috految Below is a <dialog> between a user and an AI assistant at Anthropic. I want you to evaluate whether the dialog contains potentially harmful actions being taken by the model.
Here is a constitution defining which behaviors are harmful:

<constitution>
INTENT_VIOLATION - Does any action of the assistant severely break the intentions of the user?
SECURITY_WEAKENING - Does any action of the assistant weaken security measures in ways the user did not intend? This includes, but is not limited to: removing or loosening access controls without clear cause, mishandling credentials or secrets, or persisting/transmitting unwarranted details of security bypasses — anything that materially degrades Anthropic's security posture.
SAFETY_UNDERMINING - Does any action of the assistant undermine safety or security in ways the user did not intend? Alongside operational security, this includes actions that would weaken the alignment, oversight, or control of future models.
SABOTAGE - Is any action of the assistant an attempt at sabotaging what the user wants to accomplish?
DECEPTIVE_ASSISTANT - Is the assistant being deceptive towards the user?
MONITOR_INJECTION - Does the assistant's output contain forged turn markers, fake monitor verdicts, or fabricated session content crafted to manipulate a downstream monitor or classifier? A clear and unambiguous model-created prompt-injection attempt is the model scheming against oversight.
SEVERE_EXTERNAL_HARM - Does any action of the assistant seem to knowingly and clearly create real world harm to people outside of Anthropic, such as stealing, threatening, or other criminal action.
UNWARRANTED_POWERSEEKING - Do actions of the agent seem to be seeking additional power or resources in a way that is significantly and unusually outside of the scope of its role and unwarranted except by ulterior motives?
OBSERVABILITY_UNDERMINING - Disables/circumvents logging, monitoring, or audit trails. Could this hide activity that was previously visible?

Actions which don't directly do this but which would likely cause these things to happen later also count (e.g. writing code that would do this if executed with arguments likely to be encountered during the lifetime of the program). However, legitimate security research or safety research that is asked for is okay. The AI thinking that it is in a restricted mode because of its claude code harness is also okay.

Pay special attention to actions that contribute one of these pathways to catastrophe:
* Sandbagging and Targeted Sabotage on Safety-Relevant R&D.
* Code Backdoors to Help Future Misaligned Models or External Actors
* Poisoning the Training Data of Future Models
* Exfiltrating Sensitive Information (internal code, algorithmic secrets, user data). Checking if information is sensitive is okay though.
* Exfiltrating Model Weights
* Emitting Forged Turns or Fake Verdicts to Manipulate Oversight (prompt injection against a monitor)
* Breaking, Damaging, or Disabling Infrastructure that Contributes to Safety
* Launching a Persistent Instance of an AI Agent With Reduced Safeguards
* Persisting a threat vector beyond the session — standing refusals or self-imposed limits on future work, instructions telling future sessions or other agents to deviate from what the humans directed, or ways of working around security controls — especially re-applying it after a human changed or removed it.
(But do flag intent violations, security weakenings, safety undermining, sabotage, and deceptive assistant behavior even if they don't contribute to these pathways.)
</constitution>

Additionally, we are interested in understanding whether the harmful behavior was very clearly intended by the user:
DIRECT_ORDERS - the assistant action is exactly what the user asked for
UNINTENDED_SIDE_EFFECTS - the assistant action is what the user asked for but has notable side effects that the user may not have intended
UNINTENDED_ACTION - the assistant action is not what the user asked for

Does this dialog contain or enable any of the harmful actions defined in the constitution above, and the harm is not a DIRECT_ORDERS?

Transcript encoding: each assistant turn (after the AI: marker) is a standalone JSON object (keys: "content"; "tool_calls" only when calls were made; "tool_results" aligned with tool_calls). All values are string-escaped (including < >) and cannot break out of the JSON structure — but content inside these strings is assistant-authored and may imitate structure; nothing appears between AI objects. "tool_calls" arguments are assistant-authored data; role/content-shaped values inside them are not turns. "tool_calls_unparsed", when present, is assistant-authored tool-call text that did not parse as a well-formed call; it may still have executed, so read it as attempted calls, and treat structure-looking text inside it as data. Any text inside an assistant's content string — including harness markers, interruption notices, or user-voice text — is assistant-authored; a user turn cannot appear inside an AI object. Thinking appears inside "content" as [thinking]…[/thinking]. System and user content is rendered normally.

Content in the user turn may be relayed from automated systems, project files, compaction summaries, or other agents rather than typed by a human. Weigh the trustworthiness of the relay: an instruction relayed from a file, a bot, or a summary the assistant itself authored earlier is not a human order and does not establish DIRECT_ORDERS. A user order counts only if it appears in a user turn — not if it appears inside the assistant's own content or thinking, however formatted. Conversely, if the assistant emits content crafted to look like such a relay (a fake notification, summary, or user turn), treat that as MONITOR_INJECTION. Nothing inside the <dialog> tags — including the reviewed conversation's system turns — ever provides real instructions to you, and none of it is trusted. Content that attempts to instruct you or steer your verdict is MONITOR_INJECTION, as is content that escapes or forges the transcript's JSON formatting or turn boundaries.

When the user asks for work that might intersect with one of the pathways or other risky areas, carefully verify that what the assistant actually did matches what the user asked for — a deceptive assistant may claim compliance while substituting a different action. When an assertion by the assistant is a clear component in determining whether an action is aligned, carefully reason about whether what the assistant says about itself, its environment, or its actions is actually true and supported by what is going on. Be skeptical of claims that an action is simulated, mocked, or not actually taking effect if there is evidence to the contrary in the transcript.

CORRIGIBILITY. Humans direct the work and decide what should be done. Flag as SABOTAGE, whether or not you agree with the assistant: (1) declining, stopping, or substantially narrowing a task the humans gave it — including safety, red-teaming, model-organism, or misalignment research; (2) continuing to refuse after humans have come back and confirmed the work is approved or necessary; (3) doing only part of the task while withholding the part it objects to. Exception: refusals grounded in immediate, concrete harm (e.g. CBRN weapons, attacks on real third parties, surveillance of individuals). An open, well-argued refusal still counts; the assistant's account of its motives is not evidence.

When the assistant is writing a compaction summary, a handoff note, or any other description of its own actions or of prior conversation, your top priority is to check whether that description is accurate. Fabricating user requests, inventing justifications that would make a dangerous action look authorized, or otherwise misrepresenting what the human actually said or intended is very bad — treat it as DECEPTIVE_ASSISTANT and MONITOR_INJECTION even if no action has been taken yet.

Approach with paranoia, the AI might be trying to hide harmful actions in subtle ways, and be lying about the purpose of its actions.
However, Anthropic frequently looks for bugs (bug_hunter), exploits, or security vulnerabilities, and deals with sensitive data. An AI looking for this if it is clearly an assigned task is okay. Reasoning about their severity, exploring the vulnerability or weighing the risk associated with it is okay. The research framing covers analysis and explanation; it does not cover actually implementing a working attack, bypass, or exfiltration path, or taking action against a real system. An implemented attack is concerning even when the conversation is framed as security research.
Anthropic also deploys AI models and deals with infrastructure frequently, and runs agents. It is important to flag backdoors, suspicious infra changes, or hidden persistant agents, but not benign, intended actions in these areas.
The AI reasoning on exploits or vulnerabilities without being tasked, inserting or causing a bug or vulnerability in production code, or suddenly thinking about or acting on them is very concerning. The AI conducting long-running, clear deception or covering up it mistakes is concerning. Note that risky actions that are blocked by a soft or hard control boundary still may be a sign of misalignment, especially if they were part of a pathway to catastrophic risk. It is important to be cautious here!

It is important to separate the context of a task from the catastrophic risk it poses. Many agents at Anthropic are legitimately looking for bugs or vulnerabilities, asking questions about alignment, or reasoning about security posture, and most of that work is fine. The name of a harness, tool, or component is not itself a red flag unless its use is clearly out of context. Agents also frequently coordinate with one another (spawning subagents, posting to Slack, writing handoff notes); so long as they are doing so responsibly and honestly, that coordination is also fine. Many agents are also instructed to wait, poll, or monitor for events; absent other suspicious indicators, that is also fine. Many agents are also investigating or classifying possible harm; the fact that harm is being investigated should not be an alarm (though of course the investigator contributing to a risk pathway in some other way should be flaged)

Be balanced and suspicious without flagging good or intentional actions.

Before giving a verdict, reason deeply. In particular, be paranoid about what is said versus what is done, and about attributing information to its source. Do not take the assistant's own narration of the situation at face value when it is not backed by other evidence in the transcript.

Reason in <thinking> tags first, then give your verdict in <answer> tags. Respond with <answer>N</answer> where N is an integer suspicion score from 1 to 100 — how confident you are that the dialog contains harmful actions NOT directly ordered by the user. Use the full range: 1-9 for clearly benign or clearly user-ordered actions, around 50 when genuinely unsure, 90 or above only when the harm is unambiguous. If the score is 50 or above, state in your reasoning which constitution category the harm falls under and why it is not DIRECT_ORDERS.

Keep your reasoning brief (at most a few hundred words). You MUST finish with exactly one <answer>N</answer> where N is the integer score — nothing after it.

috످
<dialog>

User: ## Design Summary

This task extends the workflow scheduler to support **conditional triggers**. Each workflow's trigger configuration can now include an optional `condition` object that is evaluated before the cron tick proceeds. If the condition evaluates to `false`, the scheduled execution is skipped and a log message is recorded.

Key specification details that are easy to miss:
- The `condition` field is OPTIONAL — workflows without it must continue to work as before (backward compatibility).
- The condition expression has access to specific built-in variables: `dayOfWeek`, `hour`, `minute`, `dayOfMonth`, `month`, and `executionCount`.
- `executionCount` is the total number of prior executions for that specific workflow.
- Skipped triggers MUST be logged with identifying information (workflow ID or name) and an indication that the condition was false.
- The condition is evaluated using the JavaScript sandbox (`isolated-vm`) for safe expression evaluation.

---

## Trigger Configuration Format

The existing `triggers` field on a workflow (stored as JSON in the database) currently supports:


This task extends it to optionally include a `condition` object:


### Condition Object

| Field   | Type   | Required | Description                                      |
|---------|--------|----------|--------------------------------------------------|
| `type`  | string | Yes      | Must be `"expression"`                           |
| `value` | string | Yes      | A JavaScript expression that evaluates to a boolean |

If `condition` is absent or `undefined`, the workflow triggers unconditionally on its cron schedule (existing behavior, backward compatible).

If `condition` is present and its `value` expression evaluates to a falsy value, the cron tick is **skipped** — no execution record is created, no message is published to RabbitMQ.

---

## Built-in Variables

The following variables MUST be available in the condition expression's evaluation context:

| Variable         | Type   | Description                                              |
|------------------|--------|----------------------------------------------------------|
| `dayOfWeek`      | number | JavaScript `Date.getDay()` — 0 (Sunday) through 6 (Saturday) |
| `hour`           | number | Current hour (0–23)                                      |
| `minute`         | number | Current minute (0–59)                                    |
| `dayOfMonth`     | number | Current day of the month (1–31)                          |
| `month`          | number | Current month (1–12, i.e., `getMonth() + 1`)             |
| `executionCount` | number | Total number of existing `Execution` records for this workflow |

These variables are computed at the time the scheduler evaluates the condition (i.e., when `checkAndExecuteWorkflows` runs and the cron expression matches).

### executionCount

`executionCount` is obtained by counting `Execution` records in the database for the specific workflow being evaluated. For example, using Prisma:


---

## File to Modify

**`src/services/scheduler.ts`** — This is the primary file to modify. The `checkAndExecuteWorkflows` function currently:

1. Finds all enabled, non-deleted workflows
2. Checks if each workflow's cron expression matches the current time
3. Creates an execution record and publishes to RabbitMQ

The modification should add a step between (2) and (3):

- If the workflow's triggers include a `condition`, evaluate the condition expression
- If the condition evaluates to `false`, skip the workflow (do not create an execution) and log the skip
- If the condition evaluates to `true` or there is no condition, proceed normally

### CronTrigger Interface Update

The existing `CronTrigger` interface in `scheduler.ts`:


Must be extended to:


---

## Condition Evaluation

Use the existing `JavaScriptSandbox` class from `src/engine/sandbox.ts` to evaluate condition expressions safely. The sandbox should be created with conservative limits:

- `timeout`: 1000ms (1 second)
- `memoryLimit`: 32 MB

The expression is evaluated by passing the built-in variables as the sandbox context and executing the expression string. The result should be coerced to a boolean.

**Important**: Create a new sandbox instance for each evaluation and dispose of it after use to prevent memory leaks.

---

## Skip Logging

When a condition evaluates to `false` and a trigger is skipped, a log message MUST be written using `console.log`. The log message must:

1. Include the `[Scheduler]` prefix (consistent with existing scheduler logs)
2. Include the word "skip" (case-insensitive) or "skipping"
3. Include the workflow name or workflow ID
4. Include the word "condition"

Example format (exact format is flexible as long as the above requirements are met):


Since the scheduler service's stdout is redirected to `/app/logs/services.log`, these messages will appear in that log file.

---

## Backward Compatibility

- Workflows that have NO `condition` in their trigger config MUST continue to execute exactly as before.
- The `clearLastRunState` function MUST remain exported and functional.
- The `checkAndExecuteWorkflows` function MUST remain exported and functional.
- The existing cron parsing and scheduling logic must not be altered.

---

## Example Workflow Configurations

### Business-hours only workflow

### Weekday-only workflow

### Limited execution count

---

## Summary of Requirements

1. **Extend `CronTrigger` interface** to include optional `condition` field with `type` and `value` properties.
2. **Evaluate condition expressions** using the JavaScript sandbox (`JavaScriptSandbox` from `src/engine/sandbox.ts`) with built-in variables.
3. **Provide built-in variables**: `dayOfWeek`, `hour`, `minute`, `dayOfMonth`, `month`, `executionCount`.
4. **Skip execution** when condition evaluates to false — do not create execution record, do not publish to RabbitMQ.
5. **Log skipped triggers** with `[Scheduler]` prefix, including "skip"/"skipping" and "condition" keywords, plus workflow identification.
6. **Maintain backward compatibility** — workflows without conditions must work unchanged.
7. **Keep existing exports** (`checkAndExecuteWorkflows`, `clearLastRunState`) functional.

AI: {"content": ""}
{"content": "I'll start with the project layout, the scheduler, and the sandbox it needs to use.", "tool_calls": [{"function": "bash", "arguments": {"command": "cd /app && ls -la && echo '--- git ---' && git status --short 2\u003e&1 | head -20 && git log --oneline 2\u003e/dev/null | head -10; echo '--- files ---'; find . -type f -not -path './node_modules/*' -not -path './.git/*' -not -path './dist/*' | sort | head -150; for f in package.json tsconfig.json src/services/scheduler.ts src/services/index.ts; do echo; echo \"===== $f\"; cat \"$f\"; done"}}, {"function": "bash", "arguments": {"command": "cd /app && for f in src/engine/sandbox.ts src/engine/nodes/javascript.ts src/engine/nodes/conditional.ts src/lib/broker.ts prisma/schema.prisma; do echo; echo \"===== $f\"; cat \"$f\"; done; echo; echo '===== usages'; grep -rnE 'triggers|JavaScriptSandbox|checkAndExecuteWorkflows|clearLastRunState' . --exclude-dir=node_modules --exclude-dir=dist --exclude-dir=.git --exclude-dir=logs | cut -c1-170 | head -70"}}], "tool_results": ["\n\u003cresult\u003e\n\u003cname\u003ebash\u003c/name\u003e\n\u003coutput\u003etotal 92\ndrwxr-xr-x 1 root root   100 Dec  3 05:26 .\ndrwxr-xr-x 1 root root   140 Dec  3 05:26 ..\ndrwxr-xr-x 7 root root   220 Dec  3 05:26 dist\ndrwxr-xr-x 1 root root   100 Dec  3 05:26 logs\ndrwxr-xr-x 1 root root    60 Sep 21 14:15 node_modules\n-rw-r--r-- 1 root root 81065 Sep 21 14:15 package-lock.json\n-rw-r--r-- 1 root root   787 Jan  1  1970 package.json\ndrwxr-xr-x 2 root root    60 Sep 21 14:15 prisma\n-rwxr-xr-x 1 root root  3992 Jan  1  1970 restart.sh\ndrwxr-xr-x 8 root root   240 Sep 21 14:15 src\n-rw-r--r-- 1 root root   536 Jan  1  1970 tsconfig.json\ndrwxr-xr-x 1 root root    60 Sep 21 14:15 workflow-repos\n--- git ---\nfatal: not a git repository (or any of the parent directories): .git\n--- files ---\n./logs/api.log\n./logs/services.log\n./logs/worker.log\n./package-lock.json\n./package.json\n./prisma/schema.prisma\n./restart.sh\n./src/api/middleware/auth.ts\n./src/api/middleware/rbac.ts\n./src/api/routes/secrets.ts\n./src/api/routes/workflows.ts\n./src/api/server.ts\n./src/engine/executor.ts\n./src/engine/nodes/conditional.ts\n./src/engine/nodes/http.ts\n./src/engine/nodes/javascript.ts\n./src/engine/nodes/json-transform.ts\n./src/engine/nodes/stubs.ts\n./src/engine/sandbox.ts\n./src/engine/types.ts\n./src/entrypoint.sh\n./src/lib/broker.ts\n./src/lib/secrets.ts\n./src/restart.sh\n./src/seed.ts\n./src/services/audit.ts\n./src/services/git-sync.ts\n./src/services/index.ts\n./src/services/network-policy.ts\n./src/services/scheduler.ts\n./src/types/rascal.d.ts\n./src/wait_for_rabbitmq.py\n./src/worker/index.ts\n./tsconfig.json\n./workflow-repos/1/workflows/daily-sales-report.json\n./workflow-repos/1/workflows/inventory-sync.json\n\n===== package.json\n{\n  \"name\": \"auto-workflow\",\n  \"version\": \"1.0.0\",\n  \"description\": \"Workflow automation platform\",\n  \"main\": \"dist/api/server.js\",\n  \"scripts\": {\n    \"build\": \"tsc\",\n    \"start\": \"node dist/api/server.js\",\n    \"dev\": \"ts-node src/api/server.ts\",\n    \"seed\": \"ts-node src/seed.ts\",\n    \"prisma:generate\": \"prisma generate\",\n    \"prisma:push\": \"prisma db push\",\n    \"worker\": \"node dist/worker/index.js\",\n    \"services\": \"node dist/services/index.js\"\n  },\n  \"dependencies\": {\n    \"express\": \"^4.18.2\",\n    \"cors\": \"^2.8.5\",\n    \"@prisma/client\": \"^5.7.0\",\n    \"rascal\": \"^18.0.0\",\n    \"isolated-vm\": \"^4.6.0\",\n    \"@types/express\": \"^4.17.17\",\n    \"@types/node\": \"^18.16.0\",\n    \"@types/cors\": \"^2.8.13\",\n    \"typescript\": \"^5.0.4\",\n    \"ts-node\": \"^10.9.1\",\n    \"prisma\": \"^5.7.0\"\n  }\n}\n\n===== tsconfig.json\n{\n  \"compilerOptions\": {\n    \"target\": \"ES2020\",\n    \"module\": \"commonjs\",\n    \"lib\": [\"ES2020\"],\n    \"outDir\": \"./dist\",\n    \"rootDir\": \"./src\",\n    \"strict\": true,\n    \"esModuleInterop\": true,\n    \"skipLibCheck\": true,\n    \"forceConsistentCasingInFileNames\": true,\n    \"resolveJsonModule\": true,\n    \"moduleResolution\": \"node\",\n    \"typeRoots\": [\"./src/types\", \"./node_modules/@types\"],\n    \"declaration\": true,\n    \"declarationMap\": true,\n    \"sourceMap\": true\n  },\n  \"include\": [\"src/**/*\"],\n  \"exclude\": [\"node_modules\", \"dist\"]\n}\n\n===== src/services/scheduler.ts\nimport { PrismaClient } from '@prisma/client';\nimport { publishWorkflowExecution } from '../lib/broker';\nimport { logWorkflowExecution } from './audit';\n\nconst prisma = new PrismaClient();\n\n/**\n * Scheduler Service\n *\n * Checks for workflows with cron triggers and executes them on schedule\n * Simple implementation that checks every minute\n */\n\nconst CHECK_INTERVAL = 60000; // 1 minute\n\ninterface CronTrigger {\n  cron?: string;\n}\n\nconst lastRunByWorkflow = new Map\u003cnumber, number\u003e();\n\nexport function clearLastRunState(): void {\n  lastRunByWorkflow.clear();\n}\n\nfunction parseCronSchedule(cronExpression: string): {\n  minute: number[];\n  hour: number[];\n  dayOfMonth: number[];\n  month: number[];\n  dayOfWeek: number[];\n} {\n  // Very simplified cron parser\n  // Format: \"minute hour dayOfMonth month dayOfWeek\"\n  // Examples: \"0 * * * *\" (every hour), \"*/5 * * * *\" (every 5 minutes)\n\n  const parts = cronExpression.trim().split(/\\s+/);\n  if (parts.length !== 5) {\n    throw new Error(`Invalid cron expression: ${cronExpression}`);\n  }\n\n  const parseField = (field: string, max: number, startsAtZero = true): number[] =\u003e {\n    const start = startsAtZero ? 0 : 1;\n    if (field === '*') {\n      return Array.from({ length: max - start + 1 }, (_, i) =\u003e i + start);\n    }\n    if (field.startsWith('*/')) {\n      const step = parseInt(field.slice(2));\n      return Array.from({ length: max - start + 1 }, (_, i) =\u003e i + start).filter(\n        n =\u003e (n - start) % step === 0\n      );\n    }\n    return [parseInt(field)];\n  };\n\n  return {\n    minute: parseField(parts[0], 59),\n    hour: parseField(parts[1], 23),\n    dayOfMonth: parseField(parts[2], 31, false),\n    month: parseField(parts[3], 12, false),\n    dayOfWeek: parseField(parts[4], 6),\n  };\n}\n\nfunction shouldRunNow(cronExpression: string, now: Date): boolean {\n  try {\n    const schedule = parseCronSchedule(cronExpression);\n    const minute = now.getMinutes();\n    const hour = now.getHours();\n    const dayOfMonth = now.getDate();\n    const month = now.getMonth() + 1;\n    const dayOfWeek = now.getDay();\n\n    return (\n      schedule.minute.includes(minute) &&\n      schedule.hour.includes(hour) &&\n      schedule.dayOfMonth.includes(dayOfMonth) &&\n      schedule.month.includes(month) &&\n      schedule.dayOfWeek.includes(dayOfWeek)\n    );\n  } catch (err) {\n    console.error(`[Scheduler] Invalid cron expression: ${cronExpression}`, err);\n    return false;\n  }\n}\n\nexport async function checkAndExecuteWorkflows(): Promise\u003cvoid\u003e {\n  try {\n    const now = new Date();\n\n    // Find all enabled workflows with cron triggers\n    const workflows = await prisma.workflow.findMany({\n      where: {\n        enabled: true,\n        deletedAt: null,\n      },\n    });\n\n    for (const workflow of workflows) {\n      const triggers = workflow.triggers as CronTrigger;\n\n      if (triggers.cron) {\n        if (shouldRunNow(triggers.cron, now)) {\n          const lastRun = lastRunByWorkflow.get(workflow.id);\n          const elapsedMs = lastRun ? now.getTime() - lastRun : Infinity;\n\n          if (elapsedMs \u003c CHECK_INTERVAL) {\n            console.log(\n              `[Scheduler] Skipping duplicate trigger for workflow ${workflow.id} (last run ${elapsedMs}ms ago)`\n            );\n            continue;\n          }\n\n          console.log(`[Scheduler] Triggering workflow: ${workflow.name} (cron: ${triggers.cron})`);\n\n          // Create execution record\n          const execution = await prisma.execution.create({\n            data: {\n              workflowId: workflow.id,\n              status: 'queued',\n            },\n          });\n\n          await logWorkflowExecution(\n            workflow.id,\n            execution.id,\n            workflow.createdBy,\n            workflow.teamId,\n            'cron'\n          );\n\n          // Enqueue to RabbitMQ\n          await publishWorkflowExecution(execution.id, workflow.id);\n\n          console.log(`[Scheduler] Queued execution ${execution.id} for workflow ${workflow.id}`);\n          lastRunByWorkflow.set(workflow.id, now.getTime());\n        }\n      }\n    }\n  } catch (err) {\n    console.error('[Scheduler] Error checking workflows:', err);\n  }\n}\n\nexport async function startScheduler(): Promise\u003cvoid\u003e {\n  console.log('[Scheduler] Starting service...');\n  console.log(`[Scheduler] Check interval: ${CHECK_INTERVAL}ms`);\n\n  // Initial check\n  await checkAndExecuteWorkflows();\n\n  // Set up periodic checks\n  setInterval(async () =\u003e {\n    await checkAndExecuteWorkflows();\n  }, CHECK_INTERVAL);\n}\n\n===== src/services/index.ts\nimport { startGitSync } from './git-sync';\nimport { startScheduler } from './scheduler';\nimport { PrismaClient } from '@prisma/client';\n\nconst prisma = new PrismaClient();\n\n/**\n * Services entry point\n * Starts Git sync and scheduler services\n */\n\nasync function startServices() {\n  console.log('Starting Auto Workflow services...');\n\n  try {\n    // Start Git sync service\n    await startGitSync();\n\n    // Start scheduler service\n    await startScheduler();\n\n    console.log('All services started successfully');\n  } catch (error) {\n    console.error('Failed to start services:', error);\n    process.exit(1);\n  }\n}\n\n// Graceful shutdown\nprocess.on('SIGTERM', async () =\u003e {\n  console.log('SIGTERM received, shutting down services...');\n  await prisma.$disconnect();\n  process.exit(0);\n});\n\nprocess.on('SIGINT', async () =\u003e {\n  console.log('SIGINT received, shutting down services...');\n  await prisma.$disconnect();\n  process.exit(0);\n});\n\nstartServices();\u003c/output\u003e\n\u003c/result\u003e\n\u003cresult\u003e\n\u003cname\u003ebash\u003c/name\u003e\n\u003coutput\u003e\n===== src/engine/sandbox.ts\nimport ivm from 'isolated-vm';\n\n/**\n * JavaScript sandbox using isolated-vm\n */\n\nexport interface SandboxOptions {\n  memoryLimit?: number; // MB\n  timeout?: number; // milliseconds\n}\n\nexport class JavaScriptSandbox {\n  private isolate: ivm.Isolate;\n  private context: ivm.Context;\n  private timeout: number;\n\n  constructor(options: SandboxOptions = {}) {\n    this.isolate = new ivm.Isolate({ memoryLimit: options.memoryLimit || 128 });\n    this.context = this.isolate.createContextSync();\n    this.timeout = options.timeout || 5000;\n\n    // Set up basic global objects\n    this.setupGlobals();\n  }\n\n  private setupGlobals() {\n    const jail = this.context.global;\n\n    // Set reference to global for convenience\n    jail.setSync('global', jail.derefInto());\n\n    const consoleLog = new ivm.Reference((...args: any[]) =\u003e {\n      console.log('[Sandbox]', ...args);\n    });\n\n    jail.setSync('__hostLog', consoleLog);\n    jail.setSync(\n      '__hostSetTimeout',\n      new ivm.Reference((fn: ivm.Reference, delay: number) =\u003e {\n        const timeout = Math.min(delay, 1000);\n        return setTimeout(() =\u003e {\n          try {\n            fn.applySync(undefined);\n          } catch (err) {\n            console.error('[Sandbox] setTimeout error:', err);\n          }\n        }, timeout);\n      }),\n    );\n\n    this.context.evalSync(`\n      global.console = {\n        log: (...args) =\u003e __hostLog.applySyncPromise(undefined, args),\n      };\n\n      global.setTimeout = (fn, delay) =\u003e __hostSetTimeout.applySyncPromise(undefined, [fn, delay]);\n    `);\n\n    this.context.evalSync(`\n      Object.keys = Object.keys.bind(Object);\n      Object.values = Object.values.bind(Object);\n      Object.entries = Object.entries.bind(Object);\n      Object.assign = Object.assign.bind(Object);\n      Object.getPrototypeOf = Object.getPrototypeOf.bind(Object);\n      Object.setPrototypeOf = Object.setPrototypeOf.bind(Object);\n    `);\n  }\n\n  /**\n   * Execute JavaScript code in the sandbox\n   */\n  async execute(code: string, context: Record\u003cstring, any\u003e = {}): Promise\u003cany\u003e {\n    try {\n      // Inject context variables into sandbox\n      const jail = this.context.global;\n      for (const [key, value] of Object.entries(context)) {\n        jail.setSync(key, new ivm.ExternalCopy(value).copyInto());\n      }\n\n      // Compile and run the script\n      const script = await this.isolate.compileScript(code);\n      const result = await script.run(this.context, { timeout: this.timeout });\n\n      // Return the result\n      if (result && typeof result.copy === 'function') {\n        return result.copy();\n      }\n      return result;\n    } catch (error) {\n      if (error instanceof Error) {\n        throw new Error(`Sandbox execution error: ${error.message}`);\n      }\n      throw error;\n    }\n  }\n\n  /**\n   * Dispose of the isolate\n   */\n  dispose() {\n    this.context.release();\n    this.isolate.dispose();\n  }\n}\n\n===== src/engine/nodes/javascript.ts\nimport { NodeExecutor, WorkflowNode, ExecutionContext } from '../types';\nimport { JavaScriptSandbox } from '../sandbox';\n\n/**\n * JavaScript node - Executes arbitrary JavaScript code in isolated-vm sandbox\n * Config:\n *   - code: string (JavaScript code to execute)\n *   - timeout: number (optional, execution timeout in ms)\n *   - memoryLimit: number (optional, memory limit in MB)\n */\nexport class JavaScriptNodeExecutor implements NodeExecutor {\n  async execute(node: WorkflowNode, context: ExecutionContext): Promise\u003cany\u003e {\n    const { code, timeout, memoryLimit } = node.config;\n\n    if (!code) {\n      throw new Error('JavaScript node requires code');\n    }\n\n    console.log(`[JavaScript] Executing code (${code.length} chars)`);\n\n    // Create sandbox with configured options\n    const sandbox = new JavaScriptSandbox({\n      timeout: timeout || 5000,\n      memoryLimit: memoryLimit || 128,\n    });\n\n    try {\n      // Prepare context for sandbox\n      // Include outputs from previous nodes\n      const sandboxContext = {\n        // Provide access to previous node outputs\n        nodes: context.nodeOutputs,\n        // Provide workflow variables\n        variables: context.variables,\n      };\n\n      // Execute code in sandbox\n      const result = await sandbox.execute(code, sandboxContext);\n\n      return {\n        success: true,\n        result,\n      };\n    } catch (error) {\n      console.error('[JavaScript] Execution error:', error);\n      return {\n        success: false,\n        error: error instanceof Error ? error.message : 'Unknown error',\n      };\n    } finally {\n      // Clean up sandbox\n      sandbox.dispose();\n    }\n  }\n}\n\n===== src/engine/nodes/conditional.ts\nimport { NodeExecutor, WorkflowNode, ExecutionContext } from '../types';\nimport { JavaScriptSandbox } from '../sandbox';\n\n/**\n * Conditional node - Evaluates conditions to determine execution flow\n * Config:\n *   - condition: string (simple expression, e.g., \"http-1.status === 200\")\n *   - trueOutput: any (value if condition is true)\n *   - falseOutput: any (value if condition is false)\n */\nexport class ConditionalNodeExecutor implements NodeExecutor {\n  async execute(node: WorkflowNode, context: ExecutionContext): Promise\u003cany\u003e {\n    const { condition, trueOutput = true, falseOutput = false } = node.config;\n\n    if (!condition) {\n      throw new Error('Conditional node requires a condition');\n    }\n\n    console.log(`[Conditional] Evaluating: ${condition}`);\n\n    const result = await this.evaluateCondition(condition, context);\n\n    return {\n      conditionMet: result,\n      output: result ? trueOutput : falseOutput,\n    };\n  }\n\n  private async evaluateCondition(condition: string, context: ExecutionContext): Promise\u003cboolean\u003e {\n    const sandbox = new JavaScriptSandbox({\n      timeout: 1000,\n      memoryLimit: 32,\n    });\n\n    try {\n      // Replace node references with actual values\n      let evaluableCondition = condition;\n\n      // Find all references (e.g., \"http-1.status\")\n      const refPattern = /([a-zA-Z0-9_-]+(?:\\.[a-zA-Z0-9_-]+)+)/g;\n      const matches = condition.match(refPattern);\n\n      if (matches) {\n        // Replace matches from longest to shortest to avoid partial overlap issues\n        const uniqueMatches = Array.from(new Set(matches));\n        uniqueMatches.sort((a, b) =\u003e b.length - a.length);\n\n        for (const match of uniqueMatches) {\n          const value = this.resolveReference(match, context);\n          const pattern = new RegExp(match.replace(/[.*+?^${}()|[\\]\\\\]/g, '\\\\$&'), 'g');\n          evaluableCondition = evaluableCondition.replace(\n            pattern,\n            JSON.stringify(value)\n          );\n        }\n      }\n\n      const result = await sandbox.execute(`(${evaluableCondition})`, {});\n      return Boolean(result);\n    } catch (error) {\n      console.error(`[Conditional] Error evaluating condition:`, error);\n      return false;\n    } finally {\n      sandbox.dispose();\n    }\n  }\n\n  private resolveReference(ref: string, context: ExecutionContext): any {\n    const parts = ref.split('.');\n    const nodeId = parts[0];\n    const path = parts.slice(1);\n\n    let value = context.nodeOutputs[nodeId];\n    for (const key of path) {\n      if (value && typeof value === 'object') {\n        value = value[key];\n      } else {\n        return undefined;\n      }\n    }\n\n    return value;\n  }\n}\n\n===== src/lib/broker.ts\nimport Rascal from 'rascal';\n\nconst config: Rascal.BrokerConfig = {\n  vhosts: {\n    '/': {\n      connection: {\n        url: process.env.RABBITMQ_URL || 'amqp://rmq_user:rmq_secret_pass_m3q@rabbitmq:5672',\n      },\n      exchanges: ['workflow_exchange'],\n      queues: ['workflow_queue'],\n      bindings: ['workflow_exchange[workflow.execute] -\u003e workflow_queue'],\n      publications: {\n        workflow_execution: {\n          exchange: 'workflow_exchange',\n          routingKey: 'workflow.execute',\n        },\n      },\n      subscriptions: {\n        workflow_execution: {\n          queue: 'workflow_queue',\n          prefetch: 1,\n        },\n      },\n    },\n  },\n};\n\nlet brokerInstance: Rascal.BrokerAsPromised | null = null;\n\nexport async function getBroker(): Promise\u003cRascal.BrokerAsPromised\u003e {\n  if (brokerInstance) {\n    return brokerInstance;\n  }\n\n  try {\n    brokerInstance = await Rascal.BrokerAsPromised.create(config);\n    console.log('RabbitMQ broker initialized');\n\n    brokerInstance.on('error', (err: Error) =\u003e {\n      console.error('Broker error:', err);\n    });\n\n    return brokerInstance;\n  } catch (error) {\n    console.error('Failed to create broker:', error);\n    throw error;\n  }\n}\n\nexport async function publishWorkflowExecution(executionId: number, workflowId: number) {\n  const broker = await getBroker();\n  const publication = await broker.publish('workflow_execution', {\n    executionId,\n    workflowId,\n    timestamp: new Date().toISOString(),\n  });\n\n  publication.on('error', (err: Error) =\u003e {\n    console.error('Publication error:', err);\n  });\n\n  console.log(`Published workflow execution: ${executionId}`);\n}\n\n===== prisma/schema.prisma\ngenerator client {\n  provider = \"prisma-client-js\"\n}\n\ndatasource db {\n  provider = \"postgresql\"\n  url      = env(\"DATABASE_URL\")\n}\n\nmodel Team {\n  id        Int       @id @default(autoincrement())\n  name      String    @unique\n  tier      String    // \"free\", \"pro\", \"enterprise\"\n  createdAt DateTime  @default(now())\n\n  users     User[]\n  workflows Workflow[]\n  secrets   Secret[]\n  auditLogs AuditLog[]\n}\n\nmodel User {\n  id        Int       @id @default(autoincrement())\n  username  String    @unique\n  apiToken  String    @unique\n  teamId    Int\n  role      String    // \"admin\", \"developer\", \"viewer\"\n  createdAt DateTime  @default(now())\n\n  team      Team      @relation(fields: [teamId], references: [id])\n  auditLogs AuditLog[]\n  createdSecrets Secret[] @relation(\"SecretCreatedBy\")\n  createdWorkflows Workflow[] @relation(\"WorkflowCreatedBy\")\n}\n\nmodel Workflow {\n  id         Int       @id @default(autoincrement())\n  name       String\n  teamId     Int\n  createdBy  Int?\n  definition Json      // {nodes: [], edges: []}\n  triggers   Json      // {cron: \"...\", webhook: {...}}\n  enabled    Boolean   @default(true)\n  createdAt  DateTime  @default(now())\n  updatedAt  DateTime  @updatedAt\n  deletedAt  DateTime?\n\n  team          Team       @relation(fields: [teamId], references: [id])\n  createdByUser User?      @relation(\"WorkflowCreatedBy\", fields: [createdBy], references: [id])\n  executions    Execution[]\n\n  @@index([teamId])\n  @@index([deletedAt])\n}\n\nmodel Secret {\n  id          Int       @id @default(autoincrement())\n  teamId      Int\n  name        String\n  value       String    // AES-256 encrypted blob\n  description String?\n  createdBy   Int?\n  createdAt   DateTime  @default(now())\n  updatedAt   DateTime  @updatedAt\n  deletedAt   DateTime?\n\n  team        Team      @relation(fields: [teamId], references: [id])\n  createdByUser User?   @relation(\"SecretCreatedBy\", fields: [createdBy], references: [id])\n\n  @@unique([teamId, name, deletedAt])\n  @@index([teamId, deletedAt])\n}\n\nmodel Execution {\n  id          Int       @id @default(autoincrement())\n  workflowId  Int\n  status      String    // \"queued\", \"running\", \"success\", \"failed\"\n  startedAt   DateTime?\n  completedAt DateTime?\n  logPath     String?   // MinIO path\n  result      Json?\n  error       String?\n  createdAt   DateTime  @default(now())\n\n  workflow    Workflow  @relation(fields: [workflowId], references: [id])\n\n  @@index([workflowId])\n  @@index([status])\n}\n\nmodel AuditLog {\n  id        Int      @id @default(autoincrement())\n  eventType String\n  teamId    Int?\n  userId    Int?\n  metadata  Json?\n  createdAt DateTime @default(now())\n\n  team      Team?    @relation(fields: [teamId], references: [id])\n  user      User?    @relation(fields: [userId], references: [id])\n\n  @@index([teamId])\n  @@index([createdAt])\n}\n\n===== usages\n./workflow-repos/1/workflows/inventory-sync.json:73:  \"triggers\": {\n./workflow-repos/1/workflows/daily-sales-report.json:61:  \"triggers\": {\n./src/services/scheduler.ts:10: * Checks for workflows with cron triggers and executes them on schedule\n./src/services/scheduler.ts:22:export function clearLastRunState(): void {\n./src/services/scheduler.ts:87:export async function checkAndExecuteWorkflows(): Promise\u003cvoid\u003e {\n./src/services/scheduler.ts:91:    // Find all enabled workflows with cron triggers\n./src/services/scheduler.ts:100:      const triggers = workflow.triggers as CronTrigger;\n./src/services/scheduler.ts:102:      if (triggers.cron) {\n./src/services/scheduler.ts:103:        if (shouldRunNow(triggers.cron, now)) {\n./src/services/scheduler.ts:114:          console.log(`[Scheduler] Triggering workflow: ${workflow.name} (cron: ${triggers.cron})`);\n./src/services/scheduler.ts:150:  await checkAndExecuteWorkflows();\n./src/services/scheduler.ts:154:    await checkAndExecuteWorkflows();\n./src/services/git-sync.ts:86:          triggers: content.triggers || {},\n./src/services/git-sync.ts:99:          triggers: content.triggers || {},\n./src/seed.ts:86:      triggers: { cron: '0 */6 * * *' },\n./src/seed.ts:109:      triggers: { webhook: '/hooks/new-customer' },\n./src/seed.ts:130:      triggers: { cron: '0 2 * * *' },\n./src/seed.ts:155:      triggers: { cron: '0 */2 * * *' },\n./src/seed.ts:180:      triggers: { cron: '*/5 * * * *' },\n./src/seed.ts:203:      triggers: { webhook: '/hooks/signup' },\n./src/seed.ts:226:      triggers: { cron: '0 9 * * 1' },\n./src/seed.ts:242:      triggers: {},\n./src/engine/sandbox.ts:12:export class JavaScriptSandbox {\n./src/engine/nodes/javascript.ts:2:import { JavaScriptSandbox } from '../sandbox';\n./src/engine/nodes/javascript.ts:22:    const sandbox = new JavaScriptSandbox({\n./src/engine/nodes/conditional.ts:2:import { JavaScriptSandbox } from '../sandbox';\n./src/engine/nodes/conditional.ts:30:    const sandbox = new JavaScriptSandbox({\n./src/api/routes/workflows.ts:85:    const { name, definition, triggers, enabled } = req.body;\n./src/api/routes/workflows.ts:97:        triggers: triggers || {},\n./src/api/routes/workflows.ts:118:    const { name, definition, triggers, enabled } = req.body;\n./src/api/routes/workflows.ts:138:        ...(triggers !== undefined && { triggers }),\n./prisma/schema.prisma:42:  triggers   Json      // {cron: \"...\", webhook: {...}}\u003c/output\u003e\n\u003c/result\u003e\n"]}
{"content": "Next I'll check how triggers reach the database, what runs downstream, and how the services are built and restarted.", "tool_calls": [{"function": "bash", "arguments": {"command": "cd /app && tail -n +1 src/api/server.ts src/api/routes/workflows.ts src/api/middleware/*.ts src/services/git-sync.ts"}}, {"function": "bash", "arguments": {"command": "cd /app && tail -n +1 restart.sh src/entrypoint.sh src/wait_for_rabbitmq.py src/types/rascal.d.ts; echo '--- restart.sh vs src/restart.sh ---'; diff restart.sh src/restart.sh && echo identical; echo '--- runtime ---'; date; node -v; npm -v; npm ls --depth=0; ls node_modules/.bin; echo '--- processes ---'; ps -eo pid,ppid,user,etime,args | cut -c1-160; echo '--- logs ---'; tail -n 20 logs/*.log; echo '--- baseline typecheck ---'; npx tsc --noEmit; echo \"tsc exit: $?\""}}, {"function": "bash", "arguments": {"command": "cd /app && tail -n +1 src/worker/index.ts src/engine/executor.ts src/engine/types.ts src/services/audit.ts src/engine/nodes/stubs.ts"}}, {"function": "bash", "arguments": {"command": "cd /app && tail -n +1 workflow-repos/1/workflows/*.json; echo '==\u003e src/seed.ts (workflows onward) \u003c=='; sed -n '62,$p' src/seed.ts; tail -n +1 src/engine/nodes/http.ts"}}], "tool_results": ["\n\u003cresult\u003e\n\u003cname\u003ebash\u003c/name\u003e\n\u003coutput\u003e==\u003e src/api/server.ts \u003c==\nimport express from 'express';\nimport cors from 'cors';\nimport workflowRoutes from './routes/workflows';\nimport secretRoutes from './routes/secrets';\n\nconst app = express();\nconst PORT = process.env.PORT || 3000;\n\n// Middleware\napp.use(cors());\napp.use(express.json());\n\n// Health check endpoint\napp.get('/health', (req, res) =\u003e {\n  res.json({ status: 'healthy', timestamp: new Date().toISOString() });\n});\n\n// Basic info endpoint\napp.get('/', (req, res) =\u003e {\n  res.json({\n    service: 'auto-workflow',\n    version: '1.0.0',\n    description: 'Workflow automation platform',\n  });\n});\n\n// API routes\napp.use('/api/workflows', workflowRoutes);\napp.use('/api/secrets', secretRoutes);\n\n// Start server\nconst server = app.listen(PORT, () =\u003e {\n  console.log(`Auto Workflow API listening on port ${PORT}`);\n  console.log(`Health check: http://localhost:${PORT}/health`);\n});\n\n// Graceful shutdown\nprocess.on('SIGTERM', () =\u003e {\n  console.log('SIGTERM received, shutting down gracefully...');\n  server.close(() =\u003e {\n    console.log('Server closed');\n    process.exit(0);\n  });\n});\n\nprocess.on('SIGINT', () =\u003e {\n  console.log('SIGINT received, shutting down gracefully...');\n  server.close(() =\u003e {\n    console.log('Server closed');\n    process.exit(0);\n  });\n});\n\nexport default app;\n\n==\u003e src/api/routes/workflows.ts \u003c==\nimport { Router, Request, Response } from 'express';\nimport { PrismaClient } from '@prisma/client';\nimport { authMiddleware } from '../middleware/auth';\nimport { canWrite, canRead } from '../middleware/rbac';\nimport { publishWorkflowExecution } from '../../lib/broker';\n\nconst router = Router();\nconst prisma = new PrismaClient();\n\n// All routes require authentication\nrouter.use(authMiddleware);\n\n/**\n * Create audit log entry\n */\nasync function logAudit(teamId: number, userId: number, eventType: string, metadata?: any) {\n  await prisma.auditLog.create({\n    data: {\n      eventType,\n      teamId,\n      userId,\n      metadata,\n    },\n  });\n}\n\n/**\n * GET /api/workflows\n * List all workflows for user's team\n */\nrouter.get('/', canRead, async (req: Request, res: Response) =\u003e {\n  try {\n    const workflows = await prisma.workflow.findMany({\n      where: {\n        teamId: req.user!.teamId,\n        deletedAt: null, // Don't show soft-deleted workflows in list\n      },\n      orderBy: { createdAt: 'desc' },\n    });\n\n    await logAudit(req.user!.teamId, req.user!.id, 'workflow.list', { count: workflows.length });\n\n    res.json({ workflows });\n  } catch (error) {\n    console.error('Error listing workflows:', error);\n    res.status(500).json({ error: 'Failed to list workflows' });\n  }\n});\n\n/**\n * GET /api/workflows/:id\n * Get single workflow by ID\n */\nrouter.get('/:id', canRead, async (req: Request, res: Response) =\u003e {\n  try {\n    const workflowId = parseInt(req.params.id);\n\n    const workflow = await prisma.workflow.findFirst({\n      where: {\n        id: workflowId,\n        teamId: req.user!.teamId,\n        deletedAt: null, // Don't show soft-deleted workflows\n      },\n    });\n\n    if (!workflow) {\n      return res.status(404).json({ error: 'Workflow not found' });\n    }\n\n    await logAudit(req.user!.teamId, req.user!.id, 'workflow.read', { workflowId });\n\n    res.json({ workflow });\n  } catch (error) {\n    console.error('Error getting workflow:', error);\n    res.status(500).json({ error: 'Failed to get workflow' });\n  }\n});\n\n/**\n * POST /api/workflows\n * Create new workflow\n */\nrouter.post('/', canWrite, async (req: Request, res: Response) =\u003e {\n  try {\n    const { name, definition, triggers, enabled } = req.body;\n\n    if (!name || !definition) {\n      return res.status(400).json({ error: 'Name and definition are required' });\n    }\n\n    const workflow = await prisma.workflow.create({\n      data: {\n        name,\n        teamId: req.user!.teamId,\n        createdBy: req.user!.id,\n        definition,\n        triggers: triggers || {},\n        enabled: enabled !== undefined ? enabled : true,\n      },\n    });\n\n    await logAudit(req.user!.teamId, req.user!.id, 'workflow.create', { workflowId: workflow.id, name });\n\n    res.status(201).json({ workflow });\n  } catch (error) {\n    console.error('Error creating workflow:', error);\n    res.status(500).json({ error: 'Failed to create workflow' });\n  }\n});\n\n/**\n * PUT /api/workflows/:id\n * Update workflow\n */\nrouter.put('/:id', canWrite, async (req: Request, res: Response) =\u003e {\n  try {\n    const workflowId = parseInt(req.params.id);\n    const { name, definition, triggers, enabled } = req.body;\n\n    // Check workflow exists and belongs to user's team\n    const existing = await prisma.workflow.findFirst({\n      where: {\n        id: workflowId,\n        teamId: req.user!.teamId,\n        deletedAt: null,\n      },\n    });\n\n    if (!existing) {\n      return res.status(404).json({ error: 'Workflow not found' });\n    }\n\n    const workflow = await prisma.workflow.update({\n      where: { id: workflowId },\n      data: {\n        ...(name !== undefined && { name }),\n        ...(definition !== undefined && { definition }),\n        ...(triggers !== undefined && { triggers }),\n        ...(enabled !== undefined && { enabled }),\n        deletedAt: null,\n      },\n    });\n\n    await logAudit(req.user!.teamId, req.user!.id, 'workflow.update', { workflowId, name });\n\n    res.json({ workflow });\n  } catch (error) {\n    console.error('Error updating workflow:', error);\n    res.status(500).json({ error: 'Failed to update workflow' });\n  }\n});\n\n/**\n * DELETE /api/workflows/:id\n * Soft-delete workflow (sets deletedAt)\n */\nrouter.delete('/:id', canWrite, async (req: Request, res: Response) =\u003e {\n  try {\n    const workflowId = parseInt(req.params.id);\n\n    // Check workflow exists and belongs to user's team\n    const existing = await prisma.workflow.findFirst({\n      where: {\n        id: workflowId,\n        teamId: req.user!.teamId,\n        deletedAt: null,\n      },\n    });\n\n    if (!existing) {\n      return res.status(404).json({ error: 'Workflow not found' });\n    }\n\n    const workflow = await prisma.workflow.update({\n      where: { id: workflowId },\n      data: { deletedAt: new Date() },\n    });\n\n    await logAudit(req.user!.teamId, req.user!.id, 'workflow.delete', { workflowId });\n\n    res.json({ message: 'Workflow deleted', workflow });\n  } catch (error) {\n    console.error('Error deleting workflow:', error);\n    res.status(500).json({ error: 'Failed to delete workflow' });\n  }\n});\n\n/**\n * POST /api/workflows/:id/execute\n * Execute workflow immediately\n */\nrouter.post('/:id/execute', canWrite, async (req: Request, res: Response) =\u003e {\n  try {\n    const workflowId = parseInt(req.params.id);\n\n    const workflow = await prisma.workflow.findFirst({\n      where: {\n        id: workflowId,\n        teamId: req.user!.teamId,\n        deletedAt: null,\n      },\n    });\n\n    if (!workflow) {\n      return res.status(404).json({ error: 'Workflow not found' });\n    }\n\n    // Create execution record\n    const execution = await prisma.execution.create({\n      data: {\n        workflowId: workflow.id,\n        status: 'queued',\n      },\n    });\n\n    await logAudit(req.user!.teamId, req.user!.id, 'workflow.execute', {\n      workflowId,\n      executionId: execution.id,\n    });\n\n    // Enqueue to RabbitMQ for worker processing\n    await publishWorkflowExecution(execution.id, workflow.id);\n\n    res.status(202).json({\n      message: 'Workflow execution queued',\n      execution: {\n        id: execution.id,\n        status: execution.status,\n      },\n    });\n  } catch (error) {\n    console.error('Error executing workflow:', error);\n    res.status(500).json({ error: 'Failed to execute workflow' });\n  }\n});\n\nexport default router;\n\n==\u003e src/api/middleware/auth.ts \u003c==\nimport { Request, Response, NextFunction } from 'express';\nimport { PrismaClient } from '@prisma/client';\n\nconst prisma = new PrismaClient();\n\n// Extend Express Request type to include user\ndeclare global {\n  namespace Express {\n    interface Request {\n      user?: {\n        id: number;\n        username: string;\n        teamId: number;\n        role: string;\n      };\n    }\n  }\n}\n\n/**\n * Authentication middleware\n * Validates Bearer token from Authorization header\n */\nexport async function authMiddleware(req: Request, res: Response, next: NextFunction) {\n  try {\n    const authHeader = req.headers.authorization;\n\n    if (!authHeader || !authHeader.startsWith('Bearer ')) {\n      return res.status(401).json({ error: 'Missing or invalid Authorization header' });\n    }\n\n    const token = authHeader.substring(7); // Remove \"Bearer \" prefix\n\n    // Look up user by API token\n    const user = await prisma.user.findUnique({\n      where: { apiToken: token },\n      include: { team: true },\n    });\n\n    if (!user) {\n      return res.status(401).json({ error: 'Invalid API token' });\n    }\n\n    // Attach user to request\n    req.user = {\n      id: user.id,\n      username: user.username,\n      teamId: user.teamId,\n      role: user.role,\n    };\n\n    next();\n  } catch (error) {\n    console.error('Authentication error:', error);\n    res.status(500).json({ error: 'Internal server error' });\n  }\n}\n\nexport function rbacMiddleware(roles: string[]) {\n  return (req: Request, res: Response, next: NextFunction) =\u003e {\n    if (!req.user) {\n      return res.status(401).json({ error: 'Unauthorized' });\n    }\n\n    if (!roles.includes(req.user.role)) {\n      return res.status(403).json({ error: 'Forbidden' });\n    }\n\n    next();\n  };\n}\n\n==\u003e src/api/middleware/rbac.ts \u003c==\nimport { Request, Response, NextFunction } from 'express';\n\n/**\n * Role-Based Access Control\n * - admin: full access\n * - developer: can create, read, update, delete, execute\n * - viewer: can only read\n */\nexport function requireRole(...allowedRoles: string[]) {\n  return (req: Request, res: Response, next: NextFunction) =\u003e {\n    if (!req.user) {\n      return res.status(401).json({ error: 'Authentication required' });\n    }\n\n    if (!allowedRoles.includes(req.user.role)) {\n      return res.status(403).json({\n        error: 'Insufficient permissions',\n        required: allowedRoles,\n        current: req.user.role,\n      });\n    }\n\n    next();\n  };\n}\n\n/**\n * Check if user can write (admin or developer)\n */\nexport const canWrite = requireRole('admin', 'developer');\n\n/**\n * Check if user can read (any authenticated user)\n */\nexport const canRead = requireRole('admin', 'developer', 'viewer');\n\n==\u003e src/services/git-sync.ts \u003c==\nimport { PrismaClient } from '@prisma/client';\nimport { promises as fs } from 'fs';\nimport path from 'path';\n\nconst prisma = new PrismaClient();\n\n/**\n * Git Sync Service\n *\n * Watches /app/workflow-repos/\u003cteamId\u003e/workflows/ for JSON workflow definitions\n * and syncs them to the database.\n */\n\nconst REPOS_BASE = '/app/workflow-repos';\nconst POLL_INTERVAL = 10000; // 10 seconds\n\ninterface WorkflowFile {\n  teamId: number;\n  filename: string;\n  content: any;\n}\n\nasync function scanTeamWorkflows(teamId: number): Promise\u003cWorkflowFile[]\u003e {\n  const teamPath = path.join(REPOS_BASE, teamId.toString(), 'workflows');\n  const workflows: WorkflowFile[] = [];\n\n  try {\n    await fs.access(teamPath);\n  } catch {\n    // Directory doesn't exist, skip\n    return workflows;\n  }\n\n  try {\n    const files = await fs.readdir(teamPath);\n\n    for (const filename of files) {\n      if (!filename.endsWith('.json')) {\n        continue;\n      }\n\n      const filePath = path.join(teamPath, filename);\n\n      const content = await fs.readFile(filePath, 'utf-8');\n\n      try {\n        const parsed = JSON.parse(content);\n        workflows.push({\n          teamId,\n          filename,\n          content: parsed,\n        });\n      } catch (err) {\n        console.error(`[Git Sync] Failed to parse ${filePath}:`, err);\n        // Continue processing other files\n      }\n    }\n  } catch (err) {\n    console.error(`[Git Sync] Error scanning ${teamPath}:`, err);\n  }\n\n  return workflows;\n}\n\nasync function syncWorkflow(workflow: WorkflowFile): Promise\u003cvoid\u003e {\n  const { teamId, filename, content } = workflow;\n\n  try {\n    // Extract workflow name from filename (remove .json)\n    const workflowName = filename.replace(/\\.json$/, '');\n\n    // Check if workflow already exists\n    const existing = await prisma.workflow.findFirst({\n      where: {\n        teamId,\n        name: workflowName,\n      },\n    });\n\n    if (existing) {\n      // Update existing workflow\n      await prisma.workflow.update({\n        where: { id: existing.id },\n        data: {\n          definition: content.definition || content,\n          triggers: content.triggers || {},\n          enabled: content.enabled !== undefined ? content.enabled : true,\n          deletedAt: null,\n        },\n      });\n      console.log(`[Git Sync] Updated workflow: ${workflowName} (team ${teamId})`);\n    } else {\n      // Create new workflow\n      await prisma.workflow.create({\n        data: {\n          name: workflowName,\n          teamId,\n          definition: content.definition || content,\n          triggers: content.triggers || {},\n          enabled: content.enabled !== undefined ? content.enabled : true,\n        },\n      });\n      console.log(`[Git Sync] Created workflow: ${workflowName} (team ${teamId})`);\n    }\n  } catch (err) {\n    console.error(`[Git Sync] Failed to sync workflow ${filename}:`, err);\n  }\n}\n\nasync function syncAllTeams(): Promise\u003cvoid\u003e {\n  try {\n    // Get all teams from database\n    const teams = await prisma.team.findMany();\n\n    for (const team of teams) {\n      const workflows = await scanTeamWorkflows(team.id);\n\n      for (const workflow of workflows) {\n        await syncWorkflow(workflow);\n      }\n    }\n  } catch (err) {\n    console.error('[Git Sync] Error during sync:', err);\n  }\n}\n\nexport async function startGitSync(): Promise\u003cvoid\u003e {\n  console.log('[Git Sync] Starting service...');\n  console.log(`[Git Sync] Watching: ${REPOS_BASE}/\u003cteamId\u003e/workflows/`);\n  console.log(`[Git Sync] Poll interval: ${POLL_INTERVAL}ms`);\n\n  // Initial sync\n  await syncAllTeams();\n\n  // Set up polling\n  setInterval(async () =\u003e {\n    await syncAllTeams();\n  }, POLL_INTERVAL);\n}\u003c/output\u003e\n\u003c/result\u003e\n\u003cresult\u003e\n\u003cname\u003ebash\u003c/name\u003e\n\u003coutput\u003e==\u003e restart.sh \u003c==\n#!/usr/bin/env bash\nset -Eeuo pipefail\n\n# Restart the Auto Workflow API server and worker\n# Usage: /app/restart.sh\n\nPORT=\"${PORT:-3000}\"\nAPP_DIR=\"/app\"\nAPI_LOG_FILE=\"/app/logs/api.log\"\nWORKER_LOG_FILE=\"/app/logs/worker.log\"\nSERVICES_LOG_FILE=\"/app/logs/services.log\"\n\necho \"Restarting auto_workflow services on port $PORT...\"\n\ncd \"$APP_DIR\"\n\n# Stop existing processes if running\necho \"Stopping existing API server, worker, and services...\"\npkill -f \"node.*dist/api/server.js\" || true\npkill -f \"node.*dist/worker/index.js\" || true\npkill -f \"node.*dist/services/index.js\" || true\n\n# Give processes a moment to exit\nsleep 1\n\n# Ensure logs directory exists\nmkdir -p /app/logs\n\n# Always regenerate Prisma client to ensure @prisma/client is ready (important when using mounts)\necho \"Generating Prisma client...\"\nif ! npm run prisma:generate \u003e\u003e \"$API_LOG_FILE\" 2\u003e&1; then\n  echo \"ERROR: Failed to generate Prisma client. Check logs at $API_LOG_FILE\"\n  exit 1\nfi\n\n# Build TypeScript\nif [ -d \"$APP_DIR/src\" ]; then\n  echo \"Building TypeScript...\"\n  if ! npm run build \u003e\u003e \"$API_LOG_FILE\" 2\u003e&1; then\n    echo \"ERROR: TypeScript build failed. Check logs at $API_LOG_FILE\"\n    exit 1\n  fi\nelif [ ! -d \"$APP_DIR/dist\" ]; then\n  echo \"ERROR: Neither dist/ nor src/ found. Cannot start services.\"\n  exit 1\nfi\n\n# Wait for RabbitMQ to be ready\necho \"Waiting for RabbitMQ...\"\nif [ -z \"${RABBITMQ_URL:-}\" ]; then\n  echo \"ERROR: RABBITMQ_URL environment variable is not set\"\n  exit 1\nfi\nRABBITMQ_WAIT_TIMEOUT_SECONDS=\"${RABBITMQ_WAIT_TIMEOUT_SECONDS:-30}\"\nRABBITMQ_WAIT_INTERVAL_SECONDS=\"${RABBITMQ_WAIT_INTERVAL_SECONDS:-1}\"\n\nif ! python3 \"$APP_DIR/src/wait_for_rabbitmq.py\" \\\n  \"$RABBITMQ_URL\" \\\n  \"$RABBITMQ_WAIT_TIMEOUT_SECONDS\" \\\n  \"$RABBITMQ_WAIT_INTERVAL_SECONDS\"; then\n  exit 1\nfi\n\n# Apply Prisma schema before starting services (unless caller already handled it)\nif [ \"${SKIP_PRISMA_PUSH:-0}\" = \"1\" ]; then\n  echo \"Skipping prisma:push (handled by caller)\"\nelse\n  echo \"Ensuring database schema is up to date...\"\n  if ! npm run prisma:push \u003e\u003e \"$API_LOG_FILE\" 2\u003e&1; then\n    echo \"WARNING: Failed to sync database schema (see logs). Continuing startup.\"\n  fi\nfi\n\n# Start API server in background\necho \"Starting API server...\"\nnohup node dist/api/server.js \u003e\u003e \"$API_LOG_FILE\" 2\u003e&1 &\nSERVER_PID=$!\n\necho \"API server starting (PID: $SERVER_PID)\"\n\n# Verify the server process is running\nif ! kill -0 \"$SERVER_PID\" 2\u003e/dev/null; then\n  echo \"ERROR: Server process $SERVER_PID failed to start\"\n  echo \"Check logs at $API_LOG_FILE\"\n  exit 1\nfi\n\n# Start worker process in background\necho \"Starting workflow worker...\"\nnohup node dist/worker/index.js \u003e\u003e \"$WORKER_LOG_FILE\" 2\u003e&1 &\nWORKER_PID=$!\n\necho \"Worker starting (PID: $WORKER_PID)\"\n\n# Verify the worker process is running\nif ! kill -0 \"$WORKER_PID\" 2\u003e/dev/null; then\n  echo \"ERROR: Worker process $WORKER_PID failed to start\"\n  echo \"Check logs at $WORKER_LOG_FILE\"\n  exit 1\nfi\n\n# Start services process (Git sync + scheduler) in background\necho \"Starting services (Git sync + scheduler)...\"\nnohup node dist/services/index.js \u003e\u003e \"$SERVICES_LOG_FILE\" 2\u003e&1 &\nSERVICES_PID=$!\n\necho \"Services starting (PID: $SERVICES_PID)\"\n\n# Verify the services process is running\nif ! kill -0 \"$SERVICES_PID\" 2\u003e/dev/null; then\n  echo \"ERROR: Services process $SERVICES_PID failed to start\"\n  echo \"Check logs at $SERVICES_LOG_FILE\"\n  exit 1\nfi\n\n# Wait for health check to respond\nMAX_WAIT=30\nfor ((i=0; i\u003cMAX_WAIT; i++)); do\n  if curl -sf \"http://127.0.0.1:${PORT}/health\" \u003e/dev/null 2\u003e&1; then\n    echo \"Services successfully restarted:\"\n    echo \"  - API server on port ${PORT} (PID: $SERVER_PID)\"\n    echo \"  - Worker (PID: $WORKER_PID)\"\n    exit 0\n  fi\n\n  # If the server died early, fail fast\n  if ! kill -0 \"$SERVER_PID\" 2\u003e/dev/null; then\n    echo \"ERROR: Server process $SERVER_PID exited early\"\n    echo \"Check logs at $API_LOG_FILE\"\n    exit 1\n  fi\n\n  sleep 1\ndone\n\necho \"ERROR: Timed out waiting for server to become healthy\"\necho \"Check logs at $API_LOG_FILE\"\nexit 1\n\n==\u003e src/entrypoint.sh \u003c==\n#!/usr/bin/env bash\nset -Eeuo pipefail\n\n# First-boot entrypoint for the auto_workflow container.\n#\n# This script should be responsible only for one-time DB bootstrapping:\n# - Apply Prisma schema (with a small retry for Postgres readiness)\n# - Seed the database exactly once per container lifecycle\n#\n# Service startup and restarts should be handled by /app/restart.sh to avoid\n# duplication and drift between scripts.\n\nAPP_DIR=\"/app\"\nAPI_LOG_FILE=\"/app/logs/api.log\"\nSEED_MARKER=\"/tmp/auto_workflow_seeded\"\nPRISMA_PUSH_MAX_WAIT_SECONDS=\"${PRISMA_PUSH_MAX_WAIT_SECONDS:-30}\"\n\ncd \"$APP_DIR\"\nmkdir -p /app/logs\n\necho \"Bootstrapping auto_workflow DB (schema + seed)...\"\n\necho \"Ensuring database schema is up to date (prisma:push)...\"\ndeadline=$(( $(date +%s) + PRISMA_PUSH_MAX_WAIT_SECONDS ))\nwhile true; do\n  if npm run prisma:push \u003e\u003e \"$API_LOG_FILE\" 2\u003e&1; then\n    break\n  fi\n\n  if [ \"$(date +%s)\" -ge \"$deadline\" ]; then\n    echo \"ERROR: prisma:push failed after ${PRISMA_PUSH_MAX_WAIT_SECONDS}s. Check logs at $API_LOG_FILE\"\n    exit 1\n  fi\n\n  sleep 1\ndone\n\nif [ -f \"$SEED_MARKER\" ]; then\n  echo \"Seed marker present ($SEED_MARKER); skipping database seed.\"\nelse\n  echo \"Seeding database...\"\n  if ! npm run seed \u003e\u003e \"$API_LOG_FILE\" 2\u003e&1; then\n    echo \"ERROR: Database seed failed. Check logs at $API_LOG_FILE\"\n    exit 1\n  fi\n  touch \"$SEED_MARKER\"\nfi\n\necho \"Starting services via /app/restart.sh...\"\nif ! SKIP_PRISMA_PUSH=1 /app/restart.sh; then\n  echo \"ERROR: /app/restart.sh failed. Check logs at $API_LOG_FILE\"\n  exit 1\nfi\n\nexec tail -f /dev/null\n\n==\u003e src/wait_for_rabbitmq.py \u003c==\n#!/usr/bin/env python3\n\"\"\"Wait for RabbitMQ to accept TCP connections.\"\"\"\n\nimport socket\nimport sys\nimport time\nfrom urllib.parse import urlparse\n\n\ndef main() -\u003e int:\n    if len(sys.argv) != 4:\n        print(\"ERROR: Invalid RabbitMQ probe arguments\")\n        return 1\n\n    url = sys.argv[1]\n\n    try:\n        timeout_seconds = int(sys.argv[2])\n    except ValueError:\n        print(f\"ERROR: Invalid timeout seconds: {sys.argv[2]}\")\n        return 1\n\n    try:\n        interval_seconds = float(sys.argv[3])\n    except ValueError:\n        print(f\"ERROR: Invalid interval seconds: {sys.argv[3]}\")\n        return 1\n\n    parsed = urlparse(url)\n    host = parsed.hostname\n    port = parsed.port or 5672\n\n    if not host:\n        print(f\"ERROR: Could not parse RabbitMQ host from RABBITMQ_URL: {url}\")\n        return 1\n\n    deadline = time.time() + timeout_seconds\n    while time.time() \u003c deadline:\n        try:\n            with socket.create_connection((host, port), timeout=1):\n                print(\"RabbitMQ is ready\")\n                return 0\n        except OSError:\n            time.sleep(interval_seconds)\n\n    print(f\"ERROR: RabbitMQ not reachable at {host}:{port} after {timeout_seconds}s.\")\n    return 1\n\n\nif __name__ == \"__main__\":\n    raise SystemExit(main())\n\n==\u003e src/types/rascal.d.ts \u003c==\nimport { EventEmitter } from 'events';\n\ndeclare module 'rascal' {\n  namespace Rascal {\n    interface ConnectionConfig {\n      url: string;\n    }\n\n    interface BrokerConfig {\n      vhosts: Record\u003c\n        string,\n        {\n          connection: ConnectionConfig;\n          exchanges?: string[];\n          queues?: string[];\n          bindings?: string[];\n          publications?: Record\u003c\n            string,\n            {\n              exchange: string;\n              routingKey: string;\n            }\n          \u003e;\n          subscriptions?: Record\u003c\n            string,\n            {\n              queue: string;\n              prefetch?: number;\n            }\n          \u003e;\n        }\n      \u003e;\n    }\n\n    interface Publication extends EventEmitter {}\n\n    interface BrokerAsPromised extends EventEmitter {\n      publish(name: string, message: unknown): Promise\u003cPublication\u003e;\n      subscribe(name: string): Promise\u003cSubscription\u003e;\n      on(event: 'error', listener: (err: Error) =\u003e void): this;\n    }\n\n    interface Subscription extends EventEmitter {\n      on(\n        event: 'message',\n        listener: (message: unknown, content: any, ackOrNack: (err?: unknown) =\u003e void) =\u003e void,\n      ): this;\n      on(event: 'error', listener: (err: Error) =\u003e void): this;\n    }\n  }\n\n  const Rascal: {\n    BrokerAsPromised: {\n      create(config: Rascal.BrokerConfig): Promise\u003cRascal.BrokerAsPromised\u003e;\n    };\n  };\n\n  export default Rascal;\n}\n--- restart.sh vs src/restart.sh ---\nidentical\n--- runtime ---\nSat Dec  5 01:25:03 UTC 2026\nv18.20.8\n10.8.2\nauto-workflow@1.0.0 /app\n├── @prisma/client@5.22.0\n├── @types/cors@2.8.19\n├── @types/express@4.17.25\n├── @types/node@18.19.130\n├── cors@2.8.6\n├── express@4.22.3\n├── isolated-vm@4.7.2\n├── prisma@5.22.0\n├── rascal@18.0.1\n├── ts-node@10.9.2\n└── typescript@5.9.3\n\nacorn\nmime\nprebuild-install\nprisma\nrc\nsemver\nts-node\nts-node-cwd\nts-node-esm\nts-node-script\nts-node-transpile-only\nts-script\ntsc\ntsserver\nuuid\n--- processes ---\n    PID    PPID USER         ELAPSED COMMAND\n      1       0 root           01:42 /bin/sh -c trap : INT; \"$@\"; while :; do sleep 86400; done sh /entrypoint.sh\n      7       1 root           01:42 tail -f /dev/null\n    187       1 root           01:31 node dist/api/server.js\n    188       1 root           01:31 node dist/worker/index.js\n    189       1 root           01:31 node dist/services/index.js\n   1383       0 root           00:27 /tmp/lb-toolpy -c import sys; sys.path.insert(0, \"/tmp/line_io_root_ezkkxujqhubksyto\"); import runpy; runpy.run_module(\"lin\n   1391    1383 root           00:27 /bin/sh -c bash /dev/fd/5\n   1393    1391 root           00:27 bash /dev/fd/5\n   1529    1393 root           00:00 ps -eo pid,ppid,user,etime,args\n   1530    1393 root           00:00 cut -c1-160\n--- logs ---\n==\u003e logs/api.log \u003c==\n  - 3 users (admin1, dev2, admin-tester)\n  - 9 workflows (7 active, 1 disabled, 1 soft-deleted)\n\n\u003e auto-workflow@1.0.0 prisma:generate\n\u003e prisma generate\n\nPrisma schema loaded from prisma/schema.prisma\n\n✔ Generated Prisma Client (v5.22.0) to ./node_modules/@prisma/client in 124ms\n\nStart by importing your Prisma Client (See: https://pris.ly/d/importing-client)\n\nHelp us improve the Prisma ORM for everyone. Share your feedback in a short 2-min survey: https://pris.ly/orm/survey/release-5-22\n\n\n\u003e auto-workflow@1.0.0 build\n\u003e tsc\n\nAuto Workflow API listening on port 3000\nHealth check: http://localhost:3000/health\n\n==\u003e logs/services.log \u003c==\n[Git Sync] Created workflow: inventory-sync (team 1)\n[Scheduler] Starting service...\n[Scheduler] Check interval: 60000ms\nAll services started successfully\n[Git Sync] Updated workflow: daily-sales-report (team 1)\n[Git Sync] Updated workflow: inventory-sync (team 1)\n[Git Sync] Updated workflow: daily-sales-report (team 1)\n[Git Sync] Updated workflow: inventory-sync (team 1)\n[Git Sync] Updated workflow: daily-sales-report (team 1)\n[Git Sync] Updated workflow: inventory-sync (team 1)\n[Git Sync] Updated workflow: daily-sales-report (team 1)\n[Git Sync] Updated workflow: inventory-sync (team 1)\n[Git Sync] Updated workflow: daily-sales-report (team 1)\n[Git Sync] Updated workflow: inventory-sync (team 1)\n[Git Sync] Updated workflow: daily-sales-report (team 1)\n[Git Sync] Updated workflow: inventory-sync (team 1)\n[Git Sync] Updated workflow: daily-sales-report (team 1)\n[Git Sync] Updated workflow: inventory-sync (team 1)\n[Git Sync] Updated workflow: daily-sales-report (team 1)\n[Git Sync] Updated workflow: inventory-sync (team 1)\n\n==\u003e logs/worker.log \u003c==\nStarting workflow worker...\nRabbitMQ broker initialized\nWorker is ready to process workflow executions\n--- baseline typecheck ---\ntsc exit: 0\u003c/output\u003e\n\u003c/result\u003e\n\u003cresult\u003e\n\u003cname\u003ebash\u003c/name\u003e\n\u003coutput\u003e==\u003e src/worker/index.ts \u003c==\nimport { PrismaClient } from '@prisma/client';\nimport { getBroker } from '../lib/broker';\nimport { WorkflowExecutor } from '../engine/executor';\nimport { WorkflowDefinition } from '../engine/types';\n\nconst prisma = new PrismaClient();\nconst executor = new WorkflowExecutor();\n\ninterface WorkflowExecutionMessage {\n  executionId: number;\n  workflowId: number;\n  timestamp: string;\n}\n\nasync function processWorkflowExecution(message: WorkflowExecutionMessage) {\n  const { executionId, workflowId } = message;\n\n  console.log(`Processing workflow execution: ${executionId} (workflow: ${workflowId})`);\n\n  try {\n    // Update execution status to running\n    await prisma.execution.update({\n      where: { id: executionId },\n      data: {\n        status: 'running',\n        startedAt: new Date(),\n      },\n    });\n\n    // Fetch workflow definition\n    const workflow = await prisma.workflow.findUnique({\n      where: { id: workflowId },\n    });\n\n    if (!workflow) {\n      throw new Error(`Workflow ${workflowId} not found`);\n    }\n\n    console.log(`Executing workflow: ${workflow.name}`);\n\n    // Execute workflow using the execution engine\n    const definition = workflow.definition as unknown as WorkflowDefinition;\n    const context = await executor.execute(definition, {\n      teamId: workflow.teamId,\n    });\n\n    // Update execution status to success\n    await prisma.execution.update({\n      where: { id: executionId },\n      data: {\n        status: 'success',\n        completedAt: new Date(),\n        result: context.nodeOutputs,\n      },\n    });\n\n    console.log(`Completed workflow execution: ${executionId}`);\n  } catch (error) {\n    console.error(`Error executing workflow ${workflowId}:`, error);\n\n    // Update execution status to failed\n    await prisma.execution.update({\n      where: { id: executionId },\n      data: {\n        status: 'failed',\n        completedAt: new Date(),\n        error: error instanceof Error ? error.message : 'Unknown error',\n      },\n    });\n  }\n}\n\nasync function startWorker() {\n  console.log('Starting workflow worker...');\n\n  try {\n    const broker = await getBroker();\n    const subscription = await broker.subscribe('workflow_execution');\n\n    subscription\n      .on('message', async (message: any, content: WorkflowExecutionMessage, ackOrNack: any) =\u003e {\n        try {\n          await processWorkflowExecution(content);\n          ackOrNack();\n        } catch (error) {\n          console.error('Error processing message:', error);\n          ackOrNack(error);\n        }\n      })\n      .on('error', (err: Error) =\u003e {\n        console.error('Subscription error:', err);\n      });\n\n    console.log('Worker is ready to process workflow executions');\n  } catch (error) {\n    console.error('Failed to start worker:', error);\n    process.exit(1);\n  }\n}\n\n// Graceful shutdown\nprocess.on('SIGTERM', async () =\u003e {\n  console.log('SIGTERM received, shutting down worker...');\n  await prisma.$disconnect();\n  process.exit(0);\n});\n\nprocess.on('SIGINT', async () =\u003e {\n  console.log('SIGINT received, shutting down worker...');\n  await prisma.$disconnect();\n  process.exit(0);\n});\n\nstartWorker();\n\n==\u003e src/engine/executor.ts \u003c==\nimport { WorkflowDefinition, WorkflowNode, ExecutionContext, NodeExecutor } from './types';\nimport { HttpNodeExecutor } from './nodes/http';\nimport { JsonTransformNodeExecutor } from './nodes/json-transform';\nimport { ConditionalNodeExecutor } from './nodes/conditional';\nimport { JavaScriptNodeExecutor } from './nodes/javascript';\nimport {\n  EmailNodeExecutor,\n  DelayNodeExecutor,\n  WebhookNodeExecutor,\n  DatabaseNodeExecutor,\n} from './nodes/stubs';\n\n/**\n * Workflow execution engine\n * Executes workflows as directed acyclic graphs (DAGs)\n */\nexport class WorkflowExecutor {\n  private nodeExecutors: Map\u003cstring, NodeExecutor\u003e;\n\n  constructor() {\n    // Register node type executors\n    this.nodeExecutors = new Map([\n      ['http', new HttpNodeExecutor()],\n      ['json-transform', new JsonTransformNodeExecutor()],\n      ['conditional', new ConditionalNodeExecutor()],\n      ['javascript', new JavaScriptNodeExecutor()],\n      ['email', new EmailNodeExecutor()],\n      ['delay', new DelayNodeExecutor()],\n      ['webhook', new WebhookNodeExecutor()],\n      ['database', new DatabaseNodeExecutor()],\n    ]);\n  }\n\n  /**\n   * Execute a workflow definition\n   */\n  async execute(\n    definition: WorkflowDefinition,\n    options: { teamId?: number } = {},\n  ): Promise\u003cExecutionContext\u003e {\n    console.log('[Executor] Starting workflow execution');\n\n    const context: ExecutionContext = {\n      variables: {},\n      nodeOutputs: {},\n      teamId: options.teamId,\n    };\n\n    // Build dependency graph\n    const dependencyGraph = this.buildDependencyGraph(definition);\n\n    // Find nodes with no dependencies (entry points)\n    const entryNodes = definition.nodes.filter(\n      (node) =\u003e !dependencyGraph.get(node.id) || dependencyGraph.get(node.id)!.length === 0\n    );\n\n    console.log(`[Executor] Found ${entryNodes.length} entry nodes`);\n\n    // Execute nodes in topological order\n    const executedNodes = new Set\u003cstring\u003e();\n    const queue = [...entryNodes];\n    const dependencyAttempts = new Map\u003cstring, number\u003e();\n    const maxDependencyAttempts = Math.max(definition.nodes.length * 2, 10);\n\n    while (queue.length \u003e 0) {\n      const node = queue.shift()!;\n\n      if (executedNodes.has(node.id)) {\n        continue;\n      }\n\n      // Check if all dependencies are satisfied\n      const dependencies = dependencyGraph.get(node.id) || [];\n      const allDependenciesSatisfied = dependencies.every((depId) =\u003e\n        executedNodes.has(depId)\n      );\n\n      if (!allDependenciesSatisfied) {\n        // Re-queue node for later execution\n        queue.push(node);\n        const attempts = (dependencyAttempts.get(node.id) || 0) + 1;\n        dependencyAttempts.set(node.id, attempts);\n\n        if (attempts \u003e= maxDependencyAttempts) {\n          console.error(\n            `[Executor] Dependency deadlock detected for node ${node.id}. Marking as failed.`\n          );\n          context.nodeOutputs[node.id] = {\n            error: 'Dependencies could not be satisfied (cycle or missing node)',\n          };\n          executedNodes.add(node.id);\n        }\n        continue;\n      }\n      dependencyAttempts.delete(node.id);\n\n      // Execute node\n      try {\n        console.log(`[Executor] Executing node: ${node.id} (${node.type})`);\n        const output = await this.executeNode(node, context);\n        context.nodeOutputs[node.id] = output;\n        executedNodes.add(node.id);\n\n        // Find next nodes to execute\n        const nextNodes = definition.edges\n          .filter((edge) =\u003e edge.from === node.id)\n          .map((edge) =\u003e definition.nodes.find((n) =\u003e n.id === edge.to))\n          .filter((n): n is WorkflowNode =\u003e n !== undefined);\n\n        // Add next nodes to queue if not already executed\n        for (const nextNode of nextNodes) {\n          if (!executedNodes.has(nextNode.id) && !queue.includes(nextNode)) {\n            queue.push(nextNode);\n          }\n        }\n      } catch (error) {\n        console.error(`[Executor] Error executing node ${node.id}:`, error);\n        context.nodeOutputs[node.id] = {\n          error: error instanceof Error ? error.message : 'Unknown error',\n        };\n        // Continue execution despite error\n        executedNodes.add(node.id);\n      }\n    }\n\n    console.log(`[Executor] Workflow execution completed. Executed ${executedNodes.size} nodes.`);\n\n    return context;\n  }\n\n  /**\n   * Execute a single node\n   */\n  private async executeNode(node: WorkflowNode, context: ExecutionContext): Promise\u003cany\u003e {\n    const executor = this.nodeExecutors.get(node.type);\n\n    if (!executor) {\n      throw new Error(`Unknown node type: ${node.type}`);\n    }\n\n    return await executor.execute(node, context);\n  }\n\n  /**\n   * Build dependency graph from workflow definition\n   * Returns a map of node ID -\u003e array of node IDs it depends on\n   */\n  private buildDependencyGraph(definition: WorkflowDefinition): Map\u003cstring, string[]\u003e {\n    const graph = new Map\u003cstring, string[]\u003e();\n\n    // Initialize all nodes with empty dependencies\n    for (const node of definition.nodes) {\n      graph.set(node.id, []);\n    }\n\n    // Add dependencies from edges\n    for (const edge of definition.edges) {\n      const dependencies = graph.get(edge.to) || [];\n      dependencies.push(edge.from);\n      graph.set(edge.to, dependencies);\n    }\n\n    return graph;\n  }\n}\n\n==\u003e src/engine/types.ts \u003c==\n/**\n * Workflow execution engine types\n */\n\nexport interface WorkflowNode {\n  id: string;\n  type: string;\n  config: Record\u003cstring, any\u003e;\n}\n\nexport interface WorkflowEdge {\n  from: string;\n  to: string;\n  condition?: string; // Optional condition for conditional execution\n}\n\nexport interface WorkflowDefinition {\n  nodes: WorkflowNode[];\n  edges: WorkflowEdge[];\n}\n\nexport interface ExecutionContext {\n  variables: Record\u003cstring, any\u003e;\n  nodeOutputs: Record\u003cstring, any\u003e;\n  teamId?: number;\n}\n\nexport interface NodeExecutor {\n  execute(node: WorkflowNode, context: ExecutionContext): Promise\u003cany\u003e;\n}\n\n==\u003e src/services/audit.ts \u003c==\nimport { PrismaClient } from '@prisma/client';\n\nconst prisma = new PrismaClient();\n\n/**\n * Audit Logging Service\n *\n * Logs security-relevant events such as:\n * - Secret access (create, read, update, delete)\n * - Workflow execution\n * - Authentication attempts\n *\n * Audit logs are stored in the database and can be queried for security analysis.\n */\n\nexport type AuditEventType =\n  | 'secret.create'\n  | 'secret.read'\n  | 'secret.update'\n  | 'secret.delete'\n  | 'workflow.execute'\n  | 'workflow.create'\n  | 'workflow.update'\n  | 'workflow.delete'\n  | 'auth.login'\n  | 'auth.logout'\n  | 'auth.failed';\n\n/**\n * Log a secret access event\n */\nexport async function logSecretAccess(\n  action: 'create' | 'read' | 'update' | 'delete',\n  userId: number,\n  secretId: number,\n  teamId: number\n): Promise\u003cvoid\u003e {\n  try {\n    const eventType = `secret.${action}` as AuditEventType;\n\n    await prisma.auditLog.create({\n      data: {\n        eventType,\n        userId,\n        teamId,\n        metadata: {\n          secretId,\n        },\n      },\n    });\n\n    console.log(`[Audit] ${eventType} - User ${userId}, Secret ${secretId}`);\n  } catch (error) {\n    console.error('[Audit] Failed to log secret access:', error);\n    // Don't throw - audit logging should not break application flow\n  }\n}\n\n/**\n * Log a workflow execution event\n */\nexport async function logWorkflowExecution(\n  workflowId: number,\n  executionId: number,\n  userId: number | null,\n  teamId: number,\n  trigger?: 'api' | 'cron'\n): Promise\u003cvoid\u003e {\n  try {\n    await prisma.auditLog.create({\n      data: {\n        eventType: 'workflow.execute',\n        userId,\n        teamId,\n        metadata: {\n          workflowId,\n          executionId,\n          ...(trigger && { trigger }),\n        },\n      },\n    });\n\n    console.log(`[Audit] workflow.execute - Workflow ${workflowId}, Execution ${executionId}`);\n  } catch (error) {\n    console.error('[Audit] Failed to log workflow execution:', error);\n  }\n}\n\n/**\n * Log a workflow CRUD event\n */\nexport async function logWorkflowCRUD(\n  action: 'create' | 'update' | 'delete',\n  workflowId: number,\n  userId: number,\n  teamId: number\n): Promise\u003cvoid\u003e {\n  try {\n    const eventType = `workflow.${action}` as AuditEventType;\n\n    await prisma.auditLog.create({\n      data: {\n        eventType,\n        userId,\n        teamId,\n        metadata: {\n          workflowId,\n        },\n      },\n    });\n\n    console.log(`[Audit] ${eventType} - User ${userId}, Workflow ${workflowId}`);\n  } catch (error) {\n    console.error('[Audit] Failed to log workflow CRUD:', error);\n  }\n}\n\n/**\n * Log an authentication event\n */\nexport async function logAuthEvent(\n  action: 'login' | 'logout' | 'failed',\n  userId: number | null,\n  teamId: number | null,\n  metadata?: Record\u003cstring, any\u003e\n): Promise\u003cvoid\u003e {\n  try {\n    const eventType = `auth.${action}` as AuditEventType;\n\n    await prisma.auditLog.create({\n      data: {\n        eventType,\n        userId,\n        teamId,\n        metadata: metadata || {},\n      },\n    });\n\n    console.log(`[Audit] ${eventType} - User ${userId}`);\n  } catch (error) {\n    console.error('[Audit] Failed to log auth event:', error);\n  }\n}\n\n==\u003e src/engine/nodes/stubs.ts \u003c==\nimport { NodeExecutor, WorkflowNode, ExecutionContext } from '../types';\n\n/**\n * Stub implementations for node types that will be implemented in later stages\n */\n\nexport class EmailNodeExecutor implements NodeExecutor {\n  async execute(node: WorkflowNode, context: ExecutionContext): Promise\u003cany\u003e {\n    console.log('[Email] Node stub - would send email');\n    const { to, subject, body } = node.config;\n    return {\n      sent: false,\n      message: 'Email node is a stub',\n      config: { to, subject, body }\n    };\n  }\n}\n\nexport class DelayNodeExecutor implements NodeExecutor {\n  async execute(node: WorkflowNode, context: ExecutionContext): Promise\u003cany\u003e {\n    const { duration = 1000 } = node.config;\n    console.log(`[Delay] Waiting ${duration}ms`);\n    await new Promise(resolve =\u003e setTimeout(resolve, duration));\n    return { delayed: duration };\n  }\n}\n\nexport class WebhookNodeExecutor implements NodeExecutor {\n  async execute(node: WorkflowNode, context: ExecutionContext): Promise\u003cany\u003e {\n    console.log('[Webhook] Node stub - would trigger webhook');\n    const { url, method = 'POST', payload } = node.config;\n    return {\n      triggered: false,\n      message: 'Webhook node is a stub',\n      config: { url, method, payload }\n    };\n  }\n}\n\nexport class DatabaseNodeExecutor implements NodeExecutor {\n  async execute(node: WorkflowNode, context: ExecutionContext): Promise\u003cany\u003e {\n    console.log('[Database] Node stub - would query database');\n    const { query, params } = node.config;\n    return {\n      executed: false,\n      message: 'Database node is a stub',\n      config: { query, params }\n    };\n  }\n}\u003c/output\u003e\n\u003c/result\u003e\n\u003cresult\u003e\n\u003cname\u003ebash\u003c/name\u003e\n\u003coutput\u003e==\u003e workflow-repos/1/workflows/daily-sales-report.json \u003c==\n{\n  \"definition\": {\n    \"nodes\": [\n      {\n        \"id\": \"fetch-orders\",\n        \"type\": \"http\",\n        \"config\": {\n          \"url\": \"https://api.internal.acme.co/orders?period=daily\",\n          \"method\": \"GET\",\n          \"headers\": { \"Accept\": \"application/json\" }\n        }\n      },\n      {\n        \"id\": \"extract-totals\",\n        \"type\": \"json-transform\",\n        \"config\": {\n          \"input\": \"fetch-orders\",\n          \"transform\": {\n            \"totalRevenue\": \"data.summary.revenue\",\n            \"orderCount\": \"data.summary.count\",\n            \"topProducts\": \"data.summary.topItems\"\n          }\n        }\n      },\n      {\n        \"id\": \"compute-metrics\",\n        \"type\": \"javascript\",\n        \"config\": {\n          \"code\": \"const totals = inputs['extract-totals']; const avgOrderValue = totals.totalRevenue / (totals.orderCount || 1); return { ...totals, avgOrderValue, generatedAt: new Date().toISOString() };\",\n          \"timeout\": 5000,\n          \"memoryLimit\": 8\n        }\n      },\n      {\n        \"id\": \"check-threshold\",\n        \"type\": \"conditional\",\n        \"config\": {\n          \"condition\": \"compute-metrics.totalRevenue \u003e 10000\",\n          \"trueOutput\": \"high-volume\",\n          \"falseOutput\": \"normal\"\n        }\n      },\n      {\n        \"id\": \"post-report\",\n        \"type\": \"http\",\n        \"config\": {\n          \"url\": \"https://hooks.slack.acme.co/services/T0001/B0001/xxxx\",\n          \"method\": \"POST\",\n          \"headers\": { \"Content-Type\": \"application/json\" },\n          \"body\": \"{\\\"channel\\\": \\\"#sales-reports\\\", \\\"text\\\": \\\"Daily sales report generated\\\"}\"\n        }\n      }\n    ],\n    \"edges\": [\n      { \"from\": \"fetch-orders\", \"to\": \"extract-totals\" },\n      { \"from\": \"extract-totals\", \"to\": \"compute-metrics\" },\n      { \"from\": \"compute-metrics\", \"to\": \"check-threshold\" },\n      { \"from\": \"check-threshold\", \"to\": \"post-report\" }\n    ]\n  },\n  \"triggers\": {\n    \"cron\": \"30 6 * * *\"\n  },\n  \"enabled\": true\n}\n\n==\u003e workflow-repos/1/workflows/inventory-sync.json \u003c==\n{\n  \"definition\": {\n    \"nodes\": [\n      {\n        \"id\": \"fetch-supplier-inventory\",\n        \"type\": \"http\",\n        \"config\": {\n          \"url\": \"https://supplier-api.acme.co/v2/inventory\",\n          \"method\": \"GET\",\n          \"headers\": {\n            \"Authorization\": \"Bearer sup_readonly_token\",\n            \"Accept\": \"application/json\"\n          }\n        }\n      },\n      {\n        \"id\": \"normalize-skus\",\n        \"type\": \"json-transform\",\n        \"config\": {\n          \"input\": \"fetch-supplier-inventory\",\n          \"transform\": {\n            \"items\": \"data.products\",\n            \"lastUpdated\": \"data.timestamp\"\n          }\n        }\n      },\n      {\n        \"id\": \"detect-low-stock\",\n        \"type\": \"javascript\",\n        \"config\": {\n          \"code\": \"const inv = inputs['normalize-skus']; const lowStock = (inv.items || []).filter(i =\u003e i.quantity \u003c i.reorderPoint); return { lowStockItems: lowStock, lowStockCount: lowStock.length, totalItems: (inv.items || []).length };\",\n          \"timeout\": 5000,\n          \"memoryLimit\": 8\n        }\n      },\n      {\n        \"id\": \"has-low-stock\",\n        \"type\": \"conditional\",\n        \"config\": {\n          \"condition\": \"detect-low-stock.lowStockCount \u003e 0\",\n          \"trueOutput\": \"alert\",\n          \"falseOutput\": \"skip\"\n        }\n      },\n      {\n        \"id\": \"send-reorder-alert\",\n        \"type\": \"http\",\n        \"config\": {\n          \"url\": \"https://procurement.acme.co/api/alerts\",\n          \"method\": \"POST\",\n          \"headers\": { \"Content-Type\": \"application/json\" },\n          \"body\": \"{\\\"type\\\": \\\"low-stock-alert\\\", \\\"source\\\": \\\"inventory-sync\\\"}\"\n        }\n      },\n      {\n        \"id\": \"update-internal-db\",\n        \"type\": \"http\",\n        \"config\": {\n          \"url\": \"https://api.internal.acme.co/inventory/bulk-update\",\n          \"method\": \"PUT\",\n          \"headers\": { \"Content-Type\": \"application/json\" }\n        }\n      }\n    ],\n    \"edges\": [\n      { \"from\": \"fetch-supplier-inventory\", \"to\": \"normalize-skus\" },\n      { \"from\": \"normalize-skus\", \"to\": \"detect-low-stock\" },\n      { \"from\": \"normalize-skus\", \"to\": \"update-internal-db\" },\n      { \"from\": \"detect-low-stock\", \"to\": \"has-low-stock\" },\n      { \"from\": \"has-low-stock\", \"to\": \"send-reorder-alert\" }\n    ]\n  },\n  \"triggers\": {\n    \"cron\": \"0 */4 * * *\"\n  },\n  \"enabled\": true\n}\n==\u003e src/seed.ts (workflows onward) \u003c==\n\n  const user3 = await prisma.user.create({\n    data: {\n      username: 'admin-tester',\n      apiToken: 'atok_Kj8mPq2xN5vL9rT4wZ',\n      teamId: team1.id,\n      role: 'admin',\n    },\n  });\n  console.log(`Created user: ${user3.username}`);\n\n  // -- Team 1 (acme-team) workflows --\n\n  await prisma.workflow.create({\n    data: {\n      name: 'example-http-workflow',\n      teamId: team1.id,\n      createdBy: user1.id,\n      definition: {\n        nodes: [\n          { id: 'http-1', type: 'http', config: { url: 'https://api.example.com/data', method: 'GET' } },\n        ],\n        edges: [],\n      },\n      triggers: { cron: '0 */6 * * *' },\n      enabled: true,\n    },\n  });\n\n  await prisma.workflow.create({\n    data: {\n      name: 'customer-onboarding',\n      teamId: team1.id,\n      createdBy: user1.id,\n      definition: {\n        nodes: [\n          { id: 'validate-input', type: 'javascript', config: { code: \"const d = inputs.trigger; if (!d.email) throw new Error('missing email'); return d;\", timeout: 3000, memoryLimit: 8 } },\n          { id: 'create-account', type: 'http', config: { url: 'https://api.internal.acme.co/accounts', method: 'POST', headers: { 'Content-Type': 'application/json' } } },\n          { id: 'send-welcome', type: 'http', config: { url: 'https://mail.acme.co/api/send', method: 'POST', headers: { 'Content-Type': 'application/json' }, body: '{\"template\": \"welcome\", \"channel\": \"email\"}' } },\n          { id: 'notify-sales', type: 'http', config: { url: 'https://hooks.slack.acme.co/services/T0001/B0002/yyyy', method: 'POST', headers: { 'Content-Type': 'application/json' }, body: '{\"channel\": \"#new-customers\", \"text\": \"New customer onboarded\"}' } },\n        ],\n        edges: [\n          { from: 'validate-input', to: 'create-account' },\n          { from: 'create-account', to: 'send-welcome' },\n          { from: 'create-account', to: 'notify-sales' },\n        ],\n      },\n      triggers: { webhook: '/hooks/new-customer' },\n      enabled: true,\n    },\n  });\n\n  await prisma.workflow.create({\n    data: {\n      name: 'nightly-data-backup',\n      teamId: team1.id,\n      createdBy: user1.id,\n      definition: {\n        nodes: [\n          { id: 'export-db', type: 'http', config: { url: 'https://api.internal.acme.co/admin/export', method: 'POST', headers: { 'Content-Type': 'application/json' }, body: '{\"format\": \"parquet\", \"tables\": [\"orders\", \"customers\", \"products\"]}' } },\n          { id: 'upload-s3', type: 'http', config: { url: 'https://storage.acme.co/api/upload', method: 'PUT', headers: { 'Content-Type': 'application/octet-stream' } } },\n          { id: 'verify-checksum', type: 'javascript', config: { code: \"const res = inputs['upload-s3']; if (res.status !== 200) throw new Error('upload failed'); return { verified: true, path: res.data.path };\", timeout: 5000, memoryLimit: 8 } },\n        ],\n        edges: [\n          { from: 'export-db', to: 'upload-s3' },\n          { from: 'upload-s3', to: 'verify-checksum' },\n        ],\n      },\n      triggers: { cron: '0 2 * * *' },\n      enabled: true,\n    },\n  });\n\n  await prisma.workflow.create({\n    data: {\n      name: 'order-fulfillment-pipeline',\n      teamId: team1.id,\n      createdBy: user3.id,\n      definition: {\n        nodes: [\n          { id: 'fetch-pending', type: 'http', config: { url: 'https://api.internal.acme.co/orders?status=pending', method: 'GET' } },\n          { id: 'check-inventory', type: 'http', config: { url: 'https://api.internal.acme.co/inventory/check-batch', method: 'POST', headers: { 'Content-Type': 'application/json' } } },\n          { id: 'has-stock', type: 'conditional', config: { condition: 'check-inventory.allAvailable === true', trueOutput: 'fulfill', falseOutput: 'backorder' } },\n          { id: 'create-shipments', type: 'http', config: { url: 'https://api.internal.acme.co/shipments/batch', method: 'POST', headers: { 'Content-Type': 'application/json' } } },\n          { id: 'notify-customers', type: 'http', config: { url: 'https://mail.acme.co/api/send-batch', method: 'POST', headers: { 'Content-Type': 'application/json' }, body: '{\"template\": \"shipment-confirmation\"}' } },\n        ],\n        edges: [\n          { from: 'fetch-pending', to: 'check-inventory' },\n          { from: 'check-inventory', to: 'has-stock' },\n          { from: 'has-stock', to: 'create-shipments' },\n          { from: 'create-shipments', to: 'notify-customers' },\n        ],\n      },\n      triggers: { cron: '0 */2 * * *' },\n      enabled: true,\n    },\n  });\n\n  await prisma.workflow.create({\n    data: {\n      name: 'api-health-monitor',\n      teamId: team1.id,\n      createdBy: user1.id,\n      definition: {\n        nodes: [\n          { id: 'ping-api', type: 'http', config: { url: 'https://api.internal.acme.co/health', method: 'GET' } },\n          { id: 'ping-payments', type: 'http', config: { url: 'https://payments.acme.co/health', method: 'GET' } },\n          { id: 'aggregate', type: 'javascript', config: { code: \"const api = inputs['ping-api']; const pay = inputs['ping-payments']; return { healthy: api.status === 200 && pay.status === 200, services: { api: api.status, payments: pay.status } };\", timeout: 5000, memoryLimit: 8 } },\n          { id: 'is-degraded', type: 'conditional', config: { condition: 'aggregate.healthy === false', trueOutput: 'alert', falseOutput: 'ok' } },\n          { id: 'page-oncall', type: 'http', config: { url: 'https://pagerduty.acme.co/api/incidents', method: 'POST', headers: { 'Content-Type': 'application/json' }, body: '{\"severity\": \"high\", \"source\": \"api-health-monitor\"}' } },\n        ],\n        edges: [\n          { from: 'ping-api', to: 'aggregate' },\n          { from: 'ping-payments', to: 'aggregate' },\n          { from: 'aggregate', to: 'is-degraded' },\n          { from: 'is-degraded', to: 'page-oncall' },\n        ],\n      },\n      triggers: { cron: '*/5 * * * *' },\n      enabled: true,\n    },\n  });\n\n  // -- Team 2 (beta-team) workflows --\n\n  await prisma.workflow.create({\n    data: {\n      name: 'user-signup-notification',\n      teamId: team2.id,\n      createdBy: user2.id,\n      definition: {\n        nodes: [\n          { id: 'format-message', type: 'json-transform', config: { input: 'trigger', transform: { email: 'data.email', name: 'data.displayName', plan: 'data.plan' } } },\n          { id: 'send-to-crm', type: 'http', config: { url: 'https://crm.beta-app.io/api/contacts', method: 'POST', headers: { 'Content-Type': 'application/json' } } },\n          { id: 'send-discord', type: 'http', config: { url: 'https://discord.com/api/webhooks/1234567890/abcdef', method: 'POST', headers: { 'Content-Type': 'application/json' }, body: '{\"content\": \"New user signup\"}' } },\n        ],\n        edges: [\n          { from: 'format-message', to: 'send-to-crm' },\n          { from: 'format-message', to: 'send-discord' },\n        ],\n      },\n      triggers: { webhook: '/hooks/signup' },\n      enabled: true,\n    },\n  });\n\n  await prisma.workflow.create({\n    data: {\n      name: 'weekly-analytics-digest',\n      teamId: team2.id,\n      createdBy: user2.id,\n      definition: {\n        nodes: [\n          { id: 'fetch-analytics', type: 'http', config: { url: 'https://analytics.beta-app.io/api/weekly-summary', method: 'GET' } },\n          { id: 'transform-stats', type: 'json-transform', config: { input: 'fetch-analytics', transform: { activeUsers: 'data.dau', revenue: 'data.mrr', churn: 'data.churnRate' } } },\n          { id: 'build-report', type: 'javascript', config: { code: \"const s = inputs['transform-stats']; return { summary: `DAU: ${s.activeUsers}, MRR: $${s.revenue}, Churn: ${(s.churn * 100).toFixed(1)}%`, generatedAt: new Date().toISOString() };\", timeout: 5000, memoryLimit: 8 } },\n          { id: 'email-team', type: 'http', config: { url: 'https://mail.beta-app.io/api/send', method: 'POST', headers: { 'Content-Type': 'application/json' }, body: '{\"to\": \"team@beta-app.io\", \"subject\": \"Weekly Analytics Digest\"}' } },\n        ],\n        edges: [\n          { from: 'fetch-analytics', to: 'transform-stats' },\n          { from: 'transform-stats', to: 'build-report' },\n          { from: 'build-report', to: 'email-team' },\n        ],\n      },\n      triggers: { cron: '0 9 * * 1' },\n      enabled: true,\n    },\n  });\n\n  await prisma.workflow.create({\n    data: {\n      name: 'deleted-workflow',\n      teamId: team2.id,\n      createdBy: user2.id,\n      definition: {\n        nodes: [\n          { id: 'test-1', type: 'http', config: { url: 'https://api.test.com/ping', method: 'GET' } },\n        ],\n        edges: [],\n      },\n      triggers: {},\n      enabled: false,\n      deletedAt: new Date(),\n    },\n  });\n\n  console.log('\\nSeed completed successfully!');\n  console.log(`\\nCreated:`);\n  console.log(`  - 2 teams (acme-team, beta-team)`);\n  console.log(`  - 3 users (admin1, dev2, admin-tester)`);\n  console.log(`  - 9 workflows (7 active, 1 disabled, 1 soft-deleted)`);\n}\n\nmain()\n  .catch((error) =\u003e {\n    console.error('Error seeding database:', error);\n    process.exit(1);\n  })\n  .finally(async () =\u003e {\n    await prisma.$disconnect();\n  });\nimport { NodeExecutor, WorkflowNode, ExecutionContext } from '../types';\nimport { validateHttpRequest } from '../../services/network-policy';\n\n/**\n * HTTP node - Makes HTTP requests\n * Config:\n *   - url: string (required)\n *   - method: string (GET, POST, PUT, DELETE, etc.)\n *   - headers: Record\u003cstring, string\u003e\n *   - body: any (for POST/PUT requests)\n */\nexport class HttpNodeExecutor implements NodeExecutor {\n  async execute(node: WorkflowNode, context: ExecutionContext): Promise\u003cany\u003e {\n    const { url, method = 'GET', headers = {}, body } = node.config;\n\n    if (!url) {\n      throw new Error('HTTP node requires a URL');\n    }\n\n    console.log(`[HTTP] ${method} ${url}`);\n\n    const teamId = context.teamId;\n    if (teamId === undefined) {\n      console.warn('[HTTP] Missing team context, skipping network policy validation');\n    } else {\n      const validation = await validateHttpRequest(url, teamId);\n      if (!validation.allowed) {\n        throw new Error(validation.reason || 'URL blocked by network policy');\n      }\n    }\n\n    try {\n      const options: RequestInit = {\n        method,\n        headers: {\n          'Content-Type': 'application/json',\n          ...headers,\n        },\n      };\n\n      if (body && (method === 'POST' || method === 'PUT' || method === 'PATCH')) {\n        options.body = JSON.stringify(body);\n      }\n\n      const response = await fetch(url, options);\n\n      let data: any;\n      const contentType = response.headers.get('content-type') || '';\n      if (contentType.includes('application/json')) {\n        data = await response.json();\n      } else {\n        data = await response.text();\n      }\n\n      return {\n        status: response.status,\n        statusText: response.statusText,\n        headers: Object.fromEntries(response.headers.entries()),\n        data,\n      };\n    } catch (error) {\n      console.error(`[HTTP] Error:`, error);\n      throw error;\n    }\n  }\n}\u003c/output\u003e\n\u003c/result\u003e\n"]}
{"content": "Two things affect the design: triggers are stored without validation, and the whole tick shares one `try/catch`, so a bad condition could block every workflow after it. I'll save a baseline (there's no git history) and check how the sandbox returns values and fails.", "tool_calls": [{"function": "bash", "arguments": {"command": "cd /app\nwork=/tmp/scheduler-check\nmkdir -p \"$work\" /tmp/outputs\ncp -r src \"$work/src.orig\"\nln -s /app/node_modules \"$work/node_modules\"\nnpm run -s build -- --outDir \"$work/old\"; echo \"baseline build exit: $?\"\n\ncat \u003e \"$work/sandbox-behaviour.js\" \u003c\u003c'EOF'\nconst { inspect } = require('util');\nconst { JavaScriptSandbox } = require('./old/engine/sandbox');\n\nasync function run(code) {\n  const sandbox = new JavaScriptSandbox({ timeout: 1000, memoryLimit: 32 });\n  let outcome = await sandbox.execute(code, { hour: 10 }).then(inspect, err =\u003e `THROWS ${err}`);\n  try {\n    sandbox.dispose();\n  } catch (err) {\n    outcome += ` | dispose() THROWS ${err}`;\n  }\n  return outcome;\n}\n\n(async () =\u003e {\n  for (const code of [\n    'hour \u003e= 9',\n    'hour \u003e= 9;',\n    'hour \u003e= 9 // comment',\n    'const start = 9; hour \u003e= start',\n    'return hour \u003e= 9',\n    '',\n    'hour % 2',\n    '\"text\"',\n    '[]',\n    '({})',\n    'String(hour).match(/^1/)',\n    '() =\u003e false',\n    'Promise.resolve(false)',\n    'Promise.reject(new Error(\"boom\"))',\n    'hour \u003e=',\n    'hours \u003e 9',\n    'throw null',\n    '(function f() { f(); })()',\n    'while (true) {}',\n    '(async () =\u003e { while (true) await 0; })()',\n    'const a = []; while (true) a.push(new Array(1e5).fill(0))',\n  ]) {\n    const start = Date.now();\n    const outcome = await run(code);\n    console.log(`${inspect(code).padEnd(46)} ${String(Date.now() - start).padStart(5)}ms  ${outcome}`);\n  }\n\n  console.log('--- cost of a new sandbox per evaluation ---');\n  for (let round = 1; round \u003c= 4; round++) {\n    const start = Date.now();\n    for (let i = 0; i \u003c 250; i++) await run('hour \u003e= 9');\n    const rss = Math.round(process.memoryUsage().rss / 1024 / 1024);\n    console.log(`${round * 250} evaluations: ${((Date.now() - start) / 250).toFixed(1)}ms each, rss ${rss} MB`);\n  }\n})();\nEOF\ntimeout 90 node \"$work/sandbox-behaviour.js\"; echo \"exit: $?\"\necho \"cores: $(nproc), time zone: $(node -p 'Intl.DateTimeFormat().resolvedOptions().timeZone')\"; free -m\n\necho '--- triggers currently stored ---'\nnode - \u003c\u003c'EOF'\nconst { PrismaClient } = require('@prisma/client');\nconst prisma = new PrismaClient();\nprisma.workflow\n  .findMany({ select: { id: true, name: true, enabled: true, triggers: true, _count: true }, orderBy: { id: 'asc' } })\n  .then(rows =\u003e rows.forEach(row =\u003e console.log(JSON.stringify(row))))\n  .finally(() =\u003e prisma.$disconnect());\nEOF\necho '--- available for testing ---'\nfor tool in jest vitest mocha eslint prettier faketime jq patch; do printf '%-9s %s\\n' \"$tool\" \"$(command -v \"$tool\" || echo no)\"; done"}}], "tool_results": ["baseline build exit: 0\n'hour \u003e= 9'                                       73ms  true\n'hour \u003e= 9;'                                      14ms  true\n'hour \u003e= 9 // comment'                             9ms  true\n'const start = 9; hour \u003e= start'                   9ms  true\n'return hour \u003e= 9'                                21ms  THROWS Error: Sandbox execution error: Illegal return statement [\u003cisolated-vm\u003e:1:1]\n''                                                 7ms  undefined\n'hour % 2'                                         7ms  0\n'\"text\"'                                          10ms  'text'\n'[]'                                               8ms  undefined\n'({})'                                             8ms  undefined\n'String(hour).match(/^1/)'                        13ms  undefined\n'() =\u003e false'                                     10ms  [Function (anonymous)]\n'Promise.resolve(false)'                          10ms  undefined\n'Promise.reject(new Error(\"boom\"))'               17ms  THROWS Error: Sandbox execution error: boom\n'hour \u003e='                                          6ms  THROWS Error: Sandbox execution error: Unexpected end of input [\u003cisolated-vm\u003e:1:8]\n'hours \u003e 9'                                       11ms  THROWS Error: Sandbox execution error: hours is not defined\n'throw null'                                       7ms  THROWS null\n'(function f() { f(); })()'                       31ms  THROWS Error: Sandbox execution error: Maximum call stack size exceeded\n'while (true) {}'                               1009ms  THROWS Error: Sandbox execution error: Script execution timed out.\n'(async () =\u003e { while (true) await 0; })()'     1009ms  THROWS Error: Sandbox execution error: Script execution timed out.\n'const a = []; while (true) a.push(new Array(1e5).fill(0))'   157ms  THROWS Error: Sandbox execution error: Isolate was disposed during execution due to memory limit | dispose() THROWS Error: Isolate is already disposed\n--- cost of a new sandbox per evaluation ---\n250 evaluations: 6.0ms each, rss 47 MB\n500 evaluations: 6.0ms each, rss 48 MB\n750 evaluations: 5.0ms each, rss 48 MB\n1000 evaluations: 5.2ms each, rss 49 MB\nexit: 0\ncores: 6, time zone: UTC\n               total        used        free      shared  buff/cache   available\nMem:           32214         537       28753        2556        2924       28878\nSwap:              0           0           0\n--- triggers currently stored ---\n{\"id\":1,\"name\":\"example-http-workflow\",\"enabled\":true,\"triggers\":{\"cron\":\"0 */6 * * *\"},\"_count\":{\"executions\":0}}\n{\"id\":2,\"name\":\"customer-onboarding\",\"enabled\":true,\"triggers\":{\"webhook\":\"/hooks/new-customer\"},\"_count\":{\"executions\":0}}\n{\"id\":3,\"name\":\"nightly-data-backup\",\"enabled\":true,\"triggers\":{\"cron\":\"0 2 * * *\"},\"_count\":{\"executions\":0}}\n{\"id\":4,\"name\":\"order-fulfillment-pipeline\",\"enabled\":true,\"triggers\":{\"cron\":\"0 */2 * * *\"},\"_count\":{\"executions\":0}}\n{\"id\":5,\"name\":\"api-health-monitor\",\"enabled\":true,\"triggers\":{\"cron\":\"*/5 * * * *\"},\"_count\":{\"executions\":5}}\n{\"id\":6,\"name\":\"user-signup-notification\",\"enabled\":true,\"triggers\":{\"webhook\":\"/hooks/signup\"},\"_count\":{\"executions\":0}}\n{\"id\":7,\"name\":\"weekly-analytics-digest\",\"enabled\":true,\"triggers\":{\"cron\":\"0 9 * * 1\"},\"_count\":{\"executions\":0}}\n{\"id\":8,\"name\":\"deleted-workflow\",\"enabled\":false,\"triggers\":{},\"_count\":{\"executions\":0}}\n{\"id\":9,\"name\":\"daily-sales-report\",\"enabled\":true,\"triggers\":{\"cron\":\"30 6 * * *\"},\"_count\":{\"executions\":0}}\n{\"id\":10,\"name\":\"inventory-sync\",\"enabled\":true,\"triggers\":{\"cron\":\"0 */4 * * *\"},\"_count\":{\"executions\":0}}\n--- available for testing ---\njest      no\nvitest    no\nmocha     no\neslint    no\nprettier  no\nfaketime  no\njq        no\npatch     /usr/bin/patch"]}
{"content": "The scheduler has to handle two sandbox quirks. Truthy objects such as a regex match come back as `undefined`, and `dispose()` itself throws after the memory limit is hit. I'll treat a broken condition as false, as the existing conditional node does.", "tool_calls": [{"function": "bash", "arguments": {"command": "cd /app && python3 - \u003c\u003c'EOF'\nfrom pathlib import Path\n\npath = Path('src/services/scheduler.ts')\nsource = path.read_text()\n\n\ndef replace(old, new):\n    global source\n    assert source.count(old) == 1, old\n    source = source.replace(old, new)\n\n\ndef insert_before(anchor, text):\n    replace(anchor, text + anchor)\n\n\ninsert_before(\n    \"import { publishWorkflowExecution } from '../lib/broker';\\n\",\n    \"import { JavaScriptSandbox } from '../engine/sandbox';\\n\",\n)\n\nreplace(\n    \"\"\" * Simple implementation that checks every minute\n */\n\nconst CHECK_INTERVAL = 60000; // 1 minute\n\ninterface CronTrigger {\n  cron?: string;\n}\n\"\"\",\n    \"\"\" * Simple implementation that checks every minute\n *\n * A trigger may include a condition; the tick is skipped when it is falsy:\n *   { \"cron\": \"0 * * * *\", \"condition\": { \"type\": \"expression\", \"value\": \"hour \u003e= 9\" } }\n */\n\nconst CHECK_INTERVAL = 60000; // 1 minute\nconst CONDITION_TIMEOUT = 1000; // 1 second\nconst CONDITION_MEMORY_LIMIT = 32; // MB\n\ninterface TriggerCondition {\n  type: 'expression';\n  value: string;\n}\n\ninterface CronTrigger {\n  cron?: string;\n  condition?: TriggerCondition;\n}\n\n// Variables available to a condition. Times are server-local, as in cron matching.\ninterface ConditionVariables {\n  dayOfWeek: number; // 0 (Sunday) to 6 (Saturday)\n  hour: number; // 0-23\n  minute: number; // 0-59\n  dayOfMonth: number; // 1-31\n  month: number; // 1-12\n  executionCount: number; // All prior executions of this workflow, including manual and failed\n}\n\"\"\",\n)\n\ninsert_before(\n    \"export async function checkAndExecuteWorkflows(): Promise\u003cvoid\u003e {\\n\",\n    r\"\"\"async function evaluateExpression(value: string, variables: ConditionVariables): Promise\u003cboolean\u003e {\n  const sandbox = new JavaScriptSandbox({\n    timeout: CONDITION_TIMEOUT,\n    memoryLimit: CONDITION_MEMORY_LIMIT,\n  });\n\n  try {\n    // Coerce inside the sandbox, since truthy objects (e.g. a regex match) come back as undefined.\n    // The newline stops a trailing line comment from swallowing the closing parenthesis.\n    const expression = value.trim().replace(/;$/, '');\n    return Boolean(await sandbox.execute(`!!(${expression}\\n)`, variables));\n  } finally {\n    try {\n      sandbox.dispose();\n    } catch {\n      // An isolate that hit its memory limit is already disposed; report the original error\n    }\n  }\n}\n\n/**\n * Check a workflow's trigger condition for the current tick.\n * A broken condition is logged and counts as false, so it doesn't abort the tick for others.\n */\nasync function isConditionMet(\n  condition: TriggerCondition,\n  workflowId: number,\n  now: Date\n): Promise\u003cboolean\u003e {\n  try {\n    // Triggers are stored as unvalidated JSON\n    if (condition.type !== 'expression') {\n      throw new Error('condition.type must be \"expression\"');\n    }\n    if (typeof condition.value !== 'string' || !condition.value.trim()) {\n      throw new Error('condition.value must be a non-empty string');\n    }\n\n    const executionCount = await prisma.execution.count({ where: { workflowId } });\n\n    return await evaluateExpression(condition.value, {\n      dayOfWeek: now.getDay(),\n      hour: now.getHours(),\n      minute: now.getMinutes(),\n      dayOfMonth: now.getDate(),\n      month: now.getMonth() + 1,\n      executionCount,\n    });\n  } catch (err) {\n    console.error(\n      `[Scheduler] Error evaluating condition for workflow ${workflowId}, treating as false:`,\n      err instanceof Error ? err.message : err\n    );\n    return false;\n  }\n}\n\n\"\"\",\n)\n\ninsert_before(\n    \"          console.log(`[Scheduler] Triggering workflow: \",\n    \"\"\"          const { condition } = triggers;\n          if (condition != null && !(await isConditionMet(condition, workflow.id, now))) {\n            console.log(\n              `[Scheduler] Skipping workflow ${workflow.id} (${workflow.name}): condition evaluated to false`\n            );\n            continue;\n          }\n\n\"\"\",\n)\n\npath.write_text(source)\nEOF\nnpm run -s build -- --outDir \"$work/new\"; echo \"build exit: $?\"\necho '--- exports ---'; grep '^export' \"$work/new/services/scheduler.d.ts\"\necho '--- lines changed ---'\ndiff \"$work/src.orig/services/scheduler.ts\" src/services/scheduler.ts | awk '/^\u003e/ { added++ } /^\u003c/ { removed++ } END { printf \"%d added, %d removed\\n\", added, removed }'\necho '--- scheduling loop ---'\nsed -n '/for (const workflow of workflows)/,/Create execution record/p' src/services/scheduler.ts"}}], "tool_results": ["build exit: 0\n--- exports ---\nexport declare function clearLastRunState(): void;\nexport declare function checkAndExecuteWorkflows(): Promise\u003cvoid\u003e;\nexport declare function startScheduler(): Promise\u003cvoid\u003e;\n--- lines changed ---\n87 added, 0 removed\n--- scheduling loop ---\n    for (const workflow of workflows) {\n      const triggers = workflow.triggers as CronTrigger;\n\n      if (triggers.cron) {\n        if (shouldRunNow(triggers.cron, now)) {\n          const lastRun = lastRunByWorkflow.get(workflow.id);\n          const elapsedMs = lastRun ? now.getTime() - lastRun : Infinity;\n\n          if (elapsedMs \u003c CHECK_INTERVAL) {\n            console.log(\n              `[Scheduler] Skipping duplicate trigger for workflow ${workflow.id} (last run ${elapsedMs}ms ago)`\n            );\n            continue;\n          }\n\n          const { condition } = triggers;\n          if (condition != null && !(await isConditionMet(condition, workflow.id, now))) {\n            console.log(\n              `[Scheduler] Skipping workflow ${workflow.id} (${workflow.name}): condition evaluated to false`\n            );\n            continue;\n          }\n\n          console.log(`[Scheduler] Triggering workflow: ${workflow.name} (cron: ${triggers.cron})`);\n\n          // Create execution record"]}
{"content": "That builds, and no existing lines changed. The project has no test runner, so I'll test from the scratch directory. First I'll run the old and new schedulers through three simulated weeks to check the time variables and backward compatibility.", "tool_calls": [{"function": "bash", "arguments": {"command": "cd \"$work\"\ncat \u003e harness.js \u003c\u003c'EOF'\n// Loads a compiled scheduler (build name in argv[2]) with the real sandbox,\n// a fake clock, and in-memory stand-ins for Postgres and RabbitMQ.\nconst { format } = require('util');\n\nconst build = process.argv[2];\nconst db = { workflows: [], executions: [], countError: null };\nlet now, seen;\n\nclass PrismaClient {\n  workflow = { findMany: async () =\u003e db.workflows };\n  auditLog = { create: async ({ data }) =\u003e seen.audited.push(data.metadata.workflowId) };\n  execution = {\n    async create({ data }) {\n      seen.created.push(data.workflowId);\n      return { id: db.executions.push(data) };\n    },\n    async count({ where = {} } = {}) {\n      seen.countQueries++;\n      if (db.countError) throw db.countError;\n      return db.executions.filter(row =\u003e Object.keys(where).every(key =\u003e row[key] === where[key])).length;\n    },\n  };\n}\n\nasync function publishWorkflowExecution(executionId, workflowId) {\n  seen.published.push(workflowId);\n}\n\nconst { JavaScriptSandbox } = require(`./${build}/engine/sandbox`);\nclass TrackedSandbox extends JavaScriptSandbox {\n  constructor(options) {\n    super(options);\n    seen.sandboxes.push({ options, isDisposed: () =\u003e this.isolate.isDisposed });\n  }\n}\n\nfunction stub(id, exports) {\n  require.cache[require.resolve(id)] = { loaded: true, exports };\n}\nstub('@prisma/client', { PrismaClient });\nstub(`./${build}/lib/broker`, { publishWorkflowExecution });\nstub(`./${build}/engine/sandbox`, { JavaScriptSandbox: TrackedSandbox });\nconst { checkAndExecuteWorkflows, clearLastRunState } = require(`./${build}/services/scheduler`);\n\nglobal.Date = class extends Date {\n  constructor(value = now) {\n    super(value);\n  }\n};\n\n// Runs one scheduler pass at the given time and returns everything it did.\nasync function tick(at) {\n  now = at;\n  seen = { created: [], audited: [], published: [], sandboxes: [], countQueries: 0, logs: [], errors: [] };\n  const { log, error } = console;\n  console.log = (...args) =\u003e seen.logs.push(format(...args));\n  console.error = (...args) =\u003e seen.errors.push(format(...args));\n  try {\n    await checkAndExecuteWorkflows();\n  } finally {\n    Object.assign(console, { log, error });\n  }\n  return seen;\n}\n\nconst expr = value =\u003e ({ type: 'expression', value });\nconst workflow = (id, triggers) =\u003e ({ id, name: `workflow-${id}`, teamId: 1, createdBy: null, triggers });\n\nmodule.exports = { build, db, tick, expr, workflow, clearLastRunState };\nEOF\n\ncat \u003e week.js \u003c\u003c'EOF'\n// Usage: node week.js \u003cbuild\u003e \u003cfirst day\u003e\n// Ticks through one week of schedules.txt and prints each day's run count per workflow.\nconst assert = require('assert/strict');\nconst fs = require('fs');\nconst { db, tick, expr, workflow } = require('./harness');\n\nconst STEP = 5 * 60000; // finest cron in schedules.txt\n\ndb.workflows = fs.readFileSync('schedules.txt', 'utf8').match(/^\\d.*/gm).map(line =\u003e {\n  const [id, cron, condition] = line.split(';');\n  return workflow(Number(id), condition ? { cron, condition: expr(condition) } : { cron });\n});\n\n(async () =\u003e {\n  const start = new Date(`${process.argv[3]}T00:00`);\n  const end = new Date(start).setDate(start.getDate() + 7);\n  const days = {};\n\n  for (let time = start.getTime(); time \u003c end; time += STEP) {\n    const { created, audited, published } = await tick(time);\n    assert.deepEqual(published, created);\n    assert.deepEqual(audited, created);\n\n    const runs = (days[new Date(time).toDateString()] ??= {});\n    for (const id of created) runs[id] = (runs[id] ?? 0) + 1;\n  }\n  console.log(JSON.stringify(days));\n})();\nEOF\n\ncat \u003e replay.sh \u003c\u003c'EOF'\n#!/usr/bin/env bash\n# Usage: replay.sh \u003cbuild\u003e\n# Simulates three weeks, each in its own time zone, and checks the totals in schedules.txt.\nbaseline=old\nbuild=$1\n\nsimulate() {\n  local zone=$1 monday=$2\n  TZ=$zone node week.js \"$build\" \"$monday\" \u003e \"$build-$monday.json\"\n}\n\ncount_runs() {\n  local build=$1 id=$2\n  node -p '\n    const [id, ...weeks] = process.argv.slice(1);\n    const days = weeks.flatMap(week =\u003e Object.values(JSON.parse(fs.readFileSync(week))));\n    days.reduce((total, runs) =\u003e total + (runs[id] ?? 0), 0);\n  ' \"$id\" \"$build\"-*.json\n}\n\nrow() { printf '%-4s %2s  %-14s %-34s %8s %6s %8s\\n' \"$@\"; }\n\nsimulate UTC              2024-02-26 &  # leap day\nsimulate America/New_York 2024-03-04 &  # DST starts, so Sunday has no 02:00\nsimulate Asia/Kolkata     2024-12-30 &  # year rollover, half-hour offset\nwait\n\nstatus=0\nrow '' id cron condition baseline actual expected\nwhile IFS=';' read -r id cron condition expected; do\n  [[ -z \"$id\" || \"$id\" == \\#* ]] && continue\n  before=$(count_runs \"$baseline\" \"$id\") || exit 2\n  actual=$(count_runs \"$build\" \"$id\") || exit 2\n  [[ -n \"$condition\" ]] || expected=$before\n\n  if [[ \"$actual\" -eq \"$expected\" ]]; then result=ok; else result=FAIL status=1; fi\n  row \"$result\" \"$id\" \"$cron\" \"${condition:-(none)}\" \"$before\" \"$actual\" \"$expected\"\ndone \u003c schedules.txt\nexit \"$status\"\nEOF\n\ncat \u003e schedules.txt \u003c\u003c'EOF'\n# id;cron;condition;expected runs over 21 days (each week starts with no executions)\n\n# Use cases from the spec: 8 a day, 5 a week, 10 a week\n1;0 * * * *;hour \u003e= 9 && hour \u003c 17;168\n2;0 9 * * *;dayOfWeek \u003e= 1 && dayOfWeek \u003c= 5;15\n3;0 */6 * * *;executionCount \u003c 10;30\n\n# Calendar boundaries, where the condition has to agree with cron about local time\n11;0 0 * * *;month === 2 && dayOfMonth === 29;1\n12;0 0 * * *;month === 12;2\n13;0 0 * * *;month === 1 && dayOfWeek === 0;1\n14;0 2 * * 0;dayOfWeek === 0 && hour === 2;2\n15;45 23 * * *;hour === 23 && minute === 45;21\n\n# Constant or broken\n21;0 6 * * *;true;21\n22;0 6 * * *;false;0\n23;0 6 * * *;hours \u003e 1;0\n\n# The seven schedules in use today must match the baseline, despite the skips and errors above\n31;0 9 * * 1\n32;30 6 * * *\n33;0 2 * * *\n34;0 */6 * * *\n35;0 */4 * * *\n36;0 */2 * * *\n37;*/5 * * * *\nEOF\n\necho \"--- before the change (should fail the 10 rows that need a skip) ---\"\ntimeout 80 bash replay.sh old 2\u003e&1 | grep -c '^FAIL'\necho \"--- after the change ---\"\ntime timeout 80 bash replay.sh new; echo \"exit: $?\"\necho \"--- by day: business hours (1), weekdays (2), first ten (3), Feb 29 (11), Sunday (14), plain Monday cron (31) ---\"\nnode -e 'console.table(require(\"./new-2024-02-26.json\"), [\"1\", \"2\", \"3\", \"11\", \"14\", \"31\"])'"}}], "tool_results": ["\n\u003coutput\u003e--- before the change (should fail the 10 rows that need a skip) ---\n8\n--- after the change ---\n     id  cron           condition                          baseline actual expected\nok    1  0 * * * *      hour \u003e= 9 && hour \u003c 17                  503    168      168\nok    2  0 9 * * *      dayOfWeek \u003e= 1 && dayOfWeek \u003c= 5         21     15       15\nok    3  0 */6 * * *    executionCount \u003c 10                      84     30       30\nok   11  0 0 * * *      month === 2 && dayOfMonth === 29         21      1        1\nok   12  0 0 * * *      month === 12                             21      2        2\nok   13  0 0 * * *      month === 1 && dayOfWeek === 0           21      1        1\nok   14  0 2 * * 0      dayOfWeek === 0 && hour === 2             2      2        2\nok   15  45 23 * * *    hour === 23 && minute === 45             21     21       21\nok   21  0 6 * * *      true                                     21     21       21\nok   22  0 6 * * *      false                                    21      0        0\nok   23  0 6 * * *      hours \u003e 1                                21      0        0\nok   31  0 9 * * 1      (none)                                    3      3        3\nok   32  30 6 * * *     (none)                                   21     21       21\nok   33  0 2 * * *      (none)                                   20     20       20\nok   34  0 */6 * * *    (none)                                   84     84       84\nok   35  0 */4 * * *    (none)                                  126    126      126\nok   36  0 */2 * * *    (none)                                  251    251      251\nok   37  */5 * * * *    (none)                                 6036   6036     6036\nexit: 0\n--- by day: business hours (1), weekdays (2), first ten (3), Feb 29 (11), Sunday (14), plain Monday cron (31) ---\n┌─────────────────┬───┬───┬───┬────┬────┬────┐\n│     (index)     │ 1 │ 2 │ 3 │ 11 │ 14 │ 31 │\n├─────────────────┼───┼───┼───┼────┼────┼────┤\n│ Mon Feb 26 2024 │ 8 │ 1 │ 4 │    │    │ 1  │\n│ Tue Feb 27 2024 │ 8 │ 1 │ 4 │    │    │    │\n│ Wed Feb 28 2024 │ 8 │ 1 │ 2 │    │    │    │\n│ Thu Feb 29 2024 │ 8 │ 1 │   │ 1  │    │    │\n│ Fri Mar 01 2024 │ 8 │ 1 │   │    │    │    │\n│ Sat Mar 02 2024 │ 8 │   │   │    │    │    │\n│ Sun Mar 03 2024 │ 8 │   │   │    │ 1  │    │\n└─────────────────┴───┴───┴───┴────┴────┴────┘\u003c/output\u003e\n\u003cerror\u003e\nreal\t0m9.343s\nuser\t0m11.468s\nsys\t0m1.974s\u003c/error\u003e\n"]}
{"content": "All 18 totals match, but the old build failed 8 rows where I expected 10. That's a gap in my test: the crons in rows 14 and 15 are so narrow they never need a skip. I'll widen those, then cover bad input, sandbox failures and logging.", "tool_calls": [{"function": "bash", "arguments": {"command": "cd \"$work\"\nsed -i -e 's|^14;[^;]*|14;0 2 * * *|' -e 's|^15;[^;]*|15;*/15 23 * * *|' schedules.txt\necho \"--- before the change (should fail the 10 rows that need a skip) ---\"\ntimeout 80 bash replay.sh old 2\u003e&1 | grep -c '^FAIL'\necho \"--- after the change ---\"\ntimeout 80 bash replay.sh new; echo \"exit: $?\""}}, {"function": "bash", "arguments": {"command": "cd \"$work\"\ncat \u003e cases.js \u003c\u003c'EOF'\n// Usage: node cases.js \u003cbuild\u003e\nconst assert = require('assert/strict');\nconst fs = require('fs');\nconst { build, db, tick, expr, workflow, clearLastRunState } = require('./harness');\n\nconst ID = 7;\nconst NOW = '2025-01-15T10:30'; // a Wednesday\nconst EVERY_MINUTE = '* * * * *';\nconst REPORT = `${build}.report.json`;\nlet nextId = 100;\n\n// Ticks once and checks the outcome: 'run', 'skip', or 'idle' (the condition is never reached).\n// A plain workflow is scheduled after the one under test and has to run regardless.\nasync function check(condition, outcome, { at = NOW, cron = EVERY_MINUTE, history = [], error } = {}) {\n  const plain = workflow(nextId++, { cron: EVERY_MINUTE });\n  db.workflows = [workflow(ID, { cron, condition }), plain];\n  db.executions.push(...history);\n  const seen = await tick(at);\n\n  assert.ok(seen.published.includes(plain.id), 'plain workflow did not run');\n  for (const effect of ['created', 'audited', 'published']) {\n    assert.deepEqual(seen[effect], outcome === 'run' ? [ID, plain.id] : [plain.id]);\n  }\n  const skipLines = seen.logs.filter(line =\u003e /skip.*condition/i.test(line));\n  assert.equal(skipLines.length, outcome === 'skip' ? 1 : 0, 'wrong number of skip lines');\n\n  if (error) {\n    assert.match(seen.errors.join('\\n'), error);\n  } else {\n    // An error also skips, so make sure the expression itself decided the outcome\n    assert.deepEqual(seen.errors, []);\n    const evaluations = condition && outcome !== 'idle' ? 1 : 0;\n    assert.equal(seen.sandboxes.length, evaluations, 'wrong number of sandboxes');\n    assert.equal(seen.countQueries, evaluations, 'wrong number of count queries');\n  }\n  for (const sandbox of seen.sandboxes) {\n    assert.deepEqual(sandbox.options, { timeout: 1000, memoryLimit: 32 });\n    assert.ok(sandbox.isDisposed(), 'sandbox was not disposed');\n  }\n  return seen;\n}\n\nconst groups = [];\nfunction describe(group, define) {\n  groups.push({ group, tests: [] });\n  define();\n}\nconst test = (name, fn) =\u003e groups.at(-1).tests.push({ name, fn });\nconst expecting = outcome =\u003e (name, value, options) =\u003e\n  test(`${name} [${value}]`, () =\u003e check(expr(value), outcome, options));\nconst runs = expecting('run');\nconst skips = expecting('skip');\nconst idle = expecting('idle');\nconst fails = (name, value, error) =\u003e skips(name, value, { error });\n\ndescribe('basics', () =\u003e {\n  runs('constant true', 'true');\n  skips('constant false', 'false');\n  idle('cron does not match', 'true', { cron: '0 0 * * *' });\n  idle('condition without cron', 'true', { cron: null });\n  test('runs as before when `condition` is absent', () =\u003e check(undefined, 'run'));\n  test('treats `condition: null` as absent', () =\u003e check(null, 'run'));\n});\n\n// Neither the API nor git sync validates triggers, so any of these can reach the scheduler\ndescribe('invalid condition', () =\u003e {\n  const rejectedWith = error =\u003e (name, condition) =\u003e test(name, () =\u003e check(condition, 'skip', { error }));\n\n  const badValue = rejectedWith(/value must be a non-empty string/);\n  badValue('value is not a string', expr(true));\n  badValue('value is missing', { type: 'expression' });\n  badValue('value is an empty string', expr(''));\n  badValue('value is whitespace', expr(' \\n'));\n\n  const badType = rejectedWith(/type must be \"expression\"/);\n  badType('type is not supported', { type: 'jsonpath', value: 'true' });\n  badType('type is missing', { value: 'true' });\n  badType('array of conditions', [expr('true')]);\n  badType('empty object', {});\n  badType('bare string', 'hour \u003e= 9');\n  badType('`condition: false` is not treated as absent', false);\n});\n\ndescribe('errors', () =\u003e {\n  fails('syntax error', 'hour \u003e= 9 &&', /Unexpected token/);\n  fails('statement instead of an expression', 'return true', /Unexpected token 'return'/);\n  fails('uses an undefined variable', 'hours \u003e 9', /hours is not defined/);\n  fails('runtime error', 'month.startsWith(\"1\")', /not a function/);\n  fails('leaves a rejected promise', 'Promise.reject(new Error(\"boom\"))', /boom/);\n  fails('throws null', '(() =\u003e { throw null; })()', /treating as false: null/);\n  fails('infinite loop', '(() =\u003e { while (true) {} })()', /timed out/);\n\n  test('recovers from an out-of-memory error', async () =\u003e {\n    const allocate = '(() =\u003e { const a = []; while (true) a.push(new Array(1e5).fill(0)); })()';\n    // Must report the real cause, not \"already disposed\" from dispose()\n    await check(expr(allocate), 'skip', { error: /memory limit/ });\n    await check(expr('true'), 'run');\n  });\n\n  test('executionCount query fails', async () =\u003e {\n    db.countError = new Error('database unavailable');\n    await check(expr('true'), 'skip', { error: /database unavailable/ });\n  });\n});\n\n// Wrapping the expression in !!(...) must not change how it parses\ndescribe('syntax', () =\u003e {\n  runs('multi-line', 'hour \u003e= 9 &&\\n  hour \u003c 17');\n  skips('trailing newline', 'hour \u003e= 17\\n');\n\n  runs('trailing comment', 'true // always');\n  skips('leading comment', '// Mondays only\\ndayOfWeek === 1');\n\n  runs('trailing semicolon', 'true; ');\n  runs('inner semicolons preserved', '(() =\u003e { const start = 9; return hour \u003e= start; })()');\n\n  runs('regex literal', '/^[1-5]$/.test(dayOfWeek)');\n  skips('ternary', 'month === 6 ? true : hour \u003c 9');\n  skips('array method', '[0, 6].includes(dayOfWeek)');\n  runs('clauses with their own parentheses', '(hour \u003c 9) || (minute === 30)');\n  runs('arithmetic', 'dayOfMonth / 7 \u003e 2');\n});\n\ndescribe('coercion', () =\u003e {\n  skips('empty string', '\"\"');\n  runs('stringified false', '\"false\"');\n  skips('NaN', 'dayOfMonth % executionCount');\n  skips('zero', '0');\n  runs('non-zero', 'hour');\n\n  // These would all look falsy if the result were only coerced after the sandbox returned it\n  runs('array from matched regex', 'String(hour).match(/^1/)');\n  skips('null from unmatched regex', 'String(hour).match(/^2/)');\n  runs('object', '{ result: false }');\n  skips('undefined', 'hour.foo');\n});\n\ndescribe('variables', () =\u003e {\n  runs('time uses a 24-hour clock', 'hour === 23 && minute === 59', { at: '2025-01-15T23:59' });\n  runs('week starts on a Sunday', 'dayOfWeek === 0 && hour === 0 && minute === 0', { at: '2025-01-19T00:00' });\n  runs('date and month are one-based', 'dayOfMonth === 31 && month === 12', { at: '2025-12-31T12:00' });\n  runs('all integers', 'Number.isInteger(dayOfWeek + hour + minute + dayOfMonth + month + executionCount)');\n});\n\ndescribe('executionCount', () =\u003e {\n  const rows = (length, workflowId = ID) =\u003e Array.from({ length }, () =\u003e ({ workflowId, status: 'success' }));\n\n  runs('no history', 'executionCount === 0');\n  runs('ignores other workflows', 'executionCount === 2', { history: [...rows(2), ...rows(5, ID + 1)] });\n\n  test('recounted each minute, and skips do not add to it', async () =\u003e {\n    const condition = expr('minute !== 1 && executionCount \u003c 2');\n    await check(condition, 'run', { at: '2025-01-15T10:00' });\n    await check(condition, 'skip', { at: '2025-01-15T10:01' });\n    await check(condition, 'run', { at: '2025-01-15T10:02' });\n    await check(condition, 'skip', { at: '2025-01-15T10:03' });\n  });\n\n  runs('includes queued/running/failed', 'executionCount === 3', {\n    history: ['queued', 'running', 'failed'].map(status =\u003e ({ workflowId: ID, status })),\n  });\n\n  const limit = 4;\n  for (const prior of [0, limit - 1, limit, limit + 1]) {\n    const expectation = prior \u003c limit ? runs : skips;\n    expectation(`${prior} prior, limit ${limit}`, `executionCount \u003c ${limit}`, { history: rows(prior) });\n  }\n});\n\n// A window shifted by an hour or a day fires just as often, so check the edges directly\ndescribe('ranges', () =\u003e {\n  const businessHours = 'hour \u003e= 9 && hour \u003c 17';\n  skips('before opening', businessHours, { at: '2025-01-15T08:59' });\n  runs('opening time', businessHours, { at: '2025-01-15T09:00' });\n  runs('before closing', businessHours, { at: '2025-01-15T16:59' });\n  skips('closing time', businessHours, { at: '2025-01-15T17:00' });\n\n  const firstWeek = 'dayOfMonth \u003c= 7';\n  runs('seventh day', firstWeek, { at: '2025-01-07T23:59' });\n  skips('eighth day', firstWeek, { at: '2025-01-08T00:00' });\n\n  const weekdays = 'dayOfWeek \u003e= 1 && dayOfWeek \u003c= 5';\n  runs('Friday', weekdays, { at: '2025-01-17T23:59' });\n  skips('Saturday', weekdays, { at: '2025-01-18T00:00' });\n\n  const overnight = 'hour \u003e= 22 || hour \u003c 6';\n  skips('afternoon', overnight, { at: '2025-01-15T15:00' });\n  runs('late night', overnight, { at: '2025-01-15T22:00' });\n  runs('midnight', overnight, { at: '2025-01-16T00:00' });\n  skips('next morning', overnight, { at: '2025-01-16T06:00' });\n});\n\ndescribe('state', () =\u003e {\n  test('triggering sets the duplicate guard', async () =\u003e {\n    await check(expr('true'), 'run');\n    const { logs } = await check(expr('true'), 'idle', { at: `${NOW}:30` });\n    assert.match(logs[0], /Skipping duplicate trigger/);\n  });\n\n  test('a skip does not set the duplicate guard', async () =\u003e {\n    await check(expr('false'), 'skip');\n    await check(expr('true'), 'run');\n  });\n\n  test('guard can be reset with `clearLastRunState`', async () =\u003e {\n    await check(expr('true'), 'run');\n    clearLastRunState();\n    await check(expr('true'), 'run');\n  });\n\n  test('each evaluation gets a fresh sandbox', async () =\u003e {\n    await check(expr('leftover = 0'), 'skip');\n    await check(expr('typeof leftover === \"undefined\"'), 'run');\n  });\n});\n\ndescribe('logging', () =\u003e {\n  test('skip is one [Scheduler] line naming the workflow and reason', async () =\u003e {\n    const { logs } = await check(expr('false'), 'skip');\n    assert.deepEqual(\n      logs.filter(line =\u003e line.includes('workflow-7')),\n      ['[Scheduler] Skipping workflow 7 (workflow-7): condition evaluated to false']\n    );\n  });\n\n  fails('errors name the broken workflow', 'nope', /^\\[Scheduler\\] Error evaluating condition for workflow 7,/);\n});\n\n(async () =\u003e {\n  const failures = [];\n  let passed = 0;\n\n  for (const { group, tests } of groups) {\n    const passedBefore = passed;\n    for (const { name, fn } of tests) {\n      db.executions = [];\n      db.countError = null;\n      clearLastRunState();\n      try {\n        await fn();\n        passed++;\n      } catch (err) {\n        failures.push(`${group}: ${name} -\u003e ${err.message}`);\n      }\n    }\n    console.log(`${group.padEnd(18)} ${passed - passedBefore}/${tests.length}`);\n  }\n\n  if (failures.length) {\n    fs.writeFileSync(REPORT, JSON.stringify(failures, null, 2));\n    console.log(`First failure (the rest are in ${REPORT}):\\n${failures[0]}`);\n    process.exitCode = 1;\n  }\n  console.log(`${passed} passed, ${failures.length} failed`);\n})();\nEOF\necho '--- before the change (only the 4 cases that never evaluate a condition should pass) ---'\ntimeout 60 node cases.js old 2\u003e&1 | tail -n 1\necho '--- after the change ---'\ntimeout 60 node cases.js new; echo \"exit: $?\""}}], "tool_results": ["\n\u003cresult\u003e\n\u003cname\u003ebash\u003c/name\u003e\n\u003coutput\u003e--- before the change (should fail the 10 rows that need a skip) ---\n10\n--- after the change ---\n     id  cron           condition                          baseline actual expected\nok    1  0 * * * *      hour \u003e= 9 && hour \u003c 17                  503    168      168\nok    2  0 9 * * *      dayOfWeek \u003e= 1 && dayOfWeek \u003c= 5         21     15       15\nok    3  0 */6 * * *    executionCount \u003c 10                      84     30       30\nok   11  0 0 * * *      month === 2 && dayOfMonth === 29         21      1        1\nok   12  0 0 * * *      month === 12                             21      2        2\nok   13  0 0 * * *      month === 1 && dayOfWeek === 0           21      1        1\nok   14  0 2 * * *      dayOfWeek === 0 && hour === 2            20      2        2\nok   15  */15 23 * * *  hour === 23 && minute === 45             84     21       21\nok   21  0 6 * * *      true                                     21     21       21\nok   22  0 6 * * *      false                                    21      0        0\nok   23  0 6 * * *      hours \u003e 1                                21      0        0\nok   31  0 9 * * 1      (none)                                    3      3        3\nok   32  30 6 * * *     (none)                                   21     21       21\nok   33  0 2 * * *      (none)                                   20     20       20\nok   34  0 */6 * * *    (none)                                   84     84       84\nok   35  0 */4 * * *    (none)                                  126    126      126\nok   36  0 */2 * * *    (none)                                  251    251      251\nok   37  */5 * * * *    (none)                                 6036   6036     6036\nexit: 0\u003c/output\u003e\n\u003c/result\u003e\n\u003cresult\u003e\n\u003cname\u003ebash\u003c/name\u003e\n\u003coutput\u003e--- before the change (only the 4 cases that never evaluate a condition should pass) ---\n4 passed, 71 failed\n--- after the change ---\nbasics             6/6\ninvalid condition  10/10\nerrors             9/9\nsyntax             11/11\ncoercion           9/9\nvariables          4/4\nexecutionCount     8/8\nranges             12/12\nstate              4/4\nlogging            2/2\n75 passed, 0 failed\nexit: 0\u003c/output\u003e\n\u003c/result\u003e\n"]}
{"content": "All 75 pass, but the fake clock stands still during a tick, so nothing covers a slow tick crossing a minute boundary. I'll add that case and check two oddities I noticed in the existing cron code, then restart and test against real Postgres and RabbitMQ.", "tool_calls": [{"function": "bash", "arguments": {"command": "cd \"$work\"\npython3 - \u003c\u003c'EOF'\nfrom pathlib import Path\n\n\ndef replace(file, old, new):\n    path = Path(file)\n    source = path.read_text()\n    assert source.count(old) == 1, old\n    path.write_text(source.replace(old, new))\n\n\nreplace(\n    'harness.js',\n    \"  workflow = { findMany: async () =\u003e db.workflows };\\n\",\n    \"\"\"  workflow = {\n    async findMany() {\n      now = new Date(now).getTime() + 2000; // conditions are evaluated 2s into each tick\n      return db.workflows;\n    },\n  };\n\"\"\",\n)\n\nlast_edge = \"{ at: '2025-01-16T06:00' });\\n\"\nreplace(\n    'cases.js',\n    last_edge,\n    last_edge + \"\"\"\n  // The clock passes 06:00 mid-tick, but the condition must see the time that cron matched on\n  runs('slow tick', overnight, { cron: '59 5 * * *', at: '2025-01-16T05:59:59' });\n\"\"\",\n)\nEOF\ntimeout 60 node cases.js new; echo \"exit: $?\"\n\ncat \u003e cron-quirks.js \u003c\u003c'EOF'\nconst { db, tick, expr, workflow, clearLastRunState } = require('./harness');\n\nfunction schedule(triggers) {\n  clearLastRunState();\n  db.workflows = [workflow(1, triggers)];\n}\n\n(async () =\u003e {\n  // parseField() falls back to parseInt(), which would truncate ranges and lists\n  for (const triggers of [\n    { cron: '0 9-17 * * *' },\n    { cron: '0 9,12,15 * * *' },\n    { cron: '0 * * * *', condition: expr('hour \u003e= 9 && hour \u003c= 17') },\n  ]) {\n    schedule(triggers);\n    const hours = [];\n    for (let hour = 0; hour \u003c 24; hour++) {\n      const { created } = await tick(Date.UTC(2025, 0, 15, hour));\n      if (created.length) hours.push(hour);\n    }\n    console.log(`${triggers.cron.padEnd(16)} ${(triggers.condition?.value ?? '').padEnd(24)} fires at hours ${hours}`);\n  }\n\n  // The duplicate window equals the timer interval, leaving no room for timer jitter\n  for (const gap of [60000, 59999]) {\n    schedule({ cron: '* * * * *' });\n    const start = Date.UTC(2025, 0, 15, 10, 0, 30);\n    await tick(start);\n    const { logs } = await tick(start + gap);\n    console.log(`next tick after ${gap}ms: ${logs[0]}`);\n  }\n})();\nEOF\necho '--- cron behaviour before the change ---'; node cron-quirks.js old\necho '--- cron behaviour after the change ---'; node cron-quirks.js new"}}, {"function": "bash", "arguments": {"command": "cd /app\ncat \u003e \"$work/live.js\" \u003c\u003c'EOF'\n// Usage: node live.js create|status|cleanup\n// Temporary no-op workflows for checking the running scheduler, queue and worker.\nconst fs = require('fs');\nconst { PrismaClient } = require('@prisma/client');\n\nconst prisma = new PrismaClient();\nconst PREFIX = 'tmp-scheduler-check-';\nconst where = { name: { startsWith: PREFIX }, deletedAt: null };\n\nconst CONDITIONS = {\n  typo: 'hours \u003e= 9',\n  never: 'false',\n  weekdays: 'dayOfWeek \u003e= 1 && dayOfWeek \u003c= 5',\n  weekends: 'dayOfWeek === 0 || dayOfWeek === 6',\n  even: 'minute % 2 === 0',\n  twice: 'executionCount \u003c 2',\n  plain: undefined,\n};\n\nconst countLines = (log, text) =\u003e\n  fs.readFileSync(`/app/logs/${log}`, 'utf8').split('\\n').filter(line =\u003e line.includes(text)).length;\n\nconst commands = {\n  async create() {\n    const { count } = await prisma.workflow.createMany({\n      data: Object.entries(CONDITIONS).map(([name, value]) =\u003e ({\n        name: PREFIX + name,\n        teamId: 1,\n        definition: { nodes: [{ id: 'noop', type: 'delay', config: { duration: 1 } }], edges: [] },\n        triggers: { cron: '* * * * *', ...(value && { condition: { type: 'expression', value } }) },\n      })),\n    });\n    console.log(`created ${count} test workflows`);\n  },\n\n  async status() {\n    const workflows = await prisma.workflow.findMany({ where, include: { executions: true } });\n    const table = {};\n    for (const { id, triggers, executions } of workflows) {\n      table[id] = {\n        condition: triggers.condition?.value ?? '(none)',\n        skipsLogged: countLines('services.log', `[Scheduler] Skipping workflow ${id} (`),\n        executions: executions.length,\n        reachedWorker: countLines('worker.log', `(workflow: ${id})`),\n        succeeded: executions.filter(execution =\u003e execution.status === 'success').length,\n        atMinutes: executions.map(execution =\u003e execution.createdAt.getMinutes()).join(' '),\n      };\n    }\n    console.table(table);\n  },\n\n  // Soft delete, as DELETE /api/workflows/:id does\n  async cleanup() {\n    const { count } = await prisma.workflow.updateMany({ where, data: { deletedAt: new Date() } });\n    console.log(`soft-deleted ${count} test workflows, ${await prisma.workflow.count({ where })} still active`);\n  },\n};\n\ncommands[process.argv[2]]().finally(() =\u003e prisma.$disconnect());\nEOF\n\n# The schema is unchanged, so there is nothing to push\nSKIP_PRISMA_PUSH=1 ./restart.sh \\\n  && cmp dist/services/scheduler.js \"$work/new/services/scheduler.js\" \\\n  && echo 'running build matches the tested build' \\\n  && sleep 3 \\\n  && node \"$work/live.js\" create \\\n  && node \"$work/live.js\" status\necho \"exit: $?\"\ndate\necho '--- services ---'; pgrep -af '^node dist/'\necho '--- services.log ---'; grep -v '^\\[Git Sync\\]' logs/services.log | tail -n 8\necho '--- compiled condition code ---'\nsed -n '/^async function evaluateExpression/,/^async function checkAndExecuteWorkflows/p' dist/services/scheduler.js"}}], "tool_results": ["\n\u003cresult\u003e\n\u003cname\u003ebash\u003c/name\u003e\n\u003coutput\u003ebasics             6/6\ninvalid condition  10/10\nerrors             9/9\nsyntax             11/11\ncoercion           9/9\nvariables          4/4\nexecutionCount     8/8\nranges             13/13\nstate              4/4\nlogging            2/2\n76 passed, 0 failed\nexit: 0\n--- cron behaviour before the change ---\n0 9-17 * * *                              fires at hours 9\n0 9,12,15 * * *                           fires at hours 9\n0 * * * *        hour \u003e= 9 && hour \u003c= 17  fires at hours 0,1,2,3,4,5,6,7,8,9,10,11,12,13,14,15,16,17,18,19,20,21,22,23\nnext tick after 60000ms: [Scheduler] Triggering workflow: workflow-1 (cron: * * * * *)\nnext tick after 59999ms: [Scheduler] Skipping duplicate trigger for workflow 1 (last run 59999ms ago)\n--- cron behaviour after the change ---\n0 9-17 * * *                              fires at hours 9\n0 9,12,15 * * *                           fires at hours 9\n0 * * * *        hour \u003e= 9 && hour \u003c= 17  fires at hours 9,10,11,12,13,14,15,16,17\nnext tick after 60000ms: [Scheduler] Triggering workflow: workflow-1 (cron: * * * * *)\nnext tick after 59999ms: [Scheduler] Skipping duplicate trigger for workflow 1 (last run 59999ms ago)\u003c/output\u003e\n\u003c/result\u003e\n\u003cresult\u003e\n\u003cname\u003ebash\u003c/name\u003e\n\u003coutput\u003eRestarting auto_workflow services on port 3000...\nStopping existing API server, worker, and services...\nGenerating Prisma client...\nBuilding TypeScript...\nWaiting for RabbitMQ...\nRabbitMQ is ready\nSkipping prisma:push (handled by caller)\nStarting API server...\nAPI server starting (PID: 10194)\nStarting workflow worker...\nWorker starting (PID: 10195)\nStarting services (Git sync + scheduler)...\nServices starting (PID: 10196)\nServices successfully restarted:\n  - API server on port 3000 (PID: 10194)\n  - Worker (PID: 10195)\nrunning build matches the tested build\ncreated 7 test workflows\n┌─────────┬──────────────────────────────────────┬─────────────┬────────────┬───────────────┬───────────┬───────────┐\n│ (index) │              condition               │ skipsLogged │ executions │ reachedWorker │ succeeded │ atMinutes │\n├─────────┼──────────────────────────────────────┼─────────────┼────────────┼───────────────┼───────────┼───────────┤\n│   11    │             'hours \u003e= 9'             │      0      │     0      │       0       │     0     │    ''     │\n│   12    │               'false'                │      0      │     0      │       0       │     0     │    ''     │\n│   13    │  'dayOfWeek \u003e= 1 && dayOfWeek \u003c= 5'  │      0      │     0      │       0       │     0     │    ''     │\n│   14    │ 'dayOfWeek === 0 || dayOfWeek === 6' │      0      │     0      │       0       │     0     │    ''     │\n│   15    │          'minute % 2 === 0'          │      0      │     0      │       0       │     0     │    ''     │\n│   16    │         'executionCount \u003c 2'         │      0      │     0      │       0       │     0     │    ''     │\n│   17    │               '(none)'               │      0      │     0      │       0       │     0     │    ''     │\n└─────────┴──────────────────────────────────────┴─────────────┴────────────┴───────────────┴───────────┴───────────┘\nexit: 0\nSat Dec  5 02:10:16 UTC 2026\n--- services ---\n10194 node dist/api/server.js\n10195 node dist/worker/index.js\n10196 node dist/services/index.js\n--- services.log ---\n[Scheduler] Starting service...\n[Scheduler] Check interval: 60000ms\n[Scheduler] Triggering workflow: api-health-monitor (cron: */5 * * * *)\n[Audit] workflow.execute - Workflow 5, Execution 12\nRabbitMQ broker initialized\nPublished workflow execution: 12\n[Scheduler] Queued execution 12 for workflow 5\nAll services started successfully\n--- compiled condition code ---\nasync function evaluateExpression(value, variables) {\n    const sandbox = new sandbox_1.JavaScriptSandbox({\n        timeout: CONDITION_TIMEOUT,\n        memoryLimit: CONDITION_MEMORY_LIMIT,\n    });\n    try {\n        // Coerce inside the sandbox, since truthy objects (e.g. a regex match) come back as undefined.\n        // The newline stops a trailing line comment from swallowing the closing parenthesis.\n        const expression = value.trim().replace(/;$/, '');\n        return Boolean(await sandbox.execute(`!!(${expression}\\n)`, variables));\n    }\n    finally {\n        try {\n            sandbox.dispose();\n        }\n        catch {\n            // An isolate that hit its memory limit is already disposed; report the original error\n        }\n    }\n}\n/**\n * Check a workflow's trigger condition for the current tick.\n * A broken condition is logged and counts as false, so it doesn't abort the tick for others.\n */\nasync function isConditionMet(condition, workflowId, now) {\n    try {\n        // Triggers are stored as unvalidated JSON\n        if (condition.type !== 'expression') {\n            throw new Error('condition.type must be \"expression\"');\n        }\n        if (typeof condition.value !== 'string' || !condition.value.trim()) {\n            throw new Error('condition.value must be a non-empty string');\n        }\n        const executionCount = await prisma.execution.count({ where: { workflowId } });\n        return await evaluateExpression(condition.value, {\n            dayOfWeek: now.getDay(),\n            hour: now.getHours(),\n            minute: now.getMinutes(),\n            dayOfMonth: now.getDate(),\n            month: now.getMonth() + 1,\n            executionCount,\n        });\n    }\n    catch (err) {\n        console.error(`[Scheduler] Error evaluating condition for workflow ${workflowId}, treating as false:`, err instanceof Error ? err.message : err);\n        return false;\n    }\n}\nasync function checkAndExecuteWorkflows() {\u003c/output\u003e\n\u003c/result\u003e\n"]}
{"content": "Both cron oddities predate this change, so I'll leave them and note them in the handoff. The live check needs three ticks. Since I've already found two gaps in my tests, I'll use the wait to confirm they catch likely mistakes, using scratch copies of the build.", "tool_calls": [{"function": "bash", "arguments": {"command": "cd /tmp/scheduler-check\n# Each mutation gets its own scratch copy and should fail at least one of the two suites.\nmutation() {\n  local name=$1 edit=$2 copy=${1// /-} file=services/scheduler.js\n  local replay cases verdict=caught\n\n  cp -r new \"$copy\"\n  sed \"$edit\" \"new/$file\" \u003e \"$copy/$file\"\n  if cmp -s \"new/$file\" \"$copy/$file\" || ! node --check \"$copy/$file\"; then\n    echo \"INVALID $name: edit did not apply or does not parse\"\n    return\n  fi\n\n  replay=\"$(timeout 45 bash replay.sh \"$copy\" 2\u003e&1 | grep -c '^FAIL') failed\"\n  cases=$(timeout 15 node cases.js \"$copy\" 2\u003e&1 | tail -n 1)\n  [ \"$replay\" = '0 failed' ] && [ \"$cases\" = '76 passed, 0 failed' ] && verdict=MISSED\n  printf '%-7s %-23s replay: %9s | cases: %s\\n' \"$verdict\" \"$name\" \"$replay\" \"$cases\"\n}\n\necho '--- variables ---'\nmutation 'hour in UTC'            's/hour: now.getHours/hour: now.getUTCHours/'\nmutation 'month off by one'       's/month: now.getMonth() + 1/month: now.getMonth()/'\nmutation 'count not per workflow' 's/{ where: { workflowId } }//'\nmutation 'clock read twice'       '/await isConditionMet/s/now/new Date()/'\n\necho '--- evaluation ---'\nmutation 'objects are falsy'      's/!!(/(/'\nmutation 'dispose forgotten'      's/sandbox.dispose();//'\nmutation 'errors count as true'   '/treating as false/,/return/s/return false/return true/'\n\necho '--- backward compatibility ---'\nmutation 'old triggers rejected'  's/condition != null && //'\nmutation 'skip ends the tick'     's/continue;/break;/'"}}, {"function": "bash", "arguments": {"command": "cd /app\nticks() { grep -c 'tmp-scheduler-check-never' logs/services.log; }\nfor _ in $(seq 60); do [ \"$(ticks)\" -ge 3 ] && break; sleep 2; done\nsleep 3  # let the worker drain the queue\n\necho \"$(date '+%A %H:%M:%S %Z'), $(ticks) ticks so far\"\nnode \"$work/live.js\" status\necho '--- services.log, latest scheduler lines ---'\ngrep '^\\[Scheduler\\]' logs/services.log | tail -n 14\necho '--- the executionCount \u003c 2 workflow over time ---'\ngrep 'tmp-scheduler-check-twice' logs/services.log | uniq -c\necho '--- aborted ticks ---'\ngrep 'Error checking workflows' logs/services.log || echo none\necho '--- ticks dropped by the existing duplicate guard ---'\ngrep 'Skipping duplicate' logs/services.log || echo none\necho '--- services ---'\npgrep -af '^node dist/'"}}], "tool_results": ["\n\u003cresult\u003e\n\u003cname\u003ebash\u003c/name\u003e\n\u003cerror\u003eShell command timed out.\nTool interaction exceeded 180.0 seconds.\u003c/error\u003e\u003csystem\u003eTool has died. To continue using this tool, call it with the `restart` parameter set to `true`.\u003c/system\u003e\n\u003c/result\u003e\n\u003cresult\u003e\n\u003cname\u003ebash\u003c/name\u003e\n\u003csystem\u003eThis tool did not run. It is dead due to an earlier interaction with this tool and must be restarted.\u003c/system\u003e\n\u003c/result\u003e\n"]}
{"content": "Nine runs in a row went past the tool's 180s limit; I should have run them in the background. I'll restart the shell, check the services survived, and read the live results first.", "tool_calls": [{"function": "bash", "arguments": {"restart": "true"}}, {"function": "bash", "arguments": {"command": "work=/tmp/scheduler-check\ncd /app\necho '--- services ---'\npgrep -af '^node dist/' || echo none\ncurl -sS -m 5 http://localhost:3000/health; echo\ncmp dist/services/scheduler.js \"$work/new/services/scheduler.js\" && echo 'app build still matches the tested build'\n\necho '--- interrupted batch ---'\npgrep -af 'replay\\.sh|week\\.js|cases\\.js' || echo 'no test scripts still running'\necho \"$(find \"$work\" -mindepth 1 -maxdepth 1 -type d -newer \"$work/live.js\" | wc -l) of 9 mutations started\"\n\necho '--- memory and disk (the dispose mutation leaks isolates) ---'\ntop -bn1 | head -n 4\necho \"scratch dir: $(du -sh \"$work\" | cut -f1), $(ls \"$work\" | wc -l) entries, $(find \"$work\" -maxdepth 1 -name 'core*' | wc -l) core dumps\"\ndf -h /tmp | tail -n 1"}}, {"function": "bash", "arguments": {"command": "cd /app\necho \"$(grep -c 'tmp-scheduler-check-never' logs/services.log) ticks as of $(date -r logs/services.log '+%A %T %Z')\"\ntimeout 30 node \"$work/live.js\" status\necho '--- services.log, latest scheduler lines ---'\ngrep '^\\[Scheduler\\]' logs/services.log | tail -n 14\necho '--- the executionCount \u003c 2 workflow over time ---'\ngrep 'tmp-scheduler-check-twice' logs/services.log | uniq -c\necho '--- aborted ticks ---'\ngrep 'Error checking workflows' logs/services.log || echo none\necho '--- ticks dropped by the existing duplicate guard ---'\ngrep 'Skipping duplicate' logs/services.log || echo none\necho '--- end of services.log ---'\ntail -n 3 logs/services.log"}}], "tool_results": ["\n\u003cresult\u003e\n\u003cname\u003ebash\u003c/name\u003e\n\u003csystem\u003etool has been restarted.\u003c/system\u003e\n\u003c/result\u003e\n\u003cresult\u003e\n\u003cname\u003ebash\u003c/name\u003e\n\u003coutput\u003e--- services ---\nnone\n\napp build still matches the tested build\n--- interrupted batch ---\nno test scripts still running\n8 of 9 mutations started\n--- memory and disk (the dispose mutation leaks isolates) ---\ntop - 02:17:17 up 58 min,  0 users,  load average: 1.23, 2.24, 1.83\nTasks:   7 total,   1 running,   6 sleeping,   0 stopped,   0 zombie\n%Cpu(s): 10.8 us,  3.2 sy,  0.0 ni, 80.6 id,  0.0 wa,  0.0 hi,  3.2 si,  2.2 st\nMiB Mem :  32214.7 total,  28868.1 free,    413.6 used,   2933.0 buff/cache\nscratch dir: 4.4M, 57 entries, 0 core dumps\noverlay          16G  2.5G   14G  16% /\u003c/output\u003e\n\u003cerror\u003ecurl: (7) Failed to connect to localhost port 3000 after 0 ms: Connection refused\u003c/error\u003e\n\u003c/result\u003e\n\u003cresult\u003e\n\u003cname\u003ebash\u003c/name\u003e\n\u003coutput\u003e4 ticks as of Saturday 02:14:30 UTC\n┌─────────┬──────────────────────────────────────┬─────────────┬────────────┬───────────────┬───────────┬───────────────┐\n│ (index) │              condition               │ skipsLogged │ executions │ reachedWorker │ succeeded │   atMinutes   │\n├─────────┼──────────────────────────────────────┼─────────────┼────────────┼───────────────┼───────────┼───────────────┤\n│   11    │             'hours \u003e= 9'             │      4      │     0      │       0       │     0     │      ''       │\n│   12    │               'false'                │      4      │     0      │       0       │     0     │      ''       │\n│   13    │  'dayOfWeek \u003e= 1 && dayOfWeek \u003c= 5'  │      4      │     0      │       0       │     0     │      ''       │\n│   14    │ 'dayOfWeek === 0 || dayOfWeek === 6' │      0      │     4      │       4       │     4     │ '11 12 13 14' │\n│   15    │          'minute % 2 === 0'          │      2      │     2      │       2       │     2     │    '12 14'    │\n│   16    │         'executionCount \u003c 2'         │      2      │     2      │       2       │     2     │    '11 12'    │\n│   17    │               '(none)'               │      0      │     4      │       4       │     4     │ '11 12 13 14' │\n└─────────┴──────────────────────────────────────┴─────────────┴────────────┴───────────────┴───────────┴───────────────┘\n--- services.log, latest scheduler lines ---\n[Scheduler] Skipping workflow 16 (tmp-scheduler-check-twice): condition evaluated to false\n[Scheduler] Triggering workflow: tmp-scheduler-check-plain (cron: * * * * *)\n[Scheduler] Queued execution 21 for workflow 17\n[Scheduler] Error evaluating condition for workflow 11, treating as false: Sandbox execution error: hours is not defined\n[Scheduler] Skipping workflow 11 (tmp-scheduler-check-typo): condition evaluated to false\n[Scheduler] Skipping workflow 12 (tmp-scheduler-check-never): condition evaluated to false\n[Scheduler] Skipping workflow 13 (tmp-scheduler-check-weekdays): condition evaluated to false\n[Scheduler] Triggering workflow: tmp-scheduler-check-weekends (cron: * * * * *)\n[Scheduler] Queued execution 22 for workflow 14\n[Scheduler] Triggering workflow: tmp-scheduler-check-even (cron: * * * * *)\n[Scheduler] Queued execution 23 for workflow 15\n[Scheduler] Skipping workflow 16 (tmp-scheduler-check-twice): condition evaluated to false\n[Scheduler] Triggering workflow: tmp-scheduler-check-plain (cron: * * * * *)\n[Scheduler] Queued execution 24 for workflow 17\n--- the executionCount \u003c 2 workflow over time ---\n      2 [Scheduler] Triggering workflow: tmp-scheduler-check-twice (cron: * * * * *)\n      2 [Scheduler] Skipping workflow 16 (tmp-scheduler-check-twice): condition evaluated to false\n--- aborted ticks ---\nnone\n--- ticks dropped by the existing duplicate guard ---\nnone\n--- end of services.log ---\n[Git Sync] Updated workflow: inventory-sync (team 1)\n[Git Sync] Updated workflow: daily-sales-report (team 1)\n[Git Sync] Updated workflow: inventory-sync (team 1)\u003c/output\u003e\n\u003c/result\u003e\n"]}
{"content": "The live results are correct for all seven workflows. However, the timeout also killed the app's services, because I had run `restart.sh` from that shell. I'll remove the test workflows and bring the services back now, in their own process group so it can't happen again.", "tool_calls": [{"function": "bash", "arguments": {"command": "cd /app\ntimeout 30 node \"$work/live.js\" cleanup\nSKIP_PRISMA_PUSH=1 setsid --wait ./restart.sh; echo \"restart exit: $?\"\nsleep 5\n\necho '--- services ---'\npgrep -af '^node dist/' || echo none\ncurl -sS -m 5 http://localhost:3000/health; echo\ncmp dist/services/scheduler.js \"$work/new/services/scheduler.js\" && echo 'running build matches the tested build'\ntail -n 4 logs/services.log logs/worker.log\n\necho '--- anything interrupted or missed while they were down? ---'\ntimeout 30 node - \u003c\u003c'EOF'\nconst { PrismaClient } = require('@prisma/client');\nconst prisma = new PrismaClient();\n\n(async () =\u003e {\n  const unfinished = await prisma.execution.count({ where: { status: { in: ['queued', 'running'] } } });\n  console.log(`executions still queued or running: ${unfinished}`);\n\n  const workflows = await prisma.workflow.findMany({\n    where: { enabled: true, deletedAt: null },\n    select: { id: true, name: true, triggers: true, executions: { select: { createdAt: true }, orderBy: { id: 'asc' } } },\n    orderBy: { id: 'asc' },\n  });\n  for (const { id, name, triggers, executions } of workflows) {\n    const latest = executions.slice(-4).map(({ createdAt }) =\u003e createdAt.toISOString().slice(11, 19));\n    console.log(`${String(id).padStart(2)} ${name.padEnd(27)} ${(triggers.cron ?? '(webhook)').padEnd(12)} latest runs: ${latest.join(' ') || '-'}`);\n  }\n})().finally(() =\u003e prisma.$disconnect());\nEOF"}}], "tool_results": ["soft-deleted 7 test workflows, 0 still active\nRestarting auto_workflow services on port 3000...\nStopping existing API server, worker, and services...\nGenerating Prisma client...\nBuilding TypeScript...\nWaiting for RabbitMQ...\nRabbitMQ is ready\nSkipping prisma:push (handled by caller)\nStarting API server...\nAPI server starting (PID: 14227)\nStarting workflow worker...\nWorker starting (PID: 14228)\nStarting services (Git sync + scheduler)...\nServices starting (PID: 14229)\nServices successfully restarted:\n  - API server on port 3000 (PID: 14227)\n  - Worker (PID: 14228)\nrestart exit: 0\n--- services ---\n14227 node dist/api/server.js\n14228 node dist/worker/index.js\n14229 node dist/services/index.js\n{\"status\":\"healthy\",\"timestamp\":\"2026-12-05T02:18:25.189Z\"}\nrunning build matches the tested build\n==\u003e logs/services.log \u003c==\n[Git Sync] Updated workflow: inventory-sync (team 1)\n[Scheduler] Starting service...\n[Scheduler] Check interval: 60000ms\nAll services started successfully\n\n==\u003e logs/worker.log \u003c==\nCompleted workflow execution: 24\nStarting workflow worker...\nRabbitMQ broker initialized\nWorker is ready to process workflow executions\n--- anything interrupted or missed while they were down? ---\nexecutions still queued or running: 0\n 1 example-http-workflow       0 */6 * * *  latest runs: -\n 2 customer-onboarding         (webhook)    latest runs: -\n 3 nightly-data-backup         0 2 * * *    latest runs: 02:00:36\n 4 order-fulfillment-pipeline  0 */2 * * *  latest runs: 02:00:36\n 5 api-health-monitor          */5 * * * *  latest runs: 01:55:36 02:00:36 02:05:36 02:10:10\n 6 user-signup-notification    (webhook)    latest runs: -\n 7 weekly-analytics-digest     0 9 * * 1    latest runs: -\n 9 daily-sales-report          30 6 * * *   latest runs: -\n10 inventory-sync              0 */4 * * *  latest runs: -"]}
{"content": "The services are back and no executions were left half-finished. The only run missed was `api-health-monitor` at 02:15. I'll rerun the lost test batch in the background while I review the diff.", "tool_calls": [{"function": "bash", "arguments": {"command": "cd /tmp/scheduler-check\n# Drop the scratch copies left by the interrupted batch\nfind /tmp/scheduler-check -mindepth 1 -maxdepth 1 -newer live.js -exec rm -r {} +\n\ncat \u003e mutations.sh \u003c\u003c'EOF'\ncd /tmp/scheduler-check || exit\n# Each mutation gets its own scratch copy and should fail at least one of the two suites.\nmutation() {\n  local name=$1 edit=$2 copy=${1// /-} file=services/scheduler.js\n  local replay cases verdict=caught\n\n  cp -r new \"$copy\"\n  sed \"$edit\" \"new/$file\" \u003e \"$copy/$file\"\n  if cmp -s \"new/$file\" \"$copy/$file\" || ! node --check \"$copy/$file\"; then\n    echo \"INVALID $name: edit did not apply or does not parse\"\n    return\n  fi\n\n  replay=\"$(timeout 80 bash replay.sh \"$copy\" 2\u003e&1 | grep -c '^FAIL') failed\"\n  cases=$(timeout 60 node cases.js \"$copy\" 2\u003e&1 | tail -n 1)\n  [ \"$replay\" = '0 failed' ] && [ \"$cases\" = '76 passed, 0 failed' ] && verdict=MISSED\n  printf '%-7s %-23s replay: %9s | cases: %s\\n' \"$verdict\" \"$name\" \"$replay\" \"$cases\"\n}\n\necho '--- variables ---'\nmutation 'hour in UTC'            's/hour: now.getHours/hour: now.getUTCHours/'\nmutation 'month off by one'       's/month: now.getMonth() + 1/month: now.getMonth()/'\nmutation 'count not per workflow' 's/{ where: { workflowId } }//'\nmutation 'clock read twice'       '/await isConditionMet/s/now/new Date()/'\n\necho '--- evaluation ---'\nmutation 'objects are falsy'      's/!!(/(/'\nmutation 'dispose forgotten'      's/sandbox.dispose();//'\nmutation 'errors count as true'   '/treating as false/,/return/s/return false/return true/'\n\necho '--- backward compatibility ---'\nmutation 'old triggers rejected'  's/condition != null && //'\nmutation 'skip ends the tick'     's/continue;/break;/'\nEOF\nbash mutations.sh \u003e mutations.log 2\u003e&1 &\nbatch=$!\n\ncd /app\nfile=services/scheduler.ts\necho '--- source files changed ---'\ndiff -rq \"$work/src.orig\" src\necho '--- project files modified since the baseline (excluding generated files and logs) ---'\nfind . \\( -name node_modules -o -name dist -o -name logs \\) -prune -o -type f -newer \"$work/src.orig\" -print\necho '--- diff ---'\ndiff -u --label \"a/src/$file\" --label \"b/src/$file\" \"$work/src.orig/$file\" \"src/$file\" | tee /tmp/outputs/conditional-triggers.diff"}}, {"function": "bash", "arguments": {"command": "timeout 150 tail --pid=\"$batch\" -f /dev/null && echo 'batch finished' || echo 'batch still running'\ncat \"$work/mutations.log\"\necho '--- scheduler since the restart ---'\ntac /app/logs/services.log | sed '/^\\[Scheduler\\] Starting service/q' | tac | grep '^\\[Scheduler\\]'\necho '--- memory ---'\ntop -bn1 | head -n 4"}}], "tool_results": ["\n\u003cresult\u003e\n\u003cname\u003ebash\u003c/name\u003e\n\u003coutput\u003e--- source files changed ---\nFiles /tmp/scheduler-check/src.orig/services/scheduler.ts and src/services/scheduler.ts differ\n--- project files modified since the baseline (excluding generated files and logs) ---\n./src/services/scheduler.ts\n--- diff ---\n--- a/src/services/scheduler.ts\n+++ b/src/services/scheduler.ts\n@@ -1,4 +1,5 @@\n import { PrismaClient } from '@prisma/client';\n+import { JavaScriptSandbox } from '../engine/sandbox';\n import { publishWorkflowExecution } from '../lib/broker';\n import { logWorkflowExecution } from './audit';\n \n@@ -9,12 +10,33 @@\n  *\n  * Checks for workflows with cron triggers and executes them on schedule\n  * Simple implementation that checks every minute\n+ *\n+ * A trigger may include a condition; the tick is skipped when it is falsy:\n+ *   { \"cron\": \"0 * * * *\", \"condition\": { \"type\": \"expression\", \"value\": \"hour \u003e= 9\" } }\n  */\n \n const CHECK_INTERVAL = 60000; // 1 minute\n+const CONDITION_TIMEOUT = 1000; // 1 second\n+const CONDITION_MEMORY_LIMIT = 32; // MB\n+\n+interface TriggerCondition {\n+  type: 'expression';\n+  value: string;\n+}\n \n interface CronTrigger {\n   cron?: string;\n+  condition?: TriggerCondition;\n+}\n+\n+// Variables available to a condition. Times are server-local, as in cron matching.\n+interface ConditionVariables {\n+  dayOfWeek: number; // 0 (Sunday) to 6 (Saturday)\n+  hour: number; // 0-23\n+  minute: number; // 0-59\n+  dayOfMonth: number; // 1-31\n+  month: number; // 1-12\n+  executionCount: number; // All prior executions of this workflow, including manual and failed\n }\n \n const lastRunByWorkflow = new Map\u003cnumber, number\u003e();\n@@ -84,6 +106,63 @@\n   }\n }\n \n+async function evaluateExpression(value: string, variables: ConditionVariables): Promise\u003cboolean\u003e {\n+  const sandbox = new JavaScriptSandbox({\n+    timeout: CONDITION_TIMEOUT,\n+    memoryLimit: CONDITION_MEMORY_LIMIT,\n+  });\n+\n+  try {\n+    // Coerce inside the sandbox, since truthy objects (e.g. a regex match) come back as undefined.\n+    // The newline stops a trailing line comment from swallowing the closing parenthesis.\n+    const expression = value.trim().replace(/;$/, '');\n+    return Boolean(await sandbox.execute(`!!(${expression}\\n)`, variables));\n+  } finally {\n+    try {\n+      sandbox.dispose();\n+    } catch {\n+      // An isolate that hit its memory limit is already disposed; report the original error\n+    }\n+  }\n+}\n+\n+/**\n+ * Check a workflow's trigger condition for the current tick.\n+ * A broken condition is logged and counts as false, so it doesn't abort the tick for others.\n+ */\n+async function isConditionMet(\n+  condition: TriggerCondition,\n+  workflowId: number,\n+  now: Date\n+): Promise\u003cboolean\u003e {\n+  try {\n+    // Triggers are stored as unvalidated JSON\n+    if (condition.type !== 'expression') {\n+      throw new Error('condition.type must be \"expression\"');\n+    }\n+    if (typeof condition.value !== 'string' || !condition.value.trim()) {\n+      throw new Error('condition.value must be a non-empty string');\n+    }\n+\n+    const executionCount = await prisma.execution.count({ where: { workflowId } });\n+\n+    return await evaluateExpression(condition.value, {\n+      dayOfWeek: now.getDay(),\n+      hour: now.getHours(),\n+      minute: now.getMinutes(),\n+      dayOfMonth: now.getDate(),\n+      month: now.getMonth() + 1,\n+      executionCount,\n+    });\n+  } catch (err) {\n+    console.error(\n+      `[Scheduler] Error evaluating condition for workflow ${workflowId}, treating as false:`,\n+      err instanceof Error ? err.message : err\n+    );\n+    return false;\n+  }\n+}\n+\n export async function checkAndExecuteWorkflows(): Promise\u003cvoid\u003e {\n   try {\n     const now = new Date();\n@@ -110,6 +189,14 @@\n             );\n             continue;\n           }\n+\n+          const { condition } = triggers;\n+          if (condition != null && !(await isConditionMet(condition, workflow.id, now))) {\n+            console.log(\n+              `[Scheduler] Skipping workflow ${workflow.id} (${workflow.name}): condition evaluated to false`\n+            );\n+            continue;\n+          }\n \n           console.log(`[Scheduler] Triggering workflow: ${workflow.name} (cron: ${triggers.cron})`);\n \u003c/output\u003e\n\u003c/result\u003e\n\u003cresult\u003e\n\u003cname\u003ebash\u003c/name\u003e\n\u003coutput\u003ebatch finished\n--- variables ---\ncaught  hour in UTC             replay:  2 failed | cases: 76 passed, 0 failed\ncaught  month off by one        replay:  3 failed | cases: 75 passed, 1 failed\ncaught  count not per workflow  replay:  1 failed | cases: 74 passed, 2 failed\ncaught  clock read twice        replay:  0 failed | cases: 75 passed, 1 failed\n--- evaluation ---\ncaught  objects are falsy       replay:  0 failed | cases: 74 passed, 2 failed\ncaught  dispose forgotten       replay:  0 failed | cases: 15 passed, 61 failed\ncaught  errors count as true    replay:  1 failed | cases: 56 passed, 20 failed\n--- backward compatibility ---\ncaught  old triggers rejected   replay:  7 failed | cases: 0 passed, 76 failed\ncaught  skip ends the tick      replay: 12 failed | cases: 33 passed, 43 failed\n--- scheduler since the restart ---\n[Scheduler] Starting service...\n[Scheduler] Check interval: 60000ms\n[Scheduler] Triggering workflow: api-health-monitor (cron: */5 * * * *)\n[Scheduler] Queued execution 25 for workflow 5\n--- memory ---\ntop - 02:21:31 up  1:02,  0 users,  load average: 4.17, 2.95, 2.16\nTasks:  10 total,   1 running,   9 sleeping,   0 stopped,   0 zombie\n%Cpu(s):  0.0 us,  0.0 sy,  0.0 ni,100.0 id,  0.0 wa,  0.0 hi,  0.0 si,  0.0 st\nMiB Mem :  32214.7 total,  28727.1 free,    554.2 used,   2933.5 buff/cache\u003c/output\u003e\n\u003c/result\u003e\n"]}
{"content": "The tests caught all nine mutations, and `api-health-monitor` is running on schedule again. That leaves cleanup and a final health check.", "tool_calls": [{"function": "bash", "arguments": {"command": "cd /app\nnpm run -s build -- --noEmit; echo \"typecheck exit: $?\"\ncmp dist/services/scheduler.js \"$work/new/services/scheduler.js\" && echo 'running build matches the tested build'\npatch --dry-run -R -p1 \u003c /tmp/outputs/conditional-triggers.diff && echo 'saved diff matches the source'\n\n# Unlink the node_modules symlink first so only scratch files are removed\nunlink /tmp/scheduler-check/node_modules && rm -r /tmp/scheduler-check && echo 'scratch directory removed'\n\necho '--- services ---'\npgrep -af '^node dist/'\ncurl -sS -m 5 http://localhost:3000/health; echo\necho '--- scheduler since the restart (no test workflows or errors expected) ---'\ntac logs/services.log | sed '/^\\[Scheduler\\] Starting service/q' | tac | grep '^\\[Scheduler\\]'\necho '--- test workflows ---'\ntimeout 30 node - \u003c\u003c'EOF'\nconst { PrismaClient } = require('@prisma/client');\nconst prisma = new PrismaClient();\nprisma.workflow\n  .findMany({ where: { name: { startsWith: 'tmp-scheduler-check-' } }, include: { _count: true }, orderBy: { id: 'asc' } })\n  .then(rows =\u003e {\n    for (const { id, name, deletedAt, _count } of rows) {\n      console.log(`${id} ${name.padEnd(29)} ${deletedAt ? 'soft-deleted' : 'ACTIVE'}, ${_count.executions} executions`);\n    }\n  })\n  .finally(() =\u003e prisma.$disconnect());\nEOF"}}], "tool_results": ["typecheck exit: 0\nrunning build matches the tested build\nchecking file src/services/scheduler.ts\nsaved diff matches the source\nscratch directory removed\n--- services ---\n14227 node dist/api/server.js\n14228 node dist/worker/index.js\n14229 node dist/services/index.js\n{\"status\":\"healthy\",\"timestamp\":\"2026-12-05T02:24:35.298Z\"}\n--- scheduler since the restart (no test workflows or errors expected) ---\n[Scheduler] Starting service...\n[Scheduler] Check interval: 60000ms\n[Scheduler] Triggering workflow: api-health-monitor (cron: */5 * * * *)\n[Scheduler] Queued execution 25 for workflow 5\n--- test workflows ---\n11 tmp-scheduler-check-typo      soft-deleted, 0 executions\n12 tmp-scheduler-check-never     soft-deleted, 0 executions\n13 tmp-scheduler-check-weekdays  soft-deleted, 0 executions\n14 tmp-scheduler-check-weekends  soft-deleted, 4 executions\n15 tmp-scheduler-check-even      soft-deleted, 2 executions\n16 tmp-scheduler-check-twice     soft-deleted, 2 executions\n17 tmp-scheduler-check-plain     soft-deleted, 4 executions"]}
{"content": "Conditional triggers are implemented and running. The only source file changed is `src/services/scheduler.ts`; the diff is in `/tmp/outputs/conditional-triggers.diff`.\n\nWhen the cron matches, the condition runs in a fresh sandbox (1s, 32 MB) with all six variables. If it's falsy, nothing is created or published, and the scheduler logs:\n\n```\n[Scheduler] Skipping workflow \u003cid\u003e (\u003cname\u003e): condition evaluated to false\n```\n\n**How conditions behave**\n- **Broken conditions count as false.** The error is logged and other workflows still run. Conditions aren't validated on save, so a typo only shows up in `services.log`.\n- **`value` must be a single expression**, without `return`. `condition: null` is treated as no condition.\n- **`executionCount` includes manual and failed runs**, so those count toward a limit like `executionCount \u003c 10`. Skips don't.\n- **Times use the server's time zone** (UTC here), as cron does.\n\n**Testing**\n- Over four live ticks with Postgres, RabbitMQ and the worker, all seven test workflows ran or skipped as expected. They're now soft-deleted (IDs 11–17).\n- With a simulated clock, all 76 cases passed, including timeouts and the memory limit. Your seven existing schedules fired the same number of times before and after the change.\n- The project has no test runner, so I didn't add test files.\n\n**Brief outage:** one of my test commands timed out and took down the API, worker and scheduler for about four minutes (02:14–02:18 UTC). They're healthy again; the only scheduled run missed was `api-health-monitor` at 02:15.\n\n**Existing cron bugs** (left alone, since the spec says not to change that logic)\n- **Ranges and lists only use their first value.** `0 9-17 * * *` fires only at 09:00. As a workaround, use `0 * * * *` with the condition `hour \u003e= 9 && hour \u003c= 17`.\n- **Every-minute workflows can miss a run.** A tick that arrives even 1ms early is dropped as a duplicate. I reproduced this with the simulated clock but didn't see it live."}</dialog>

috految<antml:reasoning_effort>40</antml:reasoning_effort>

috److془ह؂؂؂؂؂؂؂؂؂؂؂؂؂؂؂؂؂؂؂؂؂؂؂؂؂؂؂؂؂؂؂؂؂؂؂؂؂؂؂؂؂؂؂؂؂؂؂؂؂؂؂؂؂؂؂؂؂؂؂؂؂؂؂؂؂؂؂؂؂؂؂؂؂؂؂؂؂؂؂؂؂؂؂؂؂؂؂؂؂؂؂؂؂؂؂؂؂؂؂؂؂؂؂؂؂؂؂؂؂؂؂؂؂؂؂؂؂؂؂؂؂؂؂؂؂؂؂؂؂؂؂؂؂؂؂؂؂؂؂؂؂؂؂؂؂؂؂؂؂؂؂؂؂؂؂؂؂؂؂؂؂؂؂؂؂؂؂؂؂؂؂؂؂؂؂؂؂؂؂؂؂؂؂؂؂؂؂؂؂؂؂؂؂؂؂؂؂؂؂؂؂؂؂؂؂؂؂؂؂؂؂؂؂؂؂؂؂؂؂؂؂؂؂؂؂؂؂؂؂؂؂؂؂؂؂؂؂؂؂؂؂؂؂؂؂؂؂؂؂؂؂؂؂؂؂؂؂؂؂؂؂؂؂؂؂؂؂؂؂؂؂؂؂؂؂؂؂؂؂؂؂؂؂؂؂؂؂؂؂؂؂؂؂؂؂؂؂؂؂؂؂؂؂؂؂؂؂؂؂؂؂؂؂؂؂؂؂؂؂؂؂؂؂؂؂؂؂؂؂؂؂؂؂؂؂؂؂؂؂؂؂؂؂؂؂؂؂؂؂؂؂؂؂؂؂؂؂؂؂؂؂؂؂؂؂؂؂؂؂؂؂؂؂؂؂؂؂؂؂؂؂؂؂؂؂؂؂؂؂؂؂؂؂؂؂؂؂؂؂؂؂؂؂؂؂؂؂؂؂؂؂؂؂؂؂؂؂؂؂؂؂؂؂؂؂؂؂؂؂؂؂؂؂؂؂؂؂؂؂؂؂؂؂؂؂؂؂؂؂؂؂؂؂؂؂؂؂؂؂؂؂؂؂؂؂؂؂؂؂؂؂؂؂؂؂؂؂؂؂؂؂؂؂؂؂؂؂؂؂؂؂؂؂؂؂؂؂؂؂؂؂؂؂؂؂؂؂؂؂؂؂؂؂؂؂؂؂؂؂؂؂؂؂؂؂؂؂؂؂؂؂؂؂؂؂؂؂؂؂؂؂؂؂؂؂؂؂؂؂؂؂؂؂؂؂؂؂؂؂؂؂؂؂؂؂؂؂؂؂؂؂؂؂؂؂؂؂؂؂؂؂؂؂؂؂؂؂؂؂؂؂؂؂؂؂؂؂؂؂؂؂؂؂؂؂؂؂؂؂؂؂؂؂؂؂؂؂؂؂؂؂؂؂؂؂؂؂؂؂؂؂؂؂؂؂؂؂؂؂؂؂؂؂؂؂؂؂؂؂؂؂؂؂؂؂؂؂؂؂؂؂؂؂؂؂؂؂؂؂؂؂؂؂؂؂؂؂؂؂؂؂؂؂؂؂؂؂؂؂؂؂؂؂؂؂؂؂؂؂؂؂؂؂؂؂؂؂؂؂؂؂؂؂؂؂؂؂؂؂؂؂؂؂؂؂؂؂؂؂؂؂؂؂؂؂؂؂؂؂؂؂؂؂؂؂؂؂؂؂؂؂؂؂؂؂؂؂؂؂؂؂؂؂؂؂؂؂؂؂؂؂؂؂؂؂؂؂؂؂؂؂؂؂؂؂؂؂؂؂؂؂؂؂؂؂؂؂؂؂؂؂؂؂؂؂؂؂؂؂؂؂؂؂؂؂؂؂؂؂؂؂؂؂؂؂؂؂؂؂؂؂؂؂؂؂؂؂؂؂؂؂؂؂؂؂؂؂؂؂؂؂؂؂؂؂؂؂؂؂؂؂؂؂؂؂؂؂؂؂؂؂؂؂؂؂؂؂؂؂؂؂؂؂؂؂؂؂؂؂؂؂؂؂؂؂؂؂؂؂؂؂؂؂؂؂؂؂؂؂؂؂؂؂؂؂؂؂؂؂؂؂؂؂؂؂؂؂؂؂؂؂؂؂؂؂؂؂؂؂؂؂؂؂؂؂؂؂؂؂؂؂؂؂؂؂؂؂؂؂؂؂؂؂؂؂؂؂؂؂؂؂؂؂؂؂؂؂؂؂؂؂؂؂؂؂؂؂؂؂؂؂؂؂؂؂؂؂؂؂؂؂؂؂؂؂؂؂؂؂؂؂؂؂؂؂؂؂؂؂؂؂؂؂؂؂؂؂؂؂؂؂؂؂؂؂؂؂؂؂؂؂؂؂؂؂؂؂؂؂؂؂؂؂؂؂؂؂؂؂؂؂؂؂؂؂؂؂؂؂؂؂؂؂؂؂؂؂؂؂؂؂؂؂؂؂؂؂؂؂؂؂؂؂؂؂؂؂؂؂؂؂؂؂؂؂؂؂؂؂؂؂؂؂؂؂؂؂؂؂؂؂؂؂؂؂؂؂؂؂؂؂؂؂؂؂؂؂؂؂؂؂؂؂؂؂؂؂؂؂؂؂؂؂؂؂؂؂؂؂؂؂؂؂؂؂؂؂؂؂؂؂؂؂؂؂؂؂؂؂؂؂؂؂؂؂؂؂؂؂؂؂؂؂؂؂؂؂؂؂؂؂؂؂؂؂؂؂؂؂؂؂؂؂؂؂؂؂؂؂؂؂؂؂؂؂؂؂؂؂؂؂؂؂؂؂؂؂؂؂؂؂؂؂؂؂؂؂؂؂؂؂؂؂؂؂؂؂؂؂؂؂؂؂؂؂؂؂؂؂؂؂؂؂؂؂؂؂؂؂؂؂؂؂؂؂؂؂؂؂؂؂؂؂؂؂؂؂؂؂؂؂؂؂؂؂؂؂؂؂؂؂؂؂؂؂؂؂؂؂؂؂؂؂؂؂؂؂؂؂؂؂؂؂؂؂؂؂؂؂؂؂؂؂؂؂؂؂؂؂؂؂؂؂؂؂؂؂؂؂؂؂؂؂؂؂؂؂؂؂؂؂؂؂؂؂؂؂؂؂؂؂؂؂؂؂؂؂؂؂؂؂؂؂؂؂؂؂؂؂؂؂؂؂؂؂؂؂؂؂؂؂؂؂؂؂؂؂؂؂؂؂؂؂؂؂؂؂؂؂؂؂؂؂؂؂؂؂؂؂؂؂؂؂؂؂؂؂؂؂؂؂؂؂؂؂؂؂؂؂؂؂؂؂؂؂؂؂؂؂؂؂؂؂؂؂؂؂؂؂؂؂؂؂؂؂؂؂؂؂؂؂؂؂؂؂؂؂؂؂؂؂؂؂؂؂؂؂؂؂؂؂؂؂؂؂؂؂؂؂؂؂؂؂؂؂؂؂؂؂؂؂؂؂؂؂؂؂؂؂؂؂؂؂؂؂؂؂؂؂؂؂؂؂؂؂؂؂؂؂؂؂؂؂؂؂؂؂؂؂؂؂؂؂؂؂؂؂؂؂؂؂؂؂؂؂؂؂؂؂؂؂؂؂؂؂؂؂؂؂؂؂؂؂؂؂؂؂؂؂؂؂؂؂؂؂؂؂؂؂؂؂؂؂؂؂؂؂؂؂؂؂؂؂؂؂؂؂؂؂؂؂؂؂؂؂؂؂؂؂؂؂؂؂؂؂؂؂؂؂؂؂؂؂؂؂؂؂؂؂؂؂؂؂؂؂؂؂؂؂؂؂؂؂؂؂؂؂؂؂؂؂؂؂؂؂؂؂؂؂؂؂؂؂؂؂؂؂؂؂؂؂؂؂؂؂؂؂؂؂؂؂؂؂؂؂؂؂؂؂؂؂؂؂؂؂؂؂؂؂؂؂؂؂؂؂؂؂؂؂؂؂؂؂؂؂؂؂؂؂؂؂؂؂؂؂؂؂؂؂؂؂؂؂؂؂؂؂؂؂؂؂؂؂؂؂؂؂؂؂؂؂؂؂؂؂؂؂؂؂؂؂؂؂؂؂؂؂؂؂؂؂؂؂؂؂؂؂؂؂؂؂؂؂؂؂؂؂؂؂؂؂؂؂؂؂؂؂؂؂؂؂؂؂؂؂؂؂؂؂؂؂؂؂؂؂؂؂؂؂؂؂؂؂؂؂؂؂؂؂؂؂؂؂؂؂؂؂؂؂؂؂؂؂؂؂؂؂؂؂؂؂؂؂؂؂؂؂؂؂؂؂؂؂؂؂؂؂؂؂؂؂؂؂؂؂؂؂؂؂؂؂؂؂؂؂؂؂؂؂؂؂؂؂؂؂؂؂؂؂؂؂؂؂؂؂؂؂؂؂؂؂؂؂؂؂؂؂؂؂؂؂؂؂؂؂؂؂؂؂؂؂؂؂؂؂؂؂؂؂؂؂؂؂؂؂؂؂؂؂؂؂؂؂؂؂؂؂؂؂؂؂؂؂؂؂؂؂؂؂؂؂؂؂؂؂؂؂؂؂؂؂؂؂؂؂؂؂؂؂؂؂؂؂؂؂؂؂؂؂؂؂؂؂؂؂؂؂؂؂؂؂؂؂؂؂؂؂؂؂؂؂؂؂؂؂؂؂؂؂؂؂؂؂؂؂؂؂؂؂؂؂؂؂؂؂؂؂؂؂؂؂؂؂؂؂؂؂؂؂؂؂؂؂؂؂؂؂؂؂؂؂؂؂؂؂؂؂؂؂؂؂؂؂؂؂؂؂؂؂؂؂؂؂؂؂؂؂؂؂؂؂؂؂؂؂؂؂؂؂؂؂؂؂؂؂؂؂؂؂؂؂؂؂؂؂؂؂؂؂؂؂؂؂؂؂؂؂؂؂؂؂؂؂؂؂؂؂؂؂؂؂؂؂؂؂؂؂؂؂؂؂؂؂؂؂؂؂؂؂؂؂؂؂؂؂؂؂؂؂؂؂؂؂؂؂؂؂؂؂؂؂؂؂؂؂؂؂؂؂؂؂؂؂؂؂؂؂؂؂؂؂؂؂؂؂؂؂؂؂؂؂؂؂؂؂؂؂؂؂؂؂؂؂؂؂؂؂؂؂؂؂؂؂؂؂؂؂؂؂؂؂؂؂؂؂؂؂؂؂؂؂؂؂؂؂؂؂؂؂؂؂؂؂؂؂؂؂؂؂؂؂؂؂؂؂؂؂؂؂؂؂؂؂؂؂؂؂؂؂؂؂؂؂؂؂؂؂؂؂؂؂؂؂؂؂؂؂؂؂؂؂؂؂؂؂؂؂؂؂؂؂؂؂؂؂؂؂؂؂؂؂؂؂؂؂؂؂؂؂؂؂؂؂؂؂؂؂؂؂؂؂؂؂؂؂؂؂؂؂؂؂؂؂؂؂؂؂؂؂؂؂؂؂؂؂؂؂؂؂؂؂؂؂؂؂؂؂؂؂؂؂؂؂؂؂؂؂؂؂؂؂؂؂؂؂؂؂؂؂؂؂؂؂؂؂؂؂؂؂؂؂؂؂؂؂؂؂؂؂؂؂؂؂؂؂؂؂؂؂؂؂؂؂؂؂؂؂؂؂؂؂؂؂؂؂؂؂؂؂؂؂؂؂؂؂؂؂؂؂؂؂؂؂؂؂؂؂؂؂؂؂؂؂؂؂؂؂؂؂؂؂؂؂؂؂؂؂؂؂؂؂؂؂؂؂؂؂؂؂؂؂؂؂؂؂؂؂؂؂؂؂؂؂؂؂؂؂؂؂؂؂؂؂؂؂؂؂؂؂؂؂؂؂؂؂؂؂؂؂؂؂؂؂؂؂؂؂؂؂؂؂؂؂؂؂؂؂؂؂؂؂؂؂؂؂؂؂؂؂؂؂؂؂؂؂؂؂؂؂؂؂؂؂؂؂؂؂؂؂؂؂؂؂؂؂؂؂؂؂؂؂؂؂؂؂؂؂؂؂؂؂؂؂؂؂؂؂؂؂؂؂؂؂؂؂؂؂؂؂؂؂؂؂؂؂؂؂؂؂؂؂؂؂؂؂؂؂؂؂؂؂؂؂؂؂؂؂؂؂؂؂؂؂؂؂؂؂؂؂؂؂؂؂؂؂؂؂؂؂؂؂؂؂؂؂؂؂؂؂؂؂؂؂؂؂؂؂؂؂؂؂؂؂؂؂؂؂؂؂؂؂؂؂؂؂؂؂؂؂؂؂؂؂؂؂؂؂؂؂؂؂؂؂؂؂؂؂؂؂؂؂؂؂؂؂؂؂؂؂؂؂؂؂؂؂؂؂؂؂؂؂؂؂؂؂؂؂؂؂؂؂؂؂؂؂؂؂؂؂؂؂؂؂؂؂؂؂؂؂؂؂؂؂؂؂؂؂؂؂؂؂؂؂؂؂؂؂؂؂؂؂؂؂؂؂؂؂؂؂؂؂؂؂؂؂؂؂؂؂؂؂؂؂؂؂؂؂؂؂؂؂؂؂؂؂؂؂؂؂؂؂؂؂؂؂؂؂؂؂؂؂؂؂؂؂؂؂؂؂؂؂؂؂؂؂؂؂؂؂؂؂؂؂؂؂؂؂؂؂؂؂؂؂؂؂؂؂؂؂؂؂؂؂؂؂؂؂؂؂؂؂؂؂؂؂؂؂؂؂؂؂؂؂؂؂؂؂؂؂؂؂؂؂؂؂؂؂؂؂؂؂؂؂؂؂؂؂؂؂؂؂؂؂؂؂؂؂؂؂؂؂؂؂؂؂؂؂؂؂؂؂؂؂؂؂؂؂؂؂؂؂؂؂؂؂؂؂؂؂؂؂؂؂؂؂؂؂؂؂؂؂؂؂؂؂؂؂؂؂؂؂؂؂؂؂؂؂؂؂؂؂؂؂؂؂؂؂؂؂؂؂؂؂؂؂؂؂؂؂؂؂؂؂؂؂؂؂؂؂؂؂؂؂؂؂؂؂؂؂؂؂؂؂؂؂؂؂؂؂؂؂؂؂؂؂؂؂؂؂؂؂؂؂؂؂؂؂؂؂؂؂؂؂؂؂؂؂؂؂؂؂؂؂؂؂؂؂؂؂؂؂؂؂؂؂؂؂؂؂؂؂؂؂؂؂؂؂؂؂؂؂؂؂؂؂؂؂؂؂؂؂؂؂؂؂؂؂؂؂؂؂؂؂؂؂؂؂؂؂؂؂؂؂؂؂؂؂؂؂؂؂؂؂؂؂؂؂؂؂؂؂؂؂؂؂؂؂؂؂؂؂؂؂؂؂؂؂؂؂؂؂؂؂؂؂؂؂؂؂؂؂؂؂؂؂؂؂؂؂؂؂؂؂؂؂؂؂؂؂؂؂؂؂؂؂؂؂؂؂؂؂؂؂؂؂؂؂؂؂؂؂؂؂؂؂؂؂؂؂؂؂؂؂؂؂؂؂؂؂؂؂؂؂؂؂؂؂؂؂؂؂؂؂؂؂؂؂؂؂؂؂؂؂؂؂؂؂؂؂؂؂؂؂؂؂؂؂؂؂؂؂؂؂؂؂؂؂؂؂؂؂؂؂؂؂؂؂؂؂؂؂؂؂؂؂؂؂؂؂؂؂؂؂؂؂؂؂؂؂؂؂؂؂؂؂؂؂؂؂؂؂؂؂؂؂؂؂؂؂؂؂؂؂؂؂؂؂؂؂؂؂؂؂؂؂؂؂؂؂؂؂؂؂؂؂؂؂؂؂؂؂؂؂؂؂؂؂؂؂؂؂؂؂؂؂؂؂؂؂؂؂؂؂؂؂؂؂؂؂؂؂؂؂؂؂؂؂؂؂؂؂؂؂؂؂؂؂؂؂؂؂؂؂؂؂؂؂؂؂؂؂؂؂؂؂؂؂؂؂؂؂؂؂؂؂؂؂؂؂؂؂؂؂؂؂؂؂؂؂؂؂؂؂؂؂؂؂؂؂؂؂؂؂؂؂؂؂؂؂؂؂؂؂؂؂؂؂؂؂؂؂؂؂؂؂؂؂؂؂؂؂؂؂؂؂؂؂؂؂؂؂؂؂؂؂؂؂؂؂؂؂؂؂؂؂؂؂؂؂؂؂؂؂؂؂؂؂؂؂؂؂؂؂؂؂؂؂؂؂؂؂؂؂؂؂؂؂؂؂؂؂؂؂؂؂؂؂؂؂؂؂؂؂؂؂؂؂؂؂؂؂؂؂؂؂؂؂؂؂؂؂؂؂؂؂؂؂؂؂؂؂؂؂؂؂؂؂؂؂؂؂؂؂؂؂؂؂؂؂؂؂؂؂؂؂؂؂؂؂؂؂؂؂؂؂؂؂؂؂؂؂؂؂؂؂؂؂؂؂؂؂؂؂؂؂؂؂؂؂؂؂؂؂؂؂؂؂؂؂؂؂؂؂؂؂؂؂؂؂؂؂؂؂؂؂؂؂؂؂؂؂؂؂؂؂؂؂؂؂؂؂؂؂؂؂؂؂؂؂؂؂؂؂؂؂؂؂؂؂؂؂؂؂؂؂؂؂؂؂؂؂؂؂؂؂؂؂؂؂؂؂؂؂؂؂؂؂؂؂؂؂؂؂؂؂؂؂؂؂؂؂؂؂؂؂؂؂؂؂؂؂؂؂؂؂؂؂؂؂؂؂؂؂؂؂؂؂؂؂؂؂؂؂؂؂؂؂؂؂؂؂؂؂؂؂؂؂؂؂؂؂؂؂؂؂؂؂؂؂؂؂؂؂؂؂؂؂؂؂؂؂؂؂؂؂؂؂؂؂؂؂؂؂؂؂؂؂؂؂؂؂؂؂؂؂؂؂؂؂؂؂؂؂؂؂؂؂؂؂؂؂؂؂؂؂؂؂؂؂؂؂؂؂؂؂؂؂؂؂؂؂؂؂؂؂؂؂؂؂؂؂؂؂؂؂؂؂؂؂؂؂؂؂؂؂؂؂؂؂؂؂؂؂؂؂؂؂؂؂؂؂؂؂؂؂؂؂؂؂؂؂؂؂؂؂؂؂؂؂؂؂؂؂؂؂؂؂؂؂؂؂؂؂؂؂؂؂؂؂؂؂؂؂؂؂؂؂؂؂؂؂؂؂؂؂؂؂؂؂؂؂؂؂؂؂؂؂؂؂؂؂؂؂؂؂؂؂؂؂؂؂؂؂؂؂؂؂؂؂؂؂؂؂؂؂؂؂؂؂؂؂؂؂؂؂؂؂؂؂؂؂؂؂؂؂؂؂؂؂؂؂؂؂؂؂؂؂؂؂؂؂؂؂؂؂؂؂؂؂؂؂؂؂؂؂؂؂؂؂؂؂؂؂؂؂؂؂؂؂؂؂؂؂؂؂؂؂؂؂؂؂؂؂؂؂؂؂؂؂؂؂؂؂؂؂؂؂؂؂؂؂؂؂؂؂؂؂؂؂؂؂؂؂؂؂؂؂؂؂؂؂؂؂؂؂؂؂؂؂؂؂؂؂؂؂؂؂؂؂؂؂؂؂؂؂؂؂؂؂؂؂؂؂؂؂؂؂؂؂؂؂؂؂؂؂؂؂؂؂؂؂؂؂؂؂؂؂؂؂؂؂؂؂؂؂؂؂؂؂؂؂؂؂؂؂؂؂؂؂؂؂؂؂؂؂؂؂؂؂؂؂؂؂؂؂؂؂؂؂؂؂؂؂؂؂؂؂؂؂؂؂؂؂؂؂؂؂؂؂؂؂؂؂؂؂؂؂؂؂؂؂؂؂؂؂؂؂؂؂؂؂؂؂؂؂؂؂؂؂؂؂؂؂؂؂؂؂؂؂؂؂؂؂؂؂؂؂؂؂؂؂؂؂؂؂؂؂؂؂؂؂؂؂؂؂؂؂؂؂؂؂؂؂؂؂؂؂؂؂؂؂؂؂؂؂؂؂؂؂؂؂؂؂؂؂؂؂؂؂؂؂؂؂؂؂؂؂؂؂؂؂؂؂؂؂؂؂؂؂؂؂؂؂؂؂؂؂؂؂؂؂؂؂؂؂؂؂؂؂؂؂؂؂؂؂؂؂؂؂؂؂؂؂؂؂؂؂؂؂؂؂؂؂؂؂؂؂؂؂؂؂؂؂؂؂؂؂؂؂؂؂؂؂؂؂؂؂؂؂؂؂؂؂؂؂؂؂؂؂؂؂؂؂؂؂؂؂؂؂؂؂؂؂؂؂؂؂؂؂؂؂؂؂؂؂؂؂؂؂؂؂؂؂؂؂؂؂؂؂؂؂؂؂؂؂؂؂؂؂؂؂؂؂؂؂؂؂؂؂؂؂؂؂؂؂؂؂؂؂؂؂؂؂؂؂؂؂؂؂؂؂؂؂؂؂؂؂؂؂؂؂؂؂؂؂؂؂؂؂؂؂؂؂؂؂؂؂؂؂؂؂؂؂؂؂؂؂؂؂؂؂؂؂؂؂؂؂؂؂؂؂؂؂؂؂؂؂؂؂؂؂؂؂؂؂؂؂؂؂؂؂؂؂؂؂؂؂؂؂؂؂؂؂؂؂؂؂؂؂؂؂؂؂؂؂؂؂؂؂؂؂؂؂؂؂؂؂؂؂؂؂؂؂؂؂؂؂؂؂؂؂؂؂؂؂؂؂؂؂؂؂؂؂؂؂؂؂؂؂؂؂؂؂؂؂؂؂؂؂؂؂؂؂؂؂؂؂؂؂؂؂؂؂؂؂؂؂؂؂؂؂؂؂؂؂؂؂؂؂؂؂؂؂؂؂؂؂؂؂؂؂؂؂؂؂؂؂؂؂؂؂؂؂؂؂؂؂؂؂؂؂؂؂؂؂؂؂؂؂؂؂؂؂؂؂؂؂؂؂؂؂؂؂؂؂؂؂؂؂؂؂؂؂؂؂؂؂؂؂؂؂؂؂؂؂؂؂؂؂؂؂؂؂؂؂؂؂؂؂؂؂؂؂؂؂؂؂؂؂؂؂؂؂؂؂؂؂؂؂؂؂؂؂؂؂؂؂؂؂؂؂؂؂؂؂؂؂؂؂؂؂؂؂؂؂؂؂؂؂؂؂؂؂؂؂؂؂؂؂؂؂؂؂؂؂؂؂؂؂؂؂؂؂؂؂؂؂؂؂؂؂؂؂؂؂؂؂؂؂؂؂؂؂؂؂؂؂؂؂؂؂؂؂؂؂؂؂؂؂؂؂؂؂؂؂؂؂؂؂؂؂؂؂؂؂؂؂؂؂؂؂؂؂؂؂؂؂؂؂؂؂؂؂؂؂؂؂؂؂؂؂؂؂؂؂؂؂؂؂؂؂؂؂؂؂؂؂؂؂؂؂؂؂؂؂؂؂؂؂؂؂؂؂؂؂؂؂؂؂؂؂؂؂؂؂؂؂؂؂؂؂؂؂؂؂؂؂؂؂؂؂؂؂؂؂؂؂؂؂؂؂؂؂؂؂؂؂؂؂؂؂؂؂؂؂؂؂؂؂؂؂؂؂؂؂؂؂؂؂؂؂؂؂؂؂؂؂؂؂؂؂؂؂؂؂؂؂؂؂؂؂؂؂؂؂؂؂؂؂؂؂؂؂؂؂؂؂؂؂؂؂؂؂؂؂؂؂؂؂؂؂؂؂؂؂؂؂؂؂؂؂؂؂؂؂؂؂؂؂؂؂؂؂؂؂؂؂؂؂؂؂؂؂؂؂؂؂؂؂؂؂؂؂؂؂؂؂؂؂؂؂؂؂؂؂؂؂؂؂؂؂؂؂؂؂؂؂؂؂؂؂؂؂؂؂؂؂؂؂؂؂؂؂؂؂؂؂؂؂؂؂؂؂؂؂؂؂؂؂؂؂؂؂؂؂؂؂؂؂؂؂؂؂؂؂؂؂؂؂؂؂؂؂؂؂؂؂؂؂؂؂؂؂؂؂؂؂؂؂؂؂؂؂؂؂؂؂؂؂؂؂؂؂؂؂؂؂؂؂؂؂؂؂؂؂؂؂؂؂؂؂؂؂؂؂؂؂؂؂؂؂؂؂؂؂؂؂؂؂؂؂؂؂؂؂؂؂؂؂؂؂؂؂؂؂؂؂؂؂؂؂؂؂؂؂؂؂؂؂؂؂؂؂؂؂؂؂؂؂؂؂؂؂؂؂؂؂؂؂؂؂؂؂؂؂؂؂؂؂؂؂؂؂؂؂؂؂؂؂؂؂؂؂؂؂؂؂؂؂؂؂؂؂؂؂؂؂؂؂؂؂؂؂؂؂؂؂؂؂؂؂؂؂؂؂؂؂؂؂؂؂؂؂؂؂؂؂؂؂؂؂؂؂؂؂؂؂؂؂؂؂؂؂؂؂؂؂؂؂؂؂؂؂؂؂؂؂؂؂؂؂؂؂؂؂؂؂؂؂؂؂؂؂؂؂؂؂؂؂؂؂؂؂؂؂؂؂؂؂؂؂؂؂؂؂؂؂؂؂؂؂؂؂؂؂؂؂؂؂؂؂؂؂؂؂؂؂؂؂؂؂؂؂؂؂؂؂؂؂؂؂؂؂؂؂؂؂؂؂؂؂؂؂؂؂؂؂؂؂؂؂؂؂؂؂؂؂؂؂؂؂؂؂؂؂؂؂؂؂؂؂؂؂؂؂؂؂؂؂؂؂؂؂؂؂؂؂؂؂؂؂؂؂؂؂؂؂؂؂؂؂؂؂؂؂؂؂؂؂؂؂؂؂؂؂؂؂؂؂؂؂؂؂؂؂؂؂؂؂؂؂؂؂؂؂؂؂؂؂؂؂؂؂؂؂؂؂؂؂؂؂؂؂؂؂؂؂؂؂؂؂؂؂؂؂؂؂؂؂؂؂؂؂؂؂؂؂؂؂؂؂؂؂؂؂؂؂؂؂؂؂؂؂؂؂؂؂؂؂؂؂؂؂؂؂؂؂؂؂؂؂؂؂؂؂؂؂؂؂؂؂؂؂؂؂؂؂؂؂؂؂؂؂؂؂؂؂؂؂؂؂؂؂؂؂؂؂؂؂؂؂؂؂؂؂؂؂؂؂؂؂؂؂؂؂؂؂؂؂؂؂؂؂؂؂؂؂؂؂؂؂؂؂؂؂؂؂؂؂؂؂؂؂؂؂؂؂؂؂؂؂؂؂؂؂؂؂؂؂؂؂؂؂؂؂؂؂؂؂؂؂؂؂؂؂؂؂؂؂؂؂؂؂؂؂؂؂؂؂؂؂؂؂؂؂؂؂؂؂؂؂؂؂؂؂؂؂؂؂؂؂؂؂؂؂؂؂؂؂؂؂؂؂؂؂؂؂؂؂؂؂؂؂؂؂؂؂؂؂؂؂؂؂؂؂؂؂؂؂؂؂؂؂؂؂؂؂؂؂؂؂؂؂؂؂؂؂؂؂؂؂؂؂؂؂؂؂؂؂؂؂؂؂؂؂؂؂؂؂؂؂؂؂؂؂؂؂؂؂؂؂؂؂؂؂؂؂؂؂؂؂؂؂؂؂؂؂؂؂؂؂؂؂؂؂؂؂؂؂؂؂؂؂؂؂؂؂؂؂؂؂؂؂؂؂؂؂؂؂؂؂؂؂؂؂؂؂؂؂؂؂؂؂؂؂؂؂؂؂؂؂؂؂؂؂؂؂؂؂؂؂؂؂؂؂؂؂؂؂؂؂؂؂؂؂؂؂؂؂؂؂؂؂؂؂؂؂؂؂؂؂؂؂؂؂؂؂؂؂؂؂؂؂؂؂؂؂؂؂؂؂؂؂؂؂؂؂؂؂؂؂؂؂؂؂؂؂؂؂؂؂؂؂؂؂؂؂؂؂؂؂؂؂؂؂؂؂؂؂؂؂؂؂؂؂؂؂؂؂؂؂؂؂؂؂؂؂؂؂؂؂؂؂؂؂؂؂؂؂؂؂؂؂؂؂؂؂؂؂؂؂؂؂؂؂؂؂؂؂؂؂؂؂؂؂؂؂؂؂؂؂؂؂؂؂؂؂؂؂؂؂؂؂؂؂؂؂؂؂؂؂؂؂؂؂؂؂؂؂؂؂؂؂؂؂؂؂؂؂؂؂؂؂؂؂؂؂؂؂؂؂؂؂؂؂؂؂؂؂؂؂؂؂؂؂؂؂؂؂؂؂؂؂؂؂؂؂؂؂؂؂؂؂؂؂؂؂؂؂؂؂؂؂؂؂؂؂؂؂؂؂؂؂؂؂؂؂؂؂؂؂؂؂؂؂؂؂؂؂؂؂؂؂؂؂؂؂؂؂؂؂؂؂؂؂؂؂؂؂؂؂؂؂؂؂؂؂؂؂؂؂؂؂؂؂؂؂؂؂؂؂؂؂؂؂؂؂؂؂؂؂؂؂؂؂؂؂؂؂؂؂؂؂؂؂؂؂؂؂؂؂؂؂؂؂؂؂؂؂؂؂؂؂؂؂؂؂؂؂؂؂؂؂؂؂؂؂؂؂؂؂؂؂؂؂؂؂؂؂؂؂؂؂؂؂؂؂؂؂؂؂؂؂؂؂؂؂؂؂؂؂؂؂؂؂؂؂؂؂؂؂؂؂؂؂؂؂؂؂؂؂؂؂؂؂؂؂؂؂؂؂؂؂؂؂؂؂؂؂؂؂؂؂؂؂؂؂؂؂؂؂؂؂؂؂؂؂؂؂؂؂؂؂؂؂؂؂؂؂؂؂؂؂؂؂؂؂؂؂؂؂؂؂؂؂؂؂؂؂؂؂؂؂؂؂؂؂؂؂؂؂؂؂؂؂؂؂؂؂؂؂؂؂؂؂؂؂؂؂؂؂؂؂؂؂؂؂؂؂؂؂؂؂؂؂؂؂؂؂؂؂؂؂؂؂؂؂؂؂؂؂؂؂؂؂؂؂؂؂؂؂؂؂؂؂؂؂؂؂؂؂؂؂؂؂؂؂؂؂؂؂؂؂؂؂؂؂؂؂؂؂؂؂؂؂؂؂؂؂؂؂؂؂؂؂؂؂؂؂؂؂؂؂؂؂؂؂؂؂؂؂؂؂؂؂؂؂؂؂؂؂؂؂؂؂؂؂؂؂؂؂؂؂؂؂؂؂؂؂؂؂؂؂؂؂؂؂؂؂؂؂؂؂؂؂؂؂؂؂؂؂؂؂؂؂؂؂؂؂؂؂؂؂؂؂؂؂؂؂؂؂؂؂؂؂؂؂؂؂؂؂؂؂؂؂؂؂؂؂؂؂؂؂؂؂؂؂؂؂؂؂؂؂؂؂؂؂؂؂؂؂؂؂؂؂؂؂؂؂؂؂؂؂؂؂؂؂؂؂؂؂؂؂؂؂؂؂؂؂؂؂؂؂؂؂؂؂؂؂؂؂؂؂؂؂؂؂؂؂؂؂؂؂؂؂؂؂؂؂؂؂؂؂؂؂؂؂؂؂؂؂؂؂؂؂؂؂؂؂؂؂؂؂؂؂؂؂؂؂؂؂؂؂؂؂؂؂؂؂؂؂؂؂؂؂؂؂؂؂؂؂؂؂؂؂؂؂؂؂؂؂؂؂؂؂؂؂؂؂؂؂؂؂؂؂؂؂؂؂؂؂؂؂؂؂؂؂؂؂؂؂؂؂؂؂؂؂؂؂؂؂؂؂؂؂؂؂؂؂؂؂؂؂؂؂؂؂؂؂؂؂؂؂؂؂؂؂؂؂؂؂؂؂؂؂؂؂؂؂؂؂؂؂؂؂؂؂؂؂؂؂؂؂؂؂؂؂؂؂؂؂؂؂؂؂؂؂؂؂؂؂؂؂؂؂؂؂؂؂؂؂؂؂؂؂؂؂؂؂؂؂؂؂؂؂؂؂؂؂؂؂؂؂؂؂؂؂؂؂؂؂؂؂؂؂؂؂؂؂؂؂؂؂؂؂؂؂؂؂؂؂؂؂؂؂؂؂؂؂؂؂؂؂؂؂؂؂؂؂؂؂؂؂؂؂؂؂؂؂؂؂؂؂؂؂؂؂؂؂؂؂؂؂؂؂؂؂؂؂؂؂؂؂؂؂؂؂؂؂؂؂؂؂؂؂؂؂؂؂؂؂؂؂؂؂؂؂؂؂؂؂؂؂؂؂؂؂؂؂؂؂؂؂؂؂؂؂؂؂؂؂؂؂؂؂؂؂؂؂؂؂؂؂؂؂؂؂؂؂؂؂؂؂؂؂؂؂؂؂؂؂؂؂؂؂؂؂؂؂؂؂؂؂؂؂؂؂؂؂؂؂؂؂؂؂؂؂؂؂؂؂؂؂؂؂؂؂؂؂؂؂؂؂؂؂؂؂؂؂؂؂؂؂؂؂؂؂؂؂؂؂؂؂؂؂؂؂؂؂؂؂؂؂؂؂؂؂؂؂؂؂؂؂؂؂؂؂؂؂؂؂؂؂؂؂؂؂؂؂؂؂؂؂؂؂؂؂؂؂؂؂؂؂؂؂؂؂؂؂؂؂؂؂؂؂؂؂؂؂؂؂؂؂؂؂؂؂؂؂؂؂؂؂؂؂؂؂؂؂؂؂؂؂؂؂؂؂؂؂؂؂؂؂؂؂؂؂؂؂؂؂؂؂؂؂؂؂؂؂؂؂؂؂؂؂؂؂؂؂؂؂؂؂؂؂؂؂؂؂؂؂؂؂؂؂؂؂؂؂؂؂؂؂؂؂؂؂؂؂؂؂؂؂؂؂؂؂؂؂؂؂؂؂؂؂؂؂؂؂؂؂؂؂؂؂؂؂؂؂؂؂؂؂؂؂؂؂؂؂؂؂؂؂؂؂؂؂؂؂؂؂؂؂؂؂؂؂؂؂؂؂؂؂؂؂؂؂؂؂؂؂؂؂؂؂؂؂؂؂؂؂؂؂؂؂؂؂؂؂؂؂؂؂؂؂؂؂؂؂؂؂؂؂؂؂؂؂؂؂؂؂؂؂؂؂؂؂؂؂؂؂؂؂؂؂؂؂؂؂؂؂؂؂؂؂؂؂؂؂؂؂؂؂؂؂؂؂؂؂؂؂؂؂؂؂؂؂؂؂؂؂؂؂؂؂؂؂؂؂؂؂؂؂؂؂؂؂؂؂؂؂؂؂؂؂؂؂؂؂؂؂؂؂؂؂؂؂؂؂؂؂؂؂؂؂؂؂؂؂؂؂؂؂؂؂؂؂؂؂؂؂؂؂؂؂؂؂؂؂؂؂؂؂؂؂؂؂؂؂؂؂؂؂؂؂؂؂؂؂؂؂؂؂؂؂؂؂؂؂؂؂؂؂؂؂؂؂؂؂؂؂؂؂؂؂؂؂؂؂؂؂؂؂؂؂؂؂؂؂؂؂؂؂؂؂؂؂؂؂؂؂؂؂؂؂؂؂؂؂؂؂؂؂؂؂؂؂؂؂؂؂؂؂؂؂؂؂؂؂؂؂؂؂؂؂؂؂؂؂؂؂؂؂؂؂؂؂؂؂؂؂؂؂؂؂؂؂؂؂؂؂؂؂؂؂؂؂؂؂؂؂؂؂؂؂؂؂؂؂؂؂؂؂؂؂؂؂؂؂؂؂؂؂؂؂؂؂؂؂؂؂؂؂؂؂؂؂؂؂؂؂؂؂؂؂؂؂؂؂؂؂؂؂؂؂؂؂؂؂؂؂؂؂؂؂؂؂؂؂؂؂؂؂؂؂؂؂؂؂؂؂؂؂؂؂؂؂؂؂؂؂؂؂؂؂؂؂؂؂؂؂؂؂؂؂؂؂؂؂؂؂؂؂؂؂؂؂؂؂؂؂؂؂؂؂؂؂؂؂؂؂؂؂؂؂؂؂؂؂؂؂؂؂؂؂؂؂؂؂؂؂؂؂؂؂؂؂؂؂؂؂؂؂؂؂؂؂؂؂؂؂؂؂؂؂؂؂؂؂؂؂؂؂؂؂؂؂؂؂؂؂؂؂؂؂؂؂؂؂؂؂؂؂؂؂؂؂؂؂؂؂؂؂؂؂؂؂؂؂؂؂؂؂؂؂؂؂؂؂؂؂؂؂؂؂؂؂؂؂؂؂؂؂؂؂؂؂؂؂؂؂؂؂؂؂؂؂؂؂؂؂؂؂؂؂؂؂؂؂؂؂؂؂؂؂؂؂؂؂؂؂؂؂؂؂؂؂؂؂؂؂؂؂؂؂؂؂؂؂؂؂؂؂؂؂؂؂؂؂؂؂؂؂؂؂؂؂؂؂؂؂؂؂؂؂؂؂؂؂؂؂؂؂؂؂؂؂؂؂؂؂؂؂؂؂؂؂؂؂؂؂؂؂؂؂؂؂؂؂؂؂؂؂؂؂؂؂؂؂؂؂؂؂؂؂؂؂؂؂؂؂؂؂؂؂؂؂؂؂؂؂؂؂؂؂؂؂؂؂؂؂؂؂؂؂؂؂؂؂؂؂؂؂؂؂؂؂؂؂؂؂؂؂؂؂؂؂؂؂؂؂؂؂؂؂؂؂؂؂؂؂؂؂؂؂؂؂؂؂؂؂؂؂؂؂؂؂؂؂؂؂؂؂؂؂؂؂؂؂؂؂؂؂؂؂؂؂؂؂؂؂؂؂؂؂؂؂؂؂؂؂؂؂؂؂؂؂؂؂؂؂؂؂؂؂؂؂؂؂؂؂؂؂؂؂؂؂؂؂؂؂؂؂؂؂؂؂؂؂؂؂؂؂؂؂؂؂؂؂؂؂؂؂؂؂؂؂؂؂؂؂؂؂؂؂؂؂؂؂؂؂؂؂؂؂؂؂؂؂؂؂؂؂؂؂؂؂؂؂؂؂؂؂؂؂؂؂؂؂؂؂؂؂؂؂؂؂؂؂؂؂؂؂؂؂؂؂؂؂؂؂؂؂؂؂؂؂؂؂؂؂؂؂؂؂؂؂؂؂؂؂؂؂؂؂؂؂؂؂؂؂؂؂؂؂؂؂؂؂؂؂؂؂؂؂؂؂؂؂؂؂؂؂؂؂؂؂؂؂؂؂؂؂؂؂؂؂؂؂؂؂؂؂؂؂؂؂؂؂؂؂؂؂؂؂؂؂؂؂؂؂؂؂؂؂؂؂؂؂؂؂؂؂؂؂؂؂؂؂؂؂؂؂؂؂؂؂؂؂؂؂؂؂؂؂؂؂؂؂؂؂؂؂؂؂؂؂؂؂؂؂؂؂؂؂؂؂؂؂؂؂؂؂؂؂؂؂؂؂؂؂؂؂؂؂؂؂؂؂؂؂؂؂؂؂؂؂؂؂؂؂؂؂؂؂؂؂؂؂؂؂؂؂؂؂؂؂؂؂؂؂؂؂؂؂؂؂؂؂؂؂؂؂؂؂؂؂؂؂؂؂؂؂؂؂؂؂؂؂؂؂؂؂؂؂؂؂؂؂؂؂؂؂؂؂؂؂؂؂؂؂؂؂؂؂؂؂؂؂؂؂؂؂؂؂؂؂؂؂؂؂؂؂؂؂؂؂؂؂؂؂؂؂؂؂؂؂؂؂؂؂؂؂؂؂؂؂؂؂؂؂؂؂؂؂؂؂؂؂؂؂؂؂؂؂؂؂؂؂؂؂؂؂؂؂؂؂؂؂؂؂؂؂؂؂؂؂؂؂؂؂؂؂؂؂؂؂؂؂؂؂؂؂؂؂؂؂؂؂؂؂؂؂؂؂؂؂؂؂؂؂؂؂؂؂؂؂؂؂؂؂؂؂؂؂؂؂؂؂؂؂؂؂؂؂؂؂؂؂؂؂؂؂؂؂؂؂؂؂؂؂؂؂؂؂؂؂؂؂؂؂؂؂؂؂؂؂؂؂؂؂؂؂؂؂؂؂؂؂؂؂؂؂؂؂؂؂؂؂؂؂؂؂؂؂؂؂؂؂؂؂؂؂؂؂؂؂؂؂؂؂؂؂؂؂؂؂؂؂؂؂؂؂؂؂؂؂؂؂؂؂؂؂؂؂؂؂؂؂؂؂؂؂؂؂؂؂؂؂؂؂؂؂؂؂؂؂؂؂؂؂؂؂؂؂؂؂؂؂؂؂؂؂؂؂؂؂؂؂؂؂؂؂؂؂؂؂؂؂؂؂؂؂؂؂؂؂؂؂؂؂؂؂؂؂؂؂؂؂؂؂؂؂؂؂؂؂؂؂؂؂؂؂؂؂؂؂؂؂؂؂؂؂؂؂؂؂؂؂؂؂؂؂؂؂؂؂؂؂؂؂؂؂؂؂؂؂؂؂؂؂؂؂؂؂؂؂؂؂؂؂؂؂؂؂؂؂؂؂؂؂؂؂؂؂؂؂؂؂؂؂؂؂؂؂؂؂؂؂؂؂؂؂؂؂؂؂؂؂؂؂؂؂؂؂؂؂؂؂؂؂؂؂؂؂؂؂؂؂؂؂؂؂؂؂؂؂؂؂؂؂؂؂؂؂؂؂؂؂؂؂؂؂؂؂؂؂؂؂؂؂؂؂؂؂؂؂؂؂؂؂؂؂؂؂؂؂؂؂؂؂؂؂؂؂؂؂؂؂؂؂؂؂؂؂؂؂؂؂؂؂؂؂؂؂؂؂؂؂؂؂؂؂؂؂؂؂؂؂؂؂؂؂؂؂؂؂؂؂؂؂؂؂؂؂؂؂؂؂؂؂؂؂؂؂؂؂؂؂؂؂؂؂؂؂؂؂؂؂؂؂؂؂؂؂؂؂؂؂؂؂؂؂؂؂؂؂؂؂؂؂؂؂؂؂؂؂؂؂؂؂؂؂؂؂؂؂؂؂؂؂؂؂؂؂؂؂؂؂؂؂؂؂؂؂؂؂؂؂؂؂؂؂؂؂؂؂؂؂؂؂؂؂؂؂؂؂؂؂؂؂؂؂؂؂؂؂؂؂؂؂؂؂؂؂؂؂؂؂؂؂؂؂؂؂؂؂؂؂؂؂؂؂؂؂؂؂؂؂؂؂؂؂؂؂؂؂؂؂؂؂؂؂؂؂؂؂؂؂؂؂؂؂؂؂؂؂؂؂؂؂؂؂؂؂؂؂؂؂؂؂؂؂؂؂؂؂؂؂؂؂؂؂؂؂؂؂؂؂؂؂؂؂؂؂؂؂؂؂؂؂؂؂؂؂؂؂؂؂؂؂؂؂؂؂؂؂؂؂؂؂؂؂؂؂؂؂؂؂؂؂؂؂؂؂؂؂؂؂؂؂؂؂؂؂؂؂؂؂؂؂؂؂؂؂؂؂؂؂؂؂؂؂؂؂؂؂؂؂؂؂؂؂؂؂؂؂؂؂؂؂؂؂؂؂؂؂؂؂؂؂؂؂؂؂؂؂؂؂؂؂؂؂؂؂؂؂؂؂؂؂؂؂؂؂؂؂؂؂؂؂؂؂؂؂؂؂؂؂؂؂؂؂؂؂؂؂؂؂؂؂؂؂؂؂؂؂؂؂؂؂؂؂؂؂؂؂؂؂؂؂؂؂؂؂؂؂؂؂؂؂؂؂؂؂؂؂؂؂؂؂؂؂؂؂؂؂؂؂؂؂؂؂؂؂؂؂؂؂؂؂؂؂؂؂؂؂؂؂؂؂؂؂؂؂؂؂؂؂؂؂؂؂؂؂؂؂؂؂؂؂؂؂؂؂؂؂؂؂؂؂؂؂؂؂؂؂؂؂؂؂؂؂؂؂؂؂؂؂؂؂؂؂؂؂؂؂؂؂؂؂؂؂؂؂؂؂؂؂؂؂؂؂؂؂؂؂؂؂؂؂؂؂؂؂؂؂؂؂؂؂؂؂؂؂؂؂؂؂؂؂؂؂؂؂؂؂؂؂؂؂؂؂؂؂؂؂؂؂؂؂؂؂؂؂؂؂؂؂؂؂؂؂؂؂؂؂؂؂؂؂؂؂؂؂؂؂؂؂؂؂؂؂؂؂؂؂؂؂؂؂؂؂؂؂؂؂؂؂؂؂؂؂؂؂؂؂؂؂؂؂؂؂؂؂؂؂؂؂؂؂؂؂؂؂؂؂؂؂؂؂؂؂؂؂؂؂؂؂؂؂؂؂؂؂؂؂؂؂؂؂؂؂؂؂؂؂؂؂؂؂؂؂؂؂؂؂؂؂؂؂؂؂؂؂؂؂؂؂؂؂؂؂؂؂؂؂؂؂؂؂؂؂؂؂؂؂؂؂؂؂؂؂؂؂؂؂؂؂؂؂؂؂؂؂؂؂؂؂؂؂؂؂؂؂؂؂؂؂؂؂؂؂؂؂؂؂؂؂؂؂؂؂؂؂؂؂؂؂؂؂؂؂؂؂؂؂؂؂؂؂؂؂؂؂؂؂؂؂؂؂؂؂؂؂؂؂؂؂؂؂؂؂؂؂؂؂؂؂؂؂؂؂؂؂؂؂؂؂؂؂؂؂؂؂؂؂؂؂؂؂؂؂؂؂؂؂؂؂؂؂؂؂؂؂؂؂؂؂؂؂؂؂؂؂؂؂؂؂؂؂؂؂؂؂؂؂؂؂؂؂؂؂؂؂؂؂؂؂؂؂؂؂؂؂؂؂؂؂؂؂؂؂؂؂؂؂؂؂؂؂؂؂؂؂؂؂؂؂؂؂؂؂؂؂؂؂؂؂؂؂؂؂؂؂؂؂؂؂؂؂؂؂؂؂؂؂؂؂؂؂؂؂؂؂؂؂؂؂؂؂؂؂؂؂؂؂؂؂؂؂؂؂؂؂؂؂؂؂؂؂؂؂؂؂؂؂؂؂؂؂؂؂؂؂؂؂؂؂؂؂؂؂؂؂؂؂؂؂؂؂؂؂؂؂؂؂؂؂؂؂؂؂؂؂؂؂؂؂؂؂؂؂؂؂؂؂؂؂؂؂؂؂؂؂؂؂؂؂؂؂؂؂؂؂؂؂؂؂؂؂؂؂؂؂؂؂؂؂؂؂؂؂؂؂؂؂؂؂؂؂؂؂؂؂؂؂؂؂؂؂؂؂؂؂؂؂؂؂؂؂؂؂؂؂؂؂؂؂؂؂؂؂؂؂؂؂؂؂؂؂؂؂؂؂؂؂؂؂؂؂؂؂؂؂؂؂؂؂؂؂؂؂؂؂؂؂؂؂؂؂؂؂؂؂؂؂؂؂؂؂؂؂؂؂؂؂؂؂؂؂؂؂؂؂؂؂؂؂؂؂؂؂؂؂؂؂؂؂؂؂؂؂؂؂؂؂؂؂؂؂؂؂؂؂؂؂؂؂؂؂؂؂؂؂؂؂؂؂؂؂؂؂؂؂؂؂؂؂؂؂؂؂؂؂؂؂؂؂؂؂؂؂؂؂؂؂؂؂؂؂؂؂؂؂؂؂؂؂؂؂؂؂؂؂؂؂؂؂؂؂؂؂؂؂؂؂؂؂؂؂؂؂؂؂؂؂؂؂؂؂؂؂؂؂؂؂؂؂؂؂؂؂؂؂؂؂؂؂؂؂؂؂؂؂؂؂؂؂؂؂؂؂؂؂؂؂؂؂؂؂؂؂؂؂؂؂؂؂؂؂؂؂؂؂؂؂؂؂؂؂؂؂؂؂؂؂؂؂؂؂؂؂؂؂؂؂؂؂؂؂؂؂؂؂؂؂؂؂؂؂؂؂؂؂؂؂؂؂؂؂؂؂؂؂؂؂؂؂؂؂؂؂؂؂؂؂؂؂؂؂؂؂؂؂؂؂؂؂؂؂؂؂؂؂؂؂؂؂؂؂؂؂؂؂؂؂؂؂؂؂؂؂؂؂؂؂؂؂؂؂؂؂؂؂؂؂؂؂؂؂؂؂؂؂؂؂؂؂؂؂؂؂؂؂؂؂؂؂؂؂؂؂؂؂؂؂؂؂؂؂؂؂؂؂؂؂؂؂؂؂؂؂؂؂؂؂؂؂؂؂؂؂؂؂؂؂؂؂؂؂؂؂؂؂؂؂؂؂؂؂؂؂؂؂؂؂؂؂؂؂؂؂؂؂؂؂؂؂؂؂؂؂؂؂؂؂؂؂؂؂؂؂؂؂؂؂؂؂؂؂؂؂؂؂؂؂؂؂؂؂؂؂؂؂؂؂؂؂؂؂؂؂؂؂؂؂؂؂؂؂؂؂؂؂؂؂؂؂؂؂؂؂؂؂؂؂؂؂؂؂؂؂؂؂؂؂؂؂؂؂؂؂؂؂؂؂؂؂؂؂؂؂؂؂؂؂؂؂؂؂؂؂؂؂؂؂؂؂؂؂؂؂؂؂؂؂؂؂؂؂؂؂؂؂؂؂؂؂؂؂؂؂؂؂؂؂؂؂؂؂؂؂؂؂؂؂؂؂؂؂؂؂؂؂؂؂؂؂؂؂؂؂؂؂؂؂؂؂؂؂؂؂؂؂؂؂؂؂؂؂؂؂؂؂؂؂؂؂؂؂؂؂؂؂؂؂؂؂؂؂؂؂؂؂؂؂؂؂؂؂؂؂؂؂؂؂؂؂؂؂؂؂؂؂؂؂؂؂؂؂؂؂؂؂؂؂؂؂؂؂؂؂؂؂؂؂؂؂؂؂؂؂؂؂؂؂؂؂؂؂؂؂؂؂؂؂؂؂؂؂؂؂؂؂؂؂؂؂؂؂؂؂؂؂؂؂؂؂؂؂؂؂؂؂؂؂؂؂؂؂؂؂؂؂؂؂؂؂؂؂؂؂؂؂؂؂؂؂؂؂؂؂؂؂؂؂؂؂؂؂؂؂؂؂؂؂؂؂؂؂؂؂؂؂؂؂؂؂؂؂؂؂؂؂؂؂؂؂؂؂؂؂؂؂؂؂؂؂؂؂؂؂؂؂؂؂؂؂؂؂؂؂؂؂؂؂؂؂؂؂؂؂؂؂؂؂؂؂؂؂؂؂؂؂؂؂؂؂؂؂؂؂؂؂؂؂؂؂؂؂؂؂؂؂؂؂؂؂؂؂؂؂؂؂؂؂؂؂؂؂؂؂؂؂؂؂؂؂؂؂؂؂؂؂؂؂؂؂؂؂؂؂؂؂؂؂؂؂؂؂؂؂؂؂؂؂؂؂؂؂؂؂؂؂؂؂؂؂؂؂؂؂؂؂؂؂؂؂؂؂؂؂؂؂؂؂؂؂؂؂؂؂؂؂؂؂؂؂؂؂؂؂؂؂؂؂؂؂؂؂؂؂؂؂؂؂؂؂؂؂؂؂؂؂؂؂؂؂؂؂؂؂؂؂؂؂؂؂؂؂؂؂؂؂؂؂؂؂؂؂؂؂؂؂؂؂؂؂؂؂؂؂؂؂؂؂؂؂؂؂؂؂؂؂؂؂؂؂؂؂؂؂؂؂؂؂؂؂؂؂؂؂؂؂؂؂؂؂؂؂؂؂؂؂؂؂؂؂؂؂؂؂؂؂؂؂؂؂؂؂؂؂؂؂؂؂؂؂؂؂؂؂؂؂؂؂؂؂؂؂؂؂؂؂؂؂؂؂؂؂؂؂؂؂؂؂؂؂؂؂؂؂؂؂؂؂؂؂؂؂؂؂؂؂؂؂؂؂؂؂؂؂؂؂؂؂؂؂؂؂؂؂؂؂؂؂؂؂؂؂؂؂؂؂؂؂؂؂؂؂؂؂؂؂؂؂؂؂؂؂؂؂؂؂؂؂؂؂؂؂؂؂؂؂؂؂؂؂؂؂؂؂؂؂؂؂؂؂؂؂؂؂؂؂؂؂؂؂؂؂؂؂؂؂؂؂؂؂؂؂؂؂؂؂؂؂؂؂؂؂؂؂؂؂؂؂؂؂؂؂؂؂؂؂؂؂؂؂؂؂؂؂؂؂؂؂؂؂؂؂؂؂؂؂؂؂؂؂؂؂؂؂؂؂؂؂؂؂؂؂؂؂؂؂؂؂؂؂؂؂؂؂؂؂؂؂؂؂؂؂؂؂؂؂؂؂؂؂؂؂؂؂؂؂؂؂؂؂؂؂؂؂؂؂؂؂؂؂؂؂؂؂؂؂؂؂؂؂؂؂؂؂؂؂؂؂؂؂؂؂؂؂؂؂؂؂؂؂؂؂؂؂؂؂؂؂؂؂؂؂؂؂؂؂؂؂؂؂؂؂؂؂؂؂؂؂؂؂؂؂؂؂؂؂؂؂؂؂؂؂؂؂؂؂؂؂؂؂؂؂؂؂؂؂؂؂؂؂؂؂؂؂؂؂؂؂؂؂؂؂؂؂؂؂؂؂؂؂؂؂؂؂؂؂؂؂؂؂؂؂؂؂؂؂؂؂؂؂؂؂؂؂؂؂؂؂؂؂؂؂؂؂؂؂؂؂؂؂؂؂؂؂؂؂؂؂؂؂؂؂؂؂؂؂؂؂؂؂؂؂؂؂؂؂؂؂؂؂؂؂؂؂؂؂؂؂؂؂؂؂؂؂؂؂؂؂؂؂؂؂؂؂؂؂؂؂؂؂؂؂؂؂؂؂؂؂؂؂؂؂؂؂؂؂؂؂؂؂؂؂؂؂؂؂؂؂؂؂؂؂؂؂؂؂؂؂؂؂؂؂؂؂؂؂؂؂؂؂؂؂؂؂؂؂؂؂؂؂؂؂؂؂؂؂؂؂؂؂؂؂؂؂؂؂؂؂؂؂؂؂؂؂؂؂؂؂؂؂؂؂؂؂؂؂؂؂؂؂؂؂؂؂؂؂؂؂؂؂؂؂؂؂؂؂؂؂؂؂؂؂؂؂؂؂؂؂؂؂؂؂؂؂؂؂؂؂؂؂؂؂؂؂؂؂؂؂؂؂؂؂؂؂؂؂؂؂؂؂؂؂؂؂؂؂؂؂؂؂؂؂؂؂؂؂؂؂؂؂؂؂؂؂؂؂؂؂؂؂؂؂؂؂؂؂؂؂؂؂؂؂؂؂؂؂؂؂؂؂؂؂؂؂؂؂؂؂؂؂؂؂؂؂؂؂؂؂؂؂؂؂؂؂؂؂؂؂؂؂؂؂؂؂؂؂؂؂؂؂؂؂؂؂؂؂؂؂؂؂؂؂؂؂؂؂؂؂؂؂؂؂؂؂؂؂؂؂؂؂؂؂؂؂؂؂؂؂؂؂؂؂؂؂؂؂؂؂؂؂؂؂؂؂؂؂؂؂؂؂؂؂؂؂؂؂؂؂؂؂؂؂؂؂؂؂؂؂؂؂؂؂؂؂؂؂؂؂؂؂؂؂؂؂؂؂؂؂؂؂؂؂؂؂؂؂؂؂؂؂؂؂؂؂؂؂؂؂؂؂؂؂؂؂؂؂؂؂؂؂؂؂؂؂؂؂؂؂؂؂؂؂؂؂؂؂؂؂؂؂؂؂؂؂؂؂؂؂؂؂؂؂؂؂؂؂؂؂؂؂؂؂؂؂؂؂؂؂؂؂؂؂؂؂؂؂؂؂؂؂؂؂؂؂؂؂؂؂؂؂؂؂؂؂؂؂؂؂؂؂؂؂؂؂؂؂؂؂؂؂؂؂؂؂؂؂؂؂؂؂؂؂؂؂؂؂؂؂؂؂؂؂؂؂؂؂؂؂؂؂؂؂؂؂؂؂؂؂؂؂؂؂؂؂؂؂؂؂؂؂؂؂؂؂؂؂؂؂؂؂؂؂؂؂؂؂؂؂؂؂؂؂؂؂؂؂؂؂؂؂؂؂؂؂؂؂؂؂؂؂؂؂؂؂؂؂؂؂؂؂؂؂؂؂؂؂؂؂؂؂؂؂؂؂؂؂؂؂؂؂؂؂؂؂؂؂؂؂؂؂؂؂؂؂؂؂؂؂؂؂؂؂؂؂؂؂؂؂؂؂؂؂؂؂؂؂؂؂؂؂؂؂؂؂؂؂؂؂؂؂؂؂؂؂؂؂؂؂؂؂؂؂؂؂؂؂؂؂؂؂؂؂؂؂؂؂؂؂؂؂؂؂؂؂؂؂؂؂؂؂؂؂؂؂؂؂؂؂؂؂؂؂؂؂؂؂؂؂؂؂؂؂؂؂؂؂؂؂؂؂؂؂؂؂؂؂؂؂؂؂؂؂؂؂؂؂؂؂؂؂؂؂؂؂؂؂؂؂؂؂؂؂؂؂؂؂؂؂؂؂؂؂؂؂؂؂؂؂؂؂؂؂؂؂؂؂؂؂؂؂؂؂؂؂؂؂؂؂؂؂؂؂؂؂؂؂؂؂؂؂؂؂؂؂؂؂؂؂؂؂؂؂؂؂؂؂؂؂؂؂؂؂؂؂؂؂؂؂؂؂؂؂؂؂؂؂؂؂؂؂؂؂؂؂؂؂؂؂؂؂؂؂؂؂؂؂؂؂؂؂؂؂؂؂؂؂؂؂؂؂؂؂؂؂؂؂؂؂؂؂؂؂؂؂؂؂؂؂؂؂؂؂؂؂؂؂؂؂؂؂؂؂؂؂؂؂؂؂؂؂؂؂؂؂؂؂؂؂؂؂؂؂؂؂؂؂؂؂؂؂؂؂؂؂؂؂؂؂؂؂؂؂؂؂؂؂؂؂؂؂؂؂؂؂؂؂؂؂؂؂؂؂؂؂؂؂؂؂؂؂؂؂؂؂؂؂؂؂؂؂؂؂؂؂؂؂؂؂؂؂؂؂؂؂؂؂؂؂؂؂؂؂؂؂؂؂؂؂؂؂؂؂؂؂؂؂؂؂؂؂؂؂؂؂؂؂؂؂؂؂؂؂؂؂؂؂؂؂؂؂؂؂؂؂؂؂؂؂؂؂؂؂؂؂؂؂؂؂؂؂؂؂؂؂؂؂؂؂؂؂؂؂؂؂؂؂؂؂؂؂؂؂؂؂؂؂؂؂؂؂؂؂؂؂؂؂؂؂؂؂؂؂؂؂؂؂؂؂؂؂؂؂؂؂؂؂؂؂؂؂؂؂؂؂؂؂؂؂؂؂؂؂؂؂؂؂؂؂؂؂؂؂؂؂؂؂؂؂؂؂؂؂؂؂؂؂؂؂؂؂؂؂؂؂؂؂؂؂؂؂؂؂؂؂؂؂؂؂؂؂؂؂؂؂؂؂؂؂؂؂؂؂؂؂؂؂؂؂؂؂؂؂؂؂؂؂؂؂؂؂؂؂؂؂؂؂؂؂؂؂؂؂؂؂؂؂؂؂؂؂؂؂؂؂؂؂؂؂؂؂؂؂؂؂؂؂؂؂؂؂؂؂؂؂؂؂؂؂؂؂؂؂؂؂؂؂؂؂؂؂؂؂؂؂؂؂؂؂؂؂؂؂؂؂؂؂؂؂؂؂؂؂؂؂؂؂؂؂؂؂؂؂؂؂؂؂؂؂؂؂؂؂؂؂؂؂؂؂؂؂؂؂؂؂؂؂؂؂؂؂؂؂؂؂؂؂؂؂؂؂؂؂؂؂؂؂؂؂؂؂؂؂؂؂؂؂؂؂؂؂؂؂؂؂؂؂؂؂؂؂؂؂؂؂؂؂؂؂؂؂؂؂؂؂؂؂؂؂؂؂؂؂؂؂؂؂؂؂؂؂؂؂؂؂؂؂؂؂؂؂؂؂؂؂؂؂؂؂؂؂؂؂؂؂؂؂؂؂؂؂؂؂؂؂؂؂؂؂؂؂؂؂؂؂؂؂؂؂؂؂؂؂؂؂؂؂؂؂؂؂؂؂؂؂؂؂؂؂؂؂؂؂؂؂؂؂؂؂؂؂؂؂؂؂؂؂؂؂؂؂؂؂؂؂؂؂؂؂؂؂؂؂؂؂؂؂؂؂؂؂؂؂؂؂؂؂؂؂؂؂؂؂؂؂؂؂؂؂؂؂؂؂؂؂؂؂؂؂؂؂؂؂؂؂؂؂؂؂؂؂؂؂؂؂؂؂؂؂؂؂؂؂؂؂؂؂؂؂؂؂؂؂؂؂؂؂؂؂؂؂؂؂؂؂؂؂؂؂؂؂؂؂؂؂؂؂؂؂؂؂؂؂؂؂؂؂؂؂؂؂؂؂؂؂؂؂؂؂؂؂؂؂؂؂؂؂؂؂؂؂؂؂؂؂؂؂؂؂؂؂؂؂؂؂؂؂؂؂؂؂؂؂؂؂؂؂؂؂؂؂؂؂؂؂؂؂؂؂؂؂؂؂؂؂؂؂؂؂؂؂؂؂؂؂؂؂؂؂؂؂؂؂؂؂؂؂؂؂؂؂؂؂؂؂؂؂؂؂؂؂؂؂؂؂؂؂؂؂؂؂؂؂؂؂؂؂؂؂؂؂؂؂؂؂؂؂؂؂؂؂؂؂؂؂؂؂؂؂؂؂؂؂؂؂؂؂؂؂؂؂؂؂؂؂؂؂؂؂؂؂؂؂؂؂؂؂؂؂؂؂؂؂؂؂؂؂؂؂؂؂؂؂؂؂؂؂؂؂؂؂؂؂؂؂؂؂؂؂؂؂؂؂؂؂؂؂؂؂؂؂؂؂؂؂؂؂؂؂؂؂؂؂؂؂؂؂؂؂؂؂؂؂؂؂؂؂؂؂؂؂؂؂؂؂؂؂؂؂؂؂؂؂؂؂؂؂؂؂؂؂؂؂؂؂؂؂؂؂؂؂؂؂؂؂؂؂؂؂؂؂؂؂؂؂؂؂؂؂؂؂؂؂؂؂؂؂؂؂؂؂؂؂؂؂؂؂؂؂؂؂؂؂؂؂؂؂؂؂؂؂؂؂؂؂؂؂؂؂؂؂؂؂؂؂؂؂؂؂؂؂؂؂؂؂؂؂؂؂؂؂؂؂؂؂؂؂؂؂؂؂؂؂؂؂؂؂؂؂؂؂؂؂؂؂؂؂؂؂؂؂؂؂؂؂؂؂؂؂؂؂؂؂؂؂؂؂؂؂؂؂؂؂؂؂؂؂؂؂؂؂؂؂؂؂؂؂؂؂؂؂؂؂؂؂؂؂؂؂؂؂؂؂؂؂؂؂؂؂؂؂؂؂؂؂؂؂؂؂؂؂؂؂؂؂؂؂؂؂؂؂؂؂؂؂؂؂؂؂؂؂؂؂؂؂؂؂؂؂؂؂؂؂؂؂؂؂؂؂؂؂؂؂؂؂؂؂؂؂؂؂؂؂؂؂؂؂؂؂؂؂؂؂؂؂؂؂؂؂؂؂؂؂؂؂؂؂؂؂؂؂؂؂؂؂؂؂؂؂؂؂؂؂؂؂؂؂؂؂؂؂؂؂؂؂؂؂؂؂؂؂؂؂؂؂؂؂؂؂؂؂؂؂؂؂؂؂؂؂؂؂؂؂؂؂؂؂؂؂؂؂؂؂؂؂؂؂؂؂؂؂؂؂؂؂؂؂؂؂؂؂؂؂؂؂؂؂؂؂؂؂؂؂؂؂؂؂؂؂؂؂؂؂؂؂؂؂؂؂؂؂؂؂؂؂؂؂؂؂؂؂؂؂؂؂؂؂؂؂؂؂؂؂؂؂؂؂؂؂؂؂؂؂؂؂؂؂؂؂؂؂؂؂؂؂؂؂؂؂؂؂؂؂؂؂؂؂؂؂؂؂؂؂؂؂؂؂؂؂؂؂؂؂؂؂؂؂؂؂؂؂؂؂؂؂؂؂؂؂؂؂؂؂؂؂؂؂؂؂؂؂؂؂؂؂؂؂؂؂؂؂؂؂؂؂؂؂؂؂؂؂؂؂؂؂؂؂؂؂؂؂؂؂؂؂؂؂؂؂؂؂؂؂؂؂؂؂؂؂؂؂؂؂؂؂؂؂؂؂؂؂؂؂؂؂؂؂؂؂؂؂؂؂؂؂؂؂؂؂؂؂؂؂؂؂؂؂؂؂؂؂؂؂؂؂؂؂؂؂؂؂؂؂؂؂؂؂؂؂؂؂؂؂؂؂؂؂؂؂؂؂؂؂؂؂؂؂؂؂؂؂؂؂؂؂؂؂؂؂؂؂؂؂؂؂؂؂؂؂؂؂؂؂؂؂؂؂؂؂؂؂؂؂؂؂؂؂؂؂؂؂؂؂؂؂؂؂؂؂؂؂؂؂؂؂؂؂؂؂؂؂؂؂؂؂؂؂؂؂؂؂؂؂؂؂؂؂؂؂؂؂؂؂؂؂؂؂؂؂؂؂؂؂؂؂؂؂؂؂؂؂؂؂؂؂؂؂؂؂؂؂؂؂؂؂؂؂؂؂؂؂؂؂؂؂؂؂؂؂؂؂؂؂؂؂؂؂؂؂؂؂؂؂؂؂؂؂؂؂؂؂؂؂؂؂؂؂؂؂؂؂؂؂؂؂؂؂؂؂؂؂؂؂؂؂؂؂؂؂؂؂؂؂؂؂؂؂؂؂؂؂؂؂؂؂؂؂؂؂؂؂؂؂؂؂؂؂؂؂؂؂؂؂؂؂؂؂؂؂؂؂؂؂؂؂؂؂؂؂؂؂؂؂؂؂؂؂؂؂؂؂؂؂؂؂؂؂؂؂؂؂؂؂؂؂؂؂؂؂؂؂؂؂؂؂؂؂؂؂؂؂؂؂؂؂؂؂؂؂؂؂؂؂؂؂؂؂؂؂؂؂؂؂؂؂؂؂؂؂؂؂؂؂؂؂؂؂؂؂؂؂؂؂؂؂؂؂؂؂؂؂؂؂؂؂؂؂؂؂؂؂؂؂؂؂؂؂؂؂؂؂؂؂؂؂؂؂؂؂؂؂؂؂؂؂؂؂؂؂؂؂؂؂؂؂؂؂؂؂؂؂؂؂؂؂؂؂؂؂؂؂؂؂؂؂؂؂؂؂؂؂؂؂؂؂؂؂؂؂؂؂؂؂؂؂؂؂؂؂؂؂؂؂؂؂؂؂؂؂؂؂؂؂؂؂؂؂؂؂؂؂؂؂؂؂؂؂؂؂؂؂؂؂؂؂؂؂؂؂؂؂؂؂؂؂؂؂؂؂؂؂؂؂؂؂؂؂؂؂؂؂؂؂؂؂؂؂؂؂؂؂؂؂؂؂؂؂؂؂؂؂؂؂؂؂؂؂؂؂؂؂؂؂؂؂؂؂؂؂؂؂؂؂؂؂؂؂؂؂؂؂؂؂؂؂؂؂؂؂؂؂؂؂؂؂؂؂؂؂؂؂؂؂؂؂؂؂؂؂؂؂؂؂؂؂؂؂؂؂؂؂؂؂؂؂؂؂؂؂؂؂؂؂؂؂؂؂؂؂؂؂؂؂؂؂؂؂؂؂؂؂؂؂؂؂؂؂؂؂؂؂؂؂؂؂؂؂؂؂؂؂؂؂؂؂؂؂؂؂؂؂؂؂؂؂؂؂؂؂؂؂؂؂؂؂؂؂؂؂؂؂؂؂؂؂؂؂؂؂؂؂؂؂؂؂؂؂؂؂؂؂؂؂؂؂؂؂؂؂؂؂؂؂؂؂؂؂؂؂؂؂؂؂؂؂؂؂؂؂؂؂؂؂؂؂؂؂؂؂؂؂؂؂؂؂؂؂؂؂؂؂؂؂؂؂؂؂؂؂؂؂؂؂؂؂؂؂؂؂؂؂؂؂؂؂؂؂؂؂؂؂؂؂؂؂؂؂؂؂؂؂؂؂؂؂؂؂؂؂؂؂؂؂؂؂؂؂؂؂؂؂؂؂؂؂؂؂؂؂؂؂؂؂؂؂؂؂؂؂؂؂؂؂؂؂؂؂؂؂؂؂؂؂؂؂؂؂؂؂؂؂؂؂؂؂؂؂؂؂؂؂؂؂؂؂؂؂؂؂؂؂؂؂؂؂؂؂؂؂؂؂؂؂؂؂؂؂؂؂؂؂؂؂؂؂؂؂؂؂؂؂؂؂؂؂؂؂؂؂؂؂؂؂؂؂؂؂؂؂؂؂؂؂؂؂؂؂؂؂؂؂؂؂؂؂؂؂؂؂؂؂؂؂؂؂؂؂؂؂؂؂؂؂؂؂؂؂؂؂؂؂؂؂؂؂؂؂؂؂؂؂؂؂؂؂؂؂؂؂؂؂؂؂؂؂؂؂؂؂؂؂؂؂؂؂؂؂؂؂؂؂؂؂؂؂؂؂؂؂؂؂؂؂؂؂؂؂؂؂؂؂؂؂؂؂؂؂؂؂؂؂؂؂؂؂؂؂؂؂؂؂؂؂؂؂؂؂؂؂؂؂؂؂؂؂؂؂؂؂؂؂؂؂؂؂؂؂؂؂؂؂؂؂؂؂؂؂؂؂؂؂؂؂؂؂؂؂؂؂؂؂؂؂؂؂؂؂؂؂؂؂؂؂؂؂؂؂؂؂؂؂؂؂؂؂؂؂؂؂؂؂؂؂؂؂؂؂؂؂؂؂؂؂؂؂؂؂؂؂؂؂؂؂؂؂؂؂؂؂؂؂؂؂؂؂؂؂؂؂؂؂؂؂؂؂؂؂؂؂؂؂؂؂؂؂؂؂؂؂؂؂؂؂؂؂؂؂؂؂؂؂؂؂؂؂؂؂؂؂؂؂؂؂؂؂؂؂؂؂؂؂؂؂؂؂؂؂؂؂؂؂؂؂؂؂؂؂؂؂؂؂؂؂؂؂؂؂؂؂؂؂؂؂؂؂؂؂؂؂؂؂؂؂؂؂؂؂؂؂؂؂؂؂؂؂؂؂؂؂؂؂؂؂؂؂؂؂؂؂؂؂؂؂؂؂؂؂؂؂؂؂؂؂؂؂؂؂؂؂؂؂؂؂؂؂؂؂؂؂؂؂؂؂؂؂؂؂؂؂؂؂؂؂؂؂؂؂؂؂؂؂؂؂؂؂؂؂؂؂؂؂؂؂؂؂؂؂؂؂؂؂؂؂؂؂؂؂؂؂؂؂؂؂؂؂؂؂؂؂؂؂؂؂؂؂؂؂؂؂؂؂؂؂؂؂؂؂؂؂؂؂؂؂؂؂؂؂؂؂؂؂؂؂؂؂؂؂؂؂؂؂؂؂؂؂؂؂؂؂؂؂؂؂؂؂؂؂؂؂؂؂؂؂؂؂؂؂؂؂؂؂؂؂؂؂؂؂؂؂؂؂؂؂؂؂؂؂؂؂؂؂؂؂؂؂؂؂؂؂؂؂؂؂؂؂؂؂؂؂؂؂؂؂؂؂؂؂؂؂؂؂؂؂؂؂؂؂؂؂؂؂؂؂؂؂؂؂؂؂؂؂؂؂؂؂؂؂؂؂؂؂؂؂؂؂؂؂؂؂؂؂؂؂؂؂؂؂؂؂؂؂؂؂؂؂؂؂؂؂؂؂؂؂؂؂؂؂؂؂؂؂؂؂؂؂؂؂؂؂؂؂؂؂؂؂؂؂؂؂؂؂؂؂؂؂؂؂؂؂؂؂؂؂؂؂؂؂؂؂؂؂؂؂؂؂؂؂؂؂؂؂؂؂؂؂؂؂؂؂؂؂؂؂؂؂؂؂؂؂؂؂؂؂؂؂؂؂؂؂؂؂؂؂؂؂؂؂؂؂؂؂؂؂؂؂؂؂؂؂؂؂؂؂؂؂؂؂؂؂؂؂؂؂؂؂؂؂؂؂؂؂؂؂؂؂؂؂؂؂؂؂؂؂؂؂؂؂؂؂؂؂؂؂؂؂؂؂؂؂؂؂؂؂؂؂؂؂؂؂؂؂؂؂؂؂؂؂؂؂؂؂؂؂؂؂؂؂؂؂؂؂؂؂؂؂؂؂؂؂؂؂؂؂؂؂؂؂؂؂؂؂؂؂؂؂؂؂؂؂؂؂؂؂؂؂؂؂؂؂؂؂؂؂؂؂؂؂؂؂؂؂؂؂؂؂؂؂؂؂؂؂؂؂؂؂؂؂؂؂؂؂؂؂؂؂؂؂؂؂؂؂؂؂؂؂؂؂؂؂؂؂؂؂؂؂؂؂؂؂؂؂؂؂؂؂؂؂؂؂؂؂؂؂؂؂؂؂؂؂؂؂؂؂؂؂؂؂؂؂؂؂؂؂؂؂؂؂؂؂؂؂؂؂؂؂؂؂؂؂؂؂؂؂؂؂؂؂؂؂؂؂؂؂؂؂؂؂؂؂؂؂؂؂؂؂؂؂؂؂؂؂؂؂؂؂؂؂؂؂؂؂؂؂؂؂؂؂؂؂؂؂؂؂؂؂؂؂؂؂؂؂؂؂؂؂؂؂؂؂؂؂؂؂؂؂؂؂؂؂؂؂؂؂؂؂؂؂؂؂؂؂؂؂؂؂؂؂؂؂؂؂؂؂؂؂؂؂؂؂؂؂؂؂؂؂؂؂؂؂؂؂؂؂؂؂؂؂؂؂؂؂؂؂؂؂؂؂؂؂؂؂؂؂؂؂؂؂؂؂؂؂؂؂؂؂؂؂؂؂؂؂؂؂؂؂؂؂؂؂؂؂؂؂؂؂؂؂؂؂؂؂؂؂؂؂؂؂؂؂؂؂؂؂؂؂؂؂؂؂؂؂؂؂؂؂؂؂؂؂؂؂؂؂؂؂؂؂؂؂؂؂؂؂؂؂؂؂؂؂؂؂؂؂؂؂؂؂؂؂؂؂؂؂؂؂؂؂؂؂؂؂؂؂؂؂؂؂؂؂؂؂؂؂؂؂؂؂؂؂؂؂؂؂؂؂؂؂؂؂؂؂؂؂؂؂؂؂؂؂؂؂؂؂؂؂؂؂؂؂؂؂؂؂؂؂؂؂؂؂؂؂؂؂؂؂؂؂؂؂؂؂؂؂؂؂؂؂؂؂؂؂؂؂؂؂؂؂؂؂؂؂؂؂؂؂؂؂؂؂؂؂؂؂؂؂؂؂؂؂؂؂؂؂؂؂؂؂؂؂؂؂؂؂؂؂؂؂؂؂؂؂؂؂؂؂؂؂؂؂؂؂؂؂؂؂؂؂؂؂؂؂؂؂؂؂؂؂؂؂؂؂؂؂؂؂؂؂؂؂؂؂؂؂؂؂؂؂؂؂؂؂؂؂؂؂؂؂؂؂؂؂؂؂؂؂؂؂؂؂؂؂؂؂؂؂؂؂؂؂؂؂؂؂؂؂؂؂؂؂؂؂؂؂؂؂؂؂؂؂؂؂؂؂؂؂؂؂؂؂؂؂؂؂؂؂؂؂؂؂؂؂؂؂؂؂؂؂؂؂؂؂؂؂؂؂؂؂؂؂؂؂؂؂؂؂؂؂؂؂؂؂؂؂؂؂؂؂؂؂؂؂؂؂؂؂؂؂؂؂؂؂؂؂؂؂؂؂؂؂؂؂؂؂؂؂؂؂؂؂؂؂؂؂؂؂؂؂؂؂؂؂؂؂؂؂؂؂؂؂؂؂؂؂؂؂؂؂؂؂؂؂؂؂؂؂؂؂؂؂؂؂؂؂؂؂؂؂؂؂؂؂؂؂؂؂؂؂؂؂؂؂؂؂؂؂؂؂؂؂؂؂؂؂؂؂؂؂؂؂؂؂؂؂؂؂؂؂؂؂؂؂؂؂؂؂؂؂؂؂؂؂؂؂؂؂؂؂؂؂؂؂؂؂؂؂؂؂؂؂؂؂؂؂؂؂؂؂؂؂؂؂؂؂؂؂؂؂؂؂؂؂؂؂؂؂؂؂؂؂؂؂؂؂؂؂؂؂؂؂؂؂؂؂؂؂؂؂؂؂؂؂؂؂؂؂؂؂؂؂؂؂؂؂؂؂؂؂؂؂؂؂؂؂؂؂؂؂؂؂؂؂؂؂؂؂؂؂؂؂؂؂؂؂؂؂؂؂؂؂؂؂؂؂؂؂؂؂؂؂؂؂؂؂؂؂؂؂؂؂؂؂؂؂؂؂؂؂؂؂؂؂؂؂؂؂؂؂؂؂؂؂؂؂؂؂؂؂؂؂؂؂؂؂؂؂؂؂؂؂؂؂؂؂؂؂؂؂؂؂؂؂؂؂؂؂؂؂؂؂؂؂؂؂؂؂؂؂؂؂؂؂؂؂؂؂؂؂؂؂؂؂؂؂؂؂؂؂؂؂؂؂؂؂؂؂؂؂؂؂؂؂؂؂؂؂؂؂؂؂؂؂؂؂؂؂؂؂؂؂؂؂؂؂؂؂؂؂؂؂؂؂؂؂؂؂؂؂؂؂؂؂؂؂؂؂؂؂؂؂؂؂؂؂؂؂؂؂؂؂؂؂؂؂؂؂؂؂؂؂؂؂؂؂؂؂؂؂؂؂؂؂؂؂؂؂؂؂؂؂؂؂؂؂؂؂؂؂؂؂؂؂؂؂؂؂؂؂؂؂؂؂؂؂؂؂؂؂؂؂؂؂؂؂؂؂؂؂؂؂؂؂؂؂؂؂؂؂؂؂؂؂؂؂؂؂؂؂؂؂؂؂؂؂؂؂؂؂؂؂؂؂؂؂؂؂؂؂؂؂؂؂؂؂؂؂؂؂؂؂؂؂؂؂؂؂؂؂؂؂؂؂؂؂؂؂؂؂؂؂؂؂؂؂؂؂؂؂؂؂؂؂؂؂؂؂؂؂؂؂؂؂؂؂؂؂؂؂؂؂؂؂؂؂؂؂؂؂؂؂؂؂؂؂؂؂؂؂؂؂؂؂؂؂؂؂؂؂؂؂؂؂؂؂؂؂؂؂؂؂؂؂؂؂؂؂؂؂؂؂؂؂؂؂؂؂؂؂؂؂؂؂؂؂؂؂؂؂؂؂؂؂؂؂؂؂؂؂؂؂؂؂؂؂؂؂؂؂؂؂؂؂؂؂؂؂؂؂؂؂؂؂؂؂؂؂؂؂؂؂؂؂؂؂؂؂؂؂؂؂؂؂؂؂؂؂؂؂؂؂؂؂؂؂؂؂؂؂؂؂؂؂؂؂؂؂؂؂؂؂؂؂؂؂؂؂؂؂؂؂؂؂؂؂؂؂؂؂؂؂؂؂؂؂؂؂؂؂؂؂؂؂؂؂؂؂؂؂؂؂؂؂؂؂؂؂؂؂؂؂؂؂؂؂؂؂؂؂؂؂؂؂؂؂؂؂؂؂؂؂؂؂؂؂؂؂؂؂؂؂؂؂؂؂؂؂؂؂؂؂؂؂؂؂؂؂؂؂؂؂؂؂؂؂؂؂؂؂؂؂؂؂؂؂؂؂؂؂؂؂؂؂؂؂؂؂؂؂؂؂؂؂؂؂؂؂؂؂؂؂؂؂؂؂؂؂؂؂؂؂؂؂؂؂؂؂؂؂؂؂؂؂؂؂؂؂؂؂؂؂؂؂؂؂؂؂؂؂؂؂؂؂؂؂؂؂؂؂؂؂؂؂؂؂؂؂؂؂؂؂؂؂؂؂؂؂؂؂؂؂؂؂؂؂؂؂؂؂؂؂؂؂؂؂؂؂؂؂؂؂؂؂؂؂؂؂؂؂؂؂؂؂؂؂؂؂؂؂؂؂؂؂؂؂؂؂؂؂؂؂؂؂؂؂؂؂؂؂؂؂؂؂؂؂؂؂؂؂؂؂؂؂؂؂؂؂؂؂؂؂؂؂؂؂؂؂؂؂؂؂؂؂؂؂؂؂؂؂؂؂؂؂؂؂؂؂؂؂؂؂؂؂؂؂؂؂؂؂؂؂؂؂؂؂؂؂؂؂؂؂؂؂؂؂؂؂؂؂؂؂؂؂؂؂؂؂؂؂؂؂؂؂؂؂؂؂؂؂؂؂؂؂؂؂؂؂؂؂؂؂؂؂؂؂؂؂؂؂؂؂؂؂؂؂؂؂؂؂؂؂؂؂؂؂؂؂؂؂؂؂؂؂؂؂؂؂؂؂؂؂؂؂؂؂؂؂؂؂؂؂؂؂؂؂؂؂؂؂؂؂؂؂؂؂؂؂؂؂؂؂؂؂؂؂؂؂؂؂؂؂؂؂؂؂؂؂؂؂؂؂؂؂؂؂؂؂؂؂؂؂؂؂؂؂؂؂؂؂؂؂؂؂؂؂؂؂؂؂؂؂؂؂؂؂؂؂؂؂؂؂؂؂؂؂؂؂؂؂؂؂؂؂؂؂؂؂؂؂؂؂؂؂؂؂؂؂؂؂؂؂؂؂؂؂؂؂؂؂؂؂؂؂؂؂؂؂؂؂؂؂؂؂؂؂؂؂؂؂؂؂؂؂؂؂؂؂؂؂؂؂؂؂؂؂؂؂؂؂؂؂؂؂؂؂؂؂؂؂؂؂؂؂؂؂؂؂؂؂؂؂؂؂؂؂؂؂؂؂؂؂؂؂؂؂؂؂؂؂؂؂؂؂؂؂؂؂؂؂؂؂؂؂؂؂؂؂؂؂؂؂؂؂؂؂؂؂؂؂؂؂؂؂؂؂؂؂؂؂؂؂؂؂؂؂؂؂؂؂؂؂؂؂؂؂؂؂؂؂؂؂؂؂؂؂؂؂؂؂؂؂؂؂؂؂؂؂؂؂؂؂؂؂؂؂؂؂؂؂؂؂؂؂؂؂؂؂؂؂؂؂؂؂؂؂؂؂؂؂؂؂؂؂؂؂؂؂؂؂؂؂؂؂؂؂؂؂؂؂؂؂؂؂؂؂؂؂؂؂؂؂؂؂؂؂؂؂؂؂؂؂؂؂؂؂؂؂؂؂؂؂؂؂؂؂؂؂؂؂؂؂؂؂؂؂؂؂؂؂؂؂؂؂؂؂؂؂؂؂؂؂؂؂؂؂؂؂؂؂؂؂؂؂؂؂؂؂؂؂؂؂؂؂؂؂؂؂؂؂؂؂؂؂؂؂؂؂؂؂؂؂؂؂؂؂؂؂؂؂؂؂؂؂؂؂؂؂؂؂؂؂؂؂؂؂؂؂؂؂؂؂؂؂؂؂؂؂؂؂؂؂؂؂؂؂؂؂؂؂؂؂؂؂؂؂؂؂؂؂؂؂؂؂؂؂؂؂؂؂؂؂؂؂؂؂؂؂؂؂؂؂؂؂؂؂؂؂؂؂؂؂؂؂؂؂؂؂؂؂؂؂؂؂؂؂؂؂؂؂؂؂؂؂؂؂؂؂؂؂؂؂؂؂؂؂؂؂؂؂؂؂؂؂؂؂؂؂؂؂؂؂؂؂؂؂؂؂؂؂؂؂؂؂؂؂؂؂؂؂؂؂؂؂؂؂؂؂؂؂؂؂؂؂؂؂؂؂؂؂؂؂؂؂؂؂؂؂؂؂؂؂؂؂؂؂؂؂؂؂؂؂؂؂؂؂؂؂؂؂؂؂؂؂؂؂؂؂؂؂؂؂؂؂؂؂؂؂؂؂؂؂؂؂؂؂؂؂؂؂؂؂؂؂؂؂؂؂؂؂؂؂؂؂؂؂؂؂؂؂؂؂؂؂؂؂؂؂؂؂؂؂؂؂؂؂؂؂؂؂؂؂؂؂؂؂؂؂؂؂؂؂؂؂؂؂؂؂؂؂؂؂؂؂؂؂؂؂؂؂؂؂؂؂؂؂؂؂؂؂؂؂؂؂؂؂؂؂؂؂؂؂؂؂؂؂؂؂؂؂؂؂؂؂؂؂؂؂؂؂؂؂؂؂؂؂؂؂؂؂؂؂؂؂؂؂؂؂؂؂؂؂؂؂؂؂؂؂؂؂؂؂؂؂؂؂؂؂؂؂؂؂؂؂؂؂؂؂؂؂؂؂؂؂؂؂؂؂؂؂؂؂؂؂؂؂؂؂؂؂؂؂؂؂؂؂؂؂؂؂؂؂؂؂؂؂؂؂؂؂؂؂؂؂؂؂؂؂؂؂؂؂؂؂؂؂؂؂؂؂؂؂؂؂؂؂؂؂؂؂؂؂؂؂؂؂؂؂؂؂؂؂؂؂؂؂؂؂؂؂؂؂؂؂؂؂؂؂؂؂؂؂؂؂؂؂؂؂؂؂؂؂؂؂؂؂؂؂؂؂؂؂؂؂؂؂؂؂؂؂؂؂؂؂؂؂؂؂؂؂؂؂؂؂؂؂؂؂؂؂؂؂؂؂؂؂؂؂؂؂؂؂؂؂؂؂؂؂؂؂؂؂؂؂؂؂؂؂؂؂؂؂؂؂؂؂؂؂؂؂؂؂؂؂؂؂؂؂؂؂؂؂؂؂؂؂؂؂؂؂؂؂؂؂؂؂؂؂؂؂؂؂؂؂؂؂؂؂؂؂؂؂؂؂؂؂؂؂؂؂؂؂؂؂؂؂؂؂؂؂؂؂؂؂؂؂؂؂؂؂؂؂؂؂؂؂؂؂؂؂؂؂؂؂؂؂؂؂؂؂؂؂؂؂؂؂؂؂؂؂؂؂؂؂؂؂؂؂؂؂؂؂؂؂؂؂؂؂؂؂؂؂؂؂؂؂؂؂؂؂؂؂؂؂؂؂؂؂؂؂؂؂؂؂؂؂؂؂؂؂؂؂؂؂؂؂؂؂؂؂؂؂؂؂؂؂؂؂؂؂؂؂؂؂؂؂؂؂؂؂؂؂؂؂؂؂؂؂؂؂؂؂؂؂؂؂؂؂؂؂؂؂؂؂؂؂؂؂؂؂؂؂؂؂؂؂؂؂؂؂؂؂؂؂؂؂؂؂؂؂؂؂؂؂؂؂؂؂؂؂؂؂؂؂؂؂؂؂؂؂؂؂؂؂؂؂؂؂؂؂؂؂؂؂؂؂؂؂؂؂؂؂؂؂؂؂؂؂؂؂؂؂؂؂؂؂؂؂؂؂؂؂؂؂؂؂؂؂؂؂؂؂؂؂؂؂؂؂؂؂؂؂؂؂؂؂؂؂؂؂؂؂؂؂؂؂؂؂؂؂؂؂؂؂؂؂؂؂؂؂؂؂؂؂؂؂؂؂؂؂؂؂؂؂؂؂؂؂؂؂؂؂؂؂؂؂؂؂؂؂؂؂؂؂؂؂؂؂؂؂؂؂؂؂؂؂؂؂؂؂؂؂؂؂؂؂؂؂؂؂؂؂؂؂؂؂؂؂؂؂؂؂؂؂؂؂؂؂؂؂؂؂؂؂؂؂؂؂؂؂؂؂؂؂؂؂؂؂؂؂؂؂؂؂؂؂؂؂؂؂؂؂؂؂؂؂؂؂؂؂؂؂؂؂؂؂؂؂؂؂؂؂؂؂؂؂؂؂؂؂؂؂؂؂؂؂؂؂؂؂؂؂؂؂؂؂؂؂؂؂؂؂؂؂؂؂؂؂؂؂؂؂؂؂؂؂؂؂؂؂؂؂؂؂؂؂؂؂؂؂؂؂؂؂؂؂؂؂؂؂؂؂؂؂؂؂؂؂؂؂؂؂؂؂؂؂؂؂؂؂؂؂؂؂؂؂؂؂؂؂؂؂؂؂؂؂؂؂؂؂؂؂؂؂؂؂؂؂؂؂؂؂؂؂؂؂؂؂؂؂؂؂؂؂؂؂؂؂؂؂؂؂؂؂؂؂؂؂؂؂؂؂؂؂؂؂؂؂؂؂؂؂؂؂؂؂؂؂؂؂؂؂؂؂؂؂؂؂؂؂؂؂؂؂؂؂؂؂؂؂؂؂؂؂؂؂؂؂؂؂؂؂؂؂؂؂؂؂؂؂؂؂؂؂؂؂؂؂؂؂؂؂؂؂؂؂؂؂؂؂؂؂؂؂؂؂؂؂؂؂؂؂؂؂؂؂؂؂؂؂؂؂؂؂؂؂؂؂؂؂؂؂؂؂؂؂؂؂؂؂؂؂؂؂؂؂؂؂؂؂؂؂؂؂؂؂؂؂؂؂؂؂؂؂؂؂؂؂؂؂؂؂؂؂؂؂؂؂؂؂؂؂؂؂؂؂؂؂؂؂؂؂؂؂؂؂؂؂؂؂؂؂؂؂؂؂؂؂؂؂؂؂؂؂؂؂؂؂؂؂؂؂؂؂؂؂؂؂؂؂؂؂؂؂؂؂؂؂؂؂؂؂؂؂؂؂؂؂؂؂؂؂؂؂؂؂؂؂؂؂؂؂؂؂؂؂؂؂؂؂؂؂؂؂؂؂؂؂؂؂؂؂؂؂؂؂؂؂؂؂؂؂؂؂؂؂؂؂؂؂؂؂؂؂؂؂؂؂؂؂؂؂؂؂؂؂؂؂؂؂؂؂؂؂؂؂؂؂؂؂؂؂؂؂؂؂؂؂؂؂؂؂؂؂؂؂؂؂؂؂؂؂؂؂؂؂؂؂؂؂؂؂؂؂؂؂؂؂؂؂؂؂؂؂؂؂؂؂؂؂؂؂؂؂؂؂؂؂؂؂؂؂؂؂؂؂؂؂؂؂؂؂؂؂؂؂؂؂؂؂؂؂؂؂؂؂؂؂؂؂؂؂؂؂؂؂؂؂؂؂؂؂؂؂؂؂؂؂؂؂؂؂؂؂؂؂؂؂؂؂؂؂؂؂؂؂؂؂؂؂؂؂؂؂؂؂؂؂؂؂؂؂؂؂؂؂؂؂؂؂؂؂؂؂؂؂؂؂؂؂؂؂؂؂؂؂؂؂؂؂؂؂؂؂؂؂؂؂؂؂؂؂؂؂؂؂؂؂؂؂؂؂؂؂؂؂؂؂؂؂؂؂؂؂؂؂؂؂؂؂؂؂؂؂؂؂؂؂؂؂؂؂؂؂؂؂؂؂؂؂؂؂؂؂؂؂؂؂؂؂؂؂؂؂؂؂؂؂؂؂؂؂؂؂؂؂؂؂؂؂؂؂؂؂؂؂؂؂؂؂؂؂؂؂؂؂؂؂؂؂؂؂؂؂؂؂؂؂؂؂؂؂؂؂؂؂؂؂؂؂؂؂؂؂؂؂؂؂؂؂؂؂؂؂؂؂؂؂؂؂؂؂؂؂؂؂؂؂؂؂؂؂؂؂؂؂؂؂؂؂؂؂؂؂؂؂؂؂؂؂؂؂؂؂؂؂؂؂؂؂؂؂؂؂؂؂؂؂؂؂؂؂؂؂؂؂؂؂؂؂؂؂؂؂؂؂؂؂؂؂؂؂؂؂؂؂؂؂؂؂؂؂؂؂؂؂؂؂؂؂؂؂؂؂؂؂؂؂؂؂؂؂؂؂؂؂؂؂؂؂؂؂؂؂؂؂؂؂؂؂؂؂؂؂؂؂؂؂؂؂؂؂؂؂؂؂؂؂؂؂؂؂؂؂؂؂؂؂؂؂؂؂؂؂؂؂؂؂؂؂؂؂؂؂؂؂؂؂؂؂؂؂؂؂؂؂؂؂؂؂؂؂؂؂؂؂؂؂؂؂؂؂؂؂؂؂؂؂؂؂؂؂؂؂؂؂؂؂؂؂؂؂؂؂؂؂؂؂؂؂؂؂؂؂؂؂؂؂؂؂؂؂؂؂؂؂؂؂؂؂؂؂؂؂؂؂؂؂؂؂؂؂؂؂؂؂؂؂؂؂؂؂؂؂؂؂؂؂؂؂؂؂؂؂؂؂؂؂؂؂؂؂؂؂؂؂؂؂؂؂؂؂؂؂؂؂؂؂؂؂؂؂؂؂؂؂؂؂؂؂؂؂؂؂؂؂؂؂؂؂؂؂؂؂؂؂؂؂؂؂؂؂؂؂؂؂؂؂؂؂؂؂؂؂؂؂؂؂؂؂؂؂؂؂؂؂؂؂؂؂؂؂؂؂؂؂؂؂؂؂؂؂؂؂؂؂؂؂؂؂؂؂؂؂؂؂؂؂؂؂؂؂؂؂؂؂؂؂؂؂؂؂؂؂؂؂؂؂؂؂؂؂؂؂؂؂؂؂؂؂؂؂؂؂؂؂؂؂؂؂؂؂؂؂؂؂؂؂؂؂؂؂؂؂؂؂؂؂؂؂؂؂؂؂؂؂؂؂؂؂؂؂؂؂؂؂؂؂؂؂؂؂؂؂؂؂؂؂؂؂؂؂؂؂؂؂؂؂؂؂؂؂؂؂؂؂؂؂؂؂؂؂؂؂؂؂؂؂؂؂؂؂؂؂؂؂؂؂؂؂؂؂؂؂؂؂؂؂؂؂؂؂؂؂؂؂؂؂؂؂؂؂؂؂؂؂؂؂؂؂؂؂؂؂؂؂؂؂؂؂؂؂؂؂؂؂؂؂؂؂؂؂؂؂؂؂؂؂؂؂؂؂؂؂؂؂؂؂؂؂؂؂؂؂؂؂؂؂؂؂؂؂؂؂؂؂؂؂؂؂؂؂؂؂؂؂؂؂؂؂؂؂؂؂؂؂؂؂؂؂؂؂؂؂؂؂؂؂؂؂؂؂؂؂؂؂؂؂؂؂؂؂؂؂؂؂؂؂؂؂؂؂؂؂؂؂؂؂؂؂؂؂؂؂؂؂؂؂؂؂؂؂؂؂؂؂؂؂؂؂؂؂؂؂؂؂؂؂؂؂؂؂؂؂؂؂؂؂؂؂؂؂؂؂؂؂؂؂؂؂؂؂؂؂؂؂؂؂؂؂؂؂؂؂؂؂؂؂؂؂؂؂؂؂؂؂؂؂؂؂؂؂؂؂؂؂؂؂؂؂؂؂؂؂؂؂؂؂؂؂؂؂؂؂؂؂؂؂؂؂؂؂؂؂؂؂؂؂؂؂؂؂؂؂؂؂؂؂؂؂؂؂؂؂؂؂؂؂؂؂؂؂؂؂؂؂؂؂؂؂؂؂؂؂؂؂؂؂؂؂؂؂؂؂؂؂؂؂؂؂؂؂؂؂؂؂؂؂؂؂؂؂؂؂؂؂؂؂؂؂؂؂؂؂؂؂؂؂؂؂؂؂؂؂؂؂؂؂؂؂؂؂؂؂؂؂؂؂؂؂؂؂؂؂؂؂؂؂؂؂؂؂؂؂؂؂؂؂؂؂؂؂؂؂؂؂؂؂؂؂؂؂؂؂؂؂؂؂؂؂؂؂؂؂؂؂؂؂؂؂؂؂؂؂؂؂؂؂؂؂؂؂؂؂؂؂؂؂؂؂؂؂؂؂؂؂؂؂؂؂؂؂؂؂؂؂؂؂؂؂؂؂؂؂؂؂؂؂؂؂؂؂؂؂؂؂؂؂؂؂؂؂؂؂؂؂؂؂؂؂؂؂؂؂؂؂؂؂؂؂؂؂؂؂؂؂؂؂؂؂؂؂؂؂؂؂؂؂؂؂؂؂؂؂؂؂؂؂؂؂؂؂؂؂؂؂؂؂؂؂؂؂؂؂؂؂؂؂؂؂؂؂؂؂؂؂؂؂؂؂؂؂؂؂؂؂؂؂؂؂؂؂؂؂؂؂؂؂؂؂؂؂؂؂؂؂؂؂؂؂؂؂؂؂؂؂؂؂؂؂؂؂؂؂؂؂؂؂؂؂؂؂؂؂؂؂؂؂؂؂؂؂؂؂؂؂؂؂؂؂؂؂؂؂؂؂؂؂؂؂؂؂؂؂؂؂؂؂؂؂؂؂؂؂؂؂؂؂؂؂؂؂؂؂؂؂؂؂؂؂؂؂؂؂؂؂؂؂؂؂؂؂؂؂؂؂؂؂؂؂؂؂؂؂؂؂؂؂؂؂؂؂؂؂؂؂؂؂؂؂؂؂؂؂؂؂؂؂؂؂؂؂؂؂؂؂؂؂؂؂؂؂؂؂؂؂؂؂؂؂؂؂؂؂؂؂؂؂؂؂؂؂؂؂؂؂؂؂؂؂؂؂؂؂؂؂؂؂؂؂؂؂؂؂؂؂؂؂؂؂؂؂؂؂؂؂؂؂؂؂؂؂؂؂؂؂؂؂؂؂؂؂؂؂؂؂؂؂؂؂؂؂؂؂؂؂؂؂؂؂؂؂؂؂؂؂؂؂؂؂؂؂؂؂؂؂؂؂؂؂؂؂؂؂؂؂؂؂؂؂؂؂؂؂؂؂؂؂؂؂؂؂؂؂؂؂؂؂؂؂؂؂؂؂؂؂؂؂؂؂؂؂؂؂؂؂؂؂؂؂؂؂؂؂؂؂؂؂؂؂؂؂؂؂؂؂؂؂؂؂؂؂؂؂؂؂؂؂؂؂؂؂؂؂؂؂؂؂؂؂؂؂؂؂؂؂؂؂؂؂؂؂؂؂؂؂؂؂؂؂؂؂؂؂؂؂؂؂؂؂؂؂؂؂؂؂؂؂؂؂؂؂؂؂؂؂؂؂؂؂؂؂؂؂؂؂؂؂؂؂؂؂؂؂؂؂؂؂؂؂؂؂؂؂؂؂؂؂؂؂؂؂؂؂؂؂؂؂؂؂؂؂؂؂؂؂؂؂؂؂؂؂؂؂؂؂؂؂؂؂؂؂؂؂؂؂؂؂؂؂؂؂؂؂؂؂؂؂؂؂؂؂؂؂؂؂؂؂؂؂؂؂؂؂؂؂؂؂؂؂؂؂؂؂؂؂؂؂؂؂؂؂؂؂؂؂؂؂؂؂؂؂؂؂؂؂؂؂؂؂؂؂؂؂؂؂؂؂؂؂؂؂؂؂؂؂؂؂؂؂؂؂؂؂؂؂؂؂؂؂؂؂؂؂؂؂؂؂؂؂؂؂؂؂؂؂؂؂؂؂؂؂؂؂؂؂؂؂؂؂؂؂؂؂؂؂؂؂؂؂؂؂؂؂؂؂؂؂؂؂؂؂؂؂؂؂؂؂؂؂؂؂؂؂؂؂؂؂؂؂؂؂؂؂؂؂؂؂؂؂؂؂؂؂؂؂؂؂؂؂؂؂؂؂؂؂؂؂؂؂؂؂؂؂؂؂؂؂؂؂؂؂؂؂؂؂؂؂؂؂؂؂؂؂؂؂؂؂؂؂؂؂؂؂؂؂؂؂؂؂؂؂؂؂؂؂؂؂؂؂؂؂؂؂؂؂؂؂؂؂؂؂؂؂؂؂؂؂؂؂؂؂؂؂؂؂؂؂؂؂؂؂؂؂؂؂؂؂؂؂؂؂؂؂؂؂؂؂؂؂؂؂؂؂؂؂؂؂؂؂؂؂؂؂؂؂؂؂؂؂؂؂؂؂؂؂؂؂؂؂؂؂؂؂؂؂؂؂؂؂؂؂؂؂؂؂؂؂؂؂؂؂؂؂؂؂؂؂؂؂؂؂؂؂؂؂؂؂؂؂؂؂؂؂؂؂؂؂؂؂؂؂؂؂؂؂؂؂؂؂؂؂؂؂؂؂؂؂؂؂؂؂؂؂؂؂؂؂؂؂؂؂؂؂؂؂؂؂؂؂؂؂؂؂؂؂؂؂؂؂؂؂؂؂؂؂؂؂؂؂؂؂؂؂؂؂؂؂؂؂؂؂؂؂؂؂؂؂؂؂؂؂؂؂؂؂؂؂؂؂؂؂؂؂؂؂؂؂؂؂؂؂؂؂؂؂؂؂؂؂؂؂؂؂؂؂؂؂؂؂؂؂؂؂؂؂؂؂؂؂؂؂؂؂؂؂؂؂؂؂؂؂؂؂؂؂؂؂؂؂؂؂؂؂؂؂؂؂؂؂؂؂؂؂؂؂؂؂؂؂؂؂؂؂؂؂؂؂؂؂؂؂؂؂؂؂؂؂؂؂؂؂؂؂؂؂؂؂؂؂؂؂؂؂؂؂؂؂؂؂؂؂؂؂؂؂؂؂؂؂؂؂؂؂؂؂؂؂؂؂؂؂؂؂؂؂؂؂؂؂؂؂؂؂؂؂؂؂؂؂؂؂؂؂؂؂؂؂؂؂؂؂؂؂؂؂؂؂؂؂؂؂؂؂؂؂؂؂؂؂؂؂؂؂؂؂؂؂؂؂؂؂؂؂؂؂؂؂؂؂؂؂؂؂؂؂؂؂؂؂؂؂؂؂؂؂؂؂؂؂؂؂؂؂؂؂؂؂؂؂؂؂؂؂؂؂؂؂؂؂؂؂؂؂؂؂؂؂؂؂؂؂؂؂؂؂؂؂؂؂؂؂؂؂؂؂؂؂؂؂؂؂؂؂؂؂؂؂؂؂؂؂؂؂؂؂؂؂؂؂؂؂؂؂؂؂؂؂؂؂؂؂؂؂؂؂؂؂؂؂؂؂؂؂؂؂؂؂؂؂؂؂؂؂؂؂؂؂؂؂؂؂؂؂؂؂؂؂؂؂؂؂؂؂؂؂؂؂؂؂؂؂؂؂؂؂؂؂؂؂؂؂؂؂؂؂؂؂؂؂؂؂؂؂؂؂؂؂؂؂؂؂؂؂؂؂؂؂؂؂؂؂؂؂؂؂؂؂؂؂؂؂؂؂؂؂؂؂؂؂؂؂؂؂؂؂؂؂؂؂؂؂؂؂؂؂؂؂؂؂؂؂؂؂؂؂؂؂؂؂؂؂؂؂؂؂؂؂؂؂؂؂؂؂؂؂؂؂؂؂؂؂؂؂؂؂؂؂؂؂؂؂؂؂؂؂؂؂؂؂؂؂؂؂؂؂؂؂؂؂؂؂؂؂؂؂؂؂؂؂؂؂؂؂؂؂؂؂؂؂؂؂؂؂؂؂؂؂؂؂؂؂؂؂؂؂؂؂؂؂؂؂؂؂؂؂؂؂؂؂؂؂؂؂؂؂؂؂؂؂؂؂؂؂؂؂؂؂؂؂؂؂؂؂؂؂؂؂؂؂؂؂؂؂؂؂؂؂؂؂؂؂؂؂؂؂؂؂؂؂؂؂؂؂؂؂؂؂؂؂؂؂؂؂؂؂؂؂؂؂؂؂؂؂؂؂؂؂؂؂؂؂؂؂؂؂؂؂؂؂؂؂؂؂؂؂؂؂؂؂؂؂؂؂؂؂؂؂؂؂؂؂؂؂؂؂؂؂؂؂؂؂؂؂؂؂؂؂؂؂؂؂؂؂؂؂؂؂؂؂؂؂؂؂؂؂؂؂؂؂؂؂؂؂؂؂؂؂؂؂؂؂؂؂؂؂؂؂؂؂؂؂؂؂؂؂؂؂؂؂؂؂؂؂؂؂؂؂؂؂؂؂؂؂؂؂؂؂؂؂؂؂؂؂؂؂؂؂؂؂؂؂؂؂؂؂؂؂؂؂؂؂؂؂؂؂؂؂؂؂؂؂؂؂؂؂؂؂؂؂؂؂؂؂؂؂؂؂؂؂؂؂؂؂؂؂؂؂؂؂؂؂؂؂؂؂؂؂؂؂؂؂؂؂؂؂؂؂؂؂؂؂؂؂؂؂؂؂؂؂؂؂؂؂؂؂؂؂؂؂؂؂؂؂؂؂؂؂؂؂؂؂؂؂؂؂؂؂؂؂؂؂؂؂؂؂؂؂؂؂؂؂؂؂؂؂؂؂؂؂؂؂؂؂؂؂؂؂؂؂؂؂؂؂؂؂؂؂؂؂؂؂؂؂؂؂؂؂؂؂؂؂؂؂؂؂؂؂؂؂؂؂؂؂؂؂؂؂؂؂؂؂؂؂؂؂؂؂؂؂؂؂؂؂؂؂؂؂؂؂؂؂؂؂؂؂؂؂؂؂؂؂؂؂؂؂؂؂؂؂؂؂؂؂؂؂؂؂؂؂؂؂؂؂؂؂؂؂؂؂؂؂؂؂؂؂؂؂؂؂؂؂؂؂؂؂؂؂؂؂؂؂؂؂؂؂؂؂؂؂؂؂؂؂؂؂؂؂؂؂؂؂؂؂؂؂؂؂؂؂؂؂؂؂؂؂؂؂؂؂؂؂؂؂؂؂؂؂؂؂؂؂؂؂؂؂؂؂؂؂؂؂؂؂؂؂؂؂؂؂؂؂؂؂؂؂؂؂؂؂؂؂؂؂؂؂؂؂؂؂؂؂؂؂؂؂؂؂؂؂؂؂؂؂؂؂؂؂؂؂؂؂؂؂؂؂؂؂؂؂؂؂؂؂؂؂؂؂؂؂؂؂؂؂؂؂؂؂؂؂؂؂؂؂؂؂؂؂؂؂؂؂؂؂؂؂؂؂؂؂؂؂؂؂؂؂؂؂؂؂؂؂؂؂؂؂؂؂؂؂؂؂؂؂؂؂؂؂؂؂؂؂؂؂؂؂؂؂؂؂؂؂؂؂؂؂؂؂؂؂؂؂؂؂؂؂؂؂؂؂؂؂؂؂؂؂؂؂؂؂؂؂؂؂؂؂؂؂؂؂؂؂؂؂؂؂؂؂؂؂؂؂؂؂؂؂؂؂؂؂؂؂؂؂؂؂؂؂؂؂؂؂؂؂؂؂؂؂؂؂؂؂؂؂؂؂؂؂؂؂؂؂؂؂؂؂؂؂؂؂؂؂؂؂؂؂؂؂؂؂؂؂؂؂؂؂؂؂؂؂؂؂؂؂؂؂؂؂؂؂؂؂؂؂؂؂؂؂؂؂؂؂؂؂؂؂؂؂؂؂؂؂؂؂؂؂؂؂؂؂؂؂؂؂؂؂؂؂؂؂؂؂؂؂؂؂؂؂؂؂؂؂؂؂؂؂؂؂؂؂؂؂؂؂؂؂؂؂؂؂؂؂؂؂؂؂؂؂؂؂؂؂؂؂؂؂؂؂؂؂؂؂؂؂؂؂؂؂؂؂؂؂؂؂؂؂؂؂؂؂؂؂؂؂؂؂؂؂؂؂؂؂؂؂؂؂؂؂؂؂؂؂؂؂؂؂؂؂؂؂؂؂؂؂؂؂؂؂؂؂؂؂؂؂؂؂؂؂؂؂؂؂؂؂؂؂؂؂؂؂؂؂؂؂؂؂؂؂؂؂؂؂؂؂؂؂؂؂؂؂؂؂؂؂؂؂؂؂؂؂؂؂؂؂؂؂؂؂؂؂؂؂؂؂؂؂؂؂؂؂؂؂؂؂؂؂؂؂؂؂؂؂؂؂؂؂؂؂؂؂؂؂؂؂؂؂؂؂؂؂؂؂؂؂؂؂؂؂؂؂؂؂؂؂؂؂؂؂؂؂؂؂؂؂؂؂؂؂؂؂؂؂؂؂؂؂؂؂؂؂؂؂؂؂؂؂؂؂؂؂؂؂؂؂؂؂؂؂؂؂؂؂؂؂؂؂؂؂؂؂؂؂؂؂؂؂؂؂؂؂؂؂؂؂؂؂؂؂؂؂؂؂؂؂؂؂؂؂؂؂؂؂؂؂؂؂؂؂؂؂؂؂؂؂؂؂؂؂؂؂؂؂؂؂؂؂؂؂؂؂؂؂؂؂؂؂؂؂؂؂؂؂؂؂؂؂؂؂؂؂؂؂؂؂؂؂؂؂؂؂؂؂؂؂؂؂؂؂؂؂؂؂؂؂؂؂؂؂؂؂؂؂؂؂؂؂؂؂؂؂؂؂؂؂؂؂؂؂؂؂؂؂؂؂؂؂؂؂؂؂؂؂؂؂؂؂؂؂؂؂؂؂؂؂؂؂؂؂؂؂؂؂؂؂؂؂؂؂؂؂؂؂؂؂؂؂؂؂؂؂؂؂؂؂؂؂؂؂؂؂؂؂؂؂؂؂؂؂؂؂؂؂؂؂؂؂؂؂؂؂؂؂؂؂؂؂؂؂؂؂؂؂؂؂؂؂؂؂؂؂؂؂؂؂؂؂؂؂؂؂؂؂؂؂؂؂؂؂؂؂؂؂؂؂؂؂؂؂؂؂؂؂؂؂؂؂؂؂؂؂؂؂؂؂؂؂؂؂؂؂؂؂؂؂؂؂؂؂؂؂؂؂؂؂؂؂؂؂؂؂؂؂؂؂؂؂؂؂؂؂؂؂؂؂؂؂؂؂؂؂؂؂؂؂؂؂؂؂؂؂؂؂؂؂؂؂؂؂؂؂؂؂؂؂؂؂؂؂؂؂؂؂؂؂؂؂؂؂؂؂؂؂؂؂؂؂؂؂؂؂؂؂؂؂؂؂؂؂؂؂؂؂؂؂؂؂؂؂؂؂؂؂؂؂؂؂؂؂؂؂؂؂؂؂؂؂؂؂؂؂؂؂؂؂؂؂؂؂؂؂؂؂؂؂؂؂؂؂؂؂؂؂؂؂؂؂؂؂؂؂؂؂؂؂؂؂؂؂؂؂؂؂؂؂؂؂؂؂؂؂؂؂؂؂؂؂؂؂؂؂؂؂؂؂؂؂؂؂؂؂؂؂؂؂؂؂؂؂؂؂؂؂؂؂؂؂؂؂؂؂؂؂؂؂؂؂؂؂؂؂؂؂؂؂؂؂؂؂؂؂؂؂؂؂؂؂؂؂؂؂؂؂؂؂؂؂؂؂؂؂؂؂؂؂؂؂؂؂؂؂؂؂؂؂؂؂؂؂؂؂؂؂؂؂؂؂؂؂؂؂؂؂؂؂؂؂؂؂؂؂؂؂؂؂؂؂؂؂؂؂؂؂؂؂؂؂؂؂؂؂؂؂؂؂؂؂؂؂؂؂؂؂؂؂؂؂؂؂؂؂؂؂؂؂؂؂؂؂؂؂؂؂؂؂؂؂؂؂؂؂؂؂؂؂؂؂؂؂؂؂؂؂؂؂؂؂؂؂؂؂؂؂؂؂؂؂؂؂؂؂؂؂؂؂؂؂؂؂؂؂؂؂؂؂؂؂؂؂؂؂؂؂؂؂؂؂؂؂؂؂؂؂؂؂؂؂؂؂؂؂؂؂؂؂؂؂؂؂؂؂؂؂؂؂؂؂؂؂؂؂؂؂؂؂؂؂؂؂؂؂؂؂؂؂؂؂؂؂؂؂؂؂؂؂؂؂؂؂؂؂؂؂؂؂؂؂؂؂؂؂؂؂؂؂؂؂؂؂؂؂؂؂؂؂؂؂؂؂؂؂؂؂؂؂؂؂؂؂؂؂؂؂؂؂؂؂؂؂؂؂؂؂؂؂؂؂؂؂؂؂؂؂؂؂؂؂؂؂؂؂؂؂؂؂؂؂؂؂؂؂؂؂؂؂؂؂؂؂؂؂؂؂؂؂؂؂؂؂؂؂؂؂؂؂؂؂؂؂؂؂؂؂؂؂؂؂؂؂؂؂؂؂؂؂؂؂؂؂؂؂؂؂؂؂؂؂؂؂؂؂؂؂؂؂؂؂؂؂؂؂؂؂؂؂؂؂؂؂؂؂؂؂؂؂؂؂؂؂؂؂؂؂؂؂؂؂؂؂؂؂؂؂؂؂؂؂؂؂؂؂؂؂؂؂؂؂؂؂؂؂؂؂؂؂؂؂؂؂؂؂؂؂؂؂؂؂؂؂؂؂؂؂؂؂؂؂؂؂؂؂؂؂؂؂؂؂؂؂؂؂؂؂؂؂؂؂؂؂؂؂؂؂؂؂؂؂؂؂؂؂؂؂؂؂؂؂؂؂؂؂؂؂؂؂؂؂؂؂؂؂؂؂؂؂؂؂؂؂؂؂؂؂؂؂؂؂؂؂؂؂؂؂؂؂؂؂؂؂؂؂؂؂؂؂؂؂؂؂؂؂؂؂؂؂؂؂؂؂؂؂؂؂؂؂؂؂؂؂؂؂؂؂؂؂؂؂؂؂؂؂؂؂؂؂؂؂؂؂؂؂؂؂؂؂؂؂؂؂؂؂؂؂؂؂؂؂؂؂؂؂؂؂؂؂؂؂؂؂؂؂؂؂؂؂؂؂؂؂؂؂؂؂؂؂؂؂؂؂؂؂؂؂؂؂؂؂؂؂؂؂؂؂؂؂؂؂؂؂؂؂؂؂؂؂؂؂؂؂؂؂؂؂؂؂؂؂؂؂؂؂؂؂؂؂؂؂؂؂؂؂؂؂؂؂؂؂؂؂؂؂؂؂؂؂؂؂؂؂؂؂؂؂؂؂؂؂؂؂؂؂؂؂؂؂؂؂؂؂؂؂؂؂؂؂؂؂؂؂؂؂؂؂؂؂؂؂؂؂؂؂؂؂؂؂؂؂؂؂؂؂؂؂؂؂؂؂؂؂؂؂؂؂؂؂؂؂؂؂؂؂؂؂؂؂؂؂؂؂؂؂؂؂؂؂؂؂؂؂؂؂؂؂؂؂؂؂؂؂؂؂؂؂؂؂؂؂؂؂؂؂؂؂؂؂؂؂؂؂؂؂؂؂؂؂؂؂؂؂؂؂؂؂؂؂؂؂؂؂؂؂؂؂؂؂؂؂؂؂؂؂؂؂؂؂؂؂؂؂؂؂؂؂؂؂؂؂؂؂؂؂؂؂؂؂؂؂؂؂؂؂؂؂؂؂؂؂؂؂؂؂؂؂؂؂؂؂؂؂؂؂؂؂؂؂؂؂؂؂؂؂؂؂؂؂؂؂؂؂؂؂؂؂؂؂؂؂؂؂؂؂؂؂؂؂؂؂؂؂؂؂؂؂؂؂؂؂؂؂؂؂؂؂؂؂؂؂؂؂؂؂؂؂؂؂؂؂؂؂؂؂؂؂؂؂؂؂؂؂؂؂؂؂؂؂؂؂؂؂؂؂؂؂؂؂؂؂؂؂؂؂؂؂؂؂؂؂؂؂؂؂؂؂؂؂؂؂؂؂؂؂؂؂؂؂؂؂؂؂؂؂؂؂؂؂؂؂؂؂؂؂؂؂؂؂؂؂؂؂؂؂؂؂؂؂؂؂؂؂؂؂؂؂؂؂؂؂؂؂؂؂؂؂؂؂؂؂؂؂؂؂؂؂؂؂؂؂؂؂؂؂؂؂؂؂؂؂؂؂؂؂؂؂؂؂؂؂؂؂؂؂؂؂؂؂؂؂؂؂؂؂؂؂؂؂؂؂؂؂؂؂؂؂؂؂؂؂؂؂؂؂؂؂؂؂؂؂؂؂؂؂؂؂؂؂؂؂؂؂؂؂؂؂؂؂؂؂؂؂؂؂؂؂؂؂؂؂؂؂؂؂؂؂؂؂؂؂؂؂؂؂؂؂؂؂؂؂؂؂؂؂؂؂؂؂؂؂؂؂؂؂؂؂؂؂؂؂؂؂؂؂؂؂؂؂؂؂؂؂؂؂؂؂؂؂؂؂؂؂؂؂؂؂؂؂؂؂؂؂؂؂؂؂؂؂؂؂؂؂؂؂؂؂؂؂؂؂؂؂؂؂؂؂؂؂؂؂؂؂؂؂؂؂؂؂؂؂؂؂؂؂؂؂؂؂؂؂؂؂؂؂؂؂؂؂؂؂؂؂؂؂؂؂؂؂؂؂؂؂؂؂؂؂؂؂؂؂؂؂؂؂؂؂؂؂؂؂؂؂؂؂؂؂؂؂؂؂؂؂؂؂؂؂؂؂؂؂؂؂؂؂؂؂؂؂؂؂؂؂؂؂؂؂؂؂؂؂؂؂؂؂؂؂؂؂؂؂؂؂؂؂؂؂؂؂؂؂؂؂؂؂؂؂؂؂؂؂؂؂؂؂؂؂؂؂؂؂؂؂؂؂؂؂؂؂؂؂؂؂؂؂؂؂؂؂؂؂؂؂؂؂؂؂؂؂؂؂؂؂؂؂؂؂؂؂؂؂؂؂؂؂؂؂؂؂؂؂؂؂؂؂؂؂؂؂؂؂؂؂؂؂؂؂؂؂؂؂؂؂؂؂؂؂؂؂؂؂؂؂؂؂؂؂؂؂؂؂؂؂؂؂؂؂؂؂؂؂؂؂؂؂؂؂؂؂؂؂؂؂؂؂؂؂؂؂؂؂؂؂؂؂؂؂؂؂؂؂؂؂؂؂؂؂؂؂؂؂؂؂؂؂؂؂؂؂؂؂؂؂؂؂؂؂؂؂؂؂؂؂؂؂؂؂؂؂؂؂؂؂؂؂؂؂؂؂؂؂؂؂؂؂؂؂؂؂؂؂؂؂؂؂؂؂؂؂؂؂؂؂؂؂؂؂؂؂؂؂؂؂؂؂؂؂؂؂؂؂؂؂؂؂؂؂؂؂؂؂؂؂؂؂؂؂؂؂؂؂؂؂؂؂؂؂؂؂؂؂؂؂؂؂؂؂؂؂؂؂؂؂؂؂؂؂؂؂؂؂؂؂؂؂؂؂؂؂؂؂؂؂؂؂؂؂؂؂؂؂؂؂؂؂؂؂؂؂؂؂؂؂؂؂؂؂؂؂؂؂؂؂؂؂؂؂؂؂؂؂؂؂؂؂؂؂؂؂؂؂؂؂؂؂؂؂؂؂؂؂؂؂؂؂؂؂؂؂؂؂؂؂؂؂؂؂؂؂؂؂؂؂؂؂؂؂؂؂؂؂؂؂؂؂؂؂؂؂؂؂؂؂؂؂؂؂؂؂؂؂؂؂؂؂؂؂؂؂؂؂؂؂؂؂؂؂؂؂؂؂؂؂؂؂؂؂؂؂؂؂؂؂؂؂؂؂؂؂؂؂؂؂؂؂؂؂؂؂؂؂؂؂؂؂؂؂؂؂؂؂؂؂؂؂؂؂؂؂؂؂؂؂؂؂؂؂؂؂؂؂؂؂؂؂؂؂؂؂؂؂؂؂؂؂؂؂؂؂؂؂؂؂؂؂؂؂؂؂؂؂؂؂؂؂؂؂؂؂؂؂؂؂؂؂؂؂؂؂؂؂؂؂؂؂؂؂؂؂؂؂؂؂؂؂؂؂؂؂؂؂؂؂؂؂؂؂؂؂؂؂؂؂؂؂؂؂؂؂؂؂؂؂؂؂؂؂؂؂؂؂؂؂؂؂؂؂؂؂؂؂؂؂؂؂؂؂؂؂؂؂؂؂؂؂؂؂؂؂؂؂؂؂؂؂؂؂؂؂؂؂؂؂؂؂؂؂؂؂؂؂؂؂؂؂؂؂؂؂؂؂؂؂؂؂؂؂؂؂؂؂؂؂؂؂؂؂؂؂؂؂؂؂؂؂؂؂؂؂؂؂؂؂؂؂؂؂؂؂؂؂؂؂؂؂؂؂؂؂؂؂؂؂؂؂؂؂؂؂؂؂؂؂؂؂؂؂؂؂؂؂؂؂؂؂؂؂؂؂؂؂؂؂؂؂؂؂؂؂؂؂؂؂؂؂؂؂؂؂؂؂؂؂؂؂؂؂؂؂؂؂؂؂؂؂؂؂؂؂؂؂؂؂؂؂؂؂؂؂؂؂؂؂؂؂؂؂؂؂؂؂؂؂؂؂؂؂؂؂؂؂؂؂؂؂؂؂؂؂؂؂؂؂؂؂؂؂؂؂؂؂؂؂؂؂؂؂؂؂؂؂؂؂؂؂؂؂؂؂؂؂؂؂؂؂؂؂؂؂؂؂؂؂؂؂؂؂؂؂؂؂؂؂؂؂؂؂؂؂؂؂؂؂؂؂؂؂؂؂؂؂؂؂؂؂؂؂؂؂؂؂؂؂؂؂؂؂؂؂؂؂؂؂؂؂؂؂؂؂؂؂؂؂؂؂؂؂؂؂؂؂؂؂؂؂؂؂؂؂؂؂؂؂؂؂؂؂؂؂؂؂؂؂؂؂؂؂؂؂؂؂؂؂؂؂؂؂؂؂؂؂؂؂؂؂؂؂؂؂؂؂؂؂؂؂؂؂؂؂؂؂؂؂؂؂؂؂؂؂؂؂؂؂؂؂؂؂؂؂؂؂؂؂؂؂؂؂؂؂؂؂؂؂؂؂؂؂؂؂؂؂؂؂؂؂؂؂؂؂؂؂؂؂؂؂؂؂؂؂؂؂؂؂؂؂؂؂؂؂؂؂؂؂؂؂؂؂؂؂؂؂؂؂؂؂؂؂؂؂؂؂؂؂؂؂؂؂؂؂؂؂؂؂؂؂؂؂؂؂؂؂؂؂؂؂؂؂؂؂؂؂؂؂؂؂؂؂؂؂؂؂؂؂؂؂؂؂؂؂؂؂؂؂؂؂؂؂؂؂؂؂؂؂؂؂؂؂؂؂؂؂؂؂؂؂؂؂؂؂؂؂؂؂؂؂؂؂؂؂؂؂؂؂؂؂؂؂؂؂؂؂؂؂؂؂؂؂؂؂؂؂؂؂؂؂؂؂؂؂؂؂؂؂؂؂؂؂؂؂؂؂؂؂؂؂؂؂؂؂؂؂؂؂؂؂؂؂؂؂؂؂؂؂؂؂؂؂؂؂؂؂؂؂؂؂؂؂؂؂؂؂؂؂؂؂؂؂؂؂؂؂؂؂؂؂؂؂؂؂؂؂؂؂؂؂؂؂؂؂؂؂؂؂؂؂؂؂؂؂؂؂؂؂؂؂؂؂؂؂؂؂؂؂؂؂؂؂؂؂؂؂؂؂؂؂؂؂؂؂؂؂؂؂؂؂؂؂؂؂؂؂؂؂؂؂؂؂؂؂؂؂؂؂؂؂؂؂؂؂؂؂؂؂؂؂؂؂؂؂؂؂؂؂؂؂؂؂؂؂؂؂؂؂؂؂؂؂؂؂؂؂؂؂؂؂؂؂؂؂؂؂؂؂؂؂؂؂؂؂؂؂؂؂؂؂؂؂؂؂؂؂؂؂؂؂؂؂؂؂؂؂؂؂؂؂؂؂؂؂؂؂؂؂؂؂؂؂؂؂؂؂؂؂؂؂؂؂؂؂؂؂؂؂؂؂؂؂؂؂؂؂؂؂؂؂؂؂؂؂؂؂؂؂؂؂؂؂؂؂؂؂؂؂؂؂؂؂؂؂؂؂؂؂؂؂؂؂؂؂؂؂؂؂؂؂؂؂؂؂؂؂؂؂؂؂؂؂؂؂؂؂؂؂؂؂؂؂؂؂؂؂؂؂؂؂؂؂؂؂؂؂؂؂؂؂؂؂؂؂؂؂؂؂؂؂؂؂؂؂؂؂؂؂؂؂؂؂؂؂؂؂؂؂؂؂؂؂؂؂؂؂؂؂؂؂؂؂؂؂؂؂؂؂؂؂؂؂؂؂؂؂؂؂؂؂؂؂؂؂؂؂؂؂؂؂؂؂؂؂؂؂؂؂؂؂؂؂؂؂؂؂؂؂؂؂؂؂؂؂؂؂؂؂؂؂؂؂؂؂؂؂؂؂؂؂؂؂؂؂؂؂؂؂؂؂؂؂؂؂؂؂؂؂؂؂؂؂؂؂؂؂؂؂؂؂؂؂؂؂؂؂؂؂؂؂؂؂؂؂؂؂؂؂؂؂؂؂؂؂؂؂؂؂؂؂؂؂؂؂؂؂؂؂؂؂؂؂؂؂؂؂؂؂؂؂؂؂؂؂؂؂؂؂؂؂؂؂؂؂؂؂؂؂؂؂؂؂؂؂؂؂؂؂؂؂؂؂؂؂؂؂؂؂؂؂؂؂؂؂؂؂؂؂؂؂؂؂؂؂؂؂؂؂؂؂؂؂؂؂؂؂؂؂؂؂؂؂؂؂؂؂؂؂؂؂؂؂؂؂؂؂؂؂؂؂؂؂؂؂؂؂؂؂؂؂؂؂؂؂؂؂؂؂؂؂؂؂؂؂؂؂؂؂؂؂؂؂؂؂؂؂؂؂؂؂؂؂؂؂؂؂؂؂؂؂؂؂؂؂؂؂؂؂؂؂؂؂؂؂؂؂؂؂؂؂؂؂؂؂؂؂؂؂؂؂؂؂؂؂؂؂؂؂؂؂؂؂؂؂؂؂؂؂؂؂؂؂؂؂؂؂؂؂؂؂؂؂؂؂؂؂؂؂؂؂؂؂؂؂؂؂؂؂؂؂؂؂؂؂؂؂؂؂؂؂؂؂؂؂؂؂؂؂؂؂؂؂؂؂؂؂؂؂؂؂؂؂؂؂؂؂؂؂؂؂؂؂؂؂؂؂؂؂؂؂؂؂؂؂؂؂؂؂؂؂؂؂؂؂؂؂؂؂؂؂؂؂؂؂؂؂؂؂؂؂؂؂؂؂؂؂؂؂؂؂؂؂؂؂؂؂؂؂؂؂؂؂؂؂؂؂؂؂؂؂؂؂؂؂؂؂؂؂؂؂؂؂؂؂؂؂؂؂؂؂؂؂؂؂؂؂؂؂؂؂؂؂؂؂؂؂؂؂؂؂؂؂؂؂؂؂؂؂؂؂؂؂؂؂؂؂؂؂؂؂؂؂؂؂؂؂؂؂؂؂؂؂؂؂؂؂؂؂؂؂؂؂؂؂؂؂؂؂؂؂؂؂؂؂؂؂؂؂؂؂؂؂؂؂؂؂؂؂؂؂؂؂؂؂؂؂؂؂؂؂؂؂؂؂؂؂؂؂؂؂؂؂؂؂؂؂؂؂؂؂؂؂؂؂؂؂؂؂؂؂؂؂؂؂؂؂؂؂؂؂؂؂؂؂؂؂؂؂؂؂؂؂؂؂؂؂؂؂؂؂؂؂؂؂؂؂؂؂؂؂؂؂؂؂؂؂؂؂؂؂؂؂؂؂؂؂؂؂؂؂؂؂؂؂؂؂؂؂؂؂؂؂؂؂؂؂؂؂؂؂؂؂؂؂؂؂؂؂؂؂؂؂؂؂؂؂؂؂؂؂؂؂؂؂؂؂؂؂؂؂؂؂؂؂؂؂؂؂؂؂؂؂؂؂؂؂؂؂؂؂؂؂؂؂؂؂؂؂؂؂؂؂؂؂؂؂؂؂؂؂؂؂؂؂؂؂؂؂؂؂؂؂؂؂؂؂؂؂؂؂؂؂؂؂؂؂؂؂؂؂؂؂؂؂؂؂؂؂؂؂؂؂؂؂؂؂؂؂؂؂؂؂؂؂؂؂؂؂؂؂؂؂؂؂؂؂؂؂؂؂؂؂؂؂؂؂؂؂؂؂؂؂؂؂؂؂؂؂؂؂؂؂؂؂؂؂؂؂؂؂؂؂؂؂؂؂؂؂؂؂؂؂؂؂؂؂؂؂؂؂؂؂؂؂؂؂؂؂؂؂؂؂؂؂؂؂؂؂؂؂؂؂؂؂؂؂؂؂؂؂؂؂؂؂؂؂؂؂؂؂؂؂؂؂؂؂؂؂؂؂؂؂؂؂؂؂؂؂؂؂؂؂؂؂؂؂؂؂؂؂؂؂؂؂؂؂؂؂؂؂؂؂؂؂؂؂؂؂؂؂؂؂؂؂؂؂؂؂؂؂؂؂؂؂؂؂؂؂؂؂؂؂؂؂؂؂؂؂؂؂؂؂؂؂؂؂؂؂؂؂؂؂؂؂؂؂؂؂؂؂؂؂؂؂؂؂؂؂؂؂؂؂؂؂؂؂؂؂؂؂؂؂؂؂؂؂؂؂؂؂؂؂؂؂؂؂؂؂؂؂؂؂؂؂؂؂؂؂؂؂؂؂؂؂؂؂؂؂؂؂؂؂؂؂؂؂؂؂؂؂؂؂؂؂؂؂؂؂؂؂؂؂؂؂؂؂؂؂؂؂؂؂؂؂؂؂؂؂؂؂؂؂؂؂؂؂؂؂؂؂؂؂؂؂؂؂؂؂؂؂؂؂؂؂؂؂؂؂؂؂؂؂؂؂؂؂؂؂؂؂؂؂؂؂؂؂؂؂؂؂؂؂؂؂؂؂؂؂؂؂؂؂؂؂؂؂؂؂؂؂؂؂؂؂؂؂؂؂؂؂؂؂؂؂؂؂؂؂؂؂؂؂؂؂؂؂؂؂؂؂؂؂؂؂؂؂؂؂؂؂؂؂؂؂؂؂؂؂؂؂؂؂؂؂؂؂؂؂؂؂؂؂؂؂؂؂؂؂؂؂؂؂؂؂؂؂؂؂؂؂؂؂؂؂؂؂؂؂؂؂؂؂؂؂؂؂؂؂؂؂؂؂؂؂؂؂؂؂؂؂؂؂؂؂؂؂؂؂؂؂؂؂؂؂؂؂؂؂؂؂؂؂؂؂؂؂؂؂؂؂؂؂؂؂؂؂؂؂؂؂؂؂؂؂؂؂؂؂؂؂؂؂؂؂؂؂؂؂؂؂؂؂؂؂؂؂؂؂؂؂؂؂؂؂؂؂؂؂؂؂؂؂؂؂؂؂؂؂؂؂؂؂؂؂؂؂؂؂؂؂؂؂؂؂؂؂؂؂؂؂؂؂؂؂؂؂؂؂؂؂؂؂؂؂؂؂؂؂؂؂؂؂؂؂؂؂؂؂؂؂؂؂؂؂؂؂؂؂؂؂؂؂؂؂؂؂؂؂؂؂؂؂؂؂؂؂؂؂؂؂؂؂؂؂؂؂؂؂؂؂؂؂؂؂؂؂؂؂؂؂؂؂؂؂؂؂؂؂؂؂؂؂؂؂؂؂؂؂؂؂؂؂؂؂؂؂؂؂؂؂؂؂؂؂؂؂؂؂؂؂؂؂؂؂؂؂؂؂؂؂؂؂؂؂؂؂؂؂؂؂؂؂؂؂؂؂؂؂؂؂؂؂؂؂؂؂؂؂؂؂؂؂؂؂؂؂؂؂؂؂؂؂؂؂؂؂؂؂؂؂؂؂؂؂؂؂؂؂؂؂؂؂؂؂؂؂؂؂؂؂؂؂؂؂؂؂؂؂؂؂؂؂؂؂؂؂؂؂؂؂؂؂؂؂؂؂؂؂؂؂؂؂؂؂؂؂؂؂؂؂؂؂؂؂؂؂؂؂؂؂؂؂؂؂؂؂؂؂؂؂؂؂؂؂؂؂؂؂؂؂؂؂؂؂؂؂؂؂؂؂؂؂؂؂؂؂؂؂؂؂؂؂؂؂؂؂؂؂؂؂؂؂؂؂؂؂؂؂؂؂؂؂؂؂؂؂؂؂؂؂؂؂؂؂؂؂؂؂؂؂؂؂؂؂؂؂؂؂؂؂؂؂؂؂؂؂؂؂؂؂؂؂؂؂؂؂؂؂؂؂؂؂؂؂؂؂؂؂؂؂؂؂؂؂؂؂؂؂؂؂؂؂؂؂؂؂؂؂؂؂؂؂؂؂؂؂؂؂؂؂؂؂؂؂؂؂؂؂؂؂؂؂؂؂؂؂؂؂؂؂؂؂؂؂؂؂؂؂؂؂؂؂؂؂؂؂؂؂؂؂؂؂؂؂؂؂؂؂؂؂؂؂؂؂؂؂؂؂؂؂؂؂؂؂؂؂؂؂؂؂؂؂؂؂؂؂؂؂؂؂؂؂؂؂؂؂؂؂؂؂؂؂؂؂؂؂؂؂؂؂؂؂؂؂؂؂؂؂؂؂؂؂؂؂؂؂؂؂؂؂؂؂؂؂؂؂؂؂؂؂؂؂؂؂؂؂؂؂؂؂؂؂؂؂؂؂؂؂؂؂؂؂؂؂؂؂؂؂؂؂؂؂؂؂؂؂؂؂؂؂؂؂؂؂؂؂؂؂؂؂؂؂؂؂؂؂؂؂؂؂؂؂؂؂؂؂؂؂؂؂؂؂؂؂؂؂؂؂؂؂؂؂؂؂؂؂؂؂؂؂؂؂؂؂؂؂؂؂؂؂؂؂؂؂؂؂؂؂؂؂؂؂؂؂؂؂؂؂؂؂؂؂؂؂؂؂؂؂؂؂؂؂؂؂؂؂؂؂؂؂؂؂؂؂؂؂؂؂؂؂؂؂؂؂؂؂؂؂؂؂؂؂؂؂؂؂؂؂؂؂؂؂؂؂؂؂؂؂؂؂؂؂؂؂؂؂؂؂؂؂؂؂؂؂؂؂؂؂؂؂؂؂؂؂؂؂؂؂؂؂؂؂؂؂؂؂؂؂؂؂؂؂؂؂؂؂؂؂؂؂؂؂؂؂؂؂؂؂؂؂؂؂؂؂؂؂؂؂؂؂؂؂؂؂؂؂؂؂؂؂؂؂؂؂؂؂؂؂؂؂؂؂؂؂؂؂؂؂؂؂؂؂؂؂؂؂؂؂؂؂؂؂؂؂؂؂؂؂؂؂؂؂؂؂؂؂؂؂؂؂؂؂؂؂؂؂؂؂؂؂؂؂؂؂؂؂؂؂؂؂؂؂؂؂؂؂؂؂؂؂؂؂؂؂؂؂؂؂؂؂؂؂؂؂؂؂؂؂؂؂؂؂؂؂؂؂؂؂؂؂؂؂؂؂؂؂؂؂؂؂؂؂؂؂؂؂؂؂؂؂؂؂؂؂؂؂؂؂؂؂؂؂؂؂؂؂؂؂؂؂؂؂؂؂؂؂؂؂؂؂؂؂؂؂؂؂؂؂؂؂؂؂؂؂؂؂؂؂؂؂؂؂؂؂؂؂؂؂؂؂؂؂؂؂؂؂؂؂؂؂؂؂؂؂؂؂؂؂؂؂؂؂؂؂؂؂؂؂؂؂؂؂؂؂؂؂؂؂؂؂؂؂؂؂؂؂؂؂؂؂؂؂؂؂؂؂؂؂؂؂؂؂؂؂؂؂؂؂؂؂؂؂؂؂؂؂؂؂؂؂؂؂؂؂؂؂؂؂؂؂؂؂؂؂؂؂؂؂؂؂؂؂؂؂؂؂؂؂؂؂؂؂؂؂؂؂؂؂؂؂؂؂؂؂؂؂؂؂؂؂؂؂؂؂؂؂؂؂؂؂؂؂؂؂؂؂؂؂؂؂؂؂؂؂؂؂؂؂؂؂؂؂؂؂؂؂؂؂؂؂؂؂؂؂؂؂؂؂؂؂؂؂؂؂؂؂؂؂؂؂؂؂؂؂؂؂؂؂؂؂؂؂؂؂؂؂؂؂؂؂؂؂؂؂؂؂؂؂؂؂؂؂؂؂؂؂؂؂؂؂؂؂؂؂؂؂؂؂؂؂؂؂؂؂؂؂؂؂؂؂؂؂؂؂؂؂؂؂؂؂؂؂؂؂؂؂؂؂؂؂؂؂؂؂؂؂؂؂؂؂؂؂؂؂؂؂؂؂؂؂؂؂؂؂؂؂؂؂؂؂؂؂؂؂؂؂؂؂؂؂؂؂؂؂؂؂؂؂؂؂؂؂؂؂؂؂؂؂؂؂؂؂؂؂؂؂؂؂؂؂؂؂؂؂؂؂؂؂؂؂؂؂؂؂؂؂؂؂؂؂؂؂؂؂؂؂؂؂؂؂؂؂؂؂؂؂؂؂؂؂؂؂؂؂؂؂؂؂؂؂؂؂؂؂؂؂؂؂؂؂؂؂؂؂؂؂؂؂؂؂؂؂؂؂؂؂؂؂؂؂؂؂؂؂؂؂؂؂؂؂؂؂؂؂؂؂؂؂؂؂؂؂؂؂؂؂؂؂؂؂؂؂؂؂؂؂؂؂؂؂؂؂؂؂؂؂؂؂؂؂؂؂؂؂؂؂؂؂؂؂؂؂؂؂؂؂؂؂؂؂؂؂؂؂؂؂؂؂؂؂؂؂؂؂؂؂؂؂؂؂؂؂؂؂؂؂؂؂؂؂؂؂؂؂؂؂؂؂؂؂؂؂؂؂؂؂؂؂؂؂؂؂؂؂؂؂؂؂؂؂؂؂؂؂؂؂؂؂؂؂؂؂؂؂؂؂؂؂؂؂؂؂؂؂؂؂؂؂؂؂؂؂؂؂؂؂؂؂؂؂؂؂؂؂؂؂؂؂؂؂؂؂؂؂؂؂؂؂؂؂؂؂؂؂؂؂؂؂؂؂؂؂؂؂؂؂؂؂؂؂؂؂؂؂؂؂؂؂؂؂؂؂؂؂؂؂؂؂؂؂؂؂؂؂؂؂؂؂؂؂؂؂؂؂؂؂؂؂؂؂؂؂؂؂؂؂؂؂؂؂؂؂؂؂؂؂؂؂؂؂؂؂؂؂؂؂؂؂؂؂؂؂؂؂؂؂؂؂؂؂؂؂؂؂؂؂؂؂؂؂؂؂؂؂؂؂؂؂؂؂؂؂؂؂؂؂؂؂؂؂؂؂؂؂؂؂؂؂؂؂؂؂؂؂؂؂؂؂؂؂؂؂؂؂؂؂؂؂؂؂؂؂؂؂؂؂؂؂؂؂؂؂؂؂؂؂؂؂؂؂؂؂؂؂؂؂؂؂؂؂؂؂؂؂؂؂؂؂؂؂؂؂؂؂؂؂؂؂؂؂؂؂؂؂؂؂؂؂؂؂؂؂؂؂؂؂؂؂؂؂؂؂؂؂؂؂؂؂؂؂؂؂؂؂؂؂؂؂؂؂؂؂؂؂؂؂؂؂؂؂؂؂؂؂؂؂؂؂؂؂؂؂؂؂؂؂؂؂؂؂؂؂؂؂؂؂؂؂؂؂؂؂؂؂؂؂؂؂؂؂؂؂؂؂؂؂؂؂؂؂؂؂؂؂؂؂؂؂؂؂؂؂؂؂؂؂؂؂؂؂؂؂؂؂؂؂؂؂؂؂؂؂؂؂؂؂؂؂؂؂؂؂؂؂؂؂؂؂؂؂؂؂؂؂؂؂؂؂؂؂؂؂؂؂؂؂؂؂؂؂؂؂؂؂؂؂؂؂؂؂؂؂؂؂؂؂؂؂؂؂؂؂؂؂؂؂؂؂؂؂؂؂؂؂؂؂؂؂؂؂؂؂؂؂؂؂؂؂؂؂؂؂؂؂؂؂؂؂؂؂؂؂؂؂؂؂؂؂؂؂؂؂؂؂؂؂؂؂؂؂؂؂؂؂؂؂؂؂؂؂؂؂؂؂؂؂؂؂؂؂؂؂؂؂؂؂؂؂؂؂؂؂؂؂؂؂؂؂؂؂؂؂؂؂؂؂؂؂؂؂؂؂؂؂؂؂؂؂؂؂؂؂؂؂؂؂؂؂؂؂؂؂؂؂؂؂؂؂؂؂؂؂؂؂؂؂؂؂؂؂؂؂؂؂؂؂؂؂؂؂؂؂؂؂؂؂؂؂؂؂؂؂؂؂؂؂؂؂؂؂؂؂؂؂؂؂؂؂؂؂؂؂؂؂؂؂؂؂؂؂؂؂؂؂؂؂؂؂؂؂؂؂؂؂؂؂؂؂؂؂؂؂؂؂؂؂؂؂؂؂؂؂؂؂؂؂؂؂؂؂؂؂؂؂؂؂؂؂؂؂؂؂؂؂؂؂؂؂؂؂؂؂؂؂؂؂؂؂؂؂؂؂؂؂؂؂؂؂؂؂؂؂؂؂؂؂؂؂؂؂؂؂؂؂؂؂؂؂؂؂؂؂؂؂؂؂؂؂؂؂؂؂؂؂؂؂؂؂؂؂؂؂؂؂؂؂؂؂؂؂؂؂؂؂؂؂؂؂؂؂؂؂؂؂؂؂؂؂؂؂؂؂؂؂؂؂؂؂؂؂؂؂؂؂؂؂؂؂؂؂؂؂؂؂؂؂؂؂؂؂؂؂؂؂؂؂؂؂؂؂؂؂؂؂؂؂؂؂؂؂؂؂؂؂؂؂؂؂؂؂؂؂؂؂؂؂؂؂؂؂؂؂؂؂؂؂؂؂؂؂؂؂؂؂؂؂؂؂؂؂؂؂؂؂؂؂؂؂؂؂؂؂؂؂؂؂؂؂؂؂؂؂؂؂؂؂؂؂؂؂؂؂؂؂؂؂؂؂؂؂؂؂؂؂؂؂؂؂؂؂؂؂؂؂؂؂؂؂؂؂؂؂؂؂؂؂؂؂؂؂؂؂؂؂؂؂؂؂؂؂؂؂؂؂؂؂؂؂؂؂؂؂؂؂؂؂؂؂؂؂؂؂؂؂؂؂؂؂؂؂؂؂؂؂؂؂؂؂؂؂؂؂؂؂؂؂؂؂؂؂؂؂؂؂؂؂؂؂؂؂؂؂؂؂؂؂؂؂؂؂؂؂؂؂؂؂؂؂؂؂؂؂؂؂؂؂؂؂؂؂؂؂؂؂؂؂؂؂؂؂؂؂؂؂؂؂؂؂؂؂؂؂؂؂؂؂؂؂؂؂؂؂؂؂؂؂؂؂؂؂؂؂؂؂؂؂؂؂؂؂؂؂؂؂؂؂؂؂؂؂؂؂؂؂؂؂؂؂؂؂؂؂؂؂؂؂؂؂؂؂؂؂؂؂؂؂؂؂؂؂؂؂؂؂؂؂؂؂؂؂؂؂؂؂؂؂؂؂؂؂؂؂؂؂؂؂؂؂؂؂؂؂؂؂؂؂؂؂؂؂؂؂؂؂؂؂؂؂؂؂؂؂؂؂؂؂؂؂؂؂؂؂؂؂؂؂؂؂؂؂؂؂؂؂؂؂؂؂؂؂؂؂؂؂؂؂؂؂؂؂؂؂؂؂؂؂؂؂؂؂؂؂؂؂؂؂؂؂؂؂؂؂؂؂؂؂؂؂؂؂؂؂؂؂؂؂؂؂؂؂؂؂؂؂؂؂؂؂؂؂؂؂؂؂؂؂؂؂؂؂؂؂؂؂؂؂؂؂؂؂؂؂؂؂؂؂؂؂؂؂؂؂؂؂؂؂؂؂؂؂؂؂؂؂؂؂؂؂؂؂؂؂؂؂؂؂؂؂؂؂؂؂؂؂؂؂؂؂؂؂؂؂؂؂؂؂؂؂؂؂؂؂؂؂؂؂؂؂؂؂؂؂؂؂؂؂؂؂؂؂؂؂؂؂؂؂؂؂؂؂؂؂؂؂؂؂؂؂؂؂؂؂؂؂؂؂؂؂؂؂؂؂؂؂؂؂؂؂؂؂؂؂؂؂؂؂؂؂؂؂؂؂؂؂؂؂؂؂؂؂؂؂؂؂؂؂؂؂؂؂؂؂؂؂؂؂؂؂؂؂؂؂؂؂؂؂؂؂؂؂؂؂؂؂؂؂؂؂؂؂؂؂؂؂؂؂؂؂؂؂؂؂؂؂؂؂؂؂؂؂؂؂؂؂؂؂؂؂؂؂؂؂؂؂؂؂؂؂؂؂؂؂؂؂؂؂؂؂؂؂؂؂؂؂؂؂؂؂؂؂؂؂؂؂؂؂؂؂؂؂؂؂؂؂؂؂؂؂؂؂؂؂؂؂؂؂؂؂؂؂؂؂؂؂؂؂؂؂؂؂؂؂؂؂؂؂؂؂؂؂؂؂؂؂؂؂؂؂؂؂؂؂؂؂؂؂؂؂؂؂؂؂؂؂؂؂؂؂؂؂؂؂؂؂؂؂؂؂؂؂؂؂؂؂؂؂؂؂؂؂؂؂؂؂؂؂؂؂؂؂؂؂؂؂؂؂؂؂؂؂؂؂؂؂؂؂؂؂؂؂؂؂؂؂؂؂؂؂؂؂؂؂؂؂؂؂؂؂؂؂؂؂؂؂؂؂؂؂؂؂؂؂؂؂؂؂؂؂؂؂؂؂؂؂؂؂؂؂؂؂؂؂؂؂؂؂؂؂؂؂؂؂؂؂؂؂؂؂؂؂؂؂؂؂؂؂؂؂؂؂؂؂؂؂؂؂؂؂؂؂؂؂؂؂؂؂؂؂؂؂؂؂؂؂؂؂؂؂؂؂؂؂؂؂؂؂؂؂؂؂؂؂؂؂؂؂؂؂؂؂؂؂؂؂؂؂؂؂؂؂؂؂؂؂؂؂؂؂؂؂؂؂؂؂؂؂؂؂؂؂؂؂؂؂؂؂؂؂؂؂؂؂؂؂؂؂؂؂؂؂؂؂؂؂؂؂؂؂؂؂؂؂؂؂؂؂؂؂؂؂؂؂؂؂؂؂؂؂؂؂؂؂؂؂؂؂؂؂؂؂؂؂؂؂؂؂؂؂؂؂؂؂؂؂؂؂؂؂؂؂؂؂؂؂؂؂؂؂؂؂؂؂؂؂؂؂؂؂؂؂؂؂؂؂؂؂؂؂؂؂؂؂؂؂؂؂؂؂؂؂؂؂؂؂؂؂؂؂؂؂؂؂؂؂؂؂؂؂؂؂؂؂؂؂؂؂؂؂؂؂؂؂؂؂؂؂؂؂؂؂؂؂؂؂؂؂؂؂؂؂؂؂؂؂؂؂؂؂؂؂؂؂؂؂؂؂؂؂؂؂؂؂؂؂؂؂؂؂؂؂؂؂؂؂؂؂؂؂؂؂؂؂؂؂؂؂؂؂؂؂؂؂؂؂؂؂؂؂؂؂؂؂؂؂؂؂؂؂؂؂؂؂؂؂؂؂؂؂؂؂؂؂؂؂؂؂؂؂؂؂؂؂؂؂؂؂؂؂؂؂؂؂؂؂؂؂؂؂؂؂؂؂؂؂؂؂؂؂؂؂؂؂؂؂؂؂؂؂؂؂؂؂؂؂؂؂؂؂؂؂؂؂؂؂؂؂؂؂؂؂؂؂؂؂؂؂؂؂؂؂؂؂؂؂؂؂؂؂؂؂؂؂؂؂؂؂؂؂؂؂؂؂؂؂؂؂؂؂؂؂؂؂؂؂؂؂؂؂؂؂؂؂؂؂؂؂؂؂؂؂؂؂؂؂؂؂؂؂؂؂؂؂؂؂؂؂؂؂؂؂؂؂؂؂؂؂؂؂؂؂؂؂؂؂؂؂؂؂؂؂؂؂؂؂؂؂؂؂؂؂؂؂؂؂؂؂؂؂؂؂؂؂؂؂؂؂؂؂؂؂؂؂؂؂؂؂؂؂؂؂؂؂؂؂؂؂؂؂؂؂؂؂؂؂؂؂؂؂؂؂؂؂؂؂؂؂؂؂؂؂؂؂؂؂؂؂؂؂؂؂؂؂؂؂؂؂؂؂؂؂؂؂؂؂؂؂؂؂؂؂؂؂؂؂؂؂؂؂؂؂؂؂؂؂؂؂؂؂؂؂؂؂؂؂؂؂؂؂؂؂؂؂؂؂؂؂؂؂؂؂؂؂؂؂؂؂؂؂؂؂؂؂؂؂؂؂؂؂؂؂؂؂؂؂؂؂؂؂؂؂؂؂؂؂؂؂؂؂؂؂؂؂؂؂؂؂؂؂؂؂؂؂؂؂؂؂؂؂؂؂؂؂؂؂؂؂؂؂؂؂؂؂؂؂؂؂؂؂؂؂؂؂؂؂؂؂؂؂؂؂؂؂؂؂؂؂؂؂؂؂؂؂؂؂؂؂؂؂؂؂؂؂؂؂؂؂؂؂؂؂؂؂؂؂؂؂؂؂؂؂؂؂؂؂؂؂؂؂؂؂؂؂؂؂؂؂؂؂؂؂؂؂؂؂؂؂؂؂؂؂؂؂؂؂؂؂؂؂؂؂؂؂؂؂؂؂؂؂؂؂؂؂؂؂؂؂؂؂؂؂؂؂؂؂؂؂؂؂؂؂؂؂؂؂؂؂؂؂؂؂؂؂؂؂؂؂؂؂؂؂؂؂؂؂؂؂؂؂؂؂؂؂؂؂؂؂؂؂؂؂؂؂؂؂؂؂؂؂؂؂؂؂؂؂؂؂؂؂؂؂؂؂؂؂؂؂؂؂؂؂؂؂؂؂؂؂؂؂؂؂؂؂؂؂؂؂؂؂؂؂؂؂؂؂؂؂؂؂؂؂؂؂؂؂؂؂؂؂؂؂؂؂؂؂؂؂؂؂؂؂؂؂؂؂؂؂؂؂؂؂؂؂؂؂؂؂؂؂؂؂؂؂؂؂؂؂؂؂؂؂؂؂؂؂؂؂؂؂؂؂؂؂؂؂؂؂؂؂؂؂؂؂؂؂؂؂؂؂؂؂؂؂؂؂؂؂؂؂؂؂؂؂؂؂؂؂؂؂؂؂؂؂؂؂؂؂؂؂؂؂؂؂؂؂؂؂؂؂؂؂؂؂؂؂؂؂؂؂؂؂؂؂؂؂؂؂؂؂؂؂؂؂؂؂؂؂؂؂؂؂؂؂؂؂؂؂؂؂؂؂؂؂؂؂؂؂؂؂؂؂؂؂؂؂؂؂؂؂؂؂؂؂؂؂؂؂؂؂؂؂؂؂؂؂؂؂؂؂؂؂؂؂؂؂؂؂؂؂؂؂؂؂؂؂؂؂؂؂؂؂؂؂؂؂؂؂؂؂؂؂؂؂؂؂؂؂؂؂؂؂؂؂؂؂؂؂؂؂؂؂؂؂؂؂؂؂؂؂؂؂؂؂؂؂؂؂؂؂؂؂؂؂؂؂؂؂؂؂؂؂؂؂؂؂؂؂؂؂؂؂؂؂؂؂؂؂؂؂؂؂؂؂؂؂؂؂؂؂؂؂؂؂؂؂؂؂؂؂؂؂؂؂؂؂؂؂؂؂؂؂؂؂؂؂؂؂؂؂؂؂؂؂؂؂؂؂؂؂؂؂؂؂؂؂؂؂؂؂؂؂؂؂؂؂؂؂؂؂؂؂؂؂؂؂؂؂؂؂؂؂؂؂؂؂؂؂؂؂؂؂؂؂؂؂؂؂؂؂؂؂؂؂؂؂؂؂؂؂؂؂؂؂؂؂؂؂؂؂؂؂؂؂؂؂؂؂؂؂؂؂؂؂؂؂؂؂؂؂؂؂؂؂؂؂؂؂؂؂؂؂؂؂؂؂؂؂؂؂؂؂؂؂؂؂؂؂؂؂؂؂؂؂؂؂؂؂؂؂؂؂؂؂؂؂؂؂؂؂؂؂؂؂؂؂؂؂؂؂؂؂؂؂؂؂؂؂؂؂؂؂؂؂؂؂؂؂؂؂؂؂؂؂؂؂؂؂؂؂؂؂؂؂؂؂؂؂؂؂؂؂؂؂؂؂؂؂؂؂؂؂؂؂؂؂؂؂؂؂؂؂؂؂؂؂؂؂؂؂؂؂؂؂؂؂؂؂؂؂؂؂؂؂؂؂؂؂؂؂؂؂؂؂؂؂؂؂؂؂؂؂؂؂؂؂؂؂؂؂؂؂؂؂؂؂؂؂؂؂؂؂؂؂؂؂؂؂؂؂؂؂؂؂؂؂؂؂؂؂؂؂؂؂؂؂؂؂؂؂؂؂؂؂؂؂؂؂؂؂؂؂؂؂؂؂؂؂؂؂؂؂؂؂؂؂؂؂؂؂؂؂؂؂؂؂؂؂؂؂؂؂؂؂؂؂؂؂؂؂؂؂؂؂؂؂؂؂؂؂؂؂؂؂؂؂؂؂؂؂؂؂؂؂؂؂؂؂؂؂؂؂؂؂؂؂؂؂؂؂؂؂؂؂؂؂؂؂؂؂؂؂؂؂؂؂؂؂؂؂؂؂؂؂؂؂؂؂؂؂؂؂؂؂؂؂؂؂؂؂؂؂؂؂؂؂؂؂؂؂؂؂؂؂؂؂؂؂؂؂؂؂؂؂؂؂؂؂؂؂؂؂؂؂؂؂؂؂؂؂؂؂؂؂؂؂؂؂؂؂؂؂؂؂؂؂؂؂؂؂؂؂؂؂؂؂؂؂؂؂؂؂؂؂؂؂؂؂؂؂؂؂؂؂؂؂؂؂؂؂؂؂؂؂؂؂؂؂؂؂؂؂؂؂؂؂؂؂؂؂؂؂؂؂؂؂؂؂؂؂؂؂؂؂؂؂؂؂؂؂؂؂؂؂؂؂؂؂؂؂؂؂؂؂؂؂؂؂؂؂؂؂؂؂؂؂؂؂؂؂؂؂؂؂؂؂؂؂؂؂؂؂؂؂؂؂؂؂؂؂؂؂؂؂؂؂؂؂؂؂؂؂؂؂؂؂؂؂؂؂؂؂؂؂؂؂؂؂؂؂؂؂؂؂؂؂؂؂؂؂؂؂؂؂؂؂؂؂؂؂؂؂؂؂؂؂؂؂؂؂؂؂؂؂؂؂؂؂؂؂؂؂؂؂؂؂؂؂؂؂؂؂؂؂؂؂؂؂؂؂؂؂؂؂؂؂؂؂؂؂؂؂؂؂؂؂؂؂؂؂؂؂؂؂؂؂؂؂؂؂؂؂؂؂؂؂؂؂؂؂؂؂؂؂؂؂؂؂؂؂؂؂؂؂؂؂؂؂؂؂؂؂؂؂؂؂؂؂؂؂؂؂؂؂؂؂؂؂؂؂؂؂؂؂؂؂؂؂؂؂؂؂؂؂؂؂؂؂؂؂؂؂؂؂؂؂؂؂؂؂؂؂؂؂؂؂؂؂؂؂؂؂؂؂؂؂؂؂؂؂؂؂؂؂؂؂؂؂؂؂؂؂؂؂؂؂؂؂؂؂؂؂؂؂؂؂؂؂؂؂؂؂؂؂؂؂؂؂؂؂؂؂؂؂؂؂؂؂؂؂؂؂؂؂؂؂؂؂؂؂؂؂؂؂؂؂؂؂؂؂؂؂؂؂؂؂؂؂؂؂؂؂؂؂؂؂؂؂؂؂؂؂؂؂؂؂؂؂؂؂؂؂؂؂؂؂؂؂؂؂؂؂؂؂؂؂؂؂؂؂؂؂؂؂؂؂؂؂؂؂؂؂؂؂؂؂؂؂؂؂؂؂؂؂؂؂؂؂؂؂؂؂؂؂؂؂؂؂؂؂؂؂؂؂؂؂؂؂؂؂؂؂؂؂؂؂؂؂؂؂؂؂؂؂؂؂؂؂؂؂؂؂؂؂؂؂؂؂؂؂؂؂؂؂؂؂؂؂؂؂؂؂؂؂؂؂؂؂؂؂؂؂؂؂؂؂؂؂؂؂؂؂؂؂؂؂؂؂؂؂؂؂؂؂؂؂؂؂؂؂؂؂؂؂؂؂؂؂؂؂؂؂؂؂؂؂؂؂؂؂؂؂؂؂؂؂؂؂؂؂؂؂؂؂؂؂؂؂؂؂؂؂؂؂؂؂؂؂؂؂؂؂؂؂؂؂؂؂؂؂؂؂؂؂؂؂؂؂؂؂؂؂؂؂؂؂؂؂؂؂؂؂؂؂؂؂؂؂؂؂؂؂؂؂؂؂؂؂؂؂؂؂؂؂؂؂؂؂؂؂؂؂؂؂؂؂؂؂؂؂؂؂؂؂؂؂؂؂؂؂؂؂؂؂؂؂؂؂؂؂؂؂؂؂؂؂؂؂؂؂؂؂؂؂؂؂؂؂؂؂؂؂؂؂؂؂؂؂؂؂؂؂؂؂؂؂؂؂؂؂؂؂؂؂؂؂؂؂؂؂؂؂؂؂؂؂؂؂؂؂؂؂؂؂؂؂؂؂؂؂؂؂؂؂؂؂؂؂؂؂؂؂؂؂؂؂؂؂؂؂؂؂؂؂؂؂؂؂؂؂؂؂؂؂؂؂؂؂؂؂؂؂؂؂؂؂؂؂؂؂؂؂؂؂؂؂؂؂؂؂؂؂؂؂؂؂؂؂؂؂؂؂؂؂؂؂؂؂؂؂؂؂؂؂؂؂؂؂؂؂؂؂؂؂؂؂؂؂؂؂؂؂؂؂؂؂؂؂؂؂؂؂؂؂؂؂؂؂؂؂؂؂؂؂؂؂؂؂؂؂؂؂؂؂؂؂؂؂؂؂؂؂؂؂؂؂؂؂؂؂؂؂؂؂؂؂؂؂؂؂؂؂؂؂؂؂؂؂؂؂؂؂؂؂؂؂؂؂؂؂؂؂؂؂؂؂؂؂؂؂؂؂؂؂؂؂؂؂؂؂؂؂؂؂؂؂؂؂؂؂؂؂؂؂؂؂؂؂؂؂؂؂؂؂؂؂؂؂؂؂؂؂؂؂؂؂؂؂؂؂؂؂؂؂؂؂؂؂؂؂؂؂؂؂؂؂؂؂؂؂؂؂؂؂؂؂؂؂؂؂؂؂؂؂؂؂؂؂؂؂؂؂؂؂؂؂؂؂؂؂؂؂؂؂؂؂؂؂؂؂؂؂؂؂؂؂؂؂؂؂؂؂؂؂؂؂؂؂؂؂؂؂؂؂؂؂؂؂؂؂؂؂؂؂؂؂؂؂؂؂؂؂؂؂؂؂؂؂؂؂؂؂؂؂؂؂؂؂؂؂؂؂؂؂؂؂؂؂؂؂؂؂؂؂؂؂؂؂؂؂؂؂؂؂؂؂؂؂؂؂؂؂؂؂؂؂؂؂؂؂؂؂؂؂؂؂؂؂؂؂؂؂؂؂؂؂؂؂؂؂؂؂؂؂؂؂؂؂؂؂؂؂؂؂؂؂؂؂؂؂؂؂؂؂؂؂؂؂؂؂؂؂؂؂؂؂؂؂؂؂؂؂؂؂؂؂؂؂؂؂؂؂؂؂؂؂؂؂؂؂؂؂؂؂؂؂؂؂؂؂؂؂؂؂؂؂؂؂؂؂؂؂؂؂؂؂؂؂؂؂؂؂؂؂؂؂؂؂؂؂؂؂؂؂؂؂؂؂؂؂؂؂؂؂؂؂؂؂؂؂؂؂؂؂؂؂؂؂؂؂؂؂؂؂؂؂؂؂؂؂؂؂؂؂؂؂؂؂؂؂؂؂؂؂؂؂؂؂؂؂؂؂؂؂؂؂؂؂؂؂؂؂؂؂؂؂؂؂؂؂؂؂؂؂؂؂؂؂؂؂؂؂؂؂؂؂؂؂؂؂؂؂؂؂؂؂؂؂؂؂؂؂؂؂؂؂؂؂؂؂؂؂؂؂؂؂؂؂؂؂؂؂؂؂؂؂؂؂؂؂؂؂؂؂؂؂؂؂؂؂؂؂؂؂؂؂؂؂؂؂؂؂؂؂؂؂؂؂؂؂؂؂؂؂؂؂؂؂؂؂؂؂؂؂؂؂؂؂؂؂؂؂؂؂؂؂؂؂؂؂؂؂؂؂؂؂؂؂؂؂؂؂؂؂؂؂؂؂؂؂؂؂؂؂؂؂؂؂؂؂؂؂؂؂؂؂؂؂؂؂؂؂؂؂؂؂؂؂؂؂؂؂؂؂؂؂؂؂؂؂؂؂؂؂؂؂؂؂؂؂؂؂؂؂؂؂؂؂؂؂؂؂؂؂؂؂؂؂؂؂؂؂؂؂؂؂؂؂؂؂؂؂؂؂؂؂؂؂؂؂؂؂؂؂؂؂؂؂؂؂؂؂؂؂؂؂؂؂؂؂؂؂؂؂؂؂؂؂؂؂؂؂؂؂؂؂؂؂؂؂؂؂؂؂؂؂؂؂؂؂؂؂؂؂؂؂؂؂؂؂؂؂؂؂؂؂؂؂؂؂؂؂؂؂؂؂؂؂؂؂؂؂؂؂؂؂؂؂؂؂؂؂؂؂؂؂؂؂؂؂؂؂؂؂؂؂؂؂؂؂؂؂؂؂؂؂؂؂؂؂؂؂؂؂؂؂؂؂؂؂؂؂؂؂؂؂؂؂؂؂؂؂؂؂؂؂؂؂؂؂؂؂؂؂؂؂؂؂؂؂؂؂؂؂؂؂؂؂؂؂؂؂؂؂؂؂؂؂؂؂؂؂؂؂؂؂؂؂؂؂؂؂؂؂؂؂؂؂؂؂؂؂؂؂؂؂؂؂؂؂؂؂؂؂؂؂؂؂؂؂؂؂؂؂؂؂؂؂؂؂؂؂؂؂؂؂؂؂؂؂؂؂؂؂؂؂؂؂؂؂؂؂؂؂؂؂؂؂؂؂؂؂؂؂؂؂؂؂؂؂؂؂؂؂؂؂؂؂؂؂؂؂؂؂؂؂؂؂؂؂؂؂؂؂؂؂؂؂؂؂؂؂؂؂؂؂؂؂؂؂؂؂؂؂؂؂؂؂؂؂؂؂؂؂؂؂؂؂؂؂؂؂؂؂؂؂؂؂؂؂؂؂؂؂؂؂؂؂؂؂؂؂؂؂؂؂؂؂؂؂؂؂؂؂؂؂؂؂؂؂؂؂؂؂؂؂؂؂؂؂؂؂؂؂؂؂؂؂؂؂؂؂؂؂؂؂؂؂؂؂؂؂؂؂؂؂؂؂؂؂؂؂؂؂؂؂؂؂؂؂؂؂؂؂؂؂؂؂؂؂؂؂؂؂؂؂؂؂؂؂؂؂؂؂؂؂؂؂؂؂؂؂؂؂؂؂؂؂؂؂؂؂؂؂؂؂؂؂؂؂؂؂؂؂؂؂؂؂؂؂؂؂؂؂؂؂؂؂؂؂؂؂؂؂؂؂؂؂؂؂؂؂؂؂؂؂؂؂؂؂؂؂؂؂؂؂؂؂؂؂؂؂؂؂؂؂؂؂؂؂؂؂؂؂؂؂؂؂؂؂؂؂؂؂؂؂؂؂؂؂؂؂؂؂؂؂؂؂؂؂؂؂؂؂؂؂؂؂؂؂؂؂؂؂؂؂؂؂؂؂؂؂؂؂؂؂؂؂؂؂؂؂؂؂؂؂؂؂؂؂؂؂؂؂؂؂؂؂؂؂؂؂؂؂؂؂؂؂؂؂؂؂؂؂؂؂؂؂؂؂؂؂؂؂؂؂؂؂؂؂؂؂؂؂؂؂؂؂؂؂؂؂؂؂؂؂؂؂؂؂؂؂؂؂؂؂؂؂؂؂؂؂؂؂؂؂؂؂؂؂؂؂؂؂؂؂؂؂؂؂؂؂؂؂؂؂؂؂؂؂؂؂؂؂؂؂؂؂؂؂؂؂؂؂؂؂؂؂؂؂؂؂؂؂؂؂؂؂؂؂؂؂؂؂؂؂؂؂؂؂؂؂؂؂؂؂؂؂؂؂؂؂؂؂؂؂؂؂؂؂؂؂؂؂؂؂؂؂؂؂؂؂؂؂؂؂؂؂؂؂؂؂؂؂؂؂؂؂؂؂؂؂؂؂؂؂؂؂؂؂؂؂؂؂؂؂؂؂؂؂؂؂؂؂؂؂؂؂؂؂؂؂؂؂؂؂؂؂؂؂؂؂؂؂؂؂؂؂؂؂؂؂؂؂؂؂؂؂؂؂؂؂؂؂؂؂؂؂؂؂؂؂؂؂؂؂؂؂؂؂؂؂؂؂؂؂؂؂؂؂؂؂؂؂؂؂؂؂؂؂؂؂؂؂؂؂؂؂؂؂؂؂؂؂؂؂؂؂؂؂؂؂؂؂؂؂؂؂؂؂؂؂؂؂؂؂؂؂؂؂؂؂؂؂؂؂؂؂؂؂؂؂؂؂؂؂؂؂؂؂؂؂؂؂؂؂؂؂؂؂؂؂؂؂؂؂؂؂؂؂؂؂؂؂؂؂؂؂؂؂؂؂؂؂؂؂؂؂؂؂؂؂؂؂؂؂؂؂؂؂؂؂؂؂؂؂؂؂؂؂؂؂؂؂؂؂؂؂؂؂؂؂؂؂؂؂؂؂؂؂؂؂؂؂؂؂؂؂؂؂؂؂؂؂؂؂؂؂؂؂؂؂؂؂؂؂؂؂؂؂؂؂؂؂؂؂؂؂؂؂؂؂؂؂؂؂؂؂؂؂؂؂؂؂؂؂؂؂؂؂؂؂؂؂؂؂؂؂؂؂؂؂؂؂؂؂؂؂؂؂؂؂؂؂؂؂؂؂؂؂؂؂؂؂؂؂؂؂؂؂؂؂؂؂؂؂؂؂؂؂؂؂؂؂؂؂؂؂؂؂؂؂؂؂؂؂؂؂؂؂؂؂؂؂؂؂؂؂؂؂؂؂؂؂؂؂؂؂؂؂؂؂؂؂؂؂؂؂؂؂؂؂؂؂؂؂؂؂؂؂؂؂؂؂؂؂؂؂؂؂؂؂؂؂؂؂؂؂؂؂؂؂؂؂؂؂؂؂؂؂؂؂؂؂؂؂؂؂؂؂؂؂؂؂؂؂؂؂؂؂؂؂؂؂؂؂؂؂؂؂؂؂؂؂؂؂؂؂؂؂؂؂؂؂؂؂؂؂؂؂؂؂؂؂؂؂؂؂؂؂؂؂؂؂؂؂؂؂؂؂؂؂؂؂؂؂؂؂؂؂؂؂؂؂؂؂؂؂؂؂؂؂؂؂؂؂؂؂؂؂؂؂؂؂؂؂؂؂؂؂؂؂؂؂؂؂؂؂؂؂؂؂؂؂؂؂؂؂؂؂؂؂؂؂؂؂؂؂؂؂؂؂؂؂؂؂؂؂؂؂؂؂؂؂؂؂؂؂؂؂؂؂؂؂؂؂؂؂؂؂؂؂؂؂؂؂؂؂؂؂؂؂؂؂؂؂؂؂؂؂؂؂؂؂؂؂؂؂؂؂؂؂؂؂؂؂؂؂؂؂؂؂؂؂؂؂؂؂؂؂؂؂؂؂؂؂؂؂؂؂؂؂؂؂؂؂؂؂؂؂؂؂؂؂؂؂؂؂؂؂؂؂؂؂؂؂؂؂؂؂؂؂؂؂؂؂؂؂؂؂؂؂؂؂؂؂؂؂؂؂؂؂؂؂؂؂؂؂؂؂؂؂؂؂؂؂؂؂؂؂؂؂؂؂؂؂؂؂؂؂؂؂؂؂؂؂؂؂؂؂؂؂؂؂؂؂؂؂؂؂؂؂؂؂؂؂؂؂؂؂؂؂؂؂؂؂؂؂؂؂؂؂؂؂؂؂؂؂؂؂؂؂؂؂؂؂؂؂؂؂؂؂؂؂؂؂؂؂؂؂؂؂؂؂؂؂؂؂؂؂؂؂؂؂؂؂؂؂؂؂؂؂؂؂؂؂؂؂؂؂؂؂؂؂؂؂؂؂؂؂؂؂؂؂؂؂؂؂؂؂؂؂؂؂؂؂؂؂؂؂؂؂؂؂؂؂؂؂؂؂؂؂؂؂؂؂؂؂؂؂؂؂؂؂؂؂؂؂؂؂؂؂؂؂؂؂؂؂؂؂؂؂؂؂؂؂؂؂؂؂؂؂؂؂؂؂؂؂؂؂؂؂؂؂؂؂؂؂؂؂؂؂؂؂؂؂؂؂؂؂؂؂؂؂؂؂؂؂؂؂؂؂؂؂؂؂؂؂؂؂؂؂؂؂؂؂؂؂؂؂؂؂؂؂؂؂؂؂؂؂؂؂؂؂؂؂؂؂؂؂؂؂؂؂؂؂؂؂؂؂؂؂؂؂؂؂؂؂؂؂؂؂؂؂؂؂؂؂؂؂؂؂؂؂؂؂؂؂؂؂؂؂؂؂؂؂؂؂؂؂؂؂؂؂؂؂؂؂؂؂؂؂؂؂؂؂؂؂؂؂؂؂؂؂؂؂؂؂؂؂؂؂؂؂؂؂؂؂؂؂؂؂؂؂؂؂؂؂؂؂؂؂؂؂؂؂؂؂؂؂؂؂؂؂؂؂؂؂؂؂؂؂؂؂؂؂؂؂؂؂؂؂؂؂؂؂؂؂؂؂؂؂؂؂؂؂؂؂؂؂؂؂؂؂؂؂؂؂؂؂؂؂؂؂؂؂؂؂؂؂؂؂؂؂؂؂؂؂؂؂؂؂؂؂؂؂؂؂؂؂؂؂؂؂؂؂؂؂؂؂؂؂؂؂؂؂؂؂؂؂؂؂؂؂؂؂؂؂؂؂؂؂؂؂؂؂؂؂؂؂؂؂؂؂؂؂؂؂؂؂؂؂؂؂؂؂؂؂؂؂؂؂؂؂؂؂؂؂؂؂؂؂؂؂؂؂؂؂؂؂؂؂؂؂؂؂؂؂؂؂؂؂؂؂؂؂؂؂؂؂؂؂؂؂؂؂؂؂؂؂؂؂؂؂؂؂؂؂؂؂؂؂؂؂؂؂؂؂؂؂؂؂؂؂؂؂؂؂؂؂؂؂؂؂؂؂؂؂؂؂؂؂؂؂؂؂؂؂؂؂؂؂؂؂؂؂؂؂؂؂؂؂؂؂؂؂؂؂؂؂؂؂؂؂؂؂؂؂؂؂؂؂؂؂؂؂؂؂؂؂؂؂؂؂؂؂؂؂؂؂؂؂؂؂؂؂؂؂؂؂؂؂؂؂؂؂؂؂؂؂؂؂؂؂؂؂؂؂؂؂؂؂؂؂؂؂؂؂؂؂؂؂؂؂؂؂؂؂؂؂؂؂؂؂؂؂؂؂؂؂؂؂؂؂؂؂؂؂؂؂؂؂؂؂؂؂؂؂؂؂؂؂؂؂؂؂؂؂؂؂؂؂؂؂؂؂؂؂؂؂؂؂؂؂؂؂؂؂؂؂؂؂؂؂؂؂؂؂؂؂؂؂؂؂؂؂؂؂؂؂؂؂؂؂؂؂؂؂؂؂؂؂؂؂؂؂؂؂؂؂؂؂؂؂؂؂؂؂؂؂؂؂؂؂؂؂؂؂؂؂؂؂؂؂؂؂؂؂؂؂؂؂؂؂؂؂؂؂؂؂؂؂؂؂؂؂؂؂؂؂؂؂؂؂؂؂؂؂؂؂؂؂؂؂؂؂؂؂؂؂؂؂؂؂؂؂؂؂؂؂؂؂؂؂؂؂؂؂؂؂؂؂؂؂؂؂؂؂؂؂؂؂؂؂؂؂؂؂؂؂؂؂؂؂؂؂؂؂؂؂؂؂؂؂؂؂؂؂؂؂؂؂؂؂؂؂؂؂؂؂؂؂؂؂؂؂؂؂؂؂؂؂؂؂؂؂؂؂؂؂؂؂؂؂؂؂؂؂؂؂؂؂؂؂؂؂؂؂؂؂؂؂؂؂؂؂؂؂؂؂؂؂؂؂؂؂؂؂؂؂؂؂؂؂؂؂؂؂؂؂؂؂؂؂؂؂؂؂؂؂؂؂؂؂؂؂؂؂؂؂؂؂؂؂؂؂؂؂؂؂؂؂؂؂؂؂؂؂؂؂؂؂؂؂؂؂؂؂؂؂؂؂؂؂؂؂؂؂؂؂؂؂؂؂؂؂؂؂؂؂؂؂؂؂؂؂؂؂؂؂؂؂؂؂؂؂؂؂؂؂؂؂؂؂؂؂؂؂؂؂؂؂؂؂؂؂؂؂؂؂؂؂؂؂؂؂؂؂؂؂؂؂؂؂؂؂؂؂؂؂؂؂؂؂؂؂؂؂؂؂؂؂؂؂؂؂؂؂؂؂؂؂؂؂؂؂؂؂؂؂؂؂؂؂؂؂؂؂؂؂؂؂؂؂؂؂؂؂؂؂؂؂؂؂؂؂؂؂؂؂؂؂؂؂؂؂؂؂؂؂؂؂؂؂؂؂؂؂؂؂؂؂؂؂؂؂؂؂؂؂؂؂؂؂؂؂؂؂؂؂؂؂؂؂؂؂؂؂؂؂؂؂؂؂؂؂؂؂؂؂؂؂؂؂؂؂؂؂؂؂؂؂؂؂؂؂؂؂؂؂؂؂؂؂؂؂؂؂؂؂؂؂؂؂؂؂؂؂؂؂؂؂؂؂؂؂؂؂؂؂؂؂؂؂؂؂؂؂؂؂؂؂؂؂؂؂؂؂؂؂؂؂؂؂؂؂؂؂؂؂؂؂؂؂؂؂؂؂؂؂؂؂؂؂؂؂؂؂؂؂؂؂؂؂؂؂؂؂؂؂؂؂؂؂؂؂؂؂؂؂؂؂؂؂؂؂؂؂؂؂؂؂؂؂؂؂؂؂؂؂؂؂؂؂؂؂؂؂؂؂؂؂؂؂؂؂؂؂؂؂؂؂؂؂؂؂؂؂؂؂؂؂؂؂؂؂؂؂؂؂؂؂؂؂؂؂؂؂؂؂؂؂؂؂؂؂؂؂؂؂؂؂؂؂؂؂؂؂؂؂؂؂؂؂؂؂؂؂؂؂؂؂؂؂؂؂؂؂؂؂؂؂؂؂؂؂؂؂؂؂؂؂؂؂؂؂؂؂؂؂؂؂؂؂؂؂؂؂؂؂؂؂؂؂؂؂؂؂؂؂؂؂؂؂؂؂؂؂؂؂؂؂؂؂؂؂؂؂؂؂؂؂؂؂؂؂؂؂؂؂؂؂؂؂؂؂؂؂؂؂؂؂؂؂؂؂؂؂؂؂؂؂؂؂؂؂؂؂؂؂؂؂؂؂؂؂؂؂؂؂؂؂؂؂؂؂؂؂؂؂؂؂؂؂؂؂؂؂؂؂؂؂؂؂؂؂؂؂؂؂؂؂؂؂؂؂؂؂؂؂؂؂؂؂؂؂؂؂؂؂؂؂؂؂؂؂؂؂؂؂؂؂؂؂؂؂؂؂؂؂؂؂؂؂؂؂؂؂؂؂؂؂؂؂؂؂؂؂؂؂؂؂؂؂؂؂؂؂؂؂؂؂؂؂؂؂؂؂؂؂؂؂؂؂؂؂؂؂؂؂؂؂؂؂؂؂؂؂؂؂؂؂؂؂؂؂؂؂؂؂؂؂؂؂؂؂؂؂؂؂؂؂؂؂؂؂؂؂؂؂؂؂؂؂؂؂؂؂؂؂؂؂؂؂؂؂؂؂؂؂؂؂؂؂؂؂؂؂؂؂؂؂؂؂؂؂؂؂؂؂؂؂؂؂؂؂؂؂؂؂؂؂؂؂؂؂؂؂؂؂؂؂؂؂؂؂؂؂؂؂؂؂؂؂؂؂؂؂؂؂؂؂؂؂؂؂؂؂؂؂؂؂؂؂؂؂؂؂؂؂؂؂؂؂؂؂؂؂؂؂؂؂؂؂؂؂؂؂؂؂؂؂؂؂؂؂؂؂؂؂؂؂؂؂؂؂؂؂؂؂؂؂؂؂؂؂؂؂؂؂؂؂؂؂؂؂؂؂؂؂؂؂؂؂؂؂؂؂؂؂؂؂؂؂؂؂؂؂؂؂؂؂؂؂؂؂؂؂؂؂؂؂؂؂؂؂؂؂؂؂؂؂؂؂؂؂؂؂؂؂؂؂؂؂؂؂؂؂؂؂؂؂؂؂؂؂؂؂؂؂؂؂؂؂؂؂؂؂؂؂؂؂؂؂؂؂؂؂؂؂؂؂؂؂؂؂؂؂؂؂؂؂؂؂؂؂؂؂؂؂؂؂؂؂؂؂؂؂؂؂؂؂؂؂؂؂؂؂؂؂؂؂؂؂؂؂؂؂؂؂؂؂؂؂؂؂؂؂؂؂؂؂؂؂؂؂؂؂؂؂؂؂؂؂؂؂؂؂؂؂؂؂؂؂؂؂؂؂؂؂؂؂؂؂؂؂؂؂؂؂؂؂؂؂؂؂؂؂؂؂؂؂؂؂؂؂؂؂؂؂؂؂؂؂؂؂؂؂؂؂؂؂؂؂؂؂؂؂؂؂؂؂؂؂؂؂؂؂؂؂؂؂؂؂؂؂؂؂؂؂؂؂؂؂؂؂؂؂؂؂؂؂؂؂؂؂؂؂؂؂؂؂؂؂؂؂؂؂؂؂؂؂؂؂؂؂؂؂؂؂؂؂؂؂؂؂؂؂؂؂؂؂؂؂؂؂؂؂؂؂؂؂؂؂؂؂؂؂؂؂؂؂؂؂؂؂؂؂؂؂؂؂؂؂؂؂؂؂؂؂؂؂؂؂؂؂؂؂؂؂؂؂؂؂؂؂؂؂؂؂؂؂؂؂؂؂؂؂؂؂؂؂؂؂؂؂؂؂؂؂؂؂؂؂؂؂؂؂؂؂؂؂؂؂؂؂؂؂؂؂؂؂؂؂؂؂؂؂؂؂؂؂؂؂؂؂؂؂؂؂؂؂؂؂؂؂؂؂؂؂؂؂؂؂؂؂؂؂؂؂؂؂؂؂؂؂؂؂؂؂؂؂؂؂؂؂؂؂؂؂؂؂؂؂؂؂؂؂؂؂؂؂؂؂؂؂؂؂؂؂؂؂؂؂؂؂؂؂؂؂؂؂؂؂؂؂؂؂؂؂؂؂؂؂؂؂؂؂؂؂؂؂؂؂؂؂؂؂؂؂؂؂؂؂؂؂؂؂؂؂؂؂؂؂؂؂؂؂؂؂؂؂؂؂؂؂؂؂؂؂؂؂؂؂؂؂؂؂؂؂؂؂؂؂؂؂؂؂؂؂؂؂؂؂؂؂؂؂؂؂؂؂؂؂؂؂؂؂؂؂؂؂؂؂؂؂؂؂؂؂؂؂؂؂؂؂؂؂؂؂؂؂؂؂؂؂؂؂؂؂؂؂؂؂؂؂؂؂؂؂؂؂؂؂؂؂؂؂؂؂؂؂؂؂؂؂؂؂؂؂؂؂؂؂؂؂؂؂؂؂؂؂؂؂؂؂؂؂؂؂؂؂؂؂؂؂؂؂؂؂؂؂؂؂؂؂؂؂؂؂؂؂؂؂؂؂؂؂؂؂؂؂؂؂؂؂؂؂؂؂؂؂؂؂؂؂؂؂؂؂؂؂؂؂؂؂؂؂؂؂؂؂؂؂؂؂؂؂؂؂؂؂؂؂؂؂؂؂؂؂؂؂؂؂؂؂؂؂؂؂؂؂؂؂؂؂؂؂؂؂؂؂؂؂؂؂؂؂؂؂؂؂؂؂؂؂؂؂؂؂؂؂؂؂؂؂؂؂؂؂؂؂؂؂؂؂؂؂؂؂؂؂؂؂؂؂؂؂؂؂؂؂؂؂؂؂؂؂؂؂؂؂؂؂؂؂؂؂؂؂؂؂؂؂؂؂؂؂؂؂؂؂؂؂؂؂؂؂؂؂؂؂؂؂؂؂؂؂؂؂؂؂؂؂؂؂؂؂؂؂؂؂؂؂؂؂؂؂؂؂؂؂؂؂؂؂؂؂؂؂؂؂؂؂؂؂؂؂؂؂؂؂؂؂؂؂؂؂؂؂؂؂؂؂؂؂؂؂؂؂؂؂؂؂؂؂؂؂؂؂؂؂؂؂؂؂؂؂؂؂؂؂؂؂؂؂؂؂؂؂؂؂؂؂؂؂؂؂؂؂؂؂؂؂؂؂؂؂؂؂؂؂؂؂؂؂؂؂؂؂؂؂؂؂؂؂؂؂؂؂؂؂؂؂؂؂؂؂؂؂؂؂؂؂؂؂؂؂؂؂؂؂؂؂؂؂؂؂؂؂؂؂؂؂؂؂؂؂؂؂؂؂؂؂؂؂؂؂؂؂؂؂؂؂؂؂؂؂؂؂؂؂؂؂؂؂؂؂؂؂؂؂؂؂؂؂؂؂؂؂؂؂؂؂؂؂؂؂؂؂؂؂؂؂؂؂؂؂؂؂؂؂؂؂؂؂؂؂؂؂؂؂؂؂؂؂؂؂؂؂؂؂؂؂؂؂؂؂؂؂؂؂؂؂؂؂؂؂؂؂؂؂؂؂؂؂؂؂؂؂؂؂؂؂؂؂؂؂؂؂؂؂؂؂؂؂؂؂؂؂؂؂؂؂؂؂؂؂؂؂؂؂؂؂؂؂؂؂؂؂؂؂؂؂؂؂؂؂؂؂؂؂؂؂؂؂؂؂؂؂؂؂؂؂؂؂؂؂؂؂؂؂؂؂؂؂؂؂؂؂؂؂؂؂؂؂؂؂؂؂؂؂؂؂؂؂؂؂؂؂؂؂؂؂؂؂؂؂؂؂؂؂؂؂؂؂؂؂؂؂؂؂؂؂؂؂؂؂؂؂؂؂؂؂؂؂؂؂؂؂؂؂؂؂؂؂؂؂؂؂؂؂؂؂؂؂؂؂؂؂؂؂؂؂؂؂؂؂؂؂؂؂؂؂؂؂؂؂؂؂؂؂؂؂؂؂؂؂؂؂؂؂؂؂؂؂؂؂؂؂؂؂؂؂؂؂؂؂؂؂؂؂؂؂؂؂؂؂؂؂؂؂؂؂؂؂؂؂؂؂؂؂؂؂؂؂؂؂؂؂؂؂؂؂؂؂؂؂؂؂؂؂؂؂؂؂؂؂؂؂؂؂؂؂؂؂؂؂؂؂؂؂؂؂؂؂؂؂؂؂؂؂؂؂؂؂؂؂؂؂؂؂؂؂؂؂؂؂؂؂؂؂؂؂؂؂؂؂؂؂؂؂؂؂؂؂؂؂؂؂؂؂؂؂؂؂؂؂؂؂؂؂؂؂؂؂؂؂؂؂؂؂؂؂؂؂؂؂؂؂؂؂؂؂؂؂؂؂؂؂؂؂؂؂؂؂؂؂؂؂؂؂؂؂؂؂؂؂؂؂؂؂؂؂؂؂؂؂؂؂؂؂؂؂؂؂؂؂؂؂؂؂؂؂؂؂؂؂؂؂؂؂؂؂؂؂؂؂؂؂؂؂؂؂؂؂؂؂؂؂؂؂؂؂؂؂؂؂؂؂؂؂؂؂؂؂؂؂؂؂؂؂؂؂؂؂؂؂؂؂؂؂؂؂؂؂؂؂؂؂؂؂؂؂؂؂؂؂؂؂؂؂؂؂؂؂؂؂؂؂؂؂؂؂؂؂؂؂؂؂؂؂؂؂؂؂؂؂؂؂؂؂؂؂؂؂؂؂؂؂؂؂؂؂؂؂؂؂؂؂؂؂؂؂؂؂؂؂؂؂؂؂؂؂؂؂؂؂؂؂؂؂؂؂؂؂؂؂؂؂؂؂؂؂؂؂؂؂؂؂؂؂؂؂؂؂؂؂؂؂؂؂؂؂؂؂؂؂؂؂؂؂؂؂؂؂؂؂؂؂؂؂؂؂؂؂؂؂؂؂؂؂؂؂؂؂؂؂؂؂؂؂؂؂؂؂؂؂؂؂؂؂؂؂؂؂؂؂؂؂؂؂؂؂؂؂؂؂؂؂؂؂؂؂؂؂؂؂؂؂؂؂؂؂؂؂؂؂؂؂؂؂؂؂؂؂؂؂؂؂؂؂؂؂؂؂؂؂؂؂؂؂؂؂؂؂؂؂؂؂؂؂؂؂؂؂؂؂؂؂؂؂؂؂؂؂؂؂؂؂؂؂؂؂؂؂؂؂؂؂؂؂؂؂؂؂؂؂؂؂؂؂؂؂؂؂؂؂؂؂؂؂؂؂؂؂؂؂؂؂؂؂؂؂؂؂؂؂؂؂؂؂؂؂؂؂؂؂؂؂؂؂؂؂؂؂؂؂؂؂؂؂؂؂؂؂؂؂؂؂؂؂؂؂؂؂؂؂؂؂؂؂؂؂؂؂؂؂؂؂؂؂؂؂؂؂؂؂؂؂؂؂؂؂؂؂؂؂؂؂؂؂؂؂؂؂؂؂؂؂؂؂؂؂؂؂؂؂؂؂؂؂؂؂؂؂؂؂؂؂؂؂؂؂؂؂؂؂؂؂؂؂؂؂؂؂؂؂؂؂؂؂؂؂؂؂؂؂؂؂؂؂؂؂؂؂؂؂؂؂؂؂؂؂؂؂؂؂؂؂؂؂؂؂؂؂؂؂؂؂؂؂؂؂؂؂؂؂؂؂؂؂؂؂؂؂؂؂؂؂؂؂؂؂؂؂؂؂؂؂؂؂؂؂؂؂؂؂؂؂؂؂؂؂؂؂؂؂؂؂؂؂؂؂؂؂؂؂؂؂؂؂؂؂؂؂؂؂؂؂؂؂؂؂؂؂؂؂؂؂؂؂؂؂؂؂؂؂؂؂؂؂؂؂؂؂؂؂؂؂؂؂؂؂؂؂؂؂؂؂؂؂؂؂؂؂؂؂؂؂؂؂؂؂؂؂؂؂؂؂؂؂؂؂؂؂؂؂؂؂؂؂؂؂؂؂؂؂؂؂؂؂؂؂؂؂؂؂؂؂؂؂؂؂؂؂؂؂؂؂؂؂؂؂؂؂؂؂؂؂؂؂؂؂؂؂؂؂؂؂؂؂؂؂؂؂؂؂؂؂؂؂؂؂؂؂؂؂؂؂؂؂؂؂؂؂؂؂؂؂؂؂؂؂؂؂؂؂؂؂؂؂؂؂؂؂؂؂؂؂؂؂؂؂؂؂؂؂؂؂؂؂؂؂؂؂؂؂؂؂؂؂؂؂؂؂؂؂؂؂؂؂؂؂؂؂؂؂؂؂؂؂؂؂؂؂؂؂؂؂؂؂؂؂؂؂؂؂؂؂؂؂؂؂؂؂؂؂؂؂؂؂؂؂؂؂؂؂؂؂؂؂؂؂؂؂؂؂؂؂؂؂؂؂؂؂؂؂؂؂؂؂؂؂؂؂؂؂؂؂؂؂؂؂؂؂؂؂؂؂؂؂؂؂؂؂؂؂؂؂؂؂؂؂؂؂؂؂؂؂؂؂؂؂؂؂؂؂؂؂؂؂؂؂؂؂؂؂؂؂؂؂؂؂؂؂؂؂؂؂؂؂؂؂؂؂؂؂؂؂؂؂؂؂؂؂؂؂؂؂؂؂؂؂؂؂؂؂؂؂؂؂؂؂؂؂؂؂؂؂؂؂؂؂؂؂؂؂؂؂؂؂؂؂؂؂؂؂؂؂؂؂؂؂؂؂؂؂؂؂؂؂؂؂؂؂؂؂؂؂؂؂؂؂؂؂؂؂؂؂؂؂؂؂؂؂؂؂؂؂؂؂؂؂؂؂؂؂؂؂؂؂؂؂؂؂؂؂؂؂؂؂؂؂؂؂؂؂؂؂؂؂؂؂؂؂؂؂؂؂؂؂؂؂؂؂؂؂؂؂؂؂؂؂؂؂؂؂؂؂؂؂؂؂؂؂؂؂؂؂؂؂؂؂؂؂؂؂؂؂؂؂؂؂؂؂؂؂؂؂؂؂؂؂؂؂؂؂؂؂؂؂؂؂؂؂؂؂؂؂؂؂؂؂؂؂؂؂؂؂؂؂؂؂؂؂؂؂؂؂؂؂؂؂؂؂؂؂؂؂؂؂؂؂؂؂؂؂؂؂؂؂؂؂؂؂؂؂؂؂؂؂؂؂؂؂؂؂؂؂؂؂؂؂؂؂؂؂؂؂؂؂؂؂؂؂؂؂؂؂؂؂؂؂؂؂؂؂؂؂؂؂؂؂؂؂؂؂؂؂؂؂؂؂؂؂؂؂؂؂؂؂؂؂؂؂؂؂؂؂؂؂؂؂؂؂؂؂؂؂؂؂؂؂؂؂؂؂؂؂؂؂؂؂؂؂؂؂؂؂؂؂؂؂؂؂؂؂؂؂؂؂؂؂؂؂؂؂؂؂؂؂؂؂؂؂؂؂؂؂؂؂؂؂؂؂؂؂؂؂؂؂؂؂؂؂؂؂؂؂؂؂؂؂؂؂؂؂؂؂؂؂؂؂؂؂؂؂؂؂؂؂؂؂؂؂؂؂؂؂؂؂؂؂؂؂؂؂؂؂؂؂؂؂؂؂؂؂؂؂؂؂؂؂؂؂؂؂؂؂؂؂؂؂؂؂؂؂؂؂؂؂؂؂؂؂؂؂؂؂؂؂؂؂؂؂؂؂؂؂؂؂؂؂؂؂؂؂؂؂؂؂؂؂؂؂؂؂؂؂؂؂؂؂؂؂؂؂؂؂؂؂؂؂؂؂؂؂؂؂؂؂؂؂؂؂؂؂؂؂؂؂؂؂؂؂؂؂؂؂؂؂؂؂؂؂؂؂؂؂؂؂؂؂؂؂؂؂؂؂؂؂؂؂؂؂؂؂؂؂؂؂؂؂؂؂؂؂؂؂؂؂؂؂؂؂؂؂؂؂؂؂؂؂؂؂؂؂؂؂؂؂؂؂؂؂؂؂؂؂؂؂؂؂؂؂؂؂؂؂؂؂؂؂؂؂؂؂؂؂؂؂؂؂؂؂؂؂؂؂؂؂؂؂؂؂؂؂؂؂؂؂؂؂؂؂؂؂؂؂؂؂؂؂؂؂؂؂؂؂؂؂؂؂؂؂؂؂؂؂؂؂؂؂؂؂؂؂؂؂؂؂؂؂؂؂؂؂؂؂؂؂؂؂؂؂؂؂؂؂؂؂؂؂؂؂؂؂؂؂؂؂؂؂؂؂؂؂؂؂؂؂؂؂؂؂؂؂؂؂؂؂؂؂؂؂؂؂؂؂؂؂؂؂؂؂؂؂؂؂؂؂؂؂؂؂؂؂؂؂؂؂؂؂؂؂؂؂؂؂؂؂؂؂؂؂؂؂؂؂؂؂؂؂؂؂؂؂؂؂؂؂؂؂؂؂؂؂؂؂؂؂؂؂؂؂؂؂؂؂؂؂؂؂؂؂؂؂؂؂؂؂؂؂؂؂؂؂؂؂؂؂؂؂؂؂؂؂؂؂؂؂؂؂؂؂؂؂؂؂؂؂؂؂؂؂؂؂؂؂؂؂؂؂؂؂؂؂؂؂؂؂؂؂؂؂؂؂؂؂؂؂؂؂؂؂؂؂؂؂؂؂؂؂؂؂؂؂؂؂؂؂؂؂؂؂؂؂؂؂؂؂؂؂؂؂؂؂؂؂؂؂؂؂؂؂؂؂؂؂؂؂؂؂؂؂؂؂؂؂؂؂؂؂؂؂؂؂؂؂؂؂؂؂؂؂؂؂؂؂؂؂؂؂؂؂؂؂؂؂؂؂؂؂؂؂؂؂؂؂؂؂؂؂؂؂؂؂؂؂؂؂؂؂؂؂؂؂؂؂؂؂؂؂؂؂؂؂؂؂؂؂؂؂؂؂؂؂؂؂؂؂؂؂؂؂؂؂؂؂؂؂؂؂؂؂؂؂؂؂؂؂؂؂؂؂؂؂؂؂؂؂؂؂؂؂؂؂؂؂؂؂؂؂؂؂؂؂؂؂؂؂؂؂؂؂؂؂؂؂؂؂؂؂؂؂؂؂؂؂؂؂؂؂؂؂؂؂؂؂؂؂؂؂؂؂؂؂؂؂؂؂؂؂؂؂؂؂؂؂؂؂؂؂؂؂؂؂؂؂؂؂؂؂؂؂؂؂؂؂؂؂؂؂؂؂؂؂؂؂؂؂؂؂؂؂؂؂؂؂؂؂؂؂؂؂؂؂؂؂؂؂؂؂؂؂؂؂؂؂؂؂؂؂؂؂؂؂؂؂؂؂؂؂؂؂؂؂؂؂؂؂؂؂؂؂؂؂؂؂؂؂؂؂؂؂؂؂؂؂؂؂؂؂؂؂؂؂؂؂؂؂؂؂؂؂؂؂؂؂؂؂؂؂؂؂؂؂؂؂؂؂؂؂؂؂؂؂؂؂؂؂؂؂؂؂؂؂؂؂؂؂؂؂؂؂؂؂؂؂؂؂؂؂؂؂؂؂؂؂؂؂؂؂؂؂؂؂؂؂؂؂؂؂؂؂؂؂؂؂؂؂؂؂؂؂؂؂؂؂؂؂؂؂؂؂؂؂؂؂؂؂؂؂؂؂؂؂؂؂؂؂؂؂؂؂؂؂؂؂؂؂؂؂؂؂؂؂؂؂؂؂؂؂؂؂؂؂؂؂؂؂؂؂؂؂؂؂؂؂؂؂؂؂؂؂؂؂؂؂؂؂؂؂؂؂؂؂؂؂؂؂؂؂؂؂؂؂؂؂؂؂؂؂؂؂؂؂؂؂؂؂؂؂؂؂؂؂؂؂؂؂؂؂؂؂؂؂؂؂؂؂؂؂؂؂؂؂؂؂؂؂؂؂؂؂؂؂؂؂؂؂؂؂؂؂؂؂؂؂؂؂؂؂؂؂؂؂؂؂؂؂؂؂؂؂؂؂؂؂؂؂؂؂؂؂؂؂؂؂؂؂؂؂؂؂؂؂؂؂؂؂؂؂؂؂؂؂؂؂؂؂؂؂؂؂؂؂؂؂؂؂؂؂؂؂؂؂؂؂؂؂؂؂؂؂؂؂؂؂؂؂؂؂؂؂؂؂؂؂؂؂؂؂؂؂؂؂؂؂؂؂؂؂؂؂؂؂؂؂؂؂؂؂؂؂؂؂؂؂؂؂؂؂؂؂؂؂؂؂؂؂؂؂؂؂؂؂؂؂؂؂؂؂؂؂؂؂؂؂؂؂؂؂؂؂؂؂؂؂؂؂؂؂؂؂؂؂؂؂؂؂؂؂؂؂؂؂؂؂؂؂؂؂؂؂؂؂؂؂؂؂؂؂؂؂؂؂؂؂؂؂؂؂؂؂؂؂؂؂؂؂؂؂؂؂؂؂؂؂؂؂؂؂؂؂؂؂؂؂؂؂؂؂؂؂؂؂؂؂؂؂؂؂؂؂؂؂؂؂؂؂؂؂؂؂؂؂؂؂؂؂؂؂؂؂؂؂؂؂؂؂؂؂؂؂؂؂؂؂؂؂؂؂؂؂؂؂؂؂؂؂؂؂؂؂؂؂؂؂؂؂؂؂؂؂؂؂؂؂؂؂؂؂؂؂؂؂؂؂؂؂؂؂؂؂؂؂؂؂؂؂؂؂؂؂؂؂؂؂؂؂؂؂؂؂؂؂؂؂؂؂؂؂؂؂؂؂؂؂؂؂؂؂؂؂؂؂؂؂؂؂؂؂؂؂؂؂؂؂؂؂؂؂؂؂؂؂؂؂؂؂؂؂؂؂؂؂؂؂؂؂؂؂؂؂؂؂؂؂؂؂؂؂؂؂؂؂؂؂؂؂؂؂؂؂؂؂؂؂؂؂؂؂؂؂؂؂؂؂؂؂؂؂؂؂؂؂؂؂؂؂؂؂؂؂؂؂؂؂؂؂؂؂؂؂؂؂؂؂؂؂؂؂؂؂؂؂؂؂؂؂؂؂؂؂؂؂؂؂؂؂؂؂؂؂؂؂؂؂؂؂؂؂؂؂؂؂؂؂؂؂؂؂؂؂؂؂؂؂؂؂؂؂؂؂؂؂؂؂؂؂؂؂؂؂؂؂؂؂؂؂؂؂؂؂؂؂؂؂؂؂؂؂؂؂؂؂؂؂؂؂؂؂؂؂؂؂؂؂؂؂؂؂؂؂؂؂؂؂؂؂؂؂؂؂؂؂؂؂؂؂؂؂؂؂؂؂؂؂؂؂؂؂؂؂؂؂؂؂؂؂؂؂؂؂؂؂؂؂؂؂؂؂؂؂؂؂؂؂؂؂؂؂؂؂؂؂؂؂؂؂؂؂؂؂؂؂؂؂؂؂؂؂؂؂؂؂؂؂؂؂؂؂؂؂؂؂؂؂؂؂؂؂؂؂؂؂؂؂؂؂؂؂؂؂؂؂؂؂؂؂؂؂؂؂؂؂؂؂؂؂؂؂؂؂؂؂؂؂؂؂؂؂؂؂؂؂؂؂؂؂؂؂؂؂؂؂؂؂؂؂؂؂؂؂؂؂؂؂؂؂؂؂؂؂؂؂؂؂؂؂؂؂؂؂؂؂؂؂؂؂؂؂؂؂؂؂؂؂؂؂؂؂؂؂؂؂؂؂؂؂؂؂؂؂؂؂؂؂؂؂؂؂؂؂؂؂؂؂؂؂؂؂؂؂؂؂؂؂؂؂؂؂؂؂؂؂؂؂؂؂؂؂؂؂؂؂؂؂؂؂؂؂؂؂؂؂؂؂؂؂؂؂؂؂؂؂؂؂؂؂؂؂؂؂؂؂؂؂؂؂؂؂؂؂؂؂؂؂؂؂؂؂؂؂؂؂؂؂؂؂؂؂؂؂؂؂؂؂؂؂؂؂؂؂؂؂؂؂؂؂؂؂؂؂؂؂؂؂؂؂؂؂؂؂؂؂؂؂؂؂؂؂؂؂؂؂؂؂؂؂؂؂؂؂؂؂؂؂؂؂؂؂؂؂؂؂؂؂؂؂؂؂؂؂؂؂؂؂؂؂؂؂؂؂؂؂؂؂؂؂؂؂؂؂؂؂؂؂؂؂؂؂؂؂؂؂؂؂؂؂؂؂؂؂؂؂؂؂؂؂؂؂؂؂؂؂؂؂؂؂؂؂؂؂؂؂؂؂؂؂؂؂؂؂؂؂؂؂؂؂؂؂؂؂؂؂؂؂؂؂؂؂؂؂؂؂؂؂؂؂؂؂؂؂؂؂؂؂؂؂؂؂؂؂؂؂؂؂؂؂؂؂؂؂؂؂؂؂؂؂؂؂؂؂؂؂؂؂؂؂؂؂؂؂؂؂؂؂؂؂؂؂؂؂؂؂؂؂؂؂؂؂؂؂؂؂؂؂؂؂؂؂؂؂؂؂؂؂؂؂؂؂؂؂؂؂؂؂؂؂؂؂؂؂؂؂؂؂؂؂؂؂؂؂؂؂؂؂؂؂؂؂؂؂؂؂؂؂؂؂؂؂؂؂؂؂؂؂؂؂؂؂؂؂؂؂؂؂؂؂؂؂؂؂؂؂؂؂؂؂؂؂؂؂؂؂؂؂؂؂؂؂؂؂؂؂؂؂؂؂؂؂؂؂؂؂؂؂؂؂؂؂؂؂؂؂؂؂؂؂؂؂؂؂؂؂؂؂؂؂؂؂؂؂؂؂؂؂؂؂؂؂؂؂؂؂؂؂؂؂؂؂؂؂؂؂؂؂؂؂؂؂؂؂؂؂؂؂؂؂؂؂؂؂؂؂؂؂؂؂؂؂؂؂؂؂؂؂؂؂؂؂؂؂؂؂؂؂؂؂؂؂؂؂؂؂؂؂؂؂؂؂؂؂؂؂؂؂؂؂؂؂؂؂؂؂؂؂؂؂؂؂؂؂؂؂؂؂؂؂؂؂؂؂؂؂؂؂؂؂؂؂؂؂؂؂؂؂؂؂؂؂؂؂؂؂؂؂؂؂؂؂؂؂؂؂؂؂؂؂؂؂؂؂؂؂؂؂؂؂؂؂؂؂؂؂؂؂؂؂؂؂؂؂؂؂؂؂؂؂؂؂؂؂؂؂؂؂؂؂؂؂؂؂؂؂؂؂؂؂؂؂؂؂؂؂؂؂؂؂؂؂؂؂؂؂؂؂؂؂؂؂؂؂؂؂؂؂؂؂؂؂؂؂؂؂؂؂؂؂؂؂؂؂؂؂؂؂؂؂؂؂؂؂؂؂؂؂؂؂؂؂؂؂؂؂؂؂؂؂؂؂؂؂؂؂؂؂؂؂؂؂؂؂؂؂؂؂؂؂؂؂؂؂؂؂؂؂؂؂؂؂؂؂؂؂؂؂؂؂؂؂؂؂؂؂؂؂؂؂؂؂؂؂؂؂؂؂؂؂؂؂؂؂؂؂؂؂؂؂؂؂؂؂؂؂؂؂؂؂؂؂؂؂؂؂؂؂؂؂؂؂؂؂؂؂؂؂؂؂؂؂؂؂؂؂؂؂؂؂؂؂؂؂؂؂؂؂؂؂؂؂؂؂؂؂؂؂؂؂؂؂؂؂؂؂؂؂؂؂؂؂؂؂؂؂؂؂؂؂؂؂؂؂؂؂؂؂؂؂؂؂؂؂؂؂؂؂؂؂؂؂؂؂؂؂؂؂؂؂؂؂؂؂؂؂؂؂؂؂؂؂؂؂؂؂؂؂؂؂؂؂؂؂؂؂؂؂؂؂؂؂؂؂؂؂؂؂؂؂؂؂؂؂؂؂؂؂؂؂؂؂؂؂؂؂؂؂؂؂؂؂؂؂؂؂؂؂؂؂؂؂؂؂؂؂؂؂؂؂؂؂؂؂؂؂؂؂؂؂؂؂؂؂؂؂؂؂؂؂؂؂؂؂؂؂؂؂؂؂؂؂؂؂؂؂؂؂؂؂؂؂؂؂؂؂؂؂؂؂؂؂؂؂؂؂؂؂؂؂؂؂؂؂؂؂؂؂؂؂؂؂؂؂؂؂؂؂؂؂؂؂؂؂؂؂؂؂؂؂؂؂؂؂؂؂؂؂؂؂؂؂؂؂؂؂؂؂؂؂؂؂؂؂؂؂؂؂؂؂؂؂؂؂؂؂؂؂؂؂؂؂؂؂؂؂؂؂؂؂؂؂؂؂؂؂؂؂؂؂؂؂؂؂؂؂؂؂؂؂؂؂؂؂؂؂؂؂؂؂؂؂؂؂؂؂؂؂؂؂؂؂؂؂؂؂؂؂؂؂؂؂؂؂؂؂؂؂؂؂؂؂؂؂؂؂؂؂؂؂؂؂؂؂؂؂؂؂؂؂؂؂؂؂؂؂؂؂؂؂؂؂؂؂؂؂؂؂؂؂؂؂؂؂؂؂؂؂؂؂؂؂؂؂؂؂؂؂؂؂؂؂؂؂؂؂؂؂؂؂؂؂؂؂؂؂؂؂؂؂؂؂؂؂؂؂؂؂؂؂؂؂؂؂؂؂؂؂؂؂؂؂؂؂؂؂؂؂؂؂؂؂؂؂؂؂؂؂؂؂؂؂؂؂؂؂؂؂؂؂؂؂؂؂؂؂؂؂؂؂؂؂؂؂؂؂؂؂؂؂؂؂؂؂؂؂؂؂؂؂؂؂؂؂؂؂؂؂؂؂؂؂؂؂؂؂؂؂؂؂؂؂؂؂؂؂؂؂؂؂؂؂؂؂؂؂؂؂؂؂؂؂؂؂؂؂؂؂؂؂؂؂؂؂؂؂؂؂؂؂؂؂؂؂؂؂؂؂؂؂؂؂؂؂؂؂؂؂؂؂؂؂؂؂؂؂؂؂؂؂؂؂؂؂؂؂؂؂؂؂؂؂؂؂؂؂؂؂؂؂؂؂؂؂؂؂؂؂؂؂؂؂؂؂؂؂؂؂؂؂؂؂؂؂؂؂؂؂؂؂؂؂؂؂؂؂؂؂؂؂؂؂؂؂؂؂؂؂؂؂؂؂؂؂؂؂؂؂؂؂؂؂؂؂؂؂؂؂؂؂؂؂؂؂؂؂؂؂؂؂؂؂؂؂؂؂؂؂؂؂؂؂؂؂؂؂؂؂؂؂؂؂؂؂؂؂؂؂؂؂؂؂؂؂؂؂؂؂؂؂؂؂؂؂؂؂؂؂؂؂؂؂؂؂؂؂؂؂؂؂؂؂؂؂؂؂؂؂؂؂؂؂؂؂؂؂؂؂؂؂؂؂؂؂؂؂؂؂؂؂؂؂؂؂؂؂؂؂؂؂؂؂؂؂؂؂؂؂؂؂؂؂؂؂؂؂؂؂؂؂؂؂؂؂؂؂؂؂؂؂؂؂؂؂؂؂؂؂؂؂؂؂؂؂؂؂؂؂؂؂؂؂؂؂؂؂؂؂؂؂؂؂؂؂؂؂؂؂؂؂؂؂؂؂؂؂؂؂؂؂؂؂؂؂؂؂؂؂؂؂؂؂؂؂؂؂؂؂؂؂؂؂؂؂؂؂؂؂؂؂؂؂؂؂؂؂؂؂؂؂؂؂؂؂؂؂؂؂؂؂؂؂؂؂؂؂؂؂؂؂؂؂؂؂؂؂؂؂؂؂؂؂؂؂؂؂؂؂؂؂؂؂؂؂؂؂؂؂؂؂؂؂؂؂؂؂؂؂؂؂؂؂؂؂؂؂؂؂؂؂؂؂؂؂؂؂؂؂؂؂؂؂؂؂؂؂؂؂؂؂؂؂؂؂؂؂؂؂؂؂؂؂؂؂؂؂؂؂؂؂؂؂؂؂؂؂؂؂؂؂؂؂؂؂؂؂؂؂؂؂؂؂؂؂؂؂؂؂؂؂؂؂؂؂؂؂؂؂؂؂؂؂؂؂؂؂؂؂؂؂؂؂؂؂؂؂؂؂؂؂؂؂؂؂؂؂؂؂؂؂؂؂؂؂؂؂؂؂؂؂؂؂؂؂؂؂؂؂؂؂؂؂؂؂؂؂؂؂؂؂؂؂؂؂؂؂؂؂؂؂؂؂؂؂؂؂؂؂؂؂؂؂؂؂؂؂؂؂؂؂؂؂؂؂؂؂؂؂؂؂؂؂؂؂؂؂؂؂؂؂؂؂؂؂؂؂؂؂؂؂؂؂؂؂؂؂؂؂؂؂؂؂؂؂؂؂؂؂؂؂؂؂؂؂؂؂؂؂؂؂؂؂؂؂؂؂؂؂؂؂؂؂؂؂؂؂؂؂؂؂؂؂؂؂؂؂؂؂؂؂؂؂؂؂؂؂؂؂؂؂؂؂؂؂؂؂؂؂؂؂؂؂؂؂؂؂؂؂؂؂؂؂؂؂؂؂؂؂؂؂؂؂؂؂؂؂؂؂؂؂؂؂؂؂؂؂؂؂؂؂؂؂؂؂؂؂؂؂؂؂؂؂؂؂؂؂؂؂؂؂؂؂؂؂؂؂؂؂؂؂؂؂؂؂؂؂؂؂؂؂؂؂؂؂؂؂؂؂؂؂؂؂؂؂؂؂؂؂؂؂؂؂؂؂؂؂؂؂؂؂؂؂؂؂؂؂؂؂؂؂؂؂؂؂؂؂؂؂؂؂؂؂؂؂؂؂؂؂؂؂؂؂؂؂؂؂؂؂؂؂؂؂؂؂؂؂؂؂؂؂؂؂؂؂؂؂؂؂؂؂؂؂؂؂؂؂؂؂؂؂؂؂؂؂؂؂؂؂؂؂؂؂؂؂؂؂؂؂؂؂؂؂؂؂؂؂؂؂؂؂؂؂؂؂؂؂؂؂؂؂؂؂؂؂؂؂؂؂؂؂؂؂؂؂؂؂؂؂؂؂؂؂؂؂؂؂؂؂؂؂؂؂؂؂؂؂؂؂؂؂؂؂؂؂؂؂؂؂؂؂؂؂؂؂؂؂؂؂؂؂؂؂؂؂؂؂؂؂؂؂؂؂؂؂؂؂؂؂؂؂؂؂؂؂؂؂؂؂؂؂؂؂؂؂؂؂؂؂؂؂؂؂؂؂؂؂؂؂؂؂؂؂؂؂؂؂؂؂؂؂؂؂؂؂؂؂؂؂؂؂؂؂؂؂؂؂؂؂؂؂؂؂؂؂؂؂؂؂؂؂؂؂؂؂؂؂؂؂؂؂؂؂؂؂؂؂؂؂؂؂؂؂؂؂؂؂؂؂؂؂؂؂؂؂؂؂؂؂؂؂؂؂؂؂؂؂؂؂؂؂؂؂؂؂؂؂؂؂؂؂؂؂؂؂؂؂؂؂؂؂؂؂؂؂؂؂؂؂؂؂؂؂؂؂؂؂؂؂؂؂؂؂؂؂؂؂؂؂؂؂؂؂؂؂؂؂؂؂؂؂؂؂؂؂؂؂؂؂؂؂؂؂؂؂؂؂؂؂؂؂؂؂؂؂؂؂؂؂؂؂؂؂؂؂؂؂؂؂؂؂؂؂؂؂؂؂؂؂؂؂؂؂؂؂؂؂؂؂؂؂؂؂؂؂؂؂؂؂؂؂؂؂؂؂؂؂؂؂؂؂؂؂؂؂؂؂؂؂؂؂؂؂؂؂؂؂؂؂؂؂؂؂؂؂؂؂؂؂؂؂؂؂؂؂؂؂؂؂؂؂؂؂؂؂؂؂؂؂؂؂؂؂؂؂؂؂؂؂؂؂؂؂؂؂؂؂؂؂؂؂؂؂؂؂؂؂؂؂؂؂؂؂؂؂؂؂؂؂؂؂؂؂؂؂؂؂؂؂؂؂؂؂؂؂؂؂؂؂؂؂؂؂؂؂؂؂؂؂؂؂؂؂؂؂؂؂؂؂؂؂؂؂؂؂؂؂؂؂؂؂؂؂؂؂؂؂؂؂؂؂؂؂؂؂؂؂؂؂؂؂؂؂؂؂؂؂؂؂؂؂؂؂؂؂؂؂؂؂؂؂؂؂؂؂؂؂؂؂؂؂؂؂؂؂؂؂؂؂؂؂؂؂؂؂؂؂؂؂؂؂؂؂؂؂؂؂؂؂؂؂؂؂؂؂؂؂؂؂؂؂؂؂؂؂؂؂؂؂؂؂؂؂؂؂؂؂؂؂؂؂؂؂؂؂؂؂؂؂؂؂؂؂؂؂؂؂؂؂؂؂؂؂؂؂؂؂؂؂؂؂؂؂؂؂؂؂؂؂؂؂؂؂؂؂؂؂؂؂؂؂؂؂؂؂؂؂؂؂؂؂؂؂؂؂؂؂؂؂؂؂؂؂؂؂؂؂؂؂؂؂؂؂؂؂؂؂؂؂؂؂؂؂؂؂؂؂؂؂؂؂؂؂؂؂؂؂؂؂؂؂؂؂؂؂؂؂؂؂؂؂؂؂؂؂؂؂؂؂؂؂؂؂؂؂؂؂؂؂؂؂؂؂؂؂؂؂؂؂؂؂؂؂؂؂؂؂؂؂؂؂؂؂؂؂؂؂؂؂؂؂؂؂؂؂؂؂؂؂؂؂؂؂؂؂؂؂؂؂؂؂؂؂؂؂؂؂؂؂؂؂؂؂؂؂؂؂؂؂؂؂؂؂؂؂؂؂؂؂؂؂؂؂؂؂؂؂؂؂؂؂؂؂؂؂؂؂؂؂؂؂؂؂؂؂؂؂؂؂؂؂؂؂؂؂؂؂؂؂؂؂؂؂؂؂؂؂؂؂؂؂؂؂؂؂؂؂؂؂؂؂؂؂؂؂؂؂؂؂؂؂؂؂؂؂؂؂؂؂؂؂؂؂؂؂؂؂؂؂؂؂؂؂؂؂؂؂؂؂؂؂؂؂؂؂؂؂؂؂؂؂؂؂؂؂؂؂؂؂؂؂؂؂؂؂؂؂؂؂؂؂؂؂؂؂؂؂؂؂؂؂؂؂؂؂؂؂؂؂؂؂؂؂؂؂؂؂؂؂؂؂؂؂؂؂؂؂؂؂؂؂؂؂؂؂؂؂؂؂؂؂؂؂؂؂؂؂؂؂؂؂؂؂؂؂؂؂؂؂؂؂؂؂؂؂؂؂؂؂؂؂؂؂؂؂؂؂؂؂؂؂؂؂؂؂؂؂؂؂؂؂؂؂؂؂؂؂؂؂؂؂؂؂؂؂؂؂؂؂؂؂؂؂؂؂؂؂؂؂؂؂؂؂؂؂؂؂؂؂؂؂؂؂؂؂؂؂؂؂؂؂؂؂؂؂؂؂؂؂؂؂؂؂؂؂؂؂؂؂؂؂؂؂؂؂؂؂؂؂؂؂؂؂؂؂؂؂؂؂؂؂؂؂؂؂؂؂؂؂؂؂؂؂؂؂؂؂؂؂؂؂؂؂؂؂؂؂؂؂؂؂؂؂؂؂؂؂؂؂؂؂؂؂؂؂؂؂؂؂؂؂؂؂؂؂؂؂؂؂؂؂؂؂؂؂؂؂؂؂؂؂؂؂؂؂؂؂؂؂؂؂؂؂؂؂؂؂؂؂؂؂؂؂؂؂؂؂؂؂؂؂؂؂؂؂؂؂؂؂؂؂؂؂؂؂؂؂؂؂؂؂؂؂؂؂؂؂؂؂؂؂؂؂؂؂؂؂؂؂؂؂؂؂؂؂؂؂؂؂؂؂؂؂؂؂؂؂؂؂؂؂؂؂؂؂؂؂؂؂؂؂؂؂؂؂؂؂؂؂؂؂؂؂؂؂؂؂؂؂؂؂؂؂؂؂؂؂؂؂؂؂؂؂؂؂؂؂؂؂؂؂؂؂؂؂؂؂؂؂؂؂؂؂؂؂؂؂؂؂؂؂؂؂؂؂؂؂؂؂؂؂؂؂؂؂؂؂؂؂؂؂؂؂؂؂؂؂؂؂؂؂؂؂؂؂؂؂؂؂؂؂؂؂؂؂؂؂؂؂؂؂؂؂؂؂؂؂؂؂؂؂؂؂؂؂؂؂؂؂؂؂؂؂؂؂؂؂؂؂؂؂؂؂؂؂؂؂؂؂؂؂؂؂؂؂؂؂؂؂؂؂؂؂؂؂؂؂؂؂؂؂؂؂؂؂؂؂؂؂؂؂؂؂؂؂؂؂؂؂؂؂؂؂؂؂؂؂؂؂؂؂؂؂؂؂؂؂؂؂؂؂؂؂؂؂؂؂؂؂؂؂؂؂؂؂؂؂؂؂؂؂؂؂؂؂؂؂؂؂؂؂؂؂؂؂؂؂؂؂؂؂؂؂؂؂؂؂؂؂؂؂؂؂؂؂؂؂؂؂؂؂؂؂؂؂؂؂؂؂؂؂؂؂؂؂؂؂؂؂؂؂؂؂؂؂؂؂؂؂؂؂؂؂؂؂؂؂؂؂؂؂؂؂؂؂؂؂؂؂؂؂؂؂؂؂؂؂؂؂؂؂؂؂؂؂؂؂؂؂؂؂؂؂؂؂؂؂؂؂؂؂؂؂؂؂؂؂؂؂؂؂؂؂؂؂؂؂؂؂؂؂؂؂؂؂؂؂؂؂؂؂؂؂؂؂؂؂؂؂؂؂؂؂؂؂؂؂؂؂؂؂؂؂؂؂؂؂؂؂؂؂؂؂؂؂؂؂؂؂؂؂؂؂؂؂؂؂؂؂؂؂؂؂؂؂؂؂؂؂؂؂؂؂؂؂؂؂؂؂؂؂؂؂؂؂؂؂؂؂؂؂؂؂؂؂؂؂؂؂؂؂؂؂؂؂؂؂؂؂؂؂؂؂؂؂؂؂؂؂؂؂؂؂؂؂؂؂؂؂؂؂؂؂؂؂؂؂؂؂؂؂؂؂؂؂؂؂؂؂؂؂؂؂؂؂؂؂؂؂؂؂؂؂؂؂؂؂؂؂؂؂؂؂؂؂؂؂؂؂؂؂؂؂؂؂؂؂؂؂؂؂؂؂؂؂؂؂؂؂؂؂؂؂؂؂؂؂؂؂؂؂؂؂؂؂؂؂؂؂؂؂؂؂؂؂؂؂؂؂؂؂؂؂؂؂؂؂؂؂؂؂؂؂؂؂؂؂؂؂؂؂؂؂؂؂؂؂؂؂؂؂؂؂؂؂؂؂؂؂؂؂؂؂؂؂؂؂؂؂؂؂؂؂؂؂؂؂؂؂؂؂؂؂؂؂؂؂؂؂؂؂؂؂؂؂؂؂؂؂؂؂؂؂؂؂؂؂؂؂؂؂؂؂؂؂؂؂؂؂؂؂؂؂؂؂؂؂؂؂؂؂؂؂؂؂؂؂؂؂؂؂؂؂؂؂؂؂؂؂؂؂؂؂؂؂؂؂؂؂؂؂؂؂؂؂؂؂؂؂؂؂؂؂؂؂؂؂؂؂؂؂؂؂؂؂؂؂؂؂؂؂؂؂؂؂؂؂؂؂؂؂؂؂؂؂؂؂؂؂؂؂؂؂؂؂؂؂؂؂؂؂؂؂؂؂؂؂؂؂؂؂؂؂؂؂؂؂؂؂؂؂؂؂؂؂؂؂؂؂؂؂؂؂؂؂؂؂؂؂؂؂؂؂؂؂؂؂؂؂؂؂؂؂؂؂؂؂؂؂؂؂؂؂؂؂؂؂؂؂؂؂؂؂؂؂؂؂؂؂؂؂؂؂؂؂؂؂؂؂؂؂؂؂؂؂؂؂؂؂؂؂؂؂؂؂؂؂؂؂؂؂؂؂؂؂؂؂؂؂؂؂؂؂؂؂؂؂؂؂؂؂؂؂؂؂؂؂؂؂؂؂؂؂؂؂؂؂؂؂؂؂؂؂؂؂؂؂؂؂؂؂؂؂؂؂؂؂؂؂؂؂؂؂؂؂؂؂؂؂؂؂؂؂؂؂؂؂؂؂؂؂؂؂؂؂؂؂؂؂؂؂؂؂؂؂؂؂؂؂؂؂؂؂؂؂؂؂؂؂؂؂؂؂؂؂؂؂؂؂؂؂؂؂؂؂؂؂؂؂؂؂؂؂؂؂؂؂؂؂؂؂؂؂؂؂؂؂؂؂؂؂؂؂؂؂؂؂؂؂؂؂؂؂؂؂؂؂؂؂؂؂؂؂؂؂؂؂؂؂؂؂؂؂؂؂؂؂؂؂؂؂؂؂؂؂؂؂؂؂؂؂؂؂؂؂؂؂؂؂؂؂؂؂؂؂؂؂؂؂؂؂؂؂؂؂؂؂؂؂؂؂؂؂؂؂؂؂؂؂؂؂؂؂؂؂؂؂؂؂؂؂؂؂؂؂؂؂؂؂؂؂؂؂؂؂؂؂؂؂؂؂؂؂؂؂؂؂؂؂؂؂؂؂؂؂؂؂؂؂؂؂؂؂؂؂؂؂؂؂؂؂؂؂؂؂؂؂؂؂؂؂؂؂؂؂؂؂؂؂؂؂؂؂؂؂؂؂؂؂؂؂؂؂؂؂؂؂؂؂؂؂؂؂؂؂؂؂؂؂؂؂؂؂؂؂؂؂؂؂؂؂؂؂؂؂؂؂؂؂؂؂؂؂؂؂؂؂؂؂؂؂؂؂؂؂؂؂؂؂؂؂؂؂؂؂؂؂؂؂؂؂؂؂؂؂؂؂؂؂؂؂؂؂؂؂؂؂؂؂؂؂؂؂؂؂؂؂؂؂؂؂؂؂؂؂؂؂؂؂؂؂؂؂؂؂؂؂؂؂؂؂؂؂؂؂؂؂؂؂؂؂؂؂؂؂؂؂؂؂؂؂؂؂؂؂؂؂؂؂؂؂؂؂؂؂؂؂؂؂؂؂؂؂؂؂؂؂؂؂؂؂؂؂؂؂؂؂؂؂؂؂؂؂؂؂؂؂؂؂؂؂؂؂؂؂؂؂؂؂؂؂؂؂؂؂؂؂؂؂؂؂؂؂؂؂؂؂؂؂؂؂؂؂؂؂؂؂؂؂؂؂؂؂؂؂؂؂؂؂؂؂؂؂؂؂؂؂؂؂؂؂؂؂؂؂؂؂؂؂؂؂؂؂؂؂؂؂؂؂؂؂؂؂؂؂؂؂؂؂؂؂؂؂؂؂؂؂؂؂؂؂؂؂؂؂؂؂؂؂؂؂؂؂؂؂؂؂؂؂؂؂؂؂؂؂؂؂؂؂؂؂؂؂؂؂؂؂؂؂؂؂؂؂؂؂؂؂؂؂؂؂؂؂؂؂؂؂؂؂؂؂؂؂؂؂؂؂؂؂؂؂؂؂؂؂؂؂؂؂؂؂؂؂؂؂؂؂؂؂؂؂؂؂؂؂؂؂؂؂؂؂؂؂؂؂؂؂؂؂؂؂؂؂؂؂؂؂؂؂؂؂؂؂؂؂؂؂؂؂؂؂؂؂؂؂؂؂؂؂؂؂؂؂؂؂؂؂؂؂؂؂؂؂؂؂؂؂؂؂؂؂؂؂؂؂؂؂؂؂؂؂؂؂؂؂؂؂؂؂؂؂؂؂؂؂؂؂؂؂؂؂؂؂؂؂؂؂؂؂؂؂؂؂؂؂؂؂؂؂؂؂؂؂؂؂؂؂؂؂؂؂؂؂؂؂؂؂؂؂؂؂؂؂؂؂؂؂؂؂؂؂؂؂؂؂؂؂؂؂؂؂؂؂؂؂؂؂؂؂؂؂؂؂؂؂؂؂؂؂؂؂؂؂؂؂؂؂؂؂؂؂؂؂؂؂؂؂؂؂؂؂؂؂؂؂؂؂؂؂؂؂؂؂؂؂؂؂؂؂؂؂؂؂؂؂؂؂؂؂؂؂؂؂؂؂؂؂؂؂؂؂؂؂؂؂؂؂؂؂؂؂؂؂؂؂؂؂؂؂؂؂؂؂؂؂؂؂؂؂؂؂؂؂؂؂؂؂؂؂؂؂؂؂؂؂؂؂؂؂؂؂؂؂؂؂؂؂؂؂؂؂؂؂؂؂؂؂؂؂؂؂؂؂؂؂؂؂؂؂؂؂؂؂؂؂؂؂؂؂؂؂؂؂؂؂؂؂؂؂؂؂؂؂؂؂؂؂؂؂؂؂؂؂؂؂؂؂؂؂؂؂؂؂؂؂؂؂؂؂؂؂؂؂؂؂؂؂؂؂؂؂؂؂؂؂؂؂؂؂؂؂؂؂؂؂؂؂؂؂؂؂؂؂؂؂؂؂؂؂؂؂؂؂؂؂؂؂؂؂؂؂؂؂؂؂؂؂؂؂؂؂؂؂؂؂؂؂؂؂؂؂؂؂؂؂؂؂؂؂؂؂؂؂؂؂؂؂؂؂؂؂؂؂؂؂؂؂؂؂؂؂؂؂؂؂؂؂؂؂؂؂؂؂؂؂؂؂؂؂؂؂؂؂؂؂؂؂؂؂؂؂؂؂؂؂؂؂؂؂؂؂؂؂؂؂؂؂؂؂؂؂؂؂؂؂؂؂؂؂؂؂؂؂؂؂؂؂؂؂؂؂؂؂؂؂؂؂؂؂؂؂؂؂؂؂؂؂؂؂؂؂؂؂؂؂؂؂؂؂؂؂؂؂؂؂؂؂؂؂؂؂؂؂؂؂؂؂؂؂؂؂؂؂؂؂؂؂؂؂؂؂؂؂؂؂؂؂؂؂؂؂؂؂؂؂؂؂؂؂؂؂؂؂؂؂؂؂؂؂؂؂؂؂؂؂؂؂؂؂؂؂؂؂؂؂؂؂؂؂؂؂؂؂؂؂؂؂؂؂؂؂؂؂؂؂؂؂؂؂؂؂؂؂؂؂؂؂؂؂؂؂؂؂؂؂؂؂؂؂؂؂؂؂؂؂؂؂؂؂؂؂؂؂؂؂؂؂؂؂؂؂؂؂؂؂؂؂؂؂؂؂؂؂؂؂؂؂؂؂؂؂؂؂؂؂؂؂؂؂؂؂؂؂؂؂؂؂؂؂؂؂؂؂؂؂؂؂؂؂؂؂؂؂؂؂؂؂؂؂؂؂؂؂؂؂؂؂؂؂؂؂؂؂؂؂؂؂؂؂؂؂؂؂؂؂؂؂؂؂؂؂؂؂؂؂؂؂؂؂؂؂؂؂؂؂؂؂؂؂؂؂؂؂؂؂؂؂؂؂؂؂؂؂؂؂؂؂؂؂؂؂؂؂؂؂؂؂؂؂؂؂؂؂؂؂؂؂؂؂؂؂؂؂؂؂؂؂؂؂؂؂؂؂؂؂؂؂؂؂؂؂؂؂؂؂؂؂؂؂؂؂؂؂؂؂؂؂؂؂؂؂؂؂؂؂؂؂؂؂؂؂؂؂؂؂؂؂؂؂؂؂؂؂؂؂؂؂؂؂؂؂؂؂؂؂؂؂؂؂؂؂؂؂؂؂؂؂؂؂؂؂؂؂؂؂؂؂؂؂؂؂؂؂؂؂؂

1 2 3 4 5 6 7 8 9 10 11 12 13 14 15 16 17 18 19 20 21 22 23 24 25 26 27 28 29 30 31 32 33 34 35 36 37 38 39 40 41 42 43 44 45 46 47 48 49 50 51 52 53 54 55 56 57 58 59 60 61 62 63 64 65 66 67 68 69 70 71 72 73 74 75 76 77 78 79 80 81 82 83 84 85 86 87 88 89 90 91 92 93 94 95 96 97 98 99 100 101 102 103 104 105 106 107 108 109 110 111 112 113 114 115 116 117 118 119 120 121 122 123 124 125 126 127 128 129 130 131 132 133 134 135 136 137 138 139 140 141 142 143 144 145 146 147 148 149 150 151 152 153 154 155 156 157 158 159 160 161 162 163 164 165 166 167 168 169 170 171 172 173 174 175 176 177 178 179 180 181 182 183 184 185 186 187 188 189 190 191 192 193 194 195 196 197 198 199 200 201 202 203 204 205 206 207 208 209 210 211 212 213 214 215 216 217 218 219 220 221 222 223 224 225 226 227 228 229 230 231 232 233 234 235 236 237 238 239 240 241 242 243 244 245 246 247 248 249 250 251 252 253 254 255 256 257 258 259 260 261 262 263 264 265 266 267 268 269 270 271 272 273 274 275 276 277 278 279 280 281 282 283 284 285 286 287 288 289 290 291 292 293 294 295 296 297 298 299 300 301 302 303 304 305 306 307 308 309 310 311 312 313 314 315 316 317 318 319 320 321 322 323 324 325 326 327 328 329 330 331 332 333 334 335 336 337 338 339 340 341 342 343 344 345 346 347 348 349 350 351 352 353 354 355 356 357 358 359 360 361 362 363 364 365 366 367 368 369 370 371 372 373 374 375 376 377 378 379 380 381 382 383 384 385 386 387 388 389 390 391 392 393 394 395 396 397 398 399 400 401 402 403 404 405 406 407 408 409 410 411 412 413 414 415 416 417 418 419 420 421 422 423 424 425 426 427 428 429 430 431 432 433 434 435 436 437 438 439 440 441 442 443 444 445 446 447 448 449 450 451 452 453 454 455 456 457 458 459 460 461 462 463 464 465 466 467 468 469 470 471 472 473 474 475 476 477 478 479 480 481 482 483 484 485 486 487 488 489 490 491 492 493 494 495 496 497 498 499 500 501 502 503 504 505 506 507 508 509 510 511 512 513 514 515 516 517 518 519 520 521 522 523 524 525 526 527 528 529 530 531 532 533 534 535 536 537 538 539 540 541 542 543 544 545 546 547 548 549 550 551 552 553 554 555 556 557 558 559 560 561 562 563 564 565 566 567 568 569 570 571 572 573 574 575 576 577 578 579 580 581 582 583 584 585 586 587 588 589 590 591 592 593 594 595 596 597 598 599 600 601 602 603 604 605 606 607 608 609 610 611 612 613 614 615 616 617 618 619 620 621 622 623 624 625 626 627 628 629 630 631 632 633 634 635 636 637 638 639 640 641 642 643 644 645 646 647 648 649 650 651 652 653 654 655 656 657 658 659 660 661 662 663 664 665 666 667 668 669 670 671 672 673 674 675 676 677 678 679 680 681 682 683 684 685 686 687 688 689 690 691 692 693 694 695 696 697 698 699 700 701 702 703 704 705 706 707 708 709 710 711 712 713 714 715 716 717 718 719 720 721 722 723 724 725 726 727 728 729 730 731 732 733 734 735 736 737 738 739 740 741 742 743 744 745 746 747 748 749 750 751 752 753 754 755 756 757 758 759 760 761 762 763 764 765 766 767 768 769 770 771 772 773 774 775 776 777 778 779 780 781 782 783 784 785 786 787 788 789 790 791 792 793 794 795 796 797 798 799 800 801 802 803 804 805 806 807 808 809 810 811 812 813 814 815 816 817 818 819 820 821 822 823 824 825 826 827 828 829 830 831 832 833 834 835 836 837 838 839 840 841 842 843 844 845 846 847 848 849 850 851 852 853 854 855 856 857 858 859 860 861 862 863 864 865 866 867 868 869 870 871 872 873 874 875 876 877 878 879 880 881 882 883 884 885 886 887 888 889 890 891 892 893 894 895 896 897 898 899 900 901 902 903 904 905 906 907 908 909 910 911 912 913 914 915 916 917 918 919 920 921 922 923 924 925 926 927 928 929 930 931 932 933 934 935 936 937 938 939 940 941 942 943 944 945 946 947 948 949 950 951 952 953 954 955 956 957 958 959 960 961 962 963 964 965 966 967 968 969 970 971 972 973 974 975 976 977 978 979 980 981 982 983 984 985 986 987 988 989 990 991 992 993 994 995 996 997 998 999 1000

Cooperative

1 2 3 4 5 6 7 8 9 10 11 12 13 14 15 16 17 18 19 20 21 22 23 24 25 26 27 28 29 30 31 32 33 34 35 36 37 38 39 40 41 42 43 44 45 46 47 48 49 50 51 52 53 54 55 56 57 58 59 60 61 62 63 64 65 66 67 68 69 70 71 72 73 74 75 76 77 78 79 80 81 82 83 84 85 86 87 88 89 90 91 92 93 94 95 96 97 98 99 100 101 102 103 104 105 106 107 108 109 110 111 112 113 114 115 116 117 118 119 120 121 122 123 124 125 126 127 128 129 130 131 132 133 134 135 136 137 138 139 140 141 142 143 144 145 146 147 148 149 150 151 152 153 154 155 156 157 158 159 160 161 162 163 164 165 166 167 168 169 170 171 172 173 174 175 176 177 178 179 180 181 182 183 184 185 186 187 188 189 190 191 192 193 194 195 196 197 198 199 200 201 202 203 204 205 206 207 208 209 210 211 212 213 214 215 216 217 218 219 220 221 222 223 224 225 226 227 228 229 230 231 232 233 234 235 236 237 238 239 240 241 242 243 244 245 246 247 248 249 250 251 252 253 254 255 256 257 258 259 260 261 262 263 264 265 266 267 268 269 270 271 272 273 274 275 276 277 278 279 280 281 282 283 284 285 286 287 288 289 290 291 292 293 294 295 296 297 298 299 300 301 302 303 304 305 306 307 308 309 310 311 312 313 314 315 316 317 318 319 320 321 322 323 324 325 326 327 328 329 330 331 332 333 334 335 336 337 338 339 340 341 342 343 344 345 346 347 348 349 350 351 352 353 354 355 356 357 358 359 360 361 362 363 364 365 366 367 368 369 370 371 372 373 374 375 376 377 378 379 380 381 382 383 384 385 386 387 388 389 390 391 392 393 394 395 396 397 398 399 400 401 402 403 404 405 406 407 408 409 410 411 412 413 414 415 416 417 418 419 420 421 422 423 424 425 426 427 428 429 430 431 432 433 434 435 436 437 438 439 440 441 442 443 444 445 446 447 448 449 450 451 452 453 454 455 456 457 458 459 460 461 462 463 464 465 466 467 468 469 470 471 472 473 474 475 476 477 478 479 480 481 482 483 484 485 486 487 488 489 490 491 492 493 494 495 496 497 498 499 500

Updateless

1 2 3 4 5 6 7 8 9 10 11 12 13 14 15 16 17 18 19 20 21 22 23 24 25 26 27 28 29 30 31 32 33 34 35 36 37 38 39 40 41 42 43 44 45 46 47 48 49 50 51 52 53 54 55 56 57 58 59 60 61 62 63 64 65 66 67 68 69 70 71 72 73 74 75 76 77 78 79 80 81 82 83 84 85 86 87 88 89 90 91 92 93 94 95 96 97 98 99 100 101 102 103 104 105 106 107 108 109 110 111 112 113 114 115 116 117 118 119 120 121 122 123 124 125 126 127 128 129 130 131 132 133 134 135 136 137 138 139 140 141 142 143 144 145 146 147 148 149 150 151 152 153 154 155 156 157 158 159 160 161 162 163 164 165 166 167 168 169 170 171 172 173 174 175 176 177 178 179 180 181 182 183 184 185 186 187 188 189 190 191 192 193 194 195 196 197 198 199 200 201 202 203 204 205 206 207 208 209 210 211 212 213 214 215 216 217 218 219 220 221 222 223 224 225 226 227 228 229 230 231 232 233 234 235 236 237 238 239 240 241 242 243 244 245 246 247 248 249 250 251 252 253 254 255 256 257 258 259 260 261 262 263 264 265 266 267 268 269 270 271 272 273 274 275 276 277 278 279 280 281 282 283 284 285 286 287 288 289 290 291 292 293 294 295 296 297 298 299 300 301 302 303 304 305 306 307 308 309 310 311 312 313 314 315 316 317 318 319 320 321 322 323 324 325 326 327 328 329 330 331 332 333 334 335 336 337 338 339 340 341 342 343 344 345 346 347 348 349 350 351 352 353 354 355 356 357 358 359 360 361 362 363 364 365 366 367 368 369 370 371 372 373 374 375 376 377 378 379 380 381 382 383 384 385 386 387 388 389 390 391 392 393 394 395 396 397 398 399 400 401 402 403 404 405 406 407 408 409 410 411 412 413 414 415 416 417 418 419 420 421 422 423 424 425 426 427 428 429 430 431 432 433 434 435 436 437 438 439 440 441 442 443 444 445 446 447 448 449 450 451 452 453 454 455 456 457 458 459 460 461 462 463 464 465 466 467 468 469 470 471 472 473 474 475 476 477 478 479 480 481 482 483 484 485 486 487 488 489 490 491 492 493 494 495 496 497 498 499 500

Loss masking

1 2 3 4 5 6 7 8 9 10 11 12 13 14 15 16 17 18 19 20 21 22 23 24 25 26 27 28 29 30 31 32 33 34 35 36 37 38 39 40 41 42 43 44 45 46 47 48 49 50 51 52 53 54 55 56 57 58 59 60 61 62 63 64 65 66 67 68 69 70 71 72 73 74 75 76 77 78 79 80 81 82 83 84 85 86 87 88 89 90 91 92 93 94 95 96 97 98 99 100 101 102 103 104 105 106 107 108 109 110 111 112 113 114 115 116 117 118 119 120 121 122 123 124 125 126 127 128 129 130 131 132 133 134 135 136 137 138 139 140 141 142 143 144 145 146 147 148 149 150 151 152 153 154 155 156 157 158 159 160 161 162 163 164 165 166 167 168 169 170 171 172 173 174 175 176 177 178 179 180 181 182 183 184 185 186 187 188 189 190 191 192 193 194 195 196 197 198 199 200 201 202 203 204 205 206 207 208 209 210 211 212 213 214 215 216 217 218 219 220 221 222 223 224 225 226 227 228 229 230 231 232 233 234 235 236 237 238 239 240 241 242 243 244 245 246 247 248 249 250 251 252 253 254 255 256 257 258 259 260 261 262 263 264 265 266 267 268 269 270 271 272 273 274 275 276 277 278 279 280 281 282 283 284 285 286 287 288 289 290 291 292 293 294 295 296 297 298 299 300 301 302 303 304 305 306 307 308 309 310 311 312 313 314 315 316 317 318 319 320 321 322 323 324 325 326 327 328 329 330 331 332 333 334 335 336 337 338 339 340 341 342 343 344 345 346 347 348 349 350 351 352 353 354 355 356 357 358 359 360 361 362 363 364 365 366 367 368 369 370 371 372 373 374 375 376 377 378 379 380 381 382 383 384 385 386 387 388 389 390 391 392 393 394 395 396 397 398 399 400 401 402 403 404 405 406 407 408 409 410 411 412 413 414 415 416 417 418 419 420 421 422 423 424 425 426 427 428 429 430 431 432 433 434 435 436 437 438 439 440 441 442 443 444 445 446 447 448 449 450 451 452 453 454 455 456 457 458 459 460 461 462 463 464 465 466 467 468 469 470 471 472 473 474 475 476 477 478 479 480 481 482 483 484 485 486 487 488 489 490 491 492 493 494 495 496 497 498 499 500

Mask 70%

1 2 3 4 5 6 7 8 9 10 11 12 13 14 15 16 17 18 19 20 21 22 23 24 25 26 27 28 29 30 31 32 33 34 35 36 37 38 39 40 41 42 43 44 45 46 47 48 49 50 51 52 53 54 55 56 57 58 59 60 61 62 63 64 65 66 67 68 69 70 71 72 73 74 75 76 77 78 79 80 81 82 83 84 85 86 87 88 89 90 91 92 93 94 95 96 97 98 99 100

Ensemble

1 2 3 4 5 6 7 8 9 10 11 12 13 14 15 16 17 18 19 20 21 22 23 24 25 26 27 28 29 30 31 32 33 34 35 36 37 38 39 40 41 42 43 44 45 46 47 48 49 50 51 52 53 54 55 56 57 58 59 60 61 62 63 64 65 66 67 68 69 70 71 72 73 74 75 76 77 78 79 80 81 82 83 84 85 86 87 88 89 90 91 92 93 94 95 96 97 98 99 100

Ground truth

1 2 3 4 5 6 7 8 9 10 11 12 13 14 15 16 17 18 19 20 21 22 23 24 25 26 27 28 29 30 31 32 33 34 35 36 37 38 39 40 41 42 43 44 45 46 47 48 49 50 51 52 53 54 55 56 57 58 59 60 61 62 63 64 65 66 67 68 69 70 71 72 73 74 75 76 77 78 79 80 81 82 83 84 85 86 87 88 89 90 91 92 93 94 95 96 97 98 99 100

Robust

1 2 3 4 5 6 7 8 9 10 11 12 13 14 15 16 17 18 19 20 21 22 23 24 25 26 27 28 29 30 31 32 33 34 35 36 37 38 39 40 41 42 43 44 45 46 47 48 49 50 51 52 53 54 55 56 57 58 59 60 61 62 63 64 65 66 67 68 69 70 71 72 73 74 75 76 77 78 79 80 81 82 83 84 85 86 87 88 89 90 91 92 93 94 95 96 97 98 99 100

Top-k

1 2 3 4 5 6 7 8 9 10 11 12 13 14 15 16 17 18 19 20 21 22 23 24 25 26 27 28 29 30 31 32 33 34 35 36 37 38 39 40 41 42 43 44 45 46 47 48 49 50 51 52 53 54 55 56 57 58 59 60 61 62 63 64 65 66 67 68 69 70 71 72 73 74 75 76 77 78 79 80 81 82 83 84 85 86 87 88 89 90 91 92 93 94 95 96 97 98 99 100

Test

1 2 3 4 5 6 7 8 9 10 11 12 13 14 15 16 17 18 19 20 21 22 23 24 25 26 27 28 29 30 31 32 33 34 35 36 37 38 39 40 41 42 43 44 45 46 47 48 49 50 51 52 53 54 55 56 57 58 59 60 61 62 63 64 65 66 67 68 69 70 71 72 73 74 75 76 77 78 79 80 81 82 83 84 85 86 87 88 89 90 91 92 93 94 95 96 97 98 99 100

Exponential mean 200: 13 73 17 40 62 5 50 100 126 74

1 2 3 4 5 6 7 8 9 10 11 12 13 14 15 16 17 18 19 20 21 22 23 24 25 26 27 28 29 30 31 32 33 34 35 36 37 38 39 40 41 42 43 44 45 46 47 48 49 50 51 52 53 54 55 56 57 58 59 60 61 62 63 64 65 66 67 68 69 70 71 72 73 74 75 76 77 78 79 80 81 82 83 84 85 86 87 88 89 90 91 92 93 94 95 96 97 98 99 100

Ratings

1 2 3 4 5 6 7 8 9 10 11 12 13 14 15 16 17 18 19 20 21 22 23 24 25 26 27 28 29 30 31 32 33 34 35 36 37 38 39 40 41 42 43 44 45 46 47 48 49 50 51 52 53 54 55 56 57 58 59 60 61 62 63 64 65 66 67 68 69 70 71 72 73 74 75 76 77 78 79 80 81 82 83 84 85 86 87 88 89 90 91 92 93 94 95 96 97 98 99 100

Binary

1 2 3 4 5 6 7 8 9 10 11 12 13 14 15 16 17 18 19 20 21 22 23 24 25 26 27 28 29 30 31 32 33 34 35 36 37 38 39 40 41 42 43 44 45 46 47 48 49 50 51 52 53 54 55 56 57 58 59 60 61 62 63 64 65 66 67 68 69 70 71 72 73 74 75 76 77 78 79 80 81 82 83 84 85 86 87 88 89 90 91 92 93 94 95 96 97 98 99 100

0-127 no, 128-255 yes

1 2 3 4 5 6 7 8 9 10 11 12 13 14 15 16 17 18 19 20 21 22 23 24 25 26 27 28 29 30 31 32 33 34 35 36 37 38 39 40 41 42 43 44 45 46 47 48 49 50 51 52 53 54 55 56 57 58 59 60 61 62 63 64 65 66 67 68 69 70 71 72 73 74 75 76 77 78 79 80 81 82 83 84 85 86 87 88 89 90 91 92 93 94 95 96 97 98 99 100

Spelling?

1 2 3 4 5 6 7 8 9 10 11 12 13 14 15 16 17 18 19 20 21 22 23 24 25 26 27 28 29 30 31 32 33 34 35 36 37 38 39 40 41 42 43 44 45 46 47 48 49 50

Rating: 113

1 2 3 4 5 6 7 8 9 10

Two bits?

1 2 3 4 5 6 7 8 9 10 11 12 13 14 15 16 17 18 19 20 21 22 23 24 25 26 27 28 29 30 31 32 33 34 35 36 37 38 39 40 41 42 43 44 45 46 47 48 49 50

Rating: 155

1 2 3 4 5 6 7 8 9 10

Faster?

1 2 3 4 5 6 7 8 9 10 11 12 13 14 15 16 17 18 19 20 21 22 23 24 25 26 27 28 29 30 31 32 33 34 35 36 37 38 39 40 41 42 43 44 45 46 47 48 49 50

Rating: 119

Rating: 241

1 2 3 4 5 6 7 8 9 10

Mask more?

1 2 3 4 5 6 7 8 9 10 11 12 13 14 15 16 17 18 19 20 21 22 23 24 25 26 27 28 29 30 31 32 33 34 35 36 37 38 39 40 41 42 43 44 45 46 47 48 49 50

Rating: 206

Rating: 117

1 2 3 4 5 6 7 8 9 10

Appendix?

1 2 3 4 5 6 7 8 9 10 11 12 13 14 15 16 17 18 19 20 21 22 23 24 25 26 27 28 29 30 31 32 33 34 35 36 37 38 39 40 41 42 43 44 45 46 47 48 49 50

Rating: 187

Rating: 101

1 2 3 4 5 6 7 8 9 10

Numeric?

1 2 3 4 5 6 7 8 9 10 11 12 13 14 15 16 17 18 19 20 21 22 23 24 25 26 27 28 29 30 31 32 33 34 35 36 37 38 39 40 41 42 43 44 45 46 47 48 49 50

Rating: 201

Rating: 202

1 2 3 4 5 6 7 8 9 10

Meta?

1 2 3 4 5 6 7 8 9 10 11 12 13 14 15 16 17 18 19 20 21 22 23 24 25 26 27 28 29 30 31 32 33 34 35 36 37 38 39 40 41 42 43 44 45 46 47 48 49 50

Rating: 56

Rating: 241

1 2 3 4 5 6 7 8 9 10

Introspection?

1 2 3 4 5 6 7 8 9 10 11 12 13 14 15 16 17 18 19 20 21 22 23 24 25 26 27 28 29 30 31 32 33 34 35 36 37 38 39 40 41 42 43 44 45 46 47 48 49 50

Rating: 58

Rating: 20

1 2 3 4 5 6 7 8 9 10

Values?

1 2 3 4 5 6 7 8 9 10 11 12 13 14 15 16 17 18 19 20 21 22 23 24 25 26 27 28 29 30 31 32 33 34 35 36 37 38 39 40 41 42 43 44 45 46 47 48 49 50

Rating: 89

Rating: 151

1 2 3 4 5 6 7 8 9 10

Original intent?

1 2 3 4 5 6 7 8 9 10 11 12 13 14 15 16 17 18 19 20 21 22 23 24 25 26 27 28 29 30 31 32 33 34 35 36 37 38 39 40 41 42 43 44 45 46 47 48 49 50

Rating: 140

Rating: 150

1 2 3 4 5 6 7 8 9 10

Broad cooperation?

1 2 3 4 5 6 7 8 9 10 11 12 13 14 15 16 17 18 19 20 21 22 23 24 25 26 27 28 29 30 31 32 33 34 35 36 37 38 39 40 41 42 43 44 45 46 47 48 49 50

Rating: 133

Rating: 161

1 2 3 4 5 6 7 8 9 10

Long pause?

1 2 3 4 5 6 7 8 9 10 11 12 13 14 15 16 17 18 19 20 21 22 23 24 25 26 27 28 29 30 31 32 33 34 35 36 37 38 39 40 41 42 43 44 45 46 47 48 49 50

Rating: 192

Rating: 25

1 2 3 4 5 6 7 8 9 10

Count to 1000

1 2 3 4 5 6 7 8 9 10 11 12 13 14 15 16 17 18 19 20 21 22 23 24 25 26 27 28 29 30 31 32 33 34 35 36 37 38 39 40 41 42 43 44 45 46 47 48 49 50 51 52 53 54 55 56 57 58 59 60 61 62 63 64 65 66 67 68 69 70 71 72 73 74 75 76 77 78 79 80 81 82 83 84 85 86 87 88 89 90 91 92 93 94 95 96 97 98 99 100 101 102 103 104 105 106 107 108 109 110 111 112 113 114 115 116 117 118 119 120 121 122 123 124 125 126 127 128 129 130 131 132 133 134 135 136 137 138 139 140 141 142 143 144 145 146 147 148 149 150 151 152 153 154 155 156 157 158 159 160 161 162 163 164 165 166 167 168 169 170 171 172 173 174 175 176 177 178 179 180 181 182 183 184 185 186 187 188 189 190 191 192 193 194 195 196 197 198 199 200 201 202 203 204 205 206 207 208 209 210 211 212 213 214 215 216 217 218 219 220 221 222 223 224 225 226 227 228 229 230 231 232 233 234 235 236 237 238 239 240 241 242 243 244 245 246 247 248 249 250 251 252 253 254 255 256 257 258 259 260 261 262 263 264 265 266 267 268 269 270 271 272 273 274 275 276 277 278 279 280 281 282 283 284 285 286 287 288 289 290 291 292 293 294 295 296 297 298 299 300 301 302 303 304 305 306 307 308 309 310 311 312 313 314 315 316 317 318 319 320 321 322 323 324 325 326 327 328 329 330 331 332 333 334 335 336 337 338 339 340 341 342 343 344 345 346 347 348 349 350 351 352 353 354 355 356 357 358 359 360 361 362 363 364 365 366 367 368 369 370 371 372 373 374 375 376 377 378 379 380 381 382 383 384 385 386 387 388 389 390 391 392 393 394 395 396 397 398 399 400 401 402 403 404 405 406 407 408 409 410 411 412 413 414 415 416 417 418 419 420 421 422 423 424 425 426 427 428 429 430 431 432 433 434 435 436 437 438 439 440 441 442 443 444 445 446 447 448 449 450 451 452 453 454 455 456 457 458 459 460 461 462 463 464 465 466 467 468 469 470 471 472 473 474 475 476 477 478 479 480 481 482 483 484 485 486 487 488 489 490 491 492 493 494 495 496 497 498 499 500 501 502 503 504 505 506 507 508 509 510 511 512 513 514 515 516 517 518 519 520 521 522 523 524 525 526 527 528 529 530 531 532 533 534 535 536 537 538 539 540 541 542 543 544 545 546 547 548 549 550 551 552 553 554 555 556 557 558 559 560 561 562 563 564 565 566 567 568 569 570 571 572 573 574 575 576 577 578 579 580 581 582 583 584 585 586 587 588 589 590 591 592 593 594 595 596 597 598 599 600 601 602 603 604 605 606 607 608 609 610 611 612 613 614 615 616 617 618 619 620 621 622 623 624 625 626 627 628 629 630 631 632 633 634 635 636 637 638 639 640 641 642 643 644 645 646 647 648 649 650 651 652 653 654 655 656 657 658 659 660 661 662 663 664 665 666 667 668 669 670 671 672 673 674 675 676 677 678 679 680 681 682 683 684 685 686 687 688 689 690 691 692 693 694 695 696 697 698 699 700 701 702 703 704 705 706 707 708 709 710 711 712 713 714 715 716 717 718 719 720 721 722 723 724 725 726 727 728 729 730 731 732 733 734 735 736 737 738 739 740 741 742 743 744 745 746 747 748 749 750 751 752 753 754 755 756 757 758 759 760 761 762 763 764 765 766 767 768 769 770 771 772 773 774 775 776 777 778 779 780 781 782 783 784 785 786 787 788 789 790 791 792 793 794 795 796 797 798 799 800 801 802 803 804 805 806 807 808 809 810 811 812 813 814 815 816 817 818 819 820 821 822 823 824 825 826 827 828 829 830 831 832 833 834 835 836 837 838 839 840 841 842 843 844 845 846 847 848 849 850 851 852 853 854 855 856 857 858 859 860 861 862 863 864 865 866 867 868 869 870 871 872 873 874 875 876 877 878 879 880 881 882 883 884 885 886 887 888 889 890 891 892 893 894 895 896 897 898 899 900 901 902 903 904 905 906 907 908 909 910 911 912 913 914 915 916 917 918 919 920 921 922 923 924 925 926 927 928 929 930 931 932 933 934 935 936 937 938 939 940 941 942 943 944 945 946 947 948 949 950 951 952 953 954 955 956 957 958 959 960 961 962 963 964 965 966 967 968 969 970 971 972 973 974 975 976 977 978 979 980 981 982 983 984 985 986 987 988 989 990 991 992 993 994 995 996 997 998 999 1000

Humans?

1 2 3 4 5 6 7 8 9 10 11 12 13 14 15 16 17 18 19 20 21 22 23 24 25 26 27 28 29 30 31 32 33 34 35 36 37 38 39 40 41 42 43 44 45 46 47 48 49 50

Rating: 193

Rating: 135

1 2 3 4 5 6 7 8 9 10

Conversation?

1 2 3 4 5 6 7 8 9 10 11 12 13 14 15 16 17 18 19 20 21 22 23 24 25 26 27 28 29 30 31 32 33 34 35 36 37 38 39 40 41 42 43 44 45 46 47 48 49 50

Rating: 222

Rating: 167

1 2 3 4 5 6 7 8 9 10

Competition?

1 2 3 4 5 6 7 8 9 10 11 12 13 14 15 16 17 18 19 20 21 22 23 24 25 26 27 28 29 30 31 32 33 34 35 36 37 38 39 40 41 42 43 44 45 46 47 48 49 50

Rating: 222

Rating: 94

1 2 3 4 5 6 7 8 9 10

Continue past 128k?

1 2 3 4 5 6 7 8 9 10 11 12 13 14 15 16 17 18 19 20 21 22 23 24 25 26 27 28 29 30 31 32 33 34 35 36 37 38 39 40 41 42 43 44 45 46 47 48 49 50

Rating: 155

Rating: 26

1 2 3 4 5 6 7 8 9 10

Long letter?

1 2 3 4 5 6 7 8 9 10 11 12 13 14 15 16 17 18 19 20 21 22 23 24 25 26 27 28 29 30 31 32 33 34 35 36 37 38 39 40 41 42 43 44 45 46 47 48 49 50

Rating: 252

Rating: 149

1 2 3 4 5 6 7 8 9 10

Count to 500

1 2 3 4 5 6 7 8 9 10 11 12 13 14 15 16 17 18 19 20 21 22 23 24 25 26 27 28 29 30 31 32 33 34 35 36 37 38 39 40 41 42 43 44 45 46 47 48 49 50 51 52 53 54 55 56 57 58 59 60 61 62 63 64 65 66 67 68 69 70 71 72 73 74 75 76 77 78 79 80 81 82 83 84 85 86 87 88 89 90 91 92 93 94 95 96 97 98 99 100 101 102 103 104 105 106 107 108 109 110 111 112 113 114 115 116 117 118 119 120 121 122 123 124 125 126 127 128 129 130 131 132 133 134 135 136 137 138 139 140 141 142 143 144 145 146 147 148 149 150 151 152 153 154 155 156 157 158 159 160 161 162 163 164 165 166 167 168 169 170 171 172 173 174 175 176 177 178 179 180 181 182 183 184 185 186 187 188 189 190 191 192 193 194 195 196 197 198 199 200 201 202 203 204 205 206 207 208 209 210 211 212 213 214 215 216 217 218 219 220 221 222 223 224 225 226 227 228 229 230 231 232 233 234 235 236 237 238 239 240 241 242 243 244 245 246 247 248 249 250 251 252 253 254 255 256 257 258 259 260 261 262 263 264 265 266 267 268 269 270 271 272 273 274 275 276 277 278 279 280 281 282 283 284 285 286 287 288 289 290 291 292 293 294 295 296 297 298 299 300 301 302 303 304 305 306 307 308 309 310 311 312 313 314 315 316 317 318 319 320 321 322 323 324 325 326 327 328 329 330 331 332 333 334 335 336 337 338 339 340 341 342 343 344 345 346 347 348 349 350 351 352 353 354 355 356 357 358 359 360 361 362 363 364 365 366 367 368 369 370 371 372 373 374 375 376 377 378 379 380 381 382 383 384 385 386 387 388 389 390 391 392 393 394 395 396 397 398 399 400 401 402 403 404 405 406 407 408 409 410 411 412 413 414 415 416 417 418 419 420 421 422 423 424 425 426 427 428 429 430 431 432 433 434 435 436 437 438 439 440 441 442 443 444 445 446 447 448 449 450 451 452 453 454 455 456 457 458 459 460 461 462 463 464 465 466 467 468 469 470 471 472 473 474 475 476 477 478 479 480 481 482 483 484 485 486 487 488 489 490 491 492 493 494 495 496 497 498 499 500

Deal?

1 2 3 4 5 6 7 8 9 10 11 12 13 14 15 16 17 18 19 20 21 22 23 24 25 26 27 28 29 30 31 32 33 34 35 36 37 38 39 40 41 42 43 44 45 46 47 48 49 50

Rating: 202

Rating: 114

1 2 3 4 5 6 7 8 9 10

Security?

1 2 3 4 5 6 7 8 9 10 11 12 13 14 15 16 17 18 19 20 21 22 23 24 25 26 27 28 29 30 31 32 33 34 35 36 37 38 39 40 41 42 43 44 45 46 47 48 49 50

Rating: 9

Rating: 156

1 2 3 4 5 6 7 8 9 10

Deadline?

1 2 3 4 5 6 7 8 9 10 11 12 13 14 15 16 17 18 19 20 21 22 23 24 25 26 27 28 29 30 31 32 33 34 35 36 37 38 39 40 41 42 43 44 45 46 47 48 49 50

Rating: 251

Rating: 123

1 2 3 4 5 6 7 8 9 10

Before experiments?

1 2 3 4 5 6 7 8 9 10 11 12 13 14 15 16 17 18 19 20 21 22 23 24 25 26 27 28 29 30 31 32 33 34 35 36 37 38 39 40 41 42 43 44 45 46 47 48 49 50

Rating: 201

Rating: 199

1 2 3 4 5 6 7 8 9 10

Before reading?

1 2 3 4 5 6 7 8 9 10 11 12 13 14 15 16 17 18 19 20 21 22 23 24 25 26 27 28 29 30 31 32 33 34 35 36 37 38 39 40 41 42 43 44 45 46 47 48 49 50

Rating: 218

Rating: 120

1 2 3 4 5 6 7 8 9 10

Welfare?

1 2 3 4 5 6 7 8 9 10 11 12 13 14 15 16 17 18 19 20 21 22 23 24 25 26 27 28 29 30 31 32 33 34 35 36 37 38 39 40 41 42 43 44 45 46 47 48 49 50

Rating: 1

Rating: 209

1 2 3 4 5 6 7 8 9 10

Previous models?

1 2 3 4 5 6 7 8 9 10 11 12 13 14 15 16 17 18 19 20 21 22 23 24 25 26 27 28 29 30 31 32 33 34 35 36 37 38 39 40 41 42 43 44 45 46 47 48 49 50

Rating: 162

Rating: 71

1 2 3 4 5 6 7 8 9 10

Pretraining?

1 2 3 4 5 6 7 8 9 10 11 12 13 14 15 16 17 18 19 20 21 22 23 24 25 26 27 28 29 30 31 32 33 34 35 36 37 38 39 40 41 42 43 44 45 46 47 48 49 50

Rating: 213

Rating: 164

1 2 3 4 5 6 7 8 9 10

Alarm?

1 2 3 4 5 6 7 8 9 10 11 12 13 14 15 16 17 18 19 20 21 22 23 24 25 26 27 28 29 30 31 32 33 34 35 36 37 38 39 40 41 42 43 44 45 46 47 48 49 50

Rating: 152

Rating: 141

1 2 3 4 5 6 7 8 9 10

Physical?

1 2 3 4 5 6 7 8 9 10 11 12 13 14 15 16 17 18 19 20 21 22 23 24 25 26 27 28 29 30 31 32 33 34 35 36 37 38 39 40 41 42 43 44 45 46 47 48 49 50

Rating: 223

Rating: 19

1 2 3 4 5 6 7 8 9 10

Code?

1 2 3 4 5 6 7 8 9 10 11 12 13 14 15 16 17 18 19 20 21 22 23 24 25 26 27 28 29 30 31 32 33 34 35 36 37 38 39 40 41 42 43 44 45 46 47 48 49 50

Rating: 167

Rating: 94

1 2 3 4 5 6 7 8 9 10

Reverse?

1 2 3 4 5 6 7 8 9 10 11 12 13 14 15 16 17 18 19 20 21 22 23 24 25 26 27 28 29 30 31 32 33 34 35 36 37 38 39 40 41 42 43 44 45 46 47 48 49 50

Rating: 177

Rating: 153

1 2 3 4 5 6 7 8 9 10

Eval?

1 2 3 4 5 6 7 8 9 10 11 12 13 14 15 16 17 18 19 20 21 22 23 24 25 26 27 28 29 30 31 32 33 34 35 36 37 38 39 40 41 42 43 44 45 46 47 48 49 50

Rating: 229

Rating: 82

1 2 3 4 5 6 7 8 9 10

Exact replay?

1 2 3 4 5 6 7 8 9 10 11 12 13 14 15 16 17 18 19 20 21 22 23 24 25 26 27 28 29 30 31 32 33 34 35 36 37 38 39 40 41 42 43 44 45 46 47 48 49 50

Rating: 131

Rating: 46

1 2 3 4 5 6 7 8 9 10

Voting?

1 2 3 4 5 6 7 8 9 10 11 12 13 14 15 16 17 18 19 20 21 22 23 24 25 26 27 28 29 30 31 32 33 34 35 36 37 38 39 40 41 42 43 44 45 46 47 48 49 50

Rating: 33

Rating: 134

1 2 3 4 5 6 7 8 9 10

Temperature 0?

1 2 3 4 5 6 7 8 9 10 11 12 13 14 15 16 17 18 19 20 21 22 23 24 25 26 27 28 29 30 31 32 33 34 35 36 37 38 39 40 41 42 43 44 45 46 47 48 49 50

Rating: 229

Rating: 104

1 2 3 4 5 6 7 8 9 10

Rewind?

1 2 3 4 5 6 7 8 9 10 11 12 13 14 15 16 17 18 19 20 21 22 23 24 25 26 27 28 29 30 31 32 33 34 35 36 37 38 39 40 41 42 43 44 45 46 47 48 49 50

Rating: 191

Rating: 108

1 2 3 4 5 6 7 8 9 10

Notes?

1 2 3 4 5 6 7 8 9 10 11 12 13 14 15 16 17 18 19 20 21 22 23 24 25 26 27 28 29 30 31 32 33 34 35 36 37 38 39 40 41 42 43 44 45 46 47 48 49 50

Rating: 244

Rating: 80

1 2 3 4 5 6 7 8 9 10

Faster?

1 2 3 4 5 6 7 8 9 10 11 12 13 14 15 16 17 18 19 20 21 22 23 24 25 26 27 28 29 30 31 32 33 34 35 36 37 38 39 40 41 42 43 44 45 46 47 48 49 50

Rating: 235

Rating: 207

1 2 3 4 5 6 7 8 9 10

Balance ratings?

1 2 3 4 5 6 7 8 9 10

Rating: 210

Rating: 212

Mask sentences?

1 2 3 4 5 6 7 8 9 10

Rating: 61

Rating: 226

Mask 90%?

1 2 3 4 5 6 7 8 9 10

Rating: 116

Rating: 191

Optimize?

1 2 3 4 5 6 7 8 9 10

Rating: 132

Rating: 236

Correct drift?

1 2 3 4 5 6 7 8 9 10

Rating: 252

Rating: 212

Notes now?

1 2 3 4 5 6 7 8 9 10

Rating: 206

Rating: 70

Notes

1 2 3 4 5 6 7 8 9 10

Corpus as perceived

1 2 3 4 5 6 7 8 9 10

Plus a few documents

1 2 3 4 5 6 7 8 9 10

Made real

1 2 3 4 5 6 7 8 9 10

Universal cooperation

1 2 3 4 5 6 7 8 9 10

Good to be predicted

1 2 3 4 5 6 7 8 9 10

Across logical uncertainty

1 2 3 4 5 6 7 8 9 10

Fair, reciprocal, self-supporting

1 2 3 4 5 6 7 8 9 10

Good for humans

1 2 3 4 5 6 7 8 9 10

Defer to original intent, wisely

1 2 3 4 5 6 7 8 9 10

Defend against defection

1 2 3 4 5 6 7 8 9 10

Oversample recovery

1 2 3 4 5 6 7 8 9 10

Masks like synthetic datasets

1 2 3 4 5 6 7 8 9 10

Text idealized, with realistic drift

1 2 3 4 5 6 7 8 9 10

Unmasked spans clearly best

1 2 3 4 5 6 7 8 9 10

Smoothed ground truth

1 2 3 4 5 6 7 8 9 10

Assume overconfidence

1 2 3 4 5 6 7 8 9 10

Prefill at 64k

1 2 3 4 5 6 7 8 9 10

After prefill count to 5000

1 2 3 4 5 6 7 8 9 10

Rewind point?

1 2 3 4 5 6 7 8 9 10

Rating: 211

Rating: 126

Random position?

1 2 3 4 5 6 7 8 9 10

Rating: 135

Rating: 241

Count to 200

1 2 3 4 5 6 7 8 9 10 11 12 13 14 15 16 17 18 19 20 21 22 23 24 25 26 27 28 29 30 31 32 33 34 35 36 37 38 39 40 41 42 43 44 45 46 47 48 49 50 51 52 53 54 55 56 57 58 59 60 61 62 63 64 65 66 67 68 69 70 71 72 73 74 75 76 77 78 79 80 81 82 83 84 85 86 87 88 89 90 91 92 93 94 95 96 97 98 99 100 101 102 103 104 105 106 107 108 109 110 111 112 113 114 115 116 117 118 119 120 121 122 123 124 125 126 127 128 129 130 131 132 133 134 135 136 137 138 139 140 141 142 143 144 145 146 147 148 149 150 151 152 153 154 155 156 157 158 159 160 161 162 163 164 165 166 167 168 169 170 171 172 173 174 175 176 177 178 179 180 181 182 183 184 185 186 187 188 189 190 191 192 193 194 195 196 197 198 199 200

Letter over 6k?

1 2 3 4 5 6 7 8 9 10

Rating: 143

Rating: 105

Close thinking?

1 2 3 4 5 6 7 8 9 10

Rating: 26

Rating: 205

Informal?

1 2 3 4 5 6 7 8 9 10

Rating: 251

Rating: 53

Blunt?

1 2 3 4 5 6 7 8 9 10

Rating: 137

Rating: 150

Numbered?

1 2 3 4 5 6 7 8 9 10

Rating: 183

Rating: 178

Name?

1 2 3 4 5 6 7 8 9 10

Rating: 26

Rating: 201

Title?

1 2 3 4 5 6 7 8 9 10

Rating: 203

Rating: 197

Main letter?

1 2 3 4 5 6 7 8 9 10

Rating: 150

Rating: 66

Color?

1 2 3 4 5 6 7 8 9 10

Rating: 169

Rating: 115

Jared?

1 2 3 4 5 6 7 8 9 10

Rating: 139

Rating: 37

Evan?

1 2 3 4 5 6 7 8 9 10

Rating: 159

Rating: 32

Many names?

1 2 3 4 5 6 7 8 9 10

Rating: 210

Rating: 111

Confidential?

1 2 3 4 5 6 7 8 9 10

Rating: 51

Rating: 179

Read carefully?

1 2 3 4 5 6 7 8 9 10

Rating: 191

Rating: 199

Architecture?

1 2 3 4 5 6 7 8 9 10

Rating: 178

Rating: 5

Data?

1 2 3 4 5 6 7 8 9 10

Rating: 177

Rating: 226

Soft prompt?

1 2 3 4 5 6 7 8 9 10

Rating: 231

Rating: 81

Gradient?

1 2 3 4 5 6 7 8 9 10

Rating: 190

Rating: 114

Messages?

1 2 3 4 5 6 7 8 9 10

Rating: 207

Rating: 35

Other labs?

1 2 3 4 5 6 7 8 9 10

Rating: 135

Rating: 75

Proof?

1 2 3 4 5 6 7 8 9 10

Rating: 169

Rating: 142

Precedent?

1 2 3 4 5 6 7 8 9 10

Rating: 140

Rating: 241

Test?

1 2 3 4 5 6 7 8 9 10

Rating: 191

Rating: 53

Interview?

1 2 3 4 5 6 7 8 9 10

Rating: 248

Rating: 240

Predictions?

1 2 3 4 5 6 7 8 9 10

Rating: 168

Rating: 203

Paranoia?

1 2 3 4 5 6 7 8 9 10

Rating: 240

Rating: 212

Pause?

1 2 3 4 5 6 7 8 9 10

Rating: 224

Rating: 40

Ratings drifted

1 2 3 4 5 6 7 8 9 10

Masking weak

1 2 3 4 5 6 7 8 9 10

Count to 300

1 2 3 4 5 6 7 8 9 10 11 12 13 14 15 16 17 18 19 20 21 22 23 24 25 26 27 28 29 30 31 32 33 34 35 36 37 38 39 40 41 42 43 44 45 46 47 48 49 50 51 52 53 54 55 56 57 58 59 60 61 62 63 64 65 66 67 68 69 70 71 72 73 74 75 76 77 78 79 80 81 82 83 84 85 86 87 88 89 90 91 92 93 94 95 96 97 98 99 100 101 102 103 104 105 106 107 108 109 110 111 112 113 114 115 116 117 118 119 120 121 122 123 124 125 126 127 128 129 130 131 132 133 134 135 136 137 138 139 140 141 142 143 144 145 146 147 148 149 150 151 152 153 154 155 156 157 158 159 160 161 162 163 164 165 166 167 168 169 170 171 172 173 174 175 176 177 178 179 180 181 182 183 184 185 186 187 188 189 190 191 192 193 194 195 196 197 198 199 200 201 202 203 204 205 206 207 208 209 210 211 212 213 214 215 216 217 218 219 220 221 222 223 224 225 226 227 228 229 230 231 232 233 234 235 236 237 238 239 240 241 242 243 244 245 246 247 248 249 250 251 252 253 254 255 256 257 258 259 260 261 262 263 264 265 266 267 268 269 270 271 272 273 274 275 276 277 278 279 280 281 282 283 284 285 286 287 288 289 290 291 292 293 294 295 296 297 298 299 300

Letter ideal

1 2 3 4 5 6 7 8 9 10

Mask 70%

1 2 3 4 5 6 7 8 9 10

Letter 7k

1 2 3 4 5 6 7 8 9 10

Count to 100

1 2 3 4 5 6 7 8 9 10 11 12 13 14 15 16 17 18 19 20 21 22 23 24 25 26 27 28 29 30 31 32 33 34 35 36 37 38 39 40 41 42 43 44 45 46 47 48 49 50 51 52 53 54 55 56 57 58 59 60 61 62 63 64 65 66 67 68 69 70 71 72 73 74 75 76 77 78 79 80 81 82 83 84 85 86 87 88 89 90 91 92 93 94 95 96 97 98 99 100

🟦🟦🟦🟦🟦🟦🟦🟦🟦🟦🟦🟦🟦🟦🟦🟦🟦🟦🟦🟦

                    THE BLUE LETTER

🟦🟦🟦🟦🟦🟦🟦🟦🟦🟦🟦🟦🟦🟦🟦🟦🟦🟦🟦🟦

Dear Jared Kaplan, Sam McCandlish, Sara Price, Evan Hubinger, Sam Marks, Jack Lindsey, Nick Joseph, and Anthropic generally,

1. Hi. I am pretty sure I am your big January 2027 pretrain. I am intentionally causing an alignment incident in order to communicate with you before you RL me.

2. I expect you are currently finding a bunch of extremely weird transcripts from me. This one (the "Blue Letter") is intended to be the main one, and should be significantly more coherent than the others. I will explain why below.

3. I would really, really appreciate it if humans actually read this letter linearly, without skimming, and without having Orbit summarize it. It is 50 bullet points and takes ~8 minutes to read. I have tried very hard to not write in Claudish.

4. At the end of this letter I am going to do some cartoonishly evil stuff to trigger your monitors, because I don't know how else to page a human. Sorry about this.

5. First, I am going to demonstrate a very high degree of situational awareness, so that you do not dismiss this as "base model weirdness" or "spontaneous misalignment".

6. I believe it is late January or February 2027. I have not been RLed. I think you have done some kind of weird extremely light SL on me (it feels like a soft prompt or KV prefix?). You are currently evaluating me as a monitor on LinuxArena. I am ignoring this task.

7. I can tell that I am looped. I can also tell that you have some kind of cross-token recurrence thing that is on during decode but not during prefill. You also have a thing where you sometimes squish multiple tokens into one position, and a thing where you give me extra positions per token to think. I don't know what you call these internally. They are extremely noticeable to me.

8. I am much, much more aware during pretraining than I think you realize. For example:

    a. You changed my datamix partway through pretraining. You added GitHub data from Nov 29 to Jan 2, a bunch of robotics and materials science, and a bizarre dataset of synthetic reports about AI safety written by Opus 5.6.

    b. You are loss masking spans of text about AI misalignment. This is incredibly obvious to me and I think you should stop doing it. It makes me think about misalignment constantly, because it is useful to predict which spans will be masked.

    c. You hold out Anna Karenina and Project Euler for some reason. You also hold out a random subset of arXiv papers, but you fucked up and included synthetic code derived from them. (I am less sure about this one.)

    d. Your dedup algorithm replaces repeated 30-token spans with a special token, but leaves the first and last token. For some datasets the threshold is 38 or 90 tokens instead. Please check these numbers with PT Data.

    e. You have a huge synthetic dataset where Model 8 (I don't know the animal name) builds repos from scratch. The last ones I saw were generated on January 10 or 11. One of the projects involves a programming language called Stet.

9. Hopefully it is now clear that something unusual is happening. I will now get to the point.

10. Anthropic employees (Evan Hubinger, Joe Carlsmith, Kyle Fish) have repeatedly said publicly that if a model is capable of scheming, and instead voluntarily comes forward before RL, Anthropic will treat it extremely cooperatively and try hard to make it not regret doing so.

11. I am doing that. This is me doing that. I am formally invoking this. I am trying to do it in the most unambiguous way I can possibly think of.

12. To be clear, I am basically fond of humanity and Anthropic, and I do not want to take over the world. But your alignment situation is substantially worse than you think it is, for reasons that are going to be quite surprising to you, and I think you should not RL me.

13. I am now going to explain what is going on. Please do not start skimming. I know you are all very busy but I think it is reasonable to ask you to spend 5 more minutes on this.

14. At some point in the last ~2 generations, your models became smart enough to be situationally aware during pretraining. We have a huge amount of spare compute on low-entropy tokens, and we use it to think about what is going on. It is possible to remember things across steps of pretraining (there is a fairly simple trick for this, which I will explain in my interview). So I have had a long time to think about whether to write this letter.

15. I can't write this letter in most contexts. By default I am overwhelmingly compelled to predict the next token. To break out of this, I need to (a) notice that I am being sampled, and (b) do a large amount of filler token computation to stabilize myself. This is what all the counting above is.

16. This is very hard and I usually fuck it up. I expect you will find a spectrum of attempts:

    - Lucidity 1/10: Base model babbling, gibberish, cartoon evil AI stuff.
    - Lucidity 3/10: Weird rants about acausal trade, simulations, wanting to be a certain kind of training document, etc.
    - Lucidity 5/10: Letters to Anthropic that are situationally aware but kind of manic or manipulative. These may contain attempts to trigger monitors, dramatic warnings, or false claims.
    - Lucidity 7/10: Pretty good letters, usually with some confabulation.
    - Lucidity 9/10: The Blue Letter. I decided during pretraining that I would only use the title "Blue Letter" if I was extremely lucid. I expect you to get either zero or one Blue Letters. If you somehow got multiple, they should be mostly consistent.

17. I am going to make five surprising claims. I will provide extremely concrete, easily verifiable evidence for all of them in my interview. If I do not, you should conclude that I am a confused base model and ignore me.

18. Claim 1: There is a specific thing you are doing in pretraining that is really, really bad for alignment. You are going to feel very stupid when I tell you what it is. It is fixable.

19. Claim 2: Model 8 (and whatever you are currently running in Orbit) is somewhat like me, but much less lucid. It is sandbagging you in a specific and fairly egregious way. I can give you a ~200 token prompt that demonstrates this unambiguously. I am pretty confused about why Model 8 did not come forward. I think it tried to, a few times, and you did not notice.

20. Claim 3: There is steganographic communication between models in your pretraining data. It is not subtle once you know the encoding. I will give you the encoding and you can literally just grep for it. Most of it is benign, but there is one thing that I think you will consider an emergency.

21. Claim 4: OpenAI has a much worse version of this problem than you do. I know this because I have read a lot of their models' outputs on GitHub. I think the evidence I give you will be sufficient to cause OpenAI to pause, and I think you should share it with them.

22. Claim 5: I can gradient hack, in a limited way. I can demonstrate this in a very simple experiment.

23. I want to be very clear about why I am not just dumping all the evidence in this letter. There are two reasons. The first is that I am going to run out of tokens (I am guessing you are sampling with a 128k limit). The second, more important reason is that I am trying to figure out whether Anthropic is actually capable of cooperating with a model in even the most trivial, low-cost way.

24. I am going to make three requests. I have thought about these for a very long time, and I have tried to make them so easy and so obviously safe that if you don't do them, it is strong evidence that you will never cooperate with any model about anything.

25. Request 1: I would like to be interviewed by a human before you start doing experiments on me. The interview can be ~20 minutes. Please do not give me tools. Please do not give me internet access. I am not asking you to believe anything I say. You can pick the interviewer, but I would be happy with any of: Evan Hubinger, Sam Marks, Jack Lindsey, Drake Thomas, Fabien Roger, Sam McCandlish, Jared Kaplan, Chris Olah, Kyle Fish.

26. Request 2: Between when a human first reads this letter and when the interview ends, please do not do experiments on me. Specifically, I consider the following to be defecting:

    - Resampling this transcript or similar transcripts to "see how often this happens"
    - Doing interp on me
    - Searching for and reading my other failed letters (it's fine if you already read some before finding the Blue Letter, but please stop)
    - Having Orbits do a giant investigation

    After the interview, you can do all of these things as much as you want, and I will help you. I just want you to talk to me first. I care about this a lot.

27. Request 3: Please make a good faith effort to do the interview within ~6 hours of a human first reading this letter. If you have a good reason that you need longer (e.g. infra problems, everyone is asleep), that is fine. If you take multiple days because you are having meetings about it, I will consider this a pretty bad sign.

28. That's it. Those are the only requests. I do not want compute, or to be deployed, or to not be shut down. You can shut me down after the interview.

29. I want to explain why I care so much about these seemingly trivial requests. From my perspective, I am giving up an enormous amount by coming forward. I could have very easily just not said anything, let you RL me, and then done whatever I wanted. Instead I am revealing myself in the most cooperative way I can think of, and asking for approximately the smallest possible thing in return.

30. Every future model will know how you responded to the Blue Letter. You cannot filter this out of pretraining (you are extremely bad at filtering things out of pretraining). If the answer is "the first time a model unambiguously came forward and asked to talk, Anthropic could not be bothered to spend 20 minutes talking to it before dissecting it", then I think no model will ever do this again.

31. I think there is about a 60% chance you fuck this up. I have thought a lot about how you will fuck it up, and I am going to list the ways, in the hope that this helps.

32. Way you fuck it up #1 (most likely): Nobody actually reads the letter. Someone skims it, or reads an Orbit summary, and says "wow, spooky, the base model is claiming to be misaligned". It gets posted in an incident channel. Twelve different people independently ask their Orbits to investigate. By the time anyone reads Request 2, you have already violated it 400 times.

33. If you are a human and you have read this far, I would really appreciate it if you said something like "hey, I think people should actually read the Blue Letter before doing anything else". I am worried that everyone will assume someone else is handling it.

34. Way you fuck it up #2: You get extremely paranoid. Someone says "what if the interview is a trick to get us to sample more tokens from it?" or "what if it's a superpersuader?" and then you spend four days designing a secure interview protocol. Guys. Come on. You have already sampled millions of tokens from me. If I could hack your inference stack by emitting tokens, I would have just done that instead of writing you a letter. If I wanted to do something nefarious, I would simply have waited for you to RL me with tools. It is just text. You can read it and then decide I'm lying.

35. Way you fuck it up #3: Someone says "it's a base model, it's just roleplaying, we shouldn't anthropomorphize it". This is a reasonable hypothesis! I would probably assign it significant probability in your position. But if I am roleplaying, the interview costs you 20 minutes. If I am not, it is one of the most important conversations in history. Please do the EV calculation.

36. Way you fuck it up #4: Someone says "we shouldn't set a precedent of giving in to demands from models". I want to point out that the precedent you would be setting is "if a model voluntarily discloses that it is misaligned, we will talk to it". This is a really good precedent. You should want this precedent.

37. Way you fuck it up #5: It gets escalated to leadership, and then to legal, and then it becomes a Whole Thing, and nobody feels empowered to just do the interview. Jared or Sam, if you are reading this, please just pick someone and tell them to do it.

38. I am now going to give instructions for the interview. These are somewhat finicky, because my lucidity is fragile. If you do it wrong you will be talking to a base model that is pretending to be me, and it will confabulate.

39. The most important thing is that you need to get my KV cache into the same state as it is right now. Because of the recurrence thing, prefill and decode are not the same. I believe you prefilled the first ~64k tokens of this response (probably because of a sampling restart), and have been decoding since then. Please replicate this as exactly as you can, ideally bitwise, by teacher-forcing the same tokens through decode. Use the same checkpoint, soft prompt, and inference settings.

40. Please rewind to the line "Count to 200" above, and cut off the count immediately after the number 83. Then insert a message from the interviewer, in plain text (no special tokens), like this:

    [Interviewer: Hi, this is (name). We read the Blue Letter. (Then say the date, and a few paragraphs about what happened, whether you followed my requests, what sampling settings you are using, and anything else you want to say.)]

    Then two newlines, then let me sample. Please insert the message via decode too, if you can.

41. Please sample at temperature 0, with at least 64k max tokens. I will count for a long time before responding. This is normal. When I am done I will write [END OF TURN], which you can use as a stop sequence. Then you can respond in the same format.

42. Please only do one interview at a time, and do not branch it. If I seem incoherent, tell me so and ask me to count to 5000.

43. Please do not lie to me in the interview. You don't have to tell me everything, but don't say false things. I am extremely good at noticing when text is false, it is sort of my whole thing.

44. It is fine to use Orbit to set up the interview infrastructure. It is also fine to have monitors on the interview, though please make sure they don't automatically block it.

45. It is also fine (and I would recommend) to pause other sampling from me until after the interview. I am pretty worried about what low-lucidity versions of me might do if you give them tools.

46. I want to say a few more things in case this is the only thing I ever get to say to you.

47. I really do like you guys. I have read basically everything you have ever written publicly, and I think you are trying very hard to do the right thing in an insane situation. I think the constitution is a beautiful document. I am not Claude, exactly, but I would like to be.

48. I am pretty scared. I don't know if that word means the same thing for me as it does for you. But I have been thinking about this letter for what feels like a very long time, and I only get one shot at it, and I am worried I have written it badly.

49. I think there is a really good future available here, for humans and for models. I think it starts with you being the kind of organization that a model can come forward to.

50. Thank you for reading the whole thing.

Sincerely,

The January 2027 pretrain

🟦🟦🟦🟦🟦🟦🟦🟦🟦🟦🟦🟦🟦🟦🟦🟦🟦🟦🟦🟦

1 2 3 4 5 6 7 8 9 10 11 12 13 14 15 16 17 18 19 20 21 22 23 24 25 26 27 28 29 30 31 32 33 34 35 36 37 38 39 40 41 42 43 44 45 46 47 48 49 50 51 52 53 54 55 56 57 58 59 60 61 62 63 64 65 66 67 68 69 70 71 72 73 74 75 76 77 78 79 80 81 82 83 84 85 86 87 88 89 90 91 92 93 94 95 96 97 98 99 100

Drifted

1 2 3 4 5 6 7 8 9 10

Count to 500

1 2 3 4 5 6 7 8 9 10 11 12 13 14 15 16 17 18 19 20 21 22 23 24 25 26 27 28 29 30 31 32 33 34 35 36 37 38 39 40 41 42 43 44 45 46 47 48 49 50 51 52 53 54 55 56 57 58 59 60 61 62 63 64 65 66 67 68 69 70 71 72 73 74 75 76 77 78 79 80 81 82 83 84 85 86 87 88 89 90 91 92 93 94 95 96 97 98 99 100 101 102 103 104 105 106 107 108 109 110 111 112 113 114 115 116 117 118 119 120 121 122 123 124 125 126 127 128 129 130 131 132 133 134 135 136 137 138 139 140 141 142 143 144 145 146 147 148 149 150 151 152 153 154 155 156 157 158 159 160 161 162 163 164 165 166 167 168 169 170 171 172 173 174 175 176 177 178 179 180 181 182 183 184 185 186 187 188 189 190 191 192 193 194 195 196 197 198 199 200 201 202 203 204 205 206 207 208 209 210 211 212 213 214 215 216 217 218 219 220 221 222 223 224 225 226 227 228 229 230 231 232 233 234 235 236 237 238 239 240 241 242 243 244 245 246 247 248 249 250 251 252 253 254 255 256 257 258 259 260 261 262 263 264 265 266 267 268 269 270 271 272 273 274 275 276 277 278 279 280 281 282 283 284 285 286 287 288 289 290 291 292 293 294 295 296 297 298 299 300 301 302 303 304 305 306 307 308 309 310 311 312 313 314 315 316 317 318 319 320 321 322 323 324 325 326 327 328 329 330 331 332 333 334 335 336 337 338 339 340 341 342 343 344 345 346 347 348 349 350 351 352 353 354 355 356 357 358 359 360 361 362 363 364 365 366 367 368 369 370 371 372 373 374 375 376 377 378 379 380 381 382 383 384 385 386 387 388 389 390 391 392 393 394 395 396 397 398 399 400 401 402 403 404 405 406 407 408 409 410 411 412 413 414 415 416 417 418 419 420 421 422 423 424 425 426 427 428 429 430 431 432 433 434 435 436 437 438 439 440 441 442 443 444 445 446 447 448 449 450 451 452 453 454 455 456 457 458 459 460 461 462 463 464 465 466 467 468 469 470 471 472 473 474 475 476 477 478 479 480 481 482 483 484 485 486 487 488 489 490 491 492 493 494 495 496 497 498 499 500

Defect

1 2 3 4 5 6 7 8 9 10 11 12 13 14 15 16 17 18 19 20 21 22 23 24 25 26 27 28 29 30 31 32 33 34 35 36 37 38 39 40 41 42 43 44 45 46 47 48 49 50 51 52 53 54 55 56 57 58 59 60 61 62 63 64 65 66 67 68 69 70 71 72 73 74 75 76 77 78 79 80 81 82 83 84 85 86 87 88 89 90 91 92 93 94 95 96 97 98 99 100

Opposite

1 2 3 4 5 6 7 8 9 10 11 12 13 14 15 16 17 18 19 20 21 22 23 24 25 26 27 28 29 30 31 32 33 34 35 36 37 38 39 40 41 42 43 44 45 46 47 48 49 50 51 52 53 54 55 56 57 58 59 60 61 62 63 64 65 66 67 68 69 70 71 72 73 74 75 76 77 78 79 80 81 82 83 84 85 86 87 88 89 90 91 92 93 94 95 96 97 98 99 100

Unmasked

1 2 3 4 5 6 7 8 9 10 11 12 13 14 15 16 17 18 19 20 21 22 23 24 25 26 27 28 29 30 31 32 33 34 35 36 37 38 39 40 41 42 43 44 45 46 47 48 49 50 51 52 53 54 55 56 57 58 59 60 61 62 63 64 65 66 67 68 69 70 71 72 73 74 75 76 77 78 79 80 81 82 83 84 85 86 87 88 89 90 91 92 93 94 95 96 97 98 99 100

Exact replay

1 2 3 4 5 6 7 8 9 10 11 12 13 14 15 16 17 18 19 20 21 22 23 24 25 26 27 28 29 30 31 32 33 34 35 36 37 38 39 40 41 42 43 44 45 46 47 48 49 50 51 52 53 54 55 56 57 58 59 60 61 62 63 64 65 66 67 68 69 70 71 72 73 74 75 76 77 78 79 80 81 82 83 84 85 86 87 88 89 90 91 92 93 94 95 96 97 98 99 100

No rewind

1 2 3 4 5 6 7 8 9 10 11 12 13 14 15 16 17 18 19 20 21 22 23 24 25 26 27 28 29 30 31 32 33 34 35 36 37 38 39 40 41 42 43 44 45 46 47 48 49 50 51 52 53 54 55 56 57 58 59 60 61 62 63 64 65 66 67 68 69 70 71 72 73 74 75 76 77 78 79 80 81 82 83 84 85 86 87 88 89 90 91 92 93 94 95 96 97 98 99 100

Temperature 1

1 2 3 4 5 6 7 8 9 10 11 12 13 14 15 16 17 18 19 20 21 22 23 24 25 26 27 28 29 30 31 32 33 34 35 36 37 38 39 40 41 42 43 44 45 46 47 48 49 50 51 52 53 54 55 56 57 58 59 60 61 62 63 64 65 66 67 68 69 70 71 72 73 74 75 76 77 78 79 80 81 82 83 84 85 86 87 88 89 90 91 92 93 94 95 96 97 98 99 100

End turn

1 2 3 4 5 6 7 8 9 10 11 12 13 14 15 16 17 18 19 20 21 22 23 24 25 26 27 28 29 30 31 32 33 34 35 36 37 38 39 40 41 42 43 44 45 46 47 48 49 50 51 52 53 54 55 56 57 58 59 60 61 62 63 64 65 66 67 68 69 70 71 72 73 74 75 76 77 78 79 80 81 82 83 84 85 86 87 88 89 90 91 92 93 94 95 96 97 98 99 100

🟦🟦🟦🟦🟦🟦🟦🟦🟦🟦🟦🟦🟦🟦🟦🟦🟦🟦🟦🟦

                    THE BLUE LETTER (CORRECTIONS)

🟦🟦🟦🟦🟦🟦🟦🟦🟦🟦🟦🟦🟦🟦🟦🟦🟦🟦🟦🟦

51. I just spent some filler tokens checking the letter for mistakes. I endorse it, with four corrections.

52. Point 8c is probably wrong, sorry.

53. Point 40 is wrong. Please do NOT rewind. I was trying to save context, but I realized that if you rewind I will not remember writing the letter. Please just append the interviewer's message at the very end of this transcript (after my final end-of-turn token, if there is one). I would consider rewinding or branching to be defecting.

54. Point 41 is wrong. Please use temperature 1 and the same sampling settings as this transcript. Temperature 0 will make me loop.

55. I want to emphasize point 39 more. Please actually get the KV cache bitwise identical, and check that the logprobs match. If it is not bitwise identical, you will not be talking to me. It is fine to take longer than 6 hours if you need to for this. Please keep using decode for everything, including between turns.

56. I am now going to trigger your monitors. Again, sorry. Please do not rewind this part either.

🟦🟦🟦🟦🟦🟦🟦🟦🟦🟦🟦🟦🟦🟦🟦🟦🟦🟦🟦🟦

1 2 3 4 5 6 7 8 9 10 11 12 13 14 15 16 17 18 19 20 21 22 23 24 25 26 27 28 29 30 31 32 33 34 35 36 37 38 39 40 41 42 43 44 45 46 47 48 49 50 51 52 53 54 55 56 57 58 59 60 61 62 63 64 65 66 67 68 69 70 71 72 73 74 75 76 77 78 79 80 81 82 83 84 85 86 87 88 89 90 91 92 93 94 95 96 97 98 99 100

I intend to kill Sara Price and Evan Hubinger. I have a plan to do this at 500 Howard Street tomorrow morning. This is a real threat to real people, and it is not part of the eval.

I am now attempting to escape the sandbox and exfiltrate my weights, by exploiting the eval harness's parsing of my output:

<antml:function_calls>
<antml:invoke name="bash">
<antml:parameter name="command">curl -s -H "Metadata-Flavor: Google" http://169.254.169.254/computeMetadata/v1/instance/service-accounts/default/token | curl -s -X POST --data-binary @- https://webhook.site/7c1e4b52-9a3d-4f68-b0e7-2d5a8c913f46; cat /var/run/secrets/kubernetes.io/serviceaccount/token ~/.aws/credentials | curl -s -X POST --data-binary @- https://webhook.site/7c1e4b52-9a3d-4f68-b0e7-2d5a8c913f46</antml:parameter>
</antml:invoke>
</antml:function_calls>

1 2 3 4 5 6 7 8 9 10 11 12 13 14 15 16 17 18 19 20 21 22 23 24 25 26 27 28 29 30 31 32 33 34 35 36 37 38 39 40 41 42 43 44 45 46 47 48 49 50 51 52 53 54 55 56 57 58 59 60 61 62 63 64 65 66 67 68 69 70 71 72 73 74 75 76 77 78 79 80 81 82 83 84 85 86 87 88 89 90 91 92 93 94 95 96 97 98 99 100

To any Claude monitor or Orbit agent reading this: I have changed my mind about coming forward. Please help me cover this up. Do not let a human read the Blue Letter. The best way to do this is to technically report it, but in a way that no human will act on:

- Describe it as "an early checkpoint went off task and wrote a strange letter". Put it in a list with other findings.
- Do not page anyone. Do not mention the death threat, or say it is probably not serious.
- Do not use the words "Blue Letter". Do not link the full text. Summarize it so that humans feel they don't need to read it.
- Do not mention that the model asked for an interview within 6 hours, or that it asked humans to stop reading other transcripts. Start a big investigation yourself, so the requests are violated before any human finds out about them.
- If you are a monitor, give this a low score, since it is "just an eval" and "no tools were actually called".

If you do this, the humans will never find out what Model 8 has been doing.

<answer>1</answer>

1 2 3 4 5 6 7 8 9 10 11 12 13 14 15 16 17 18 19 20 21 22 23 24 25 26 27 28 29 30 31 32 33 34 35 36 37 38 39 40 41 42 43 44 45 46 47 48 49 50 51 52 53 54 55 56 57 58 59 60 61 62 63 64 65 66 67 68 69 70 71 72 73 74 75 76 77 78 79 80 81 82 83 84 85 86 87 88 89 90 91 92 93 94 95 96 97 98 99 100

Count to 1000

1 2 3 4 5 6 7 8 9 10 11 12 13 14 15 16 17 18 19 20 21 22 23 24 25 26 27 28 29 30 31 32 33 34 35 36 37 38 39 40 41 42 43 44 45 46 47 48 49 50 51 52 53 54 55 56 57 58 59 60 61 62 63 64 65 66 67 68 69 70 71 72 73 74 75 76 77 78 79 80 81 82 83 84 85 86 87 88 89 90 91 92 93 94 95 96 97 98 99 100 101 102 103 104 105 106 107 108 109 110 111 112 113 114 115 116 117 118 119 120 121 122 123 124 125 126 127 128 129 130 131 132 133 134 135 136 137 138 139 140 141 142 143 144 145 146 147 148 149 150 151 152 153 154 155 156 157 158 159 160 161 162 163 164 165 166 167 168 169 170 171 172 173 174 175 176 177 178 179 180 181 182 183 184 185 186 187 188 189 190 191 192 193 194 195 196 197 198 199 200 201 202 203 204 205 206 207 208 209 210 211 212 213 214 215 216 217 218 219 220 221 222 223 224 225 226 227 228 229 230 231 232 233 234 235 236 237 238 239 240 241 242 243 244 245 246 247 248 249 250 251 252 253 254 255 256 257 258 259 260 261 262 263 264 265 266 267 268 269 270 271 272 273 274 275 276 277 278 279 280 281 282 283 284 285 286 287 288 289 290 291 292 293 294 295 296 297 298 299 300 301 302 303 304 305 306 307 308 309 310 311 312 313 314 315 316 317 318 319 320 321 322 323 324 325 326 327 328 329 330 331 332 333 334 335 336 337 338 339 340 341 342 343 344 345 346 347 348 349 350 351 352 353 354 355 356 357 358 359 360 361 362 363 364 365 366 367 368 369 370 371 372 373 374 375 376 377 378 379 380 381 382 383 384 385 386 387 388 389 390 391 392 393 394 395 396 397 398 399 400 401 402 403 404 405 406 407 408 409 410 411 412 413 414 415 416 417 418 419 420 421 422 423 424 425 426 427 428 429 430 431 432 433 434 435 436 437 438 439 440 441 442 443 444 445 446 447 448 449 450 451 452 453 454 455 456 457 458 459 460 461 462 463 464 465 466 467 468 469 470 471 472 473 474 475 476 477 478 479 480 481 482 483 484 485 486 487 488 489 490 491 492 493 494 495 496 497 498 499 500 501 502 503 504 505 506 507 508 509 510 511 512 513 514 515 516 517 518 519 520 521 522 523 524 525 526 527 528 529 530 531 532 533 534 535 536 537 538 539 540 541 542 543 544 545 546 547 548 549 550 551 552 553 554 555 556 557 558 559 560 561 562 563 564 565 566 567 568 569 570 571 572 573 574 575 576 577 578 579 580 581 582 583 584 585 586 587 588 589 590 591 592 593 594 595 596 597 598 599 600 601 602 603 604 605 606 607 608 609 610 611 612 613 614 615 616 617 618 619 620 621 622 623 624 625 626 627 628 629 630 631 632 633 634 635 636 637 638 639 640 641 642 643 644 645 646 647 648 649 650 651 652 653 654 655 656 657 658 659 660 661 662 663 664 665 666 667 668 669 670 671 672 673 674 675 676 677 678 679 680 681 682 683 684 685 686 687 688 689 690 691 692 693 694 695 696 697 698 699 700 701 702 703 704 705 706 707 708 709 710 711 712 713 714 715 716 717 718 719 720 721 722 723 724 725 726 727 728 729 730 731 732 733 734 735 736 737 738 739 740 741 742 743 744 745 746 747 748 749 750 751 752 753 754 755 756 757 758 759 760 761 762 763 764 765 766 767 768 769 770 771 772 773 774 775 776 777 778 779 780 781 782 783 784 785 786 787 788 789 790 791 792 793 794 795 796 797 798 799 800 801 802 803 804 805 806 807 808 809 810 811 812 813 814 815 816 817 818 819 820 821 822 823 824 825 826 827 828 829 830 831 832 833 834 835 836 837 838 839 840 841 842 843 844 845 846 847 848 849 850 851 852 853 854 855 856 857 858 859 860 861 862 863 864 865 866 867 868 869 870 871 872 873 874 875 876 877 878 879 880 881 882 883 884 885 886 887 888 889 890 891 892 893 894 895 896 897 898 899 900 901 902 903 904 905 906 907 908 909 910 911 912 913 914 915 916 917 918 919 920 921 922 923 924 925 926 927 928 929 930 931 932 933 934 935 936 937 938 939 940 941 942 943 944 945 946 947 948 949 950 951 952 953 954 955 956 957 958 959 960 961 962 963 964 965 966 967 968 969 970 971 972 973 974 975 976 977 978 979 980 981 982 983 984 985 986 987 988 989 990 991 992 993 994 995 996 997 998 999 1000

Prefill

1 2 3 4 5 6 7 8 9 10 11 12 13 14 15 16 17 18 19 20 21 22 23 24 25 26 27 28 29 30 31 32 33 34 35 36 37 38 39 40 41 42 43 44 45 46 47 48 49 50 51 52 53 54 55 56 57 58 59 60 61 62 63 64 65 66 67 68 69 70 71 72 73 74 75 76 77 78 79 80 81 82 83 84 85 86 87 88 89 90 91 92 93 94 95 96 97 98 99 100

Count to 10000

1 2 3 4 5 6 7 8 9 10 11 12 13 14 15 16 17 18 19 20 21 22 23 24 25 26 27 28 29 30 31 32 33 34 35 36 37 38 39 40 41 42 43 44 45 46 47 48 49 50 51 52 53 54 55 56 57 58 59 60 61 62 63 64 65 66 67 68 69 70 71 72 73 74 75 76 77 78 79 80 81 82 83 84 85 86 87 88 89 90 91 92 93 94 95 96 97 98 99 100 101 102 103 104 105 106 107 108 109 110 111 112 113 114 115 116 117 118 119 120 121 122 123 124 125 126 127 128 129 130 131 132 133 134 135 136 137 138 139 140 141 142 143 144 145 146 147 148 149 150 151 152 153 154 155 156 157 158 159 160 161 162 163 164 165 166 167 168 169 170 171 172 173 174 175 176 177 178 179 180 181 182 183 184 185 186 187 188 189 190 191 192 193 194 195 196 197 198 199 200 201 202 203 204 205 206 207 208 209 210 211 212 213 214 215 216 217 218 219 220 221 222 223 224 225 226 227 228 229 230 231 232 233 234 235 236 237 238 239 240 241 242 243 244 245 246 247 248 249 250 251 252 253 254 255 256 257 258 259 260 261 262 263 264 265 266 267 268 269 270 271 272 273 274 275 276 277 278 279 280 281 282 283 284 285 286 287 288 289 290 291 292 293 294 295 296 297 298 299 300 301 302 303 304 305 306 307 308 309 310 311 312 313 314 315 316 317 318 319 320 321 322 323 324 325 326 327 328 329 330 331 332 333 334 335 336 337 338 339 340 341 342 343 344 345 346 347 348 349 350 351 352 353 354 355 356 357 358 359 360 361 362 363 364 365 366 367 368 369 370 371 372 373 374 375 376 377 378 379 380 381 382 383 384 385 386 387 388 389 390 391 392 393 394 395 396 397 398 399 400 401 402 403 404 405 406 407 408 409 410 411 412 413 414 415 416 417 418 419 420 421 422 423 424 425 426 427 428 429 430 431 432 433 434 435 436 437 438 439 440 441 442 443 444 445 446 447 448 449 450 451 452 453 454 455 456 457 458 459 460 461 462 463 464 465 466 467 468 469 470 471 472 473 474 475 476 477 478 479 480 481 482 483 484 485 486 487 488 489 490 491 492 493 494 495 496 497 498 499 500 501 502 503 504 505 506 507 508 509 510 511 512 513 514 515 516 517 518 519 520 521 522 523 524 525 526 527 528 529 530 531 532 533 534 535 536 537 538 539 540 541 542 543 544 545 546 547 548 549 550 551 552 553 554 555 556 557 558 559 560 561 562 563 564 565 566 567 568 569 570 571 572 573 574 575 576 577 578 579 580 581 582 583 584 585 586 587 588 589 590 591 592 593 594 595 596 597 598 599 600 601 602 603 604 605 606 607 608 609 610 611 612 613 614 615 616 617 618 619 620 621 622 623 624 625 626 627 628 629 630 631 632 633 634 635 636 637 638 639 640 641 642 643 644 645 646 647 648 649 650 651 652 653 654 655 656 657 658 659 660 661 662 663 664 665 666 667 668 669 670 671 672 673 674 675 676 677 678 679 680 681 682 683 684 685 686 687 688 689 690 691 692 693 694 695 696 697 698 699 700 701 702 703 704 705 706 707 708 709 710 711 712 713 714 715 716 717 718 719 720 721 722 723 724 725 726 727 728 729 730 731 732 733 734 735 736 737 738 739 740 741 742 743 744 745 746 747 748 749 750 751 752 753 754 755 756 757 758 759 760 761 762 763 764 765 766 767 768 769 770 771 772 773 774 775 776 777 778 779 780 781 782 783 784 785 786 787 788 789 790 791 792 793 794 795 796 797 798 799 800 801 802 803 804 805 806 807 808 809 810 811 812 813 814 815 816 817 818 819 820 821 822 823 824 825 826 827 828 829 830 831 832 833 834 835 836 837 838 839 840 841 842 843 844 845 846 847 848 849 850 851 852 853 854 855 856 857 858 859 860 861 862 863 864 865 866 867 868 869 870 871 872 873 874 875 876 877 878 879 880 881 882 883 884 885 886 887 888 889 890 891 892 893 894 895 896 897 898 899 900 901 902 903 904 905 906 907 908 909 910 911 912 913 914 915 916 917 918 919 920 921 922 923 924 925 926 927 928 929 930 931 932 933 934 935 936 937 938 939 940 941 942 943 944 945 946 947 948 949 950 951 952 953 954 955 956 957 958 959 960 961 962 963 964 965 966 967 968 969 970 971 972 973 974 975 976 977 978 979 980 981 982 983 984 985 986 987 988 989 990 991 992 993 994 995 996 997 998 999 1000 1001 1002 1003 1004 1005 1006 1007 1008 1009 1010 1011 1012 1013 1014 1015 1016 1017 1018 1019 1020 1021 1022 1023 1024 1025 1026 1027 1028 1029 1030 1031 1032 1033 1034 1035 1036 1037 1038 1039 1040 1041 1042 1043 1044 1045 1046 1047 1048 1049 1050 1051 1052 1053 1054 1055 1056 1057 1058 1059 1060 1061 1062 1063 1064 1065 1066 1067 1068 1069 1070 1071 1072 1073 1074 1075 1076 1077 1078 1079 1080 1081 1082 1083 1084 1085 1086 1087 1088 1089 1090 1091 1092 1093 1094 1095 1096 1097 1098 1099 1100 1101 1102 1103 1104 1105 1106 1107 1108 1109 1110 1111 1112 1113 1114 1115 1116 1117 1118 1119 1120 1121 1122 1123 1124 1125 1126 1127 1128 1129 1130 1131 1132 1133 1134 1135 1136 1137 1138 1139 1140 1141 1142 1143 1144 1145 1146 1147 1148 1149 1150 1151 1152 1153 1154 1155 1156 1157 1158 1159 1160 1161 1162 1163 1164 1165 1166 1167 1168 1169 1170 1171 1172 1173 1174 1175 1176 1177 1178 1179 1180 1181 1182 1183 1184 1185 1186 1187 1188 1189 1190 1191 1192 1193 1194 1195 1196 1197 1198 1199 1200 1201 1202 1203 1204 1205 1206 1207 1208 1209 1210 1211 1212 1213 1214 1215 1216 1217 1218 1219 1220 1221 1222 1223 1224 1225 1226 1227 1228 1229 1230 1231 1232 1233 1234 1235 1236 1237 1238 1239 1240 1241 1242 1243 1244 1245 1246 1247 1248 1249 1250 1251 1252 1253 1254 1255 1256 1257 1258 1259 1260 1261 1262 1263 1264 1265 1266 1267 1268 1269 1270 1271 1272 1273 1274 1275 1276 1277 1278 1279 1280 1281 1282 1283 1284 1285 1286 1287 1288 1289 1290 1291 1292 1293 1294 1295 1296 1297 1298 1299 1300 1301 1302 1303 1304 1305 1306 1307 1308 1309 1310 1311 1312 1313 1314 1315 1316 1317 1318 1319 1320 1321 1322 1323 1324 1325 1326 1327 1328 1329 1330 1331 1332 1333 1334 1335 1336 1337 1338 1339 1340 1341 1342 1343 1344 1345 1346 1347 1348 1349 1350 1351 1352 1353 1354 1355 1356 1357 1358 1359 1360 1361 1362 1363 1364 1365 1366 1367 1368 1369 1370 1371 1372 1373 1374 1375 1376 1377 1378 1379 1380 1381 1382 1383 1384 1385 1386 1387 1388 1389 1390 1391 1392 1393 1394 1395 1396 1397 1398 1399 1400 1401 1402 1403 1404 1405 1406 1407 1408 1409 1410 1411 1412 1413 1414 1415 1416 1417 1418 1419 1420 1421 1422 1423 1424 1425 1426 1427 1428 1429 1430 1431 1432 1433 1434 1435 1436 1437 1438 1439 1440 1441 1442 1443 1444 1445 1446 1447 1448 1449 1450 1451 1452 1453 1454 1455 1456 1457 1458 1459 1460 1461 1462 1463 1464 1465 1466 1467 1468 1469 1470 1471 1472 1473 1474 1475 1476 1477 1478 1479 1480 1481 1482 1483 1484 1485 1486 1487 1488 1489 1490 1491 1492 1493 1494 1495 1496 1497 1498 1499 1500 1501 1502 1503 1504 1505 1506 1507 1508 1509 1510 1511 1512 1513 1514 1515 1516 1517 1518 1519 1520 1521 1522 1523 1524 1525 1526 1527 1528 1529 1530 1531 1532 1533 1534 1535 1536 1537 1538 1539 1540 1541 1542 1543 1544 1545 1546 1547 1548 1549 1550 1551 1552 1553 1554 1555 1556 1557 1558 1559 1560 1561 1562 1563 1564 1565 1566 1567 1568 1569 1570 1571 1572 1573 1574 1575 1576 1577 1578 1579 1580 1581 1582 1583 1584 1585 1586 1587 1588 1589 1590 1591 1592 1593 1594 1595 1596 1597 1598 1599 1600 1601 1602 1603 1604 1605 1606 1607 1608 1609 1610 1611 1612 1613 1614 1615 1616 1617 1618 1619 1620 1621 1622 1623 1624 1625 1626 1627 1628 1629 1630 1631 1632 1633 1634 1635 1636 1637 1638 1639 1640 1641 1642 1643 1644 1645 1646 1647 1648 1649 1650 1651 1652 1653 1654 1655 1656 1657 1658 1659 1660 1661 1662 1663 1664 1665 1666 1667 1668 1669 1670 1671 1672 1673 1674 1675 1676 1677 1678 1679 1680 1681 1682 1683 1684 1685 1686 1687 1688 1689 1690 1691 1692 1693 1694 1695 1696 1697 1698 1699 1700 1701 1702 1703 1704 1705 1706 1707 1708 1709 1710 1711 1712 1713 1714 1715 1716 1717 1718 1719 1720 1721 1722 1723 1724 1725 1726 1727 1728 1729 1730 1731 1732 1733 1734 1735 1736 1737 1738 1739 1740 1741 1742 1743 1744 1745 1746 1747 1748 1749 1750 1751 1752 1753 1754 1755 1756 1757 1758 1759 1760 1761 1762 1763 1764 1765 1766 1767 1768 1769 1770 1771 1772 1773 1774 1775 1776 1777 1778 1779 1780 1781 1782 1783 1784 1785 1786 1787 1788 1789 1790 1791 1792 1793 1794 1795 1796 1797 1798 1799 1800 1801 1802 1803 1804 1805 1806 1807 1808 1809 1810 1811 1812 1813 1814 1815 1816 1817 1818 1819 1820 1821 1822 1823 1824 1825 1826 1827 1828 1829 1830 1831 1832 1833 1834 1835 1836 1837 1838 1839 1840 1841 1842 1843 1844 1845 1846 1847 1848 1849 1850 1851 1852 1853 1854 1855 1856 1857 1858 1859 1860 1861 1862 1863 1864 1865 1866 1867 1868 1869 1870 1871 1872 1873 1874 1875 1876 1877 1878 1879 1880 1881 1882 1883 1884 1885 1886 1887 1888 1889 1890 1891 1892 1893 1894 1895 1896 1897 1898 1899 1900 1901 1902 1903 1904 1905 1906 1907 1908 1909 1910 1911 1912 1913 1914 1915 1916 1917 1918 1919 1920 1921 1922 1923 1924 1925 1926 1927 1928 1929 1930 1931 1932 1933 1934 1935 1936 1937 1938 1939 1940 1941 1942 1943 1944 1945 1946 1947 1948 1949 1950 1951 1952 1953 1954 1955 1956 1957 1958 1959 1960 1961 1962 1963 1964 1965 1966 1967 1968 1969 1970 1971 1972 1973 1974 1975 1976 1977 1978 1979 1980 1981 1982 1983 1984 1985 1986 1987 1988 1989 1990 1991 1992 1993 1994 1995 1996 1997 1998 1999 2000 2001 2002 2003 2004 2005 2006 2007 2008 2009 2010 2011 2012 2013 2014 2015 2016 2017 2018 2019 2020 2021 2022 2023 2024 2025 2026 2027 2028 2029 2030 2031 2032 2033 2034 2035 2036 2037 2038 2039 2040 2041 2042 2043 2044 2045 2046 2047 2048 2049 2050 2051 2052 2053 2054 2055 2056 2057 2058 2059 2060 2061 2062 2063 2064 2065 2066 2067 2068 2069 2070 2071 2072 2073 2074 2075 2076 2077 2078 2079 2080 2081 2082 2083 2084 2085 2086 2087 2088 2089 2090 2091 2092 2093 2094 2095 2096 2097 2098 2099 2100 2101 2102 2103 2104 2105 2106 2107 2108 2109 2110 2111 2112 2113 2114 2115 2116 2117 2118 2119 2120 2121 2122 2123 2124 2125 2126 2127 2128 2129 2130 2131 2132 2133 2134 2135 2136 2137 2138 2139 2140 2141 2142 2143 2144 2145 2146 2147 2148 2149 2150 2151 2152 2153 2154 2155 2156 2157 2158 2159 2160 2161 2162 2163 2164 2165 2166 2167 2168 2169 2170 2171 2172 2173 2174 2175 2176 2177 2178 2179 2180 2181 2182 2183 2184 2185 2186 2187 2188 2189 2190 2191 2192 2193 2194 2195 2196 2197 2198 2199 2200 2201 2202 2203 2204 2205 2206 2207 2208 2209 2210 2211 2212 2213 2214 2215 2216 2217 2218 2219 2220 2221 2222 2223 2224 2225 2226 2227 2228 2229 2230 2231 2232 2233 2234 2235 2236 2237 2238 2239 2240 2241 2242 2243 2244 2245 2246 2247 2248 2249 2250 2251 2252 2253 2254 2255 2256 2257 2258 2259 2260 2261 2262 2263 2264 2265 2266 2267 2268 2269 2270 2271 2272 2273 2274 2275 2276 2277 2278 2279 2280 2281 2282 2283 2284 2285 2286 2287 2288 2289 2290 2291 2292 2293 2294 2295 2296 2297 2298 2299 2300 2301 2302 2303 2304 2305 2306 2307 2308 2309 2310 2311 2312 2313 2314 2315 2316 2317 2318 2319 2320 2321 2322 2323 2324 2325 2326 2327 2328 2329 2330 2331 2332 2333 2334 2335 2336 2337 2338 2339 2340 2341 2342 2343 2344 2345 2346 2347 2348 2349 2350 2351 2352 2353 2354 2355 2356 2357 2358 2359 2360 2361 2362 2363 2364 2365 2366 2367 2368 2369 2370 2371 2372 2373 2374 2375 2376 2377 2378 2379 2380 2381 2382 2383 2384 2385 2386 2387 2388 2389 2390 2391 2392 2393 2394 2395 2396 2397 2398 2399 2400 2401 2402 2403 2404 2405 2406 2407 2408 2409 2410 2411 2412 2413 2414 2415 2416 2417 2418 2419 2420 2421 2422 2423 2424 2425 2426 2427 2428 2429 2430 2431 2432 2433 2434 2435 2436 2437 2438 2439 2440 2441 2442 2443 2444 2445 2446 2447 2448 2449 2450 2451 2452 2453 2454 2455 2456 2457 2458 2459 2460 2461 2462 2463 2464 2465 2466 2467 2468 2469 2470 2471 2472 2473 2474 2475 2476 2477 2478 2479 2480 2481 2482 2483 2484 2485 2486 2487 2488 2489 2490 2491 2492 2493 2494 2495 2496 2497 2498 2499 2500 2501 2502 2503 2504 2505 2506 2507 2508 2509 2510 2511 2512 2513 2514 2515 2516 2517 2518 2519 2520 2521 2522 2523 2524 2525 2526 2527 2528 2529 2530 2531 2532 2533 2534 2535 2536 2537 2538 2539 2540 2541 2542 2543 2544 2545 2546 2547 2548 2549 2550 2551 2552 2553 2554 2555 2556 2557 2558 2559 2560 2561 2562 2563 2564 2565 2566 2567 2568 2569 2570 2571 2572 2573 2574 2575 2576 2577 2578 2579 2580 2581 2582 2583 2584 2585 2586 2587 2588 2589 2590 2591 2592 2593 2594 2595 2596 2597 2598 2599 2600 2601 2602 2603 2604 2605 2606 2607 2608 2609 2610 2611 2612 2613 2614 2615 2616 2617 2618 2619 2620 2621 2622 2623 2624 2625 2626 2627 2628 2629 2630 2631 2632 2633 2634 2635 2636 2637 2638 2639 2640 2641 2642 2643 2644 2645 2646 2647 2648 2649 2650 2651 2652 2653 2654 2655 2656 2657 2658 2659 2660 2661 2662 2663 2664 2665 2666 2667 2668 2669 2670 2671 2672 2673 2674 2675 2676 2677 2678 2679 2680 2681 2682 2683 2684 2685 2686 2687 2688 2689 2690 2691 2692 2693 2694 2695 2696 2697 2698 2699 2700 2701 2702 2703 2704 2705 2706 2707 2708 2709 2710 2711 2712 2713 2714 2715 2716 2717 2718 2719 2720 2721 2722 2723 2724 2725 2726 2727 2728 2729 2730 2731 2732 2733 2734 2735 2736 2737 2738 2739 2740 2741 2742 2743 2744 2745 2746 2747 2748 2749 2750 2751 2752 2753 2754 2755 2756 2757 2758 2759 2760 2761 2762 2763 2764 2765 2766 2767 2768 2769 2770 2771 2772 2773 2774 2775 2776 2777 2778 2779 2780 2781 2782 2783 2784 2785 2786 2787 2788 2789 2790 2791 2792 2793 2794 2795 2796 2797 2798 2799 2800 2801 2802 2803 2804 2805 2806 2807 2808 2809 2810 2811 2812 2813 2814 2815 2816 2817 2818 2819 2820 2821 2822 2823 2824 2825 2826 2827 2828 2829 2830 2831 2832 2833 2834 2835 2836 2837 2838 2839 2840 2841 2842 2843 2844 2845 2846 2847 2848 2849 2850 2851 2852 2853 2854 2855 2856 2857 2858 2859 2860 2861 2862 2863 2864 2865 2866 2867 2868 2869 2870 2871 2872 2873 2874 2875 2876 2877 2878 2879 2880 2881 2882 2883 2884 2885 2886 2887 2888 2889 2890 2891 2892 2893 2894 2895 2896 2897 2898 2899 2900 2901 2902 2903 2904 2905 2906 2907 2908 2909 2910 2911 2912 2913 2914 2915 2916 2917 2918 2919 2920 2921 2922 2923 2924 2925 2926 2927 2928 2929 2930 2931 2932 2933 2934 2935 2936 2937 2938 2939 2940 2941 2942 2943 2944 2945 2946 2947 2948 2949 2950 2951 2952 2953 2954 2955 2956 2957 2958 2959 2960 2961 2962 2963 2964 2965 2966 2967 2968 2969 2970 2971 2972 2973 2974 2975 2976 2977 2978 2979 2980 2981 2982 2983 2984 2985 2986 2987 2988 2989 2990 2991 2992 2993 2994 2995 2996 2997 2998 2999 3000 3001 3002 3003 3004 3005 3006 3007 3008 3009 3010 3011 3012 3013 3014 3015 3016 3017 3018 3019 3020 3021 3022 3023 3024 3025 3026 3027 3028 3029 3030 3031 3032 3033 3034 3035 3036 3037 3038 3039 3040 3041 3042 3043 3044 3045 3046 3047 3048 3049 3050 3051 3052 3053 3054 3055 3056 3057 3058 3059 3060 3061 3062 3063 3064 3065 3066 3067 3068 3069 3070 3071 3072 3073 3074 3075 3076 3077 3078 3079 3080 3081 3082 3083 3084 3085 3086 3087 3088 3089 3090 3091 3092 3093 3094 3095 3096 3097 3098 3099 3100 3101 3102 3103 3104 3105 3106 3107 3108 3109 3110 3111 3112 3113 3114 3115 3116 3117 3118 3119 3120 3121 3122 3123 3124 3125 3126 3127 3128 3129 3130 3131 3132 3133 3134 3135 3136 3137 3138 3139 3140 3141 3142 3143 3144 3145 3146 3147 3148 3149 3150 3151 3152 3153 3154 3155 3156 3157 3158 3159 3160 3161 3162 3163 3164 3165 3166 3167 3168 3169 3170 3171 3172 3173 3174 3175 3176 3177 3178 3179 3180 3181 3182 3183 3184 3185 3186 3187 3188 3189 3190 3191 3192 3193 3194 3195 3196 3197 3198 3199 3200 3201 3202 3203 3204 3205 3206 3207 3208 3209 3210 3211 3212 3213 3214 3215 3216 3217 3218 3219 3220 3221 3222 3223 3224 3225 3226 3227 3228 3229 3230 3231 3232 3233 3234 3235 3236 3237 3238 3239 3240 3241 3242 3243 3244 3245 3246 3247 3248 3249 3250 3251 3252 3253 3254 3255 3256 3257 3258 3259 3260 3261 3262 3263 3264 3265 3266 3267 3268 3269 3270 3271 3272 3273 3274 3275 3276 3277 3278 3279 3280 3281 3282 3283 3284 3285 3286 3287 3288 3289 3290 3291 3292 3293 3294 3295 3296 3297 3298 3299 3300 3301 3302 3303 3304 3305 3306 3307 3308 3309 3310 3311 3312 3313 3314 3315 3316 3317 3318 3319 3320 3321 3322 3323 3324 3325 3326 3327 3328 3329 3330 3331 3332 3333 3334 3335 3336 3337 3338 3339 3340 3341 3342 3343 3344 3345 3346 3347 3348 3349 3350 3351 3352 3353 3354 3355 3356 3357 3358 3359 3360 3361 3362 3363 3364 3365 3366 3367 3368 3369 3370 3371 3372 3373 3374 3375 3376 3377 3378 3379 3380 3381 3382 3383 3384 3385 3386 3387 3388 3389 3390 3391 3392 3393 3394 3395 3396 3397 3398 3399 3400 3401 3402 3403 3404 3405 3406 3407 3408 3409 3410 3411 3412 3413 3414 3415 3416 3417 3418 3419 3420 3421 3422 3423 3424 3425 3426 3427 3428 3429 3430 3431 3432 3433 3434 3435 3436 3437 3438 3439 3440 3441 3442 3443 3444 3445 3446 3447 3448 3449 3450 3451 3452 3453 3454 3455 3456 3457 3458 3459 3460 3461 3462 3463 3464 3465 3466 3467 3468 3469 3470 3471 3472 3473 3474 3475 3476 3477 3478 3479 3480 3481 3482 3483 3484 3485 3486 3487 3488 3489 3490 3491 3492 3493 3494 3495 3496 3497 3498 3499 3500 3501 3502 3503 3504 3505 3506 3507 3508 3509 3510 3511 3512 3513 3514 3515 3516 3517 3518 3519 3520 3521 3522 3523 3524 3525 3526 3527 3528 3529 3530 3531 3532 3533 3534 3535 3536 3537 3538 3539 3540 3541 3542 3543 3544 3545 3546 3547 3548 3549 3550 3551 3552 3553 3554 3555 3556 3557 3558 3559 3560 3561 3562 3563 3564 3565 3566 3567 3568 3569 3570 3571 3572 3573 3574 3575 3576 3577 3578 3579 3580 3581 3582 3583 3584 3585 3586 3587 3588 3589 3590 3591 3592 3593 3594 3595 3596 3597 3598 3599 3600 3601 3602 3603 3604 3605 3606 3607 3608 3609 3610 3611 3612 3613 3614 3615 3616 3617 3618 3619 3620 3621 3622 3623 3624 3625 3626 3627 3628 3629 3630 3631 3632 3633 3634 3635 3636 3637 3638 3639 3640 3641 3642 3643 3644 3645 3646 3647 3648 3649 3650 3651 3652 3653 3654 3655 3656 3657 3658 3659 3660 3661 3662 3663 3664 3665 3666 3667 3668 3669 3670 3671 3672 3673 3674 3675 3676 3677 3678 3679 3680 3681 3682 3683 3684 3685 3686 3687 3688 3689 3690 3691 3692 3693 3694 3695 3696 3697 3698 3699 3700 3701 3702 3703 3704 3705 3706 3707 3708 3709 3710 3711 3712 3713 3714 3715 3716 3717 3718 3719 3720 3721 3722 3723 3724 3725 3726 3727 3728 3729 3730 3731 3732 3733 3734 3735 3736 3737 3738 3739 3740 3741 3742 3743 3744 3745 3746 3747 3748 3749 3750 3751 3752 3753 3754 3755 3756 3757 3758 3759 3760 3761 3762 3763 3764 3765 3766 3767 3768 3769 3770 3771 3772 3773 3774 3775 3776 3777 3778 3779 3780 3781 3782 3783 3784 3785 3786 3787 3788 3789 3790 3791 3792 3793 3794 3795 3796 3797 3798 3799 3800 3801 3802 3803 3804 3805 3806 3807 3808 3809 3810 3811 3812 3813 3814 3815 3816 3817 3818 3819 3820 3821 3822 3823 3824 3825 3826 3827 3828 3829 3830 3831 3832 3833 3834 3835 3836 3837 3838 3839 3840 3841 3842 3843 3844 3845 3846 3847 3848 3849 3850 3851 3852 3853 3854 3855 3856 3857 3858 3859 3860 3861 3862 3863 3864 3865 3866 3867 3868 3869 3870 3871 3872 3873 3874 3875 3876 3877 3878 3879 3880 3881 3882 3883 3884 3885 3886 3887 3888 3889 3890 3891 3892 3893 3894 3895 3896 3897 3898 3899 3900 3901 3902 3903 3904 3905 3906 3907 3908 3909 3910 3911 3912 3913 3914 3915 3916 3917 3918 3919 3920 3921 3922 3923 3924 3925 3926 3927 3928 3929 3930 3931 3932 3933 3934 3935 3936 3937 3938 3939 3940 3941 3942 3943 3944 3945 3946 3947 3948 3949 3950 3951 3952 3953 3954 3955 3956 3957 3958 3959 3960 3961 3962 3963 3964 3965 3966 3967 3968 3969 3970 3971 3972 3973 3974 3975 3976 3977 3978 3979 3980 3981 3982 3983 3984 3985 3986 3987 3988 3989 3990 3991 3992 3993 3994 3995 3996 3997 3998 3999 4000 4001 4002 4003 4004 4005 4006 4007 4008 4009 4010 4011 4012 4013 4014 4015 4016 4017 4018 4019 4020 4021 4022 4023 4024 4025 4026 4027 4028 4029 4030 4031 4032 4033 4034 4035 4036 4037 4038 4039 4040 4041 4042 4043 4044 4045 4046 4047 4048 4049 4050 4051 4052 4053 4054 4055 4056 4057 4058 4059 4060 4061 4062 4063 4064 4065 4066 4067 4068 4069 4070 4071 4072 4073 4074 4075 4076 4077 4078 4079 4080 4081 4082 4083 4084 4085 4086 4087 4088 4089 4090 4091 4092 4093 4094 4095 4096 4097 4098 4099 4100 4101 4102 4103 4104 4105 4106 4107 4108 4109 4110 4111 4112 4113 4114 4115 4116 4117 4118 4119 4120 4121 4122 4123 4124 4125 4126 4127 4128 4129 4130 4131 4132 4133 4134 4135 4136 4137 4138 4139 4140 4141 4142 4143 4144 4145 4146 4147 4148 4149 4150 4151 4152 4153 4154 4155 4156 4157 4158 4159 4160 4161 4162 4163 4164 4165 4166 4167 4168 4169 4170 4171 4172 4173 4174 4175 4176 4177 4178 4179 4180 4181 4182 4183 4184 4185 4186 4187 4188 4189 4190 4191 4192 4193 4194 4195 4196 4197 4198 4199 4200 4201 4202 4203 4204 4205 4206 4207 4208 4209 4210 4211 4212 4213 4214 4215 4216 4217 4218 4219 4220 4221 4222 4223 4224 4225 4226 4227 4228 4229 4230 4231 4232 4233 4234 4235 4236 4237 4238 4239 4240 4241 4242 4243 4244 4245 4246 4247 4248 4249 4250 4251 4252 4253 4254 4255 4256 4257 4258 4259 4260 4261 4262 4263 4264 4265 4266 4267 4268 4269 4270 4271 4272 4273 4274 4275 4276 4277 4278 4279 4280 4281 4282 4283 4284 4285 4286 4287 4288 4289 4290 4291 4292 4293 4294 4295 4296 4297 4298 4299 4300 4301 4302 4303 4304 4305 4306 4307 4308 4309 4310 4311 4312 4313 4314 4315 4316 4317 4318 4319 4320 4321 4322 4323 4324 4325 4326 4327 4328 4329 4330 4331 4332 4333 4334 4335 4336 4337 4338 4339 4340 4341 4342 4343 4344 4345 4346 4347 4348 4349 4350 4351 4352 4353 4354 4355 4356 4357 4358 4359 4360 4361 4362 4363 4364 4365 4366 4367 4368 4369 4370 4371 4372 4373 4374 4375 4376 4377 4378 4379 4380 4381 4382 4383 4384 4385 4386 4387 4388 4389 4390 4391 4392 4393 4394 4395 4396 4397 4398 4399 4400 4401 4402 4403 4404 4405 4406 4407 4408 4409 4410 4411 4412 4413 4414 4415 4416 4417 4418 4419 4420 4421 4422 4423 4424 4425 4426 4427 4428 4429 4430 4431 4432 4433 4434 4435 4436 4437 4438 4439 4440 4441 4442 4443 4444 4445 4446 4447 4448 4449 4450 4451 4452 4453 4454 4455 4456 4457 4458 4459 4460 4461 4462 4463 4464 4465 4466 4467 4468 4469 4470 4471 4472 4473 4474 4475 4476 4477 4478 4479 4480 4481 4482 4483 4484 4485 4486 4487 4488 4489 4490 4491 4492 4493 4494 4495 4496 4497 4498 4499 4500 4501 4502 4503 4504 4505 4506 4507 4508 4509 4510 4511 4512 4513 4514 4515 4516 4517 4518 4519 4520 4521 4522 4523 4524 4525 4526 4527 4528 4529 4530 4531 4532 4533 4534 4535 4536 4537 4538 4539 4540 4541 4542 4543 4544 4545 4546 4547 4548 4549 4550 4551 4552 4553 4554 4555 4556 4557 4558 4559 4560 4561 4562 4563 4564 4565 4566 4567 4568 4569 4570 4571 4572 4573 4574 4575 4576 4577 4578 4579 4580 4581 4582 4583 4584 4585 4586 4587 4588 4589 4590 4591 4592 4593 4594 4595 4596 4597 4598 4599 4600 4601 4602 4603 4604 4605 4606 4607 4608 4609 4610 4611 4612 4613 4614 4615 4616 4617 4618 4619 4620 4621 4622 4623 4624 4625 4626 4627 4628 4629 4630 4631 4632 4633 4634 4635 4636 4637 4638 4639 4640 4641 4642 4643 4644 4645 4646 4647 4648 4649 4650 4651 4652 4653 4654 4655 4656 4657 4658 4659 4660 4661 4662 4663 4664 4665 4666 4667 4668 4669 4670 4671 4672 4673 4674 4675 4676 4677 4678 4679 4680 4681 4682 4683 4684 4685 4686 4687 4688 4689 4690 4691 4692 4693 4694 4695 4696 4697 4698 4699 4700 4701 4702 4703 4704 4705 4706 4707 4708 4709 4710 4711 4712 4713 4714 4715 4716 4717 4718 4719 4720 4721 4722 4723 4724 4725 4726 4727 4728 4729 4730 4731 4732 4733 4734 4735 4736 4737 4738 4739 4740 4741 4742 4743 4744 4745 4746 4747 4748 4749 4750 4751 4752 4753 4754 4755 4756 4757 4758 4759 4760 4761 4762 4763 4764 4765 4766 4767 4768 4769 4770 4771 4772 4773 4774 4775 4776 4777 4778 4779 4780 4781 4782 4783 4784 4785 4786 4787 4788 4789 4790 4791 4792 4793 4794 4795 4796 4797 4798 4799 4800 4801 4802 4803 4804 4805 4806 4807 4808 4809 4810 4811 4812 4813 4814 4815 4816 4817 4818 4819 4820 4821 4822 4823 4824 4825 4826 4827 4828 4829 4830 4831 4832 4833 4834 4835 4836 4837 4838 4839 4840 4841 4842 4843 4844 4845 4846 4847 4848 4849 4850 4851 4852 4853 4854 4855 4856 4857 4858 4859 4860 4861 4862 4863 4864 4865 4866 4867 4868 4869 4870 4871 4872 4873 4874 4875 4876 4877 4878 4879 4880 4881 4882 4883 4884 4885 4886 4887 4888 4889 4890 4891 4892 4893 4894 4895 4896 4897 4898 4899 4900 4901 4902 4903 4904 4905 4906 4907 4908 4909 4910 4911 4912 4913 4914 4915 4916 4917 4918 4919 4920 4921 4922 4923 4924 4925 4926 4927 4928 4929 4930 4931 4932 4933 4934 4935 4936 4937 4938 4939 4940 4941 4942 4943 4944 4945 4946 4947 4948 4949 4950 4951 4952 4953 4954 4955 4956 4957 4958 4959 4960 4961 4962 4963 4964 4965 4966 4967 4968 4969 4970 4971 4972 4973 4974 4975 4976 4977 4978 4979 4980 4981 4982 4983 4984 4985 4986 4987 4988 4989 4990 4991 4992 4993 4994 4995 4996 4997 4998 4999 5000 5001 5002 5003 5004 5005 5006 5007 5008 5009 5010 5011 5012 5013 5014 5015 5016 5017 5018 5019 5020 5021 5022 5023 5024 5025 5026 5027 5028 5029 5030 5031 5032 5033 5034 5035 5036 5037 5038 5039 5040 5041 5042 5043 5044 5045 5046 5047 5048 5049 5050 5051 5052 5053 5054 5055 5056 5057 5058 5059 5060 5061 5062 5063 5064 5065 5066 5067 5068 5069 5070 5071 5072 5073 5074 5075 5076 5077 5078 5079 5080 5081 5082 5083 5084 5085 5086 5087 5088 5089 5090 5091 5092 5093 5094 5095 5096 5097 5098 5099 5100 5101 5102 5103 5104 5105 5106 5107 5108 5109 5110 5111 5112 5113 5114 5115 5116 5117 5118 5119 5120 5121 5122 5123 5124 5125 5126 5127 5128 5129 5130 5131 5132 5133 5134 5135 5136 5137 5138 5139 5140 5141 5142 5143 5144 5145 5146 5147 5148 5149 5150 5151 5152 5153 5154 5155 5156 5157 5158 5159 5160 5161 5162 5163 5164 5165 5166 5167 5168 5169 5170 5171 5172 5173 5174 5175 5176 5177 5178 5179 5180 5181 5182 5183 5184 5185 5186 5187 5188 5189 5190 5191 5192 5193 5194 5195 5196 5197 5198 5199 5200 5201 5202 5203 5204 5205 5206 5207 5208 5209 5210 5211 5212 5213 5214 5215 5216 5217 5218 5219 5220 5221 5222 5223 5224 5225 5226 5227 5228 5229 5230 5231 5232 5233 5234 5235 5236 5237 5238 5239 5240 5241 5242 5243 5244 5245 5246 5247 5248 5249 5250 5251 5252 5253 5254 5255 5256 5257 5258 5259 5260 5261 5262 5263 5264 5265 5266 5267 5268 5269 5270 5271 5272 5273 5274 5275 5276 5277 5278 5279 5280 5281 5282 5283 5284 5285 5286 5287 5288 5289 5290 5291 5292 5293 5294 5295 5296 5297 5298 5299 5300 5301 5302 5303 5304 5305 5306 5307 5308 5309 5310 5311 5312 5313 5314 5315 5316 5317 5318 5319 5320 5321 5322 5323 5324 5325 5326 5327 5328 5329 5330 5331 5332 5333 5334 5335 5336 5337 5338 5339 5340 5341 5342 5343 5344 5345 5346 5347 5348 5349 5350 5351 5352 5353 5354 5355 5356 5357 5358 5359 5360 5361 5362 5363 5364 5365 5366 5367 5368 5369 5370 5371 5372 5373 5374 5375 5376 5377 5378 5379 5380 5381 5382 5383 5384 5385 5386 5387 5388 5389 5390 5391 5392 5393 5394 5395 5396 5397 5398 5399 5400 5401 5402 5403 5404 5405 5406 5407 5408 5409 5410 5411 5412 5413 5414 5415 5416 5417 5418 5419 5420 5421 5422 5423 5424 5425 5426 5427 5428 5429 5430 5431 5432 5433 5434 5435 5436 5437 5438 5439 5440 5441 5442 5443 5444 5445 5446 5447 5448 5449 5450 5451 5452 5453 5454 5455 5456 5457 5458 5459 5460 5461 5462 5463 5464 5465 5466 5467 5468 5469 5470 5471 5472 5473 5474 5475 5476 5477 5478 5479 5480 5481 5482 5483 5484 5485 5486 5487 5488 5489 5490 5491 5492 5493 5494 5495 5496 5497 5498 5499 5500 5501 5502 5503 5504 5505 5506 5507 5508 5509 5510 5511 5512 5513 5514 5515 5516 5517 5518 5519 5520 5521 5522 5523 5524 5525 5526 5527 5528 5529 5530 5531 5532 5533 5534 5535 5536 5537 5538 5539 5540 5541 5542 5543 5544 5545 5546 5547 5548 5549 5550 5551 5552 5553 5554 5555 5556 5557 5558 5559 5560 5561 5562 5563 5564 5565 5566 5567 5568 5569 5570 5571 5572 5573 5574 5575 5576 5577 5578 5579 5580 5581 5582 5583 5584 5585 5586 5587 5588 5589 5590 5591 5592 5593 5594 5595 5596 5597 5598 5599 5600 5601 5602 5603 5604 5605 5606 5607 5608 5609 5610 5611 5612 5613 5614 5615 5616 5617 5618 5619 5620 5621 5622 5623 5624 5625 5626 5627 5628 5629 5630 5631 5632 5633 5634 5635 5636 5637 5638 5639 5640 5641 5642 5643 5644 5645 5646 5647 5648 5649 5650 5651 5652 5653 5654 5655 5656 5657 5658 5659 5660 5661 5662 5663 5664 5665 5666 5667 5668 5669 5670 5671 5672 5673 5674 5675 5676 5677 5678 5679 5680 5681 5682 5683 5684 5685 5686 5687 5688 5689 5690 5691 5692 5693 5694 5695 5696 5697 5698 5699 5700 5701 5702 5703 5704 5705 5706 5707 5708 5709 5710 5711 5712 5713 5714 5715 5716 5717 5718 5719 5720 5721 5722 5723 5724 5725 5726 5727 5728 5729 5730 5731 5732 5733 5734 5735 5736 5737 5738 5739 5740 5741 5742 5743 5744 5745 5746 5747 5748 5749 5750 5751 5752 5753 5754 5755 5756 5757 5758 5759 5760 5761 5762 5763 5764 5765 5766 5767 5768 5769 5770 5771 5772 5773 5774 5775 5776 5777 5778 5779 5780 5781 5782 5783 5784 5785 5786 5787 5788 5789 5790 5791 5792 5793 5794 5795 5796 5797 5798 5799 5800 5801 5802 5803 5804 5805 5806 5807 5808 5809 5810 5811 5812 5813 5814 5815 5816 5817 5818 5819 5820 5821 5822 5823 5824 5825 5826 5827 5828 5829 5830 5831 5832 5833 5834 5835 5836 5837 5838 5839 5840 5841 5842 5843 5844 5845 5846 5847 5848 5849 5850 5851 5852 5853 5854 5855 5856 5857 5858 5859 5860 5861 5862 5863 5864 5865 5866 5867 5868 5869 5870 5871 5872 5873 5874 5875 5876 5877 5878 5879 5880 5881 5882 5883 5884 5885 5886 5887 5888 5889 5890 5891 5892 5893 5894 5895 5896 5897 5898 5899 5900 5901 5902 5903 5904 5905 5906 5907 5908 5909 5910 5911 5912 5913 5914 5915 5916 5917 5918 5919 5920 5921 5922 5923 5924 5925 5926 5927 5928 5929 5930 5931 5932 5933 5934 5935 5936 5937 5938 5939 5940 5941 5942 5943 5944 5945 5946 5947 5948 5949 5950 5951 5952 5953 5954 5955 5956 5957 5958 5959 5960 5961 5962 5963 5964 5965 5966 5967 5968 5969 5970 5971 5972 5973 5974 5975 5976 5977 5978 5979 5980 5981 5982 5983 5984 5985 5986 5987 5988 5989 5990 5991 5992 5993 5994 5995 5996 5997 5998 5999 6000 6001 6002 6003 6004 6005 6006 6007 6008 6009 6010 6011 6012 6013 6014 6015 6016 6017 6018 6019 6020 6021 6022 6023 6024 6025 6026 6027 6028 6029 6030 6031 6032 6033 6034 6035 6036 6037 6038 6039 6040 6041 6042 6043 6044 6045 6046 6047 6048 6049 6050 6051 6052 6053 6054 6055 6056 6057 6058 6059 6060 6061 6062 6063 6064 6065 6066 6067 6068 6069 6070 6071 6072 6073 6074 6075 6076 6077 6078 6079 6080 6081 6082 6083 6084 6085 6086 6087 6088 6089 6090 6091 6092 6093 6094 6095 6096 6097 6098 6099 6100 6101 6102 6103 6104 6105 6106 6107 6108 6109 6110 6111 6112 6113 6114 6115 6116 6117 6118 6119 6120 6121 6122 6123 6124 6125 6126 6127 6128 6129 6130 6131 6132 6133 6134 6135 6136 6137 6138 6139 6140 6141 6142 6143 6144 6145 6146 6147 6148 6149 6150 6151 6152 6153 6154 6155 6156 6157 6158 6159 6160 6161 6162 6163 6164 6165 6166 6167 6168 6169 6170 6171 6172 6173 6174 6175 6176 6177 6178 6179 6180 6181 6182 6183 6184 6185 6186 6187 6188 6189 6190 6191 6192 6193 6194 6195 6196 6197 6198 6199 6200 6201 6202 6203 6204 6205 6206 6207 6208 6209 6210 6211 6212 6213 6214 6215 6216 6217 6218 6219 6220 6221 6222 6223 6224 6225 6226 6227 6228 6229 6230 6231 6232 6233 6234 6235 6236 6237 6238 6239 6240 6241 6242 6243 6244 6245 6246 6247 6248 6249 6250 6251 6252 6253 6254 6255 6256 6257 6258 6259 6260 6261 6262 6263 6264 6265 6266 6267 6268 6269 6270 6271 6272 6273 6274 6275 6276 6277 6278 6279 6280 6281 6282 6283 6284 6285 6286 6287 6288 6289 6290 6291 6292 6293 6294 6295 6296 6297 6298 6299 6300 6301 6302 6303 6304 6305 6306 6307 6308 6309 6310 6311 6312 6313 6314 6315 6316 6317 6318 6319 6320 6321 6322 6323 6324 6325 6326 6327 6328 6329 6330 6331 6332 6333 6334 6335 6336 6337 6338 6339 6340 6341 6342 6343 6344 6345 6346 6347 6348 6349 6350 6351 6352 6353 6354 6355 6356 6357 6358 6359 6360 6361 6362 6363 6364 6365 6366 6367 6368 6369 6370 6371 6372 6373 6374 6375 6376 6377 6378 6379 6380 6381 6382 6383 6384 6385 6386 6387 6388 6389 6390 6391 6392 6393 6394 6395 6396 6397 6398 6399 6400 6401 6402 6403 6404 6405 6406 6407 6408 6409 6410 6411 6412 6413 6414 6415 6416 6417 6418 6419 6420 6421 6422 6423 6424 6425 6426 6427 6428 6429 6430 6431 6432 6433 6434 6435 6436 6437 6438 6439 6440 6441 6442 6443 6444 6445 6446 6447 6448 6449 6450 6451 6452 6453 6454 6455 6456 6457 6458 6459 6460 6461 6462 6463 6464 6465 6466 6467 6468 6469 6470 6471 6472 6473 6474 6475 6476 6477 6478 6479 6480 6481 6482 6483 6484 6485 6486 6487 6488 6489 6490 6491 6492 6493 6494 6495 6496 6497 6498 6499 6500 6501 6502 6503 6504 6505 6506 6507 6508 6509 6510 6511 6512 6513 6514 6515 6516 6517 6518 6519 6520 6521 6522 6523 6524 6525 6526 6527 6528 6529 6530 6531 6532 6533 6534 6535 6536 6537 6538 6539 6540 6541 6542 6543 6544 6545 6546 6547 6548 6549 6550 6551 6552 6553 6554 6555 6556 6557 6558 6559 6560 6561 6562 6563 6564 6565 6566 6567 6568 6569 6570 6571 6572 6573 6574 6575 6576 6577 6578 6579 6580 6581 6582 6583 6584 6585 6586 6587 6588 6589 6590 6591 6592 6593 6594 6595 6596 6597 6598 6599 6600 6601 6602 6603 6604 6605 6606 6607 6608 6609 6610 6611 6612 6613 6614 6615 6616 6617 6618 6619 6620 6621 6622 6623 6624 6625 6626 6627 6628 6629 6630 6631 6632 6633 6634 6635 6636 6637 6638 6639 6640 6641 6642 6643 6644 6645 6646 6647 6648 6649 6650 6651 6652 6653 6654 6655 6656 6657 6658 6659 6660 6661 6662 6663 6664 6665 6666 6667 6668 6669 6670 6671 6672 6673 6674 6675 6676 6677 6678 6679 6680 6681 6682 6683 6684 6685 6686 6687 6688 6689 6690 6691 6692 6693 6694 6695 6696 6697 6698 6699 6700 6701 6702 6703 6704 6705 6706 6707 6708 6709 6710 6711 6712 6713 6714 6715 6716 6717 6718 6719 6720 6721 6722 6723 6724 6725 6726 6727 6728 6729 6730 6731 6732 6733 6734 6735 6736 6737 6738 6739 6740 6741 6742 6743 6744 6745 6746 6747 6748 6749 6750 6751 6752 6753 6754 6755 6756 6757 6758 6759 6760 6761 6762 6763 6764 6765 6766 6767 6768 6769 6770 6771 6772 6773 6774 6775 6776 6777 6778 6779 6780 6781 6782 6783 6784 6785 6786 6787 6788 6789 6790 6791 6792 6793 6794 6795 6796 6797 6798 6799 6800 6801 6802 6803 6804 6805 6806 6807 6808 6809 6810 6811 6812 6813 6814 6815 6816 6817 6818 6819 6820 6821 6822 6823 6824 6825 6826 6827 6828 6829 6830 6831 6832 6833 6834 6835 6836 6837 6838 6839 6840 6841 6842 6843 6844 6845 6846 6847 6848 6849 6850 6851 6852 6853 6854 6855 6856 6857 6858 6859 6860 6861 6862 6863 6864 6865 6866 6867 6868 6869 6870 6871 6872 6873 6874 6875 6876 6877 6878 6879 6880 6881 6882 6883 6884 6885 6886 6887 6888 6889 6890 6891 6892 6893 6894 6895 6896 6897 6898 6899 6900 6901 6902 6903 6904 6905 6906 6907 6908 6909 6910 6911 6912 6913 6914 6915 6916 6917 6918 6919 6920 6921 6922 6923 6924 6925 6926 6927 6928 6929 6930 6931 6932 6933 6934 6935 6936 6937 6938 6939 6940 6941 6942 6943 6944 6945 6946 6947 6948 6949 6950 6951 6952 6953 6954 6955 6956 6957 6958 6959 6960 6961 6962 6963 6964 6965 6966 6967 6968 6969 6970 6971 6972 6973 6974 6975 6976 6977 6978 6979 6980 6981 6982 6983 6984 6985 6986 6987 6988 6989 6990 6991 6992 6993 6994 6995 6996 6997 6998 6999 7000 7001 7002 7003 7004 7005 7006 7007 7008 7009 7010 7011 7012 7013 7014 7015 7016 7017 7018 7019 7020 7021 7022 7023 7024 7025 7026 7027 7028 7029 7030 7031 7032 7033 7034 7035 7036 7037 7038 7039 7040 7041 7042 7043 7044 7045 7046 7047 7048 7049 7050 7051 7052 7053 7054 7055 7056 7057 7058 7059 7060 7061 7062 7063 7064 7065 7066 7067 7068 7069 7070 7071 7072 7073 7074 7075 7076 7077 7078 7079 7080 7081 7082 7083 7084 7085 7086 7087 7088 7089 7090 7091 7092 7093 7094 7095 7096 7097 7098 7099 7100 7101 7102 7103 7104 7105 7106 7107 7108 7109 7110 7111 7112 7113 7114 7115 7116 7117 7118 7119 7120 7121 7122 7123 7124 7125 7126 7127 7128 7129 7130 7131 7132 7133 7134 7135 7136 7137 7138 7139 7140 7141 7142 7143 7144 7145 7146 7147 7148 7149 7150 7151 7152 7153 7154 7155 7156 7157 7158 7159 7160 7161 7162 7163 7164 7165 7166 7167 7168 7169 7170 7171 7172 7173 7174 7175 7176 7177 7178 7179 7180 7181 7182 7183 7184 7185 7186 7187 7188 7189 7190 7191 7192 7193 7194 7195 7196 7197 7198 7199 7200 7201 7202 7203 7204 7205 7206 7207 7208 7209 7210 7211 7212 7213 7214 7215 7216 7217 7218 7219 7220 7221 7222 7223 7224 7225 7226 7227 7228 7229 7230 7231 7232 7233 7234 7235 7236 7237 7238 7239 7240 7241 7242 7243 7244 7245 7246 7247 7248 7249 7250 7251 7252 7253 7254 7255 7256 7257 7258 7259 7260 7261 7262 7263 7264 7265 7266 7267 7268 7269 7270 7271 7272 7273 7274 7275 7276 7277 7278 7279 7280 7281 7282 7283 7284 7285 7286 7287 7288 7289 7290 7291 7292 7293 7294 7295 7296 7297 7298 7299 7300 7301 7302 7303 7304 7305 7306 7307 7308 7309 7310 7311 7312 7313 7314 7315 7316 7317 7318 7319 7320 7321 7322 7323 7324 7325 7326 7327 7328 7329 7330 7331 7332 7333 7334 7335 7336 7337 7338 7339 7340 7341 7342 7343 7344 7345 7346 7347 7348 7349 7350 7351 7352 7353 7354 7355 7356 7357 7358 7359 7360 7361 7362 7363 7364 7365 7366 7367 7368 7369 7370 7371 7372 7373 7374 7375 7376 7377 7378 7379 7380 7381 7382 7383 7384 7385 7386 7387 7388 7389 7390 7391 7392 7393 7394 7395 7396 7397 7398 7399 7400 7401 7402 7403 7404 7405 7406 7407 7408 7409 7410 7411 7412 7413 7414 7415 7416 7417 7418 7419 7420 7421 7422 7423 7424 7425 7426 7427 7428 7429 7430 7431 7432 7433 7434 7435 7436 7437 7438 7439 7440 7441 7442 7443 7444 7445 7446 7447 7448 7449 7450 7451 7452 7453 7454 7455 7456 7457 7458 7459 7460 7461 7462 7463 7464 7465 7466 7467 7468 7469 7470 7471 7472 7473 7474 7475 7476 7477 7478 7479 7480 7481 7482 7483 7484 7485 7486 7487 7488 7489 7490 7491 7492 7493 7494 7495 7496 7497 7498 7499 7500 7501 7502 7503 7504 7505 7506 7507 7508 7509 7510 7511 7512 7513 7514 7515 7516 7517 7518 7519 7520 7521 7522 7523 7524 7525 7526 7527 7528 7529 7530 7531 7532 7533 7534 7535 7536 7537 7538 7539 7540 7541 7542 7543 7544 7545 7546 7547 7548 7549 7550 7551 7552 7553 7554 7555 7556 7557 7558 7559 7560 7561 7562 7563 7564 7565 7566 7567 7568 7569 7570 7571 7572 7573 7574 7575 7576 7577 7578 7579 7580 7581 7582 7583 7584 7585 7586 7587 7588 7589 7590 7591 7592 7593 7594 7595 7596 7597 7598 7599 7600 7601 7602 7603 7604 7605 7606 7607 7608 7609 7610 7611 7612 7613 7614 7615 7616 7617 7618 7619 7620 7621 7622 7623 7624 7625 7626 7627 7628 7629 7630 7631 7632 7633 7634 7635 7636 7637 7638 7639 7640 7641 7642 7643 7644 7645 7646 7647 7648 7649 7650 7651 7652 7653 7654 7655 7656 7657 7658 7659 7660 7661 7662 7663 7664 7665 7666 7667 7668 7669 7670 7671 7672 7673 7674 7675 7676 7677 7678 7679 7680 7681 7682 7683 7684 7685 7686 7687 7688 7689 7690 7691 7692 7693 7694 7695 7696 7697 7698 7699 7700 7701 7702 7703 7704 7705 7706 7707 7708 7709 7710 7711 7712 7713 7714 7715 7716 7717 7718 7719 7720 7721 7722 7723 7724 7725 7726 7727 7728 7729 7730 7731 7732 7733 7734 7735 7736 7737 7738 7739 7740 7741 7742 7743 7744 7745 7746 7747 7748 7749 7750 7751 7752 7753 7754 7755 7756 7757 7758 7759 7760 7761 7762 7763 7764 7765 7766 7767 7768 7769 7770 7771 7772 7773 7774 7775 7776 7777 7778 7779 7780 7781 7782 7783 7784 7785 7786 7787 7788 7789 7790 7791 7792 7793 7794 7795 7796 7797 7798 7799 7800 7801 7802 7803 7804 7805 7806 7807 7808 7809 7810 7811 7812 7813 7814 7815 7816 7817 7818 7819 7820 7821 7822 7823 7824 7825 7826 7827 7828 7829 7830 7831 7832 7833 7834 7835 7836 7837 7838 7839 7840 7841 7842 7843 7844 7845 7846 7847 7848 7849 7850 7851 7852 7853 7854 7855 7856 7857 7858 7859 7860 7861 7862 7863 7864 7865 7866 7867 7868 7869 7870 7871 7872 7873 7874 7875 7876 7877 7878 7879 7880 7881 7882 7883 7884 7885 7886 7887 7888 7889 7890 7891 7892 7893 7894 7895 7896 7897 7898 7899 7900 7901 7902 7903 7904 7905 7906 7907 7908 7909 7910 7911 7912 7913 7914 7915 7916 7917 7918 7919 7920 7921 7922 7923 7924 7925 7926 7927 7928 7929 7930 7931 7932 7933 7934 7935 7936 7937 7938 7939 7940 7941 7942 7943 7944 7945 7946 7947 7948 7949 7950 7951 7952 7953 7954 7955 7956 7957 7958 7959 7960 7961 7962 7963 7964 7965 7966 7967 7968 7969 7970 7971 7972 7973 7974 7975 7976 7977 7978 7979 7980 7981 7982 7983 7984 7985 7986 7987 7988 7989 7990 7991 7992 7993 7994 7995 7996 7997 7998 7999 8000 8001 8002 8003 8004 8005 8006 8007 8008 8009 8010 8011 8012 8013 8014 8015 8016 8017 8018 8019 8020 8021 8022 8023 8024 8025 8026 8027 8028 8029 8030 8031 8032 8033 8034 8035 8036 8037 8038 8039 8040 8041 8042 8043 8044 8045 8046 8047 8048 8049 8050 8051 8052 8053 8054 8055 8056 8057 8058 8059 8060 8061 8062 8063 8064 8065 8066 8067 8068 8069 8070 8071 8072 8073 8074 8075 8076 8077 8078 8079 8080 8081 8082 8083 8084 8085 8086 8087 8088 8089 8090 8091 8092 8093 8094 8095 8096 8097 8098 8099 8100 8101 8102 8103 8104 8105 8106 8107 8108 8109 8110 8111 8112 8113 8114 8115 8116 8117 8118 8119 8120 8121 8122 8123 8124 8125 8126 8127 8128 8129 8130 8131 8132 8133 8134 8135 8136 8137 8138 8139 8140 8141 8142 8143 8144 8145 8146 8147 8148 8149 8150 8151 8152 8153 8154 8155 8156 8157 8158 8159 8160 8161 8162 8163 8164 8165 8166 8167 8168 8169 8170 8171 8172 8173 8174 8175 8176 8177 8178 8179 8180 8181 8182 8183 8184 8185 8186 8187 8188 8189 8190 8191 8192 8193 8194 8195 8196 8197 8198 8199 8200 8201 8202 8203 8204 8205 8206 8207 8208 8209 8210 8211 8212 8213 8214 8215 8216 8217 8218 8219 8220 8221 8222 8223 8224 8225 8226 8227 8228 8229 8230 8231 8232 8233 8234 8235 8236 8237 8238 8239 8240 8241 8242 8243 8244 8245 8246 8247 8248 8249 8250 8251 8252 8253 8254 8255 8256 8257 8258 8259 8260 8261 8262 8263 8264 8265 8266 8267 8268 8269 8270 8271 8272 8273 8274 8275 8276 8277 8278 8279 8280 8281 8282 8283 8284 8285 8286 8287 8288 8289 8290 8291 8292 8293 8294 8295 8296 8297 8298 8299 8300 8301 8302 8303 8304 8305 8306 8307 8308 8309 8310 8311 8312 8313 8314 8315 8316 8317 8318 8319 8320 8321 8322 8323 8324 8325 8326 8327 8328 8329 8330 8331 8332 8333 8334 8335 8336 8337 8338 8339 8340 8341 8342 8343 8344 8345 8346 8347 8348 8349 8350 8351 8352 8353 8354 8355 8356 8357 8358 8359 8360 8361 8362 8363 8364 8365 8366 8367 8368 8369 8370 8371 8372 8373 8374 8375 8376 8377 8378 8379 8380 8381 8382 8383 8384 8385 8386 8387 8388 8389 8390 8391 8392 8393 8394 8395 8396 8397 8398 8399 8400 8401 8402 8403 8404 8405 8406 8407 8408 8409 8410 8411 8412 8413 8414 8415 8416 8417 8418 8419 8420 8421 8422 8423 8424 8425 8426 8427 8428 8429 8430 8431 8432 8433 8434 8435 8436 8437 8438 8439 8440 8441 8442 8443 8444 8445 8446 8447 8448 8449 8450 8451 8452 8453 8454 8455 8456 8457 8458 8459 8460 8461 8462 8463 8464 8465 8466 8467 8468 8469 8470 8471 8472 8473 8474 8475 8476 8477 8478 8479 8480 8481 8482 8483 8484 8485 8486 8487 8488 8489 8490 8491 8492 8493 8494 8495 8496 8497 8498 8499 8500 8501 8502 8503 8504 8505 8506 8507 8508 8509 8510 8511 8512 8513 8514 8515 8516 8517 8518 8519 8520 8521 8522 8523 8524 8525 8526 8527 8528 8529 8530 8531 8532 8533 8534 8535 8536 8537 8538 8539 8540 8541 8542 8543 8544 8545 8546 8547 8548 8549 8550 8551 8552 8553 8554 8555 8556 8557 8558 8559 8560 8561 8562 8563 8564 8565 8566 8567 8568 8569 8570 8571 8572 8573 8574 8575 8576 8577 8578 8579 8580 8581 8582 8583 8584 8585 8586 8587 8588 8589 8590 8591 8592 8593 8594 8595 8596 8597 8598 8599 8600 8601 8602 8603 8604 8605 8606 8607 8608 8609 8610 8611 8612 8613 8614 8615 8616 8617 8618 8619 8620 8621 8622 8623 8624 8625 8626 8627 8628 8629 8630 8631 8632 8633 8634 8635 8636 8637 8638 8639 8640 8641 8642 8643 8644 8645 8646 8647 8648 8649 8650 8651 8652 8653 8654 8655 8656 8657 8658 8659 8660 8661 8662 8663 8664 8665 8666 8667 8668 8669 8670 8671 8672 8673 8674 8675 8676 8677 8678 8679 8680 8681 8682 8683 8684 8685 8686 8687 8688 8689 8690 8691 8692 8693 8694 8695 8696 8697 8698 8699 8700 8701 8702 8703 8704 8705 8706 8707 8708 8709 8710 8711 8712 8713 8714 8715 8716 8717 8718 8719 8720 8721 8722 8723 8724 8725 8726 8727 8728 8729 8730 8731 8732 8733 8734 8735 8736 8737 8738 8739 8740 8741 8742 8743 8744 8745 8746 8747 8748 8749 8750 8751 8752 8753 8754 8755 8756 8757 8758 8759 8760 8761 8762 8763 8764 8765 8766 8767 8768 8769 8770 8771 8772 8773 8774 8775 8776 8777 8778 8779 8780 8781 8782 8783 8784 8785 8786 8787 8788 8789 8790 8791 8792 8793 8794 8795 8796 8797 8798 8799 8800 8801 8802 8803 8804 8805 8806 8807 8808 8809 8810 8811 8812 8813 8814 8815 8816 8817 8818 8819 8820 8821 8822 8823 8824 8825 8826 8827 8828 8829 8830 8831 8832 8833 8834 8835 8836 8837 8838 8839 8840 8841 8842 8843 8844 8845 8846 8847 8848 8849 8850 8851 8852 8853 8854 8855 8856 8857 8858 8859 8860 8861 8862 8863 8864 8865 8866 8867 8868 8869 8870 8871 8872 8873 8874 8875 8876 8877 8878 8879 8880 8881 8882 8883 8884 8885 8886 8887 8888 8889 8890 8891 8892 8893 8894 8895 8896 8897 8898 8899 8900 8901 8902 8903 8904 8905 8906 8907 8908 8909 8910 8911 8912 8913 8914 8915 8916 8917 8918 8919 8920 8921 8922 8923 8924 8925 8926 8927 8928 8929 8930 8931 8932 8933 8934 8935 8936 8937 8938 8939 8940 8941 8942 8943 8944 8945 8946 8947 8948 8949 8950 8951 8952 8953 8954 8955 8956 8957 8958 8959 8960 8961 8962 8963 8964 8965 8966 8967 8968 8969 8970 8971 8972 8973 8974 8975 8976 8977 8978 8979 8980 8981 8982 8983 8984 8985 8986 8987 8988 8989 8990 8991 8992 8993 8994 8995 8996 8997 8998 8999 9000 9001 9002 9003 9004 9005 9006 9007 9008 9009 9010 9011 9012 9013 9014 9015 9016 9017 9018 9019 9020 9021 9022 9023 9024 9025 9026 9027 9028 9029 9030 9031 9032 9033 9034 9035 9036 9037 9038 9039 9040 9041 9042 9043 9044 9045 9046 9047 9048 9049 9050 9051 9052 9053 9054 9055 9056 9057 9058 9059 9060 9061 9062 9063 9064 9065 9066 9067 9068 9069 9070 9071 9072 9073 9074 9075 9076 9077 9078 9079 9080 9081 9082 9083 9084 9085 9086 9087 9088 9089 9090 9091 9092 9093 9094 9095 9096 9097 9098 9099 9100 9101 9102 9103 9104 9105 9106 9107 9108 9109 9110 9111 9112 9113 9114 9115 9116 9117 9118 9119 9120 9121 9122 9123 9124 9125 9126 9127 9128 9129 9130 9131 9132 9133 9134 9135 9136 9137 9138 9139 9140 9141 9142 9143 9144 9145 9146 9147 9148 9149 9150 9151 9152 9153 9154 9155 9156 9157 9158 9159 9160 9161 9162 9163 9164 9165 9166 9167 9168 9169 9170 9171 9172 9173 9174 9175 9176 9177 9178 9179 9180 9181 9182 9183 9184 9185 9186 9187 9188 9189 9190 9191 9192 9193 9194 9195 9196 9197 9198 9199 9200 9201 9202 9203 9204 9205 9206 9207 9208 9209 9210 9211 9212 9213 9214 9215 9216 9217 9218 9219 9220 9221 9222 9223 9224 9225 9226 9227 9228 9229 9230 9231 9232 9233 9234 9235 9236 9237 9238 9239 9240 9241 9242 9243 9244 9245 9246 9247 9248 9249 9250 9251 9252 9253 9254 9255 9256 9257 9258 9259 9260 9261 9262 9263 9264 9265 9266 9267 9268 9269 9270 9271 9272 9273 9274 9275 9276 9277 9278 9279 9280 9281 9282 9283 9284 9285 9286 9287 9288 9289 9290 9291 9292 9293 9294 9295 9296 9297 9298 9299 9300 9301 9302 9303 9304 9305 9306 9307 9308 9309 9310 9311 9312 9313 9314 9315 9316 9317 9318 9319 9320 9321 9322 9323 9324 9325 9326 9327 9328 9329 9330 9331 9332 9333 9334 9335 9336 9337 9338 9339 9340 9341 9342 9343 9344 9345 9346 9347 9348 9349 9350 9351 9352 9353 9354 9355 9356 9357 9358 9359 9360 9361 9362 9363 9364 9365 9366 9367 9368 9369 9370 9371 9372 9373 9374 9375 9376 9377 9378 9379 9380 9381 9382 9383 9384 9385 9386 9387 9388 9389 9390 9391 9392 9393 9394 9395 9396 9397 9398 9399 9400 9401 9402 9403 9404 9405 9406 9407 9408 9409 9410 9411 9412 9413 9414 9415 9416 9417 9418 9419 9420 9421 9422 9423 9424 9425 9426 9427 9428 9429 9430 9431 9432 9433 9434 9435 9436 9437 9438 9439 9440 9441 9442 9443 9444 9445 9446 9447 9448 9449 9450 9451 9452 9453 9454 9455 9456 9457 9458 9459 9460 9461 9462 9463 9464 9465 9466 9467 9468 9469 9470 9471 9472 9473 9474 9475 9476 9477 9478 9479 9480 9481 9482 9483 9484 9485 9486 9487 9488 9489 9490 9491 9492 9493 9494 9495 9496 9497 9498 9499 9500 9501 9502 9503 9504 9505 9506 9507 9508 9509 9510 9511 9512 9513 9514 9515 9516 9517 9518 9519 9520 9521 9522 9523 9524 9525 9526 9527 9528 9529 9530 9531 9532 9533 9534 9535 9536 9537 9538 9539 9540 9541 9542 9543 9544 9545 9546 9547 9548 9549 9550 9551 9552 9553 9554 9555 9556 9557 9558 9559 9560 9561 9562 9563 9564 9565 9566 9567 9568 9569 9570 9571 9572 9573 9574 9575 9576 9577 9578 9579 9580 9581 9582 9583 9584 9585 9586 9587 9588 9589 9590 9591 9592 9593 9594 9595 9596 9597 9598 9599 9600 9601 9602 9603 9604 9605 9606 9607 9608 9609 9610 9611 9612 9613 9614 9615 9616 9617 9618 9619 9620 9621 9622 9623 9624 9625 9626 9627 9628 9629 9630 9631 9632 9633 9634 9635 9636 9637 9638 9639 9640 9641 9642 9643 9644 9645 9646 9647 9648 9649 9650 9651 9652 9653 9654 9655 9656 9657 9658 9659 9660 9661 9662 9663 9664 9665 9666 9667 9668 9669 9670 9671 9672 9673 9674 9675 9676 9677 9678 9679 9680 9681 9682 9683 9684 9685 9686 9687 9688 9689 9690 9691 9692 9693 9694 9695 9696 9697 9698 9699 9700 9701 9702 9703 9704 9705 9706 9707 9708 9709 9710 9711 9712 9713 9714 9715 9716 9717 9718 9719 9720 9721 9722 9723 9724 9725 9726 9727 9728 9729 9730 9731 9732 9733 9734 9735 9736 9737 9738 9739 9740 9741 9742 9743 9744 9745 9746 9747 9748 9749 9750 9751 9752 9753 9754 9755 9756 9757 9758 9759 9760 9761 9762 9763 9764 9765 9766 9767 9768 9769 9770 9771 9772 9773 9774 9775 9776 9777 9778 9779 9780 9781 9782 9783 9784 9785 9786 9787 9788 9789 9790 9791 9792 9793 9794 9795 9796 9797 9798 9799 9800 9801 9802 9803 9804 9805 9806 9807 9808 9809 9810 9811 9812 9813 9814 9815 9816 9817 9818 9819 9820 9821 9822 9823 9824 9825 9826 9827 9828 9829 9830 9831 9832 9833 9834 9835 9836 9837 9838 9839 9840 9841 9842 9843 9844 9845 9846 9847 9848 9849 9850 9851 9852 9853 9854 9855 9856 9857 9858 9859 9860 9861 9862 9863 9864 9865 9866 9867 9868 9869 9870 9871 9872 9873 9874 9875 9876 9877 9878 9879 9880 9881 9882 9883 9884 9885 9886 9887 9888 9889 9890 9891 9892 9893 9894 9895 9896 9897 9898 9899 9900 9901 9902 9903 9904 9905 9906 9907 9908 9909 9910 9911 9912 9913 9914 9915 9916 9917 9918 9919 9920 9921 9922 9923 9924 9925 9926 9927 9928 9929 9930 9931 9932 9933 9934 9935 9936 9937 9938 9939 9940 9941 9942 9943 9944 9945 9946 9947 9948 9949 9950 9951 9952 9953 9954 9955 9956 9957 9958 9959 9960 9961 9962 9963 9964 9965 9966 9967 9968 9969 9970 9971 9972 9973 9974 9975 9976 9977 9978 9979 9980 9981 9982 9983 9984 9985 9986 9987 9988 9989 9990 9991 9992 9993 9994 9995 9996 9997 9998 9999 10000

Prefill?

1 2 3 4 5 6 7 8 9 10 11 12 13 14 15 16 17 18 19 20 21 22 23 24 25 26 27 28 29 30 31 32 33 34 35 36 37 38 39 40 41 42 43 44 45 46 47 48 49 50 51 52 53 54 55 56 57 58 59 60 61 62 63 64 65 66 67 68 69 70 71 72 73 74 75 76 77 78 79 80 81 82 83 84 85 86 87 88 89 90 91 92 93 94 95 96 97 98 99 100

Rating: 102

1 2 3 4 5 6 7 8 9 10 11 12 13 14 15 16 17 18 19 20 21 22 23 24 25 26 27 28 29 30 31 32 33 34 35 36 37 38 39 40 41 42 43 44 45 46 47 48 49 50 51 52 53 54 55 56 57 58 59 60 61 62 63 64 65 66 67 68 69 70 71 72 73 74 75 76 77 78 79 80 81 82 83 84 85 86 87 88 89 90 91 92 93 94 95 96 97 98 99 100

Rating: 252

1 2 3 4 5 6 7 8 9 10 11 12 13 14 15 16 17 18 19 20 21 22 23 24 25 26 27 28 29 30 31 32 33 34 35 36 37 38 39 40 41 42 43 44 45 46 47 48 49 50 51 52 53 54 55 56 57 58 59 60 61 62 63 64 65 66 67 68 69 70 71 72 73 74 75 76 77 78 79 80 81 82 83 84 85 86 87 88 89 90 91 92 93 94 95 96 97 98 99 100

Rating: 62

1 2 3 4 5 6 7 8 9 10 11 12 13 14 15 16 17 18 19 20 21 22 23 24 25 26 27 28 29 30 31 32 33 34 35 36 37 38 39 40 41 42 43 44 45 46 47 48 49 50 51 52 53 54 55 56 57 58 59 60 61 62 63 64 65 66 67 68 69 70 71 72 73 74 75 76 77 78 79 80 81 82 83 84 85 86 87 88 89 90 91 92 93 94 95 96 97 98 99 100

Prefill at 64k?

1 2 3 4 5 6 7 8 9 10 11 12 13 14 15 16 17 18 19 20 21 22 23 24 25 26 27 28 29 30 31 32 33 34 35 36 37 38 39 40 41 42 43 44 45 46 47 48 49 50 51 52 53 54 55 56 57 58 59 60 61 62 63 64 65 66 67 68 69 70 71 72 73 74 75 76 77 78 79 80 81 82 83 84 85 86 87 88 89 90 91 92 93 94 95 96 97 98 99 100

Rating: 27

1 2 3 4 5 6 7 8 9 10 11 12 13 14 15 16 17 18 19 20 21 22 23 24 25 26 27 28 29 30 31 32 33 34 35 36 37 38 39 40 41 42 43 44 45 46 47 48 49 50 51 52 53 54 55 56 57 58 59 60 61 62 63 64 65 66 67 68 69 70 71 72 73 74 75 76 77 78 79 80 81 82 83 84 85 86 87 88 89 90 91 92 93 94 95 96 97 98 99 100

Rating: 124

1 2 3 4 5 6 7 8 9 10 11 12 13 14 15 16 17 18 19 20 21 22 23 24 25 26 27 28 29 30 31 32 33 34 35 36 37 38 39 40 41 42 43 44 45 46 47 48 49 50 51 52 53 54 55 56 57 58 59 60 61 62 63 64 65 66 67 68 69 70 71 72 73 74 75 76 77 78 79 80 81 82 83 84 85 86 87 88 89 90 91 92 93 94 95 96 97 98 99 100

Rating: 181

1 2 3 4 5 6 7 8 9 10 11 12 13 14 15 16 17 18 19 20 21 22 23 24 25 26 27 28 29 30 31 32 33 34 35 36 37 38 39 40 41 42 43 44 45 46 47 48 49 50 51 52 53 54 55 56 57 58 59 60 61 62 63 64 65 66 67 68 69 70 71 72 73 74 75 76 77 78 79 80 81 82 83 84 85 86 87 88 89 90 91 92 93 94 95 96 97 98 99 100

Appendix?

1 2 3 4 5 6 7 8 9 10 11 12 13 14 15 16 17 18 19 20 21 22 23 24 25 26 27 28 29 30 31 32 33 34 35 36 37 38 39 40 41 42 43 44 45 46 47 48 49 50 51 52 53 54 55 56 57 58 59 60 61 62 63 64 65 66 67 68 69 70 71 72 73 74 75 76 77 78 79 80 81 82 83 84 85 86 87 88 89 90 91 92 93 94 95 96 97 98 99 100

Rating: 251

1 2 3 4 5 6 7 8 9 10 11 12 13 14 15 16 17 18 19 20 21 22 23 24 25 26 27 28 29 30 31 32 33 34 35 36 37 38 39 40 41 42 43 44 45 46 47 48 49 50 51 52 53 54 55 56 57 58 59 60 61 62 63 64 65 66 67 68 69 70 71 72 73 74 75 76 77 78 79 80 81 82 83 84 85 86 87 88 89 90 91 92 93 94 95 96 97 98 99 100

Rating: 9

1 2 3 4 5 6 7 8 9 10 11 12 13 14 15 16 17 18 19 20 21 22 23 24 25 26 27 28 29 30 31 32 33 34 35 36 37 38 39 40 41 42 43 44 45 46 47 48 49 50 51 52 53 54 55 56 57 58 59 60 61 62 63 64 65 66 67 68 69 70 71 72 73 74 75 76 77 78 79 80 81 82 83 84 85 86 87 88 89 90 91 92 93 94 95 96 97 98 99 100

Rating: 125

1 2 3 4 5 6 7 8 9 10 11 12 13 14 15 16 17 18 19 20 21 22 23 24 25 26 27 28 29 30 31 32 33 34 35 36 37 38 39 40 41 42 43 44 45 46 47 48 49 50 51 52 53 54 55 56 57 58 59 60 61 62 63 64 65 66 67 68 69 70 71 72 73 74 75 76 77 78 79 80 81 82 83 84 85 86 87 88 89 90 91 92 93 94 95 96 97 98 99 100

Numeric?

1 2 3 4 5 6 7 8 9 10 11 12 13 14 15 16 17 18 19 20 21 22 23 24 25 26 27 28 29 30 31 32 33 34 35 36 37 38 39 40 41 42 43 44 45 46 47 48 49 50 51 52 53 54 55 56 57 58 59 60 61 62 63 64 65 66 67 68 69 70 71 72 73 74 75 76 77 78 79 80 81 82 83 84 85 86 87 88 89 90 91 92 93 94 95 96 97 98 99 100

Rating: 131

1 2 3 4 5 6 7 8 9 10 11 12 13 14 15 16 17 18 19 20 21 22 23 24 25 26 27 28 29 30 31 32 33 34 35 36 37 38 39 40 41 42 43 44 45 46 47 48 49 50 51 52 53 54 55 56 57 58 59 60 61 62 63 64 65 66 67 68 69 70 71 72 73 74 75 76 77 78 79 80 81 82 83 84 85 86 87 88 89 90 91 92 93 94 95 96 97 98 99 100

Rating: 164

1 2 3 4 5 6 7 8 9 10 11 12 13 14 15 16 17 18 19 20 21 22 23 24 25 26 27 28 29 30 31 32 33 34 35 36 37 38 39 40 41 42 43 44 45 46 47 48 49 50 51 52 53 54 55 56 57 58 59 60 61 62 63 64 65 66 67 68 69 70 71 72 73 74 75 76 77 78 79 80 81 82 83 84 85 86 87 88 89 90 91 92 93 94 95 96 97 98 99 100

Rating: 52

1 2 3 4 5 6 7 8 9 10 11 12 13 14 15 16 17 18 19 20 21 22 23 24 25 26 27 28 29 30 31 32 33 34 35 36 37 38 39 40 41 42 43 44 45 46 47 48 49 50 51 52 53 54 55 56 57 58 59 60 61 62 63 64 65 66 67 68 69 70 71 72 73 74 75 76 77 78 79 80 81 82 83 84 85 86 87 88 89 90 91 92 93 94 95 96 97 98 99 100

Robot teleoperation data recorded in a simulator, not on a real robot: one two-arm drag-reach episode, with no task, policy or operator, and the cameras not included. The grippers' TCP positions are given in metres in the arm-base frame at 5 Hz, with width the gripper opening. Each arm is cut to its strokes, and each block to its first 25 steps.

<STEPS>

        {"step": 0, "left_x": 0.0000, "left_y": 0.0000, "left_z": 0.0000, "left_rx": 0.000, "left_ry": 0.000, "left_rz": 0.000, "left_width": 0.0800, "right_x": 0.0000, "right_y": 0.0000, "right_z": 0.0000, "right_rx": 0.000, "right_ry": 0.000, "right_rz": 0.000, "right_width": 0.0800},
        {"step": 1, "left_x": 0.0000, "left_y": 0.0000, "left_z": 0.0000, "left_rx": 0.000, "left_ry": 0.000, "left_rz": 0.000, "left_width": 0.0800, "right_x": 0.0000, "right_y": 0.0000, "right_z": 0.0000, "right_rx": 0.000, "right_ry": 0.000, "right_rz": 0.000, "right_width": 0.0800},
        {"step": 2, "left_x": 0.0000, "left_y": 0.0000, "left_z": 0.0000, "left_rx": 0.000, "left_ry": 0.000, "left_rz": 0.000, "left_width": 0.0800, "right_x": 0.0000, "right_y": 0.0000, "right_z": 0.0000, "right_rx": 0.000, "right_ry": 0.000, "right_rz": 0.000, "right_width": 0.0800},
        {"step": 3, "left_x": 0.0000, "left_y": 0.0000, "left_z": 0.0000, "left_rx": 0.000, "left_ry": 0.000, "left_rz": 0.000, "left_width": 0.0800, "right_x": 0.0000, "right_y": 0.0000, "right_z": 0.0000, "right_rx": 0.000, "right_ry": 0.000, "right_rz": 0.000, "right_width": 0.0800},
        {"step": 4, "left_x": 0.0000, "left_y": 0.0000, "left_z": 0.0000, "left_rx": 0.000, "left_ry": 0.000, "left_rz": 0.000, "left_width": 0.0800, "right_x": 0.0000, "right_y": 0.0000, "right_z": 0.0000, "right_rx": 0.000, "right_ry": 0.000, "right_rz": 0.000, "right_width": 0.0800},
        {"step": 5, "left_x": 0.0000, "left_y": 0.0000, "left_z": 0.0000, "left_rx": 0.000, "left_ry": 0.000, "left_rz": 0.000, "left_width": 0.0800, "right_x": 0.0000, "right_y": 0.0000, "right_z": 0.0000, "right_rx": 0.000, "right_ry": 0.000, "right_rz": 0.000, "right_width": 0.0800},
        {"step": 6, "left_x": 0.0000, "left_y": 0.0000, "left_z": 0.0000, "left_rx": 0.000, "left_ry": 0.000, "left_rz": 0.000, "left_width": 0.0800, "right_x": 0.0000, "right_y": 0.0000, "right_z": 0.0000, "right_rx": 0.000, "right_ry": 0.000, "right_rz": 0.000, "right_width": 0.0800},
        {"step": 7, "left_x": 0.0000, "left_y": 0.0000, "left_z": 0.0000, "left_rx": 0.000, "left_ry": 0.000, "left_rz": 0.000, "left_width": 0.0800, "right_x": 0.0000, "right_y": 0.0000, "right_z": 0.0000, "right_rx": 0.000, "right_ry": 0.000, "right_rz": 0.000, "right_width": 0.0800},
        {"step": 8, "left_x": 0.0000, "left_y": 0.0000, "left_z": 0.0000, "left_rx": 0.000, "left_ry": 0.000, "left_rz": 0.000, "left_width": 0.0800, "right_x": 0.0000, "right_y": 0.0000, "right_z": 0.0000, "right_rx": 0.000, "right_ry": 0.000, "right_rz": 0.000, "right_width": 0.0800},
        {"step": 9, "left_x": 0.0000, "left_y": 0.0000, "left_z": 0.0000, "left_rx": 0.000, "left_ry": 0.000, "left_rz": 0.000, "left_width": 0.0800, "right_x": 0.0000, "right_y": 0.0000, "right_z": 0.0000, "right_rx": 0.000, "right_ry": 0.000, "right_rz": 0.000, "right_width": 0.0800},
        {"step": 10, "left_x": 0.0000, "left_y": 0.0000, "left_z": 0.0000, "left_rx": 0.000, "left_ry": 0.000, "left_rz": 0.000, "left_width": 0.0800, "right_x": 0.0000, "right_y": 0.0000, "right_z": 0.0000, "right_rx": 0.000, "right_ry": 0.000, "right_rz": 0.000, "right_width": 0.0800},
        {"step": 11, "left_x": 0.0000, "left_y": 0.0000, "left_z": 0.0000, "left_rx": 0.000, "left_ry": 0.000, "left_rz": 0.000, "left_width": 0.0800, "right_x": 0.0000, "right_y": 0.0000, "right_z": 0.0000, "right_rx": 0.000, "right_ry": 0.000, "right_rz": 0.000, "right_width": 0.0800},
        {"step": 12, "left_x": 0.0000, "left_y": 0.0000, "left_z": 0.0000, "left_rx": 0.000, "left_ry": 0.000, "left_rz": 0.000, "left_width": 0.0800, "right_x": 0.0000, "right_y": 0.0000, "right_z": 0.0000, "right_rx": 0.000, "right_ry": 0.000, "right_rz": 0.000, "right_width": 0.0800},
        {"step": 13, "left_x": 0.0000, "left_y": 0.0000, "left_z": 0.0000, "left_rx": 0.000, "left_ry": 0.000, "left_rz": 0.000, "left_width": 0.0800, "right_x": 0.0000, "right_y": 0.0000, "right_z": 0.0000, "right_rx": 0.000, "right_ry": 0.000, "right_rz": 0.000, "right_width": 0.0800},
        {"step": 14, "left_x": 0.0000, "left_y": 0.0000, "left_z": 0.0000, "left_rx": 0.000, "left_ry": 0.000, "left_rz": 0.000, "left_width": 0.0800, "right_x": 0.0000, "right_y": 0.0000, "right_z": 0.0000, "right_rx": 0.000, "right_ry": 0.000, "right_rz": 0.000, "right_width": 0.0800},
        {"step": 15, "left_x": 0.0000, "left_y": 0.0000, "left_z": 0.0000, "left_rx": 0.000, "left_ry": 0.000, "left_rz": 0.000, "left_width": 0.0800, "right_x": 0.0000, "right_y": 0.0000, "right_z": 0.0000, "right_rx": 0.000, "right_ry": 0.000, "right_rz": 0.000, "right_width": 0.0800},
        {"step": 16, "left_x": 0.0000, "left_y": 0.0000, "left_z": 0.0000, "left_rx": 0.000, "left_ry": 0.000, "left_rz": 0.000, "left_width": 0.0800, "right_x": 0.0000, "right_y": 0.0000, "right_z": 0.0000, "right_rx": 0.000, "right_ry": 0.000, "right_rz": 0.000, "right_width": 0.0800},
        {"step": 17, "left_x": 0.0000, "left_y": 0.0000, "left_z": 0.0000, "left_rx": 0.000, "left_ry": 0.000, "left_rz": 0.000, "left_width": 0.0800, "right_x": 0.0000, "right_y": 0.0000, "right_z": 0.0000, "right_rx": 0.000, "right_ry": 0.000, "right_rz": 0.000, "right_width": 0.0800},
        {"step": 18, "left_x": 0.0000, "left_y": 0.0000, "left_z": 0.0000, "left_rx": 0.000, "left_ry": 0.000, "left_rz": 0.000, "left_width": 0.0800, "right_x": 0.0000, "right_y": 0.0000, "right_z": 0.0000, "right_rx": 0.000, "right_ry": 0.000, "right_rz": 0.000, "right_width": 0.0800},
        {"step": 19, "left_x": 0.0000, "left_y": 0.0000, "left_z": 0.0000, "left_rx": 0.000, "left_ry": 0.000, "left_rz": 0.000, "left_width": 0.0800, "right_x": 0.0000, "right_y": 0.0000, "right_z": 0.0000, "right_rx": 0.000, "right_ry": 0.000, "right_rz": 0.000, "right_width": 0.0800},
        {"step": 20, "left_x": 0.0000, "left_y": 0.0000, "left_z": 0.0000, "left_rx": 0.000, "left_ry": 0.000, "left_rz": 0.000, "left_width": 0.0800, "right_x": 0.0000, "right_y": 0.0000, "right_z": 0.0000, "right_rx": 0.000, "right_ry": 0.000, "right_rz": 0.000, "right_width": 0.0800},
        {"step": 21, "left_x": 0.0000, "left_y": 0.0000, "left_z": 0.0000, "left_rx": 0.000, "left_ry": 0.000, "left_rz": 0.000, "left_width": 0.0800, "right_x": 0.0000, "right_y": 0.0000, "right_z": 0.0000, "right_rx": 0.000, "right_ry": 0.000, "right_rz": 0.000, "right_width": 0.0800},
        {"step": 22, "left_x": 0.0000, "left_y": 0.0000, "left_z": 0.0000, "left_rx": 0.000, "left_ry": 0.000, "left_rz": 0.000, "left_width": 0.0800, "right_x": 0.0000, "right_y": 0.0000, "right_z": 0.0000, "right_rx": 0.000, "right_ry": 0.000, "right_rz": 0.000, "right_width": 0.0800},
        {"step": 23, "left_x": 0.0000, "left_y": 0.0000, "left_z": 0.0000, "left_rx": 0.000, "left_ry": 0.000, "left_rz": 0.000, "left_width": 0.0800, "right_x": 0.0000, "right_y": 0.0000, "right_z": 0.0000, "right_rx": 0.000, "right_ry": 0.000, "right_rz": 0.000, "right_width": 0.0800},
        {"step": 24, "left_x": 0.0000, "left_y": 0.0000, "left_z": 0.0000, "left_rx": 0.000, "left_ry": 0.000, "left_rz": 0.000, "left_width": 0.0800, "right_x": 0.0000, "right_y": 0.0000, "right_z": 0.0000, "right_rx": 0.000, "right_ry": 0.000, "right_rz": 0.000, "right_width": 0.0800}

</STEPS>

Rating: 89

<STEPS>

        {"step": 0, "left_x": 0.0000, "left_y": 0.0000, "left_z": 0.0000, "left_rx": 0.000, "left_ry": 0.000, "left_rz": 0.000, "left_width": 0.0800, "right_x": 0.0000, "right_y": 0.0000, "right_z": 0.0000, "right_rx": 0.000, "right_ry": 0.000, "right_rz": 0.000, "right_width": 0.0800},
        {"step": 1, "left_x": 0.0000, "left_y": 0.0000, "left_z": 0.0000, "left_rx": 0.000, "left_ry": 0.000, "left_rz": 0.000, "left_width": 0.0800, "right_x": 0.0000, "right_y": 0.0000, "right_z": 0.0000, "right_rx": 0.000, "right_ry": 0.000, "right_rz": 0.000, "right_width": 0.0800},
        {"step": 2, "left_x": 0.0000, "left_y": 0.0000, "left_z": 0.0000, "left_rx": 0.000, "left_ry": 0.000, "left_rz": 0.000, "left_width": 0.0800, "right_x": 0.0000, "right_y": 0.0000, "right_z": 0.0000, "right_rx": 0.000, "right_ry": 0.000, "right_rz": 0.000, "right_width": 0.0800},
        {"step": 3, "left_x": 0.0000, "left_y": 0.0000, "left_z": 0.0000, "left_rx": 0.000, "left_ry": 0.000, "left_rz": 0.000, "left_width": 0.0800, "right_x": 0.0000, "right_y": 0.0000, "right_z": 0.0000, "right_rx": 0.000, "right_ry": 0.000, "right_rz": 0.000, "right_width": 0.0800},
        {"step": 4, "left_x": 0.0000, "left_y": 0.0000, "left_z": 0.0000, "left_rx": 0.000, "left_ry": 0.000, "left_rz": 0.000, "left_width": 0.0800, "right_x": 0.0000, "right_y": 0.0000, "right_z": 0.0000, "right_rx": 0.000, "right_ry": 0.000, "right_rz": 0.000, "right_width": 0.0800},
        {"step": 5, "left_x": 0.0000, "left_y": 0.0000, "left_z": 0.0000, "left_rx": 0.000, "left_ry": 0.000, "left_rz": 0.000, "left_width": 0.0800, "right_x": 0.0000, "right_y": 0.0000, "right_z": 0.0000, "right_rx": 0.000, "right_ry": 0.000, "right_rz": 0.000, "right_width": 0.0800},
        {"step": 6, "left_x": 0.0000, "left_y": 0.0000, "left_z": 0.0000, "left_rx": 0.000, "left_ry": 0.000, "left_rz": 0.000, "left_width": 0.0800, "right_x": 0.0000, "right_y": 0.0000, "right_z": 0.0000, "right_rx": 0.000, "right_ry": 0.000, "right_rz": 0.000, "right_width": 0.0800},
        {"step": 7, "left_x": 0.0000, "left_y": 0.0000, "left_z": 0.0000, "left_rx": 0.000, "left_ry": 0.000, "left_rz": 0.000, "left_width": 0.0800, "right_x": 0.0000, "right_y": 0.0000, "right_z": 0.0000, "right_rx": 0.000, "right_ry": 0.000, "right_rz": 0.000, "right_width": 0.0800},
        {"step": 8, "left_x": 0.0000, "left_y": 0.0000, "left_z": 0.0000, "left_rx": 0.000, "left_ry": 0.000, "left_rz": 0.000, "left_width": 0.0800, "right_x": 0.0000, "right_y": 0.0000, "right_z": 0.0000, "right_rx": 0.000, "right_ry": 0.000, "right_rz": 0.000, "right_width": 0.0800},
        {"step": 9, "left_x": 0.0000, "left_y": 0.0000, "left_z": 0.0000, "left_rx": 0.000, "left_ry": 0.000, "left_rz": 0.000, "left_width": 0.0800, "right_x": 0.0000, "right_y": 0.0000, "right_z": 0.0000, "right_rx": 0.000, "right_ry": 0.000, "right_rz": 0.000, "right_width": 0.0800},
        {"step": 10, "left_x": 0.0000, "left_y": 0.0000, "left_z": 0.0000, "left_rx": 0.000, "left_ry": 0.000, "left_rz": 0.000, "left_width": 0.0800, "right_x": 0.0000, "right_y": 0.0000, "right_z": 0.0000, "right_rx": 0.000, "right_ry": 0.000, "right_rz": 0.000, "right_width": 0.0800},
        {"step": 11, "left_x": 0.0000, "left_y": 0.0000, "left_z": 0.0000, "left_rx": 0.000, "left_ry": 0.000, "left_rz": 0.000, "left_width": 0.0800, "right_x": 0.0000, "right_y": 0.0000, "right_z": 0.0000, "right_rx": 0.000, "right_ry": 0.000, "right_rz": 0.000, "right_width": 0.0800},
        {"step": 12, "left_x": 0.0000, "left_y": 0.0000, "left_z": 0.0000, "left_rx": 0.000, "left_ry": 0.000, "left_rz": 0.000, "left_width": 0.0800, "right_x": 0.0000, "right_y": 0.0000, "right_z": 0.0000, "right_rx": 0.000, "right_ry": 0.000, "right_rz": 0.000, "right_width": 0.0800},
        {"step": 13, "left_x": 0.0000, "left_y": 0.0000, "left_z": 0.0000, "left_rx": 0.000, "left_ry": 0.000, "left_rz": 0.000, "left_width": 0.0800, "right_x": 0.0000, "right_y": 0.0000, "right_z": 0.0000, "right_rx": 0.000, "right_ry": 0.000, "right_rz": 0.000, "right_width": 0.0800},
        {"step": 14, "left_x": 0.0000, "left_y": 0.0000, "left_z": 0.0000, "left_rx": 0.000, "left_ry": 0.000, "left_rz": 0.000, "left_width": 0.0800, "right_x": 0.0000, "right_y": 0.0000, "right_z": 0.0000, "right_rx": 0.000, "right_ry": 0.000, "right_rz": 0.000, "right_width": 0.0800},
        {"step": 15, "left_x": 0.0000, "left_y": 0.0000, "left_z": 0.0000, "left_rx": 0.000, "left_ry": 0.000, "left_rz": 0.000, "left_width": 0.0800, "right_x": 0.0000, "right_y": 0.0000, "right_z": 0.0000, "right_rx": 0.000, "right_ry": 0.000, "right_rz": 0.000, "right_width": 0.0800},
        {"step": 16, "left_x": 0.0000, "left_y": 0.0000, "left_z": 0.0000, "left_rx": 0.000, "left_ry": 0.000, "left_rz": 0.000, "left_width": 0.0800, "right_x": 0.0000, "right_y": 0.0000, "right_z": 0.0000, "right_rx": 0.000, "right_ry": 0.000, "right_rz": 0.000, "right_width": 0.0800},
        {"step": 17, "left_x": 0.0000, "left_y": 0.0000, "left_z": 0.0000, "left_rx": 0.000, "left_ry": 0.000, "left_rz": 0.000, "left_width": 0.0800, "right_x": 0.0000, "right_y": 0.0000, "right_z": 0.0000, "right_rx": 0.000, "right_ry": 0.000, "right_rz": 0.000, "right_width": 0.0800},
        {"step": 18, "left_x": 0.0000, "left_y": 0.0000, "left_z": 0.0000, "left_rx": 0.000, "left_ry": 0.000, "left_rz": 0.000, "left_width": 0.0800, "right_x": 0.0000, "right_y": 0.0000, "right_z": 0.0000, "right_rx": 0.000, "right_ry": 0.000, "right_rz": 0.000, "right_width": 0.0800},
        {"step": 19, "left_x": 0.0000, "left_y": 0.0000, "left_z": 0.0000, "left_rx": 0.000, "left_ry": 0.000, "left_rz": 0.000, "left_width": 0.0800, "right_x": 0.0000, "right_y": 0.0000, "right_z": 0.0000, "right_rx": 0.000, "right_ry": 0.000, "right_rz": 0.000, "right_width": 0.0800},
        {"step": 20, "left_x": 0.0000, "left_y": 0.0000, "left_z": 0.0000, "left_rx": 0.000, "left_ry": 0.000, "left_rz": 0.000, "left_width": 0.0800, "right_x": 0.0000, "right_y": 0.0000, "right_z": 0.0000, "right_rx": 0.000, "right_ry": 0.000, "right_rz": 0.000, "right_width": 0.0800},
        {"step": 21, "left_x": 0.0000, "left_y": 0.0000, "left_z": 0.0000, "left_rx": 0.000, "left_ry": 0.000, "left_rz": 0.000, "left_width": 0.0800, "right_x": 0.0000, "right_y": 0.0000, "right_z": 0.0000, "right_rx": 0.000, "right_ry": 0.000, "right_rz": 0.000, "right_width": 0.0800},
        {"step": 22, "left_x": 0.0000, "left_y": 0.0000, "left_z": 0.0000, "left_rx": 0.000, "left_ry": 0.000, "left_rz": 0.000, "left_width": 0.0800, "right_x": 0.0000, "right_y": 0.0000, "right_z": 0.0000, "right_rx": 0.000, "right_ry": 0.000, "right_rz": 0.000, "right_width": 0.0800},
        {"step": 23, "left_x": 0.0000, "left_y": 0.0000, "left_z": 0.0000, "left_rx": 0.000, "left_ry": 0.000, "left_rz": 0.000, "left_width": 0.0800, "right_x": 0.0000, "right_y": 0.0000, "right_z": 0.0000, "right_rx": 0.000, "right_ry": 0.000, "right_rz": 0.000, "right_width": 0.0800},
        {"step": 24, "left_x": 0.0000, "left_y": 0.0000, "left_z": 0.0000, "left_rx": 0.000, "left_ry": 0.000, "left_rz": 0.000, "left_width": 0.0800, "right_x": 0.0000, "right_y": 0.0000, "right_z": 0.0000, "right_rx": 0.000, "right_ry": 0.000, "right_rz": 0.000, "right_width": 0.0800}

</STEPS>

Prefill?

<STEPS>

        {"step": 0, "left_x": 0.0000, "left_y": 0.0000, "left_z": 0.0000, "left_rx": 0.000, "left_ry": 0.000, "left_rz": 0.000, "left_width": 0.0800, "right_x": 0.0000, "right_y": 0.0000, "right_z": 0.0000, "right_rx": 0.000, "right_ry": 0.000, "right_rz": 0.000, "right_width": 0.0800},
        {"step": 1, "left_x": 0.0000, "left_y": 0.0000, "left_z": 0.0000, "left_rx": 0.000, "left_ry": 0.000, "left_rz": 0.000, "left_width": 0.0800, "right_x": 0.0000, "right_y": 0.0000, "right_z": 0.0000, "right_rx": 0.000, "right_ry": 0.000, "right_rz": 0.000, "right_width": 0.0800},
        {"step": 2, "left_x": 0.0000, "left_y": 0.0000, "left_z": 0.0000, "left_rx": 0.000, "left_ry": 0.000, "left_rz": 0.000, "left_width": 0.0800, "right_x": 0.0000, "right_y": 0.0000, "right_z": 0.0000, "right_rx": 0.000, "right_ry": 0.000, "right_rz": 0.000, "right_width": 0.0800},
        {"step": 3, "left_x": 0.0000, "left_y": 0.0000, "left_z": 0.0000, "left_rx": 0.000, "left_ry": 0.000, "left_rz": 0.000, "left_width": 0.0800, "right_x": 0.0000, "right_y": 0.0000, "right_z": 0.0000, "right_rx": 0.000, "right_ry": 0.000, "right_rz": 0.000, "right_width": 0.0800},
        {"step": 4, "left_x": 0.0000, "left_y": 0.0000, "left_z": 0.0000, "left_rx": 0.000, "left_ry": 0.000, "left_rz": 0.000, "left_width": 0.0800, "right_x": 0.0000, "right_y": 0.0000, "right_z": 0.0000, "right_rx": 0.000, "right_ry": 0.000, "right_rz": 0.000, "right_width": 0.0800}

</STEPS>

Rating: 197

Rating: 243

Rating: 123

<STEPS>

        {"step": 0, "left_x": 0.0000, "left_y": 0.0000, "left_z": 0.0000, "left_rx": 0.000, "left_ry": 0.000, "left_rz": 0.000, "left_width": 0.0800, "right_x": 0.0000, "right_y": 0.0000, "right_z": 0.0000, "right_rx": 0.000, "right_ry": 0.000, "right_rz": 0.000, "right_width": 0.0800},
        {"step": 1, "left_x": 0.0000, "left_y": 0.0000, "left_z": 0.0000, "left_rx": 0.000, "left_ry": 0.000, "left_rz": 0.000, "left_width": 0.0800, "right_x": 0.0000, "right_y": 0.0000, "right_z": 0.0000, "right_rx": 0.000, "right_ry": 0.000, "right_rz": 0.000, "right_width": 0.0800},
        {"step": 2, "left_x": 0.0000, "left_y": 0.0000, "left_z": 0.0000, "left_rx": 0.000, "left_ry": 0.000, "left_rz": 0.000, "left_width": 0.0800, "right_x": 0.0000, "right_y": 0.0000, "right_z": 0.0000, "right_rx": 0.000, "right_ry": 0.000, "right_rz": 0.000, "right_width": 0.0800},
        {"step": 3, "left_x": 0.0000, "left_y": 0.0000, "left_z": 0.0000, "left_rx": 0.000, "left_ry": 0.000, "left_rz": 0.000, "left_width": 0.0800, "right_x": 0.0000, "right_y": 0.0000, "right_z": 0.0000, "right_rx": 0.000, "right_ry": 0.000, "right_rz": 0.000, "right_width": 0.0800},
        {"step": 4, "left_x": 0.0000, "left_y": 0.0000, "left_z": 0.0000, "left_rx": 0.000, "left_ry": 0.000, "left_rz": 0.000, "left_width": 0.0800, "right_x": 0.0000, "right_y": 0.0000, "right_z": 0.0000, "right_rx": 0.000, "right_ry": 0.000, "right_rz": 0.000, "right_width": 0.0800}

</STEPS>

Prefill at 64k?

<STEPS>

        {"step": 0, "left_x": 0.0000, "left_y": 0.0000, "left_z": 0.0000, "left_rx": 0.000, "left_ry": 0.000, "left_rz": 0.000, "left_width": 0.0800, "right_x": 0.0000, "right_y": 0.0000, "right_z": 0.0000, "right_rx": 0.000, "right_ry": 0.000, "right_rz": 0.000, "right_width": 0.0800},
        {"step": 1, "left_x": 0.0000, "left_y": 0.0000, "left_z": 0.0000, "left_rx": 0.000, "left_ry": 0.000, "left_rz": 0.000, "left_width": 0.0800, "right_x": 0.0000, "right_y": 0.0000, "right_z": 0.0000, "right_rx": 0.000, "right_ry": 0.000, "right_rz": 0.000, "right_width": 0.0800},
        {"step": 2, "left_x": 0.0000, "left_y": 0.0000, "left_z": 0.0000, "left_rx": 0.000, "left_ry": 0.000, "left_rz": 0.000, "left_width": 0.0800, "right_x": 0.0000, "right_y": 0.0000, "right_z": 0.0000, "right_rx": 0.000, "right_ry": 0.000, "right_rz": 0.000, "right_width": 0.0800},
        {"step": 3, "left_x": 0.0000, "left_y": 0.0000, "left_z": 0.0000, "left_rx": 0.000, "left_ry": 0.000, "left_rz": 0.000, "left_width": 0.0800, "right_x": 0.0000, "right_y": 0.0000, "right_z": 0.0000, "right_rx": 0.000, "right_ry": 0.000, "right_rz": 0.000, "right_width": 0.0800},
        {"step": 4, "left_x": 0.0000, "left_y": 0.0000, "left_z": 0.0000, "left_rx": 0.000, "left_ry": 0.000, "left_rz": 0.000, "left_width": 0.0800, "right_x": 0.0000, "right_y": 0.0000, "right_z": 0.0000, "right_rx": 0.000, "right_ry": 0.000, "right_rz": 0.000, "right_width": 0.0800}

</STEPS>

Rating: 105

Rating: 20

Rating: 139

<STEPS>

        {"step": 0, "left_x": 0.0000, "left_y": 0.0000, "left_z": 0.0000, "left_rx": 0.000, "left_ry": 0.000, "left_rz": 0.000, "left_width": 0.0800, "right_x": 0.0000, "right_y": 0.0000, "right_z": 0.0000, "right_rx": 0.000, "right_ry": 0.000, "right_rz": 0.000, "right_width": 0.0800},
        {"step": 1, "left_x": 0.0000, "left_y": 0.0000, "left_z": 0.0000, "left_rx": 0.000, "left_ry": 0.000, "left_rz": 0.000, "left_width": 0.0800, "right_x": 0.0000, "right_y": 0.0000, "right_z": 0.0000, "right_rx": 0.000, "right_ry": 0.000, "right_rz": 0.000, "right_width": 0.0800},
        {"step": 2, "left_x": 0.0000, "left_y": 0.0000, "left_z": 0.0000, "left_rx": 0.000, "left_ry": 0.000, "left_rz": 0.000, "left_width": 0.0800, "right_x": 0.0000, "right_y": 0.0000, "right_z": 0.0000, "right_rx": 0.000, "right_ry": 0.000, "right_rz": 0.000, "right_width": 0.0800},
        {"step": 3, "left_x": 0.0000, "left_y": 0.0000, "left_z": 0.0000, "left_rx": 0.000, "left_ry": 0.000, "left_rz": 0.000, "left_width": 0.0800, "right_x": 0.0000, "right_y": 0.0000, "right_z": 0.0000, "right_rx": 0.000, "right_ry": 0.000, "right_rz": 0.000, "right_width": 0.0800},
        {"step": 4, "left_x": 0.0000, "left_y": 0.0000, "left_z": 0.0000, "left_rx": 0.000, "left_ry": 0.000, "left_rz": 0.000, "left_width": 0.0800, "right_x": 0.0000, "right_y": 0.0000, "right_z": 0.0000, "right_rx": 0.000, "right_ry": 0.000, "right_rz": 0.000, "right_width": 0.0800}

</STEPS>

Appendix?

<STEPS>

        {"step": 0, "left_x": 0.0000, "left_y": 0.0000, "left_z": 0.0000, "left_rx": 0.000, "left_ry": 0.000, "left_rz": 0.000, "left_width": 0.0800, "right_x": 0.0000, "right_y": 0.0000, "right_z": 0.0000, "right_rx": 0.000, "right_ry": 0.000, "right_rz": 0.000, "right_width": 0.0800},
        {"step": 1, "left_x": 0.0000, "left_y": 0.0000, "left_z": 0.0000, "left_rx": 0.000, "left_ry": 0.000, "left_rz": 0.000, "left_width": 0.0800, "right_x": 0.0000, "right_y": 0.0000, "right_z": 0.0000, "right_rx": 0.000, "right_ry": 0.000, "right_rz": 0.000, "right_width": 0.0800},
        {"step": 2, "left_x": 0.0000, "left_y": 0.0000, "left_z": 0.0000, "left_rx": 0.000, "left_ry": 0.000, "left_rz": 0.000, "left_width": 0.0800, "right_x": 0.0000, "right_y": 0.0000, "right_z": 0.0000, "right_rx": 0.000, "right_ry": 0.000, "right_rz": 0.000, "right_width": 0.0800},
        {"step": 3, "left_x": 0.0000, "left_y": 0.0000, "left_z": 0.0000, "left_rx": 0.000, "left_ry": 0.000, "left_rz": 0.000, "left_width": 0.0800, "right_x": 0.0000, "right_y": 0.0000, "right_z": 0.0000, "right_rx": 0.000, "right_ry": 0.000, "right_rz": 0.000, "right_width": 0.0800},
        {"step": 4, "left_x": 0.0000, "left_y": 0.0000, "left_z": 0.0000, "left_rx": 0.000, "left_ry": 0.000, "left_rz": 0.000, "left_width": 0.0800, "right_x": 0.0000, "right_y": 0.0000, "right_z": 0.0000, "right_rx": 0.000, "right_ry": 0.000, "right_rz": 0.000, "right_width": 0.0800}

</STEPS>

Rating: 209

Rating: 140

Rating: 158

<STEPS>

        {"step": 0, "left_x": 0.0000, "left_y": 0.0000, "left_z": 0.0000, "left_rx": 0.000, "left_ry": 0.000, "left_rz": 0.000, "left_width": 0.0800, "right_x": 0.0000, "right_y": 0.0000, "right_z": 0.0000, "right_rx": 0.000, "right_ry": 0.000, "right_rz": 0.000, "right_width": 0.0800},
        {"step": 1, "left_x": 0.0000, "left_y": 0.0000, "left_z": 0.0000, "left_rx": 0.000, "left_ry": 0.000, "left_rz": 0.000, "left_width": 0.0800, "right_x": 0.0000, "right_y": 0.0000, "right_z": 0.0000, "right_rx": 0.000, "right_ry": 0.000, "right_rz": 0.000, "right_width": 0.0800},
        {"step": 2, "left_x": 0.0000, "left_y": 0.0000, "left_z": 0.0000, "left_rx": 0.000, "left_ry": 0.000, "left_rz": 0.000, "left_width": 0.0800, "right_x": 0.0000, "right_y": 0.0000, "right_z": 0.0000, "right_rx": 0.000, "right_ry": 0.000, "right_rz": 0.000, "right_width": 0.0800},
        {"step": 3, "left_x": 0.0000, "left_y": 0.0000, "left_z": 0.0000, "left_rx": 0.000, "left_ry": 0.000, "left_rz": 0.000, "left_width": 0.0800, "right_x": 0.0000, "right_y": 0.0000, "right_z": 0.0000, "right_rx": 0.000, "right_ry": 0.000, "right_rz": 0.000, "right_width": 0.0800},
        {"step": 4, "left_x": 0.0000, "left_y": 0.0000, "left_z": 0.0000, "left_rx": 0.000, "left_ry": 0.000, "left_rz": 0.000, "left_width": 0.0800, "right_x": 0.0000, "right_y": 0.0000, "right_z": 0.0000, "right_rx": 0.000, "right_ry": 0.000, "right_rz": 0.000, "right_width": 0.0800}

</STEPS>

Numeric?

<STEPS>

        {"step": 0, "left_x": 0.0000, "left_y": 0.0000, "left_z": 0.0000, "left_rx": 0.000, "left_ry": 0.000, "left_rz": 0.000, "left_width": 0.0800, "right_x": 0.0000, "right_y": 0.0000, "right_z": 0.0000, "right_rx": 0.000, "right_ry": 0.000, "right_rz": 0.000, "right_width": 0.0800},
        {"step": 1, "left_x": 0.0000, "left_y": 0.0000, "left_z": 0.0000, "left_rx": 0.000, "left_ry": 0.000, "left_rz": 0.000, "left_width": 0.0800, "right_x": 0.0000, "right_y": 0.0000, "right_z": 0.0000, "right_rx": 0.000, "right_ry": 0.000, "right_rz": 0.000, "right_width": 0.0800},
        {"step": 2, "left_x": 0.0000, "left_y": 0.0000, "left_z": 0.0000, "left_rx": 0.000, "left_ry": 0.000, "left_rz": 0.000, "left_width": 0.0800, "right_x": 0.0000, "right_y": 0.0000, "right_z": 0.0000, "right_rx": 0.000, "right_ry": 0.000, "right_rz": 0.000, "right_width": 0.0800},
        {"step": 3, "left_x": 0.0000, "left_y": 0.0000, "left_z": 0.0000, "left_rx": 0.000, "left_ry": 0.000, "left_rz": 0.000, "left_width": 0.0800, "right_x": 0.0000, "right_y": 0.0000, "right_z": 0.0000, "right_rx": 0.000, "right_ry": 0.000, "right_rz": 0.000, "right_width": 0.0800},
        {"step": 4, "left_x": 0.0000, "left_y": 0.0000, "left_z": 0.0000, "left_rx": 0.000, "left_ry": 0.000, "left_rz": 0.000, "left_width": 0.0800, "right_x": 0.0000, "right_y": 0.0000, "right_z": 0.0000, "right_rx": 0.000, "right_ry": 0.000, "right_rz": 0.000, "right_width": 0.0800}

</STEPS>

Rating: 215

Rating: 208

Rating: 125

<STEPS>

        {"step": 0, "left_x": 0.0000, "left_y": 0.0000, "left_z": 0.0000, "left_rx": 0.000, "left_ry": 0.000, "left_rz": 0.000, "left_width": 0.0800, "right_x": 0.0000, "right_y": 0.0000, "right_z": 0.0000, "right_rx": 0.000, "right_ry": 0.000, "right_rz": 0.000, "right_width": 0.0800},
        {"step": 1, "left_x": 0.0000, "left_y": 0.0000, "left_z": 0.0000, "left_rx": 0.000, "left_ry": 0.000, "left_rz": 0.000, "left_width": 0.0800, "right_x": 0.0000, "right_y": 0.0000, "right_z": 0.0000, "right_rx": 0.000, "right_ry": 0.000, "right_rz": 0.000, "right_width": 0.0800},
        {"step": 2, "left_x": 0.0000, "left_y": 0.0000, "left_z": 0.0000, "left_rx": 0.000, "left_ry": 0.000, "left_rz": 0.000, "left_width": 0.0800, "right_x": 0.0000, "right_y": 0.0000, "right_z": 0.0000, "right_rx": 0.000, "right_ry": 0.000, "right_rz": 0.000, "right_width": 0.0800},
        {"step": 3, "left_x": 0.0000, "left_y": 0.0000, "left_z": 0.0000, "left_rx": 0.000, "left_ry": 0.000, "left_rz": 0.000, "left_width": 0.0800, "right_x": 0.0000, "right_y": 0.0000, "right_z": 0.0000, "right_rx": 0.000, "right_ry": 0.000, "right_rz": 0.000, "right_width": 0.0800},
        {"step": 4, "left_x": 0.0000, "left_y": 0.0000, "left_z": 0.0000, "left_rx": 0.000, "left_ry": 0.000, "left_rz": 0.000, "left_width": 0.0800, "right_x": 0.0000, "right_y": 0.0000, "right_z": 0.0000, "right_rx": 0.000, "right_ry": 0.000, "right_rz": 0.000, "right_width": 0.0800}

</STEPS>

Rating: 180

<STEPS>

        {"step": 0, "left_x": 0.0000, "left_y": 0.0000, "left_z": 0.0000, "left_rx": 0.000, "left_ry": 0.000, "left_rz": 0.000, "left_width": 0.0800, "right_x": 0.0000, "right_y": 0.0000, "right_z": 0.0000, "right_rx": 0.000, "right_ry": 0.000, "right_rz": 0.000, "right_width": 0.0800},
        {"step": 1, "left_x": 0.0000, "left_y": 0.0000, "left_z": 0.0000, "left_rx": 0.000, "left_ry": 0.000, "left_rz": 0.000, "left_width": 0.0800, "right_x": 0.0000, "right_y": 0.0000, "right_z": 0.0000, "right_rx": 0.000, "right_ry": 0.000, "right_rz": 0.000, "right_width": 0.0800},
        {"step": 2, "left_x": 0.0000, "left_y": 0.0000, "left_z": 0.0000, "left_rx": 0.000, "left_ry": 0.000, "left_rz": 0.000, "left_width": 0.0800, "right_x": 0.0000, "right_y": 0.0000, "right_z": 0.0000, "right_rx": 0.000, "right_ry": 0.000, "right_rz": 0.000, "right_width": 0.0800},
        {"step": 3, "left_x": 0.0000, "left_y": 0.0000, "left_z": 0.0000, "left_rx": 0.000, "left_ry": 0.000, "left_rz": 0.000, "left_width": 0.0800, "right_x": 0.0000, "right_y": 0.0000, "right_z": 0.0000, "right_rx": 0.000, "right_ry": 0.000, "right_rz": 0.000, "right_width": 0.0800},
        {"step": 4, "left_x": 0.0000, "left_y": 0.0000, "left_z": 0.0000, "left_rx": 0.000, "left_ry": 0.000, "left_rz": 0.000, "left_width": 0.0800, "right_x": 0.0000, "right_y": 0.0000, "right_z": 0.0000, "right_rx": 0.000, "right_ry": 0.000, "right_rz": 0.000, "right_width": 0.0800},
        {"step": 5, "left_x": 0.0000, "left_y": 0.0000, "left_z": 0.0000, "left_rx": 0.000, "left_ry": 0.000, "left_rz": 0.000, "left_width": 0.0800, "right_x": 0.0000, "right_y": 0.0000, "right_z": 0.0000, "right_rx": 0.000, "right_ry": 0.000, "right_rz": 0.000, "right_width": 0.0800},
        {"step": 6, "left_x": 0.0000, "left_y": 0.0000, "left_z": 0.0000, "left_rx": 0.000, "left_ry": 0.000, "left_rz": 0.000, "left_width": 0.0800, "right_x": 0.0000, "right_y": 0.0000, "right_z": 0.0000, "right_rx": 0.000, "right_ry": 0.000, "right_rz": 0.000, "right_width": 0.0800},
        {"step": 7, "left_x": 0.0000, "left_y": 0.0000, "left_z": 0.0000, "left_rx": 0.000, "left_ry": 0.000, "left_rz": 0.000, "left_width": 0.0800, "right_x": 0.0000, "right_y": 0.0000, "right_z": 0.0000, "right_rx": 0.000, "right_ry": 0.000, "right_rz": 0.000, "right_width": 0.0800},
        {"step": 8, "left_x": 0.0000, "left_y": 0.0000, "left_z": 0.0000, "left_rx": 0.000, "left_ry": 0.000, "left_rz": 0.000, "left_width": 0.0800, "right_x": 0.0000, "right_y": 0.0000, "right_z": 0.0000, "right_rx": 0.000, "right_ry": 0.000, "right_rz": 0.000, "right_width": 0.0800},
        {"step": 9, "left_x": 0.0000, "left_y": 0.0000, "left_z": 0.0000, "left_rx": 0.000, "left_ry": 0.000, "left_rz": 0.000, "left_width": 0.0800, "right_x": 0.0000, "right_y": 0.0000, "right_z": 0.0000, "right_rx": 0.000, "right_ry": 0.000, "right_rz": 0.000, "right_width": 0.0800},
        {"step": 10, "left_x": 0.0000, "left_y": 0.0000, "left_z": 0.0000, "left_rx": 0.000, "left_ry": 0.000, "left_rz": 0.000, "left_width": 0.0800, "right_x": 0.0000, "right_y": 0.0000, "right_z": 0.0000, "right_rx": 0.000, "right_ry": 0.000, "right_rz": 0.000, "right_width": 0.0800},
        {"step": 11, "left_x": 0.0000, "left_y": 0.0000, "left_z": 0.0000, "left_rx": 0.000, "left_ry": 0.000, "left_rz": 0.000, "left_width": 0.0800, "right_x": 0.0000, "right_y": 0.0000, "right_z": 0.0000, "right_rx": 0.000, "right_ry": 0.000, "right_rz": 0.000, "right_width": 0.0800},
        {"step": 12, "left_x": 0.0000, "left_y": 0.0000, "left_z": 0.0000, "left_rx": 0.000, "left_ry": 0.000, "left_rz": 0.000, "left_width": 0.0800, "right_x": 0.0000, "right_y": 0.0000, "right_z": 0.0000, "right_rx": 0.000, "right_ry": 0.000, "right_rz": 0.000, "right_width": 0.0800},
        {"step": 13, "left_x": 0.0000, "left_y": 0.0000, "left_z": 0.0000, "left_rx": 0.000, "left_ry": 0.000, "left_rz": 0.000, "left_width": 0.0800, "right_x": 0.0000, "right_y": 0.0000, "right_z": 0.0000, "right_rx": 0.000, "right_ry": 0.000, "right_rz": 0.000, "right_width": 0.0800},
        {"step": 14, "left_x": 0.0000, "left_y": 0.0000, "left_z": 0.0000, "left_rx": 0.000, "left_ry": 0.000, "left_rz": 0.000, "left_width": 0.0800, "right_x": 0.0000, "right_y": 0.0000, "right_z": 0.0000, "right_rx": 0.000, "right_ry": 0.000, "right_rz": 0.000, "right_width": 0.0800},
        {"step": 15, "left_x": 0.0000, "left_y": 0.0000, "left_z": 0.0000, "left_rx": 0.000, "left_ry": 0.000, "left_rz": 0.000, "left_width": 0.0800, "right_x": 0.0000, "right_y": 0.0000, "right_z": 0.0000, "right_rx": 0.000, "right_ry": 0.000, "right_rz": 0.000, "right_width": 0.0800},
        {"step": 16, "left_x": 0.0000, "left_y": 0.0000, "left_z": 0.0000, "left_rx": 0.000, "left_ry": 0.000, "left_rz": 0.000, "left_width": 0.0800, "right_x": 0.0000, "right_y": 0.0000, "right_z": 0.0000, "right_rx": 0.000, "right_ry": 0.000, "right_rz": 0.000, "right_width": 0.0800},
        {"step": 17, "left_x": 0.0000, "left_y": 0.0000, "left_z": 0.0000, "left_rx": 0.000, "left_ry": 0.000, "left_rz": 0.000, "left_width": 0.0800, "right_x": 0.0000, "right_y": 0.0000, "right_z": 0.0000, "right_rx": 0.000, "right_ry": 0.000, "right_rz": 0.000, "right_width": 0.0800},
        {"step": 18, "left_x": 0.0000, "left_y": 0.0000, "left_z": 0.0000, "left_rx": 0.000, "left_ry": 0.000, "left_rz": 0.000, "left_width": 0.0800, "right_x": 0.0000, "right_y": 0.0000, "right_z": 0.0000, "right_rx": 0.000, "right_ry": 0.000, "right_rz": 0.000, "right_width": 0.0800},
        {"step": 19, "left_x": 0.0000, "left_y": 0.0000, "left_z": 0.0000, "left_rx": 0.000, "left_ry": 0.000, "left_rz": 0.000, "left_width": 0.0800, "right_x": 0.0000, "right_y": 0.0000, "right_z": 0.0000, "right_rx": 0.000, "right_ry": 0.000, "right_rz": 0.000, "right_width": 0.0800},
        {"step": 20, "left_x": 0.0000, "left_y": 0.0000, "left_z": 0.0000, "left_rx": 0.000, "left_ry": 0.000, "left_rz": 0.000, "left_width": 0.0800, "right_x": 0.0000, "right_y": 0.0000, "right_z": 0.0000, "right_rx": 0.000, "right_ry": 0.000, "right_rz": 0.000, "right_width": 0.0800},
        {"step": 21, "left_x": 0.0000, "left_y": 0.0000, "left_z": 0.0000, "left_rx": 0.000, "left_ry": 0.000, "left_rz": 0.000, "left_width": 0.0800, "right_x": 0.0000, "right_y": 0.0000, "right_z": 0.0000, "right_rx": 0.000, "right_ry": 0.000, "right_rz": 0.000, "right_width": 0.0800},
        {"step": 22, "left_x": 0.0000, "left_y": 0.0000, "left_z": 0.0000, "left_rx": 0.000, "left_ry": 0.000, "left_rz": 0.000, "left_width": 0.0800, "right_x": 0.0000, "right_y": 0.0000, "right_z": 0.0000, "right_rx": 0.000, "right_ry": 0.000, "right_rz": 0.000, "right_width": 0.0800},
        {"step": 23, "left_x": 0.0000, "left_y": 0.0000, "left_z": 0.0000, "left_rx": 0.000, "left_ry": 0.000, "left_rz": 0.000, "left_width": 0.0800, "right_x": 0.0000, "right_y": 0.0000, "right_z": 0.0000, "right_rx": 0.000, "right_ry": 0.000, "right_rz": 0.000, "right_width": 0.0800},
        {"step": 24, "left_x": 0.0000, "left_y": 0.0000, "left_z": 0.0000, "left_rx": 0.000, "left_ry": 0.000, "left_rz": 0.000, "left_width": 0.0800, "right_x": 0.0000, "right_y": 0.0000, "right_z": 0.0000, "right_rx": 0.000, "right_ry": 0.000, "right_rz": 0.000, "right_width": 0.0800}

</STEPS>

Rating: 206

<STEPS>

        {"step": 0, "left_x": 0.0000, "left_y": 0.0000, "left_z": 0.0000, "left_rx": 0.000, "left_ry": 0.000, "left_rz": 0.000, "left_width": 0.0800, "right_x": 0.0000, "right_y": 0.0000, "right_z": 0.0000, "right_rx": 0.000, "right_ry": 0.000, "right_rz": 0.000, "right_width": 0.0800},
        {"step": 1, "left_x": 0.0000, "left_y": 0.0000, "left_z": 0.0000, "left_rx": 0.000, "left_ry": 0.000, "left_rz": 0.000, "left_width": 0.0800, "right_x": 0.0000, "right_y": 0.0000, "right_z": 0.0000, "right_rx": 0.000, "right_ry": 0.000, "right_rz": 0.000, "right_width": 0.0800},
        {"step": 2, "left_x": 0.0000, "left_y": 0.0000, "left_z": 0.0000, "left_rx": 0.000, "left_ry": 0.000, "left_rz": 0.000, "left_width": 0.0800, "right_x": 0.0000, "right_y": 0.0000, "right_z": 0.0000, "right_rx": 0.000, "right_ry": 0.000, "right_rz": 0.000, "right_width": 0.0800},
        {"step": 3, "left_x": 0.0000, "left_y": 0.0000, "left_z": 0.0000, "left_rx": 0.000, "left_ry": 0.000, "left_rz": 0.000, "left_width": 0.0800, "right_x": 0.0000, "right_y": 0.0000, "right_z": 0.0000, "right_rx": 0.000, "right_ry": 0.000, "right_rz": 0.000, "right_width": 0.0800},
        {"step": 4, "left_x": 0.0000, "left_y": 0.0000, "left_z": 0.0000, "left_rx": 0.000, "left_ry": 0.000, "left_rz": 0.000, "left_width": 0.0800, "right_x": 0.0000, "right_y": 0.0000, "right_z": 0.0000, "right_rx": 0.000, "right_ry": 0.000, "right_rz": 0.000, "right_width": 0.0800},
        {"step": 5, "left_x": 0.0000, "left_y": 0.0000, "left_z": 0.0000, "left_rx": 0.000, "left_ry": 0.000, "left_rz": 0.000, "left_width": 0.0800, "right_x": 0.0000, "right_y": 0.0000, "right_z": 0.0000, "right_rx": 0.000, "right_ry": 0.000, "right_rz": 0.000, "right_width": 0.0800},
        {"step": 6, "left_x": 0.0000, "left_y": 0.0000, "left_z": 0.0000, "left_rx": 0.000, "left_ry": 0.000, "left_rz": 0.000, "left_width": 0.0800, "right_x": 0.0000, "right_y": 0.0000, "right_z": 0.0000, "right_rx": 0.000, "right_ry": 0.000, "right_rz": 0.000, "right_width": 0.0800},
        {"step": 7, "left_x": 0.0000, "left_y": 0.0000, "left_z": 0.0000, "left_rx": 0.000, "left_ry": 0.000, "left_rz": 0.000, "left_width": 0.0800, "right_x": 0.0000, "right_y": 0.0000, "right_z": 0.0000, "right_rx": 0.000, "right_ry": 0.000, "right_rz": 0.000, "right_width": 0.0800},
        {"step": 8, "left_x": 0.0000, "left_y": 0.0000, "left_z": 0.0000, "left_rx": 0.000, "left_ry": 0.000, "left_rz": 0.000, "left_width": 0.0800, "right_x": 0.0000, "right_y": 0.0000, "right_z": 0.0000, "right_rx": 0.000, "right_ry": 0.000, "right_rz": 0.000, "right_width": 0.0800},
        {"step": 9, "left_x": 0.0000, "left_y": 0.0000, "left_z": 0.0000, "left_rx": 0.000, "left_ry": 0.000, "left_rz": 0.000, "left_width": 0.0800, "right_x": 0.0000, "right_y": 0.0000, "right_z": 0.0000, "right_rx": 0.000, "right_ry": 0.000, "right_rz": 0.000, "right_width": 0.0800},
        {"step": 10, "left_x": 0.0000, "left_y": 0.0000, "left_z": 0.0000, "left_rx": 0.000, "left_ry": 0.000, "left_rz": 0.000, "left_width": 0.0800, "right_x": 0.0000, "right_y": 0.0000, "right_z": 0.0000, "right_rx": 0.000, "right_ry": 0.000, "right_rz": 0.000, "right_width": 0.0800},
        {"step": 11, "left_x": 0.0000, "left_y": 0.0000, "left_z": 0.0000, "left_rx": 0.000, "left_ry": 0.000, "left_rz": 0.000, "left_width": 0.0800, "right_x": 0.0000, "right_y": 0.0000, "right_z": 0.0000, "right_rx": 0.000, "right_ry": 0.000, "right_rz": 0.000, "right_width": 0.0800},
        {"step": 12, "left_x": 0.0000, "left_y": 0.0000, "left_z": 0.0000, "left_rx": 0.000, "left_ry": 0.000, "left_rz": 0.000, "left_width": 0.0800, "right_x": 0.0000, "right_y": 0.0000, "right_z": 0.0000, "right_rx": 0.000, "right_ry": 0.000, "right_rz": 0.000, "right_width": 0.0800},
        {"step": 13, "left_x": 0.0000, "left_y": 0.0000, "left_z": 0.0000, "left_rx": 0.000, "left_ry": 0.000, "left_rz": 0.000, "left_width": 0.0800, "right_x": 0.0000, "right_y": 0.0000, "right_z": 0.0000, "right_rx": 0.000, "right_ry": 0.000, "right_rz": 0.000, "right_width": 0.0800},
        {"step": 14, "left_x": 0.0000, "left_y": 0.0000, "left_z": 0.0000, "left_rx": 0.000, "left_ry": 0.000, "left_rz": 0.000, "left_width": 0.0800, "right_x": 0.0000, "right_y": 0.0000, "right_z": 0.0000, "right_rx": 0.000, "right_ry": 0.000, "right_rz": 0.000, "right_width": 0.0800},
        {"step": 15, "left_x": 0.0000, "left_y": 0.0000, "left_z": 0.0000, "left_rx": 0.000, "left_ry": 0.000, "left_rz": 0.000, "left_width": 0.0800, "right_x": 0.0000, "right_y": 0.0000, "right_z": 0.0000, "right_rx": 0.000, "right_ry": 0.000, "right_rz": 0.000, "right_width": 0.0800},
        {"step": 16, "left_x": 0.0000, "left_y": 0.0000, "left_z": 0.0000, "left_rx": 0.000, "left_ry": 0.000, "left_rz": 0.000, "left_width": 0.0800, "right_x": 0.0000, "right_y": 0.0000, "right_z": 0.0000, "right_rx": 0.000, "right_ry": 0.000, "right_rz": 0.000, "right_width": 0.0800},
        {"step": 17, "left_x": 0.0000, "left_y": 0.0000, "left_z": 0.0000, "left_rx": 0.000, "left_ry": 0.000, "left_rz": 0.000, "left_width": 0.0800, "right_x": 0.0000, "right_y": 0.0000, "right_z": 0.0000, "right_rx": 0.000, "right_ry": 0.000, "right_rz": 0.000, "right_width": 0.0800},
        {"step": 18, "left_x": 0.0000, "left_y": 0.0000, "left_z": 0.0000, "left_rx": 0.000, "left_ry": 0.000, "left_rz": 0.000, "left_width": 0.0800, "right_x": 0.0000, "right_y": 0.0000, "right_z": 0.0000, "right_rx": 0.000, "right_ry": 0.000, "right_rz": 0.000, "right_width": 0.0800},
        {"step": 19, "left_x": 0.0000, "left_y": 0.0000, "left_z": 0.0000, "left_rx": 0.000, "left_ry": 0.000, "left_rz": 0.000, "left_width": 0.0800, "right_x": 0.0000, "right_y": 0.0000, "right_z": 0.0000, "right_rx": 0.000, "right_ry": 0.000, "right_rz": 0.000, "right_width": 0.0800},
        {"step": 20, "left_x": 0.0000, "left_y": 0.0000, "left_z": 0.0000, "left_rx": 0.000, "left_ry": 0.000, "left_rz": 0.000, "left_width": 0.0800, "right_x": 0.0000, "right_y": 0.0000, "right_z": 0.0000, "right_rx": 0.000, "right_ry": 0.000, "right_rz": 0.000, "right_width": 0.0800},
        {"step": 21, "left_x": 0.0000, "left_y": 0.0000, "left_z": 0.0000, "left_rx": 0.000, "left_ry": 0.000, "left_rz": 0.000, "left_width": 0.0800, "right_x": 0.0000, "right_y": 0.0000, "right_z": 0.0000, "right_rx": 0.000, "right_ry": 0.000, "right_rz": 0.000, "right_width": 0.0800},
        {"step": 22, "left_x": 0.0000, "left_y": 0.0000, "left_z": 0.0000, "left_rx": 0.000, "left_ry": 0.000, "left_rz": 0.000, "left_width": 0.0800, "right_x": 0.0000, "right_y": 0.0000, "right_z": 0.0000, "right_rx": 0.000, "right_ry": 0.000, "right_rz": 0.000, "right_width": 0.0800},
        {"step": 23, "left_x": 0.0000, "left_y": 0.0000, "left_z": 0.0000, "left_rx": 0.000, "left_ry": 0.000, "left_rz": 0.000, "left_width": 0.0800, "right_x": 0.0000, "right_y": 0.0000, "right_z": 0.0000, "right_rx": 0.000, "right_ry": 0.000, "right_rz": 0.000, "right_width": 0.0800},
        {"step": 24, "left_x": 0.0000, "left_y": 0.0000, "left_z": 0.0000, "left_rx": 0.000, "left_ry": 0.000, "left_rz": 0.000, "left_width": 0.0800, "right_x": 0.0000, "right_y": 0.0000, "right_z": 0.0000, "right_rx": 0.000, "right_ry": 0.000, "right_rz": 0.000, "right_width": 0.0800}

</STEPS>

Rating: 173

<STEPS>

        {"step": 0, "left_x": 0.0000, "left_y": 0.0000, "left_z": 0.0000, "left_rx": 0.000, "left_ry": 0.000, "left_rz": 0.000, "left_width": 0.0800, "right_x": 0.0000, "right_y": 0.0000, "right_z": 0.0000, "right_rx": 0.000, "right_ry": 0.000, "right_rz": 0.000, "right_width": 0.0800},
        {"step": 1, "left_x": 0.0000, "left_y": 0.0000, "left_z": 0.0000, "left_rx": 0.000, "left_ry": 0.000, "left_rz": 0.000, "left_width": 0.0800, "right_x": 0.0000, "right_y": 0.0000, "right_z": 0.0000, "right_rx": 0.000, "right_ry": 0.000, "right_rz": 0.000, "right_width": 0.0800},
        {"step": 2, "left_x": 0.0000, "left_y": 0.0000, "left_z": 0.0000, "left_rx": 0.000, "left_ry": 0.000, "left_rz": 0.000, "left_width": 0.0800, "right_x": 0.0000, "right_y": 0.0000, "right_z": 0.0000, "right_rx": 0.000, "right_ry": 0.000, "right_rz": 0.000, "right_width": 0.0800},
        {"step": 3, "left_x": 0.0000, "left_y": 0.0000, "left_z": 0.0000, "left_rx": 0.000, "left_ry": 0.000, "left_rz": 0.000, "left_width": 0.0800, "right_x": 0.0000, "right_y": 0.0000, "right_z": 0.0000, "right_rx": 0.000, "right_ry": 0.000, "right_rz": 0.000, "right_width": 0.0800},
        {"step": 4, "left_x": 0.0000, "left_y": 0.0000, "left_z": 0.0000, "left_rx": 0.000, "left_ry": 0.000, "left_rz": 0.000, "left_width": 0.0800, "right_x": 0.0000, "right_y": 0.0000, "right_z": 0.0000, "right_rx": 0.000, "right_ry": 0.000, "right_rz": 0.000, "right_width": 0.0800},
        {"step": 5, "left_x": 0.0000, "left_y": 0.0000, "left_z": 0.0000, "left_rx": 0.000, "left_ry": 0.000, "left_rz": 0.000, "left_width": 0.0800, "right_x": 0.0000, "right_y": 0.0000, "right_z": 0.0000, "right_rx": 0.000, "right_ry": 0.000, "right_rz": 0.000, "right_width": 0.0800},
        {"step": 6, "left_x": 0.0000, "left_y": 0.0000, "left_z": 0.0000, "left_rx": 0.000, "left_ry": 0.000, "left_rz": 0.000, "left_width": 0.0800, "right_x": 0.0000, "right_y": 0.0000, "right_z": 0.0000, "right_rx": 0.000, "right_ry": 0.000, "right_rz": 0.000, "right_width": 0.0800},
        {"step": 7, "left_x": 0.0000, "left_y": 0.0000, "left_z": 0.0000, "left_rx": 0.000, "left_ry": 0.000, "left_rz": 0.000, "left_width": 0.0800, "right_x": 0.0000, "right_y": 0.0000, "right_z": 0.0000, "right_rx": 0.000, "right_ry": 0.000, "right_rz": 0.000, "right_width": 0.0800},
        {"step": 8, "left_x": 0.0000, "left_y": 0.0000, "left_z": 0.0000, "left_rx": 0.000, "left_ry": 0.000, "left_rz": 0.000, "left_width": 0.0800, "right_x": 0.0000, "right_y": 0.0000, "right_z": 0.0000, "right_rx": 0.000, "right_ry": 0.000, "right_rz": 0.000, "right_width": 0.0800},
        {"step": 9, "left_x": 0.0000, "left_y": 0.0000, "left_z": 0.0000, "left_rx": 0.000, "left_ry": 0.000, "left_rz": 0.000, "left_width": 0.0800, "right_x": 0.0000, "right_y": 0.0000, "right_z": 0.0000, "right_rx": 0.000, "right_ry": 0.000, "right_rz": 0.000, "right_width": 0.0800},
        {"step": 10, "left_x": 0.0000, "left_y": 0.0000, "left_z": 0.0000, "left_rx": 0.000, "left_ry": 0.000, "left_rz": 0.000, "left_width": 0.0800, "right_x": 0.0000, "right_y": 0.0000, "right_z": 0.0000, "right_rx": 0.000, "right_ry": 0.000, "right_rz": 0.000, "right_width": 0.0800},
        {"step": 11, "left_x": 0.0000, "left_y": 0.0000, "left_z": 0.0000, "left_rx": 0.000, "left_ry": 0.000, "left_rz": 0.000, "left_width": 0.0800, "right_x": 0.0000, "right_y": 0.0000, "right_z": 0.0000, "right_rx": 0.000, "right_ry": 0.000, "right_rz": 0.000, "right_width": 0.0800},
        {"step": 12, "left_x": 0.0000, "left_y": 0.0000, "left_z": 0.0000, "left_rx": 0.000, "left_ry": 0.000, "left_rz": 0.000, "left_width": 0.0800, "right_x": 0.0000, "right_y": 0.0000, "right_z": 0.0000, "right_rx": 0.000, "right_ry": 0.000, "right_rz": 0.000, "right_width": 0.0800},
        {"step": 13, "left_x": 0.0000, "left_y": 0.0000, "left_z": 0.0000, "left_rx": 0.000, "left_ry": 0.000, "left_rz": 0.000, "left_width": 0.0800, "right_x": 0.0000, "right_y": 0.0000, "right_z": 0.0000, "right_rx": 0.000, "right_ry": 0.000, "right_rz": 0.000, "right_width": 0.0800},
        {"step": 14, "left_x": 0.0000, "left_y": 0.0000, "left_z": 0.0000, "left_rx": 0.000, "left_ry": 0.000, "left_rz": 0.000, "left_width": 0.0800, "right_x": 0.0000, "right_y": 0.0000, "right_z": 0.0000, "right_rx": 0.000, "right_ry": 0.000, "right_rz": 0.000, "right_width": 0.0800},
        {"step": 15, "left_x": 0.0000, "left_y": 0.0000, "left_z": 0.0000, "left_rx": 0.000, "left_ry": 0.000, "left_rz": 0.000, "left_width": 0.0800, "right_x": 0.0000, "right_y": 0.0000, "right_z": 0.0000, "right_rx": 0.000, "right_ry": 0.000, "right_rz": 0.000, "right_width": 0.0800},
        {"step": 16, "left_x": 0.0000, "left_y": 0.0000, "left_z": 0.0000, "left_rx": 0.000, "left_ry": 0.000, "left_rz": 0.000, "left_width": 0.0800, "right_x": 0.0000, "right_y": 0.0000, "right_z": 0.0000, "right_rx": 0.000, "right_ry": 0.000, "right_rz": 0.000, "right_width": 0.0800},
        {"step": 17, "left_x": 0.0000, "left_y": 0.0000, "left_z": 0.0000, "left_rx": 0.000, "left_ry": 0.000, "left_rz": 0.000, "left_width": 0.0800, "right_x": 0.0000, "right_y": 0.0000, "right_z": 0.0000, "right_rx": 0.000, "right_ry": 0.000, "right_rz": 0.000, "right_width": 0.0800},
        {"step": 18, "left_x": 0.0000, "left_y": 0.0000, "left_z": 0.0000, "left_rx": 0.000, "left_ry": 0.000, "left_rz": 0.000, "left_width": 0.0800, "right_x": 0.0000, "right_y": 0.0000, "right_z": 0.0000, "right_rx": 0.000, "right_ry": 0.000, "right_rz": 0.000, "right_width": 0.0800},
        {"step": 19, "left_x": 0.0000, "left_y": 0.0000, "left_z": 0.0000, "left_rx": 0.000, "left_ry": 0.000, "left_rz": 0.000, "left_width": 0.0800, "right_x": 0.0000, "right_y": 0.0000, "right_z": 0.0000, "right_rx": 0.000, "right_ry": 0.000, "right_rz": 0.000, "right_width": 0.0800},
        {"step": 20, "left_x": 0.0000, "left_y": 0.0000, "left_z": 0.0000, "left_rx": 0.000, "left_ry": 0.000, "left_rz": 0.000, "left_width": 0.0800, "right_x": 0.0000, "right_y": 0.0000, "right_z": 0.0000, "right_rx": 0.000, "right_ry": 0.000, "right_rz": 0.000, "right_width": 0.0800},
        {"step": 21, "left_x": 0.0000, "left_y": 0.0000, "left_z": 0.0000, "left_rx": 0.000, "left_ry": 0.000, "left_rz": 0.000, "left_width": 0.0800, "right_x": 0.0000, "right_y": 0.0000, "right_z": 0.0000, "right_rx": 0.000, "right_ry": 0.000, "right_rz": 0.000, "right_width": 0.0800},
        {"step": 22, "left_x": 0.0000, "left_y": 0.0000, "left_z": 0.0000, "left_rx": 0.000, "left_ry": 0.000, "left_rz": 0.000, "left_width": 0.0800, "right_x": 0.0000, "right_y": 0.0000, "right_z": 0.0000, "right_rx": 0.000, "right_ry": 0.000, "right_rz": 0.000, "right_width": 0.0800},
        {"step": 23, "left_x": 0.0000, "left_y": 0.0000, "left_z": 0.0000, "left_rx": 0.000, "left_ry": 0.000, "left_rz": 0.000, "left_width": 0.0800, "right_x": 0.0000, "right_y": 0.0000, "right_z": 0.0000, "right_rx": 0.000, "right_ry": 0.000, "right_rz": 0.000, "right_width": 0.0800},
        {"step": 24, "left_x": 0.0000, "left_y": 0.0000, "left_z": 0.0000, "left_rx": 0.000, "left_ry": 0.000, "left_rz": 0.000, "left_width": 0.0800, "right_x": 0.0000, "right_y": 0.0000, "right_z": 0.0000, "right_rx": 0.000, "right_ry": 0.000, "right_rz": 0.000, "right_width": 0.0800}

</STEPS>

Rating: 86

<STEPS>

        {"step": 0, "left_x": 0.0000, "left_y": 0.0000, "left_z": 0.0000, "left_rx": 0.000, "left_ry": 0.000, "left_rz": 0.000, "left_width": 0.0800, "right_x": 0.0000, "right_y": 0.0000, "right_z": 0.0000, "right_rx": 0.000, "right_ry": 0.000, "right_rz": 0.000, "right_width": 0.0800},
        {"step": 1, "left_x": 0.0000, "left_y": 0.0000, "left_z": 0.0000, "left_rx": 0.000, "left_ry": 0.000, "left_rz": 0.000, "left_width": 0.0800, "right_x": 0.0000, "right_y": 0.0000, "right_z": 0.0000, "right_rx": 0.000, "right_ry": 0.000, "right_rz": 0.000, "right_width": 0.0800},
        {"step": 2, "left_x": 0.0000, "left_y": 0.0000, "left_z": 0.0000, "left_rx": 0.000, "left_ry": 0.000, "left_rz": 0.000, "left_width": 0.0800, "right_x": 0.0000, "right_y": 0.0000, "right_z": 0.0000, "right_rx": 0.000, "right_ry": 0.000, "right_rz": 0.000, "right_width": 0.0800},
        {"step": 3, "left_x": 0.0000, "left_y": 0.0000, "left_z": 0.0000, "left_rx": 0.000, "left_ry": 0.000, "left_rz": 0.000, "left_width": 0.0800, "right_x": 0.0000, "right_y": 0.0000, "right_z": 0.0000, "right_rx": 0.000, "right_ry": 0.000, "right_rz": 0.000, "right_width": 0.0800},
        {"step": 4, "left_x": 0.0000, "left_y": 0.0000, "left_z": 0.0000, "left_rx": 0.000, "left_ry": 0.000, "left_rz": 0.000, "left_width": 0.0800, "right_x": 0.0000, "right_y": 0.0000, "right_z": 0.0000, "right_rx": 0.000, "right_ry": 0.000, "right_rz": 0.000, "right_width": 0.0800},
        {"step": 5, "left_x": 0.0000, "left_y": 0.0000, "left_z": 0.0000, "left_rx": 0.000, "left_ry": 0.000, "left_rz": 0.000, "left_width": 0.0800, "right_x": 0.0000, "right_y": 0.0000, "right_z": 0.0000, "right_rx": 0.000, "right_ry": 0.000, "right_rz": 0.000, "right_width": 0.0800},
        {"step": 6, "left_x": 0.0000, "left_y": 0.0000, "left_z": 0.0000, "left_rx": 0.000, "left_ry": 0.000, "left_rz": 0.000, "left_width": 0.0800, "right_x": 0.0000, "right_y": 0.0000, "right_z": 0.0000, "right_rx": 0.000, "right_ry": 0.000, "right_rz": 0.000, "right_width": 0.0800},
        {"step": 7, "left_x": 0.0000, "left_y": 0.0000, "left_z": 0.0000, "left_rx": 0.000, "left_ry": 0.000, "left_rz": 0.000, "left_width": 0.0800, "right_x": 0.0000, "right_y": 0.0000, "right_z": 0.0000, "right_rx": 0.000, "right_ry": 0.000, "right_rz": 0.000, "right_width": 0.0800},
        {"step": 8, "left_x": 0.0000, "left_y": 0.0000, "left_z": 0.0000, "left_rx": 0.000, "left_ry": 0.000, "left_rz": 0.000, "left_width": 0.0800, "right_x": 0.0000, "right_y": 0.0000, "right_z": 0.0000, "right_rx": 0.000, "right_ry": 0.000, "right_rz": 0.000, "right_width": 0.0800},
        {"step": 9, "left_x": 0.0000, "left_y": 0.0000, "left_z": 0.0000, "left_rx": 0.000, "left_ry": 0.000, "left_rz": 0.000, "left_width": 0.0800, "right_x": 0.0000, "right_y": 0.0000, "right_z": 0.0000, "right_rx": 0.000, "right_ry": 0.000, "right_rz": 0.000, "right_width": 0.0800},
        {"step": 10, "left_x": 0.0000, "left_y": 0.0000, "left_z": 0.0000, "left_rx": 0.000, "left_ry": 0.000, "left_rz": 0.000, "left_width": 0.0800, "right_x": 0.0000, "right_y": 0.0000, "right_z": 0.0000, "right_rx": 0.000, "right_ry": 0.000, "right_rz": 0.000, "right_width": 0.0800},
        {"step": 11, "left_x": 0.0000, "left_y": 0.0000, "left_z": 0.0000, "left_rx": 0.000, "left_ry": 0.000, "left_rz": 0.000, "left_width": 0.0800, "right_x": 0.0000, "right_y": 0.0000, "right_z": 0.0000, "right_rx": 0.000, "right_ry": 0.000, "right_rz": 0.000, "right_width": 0.0800},
        {"step": 12, "left_x": 0.0000, "left_y": 0.0000, "left_z": 0.0000, "left_rx": 0.000, "left_ry": 0.000, "left_rz": 0.000, "left_width": 0.0800, "right_x": 0.0000, "right_y": 0.0000, "right_z": 0.0000, "right_rx": 0.000, "right_ry": 0.000, "right_rz": 0.000, "right_width": 0.0800},
        {"step": 13, "left_x": 0.0000, "left_y": 0.0000, "left_z": 0.0000, "left_rx": 0.000, "left_ry": 0.000, "left_rz": 0.000, "left_width": 0.0800, "right_x": 0.0000, "right_y": 0.0000, "right_z": 0.0000, "right_rx": 0.000, "right_ry": 0.000, "right_rz": 0.000, "right_width": 0.0800},
        {"step": 14, "left_x": 0.0000, "left_y": 0.0000, "left_z": 0.0000, "left_rx": 0.000, "left_ry": 0.000, "left_rz": 0.000, "left_width": 0.0800, "right_x": 0.0000, "right_y": 0.0000, "right_z": 0.0000, "right_rx": 0.000, "right_ry": 0.000, "right_rz": 0.000, "right_width": 0.0800},
        {"step": 15, "left_x": 0.0000, "left_y": 0.0000, "left_z": 0.0000, "left_rx": 0.000, "left_ry": 0.000, "left_rz": 0.000, "left_width": 0.0800, "right_x": 0.0000, "right_y": 0.0000, "right_z": 0.0000, "right_rx": 0.000, "right_ry": 0.000, "right_rz": 0.000, "right_width": 0.0800},
        {"step": 16, "left_x": 0.0000, "left_y": 0.0000, "left_z": 0.0000, "left_rx": 0.000, "left_ry": 0.000, "left_rz": 0.000, "left_width": 0.0800, "right_x": 0.0000, "right_y": 0.0000, "right_z": 0.0000, "right_rx": 0.000, "right_ry": 0.000, "right_rz": 0.000, "right_width": 0.0800},
        {"step": 17, "left_x": 0.0000, "left_y": 0.0000, "left_z": 0.0000, "left_rx": 0.000, "left_ry": 0.000, "left_rz": 0.000, "left_width": 0.0800, "right_x": 0.0000, "right_y": 0.0000, "right_z": 0.0000, "right_rx": 0.000, "right_ry": 0.000, "right_rz": 0.000, "right_width": 0.0800},
        {"step": 18, "left_x": 0.0000, "left_y": 0.0000, "left_z": 0.0000, "left_rx": 0.000, "left_ry": 0.000, "left_rz": 0.000, "left_width": 0.0800, "right_x": 0.0000, "right_y": 0.0000, "right_z": 0.0000, "right_rx": 0.000, "right_ry": 0.000, "right_rz": 0.000, "right_width": 0.0800},
        {"step": 19, "left_x": 0.0000, "left_y": 0.0000, "left_z": 0.0000, "left_rx": 0.000, "left_ry": 0.000, "left_rz": 0.000, "left_width": 0.0800, "right_x": 0.0000, "right_y": 0.0000, "right_z": 0.0000, "right_rx": 0.000, "right_ry": 0.000, "right_rz": 0.000, "right_width": 0.0800},
        {"step": 20, "left_x": 0.0000, "left_y": 0.0000, "left_z": 0.0000, "left_rx": 0.000, "left_ry": 0.000, "left_rz": 0.000, "left_width": 0.0800, "right_x": 0.0000, "right_y": 0.0000, "right_z": 0.0000, "right_rx": 0.000, "right_ry": 0.000, "right_rz": 0.000, "right_width": 0.0800},
        {"step": 21, "left_x": 0.0000, "left_y": 0.0000, "left_z": 0.0000, "left_rx": 0.000, "left_ry": 0.000, "left_rz": 0.000, "left_width": 0.0800, "right_x": 0.0000, "right_y": 0.0000, "right_z": 0.0000, "right_rx": 0.000, "right_ry": 0.000, "right_rz": 0.000, "right_width": 0.0800},
        {"step": 22, "left_x": 0.0000, "left_y": 0.0000, "left_z": 0.0000, "left_rx": 0.000, "left_ry": 0.000, "left_rz": 0.000, "left_width": 0.0800, "right_x": 0.0000, "right_y": 0.0000, "right_z": 0.0000, "right_rx": 0.000, "right_ry": 0.000, "right_rz": 0.000, "right_width": 0.0800},
        {"step": 23, "left_x": 0.0000, "left_y": 0.0000, "left_z": 0.0000, "left_rx": 0.000, "left_ry": 0.000, "left_rz": 0.000, "left_width": 0.0800, "right_x": 0.0000, "right_y": 0.0000, "right_z": 0.0000, "right_rx": 0.000, "right_ry": 0.000, "right_rz": 0.000, "right_width": 0.0800},
        {"step": 24, "left_x": 0.0000, "left_y": 0.0000, "left_z": 0.0000, "left_rx": 0.000, "left_ry": 0.000, "left_rz": 0.000, "left_width": 0.0800, "right_x": 0.0000, "right_y": 0.0000, "right_z": 0.0000, "right_rx": 0.000, "right_ry": 0.000, "right_rz": 0.000, "right_width": 0.0800}

</STEPS>

Rating: 91

<STEPS>

        {"step": 0, "left_x": 0.0000, "left_y": 0.0000, "left_z": 0.0000, "left_rx": 0.000, "left_ry": 0.000, "left_rz": 0.000, "left_width": 0.0800, "right_x": 0.0000, "right_y": 0.0000, "right_z": 0.0000, "right_rx": 0.000, "right_ry": 0.000, "right_rz": 0.000, "right_width": 0.0800},
        {"step": 1, "left_x": 0.0000, "left_y": 0.0000, "left_z": 0.0000, "left_rx": 0.000, "left_ry": 0.000, "left_rz": 0.000, "left_width": 0.0800, "right_x": 0.0000, "right_y": 0.0000, "right_z": 0.0000, "right_rx": 0.000, "right_ry": 0.000, "right_rz": 0.000, "right_width": 0.0800},
        {"step": 2, "left_x": 0.0000, "left_y": 0.0000, "left_z": 0.0000, "left_rx": 0.000, "left_ry": 0.000, "left_rz": 0.000, "left_width": 0.0800, "right_x": 0.0000, "right_y": 0.0000, "right_z": 0.0000, "right_rx": 0.000, "right_ry": 0.000, "right_rz": 0.000, "right_width": 0.0800},
        {"step": 3, "left_x": 0.0000, "left_y": 0.0000, "left_z": 0.0000, "left_rx": 0.000, "left_ry": 0.000, "left_rz": 0.000, "left_width": 0.0800, "right_x": 0.0000, "right_y": 0.0000, "right_z": 0.0000, "right_rx": 0.000, "right_ry": 0.000, "right_rz": 0.000, "right_width": 0.0800},
        {"step": 4, "left_x": 0.0000, "left_y": 0.0000, "left_z": 0.0000, "left_rx": 0.000, "left_ry": 0.000, "left_rz": 0.000, "left_width": 0.0800, "right_x": 0.0000, "right_y": 0.0000, "right_z": 0.0000, "right_rx": 0.000, "right_ry": 0.000, "right_rz": 0.000, "right_width": 0.0800},
        {"step": 5, "left_x": 0.0000, "left_y": 0.0000, "left_z": 0.0000, "left_rx": 0.000, "left_ry": 0.000, "left_rz": 0.000, "left_width": 0.0800, "right_x": 0.0000, "right_y": 0.0000, "right_z": 0.0000, "right_rx": 0.000, "right_ry": 0.000, "right_rz": 0.000, "right_width": 0.0800},
        {"step": 6, "left_x": 0.0000, "left_y": 0.0000, "left_z": 0.0000, "left_rx": 0.000, "left_ry": 0.000, "left_rz": 0.000, "left_width": 0.0800, "right_x": 0.0000, "right_y": 0.0000, "right_z": 0.0000, "right_rx": 0.000, "right_ry": 0.000, "right_rz": 0.000, "right_width": 0.0800},
        {"step": 7, "left_x": 0.0000, "left_y": 0.0000, "left_z": 0.0000, "left_rx": 0.000, "left_ry": 0.000, "left_rz": 0.000, "left_width": 0.0800, "right_x": 0.0000, "right_y": 0.0000, "right_z": 0.0000, "right_rx": 0.000, "right_ry": 0.000, "right_rz": 0.000, "right_width": 0.0800},
        {"step": 8, "left_x": 0.0000, "left_y": 0.0000, "left_z": 0.0000, "left_rx": 0.000, "left_ry": 0.000, "left_rz": 0.000, "left_width": 0.0800, "right_x": 0.0000, "right_y": 0.0000, "right_z": 0.0000, "right_rx": 0.000, "right_ry": 0.000, "right_rz": 0.000, "right_width": 0.0800},
        {"step": 9, "left_x": 0.0000, "left_y": 0.0000, "left_z": 0.0000, "left_rx": 0.000, "left_ry": 0.000, "left_rz": 0.000, "left_width": 0.0800, "right_x": 0.0000, "right_y": 0.0000, "right_z": 0.0000, "right_rx": 0.000, "right_ry": 0.000, "right_rz": 0.000, "right_width": 0.0800},
        {"step": 10, "left_x": 0.0000, "left_y": 0.0000, "left_z": 0.0000, "left_rx": 0.000, "left_ry": 0.000, "left_rz": 0.000, "left_width": 0.0800, "right_x": 0.0000, "right_y": 0.0000, "right_z": 0.0000, "right_rx": 0.000, "right_ry": 0.000, "right_rz": 0.000, "right_width": 0.0800},
        {"step": 11, "left_x": 0.0000, "left_y": 0.0000, "left_z": 0.0000, "left_rx": 0.000, "left_ry": 0.000, "left_rz": 0.000, "left_width": 0.0800, "right_x": 0.0000, "right_y": 0.0000, "right_z": 0.0000, "right_rx": 0.000, "right_ry": 0.000, "right_rz": 0.000, "right_width": 0.0800},
        {"step": 12, "left_x": 0.0000, "left_y": 0.0000, "left_z": 0.0000, "left_rx": 0.000, "left_ry": 0.000, "left_rz": 0.000, "left_width": 0.0800, "right_x": 0.0000, "right_y": 0.0000, "right_z": 0.0000, "right_rx": 0.000, "right_ry": 0.000, "right_rz": 0.000, "right_width": 0.0800},
        {"step": 13, "left_x": 0.0000, "left_y": 0.0000, "left_z": 0.0000, "left_rx": 0.000, "left_ry": 0.000, "left_rz": 0.000, "left_width": 0.0800, "right_x": 0.0000, "right_y": 0.0000, "right_z": 0.0000, "right_rx": 0.000, "right_ry": 0.000, "right_rz": 0.000, "right_width": 0.0800},
        {"step": 14, "left_x": 0.0000, "left_y": 0.0000, "left_z": 0.0000, "left_rx": 0.000, "left_ry": 0.000, "left_rz": 0.000, "left_width": 0.0800, "right_x": 0.0000, "right_y": 0.0000, "right_z": 0.0000, "right_rx": 0.000, "right_ry": 0.000, "right_rz": 0.000, "right_width": 0.0800},
        {"step": 15, "left_x": 0.0000, "left_y": 0.0000, "left_z": 0.0000, "left_rx": 0.000, "left_ry": 0.000, "left_rz": 0.000, "left_width": 0.0800, "right_x": 0.0000, "right_y": 0.0000, "right_z": 0.0000, "right_rx": 0.000, "right_ry": 0.000, "right_rz": 0.000, "right_width": 0.0800},
        {"step": 16, "left_x": 0.0000, "left_y": 0.0000, "left_z": 0.0000, "left_rx": 0.000, "left_ry": 0.000, "left_rz": 0.000, "left_width": 0.0800, "right_x": 0.0000, "right_y": 0.0000, "right_z": 0.0000, "right_rx": 0.000, "right_ry": 0.000, "right_rz": 0.000, "right_width": 0.0800},
        {"step": 17, "left_x": 0.0000, "left_y": 0.0000, "left_z": 0.0000, "left_rx": 0.000, "left_ry": 0.000, "left_rz": 0.000, "left_width": 0.0800, "right_x": 0.0000, "right_y": 0.0000, "right_z": 0.0000, "right_rx": 0.000, "right_ry": 0.000, "right_rz": 0.000, "right_width": 0.0800},
        {"step": 18, "left_x": 0.0000, "left_y": 0.0000, "left_z": 0.0000, "left_rx": 0.000, "left_ry": 0.000, "left_rz": 0.000, "left_width": 0.0800, "right_x": 0.0000, "right_y": 0.0000, "right_z": 0.0000, "right_rx": 0.000, "right_ry": 0.000, "right_rz": 0.000, "right_width": 0.0800},
        {"step": 19, "left_x": 0.0000, "left_y": 0.0000, "left_z": 0.0000, "left_rx": 0.000, "left_ry": 0.000, "left_rz": 0.000, "left_width": 0.0800, "right_x": 0.0000, "right_y": 0.0000, "right_z": 0.0000, "right_rx": 0.000, "right_ry": 0.000, "right_rz": 0.000, "right_width": 0.0800},
        {"step": 20, "left_x": 0.0000, "left_y": 0.0000, "left_z": 0.0000, "left_rx": 0.000, "left_ry": 0.000, "left_rz": 0.000, "left_width": 0.0800, "right_x": 0.0000, "right_y": 0.0000, "right_z": 0.0000, "right_rx": 0.000, "right_ry": 0.000, "right_rz": 0.000, "right_width": 0.0800},
        {"step": 21, "left_x": 0.0000, "left_y": 0.0000, "left_z": 0.0000, "left_rx": 0.000, "left_ry": 0.000, "left_rz": 0.000, "left_width": 0.0800, "right_x": 0.0000, "right_y": 0.0000, "right_z": 0.0000, "right_rx": 0.000, "right_ry": 0.000, "right_rz": 0.000, "right_width": 0.0800},
        {"step": 22, "left_x": 0.0000, "left_y": 0.0000, "left_z": 0.0000, "left_rx": 0.000, "left_ry": 0.000, "left_rz": 0.000, "left_width": 0.0800, "right_x": 0.0000, "right_y": 0.0000, "right_z": 0.0000, "right_rx": 0.000, "right_ry": 0.000, "right_rz": 0.000, "right_width": 0.0800},
        {"step": 23, "left_x": 0.0000, "left_y": 0.0000, "left_z": 0.0000, "left_rx": 0.000, "left_ry": 0.000, "left_rz": 0.000, "left_width": 0.0800, "right_x": 0.0000, "right_y": 0.0000, "right_z": 0.0000, "right_rx": 0.000, "right_ry": 0.000, "right_rz": 0.000, "right_width": 0.0800},
        {"step": 24, "left_x": 0.0000, "left_y": 0.0000, "left_z": 0.0000, "left_rx": 0.000, "left_ry": 0.000, "left_rz": 0.000, "left_width": 0.0800, "right_x": 0.0000, "right_y": 0.0000, "right_z": 0.0000, "right_rx": 0.000, "right_ry": 0.000, "right_rz": 0.000, "right_width": 0.0800}

</STEPS>

Rating: 246

<STEPS>

        {"step": 0, "left_x": 0.0000, "left_y": 0.0000, "left_z": 0.0000, "left_rx": 0.000, "left_ry": 0.000, "left_rz": 0.000, "left_width": 0.0800, "right_x": 0.0000, "right_y": 0.0000, "right_z": 0.0000, "right_rx": 0.000, "right_ry": 0.000, "right_rz": 0.000, "right_width": 0.0800},
        {"step": 1, "left_x": 0.0000, "left_y": 0.0000, "left_z": 0.0000, "left_rx": 0.000, "left_ry": 0.000, "left_rz": 0.000, "left_width": 0.0800, "right_x": 0.0000, "right_y": 0.0000, "right_z": 0.0000, "right_rx": 0.000, "right_ry": 0.000, "right_rz": 0.000, "right_width": 0.0800},
        {"step": 2, "left_x": 0.0000, "left_y": 0.0000, "left_z": 0.0000, "left_rx": 0.000, "left_ry": 0.000, "left_rz": 0.000, "left_width": 0.0800, "right_x": 0.0000, "right_y": 0.0000, "right_z": 0.0000, "right_rx": 0.000, "right_ry": 0.000, "right_rz": 0.000, "right_width": 0.0800},
        {"step": 3, "left_x": 0.0000, "left_y": 0.0000, "left_z": 0.0000, "left_rx": 0.000, "left_ry": 0.000, "left_rz": 0.000, "left_width": 0.0800, "right_x": 0.0000, "right_y": 0.0000, "right_z": 0.0000, "right_rx": 0.000, "right_ry": 0.000, "right_rz": 0.000, "right_width": 0.0800},
        {"step": 4, "left_x": 0.0000, "left_y": 0.0000, "left_z": 0.0000, "left_rx": 0.000, "left_ry": 0.000, "left_rz": 0.000, "left_width": 0.0800, "right_x": 0.0000, "right_y": 0.0000, "right_z": 0.0000, "right_rx": 0.000, "right_ry": 0.000, "right_rz": 0.000, "right_width": 0.0800},
        {"step": 5, "left_x": 0.0000, "left_y": 0.0000, "left_z": 0.0000, "left_rx": 0.000, "left_ry": 0.000, "left_rz": 0.000, "left_width": 0.0800, "right_x": 0.0000, "right_y": 0.0000, "right_z": 0.0000, "right_rx": 0.000, "right_ry": 0.000, "right_rz": 0.000, "right_width": 0.0800},
        {"step": 6, "left_x": 0.0000, "left_y": 0.0000, "left_z": 0.0000, "left_rx": 0.000, "left_ry": 0.000, "left_rz": 0.000, "left_width": 0.0800, "right_x": 0.0000, "right_y": 0.0000, "right_z": 0.0000, "right_rx": 0.000, "right_ry": 0.000, "right_rz": 0.000, "right_width": 0.0800},
        {"step": 7, "left_x": 0.0000, "left_y": 0.0000, "left_z": 0.0000, "left_rx": 0.000, "left_ry": 0.000, "left_rz": 0.000, "left_width": 0.0800, "right_x": 0.0000, "right_y": 0.0000, "right_z": 0.0000, "right_rx": 0.000, "right_ry": 0.000, "right_rz": 0.000, "right_width": 0.0800},
        {"step": 8, "left_x": 0.0000, "left_y": 0.0000, "left_z": 0.0000, "left_rx": 0.000, "left_ry": 0.000, "left_rz": 0.000, "left_width": 0.0800, "right_x": 0.0000, "right_y": 0.0000, "right_z": 0.0000, "right_rx": 0.000, "right_ry": 0.000, "right_rz": 0.000, "right_width": 0.0800},
        {"step": 9, "left_x": 0.0000, "left_y": 0.0000, "left_z": 0.0000, "left_rx": 0.000, "left_ry": 0.000, "left_rz": 0.000, "left_width": 0.0800, "right_x": 0.0000, "right_y": 0.0000, "right_z": 0.0000, "right_rx": 0.000, "right_ry": 0.000, "right_rz": 0.000, "right_width": 0.0800},
        {"step": 10, "left_x": 0.0000, "left_y": 0.0000, "left_z": 0.0000, "left_rx": 0.000, "left_ry": 0.000, "left_rz": 0.000, "left_width": 0.0800, "right_x": 0.0000, "right_y": 0.0000, "right_z": 0.0000, "right_rx": 0.000, "right_ry": 0.000, "right_rz": 0.000, "right_width": 0.0800},
        {"step": 11, "left_x": 0.0000, "left_y": 0.0000, "left_z": 0.0000, "left_rx": 0.000, "left_ry": 0.000, "left_rz": 0.000, "left_width": 0.0800, "right_x": 0.0000, "right_y": 0.0000, "right_z": 0.0000, "right_rx": 0.000, "right_ry": 0.000, "right_rz": 0.000, "right_width": 0.0800},
        {"step": 12, "left_x": 0.0000, "left_y": 0.0000, "left_z": 0.0000, "left_rx": 0.000, "left_ry": 0.000, "left_rz": 0.000, "left_width": 0.0800, "right_x": 0.0000, "right_y": 0.0000, "right_z": 0.0000, "right_rx": 0.000, "right_ry": 0.000, "right_rz": 0.000, "right_width": 0.0800},
        {"step": 13, "left_x": 0.0000, "left_y": 0.0000, "left_z": 0.0000, "left_rx": 0.000, "left_ry": 0.000, "left_rz": 0.000, "left_width": 0.0800, "right_x": 0.0000, "right_y": 0.0000, "right_z": 0.0000, "right_rx": 0.000, "right_ry": 0.000, "right_rz": 0.000, "right_width": 0.0800},
        {"step": 14, "left_x": 0.0000, "left_y": 0.0000, "left_z": 0.0000, "left_rx": 0.000, "left_ry": 0.000, "left_rz": 0.000, "left_width": 0.0800, "right_x": 0.0000, "right_y": 0.0000, "right_z": 0.0000, "right_rx": 0.000, "right_ry": 0.000, "right_rz": 0.000, "right_width": 0.0800},
        {"step": 15, "left_x": 0.0000, "left_y": 0.0000, "left_z": 0.0000, "left_rx": 0.000, "left_ry": 0.000, "left_rz": 0.000, "left_width": 0.0800, "right_x": 0.0000, "right_y": 0.0000, "right_z": 0.0000, "right_rx": 0.000, "right_ry": 0.000, "right_rz": 0.000, "right_width": 0.0800},
        {"step": 16, "left_x": 0.0000, "left_y": 0.0000, "left_z": 0.0000, "left_rx": 0.000, "left_ry": 0.000, "left_rz": 0.000, "left_width": 0.0800, "right_x": 0.0000, "right_y": 0.0000, "right_z": 0.0000, "right_rx": 0.000, "right_ry": 0.000, "right_rz": 0.000, "right_width": 0.0800},
        {"step": 17, "left_x": 0.0000, "left_y": 0.0000, "left_z": 0.0000, "left_rx": 0.000, "left_ry": 0.000, "left_rz": 0.000, "left_width": 0.0800, "right_x": 0.0000, "right_y": 0.0000, "right_z": 0.0000, "right_rx": 0.000, "right_ry": 0.000, "right_rz": 0.000, "right_width": 0.0800},
        {"step": 18, "left_x": 0.0000, "left_y": 0.0000, "left_z": 0.0000, "left_rx": 0.000, "left_ry": 0.000, "left_rz": 0.000, "left_width": 0.0800, "right_x": 0.0000, "right_y": 0.0000, "right_z": 0.0000, "right_rx": 0.000, "right_ry": 0.000, "right_rz": 0.000, "right_width": 0.0800},
        {"step": 19, "left_x": 0.0000, "left_y": 0.0000, "left_z": 0.0000, "left_rx": 0.000, "left_ry": 0.000, "left_rz": 0.000, "left_width": 0.0800, "right_x": 0.0000, "right_y": 0.0000, "right_z": 0.0000, "right_rx": 0.000, "right_ry": 0.000, "right_rz": 0.000, "right_width": 0.0800},
        {"step": 20, "left_x": 0.0000, "left_y": 0.0000, "left_z": 0.0000, "left_rx": 0.000, "left_ry": 0.000, "left_rz": 0.000, "left_width": 0.0800, "right_x": 0.0000, "right_y": 0.0000, "right_z": 0.0000, "right_rx": 0.000, "right_ry": 0.000, "right_rz": 0.000, "right_width": 0.0800},
        {"step": 21, "left_x": 0.0000, "left_y": 0.0000, "left_z": 0.0000, "left_rx": 0.000, "left_ry": 0.000, "left_rz": 0.000, "left_width": 0.0800, "right_x": 0.0000, "right_y": 0.0000, "right_z": 0.0000, "right_rx": 0.000, "right_ry": 0.000, "right_rz": 0.000, "right_width": 0.0800},
        {"step": 22, "left_x": 0.0000, "left_y": 0.0000, "left_z": 0.0000, "left_rx": 0.000, "left_ry": 0.000, "left_rz": 0.000, "left_width": 0.0800, "right_x": 0.0000, "right_y": 0.0000, "right_z": 0.0000, "right_rx": 0.000, "right_ry": 0.000, "right_rz": 0.000, "right_width": 0.0800},
        {"step": 23, "left_x": 0.0000, "left_y": 0.0000, "left_z": 0.0000, "left_rx": 0.000, "left_ry": 0.000, "left_rz": 0.000, "left_width": 0.0800, "right_x": 0.0000, "right_y": 0.0000, "right_z": 0.0000, "right_rx": 0.000, "right_ry": 0.000, "right_rz": 0.000, "right_width": 0.0800},
        {"step": 24, "left_x": 0.0000, "left_y": 0.0000, "left_z": 0.0000, "left_rx": 0.000, "left_ry": 0.000, "left_rz": 0.000, "left_width": 0.0800, "right_x": 0.0000, "right_y": 0.0000, "right_z": 0.0000, "right_rx": 0.000, "right_ry": 0.000, "right_rz": 0.000, "right_width": 0.0800}

</STEPS>

Rating: 246

<STEPS>

        {"step": 0, "left_x": 0.0000, "left_y": 0.0000, "left_z": 0.0000, "left_rx": 0.000, "left_ry": 0.000, "left_rz": 0.000, "left_width": 0.0800, "right_x": 0.0000, "right_y": 0.0000, "right_z": 0.0000, "right_rx": 0.000, "right_ry": 0.000, "right_rz": 0.000, "right_width": 0.0800},
        {"step": 1, "left_x": 0.0000, "left_y": 0.0000, "left_z": 0.0000, "left_rx": 0.000, "left_ry": 0.000, "left_rz": 0.000, "left_width": 0.0800, "right_x": 0.0000, "right_y": 0.0000, "right_z": 0.0000, "right_rx": 0.000, "right_ry": 0.000, "right_rz": 0.000, "right_width": 0.0800},
        {"step": 2, "left_x": 0.0000, "left_y": 0.0000, "left_z": 0.0000, "left_rx": 0.000, "left_ry": 0.000, "left_rz": 0.000, "left_width": 0.0800, "right_x": 0.0000, "right_y": 0.0000, "right_z": 0.0000, "right_rx": 0.000, "right_ry": 0.000, "right_rz": 0.000, "right_width": 0.0800},
        {"step": 3, "left_x": 0.0000, "left_y": 0.0000, "left_z": 0.0000, "left_rx": 0.000, "left_ry": 0.000, "left_rz": 0.000, "left_width": 0.0800, "right_x": 0.0000, "right_y": 0.0000, "right_z": 0.0000, "right_rx": 0.000, "right_ry": 0.000, "right_rz": 0.000, "right_width": 0.0800},
        {"step": 4, "left_x": 0.0000, "left_y": 0.0000, "left_z": 0.0000, "left_rx": 0.000, "left_ry": 0.000, "left_rz": 0.000, "left_width": 0.0800, "right_x": 0.0000, "right_y": 0.0000, "right_z": 0.0000, "right_rx": 0.000, "right_ry": 0.000, "right_rz": 0.000, "right_width": 0.0800},
        {"step": 5, "left_x": 0.0000, "left_y": 0.0000, "left_z": 0.0000, "left_rx": 0.000, "left_ry": 0.000, "left_rz": 0.000, "left_width": 0.0800, "right_x": 0.0000, "right_y": 0.0000, "right_z": 0.0000, "right_rx": 0.000, "right_ry": 0.000, "right_rz": 0.000, "right_width": 0.0800},
        {"step": 6, "left_x": 0.0000, "left_y": 0.0000, "left_z": 0.0000, "left_rx": 0.000, "left_ry": 0.000, "left_rz": 0.000, "left_width": 0.0800, "right_x": 0.0000, "right_y": 0.0000, "right_z": 0.0000, "right_rx": 0.000, "right_ry": 0.000, "right_rz": 0.000, "right_width": 0.0800},
        {"step": 7, "left_x": 0.0000, "left_y": 0.0000, "left_z": 0.0000, "left_rx": 0.000, "left_ry": 0.000, "left_rz": 0.000, "left_width": 0.0800, "right_x": 0.0000, "right_y": 0.0000, "right_z": 0.0000, "right_rx": 0.000, "right_ry": 0.000, "right_rz": 0.000, "right_width": 0.0800},
        {"step": 8, "left_x": 0.0000, "left_y": 0.0000, "left_z": 0.0000, "left_rx": 0.000, "left_ry": 0.000, "left_rz": 0.000, "left_width": 0.0800, "right_x": 0.0000, "right_y": 0.0000, "right_z": 0.0000, "right_rx": 0.000, "right_ry": 0.000, "right_rz": 0.000, "right_width": 0.0800},
        {"step": 9, "left_x": 0.0000, "left_y": 0.0000, "left_z": 0.0000, "left_rx": 0.000, "left_ry": 0.000, "left_rz": 0.000, "left_width": 0.0800, "right_x": 0.0000, "right_y": 0.0000, "right_z": 0.0000, "right_rx": 0.000, "right_ry": 0.000, "right_rz": 0.000, "right_width": 0.0800},
        {"step": 10, "left_x": 0.0000, "left_y": 0.0000, "left_z": 0.0000, "left_rx": 0.000, "left_ry": 0.000, "left_rz": 0.000, "left_width": 0.0800, "right_x": 0.0000, "right_y": 0.0000, "right_z": 0.0000, "right_rx": 0.000, "right_ry": 0.000, "right_rz": 0.000, "right_width": 0.0800},
        {"step": 11, "left_x": 0.0000, "left_y": 0.0000, "left_z": 0.0000, "left_rx": 0.000, "left_ry": 0.000, "left_rz": 0.000, "left_width": 0.0800, "right_x": 0.0000, "right_y": 0.0000, "right_z": 0.0000, "right_rx": 0.000, "right_ry": 0.000, "right_rz": 0.000, "right_width": 0.0800},
        {"step": 12, "left_x": 0.0000, "left_y": 0.0000, "left_z": 0.0000, "left_rx": 0.000, "left_ry": 0.000, "left_rz": 0.000, "left_width": 0.0800, "right_x": 0.0000, "right_y": 0.0000, "right_z": 0.0000, "right_rx": 0.000, "right_ry": 0.000, "right_rz": 0.000, "right_width": 0.0800},
        {"step": 13, "left_x": 0.0000, "left_y": 0.0000, "left_z": 0.0000, "left_rx": 0.000, "left_ry": 0.000, "left_rz": 0.000, "left_width": 0.0800, "right_x": 0.0000, "right_y": 0.0000, "right_z": 0.0000, "right_rx": 0.000, "right_ry": 0.000, "right_rz": 0.000, "right_width": 0.0800},
        {"step": 14, "left_x": 0.0000, "left_y": 0.0000, "left_z": 0.0000, "left_rx": 0.000, "left_ry": 0.000, "left_rz": 0.000, "left_width": 0.0800, "right_x": 0.0000, "right_y": 0.0000, "right_z": 0.0000, "right_rx": 0.000, "right_ry": 0.000, "right_rz": 0.000, "right_width": 0.0800},
        {"step": 15, "left_x": 0.0000, "left_y": 0.0000, "left_z": 0.0000, "left_rx": 0.000, "left_ry": 0.000, "left_rz": 0.000, "left_width": 0.0800, "right_x": 0.0000, "right_y": 0.0000, "right_z": 0.0000, "right_rx": 0.000, "right_ry": 0.000, "right_rz": 0.000, "right_width": 0.0800},
        {"step": 16, "left_x": 0.0000, "left_y": 0.0000, "left_z": 0.0000, "left_rx": 0.000, "left_ry": 0.000, "left_rz": 0.000, "left_width": 0.0800, "right_x": 0.0000, "right_y": 0.0000, "right_z": 0.0000, "right_rx": 0.000, "right_ry": 0.000, "right_rz": 0.000, "right_width": 0.0800},
        {"step": 17, "left_x": 0.0000, "left_y": 0.0000, "left_z": 0.0000, "left_rx": 0.000, "left_ry": 0.000, "left_rz": 0.000, "left_width": 0.0800, "right_x": 0.0000, "right_y": 0.0000, "right_z": 0.0000, "right_rx": 0.000, "right_ry": 0.000, "right_rz": 0.000, "right_width": 0.0800},
        {"step": 18, "left_x": 0.0000, "left_y": 0.0000, "left_z": 0.0000, "left_rx": 0.000, "left_ry": 0.000, "left_rz": 0.000, "left_width": 0.0800, "right_x": 0.0000, "right_y": 0.0000, "right_z": 0.0000, "right_rx": 0.000, "right_ry": 0.000, "right_rz": 0.000, "right_width": 0.0800},
        {"step": 19, "left_x": 0.0000, "left_y": 0.0000, "left_z": 0.0000, "left_rx": 0.000, "left_ry": 0.000, "left_rz": 0.000, "left_width": 0.0800, "right_x": 0.0000, "right_y": 0.0000, "right_z": 0.0000, "right_rx": 0.000, "right_ry": 0.000, "right_rz": 0.000, "right_width": 0.0800},
        {"step": 20, "left_x": 0.0000, "left_y": 0.0000, "left_z": 0.0000, "left_rx": 0.000, "left_ry": 0.000, "left_rz": 0.000, "left_width": 0.0800, "right_x": 0.0000, "right_y": 0.0000, "right_z": 0.0000, "right_rx": 0.000, "right_ry": 0.000, "right_rz": 0.000, "right_width": 0.0800},
        {"step": 21, "left_x": 0.0000, "left_y": 0.0000, "left_z": 0.0000, "left_rx": 0.000, "left_ry": 0.000, "left_rz": 0.000, "left_width": 0.0800, "right_x": 0.0000, "right_y": 0.0000, "right_z": 0.0000, "right_rx": 0.000, "right_ry": 0.000, "right_rz": 0.000, "right_width": 0.0800},
        {"step": 22, "left_x": 0.0000, "left_y": 0.0000, "left_z": 0.0000, "left_rx": 0.000, "left_ry": 0.000, "left_rz": 0.000, "left_width": 0.0800, "right_x": 0.0000, "right_y": 0.0000, "right_z": 0.0000, "right_rx": 0.000, "right_ry": 0.000, "right_rz": 0.000, "right_width": 0.0800},
        {"step": 23, "left_x": 0.0000, "left_y": 0.0000, "left_z": 0.0000, "left_rx": 0.000, "left_ry": 0.000, "left_rz": 0.000, "left_width": 0.0800, "right_x": 0.0000, "right_y": 0.0000, "right_z": 0.0000, "right_rx": 0.000, "right_ry": 0.000, "right_rz": 0.000, "right_width": 0.0800},
        {"step": 24, "left_x": 0.0000, "left_y": 0.0000, "left_z": 0.0000, "left_rx": 0.000, "left_ry": 0.000, "left_rz": 0.000, "left_width": 0.0800, "right_x": 0.0000, "right_y": 0.0000, "right_z": 0.0000, "right_rx": 0.000, "right_ry": 0.000, "right_rz": 0.000, "right_width": 0.0800}

</STEPS>

Rating: 139

<STEPS>

        {"step": 0, "left_x": 0.0000, "left_y": 0.0000, "left_z": 0.0000, "left_rx": 0.000, "left_ry": 0.000, "left_rz": 0.000, "left_width": 0.0800, "right_x": 0.0000, "right_y": 0.0000, "right_z": 0.0000, "right_rx": 0.000, "right_ry": 0.000, "right_rz": 0.000, "right_width": 0.0800},
        {"step": 1, "left_x": 0.0000, "left_y": 0.0000, "left_z": 0.0000, "left_rx": 0.000, "left_ry": 0.000, "left_rz": 0.000, "left_width": 0.0800, "right_x": 0.0000, "right_y": 0.0000, "right_z": 0.0000, "right_rx": 0.000, "right_ry": 0.000, "right_rz": 0.000, "right_width": 0.0800},
        {"step": 2, "left_x": 0.0000, "left_y": 0.0000, "left_z": 0.0000, "left_rx": 0.000, "left_ry": 0.000, "left_rz": 0.000, "left_width": 0.0800, "right_x": 0.0000, "right_y": 0.0000, "right_z": 0.0000, "right_rx": 0.000, "right_ry": 0.000, "right_rz": 0.000, "right_width": 0.0800},
        {"step": 3, "left_x": 0.0000, "left_y": 0.0000, "left_z": 0.0000, "left_rx": 0.000, "left_ry": 0.000, "left_rz": 0.000, "left_width": 0.0800, "right_x": 0.0000, "right_y": 0.0000, "right_z": 0.0000, "right_rx": 0.000, "right_ry": 0.000, "right_rz": 0.000, "right_width": 0.0800},
        {"step": 4, "left_x": 0.0000, "left_y": 0.0000, "left_z": 0.0000, "left_rx": 0.000, "left_ry": 0.000, "left_rz": 0.000, "left_width": 0.0800, "right_x": 0.0000, "right_y": 0.0000, "right_z": 0.0000, "right_rx": 0.000, "right_ry": 0.000, "right_rz": 0.000, "right_width": 0.0800},
        {"step": 5, "left_x": 0.0000, "left_y": 0.0000, "left_z": 0.0000, "left_rx": 0.000, "left_ry": 0.000, "left_rz": 0.000, "left_width": 0.0800, "right_x": 0.0000, "right_y": 0.0000, "right_z": 0.0000, "right_rx": 0.000, "right_ry": 0.000, "right_rz": 0.000, "right_width": 0.0800},
        {"step": 6, "left_x": 0.0000, "left_y": 0.0000, "left_z": 0.0000, "left_rx": 0.000, "left_ry": 0.000, "left_rz": 0.000, "left_width": 0.0800, "right_x": 0.0000, "right_y": 0.0000, "right_z": 0.0000, "right_rx": 0.000, "right_ry": 0.000, "right_rz": 0.000, "right_width": 0.0800},
        {"step": 7, "left_x": 0.0000, "left_y": 0.0000, "left_z": 0.0000, "left_rx": 0.000, "left_ry": 0.000, "left_rz": 0.000, "left_width": 0.0800, "right_x": 0.0000, "right_y": 0.0000, "right_z": 0.0000, "right_rx": 0.000, "right_ry": 0.000, "right_rz": 0.000, "right_width": 0.0800},
        {"step": 8, "left_x": 0.0000, "left_y": 0.0000, "left_z": 0.0000, "left_rx": 0.000, "left_ry": 0.000, "left_rz": 0.000, "left_width": 0.0800, "right_x": 0.0000, "right_y": 0.0000, "right_z": 0.0000, "right_rx": 0.000, "right_ry": 0.000, "right_rz": 0.000, "right_width": 0.0800},
        {"step": 9, "left_x": 0.0000, "left_y": 0.0000, "left_z": 0.0000, "left_rx": 0.000, "left_ry": 0.000, "left_rz": 0.000, "left_width": 0.0800, "right_x": 0.0000, "right_y": 0.0000, "right_z": 0.0000, "right_rx": 0.000, "right_ry": 0.000, "right_rz": 0.000, "right_width": 0.0800},
        {"step": 10, "left_x": 0.0000, "left_y": 0.0000, "left_z": 0.0000, "left_rx": 0.000, "left_ry": 0.000, "left_rz": 0.000, "left_width": 0.0800, "right_x": 0.0000, "right_y": 0.0000, "right_z": 0.0000, "right_rx": 0.000, "right_ry": 0.000, "right_rz": 0.000, "right_width": 0.0800},
        {"step": 11, "left_x": 0.0000, "left_y": 0.0000, "left_z": 0.0000, "left_rx": 0.000, "left_ry": 0.000, "left_rz": 0.000, "left_width": 0.0800, "right_x": 0.0000, "right_y": 0.0000, "right_z": 0.0000, "right_rx": 0.000, "right_ry": 0.000, "right_rz": 0.000, "right_width": 0.0800},
        {"step": 12, "left_x": 0.0000, "left_y": 0.0000, "left_z": 0.0000, "left_rx": 0.000, "left_ry": 0.000, "left_rz": 0.000, "left_width": 0.0800, "right_x": 0.0000, "right_y": 0.0000, "right_z": 0.0000, "right_rx": 0.000, "right_ry": 0.000, "right_rz": 0.000, "right_width": 0.0800},
        {"step": 13, "left_x": 0.0000, "left_y": 0.0000, "left_z": 0.0000, "left_rx": 0.000, "left_ry": 0.000, "left_rz": 0.000, "left_width": 0.0800, "right_x": 0.0000, "right_y": 0.0000, "right_z": 0.0000, "right_rx": 0.000, "right_ry": 0.000, "right_rz": 0.000, "right_width": 0.0800},
        {"step": 14, "left_x": 0.0000, "left_y": 0.0000, "left_z": 0.0000, "left_rx": 0.000, "left_ry": 0.000, "left_rz": 0.000, "left_width": 0.0800, "right_x": 0.0000, "right_y": 0.0000, "right_z": 0.0000, "right_rx": 0.000, "right_ry": 0.000, "right_rz": 0.000, "right_width": 0.0800},
        {"step": 15, "left_x": 0.0000, "left_y": 0.0000, "left_z": 0.0000, "left_rx": 0.000, "left_ry": 0.000, "left_rz": 0.000, "left_width": 0.0800, "right_x": 0.0000, "right_y": 0.0000, "right_z": 0.0000, "right_rx": 0.000, "right_ry": 0.000, "right_rz": 0.000, "right_width": 0.0800},
        {"step": 16, "left_x": 0.0000, "left_y": 0.0000, "left_z": 0.0000, "left_rx": 0.000, "left_ry": 0.000, "left_rz": 0.000, "left_width": 0.0800, "right_x": 0.0000, "right_y": 0.0000, "right_z": 0.0000, "right_rx": 0.000, "right_ry": 0.000, "right_rz": 0.000, "right_width": 0.0800},
        {"step": 17, "left_x": 0.0000, "left_y": 0.0000, "left_z": 0.0000, "left_rx": 0.000, "left_ry": 0.000, "left_rz": 0.000, "left_width": 0.0800, "right_x": 0.0000, "right_y": 0.0000, "right_z": 0.0000, "right_rx": 0.000, "right_ry": 0.000, "right_rz": 0.000, "right_width": 0.0800},
        {"step": 18, "left_x": 0.0000, "left_y": 0.0000, "left_z": 0.0000, "left_rx": 0.000, "left_ry": 0.000, "left_rz": 0.000, "left_width": 0.0800, "right_x": 0.0000, "right_y": 0.0000, "right_z": 0.0000, "right_rx": 0.000, "right_ry": 0.000, "right_rz": 0.000, "right_width": 0.0800},
        {"step": 19, "left_x": 0.0000, "left_y": 0.0000, "left_z": 0.0000, "left_rx": 0.000, "left_ry": 0.000, "left_rz": 0.000, "left_width": 0.0800, "right_x": 0.0000, "right_y": 0.0000, "right_z": 0.0000, "right_rx": 0.000, "right_ry": 0.000, "right_rz": 0.000, "right_width": 0.0800},
        {"step": 20, "left_x": 0.0000, "left_y": 0.0000, "left_z": 0.0000, "left_rx": 0.000, "left_ry": 0.000, "left_rz": 0.000, "left_width": 0.0800, "right_x": 0.0000, "right_y": 0.0000, "right_z": 0.0000, "right_rx": 0.000, "right_ry": 0.000, "right_rz": 0.000, "right_width": 0.0800},
        {"step": 21, "left_x": 0.0000, "left_y": 0.0000, "left_z": 0.0000, "left_rx": 0.000, "left_ry": 0.000, "left_rz": 0.000, "left_width": 0.0800, "right_x": 0.0000, "right_y": 0.0000, "right_z": 0.0000, "right_rx": 0.000, "right_ry": 0.000, "right_rz": 0.000, "right_width": 0.0800},
        {"step": 22, "left_x": 0.0000, "left_y": 0.0000, "left_z": 0.0000, "left_rx": 0.000, "left_ry": 0.000, "left_rz": 0.000, "left_width": 0.0800, "right_x": 0.0000, "right_y": 0.0000, "right_z": 0.0000, "right_rx": 0.000, "right_ry": 0.000, "right_rz": 0.000, "right_width": 0.0800},
        {"step": 23, "left_x": 0.0000, "left_y": 0.0000, "left_z": 0.0000, "left_rx": 0.000, "left_ry": 0.000, "left_rz": 0.000, "left_width": 0.0800, "right_x": 0.0000, "right_y": 0.0000, "right_z": 0.0000, "right_rx": 0.000, "right_ry": 0.000, "right_rz": 0.000, "right_width": 0.0800},
        {"step": 24, "left_x": 0.0000, "left_y": 0.0000, "left_z": 0.0000, "left_rx": 0.000, "left_ry": 0.000, "left_rz": 0.000, "left_width": 0.0800, "right_x": 0.0000, "right_y": 0.0000, "right_z": 0.0000, "right_rx": 0.000, "right_ry": 0.000, "right_rz": 0.000, "right_width": 0.0800}

</STEPS>

Rating: 74

<STEPS>

        {"step": 0, "left_x": 0.0000, "left_y": 0.0000, "left_z": 0.0000, "left_rx": 0.000, "left_ry": 0.000, "left_rz": 0.000, "left_width": 0.0800, "right_x": 0.0000, "right_y": 0.0000, "right_z": 0.0000, "right_rx": 0.000, "right_ry": 0.000, "right_rz": 0.000, "right_width": 0.0800},
        {"step": 1, "left_x": 0.0000, "left_y": 0.0000, "left_z": 0.0000, "left_rx": 0.000, "left_ry": 0.000, "left_rz": 0.000, "left_width": 0.0800, "right_x": 0.0000, "right_y": 0.0000, "right_z": 0.0000, "right_rx": 0.000, "right_ry": 0.000, "right_rz": 0.000, "right_width": 0.0800},
        {"step": 2, "left_x": 0.0000, "left_y": 0.0000, "left_z": 0.0000, "left_rx": 0.000, "left_ry": 0.000, "left_rz": 0.000, "left_width": 0.0800, "right_x": 0.0000, "right_y": 0.0000, "right_z": 0.0000, "right_rx": 0.000, "right_ry": 0.000, "right_rz": 0.000, "right_width": 0.0800},
        {"step": 3, "left_x": 0.0000, "left_y": 0.0000, "left_z": 0.0000, "left_rx": 0.000, "left_ry": 0.000, "left_rz": 0.000, "left_width": 0.0800, "right_x": 0.0000, "right_y": 0.0000, "right_z": 0.0000, "right_rx": 0.000, "right_ry": 0.000, "right_rz": 0.000, "right_width": 0.0800},
        {"step": 4, "left_x": 0.0000, "left_y": 0.0000, "left_z": 0.0000, "left_rx": 0.000, "left_ry": 0.000, "left_rz": 0.000, "left_width": 0.0800, "right_x": 0.0000, "right_y": 0.0000, "right_z": 0.0000, "right_rx": 0.000, "right_ry": 0.000, "right_rz": 0.000, "right_width": 0.0800},
        {"step": 5, "left_x": 0.0000, "left_y": 0.0000, "left_z": 0.0000, "left_rx": 0.000, "left_ry": 0.000, "left_rz": 0.000, "left_width": 0.0800, "right_x": 0.0000, "right_y": 0.0000, "right_z": 0.0000, "right_rx": 0.000, "right_ry": 0.000, "right_rz": 0.000, "right_width": 0.0800},
        {"step": 6, "left_x": 0.0000, "left_y": 0.0000, "left_z": 0.0000, "left_rx": 0.000, "left_ry": 0.000, "left_rz": 0.000, "left_width": 0.0800, "right_x": 0.0000, "right_y": 0.0000, "right_z": 0.0000, "right_rx": 0.000, "right_ry": 0.000, "right_rz": 0.000, "right_width": 0.0800},
        {"step": 7, "left_x": 0.0000, "left_y": 0.0000, "left_z": 0.0000, "left_rx": 0.000, "left_ry": 0.000, "left_rz": 0.000, "left_width": 0.0800, "right_x": 0.0000, "right_y": 0.0000, "right_z": 0.0000, "right_rx": 0.000, "right_ry": 0.000, "right_rz": 0.000, "right_width": 0.0800},
        {"step": 8, "left_x": 0.0000, "left_y": 0.0000, "left_z": 0.0000, "left_rx": 0.000, "left_ry": 0.000, "left_rz": 0.000, "left_width": 0.0800, "right_x": 0.0000, "right_y": 0.0000, "right_z": 0.0000, "right_rx": 0.000, "right_ry": 0.000, "right_rz": 0.000, "right_width": 0.0800},
        {"step": 9, "left_x": 0.0000, "left_y": 0.0000, "left_z": 0.0000, "left_rx": 0.000, "left_ry": 0.000, "left_rz": 0.000, "left_width": 0.0800, "right_x": 0.0000, "right_y": 0.0000, "right_z": 0.0000, "right_rx": 0.000, "right_ry": 0.000, "right_rz": 0.000, "right_width": 0.0800},
        {"step": 10, "left_x": 0.0000, "left_y": 0.0000, "left_z": 0.0000, "left_rx": 0.000, "left_ry": 0.000, "left_rz": 0.000, "left_width": 0.0800, "right_x": 0.0000, "right_y": 0.0000, "right_z": 0.0000, "right_rx": 0.000, "right_ry": 0.000, "right_rz": 0.000, "right_width": 0.0800},
        {"step": 11, "left_x": 0.0000, "left_y": 0.0000, "left_z": 0.0000, "left_rx": 0.000, "left_ry": 0.000, "left_rz": 0.000, "left_width": 0.0800, "right_x": 0.0000, "right_y": 0.0000, "right_z": 0.0000, "right_rx": 0.000, "right_ry": 0.000, "right_rz": 0.000, "right_width": 0.0800},
        {"step": 12, "left_x": 0.0000, "left_y": 0.0000, "left_z": 0.0000, "left_rx": 0.000, "left_ry": 0.000, "left_rz": 0.000, "left_width": 0.0800, "right_x": 0.0000, "right_y": 0.0000, "right_z": 0.0000, "right_rx": 0.000, "right_ry": 0.000, "right_rz": 0.000, "right_width": 0.0800},
        {"step": 13, "left_x": 0.0000, "left_y": 0.0000, "left_z": 0.0000, "left_rx": 0.000, "left_ry": 0.000, "left_rz": 0.000, "left_width": 0.0800, "right_x": 0.0000, "right_y": 0.0000, "right_z": 0.0000, "right_rx": 0.000, "right_ry": 0.000, "right_rz": 0.000, "right_width": 0.0800},
        {"step": 14, "left_x": 0.0000, "left_y": 0.0000, "left_z": 0.0000, "left_rx": 0.000, "left_ry": 0.000, "left_rz": 0.000, "left_width": 0.0800, "right_x": 0.0000, "right_y": 0.0000, "right_z": 0.0000, "right_rx": 0.000, "right_ry": 0.000, "right_rz": 0.000, "right_width": 0.0800},
        {"step": 15, "left_x": 0.0000, "left_y": 0.0000, "left_z": 0.0000, "left_rx": 0.000, "left_ry": 0.000, "left_rz": 0.000, "left_width": 0.0800, "right_x": 0.0000, "right_y": 0.0000, "right_z": 0.0000, "right_rx": 0.000, "right_ry": 0.000, "right_rz": 0.000, "right_width": 0.0800},
        {"step": 16, "left_x": 0.0000, "left_y": 0.0000, "left_z": 0.0000, "left_rx": 0.000, "left_ry": 0.000, "left_rz": 0.000, "left_width": 0.0800, "right_x": 0.0000, "right_y": 0.0000, "right_z": 0.0000, "right_rx": 0.000, "right_ry": 0.000, "right_rz": 0.000, "right_width": 0.0800},
        {"step": 17, "left_x": 0.0000, "left_y": 0.0000, "left_z": 0.0000, "left_rx": 0.000, "left_ry": 0.000, "left_rz": 0.000, "left_width": 0.0800, "right_x": 0.0000, "right_y": 0.0000, "right_z": 0.0000, "right_rx": 0.000, "right_ry": 0.000, "right_rz": 0.000, "right_width": 0.0800},
        {"step": 18, "left_x": 0.0000, "left_y": 0.0000, "left_z": 0.0000, "left_rx": 0.000, "left_ry": 0.000, "left_rz": 0.000, "left_width": 0.0800, "right_x": 0.0000, "right_y": 0.0000, "right_z": 0.0000, "right_rx": 0.000, "right_ry": 0.000, "right_rz": 0.000, "right_width": 0.0800},
        {"step": 19, "left_x": 0.0000, "left_y": 0.0000, "left_z": 0.0000, "left_rx": 0.000, "left_ry": 0.000, "left_rz": 0.000, "left_width": 0.0800, "right_x": 0.0000, "right_y": 0.0000, "right_z": 0.0000, "right_rx": 0.000, "right_ry": 0.000, "right_rz": 0.000, "right_width": 0.0800},
        {"step": 20, "left_x": 0.0000, "left_y": 0.0000, "left_z": 0.0000, "left_rx": 0.000, "left_ry": 0.000, "left_rz": 0.000, "left_width": 0.0800, "right_x": 0.0000, "right_y": 0.0000, "right_z": 0.0000, "right_rx": 0.000, "right_ry": 0.000, "right_rz": 0.000, "right_width": 0.0800},
        {"step": 21, "left_x": 0.0000, "left_y": 0.0000, "left_z": 0.0000, "left_rx": 0.000, "left_ry": 0.000, "left_rz": 0.000, "left_width": 0.0800, "right_x": 0.0000, "right_y": 0.0000, "right_z": 0.0000, "right_rx": 0.000, "right_ry": 0.000, "right_rz": 0.000, "right_width": 0.0800},
        {"step": 22, "left_x": 0.0000, "left_y": 0.0000, "left_z": 0.0000, "left_rx": 0.000, "left_ry": 0.000, "left_rz": 0.000, "left_width": 0.0800, "right_x": 0.0000, "right_y": 0.0000, "right_z": 0.0000, "right_rx": 0.000, "right_ry": 0.000, "right_rz": 0.000, "right_width": 0.0800},
        {"step": 23, "left_x": 0.0000, "left_y": 0.0000, "left_z": 0.0000, "left_rx": 0.000, "left_ry": 0.000, "left_rz": 0.000, "left_width": 0.0800, "right_x": 0.0000, "right_y": 0.0000, "right_z": 0.0000, "right_rx": 0.000, "right_ry": 0.000, "right_rz": 0.000, "right_width": 0.0800},
        {"step": 24, "left_x": 0.0000, "left_y": 0.0000, "left_z": 0.0000, "left_rx": 0.000, "left_ry": 0.000, "left_rz": 0.000, "left_width": 0.0800, "right_x": 0.0000, "right_y": 0.0000, "right_z": 0.0000, "right_rx": 0.000, "right_ry": 0.000, "right_rz": 0.000, "right_width": 0.0800}

</STEPS>

Rating: 45

<STEPS>

        {"step": 0, "left_x": 0.0000, "left_y": 0.0000, "left_z": 0.0000, "left_rx": 0.000, "left_ry": 0.000, "left_rz": 0.000, "left_width": 0.0800, "right_x": 0.0000, "right_y": 0.0000, "right_z": 0.0000, "right_rx": 0.000, "right_ry": 0.000, "right_rz": 0.000, "right_width": 0.0800},
        {"step": 1, "left_x": 0.0000, "left_y": 0.0000, "left_z": 0.0000, "left_rx": 0.000, "left_ry": 0.000, "left_rz": 0.000, "left_width": 0.0800, "right_x": 0.0000, "right_y": 0.0000, "right_z": 0.0000, "right_rx": 0.000, "right_ry": 0.000, "right_rz": 0.000, "right_width": 0.0800},
        {"step": 2, "left_x": 0.0000, "left_y": 0.0000, "left_z": 0.0000, "left_rx": 0.000, "left_ry": 0.000, "left_rz": 0.000, "left_width": 0.0800, "right_x": 0.0000, "right_y": 0.0000, "right_z": 0.0000, "right_rx": 0.000, "right_ry": 0.000, "right_rz": 0.000, "right_width": 0.0800},
        {"step": 3, "left_x": 0.0000, "left_y": 0.0000, "left_z": 0.0000, "left_rx": 0.000, "left_ry": 0.000, "left_rz": 0.000, "left_width": 0.0800, "right_x": 0.0000, "right_y": 0.0000, "right_z": 0.0000, "right_rx": 0.000, "right_ry": 0.000, "right_rz": 0.000, "right_width": 0.0800},
        {"step": 4, "left_x": 0.0000, "left_y": 0.0000, "left_z": 0.0000, "left_rx": 0.000, "left_ry": 0.000, "left_rz": 0.000, "left_width": 0.0800, "right_x": 0.0000, "right_y": 0.0000, "right_z": 0.0000, "right_rx": 0.000, "right_ry": 0.000, "right_rz": 0.000, "right_width": 0.0800},
        {"step": 5, "left_x": 0.0000, "left_y": 0.0000, "left_z": 0.0000, "left_rx": 0.000, "left_ry": 0.000, "left_rz": 0.000, "left_width": 0.0800, "right_x": 0.0000, "right_y": 0.0000, "right_z": 0.0000, "right_rx": 0.000, "right_ry": 0.000, "right_rz": 0.000, "right_width": 0.0800},
        {"step": 6, "left_x": 0.0000, "left_y": 0.0000, "left_z": 0.0000, "left_rx": 0.000, "left_ry": 0.000, "left_rz": 0.000, "left_width": 0.0800, "right_x": 0.0000, "right_y": 0.0000, "right_z": 0.0000, "right_rx": 0.000, "right_ry": 0.000, "right_rz": 0.000, "right_width": 0.0800},
        {"step": 7, "left_x": 0.0000, "left_y": 0.0000, "left_z": 0.0000, "left_rx": 0.000, "left_ry": 0.000, "left_rz": 0.000, "left_width": 0.0800, "right_x": 0.0000, "right_y": 0.0000, "right_z": 0.0000, "right_rx": 0.000, "right_ry": 0.000, "right_rz": 0.000, "right_width": 0.0800},
        {"step": 8, "left_x": 0.0000, "left_y": 0.0000, "left_z": 0.0000, "left_rx": 0.000, "left_ry": 0.000, "left_rz": 0.000, "left_width": 0.0800, "right_x": 0.0000, "right_y": 0.0000, "right_z": 0.0000, "right_rx": 0.000, "right_ry": 0.000, "right_rz": 0.000, "right_width": 0.0800},
        {"step": 9, "left_x": 0.0000, "left_y": 0.0000, "left_z": 0.0000, "left_rx": 0.000, "left_ry": 0.000, "left_rz": 0.000, "left_width": 0.0800, "right_x": 0.0000, "right_y": 0.0000, "right_z": 0.0000, "right_rx": 0.000, "right_ry": 0.000, "right_rz": 0.000, "right_width": 0.0800},
        {"step": 10, "left_x": 0.0000, "left_y": 0.0000, "left_z": 0.0000, "left_rx": 0.000, "left_ry": 0.000, "left_rz": 0.000, "left_width": 0.0800, "right_x": 0.0000, "right_y": 0.0000, "right_z": 0.0000, "right_rx": 0.000, "right_ry": 0.000, "right_rz": 0.000, "right_width": 0.0800},
        {"step": 11, "left_x": 0.0000, "left_y": 0.0000, "left_z": 0.0000, "left_rx": 0.000, "left_ry": 0.000, "left_rz": 0.000, "left_width": 0.0800, "right_x": 0.0000, "right_y": 0.0000, "right_z": 0.0000, "right_rx": 0.000, "right_ry": 0.000, "right_rz": 0.000, "right_width": 0.0800},
        {"step": 12, "left_x": 0.0000, "left_y": 0.0000, "left_z": 0.0000, "left_rx": 0.000, "left_ry": 0.000, "left_rz": 0.000, "left_width": 0.0800, "right_x": 0.0000, "right_y": 0.0000, "right_z": 0.0000, "right_rx": 0.000, "right_ry": 0.000, "right_rz": 0.000, "right_width": 0.0800},
        {"step": 13, "left_x": 0.0000, "left_y": 0.0000, "left_z": 0.0000, "left_rx": 0.000, "left_ry": 0.000, "left_rz": 0.000, "left_width": 0.0800, "right_x": 0.0000, "right_y": 0.0000, "right_z": 0.0000, "right_rx": 0.000, "right_ry": 0.000, "right_rz": 0.000, "right_width": 0.0800},
        {"step": 14, "left_x": 0.0000, "left_y": 0.0000, "left_z": 0.0000, "left_rx": 0.000, "left_ry": 0.000, "left_rz": 0.000, "left_width": 0.0800, "right_x": 0.0000, "right_y": 0.0000, "right_z": 0.0000, "right_rx": 0.000, "right_ry": 0.000, "right_rz": 0.000, "right_width": 0.0800},
        {"step": 15, "left_x": 0.0000, "left_y": 0.0000, "left_z": 0.0000, "left_rx": 0.000, "left_ry": 0.000, "left_rz": 0.000, "left_width": 0.0800, "right_x": 0.0000, "right_y": 0.0000, "right_z": 0.0000, "right_rx": 0.000, "right_ry": 0.000, "right_rz": 0.000, "right_width": 0.0800},
        {"step": 16, "left_x": 0.0000, "left_y": 0.0000, "left_z": 0.0000, "left_rx": 0.000, "left_ry": 0.000, "left_rz": 0.000, "left_width": 0.0800, "right_x": 0.0000, "right_y": 0.0000, "right_z": 0.0000, "right_rx": 0.000, "right_ry": 0.000, "right_rz": 0.000, "right_width": 0.0800},
        {"step": 17, "left_x": 0.0000, "left_y": 0.0000, "left_z": 0.0000, "left_rx": 0.000, "left_ry": 0.000, "left_rz": 0.000, "left_width": 0.0800, "right_x": 0.0000, "right_y": 0.0000, "right_z": 0.0000, "right_rx": 0.000, "right_ry": 0.000, "right_rz": 0.000, "right_width": 0.0800},
        {"step": 18, "left_x": 0.0000, "left_y": 0.0000, "left_z": 0.0000, "left_rx": 0.000, "left_ry": 0.000, "left_rz": 0.000, "left_width": 0.0800, "right_x": 0.0000, "right_y": 0.0000, "right_z": 0.0000, "right_rx": 0.000, "right_ry": 0.000, "right_rz": 0.000, "right_width": 0.0800},
        {"step": 19, "left_x": 0.0000, "left_y": 0.0000, "left_z": 0.0000, "left_rx": 0.000, "left_ry": 0.000, "left_rz": 0.000, "left_width": 0.0800, "right_x": 0.0000, "right_y": 0.0000, "right_z": 0.0000, "right_rx": 0.000, "right_ry": 0.000, "right_rz": 0.000, "right_width": 0.0800},
        {"step": 20, "left_x": 0.0000, "left_y": 0.0000, "left_z": 0.0000, "left_rx": 0.000, "left_ry": 0.000, "left_rz": 0.000, "left_width": 0.0800, "right_x": 0.0000, "right_y": 0.0000, "right_z": 0.0000, "right_rx": 0.000, "right_ry": 0.000, "right_rz": 0.000, "right_width": 0.0800},
        {"step": 21, "left_x": 0.0000, "left_y": 0.0000, "left_z": 0.0000, "left_rx": 0.000, "left_ry": 0.000, "left_rz": 0.000, "left_width": 0.0800, "right_x": 0.0000, "right_y": 0.0000, "right_z": 0.0000, "right_rx": 0.000, "right_ry": 0.000, "right_rz": 0.000, "right_width": 0.0800},
        {"step": 22, "left_x": 0.0000, "left_y": 0.0000, "left_z": 0.0000, "left_rx": 0.000, "left_ry": 0.000, "left_rz": 0.000, "left_width": 0.0800, "right_x": 0.0000, "right_y": 0.0000, "right_z": 0.0000, "right_rx": 0.000, "right_ry": 0.000, "right_rz": 0.000, "right_width": 0.0800},
        {"step": 23, "left_x": 0.0000, "left_y": 0.0000, "left_z": 0.0000, "left_rx": 0.000, "left_ry": 0.000, "left_rz": 0.000, "left_width": 0.0800, "right_x": 0.0000, "right_y": 0.0000, "right_z": 0.0000, "right_rx": 0.000, "right_ry": 0.000, "right_rz": 0.000, "right_width": 0.0800},
        {"step": 24, "left_x": 0.0000, "left_y": 0.0000, "left_z": 0.0000, "left_rx": 0.000, "left_ry": 0.000, "left_rz": 0.000, "left_width": 0.0800, "right_x": 0.0000, "right_y": 0.0000, "right_z": 0.0000, "right_rx": 0.000, "right_ry": 0.000, "right_rz": 0.000, "right_width": 0.0800}

</STEPS>

Rating: 220

<STEPS>

        {"step": 0, "left_x": 0.0000, "left_y": 0.0000, "left_z": 0.0000, "left_rx": 0.000, "left_ry": 0.000, "left_rz": 0.000, "left_width": 0.0800, "right_x": 0.0000, "right_y": 0.0000, "right_z": 0.0000, "right_rx": 0.000, "right_ry": 0.000, "right_rz": 0.000, "right_width": 0.0800},
        {"step": 1, "left_x": 0.0000, "left_y": 0.0000, "left_z": 0.0000, "left_rx": 0.000, "left_ry": 0.000, "left_rz": 0.000, "left_width": 0.0800, "right_x": 0.0000, "right_y": 0.0000, "right_z": 0.0000, "right_rx": 0.000, "right_ry": 0.000, "right_rz": 0.000, "right_width": 0.0800},
        {"step": 2, "left_x": 0.0000, "left_y": 0.0000, "left_z": 0.0000, "left_rx": 0.000, "left_ry": 0.000, "left_rz": 0.000, "left_width": 0.0800, "right_x": 0.0000, "right_y": 0.0000, "right_z": 0.0000, "right_rx": 0.000, "right_ry": 0.000, "right_rz": 0.000, "right_width": 0.0800},
        {"step": 3, "left_x": 0.0000, "left_y": 0.0000, "left_z": 0.0000, "left_rx": 0.000, "left_ry": 0.000, "left_rz": 0.000, "left_width": 0.0800, "right_x": 0.0000, "right_y": 0.0000, "right_z": 0.0000, "right_rx": 0.000, "right_ry": 0.000, "right_rz": 0.000, "right_width": 0.0800},
        {"step": 4, "left_x": 0.0000, "left_y": 0.0000, "left_z": 0.0000, "left_rx": 0.000, "left_ry": 0.000, "left_rz": 0.000, "left_width": 0.0800, "right_x": 0.0000, "right_y": 0.0000, "right_z": 0.0000, "right_rx": 0.000, "right_ry": 0.000, "right_rz": 0.000, "right_width": 0.0800},
        {"step": 5, "left_x": 0.0000, "left_y": 0.0000, "left_z": 0.0000, "left_rx": 0.000, "left_ry": 0.000, "left_rz": 0.000, "left_width": 0.0800, "right_x": 0.0000, "right_y": 0.0000, "right_z": 0.0000, "right_rx": 0.000, "right_ry": 0.000, "right_rz": 0.000, "right_width": 0.0800},
        {"step": 6, "left_x": 0.0000, "left_y": 0.0000, "left_z": 0.0000, "left_rx": 0.000, "left_ry": 0.000, "left_rz": 0.000, "left_width": 0.0800, "right_x": 0.0000, "right_y": 0.0000, "right_z": 0.0000, "right_rx": 0.000, "right_ry": 0.000, "right_rz": 0.000, "right_width": 0.0800},
        {"step": 7, "left_x": 0.0000, "left_y": 0.0000, "left_z": 0.0000, "left_rx": 0.000, "left_ry": 0.000, "left_rz": 0.000, "left_width": 0.0800, "right_x": 0.0000, "right_y": 0.0000, "right_z": 0.0000, "right_rx": 0.000, "right_ry": 0.000, "right_rz": 0.000, "right_width": 0.0800},
        {"step": 8, "left_x": 0.0000, "left_y": 0.0000, "left_z": 0.0000, "left_rx": 0.000, "left_ry": 0.000, "left_rz": 0.000, "left_width": 0.0800, "right_x": 0.0000, "right_y": 0.0000, "right_z": 0.0000, "right_rx": 0.000, "right_ry": 0.000, "right_rz": 0.000, "right_width": 0.0800},
        {"step": 9, "left_x": 0.0000, "left_y": 0.0000, "left_z": 0.0000, "left_rx": 0.000, "left_ry": 0.000, "left_rz": 0.000, "left_width": 0.0800, "right_x": 0.0000, "right_y": 0.0000, "right_z": 0.0000, "right_rx": 0.000, "right_ry": 0.000, "right_rz": 0.000, "right_width": 0.0800},
        {"step": 10, "left_x": 0.0000, "left_y": 0.0000, "left_z": 0.0000, "left_rx": 0.000, "left_ry": 0.000, "left_rz": 0.000, "left_width": 0.0800, "right_x": 0.0000, "right_y": 0.0000, "right_z": 0.0000, "right_rx": 0.000, "right_ry": 0.000, "right_rz": 0.000, "right_width": 0.0800},
        {"step": 11, "left_x": 0.0000, "left_y": 0.0000, "left_z": 0.0000, "left_rx": 0.000, "left_ry": 0.000, "left_rz": 0.000, "left_width": 0.0800, "right_x": 0.0000, "right_y": 0.0000, "right_z": 0.0000, "right_rx": 0.000, "right_ry": 0.000, "right_rz": 0.000, "right_width": 0.0800},
        {"step": 12, "left_x": 0.0000, "left_y": 0.0000, "left_z": 0.0000, "left_rx": 0.000, "left_ry": 0.000, "left_rz": 0.000, "left_width": 0.0800, "right_x": 0.0000, "right_y": 0.0000, "right_z": 0.0000, "right_rx": 0.000, "right_ry": 0.000, "right_rz": 0.000, "right_width": 0.0800},
        {"step": 13, "left_x": 0.0000, "left_y": 0.0000, "left_z": 0.0000, "left_rx": 0.000, "left_ry": 0.000, "left_rz": 0.000, "left_width": 0.0800, "right_x": 0.0000, "right_y": 0.0000, "right_z": 0.0000, "right_rx": 0.000, "right_ry": 0.000, "right_rz": 0.000, "right_width": 0.0800},
        {"step": 14, "left_x": 0.0000, "left_y": 0.0000, "left_z": 0.0000, "left_rx": 0.000, "left_ry": 0.000, "left_rz": 0.000, "left_width": 0.0800, "right_x": 0.0000, "right_y": 0.0000, "right_z": 0.0000, "right_rx": 0.000, "right_ry": 0.000, "right_rz": 0.000, "right_width": 0.0800},
        {"step": 15, "left_x": 0.0000, "left_y": 0.0000, "left_z": 0.0000, "left_rx": 0.000, "left_ry": 0.000, "left_rz": 0.000, "left_width": 0.0800, "right_x": 0.0000, "right_y": 0.0000, "right_z": 0.0000, "right_rx": 0.000, "right_ry": 0.000, "right_rz": 0.000, "right_width": 0.0800},
        {"step": 16, "left_x": 0.0000, "left_y": 0.0000, "left_z": 0.0000, "left_rx": 0.000, "left_ry": 0.000, "left_rz": 0.000, "left_width": 0.0800, "right_x": 0.0000, "right_y": 0.0000, "right_z": 0.0000, "right_rx": 0.000, "right_ry": 0.000, "right_rz": 0.000, "right_width": 0.0800},
        {"step": 17, "left_x": 0.0000, "left_y": 0.0000, "left_z": 0.0000, "left_rx": 0.000, "left_ry": 0.000, "left_rz": 0.000, "left_width": 0.0800, "right_x": 0.0000, "right_y": 0.0000, "right_z": 0.0000, "right_rx": 0.000, "right_ry": 0.000, "right_rz": 0.000, "right_width": 0.0800},
        {"step": 18, "left_x": 0.0000, "left_y": 0.0000, "left_z": 0.0000, "left_rx": 0.000, "left_ry": 0.000, "left_rz": 0.000, "left_width": 0.0800, "right_x": 0.0000, "right_y": 0.0000, "right_z": 0.0000, "right_rx": 0.000, "right_ry": 0.000, "right_rz": 0.000, "right_width": 0.0800},
        {"step": 19, "left_x": 0.0000, "left_y": 0.0000, "left_z": 0.0000, "left_rx": 0.000, "left_ry": 0.000, "left_rz": 0.000, "left_width": 0.0800, "right_x": 0.0000, "right_y": 0.0000, "right_z": 0.0000, "right_rx": 0.000, "right_ry": 0.000, "right_rz": 0.000, "right_width": 0.0800},
        {"step": 20, "left_x": 0.0000, "left_y": 0.0000, "left_z": 0.0000, "left_rx": 0.000, "left_ry": 0.000, "left_rz": 0.000, "left_width": 0.0800, "right_x": 0.0000, "right_y": 0.0000, "right_z": 0.0000, "right_rx": 0.000, "right_ry": 0.000, "right_rz": 0.000, "right_width": 0.0800},
        {"step": 21, "left_x": 0.0000, "left_y": 0.0000, "left_z": 0.0000, "left_rx": 0.000, "left_ry": 0.000, "left_rz": 0.000, "left_width": 0.0800, "right_x": 0.0000, "right_y": 0.0000, "right_z": 0.0000, "right_rx": 0.000, "right_ry": 0.000, "right_rz": 0.000, "right_width": 0.0800},
        {"step": 22, "left_x": 0.0000, "left_y": 0.0000, "left_z": 0.0000, "left_rx": 0.000, "left_ry": 0.000, "left_rz": 0.000, "left_width": 0.0800, "right_x": 0.0000, "right_y": 0.0000, "right_z": 0.0000, "right_rx": 0.000, "right_ry": 0.000, "right_rz": 0.000, "right_width": 0.0800},
        {"step": 23, "left_x": 0.0000, "left_y": 0.0000, "left_z": 0.0000, "left_rx": 0.000, "left_ry": 0.000, "left_rz": 0.000, "left_width": 0.0800, "right_x": 0.0000, "right_y": 0.0000, "right_z": 0.0000, "right_rx": 0.000, "right_ry": 0.000, "right_rz": 0.000, "right_width": 0.0800},
        {"step": 24, "left_x": 0.0000, "left_y": 0.0000, "left_z": 0.0000, "left_rx": 0.000, "left_ry": 0.000, "left_rz": 0.000, "left_width": 0.0800, "right_x": 0.0000, "right_y": 0.0000, "right_z": 0.0000, "right_rx": 0.000, "right_ry": 0.000, "right_rz": 0.000, "right_width": 0.0800}

</STEPS>

Rating: 74

<STEPS>

        {"step": 0, "left_x": 0.0000, "left_y": 0.0000, "left_z": 0.0000, "left_rx": 0.000, "left_ry": 0.000, "left_rz": 0.000, "left_width": 0.0800, "right_x": 0.0000, "right_y": 0.0000, "right_z": 0.0000, "right_rx": 0.000, "right_ry": 0.000, "right_rz": 0.000, "right_width": 0.0800},
        {"step": 1, "left_x": 0.0000, "left_y": 0.0000, "left_z": 0.0000, "left_rx": 0.000, "left_ry": 0.000, "left_rz": 0.000, "left_width": 0.0800, "right_x": 0.0000, "right_y": 0.0000, "right_z": 0.0000, "right_rx": 0.000, "right_ry": 0.000, "right_rz": 0.000, "right_width": 0.0800},
        {"step": 2, "left_x": 0.0000, "left_y": 0.0000, "left_z": 0.0000, "left_rx": 0.000, "left_ry": 0.000, "left_rz": 0.000, "left_width": 0.0800, "right_x": 0.0000, "right_y": 0.0000, "right_z": 0.0000, "right_rx": 0.000, "right_ry": 0.000, "right_rz": 0.000, "right_width": 0.0800},
        {"step": 3, "left_x": 0.0000, "left_y": 0.0000, "left_z": 0.0000, "left_rx": 0.000, "left_ry": 0.000, "left_rz": 0.000, "left_width": 0.0800, "right_x": 0.0000, "right_y": 0.0000, "right_z": 0.0000, "right_rx": 0.000, "right_ry": 0.000, "right_rz": 0.000, "right_width": 0.0800},
        {"step": 4, "left_x": 0.0000, "left_y": 0.0000, "left_z": 0.0000, "left_rx": 0.000, "left_ry": 0.000, "left_rz": 0.000, "left_width": 0.0800, "right_x": 0.0000, "right_y": 0.0000, "right_z": 0.0000, "right_rx": 0.000, "right_ry": 0.000, "right_rz": 0.000, "right_width": 0.0800},
        {"step": 5, "left_x": 0.0000, "left_y": 0.0000, "left_z": 0.0000, "left_rx": 0.000, "left_ry": 0.000, "left_rz": 0.000, "left_width": 0.0800, "right_x": 0.0000, "right_y": 0.0000, "right_z": 0.0000, "right_rx": 0.000, "right_ry": 0.000, "right_rz": 0.000, "right_width": 0.0800},
        {"step": 6, "left_x": 0.0000, "left_y": 0.0000, "left_z": 0.0000, "left_rx": 0.000, "left_ry": 0.000, "left_rz": 0.000, "left_width": 0.0800, "right_x": 0.0000, "right_y": 0.0000, "right_z": 0.0000, "right_rx": 0.000, "right_ry": 0.000, "right_rz": 0.000, "right_width": 0.0800},
        {"step": 7, "left_x": 0.0000, "left_y": 0.0000, "left_z": 0.0000, "left_rx": 0.000, "left_ry": 0.000, "left_rz": 0.000, "left_width": 0.0800, "right_x": 0.0000, "right_y": 0.0000, "right_z": 0.0000, "right_rx": 0.000, "right_ry": 0.000, "right_rz": 0.000, "right_width": 0.0800},
        {"step": 8, "left_x": 0.0000, "left_y": 0.0000, "left_z": 0.0000, "left_rx": 0.000, "left_ry": 0.000, "left_rz": 0.000, "left_width": 0.0800, "right_x": 0.0000, "right_y": 0.0000, "right_z": 0.0000, "right_rx": 0.000, "right_ry": 0.000, "right_rz": 0.000, "right_width": 0.0800},
        {"step": 9, "left_x": 0.0000, "left_y": 0.0000, "left_z": 0.0000, "left_rx": 0.000, "left_ry": 0.000, "left_rz": 0.000, "left_width": 0.0800, "right_x": 0.0000, "right_y": 0.0000, "right_z": 0.0000, "right_rx": 0.000, "right_ry": 0.000, "right_rz": 0.000, "right_width": 0.0800},
        {"step": 10, "left_x": 0.0000, "left_y": 0.0000, "left_z": 0.0000, "left_rx": 0.000, "left_ry": 0.000, "left_rz": 0.000, "left_width": 0.0800, "right_x": 0.0000, "right_y": 0.0000, "right_z": 0.0000, "right_rx": 0.000, "right_ry": 0.000, "right_rz": 0.000, "right_width": 0.0800},
        {"step": 11, "left_x": 0.0000, "left_y": 0.0000, "left_z": 0.0000, "left_rx": 0.000, "left_ry": 0.000, "left_rz": 0.000, "left_width": 0.0800, "right_x": 0.0000, "right_y": 0.0000, "right_z": 0.0000, "right_rx": 0.000, "right_ry": 0.000, "right_rz": 0.000, "right_width": 0.0800},
        {"step": 12, "left_x": 0.0000, "left_y": 0.0000, "left_z": 0.0000, "left_rx": 0.000, "left_ry": 0.000, "left_rz": 0.000, "left_width": 0.0800, "right_x": 0.0000, "right_y": 0.0000, "right_z": 0.0000, "right_rx": 0.000, "right_ry": 0.000, "right_rz": 0.000, "right_width": 0.0800},
        {"step": 13, "left_x": 0.0000, "left_y": 0.0000, "left_z": 0.0000, "left_rx": 0.000, "left_ry": 0.000, "left_rz": 0.000, "left_width": 0.0800, "right_x": 0.0000, "right_y": 0.0000, "right_z": 0.0000, "right_rx": 0.000, "right_ry": 0.000, "right_rz": 0.000, "right_width": 0.0800},
        {"step": 14, "left_x": 0.0000, "left_y": 0.0000, "left_z": 0.0000, "left_rx": 0.000, "left_ry": 0.000, "left_rz": 0.000, "left_width": 0.0800, "right_x": 0.0000, "right_y": 0.0000, "right_z": 0.0000, "right_rx": 0.000, "right_ry": 0.000, "right_rz": 0.000, "right_width": 0.0800},
        {"step": 15, "left_x": 0.0000, "left_y": 0.0000, "left_z": 0.0000, "left_rx": 0.000, "left_ry": 0.000, "left_rz": 0.000, "left_width": 0.0800, "right_x": 0.0000, "right_y": 0.0000, "right_z": 0.0000, "right_rx": 0.000, "right_ry": 0.000, "right_rz": 0.000, "right_width": 0.0800},
        {"step": 16, "left_x": 0.0000, "left_y": 0.0000, "left_z": 0.0000, "left_rx": 0.000, "left_ry": 0.000, "left_rz": 0.000, "left_width": 0.0800, "right_x": 0.0000, "right_y": 0.0000, "right_z": 0.0000, "right_rx": 0.000, "right_ry": 0.000, "right_rz": 0.000, "right_width": 0.0800},
        {"step": 17, "left_x": 0.0000, "left_y": 0.0000, "left_z": 0.0000, "left_rx": 0.000, "left_ry": 0.000, "left_rz": 0.000, "left_width": 0.0800, "right_x": 0.0000, "right_y": 0.0000, "right_z": 0.0000, "right_rx": 0.000, "right_ry": 0.000, "right_rz": 0.000, "right_width": 0.0800},
        {"step": 18, "left_x": 0.0000, "left_y": 0.0000, "left_z": 0.0000, "left_rx": 0.000, "left_ry": 0.000, "left_rz": 0.000, "left_width": 0.0800, "right_x": 0.0000, "right_y": 0.0000, "right_z": 0.0000, "right_rx": 0.000, "right_ry": 0.000, "right_rz": 0.000, "right_width": 0.0800},
        {"step": 19, "left_x": 0.0000, "left_y": 0.0000, "left_z": 0.0000, "left_rx": 0.000, "left_ry": 0.000, "left_rz": 0.000, "left_width": 0.0800, "right_x": 0.0000, "right_y": 0.0000, "right_z": 0.0000, "right_rx": 0.000, "right_ry": 0.000, "right_rz": 0.000, "right_width": 0.0800},
        {"step": 20, "left_x": 0.0000, "left_y": 0.0000, "left_z": 0.0000, "left_rx": 0.000, "left_ry": 0.000, "left_rz": 0.000, "left_width": 0.0800, "right_x": 0.0000, "right_y": 0.0000, "right_z": 0.0000, "right_rx": 0.000, "right_ry": 0.000, "right_rz": 0.000, "right_width": 0.0800},
        {"step": 21, "left_x": 0.0000, "left_y": 0.0000, "left_z": 0.0000, "left_rx": 0.000, "left_ry": 0.000, "left_rz": 0.000, "left_width": 0.0800, "right_x": 0.0000, "right_y": 0.0000, "right_z": 0.0000, "right_rx": 0.000, "right_ry": 0.000, "right_rz": 0.000, "right_width": 0.0800},
        {"step": 22, "left_x": 0.0000, "left_y": 0.0000, "left_z": 0.0000, "left_rx": 0.000, "left_ry": 0.000, "left_rz": 0.000, "left_width": 0.0800, "right_x": 0.0000, "right_y": 0.0000, "right_z": 0.0000, "right_rx": 0.000, "right_ry": 0.000, "right_rz": 0.000, "right_width": 0.0800},
        {"step": 23, "left_x": 0.0000, "left_y": 0.0000, "left_z": 0.0000, "left_rx": 0.000, "left_ry": 0.000, "left_rz": 0.000, "left_width": 0.0800, "right_x": 0.0000, "right_y": 0.0000, "right_z": 0.0000, "right_rx": 0.000, "right_ry": 0.000, "right_rz": 0.000, "right_width": 0.0800},
        {"step": 24, "left_x": 0.0000, "left_y": 0.0000, "left_z": 0.0000, "left_rx": 0.000, "left_ry": 0.000, "left_rz": 0.000, "left_width": 0.0800, "right_x": 0.0000, "right_y": 0.0000, "right_z": 0.0000, "right_rx": 0.000, "right_ry": 0.000, "right_rz": 0.000, "right_width": 0.0800}

</STEPS>

Rating: 186

<STEPS>

        {"step": 0, "left_x": 0.0000, "left_y": 0.0000, "left_z": 0.0000, "left_rx": 0.000, "left_ry": 0.000, "left_rz": 0.000, "left_width": 0.0800, "right_x": 0.0000, "right_y": 0.0000, "right_z": 0.0000, "right_rx": 0.000, "right_ry": 0.000, "right_rz": 0.000, "right_width": 0.0800},
        {"step": 1, "left_x": 0.0000, "left_y": 0.0000, "left_z": 0.0000, "left_rx": 0.000, "left_ry": 0.000, "left_rz": 0.000, "left_width": 0.0800, "right_x": 0.0000, "right_y": 0.0000, "right_z": 0.0000, "right_rx": 0.000, "right_ry": 0.000, "right_rz": 0.000, "right_width": 0.0800},
        {"step": 2, "left_x": 0.0000, "left_y": 0.0000, "left_z": 0.0000, "left_rx": 0.000, "left_ry": 0.000, "left_rz": 0.000, "left_width": 0.0800, "right_x": 0.0000, "right_y": 0.0000, "right_z": 0.0000, "right_rx": 0.000, "right_ry": 0.000, "right_rz": 0.000, "right_width": 0.0800},
        {"step": 3, "left_x": 0.0000, "left_y": 0.0000, "left_z": 0.0000, "left_rx": 0.000, "left_ry": 0.000, "left_rz": 0.000, "left_width": 0.0800, "right_x": 0.0000, "right_y": 0.0000, "right_z": 0.0000, "right_rx": 0.000, "right_ry": 0.000, "right_rz": 0.000, "right_width": 0.0800},
        {"step": 4, "left_x": 0.0000, "left_y": 0.0000, "left_z": 0.0000, "left_rx": 0.000, "left_ry": 0.000, "left_rz": 0.000, "left_width": 0.0800, "right_x": 0.0000, "right_y": 0.0000, "right_z": 0.0000, "right_rx": 0.000, "right_ry": 0.000, "right_rz": 0.000, "right_width": 0.0800},
        {"step": 5, "left_x": 0.0000, "left_y": 0.0000, "left_z": 0.0000, "left_rx": 0.000, "left_ry": 0.000, "left_rz": 0.000, "left_width": 0.0800, "right_x": 0.0000, "right_y": 0.0000, "right_z": 0.0000, "right_rx": 0.000, "right_ry": 0.000, "right_rz": 0.000, "right_width": 0.0800},
        {"step": 6, "left_x": 0.0000, "left_y": 0.0000, "left_z": 0.0000, "left_rx": 0.000, "left_ry": 0.000, "left_rz": 0.000, "left_width": 0.0800, "right_x": 0.0000, "right_y": 0.0000, "right_z": 0.0000, "right_rx": 0.000, "right_ry": 0.000, "right_rz": 0.000, "right_width": 0.0800},
        {"step": 7, "left_x": 0.0000, "left_y": 0.0000, "left_z": 0.0000, "left_rx": 0.000, "left_ry": 0.000, "left_rz": 0.000, "left_width": 0.0800, "right_x": 0.0000, "right_y": 0.0000, "right_z": 0.0000, "right_rx": 0.000, "right_ry": 0.000, "right_rz": 0.000, "right_width": 0.0800},
        {"step": 8, "left_x": 0.0000, "left_y": 0.0000, "left_z": 0.0000, "left_rx": 0.000, "left_ry": 0.000, "left_rz": 0.000, "left_width": 0.0800, "right_x": 0.0000, "right_y": 0.0000, "right_z": 0.0000, "right_rx": 0.000, "right_ry": 0.000, "right_rz": 0.000, "right_width": 0.0800},
        {"step": 9, "left_x": 0.0000, "left_y": 0.0000, "left_z": 0.0000, "left_rx": 0.000, "left_ry": 0.000, "left_rz": 0.000, "left_width": 0.0800, "right_x": 0.0000, "right_y": 0.0000, "right_z": 0.0000, "right_rx": 0.000, "right_ry": 0.000, "right_rz": 0.000, "right_width": 0.0800},
        {"step": 10, "left_x": 0.0000, "left_y": 0.0000, "left_z": 0.0000, "left_rx": 0.000, "left_ry": 0.000, "left_rz": 0.000, "left_width": 0.0800, "right_x": 0.0000, "right_y": 0.0000, "right_z": 0.0000, "right_rx": 0.000, "right_ry": 0.000, "right_rz": 0.000, "right_width": 0.0800},
        {"step": 11, "left_x": 0.0000, "left_y": 0.0000, "left_z": 0.0000, "left_rx": 0.000, "left_ry": 0.000, "left_rz": 0.000, "left_width": 0.0800, "right_x": 0.0000, "right_y": 0.0000, "right_z": 0.0000, "right_rx": 0.000, "right_ry": 0.000, "right_rz": 0.000, "right_width": 0.0800},
        {"step": 12, "left_x": 0.0000, "left_y": 0.0000, "left_z": 0.0000, "left_rx": 0.000, "left_ry": 0.000, "left_rz": 0.000, "left_width": 0.0800, "right_x": 0.0000, "right_y": 0.0000, "right_z": 0.0000, "right_rx": 0.000, "right_ry": 0.000, "right_rz": 0.000, "right_width": 0.0800},
        {"step": 13, "left_x": 0.0000, "left_y": 0.0000, "left_z": 0.0000, "left_rx": 0.000, "left_ry": 0.000, "left_rz": 0.000, "left_width": 0.0800, "right_x": 0.0000, "right_y": 0.0000, "right_z": 0.0000, "right_rx": 0.000, "right_ry": 0.000, "right_rz": 0.000, "right_width": 0.0800},
        {"step": 14, "left_x": 0.0000, "left_y": 0.0000, "left_z": 0.0000, "left_rx": 0.000, "left_ry": 0.000, "left_rz": 0.000, "left_width": 0.0800, "right_x": 0.0000, "right_y": 0.0000, "right_z": 0.0000, "right_rx": 0.000, "right_ry": 0.000, "right_rz": 0.000, "right_width": 0.0800},
        {"step": 15, "left_x": 0.0000, "left_y": 0.0000, "left_z": 0.0000, "left_rx": 0.000, "left_ry": 0.000, "left_rz": 0.000, "left_width": 0.0800, "right_x": 0.0000, "right_y": 0.0000, "right_z": 0.0000, "right_rx": 0.000, "right_ry": 0.000, "right_rz": 0.000, "right_width": 0.0800},
        {"step": 16, "left_x": 0.0000, "left_y": 0.0000, "left_z": 0.0000, "left_rx": 0.000, "left_ry": 0.000, "left_rz": 0.000, "left_width": 0.0800, "right_x": 0.0000, "right_y": 0.0000, "right_z": 0.0000, "right_rx": 0.000, "right_ry": 0.000, "right_rz": 0.000, "right_width": 0.0800},
        {"step": 17, "left_x": 0.0000, "left_y": 0.0000, "left_z": 0.0000, "left_rx": 0.000, "left_ry": 0.000, "left_rz": 0.000, "left_width": 0.0800, "right_x": 0.0000, "right_y": 0.0000, "right_z": 0.0000, "right_rx": 0.000, "right_ry": 0.000, "right_rz": 0.000, "right_width": 0.0800},
        {"step": 18, "left_x": 0.0000, "left_y": 0.0000, "left_z": 0.0000, "left_rx": 0.000, "left_ry": 0.000, "left_rz": 0.000, "left_width": 0.0800, "right_x": 0.0000, "right_y": 0.0000, "right_z": 0.0000, "right_rx": 0.000, "right_ry": 0.000, "right_rz": 0.000, "right_width": 0.0800},
        {"step": 19, "left_x": 0.0000, "left_y": 0.0000, "left_z": 0.0000, "left_rx": 0.000, "left_ry": 0.000, "left_rz": 0.000, "left_width": 0.0800, "right_x": 0.0000, "right_y": 0.0000, "right_z": 0.0000, "right_rx": 0.000, "right_ry": 0.000, "right_rz": 0.000, "right_width": 0.0800},
        {"step": 20, "left_x": 0.0000, "left_y": 0.0000, "left_z": 0.0000, "left_rx": 0.000, "left_ry": 0.000, "left_rz": 0.000, "left_width": 0.0800, "right_x": 0.0000, "right_y": 0.0000, "right_z": 0.0000, "right_rx": 0.000, "right_ry": 0.000, "right_rz": 0.000, "right_width": 0.0800},
        {"step": 21, "left_x": 0.0000, "left_y": 0.0000, "left_z": 0.0000, "left_rx": 0.000, "left_ry": 0.000, "left_rz": 0.000, "left_width": 0.0800, "right_x": 0.0000, "right_y": 0.0000, "right_z": 0.0000, "right_rx": 0.000, "right_ry": 0.000, "right_rz": 0.000, "right_width": 0.0800},
        {"step": 22, "left_x": 0.0000, "left_y": 0.0000, "left_z": 0.0000, "left_rx": 0.000, "left_ry": 0.000, "left_rz": 0.000, "left_width": 0.0800, "right_x": 0.0000, "right_y": 0.0000, "right_z": 0.0000, "right_rx": 0.000, "right_ry": 0.000, "right_rz": 0.000, "right_width": 0.0800},
        {"step": 23, "left_x": 0.0000, "left_y": 0.0000, "left_z": 0.0000, "left_rx": 0.000, "left_ry": 0.000, "left_rz": 0.000, "left_width": 0.0800, "right_x": 0.0000, "right_y": 0.0000, "right_z": 0.0000, "right_rx": 0.000, "right_ry": 0.000, "right_rz": 0.000, "right_width": 0.0800},
        {"step": 24, "left_x": 0.0000, "left_y": 0.0000, "left_z": 0.0000, "left_rx": 0.000, "left_ry": 0.000, "left_rz": 0.000, "left_width": 0.0800, "right_x": 0.0000, "right_y": 0.0000, "right_z": 0.0000, "right_rx": 0.000, "right_ry": 0.000, "right_rz": 0.000, "right_width": 0.0800}

</STEPS>

Rating: 84

<STEPS>

        {"step": 0, "left_x": 0.0000, "left_y": 0.0000, "left_z": 0.0000, "left_rx": 0.000, "left_ry": 0.000, "left_rz": 0.000, "left_width": 0.0800, "right_x": 0.0000, "right_y": 0.0000, "right_z": 0.0000, "right_rx": 0.000, "right_ry": 0.000, "right_rz": 0.000, "right_width": 0.0800},
        {"step": 1, "left_x": 0.0000, "left_y": 0.0000, "left_z": 0.0000, "left_rx": 0.000, "left_ry": 0.000, "left_rz": 0.000, "left_width": 0.0800, "right_x": 0.0000, "right_y": 0.0000, "right_z": 0.0000, "right_rx": 0.000, "right_ry": 0.000, "right_rz": 0.000, "right_width": 0.0800},
        {"step": 2, "left_x": 0.0000, "left_y": 0.0000, "left_z": 0.0000, "left_rx": 0.000, "left_ry": 0.000, "left_rz": 0.000, "left_width": 0.0800, "right_x": 0.0000, "right_y": 0.0000, "right_z": 0.0000, "right_rx": 0.000, "right_ry": 0.000, "right_rz": 0.000, "right_width": 0.0800},
        {"step": 3, "left_x": 0.0000, "left_y": 0.0000, "left_z": 0.0000, "left_rx": 0.000, "left_ry": 0.000, "left_rz": 0.000, "left_width": 0.0800, "right_x": 0.0000, "right_y": 0.0000, "right_z": 0.0000, "right_rx": 0.000, "right_ry": 0.000, "right_rz": 0.000, "right_width": 0.0800},
        {"step": 4, "left_x": 0.0000, "left_y": 0.0000, "left_z": 0.0000, "left_rx": 0.000, "left_ry": 0.000, "left_rz": 0.000, "left_width": 0.0800, "right_x": 0.0000, "right_y": 0.0000, "right_z": 0.0000, "right_rx": 0.000, "right_ry": 0.000, "right_rz": 0.000, "right_width": 0.0800},
        {"step": 5, "left_x": 0.0000, "left_y": 0.0000, "left_z": 0.0000, "left_rx": 0.000, "left_ry": 0.000, "left_rz": 0.000, "left_width": 0.0800, "right_x": 0.0000, "right_y": 0.0000, "right_z": 0.0000, "right_rx": 0.000, "right_ry": 0.000, "right_rz": 0.000, "right_width": 0.0800},
        {"step": 6, "left_x": 0.0000, "left_y": 0.0000, "left_z": 0.0000, "left_rx": 0.000, "left_ry": 0.000, "left_rz": 0.000, "left_width": 0.0800, "right_x": 0.0000, "right_y": 0.0000, "right_z": 0.0000, "right_rx": 0.000, "right_ry": 0.000, "right_rz": 0.000, "right_width": 0.0800},
        {"step": 7, "left_x": 0.0000, "left_y": 0.0000, "left_z": 0.0000, "left_rx": 0.000, "left_ry": 0.000, "left_rz": 0.000, "left_width": 0.0800, "right_x": 0.0000, "right_y": 0.0000, "right_z": 0.0000, "right_rx": 0.000, "right_ry": 0.000, "right_rz": 0.000, "right_width": 0.0800},
        {"step": 8, "left_x": 0.0000, "left_y": 0.0000, "left_z": 0.0000, "left_rx": 0.000, "left_ry": 0.000, "left_rz": 0.000, "left_width": 0.0800, "right_x": 0.0000, "right_y": 0.0000, "right_z": 0.0000, "right_rx": 0.000, "right_ry": 0.000, "right_rz": 0.000, "right_width": 0.0800},
        {"step": 9, "left_x": 0.0000, "left_y": 0.0000, "left_z": 0.0000, "left_rx": 0.000, "left_ry": 0.000, "left_rz": 0.000, "left_width": 0.0800, "right_x": 0.0000, "right_y": 0.0000, "right_z": 0.0000, "right_rx": 0.000, "right_ry": 0.000, "right_rz": 0.000, "right_width": 0.0800},
        {"step": 10, "left_x": 0.0000, "left_y": 0.0000, "left_z": 0.0000, "left_rx": 0.000, "left_ry": 0.000, "left_rz": 0.000, "left_width": 0.0800, "right_x": 0.0000, "right_y": 0.0000, "right_z": 0.0000, "right_rx": 0.000, "right_ry": 0.000, "right_rz": 0.000, "right_width": 0.0800},
        {"step": 11, "left_x": 0.0000, "left_y": 0.0000, "left_z": 0.0000, "left_rx": 0.000, "left_ry": 0.000, "left_rz": 0.000, "left_width": 0.0800, "right_x": 0.0000, "right_y": 0.0000, "right_z": 0.0000, "right_rx": 0.000, "right_ry": 0.000, "right_rz": 0.000, "right_width": 0.0800},
        {"step": 12, "left_x": 0.0000, "left_y": 0.0000, "left_z": 0.0000, "left_rx": 0.000, "left_ry": 0.000, "left_rz": 0.000, "left_width": 0.0800, "right_x": 0.0000, "right_y": 0.0000, "right_z": 0.0000, "right_rx": 0.000, "right_ry": 0.000, "right_rz": 0.000, "right_width": 0.0800},
        {"step": 13, "left_x": 0.0000, "left_y": 0.0000, "left_z": 0.0000, "left_rx": 0.000, "left_ry": 0.000, "left_rz": 0.000, "left_width": 0.0800, "right_x": 0.0000, "right_y": 0.0000, "right_z": 0.0000, "right_rx": 0.000, "right_ry": 0.000, "right_rz": 0.000, "right_width": 0.0800},
        {"step": 14, "left_x": 0.0000, "left_y": 0.0000, "left_z": 0.0000, "left_rx": 0.000, "left_ry": 0.000, "left_rz": 0.000, "left_width": 0.0800, "right_x": 0.0000, "right_y": 0.0000, "right_z": 0.0000, "right_rx": 0.000, "right_ry": 0.000, "right_rz": 0.000, "right_width": 0.0800},
        {"step": 15, "left_x": 0.0000, "left_y": 0.0000, "left_z": 0.0000, "left_rx": 0.000, "left_ry": 0.000, "left_rz": 0.000, "left_width": 0.0800, "right_x": 0.0000, "right_y": 0.0000, "right_z": 0.0000, "right_rx": 0.000, "right_ry": 0.000, "right_rz": 0.000, "right_width": 0.0800},
        {"step": 16, "left_x": 0.0000, "left_y": 0.0000, "left_z": 0.0000, "left_rx": 0.000, "left_ry": 0.000, "left_rz": 0.000, "left_width": 0.0800, "right_x": 0.0000, "right_y": 0.0000, "right_z": 0.0000, "right_rx": 0.000, "right_ry": 0.000, "right_rz": 0.000, "right_width": 0.0800},
        {"step": 17, "left_x": 0.0000, "left_y": 0.0000, "left_z": 0.0000, "left_rx": 0.000, "left_ry": 0.000, "left_rz": 0.000, "left_width": 0.0800, "right_x": 0.0000, "right_y": 0.0000, "right_z": 0.0000, "right_rx": 0.000, "right_ry": 0.000, "right_rz": 0.000, "right_width": 0.0800},
        {"step": 18, "left_x": 0.0000, "left_y": 0.0000, "left_z": 0.0000, "left_rx": 0.000, "left_ry": 0.000, "left_rz": 0.000, "left_width": 0.0800, "right_x": 0.0000, "right_y": 0.0000, "right_z": 0.0000, "right_rx": 0.000, "right_ry": 0.000, "right_rz": 0.000, "right_width": 0.0800},
        {"step": 19, "left_x": 0.0000, "left_y": 0.0000, "left_z": 0.0000, "left_rx": 0.000, "left_ry": 0.000, "left_rz": 0.000, "left_width": 0.0800, "right_x": 0.0000, "right_y": 0.0000, "right_z": 0.0000, "right_rx": 0.000, "right_ry": 0.000, "right_rz": 0.000, "right_width": 0.0800},
        {"step": 20, "left_x": 0.0000, "left_y": 0.0000, "left_z": 0.0000, "left_rx": 0.000, "left_ry": 0.000, "left_rz": 0.000, "left_width": 0.0800, "right_x": 0.0000, "right_y": 0.0000, "right_z": 0.0000, "right_rx": 0.000, "right_ry": 0.000, "right_rz": 0.000, "right_width": 0.0800},
        {"step": 21, "left_x": 0.0000, "left_y": 0.0000, "left_z": 0.0000, "left_rx": 0.000, "left_ry": 0.000, "left_rz": 0.000, "left_width": 0.0800, "right_x": 0.0000, "right_y": 0.0000, "right_z": 0.0000, "right_rx": 0.000, "right_ry": 0.000, "right_rz": 0.000, "right_width": 0.0800},
        {"step": 22, "left_x": 0.0000, "left_y": 0.0000, "left_z": 0.0000, "left_rx": 0.000, "left_ry": 0.000, "left_rz": 0.000, "left_width": 0.0800, "right_x": 0.0000, "right_y": 0.0000, "right_z": 0.0000, "right_rx": 0.000, "right_ry": 0.000, "right_rz": 0.000, "right_width": 0.0800},
        {"step": 23, "left_x": 0.0000, "left_y": 0.0000, "left_z": 0.0000, "left_rx": 0.000, "left_ry": 0.000, "left_rz": 0.000, "left_width": 0.0800, "right_x": 0.0000, "right_y": 0.0000, "right_z": 0.0000, "right_rx": 0.000, "right_ry": 0.000, "right_rz": 0.000, "right_width": 0.0800},
        {"step": 24, "left_x": 0.0000, "left_y": 0.0000, "left_z": 0.0000, "left_rx": 0.000, "left_ry": 0.000, "left_rz": 0.000, "left_width": 0.0800, "right_x": 0.0000, "right_y": 0.0000, "right_z": 0.0000, "right_rx": 0.000, "right_ry": 0.000, "right_rz": 0.000, "right_width": 0.0800}

</STEPS>

Rating: 222

<STEPS>

        {"step": 0, "left_x": 0.0000, "left_y": 0.0000, "left_z": 0.0000, "left_rx": 0.000, "left_ry": 0.000, "left_rz": 0.000, "left_width": 0.0800, "right_x": 0.0000, "right_y": 0.0000, "right_z": 0.0000, "right_rx": 0.000, "right_ry": 0.000, "right_rz": 0.000, "right_width": 0.0800},
        {"step": 1, "left_x": 0.0000, "left_y": 0.0000, "left_z": 0.0000, "left_rx": 0.000, "left_ry": 0.000, "left_rz": 0.000, "left_width": 0.0800, "right_x": 0.0000, "right_y": 0.0000, "right_z": 0.0000, "right_rx": 0.000, "right_ry": 0.000, "right_rz": 0.000, "right_width": 0.0800},
        {"step": 2, "left_x": 0.0000, "left_y": 0.0000, "left_z": 0.0000, "left_rx": 0.000, "left_ry": 0.000, "left_rz": 0.000, "left_width": 0.0800, "right_x": 0.0000, "right_y": 0.0000, "right_z": 0.0000, "right_rx": 0.000, "right_ry": 0.000, "right_rz": 0.000, "right_width": 0.0800},
        {"step": 3, "left_x": 0.0000, "left_y": 0.0000, "left_z": 0.0000, "left_rx": 0.000, "left_ry": 0.000, "left_rz": 0.000, "left_width": 0.0800, "right_x": 0.0000, "right_y": 0.0000, "right_z": 0.0000, "right_rx": 0.000, "right_ry": 0.000, "right_rz": 0.000, "right_width": 0.0800},
        {"step": 4, "left_x": 0.0000, "left_y": 0.0000, "left_z": 0.0000, "left_rx": 0.000, "left_ry": 0.000, "left_rz": 0.000, "left_width": 0.0800, "right_x": 0.0000, "right_y": 0.0000, "right_z": 0.0000, "right_rx": 0.000, "right_ry": 0.000, "right_rz": 0.000, "right_width": 0.0800},
        {"step": 5, "left_x": 0.0000, "left_y": 0.0000, "left_z": 0.0000, "left_rx": 0.000, "left_ry": 0.000, "left_rz": 0.000, "left_width": 0.0800, "right_x": 0.0000, "right_y": 0.0000, "right_z": 0.0000, "right_rx": 0.000, "right_ry": 0.000, "right_rz": 0.000, "right_width": 0.0800},
        {"step": 6, "left_x": 0.0000, "left_y": 0.0000, "left_z": 0.0000, "left_rx": 0.000, "left_ry": 0.000, "left_rz": 0.000, "left_width": 0.0800, "right_x": 0.0000, "right_y": 0.0000, "right_z": 0.0000, "right_rx": 0.000, "right_ry": 0.000, "right_rz": 0.000, "right_width": 0.0800},
        {"step": 7, "left_x": 0.0000, "left_y": 0.0000, "left_z": 0.0000, "left_rx": 0.000, "left_ry": 0.000, "left_rz": 0.000, "left_width": 0.0800, "right_x": 0.0000, "right_y": 0.0000, "right_z": 0.0000, "right_rx": 0.000, "right_ry": 0.000, "right_rz": 0.000, "right_width": 0.0800},
        {"step": 8, "left_x": 0.0000, "left_y": 0.0000, "left_z": 0.0000, "left_rx": 0.000, "left_ry": 0.000, "left_rz": 0.000, "left_width": 0.0800, "right_x": 0.0000, "right_y": 0.0000, "right_z": 0.0000, "right_rx": 0.000, "right_ry": 0.000, "right_rz": 0.000, "right_width": 0.0800},
        {"step": 9, "left_x": 0.0000, "left_y": 0.0000, "left_z": 0.0000, "left_rx": 0.000, "left_ry": 0.000, "left_rz": 0.000, "left_width": 0.0800, "right_x": 0.0000, "right_y": 0.0000, "right_z": 0.0000, "right_rx": 0.000, "right_ry": 0.000, "right_rz": 0.000, "right_width": 0.0800},
        {"step": 10, "left_x": 0.0000, "left_y": 0.0000, "left_z": 0.0000, "left_rx": 0.000, "left_ry": 0.000, "left_rz": 0.000, "left_width": 0.0800, "right_x": 0.0000, "right_y": 0.0000, "right_z": 0.0000, "right_rx": 0.000, "right_ry": 0.000, "right_rz": 0.000, "right_width": 0.0800},
        {"step": 11, "left_x": 0.0000, "left_y": 0.0000, "left_z": 0.0000, "left_rx": 0.000, "left_ry": 0.000, "left_rz": 0.000, "left_width": 0.0800, "right_x": 0.0000, "right_y": 0.0000, "right_z": 0.0000, "right_rx": 0.000, "right_ry": 0.000, "right_rz": 0.000, "right_width": 0.0800},
        {"step": 12, "left_x": 0.0000, "left_y": 0.0000, "left_z": 0.0000, "left_rx": 0.000, "left_ry": 0.000, "left_rz": 0.000, "left_width": 0.0800, "right_x": 0.0000, "right_y": 0.0000, "right_z": 0.0000, "right_rx": 0.000, "right_ry": 0.000, "right_rz": 0.000, "right_width": 0.0800},
        {"step": 13, "left_x": 0.0000, "left_y": 0.0000, "left_z": 0.0000, "left_rx": 0.000, "left_ry": 0.000, "left_rz": 0.000, "left_width": 0.0800, "right_x": 0.0000, "right_y": 0.0000, "right_z": 0.0000, "right_rx": 0.000, "right_ry": 0.000, "right_rz": 0.000, "right_width": 0.0800},
        {"step": 14, "left_x": 0.0000, "left_y": 0.0000, "left_z": 0.0000, "left_rx": 0.000, "left_ry": 0.000, "left_rz": 0.000, "left_width": 0.0800, "right_x": 0.0000, "right_y": 0.0000, "right_z": 0.0000, "right_rx": 0.000, "right_ry": 0.000, "right_rz": 0.000, "right_width": 0.0800},
        {"step": 15, "left_x": 0.0000, "left_y": 0.0000, "left_z": 0.0000, "left_rx": 0.000, "left_ry": 0.000, "left_rz": 0.000, "left_width": 0.0800, "right_x": 0.0000, "right_y": 0.0000, "right_z": 0.0000, "right_rx": 0.000, "right_ry": 0.000, "right_rz": 0.000, "right_width": 0.0800},
        {"step": 16, "left_x": 0.0000, "left_y": 0.0000, "left_z": 0.0000, "left_rx": 0.000, "left_ry": 0.000, "left_rz": 0.000, "left_width": 0.0800, "right_x": 0.0000, "right_y": 0.0000, "right_z": 0.0000, "right_rx": 0.000, "right_ry": 0.000, "right_rz": 0.000, "right_width": 0.0800},
        {"step": 17, "left_x": 0.0000, "left_y": 0.0000, "left_z": 0.0000, "left_rx": 0.000, "left_ry": 0.000, "left_rz": 0.000, "left_width": 0.0800, "right_x": 0.0000, "right_y": 0.0000, "right_z": 0.0000, "right_rx": 0.000, "right_ry": 0.000, "right_rz": 0.000, "right_width": 0.0800},
        {"step": 18, "left_x": 0.0000, "left_y": 0.0000, "left_z": 0.0000, "left_rx": 0.000, "left_ry": 0.000, "left_rz": 0.000, "left_width": 0.0800, "right_x": 0.0000, "right_y": 0.0000, "right_z": 0.0000, "right_rx": 0.000, "right_ry": 0.000, "right_rz": 0.000, "right_width": 0.0800},
        {"step": 19, "left_x": 0.0000, "left_y": 0.0000, "left_z": 0.0000, "left_rx": 0.000, "left_ry": 0.000, "left_rz": 0.000, "left_width": 0.0800, "right_x": 0.0000, "right_y": 0.0000, "right_z": 0.0000, "right_rx": 0.000, "right_ry": 0.000, "right_rz": 0.000, "right_width": 0.0800},
        {"step": 20, "left_x": 0.0000, "left_y": 0.0000, "left_z": 0.0000, "left_rx": 0.000, "left_ry": 0.000, "left_rz": 0.000, "left_width": 0.0800, "right_x": 0.0000, "right_y": 0.0000, "right_z": 0.0000, "right_rx": 0.000, "right_ry": 0.000, "right_rz": 0.000, "right_width": 0.0800},
        {"step": 21, "left_x": 0.0000, "left_y": 0.0000, "left_z": 0.0000, "left_rx": 0.000, "left_ry": 0.000, "left_rz": 0.000, "left_width": 0.0800, "right_x": 0.0000, "right_y": 0.0000, "right_z": 0.0000, "right_rx": 0.000, "right_ry": 0.000, "right_rz": 0.000, "right_width": 0.0800},
        {"step": 22, "left_x": 0.0000, "left_y": 0.0000, "left_z": 0.0000, "left_rx": 0.000, "left_ry": 0.000, "left_rz": 0.000, "left_width": 0.0800, "right_x": 0.0000, "right_y": 0.0000, "right_z": 0.0000, "right_rx": 0.000, "right_ry": 0.000, "right_rz": 0.000, "right_width": 0.0800},
        {"step": 23, "left_x": 0.0000, "left_y": 0.0000, "left_z": 0.0000, "left_rx": 0.000, "left_ry": 0.000, "left_rz": 0.000, "left_width": 0.0800, "right_x": 0.0000, "right_y": 0.0000, "right_z": 0.0000, "right_rx": 0.000, "right_ry": 0.000, "right_rz": 0.000, "right_width": 0.0800},
        {"step": 24, "left_x": 0.0000, "left_y": 0.0000, "left_z": 0.0000, "left_rx": 0.000, "left_ry": 0.000, "left_rz": 0.000, "left_width": 0.0800, "right_x": 0.0000, "right_y": 0.0000, "right_z": 0.0000, "right_rx": 0.000, "right_ry": 0.000, "right_rz": 0.000, "right_width": 0.0800}

</STEPS>

Rating: 0

<STEPS>

        {"step": 0, "left_x": 0.0000, "left_y": 0.0000, "left_z": 0.0000, "left_rx": 0.000, "left_ry": 0.000, "left_rz": 0.000, "left_width": 0.0800, "right_x": 0.0000, "right_y": 0.0000, "right_z": 0.0000, "right_rx": 0.000, "right_ry": 0.000, "right_rz": 0.000, "right_width": 0.0800},
        {"step": 1, "left_x": 0.0000, "left_y": 0.0000, "left_z": 0.0000, "left_rx": 0.000, "left_ry": 0.000, "left_rz": 0.000, "left_width": 0.0800, "right_x": 0.0000, "right_y": 0.0000, "right_z": 0.0000, "right_rx": 0.000, "right_ry": 0.000, "right_rz": 0.000, "right_width": 0.0800},
        {"step": 2, "left_x": 0.0000, "left_y": 0.0000, "left_z": 0.0000, "left_rx": 0.000, "left_ry": 0.000, "left_rz": 0.000, "left_width": 0.0800, "right_x": 0.0000, "right_y": 0.0000, "right_z": 0.0000, "right_rx": 0.000, "right_ry": 0.000, "right_rz": 0.000, "right_width": 0.0800},
        {"step": 3, "left_x": 0.0000, "left_y": 0.0000, "left_z": 0.0000, "left_rx": 0.000, "left_ry": 0.000, "left_rz": 0.000, "left_width": 0.0800, "right_x": 0.0000, "right_y": 0.0000, "right_z": 0.0000, "right_rx": 0.000, "right_ry": 0.000, "right_rz": 0.000, "right_width": 0.0800},
        {"step": 4, "left_x": 0.0000, "left_y": 0.0000, "left_z": 0.0000, "left_rx": 0.000, "left_ry": 0.000, "left_rz": 0.000, "left_width": 0.0800, "right_x": 0.0000, "right_y": 0.0000, "right_z": 0.0000, "right_rx": 0.000, "right_ry": 0.000, "right_rz": 0.000, "right_width": 0.0800},
        {"step": 5, "left_x": 0.0000, "left_y": 0.0000, "left_z": 0.0000, "left_rx": 0.000, "left_ry": 0.000, "left_rz": 0.000, "left_width": 0.0800, "right_x": 0.0000, "right_y": 0.0000, "right_z": 0.0000, "right_rx": 0.000, "right_ry": 0.000, "right_rz": 0.000, "right_width": 0.0800},
        {"step": 6, "left_x": 0.0000, "left_y": 0.0000, "left_z": 0.0000, "left_rx": 0.000, "left_ry": 0.000, "left_rz": 0.000, "left_width": 0.0800, "right_x": 0.0000, "right_y": 0.0000, "right_z": 0.0000, "right_rx": 0.000, "right_ry": 0.000, "right_rz": 0.000, "right_width": 0.0800},
        {"step": 7, "left_x": 0.0000, "left_y": 0.0000, "left_z": 0.0000, "left_rx": 0.000, "left_ry": 0.000, "left_rz": 0.000, "left_width": 0.0800, "right_x": 0.0000, "right_y": 0.0000, "right_z": 0.0000, "right_rx": 0.000, "right_ry": 0.000, "right_rz": 0.000, "right_width": 0.0800},
        {"step": 8, "left_x": 0.0000, "left_y": 0.0000, "left_z": 0.0000, "left_rx": 0.000, "left_ry": 0.000, "left_rz": 0.000, "left_width": 0.0800, "right_x": 0.0000, "right_y": 0.0000, "right_z": 0.0000, "right_rx": 0.000, "right_ry": 0.000, "right_rz": 0.000, "right_width": 0.0800},
        {"step": 9, "left_x": 0.0000, "left_y": 0.0000, "left_z": 0.0000, "left_rx": 0.000, "left_ry": 0.000, "left_rz": 0.000, "left_width": 0.0800, "right_x": 0.0000, "right_y": 0.0000, "right_z": 0.0000, "right_rx": 0.000, "right_ry": 0.000, "right_rz": 0.000, "right_width": 0.0800},
        {"step": 10, "left_x": 0.0000, "left_y": 0.0000, "left_z": 0.0000, "left_rx": 0.000, "left_ry": 0.000, "left_rz": 0.000, "left_width": 0.0800, "right_x": 0.0000, "right_y": 0.0000, "right_z": 0.0000, "right_rx": 0.000, "right_ry": 0.000, "right_rz": 0.000, "right_width": 0.0800},
        {"step": 11, "left_x": 0.0000, "left_y": 0.0000, "left_z": 0.0000, "left_rx": 0.000, "left_ry": 0.000, "left_rz": 0.000, "left_width": 0.0800, "right_x": 0.0000, "right_y": 0.0000, "right_z": 0.0000, "right_rx": 0.000, "right_ry": 0.000, "right_rz": 0.000, "right_width": 0.0800},
        {"step": 12, "left_x": 0.0000, "left_y": 0.0000, "left_z": 0.0000, "left_rx": 0.000, "left_ry": 0.000, "left_rz": 0.000, "left_width": 0.0800, "right_x": 0.0000, "right_y": 0.0000, "right_z": 0.0000, "right_rx": 0.000, "right_ry": 0.000, "right_rz": 0.000, "right_width": 0.0800},
        {"step": 13, "left_x": 0.0000, "left_y": 0.0000, "left_z": 0.0000, "left_rx": 0.000, "left_ry": 0.000, "left_rz": 0.000, "left_width": 0.0800, "right_x": 0.0000, "right_y": 0.0000, "right_z": 0.0000, "right_rx": 0.000, "right_ry": 0.000, "right_rz": 0.000, "right_width": 0.0800},
        {"step": 14, "left_x": 0.0000, "left_y": 0.0000, "left_z": 0.0000, "left_rx": 0.000, "left_ry": 0.000, "left_rz": 0.000, "left_width": 0.0800, "right_x": 0.0000, "right_y": 0.0000, "right_z": 0.0000, "right_rx": 0.000, "right_ry": 0.000, "right_rz": 0.000, "right_width": 0.0800},
        {"step": 15, "left_x": 0.0000, "left_y": 0.0000, "left_z": 0.0000, "left_rx": 0.000, "left_ry": 0.000, "left_rz": 0.000, "left_width": 0.0800, "right_x": 0.0000, "right_y": 0.0000, "right_z": 0.0000, "right_rx": 0.000, "right_ry": 0.000, "right_rz": 0.000, "right_width": 0.0800},
        {"step": 16, "left_x": 0.0000, "left_y": 0.0000, "left_z": 0.0000, "left_rx": 0.000, "left_ry": 0.000, "left_rz": 0.000, "left_width": 0.0800, "right_x": 0.0000, "right_y": 0.0000, "right_z": 0.0000, "right_rx": 0.000, "right_ry": 0.000, "right_rz": 0.000, "right_width": 0.0800},
        {"step": 17, "left_x": 0.0000, "left_y": 0.0000, "left_z": 0.0000, "left_rx": 0.000, "left_ry": 0.000, "left_rz": 0.000, "left_width": 0.0800, "right_x": 0.0000, "right_y": 0.0000, "right_z": 0.0000, "right_rx": 0.000, "right_ry": 0.000, "right_rz": 0.000, "right_width": 0.0800},
        {"step": 18, "left_x": 0.0000, "left_y": 0.0000, "left_z": 0.0000, "left_rx": 0.000, "left_ry": 0.000, "left_rz": 0.000, "left_width": 0.0800, "right_x": 0.0000, "right_y": 0.0000, "right_z": 0.0000, "right_rx": 0.000, "right_ry": 0.000, "right_rz": 0.000, "right_width": 0.0800},
        {"step": 19, "left_x": 0.0000, "left_y": 0.0000, "left_z": 0.0000, "left_rx": 0.000, "left_ry": 0.000, "left_rz": 0.000, "left_width": 0.0800, "right_x": 0.0000, "right_y": 0.0000, "right_z": 0.0000, "right_rx": 0.000, "right_ry": 0.000, "right_rz": 0.000, "right_width": 0.0800},
        {"step": 20, "left_x": 0.0000, "left_y": 0.0000, "left_z": 0.0000, "left_rx": 0.000, "left_ry": 0.000, "left_rz": 0.000, "left_width": 0.0800, "right_x": 0.0000, "right_y": 0.0000, "right_z": 0.0000, "right_rx": 0.000, "right_ry": 0.000, "right_rz": 0.000, "right_width": 0.0800},
        {"step": 21, "left_x": 0.0000, "left_y": 0.0000, "left_z": 0.0000, "left_rx": 0.000, "left_ry": 0.000, "left_rz": 0.000, "left_width": 0.0800, "right_x": 0.0000, "right_y": 0.0000, "right_z": 0.0000, "right_rx": 0.000, "right_ry": 0.000, "right_rz": 0.000, "right_width": 0.0800},
        {"step": 22, "left_x": 0.0000, "left_y": 0.0000, "left_z": 0.0000, "left_rx": 0.000, "left_ry": 0.000, "left_rz": 0.000, "left_width": 0.0800, "right_x": 0.0000, "right_y": 0.0000, "right_z": 0.0000, "right_rx": 0.000, "right_ry": 0.000, "right_rz": 0.000, "right_width": 0.0800},
        {"step": 23, "left_x": 0.0000, "left_y": 0.0000, "left_z": 0.0000, "left_rx": 0.000, "left_ry": 0.000, "left_rz": 0.000, "left_width": 0.0800, "right_x": 0.0000, "right_y": 0.0000, "right_z": 0.0000, "right_rx": 0.000, "right_ry": 0.000, "right_rz": 0.000, "right_width": 0.0800},
        {"step": 24, "left_x": 0.0000, "left_y": 0.0000, "left_z": 0.0000, "left_rx": 0.000, "left_ry": 0.000, "left_rz": 0.000, "left_width": 0.0800, "right_x": 0.0000, "right_y": 0.0000, "right_z": 0.0000, "right_rx": 0.000, "right_ry": 0.000, "right_rz": 0.000, "right_width": 0.0800}

</STEPS>

Cooperative

<STEPS>

        {"step": 0, "left_x": 0.0000, "left_y": 0.0000, "left_z": 0.0000, "left_rx": 0.000, "left_ry": 0.000, "left_rz": 0.000, "left_width": 0.0800, "right_x": 0.0000, "right_y": 0.0000, "right_z": 0.0000, "right_rx": 0.000, "right_ry": 0.000, "right_rz": 0.000, "right_width": 0.0800},
        {"step": 1, "left_x": 0.0000, "left_y": 0.0000, "left_z": 0.0000, "left_rx": 0.000, "left_ry": 0.000, "left_rz": 0.000, "left_width": 0.0800, "right_x": 0.0000, "right_y": 0.0000, "right_z": 0.0000, "right_rx": 0.000, "right_ry": 0.000, "right_rz": 0.000, "right_width": 0.0800},
        {"step": 2, "left_x": 0.0000, "left_y": 0.0000, "left_z": 0.0000, "left_rx": 0.000, "left_ry": 0.000, "left_rz": 0.000, "left_width": 0.0800, "right_x": 0.0000, "right_y": 0.0000, "right_z": 0.0000, "right_rx": 0.000, "right_ry": 0.000, "right_rz": 0.000, "right_width": 0.0800},
        {"step": 3, "left_x": 0.0000, "left_y": 0.0000, "left_z": 0.0000, "left_rx": 0.000, "left_ry": 0.000, "left_rz": 0.000, "left_width": 0.0800, "right_x": 0.0000, "right_y": 0.0000, "right_z": 0.0000, "right_rx": 0.000, "right_ry": 0.000, "right_rz": 0.000, "right_width": 0.0800},
        {"step": 4, "left_x": 0.0000, "left_y": 0.0000, "left_z": 0.0000, "left_rx": 0.000, "left_ry": 0.000, "left_rz": 0.000, "left_width": 0.0800, "right_x": 0.0000, "right_y": 0.0000, "right_z": 0.0000, "right_rx": 0.000, "right_ry": 0.000, "right_rz": 0.000, "right_width": 0.0800}

</STEPS>

Corrections

<STEPS>

        {"step": 0, "left_x": 0.0000, "left_y": 0.0000, "left_z": 0.0000, "left_rx": 0.000, "left_ry": 0.000, "left_rz": 0.000, "left_width": 0.0800, "right_x": 0.0000, "right_y": 0.0000, "right_z": 0.0000, "right_rx": 0.000, "right_ry": 0.000, "right_rz": 0.000, "right_width": 0.0800},
        {"step": 1, "left_x": 0.0000, "left_y": 0.0000, "left_z": 0.0000, "left_rx": 0.000, "left_ry": 0.000, "left_rz": 0.000, "left_width": 0.0800, "right_x": 0.0000, "right_y": 0.0000, "right_z": 0.0000, "right_rx": 0.000, "right_ry": 0.000, "right_rz": 0.000, "right_width": 0.0800},
        {"step": 2, "left_x": 0.0000, "left_y": 0.0000, "left_z": 0.0000, "left_rx": 0.000, "left_ry": 0.000, "left_rz": 0.000, "left_width": 0.0800, "right_x": 0.0000, "right_y": 0.0000, "right_z": 0.0000, "right_rx": 0.000, "right_ry": 0.000, "right_rz": 0.000, "right_width": 0.0800},
        {"step": 3, "left_x": 0.0000, "left_y": 0.0000, "left_z": 0.0000, "left_rx": 0.000, "left_ry": 0.000, "left_rz": 0.000, "left_width": 0.0800, "right_x": 0.0000, "right_y": 0.0000, "right_z": 0.0000, "right_rx": 0.000, "right_ry": 0.000, "right_rz": 0.000, "right_width": 0.0800},
        {"step": 4, "left_x": 0.0000, "left_y": 0.0000, "left_z": 0.0000, "left_rx": 0.000, "left_ry": 0.000, "left_rz": 0.000, "left_width": 0.0800, "right_x": 0.0000, "right_y": 0.0000, "right_z": 0.0000, "right_rx": 0.000, "right_ry": 0.000, "right_rz": 0.000, "right_width": 0.0800}

</STEPS>

Voting

<STEPS>

        {"step": 0, "left_x": 0.0000, "left_y": 0.0000, "left_z": 0.0000, "left_rx": 0.000, "left_ry": 0.000, "left_rz": 0.000, "left_width": 0.0800, "right_x": 0.0000, "right_y": 0.0000, "right_z": 0.0000, "right_rx": 0.000, "right_ry": 0.000, "right_rz": 0.000, "right_width": 0.0800},
        {"step": 1, "left_x": 0.0000, "left_y": 0.0000, "left_z": 0.0000, "left_rx": 0.000, "left_ry": 0.000, "left_rz": 0.000, "left_width": 0.0800, "right_x": 0.0000, "right_y": 0.0000, "right_z": 0.0000, "right_rx": 0.000, "right_ry": 0.000, "right_rz": 0.000, "right_width": 0.0800},
        {"step": 2, "left_x": 0.0000, "left_y": 0.0000, "left_z": 0.0000, "left_rx": 0.000, "left_ry": 0.000, "left_rz": 0.000, "left_width": 0.0800, "right_x": 0.0000, "right_y": 0.0000, "right_z": 0.0000, "right_rx": 0.000, "right_ry": 0.000, "right_rz": 0.000, "right_width": 0.0800},
        {"step": 3, "left_x": 0.0000, "left_y": 0.0000, "left_z": 0.0000, "left_rx": 0.000, "left_ry": 0.000, "left_rz": 0.000, "left_width": 0.0800, "right_x": 0.0000, "right_y": 0.0000, "right_z": 0.0000, "right_rx": 0.000, "right_ry": 0.000, "right_rz": 0.000, "right_width": 0.0800},
        {"step": 4, "left_x": 0.0000, "left_y": 0.0000, "left_z": 0.0000, "left_rx": 0.000, "left_ry": 0.000, "left_rz": 0.000, "left_width": 0.0800, "right_x": 0.0000, "right_y": 0.0000, "right_z": 0.0000, "right_rx": 0.000, "right_ry": 0.000, "right_rz": 0.000, "right_width": 0.0800}

</STEPS>

Chunks

<STEPS>

        {"step": 0, "left_x": 0.0000, "left_y": 0.0000, "left_z": 0.0000, "left_rx": 0.000, "left_ry": 0.000, "left_rz": 0.000, "left_width": 0.0800, "right_x": 0.0000, "right_y": 0.0000, "right_z": 0.0000, "right_rx": 0.000, "right_ry": 0.000, "right_rz": 0.000, "right_width": 0.0800}

</STEPS>

Best of 8

<STEPS>

        {"step": 0, "left_x": 0.0000, "left_y": 0.0000, "left_z": 0.0000, "left_rx": 0.000, "left_ry": 0.000, "left_rz": 0.000, "left_width": 0.0800, "right_x": 0.0000, "right_y": 0.0000, "right_z": 0.0000, "right_rx": 0.000, "right_ry": 0.000, "right_rz": 0.000, "right_width": 0.0800}

</STEPS>

Yes/no

<STEPS>

        {"step": 0, "left_x": 0.0000, "left_y": 0.0000, "left_z": 0.0000, "left_rx": 0.000, "left_ry": 0.000, "left_rz": 0.000, "left_width": 0.0800, "right_x": 0.0000, "right_y": 0.0000, "right_z": 0.0000, "right_rx": 0.000, "right_ry": 0.000, "right_rz": 0.000, "right_width": 0.0800}

</STEPS>

Multiple states

<STEPS>

        {"step": 0, "left_x": 0.0000, "left_y": 0.0000, "left_z": 0.0000, "left_rx": 0.000, "left_ry": 0.000, "left_rz": 0.000, "left_width": 0.0800, "right_x": 0.0000, "right_y": 0.0000, "right_z": 0.0000, "right_rx": 0.000, "right_ry": 0.000, "right_rz": 0.000, "right_width": 0.0800}

</STEPS>

Early and late

<STEPS>

        {"step": 0, "left_x": 0.0000, "left_y": 0.0000, "left_z": 0.0000, "left_rx": 0.000, "left_ry": 0.000, "left_rz": 0.000, "left_width": 0.0800, "right_x": 0.0000, "right_y": 0.0000, "right_z": 0.0000, "right_rx": 0.000, "right_ry": 0.000, "right_rz": 0.000, "right_width": 0.0800}

</STEPS>

Fallback

<STEPS>

        {"step": 0, "left_x": 0.0000, "left_y": 0.0000, "left_z": 0.0000, "left_rx": 0.000, "left_ry": 0.000, "left_rz": 0.000, "left_width": 0.0800, "right_x": 0.0000, "right_y": 0.0000, "right_z": 0.0000, "right_rx": 0.000, "right_ry": 0.000, "right_rz": 0.000, "right_width": 0.0800}

</STEPS>

Ignore later corrections

<STEPS>

        {"step": 0, "left_x": 0.0000, "left_y": 0.0000, "left_z": 0.0000, "left_rx": 0.000, "left_ry": 0.000, "left_rz": 0.000, "left_width": 0.0800, "right_x": 0.0000, "right_y": 0.0000, "right_z": 0.0000, "right_rx": 0.000, "right_ry": 0.000, "right_rz": 0.000, "right_width": 0.0800}

</STEPS>

Explain Defect

<STEPS>

        {"step": 0, "left_x": 0.0000, "left_y": 0.0000, "left_z": 0.0000, "left_rx": 0.000, "left_ry": 0.000, "left_rz": 0.000, "left_width": 0.0800, "right_x": 0.0000, "right_y": 0.0000, "right_z": 0.0000, "right_rx": 0.000, "right_ry": 0.000, "right_rz": 0.000, "right_width": 0.0800}

</STEPS>

Full letter

<STEPS>

        {"step": 0, "left_x": 0.0000, "left_y": 0.0000, "left_z": 0.0000, "left_rx": 0.000, "left_ry": 0.000, "left_rz": 0.000, "left_width": 0.0800, "right_x": 0.0000, "right_y": 0.0000, "right_z": 0.0000, "right_rx": 0.000, "right_ry": 0.000, "right_rz": 0.000, "right_width": 0.0800}

</STEPS>

Short correction first

<STEPS>

        {"step": 0, "left_x": 0.0000, "left_y": 0.0000, "left_z": 0.0000, "left_rx": 0.000, "left_ry": 0.000, "left_rz": 0.000, "left_width": 0.0800, "right_x": 0.0000, "right_y": 0.0000, "right_z": 0.0000, "right_rx": 0.000, "right_ry": 0.000, "right_rz": 0.000, "right_width": 0.0800}

</STEPS>

🟦🟦🟦🟦🟦🟦🟦🟦🟦🟦🟦🟦🟦🟦🟦🟦🟦🟦🟦🟦

                    THE BLUE LETTER (CORRECTIONS, PART 2)

🟦🟦🟦🟦🟦🟦🟦🟦🟦🟦🟦🟦🟦🟦🟦🟦🟦🟦🟦🟦

57. Okay, I have now had about 100k more filler tokens to think, and I am substantially more lucid than I was when I wrote the first draft. I am going to write a final version of the letter below.

58. I want to flag that I had a pretty bad drift at the end of the first draft. You can see it in my filler notes: I sampled the word "Defect", and then "Opposite", and then wrote points 53-55, which are exactly the opposite of what I actually want. Please absolutely do not interview me from that part of the transcript, or use temperature 1. I would much rather not be interviewed at all.

59. If I get cut off before finishing the final version, please interview me from the end of this correction, using best-of-8 sampling in 100-token chunks (for each chunk, ask me "Do you endorse this? Yes/No" and pick the one with the highest P(Yes)).

🟦🟦🟦🟦🟦🟦🟦🟦🟦🟦🟦🟦🟦🟦🟦🟦🟦🟦🟦🟦

Count to 500

1 2 3 4 5 6 7 8 9 10 11 12 13 14 15 16 17 18 19 20 21 22 23 24 25 26 27 28 29 30 31 32 33 34 35 36 37 38 39 40 41 42 43 44 45 46 47 48 49 50 51 52 53 54 55 56 57 58 59 60 61 62 63 64 65 66 67 68 69 70 71 72 73 74 75 76 77 78 79 80 81 82 83 84 85 86 87 88 89 90 91 92 93 94 95 96 97 98 99 100 101 102 103 104 105 106 107 108 109 110 111 112 113 114 115 116 117 118 119 120 121 122 123 124 125 126 127 128 129 130 131 132 133 134 135 136 137 138 139 140 141 142 143 144 145 146 147 148 149 150 151 152 153 154 155 156 157 158 159 160 161 162 163 164 165 166 167 168 169 170 171 172 173 174 175 176 177 178 179 180 181 182 183 184 185 186 187 188 189 190 191 192 193 194 195 196 197 198 199 200 201 202 203 204 205 206 207 208 209 210 211 212 213 214 215 216 217 218 219 220 221 222 223 224 225 226 227 228 229 230 231 232 233 234 235 236 237 238 239 240 241 242 243 244 245 246 247 248 249 250 251 252 253 254 255 256 257 258 259 260 261 262 263 264 265 266 267 268 269 270 271 272 273 274 275 276 277 278 279 280 281 282 283 284 285 286 287 288 289 290 291 292 293 294 295 296 297 298 299 300 301 302 303 304 305 306 307 308 309 310 311 312 313 314 315 316 317 318 319 320 321 322 323 324 325 326 327 328 329 330 331 332 333 334 335 336 337 338 339 340 341 342 343 344 345 346 347 348 349 350 351 352 353 354 355 356 357 358 359 360 361 362 363 364 365 366 367 368 369 370 371 372 373 374 375 376 377 378 379 380 381 382 383 384 385 386 387 388 389 390 391 392 393 394 395 396 397 398 399 400 401 402 403 404 405 406 407 408 409 410 411 412 413 414 415 416 417 418 419 420 421 422 423 424 425 426 427 428 429 430 431 432 433 434 435 436 437 438 439 440 441 442 443 444 445 446 447 448 449 450 451 452 453 454 455 456 457 458 459 460 461 462 463 464 465 466 467 468 469 470 471 472 473 474 475 476 477 478 479 480 481 482 483 484 485 486 487 488 489 490 491 492 493 494 495 496 497 498 499 500

🟦🟦🟦🟦🟦🟦🟦🟦🟦🟦🟦🟦🟦🟦🟦🟦🟦🟦🟦🟦

                    THE BLUE LETTER (FINAL VERSION)

🟦🟦🟦🟦🟦🟦🟦🟦🟦🟦🟦🟦🟦🟦🟦🟦🟦🟦🟦🟦

(This is the final version. Please read this one instead of the draft above. The main change is the interview instructions, points 38-50. If you only read the draft, you will do the interview wrong.)

Dear Jared Kaplan, Sam McCandlish, Sara Price, Evan Hubinger, Sam Marks, Jack Lindsey, Nick Joseph, and Anthropic generally,

1. Hi. I am pretty sure I am your big January 2027 pretrain. I am intentionally causing an alignment incident in order to communicate with you before you RL me.

2. I expect you are currently finding a bunch of extremely weird transcripts from me. This one (the "Blue Letter") is intended to be the main one, and should be significantly more coherent than the others. I will explain why below.

3. I would really, really appreciate it if humans actually read this letter linearly, without skimming, and without having Claude summarize it. It is 55 bullet points and takes ~10 minutes to read. I have tried very hard to not write in Claudish.

4. At the end of this letter I am going to do some cartoonishly evil stuff to trigger your monitors, because I don't know how else to page a human. Sorry about this.

5. First, I am going to demonstrate a very high degree of situational awareness, so that you do not dismiss this as "base model weirdness" or "spontaneous misalignment".

6. I believe it is late January or February 2027. I have not been RLed. I think you have done some kind of weird extremely light SL on me. You are currently evaluating me as a monitor on LinuxArena. I am ignoring this task.

7. I can tell that I am looped. I can also tell that you have some kind of cross-token recurrence thing that is on during decode but not during prefill. You also have a thing where you sometimes squish multiple tokens into one position, and a thing where you give me extra positions per token to think. I don't know what you call these internally. They are extremely noticeable to me.

8. I am much, much more aware during pretraining than I think you realize. For example:

    a. You changed my datamix partway through pretraining. You added GitHub data from Nov 29 to Jan 2, a bunch of robotics and materials science, and a bizarre dataset of synthetic reports about AI safety written by Opus 5.6.

    b. You are loss masking spans of text about AI misalignment. This is incredibly obvious to me and I think you should stop doing it. It makes me think about misalignment constantly, because it is useful to predict which spans will be masked.

    c. Your dedup algorithm replaces repeated 30-token spans with a special token, but leaves the first and last token. Please check this with PT Data.

    d. You have a huge synthetic dataset where Model 8 (I don't know the animal name) builds repos from scratch. The last ones I saw were generated on January 10 or 11. One of the projects involves a programming language called Stet.

9. Hopefully it is now clear that something unusual is happening. I will now get to the point.

10. Anthropic employees (Evan Hubinger, Joe Carlsmith, Kyle Fish) have repeatedly said publicly that if a model is capable of scheming, and instead voluntarily comes forward before RL, Anthropic will treat it extremely cooperatively and try hard to make it not regret doing so.

11. I am doing that. This is me doing that. I am formally invoking this. I am trying to do it in the most unambiguous way I can possibly think of.

12. To be clear, I am basically fond of humanity and Anthropic, and I do not want to take over the world. But your alignment situation is substantially worse than you think it is, for reasons that are going to be quite surprising to you, and I think you should not RL me.

13. I am now going to explain what is going on. Please do not start skimming. I know you are all very busy but I think it is reasonable to ask you to spend 5 more minutes on this.

14. At some point in the last ~2 generations, your models became smart enough to be situationally aware during pretraining. We have a huge amount of spare compute on low-entropy tokens, and we use it to think about what is going on. It is possible to remember things across steps of pretraining (there is a fairly simple trick for this, which I will explain in my interview). So I have had a long time to think about whether to write this letter.

15. I can't write this letter in most contexts. By default I am overwhelmingly compelled to predict the next token. To break out of this, I need to (a) notice that I am being sampled, and (b) do a large amount of filler token computation to stabilize myself. This is what all the counting above is.

16. This is very hard and I usually fuck it up. I expect you will find a spectrum of attempts:

    - Lucidity 1/10: Base model babbling, gibberish, cartoon evil AI stuff.
    - Lucidity 3/10: Weird rants about acausal trade, simulations, wanting to be a certain kind of training document, etc.
    - Lucidity 5/10: Letters to Anthropic that are situationally aware but kind of manic or manipulative. These may contain attempts to trigger monitors, dramatic warnings, or false claims.
    - Lucidity 7/10: Pretty good letters, usually with some confabulation.
    - Lucidity 9/10: The Blue Letter. I decided during pretraining that I would only use the title "Blue Letter" if I was extremely lucid. I expect you to get either zero or one Blue Letters. If you somehow got multiple, they should be mostly consistent.

17. I am going to make five surprising claims. I will provide extremely concrete, easily verifiable evidence for all of them in my interview. If I do not, you should conclude that I am a confused base model and ignore me.

18. Claim 1: There is a specific thing you are doing in pretraining that is really, really bad for alignment. You are going to feel very stupid when I tell you what it is. It is fixable.

19. Claim 2: Model 8 (and whatever you are currently running internally) is somewhat like me, but much less lucid. It is sandbagging you in a specific and fairly egregious way. I can give you a ~200 token prompt that demonstrates this unambiguously. I am pretty confused about why Model 8 did not come forward. I think it tried to, a few times, and you did not notice.

20. Claim 3: There is steganographic communication between models in your pretraining data. It is not subtle once you know the encoding. I will give you the encoding and you can literally just grep for it. Most of it is benign, but there is one thing that I think you will consider an emergency.

21. Claim 4: OpenAI has a much worse version of this problem than you do. I know this because I have read a lot of their models' outputs on GitHub. I think the evidence I give you will be sufficient to cause OpenAI to pause, and I think you should share it with them.

22. Claim 5: I can gradient hack, in a limited way. I can demonstrate this in a very simple experiment.

23. I want to be very clear about why I am not just dumping all the evidence in this letter. I am trying to figure out whether Anthropic is actually capable of cooperating with a model in even the most trivial, low-cost way.

24. I am going to make three requests. I have thought about these for a very long time, and I have tried to make them so easy and so obviously safe that if you don't do them, it is strong evidence that you will never cooperate with any model about anything.

25. Request 1: I would like to be interviewed by a human before you start doing experiments on me. The interview can be ~20 minutes. Please do not give me tools. Please do not give me internet access. I am not asking you to believe anything I say. You can pick the interviewer, but I would be happy with any of: Evan Hubinger, Sam Marks, Jack Lindsey, Drake Thomas, Fabien Roger, Sam McCandlish, Jared Kaplan, Chris Olah, Kyle Fish.

26. Request 2: Between when a human first reads this letter and when the interview ends, please do not do experiments on me. Specifically, I consider the following to be defecting:

    - Resampling this transcript or similar transcripts to "see how often this happens"
    - Doing interp on me
    - Searching for and reading my other failed letters (it's fine if you already read some before finding the Blue Letter, but please stop)
    - Having Claudes do a giant investigation

    After the interview, you can do all of these things as much as you want, and I will help you. I just want you to talk to me first. I care about this a lot.

27. Request 3: Please make a good faith effort to do the interview within ~6 hours of a human first reading this letter. If you have a good reason that you need longer (e.g. infra problems, everyone is asleep), that is fine. If you take multiple days because you are having meetings about it, I will consider this a pretty bad sign.

28. That's it. Those are the only requests. I do not want compute, or to be deployed, or to not be shut down. You can shut me down after the interview.

29. I want to explain why I care so much about these seemingly trivial requests. From my perspective, I am giving up an enormous amount by coming forward. I could have very easily just not said anything, let you RL me, and then done whatever I wanted. Instead I am revealing myself in the most cooperative way I can think of, and asking for approximately the smallest possible thing in return.

30. Every future model will know how you responded to the Blue Letter. You cannot filter this out of pretraining (you are extremely bad at filtering things out of pretraining). If the answer is "the first time a model unambiguously came forward and asked to talk, Anthropic could not be bothered to spend 20 minutes talking to it before dissecting it", then I think no model will ever do this again.

31. I think there is about a 60% chance you fuck this up. I have thought a lot about how you will fuck it up, and I am going to list the ways, in the hope that this helps.

32. Way you fuck it up #1 (most likely): Nobody actually reads the letter. Someone skims it, or reads a Claude summary, and says "wow, spooky, the base model is claiming to be misaligned". It gets posted in an incident channel. Twelve different people independently ask their Claudes to investigate. By the time anyone reads Request 2, you have already violated it 400 times.

33. If you are a human and you have read this far, I would really appreciate it if you said something like "hey, I think people should actually read the Blue Letter before doing anything else". I am worried that everyone will assume someone else is handling it.

34. Way you fuck it up #2: You get extremely paranoid. Someone says "what if the interview is a trick to get us to sample more tokens from it?" or "what if it's a superpersuader?" and then you spend four days designing a secure interview protocol. Guys. Come on. You have already sampled millions of tokens from me. If I could hack your inference stack by emitting tokens, I would have just done that instead of writing you a letter. If I wanted to do something nefarious, I would simply have waited for you to RL me with tools. It is just text. You can read it and then decide I'm lying.

35. Way you fuck it up #3: Someone says "it's a base model, it's just roleplaying, we shouldn't anthropomorphize it". This is a reasonable hypothesis! I would probably assign it significant probability in your position. But if I am roleplaying, the interview costs you 20 minutes. If I am not, it is one of the most important conversations in history. Please do the EV calculation.

36. Way you fuck it up #4: Someone says "we shouldn't set a precedent of giving in to demands from models". I want to point out that the precedent you would be setting is "if a model voluntarily discloses that it is misaligned, we will talk to it". This is a really good precedent. You should want this precedent.

37. Way you fuck it up #5: It gets escalated to leadership, and then to legal, and then it becomes a Whole Thing, and nobody feels empowered to just do the interview. Jared or Sam, if you are reading this, please just pick someone and tell them to do it.

38. I am now going to give instructions for the interview. These are somewhat finicky, because my lucidity is fragile. If you do it wrong you will be talking to a base model that is pretending to be me, and it will confabulate.

39. The main problem is that I am a base model, so if I sample one bad token, I am compelled to keep going in that direction. This is extremely frustrating. It happened in my first draft (I sampled "Defect", and then spent a while being an evil version of myself, and it took me 100k tokens to recover). However, I am very good at recognizing whether I endorse something after the fact. So I would like you to interview me with best-of-8 sampling, where I get to say which sample I endorse.

40. Here is the exact protocol:

    a. Use two prefixes of this transcript. Prefix A ends at a random token in the count right after the word "Updateless" (~103k tokens into my response). Prefix B ends at the end of this final letter (if I manage to end my turn shortly after the letter, include everything through the end-of-turn token; otherwise cut at a random token in point 53-55 and add an end-of-turn token). These are the two points where I am most lucid.

    b. For each prefix, reproduce my KV cache as closely as you can. Because of the recurrence thing, prefill and decode are not the same. I believe you have been re-prefilling me every 64k tokens, so for A you should prefill to 64k and teacher-force the rest through decode, and for B you should prefill to 192k and teacher-force the rest through decode. Bitwise identical is ideal but not required. If you can't get it bitwise identical, use 4 slightly different replays of each prefix. Use decode for everything after this.

    c. Append "[Interviewer: ...]" with your message, and then the numbers 1 to 2000 as filler. In your first message, please say who you are, the date, whether you followed my requests, and paste this protocol along with any deviations.

    d. Append "\n\nResponse: " and sample 8 candidate lines from prefix B (max 100 tokens, stop at newline, temperature 0.9).

    e. For each candidate, instead of "Response: ", append "Candidate: {candidate}\n\nDo you endorse this? (1 = yes, 0 = no)\n\n{numbers 1 to 300}\n\nAnswer: " and get P(1). Average this across prefixes A and B.

    f. Take the candidate with the highest P(1). Append "Response: {candidate}\n\n{numbers 1 to 200}" to both prefixes, and go back to (d). When I say [END OF TURN], it is your turn.

41. This should take Claude like 15 minutes to implement. It is fine to use Claude for this.

42. I really, really, really do not consent to being interviewed without the best-of-8 endorsement thing. This is my strongest preference in this entire letter. I am terrified of sampling one bad token and then being forced to roleplay an evil AI during the most important conversation of my life. Please do not say "eh, the best-of-8 thing is annoying, let's just try sampling it normally first".

43. You can read the rejected samples after the interview.

44. I am precommitting that this is the final version of the Blue Letter. If I write any corrections or new instructions after this, please ignore them, no matter how convincing they are. (I did not make this precommitment in the draft, on purpose.) In particular, if I ever ask you to get rid of the endorsement voting, or to only use a single later prefix, something has gone very wrong.

45. I am very worried that people will accidentally circulate the draft instead of the final version. The draft has several hallucinations (e.g. "Orbit", Anna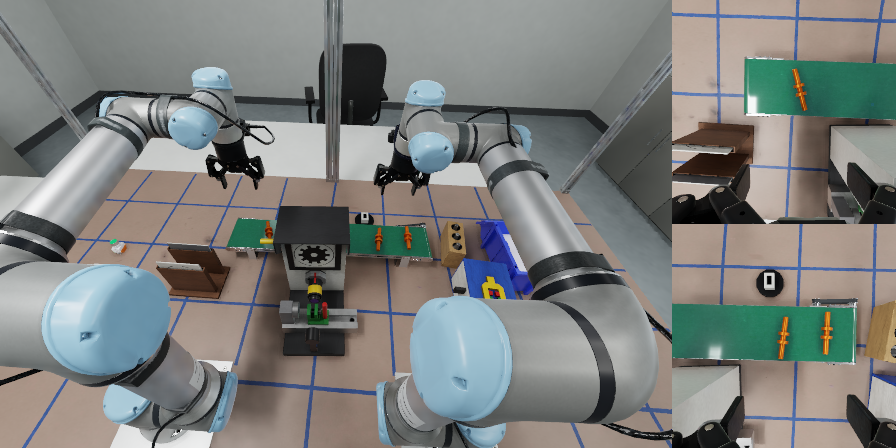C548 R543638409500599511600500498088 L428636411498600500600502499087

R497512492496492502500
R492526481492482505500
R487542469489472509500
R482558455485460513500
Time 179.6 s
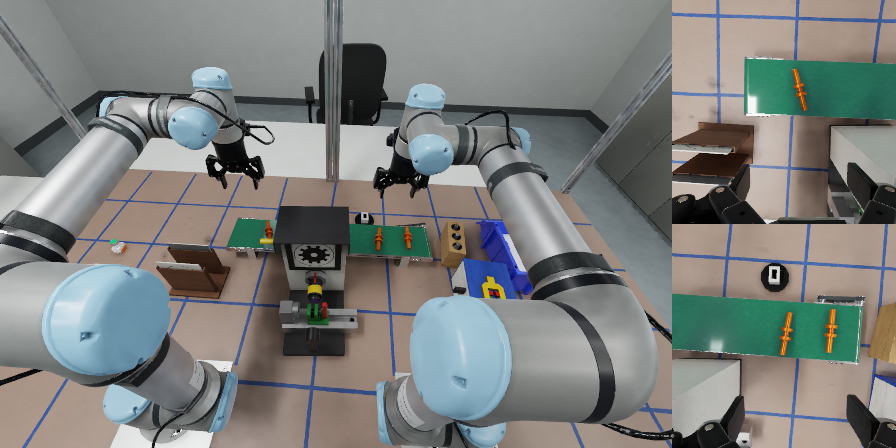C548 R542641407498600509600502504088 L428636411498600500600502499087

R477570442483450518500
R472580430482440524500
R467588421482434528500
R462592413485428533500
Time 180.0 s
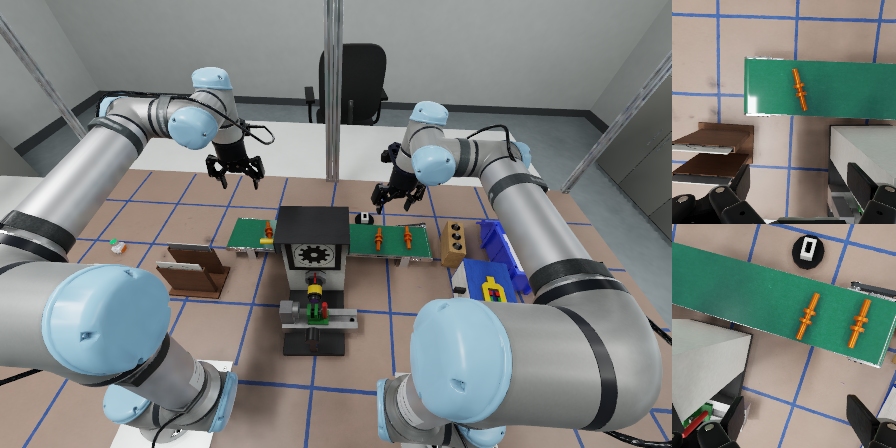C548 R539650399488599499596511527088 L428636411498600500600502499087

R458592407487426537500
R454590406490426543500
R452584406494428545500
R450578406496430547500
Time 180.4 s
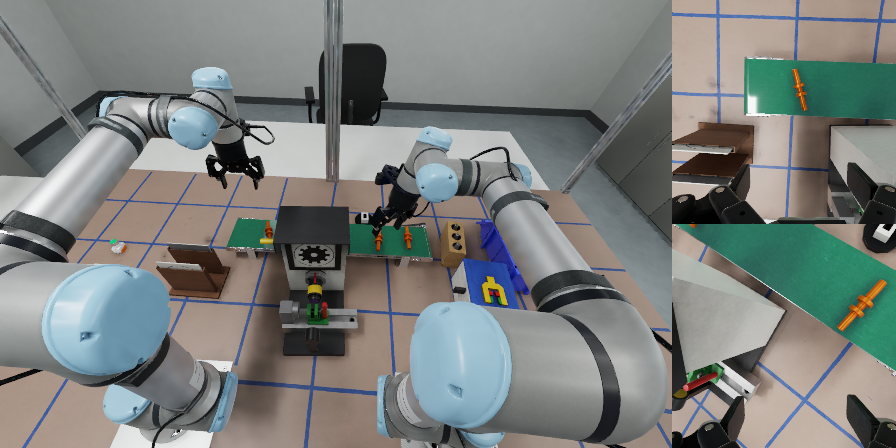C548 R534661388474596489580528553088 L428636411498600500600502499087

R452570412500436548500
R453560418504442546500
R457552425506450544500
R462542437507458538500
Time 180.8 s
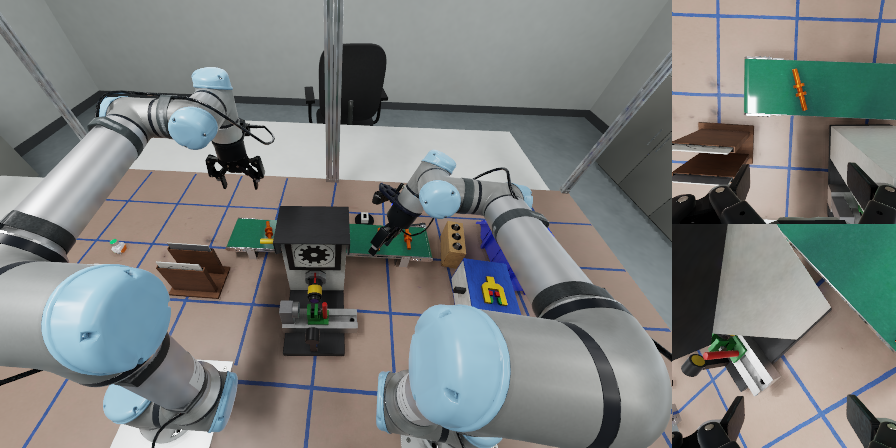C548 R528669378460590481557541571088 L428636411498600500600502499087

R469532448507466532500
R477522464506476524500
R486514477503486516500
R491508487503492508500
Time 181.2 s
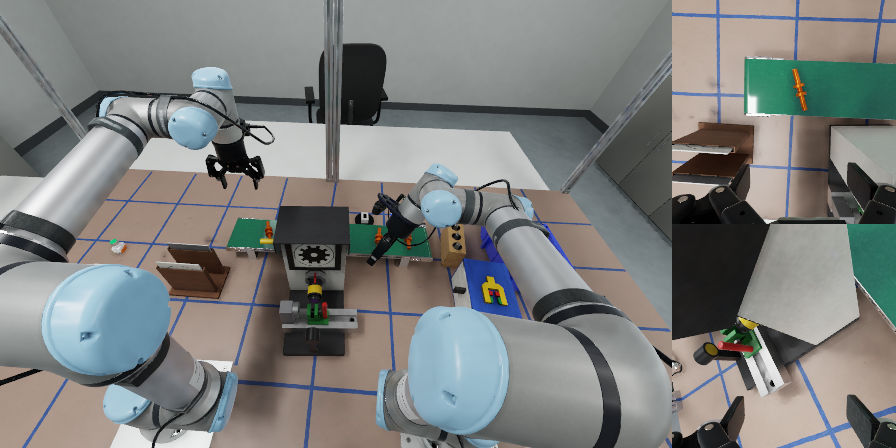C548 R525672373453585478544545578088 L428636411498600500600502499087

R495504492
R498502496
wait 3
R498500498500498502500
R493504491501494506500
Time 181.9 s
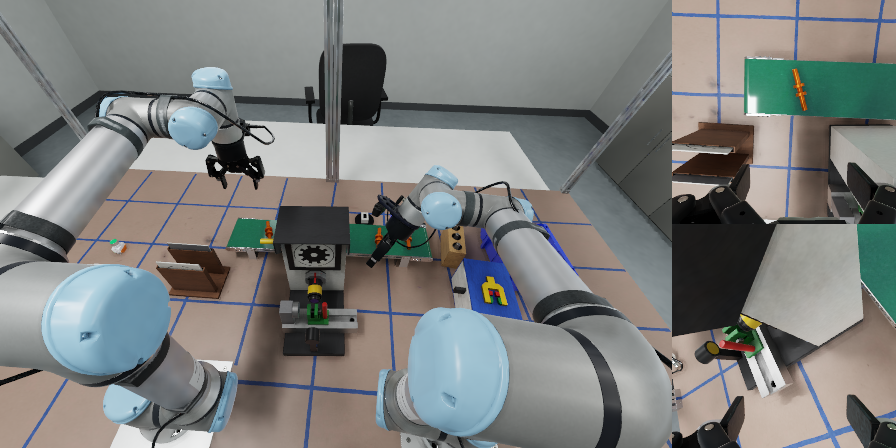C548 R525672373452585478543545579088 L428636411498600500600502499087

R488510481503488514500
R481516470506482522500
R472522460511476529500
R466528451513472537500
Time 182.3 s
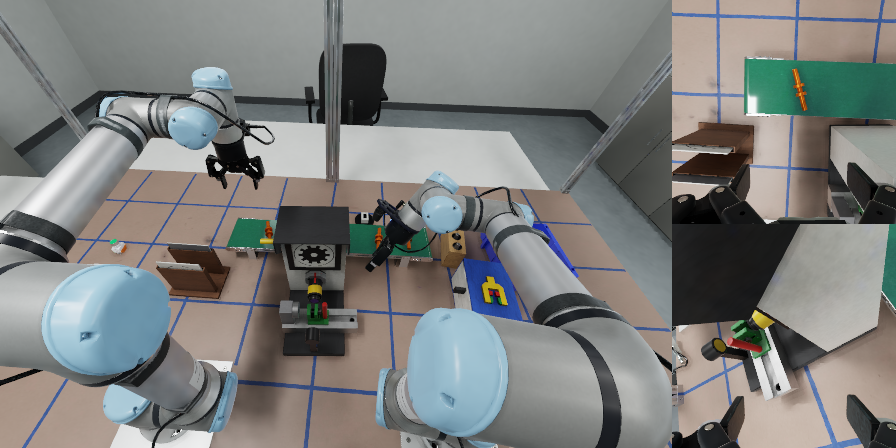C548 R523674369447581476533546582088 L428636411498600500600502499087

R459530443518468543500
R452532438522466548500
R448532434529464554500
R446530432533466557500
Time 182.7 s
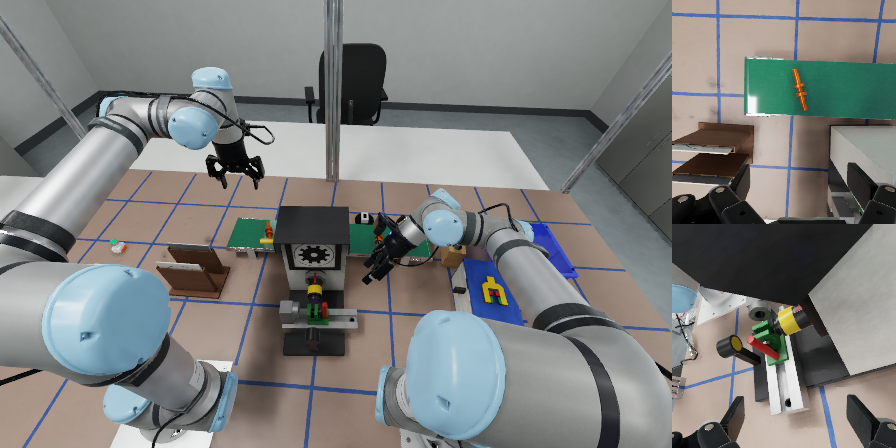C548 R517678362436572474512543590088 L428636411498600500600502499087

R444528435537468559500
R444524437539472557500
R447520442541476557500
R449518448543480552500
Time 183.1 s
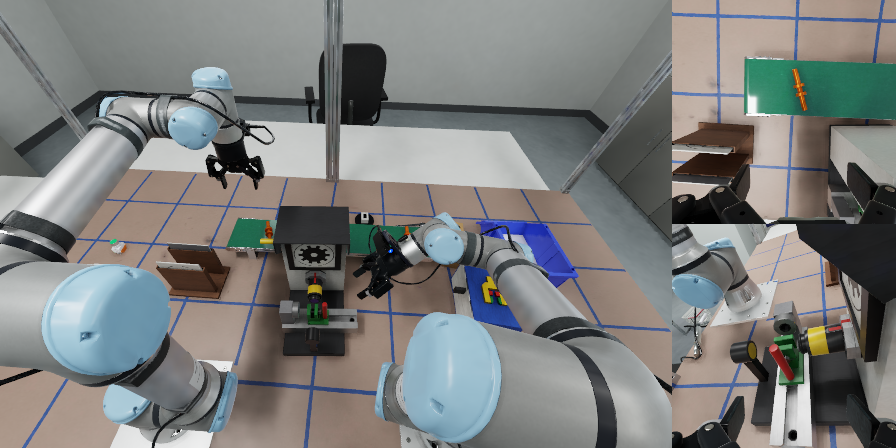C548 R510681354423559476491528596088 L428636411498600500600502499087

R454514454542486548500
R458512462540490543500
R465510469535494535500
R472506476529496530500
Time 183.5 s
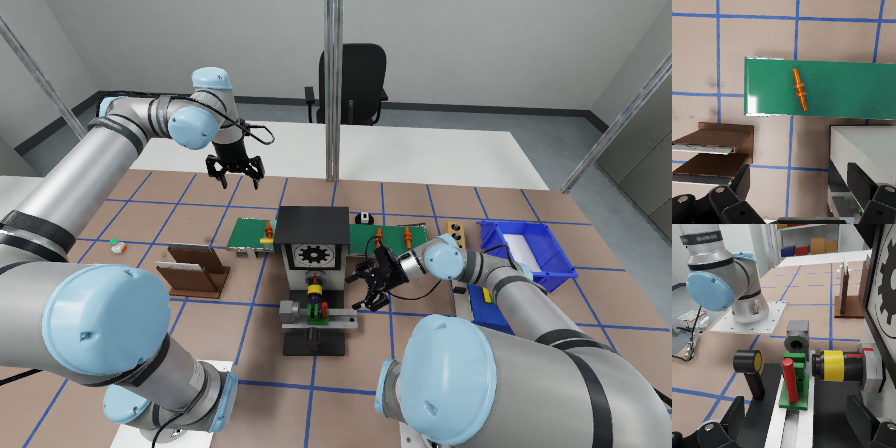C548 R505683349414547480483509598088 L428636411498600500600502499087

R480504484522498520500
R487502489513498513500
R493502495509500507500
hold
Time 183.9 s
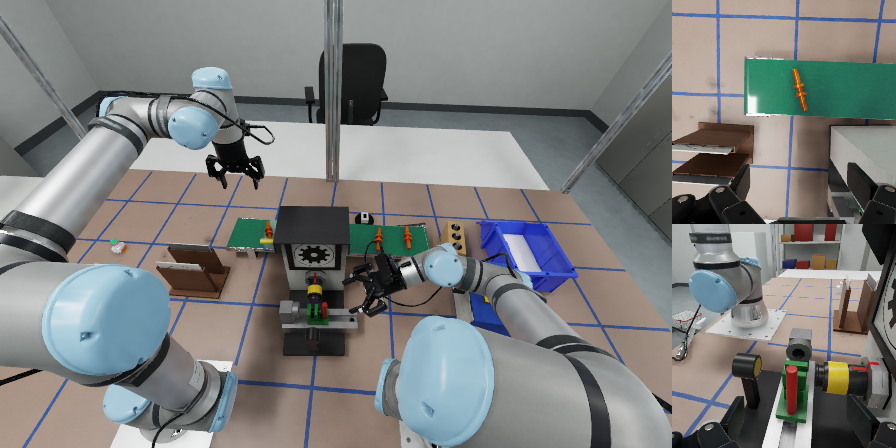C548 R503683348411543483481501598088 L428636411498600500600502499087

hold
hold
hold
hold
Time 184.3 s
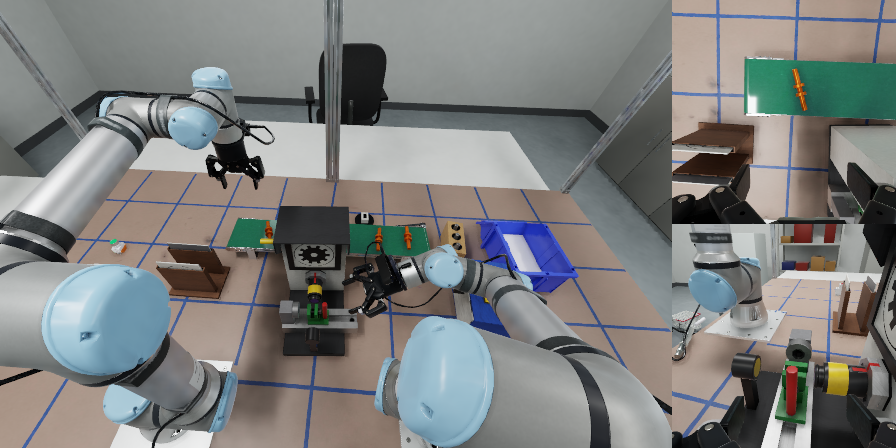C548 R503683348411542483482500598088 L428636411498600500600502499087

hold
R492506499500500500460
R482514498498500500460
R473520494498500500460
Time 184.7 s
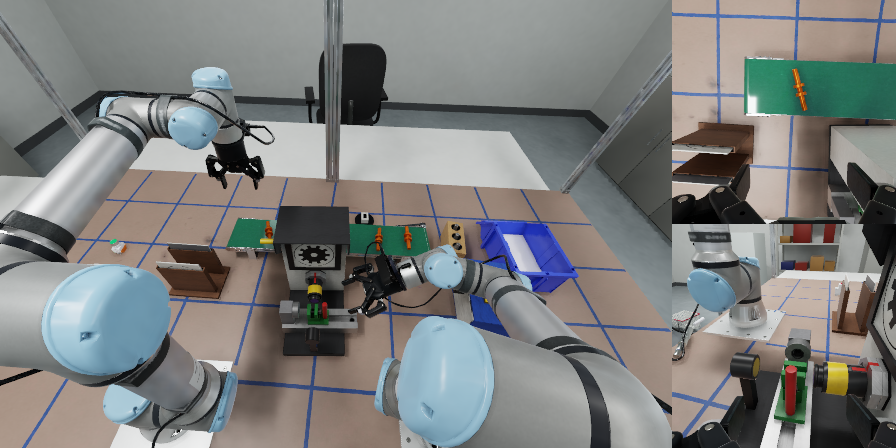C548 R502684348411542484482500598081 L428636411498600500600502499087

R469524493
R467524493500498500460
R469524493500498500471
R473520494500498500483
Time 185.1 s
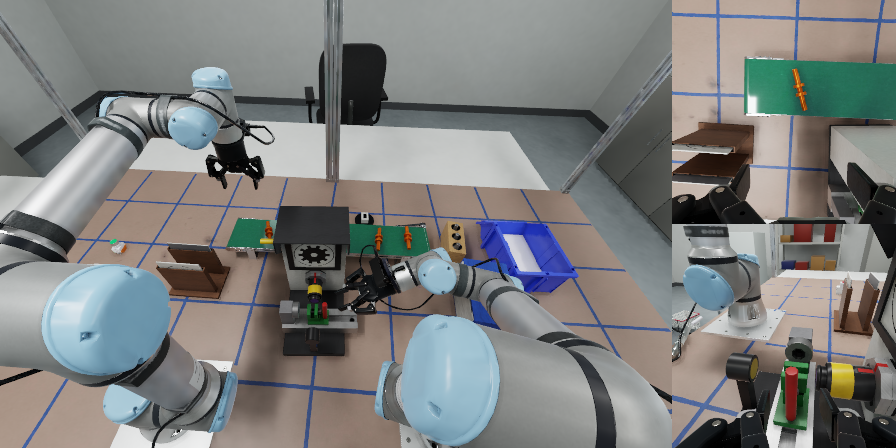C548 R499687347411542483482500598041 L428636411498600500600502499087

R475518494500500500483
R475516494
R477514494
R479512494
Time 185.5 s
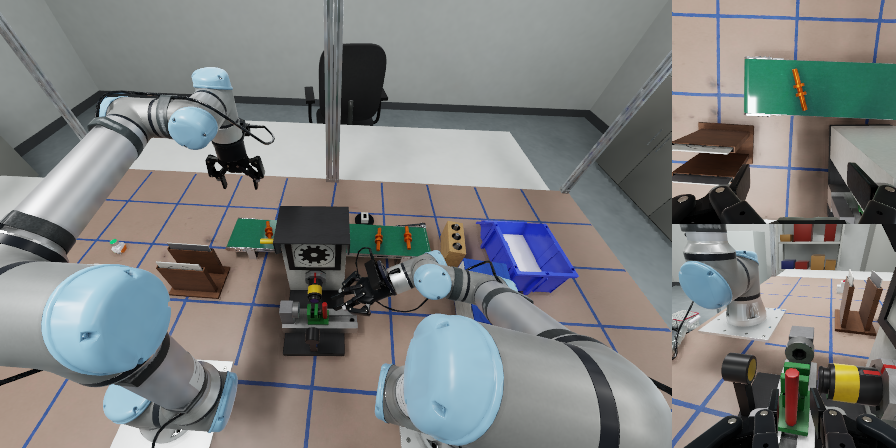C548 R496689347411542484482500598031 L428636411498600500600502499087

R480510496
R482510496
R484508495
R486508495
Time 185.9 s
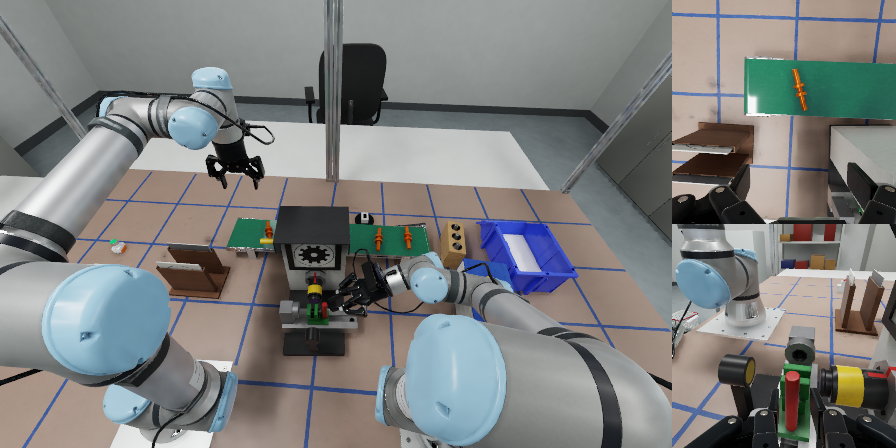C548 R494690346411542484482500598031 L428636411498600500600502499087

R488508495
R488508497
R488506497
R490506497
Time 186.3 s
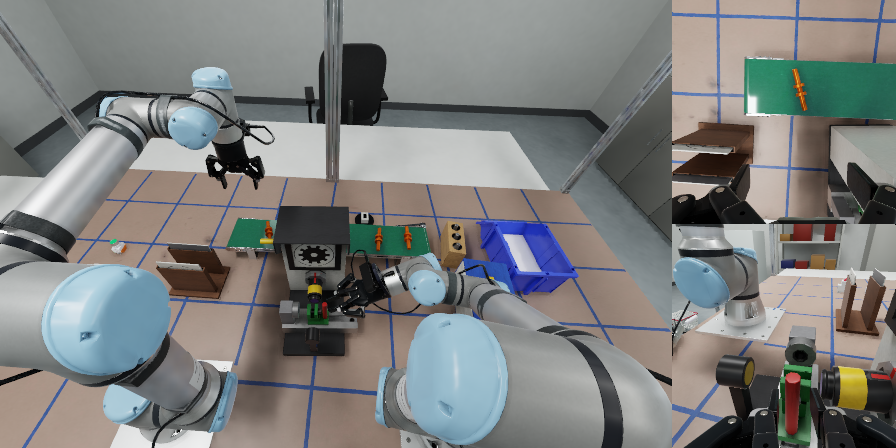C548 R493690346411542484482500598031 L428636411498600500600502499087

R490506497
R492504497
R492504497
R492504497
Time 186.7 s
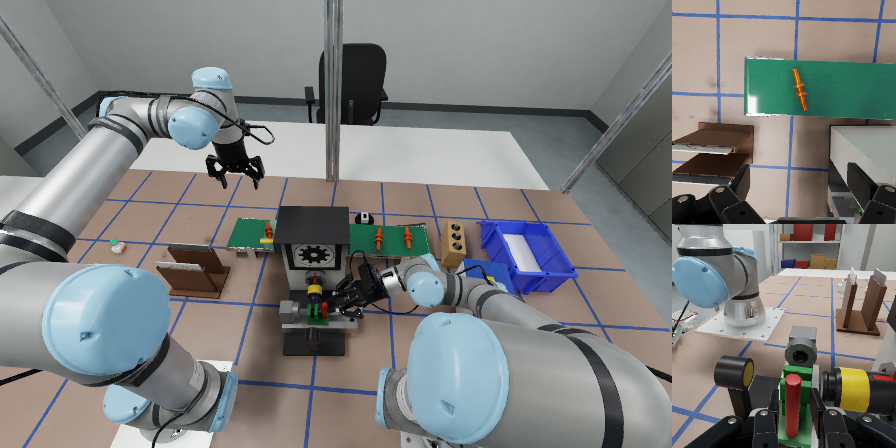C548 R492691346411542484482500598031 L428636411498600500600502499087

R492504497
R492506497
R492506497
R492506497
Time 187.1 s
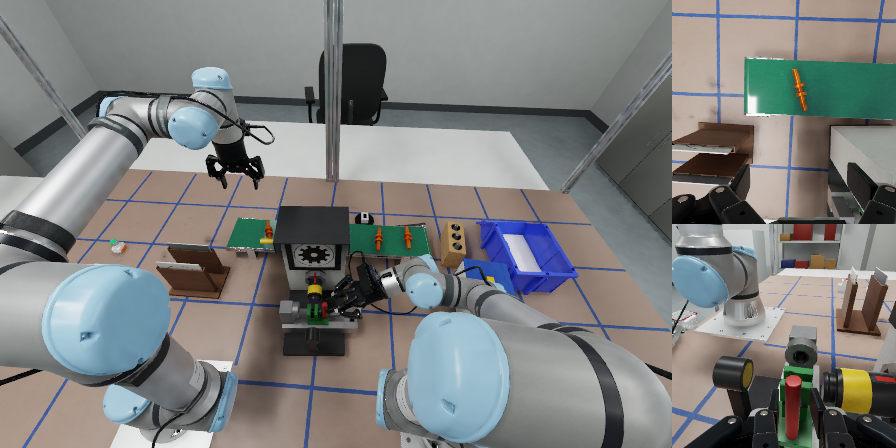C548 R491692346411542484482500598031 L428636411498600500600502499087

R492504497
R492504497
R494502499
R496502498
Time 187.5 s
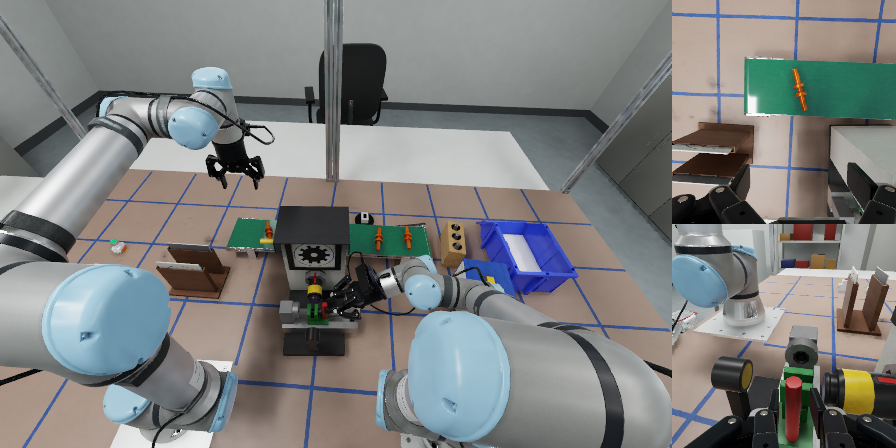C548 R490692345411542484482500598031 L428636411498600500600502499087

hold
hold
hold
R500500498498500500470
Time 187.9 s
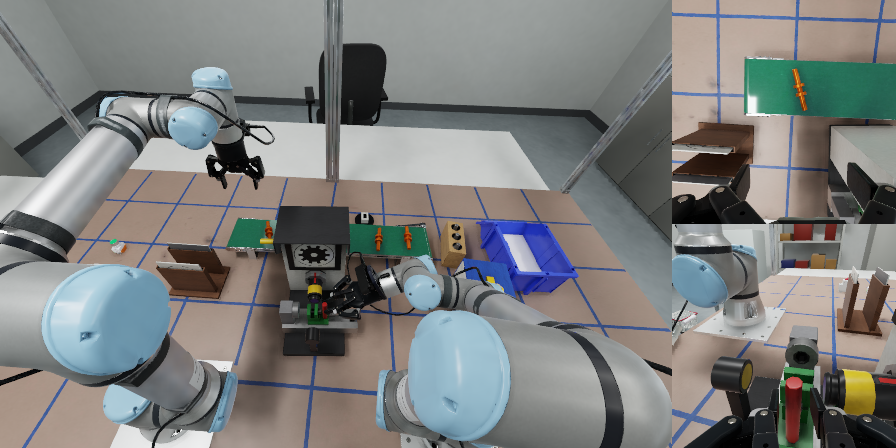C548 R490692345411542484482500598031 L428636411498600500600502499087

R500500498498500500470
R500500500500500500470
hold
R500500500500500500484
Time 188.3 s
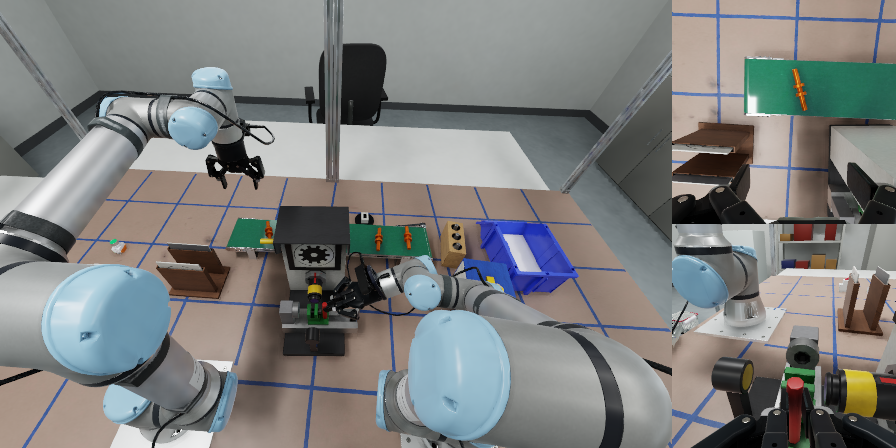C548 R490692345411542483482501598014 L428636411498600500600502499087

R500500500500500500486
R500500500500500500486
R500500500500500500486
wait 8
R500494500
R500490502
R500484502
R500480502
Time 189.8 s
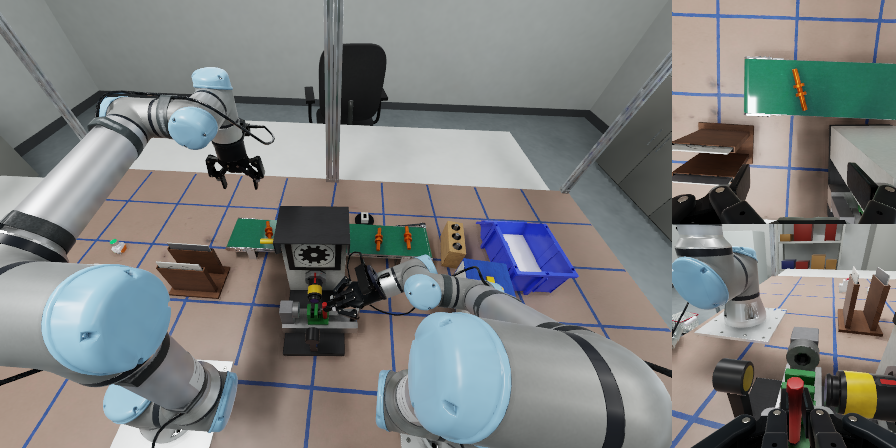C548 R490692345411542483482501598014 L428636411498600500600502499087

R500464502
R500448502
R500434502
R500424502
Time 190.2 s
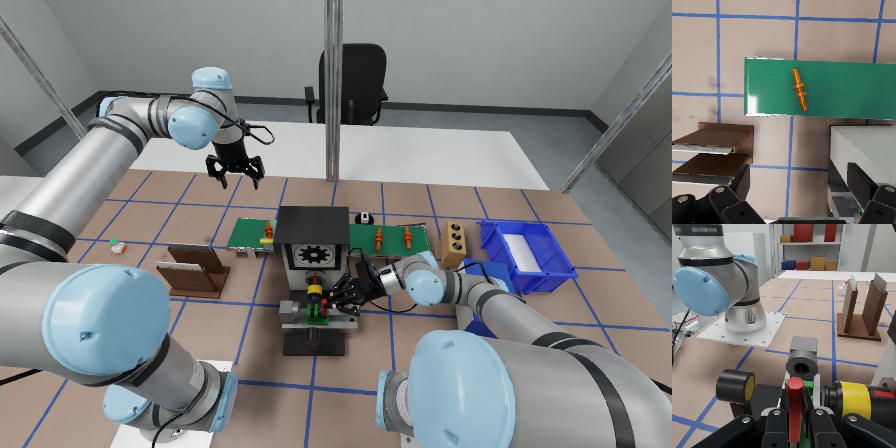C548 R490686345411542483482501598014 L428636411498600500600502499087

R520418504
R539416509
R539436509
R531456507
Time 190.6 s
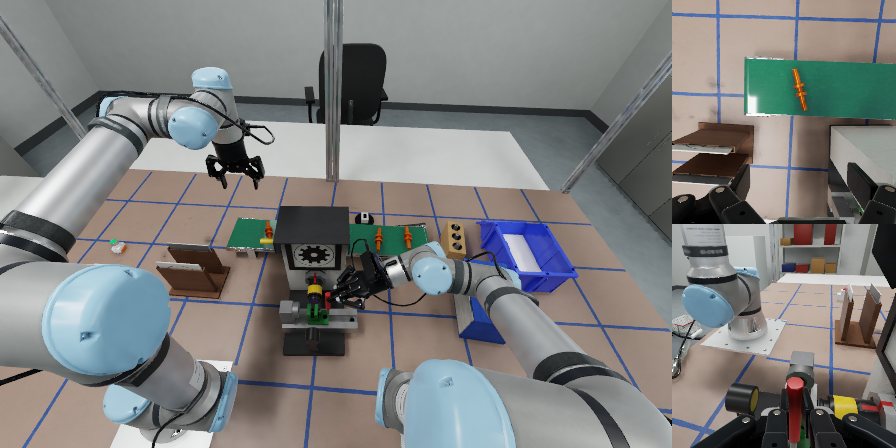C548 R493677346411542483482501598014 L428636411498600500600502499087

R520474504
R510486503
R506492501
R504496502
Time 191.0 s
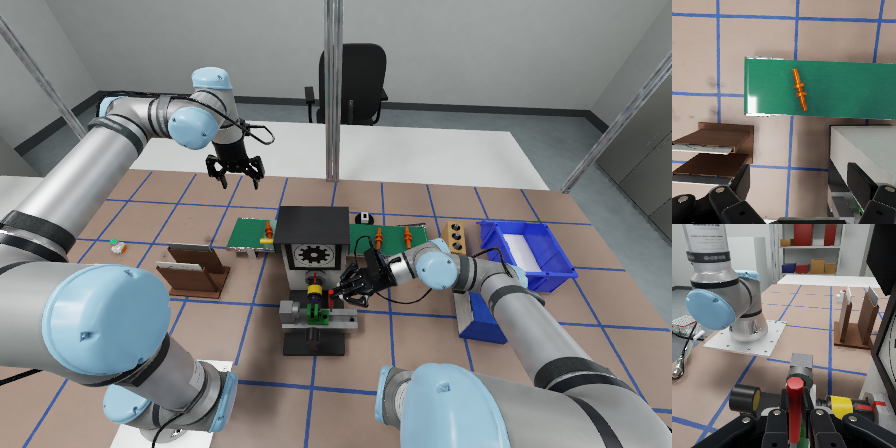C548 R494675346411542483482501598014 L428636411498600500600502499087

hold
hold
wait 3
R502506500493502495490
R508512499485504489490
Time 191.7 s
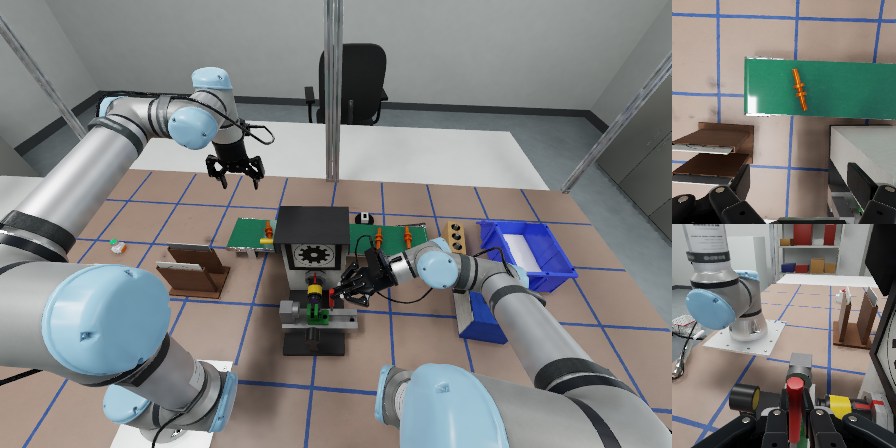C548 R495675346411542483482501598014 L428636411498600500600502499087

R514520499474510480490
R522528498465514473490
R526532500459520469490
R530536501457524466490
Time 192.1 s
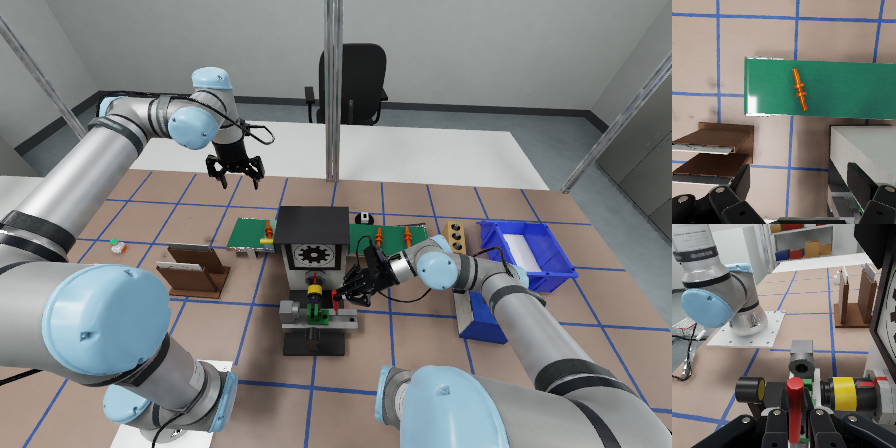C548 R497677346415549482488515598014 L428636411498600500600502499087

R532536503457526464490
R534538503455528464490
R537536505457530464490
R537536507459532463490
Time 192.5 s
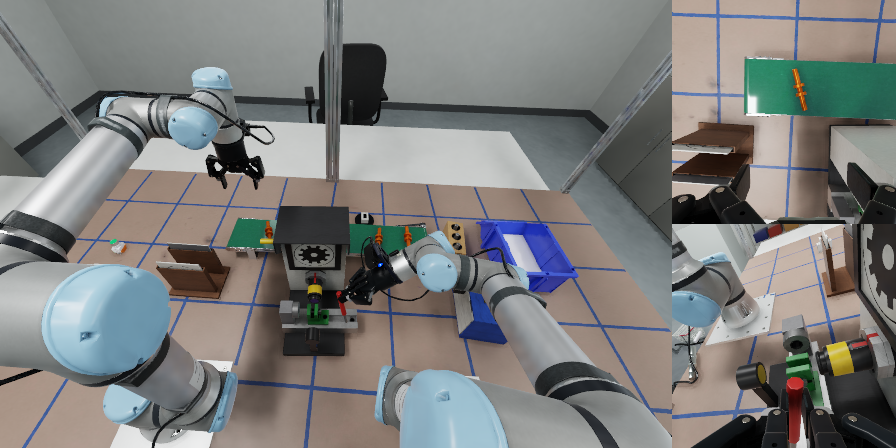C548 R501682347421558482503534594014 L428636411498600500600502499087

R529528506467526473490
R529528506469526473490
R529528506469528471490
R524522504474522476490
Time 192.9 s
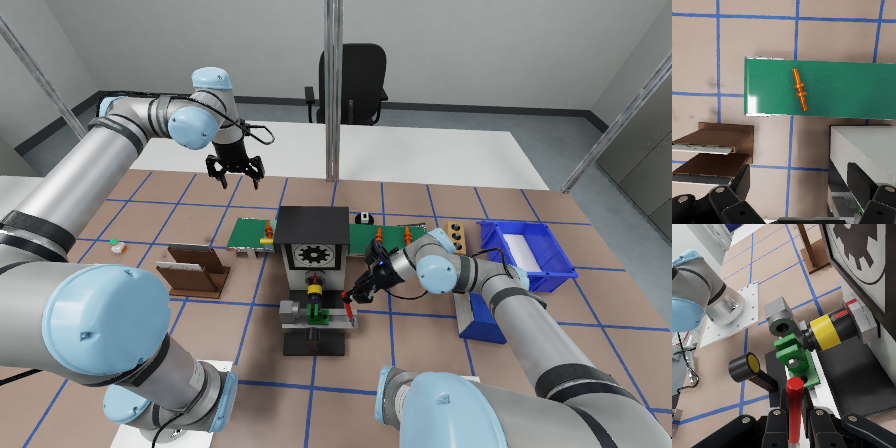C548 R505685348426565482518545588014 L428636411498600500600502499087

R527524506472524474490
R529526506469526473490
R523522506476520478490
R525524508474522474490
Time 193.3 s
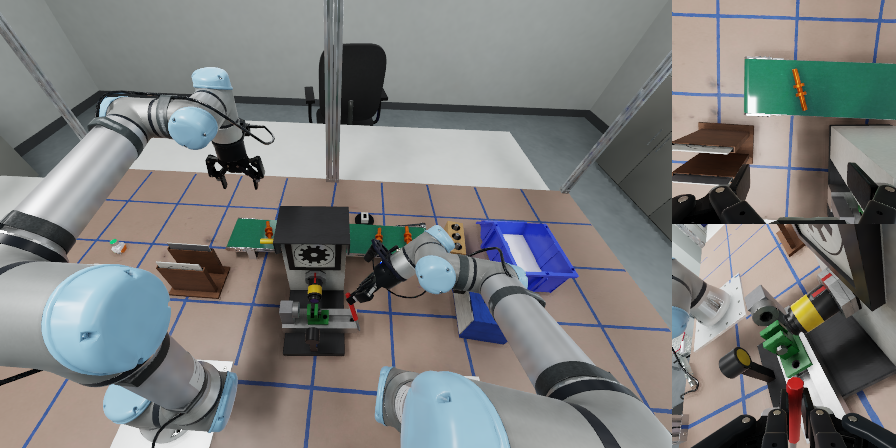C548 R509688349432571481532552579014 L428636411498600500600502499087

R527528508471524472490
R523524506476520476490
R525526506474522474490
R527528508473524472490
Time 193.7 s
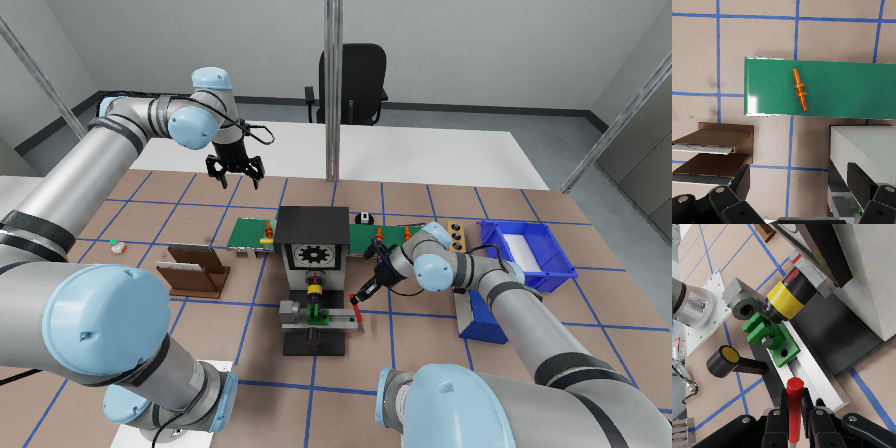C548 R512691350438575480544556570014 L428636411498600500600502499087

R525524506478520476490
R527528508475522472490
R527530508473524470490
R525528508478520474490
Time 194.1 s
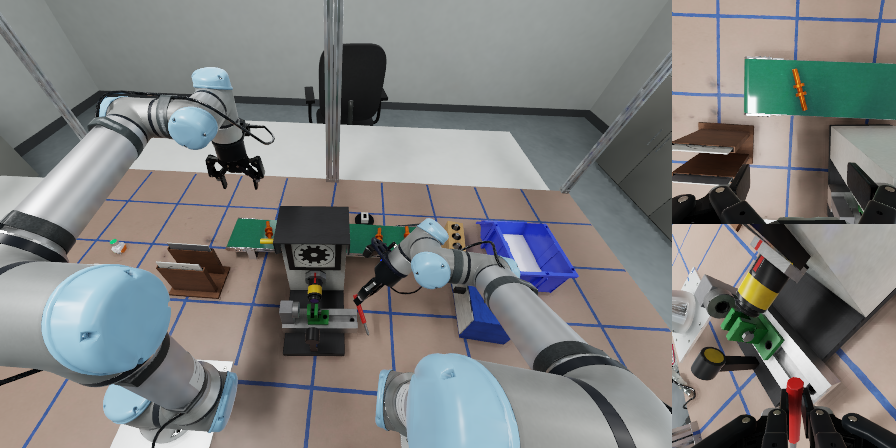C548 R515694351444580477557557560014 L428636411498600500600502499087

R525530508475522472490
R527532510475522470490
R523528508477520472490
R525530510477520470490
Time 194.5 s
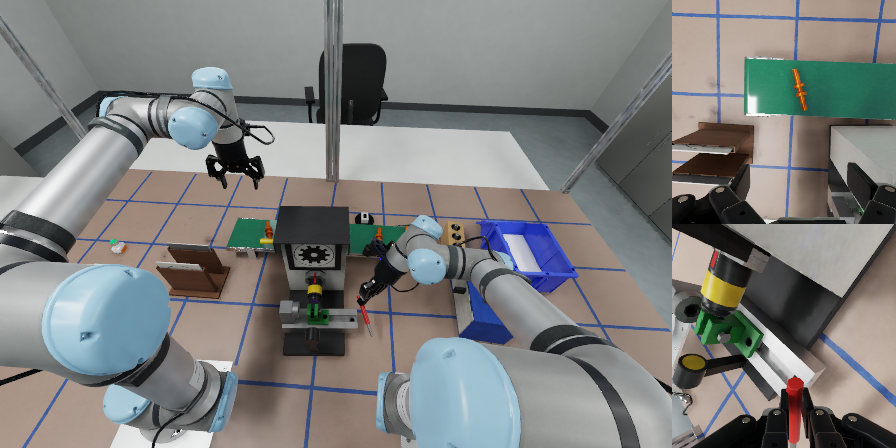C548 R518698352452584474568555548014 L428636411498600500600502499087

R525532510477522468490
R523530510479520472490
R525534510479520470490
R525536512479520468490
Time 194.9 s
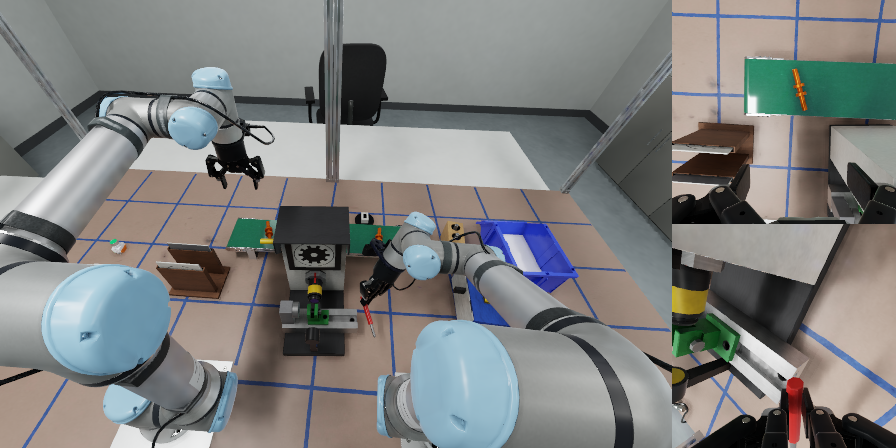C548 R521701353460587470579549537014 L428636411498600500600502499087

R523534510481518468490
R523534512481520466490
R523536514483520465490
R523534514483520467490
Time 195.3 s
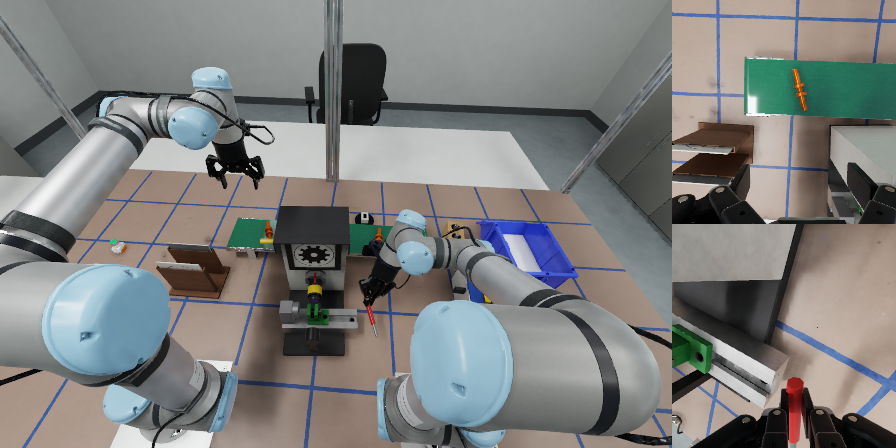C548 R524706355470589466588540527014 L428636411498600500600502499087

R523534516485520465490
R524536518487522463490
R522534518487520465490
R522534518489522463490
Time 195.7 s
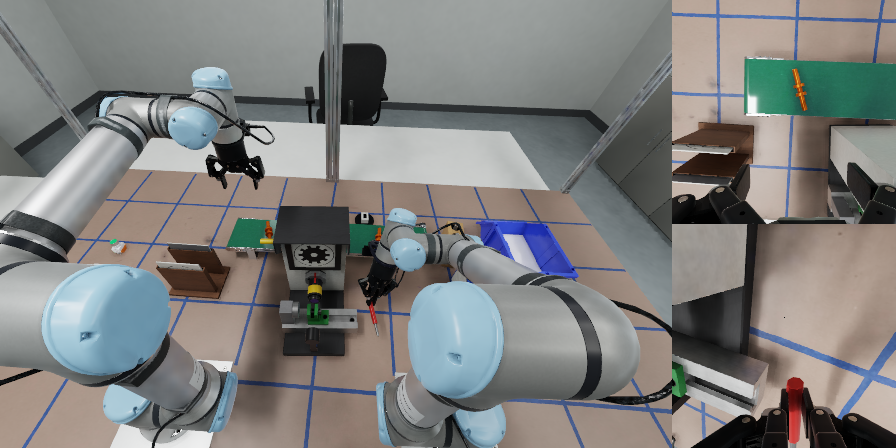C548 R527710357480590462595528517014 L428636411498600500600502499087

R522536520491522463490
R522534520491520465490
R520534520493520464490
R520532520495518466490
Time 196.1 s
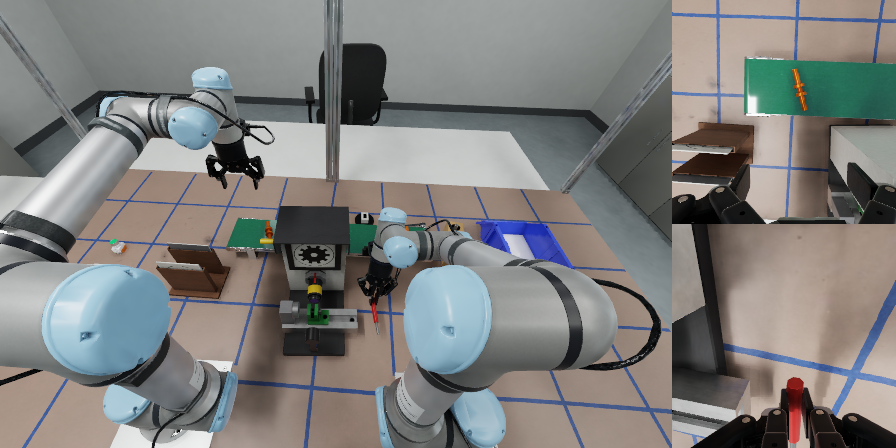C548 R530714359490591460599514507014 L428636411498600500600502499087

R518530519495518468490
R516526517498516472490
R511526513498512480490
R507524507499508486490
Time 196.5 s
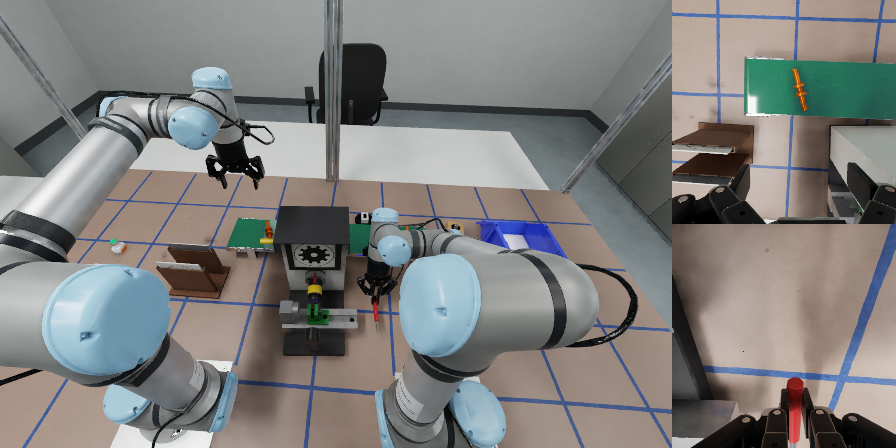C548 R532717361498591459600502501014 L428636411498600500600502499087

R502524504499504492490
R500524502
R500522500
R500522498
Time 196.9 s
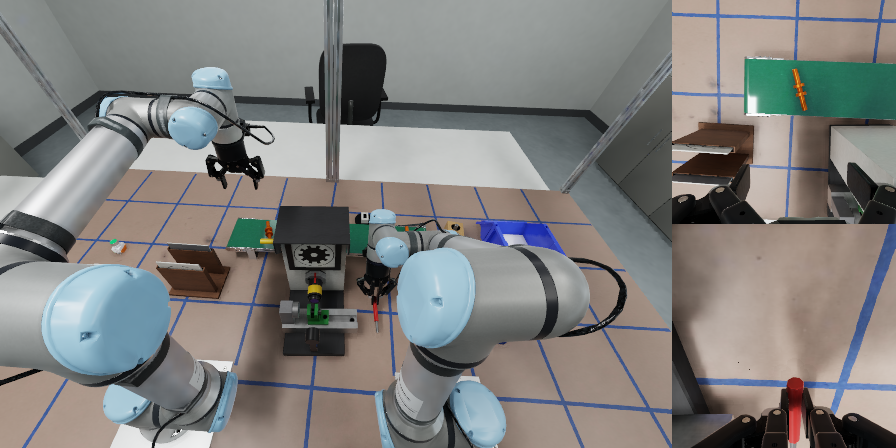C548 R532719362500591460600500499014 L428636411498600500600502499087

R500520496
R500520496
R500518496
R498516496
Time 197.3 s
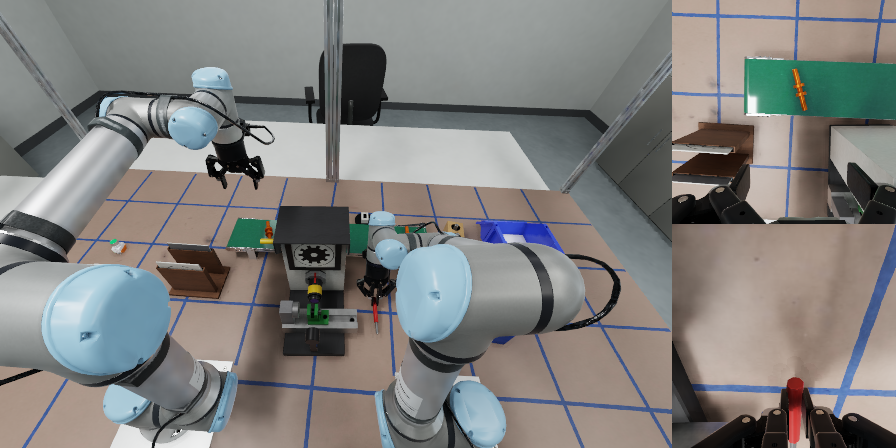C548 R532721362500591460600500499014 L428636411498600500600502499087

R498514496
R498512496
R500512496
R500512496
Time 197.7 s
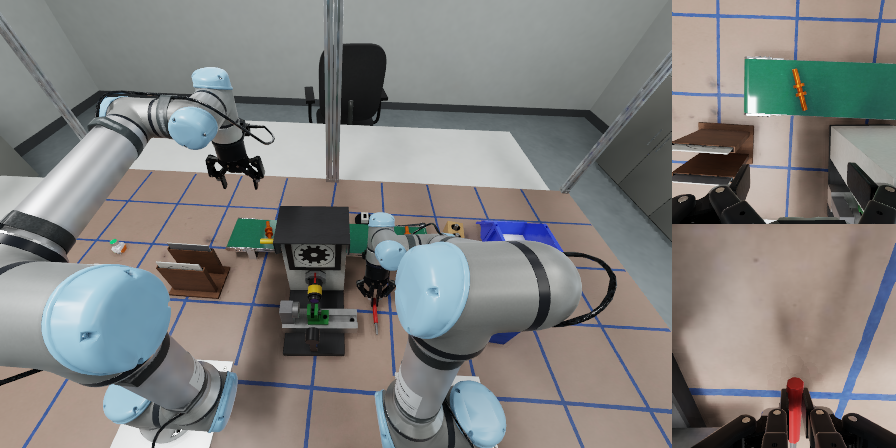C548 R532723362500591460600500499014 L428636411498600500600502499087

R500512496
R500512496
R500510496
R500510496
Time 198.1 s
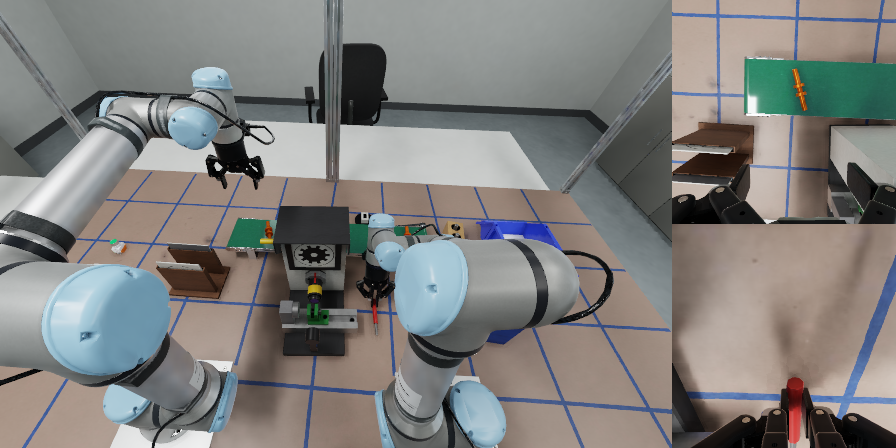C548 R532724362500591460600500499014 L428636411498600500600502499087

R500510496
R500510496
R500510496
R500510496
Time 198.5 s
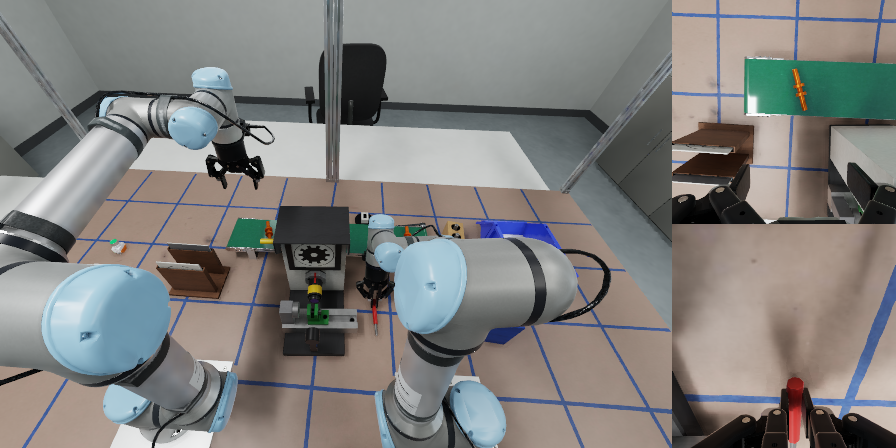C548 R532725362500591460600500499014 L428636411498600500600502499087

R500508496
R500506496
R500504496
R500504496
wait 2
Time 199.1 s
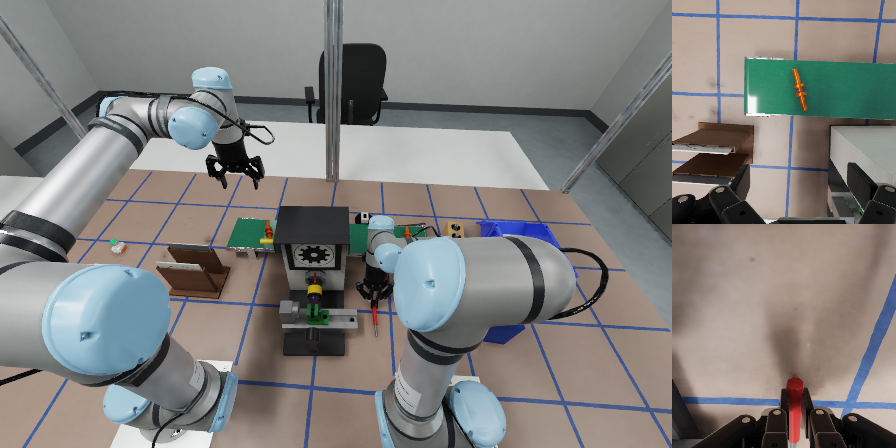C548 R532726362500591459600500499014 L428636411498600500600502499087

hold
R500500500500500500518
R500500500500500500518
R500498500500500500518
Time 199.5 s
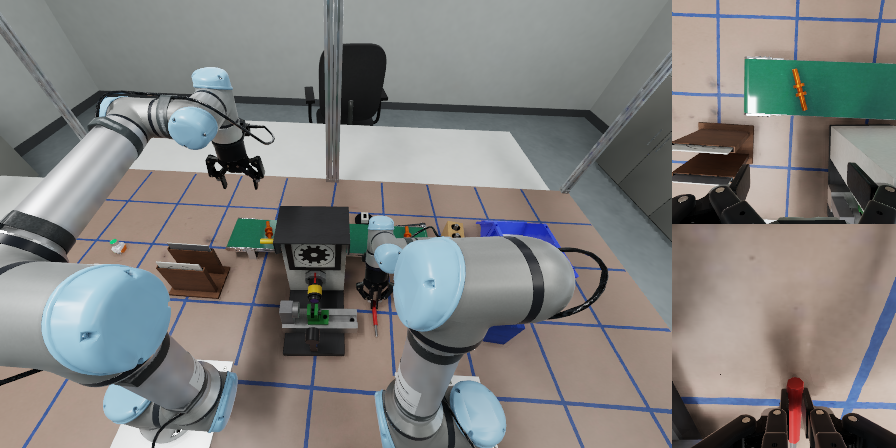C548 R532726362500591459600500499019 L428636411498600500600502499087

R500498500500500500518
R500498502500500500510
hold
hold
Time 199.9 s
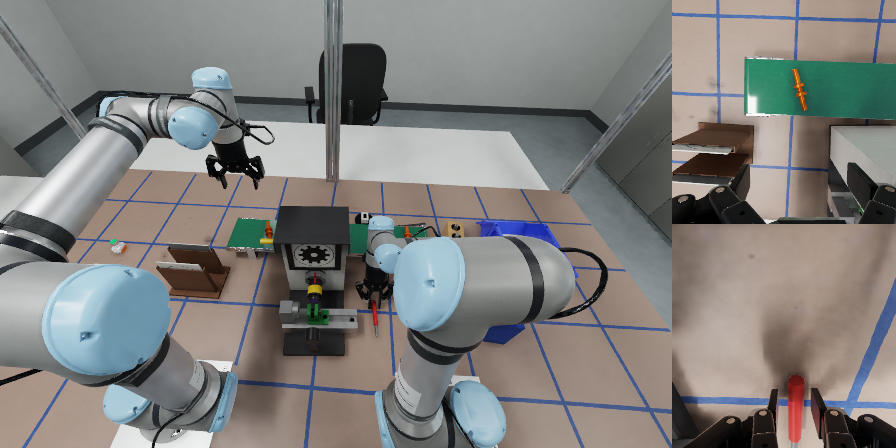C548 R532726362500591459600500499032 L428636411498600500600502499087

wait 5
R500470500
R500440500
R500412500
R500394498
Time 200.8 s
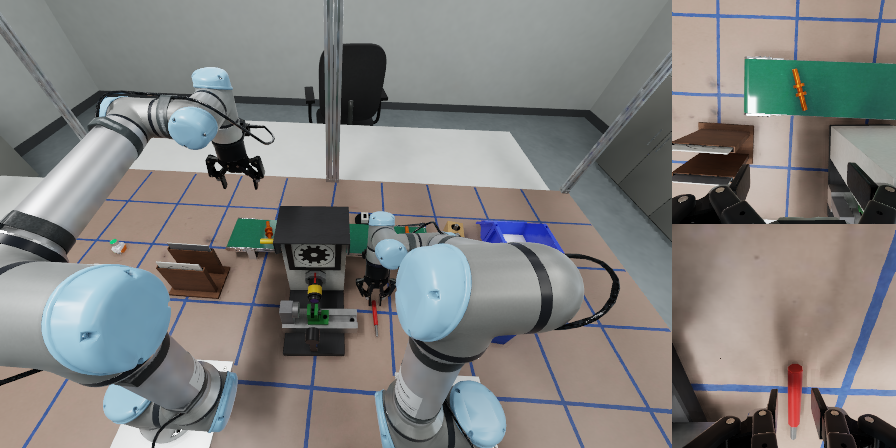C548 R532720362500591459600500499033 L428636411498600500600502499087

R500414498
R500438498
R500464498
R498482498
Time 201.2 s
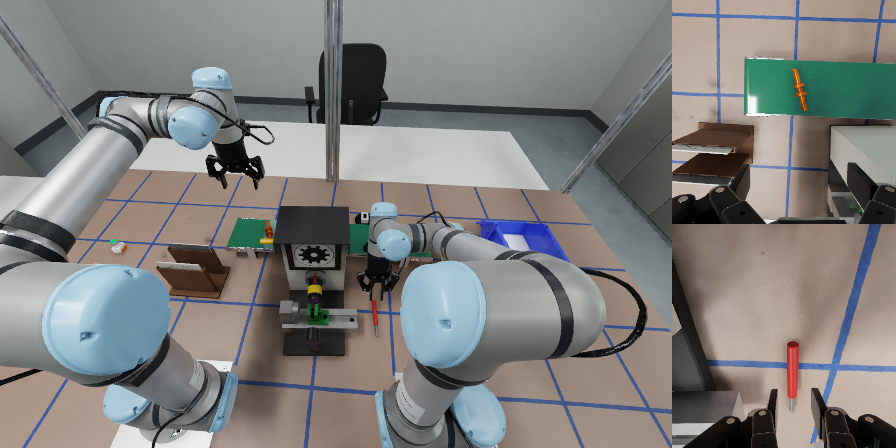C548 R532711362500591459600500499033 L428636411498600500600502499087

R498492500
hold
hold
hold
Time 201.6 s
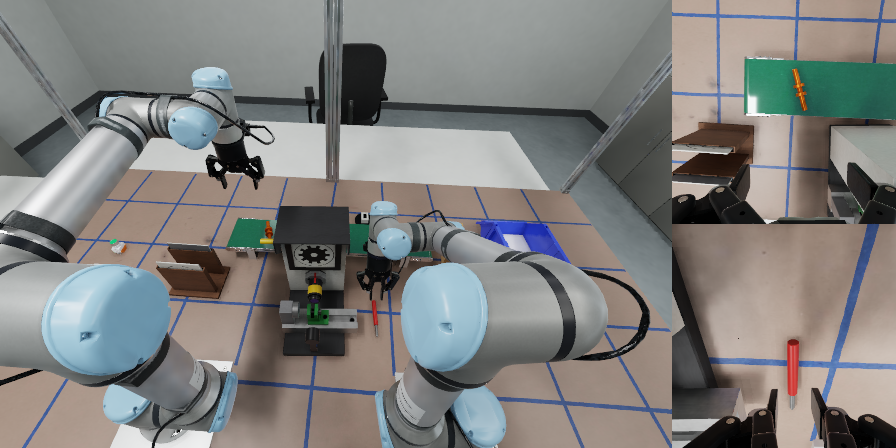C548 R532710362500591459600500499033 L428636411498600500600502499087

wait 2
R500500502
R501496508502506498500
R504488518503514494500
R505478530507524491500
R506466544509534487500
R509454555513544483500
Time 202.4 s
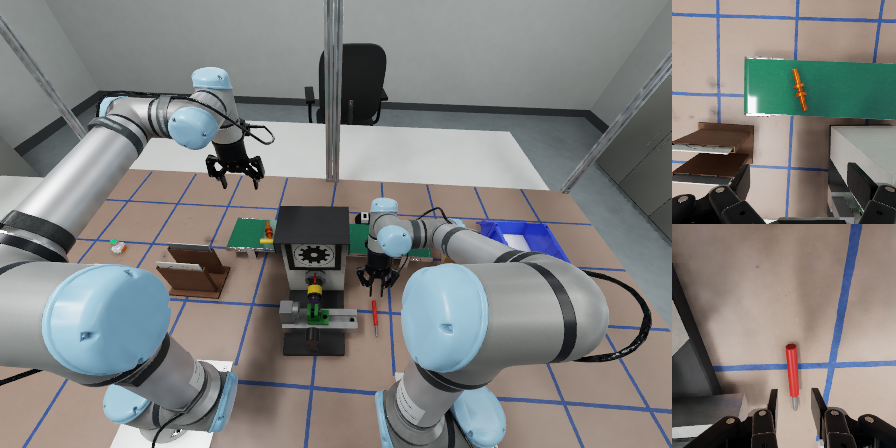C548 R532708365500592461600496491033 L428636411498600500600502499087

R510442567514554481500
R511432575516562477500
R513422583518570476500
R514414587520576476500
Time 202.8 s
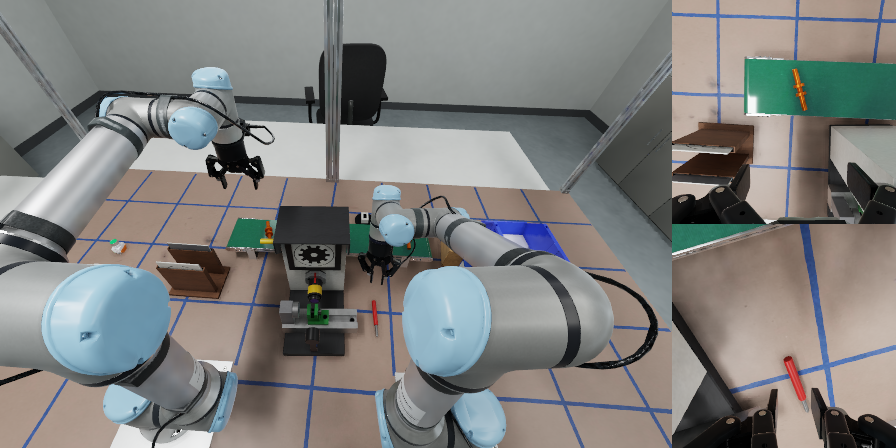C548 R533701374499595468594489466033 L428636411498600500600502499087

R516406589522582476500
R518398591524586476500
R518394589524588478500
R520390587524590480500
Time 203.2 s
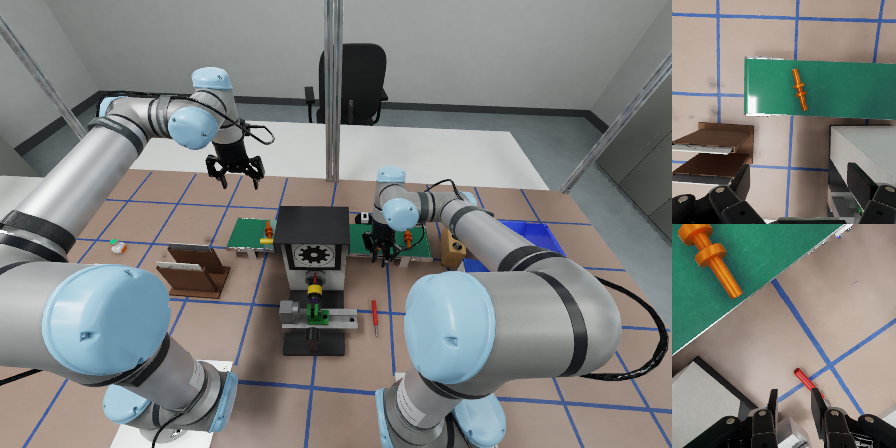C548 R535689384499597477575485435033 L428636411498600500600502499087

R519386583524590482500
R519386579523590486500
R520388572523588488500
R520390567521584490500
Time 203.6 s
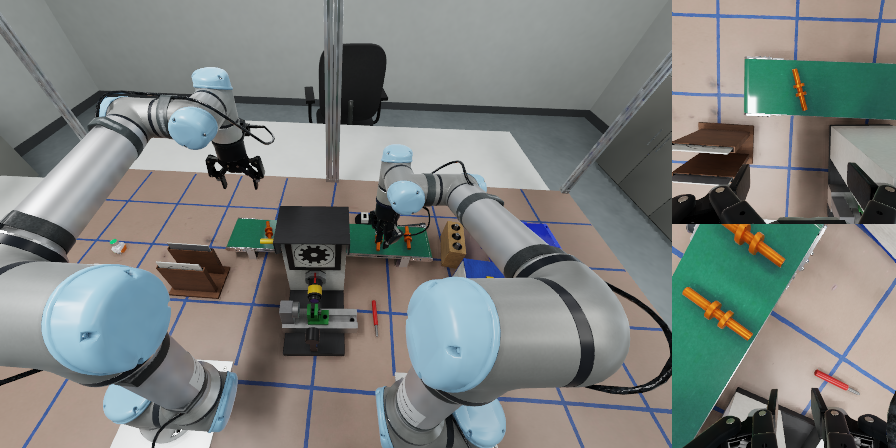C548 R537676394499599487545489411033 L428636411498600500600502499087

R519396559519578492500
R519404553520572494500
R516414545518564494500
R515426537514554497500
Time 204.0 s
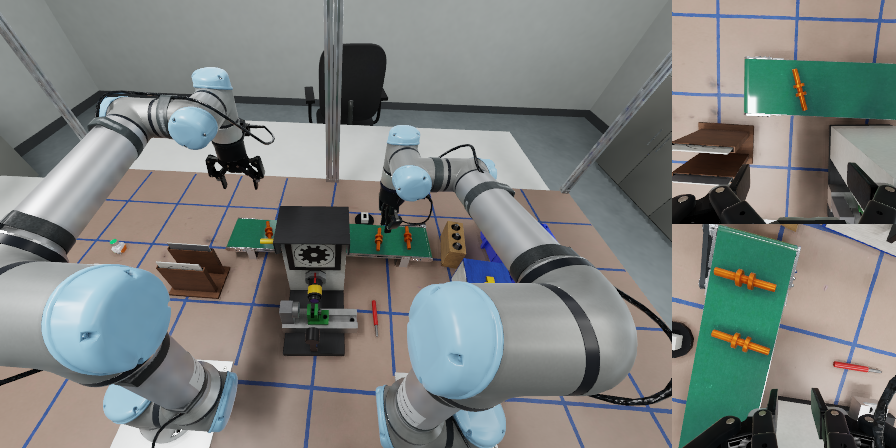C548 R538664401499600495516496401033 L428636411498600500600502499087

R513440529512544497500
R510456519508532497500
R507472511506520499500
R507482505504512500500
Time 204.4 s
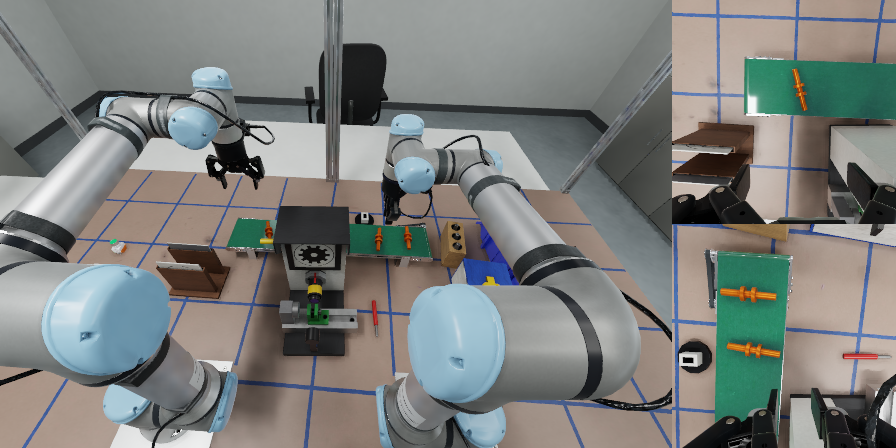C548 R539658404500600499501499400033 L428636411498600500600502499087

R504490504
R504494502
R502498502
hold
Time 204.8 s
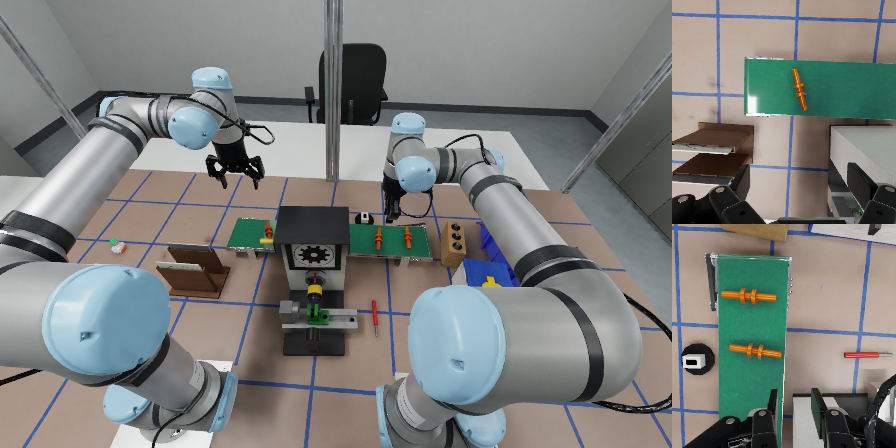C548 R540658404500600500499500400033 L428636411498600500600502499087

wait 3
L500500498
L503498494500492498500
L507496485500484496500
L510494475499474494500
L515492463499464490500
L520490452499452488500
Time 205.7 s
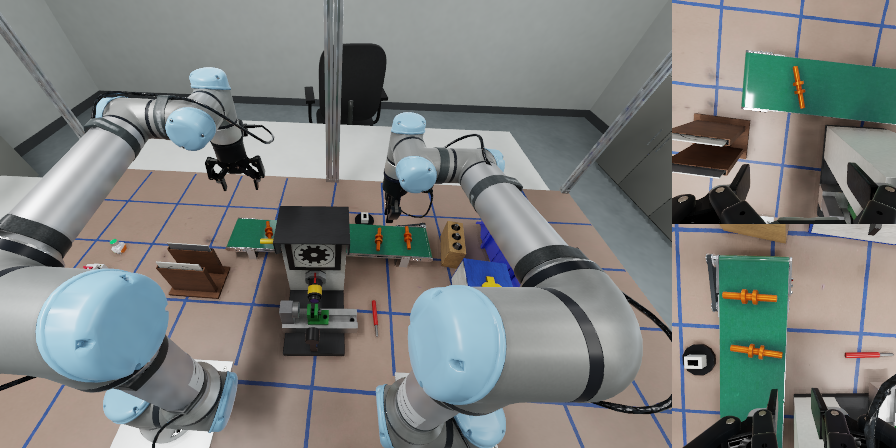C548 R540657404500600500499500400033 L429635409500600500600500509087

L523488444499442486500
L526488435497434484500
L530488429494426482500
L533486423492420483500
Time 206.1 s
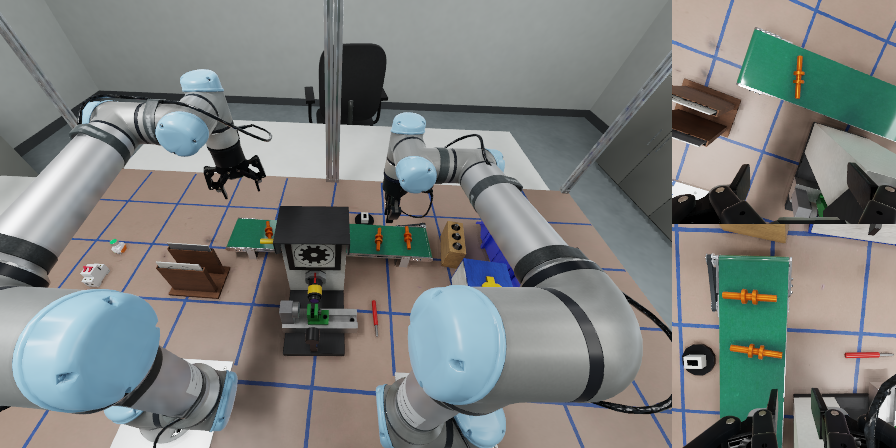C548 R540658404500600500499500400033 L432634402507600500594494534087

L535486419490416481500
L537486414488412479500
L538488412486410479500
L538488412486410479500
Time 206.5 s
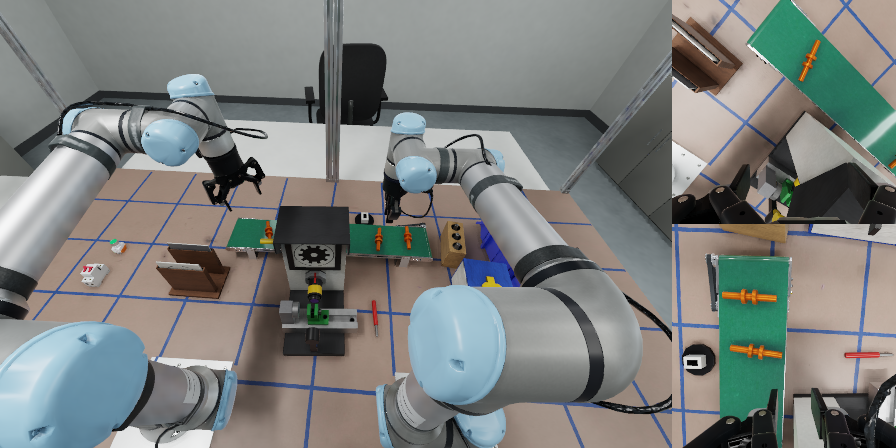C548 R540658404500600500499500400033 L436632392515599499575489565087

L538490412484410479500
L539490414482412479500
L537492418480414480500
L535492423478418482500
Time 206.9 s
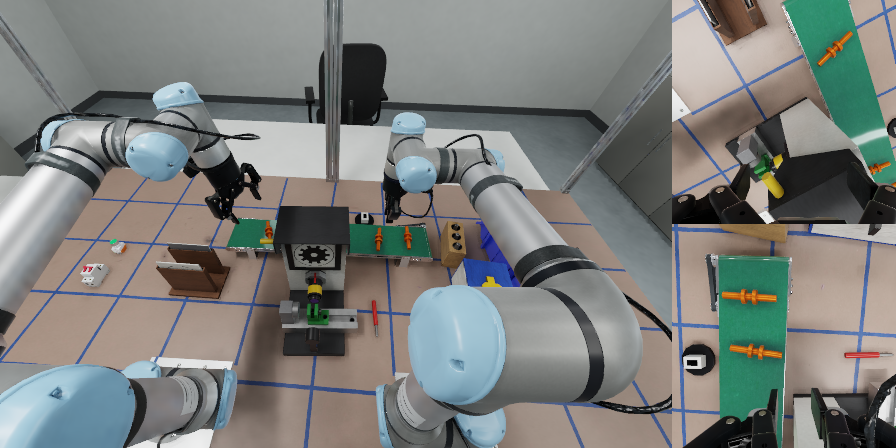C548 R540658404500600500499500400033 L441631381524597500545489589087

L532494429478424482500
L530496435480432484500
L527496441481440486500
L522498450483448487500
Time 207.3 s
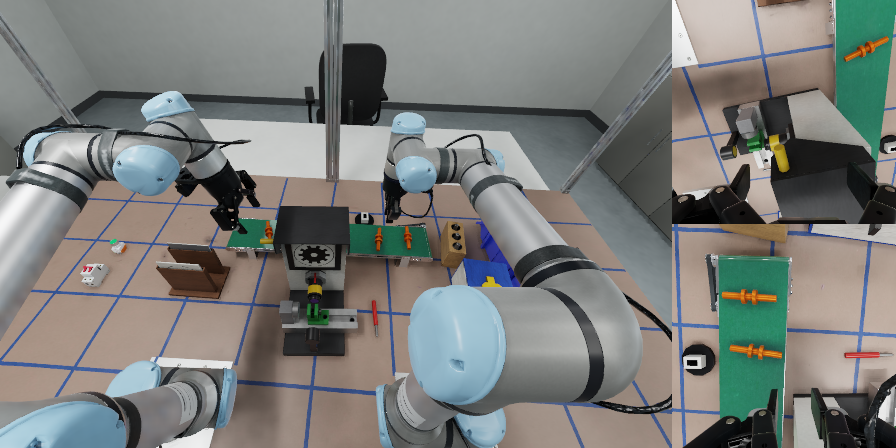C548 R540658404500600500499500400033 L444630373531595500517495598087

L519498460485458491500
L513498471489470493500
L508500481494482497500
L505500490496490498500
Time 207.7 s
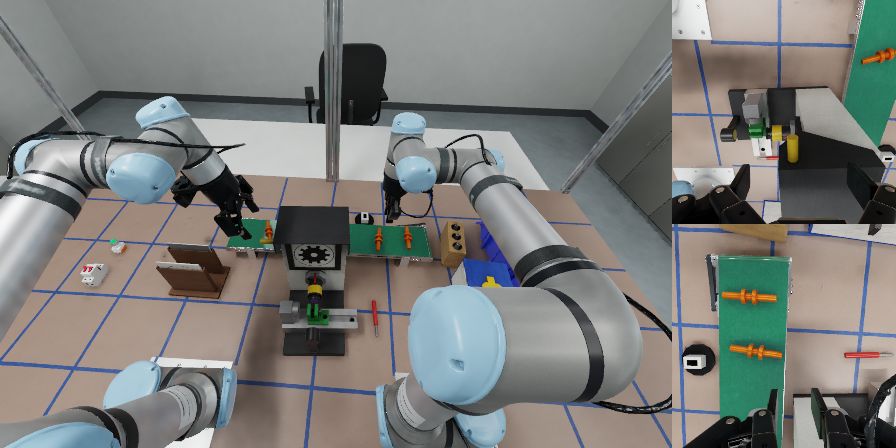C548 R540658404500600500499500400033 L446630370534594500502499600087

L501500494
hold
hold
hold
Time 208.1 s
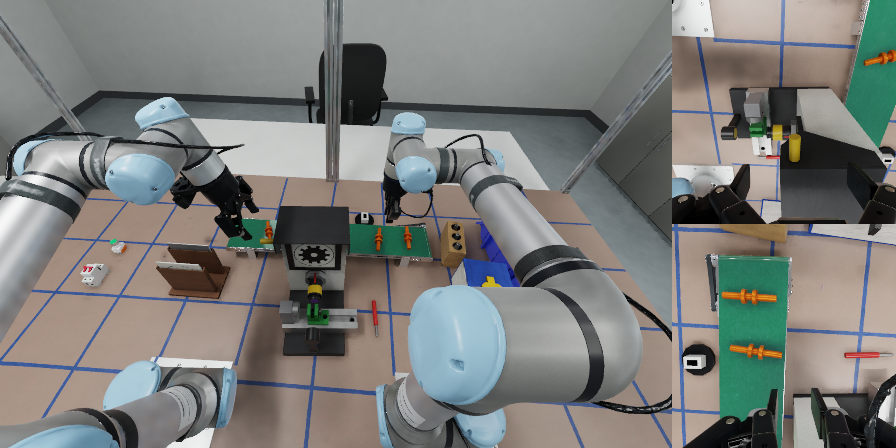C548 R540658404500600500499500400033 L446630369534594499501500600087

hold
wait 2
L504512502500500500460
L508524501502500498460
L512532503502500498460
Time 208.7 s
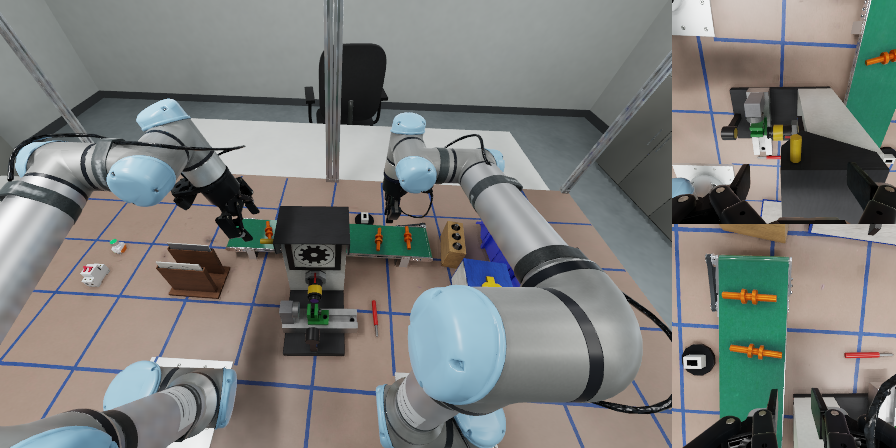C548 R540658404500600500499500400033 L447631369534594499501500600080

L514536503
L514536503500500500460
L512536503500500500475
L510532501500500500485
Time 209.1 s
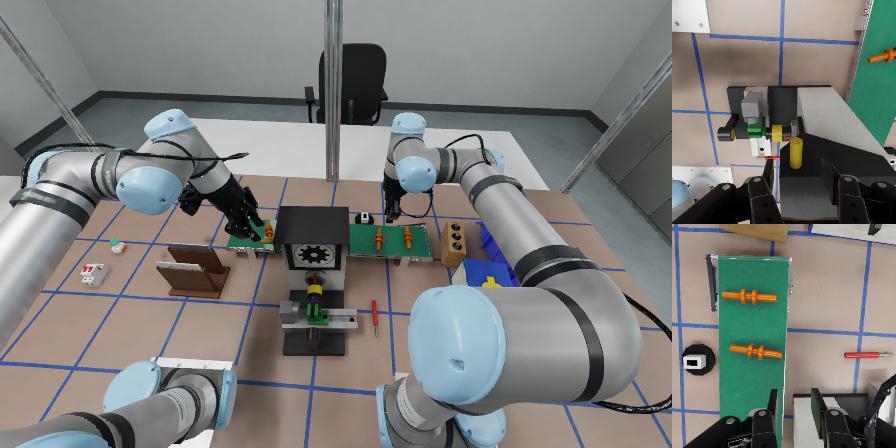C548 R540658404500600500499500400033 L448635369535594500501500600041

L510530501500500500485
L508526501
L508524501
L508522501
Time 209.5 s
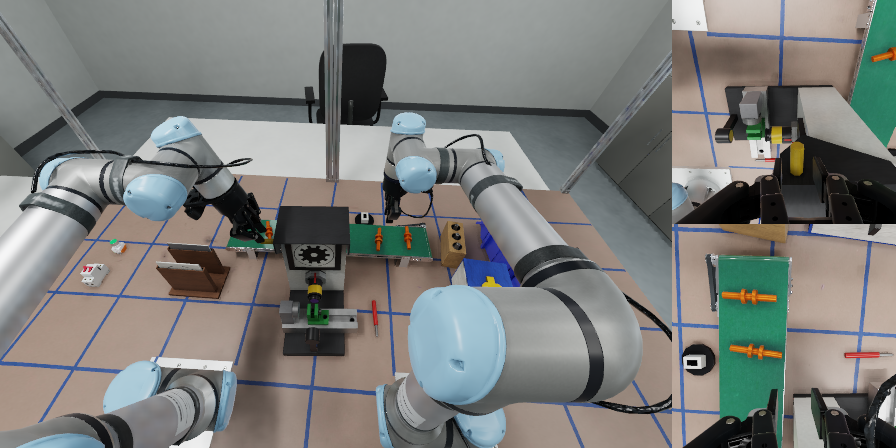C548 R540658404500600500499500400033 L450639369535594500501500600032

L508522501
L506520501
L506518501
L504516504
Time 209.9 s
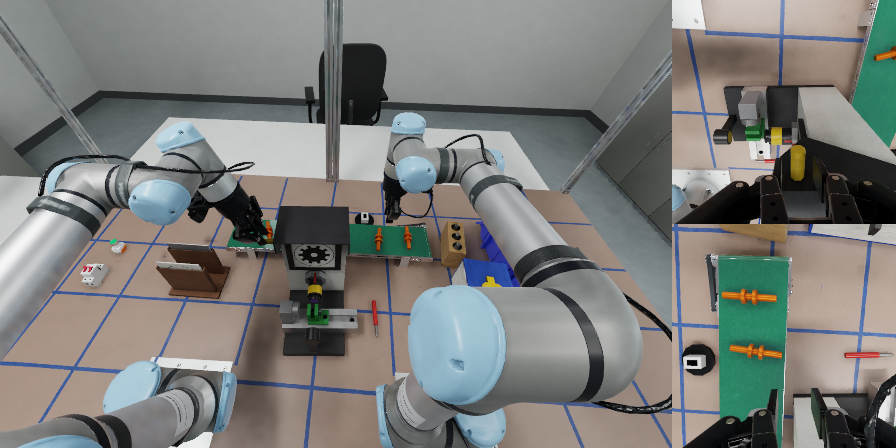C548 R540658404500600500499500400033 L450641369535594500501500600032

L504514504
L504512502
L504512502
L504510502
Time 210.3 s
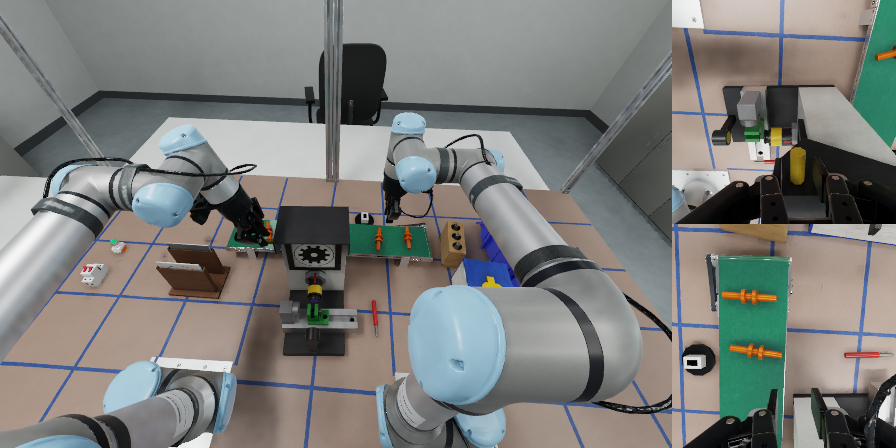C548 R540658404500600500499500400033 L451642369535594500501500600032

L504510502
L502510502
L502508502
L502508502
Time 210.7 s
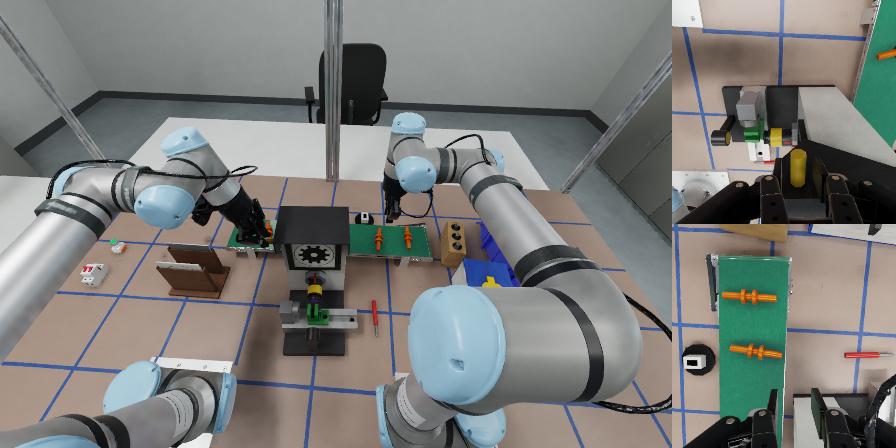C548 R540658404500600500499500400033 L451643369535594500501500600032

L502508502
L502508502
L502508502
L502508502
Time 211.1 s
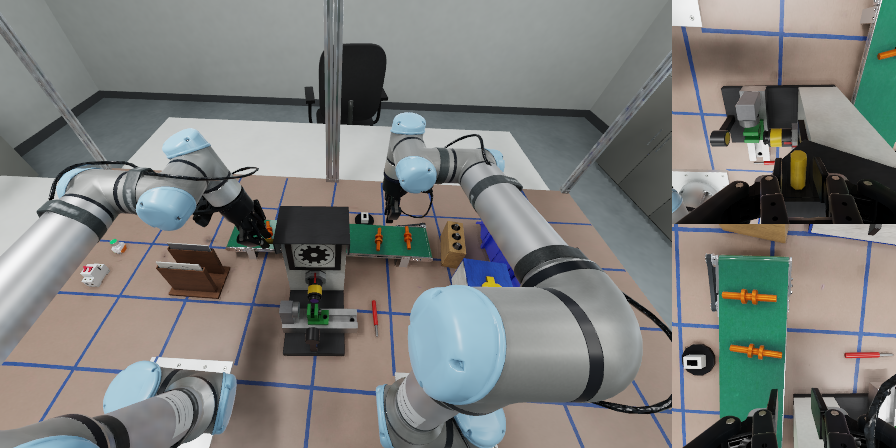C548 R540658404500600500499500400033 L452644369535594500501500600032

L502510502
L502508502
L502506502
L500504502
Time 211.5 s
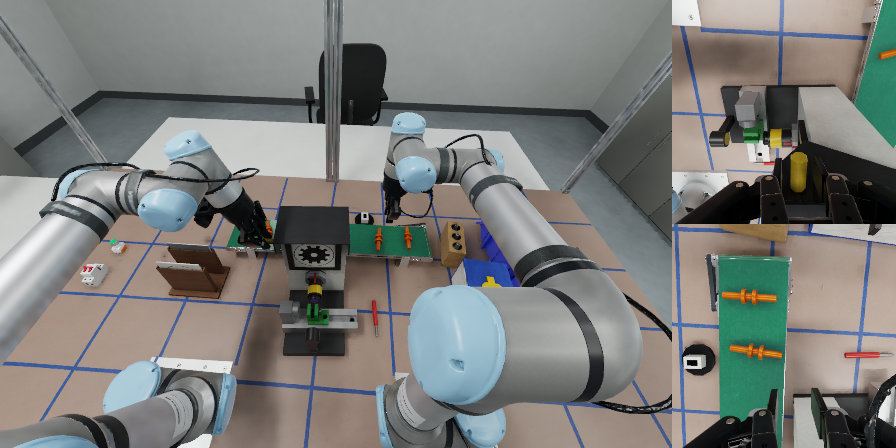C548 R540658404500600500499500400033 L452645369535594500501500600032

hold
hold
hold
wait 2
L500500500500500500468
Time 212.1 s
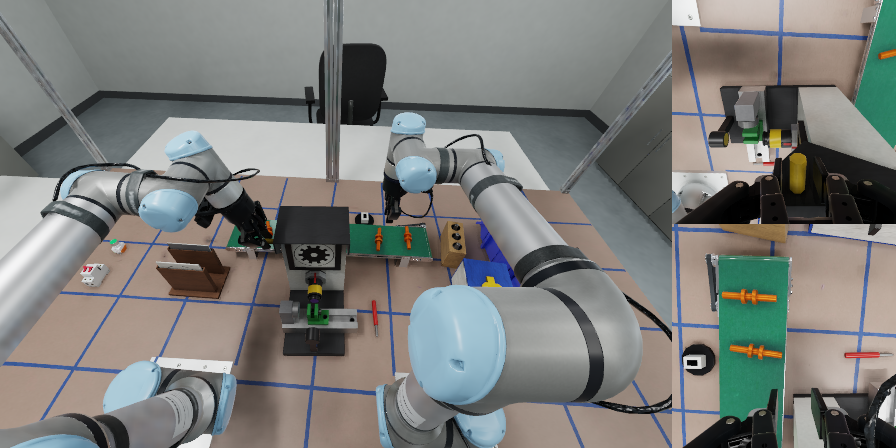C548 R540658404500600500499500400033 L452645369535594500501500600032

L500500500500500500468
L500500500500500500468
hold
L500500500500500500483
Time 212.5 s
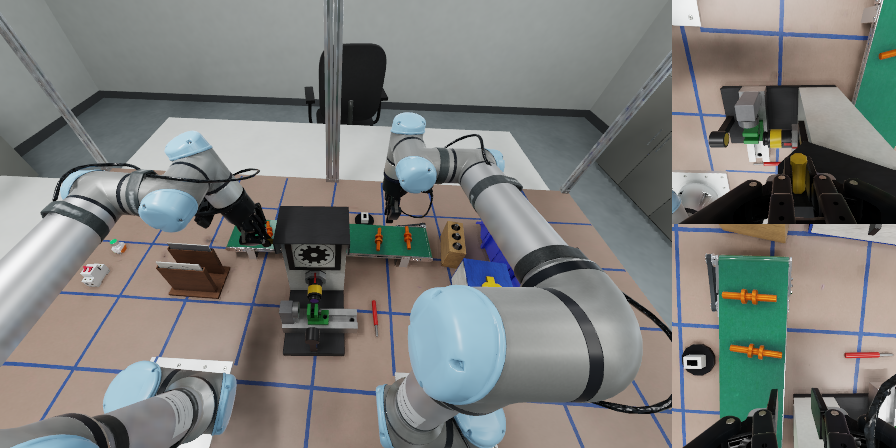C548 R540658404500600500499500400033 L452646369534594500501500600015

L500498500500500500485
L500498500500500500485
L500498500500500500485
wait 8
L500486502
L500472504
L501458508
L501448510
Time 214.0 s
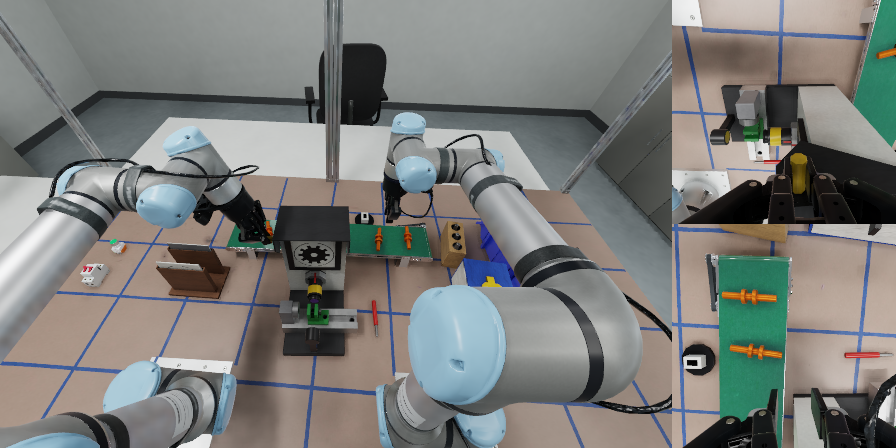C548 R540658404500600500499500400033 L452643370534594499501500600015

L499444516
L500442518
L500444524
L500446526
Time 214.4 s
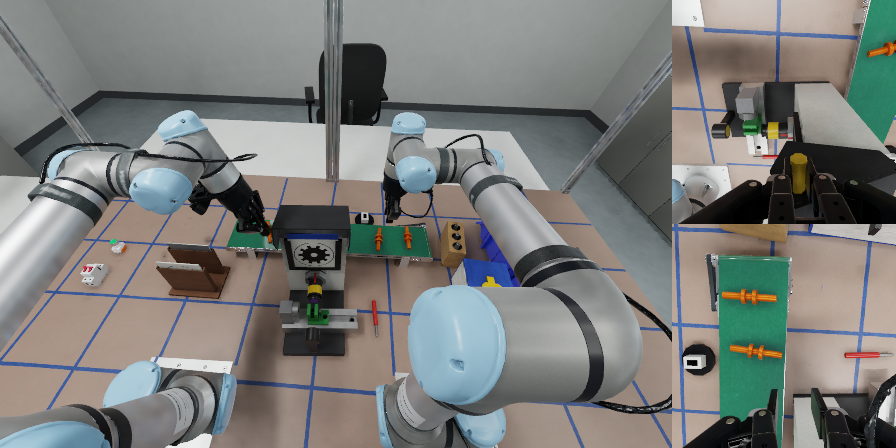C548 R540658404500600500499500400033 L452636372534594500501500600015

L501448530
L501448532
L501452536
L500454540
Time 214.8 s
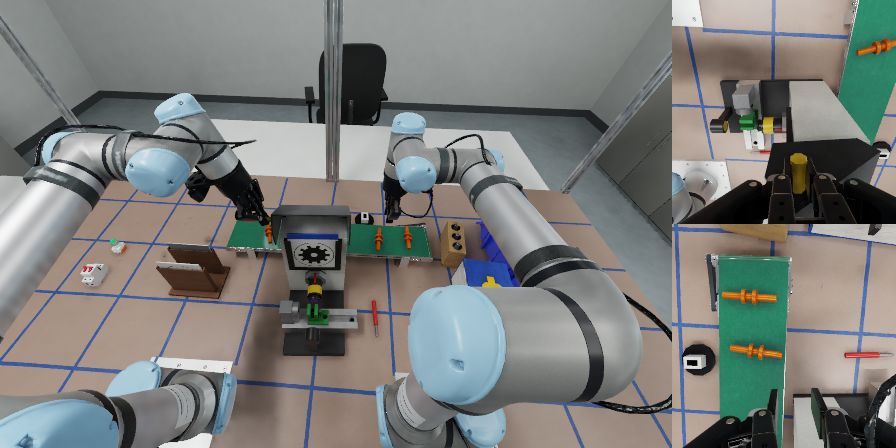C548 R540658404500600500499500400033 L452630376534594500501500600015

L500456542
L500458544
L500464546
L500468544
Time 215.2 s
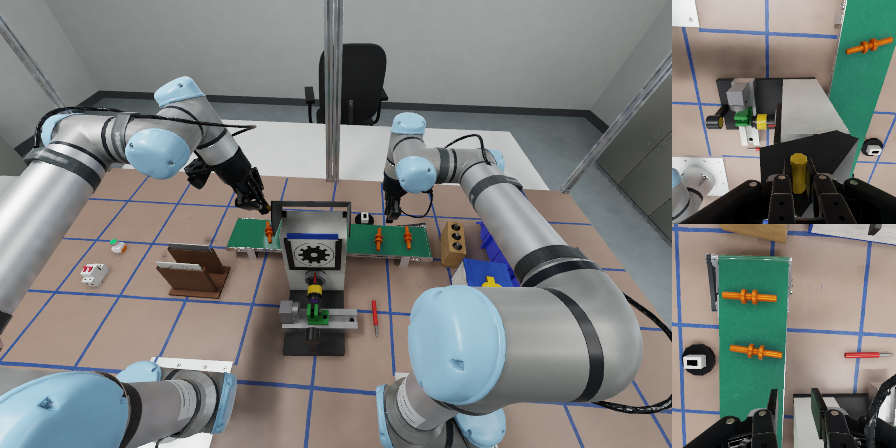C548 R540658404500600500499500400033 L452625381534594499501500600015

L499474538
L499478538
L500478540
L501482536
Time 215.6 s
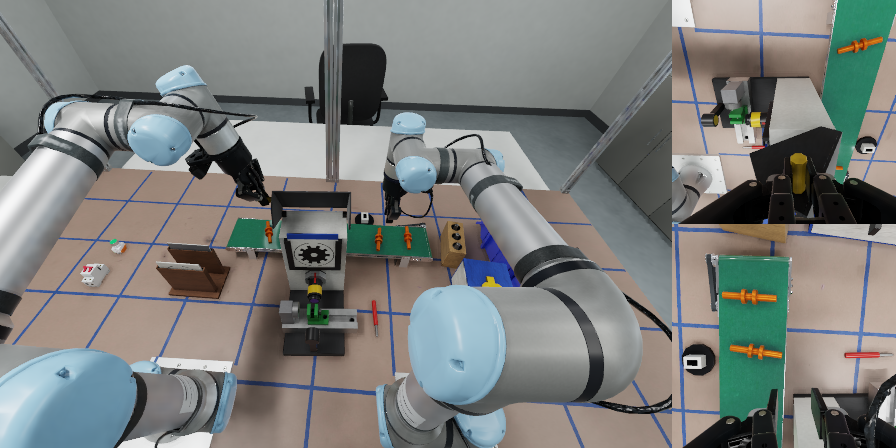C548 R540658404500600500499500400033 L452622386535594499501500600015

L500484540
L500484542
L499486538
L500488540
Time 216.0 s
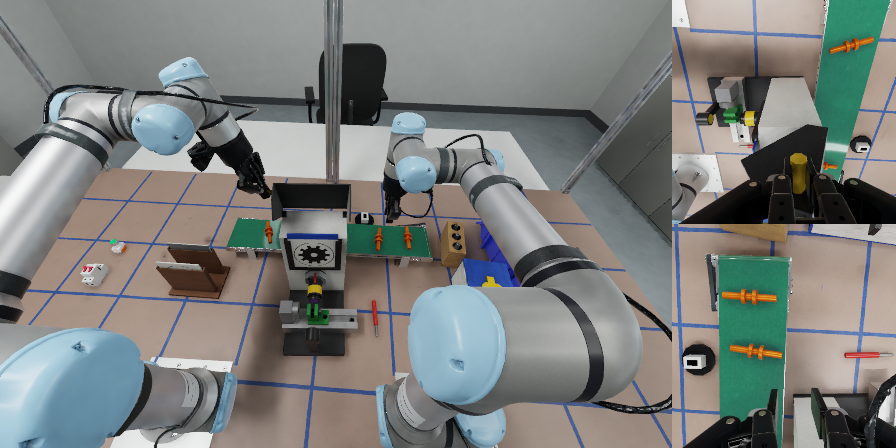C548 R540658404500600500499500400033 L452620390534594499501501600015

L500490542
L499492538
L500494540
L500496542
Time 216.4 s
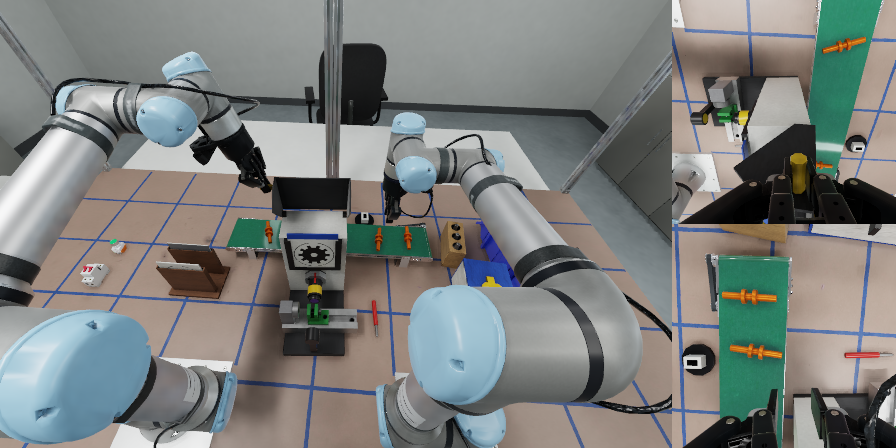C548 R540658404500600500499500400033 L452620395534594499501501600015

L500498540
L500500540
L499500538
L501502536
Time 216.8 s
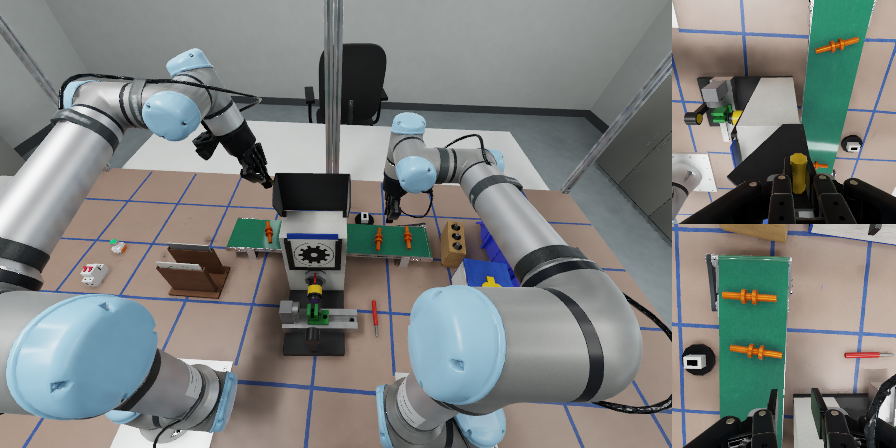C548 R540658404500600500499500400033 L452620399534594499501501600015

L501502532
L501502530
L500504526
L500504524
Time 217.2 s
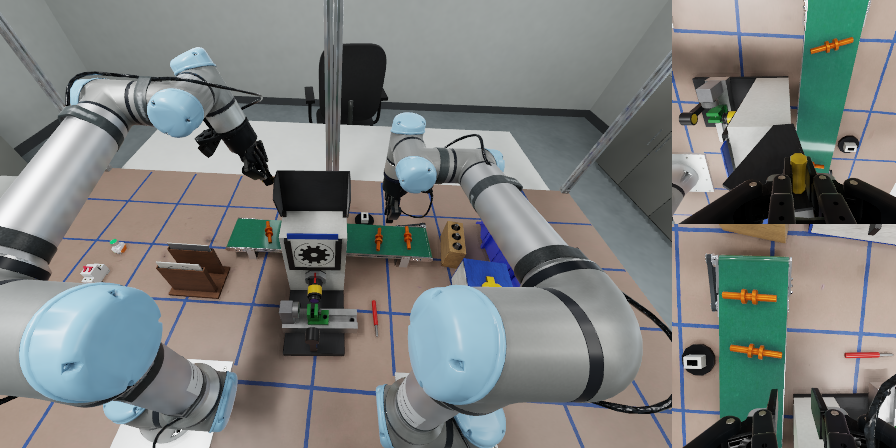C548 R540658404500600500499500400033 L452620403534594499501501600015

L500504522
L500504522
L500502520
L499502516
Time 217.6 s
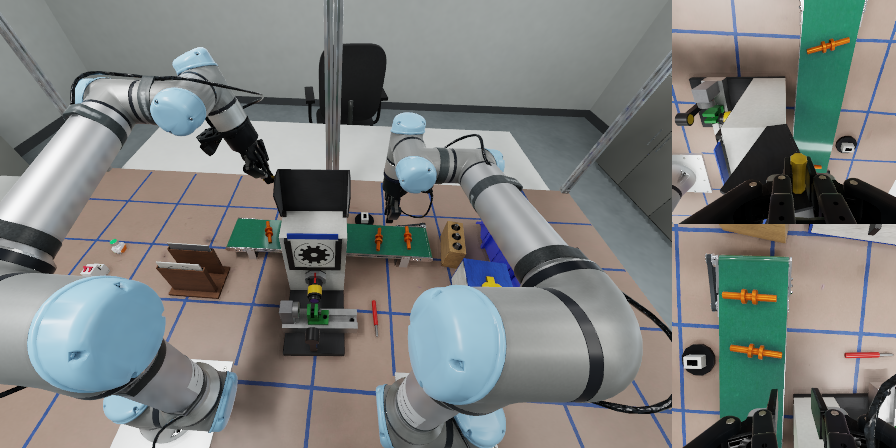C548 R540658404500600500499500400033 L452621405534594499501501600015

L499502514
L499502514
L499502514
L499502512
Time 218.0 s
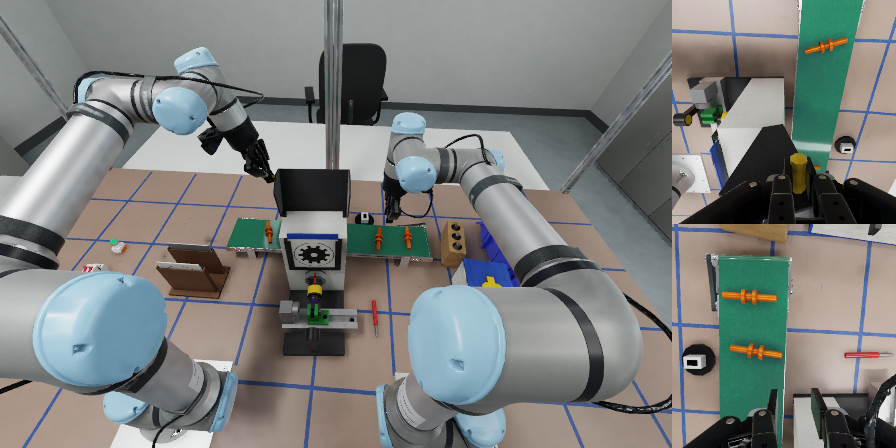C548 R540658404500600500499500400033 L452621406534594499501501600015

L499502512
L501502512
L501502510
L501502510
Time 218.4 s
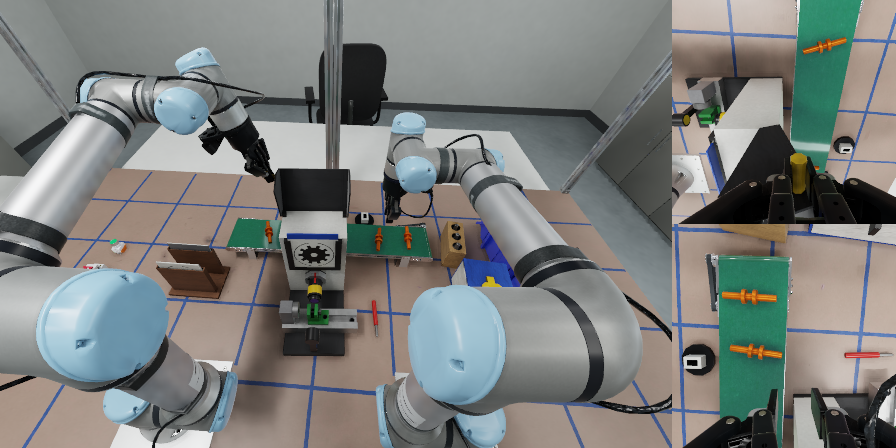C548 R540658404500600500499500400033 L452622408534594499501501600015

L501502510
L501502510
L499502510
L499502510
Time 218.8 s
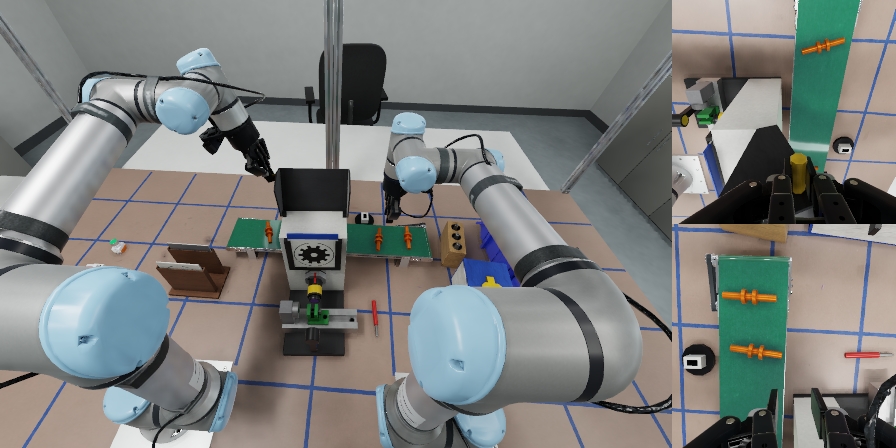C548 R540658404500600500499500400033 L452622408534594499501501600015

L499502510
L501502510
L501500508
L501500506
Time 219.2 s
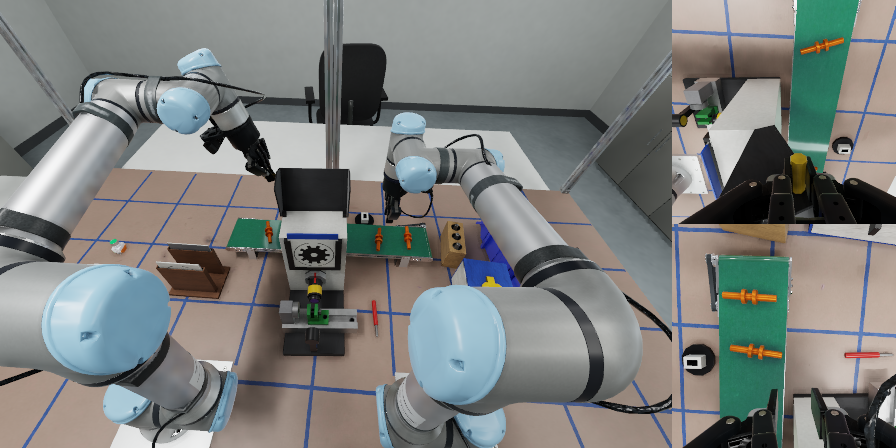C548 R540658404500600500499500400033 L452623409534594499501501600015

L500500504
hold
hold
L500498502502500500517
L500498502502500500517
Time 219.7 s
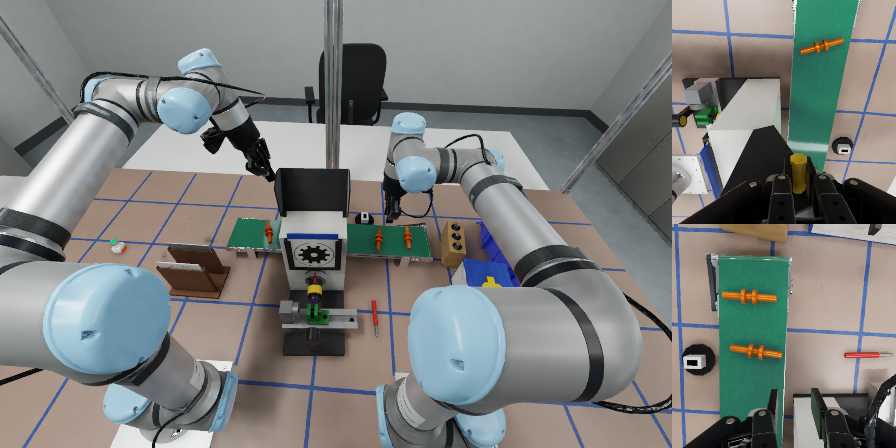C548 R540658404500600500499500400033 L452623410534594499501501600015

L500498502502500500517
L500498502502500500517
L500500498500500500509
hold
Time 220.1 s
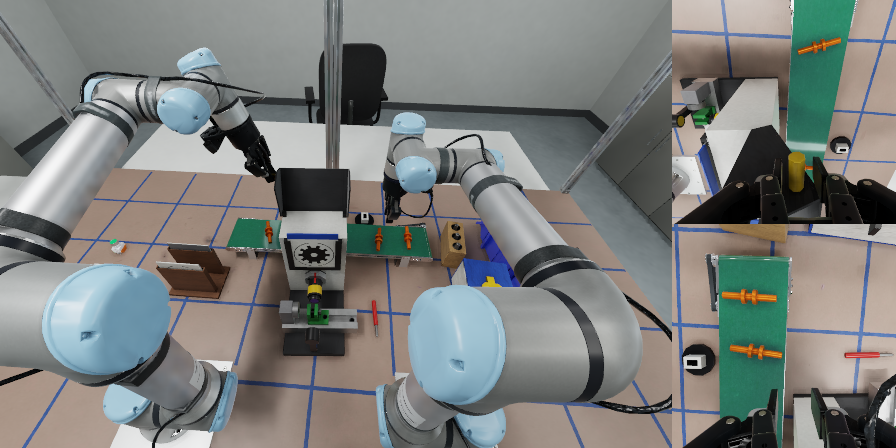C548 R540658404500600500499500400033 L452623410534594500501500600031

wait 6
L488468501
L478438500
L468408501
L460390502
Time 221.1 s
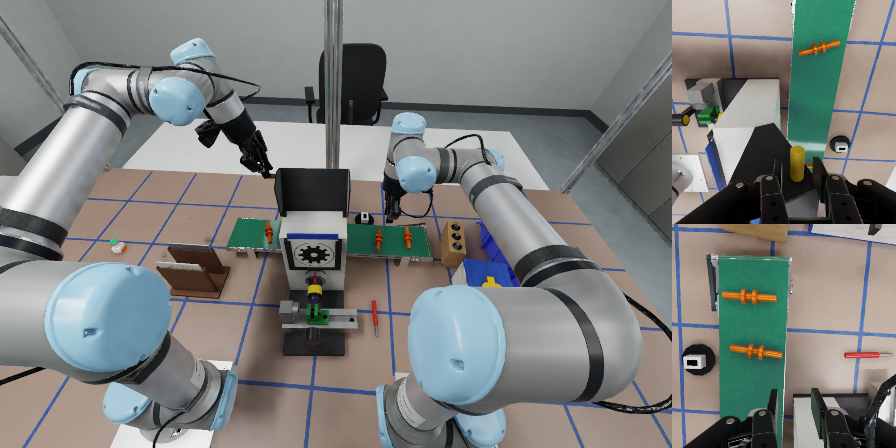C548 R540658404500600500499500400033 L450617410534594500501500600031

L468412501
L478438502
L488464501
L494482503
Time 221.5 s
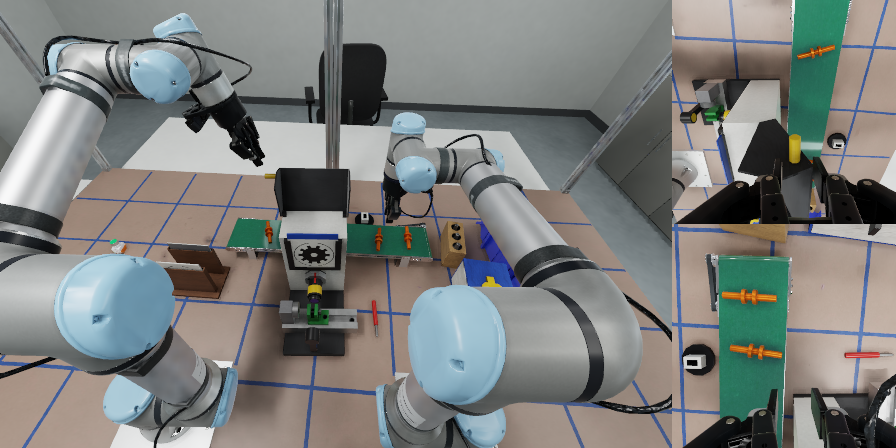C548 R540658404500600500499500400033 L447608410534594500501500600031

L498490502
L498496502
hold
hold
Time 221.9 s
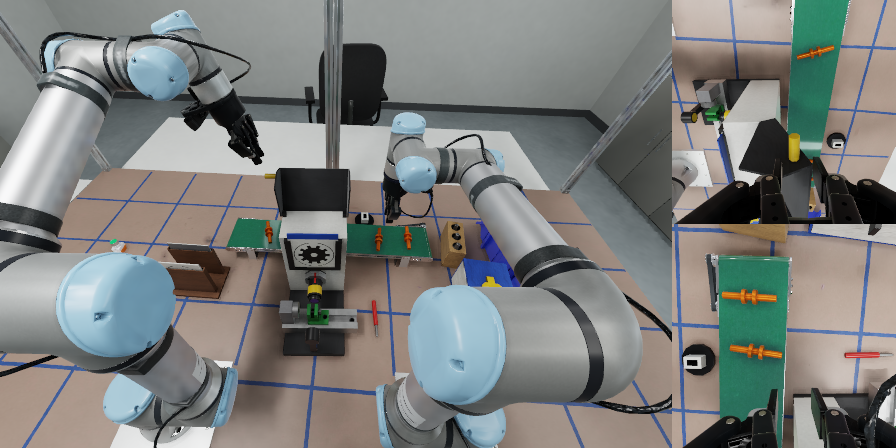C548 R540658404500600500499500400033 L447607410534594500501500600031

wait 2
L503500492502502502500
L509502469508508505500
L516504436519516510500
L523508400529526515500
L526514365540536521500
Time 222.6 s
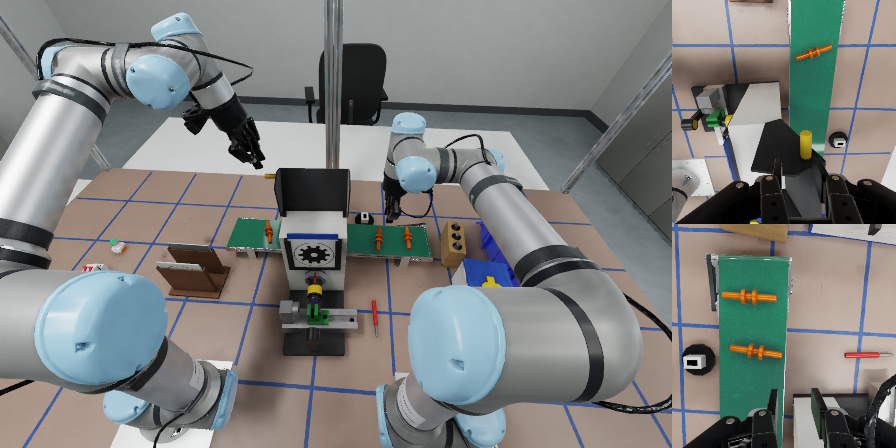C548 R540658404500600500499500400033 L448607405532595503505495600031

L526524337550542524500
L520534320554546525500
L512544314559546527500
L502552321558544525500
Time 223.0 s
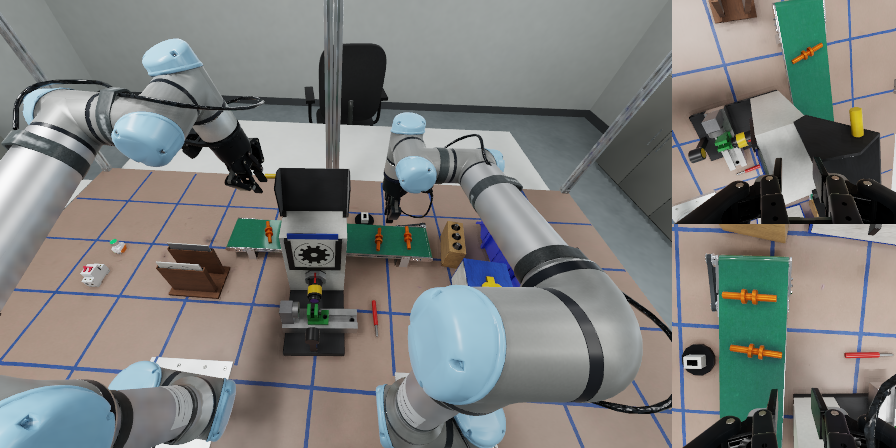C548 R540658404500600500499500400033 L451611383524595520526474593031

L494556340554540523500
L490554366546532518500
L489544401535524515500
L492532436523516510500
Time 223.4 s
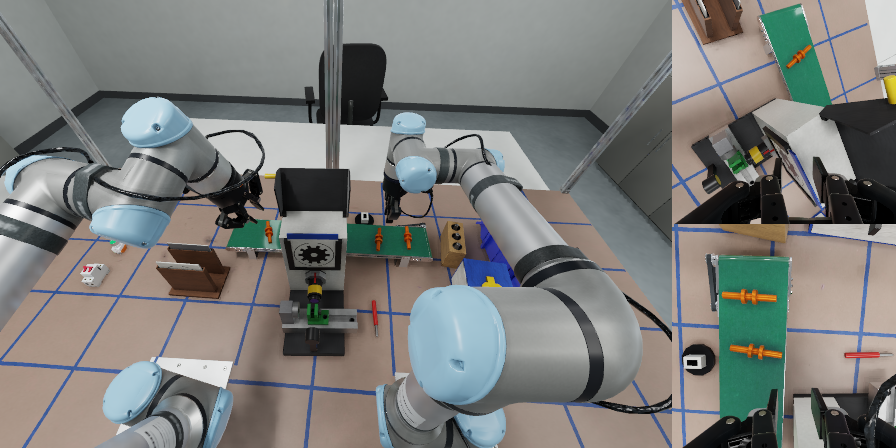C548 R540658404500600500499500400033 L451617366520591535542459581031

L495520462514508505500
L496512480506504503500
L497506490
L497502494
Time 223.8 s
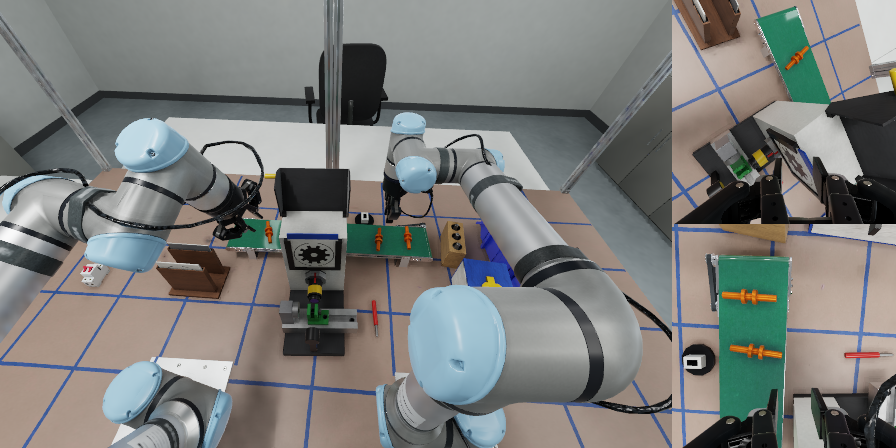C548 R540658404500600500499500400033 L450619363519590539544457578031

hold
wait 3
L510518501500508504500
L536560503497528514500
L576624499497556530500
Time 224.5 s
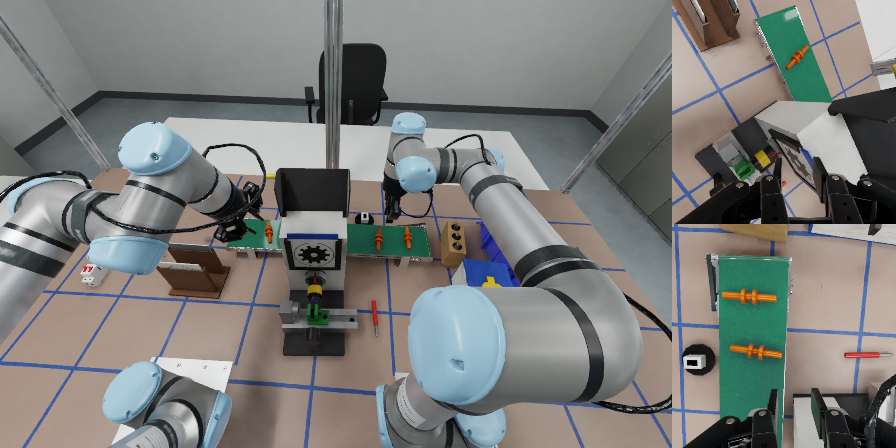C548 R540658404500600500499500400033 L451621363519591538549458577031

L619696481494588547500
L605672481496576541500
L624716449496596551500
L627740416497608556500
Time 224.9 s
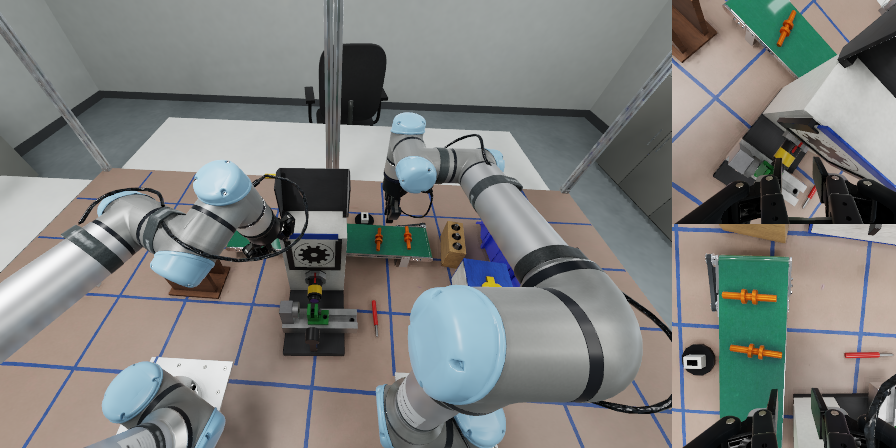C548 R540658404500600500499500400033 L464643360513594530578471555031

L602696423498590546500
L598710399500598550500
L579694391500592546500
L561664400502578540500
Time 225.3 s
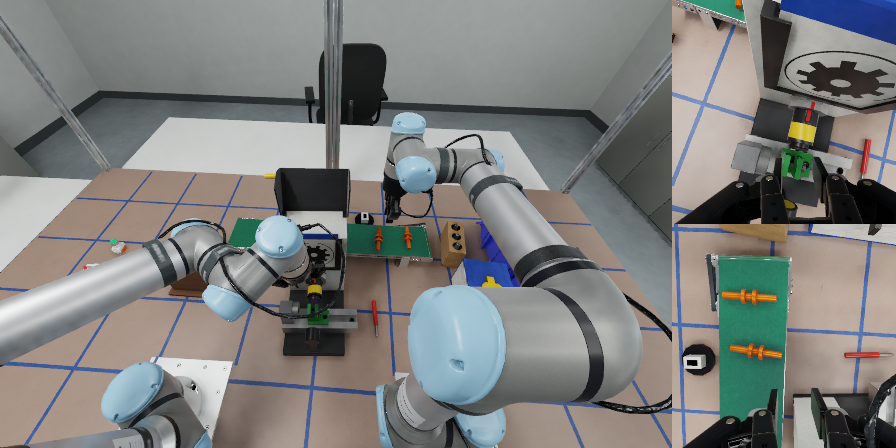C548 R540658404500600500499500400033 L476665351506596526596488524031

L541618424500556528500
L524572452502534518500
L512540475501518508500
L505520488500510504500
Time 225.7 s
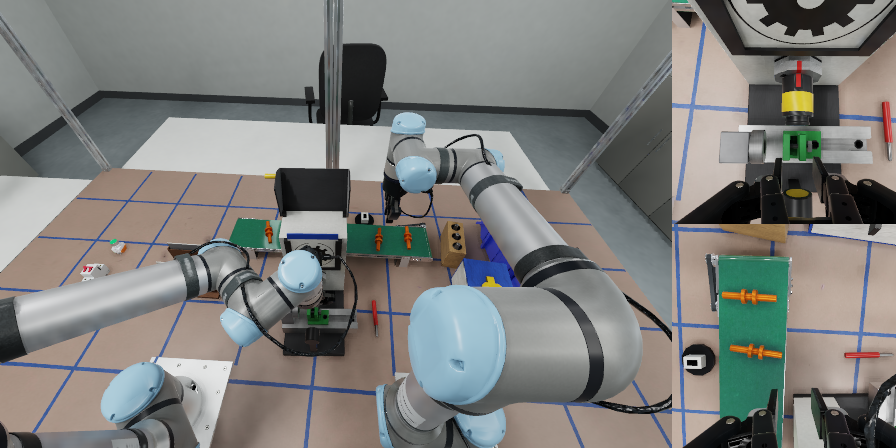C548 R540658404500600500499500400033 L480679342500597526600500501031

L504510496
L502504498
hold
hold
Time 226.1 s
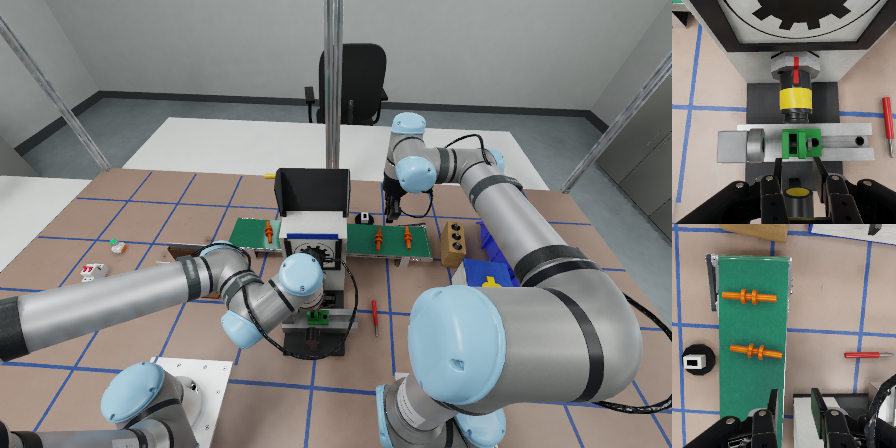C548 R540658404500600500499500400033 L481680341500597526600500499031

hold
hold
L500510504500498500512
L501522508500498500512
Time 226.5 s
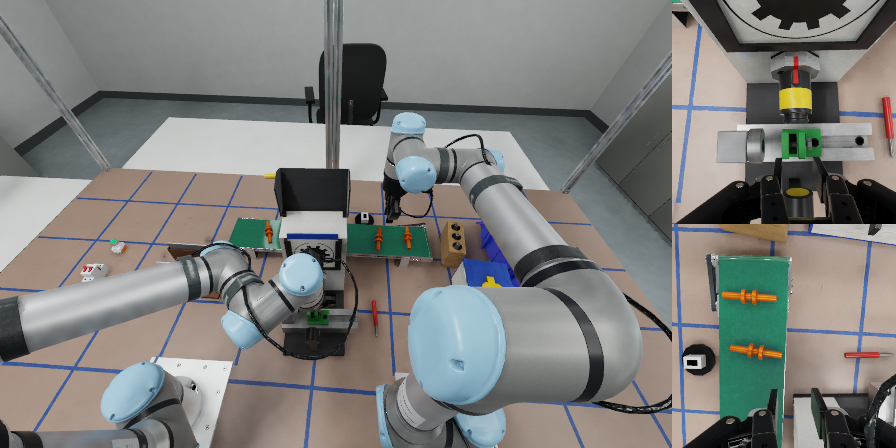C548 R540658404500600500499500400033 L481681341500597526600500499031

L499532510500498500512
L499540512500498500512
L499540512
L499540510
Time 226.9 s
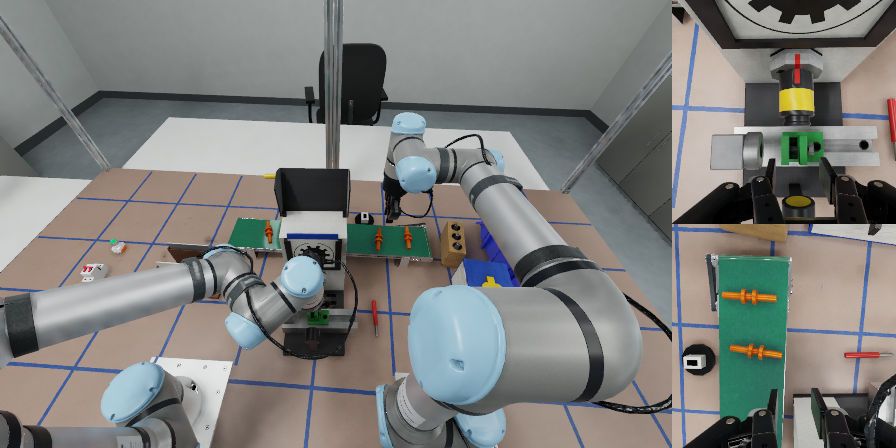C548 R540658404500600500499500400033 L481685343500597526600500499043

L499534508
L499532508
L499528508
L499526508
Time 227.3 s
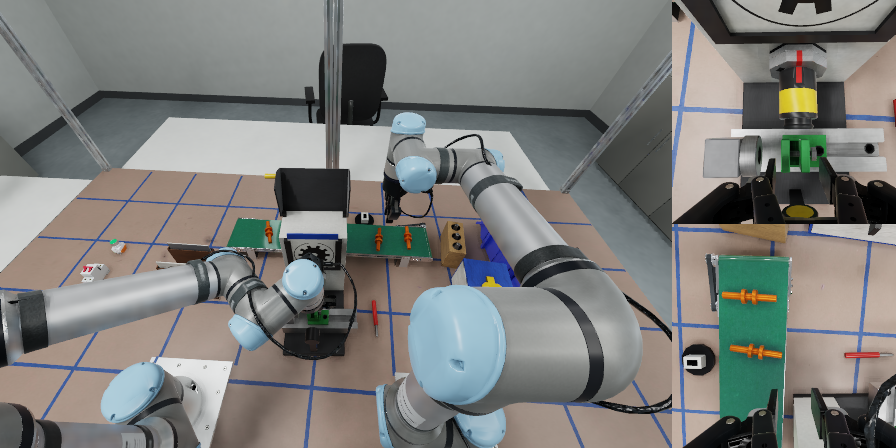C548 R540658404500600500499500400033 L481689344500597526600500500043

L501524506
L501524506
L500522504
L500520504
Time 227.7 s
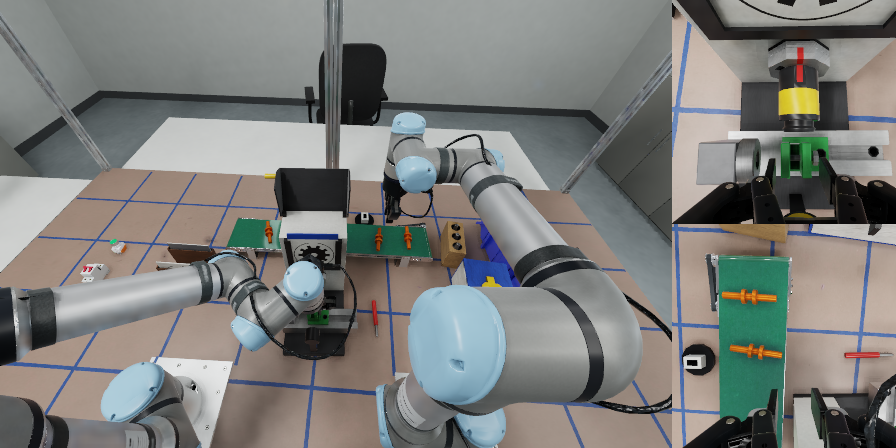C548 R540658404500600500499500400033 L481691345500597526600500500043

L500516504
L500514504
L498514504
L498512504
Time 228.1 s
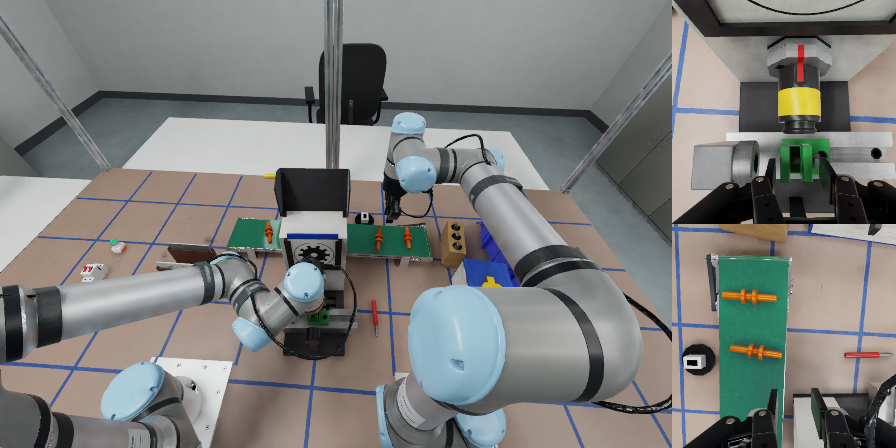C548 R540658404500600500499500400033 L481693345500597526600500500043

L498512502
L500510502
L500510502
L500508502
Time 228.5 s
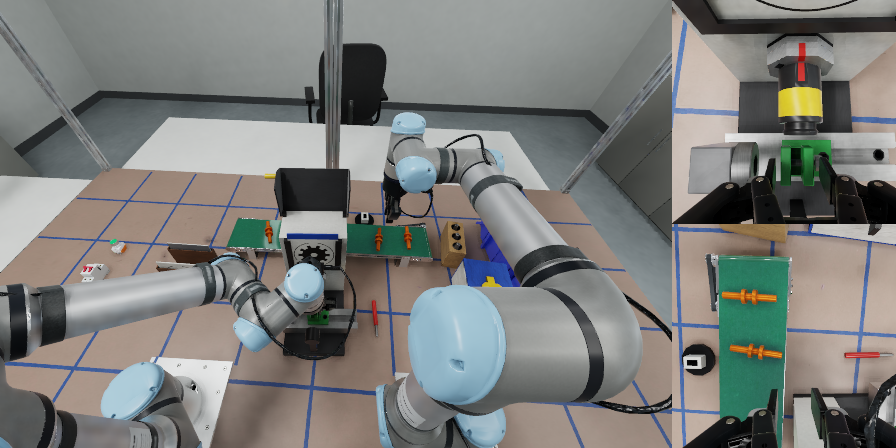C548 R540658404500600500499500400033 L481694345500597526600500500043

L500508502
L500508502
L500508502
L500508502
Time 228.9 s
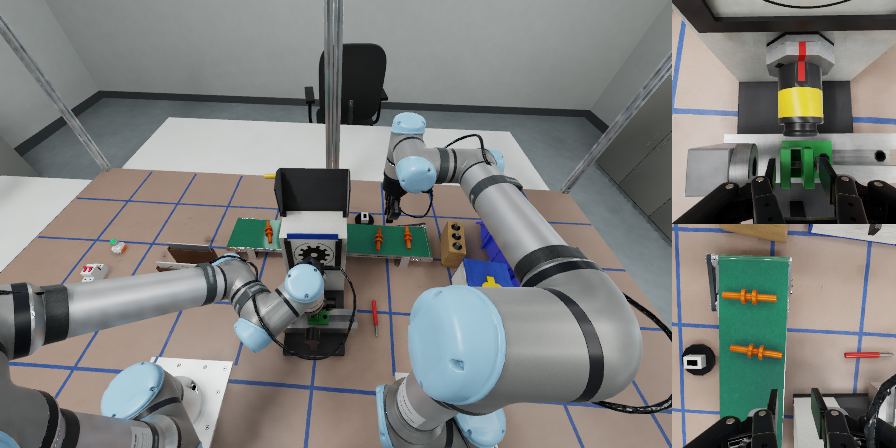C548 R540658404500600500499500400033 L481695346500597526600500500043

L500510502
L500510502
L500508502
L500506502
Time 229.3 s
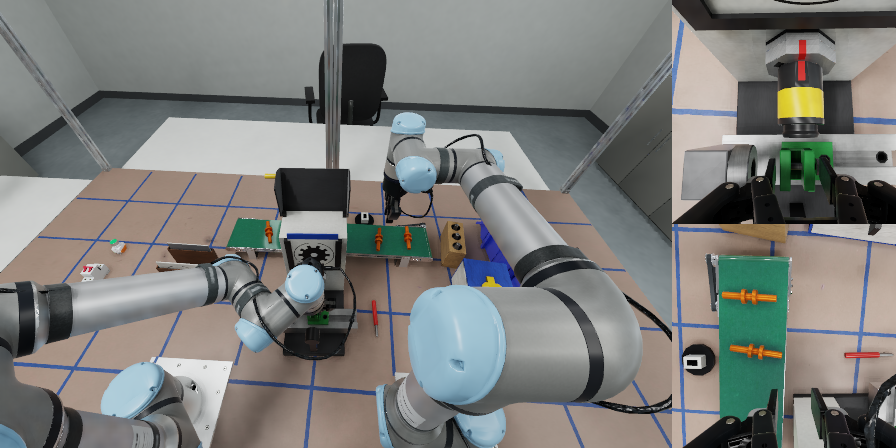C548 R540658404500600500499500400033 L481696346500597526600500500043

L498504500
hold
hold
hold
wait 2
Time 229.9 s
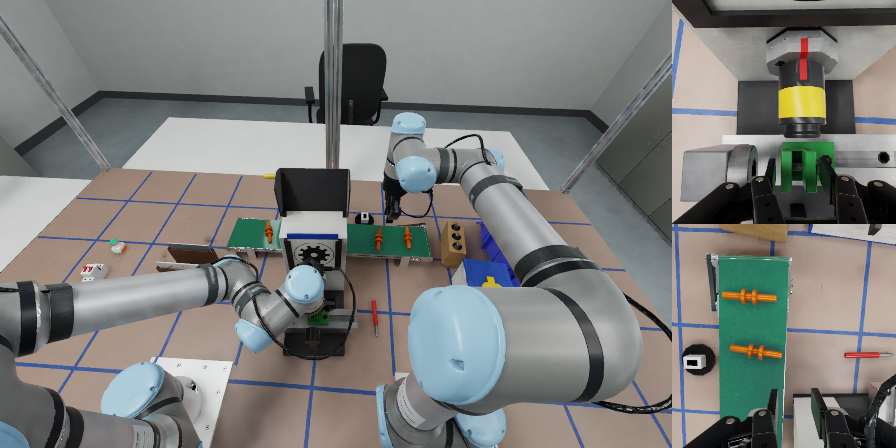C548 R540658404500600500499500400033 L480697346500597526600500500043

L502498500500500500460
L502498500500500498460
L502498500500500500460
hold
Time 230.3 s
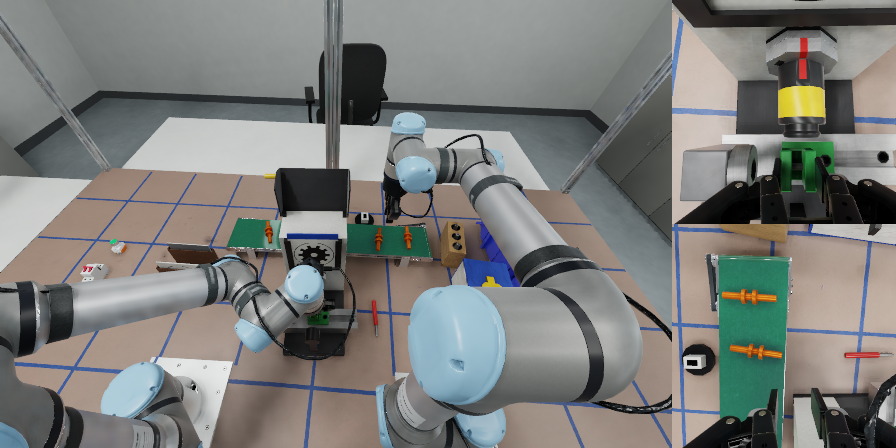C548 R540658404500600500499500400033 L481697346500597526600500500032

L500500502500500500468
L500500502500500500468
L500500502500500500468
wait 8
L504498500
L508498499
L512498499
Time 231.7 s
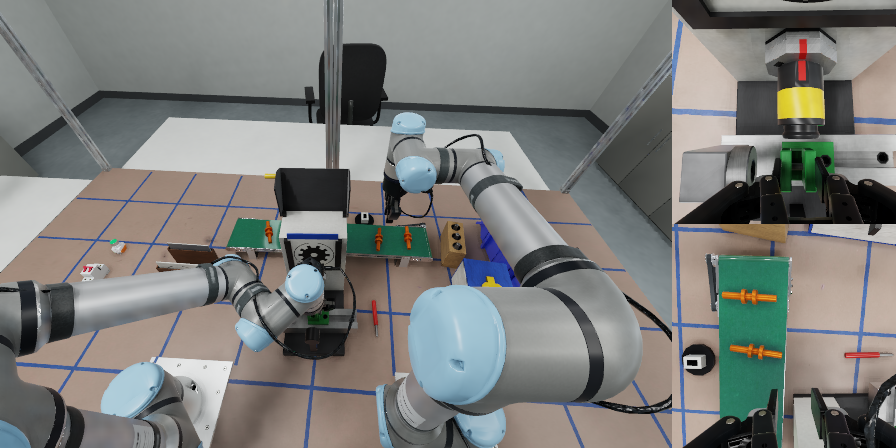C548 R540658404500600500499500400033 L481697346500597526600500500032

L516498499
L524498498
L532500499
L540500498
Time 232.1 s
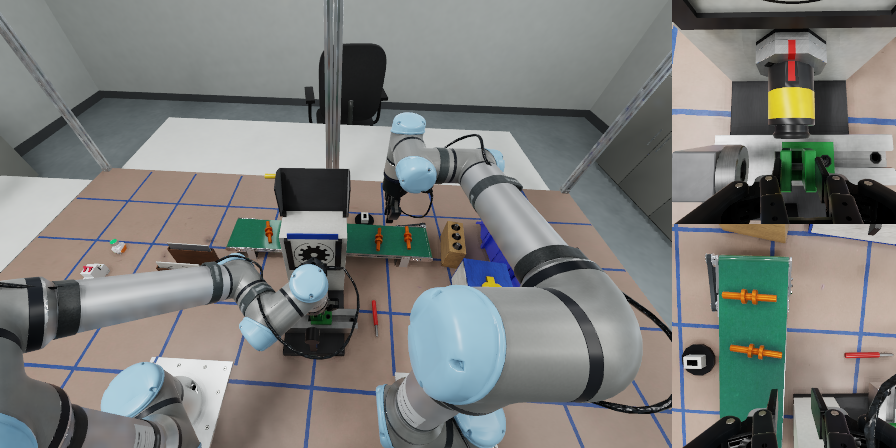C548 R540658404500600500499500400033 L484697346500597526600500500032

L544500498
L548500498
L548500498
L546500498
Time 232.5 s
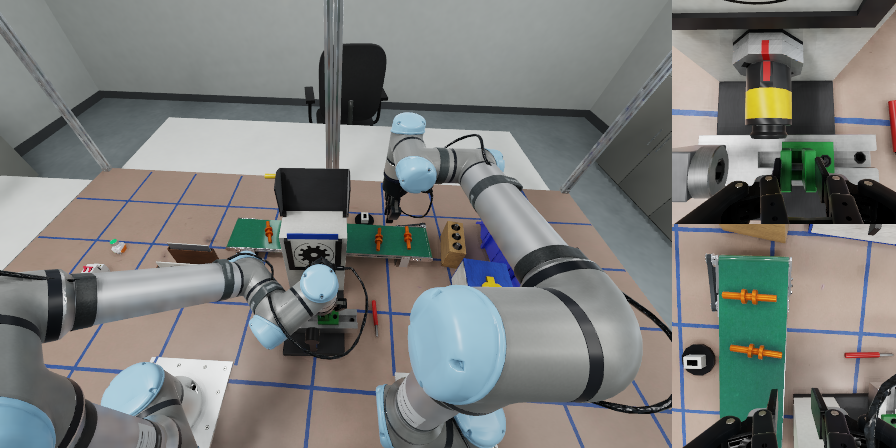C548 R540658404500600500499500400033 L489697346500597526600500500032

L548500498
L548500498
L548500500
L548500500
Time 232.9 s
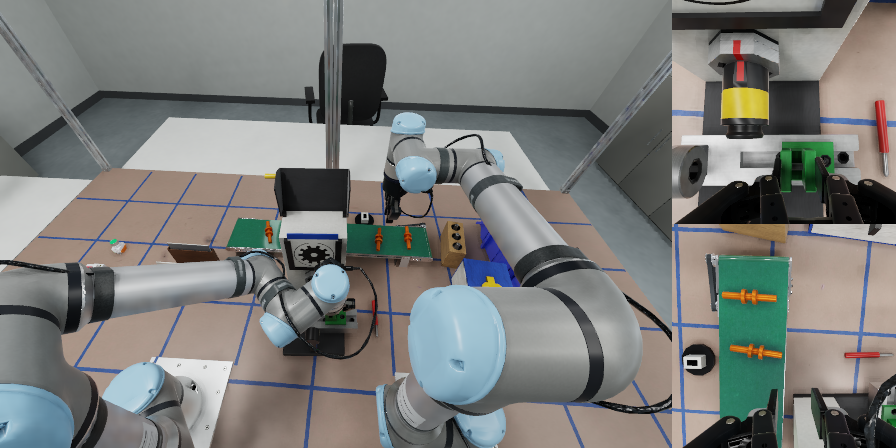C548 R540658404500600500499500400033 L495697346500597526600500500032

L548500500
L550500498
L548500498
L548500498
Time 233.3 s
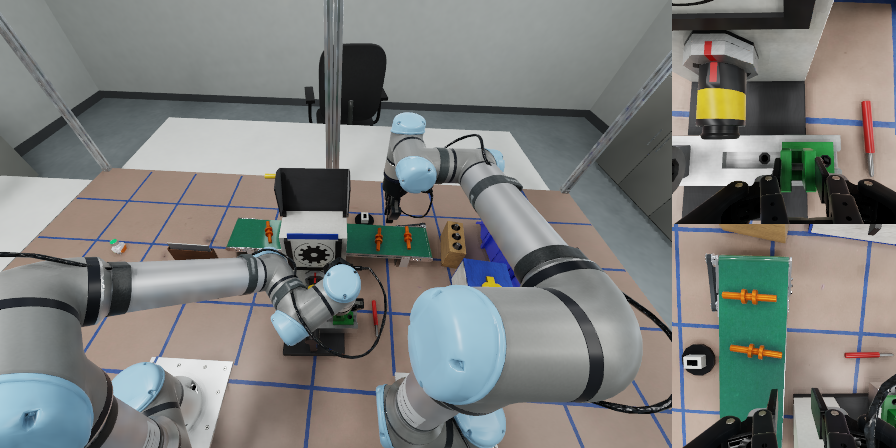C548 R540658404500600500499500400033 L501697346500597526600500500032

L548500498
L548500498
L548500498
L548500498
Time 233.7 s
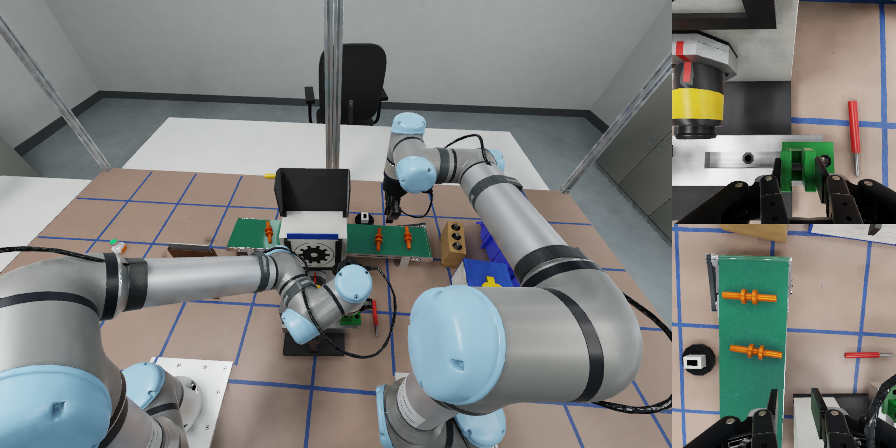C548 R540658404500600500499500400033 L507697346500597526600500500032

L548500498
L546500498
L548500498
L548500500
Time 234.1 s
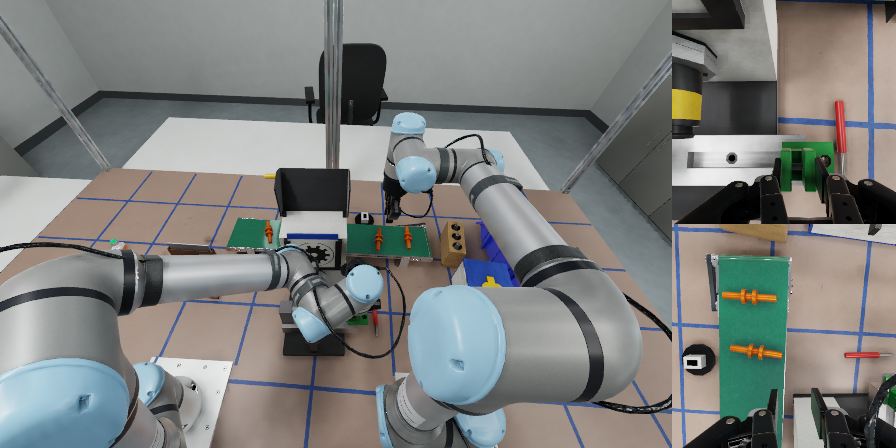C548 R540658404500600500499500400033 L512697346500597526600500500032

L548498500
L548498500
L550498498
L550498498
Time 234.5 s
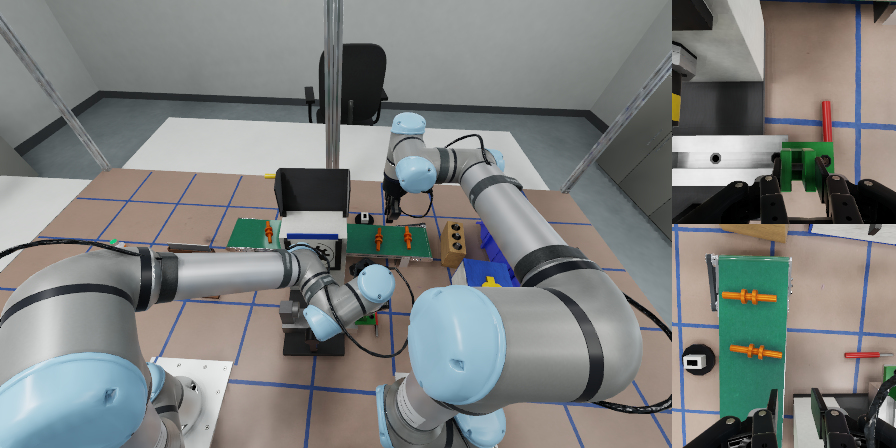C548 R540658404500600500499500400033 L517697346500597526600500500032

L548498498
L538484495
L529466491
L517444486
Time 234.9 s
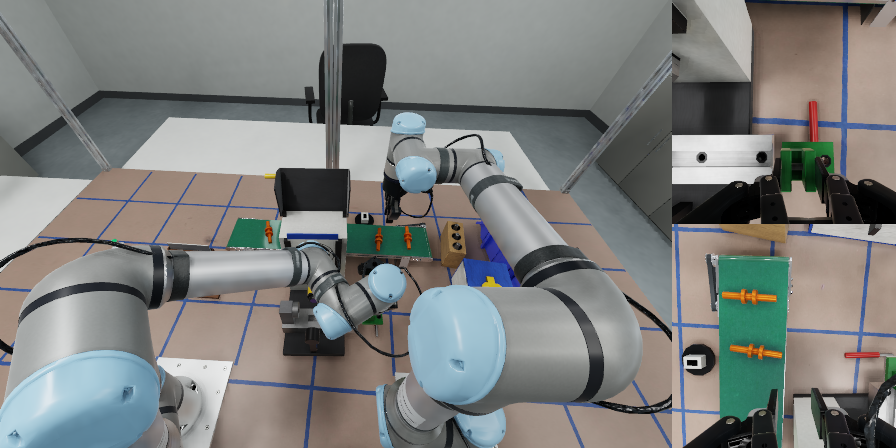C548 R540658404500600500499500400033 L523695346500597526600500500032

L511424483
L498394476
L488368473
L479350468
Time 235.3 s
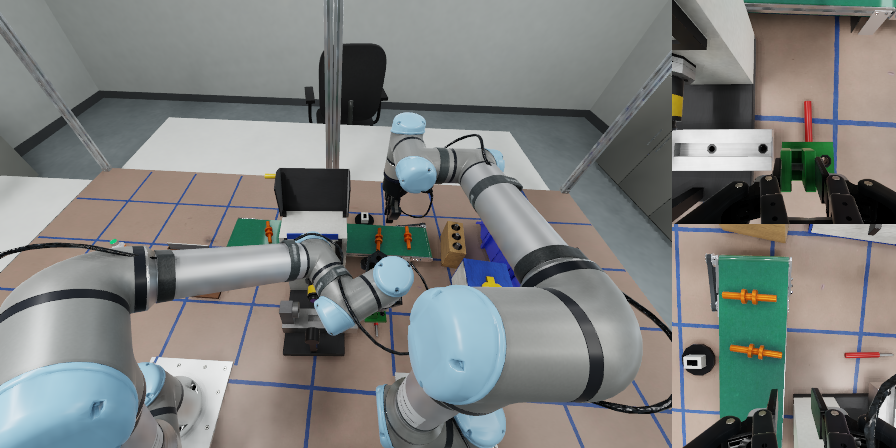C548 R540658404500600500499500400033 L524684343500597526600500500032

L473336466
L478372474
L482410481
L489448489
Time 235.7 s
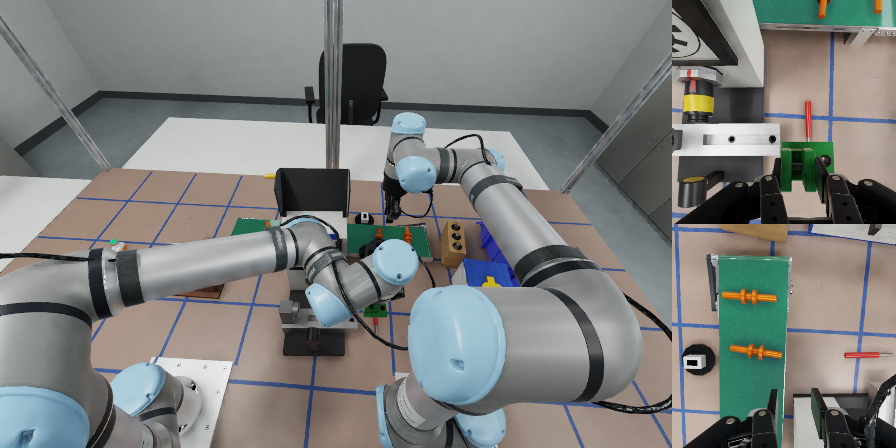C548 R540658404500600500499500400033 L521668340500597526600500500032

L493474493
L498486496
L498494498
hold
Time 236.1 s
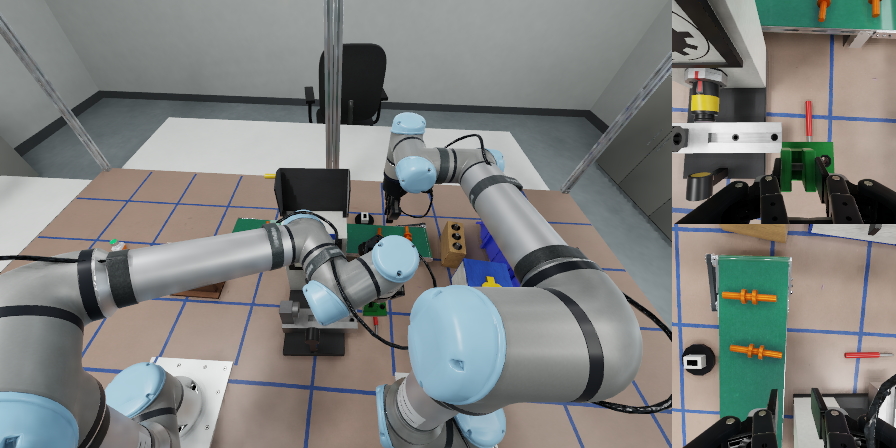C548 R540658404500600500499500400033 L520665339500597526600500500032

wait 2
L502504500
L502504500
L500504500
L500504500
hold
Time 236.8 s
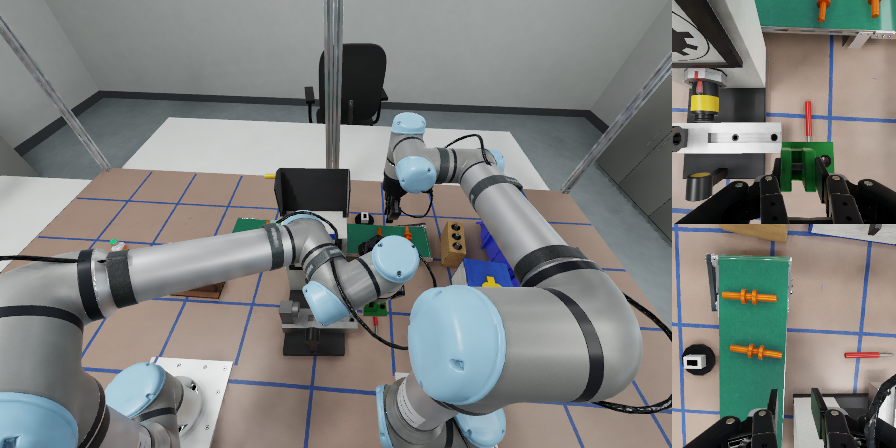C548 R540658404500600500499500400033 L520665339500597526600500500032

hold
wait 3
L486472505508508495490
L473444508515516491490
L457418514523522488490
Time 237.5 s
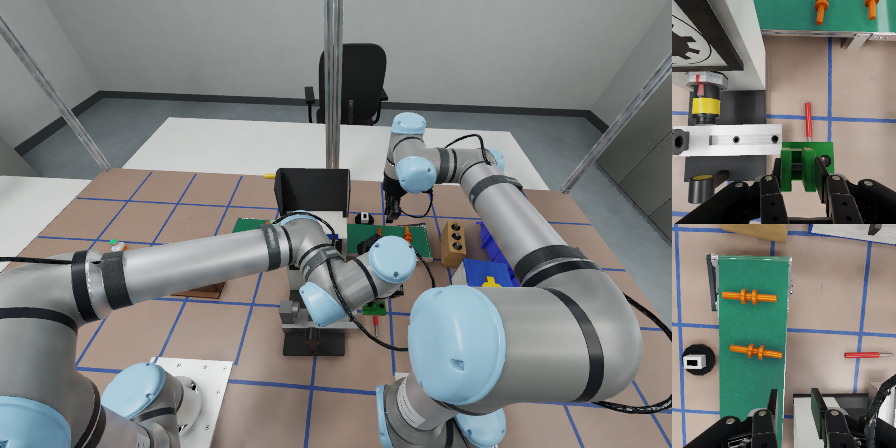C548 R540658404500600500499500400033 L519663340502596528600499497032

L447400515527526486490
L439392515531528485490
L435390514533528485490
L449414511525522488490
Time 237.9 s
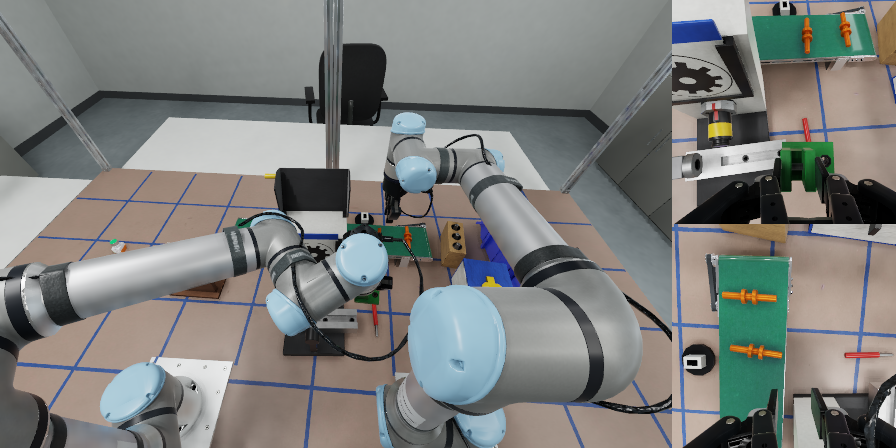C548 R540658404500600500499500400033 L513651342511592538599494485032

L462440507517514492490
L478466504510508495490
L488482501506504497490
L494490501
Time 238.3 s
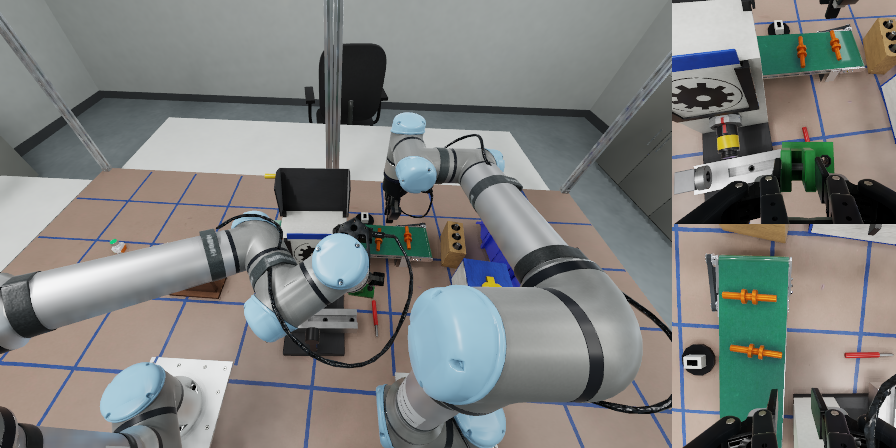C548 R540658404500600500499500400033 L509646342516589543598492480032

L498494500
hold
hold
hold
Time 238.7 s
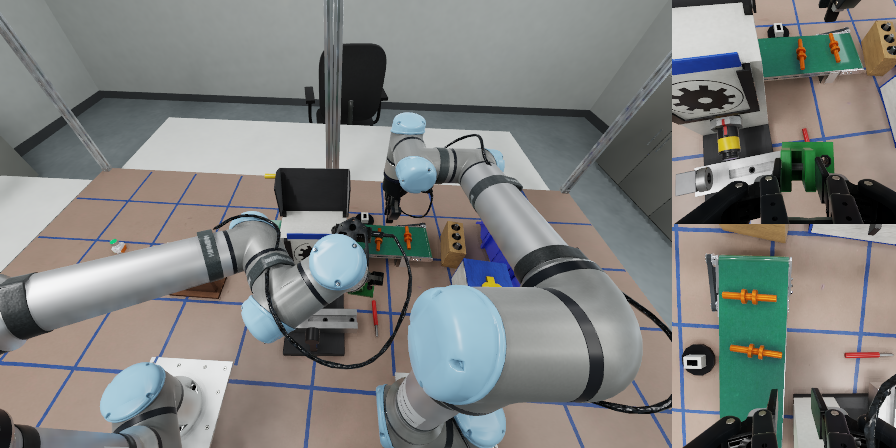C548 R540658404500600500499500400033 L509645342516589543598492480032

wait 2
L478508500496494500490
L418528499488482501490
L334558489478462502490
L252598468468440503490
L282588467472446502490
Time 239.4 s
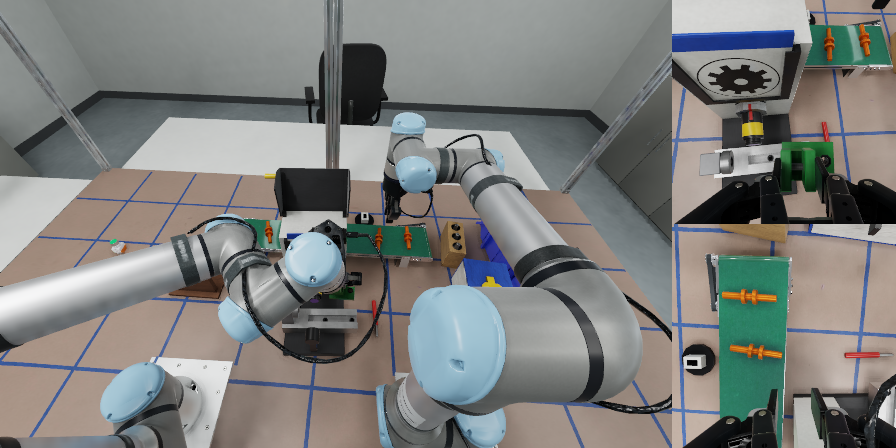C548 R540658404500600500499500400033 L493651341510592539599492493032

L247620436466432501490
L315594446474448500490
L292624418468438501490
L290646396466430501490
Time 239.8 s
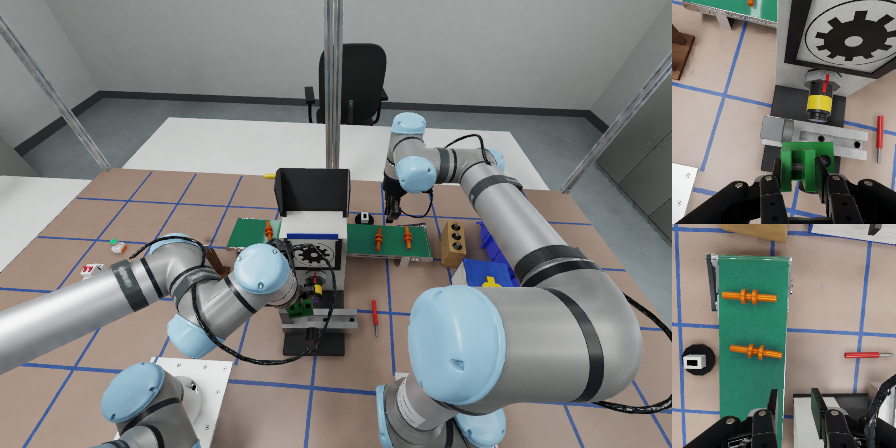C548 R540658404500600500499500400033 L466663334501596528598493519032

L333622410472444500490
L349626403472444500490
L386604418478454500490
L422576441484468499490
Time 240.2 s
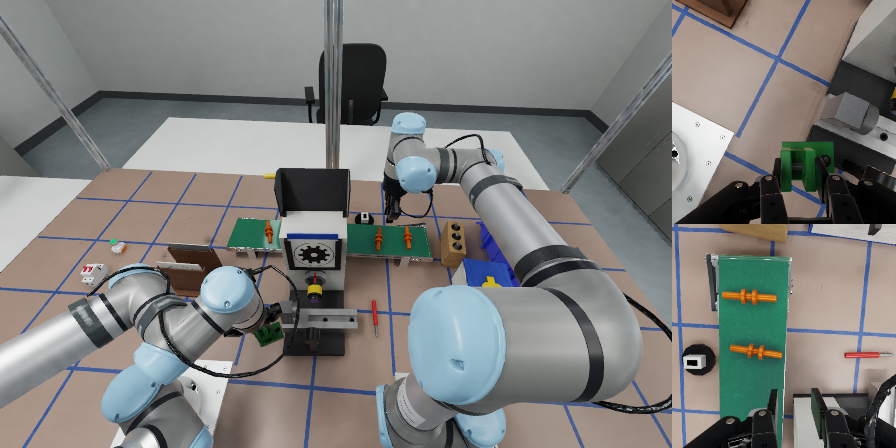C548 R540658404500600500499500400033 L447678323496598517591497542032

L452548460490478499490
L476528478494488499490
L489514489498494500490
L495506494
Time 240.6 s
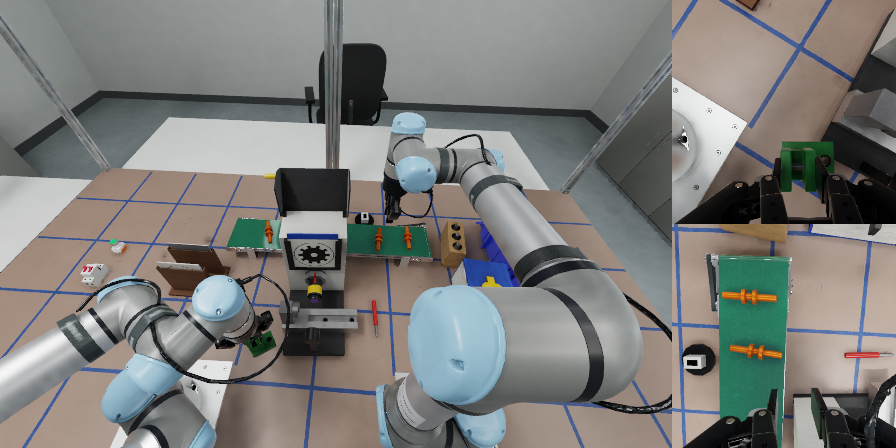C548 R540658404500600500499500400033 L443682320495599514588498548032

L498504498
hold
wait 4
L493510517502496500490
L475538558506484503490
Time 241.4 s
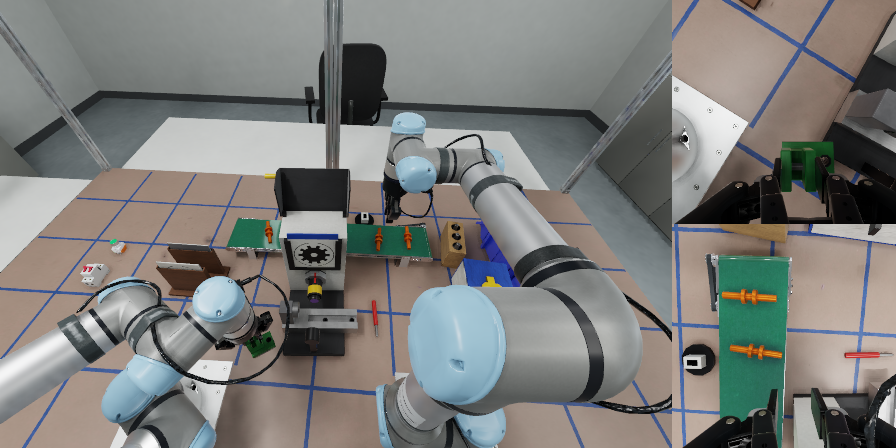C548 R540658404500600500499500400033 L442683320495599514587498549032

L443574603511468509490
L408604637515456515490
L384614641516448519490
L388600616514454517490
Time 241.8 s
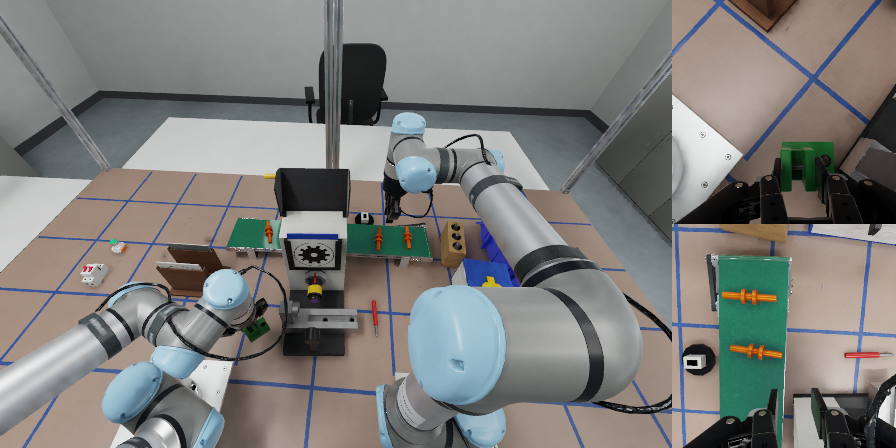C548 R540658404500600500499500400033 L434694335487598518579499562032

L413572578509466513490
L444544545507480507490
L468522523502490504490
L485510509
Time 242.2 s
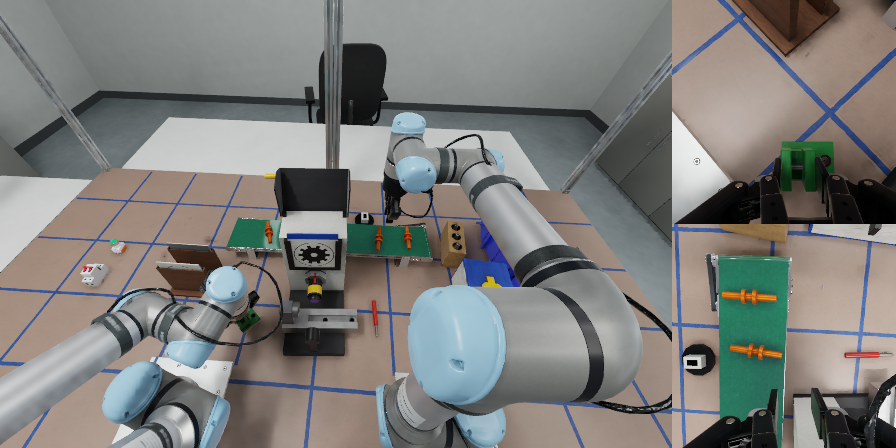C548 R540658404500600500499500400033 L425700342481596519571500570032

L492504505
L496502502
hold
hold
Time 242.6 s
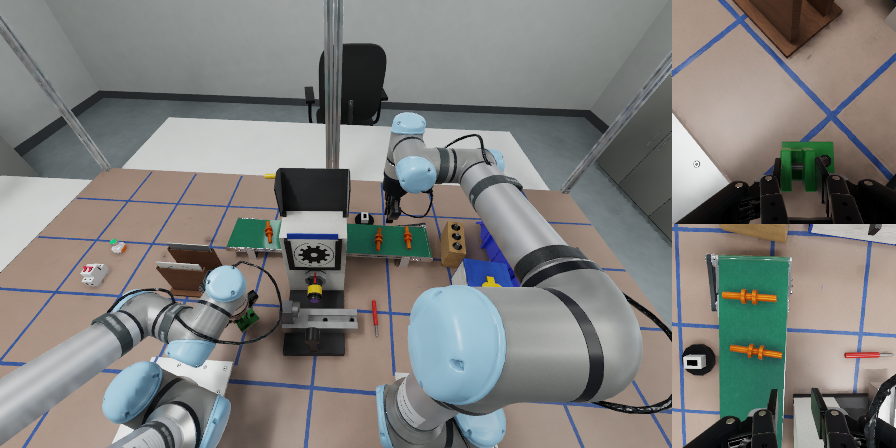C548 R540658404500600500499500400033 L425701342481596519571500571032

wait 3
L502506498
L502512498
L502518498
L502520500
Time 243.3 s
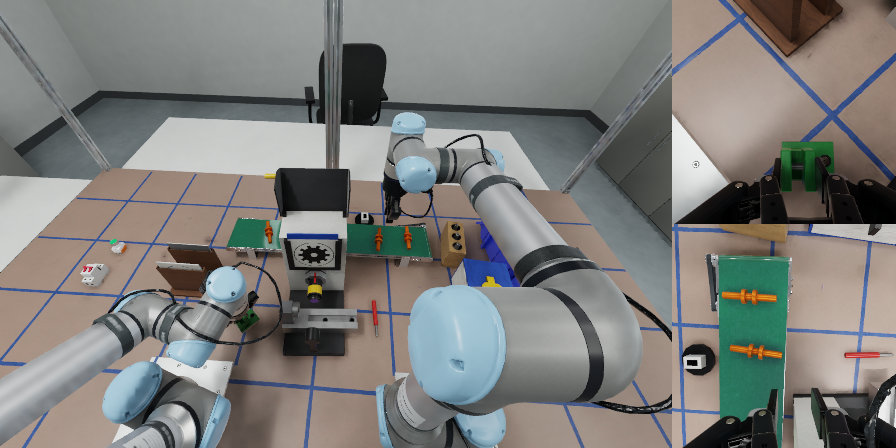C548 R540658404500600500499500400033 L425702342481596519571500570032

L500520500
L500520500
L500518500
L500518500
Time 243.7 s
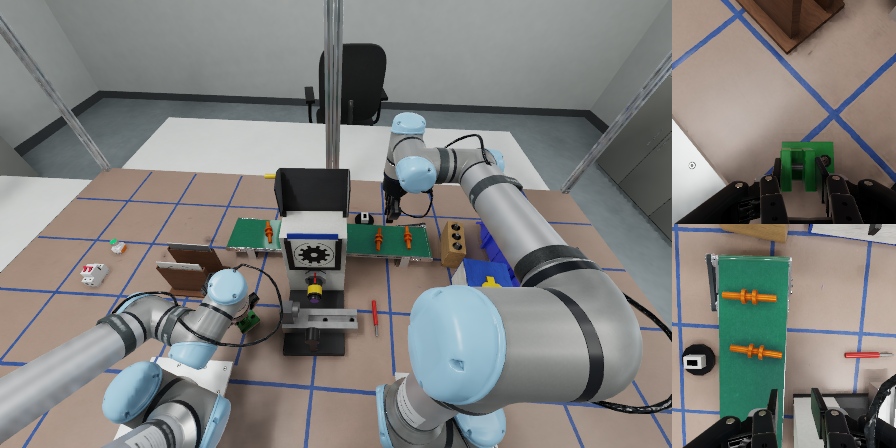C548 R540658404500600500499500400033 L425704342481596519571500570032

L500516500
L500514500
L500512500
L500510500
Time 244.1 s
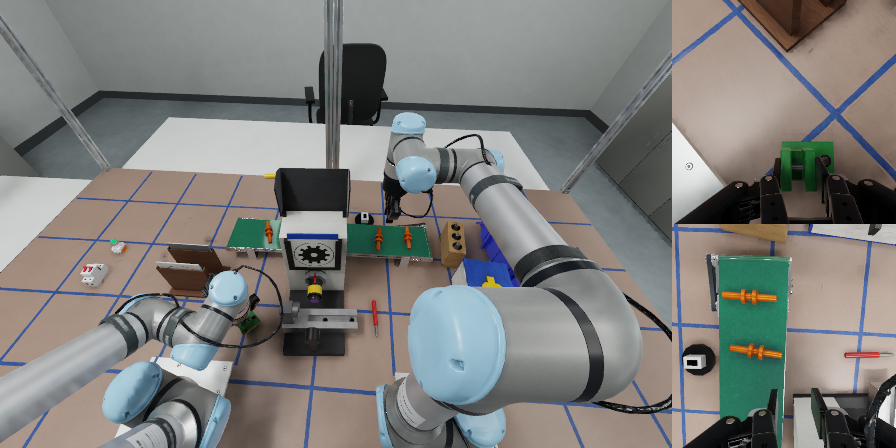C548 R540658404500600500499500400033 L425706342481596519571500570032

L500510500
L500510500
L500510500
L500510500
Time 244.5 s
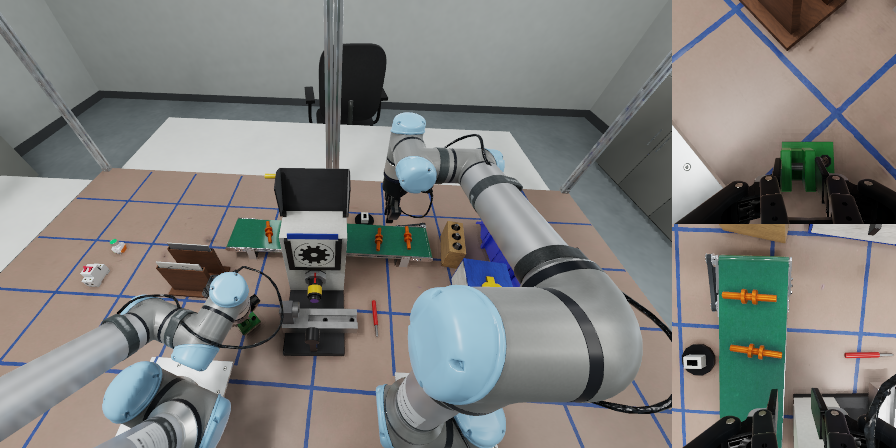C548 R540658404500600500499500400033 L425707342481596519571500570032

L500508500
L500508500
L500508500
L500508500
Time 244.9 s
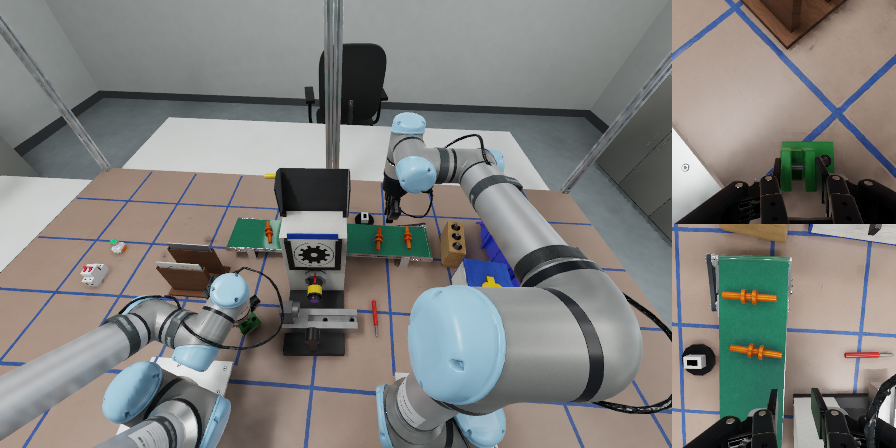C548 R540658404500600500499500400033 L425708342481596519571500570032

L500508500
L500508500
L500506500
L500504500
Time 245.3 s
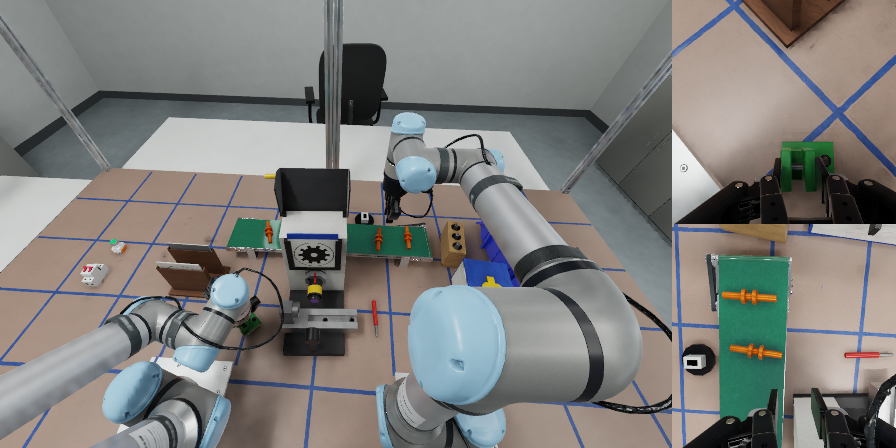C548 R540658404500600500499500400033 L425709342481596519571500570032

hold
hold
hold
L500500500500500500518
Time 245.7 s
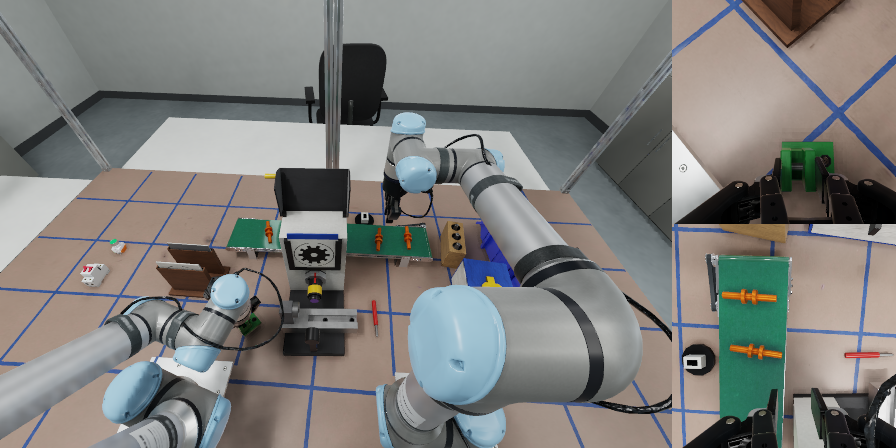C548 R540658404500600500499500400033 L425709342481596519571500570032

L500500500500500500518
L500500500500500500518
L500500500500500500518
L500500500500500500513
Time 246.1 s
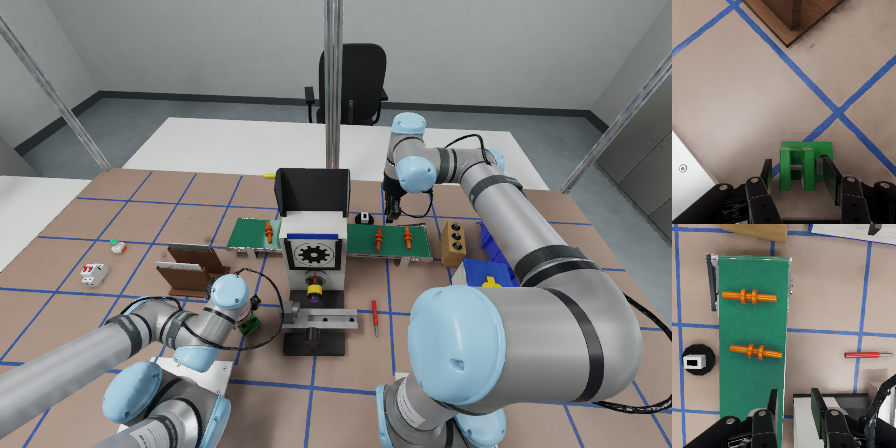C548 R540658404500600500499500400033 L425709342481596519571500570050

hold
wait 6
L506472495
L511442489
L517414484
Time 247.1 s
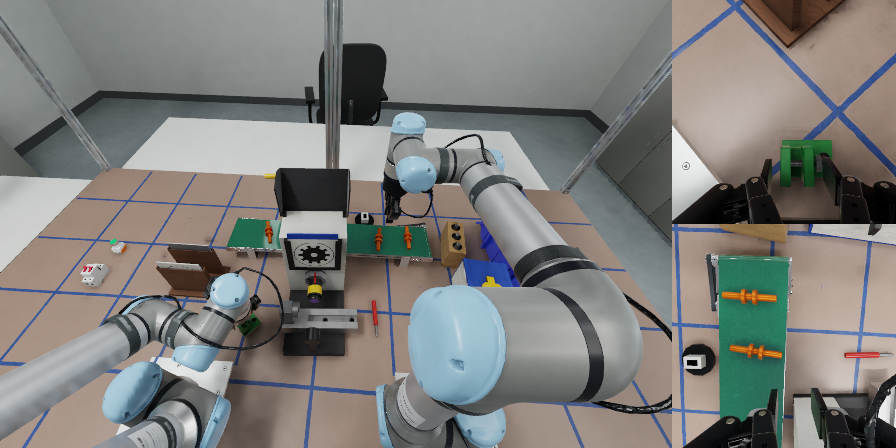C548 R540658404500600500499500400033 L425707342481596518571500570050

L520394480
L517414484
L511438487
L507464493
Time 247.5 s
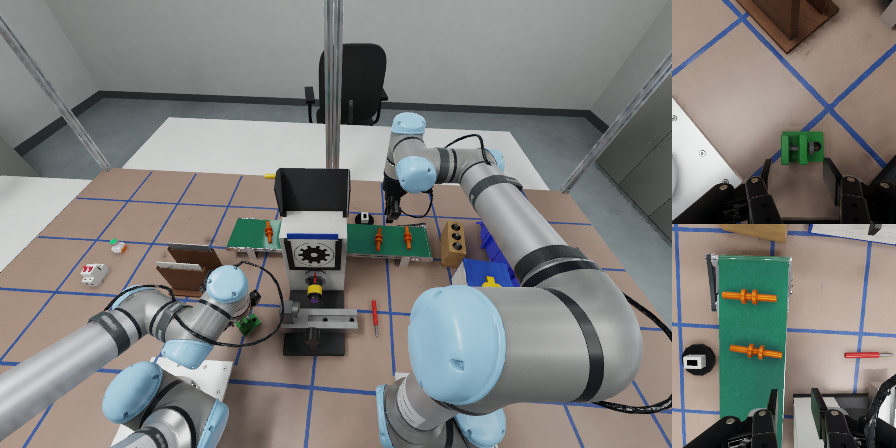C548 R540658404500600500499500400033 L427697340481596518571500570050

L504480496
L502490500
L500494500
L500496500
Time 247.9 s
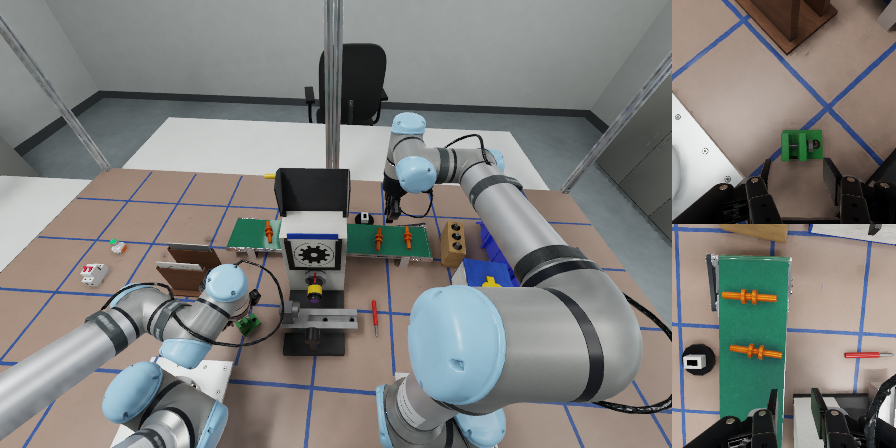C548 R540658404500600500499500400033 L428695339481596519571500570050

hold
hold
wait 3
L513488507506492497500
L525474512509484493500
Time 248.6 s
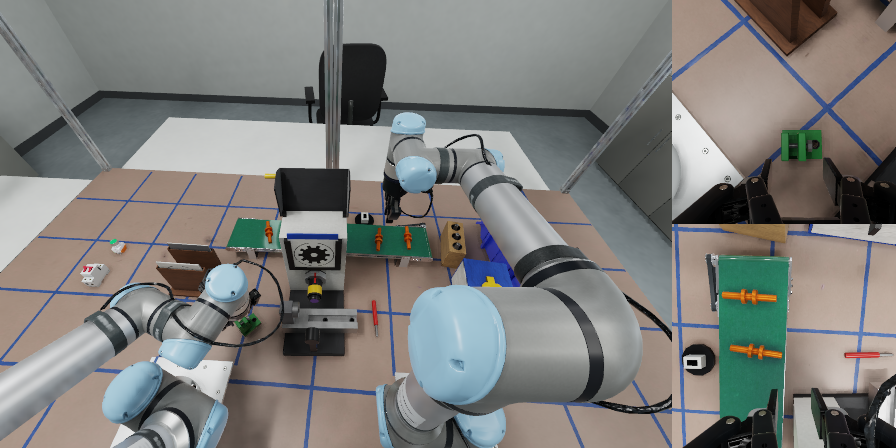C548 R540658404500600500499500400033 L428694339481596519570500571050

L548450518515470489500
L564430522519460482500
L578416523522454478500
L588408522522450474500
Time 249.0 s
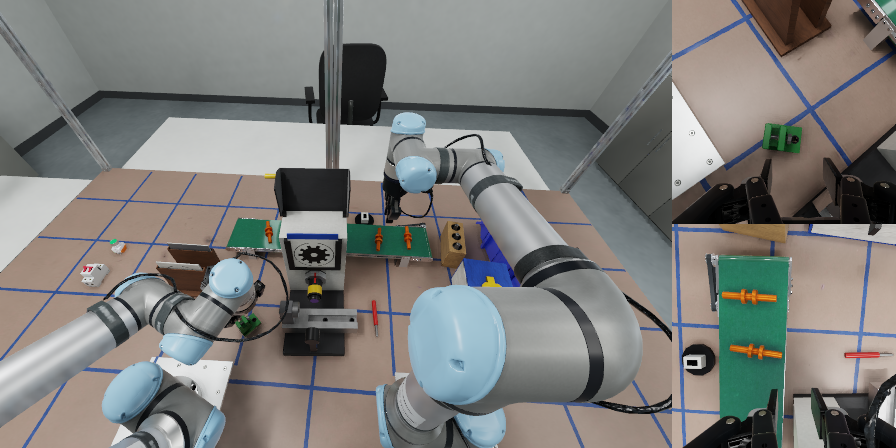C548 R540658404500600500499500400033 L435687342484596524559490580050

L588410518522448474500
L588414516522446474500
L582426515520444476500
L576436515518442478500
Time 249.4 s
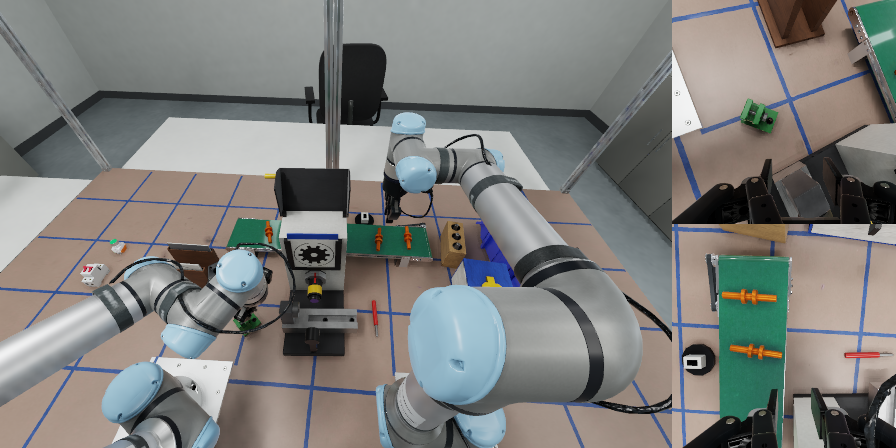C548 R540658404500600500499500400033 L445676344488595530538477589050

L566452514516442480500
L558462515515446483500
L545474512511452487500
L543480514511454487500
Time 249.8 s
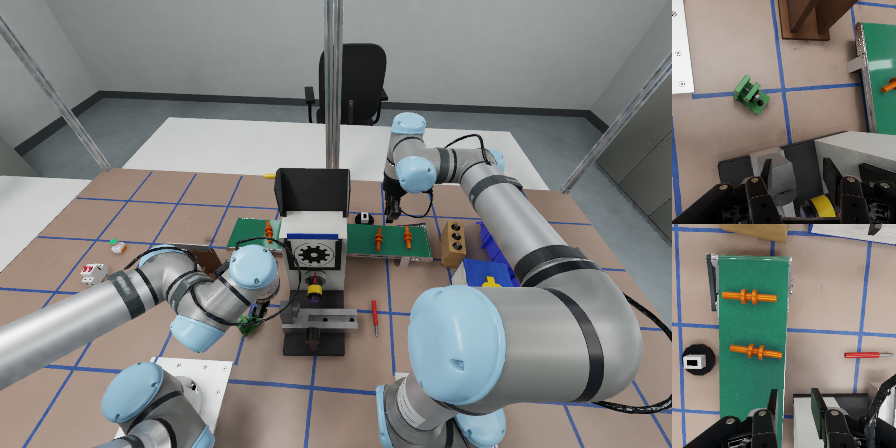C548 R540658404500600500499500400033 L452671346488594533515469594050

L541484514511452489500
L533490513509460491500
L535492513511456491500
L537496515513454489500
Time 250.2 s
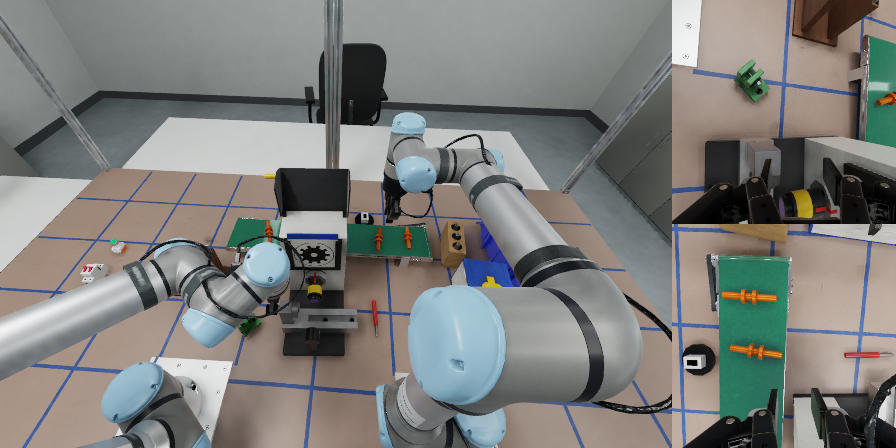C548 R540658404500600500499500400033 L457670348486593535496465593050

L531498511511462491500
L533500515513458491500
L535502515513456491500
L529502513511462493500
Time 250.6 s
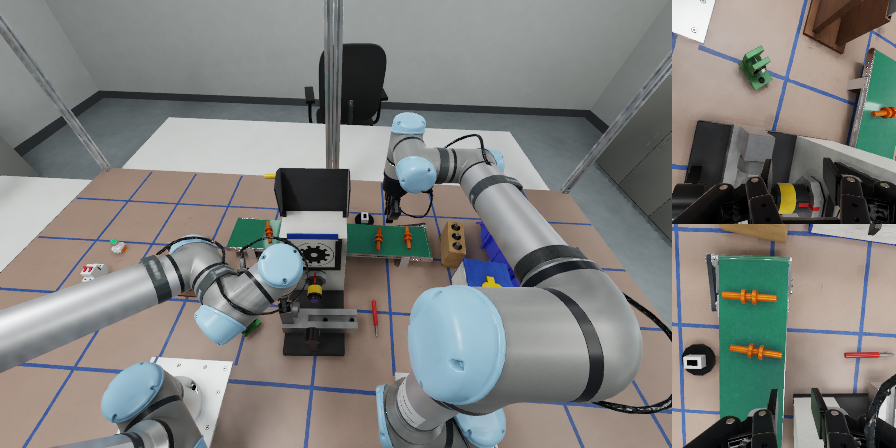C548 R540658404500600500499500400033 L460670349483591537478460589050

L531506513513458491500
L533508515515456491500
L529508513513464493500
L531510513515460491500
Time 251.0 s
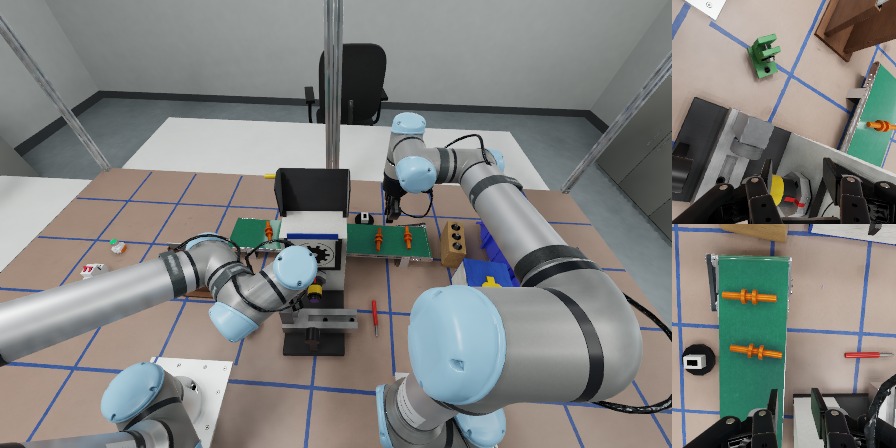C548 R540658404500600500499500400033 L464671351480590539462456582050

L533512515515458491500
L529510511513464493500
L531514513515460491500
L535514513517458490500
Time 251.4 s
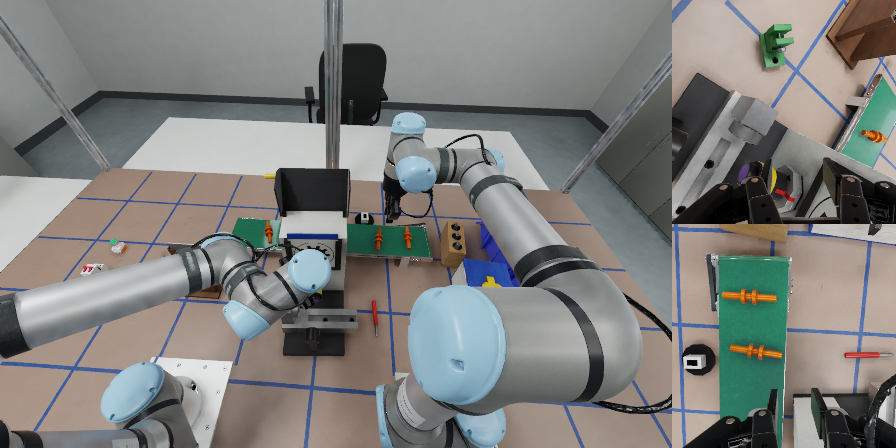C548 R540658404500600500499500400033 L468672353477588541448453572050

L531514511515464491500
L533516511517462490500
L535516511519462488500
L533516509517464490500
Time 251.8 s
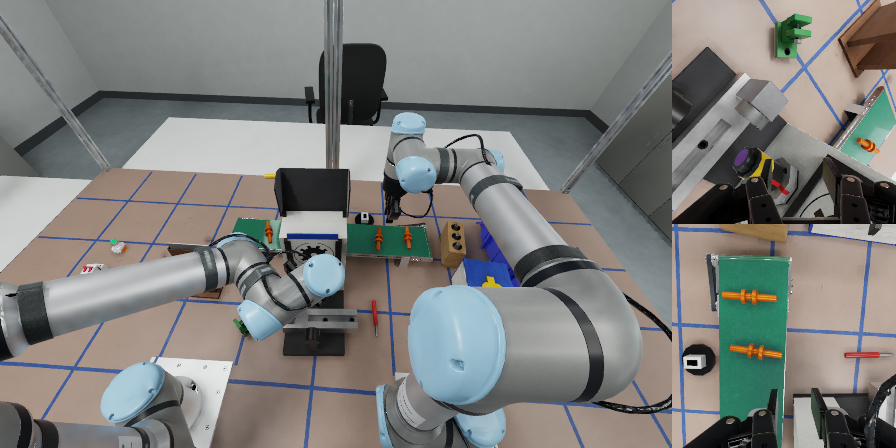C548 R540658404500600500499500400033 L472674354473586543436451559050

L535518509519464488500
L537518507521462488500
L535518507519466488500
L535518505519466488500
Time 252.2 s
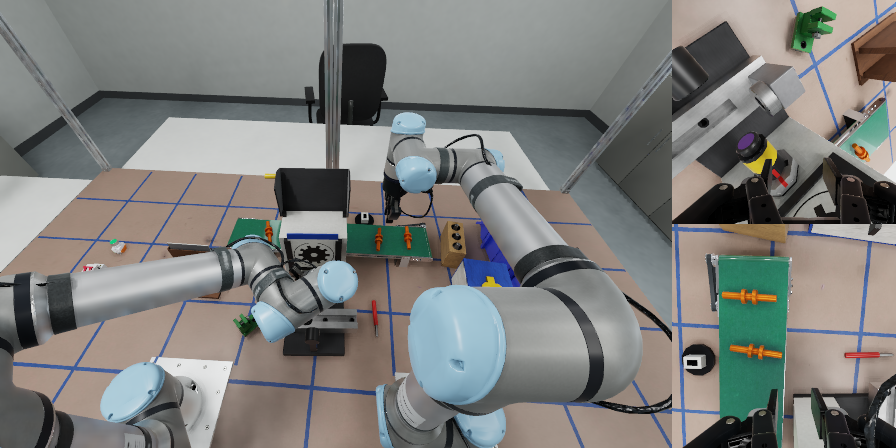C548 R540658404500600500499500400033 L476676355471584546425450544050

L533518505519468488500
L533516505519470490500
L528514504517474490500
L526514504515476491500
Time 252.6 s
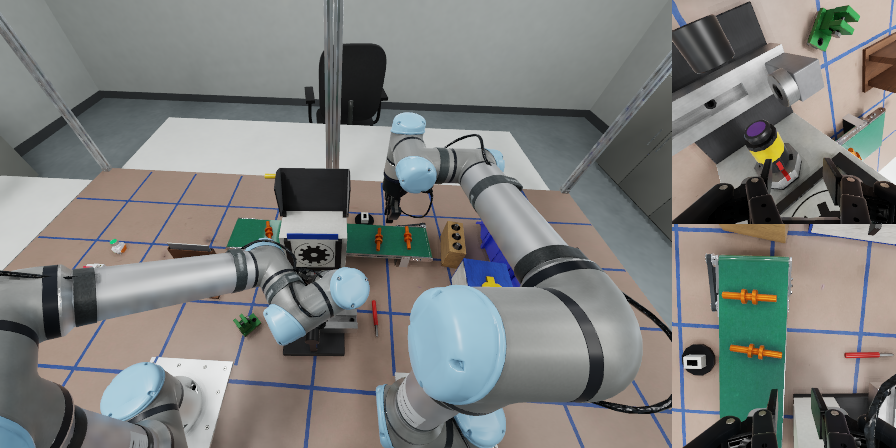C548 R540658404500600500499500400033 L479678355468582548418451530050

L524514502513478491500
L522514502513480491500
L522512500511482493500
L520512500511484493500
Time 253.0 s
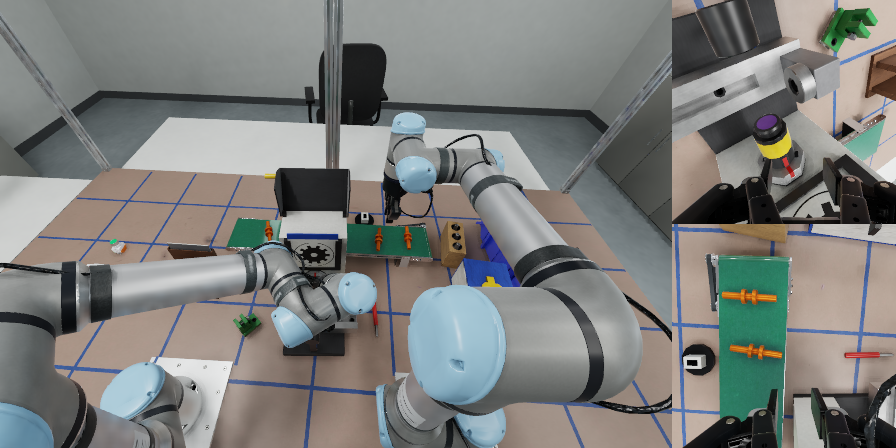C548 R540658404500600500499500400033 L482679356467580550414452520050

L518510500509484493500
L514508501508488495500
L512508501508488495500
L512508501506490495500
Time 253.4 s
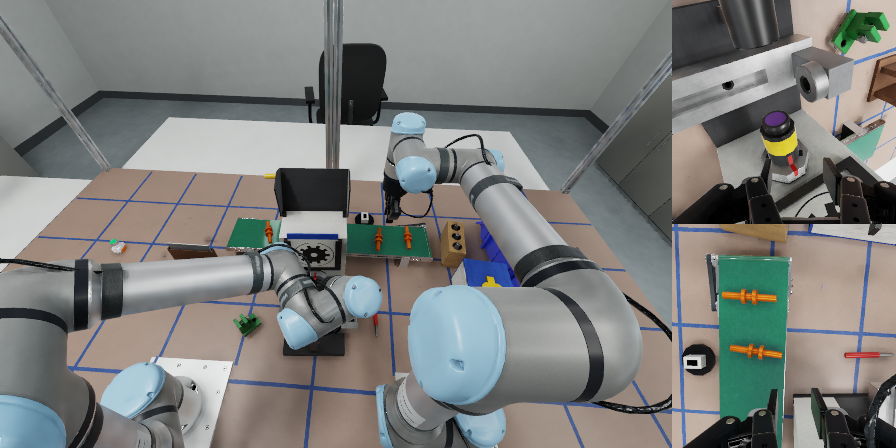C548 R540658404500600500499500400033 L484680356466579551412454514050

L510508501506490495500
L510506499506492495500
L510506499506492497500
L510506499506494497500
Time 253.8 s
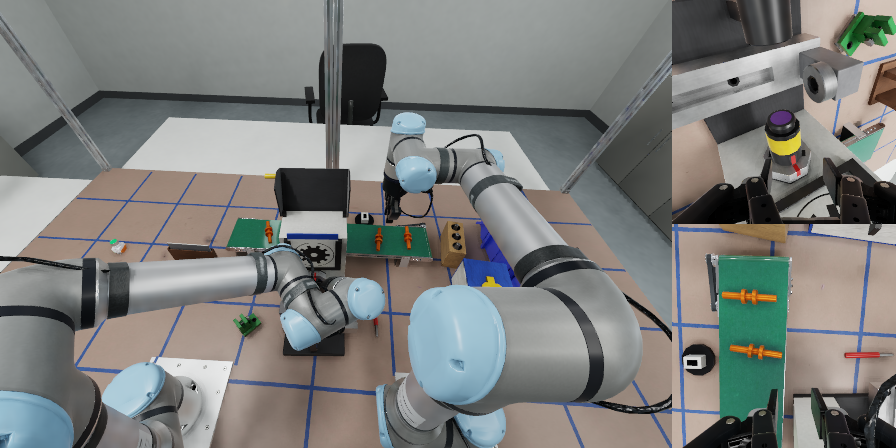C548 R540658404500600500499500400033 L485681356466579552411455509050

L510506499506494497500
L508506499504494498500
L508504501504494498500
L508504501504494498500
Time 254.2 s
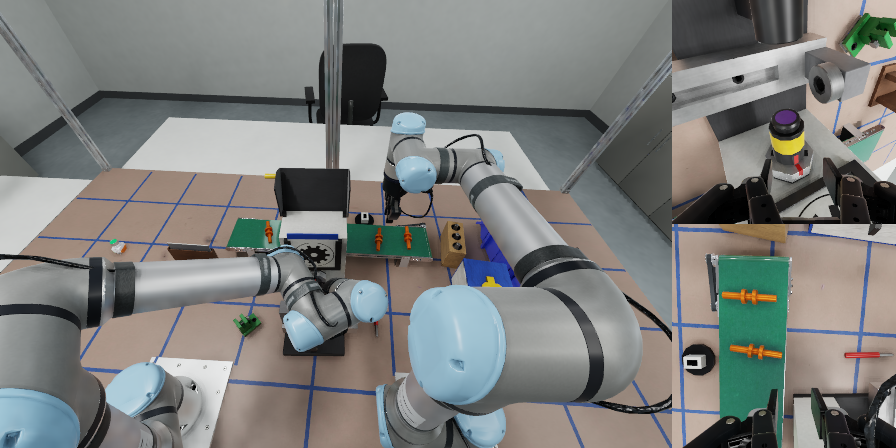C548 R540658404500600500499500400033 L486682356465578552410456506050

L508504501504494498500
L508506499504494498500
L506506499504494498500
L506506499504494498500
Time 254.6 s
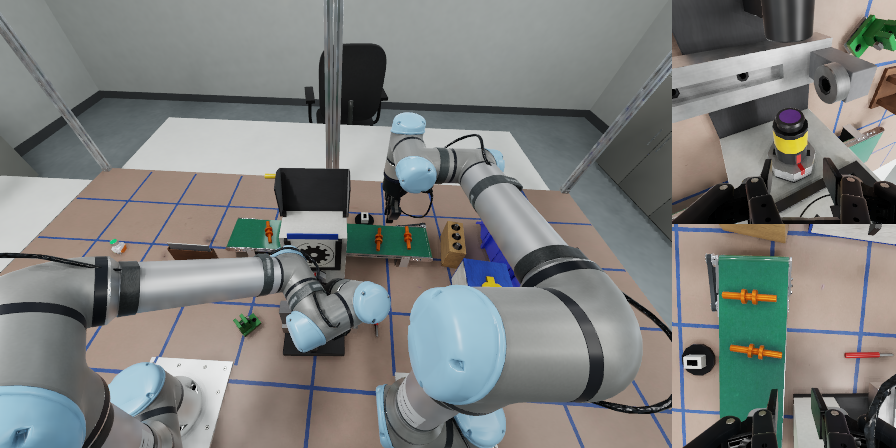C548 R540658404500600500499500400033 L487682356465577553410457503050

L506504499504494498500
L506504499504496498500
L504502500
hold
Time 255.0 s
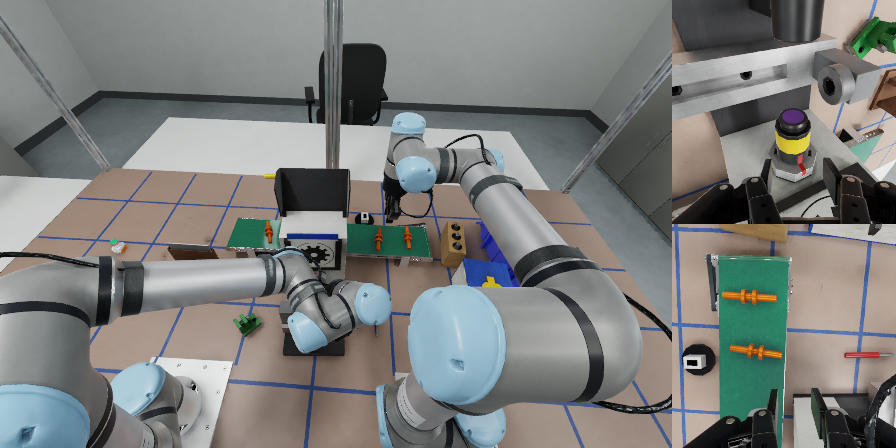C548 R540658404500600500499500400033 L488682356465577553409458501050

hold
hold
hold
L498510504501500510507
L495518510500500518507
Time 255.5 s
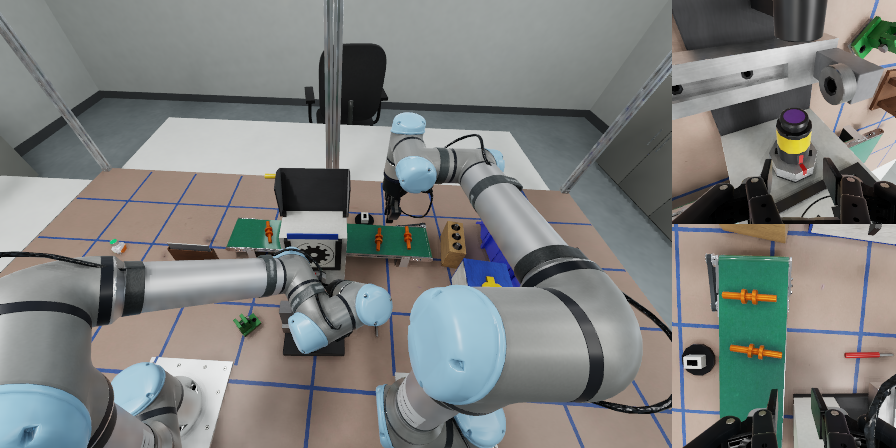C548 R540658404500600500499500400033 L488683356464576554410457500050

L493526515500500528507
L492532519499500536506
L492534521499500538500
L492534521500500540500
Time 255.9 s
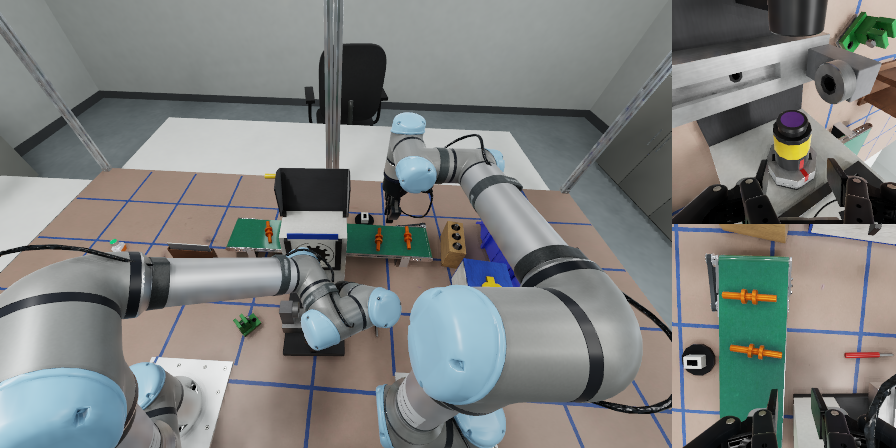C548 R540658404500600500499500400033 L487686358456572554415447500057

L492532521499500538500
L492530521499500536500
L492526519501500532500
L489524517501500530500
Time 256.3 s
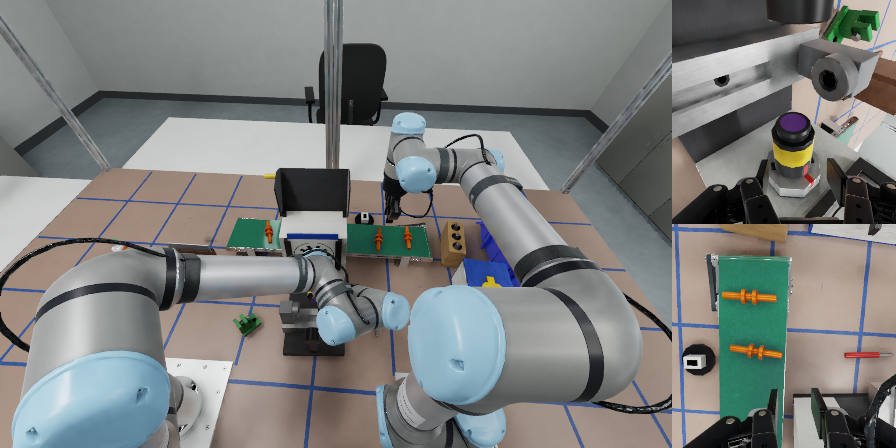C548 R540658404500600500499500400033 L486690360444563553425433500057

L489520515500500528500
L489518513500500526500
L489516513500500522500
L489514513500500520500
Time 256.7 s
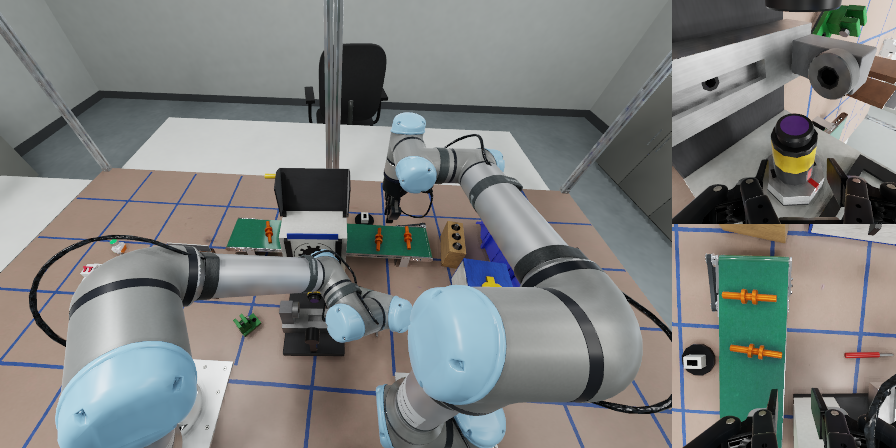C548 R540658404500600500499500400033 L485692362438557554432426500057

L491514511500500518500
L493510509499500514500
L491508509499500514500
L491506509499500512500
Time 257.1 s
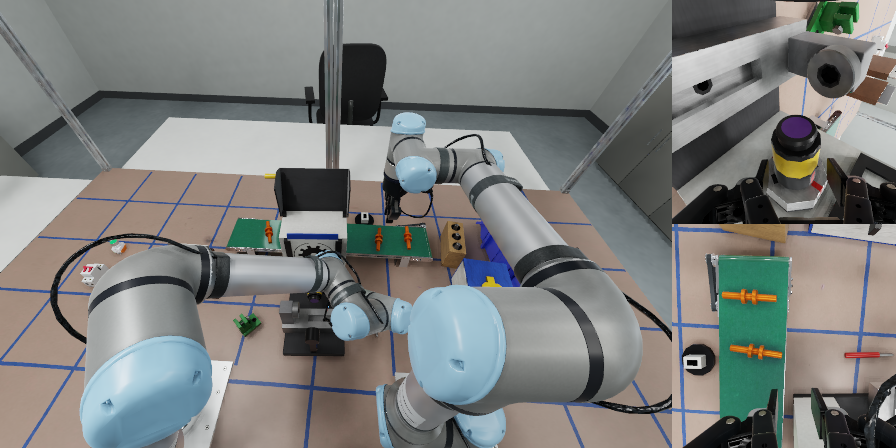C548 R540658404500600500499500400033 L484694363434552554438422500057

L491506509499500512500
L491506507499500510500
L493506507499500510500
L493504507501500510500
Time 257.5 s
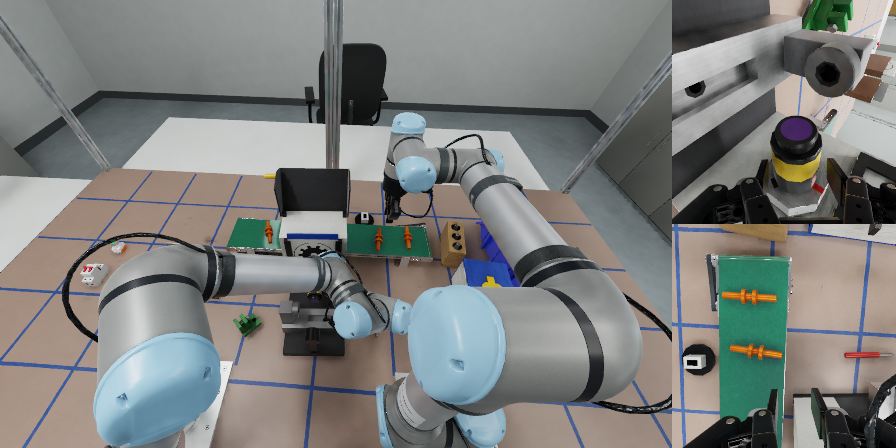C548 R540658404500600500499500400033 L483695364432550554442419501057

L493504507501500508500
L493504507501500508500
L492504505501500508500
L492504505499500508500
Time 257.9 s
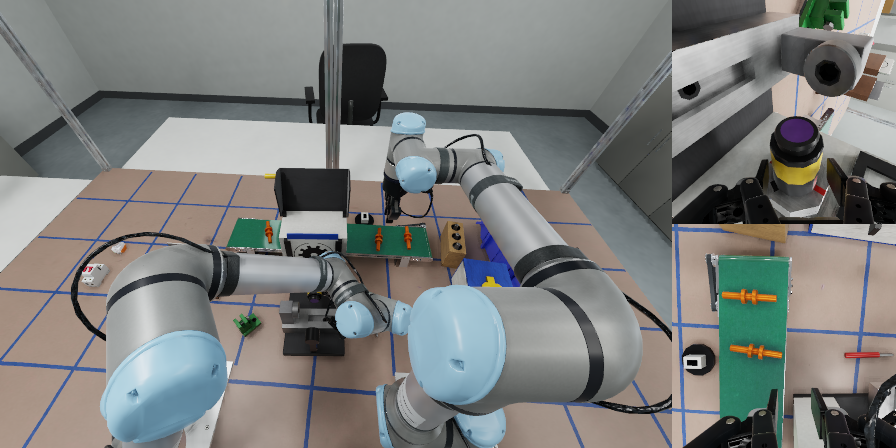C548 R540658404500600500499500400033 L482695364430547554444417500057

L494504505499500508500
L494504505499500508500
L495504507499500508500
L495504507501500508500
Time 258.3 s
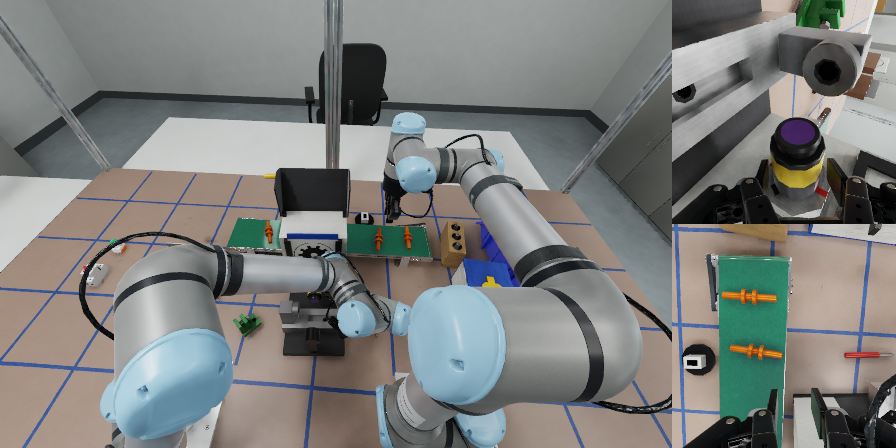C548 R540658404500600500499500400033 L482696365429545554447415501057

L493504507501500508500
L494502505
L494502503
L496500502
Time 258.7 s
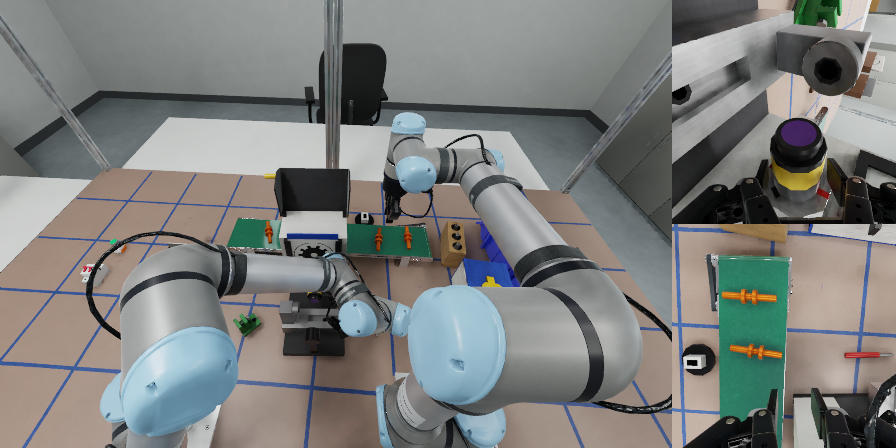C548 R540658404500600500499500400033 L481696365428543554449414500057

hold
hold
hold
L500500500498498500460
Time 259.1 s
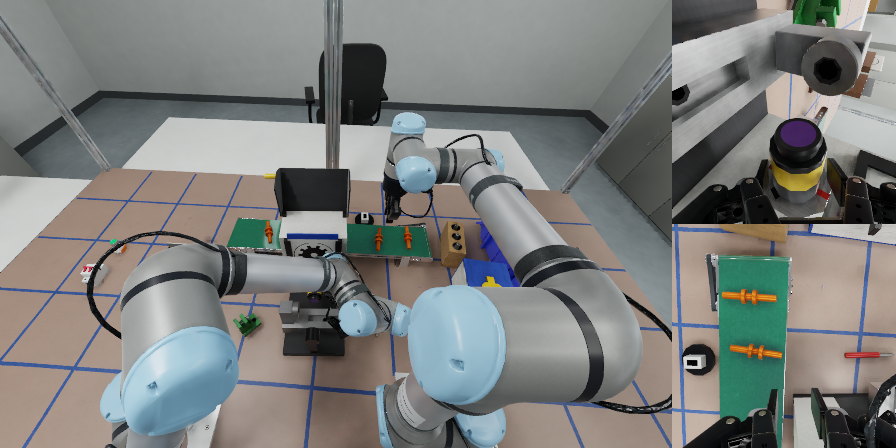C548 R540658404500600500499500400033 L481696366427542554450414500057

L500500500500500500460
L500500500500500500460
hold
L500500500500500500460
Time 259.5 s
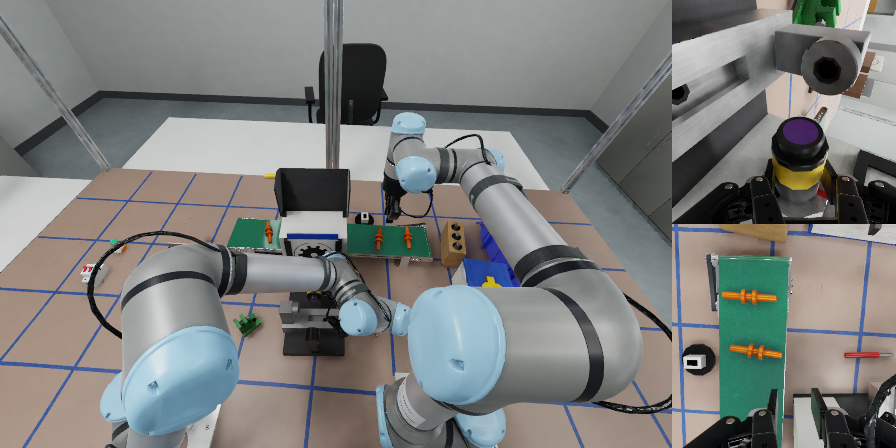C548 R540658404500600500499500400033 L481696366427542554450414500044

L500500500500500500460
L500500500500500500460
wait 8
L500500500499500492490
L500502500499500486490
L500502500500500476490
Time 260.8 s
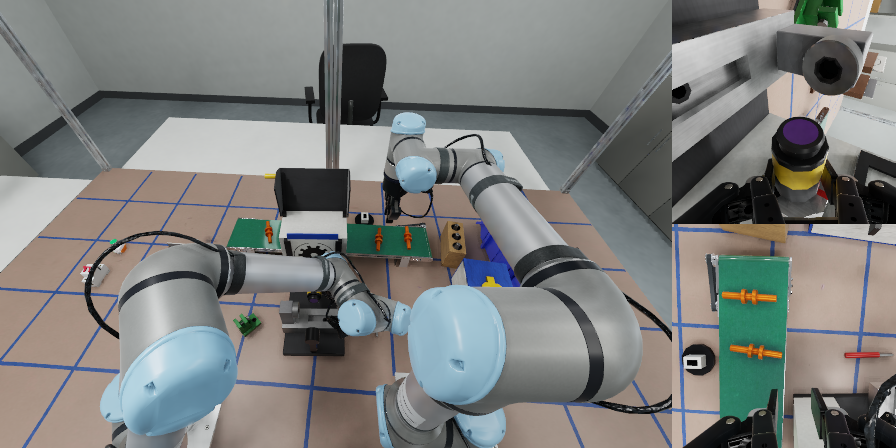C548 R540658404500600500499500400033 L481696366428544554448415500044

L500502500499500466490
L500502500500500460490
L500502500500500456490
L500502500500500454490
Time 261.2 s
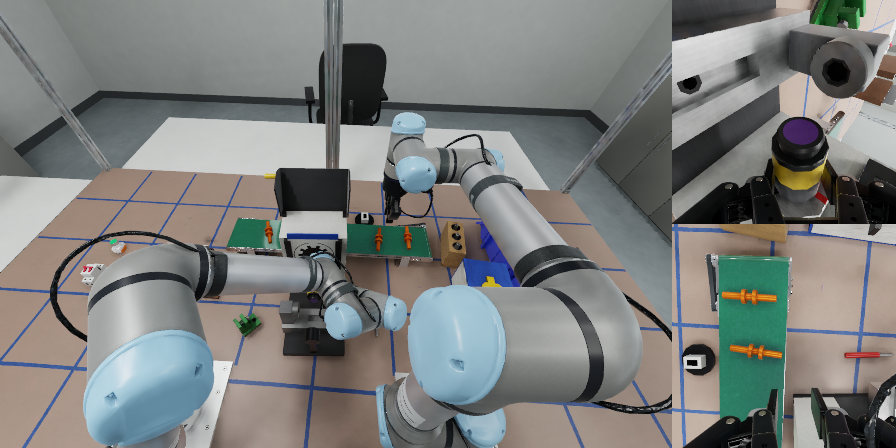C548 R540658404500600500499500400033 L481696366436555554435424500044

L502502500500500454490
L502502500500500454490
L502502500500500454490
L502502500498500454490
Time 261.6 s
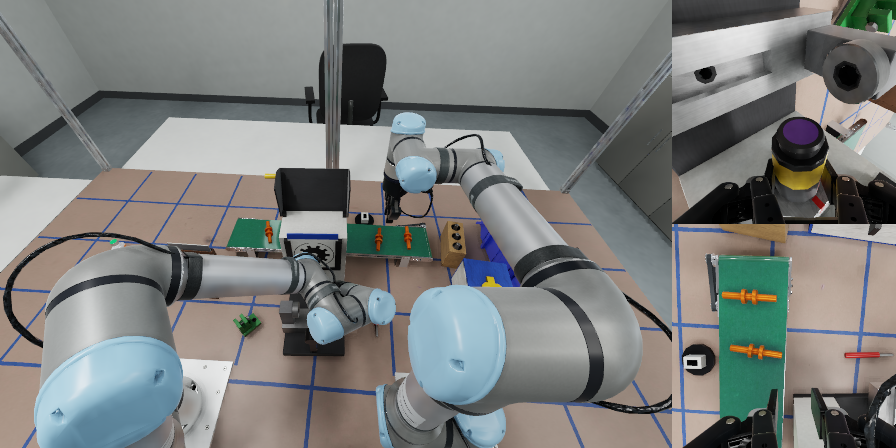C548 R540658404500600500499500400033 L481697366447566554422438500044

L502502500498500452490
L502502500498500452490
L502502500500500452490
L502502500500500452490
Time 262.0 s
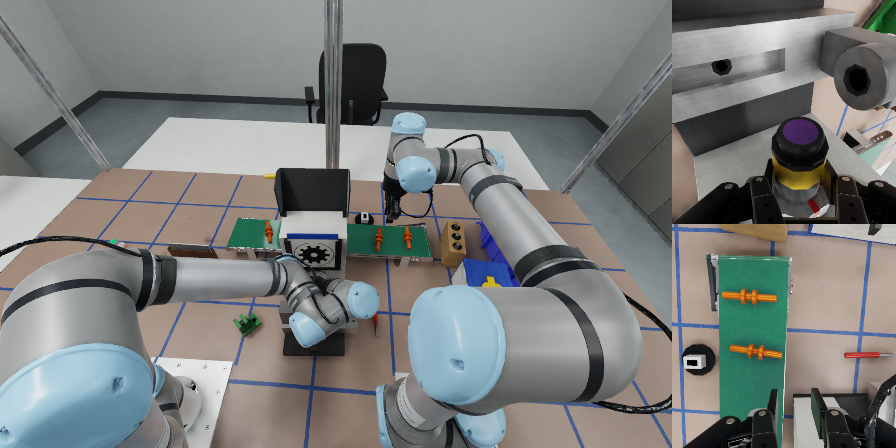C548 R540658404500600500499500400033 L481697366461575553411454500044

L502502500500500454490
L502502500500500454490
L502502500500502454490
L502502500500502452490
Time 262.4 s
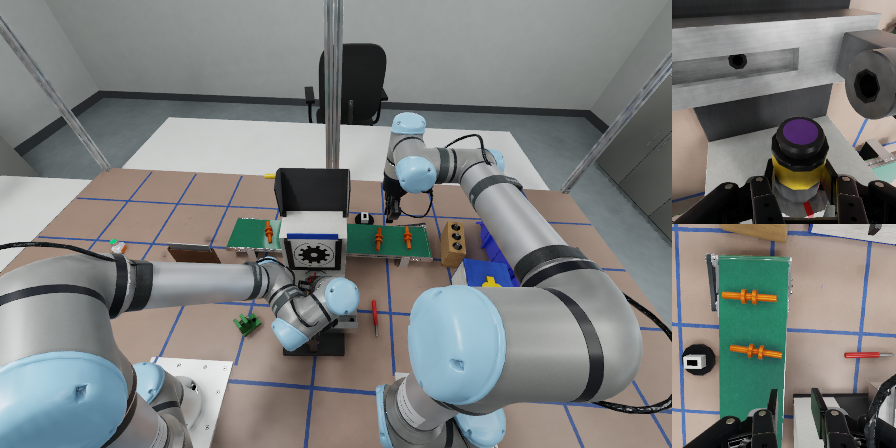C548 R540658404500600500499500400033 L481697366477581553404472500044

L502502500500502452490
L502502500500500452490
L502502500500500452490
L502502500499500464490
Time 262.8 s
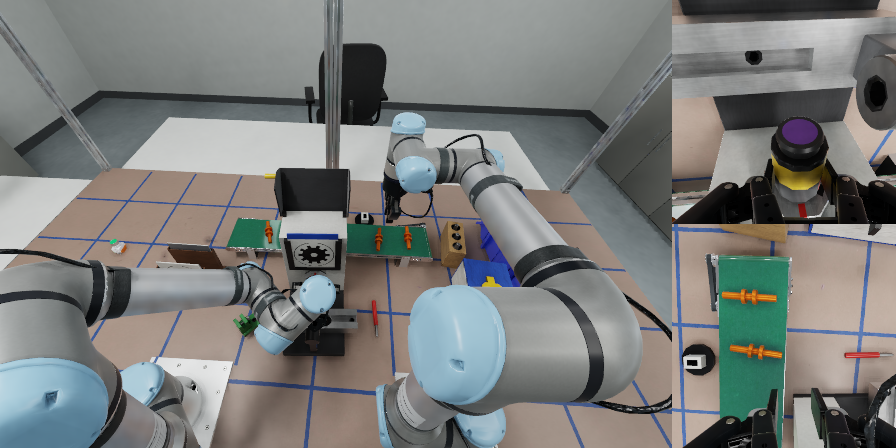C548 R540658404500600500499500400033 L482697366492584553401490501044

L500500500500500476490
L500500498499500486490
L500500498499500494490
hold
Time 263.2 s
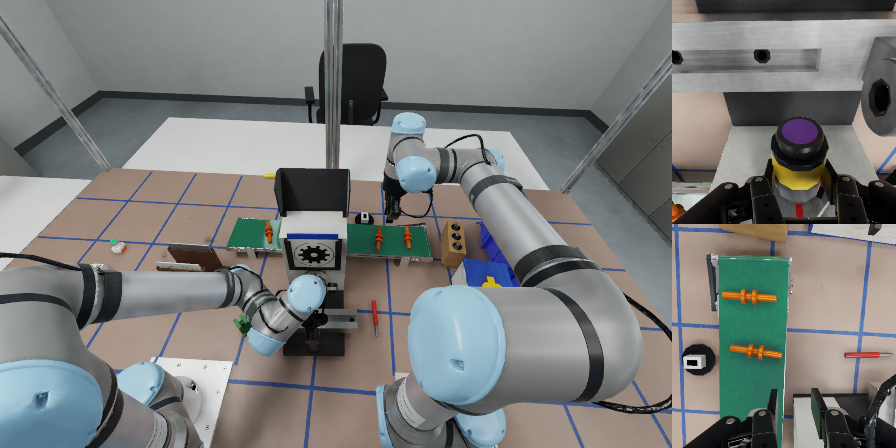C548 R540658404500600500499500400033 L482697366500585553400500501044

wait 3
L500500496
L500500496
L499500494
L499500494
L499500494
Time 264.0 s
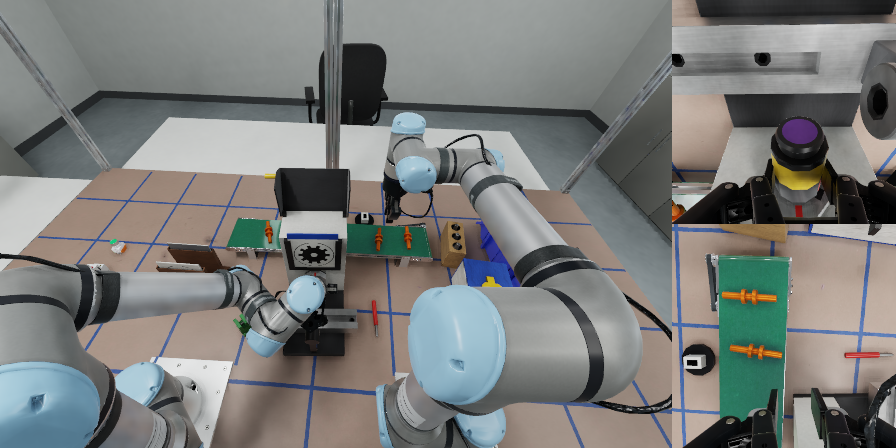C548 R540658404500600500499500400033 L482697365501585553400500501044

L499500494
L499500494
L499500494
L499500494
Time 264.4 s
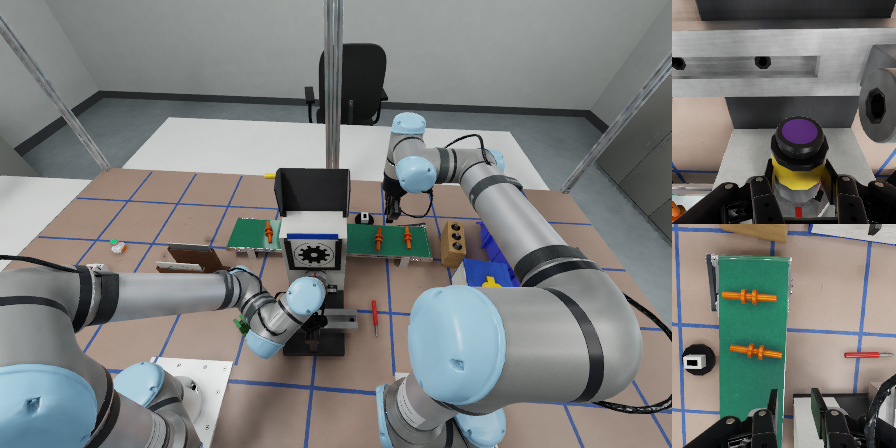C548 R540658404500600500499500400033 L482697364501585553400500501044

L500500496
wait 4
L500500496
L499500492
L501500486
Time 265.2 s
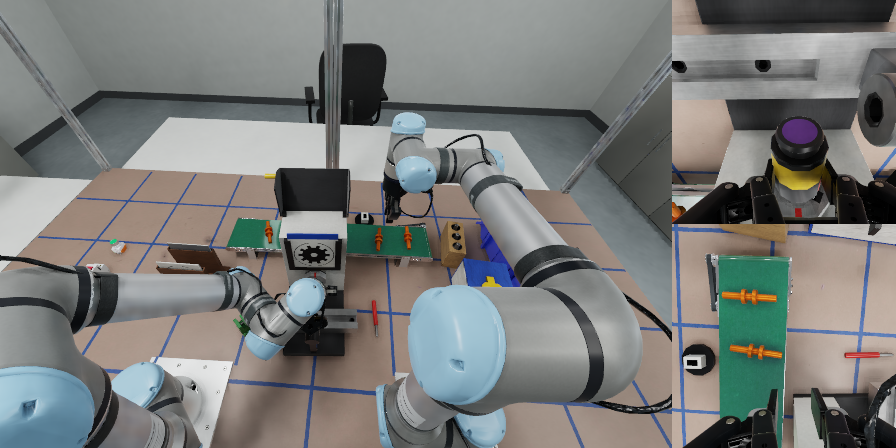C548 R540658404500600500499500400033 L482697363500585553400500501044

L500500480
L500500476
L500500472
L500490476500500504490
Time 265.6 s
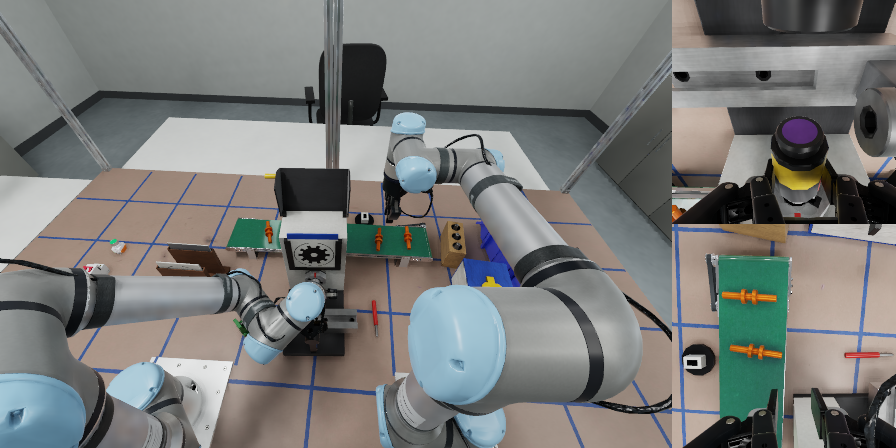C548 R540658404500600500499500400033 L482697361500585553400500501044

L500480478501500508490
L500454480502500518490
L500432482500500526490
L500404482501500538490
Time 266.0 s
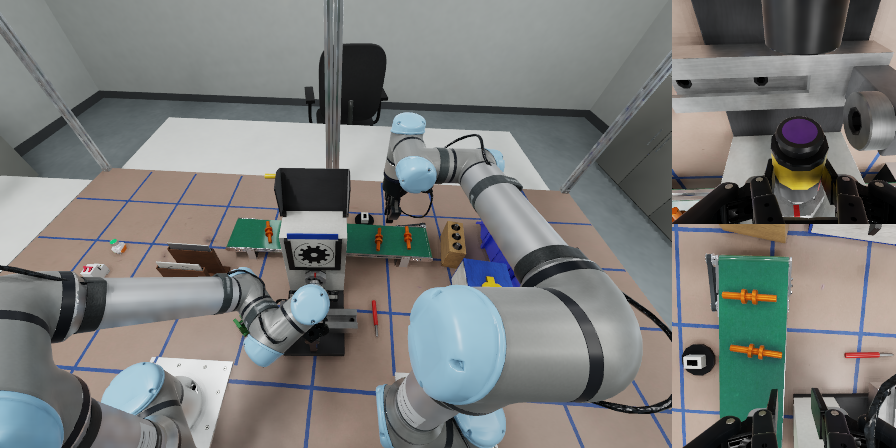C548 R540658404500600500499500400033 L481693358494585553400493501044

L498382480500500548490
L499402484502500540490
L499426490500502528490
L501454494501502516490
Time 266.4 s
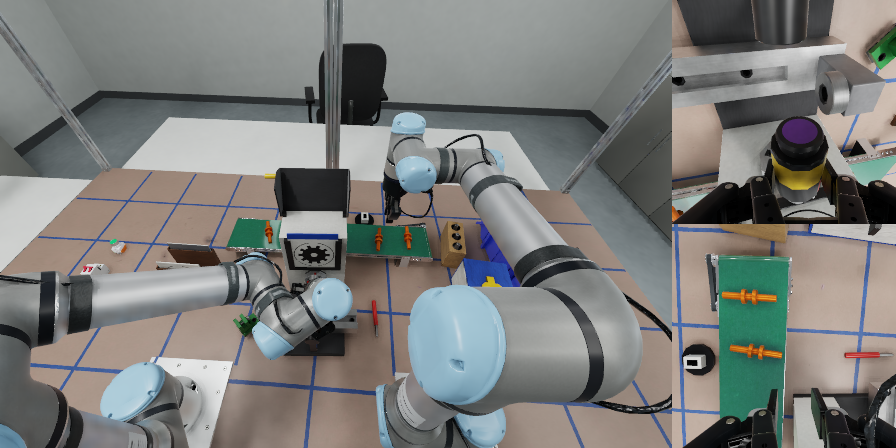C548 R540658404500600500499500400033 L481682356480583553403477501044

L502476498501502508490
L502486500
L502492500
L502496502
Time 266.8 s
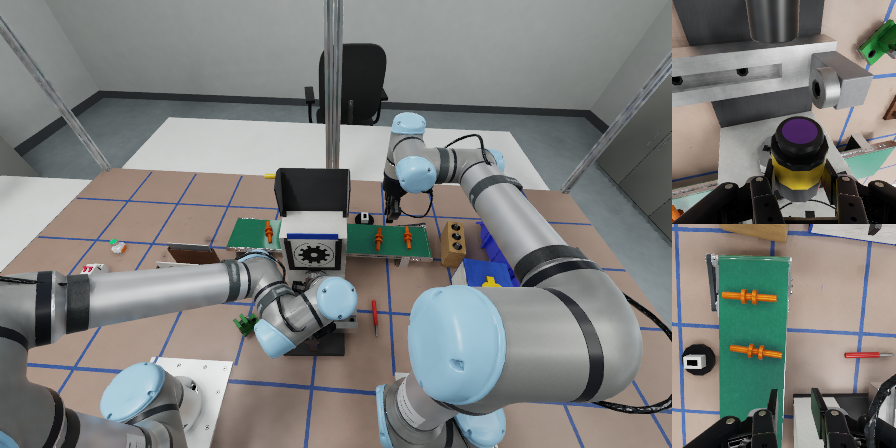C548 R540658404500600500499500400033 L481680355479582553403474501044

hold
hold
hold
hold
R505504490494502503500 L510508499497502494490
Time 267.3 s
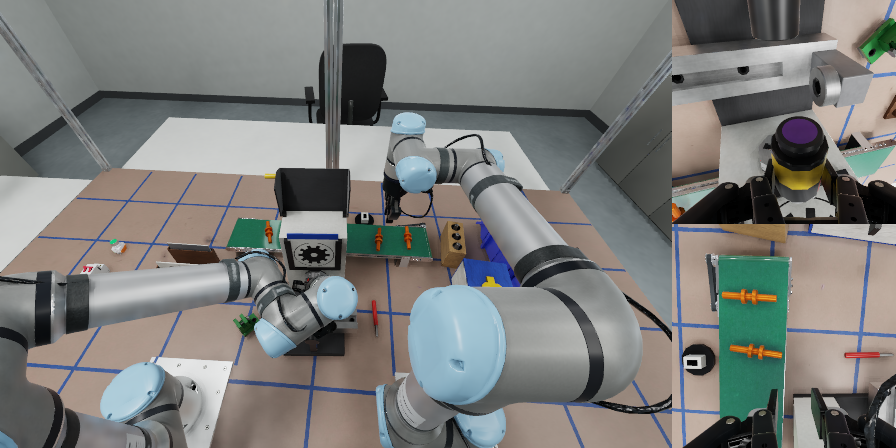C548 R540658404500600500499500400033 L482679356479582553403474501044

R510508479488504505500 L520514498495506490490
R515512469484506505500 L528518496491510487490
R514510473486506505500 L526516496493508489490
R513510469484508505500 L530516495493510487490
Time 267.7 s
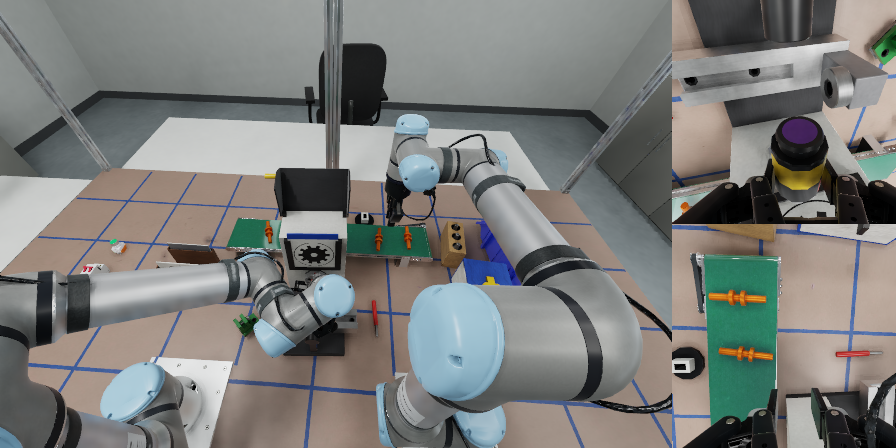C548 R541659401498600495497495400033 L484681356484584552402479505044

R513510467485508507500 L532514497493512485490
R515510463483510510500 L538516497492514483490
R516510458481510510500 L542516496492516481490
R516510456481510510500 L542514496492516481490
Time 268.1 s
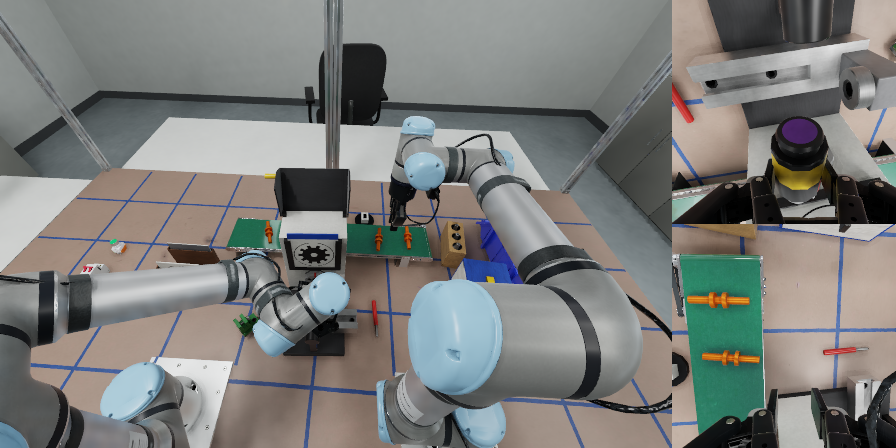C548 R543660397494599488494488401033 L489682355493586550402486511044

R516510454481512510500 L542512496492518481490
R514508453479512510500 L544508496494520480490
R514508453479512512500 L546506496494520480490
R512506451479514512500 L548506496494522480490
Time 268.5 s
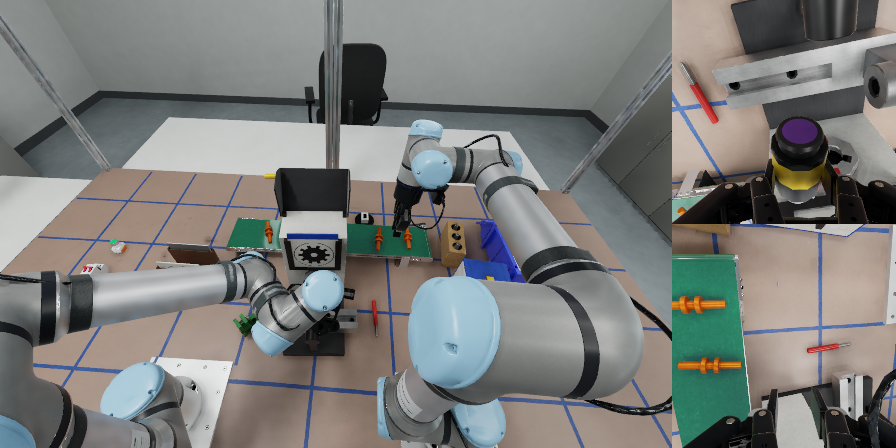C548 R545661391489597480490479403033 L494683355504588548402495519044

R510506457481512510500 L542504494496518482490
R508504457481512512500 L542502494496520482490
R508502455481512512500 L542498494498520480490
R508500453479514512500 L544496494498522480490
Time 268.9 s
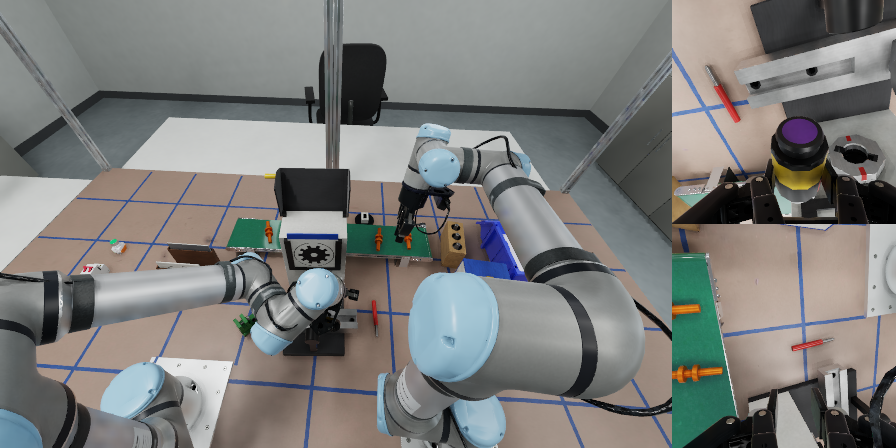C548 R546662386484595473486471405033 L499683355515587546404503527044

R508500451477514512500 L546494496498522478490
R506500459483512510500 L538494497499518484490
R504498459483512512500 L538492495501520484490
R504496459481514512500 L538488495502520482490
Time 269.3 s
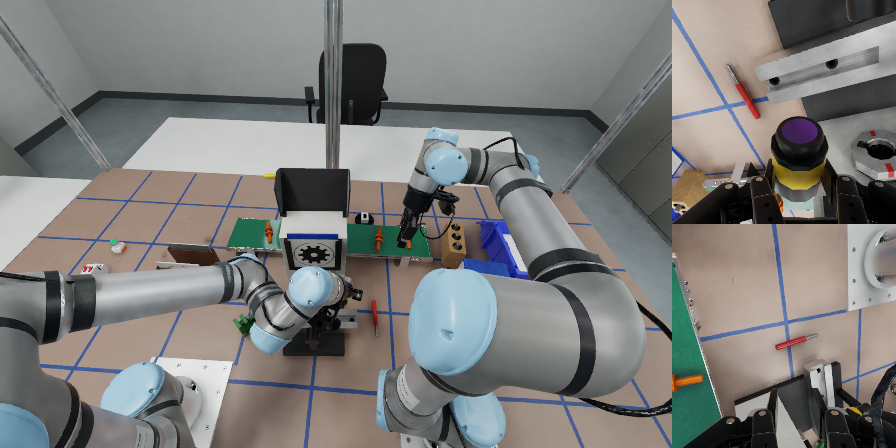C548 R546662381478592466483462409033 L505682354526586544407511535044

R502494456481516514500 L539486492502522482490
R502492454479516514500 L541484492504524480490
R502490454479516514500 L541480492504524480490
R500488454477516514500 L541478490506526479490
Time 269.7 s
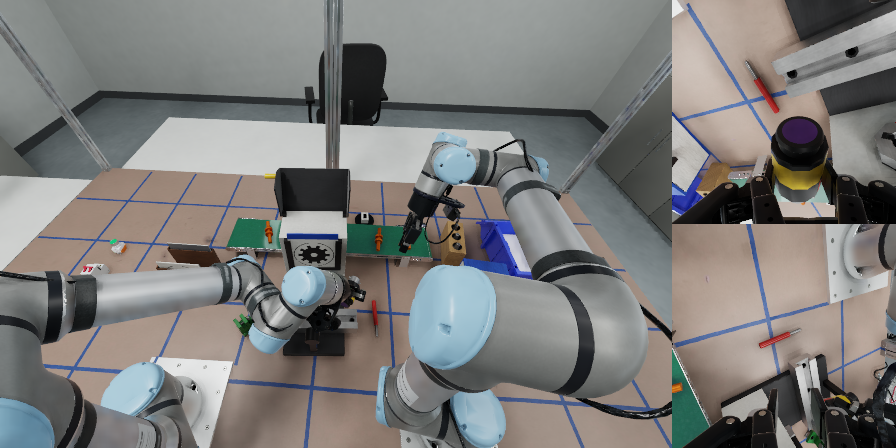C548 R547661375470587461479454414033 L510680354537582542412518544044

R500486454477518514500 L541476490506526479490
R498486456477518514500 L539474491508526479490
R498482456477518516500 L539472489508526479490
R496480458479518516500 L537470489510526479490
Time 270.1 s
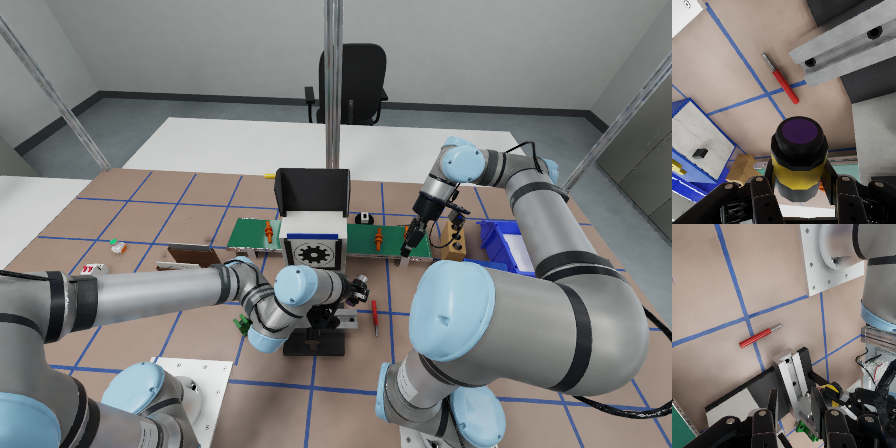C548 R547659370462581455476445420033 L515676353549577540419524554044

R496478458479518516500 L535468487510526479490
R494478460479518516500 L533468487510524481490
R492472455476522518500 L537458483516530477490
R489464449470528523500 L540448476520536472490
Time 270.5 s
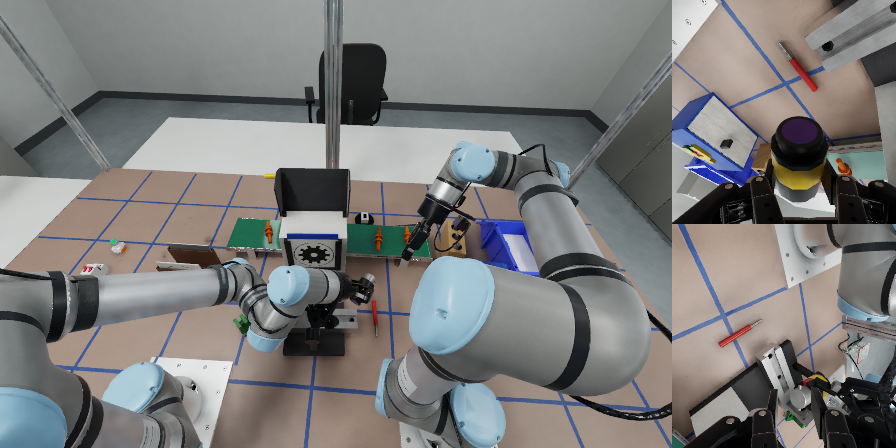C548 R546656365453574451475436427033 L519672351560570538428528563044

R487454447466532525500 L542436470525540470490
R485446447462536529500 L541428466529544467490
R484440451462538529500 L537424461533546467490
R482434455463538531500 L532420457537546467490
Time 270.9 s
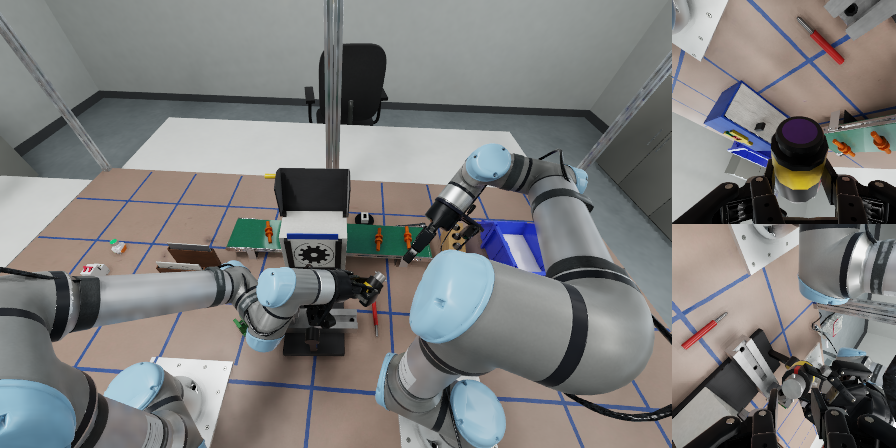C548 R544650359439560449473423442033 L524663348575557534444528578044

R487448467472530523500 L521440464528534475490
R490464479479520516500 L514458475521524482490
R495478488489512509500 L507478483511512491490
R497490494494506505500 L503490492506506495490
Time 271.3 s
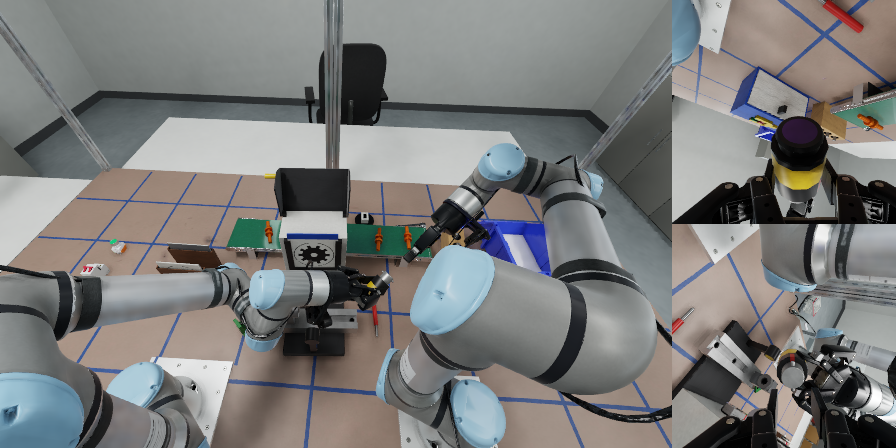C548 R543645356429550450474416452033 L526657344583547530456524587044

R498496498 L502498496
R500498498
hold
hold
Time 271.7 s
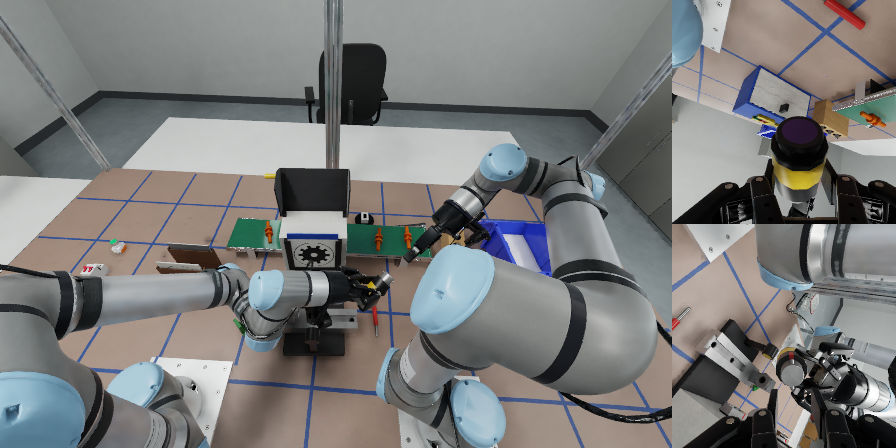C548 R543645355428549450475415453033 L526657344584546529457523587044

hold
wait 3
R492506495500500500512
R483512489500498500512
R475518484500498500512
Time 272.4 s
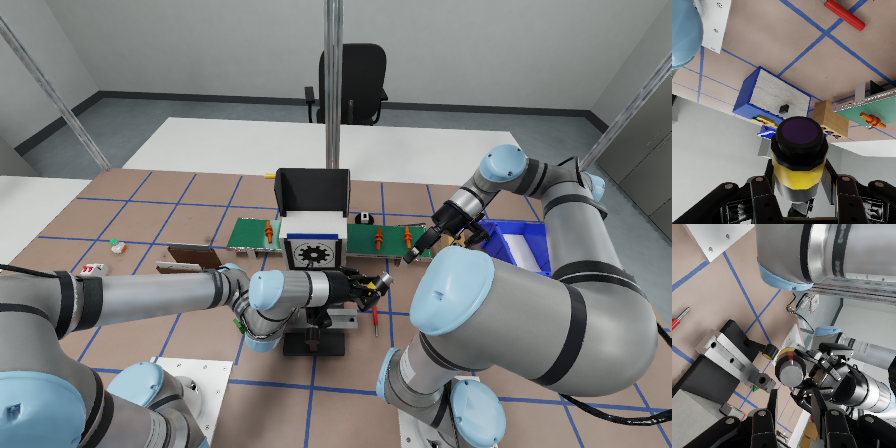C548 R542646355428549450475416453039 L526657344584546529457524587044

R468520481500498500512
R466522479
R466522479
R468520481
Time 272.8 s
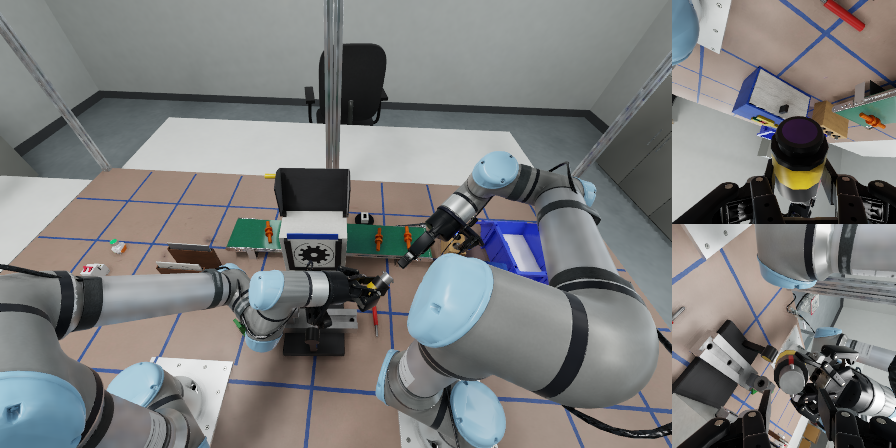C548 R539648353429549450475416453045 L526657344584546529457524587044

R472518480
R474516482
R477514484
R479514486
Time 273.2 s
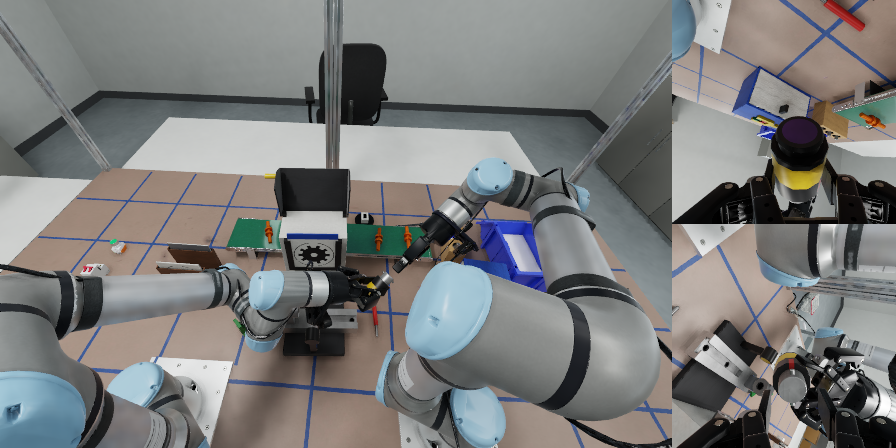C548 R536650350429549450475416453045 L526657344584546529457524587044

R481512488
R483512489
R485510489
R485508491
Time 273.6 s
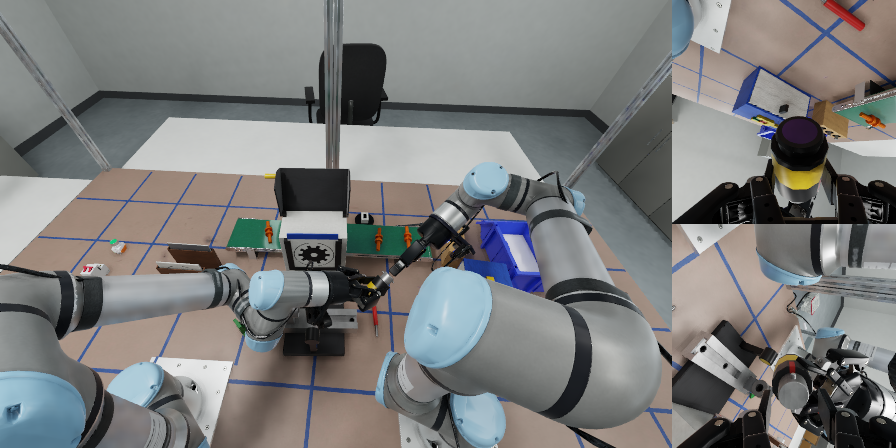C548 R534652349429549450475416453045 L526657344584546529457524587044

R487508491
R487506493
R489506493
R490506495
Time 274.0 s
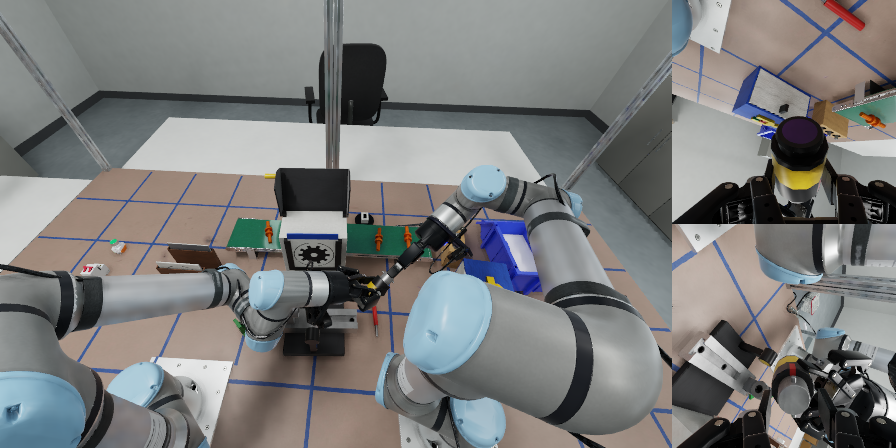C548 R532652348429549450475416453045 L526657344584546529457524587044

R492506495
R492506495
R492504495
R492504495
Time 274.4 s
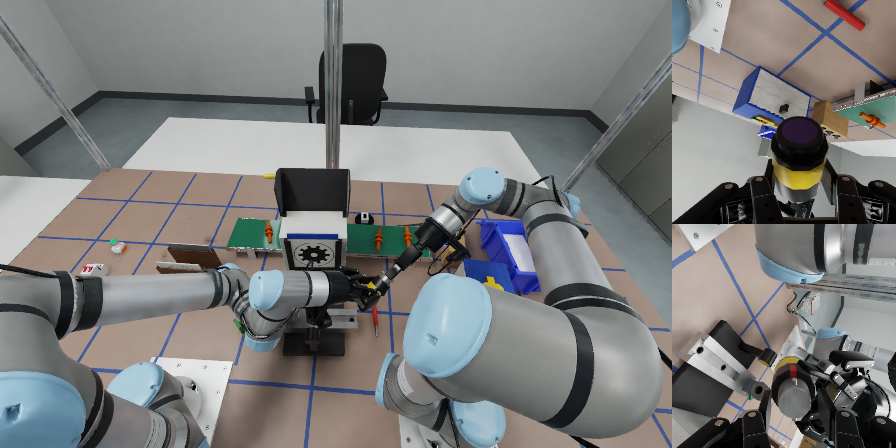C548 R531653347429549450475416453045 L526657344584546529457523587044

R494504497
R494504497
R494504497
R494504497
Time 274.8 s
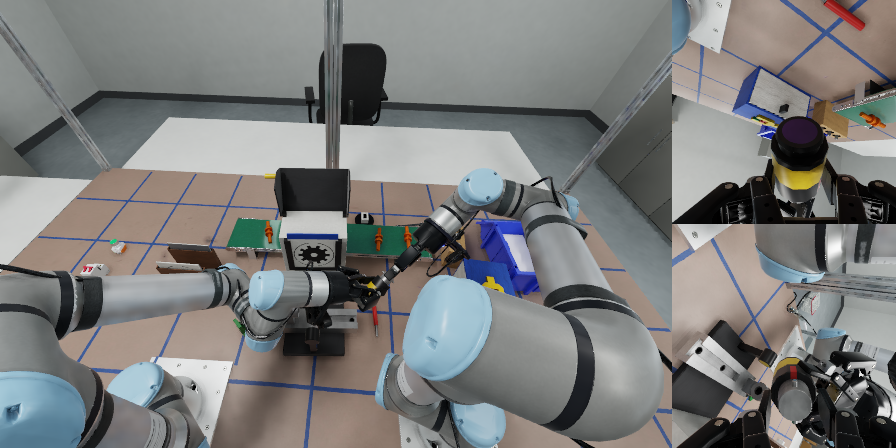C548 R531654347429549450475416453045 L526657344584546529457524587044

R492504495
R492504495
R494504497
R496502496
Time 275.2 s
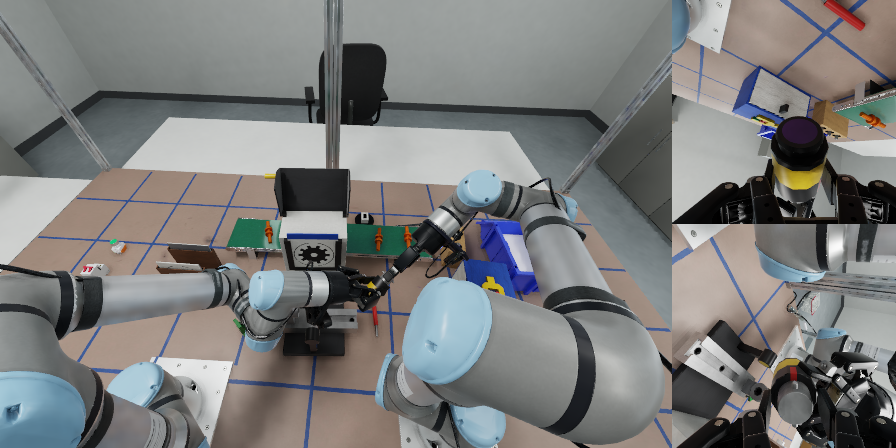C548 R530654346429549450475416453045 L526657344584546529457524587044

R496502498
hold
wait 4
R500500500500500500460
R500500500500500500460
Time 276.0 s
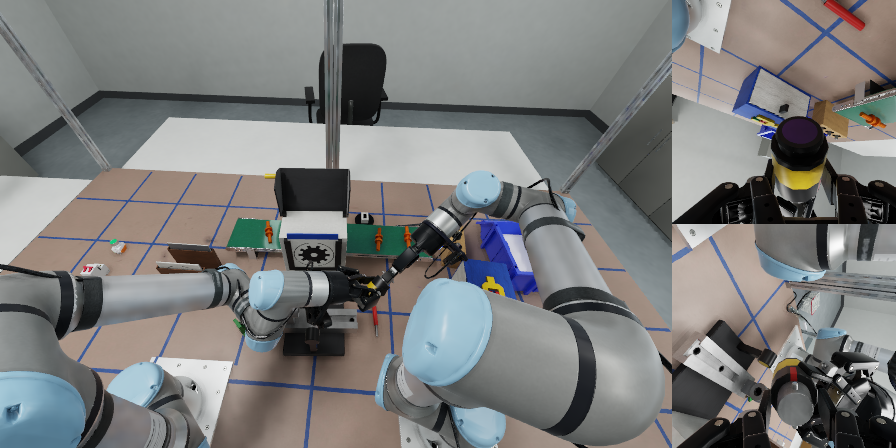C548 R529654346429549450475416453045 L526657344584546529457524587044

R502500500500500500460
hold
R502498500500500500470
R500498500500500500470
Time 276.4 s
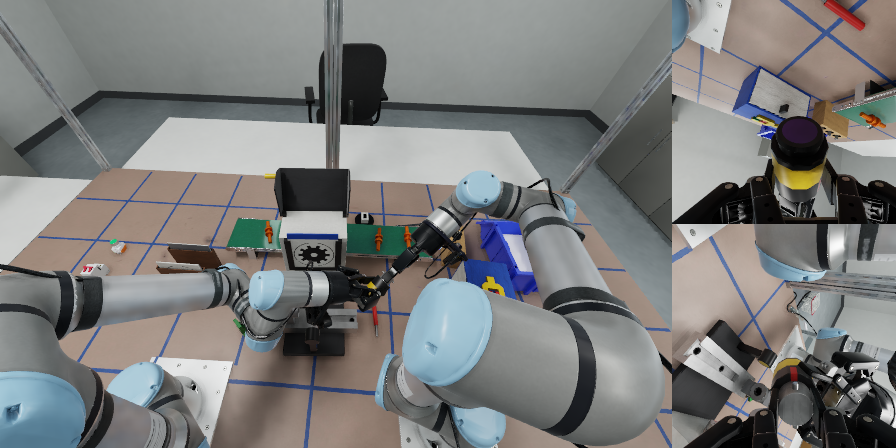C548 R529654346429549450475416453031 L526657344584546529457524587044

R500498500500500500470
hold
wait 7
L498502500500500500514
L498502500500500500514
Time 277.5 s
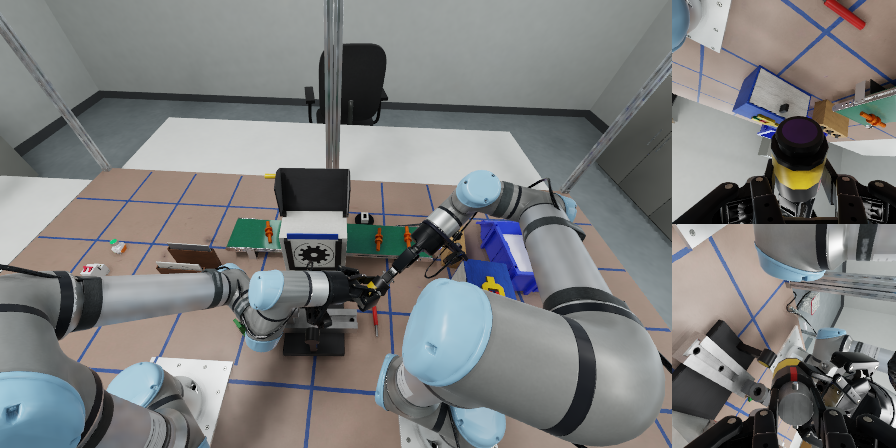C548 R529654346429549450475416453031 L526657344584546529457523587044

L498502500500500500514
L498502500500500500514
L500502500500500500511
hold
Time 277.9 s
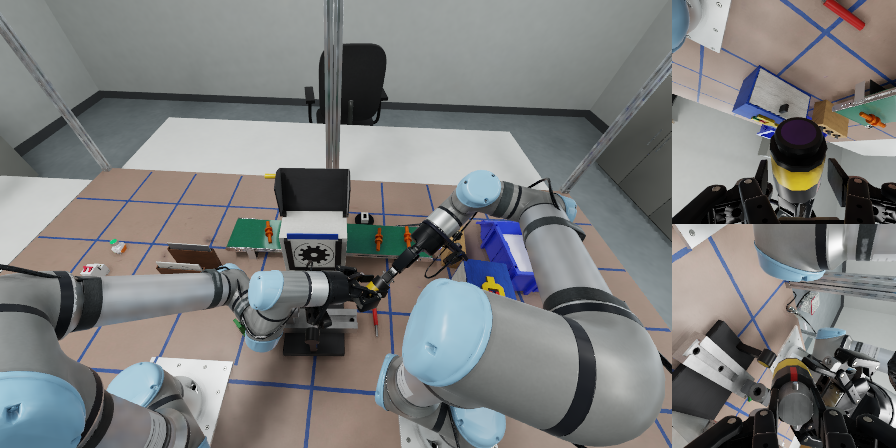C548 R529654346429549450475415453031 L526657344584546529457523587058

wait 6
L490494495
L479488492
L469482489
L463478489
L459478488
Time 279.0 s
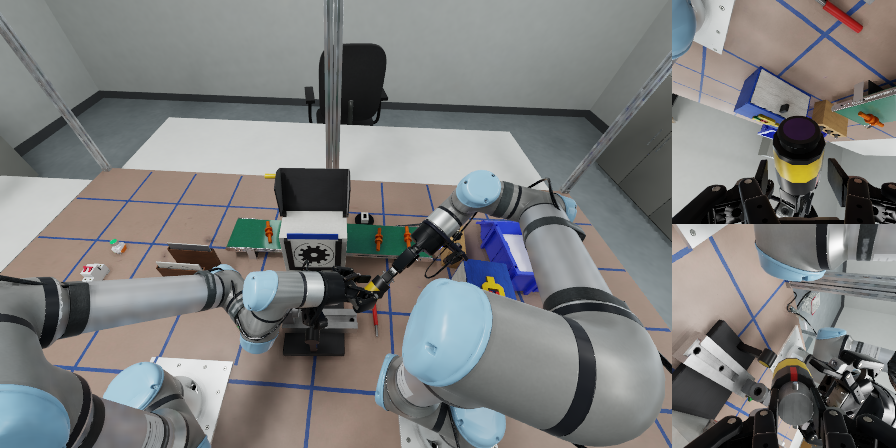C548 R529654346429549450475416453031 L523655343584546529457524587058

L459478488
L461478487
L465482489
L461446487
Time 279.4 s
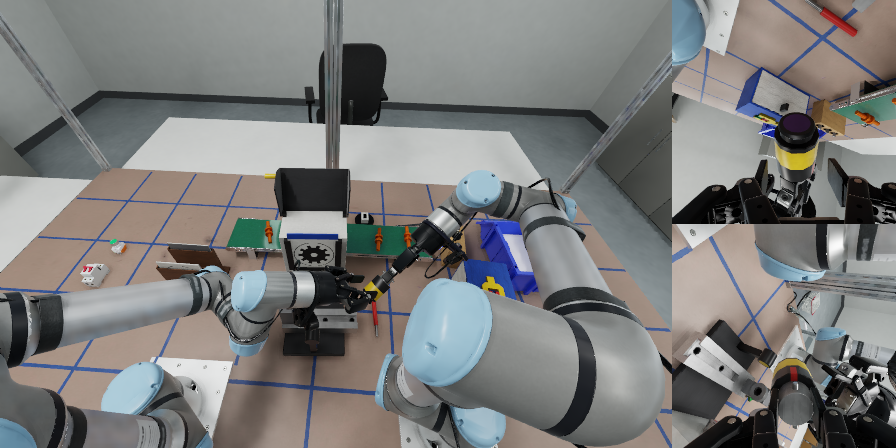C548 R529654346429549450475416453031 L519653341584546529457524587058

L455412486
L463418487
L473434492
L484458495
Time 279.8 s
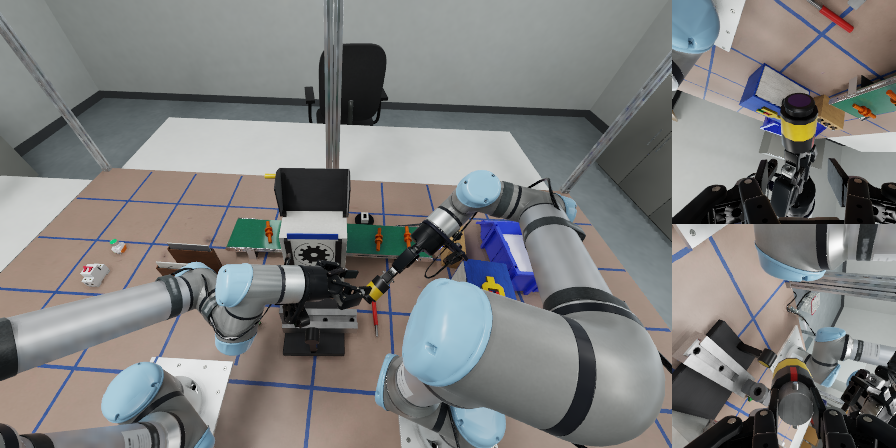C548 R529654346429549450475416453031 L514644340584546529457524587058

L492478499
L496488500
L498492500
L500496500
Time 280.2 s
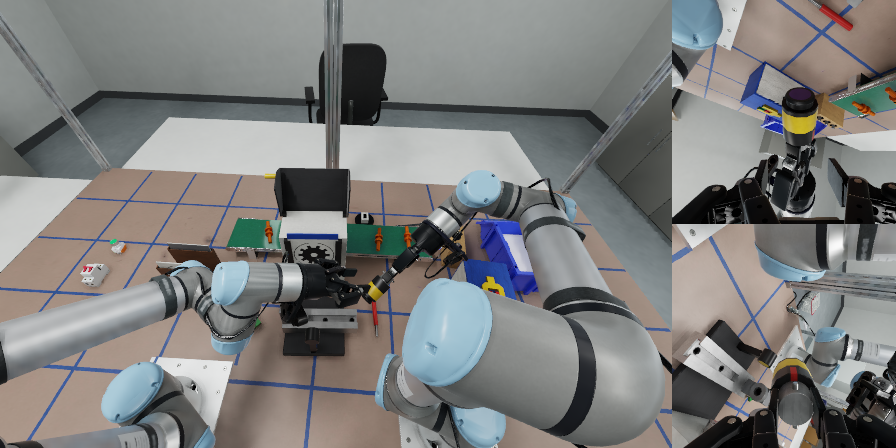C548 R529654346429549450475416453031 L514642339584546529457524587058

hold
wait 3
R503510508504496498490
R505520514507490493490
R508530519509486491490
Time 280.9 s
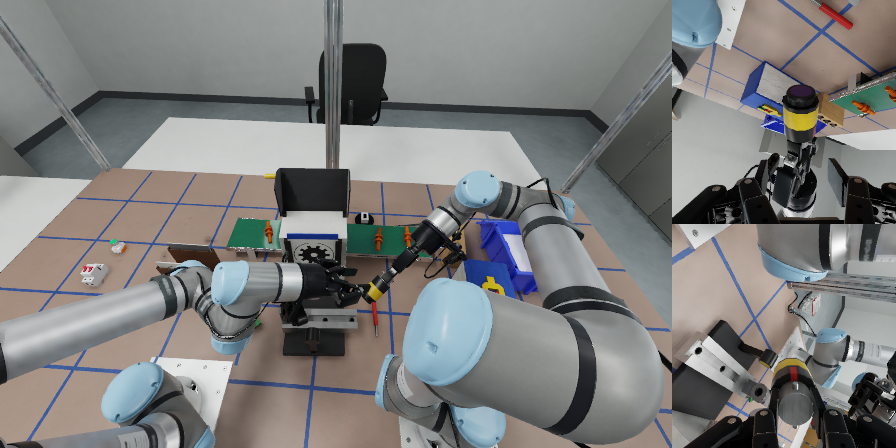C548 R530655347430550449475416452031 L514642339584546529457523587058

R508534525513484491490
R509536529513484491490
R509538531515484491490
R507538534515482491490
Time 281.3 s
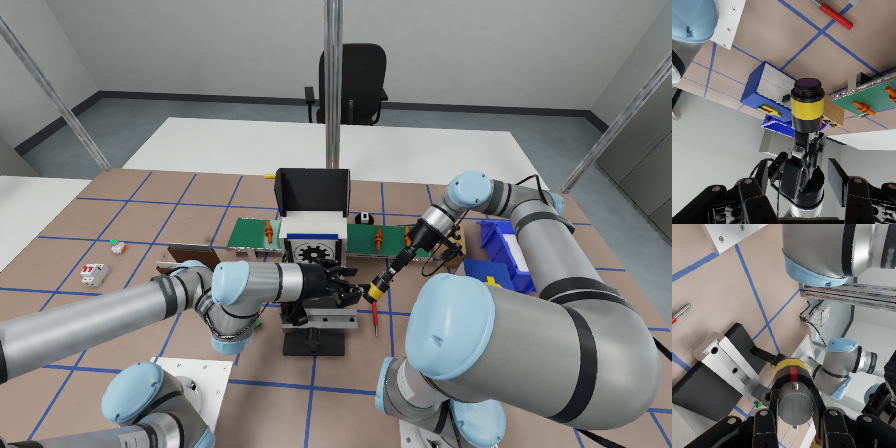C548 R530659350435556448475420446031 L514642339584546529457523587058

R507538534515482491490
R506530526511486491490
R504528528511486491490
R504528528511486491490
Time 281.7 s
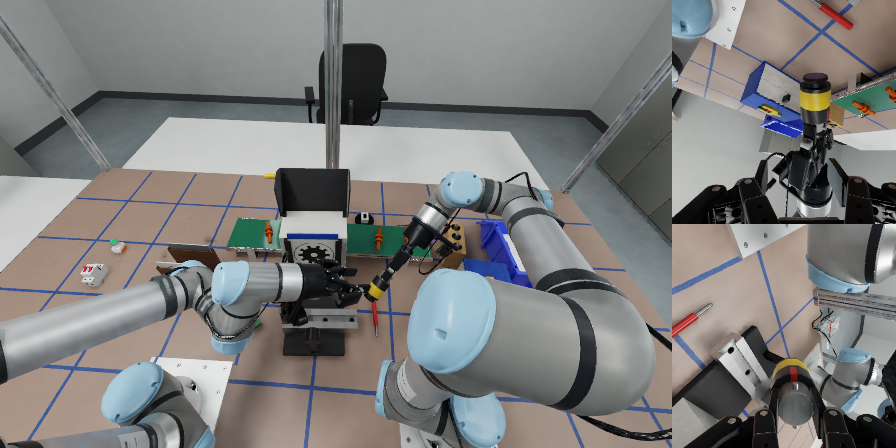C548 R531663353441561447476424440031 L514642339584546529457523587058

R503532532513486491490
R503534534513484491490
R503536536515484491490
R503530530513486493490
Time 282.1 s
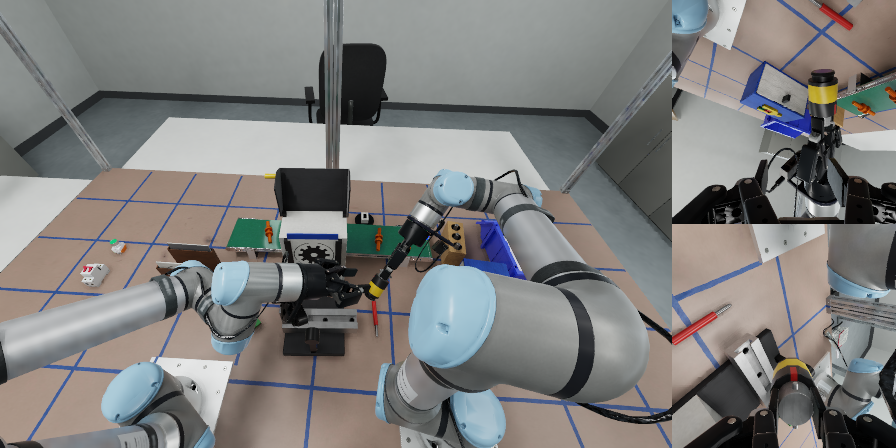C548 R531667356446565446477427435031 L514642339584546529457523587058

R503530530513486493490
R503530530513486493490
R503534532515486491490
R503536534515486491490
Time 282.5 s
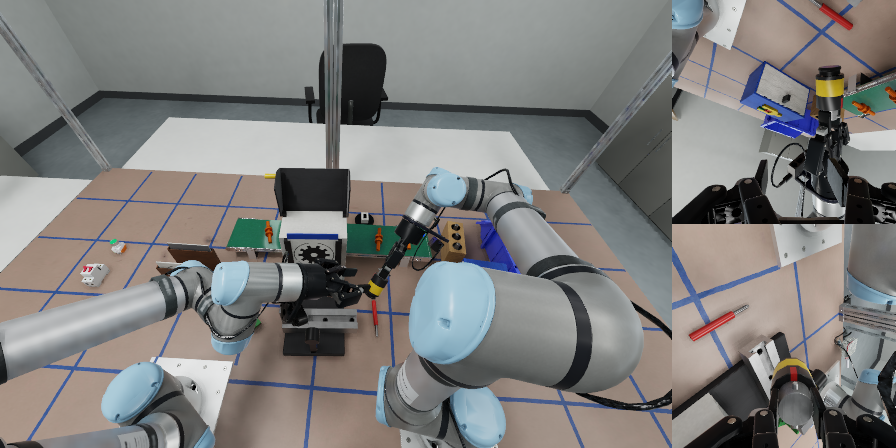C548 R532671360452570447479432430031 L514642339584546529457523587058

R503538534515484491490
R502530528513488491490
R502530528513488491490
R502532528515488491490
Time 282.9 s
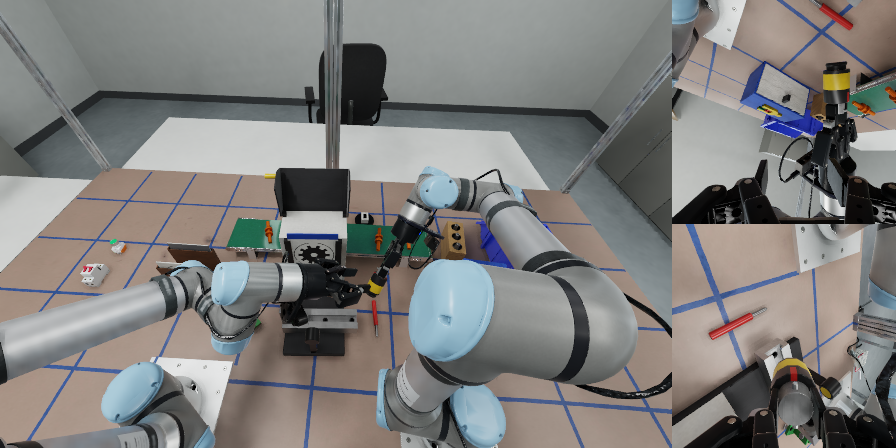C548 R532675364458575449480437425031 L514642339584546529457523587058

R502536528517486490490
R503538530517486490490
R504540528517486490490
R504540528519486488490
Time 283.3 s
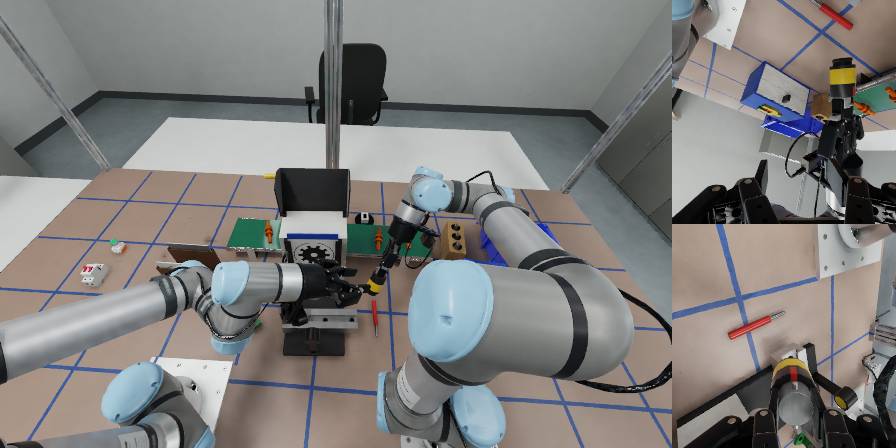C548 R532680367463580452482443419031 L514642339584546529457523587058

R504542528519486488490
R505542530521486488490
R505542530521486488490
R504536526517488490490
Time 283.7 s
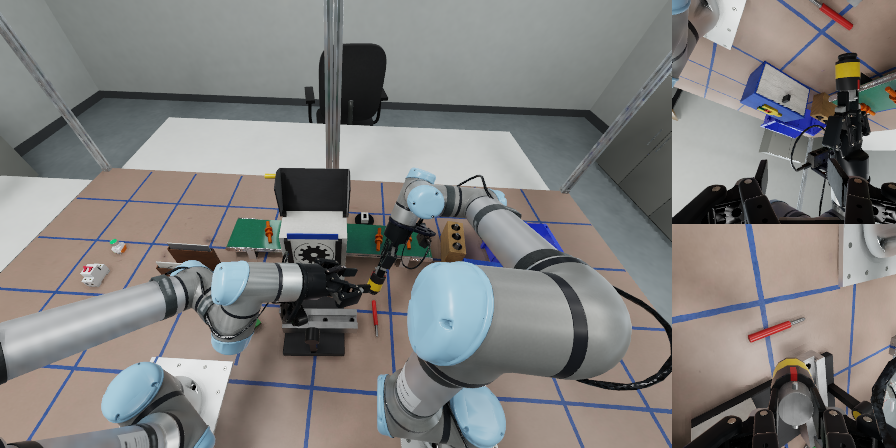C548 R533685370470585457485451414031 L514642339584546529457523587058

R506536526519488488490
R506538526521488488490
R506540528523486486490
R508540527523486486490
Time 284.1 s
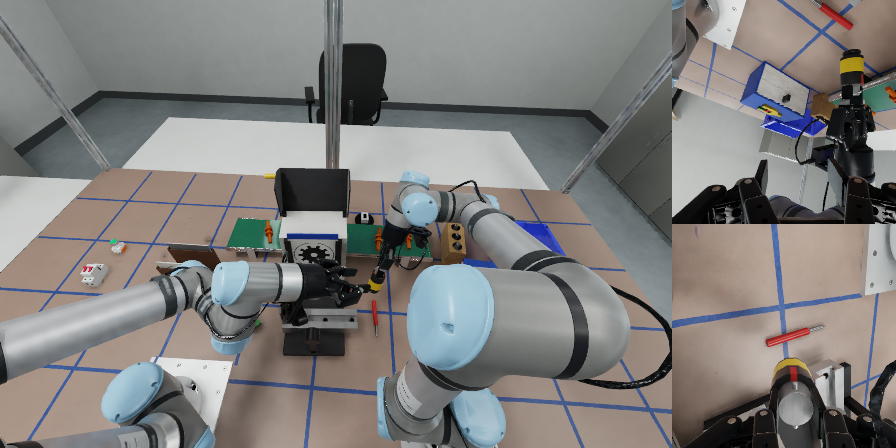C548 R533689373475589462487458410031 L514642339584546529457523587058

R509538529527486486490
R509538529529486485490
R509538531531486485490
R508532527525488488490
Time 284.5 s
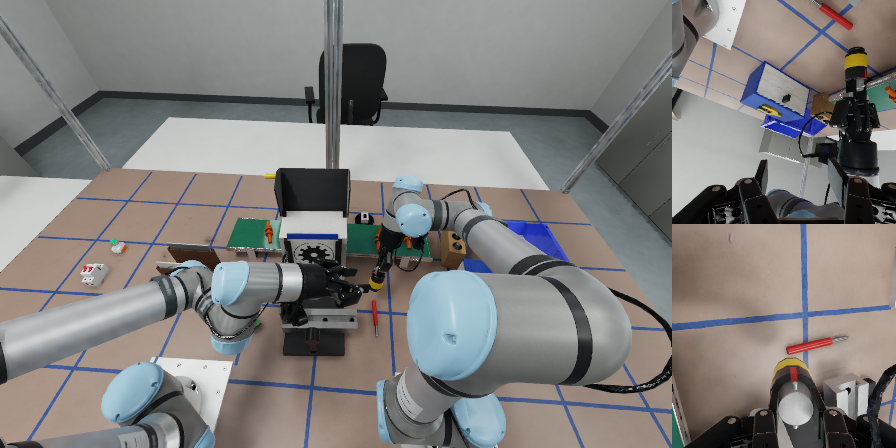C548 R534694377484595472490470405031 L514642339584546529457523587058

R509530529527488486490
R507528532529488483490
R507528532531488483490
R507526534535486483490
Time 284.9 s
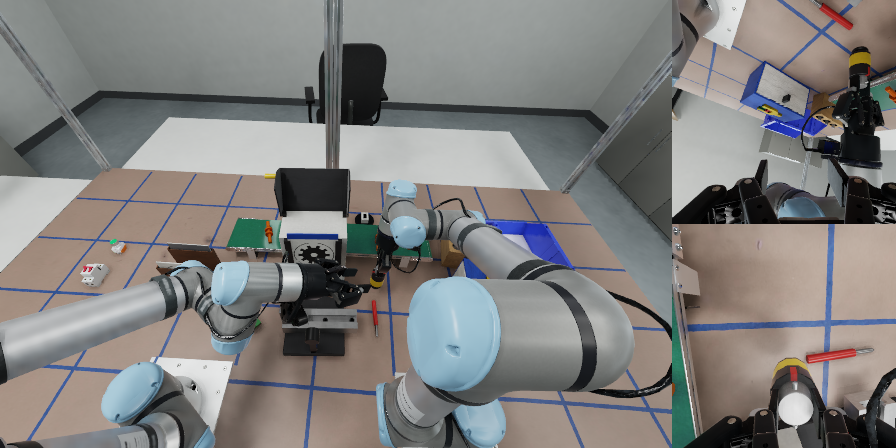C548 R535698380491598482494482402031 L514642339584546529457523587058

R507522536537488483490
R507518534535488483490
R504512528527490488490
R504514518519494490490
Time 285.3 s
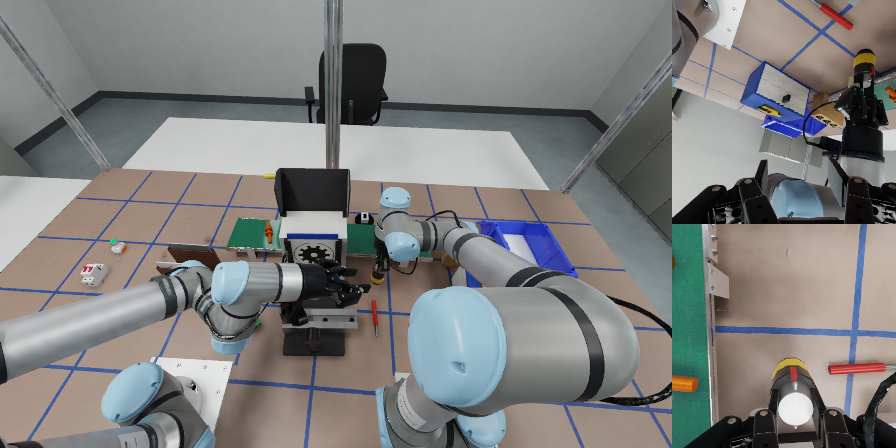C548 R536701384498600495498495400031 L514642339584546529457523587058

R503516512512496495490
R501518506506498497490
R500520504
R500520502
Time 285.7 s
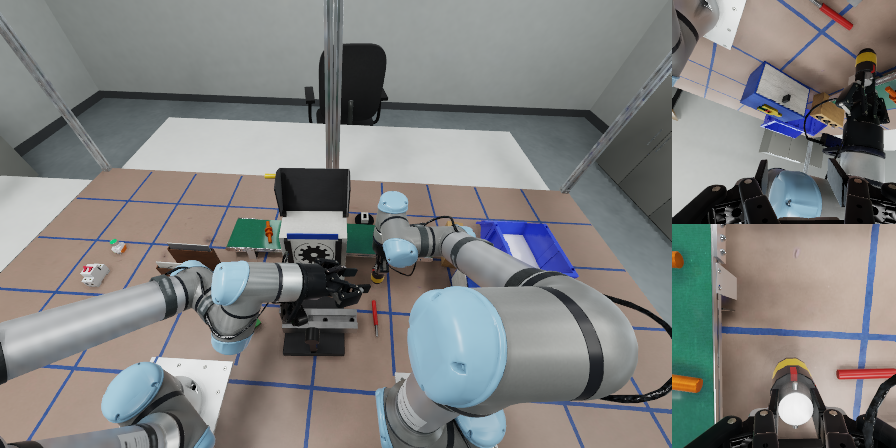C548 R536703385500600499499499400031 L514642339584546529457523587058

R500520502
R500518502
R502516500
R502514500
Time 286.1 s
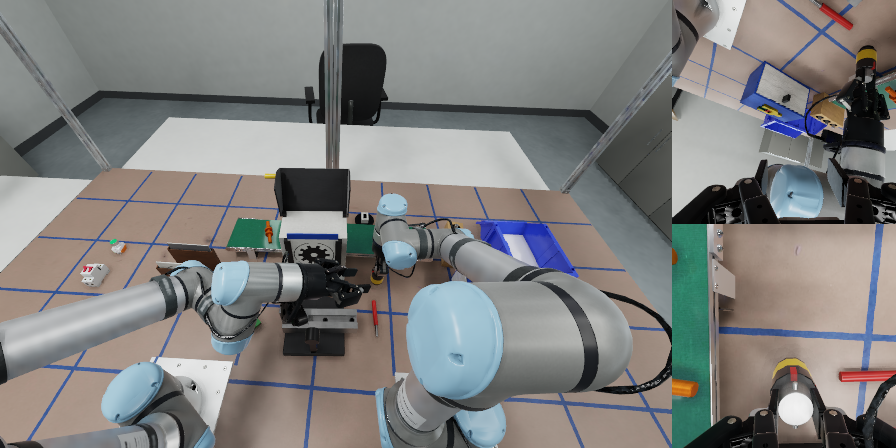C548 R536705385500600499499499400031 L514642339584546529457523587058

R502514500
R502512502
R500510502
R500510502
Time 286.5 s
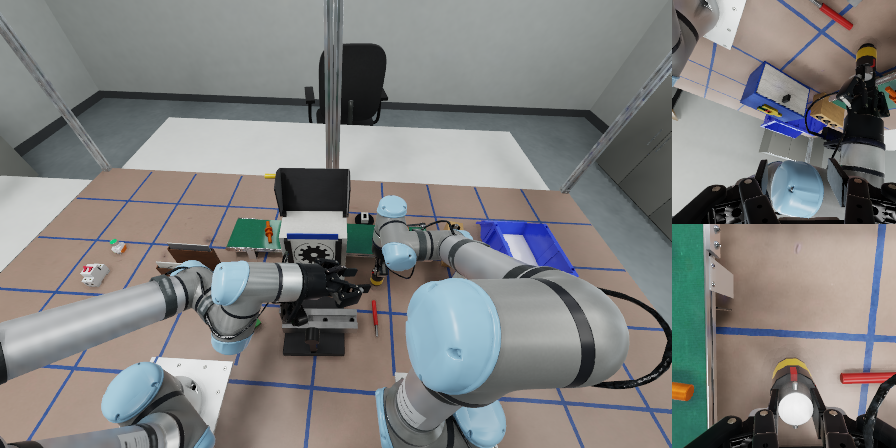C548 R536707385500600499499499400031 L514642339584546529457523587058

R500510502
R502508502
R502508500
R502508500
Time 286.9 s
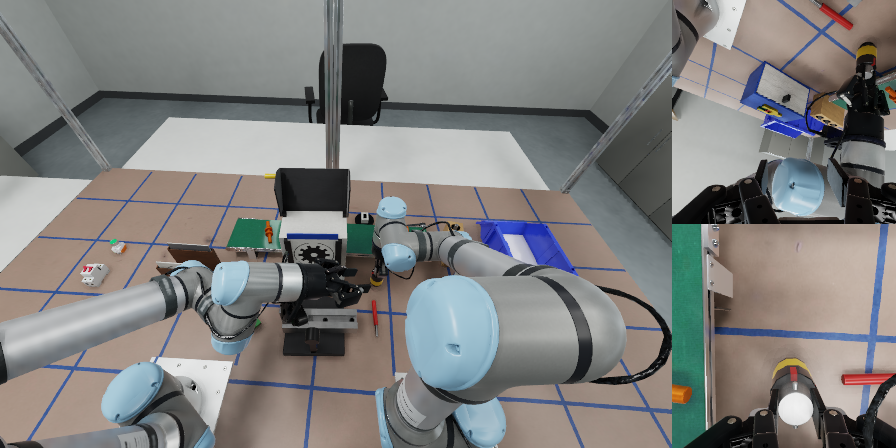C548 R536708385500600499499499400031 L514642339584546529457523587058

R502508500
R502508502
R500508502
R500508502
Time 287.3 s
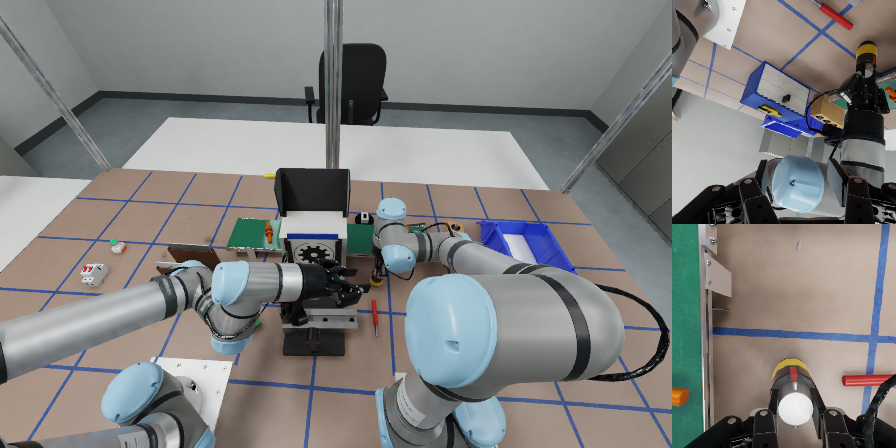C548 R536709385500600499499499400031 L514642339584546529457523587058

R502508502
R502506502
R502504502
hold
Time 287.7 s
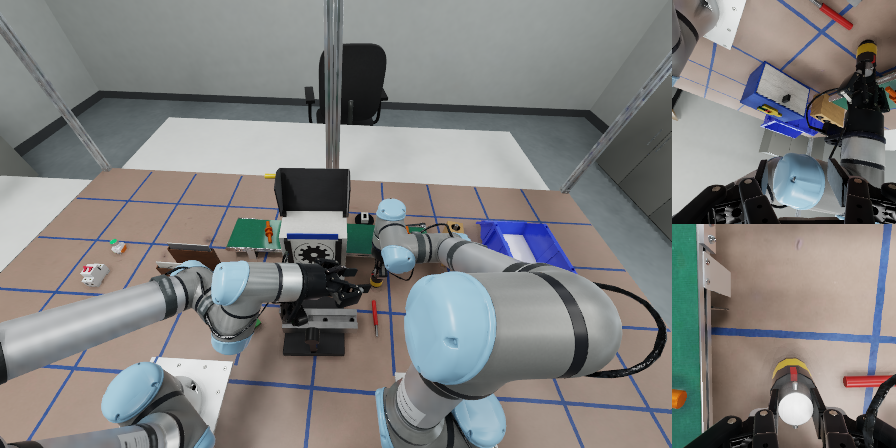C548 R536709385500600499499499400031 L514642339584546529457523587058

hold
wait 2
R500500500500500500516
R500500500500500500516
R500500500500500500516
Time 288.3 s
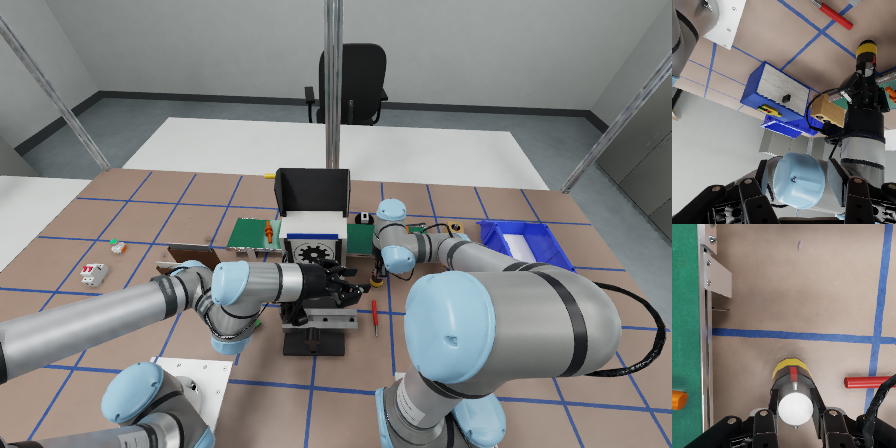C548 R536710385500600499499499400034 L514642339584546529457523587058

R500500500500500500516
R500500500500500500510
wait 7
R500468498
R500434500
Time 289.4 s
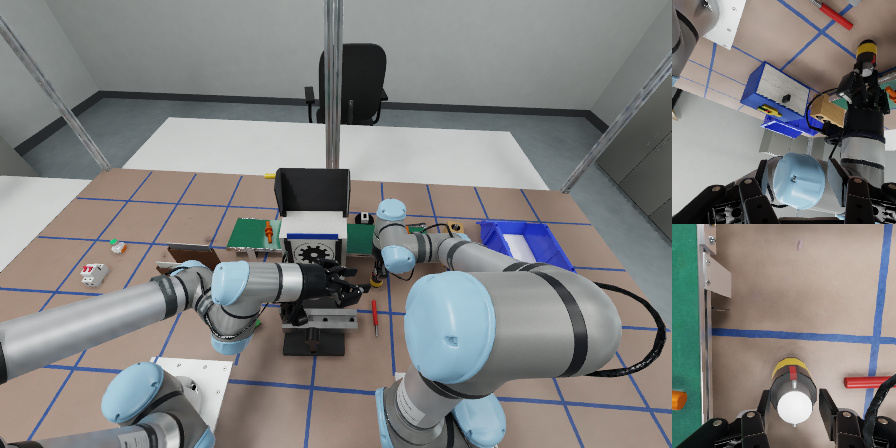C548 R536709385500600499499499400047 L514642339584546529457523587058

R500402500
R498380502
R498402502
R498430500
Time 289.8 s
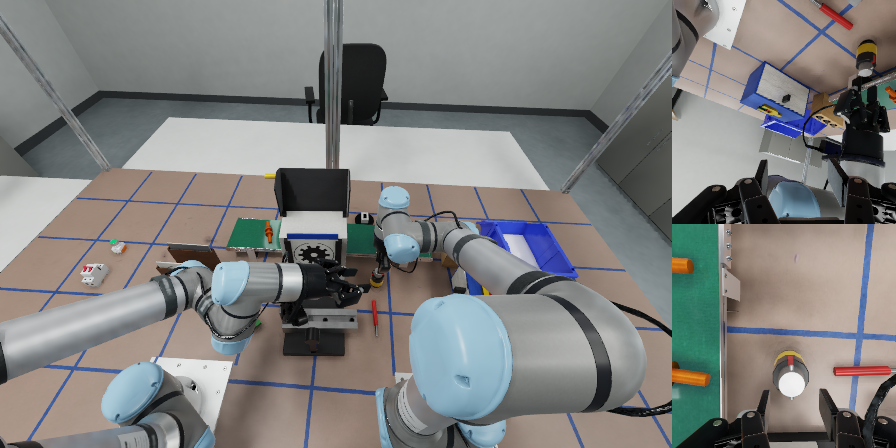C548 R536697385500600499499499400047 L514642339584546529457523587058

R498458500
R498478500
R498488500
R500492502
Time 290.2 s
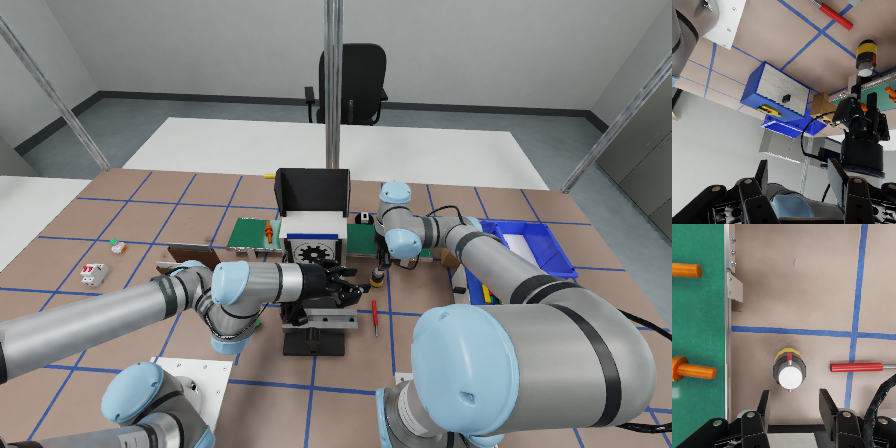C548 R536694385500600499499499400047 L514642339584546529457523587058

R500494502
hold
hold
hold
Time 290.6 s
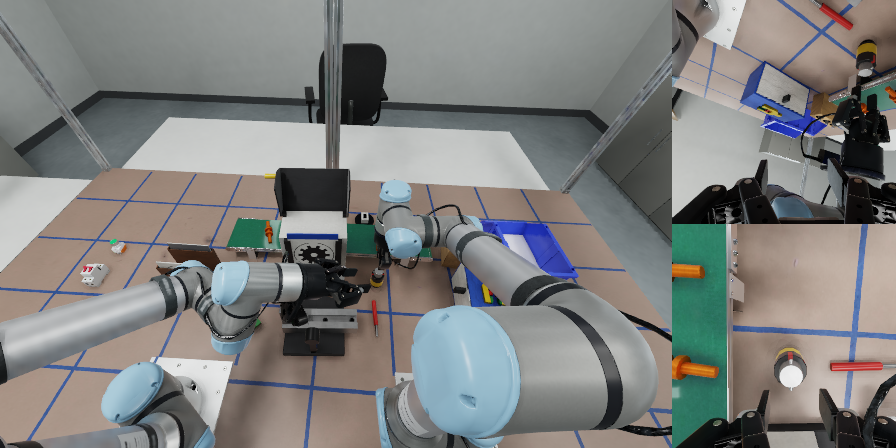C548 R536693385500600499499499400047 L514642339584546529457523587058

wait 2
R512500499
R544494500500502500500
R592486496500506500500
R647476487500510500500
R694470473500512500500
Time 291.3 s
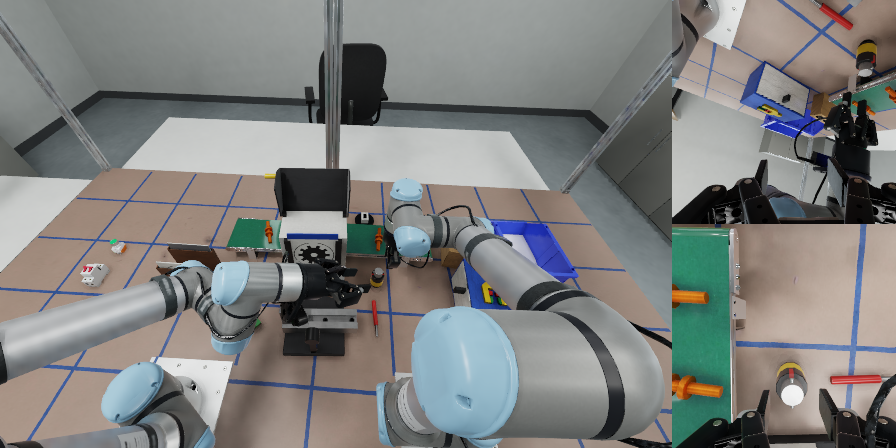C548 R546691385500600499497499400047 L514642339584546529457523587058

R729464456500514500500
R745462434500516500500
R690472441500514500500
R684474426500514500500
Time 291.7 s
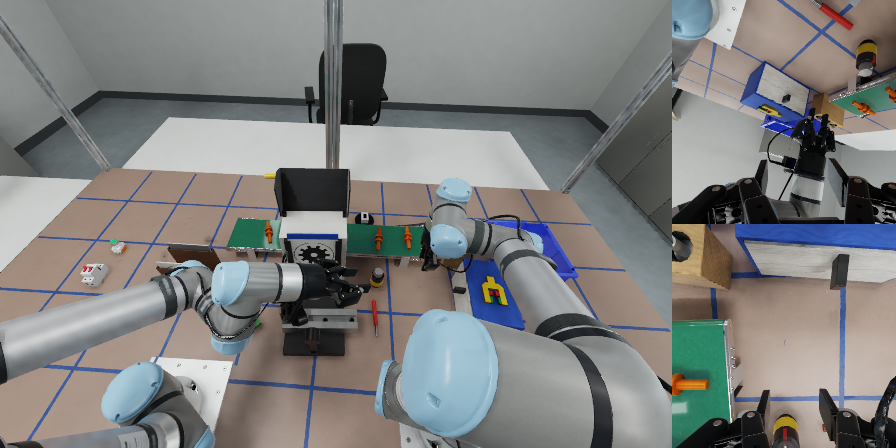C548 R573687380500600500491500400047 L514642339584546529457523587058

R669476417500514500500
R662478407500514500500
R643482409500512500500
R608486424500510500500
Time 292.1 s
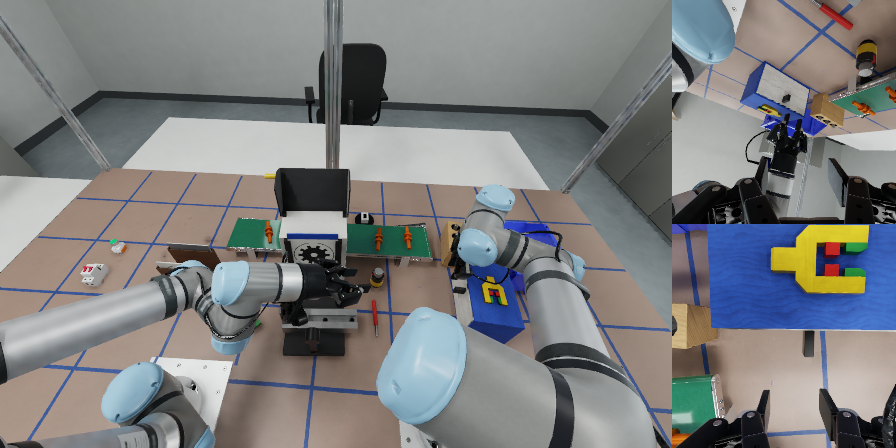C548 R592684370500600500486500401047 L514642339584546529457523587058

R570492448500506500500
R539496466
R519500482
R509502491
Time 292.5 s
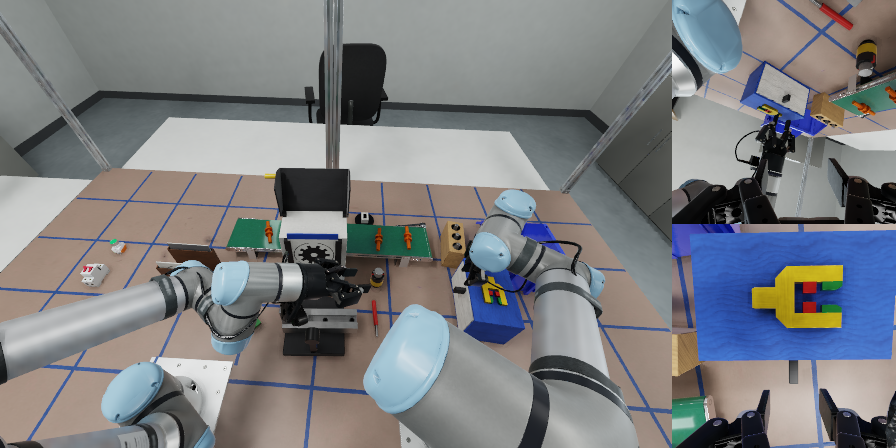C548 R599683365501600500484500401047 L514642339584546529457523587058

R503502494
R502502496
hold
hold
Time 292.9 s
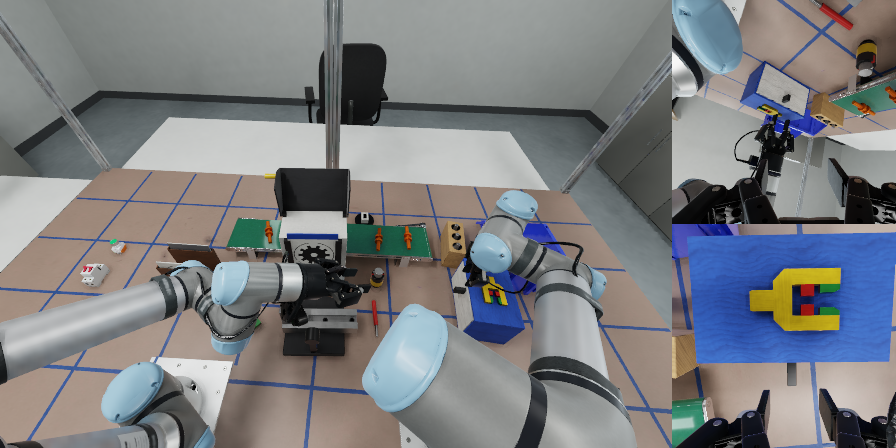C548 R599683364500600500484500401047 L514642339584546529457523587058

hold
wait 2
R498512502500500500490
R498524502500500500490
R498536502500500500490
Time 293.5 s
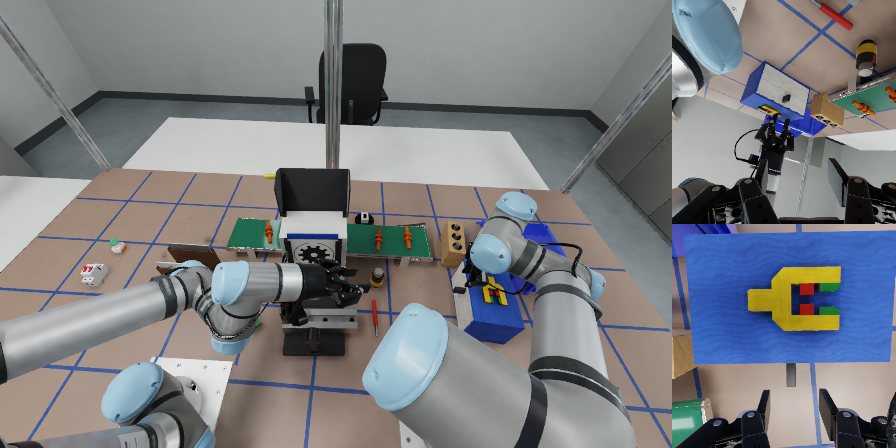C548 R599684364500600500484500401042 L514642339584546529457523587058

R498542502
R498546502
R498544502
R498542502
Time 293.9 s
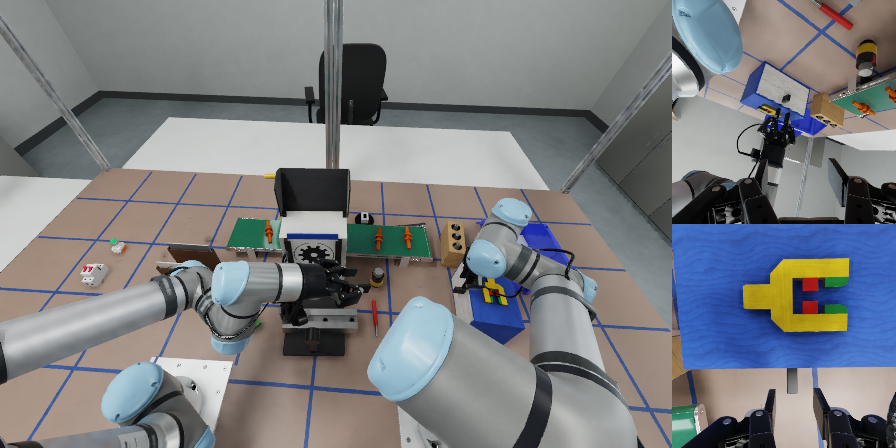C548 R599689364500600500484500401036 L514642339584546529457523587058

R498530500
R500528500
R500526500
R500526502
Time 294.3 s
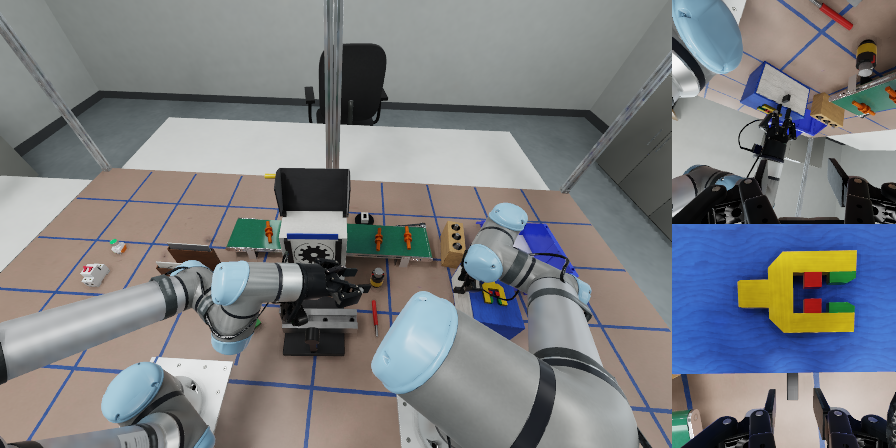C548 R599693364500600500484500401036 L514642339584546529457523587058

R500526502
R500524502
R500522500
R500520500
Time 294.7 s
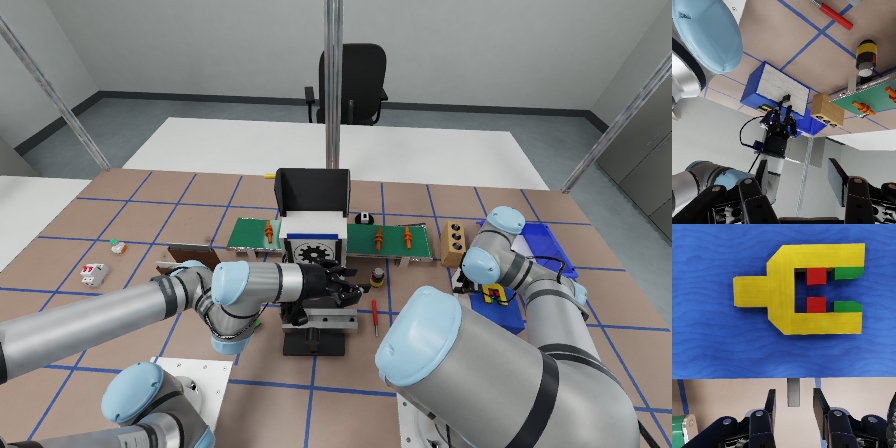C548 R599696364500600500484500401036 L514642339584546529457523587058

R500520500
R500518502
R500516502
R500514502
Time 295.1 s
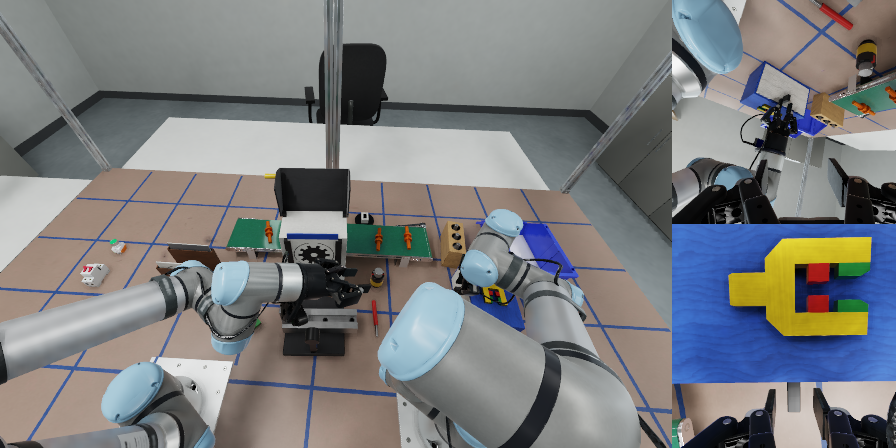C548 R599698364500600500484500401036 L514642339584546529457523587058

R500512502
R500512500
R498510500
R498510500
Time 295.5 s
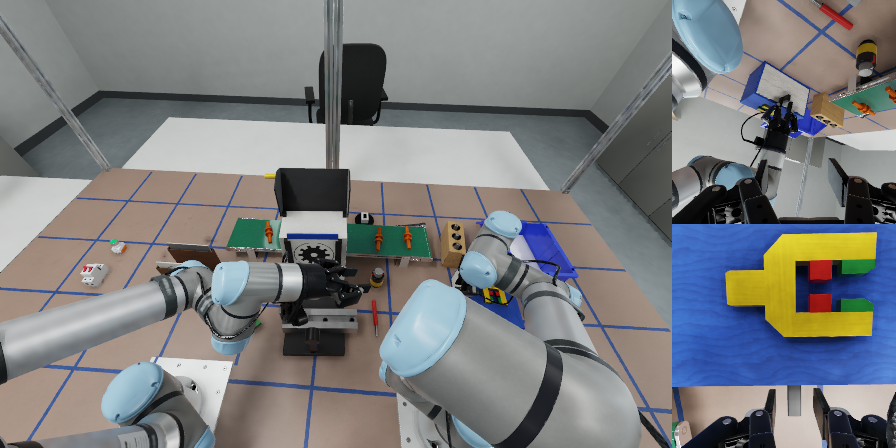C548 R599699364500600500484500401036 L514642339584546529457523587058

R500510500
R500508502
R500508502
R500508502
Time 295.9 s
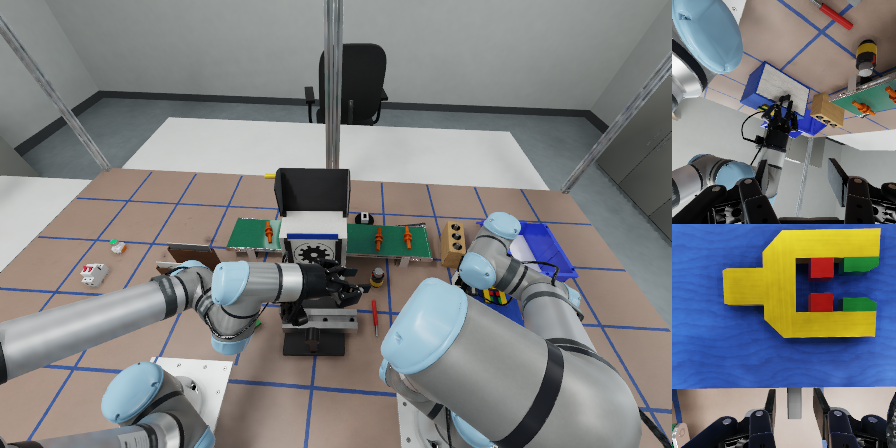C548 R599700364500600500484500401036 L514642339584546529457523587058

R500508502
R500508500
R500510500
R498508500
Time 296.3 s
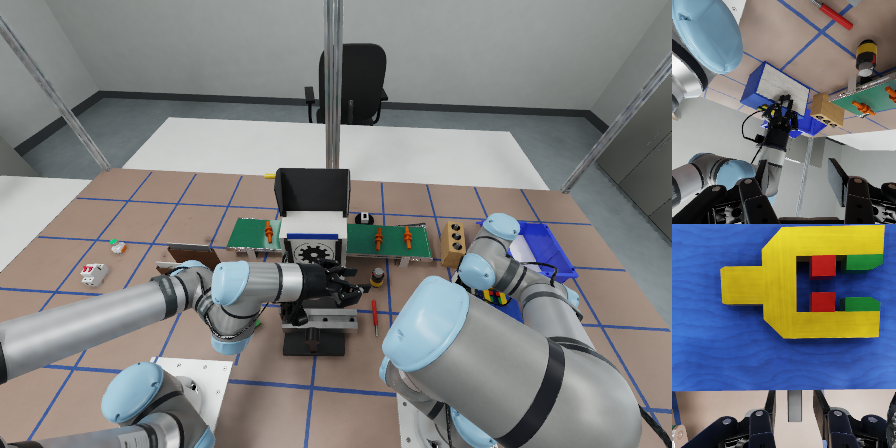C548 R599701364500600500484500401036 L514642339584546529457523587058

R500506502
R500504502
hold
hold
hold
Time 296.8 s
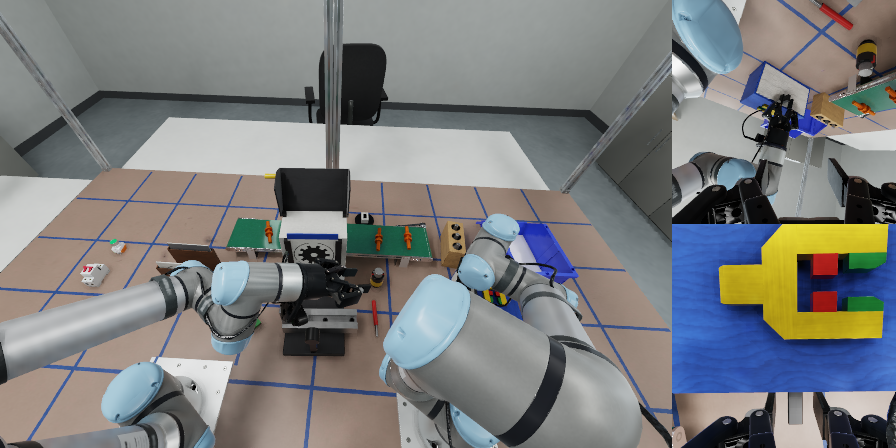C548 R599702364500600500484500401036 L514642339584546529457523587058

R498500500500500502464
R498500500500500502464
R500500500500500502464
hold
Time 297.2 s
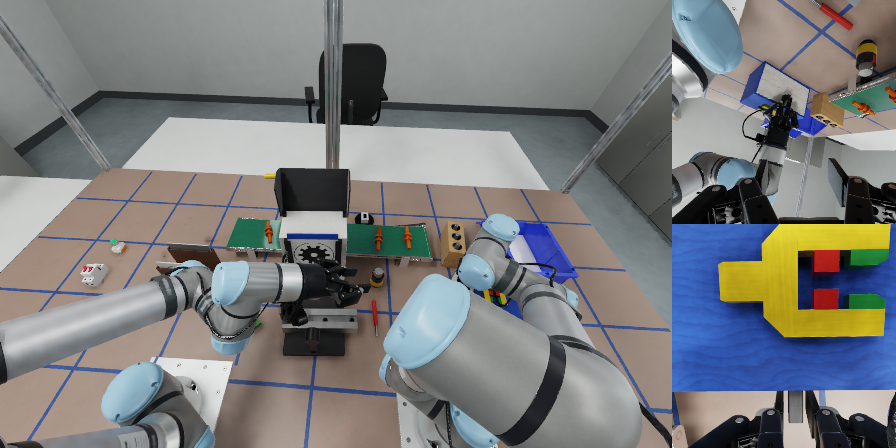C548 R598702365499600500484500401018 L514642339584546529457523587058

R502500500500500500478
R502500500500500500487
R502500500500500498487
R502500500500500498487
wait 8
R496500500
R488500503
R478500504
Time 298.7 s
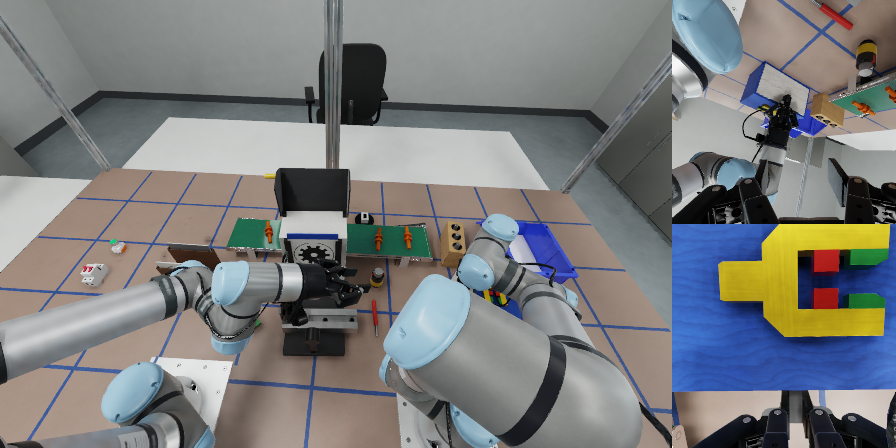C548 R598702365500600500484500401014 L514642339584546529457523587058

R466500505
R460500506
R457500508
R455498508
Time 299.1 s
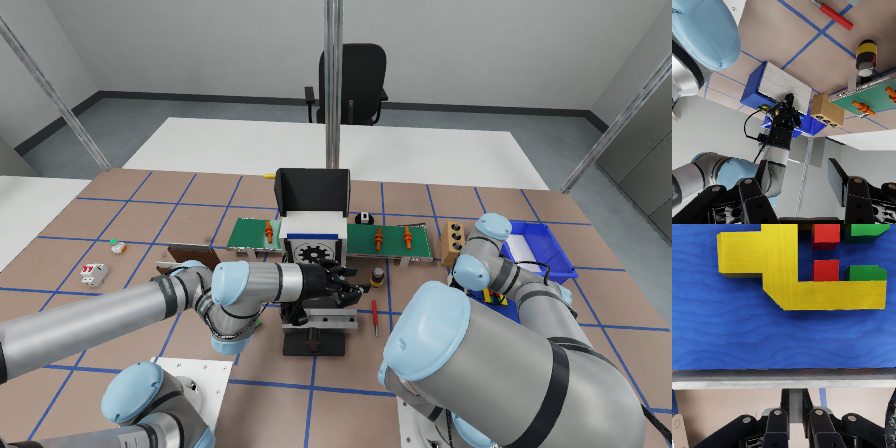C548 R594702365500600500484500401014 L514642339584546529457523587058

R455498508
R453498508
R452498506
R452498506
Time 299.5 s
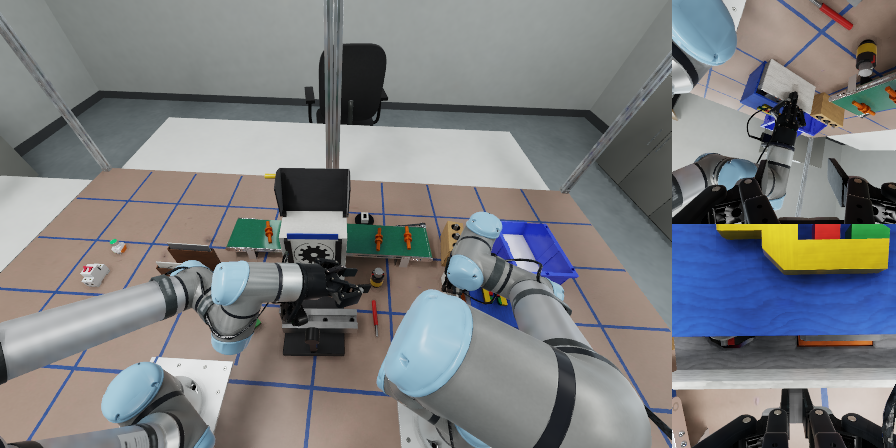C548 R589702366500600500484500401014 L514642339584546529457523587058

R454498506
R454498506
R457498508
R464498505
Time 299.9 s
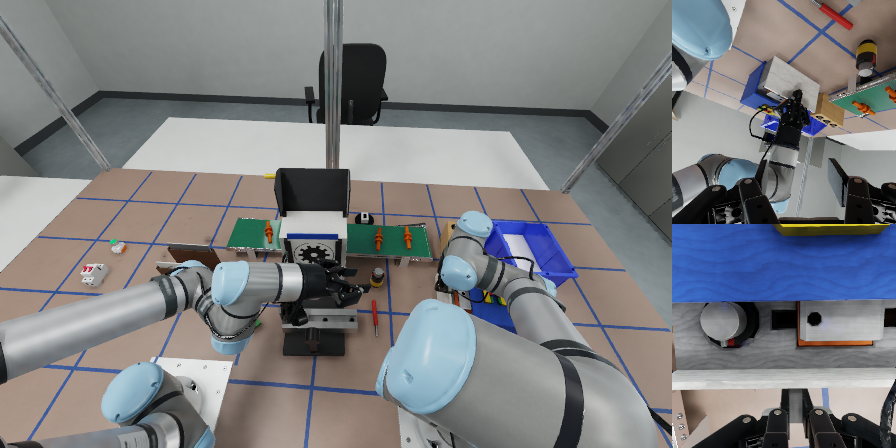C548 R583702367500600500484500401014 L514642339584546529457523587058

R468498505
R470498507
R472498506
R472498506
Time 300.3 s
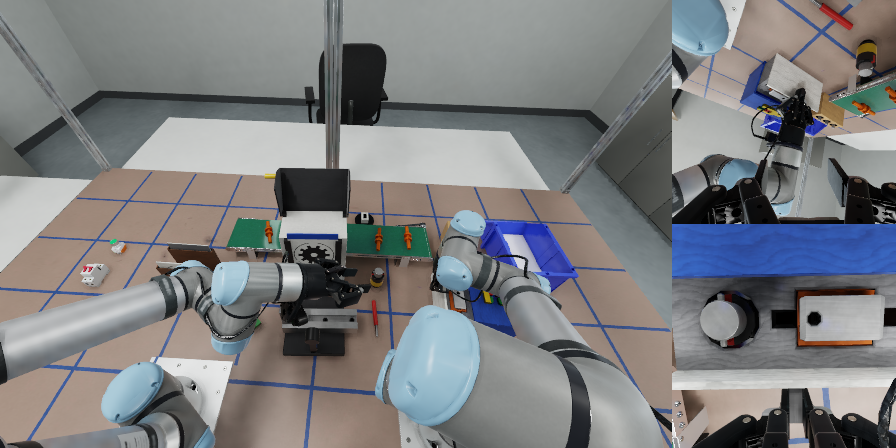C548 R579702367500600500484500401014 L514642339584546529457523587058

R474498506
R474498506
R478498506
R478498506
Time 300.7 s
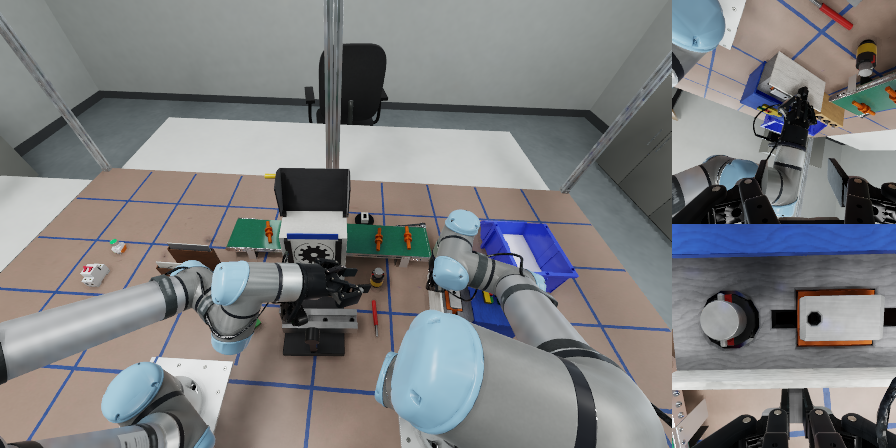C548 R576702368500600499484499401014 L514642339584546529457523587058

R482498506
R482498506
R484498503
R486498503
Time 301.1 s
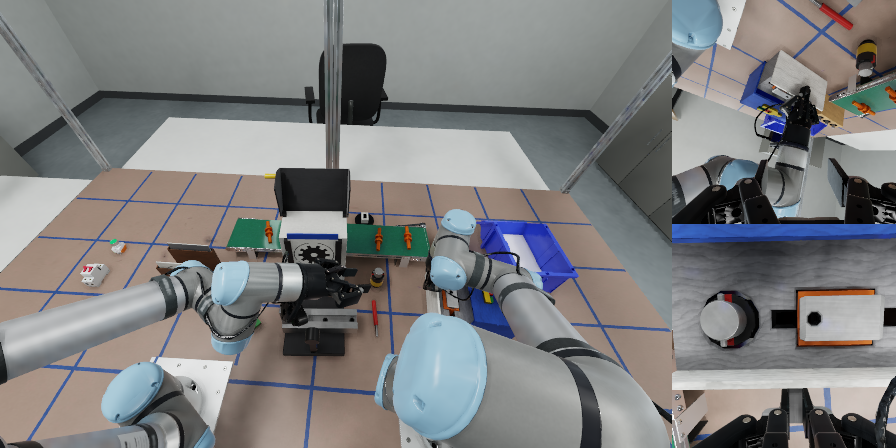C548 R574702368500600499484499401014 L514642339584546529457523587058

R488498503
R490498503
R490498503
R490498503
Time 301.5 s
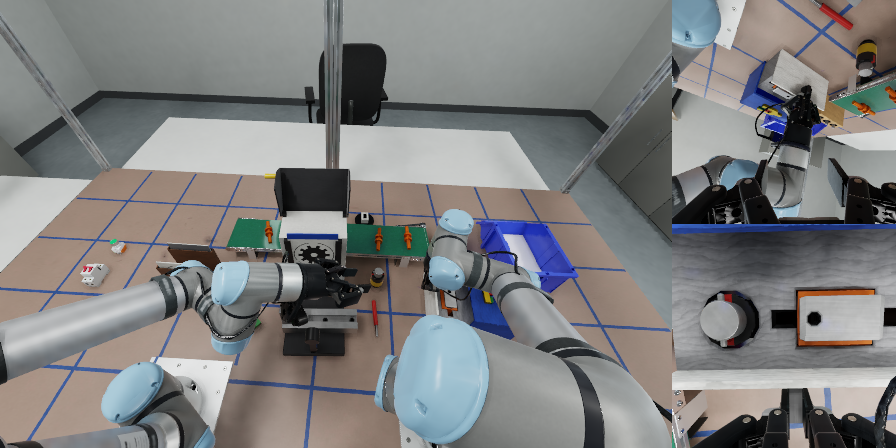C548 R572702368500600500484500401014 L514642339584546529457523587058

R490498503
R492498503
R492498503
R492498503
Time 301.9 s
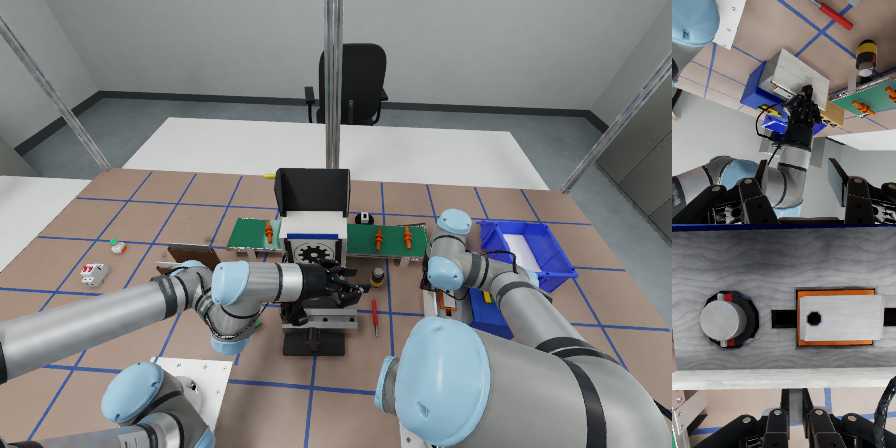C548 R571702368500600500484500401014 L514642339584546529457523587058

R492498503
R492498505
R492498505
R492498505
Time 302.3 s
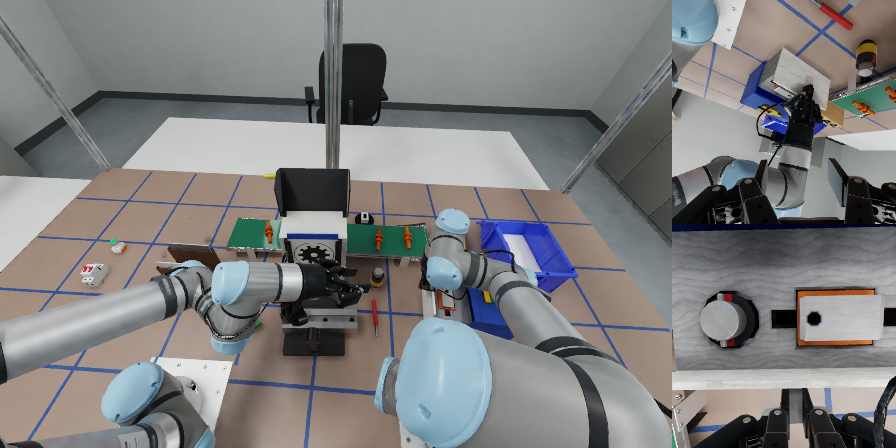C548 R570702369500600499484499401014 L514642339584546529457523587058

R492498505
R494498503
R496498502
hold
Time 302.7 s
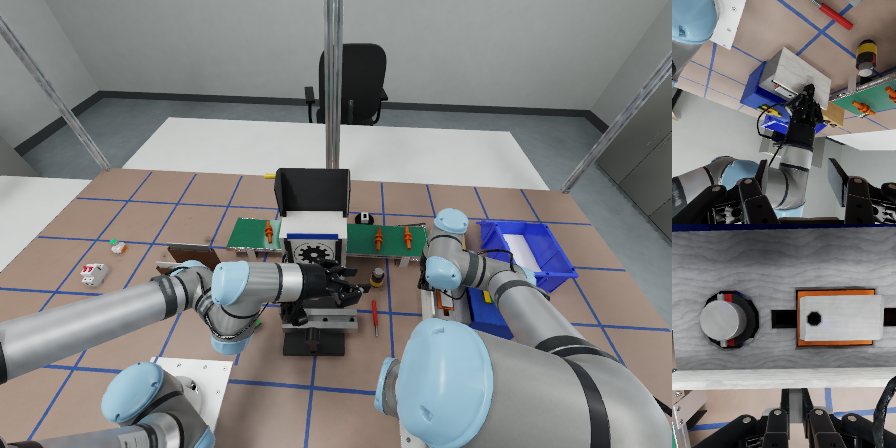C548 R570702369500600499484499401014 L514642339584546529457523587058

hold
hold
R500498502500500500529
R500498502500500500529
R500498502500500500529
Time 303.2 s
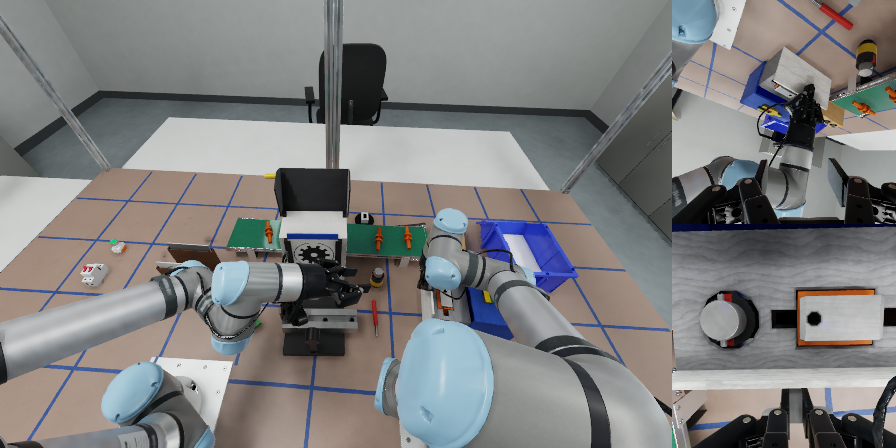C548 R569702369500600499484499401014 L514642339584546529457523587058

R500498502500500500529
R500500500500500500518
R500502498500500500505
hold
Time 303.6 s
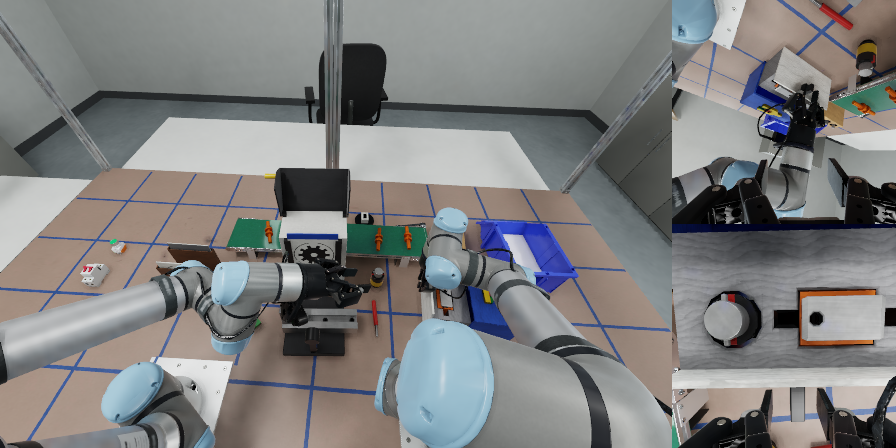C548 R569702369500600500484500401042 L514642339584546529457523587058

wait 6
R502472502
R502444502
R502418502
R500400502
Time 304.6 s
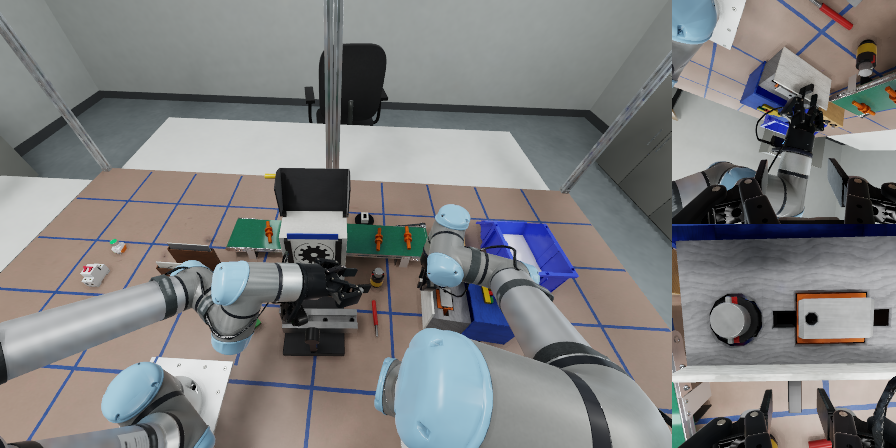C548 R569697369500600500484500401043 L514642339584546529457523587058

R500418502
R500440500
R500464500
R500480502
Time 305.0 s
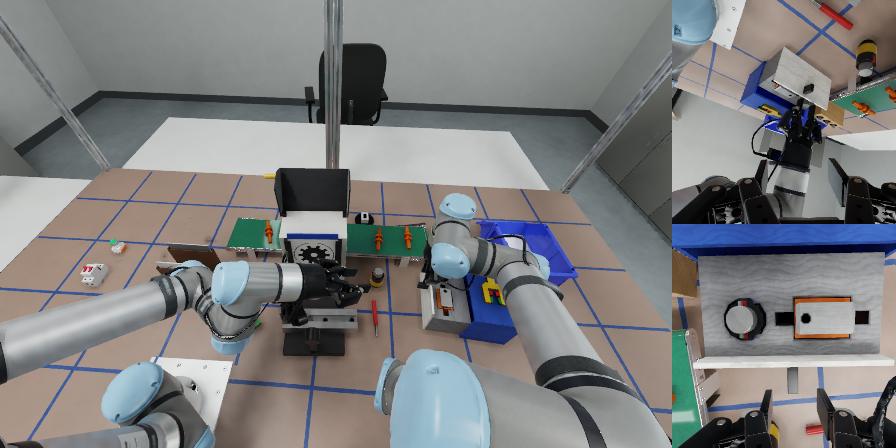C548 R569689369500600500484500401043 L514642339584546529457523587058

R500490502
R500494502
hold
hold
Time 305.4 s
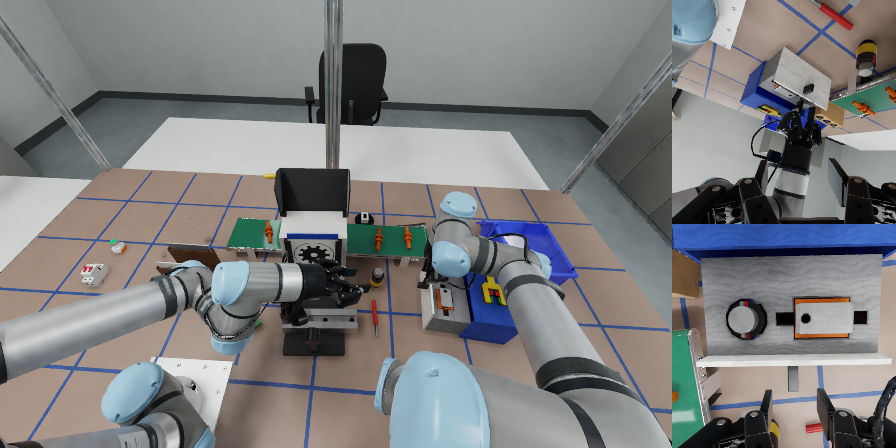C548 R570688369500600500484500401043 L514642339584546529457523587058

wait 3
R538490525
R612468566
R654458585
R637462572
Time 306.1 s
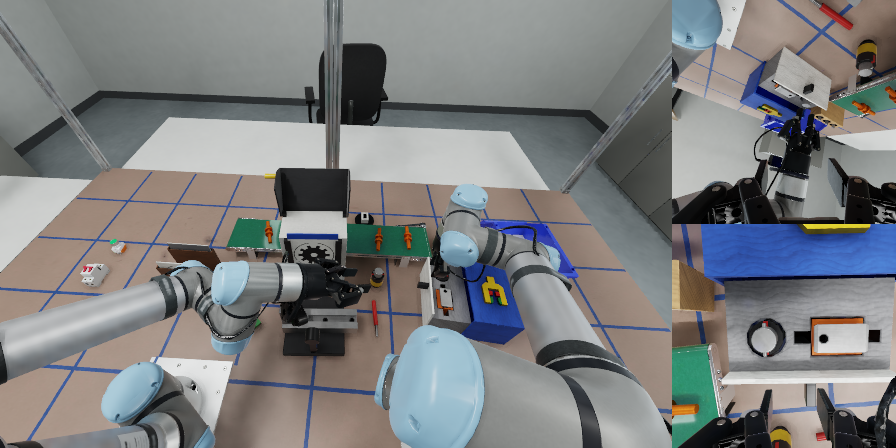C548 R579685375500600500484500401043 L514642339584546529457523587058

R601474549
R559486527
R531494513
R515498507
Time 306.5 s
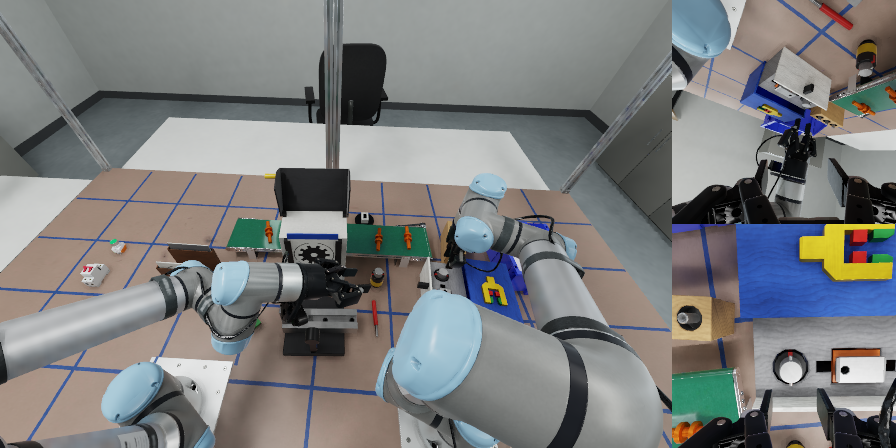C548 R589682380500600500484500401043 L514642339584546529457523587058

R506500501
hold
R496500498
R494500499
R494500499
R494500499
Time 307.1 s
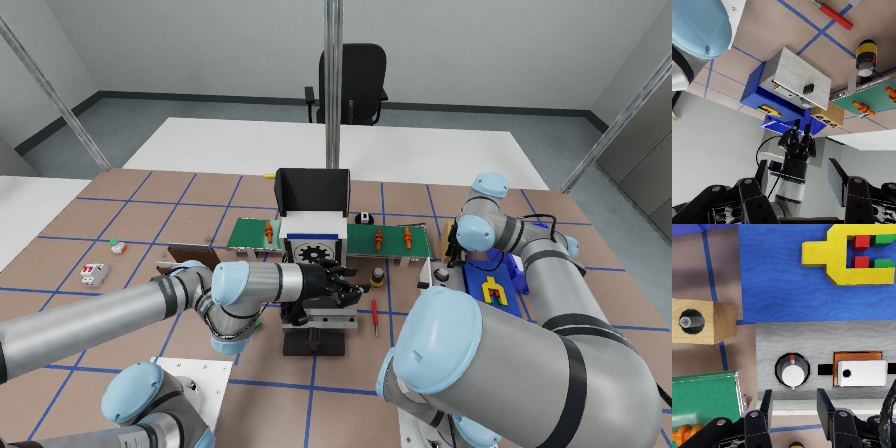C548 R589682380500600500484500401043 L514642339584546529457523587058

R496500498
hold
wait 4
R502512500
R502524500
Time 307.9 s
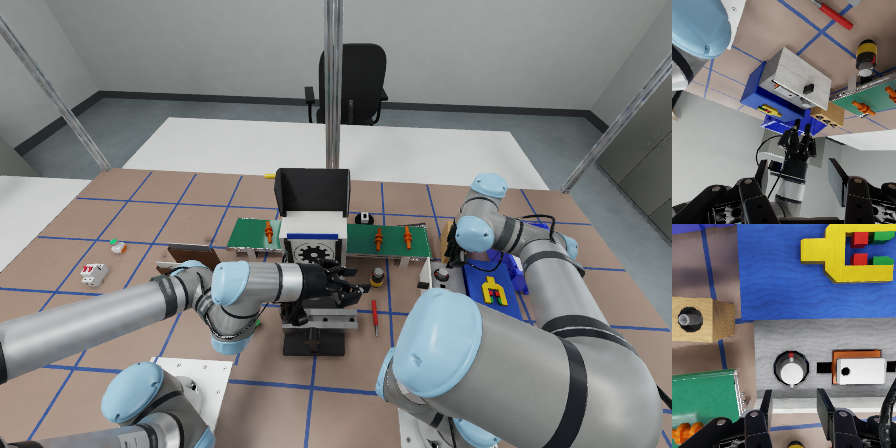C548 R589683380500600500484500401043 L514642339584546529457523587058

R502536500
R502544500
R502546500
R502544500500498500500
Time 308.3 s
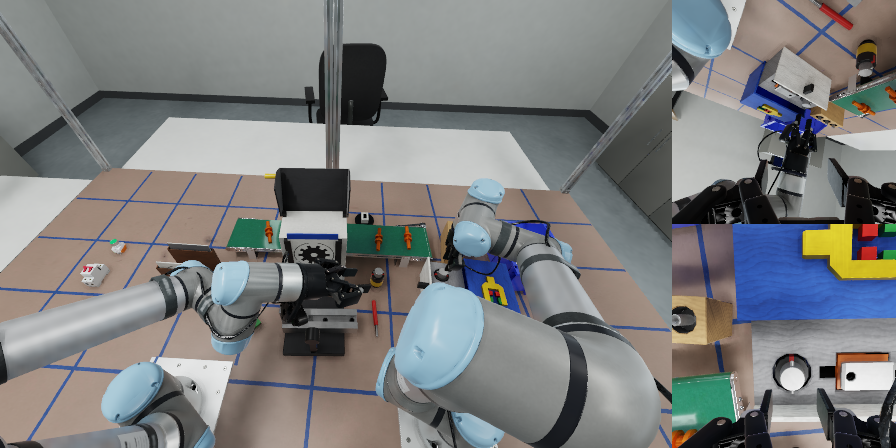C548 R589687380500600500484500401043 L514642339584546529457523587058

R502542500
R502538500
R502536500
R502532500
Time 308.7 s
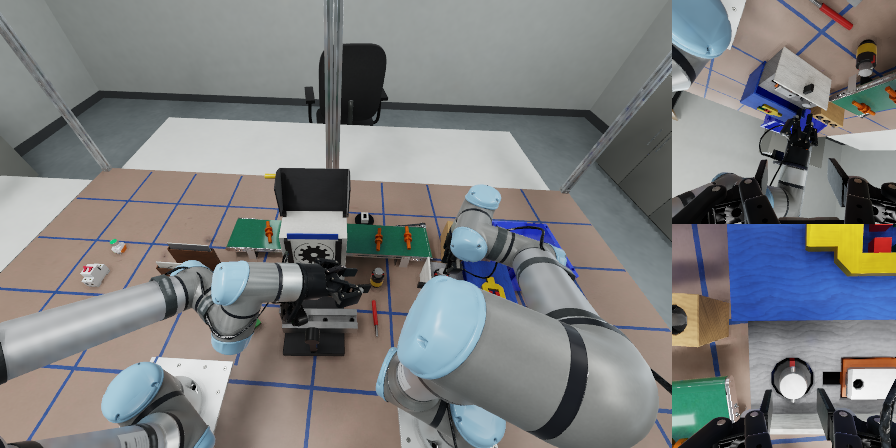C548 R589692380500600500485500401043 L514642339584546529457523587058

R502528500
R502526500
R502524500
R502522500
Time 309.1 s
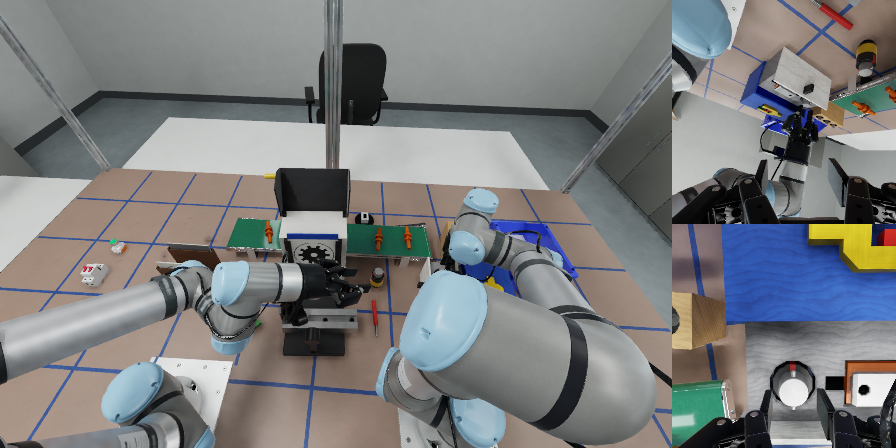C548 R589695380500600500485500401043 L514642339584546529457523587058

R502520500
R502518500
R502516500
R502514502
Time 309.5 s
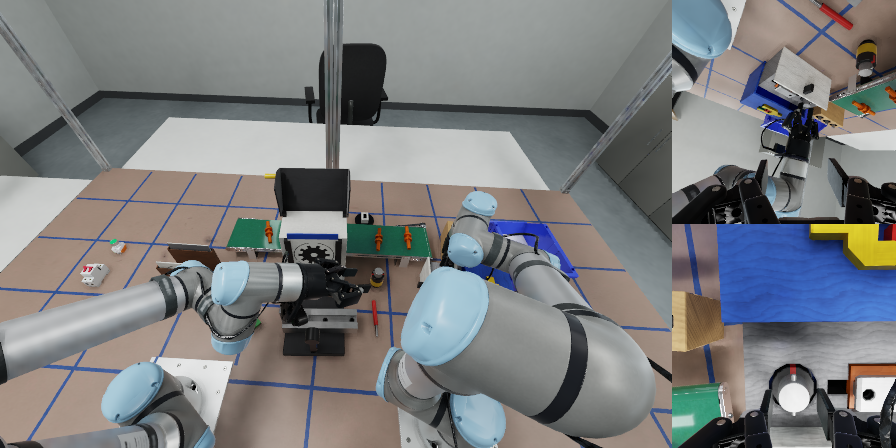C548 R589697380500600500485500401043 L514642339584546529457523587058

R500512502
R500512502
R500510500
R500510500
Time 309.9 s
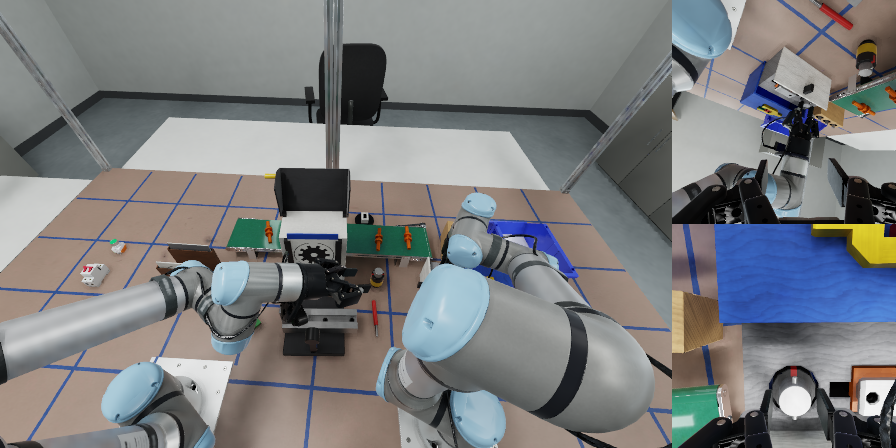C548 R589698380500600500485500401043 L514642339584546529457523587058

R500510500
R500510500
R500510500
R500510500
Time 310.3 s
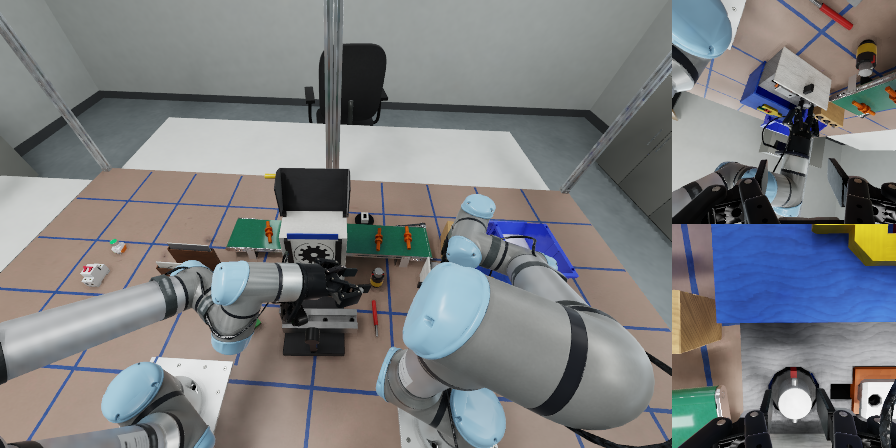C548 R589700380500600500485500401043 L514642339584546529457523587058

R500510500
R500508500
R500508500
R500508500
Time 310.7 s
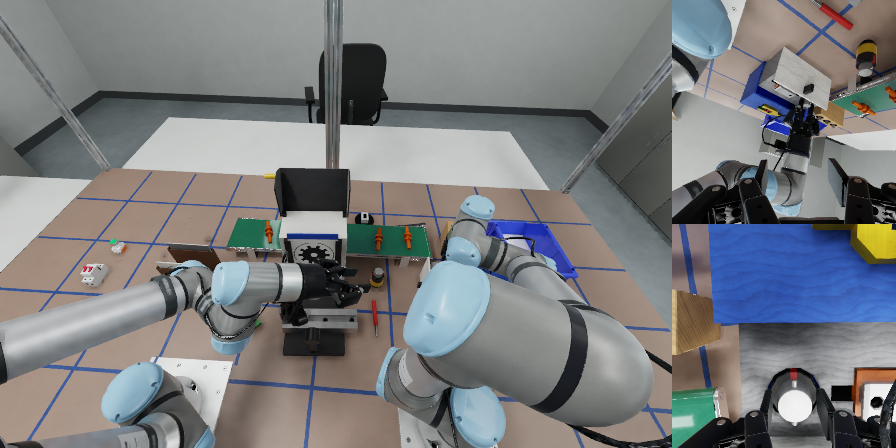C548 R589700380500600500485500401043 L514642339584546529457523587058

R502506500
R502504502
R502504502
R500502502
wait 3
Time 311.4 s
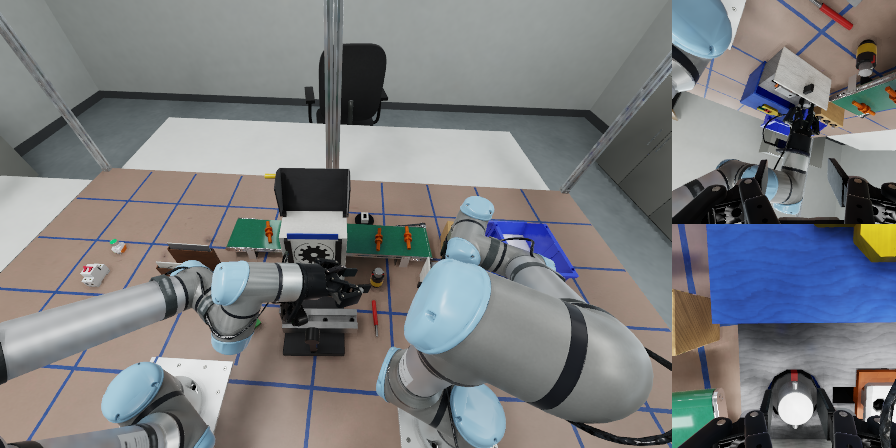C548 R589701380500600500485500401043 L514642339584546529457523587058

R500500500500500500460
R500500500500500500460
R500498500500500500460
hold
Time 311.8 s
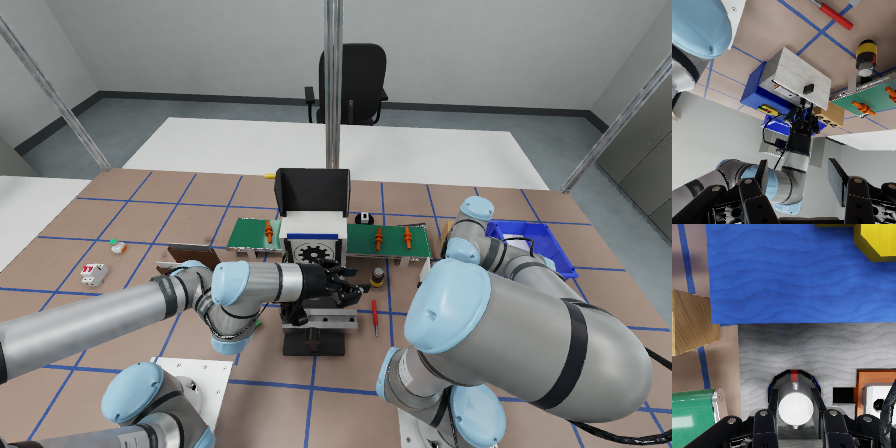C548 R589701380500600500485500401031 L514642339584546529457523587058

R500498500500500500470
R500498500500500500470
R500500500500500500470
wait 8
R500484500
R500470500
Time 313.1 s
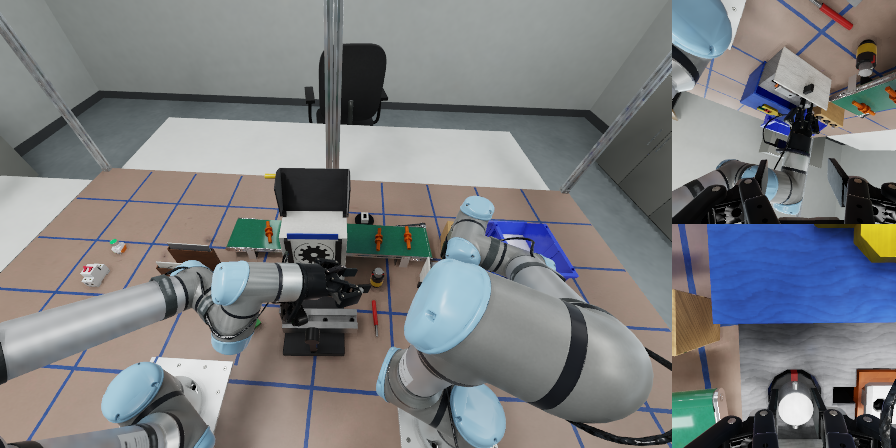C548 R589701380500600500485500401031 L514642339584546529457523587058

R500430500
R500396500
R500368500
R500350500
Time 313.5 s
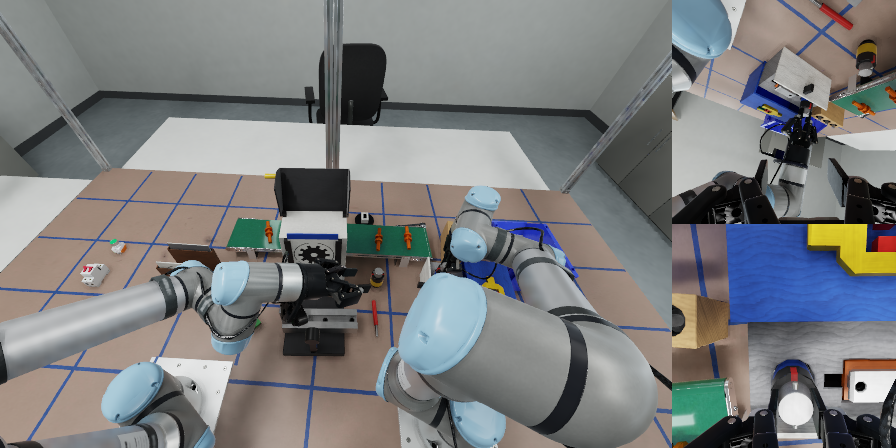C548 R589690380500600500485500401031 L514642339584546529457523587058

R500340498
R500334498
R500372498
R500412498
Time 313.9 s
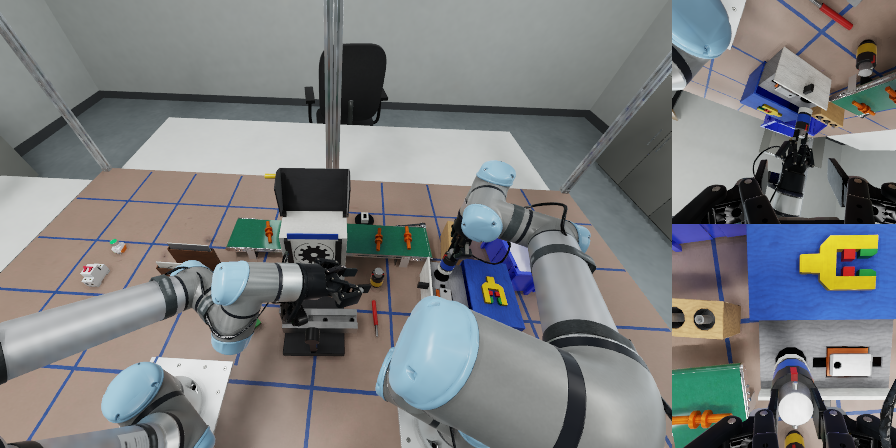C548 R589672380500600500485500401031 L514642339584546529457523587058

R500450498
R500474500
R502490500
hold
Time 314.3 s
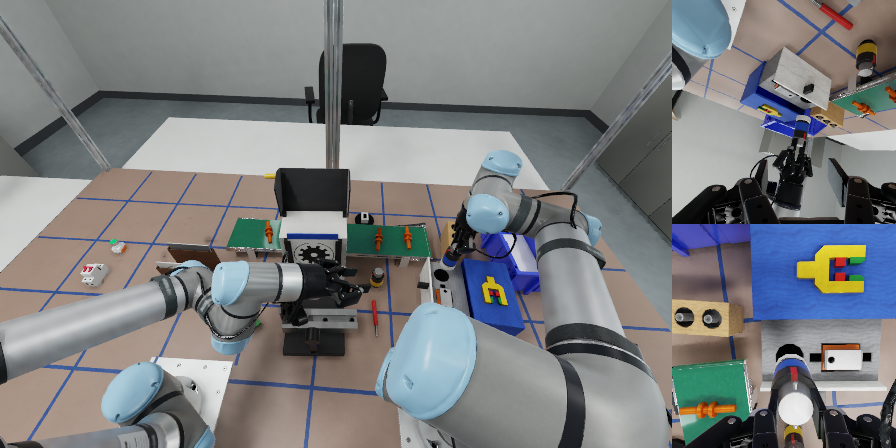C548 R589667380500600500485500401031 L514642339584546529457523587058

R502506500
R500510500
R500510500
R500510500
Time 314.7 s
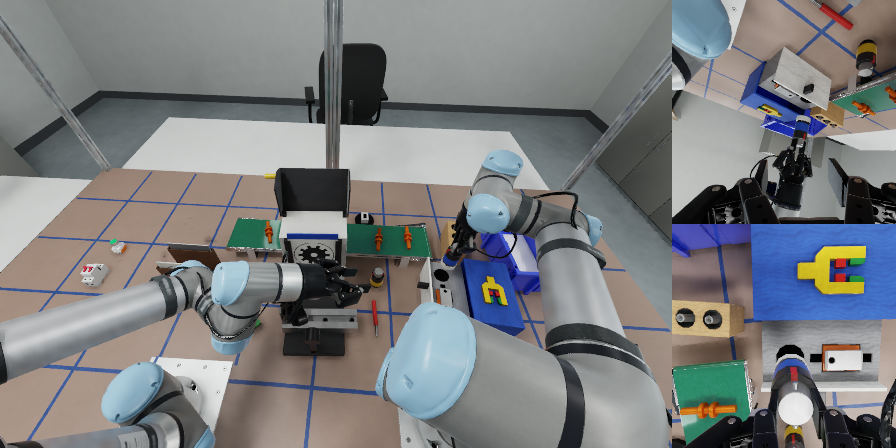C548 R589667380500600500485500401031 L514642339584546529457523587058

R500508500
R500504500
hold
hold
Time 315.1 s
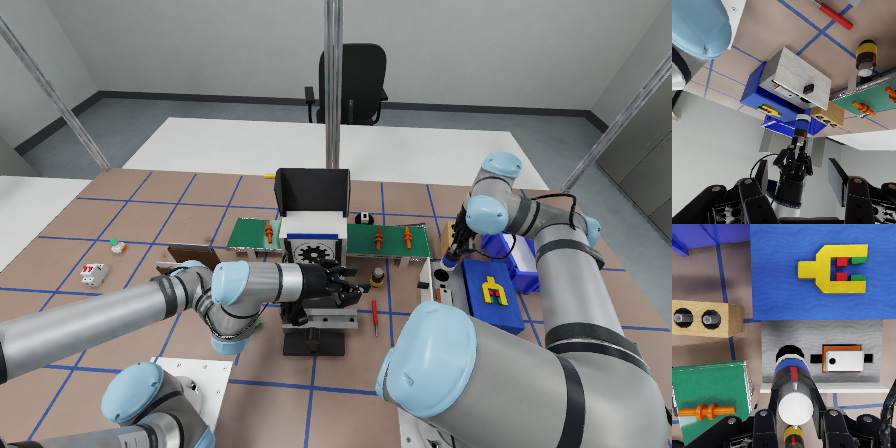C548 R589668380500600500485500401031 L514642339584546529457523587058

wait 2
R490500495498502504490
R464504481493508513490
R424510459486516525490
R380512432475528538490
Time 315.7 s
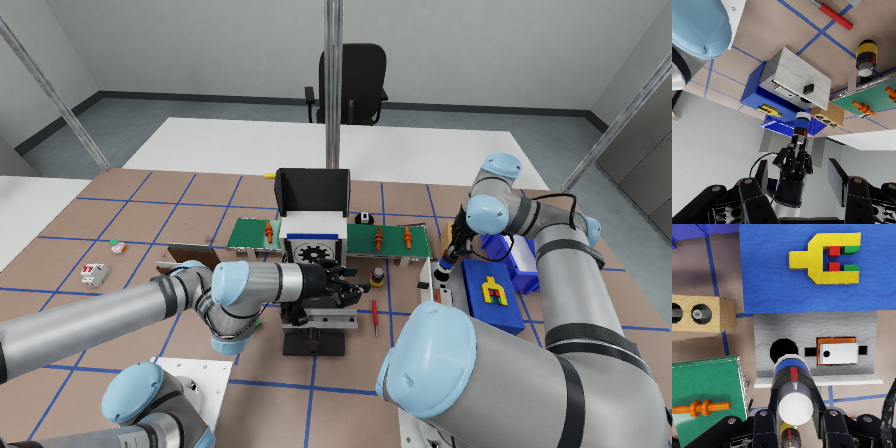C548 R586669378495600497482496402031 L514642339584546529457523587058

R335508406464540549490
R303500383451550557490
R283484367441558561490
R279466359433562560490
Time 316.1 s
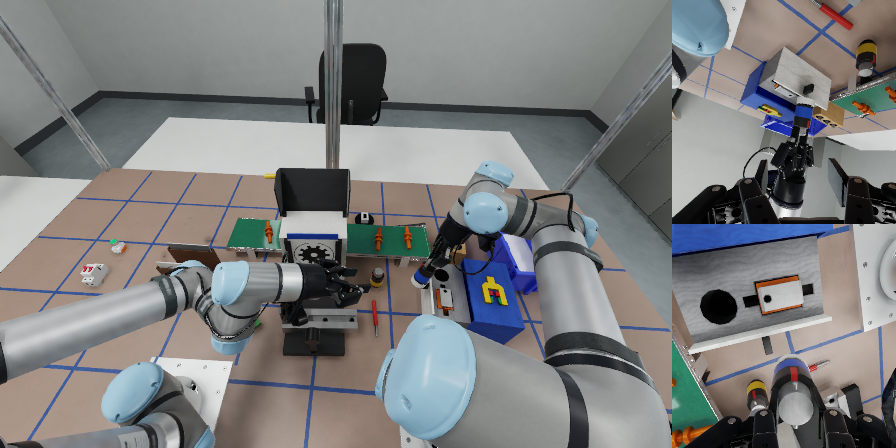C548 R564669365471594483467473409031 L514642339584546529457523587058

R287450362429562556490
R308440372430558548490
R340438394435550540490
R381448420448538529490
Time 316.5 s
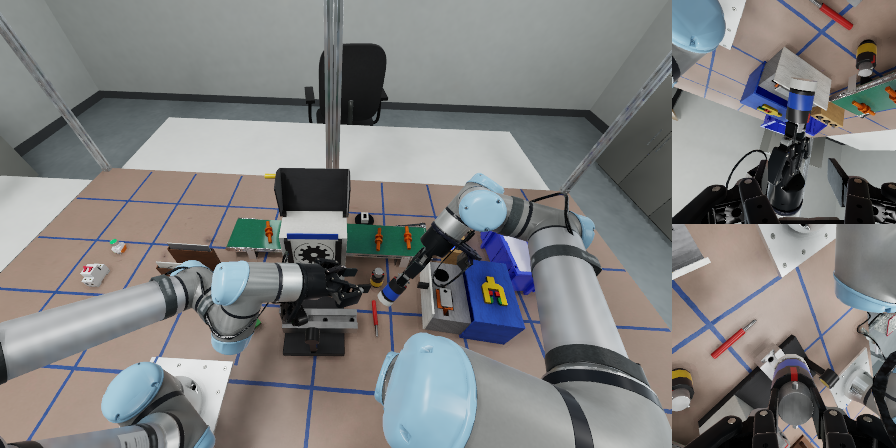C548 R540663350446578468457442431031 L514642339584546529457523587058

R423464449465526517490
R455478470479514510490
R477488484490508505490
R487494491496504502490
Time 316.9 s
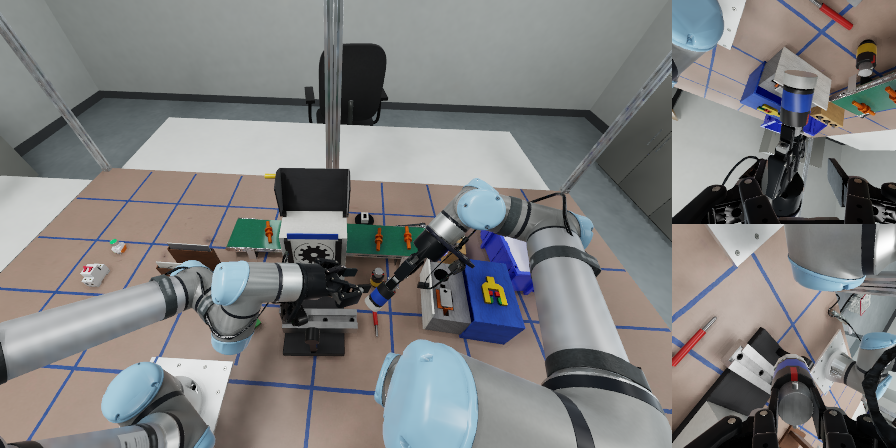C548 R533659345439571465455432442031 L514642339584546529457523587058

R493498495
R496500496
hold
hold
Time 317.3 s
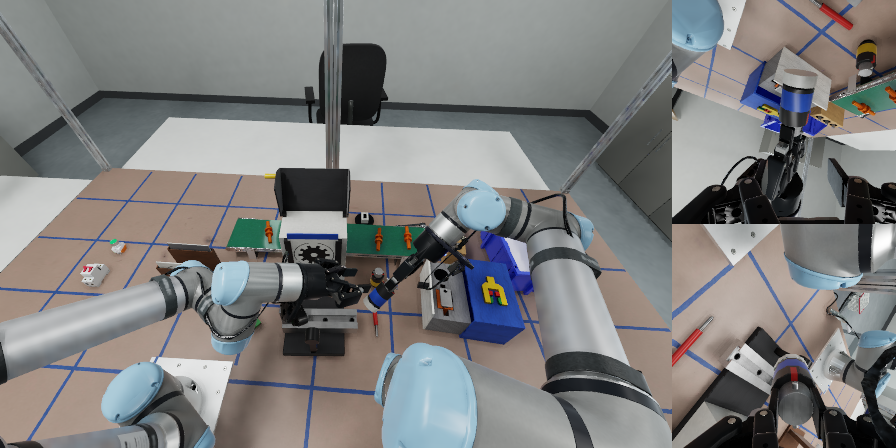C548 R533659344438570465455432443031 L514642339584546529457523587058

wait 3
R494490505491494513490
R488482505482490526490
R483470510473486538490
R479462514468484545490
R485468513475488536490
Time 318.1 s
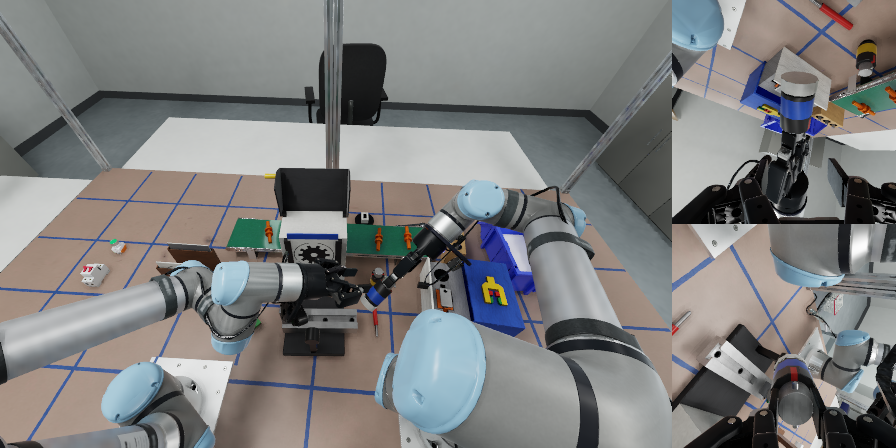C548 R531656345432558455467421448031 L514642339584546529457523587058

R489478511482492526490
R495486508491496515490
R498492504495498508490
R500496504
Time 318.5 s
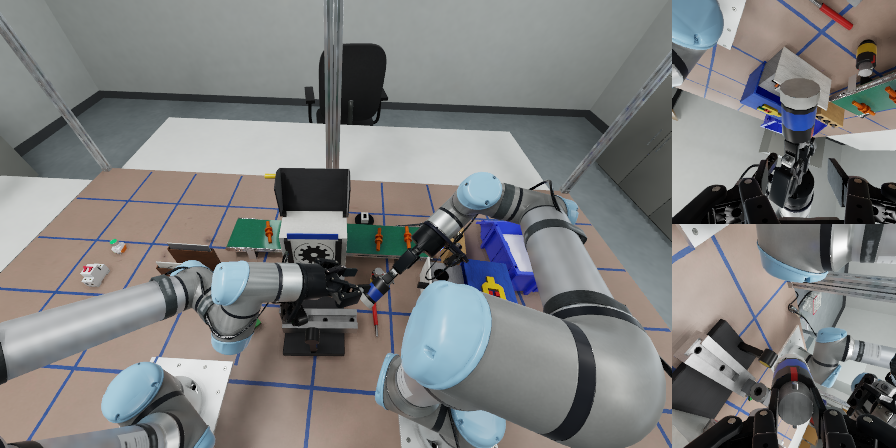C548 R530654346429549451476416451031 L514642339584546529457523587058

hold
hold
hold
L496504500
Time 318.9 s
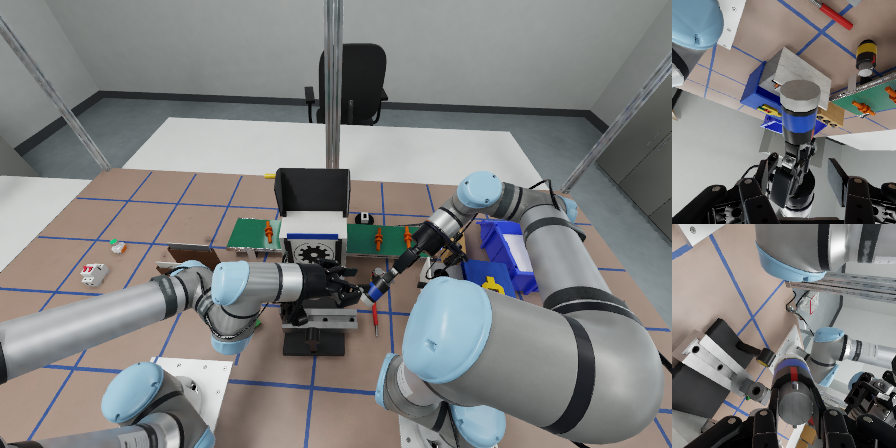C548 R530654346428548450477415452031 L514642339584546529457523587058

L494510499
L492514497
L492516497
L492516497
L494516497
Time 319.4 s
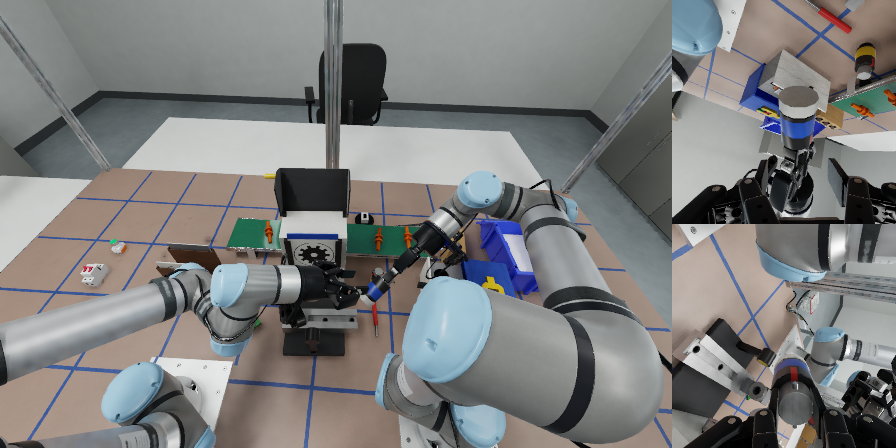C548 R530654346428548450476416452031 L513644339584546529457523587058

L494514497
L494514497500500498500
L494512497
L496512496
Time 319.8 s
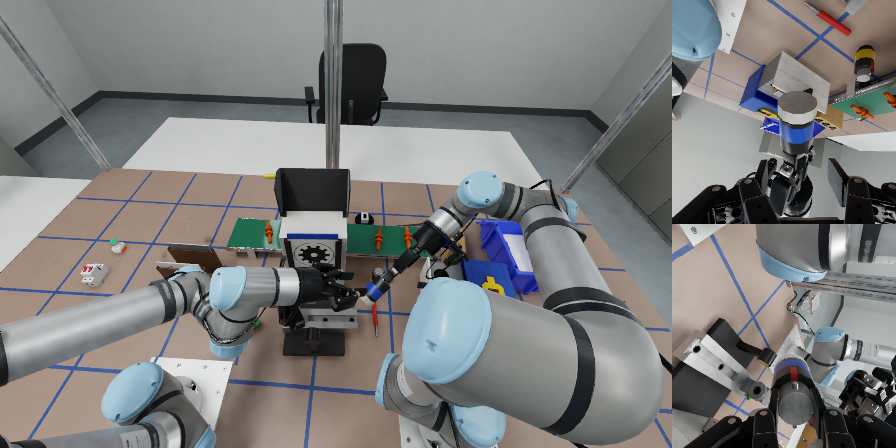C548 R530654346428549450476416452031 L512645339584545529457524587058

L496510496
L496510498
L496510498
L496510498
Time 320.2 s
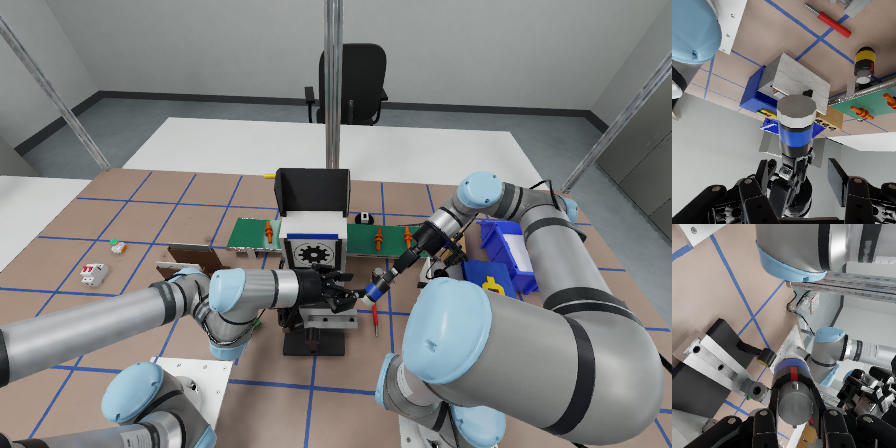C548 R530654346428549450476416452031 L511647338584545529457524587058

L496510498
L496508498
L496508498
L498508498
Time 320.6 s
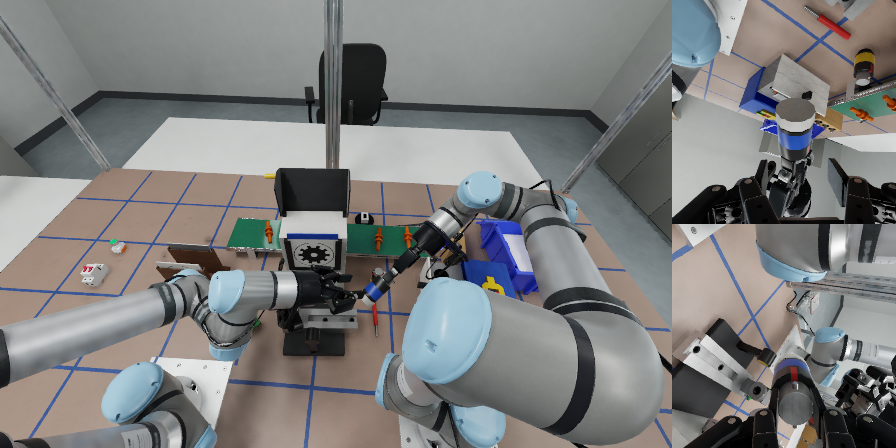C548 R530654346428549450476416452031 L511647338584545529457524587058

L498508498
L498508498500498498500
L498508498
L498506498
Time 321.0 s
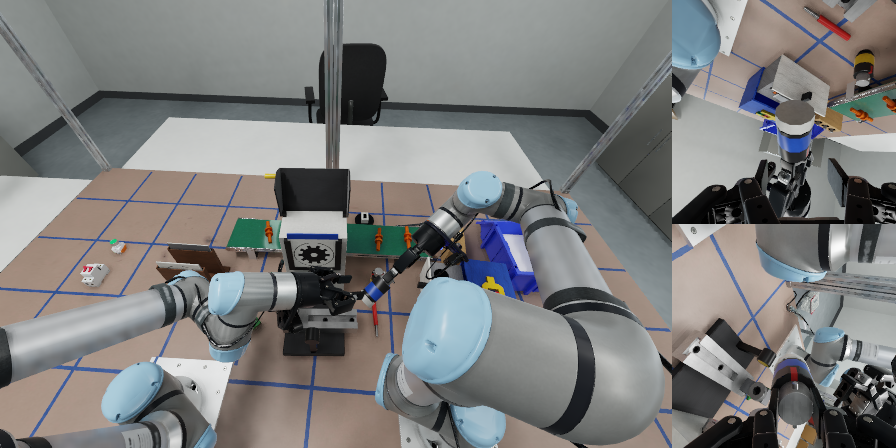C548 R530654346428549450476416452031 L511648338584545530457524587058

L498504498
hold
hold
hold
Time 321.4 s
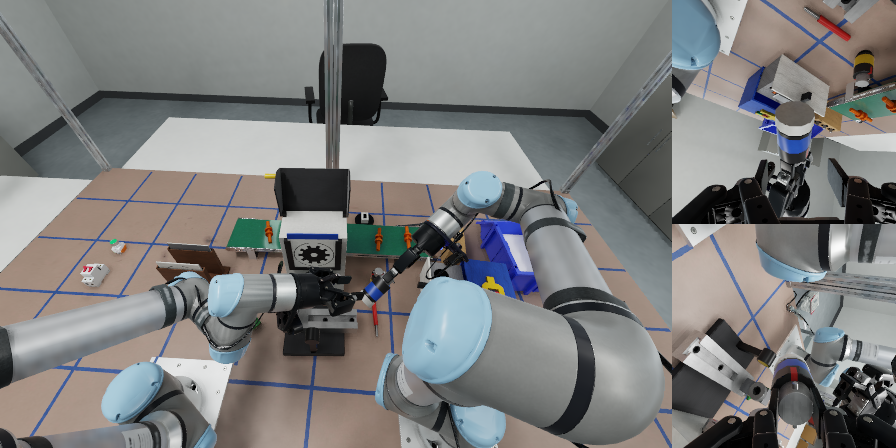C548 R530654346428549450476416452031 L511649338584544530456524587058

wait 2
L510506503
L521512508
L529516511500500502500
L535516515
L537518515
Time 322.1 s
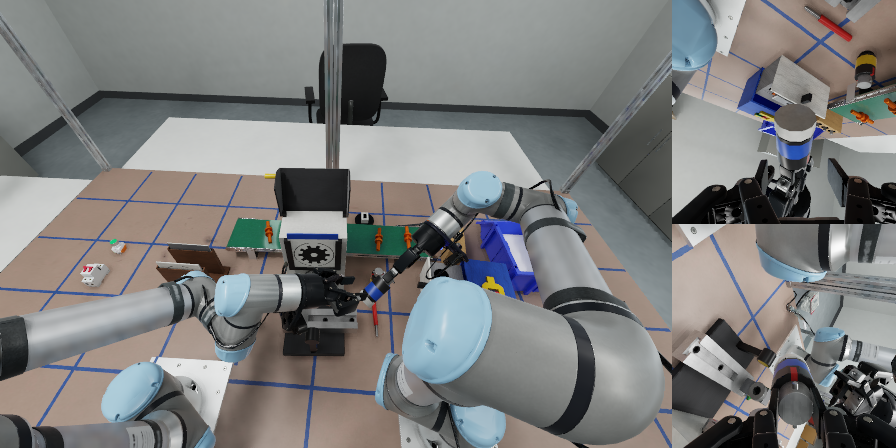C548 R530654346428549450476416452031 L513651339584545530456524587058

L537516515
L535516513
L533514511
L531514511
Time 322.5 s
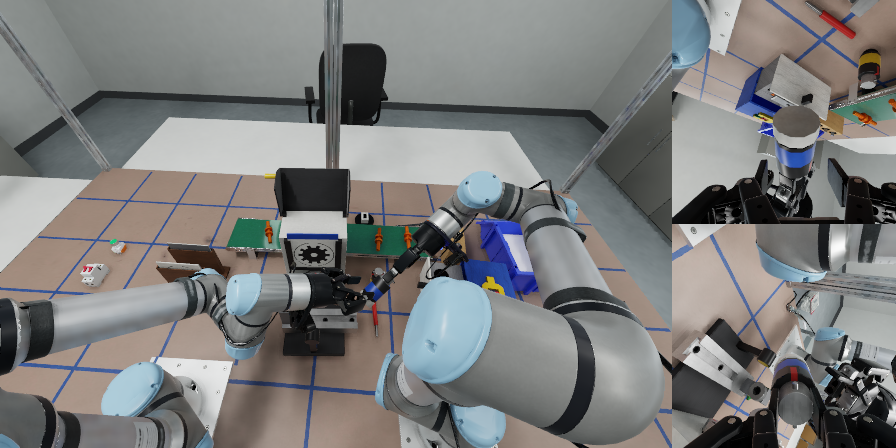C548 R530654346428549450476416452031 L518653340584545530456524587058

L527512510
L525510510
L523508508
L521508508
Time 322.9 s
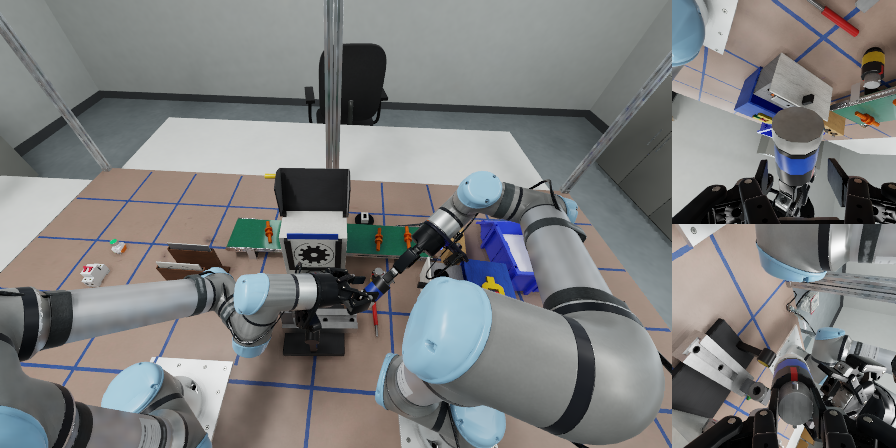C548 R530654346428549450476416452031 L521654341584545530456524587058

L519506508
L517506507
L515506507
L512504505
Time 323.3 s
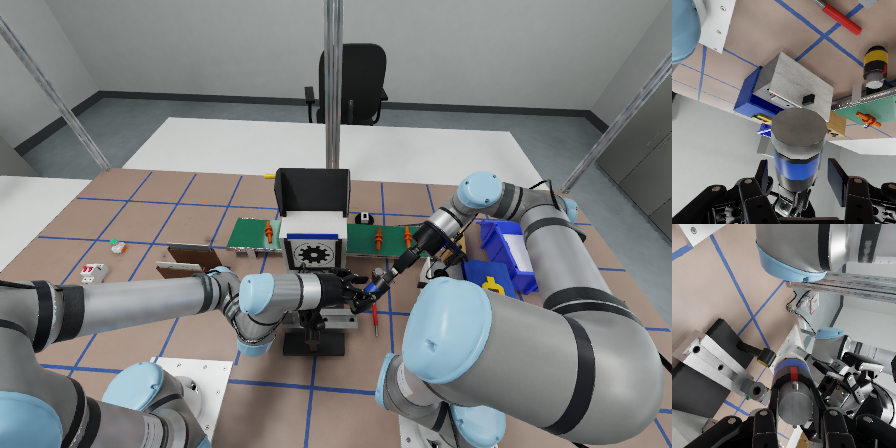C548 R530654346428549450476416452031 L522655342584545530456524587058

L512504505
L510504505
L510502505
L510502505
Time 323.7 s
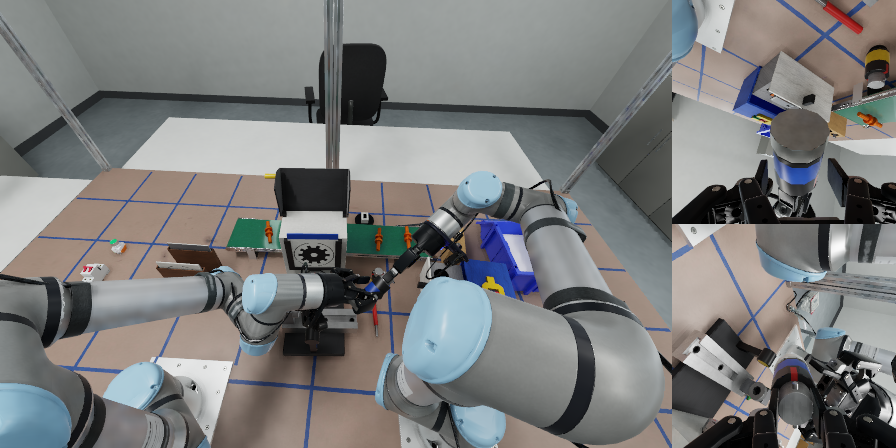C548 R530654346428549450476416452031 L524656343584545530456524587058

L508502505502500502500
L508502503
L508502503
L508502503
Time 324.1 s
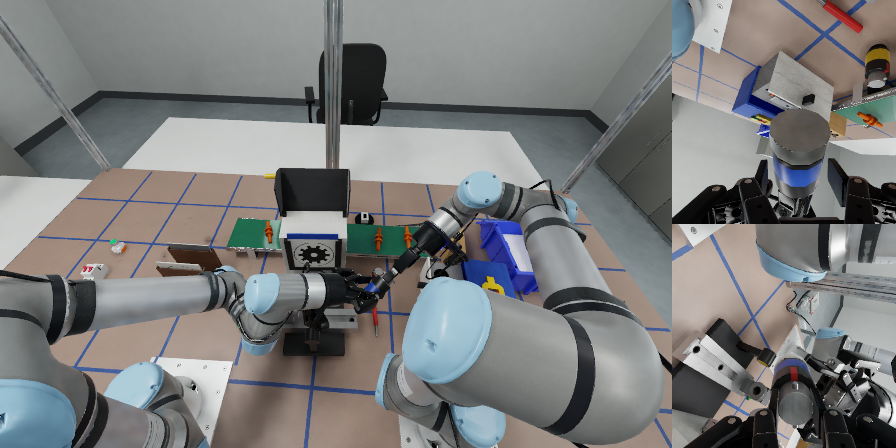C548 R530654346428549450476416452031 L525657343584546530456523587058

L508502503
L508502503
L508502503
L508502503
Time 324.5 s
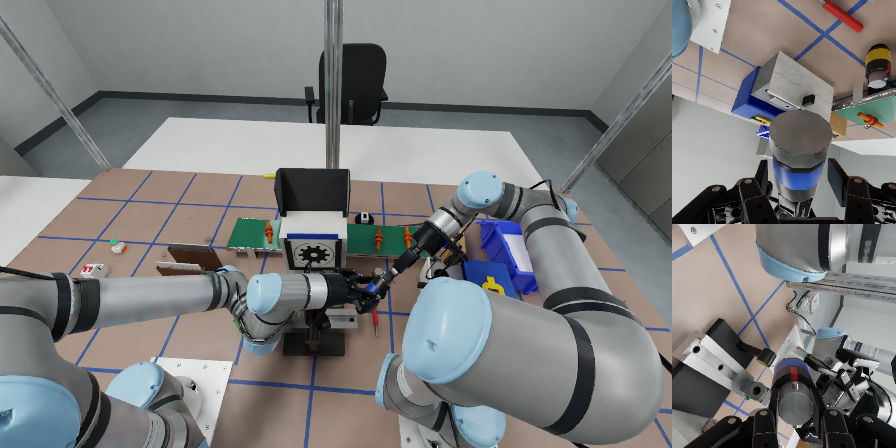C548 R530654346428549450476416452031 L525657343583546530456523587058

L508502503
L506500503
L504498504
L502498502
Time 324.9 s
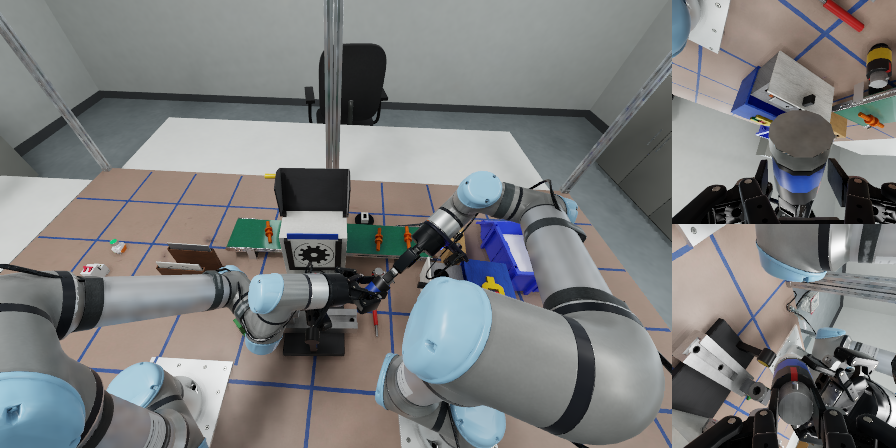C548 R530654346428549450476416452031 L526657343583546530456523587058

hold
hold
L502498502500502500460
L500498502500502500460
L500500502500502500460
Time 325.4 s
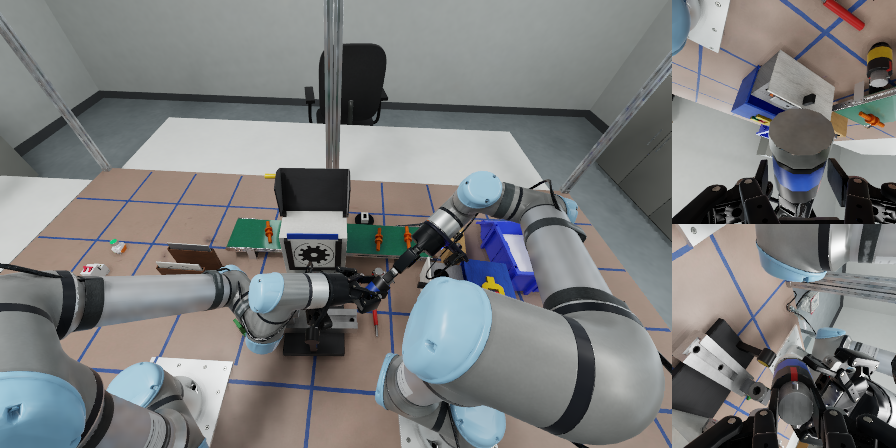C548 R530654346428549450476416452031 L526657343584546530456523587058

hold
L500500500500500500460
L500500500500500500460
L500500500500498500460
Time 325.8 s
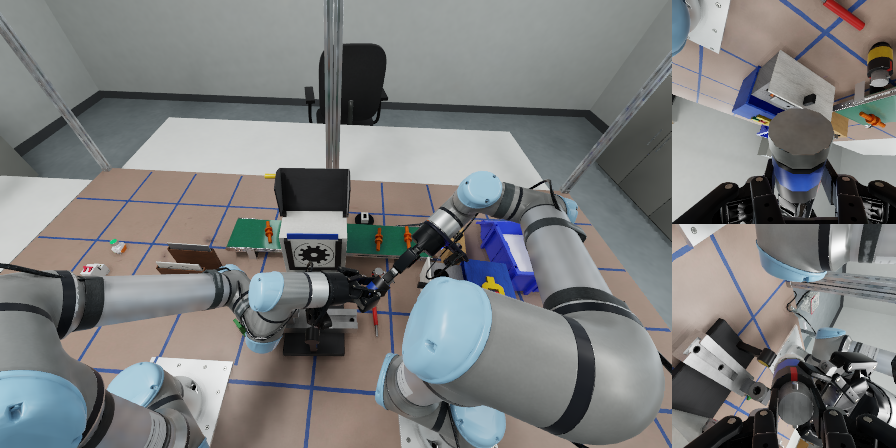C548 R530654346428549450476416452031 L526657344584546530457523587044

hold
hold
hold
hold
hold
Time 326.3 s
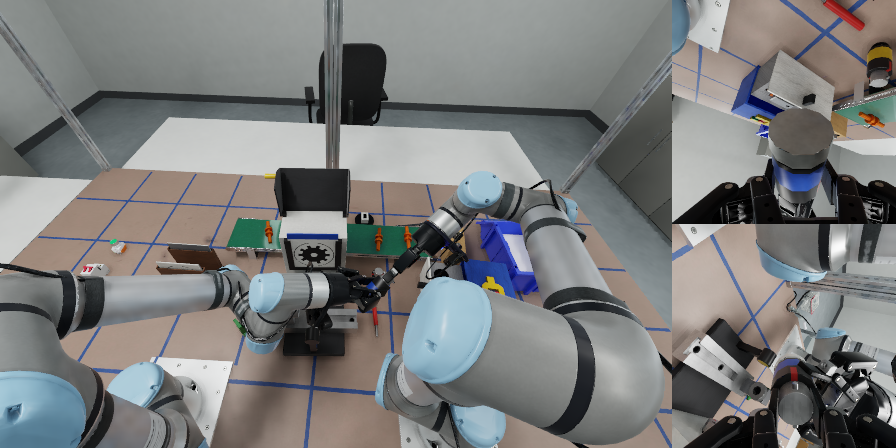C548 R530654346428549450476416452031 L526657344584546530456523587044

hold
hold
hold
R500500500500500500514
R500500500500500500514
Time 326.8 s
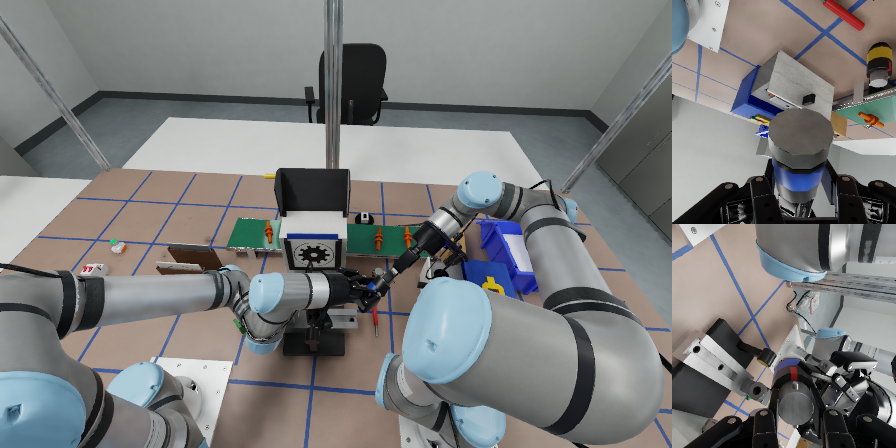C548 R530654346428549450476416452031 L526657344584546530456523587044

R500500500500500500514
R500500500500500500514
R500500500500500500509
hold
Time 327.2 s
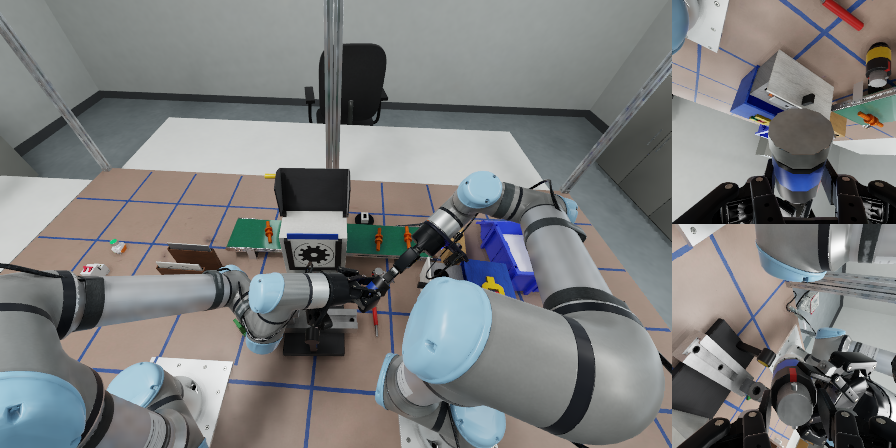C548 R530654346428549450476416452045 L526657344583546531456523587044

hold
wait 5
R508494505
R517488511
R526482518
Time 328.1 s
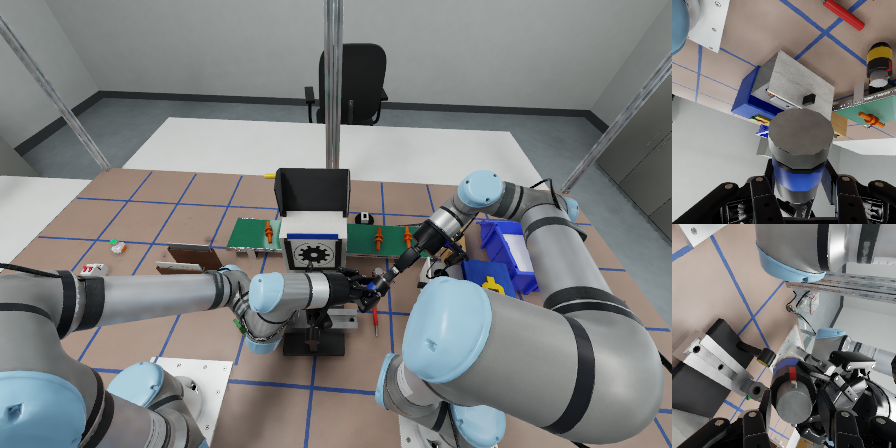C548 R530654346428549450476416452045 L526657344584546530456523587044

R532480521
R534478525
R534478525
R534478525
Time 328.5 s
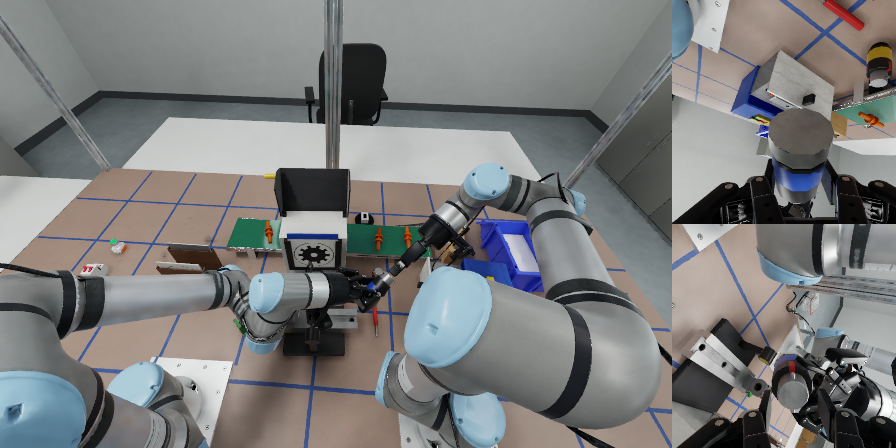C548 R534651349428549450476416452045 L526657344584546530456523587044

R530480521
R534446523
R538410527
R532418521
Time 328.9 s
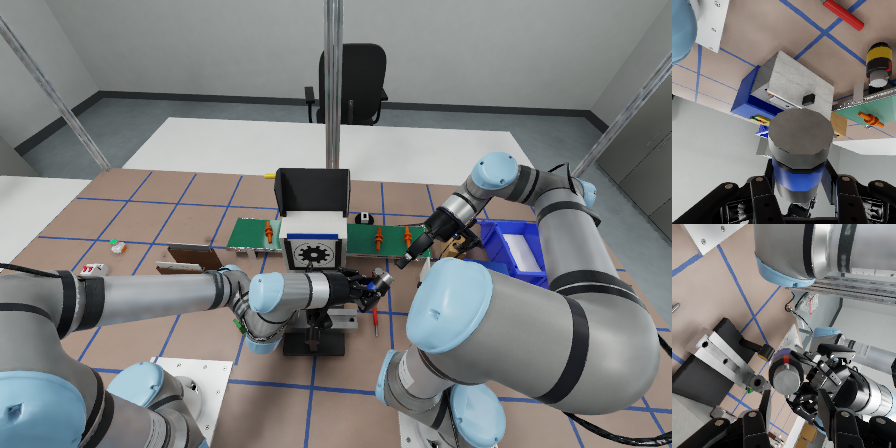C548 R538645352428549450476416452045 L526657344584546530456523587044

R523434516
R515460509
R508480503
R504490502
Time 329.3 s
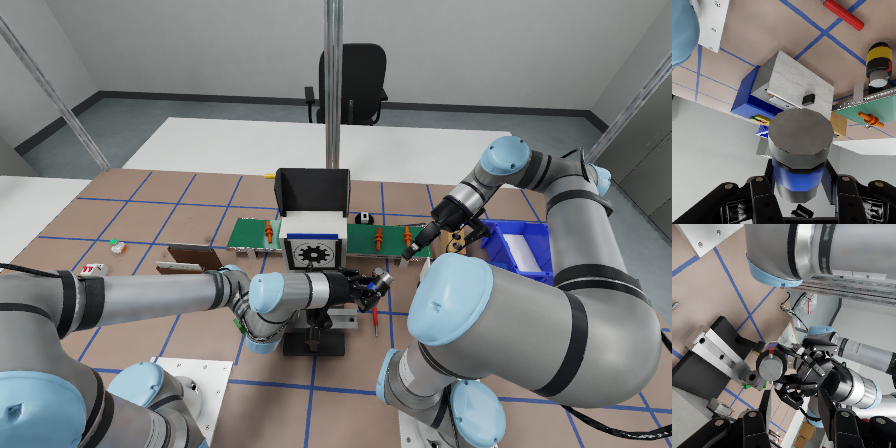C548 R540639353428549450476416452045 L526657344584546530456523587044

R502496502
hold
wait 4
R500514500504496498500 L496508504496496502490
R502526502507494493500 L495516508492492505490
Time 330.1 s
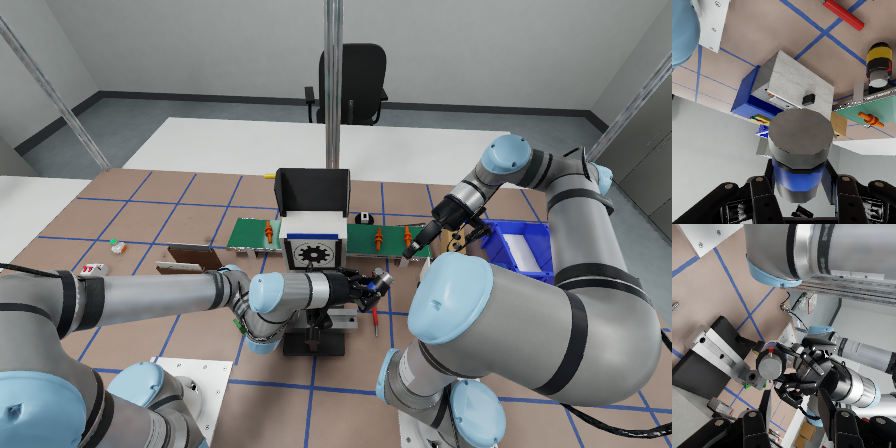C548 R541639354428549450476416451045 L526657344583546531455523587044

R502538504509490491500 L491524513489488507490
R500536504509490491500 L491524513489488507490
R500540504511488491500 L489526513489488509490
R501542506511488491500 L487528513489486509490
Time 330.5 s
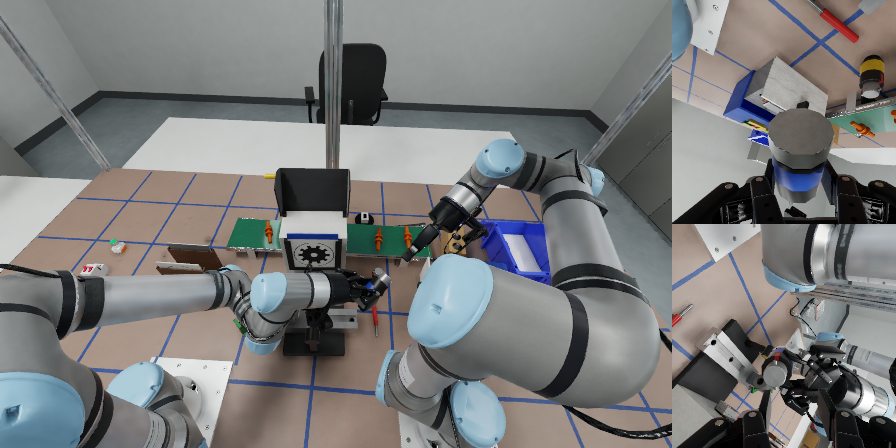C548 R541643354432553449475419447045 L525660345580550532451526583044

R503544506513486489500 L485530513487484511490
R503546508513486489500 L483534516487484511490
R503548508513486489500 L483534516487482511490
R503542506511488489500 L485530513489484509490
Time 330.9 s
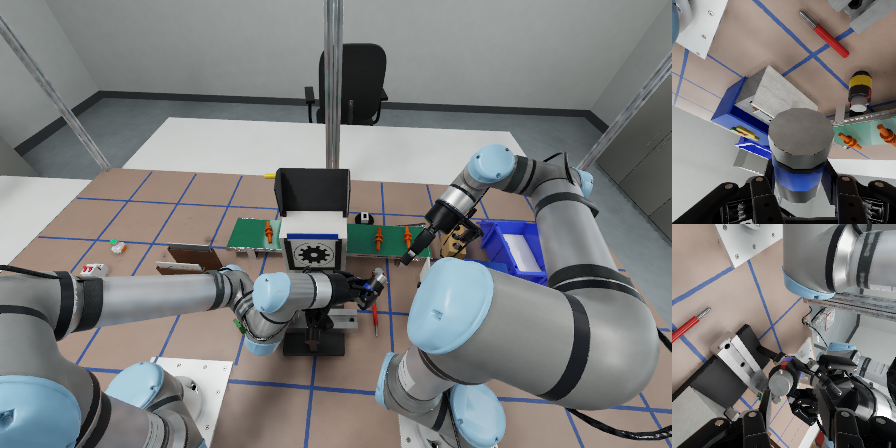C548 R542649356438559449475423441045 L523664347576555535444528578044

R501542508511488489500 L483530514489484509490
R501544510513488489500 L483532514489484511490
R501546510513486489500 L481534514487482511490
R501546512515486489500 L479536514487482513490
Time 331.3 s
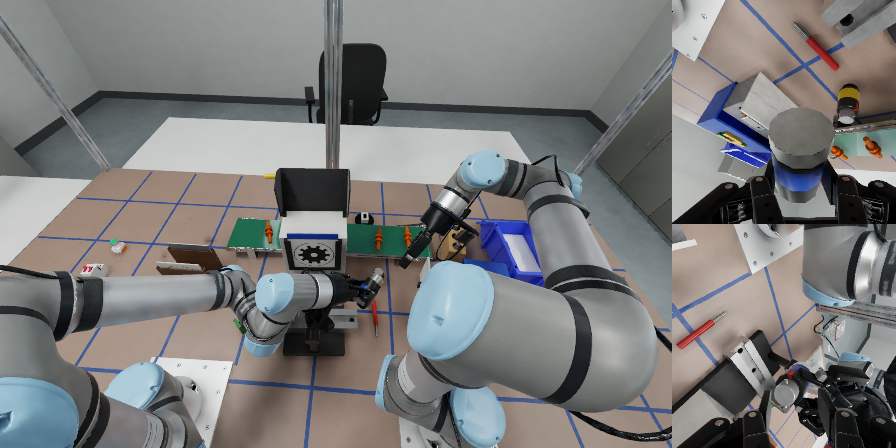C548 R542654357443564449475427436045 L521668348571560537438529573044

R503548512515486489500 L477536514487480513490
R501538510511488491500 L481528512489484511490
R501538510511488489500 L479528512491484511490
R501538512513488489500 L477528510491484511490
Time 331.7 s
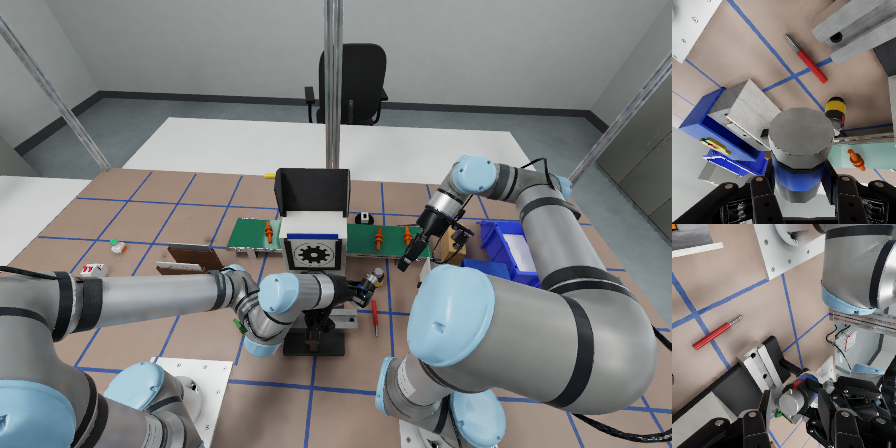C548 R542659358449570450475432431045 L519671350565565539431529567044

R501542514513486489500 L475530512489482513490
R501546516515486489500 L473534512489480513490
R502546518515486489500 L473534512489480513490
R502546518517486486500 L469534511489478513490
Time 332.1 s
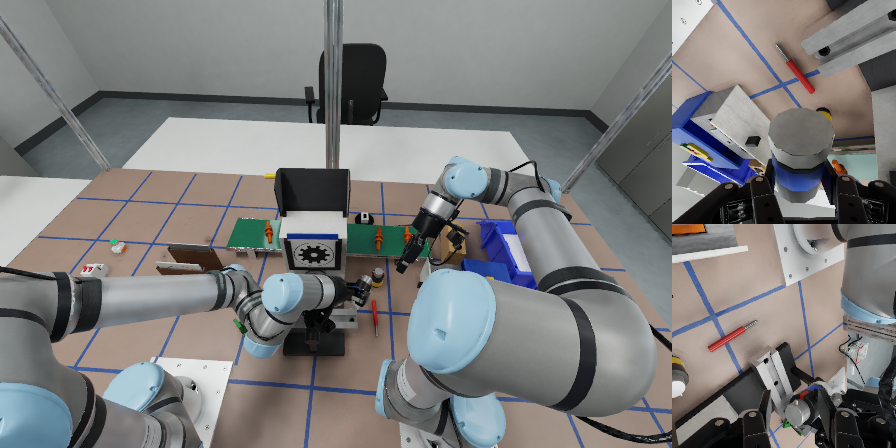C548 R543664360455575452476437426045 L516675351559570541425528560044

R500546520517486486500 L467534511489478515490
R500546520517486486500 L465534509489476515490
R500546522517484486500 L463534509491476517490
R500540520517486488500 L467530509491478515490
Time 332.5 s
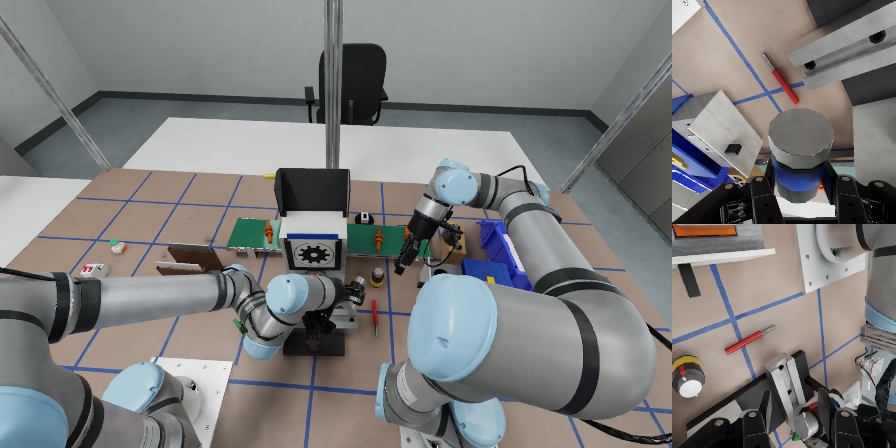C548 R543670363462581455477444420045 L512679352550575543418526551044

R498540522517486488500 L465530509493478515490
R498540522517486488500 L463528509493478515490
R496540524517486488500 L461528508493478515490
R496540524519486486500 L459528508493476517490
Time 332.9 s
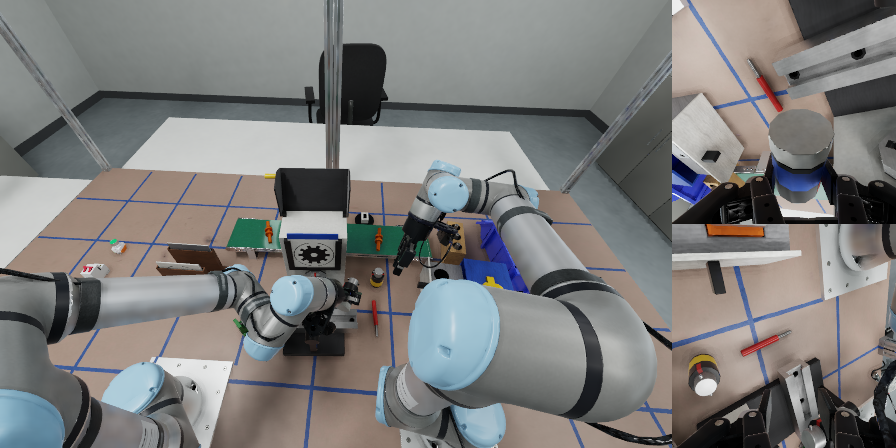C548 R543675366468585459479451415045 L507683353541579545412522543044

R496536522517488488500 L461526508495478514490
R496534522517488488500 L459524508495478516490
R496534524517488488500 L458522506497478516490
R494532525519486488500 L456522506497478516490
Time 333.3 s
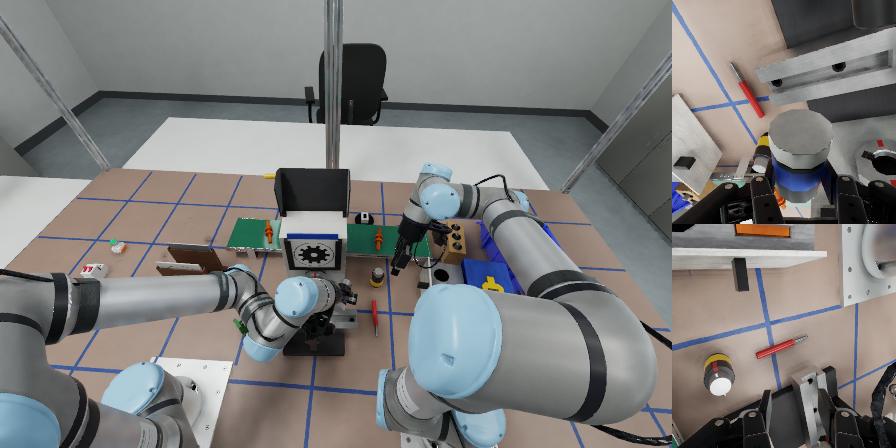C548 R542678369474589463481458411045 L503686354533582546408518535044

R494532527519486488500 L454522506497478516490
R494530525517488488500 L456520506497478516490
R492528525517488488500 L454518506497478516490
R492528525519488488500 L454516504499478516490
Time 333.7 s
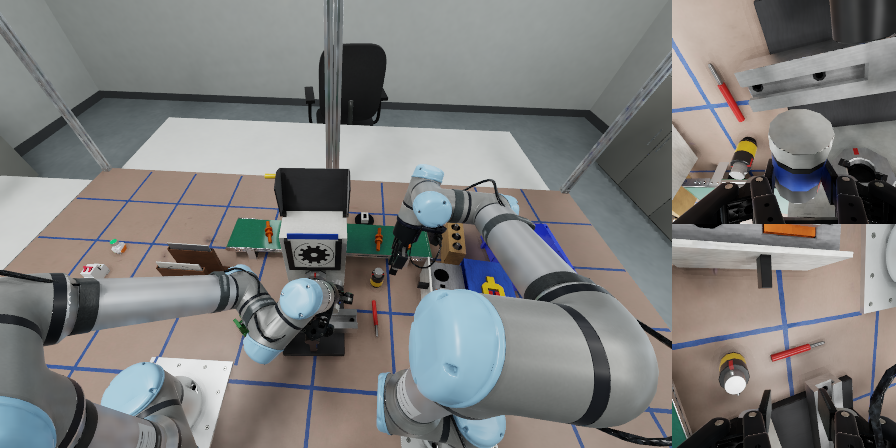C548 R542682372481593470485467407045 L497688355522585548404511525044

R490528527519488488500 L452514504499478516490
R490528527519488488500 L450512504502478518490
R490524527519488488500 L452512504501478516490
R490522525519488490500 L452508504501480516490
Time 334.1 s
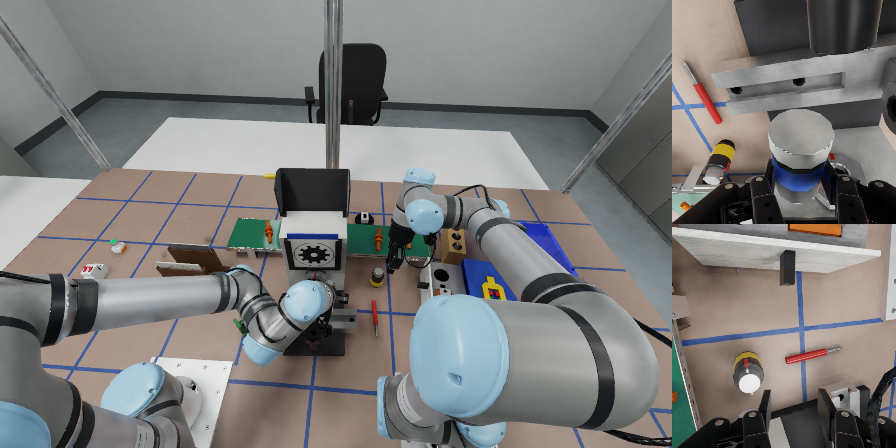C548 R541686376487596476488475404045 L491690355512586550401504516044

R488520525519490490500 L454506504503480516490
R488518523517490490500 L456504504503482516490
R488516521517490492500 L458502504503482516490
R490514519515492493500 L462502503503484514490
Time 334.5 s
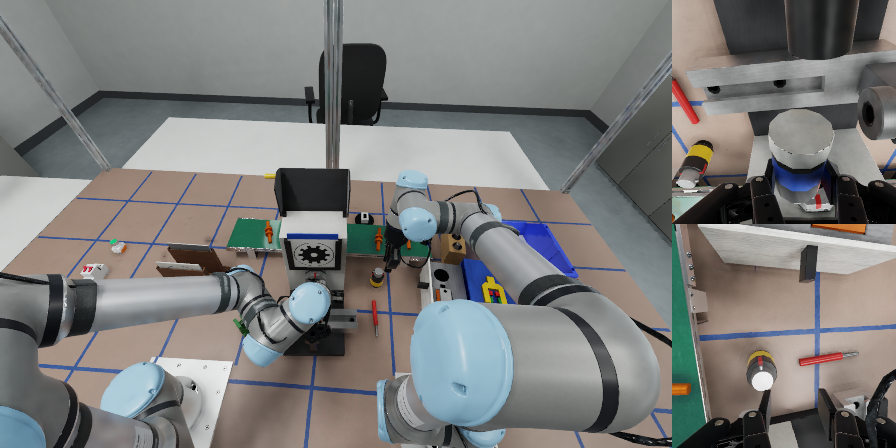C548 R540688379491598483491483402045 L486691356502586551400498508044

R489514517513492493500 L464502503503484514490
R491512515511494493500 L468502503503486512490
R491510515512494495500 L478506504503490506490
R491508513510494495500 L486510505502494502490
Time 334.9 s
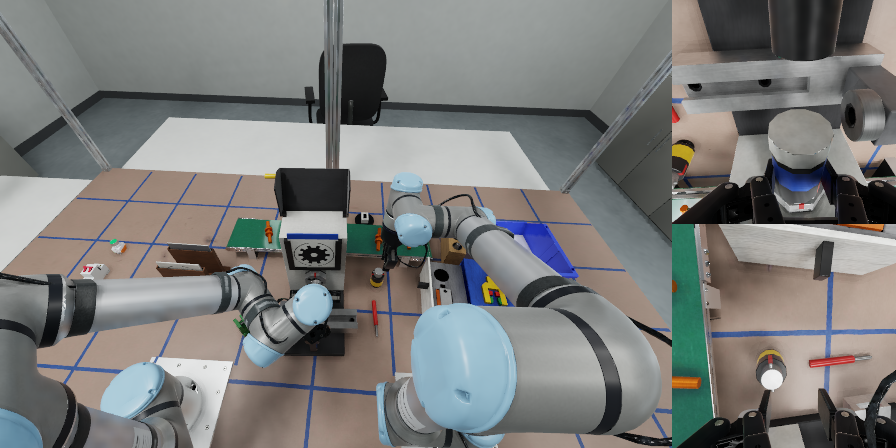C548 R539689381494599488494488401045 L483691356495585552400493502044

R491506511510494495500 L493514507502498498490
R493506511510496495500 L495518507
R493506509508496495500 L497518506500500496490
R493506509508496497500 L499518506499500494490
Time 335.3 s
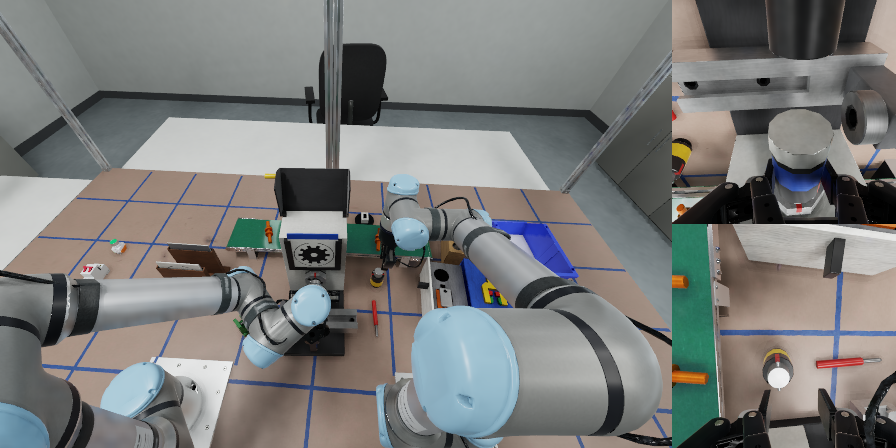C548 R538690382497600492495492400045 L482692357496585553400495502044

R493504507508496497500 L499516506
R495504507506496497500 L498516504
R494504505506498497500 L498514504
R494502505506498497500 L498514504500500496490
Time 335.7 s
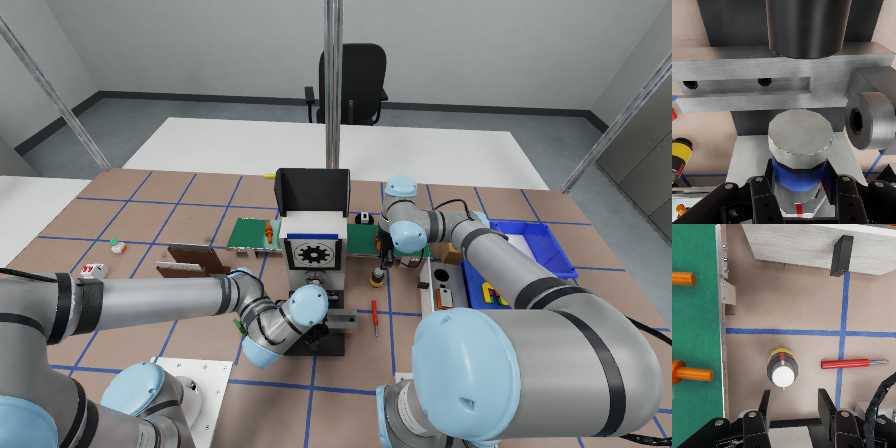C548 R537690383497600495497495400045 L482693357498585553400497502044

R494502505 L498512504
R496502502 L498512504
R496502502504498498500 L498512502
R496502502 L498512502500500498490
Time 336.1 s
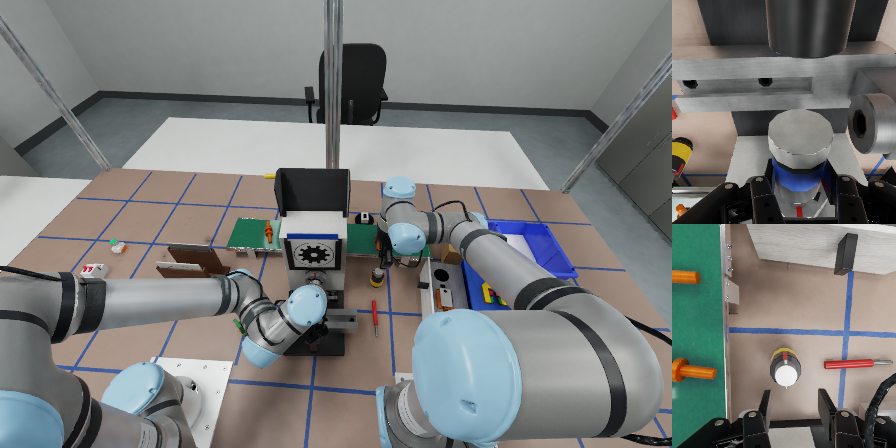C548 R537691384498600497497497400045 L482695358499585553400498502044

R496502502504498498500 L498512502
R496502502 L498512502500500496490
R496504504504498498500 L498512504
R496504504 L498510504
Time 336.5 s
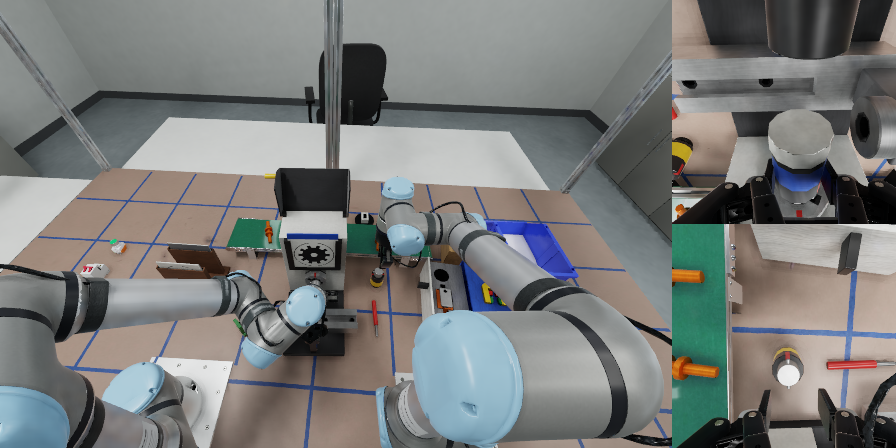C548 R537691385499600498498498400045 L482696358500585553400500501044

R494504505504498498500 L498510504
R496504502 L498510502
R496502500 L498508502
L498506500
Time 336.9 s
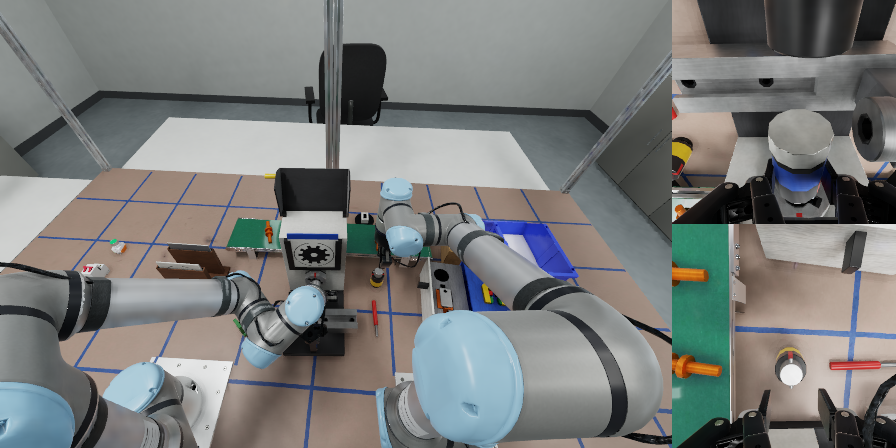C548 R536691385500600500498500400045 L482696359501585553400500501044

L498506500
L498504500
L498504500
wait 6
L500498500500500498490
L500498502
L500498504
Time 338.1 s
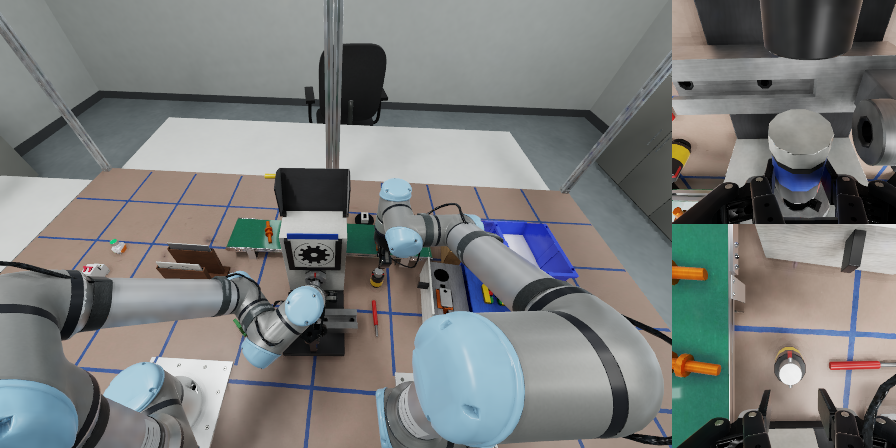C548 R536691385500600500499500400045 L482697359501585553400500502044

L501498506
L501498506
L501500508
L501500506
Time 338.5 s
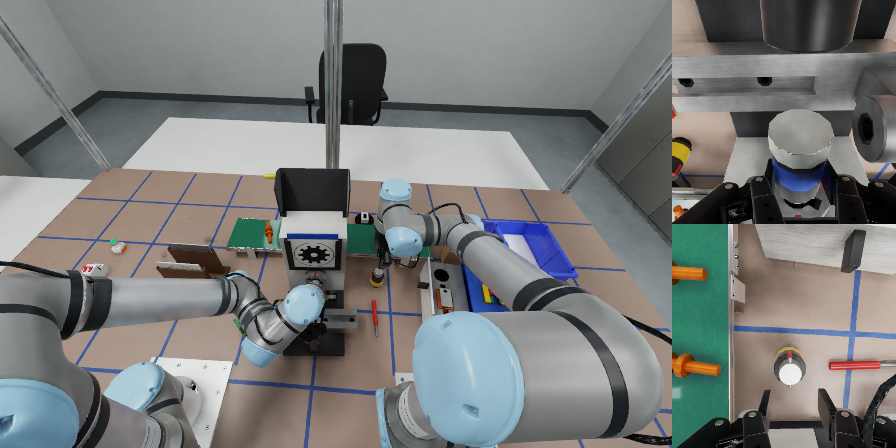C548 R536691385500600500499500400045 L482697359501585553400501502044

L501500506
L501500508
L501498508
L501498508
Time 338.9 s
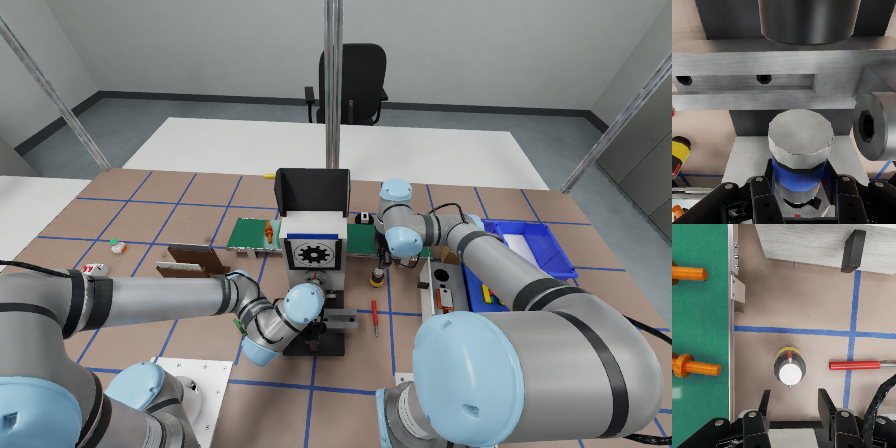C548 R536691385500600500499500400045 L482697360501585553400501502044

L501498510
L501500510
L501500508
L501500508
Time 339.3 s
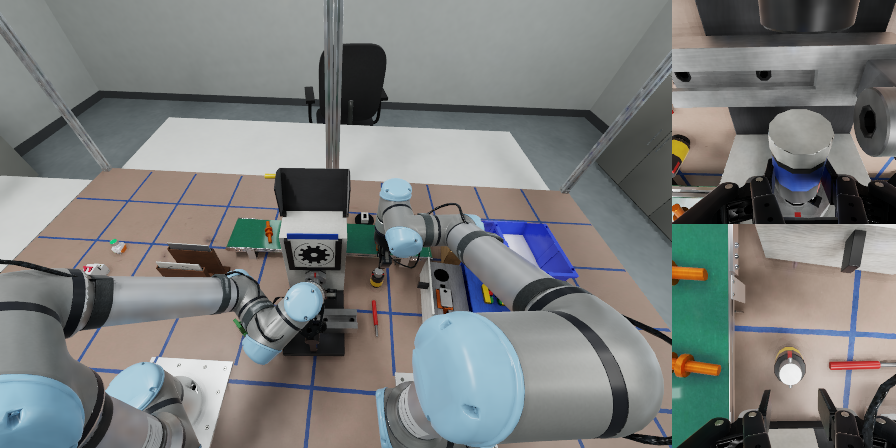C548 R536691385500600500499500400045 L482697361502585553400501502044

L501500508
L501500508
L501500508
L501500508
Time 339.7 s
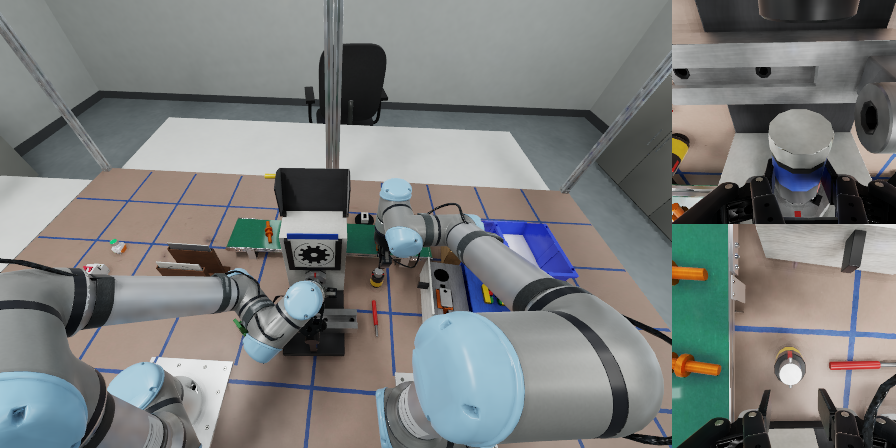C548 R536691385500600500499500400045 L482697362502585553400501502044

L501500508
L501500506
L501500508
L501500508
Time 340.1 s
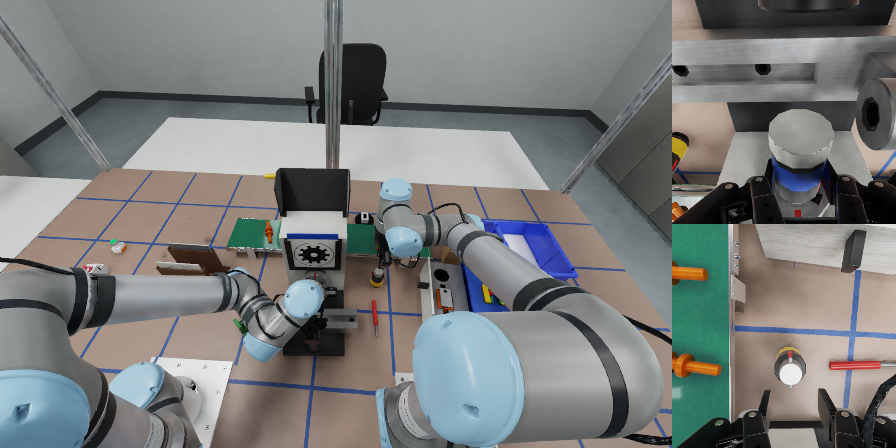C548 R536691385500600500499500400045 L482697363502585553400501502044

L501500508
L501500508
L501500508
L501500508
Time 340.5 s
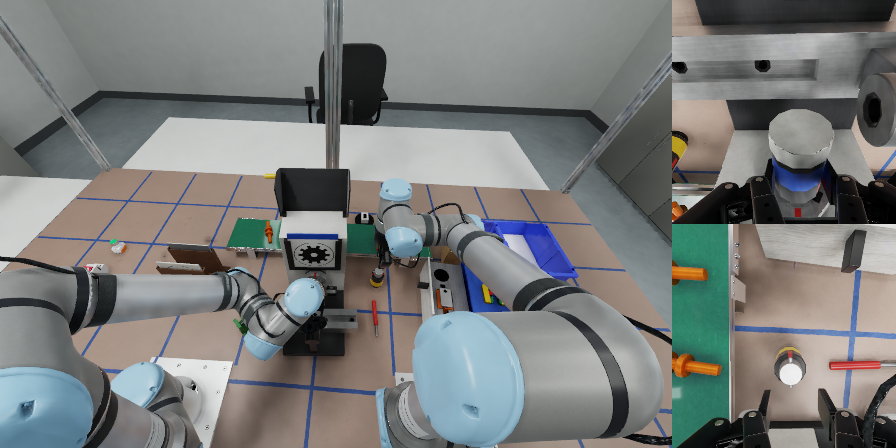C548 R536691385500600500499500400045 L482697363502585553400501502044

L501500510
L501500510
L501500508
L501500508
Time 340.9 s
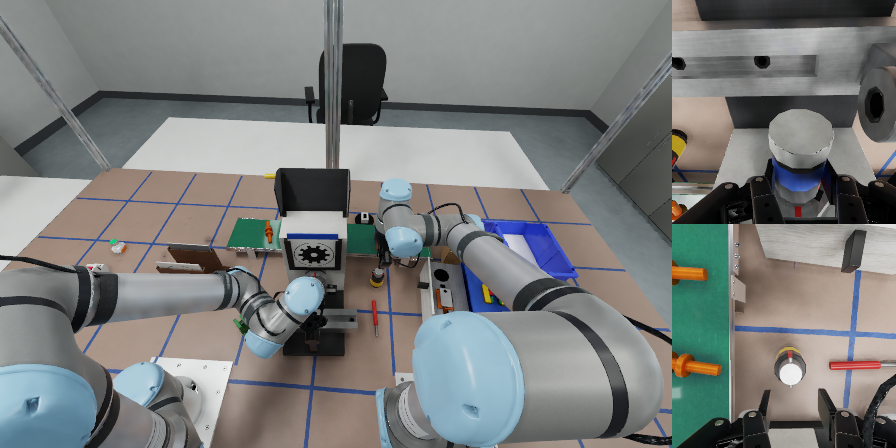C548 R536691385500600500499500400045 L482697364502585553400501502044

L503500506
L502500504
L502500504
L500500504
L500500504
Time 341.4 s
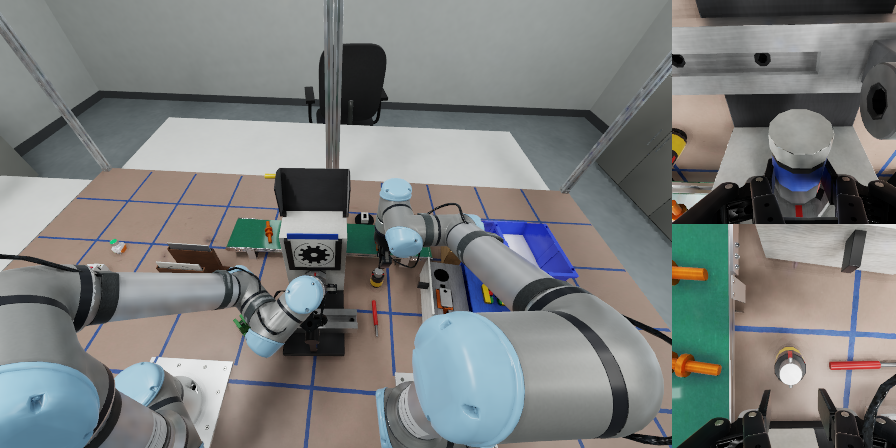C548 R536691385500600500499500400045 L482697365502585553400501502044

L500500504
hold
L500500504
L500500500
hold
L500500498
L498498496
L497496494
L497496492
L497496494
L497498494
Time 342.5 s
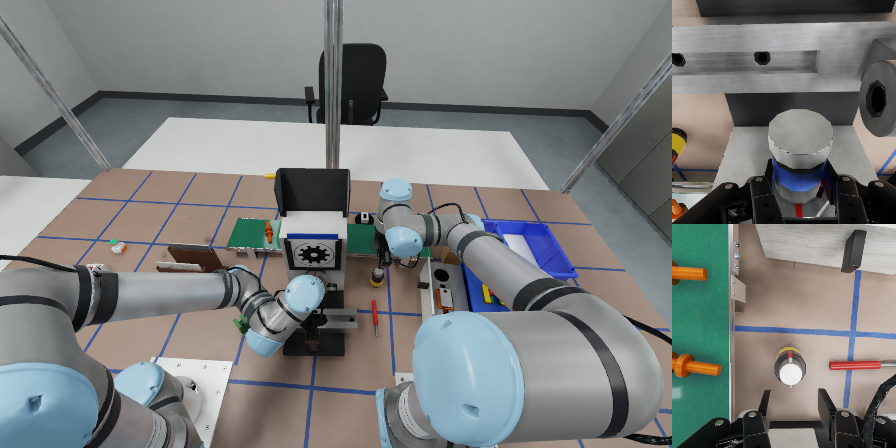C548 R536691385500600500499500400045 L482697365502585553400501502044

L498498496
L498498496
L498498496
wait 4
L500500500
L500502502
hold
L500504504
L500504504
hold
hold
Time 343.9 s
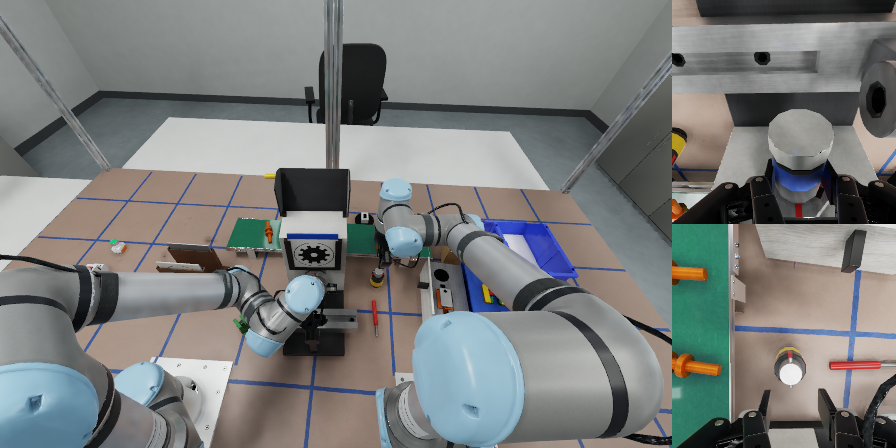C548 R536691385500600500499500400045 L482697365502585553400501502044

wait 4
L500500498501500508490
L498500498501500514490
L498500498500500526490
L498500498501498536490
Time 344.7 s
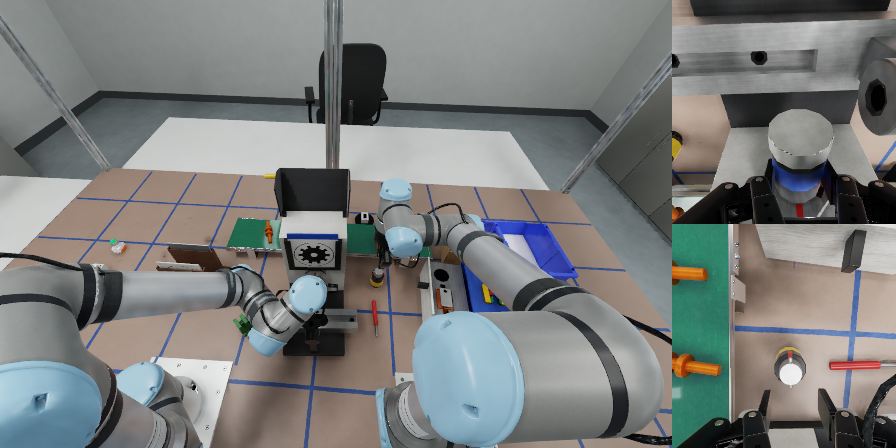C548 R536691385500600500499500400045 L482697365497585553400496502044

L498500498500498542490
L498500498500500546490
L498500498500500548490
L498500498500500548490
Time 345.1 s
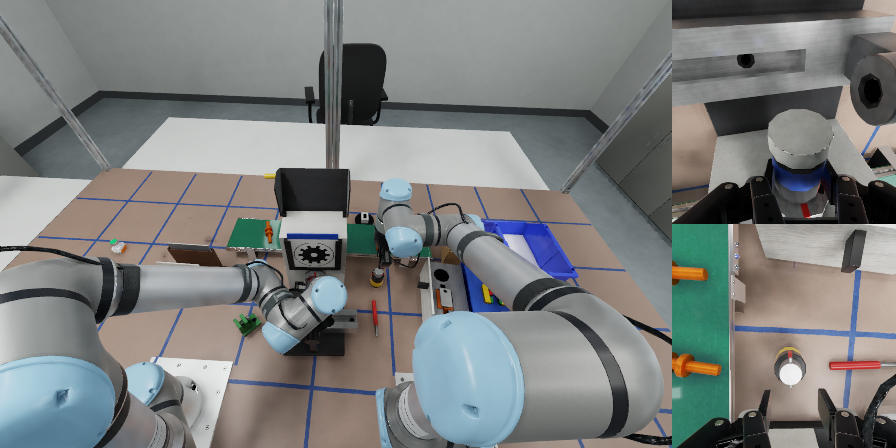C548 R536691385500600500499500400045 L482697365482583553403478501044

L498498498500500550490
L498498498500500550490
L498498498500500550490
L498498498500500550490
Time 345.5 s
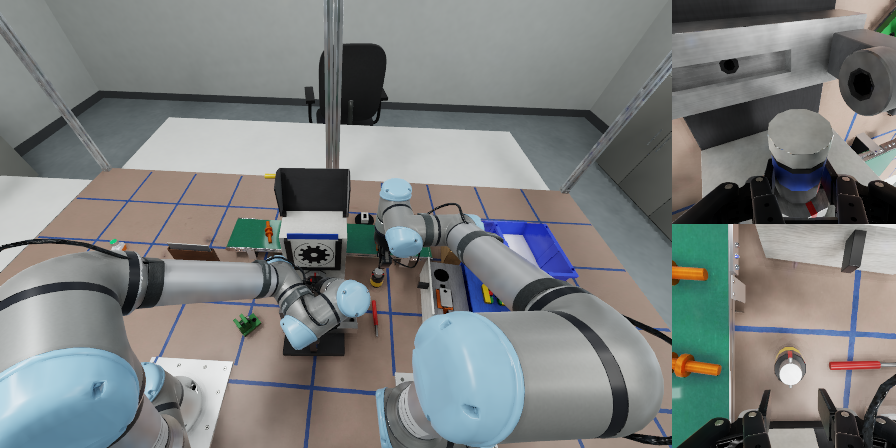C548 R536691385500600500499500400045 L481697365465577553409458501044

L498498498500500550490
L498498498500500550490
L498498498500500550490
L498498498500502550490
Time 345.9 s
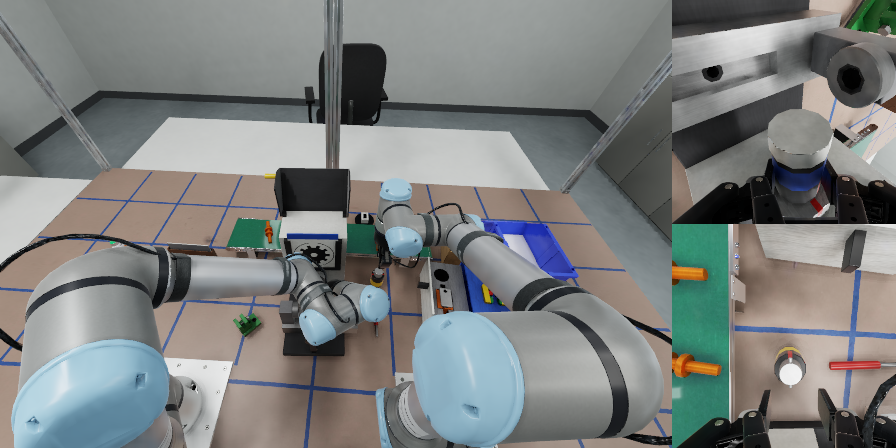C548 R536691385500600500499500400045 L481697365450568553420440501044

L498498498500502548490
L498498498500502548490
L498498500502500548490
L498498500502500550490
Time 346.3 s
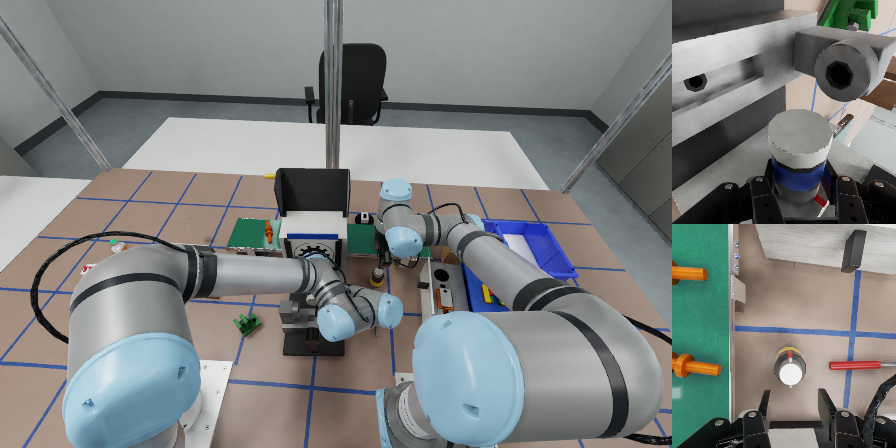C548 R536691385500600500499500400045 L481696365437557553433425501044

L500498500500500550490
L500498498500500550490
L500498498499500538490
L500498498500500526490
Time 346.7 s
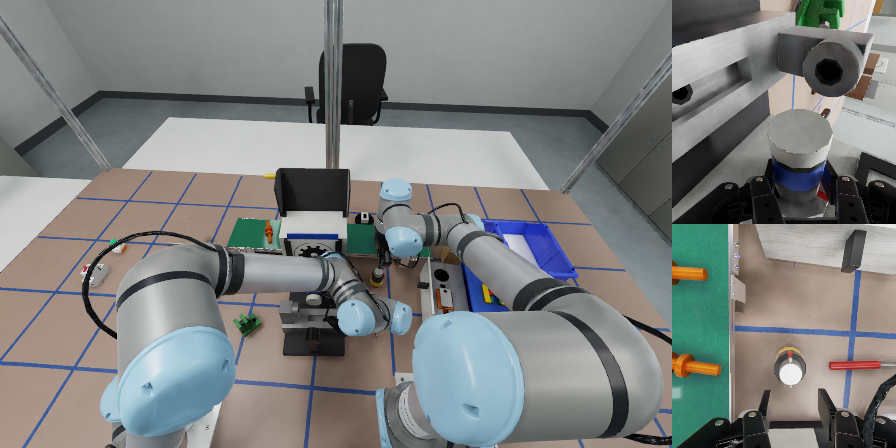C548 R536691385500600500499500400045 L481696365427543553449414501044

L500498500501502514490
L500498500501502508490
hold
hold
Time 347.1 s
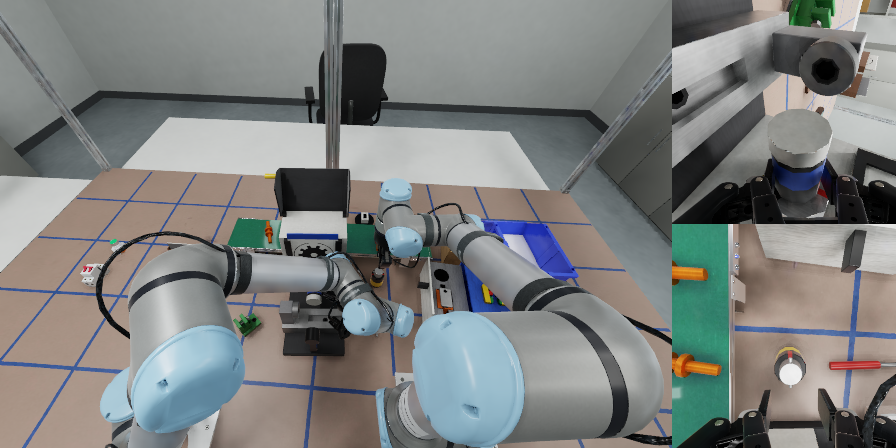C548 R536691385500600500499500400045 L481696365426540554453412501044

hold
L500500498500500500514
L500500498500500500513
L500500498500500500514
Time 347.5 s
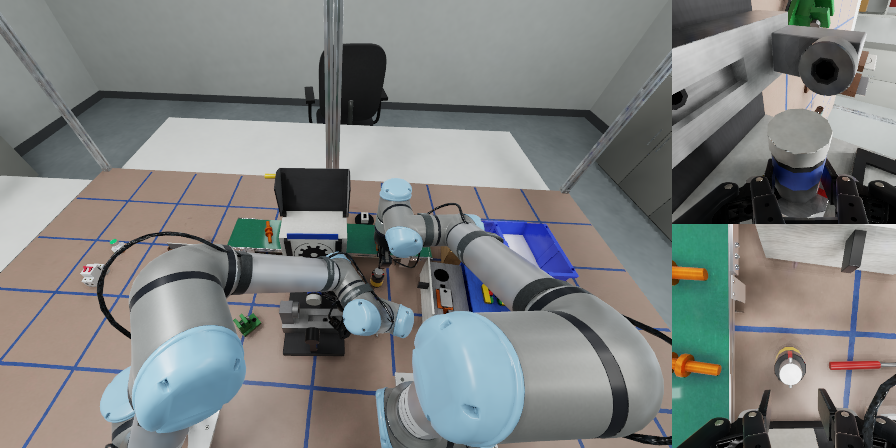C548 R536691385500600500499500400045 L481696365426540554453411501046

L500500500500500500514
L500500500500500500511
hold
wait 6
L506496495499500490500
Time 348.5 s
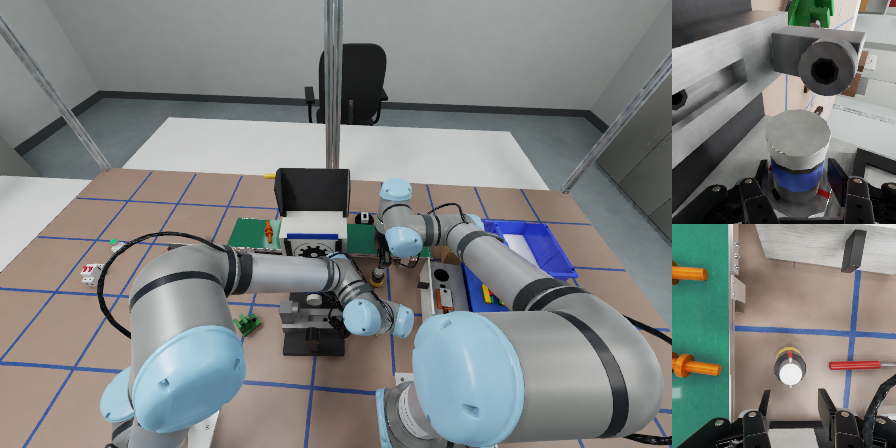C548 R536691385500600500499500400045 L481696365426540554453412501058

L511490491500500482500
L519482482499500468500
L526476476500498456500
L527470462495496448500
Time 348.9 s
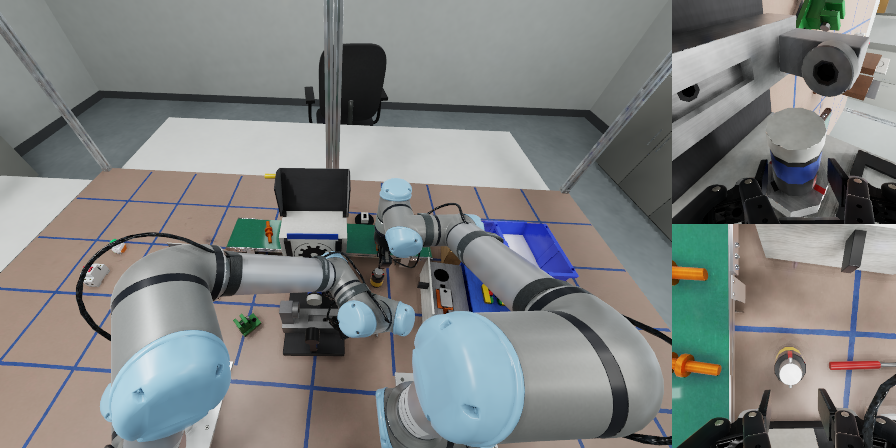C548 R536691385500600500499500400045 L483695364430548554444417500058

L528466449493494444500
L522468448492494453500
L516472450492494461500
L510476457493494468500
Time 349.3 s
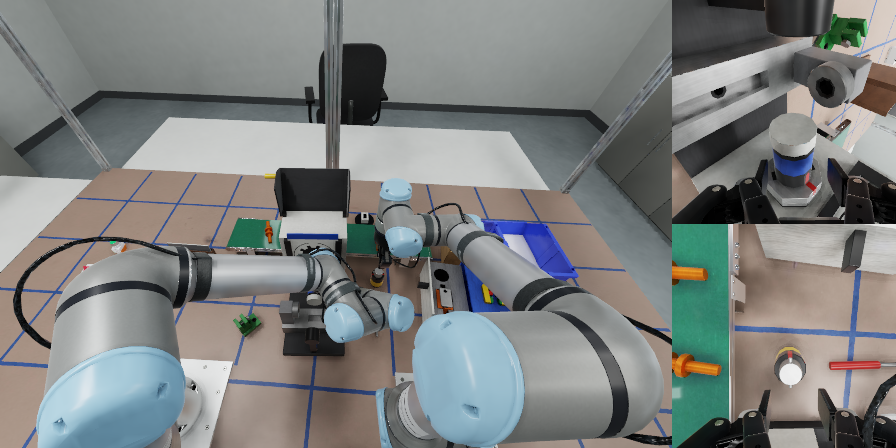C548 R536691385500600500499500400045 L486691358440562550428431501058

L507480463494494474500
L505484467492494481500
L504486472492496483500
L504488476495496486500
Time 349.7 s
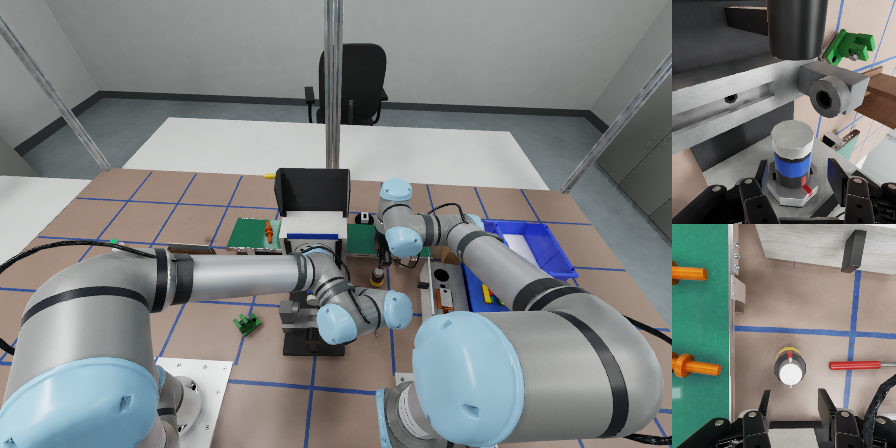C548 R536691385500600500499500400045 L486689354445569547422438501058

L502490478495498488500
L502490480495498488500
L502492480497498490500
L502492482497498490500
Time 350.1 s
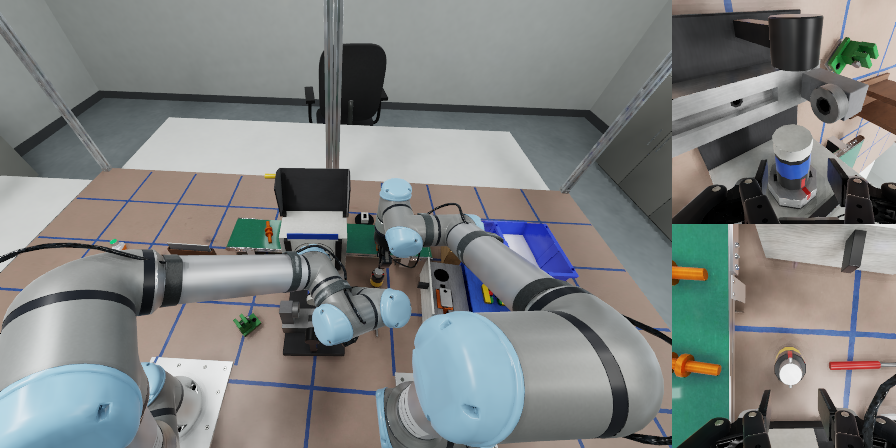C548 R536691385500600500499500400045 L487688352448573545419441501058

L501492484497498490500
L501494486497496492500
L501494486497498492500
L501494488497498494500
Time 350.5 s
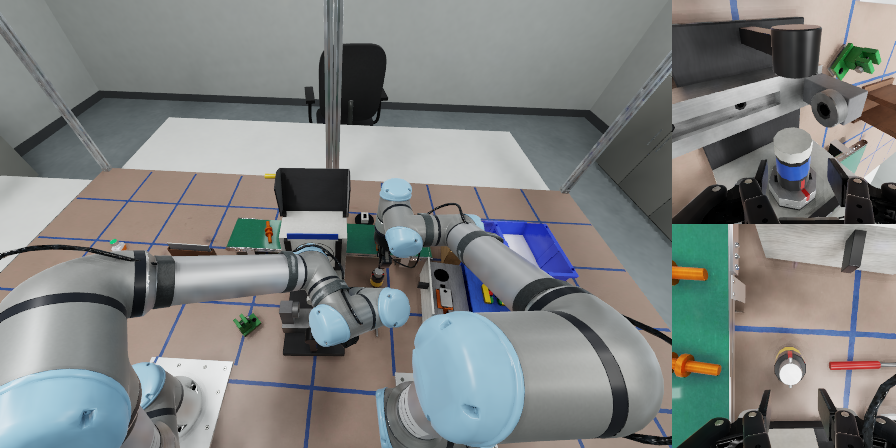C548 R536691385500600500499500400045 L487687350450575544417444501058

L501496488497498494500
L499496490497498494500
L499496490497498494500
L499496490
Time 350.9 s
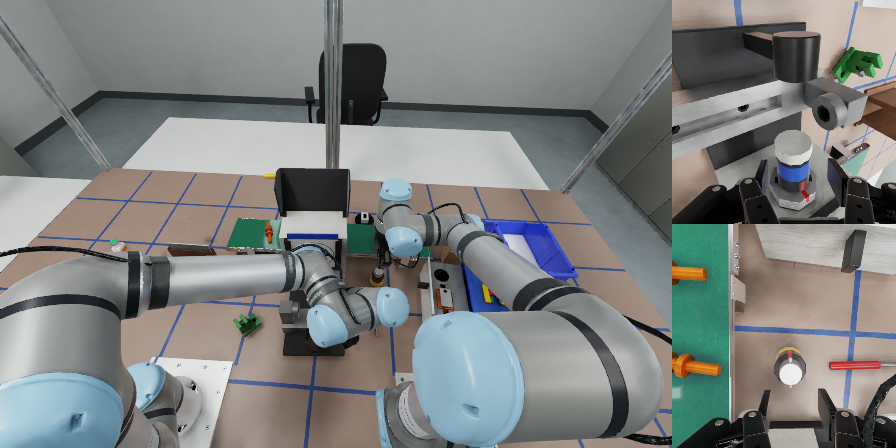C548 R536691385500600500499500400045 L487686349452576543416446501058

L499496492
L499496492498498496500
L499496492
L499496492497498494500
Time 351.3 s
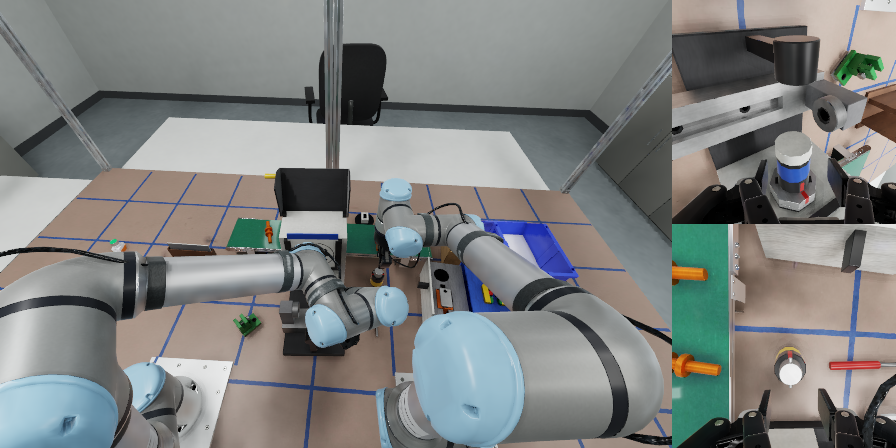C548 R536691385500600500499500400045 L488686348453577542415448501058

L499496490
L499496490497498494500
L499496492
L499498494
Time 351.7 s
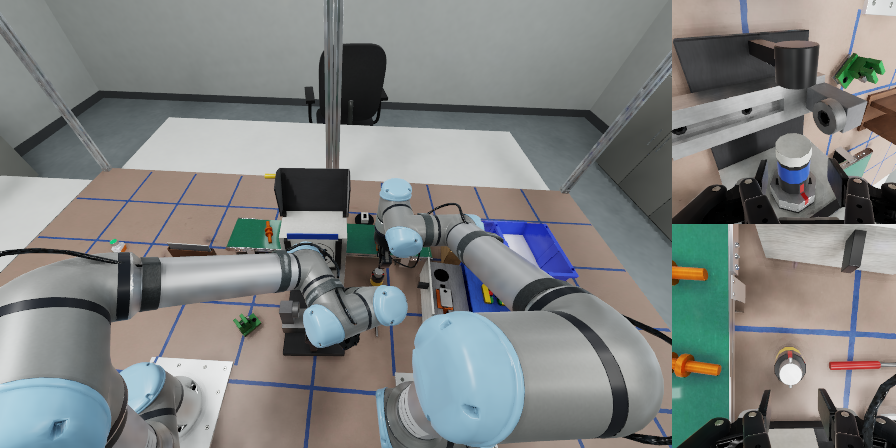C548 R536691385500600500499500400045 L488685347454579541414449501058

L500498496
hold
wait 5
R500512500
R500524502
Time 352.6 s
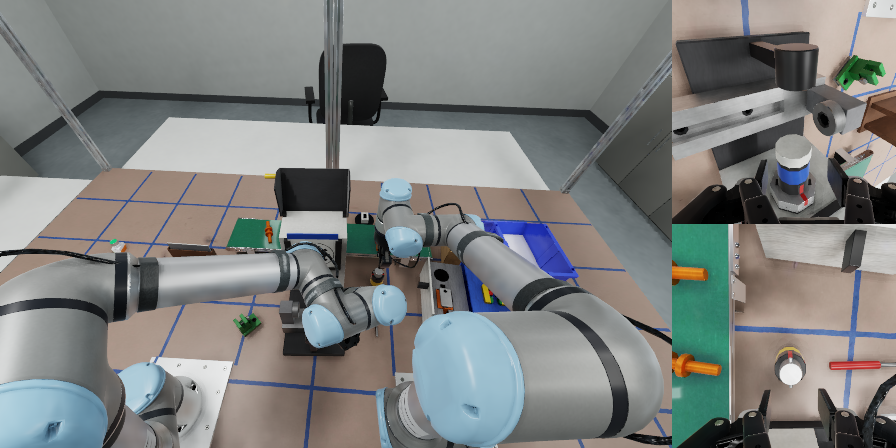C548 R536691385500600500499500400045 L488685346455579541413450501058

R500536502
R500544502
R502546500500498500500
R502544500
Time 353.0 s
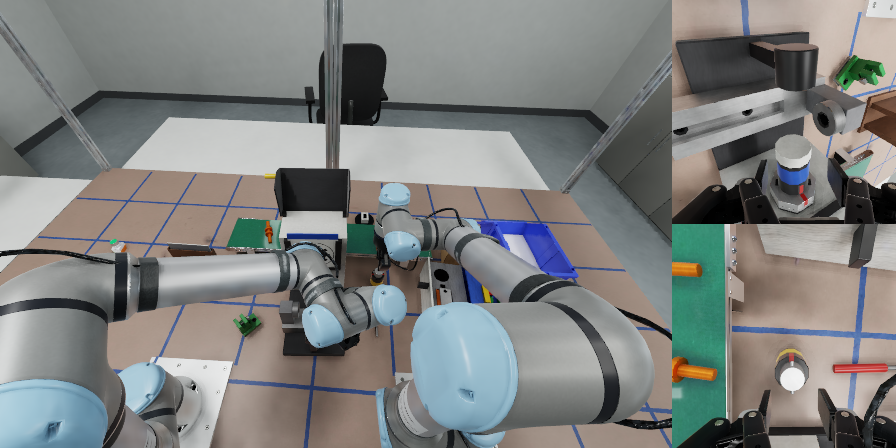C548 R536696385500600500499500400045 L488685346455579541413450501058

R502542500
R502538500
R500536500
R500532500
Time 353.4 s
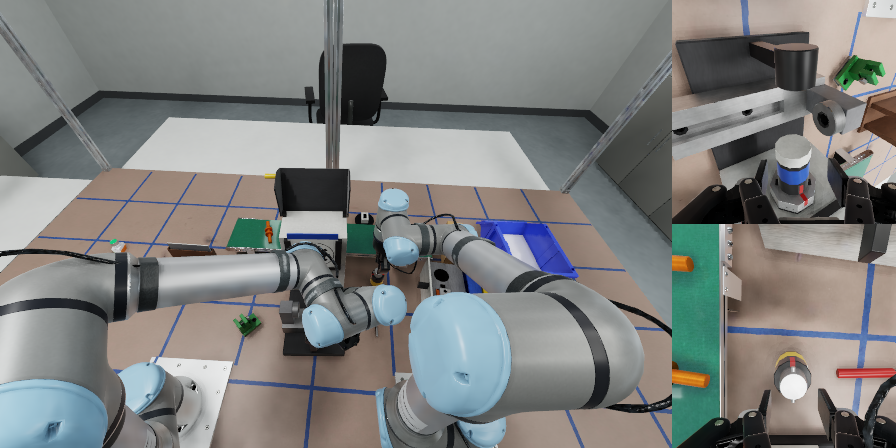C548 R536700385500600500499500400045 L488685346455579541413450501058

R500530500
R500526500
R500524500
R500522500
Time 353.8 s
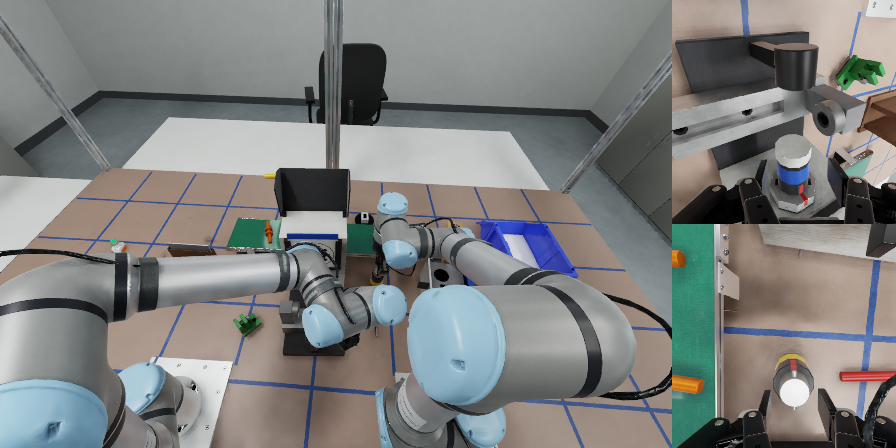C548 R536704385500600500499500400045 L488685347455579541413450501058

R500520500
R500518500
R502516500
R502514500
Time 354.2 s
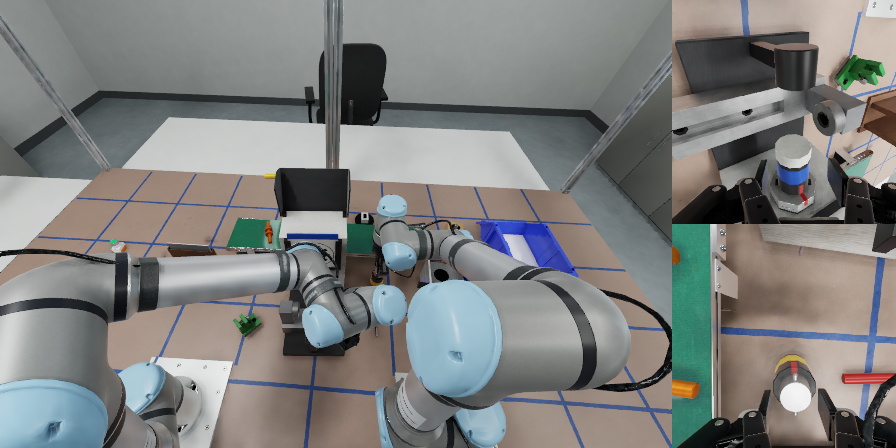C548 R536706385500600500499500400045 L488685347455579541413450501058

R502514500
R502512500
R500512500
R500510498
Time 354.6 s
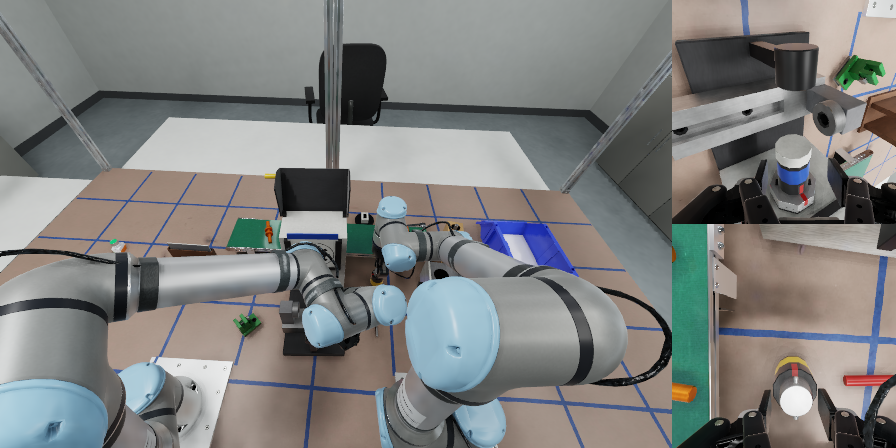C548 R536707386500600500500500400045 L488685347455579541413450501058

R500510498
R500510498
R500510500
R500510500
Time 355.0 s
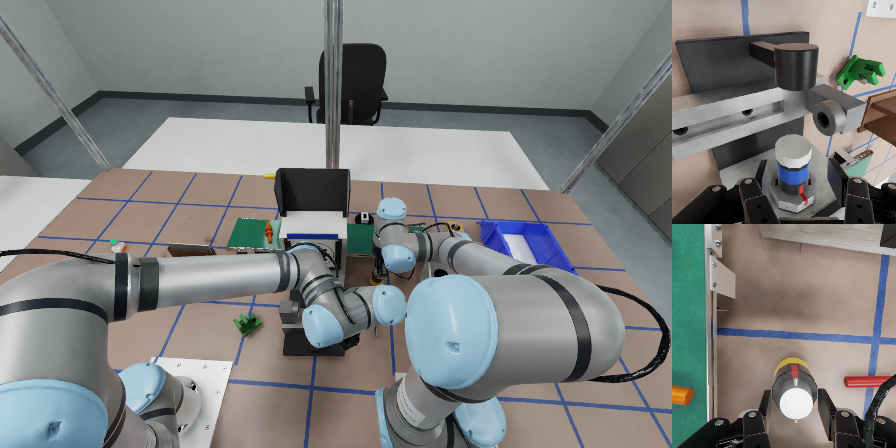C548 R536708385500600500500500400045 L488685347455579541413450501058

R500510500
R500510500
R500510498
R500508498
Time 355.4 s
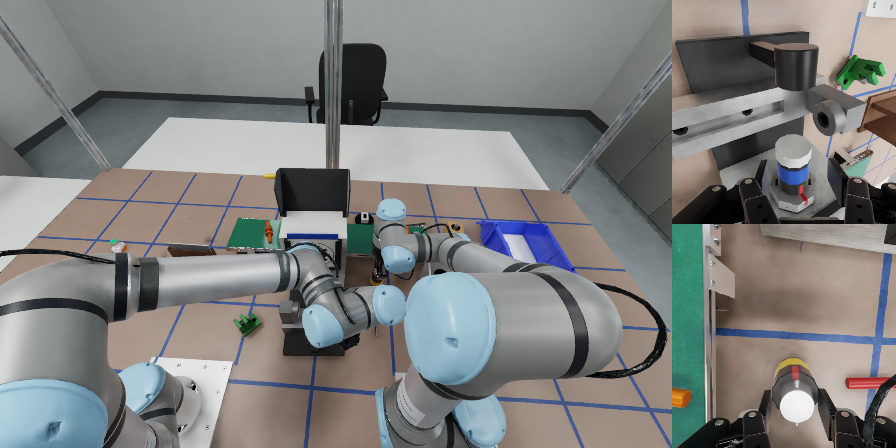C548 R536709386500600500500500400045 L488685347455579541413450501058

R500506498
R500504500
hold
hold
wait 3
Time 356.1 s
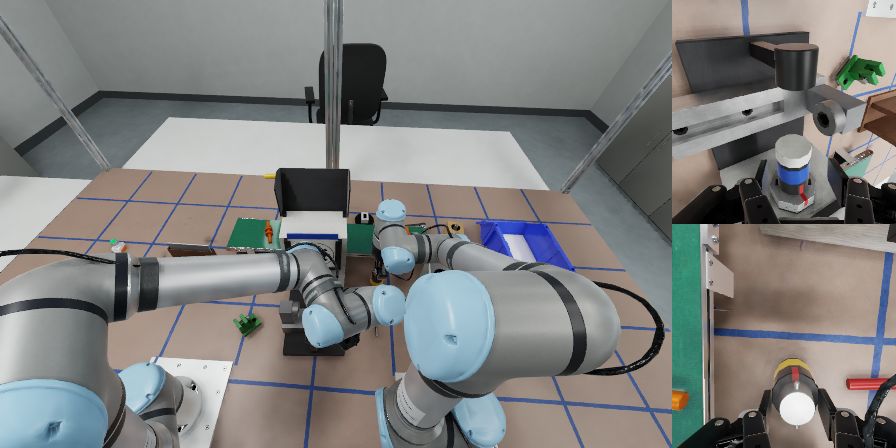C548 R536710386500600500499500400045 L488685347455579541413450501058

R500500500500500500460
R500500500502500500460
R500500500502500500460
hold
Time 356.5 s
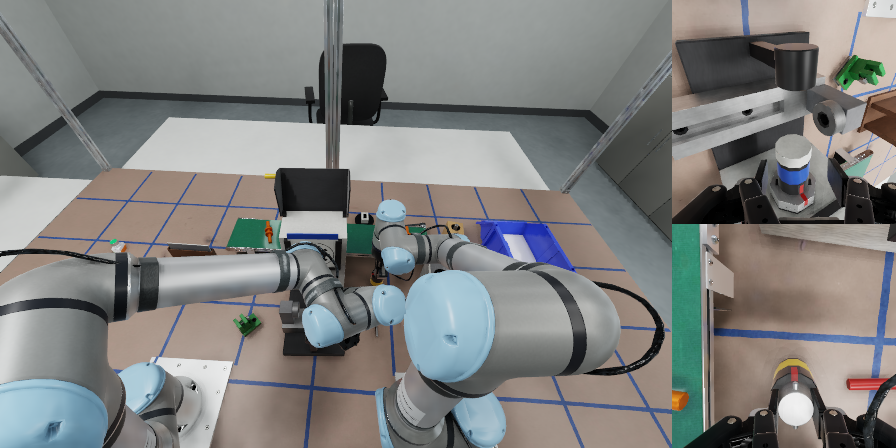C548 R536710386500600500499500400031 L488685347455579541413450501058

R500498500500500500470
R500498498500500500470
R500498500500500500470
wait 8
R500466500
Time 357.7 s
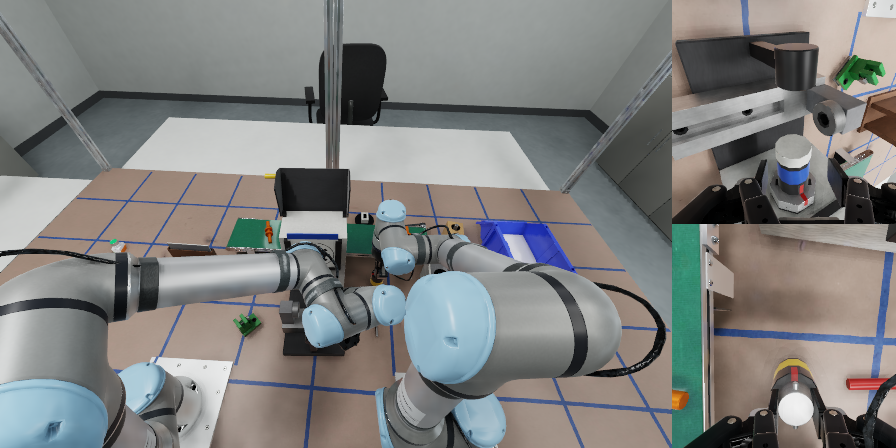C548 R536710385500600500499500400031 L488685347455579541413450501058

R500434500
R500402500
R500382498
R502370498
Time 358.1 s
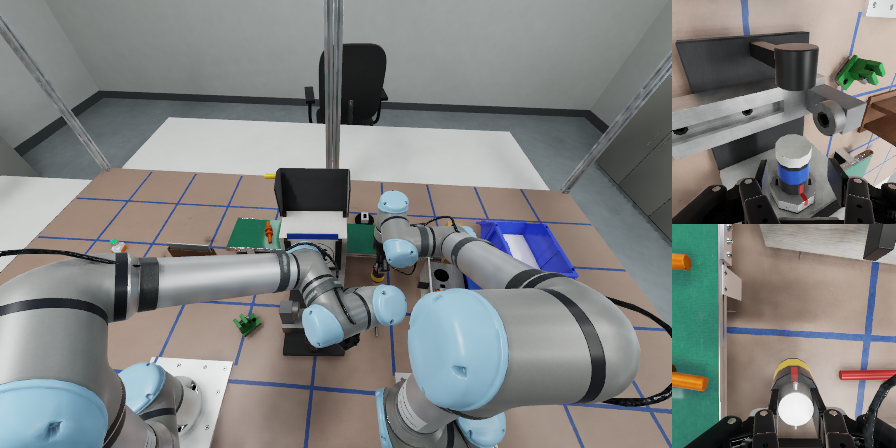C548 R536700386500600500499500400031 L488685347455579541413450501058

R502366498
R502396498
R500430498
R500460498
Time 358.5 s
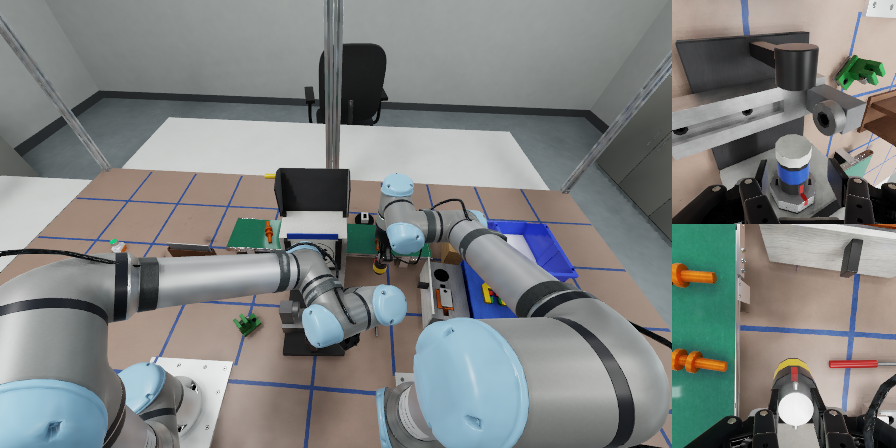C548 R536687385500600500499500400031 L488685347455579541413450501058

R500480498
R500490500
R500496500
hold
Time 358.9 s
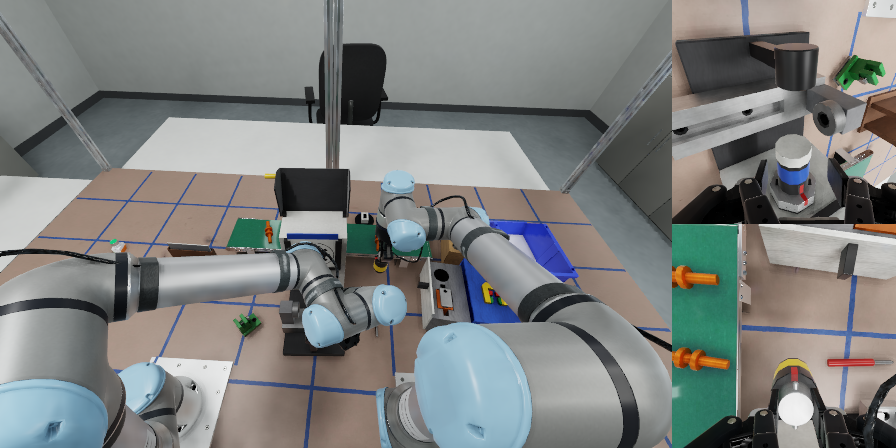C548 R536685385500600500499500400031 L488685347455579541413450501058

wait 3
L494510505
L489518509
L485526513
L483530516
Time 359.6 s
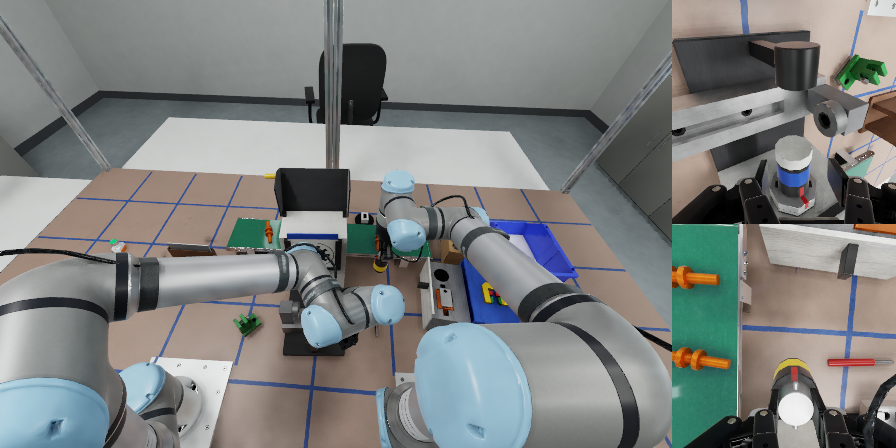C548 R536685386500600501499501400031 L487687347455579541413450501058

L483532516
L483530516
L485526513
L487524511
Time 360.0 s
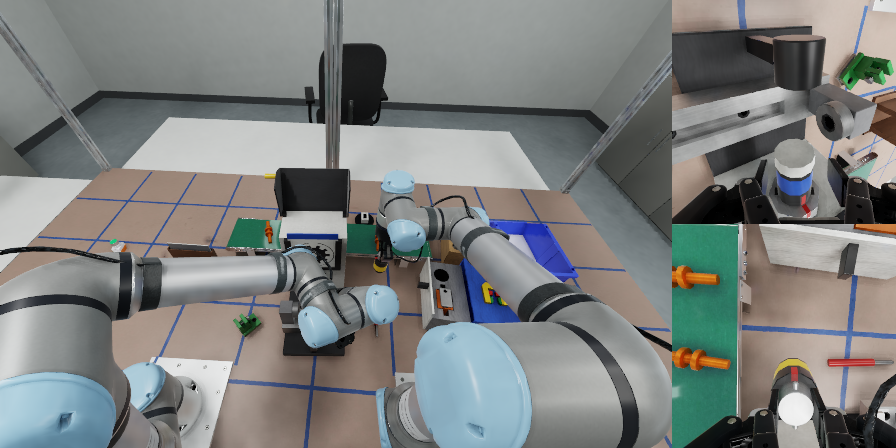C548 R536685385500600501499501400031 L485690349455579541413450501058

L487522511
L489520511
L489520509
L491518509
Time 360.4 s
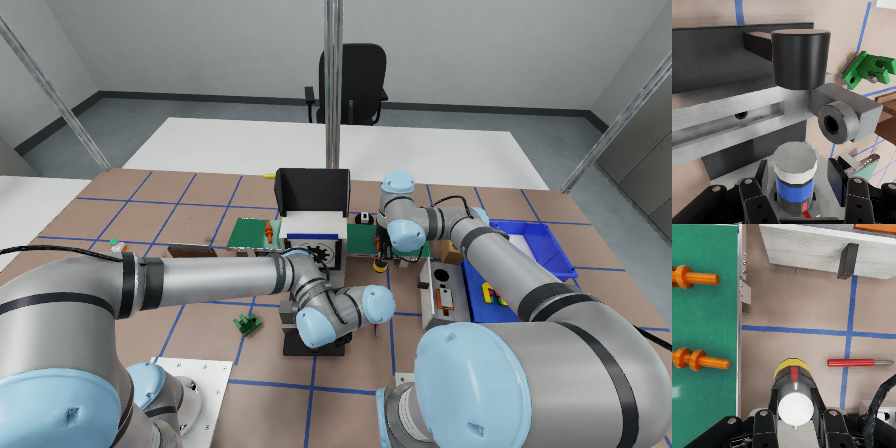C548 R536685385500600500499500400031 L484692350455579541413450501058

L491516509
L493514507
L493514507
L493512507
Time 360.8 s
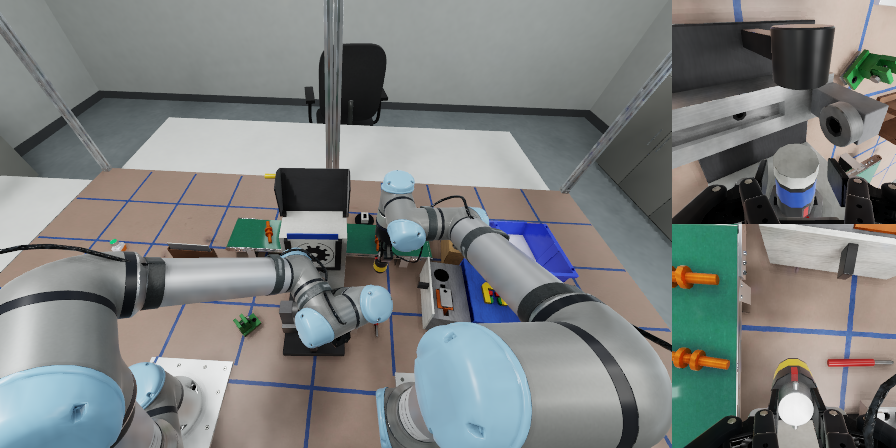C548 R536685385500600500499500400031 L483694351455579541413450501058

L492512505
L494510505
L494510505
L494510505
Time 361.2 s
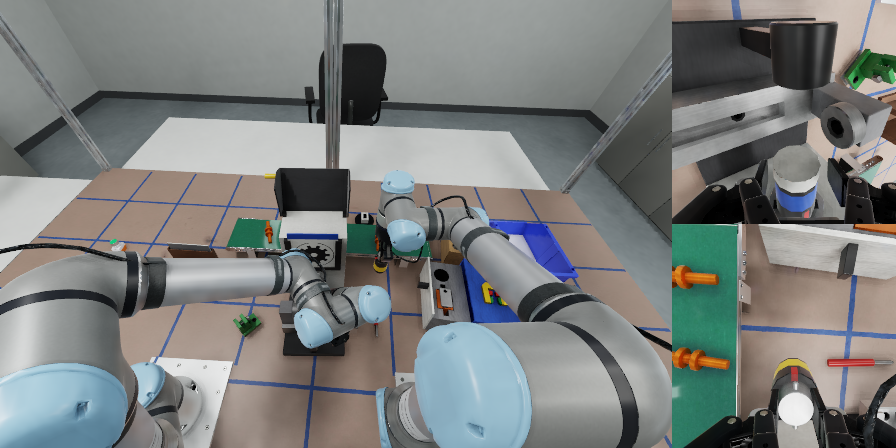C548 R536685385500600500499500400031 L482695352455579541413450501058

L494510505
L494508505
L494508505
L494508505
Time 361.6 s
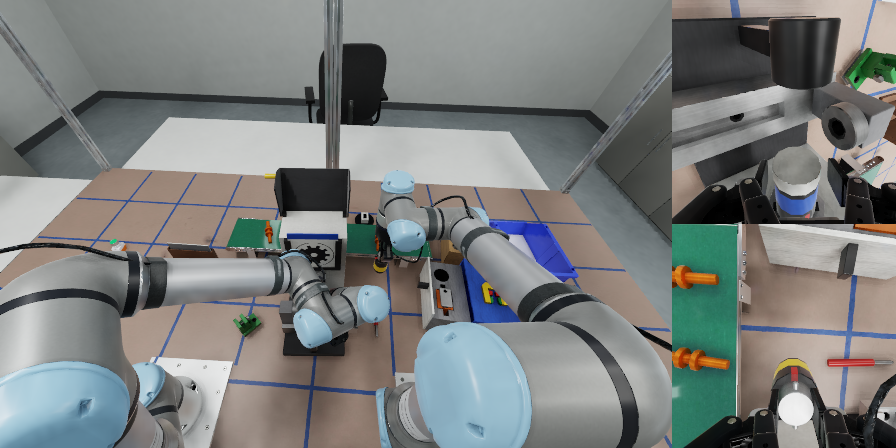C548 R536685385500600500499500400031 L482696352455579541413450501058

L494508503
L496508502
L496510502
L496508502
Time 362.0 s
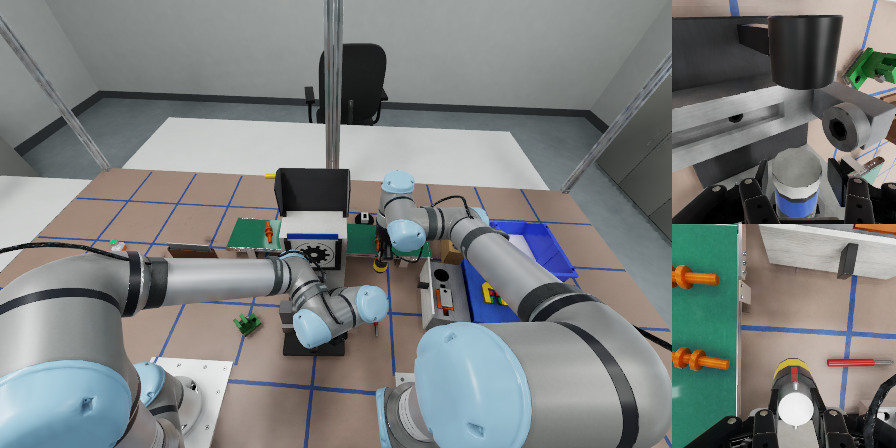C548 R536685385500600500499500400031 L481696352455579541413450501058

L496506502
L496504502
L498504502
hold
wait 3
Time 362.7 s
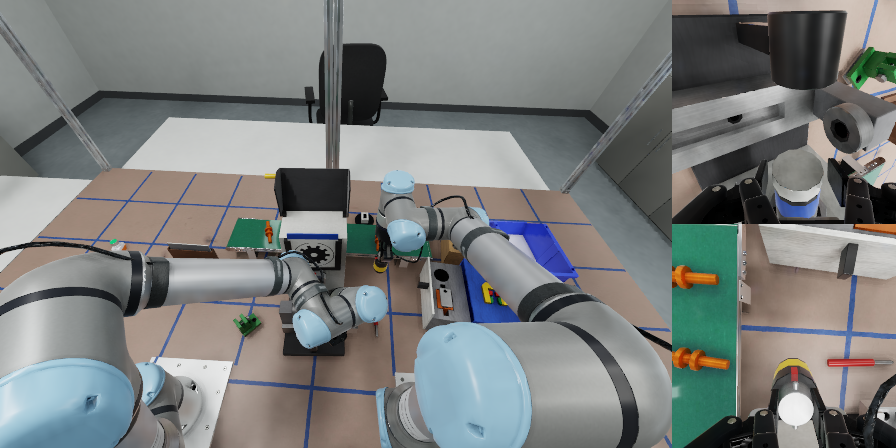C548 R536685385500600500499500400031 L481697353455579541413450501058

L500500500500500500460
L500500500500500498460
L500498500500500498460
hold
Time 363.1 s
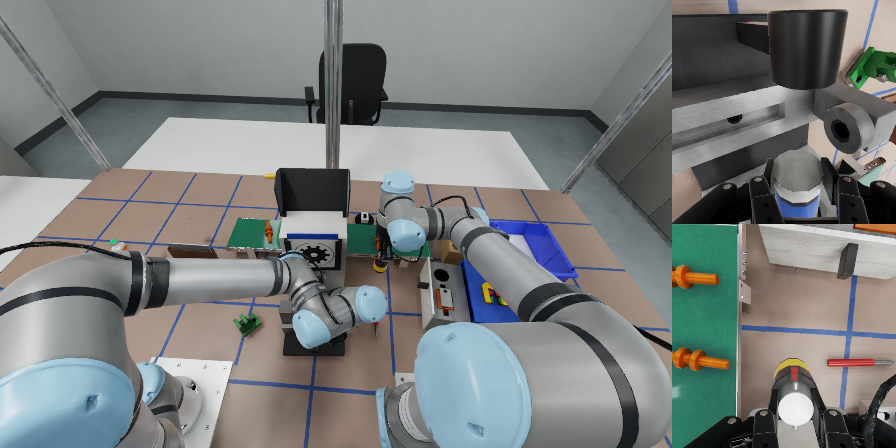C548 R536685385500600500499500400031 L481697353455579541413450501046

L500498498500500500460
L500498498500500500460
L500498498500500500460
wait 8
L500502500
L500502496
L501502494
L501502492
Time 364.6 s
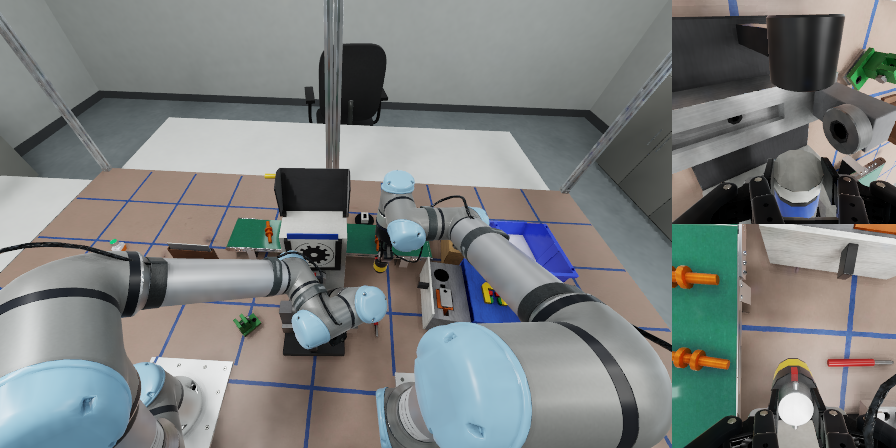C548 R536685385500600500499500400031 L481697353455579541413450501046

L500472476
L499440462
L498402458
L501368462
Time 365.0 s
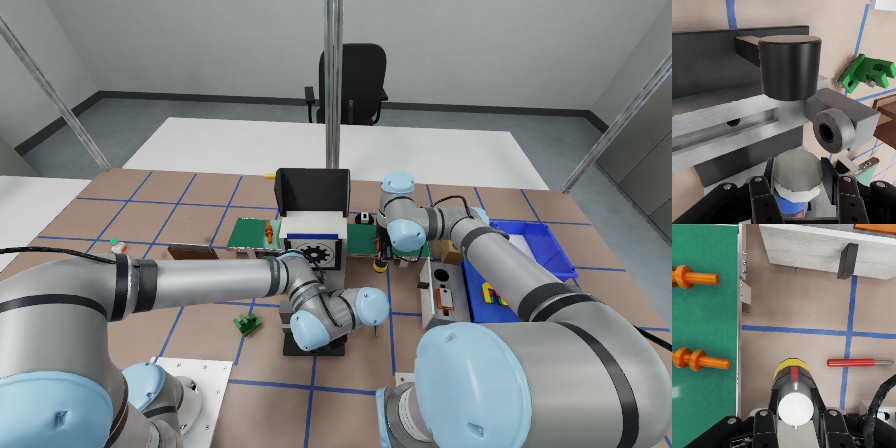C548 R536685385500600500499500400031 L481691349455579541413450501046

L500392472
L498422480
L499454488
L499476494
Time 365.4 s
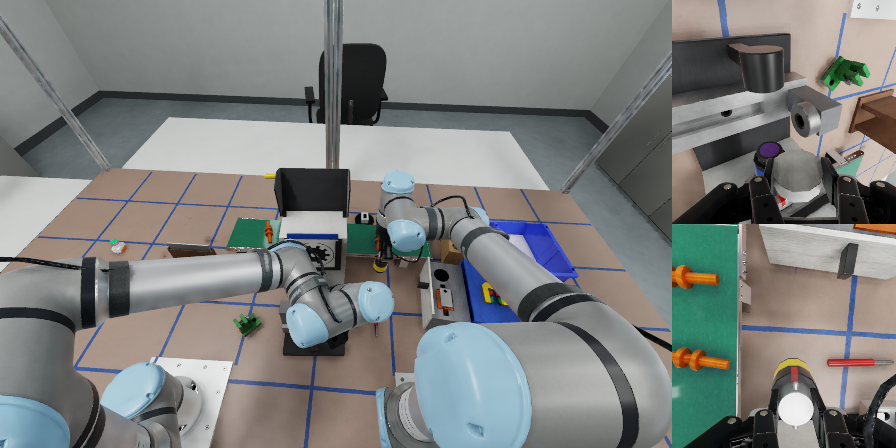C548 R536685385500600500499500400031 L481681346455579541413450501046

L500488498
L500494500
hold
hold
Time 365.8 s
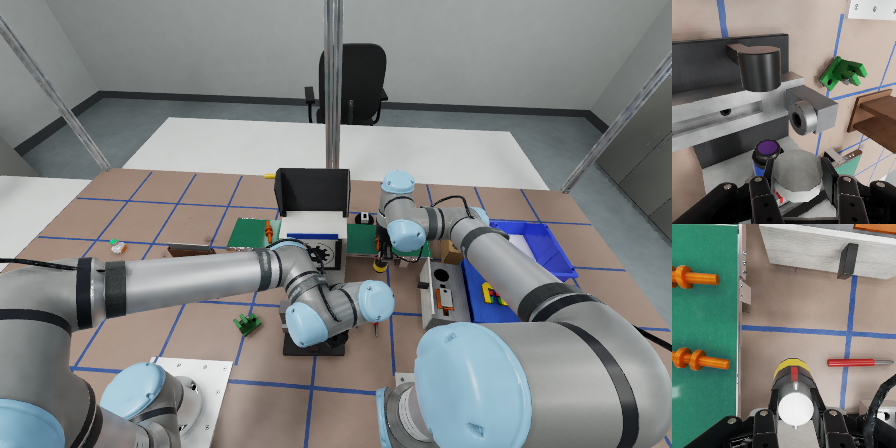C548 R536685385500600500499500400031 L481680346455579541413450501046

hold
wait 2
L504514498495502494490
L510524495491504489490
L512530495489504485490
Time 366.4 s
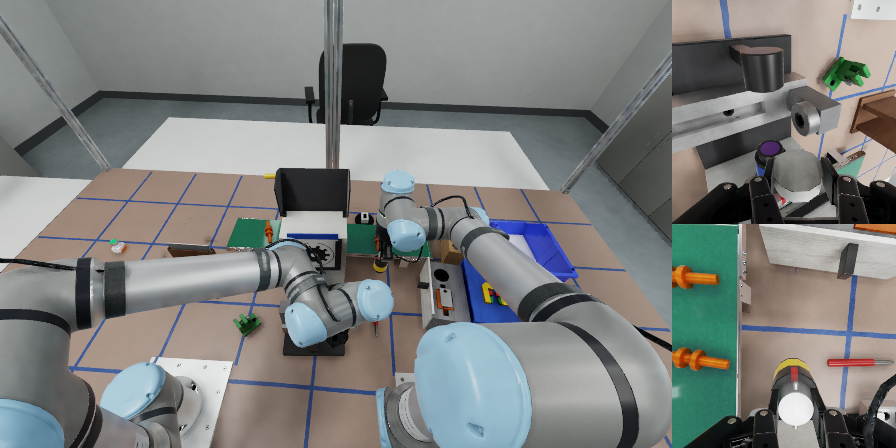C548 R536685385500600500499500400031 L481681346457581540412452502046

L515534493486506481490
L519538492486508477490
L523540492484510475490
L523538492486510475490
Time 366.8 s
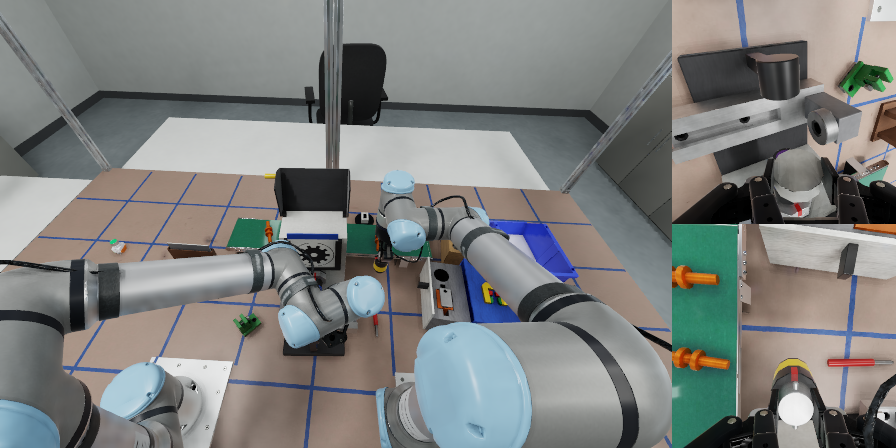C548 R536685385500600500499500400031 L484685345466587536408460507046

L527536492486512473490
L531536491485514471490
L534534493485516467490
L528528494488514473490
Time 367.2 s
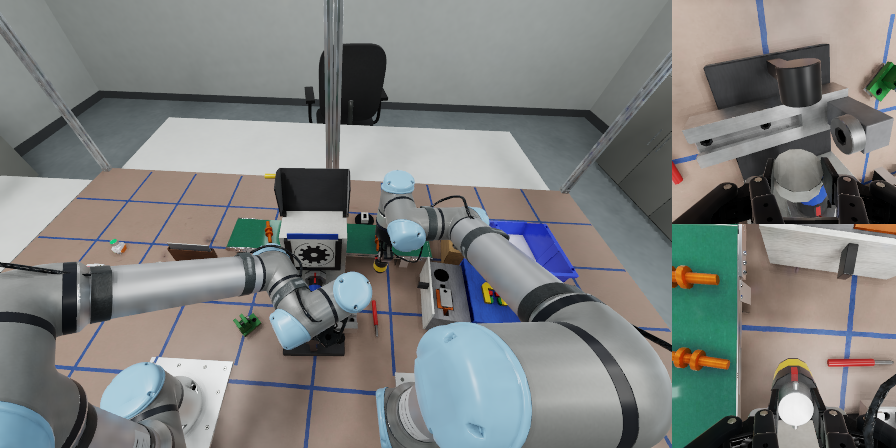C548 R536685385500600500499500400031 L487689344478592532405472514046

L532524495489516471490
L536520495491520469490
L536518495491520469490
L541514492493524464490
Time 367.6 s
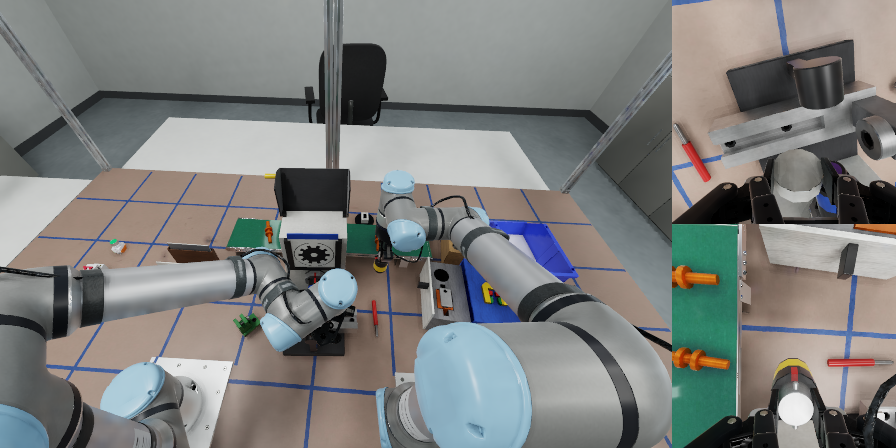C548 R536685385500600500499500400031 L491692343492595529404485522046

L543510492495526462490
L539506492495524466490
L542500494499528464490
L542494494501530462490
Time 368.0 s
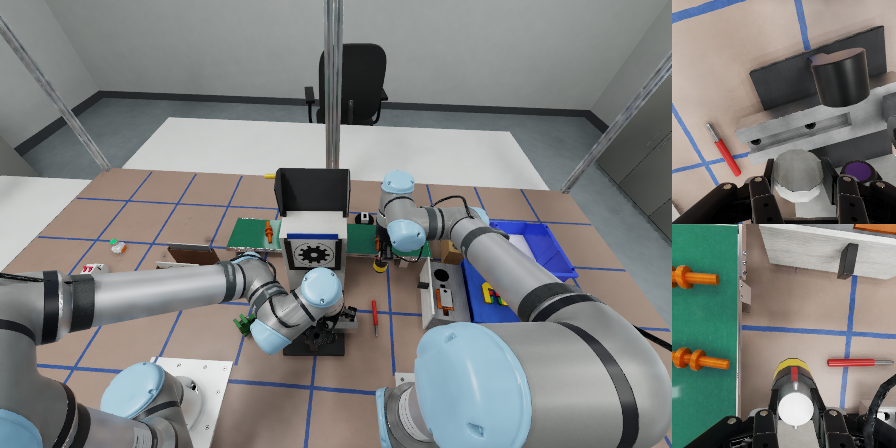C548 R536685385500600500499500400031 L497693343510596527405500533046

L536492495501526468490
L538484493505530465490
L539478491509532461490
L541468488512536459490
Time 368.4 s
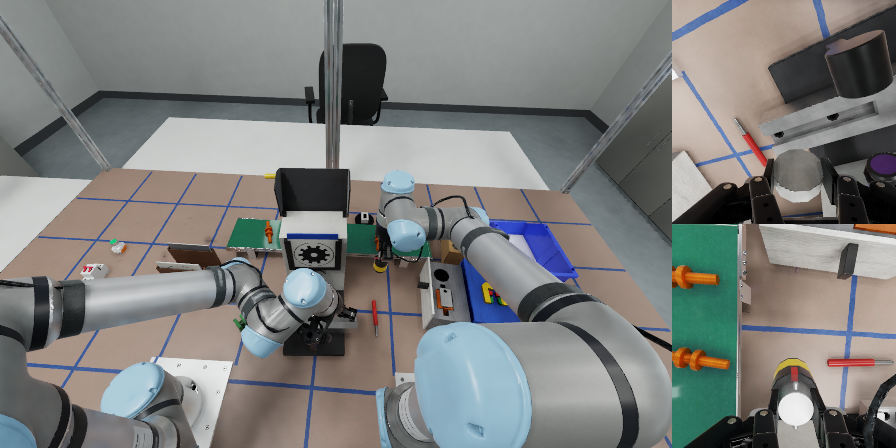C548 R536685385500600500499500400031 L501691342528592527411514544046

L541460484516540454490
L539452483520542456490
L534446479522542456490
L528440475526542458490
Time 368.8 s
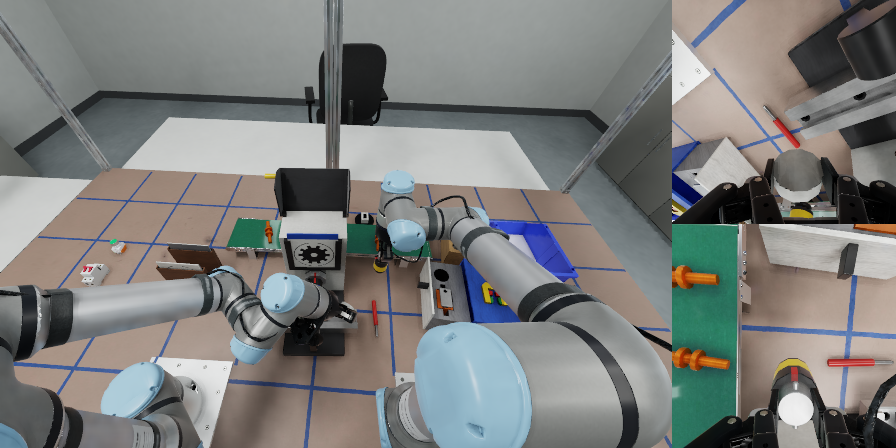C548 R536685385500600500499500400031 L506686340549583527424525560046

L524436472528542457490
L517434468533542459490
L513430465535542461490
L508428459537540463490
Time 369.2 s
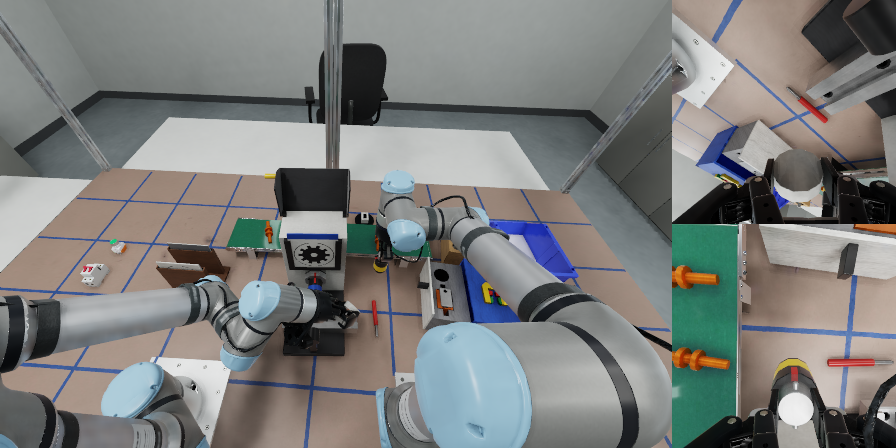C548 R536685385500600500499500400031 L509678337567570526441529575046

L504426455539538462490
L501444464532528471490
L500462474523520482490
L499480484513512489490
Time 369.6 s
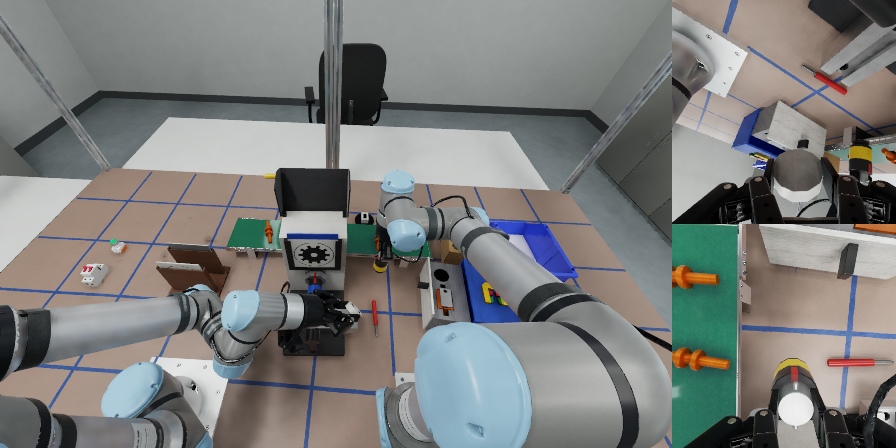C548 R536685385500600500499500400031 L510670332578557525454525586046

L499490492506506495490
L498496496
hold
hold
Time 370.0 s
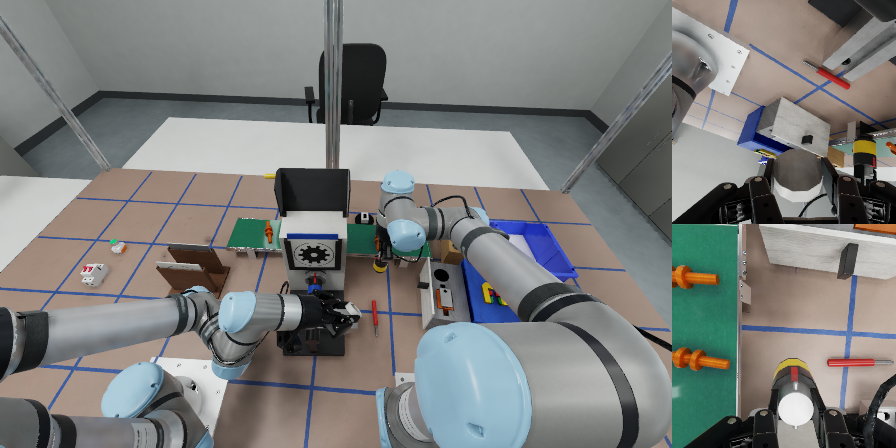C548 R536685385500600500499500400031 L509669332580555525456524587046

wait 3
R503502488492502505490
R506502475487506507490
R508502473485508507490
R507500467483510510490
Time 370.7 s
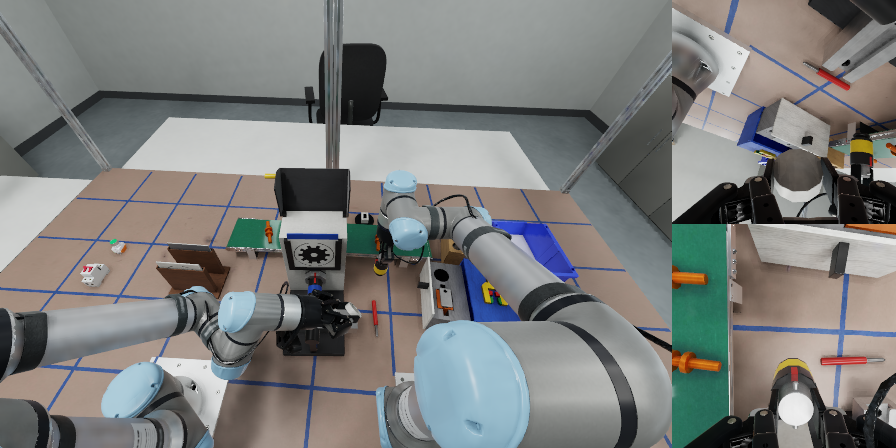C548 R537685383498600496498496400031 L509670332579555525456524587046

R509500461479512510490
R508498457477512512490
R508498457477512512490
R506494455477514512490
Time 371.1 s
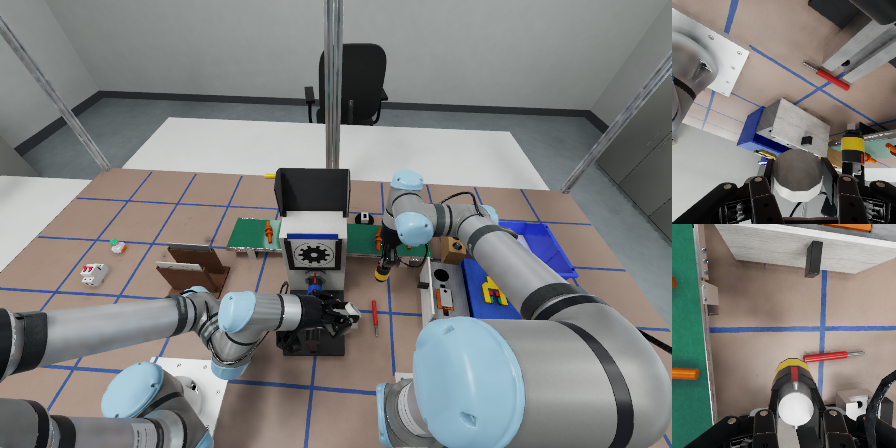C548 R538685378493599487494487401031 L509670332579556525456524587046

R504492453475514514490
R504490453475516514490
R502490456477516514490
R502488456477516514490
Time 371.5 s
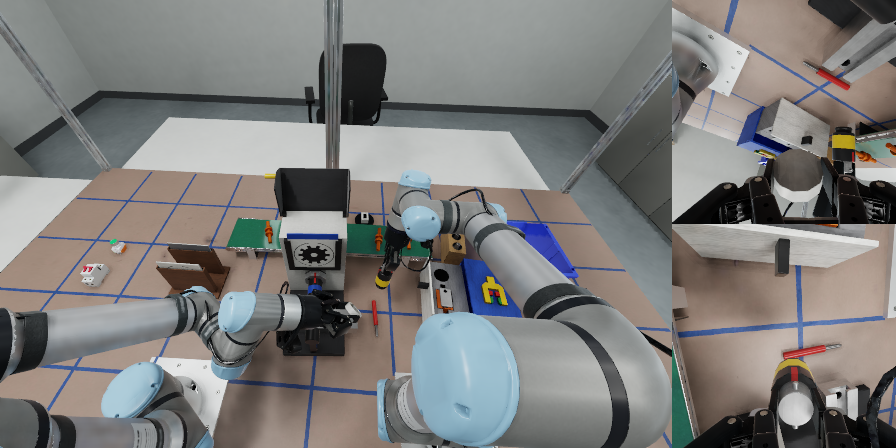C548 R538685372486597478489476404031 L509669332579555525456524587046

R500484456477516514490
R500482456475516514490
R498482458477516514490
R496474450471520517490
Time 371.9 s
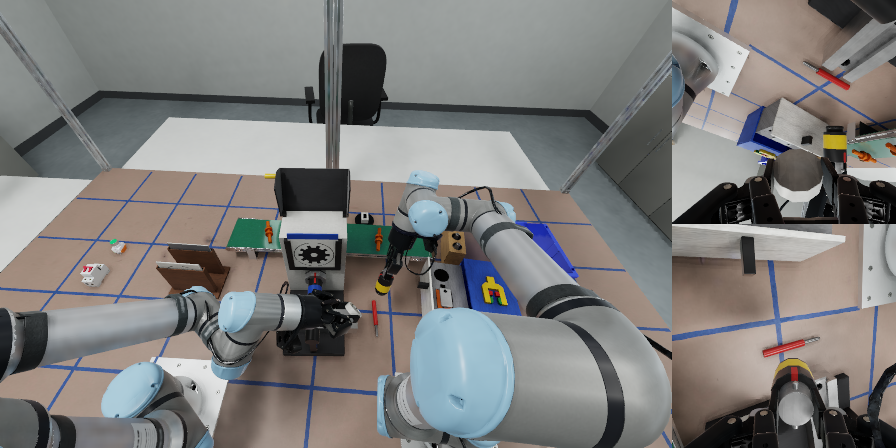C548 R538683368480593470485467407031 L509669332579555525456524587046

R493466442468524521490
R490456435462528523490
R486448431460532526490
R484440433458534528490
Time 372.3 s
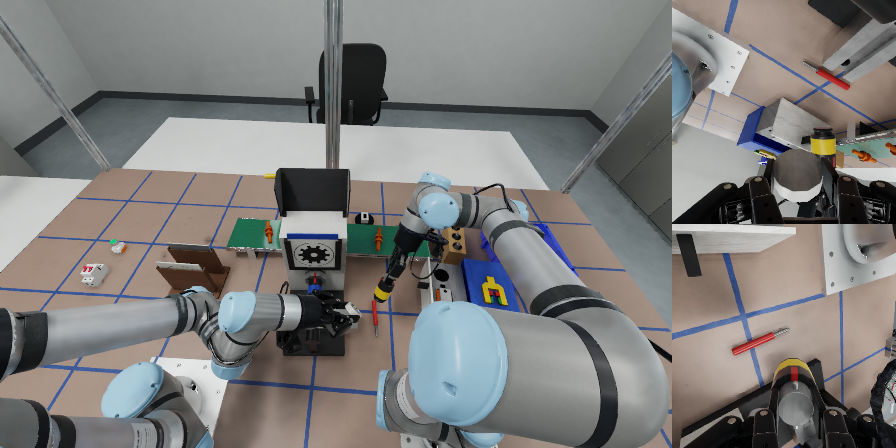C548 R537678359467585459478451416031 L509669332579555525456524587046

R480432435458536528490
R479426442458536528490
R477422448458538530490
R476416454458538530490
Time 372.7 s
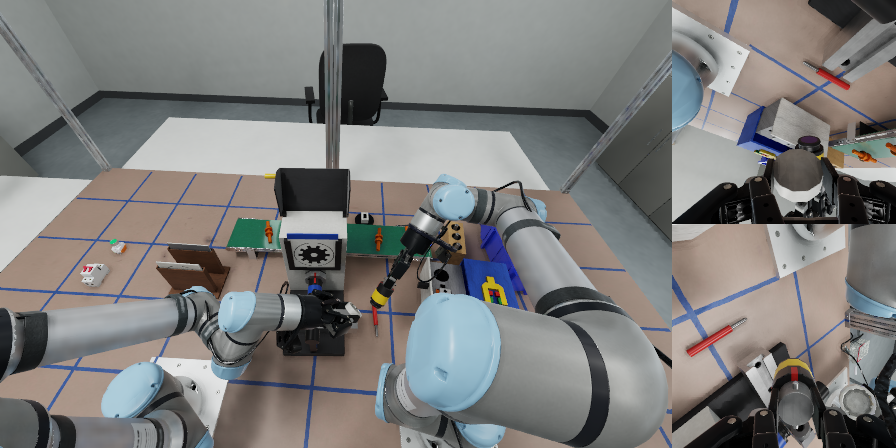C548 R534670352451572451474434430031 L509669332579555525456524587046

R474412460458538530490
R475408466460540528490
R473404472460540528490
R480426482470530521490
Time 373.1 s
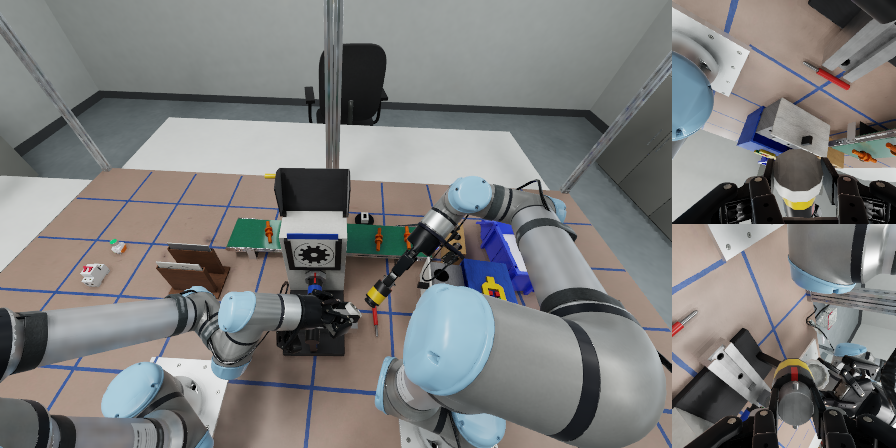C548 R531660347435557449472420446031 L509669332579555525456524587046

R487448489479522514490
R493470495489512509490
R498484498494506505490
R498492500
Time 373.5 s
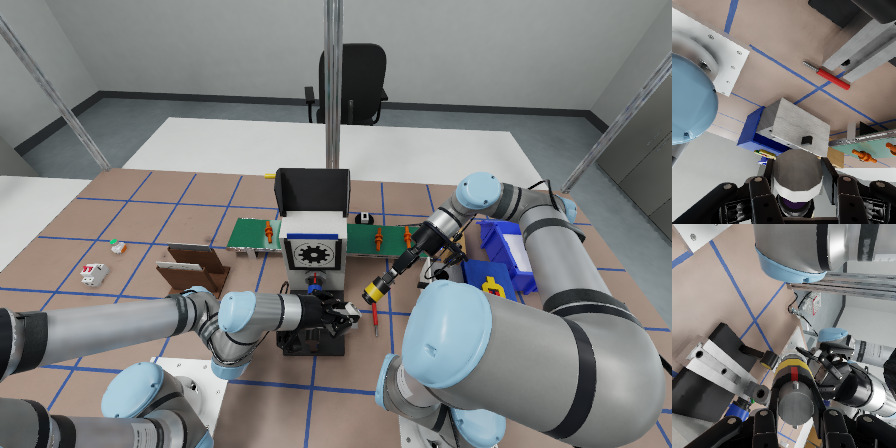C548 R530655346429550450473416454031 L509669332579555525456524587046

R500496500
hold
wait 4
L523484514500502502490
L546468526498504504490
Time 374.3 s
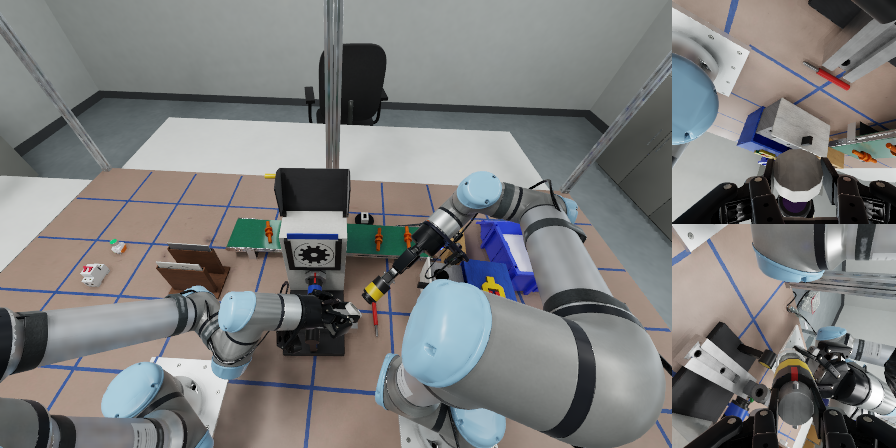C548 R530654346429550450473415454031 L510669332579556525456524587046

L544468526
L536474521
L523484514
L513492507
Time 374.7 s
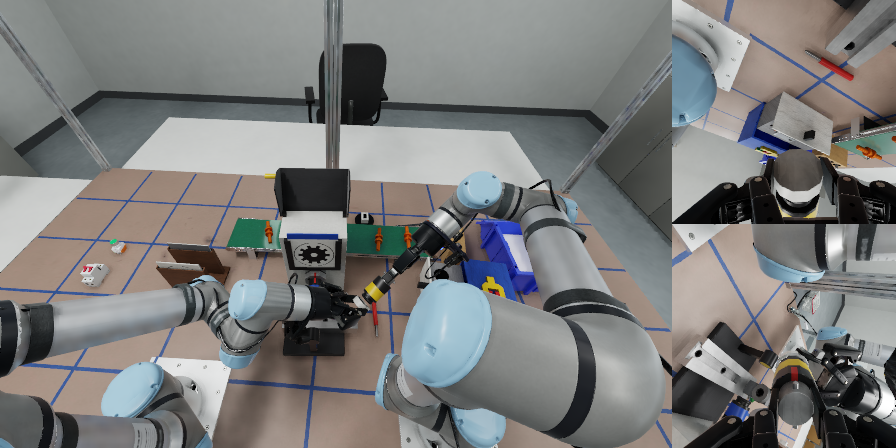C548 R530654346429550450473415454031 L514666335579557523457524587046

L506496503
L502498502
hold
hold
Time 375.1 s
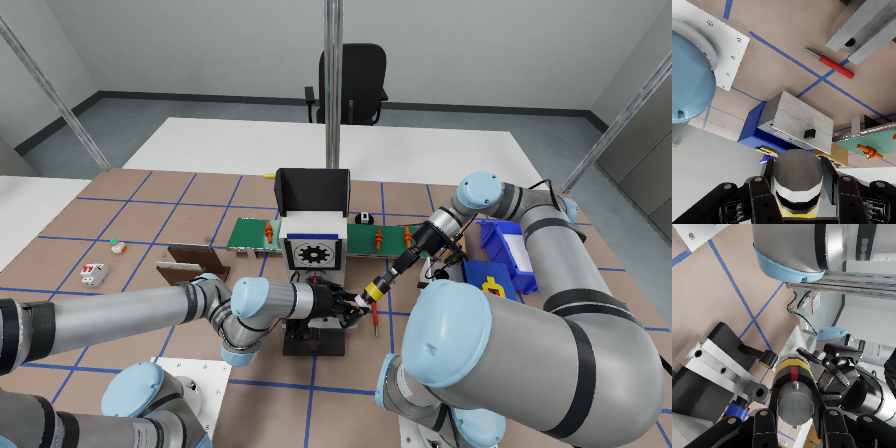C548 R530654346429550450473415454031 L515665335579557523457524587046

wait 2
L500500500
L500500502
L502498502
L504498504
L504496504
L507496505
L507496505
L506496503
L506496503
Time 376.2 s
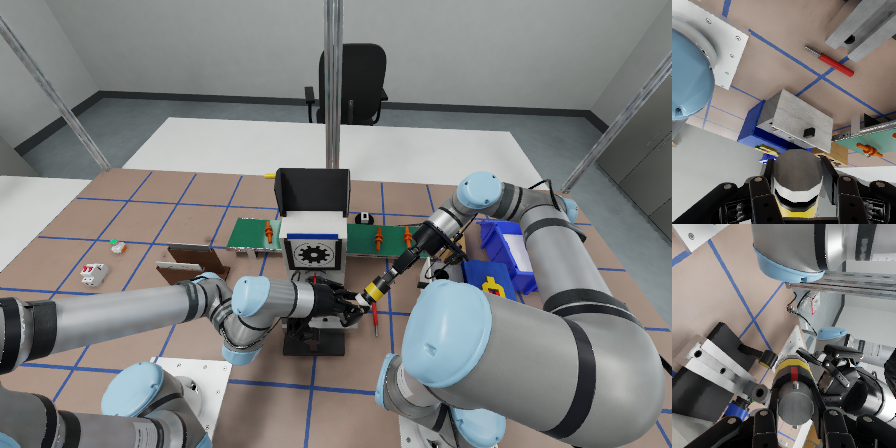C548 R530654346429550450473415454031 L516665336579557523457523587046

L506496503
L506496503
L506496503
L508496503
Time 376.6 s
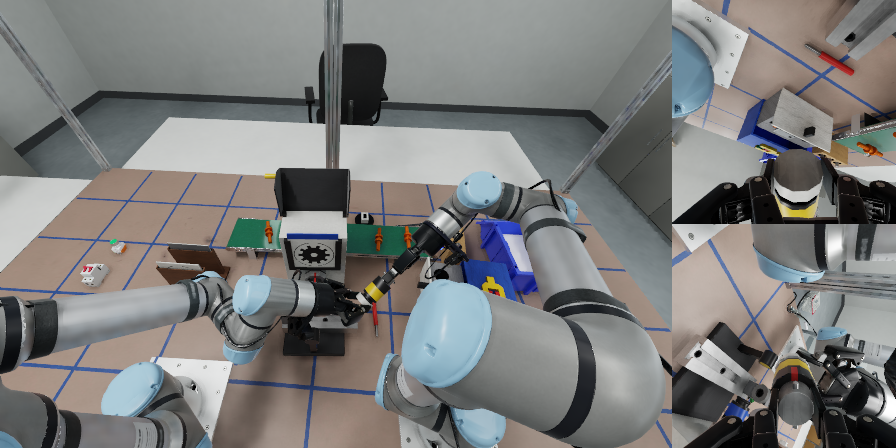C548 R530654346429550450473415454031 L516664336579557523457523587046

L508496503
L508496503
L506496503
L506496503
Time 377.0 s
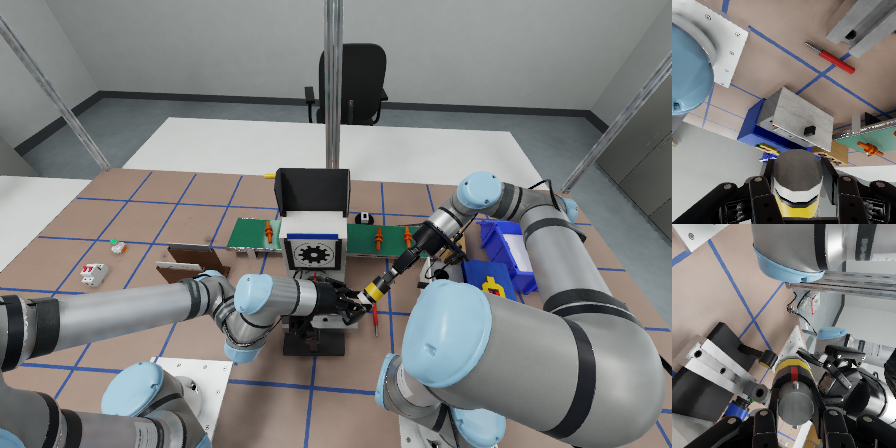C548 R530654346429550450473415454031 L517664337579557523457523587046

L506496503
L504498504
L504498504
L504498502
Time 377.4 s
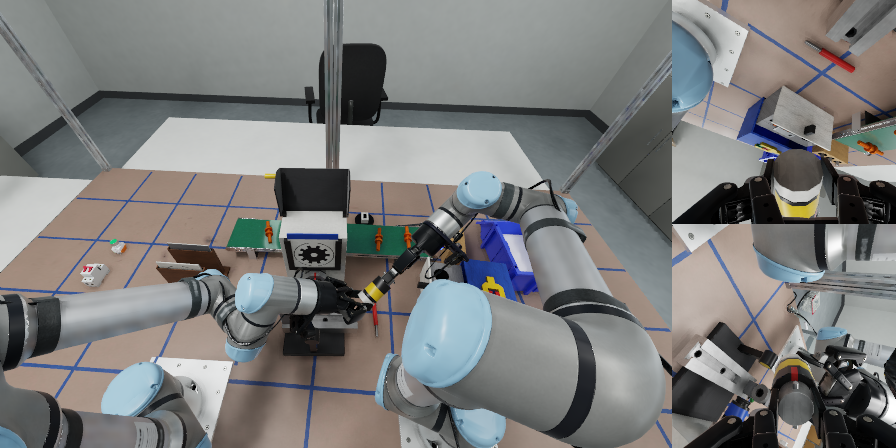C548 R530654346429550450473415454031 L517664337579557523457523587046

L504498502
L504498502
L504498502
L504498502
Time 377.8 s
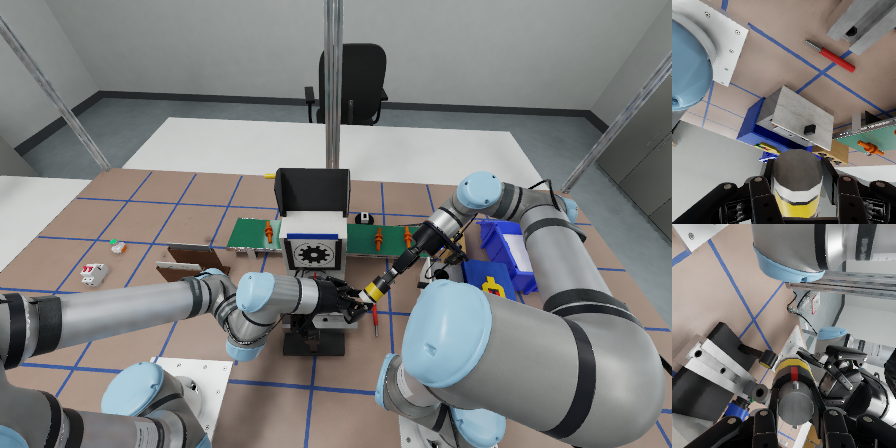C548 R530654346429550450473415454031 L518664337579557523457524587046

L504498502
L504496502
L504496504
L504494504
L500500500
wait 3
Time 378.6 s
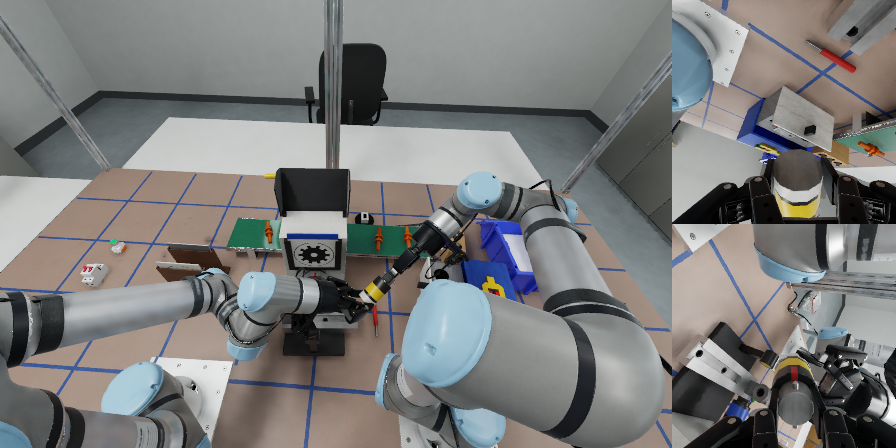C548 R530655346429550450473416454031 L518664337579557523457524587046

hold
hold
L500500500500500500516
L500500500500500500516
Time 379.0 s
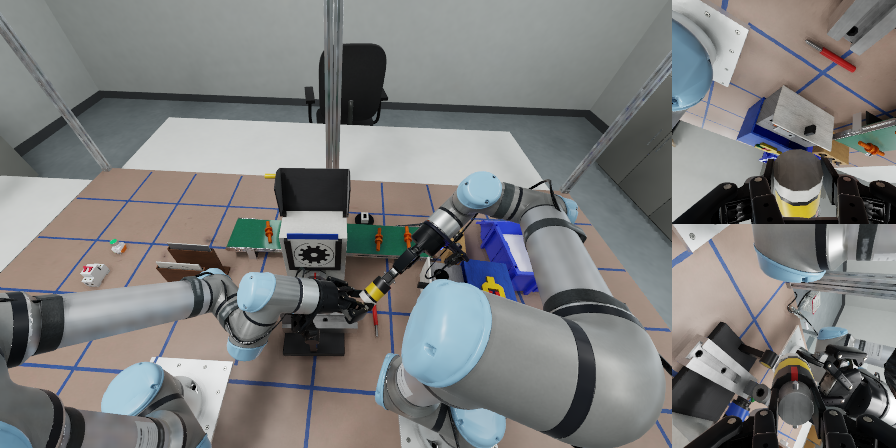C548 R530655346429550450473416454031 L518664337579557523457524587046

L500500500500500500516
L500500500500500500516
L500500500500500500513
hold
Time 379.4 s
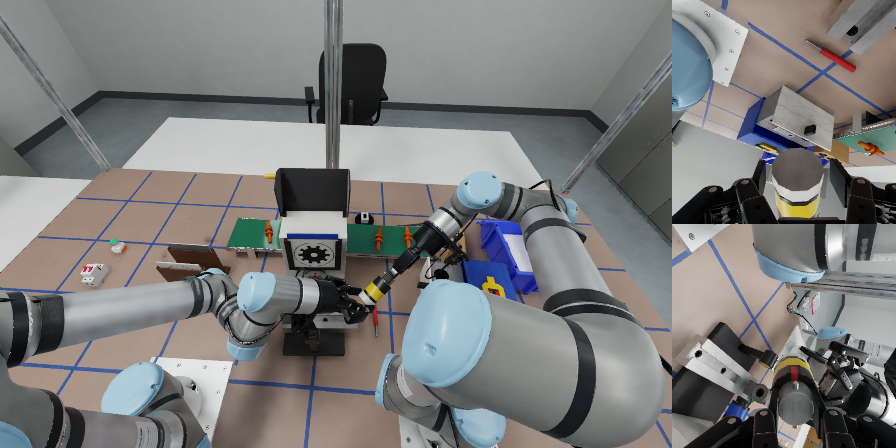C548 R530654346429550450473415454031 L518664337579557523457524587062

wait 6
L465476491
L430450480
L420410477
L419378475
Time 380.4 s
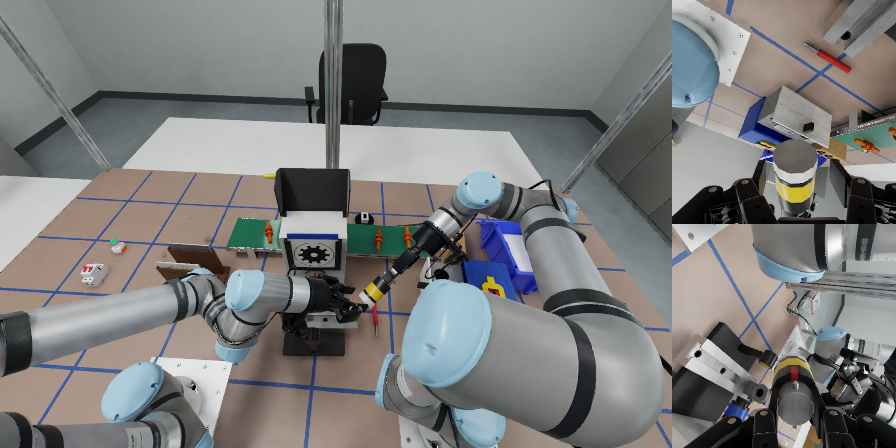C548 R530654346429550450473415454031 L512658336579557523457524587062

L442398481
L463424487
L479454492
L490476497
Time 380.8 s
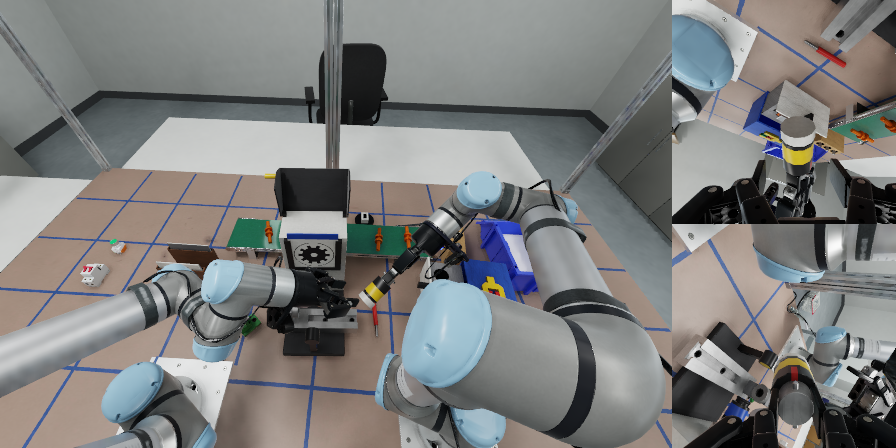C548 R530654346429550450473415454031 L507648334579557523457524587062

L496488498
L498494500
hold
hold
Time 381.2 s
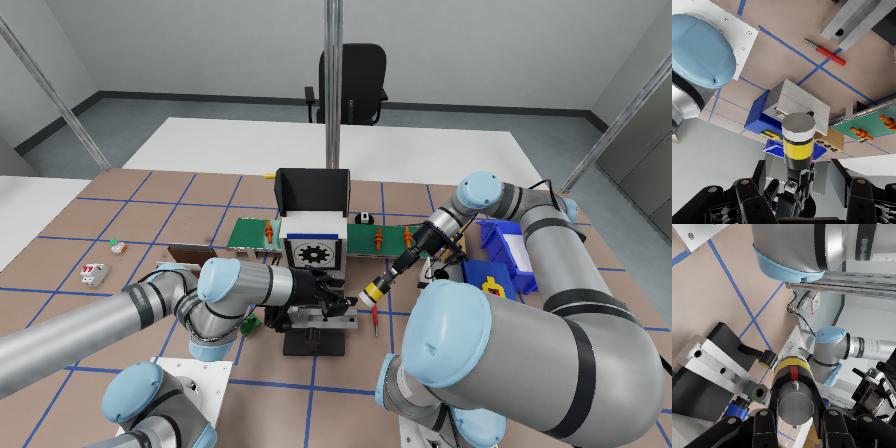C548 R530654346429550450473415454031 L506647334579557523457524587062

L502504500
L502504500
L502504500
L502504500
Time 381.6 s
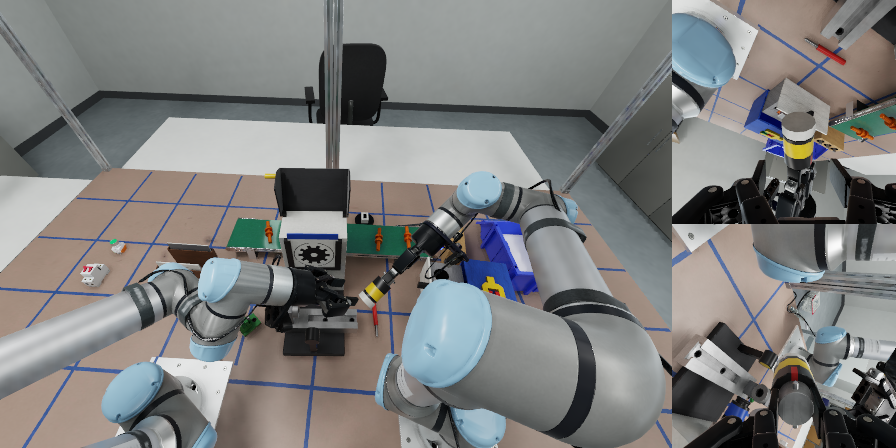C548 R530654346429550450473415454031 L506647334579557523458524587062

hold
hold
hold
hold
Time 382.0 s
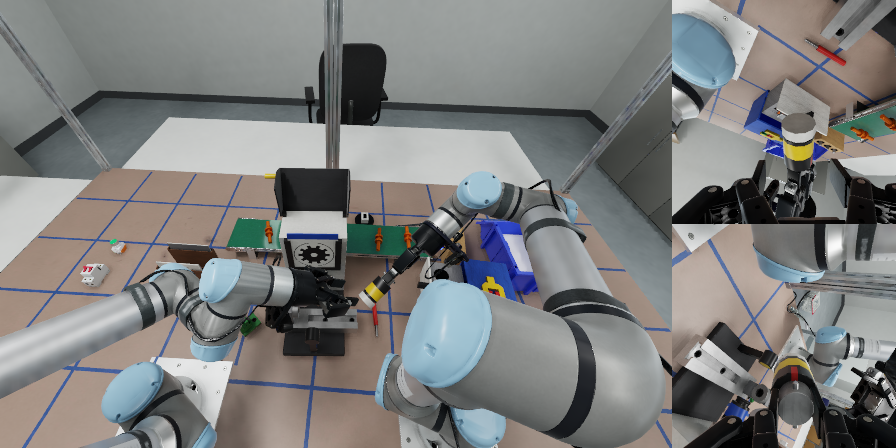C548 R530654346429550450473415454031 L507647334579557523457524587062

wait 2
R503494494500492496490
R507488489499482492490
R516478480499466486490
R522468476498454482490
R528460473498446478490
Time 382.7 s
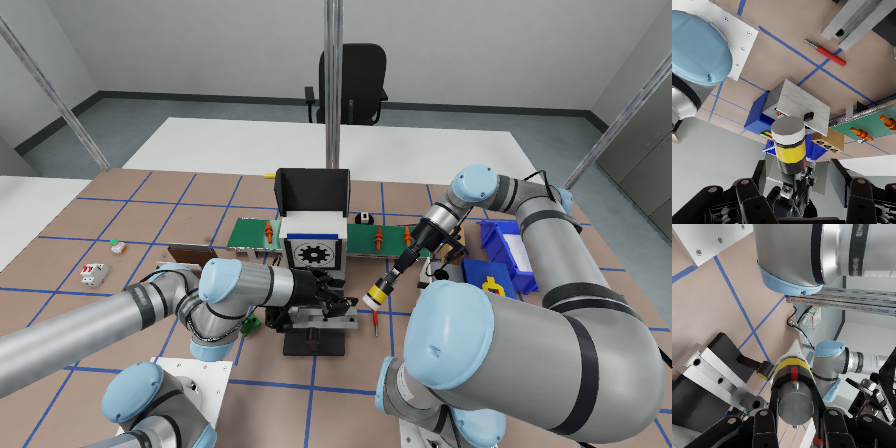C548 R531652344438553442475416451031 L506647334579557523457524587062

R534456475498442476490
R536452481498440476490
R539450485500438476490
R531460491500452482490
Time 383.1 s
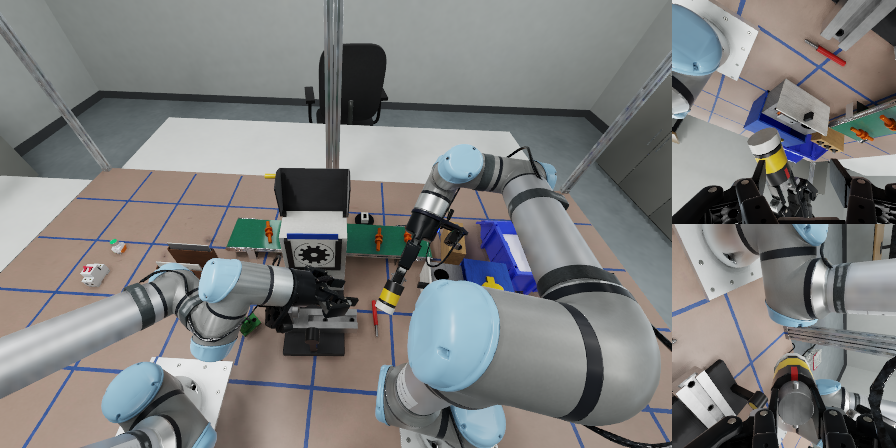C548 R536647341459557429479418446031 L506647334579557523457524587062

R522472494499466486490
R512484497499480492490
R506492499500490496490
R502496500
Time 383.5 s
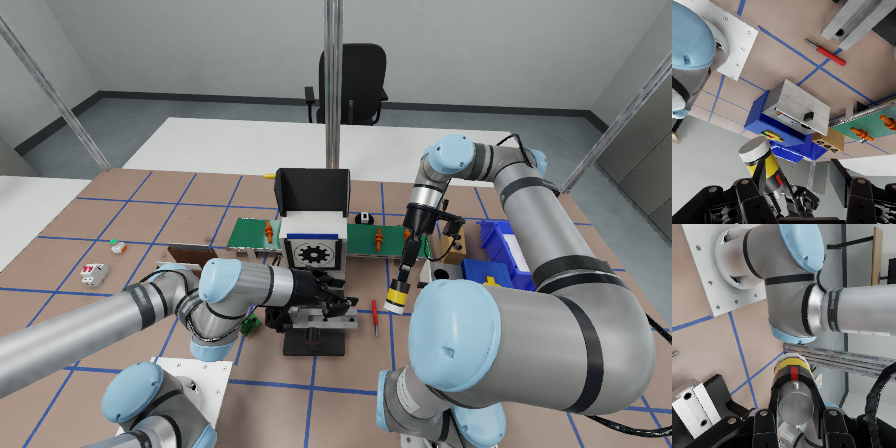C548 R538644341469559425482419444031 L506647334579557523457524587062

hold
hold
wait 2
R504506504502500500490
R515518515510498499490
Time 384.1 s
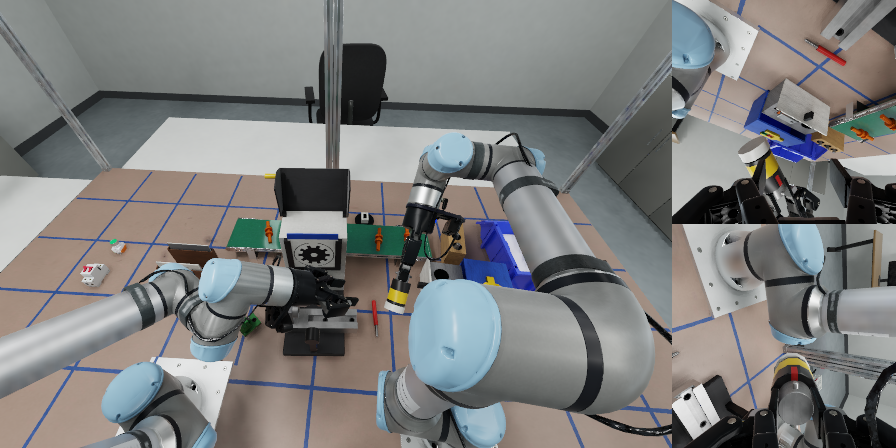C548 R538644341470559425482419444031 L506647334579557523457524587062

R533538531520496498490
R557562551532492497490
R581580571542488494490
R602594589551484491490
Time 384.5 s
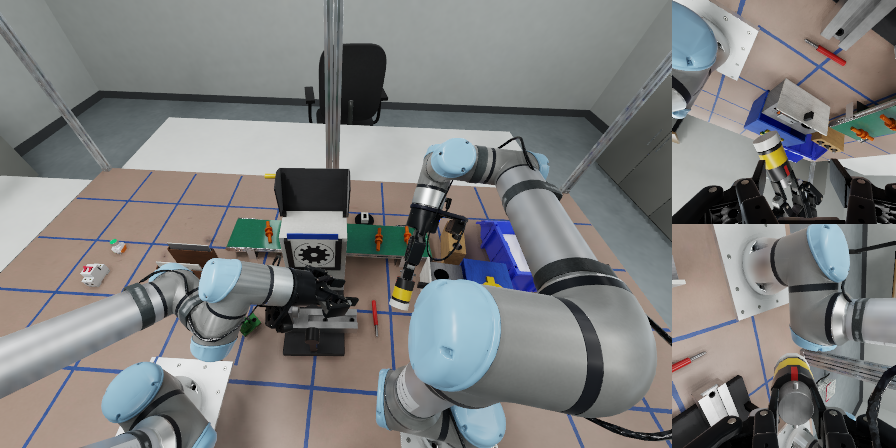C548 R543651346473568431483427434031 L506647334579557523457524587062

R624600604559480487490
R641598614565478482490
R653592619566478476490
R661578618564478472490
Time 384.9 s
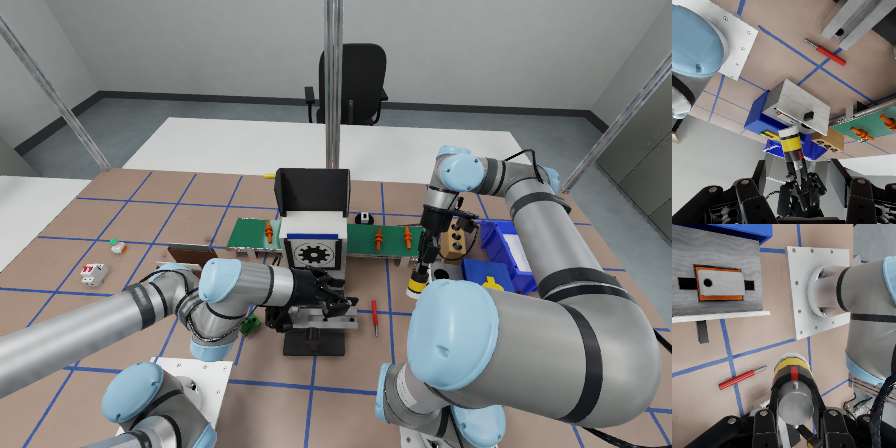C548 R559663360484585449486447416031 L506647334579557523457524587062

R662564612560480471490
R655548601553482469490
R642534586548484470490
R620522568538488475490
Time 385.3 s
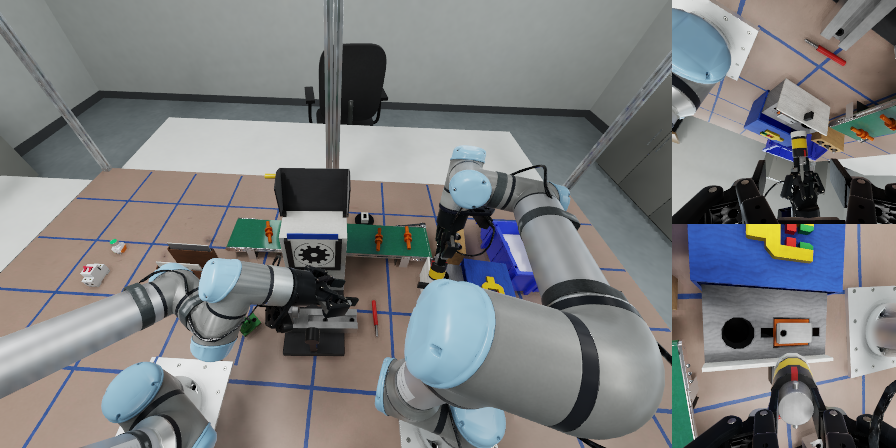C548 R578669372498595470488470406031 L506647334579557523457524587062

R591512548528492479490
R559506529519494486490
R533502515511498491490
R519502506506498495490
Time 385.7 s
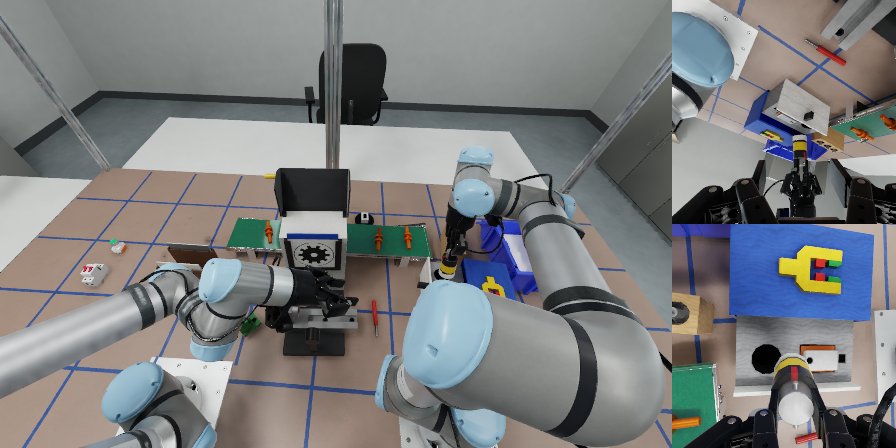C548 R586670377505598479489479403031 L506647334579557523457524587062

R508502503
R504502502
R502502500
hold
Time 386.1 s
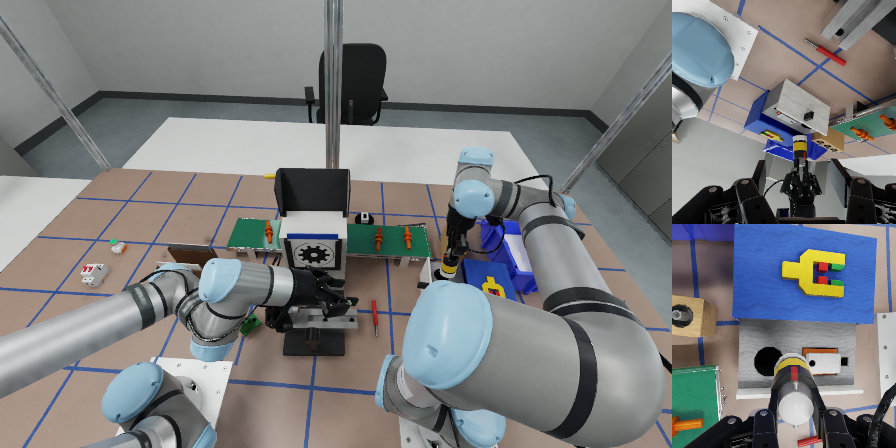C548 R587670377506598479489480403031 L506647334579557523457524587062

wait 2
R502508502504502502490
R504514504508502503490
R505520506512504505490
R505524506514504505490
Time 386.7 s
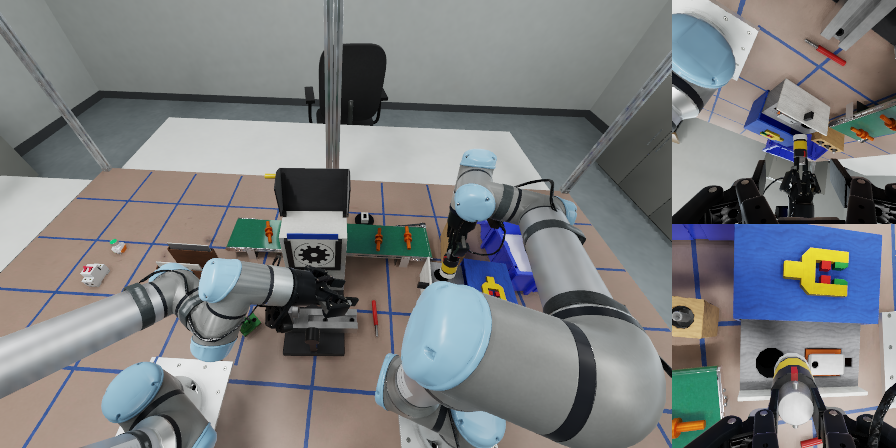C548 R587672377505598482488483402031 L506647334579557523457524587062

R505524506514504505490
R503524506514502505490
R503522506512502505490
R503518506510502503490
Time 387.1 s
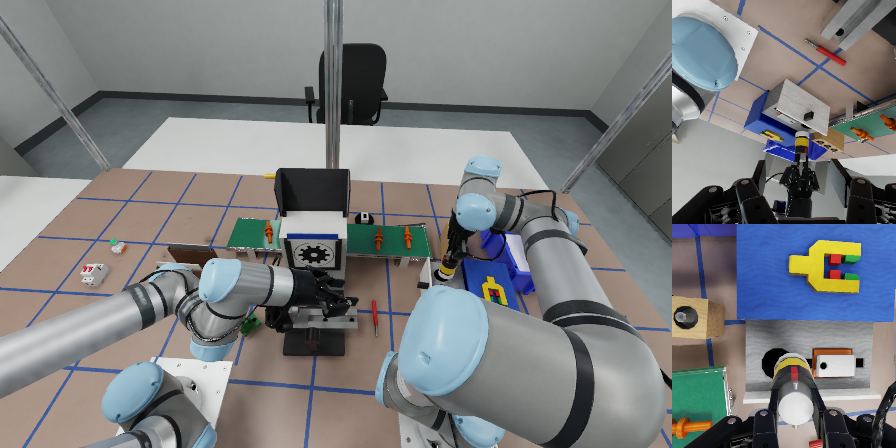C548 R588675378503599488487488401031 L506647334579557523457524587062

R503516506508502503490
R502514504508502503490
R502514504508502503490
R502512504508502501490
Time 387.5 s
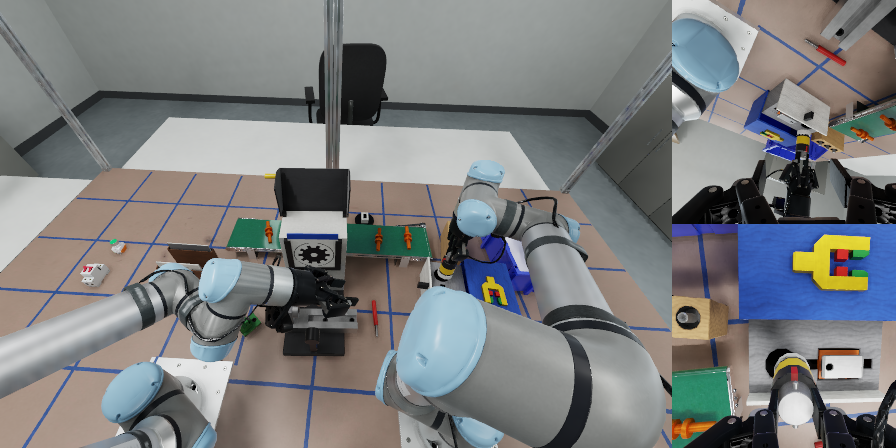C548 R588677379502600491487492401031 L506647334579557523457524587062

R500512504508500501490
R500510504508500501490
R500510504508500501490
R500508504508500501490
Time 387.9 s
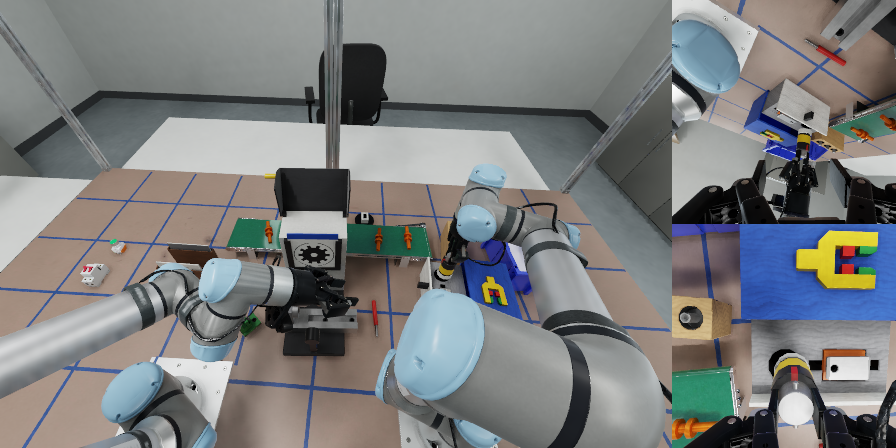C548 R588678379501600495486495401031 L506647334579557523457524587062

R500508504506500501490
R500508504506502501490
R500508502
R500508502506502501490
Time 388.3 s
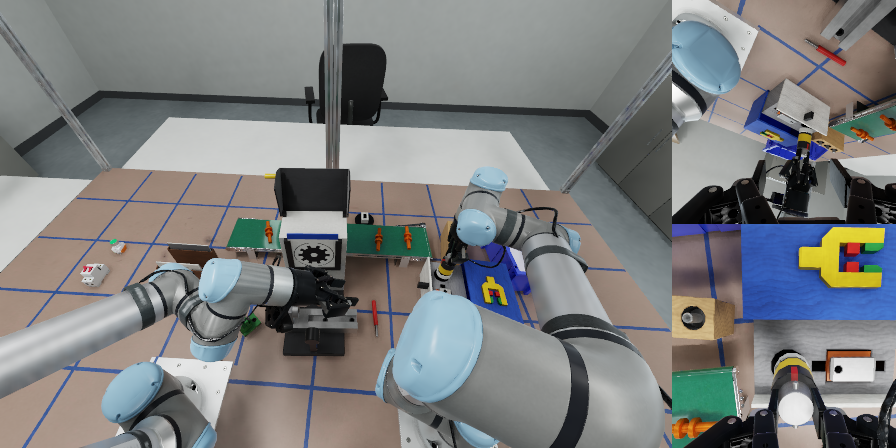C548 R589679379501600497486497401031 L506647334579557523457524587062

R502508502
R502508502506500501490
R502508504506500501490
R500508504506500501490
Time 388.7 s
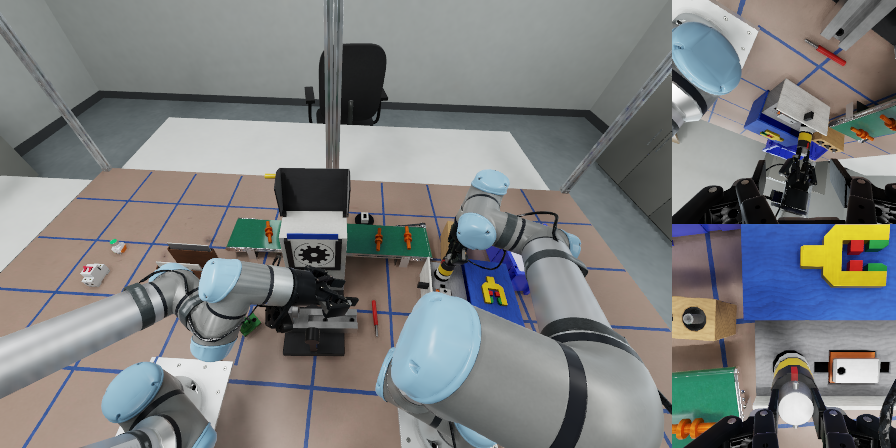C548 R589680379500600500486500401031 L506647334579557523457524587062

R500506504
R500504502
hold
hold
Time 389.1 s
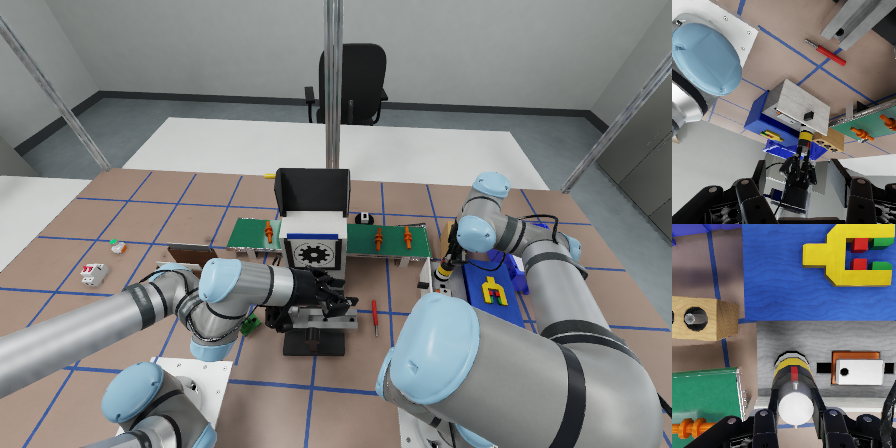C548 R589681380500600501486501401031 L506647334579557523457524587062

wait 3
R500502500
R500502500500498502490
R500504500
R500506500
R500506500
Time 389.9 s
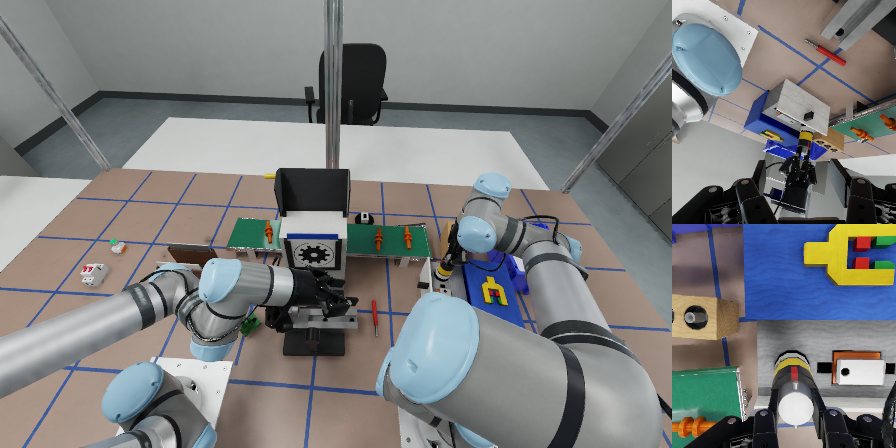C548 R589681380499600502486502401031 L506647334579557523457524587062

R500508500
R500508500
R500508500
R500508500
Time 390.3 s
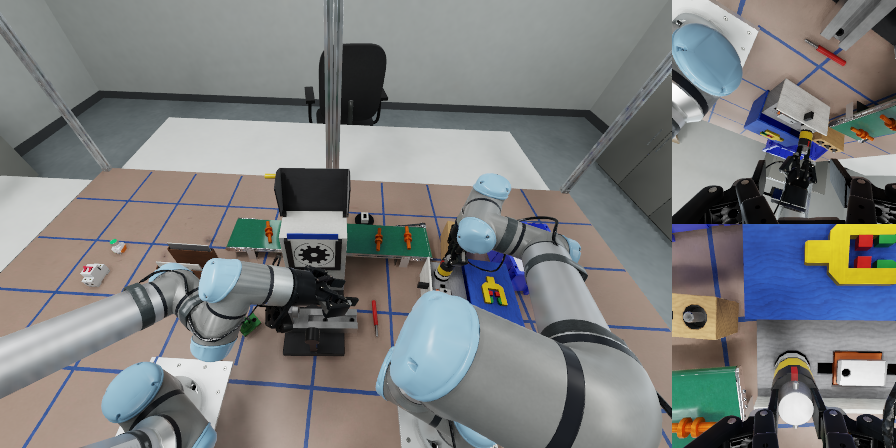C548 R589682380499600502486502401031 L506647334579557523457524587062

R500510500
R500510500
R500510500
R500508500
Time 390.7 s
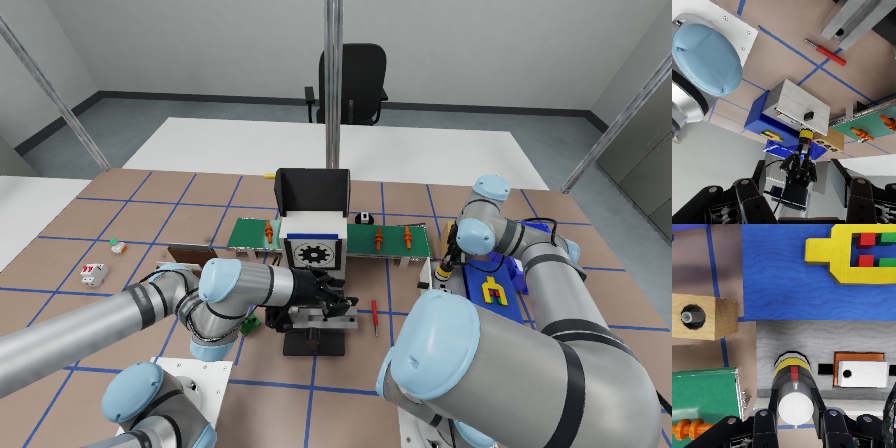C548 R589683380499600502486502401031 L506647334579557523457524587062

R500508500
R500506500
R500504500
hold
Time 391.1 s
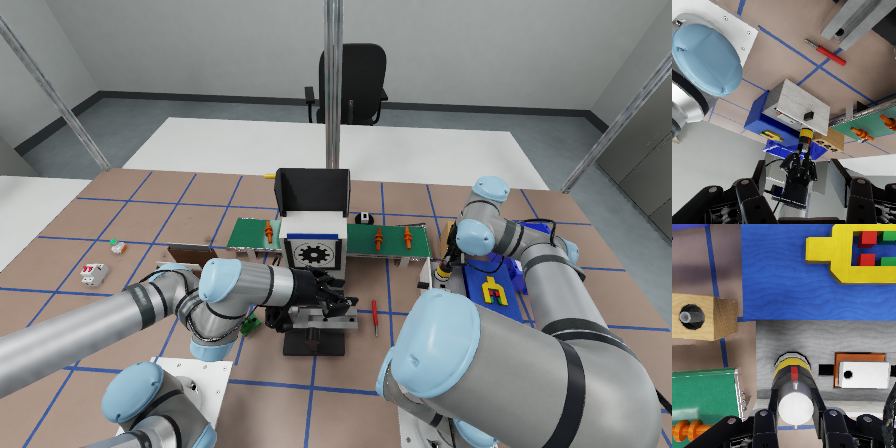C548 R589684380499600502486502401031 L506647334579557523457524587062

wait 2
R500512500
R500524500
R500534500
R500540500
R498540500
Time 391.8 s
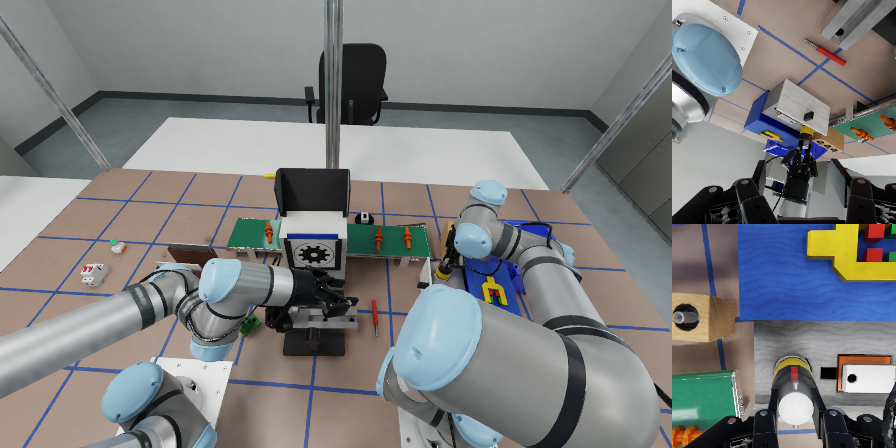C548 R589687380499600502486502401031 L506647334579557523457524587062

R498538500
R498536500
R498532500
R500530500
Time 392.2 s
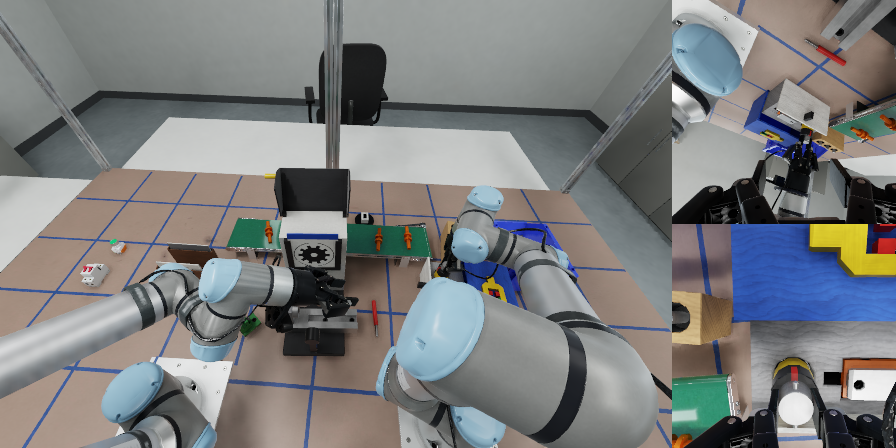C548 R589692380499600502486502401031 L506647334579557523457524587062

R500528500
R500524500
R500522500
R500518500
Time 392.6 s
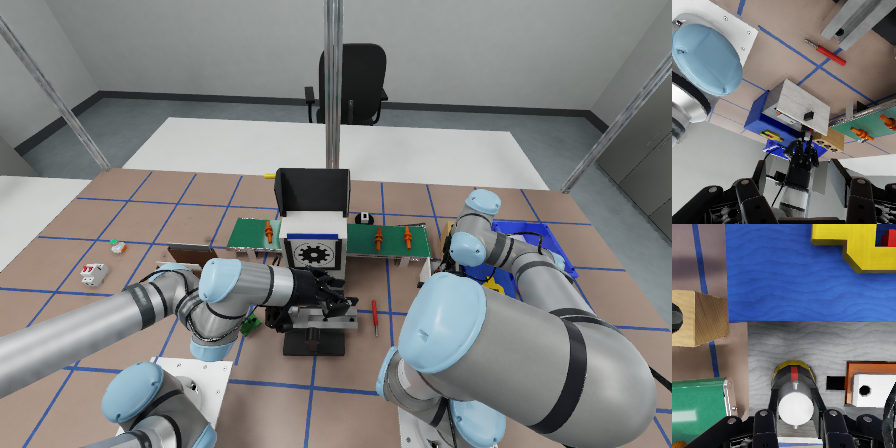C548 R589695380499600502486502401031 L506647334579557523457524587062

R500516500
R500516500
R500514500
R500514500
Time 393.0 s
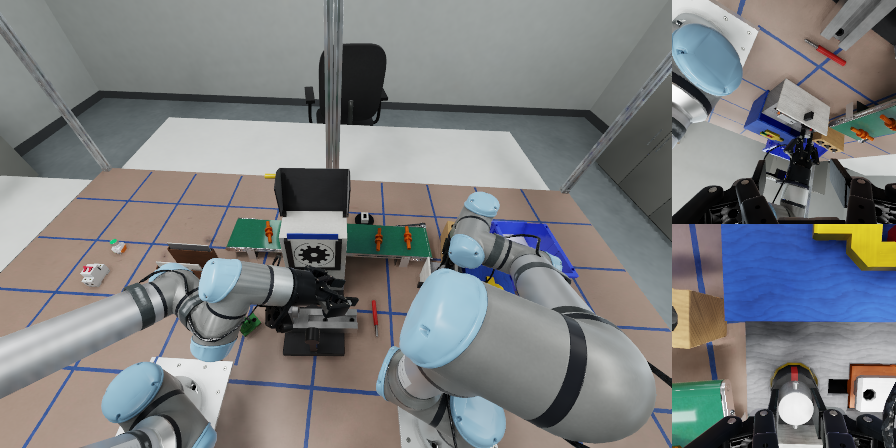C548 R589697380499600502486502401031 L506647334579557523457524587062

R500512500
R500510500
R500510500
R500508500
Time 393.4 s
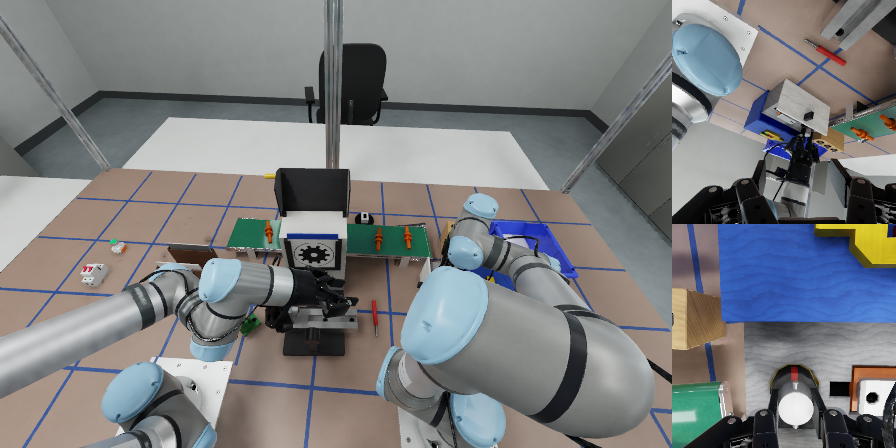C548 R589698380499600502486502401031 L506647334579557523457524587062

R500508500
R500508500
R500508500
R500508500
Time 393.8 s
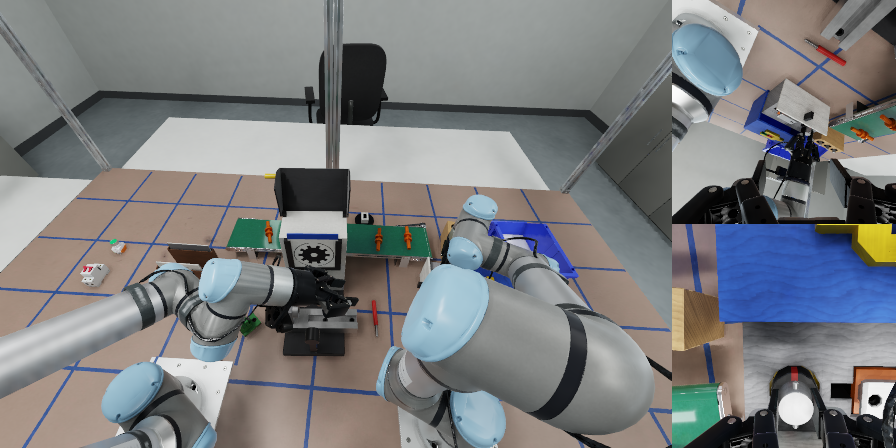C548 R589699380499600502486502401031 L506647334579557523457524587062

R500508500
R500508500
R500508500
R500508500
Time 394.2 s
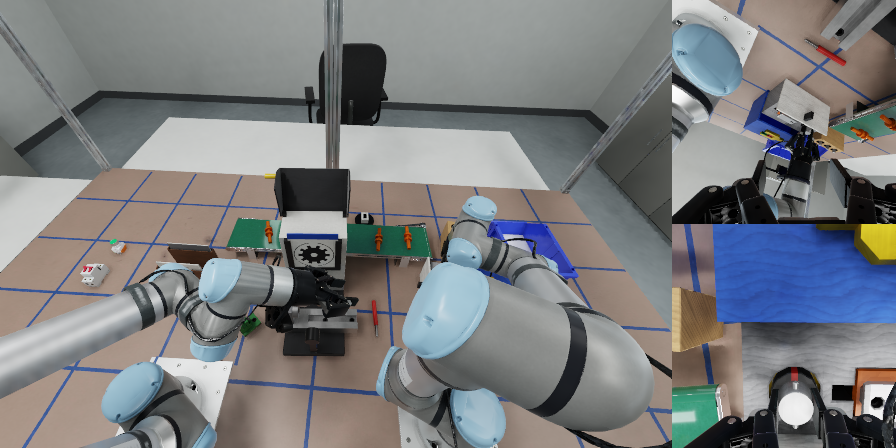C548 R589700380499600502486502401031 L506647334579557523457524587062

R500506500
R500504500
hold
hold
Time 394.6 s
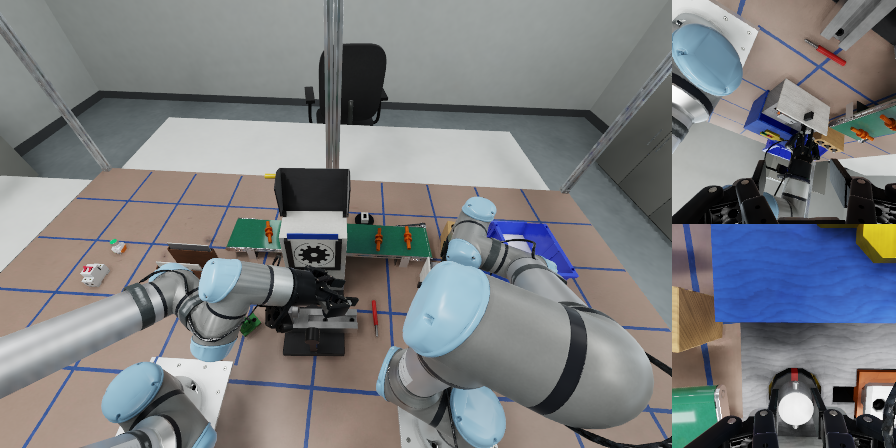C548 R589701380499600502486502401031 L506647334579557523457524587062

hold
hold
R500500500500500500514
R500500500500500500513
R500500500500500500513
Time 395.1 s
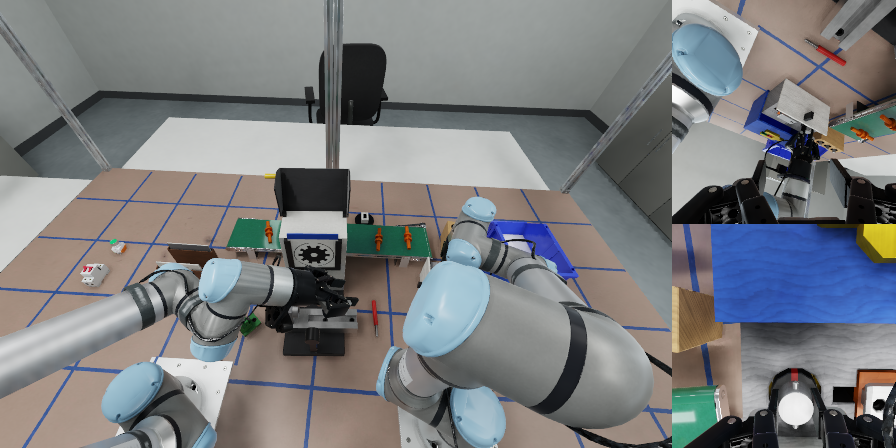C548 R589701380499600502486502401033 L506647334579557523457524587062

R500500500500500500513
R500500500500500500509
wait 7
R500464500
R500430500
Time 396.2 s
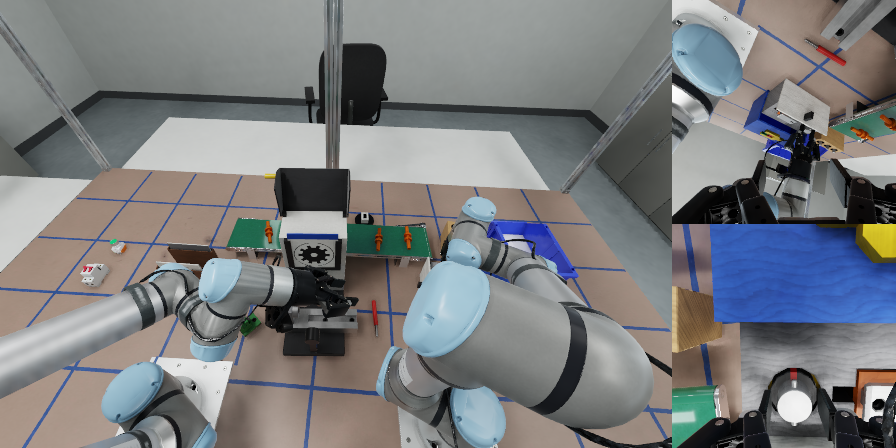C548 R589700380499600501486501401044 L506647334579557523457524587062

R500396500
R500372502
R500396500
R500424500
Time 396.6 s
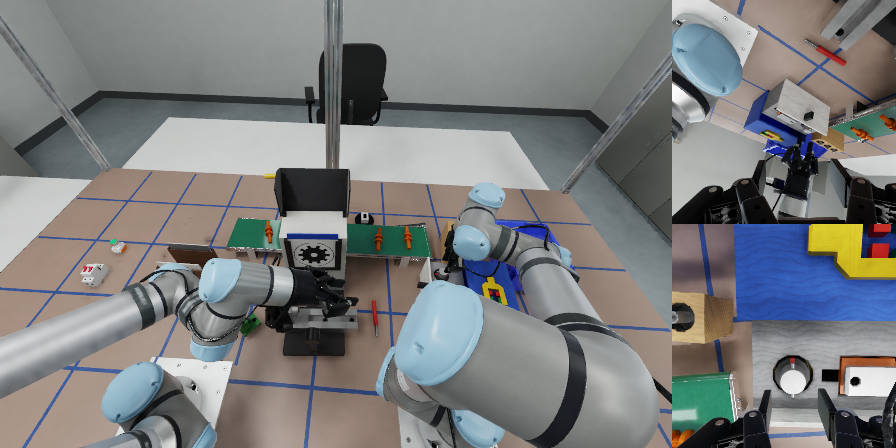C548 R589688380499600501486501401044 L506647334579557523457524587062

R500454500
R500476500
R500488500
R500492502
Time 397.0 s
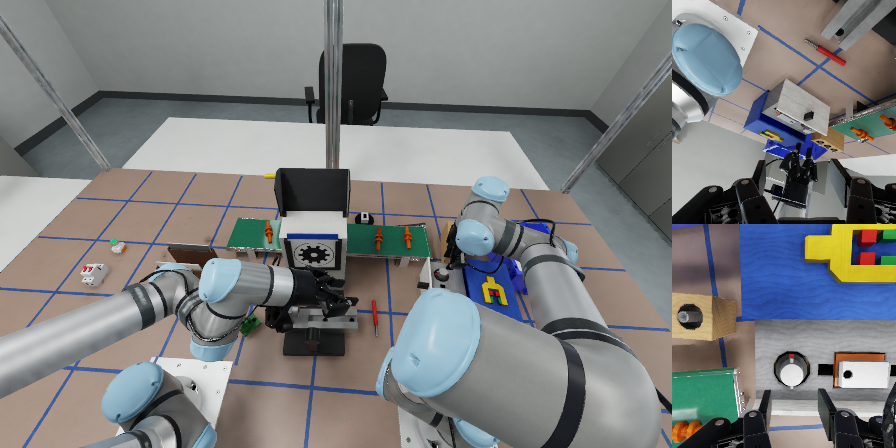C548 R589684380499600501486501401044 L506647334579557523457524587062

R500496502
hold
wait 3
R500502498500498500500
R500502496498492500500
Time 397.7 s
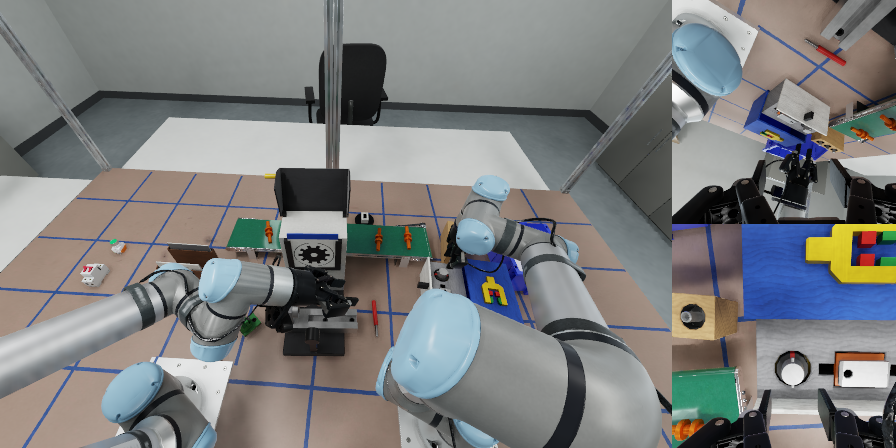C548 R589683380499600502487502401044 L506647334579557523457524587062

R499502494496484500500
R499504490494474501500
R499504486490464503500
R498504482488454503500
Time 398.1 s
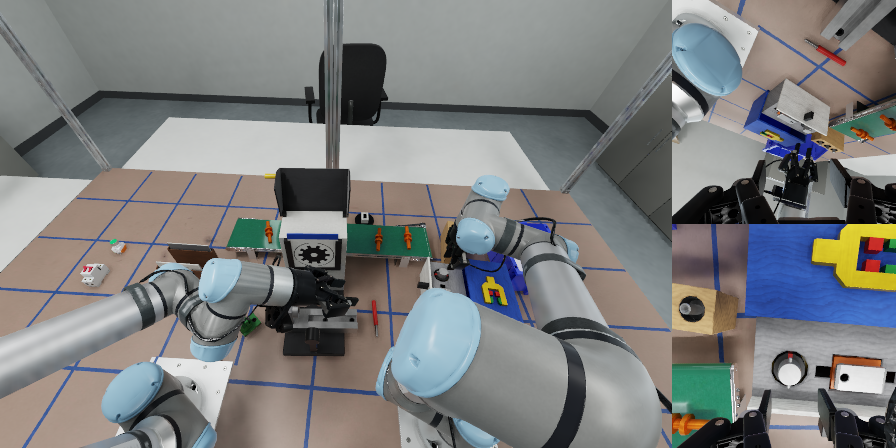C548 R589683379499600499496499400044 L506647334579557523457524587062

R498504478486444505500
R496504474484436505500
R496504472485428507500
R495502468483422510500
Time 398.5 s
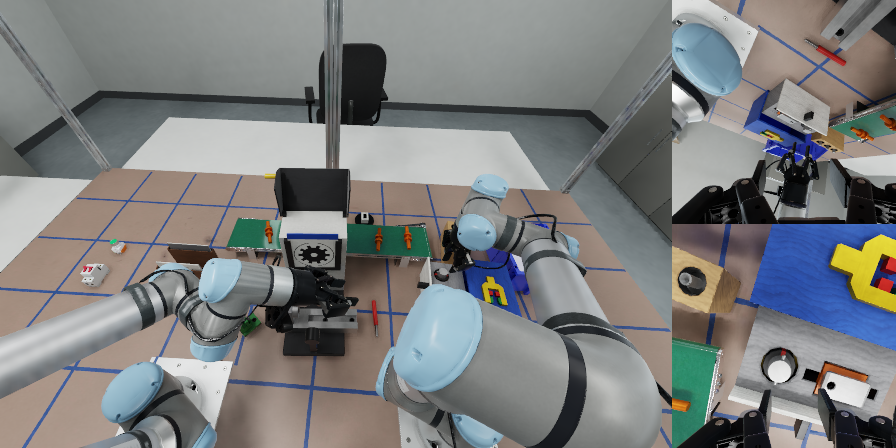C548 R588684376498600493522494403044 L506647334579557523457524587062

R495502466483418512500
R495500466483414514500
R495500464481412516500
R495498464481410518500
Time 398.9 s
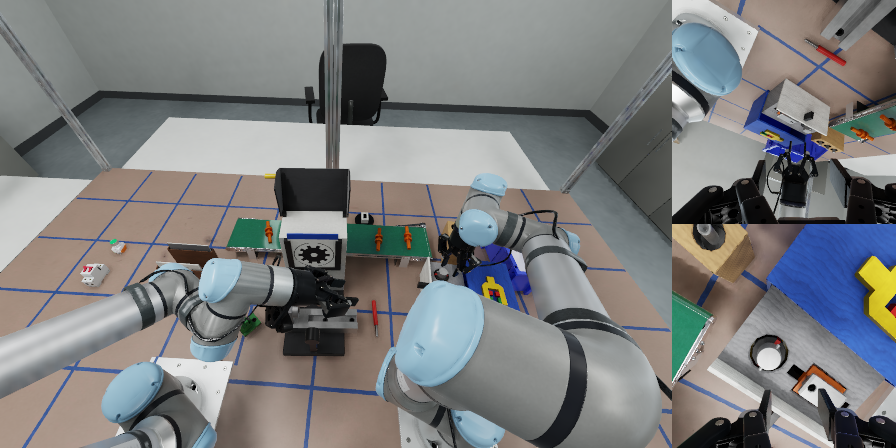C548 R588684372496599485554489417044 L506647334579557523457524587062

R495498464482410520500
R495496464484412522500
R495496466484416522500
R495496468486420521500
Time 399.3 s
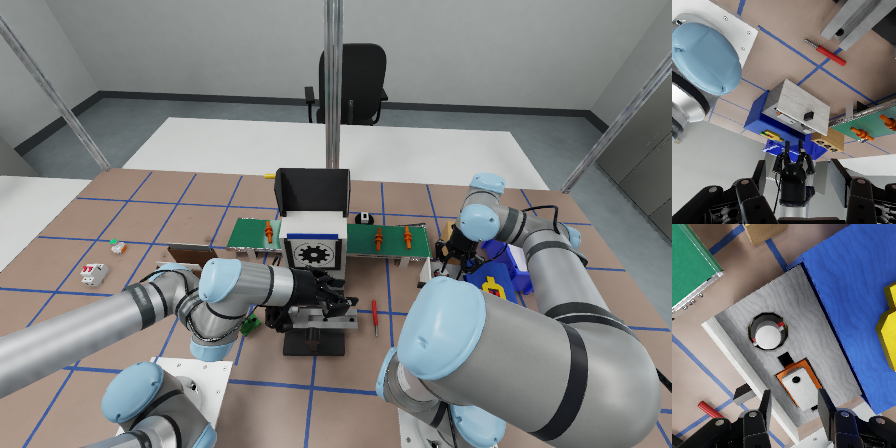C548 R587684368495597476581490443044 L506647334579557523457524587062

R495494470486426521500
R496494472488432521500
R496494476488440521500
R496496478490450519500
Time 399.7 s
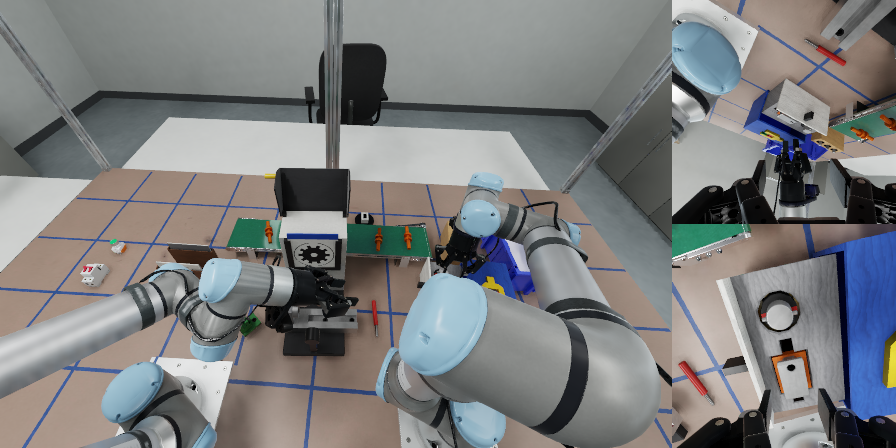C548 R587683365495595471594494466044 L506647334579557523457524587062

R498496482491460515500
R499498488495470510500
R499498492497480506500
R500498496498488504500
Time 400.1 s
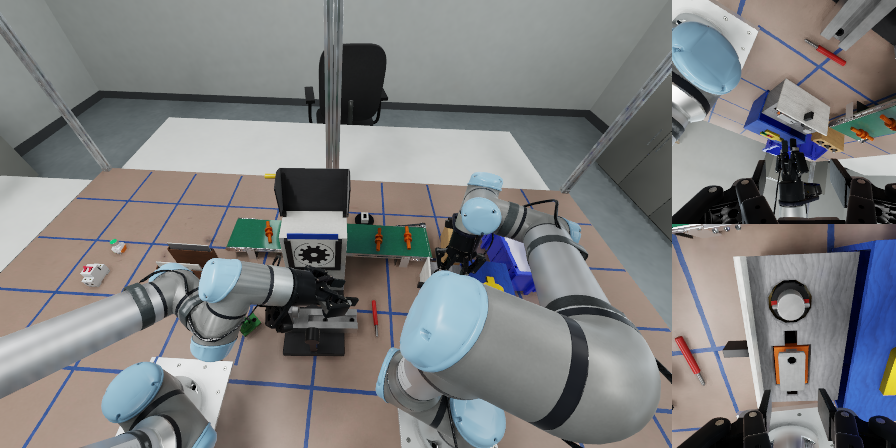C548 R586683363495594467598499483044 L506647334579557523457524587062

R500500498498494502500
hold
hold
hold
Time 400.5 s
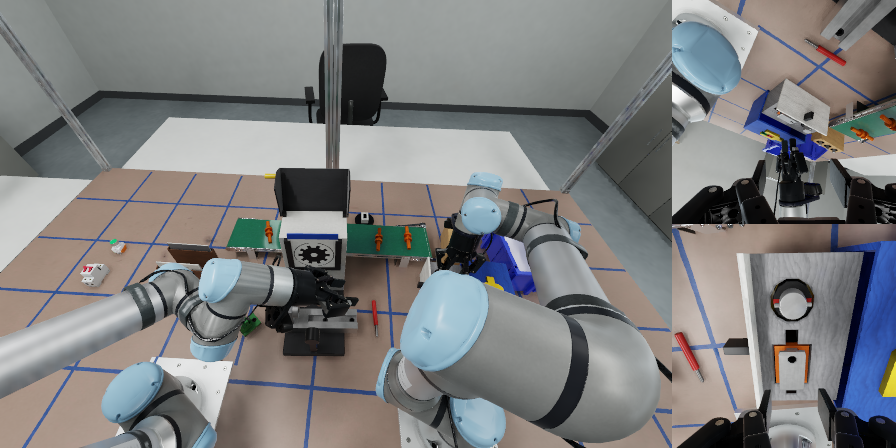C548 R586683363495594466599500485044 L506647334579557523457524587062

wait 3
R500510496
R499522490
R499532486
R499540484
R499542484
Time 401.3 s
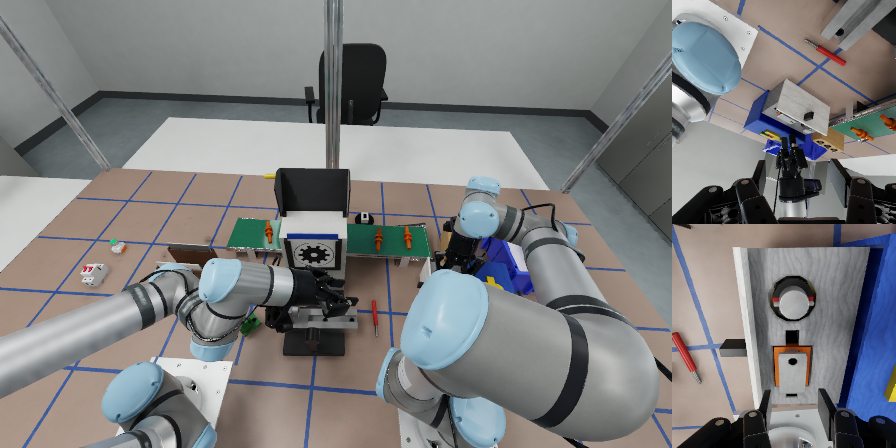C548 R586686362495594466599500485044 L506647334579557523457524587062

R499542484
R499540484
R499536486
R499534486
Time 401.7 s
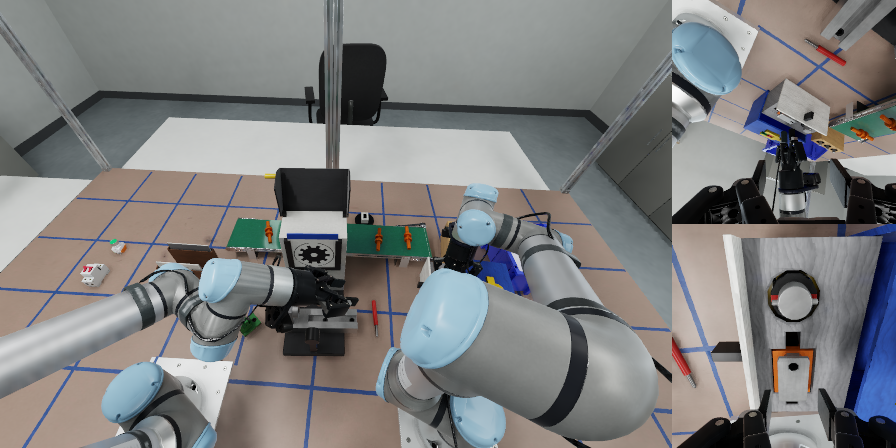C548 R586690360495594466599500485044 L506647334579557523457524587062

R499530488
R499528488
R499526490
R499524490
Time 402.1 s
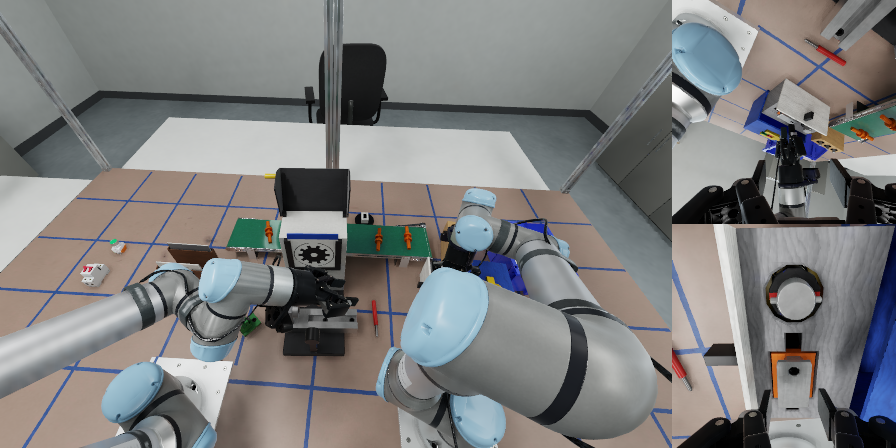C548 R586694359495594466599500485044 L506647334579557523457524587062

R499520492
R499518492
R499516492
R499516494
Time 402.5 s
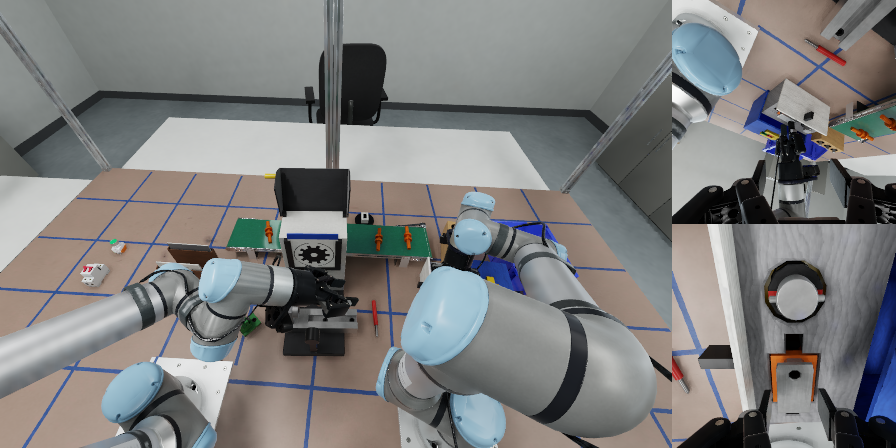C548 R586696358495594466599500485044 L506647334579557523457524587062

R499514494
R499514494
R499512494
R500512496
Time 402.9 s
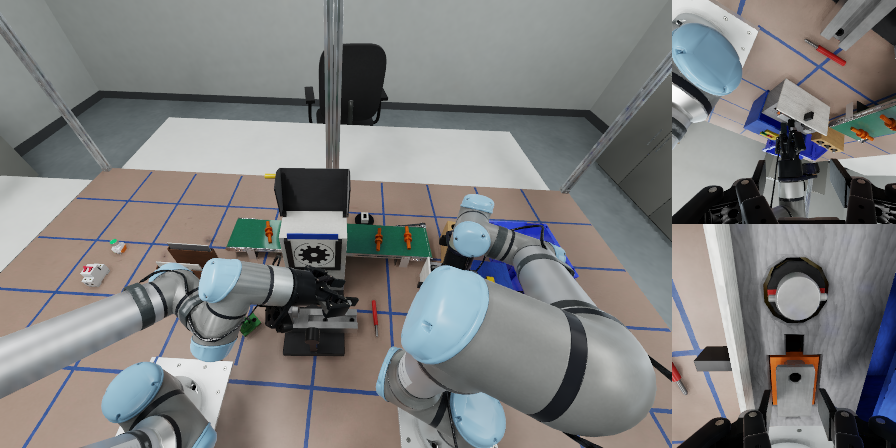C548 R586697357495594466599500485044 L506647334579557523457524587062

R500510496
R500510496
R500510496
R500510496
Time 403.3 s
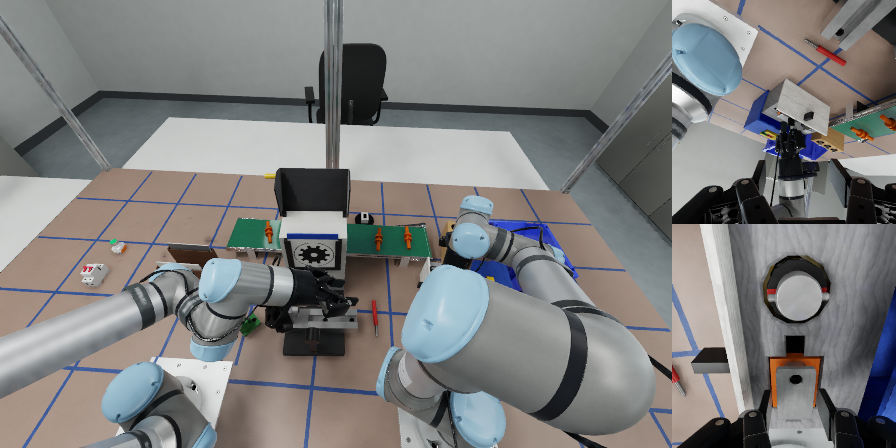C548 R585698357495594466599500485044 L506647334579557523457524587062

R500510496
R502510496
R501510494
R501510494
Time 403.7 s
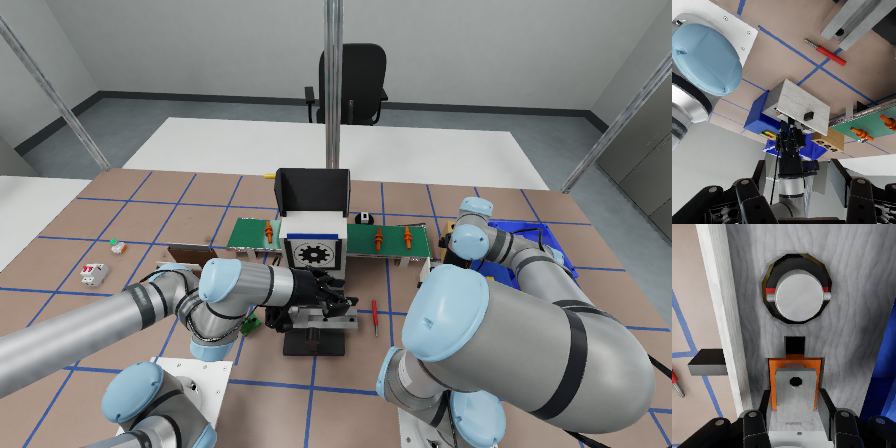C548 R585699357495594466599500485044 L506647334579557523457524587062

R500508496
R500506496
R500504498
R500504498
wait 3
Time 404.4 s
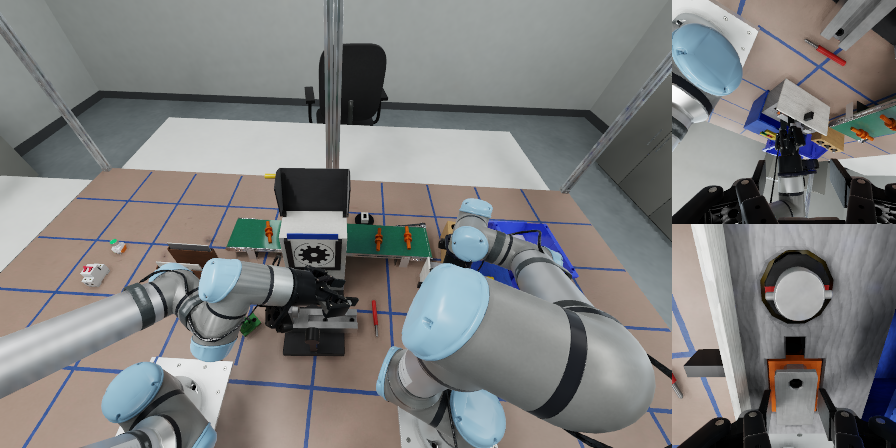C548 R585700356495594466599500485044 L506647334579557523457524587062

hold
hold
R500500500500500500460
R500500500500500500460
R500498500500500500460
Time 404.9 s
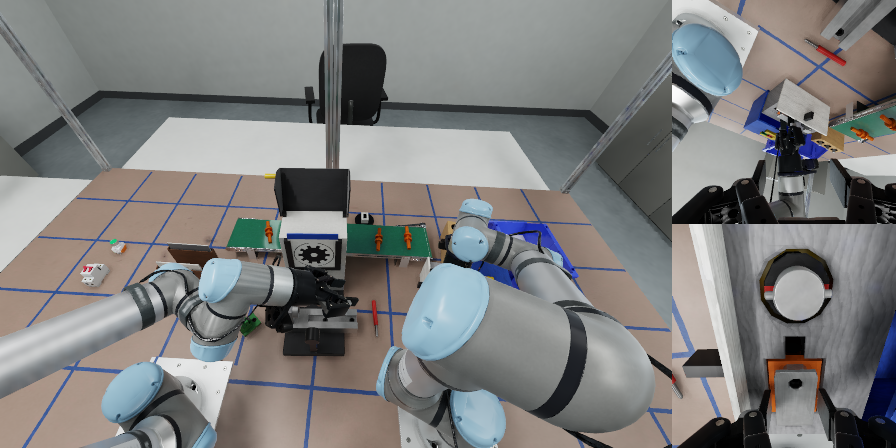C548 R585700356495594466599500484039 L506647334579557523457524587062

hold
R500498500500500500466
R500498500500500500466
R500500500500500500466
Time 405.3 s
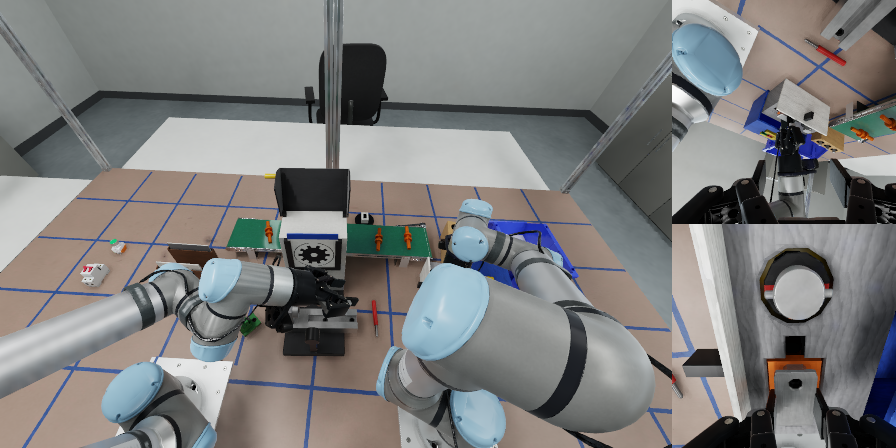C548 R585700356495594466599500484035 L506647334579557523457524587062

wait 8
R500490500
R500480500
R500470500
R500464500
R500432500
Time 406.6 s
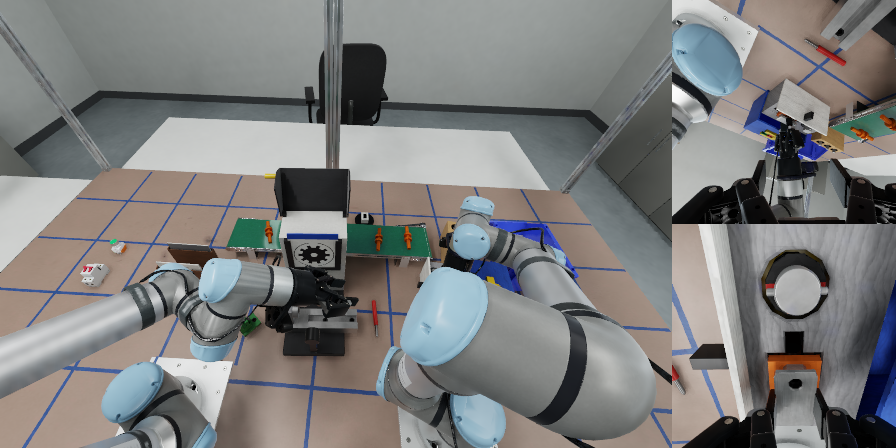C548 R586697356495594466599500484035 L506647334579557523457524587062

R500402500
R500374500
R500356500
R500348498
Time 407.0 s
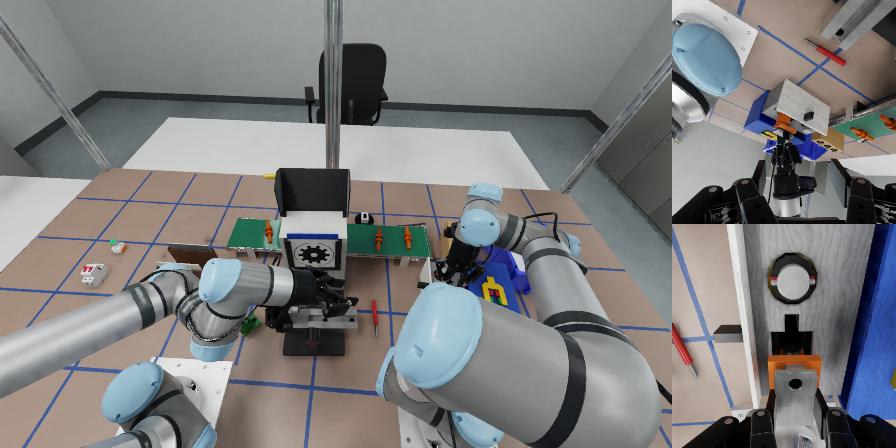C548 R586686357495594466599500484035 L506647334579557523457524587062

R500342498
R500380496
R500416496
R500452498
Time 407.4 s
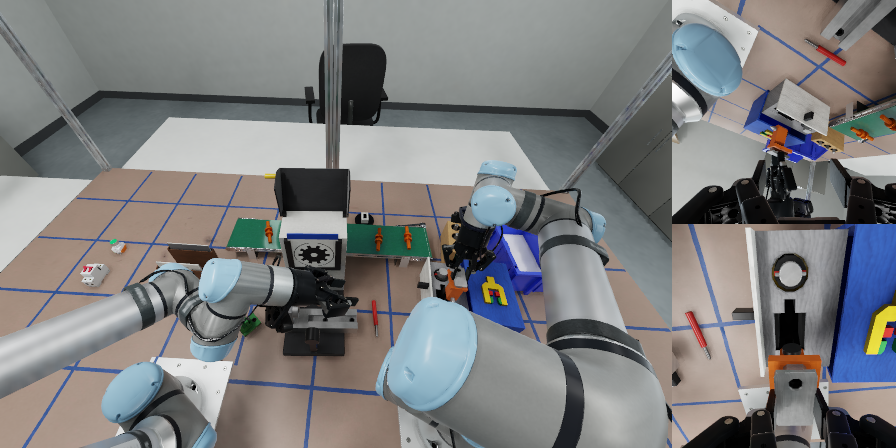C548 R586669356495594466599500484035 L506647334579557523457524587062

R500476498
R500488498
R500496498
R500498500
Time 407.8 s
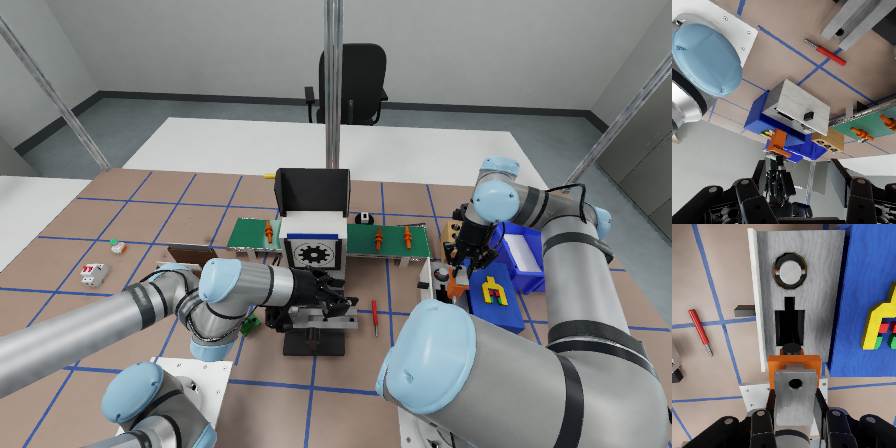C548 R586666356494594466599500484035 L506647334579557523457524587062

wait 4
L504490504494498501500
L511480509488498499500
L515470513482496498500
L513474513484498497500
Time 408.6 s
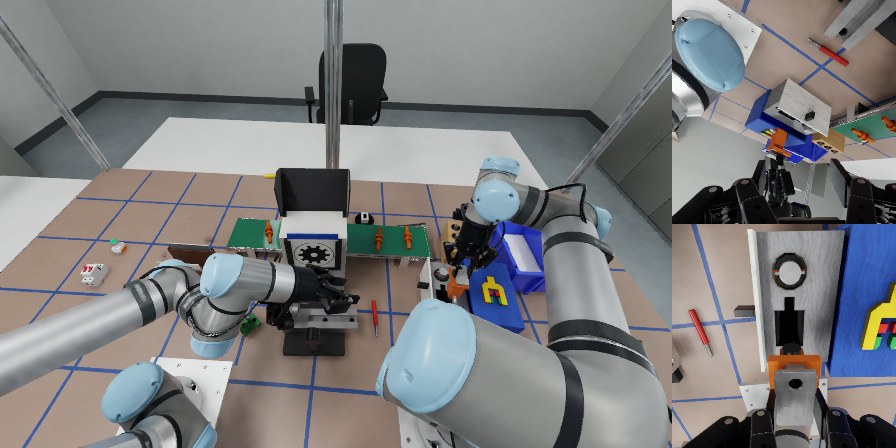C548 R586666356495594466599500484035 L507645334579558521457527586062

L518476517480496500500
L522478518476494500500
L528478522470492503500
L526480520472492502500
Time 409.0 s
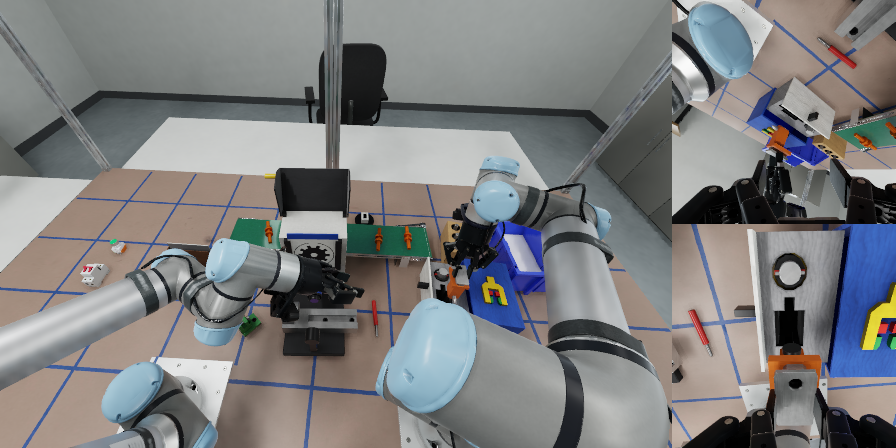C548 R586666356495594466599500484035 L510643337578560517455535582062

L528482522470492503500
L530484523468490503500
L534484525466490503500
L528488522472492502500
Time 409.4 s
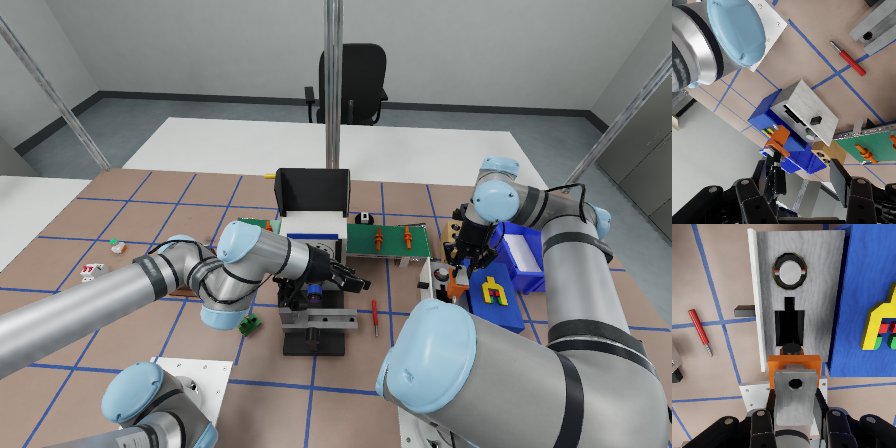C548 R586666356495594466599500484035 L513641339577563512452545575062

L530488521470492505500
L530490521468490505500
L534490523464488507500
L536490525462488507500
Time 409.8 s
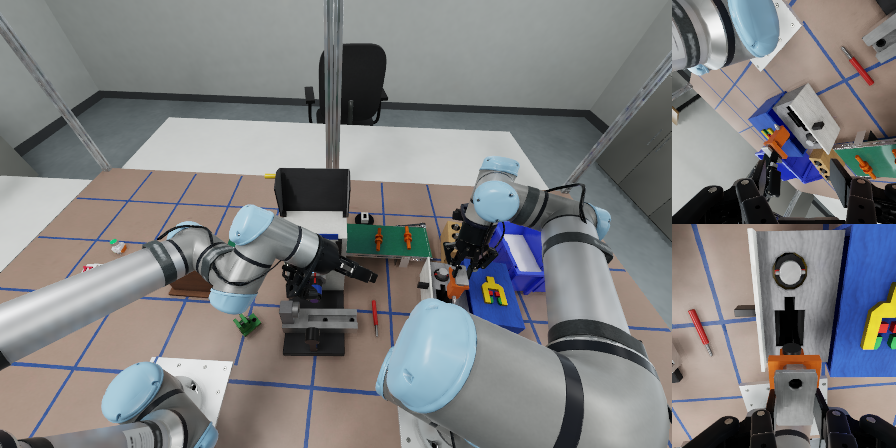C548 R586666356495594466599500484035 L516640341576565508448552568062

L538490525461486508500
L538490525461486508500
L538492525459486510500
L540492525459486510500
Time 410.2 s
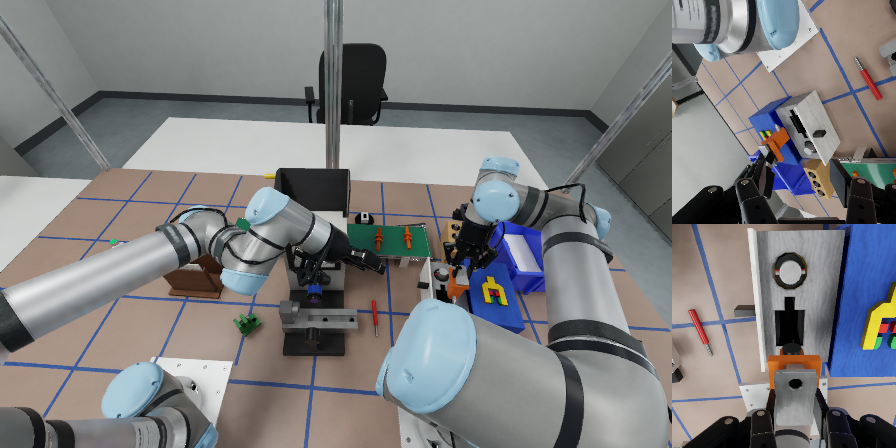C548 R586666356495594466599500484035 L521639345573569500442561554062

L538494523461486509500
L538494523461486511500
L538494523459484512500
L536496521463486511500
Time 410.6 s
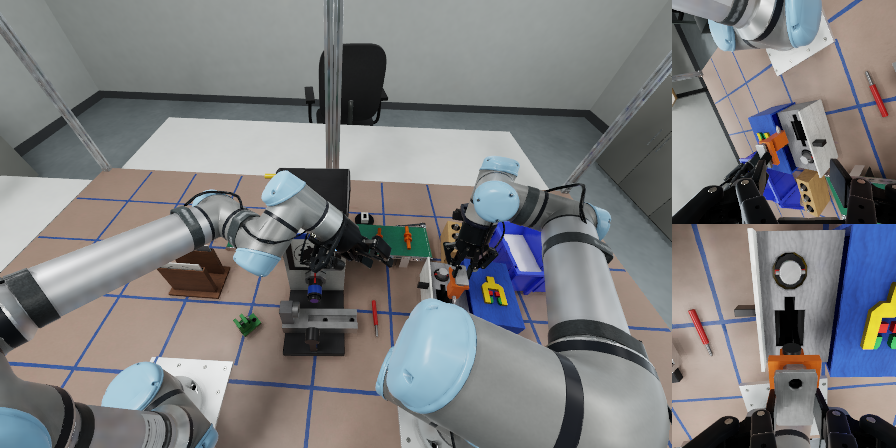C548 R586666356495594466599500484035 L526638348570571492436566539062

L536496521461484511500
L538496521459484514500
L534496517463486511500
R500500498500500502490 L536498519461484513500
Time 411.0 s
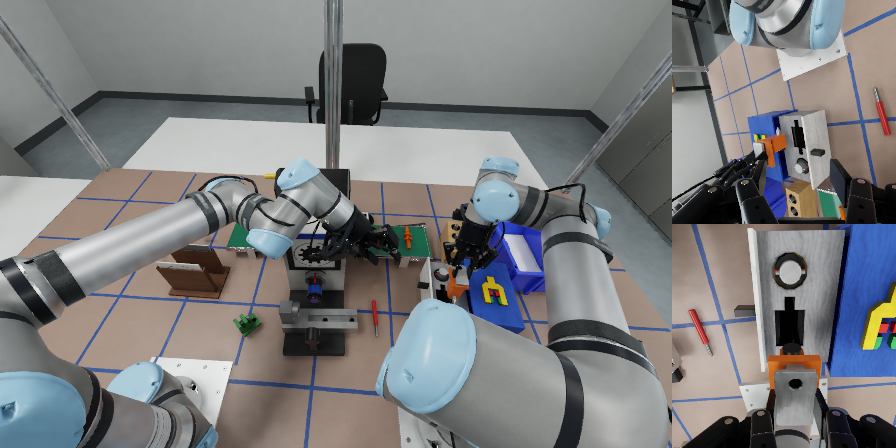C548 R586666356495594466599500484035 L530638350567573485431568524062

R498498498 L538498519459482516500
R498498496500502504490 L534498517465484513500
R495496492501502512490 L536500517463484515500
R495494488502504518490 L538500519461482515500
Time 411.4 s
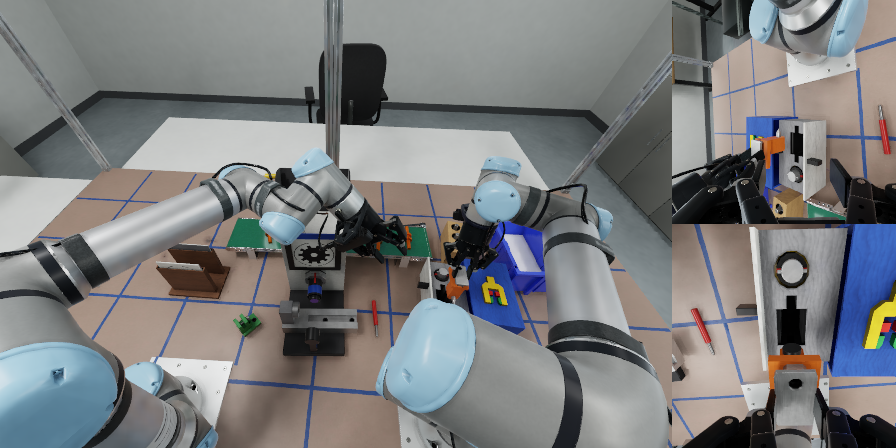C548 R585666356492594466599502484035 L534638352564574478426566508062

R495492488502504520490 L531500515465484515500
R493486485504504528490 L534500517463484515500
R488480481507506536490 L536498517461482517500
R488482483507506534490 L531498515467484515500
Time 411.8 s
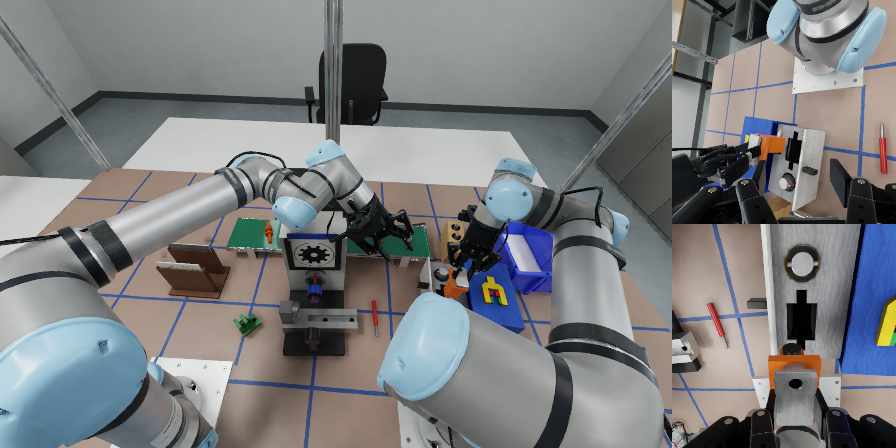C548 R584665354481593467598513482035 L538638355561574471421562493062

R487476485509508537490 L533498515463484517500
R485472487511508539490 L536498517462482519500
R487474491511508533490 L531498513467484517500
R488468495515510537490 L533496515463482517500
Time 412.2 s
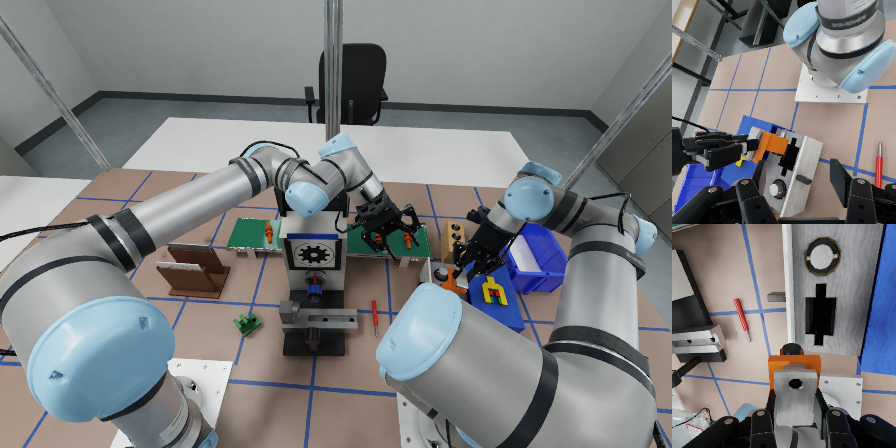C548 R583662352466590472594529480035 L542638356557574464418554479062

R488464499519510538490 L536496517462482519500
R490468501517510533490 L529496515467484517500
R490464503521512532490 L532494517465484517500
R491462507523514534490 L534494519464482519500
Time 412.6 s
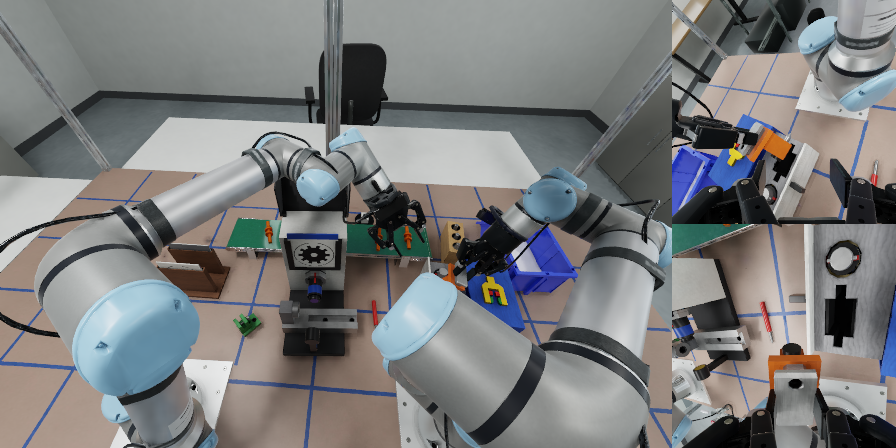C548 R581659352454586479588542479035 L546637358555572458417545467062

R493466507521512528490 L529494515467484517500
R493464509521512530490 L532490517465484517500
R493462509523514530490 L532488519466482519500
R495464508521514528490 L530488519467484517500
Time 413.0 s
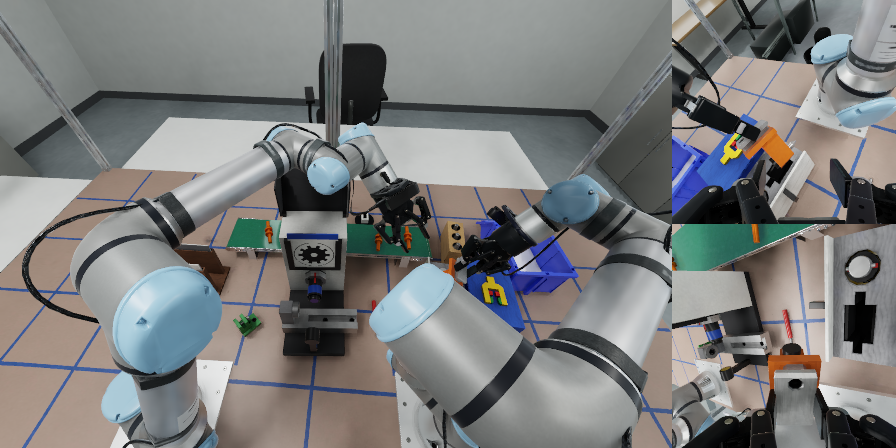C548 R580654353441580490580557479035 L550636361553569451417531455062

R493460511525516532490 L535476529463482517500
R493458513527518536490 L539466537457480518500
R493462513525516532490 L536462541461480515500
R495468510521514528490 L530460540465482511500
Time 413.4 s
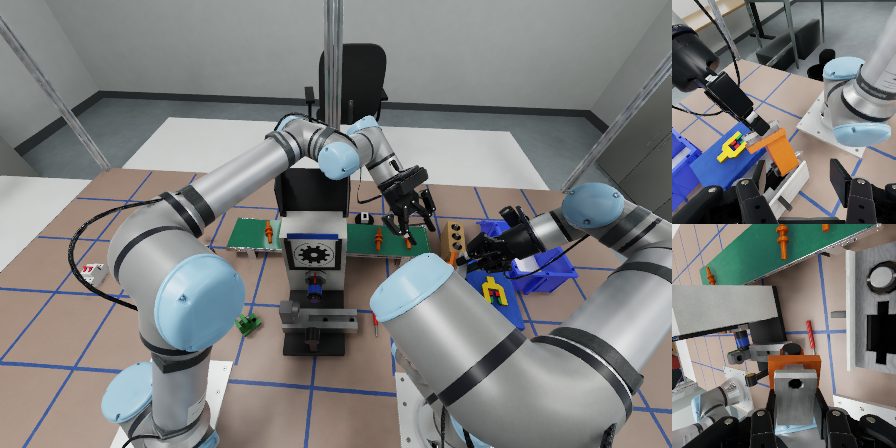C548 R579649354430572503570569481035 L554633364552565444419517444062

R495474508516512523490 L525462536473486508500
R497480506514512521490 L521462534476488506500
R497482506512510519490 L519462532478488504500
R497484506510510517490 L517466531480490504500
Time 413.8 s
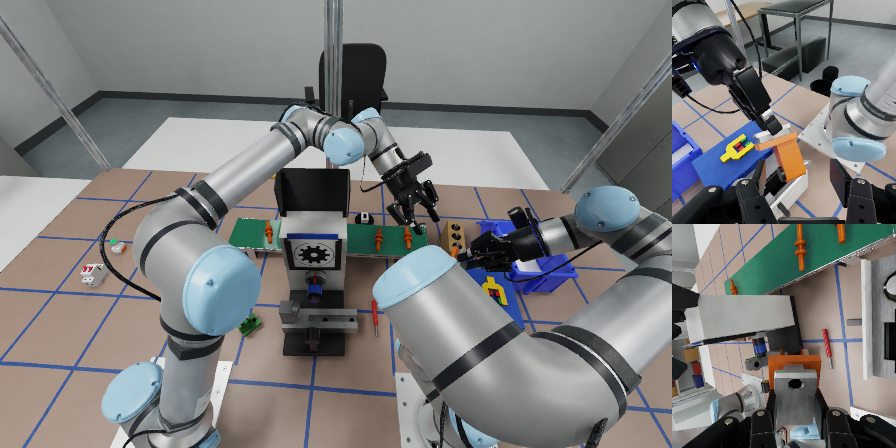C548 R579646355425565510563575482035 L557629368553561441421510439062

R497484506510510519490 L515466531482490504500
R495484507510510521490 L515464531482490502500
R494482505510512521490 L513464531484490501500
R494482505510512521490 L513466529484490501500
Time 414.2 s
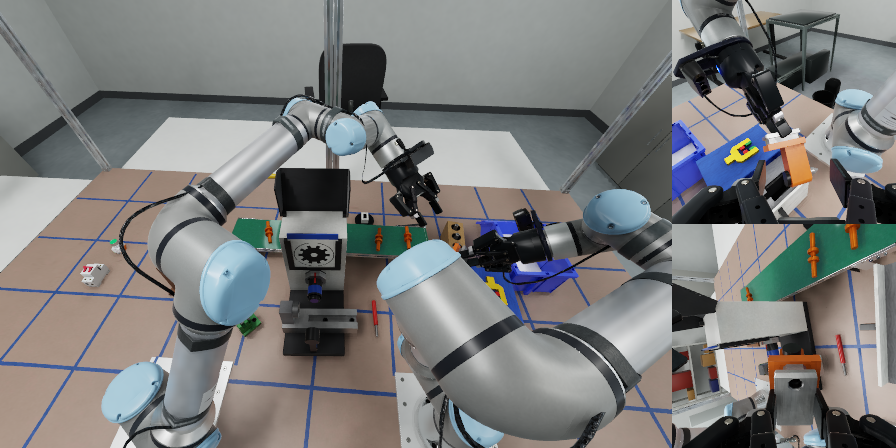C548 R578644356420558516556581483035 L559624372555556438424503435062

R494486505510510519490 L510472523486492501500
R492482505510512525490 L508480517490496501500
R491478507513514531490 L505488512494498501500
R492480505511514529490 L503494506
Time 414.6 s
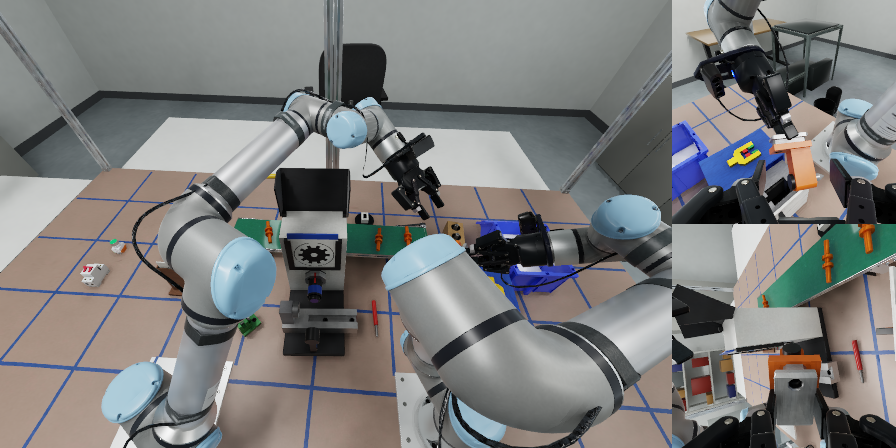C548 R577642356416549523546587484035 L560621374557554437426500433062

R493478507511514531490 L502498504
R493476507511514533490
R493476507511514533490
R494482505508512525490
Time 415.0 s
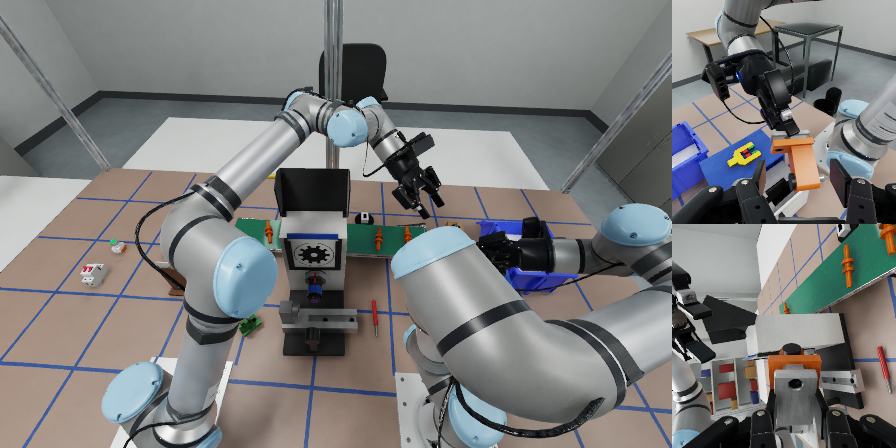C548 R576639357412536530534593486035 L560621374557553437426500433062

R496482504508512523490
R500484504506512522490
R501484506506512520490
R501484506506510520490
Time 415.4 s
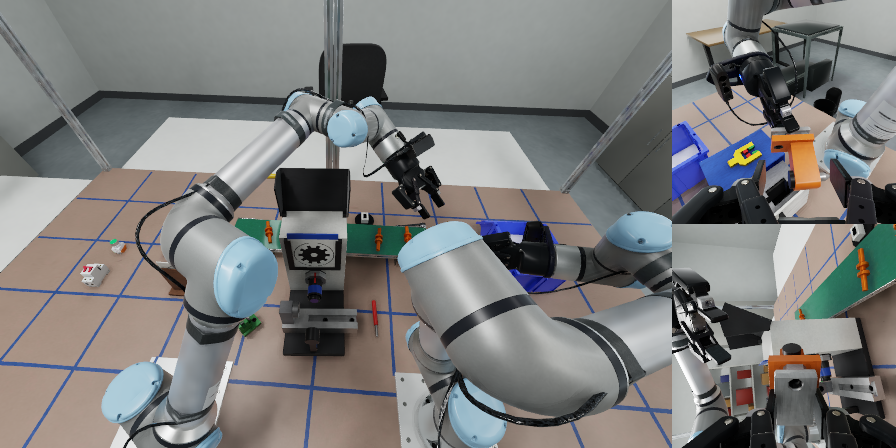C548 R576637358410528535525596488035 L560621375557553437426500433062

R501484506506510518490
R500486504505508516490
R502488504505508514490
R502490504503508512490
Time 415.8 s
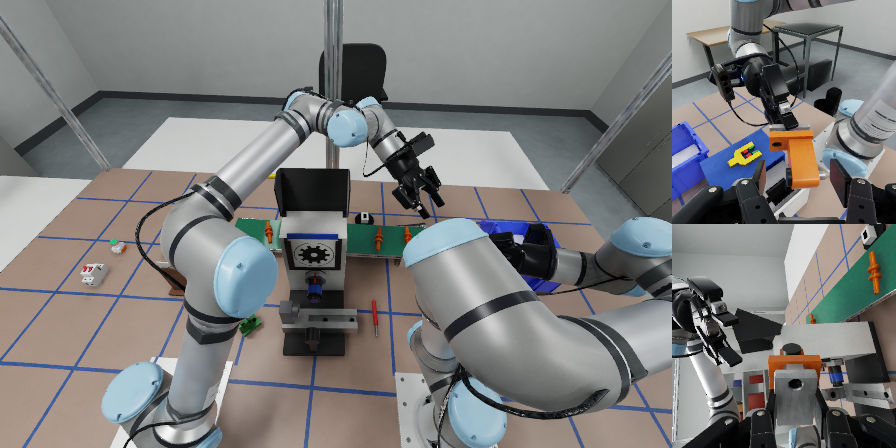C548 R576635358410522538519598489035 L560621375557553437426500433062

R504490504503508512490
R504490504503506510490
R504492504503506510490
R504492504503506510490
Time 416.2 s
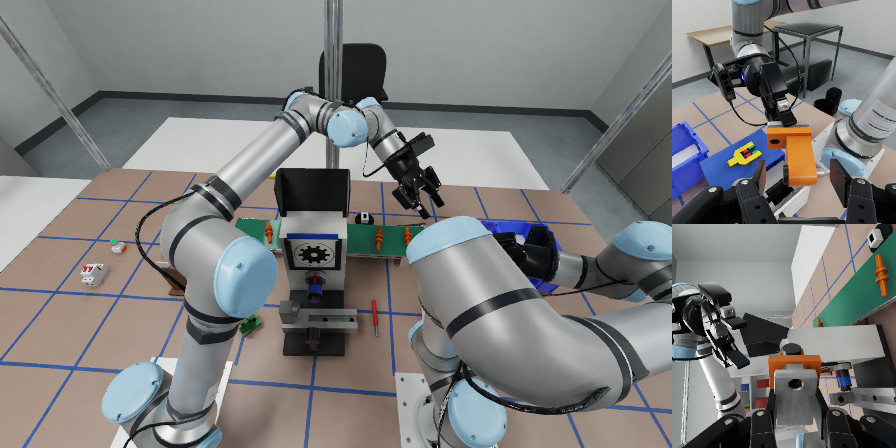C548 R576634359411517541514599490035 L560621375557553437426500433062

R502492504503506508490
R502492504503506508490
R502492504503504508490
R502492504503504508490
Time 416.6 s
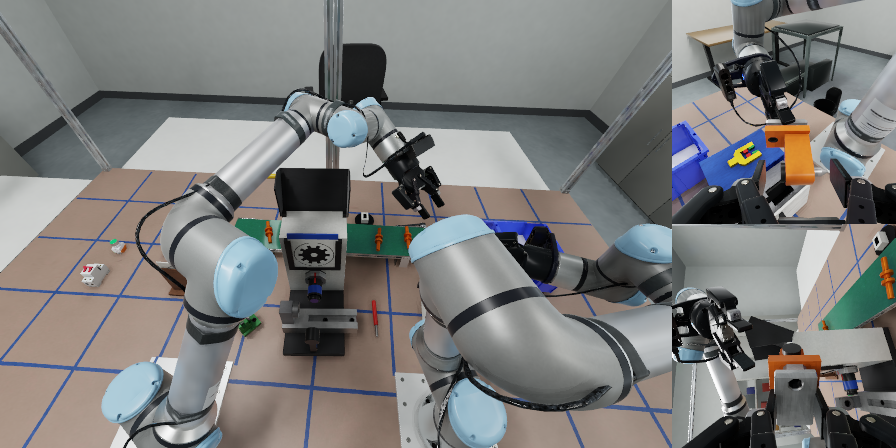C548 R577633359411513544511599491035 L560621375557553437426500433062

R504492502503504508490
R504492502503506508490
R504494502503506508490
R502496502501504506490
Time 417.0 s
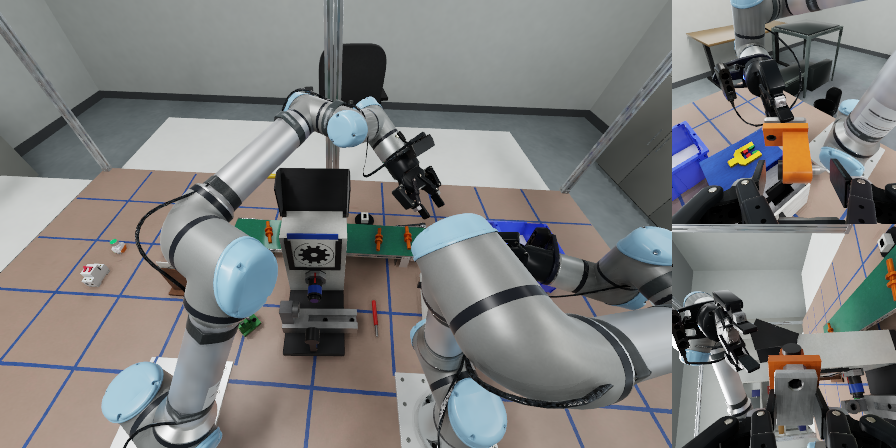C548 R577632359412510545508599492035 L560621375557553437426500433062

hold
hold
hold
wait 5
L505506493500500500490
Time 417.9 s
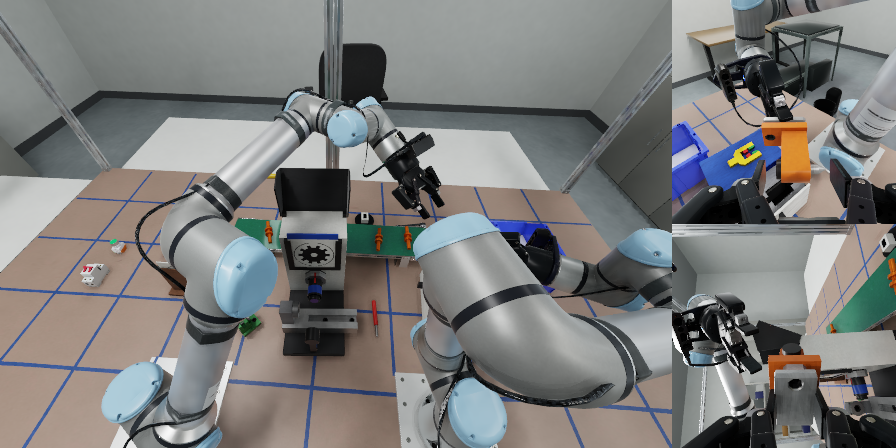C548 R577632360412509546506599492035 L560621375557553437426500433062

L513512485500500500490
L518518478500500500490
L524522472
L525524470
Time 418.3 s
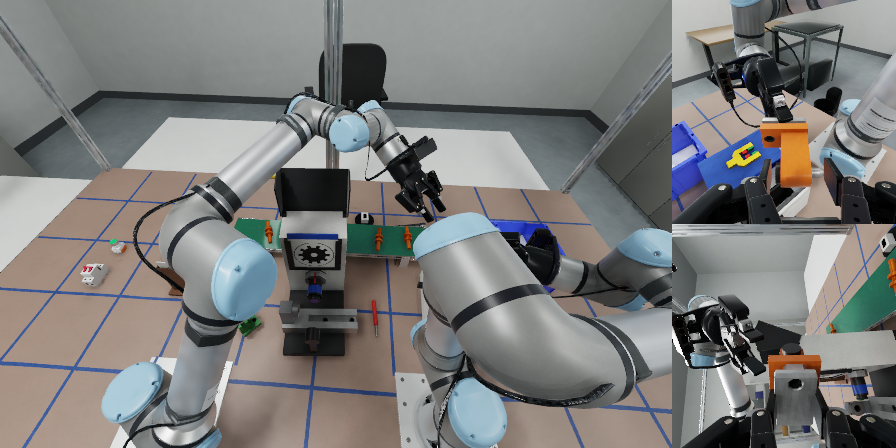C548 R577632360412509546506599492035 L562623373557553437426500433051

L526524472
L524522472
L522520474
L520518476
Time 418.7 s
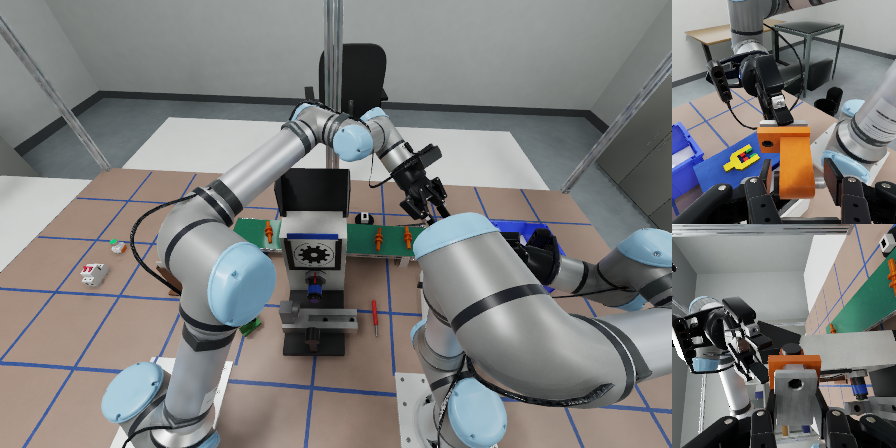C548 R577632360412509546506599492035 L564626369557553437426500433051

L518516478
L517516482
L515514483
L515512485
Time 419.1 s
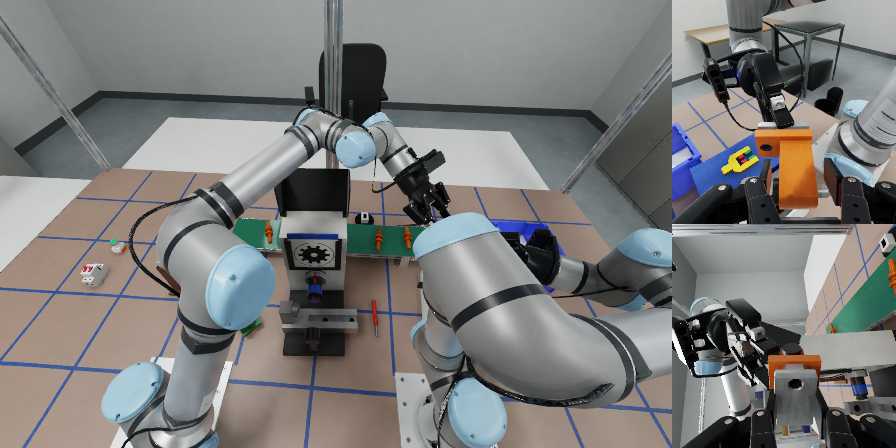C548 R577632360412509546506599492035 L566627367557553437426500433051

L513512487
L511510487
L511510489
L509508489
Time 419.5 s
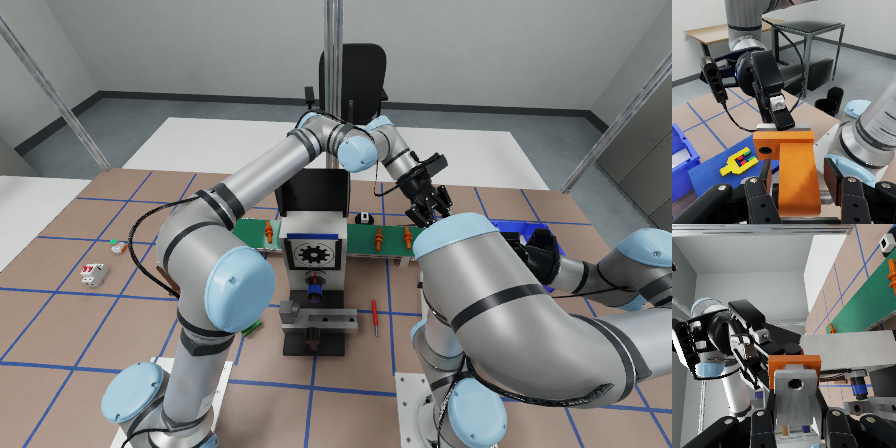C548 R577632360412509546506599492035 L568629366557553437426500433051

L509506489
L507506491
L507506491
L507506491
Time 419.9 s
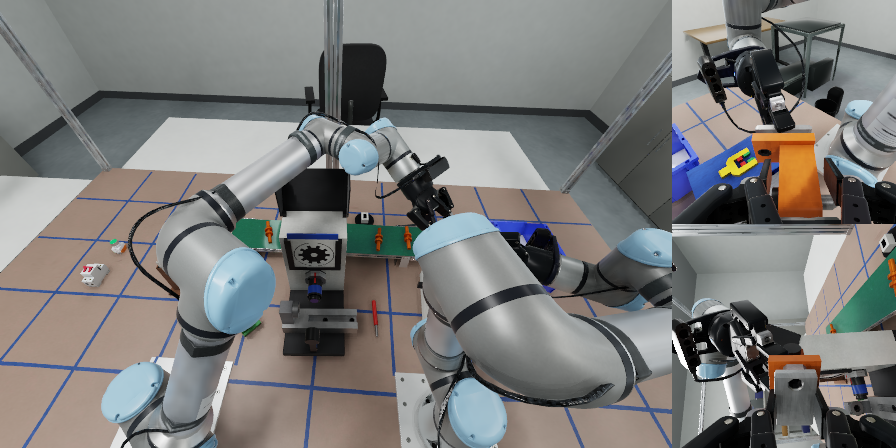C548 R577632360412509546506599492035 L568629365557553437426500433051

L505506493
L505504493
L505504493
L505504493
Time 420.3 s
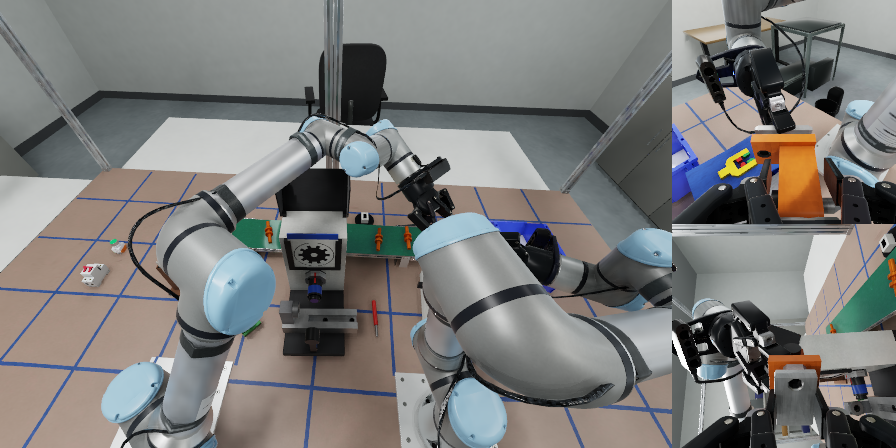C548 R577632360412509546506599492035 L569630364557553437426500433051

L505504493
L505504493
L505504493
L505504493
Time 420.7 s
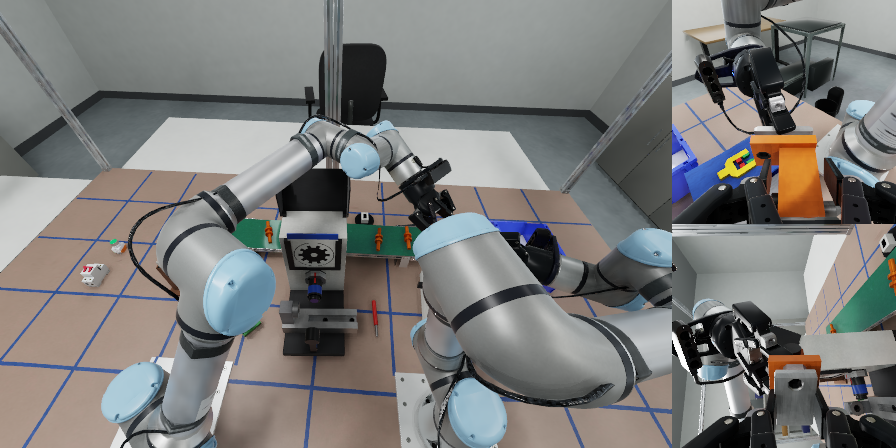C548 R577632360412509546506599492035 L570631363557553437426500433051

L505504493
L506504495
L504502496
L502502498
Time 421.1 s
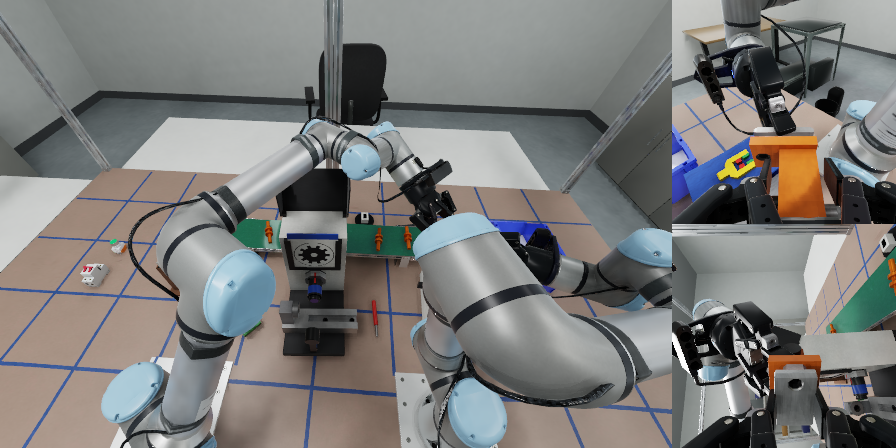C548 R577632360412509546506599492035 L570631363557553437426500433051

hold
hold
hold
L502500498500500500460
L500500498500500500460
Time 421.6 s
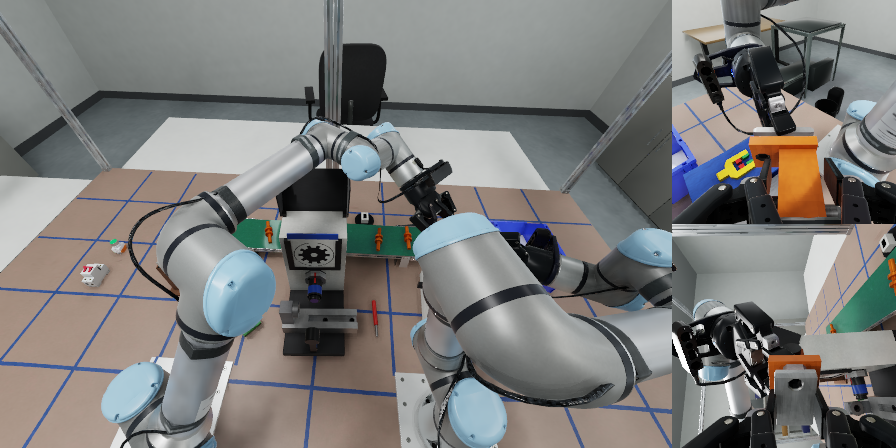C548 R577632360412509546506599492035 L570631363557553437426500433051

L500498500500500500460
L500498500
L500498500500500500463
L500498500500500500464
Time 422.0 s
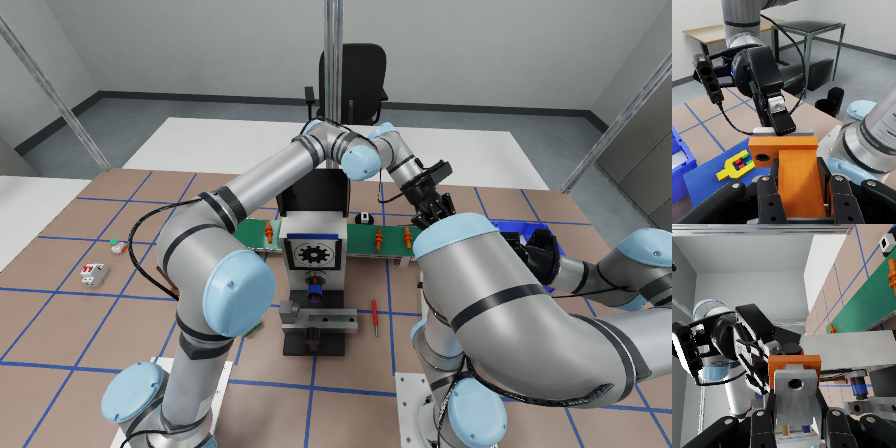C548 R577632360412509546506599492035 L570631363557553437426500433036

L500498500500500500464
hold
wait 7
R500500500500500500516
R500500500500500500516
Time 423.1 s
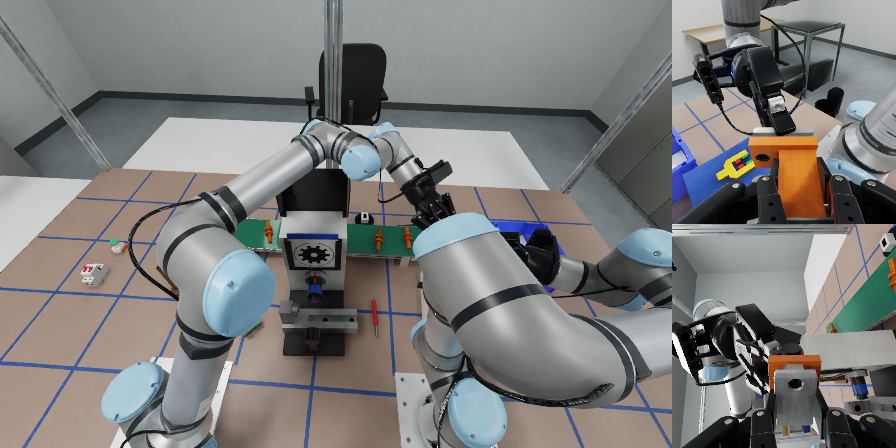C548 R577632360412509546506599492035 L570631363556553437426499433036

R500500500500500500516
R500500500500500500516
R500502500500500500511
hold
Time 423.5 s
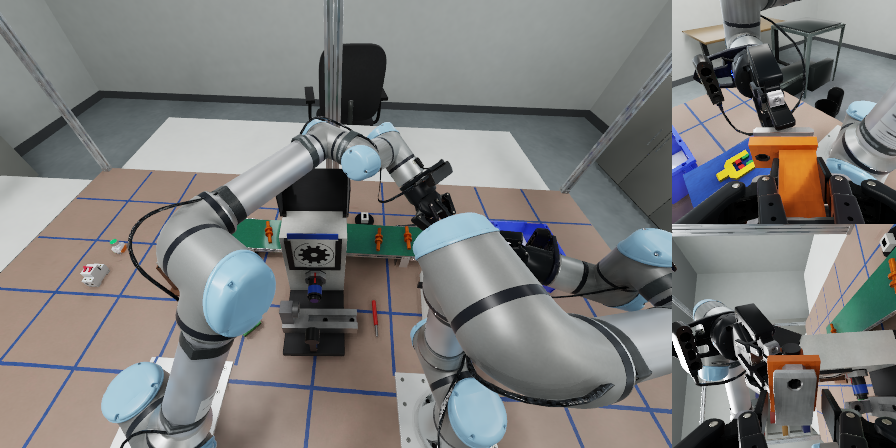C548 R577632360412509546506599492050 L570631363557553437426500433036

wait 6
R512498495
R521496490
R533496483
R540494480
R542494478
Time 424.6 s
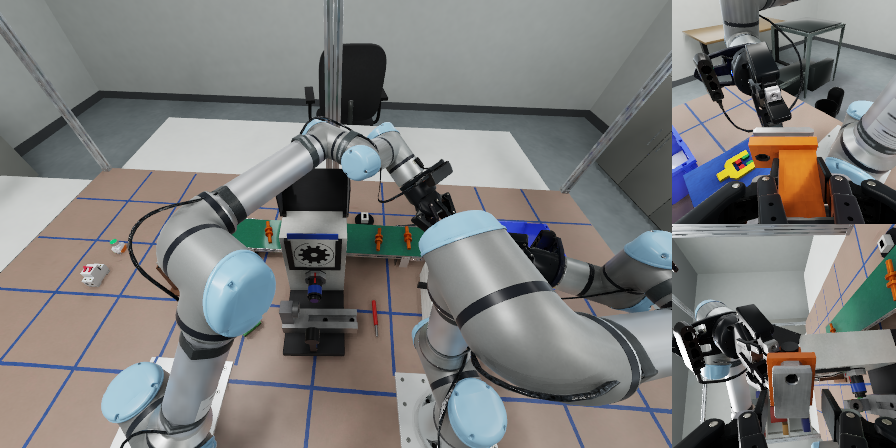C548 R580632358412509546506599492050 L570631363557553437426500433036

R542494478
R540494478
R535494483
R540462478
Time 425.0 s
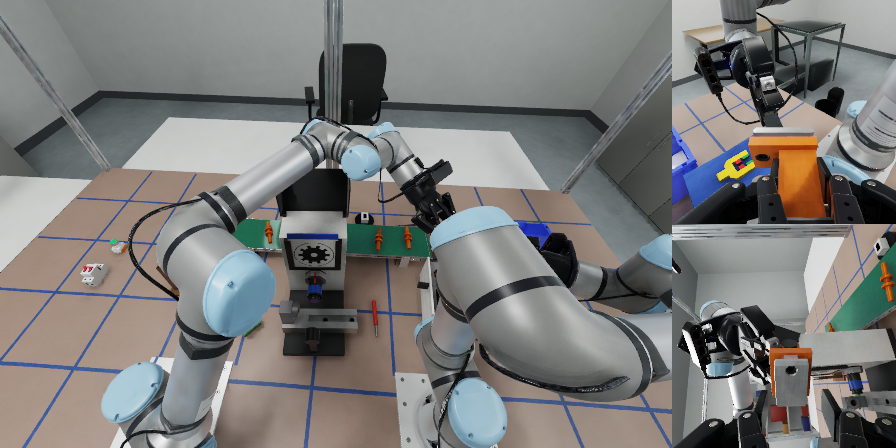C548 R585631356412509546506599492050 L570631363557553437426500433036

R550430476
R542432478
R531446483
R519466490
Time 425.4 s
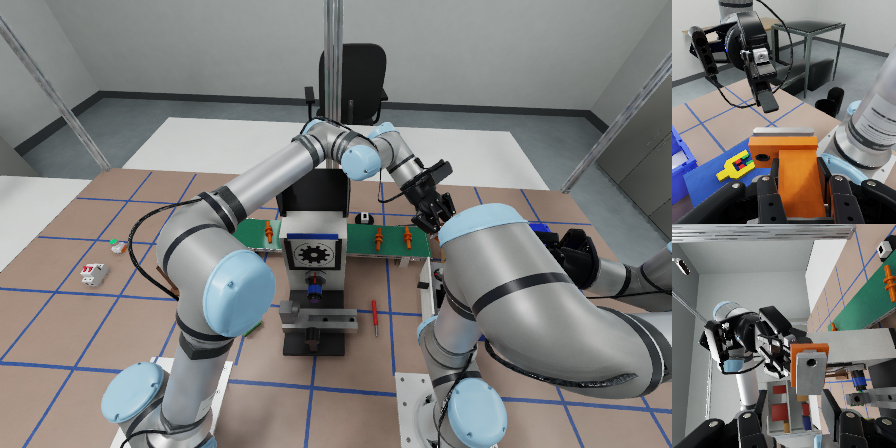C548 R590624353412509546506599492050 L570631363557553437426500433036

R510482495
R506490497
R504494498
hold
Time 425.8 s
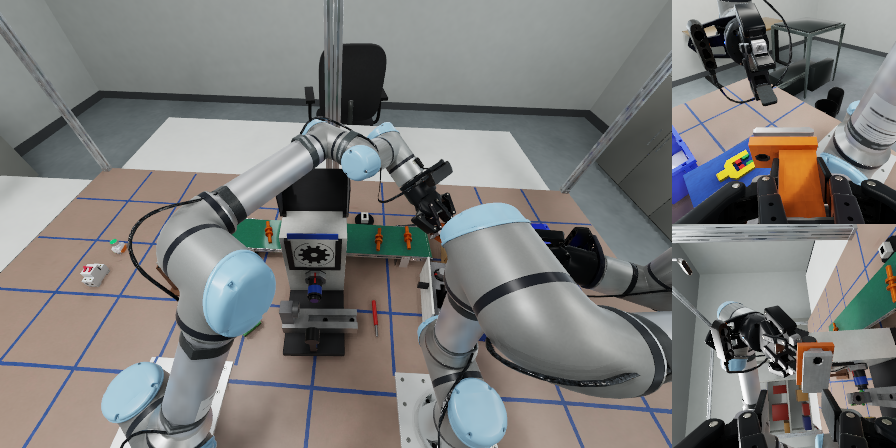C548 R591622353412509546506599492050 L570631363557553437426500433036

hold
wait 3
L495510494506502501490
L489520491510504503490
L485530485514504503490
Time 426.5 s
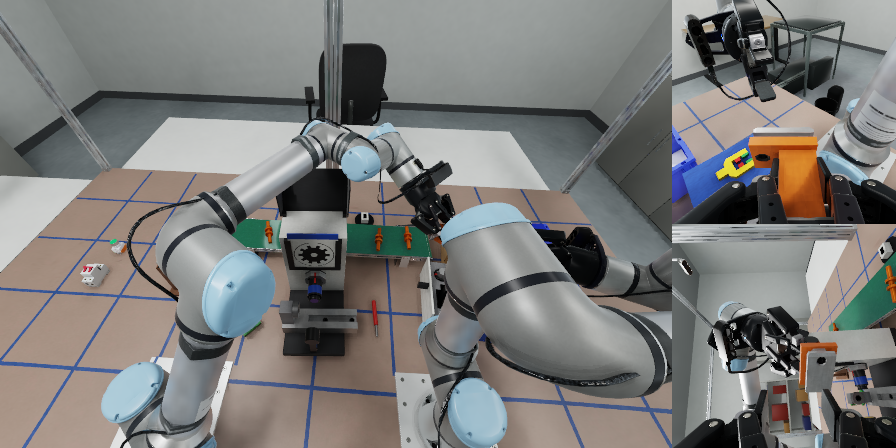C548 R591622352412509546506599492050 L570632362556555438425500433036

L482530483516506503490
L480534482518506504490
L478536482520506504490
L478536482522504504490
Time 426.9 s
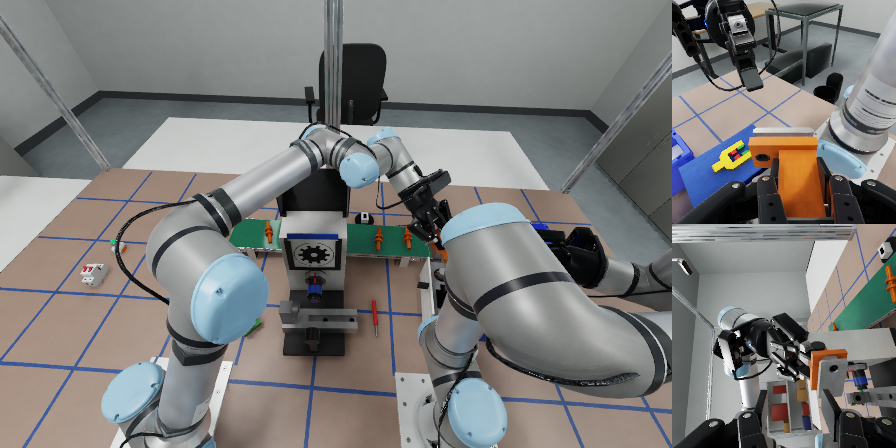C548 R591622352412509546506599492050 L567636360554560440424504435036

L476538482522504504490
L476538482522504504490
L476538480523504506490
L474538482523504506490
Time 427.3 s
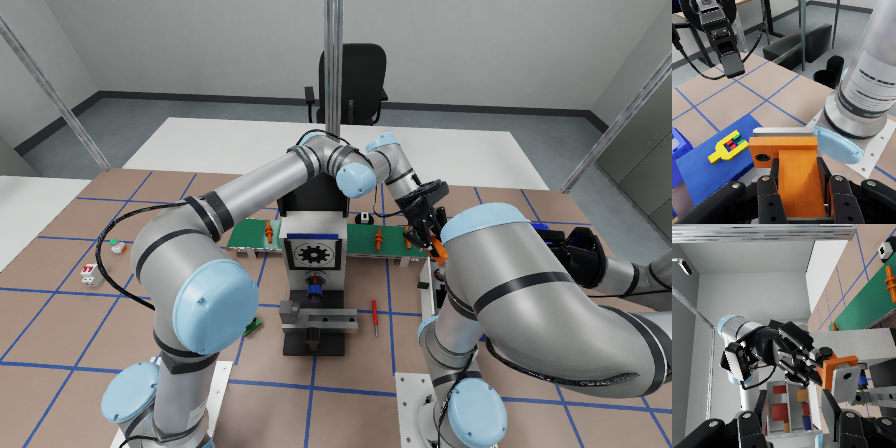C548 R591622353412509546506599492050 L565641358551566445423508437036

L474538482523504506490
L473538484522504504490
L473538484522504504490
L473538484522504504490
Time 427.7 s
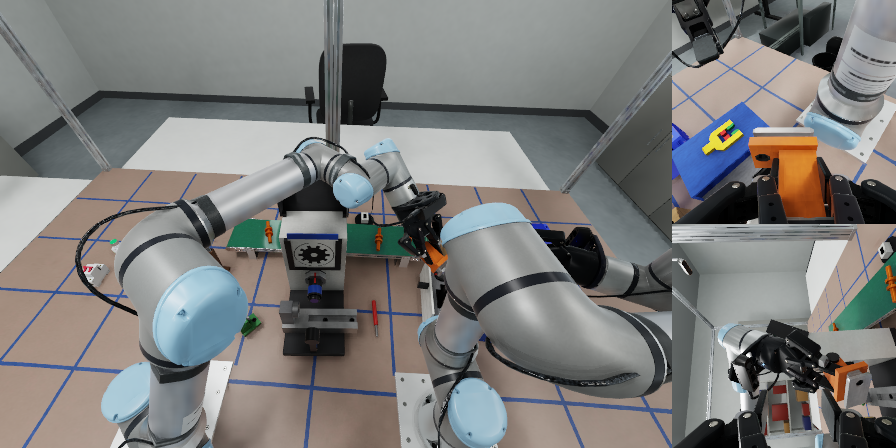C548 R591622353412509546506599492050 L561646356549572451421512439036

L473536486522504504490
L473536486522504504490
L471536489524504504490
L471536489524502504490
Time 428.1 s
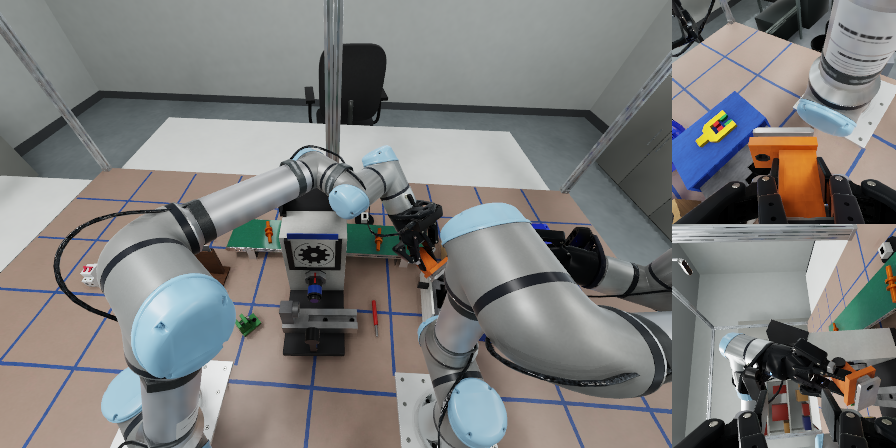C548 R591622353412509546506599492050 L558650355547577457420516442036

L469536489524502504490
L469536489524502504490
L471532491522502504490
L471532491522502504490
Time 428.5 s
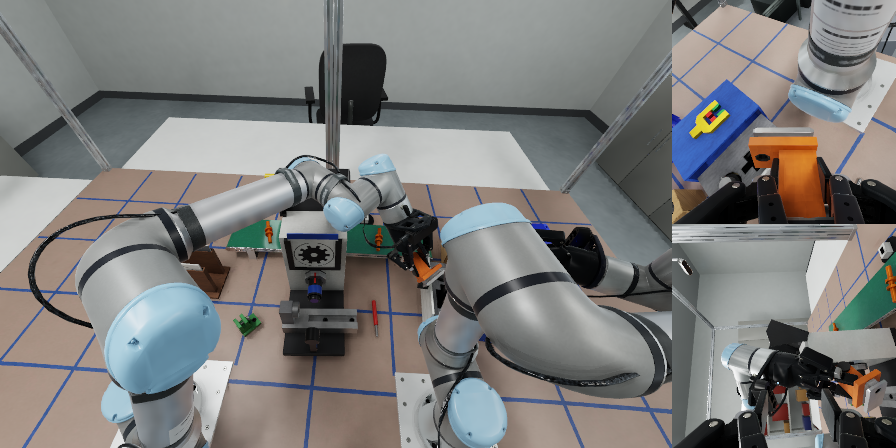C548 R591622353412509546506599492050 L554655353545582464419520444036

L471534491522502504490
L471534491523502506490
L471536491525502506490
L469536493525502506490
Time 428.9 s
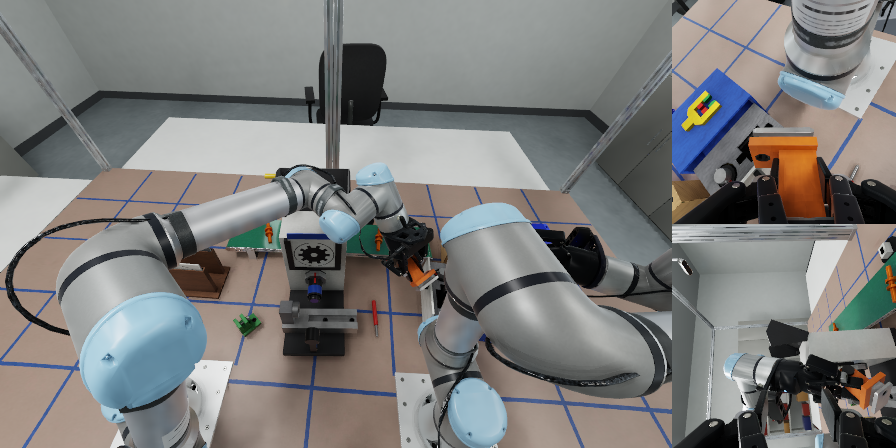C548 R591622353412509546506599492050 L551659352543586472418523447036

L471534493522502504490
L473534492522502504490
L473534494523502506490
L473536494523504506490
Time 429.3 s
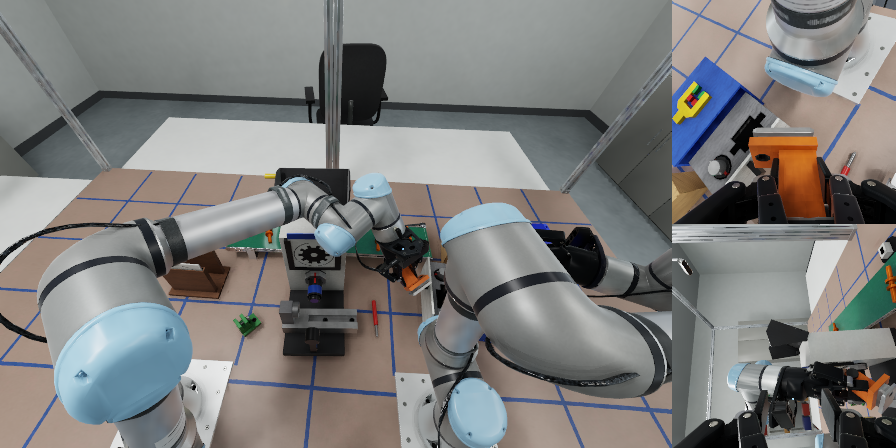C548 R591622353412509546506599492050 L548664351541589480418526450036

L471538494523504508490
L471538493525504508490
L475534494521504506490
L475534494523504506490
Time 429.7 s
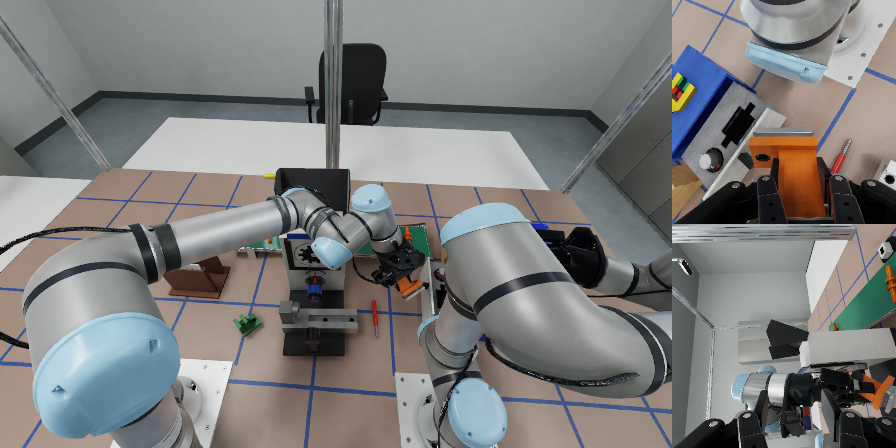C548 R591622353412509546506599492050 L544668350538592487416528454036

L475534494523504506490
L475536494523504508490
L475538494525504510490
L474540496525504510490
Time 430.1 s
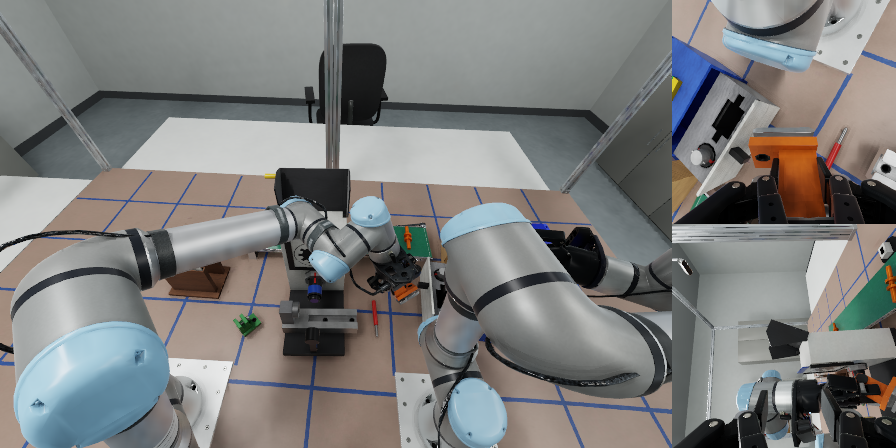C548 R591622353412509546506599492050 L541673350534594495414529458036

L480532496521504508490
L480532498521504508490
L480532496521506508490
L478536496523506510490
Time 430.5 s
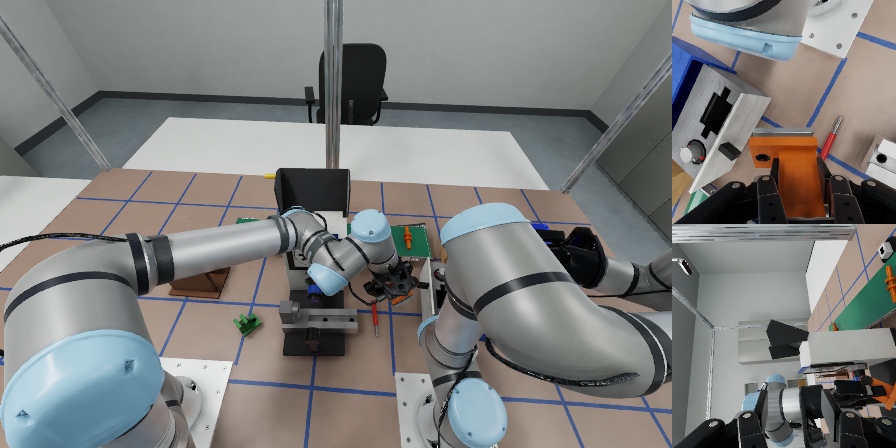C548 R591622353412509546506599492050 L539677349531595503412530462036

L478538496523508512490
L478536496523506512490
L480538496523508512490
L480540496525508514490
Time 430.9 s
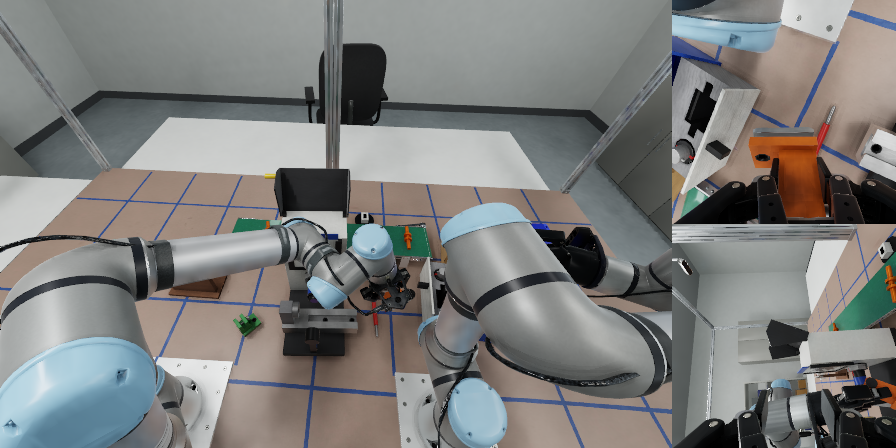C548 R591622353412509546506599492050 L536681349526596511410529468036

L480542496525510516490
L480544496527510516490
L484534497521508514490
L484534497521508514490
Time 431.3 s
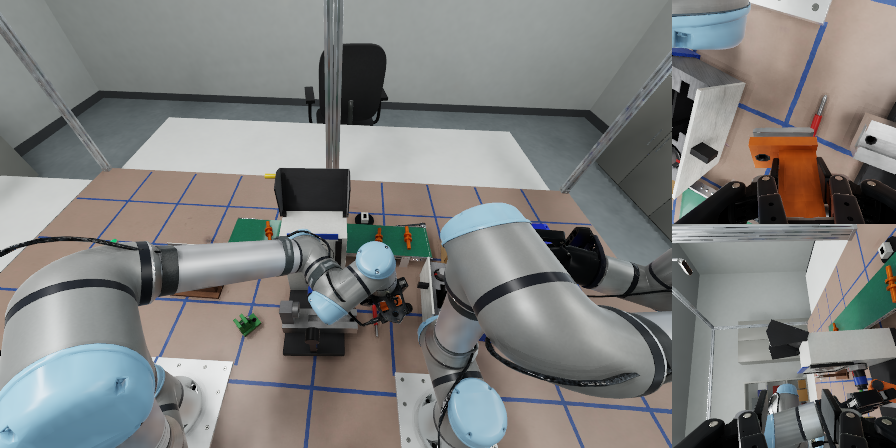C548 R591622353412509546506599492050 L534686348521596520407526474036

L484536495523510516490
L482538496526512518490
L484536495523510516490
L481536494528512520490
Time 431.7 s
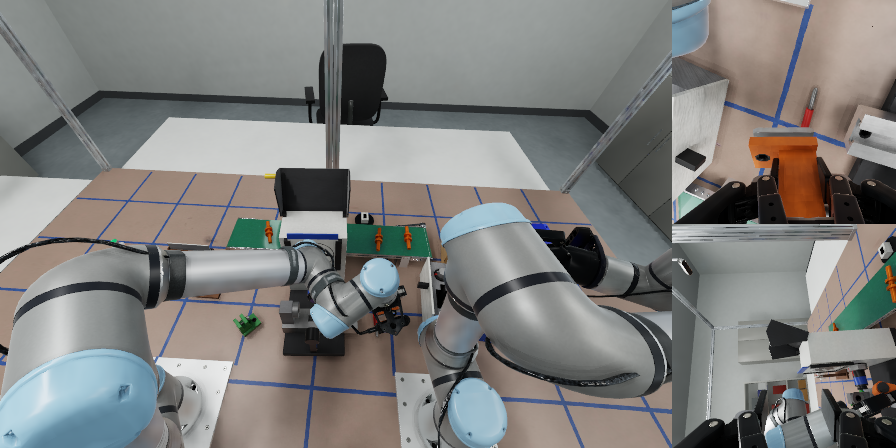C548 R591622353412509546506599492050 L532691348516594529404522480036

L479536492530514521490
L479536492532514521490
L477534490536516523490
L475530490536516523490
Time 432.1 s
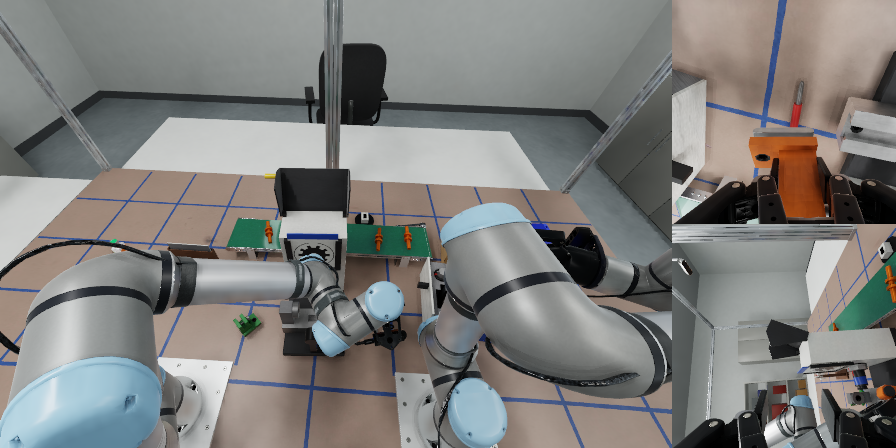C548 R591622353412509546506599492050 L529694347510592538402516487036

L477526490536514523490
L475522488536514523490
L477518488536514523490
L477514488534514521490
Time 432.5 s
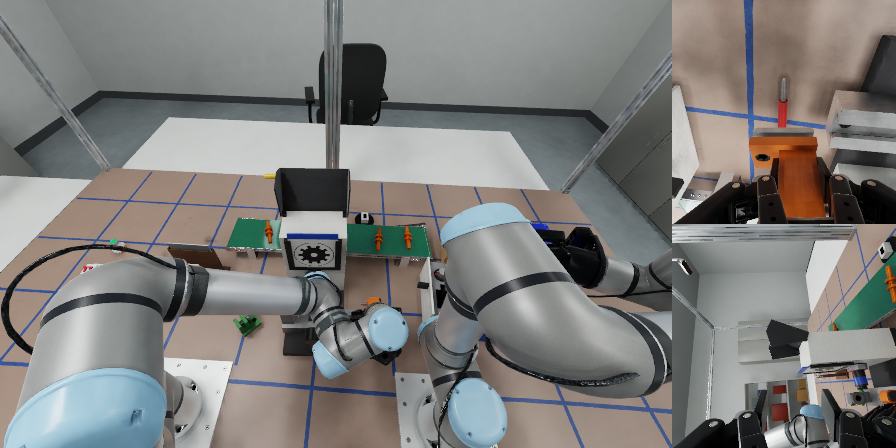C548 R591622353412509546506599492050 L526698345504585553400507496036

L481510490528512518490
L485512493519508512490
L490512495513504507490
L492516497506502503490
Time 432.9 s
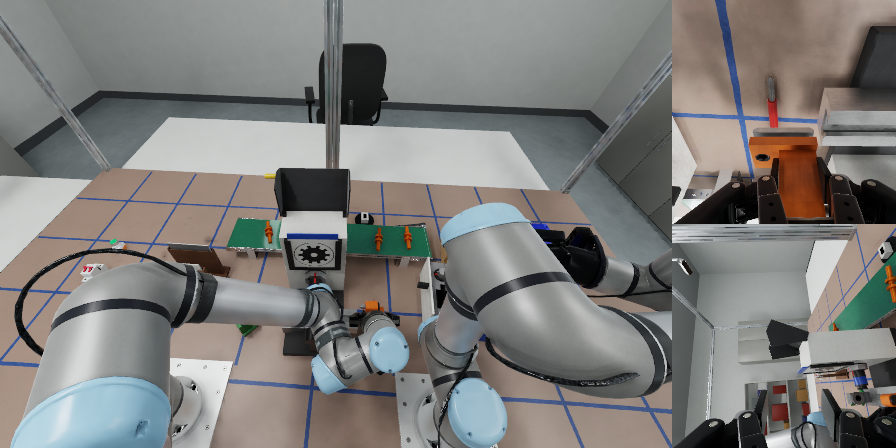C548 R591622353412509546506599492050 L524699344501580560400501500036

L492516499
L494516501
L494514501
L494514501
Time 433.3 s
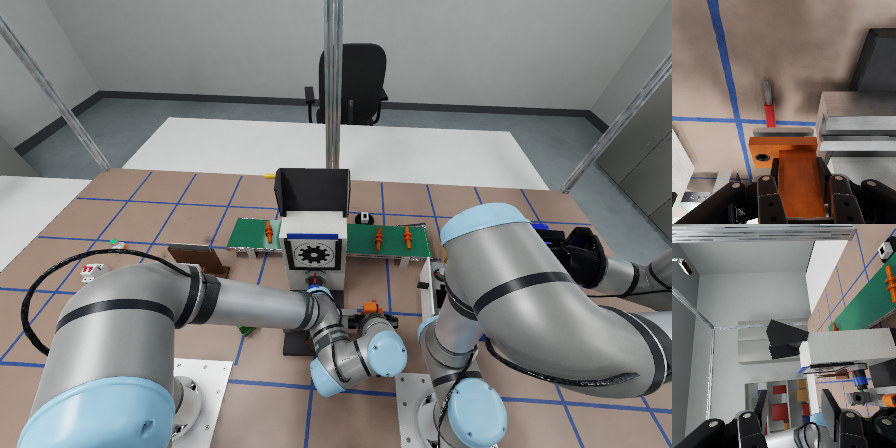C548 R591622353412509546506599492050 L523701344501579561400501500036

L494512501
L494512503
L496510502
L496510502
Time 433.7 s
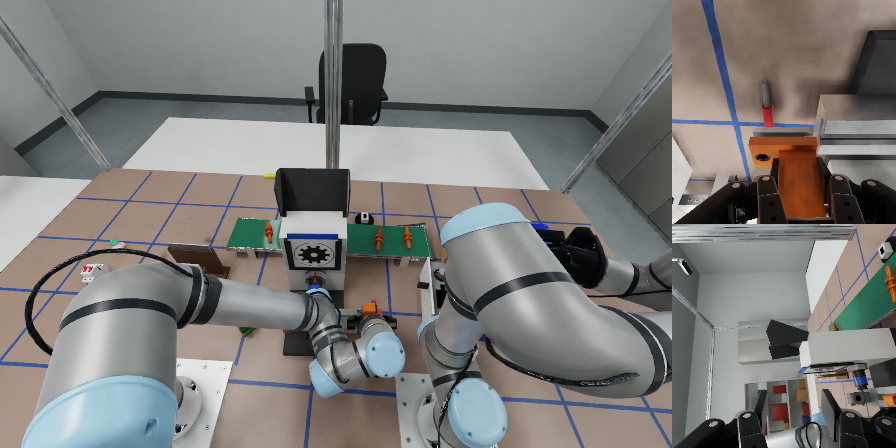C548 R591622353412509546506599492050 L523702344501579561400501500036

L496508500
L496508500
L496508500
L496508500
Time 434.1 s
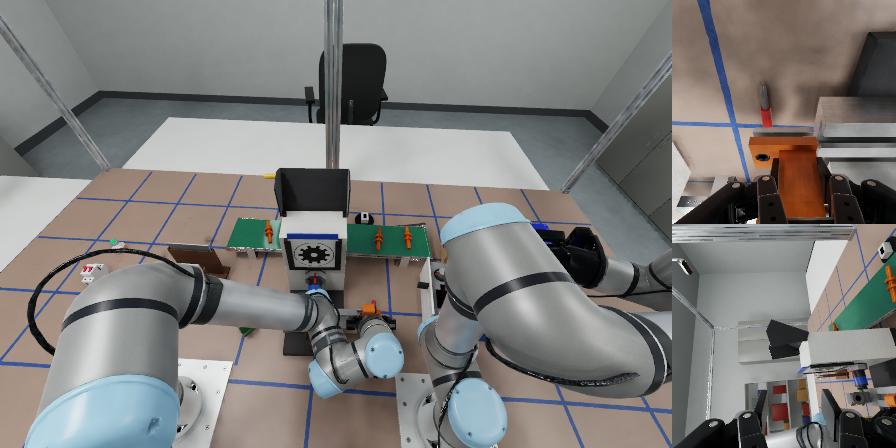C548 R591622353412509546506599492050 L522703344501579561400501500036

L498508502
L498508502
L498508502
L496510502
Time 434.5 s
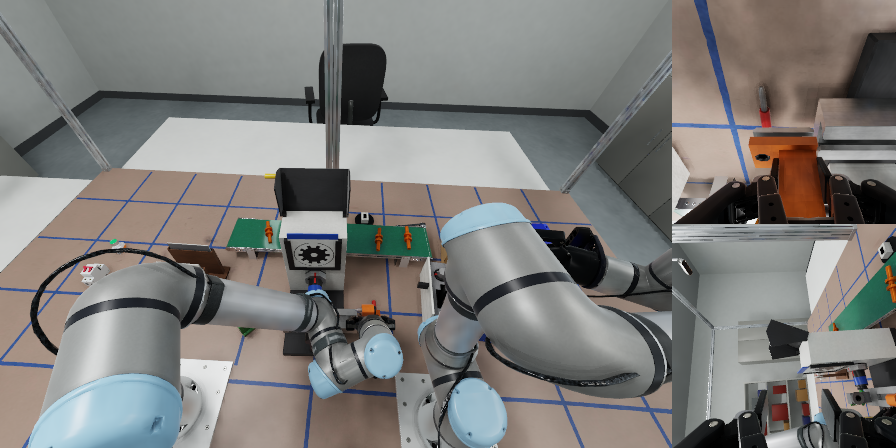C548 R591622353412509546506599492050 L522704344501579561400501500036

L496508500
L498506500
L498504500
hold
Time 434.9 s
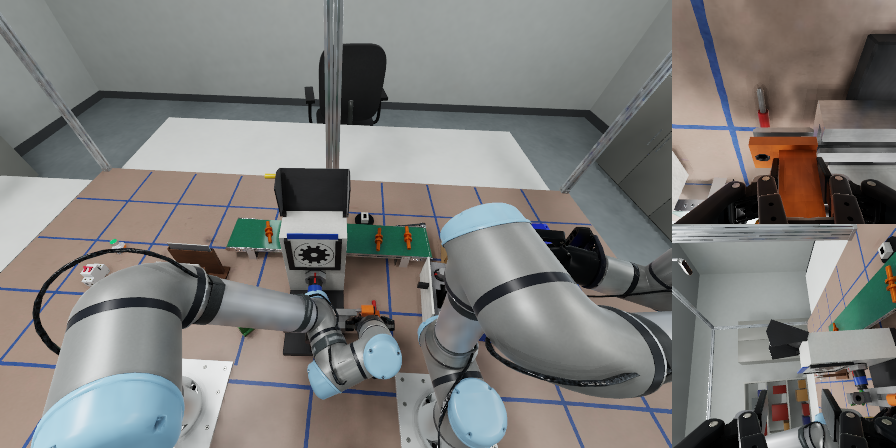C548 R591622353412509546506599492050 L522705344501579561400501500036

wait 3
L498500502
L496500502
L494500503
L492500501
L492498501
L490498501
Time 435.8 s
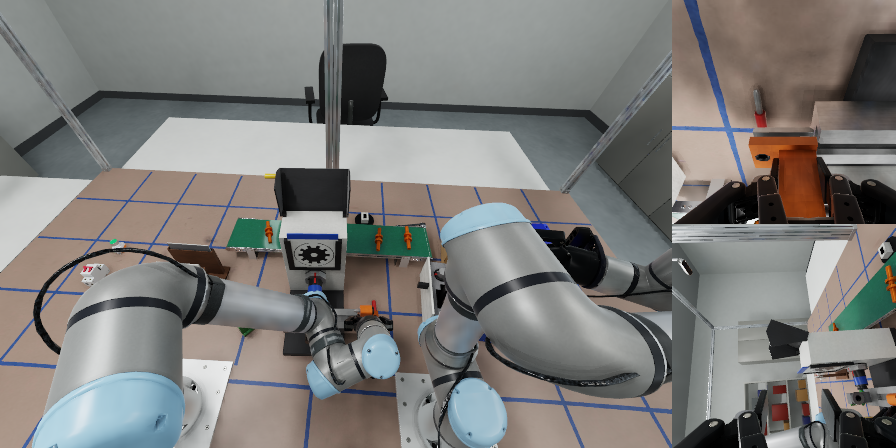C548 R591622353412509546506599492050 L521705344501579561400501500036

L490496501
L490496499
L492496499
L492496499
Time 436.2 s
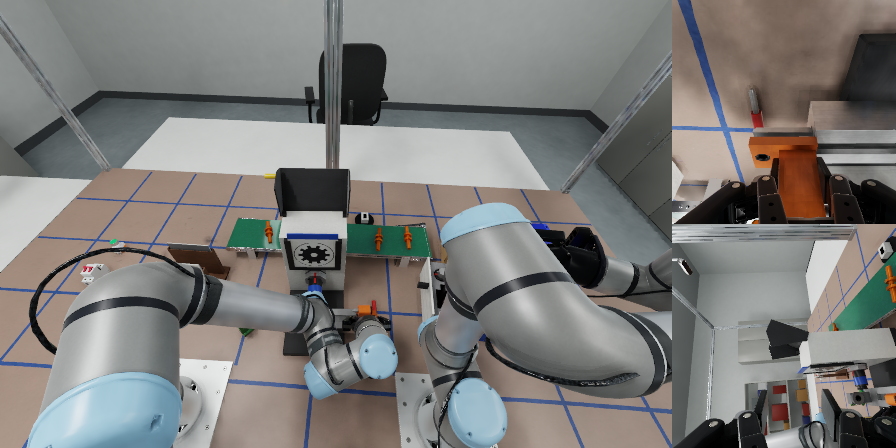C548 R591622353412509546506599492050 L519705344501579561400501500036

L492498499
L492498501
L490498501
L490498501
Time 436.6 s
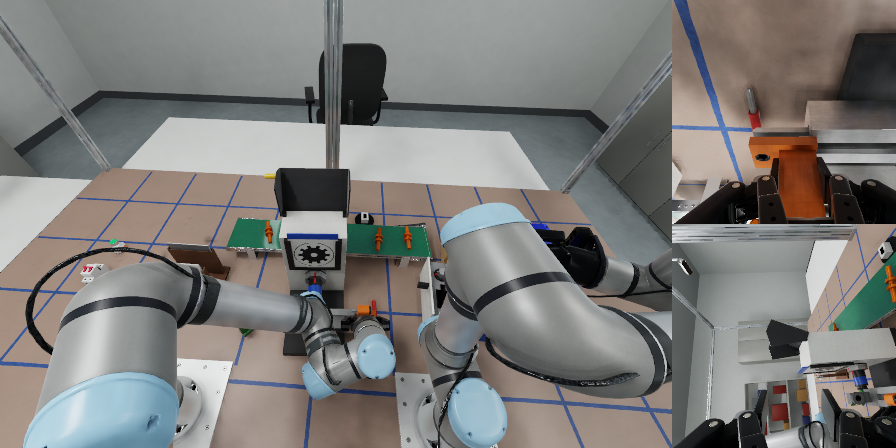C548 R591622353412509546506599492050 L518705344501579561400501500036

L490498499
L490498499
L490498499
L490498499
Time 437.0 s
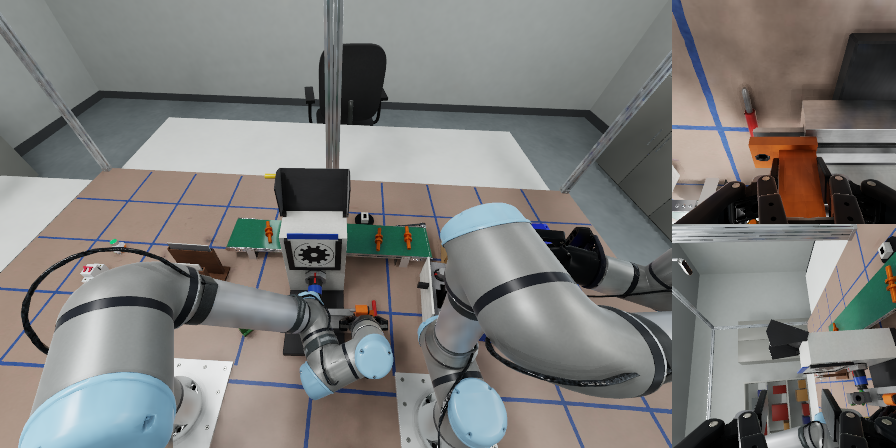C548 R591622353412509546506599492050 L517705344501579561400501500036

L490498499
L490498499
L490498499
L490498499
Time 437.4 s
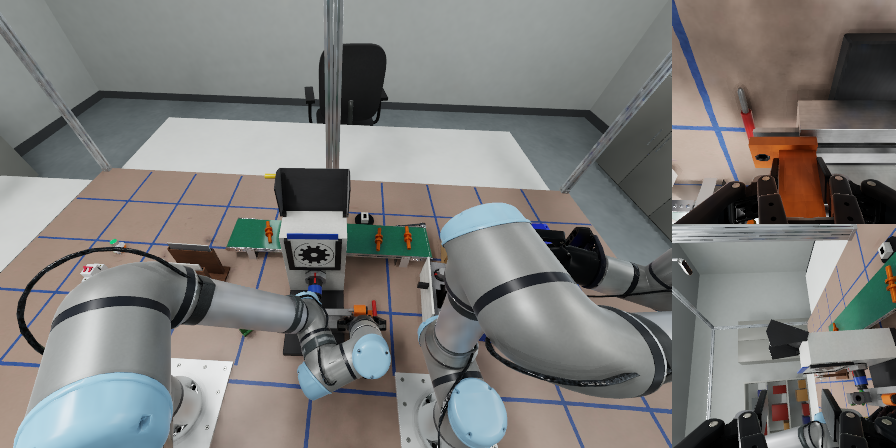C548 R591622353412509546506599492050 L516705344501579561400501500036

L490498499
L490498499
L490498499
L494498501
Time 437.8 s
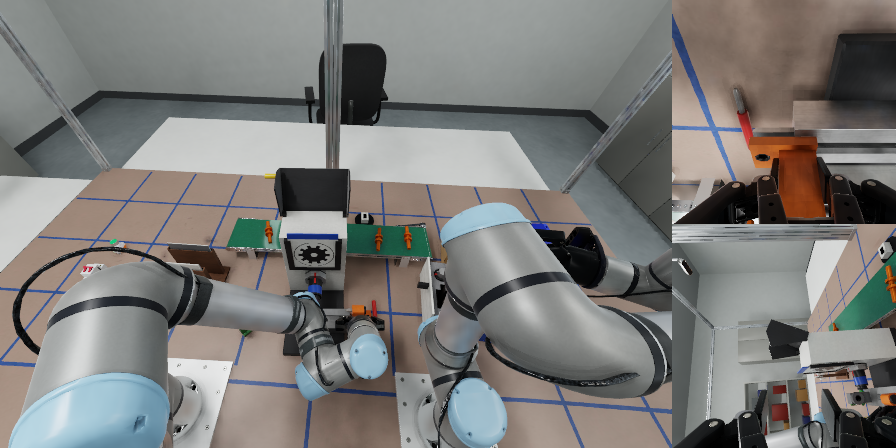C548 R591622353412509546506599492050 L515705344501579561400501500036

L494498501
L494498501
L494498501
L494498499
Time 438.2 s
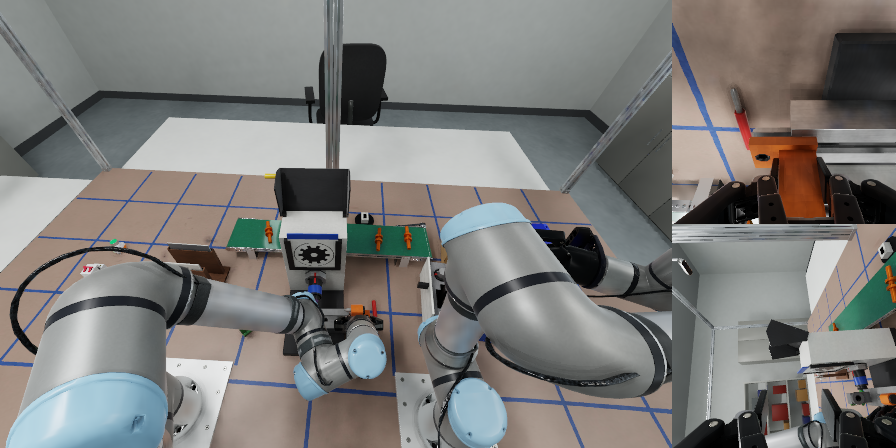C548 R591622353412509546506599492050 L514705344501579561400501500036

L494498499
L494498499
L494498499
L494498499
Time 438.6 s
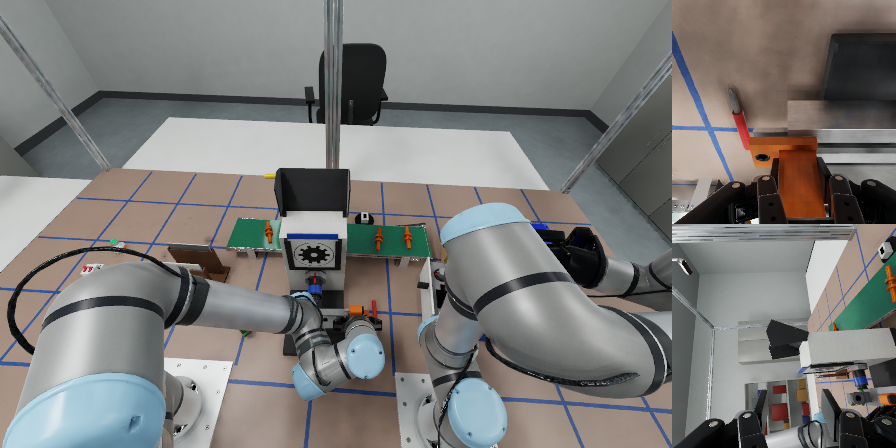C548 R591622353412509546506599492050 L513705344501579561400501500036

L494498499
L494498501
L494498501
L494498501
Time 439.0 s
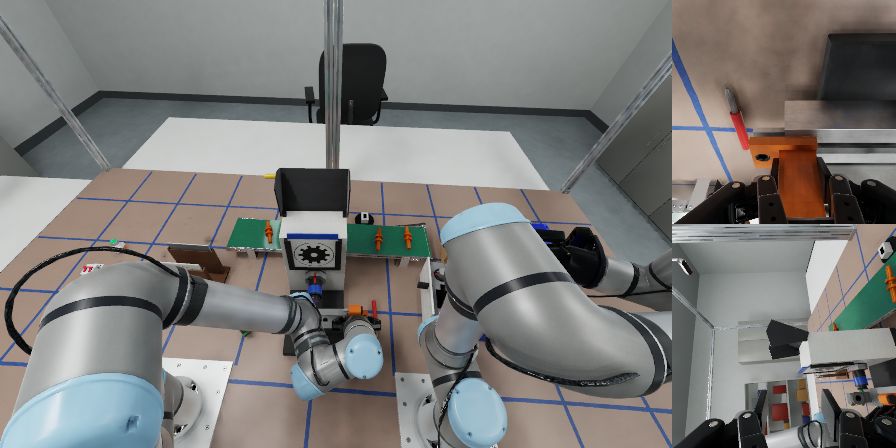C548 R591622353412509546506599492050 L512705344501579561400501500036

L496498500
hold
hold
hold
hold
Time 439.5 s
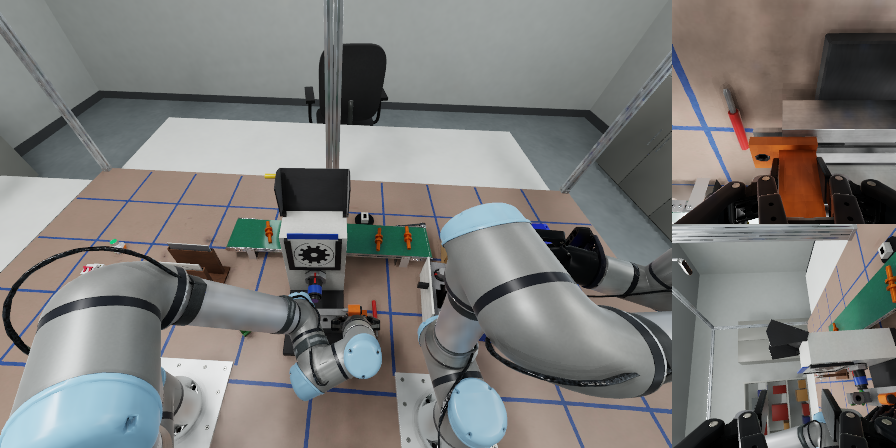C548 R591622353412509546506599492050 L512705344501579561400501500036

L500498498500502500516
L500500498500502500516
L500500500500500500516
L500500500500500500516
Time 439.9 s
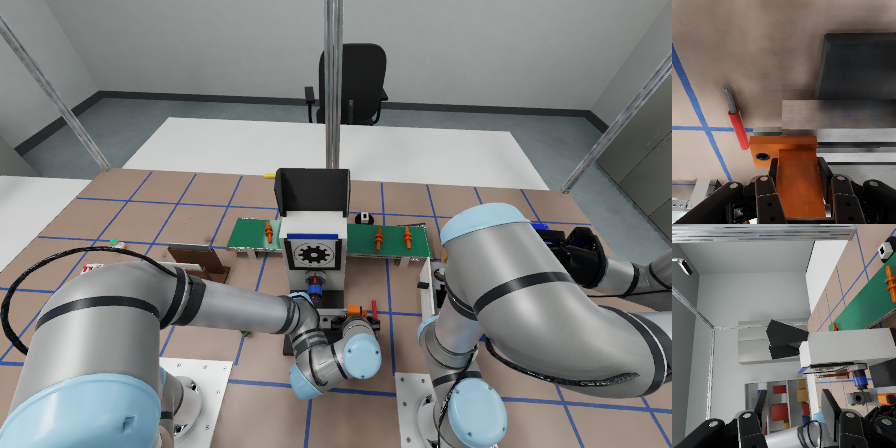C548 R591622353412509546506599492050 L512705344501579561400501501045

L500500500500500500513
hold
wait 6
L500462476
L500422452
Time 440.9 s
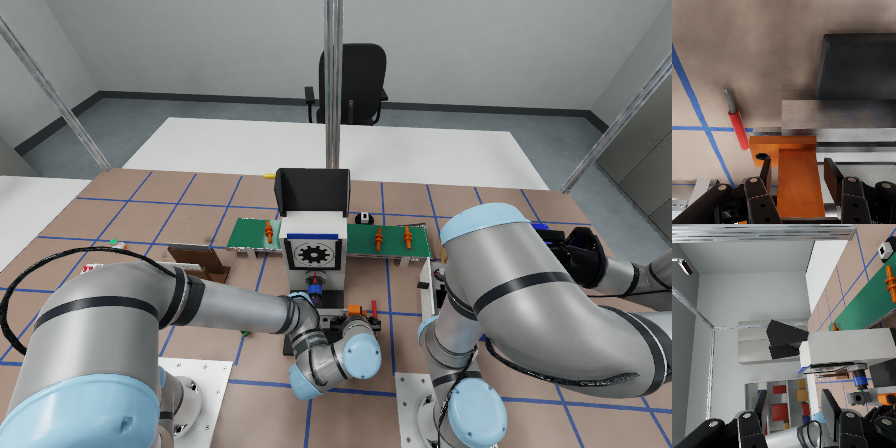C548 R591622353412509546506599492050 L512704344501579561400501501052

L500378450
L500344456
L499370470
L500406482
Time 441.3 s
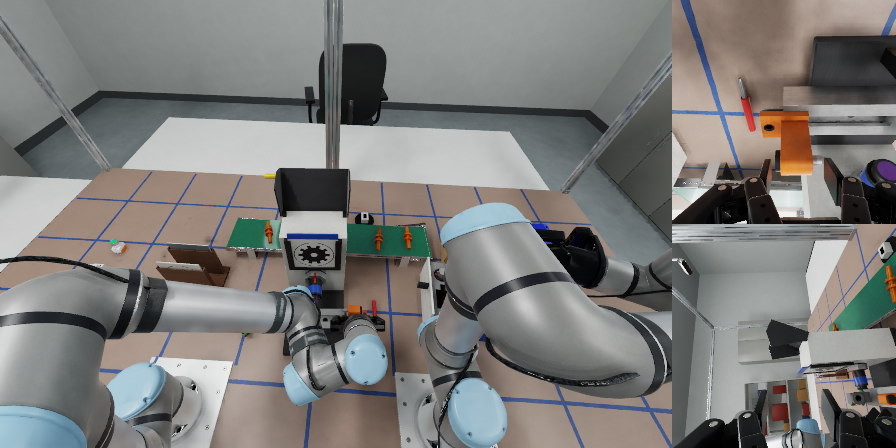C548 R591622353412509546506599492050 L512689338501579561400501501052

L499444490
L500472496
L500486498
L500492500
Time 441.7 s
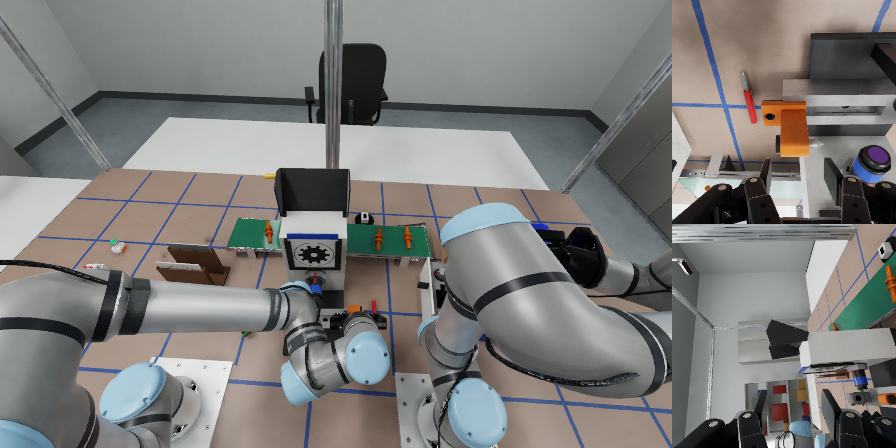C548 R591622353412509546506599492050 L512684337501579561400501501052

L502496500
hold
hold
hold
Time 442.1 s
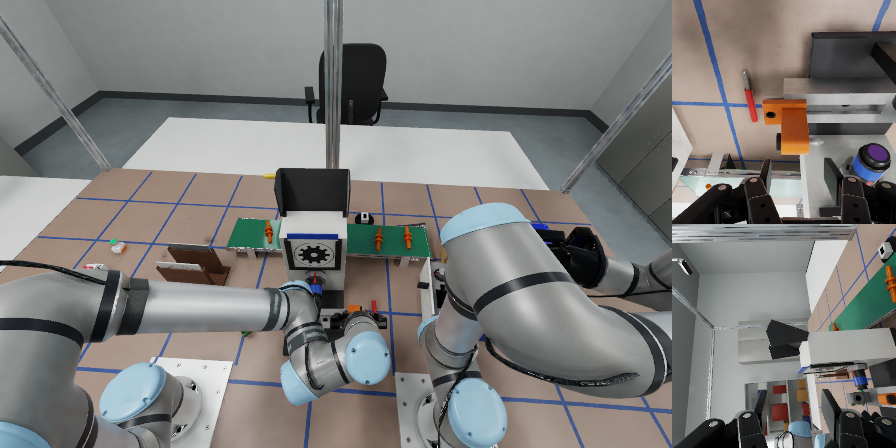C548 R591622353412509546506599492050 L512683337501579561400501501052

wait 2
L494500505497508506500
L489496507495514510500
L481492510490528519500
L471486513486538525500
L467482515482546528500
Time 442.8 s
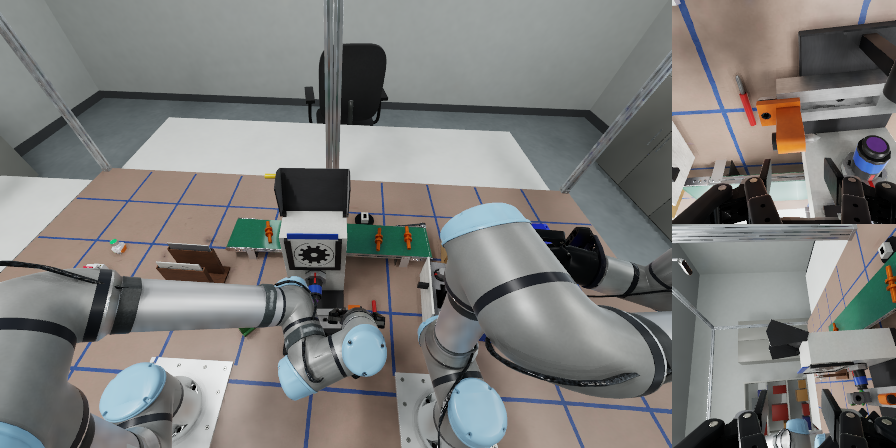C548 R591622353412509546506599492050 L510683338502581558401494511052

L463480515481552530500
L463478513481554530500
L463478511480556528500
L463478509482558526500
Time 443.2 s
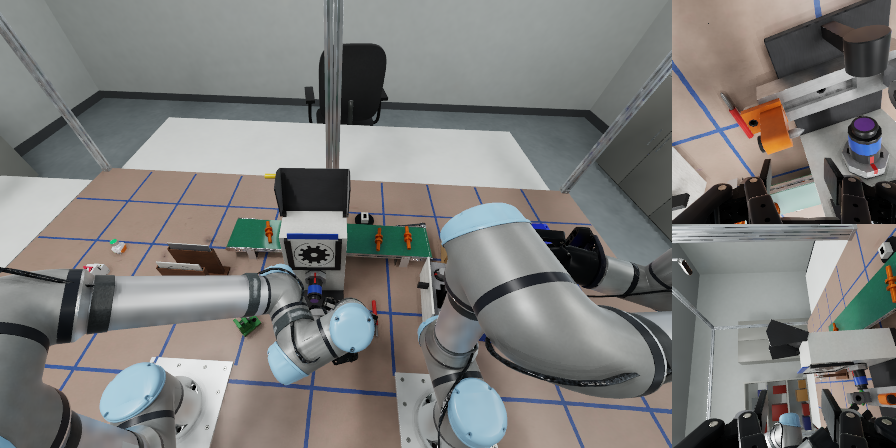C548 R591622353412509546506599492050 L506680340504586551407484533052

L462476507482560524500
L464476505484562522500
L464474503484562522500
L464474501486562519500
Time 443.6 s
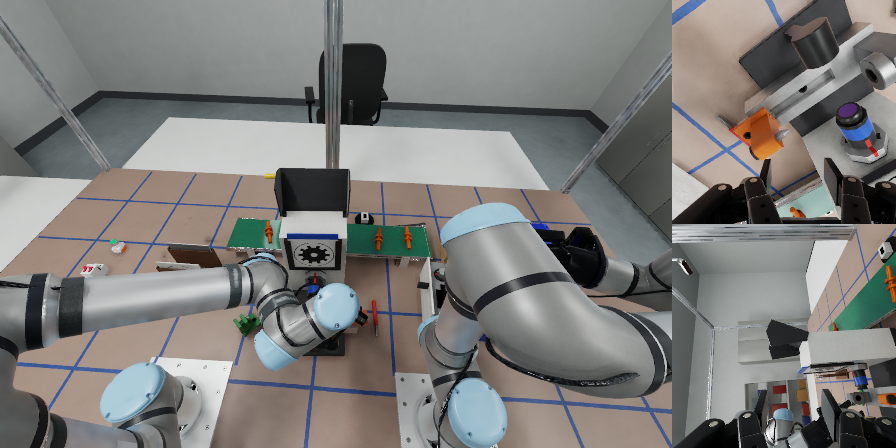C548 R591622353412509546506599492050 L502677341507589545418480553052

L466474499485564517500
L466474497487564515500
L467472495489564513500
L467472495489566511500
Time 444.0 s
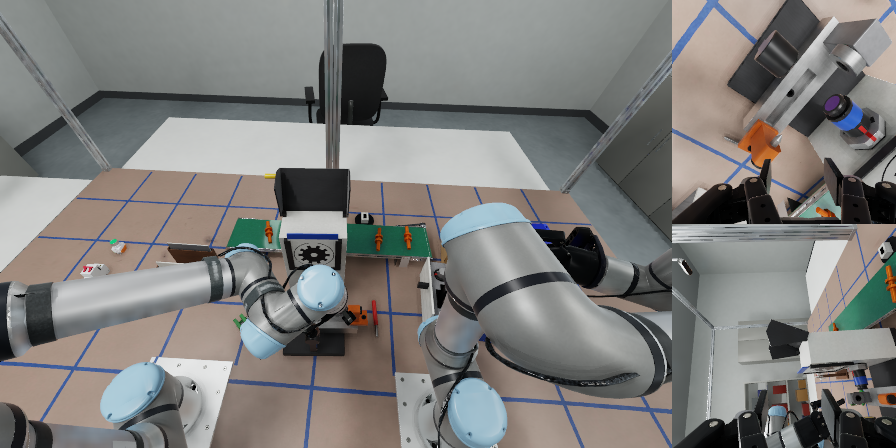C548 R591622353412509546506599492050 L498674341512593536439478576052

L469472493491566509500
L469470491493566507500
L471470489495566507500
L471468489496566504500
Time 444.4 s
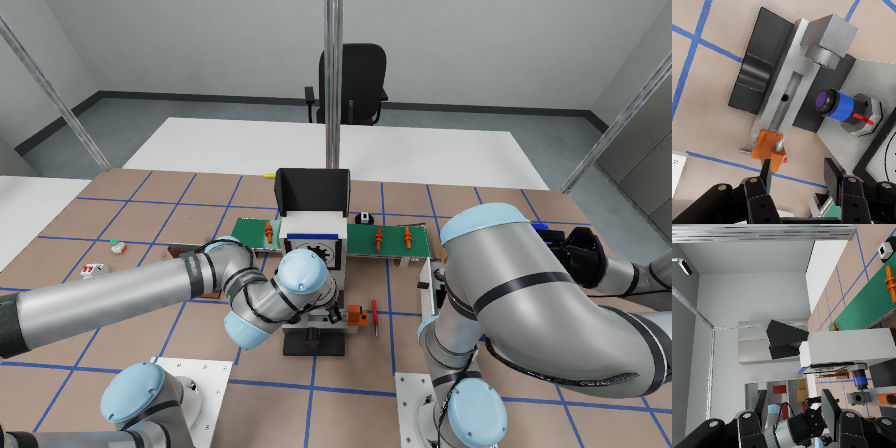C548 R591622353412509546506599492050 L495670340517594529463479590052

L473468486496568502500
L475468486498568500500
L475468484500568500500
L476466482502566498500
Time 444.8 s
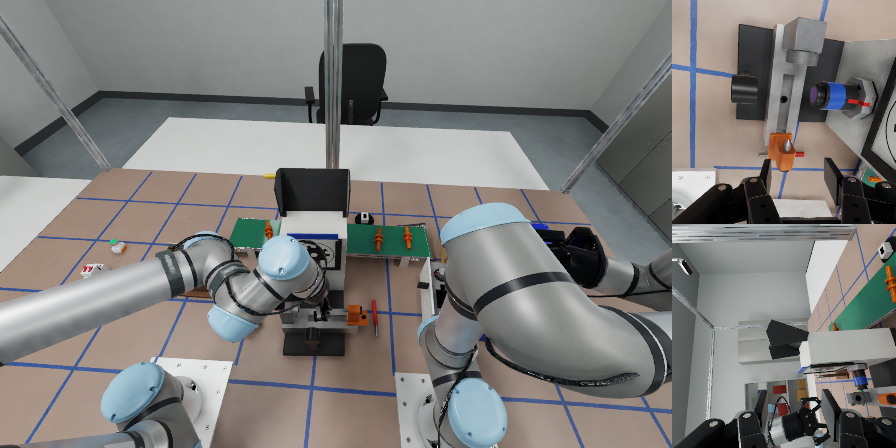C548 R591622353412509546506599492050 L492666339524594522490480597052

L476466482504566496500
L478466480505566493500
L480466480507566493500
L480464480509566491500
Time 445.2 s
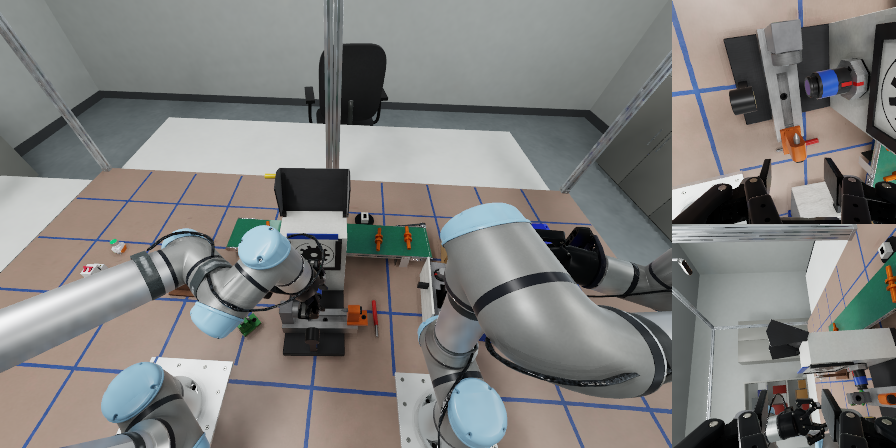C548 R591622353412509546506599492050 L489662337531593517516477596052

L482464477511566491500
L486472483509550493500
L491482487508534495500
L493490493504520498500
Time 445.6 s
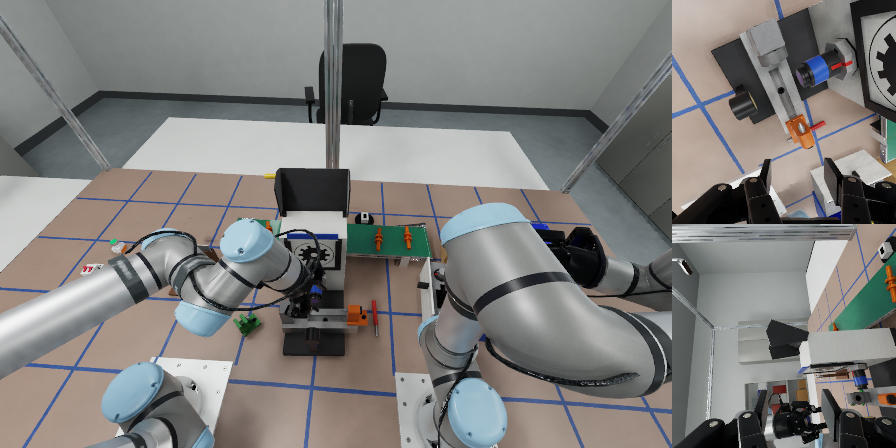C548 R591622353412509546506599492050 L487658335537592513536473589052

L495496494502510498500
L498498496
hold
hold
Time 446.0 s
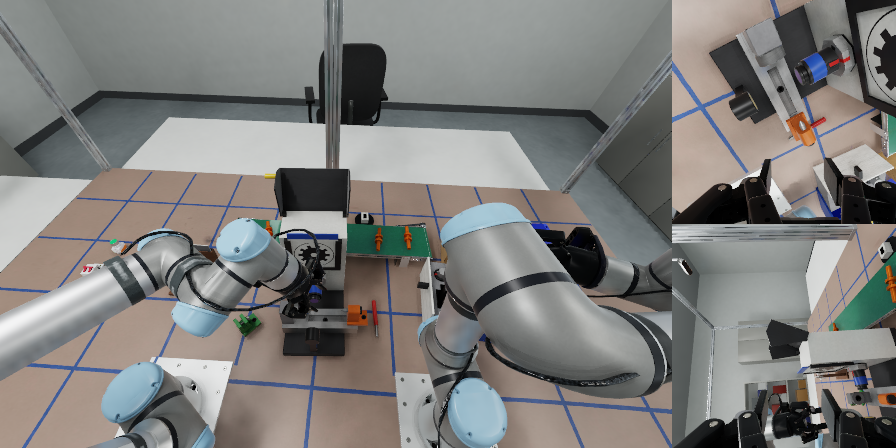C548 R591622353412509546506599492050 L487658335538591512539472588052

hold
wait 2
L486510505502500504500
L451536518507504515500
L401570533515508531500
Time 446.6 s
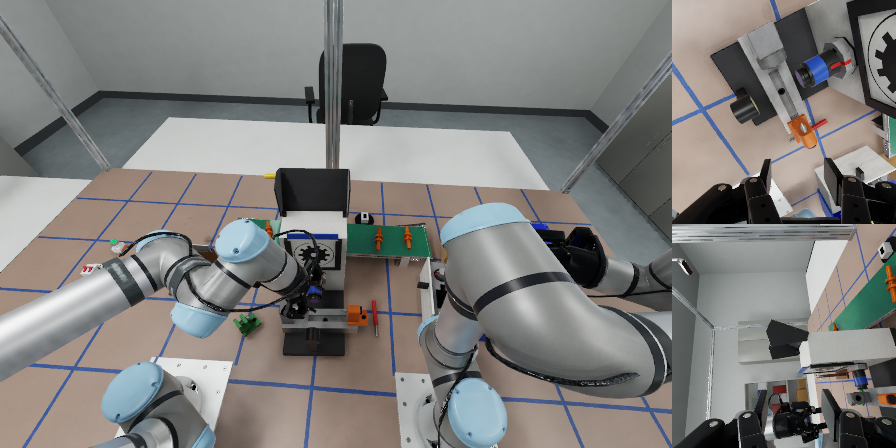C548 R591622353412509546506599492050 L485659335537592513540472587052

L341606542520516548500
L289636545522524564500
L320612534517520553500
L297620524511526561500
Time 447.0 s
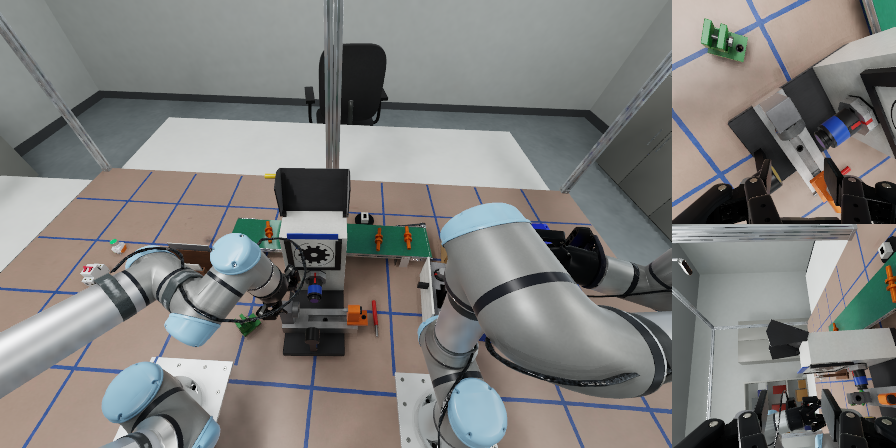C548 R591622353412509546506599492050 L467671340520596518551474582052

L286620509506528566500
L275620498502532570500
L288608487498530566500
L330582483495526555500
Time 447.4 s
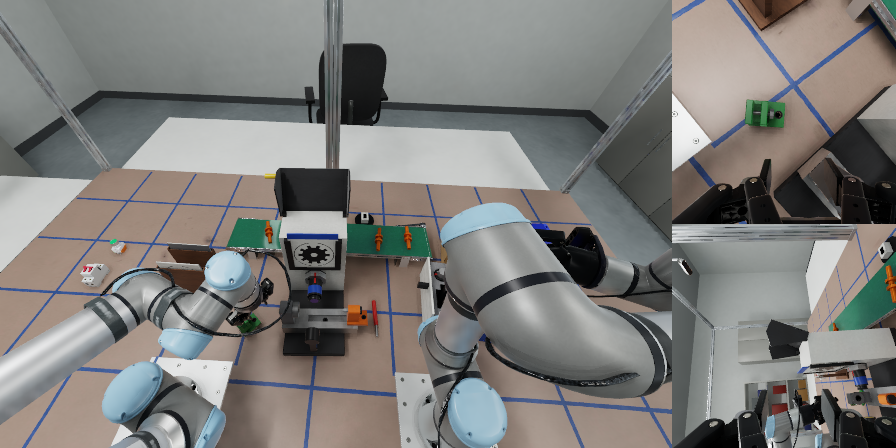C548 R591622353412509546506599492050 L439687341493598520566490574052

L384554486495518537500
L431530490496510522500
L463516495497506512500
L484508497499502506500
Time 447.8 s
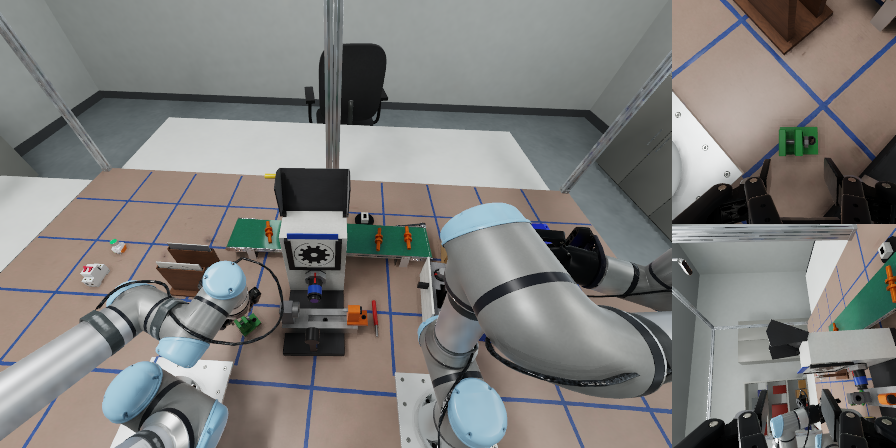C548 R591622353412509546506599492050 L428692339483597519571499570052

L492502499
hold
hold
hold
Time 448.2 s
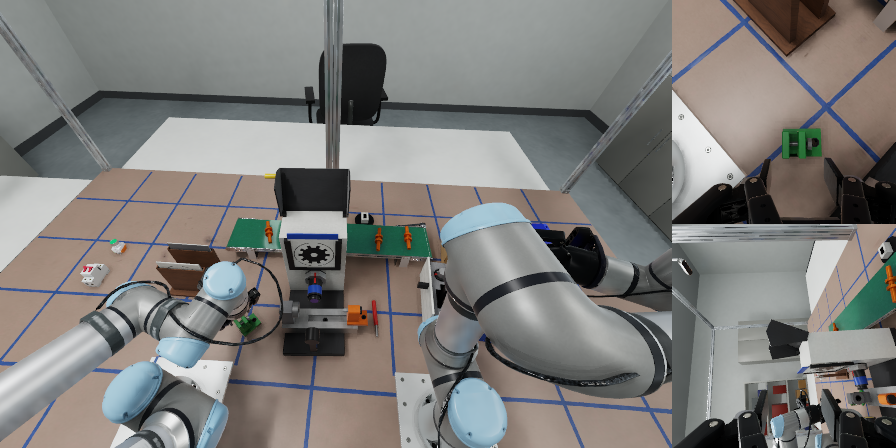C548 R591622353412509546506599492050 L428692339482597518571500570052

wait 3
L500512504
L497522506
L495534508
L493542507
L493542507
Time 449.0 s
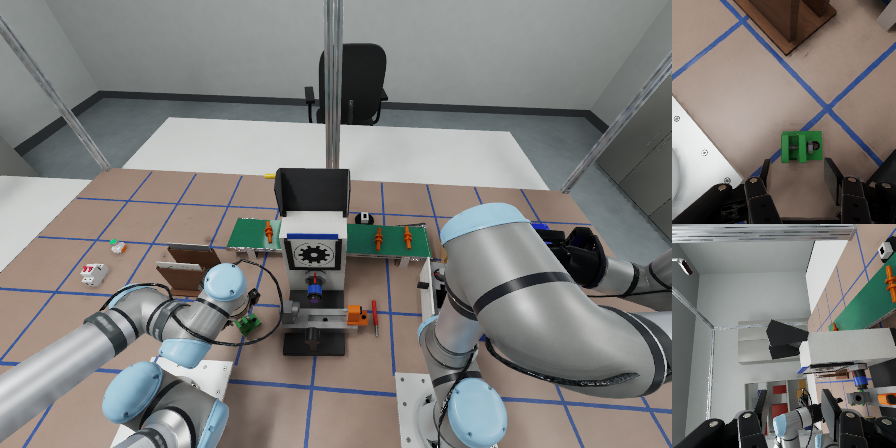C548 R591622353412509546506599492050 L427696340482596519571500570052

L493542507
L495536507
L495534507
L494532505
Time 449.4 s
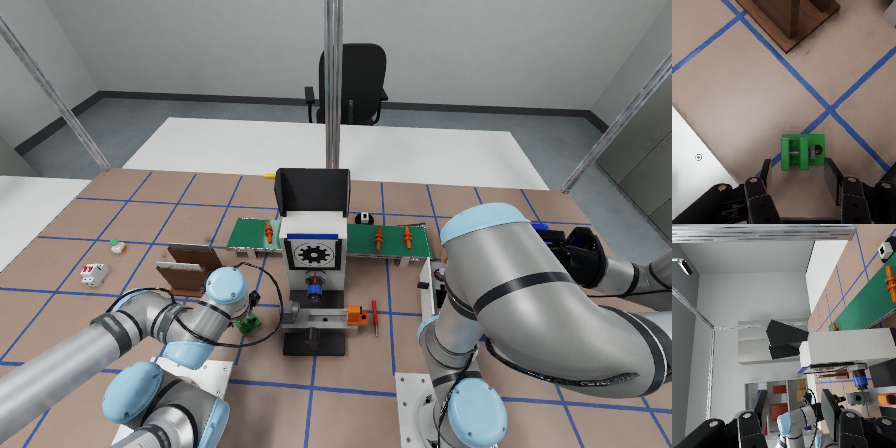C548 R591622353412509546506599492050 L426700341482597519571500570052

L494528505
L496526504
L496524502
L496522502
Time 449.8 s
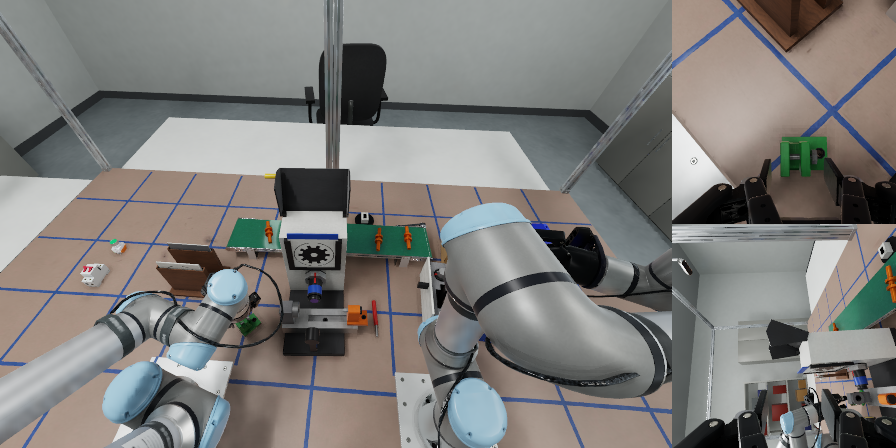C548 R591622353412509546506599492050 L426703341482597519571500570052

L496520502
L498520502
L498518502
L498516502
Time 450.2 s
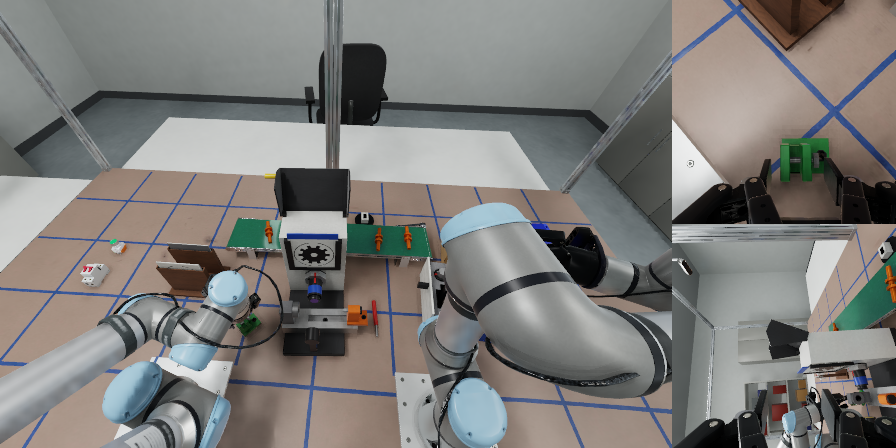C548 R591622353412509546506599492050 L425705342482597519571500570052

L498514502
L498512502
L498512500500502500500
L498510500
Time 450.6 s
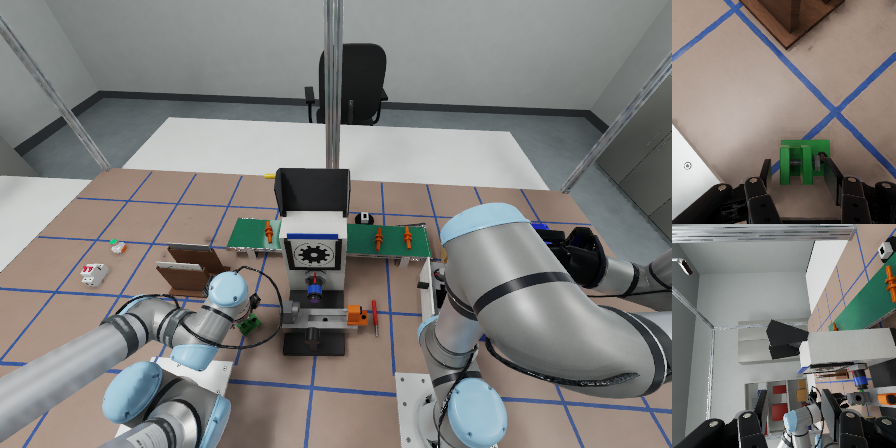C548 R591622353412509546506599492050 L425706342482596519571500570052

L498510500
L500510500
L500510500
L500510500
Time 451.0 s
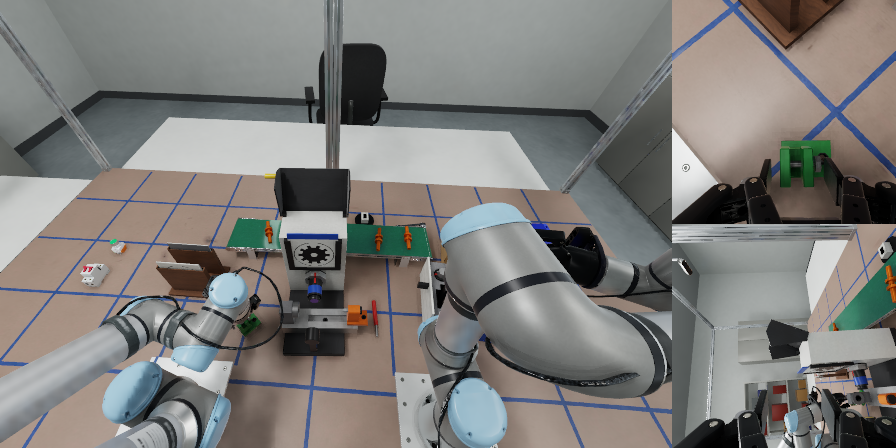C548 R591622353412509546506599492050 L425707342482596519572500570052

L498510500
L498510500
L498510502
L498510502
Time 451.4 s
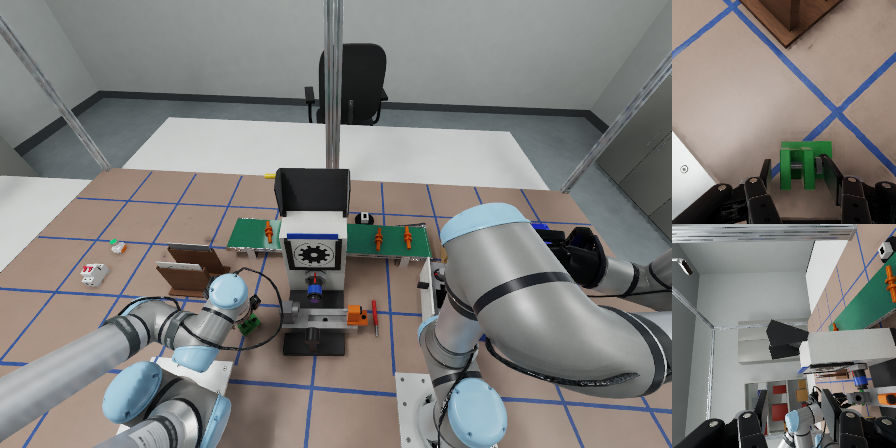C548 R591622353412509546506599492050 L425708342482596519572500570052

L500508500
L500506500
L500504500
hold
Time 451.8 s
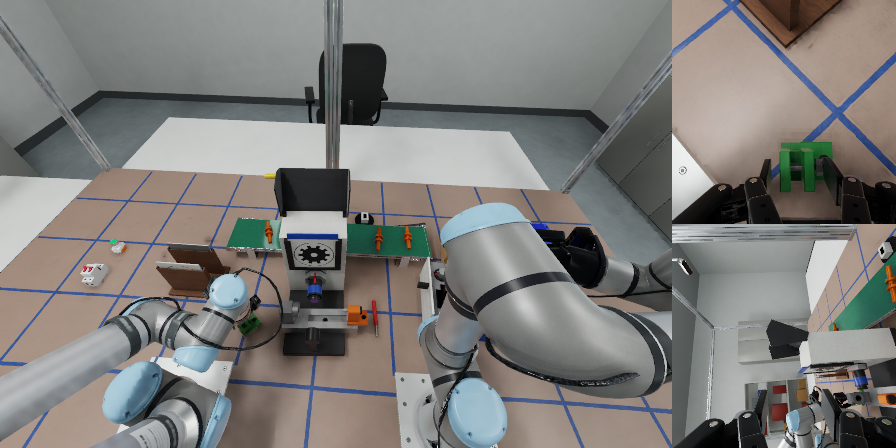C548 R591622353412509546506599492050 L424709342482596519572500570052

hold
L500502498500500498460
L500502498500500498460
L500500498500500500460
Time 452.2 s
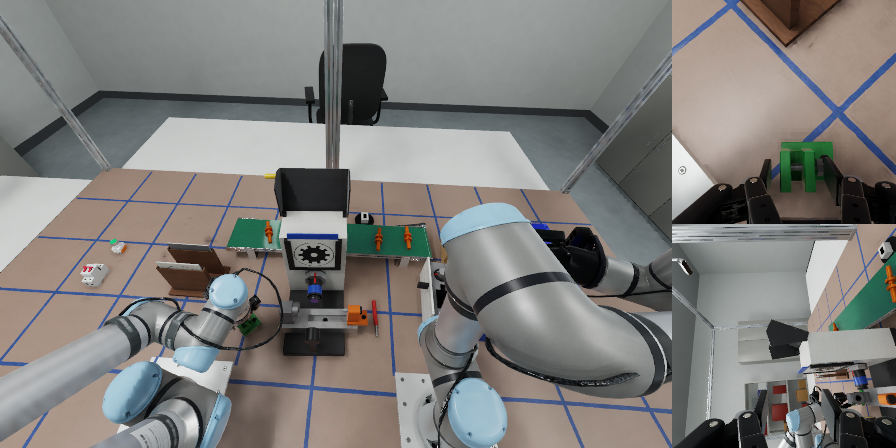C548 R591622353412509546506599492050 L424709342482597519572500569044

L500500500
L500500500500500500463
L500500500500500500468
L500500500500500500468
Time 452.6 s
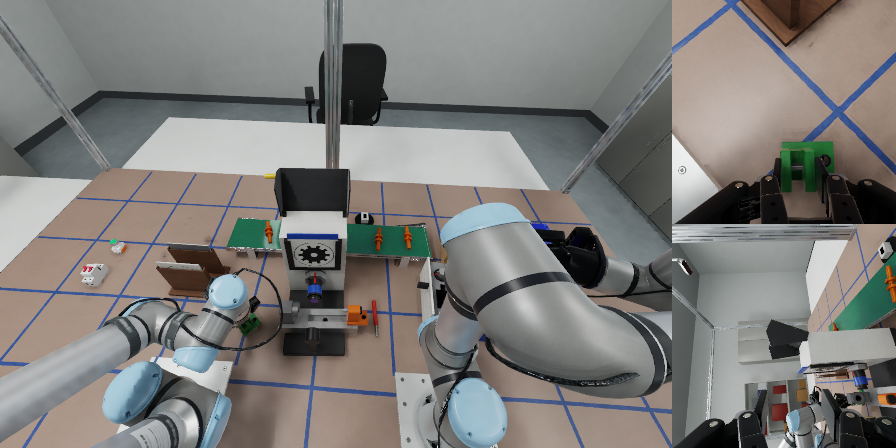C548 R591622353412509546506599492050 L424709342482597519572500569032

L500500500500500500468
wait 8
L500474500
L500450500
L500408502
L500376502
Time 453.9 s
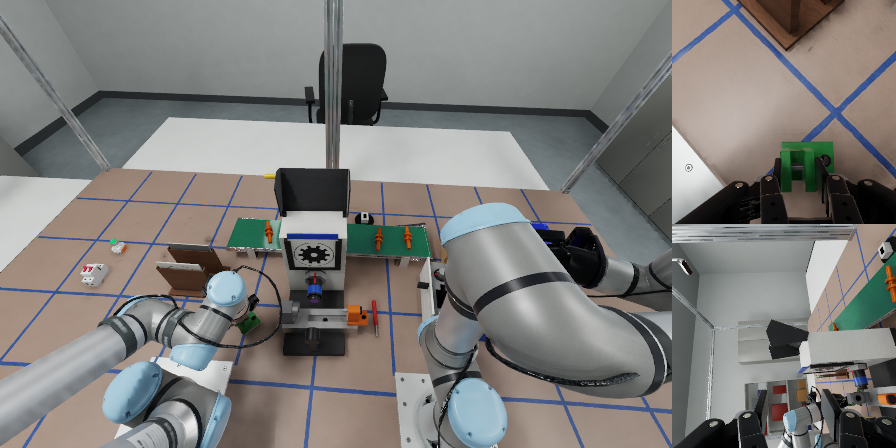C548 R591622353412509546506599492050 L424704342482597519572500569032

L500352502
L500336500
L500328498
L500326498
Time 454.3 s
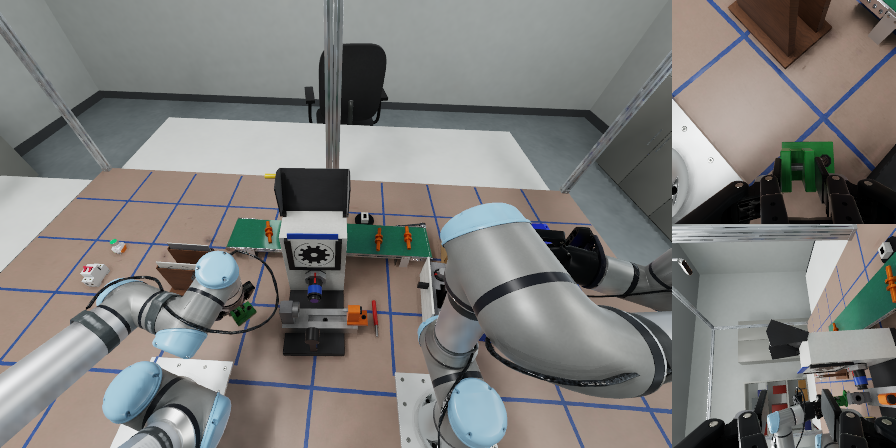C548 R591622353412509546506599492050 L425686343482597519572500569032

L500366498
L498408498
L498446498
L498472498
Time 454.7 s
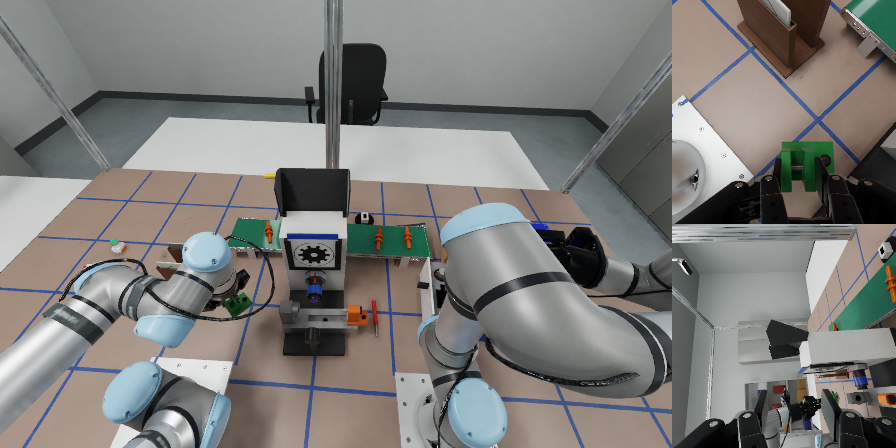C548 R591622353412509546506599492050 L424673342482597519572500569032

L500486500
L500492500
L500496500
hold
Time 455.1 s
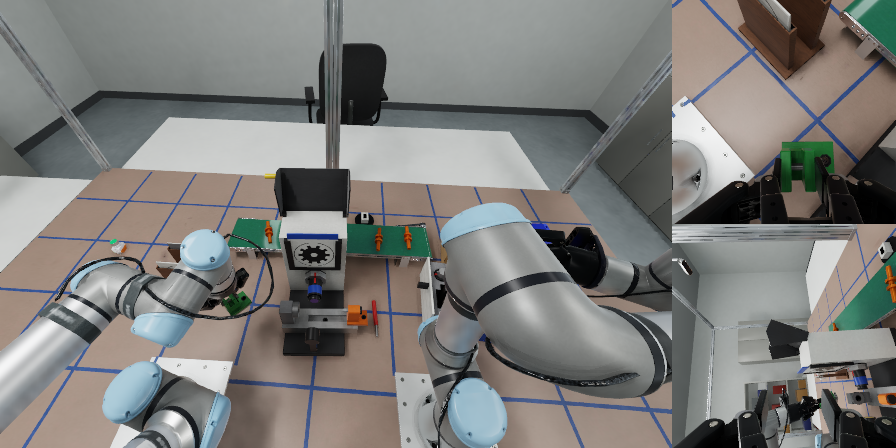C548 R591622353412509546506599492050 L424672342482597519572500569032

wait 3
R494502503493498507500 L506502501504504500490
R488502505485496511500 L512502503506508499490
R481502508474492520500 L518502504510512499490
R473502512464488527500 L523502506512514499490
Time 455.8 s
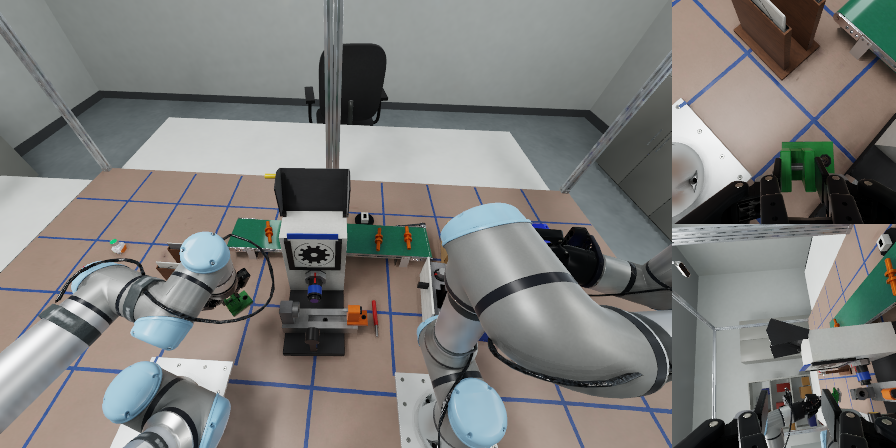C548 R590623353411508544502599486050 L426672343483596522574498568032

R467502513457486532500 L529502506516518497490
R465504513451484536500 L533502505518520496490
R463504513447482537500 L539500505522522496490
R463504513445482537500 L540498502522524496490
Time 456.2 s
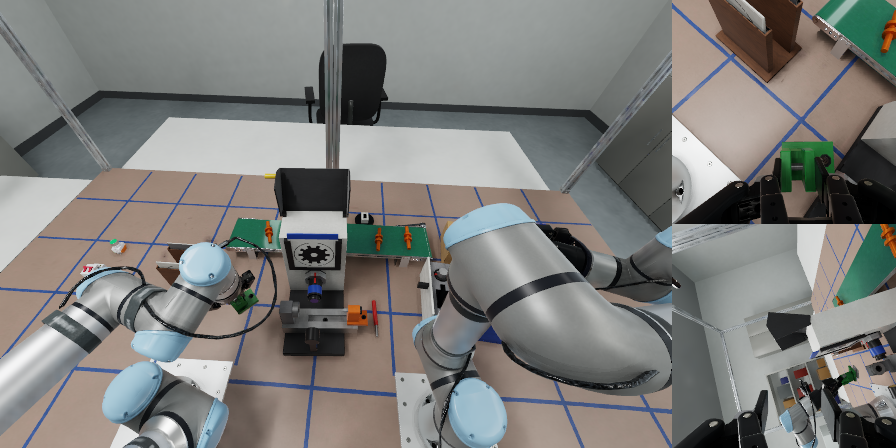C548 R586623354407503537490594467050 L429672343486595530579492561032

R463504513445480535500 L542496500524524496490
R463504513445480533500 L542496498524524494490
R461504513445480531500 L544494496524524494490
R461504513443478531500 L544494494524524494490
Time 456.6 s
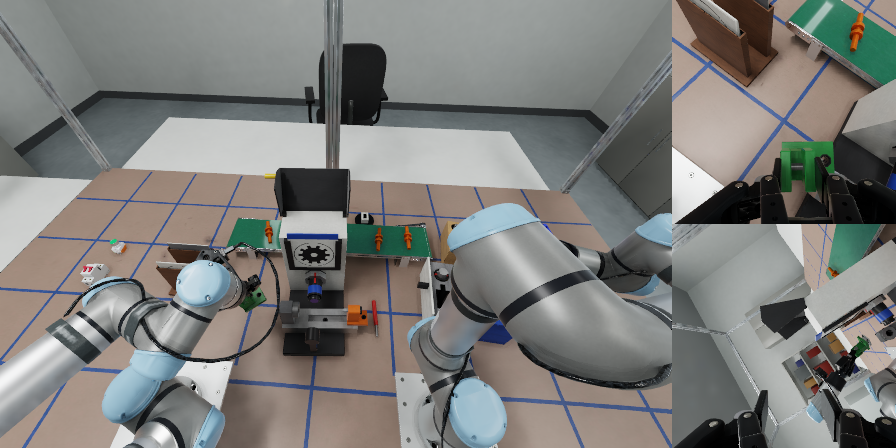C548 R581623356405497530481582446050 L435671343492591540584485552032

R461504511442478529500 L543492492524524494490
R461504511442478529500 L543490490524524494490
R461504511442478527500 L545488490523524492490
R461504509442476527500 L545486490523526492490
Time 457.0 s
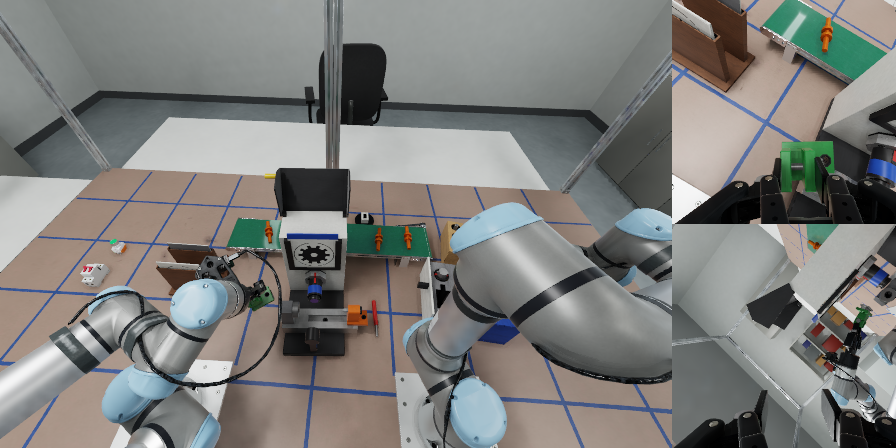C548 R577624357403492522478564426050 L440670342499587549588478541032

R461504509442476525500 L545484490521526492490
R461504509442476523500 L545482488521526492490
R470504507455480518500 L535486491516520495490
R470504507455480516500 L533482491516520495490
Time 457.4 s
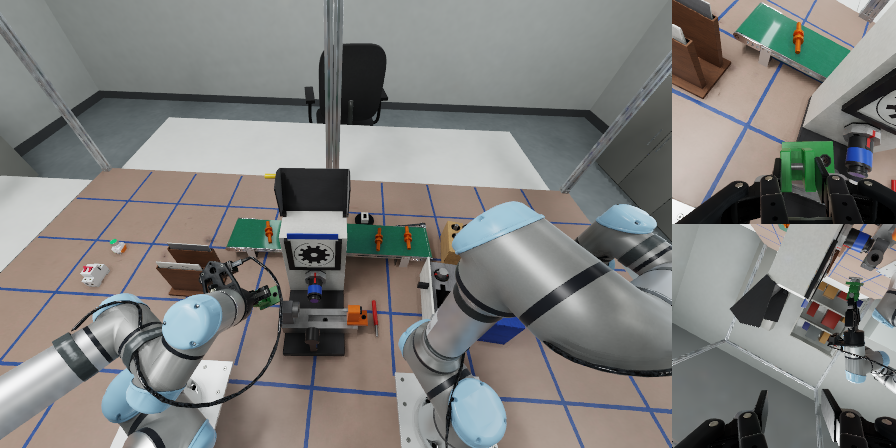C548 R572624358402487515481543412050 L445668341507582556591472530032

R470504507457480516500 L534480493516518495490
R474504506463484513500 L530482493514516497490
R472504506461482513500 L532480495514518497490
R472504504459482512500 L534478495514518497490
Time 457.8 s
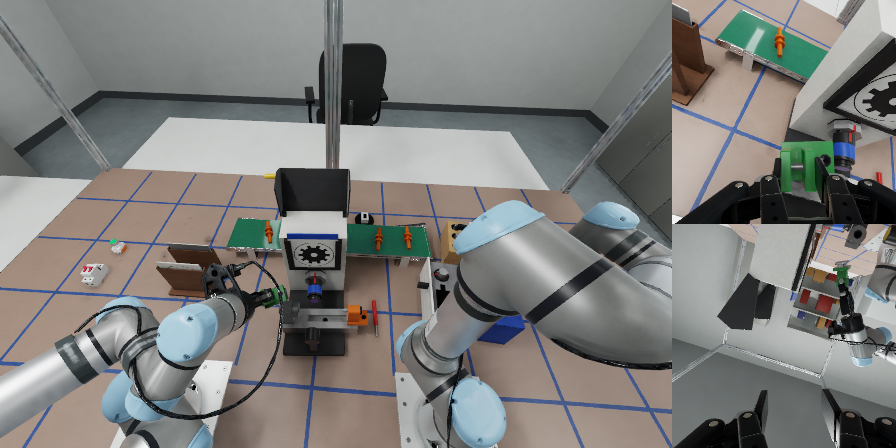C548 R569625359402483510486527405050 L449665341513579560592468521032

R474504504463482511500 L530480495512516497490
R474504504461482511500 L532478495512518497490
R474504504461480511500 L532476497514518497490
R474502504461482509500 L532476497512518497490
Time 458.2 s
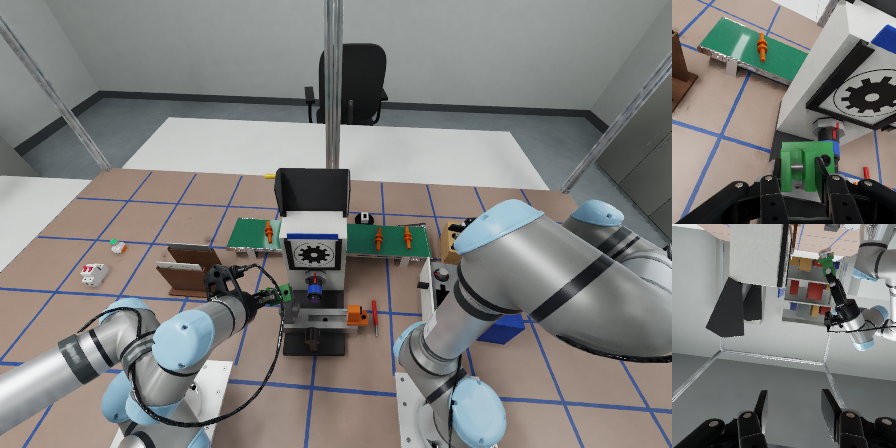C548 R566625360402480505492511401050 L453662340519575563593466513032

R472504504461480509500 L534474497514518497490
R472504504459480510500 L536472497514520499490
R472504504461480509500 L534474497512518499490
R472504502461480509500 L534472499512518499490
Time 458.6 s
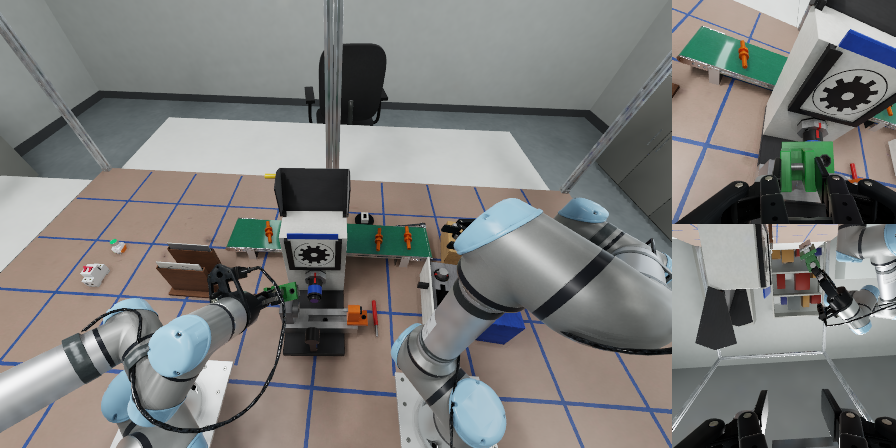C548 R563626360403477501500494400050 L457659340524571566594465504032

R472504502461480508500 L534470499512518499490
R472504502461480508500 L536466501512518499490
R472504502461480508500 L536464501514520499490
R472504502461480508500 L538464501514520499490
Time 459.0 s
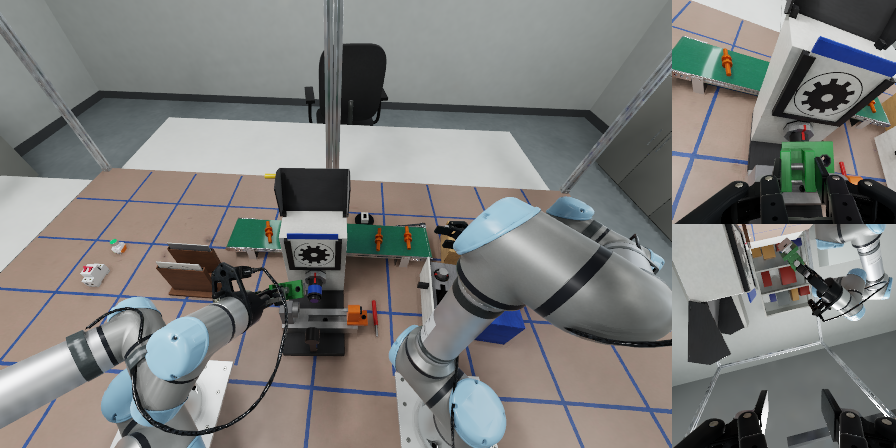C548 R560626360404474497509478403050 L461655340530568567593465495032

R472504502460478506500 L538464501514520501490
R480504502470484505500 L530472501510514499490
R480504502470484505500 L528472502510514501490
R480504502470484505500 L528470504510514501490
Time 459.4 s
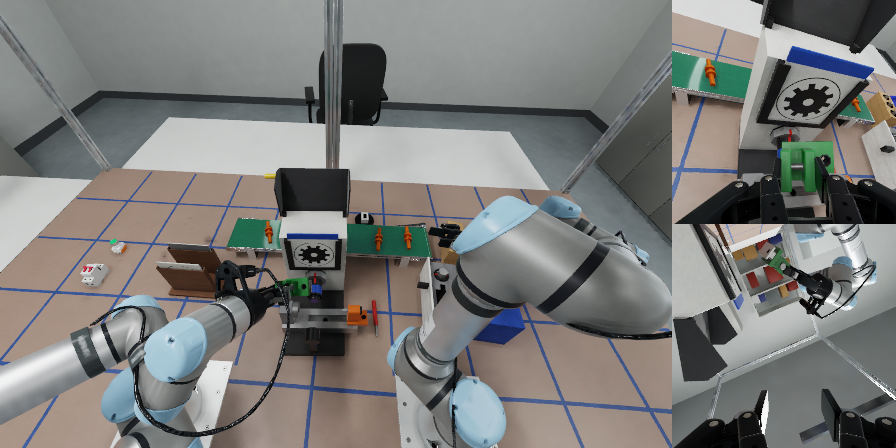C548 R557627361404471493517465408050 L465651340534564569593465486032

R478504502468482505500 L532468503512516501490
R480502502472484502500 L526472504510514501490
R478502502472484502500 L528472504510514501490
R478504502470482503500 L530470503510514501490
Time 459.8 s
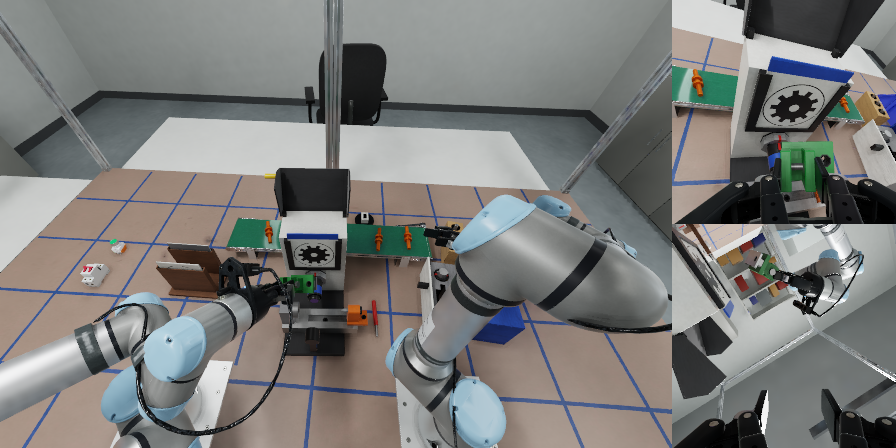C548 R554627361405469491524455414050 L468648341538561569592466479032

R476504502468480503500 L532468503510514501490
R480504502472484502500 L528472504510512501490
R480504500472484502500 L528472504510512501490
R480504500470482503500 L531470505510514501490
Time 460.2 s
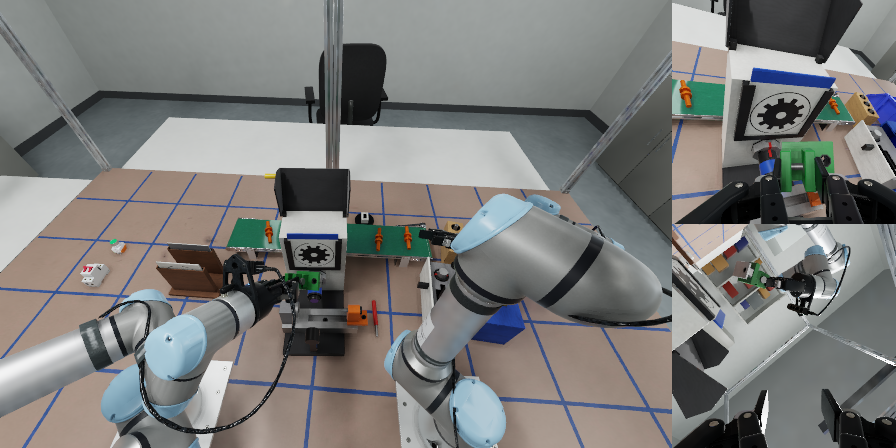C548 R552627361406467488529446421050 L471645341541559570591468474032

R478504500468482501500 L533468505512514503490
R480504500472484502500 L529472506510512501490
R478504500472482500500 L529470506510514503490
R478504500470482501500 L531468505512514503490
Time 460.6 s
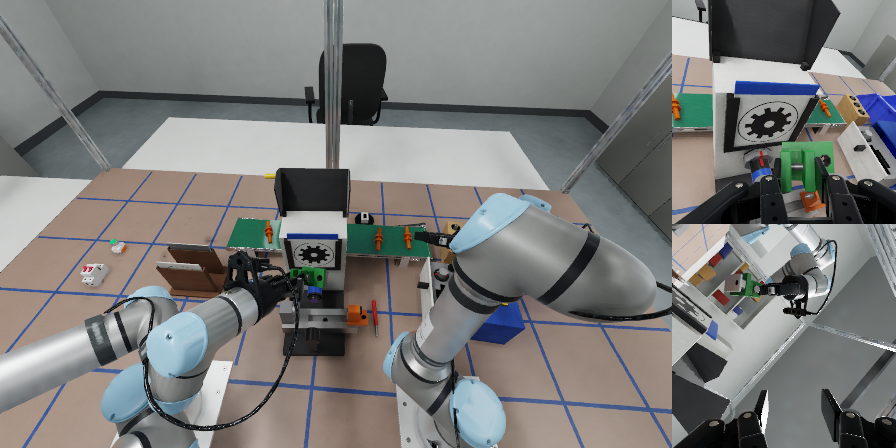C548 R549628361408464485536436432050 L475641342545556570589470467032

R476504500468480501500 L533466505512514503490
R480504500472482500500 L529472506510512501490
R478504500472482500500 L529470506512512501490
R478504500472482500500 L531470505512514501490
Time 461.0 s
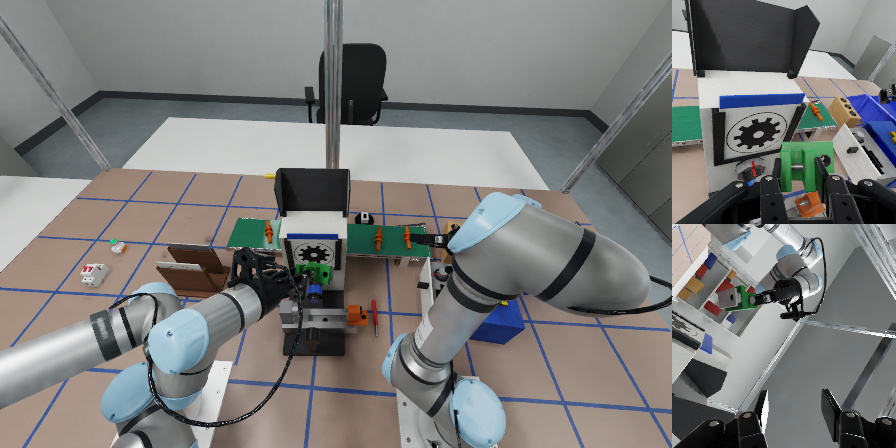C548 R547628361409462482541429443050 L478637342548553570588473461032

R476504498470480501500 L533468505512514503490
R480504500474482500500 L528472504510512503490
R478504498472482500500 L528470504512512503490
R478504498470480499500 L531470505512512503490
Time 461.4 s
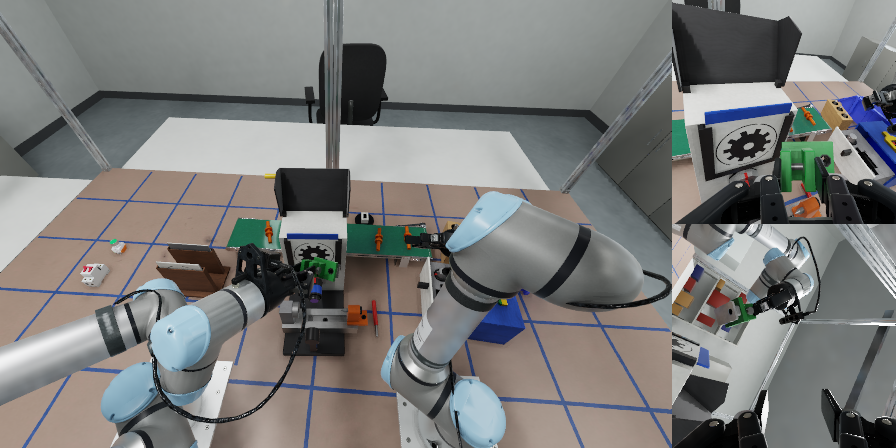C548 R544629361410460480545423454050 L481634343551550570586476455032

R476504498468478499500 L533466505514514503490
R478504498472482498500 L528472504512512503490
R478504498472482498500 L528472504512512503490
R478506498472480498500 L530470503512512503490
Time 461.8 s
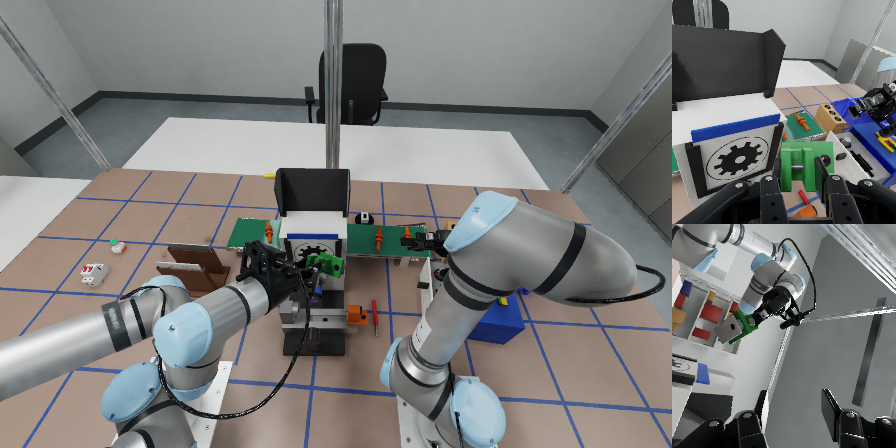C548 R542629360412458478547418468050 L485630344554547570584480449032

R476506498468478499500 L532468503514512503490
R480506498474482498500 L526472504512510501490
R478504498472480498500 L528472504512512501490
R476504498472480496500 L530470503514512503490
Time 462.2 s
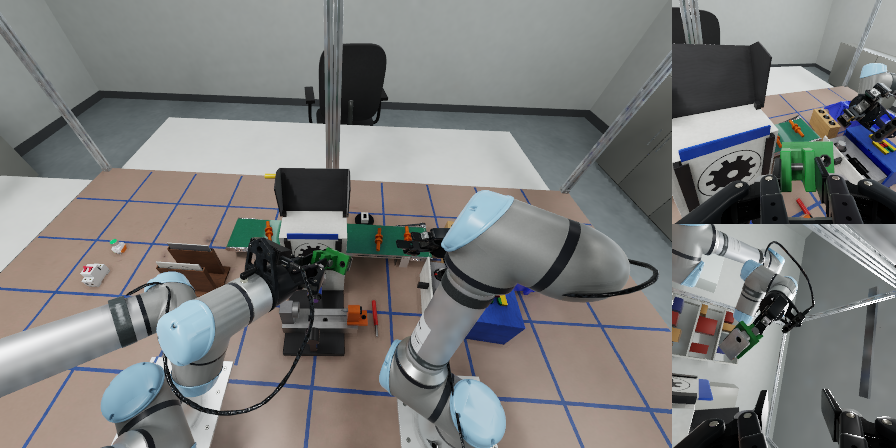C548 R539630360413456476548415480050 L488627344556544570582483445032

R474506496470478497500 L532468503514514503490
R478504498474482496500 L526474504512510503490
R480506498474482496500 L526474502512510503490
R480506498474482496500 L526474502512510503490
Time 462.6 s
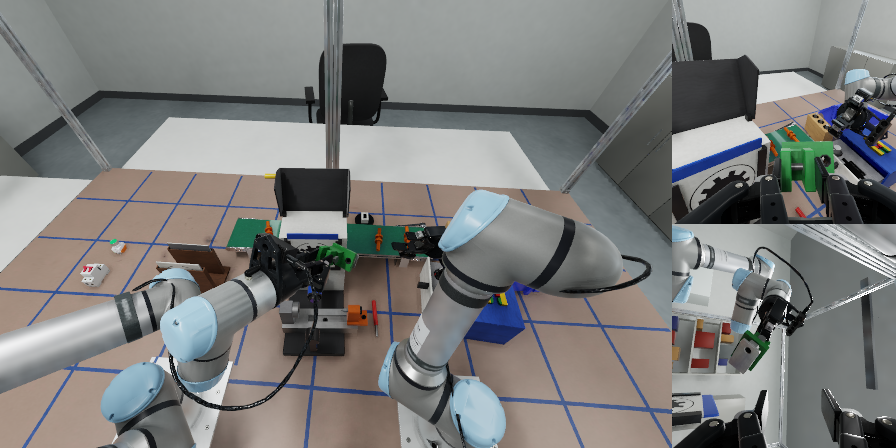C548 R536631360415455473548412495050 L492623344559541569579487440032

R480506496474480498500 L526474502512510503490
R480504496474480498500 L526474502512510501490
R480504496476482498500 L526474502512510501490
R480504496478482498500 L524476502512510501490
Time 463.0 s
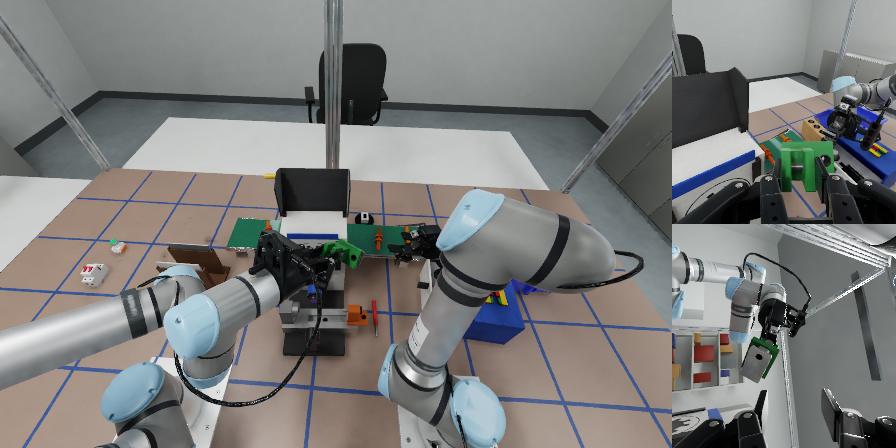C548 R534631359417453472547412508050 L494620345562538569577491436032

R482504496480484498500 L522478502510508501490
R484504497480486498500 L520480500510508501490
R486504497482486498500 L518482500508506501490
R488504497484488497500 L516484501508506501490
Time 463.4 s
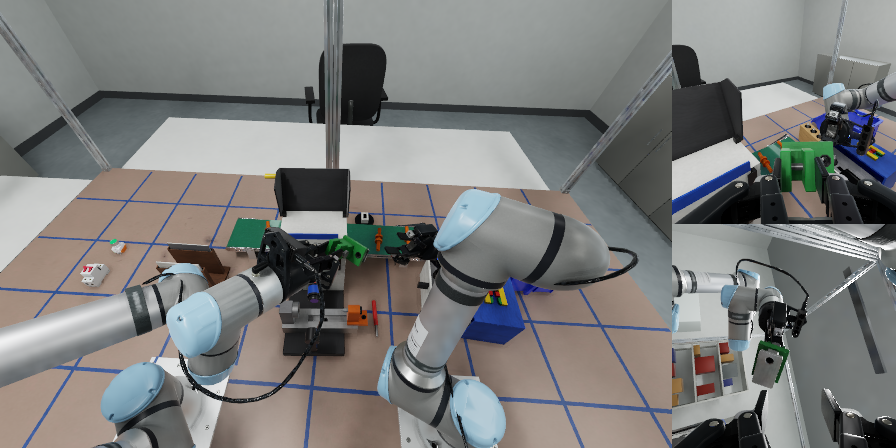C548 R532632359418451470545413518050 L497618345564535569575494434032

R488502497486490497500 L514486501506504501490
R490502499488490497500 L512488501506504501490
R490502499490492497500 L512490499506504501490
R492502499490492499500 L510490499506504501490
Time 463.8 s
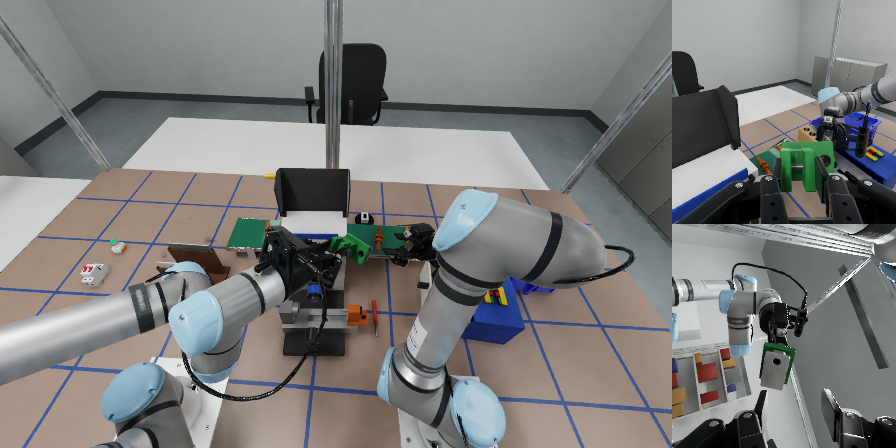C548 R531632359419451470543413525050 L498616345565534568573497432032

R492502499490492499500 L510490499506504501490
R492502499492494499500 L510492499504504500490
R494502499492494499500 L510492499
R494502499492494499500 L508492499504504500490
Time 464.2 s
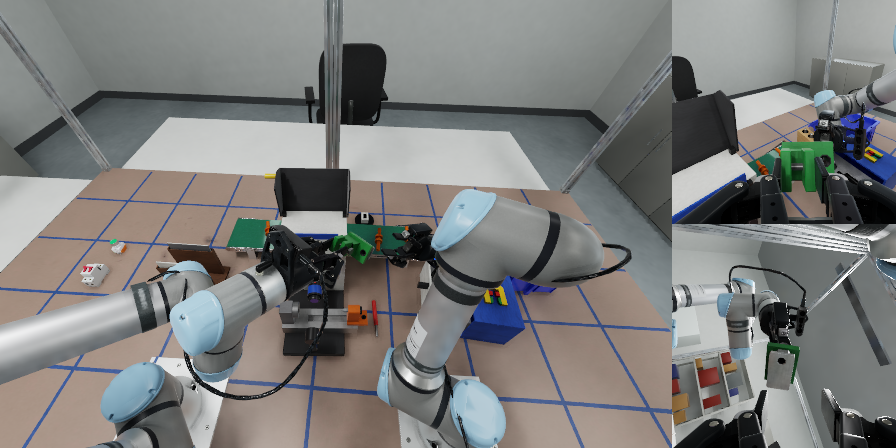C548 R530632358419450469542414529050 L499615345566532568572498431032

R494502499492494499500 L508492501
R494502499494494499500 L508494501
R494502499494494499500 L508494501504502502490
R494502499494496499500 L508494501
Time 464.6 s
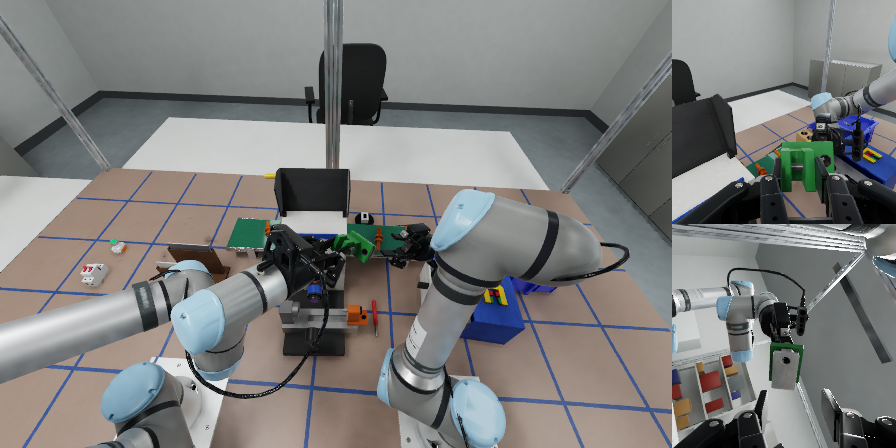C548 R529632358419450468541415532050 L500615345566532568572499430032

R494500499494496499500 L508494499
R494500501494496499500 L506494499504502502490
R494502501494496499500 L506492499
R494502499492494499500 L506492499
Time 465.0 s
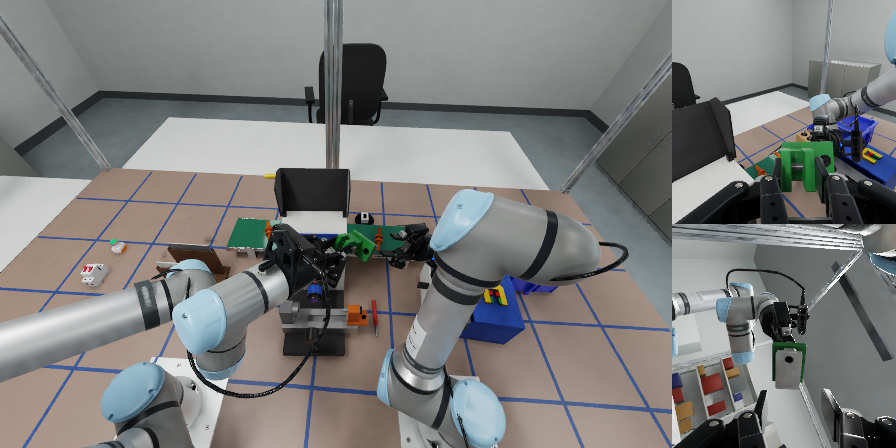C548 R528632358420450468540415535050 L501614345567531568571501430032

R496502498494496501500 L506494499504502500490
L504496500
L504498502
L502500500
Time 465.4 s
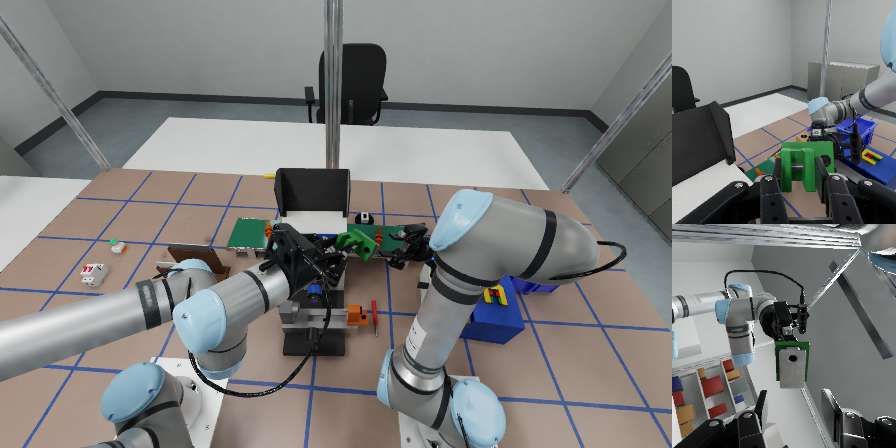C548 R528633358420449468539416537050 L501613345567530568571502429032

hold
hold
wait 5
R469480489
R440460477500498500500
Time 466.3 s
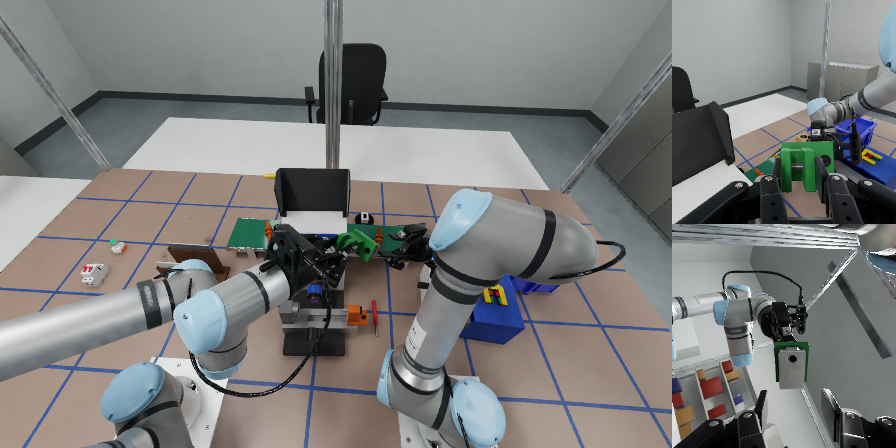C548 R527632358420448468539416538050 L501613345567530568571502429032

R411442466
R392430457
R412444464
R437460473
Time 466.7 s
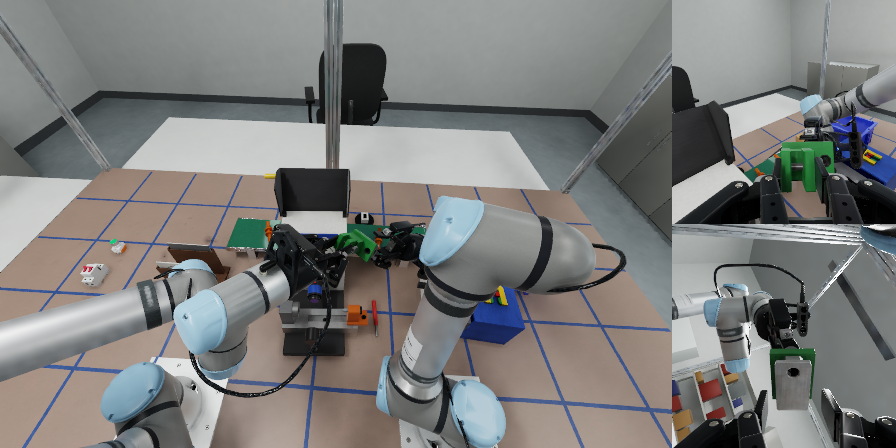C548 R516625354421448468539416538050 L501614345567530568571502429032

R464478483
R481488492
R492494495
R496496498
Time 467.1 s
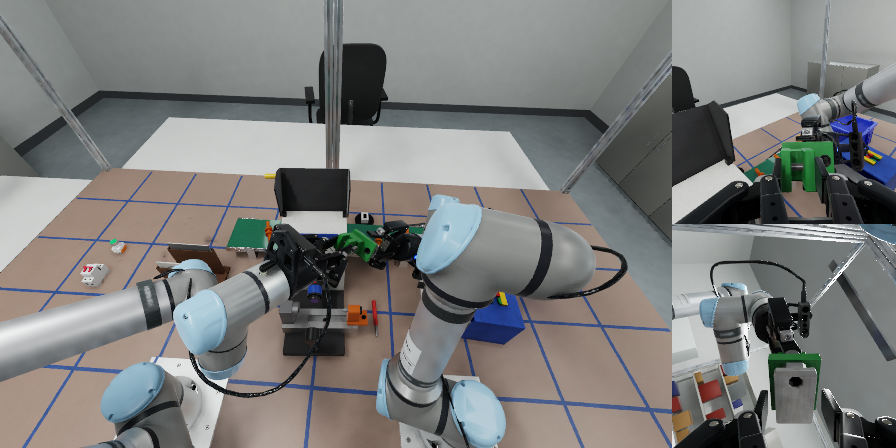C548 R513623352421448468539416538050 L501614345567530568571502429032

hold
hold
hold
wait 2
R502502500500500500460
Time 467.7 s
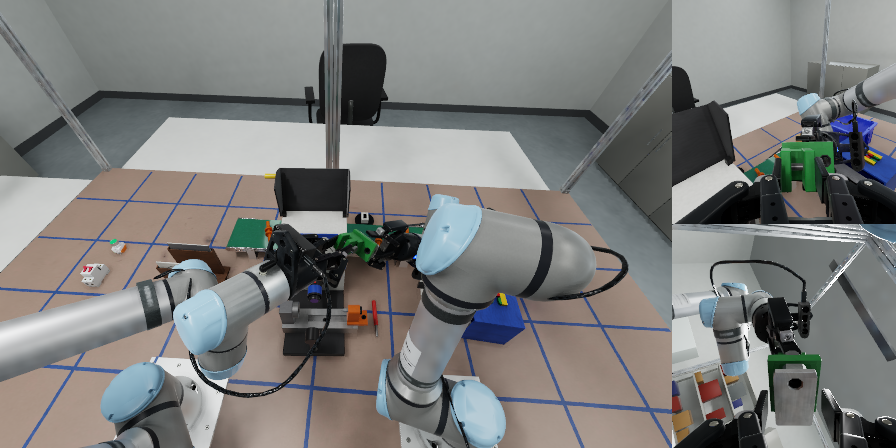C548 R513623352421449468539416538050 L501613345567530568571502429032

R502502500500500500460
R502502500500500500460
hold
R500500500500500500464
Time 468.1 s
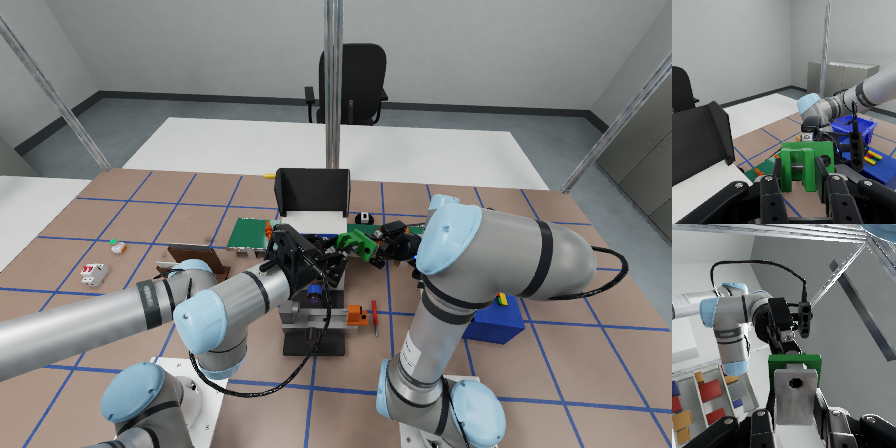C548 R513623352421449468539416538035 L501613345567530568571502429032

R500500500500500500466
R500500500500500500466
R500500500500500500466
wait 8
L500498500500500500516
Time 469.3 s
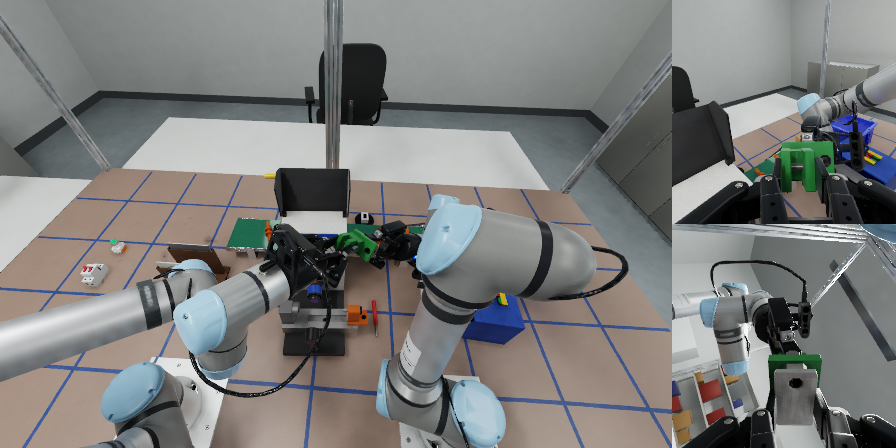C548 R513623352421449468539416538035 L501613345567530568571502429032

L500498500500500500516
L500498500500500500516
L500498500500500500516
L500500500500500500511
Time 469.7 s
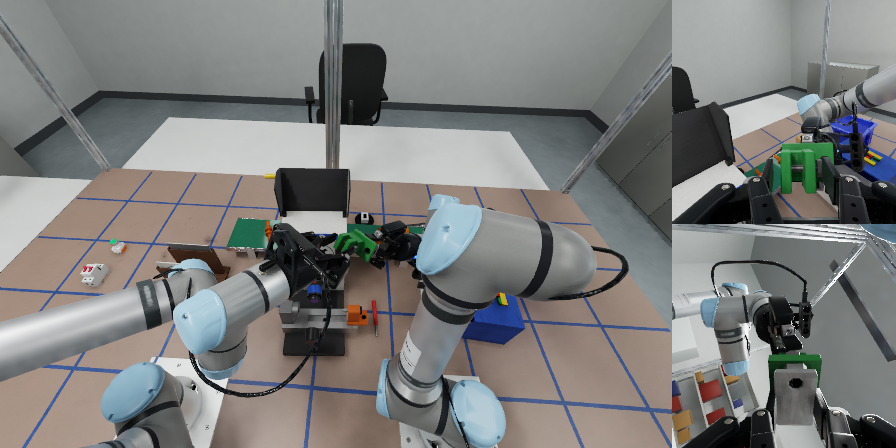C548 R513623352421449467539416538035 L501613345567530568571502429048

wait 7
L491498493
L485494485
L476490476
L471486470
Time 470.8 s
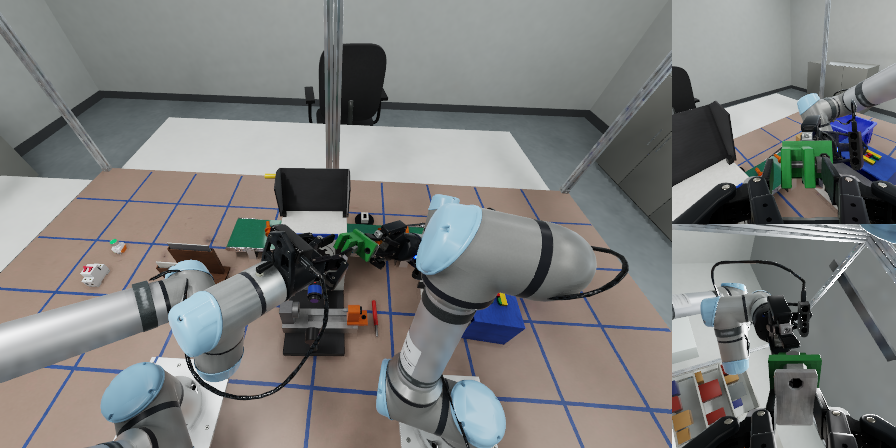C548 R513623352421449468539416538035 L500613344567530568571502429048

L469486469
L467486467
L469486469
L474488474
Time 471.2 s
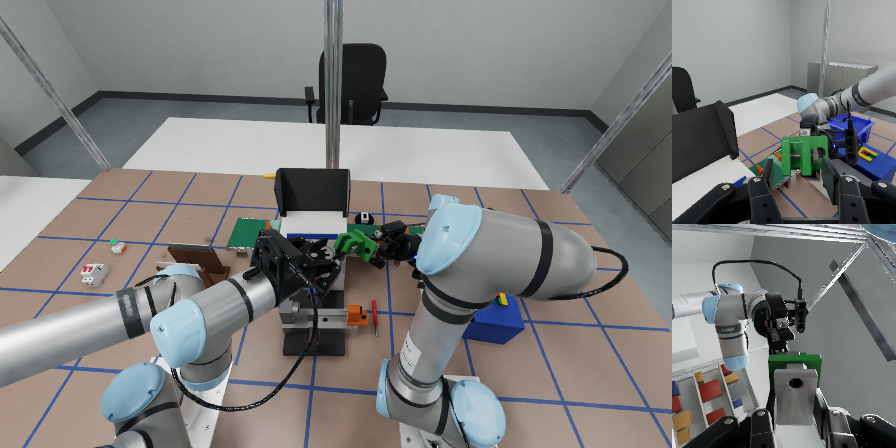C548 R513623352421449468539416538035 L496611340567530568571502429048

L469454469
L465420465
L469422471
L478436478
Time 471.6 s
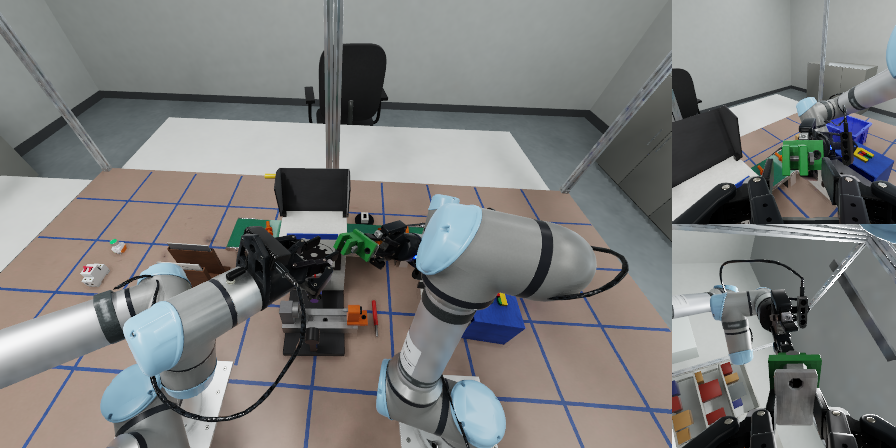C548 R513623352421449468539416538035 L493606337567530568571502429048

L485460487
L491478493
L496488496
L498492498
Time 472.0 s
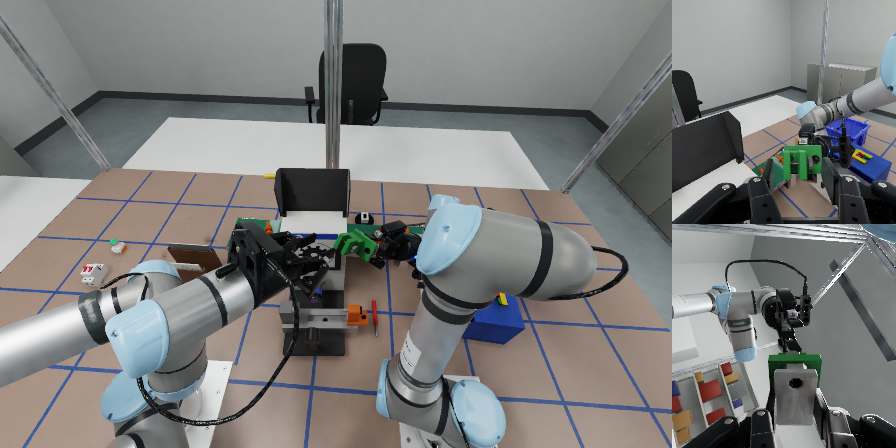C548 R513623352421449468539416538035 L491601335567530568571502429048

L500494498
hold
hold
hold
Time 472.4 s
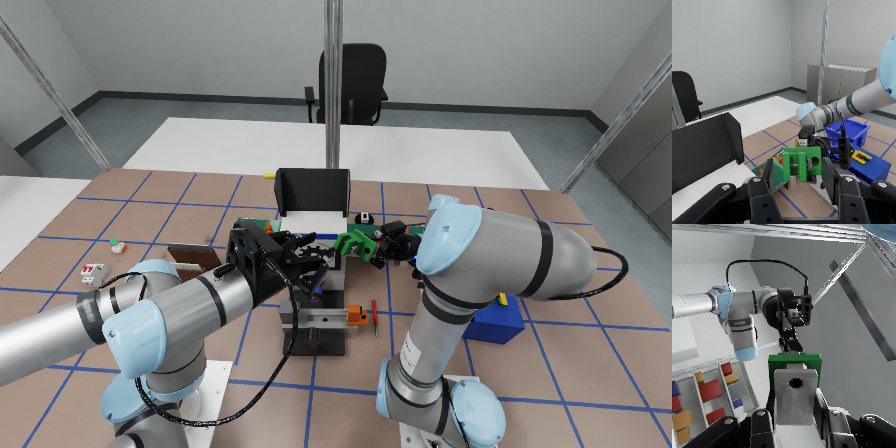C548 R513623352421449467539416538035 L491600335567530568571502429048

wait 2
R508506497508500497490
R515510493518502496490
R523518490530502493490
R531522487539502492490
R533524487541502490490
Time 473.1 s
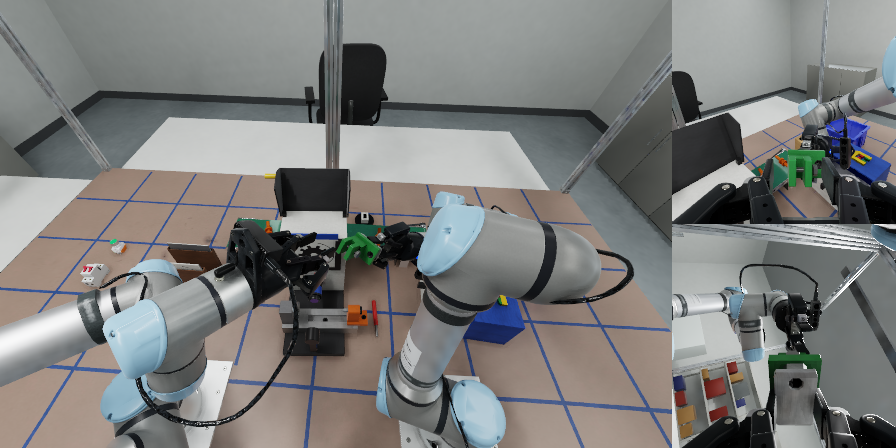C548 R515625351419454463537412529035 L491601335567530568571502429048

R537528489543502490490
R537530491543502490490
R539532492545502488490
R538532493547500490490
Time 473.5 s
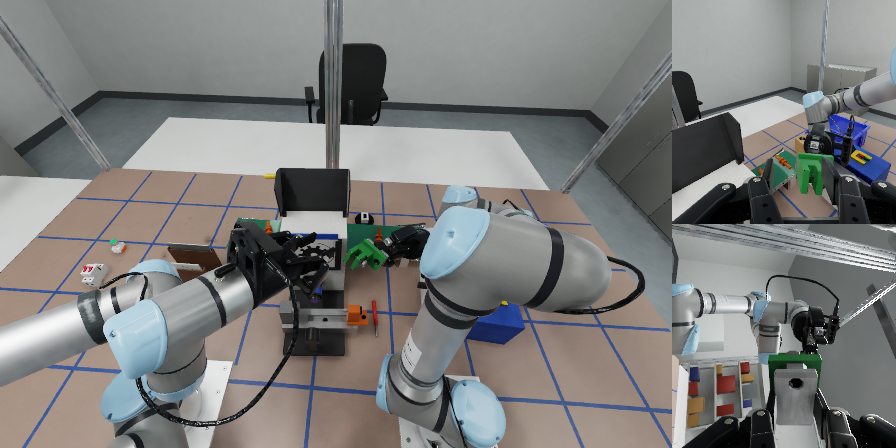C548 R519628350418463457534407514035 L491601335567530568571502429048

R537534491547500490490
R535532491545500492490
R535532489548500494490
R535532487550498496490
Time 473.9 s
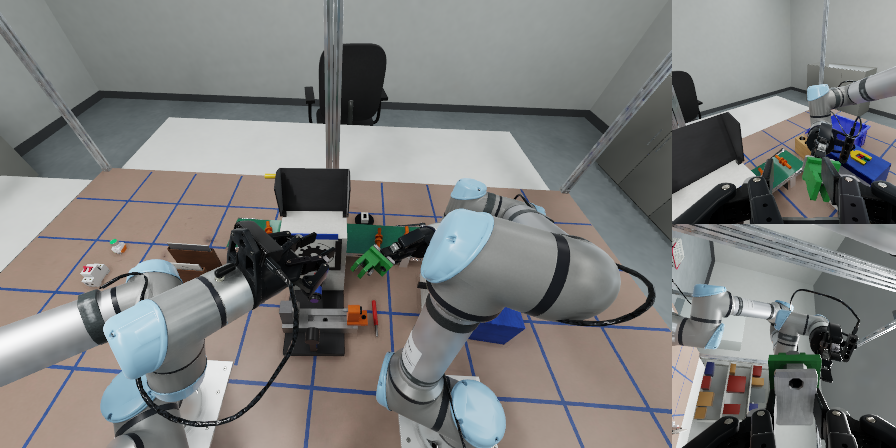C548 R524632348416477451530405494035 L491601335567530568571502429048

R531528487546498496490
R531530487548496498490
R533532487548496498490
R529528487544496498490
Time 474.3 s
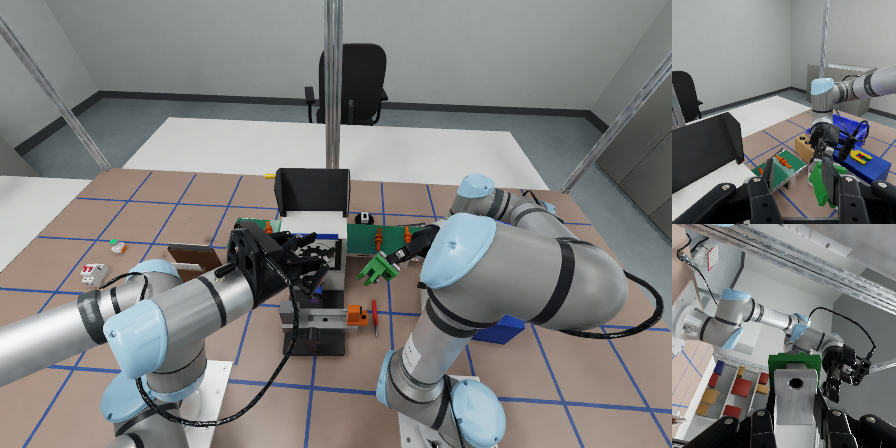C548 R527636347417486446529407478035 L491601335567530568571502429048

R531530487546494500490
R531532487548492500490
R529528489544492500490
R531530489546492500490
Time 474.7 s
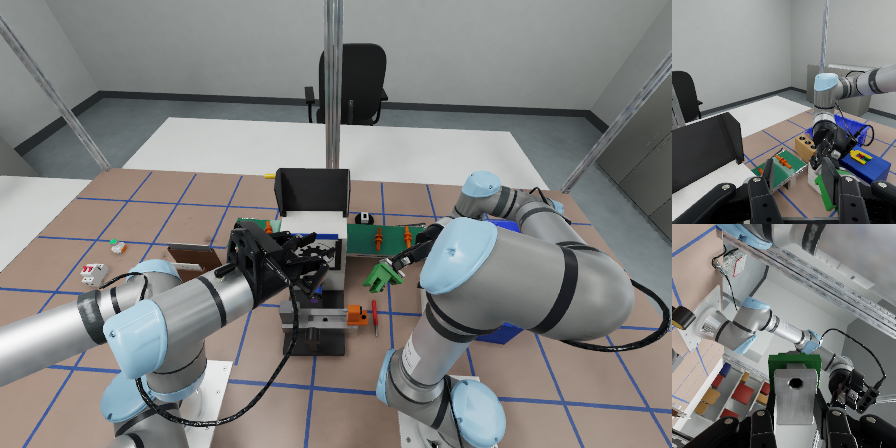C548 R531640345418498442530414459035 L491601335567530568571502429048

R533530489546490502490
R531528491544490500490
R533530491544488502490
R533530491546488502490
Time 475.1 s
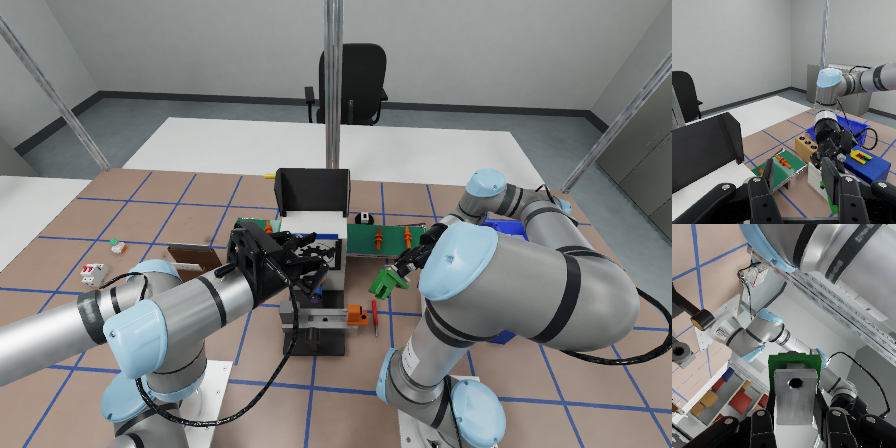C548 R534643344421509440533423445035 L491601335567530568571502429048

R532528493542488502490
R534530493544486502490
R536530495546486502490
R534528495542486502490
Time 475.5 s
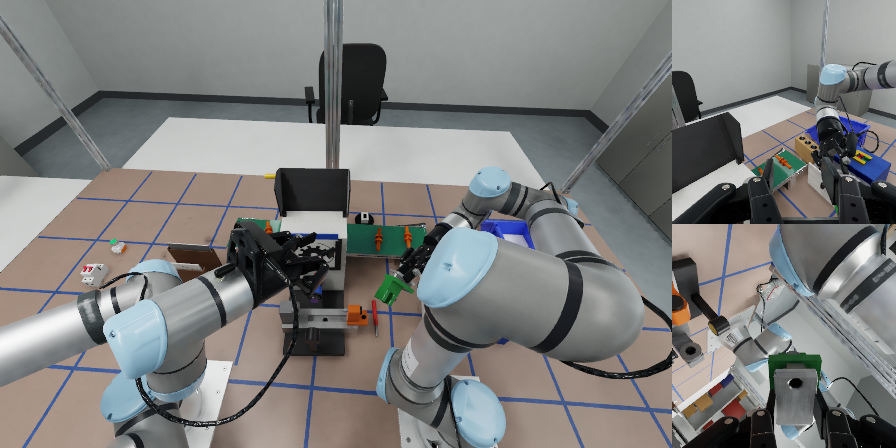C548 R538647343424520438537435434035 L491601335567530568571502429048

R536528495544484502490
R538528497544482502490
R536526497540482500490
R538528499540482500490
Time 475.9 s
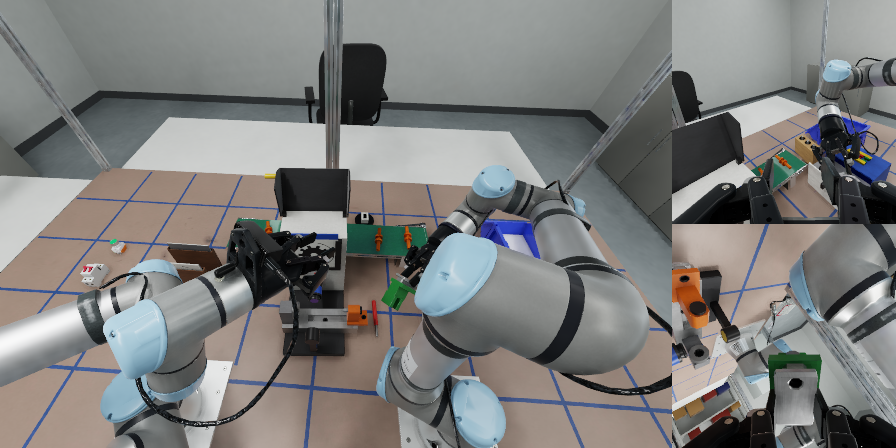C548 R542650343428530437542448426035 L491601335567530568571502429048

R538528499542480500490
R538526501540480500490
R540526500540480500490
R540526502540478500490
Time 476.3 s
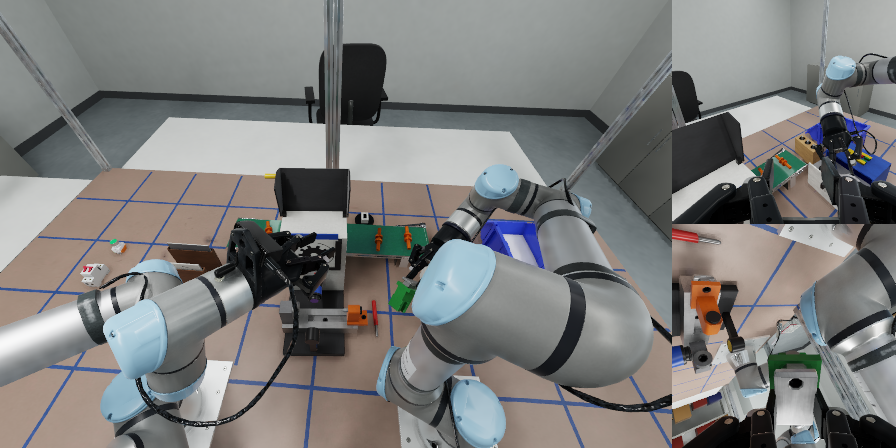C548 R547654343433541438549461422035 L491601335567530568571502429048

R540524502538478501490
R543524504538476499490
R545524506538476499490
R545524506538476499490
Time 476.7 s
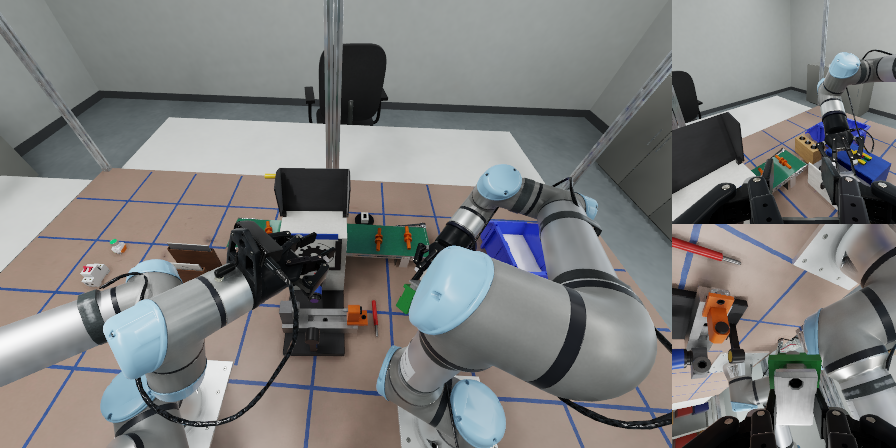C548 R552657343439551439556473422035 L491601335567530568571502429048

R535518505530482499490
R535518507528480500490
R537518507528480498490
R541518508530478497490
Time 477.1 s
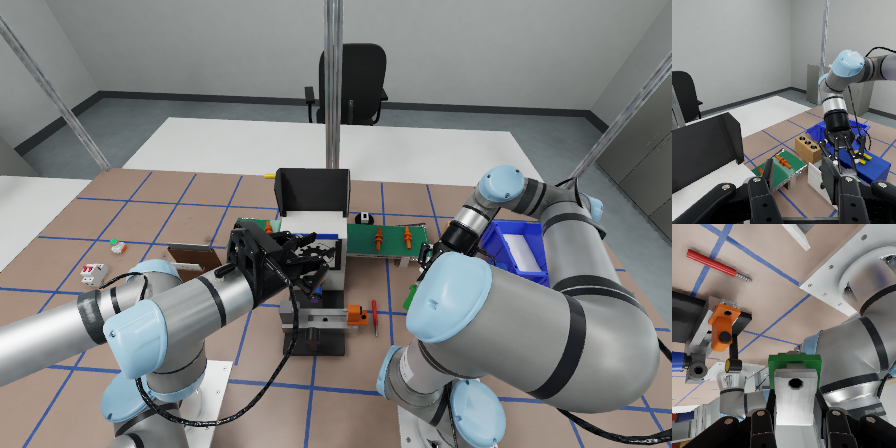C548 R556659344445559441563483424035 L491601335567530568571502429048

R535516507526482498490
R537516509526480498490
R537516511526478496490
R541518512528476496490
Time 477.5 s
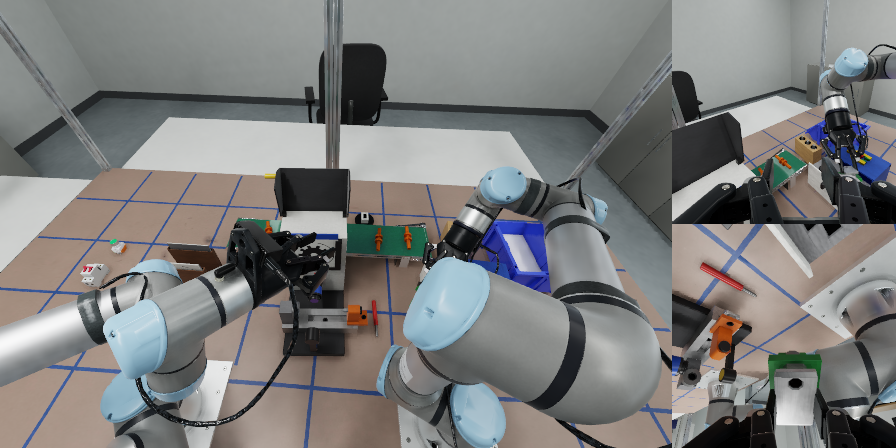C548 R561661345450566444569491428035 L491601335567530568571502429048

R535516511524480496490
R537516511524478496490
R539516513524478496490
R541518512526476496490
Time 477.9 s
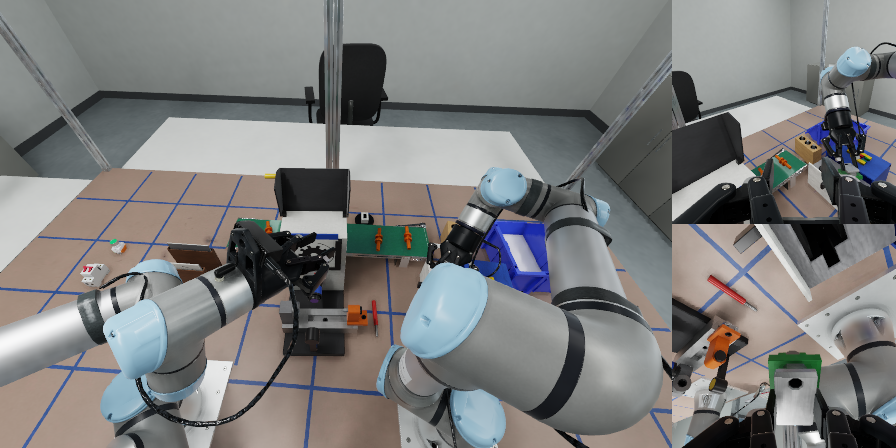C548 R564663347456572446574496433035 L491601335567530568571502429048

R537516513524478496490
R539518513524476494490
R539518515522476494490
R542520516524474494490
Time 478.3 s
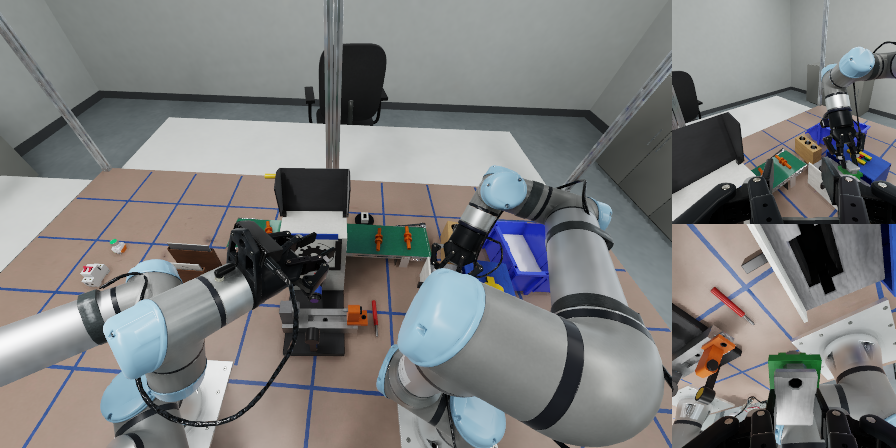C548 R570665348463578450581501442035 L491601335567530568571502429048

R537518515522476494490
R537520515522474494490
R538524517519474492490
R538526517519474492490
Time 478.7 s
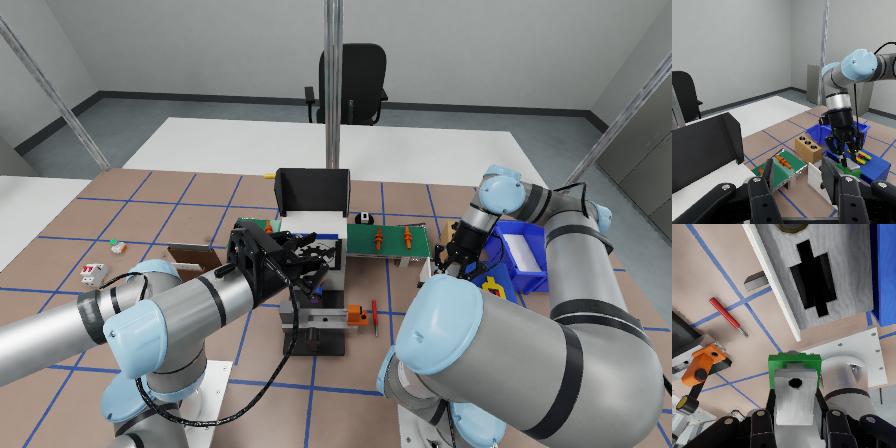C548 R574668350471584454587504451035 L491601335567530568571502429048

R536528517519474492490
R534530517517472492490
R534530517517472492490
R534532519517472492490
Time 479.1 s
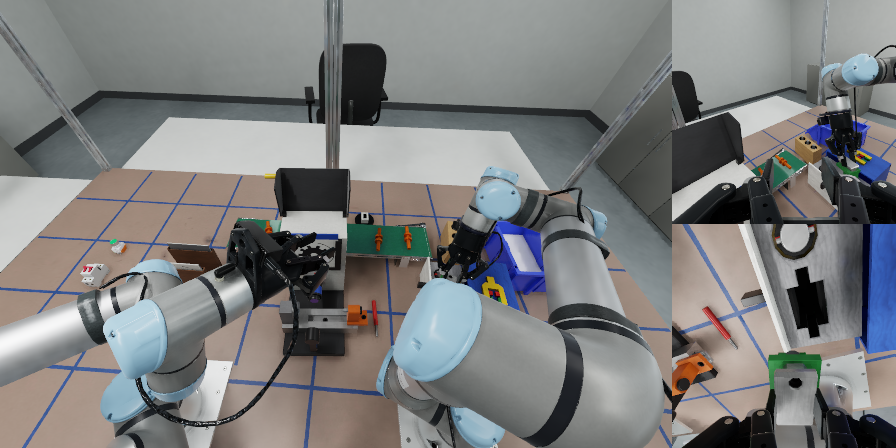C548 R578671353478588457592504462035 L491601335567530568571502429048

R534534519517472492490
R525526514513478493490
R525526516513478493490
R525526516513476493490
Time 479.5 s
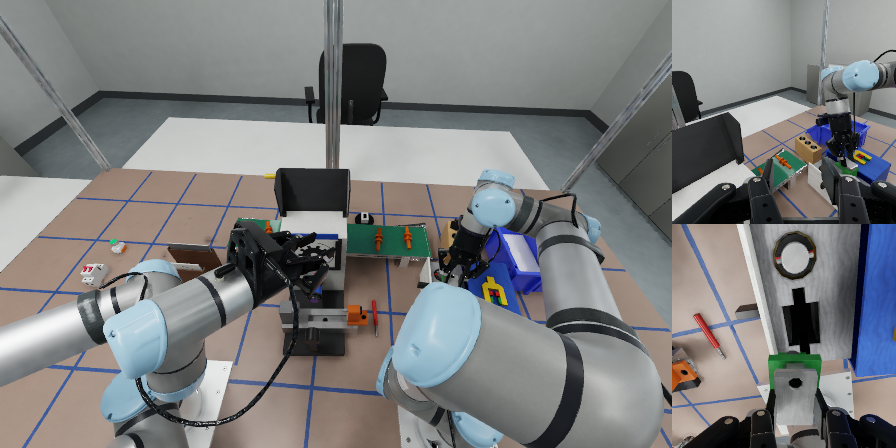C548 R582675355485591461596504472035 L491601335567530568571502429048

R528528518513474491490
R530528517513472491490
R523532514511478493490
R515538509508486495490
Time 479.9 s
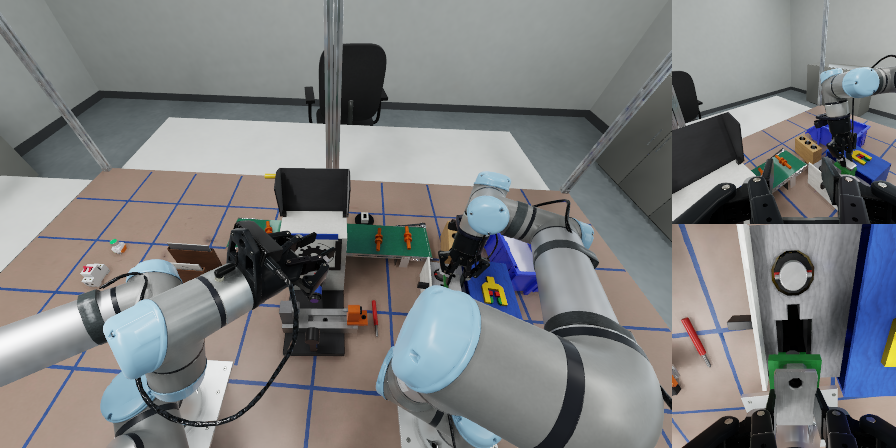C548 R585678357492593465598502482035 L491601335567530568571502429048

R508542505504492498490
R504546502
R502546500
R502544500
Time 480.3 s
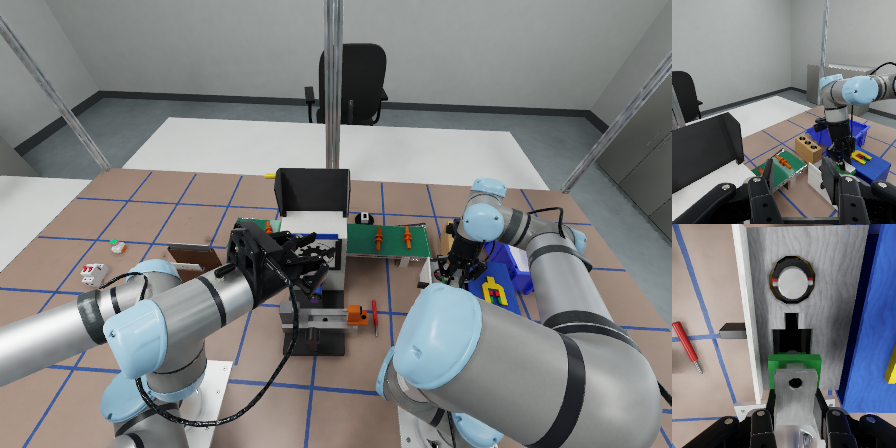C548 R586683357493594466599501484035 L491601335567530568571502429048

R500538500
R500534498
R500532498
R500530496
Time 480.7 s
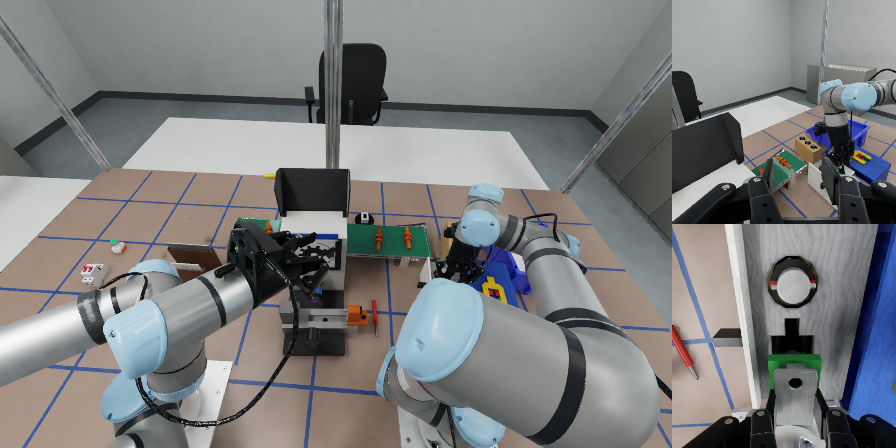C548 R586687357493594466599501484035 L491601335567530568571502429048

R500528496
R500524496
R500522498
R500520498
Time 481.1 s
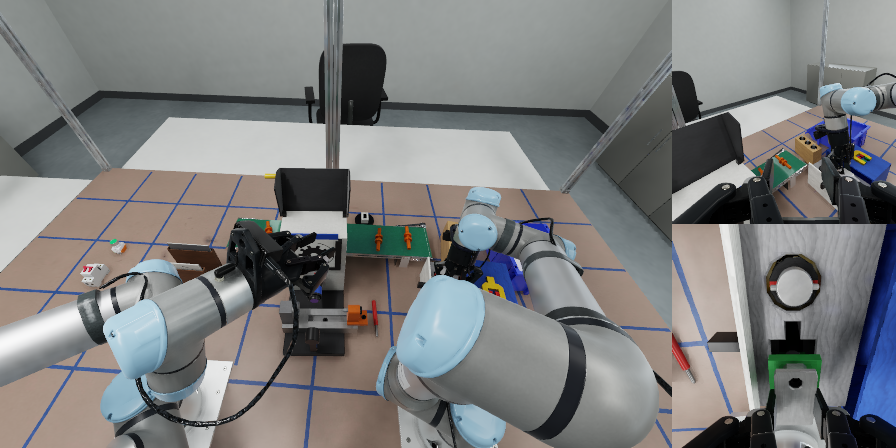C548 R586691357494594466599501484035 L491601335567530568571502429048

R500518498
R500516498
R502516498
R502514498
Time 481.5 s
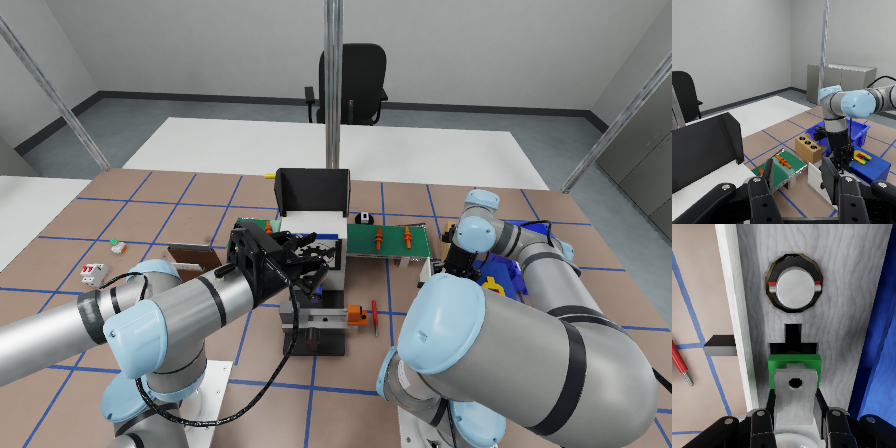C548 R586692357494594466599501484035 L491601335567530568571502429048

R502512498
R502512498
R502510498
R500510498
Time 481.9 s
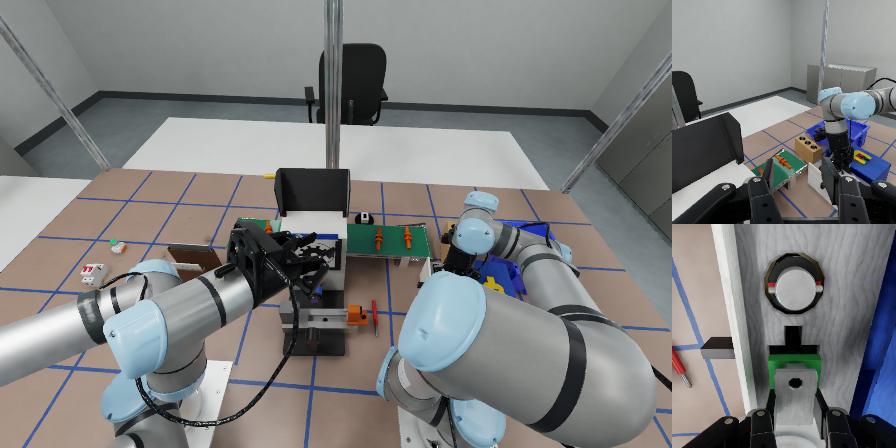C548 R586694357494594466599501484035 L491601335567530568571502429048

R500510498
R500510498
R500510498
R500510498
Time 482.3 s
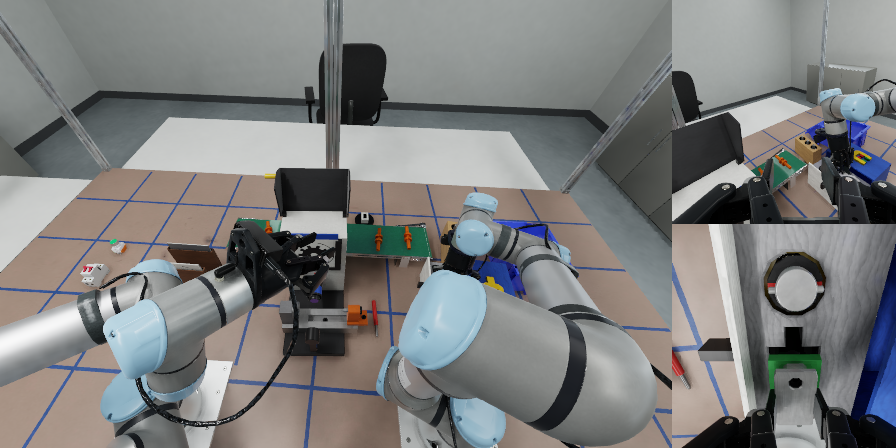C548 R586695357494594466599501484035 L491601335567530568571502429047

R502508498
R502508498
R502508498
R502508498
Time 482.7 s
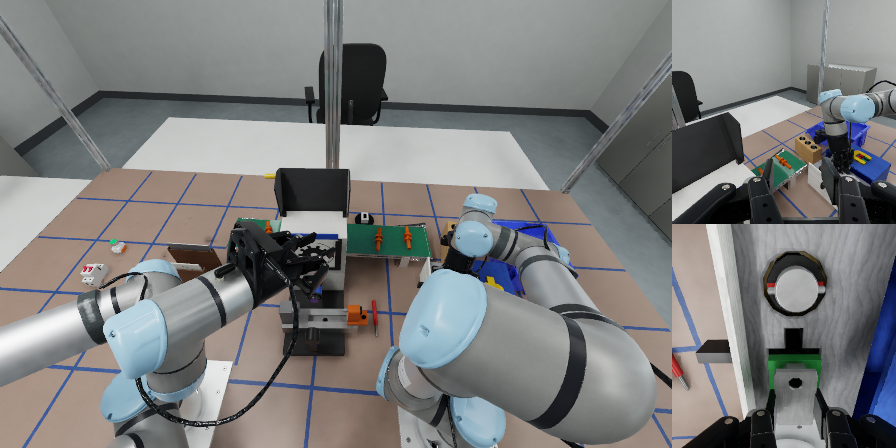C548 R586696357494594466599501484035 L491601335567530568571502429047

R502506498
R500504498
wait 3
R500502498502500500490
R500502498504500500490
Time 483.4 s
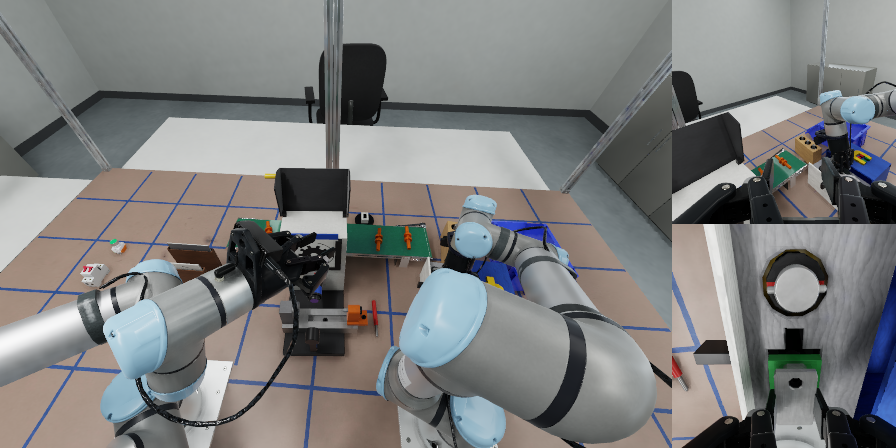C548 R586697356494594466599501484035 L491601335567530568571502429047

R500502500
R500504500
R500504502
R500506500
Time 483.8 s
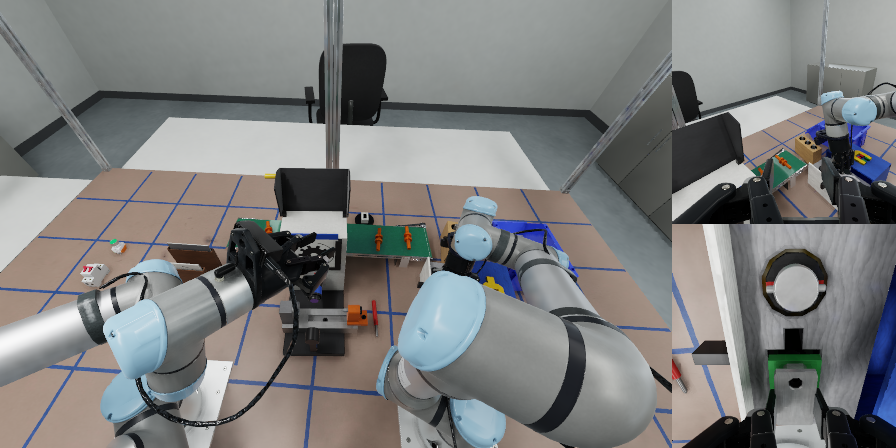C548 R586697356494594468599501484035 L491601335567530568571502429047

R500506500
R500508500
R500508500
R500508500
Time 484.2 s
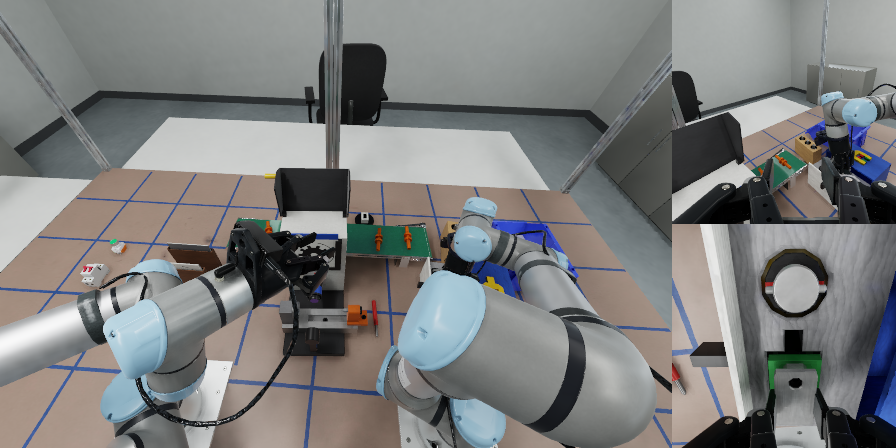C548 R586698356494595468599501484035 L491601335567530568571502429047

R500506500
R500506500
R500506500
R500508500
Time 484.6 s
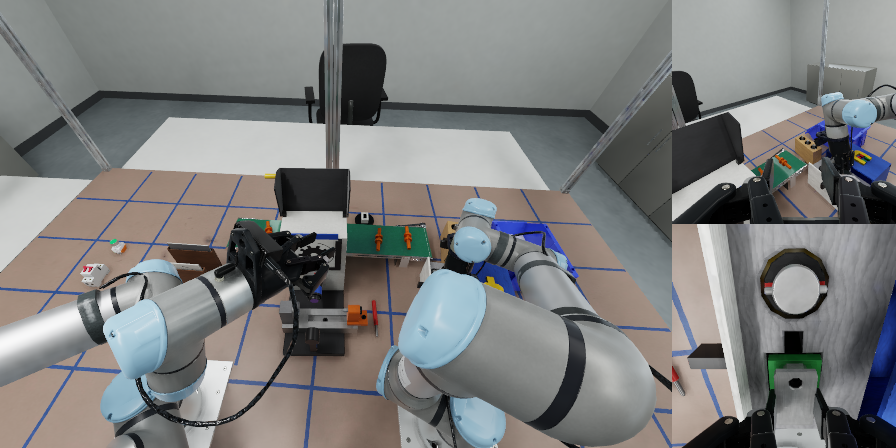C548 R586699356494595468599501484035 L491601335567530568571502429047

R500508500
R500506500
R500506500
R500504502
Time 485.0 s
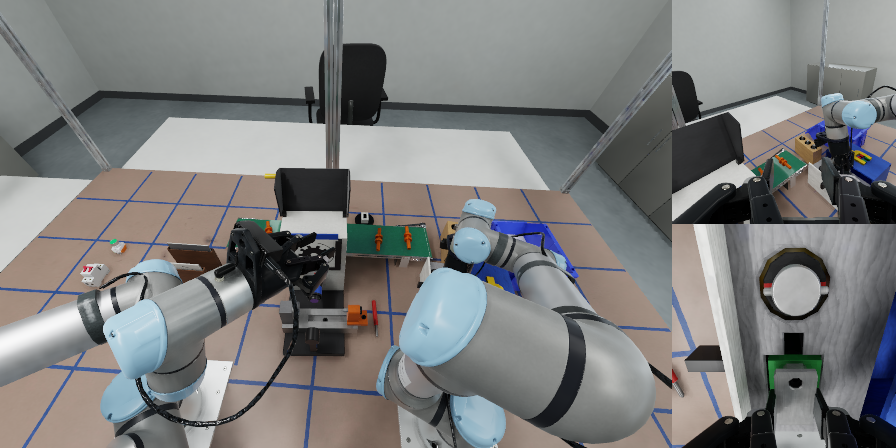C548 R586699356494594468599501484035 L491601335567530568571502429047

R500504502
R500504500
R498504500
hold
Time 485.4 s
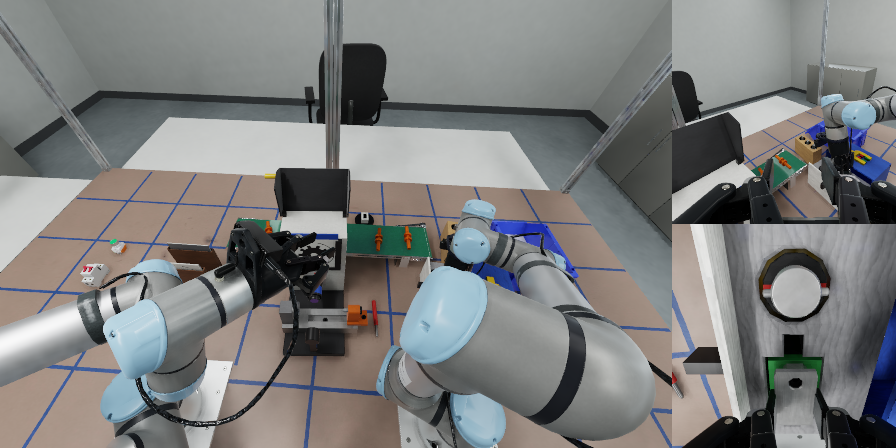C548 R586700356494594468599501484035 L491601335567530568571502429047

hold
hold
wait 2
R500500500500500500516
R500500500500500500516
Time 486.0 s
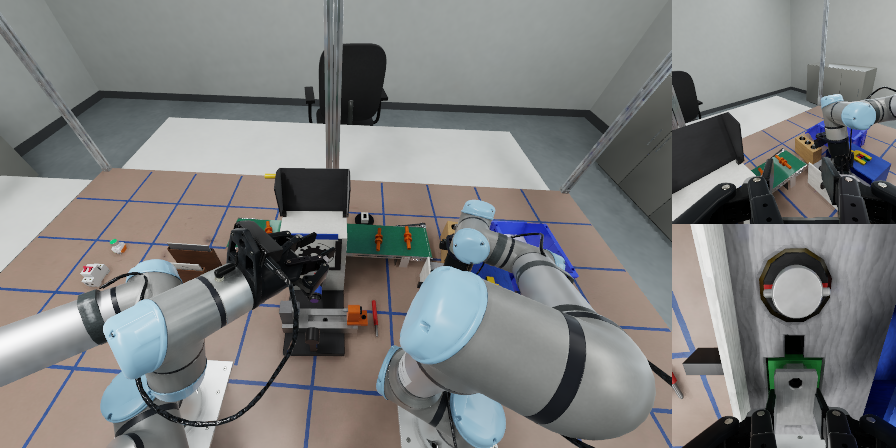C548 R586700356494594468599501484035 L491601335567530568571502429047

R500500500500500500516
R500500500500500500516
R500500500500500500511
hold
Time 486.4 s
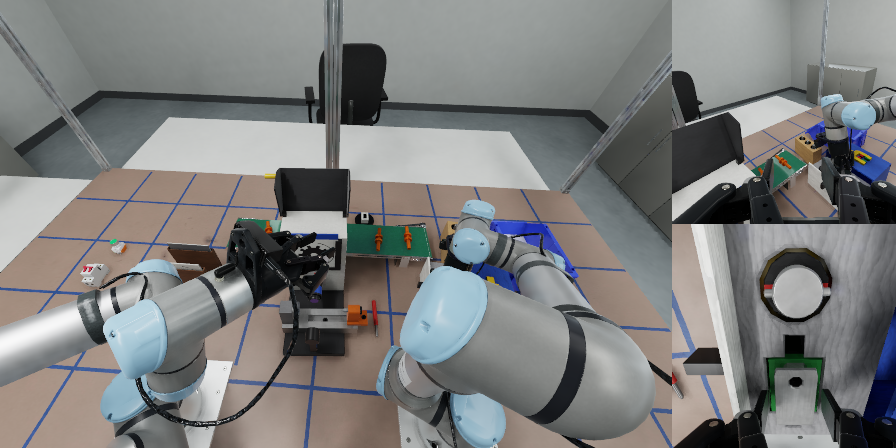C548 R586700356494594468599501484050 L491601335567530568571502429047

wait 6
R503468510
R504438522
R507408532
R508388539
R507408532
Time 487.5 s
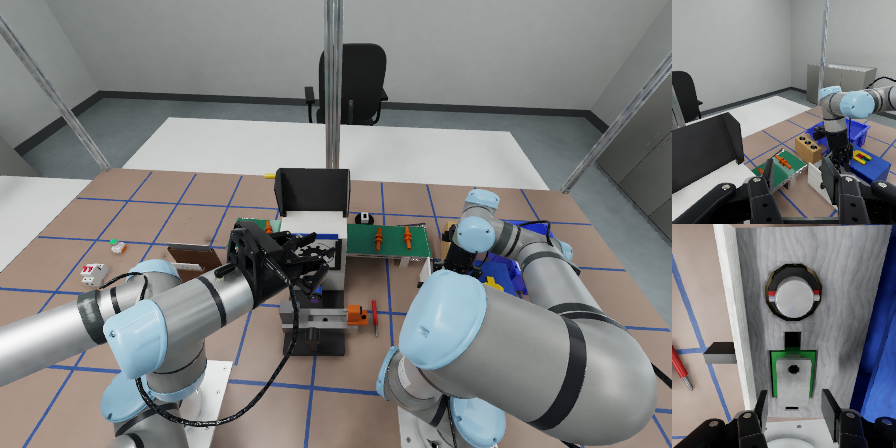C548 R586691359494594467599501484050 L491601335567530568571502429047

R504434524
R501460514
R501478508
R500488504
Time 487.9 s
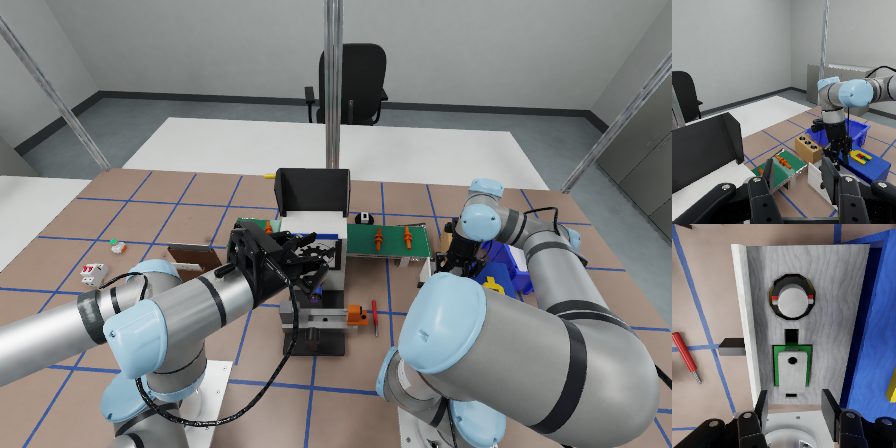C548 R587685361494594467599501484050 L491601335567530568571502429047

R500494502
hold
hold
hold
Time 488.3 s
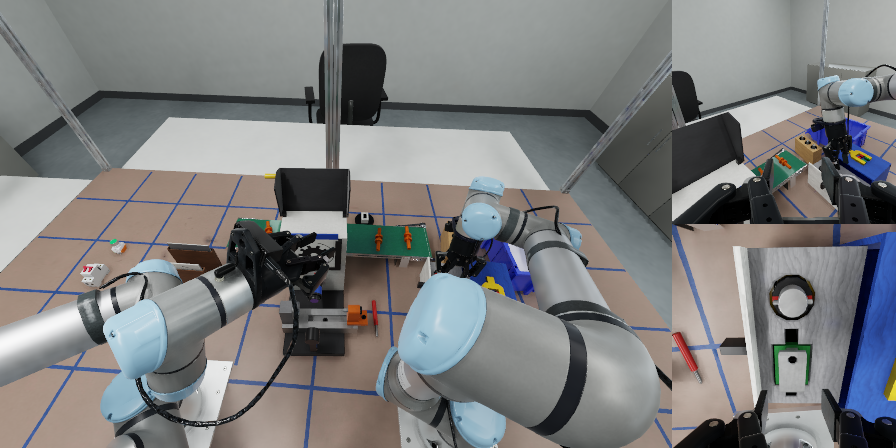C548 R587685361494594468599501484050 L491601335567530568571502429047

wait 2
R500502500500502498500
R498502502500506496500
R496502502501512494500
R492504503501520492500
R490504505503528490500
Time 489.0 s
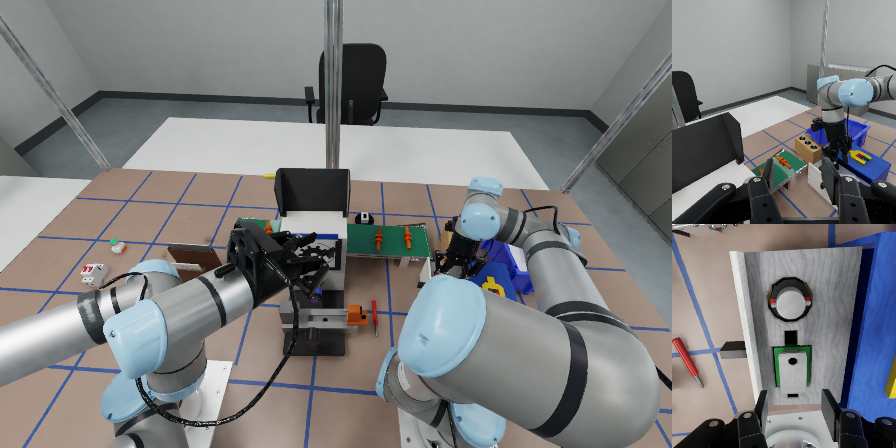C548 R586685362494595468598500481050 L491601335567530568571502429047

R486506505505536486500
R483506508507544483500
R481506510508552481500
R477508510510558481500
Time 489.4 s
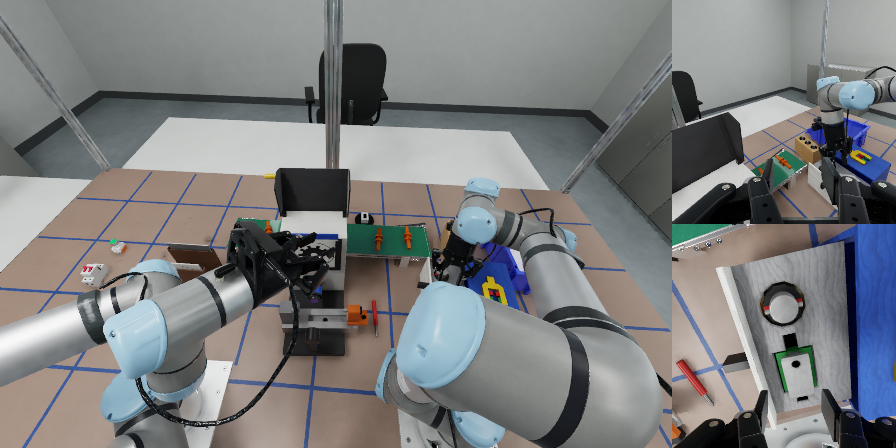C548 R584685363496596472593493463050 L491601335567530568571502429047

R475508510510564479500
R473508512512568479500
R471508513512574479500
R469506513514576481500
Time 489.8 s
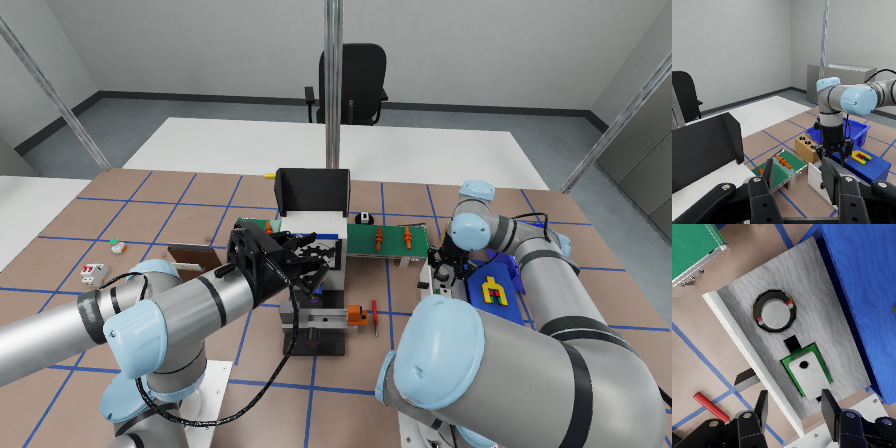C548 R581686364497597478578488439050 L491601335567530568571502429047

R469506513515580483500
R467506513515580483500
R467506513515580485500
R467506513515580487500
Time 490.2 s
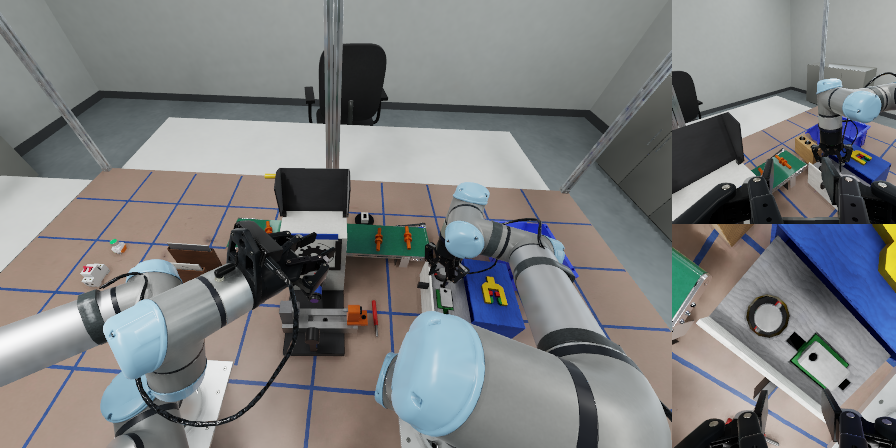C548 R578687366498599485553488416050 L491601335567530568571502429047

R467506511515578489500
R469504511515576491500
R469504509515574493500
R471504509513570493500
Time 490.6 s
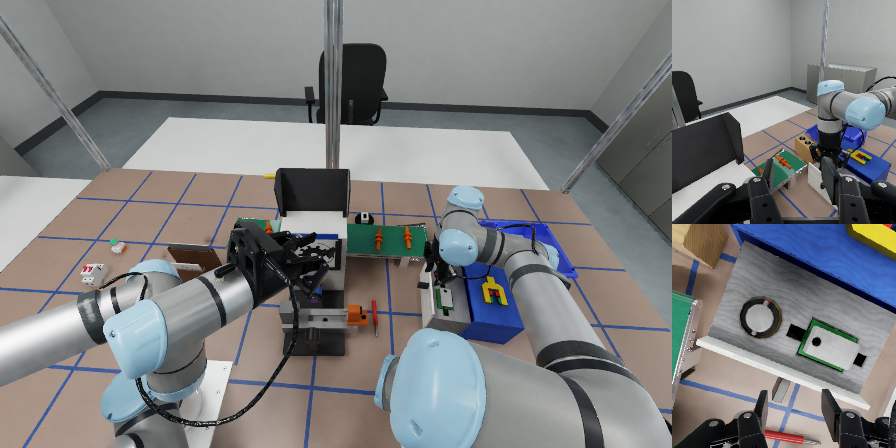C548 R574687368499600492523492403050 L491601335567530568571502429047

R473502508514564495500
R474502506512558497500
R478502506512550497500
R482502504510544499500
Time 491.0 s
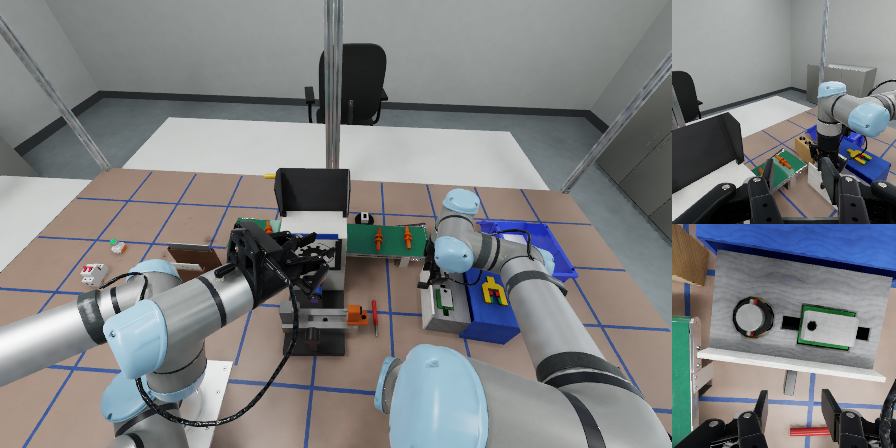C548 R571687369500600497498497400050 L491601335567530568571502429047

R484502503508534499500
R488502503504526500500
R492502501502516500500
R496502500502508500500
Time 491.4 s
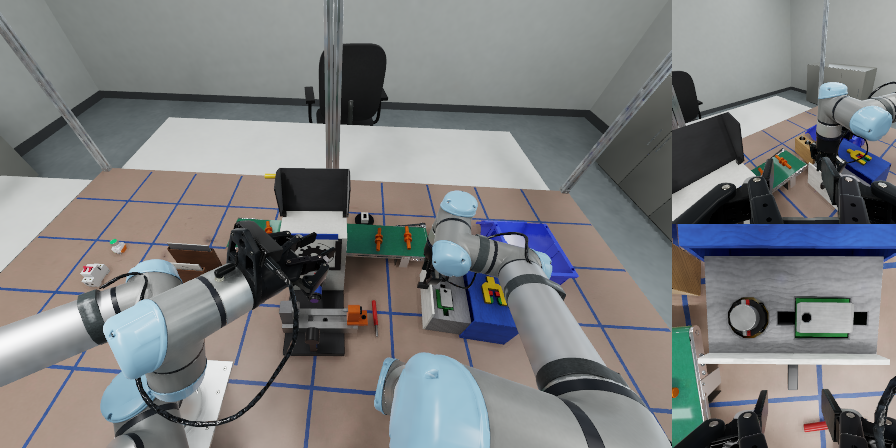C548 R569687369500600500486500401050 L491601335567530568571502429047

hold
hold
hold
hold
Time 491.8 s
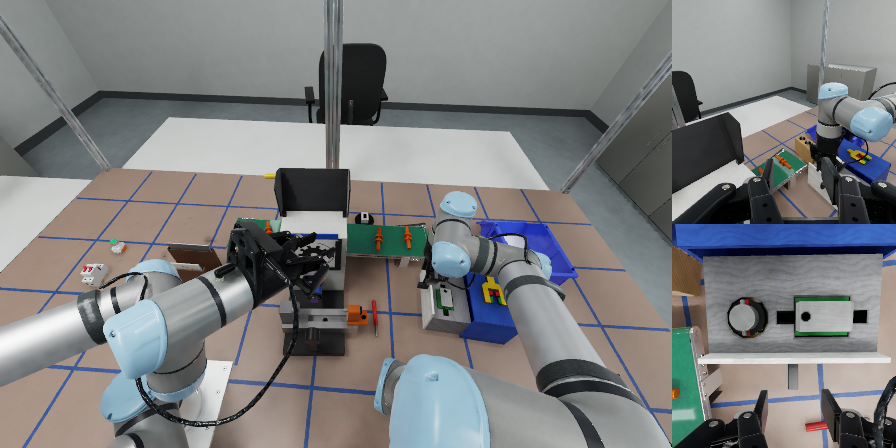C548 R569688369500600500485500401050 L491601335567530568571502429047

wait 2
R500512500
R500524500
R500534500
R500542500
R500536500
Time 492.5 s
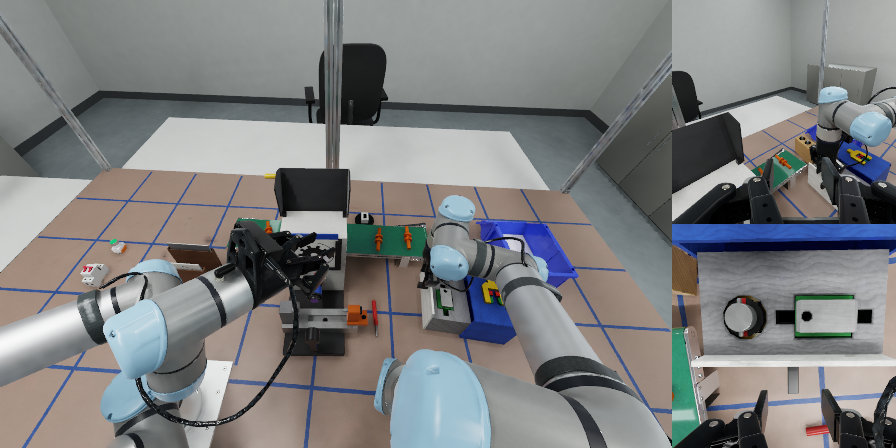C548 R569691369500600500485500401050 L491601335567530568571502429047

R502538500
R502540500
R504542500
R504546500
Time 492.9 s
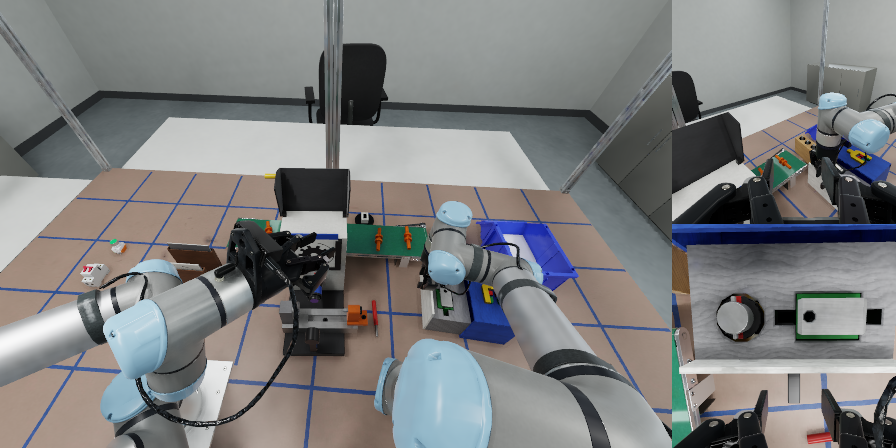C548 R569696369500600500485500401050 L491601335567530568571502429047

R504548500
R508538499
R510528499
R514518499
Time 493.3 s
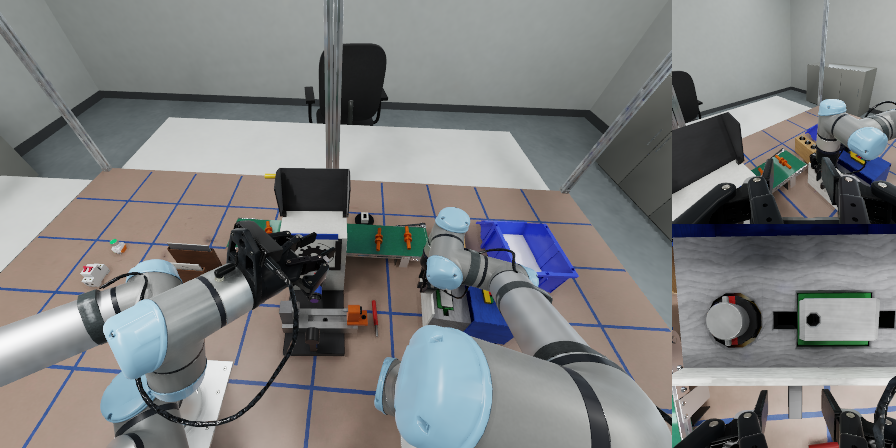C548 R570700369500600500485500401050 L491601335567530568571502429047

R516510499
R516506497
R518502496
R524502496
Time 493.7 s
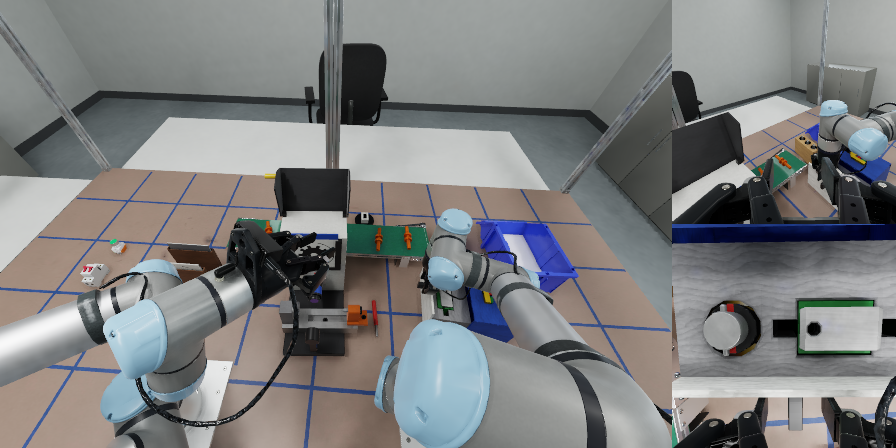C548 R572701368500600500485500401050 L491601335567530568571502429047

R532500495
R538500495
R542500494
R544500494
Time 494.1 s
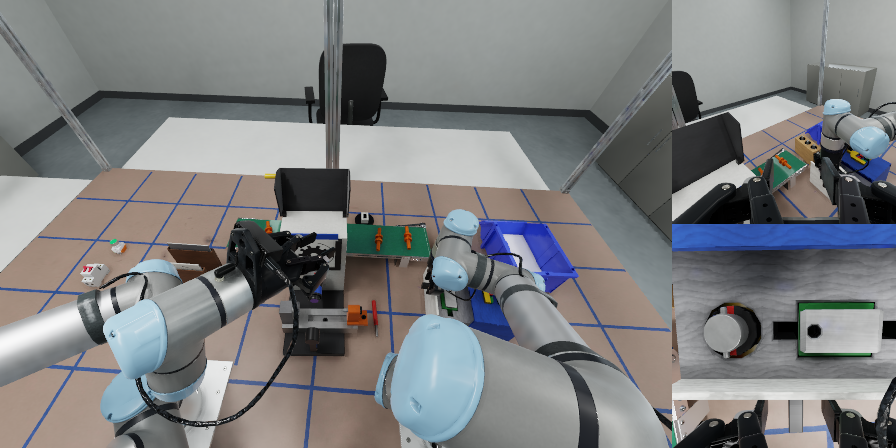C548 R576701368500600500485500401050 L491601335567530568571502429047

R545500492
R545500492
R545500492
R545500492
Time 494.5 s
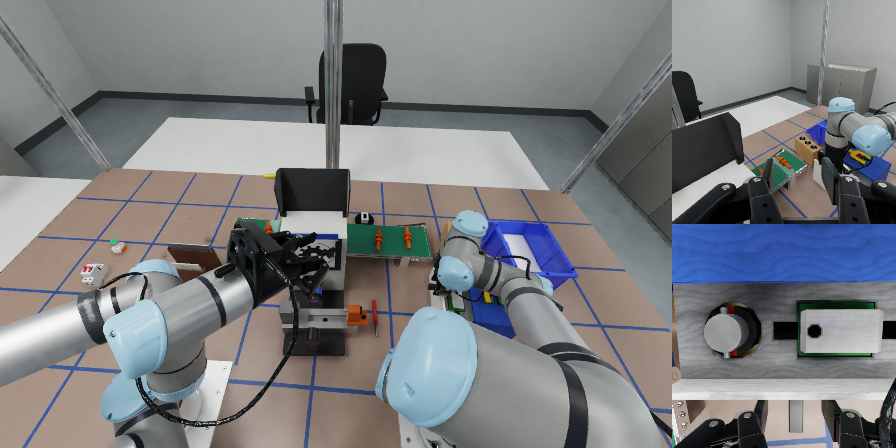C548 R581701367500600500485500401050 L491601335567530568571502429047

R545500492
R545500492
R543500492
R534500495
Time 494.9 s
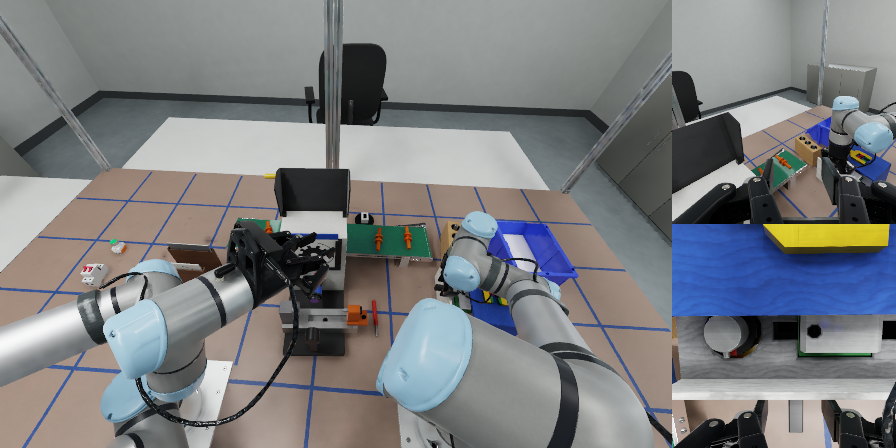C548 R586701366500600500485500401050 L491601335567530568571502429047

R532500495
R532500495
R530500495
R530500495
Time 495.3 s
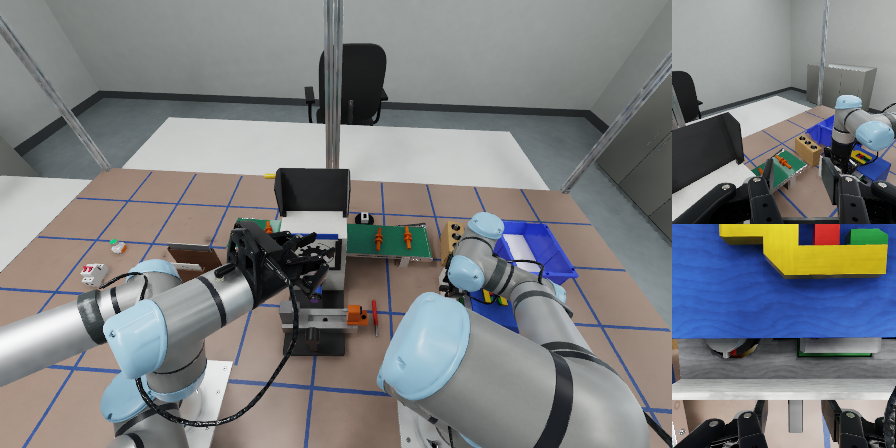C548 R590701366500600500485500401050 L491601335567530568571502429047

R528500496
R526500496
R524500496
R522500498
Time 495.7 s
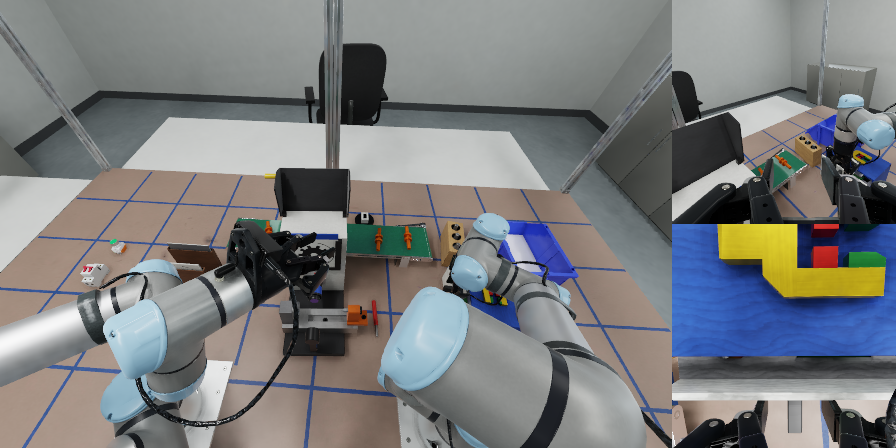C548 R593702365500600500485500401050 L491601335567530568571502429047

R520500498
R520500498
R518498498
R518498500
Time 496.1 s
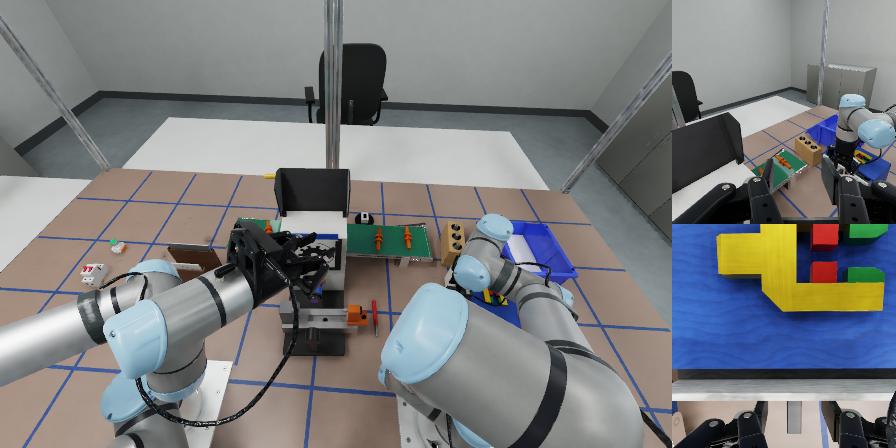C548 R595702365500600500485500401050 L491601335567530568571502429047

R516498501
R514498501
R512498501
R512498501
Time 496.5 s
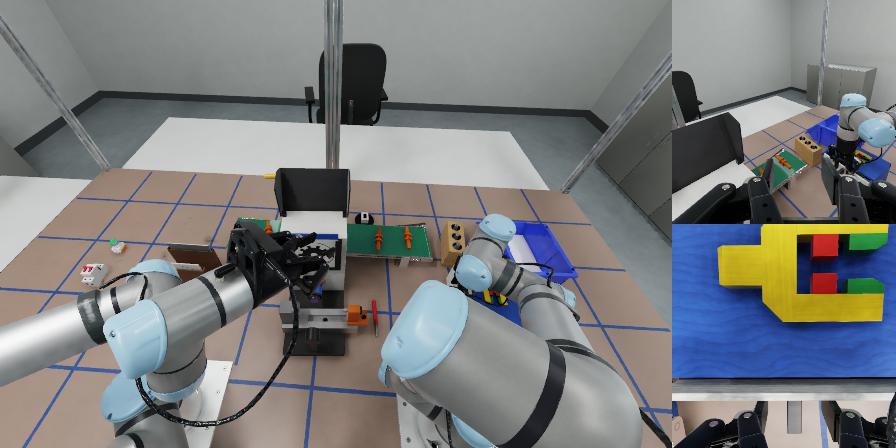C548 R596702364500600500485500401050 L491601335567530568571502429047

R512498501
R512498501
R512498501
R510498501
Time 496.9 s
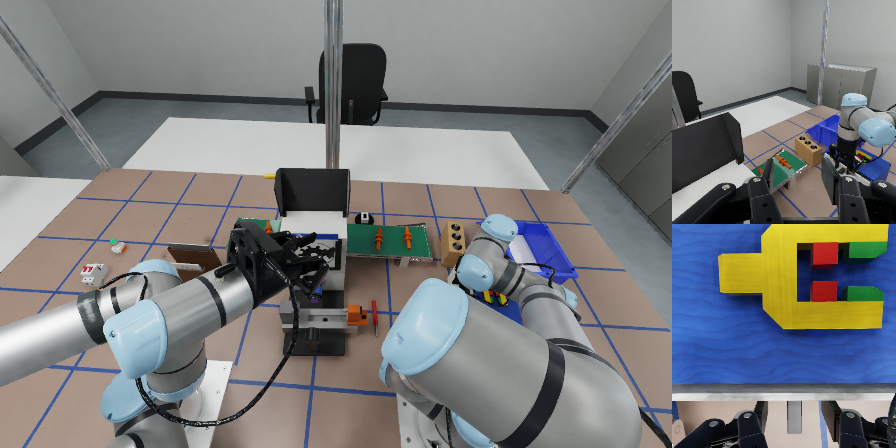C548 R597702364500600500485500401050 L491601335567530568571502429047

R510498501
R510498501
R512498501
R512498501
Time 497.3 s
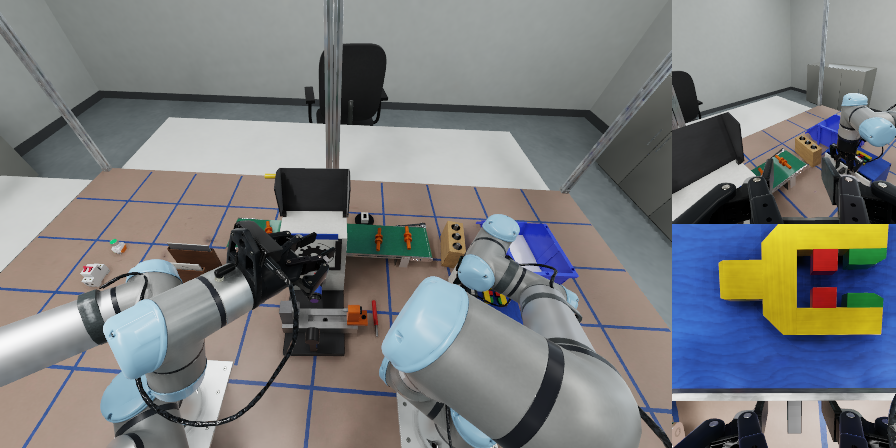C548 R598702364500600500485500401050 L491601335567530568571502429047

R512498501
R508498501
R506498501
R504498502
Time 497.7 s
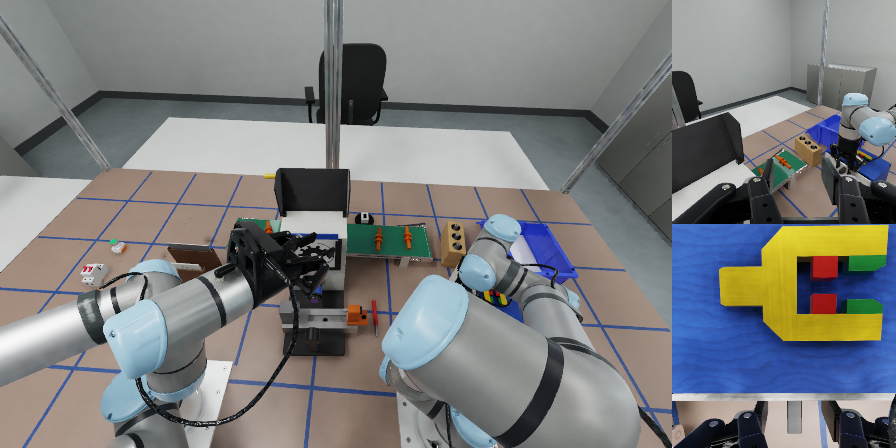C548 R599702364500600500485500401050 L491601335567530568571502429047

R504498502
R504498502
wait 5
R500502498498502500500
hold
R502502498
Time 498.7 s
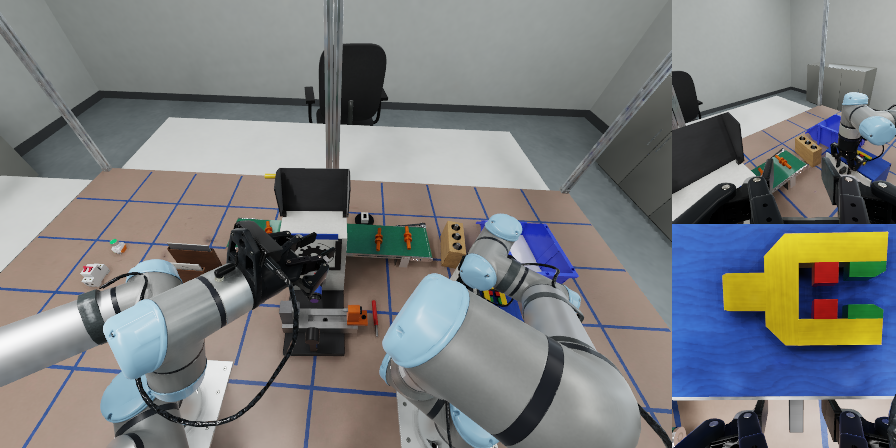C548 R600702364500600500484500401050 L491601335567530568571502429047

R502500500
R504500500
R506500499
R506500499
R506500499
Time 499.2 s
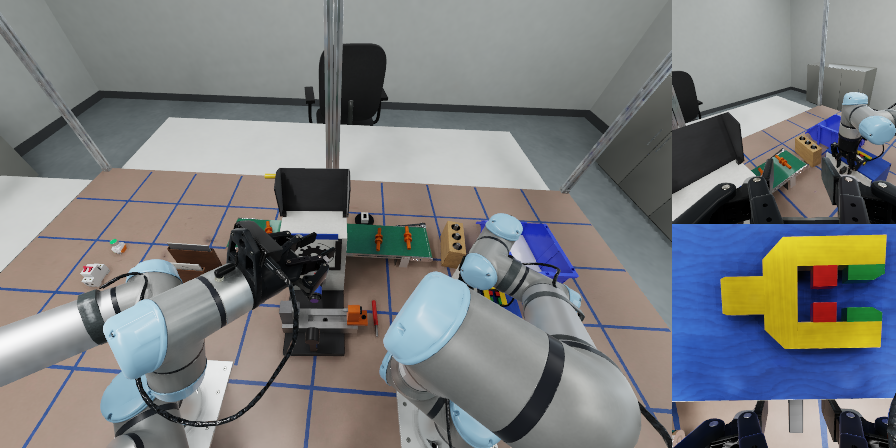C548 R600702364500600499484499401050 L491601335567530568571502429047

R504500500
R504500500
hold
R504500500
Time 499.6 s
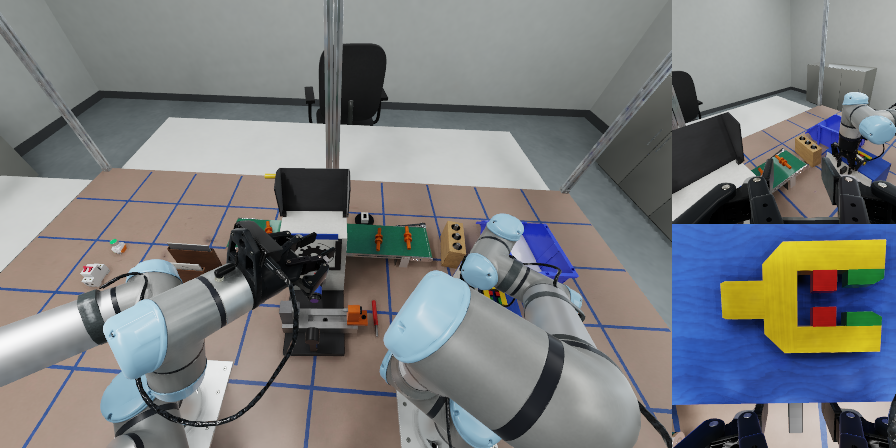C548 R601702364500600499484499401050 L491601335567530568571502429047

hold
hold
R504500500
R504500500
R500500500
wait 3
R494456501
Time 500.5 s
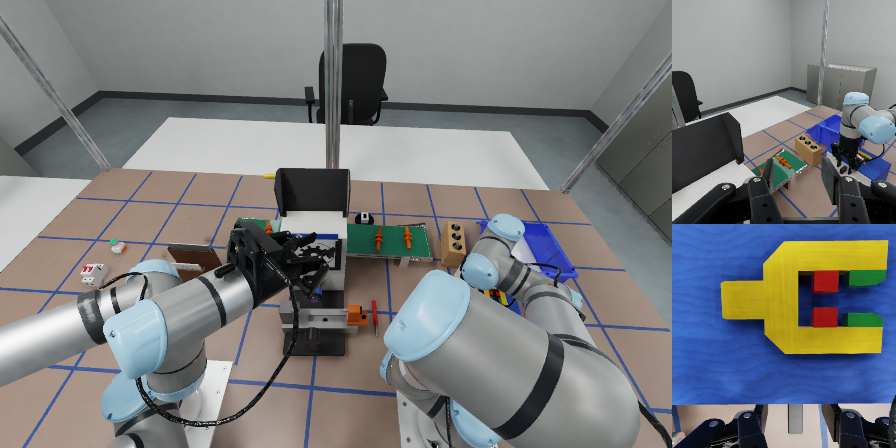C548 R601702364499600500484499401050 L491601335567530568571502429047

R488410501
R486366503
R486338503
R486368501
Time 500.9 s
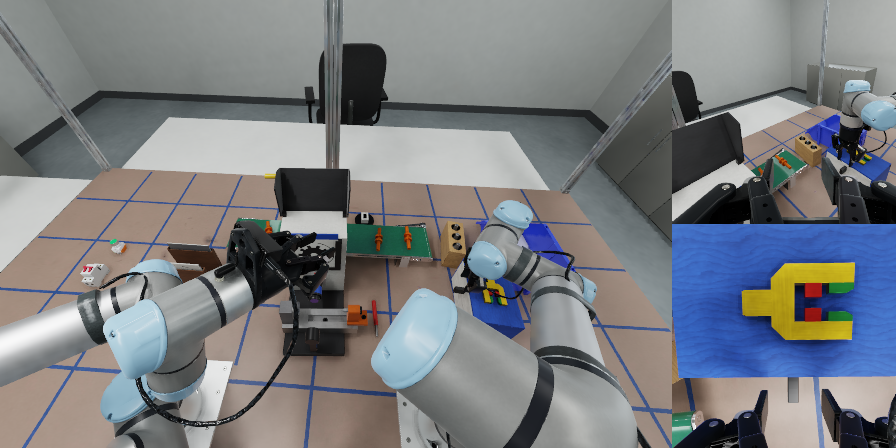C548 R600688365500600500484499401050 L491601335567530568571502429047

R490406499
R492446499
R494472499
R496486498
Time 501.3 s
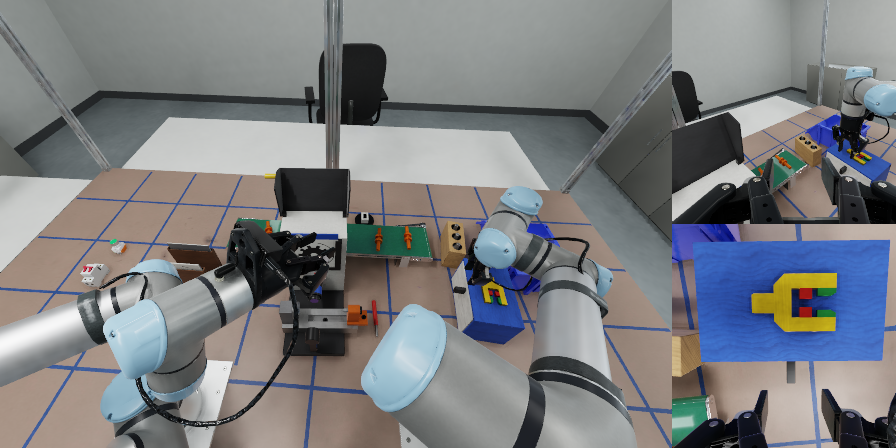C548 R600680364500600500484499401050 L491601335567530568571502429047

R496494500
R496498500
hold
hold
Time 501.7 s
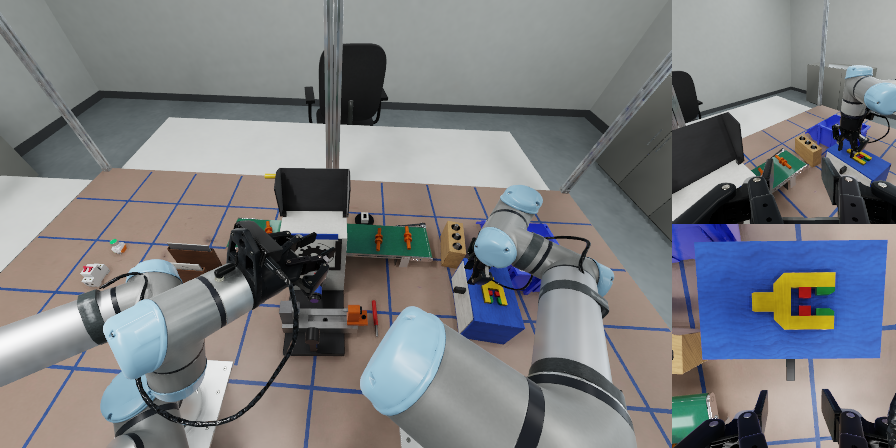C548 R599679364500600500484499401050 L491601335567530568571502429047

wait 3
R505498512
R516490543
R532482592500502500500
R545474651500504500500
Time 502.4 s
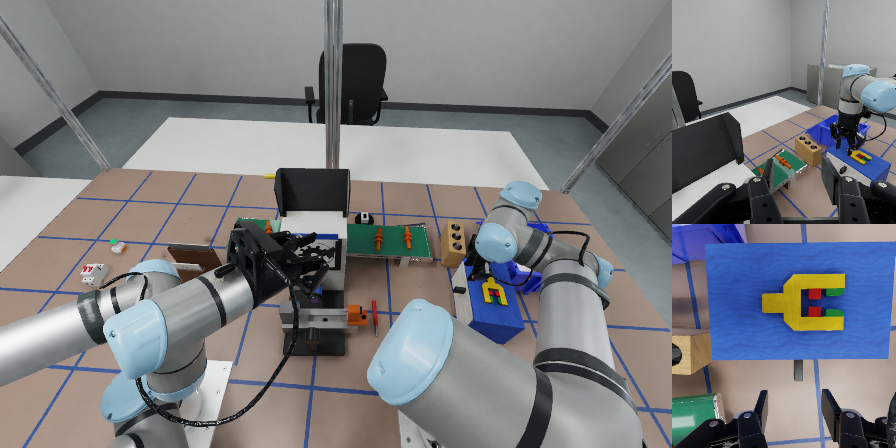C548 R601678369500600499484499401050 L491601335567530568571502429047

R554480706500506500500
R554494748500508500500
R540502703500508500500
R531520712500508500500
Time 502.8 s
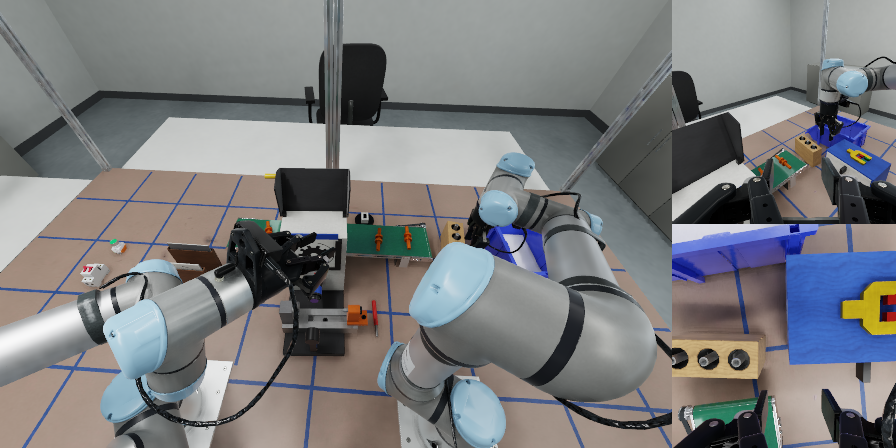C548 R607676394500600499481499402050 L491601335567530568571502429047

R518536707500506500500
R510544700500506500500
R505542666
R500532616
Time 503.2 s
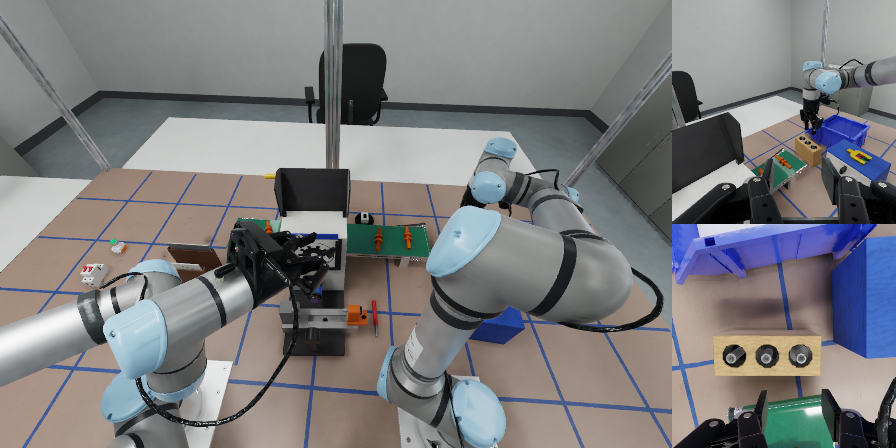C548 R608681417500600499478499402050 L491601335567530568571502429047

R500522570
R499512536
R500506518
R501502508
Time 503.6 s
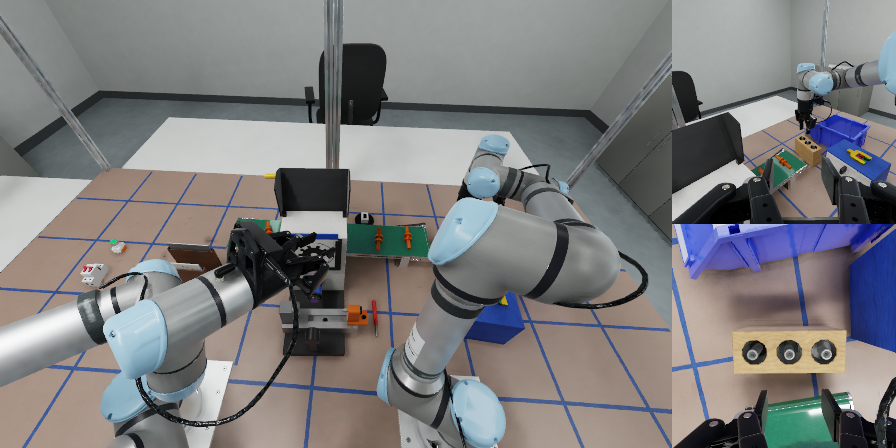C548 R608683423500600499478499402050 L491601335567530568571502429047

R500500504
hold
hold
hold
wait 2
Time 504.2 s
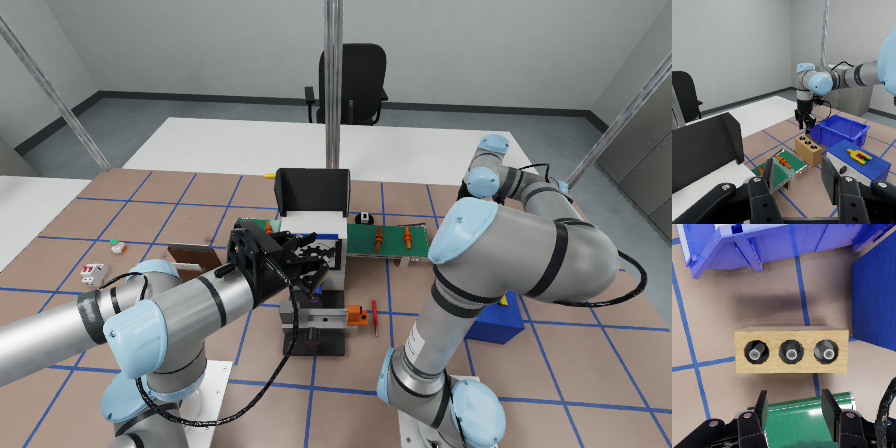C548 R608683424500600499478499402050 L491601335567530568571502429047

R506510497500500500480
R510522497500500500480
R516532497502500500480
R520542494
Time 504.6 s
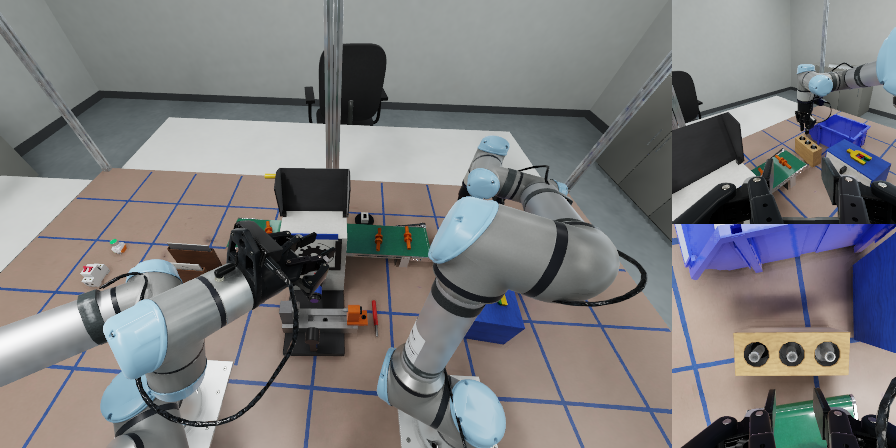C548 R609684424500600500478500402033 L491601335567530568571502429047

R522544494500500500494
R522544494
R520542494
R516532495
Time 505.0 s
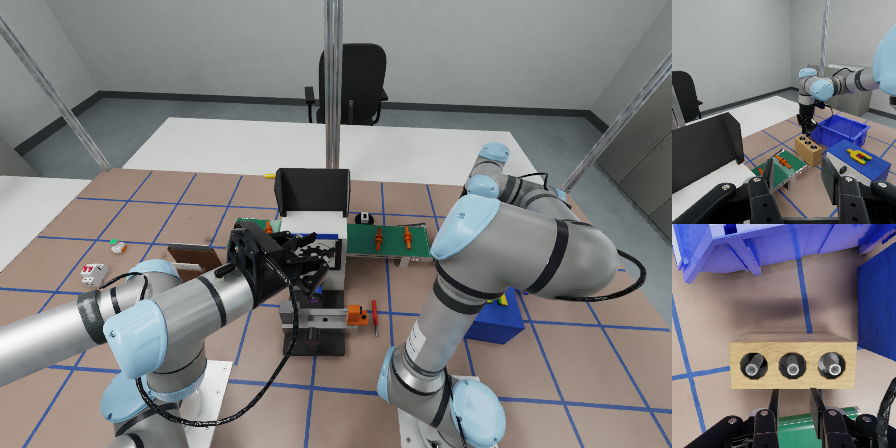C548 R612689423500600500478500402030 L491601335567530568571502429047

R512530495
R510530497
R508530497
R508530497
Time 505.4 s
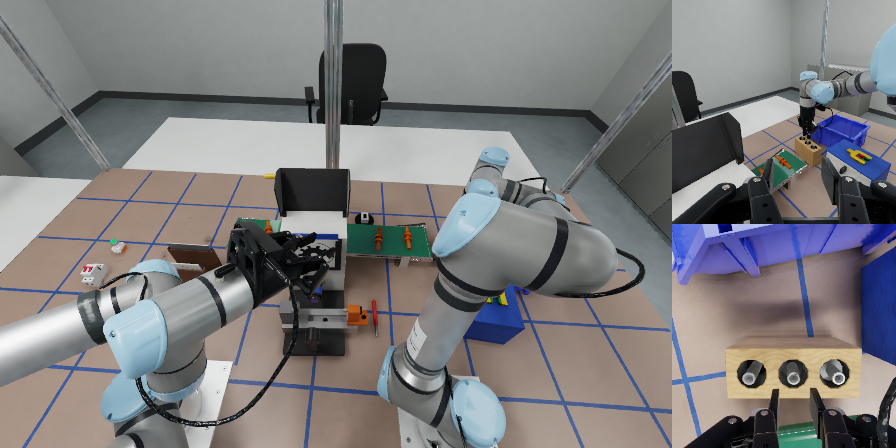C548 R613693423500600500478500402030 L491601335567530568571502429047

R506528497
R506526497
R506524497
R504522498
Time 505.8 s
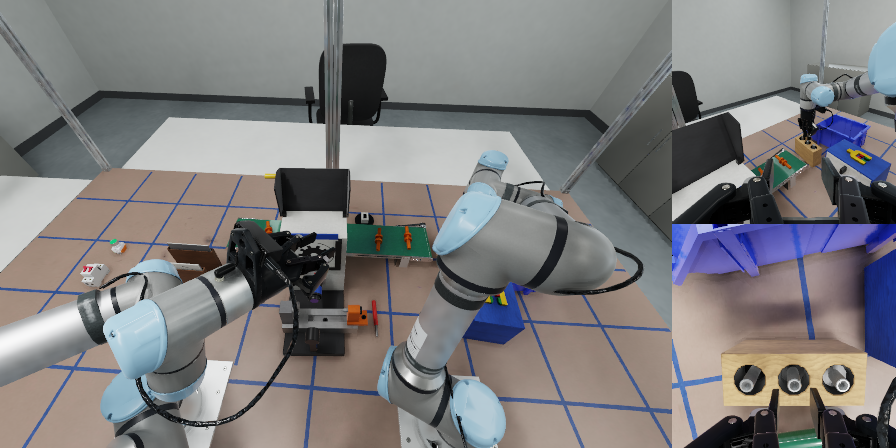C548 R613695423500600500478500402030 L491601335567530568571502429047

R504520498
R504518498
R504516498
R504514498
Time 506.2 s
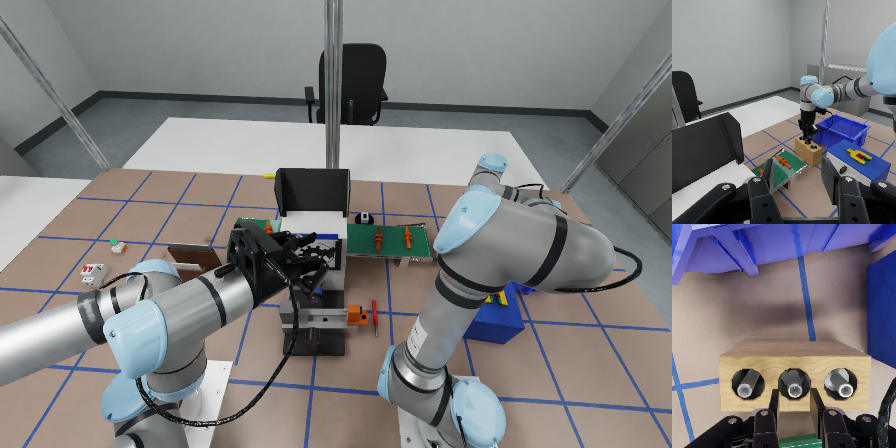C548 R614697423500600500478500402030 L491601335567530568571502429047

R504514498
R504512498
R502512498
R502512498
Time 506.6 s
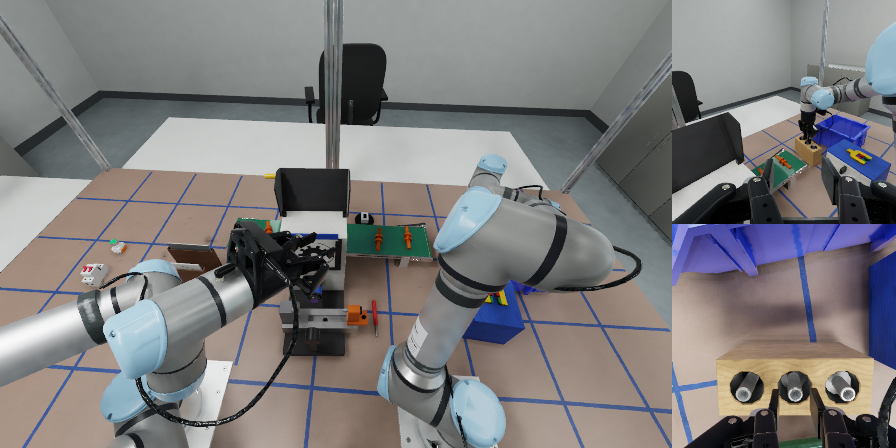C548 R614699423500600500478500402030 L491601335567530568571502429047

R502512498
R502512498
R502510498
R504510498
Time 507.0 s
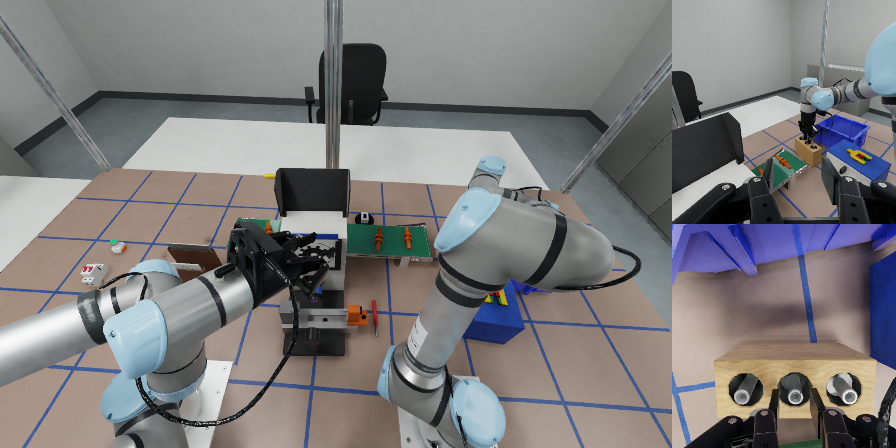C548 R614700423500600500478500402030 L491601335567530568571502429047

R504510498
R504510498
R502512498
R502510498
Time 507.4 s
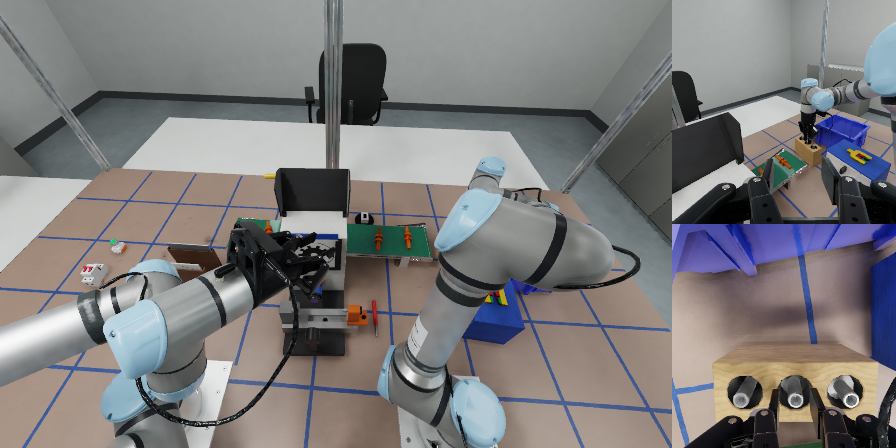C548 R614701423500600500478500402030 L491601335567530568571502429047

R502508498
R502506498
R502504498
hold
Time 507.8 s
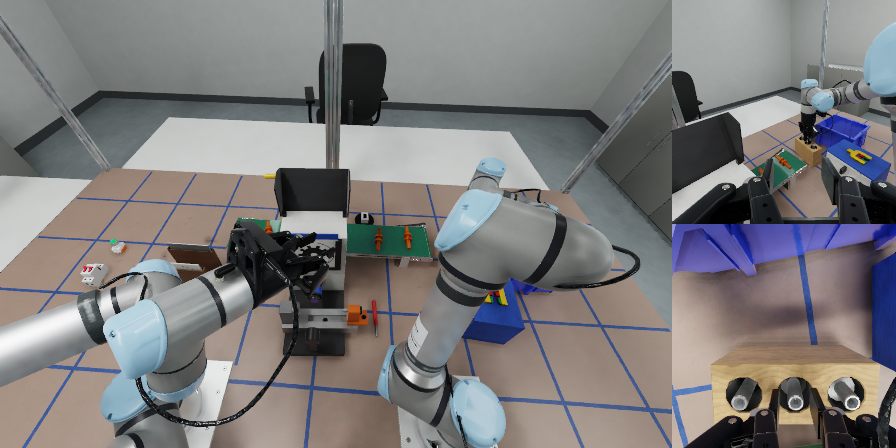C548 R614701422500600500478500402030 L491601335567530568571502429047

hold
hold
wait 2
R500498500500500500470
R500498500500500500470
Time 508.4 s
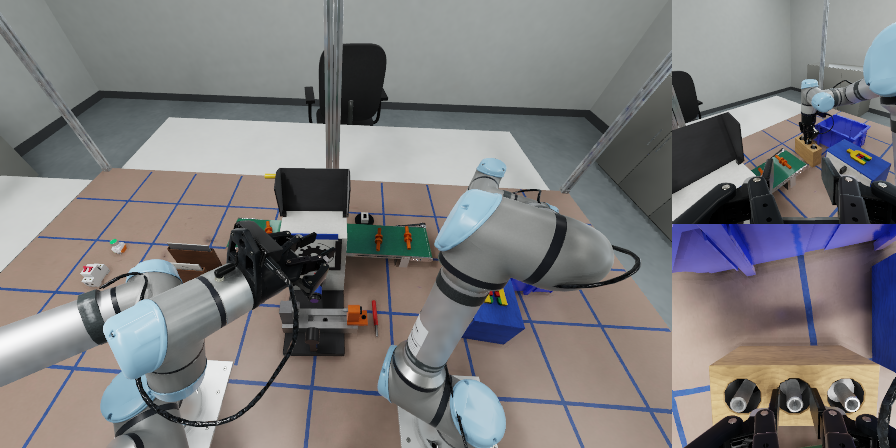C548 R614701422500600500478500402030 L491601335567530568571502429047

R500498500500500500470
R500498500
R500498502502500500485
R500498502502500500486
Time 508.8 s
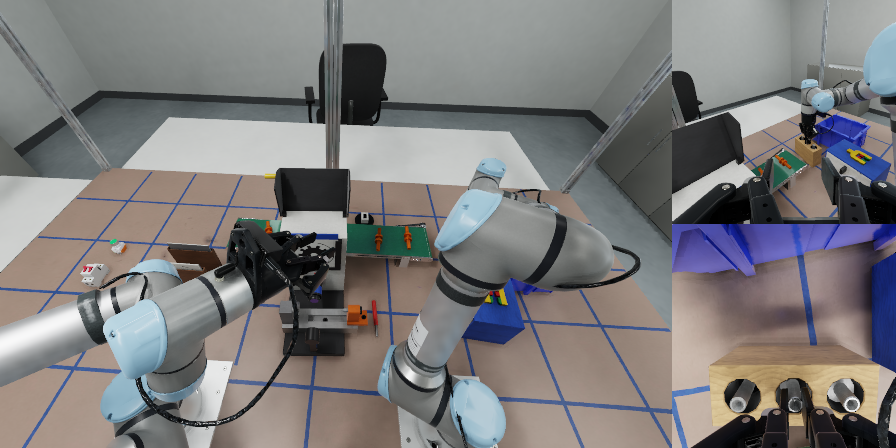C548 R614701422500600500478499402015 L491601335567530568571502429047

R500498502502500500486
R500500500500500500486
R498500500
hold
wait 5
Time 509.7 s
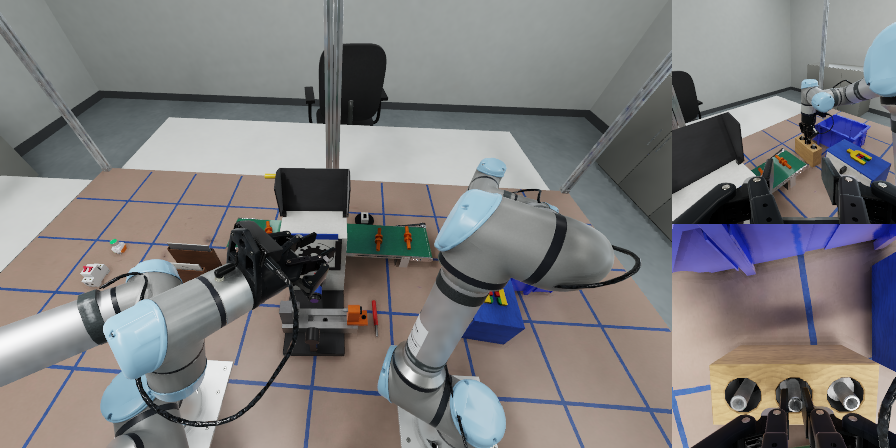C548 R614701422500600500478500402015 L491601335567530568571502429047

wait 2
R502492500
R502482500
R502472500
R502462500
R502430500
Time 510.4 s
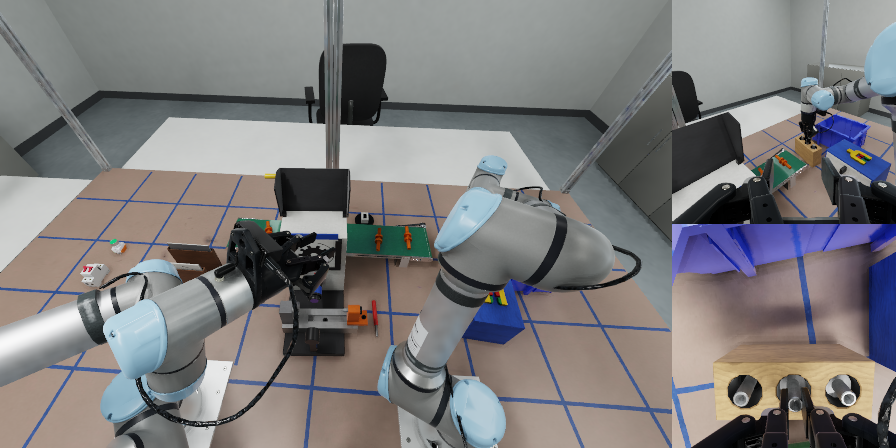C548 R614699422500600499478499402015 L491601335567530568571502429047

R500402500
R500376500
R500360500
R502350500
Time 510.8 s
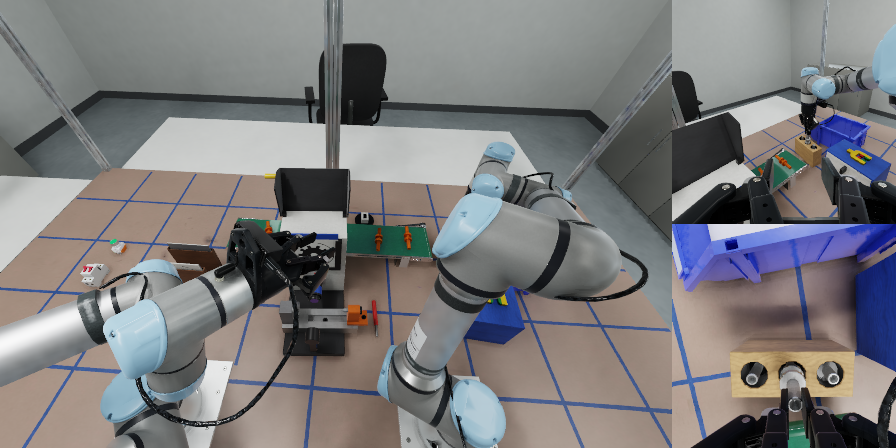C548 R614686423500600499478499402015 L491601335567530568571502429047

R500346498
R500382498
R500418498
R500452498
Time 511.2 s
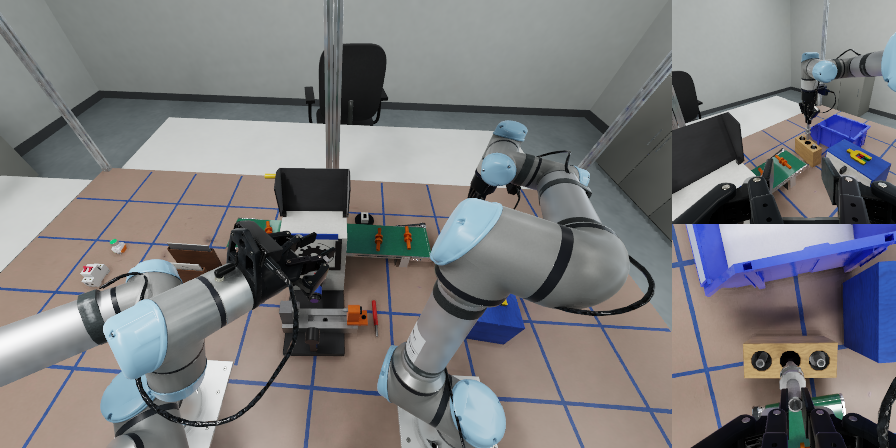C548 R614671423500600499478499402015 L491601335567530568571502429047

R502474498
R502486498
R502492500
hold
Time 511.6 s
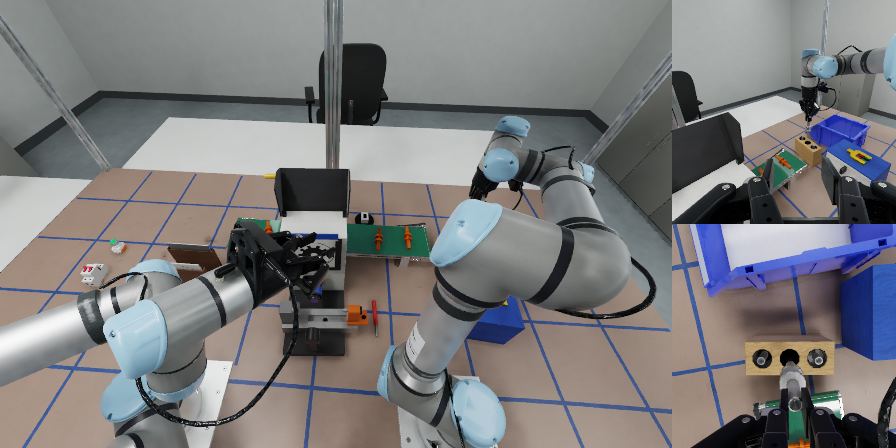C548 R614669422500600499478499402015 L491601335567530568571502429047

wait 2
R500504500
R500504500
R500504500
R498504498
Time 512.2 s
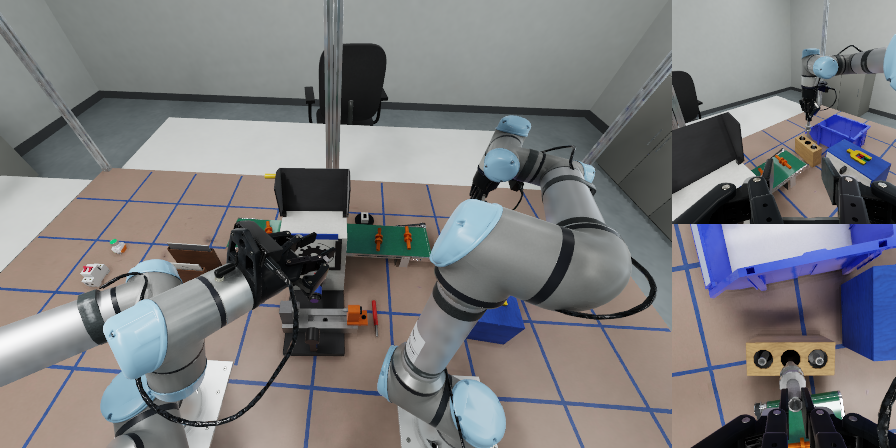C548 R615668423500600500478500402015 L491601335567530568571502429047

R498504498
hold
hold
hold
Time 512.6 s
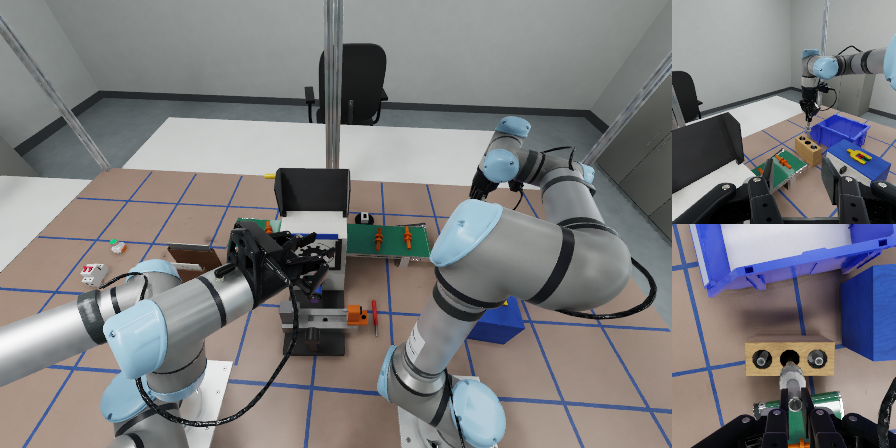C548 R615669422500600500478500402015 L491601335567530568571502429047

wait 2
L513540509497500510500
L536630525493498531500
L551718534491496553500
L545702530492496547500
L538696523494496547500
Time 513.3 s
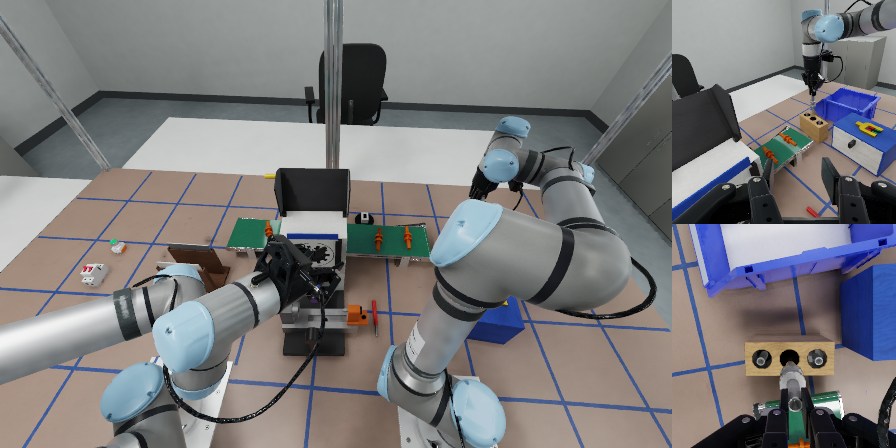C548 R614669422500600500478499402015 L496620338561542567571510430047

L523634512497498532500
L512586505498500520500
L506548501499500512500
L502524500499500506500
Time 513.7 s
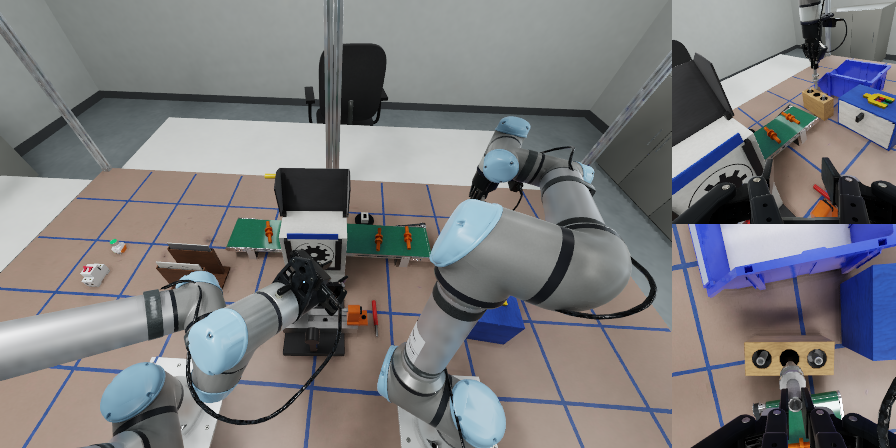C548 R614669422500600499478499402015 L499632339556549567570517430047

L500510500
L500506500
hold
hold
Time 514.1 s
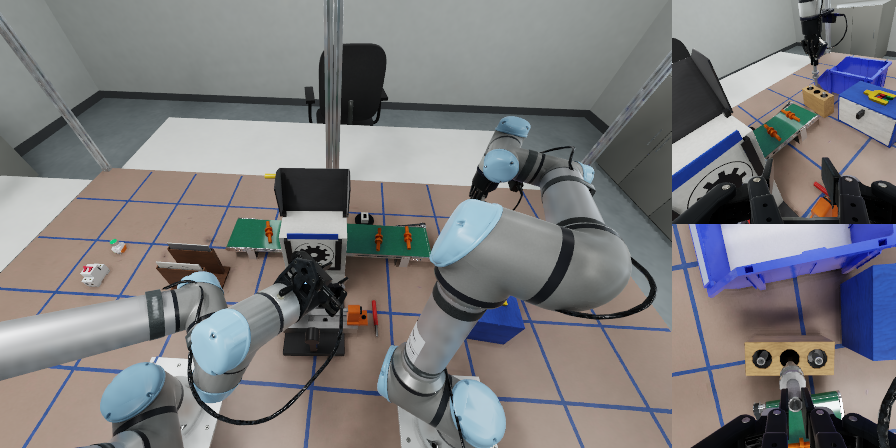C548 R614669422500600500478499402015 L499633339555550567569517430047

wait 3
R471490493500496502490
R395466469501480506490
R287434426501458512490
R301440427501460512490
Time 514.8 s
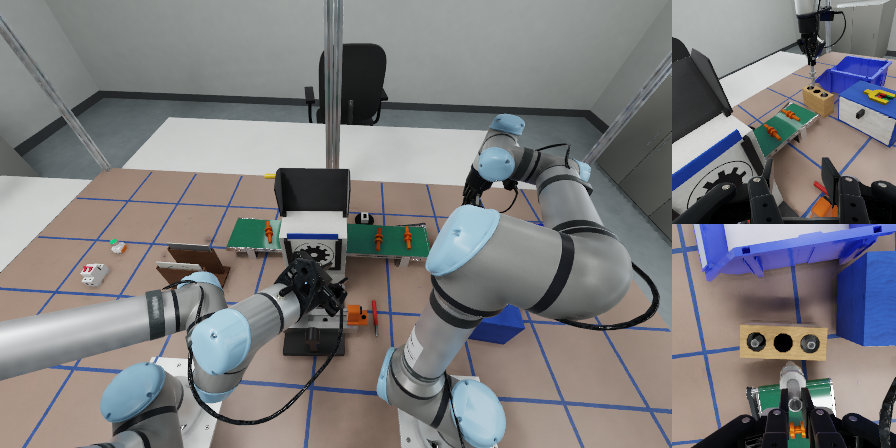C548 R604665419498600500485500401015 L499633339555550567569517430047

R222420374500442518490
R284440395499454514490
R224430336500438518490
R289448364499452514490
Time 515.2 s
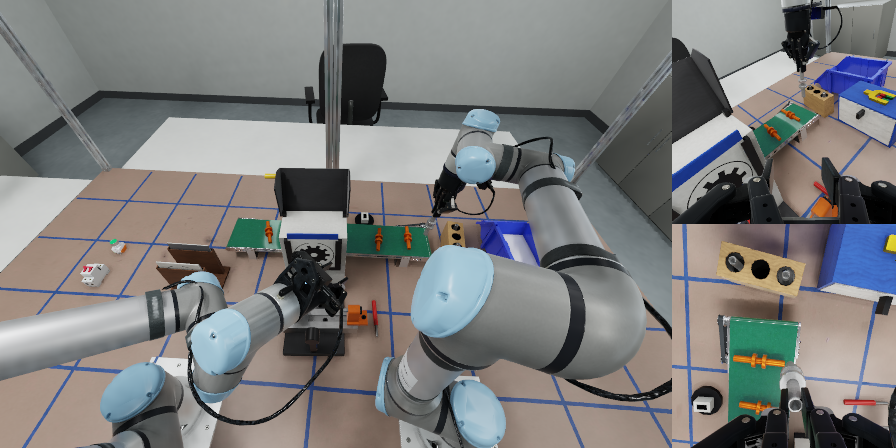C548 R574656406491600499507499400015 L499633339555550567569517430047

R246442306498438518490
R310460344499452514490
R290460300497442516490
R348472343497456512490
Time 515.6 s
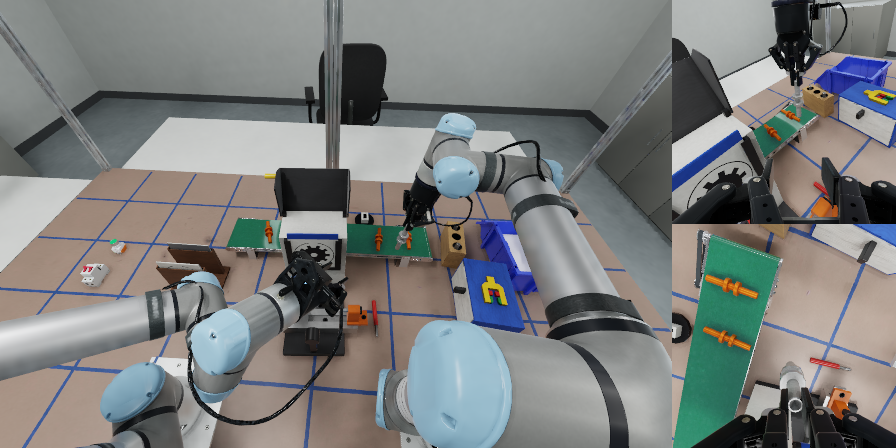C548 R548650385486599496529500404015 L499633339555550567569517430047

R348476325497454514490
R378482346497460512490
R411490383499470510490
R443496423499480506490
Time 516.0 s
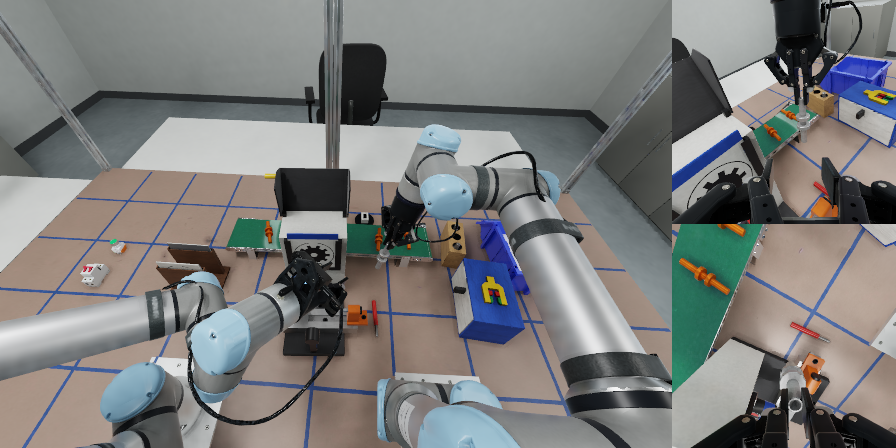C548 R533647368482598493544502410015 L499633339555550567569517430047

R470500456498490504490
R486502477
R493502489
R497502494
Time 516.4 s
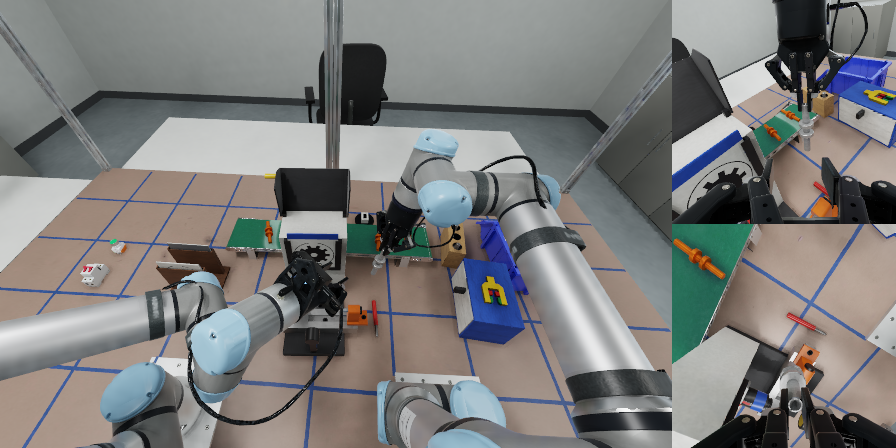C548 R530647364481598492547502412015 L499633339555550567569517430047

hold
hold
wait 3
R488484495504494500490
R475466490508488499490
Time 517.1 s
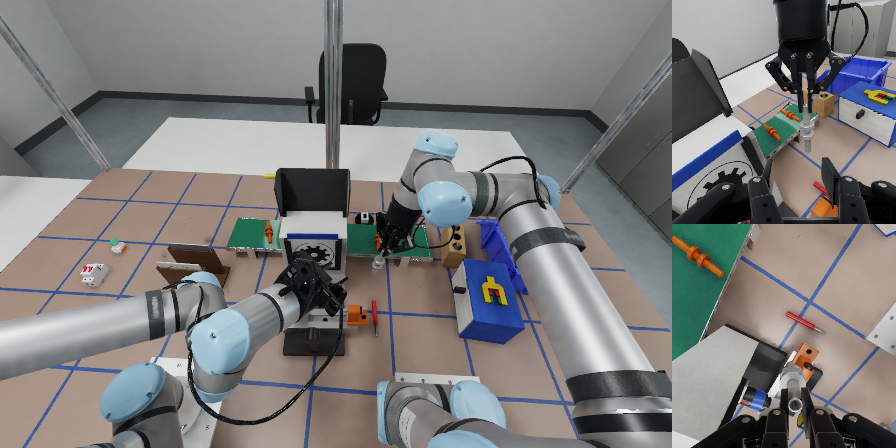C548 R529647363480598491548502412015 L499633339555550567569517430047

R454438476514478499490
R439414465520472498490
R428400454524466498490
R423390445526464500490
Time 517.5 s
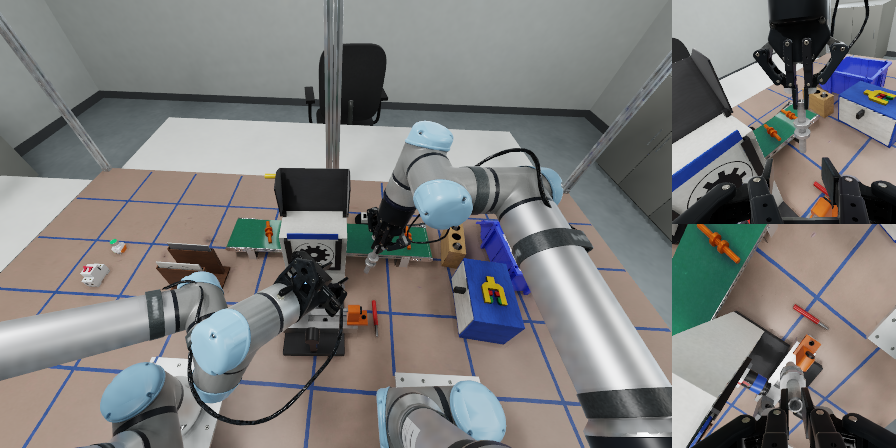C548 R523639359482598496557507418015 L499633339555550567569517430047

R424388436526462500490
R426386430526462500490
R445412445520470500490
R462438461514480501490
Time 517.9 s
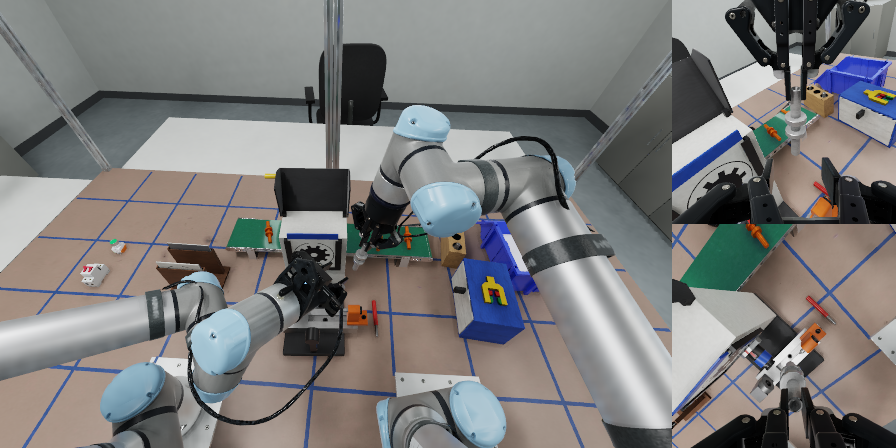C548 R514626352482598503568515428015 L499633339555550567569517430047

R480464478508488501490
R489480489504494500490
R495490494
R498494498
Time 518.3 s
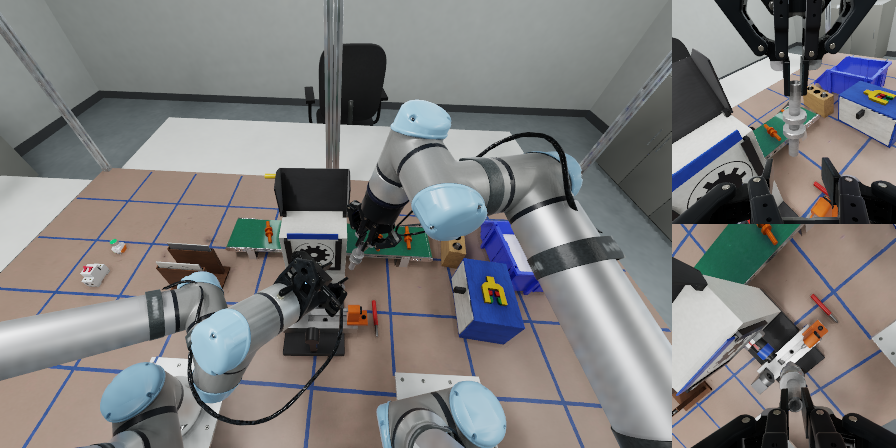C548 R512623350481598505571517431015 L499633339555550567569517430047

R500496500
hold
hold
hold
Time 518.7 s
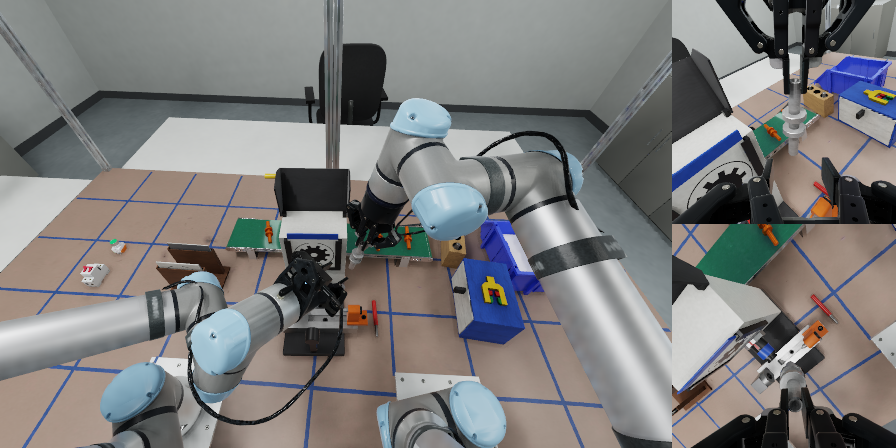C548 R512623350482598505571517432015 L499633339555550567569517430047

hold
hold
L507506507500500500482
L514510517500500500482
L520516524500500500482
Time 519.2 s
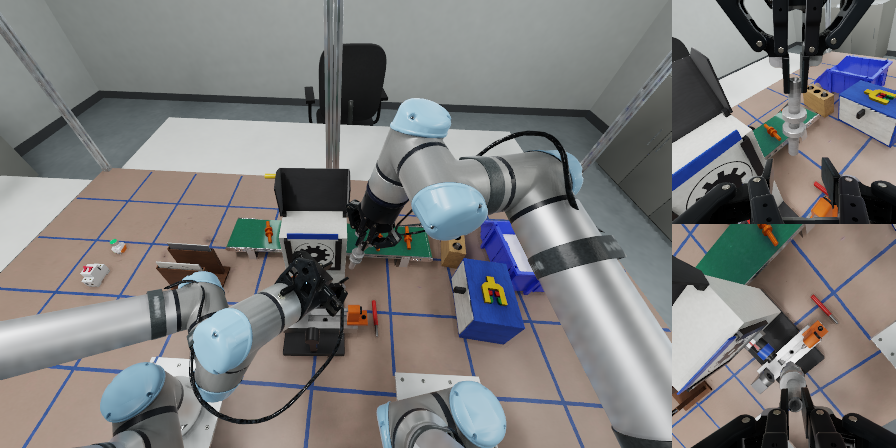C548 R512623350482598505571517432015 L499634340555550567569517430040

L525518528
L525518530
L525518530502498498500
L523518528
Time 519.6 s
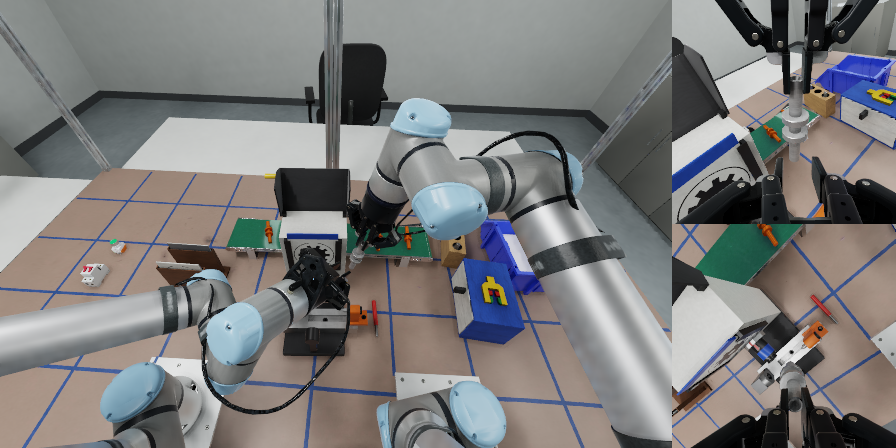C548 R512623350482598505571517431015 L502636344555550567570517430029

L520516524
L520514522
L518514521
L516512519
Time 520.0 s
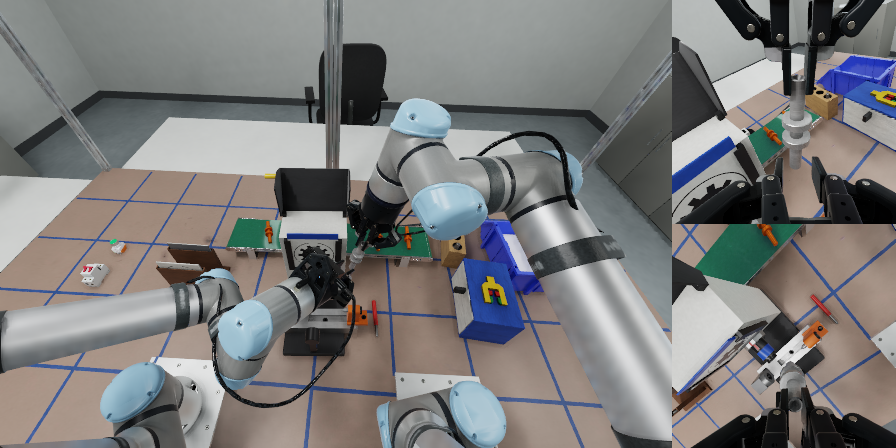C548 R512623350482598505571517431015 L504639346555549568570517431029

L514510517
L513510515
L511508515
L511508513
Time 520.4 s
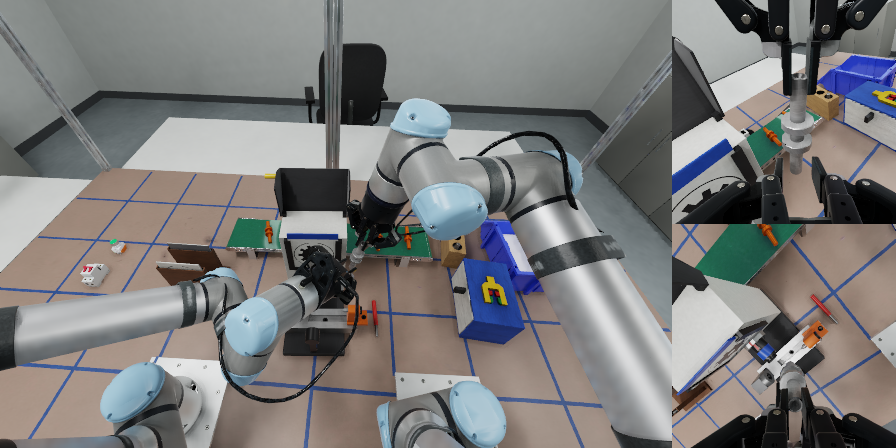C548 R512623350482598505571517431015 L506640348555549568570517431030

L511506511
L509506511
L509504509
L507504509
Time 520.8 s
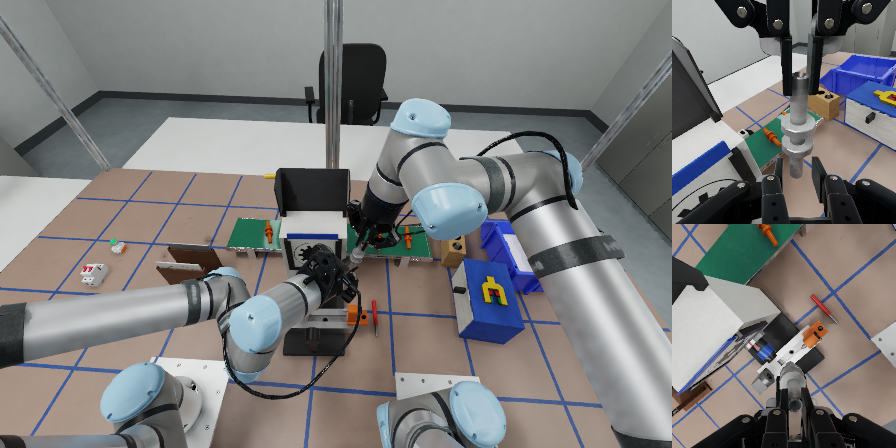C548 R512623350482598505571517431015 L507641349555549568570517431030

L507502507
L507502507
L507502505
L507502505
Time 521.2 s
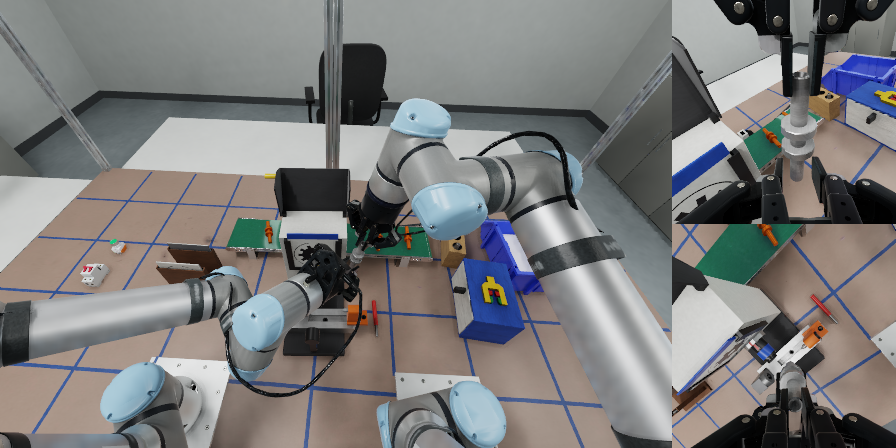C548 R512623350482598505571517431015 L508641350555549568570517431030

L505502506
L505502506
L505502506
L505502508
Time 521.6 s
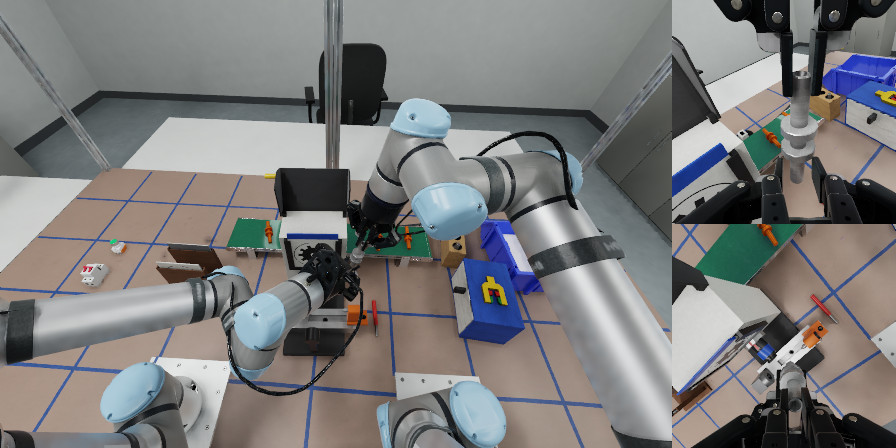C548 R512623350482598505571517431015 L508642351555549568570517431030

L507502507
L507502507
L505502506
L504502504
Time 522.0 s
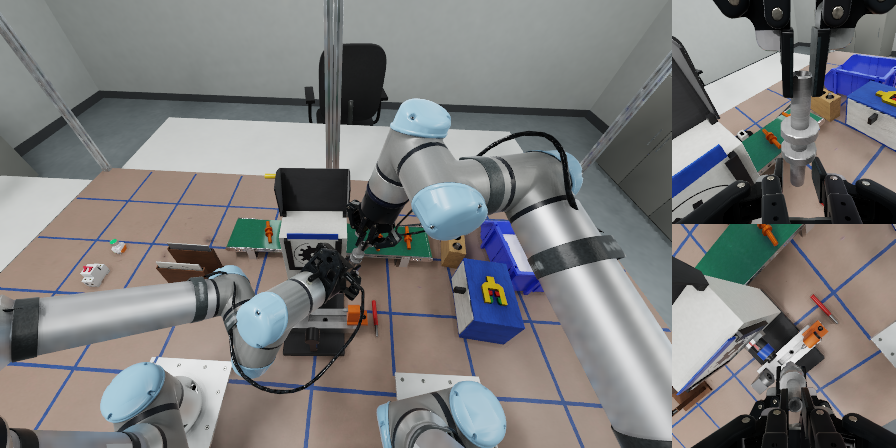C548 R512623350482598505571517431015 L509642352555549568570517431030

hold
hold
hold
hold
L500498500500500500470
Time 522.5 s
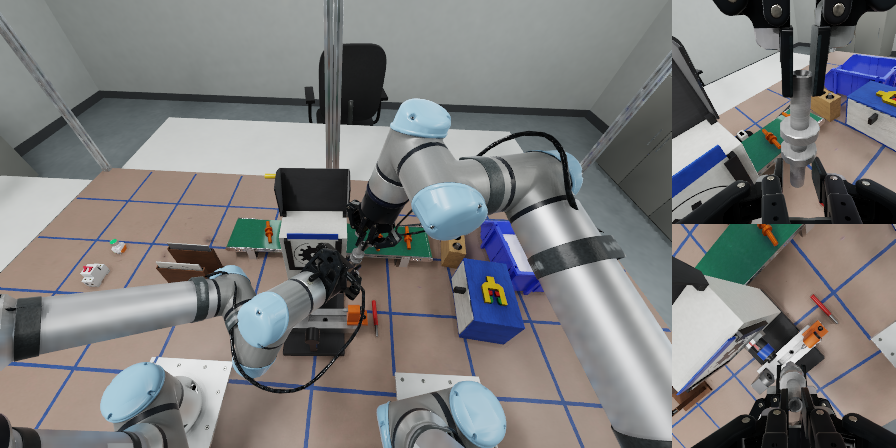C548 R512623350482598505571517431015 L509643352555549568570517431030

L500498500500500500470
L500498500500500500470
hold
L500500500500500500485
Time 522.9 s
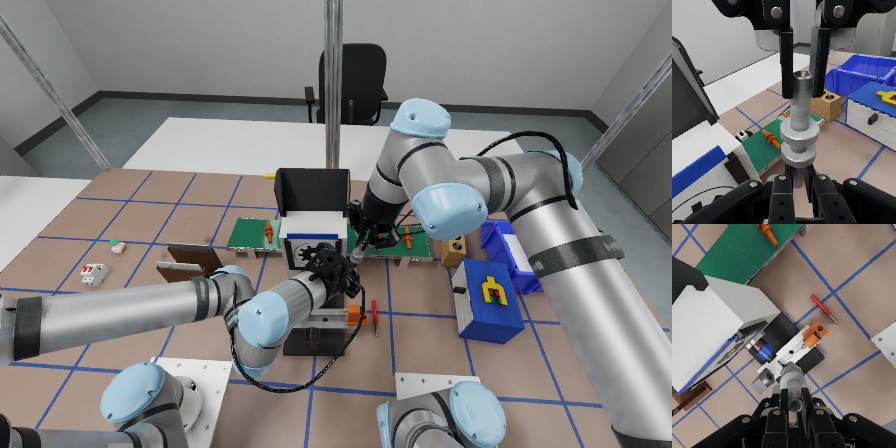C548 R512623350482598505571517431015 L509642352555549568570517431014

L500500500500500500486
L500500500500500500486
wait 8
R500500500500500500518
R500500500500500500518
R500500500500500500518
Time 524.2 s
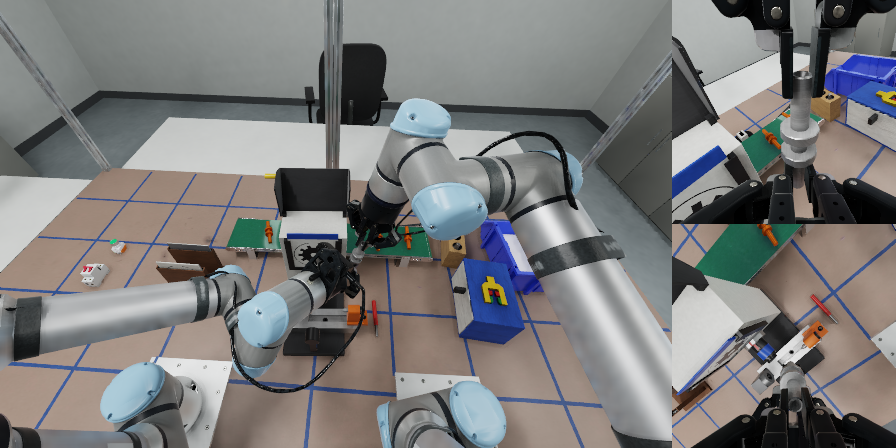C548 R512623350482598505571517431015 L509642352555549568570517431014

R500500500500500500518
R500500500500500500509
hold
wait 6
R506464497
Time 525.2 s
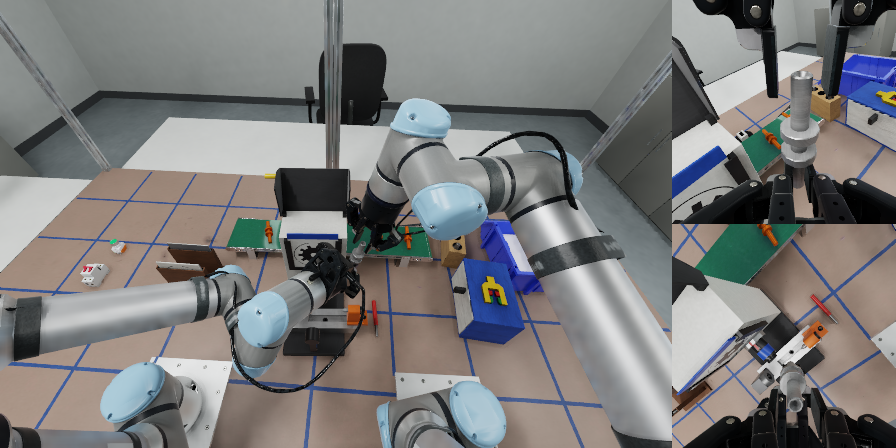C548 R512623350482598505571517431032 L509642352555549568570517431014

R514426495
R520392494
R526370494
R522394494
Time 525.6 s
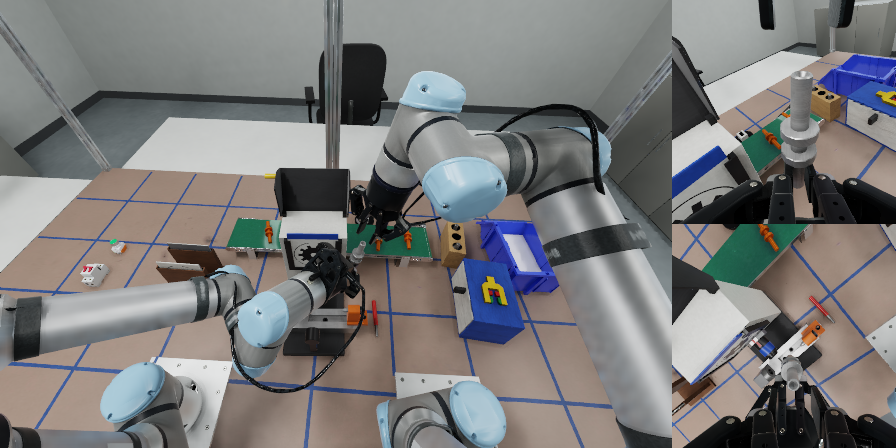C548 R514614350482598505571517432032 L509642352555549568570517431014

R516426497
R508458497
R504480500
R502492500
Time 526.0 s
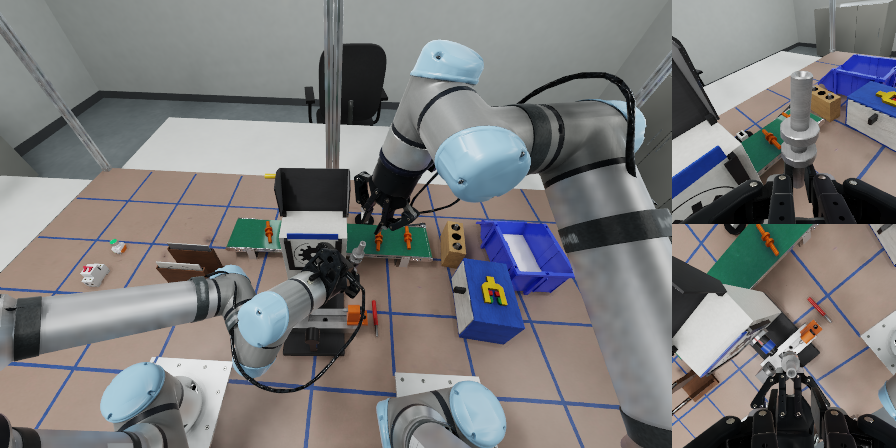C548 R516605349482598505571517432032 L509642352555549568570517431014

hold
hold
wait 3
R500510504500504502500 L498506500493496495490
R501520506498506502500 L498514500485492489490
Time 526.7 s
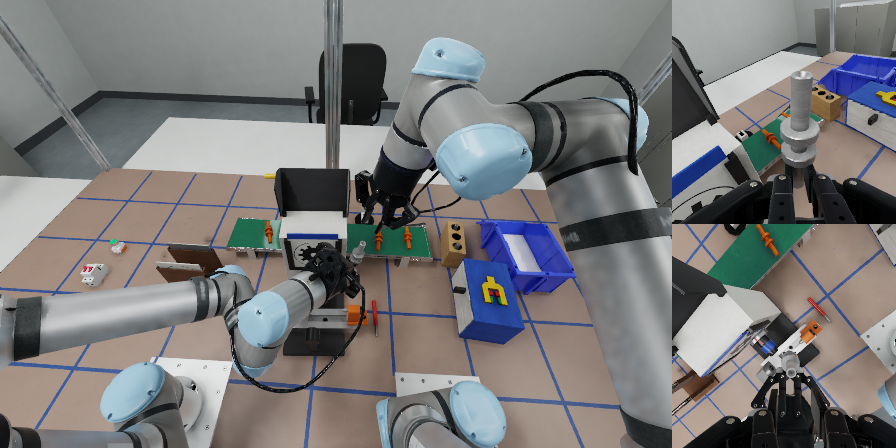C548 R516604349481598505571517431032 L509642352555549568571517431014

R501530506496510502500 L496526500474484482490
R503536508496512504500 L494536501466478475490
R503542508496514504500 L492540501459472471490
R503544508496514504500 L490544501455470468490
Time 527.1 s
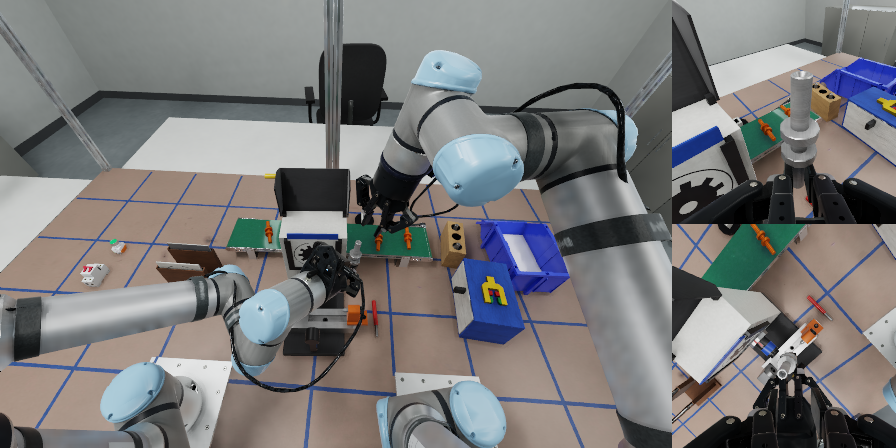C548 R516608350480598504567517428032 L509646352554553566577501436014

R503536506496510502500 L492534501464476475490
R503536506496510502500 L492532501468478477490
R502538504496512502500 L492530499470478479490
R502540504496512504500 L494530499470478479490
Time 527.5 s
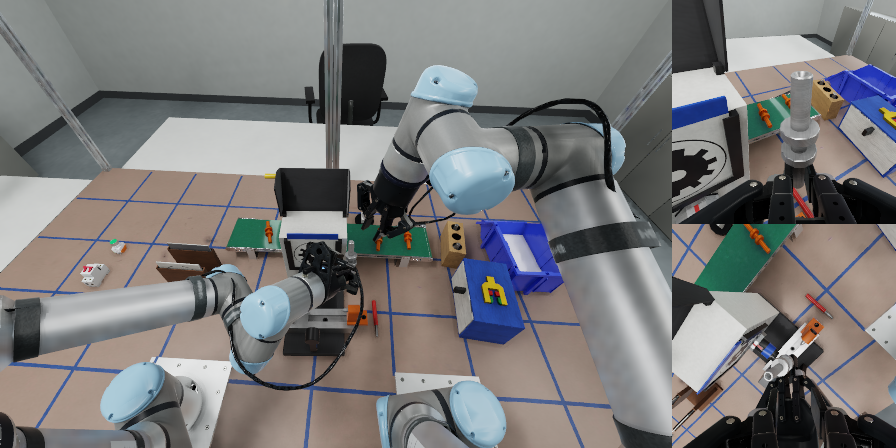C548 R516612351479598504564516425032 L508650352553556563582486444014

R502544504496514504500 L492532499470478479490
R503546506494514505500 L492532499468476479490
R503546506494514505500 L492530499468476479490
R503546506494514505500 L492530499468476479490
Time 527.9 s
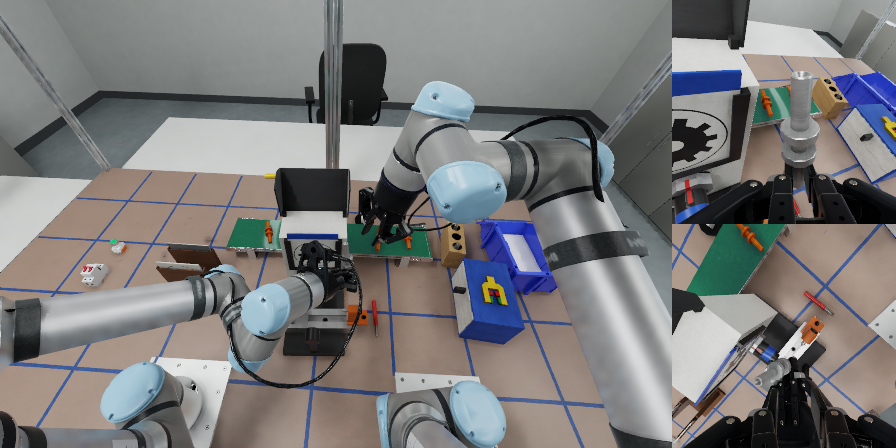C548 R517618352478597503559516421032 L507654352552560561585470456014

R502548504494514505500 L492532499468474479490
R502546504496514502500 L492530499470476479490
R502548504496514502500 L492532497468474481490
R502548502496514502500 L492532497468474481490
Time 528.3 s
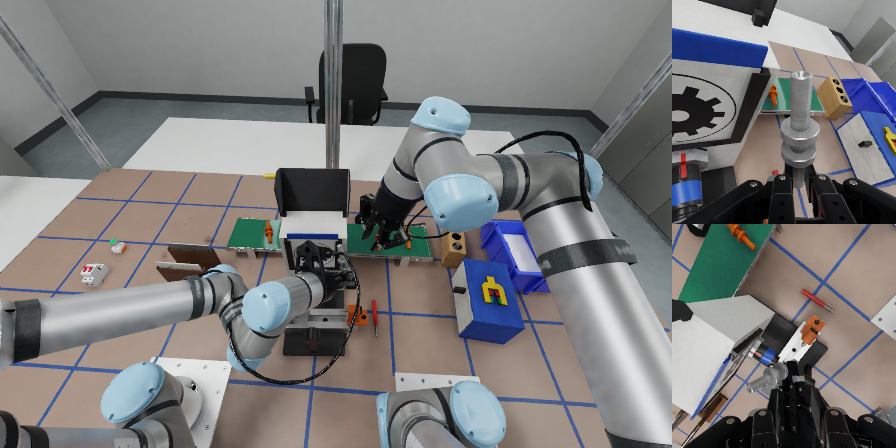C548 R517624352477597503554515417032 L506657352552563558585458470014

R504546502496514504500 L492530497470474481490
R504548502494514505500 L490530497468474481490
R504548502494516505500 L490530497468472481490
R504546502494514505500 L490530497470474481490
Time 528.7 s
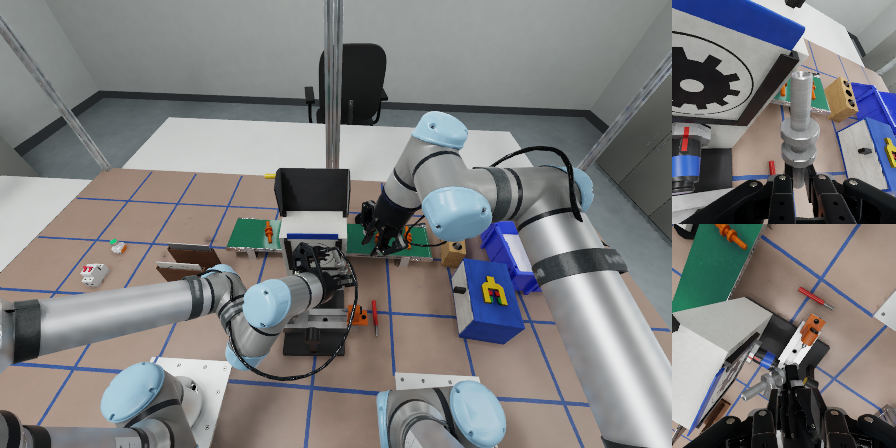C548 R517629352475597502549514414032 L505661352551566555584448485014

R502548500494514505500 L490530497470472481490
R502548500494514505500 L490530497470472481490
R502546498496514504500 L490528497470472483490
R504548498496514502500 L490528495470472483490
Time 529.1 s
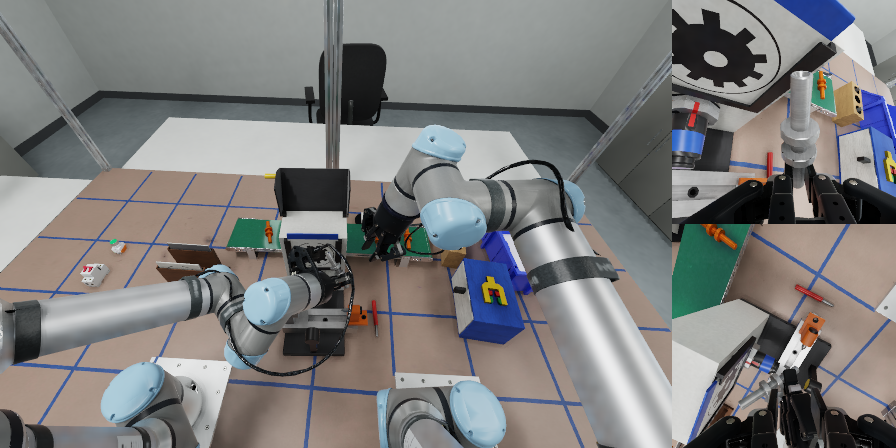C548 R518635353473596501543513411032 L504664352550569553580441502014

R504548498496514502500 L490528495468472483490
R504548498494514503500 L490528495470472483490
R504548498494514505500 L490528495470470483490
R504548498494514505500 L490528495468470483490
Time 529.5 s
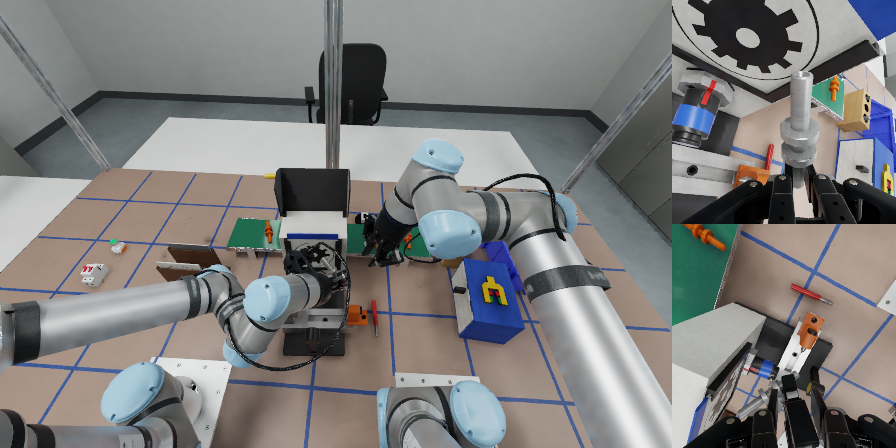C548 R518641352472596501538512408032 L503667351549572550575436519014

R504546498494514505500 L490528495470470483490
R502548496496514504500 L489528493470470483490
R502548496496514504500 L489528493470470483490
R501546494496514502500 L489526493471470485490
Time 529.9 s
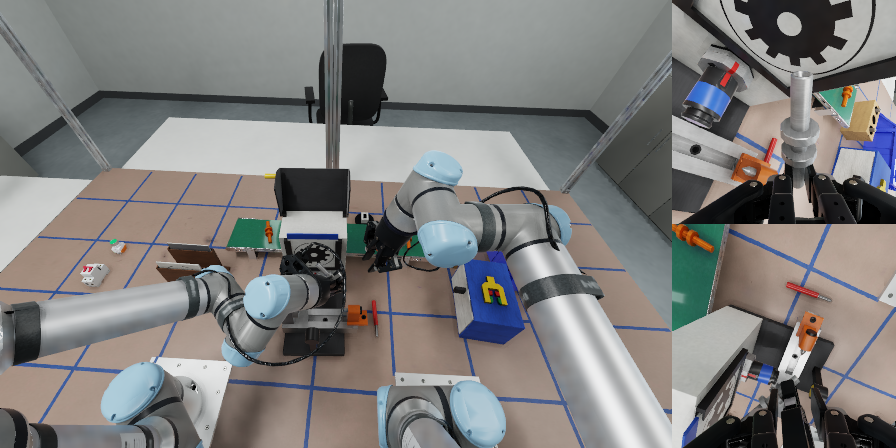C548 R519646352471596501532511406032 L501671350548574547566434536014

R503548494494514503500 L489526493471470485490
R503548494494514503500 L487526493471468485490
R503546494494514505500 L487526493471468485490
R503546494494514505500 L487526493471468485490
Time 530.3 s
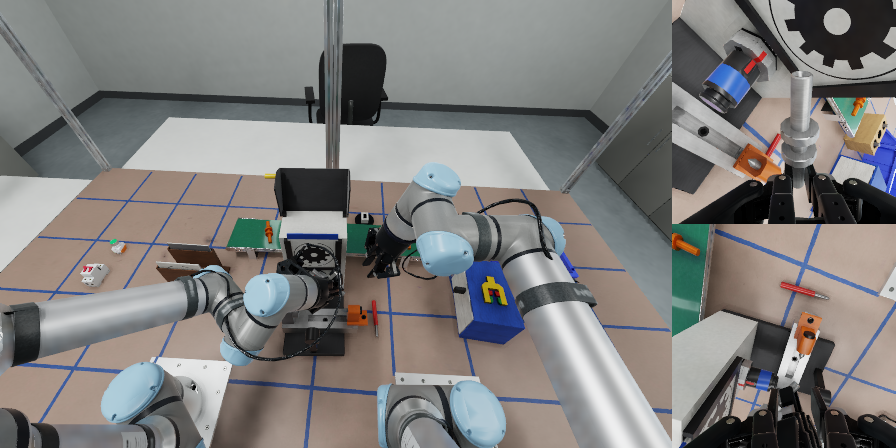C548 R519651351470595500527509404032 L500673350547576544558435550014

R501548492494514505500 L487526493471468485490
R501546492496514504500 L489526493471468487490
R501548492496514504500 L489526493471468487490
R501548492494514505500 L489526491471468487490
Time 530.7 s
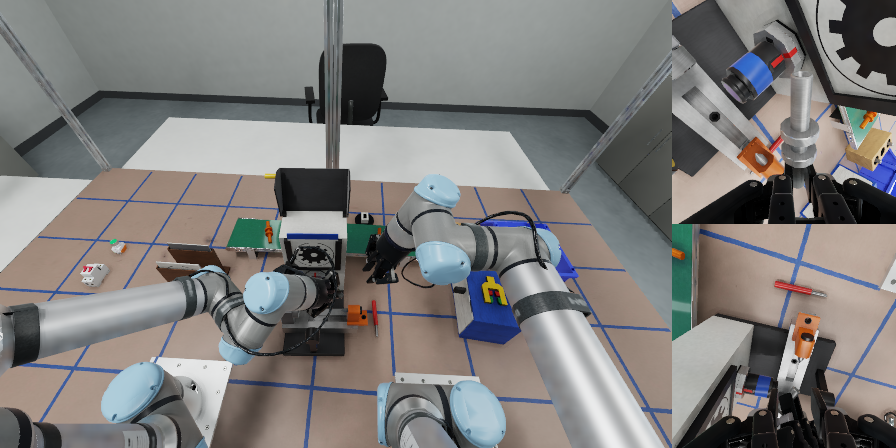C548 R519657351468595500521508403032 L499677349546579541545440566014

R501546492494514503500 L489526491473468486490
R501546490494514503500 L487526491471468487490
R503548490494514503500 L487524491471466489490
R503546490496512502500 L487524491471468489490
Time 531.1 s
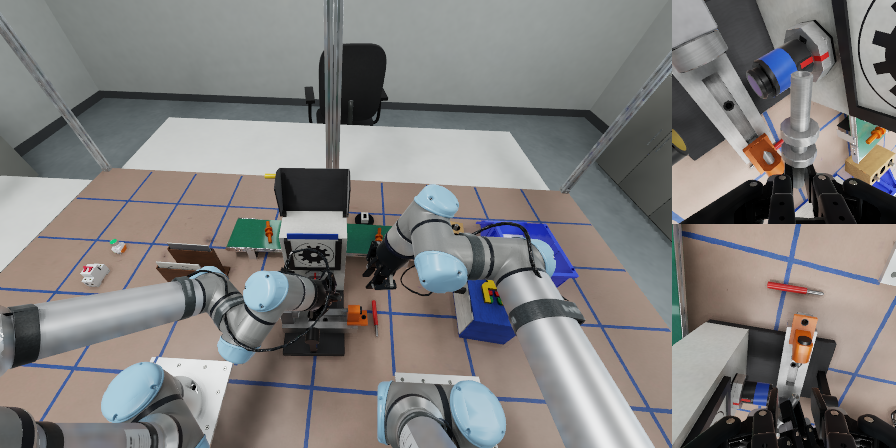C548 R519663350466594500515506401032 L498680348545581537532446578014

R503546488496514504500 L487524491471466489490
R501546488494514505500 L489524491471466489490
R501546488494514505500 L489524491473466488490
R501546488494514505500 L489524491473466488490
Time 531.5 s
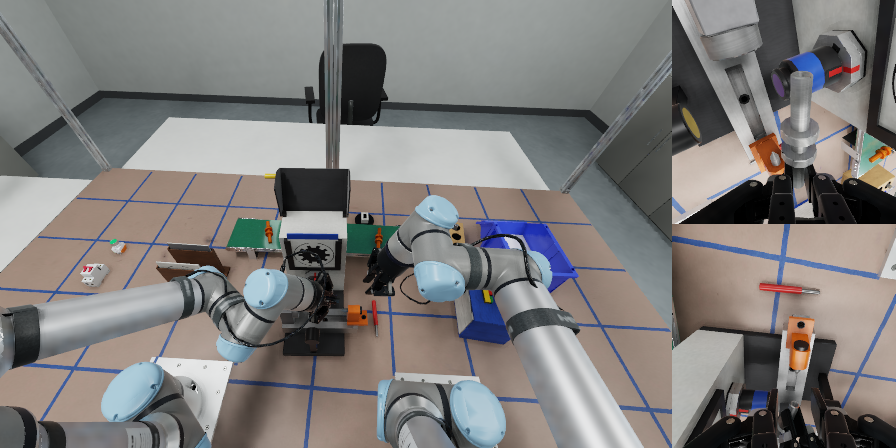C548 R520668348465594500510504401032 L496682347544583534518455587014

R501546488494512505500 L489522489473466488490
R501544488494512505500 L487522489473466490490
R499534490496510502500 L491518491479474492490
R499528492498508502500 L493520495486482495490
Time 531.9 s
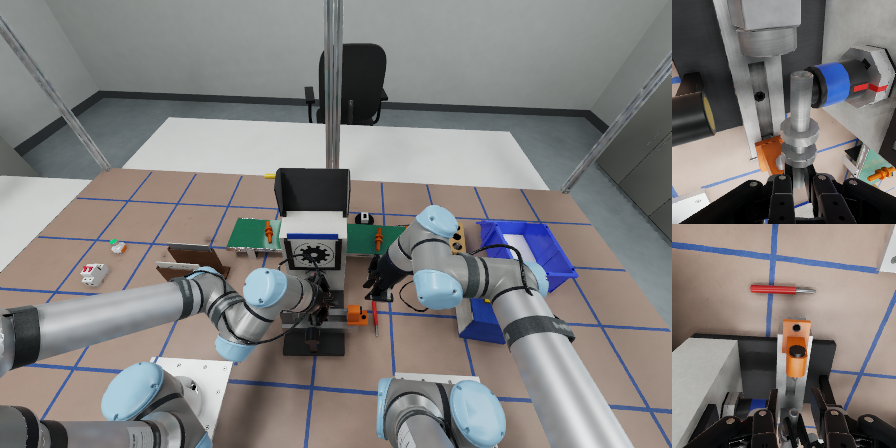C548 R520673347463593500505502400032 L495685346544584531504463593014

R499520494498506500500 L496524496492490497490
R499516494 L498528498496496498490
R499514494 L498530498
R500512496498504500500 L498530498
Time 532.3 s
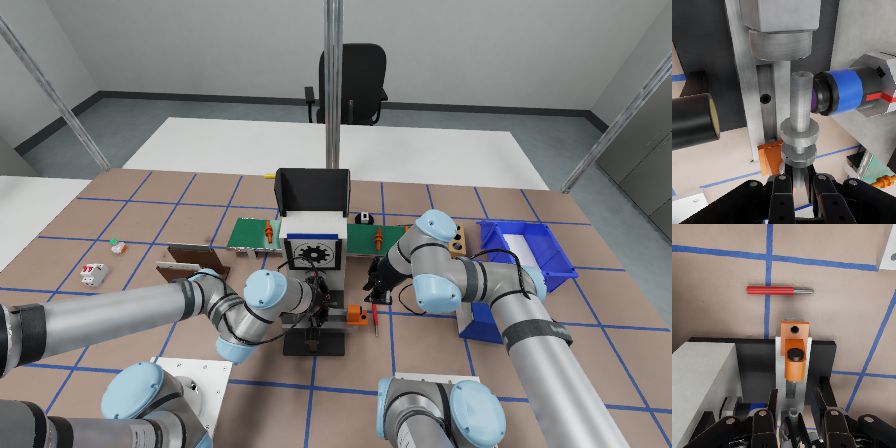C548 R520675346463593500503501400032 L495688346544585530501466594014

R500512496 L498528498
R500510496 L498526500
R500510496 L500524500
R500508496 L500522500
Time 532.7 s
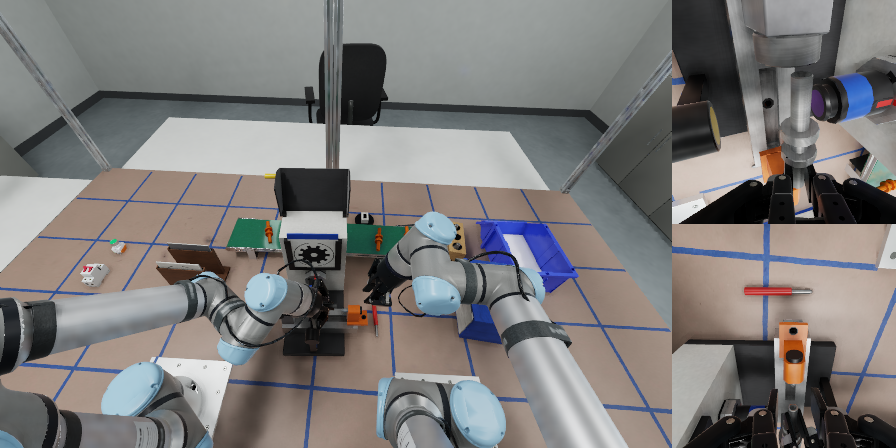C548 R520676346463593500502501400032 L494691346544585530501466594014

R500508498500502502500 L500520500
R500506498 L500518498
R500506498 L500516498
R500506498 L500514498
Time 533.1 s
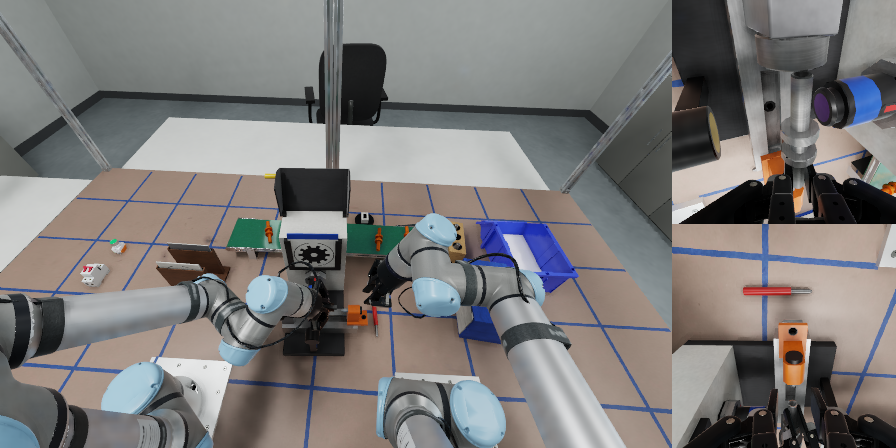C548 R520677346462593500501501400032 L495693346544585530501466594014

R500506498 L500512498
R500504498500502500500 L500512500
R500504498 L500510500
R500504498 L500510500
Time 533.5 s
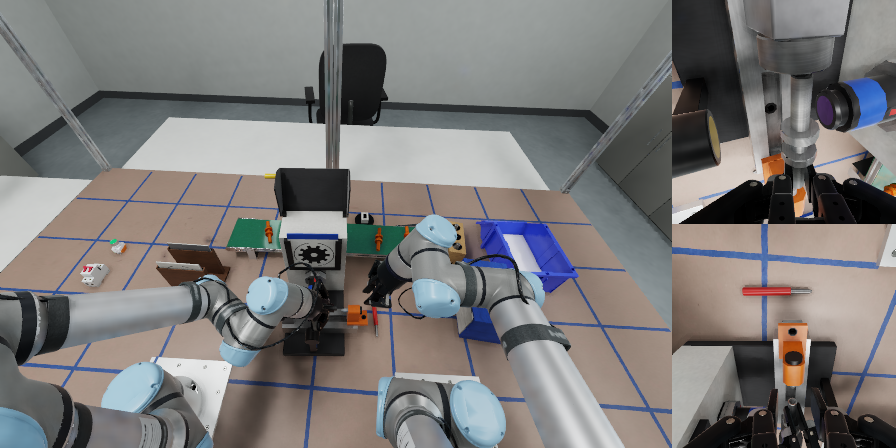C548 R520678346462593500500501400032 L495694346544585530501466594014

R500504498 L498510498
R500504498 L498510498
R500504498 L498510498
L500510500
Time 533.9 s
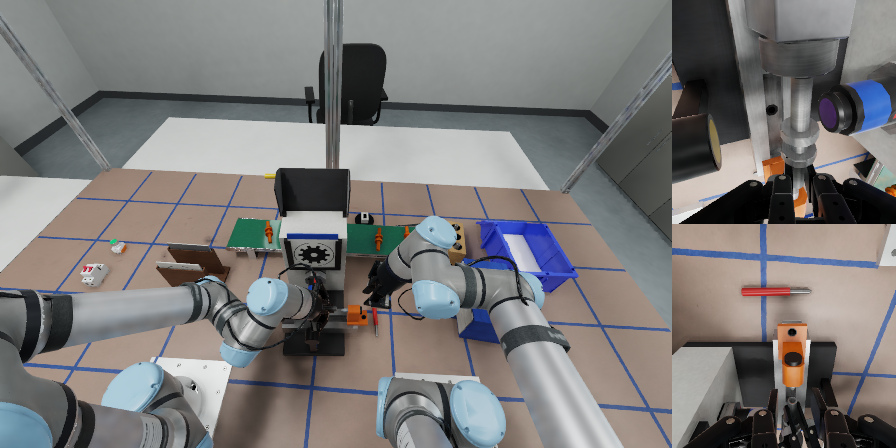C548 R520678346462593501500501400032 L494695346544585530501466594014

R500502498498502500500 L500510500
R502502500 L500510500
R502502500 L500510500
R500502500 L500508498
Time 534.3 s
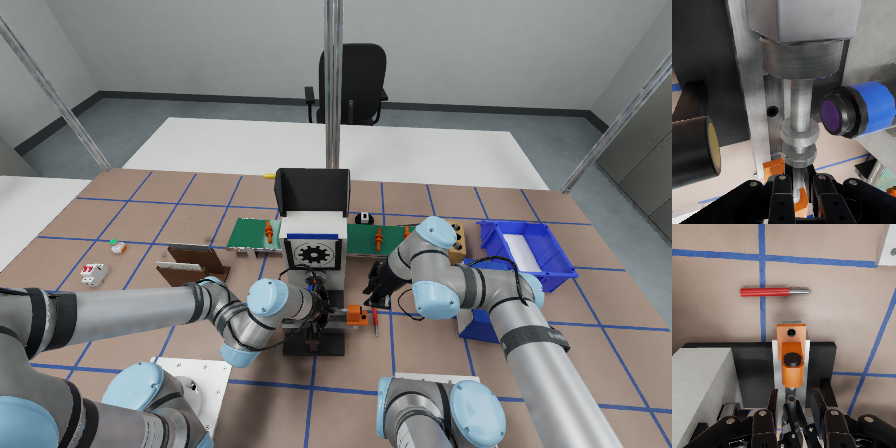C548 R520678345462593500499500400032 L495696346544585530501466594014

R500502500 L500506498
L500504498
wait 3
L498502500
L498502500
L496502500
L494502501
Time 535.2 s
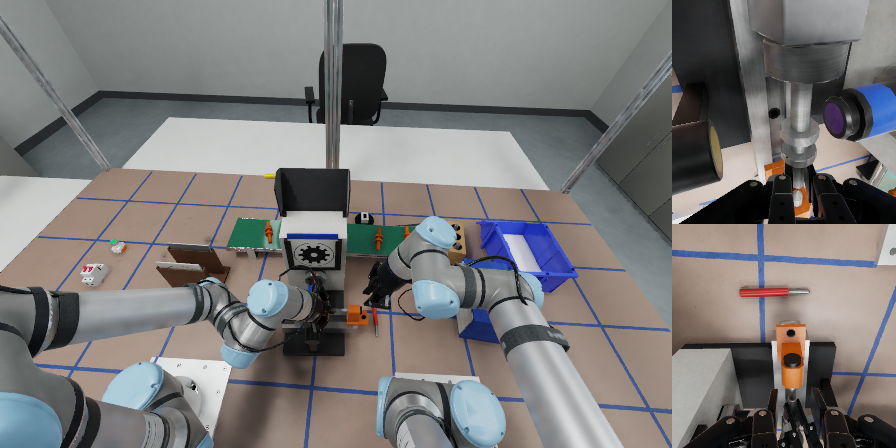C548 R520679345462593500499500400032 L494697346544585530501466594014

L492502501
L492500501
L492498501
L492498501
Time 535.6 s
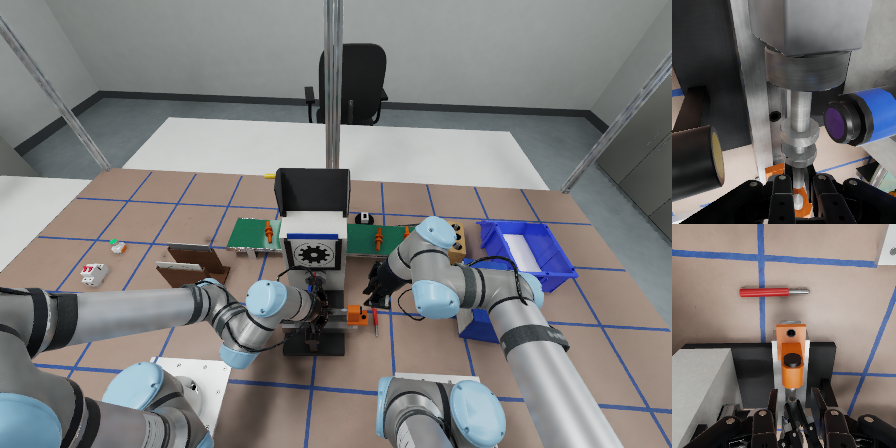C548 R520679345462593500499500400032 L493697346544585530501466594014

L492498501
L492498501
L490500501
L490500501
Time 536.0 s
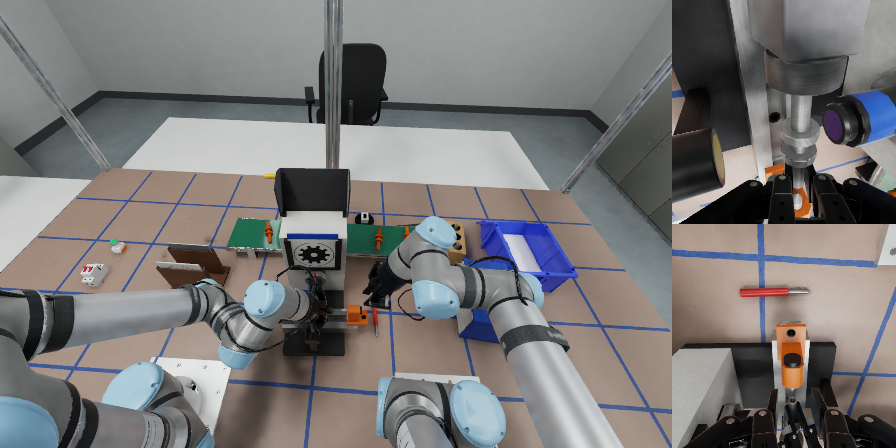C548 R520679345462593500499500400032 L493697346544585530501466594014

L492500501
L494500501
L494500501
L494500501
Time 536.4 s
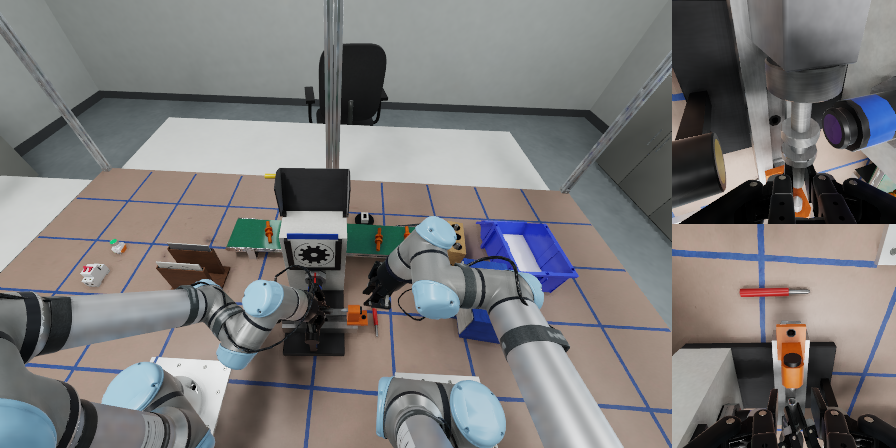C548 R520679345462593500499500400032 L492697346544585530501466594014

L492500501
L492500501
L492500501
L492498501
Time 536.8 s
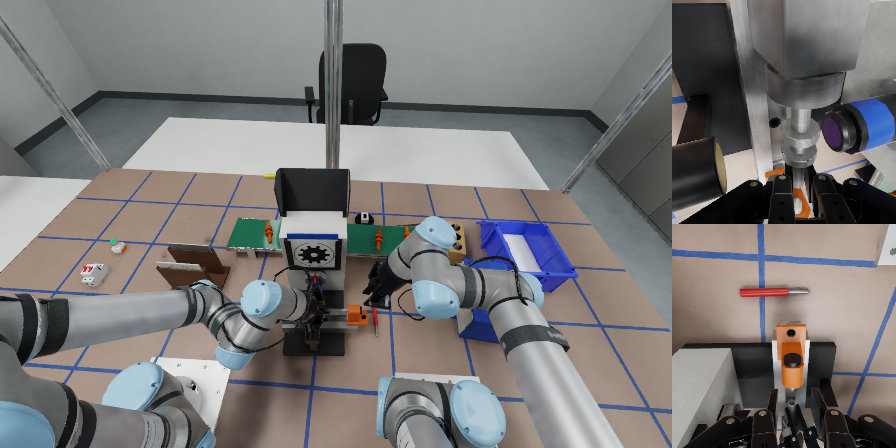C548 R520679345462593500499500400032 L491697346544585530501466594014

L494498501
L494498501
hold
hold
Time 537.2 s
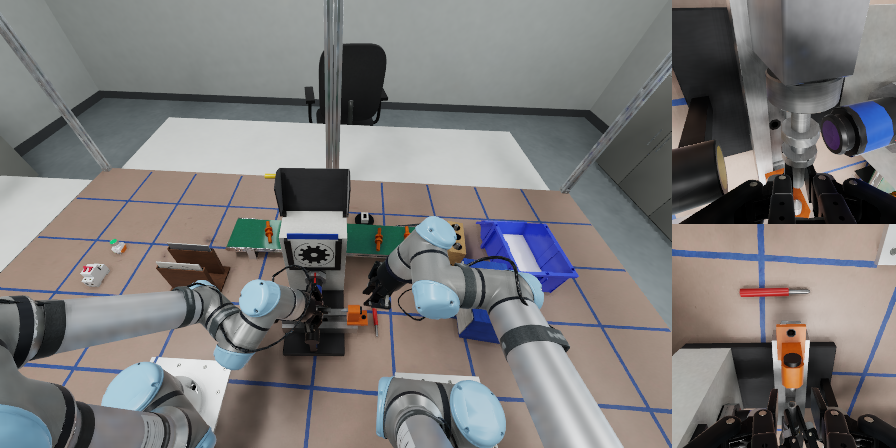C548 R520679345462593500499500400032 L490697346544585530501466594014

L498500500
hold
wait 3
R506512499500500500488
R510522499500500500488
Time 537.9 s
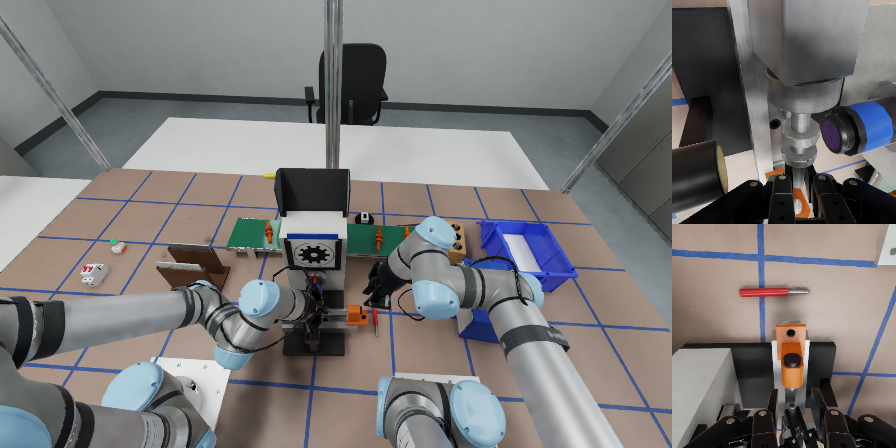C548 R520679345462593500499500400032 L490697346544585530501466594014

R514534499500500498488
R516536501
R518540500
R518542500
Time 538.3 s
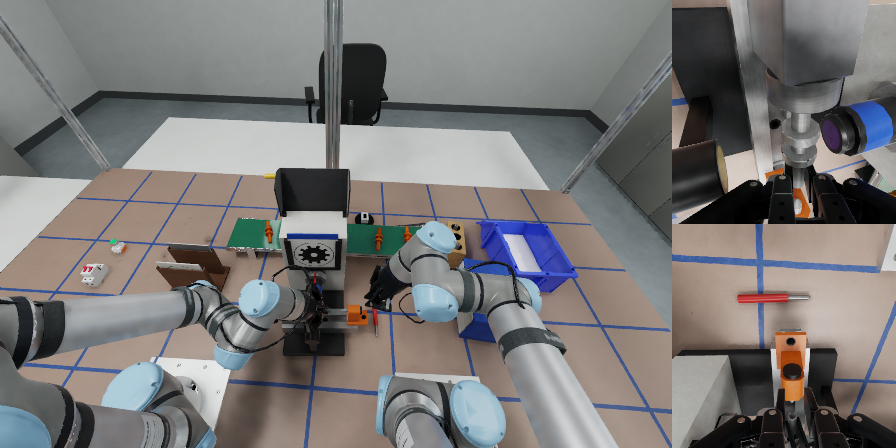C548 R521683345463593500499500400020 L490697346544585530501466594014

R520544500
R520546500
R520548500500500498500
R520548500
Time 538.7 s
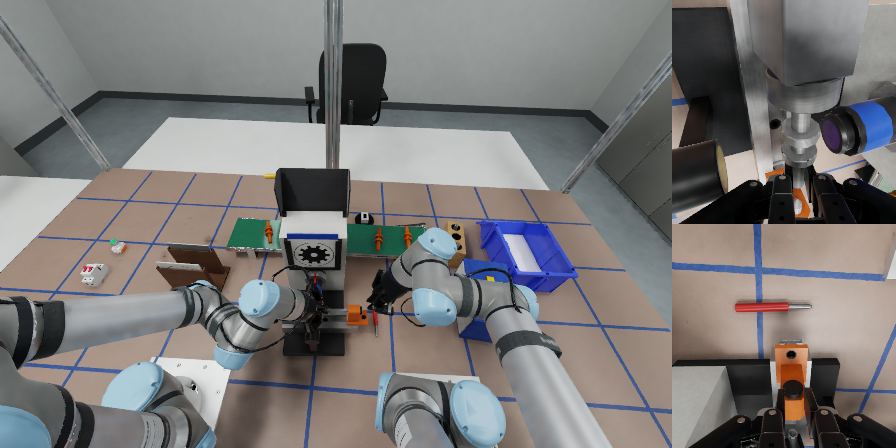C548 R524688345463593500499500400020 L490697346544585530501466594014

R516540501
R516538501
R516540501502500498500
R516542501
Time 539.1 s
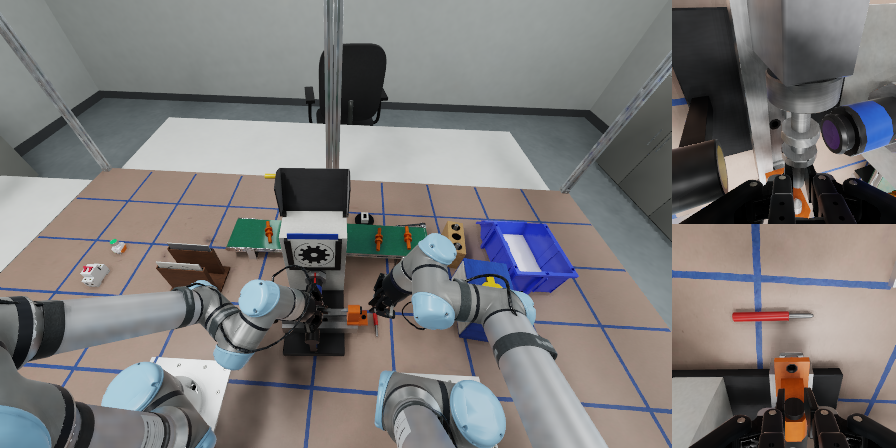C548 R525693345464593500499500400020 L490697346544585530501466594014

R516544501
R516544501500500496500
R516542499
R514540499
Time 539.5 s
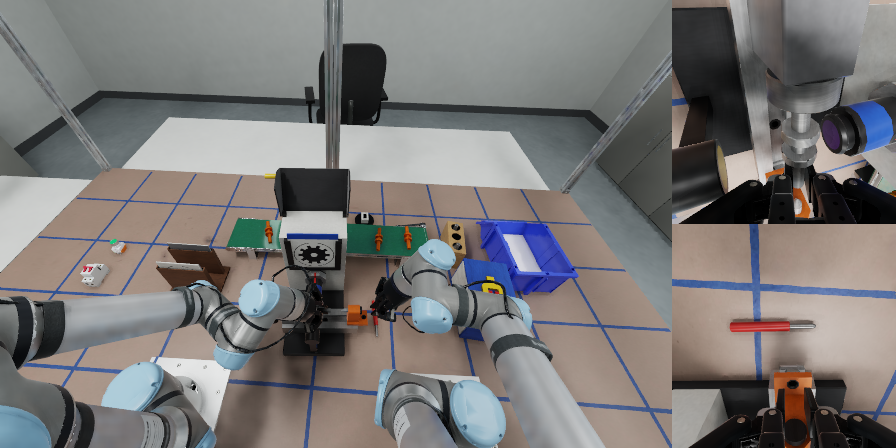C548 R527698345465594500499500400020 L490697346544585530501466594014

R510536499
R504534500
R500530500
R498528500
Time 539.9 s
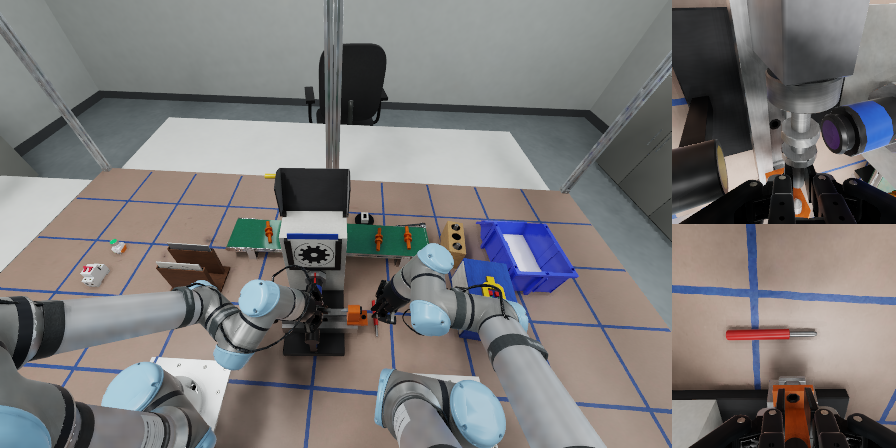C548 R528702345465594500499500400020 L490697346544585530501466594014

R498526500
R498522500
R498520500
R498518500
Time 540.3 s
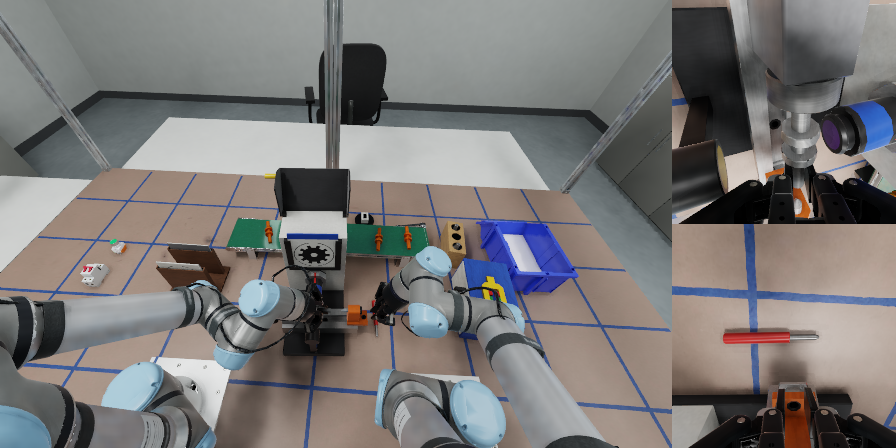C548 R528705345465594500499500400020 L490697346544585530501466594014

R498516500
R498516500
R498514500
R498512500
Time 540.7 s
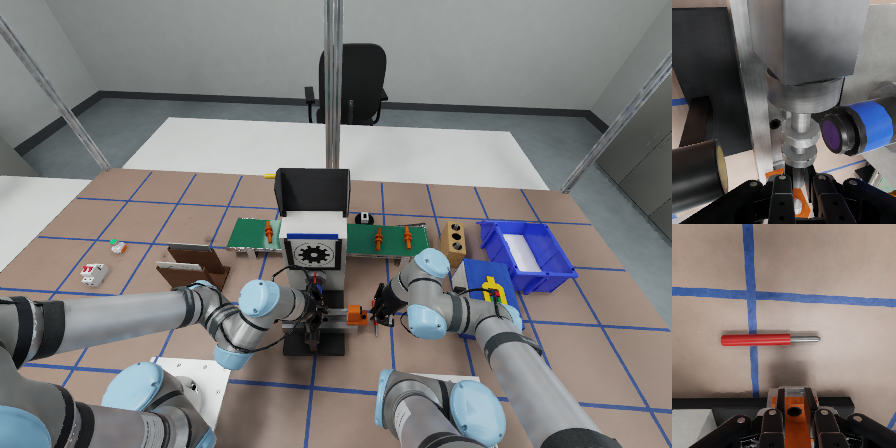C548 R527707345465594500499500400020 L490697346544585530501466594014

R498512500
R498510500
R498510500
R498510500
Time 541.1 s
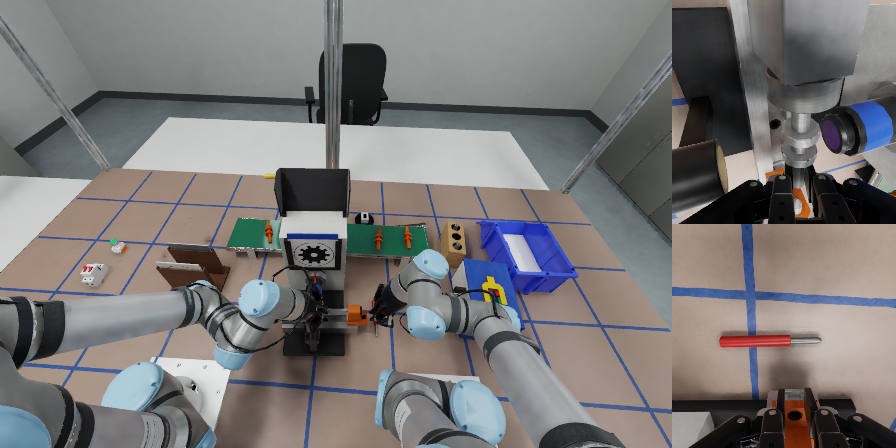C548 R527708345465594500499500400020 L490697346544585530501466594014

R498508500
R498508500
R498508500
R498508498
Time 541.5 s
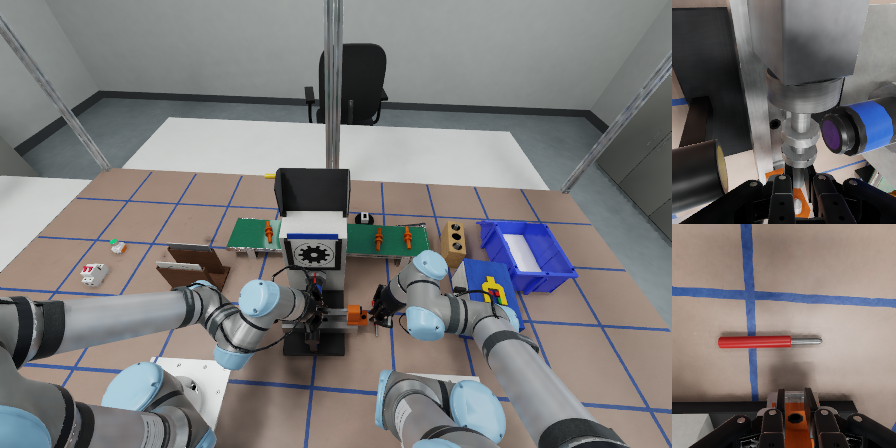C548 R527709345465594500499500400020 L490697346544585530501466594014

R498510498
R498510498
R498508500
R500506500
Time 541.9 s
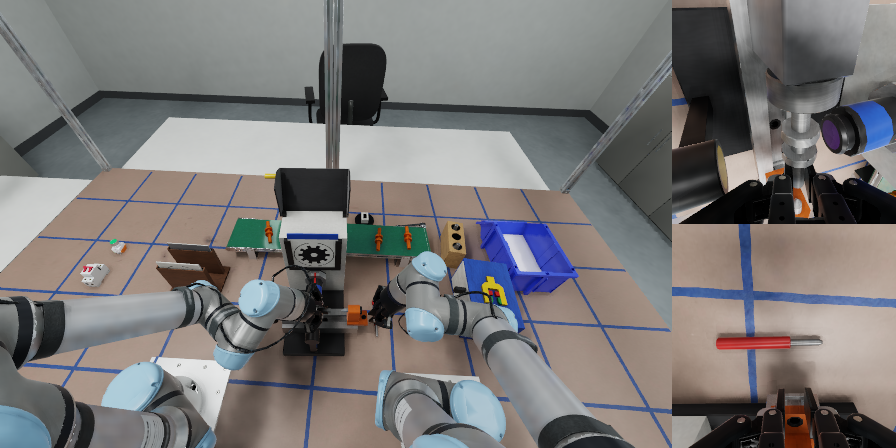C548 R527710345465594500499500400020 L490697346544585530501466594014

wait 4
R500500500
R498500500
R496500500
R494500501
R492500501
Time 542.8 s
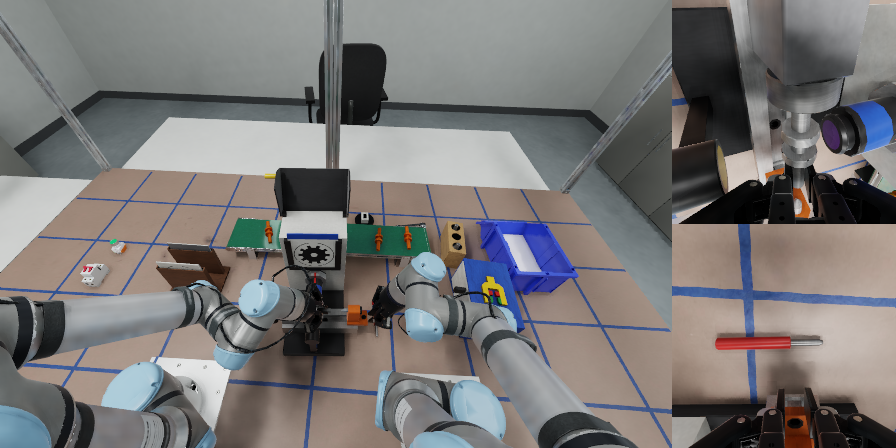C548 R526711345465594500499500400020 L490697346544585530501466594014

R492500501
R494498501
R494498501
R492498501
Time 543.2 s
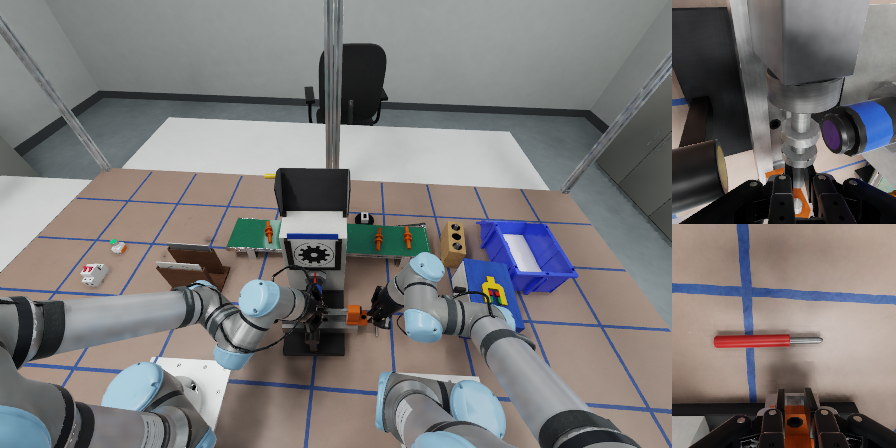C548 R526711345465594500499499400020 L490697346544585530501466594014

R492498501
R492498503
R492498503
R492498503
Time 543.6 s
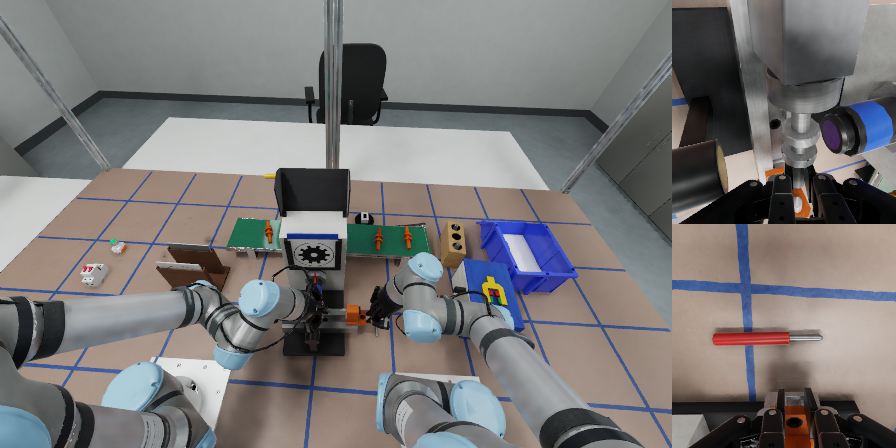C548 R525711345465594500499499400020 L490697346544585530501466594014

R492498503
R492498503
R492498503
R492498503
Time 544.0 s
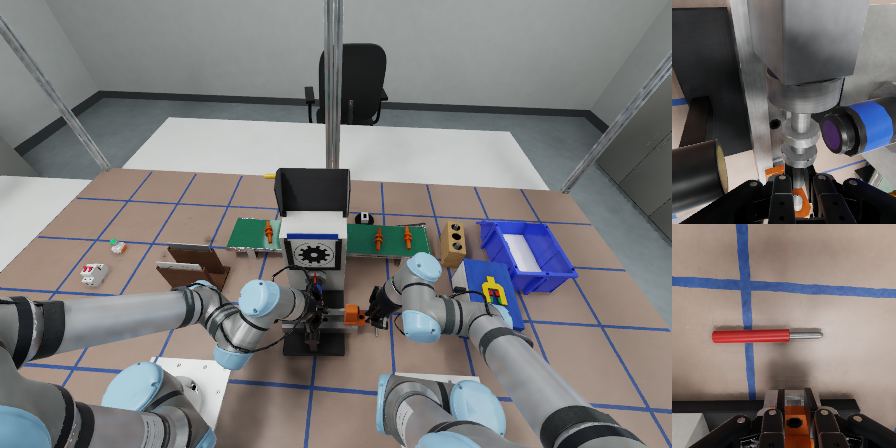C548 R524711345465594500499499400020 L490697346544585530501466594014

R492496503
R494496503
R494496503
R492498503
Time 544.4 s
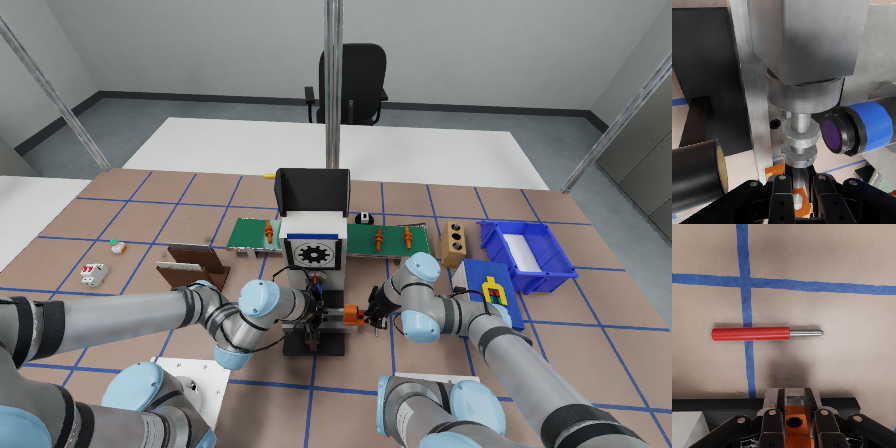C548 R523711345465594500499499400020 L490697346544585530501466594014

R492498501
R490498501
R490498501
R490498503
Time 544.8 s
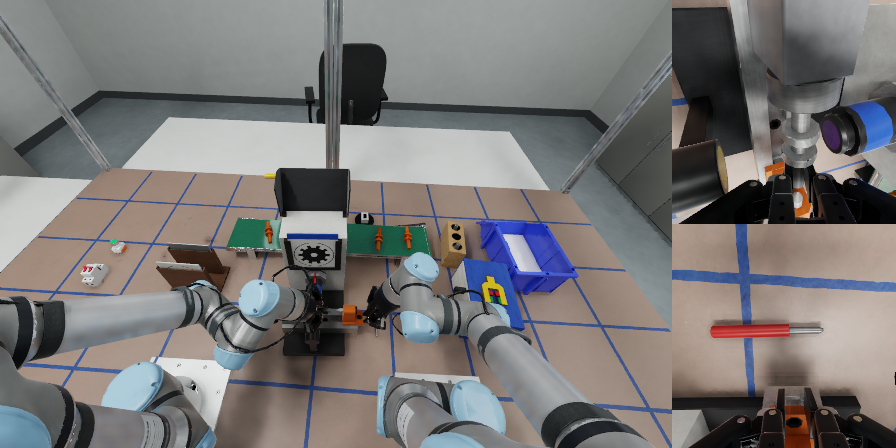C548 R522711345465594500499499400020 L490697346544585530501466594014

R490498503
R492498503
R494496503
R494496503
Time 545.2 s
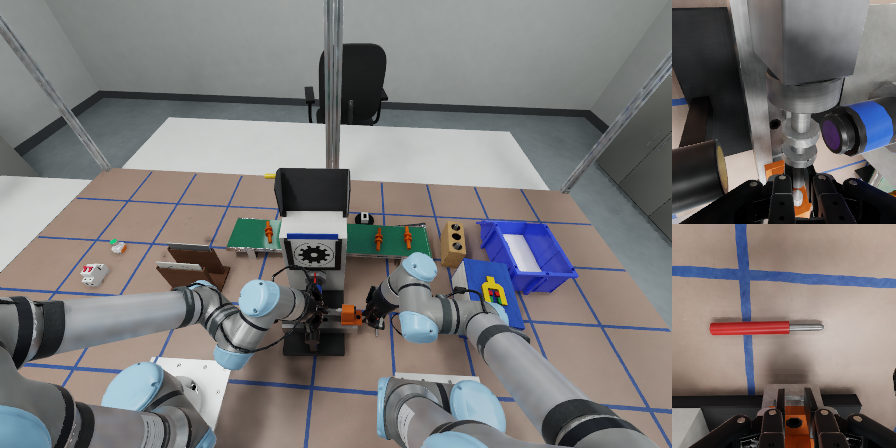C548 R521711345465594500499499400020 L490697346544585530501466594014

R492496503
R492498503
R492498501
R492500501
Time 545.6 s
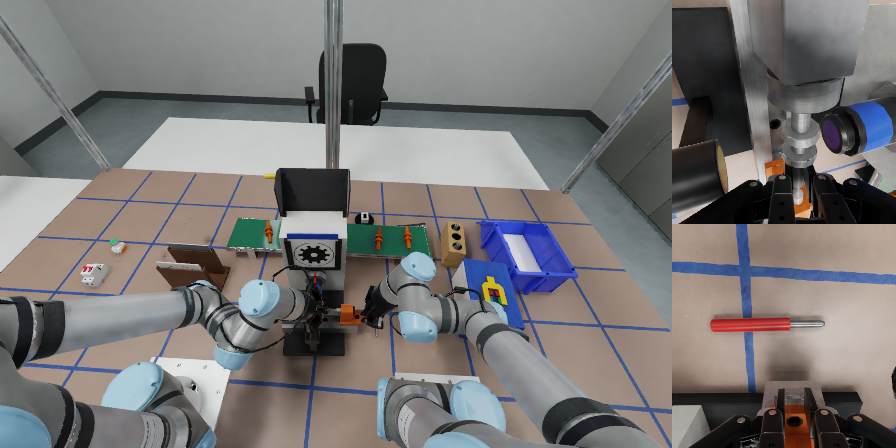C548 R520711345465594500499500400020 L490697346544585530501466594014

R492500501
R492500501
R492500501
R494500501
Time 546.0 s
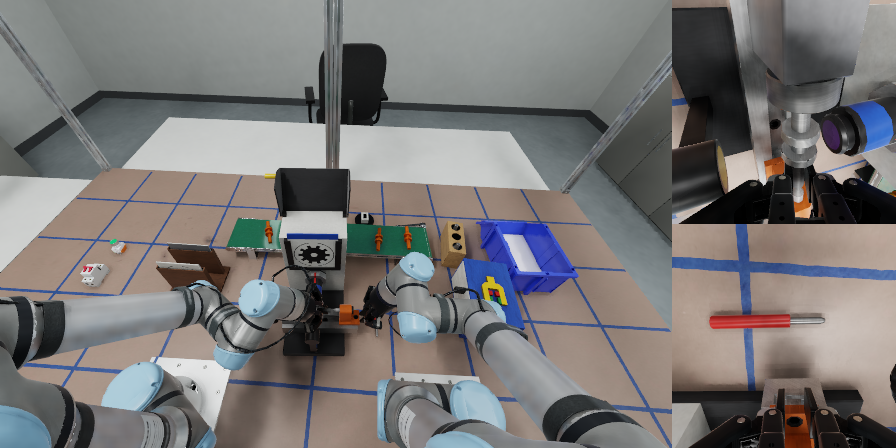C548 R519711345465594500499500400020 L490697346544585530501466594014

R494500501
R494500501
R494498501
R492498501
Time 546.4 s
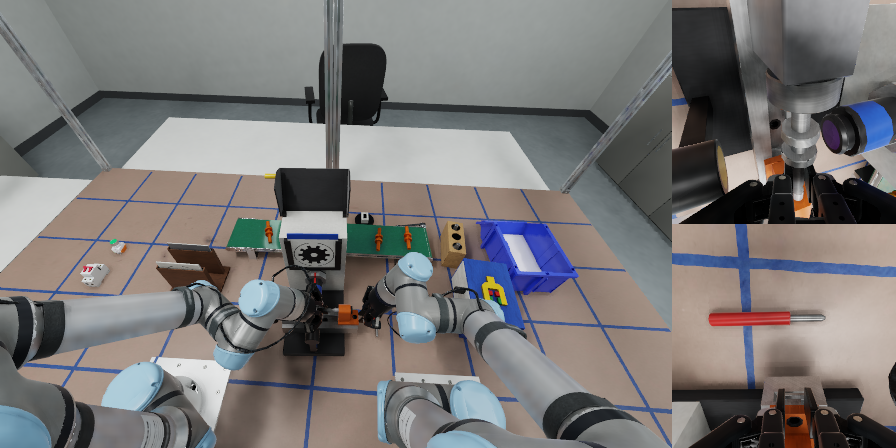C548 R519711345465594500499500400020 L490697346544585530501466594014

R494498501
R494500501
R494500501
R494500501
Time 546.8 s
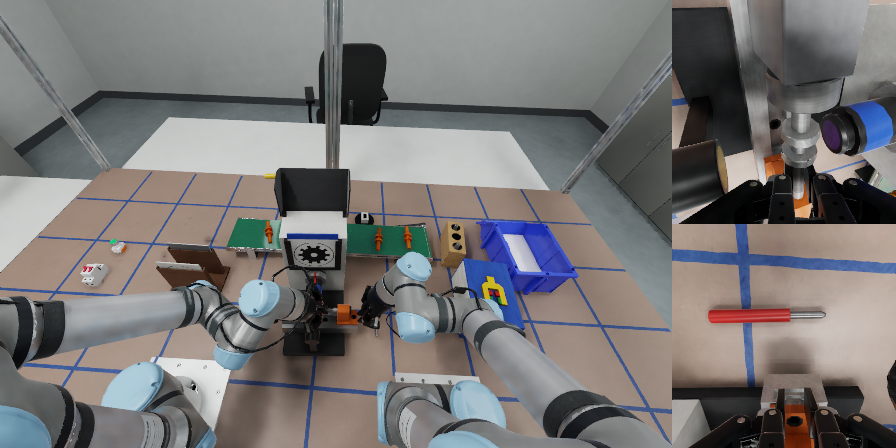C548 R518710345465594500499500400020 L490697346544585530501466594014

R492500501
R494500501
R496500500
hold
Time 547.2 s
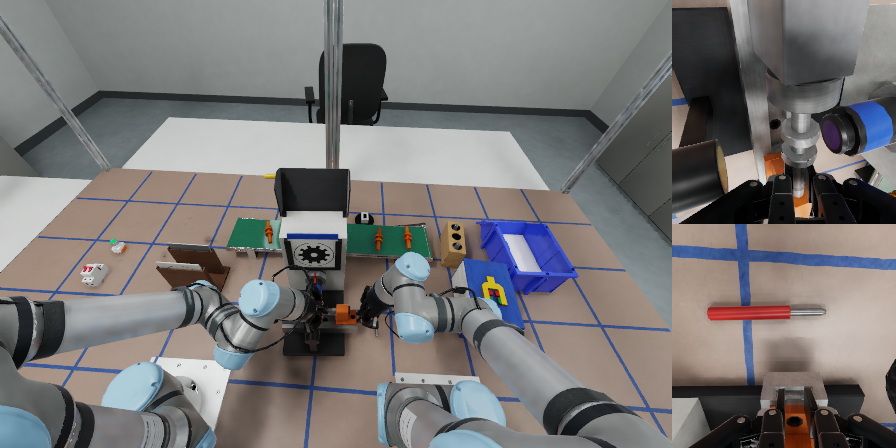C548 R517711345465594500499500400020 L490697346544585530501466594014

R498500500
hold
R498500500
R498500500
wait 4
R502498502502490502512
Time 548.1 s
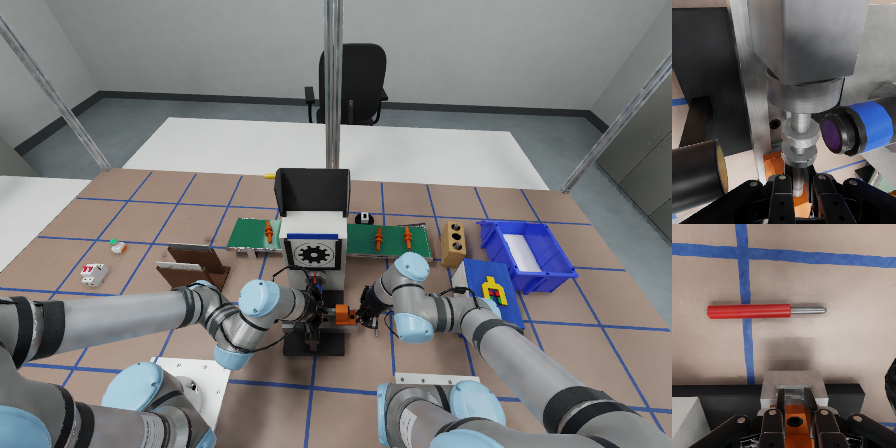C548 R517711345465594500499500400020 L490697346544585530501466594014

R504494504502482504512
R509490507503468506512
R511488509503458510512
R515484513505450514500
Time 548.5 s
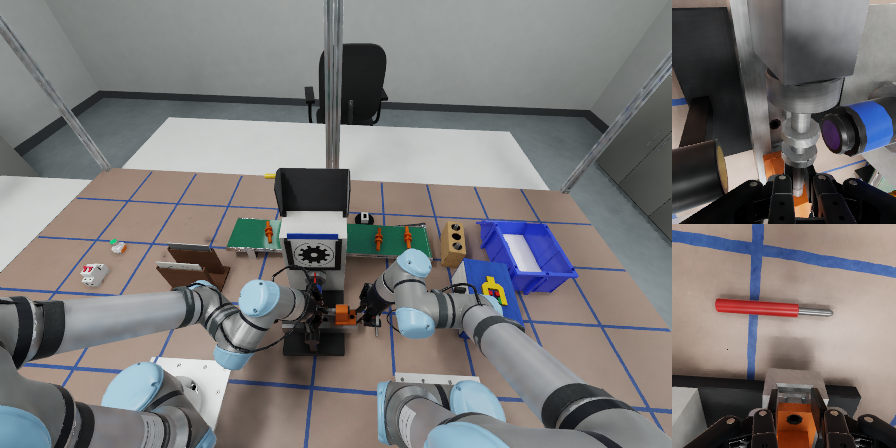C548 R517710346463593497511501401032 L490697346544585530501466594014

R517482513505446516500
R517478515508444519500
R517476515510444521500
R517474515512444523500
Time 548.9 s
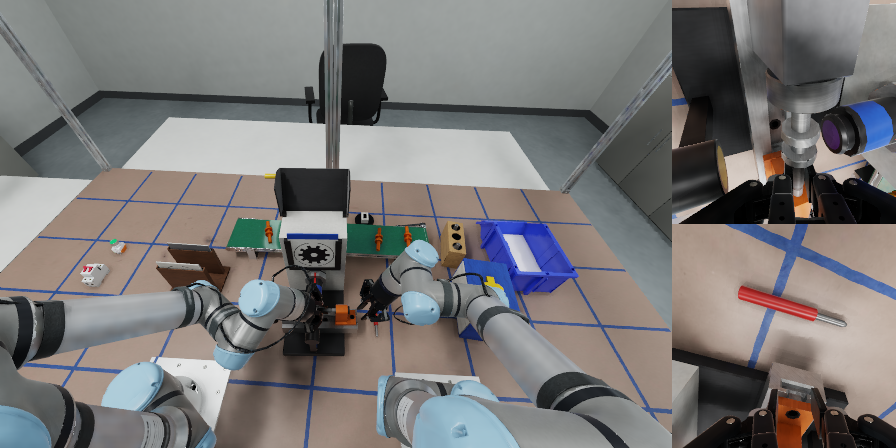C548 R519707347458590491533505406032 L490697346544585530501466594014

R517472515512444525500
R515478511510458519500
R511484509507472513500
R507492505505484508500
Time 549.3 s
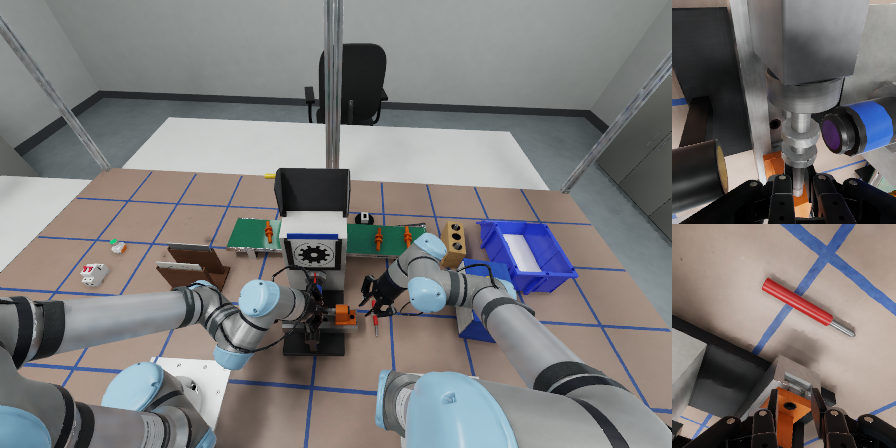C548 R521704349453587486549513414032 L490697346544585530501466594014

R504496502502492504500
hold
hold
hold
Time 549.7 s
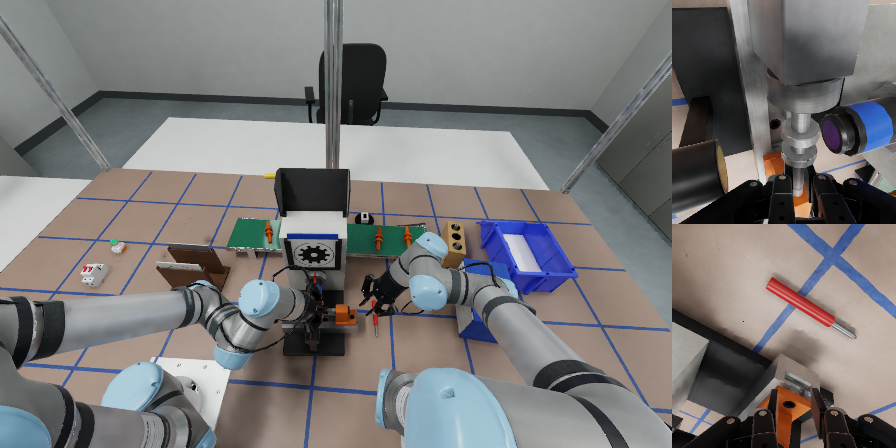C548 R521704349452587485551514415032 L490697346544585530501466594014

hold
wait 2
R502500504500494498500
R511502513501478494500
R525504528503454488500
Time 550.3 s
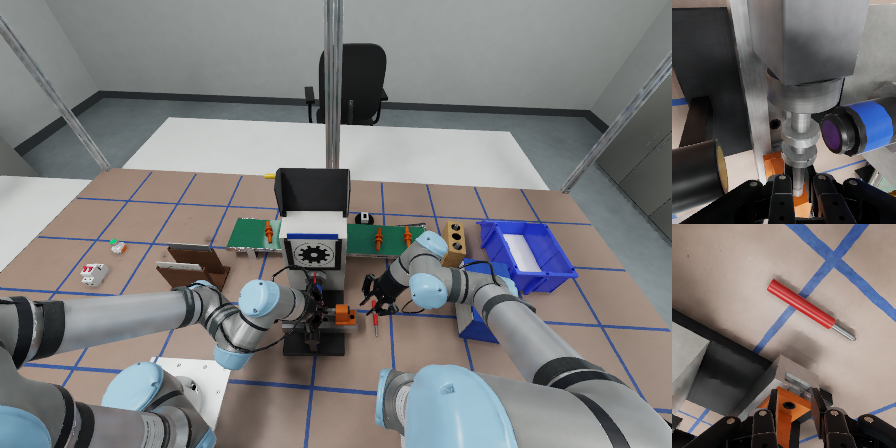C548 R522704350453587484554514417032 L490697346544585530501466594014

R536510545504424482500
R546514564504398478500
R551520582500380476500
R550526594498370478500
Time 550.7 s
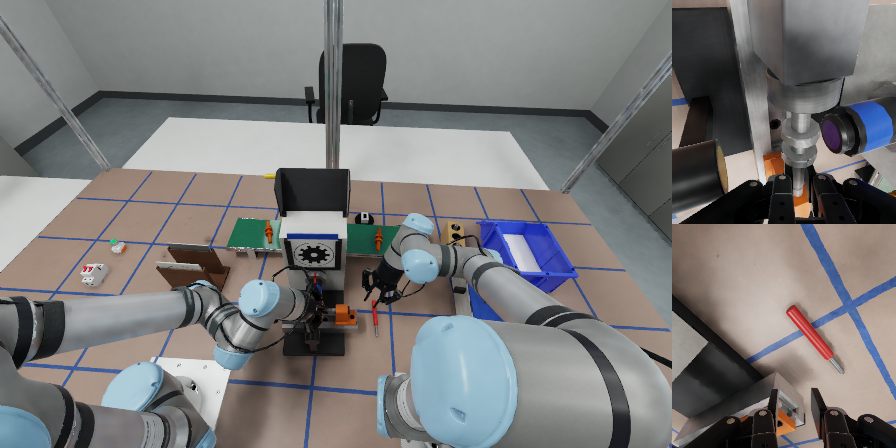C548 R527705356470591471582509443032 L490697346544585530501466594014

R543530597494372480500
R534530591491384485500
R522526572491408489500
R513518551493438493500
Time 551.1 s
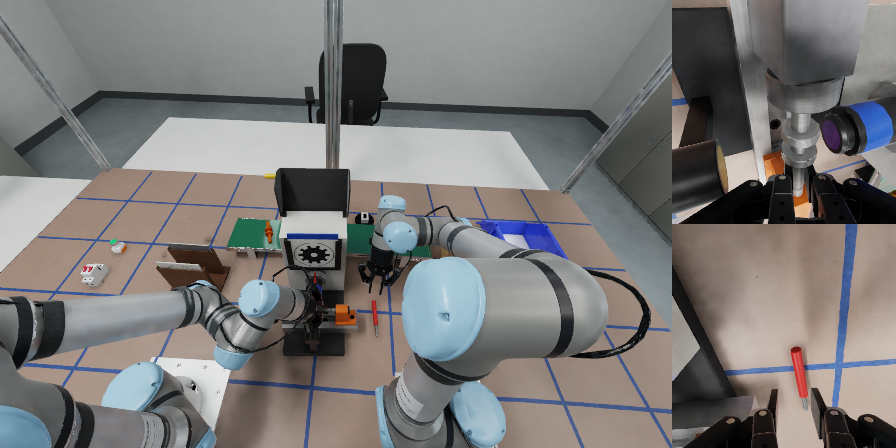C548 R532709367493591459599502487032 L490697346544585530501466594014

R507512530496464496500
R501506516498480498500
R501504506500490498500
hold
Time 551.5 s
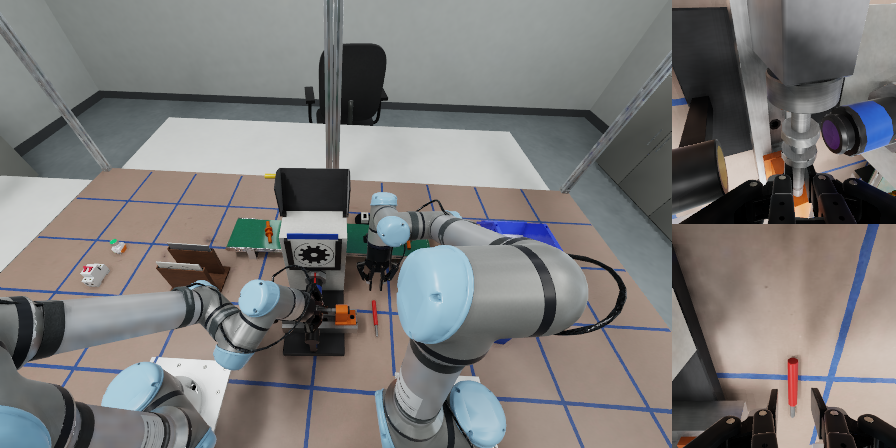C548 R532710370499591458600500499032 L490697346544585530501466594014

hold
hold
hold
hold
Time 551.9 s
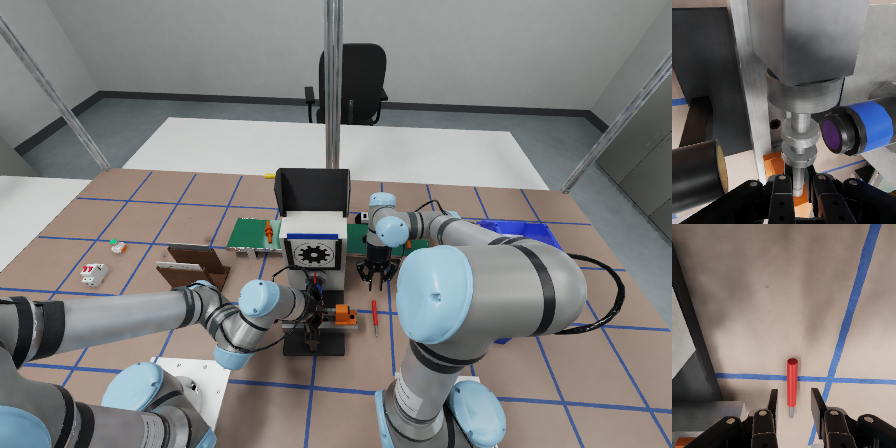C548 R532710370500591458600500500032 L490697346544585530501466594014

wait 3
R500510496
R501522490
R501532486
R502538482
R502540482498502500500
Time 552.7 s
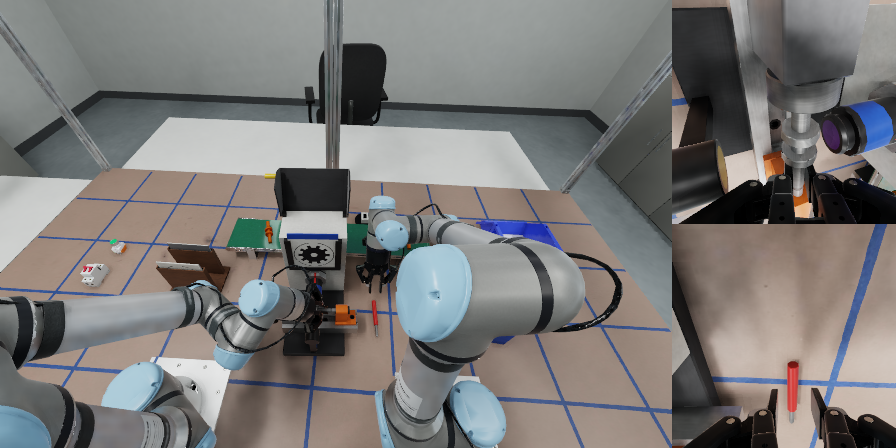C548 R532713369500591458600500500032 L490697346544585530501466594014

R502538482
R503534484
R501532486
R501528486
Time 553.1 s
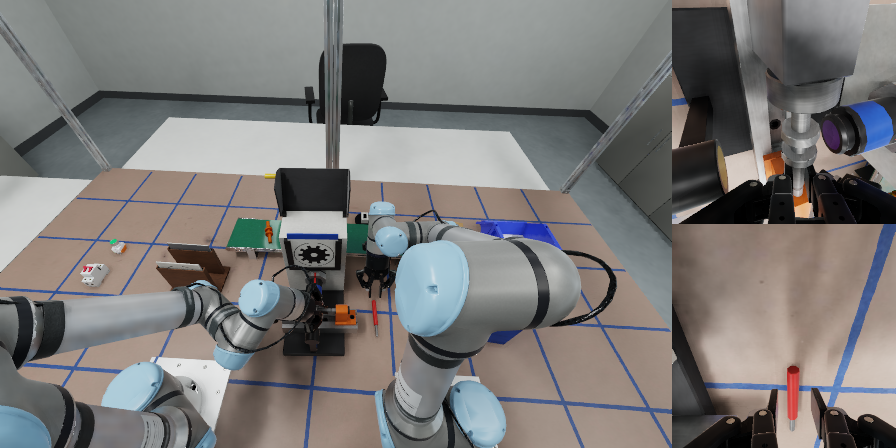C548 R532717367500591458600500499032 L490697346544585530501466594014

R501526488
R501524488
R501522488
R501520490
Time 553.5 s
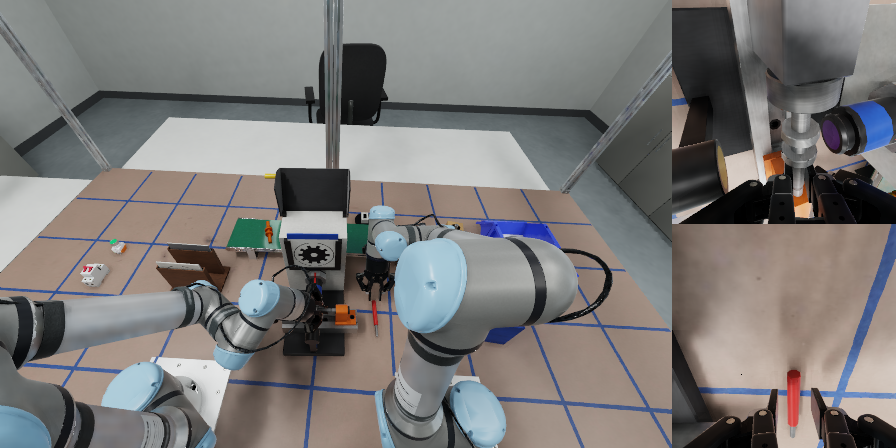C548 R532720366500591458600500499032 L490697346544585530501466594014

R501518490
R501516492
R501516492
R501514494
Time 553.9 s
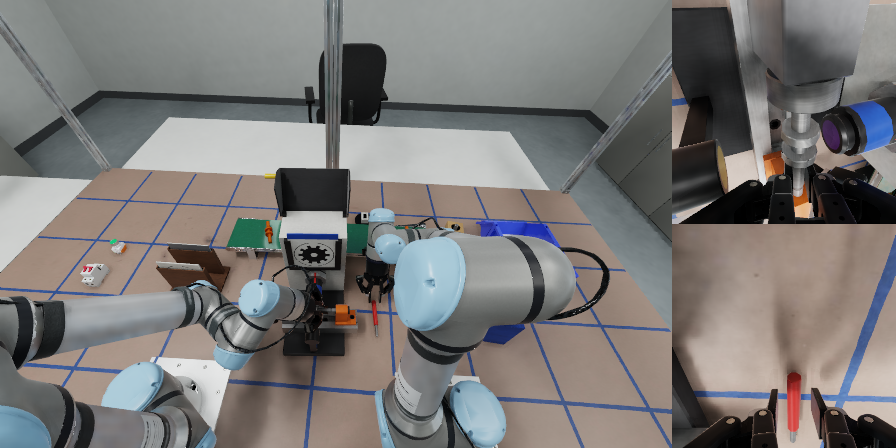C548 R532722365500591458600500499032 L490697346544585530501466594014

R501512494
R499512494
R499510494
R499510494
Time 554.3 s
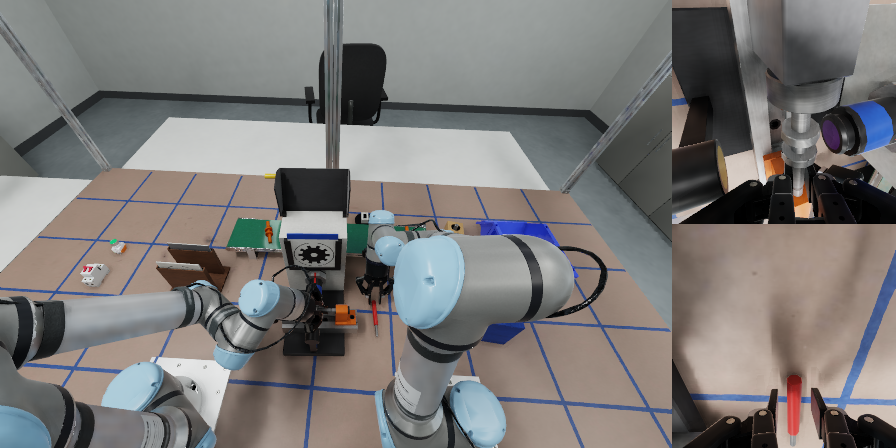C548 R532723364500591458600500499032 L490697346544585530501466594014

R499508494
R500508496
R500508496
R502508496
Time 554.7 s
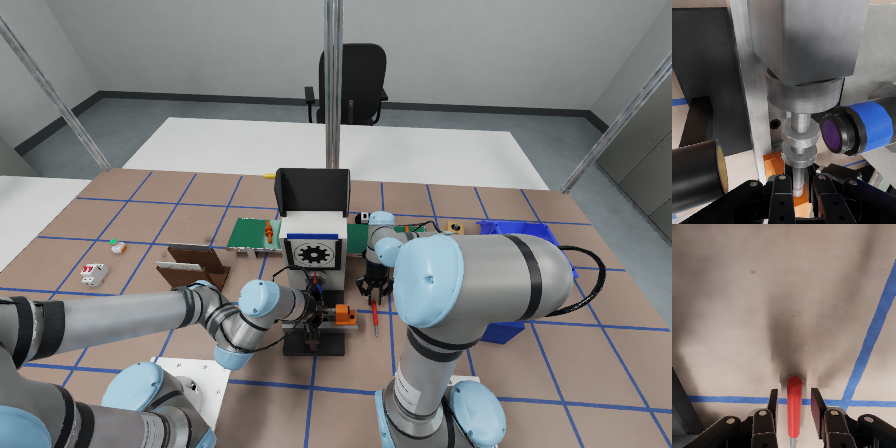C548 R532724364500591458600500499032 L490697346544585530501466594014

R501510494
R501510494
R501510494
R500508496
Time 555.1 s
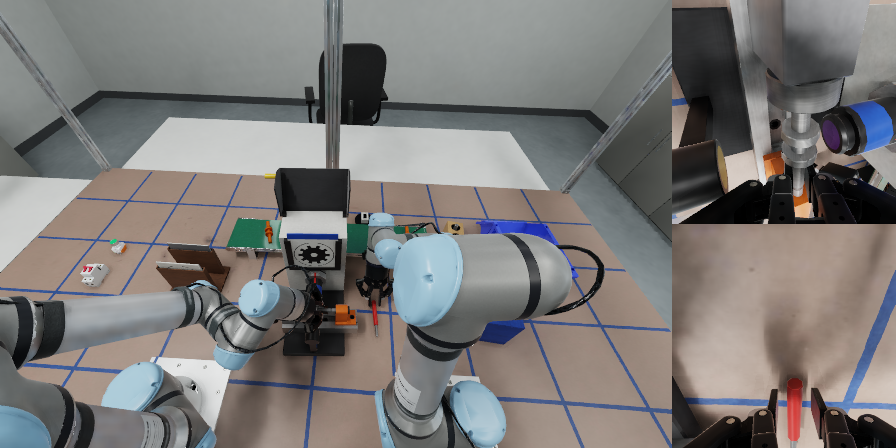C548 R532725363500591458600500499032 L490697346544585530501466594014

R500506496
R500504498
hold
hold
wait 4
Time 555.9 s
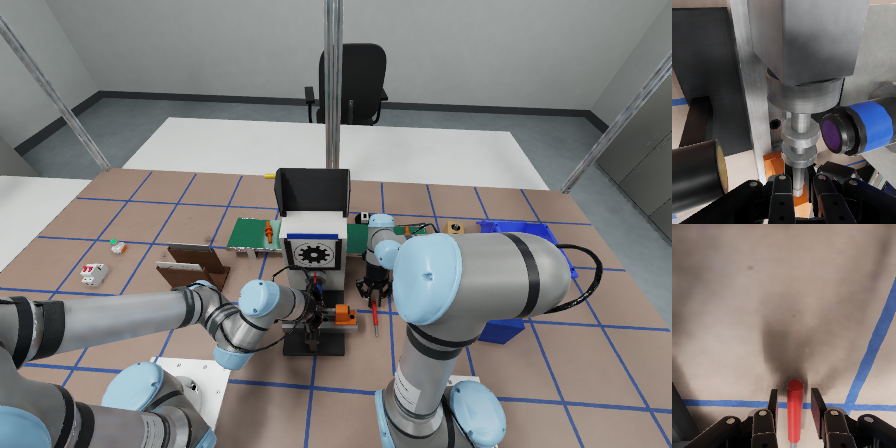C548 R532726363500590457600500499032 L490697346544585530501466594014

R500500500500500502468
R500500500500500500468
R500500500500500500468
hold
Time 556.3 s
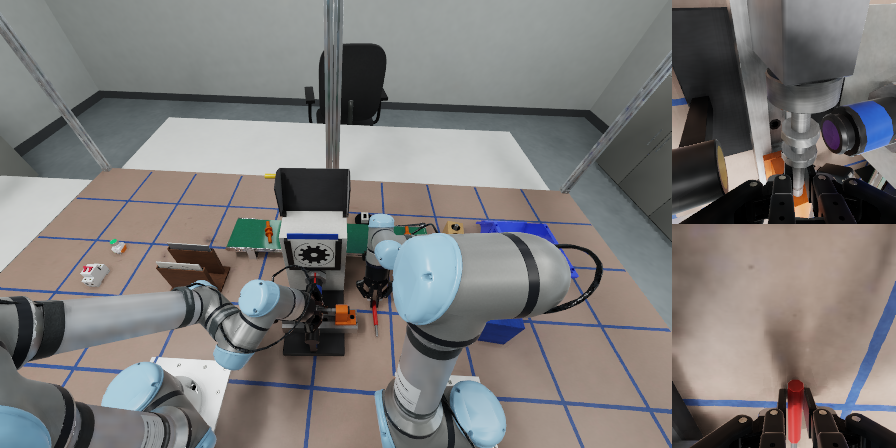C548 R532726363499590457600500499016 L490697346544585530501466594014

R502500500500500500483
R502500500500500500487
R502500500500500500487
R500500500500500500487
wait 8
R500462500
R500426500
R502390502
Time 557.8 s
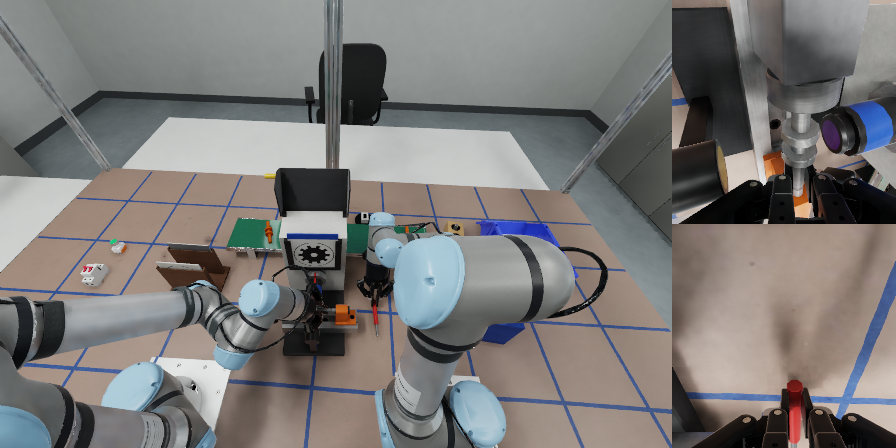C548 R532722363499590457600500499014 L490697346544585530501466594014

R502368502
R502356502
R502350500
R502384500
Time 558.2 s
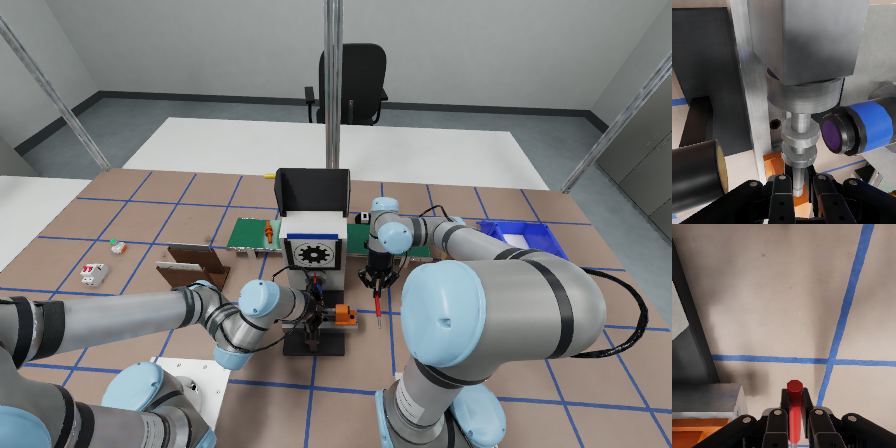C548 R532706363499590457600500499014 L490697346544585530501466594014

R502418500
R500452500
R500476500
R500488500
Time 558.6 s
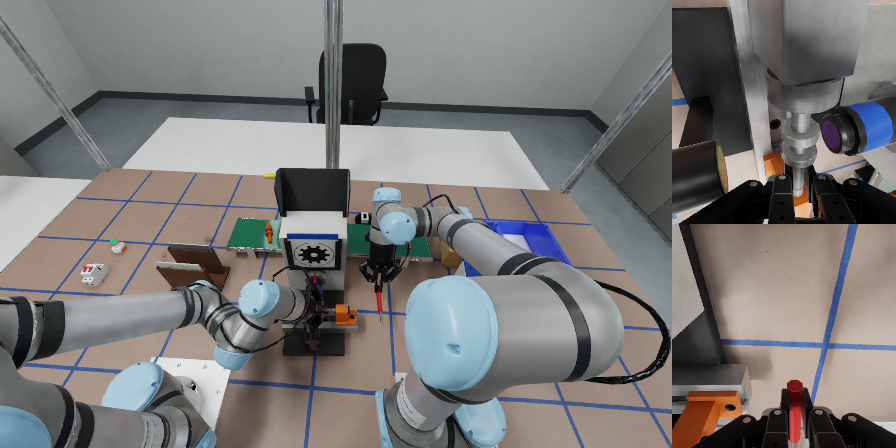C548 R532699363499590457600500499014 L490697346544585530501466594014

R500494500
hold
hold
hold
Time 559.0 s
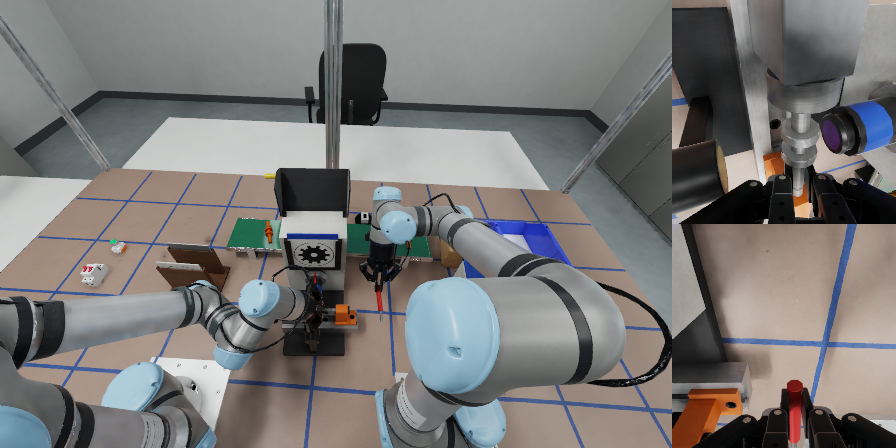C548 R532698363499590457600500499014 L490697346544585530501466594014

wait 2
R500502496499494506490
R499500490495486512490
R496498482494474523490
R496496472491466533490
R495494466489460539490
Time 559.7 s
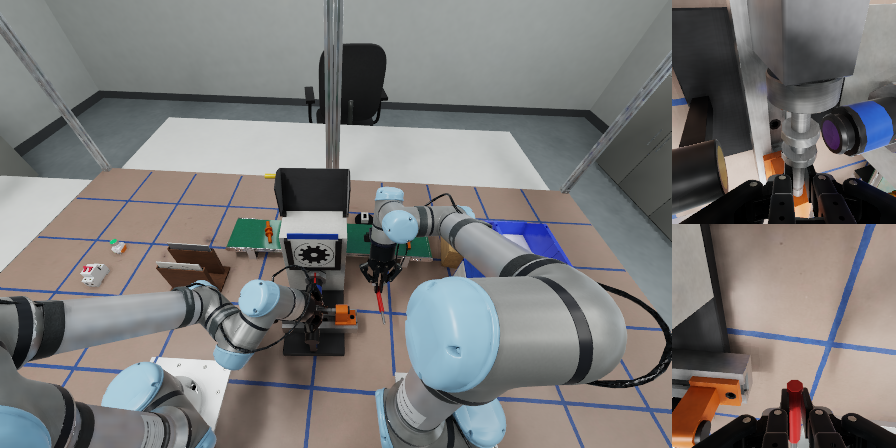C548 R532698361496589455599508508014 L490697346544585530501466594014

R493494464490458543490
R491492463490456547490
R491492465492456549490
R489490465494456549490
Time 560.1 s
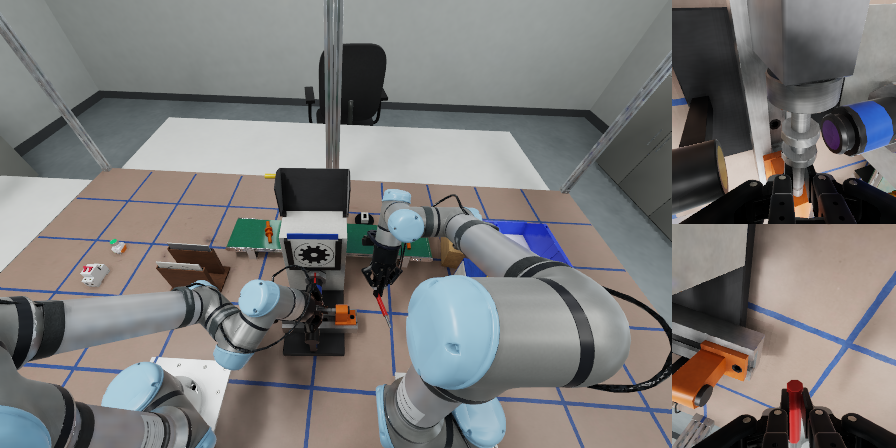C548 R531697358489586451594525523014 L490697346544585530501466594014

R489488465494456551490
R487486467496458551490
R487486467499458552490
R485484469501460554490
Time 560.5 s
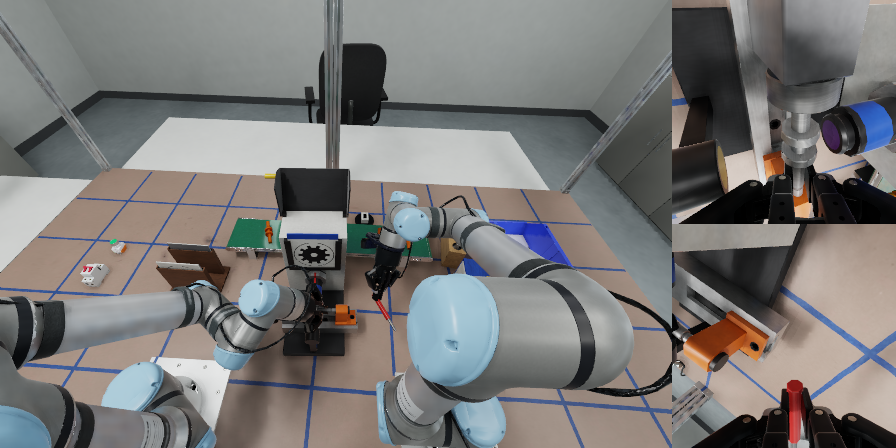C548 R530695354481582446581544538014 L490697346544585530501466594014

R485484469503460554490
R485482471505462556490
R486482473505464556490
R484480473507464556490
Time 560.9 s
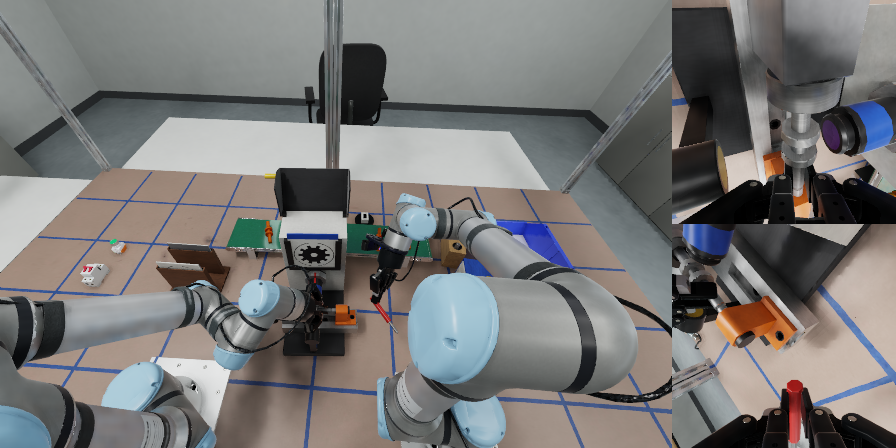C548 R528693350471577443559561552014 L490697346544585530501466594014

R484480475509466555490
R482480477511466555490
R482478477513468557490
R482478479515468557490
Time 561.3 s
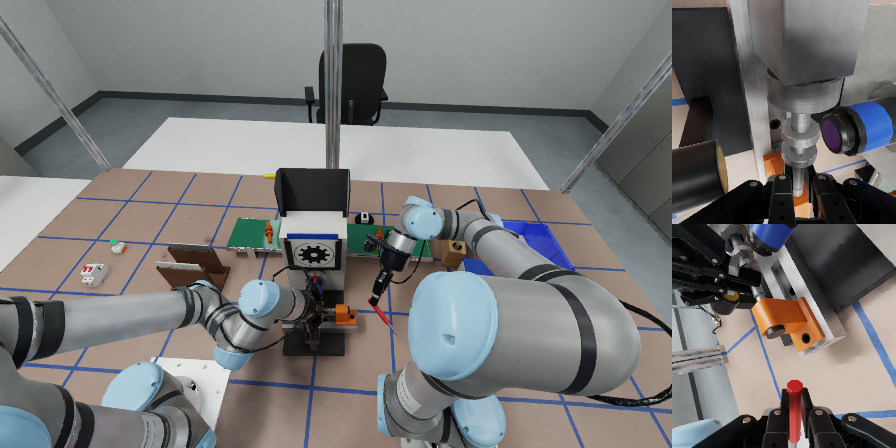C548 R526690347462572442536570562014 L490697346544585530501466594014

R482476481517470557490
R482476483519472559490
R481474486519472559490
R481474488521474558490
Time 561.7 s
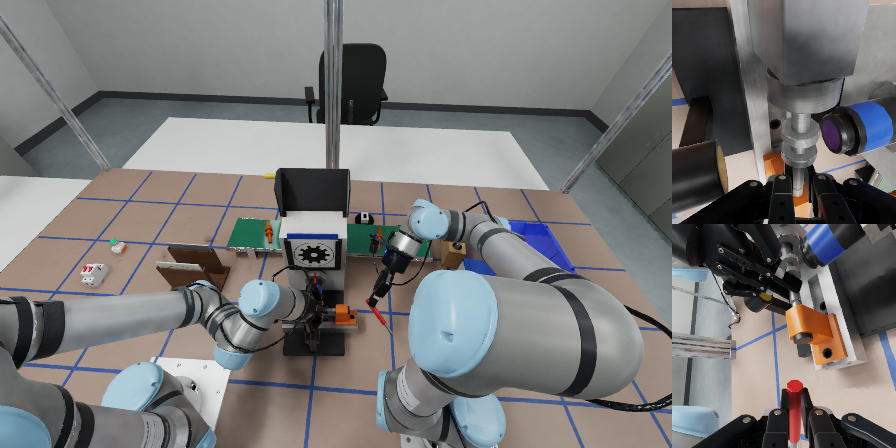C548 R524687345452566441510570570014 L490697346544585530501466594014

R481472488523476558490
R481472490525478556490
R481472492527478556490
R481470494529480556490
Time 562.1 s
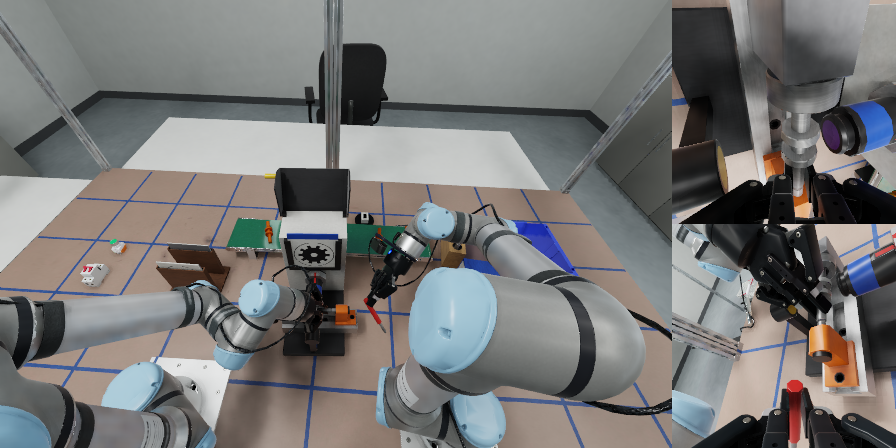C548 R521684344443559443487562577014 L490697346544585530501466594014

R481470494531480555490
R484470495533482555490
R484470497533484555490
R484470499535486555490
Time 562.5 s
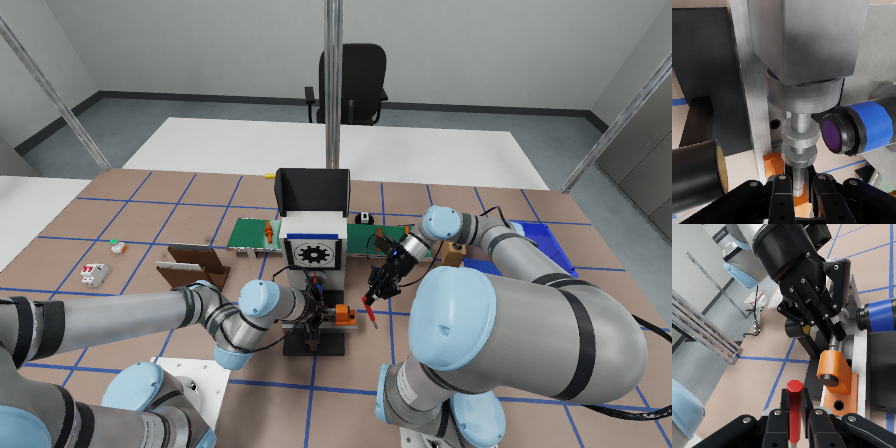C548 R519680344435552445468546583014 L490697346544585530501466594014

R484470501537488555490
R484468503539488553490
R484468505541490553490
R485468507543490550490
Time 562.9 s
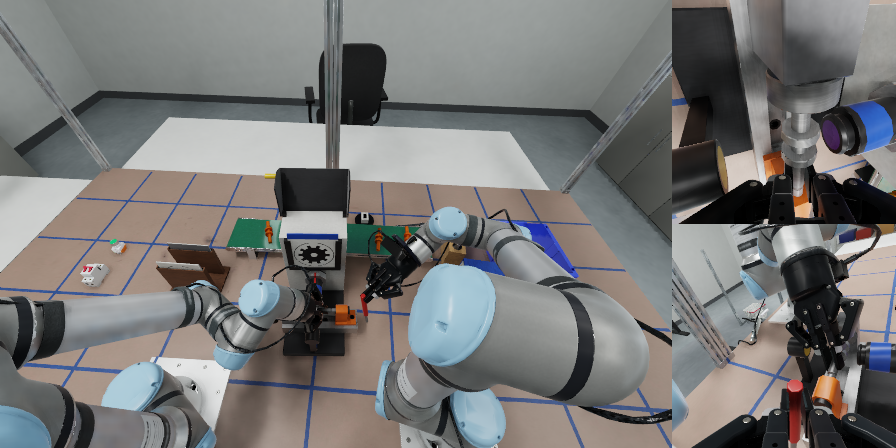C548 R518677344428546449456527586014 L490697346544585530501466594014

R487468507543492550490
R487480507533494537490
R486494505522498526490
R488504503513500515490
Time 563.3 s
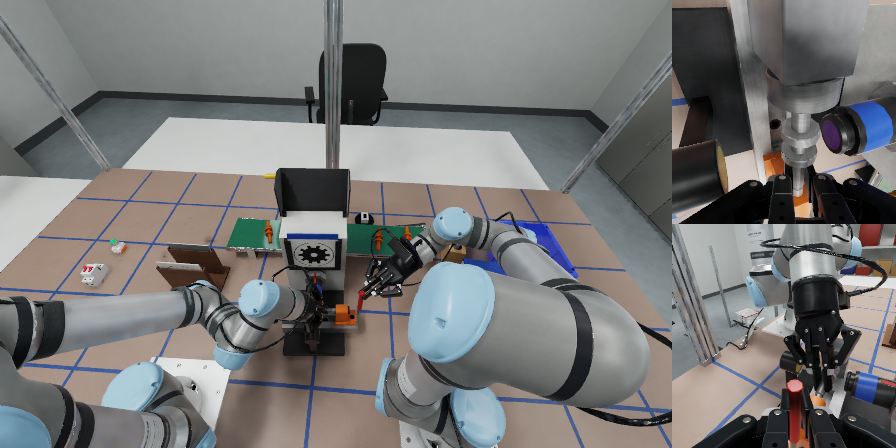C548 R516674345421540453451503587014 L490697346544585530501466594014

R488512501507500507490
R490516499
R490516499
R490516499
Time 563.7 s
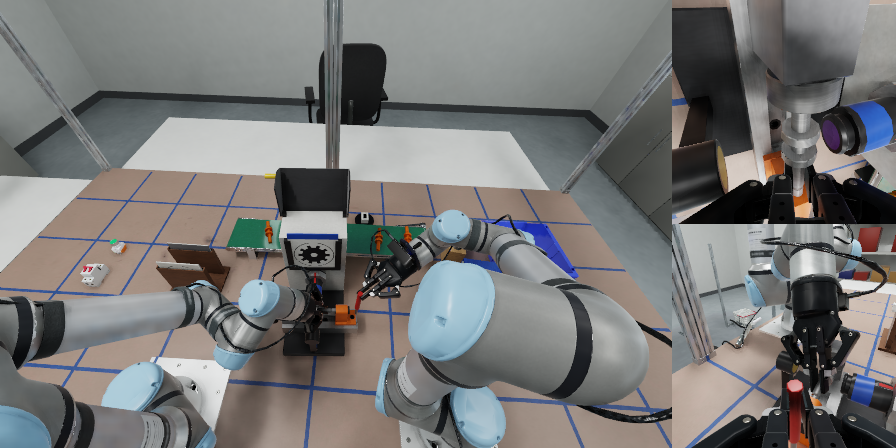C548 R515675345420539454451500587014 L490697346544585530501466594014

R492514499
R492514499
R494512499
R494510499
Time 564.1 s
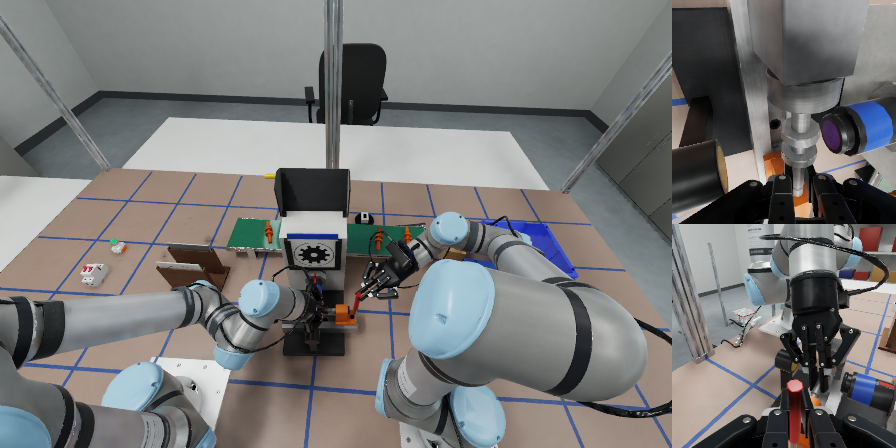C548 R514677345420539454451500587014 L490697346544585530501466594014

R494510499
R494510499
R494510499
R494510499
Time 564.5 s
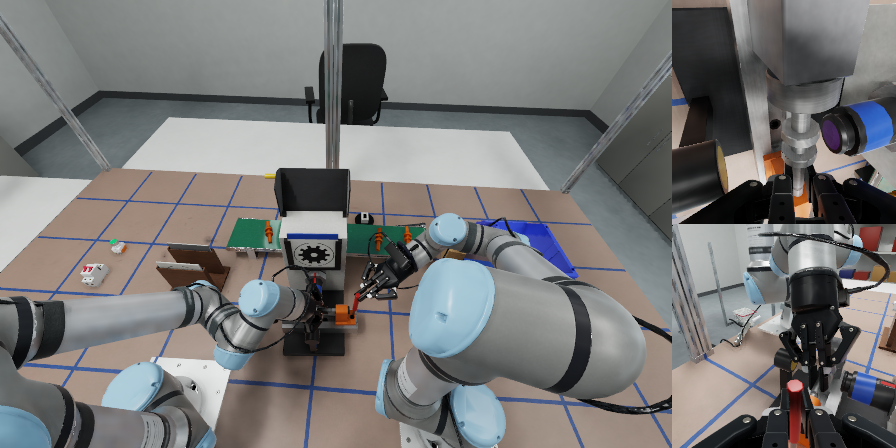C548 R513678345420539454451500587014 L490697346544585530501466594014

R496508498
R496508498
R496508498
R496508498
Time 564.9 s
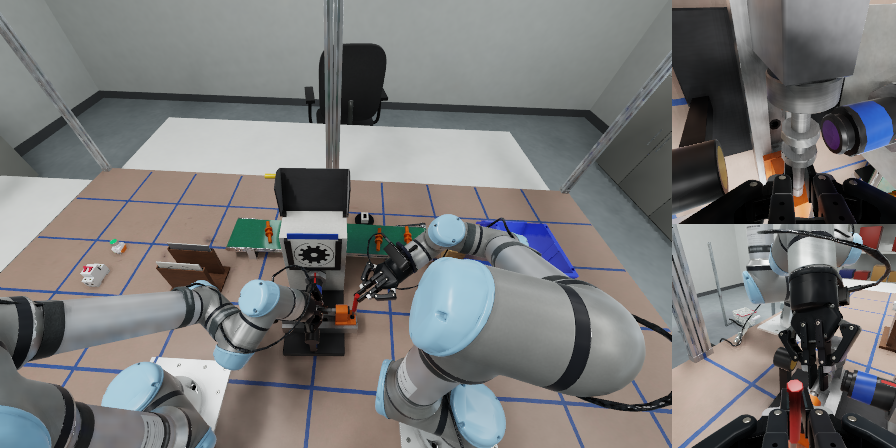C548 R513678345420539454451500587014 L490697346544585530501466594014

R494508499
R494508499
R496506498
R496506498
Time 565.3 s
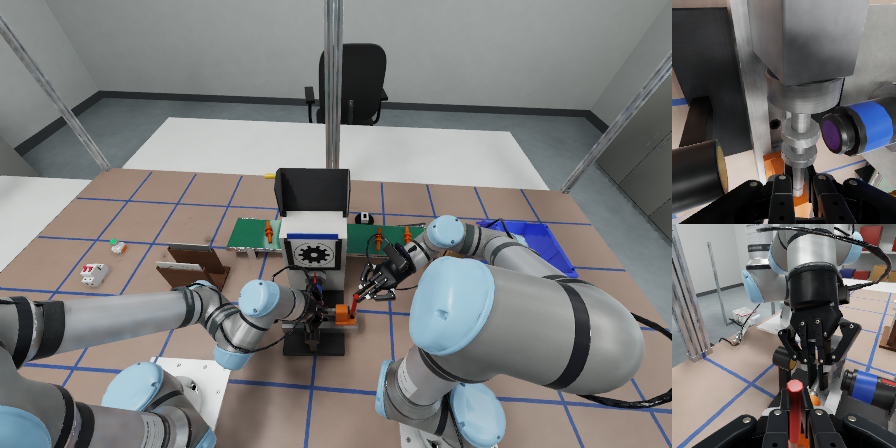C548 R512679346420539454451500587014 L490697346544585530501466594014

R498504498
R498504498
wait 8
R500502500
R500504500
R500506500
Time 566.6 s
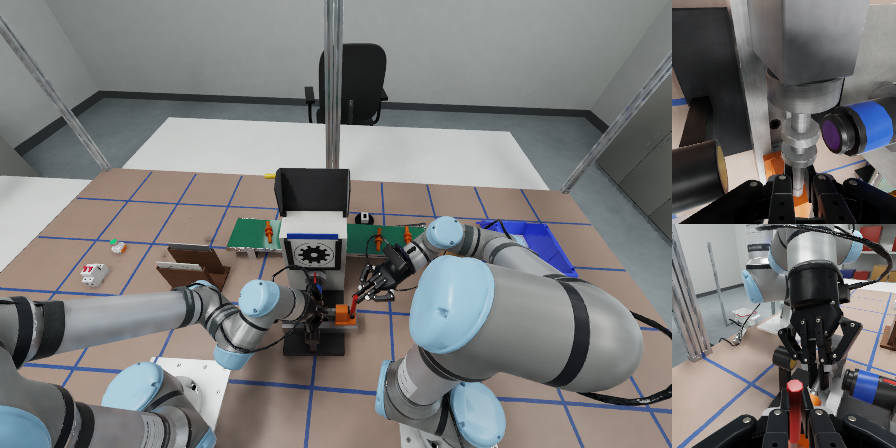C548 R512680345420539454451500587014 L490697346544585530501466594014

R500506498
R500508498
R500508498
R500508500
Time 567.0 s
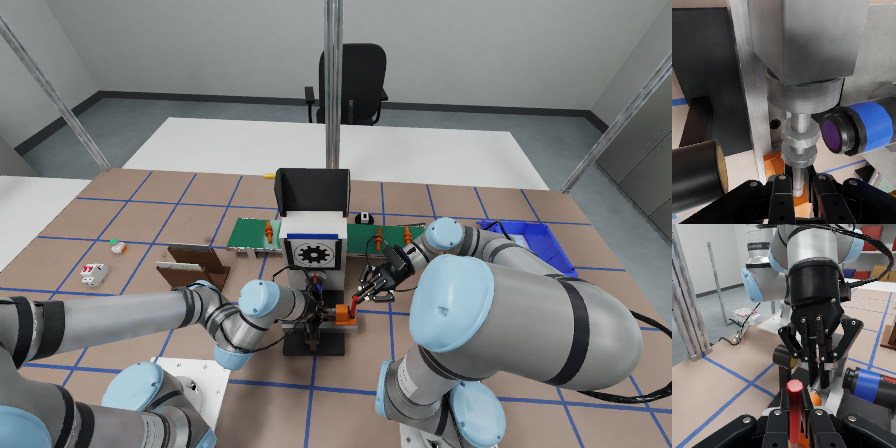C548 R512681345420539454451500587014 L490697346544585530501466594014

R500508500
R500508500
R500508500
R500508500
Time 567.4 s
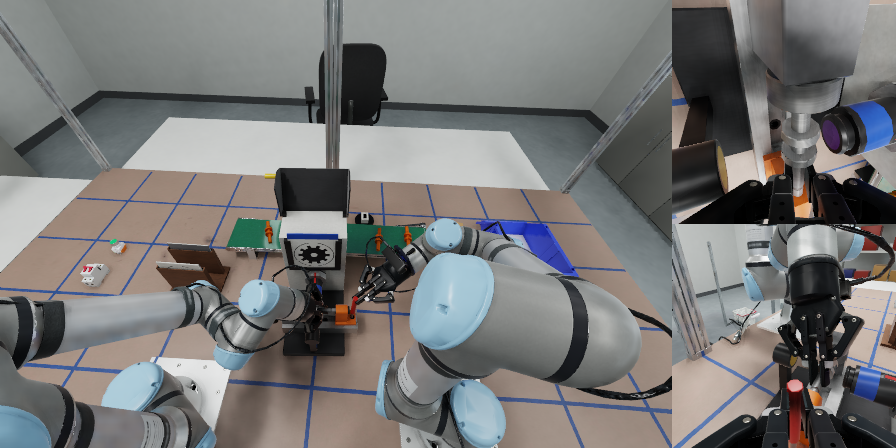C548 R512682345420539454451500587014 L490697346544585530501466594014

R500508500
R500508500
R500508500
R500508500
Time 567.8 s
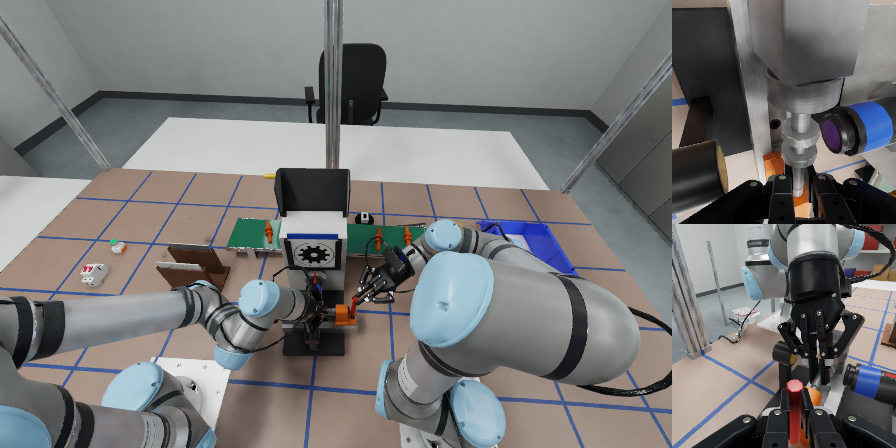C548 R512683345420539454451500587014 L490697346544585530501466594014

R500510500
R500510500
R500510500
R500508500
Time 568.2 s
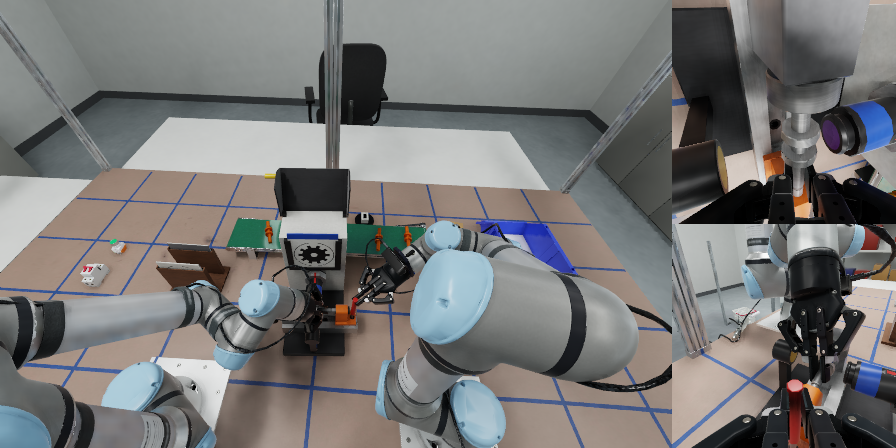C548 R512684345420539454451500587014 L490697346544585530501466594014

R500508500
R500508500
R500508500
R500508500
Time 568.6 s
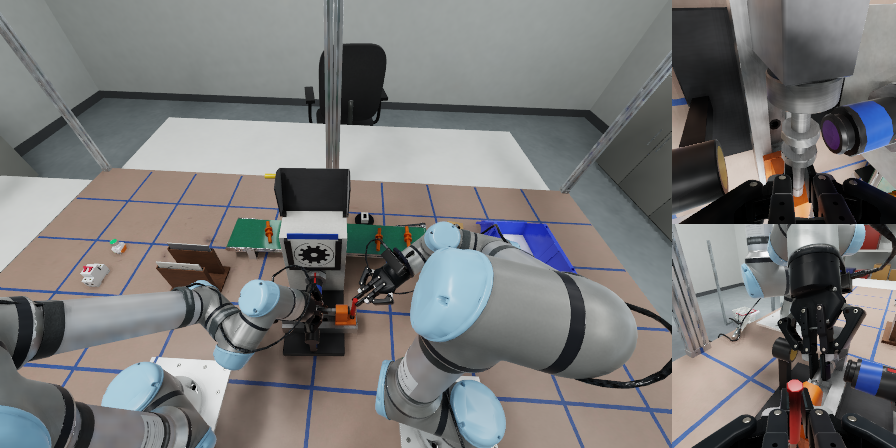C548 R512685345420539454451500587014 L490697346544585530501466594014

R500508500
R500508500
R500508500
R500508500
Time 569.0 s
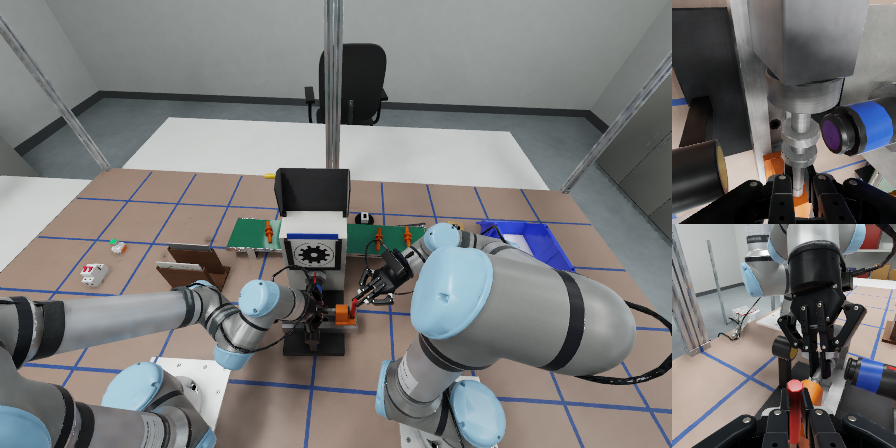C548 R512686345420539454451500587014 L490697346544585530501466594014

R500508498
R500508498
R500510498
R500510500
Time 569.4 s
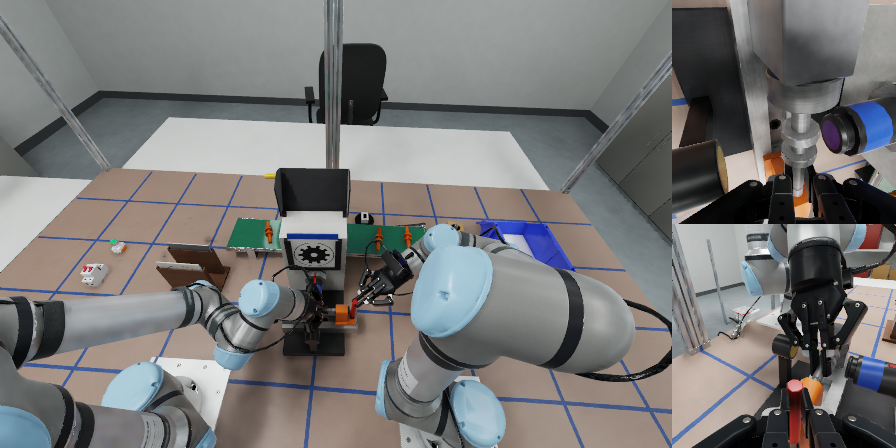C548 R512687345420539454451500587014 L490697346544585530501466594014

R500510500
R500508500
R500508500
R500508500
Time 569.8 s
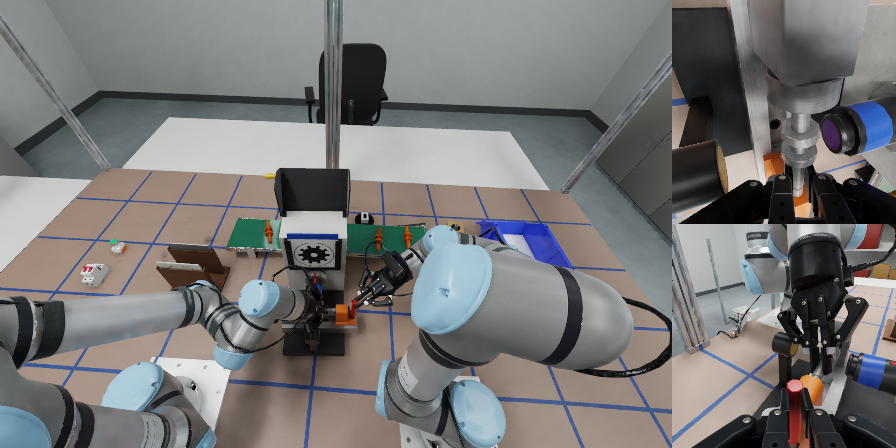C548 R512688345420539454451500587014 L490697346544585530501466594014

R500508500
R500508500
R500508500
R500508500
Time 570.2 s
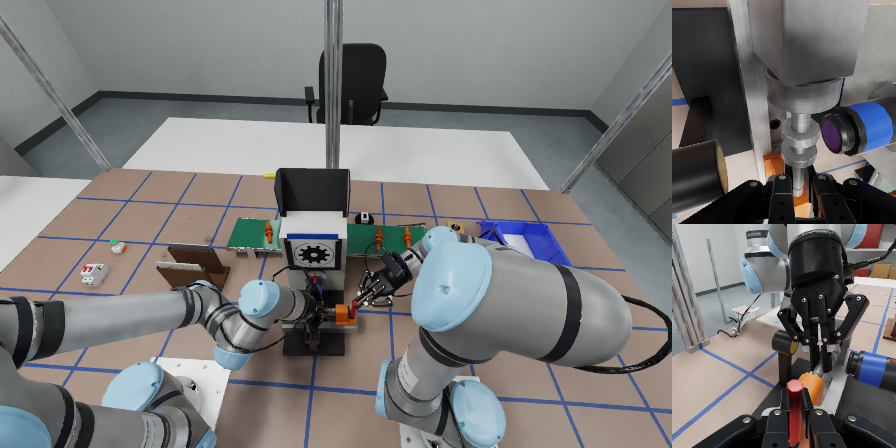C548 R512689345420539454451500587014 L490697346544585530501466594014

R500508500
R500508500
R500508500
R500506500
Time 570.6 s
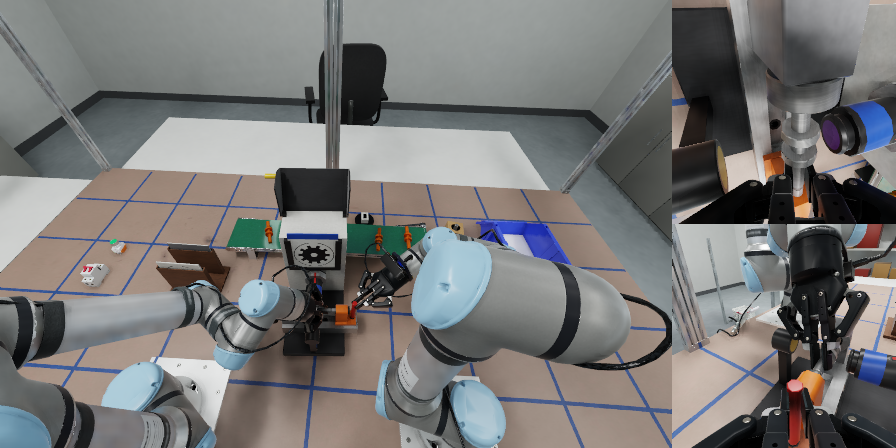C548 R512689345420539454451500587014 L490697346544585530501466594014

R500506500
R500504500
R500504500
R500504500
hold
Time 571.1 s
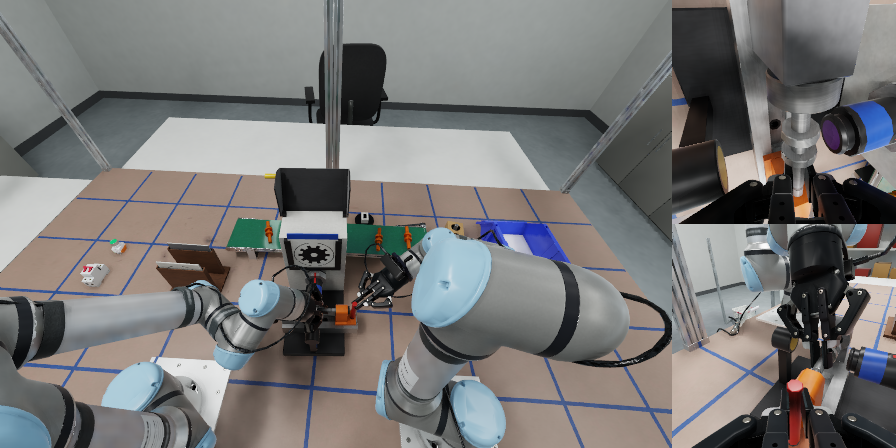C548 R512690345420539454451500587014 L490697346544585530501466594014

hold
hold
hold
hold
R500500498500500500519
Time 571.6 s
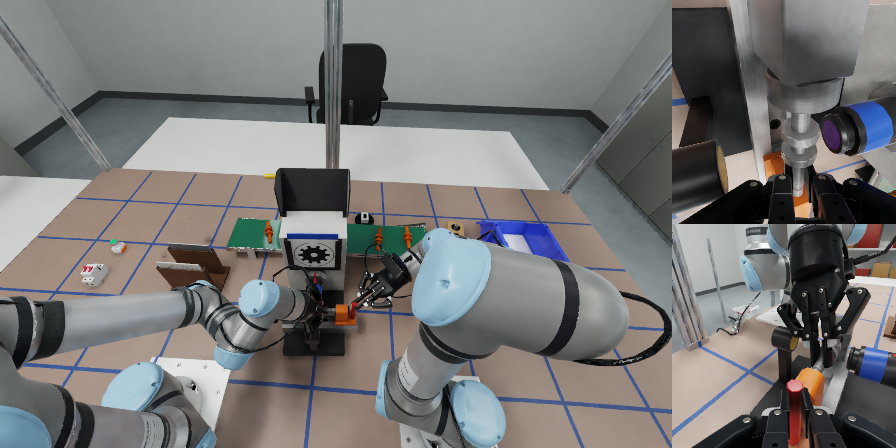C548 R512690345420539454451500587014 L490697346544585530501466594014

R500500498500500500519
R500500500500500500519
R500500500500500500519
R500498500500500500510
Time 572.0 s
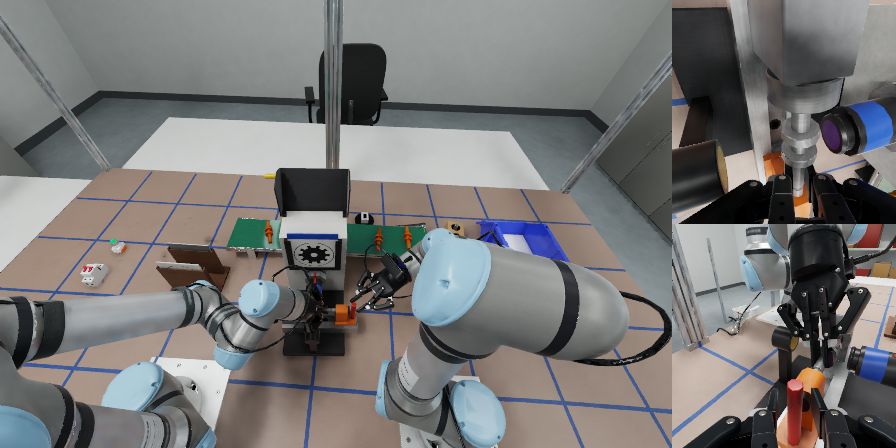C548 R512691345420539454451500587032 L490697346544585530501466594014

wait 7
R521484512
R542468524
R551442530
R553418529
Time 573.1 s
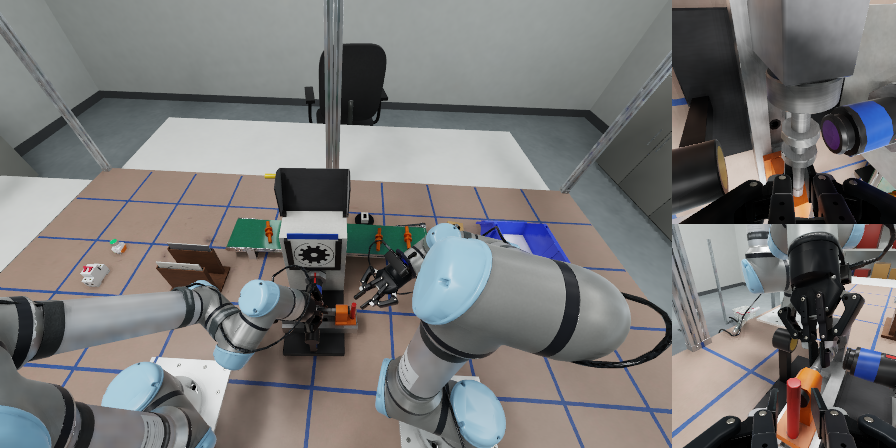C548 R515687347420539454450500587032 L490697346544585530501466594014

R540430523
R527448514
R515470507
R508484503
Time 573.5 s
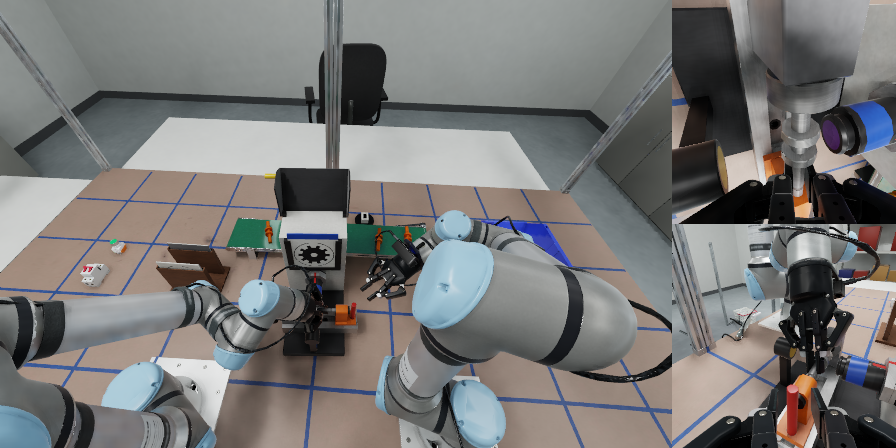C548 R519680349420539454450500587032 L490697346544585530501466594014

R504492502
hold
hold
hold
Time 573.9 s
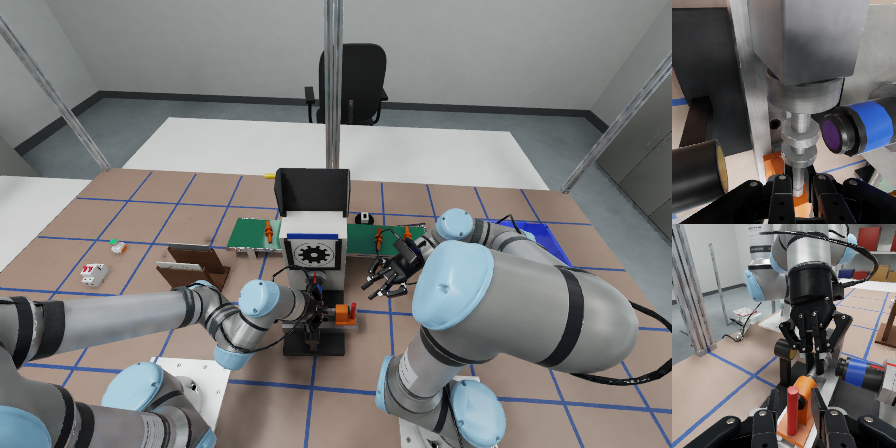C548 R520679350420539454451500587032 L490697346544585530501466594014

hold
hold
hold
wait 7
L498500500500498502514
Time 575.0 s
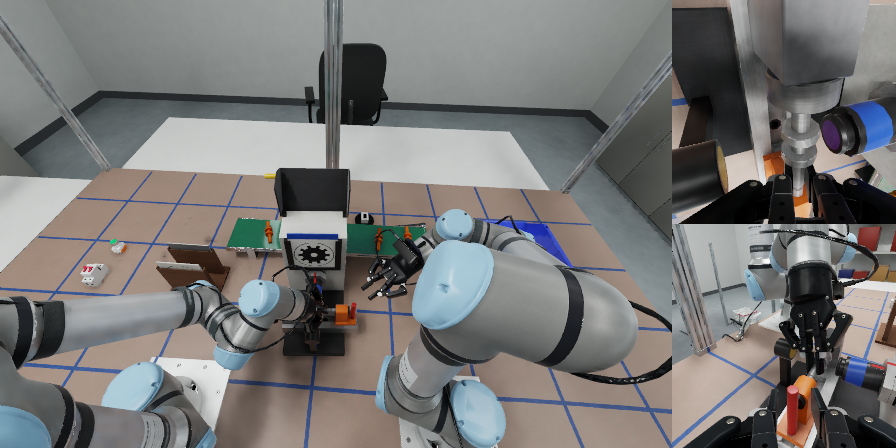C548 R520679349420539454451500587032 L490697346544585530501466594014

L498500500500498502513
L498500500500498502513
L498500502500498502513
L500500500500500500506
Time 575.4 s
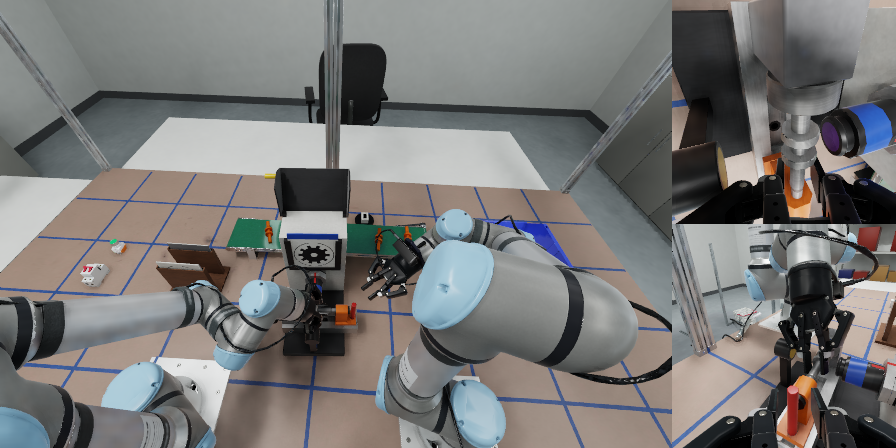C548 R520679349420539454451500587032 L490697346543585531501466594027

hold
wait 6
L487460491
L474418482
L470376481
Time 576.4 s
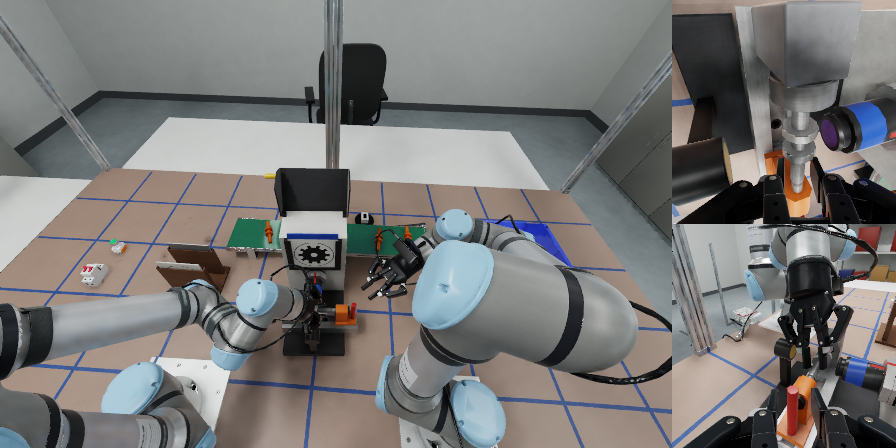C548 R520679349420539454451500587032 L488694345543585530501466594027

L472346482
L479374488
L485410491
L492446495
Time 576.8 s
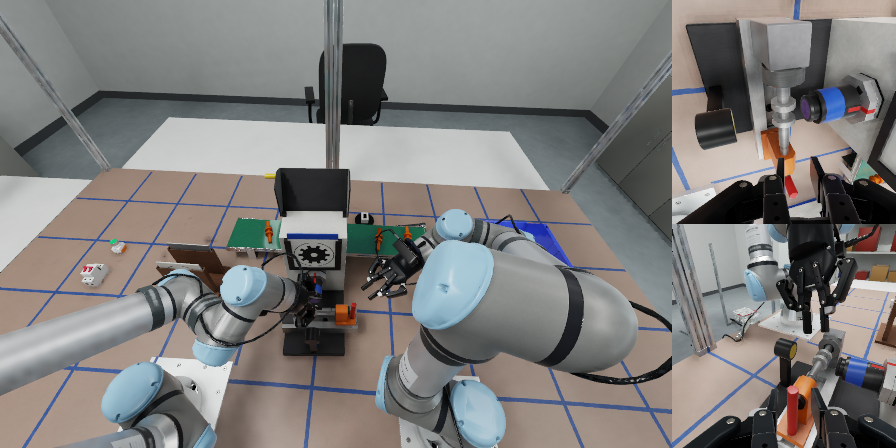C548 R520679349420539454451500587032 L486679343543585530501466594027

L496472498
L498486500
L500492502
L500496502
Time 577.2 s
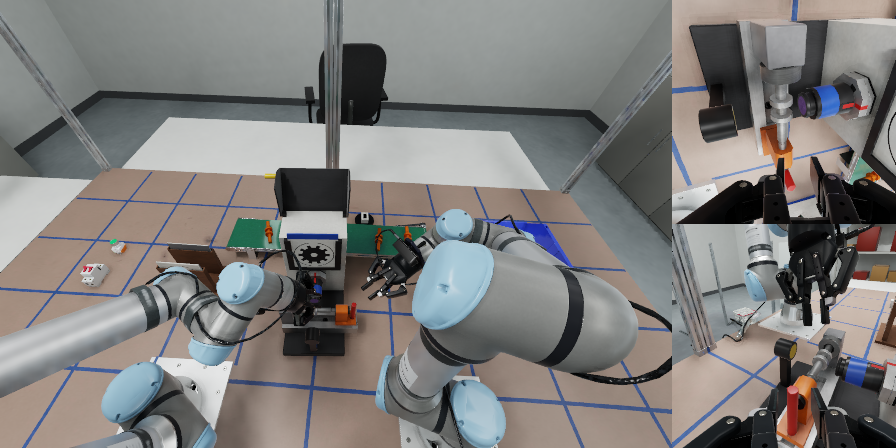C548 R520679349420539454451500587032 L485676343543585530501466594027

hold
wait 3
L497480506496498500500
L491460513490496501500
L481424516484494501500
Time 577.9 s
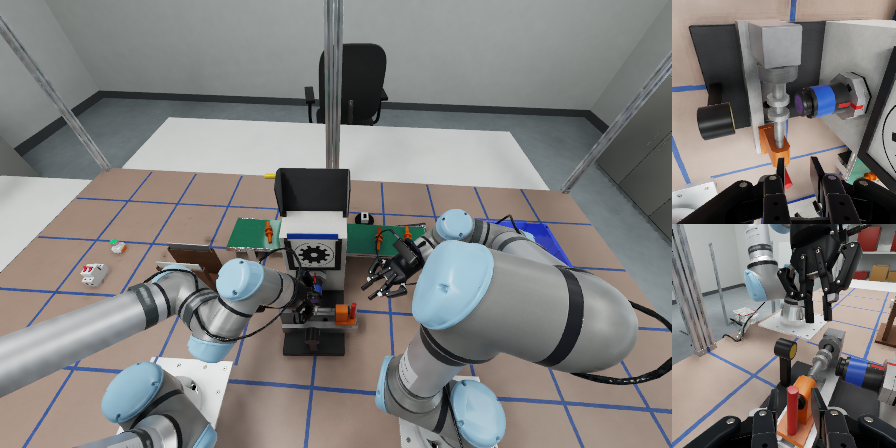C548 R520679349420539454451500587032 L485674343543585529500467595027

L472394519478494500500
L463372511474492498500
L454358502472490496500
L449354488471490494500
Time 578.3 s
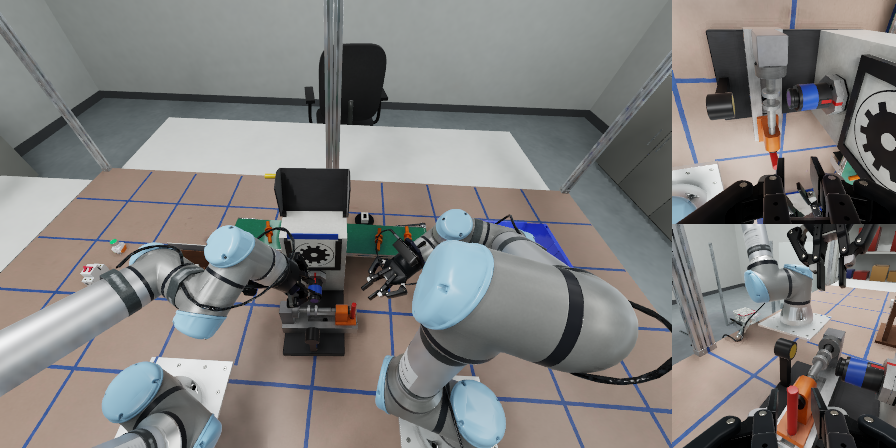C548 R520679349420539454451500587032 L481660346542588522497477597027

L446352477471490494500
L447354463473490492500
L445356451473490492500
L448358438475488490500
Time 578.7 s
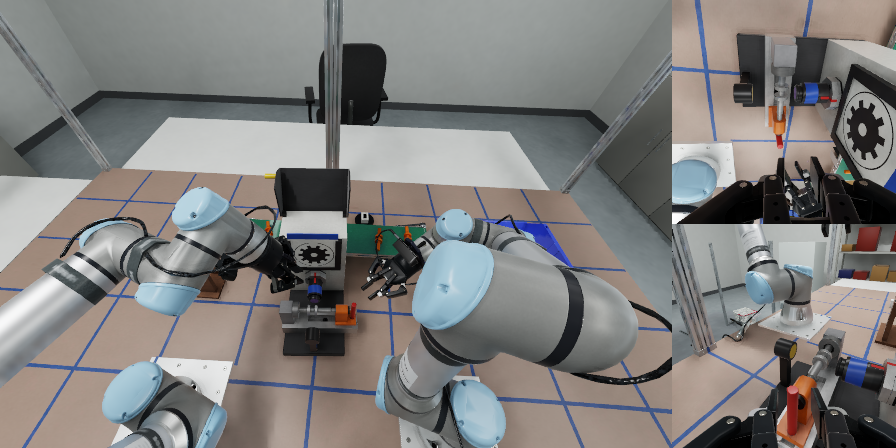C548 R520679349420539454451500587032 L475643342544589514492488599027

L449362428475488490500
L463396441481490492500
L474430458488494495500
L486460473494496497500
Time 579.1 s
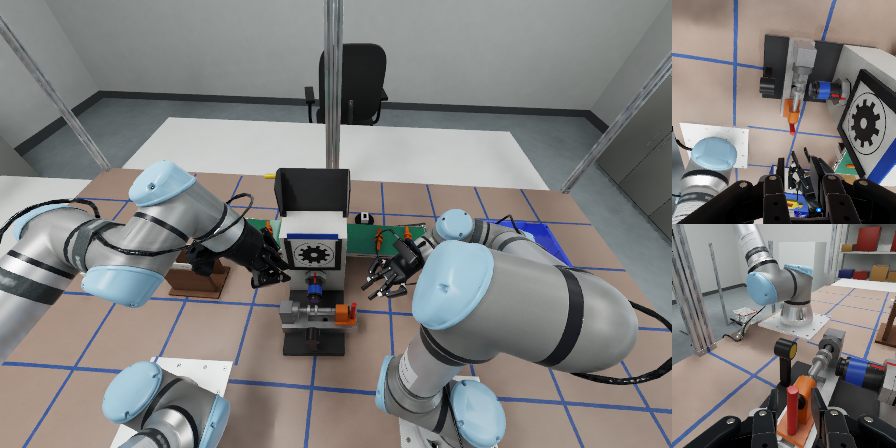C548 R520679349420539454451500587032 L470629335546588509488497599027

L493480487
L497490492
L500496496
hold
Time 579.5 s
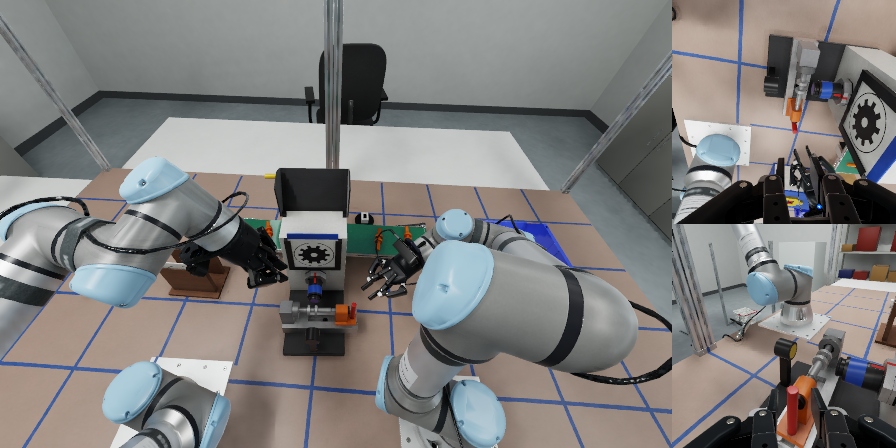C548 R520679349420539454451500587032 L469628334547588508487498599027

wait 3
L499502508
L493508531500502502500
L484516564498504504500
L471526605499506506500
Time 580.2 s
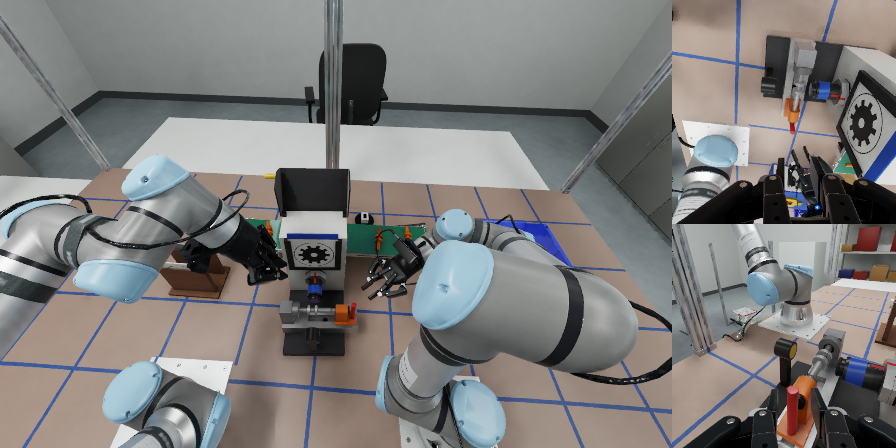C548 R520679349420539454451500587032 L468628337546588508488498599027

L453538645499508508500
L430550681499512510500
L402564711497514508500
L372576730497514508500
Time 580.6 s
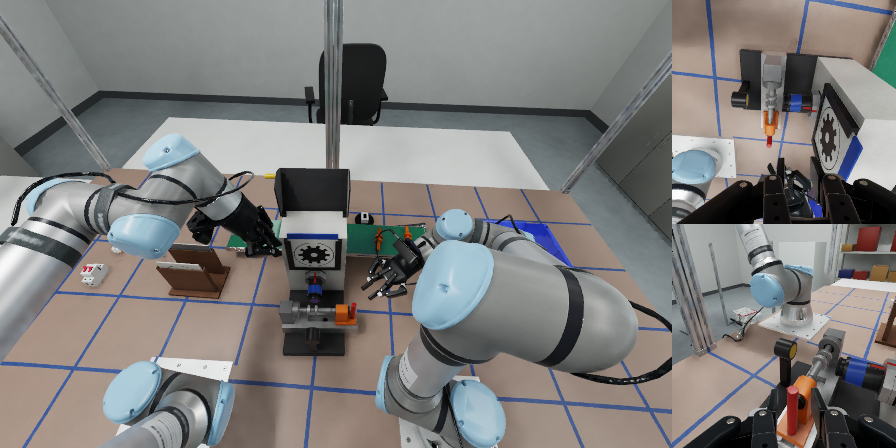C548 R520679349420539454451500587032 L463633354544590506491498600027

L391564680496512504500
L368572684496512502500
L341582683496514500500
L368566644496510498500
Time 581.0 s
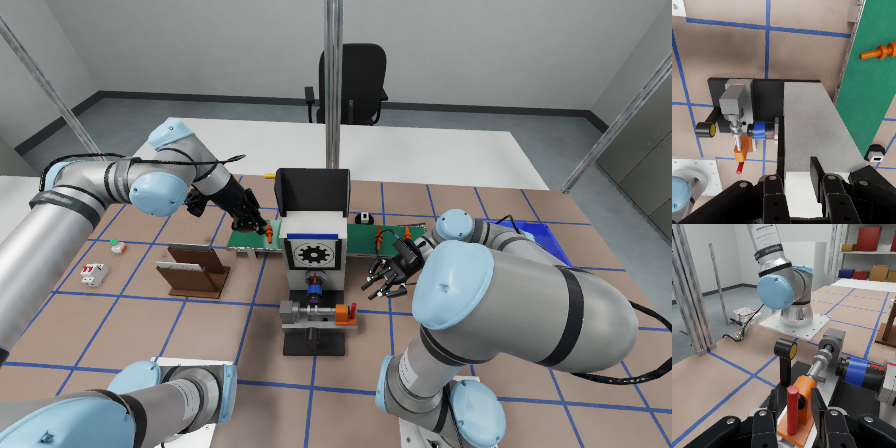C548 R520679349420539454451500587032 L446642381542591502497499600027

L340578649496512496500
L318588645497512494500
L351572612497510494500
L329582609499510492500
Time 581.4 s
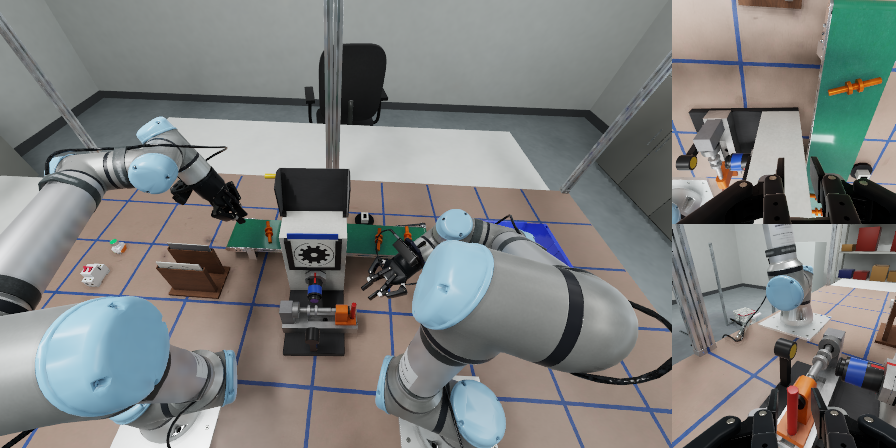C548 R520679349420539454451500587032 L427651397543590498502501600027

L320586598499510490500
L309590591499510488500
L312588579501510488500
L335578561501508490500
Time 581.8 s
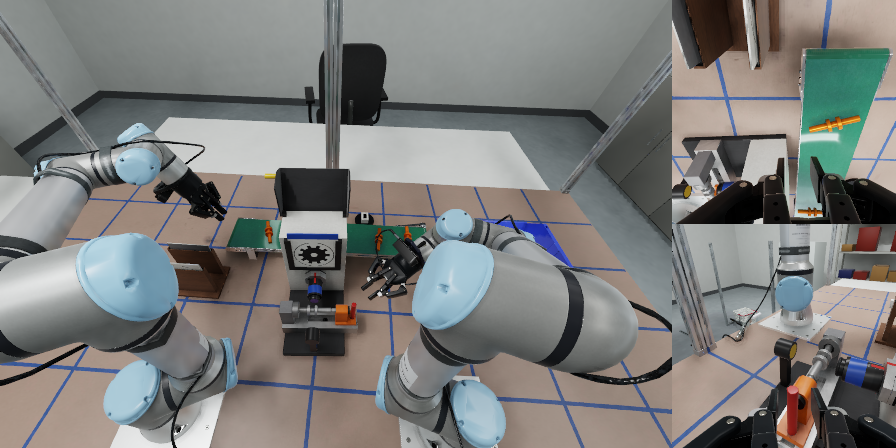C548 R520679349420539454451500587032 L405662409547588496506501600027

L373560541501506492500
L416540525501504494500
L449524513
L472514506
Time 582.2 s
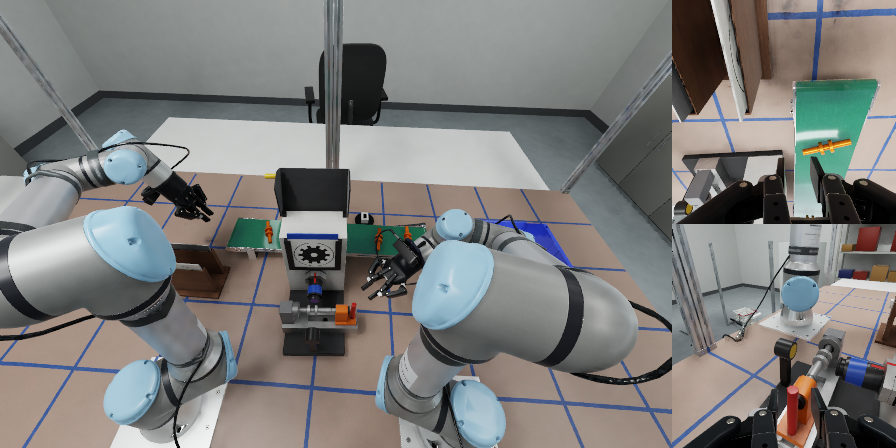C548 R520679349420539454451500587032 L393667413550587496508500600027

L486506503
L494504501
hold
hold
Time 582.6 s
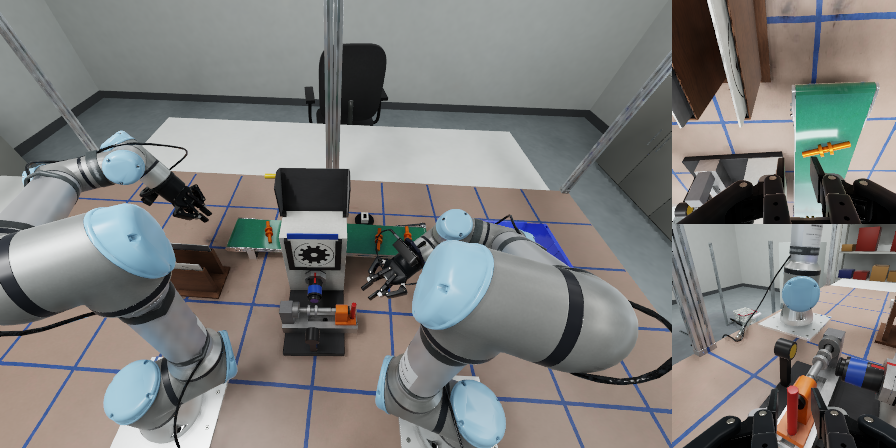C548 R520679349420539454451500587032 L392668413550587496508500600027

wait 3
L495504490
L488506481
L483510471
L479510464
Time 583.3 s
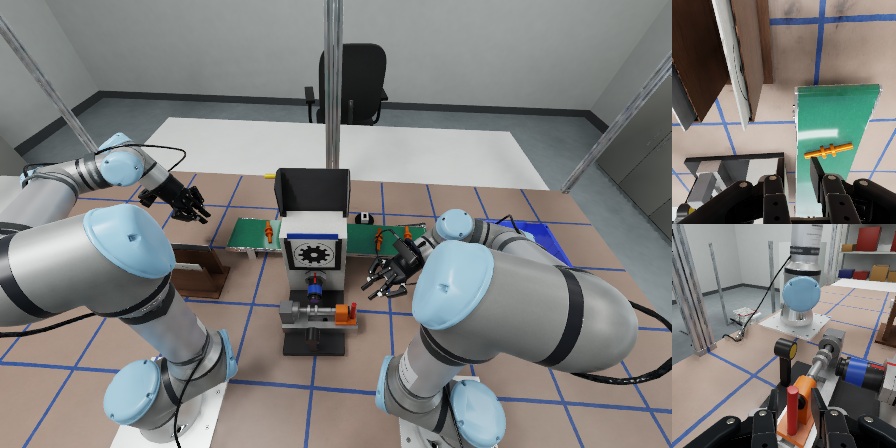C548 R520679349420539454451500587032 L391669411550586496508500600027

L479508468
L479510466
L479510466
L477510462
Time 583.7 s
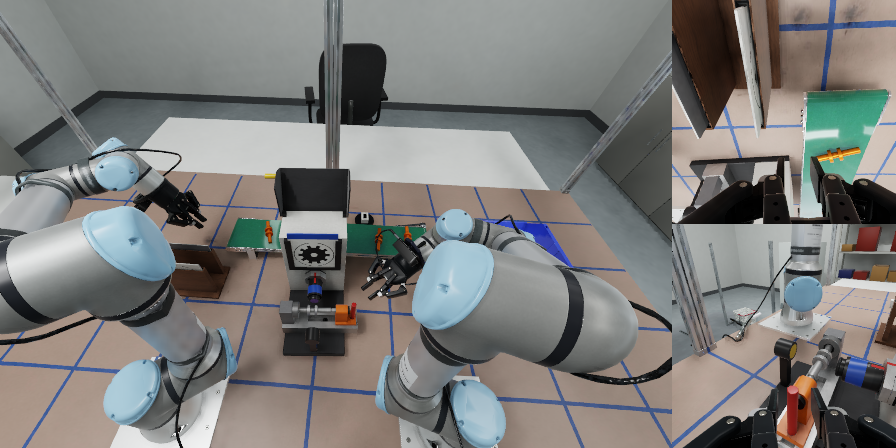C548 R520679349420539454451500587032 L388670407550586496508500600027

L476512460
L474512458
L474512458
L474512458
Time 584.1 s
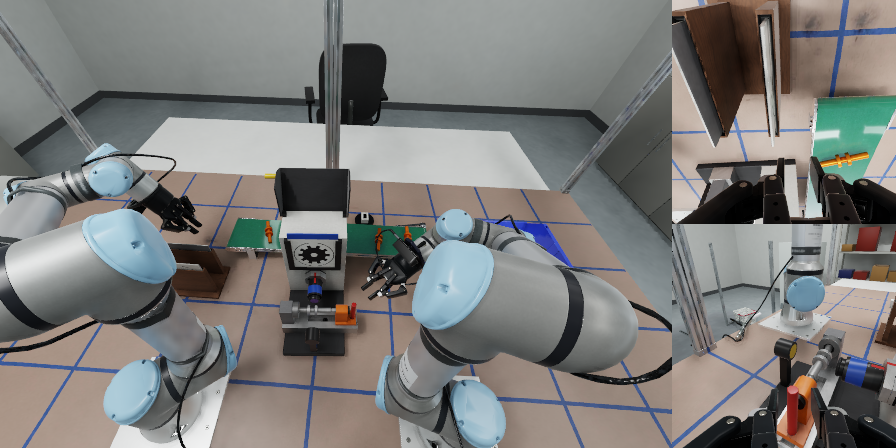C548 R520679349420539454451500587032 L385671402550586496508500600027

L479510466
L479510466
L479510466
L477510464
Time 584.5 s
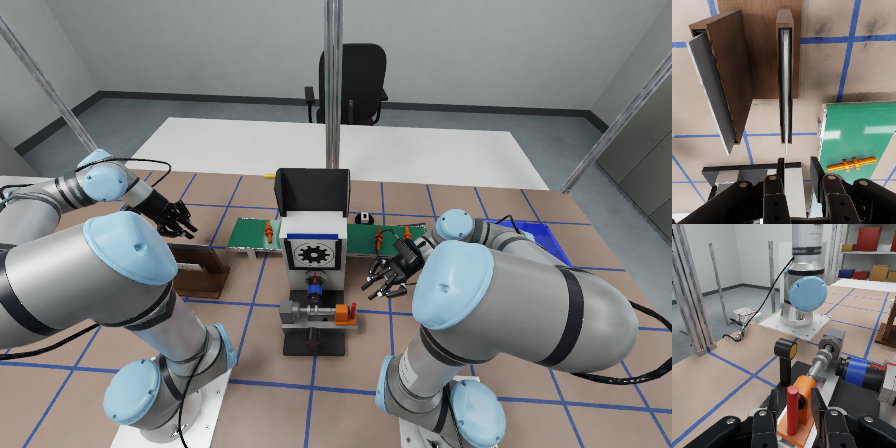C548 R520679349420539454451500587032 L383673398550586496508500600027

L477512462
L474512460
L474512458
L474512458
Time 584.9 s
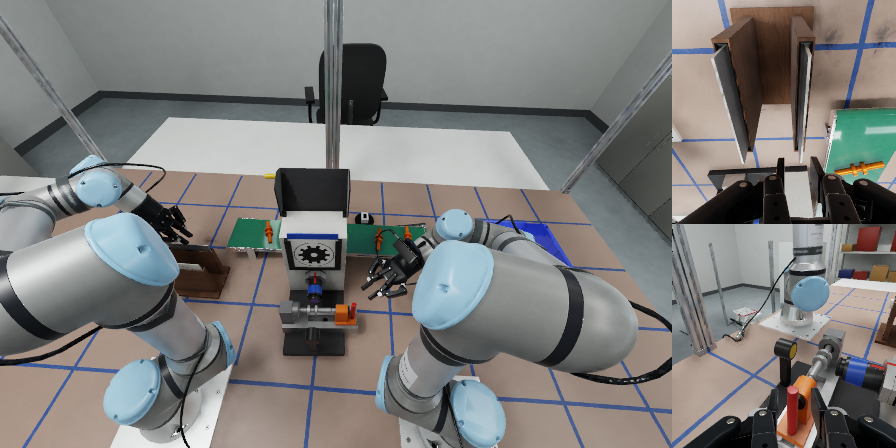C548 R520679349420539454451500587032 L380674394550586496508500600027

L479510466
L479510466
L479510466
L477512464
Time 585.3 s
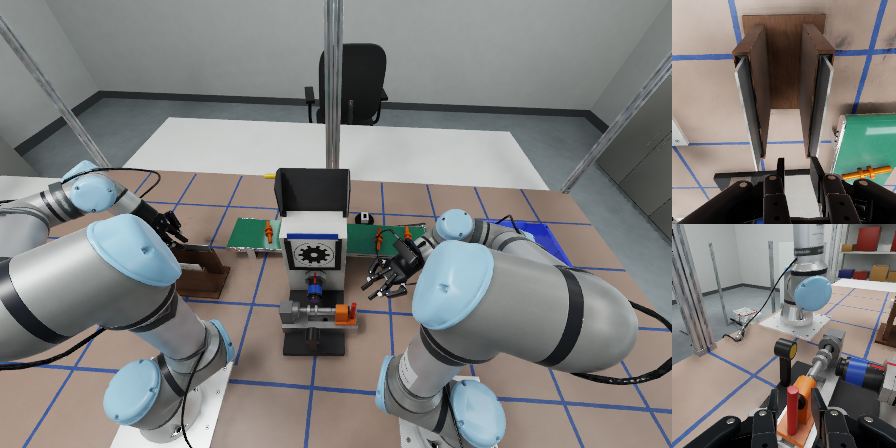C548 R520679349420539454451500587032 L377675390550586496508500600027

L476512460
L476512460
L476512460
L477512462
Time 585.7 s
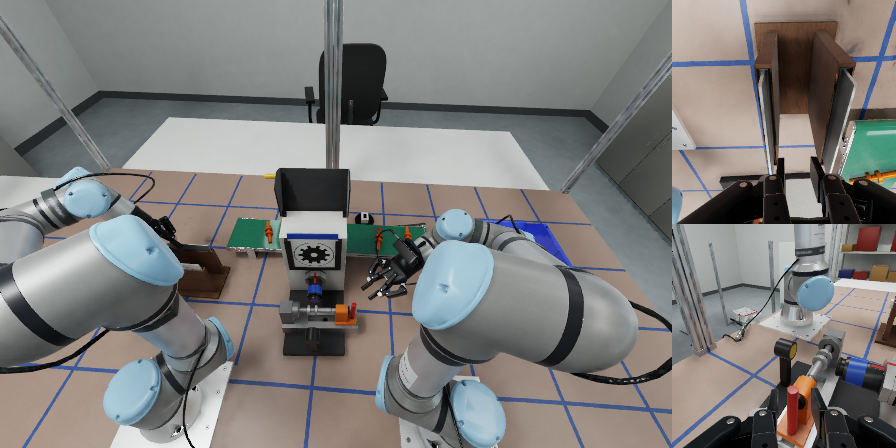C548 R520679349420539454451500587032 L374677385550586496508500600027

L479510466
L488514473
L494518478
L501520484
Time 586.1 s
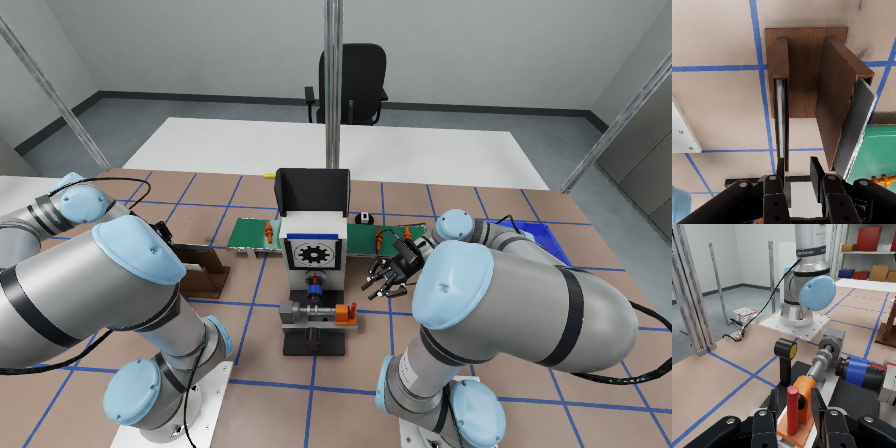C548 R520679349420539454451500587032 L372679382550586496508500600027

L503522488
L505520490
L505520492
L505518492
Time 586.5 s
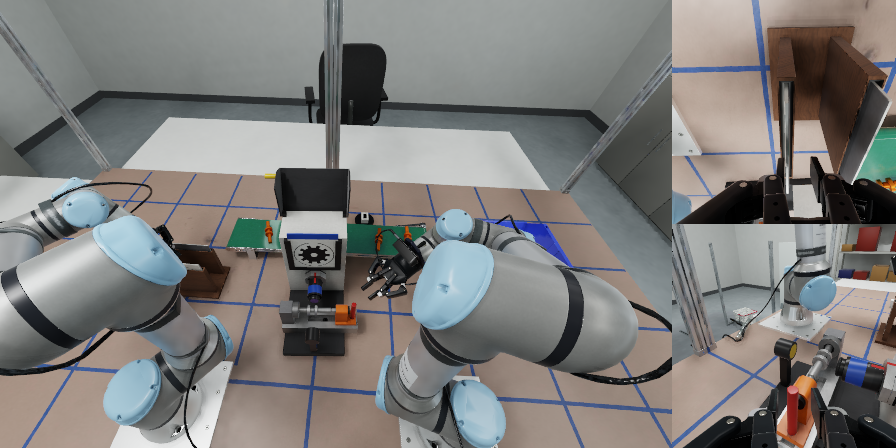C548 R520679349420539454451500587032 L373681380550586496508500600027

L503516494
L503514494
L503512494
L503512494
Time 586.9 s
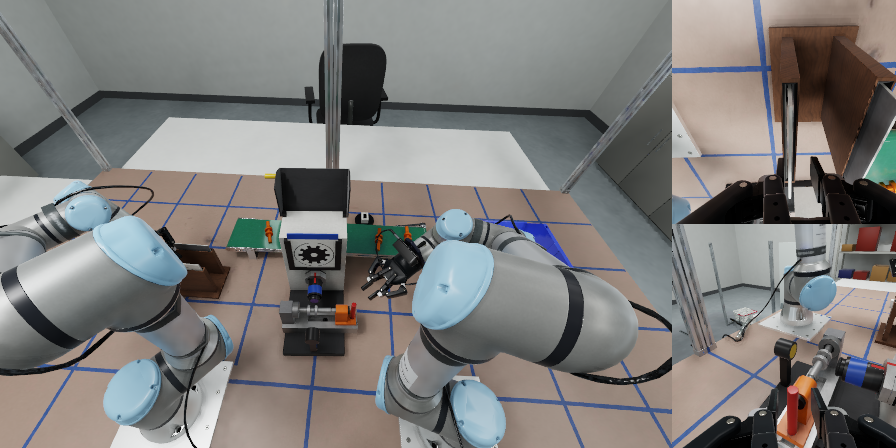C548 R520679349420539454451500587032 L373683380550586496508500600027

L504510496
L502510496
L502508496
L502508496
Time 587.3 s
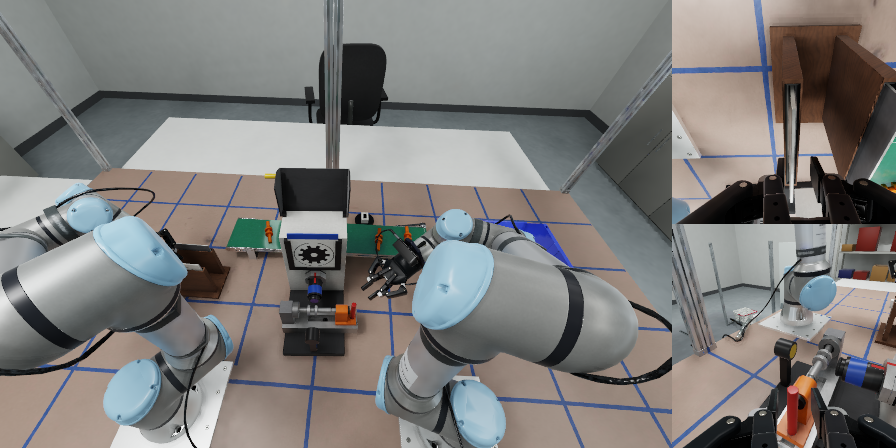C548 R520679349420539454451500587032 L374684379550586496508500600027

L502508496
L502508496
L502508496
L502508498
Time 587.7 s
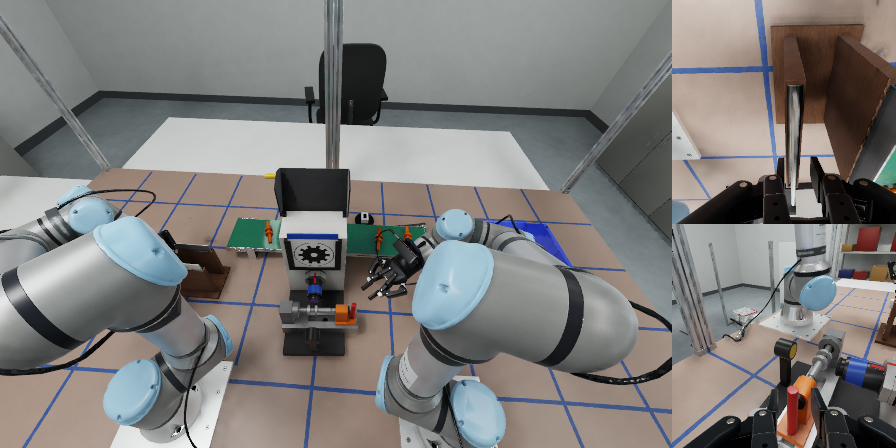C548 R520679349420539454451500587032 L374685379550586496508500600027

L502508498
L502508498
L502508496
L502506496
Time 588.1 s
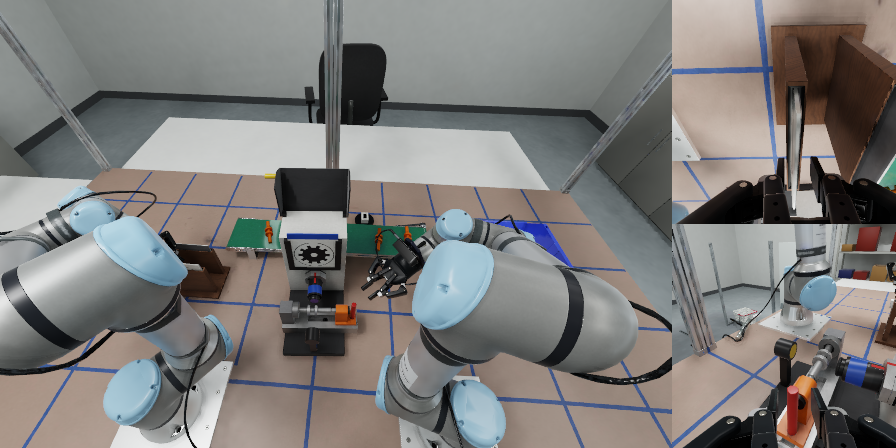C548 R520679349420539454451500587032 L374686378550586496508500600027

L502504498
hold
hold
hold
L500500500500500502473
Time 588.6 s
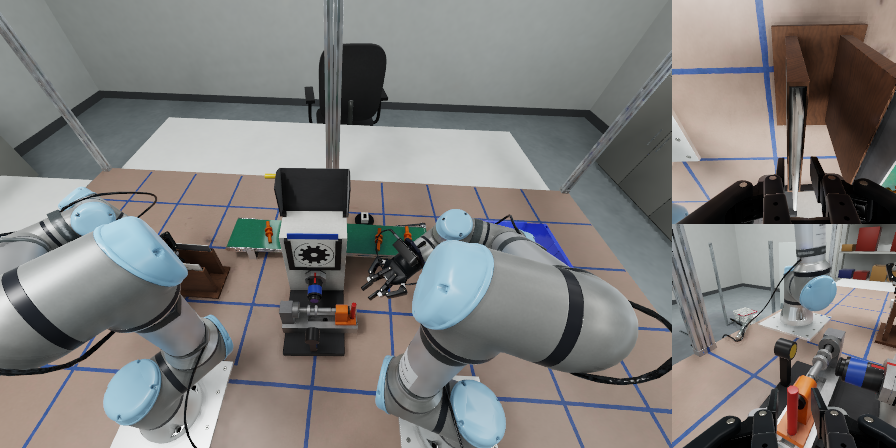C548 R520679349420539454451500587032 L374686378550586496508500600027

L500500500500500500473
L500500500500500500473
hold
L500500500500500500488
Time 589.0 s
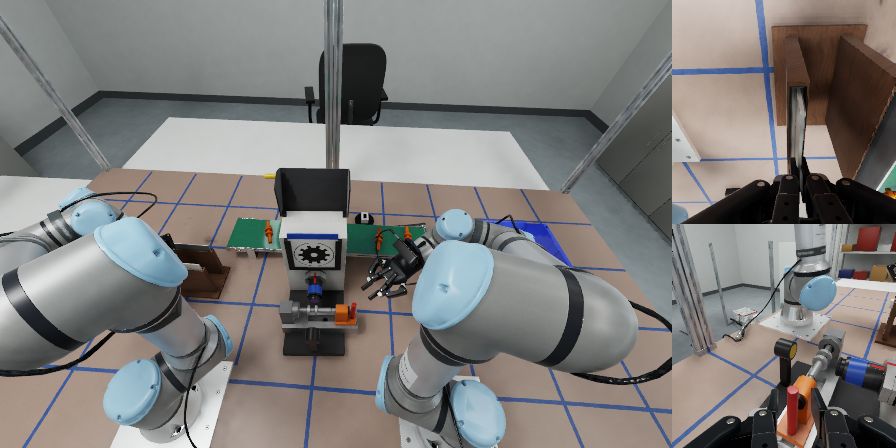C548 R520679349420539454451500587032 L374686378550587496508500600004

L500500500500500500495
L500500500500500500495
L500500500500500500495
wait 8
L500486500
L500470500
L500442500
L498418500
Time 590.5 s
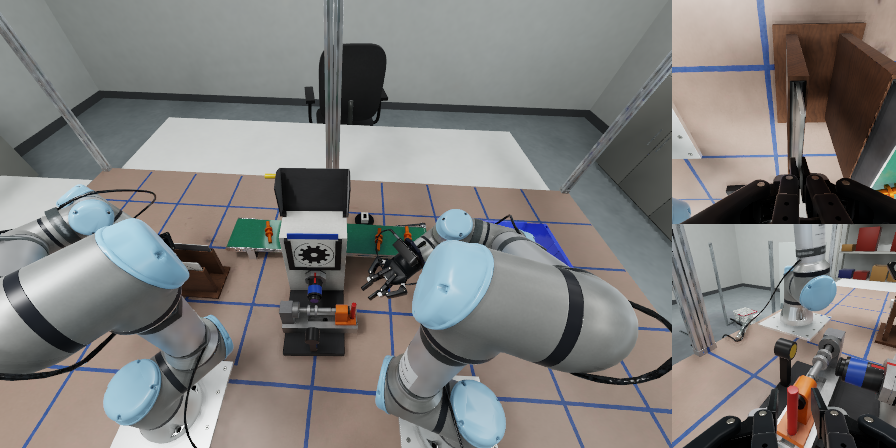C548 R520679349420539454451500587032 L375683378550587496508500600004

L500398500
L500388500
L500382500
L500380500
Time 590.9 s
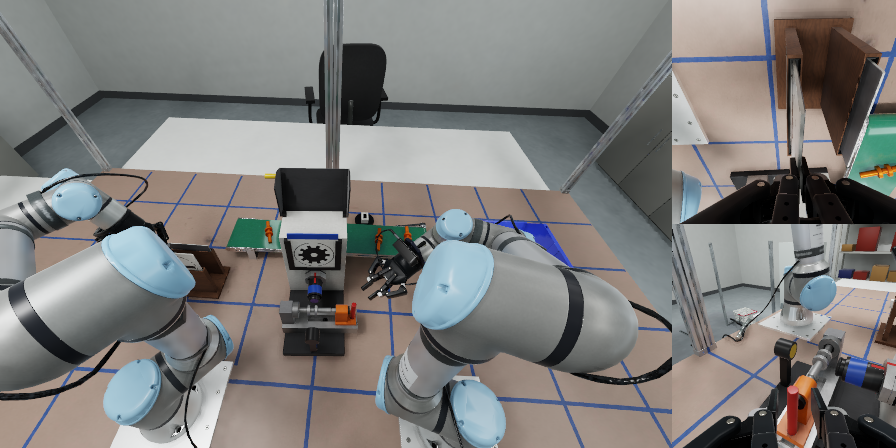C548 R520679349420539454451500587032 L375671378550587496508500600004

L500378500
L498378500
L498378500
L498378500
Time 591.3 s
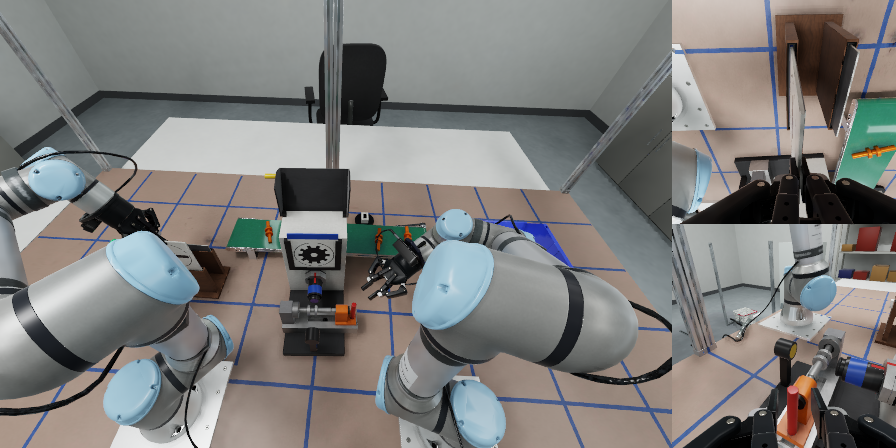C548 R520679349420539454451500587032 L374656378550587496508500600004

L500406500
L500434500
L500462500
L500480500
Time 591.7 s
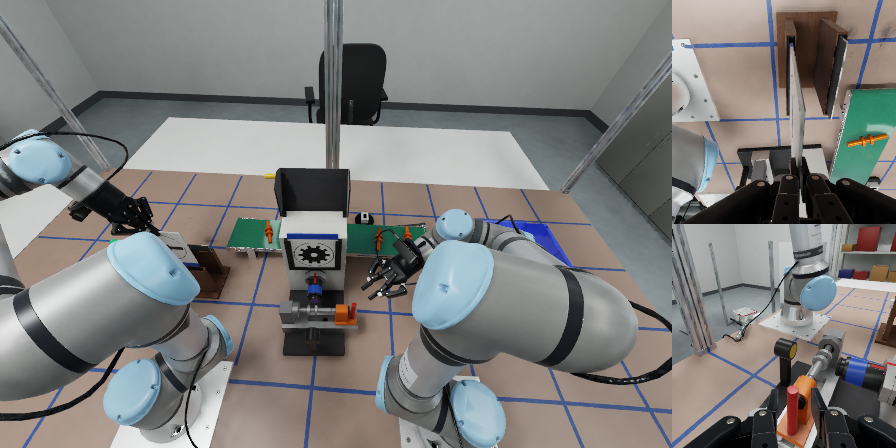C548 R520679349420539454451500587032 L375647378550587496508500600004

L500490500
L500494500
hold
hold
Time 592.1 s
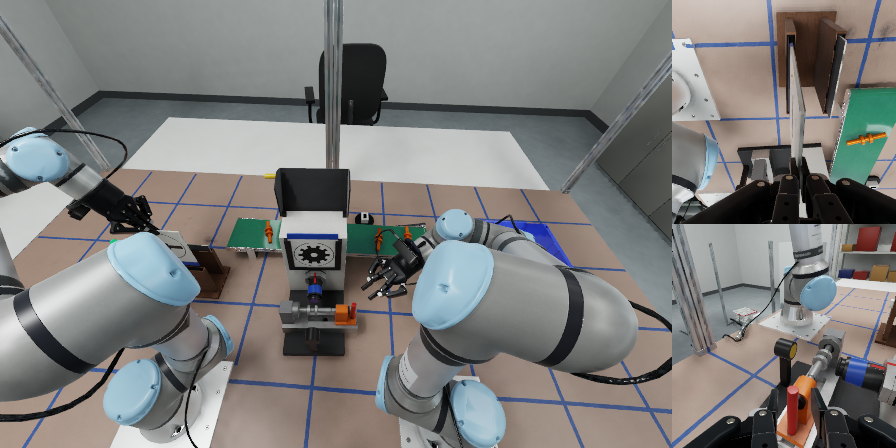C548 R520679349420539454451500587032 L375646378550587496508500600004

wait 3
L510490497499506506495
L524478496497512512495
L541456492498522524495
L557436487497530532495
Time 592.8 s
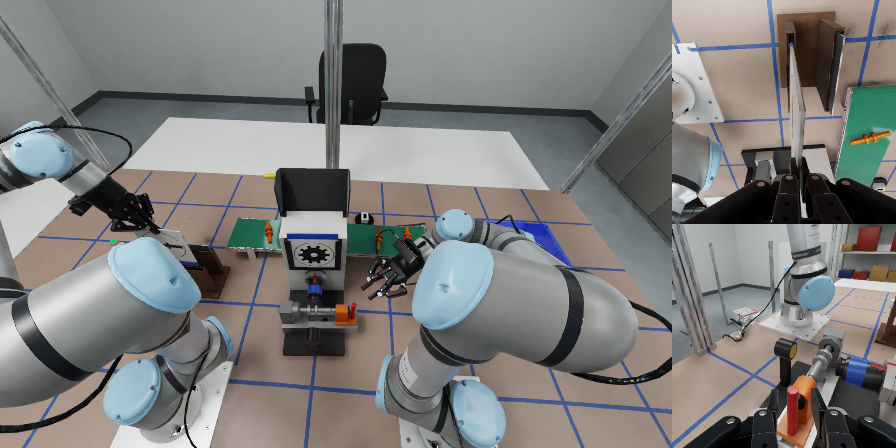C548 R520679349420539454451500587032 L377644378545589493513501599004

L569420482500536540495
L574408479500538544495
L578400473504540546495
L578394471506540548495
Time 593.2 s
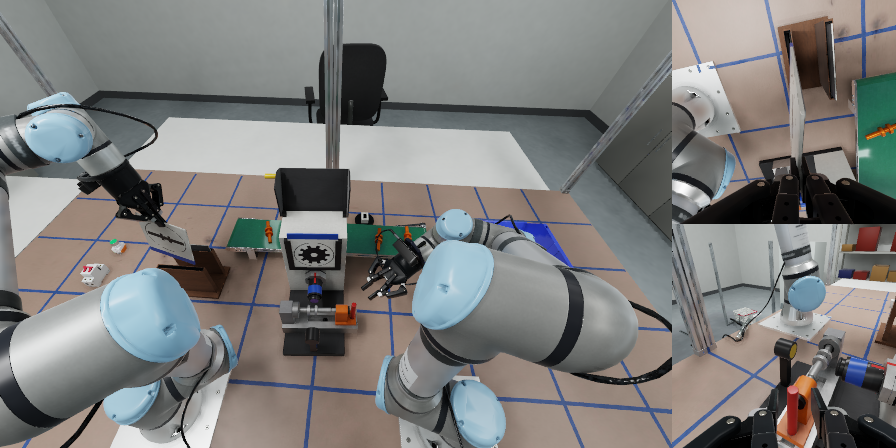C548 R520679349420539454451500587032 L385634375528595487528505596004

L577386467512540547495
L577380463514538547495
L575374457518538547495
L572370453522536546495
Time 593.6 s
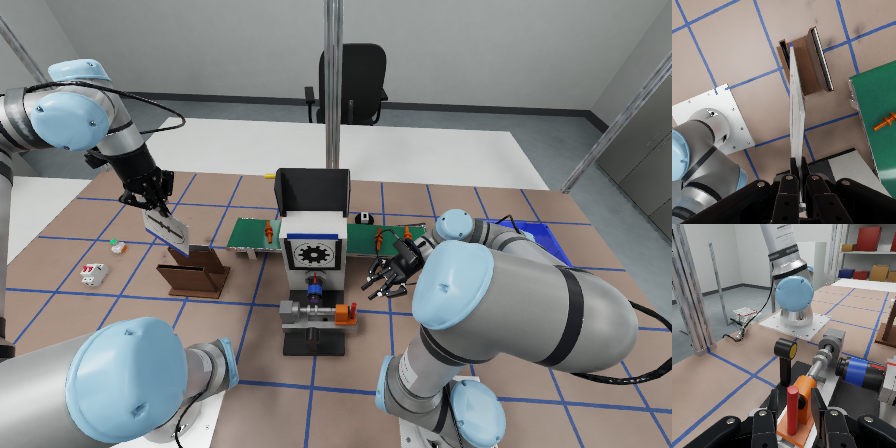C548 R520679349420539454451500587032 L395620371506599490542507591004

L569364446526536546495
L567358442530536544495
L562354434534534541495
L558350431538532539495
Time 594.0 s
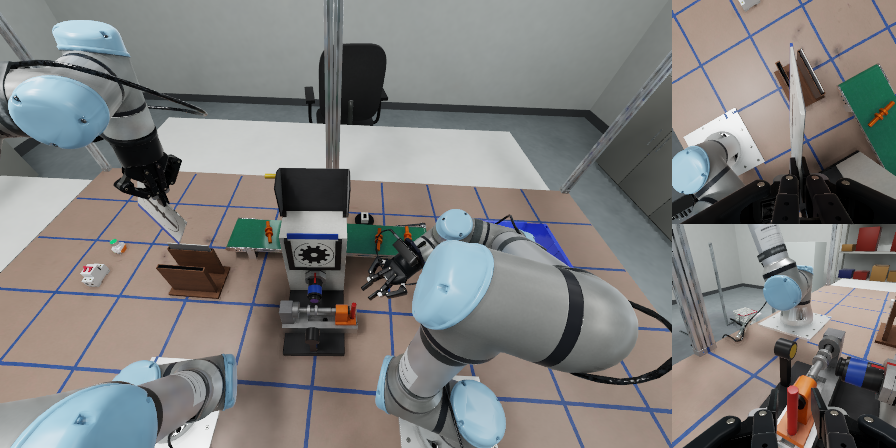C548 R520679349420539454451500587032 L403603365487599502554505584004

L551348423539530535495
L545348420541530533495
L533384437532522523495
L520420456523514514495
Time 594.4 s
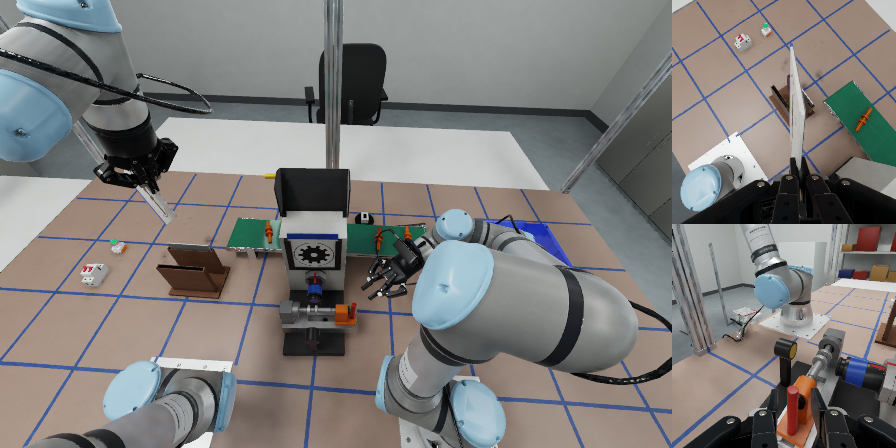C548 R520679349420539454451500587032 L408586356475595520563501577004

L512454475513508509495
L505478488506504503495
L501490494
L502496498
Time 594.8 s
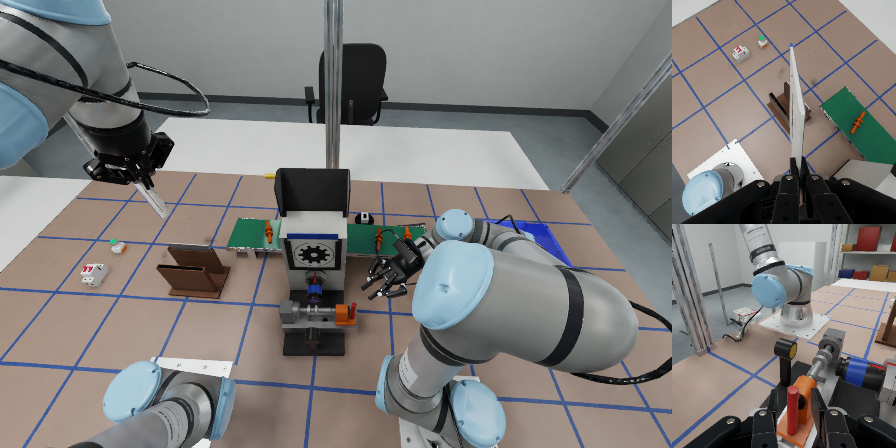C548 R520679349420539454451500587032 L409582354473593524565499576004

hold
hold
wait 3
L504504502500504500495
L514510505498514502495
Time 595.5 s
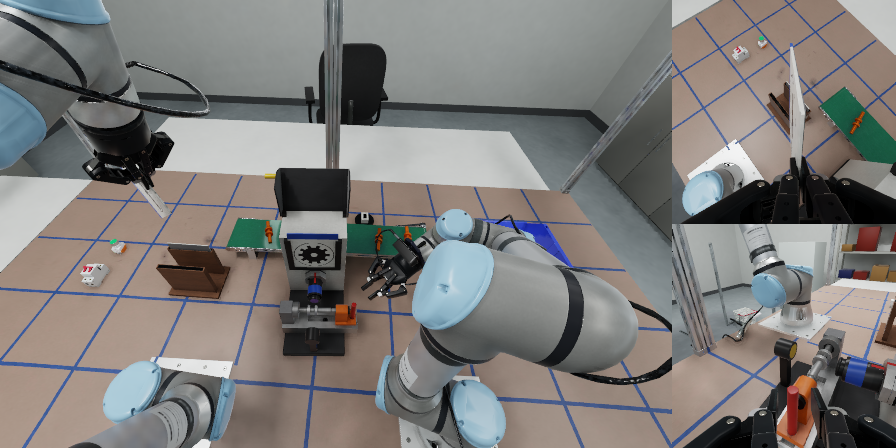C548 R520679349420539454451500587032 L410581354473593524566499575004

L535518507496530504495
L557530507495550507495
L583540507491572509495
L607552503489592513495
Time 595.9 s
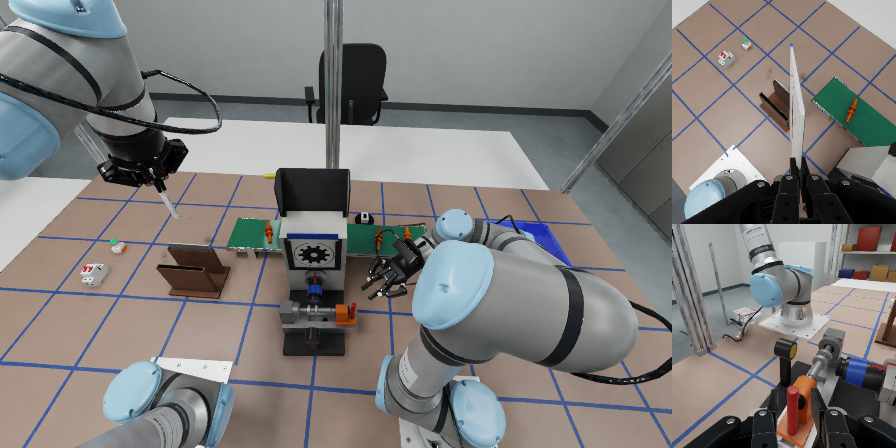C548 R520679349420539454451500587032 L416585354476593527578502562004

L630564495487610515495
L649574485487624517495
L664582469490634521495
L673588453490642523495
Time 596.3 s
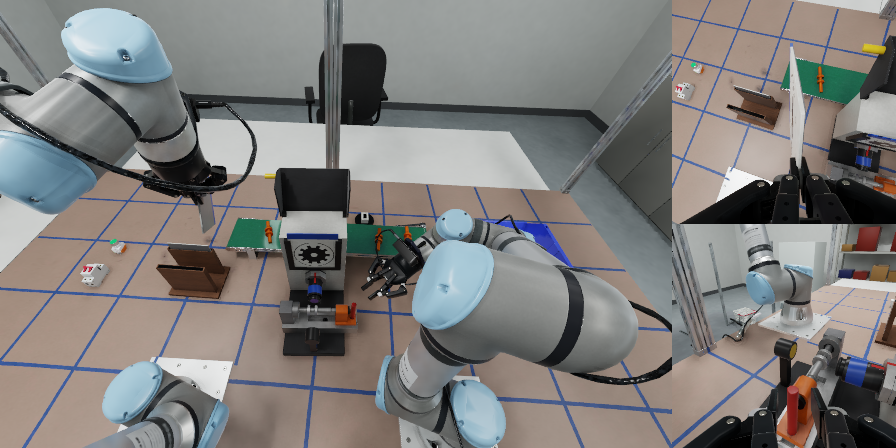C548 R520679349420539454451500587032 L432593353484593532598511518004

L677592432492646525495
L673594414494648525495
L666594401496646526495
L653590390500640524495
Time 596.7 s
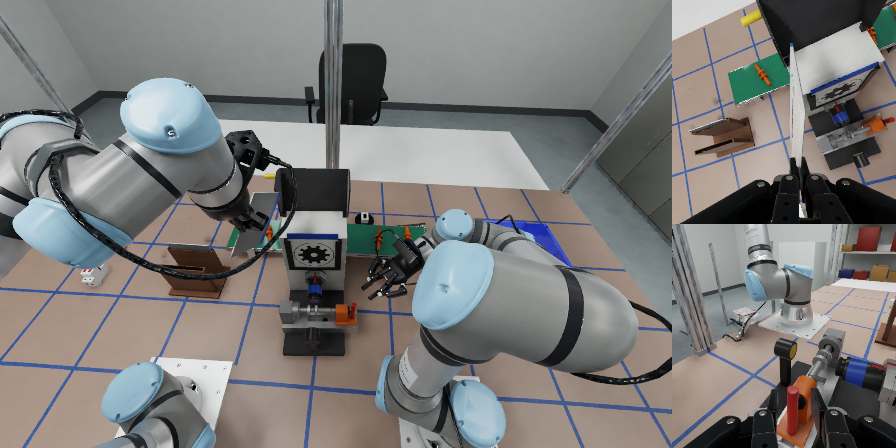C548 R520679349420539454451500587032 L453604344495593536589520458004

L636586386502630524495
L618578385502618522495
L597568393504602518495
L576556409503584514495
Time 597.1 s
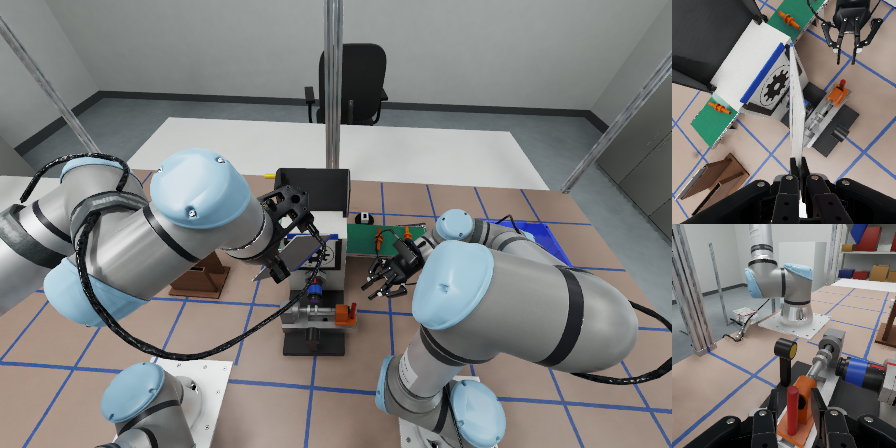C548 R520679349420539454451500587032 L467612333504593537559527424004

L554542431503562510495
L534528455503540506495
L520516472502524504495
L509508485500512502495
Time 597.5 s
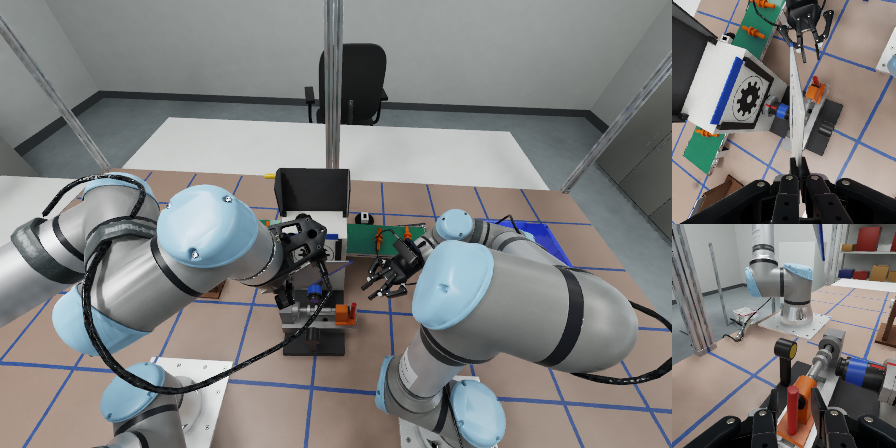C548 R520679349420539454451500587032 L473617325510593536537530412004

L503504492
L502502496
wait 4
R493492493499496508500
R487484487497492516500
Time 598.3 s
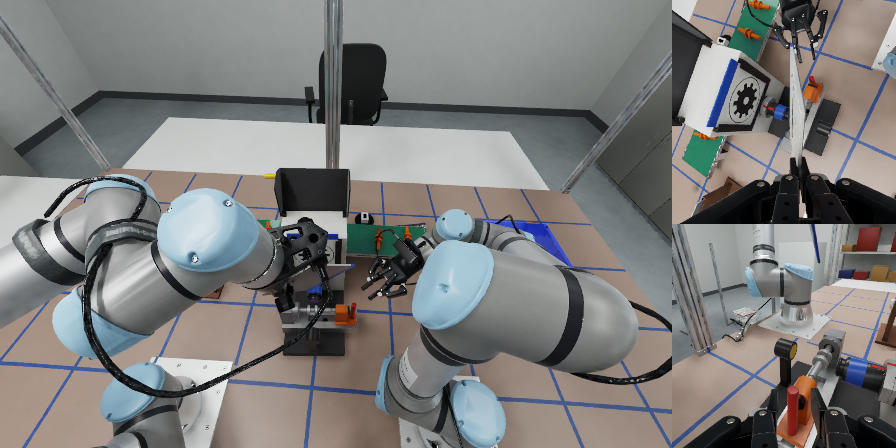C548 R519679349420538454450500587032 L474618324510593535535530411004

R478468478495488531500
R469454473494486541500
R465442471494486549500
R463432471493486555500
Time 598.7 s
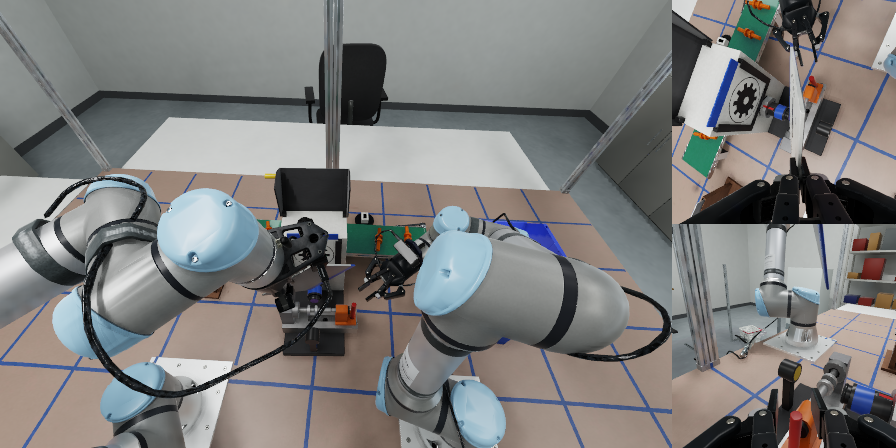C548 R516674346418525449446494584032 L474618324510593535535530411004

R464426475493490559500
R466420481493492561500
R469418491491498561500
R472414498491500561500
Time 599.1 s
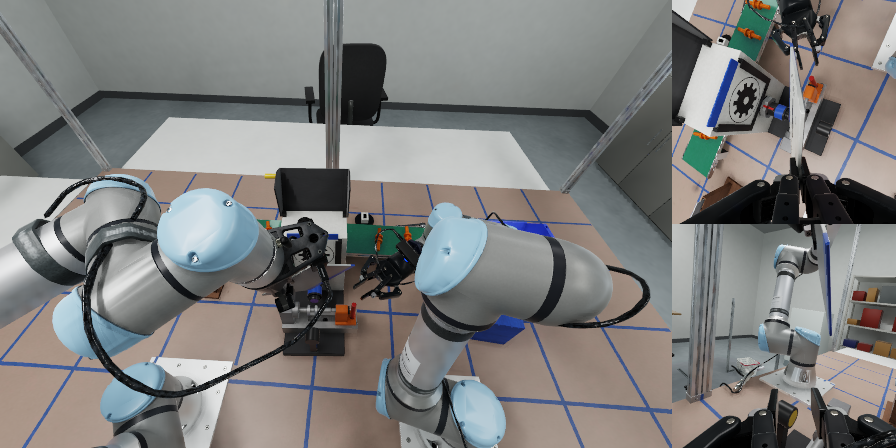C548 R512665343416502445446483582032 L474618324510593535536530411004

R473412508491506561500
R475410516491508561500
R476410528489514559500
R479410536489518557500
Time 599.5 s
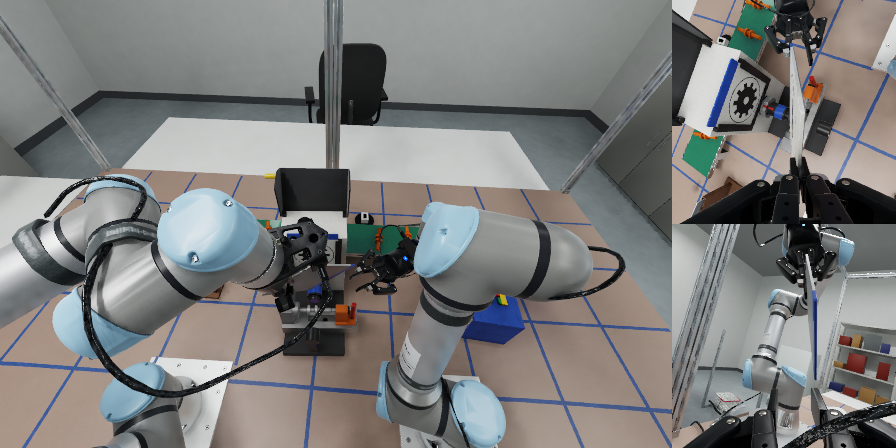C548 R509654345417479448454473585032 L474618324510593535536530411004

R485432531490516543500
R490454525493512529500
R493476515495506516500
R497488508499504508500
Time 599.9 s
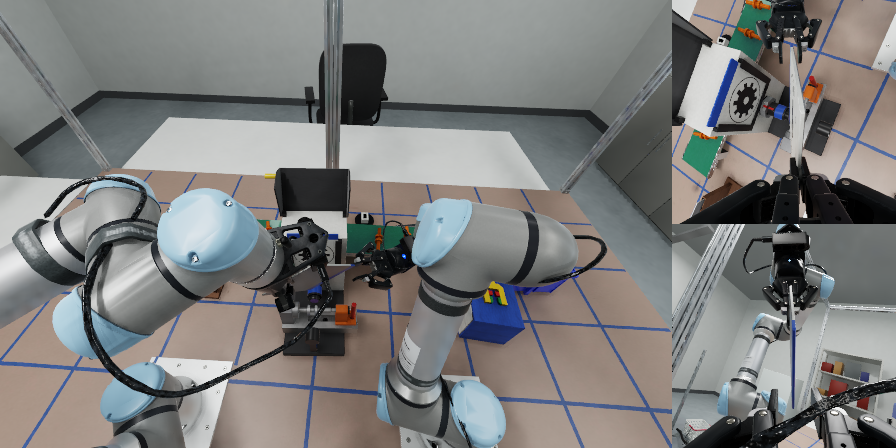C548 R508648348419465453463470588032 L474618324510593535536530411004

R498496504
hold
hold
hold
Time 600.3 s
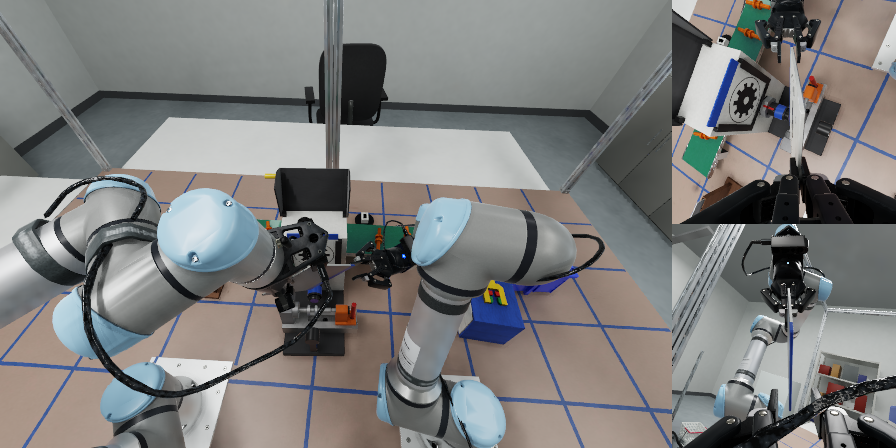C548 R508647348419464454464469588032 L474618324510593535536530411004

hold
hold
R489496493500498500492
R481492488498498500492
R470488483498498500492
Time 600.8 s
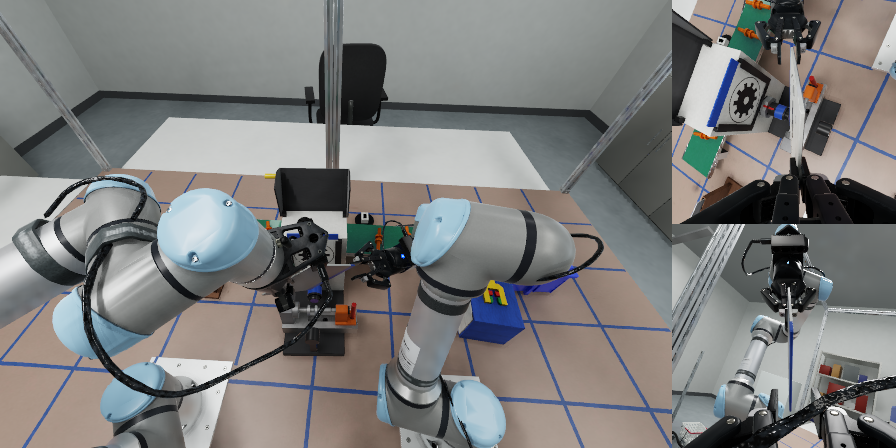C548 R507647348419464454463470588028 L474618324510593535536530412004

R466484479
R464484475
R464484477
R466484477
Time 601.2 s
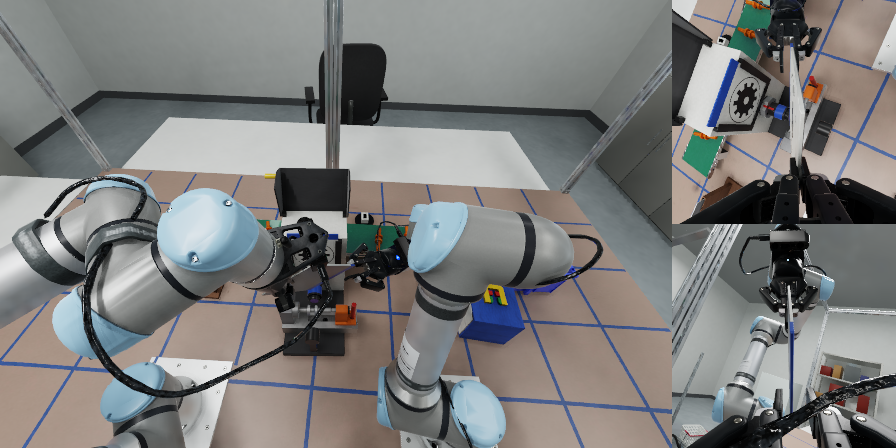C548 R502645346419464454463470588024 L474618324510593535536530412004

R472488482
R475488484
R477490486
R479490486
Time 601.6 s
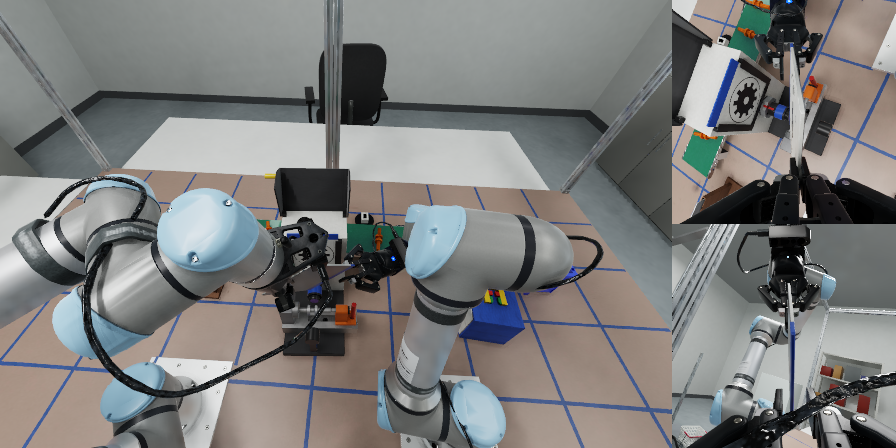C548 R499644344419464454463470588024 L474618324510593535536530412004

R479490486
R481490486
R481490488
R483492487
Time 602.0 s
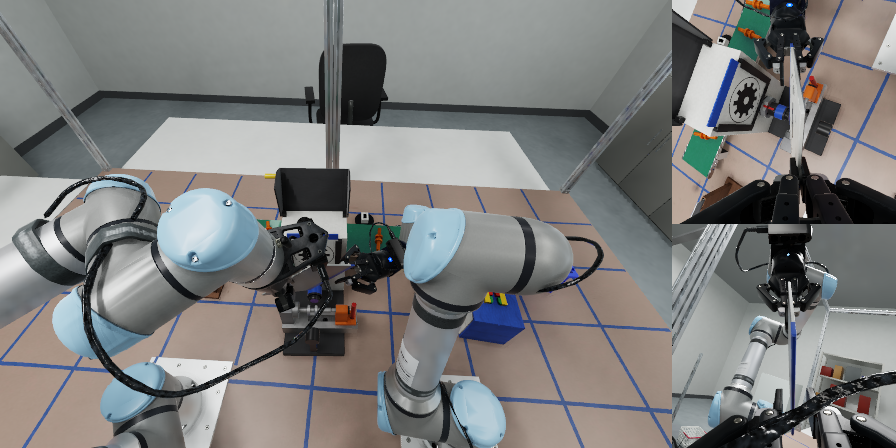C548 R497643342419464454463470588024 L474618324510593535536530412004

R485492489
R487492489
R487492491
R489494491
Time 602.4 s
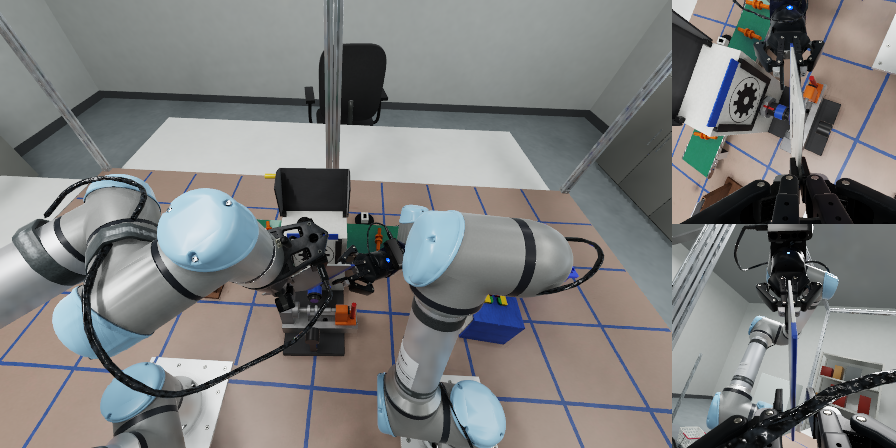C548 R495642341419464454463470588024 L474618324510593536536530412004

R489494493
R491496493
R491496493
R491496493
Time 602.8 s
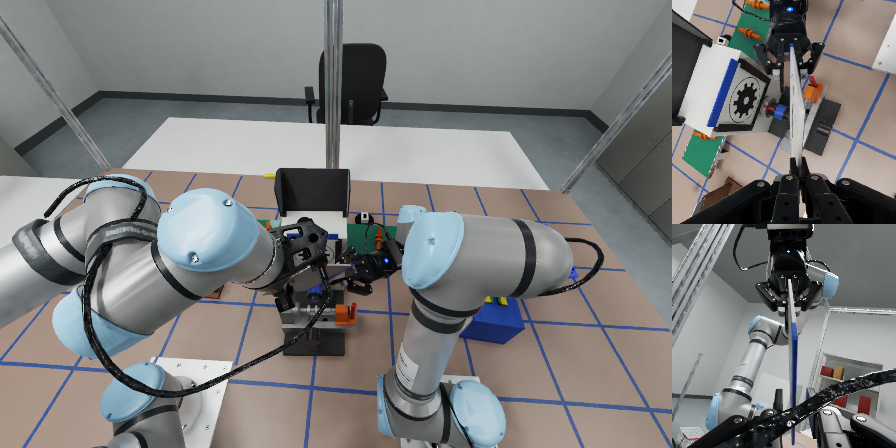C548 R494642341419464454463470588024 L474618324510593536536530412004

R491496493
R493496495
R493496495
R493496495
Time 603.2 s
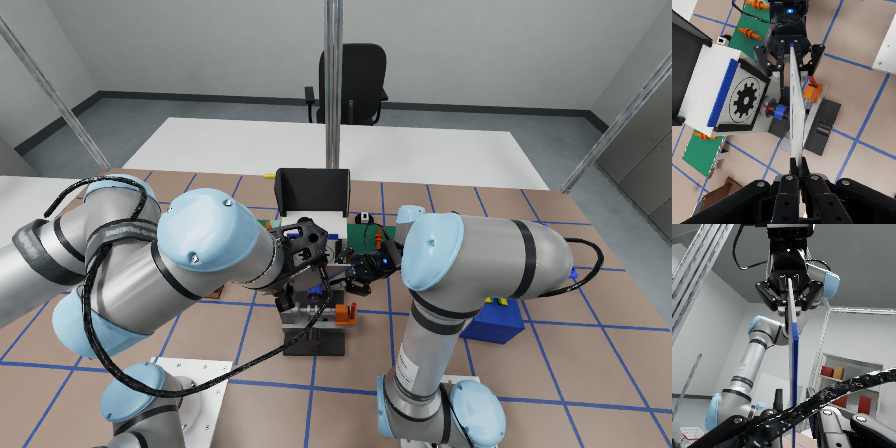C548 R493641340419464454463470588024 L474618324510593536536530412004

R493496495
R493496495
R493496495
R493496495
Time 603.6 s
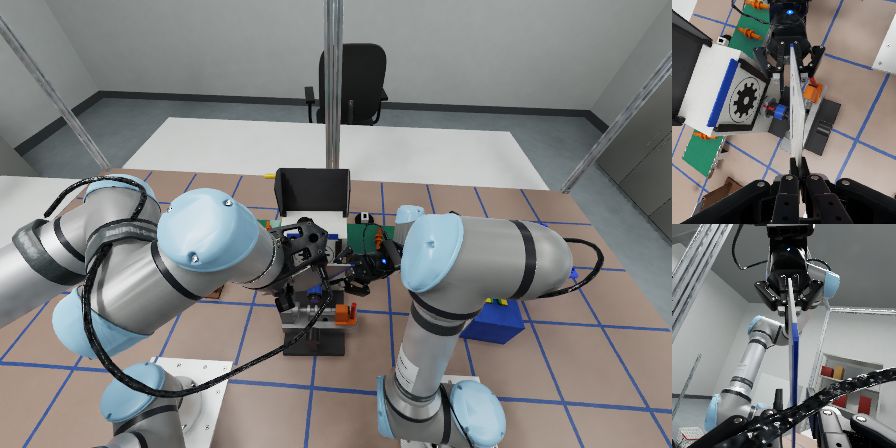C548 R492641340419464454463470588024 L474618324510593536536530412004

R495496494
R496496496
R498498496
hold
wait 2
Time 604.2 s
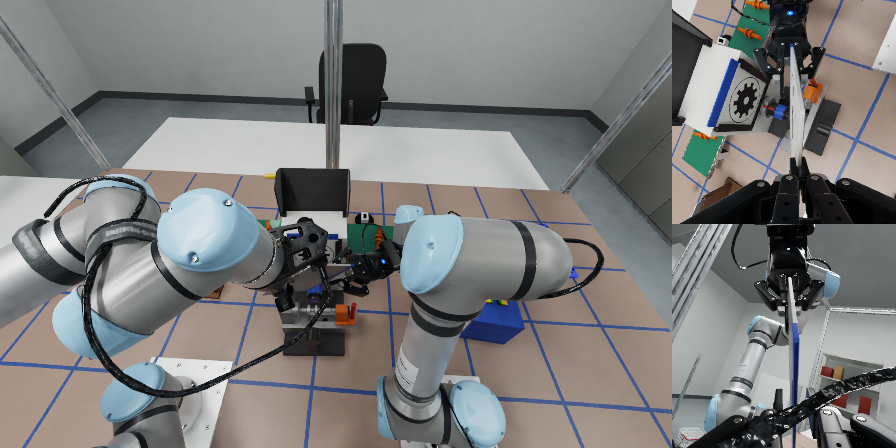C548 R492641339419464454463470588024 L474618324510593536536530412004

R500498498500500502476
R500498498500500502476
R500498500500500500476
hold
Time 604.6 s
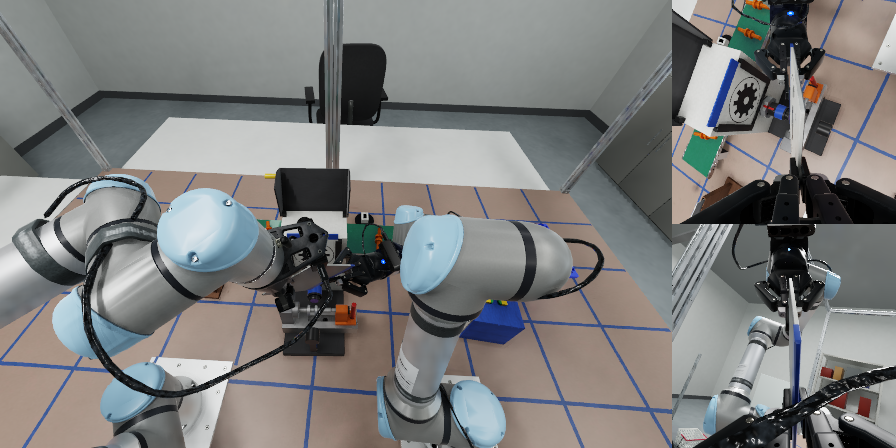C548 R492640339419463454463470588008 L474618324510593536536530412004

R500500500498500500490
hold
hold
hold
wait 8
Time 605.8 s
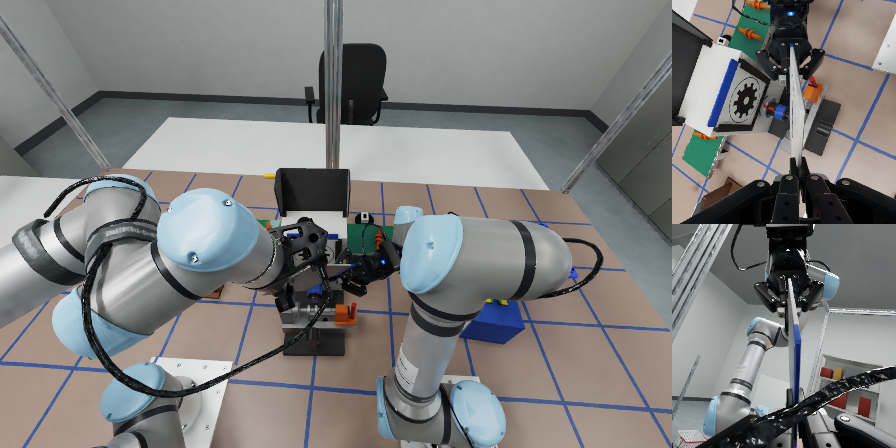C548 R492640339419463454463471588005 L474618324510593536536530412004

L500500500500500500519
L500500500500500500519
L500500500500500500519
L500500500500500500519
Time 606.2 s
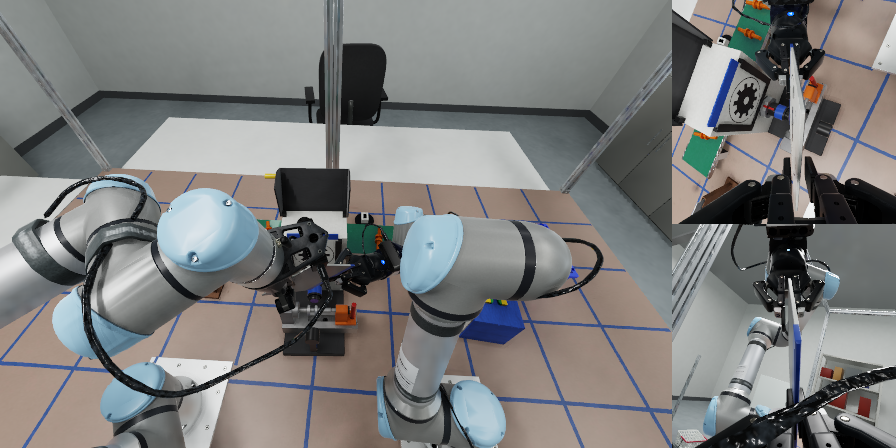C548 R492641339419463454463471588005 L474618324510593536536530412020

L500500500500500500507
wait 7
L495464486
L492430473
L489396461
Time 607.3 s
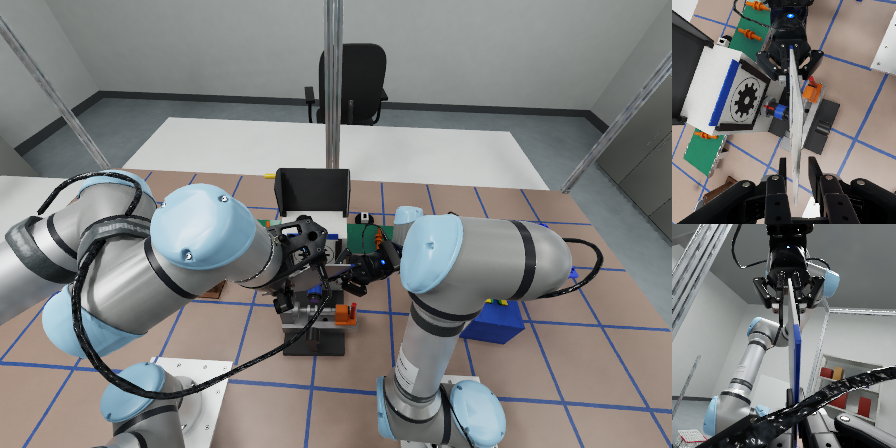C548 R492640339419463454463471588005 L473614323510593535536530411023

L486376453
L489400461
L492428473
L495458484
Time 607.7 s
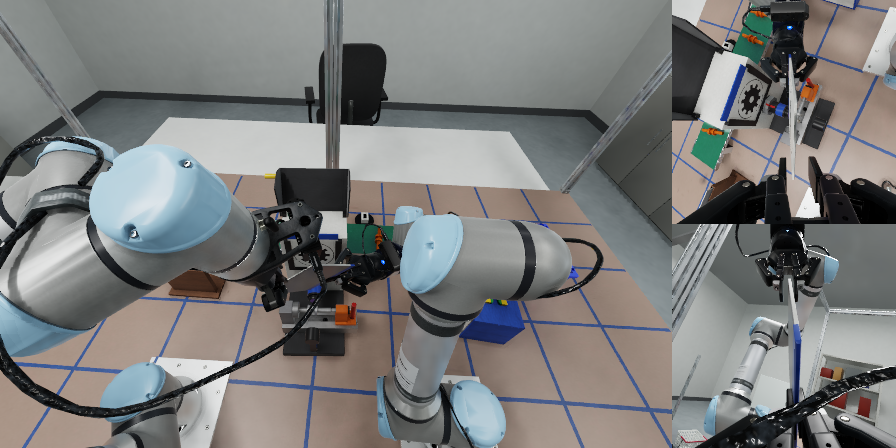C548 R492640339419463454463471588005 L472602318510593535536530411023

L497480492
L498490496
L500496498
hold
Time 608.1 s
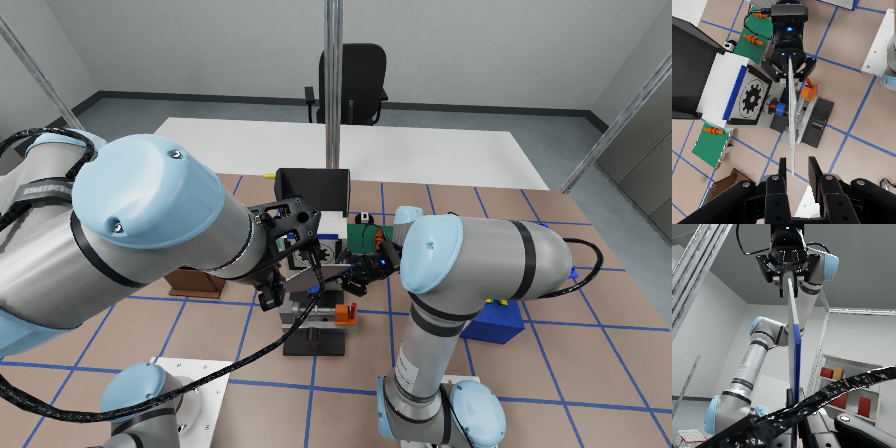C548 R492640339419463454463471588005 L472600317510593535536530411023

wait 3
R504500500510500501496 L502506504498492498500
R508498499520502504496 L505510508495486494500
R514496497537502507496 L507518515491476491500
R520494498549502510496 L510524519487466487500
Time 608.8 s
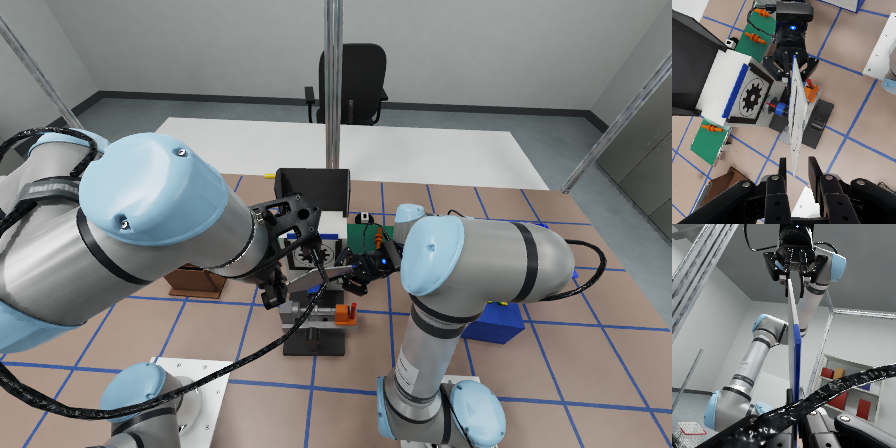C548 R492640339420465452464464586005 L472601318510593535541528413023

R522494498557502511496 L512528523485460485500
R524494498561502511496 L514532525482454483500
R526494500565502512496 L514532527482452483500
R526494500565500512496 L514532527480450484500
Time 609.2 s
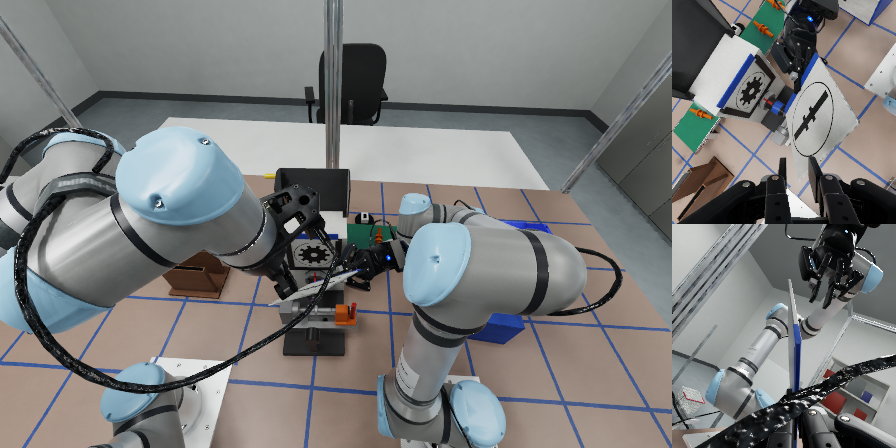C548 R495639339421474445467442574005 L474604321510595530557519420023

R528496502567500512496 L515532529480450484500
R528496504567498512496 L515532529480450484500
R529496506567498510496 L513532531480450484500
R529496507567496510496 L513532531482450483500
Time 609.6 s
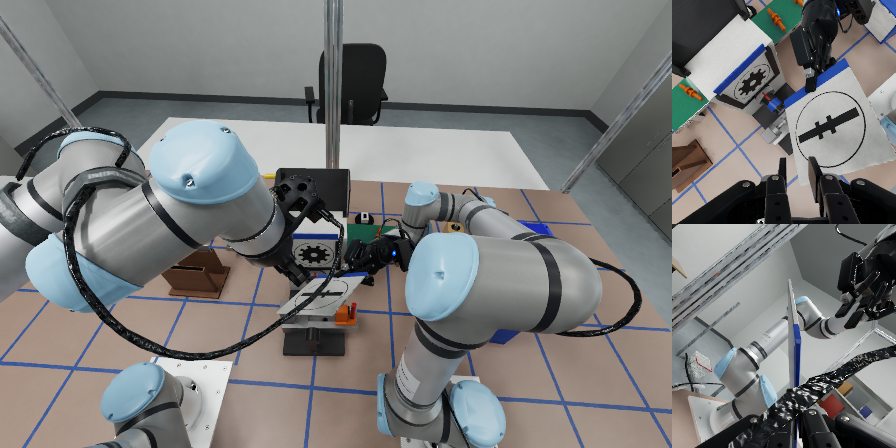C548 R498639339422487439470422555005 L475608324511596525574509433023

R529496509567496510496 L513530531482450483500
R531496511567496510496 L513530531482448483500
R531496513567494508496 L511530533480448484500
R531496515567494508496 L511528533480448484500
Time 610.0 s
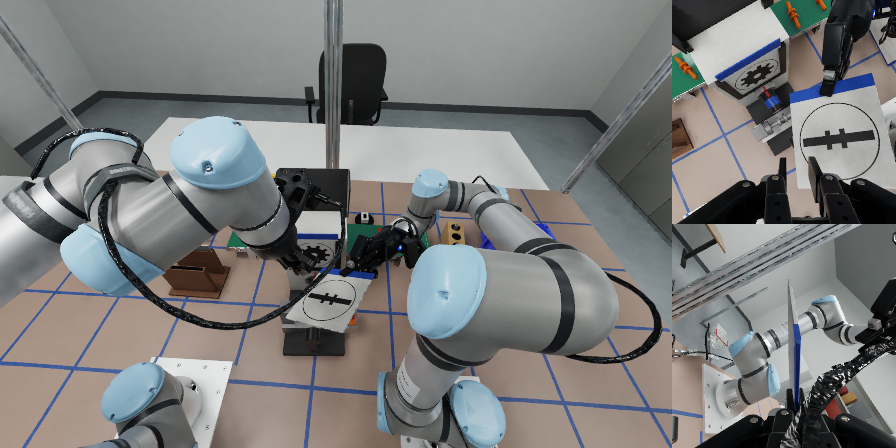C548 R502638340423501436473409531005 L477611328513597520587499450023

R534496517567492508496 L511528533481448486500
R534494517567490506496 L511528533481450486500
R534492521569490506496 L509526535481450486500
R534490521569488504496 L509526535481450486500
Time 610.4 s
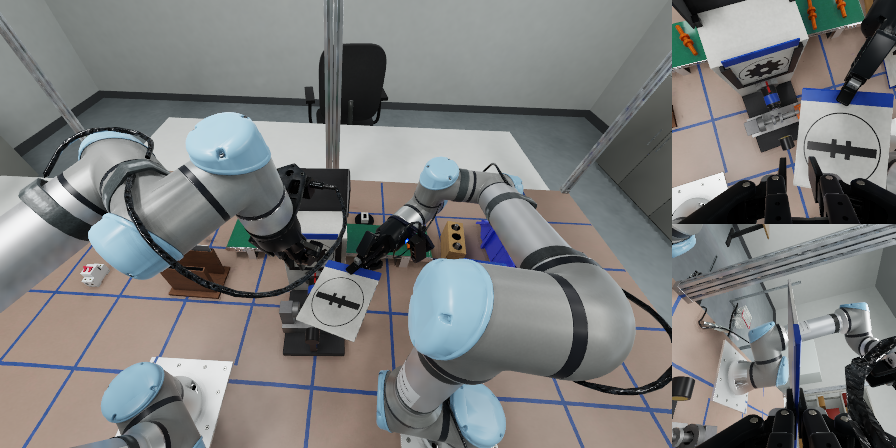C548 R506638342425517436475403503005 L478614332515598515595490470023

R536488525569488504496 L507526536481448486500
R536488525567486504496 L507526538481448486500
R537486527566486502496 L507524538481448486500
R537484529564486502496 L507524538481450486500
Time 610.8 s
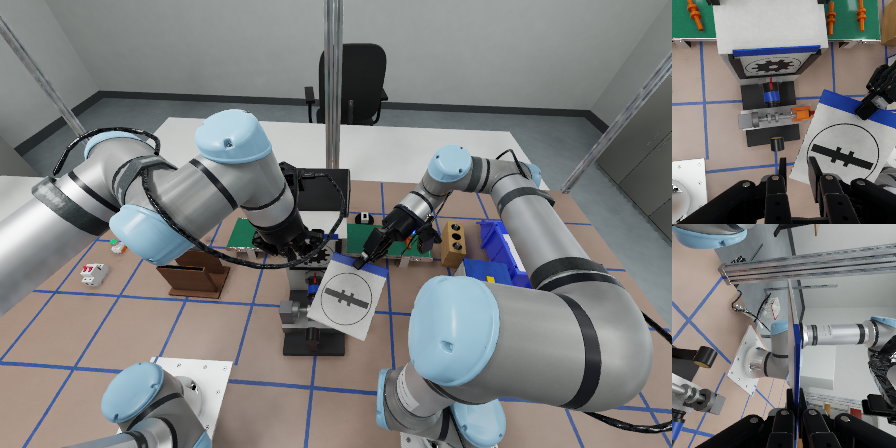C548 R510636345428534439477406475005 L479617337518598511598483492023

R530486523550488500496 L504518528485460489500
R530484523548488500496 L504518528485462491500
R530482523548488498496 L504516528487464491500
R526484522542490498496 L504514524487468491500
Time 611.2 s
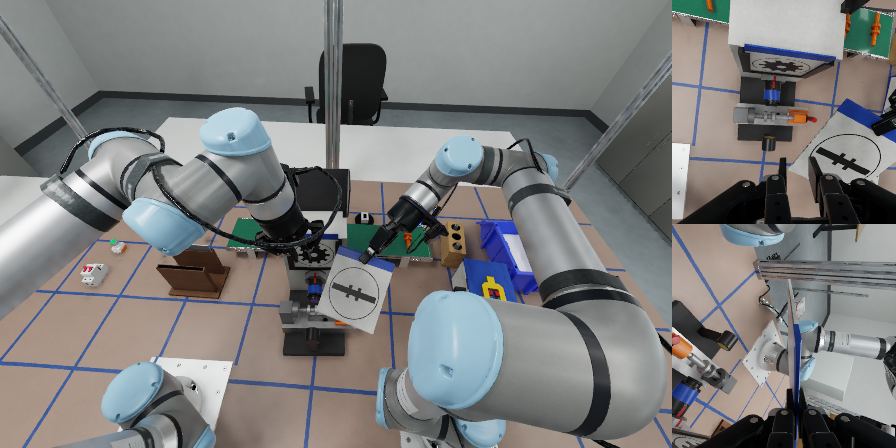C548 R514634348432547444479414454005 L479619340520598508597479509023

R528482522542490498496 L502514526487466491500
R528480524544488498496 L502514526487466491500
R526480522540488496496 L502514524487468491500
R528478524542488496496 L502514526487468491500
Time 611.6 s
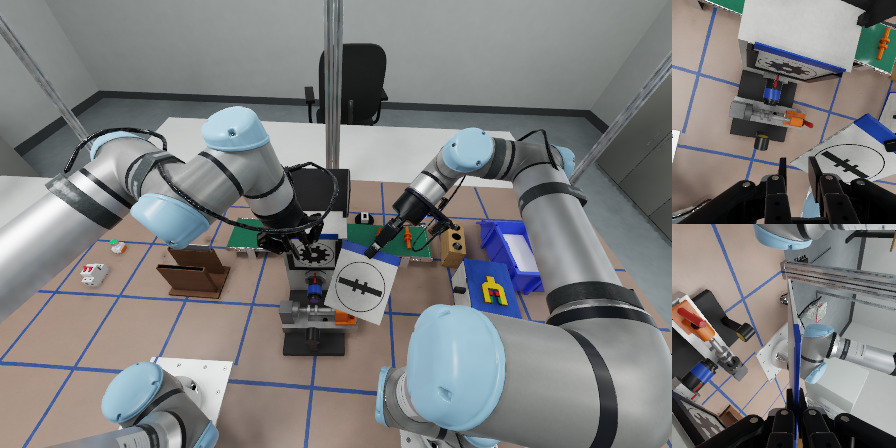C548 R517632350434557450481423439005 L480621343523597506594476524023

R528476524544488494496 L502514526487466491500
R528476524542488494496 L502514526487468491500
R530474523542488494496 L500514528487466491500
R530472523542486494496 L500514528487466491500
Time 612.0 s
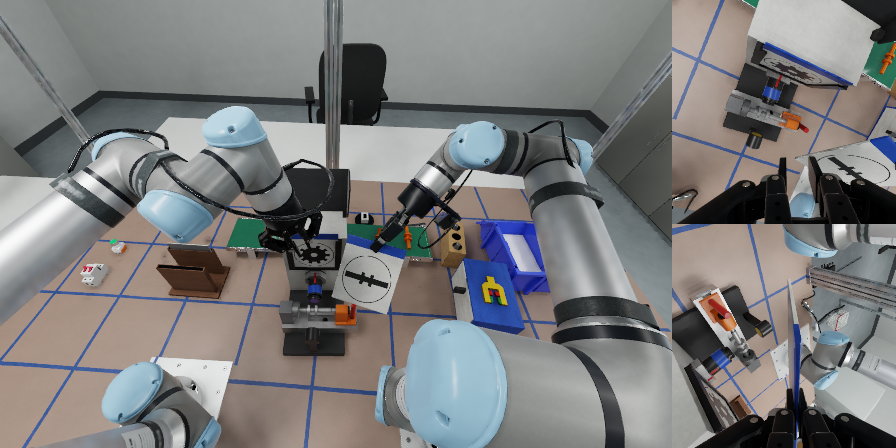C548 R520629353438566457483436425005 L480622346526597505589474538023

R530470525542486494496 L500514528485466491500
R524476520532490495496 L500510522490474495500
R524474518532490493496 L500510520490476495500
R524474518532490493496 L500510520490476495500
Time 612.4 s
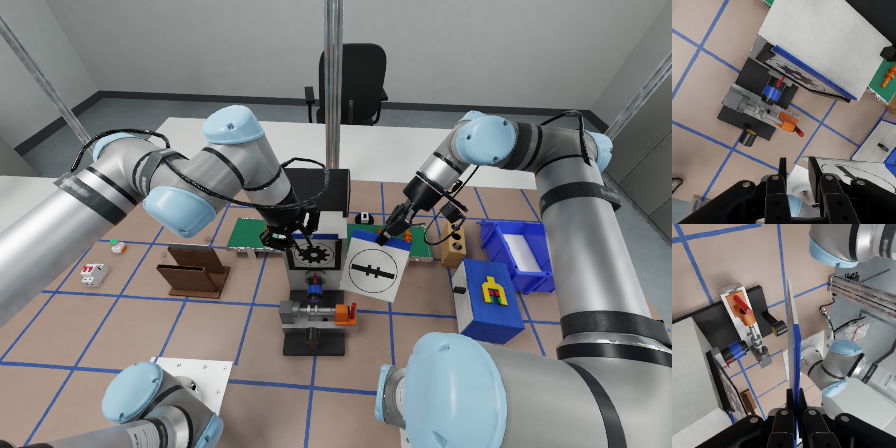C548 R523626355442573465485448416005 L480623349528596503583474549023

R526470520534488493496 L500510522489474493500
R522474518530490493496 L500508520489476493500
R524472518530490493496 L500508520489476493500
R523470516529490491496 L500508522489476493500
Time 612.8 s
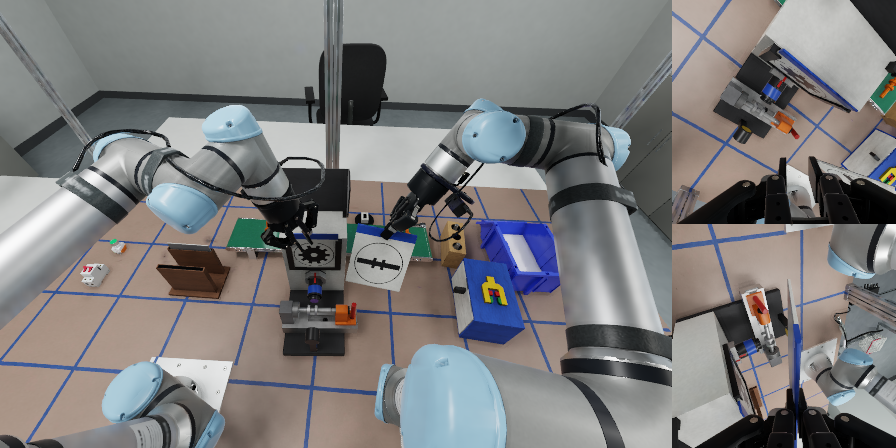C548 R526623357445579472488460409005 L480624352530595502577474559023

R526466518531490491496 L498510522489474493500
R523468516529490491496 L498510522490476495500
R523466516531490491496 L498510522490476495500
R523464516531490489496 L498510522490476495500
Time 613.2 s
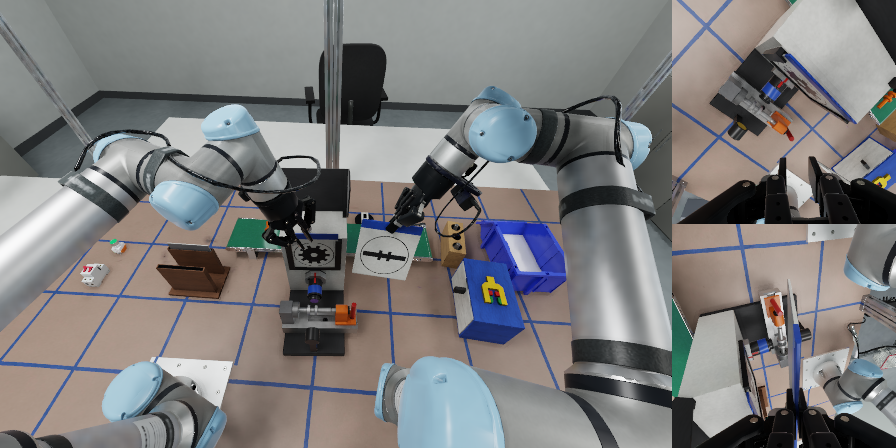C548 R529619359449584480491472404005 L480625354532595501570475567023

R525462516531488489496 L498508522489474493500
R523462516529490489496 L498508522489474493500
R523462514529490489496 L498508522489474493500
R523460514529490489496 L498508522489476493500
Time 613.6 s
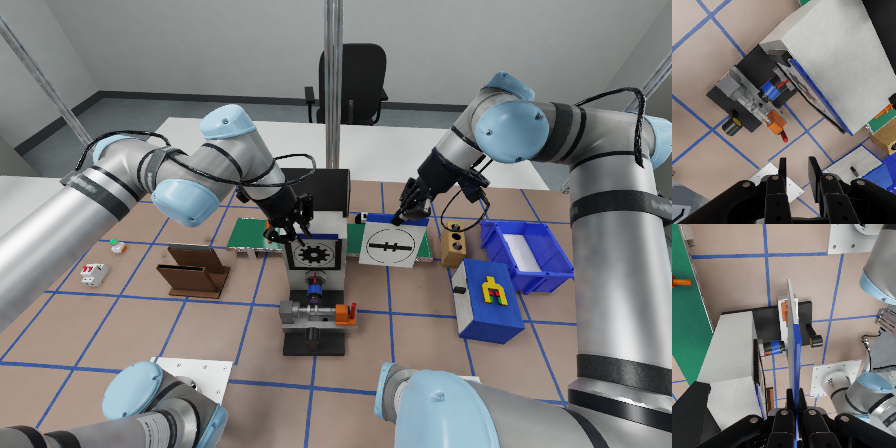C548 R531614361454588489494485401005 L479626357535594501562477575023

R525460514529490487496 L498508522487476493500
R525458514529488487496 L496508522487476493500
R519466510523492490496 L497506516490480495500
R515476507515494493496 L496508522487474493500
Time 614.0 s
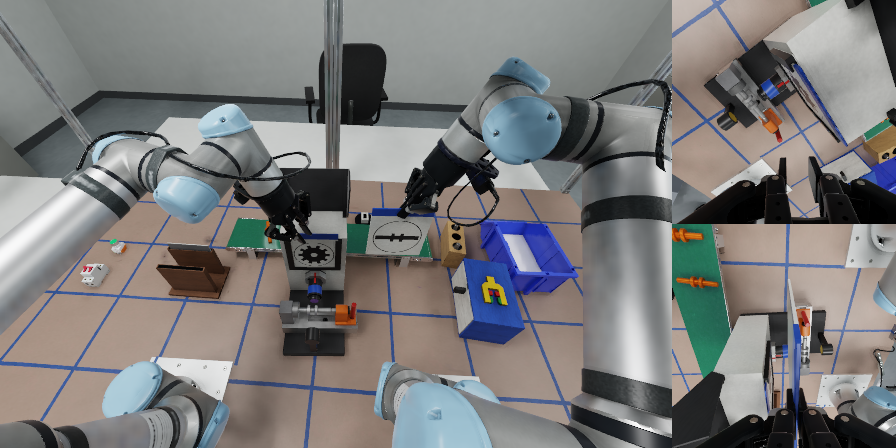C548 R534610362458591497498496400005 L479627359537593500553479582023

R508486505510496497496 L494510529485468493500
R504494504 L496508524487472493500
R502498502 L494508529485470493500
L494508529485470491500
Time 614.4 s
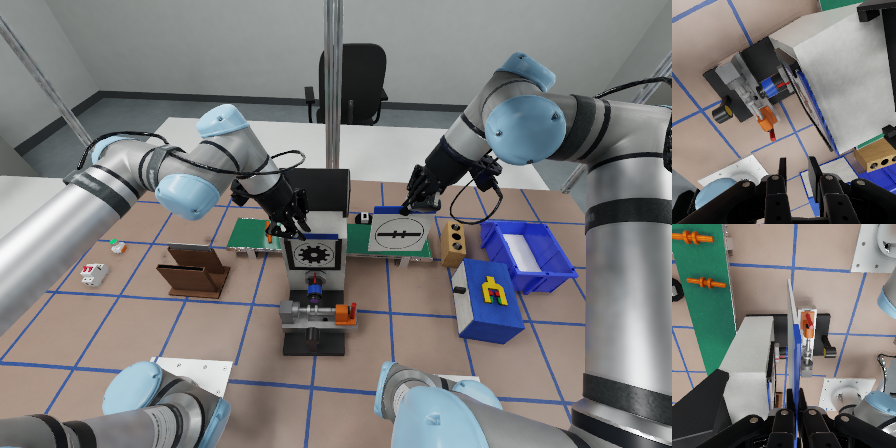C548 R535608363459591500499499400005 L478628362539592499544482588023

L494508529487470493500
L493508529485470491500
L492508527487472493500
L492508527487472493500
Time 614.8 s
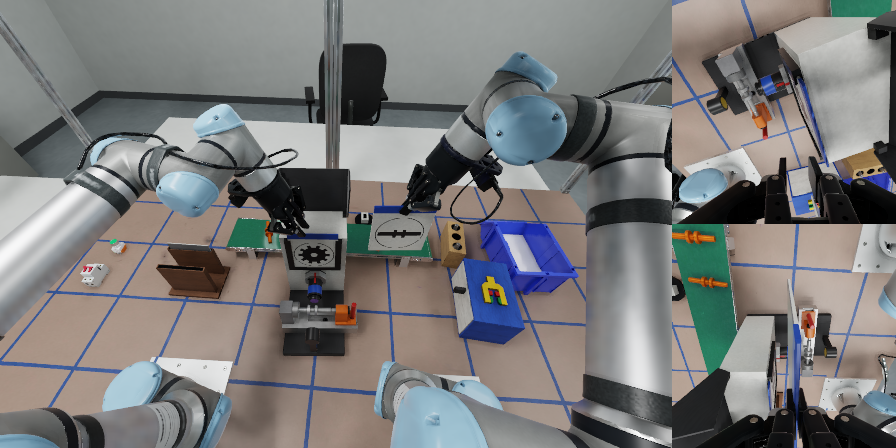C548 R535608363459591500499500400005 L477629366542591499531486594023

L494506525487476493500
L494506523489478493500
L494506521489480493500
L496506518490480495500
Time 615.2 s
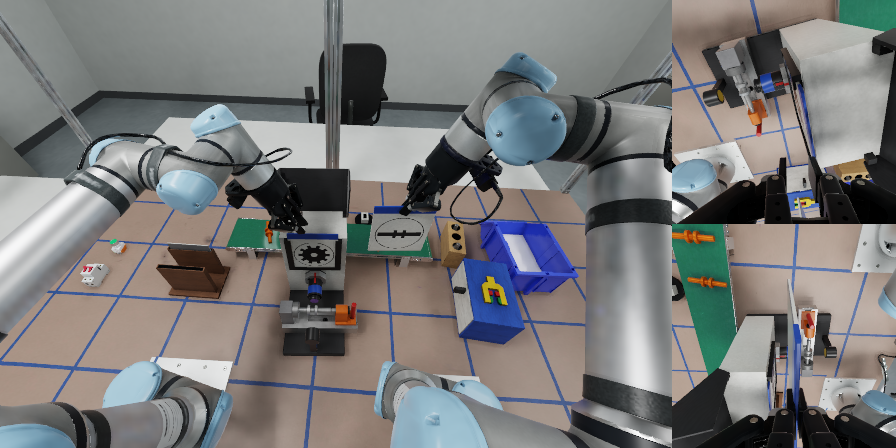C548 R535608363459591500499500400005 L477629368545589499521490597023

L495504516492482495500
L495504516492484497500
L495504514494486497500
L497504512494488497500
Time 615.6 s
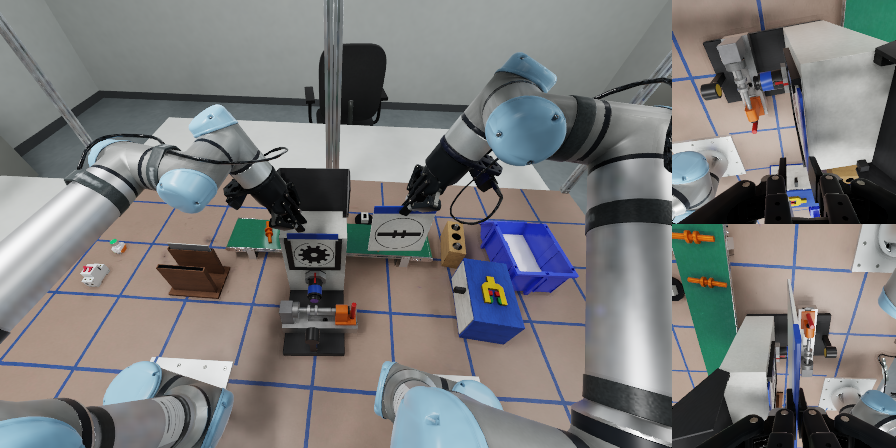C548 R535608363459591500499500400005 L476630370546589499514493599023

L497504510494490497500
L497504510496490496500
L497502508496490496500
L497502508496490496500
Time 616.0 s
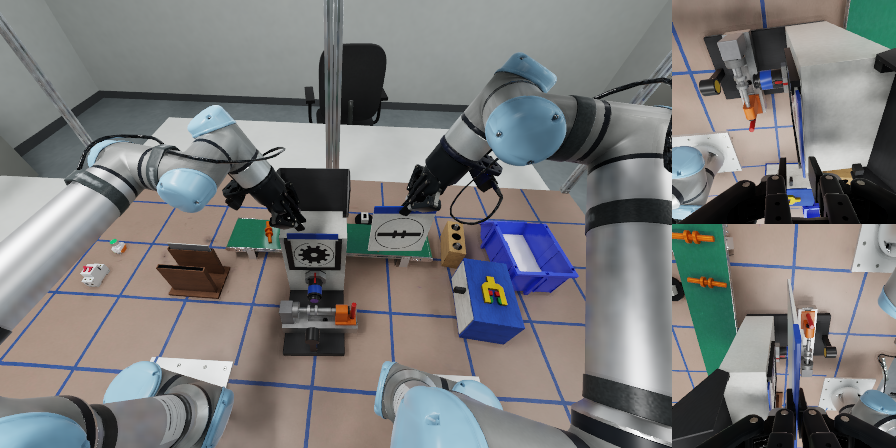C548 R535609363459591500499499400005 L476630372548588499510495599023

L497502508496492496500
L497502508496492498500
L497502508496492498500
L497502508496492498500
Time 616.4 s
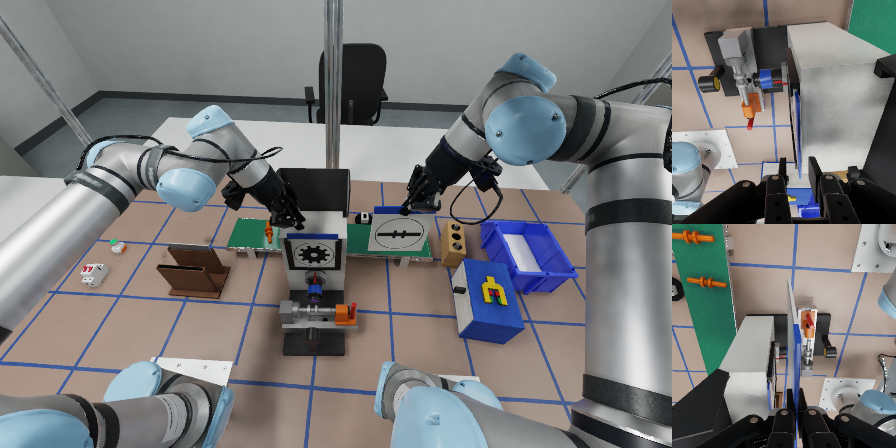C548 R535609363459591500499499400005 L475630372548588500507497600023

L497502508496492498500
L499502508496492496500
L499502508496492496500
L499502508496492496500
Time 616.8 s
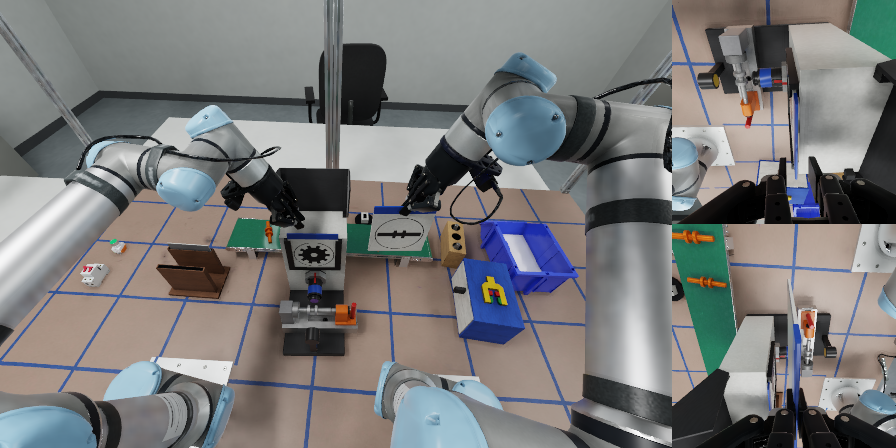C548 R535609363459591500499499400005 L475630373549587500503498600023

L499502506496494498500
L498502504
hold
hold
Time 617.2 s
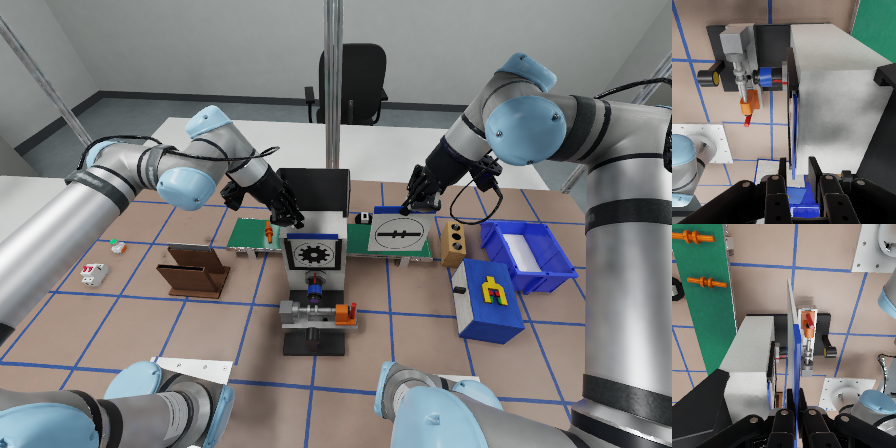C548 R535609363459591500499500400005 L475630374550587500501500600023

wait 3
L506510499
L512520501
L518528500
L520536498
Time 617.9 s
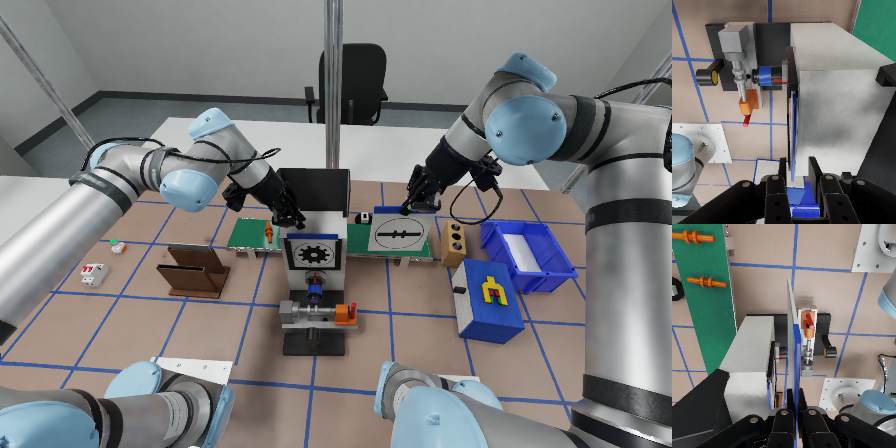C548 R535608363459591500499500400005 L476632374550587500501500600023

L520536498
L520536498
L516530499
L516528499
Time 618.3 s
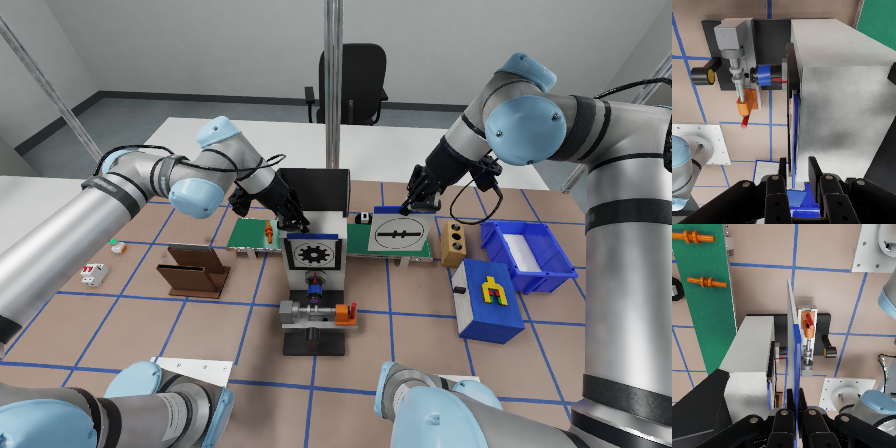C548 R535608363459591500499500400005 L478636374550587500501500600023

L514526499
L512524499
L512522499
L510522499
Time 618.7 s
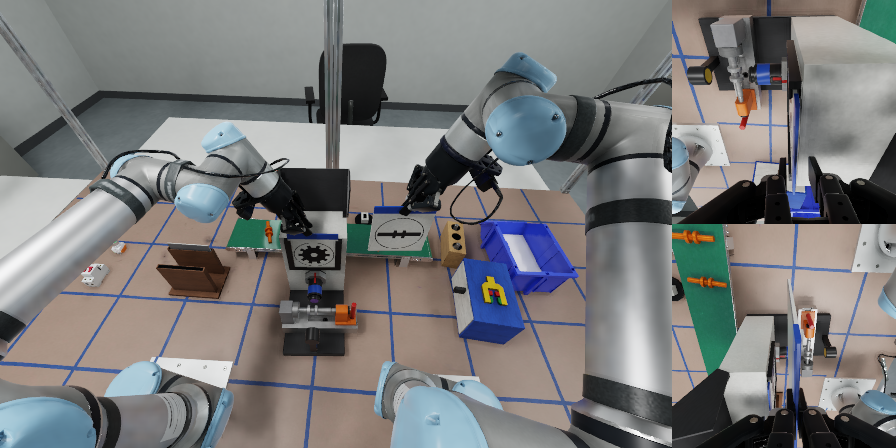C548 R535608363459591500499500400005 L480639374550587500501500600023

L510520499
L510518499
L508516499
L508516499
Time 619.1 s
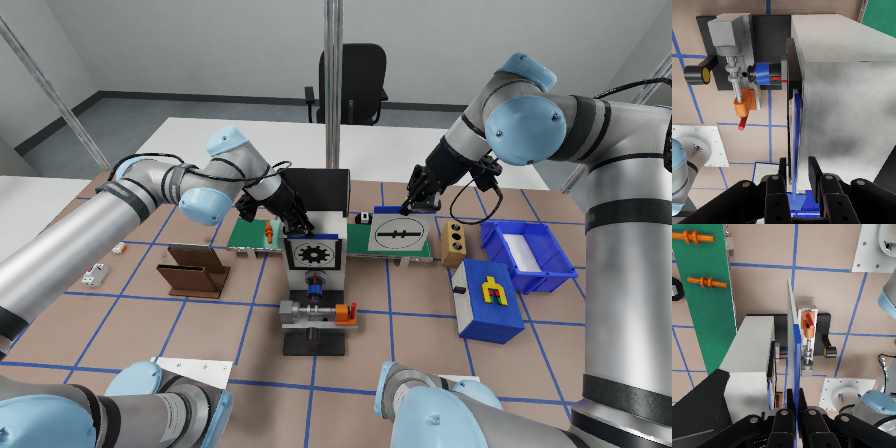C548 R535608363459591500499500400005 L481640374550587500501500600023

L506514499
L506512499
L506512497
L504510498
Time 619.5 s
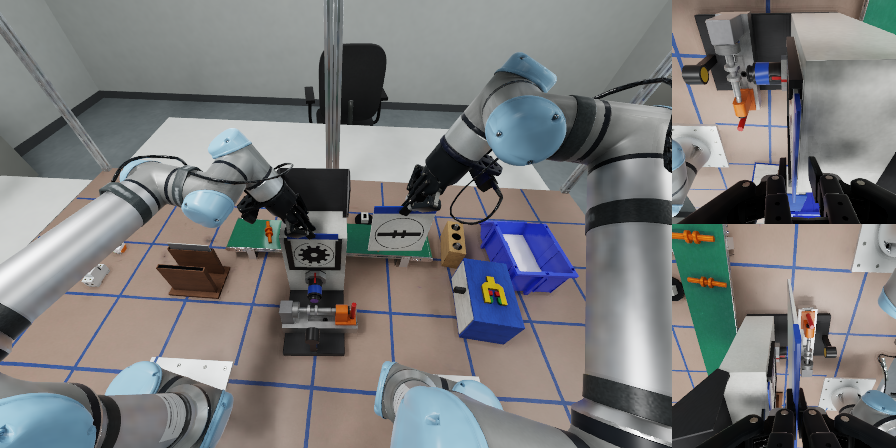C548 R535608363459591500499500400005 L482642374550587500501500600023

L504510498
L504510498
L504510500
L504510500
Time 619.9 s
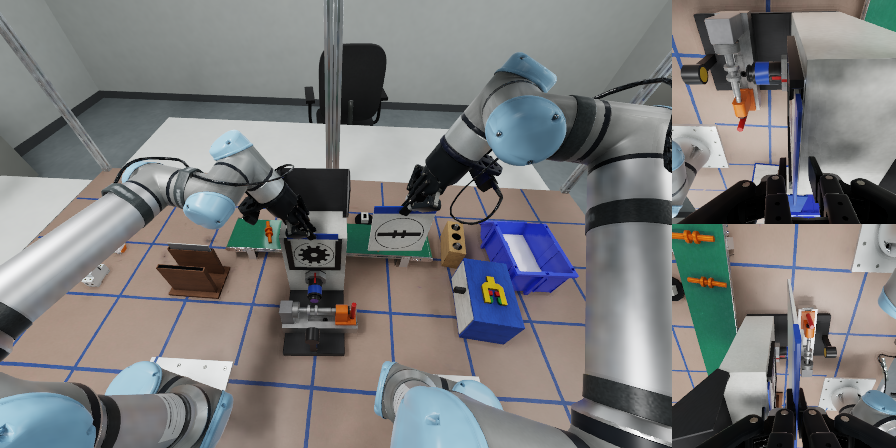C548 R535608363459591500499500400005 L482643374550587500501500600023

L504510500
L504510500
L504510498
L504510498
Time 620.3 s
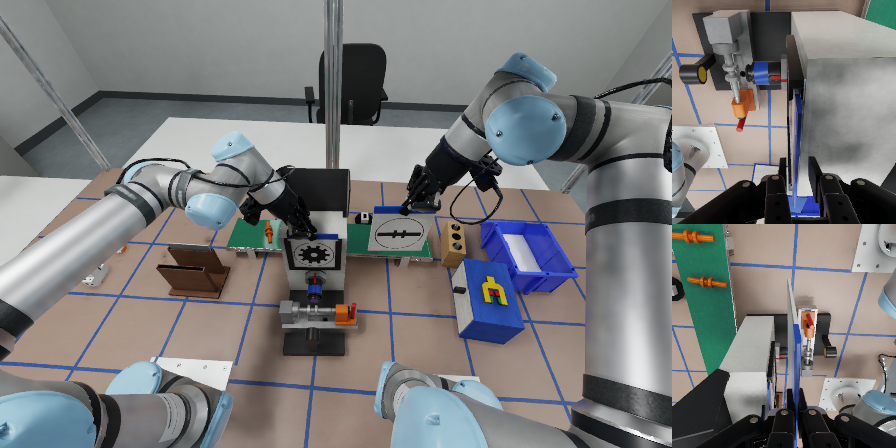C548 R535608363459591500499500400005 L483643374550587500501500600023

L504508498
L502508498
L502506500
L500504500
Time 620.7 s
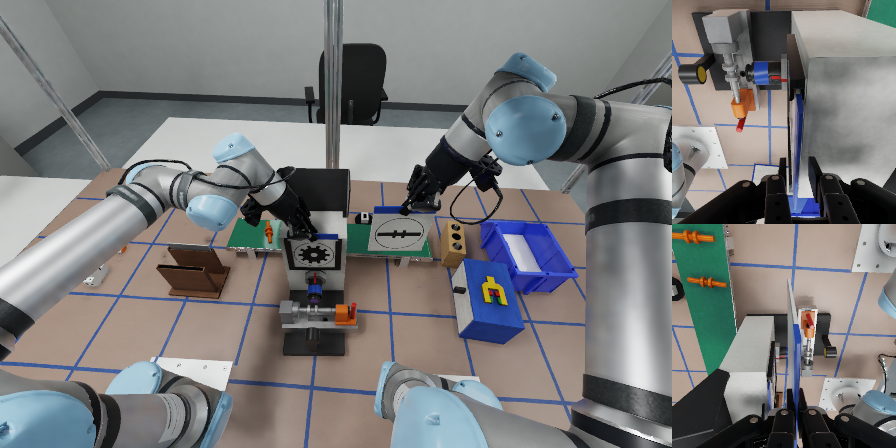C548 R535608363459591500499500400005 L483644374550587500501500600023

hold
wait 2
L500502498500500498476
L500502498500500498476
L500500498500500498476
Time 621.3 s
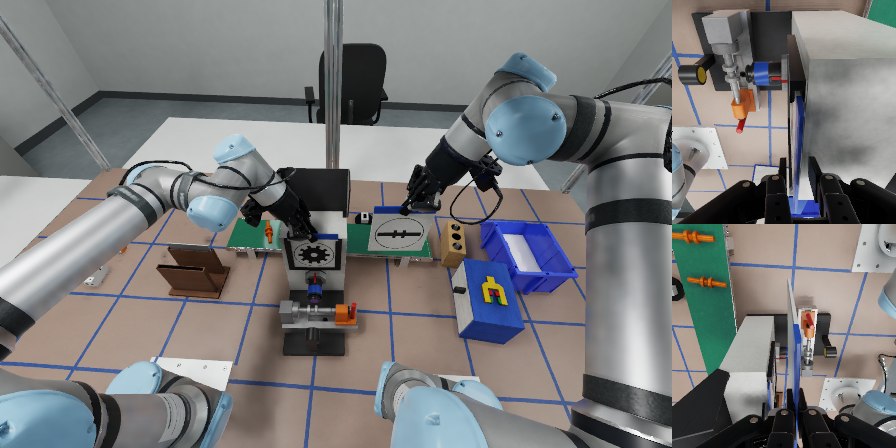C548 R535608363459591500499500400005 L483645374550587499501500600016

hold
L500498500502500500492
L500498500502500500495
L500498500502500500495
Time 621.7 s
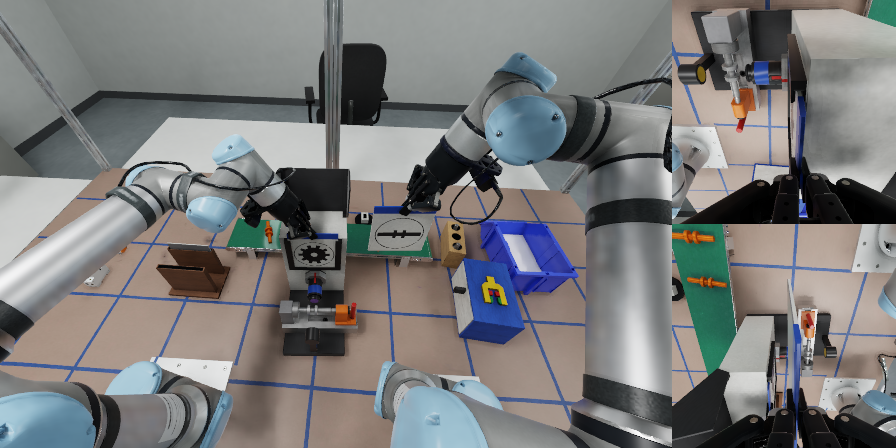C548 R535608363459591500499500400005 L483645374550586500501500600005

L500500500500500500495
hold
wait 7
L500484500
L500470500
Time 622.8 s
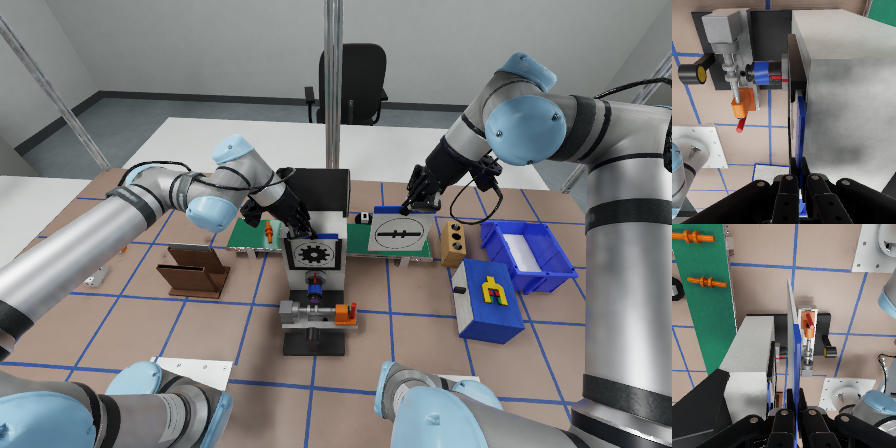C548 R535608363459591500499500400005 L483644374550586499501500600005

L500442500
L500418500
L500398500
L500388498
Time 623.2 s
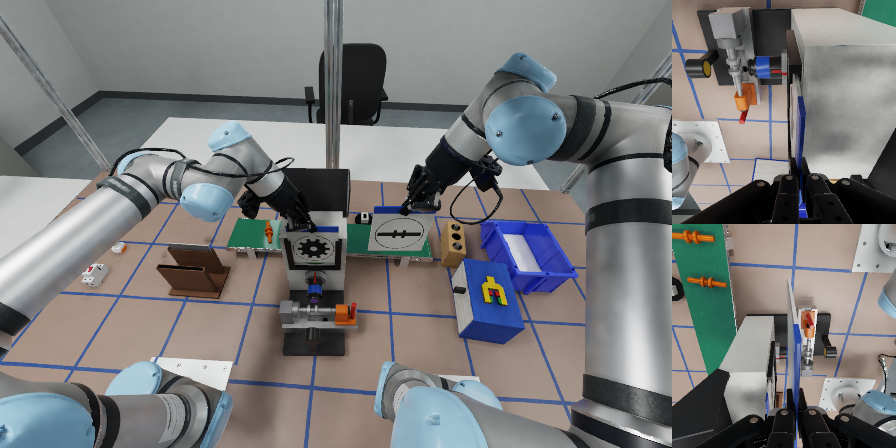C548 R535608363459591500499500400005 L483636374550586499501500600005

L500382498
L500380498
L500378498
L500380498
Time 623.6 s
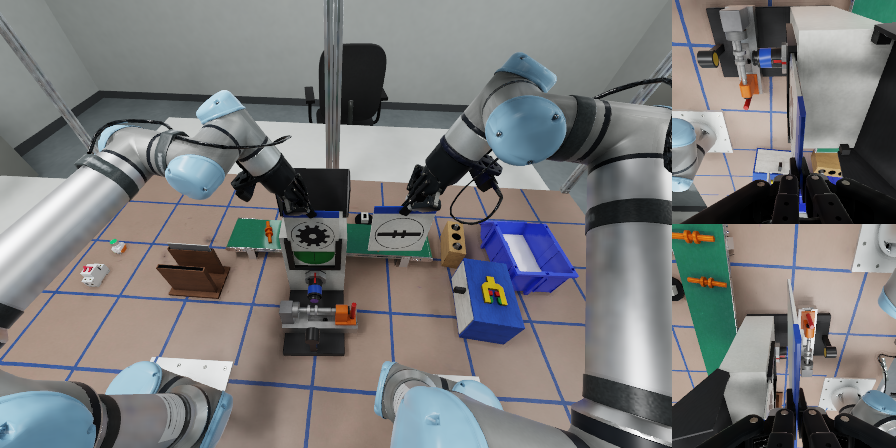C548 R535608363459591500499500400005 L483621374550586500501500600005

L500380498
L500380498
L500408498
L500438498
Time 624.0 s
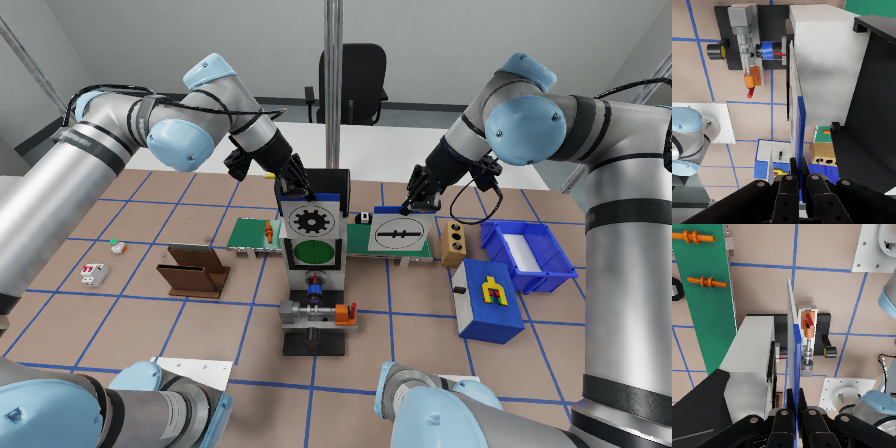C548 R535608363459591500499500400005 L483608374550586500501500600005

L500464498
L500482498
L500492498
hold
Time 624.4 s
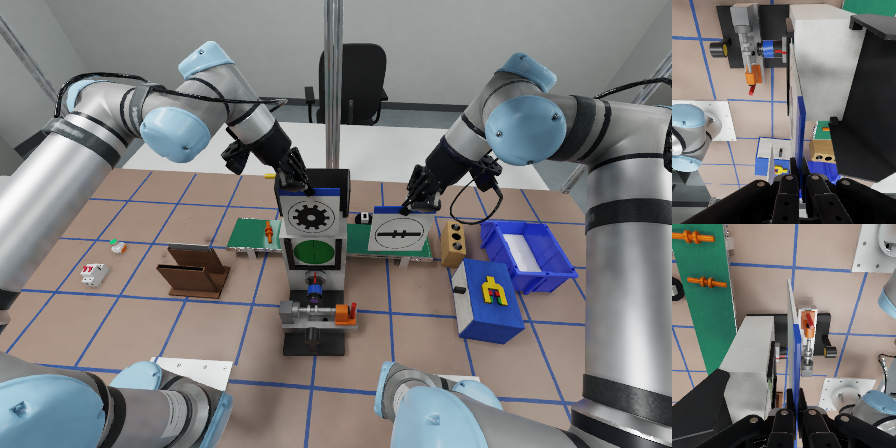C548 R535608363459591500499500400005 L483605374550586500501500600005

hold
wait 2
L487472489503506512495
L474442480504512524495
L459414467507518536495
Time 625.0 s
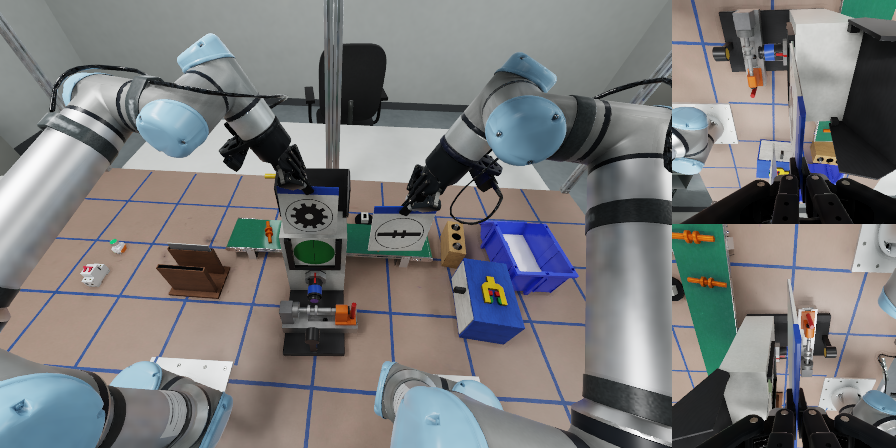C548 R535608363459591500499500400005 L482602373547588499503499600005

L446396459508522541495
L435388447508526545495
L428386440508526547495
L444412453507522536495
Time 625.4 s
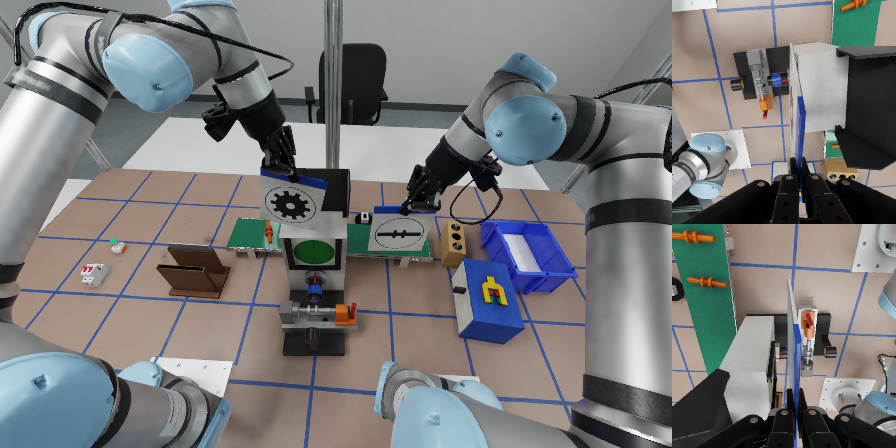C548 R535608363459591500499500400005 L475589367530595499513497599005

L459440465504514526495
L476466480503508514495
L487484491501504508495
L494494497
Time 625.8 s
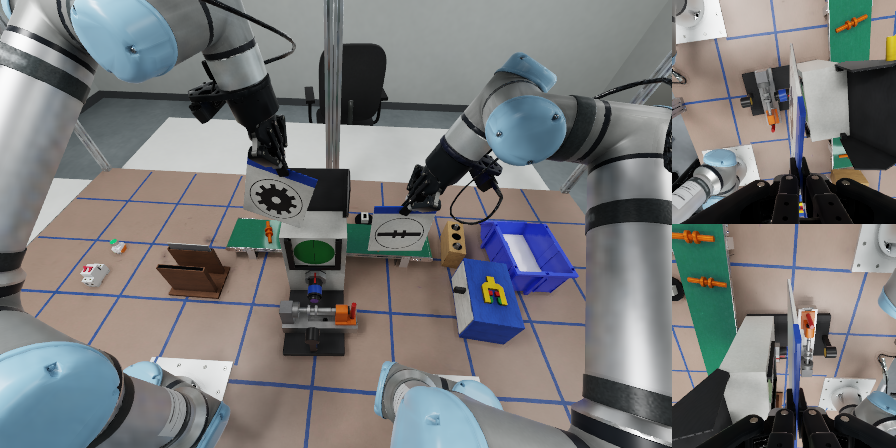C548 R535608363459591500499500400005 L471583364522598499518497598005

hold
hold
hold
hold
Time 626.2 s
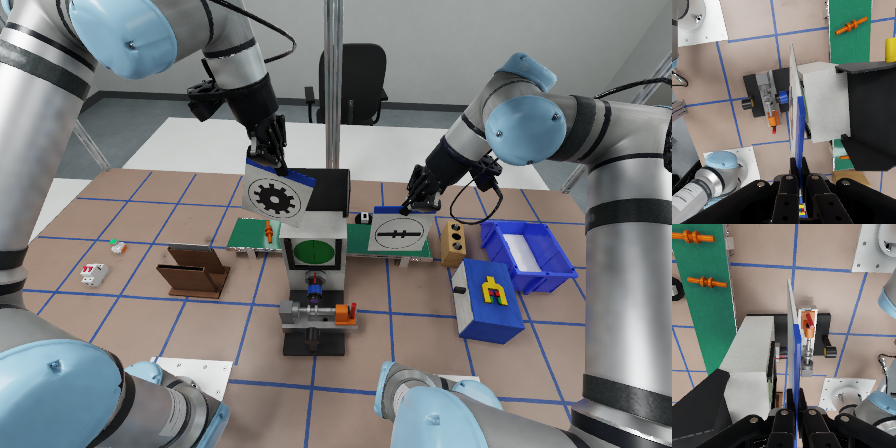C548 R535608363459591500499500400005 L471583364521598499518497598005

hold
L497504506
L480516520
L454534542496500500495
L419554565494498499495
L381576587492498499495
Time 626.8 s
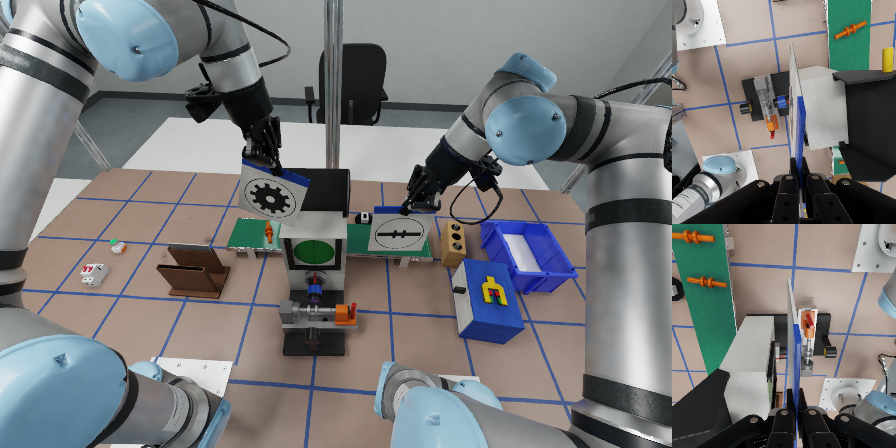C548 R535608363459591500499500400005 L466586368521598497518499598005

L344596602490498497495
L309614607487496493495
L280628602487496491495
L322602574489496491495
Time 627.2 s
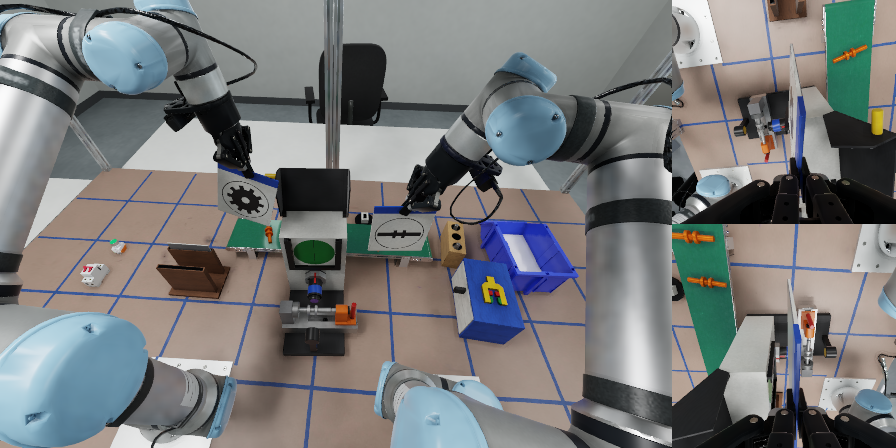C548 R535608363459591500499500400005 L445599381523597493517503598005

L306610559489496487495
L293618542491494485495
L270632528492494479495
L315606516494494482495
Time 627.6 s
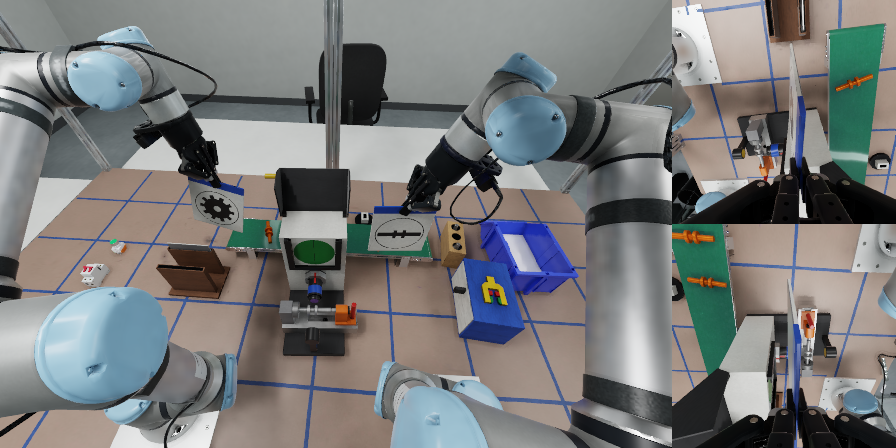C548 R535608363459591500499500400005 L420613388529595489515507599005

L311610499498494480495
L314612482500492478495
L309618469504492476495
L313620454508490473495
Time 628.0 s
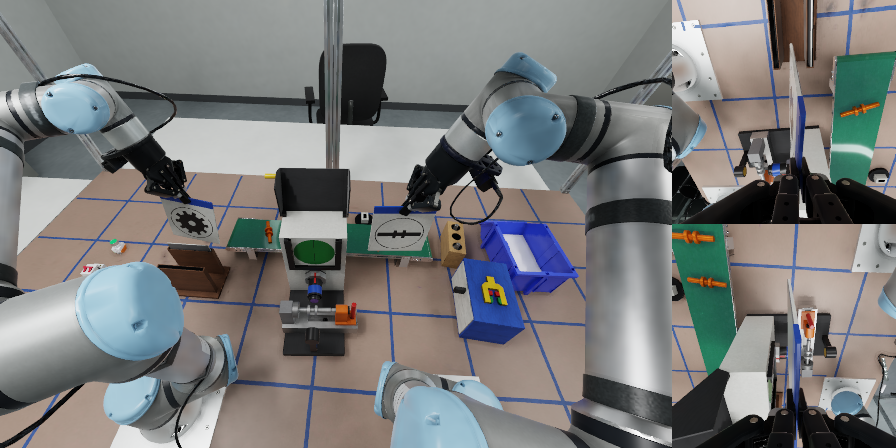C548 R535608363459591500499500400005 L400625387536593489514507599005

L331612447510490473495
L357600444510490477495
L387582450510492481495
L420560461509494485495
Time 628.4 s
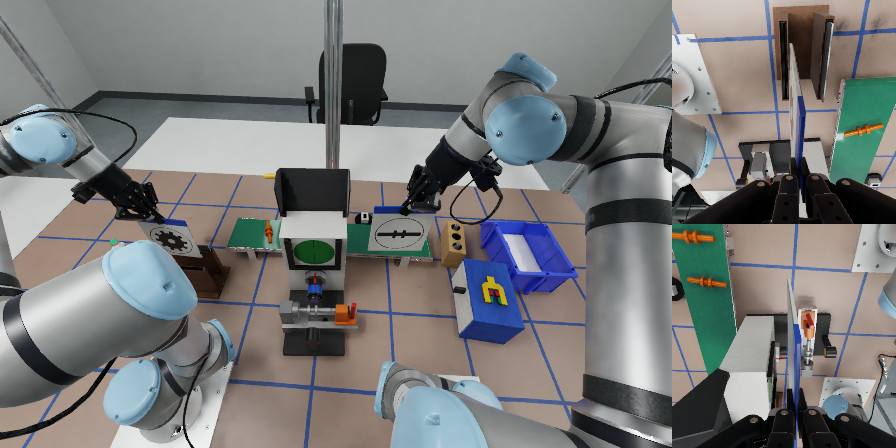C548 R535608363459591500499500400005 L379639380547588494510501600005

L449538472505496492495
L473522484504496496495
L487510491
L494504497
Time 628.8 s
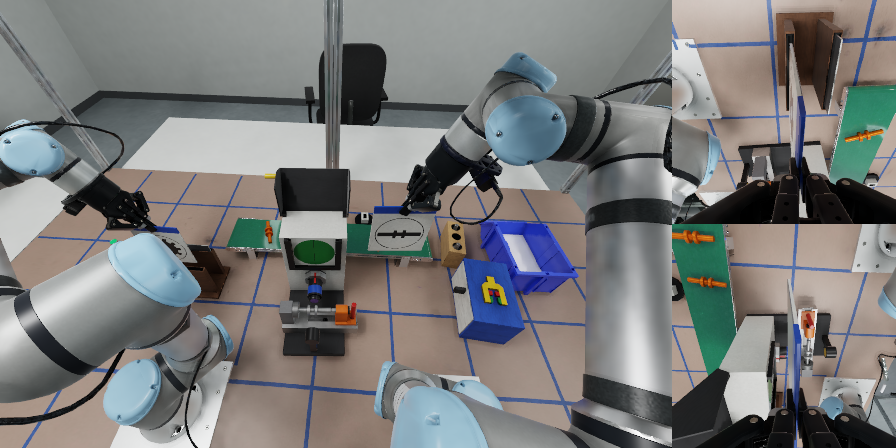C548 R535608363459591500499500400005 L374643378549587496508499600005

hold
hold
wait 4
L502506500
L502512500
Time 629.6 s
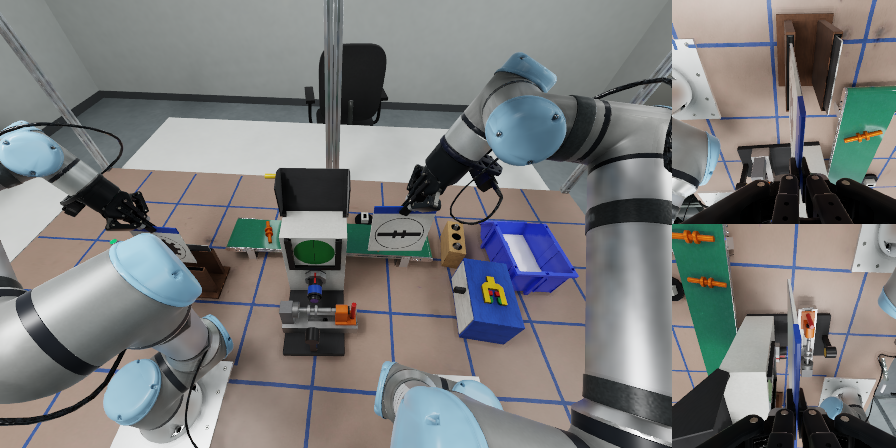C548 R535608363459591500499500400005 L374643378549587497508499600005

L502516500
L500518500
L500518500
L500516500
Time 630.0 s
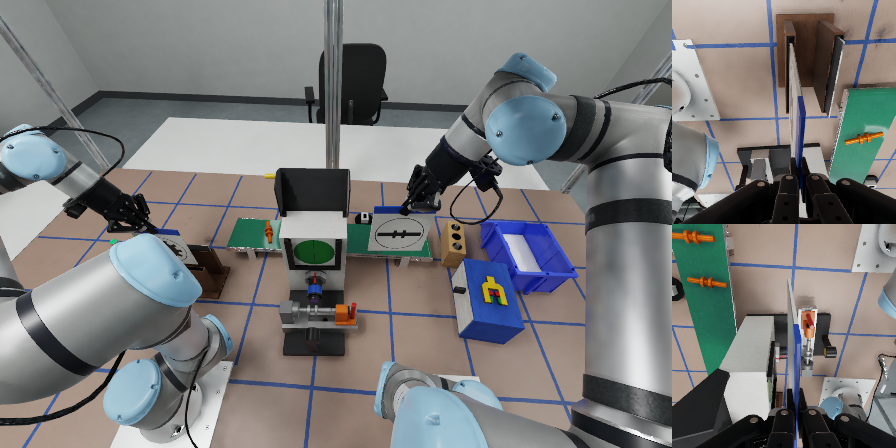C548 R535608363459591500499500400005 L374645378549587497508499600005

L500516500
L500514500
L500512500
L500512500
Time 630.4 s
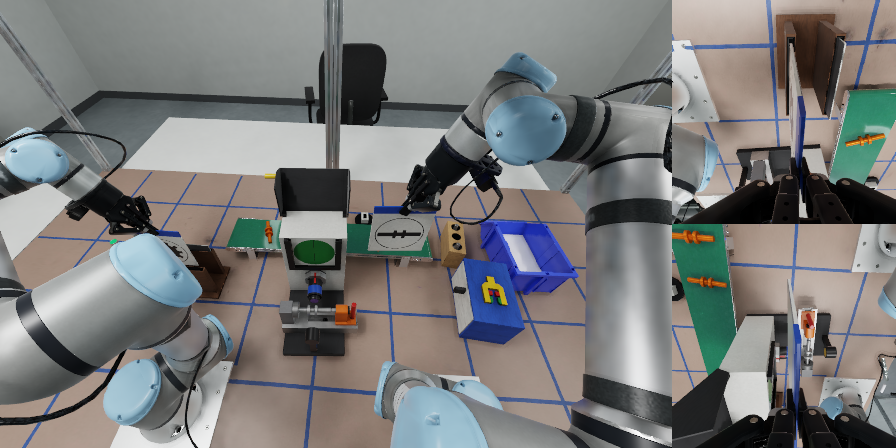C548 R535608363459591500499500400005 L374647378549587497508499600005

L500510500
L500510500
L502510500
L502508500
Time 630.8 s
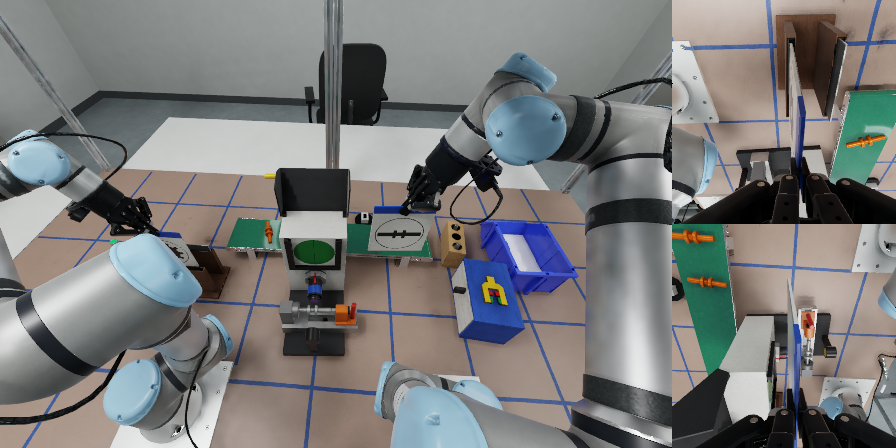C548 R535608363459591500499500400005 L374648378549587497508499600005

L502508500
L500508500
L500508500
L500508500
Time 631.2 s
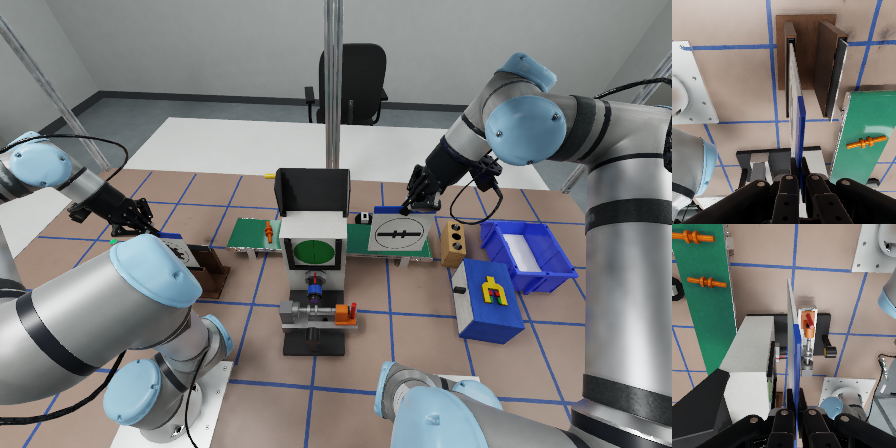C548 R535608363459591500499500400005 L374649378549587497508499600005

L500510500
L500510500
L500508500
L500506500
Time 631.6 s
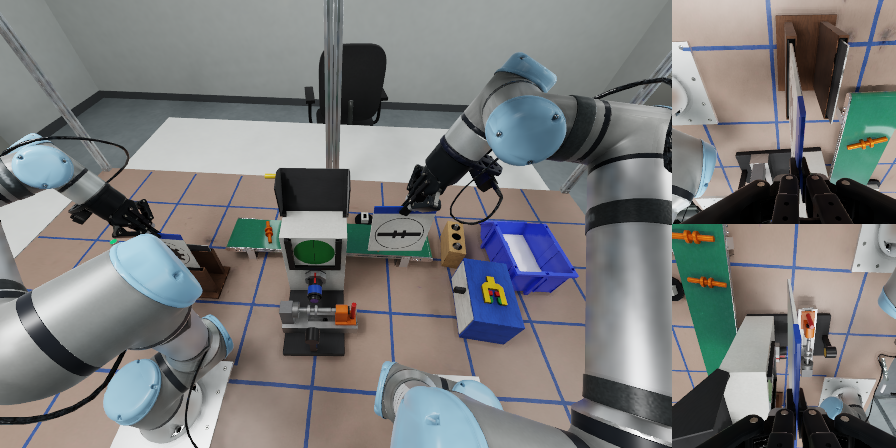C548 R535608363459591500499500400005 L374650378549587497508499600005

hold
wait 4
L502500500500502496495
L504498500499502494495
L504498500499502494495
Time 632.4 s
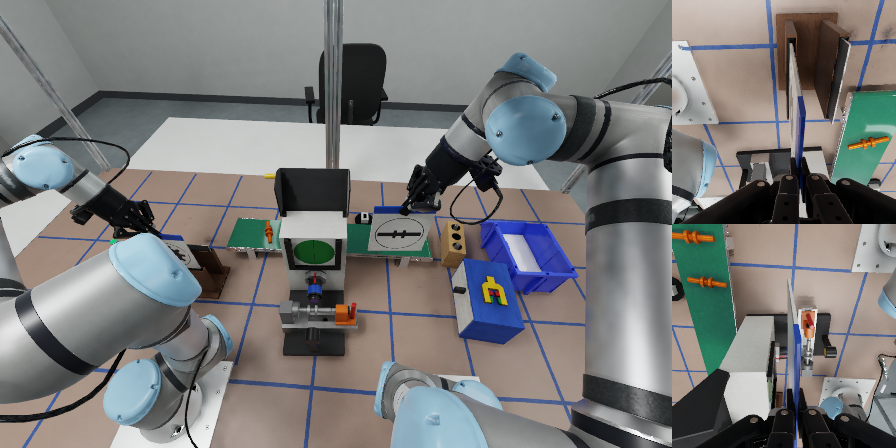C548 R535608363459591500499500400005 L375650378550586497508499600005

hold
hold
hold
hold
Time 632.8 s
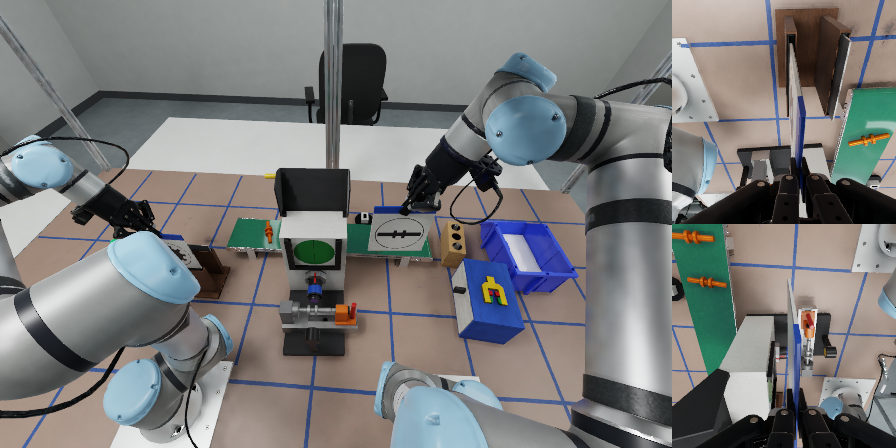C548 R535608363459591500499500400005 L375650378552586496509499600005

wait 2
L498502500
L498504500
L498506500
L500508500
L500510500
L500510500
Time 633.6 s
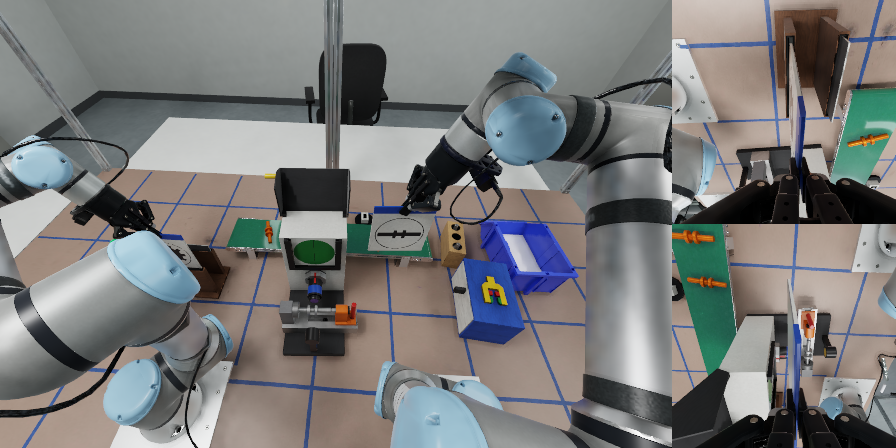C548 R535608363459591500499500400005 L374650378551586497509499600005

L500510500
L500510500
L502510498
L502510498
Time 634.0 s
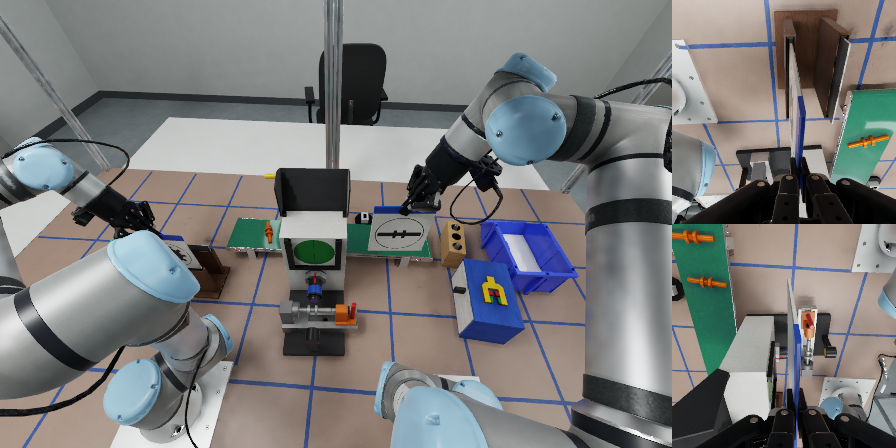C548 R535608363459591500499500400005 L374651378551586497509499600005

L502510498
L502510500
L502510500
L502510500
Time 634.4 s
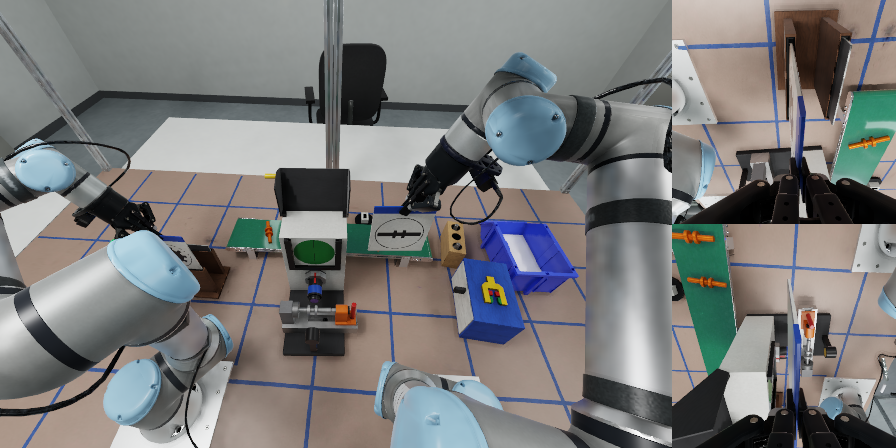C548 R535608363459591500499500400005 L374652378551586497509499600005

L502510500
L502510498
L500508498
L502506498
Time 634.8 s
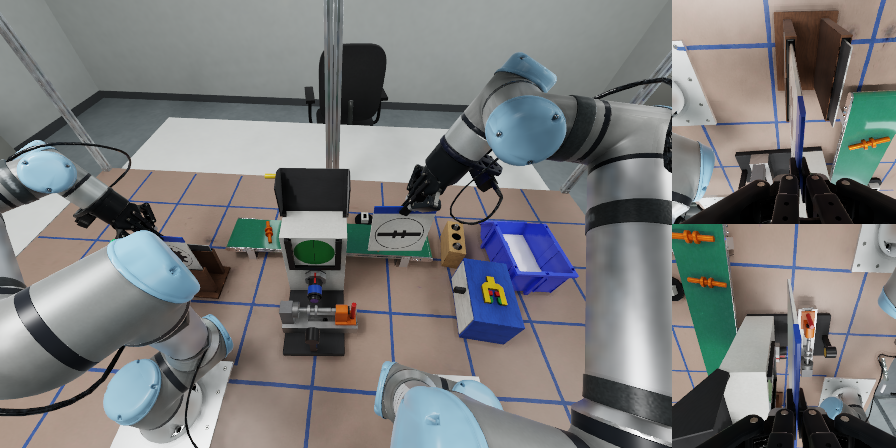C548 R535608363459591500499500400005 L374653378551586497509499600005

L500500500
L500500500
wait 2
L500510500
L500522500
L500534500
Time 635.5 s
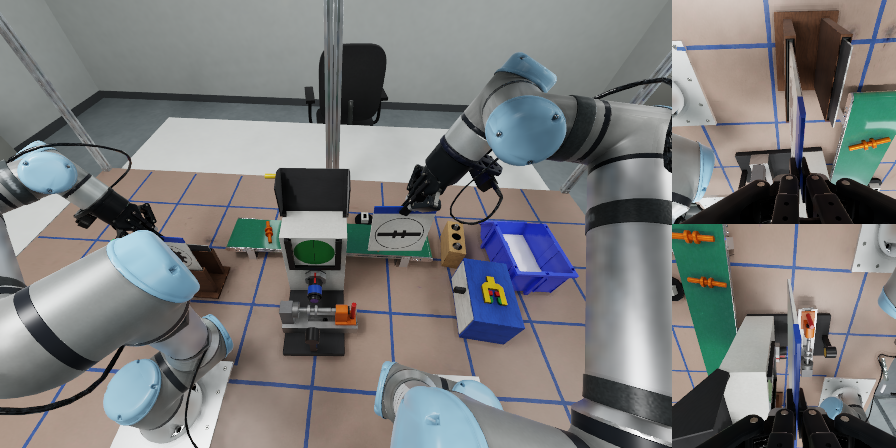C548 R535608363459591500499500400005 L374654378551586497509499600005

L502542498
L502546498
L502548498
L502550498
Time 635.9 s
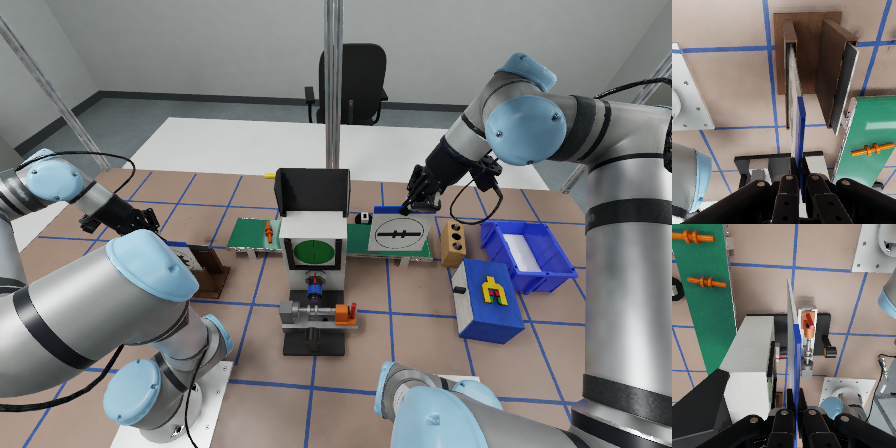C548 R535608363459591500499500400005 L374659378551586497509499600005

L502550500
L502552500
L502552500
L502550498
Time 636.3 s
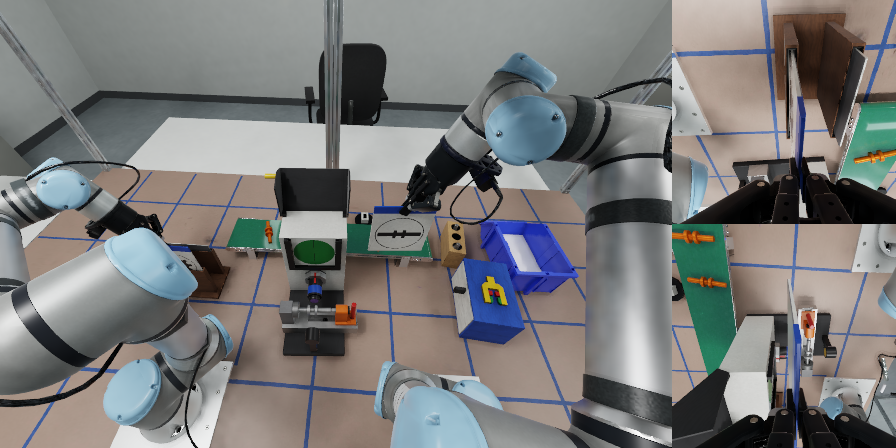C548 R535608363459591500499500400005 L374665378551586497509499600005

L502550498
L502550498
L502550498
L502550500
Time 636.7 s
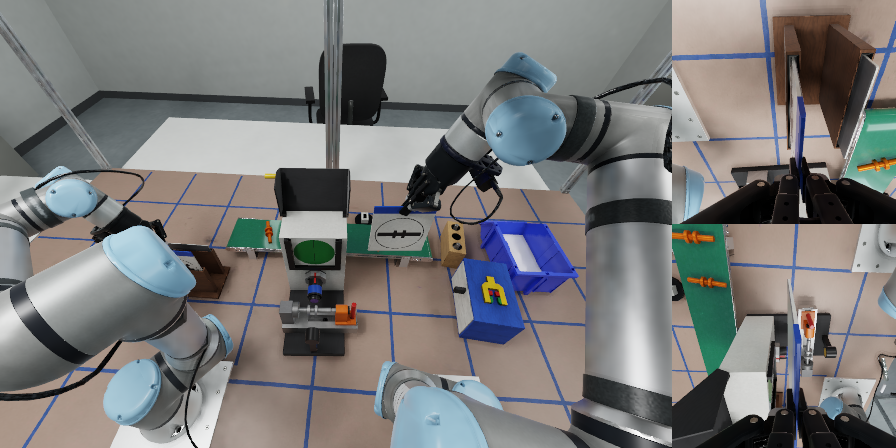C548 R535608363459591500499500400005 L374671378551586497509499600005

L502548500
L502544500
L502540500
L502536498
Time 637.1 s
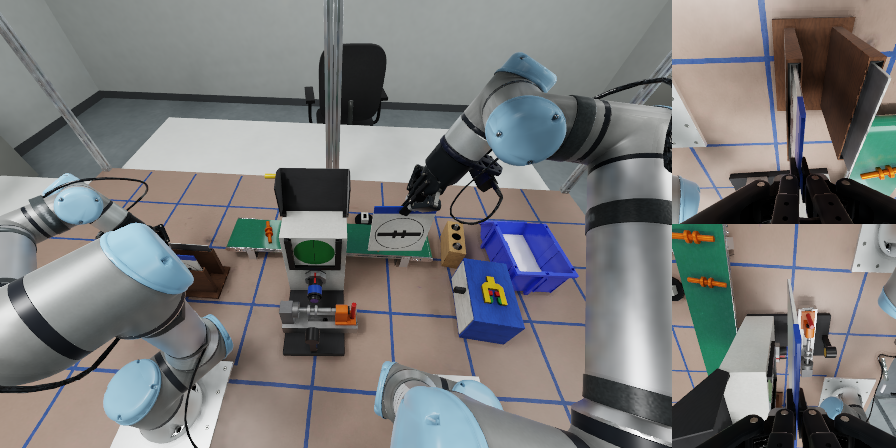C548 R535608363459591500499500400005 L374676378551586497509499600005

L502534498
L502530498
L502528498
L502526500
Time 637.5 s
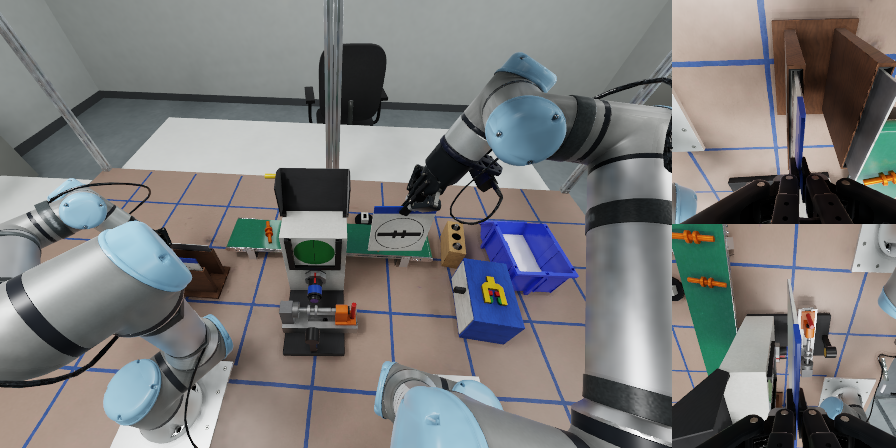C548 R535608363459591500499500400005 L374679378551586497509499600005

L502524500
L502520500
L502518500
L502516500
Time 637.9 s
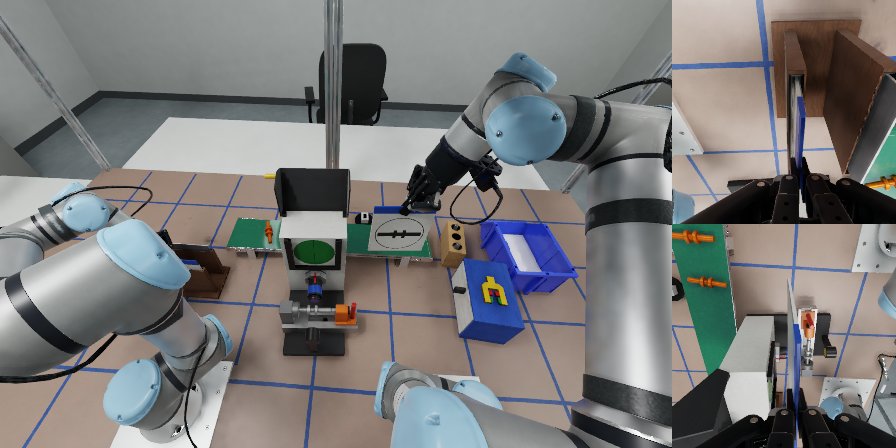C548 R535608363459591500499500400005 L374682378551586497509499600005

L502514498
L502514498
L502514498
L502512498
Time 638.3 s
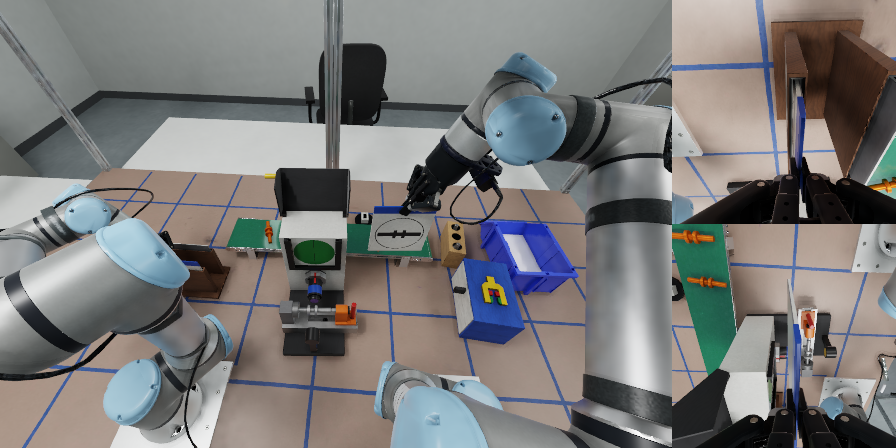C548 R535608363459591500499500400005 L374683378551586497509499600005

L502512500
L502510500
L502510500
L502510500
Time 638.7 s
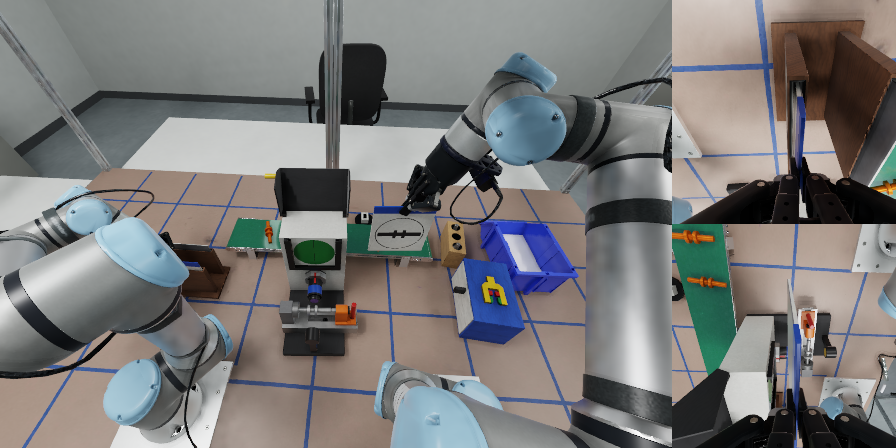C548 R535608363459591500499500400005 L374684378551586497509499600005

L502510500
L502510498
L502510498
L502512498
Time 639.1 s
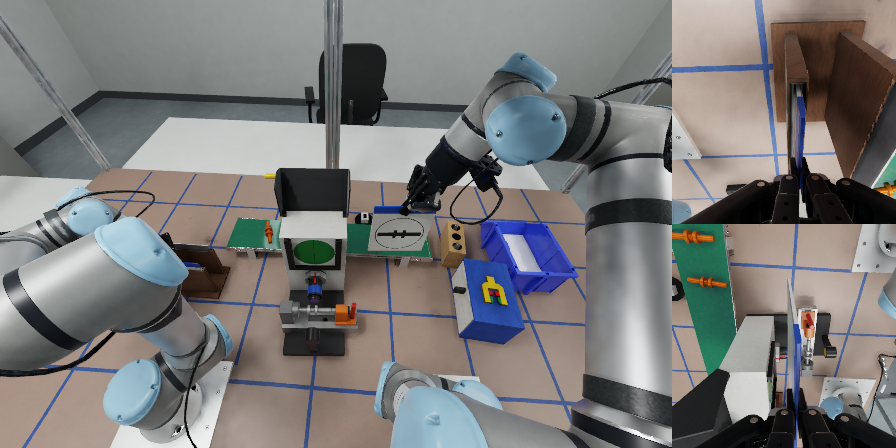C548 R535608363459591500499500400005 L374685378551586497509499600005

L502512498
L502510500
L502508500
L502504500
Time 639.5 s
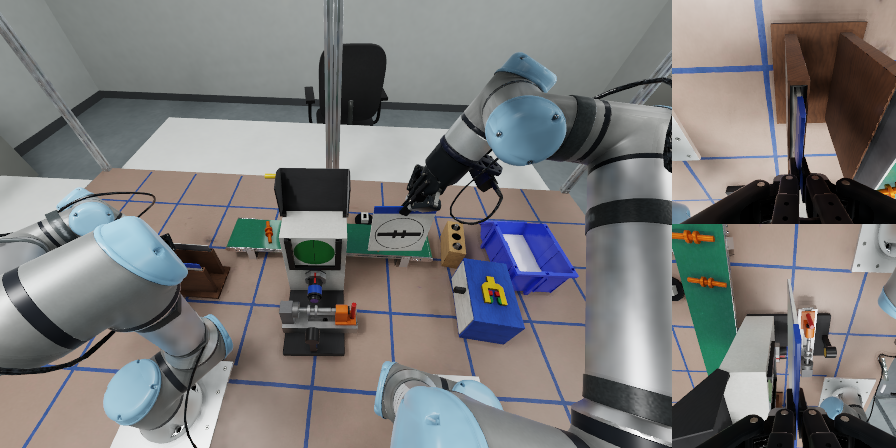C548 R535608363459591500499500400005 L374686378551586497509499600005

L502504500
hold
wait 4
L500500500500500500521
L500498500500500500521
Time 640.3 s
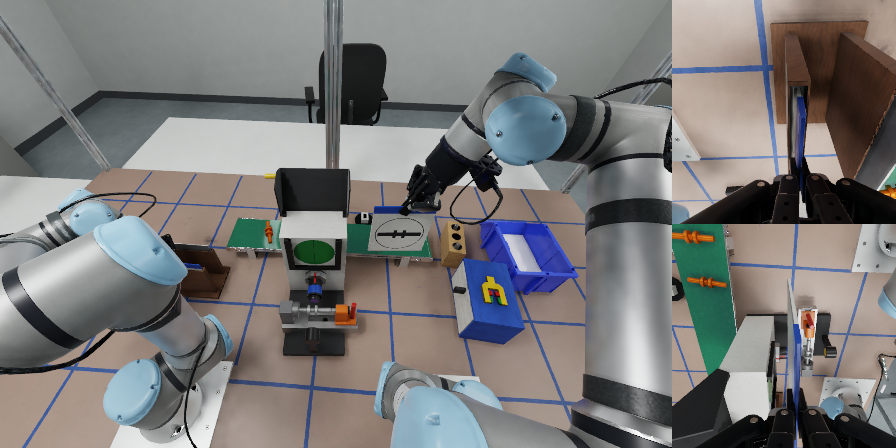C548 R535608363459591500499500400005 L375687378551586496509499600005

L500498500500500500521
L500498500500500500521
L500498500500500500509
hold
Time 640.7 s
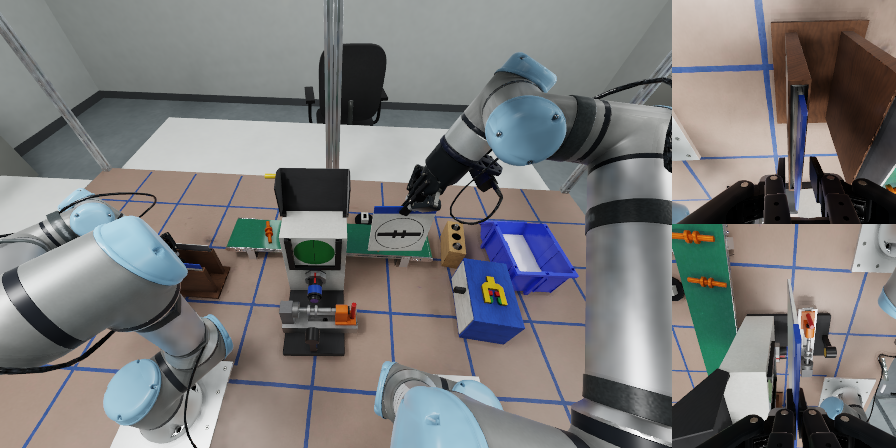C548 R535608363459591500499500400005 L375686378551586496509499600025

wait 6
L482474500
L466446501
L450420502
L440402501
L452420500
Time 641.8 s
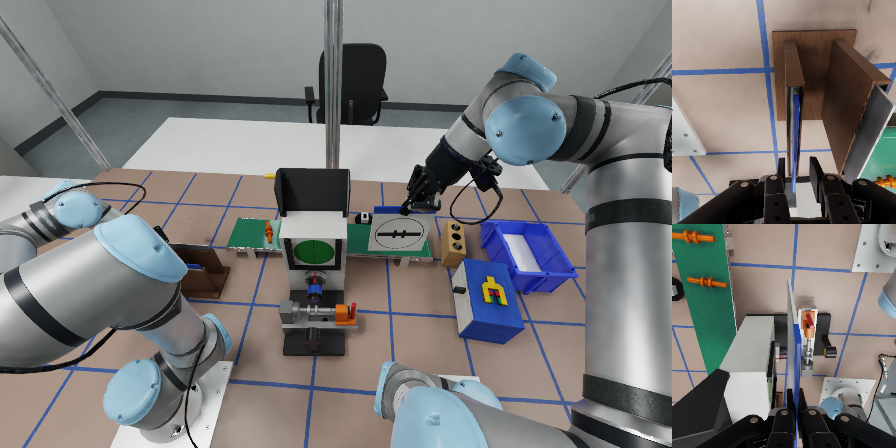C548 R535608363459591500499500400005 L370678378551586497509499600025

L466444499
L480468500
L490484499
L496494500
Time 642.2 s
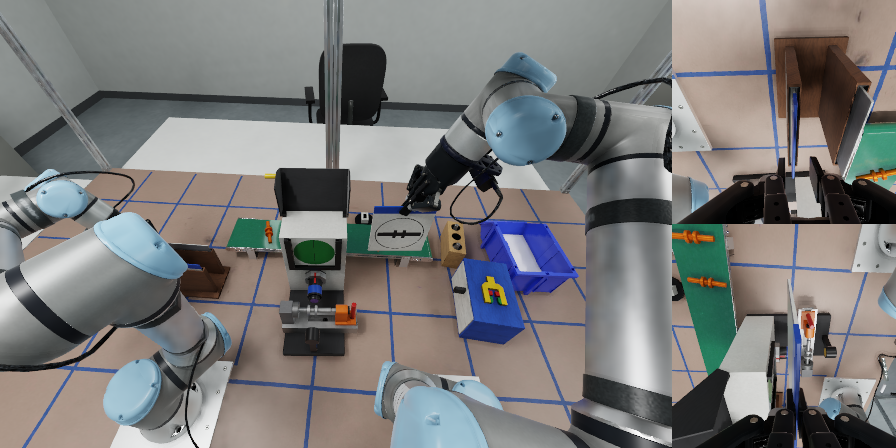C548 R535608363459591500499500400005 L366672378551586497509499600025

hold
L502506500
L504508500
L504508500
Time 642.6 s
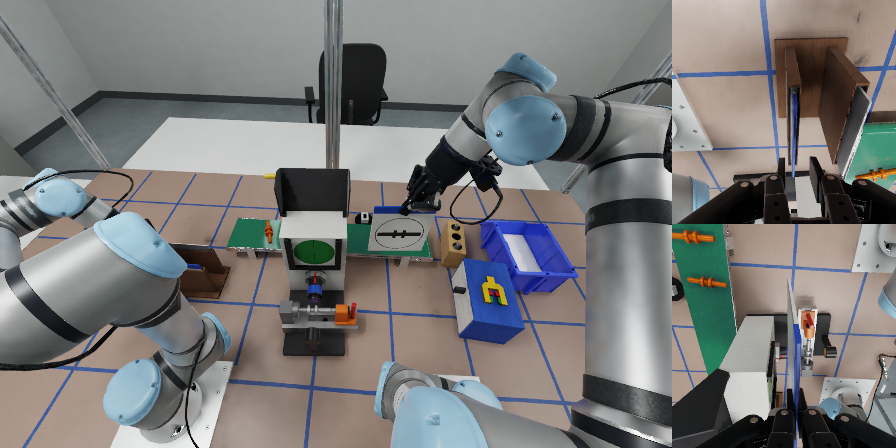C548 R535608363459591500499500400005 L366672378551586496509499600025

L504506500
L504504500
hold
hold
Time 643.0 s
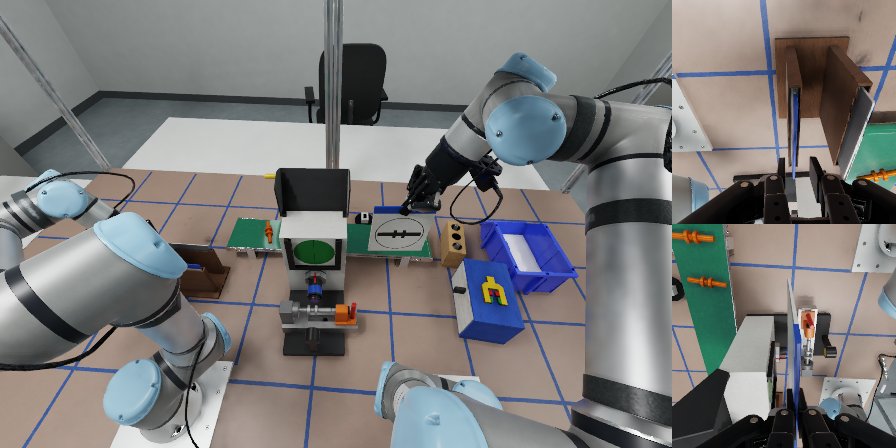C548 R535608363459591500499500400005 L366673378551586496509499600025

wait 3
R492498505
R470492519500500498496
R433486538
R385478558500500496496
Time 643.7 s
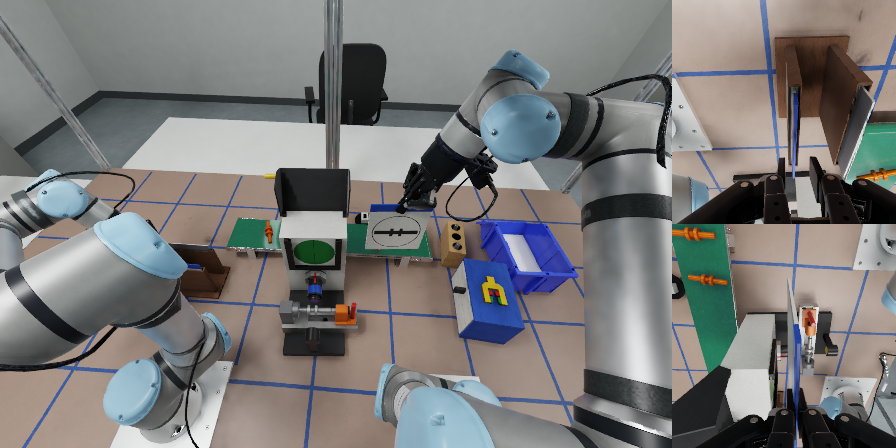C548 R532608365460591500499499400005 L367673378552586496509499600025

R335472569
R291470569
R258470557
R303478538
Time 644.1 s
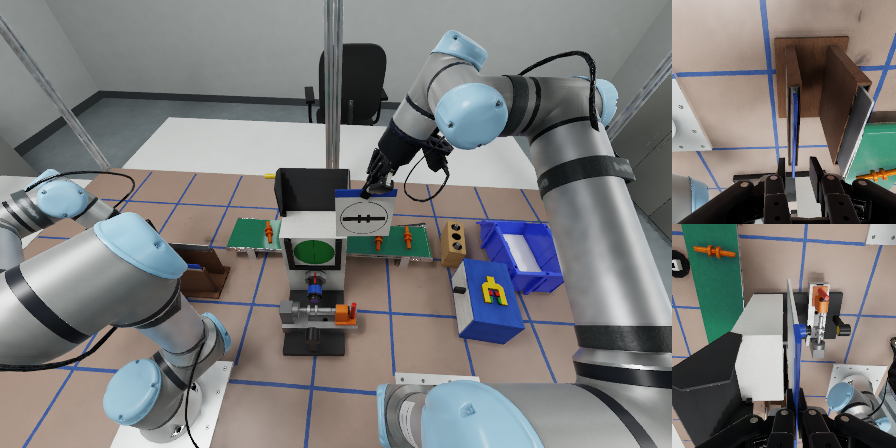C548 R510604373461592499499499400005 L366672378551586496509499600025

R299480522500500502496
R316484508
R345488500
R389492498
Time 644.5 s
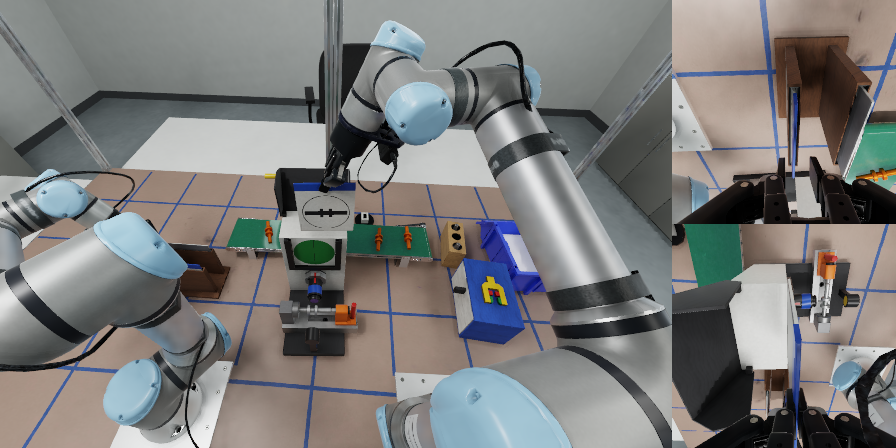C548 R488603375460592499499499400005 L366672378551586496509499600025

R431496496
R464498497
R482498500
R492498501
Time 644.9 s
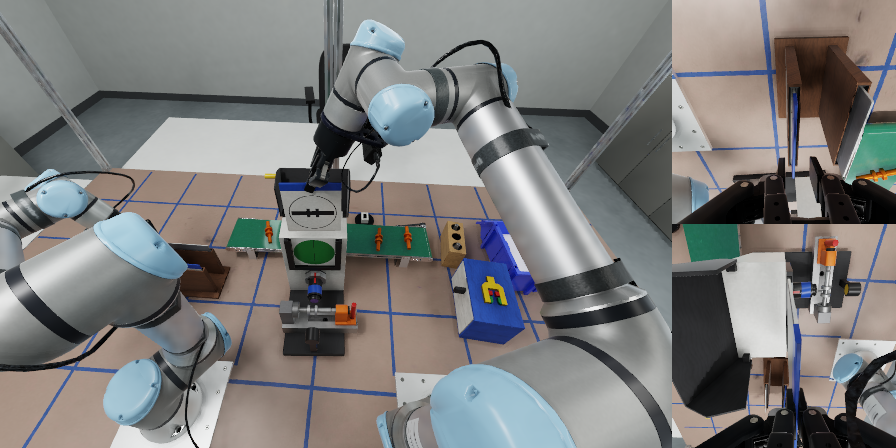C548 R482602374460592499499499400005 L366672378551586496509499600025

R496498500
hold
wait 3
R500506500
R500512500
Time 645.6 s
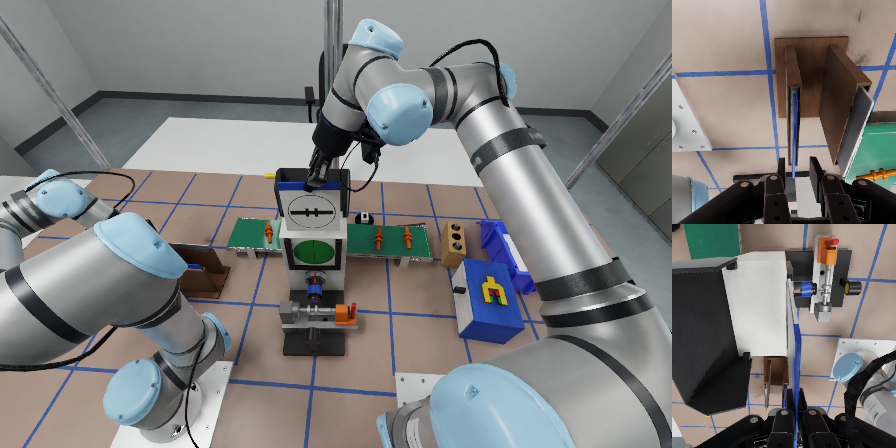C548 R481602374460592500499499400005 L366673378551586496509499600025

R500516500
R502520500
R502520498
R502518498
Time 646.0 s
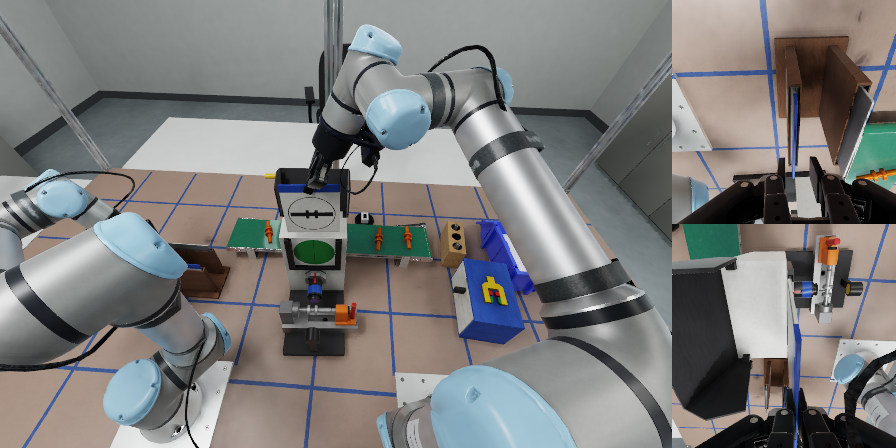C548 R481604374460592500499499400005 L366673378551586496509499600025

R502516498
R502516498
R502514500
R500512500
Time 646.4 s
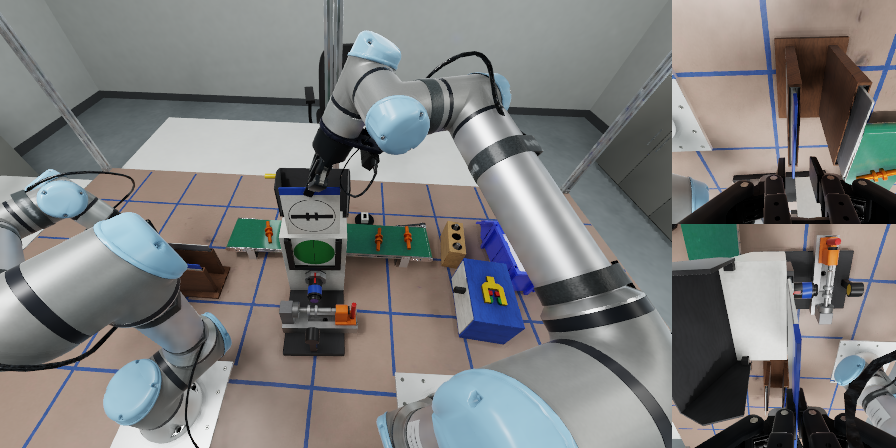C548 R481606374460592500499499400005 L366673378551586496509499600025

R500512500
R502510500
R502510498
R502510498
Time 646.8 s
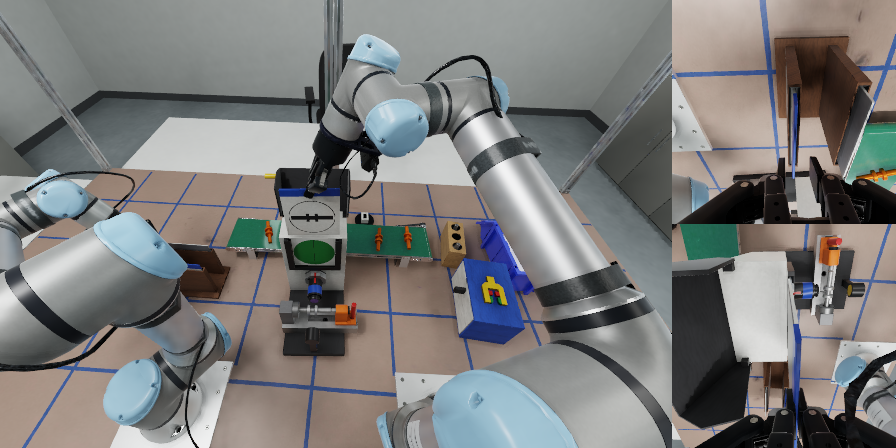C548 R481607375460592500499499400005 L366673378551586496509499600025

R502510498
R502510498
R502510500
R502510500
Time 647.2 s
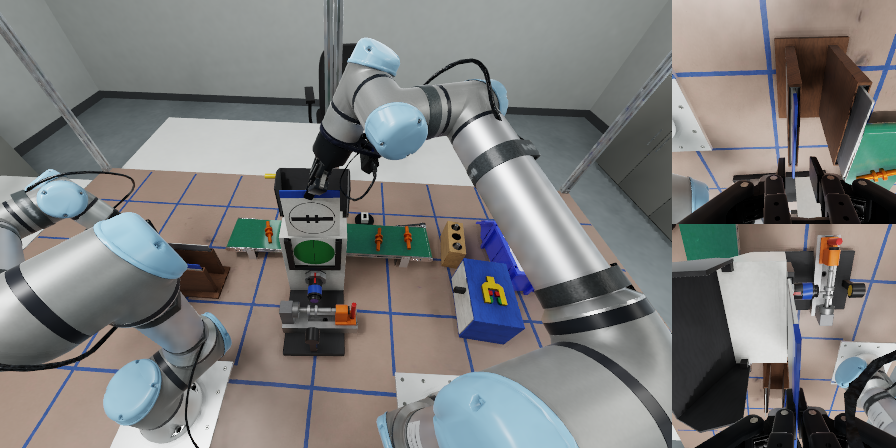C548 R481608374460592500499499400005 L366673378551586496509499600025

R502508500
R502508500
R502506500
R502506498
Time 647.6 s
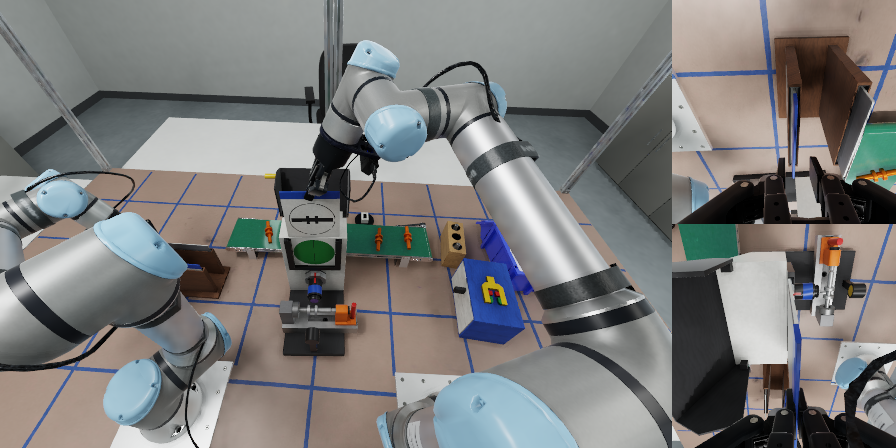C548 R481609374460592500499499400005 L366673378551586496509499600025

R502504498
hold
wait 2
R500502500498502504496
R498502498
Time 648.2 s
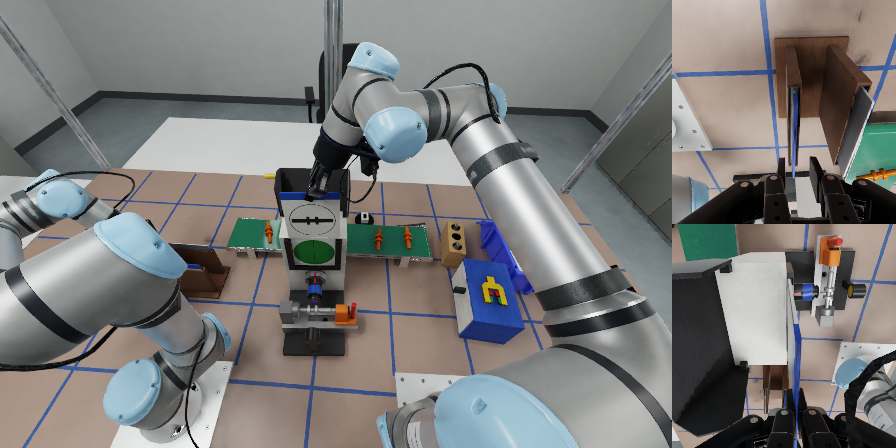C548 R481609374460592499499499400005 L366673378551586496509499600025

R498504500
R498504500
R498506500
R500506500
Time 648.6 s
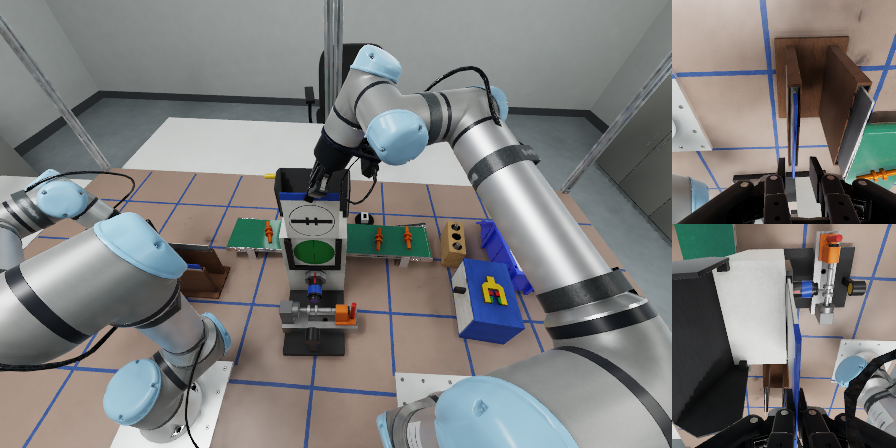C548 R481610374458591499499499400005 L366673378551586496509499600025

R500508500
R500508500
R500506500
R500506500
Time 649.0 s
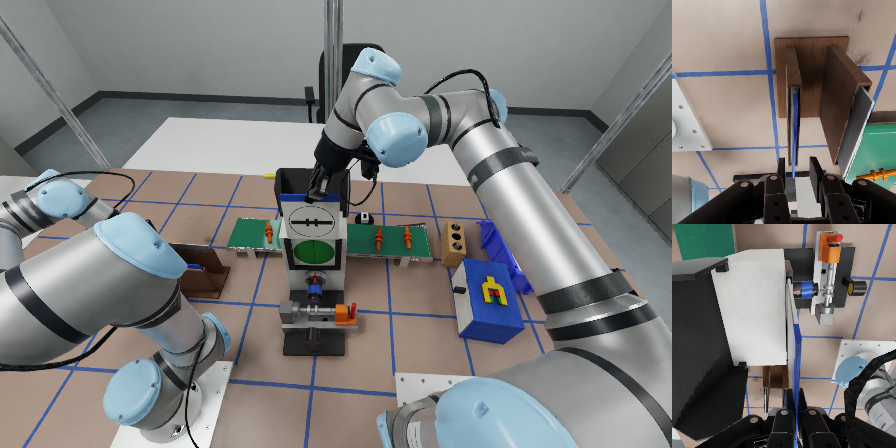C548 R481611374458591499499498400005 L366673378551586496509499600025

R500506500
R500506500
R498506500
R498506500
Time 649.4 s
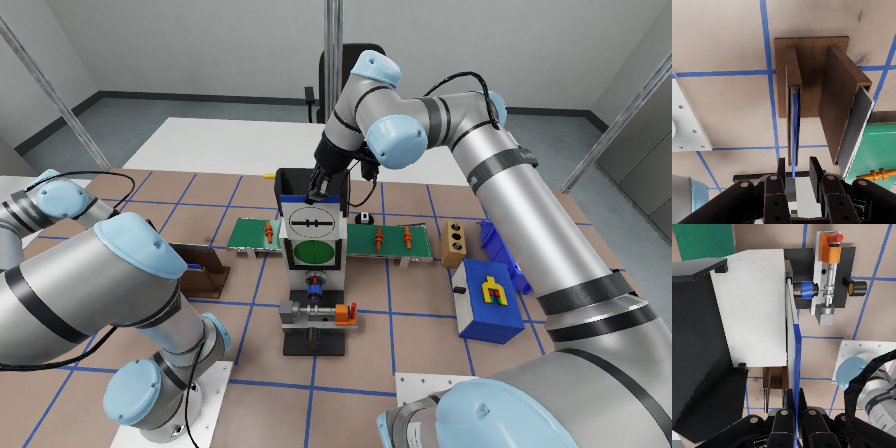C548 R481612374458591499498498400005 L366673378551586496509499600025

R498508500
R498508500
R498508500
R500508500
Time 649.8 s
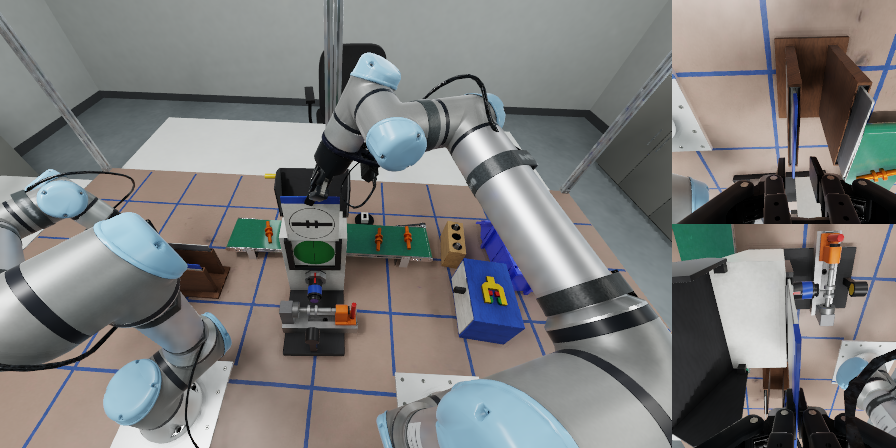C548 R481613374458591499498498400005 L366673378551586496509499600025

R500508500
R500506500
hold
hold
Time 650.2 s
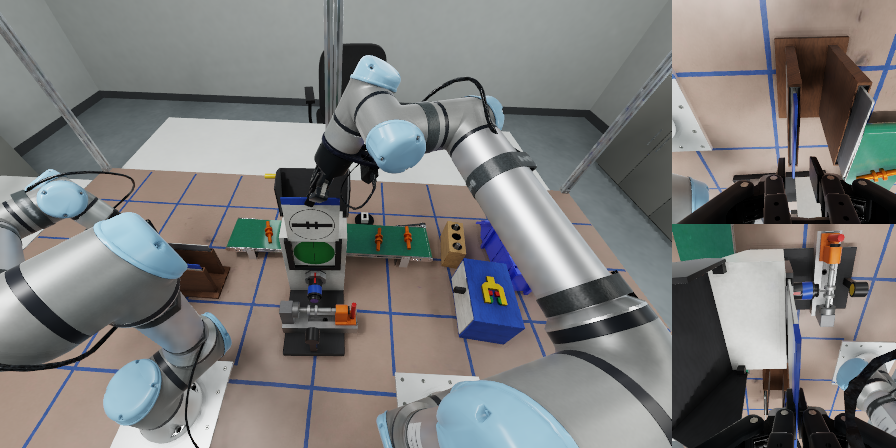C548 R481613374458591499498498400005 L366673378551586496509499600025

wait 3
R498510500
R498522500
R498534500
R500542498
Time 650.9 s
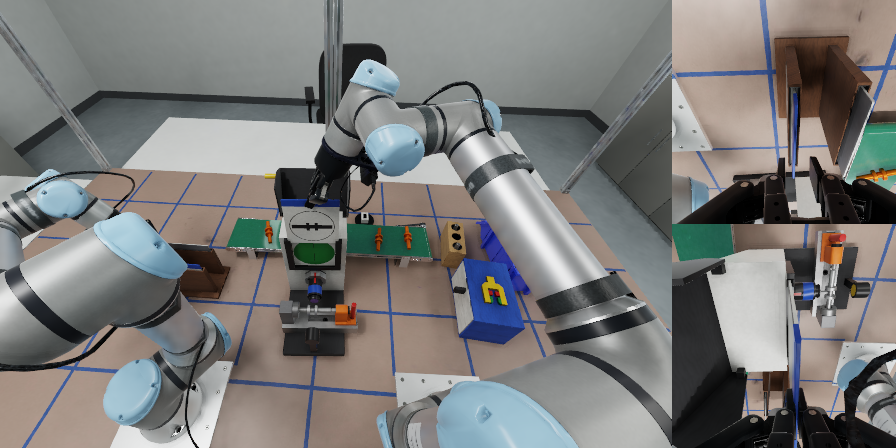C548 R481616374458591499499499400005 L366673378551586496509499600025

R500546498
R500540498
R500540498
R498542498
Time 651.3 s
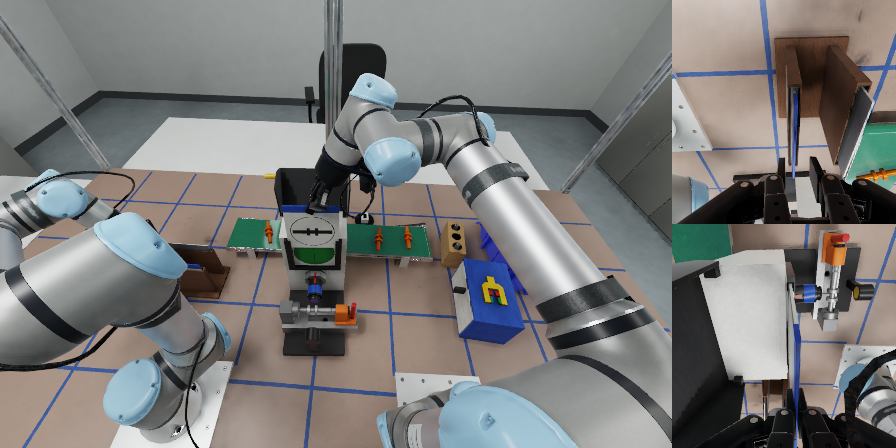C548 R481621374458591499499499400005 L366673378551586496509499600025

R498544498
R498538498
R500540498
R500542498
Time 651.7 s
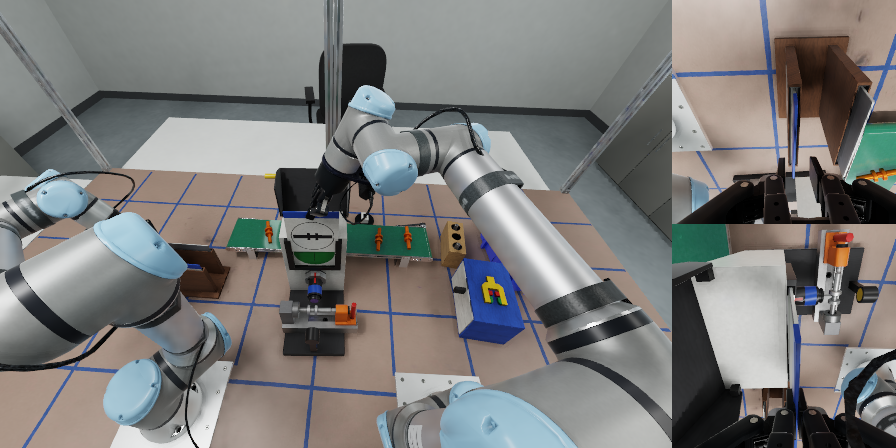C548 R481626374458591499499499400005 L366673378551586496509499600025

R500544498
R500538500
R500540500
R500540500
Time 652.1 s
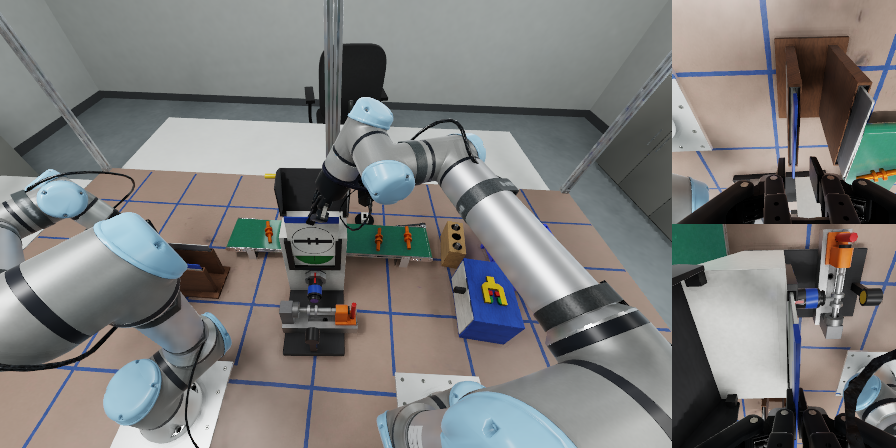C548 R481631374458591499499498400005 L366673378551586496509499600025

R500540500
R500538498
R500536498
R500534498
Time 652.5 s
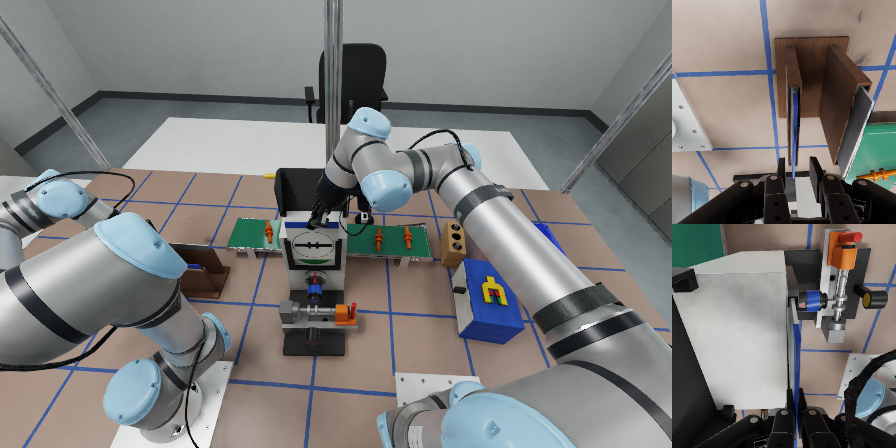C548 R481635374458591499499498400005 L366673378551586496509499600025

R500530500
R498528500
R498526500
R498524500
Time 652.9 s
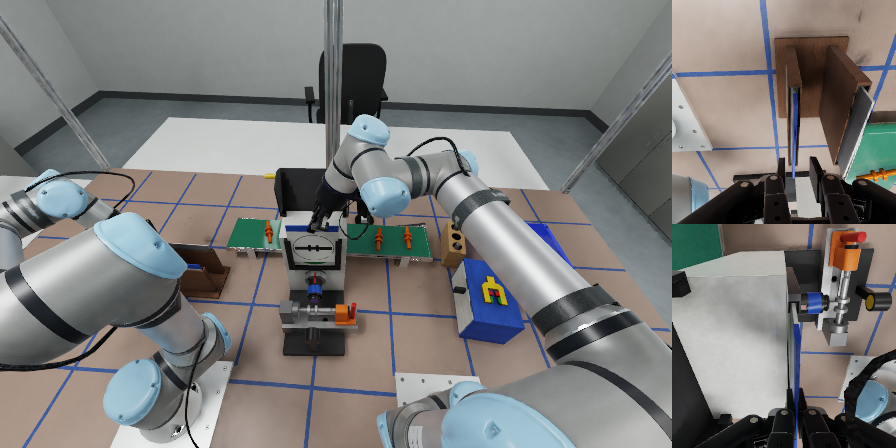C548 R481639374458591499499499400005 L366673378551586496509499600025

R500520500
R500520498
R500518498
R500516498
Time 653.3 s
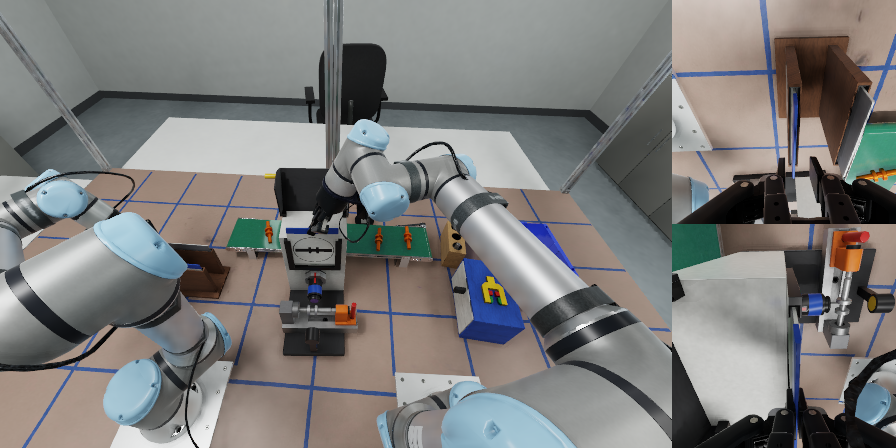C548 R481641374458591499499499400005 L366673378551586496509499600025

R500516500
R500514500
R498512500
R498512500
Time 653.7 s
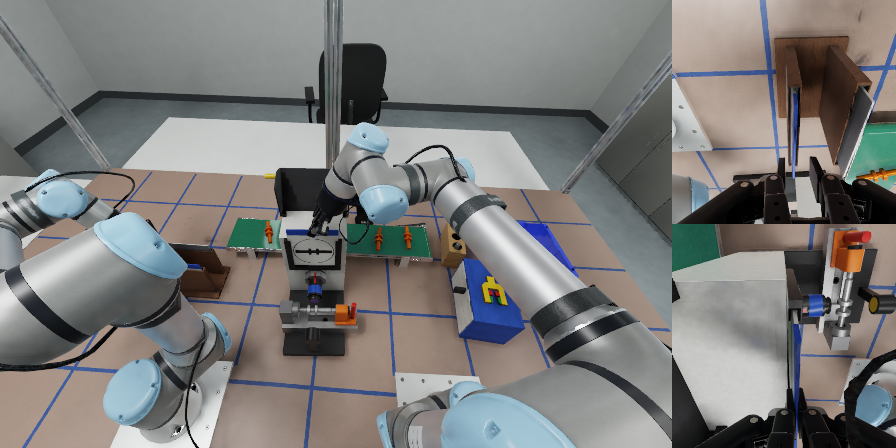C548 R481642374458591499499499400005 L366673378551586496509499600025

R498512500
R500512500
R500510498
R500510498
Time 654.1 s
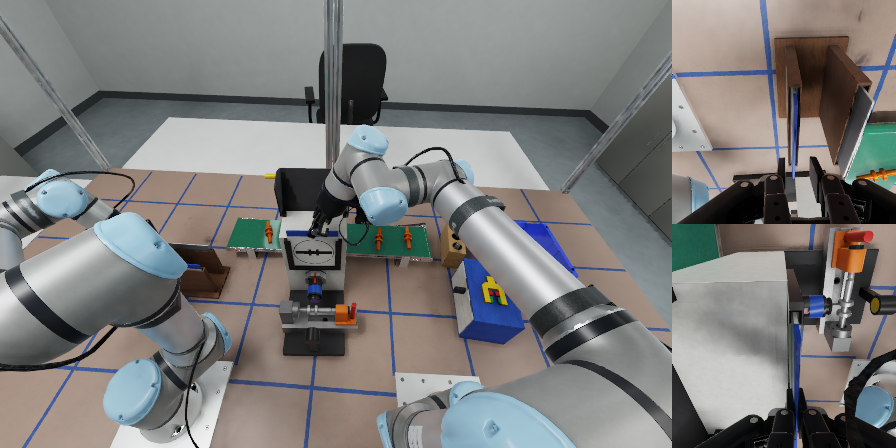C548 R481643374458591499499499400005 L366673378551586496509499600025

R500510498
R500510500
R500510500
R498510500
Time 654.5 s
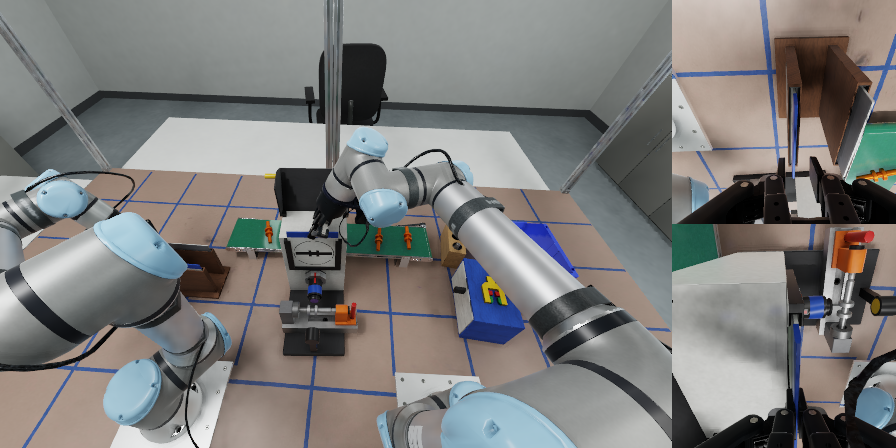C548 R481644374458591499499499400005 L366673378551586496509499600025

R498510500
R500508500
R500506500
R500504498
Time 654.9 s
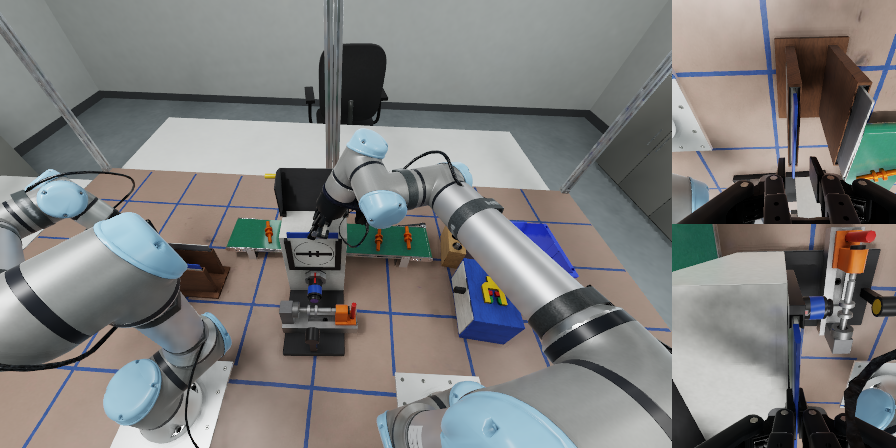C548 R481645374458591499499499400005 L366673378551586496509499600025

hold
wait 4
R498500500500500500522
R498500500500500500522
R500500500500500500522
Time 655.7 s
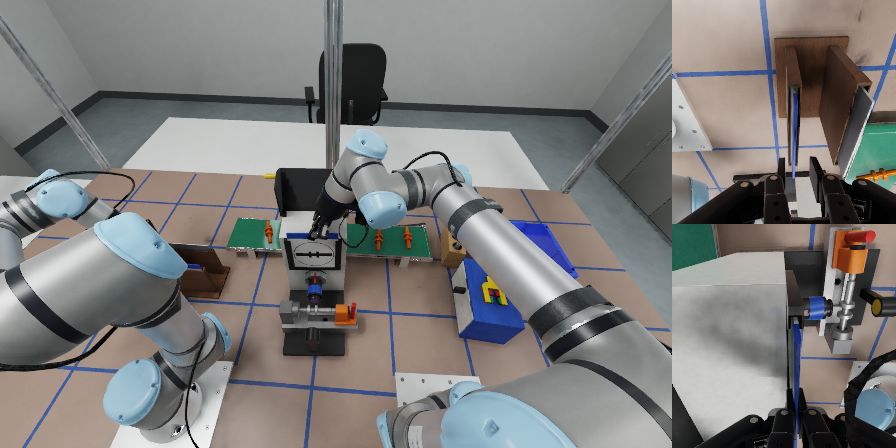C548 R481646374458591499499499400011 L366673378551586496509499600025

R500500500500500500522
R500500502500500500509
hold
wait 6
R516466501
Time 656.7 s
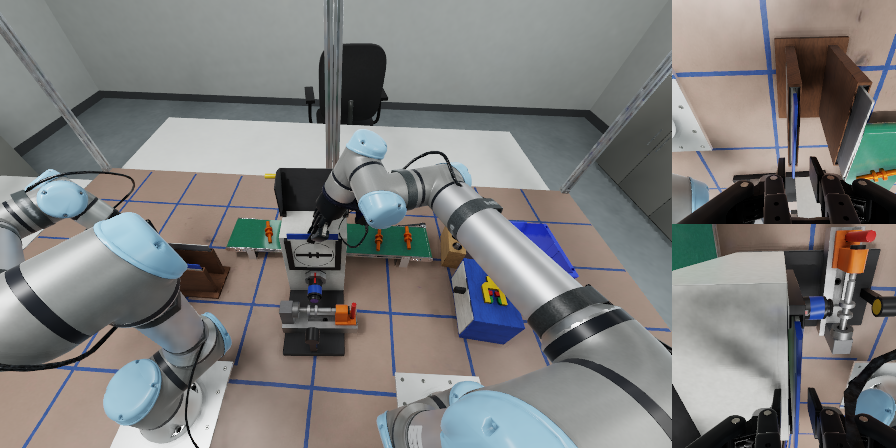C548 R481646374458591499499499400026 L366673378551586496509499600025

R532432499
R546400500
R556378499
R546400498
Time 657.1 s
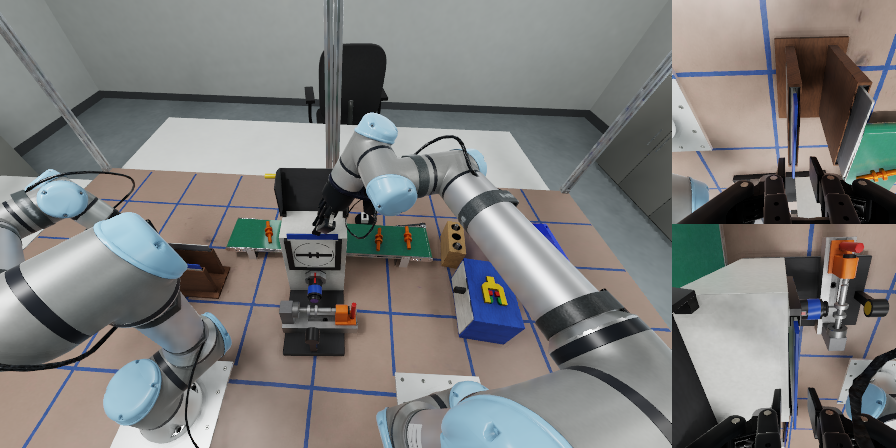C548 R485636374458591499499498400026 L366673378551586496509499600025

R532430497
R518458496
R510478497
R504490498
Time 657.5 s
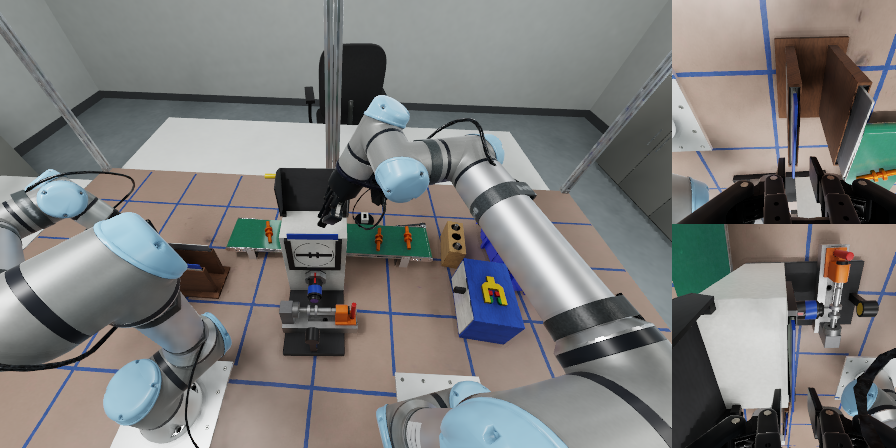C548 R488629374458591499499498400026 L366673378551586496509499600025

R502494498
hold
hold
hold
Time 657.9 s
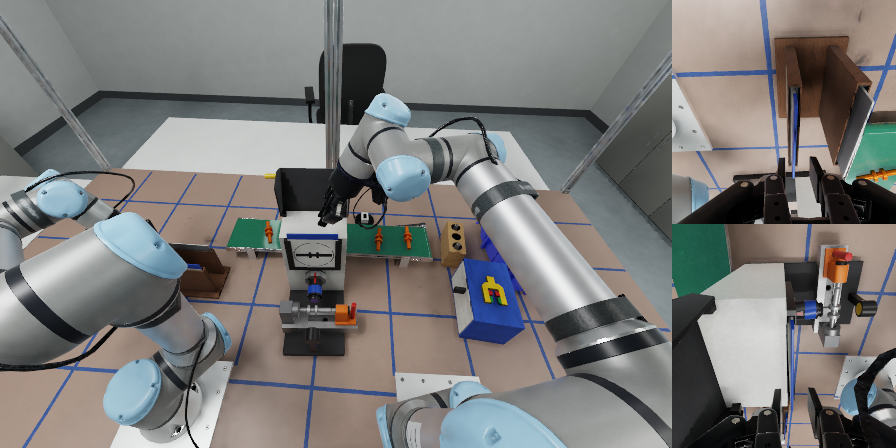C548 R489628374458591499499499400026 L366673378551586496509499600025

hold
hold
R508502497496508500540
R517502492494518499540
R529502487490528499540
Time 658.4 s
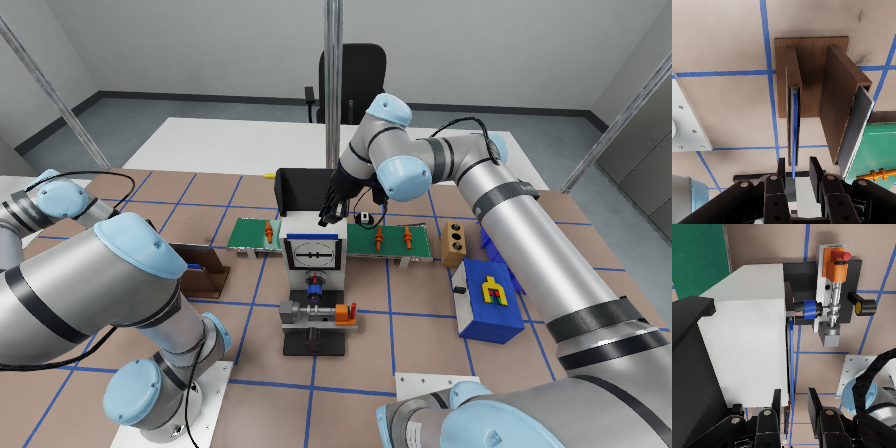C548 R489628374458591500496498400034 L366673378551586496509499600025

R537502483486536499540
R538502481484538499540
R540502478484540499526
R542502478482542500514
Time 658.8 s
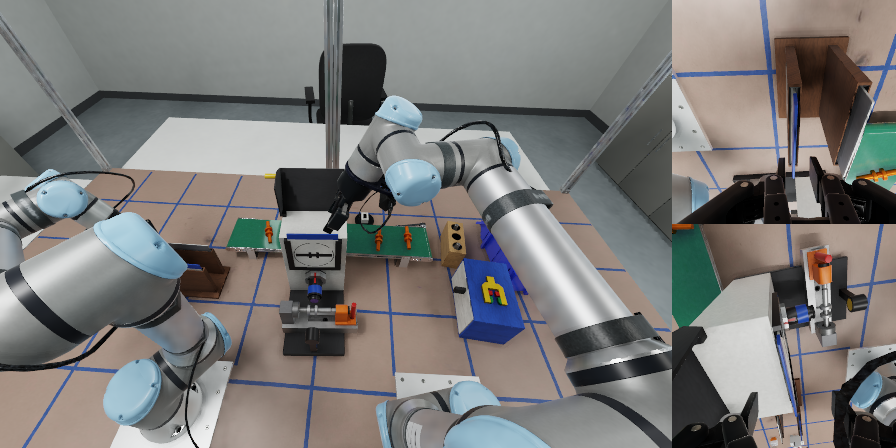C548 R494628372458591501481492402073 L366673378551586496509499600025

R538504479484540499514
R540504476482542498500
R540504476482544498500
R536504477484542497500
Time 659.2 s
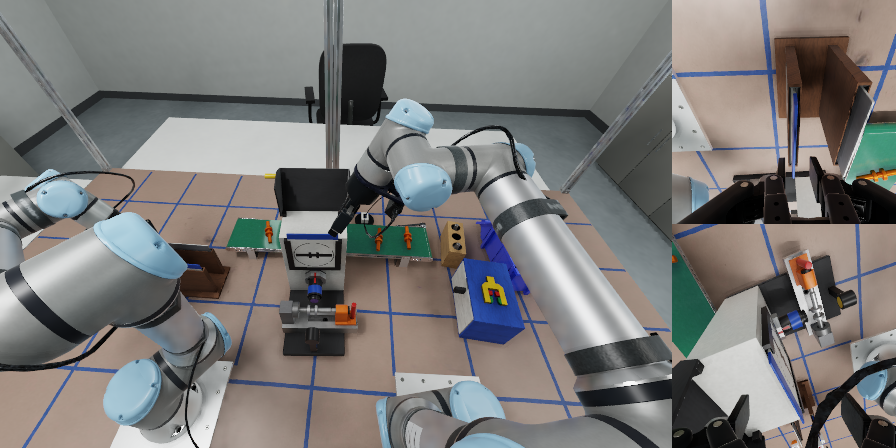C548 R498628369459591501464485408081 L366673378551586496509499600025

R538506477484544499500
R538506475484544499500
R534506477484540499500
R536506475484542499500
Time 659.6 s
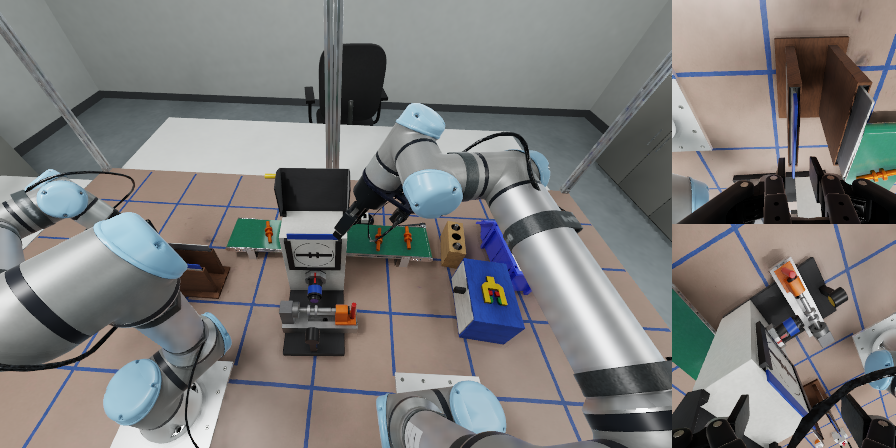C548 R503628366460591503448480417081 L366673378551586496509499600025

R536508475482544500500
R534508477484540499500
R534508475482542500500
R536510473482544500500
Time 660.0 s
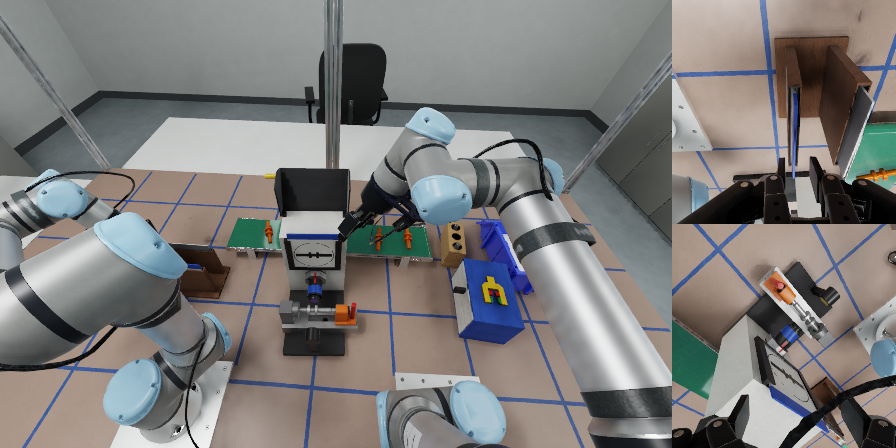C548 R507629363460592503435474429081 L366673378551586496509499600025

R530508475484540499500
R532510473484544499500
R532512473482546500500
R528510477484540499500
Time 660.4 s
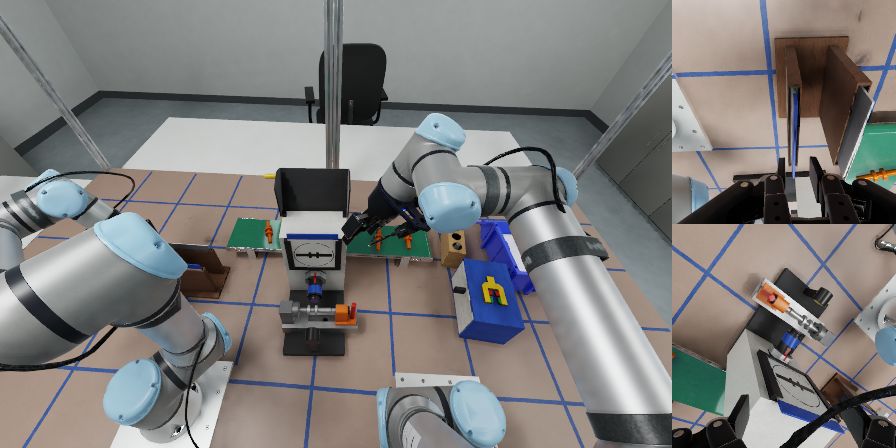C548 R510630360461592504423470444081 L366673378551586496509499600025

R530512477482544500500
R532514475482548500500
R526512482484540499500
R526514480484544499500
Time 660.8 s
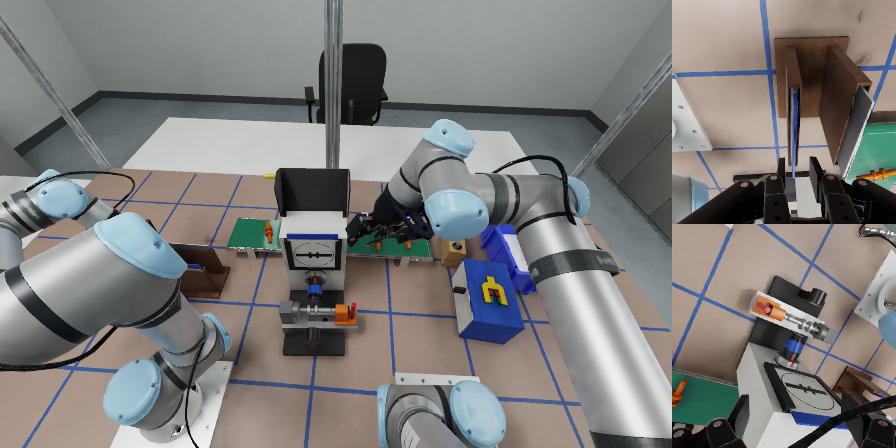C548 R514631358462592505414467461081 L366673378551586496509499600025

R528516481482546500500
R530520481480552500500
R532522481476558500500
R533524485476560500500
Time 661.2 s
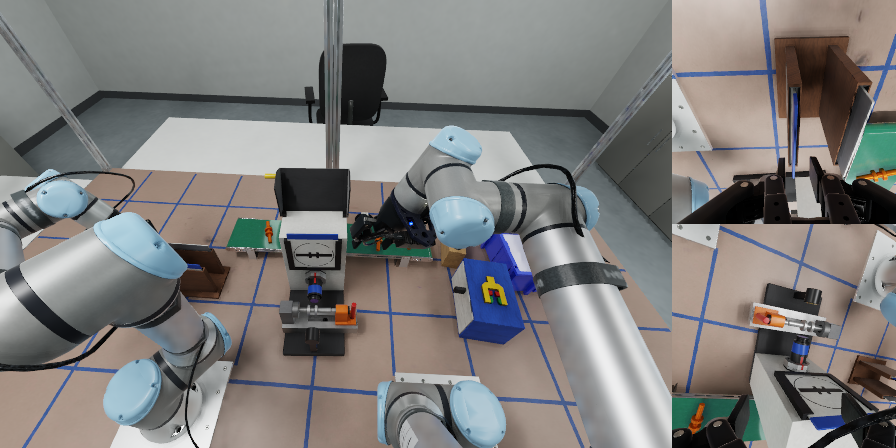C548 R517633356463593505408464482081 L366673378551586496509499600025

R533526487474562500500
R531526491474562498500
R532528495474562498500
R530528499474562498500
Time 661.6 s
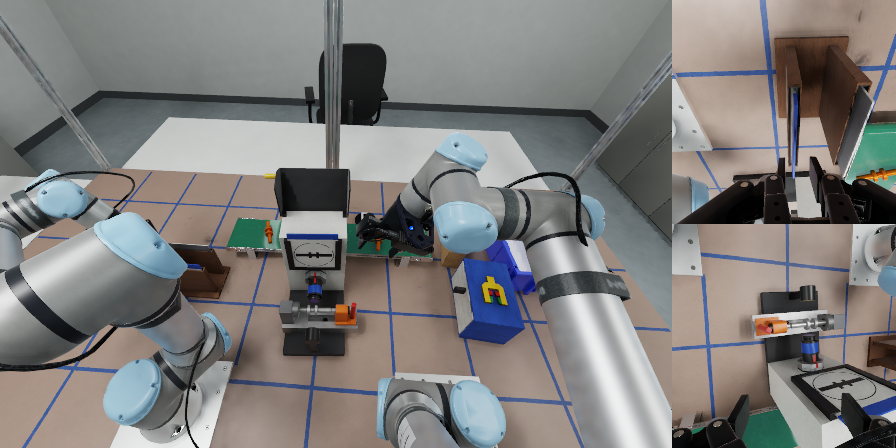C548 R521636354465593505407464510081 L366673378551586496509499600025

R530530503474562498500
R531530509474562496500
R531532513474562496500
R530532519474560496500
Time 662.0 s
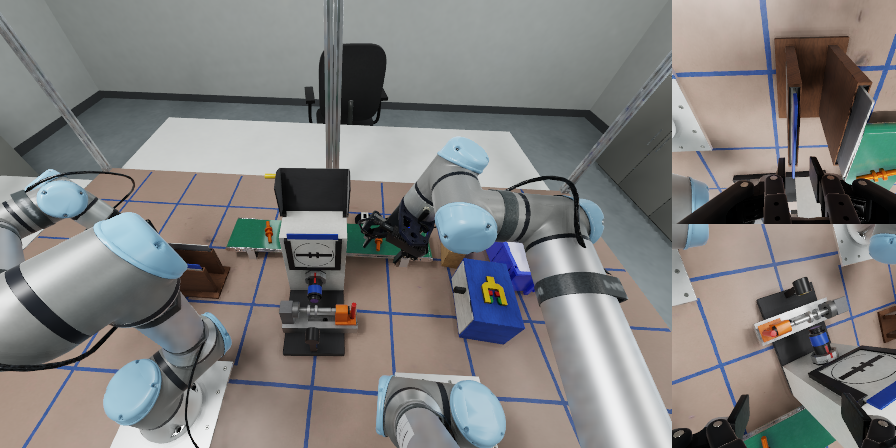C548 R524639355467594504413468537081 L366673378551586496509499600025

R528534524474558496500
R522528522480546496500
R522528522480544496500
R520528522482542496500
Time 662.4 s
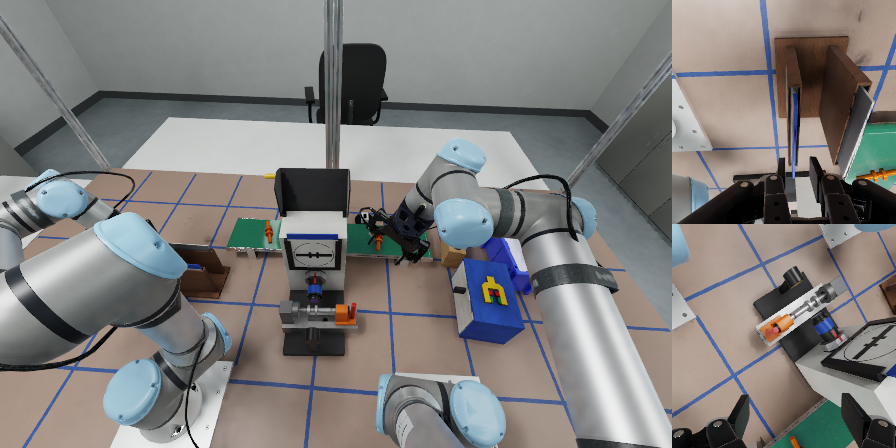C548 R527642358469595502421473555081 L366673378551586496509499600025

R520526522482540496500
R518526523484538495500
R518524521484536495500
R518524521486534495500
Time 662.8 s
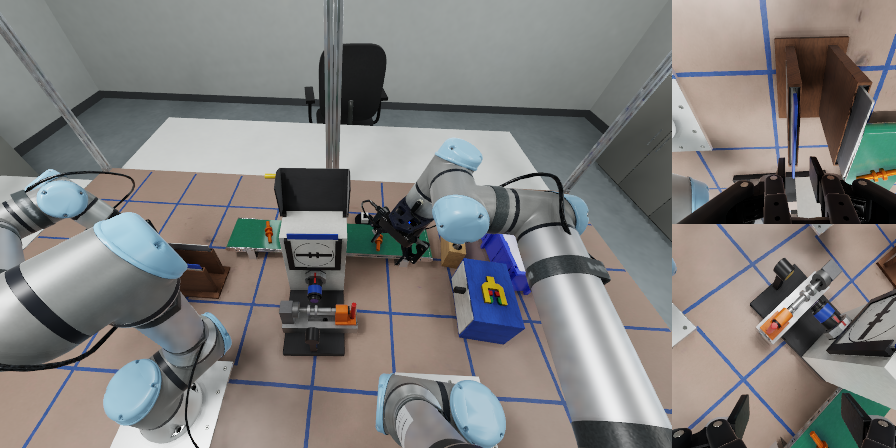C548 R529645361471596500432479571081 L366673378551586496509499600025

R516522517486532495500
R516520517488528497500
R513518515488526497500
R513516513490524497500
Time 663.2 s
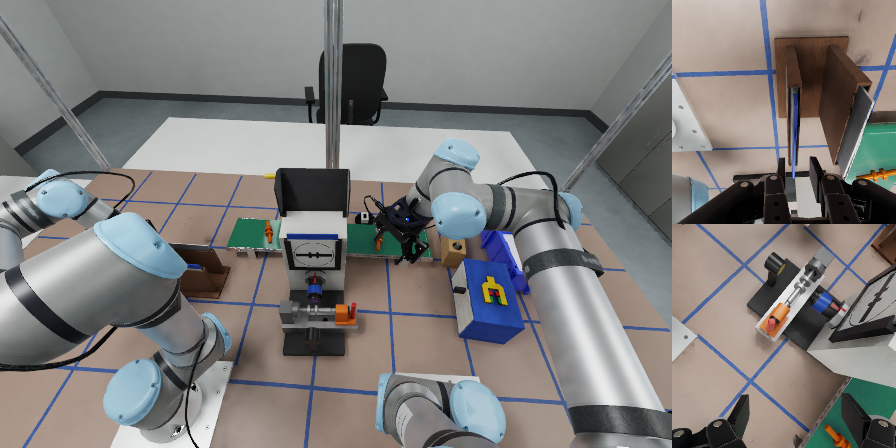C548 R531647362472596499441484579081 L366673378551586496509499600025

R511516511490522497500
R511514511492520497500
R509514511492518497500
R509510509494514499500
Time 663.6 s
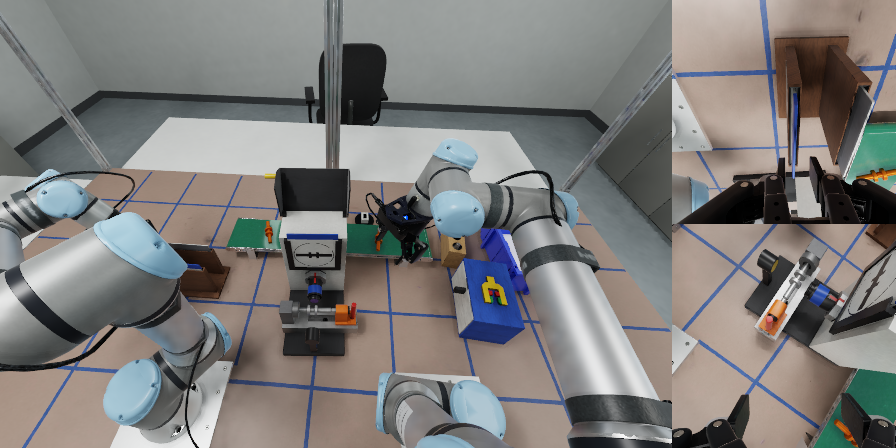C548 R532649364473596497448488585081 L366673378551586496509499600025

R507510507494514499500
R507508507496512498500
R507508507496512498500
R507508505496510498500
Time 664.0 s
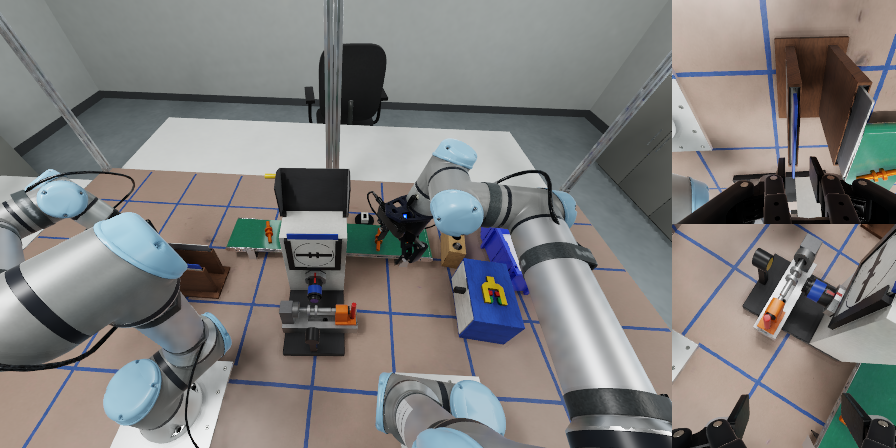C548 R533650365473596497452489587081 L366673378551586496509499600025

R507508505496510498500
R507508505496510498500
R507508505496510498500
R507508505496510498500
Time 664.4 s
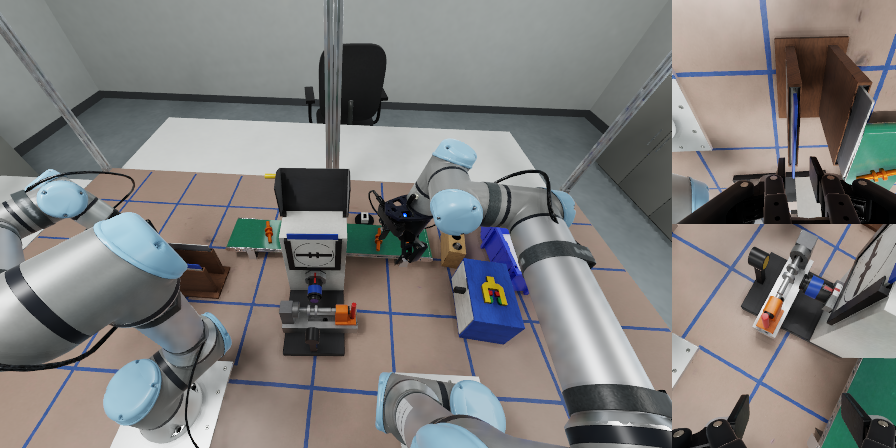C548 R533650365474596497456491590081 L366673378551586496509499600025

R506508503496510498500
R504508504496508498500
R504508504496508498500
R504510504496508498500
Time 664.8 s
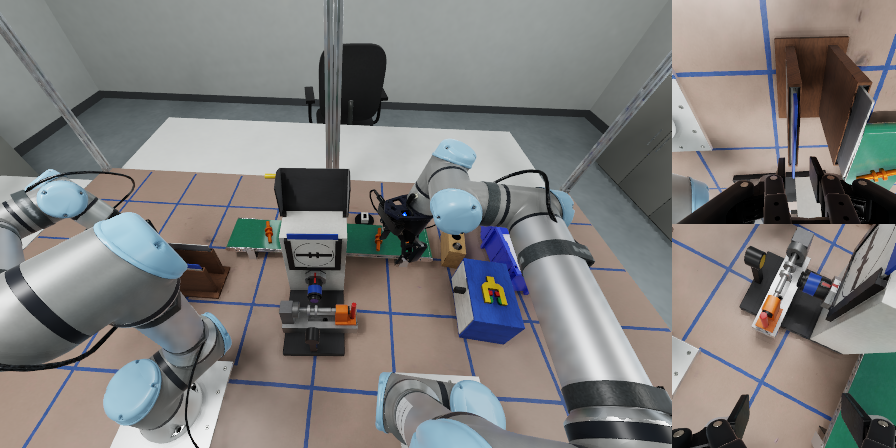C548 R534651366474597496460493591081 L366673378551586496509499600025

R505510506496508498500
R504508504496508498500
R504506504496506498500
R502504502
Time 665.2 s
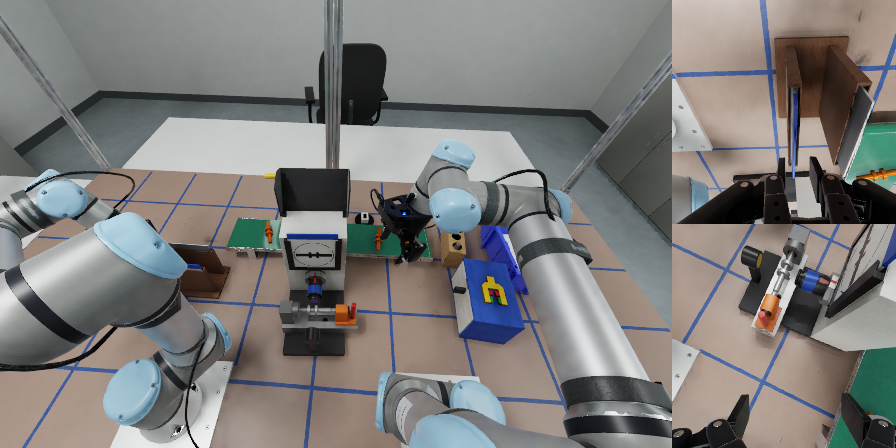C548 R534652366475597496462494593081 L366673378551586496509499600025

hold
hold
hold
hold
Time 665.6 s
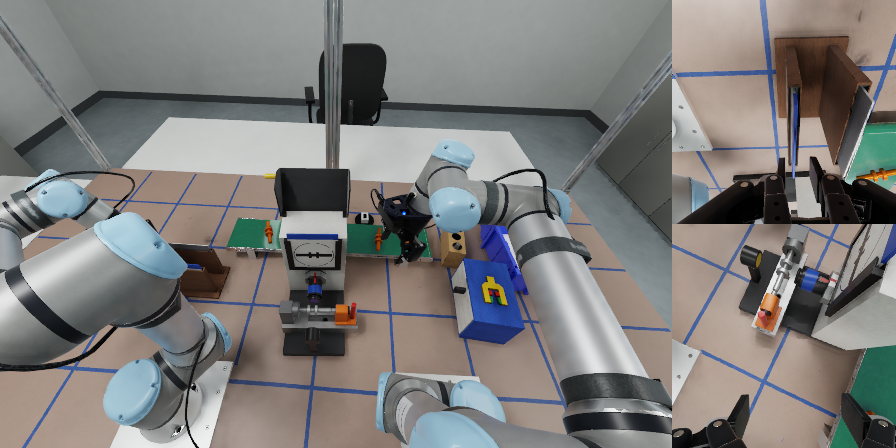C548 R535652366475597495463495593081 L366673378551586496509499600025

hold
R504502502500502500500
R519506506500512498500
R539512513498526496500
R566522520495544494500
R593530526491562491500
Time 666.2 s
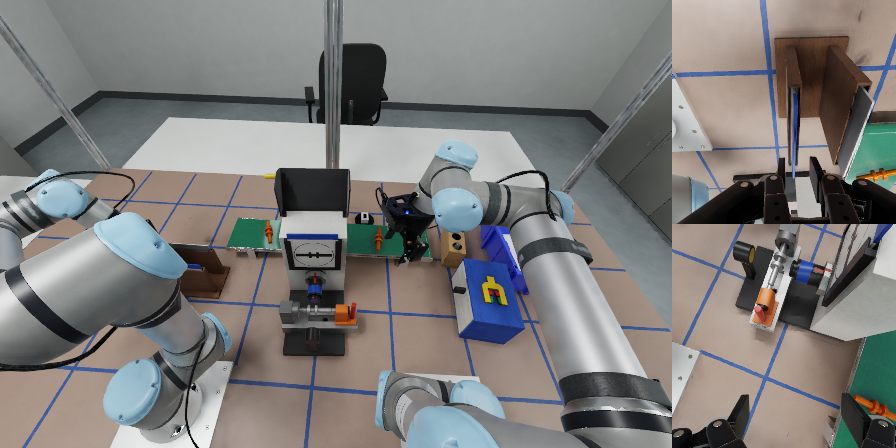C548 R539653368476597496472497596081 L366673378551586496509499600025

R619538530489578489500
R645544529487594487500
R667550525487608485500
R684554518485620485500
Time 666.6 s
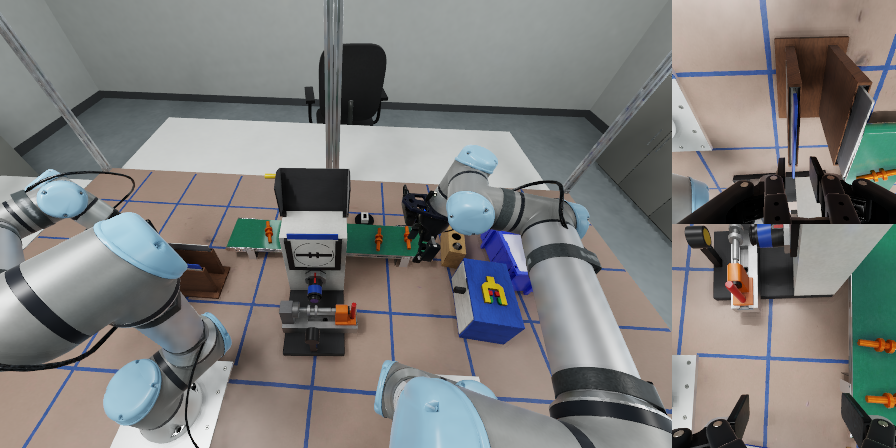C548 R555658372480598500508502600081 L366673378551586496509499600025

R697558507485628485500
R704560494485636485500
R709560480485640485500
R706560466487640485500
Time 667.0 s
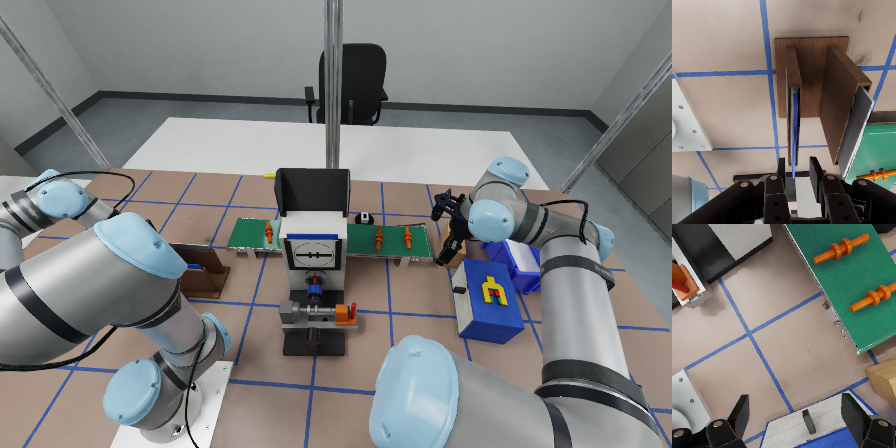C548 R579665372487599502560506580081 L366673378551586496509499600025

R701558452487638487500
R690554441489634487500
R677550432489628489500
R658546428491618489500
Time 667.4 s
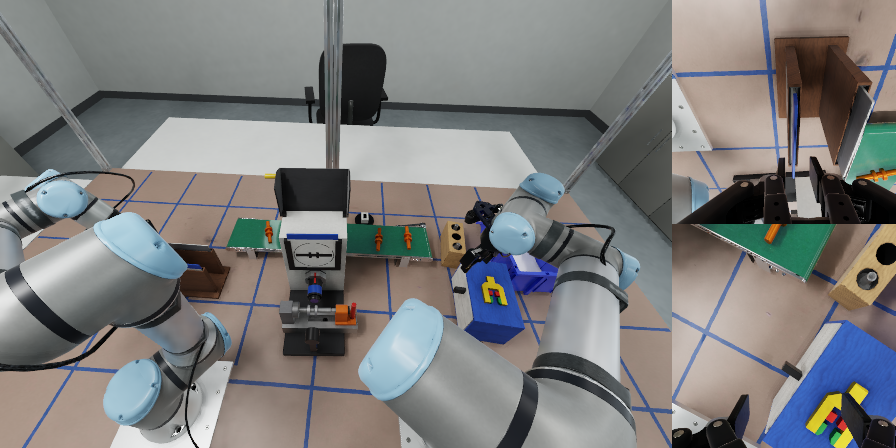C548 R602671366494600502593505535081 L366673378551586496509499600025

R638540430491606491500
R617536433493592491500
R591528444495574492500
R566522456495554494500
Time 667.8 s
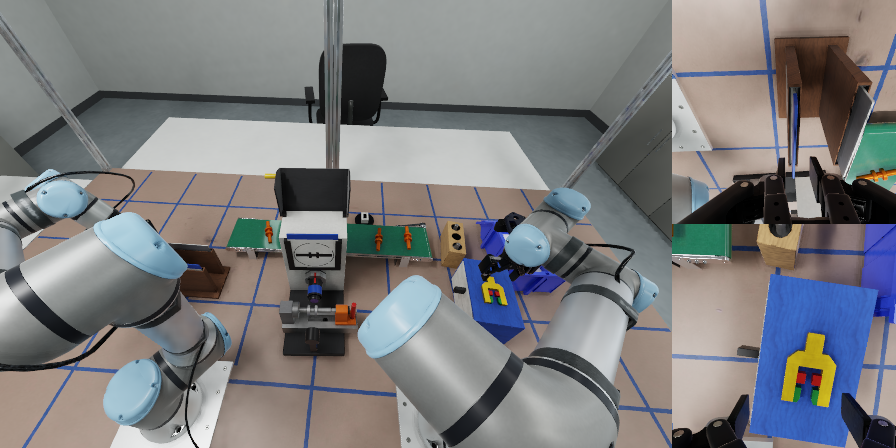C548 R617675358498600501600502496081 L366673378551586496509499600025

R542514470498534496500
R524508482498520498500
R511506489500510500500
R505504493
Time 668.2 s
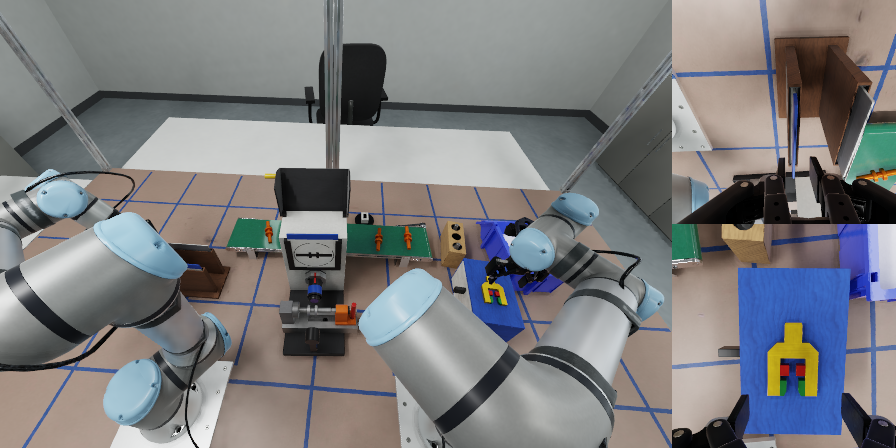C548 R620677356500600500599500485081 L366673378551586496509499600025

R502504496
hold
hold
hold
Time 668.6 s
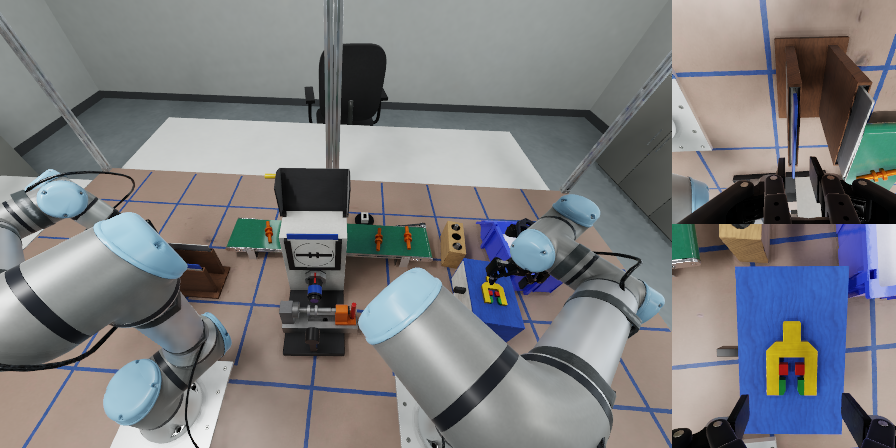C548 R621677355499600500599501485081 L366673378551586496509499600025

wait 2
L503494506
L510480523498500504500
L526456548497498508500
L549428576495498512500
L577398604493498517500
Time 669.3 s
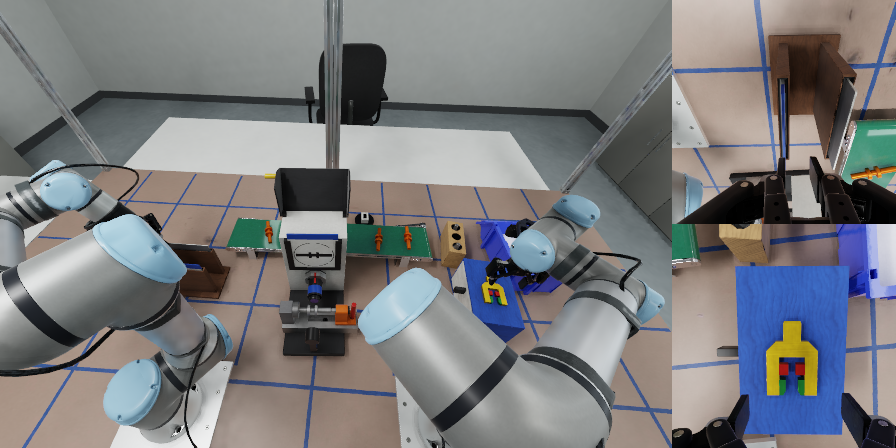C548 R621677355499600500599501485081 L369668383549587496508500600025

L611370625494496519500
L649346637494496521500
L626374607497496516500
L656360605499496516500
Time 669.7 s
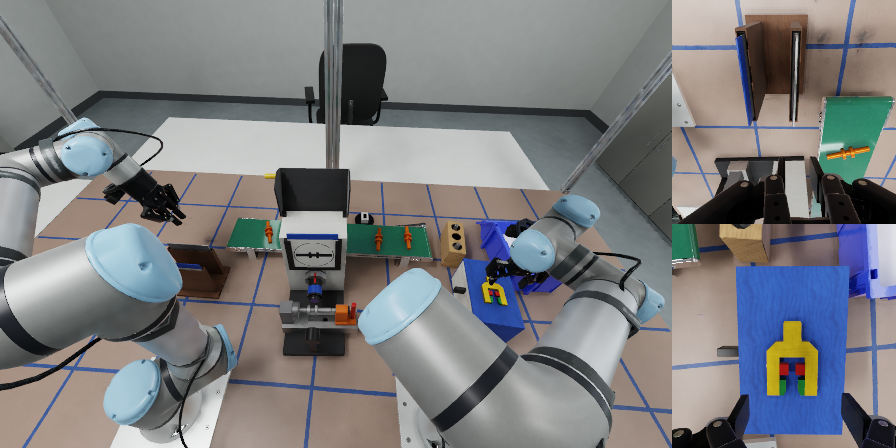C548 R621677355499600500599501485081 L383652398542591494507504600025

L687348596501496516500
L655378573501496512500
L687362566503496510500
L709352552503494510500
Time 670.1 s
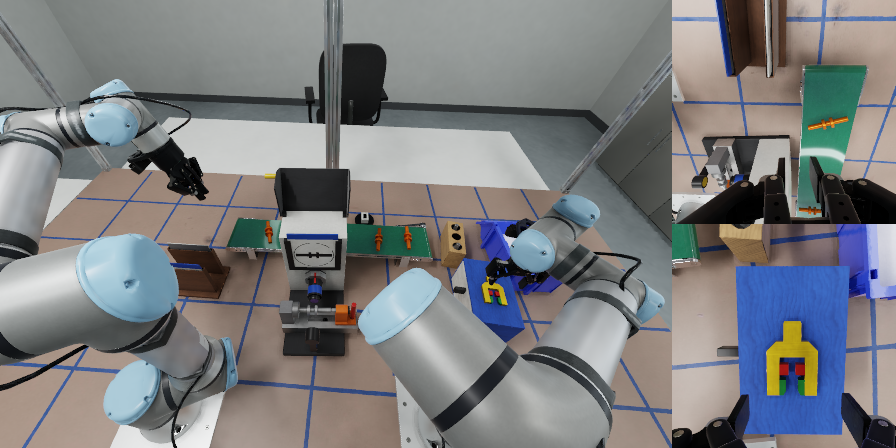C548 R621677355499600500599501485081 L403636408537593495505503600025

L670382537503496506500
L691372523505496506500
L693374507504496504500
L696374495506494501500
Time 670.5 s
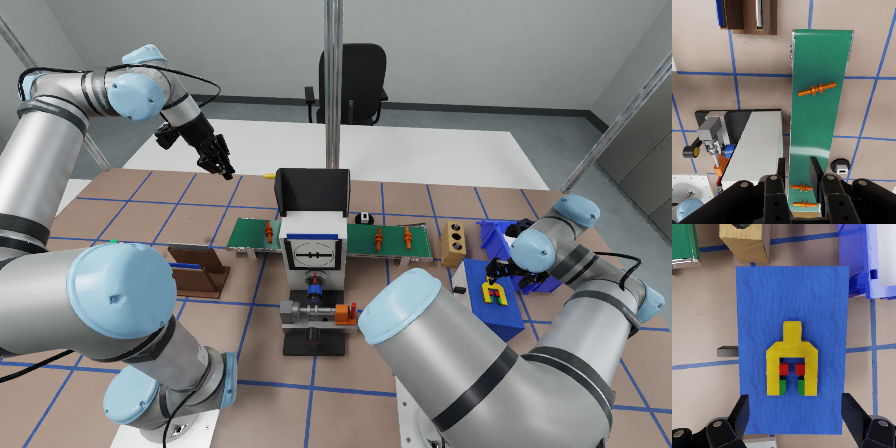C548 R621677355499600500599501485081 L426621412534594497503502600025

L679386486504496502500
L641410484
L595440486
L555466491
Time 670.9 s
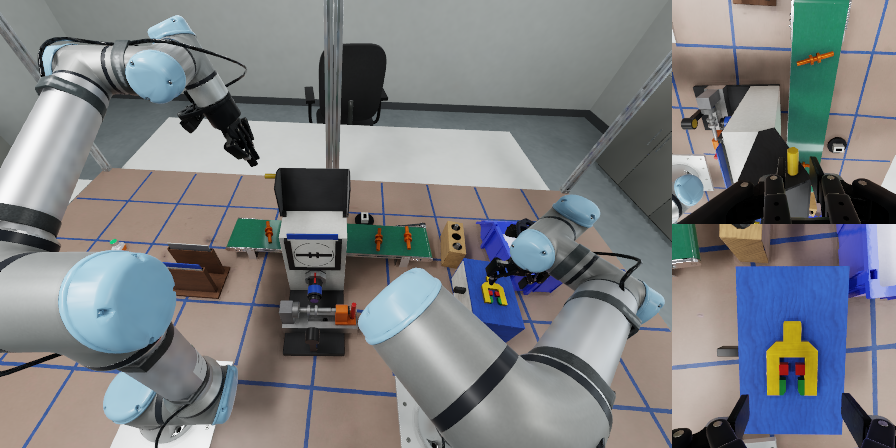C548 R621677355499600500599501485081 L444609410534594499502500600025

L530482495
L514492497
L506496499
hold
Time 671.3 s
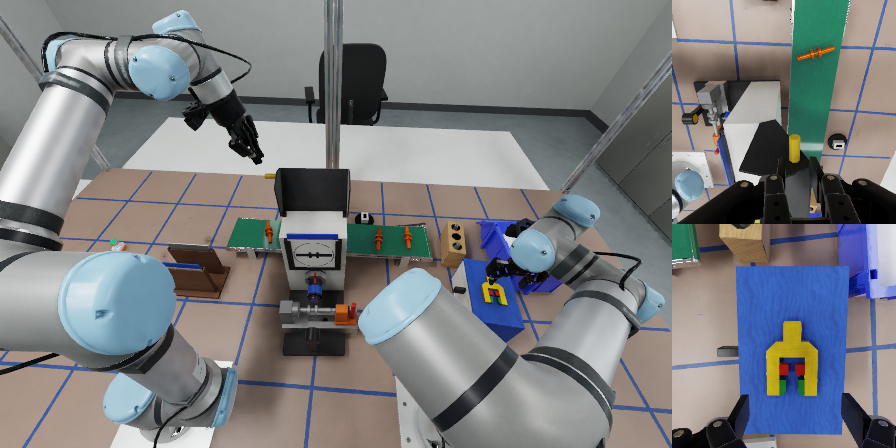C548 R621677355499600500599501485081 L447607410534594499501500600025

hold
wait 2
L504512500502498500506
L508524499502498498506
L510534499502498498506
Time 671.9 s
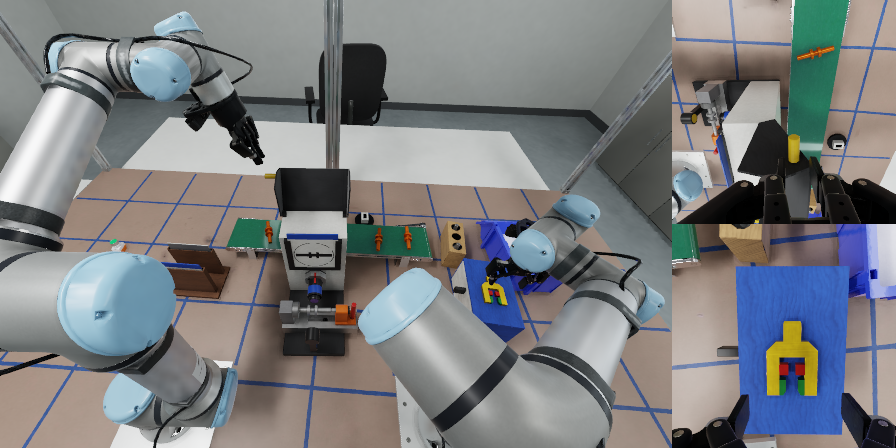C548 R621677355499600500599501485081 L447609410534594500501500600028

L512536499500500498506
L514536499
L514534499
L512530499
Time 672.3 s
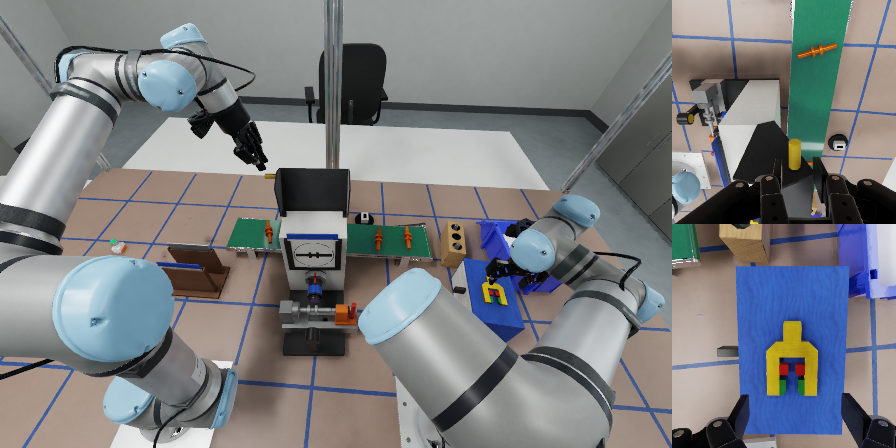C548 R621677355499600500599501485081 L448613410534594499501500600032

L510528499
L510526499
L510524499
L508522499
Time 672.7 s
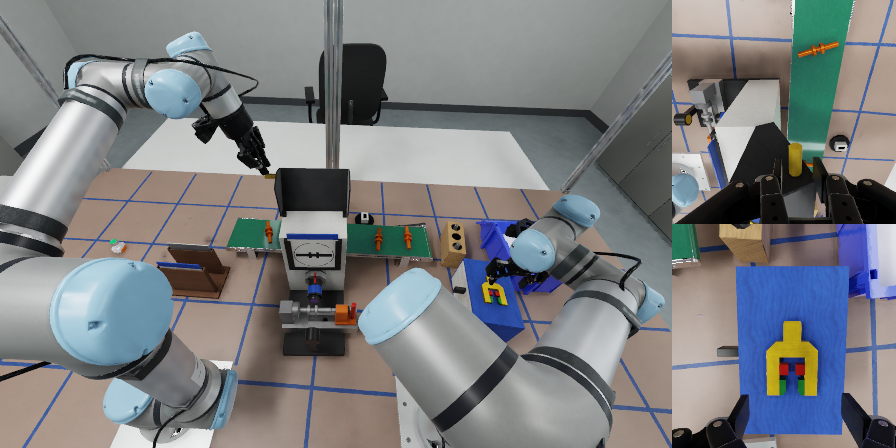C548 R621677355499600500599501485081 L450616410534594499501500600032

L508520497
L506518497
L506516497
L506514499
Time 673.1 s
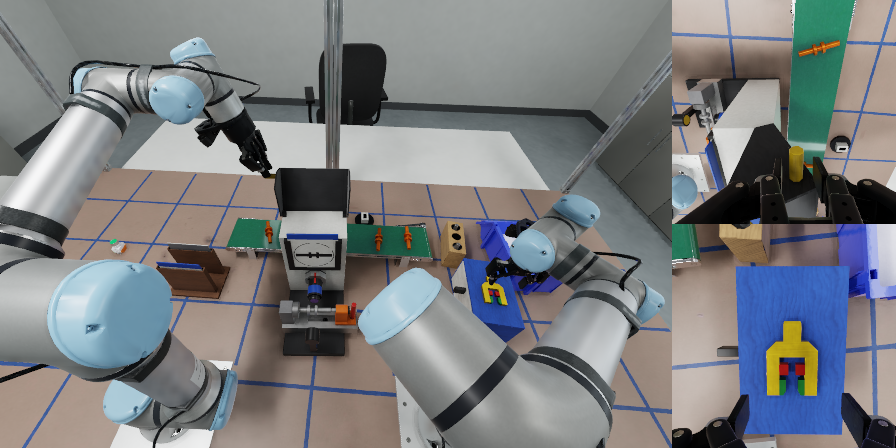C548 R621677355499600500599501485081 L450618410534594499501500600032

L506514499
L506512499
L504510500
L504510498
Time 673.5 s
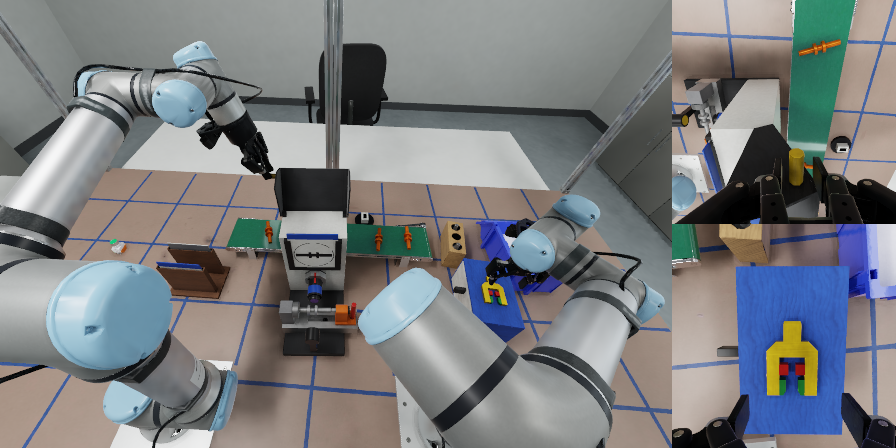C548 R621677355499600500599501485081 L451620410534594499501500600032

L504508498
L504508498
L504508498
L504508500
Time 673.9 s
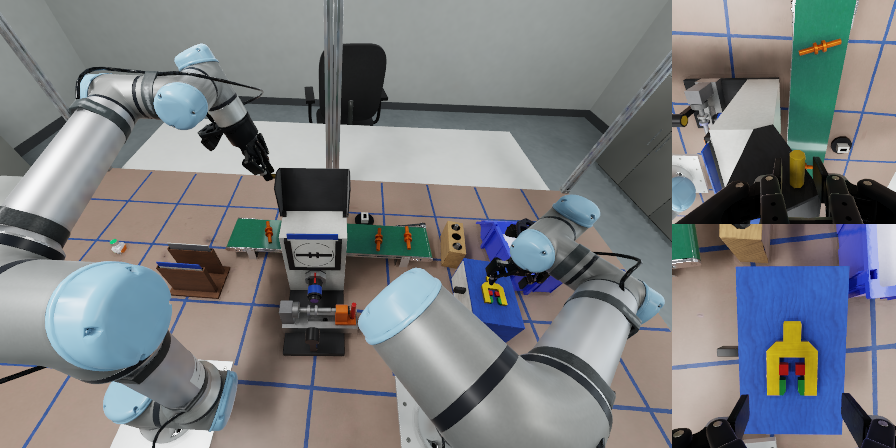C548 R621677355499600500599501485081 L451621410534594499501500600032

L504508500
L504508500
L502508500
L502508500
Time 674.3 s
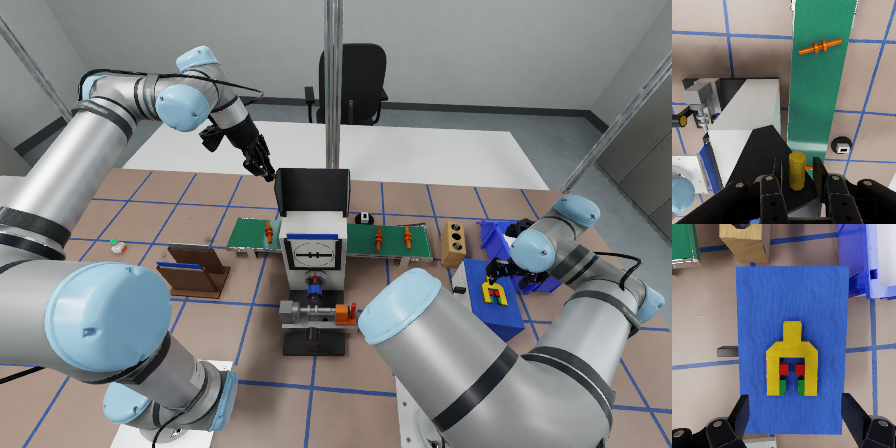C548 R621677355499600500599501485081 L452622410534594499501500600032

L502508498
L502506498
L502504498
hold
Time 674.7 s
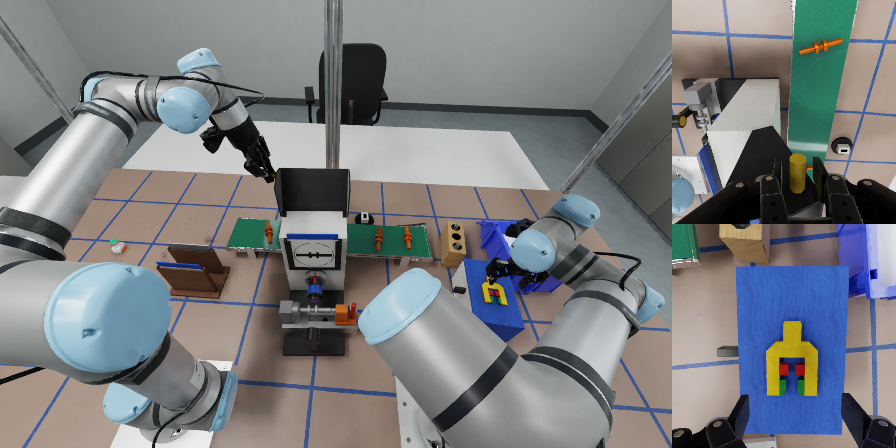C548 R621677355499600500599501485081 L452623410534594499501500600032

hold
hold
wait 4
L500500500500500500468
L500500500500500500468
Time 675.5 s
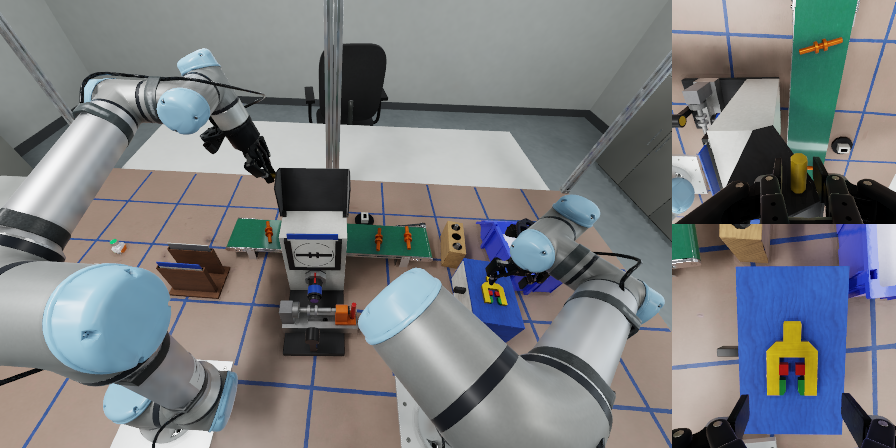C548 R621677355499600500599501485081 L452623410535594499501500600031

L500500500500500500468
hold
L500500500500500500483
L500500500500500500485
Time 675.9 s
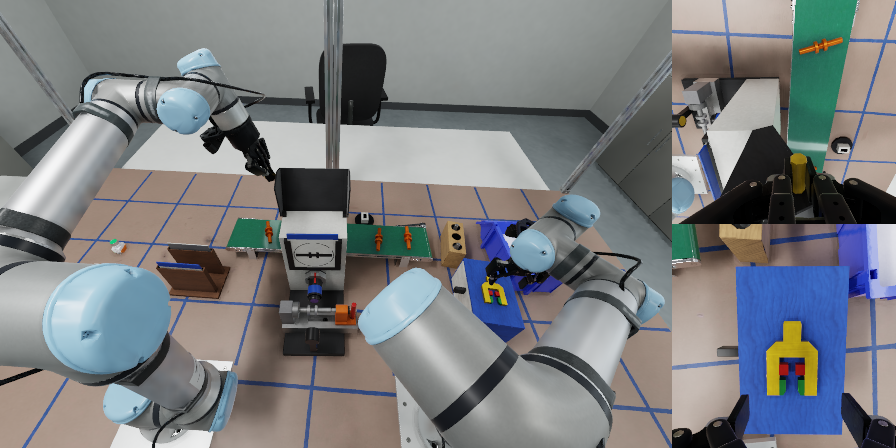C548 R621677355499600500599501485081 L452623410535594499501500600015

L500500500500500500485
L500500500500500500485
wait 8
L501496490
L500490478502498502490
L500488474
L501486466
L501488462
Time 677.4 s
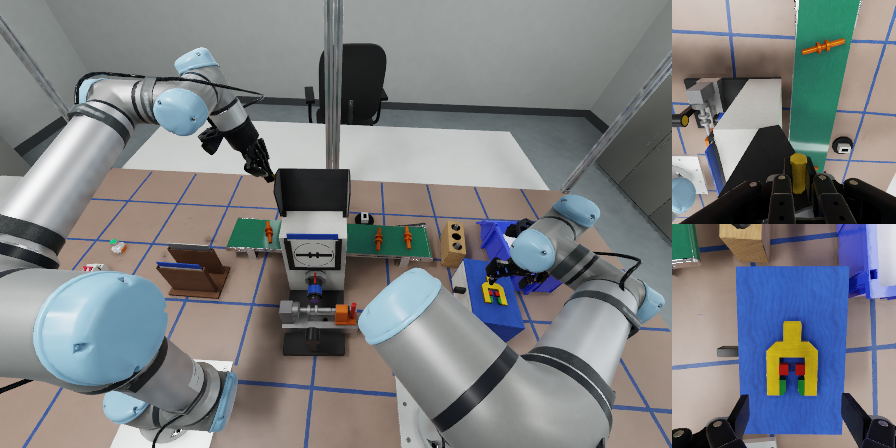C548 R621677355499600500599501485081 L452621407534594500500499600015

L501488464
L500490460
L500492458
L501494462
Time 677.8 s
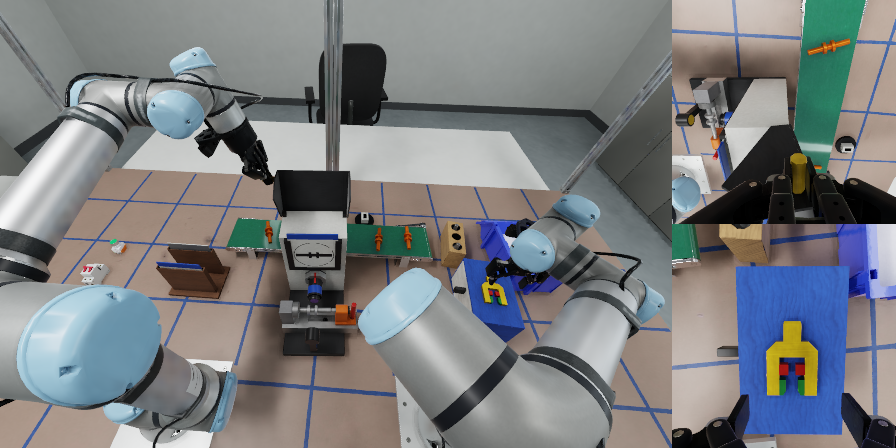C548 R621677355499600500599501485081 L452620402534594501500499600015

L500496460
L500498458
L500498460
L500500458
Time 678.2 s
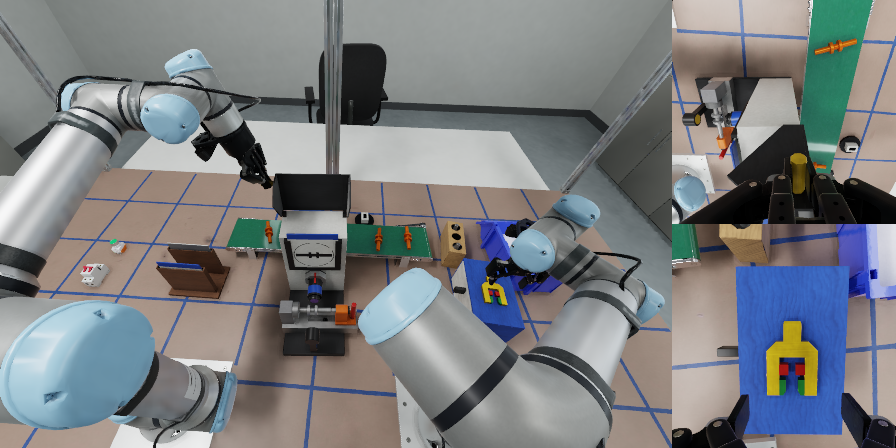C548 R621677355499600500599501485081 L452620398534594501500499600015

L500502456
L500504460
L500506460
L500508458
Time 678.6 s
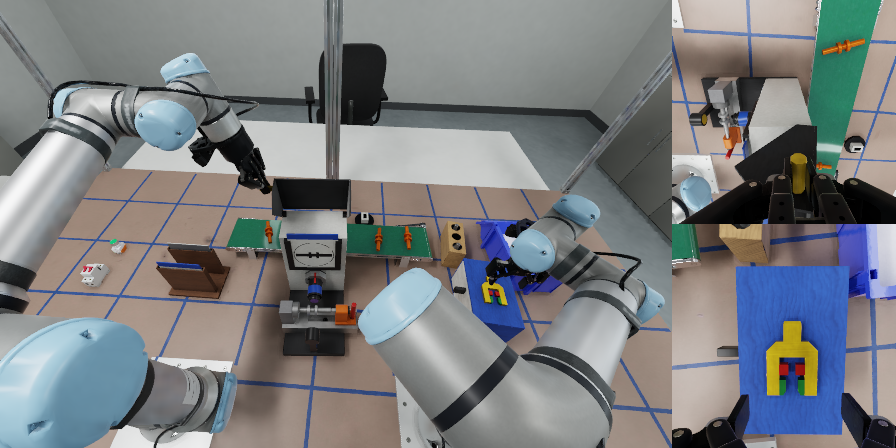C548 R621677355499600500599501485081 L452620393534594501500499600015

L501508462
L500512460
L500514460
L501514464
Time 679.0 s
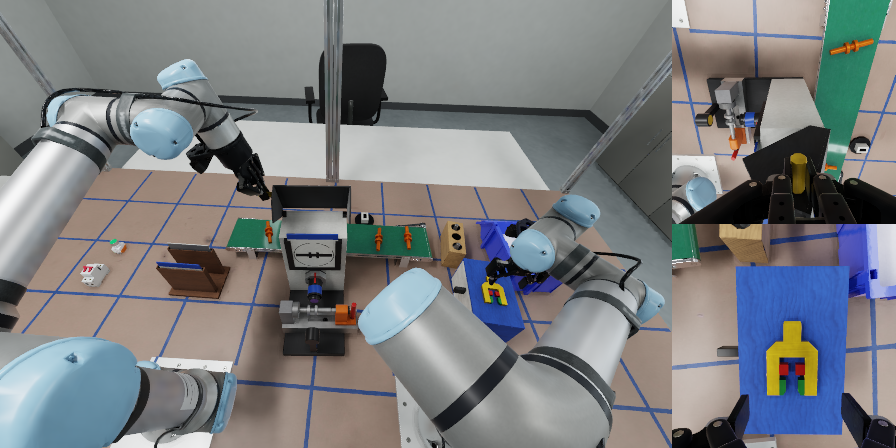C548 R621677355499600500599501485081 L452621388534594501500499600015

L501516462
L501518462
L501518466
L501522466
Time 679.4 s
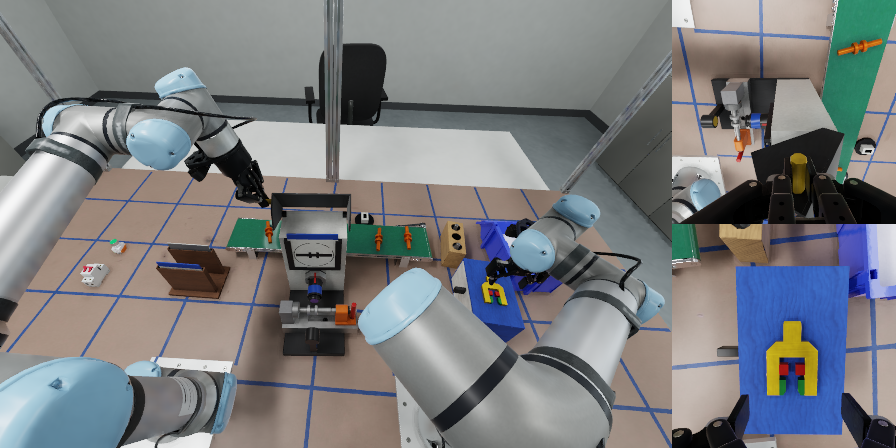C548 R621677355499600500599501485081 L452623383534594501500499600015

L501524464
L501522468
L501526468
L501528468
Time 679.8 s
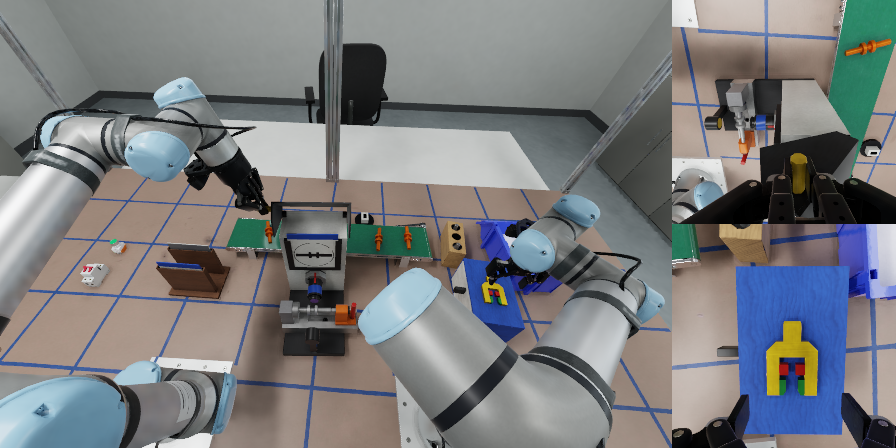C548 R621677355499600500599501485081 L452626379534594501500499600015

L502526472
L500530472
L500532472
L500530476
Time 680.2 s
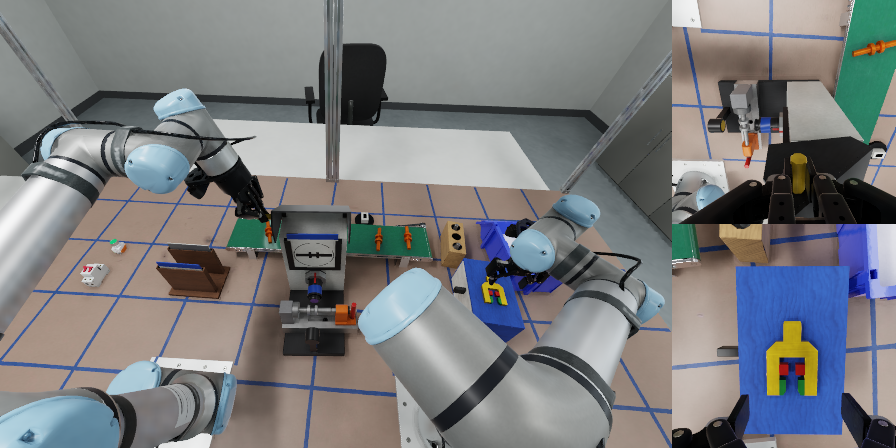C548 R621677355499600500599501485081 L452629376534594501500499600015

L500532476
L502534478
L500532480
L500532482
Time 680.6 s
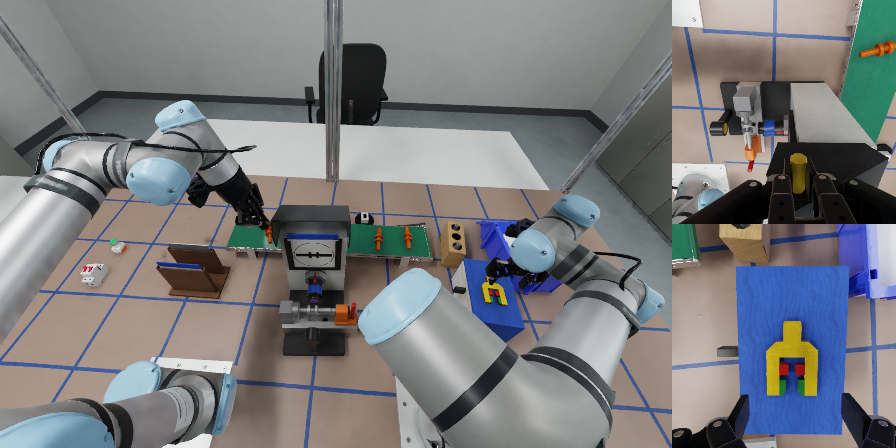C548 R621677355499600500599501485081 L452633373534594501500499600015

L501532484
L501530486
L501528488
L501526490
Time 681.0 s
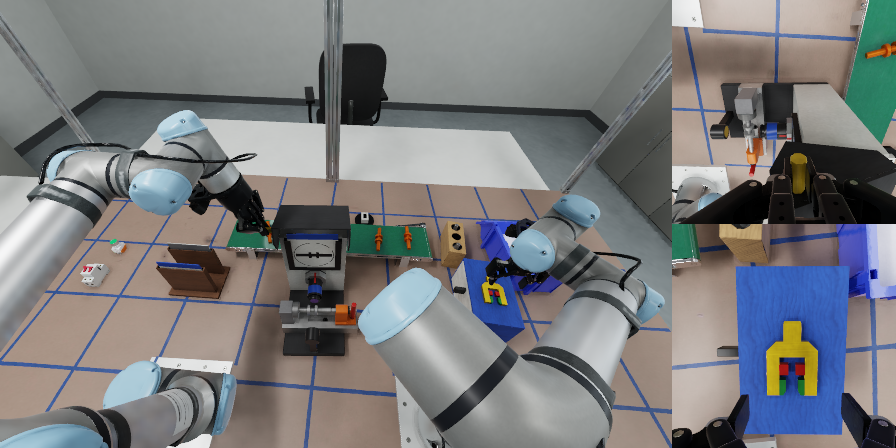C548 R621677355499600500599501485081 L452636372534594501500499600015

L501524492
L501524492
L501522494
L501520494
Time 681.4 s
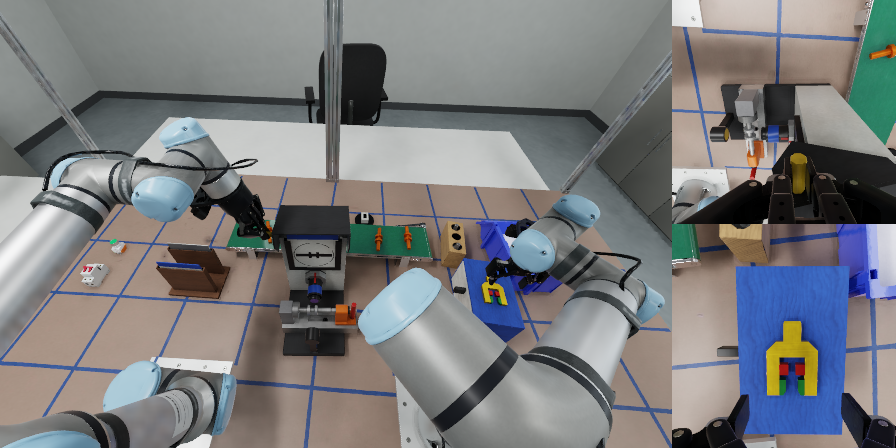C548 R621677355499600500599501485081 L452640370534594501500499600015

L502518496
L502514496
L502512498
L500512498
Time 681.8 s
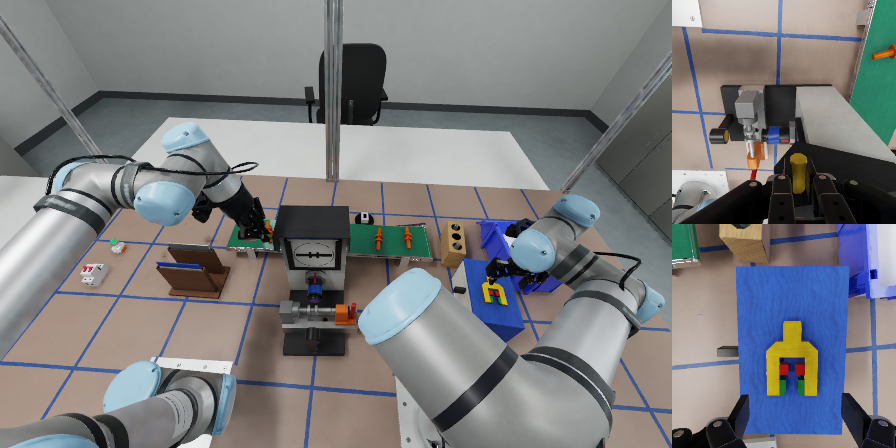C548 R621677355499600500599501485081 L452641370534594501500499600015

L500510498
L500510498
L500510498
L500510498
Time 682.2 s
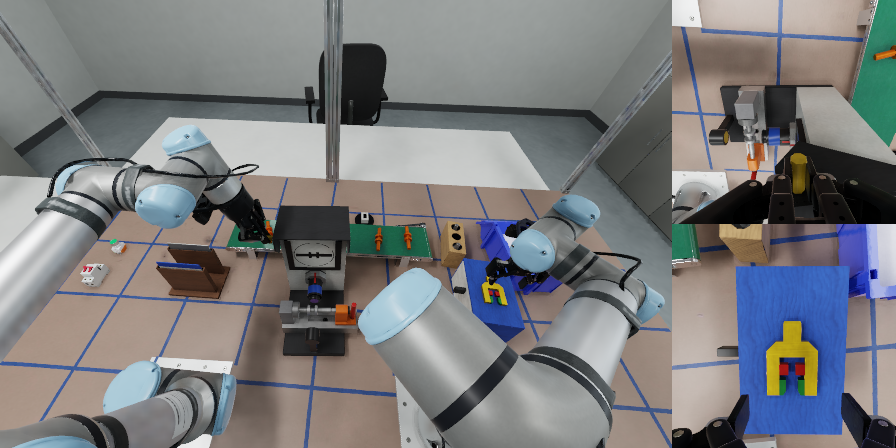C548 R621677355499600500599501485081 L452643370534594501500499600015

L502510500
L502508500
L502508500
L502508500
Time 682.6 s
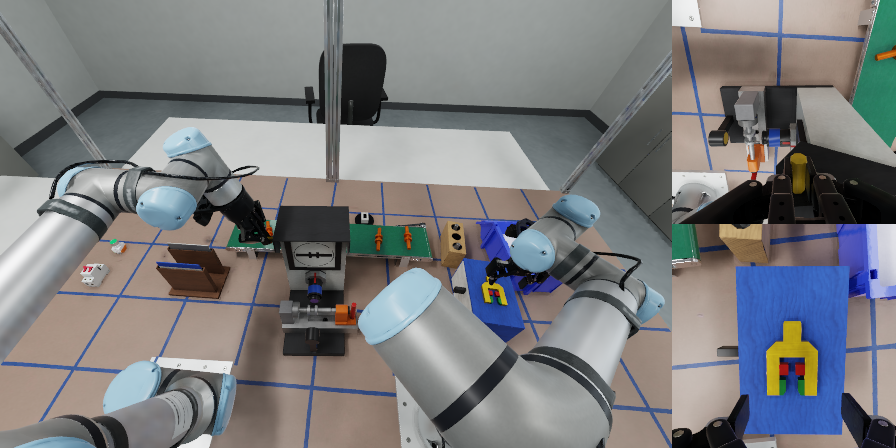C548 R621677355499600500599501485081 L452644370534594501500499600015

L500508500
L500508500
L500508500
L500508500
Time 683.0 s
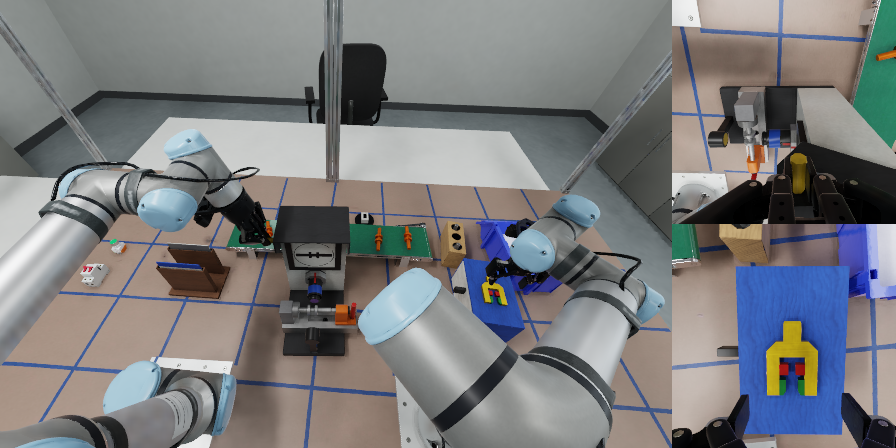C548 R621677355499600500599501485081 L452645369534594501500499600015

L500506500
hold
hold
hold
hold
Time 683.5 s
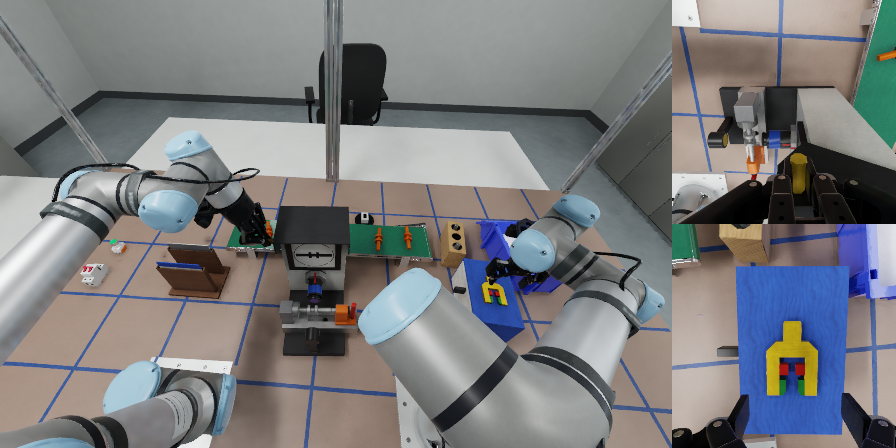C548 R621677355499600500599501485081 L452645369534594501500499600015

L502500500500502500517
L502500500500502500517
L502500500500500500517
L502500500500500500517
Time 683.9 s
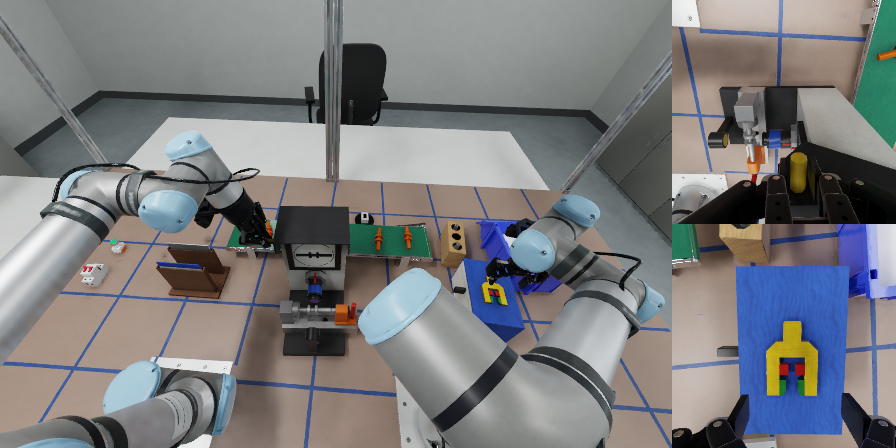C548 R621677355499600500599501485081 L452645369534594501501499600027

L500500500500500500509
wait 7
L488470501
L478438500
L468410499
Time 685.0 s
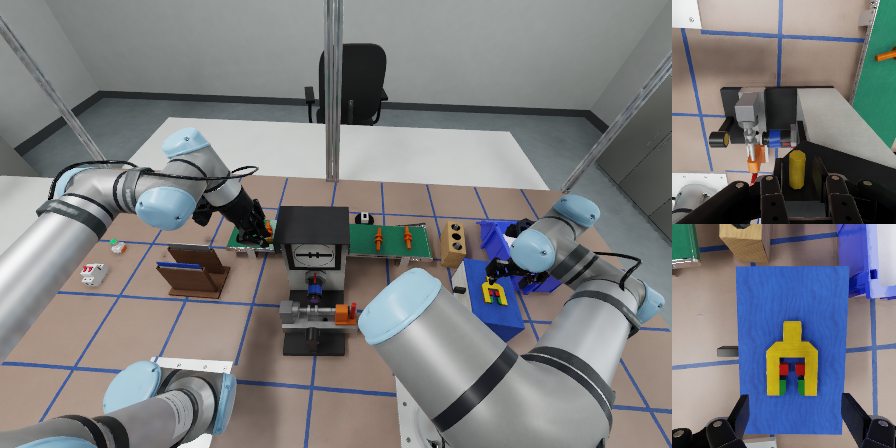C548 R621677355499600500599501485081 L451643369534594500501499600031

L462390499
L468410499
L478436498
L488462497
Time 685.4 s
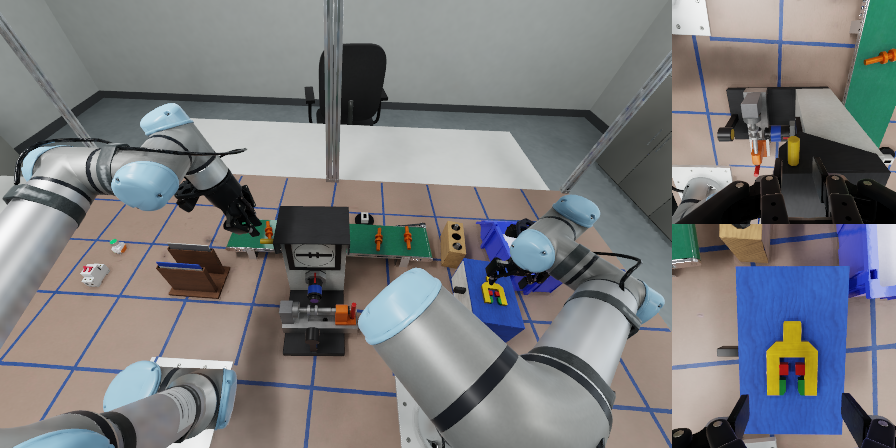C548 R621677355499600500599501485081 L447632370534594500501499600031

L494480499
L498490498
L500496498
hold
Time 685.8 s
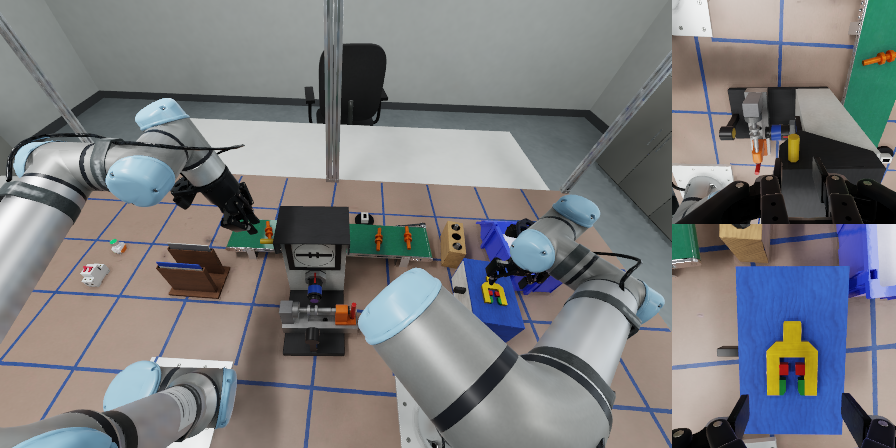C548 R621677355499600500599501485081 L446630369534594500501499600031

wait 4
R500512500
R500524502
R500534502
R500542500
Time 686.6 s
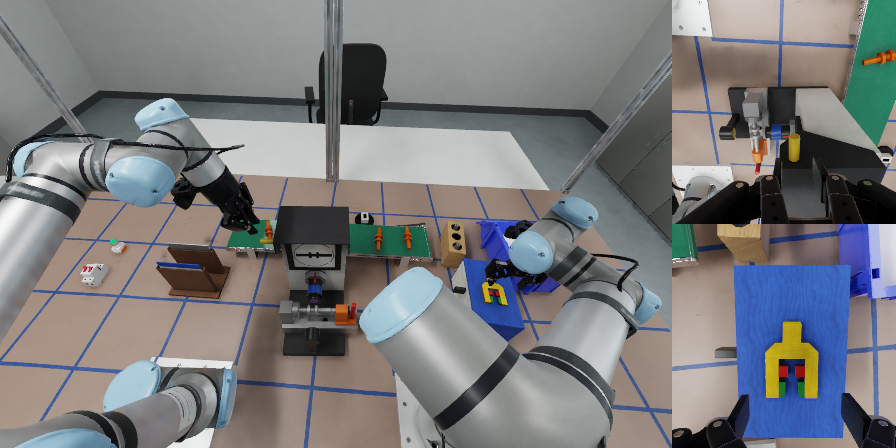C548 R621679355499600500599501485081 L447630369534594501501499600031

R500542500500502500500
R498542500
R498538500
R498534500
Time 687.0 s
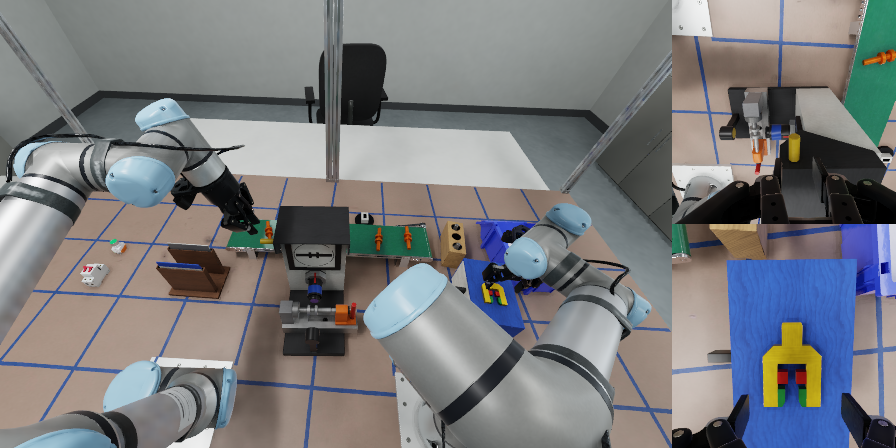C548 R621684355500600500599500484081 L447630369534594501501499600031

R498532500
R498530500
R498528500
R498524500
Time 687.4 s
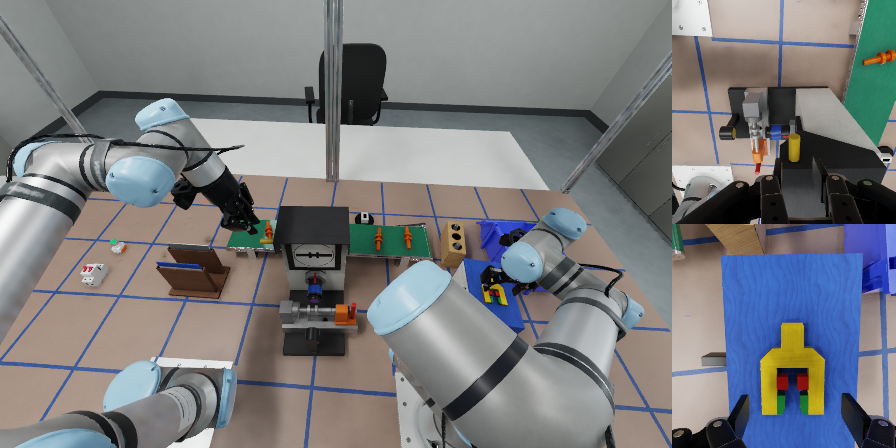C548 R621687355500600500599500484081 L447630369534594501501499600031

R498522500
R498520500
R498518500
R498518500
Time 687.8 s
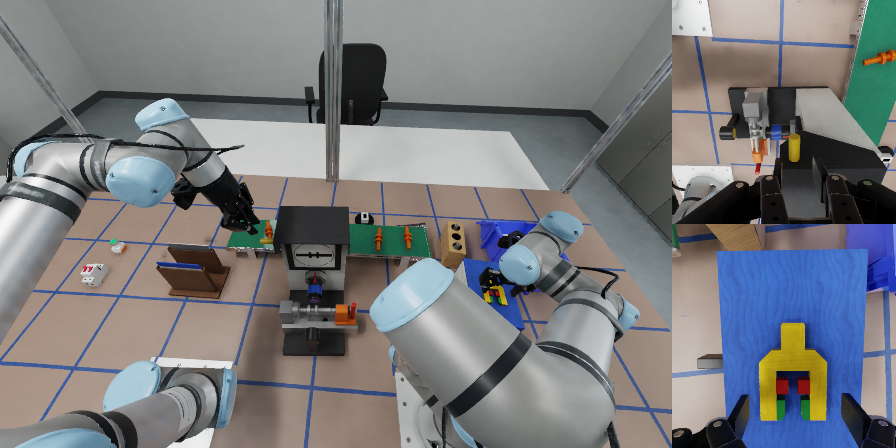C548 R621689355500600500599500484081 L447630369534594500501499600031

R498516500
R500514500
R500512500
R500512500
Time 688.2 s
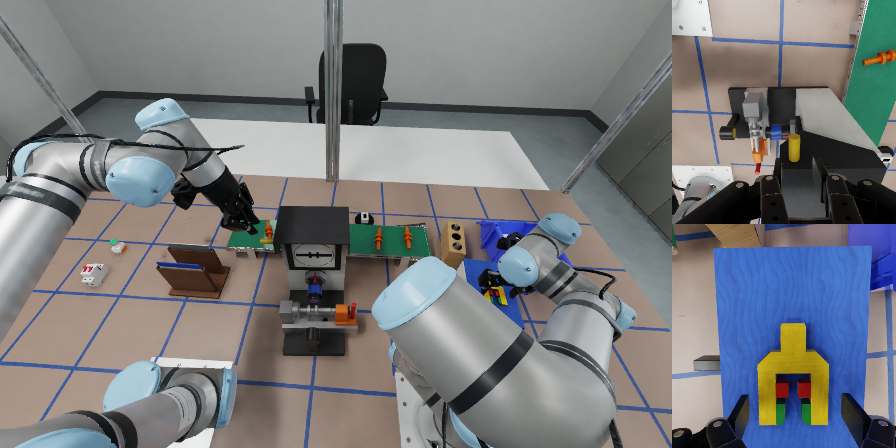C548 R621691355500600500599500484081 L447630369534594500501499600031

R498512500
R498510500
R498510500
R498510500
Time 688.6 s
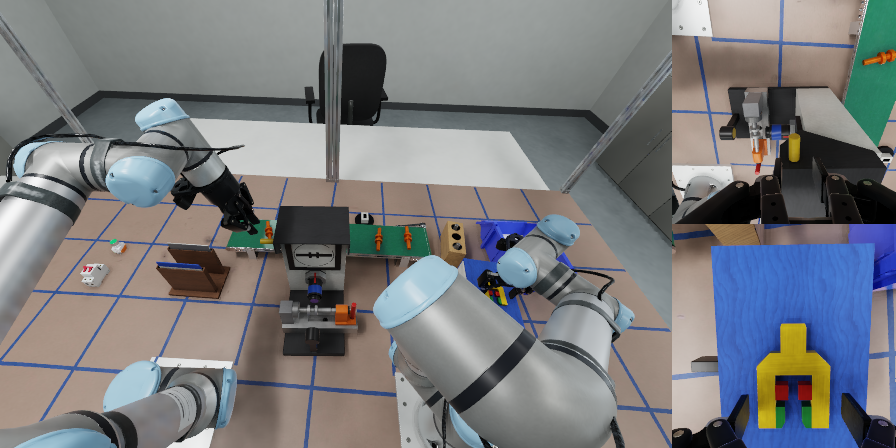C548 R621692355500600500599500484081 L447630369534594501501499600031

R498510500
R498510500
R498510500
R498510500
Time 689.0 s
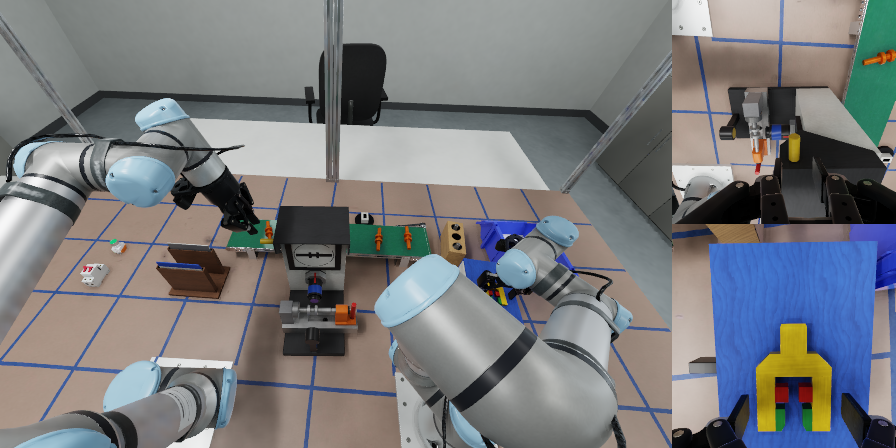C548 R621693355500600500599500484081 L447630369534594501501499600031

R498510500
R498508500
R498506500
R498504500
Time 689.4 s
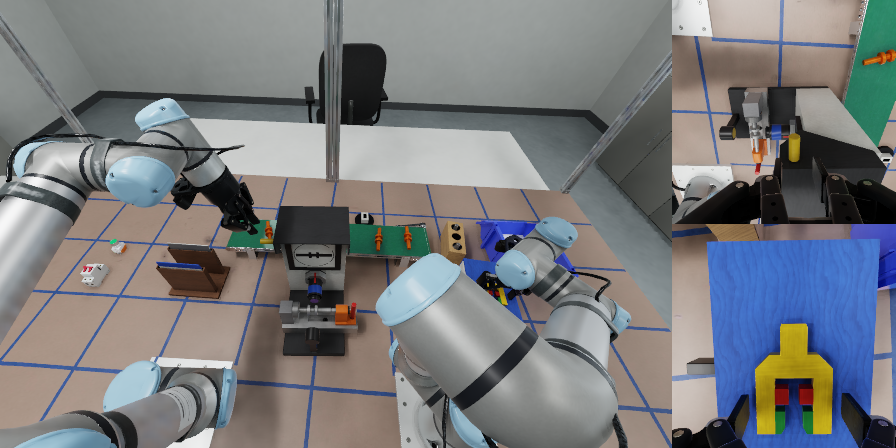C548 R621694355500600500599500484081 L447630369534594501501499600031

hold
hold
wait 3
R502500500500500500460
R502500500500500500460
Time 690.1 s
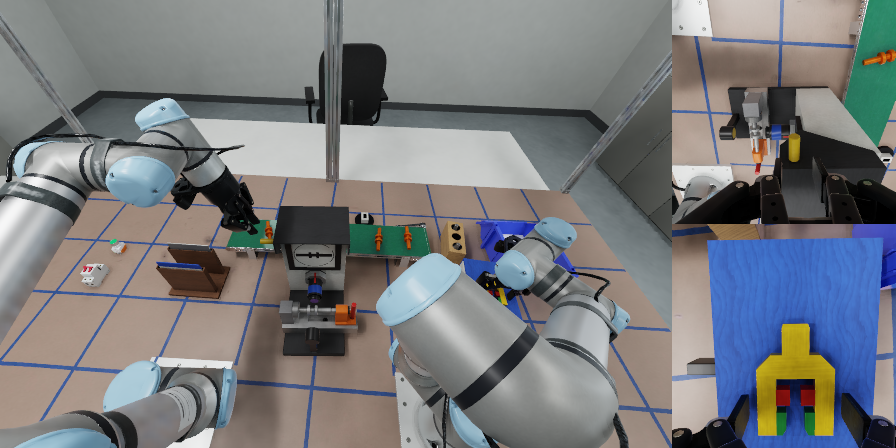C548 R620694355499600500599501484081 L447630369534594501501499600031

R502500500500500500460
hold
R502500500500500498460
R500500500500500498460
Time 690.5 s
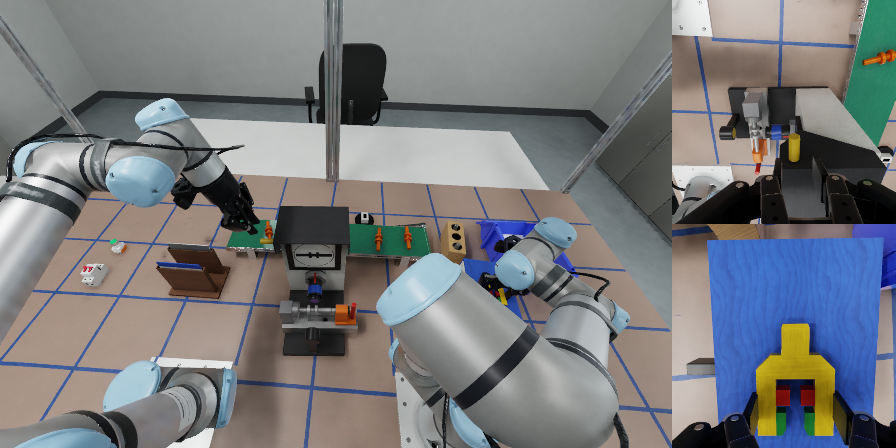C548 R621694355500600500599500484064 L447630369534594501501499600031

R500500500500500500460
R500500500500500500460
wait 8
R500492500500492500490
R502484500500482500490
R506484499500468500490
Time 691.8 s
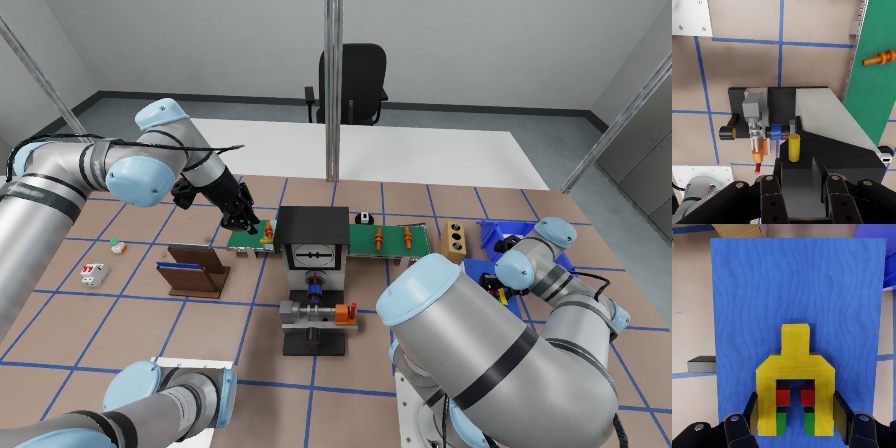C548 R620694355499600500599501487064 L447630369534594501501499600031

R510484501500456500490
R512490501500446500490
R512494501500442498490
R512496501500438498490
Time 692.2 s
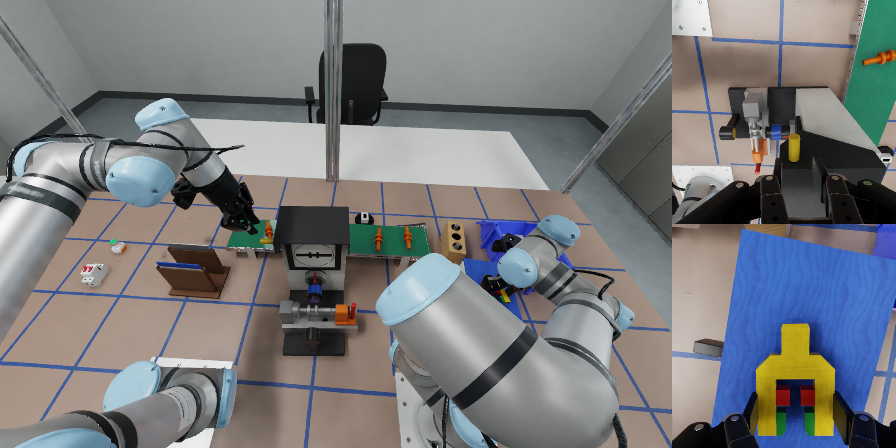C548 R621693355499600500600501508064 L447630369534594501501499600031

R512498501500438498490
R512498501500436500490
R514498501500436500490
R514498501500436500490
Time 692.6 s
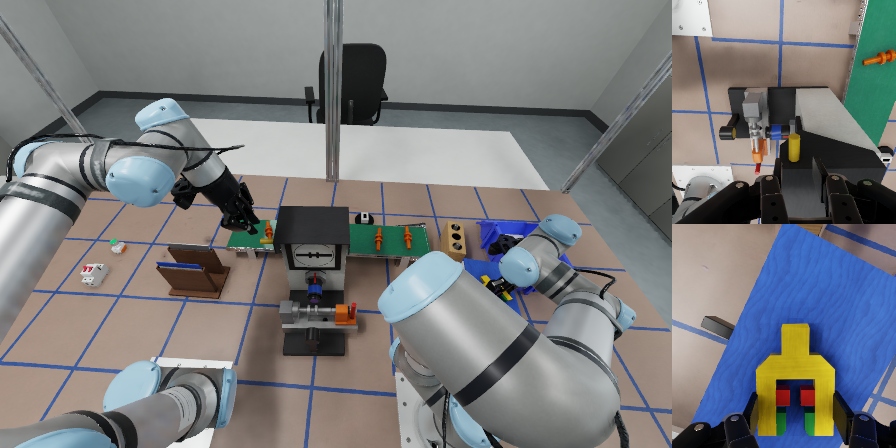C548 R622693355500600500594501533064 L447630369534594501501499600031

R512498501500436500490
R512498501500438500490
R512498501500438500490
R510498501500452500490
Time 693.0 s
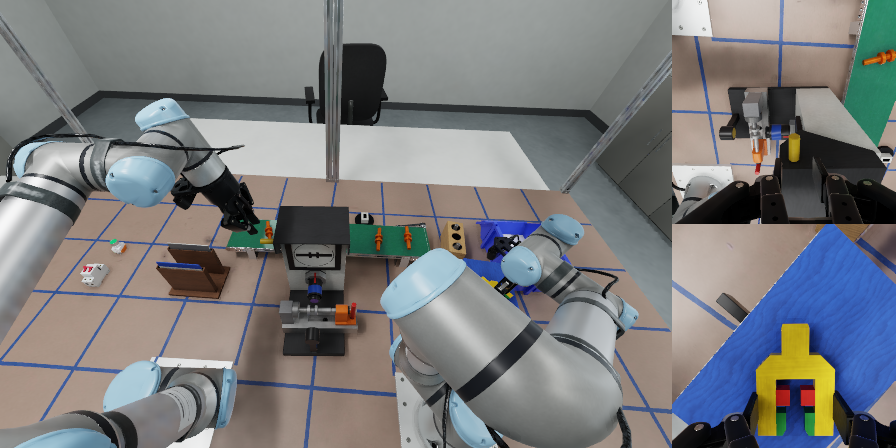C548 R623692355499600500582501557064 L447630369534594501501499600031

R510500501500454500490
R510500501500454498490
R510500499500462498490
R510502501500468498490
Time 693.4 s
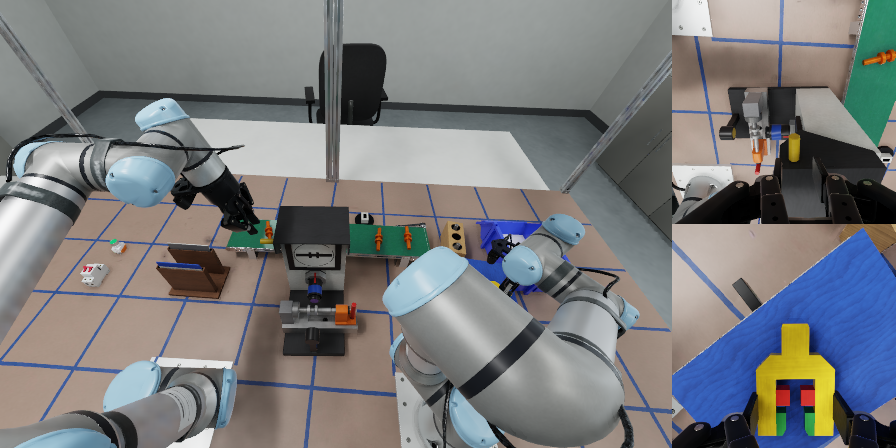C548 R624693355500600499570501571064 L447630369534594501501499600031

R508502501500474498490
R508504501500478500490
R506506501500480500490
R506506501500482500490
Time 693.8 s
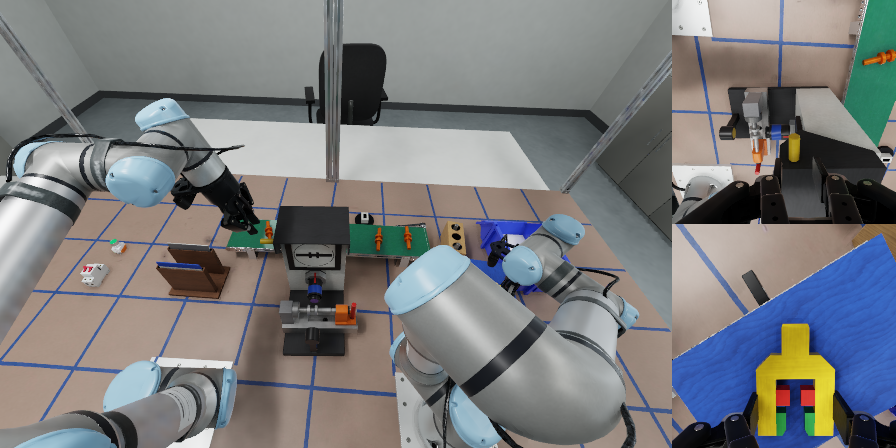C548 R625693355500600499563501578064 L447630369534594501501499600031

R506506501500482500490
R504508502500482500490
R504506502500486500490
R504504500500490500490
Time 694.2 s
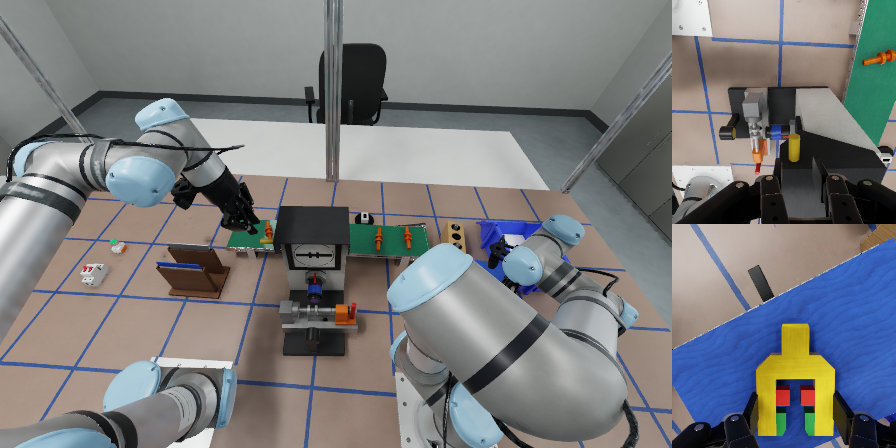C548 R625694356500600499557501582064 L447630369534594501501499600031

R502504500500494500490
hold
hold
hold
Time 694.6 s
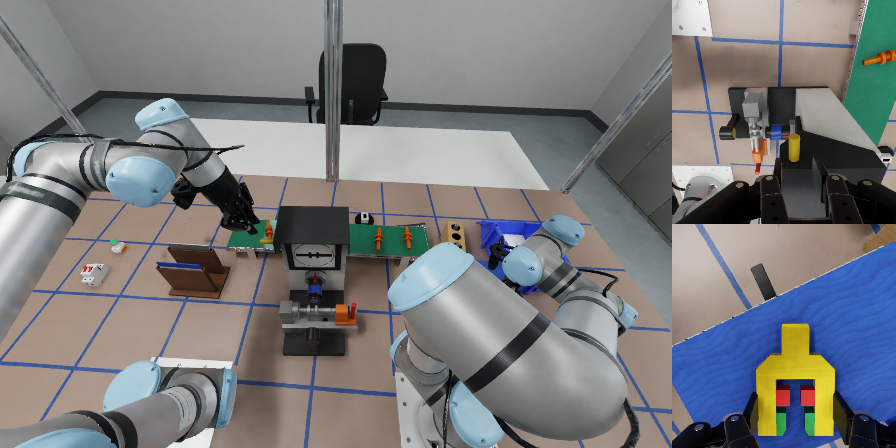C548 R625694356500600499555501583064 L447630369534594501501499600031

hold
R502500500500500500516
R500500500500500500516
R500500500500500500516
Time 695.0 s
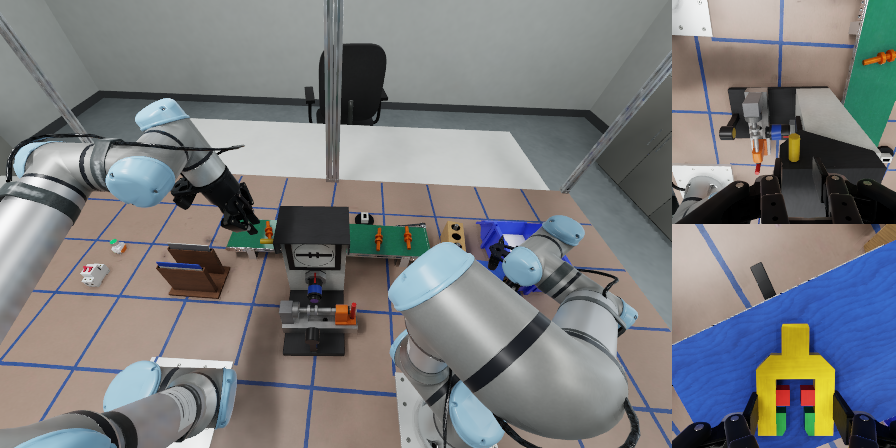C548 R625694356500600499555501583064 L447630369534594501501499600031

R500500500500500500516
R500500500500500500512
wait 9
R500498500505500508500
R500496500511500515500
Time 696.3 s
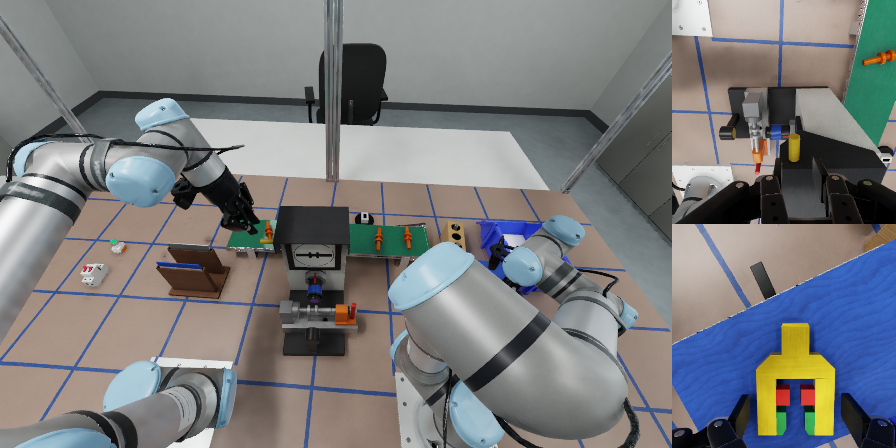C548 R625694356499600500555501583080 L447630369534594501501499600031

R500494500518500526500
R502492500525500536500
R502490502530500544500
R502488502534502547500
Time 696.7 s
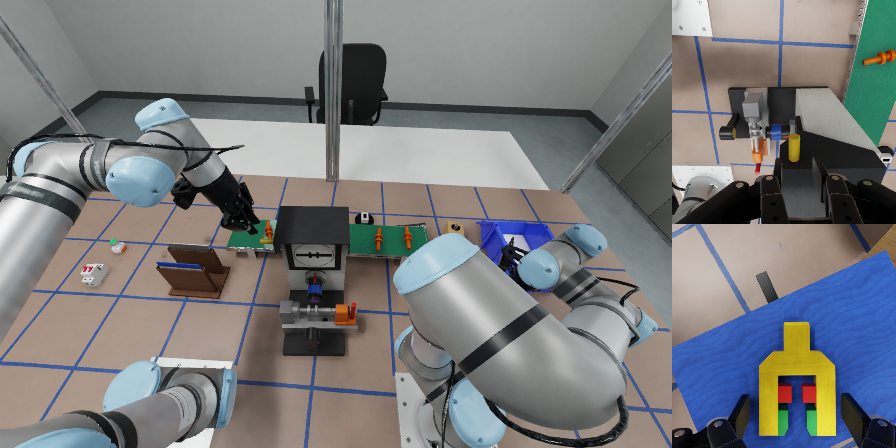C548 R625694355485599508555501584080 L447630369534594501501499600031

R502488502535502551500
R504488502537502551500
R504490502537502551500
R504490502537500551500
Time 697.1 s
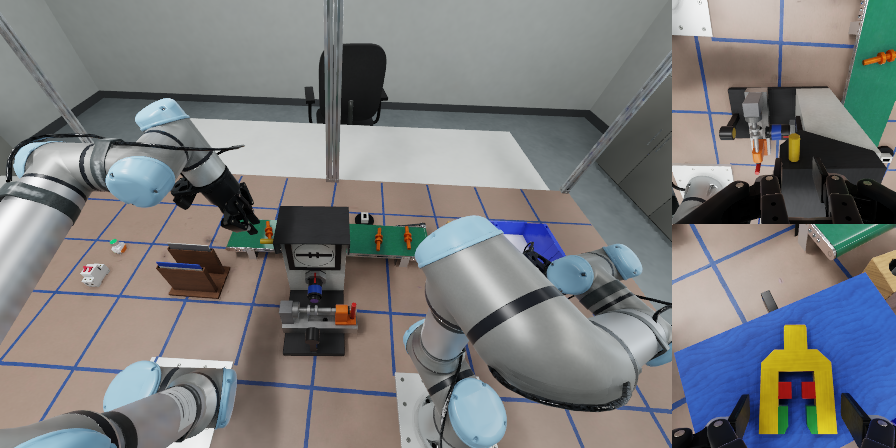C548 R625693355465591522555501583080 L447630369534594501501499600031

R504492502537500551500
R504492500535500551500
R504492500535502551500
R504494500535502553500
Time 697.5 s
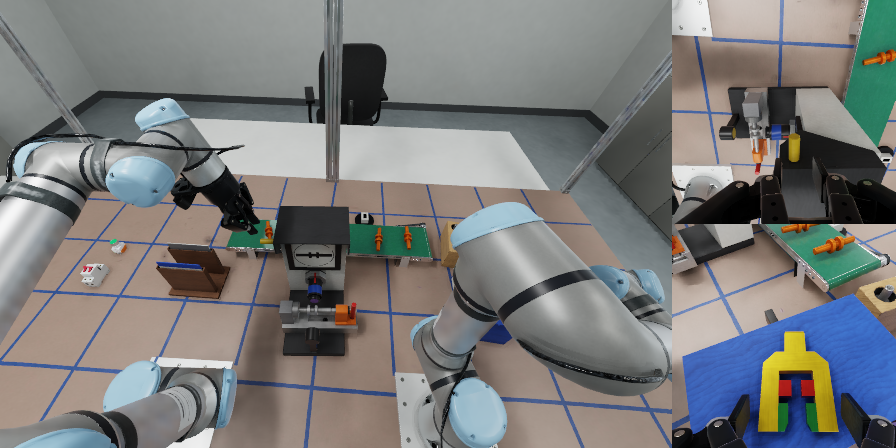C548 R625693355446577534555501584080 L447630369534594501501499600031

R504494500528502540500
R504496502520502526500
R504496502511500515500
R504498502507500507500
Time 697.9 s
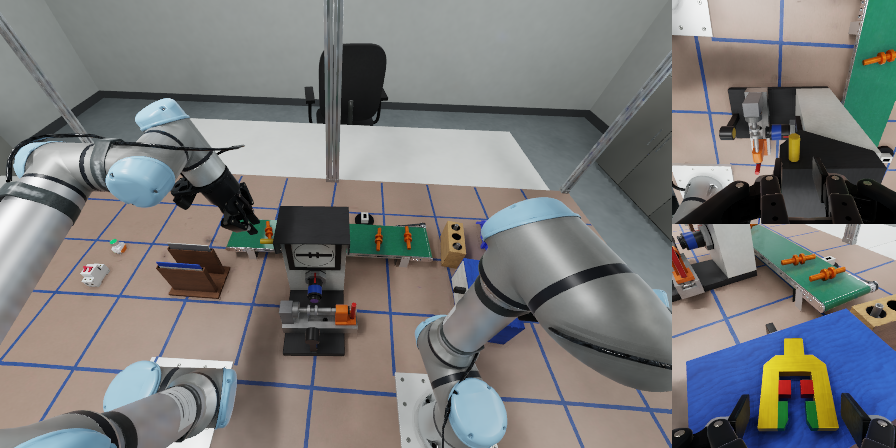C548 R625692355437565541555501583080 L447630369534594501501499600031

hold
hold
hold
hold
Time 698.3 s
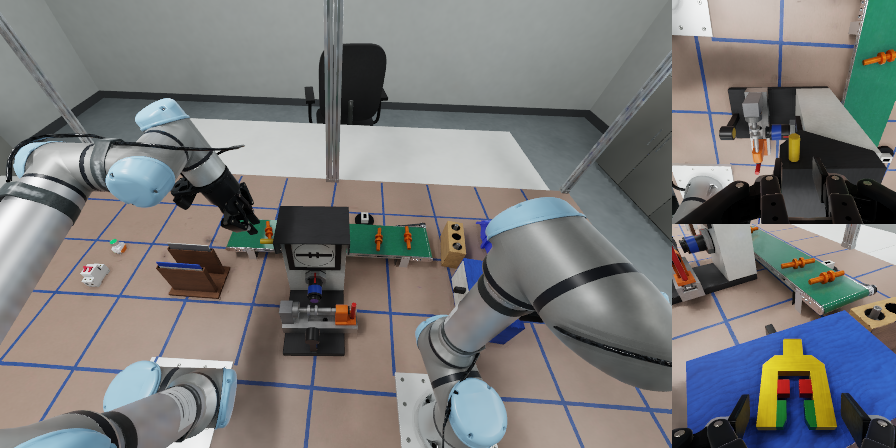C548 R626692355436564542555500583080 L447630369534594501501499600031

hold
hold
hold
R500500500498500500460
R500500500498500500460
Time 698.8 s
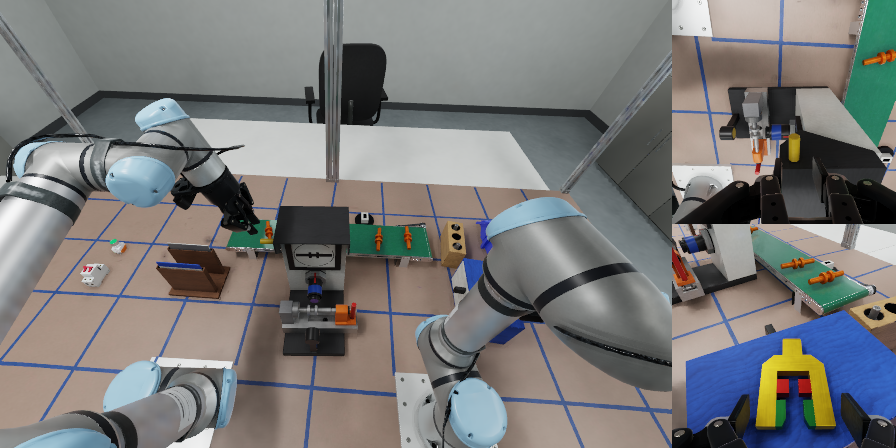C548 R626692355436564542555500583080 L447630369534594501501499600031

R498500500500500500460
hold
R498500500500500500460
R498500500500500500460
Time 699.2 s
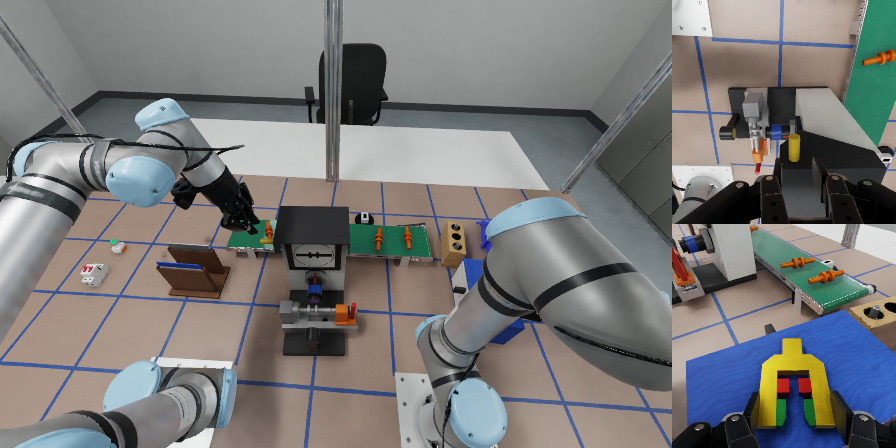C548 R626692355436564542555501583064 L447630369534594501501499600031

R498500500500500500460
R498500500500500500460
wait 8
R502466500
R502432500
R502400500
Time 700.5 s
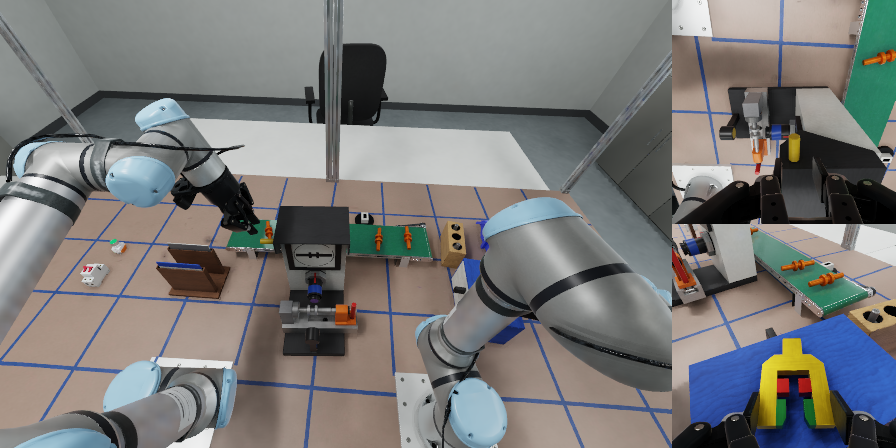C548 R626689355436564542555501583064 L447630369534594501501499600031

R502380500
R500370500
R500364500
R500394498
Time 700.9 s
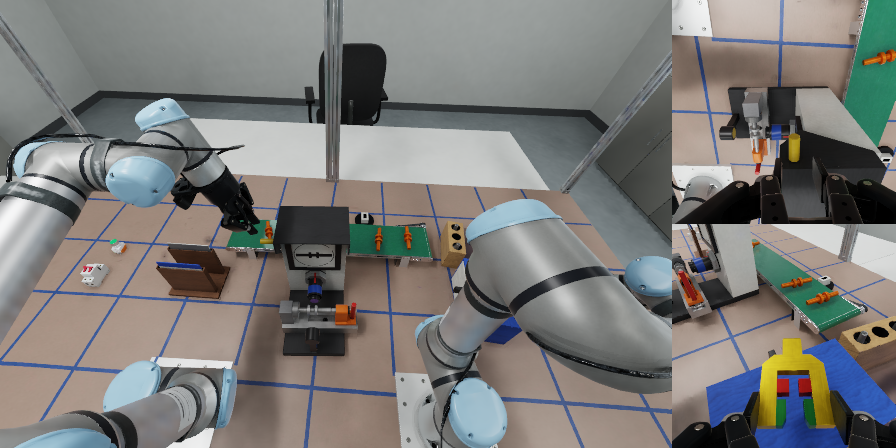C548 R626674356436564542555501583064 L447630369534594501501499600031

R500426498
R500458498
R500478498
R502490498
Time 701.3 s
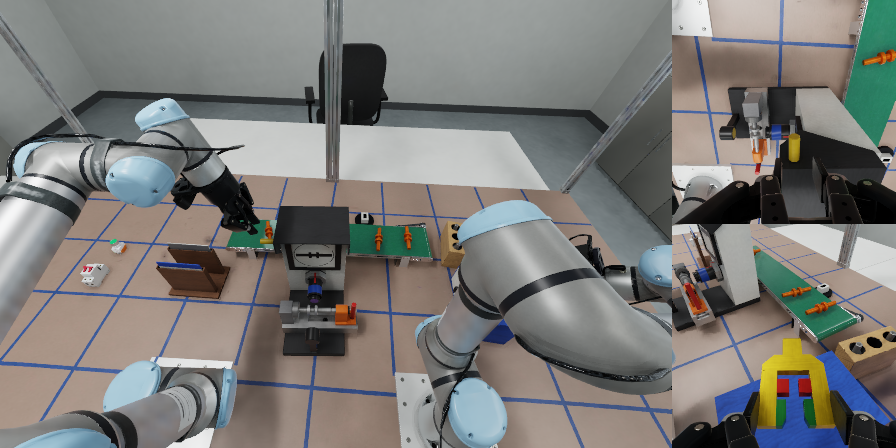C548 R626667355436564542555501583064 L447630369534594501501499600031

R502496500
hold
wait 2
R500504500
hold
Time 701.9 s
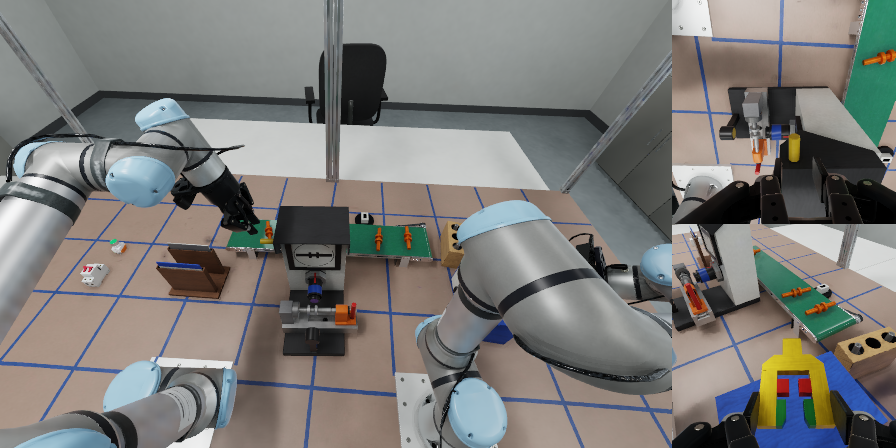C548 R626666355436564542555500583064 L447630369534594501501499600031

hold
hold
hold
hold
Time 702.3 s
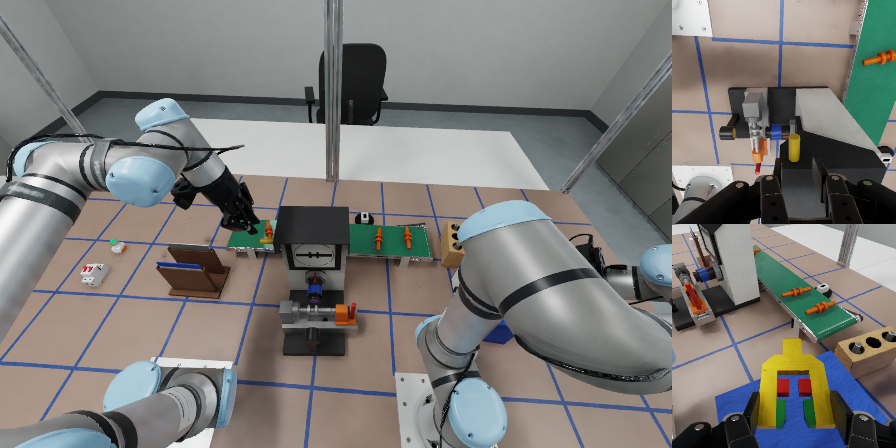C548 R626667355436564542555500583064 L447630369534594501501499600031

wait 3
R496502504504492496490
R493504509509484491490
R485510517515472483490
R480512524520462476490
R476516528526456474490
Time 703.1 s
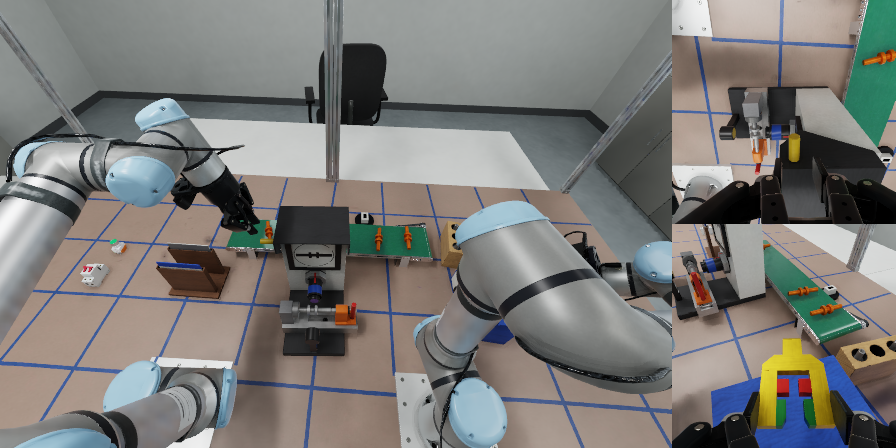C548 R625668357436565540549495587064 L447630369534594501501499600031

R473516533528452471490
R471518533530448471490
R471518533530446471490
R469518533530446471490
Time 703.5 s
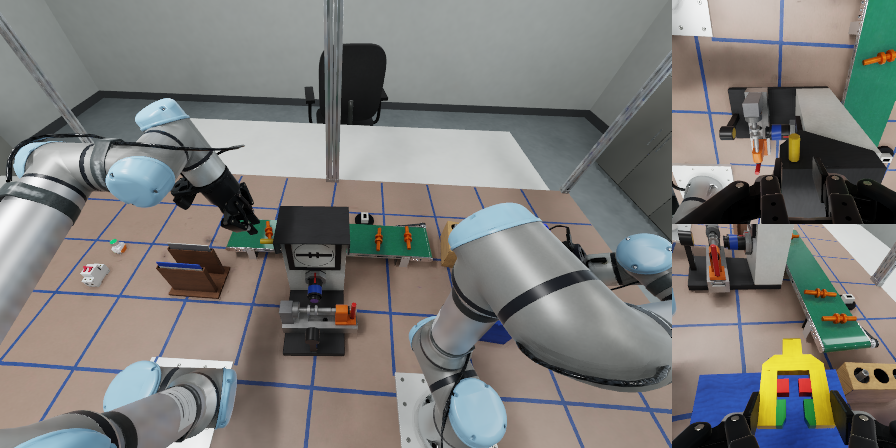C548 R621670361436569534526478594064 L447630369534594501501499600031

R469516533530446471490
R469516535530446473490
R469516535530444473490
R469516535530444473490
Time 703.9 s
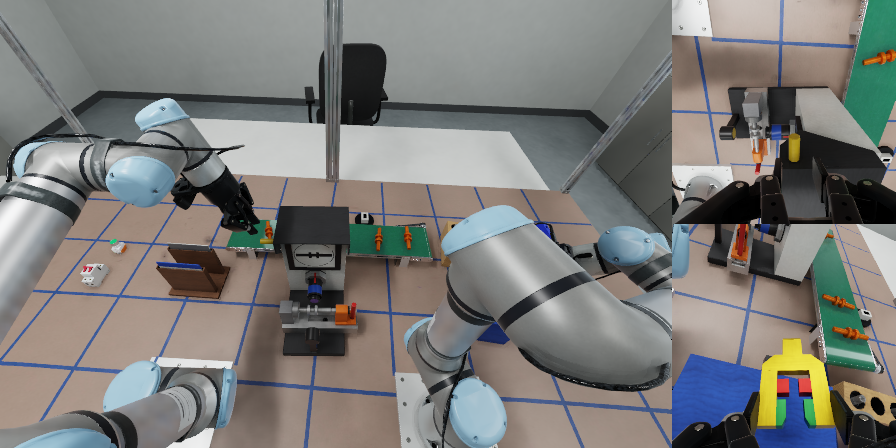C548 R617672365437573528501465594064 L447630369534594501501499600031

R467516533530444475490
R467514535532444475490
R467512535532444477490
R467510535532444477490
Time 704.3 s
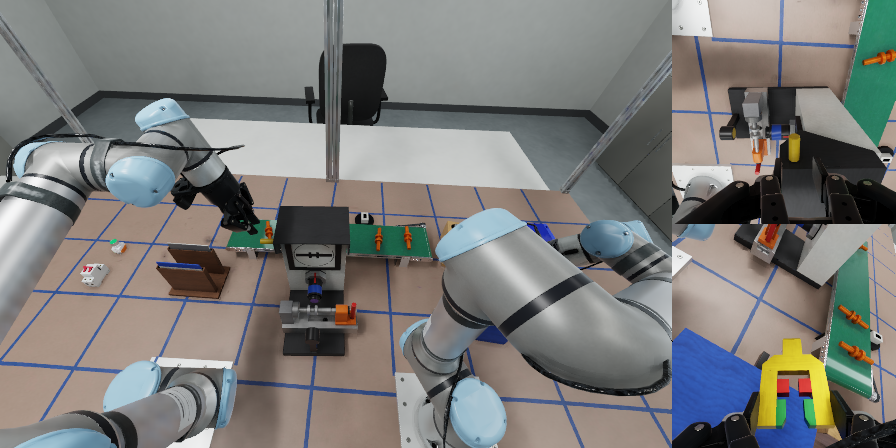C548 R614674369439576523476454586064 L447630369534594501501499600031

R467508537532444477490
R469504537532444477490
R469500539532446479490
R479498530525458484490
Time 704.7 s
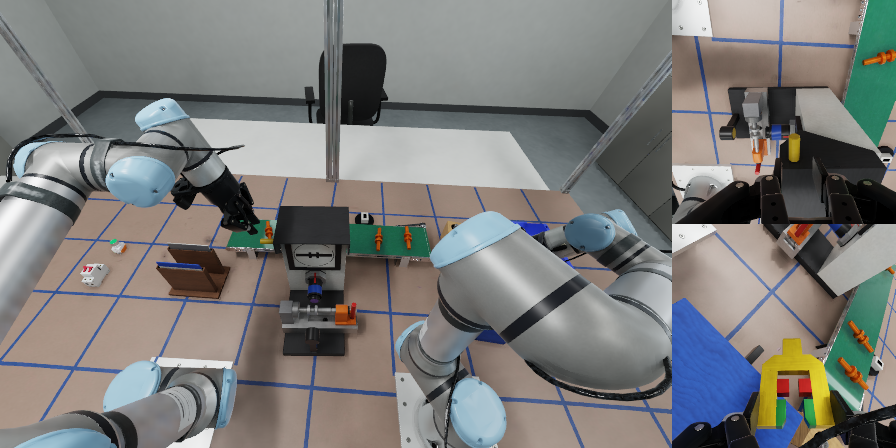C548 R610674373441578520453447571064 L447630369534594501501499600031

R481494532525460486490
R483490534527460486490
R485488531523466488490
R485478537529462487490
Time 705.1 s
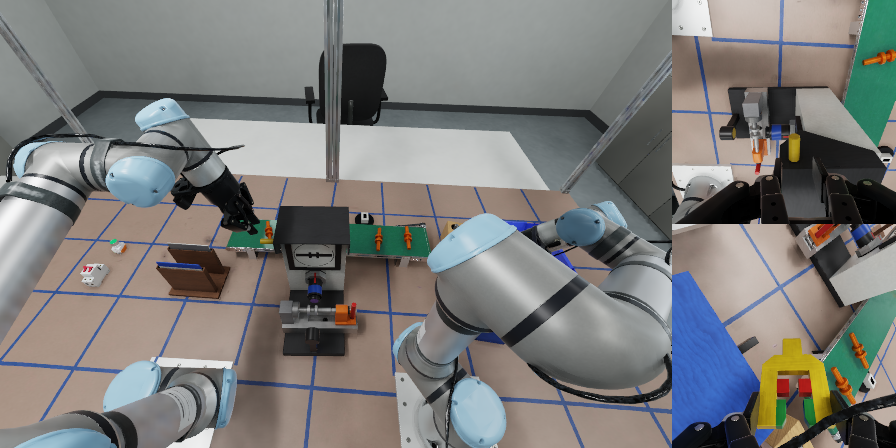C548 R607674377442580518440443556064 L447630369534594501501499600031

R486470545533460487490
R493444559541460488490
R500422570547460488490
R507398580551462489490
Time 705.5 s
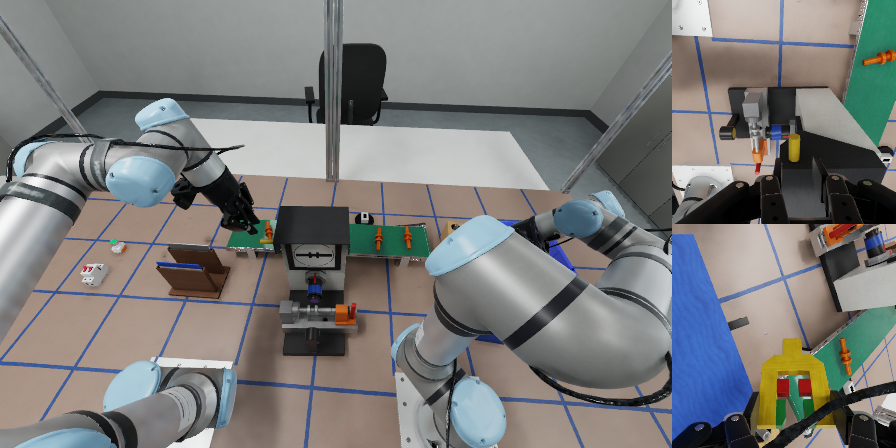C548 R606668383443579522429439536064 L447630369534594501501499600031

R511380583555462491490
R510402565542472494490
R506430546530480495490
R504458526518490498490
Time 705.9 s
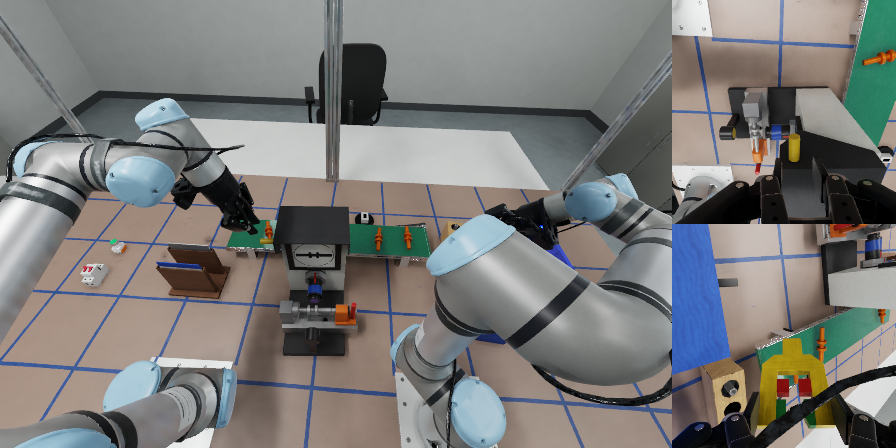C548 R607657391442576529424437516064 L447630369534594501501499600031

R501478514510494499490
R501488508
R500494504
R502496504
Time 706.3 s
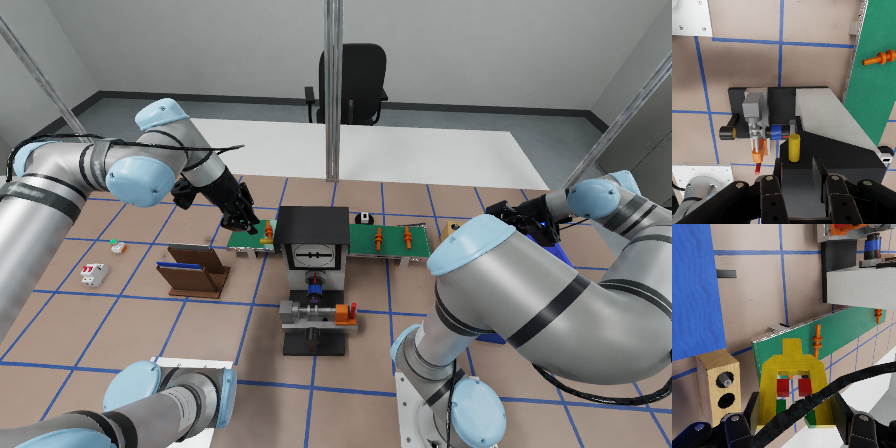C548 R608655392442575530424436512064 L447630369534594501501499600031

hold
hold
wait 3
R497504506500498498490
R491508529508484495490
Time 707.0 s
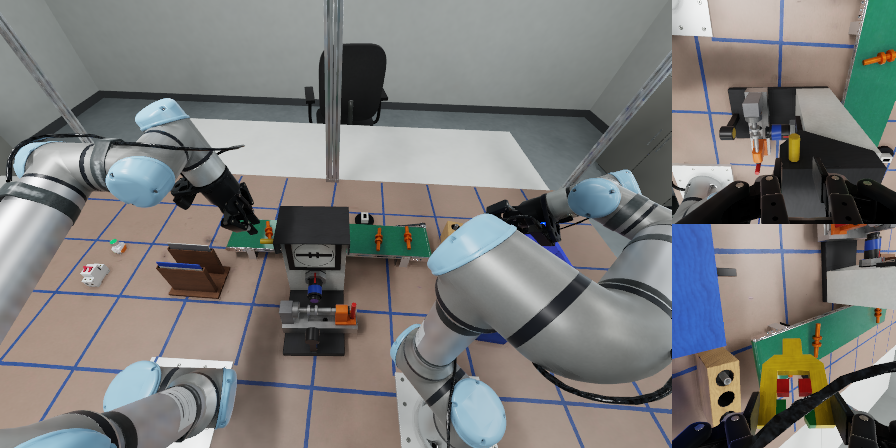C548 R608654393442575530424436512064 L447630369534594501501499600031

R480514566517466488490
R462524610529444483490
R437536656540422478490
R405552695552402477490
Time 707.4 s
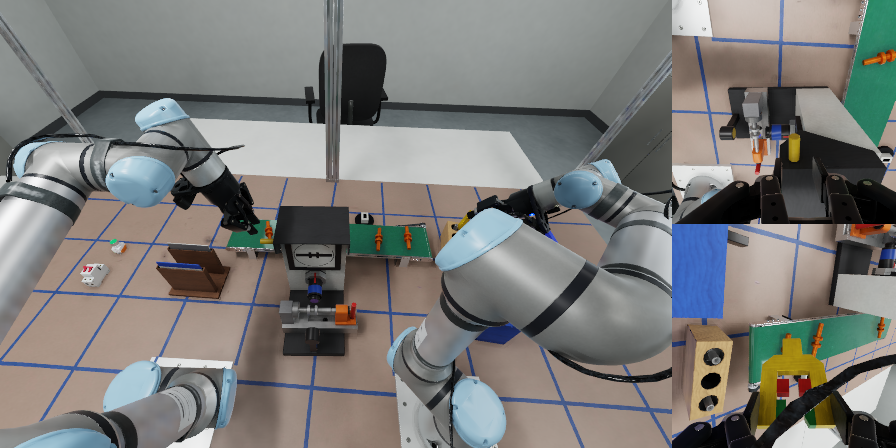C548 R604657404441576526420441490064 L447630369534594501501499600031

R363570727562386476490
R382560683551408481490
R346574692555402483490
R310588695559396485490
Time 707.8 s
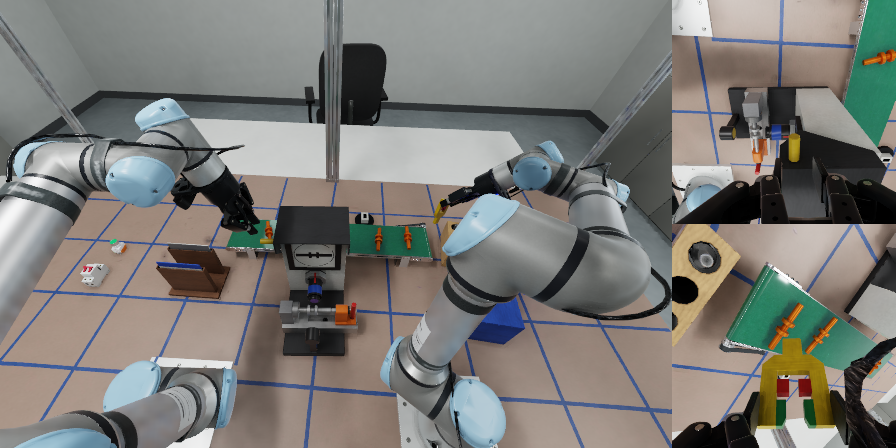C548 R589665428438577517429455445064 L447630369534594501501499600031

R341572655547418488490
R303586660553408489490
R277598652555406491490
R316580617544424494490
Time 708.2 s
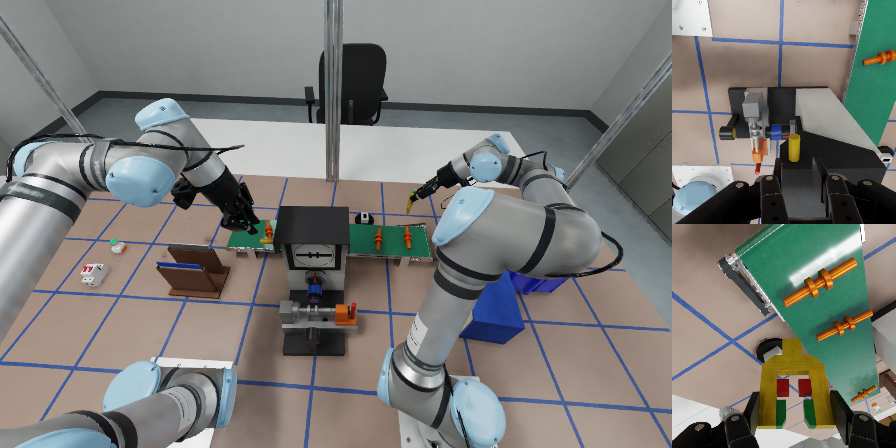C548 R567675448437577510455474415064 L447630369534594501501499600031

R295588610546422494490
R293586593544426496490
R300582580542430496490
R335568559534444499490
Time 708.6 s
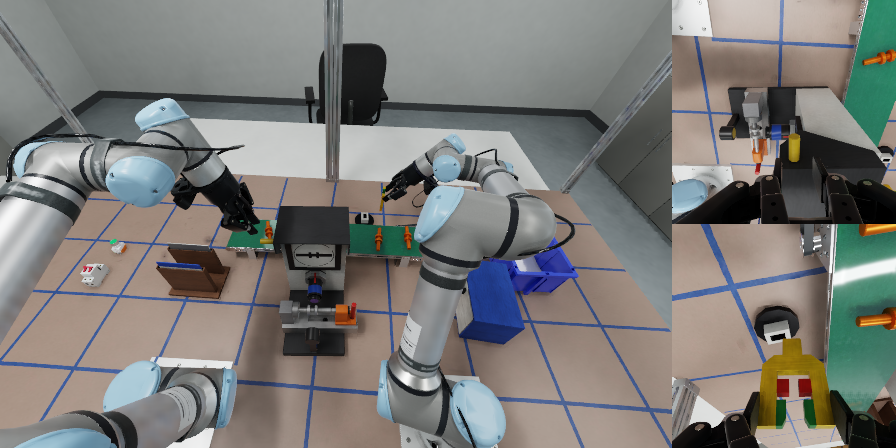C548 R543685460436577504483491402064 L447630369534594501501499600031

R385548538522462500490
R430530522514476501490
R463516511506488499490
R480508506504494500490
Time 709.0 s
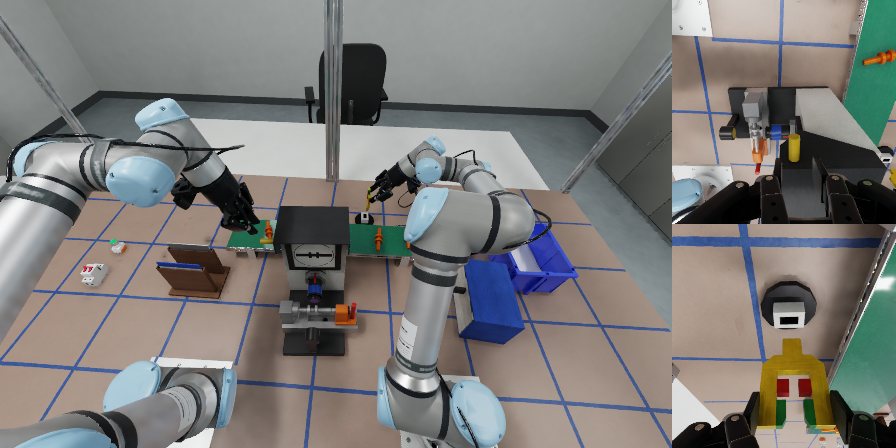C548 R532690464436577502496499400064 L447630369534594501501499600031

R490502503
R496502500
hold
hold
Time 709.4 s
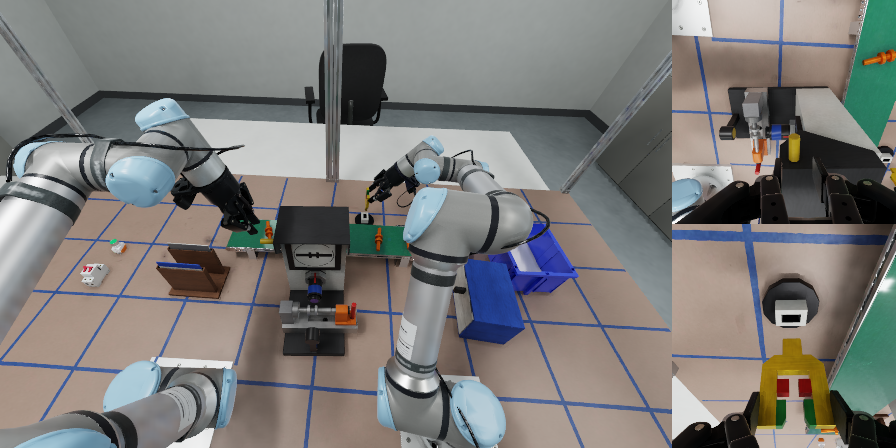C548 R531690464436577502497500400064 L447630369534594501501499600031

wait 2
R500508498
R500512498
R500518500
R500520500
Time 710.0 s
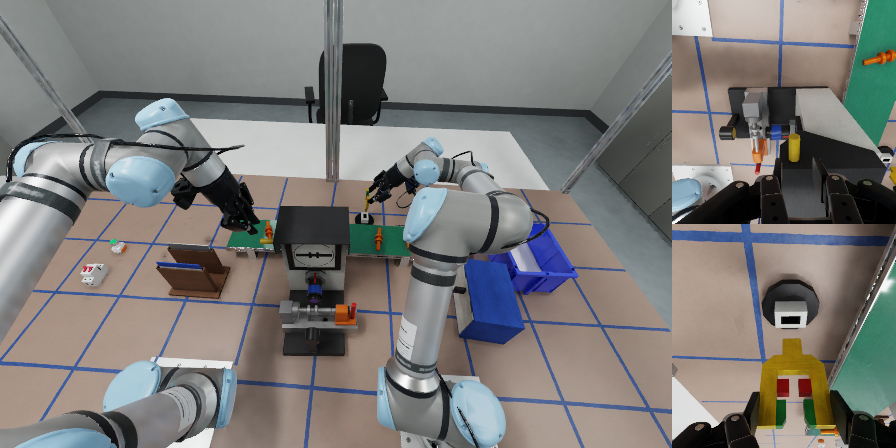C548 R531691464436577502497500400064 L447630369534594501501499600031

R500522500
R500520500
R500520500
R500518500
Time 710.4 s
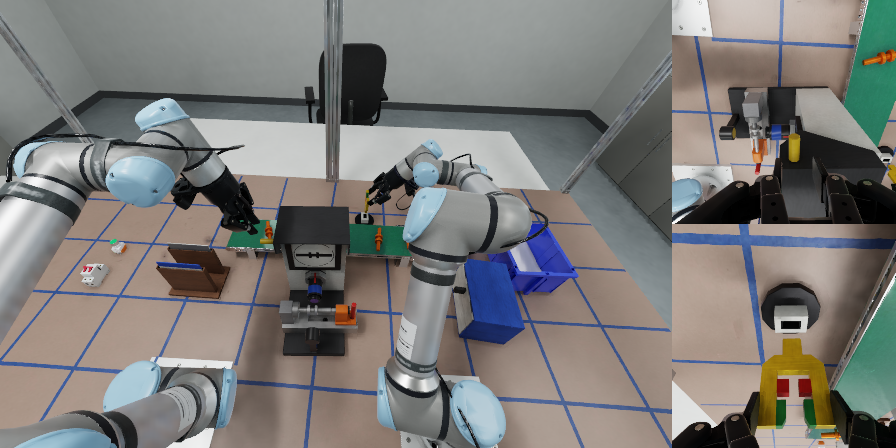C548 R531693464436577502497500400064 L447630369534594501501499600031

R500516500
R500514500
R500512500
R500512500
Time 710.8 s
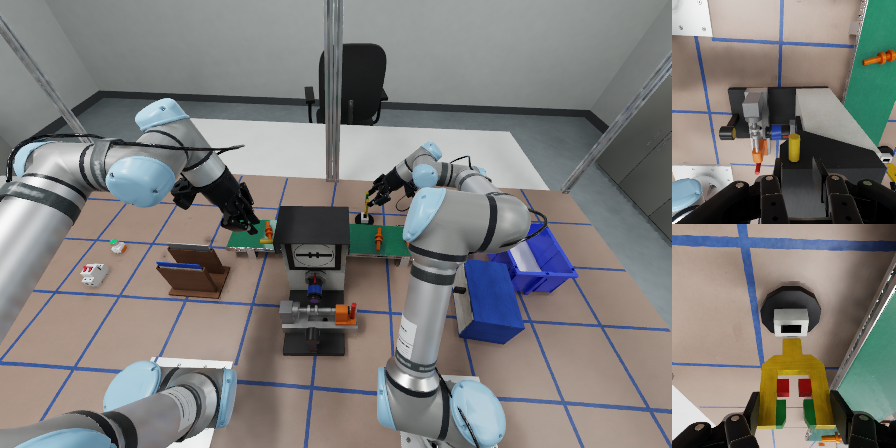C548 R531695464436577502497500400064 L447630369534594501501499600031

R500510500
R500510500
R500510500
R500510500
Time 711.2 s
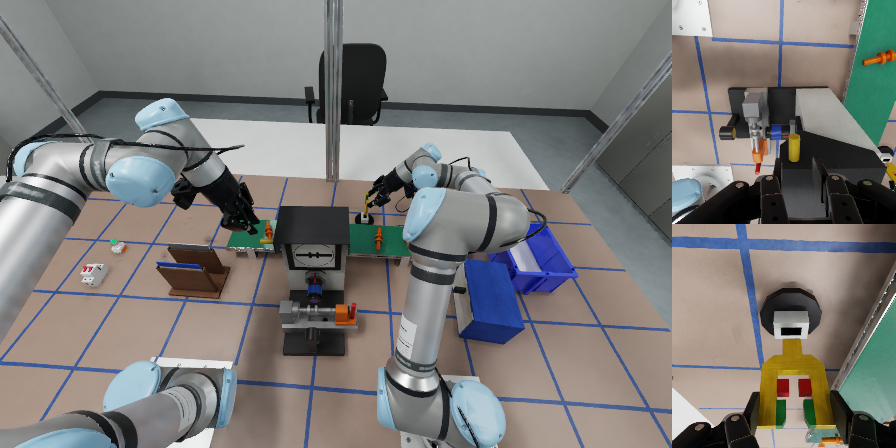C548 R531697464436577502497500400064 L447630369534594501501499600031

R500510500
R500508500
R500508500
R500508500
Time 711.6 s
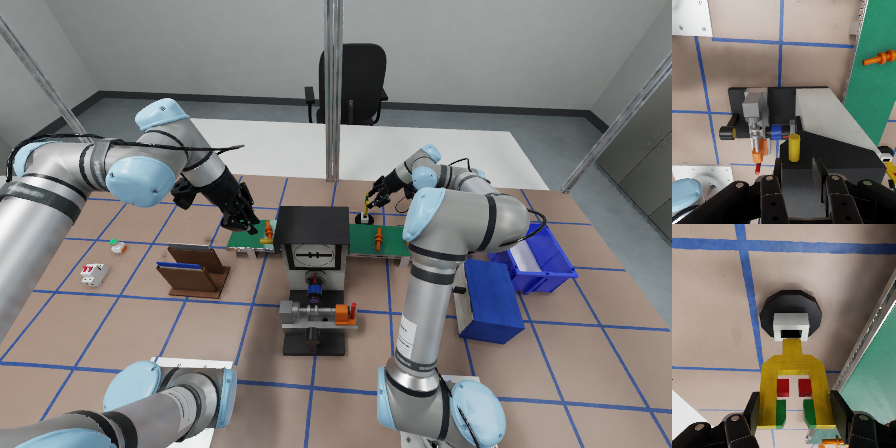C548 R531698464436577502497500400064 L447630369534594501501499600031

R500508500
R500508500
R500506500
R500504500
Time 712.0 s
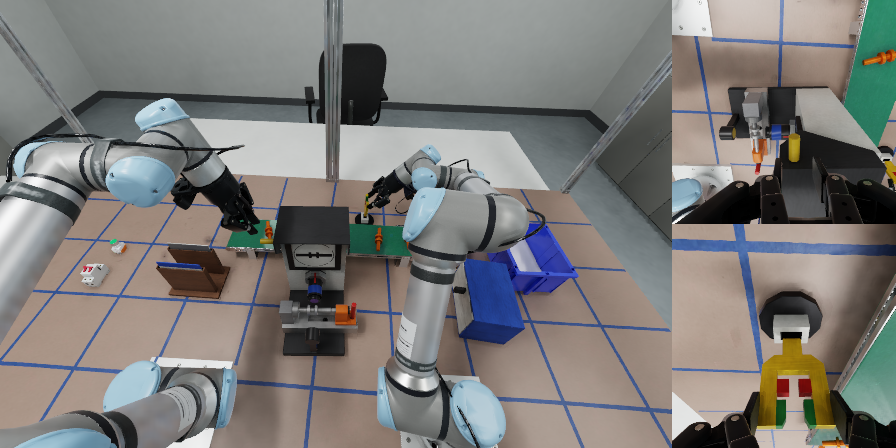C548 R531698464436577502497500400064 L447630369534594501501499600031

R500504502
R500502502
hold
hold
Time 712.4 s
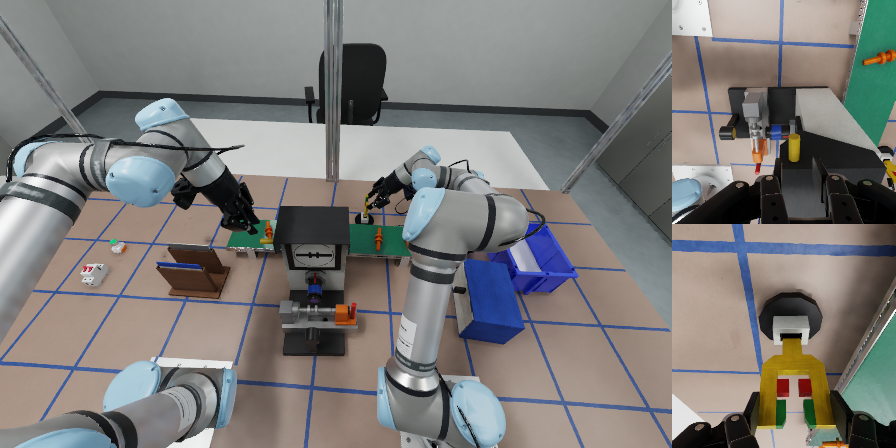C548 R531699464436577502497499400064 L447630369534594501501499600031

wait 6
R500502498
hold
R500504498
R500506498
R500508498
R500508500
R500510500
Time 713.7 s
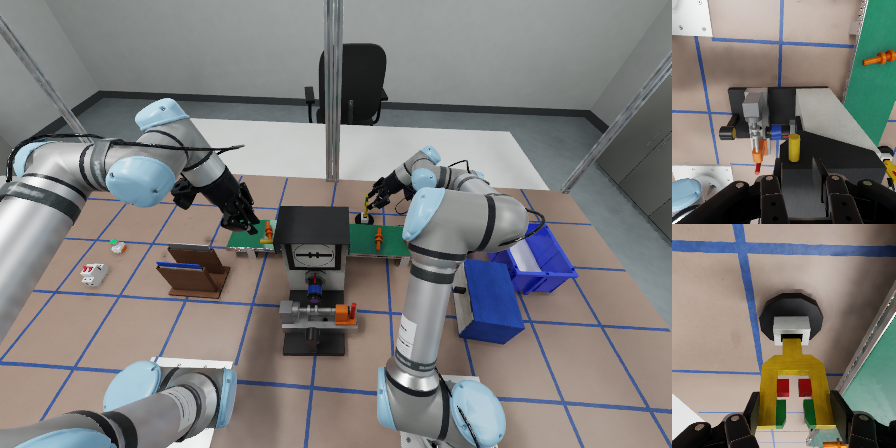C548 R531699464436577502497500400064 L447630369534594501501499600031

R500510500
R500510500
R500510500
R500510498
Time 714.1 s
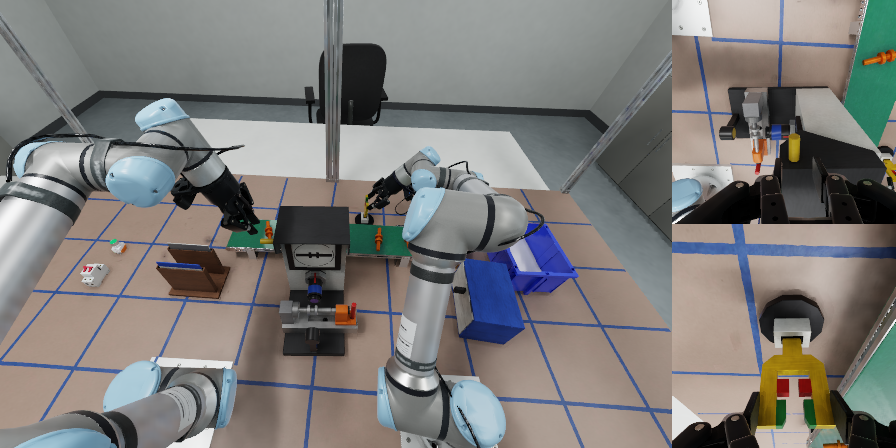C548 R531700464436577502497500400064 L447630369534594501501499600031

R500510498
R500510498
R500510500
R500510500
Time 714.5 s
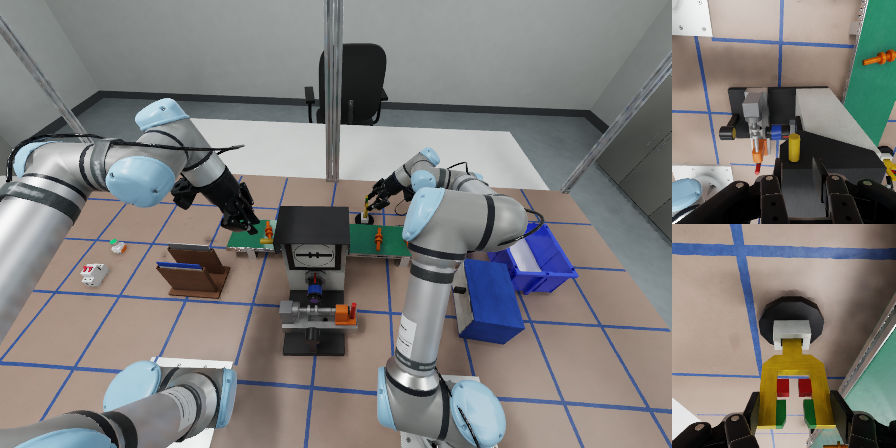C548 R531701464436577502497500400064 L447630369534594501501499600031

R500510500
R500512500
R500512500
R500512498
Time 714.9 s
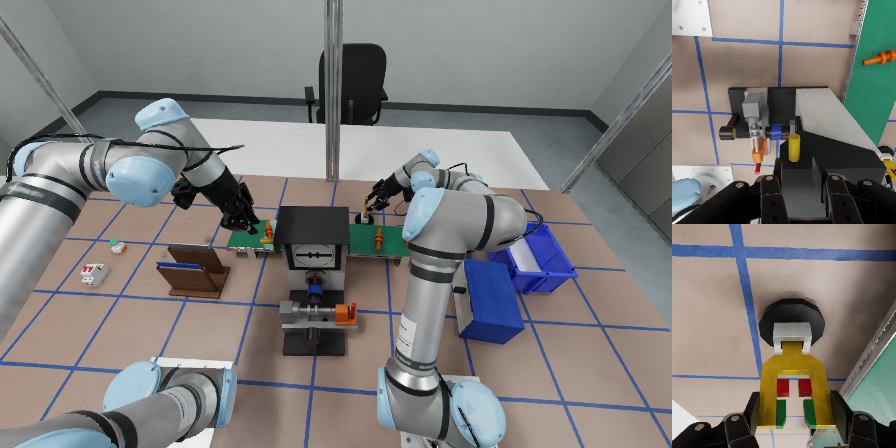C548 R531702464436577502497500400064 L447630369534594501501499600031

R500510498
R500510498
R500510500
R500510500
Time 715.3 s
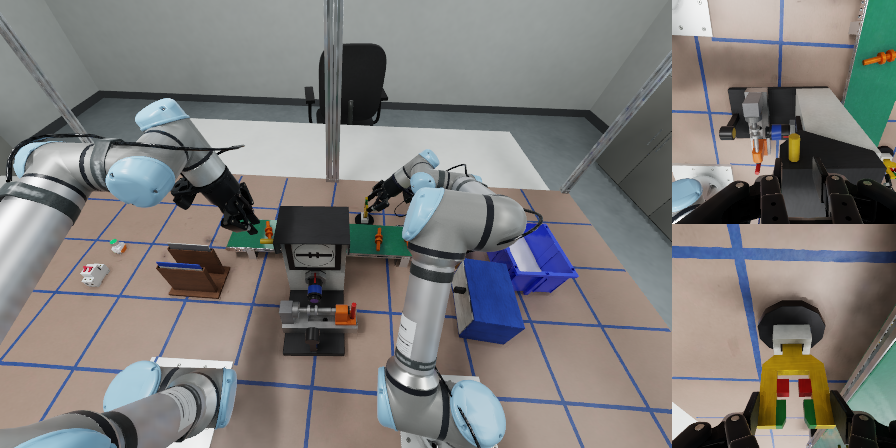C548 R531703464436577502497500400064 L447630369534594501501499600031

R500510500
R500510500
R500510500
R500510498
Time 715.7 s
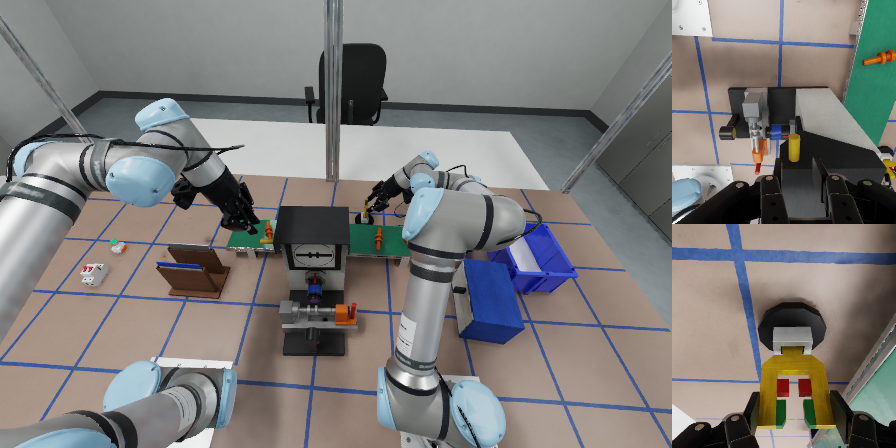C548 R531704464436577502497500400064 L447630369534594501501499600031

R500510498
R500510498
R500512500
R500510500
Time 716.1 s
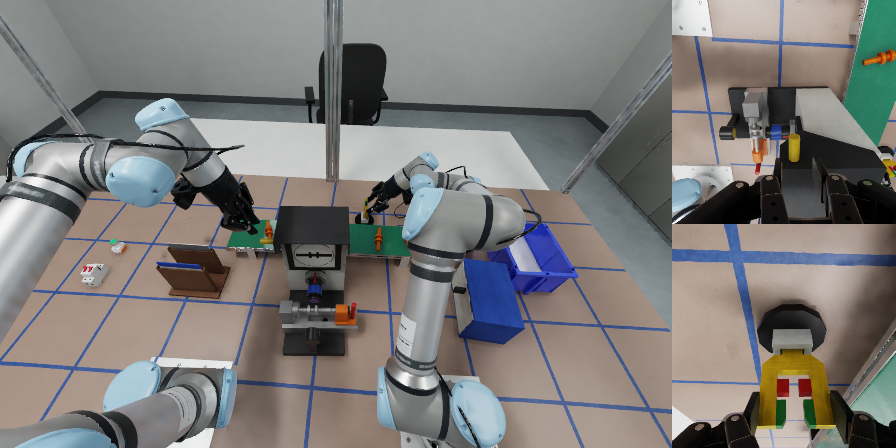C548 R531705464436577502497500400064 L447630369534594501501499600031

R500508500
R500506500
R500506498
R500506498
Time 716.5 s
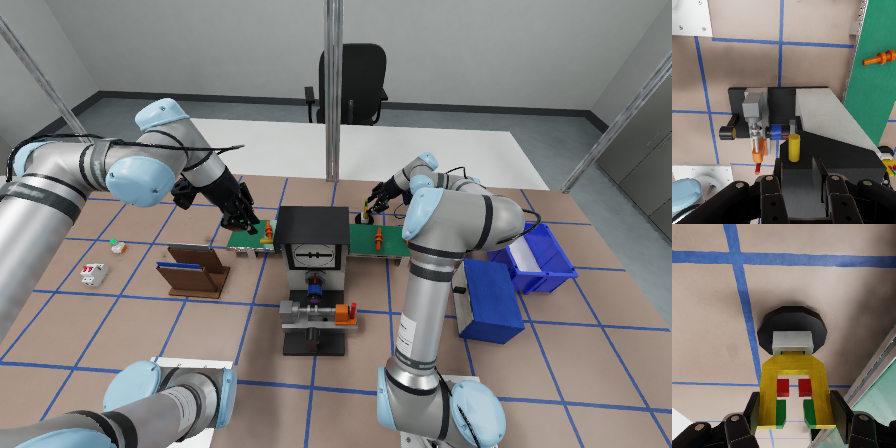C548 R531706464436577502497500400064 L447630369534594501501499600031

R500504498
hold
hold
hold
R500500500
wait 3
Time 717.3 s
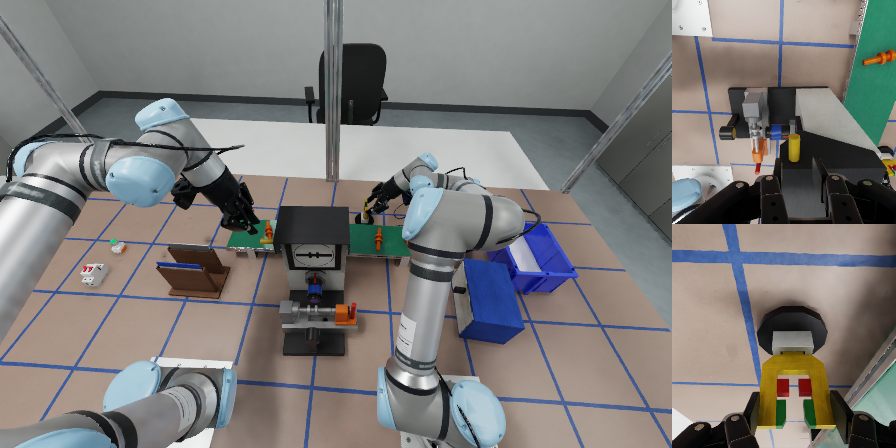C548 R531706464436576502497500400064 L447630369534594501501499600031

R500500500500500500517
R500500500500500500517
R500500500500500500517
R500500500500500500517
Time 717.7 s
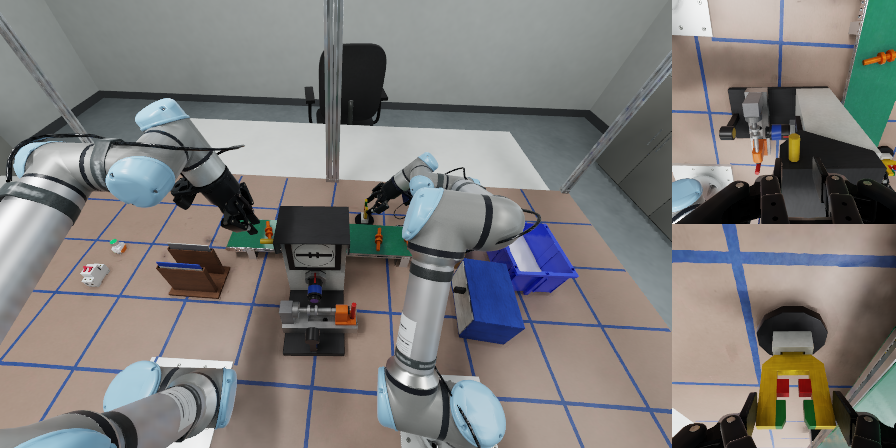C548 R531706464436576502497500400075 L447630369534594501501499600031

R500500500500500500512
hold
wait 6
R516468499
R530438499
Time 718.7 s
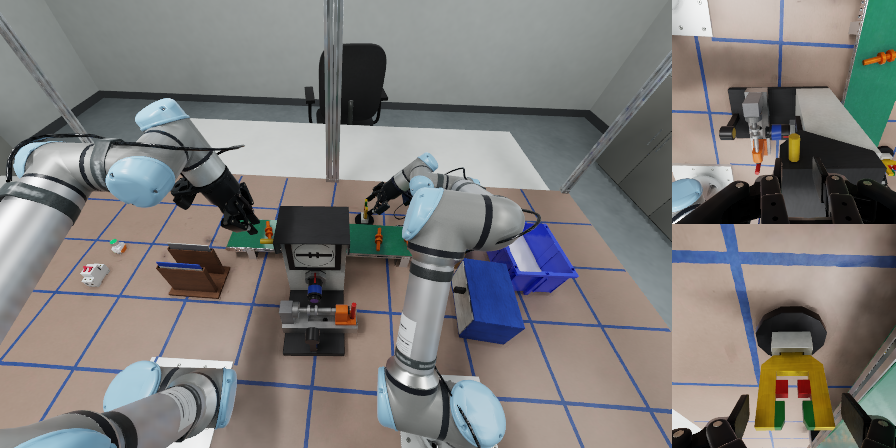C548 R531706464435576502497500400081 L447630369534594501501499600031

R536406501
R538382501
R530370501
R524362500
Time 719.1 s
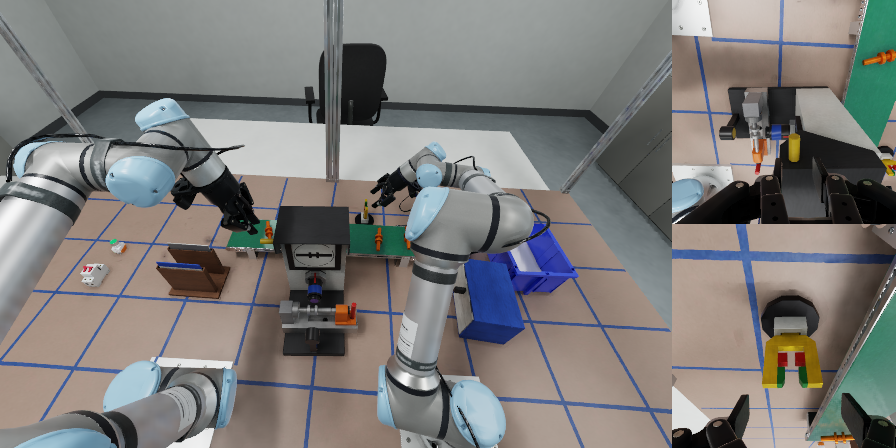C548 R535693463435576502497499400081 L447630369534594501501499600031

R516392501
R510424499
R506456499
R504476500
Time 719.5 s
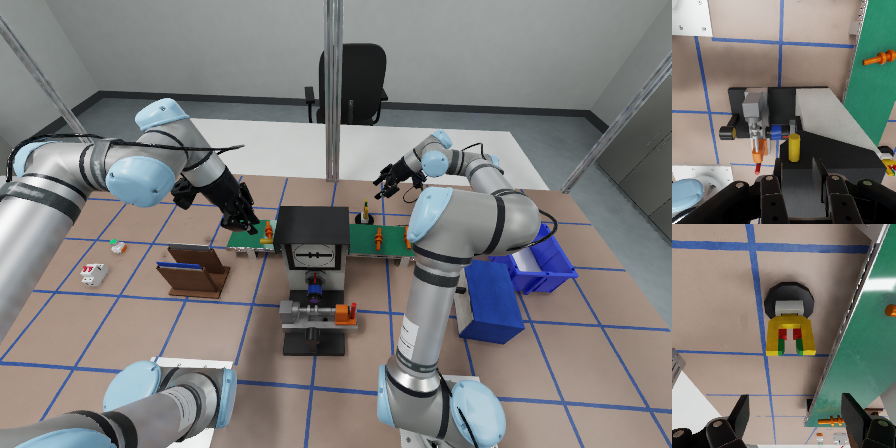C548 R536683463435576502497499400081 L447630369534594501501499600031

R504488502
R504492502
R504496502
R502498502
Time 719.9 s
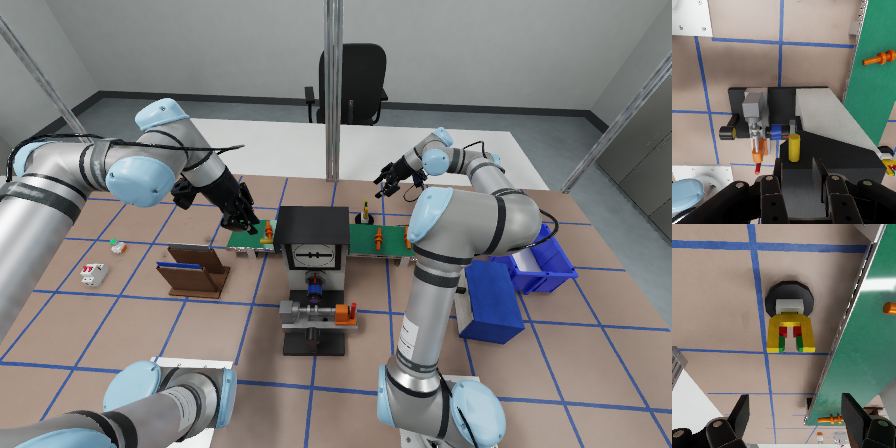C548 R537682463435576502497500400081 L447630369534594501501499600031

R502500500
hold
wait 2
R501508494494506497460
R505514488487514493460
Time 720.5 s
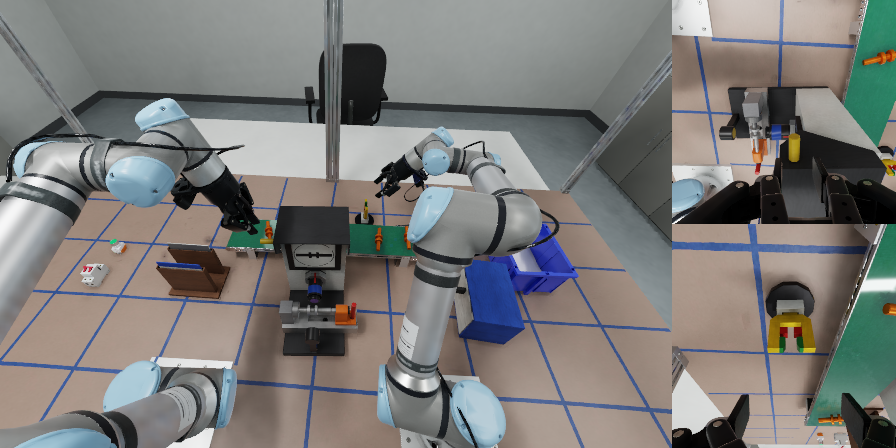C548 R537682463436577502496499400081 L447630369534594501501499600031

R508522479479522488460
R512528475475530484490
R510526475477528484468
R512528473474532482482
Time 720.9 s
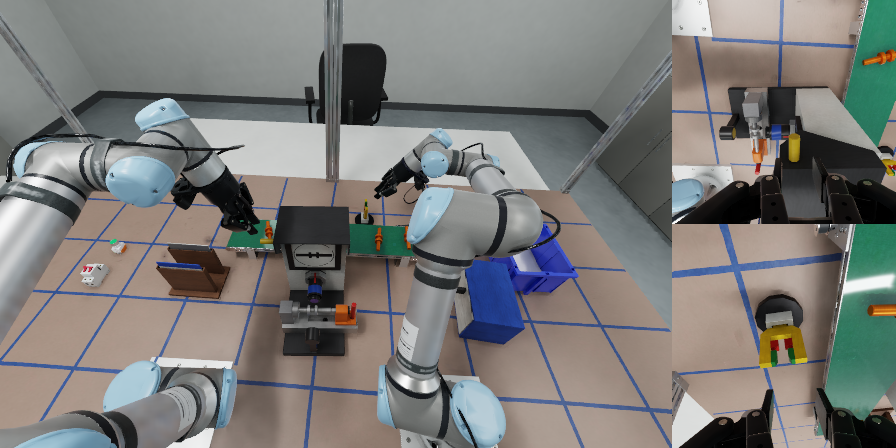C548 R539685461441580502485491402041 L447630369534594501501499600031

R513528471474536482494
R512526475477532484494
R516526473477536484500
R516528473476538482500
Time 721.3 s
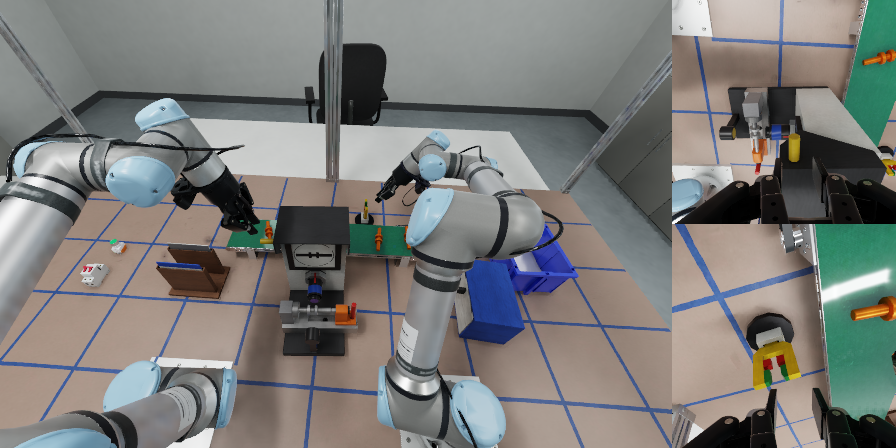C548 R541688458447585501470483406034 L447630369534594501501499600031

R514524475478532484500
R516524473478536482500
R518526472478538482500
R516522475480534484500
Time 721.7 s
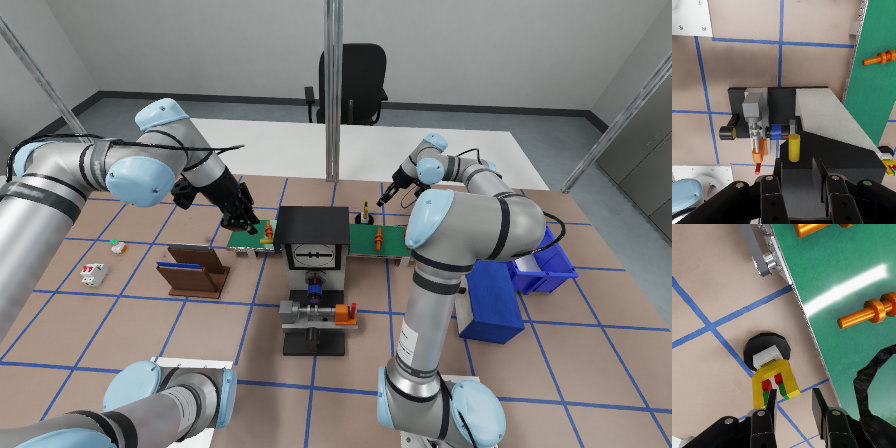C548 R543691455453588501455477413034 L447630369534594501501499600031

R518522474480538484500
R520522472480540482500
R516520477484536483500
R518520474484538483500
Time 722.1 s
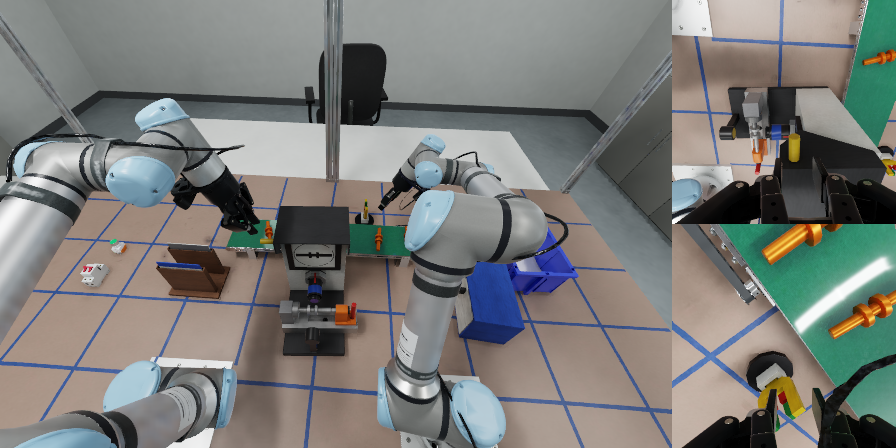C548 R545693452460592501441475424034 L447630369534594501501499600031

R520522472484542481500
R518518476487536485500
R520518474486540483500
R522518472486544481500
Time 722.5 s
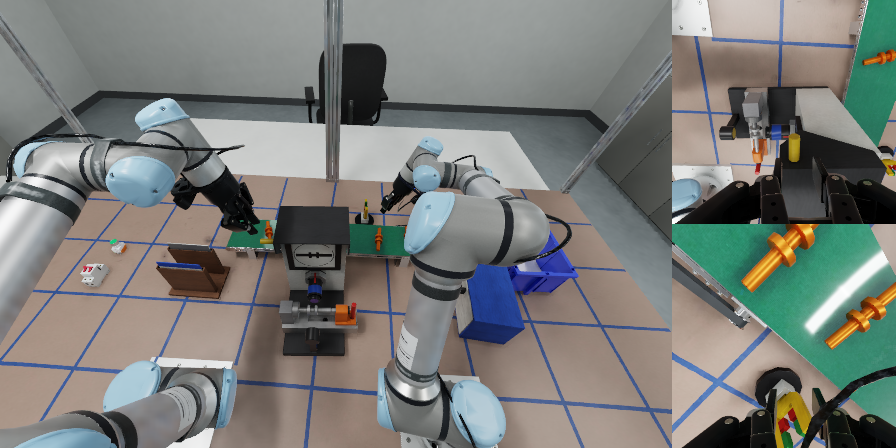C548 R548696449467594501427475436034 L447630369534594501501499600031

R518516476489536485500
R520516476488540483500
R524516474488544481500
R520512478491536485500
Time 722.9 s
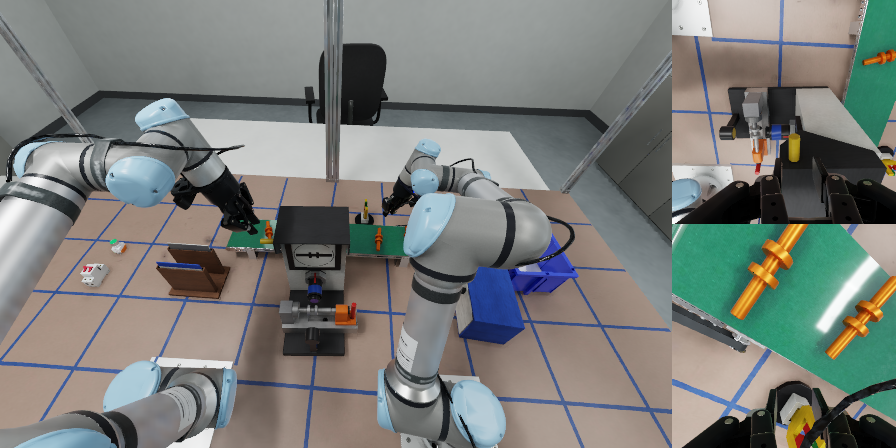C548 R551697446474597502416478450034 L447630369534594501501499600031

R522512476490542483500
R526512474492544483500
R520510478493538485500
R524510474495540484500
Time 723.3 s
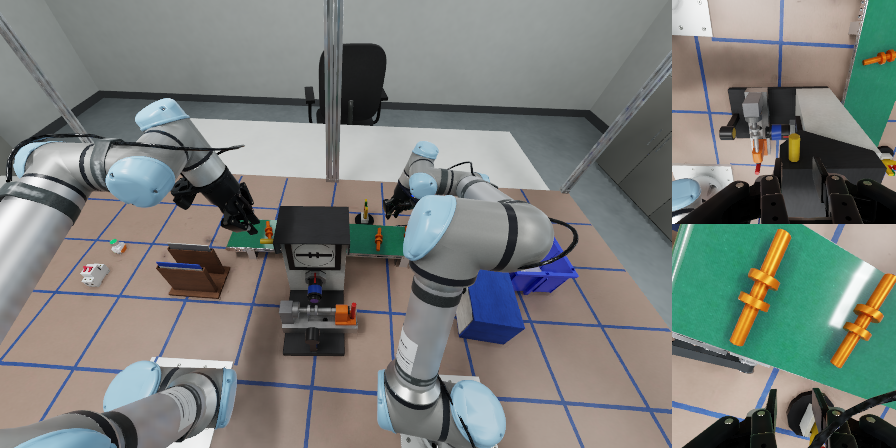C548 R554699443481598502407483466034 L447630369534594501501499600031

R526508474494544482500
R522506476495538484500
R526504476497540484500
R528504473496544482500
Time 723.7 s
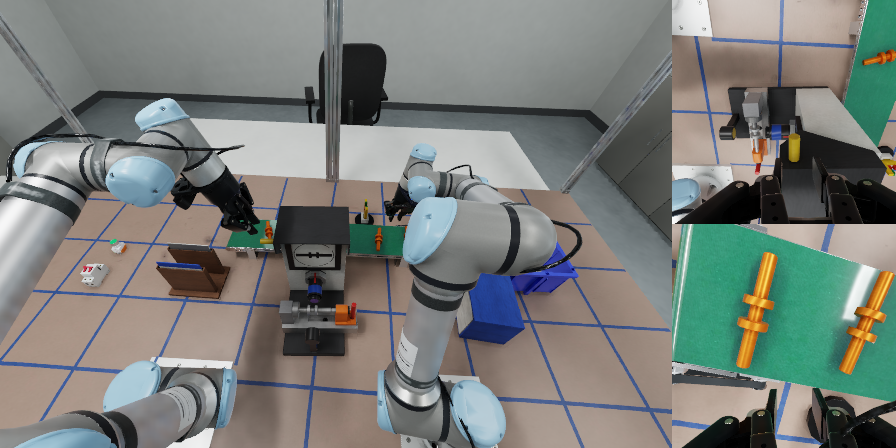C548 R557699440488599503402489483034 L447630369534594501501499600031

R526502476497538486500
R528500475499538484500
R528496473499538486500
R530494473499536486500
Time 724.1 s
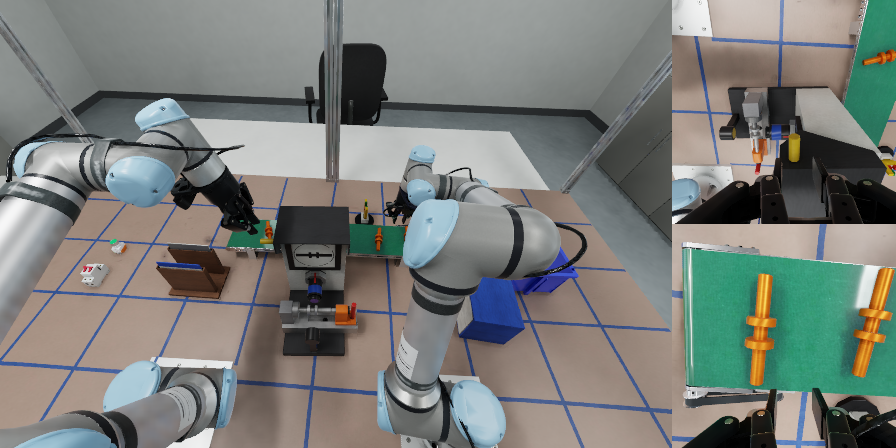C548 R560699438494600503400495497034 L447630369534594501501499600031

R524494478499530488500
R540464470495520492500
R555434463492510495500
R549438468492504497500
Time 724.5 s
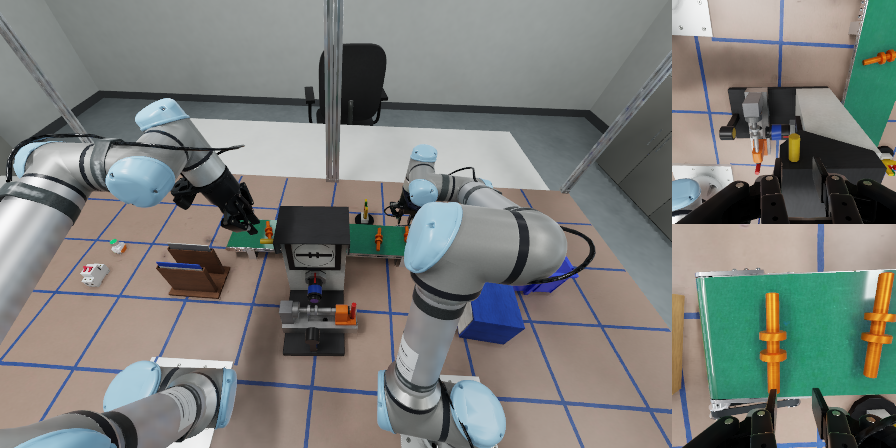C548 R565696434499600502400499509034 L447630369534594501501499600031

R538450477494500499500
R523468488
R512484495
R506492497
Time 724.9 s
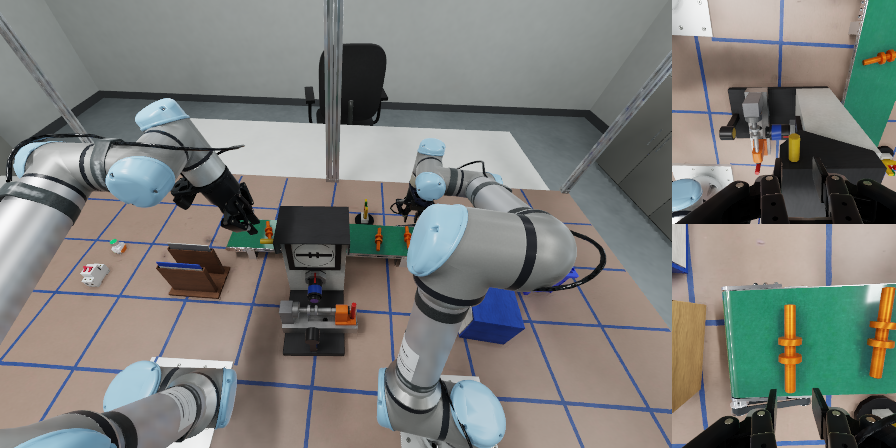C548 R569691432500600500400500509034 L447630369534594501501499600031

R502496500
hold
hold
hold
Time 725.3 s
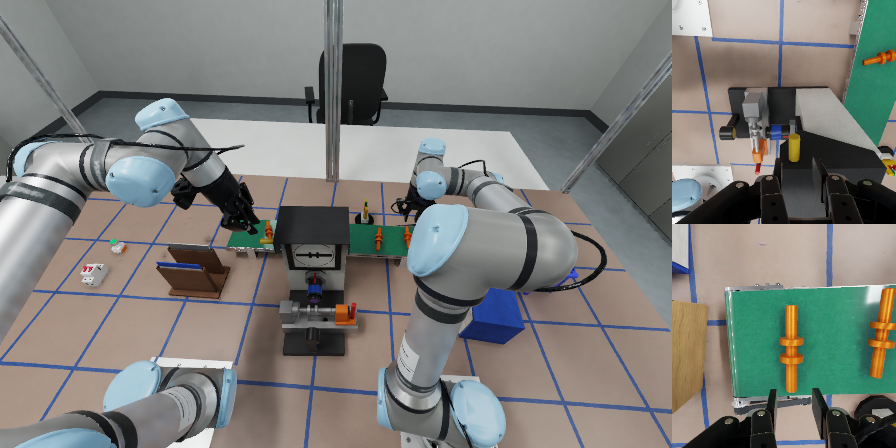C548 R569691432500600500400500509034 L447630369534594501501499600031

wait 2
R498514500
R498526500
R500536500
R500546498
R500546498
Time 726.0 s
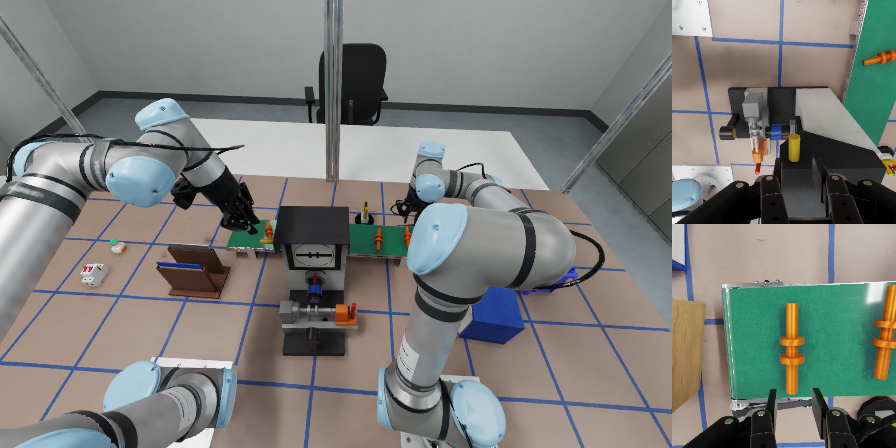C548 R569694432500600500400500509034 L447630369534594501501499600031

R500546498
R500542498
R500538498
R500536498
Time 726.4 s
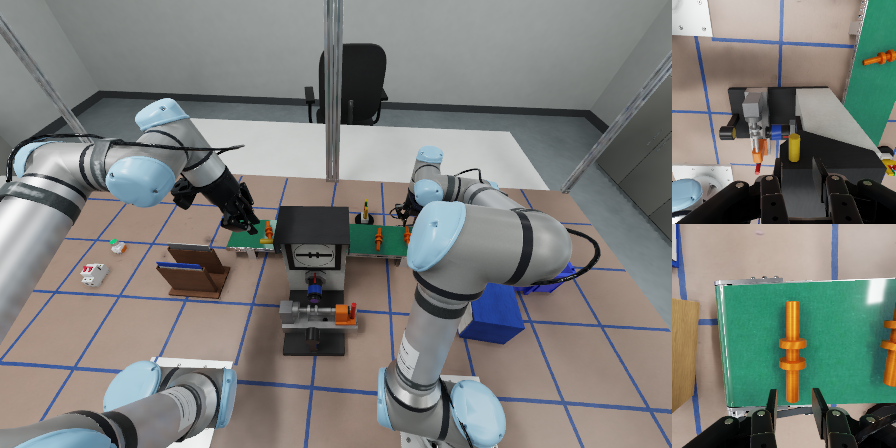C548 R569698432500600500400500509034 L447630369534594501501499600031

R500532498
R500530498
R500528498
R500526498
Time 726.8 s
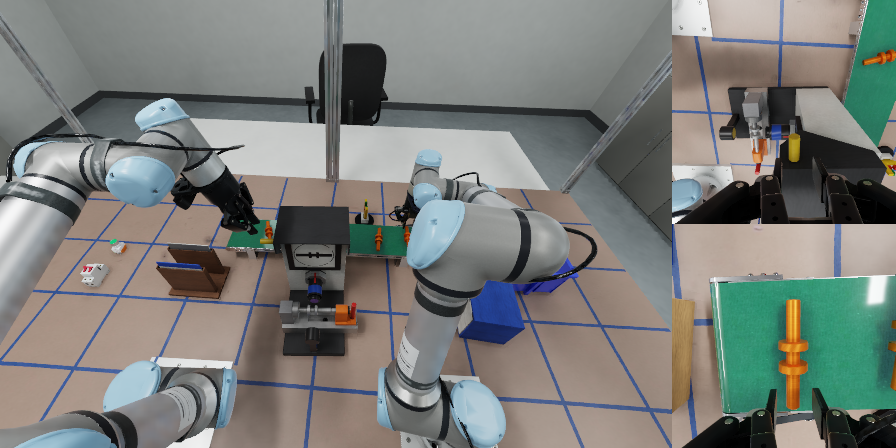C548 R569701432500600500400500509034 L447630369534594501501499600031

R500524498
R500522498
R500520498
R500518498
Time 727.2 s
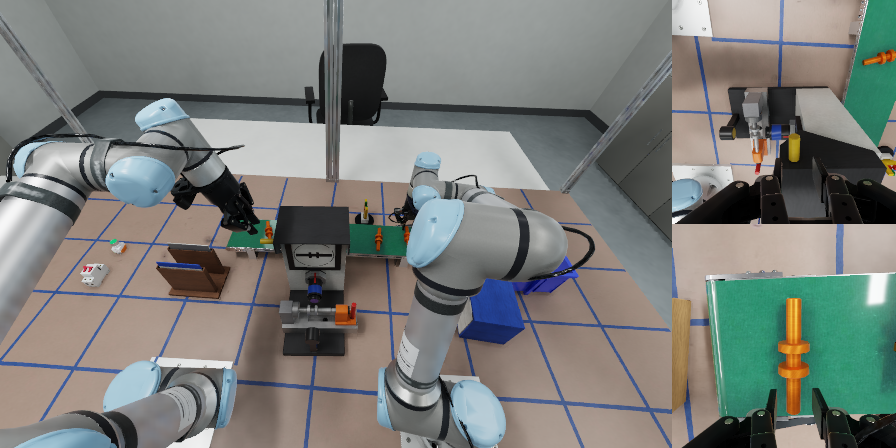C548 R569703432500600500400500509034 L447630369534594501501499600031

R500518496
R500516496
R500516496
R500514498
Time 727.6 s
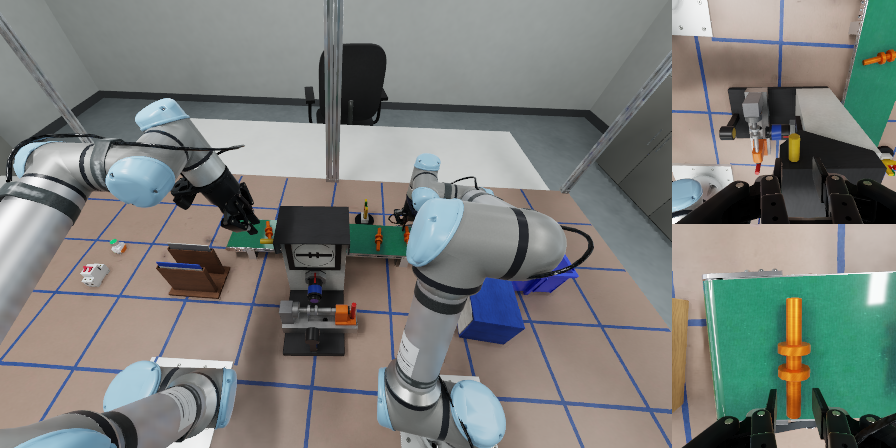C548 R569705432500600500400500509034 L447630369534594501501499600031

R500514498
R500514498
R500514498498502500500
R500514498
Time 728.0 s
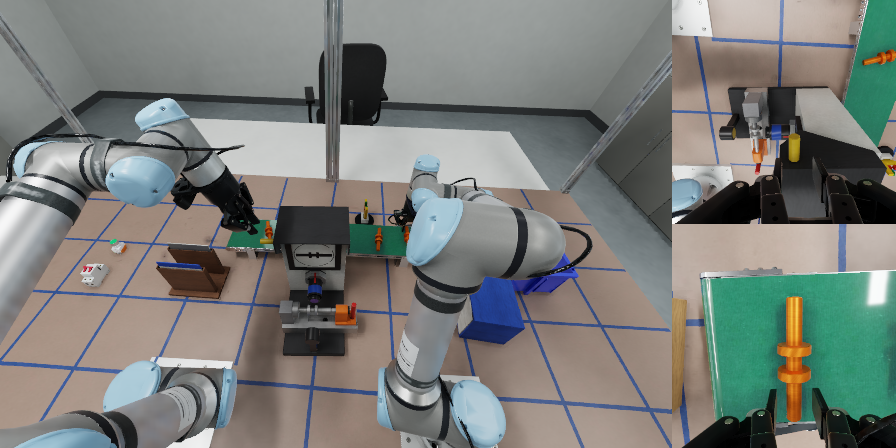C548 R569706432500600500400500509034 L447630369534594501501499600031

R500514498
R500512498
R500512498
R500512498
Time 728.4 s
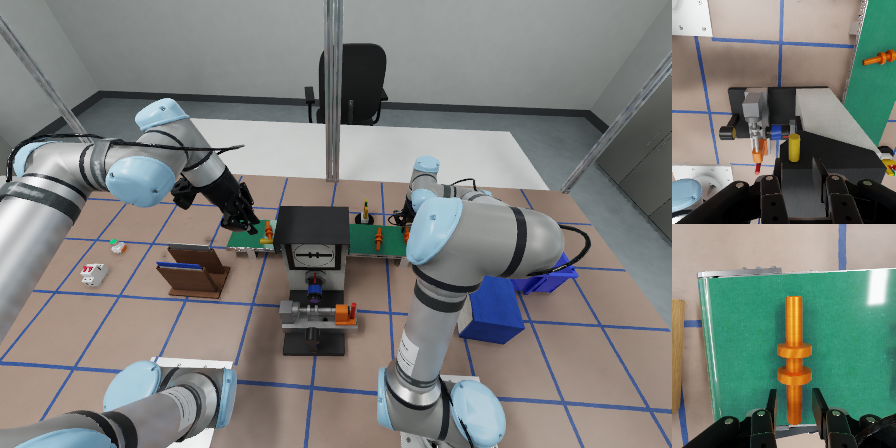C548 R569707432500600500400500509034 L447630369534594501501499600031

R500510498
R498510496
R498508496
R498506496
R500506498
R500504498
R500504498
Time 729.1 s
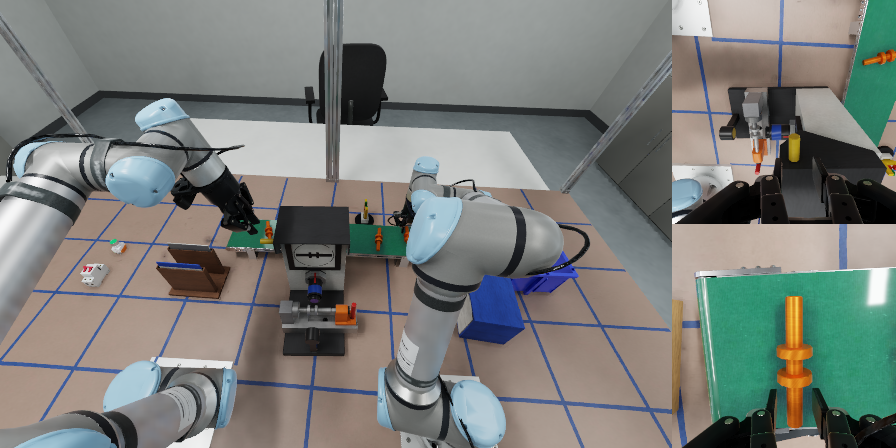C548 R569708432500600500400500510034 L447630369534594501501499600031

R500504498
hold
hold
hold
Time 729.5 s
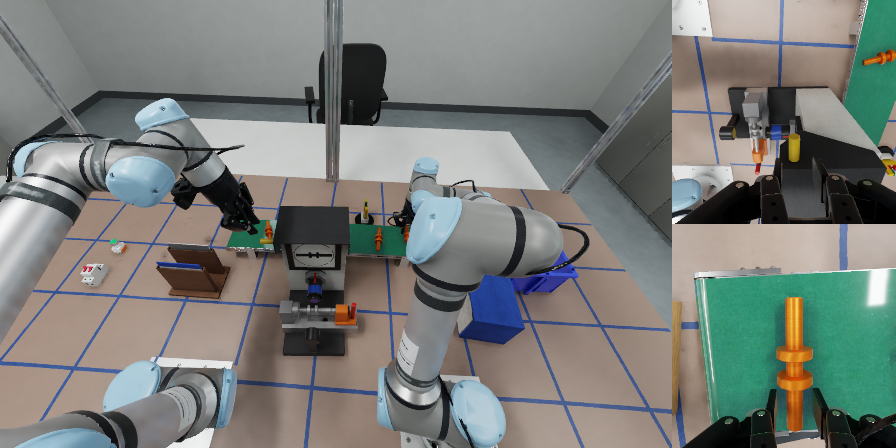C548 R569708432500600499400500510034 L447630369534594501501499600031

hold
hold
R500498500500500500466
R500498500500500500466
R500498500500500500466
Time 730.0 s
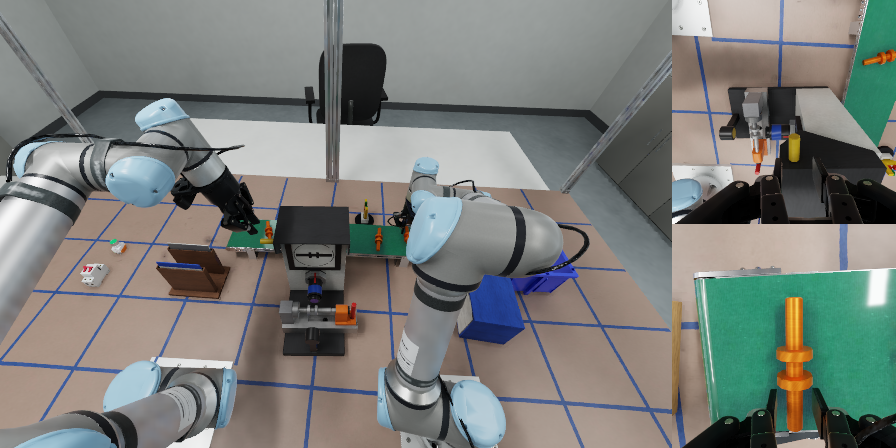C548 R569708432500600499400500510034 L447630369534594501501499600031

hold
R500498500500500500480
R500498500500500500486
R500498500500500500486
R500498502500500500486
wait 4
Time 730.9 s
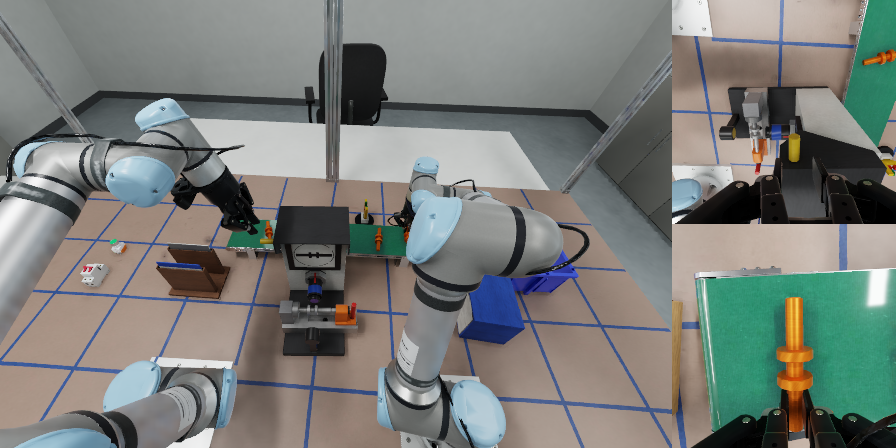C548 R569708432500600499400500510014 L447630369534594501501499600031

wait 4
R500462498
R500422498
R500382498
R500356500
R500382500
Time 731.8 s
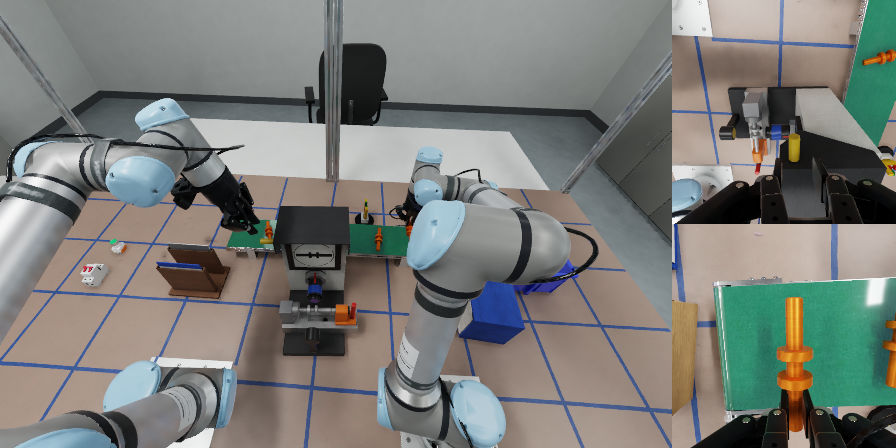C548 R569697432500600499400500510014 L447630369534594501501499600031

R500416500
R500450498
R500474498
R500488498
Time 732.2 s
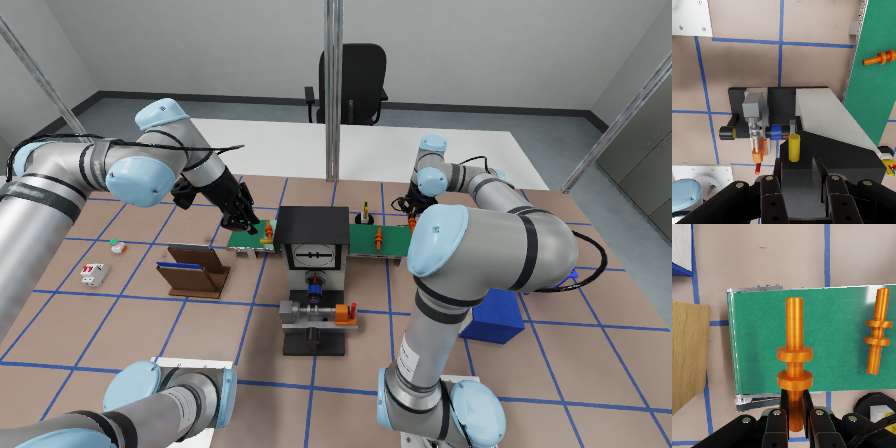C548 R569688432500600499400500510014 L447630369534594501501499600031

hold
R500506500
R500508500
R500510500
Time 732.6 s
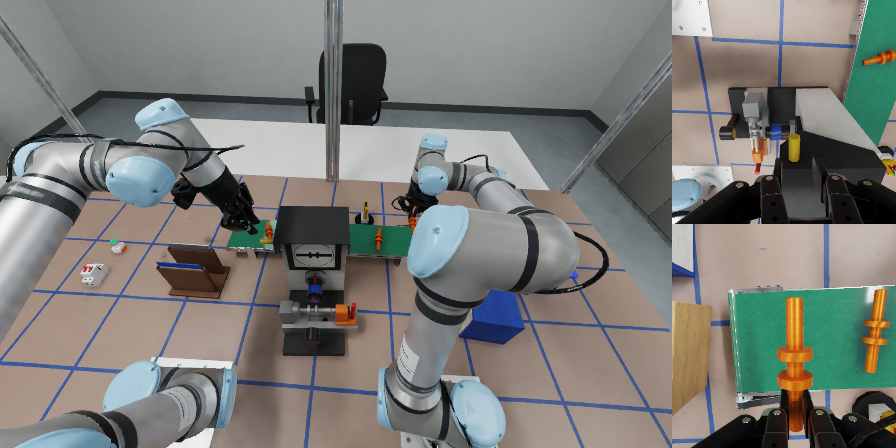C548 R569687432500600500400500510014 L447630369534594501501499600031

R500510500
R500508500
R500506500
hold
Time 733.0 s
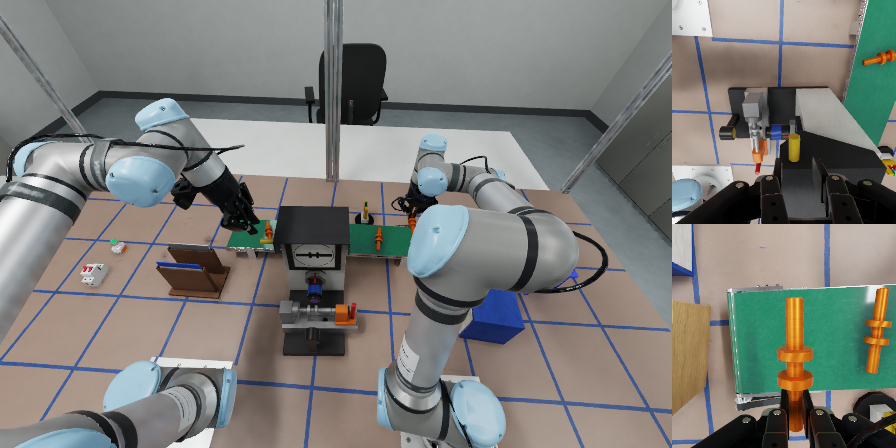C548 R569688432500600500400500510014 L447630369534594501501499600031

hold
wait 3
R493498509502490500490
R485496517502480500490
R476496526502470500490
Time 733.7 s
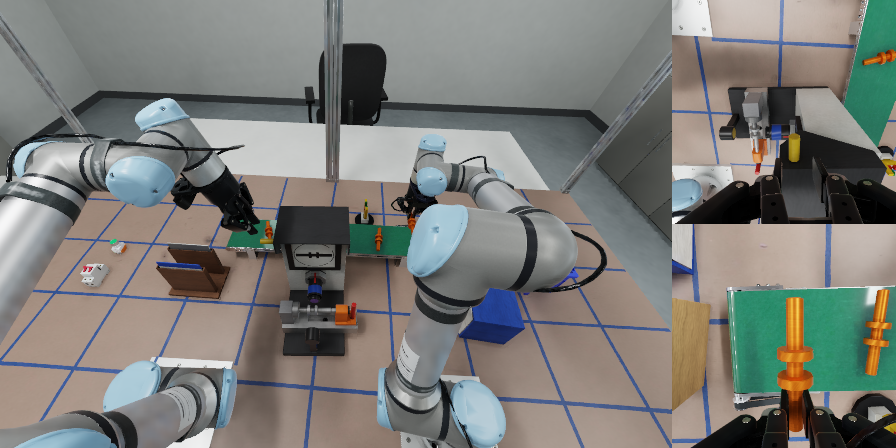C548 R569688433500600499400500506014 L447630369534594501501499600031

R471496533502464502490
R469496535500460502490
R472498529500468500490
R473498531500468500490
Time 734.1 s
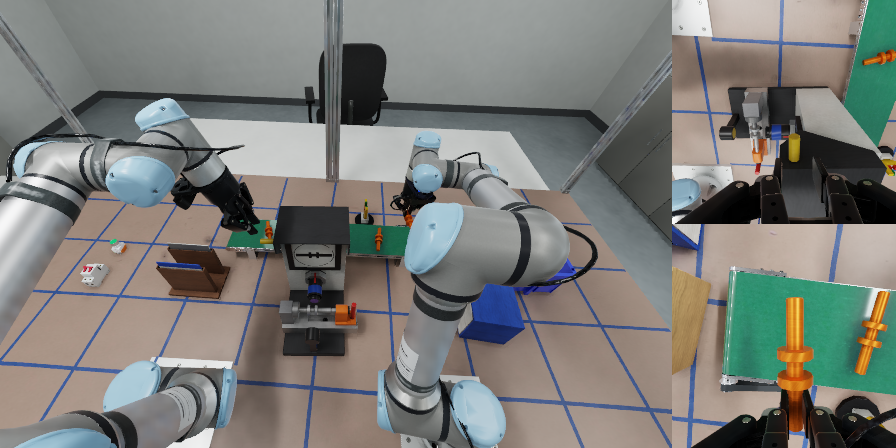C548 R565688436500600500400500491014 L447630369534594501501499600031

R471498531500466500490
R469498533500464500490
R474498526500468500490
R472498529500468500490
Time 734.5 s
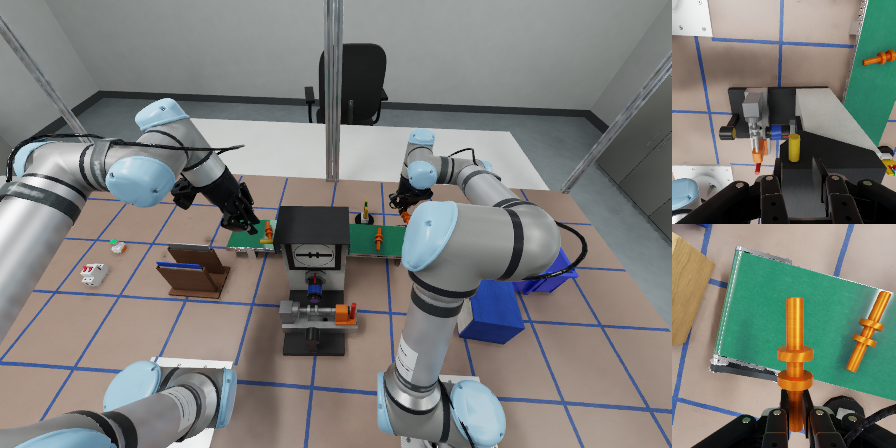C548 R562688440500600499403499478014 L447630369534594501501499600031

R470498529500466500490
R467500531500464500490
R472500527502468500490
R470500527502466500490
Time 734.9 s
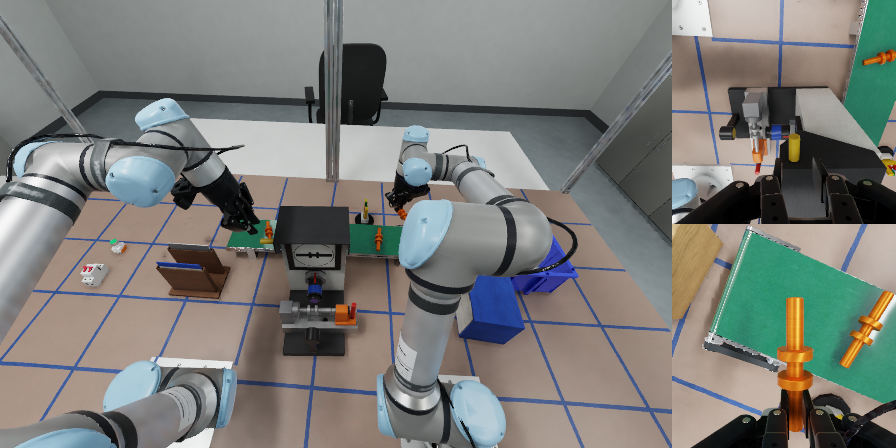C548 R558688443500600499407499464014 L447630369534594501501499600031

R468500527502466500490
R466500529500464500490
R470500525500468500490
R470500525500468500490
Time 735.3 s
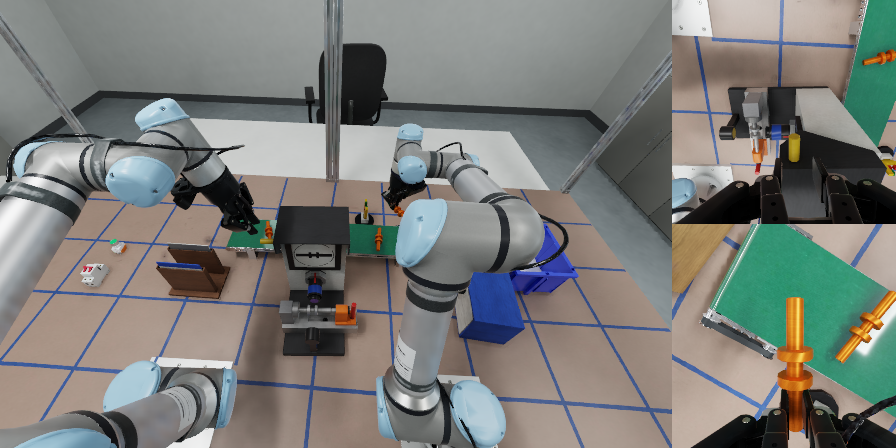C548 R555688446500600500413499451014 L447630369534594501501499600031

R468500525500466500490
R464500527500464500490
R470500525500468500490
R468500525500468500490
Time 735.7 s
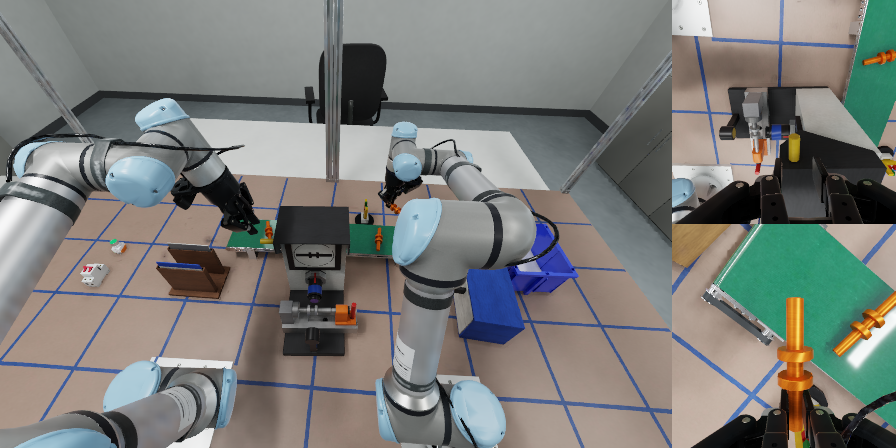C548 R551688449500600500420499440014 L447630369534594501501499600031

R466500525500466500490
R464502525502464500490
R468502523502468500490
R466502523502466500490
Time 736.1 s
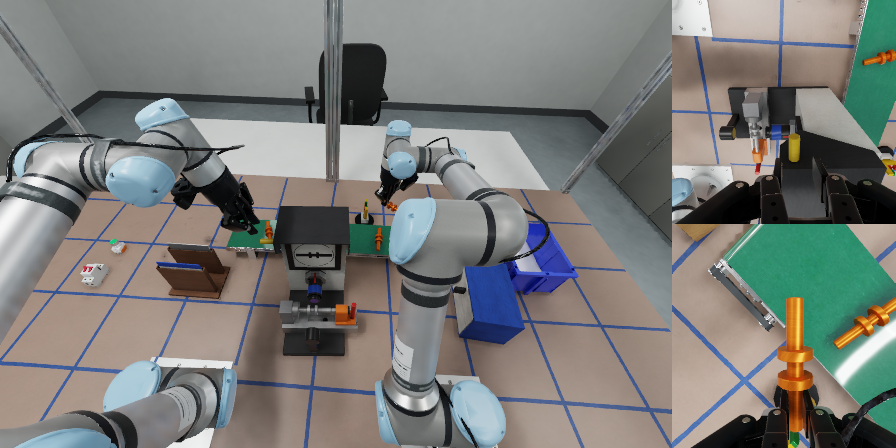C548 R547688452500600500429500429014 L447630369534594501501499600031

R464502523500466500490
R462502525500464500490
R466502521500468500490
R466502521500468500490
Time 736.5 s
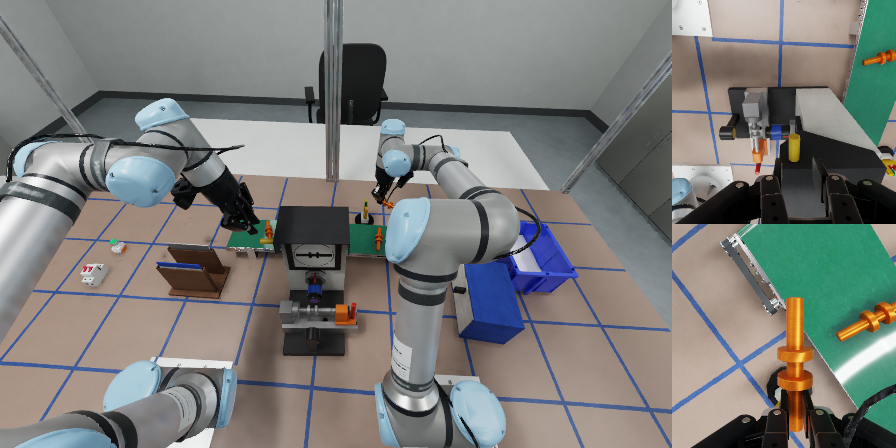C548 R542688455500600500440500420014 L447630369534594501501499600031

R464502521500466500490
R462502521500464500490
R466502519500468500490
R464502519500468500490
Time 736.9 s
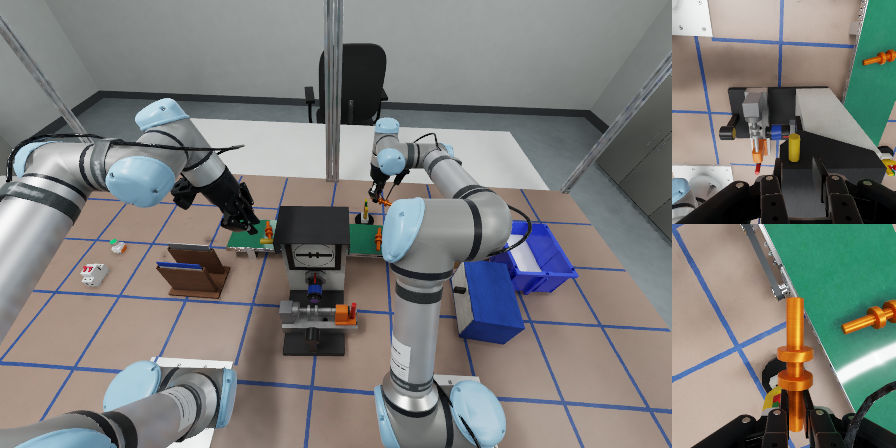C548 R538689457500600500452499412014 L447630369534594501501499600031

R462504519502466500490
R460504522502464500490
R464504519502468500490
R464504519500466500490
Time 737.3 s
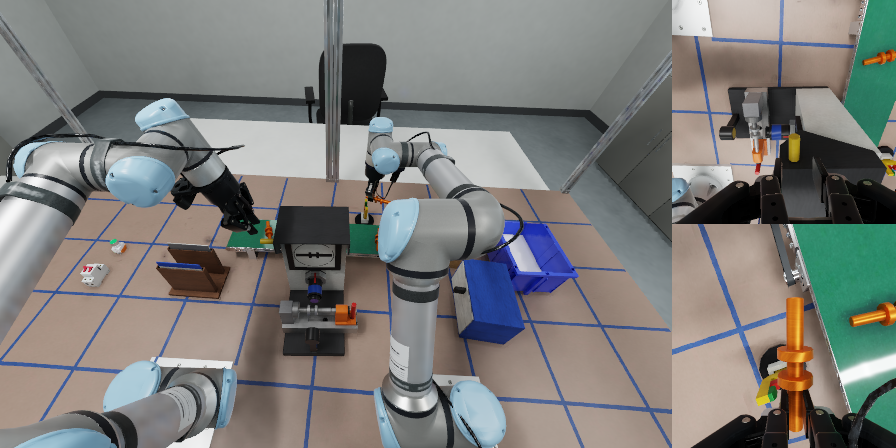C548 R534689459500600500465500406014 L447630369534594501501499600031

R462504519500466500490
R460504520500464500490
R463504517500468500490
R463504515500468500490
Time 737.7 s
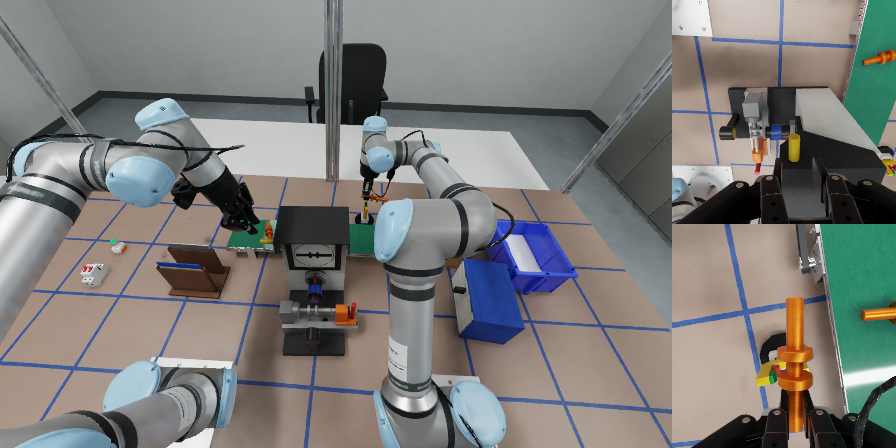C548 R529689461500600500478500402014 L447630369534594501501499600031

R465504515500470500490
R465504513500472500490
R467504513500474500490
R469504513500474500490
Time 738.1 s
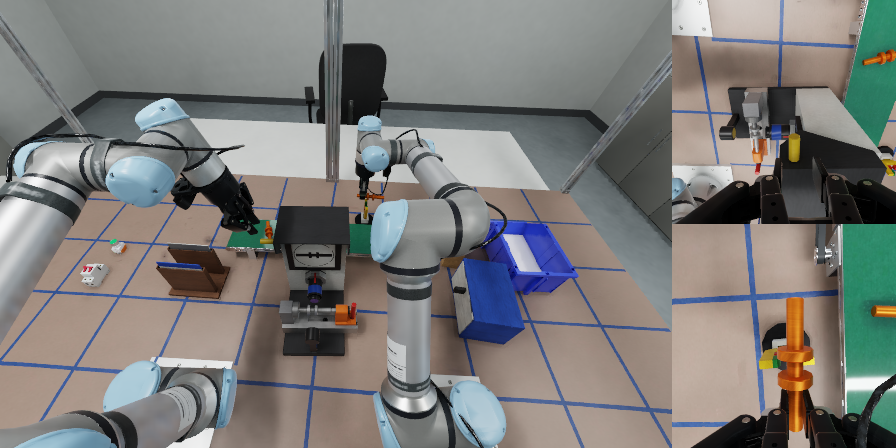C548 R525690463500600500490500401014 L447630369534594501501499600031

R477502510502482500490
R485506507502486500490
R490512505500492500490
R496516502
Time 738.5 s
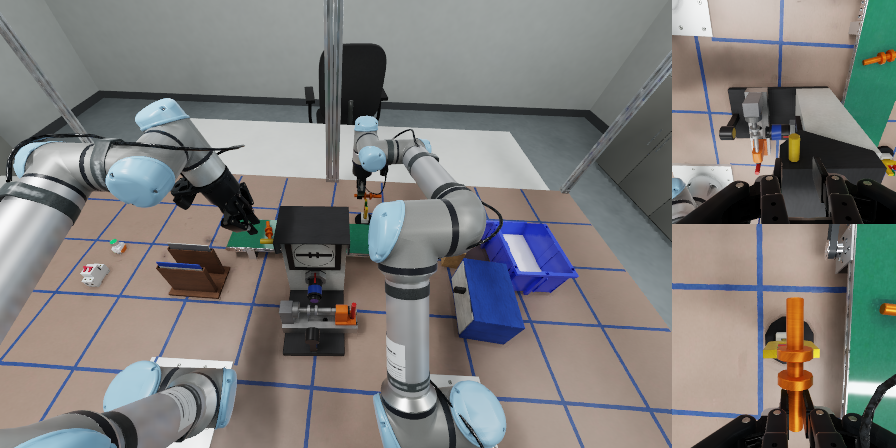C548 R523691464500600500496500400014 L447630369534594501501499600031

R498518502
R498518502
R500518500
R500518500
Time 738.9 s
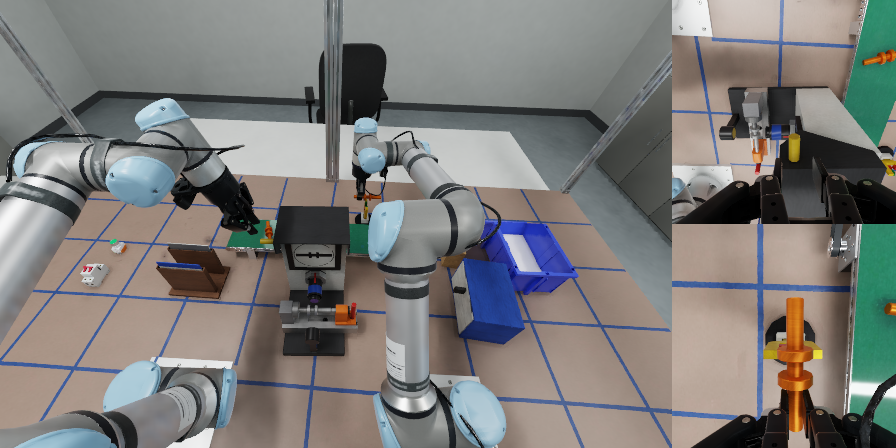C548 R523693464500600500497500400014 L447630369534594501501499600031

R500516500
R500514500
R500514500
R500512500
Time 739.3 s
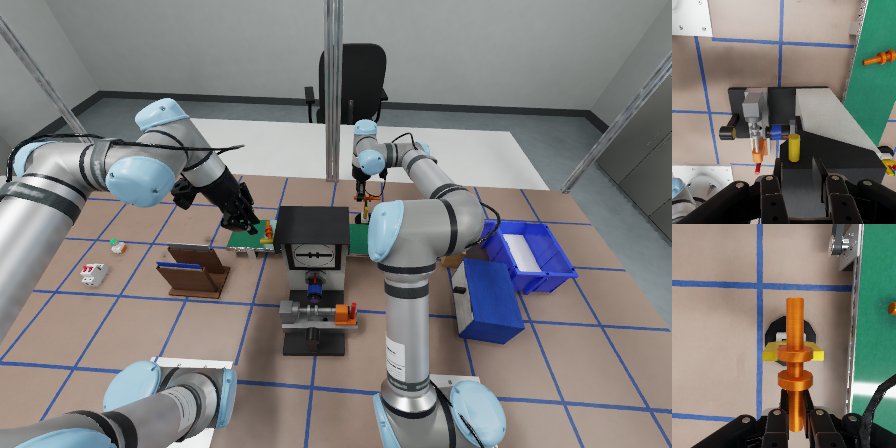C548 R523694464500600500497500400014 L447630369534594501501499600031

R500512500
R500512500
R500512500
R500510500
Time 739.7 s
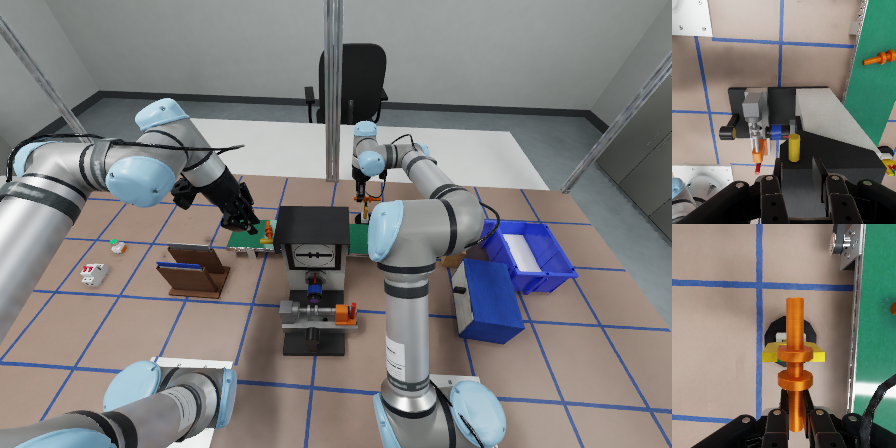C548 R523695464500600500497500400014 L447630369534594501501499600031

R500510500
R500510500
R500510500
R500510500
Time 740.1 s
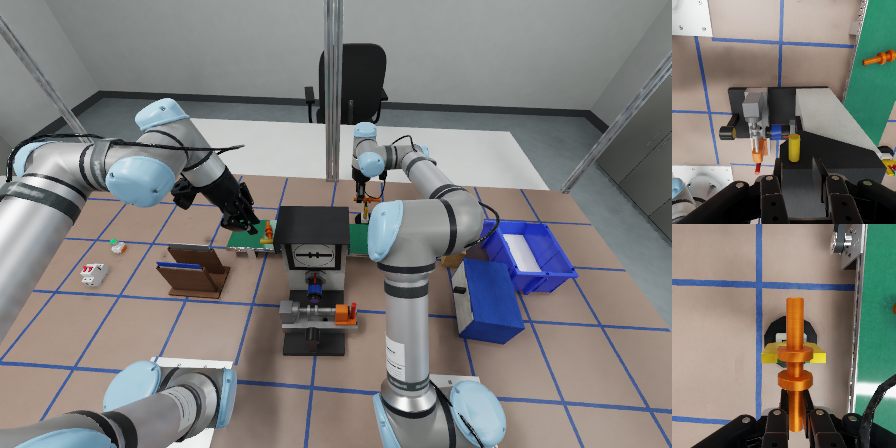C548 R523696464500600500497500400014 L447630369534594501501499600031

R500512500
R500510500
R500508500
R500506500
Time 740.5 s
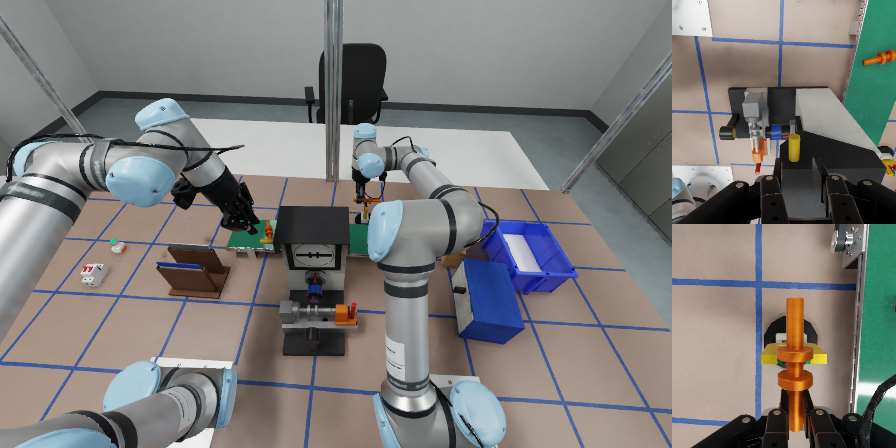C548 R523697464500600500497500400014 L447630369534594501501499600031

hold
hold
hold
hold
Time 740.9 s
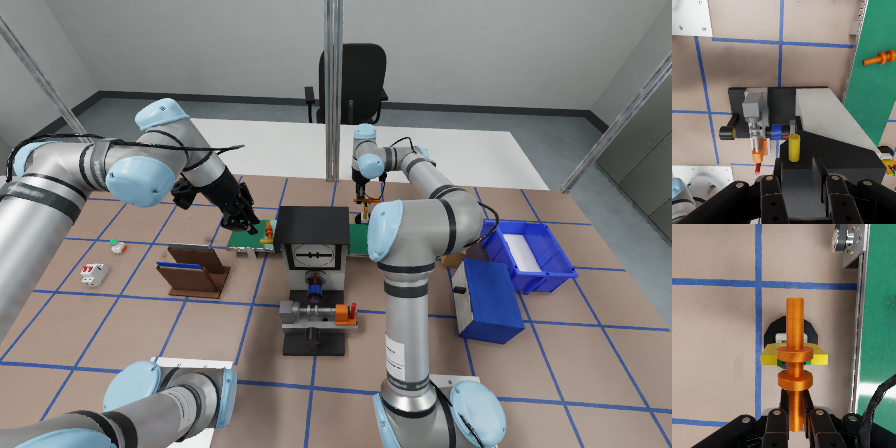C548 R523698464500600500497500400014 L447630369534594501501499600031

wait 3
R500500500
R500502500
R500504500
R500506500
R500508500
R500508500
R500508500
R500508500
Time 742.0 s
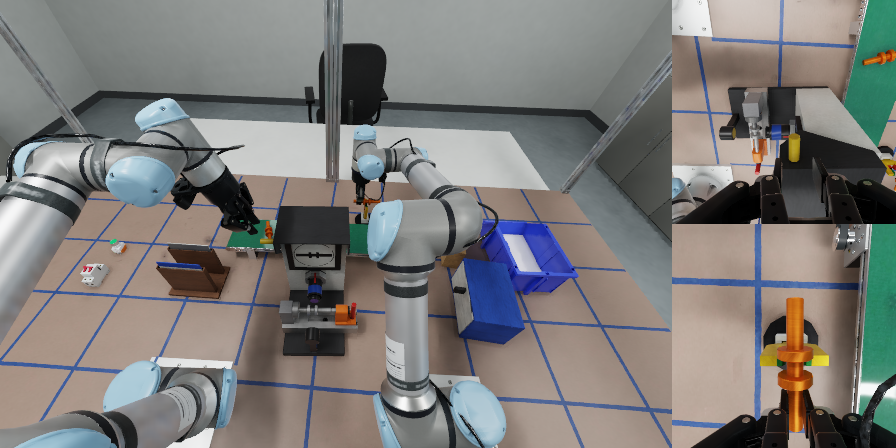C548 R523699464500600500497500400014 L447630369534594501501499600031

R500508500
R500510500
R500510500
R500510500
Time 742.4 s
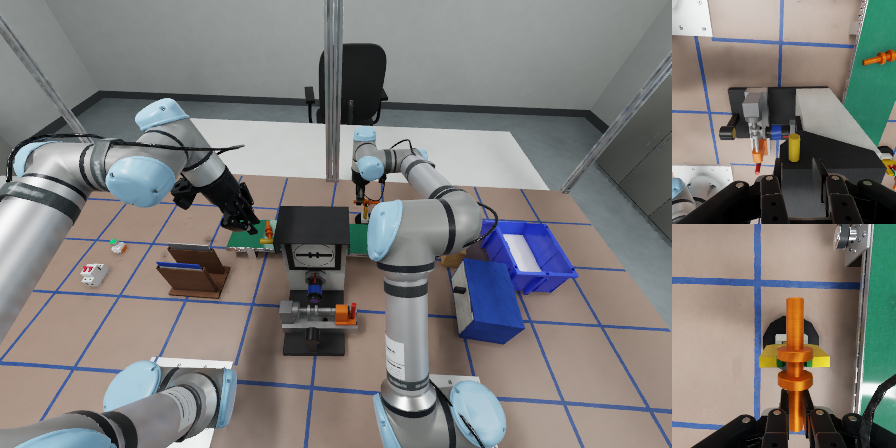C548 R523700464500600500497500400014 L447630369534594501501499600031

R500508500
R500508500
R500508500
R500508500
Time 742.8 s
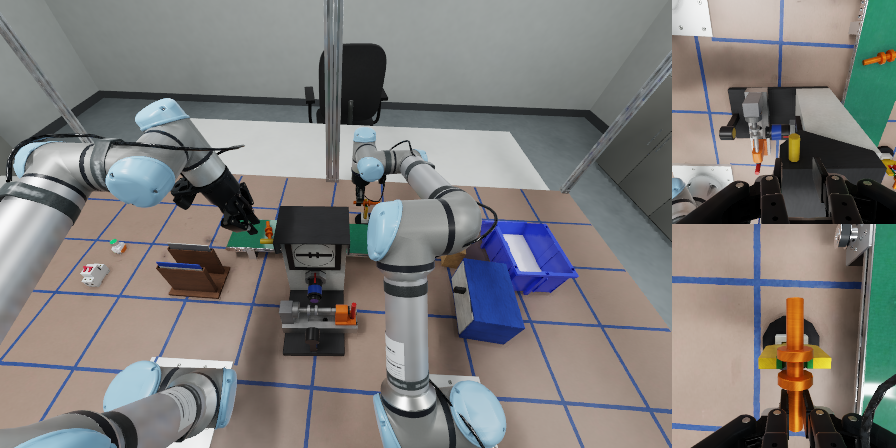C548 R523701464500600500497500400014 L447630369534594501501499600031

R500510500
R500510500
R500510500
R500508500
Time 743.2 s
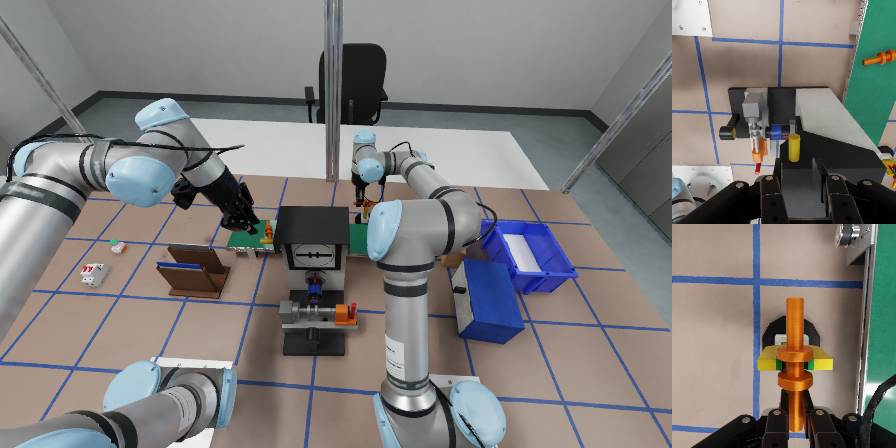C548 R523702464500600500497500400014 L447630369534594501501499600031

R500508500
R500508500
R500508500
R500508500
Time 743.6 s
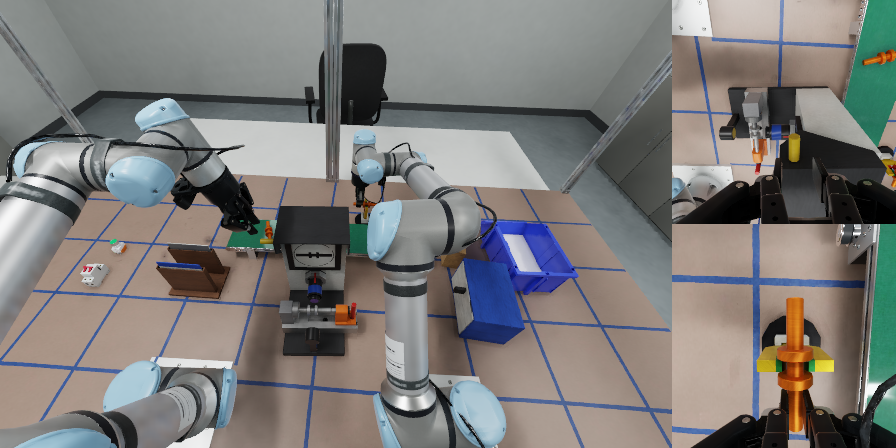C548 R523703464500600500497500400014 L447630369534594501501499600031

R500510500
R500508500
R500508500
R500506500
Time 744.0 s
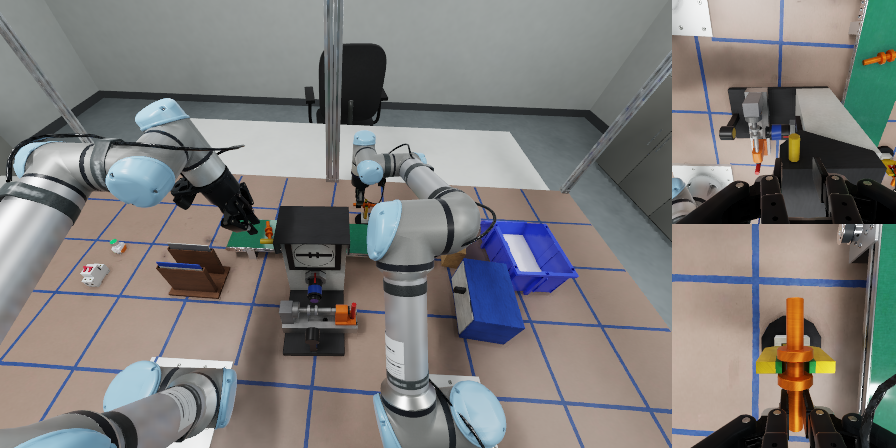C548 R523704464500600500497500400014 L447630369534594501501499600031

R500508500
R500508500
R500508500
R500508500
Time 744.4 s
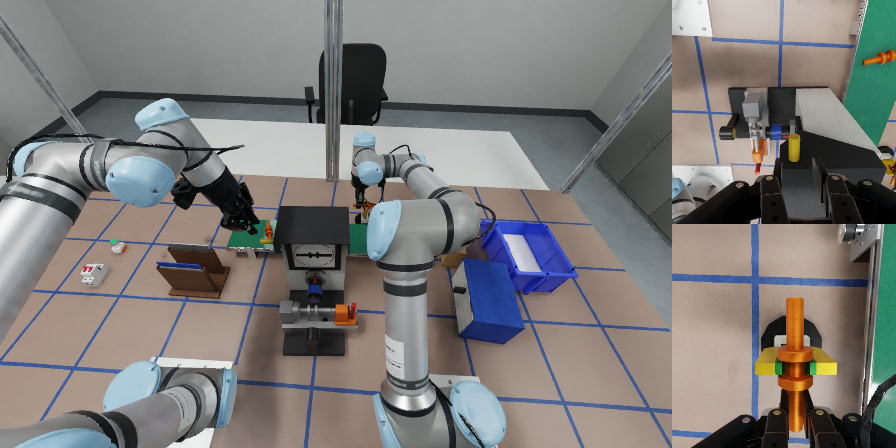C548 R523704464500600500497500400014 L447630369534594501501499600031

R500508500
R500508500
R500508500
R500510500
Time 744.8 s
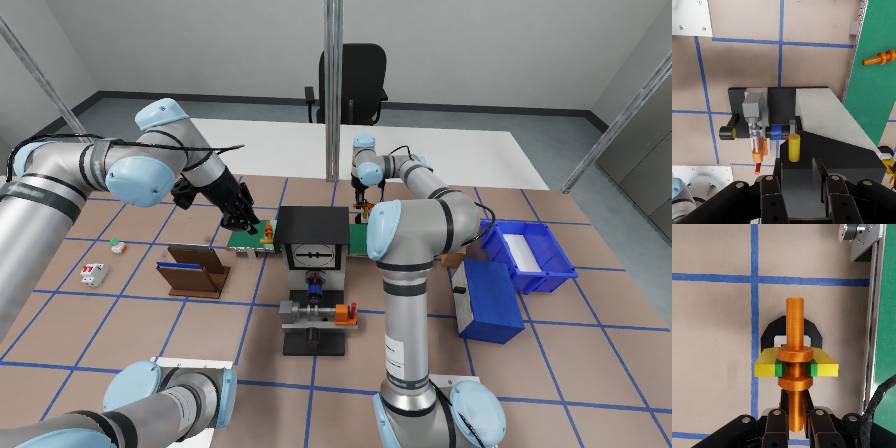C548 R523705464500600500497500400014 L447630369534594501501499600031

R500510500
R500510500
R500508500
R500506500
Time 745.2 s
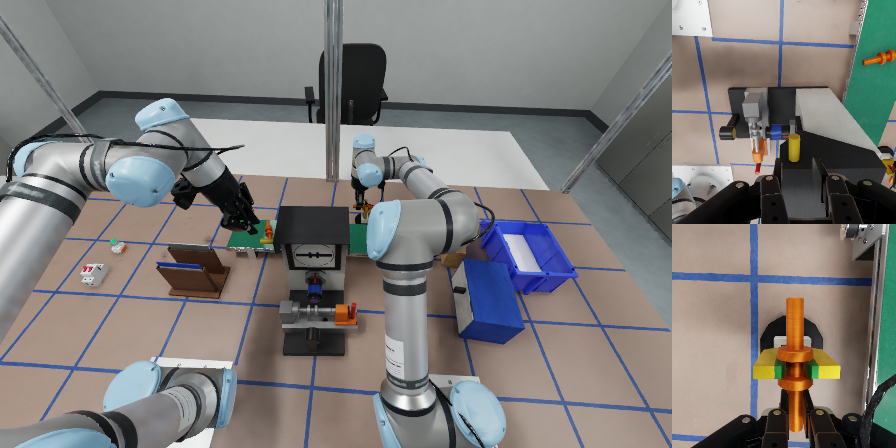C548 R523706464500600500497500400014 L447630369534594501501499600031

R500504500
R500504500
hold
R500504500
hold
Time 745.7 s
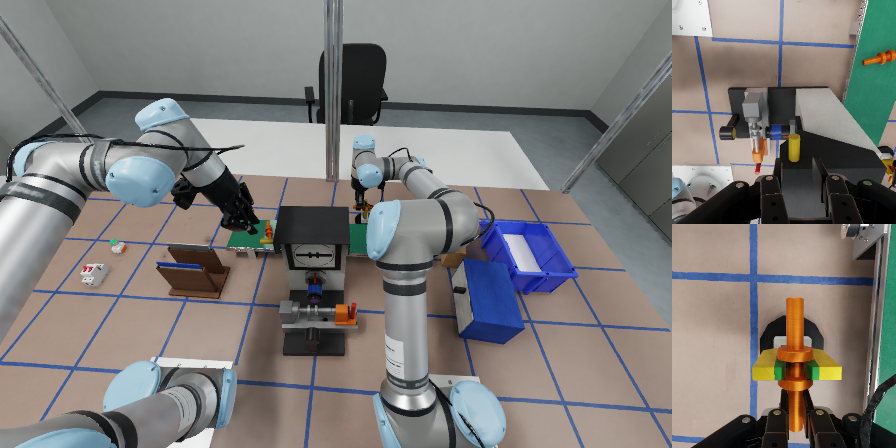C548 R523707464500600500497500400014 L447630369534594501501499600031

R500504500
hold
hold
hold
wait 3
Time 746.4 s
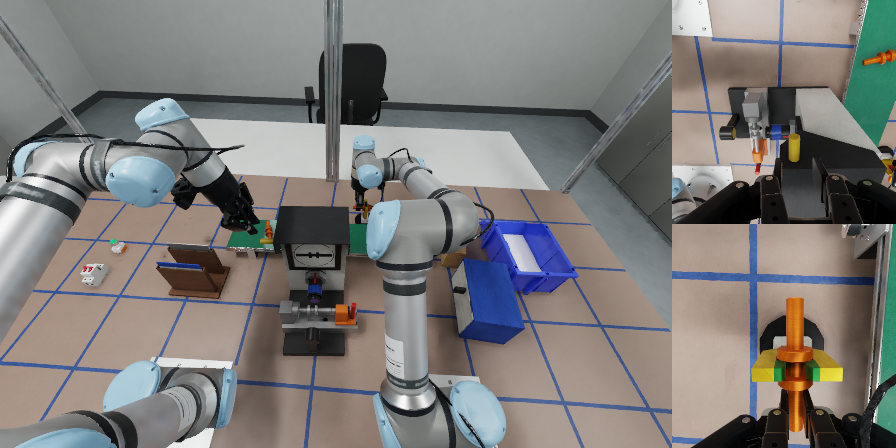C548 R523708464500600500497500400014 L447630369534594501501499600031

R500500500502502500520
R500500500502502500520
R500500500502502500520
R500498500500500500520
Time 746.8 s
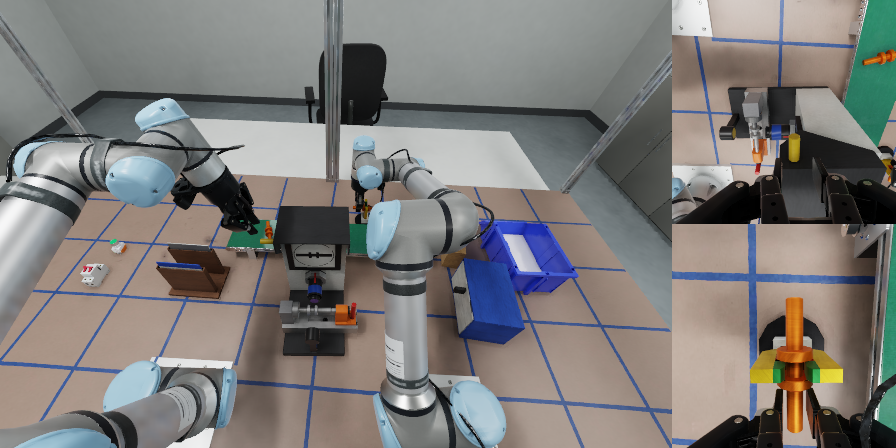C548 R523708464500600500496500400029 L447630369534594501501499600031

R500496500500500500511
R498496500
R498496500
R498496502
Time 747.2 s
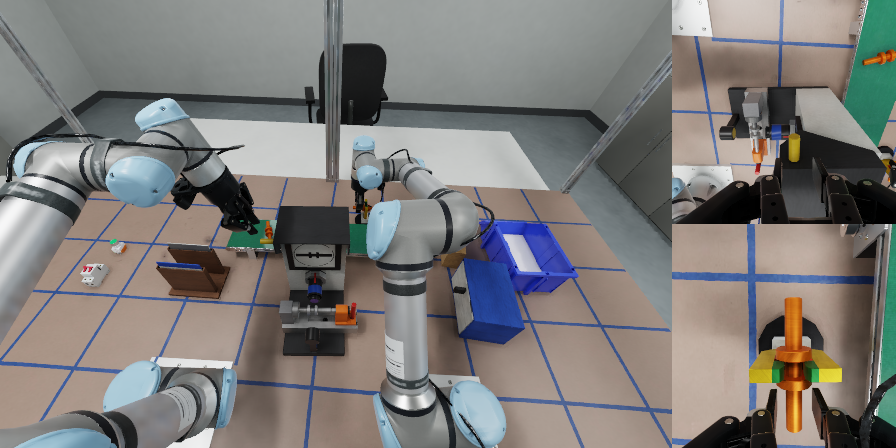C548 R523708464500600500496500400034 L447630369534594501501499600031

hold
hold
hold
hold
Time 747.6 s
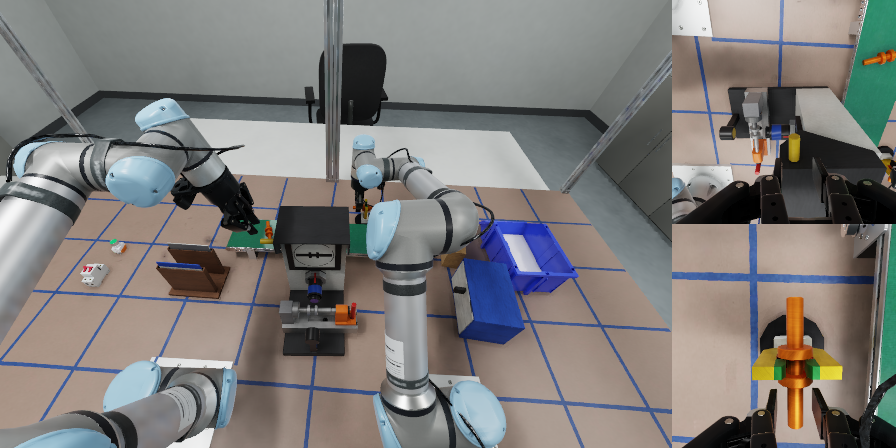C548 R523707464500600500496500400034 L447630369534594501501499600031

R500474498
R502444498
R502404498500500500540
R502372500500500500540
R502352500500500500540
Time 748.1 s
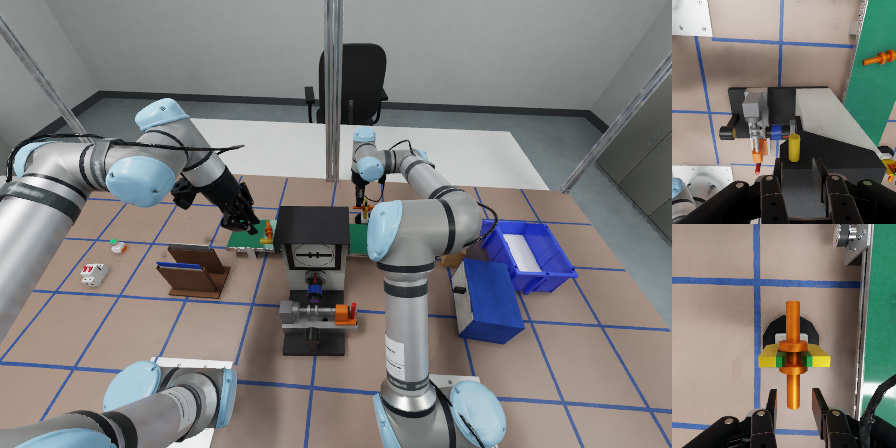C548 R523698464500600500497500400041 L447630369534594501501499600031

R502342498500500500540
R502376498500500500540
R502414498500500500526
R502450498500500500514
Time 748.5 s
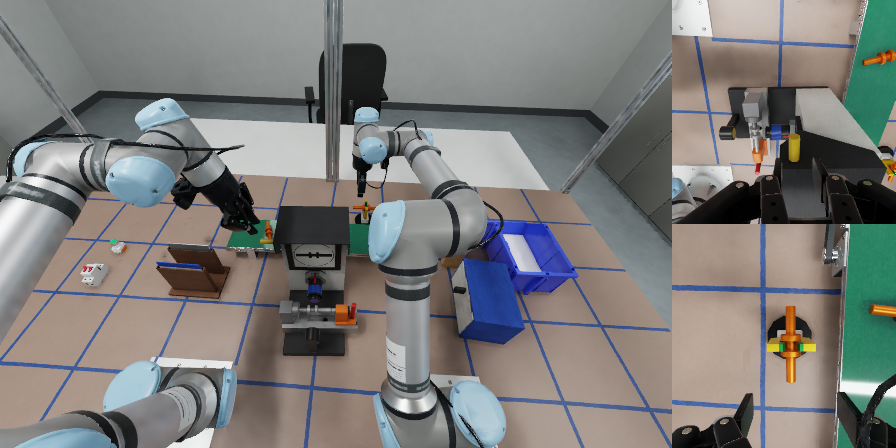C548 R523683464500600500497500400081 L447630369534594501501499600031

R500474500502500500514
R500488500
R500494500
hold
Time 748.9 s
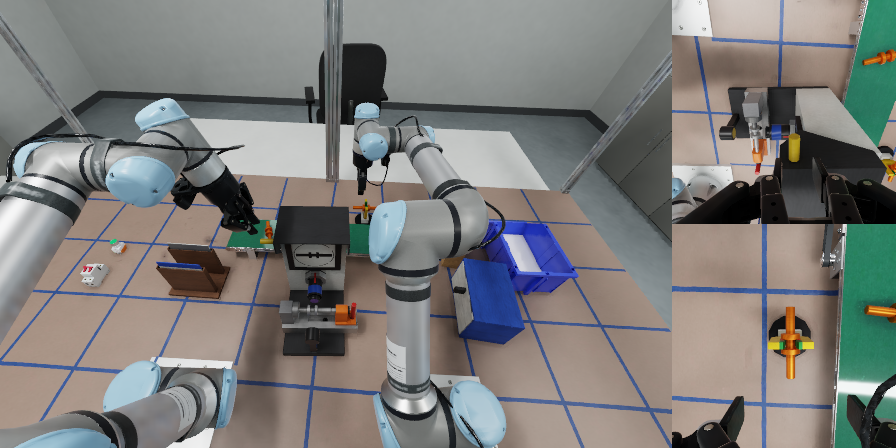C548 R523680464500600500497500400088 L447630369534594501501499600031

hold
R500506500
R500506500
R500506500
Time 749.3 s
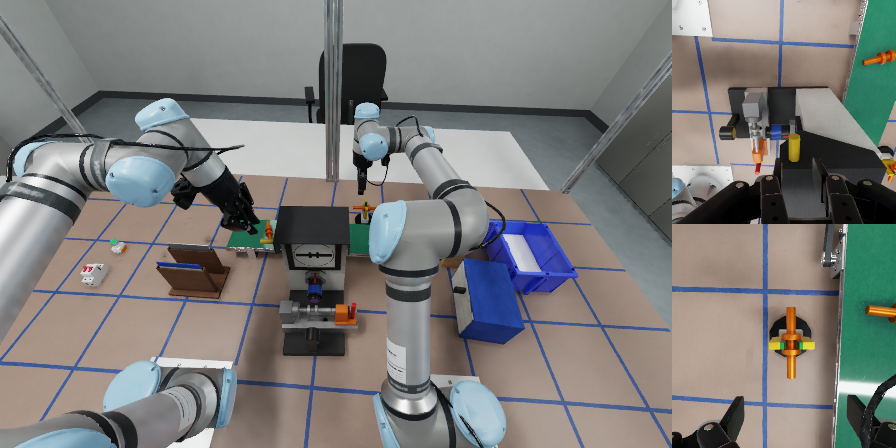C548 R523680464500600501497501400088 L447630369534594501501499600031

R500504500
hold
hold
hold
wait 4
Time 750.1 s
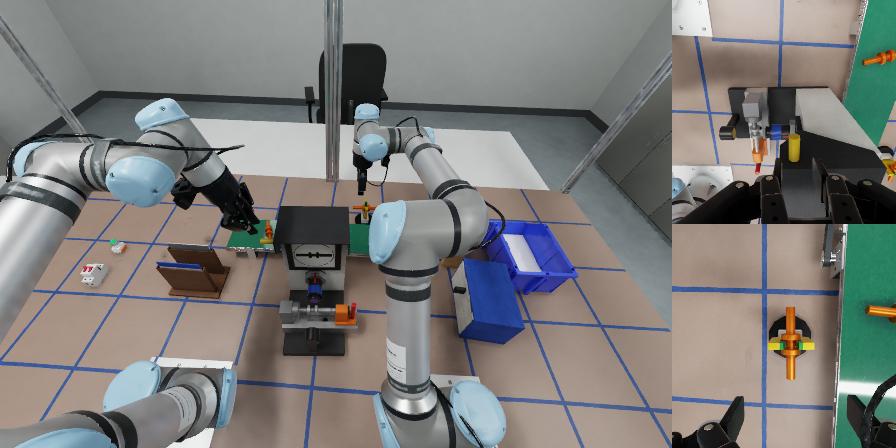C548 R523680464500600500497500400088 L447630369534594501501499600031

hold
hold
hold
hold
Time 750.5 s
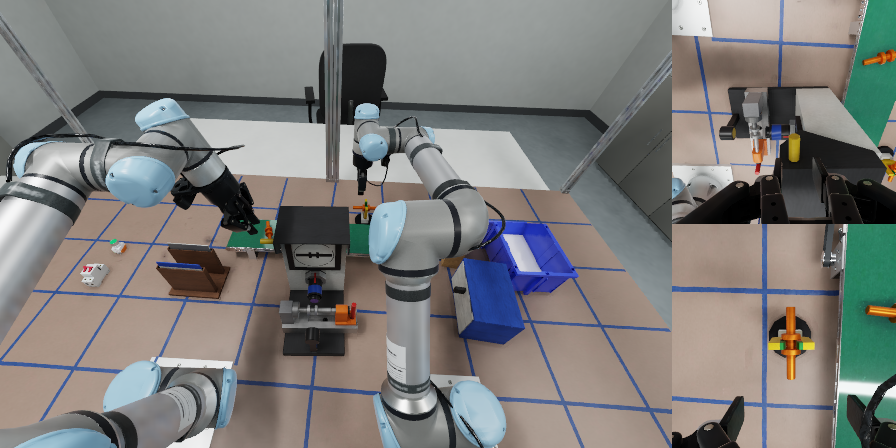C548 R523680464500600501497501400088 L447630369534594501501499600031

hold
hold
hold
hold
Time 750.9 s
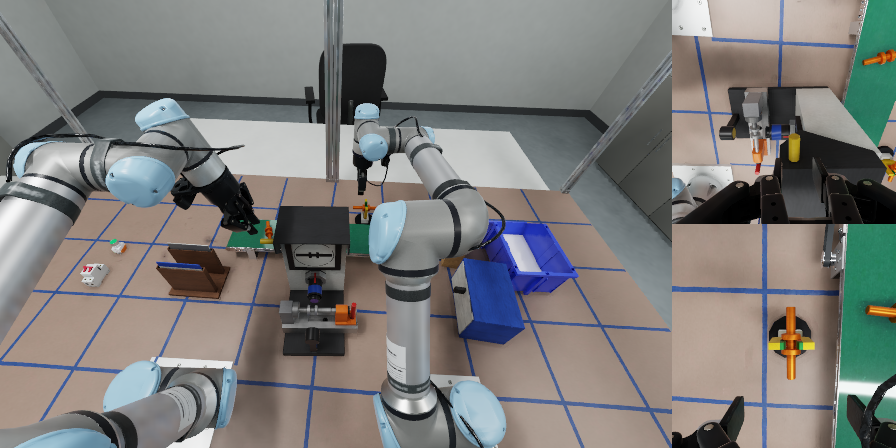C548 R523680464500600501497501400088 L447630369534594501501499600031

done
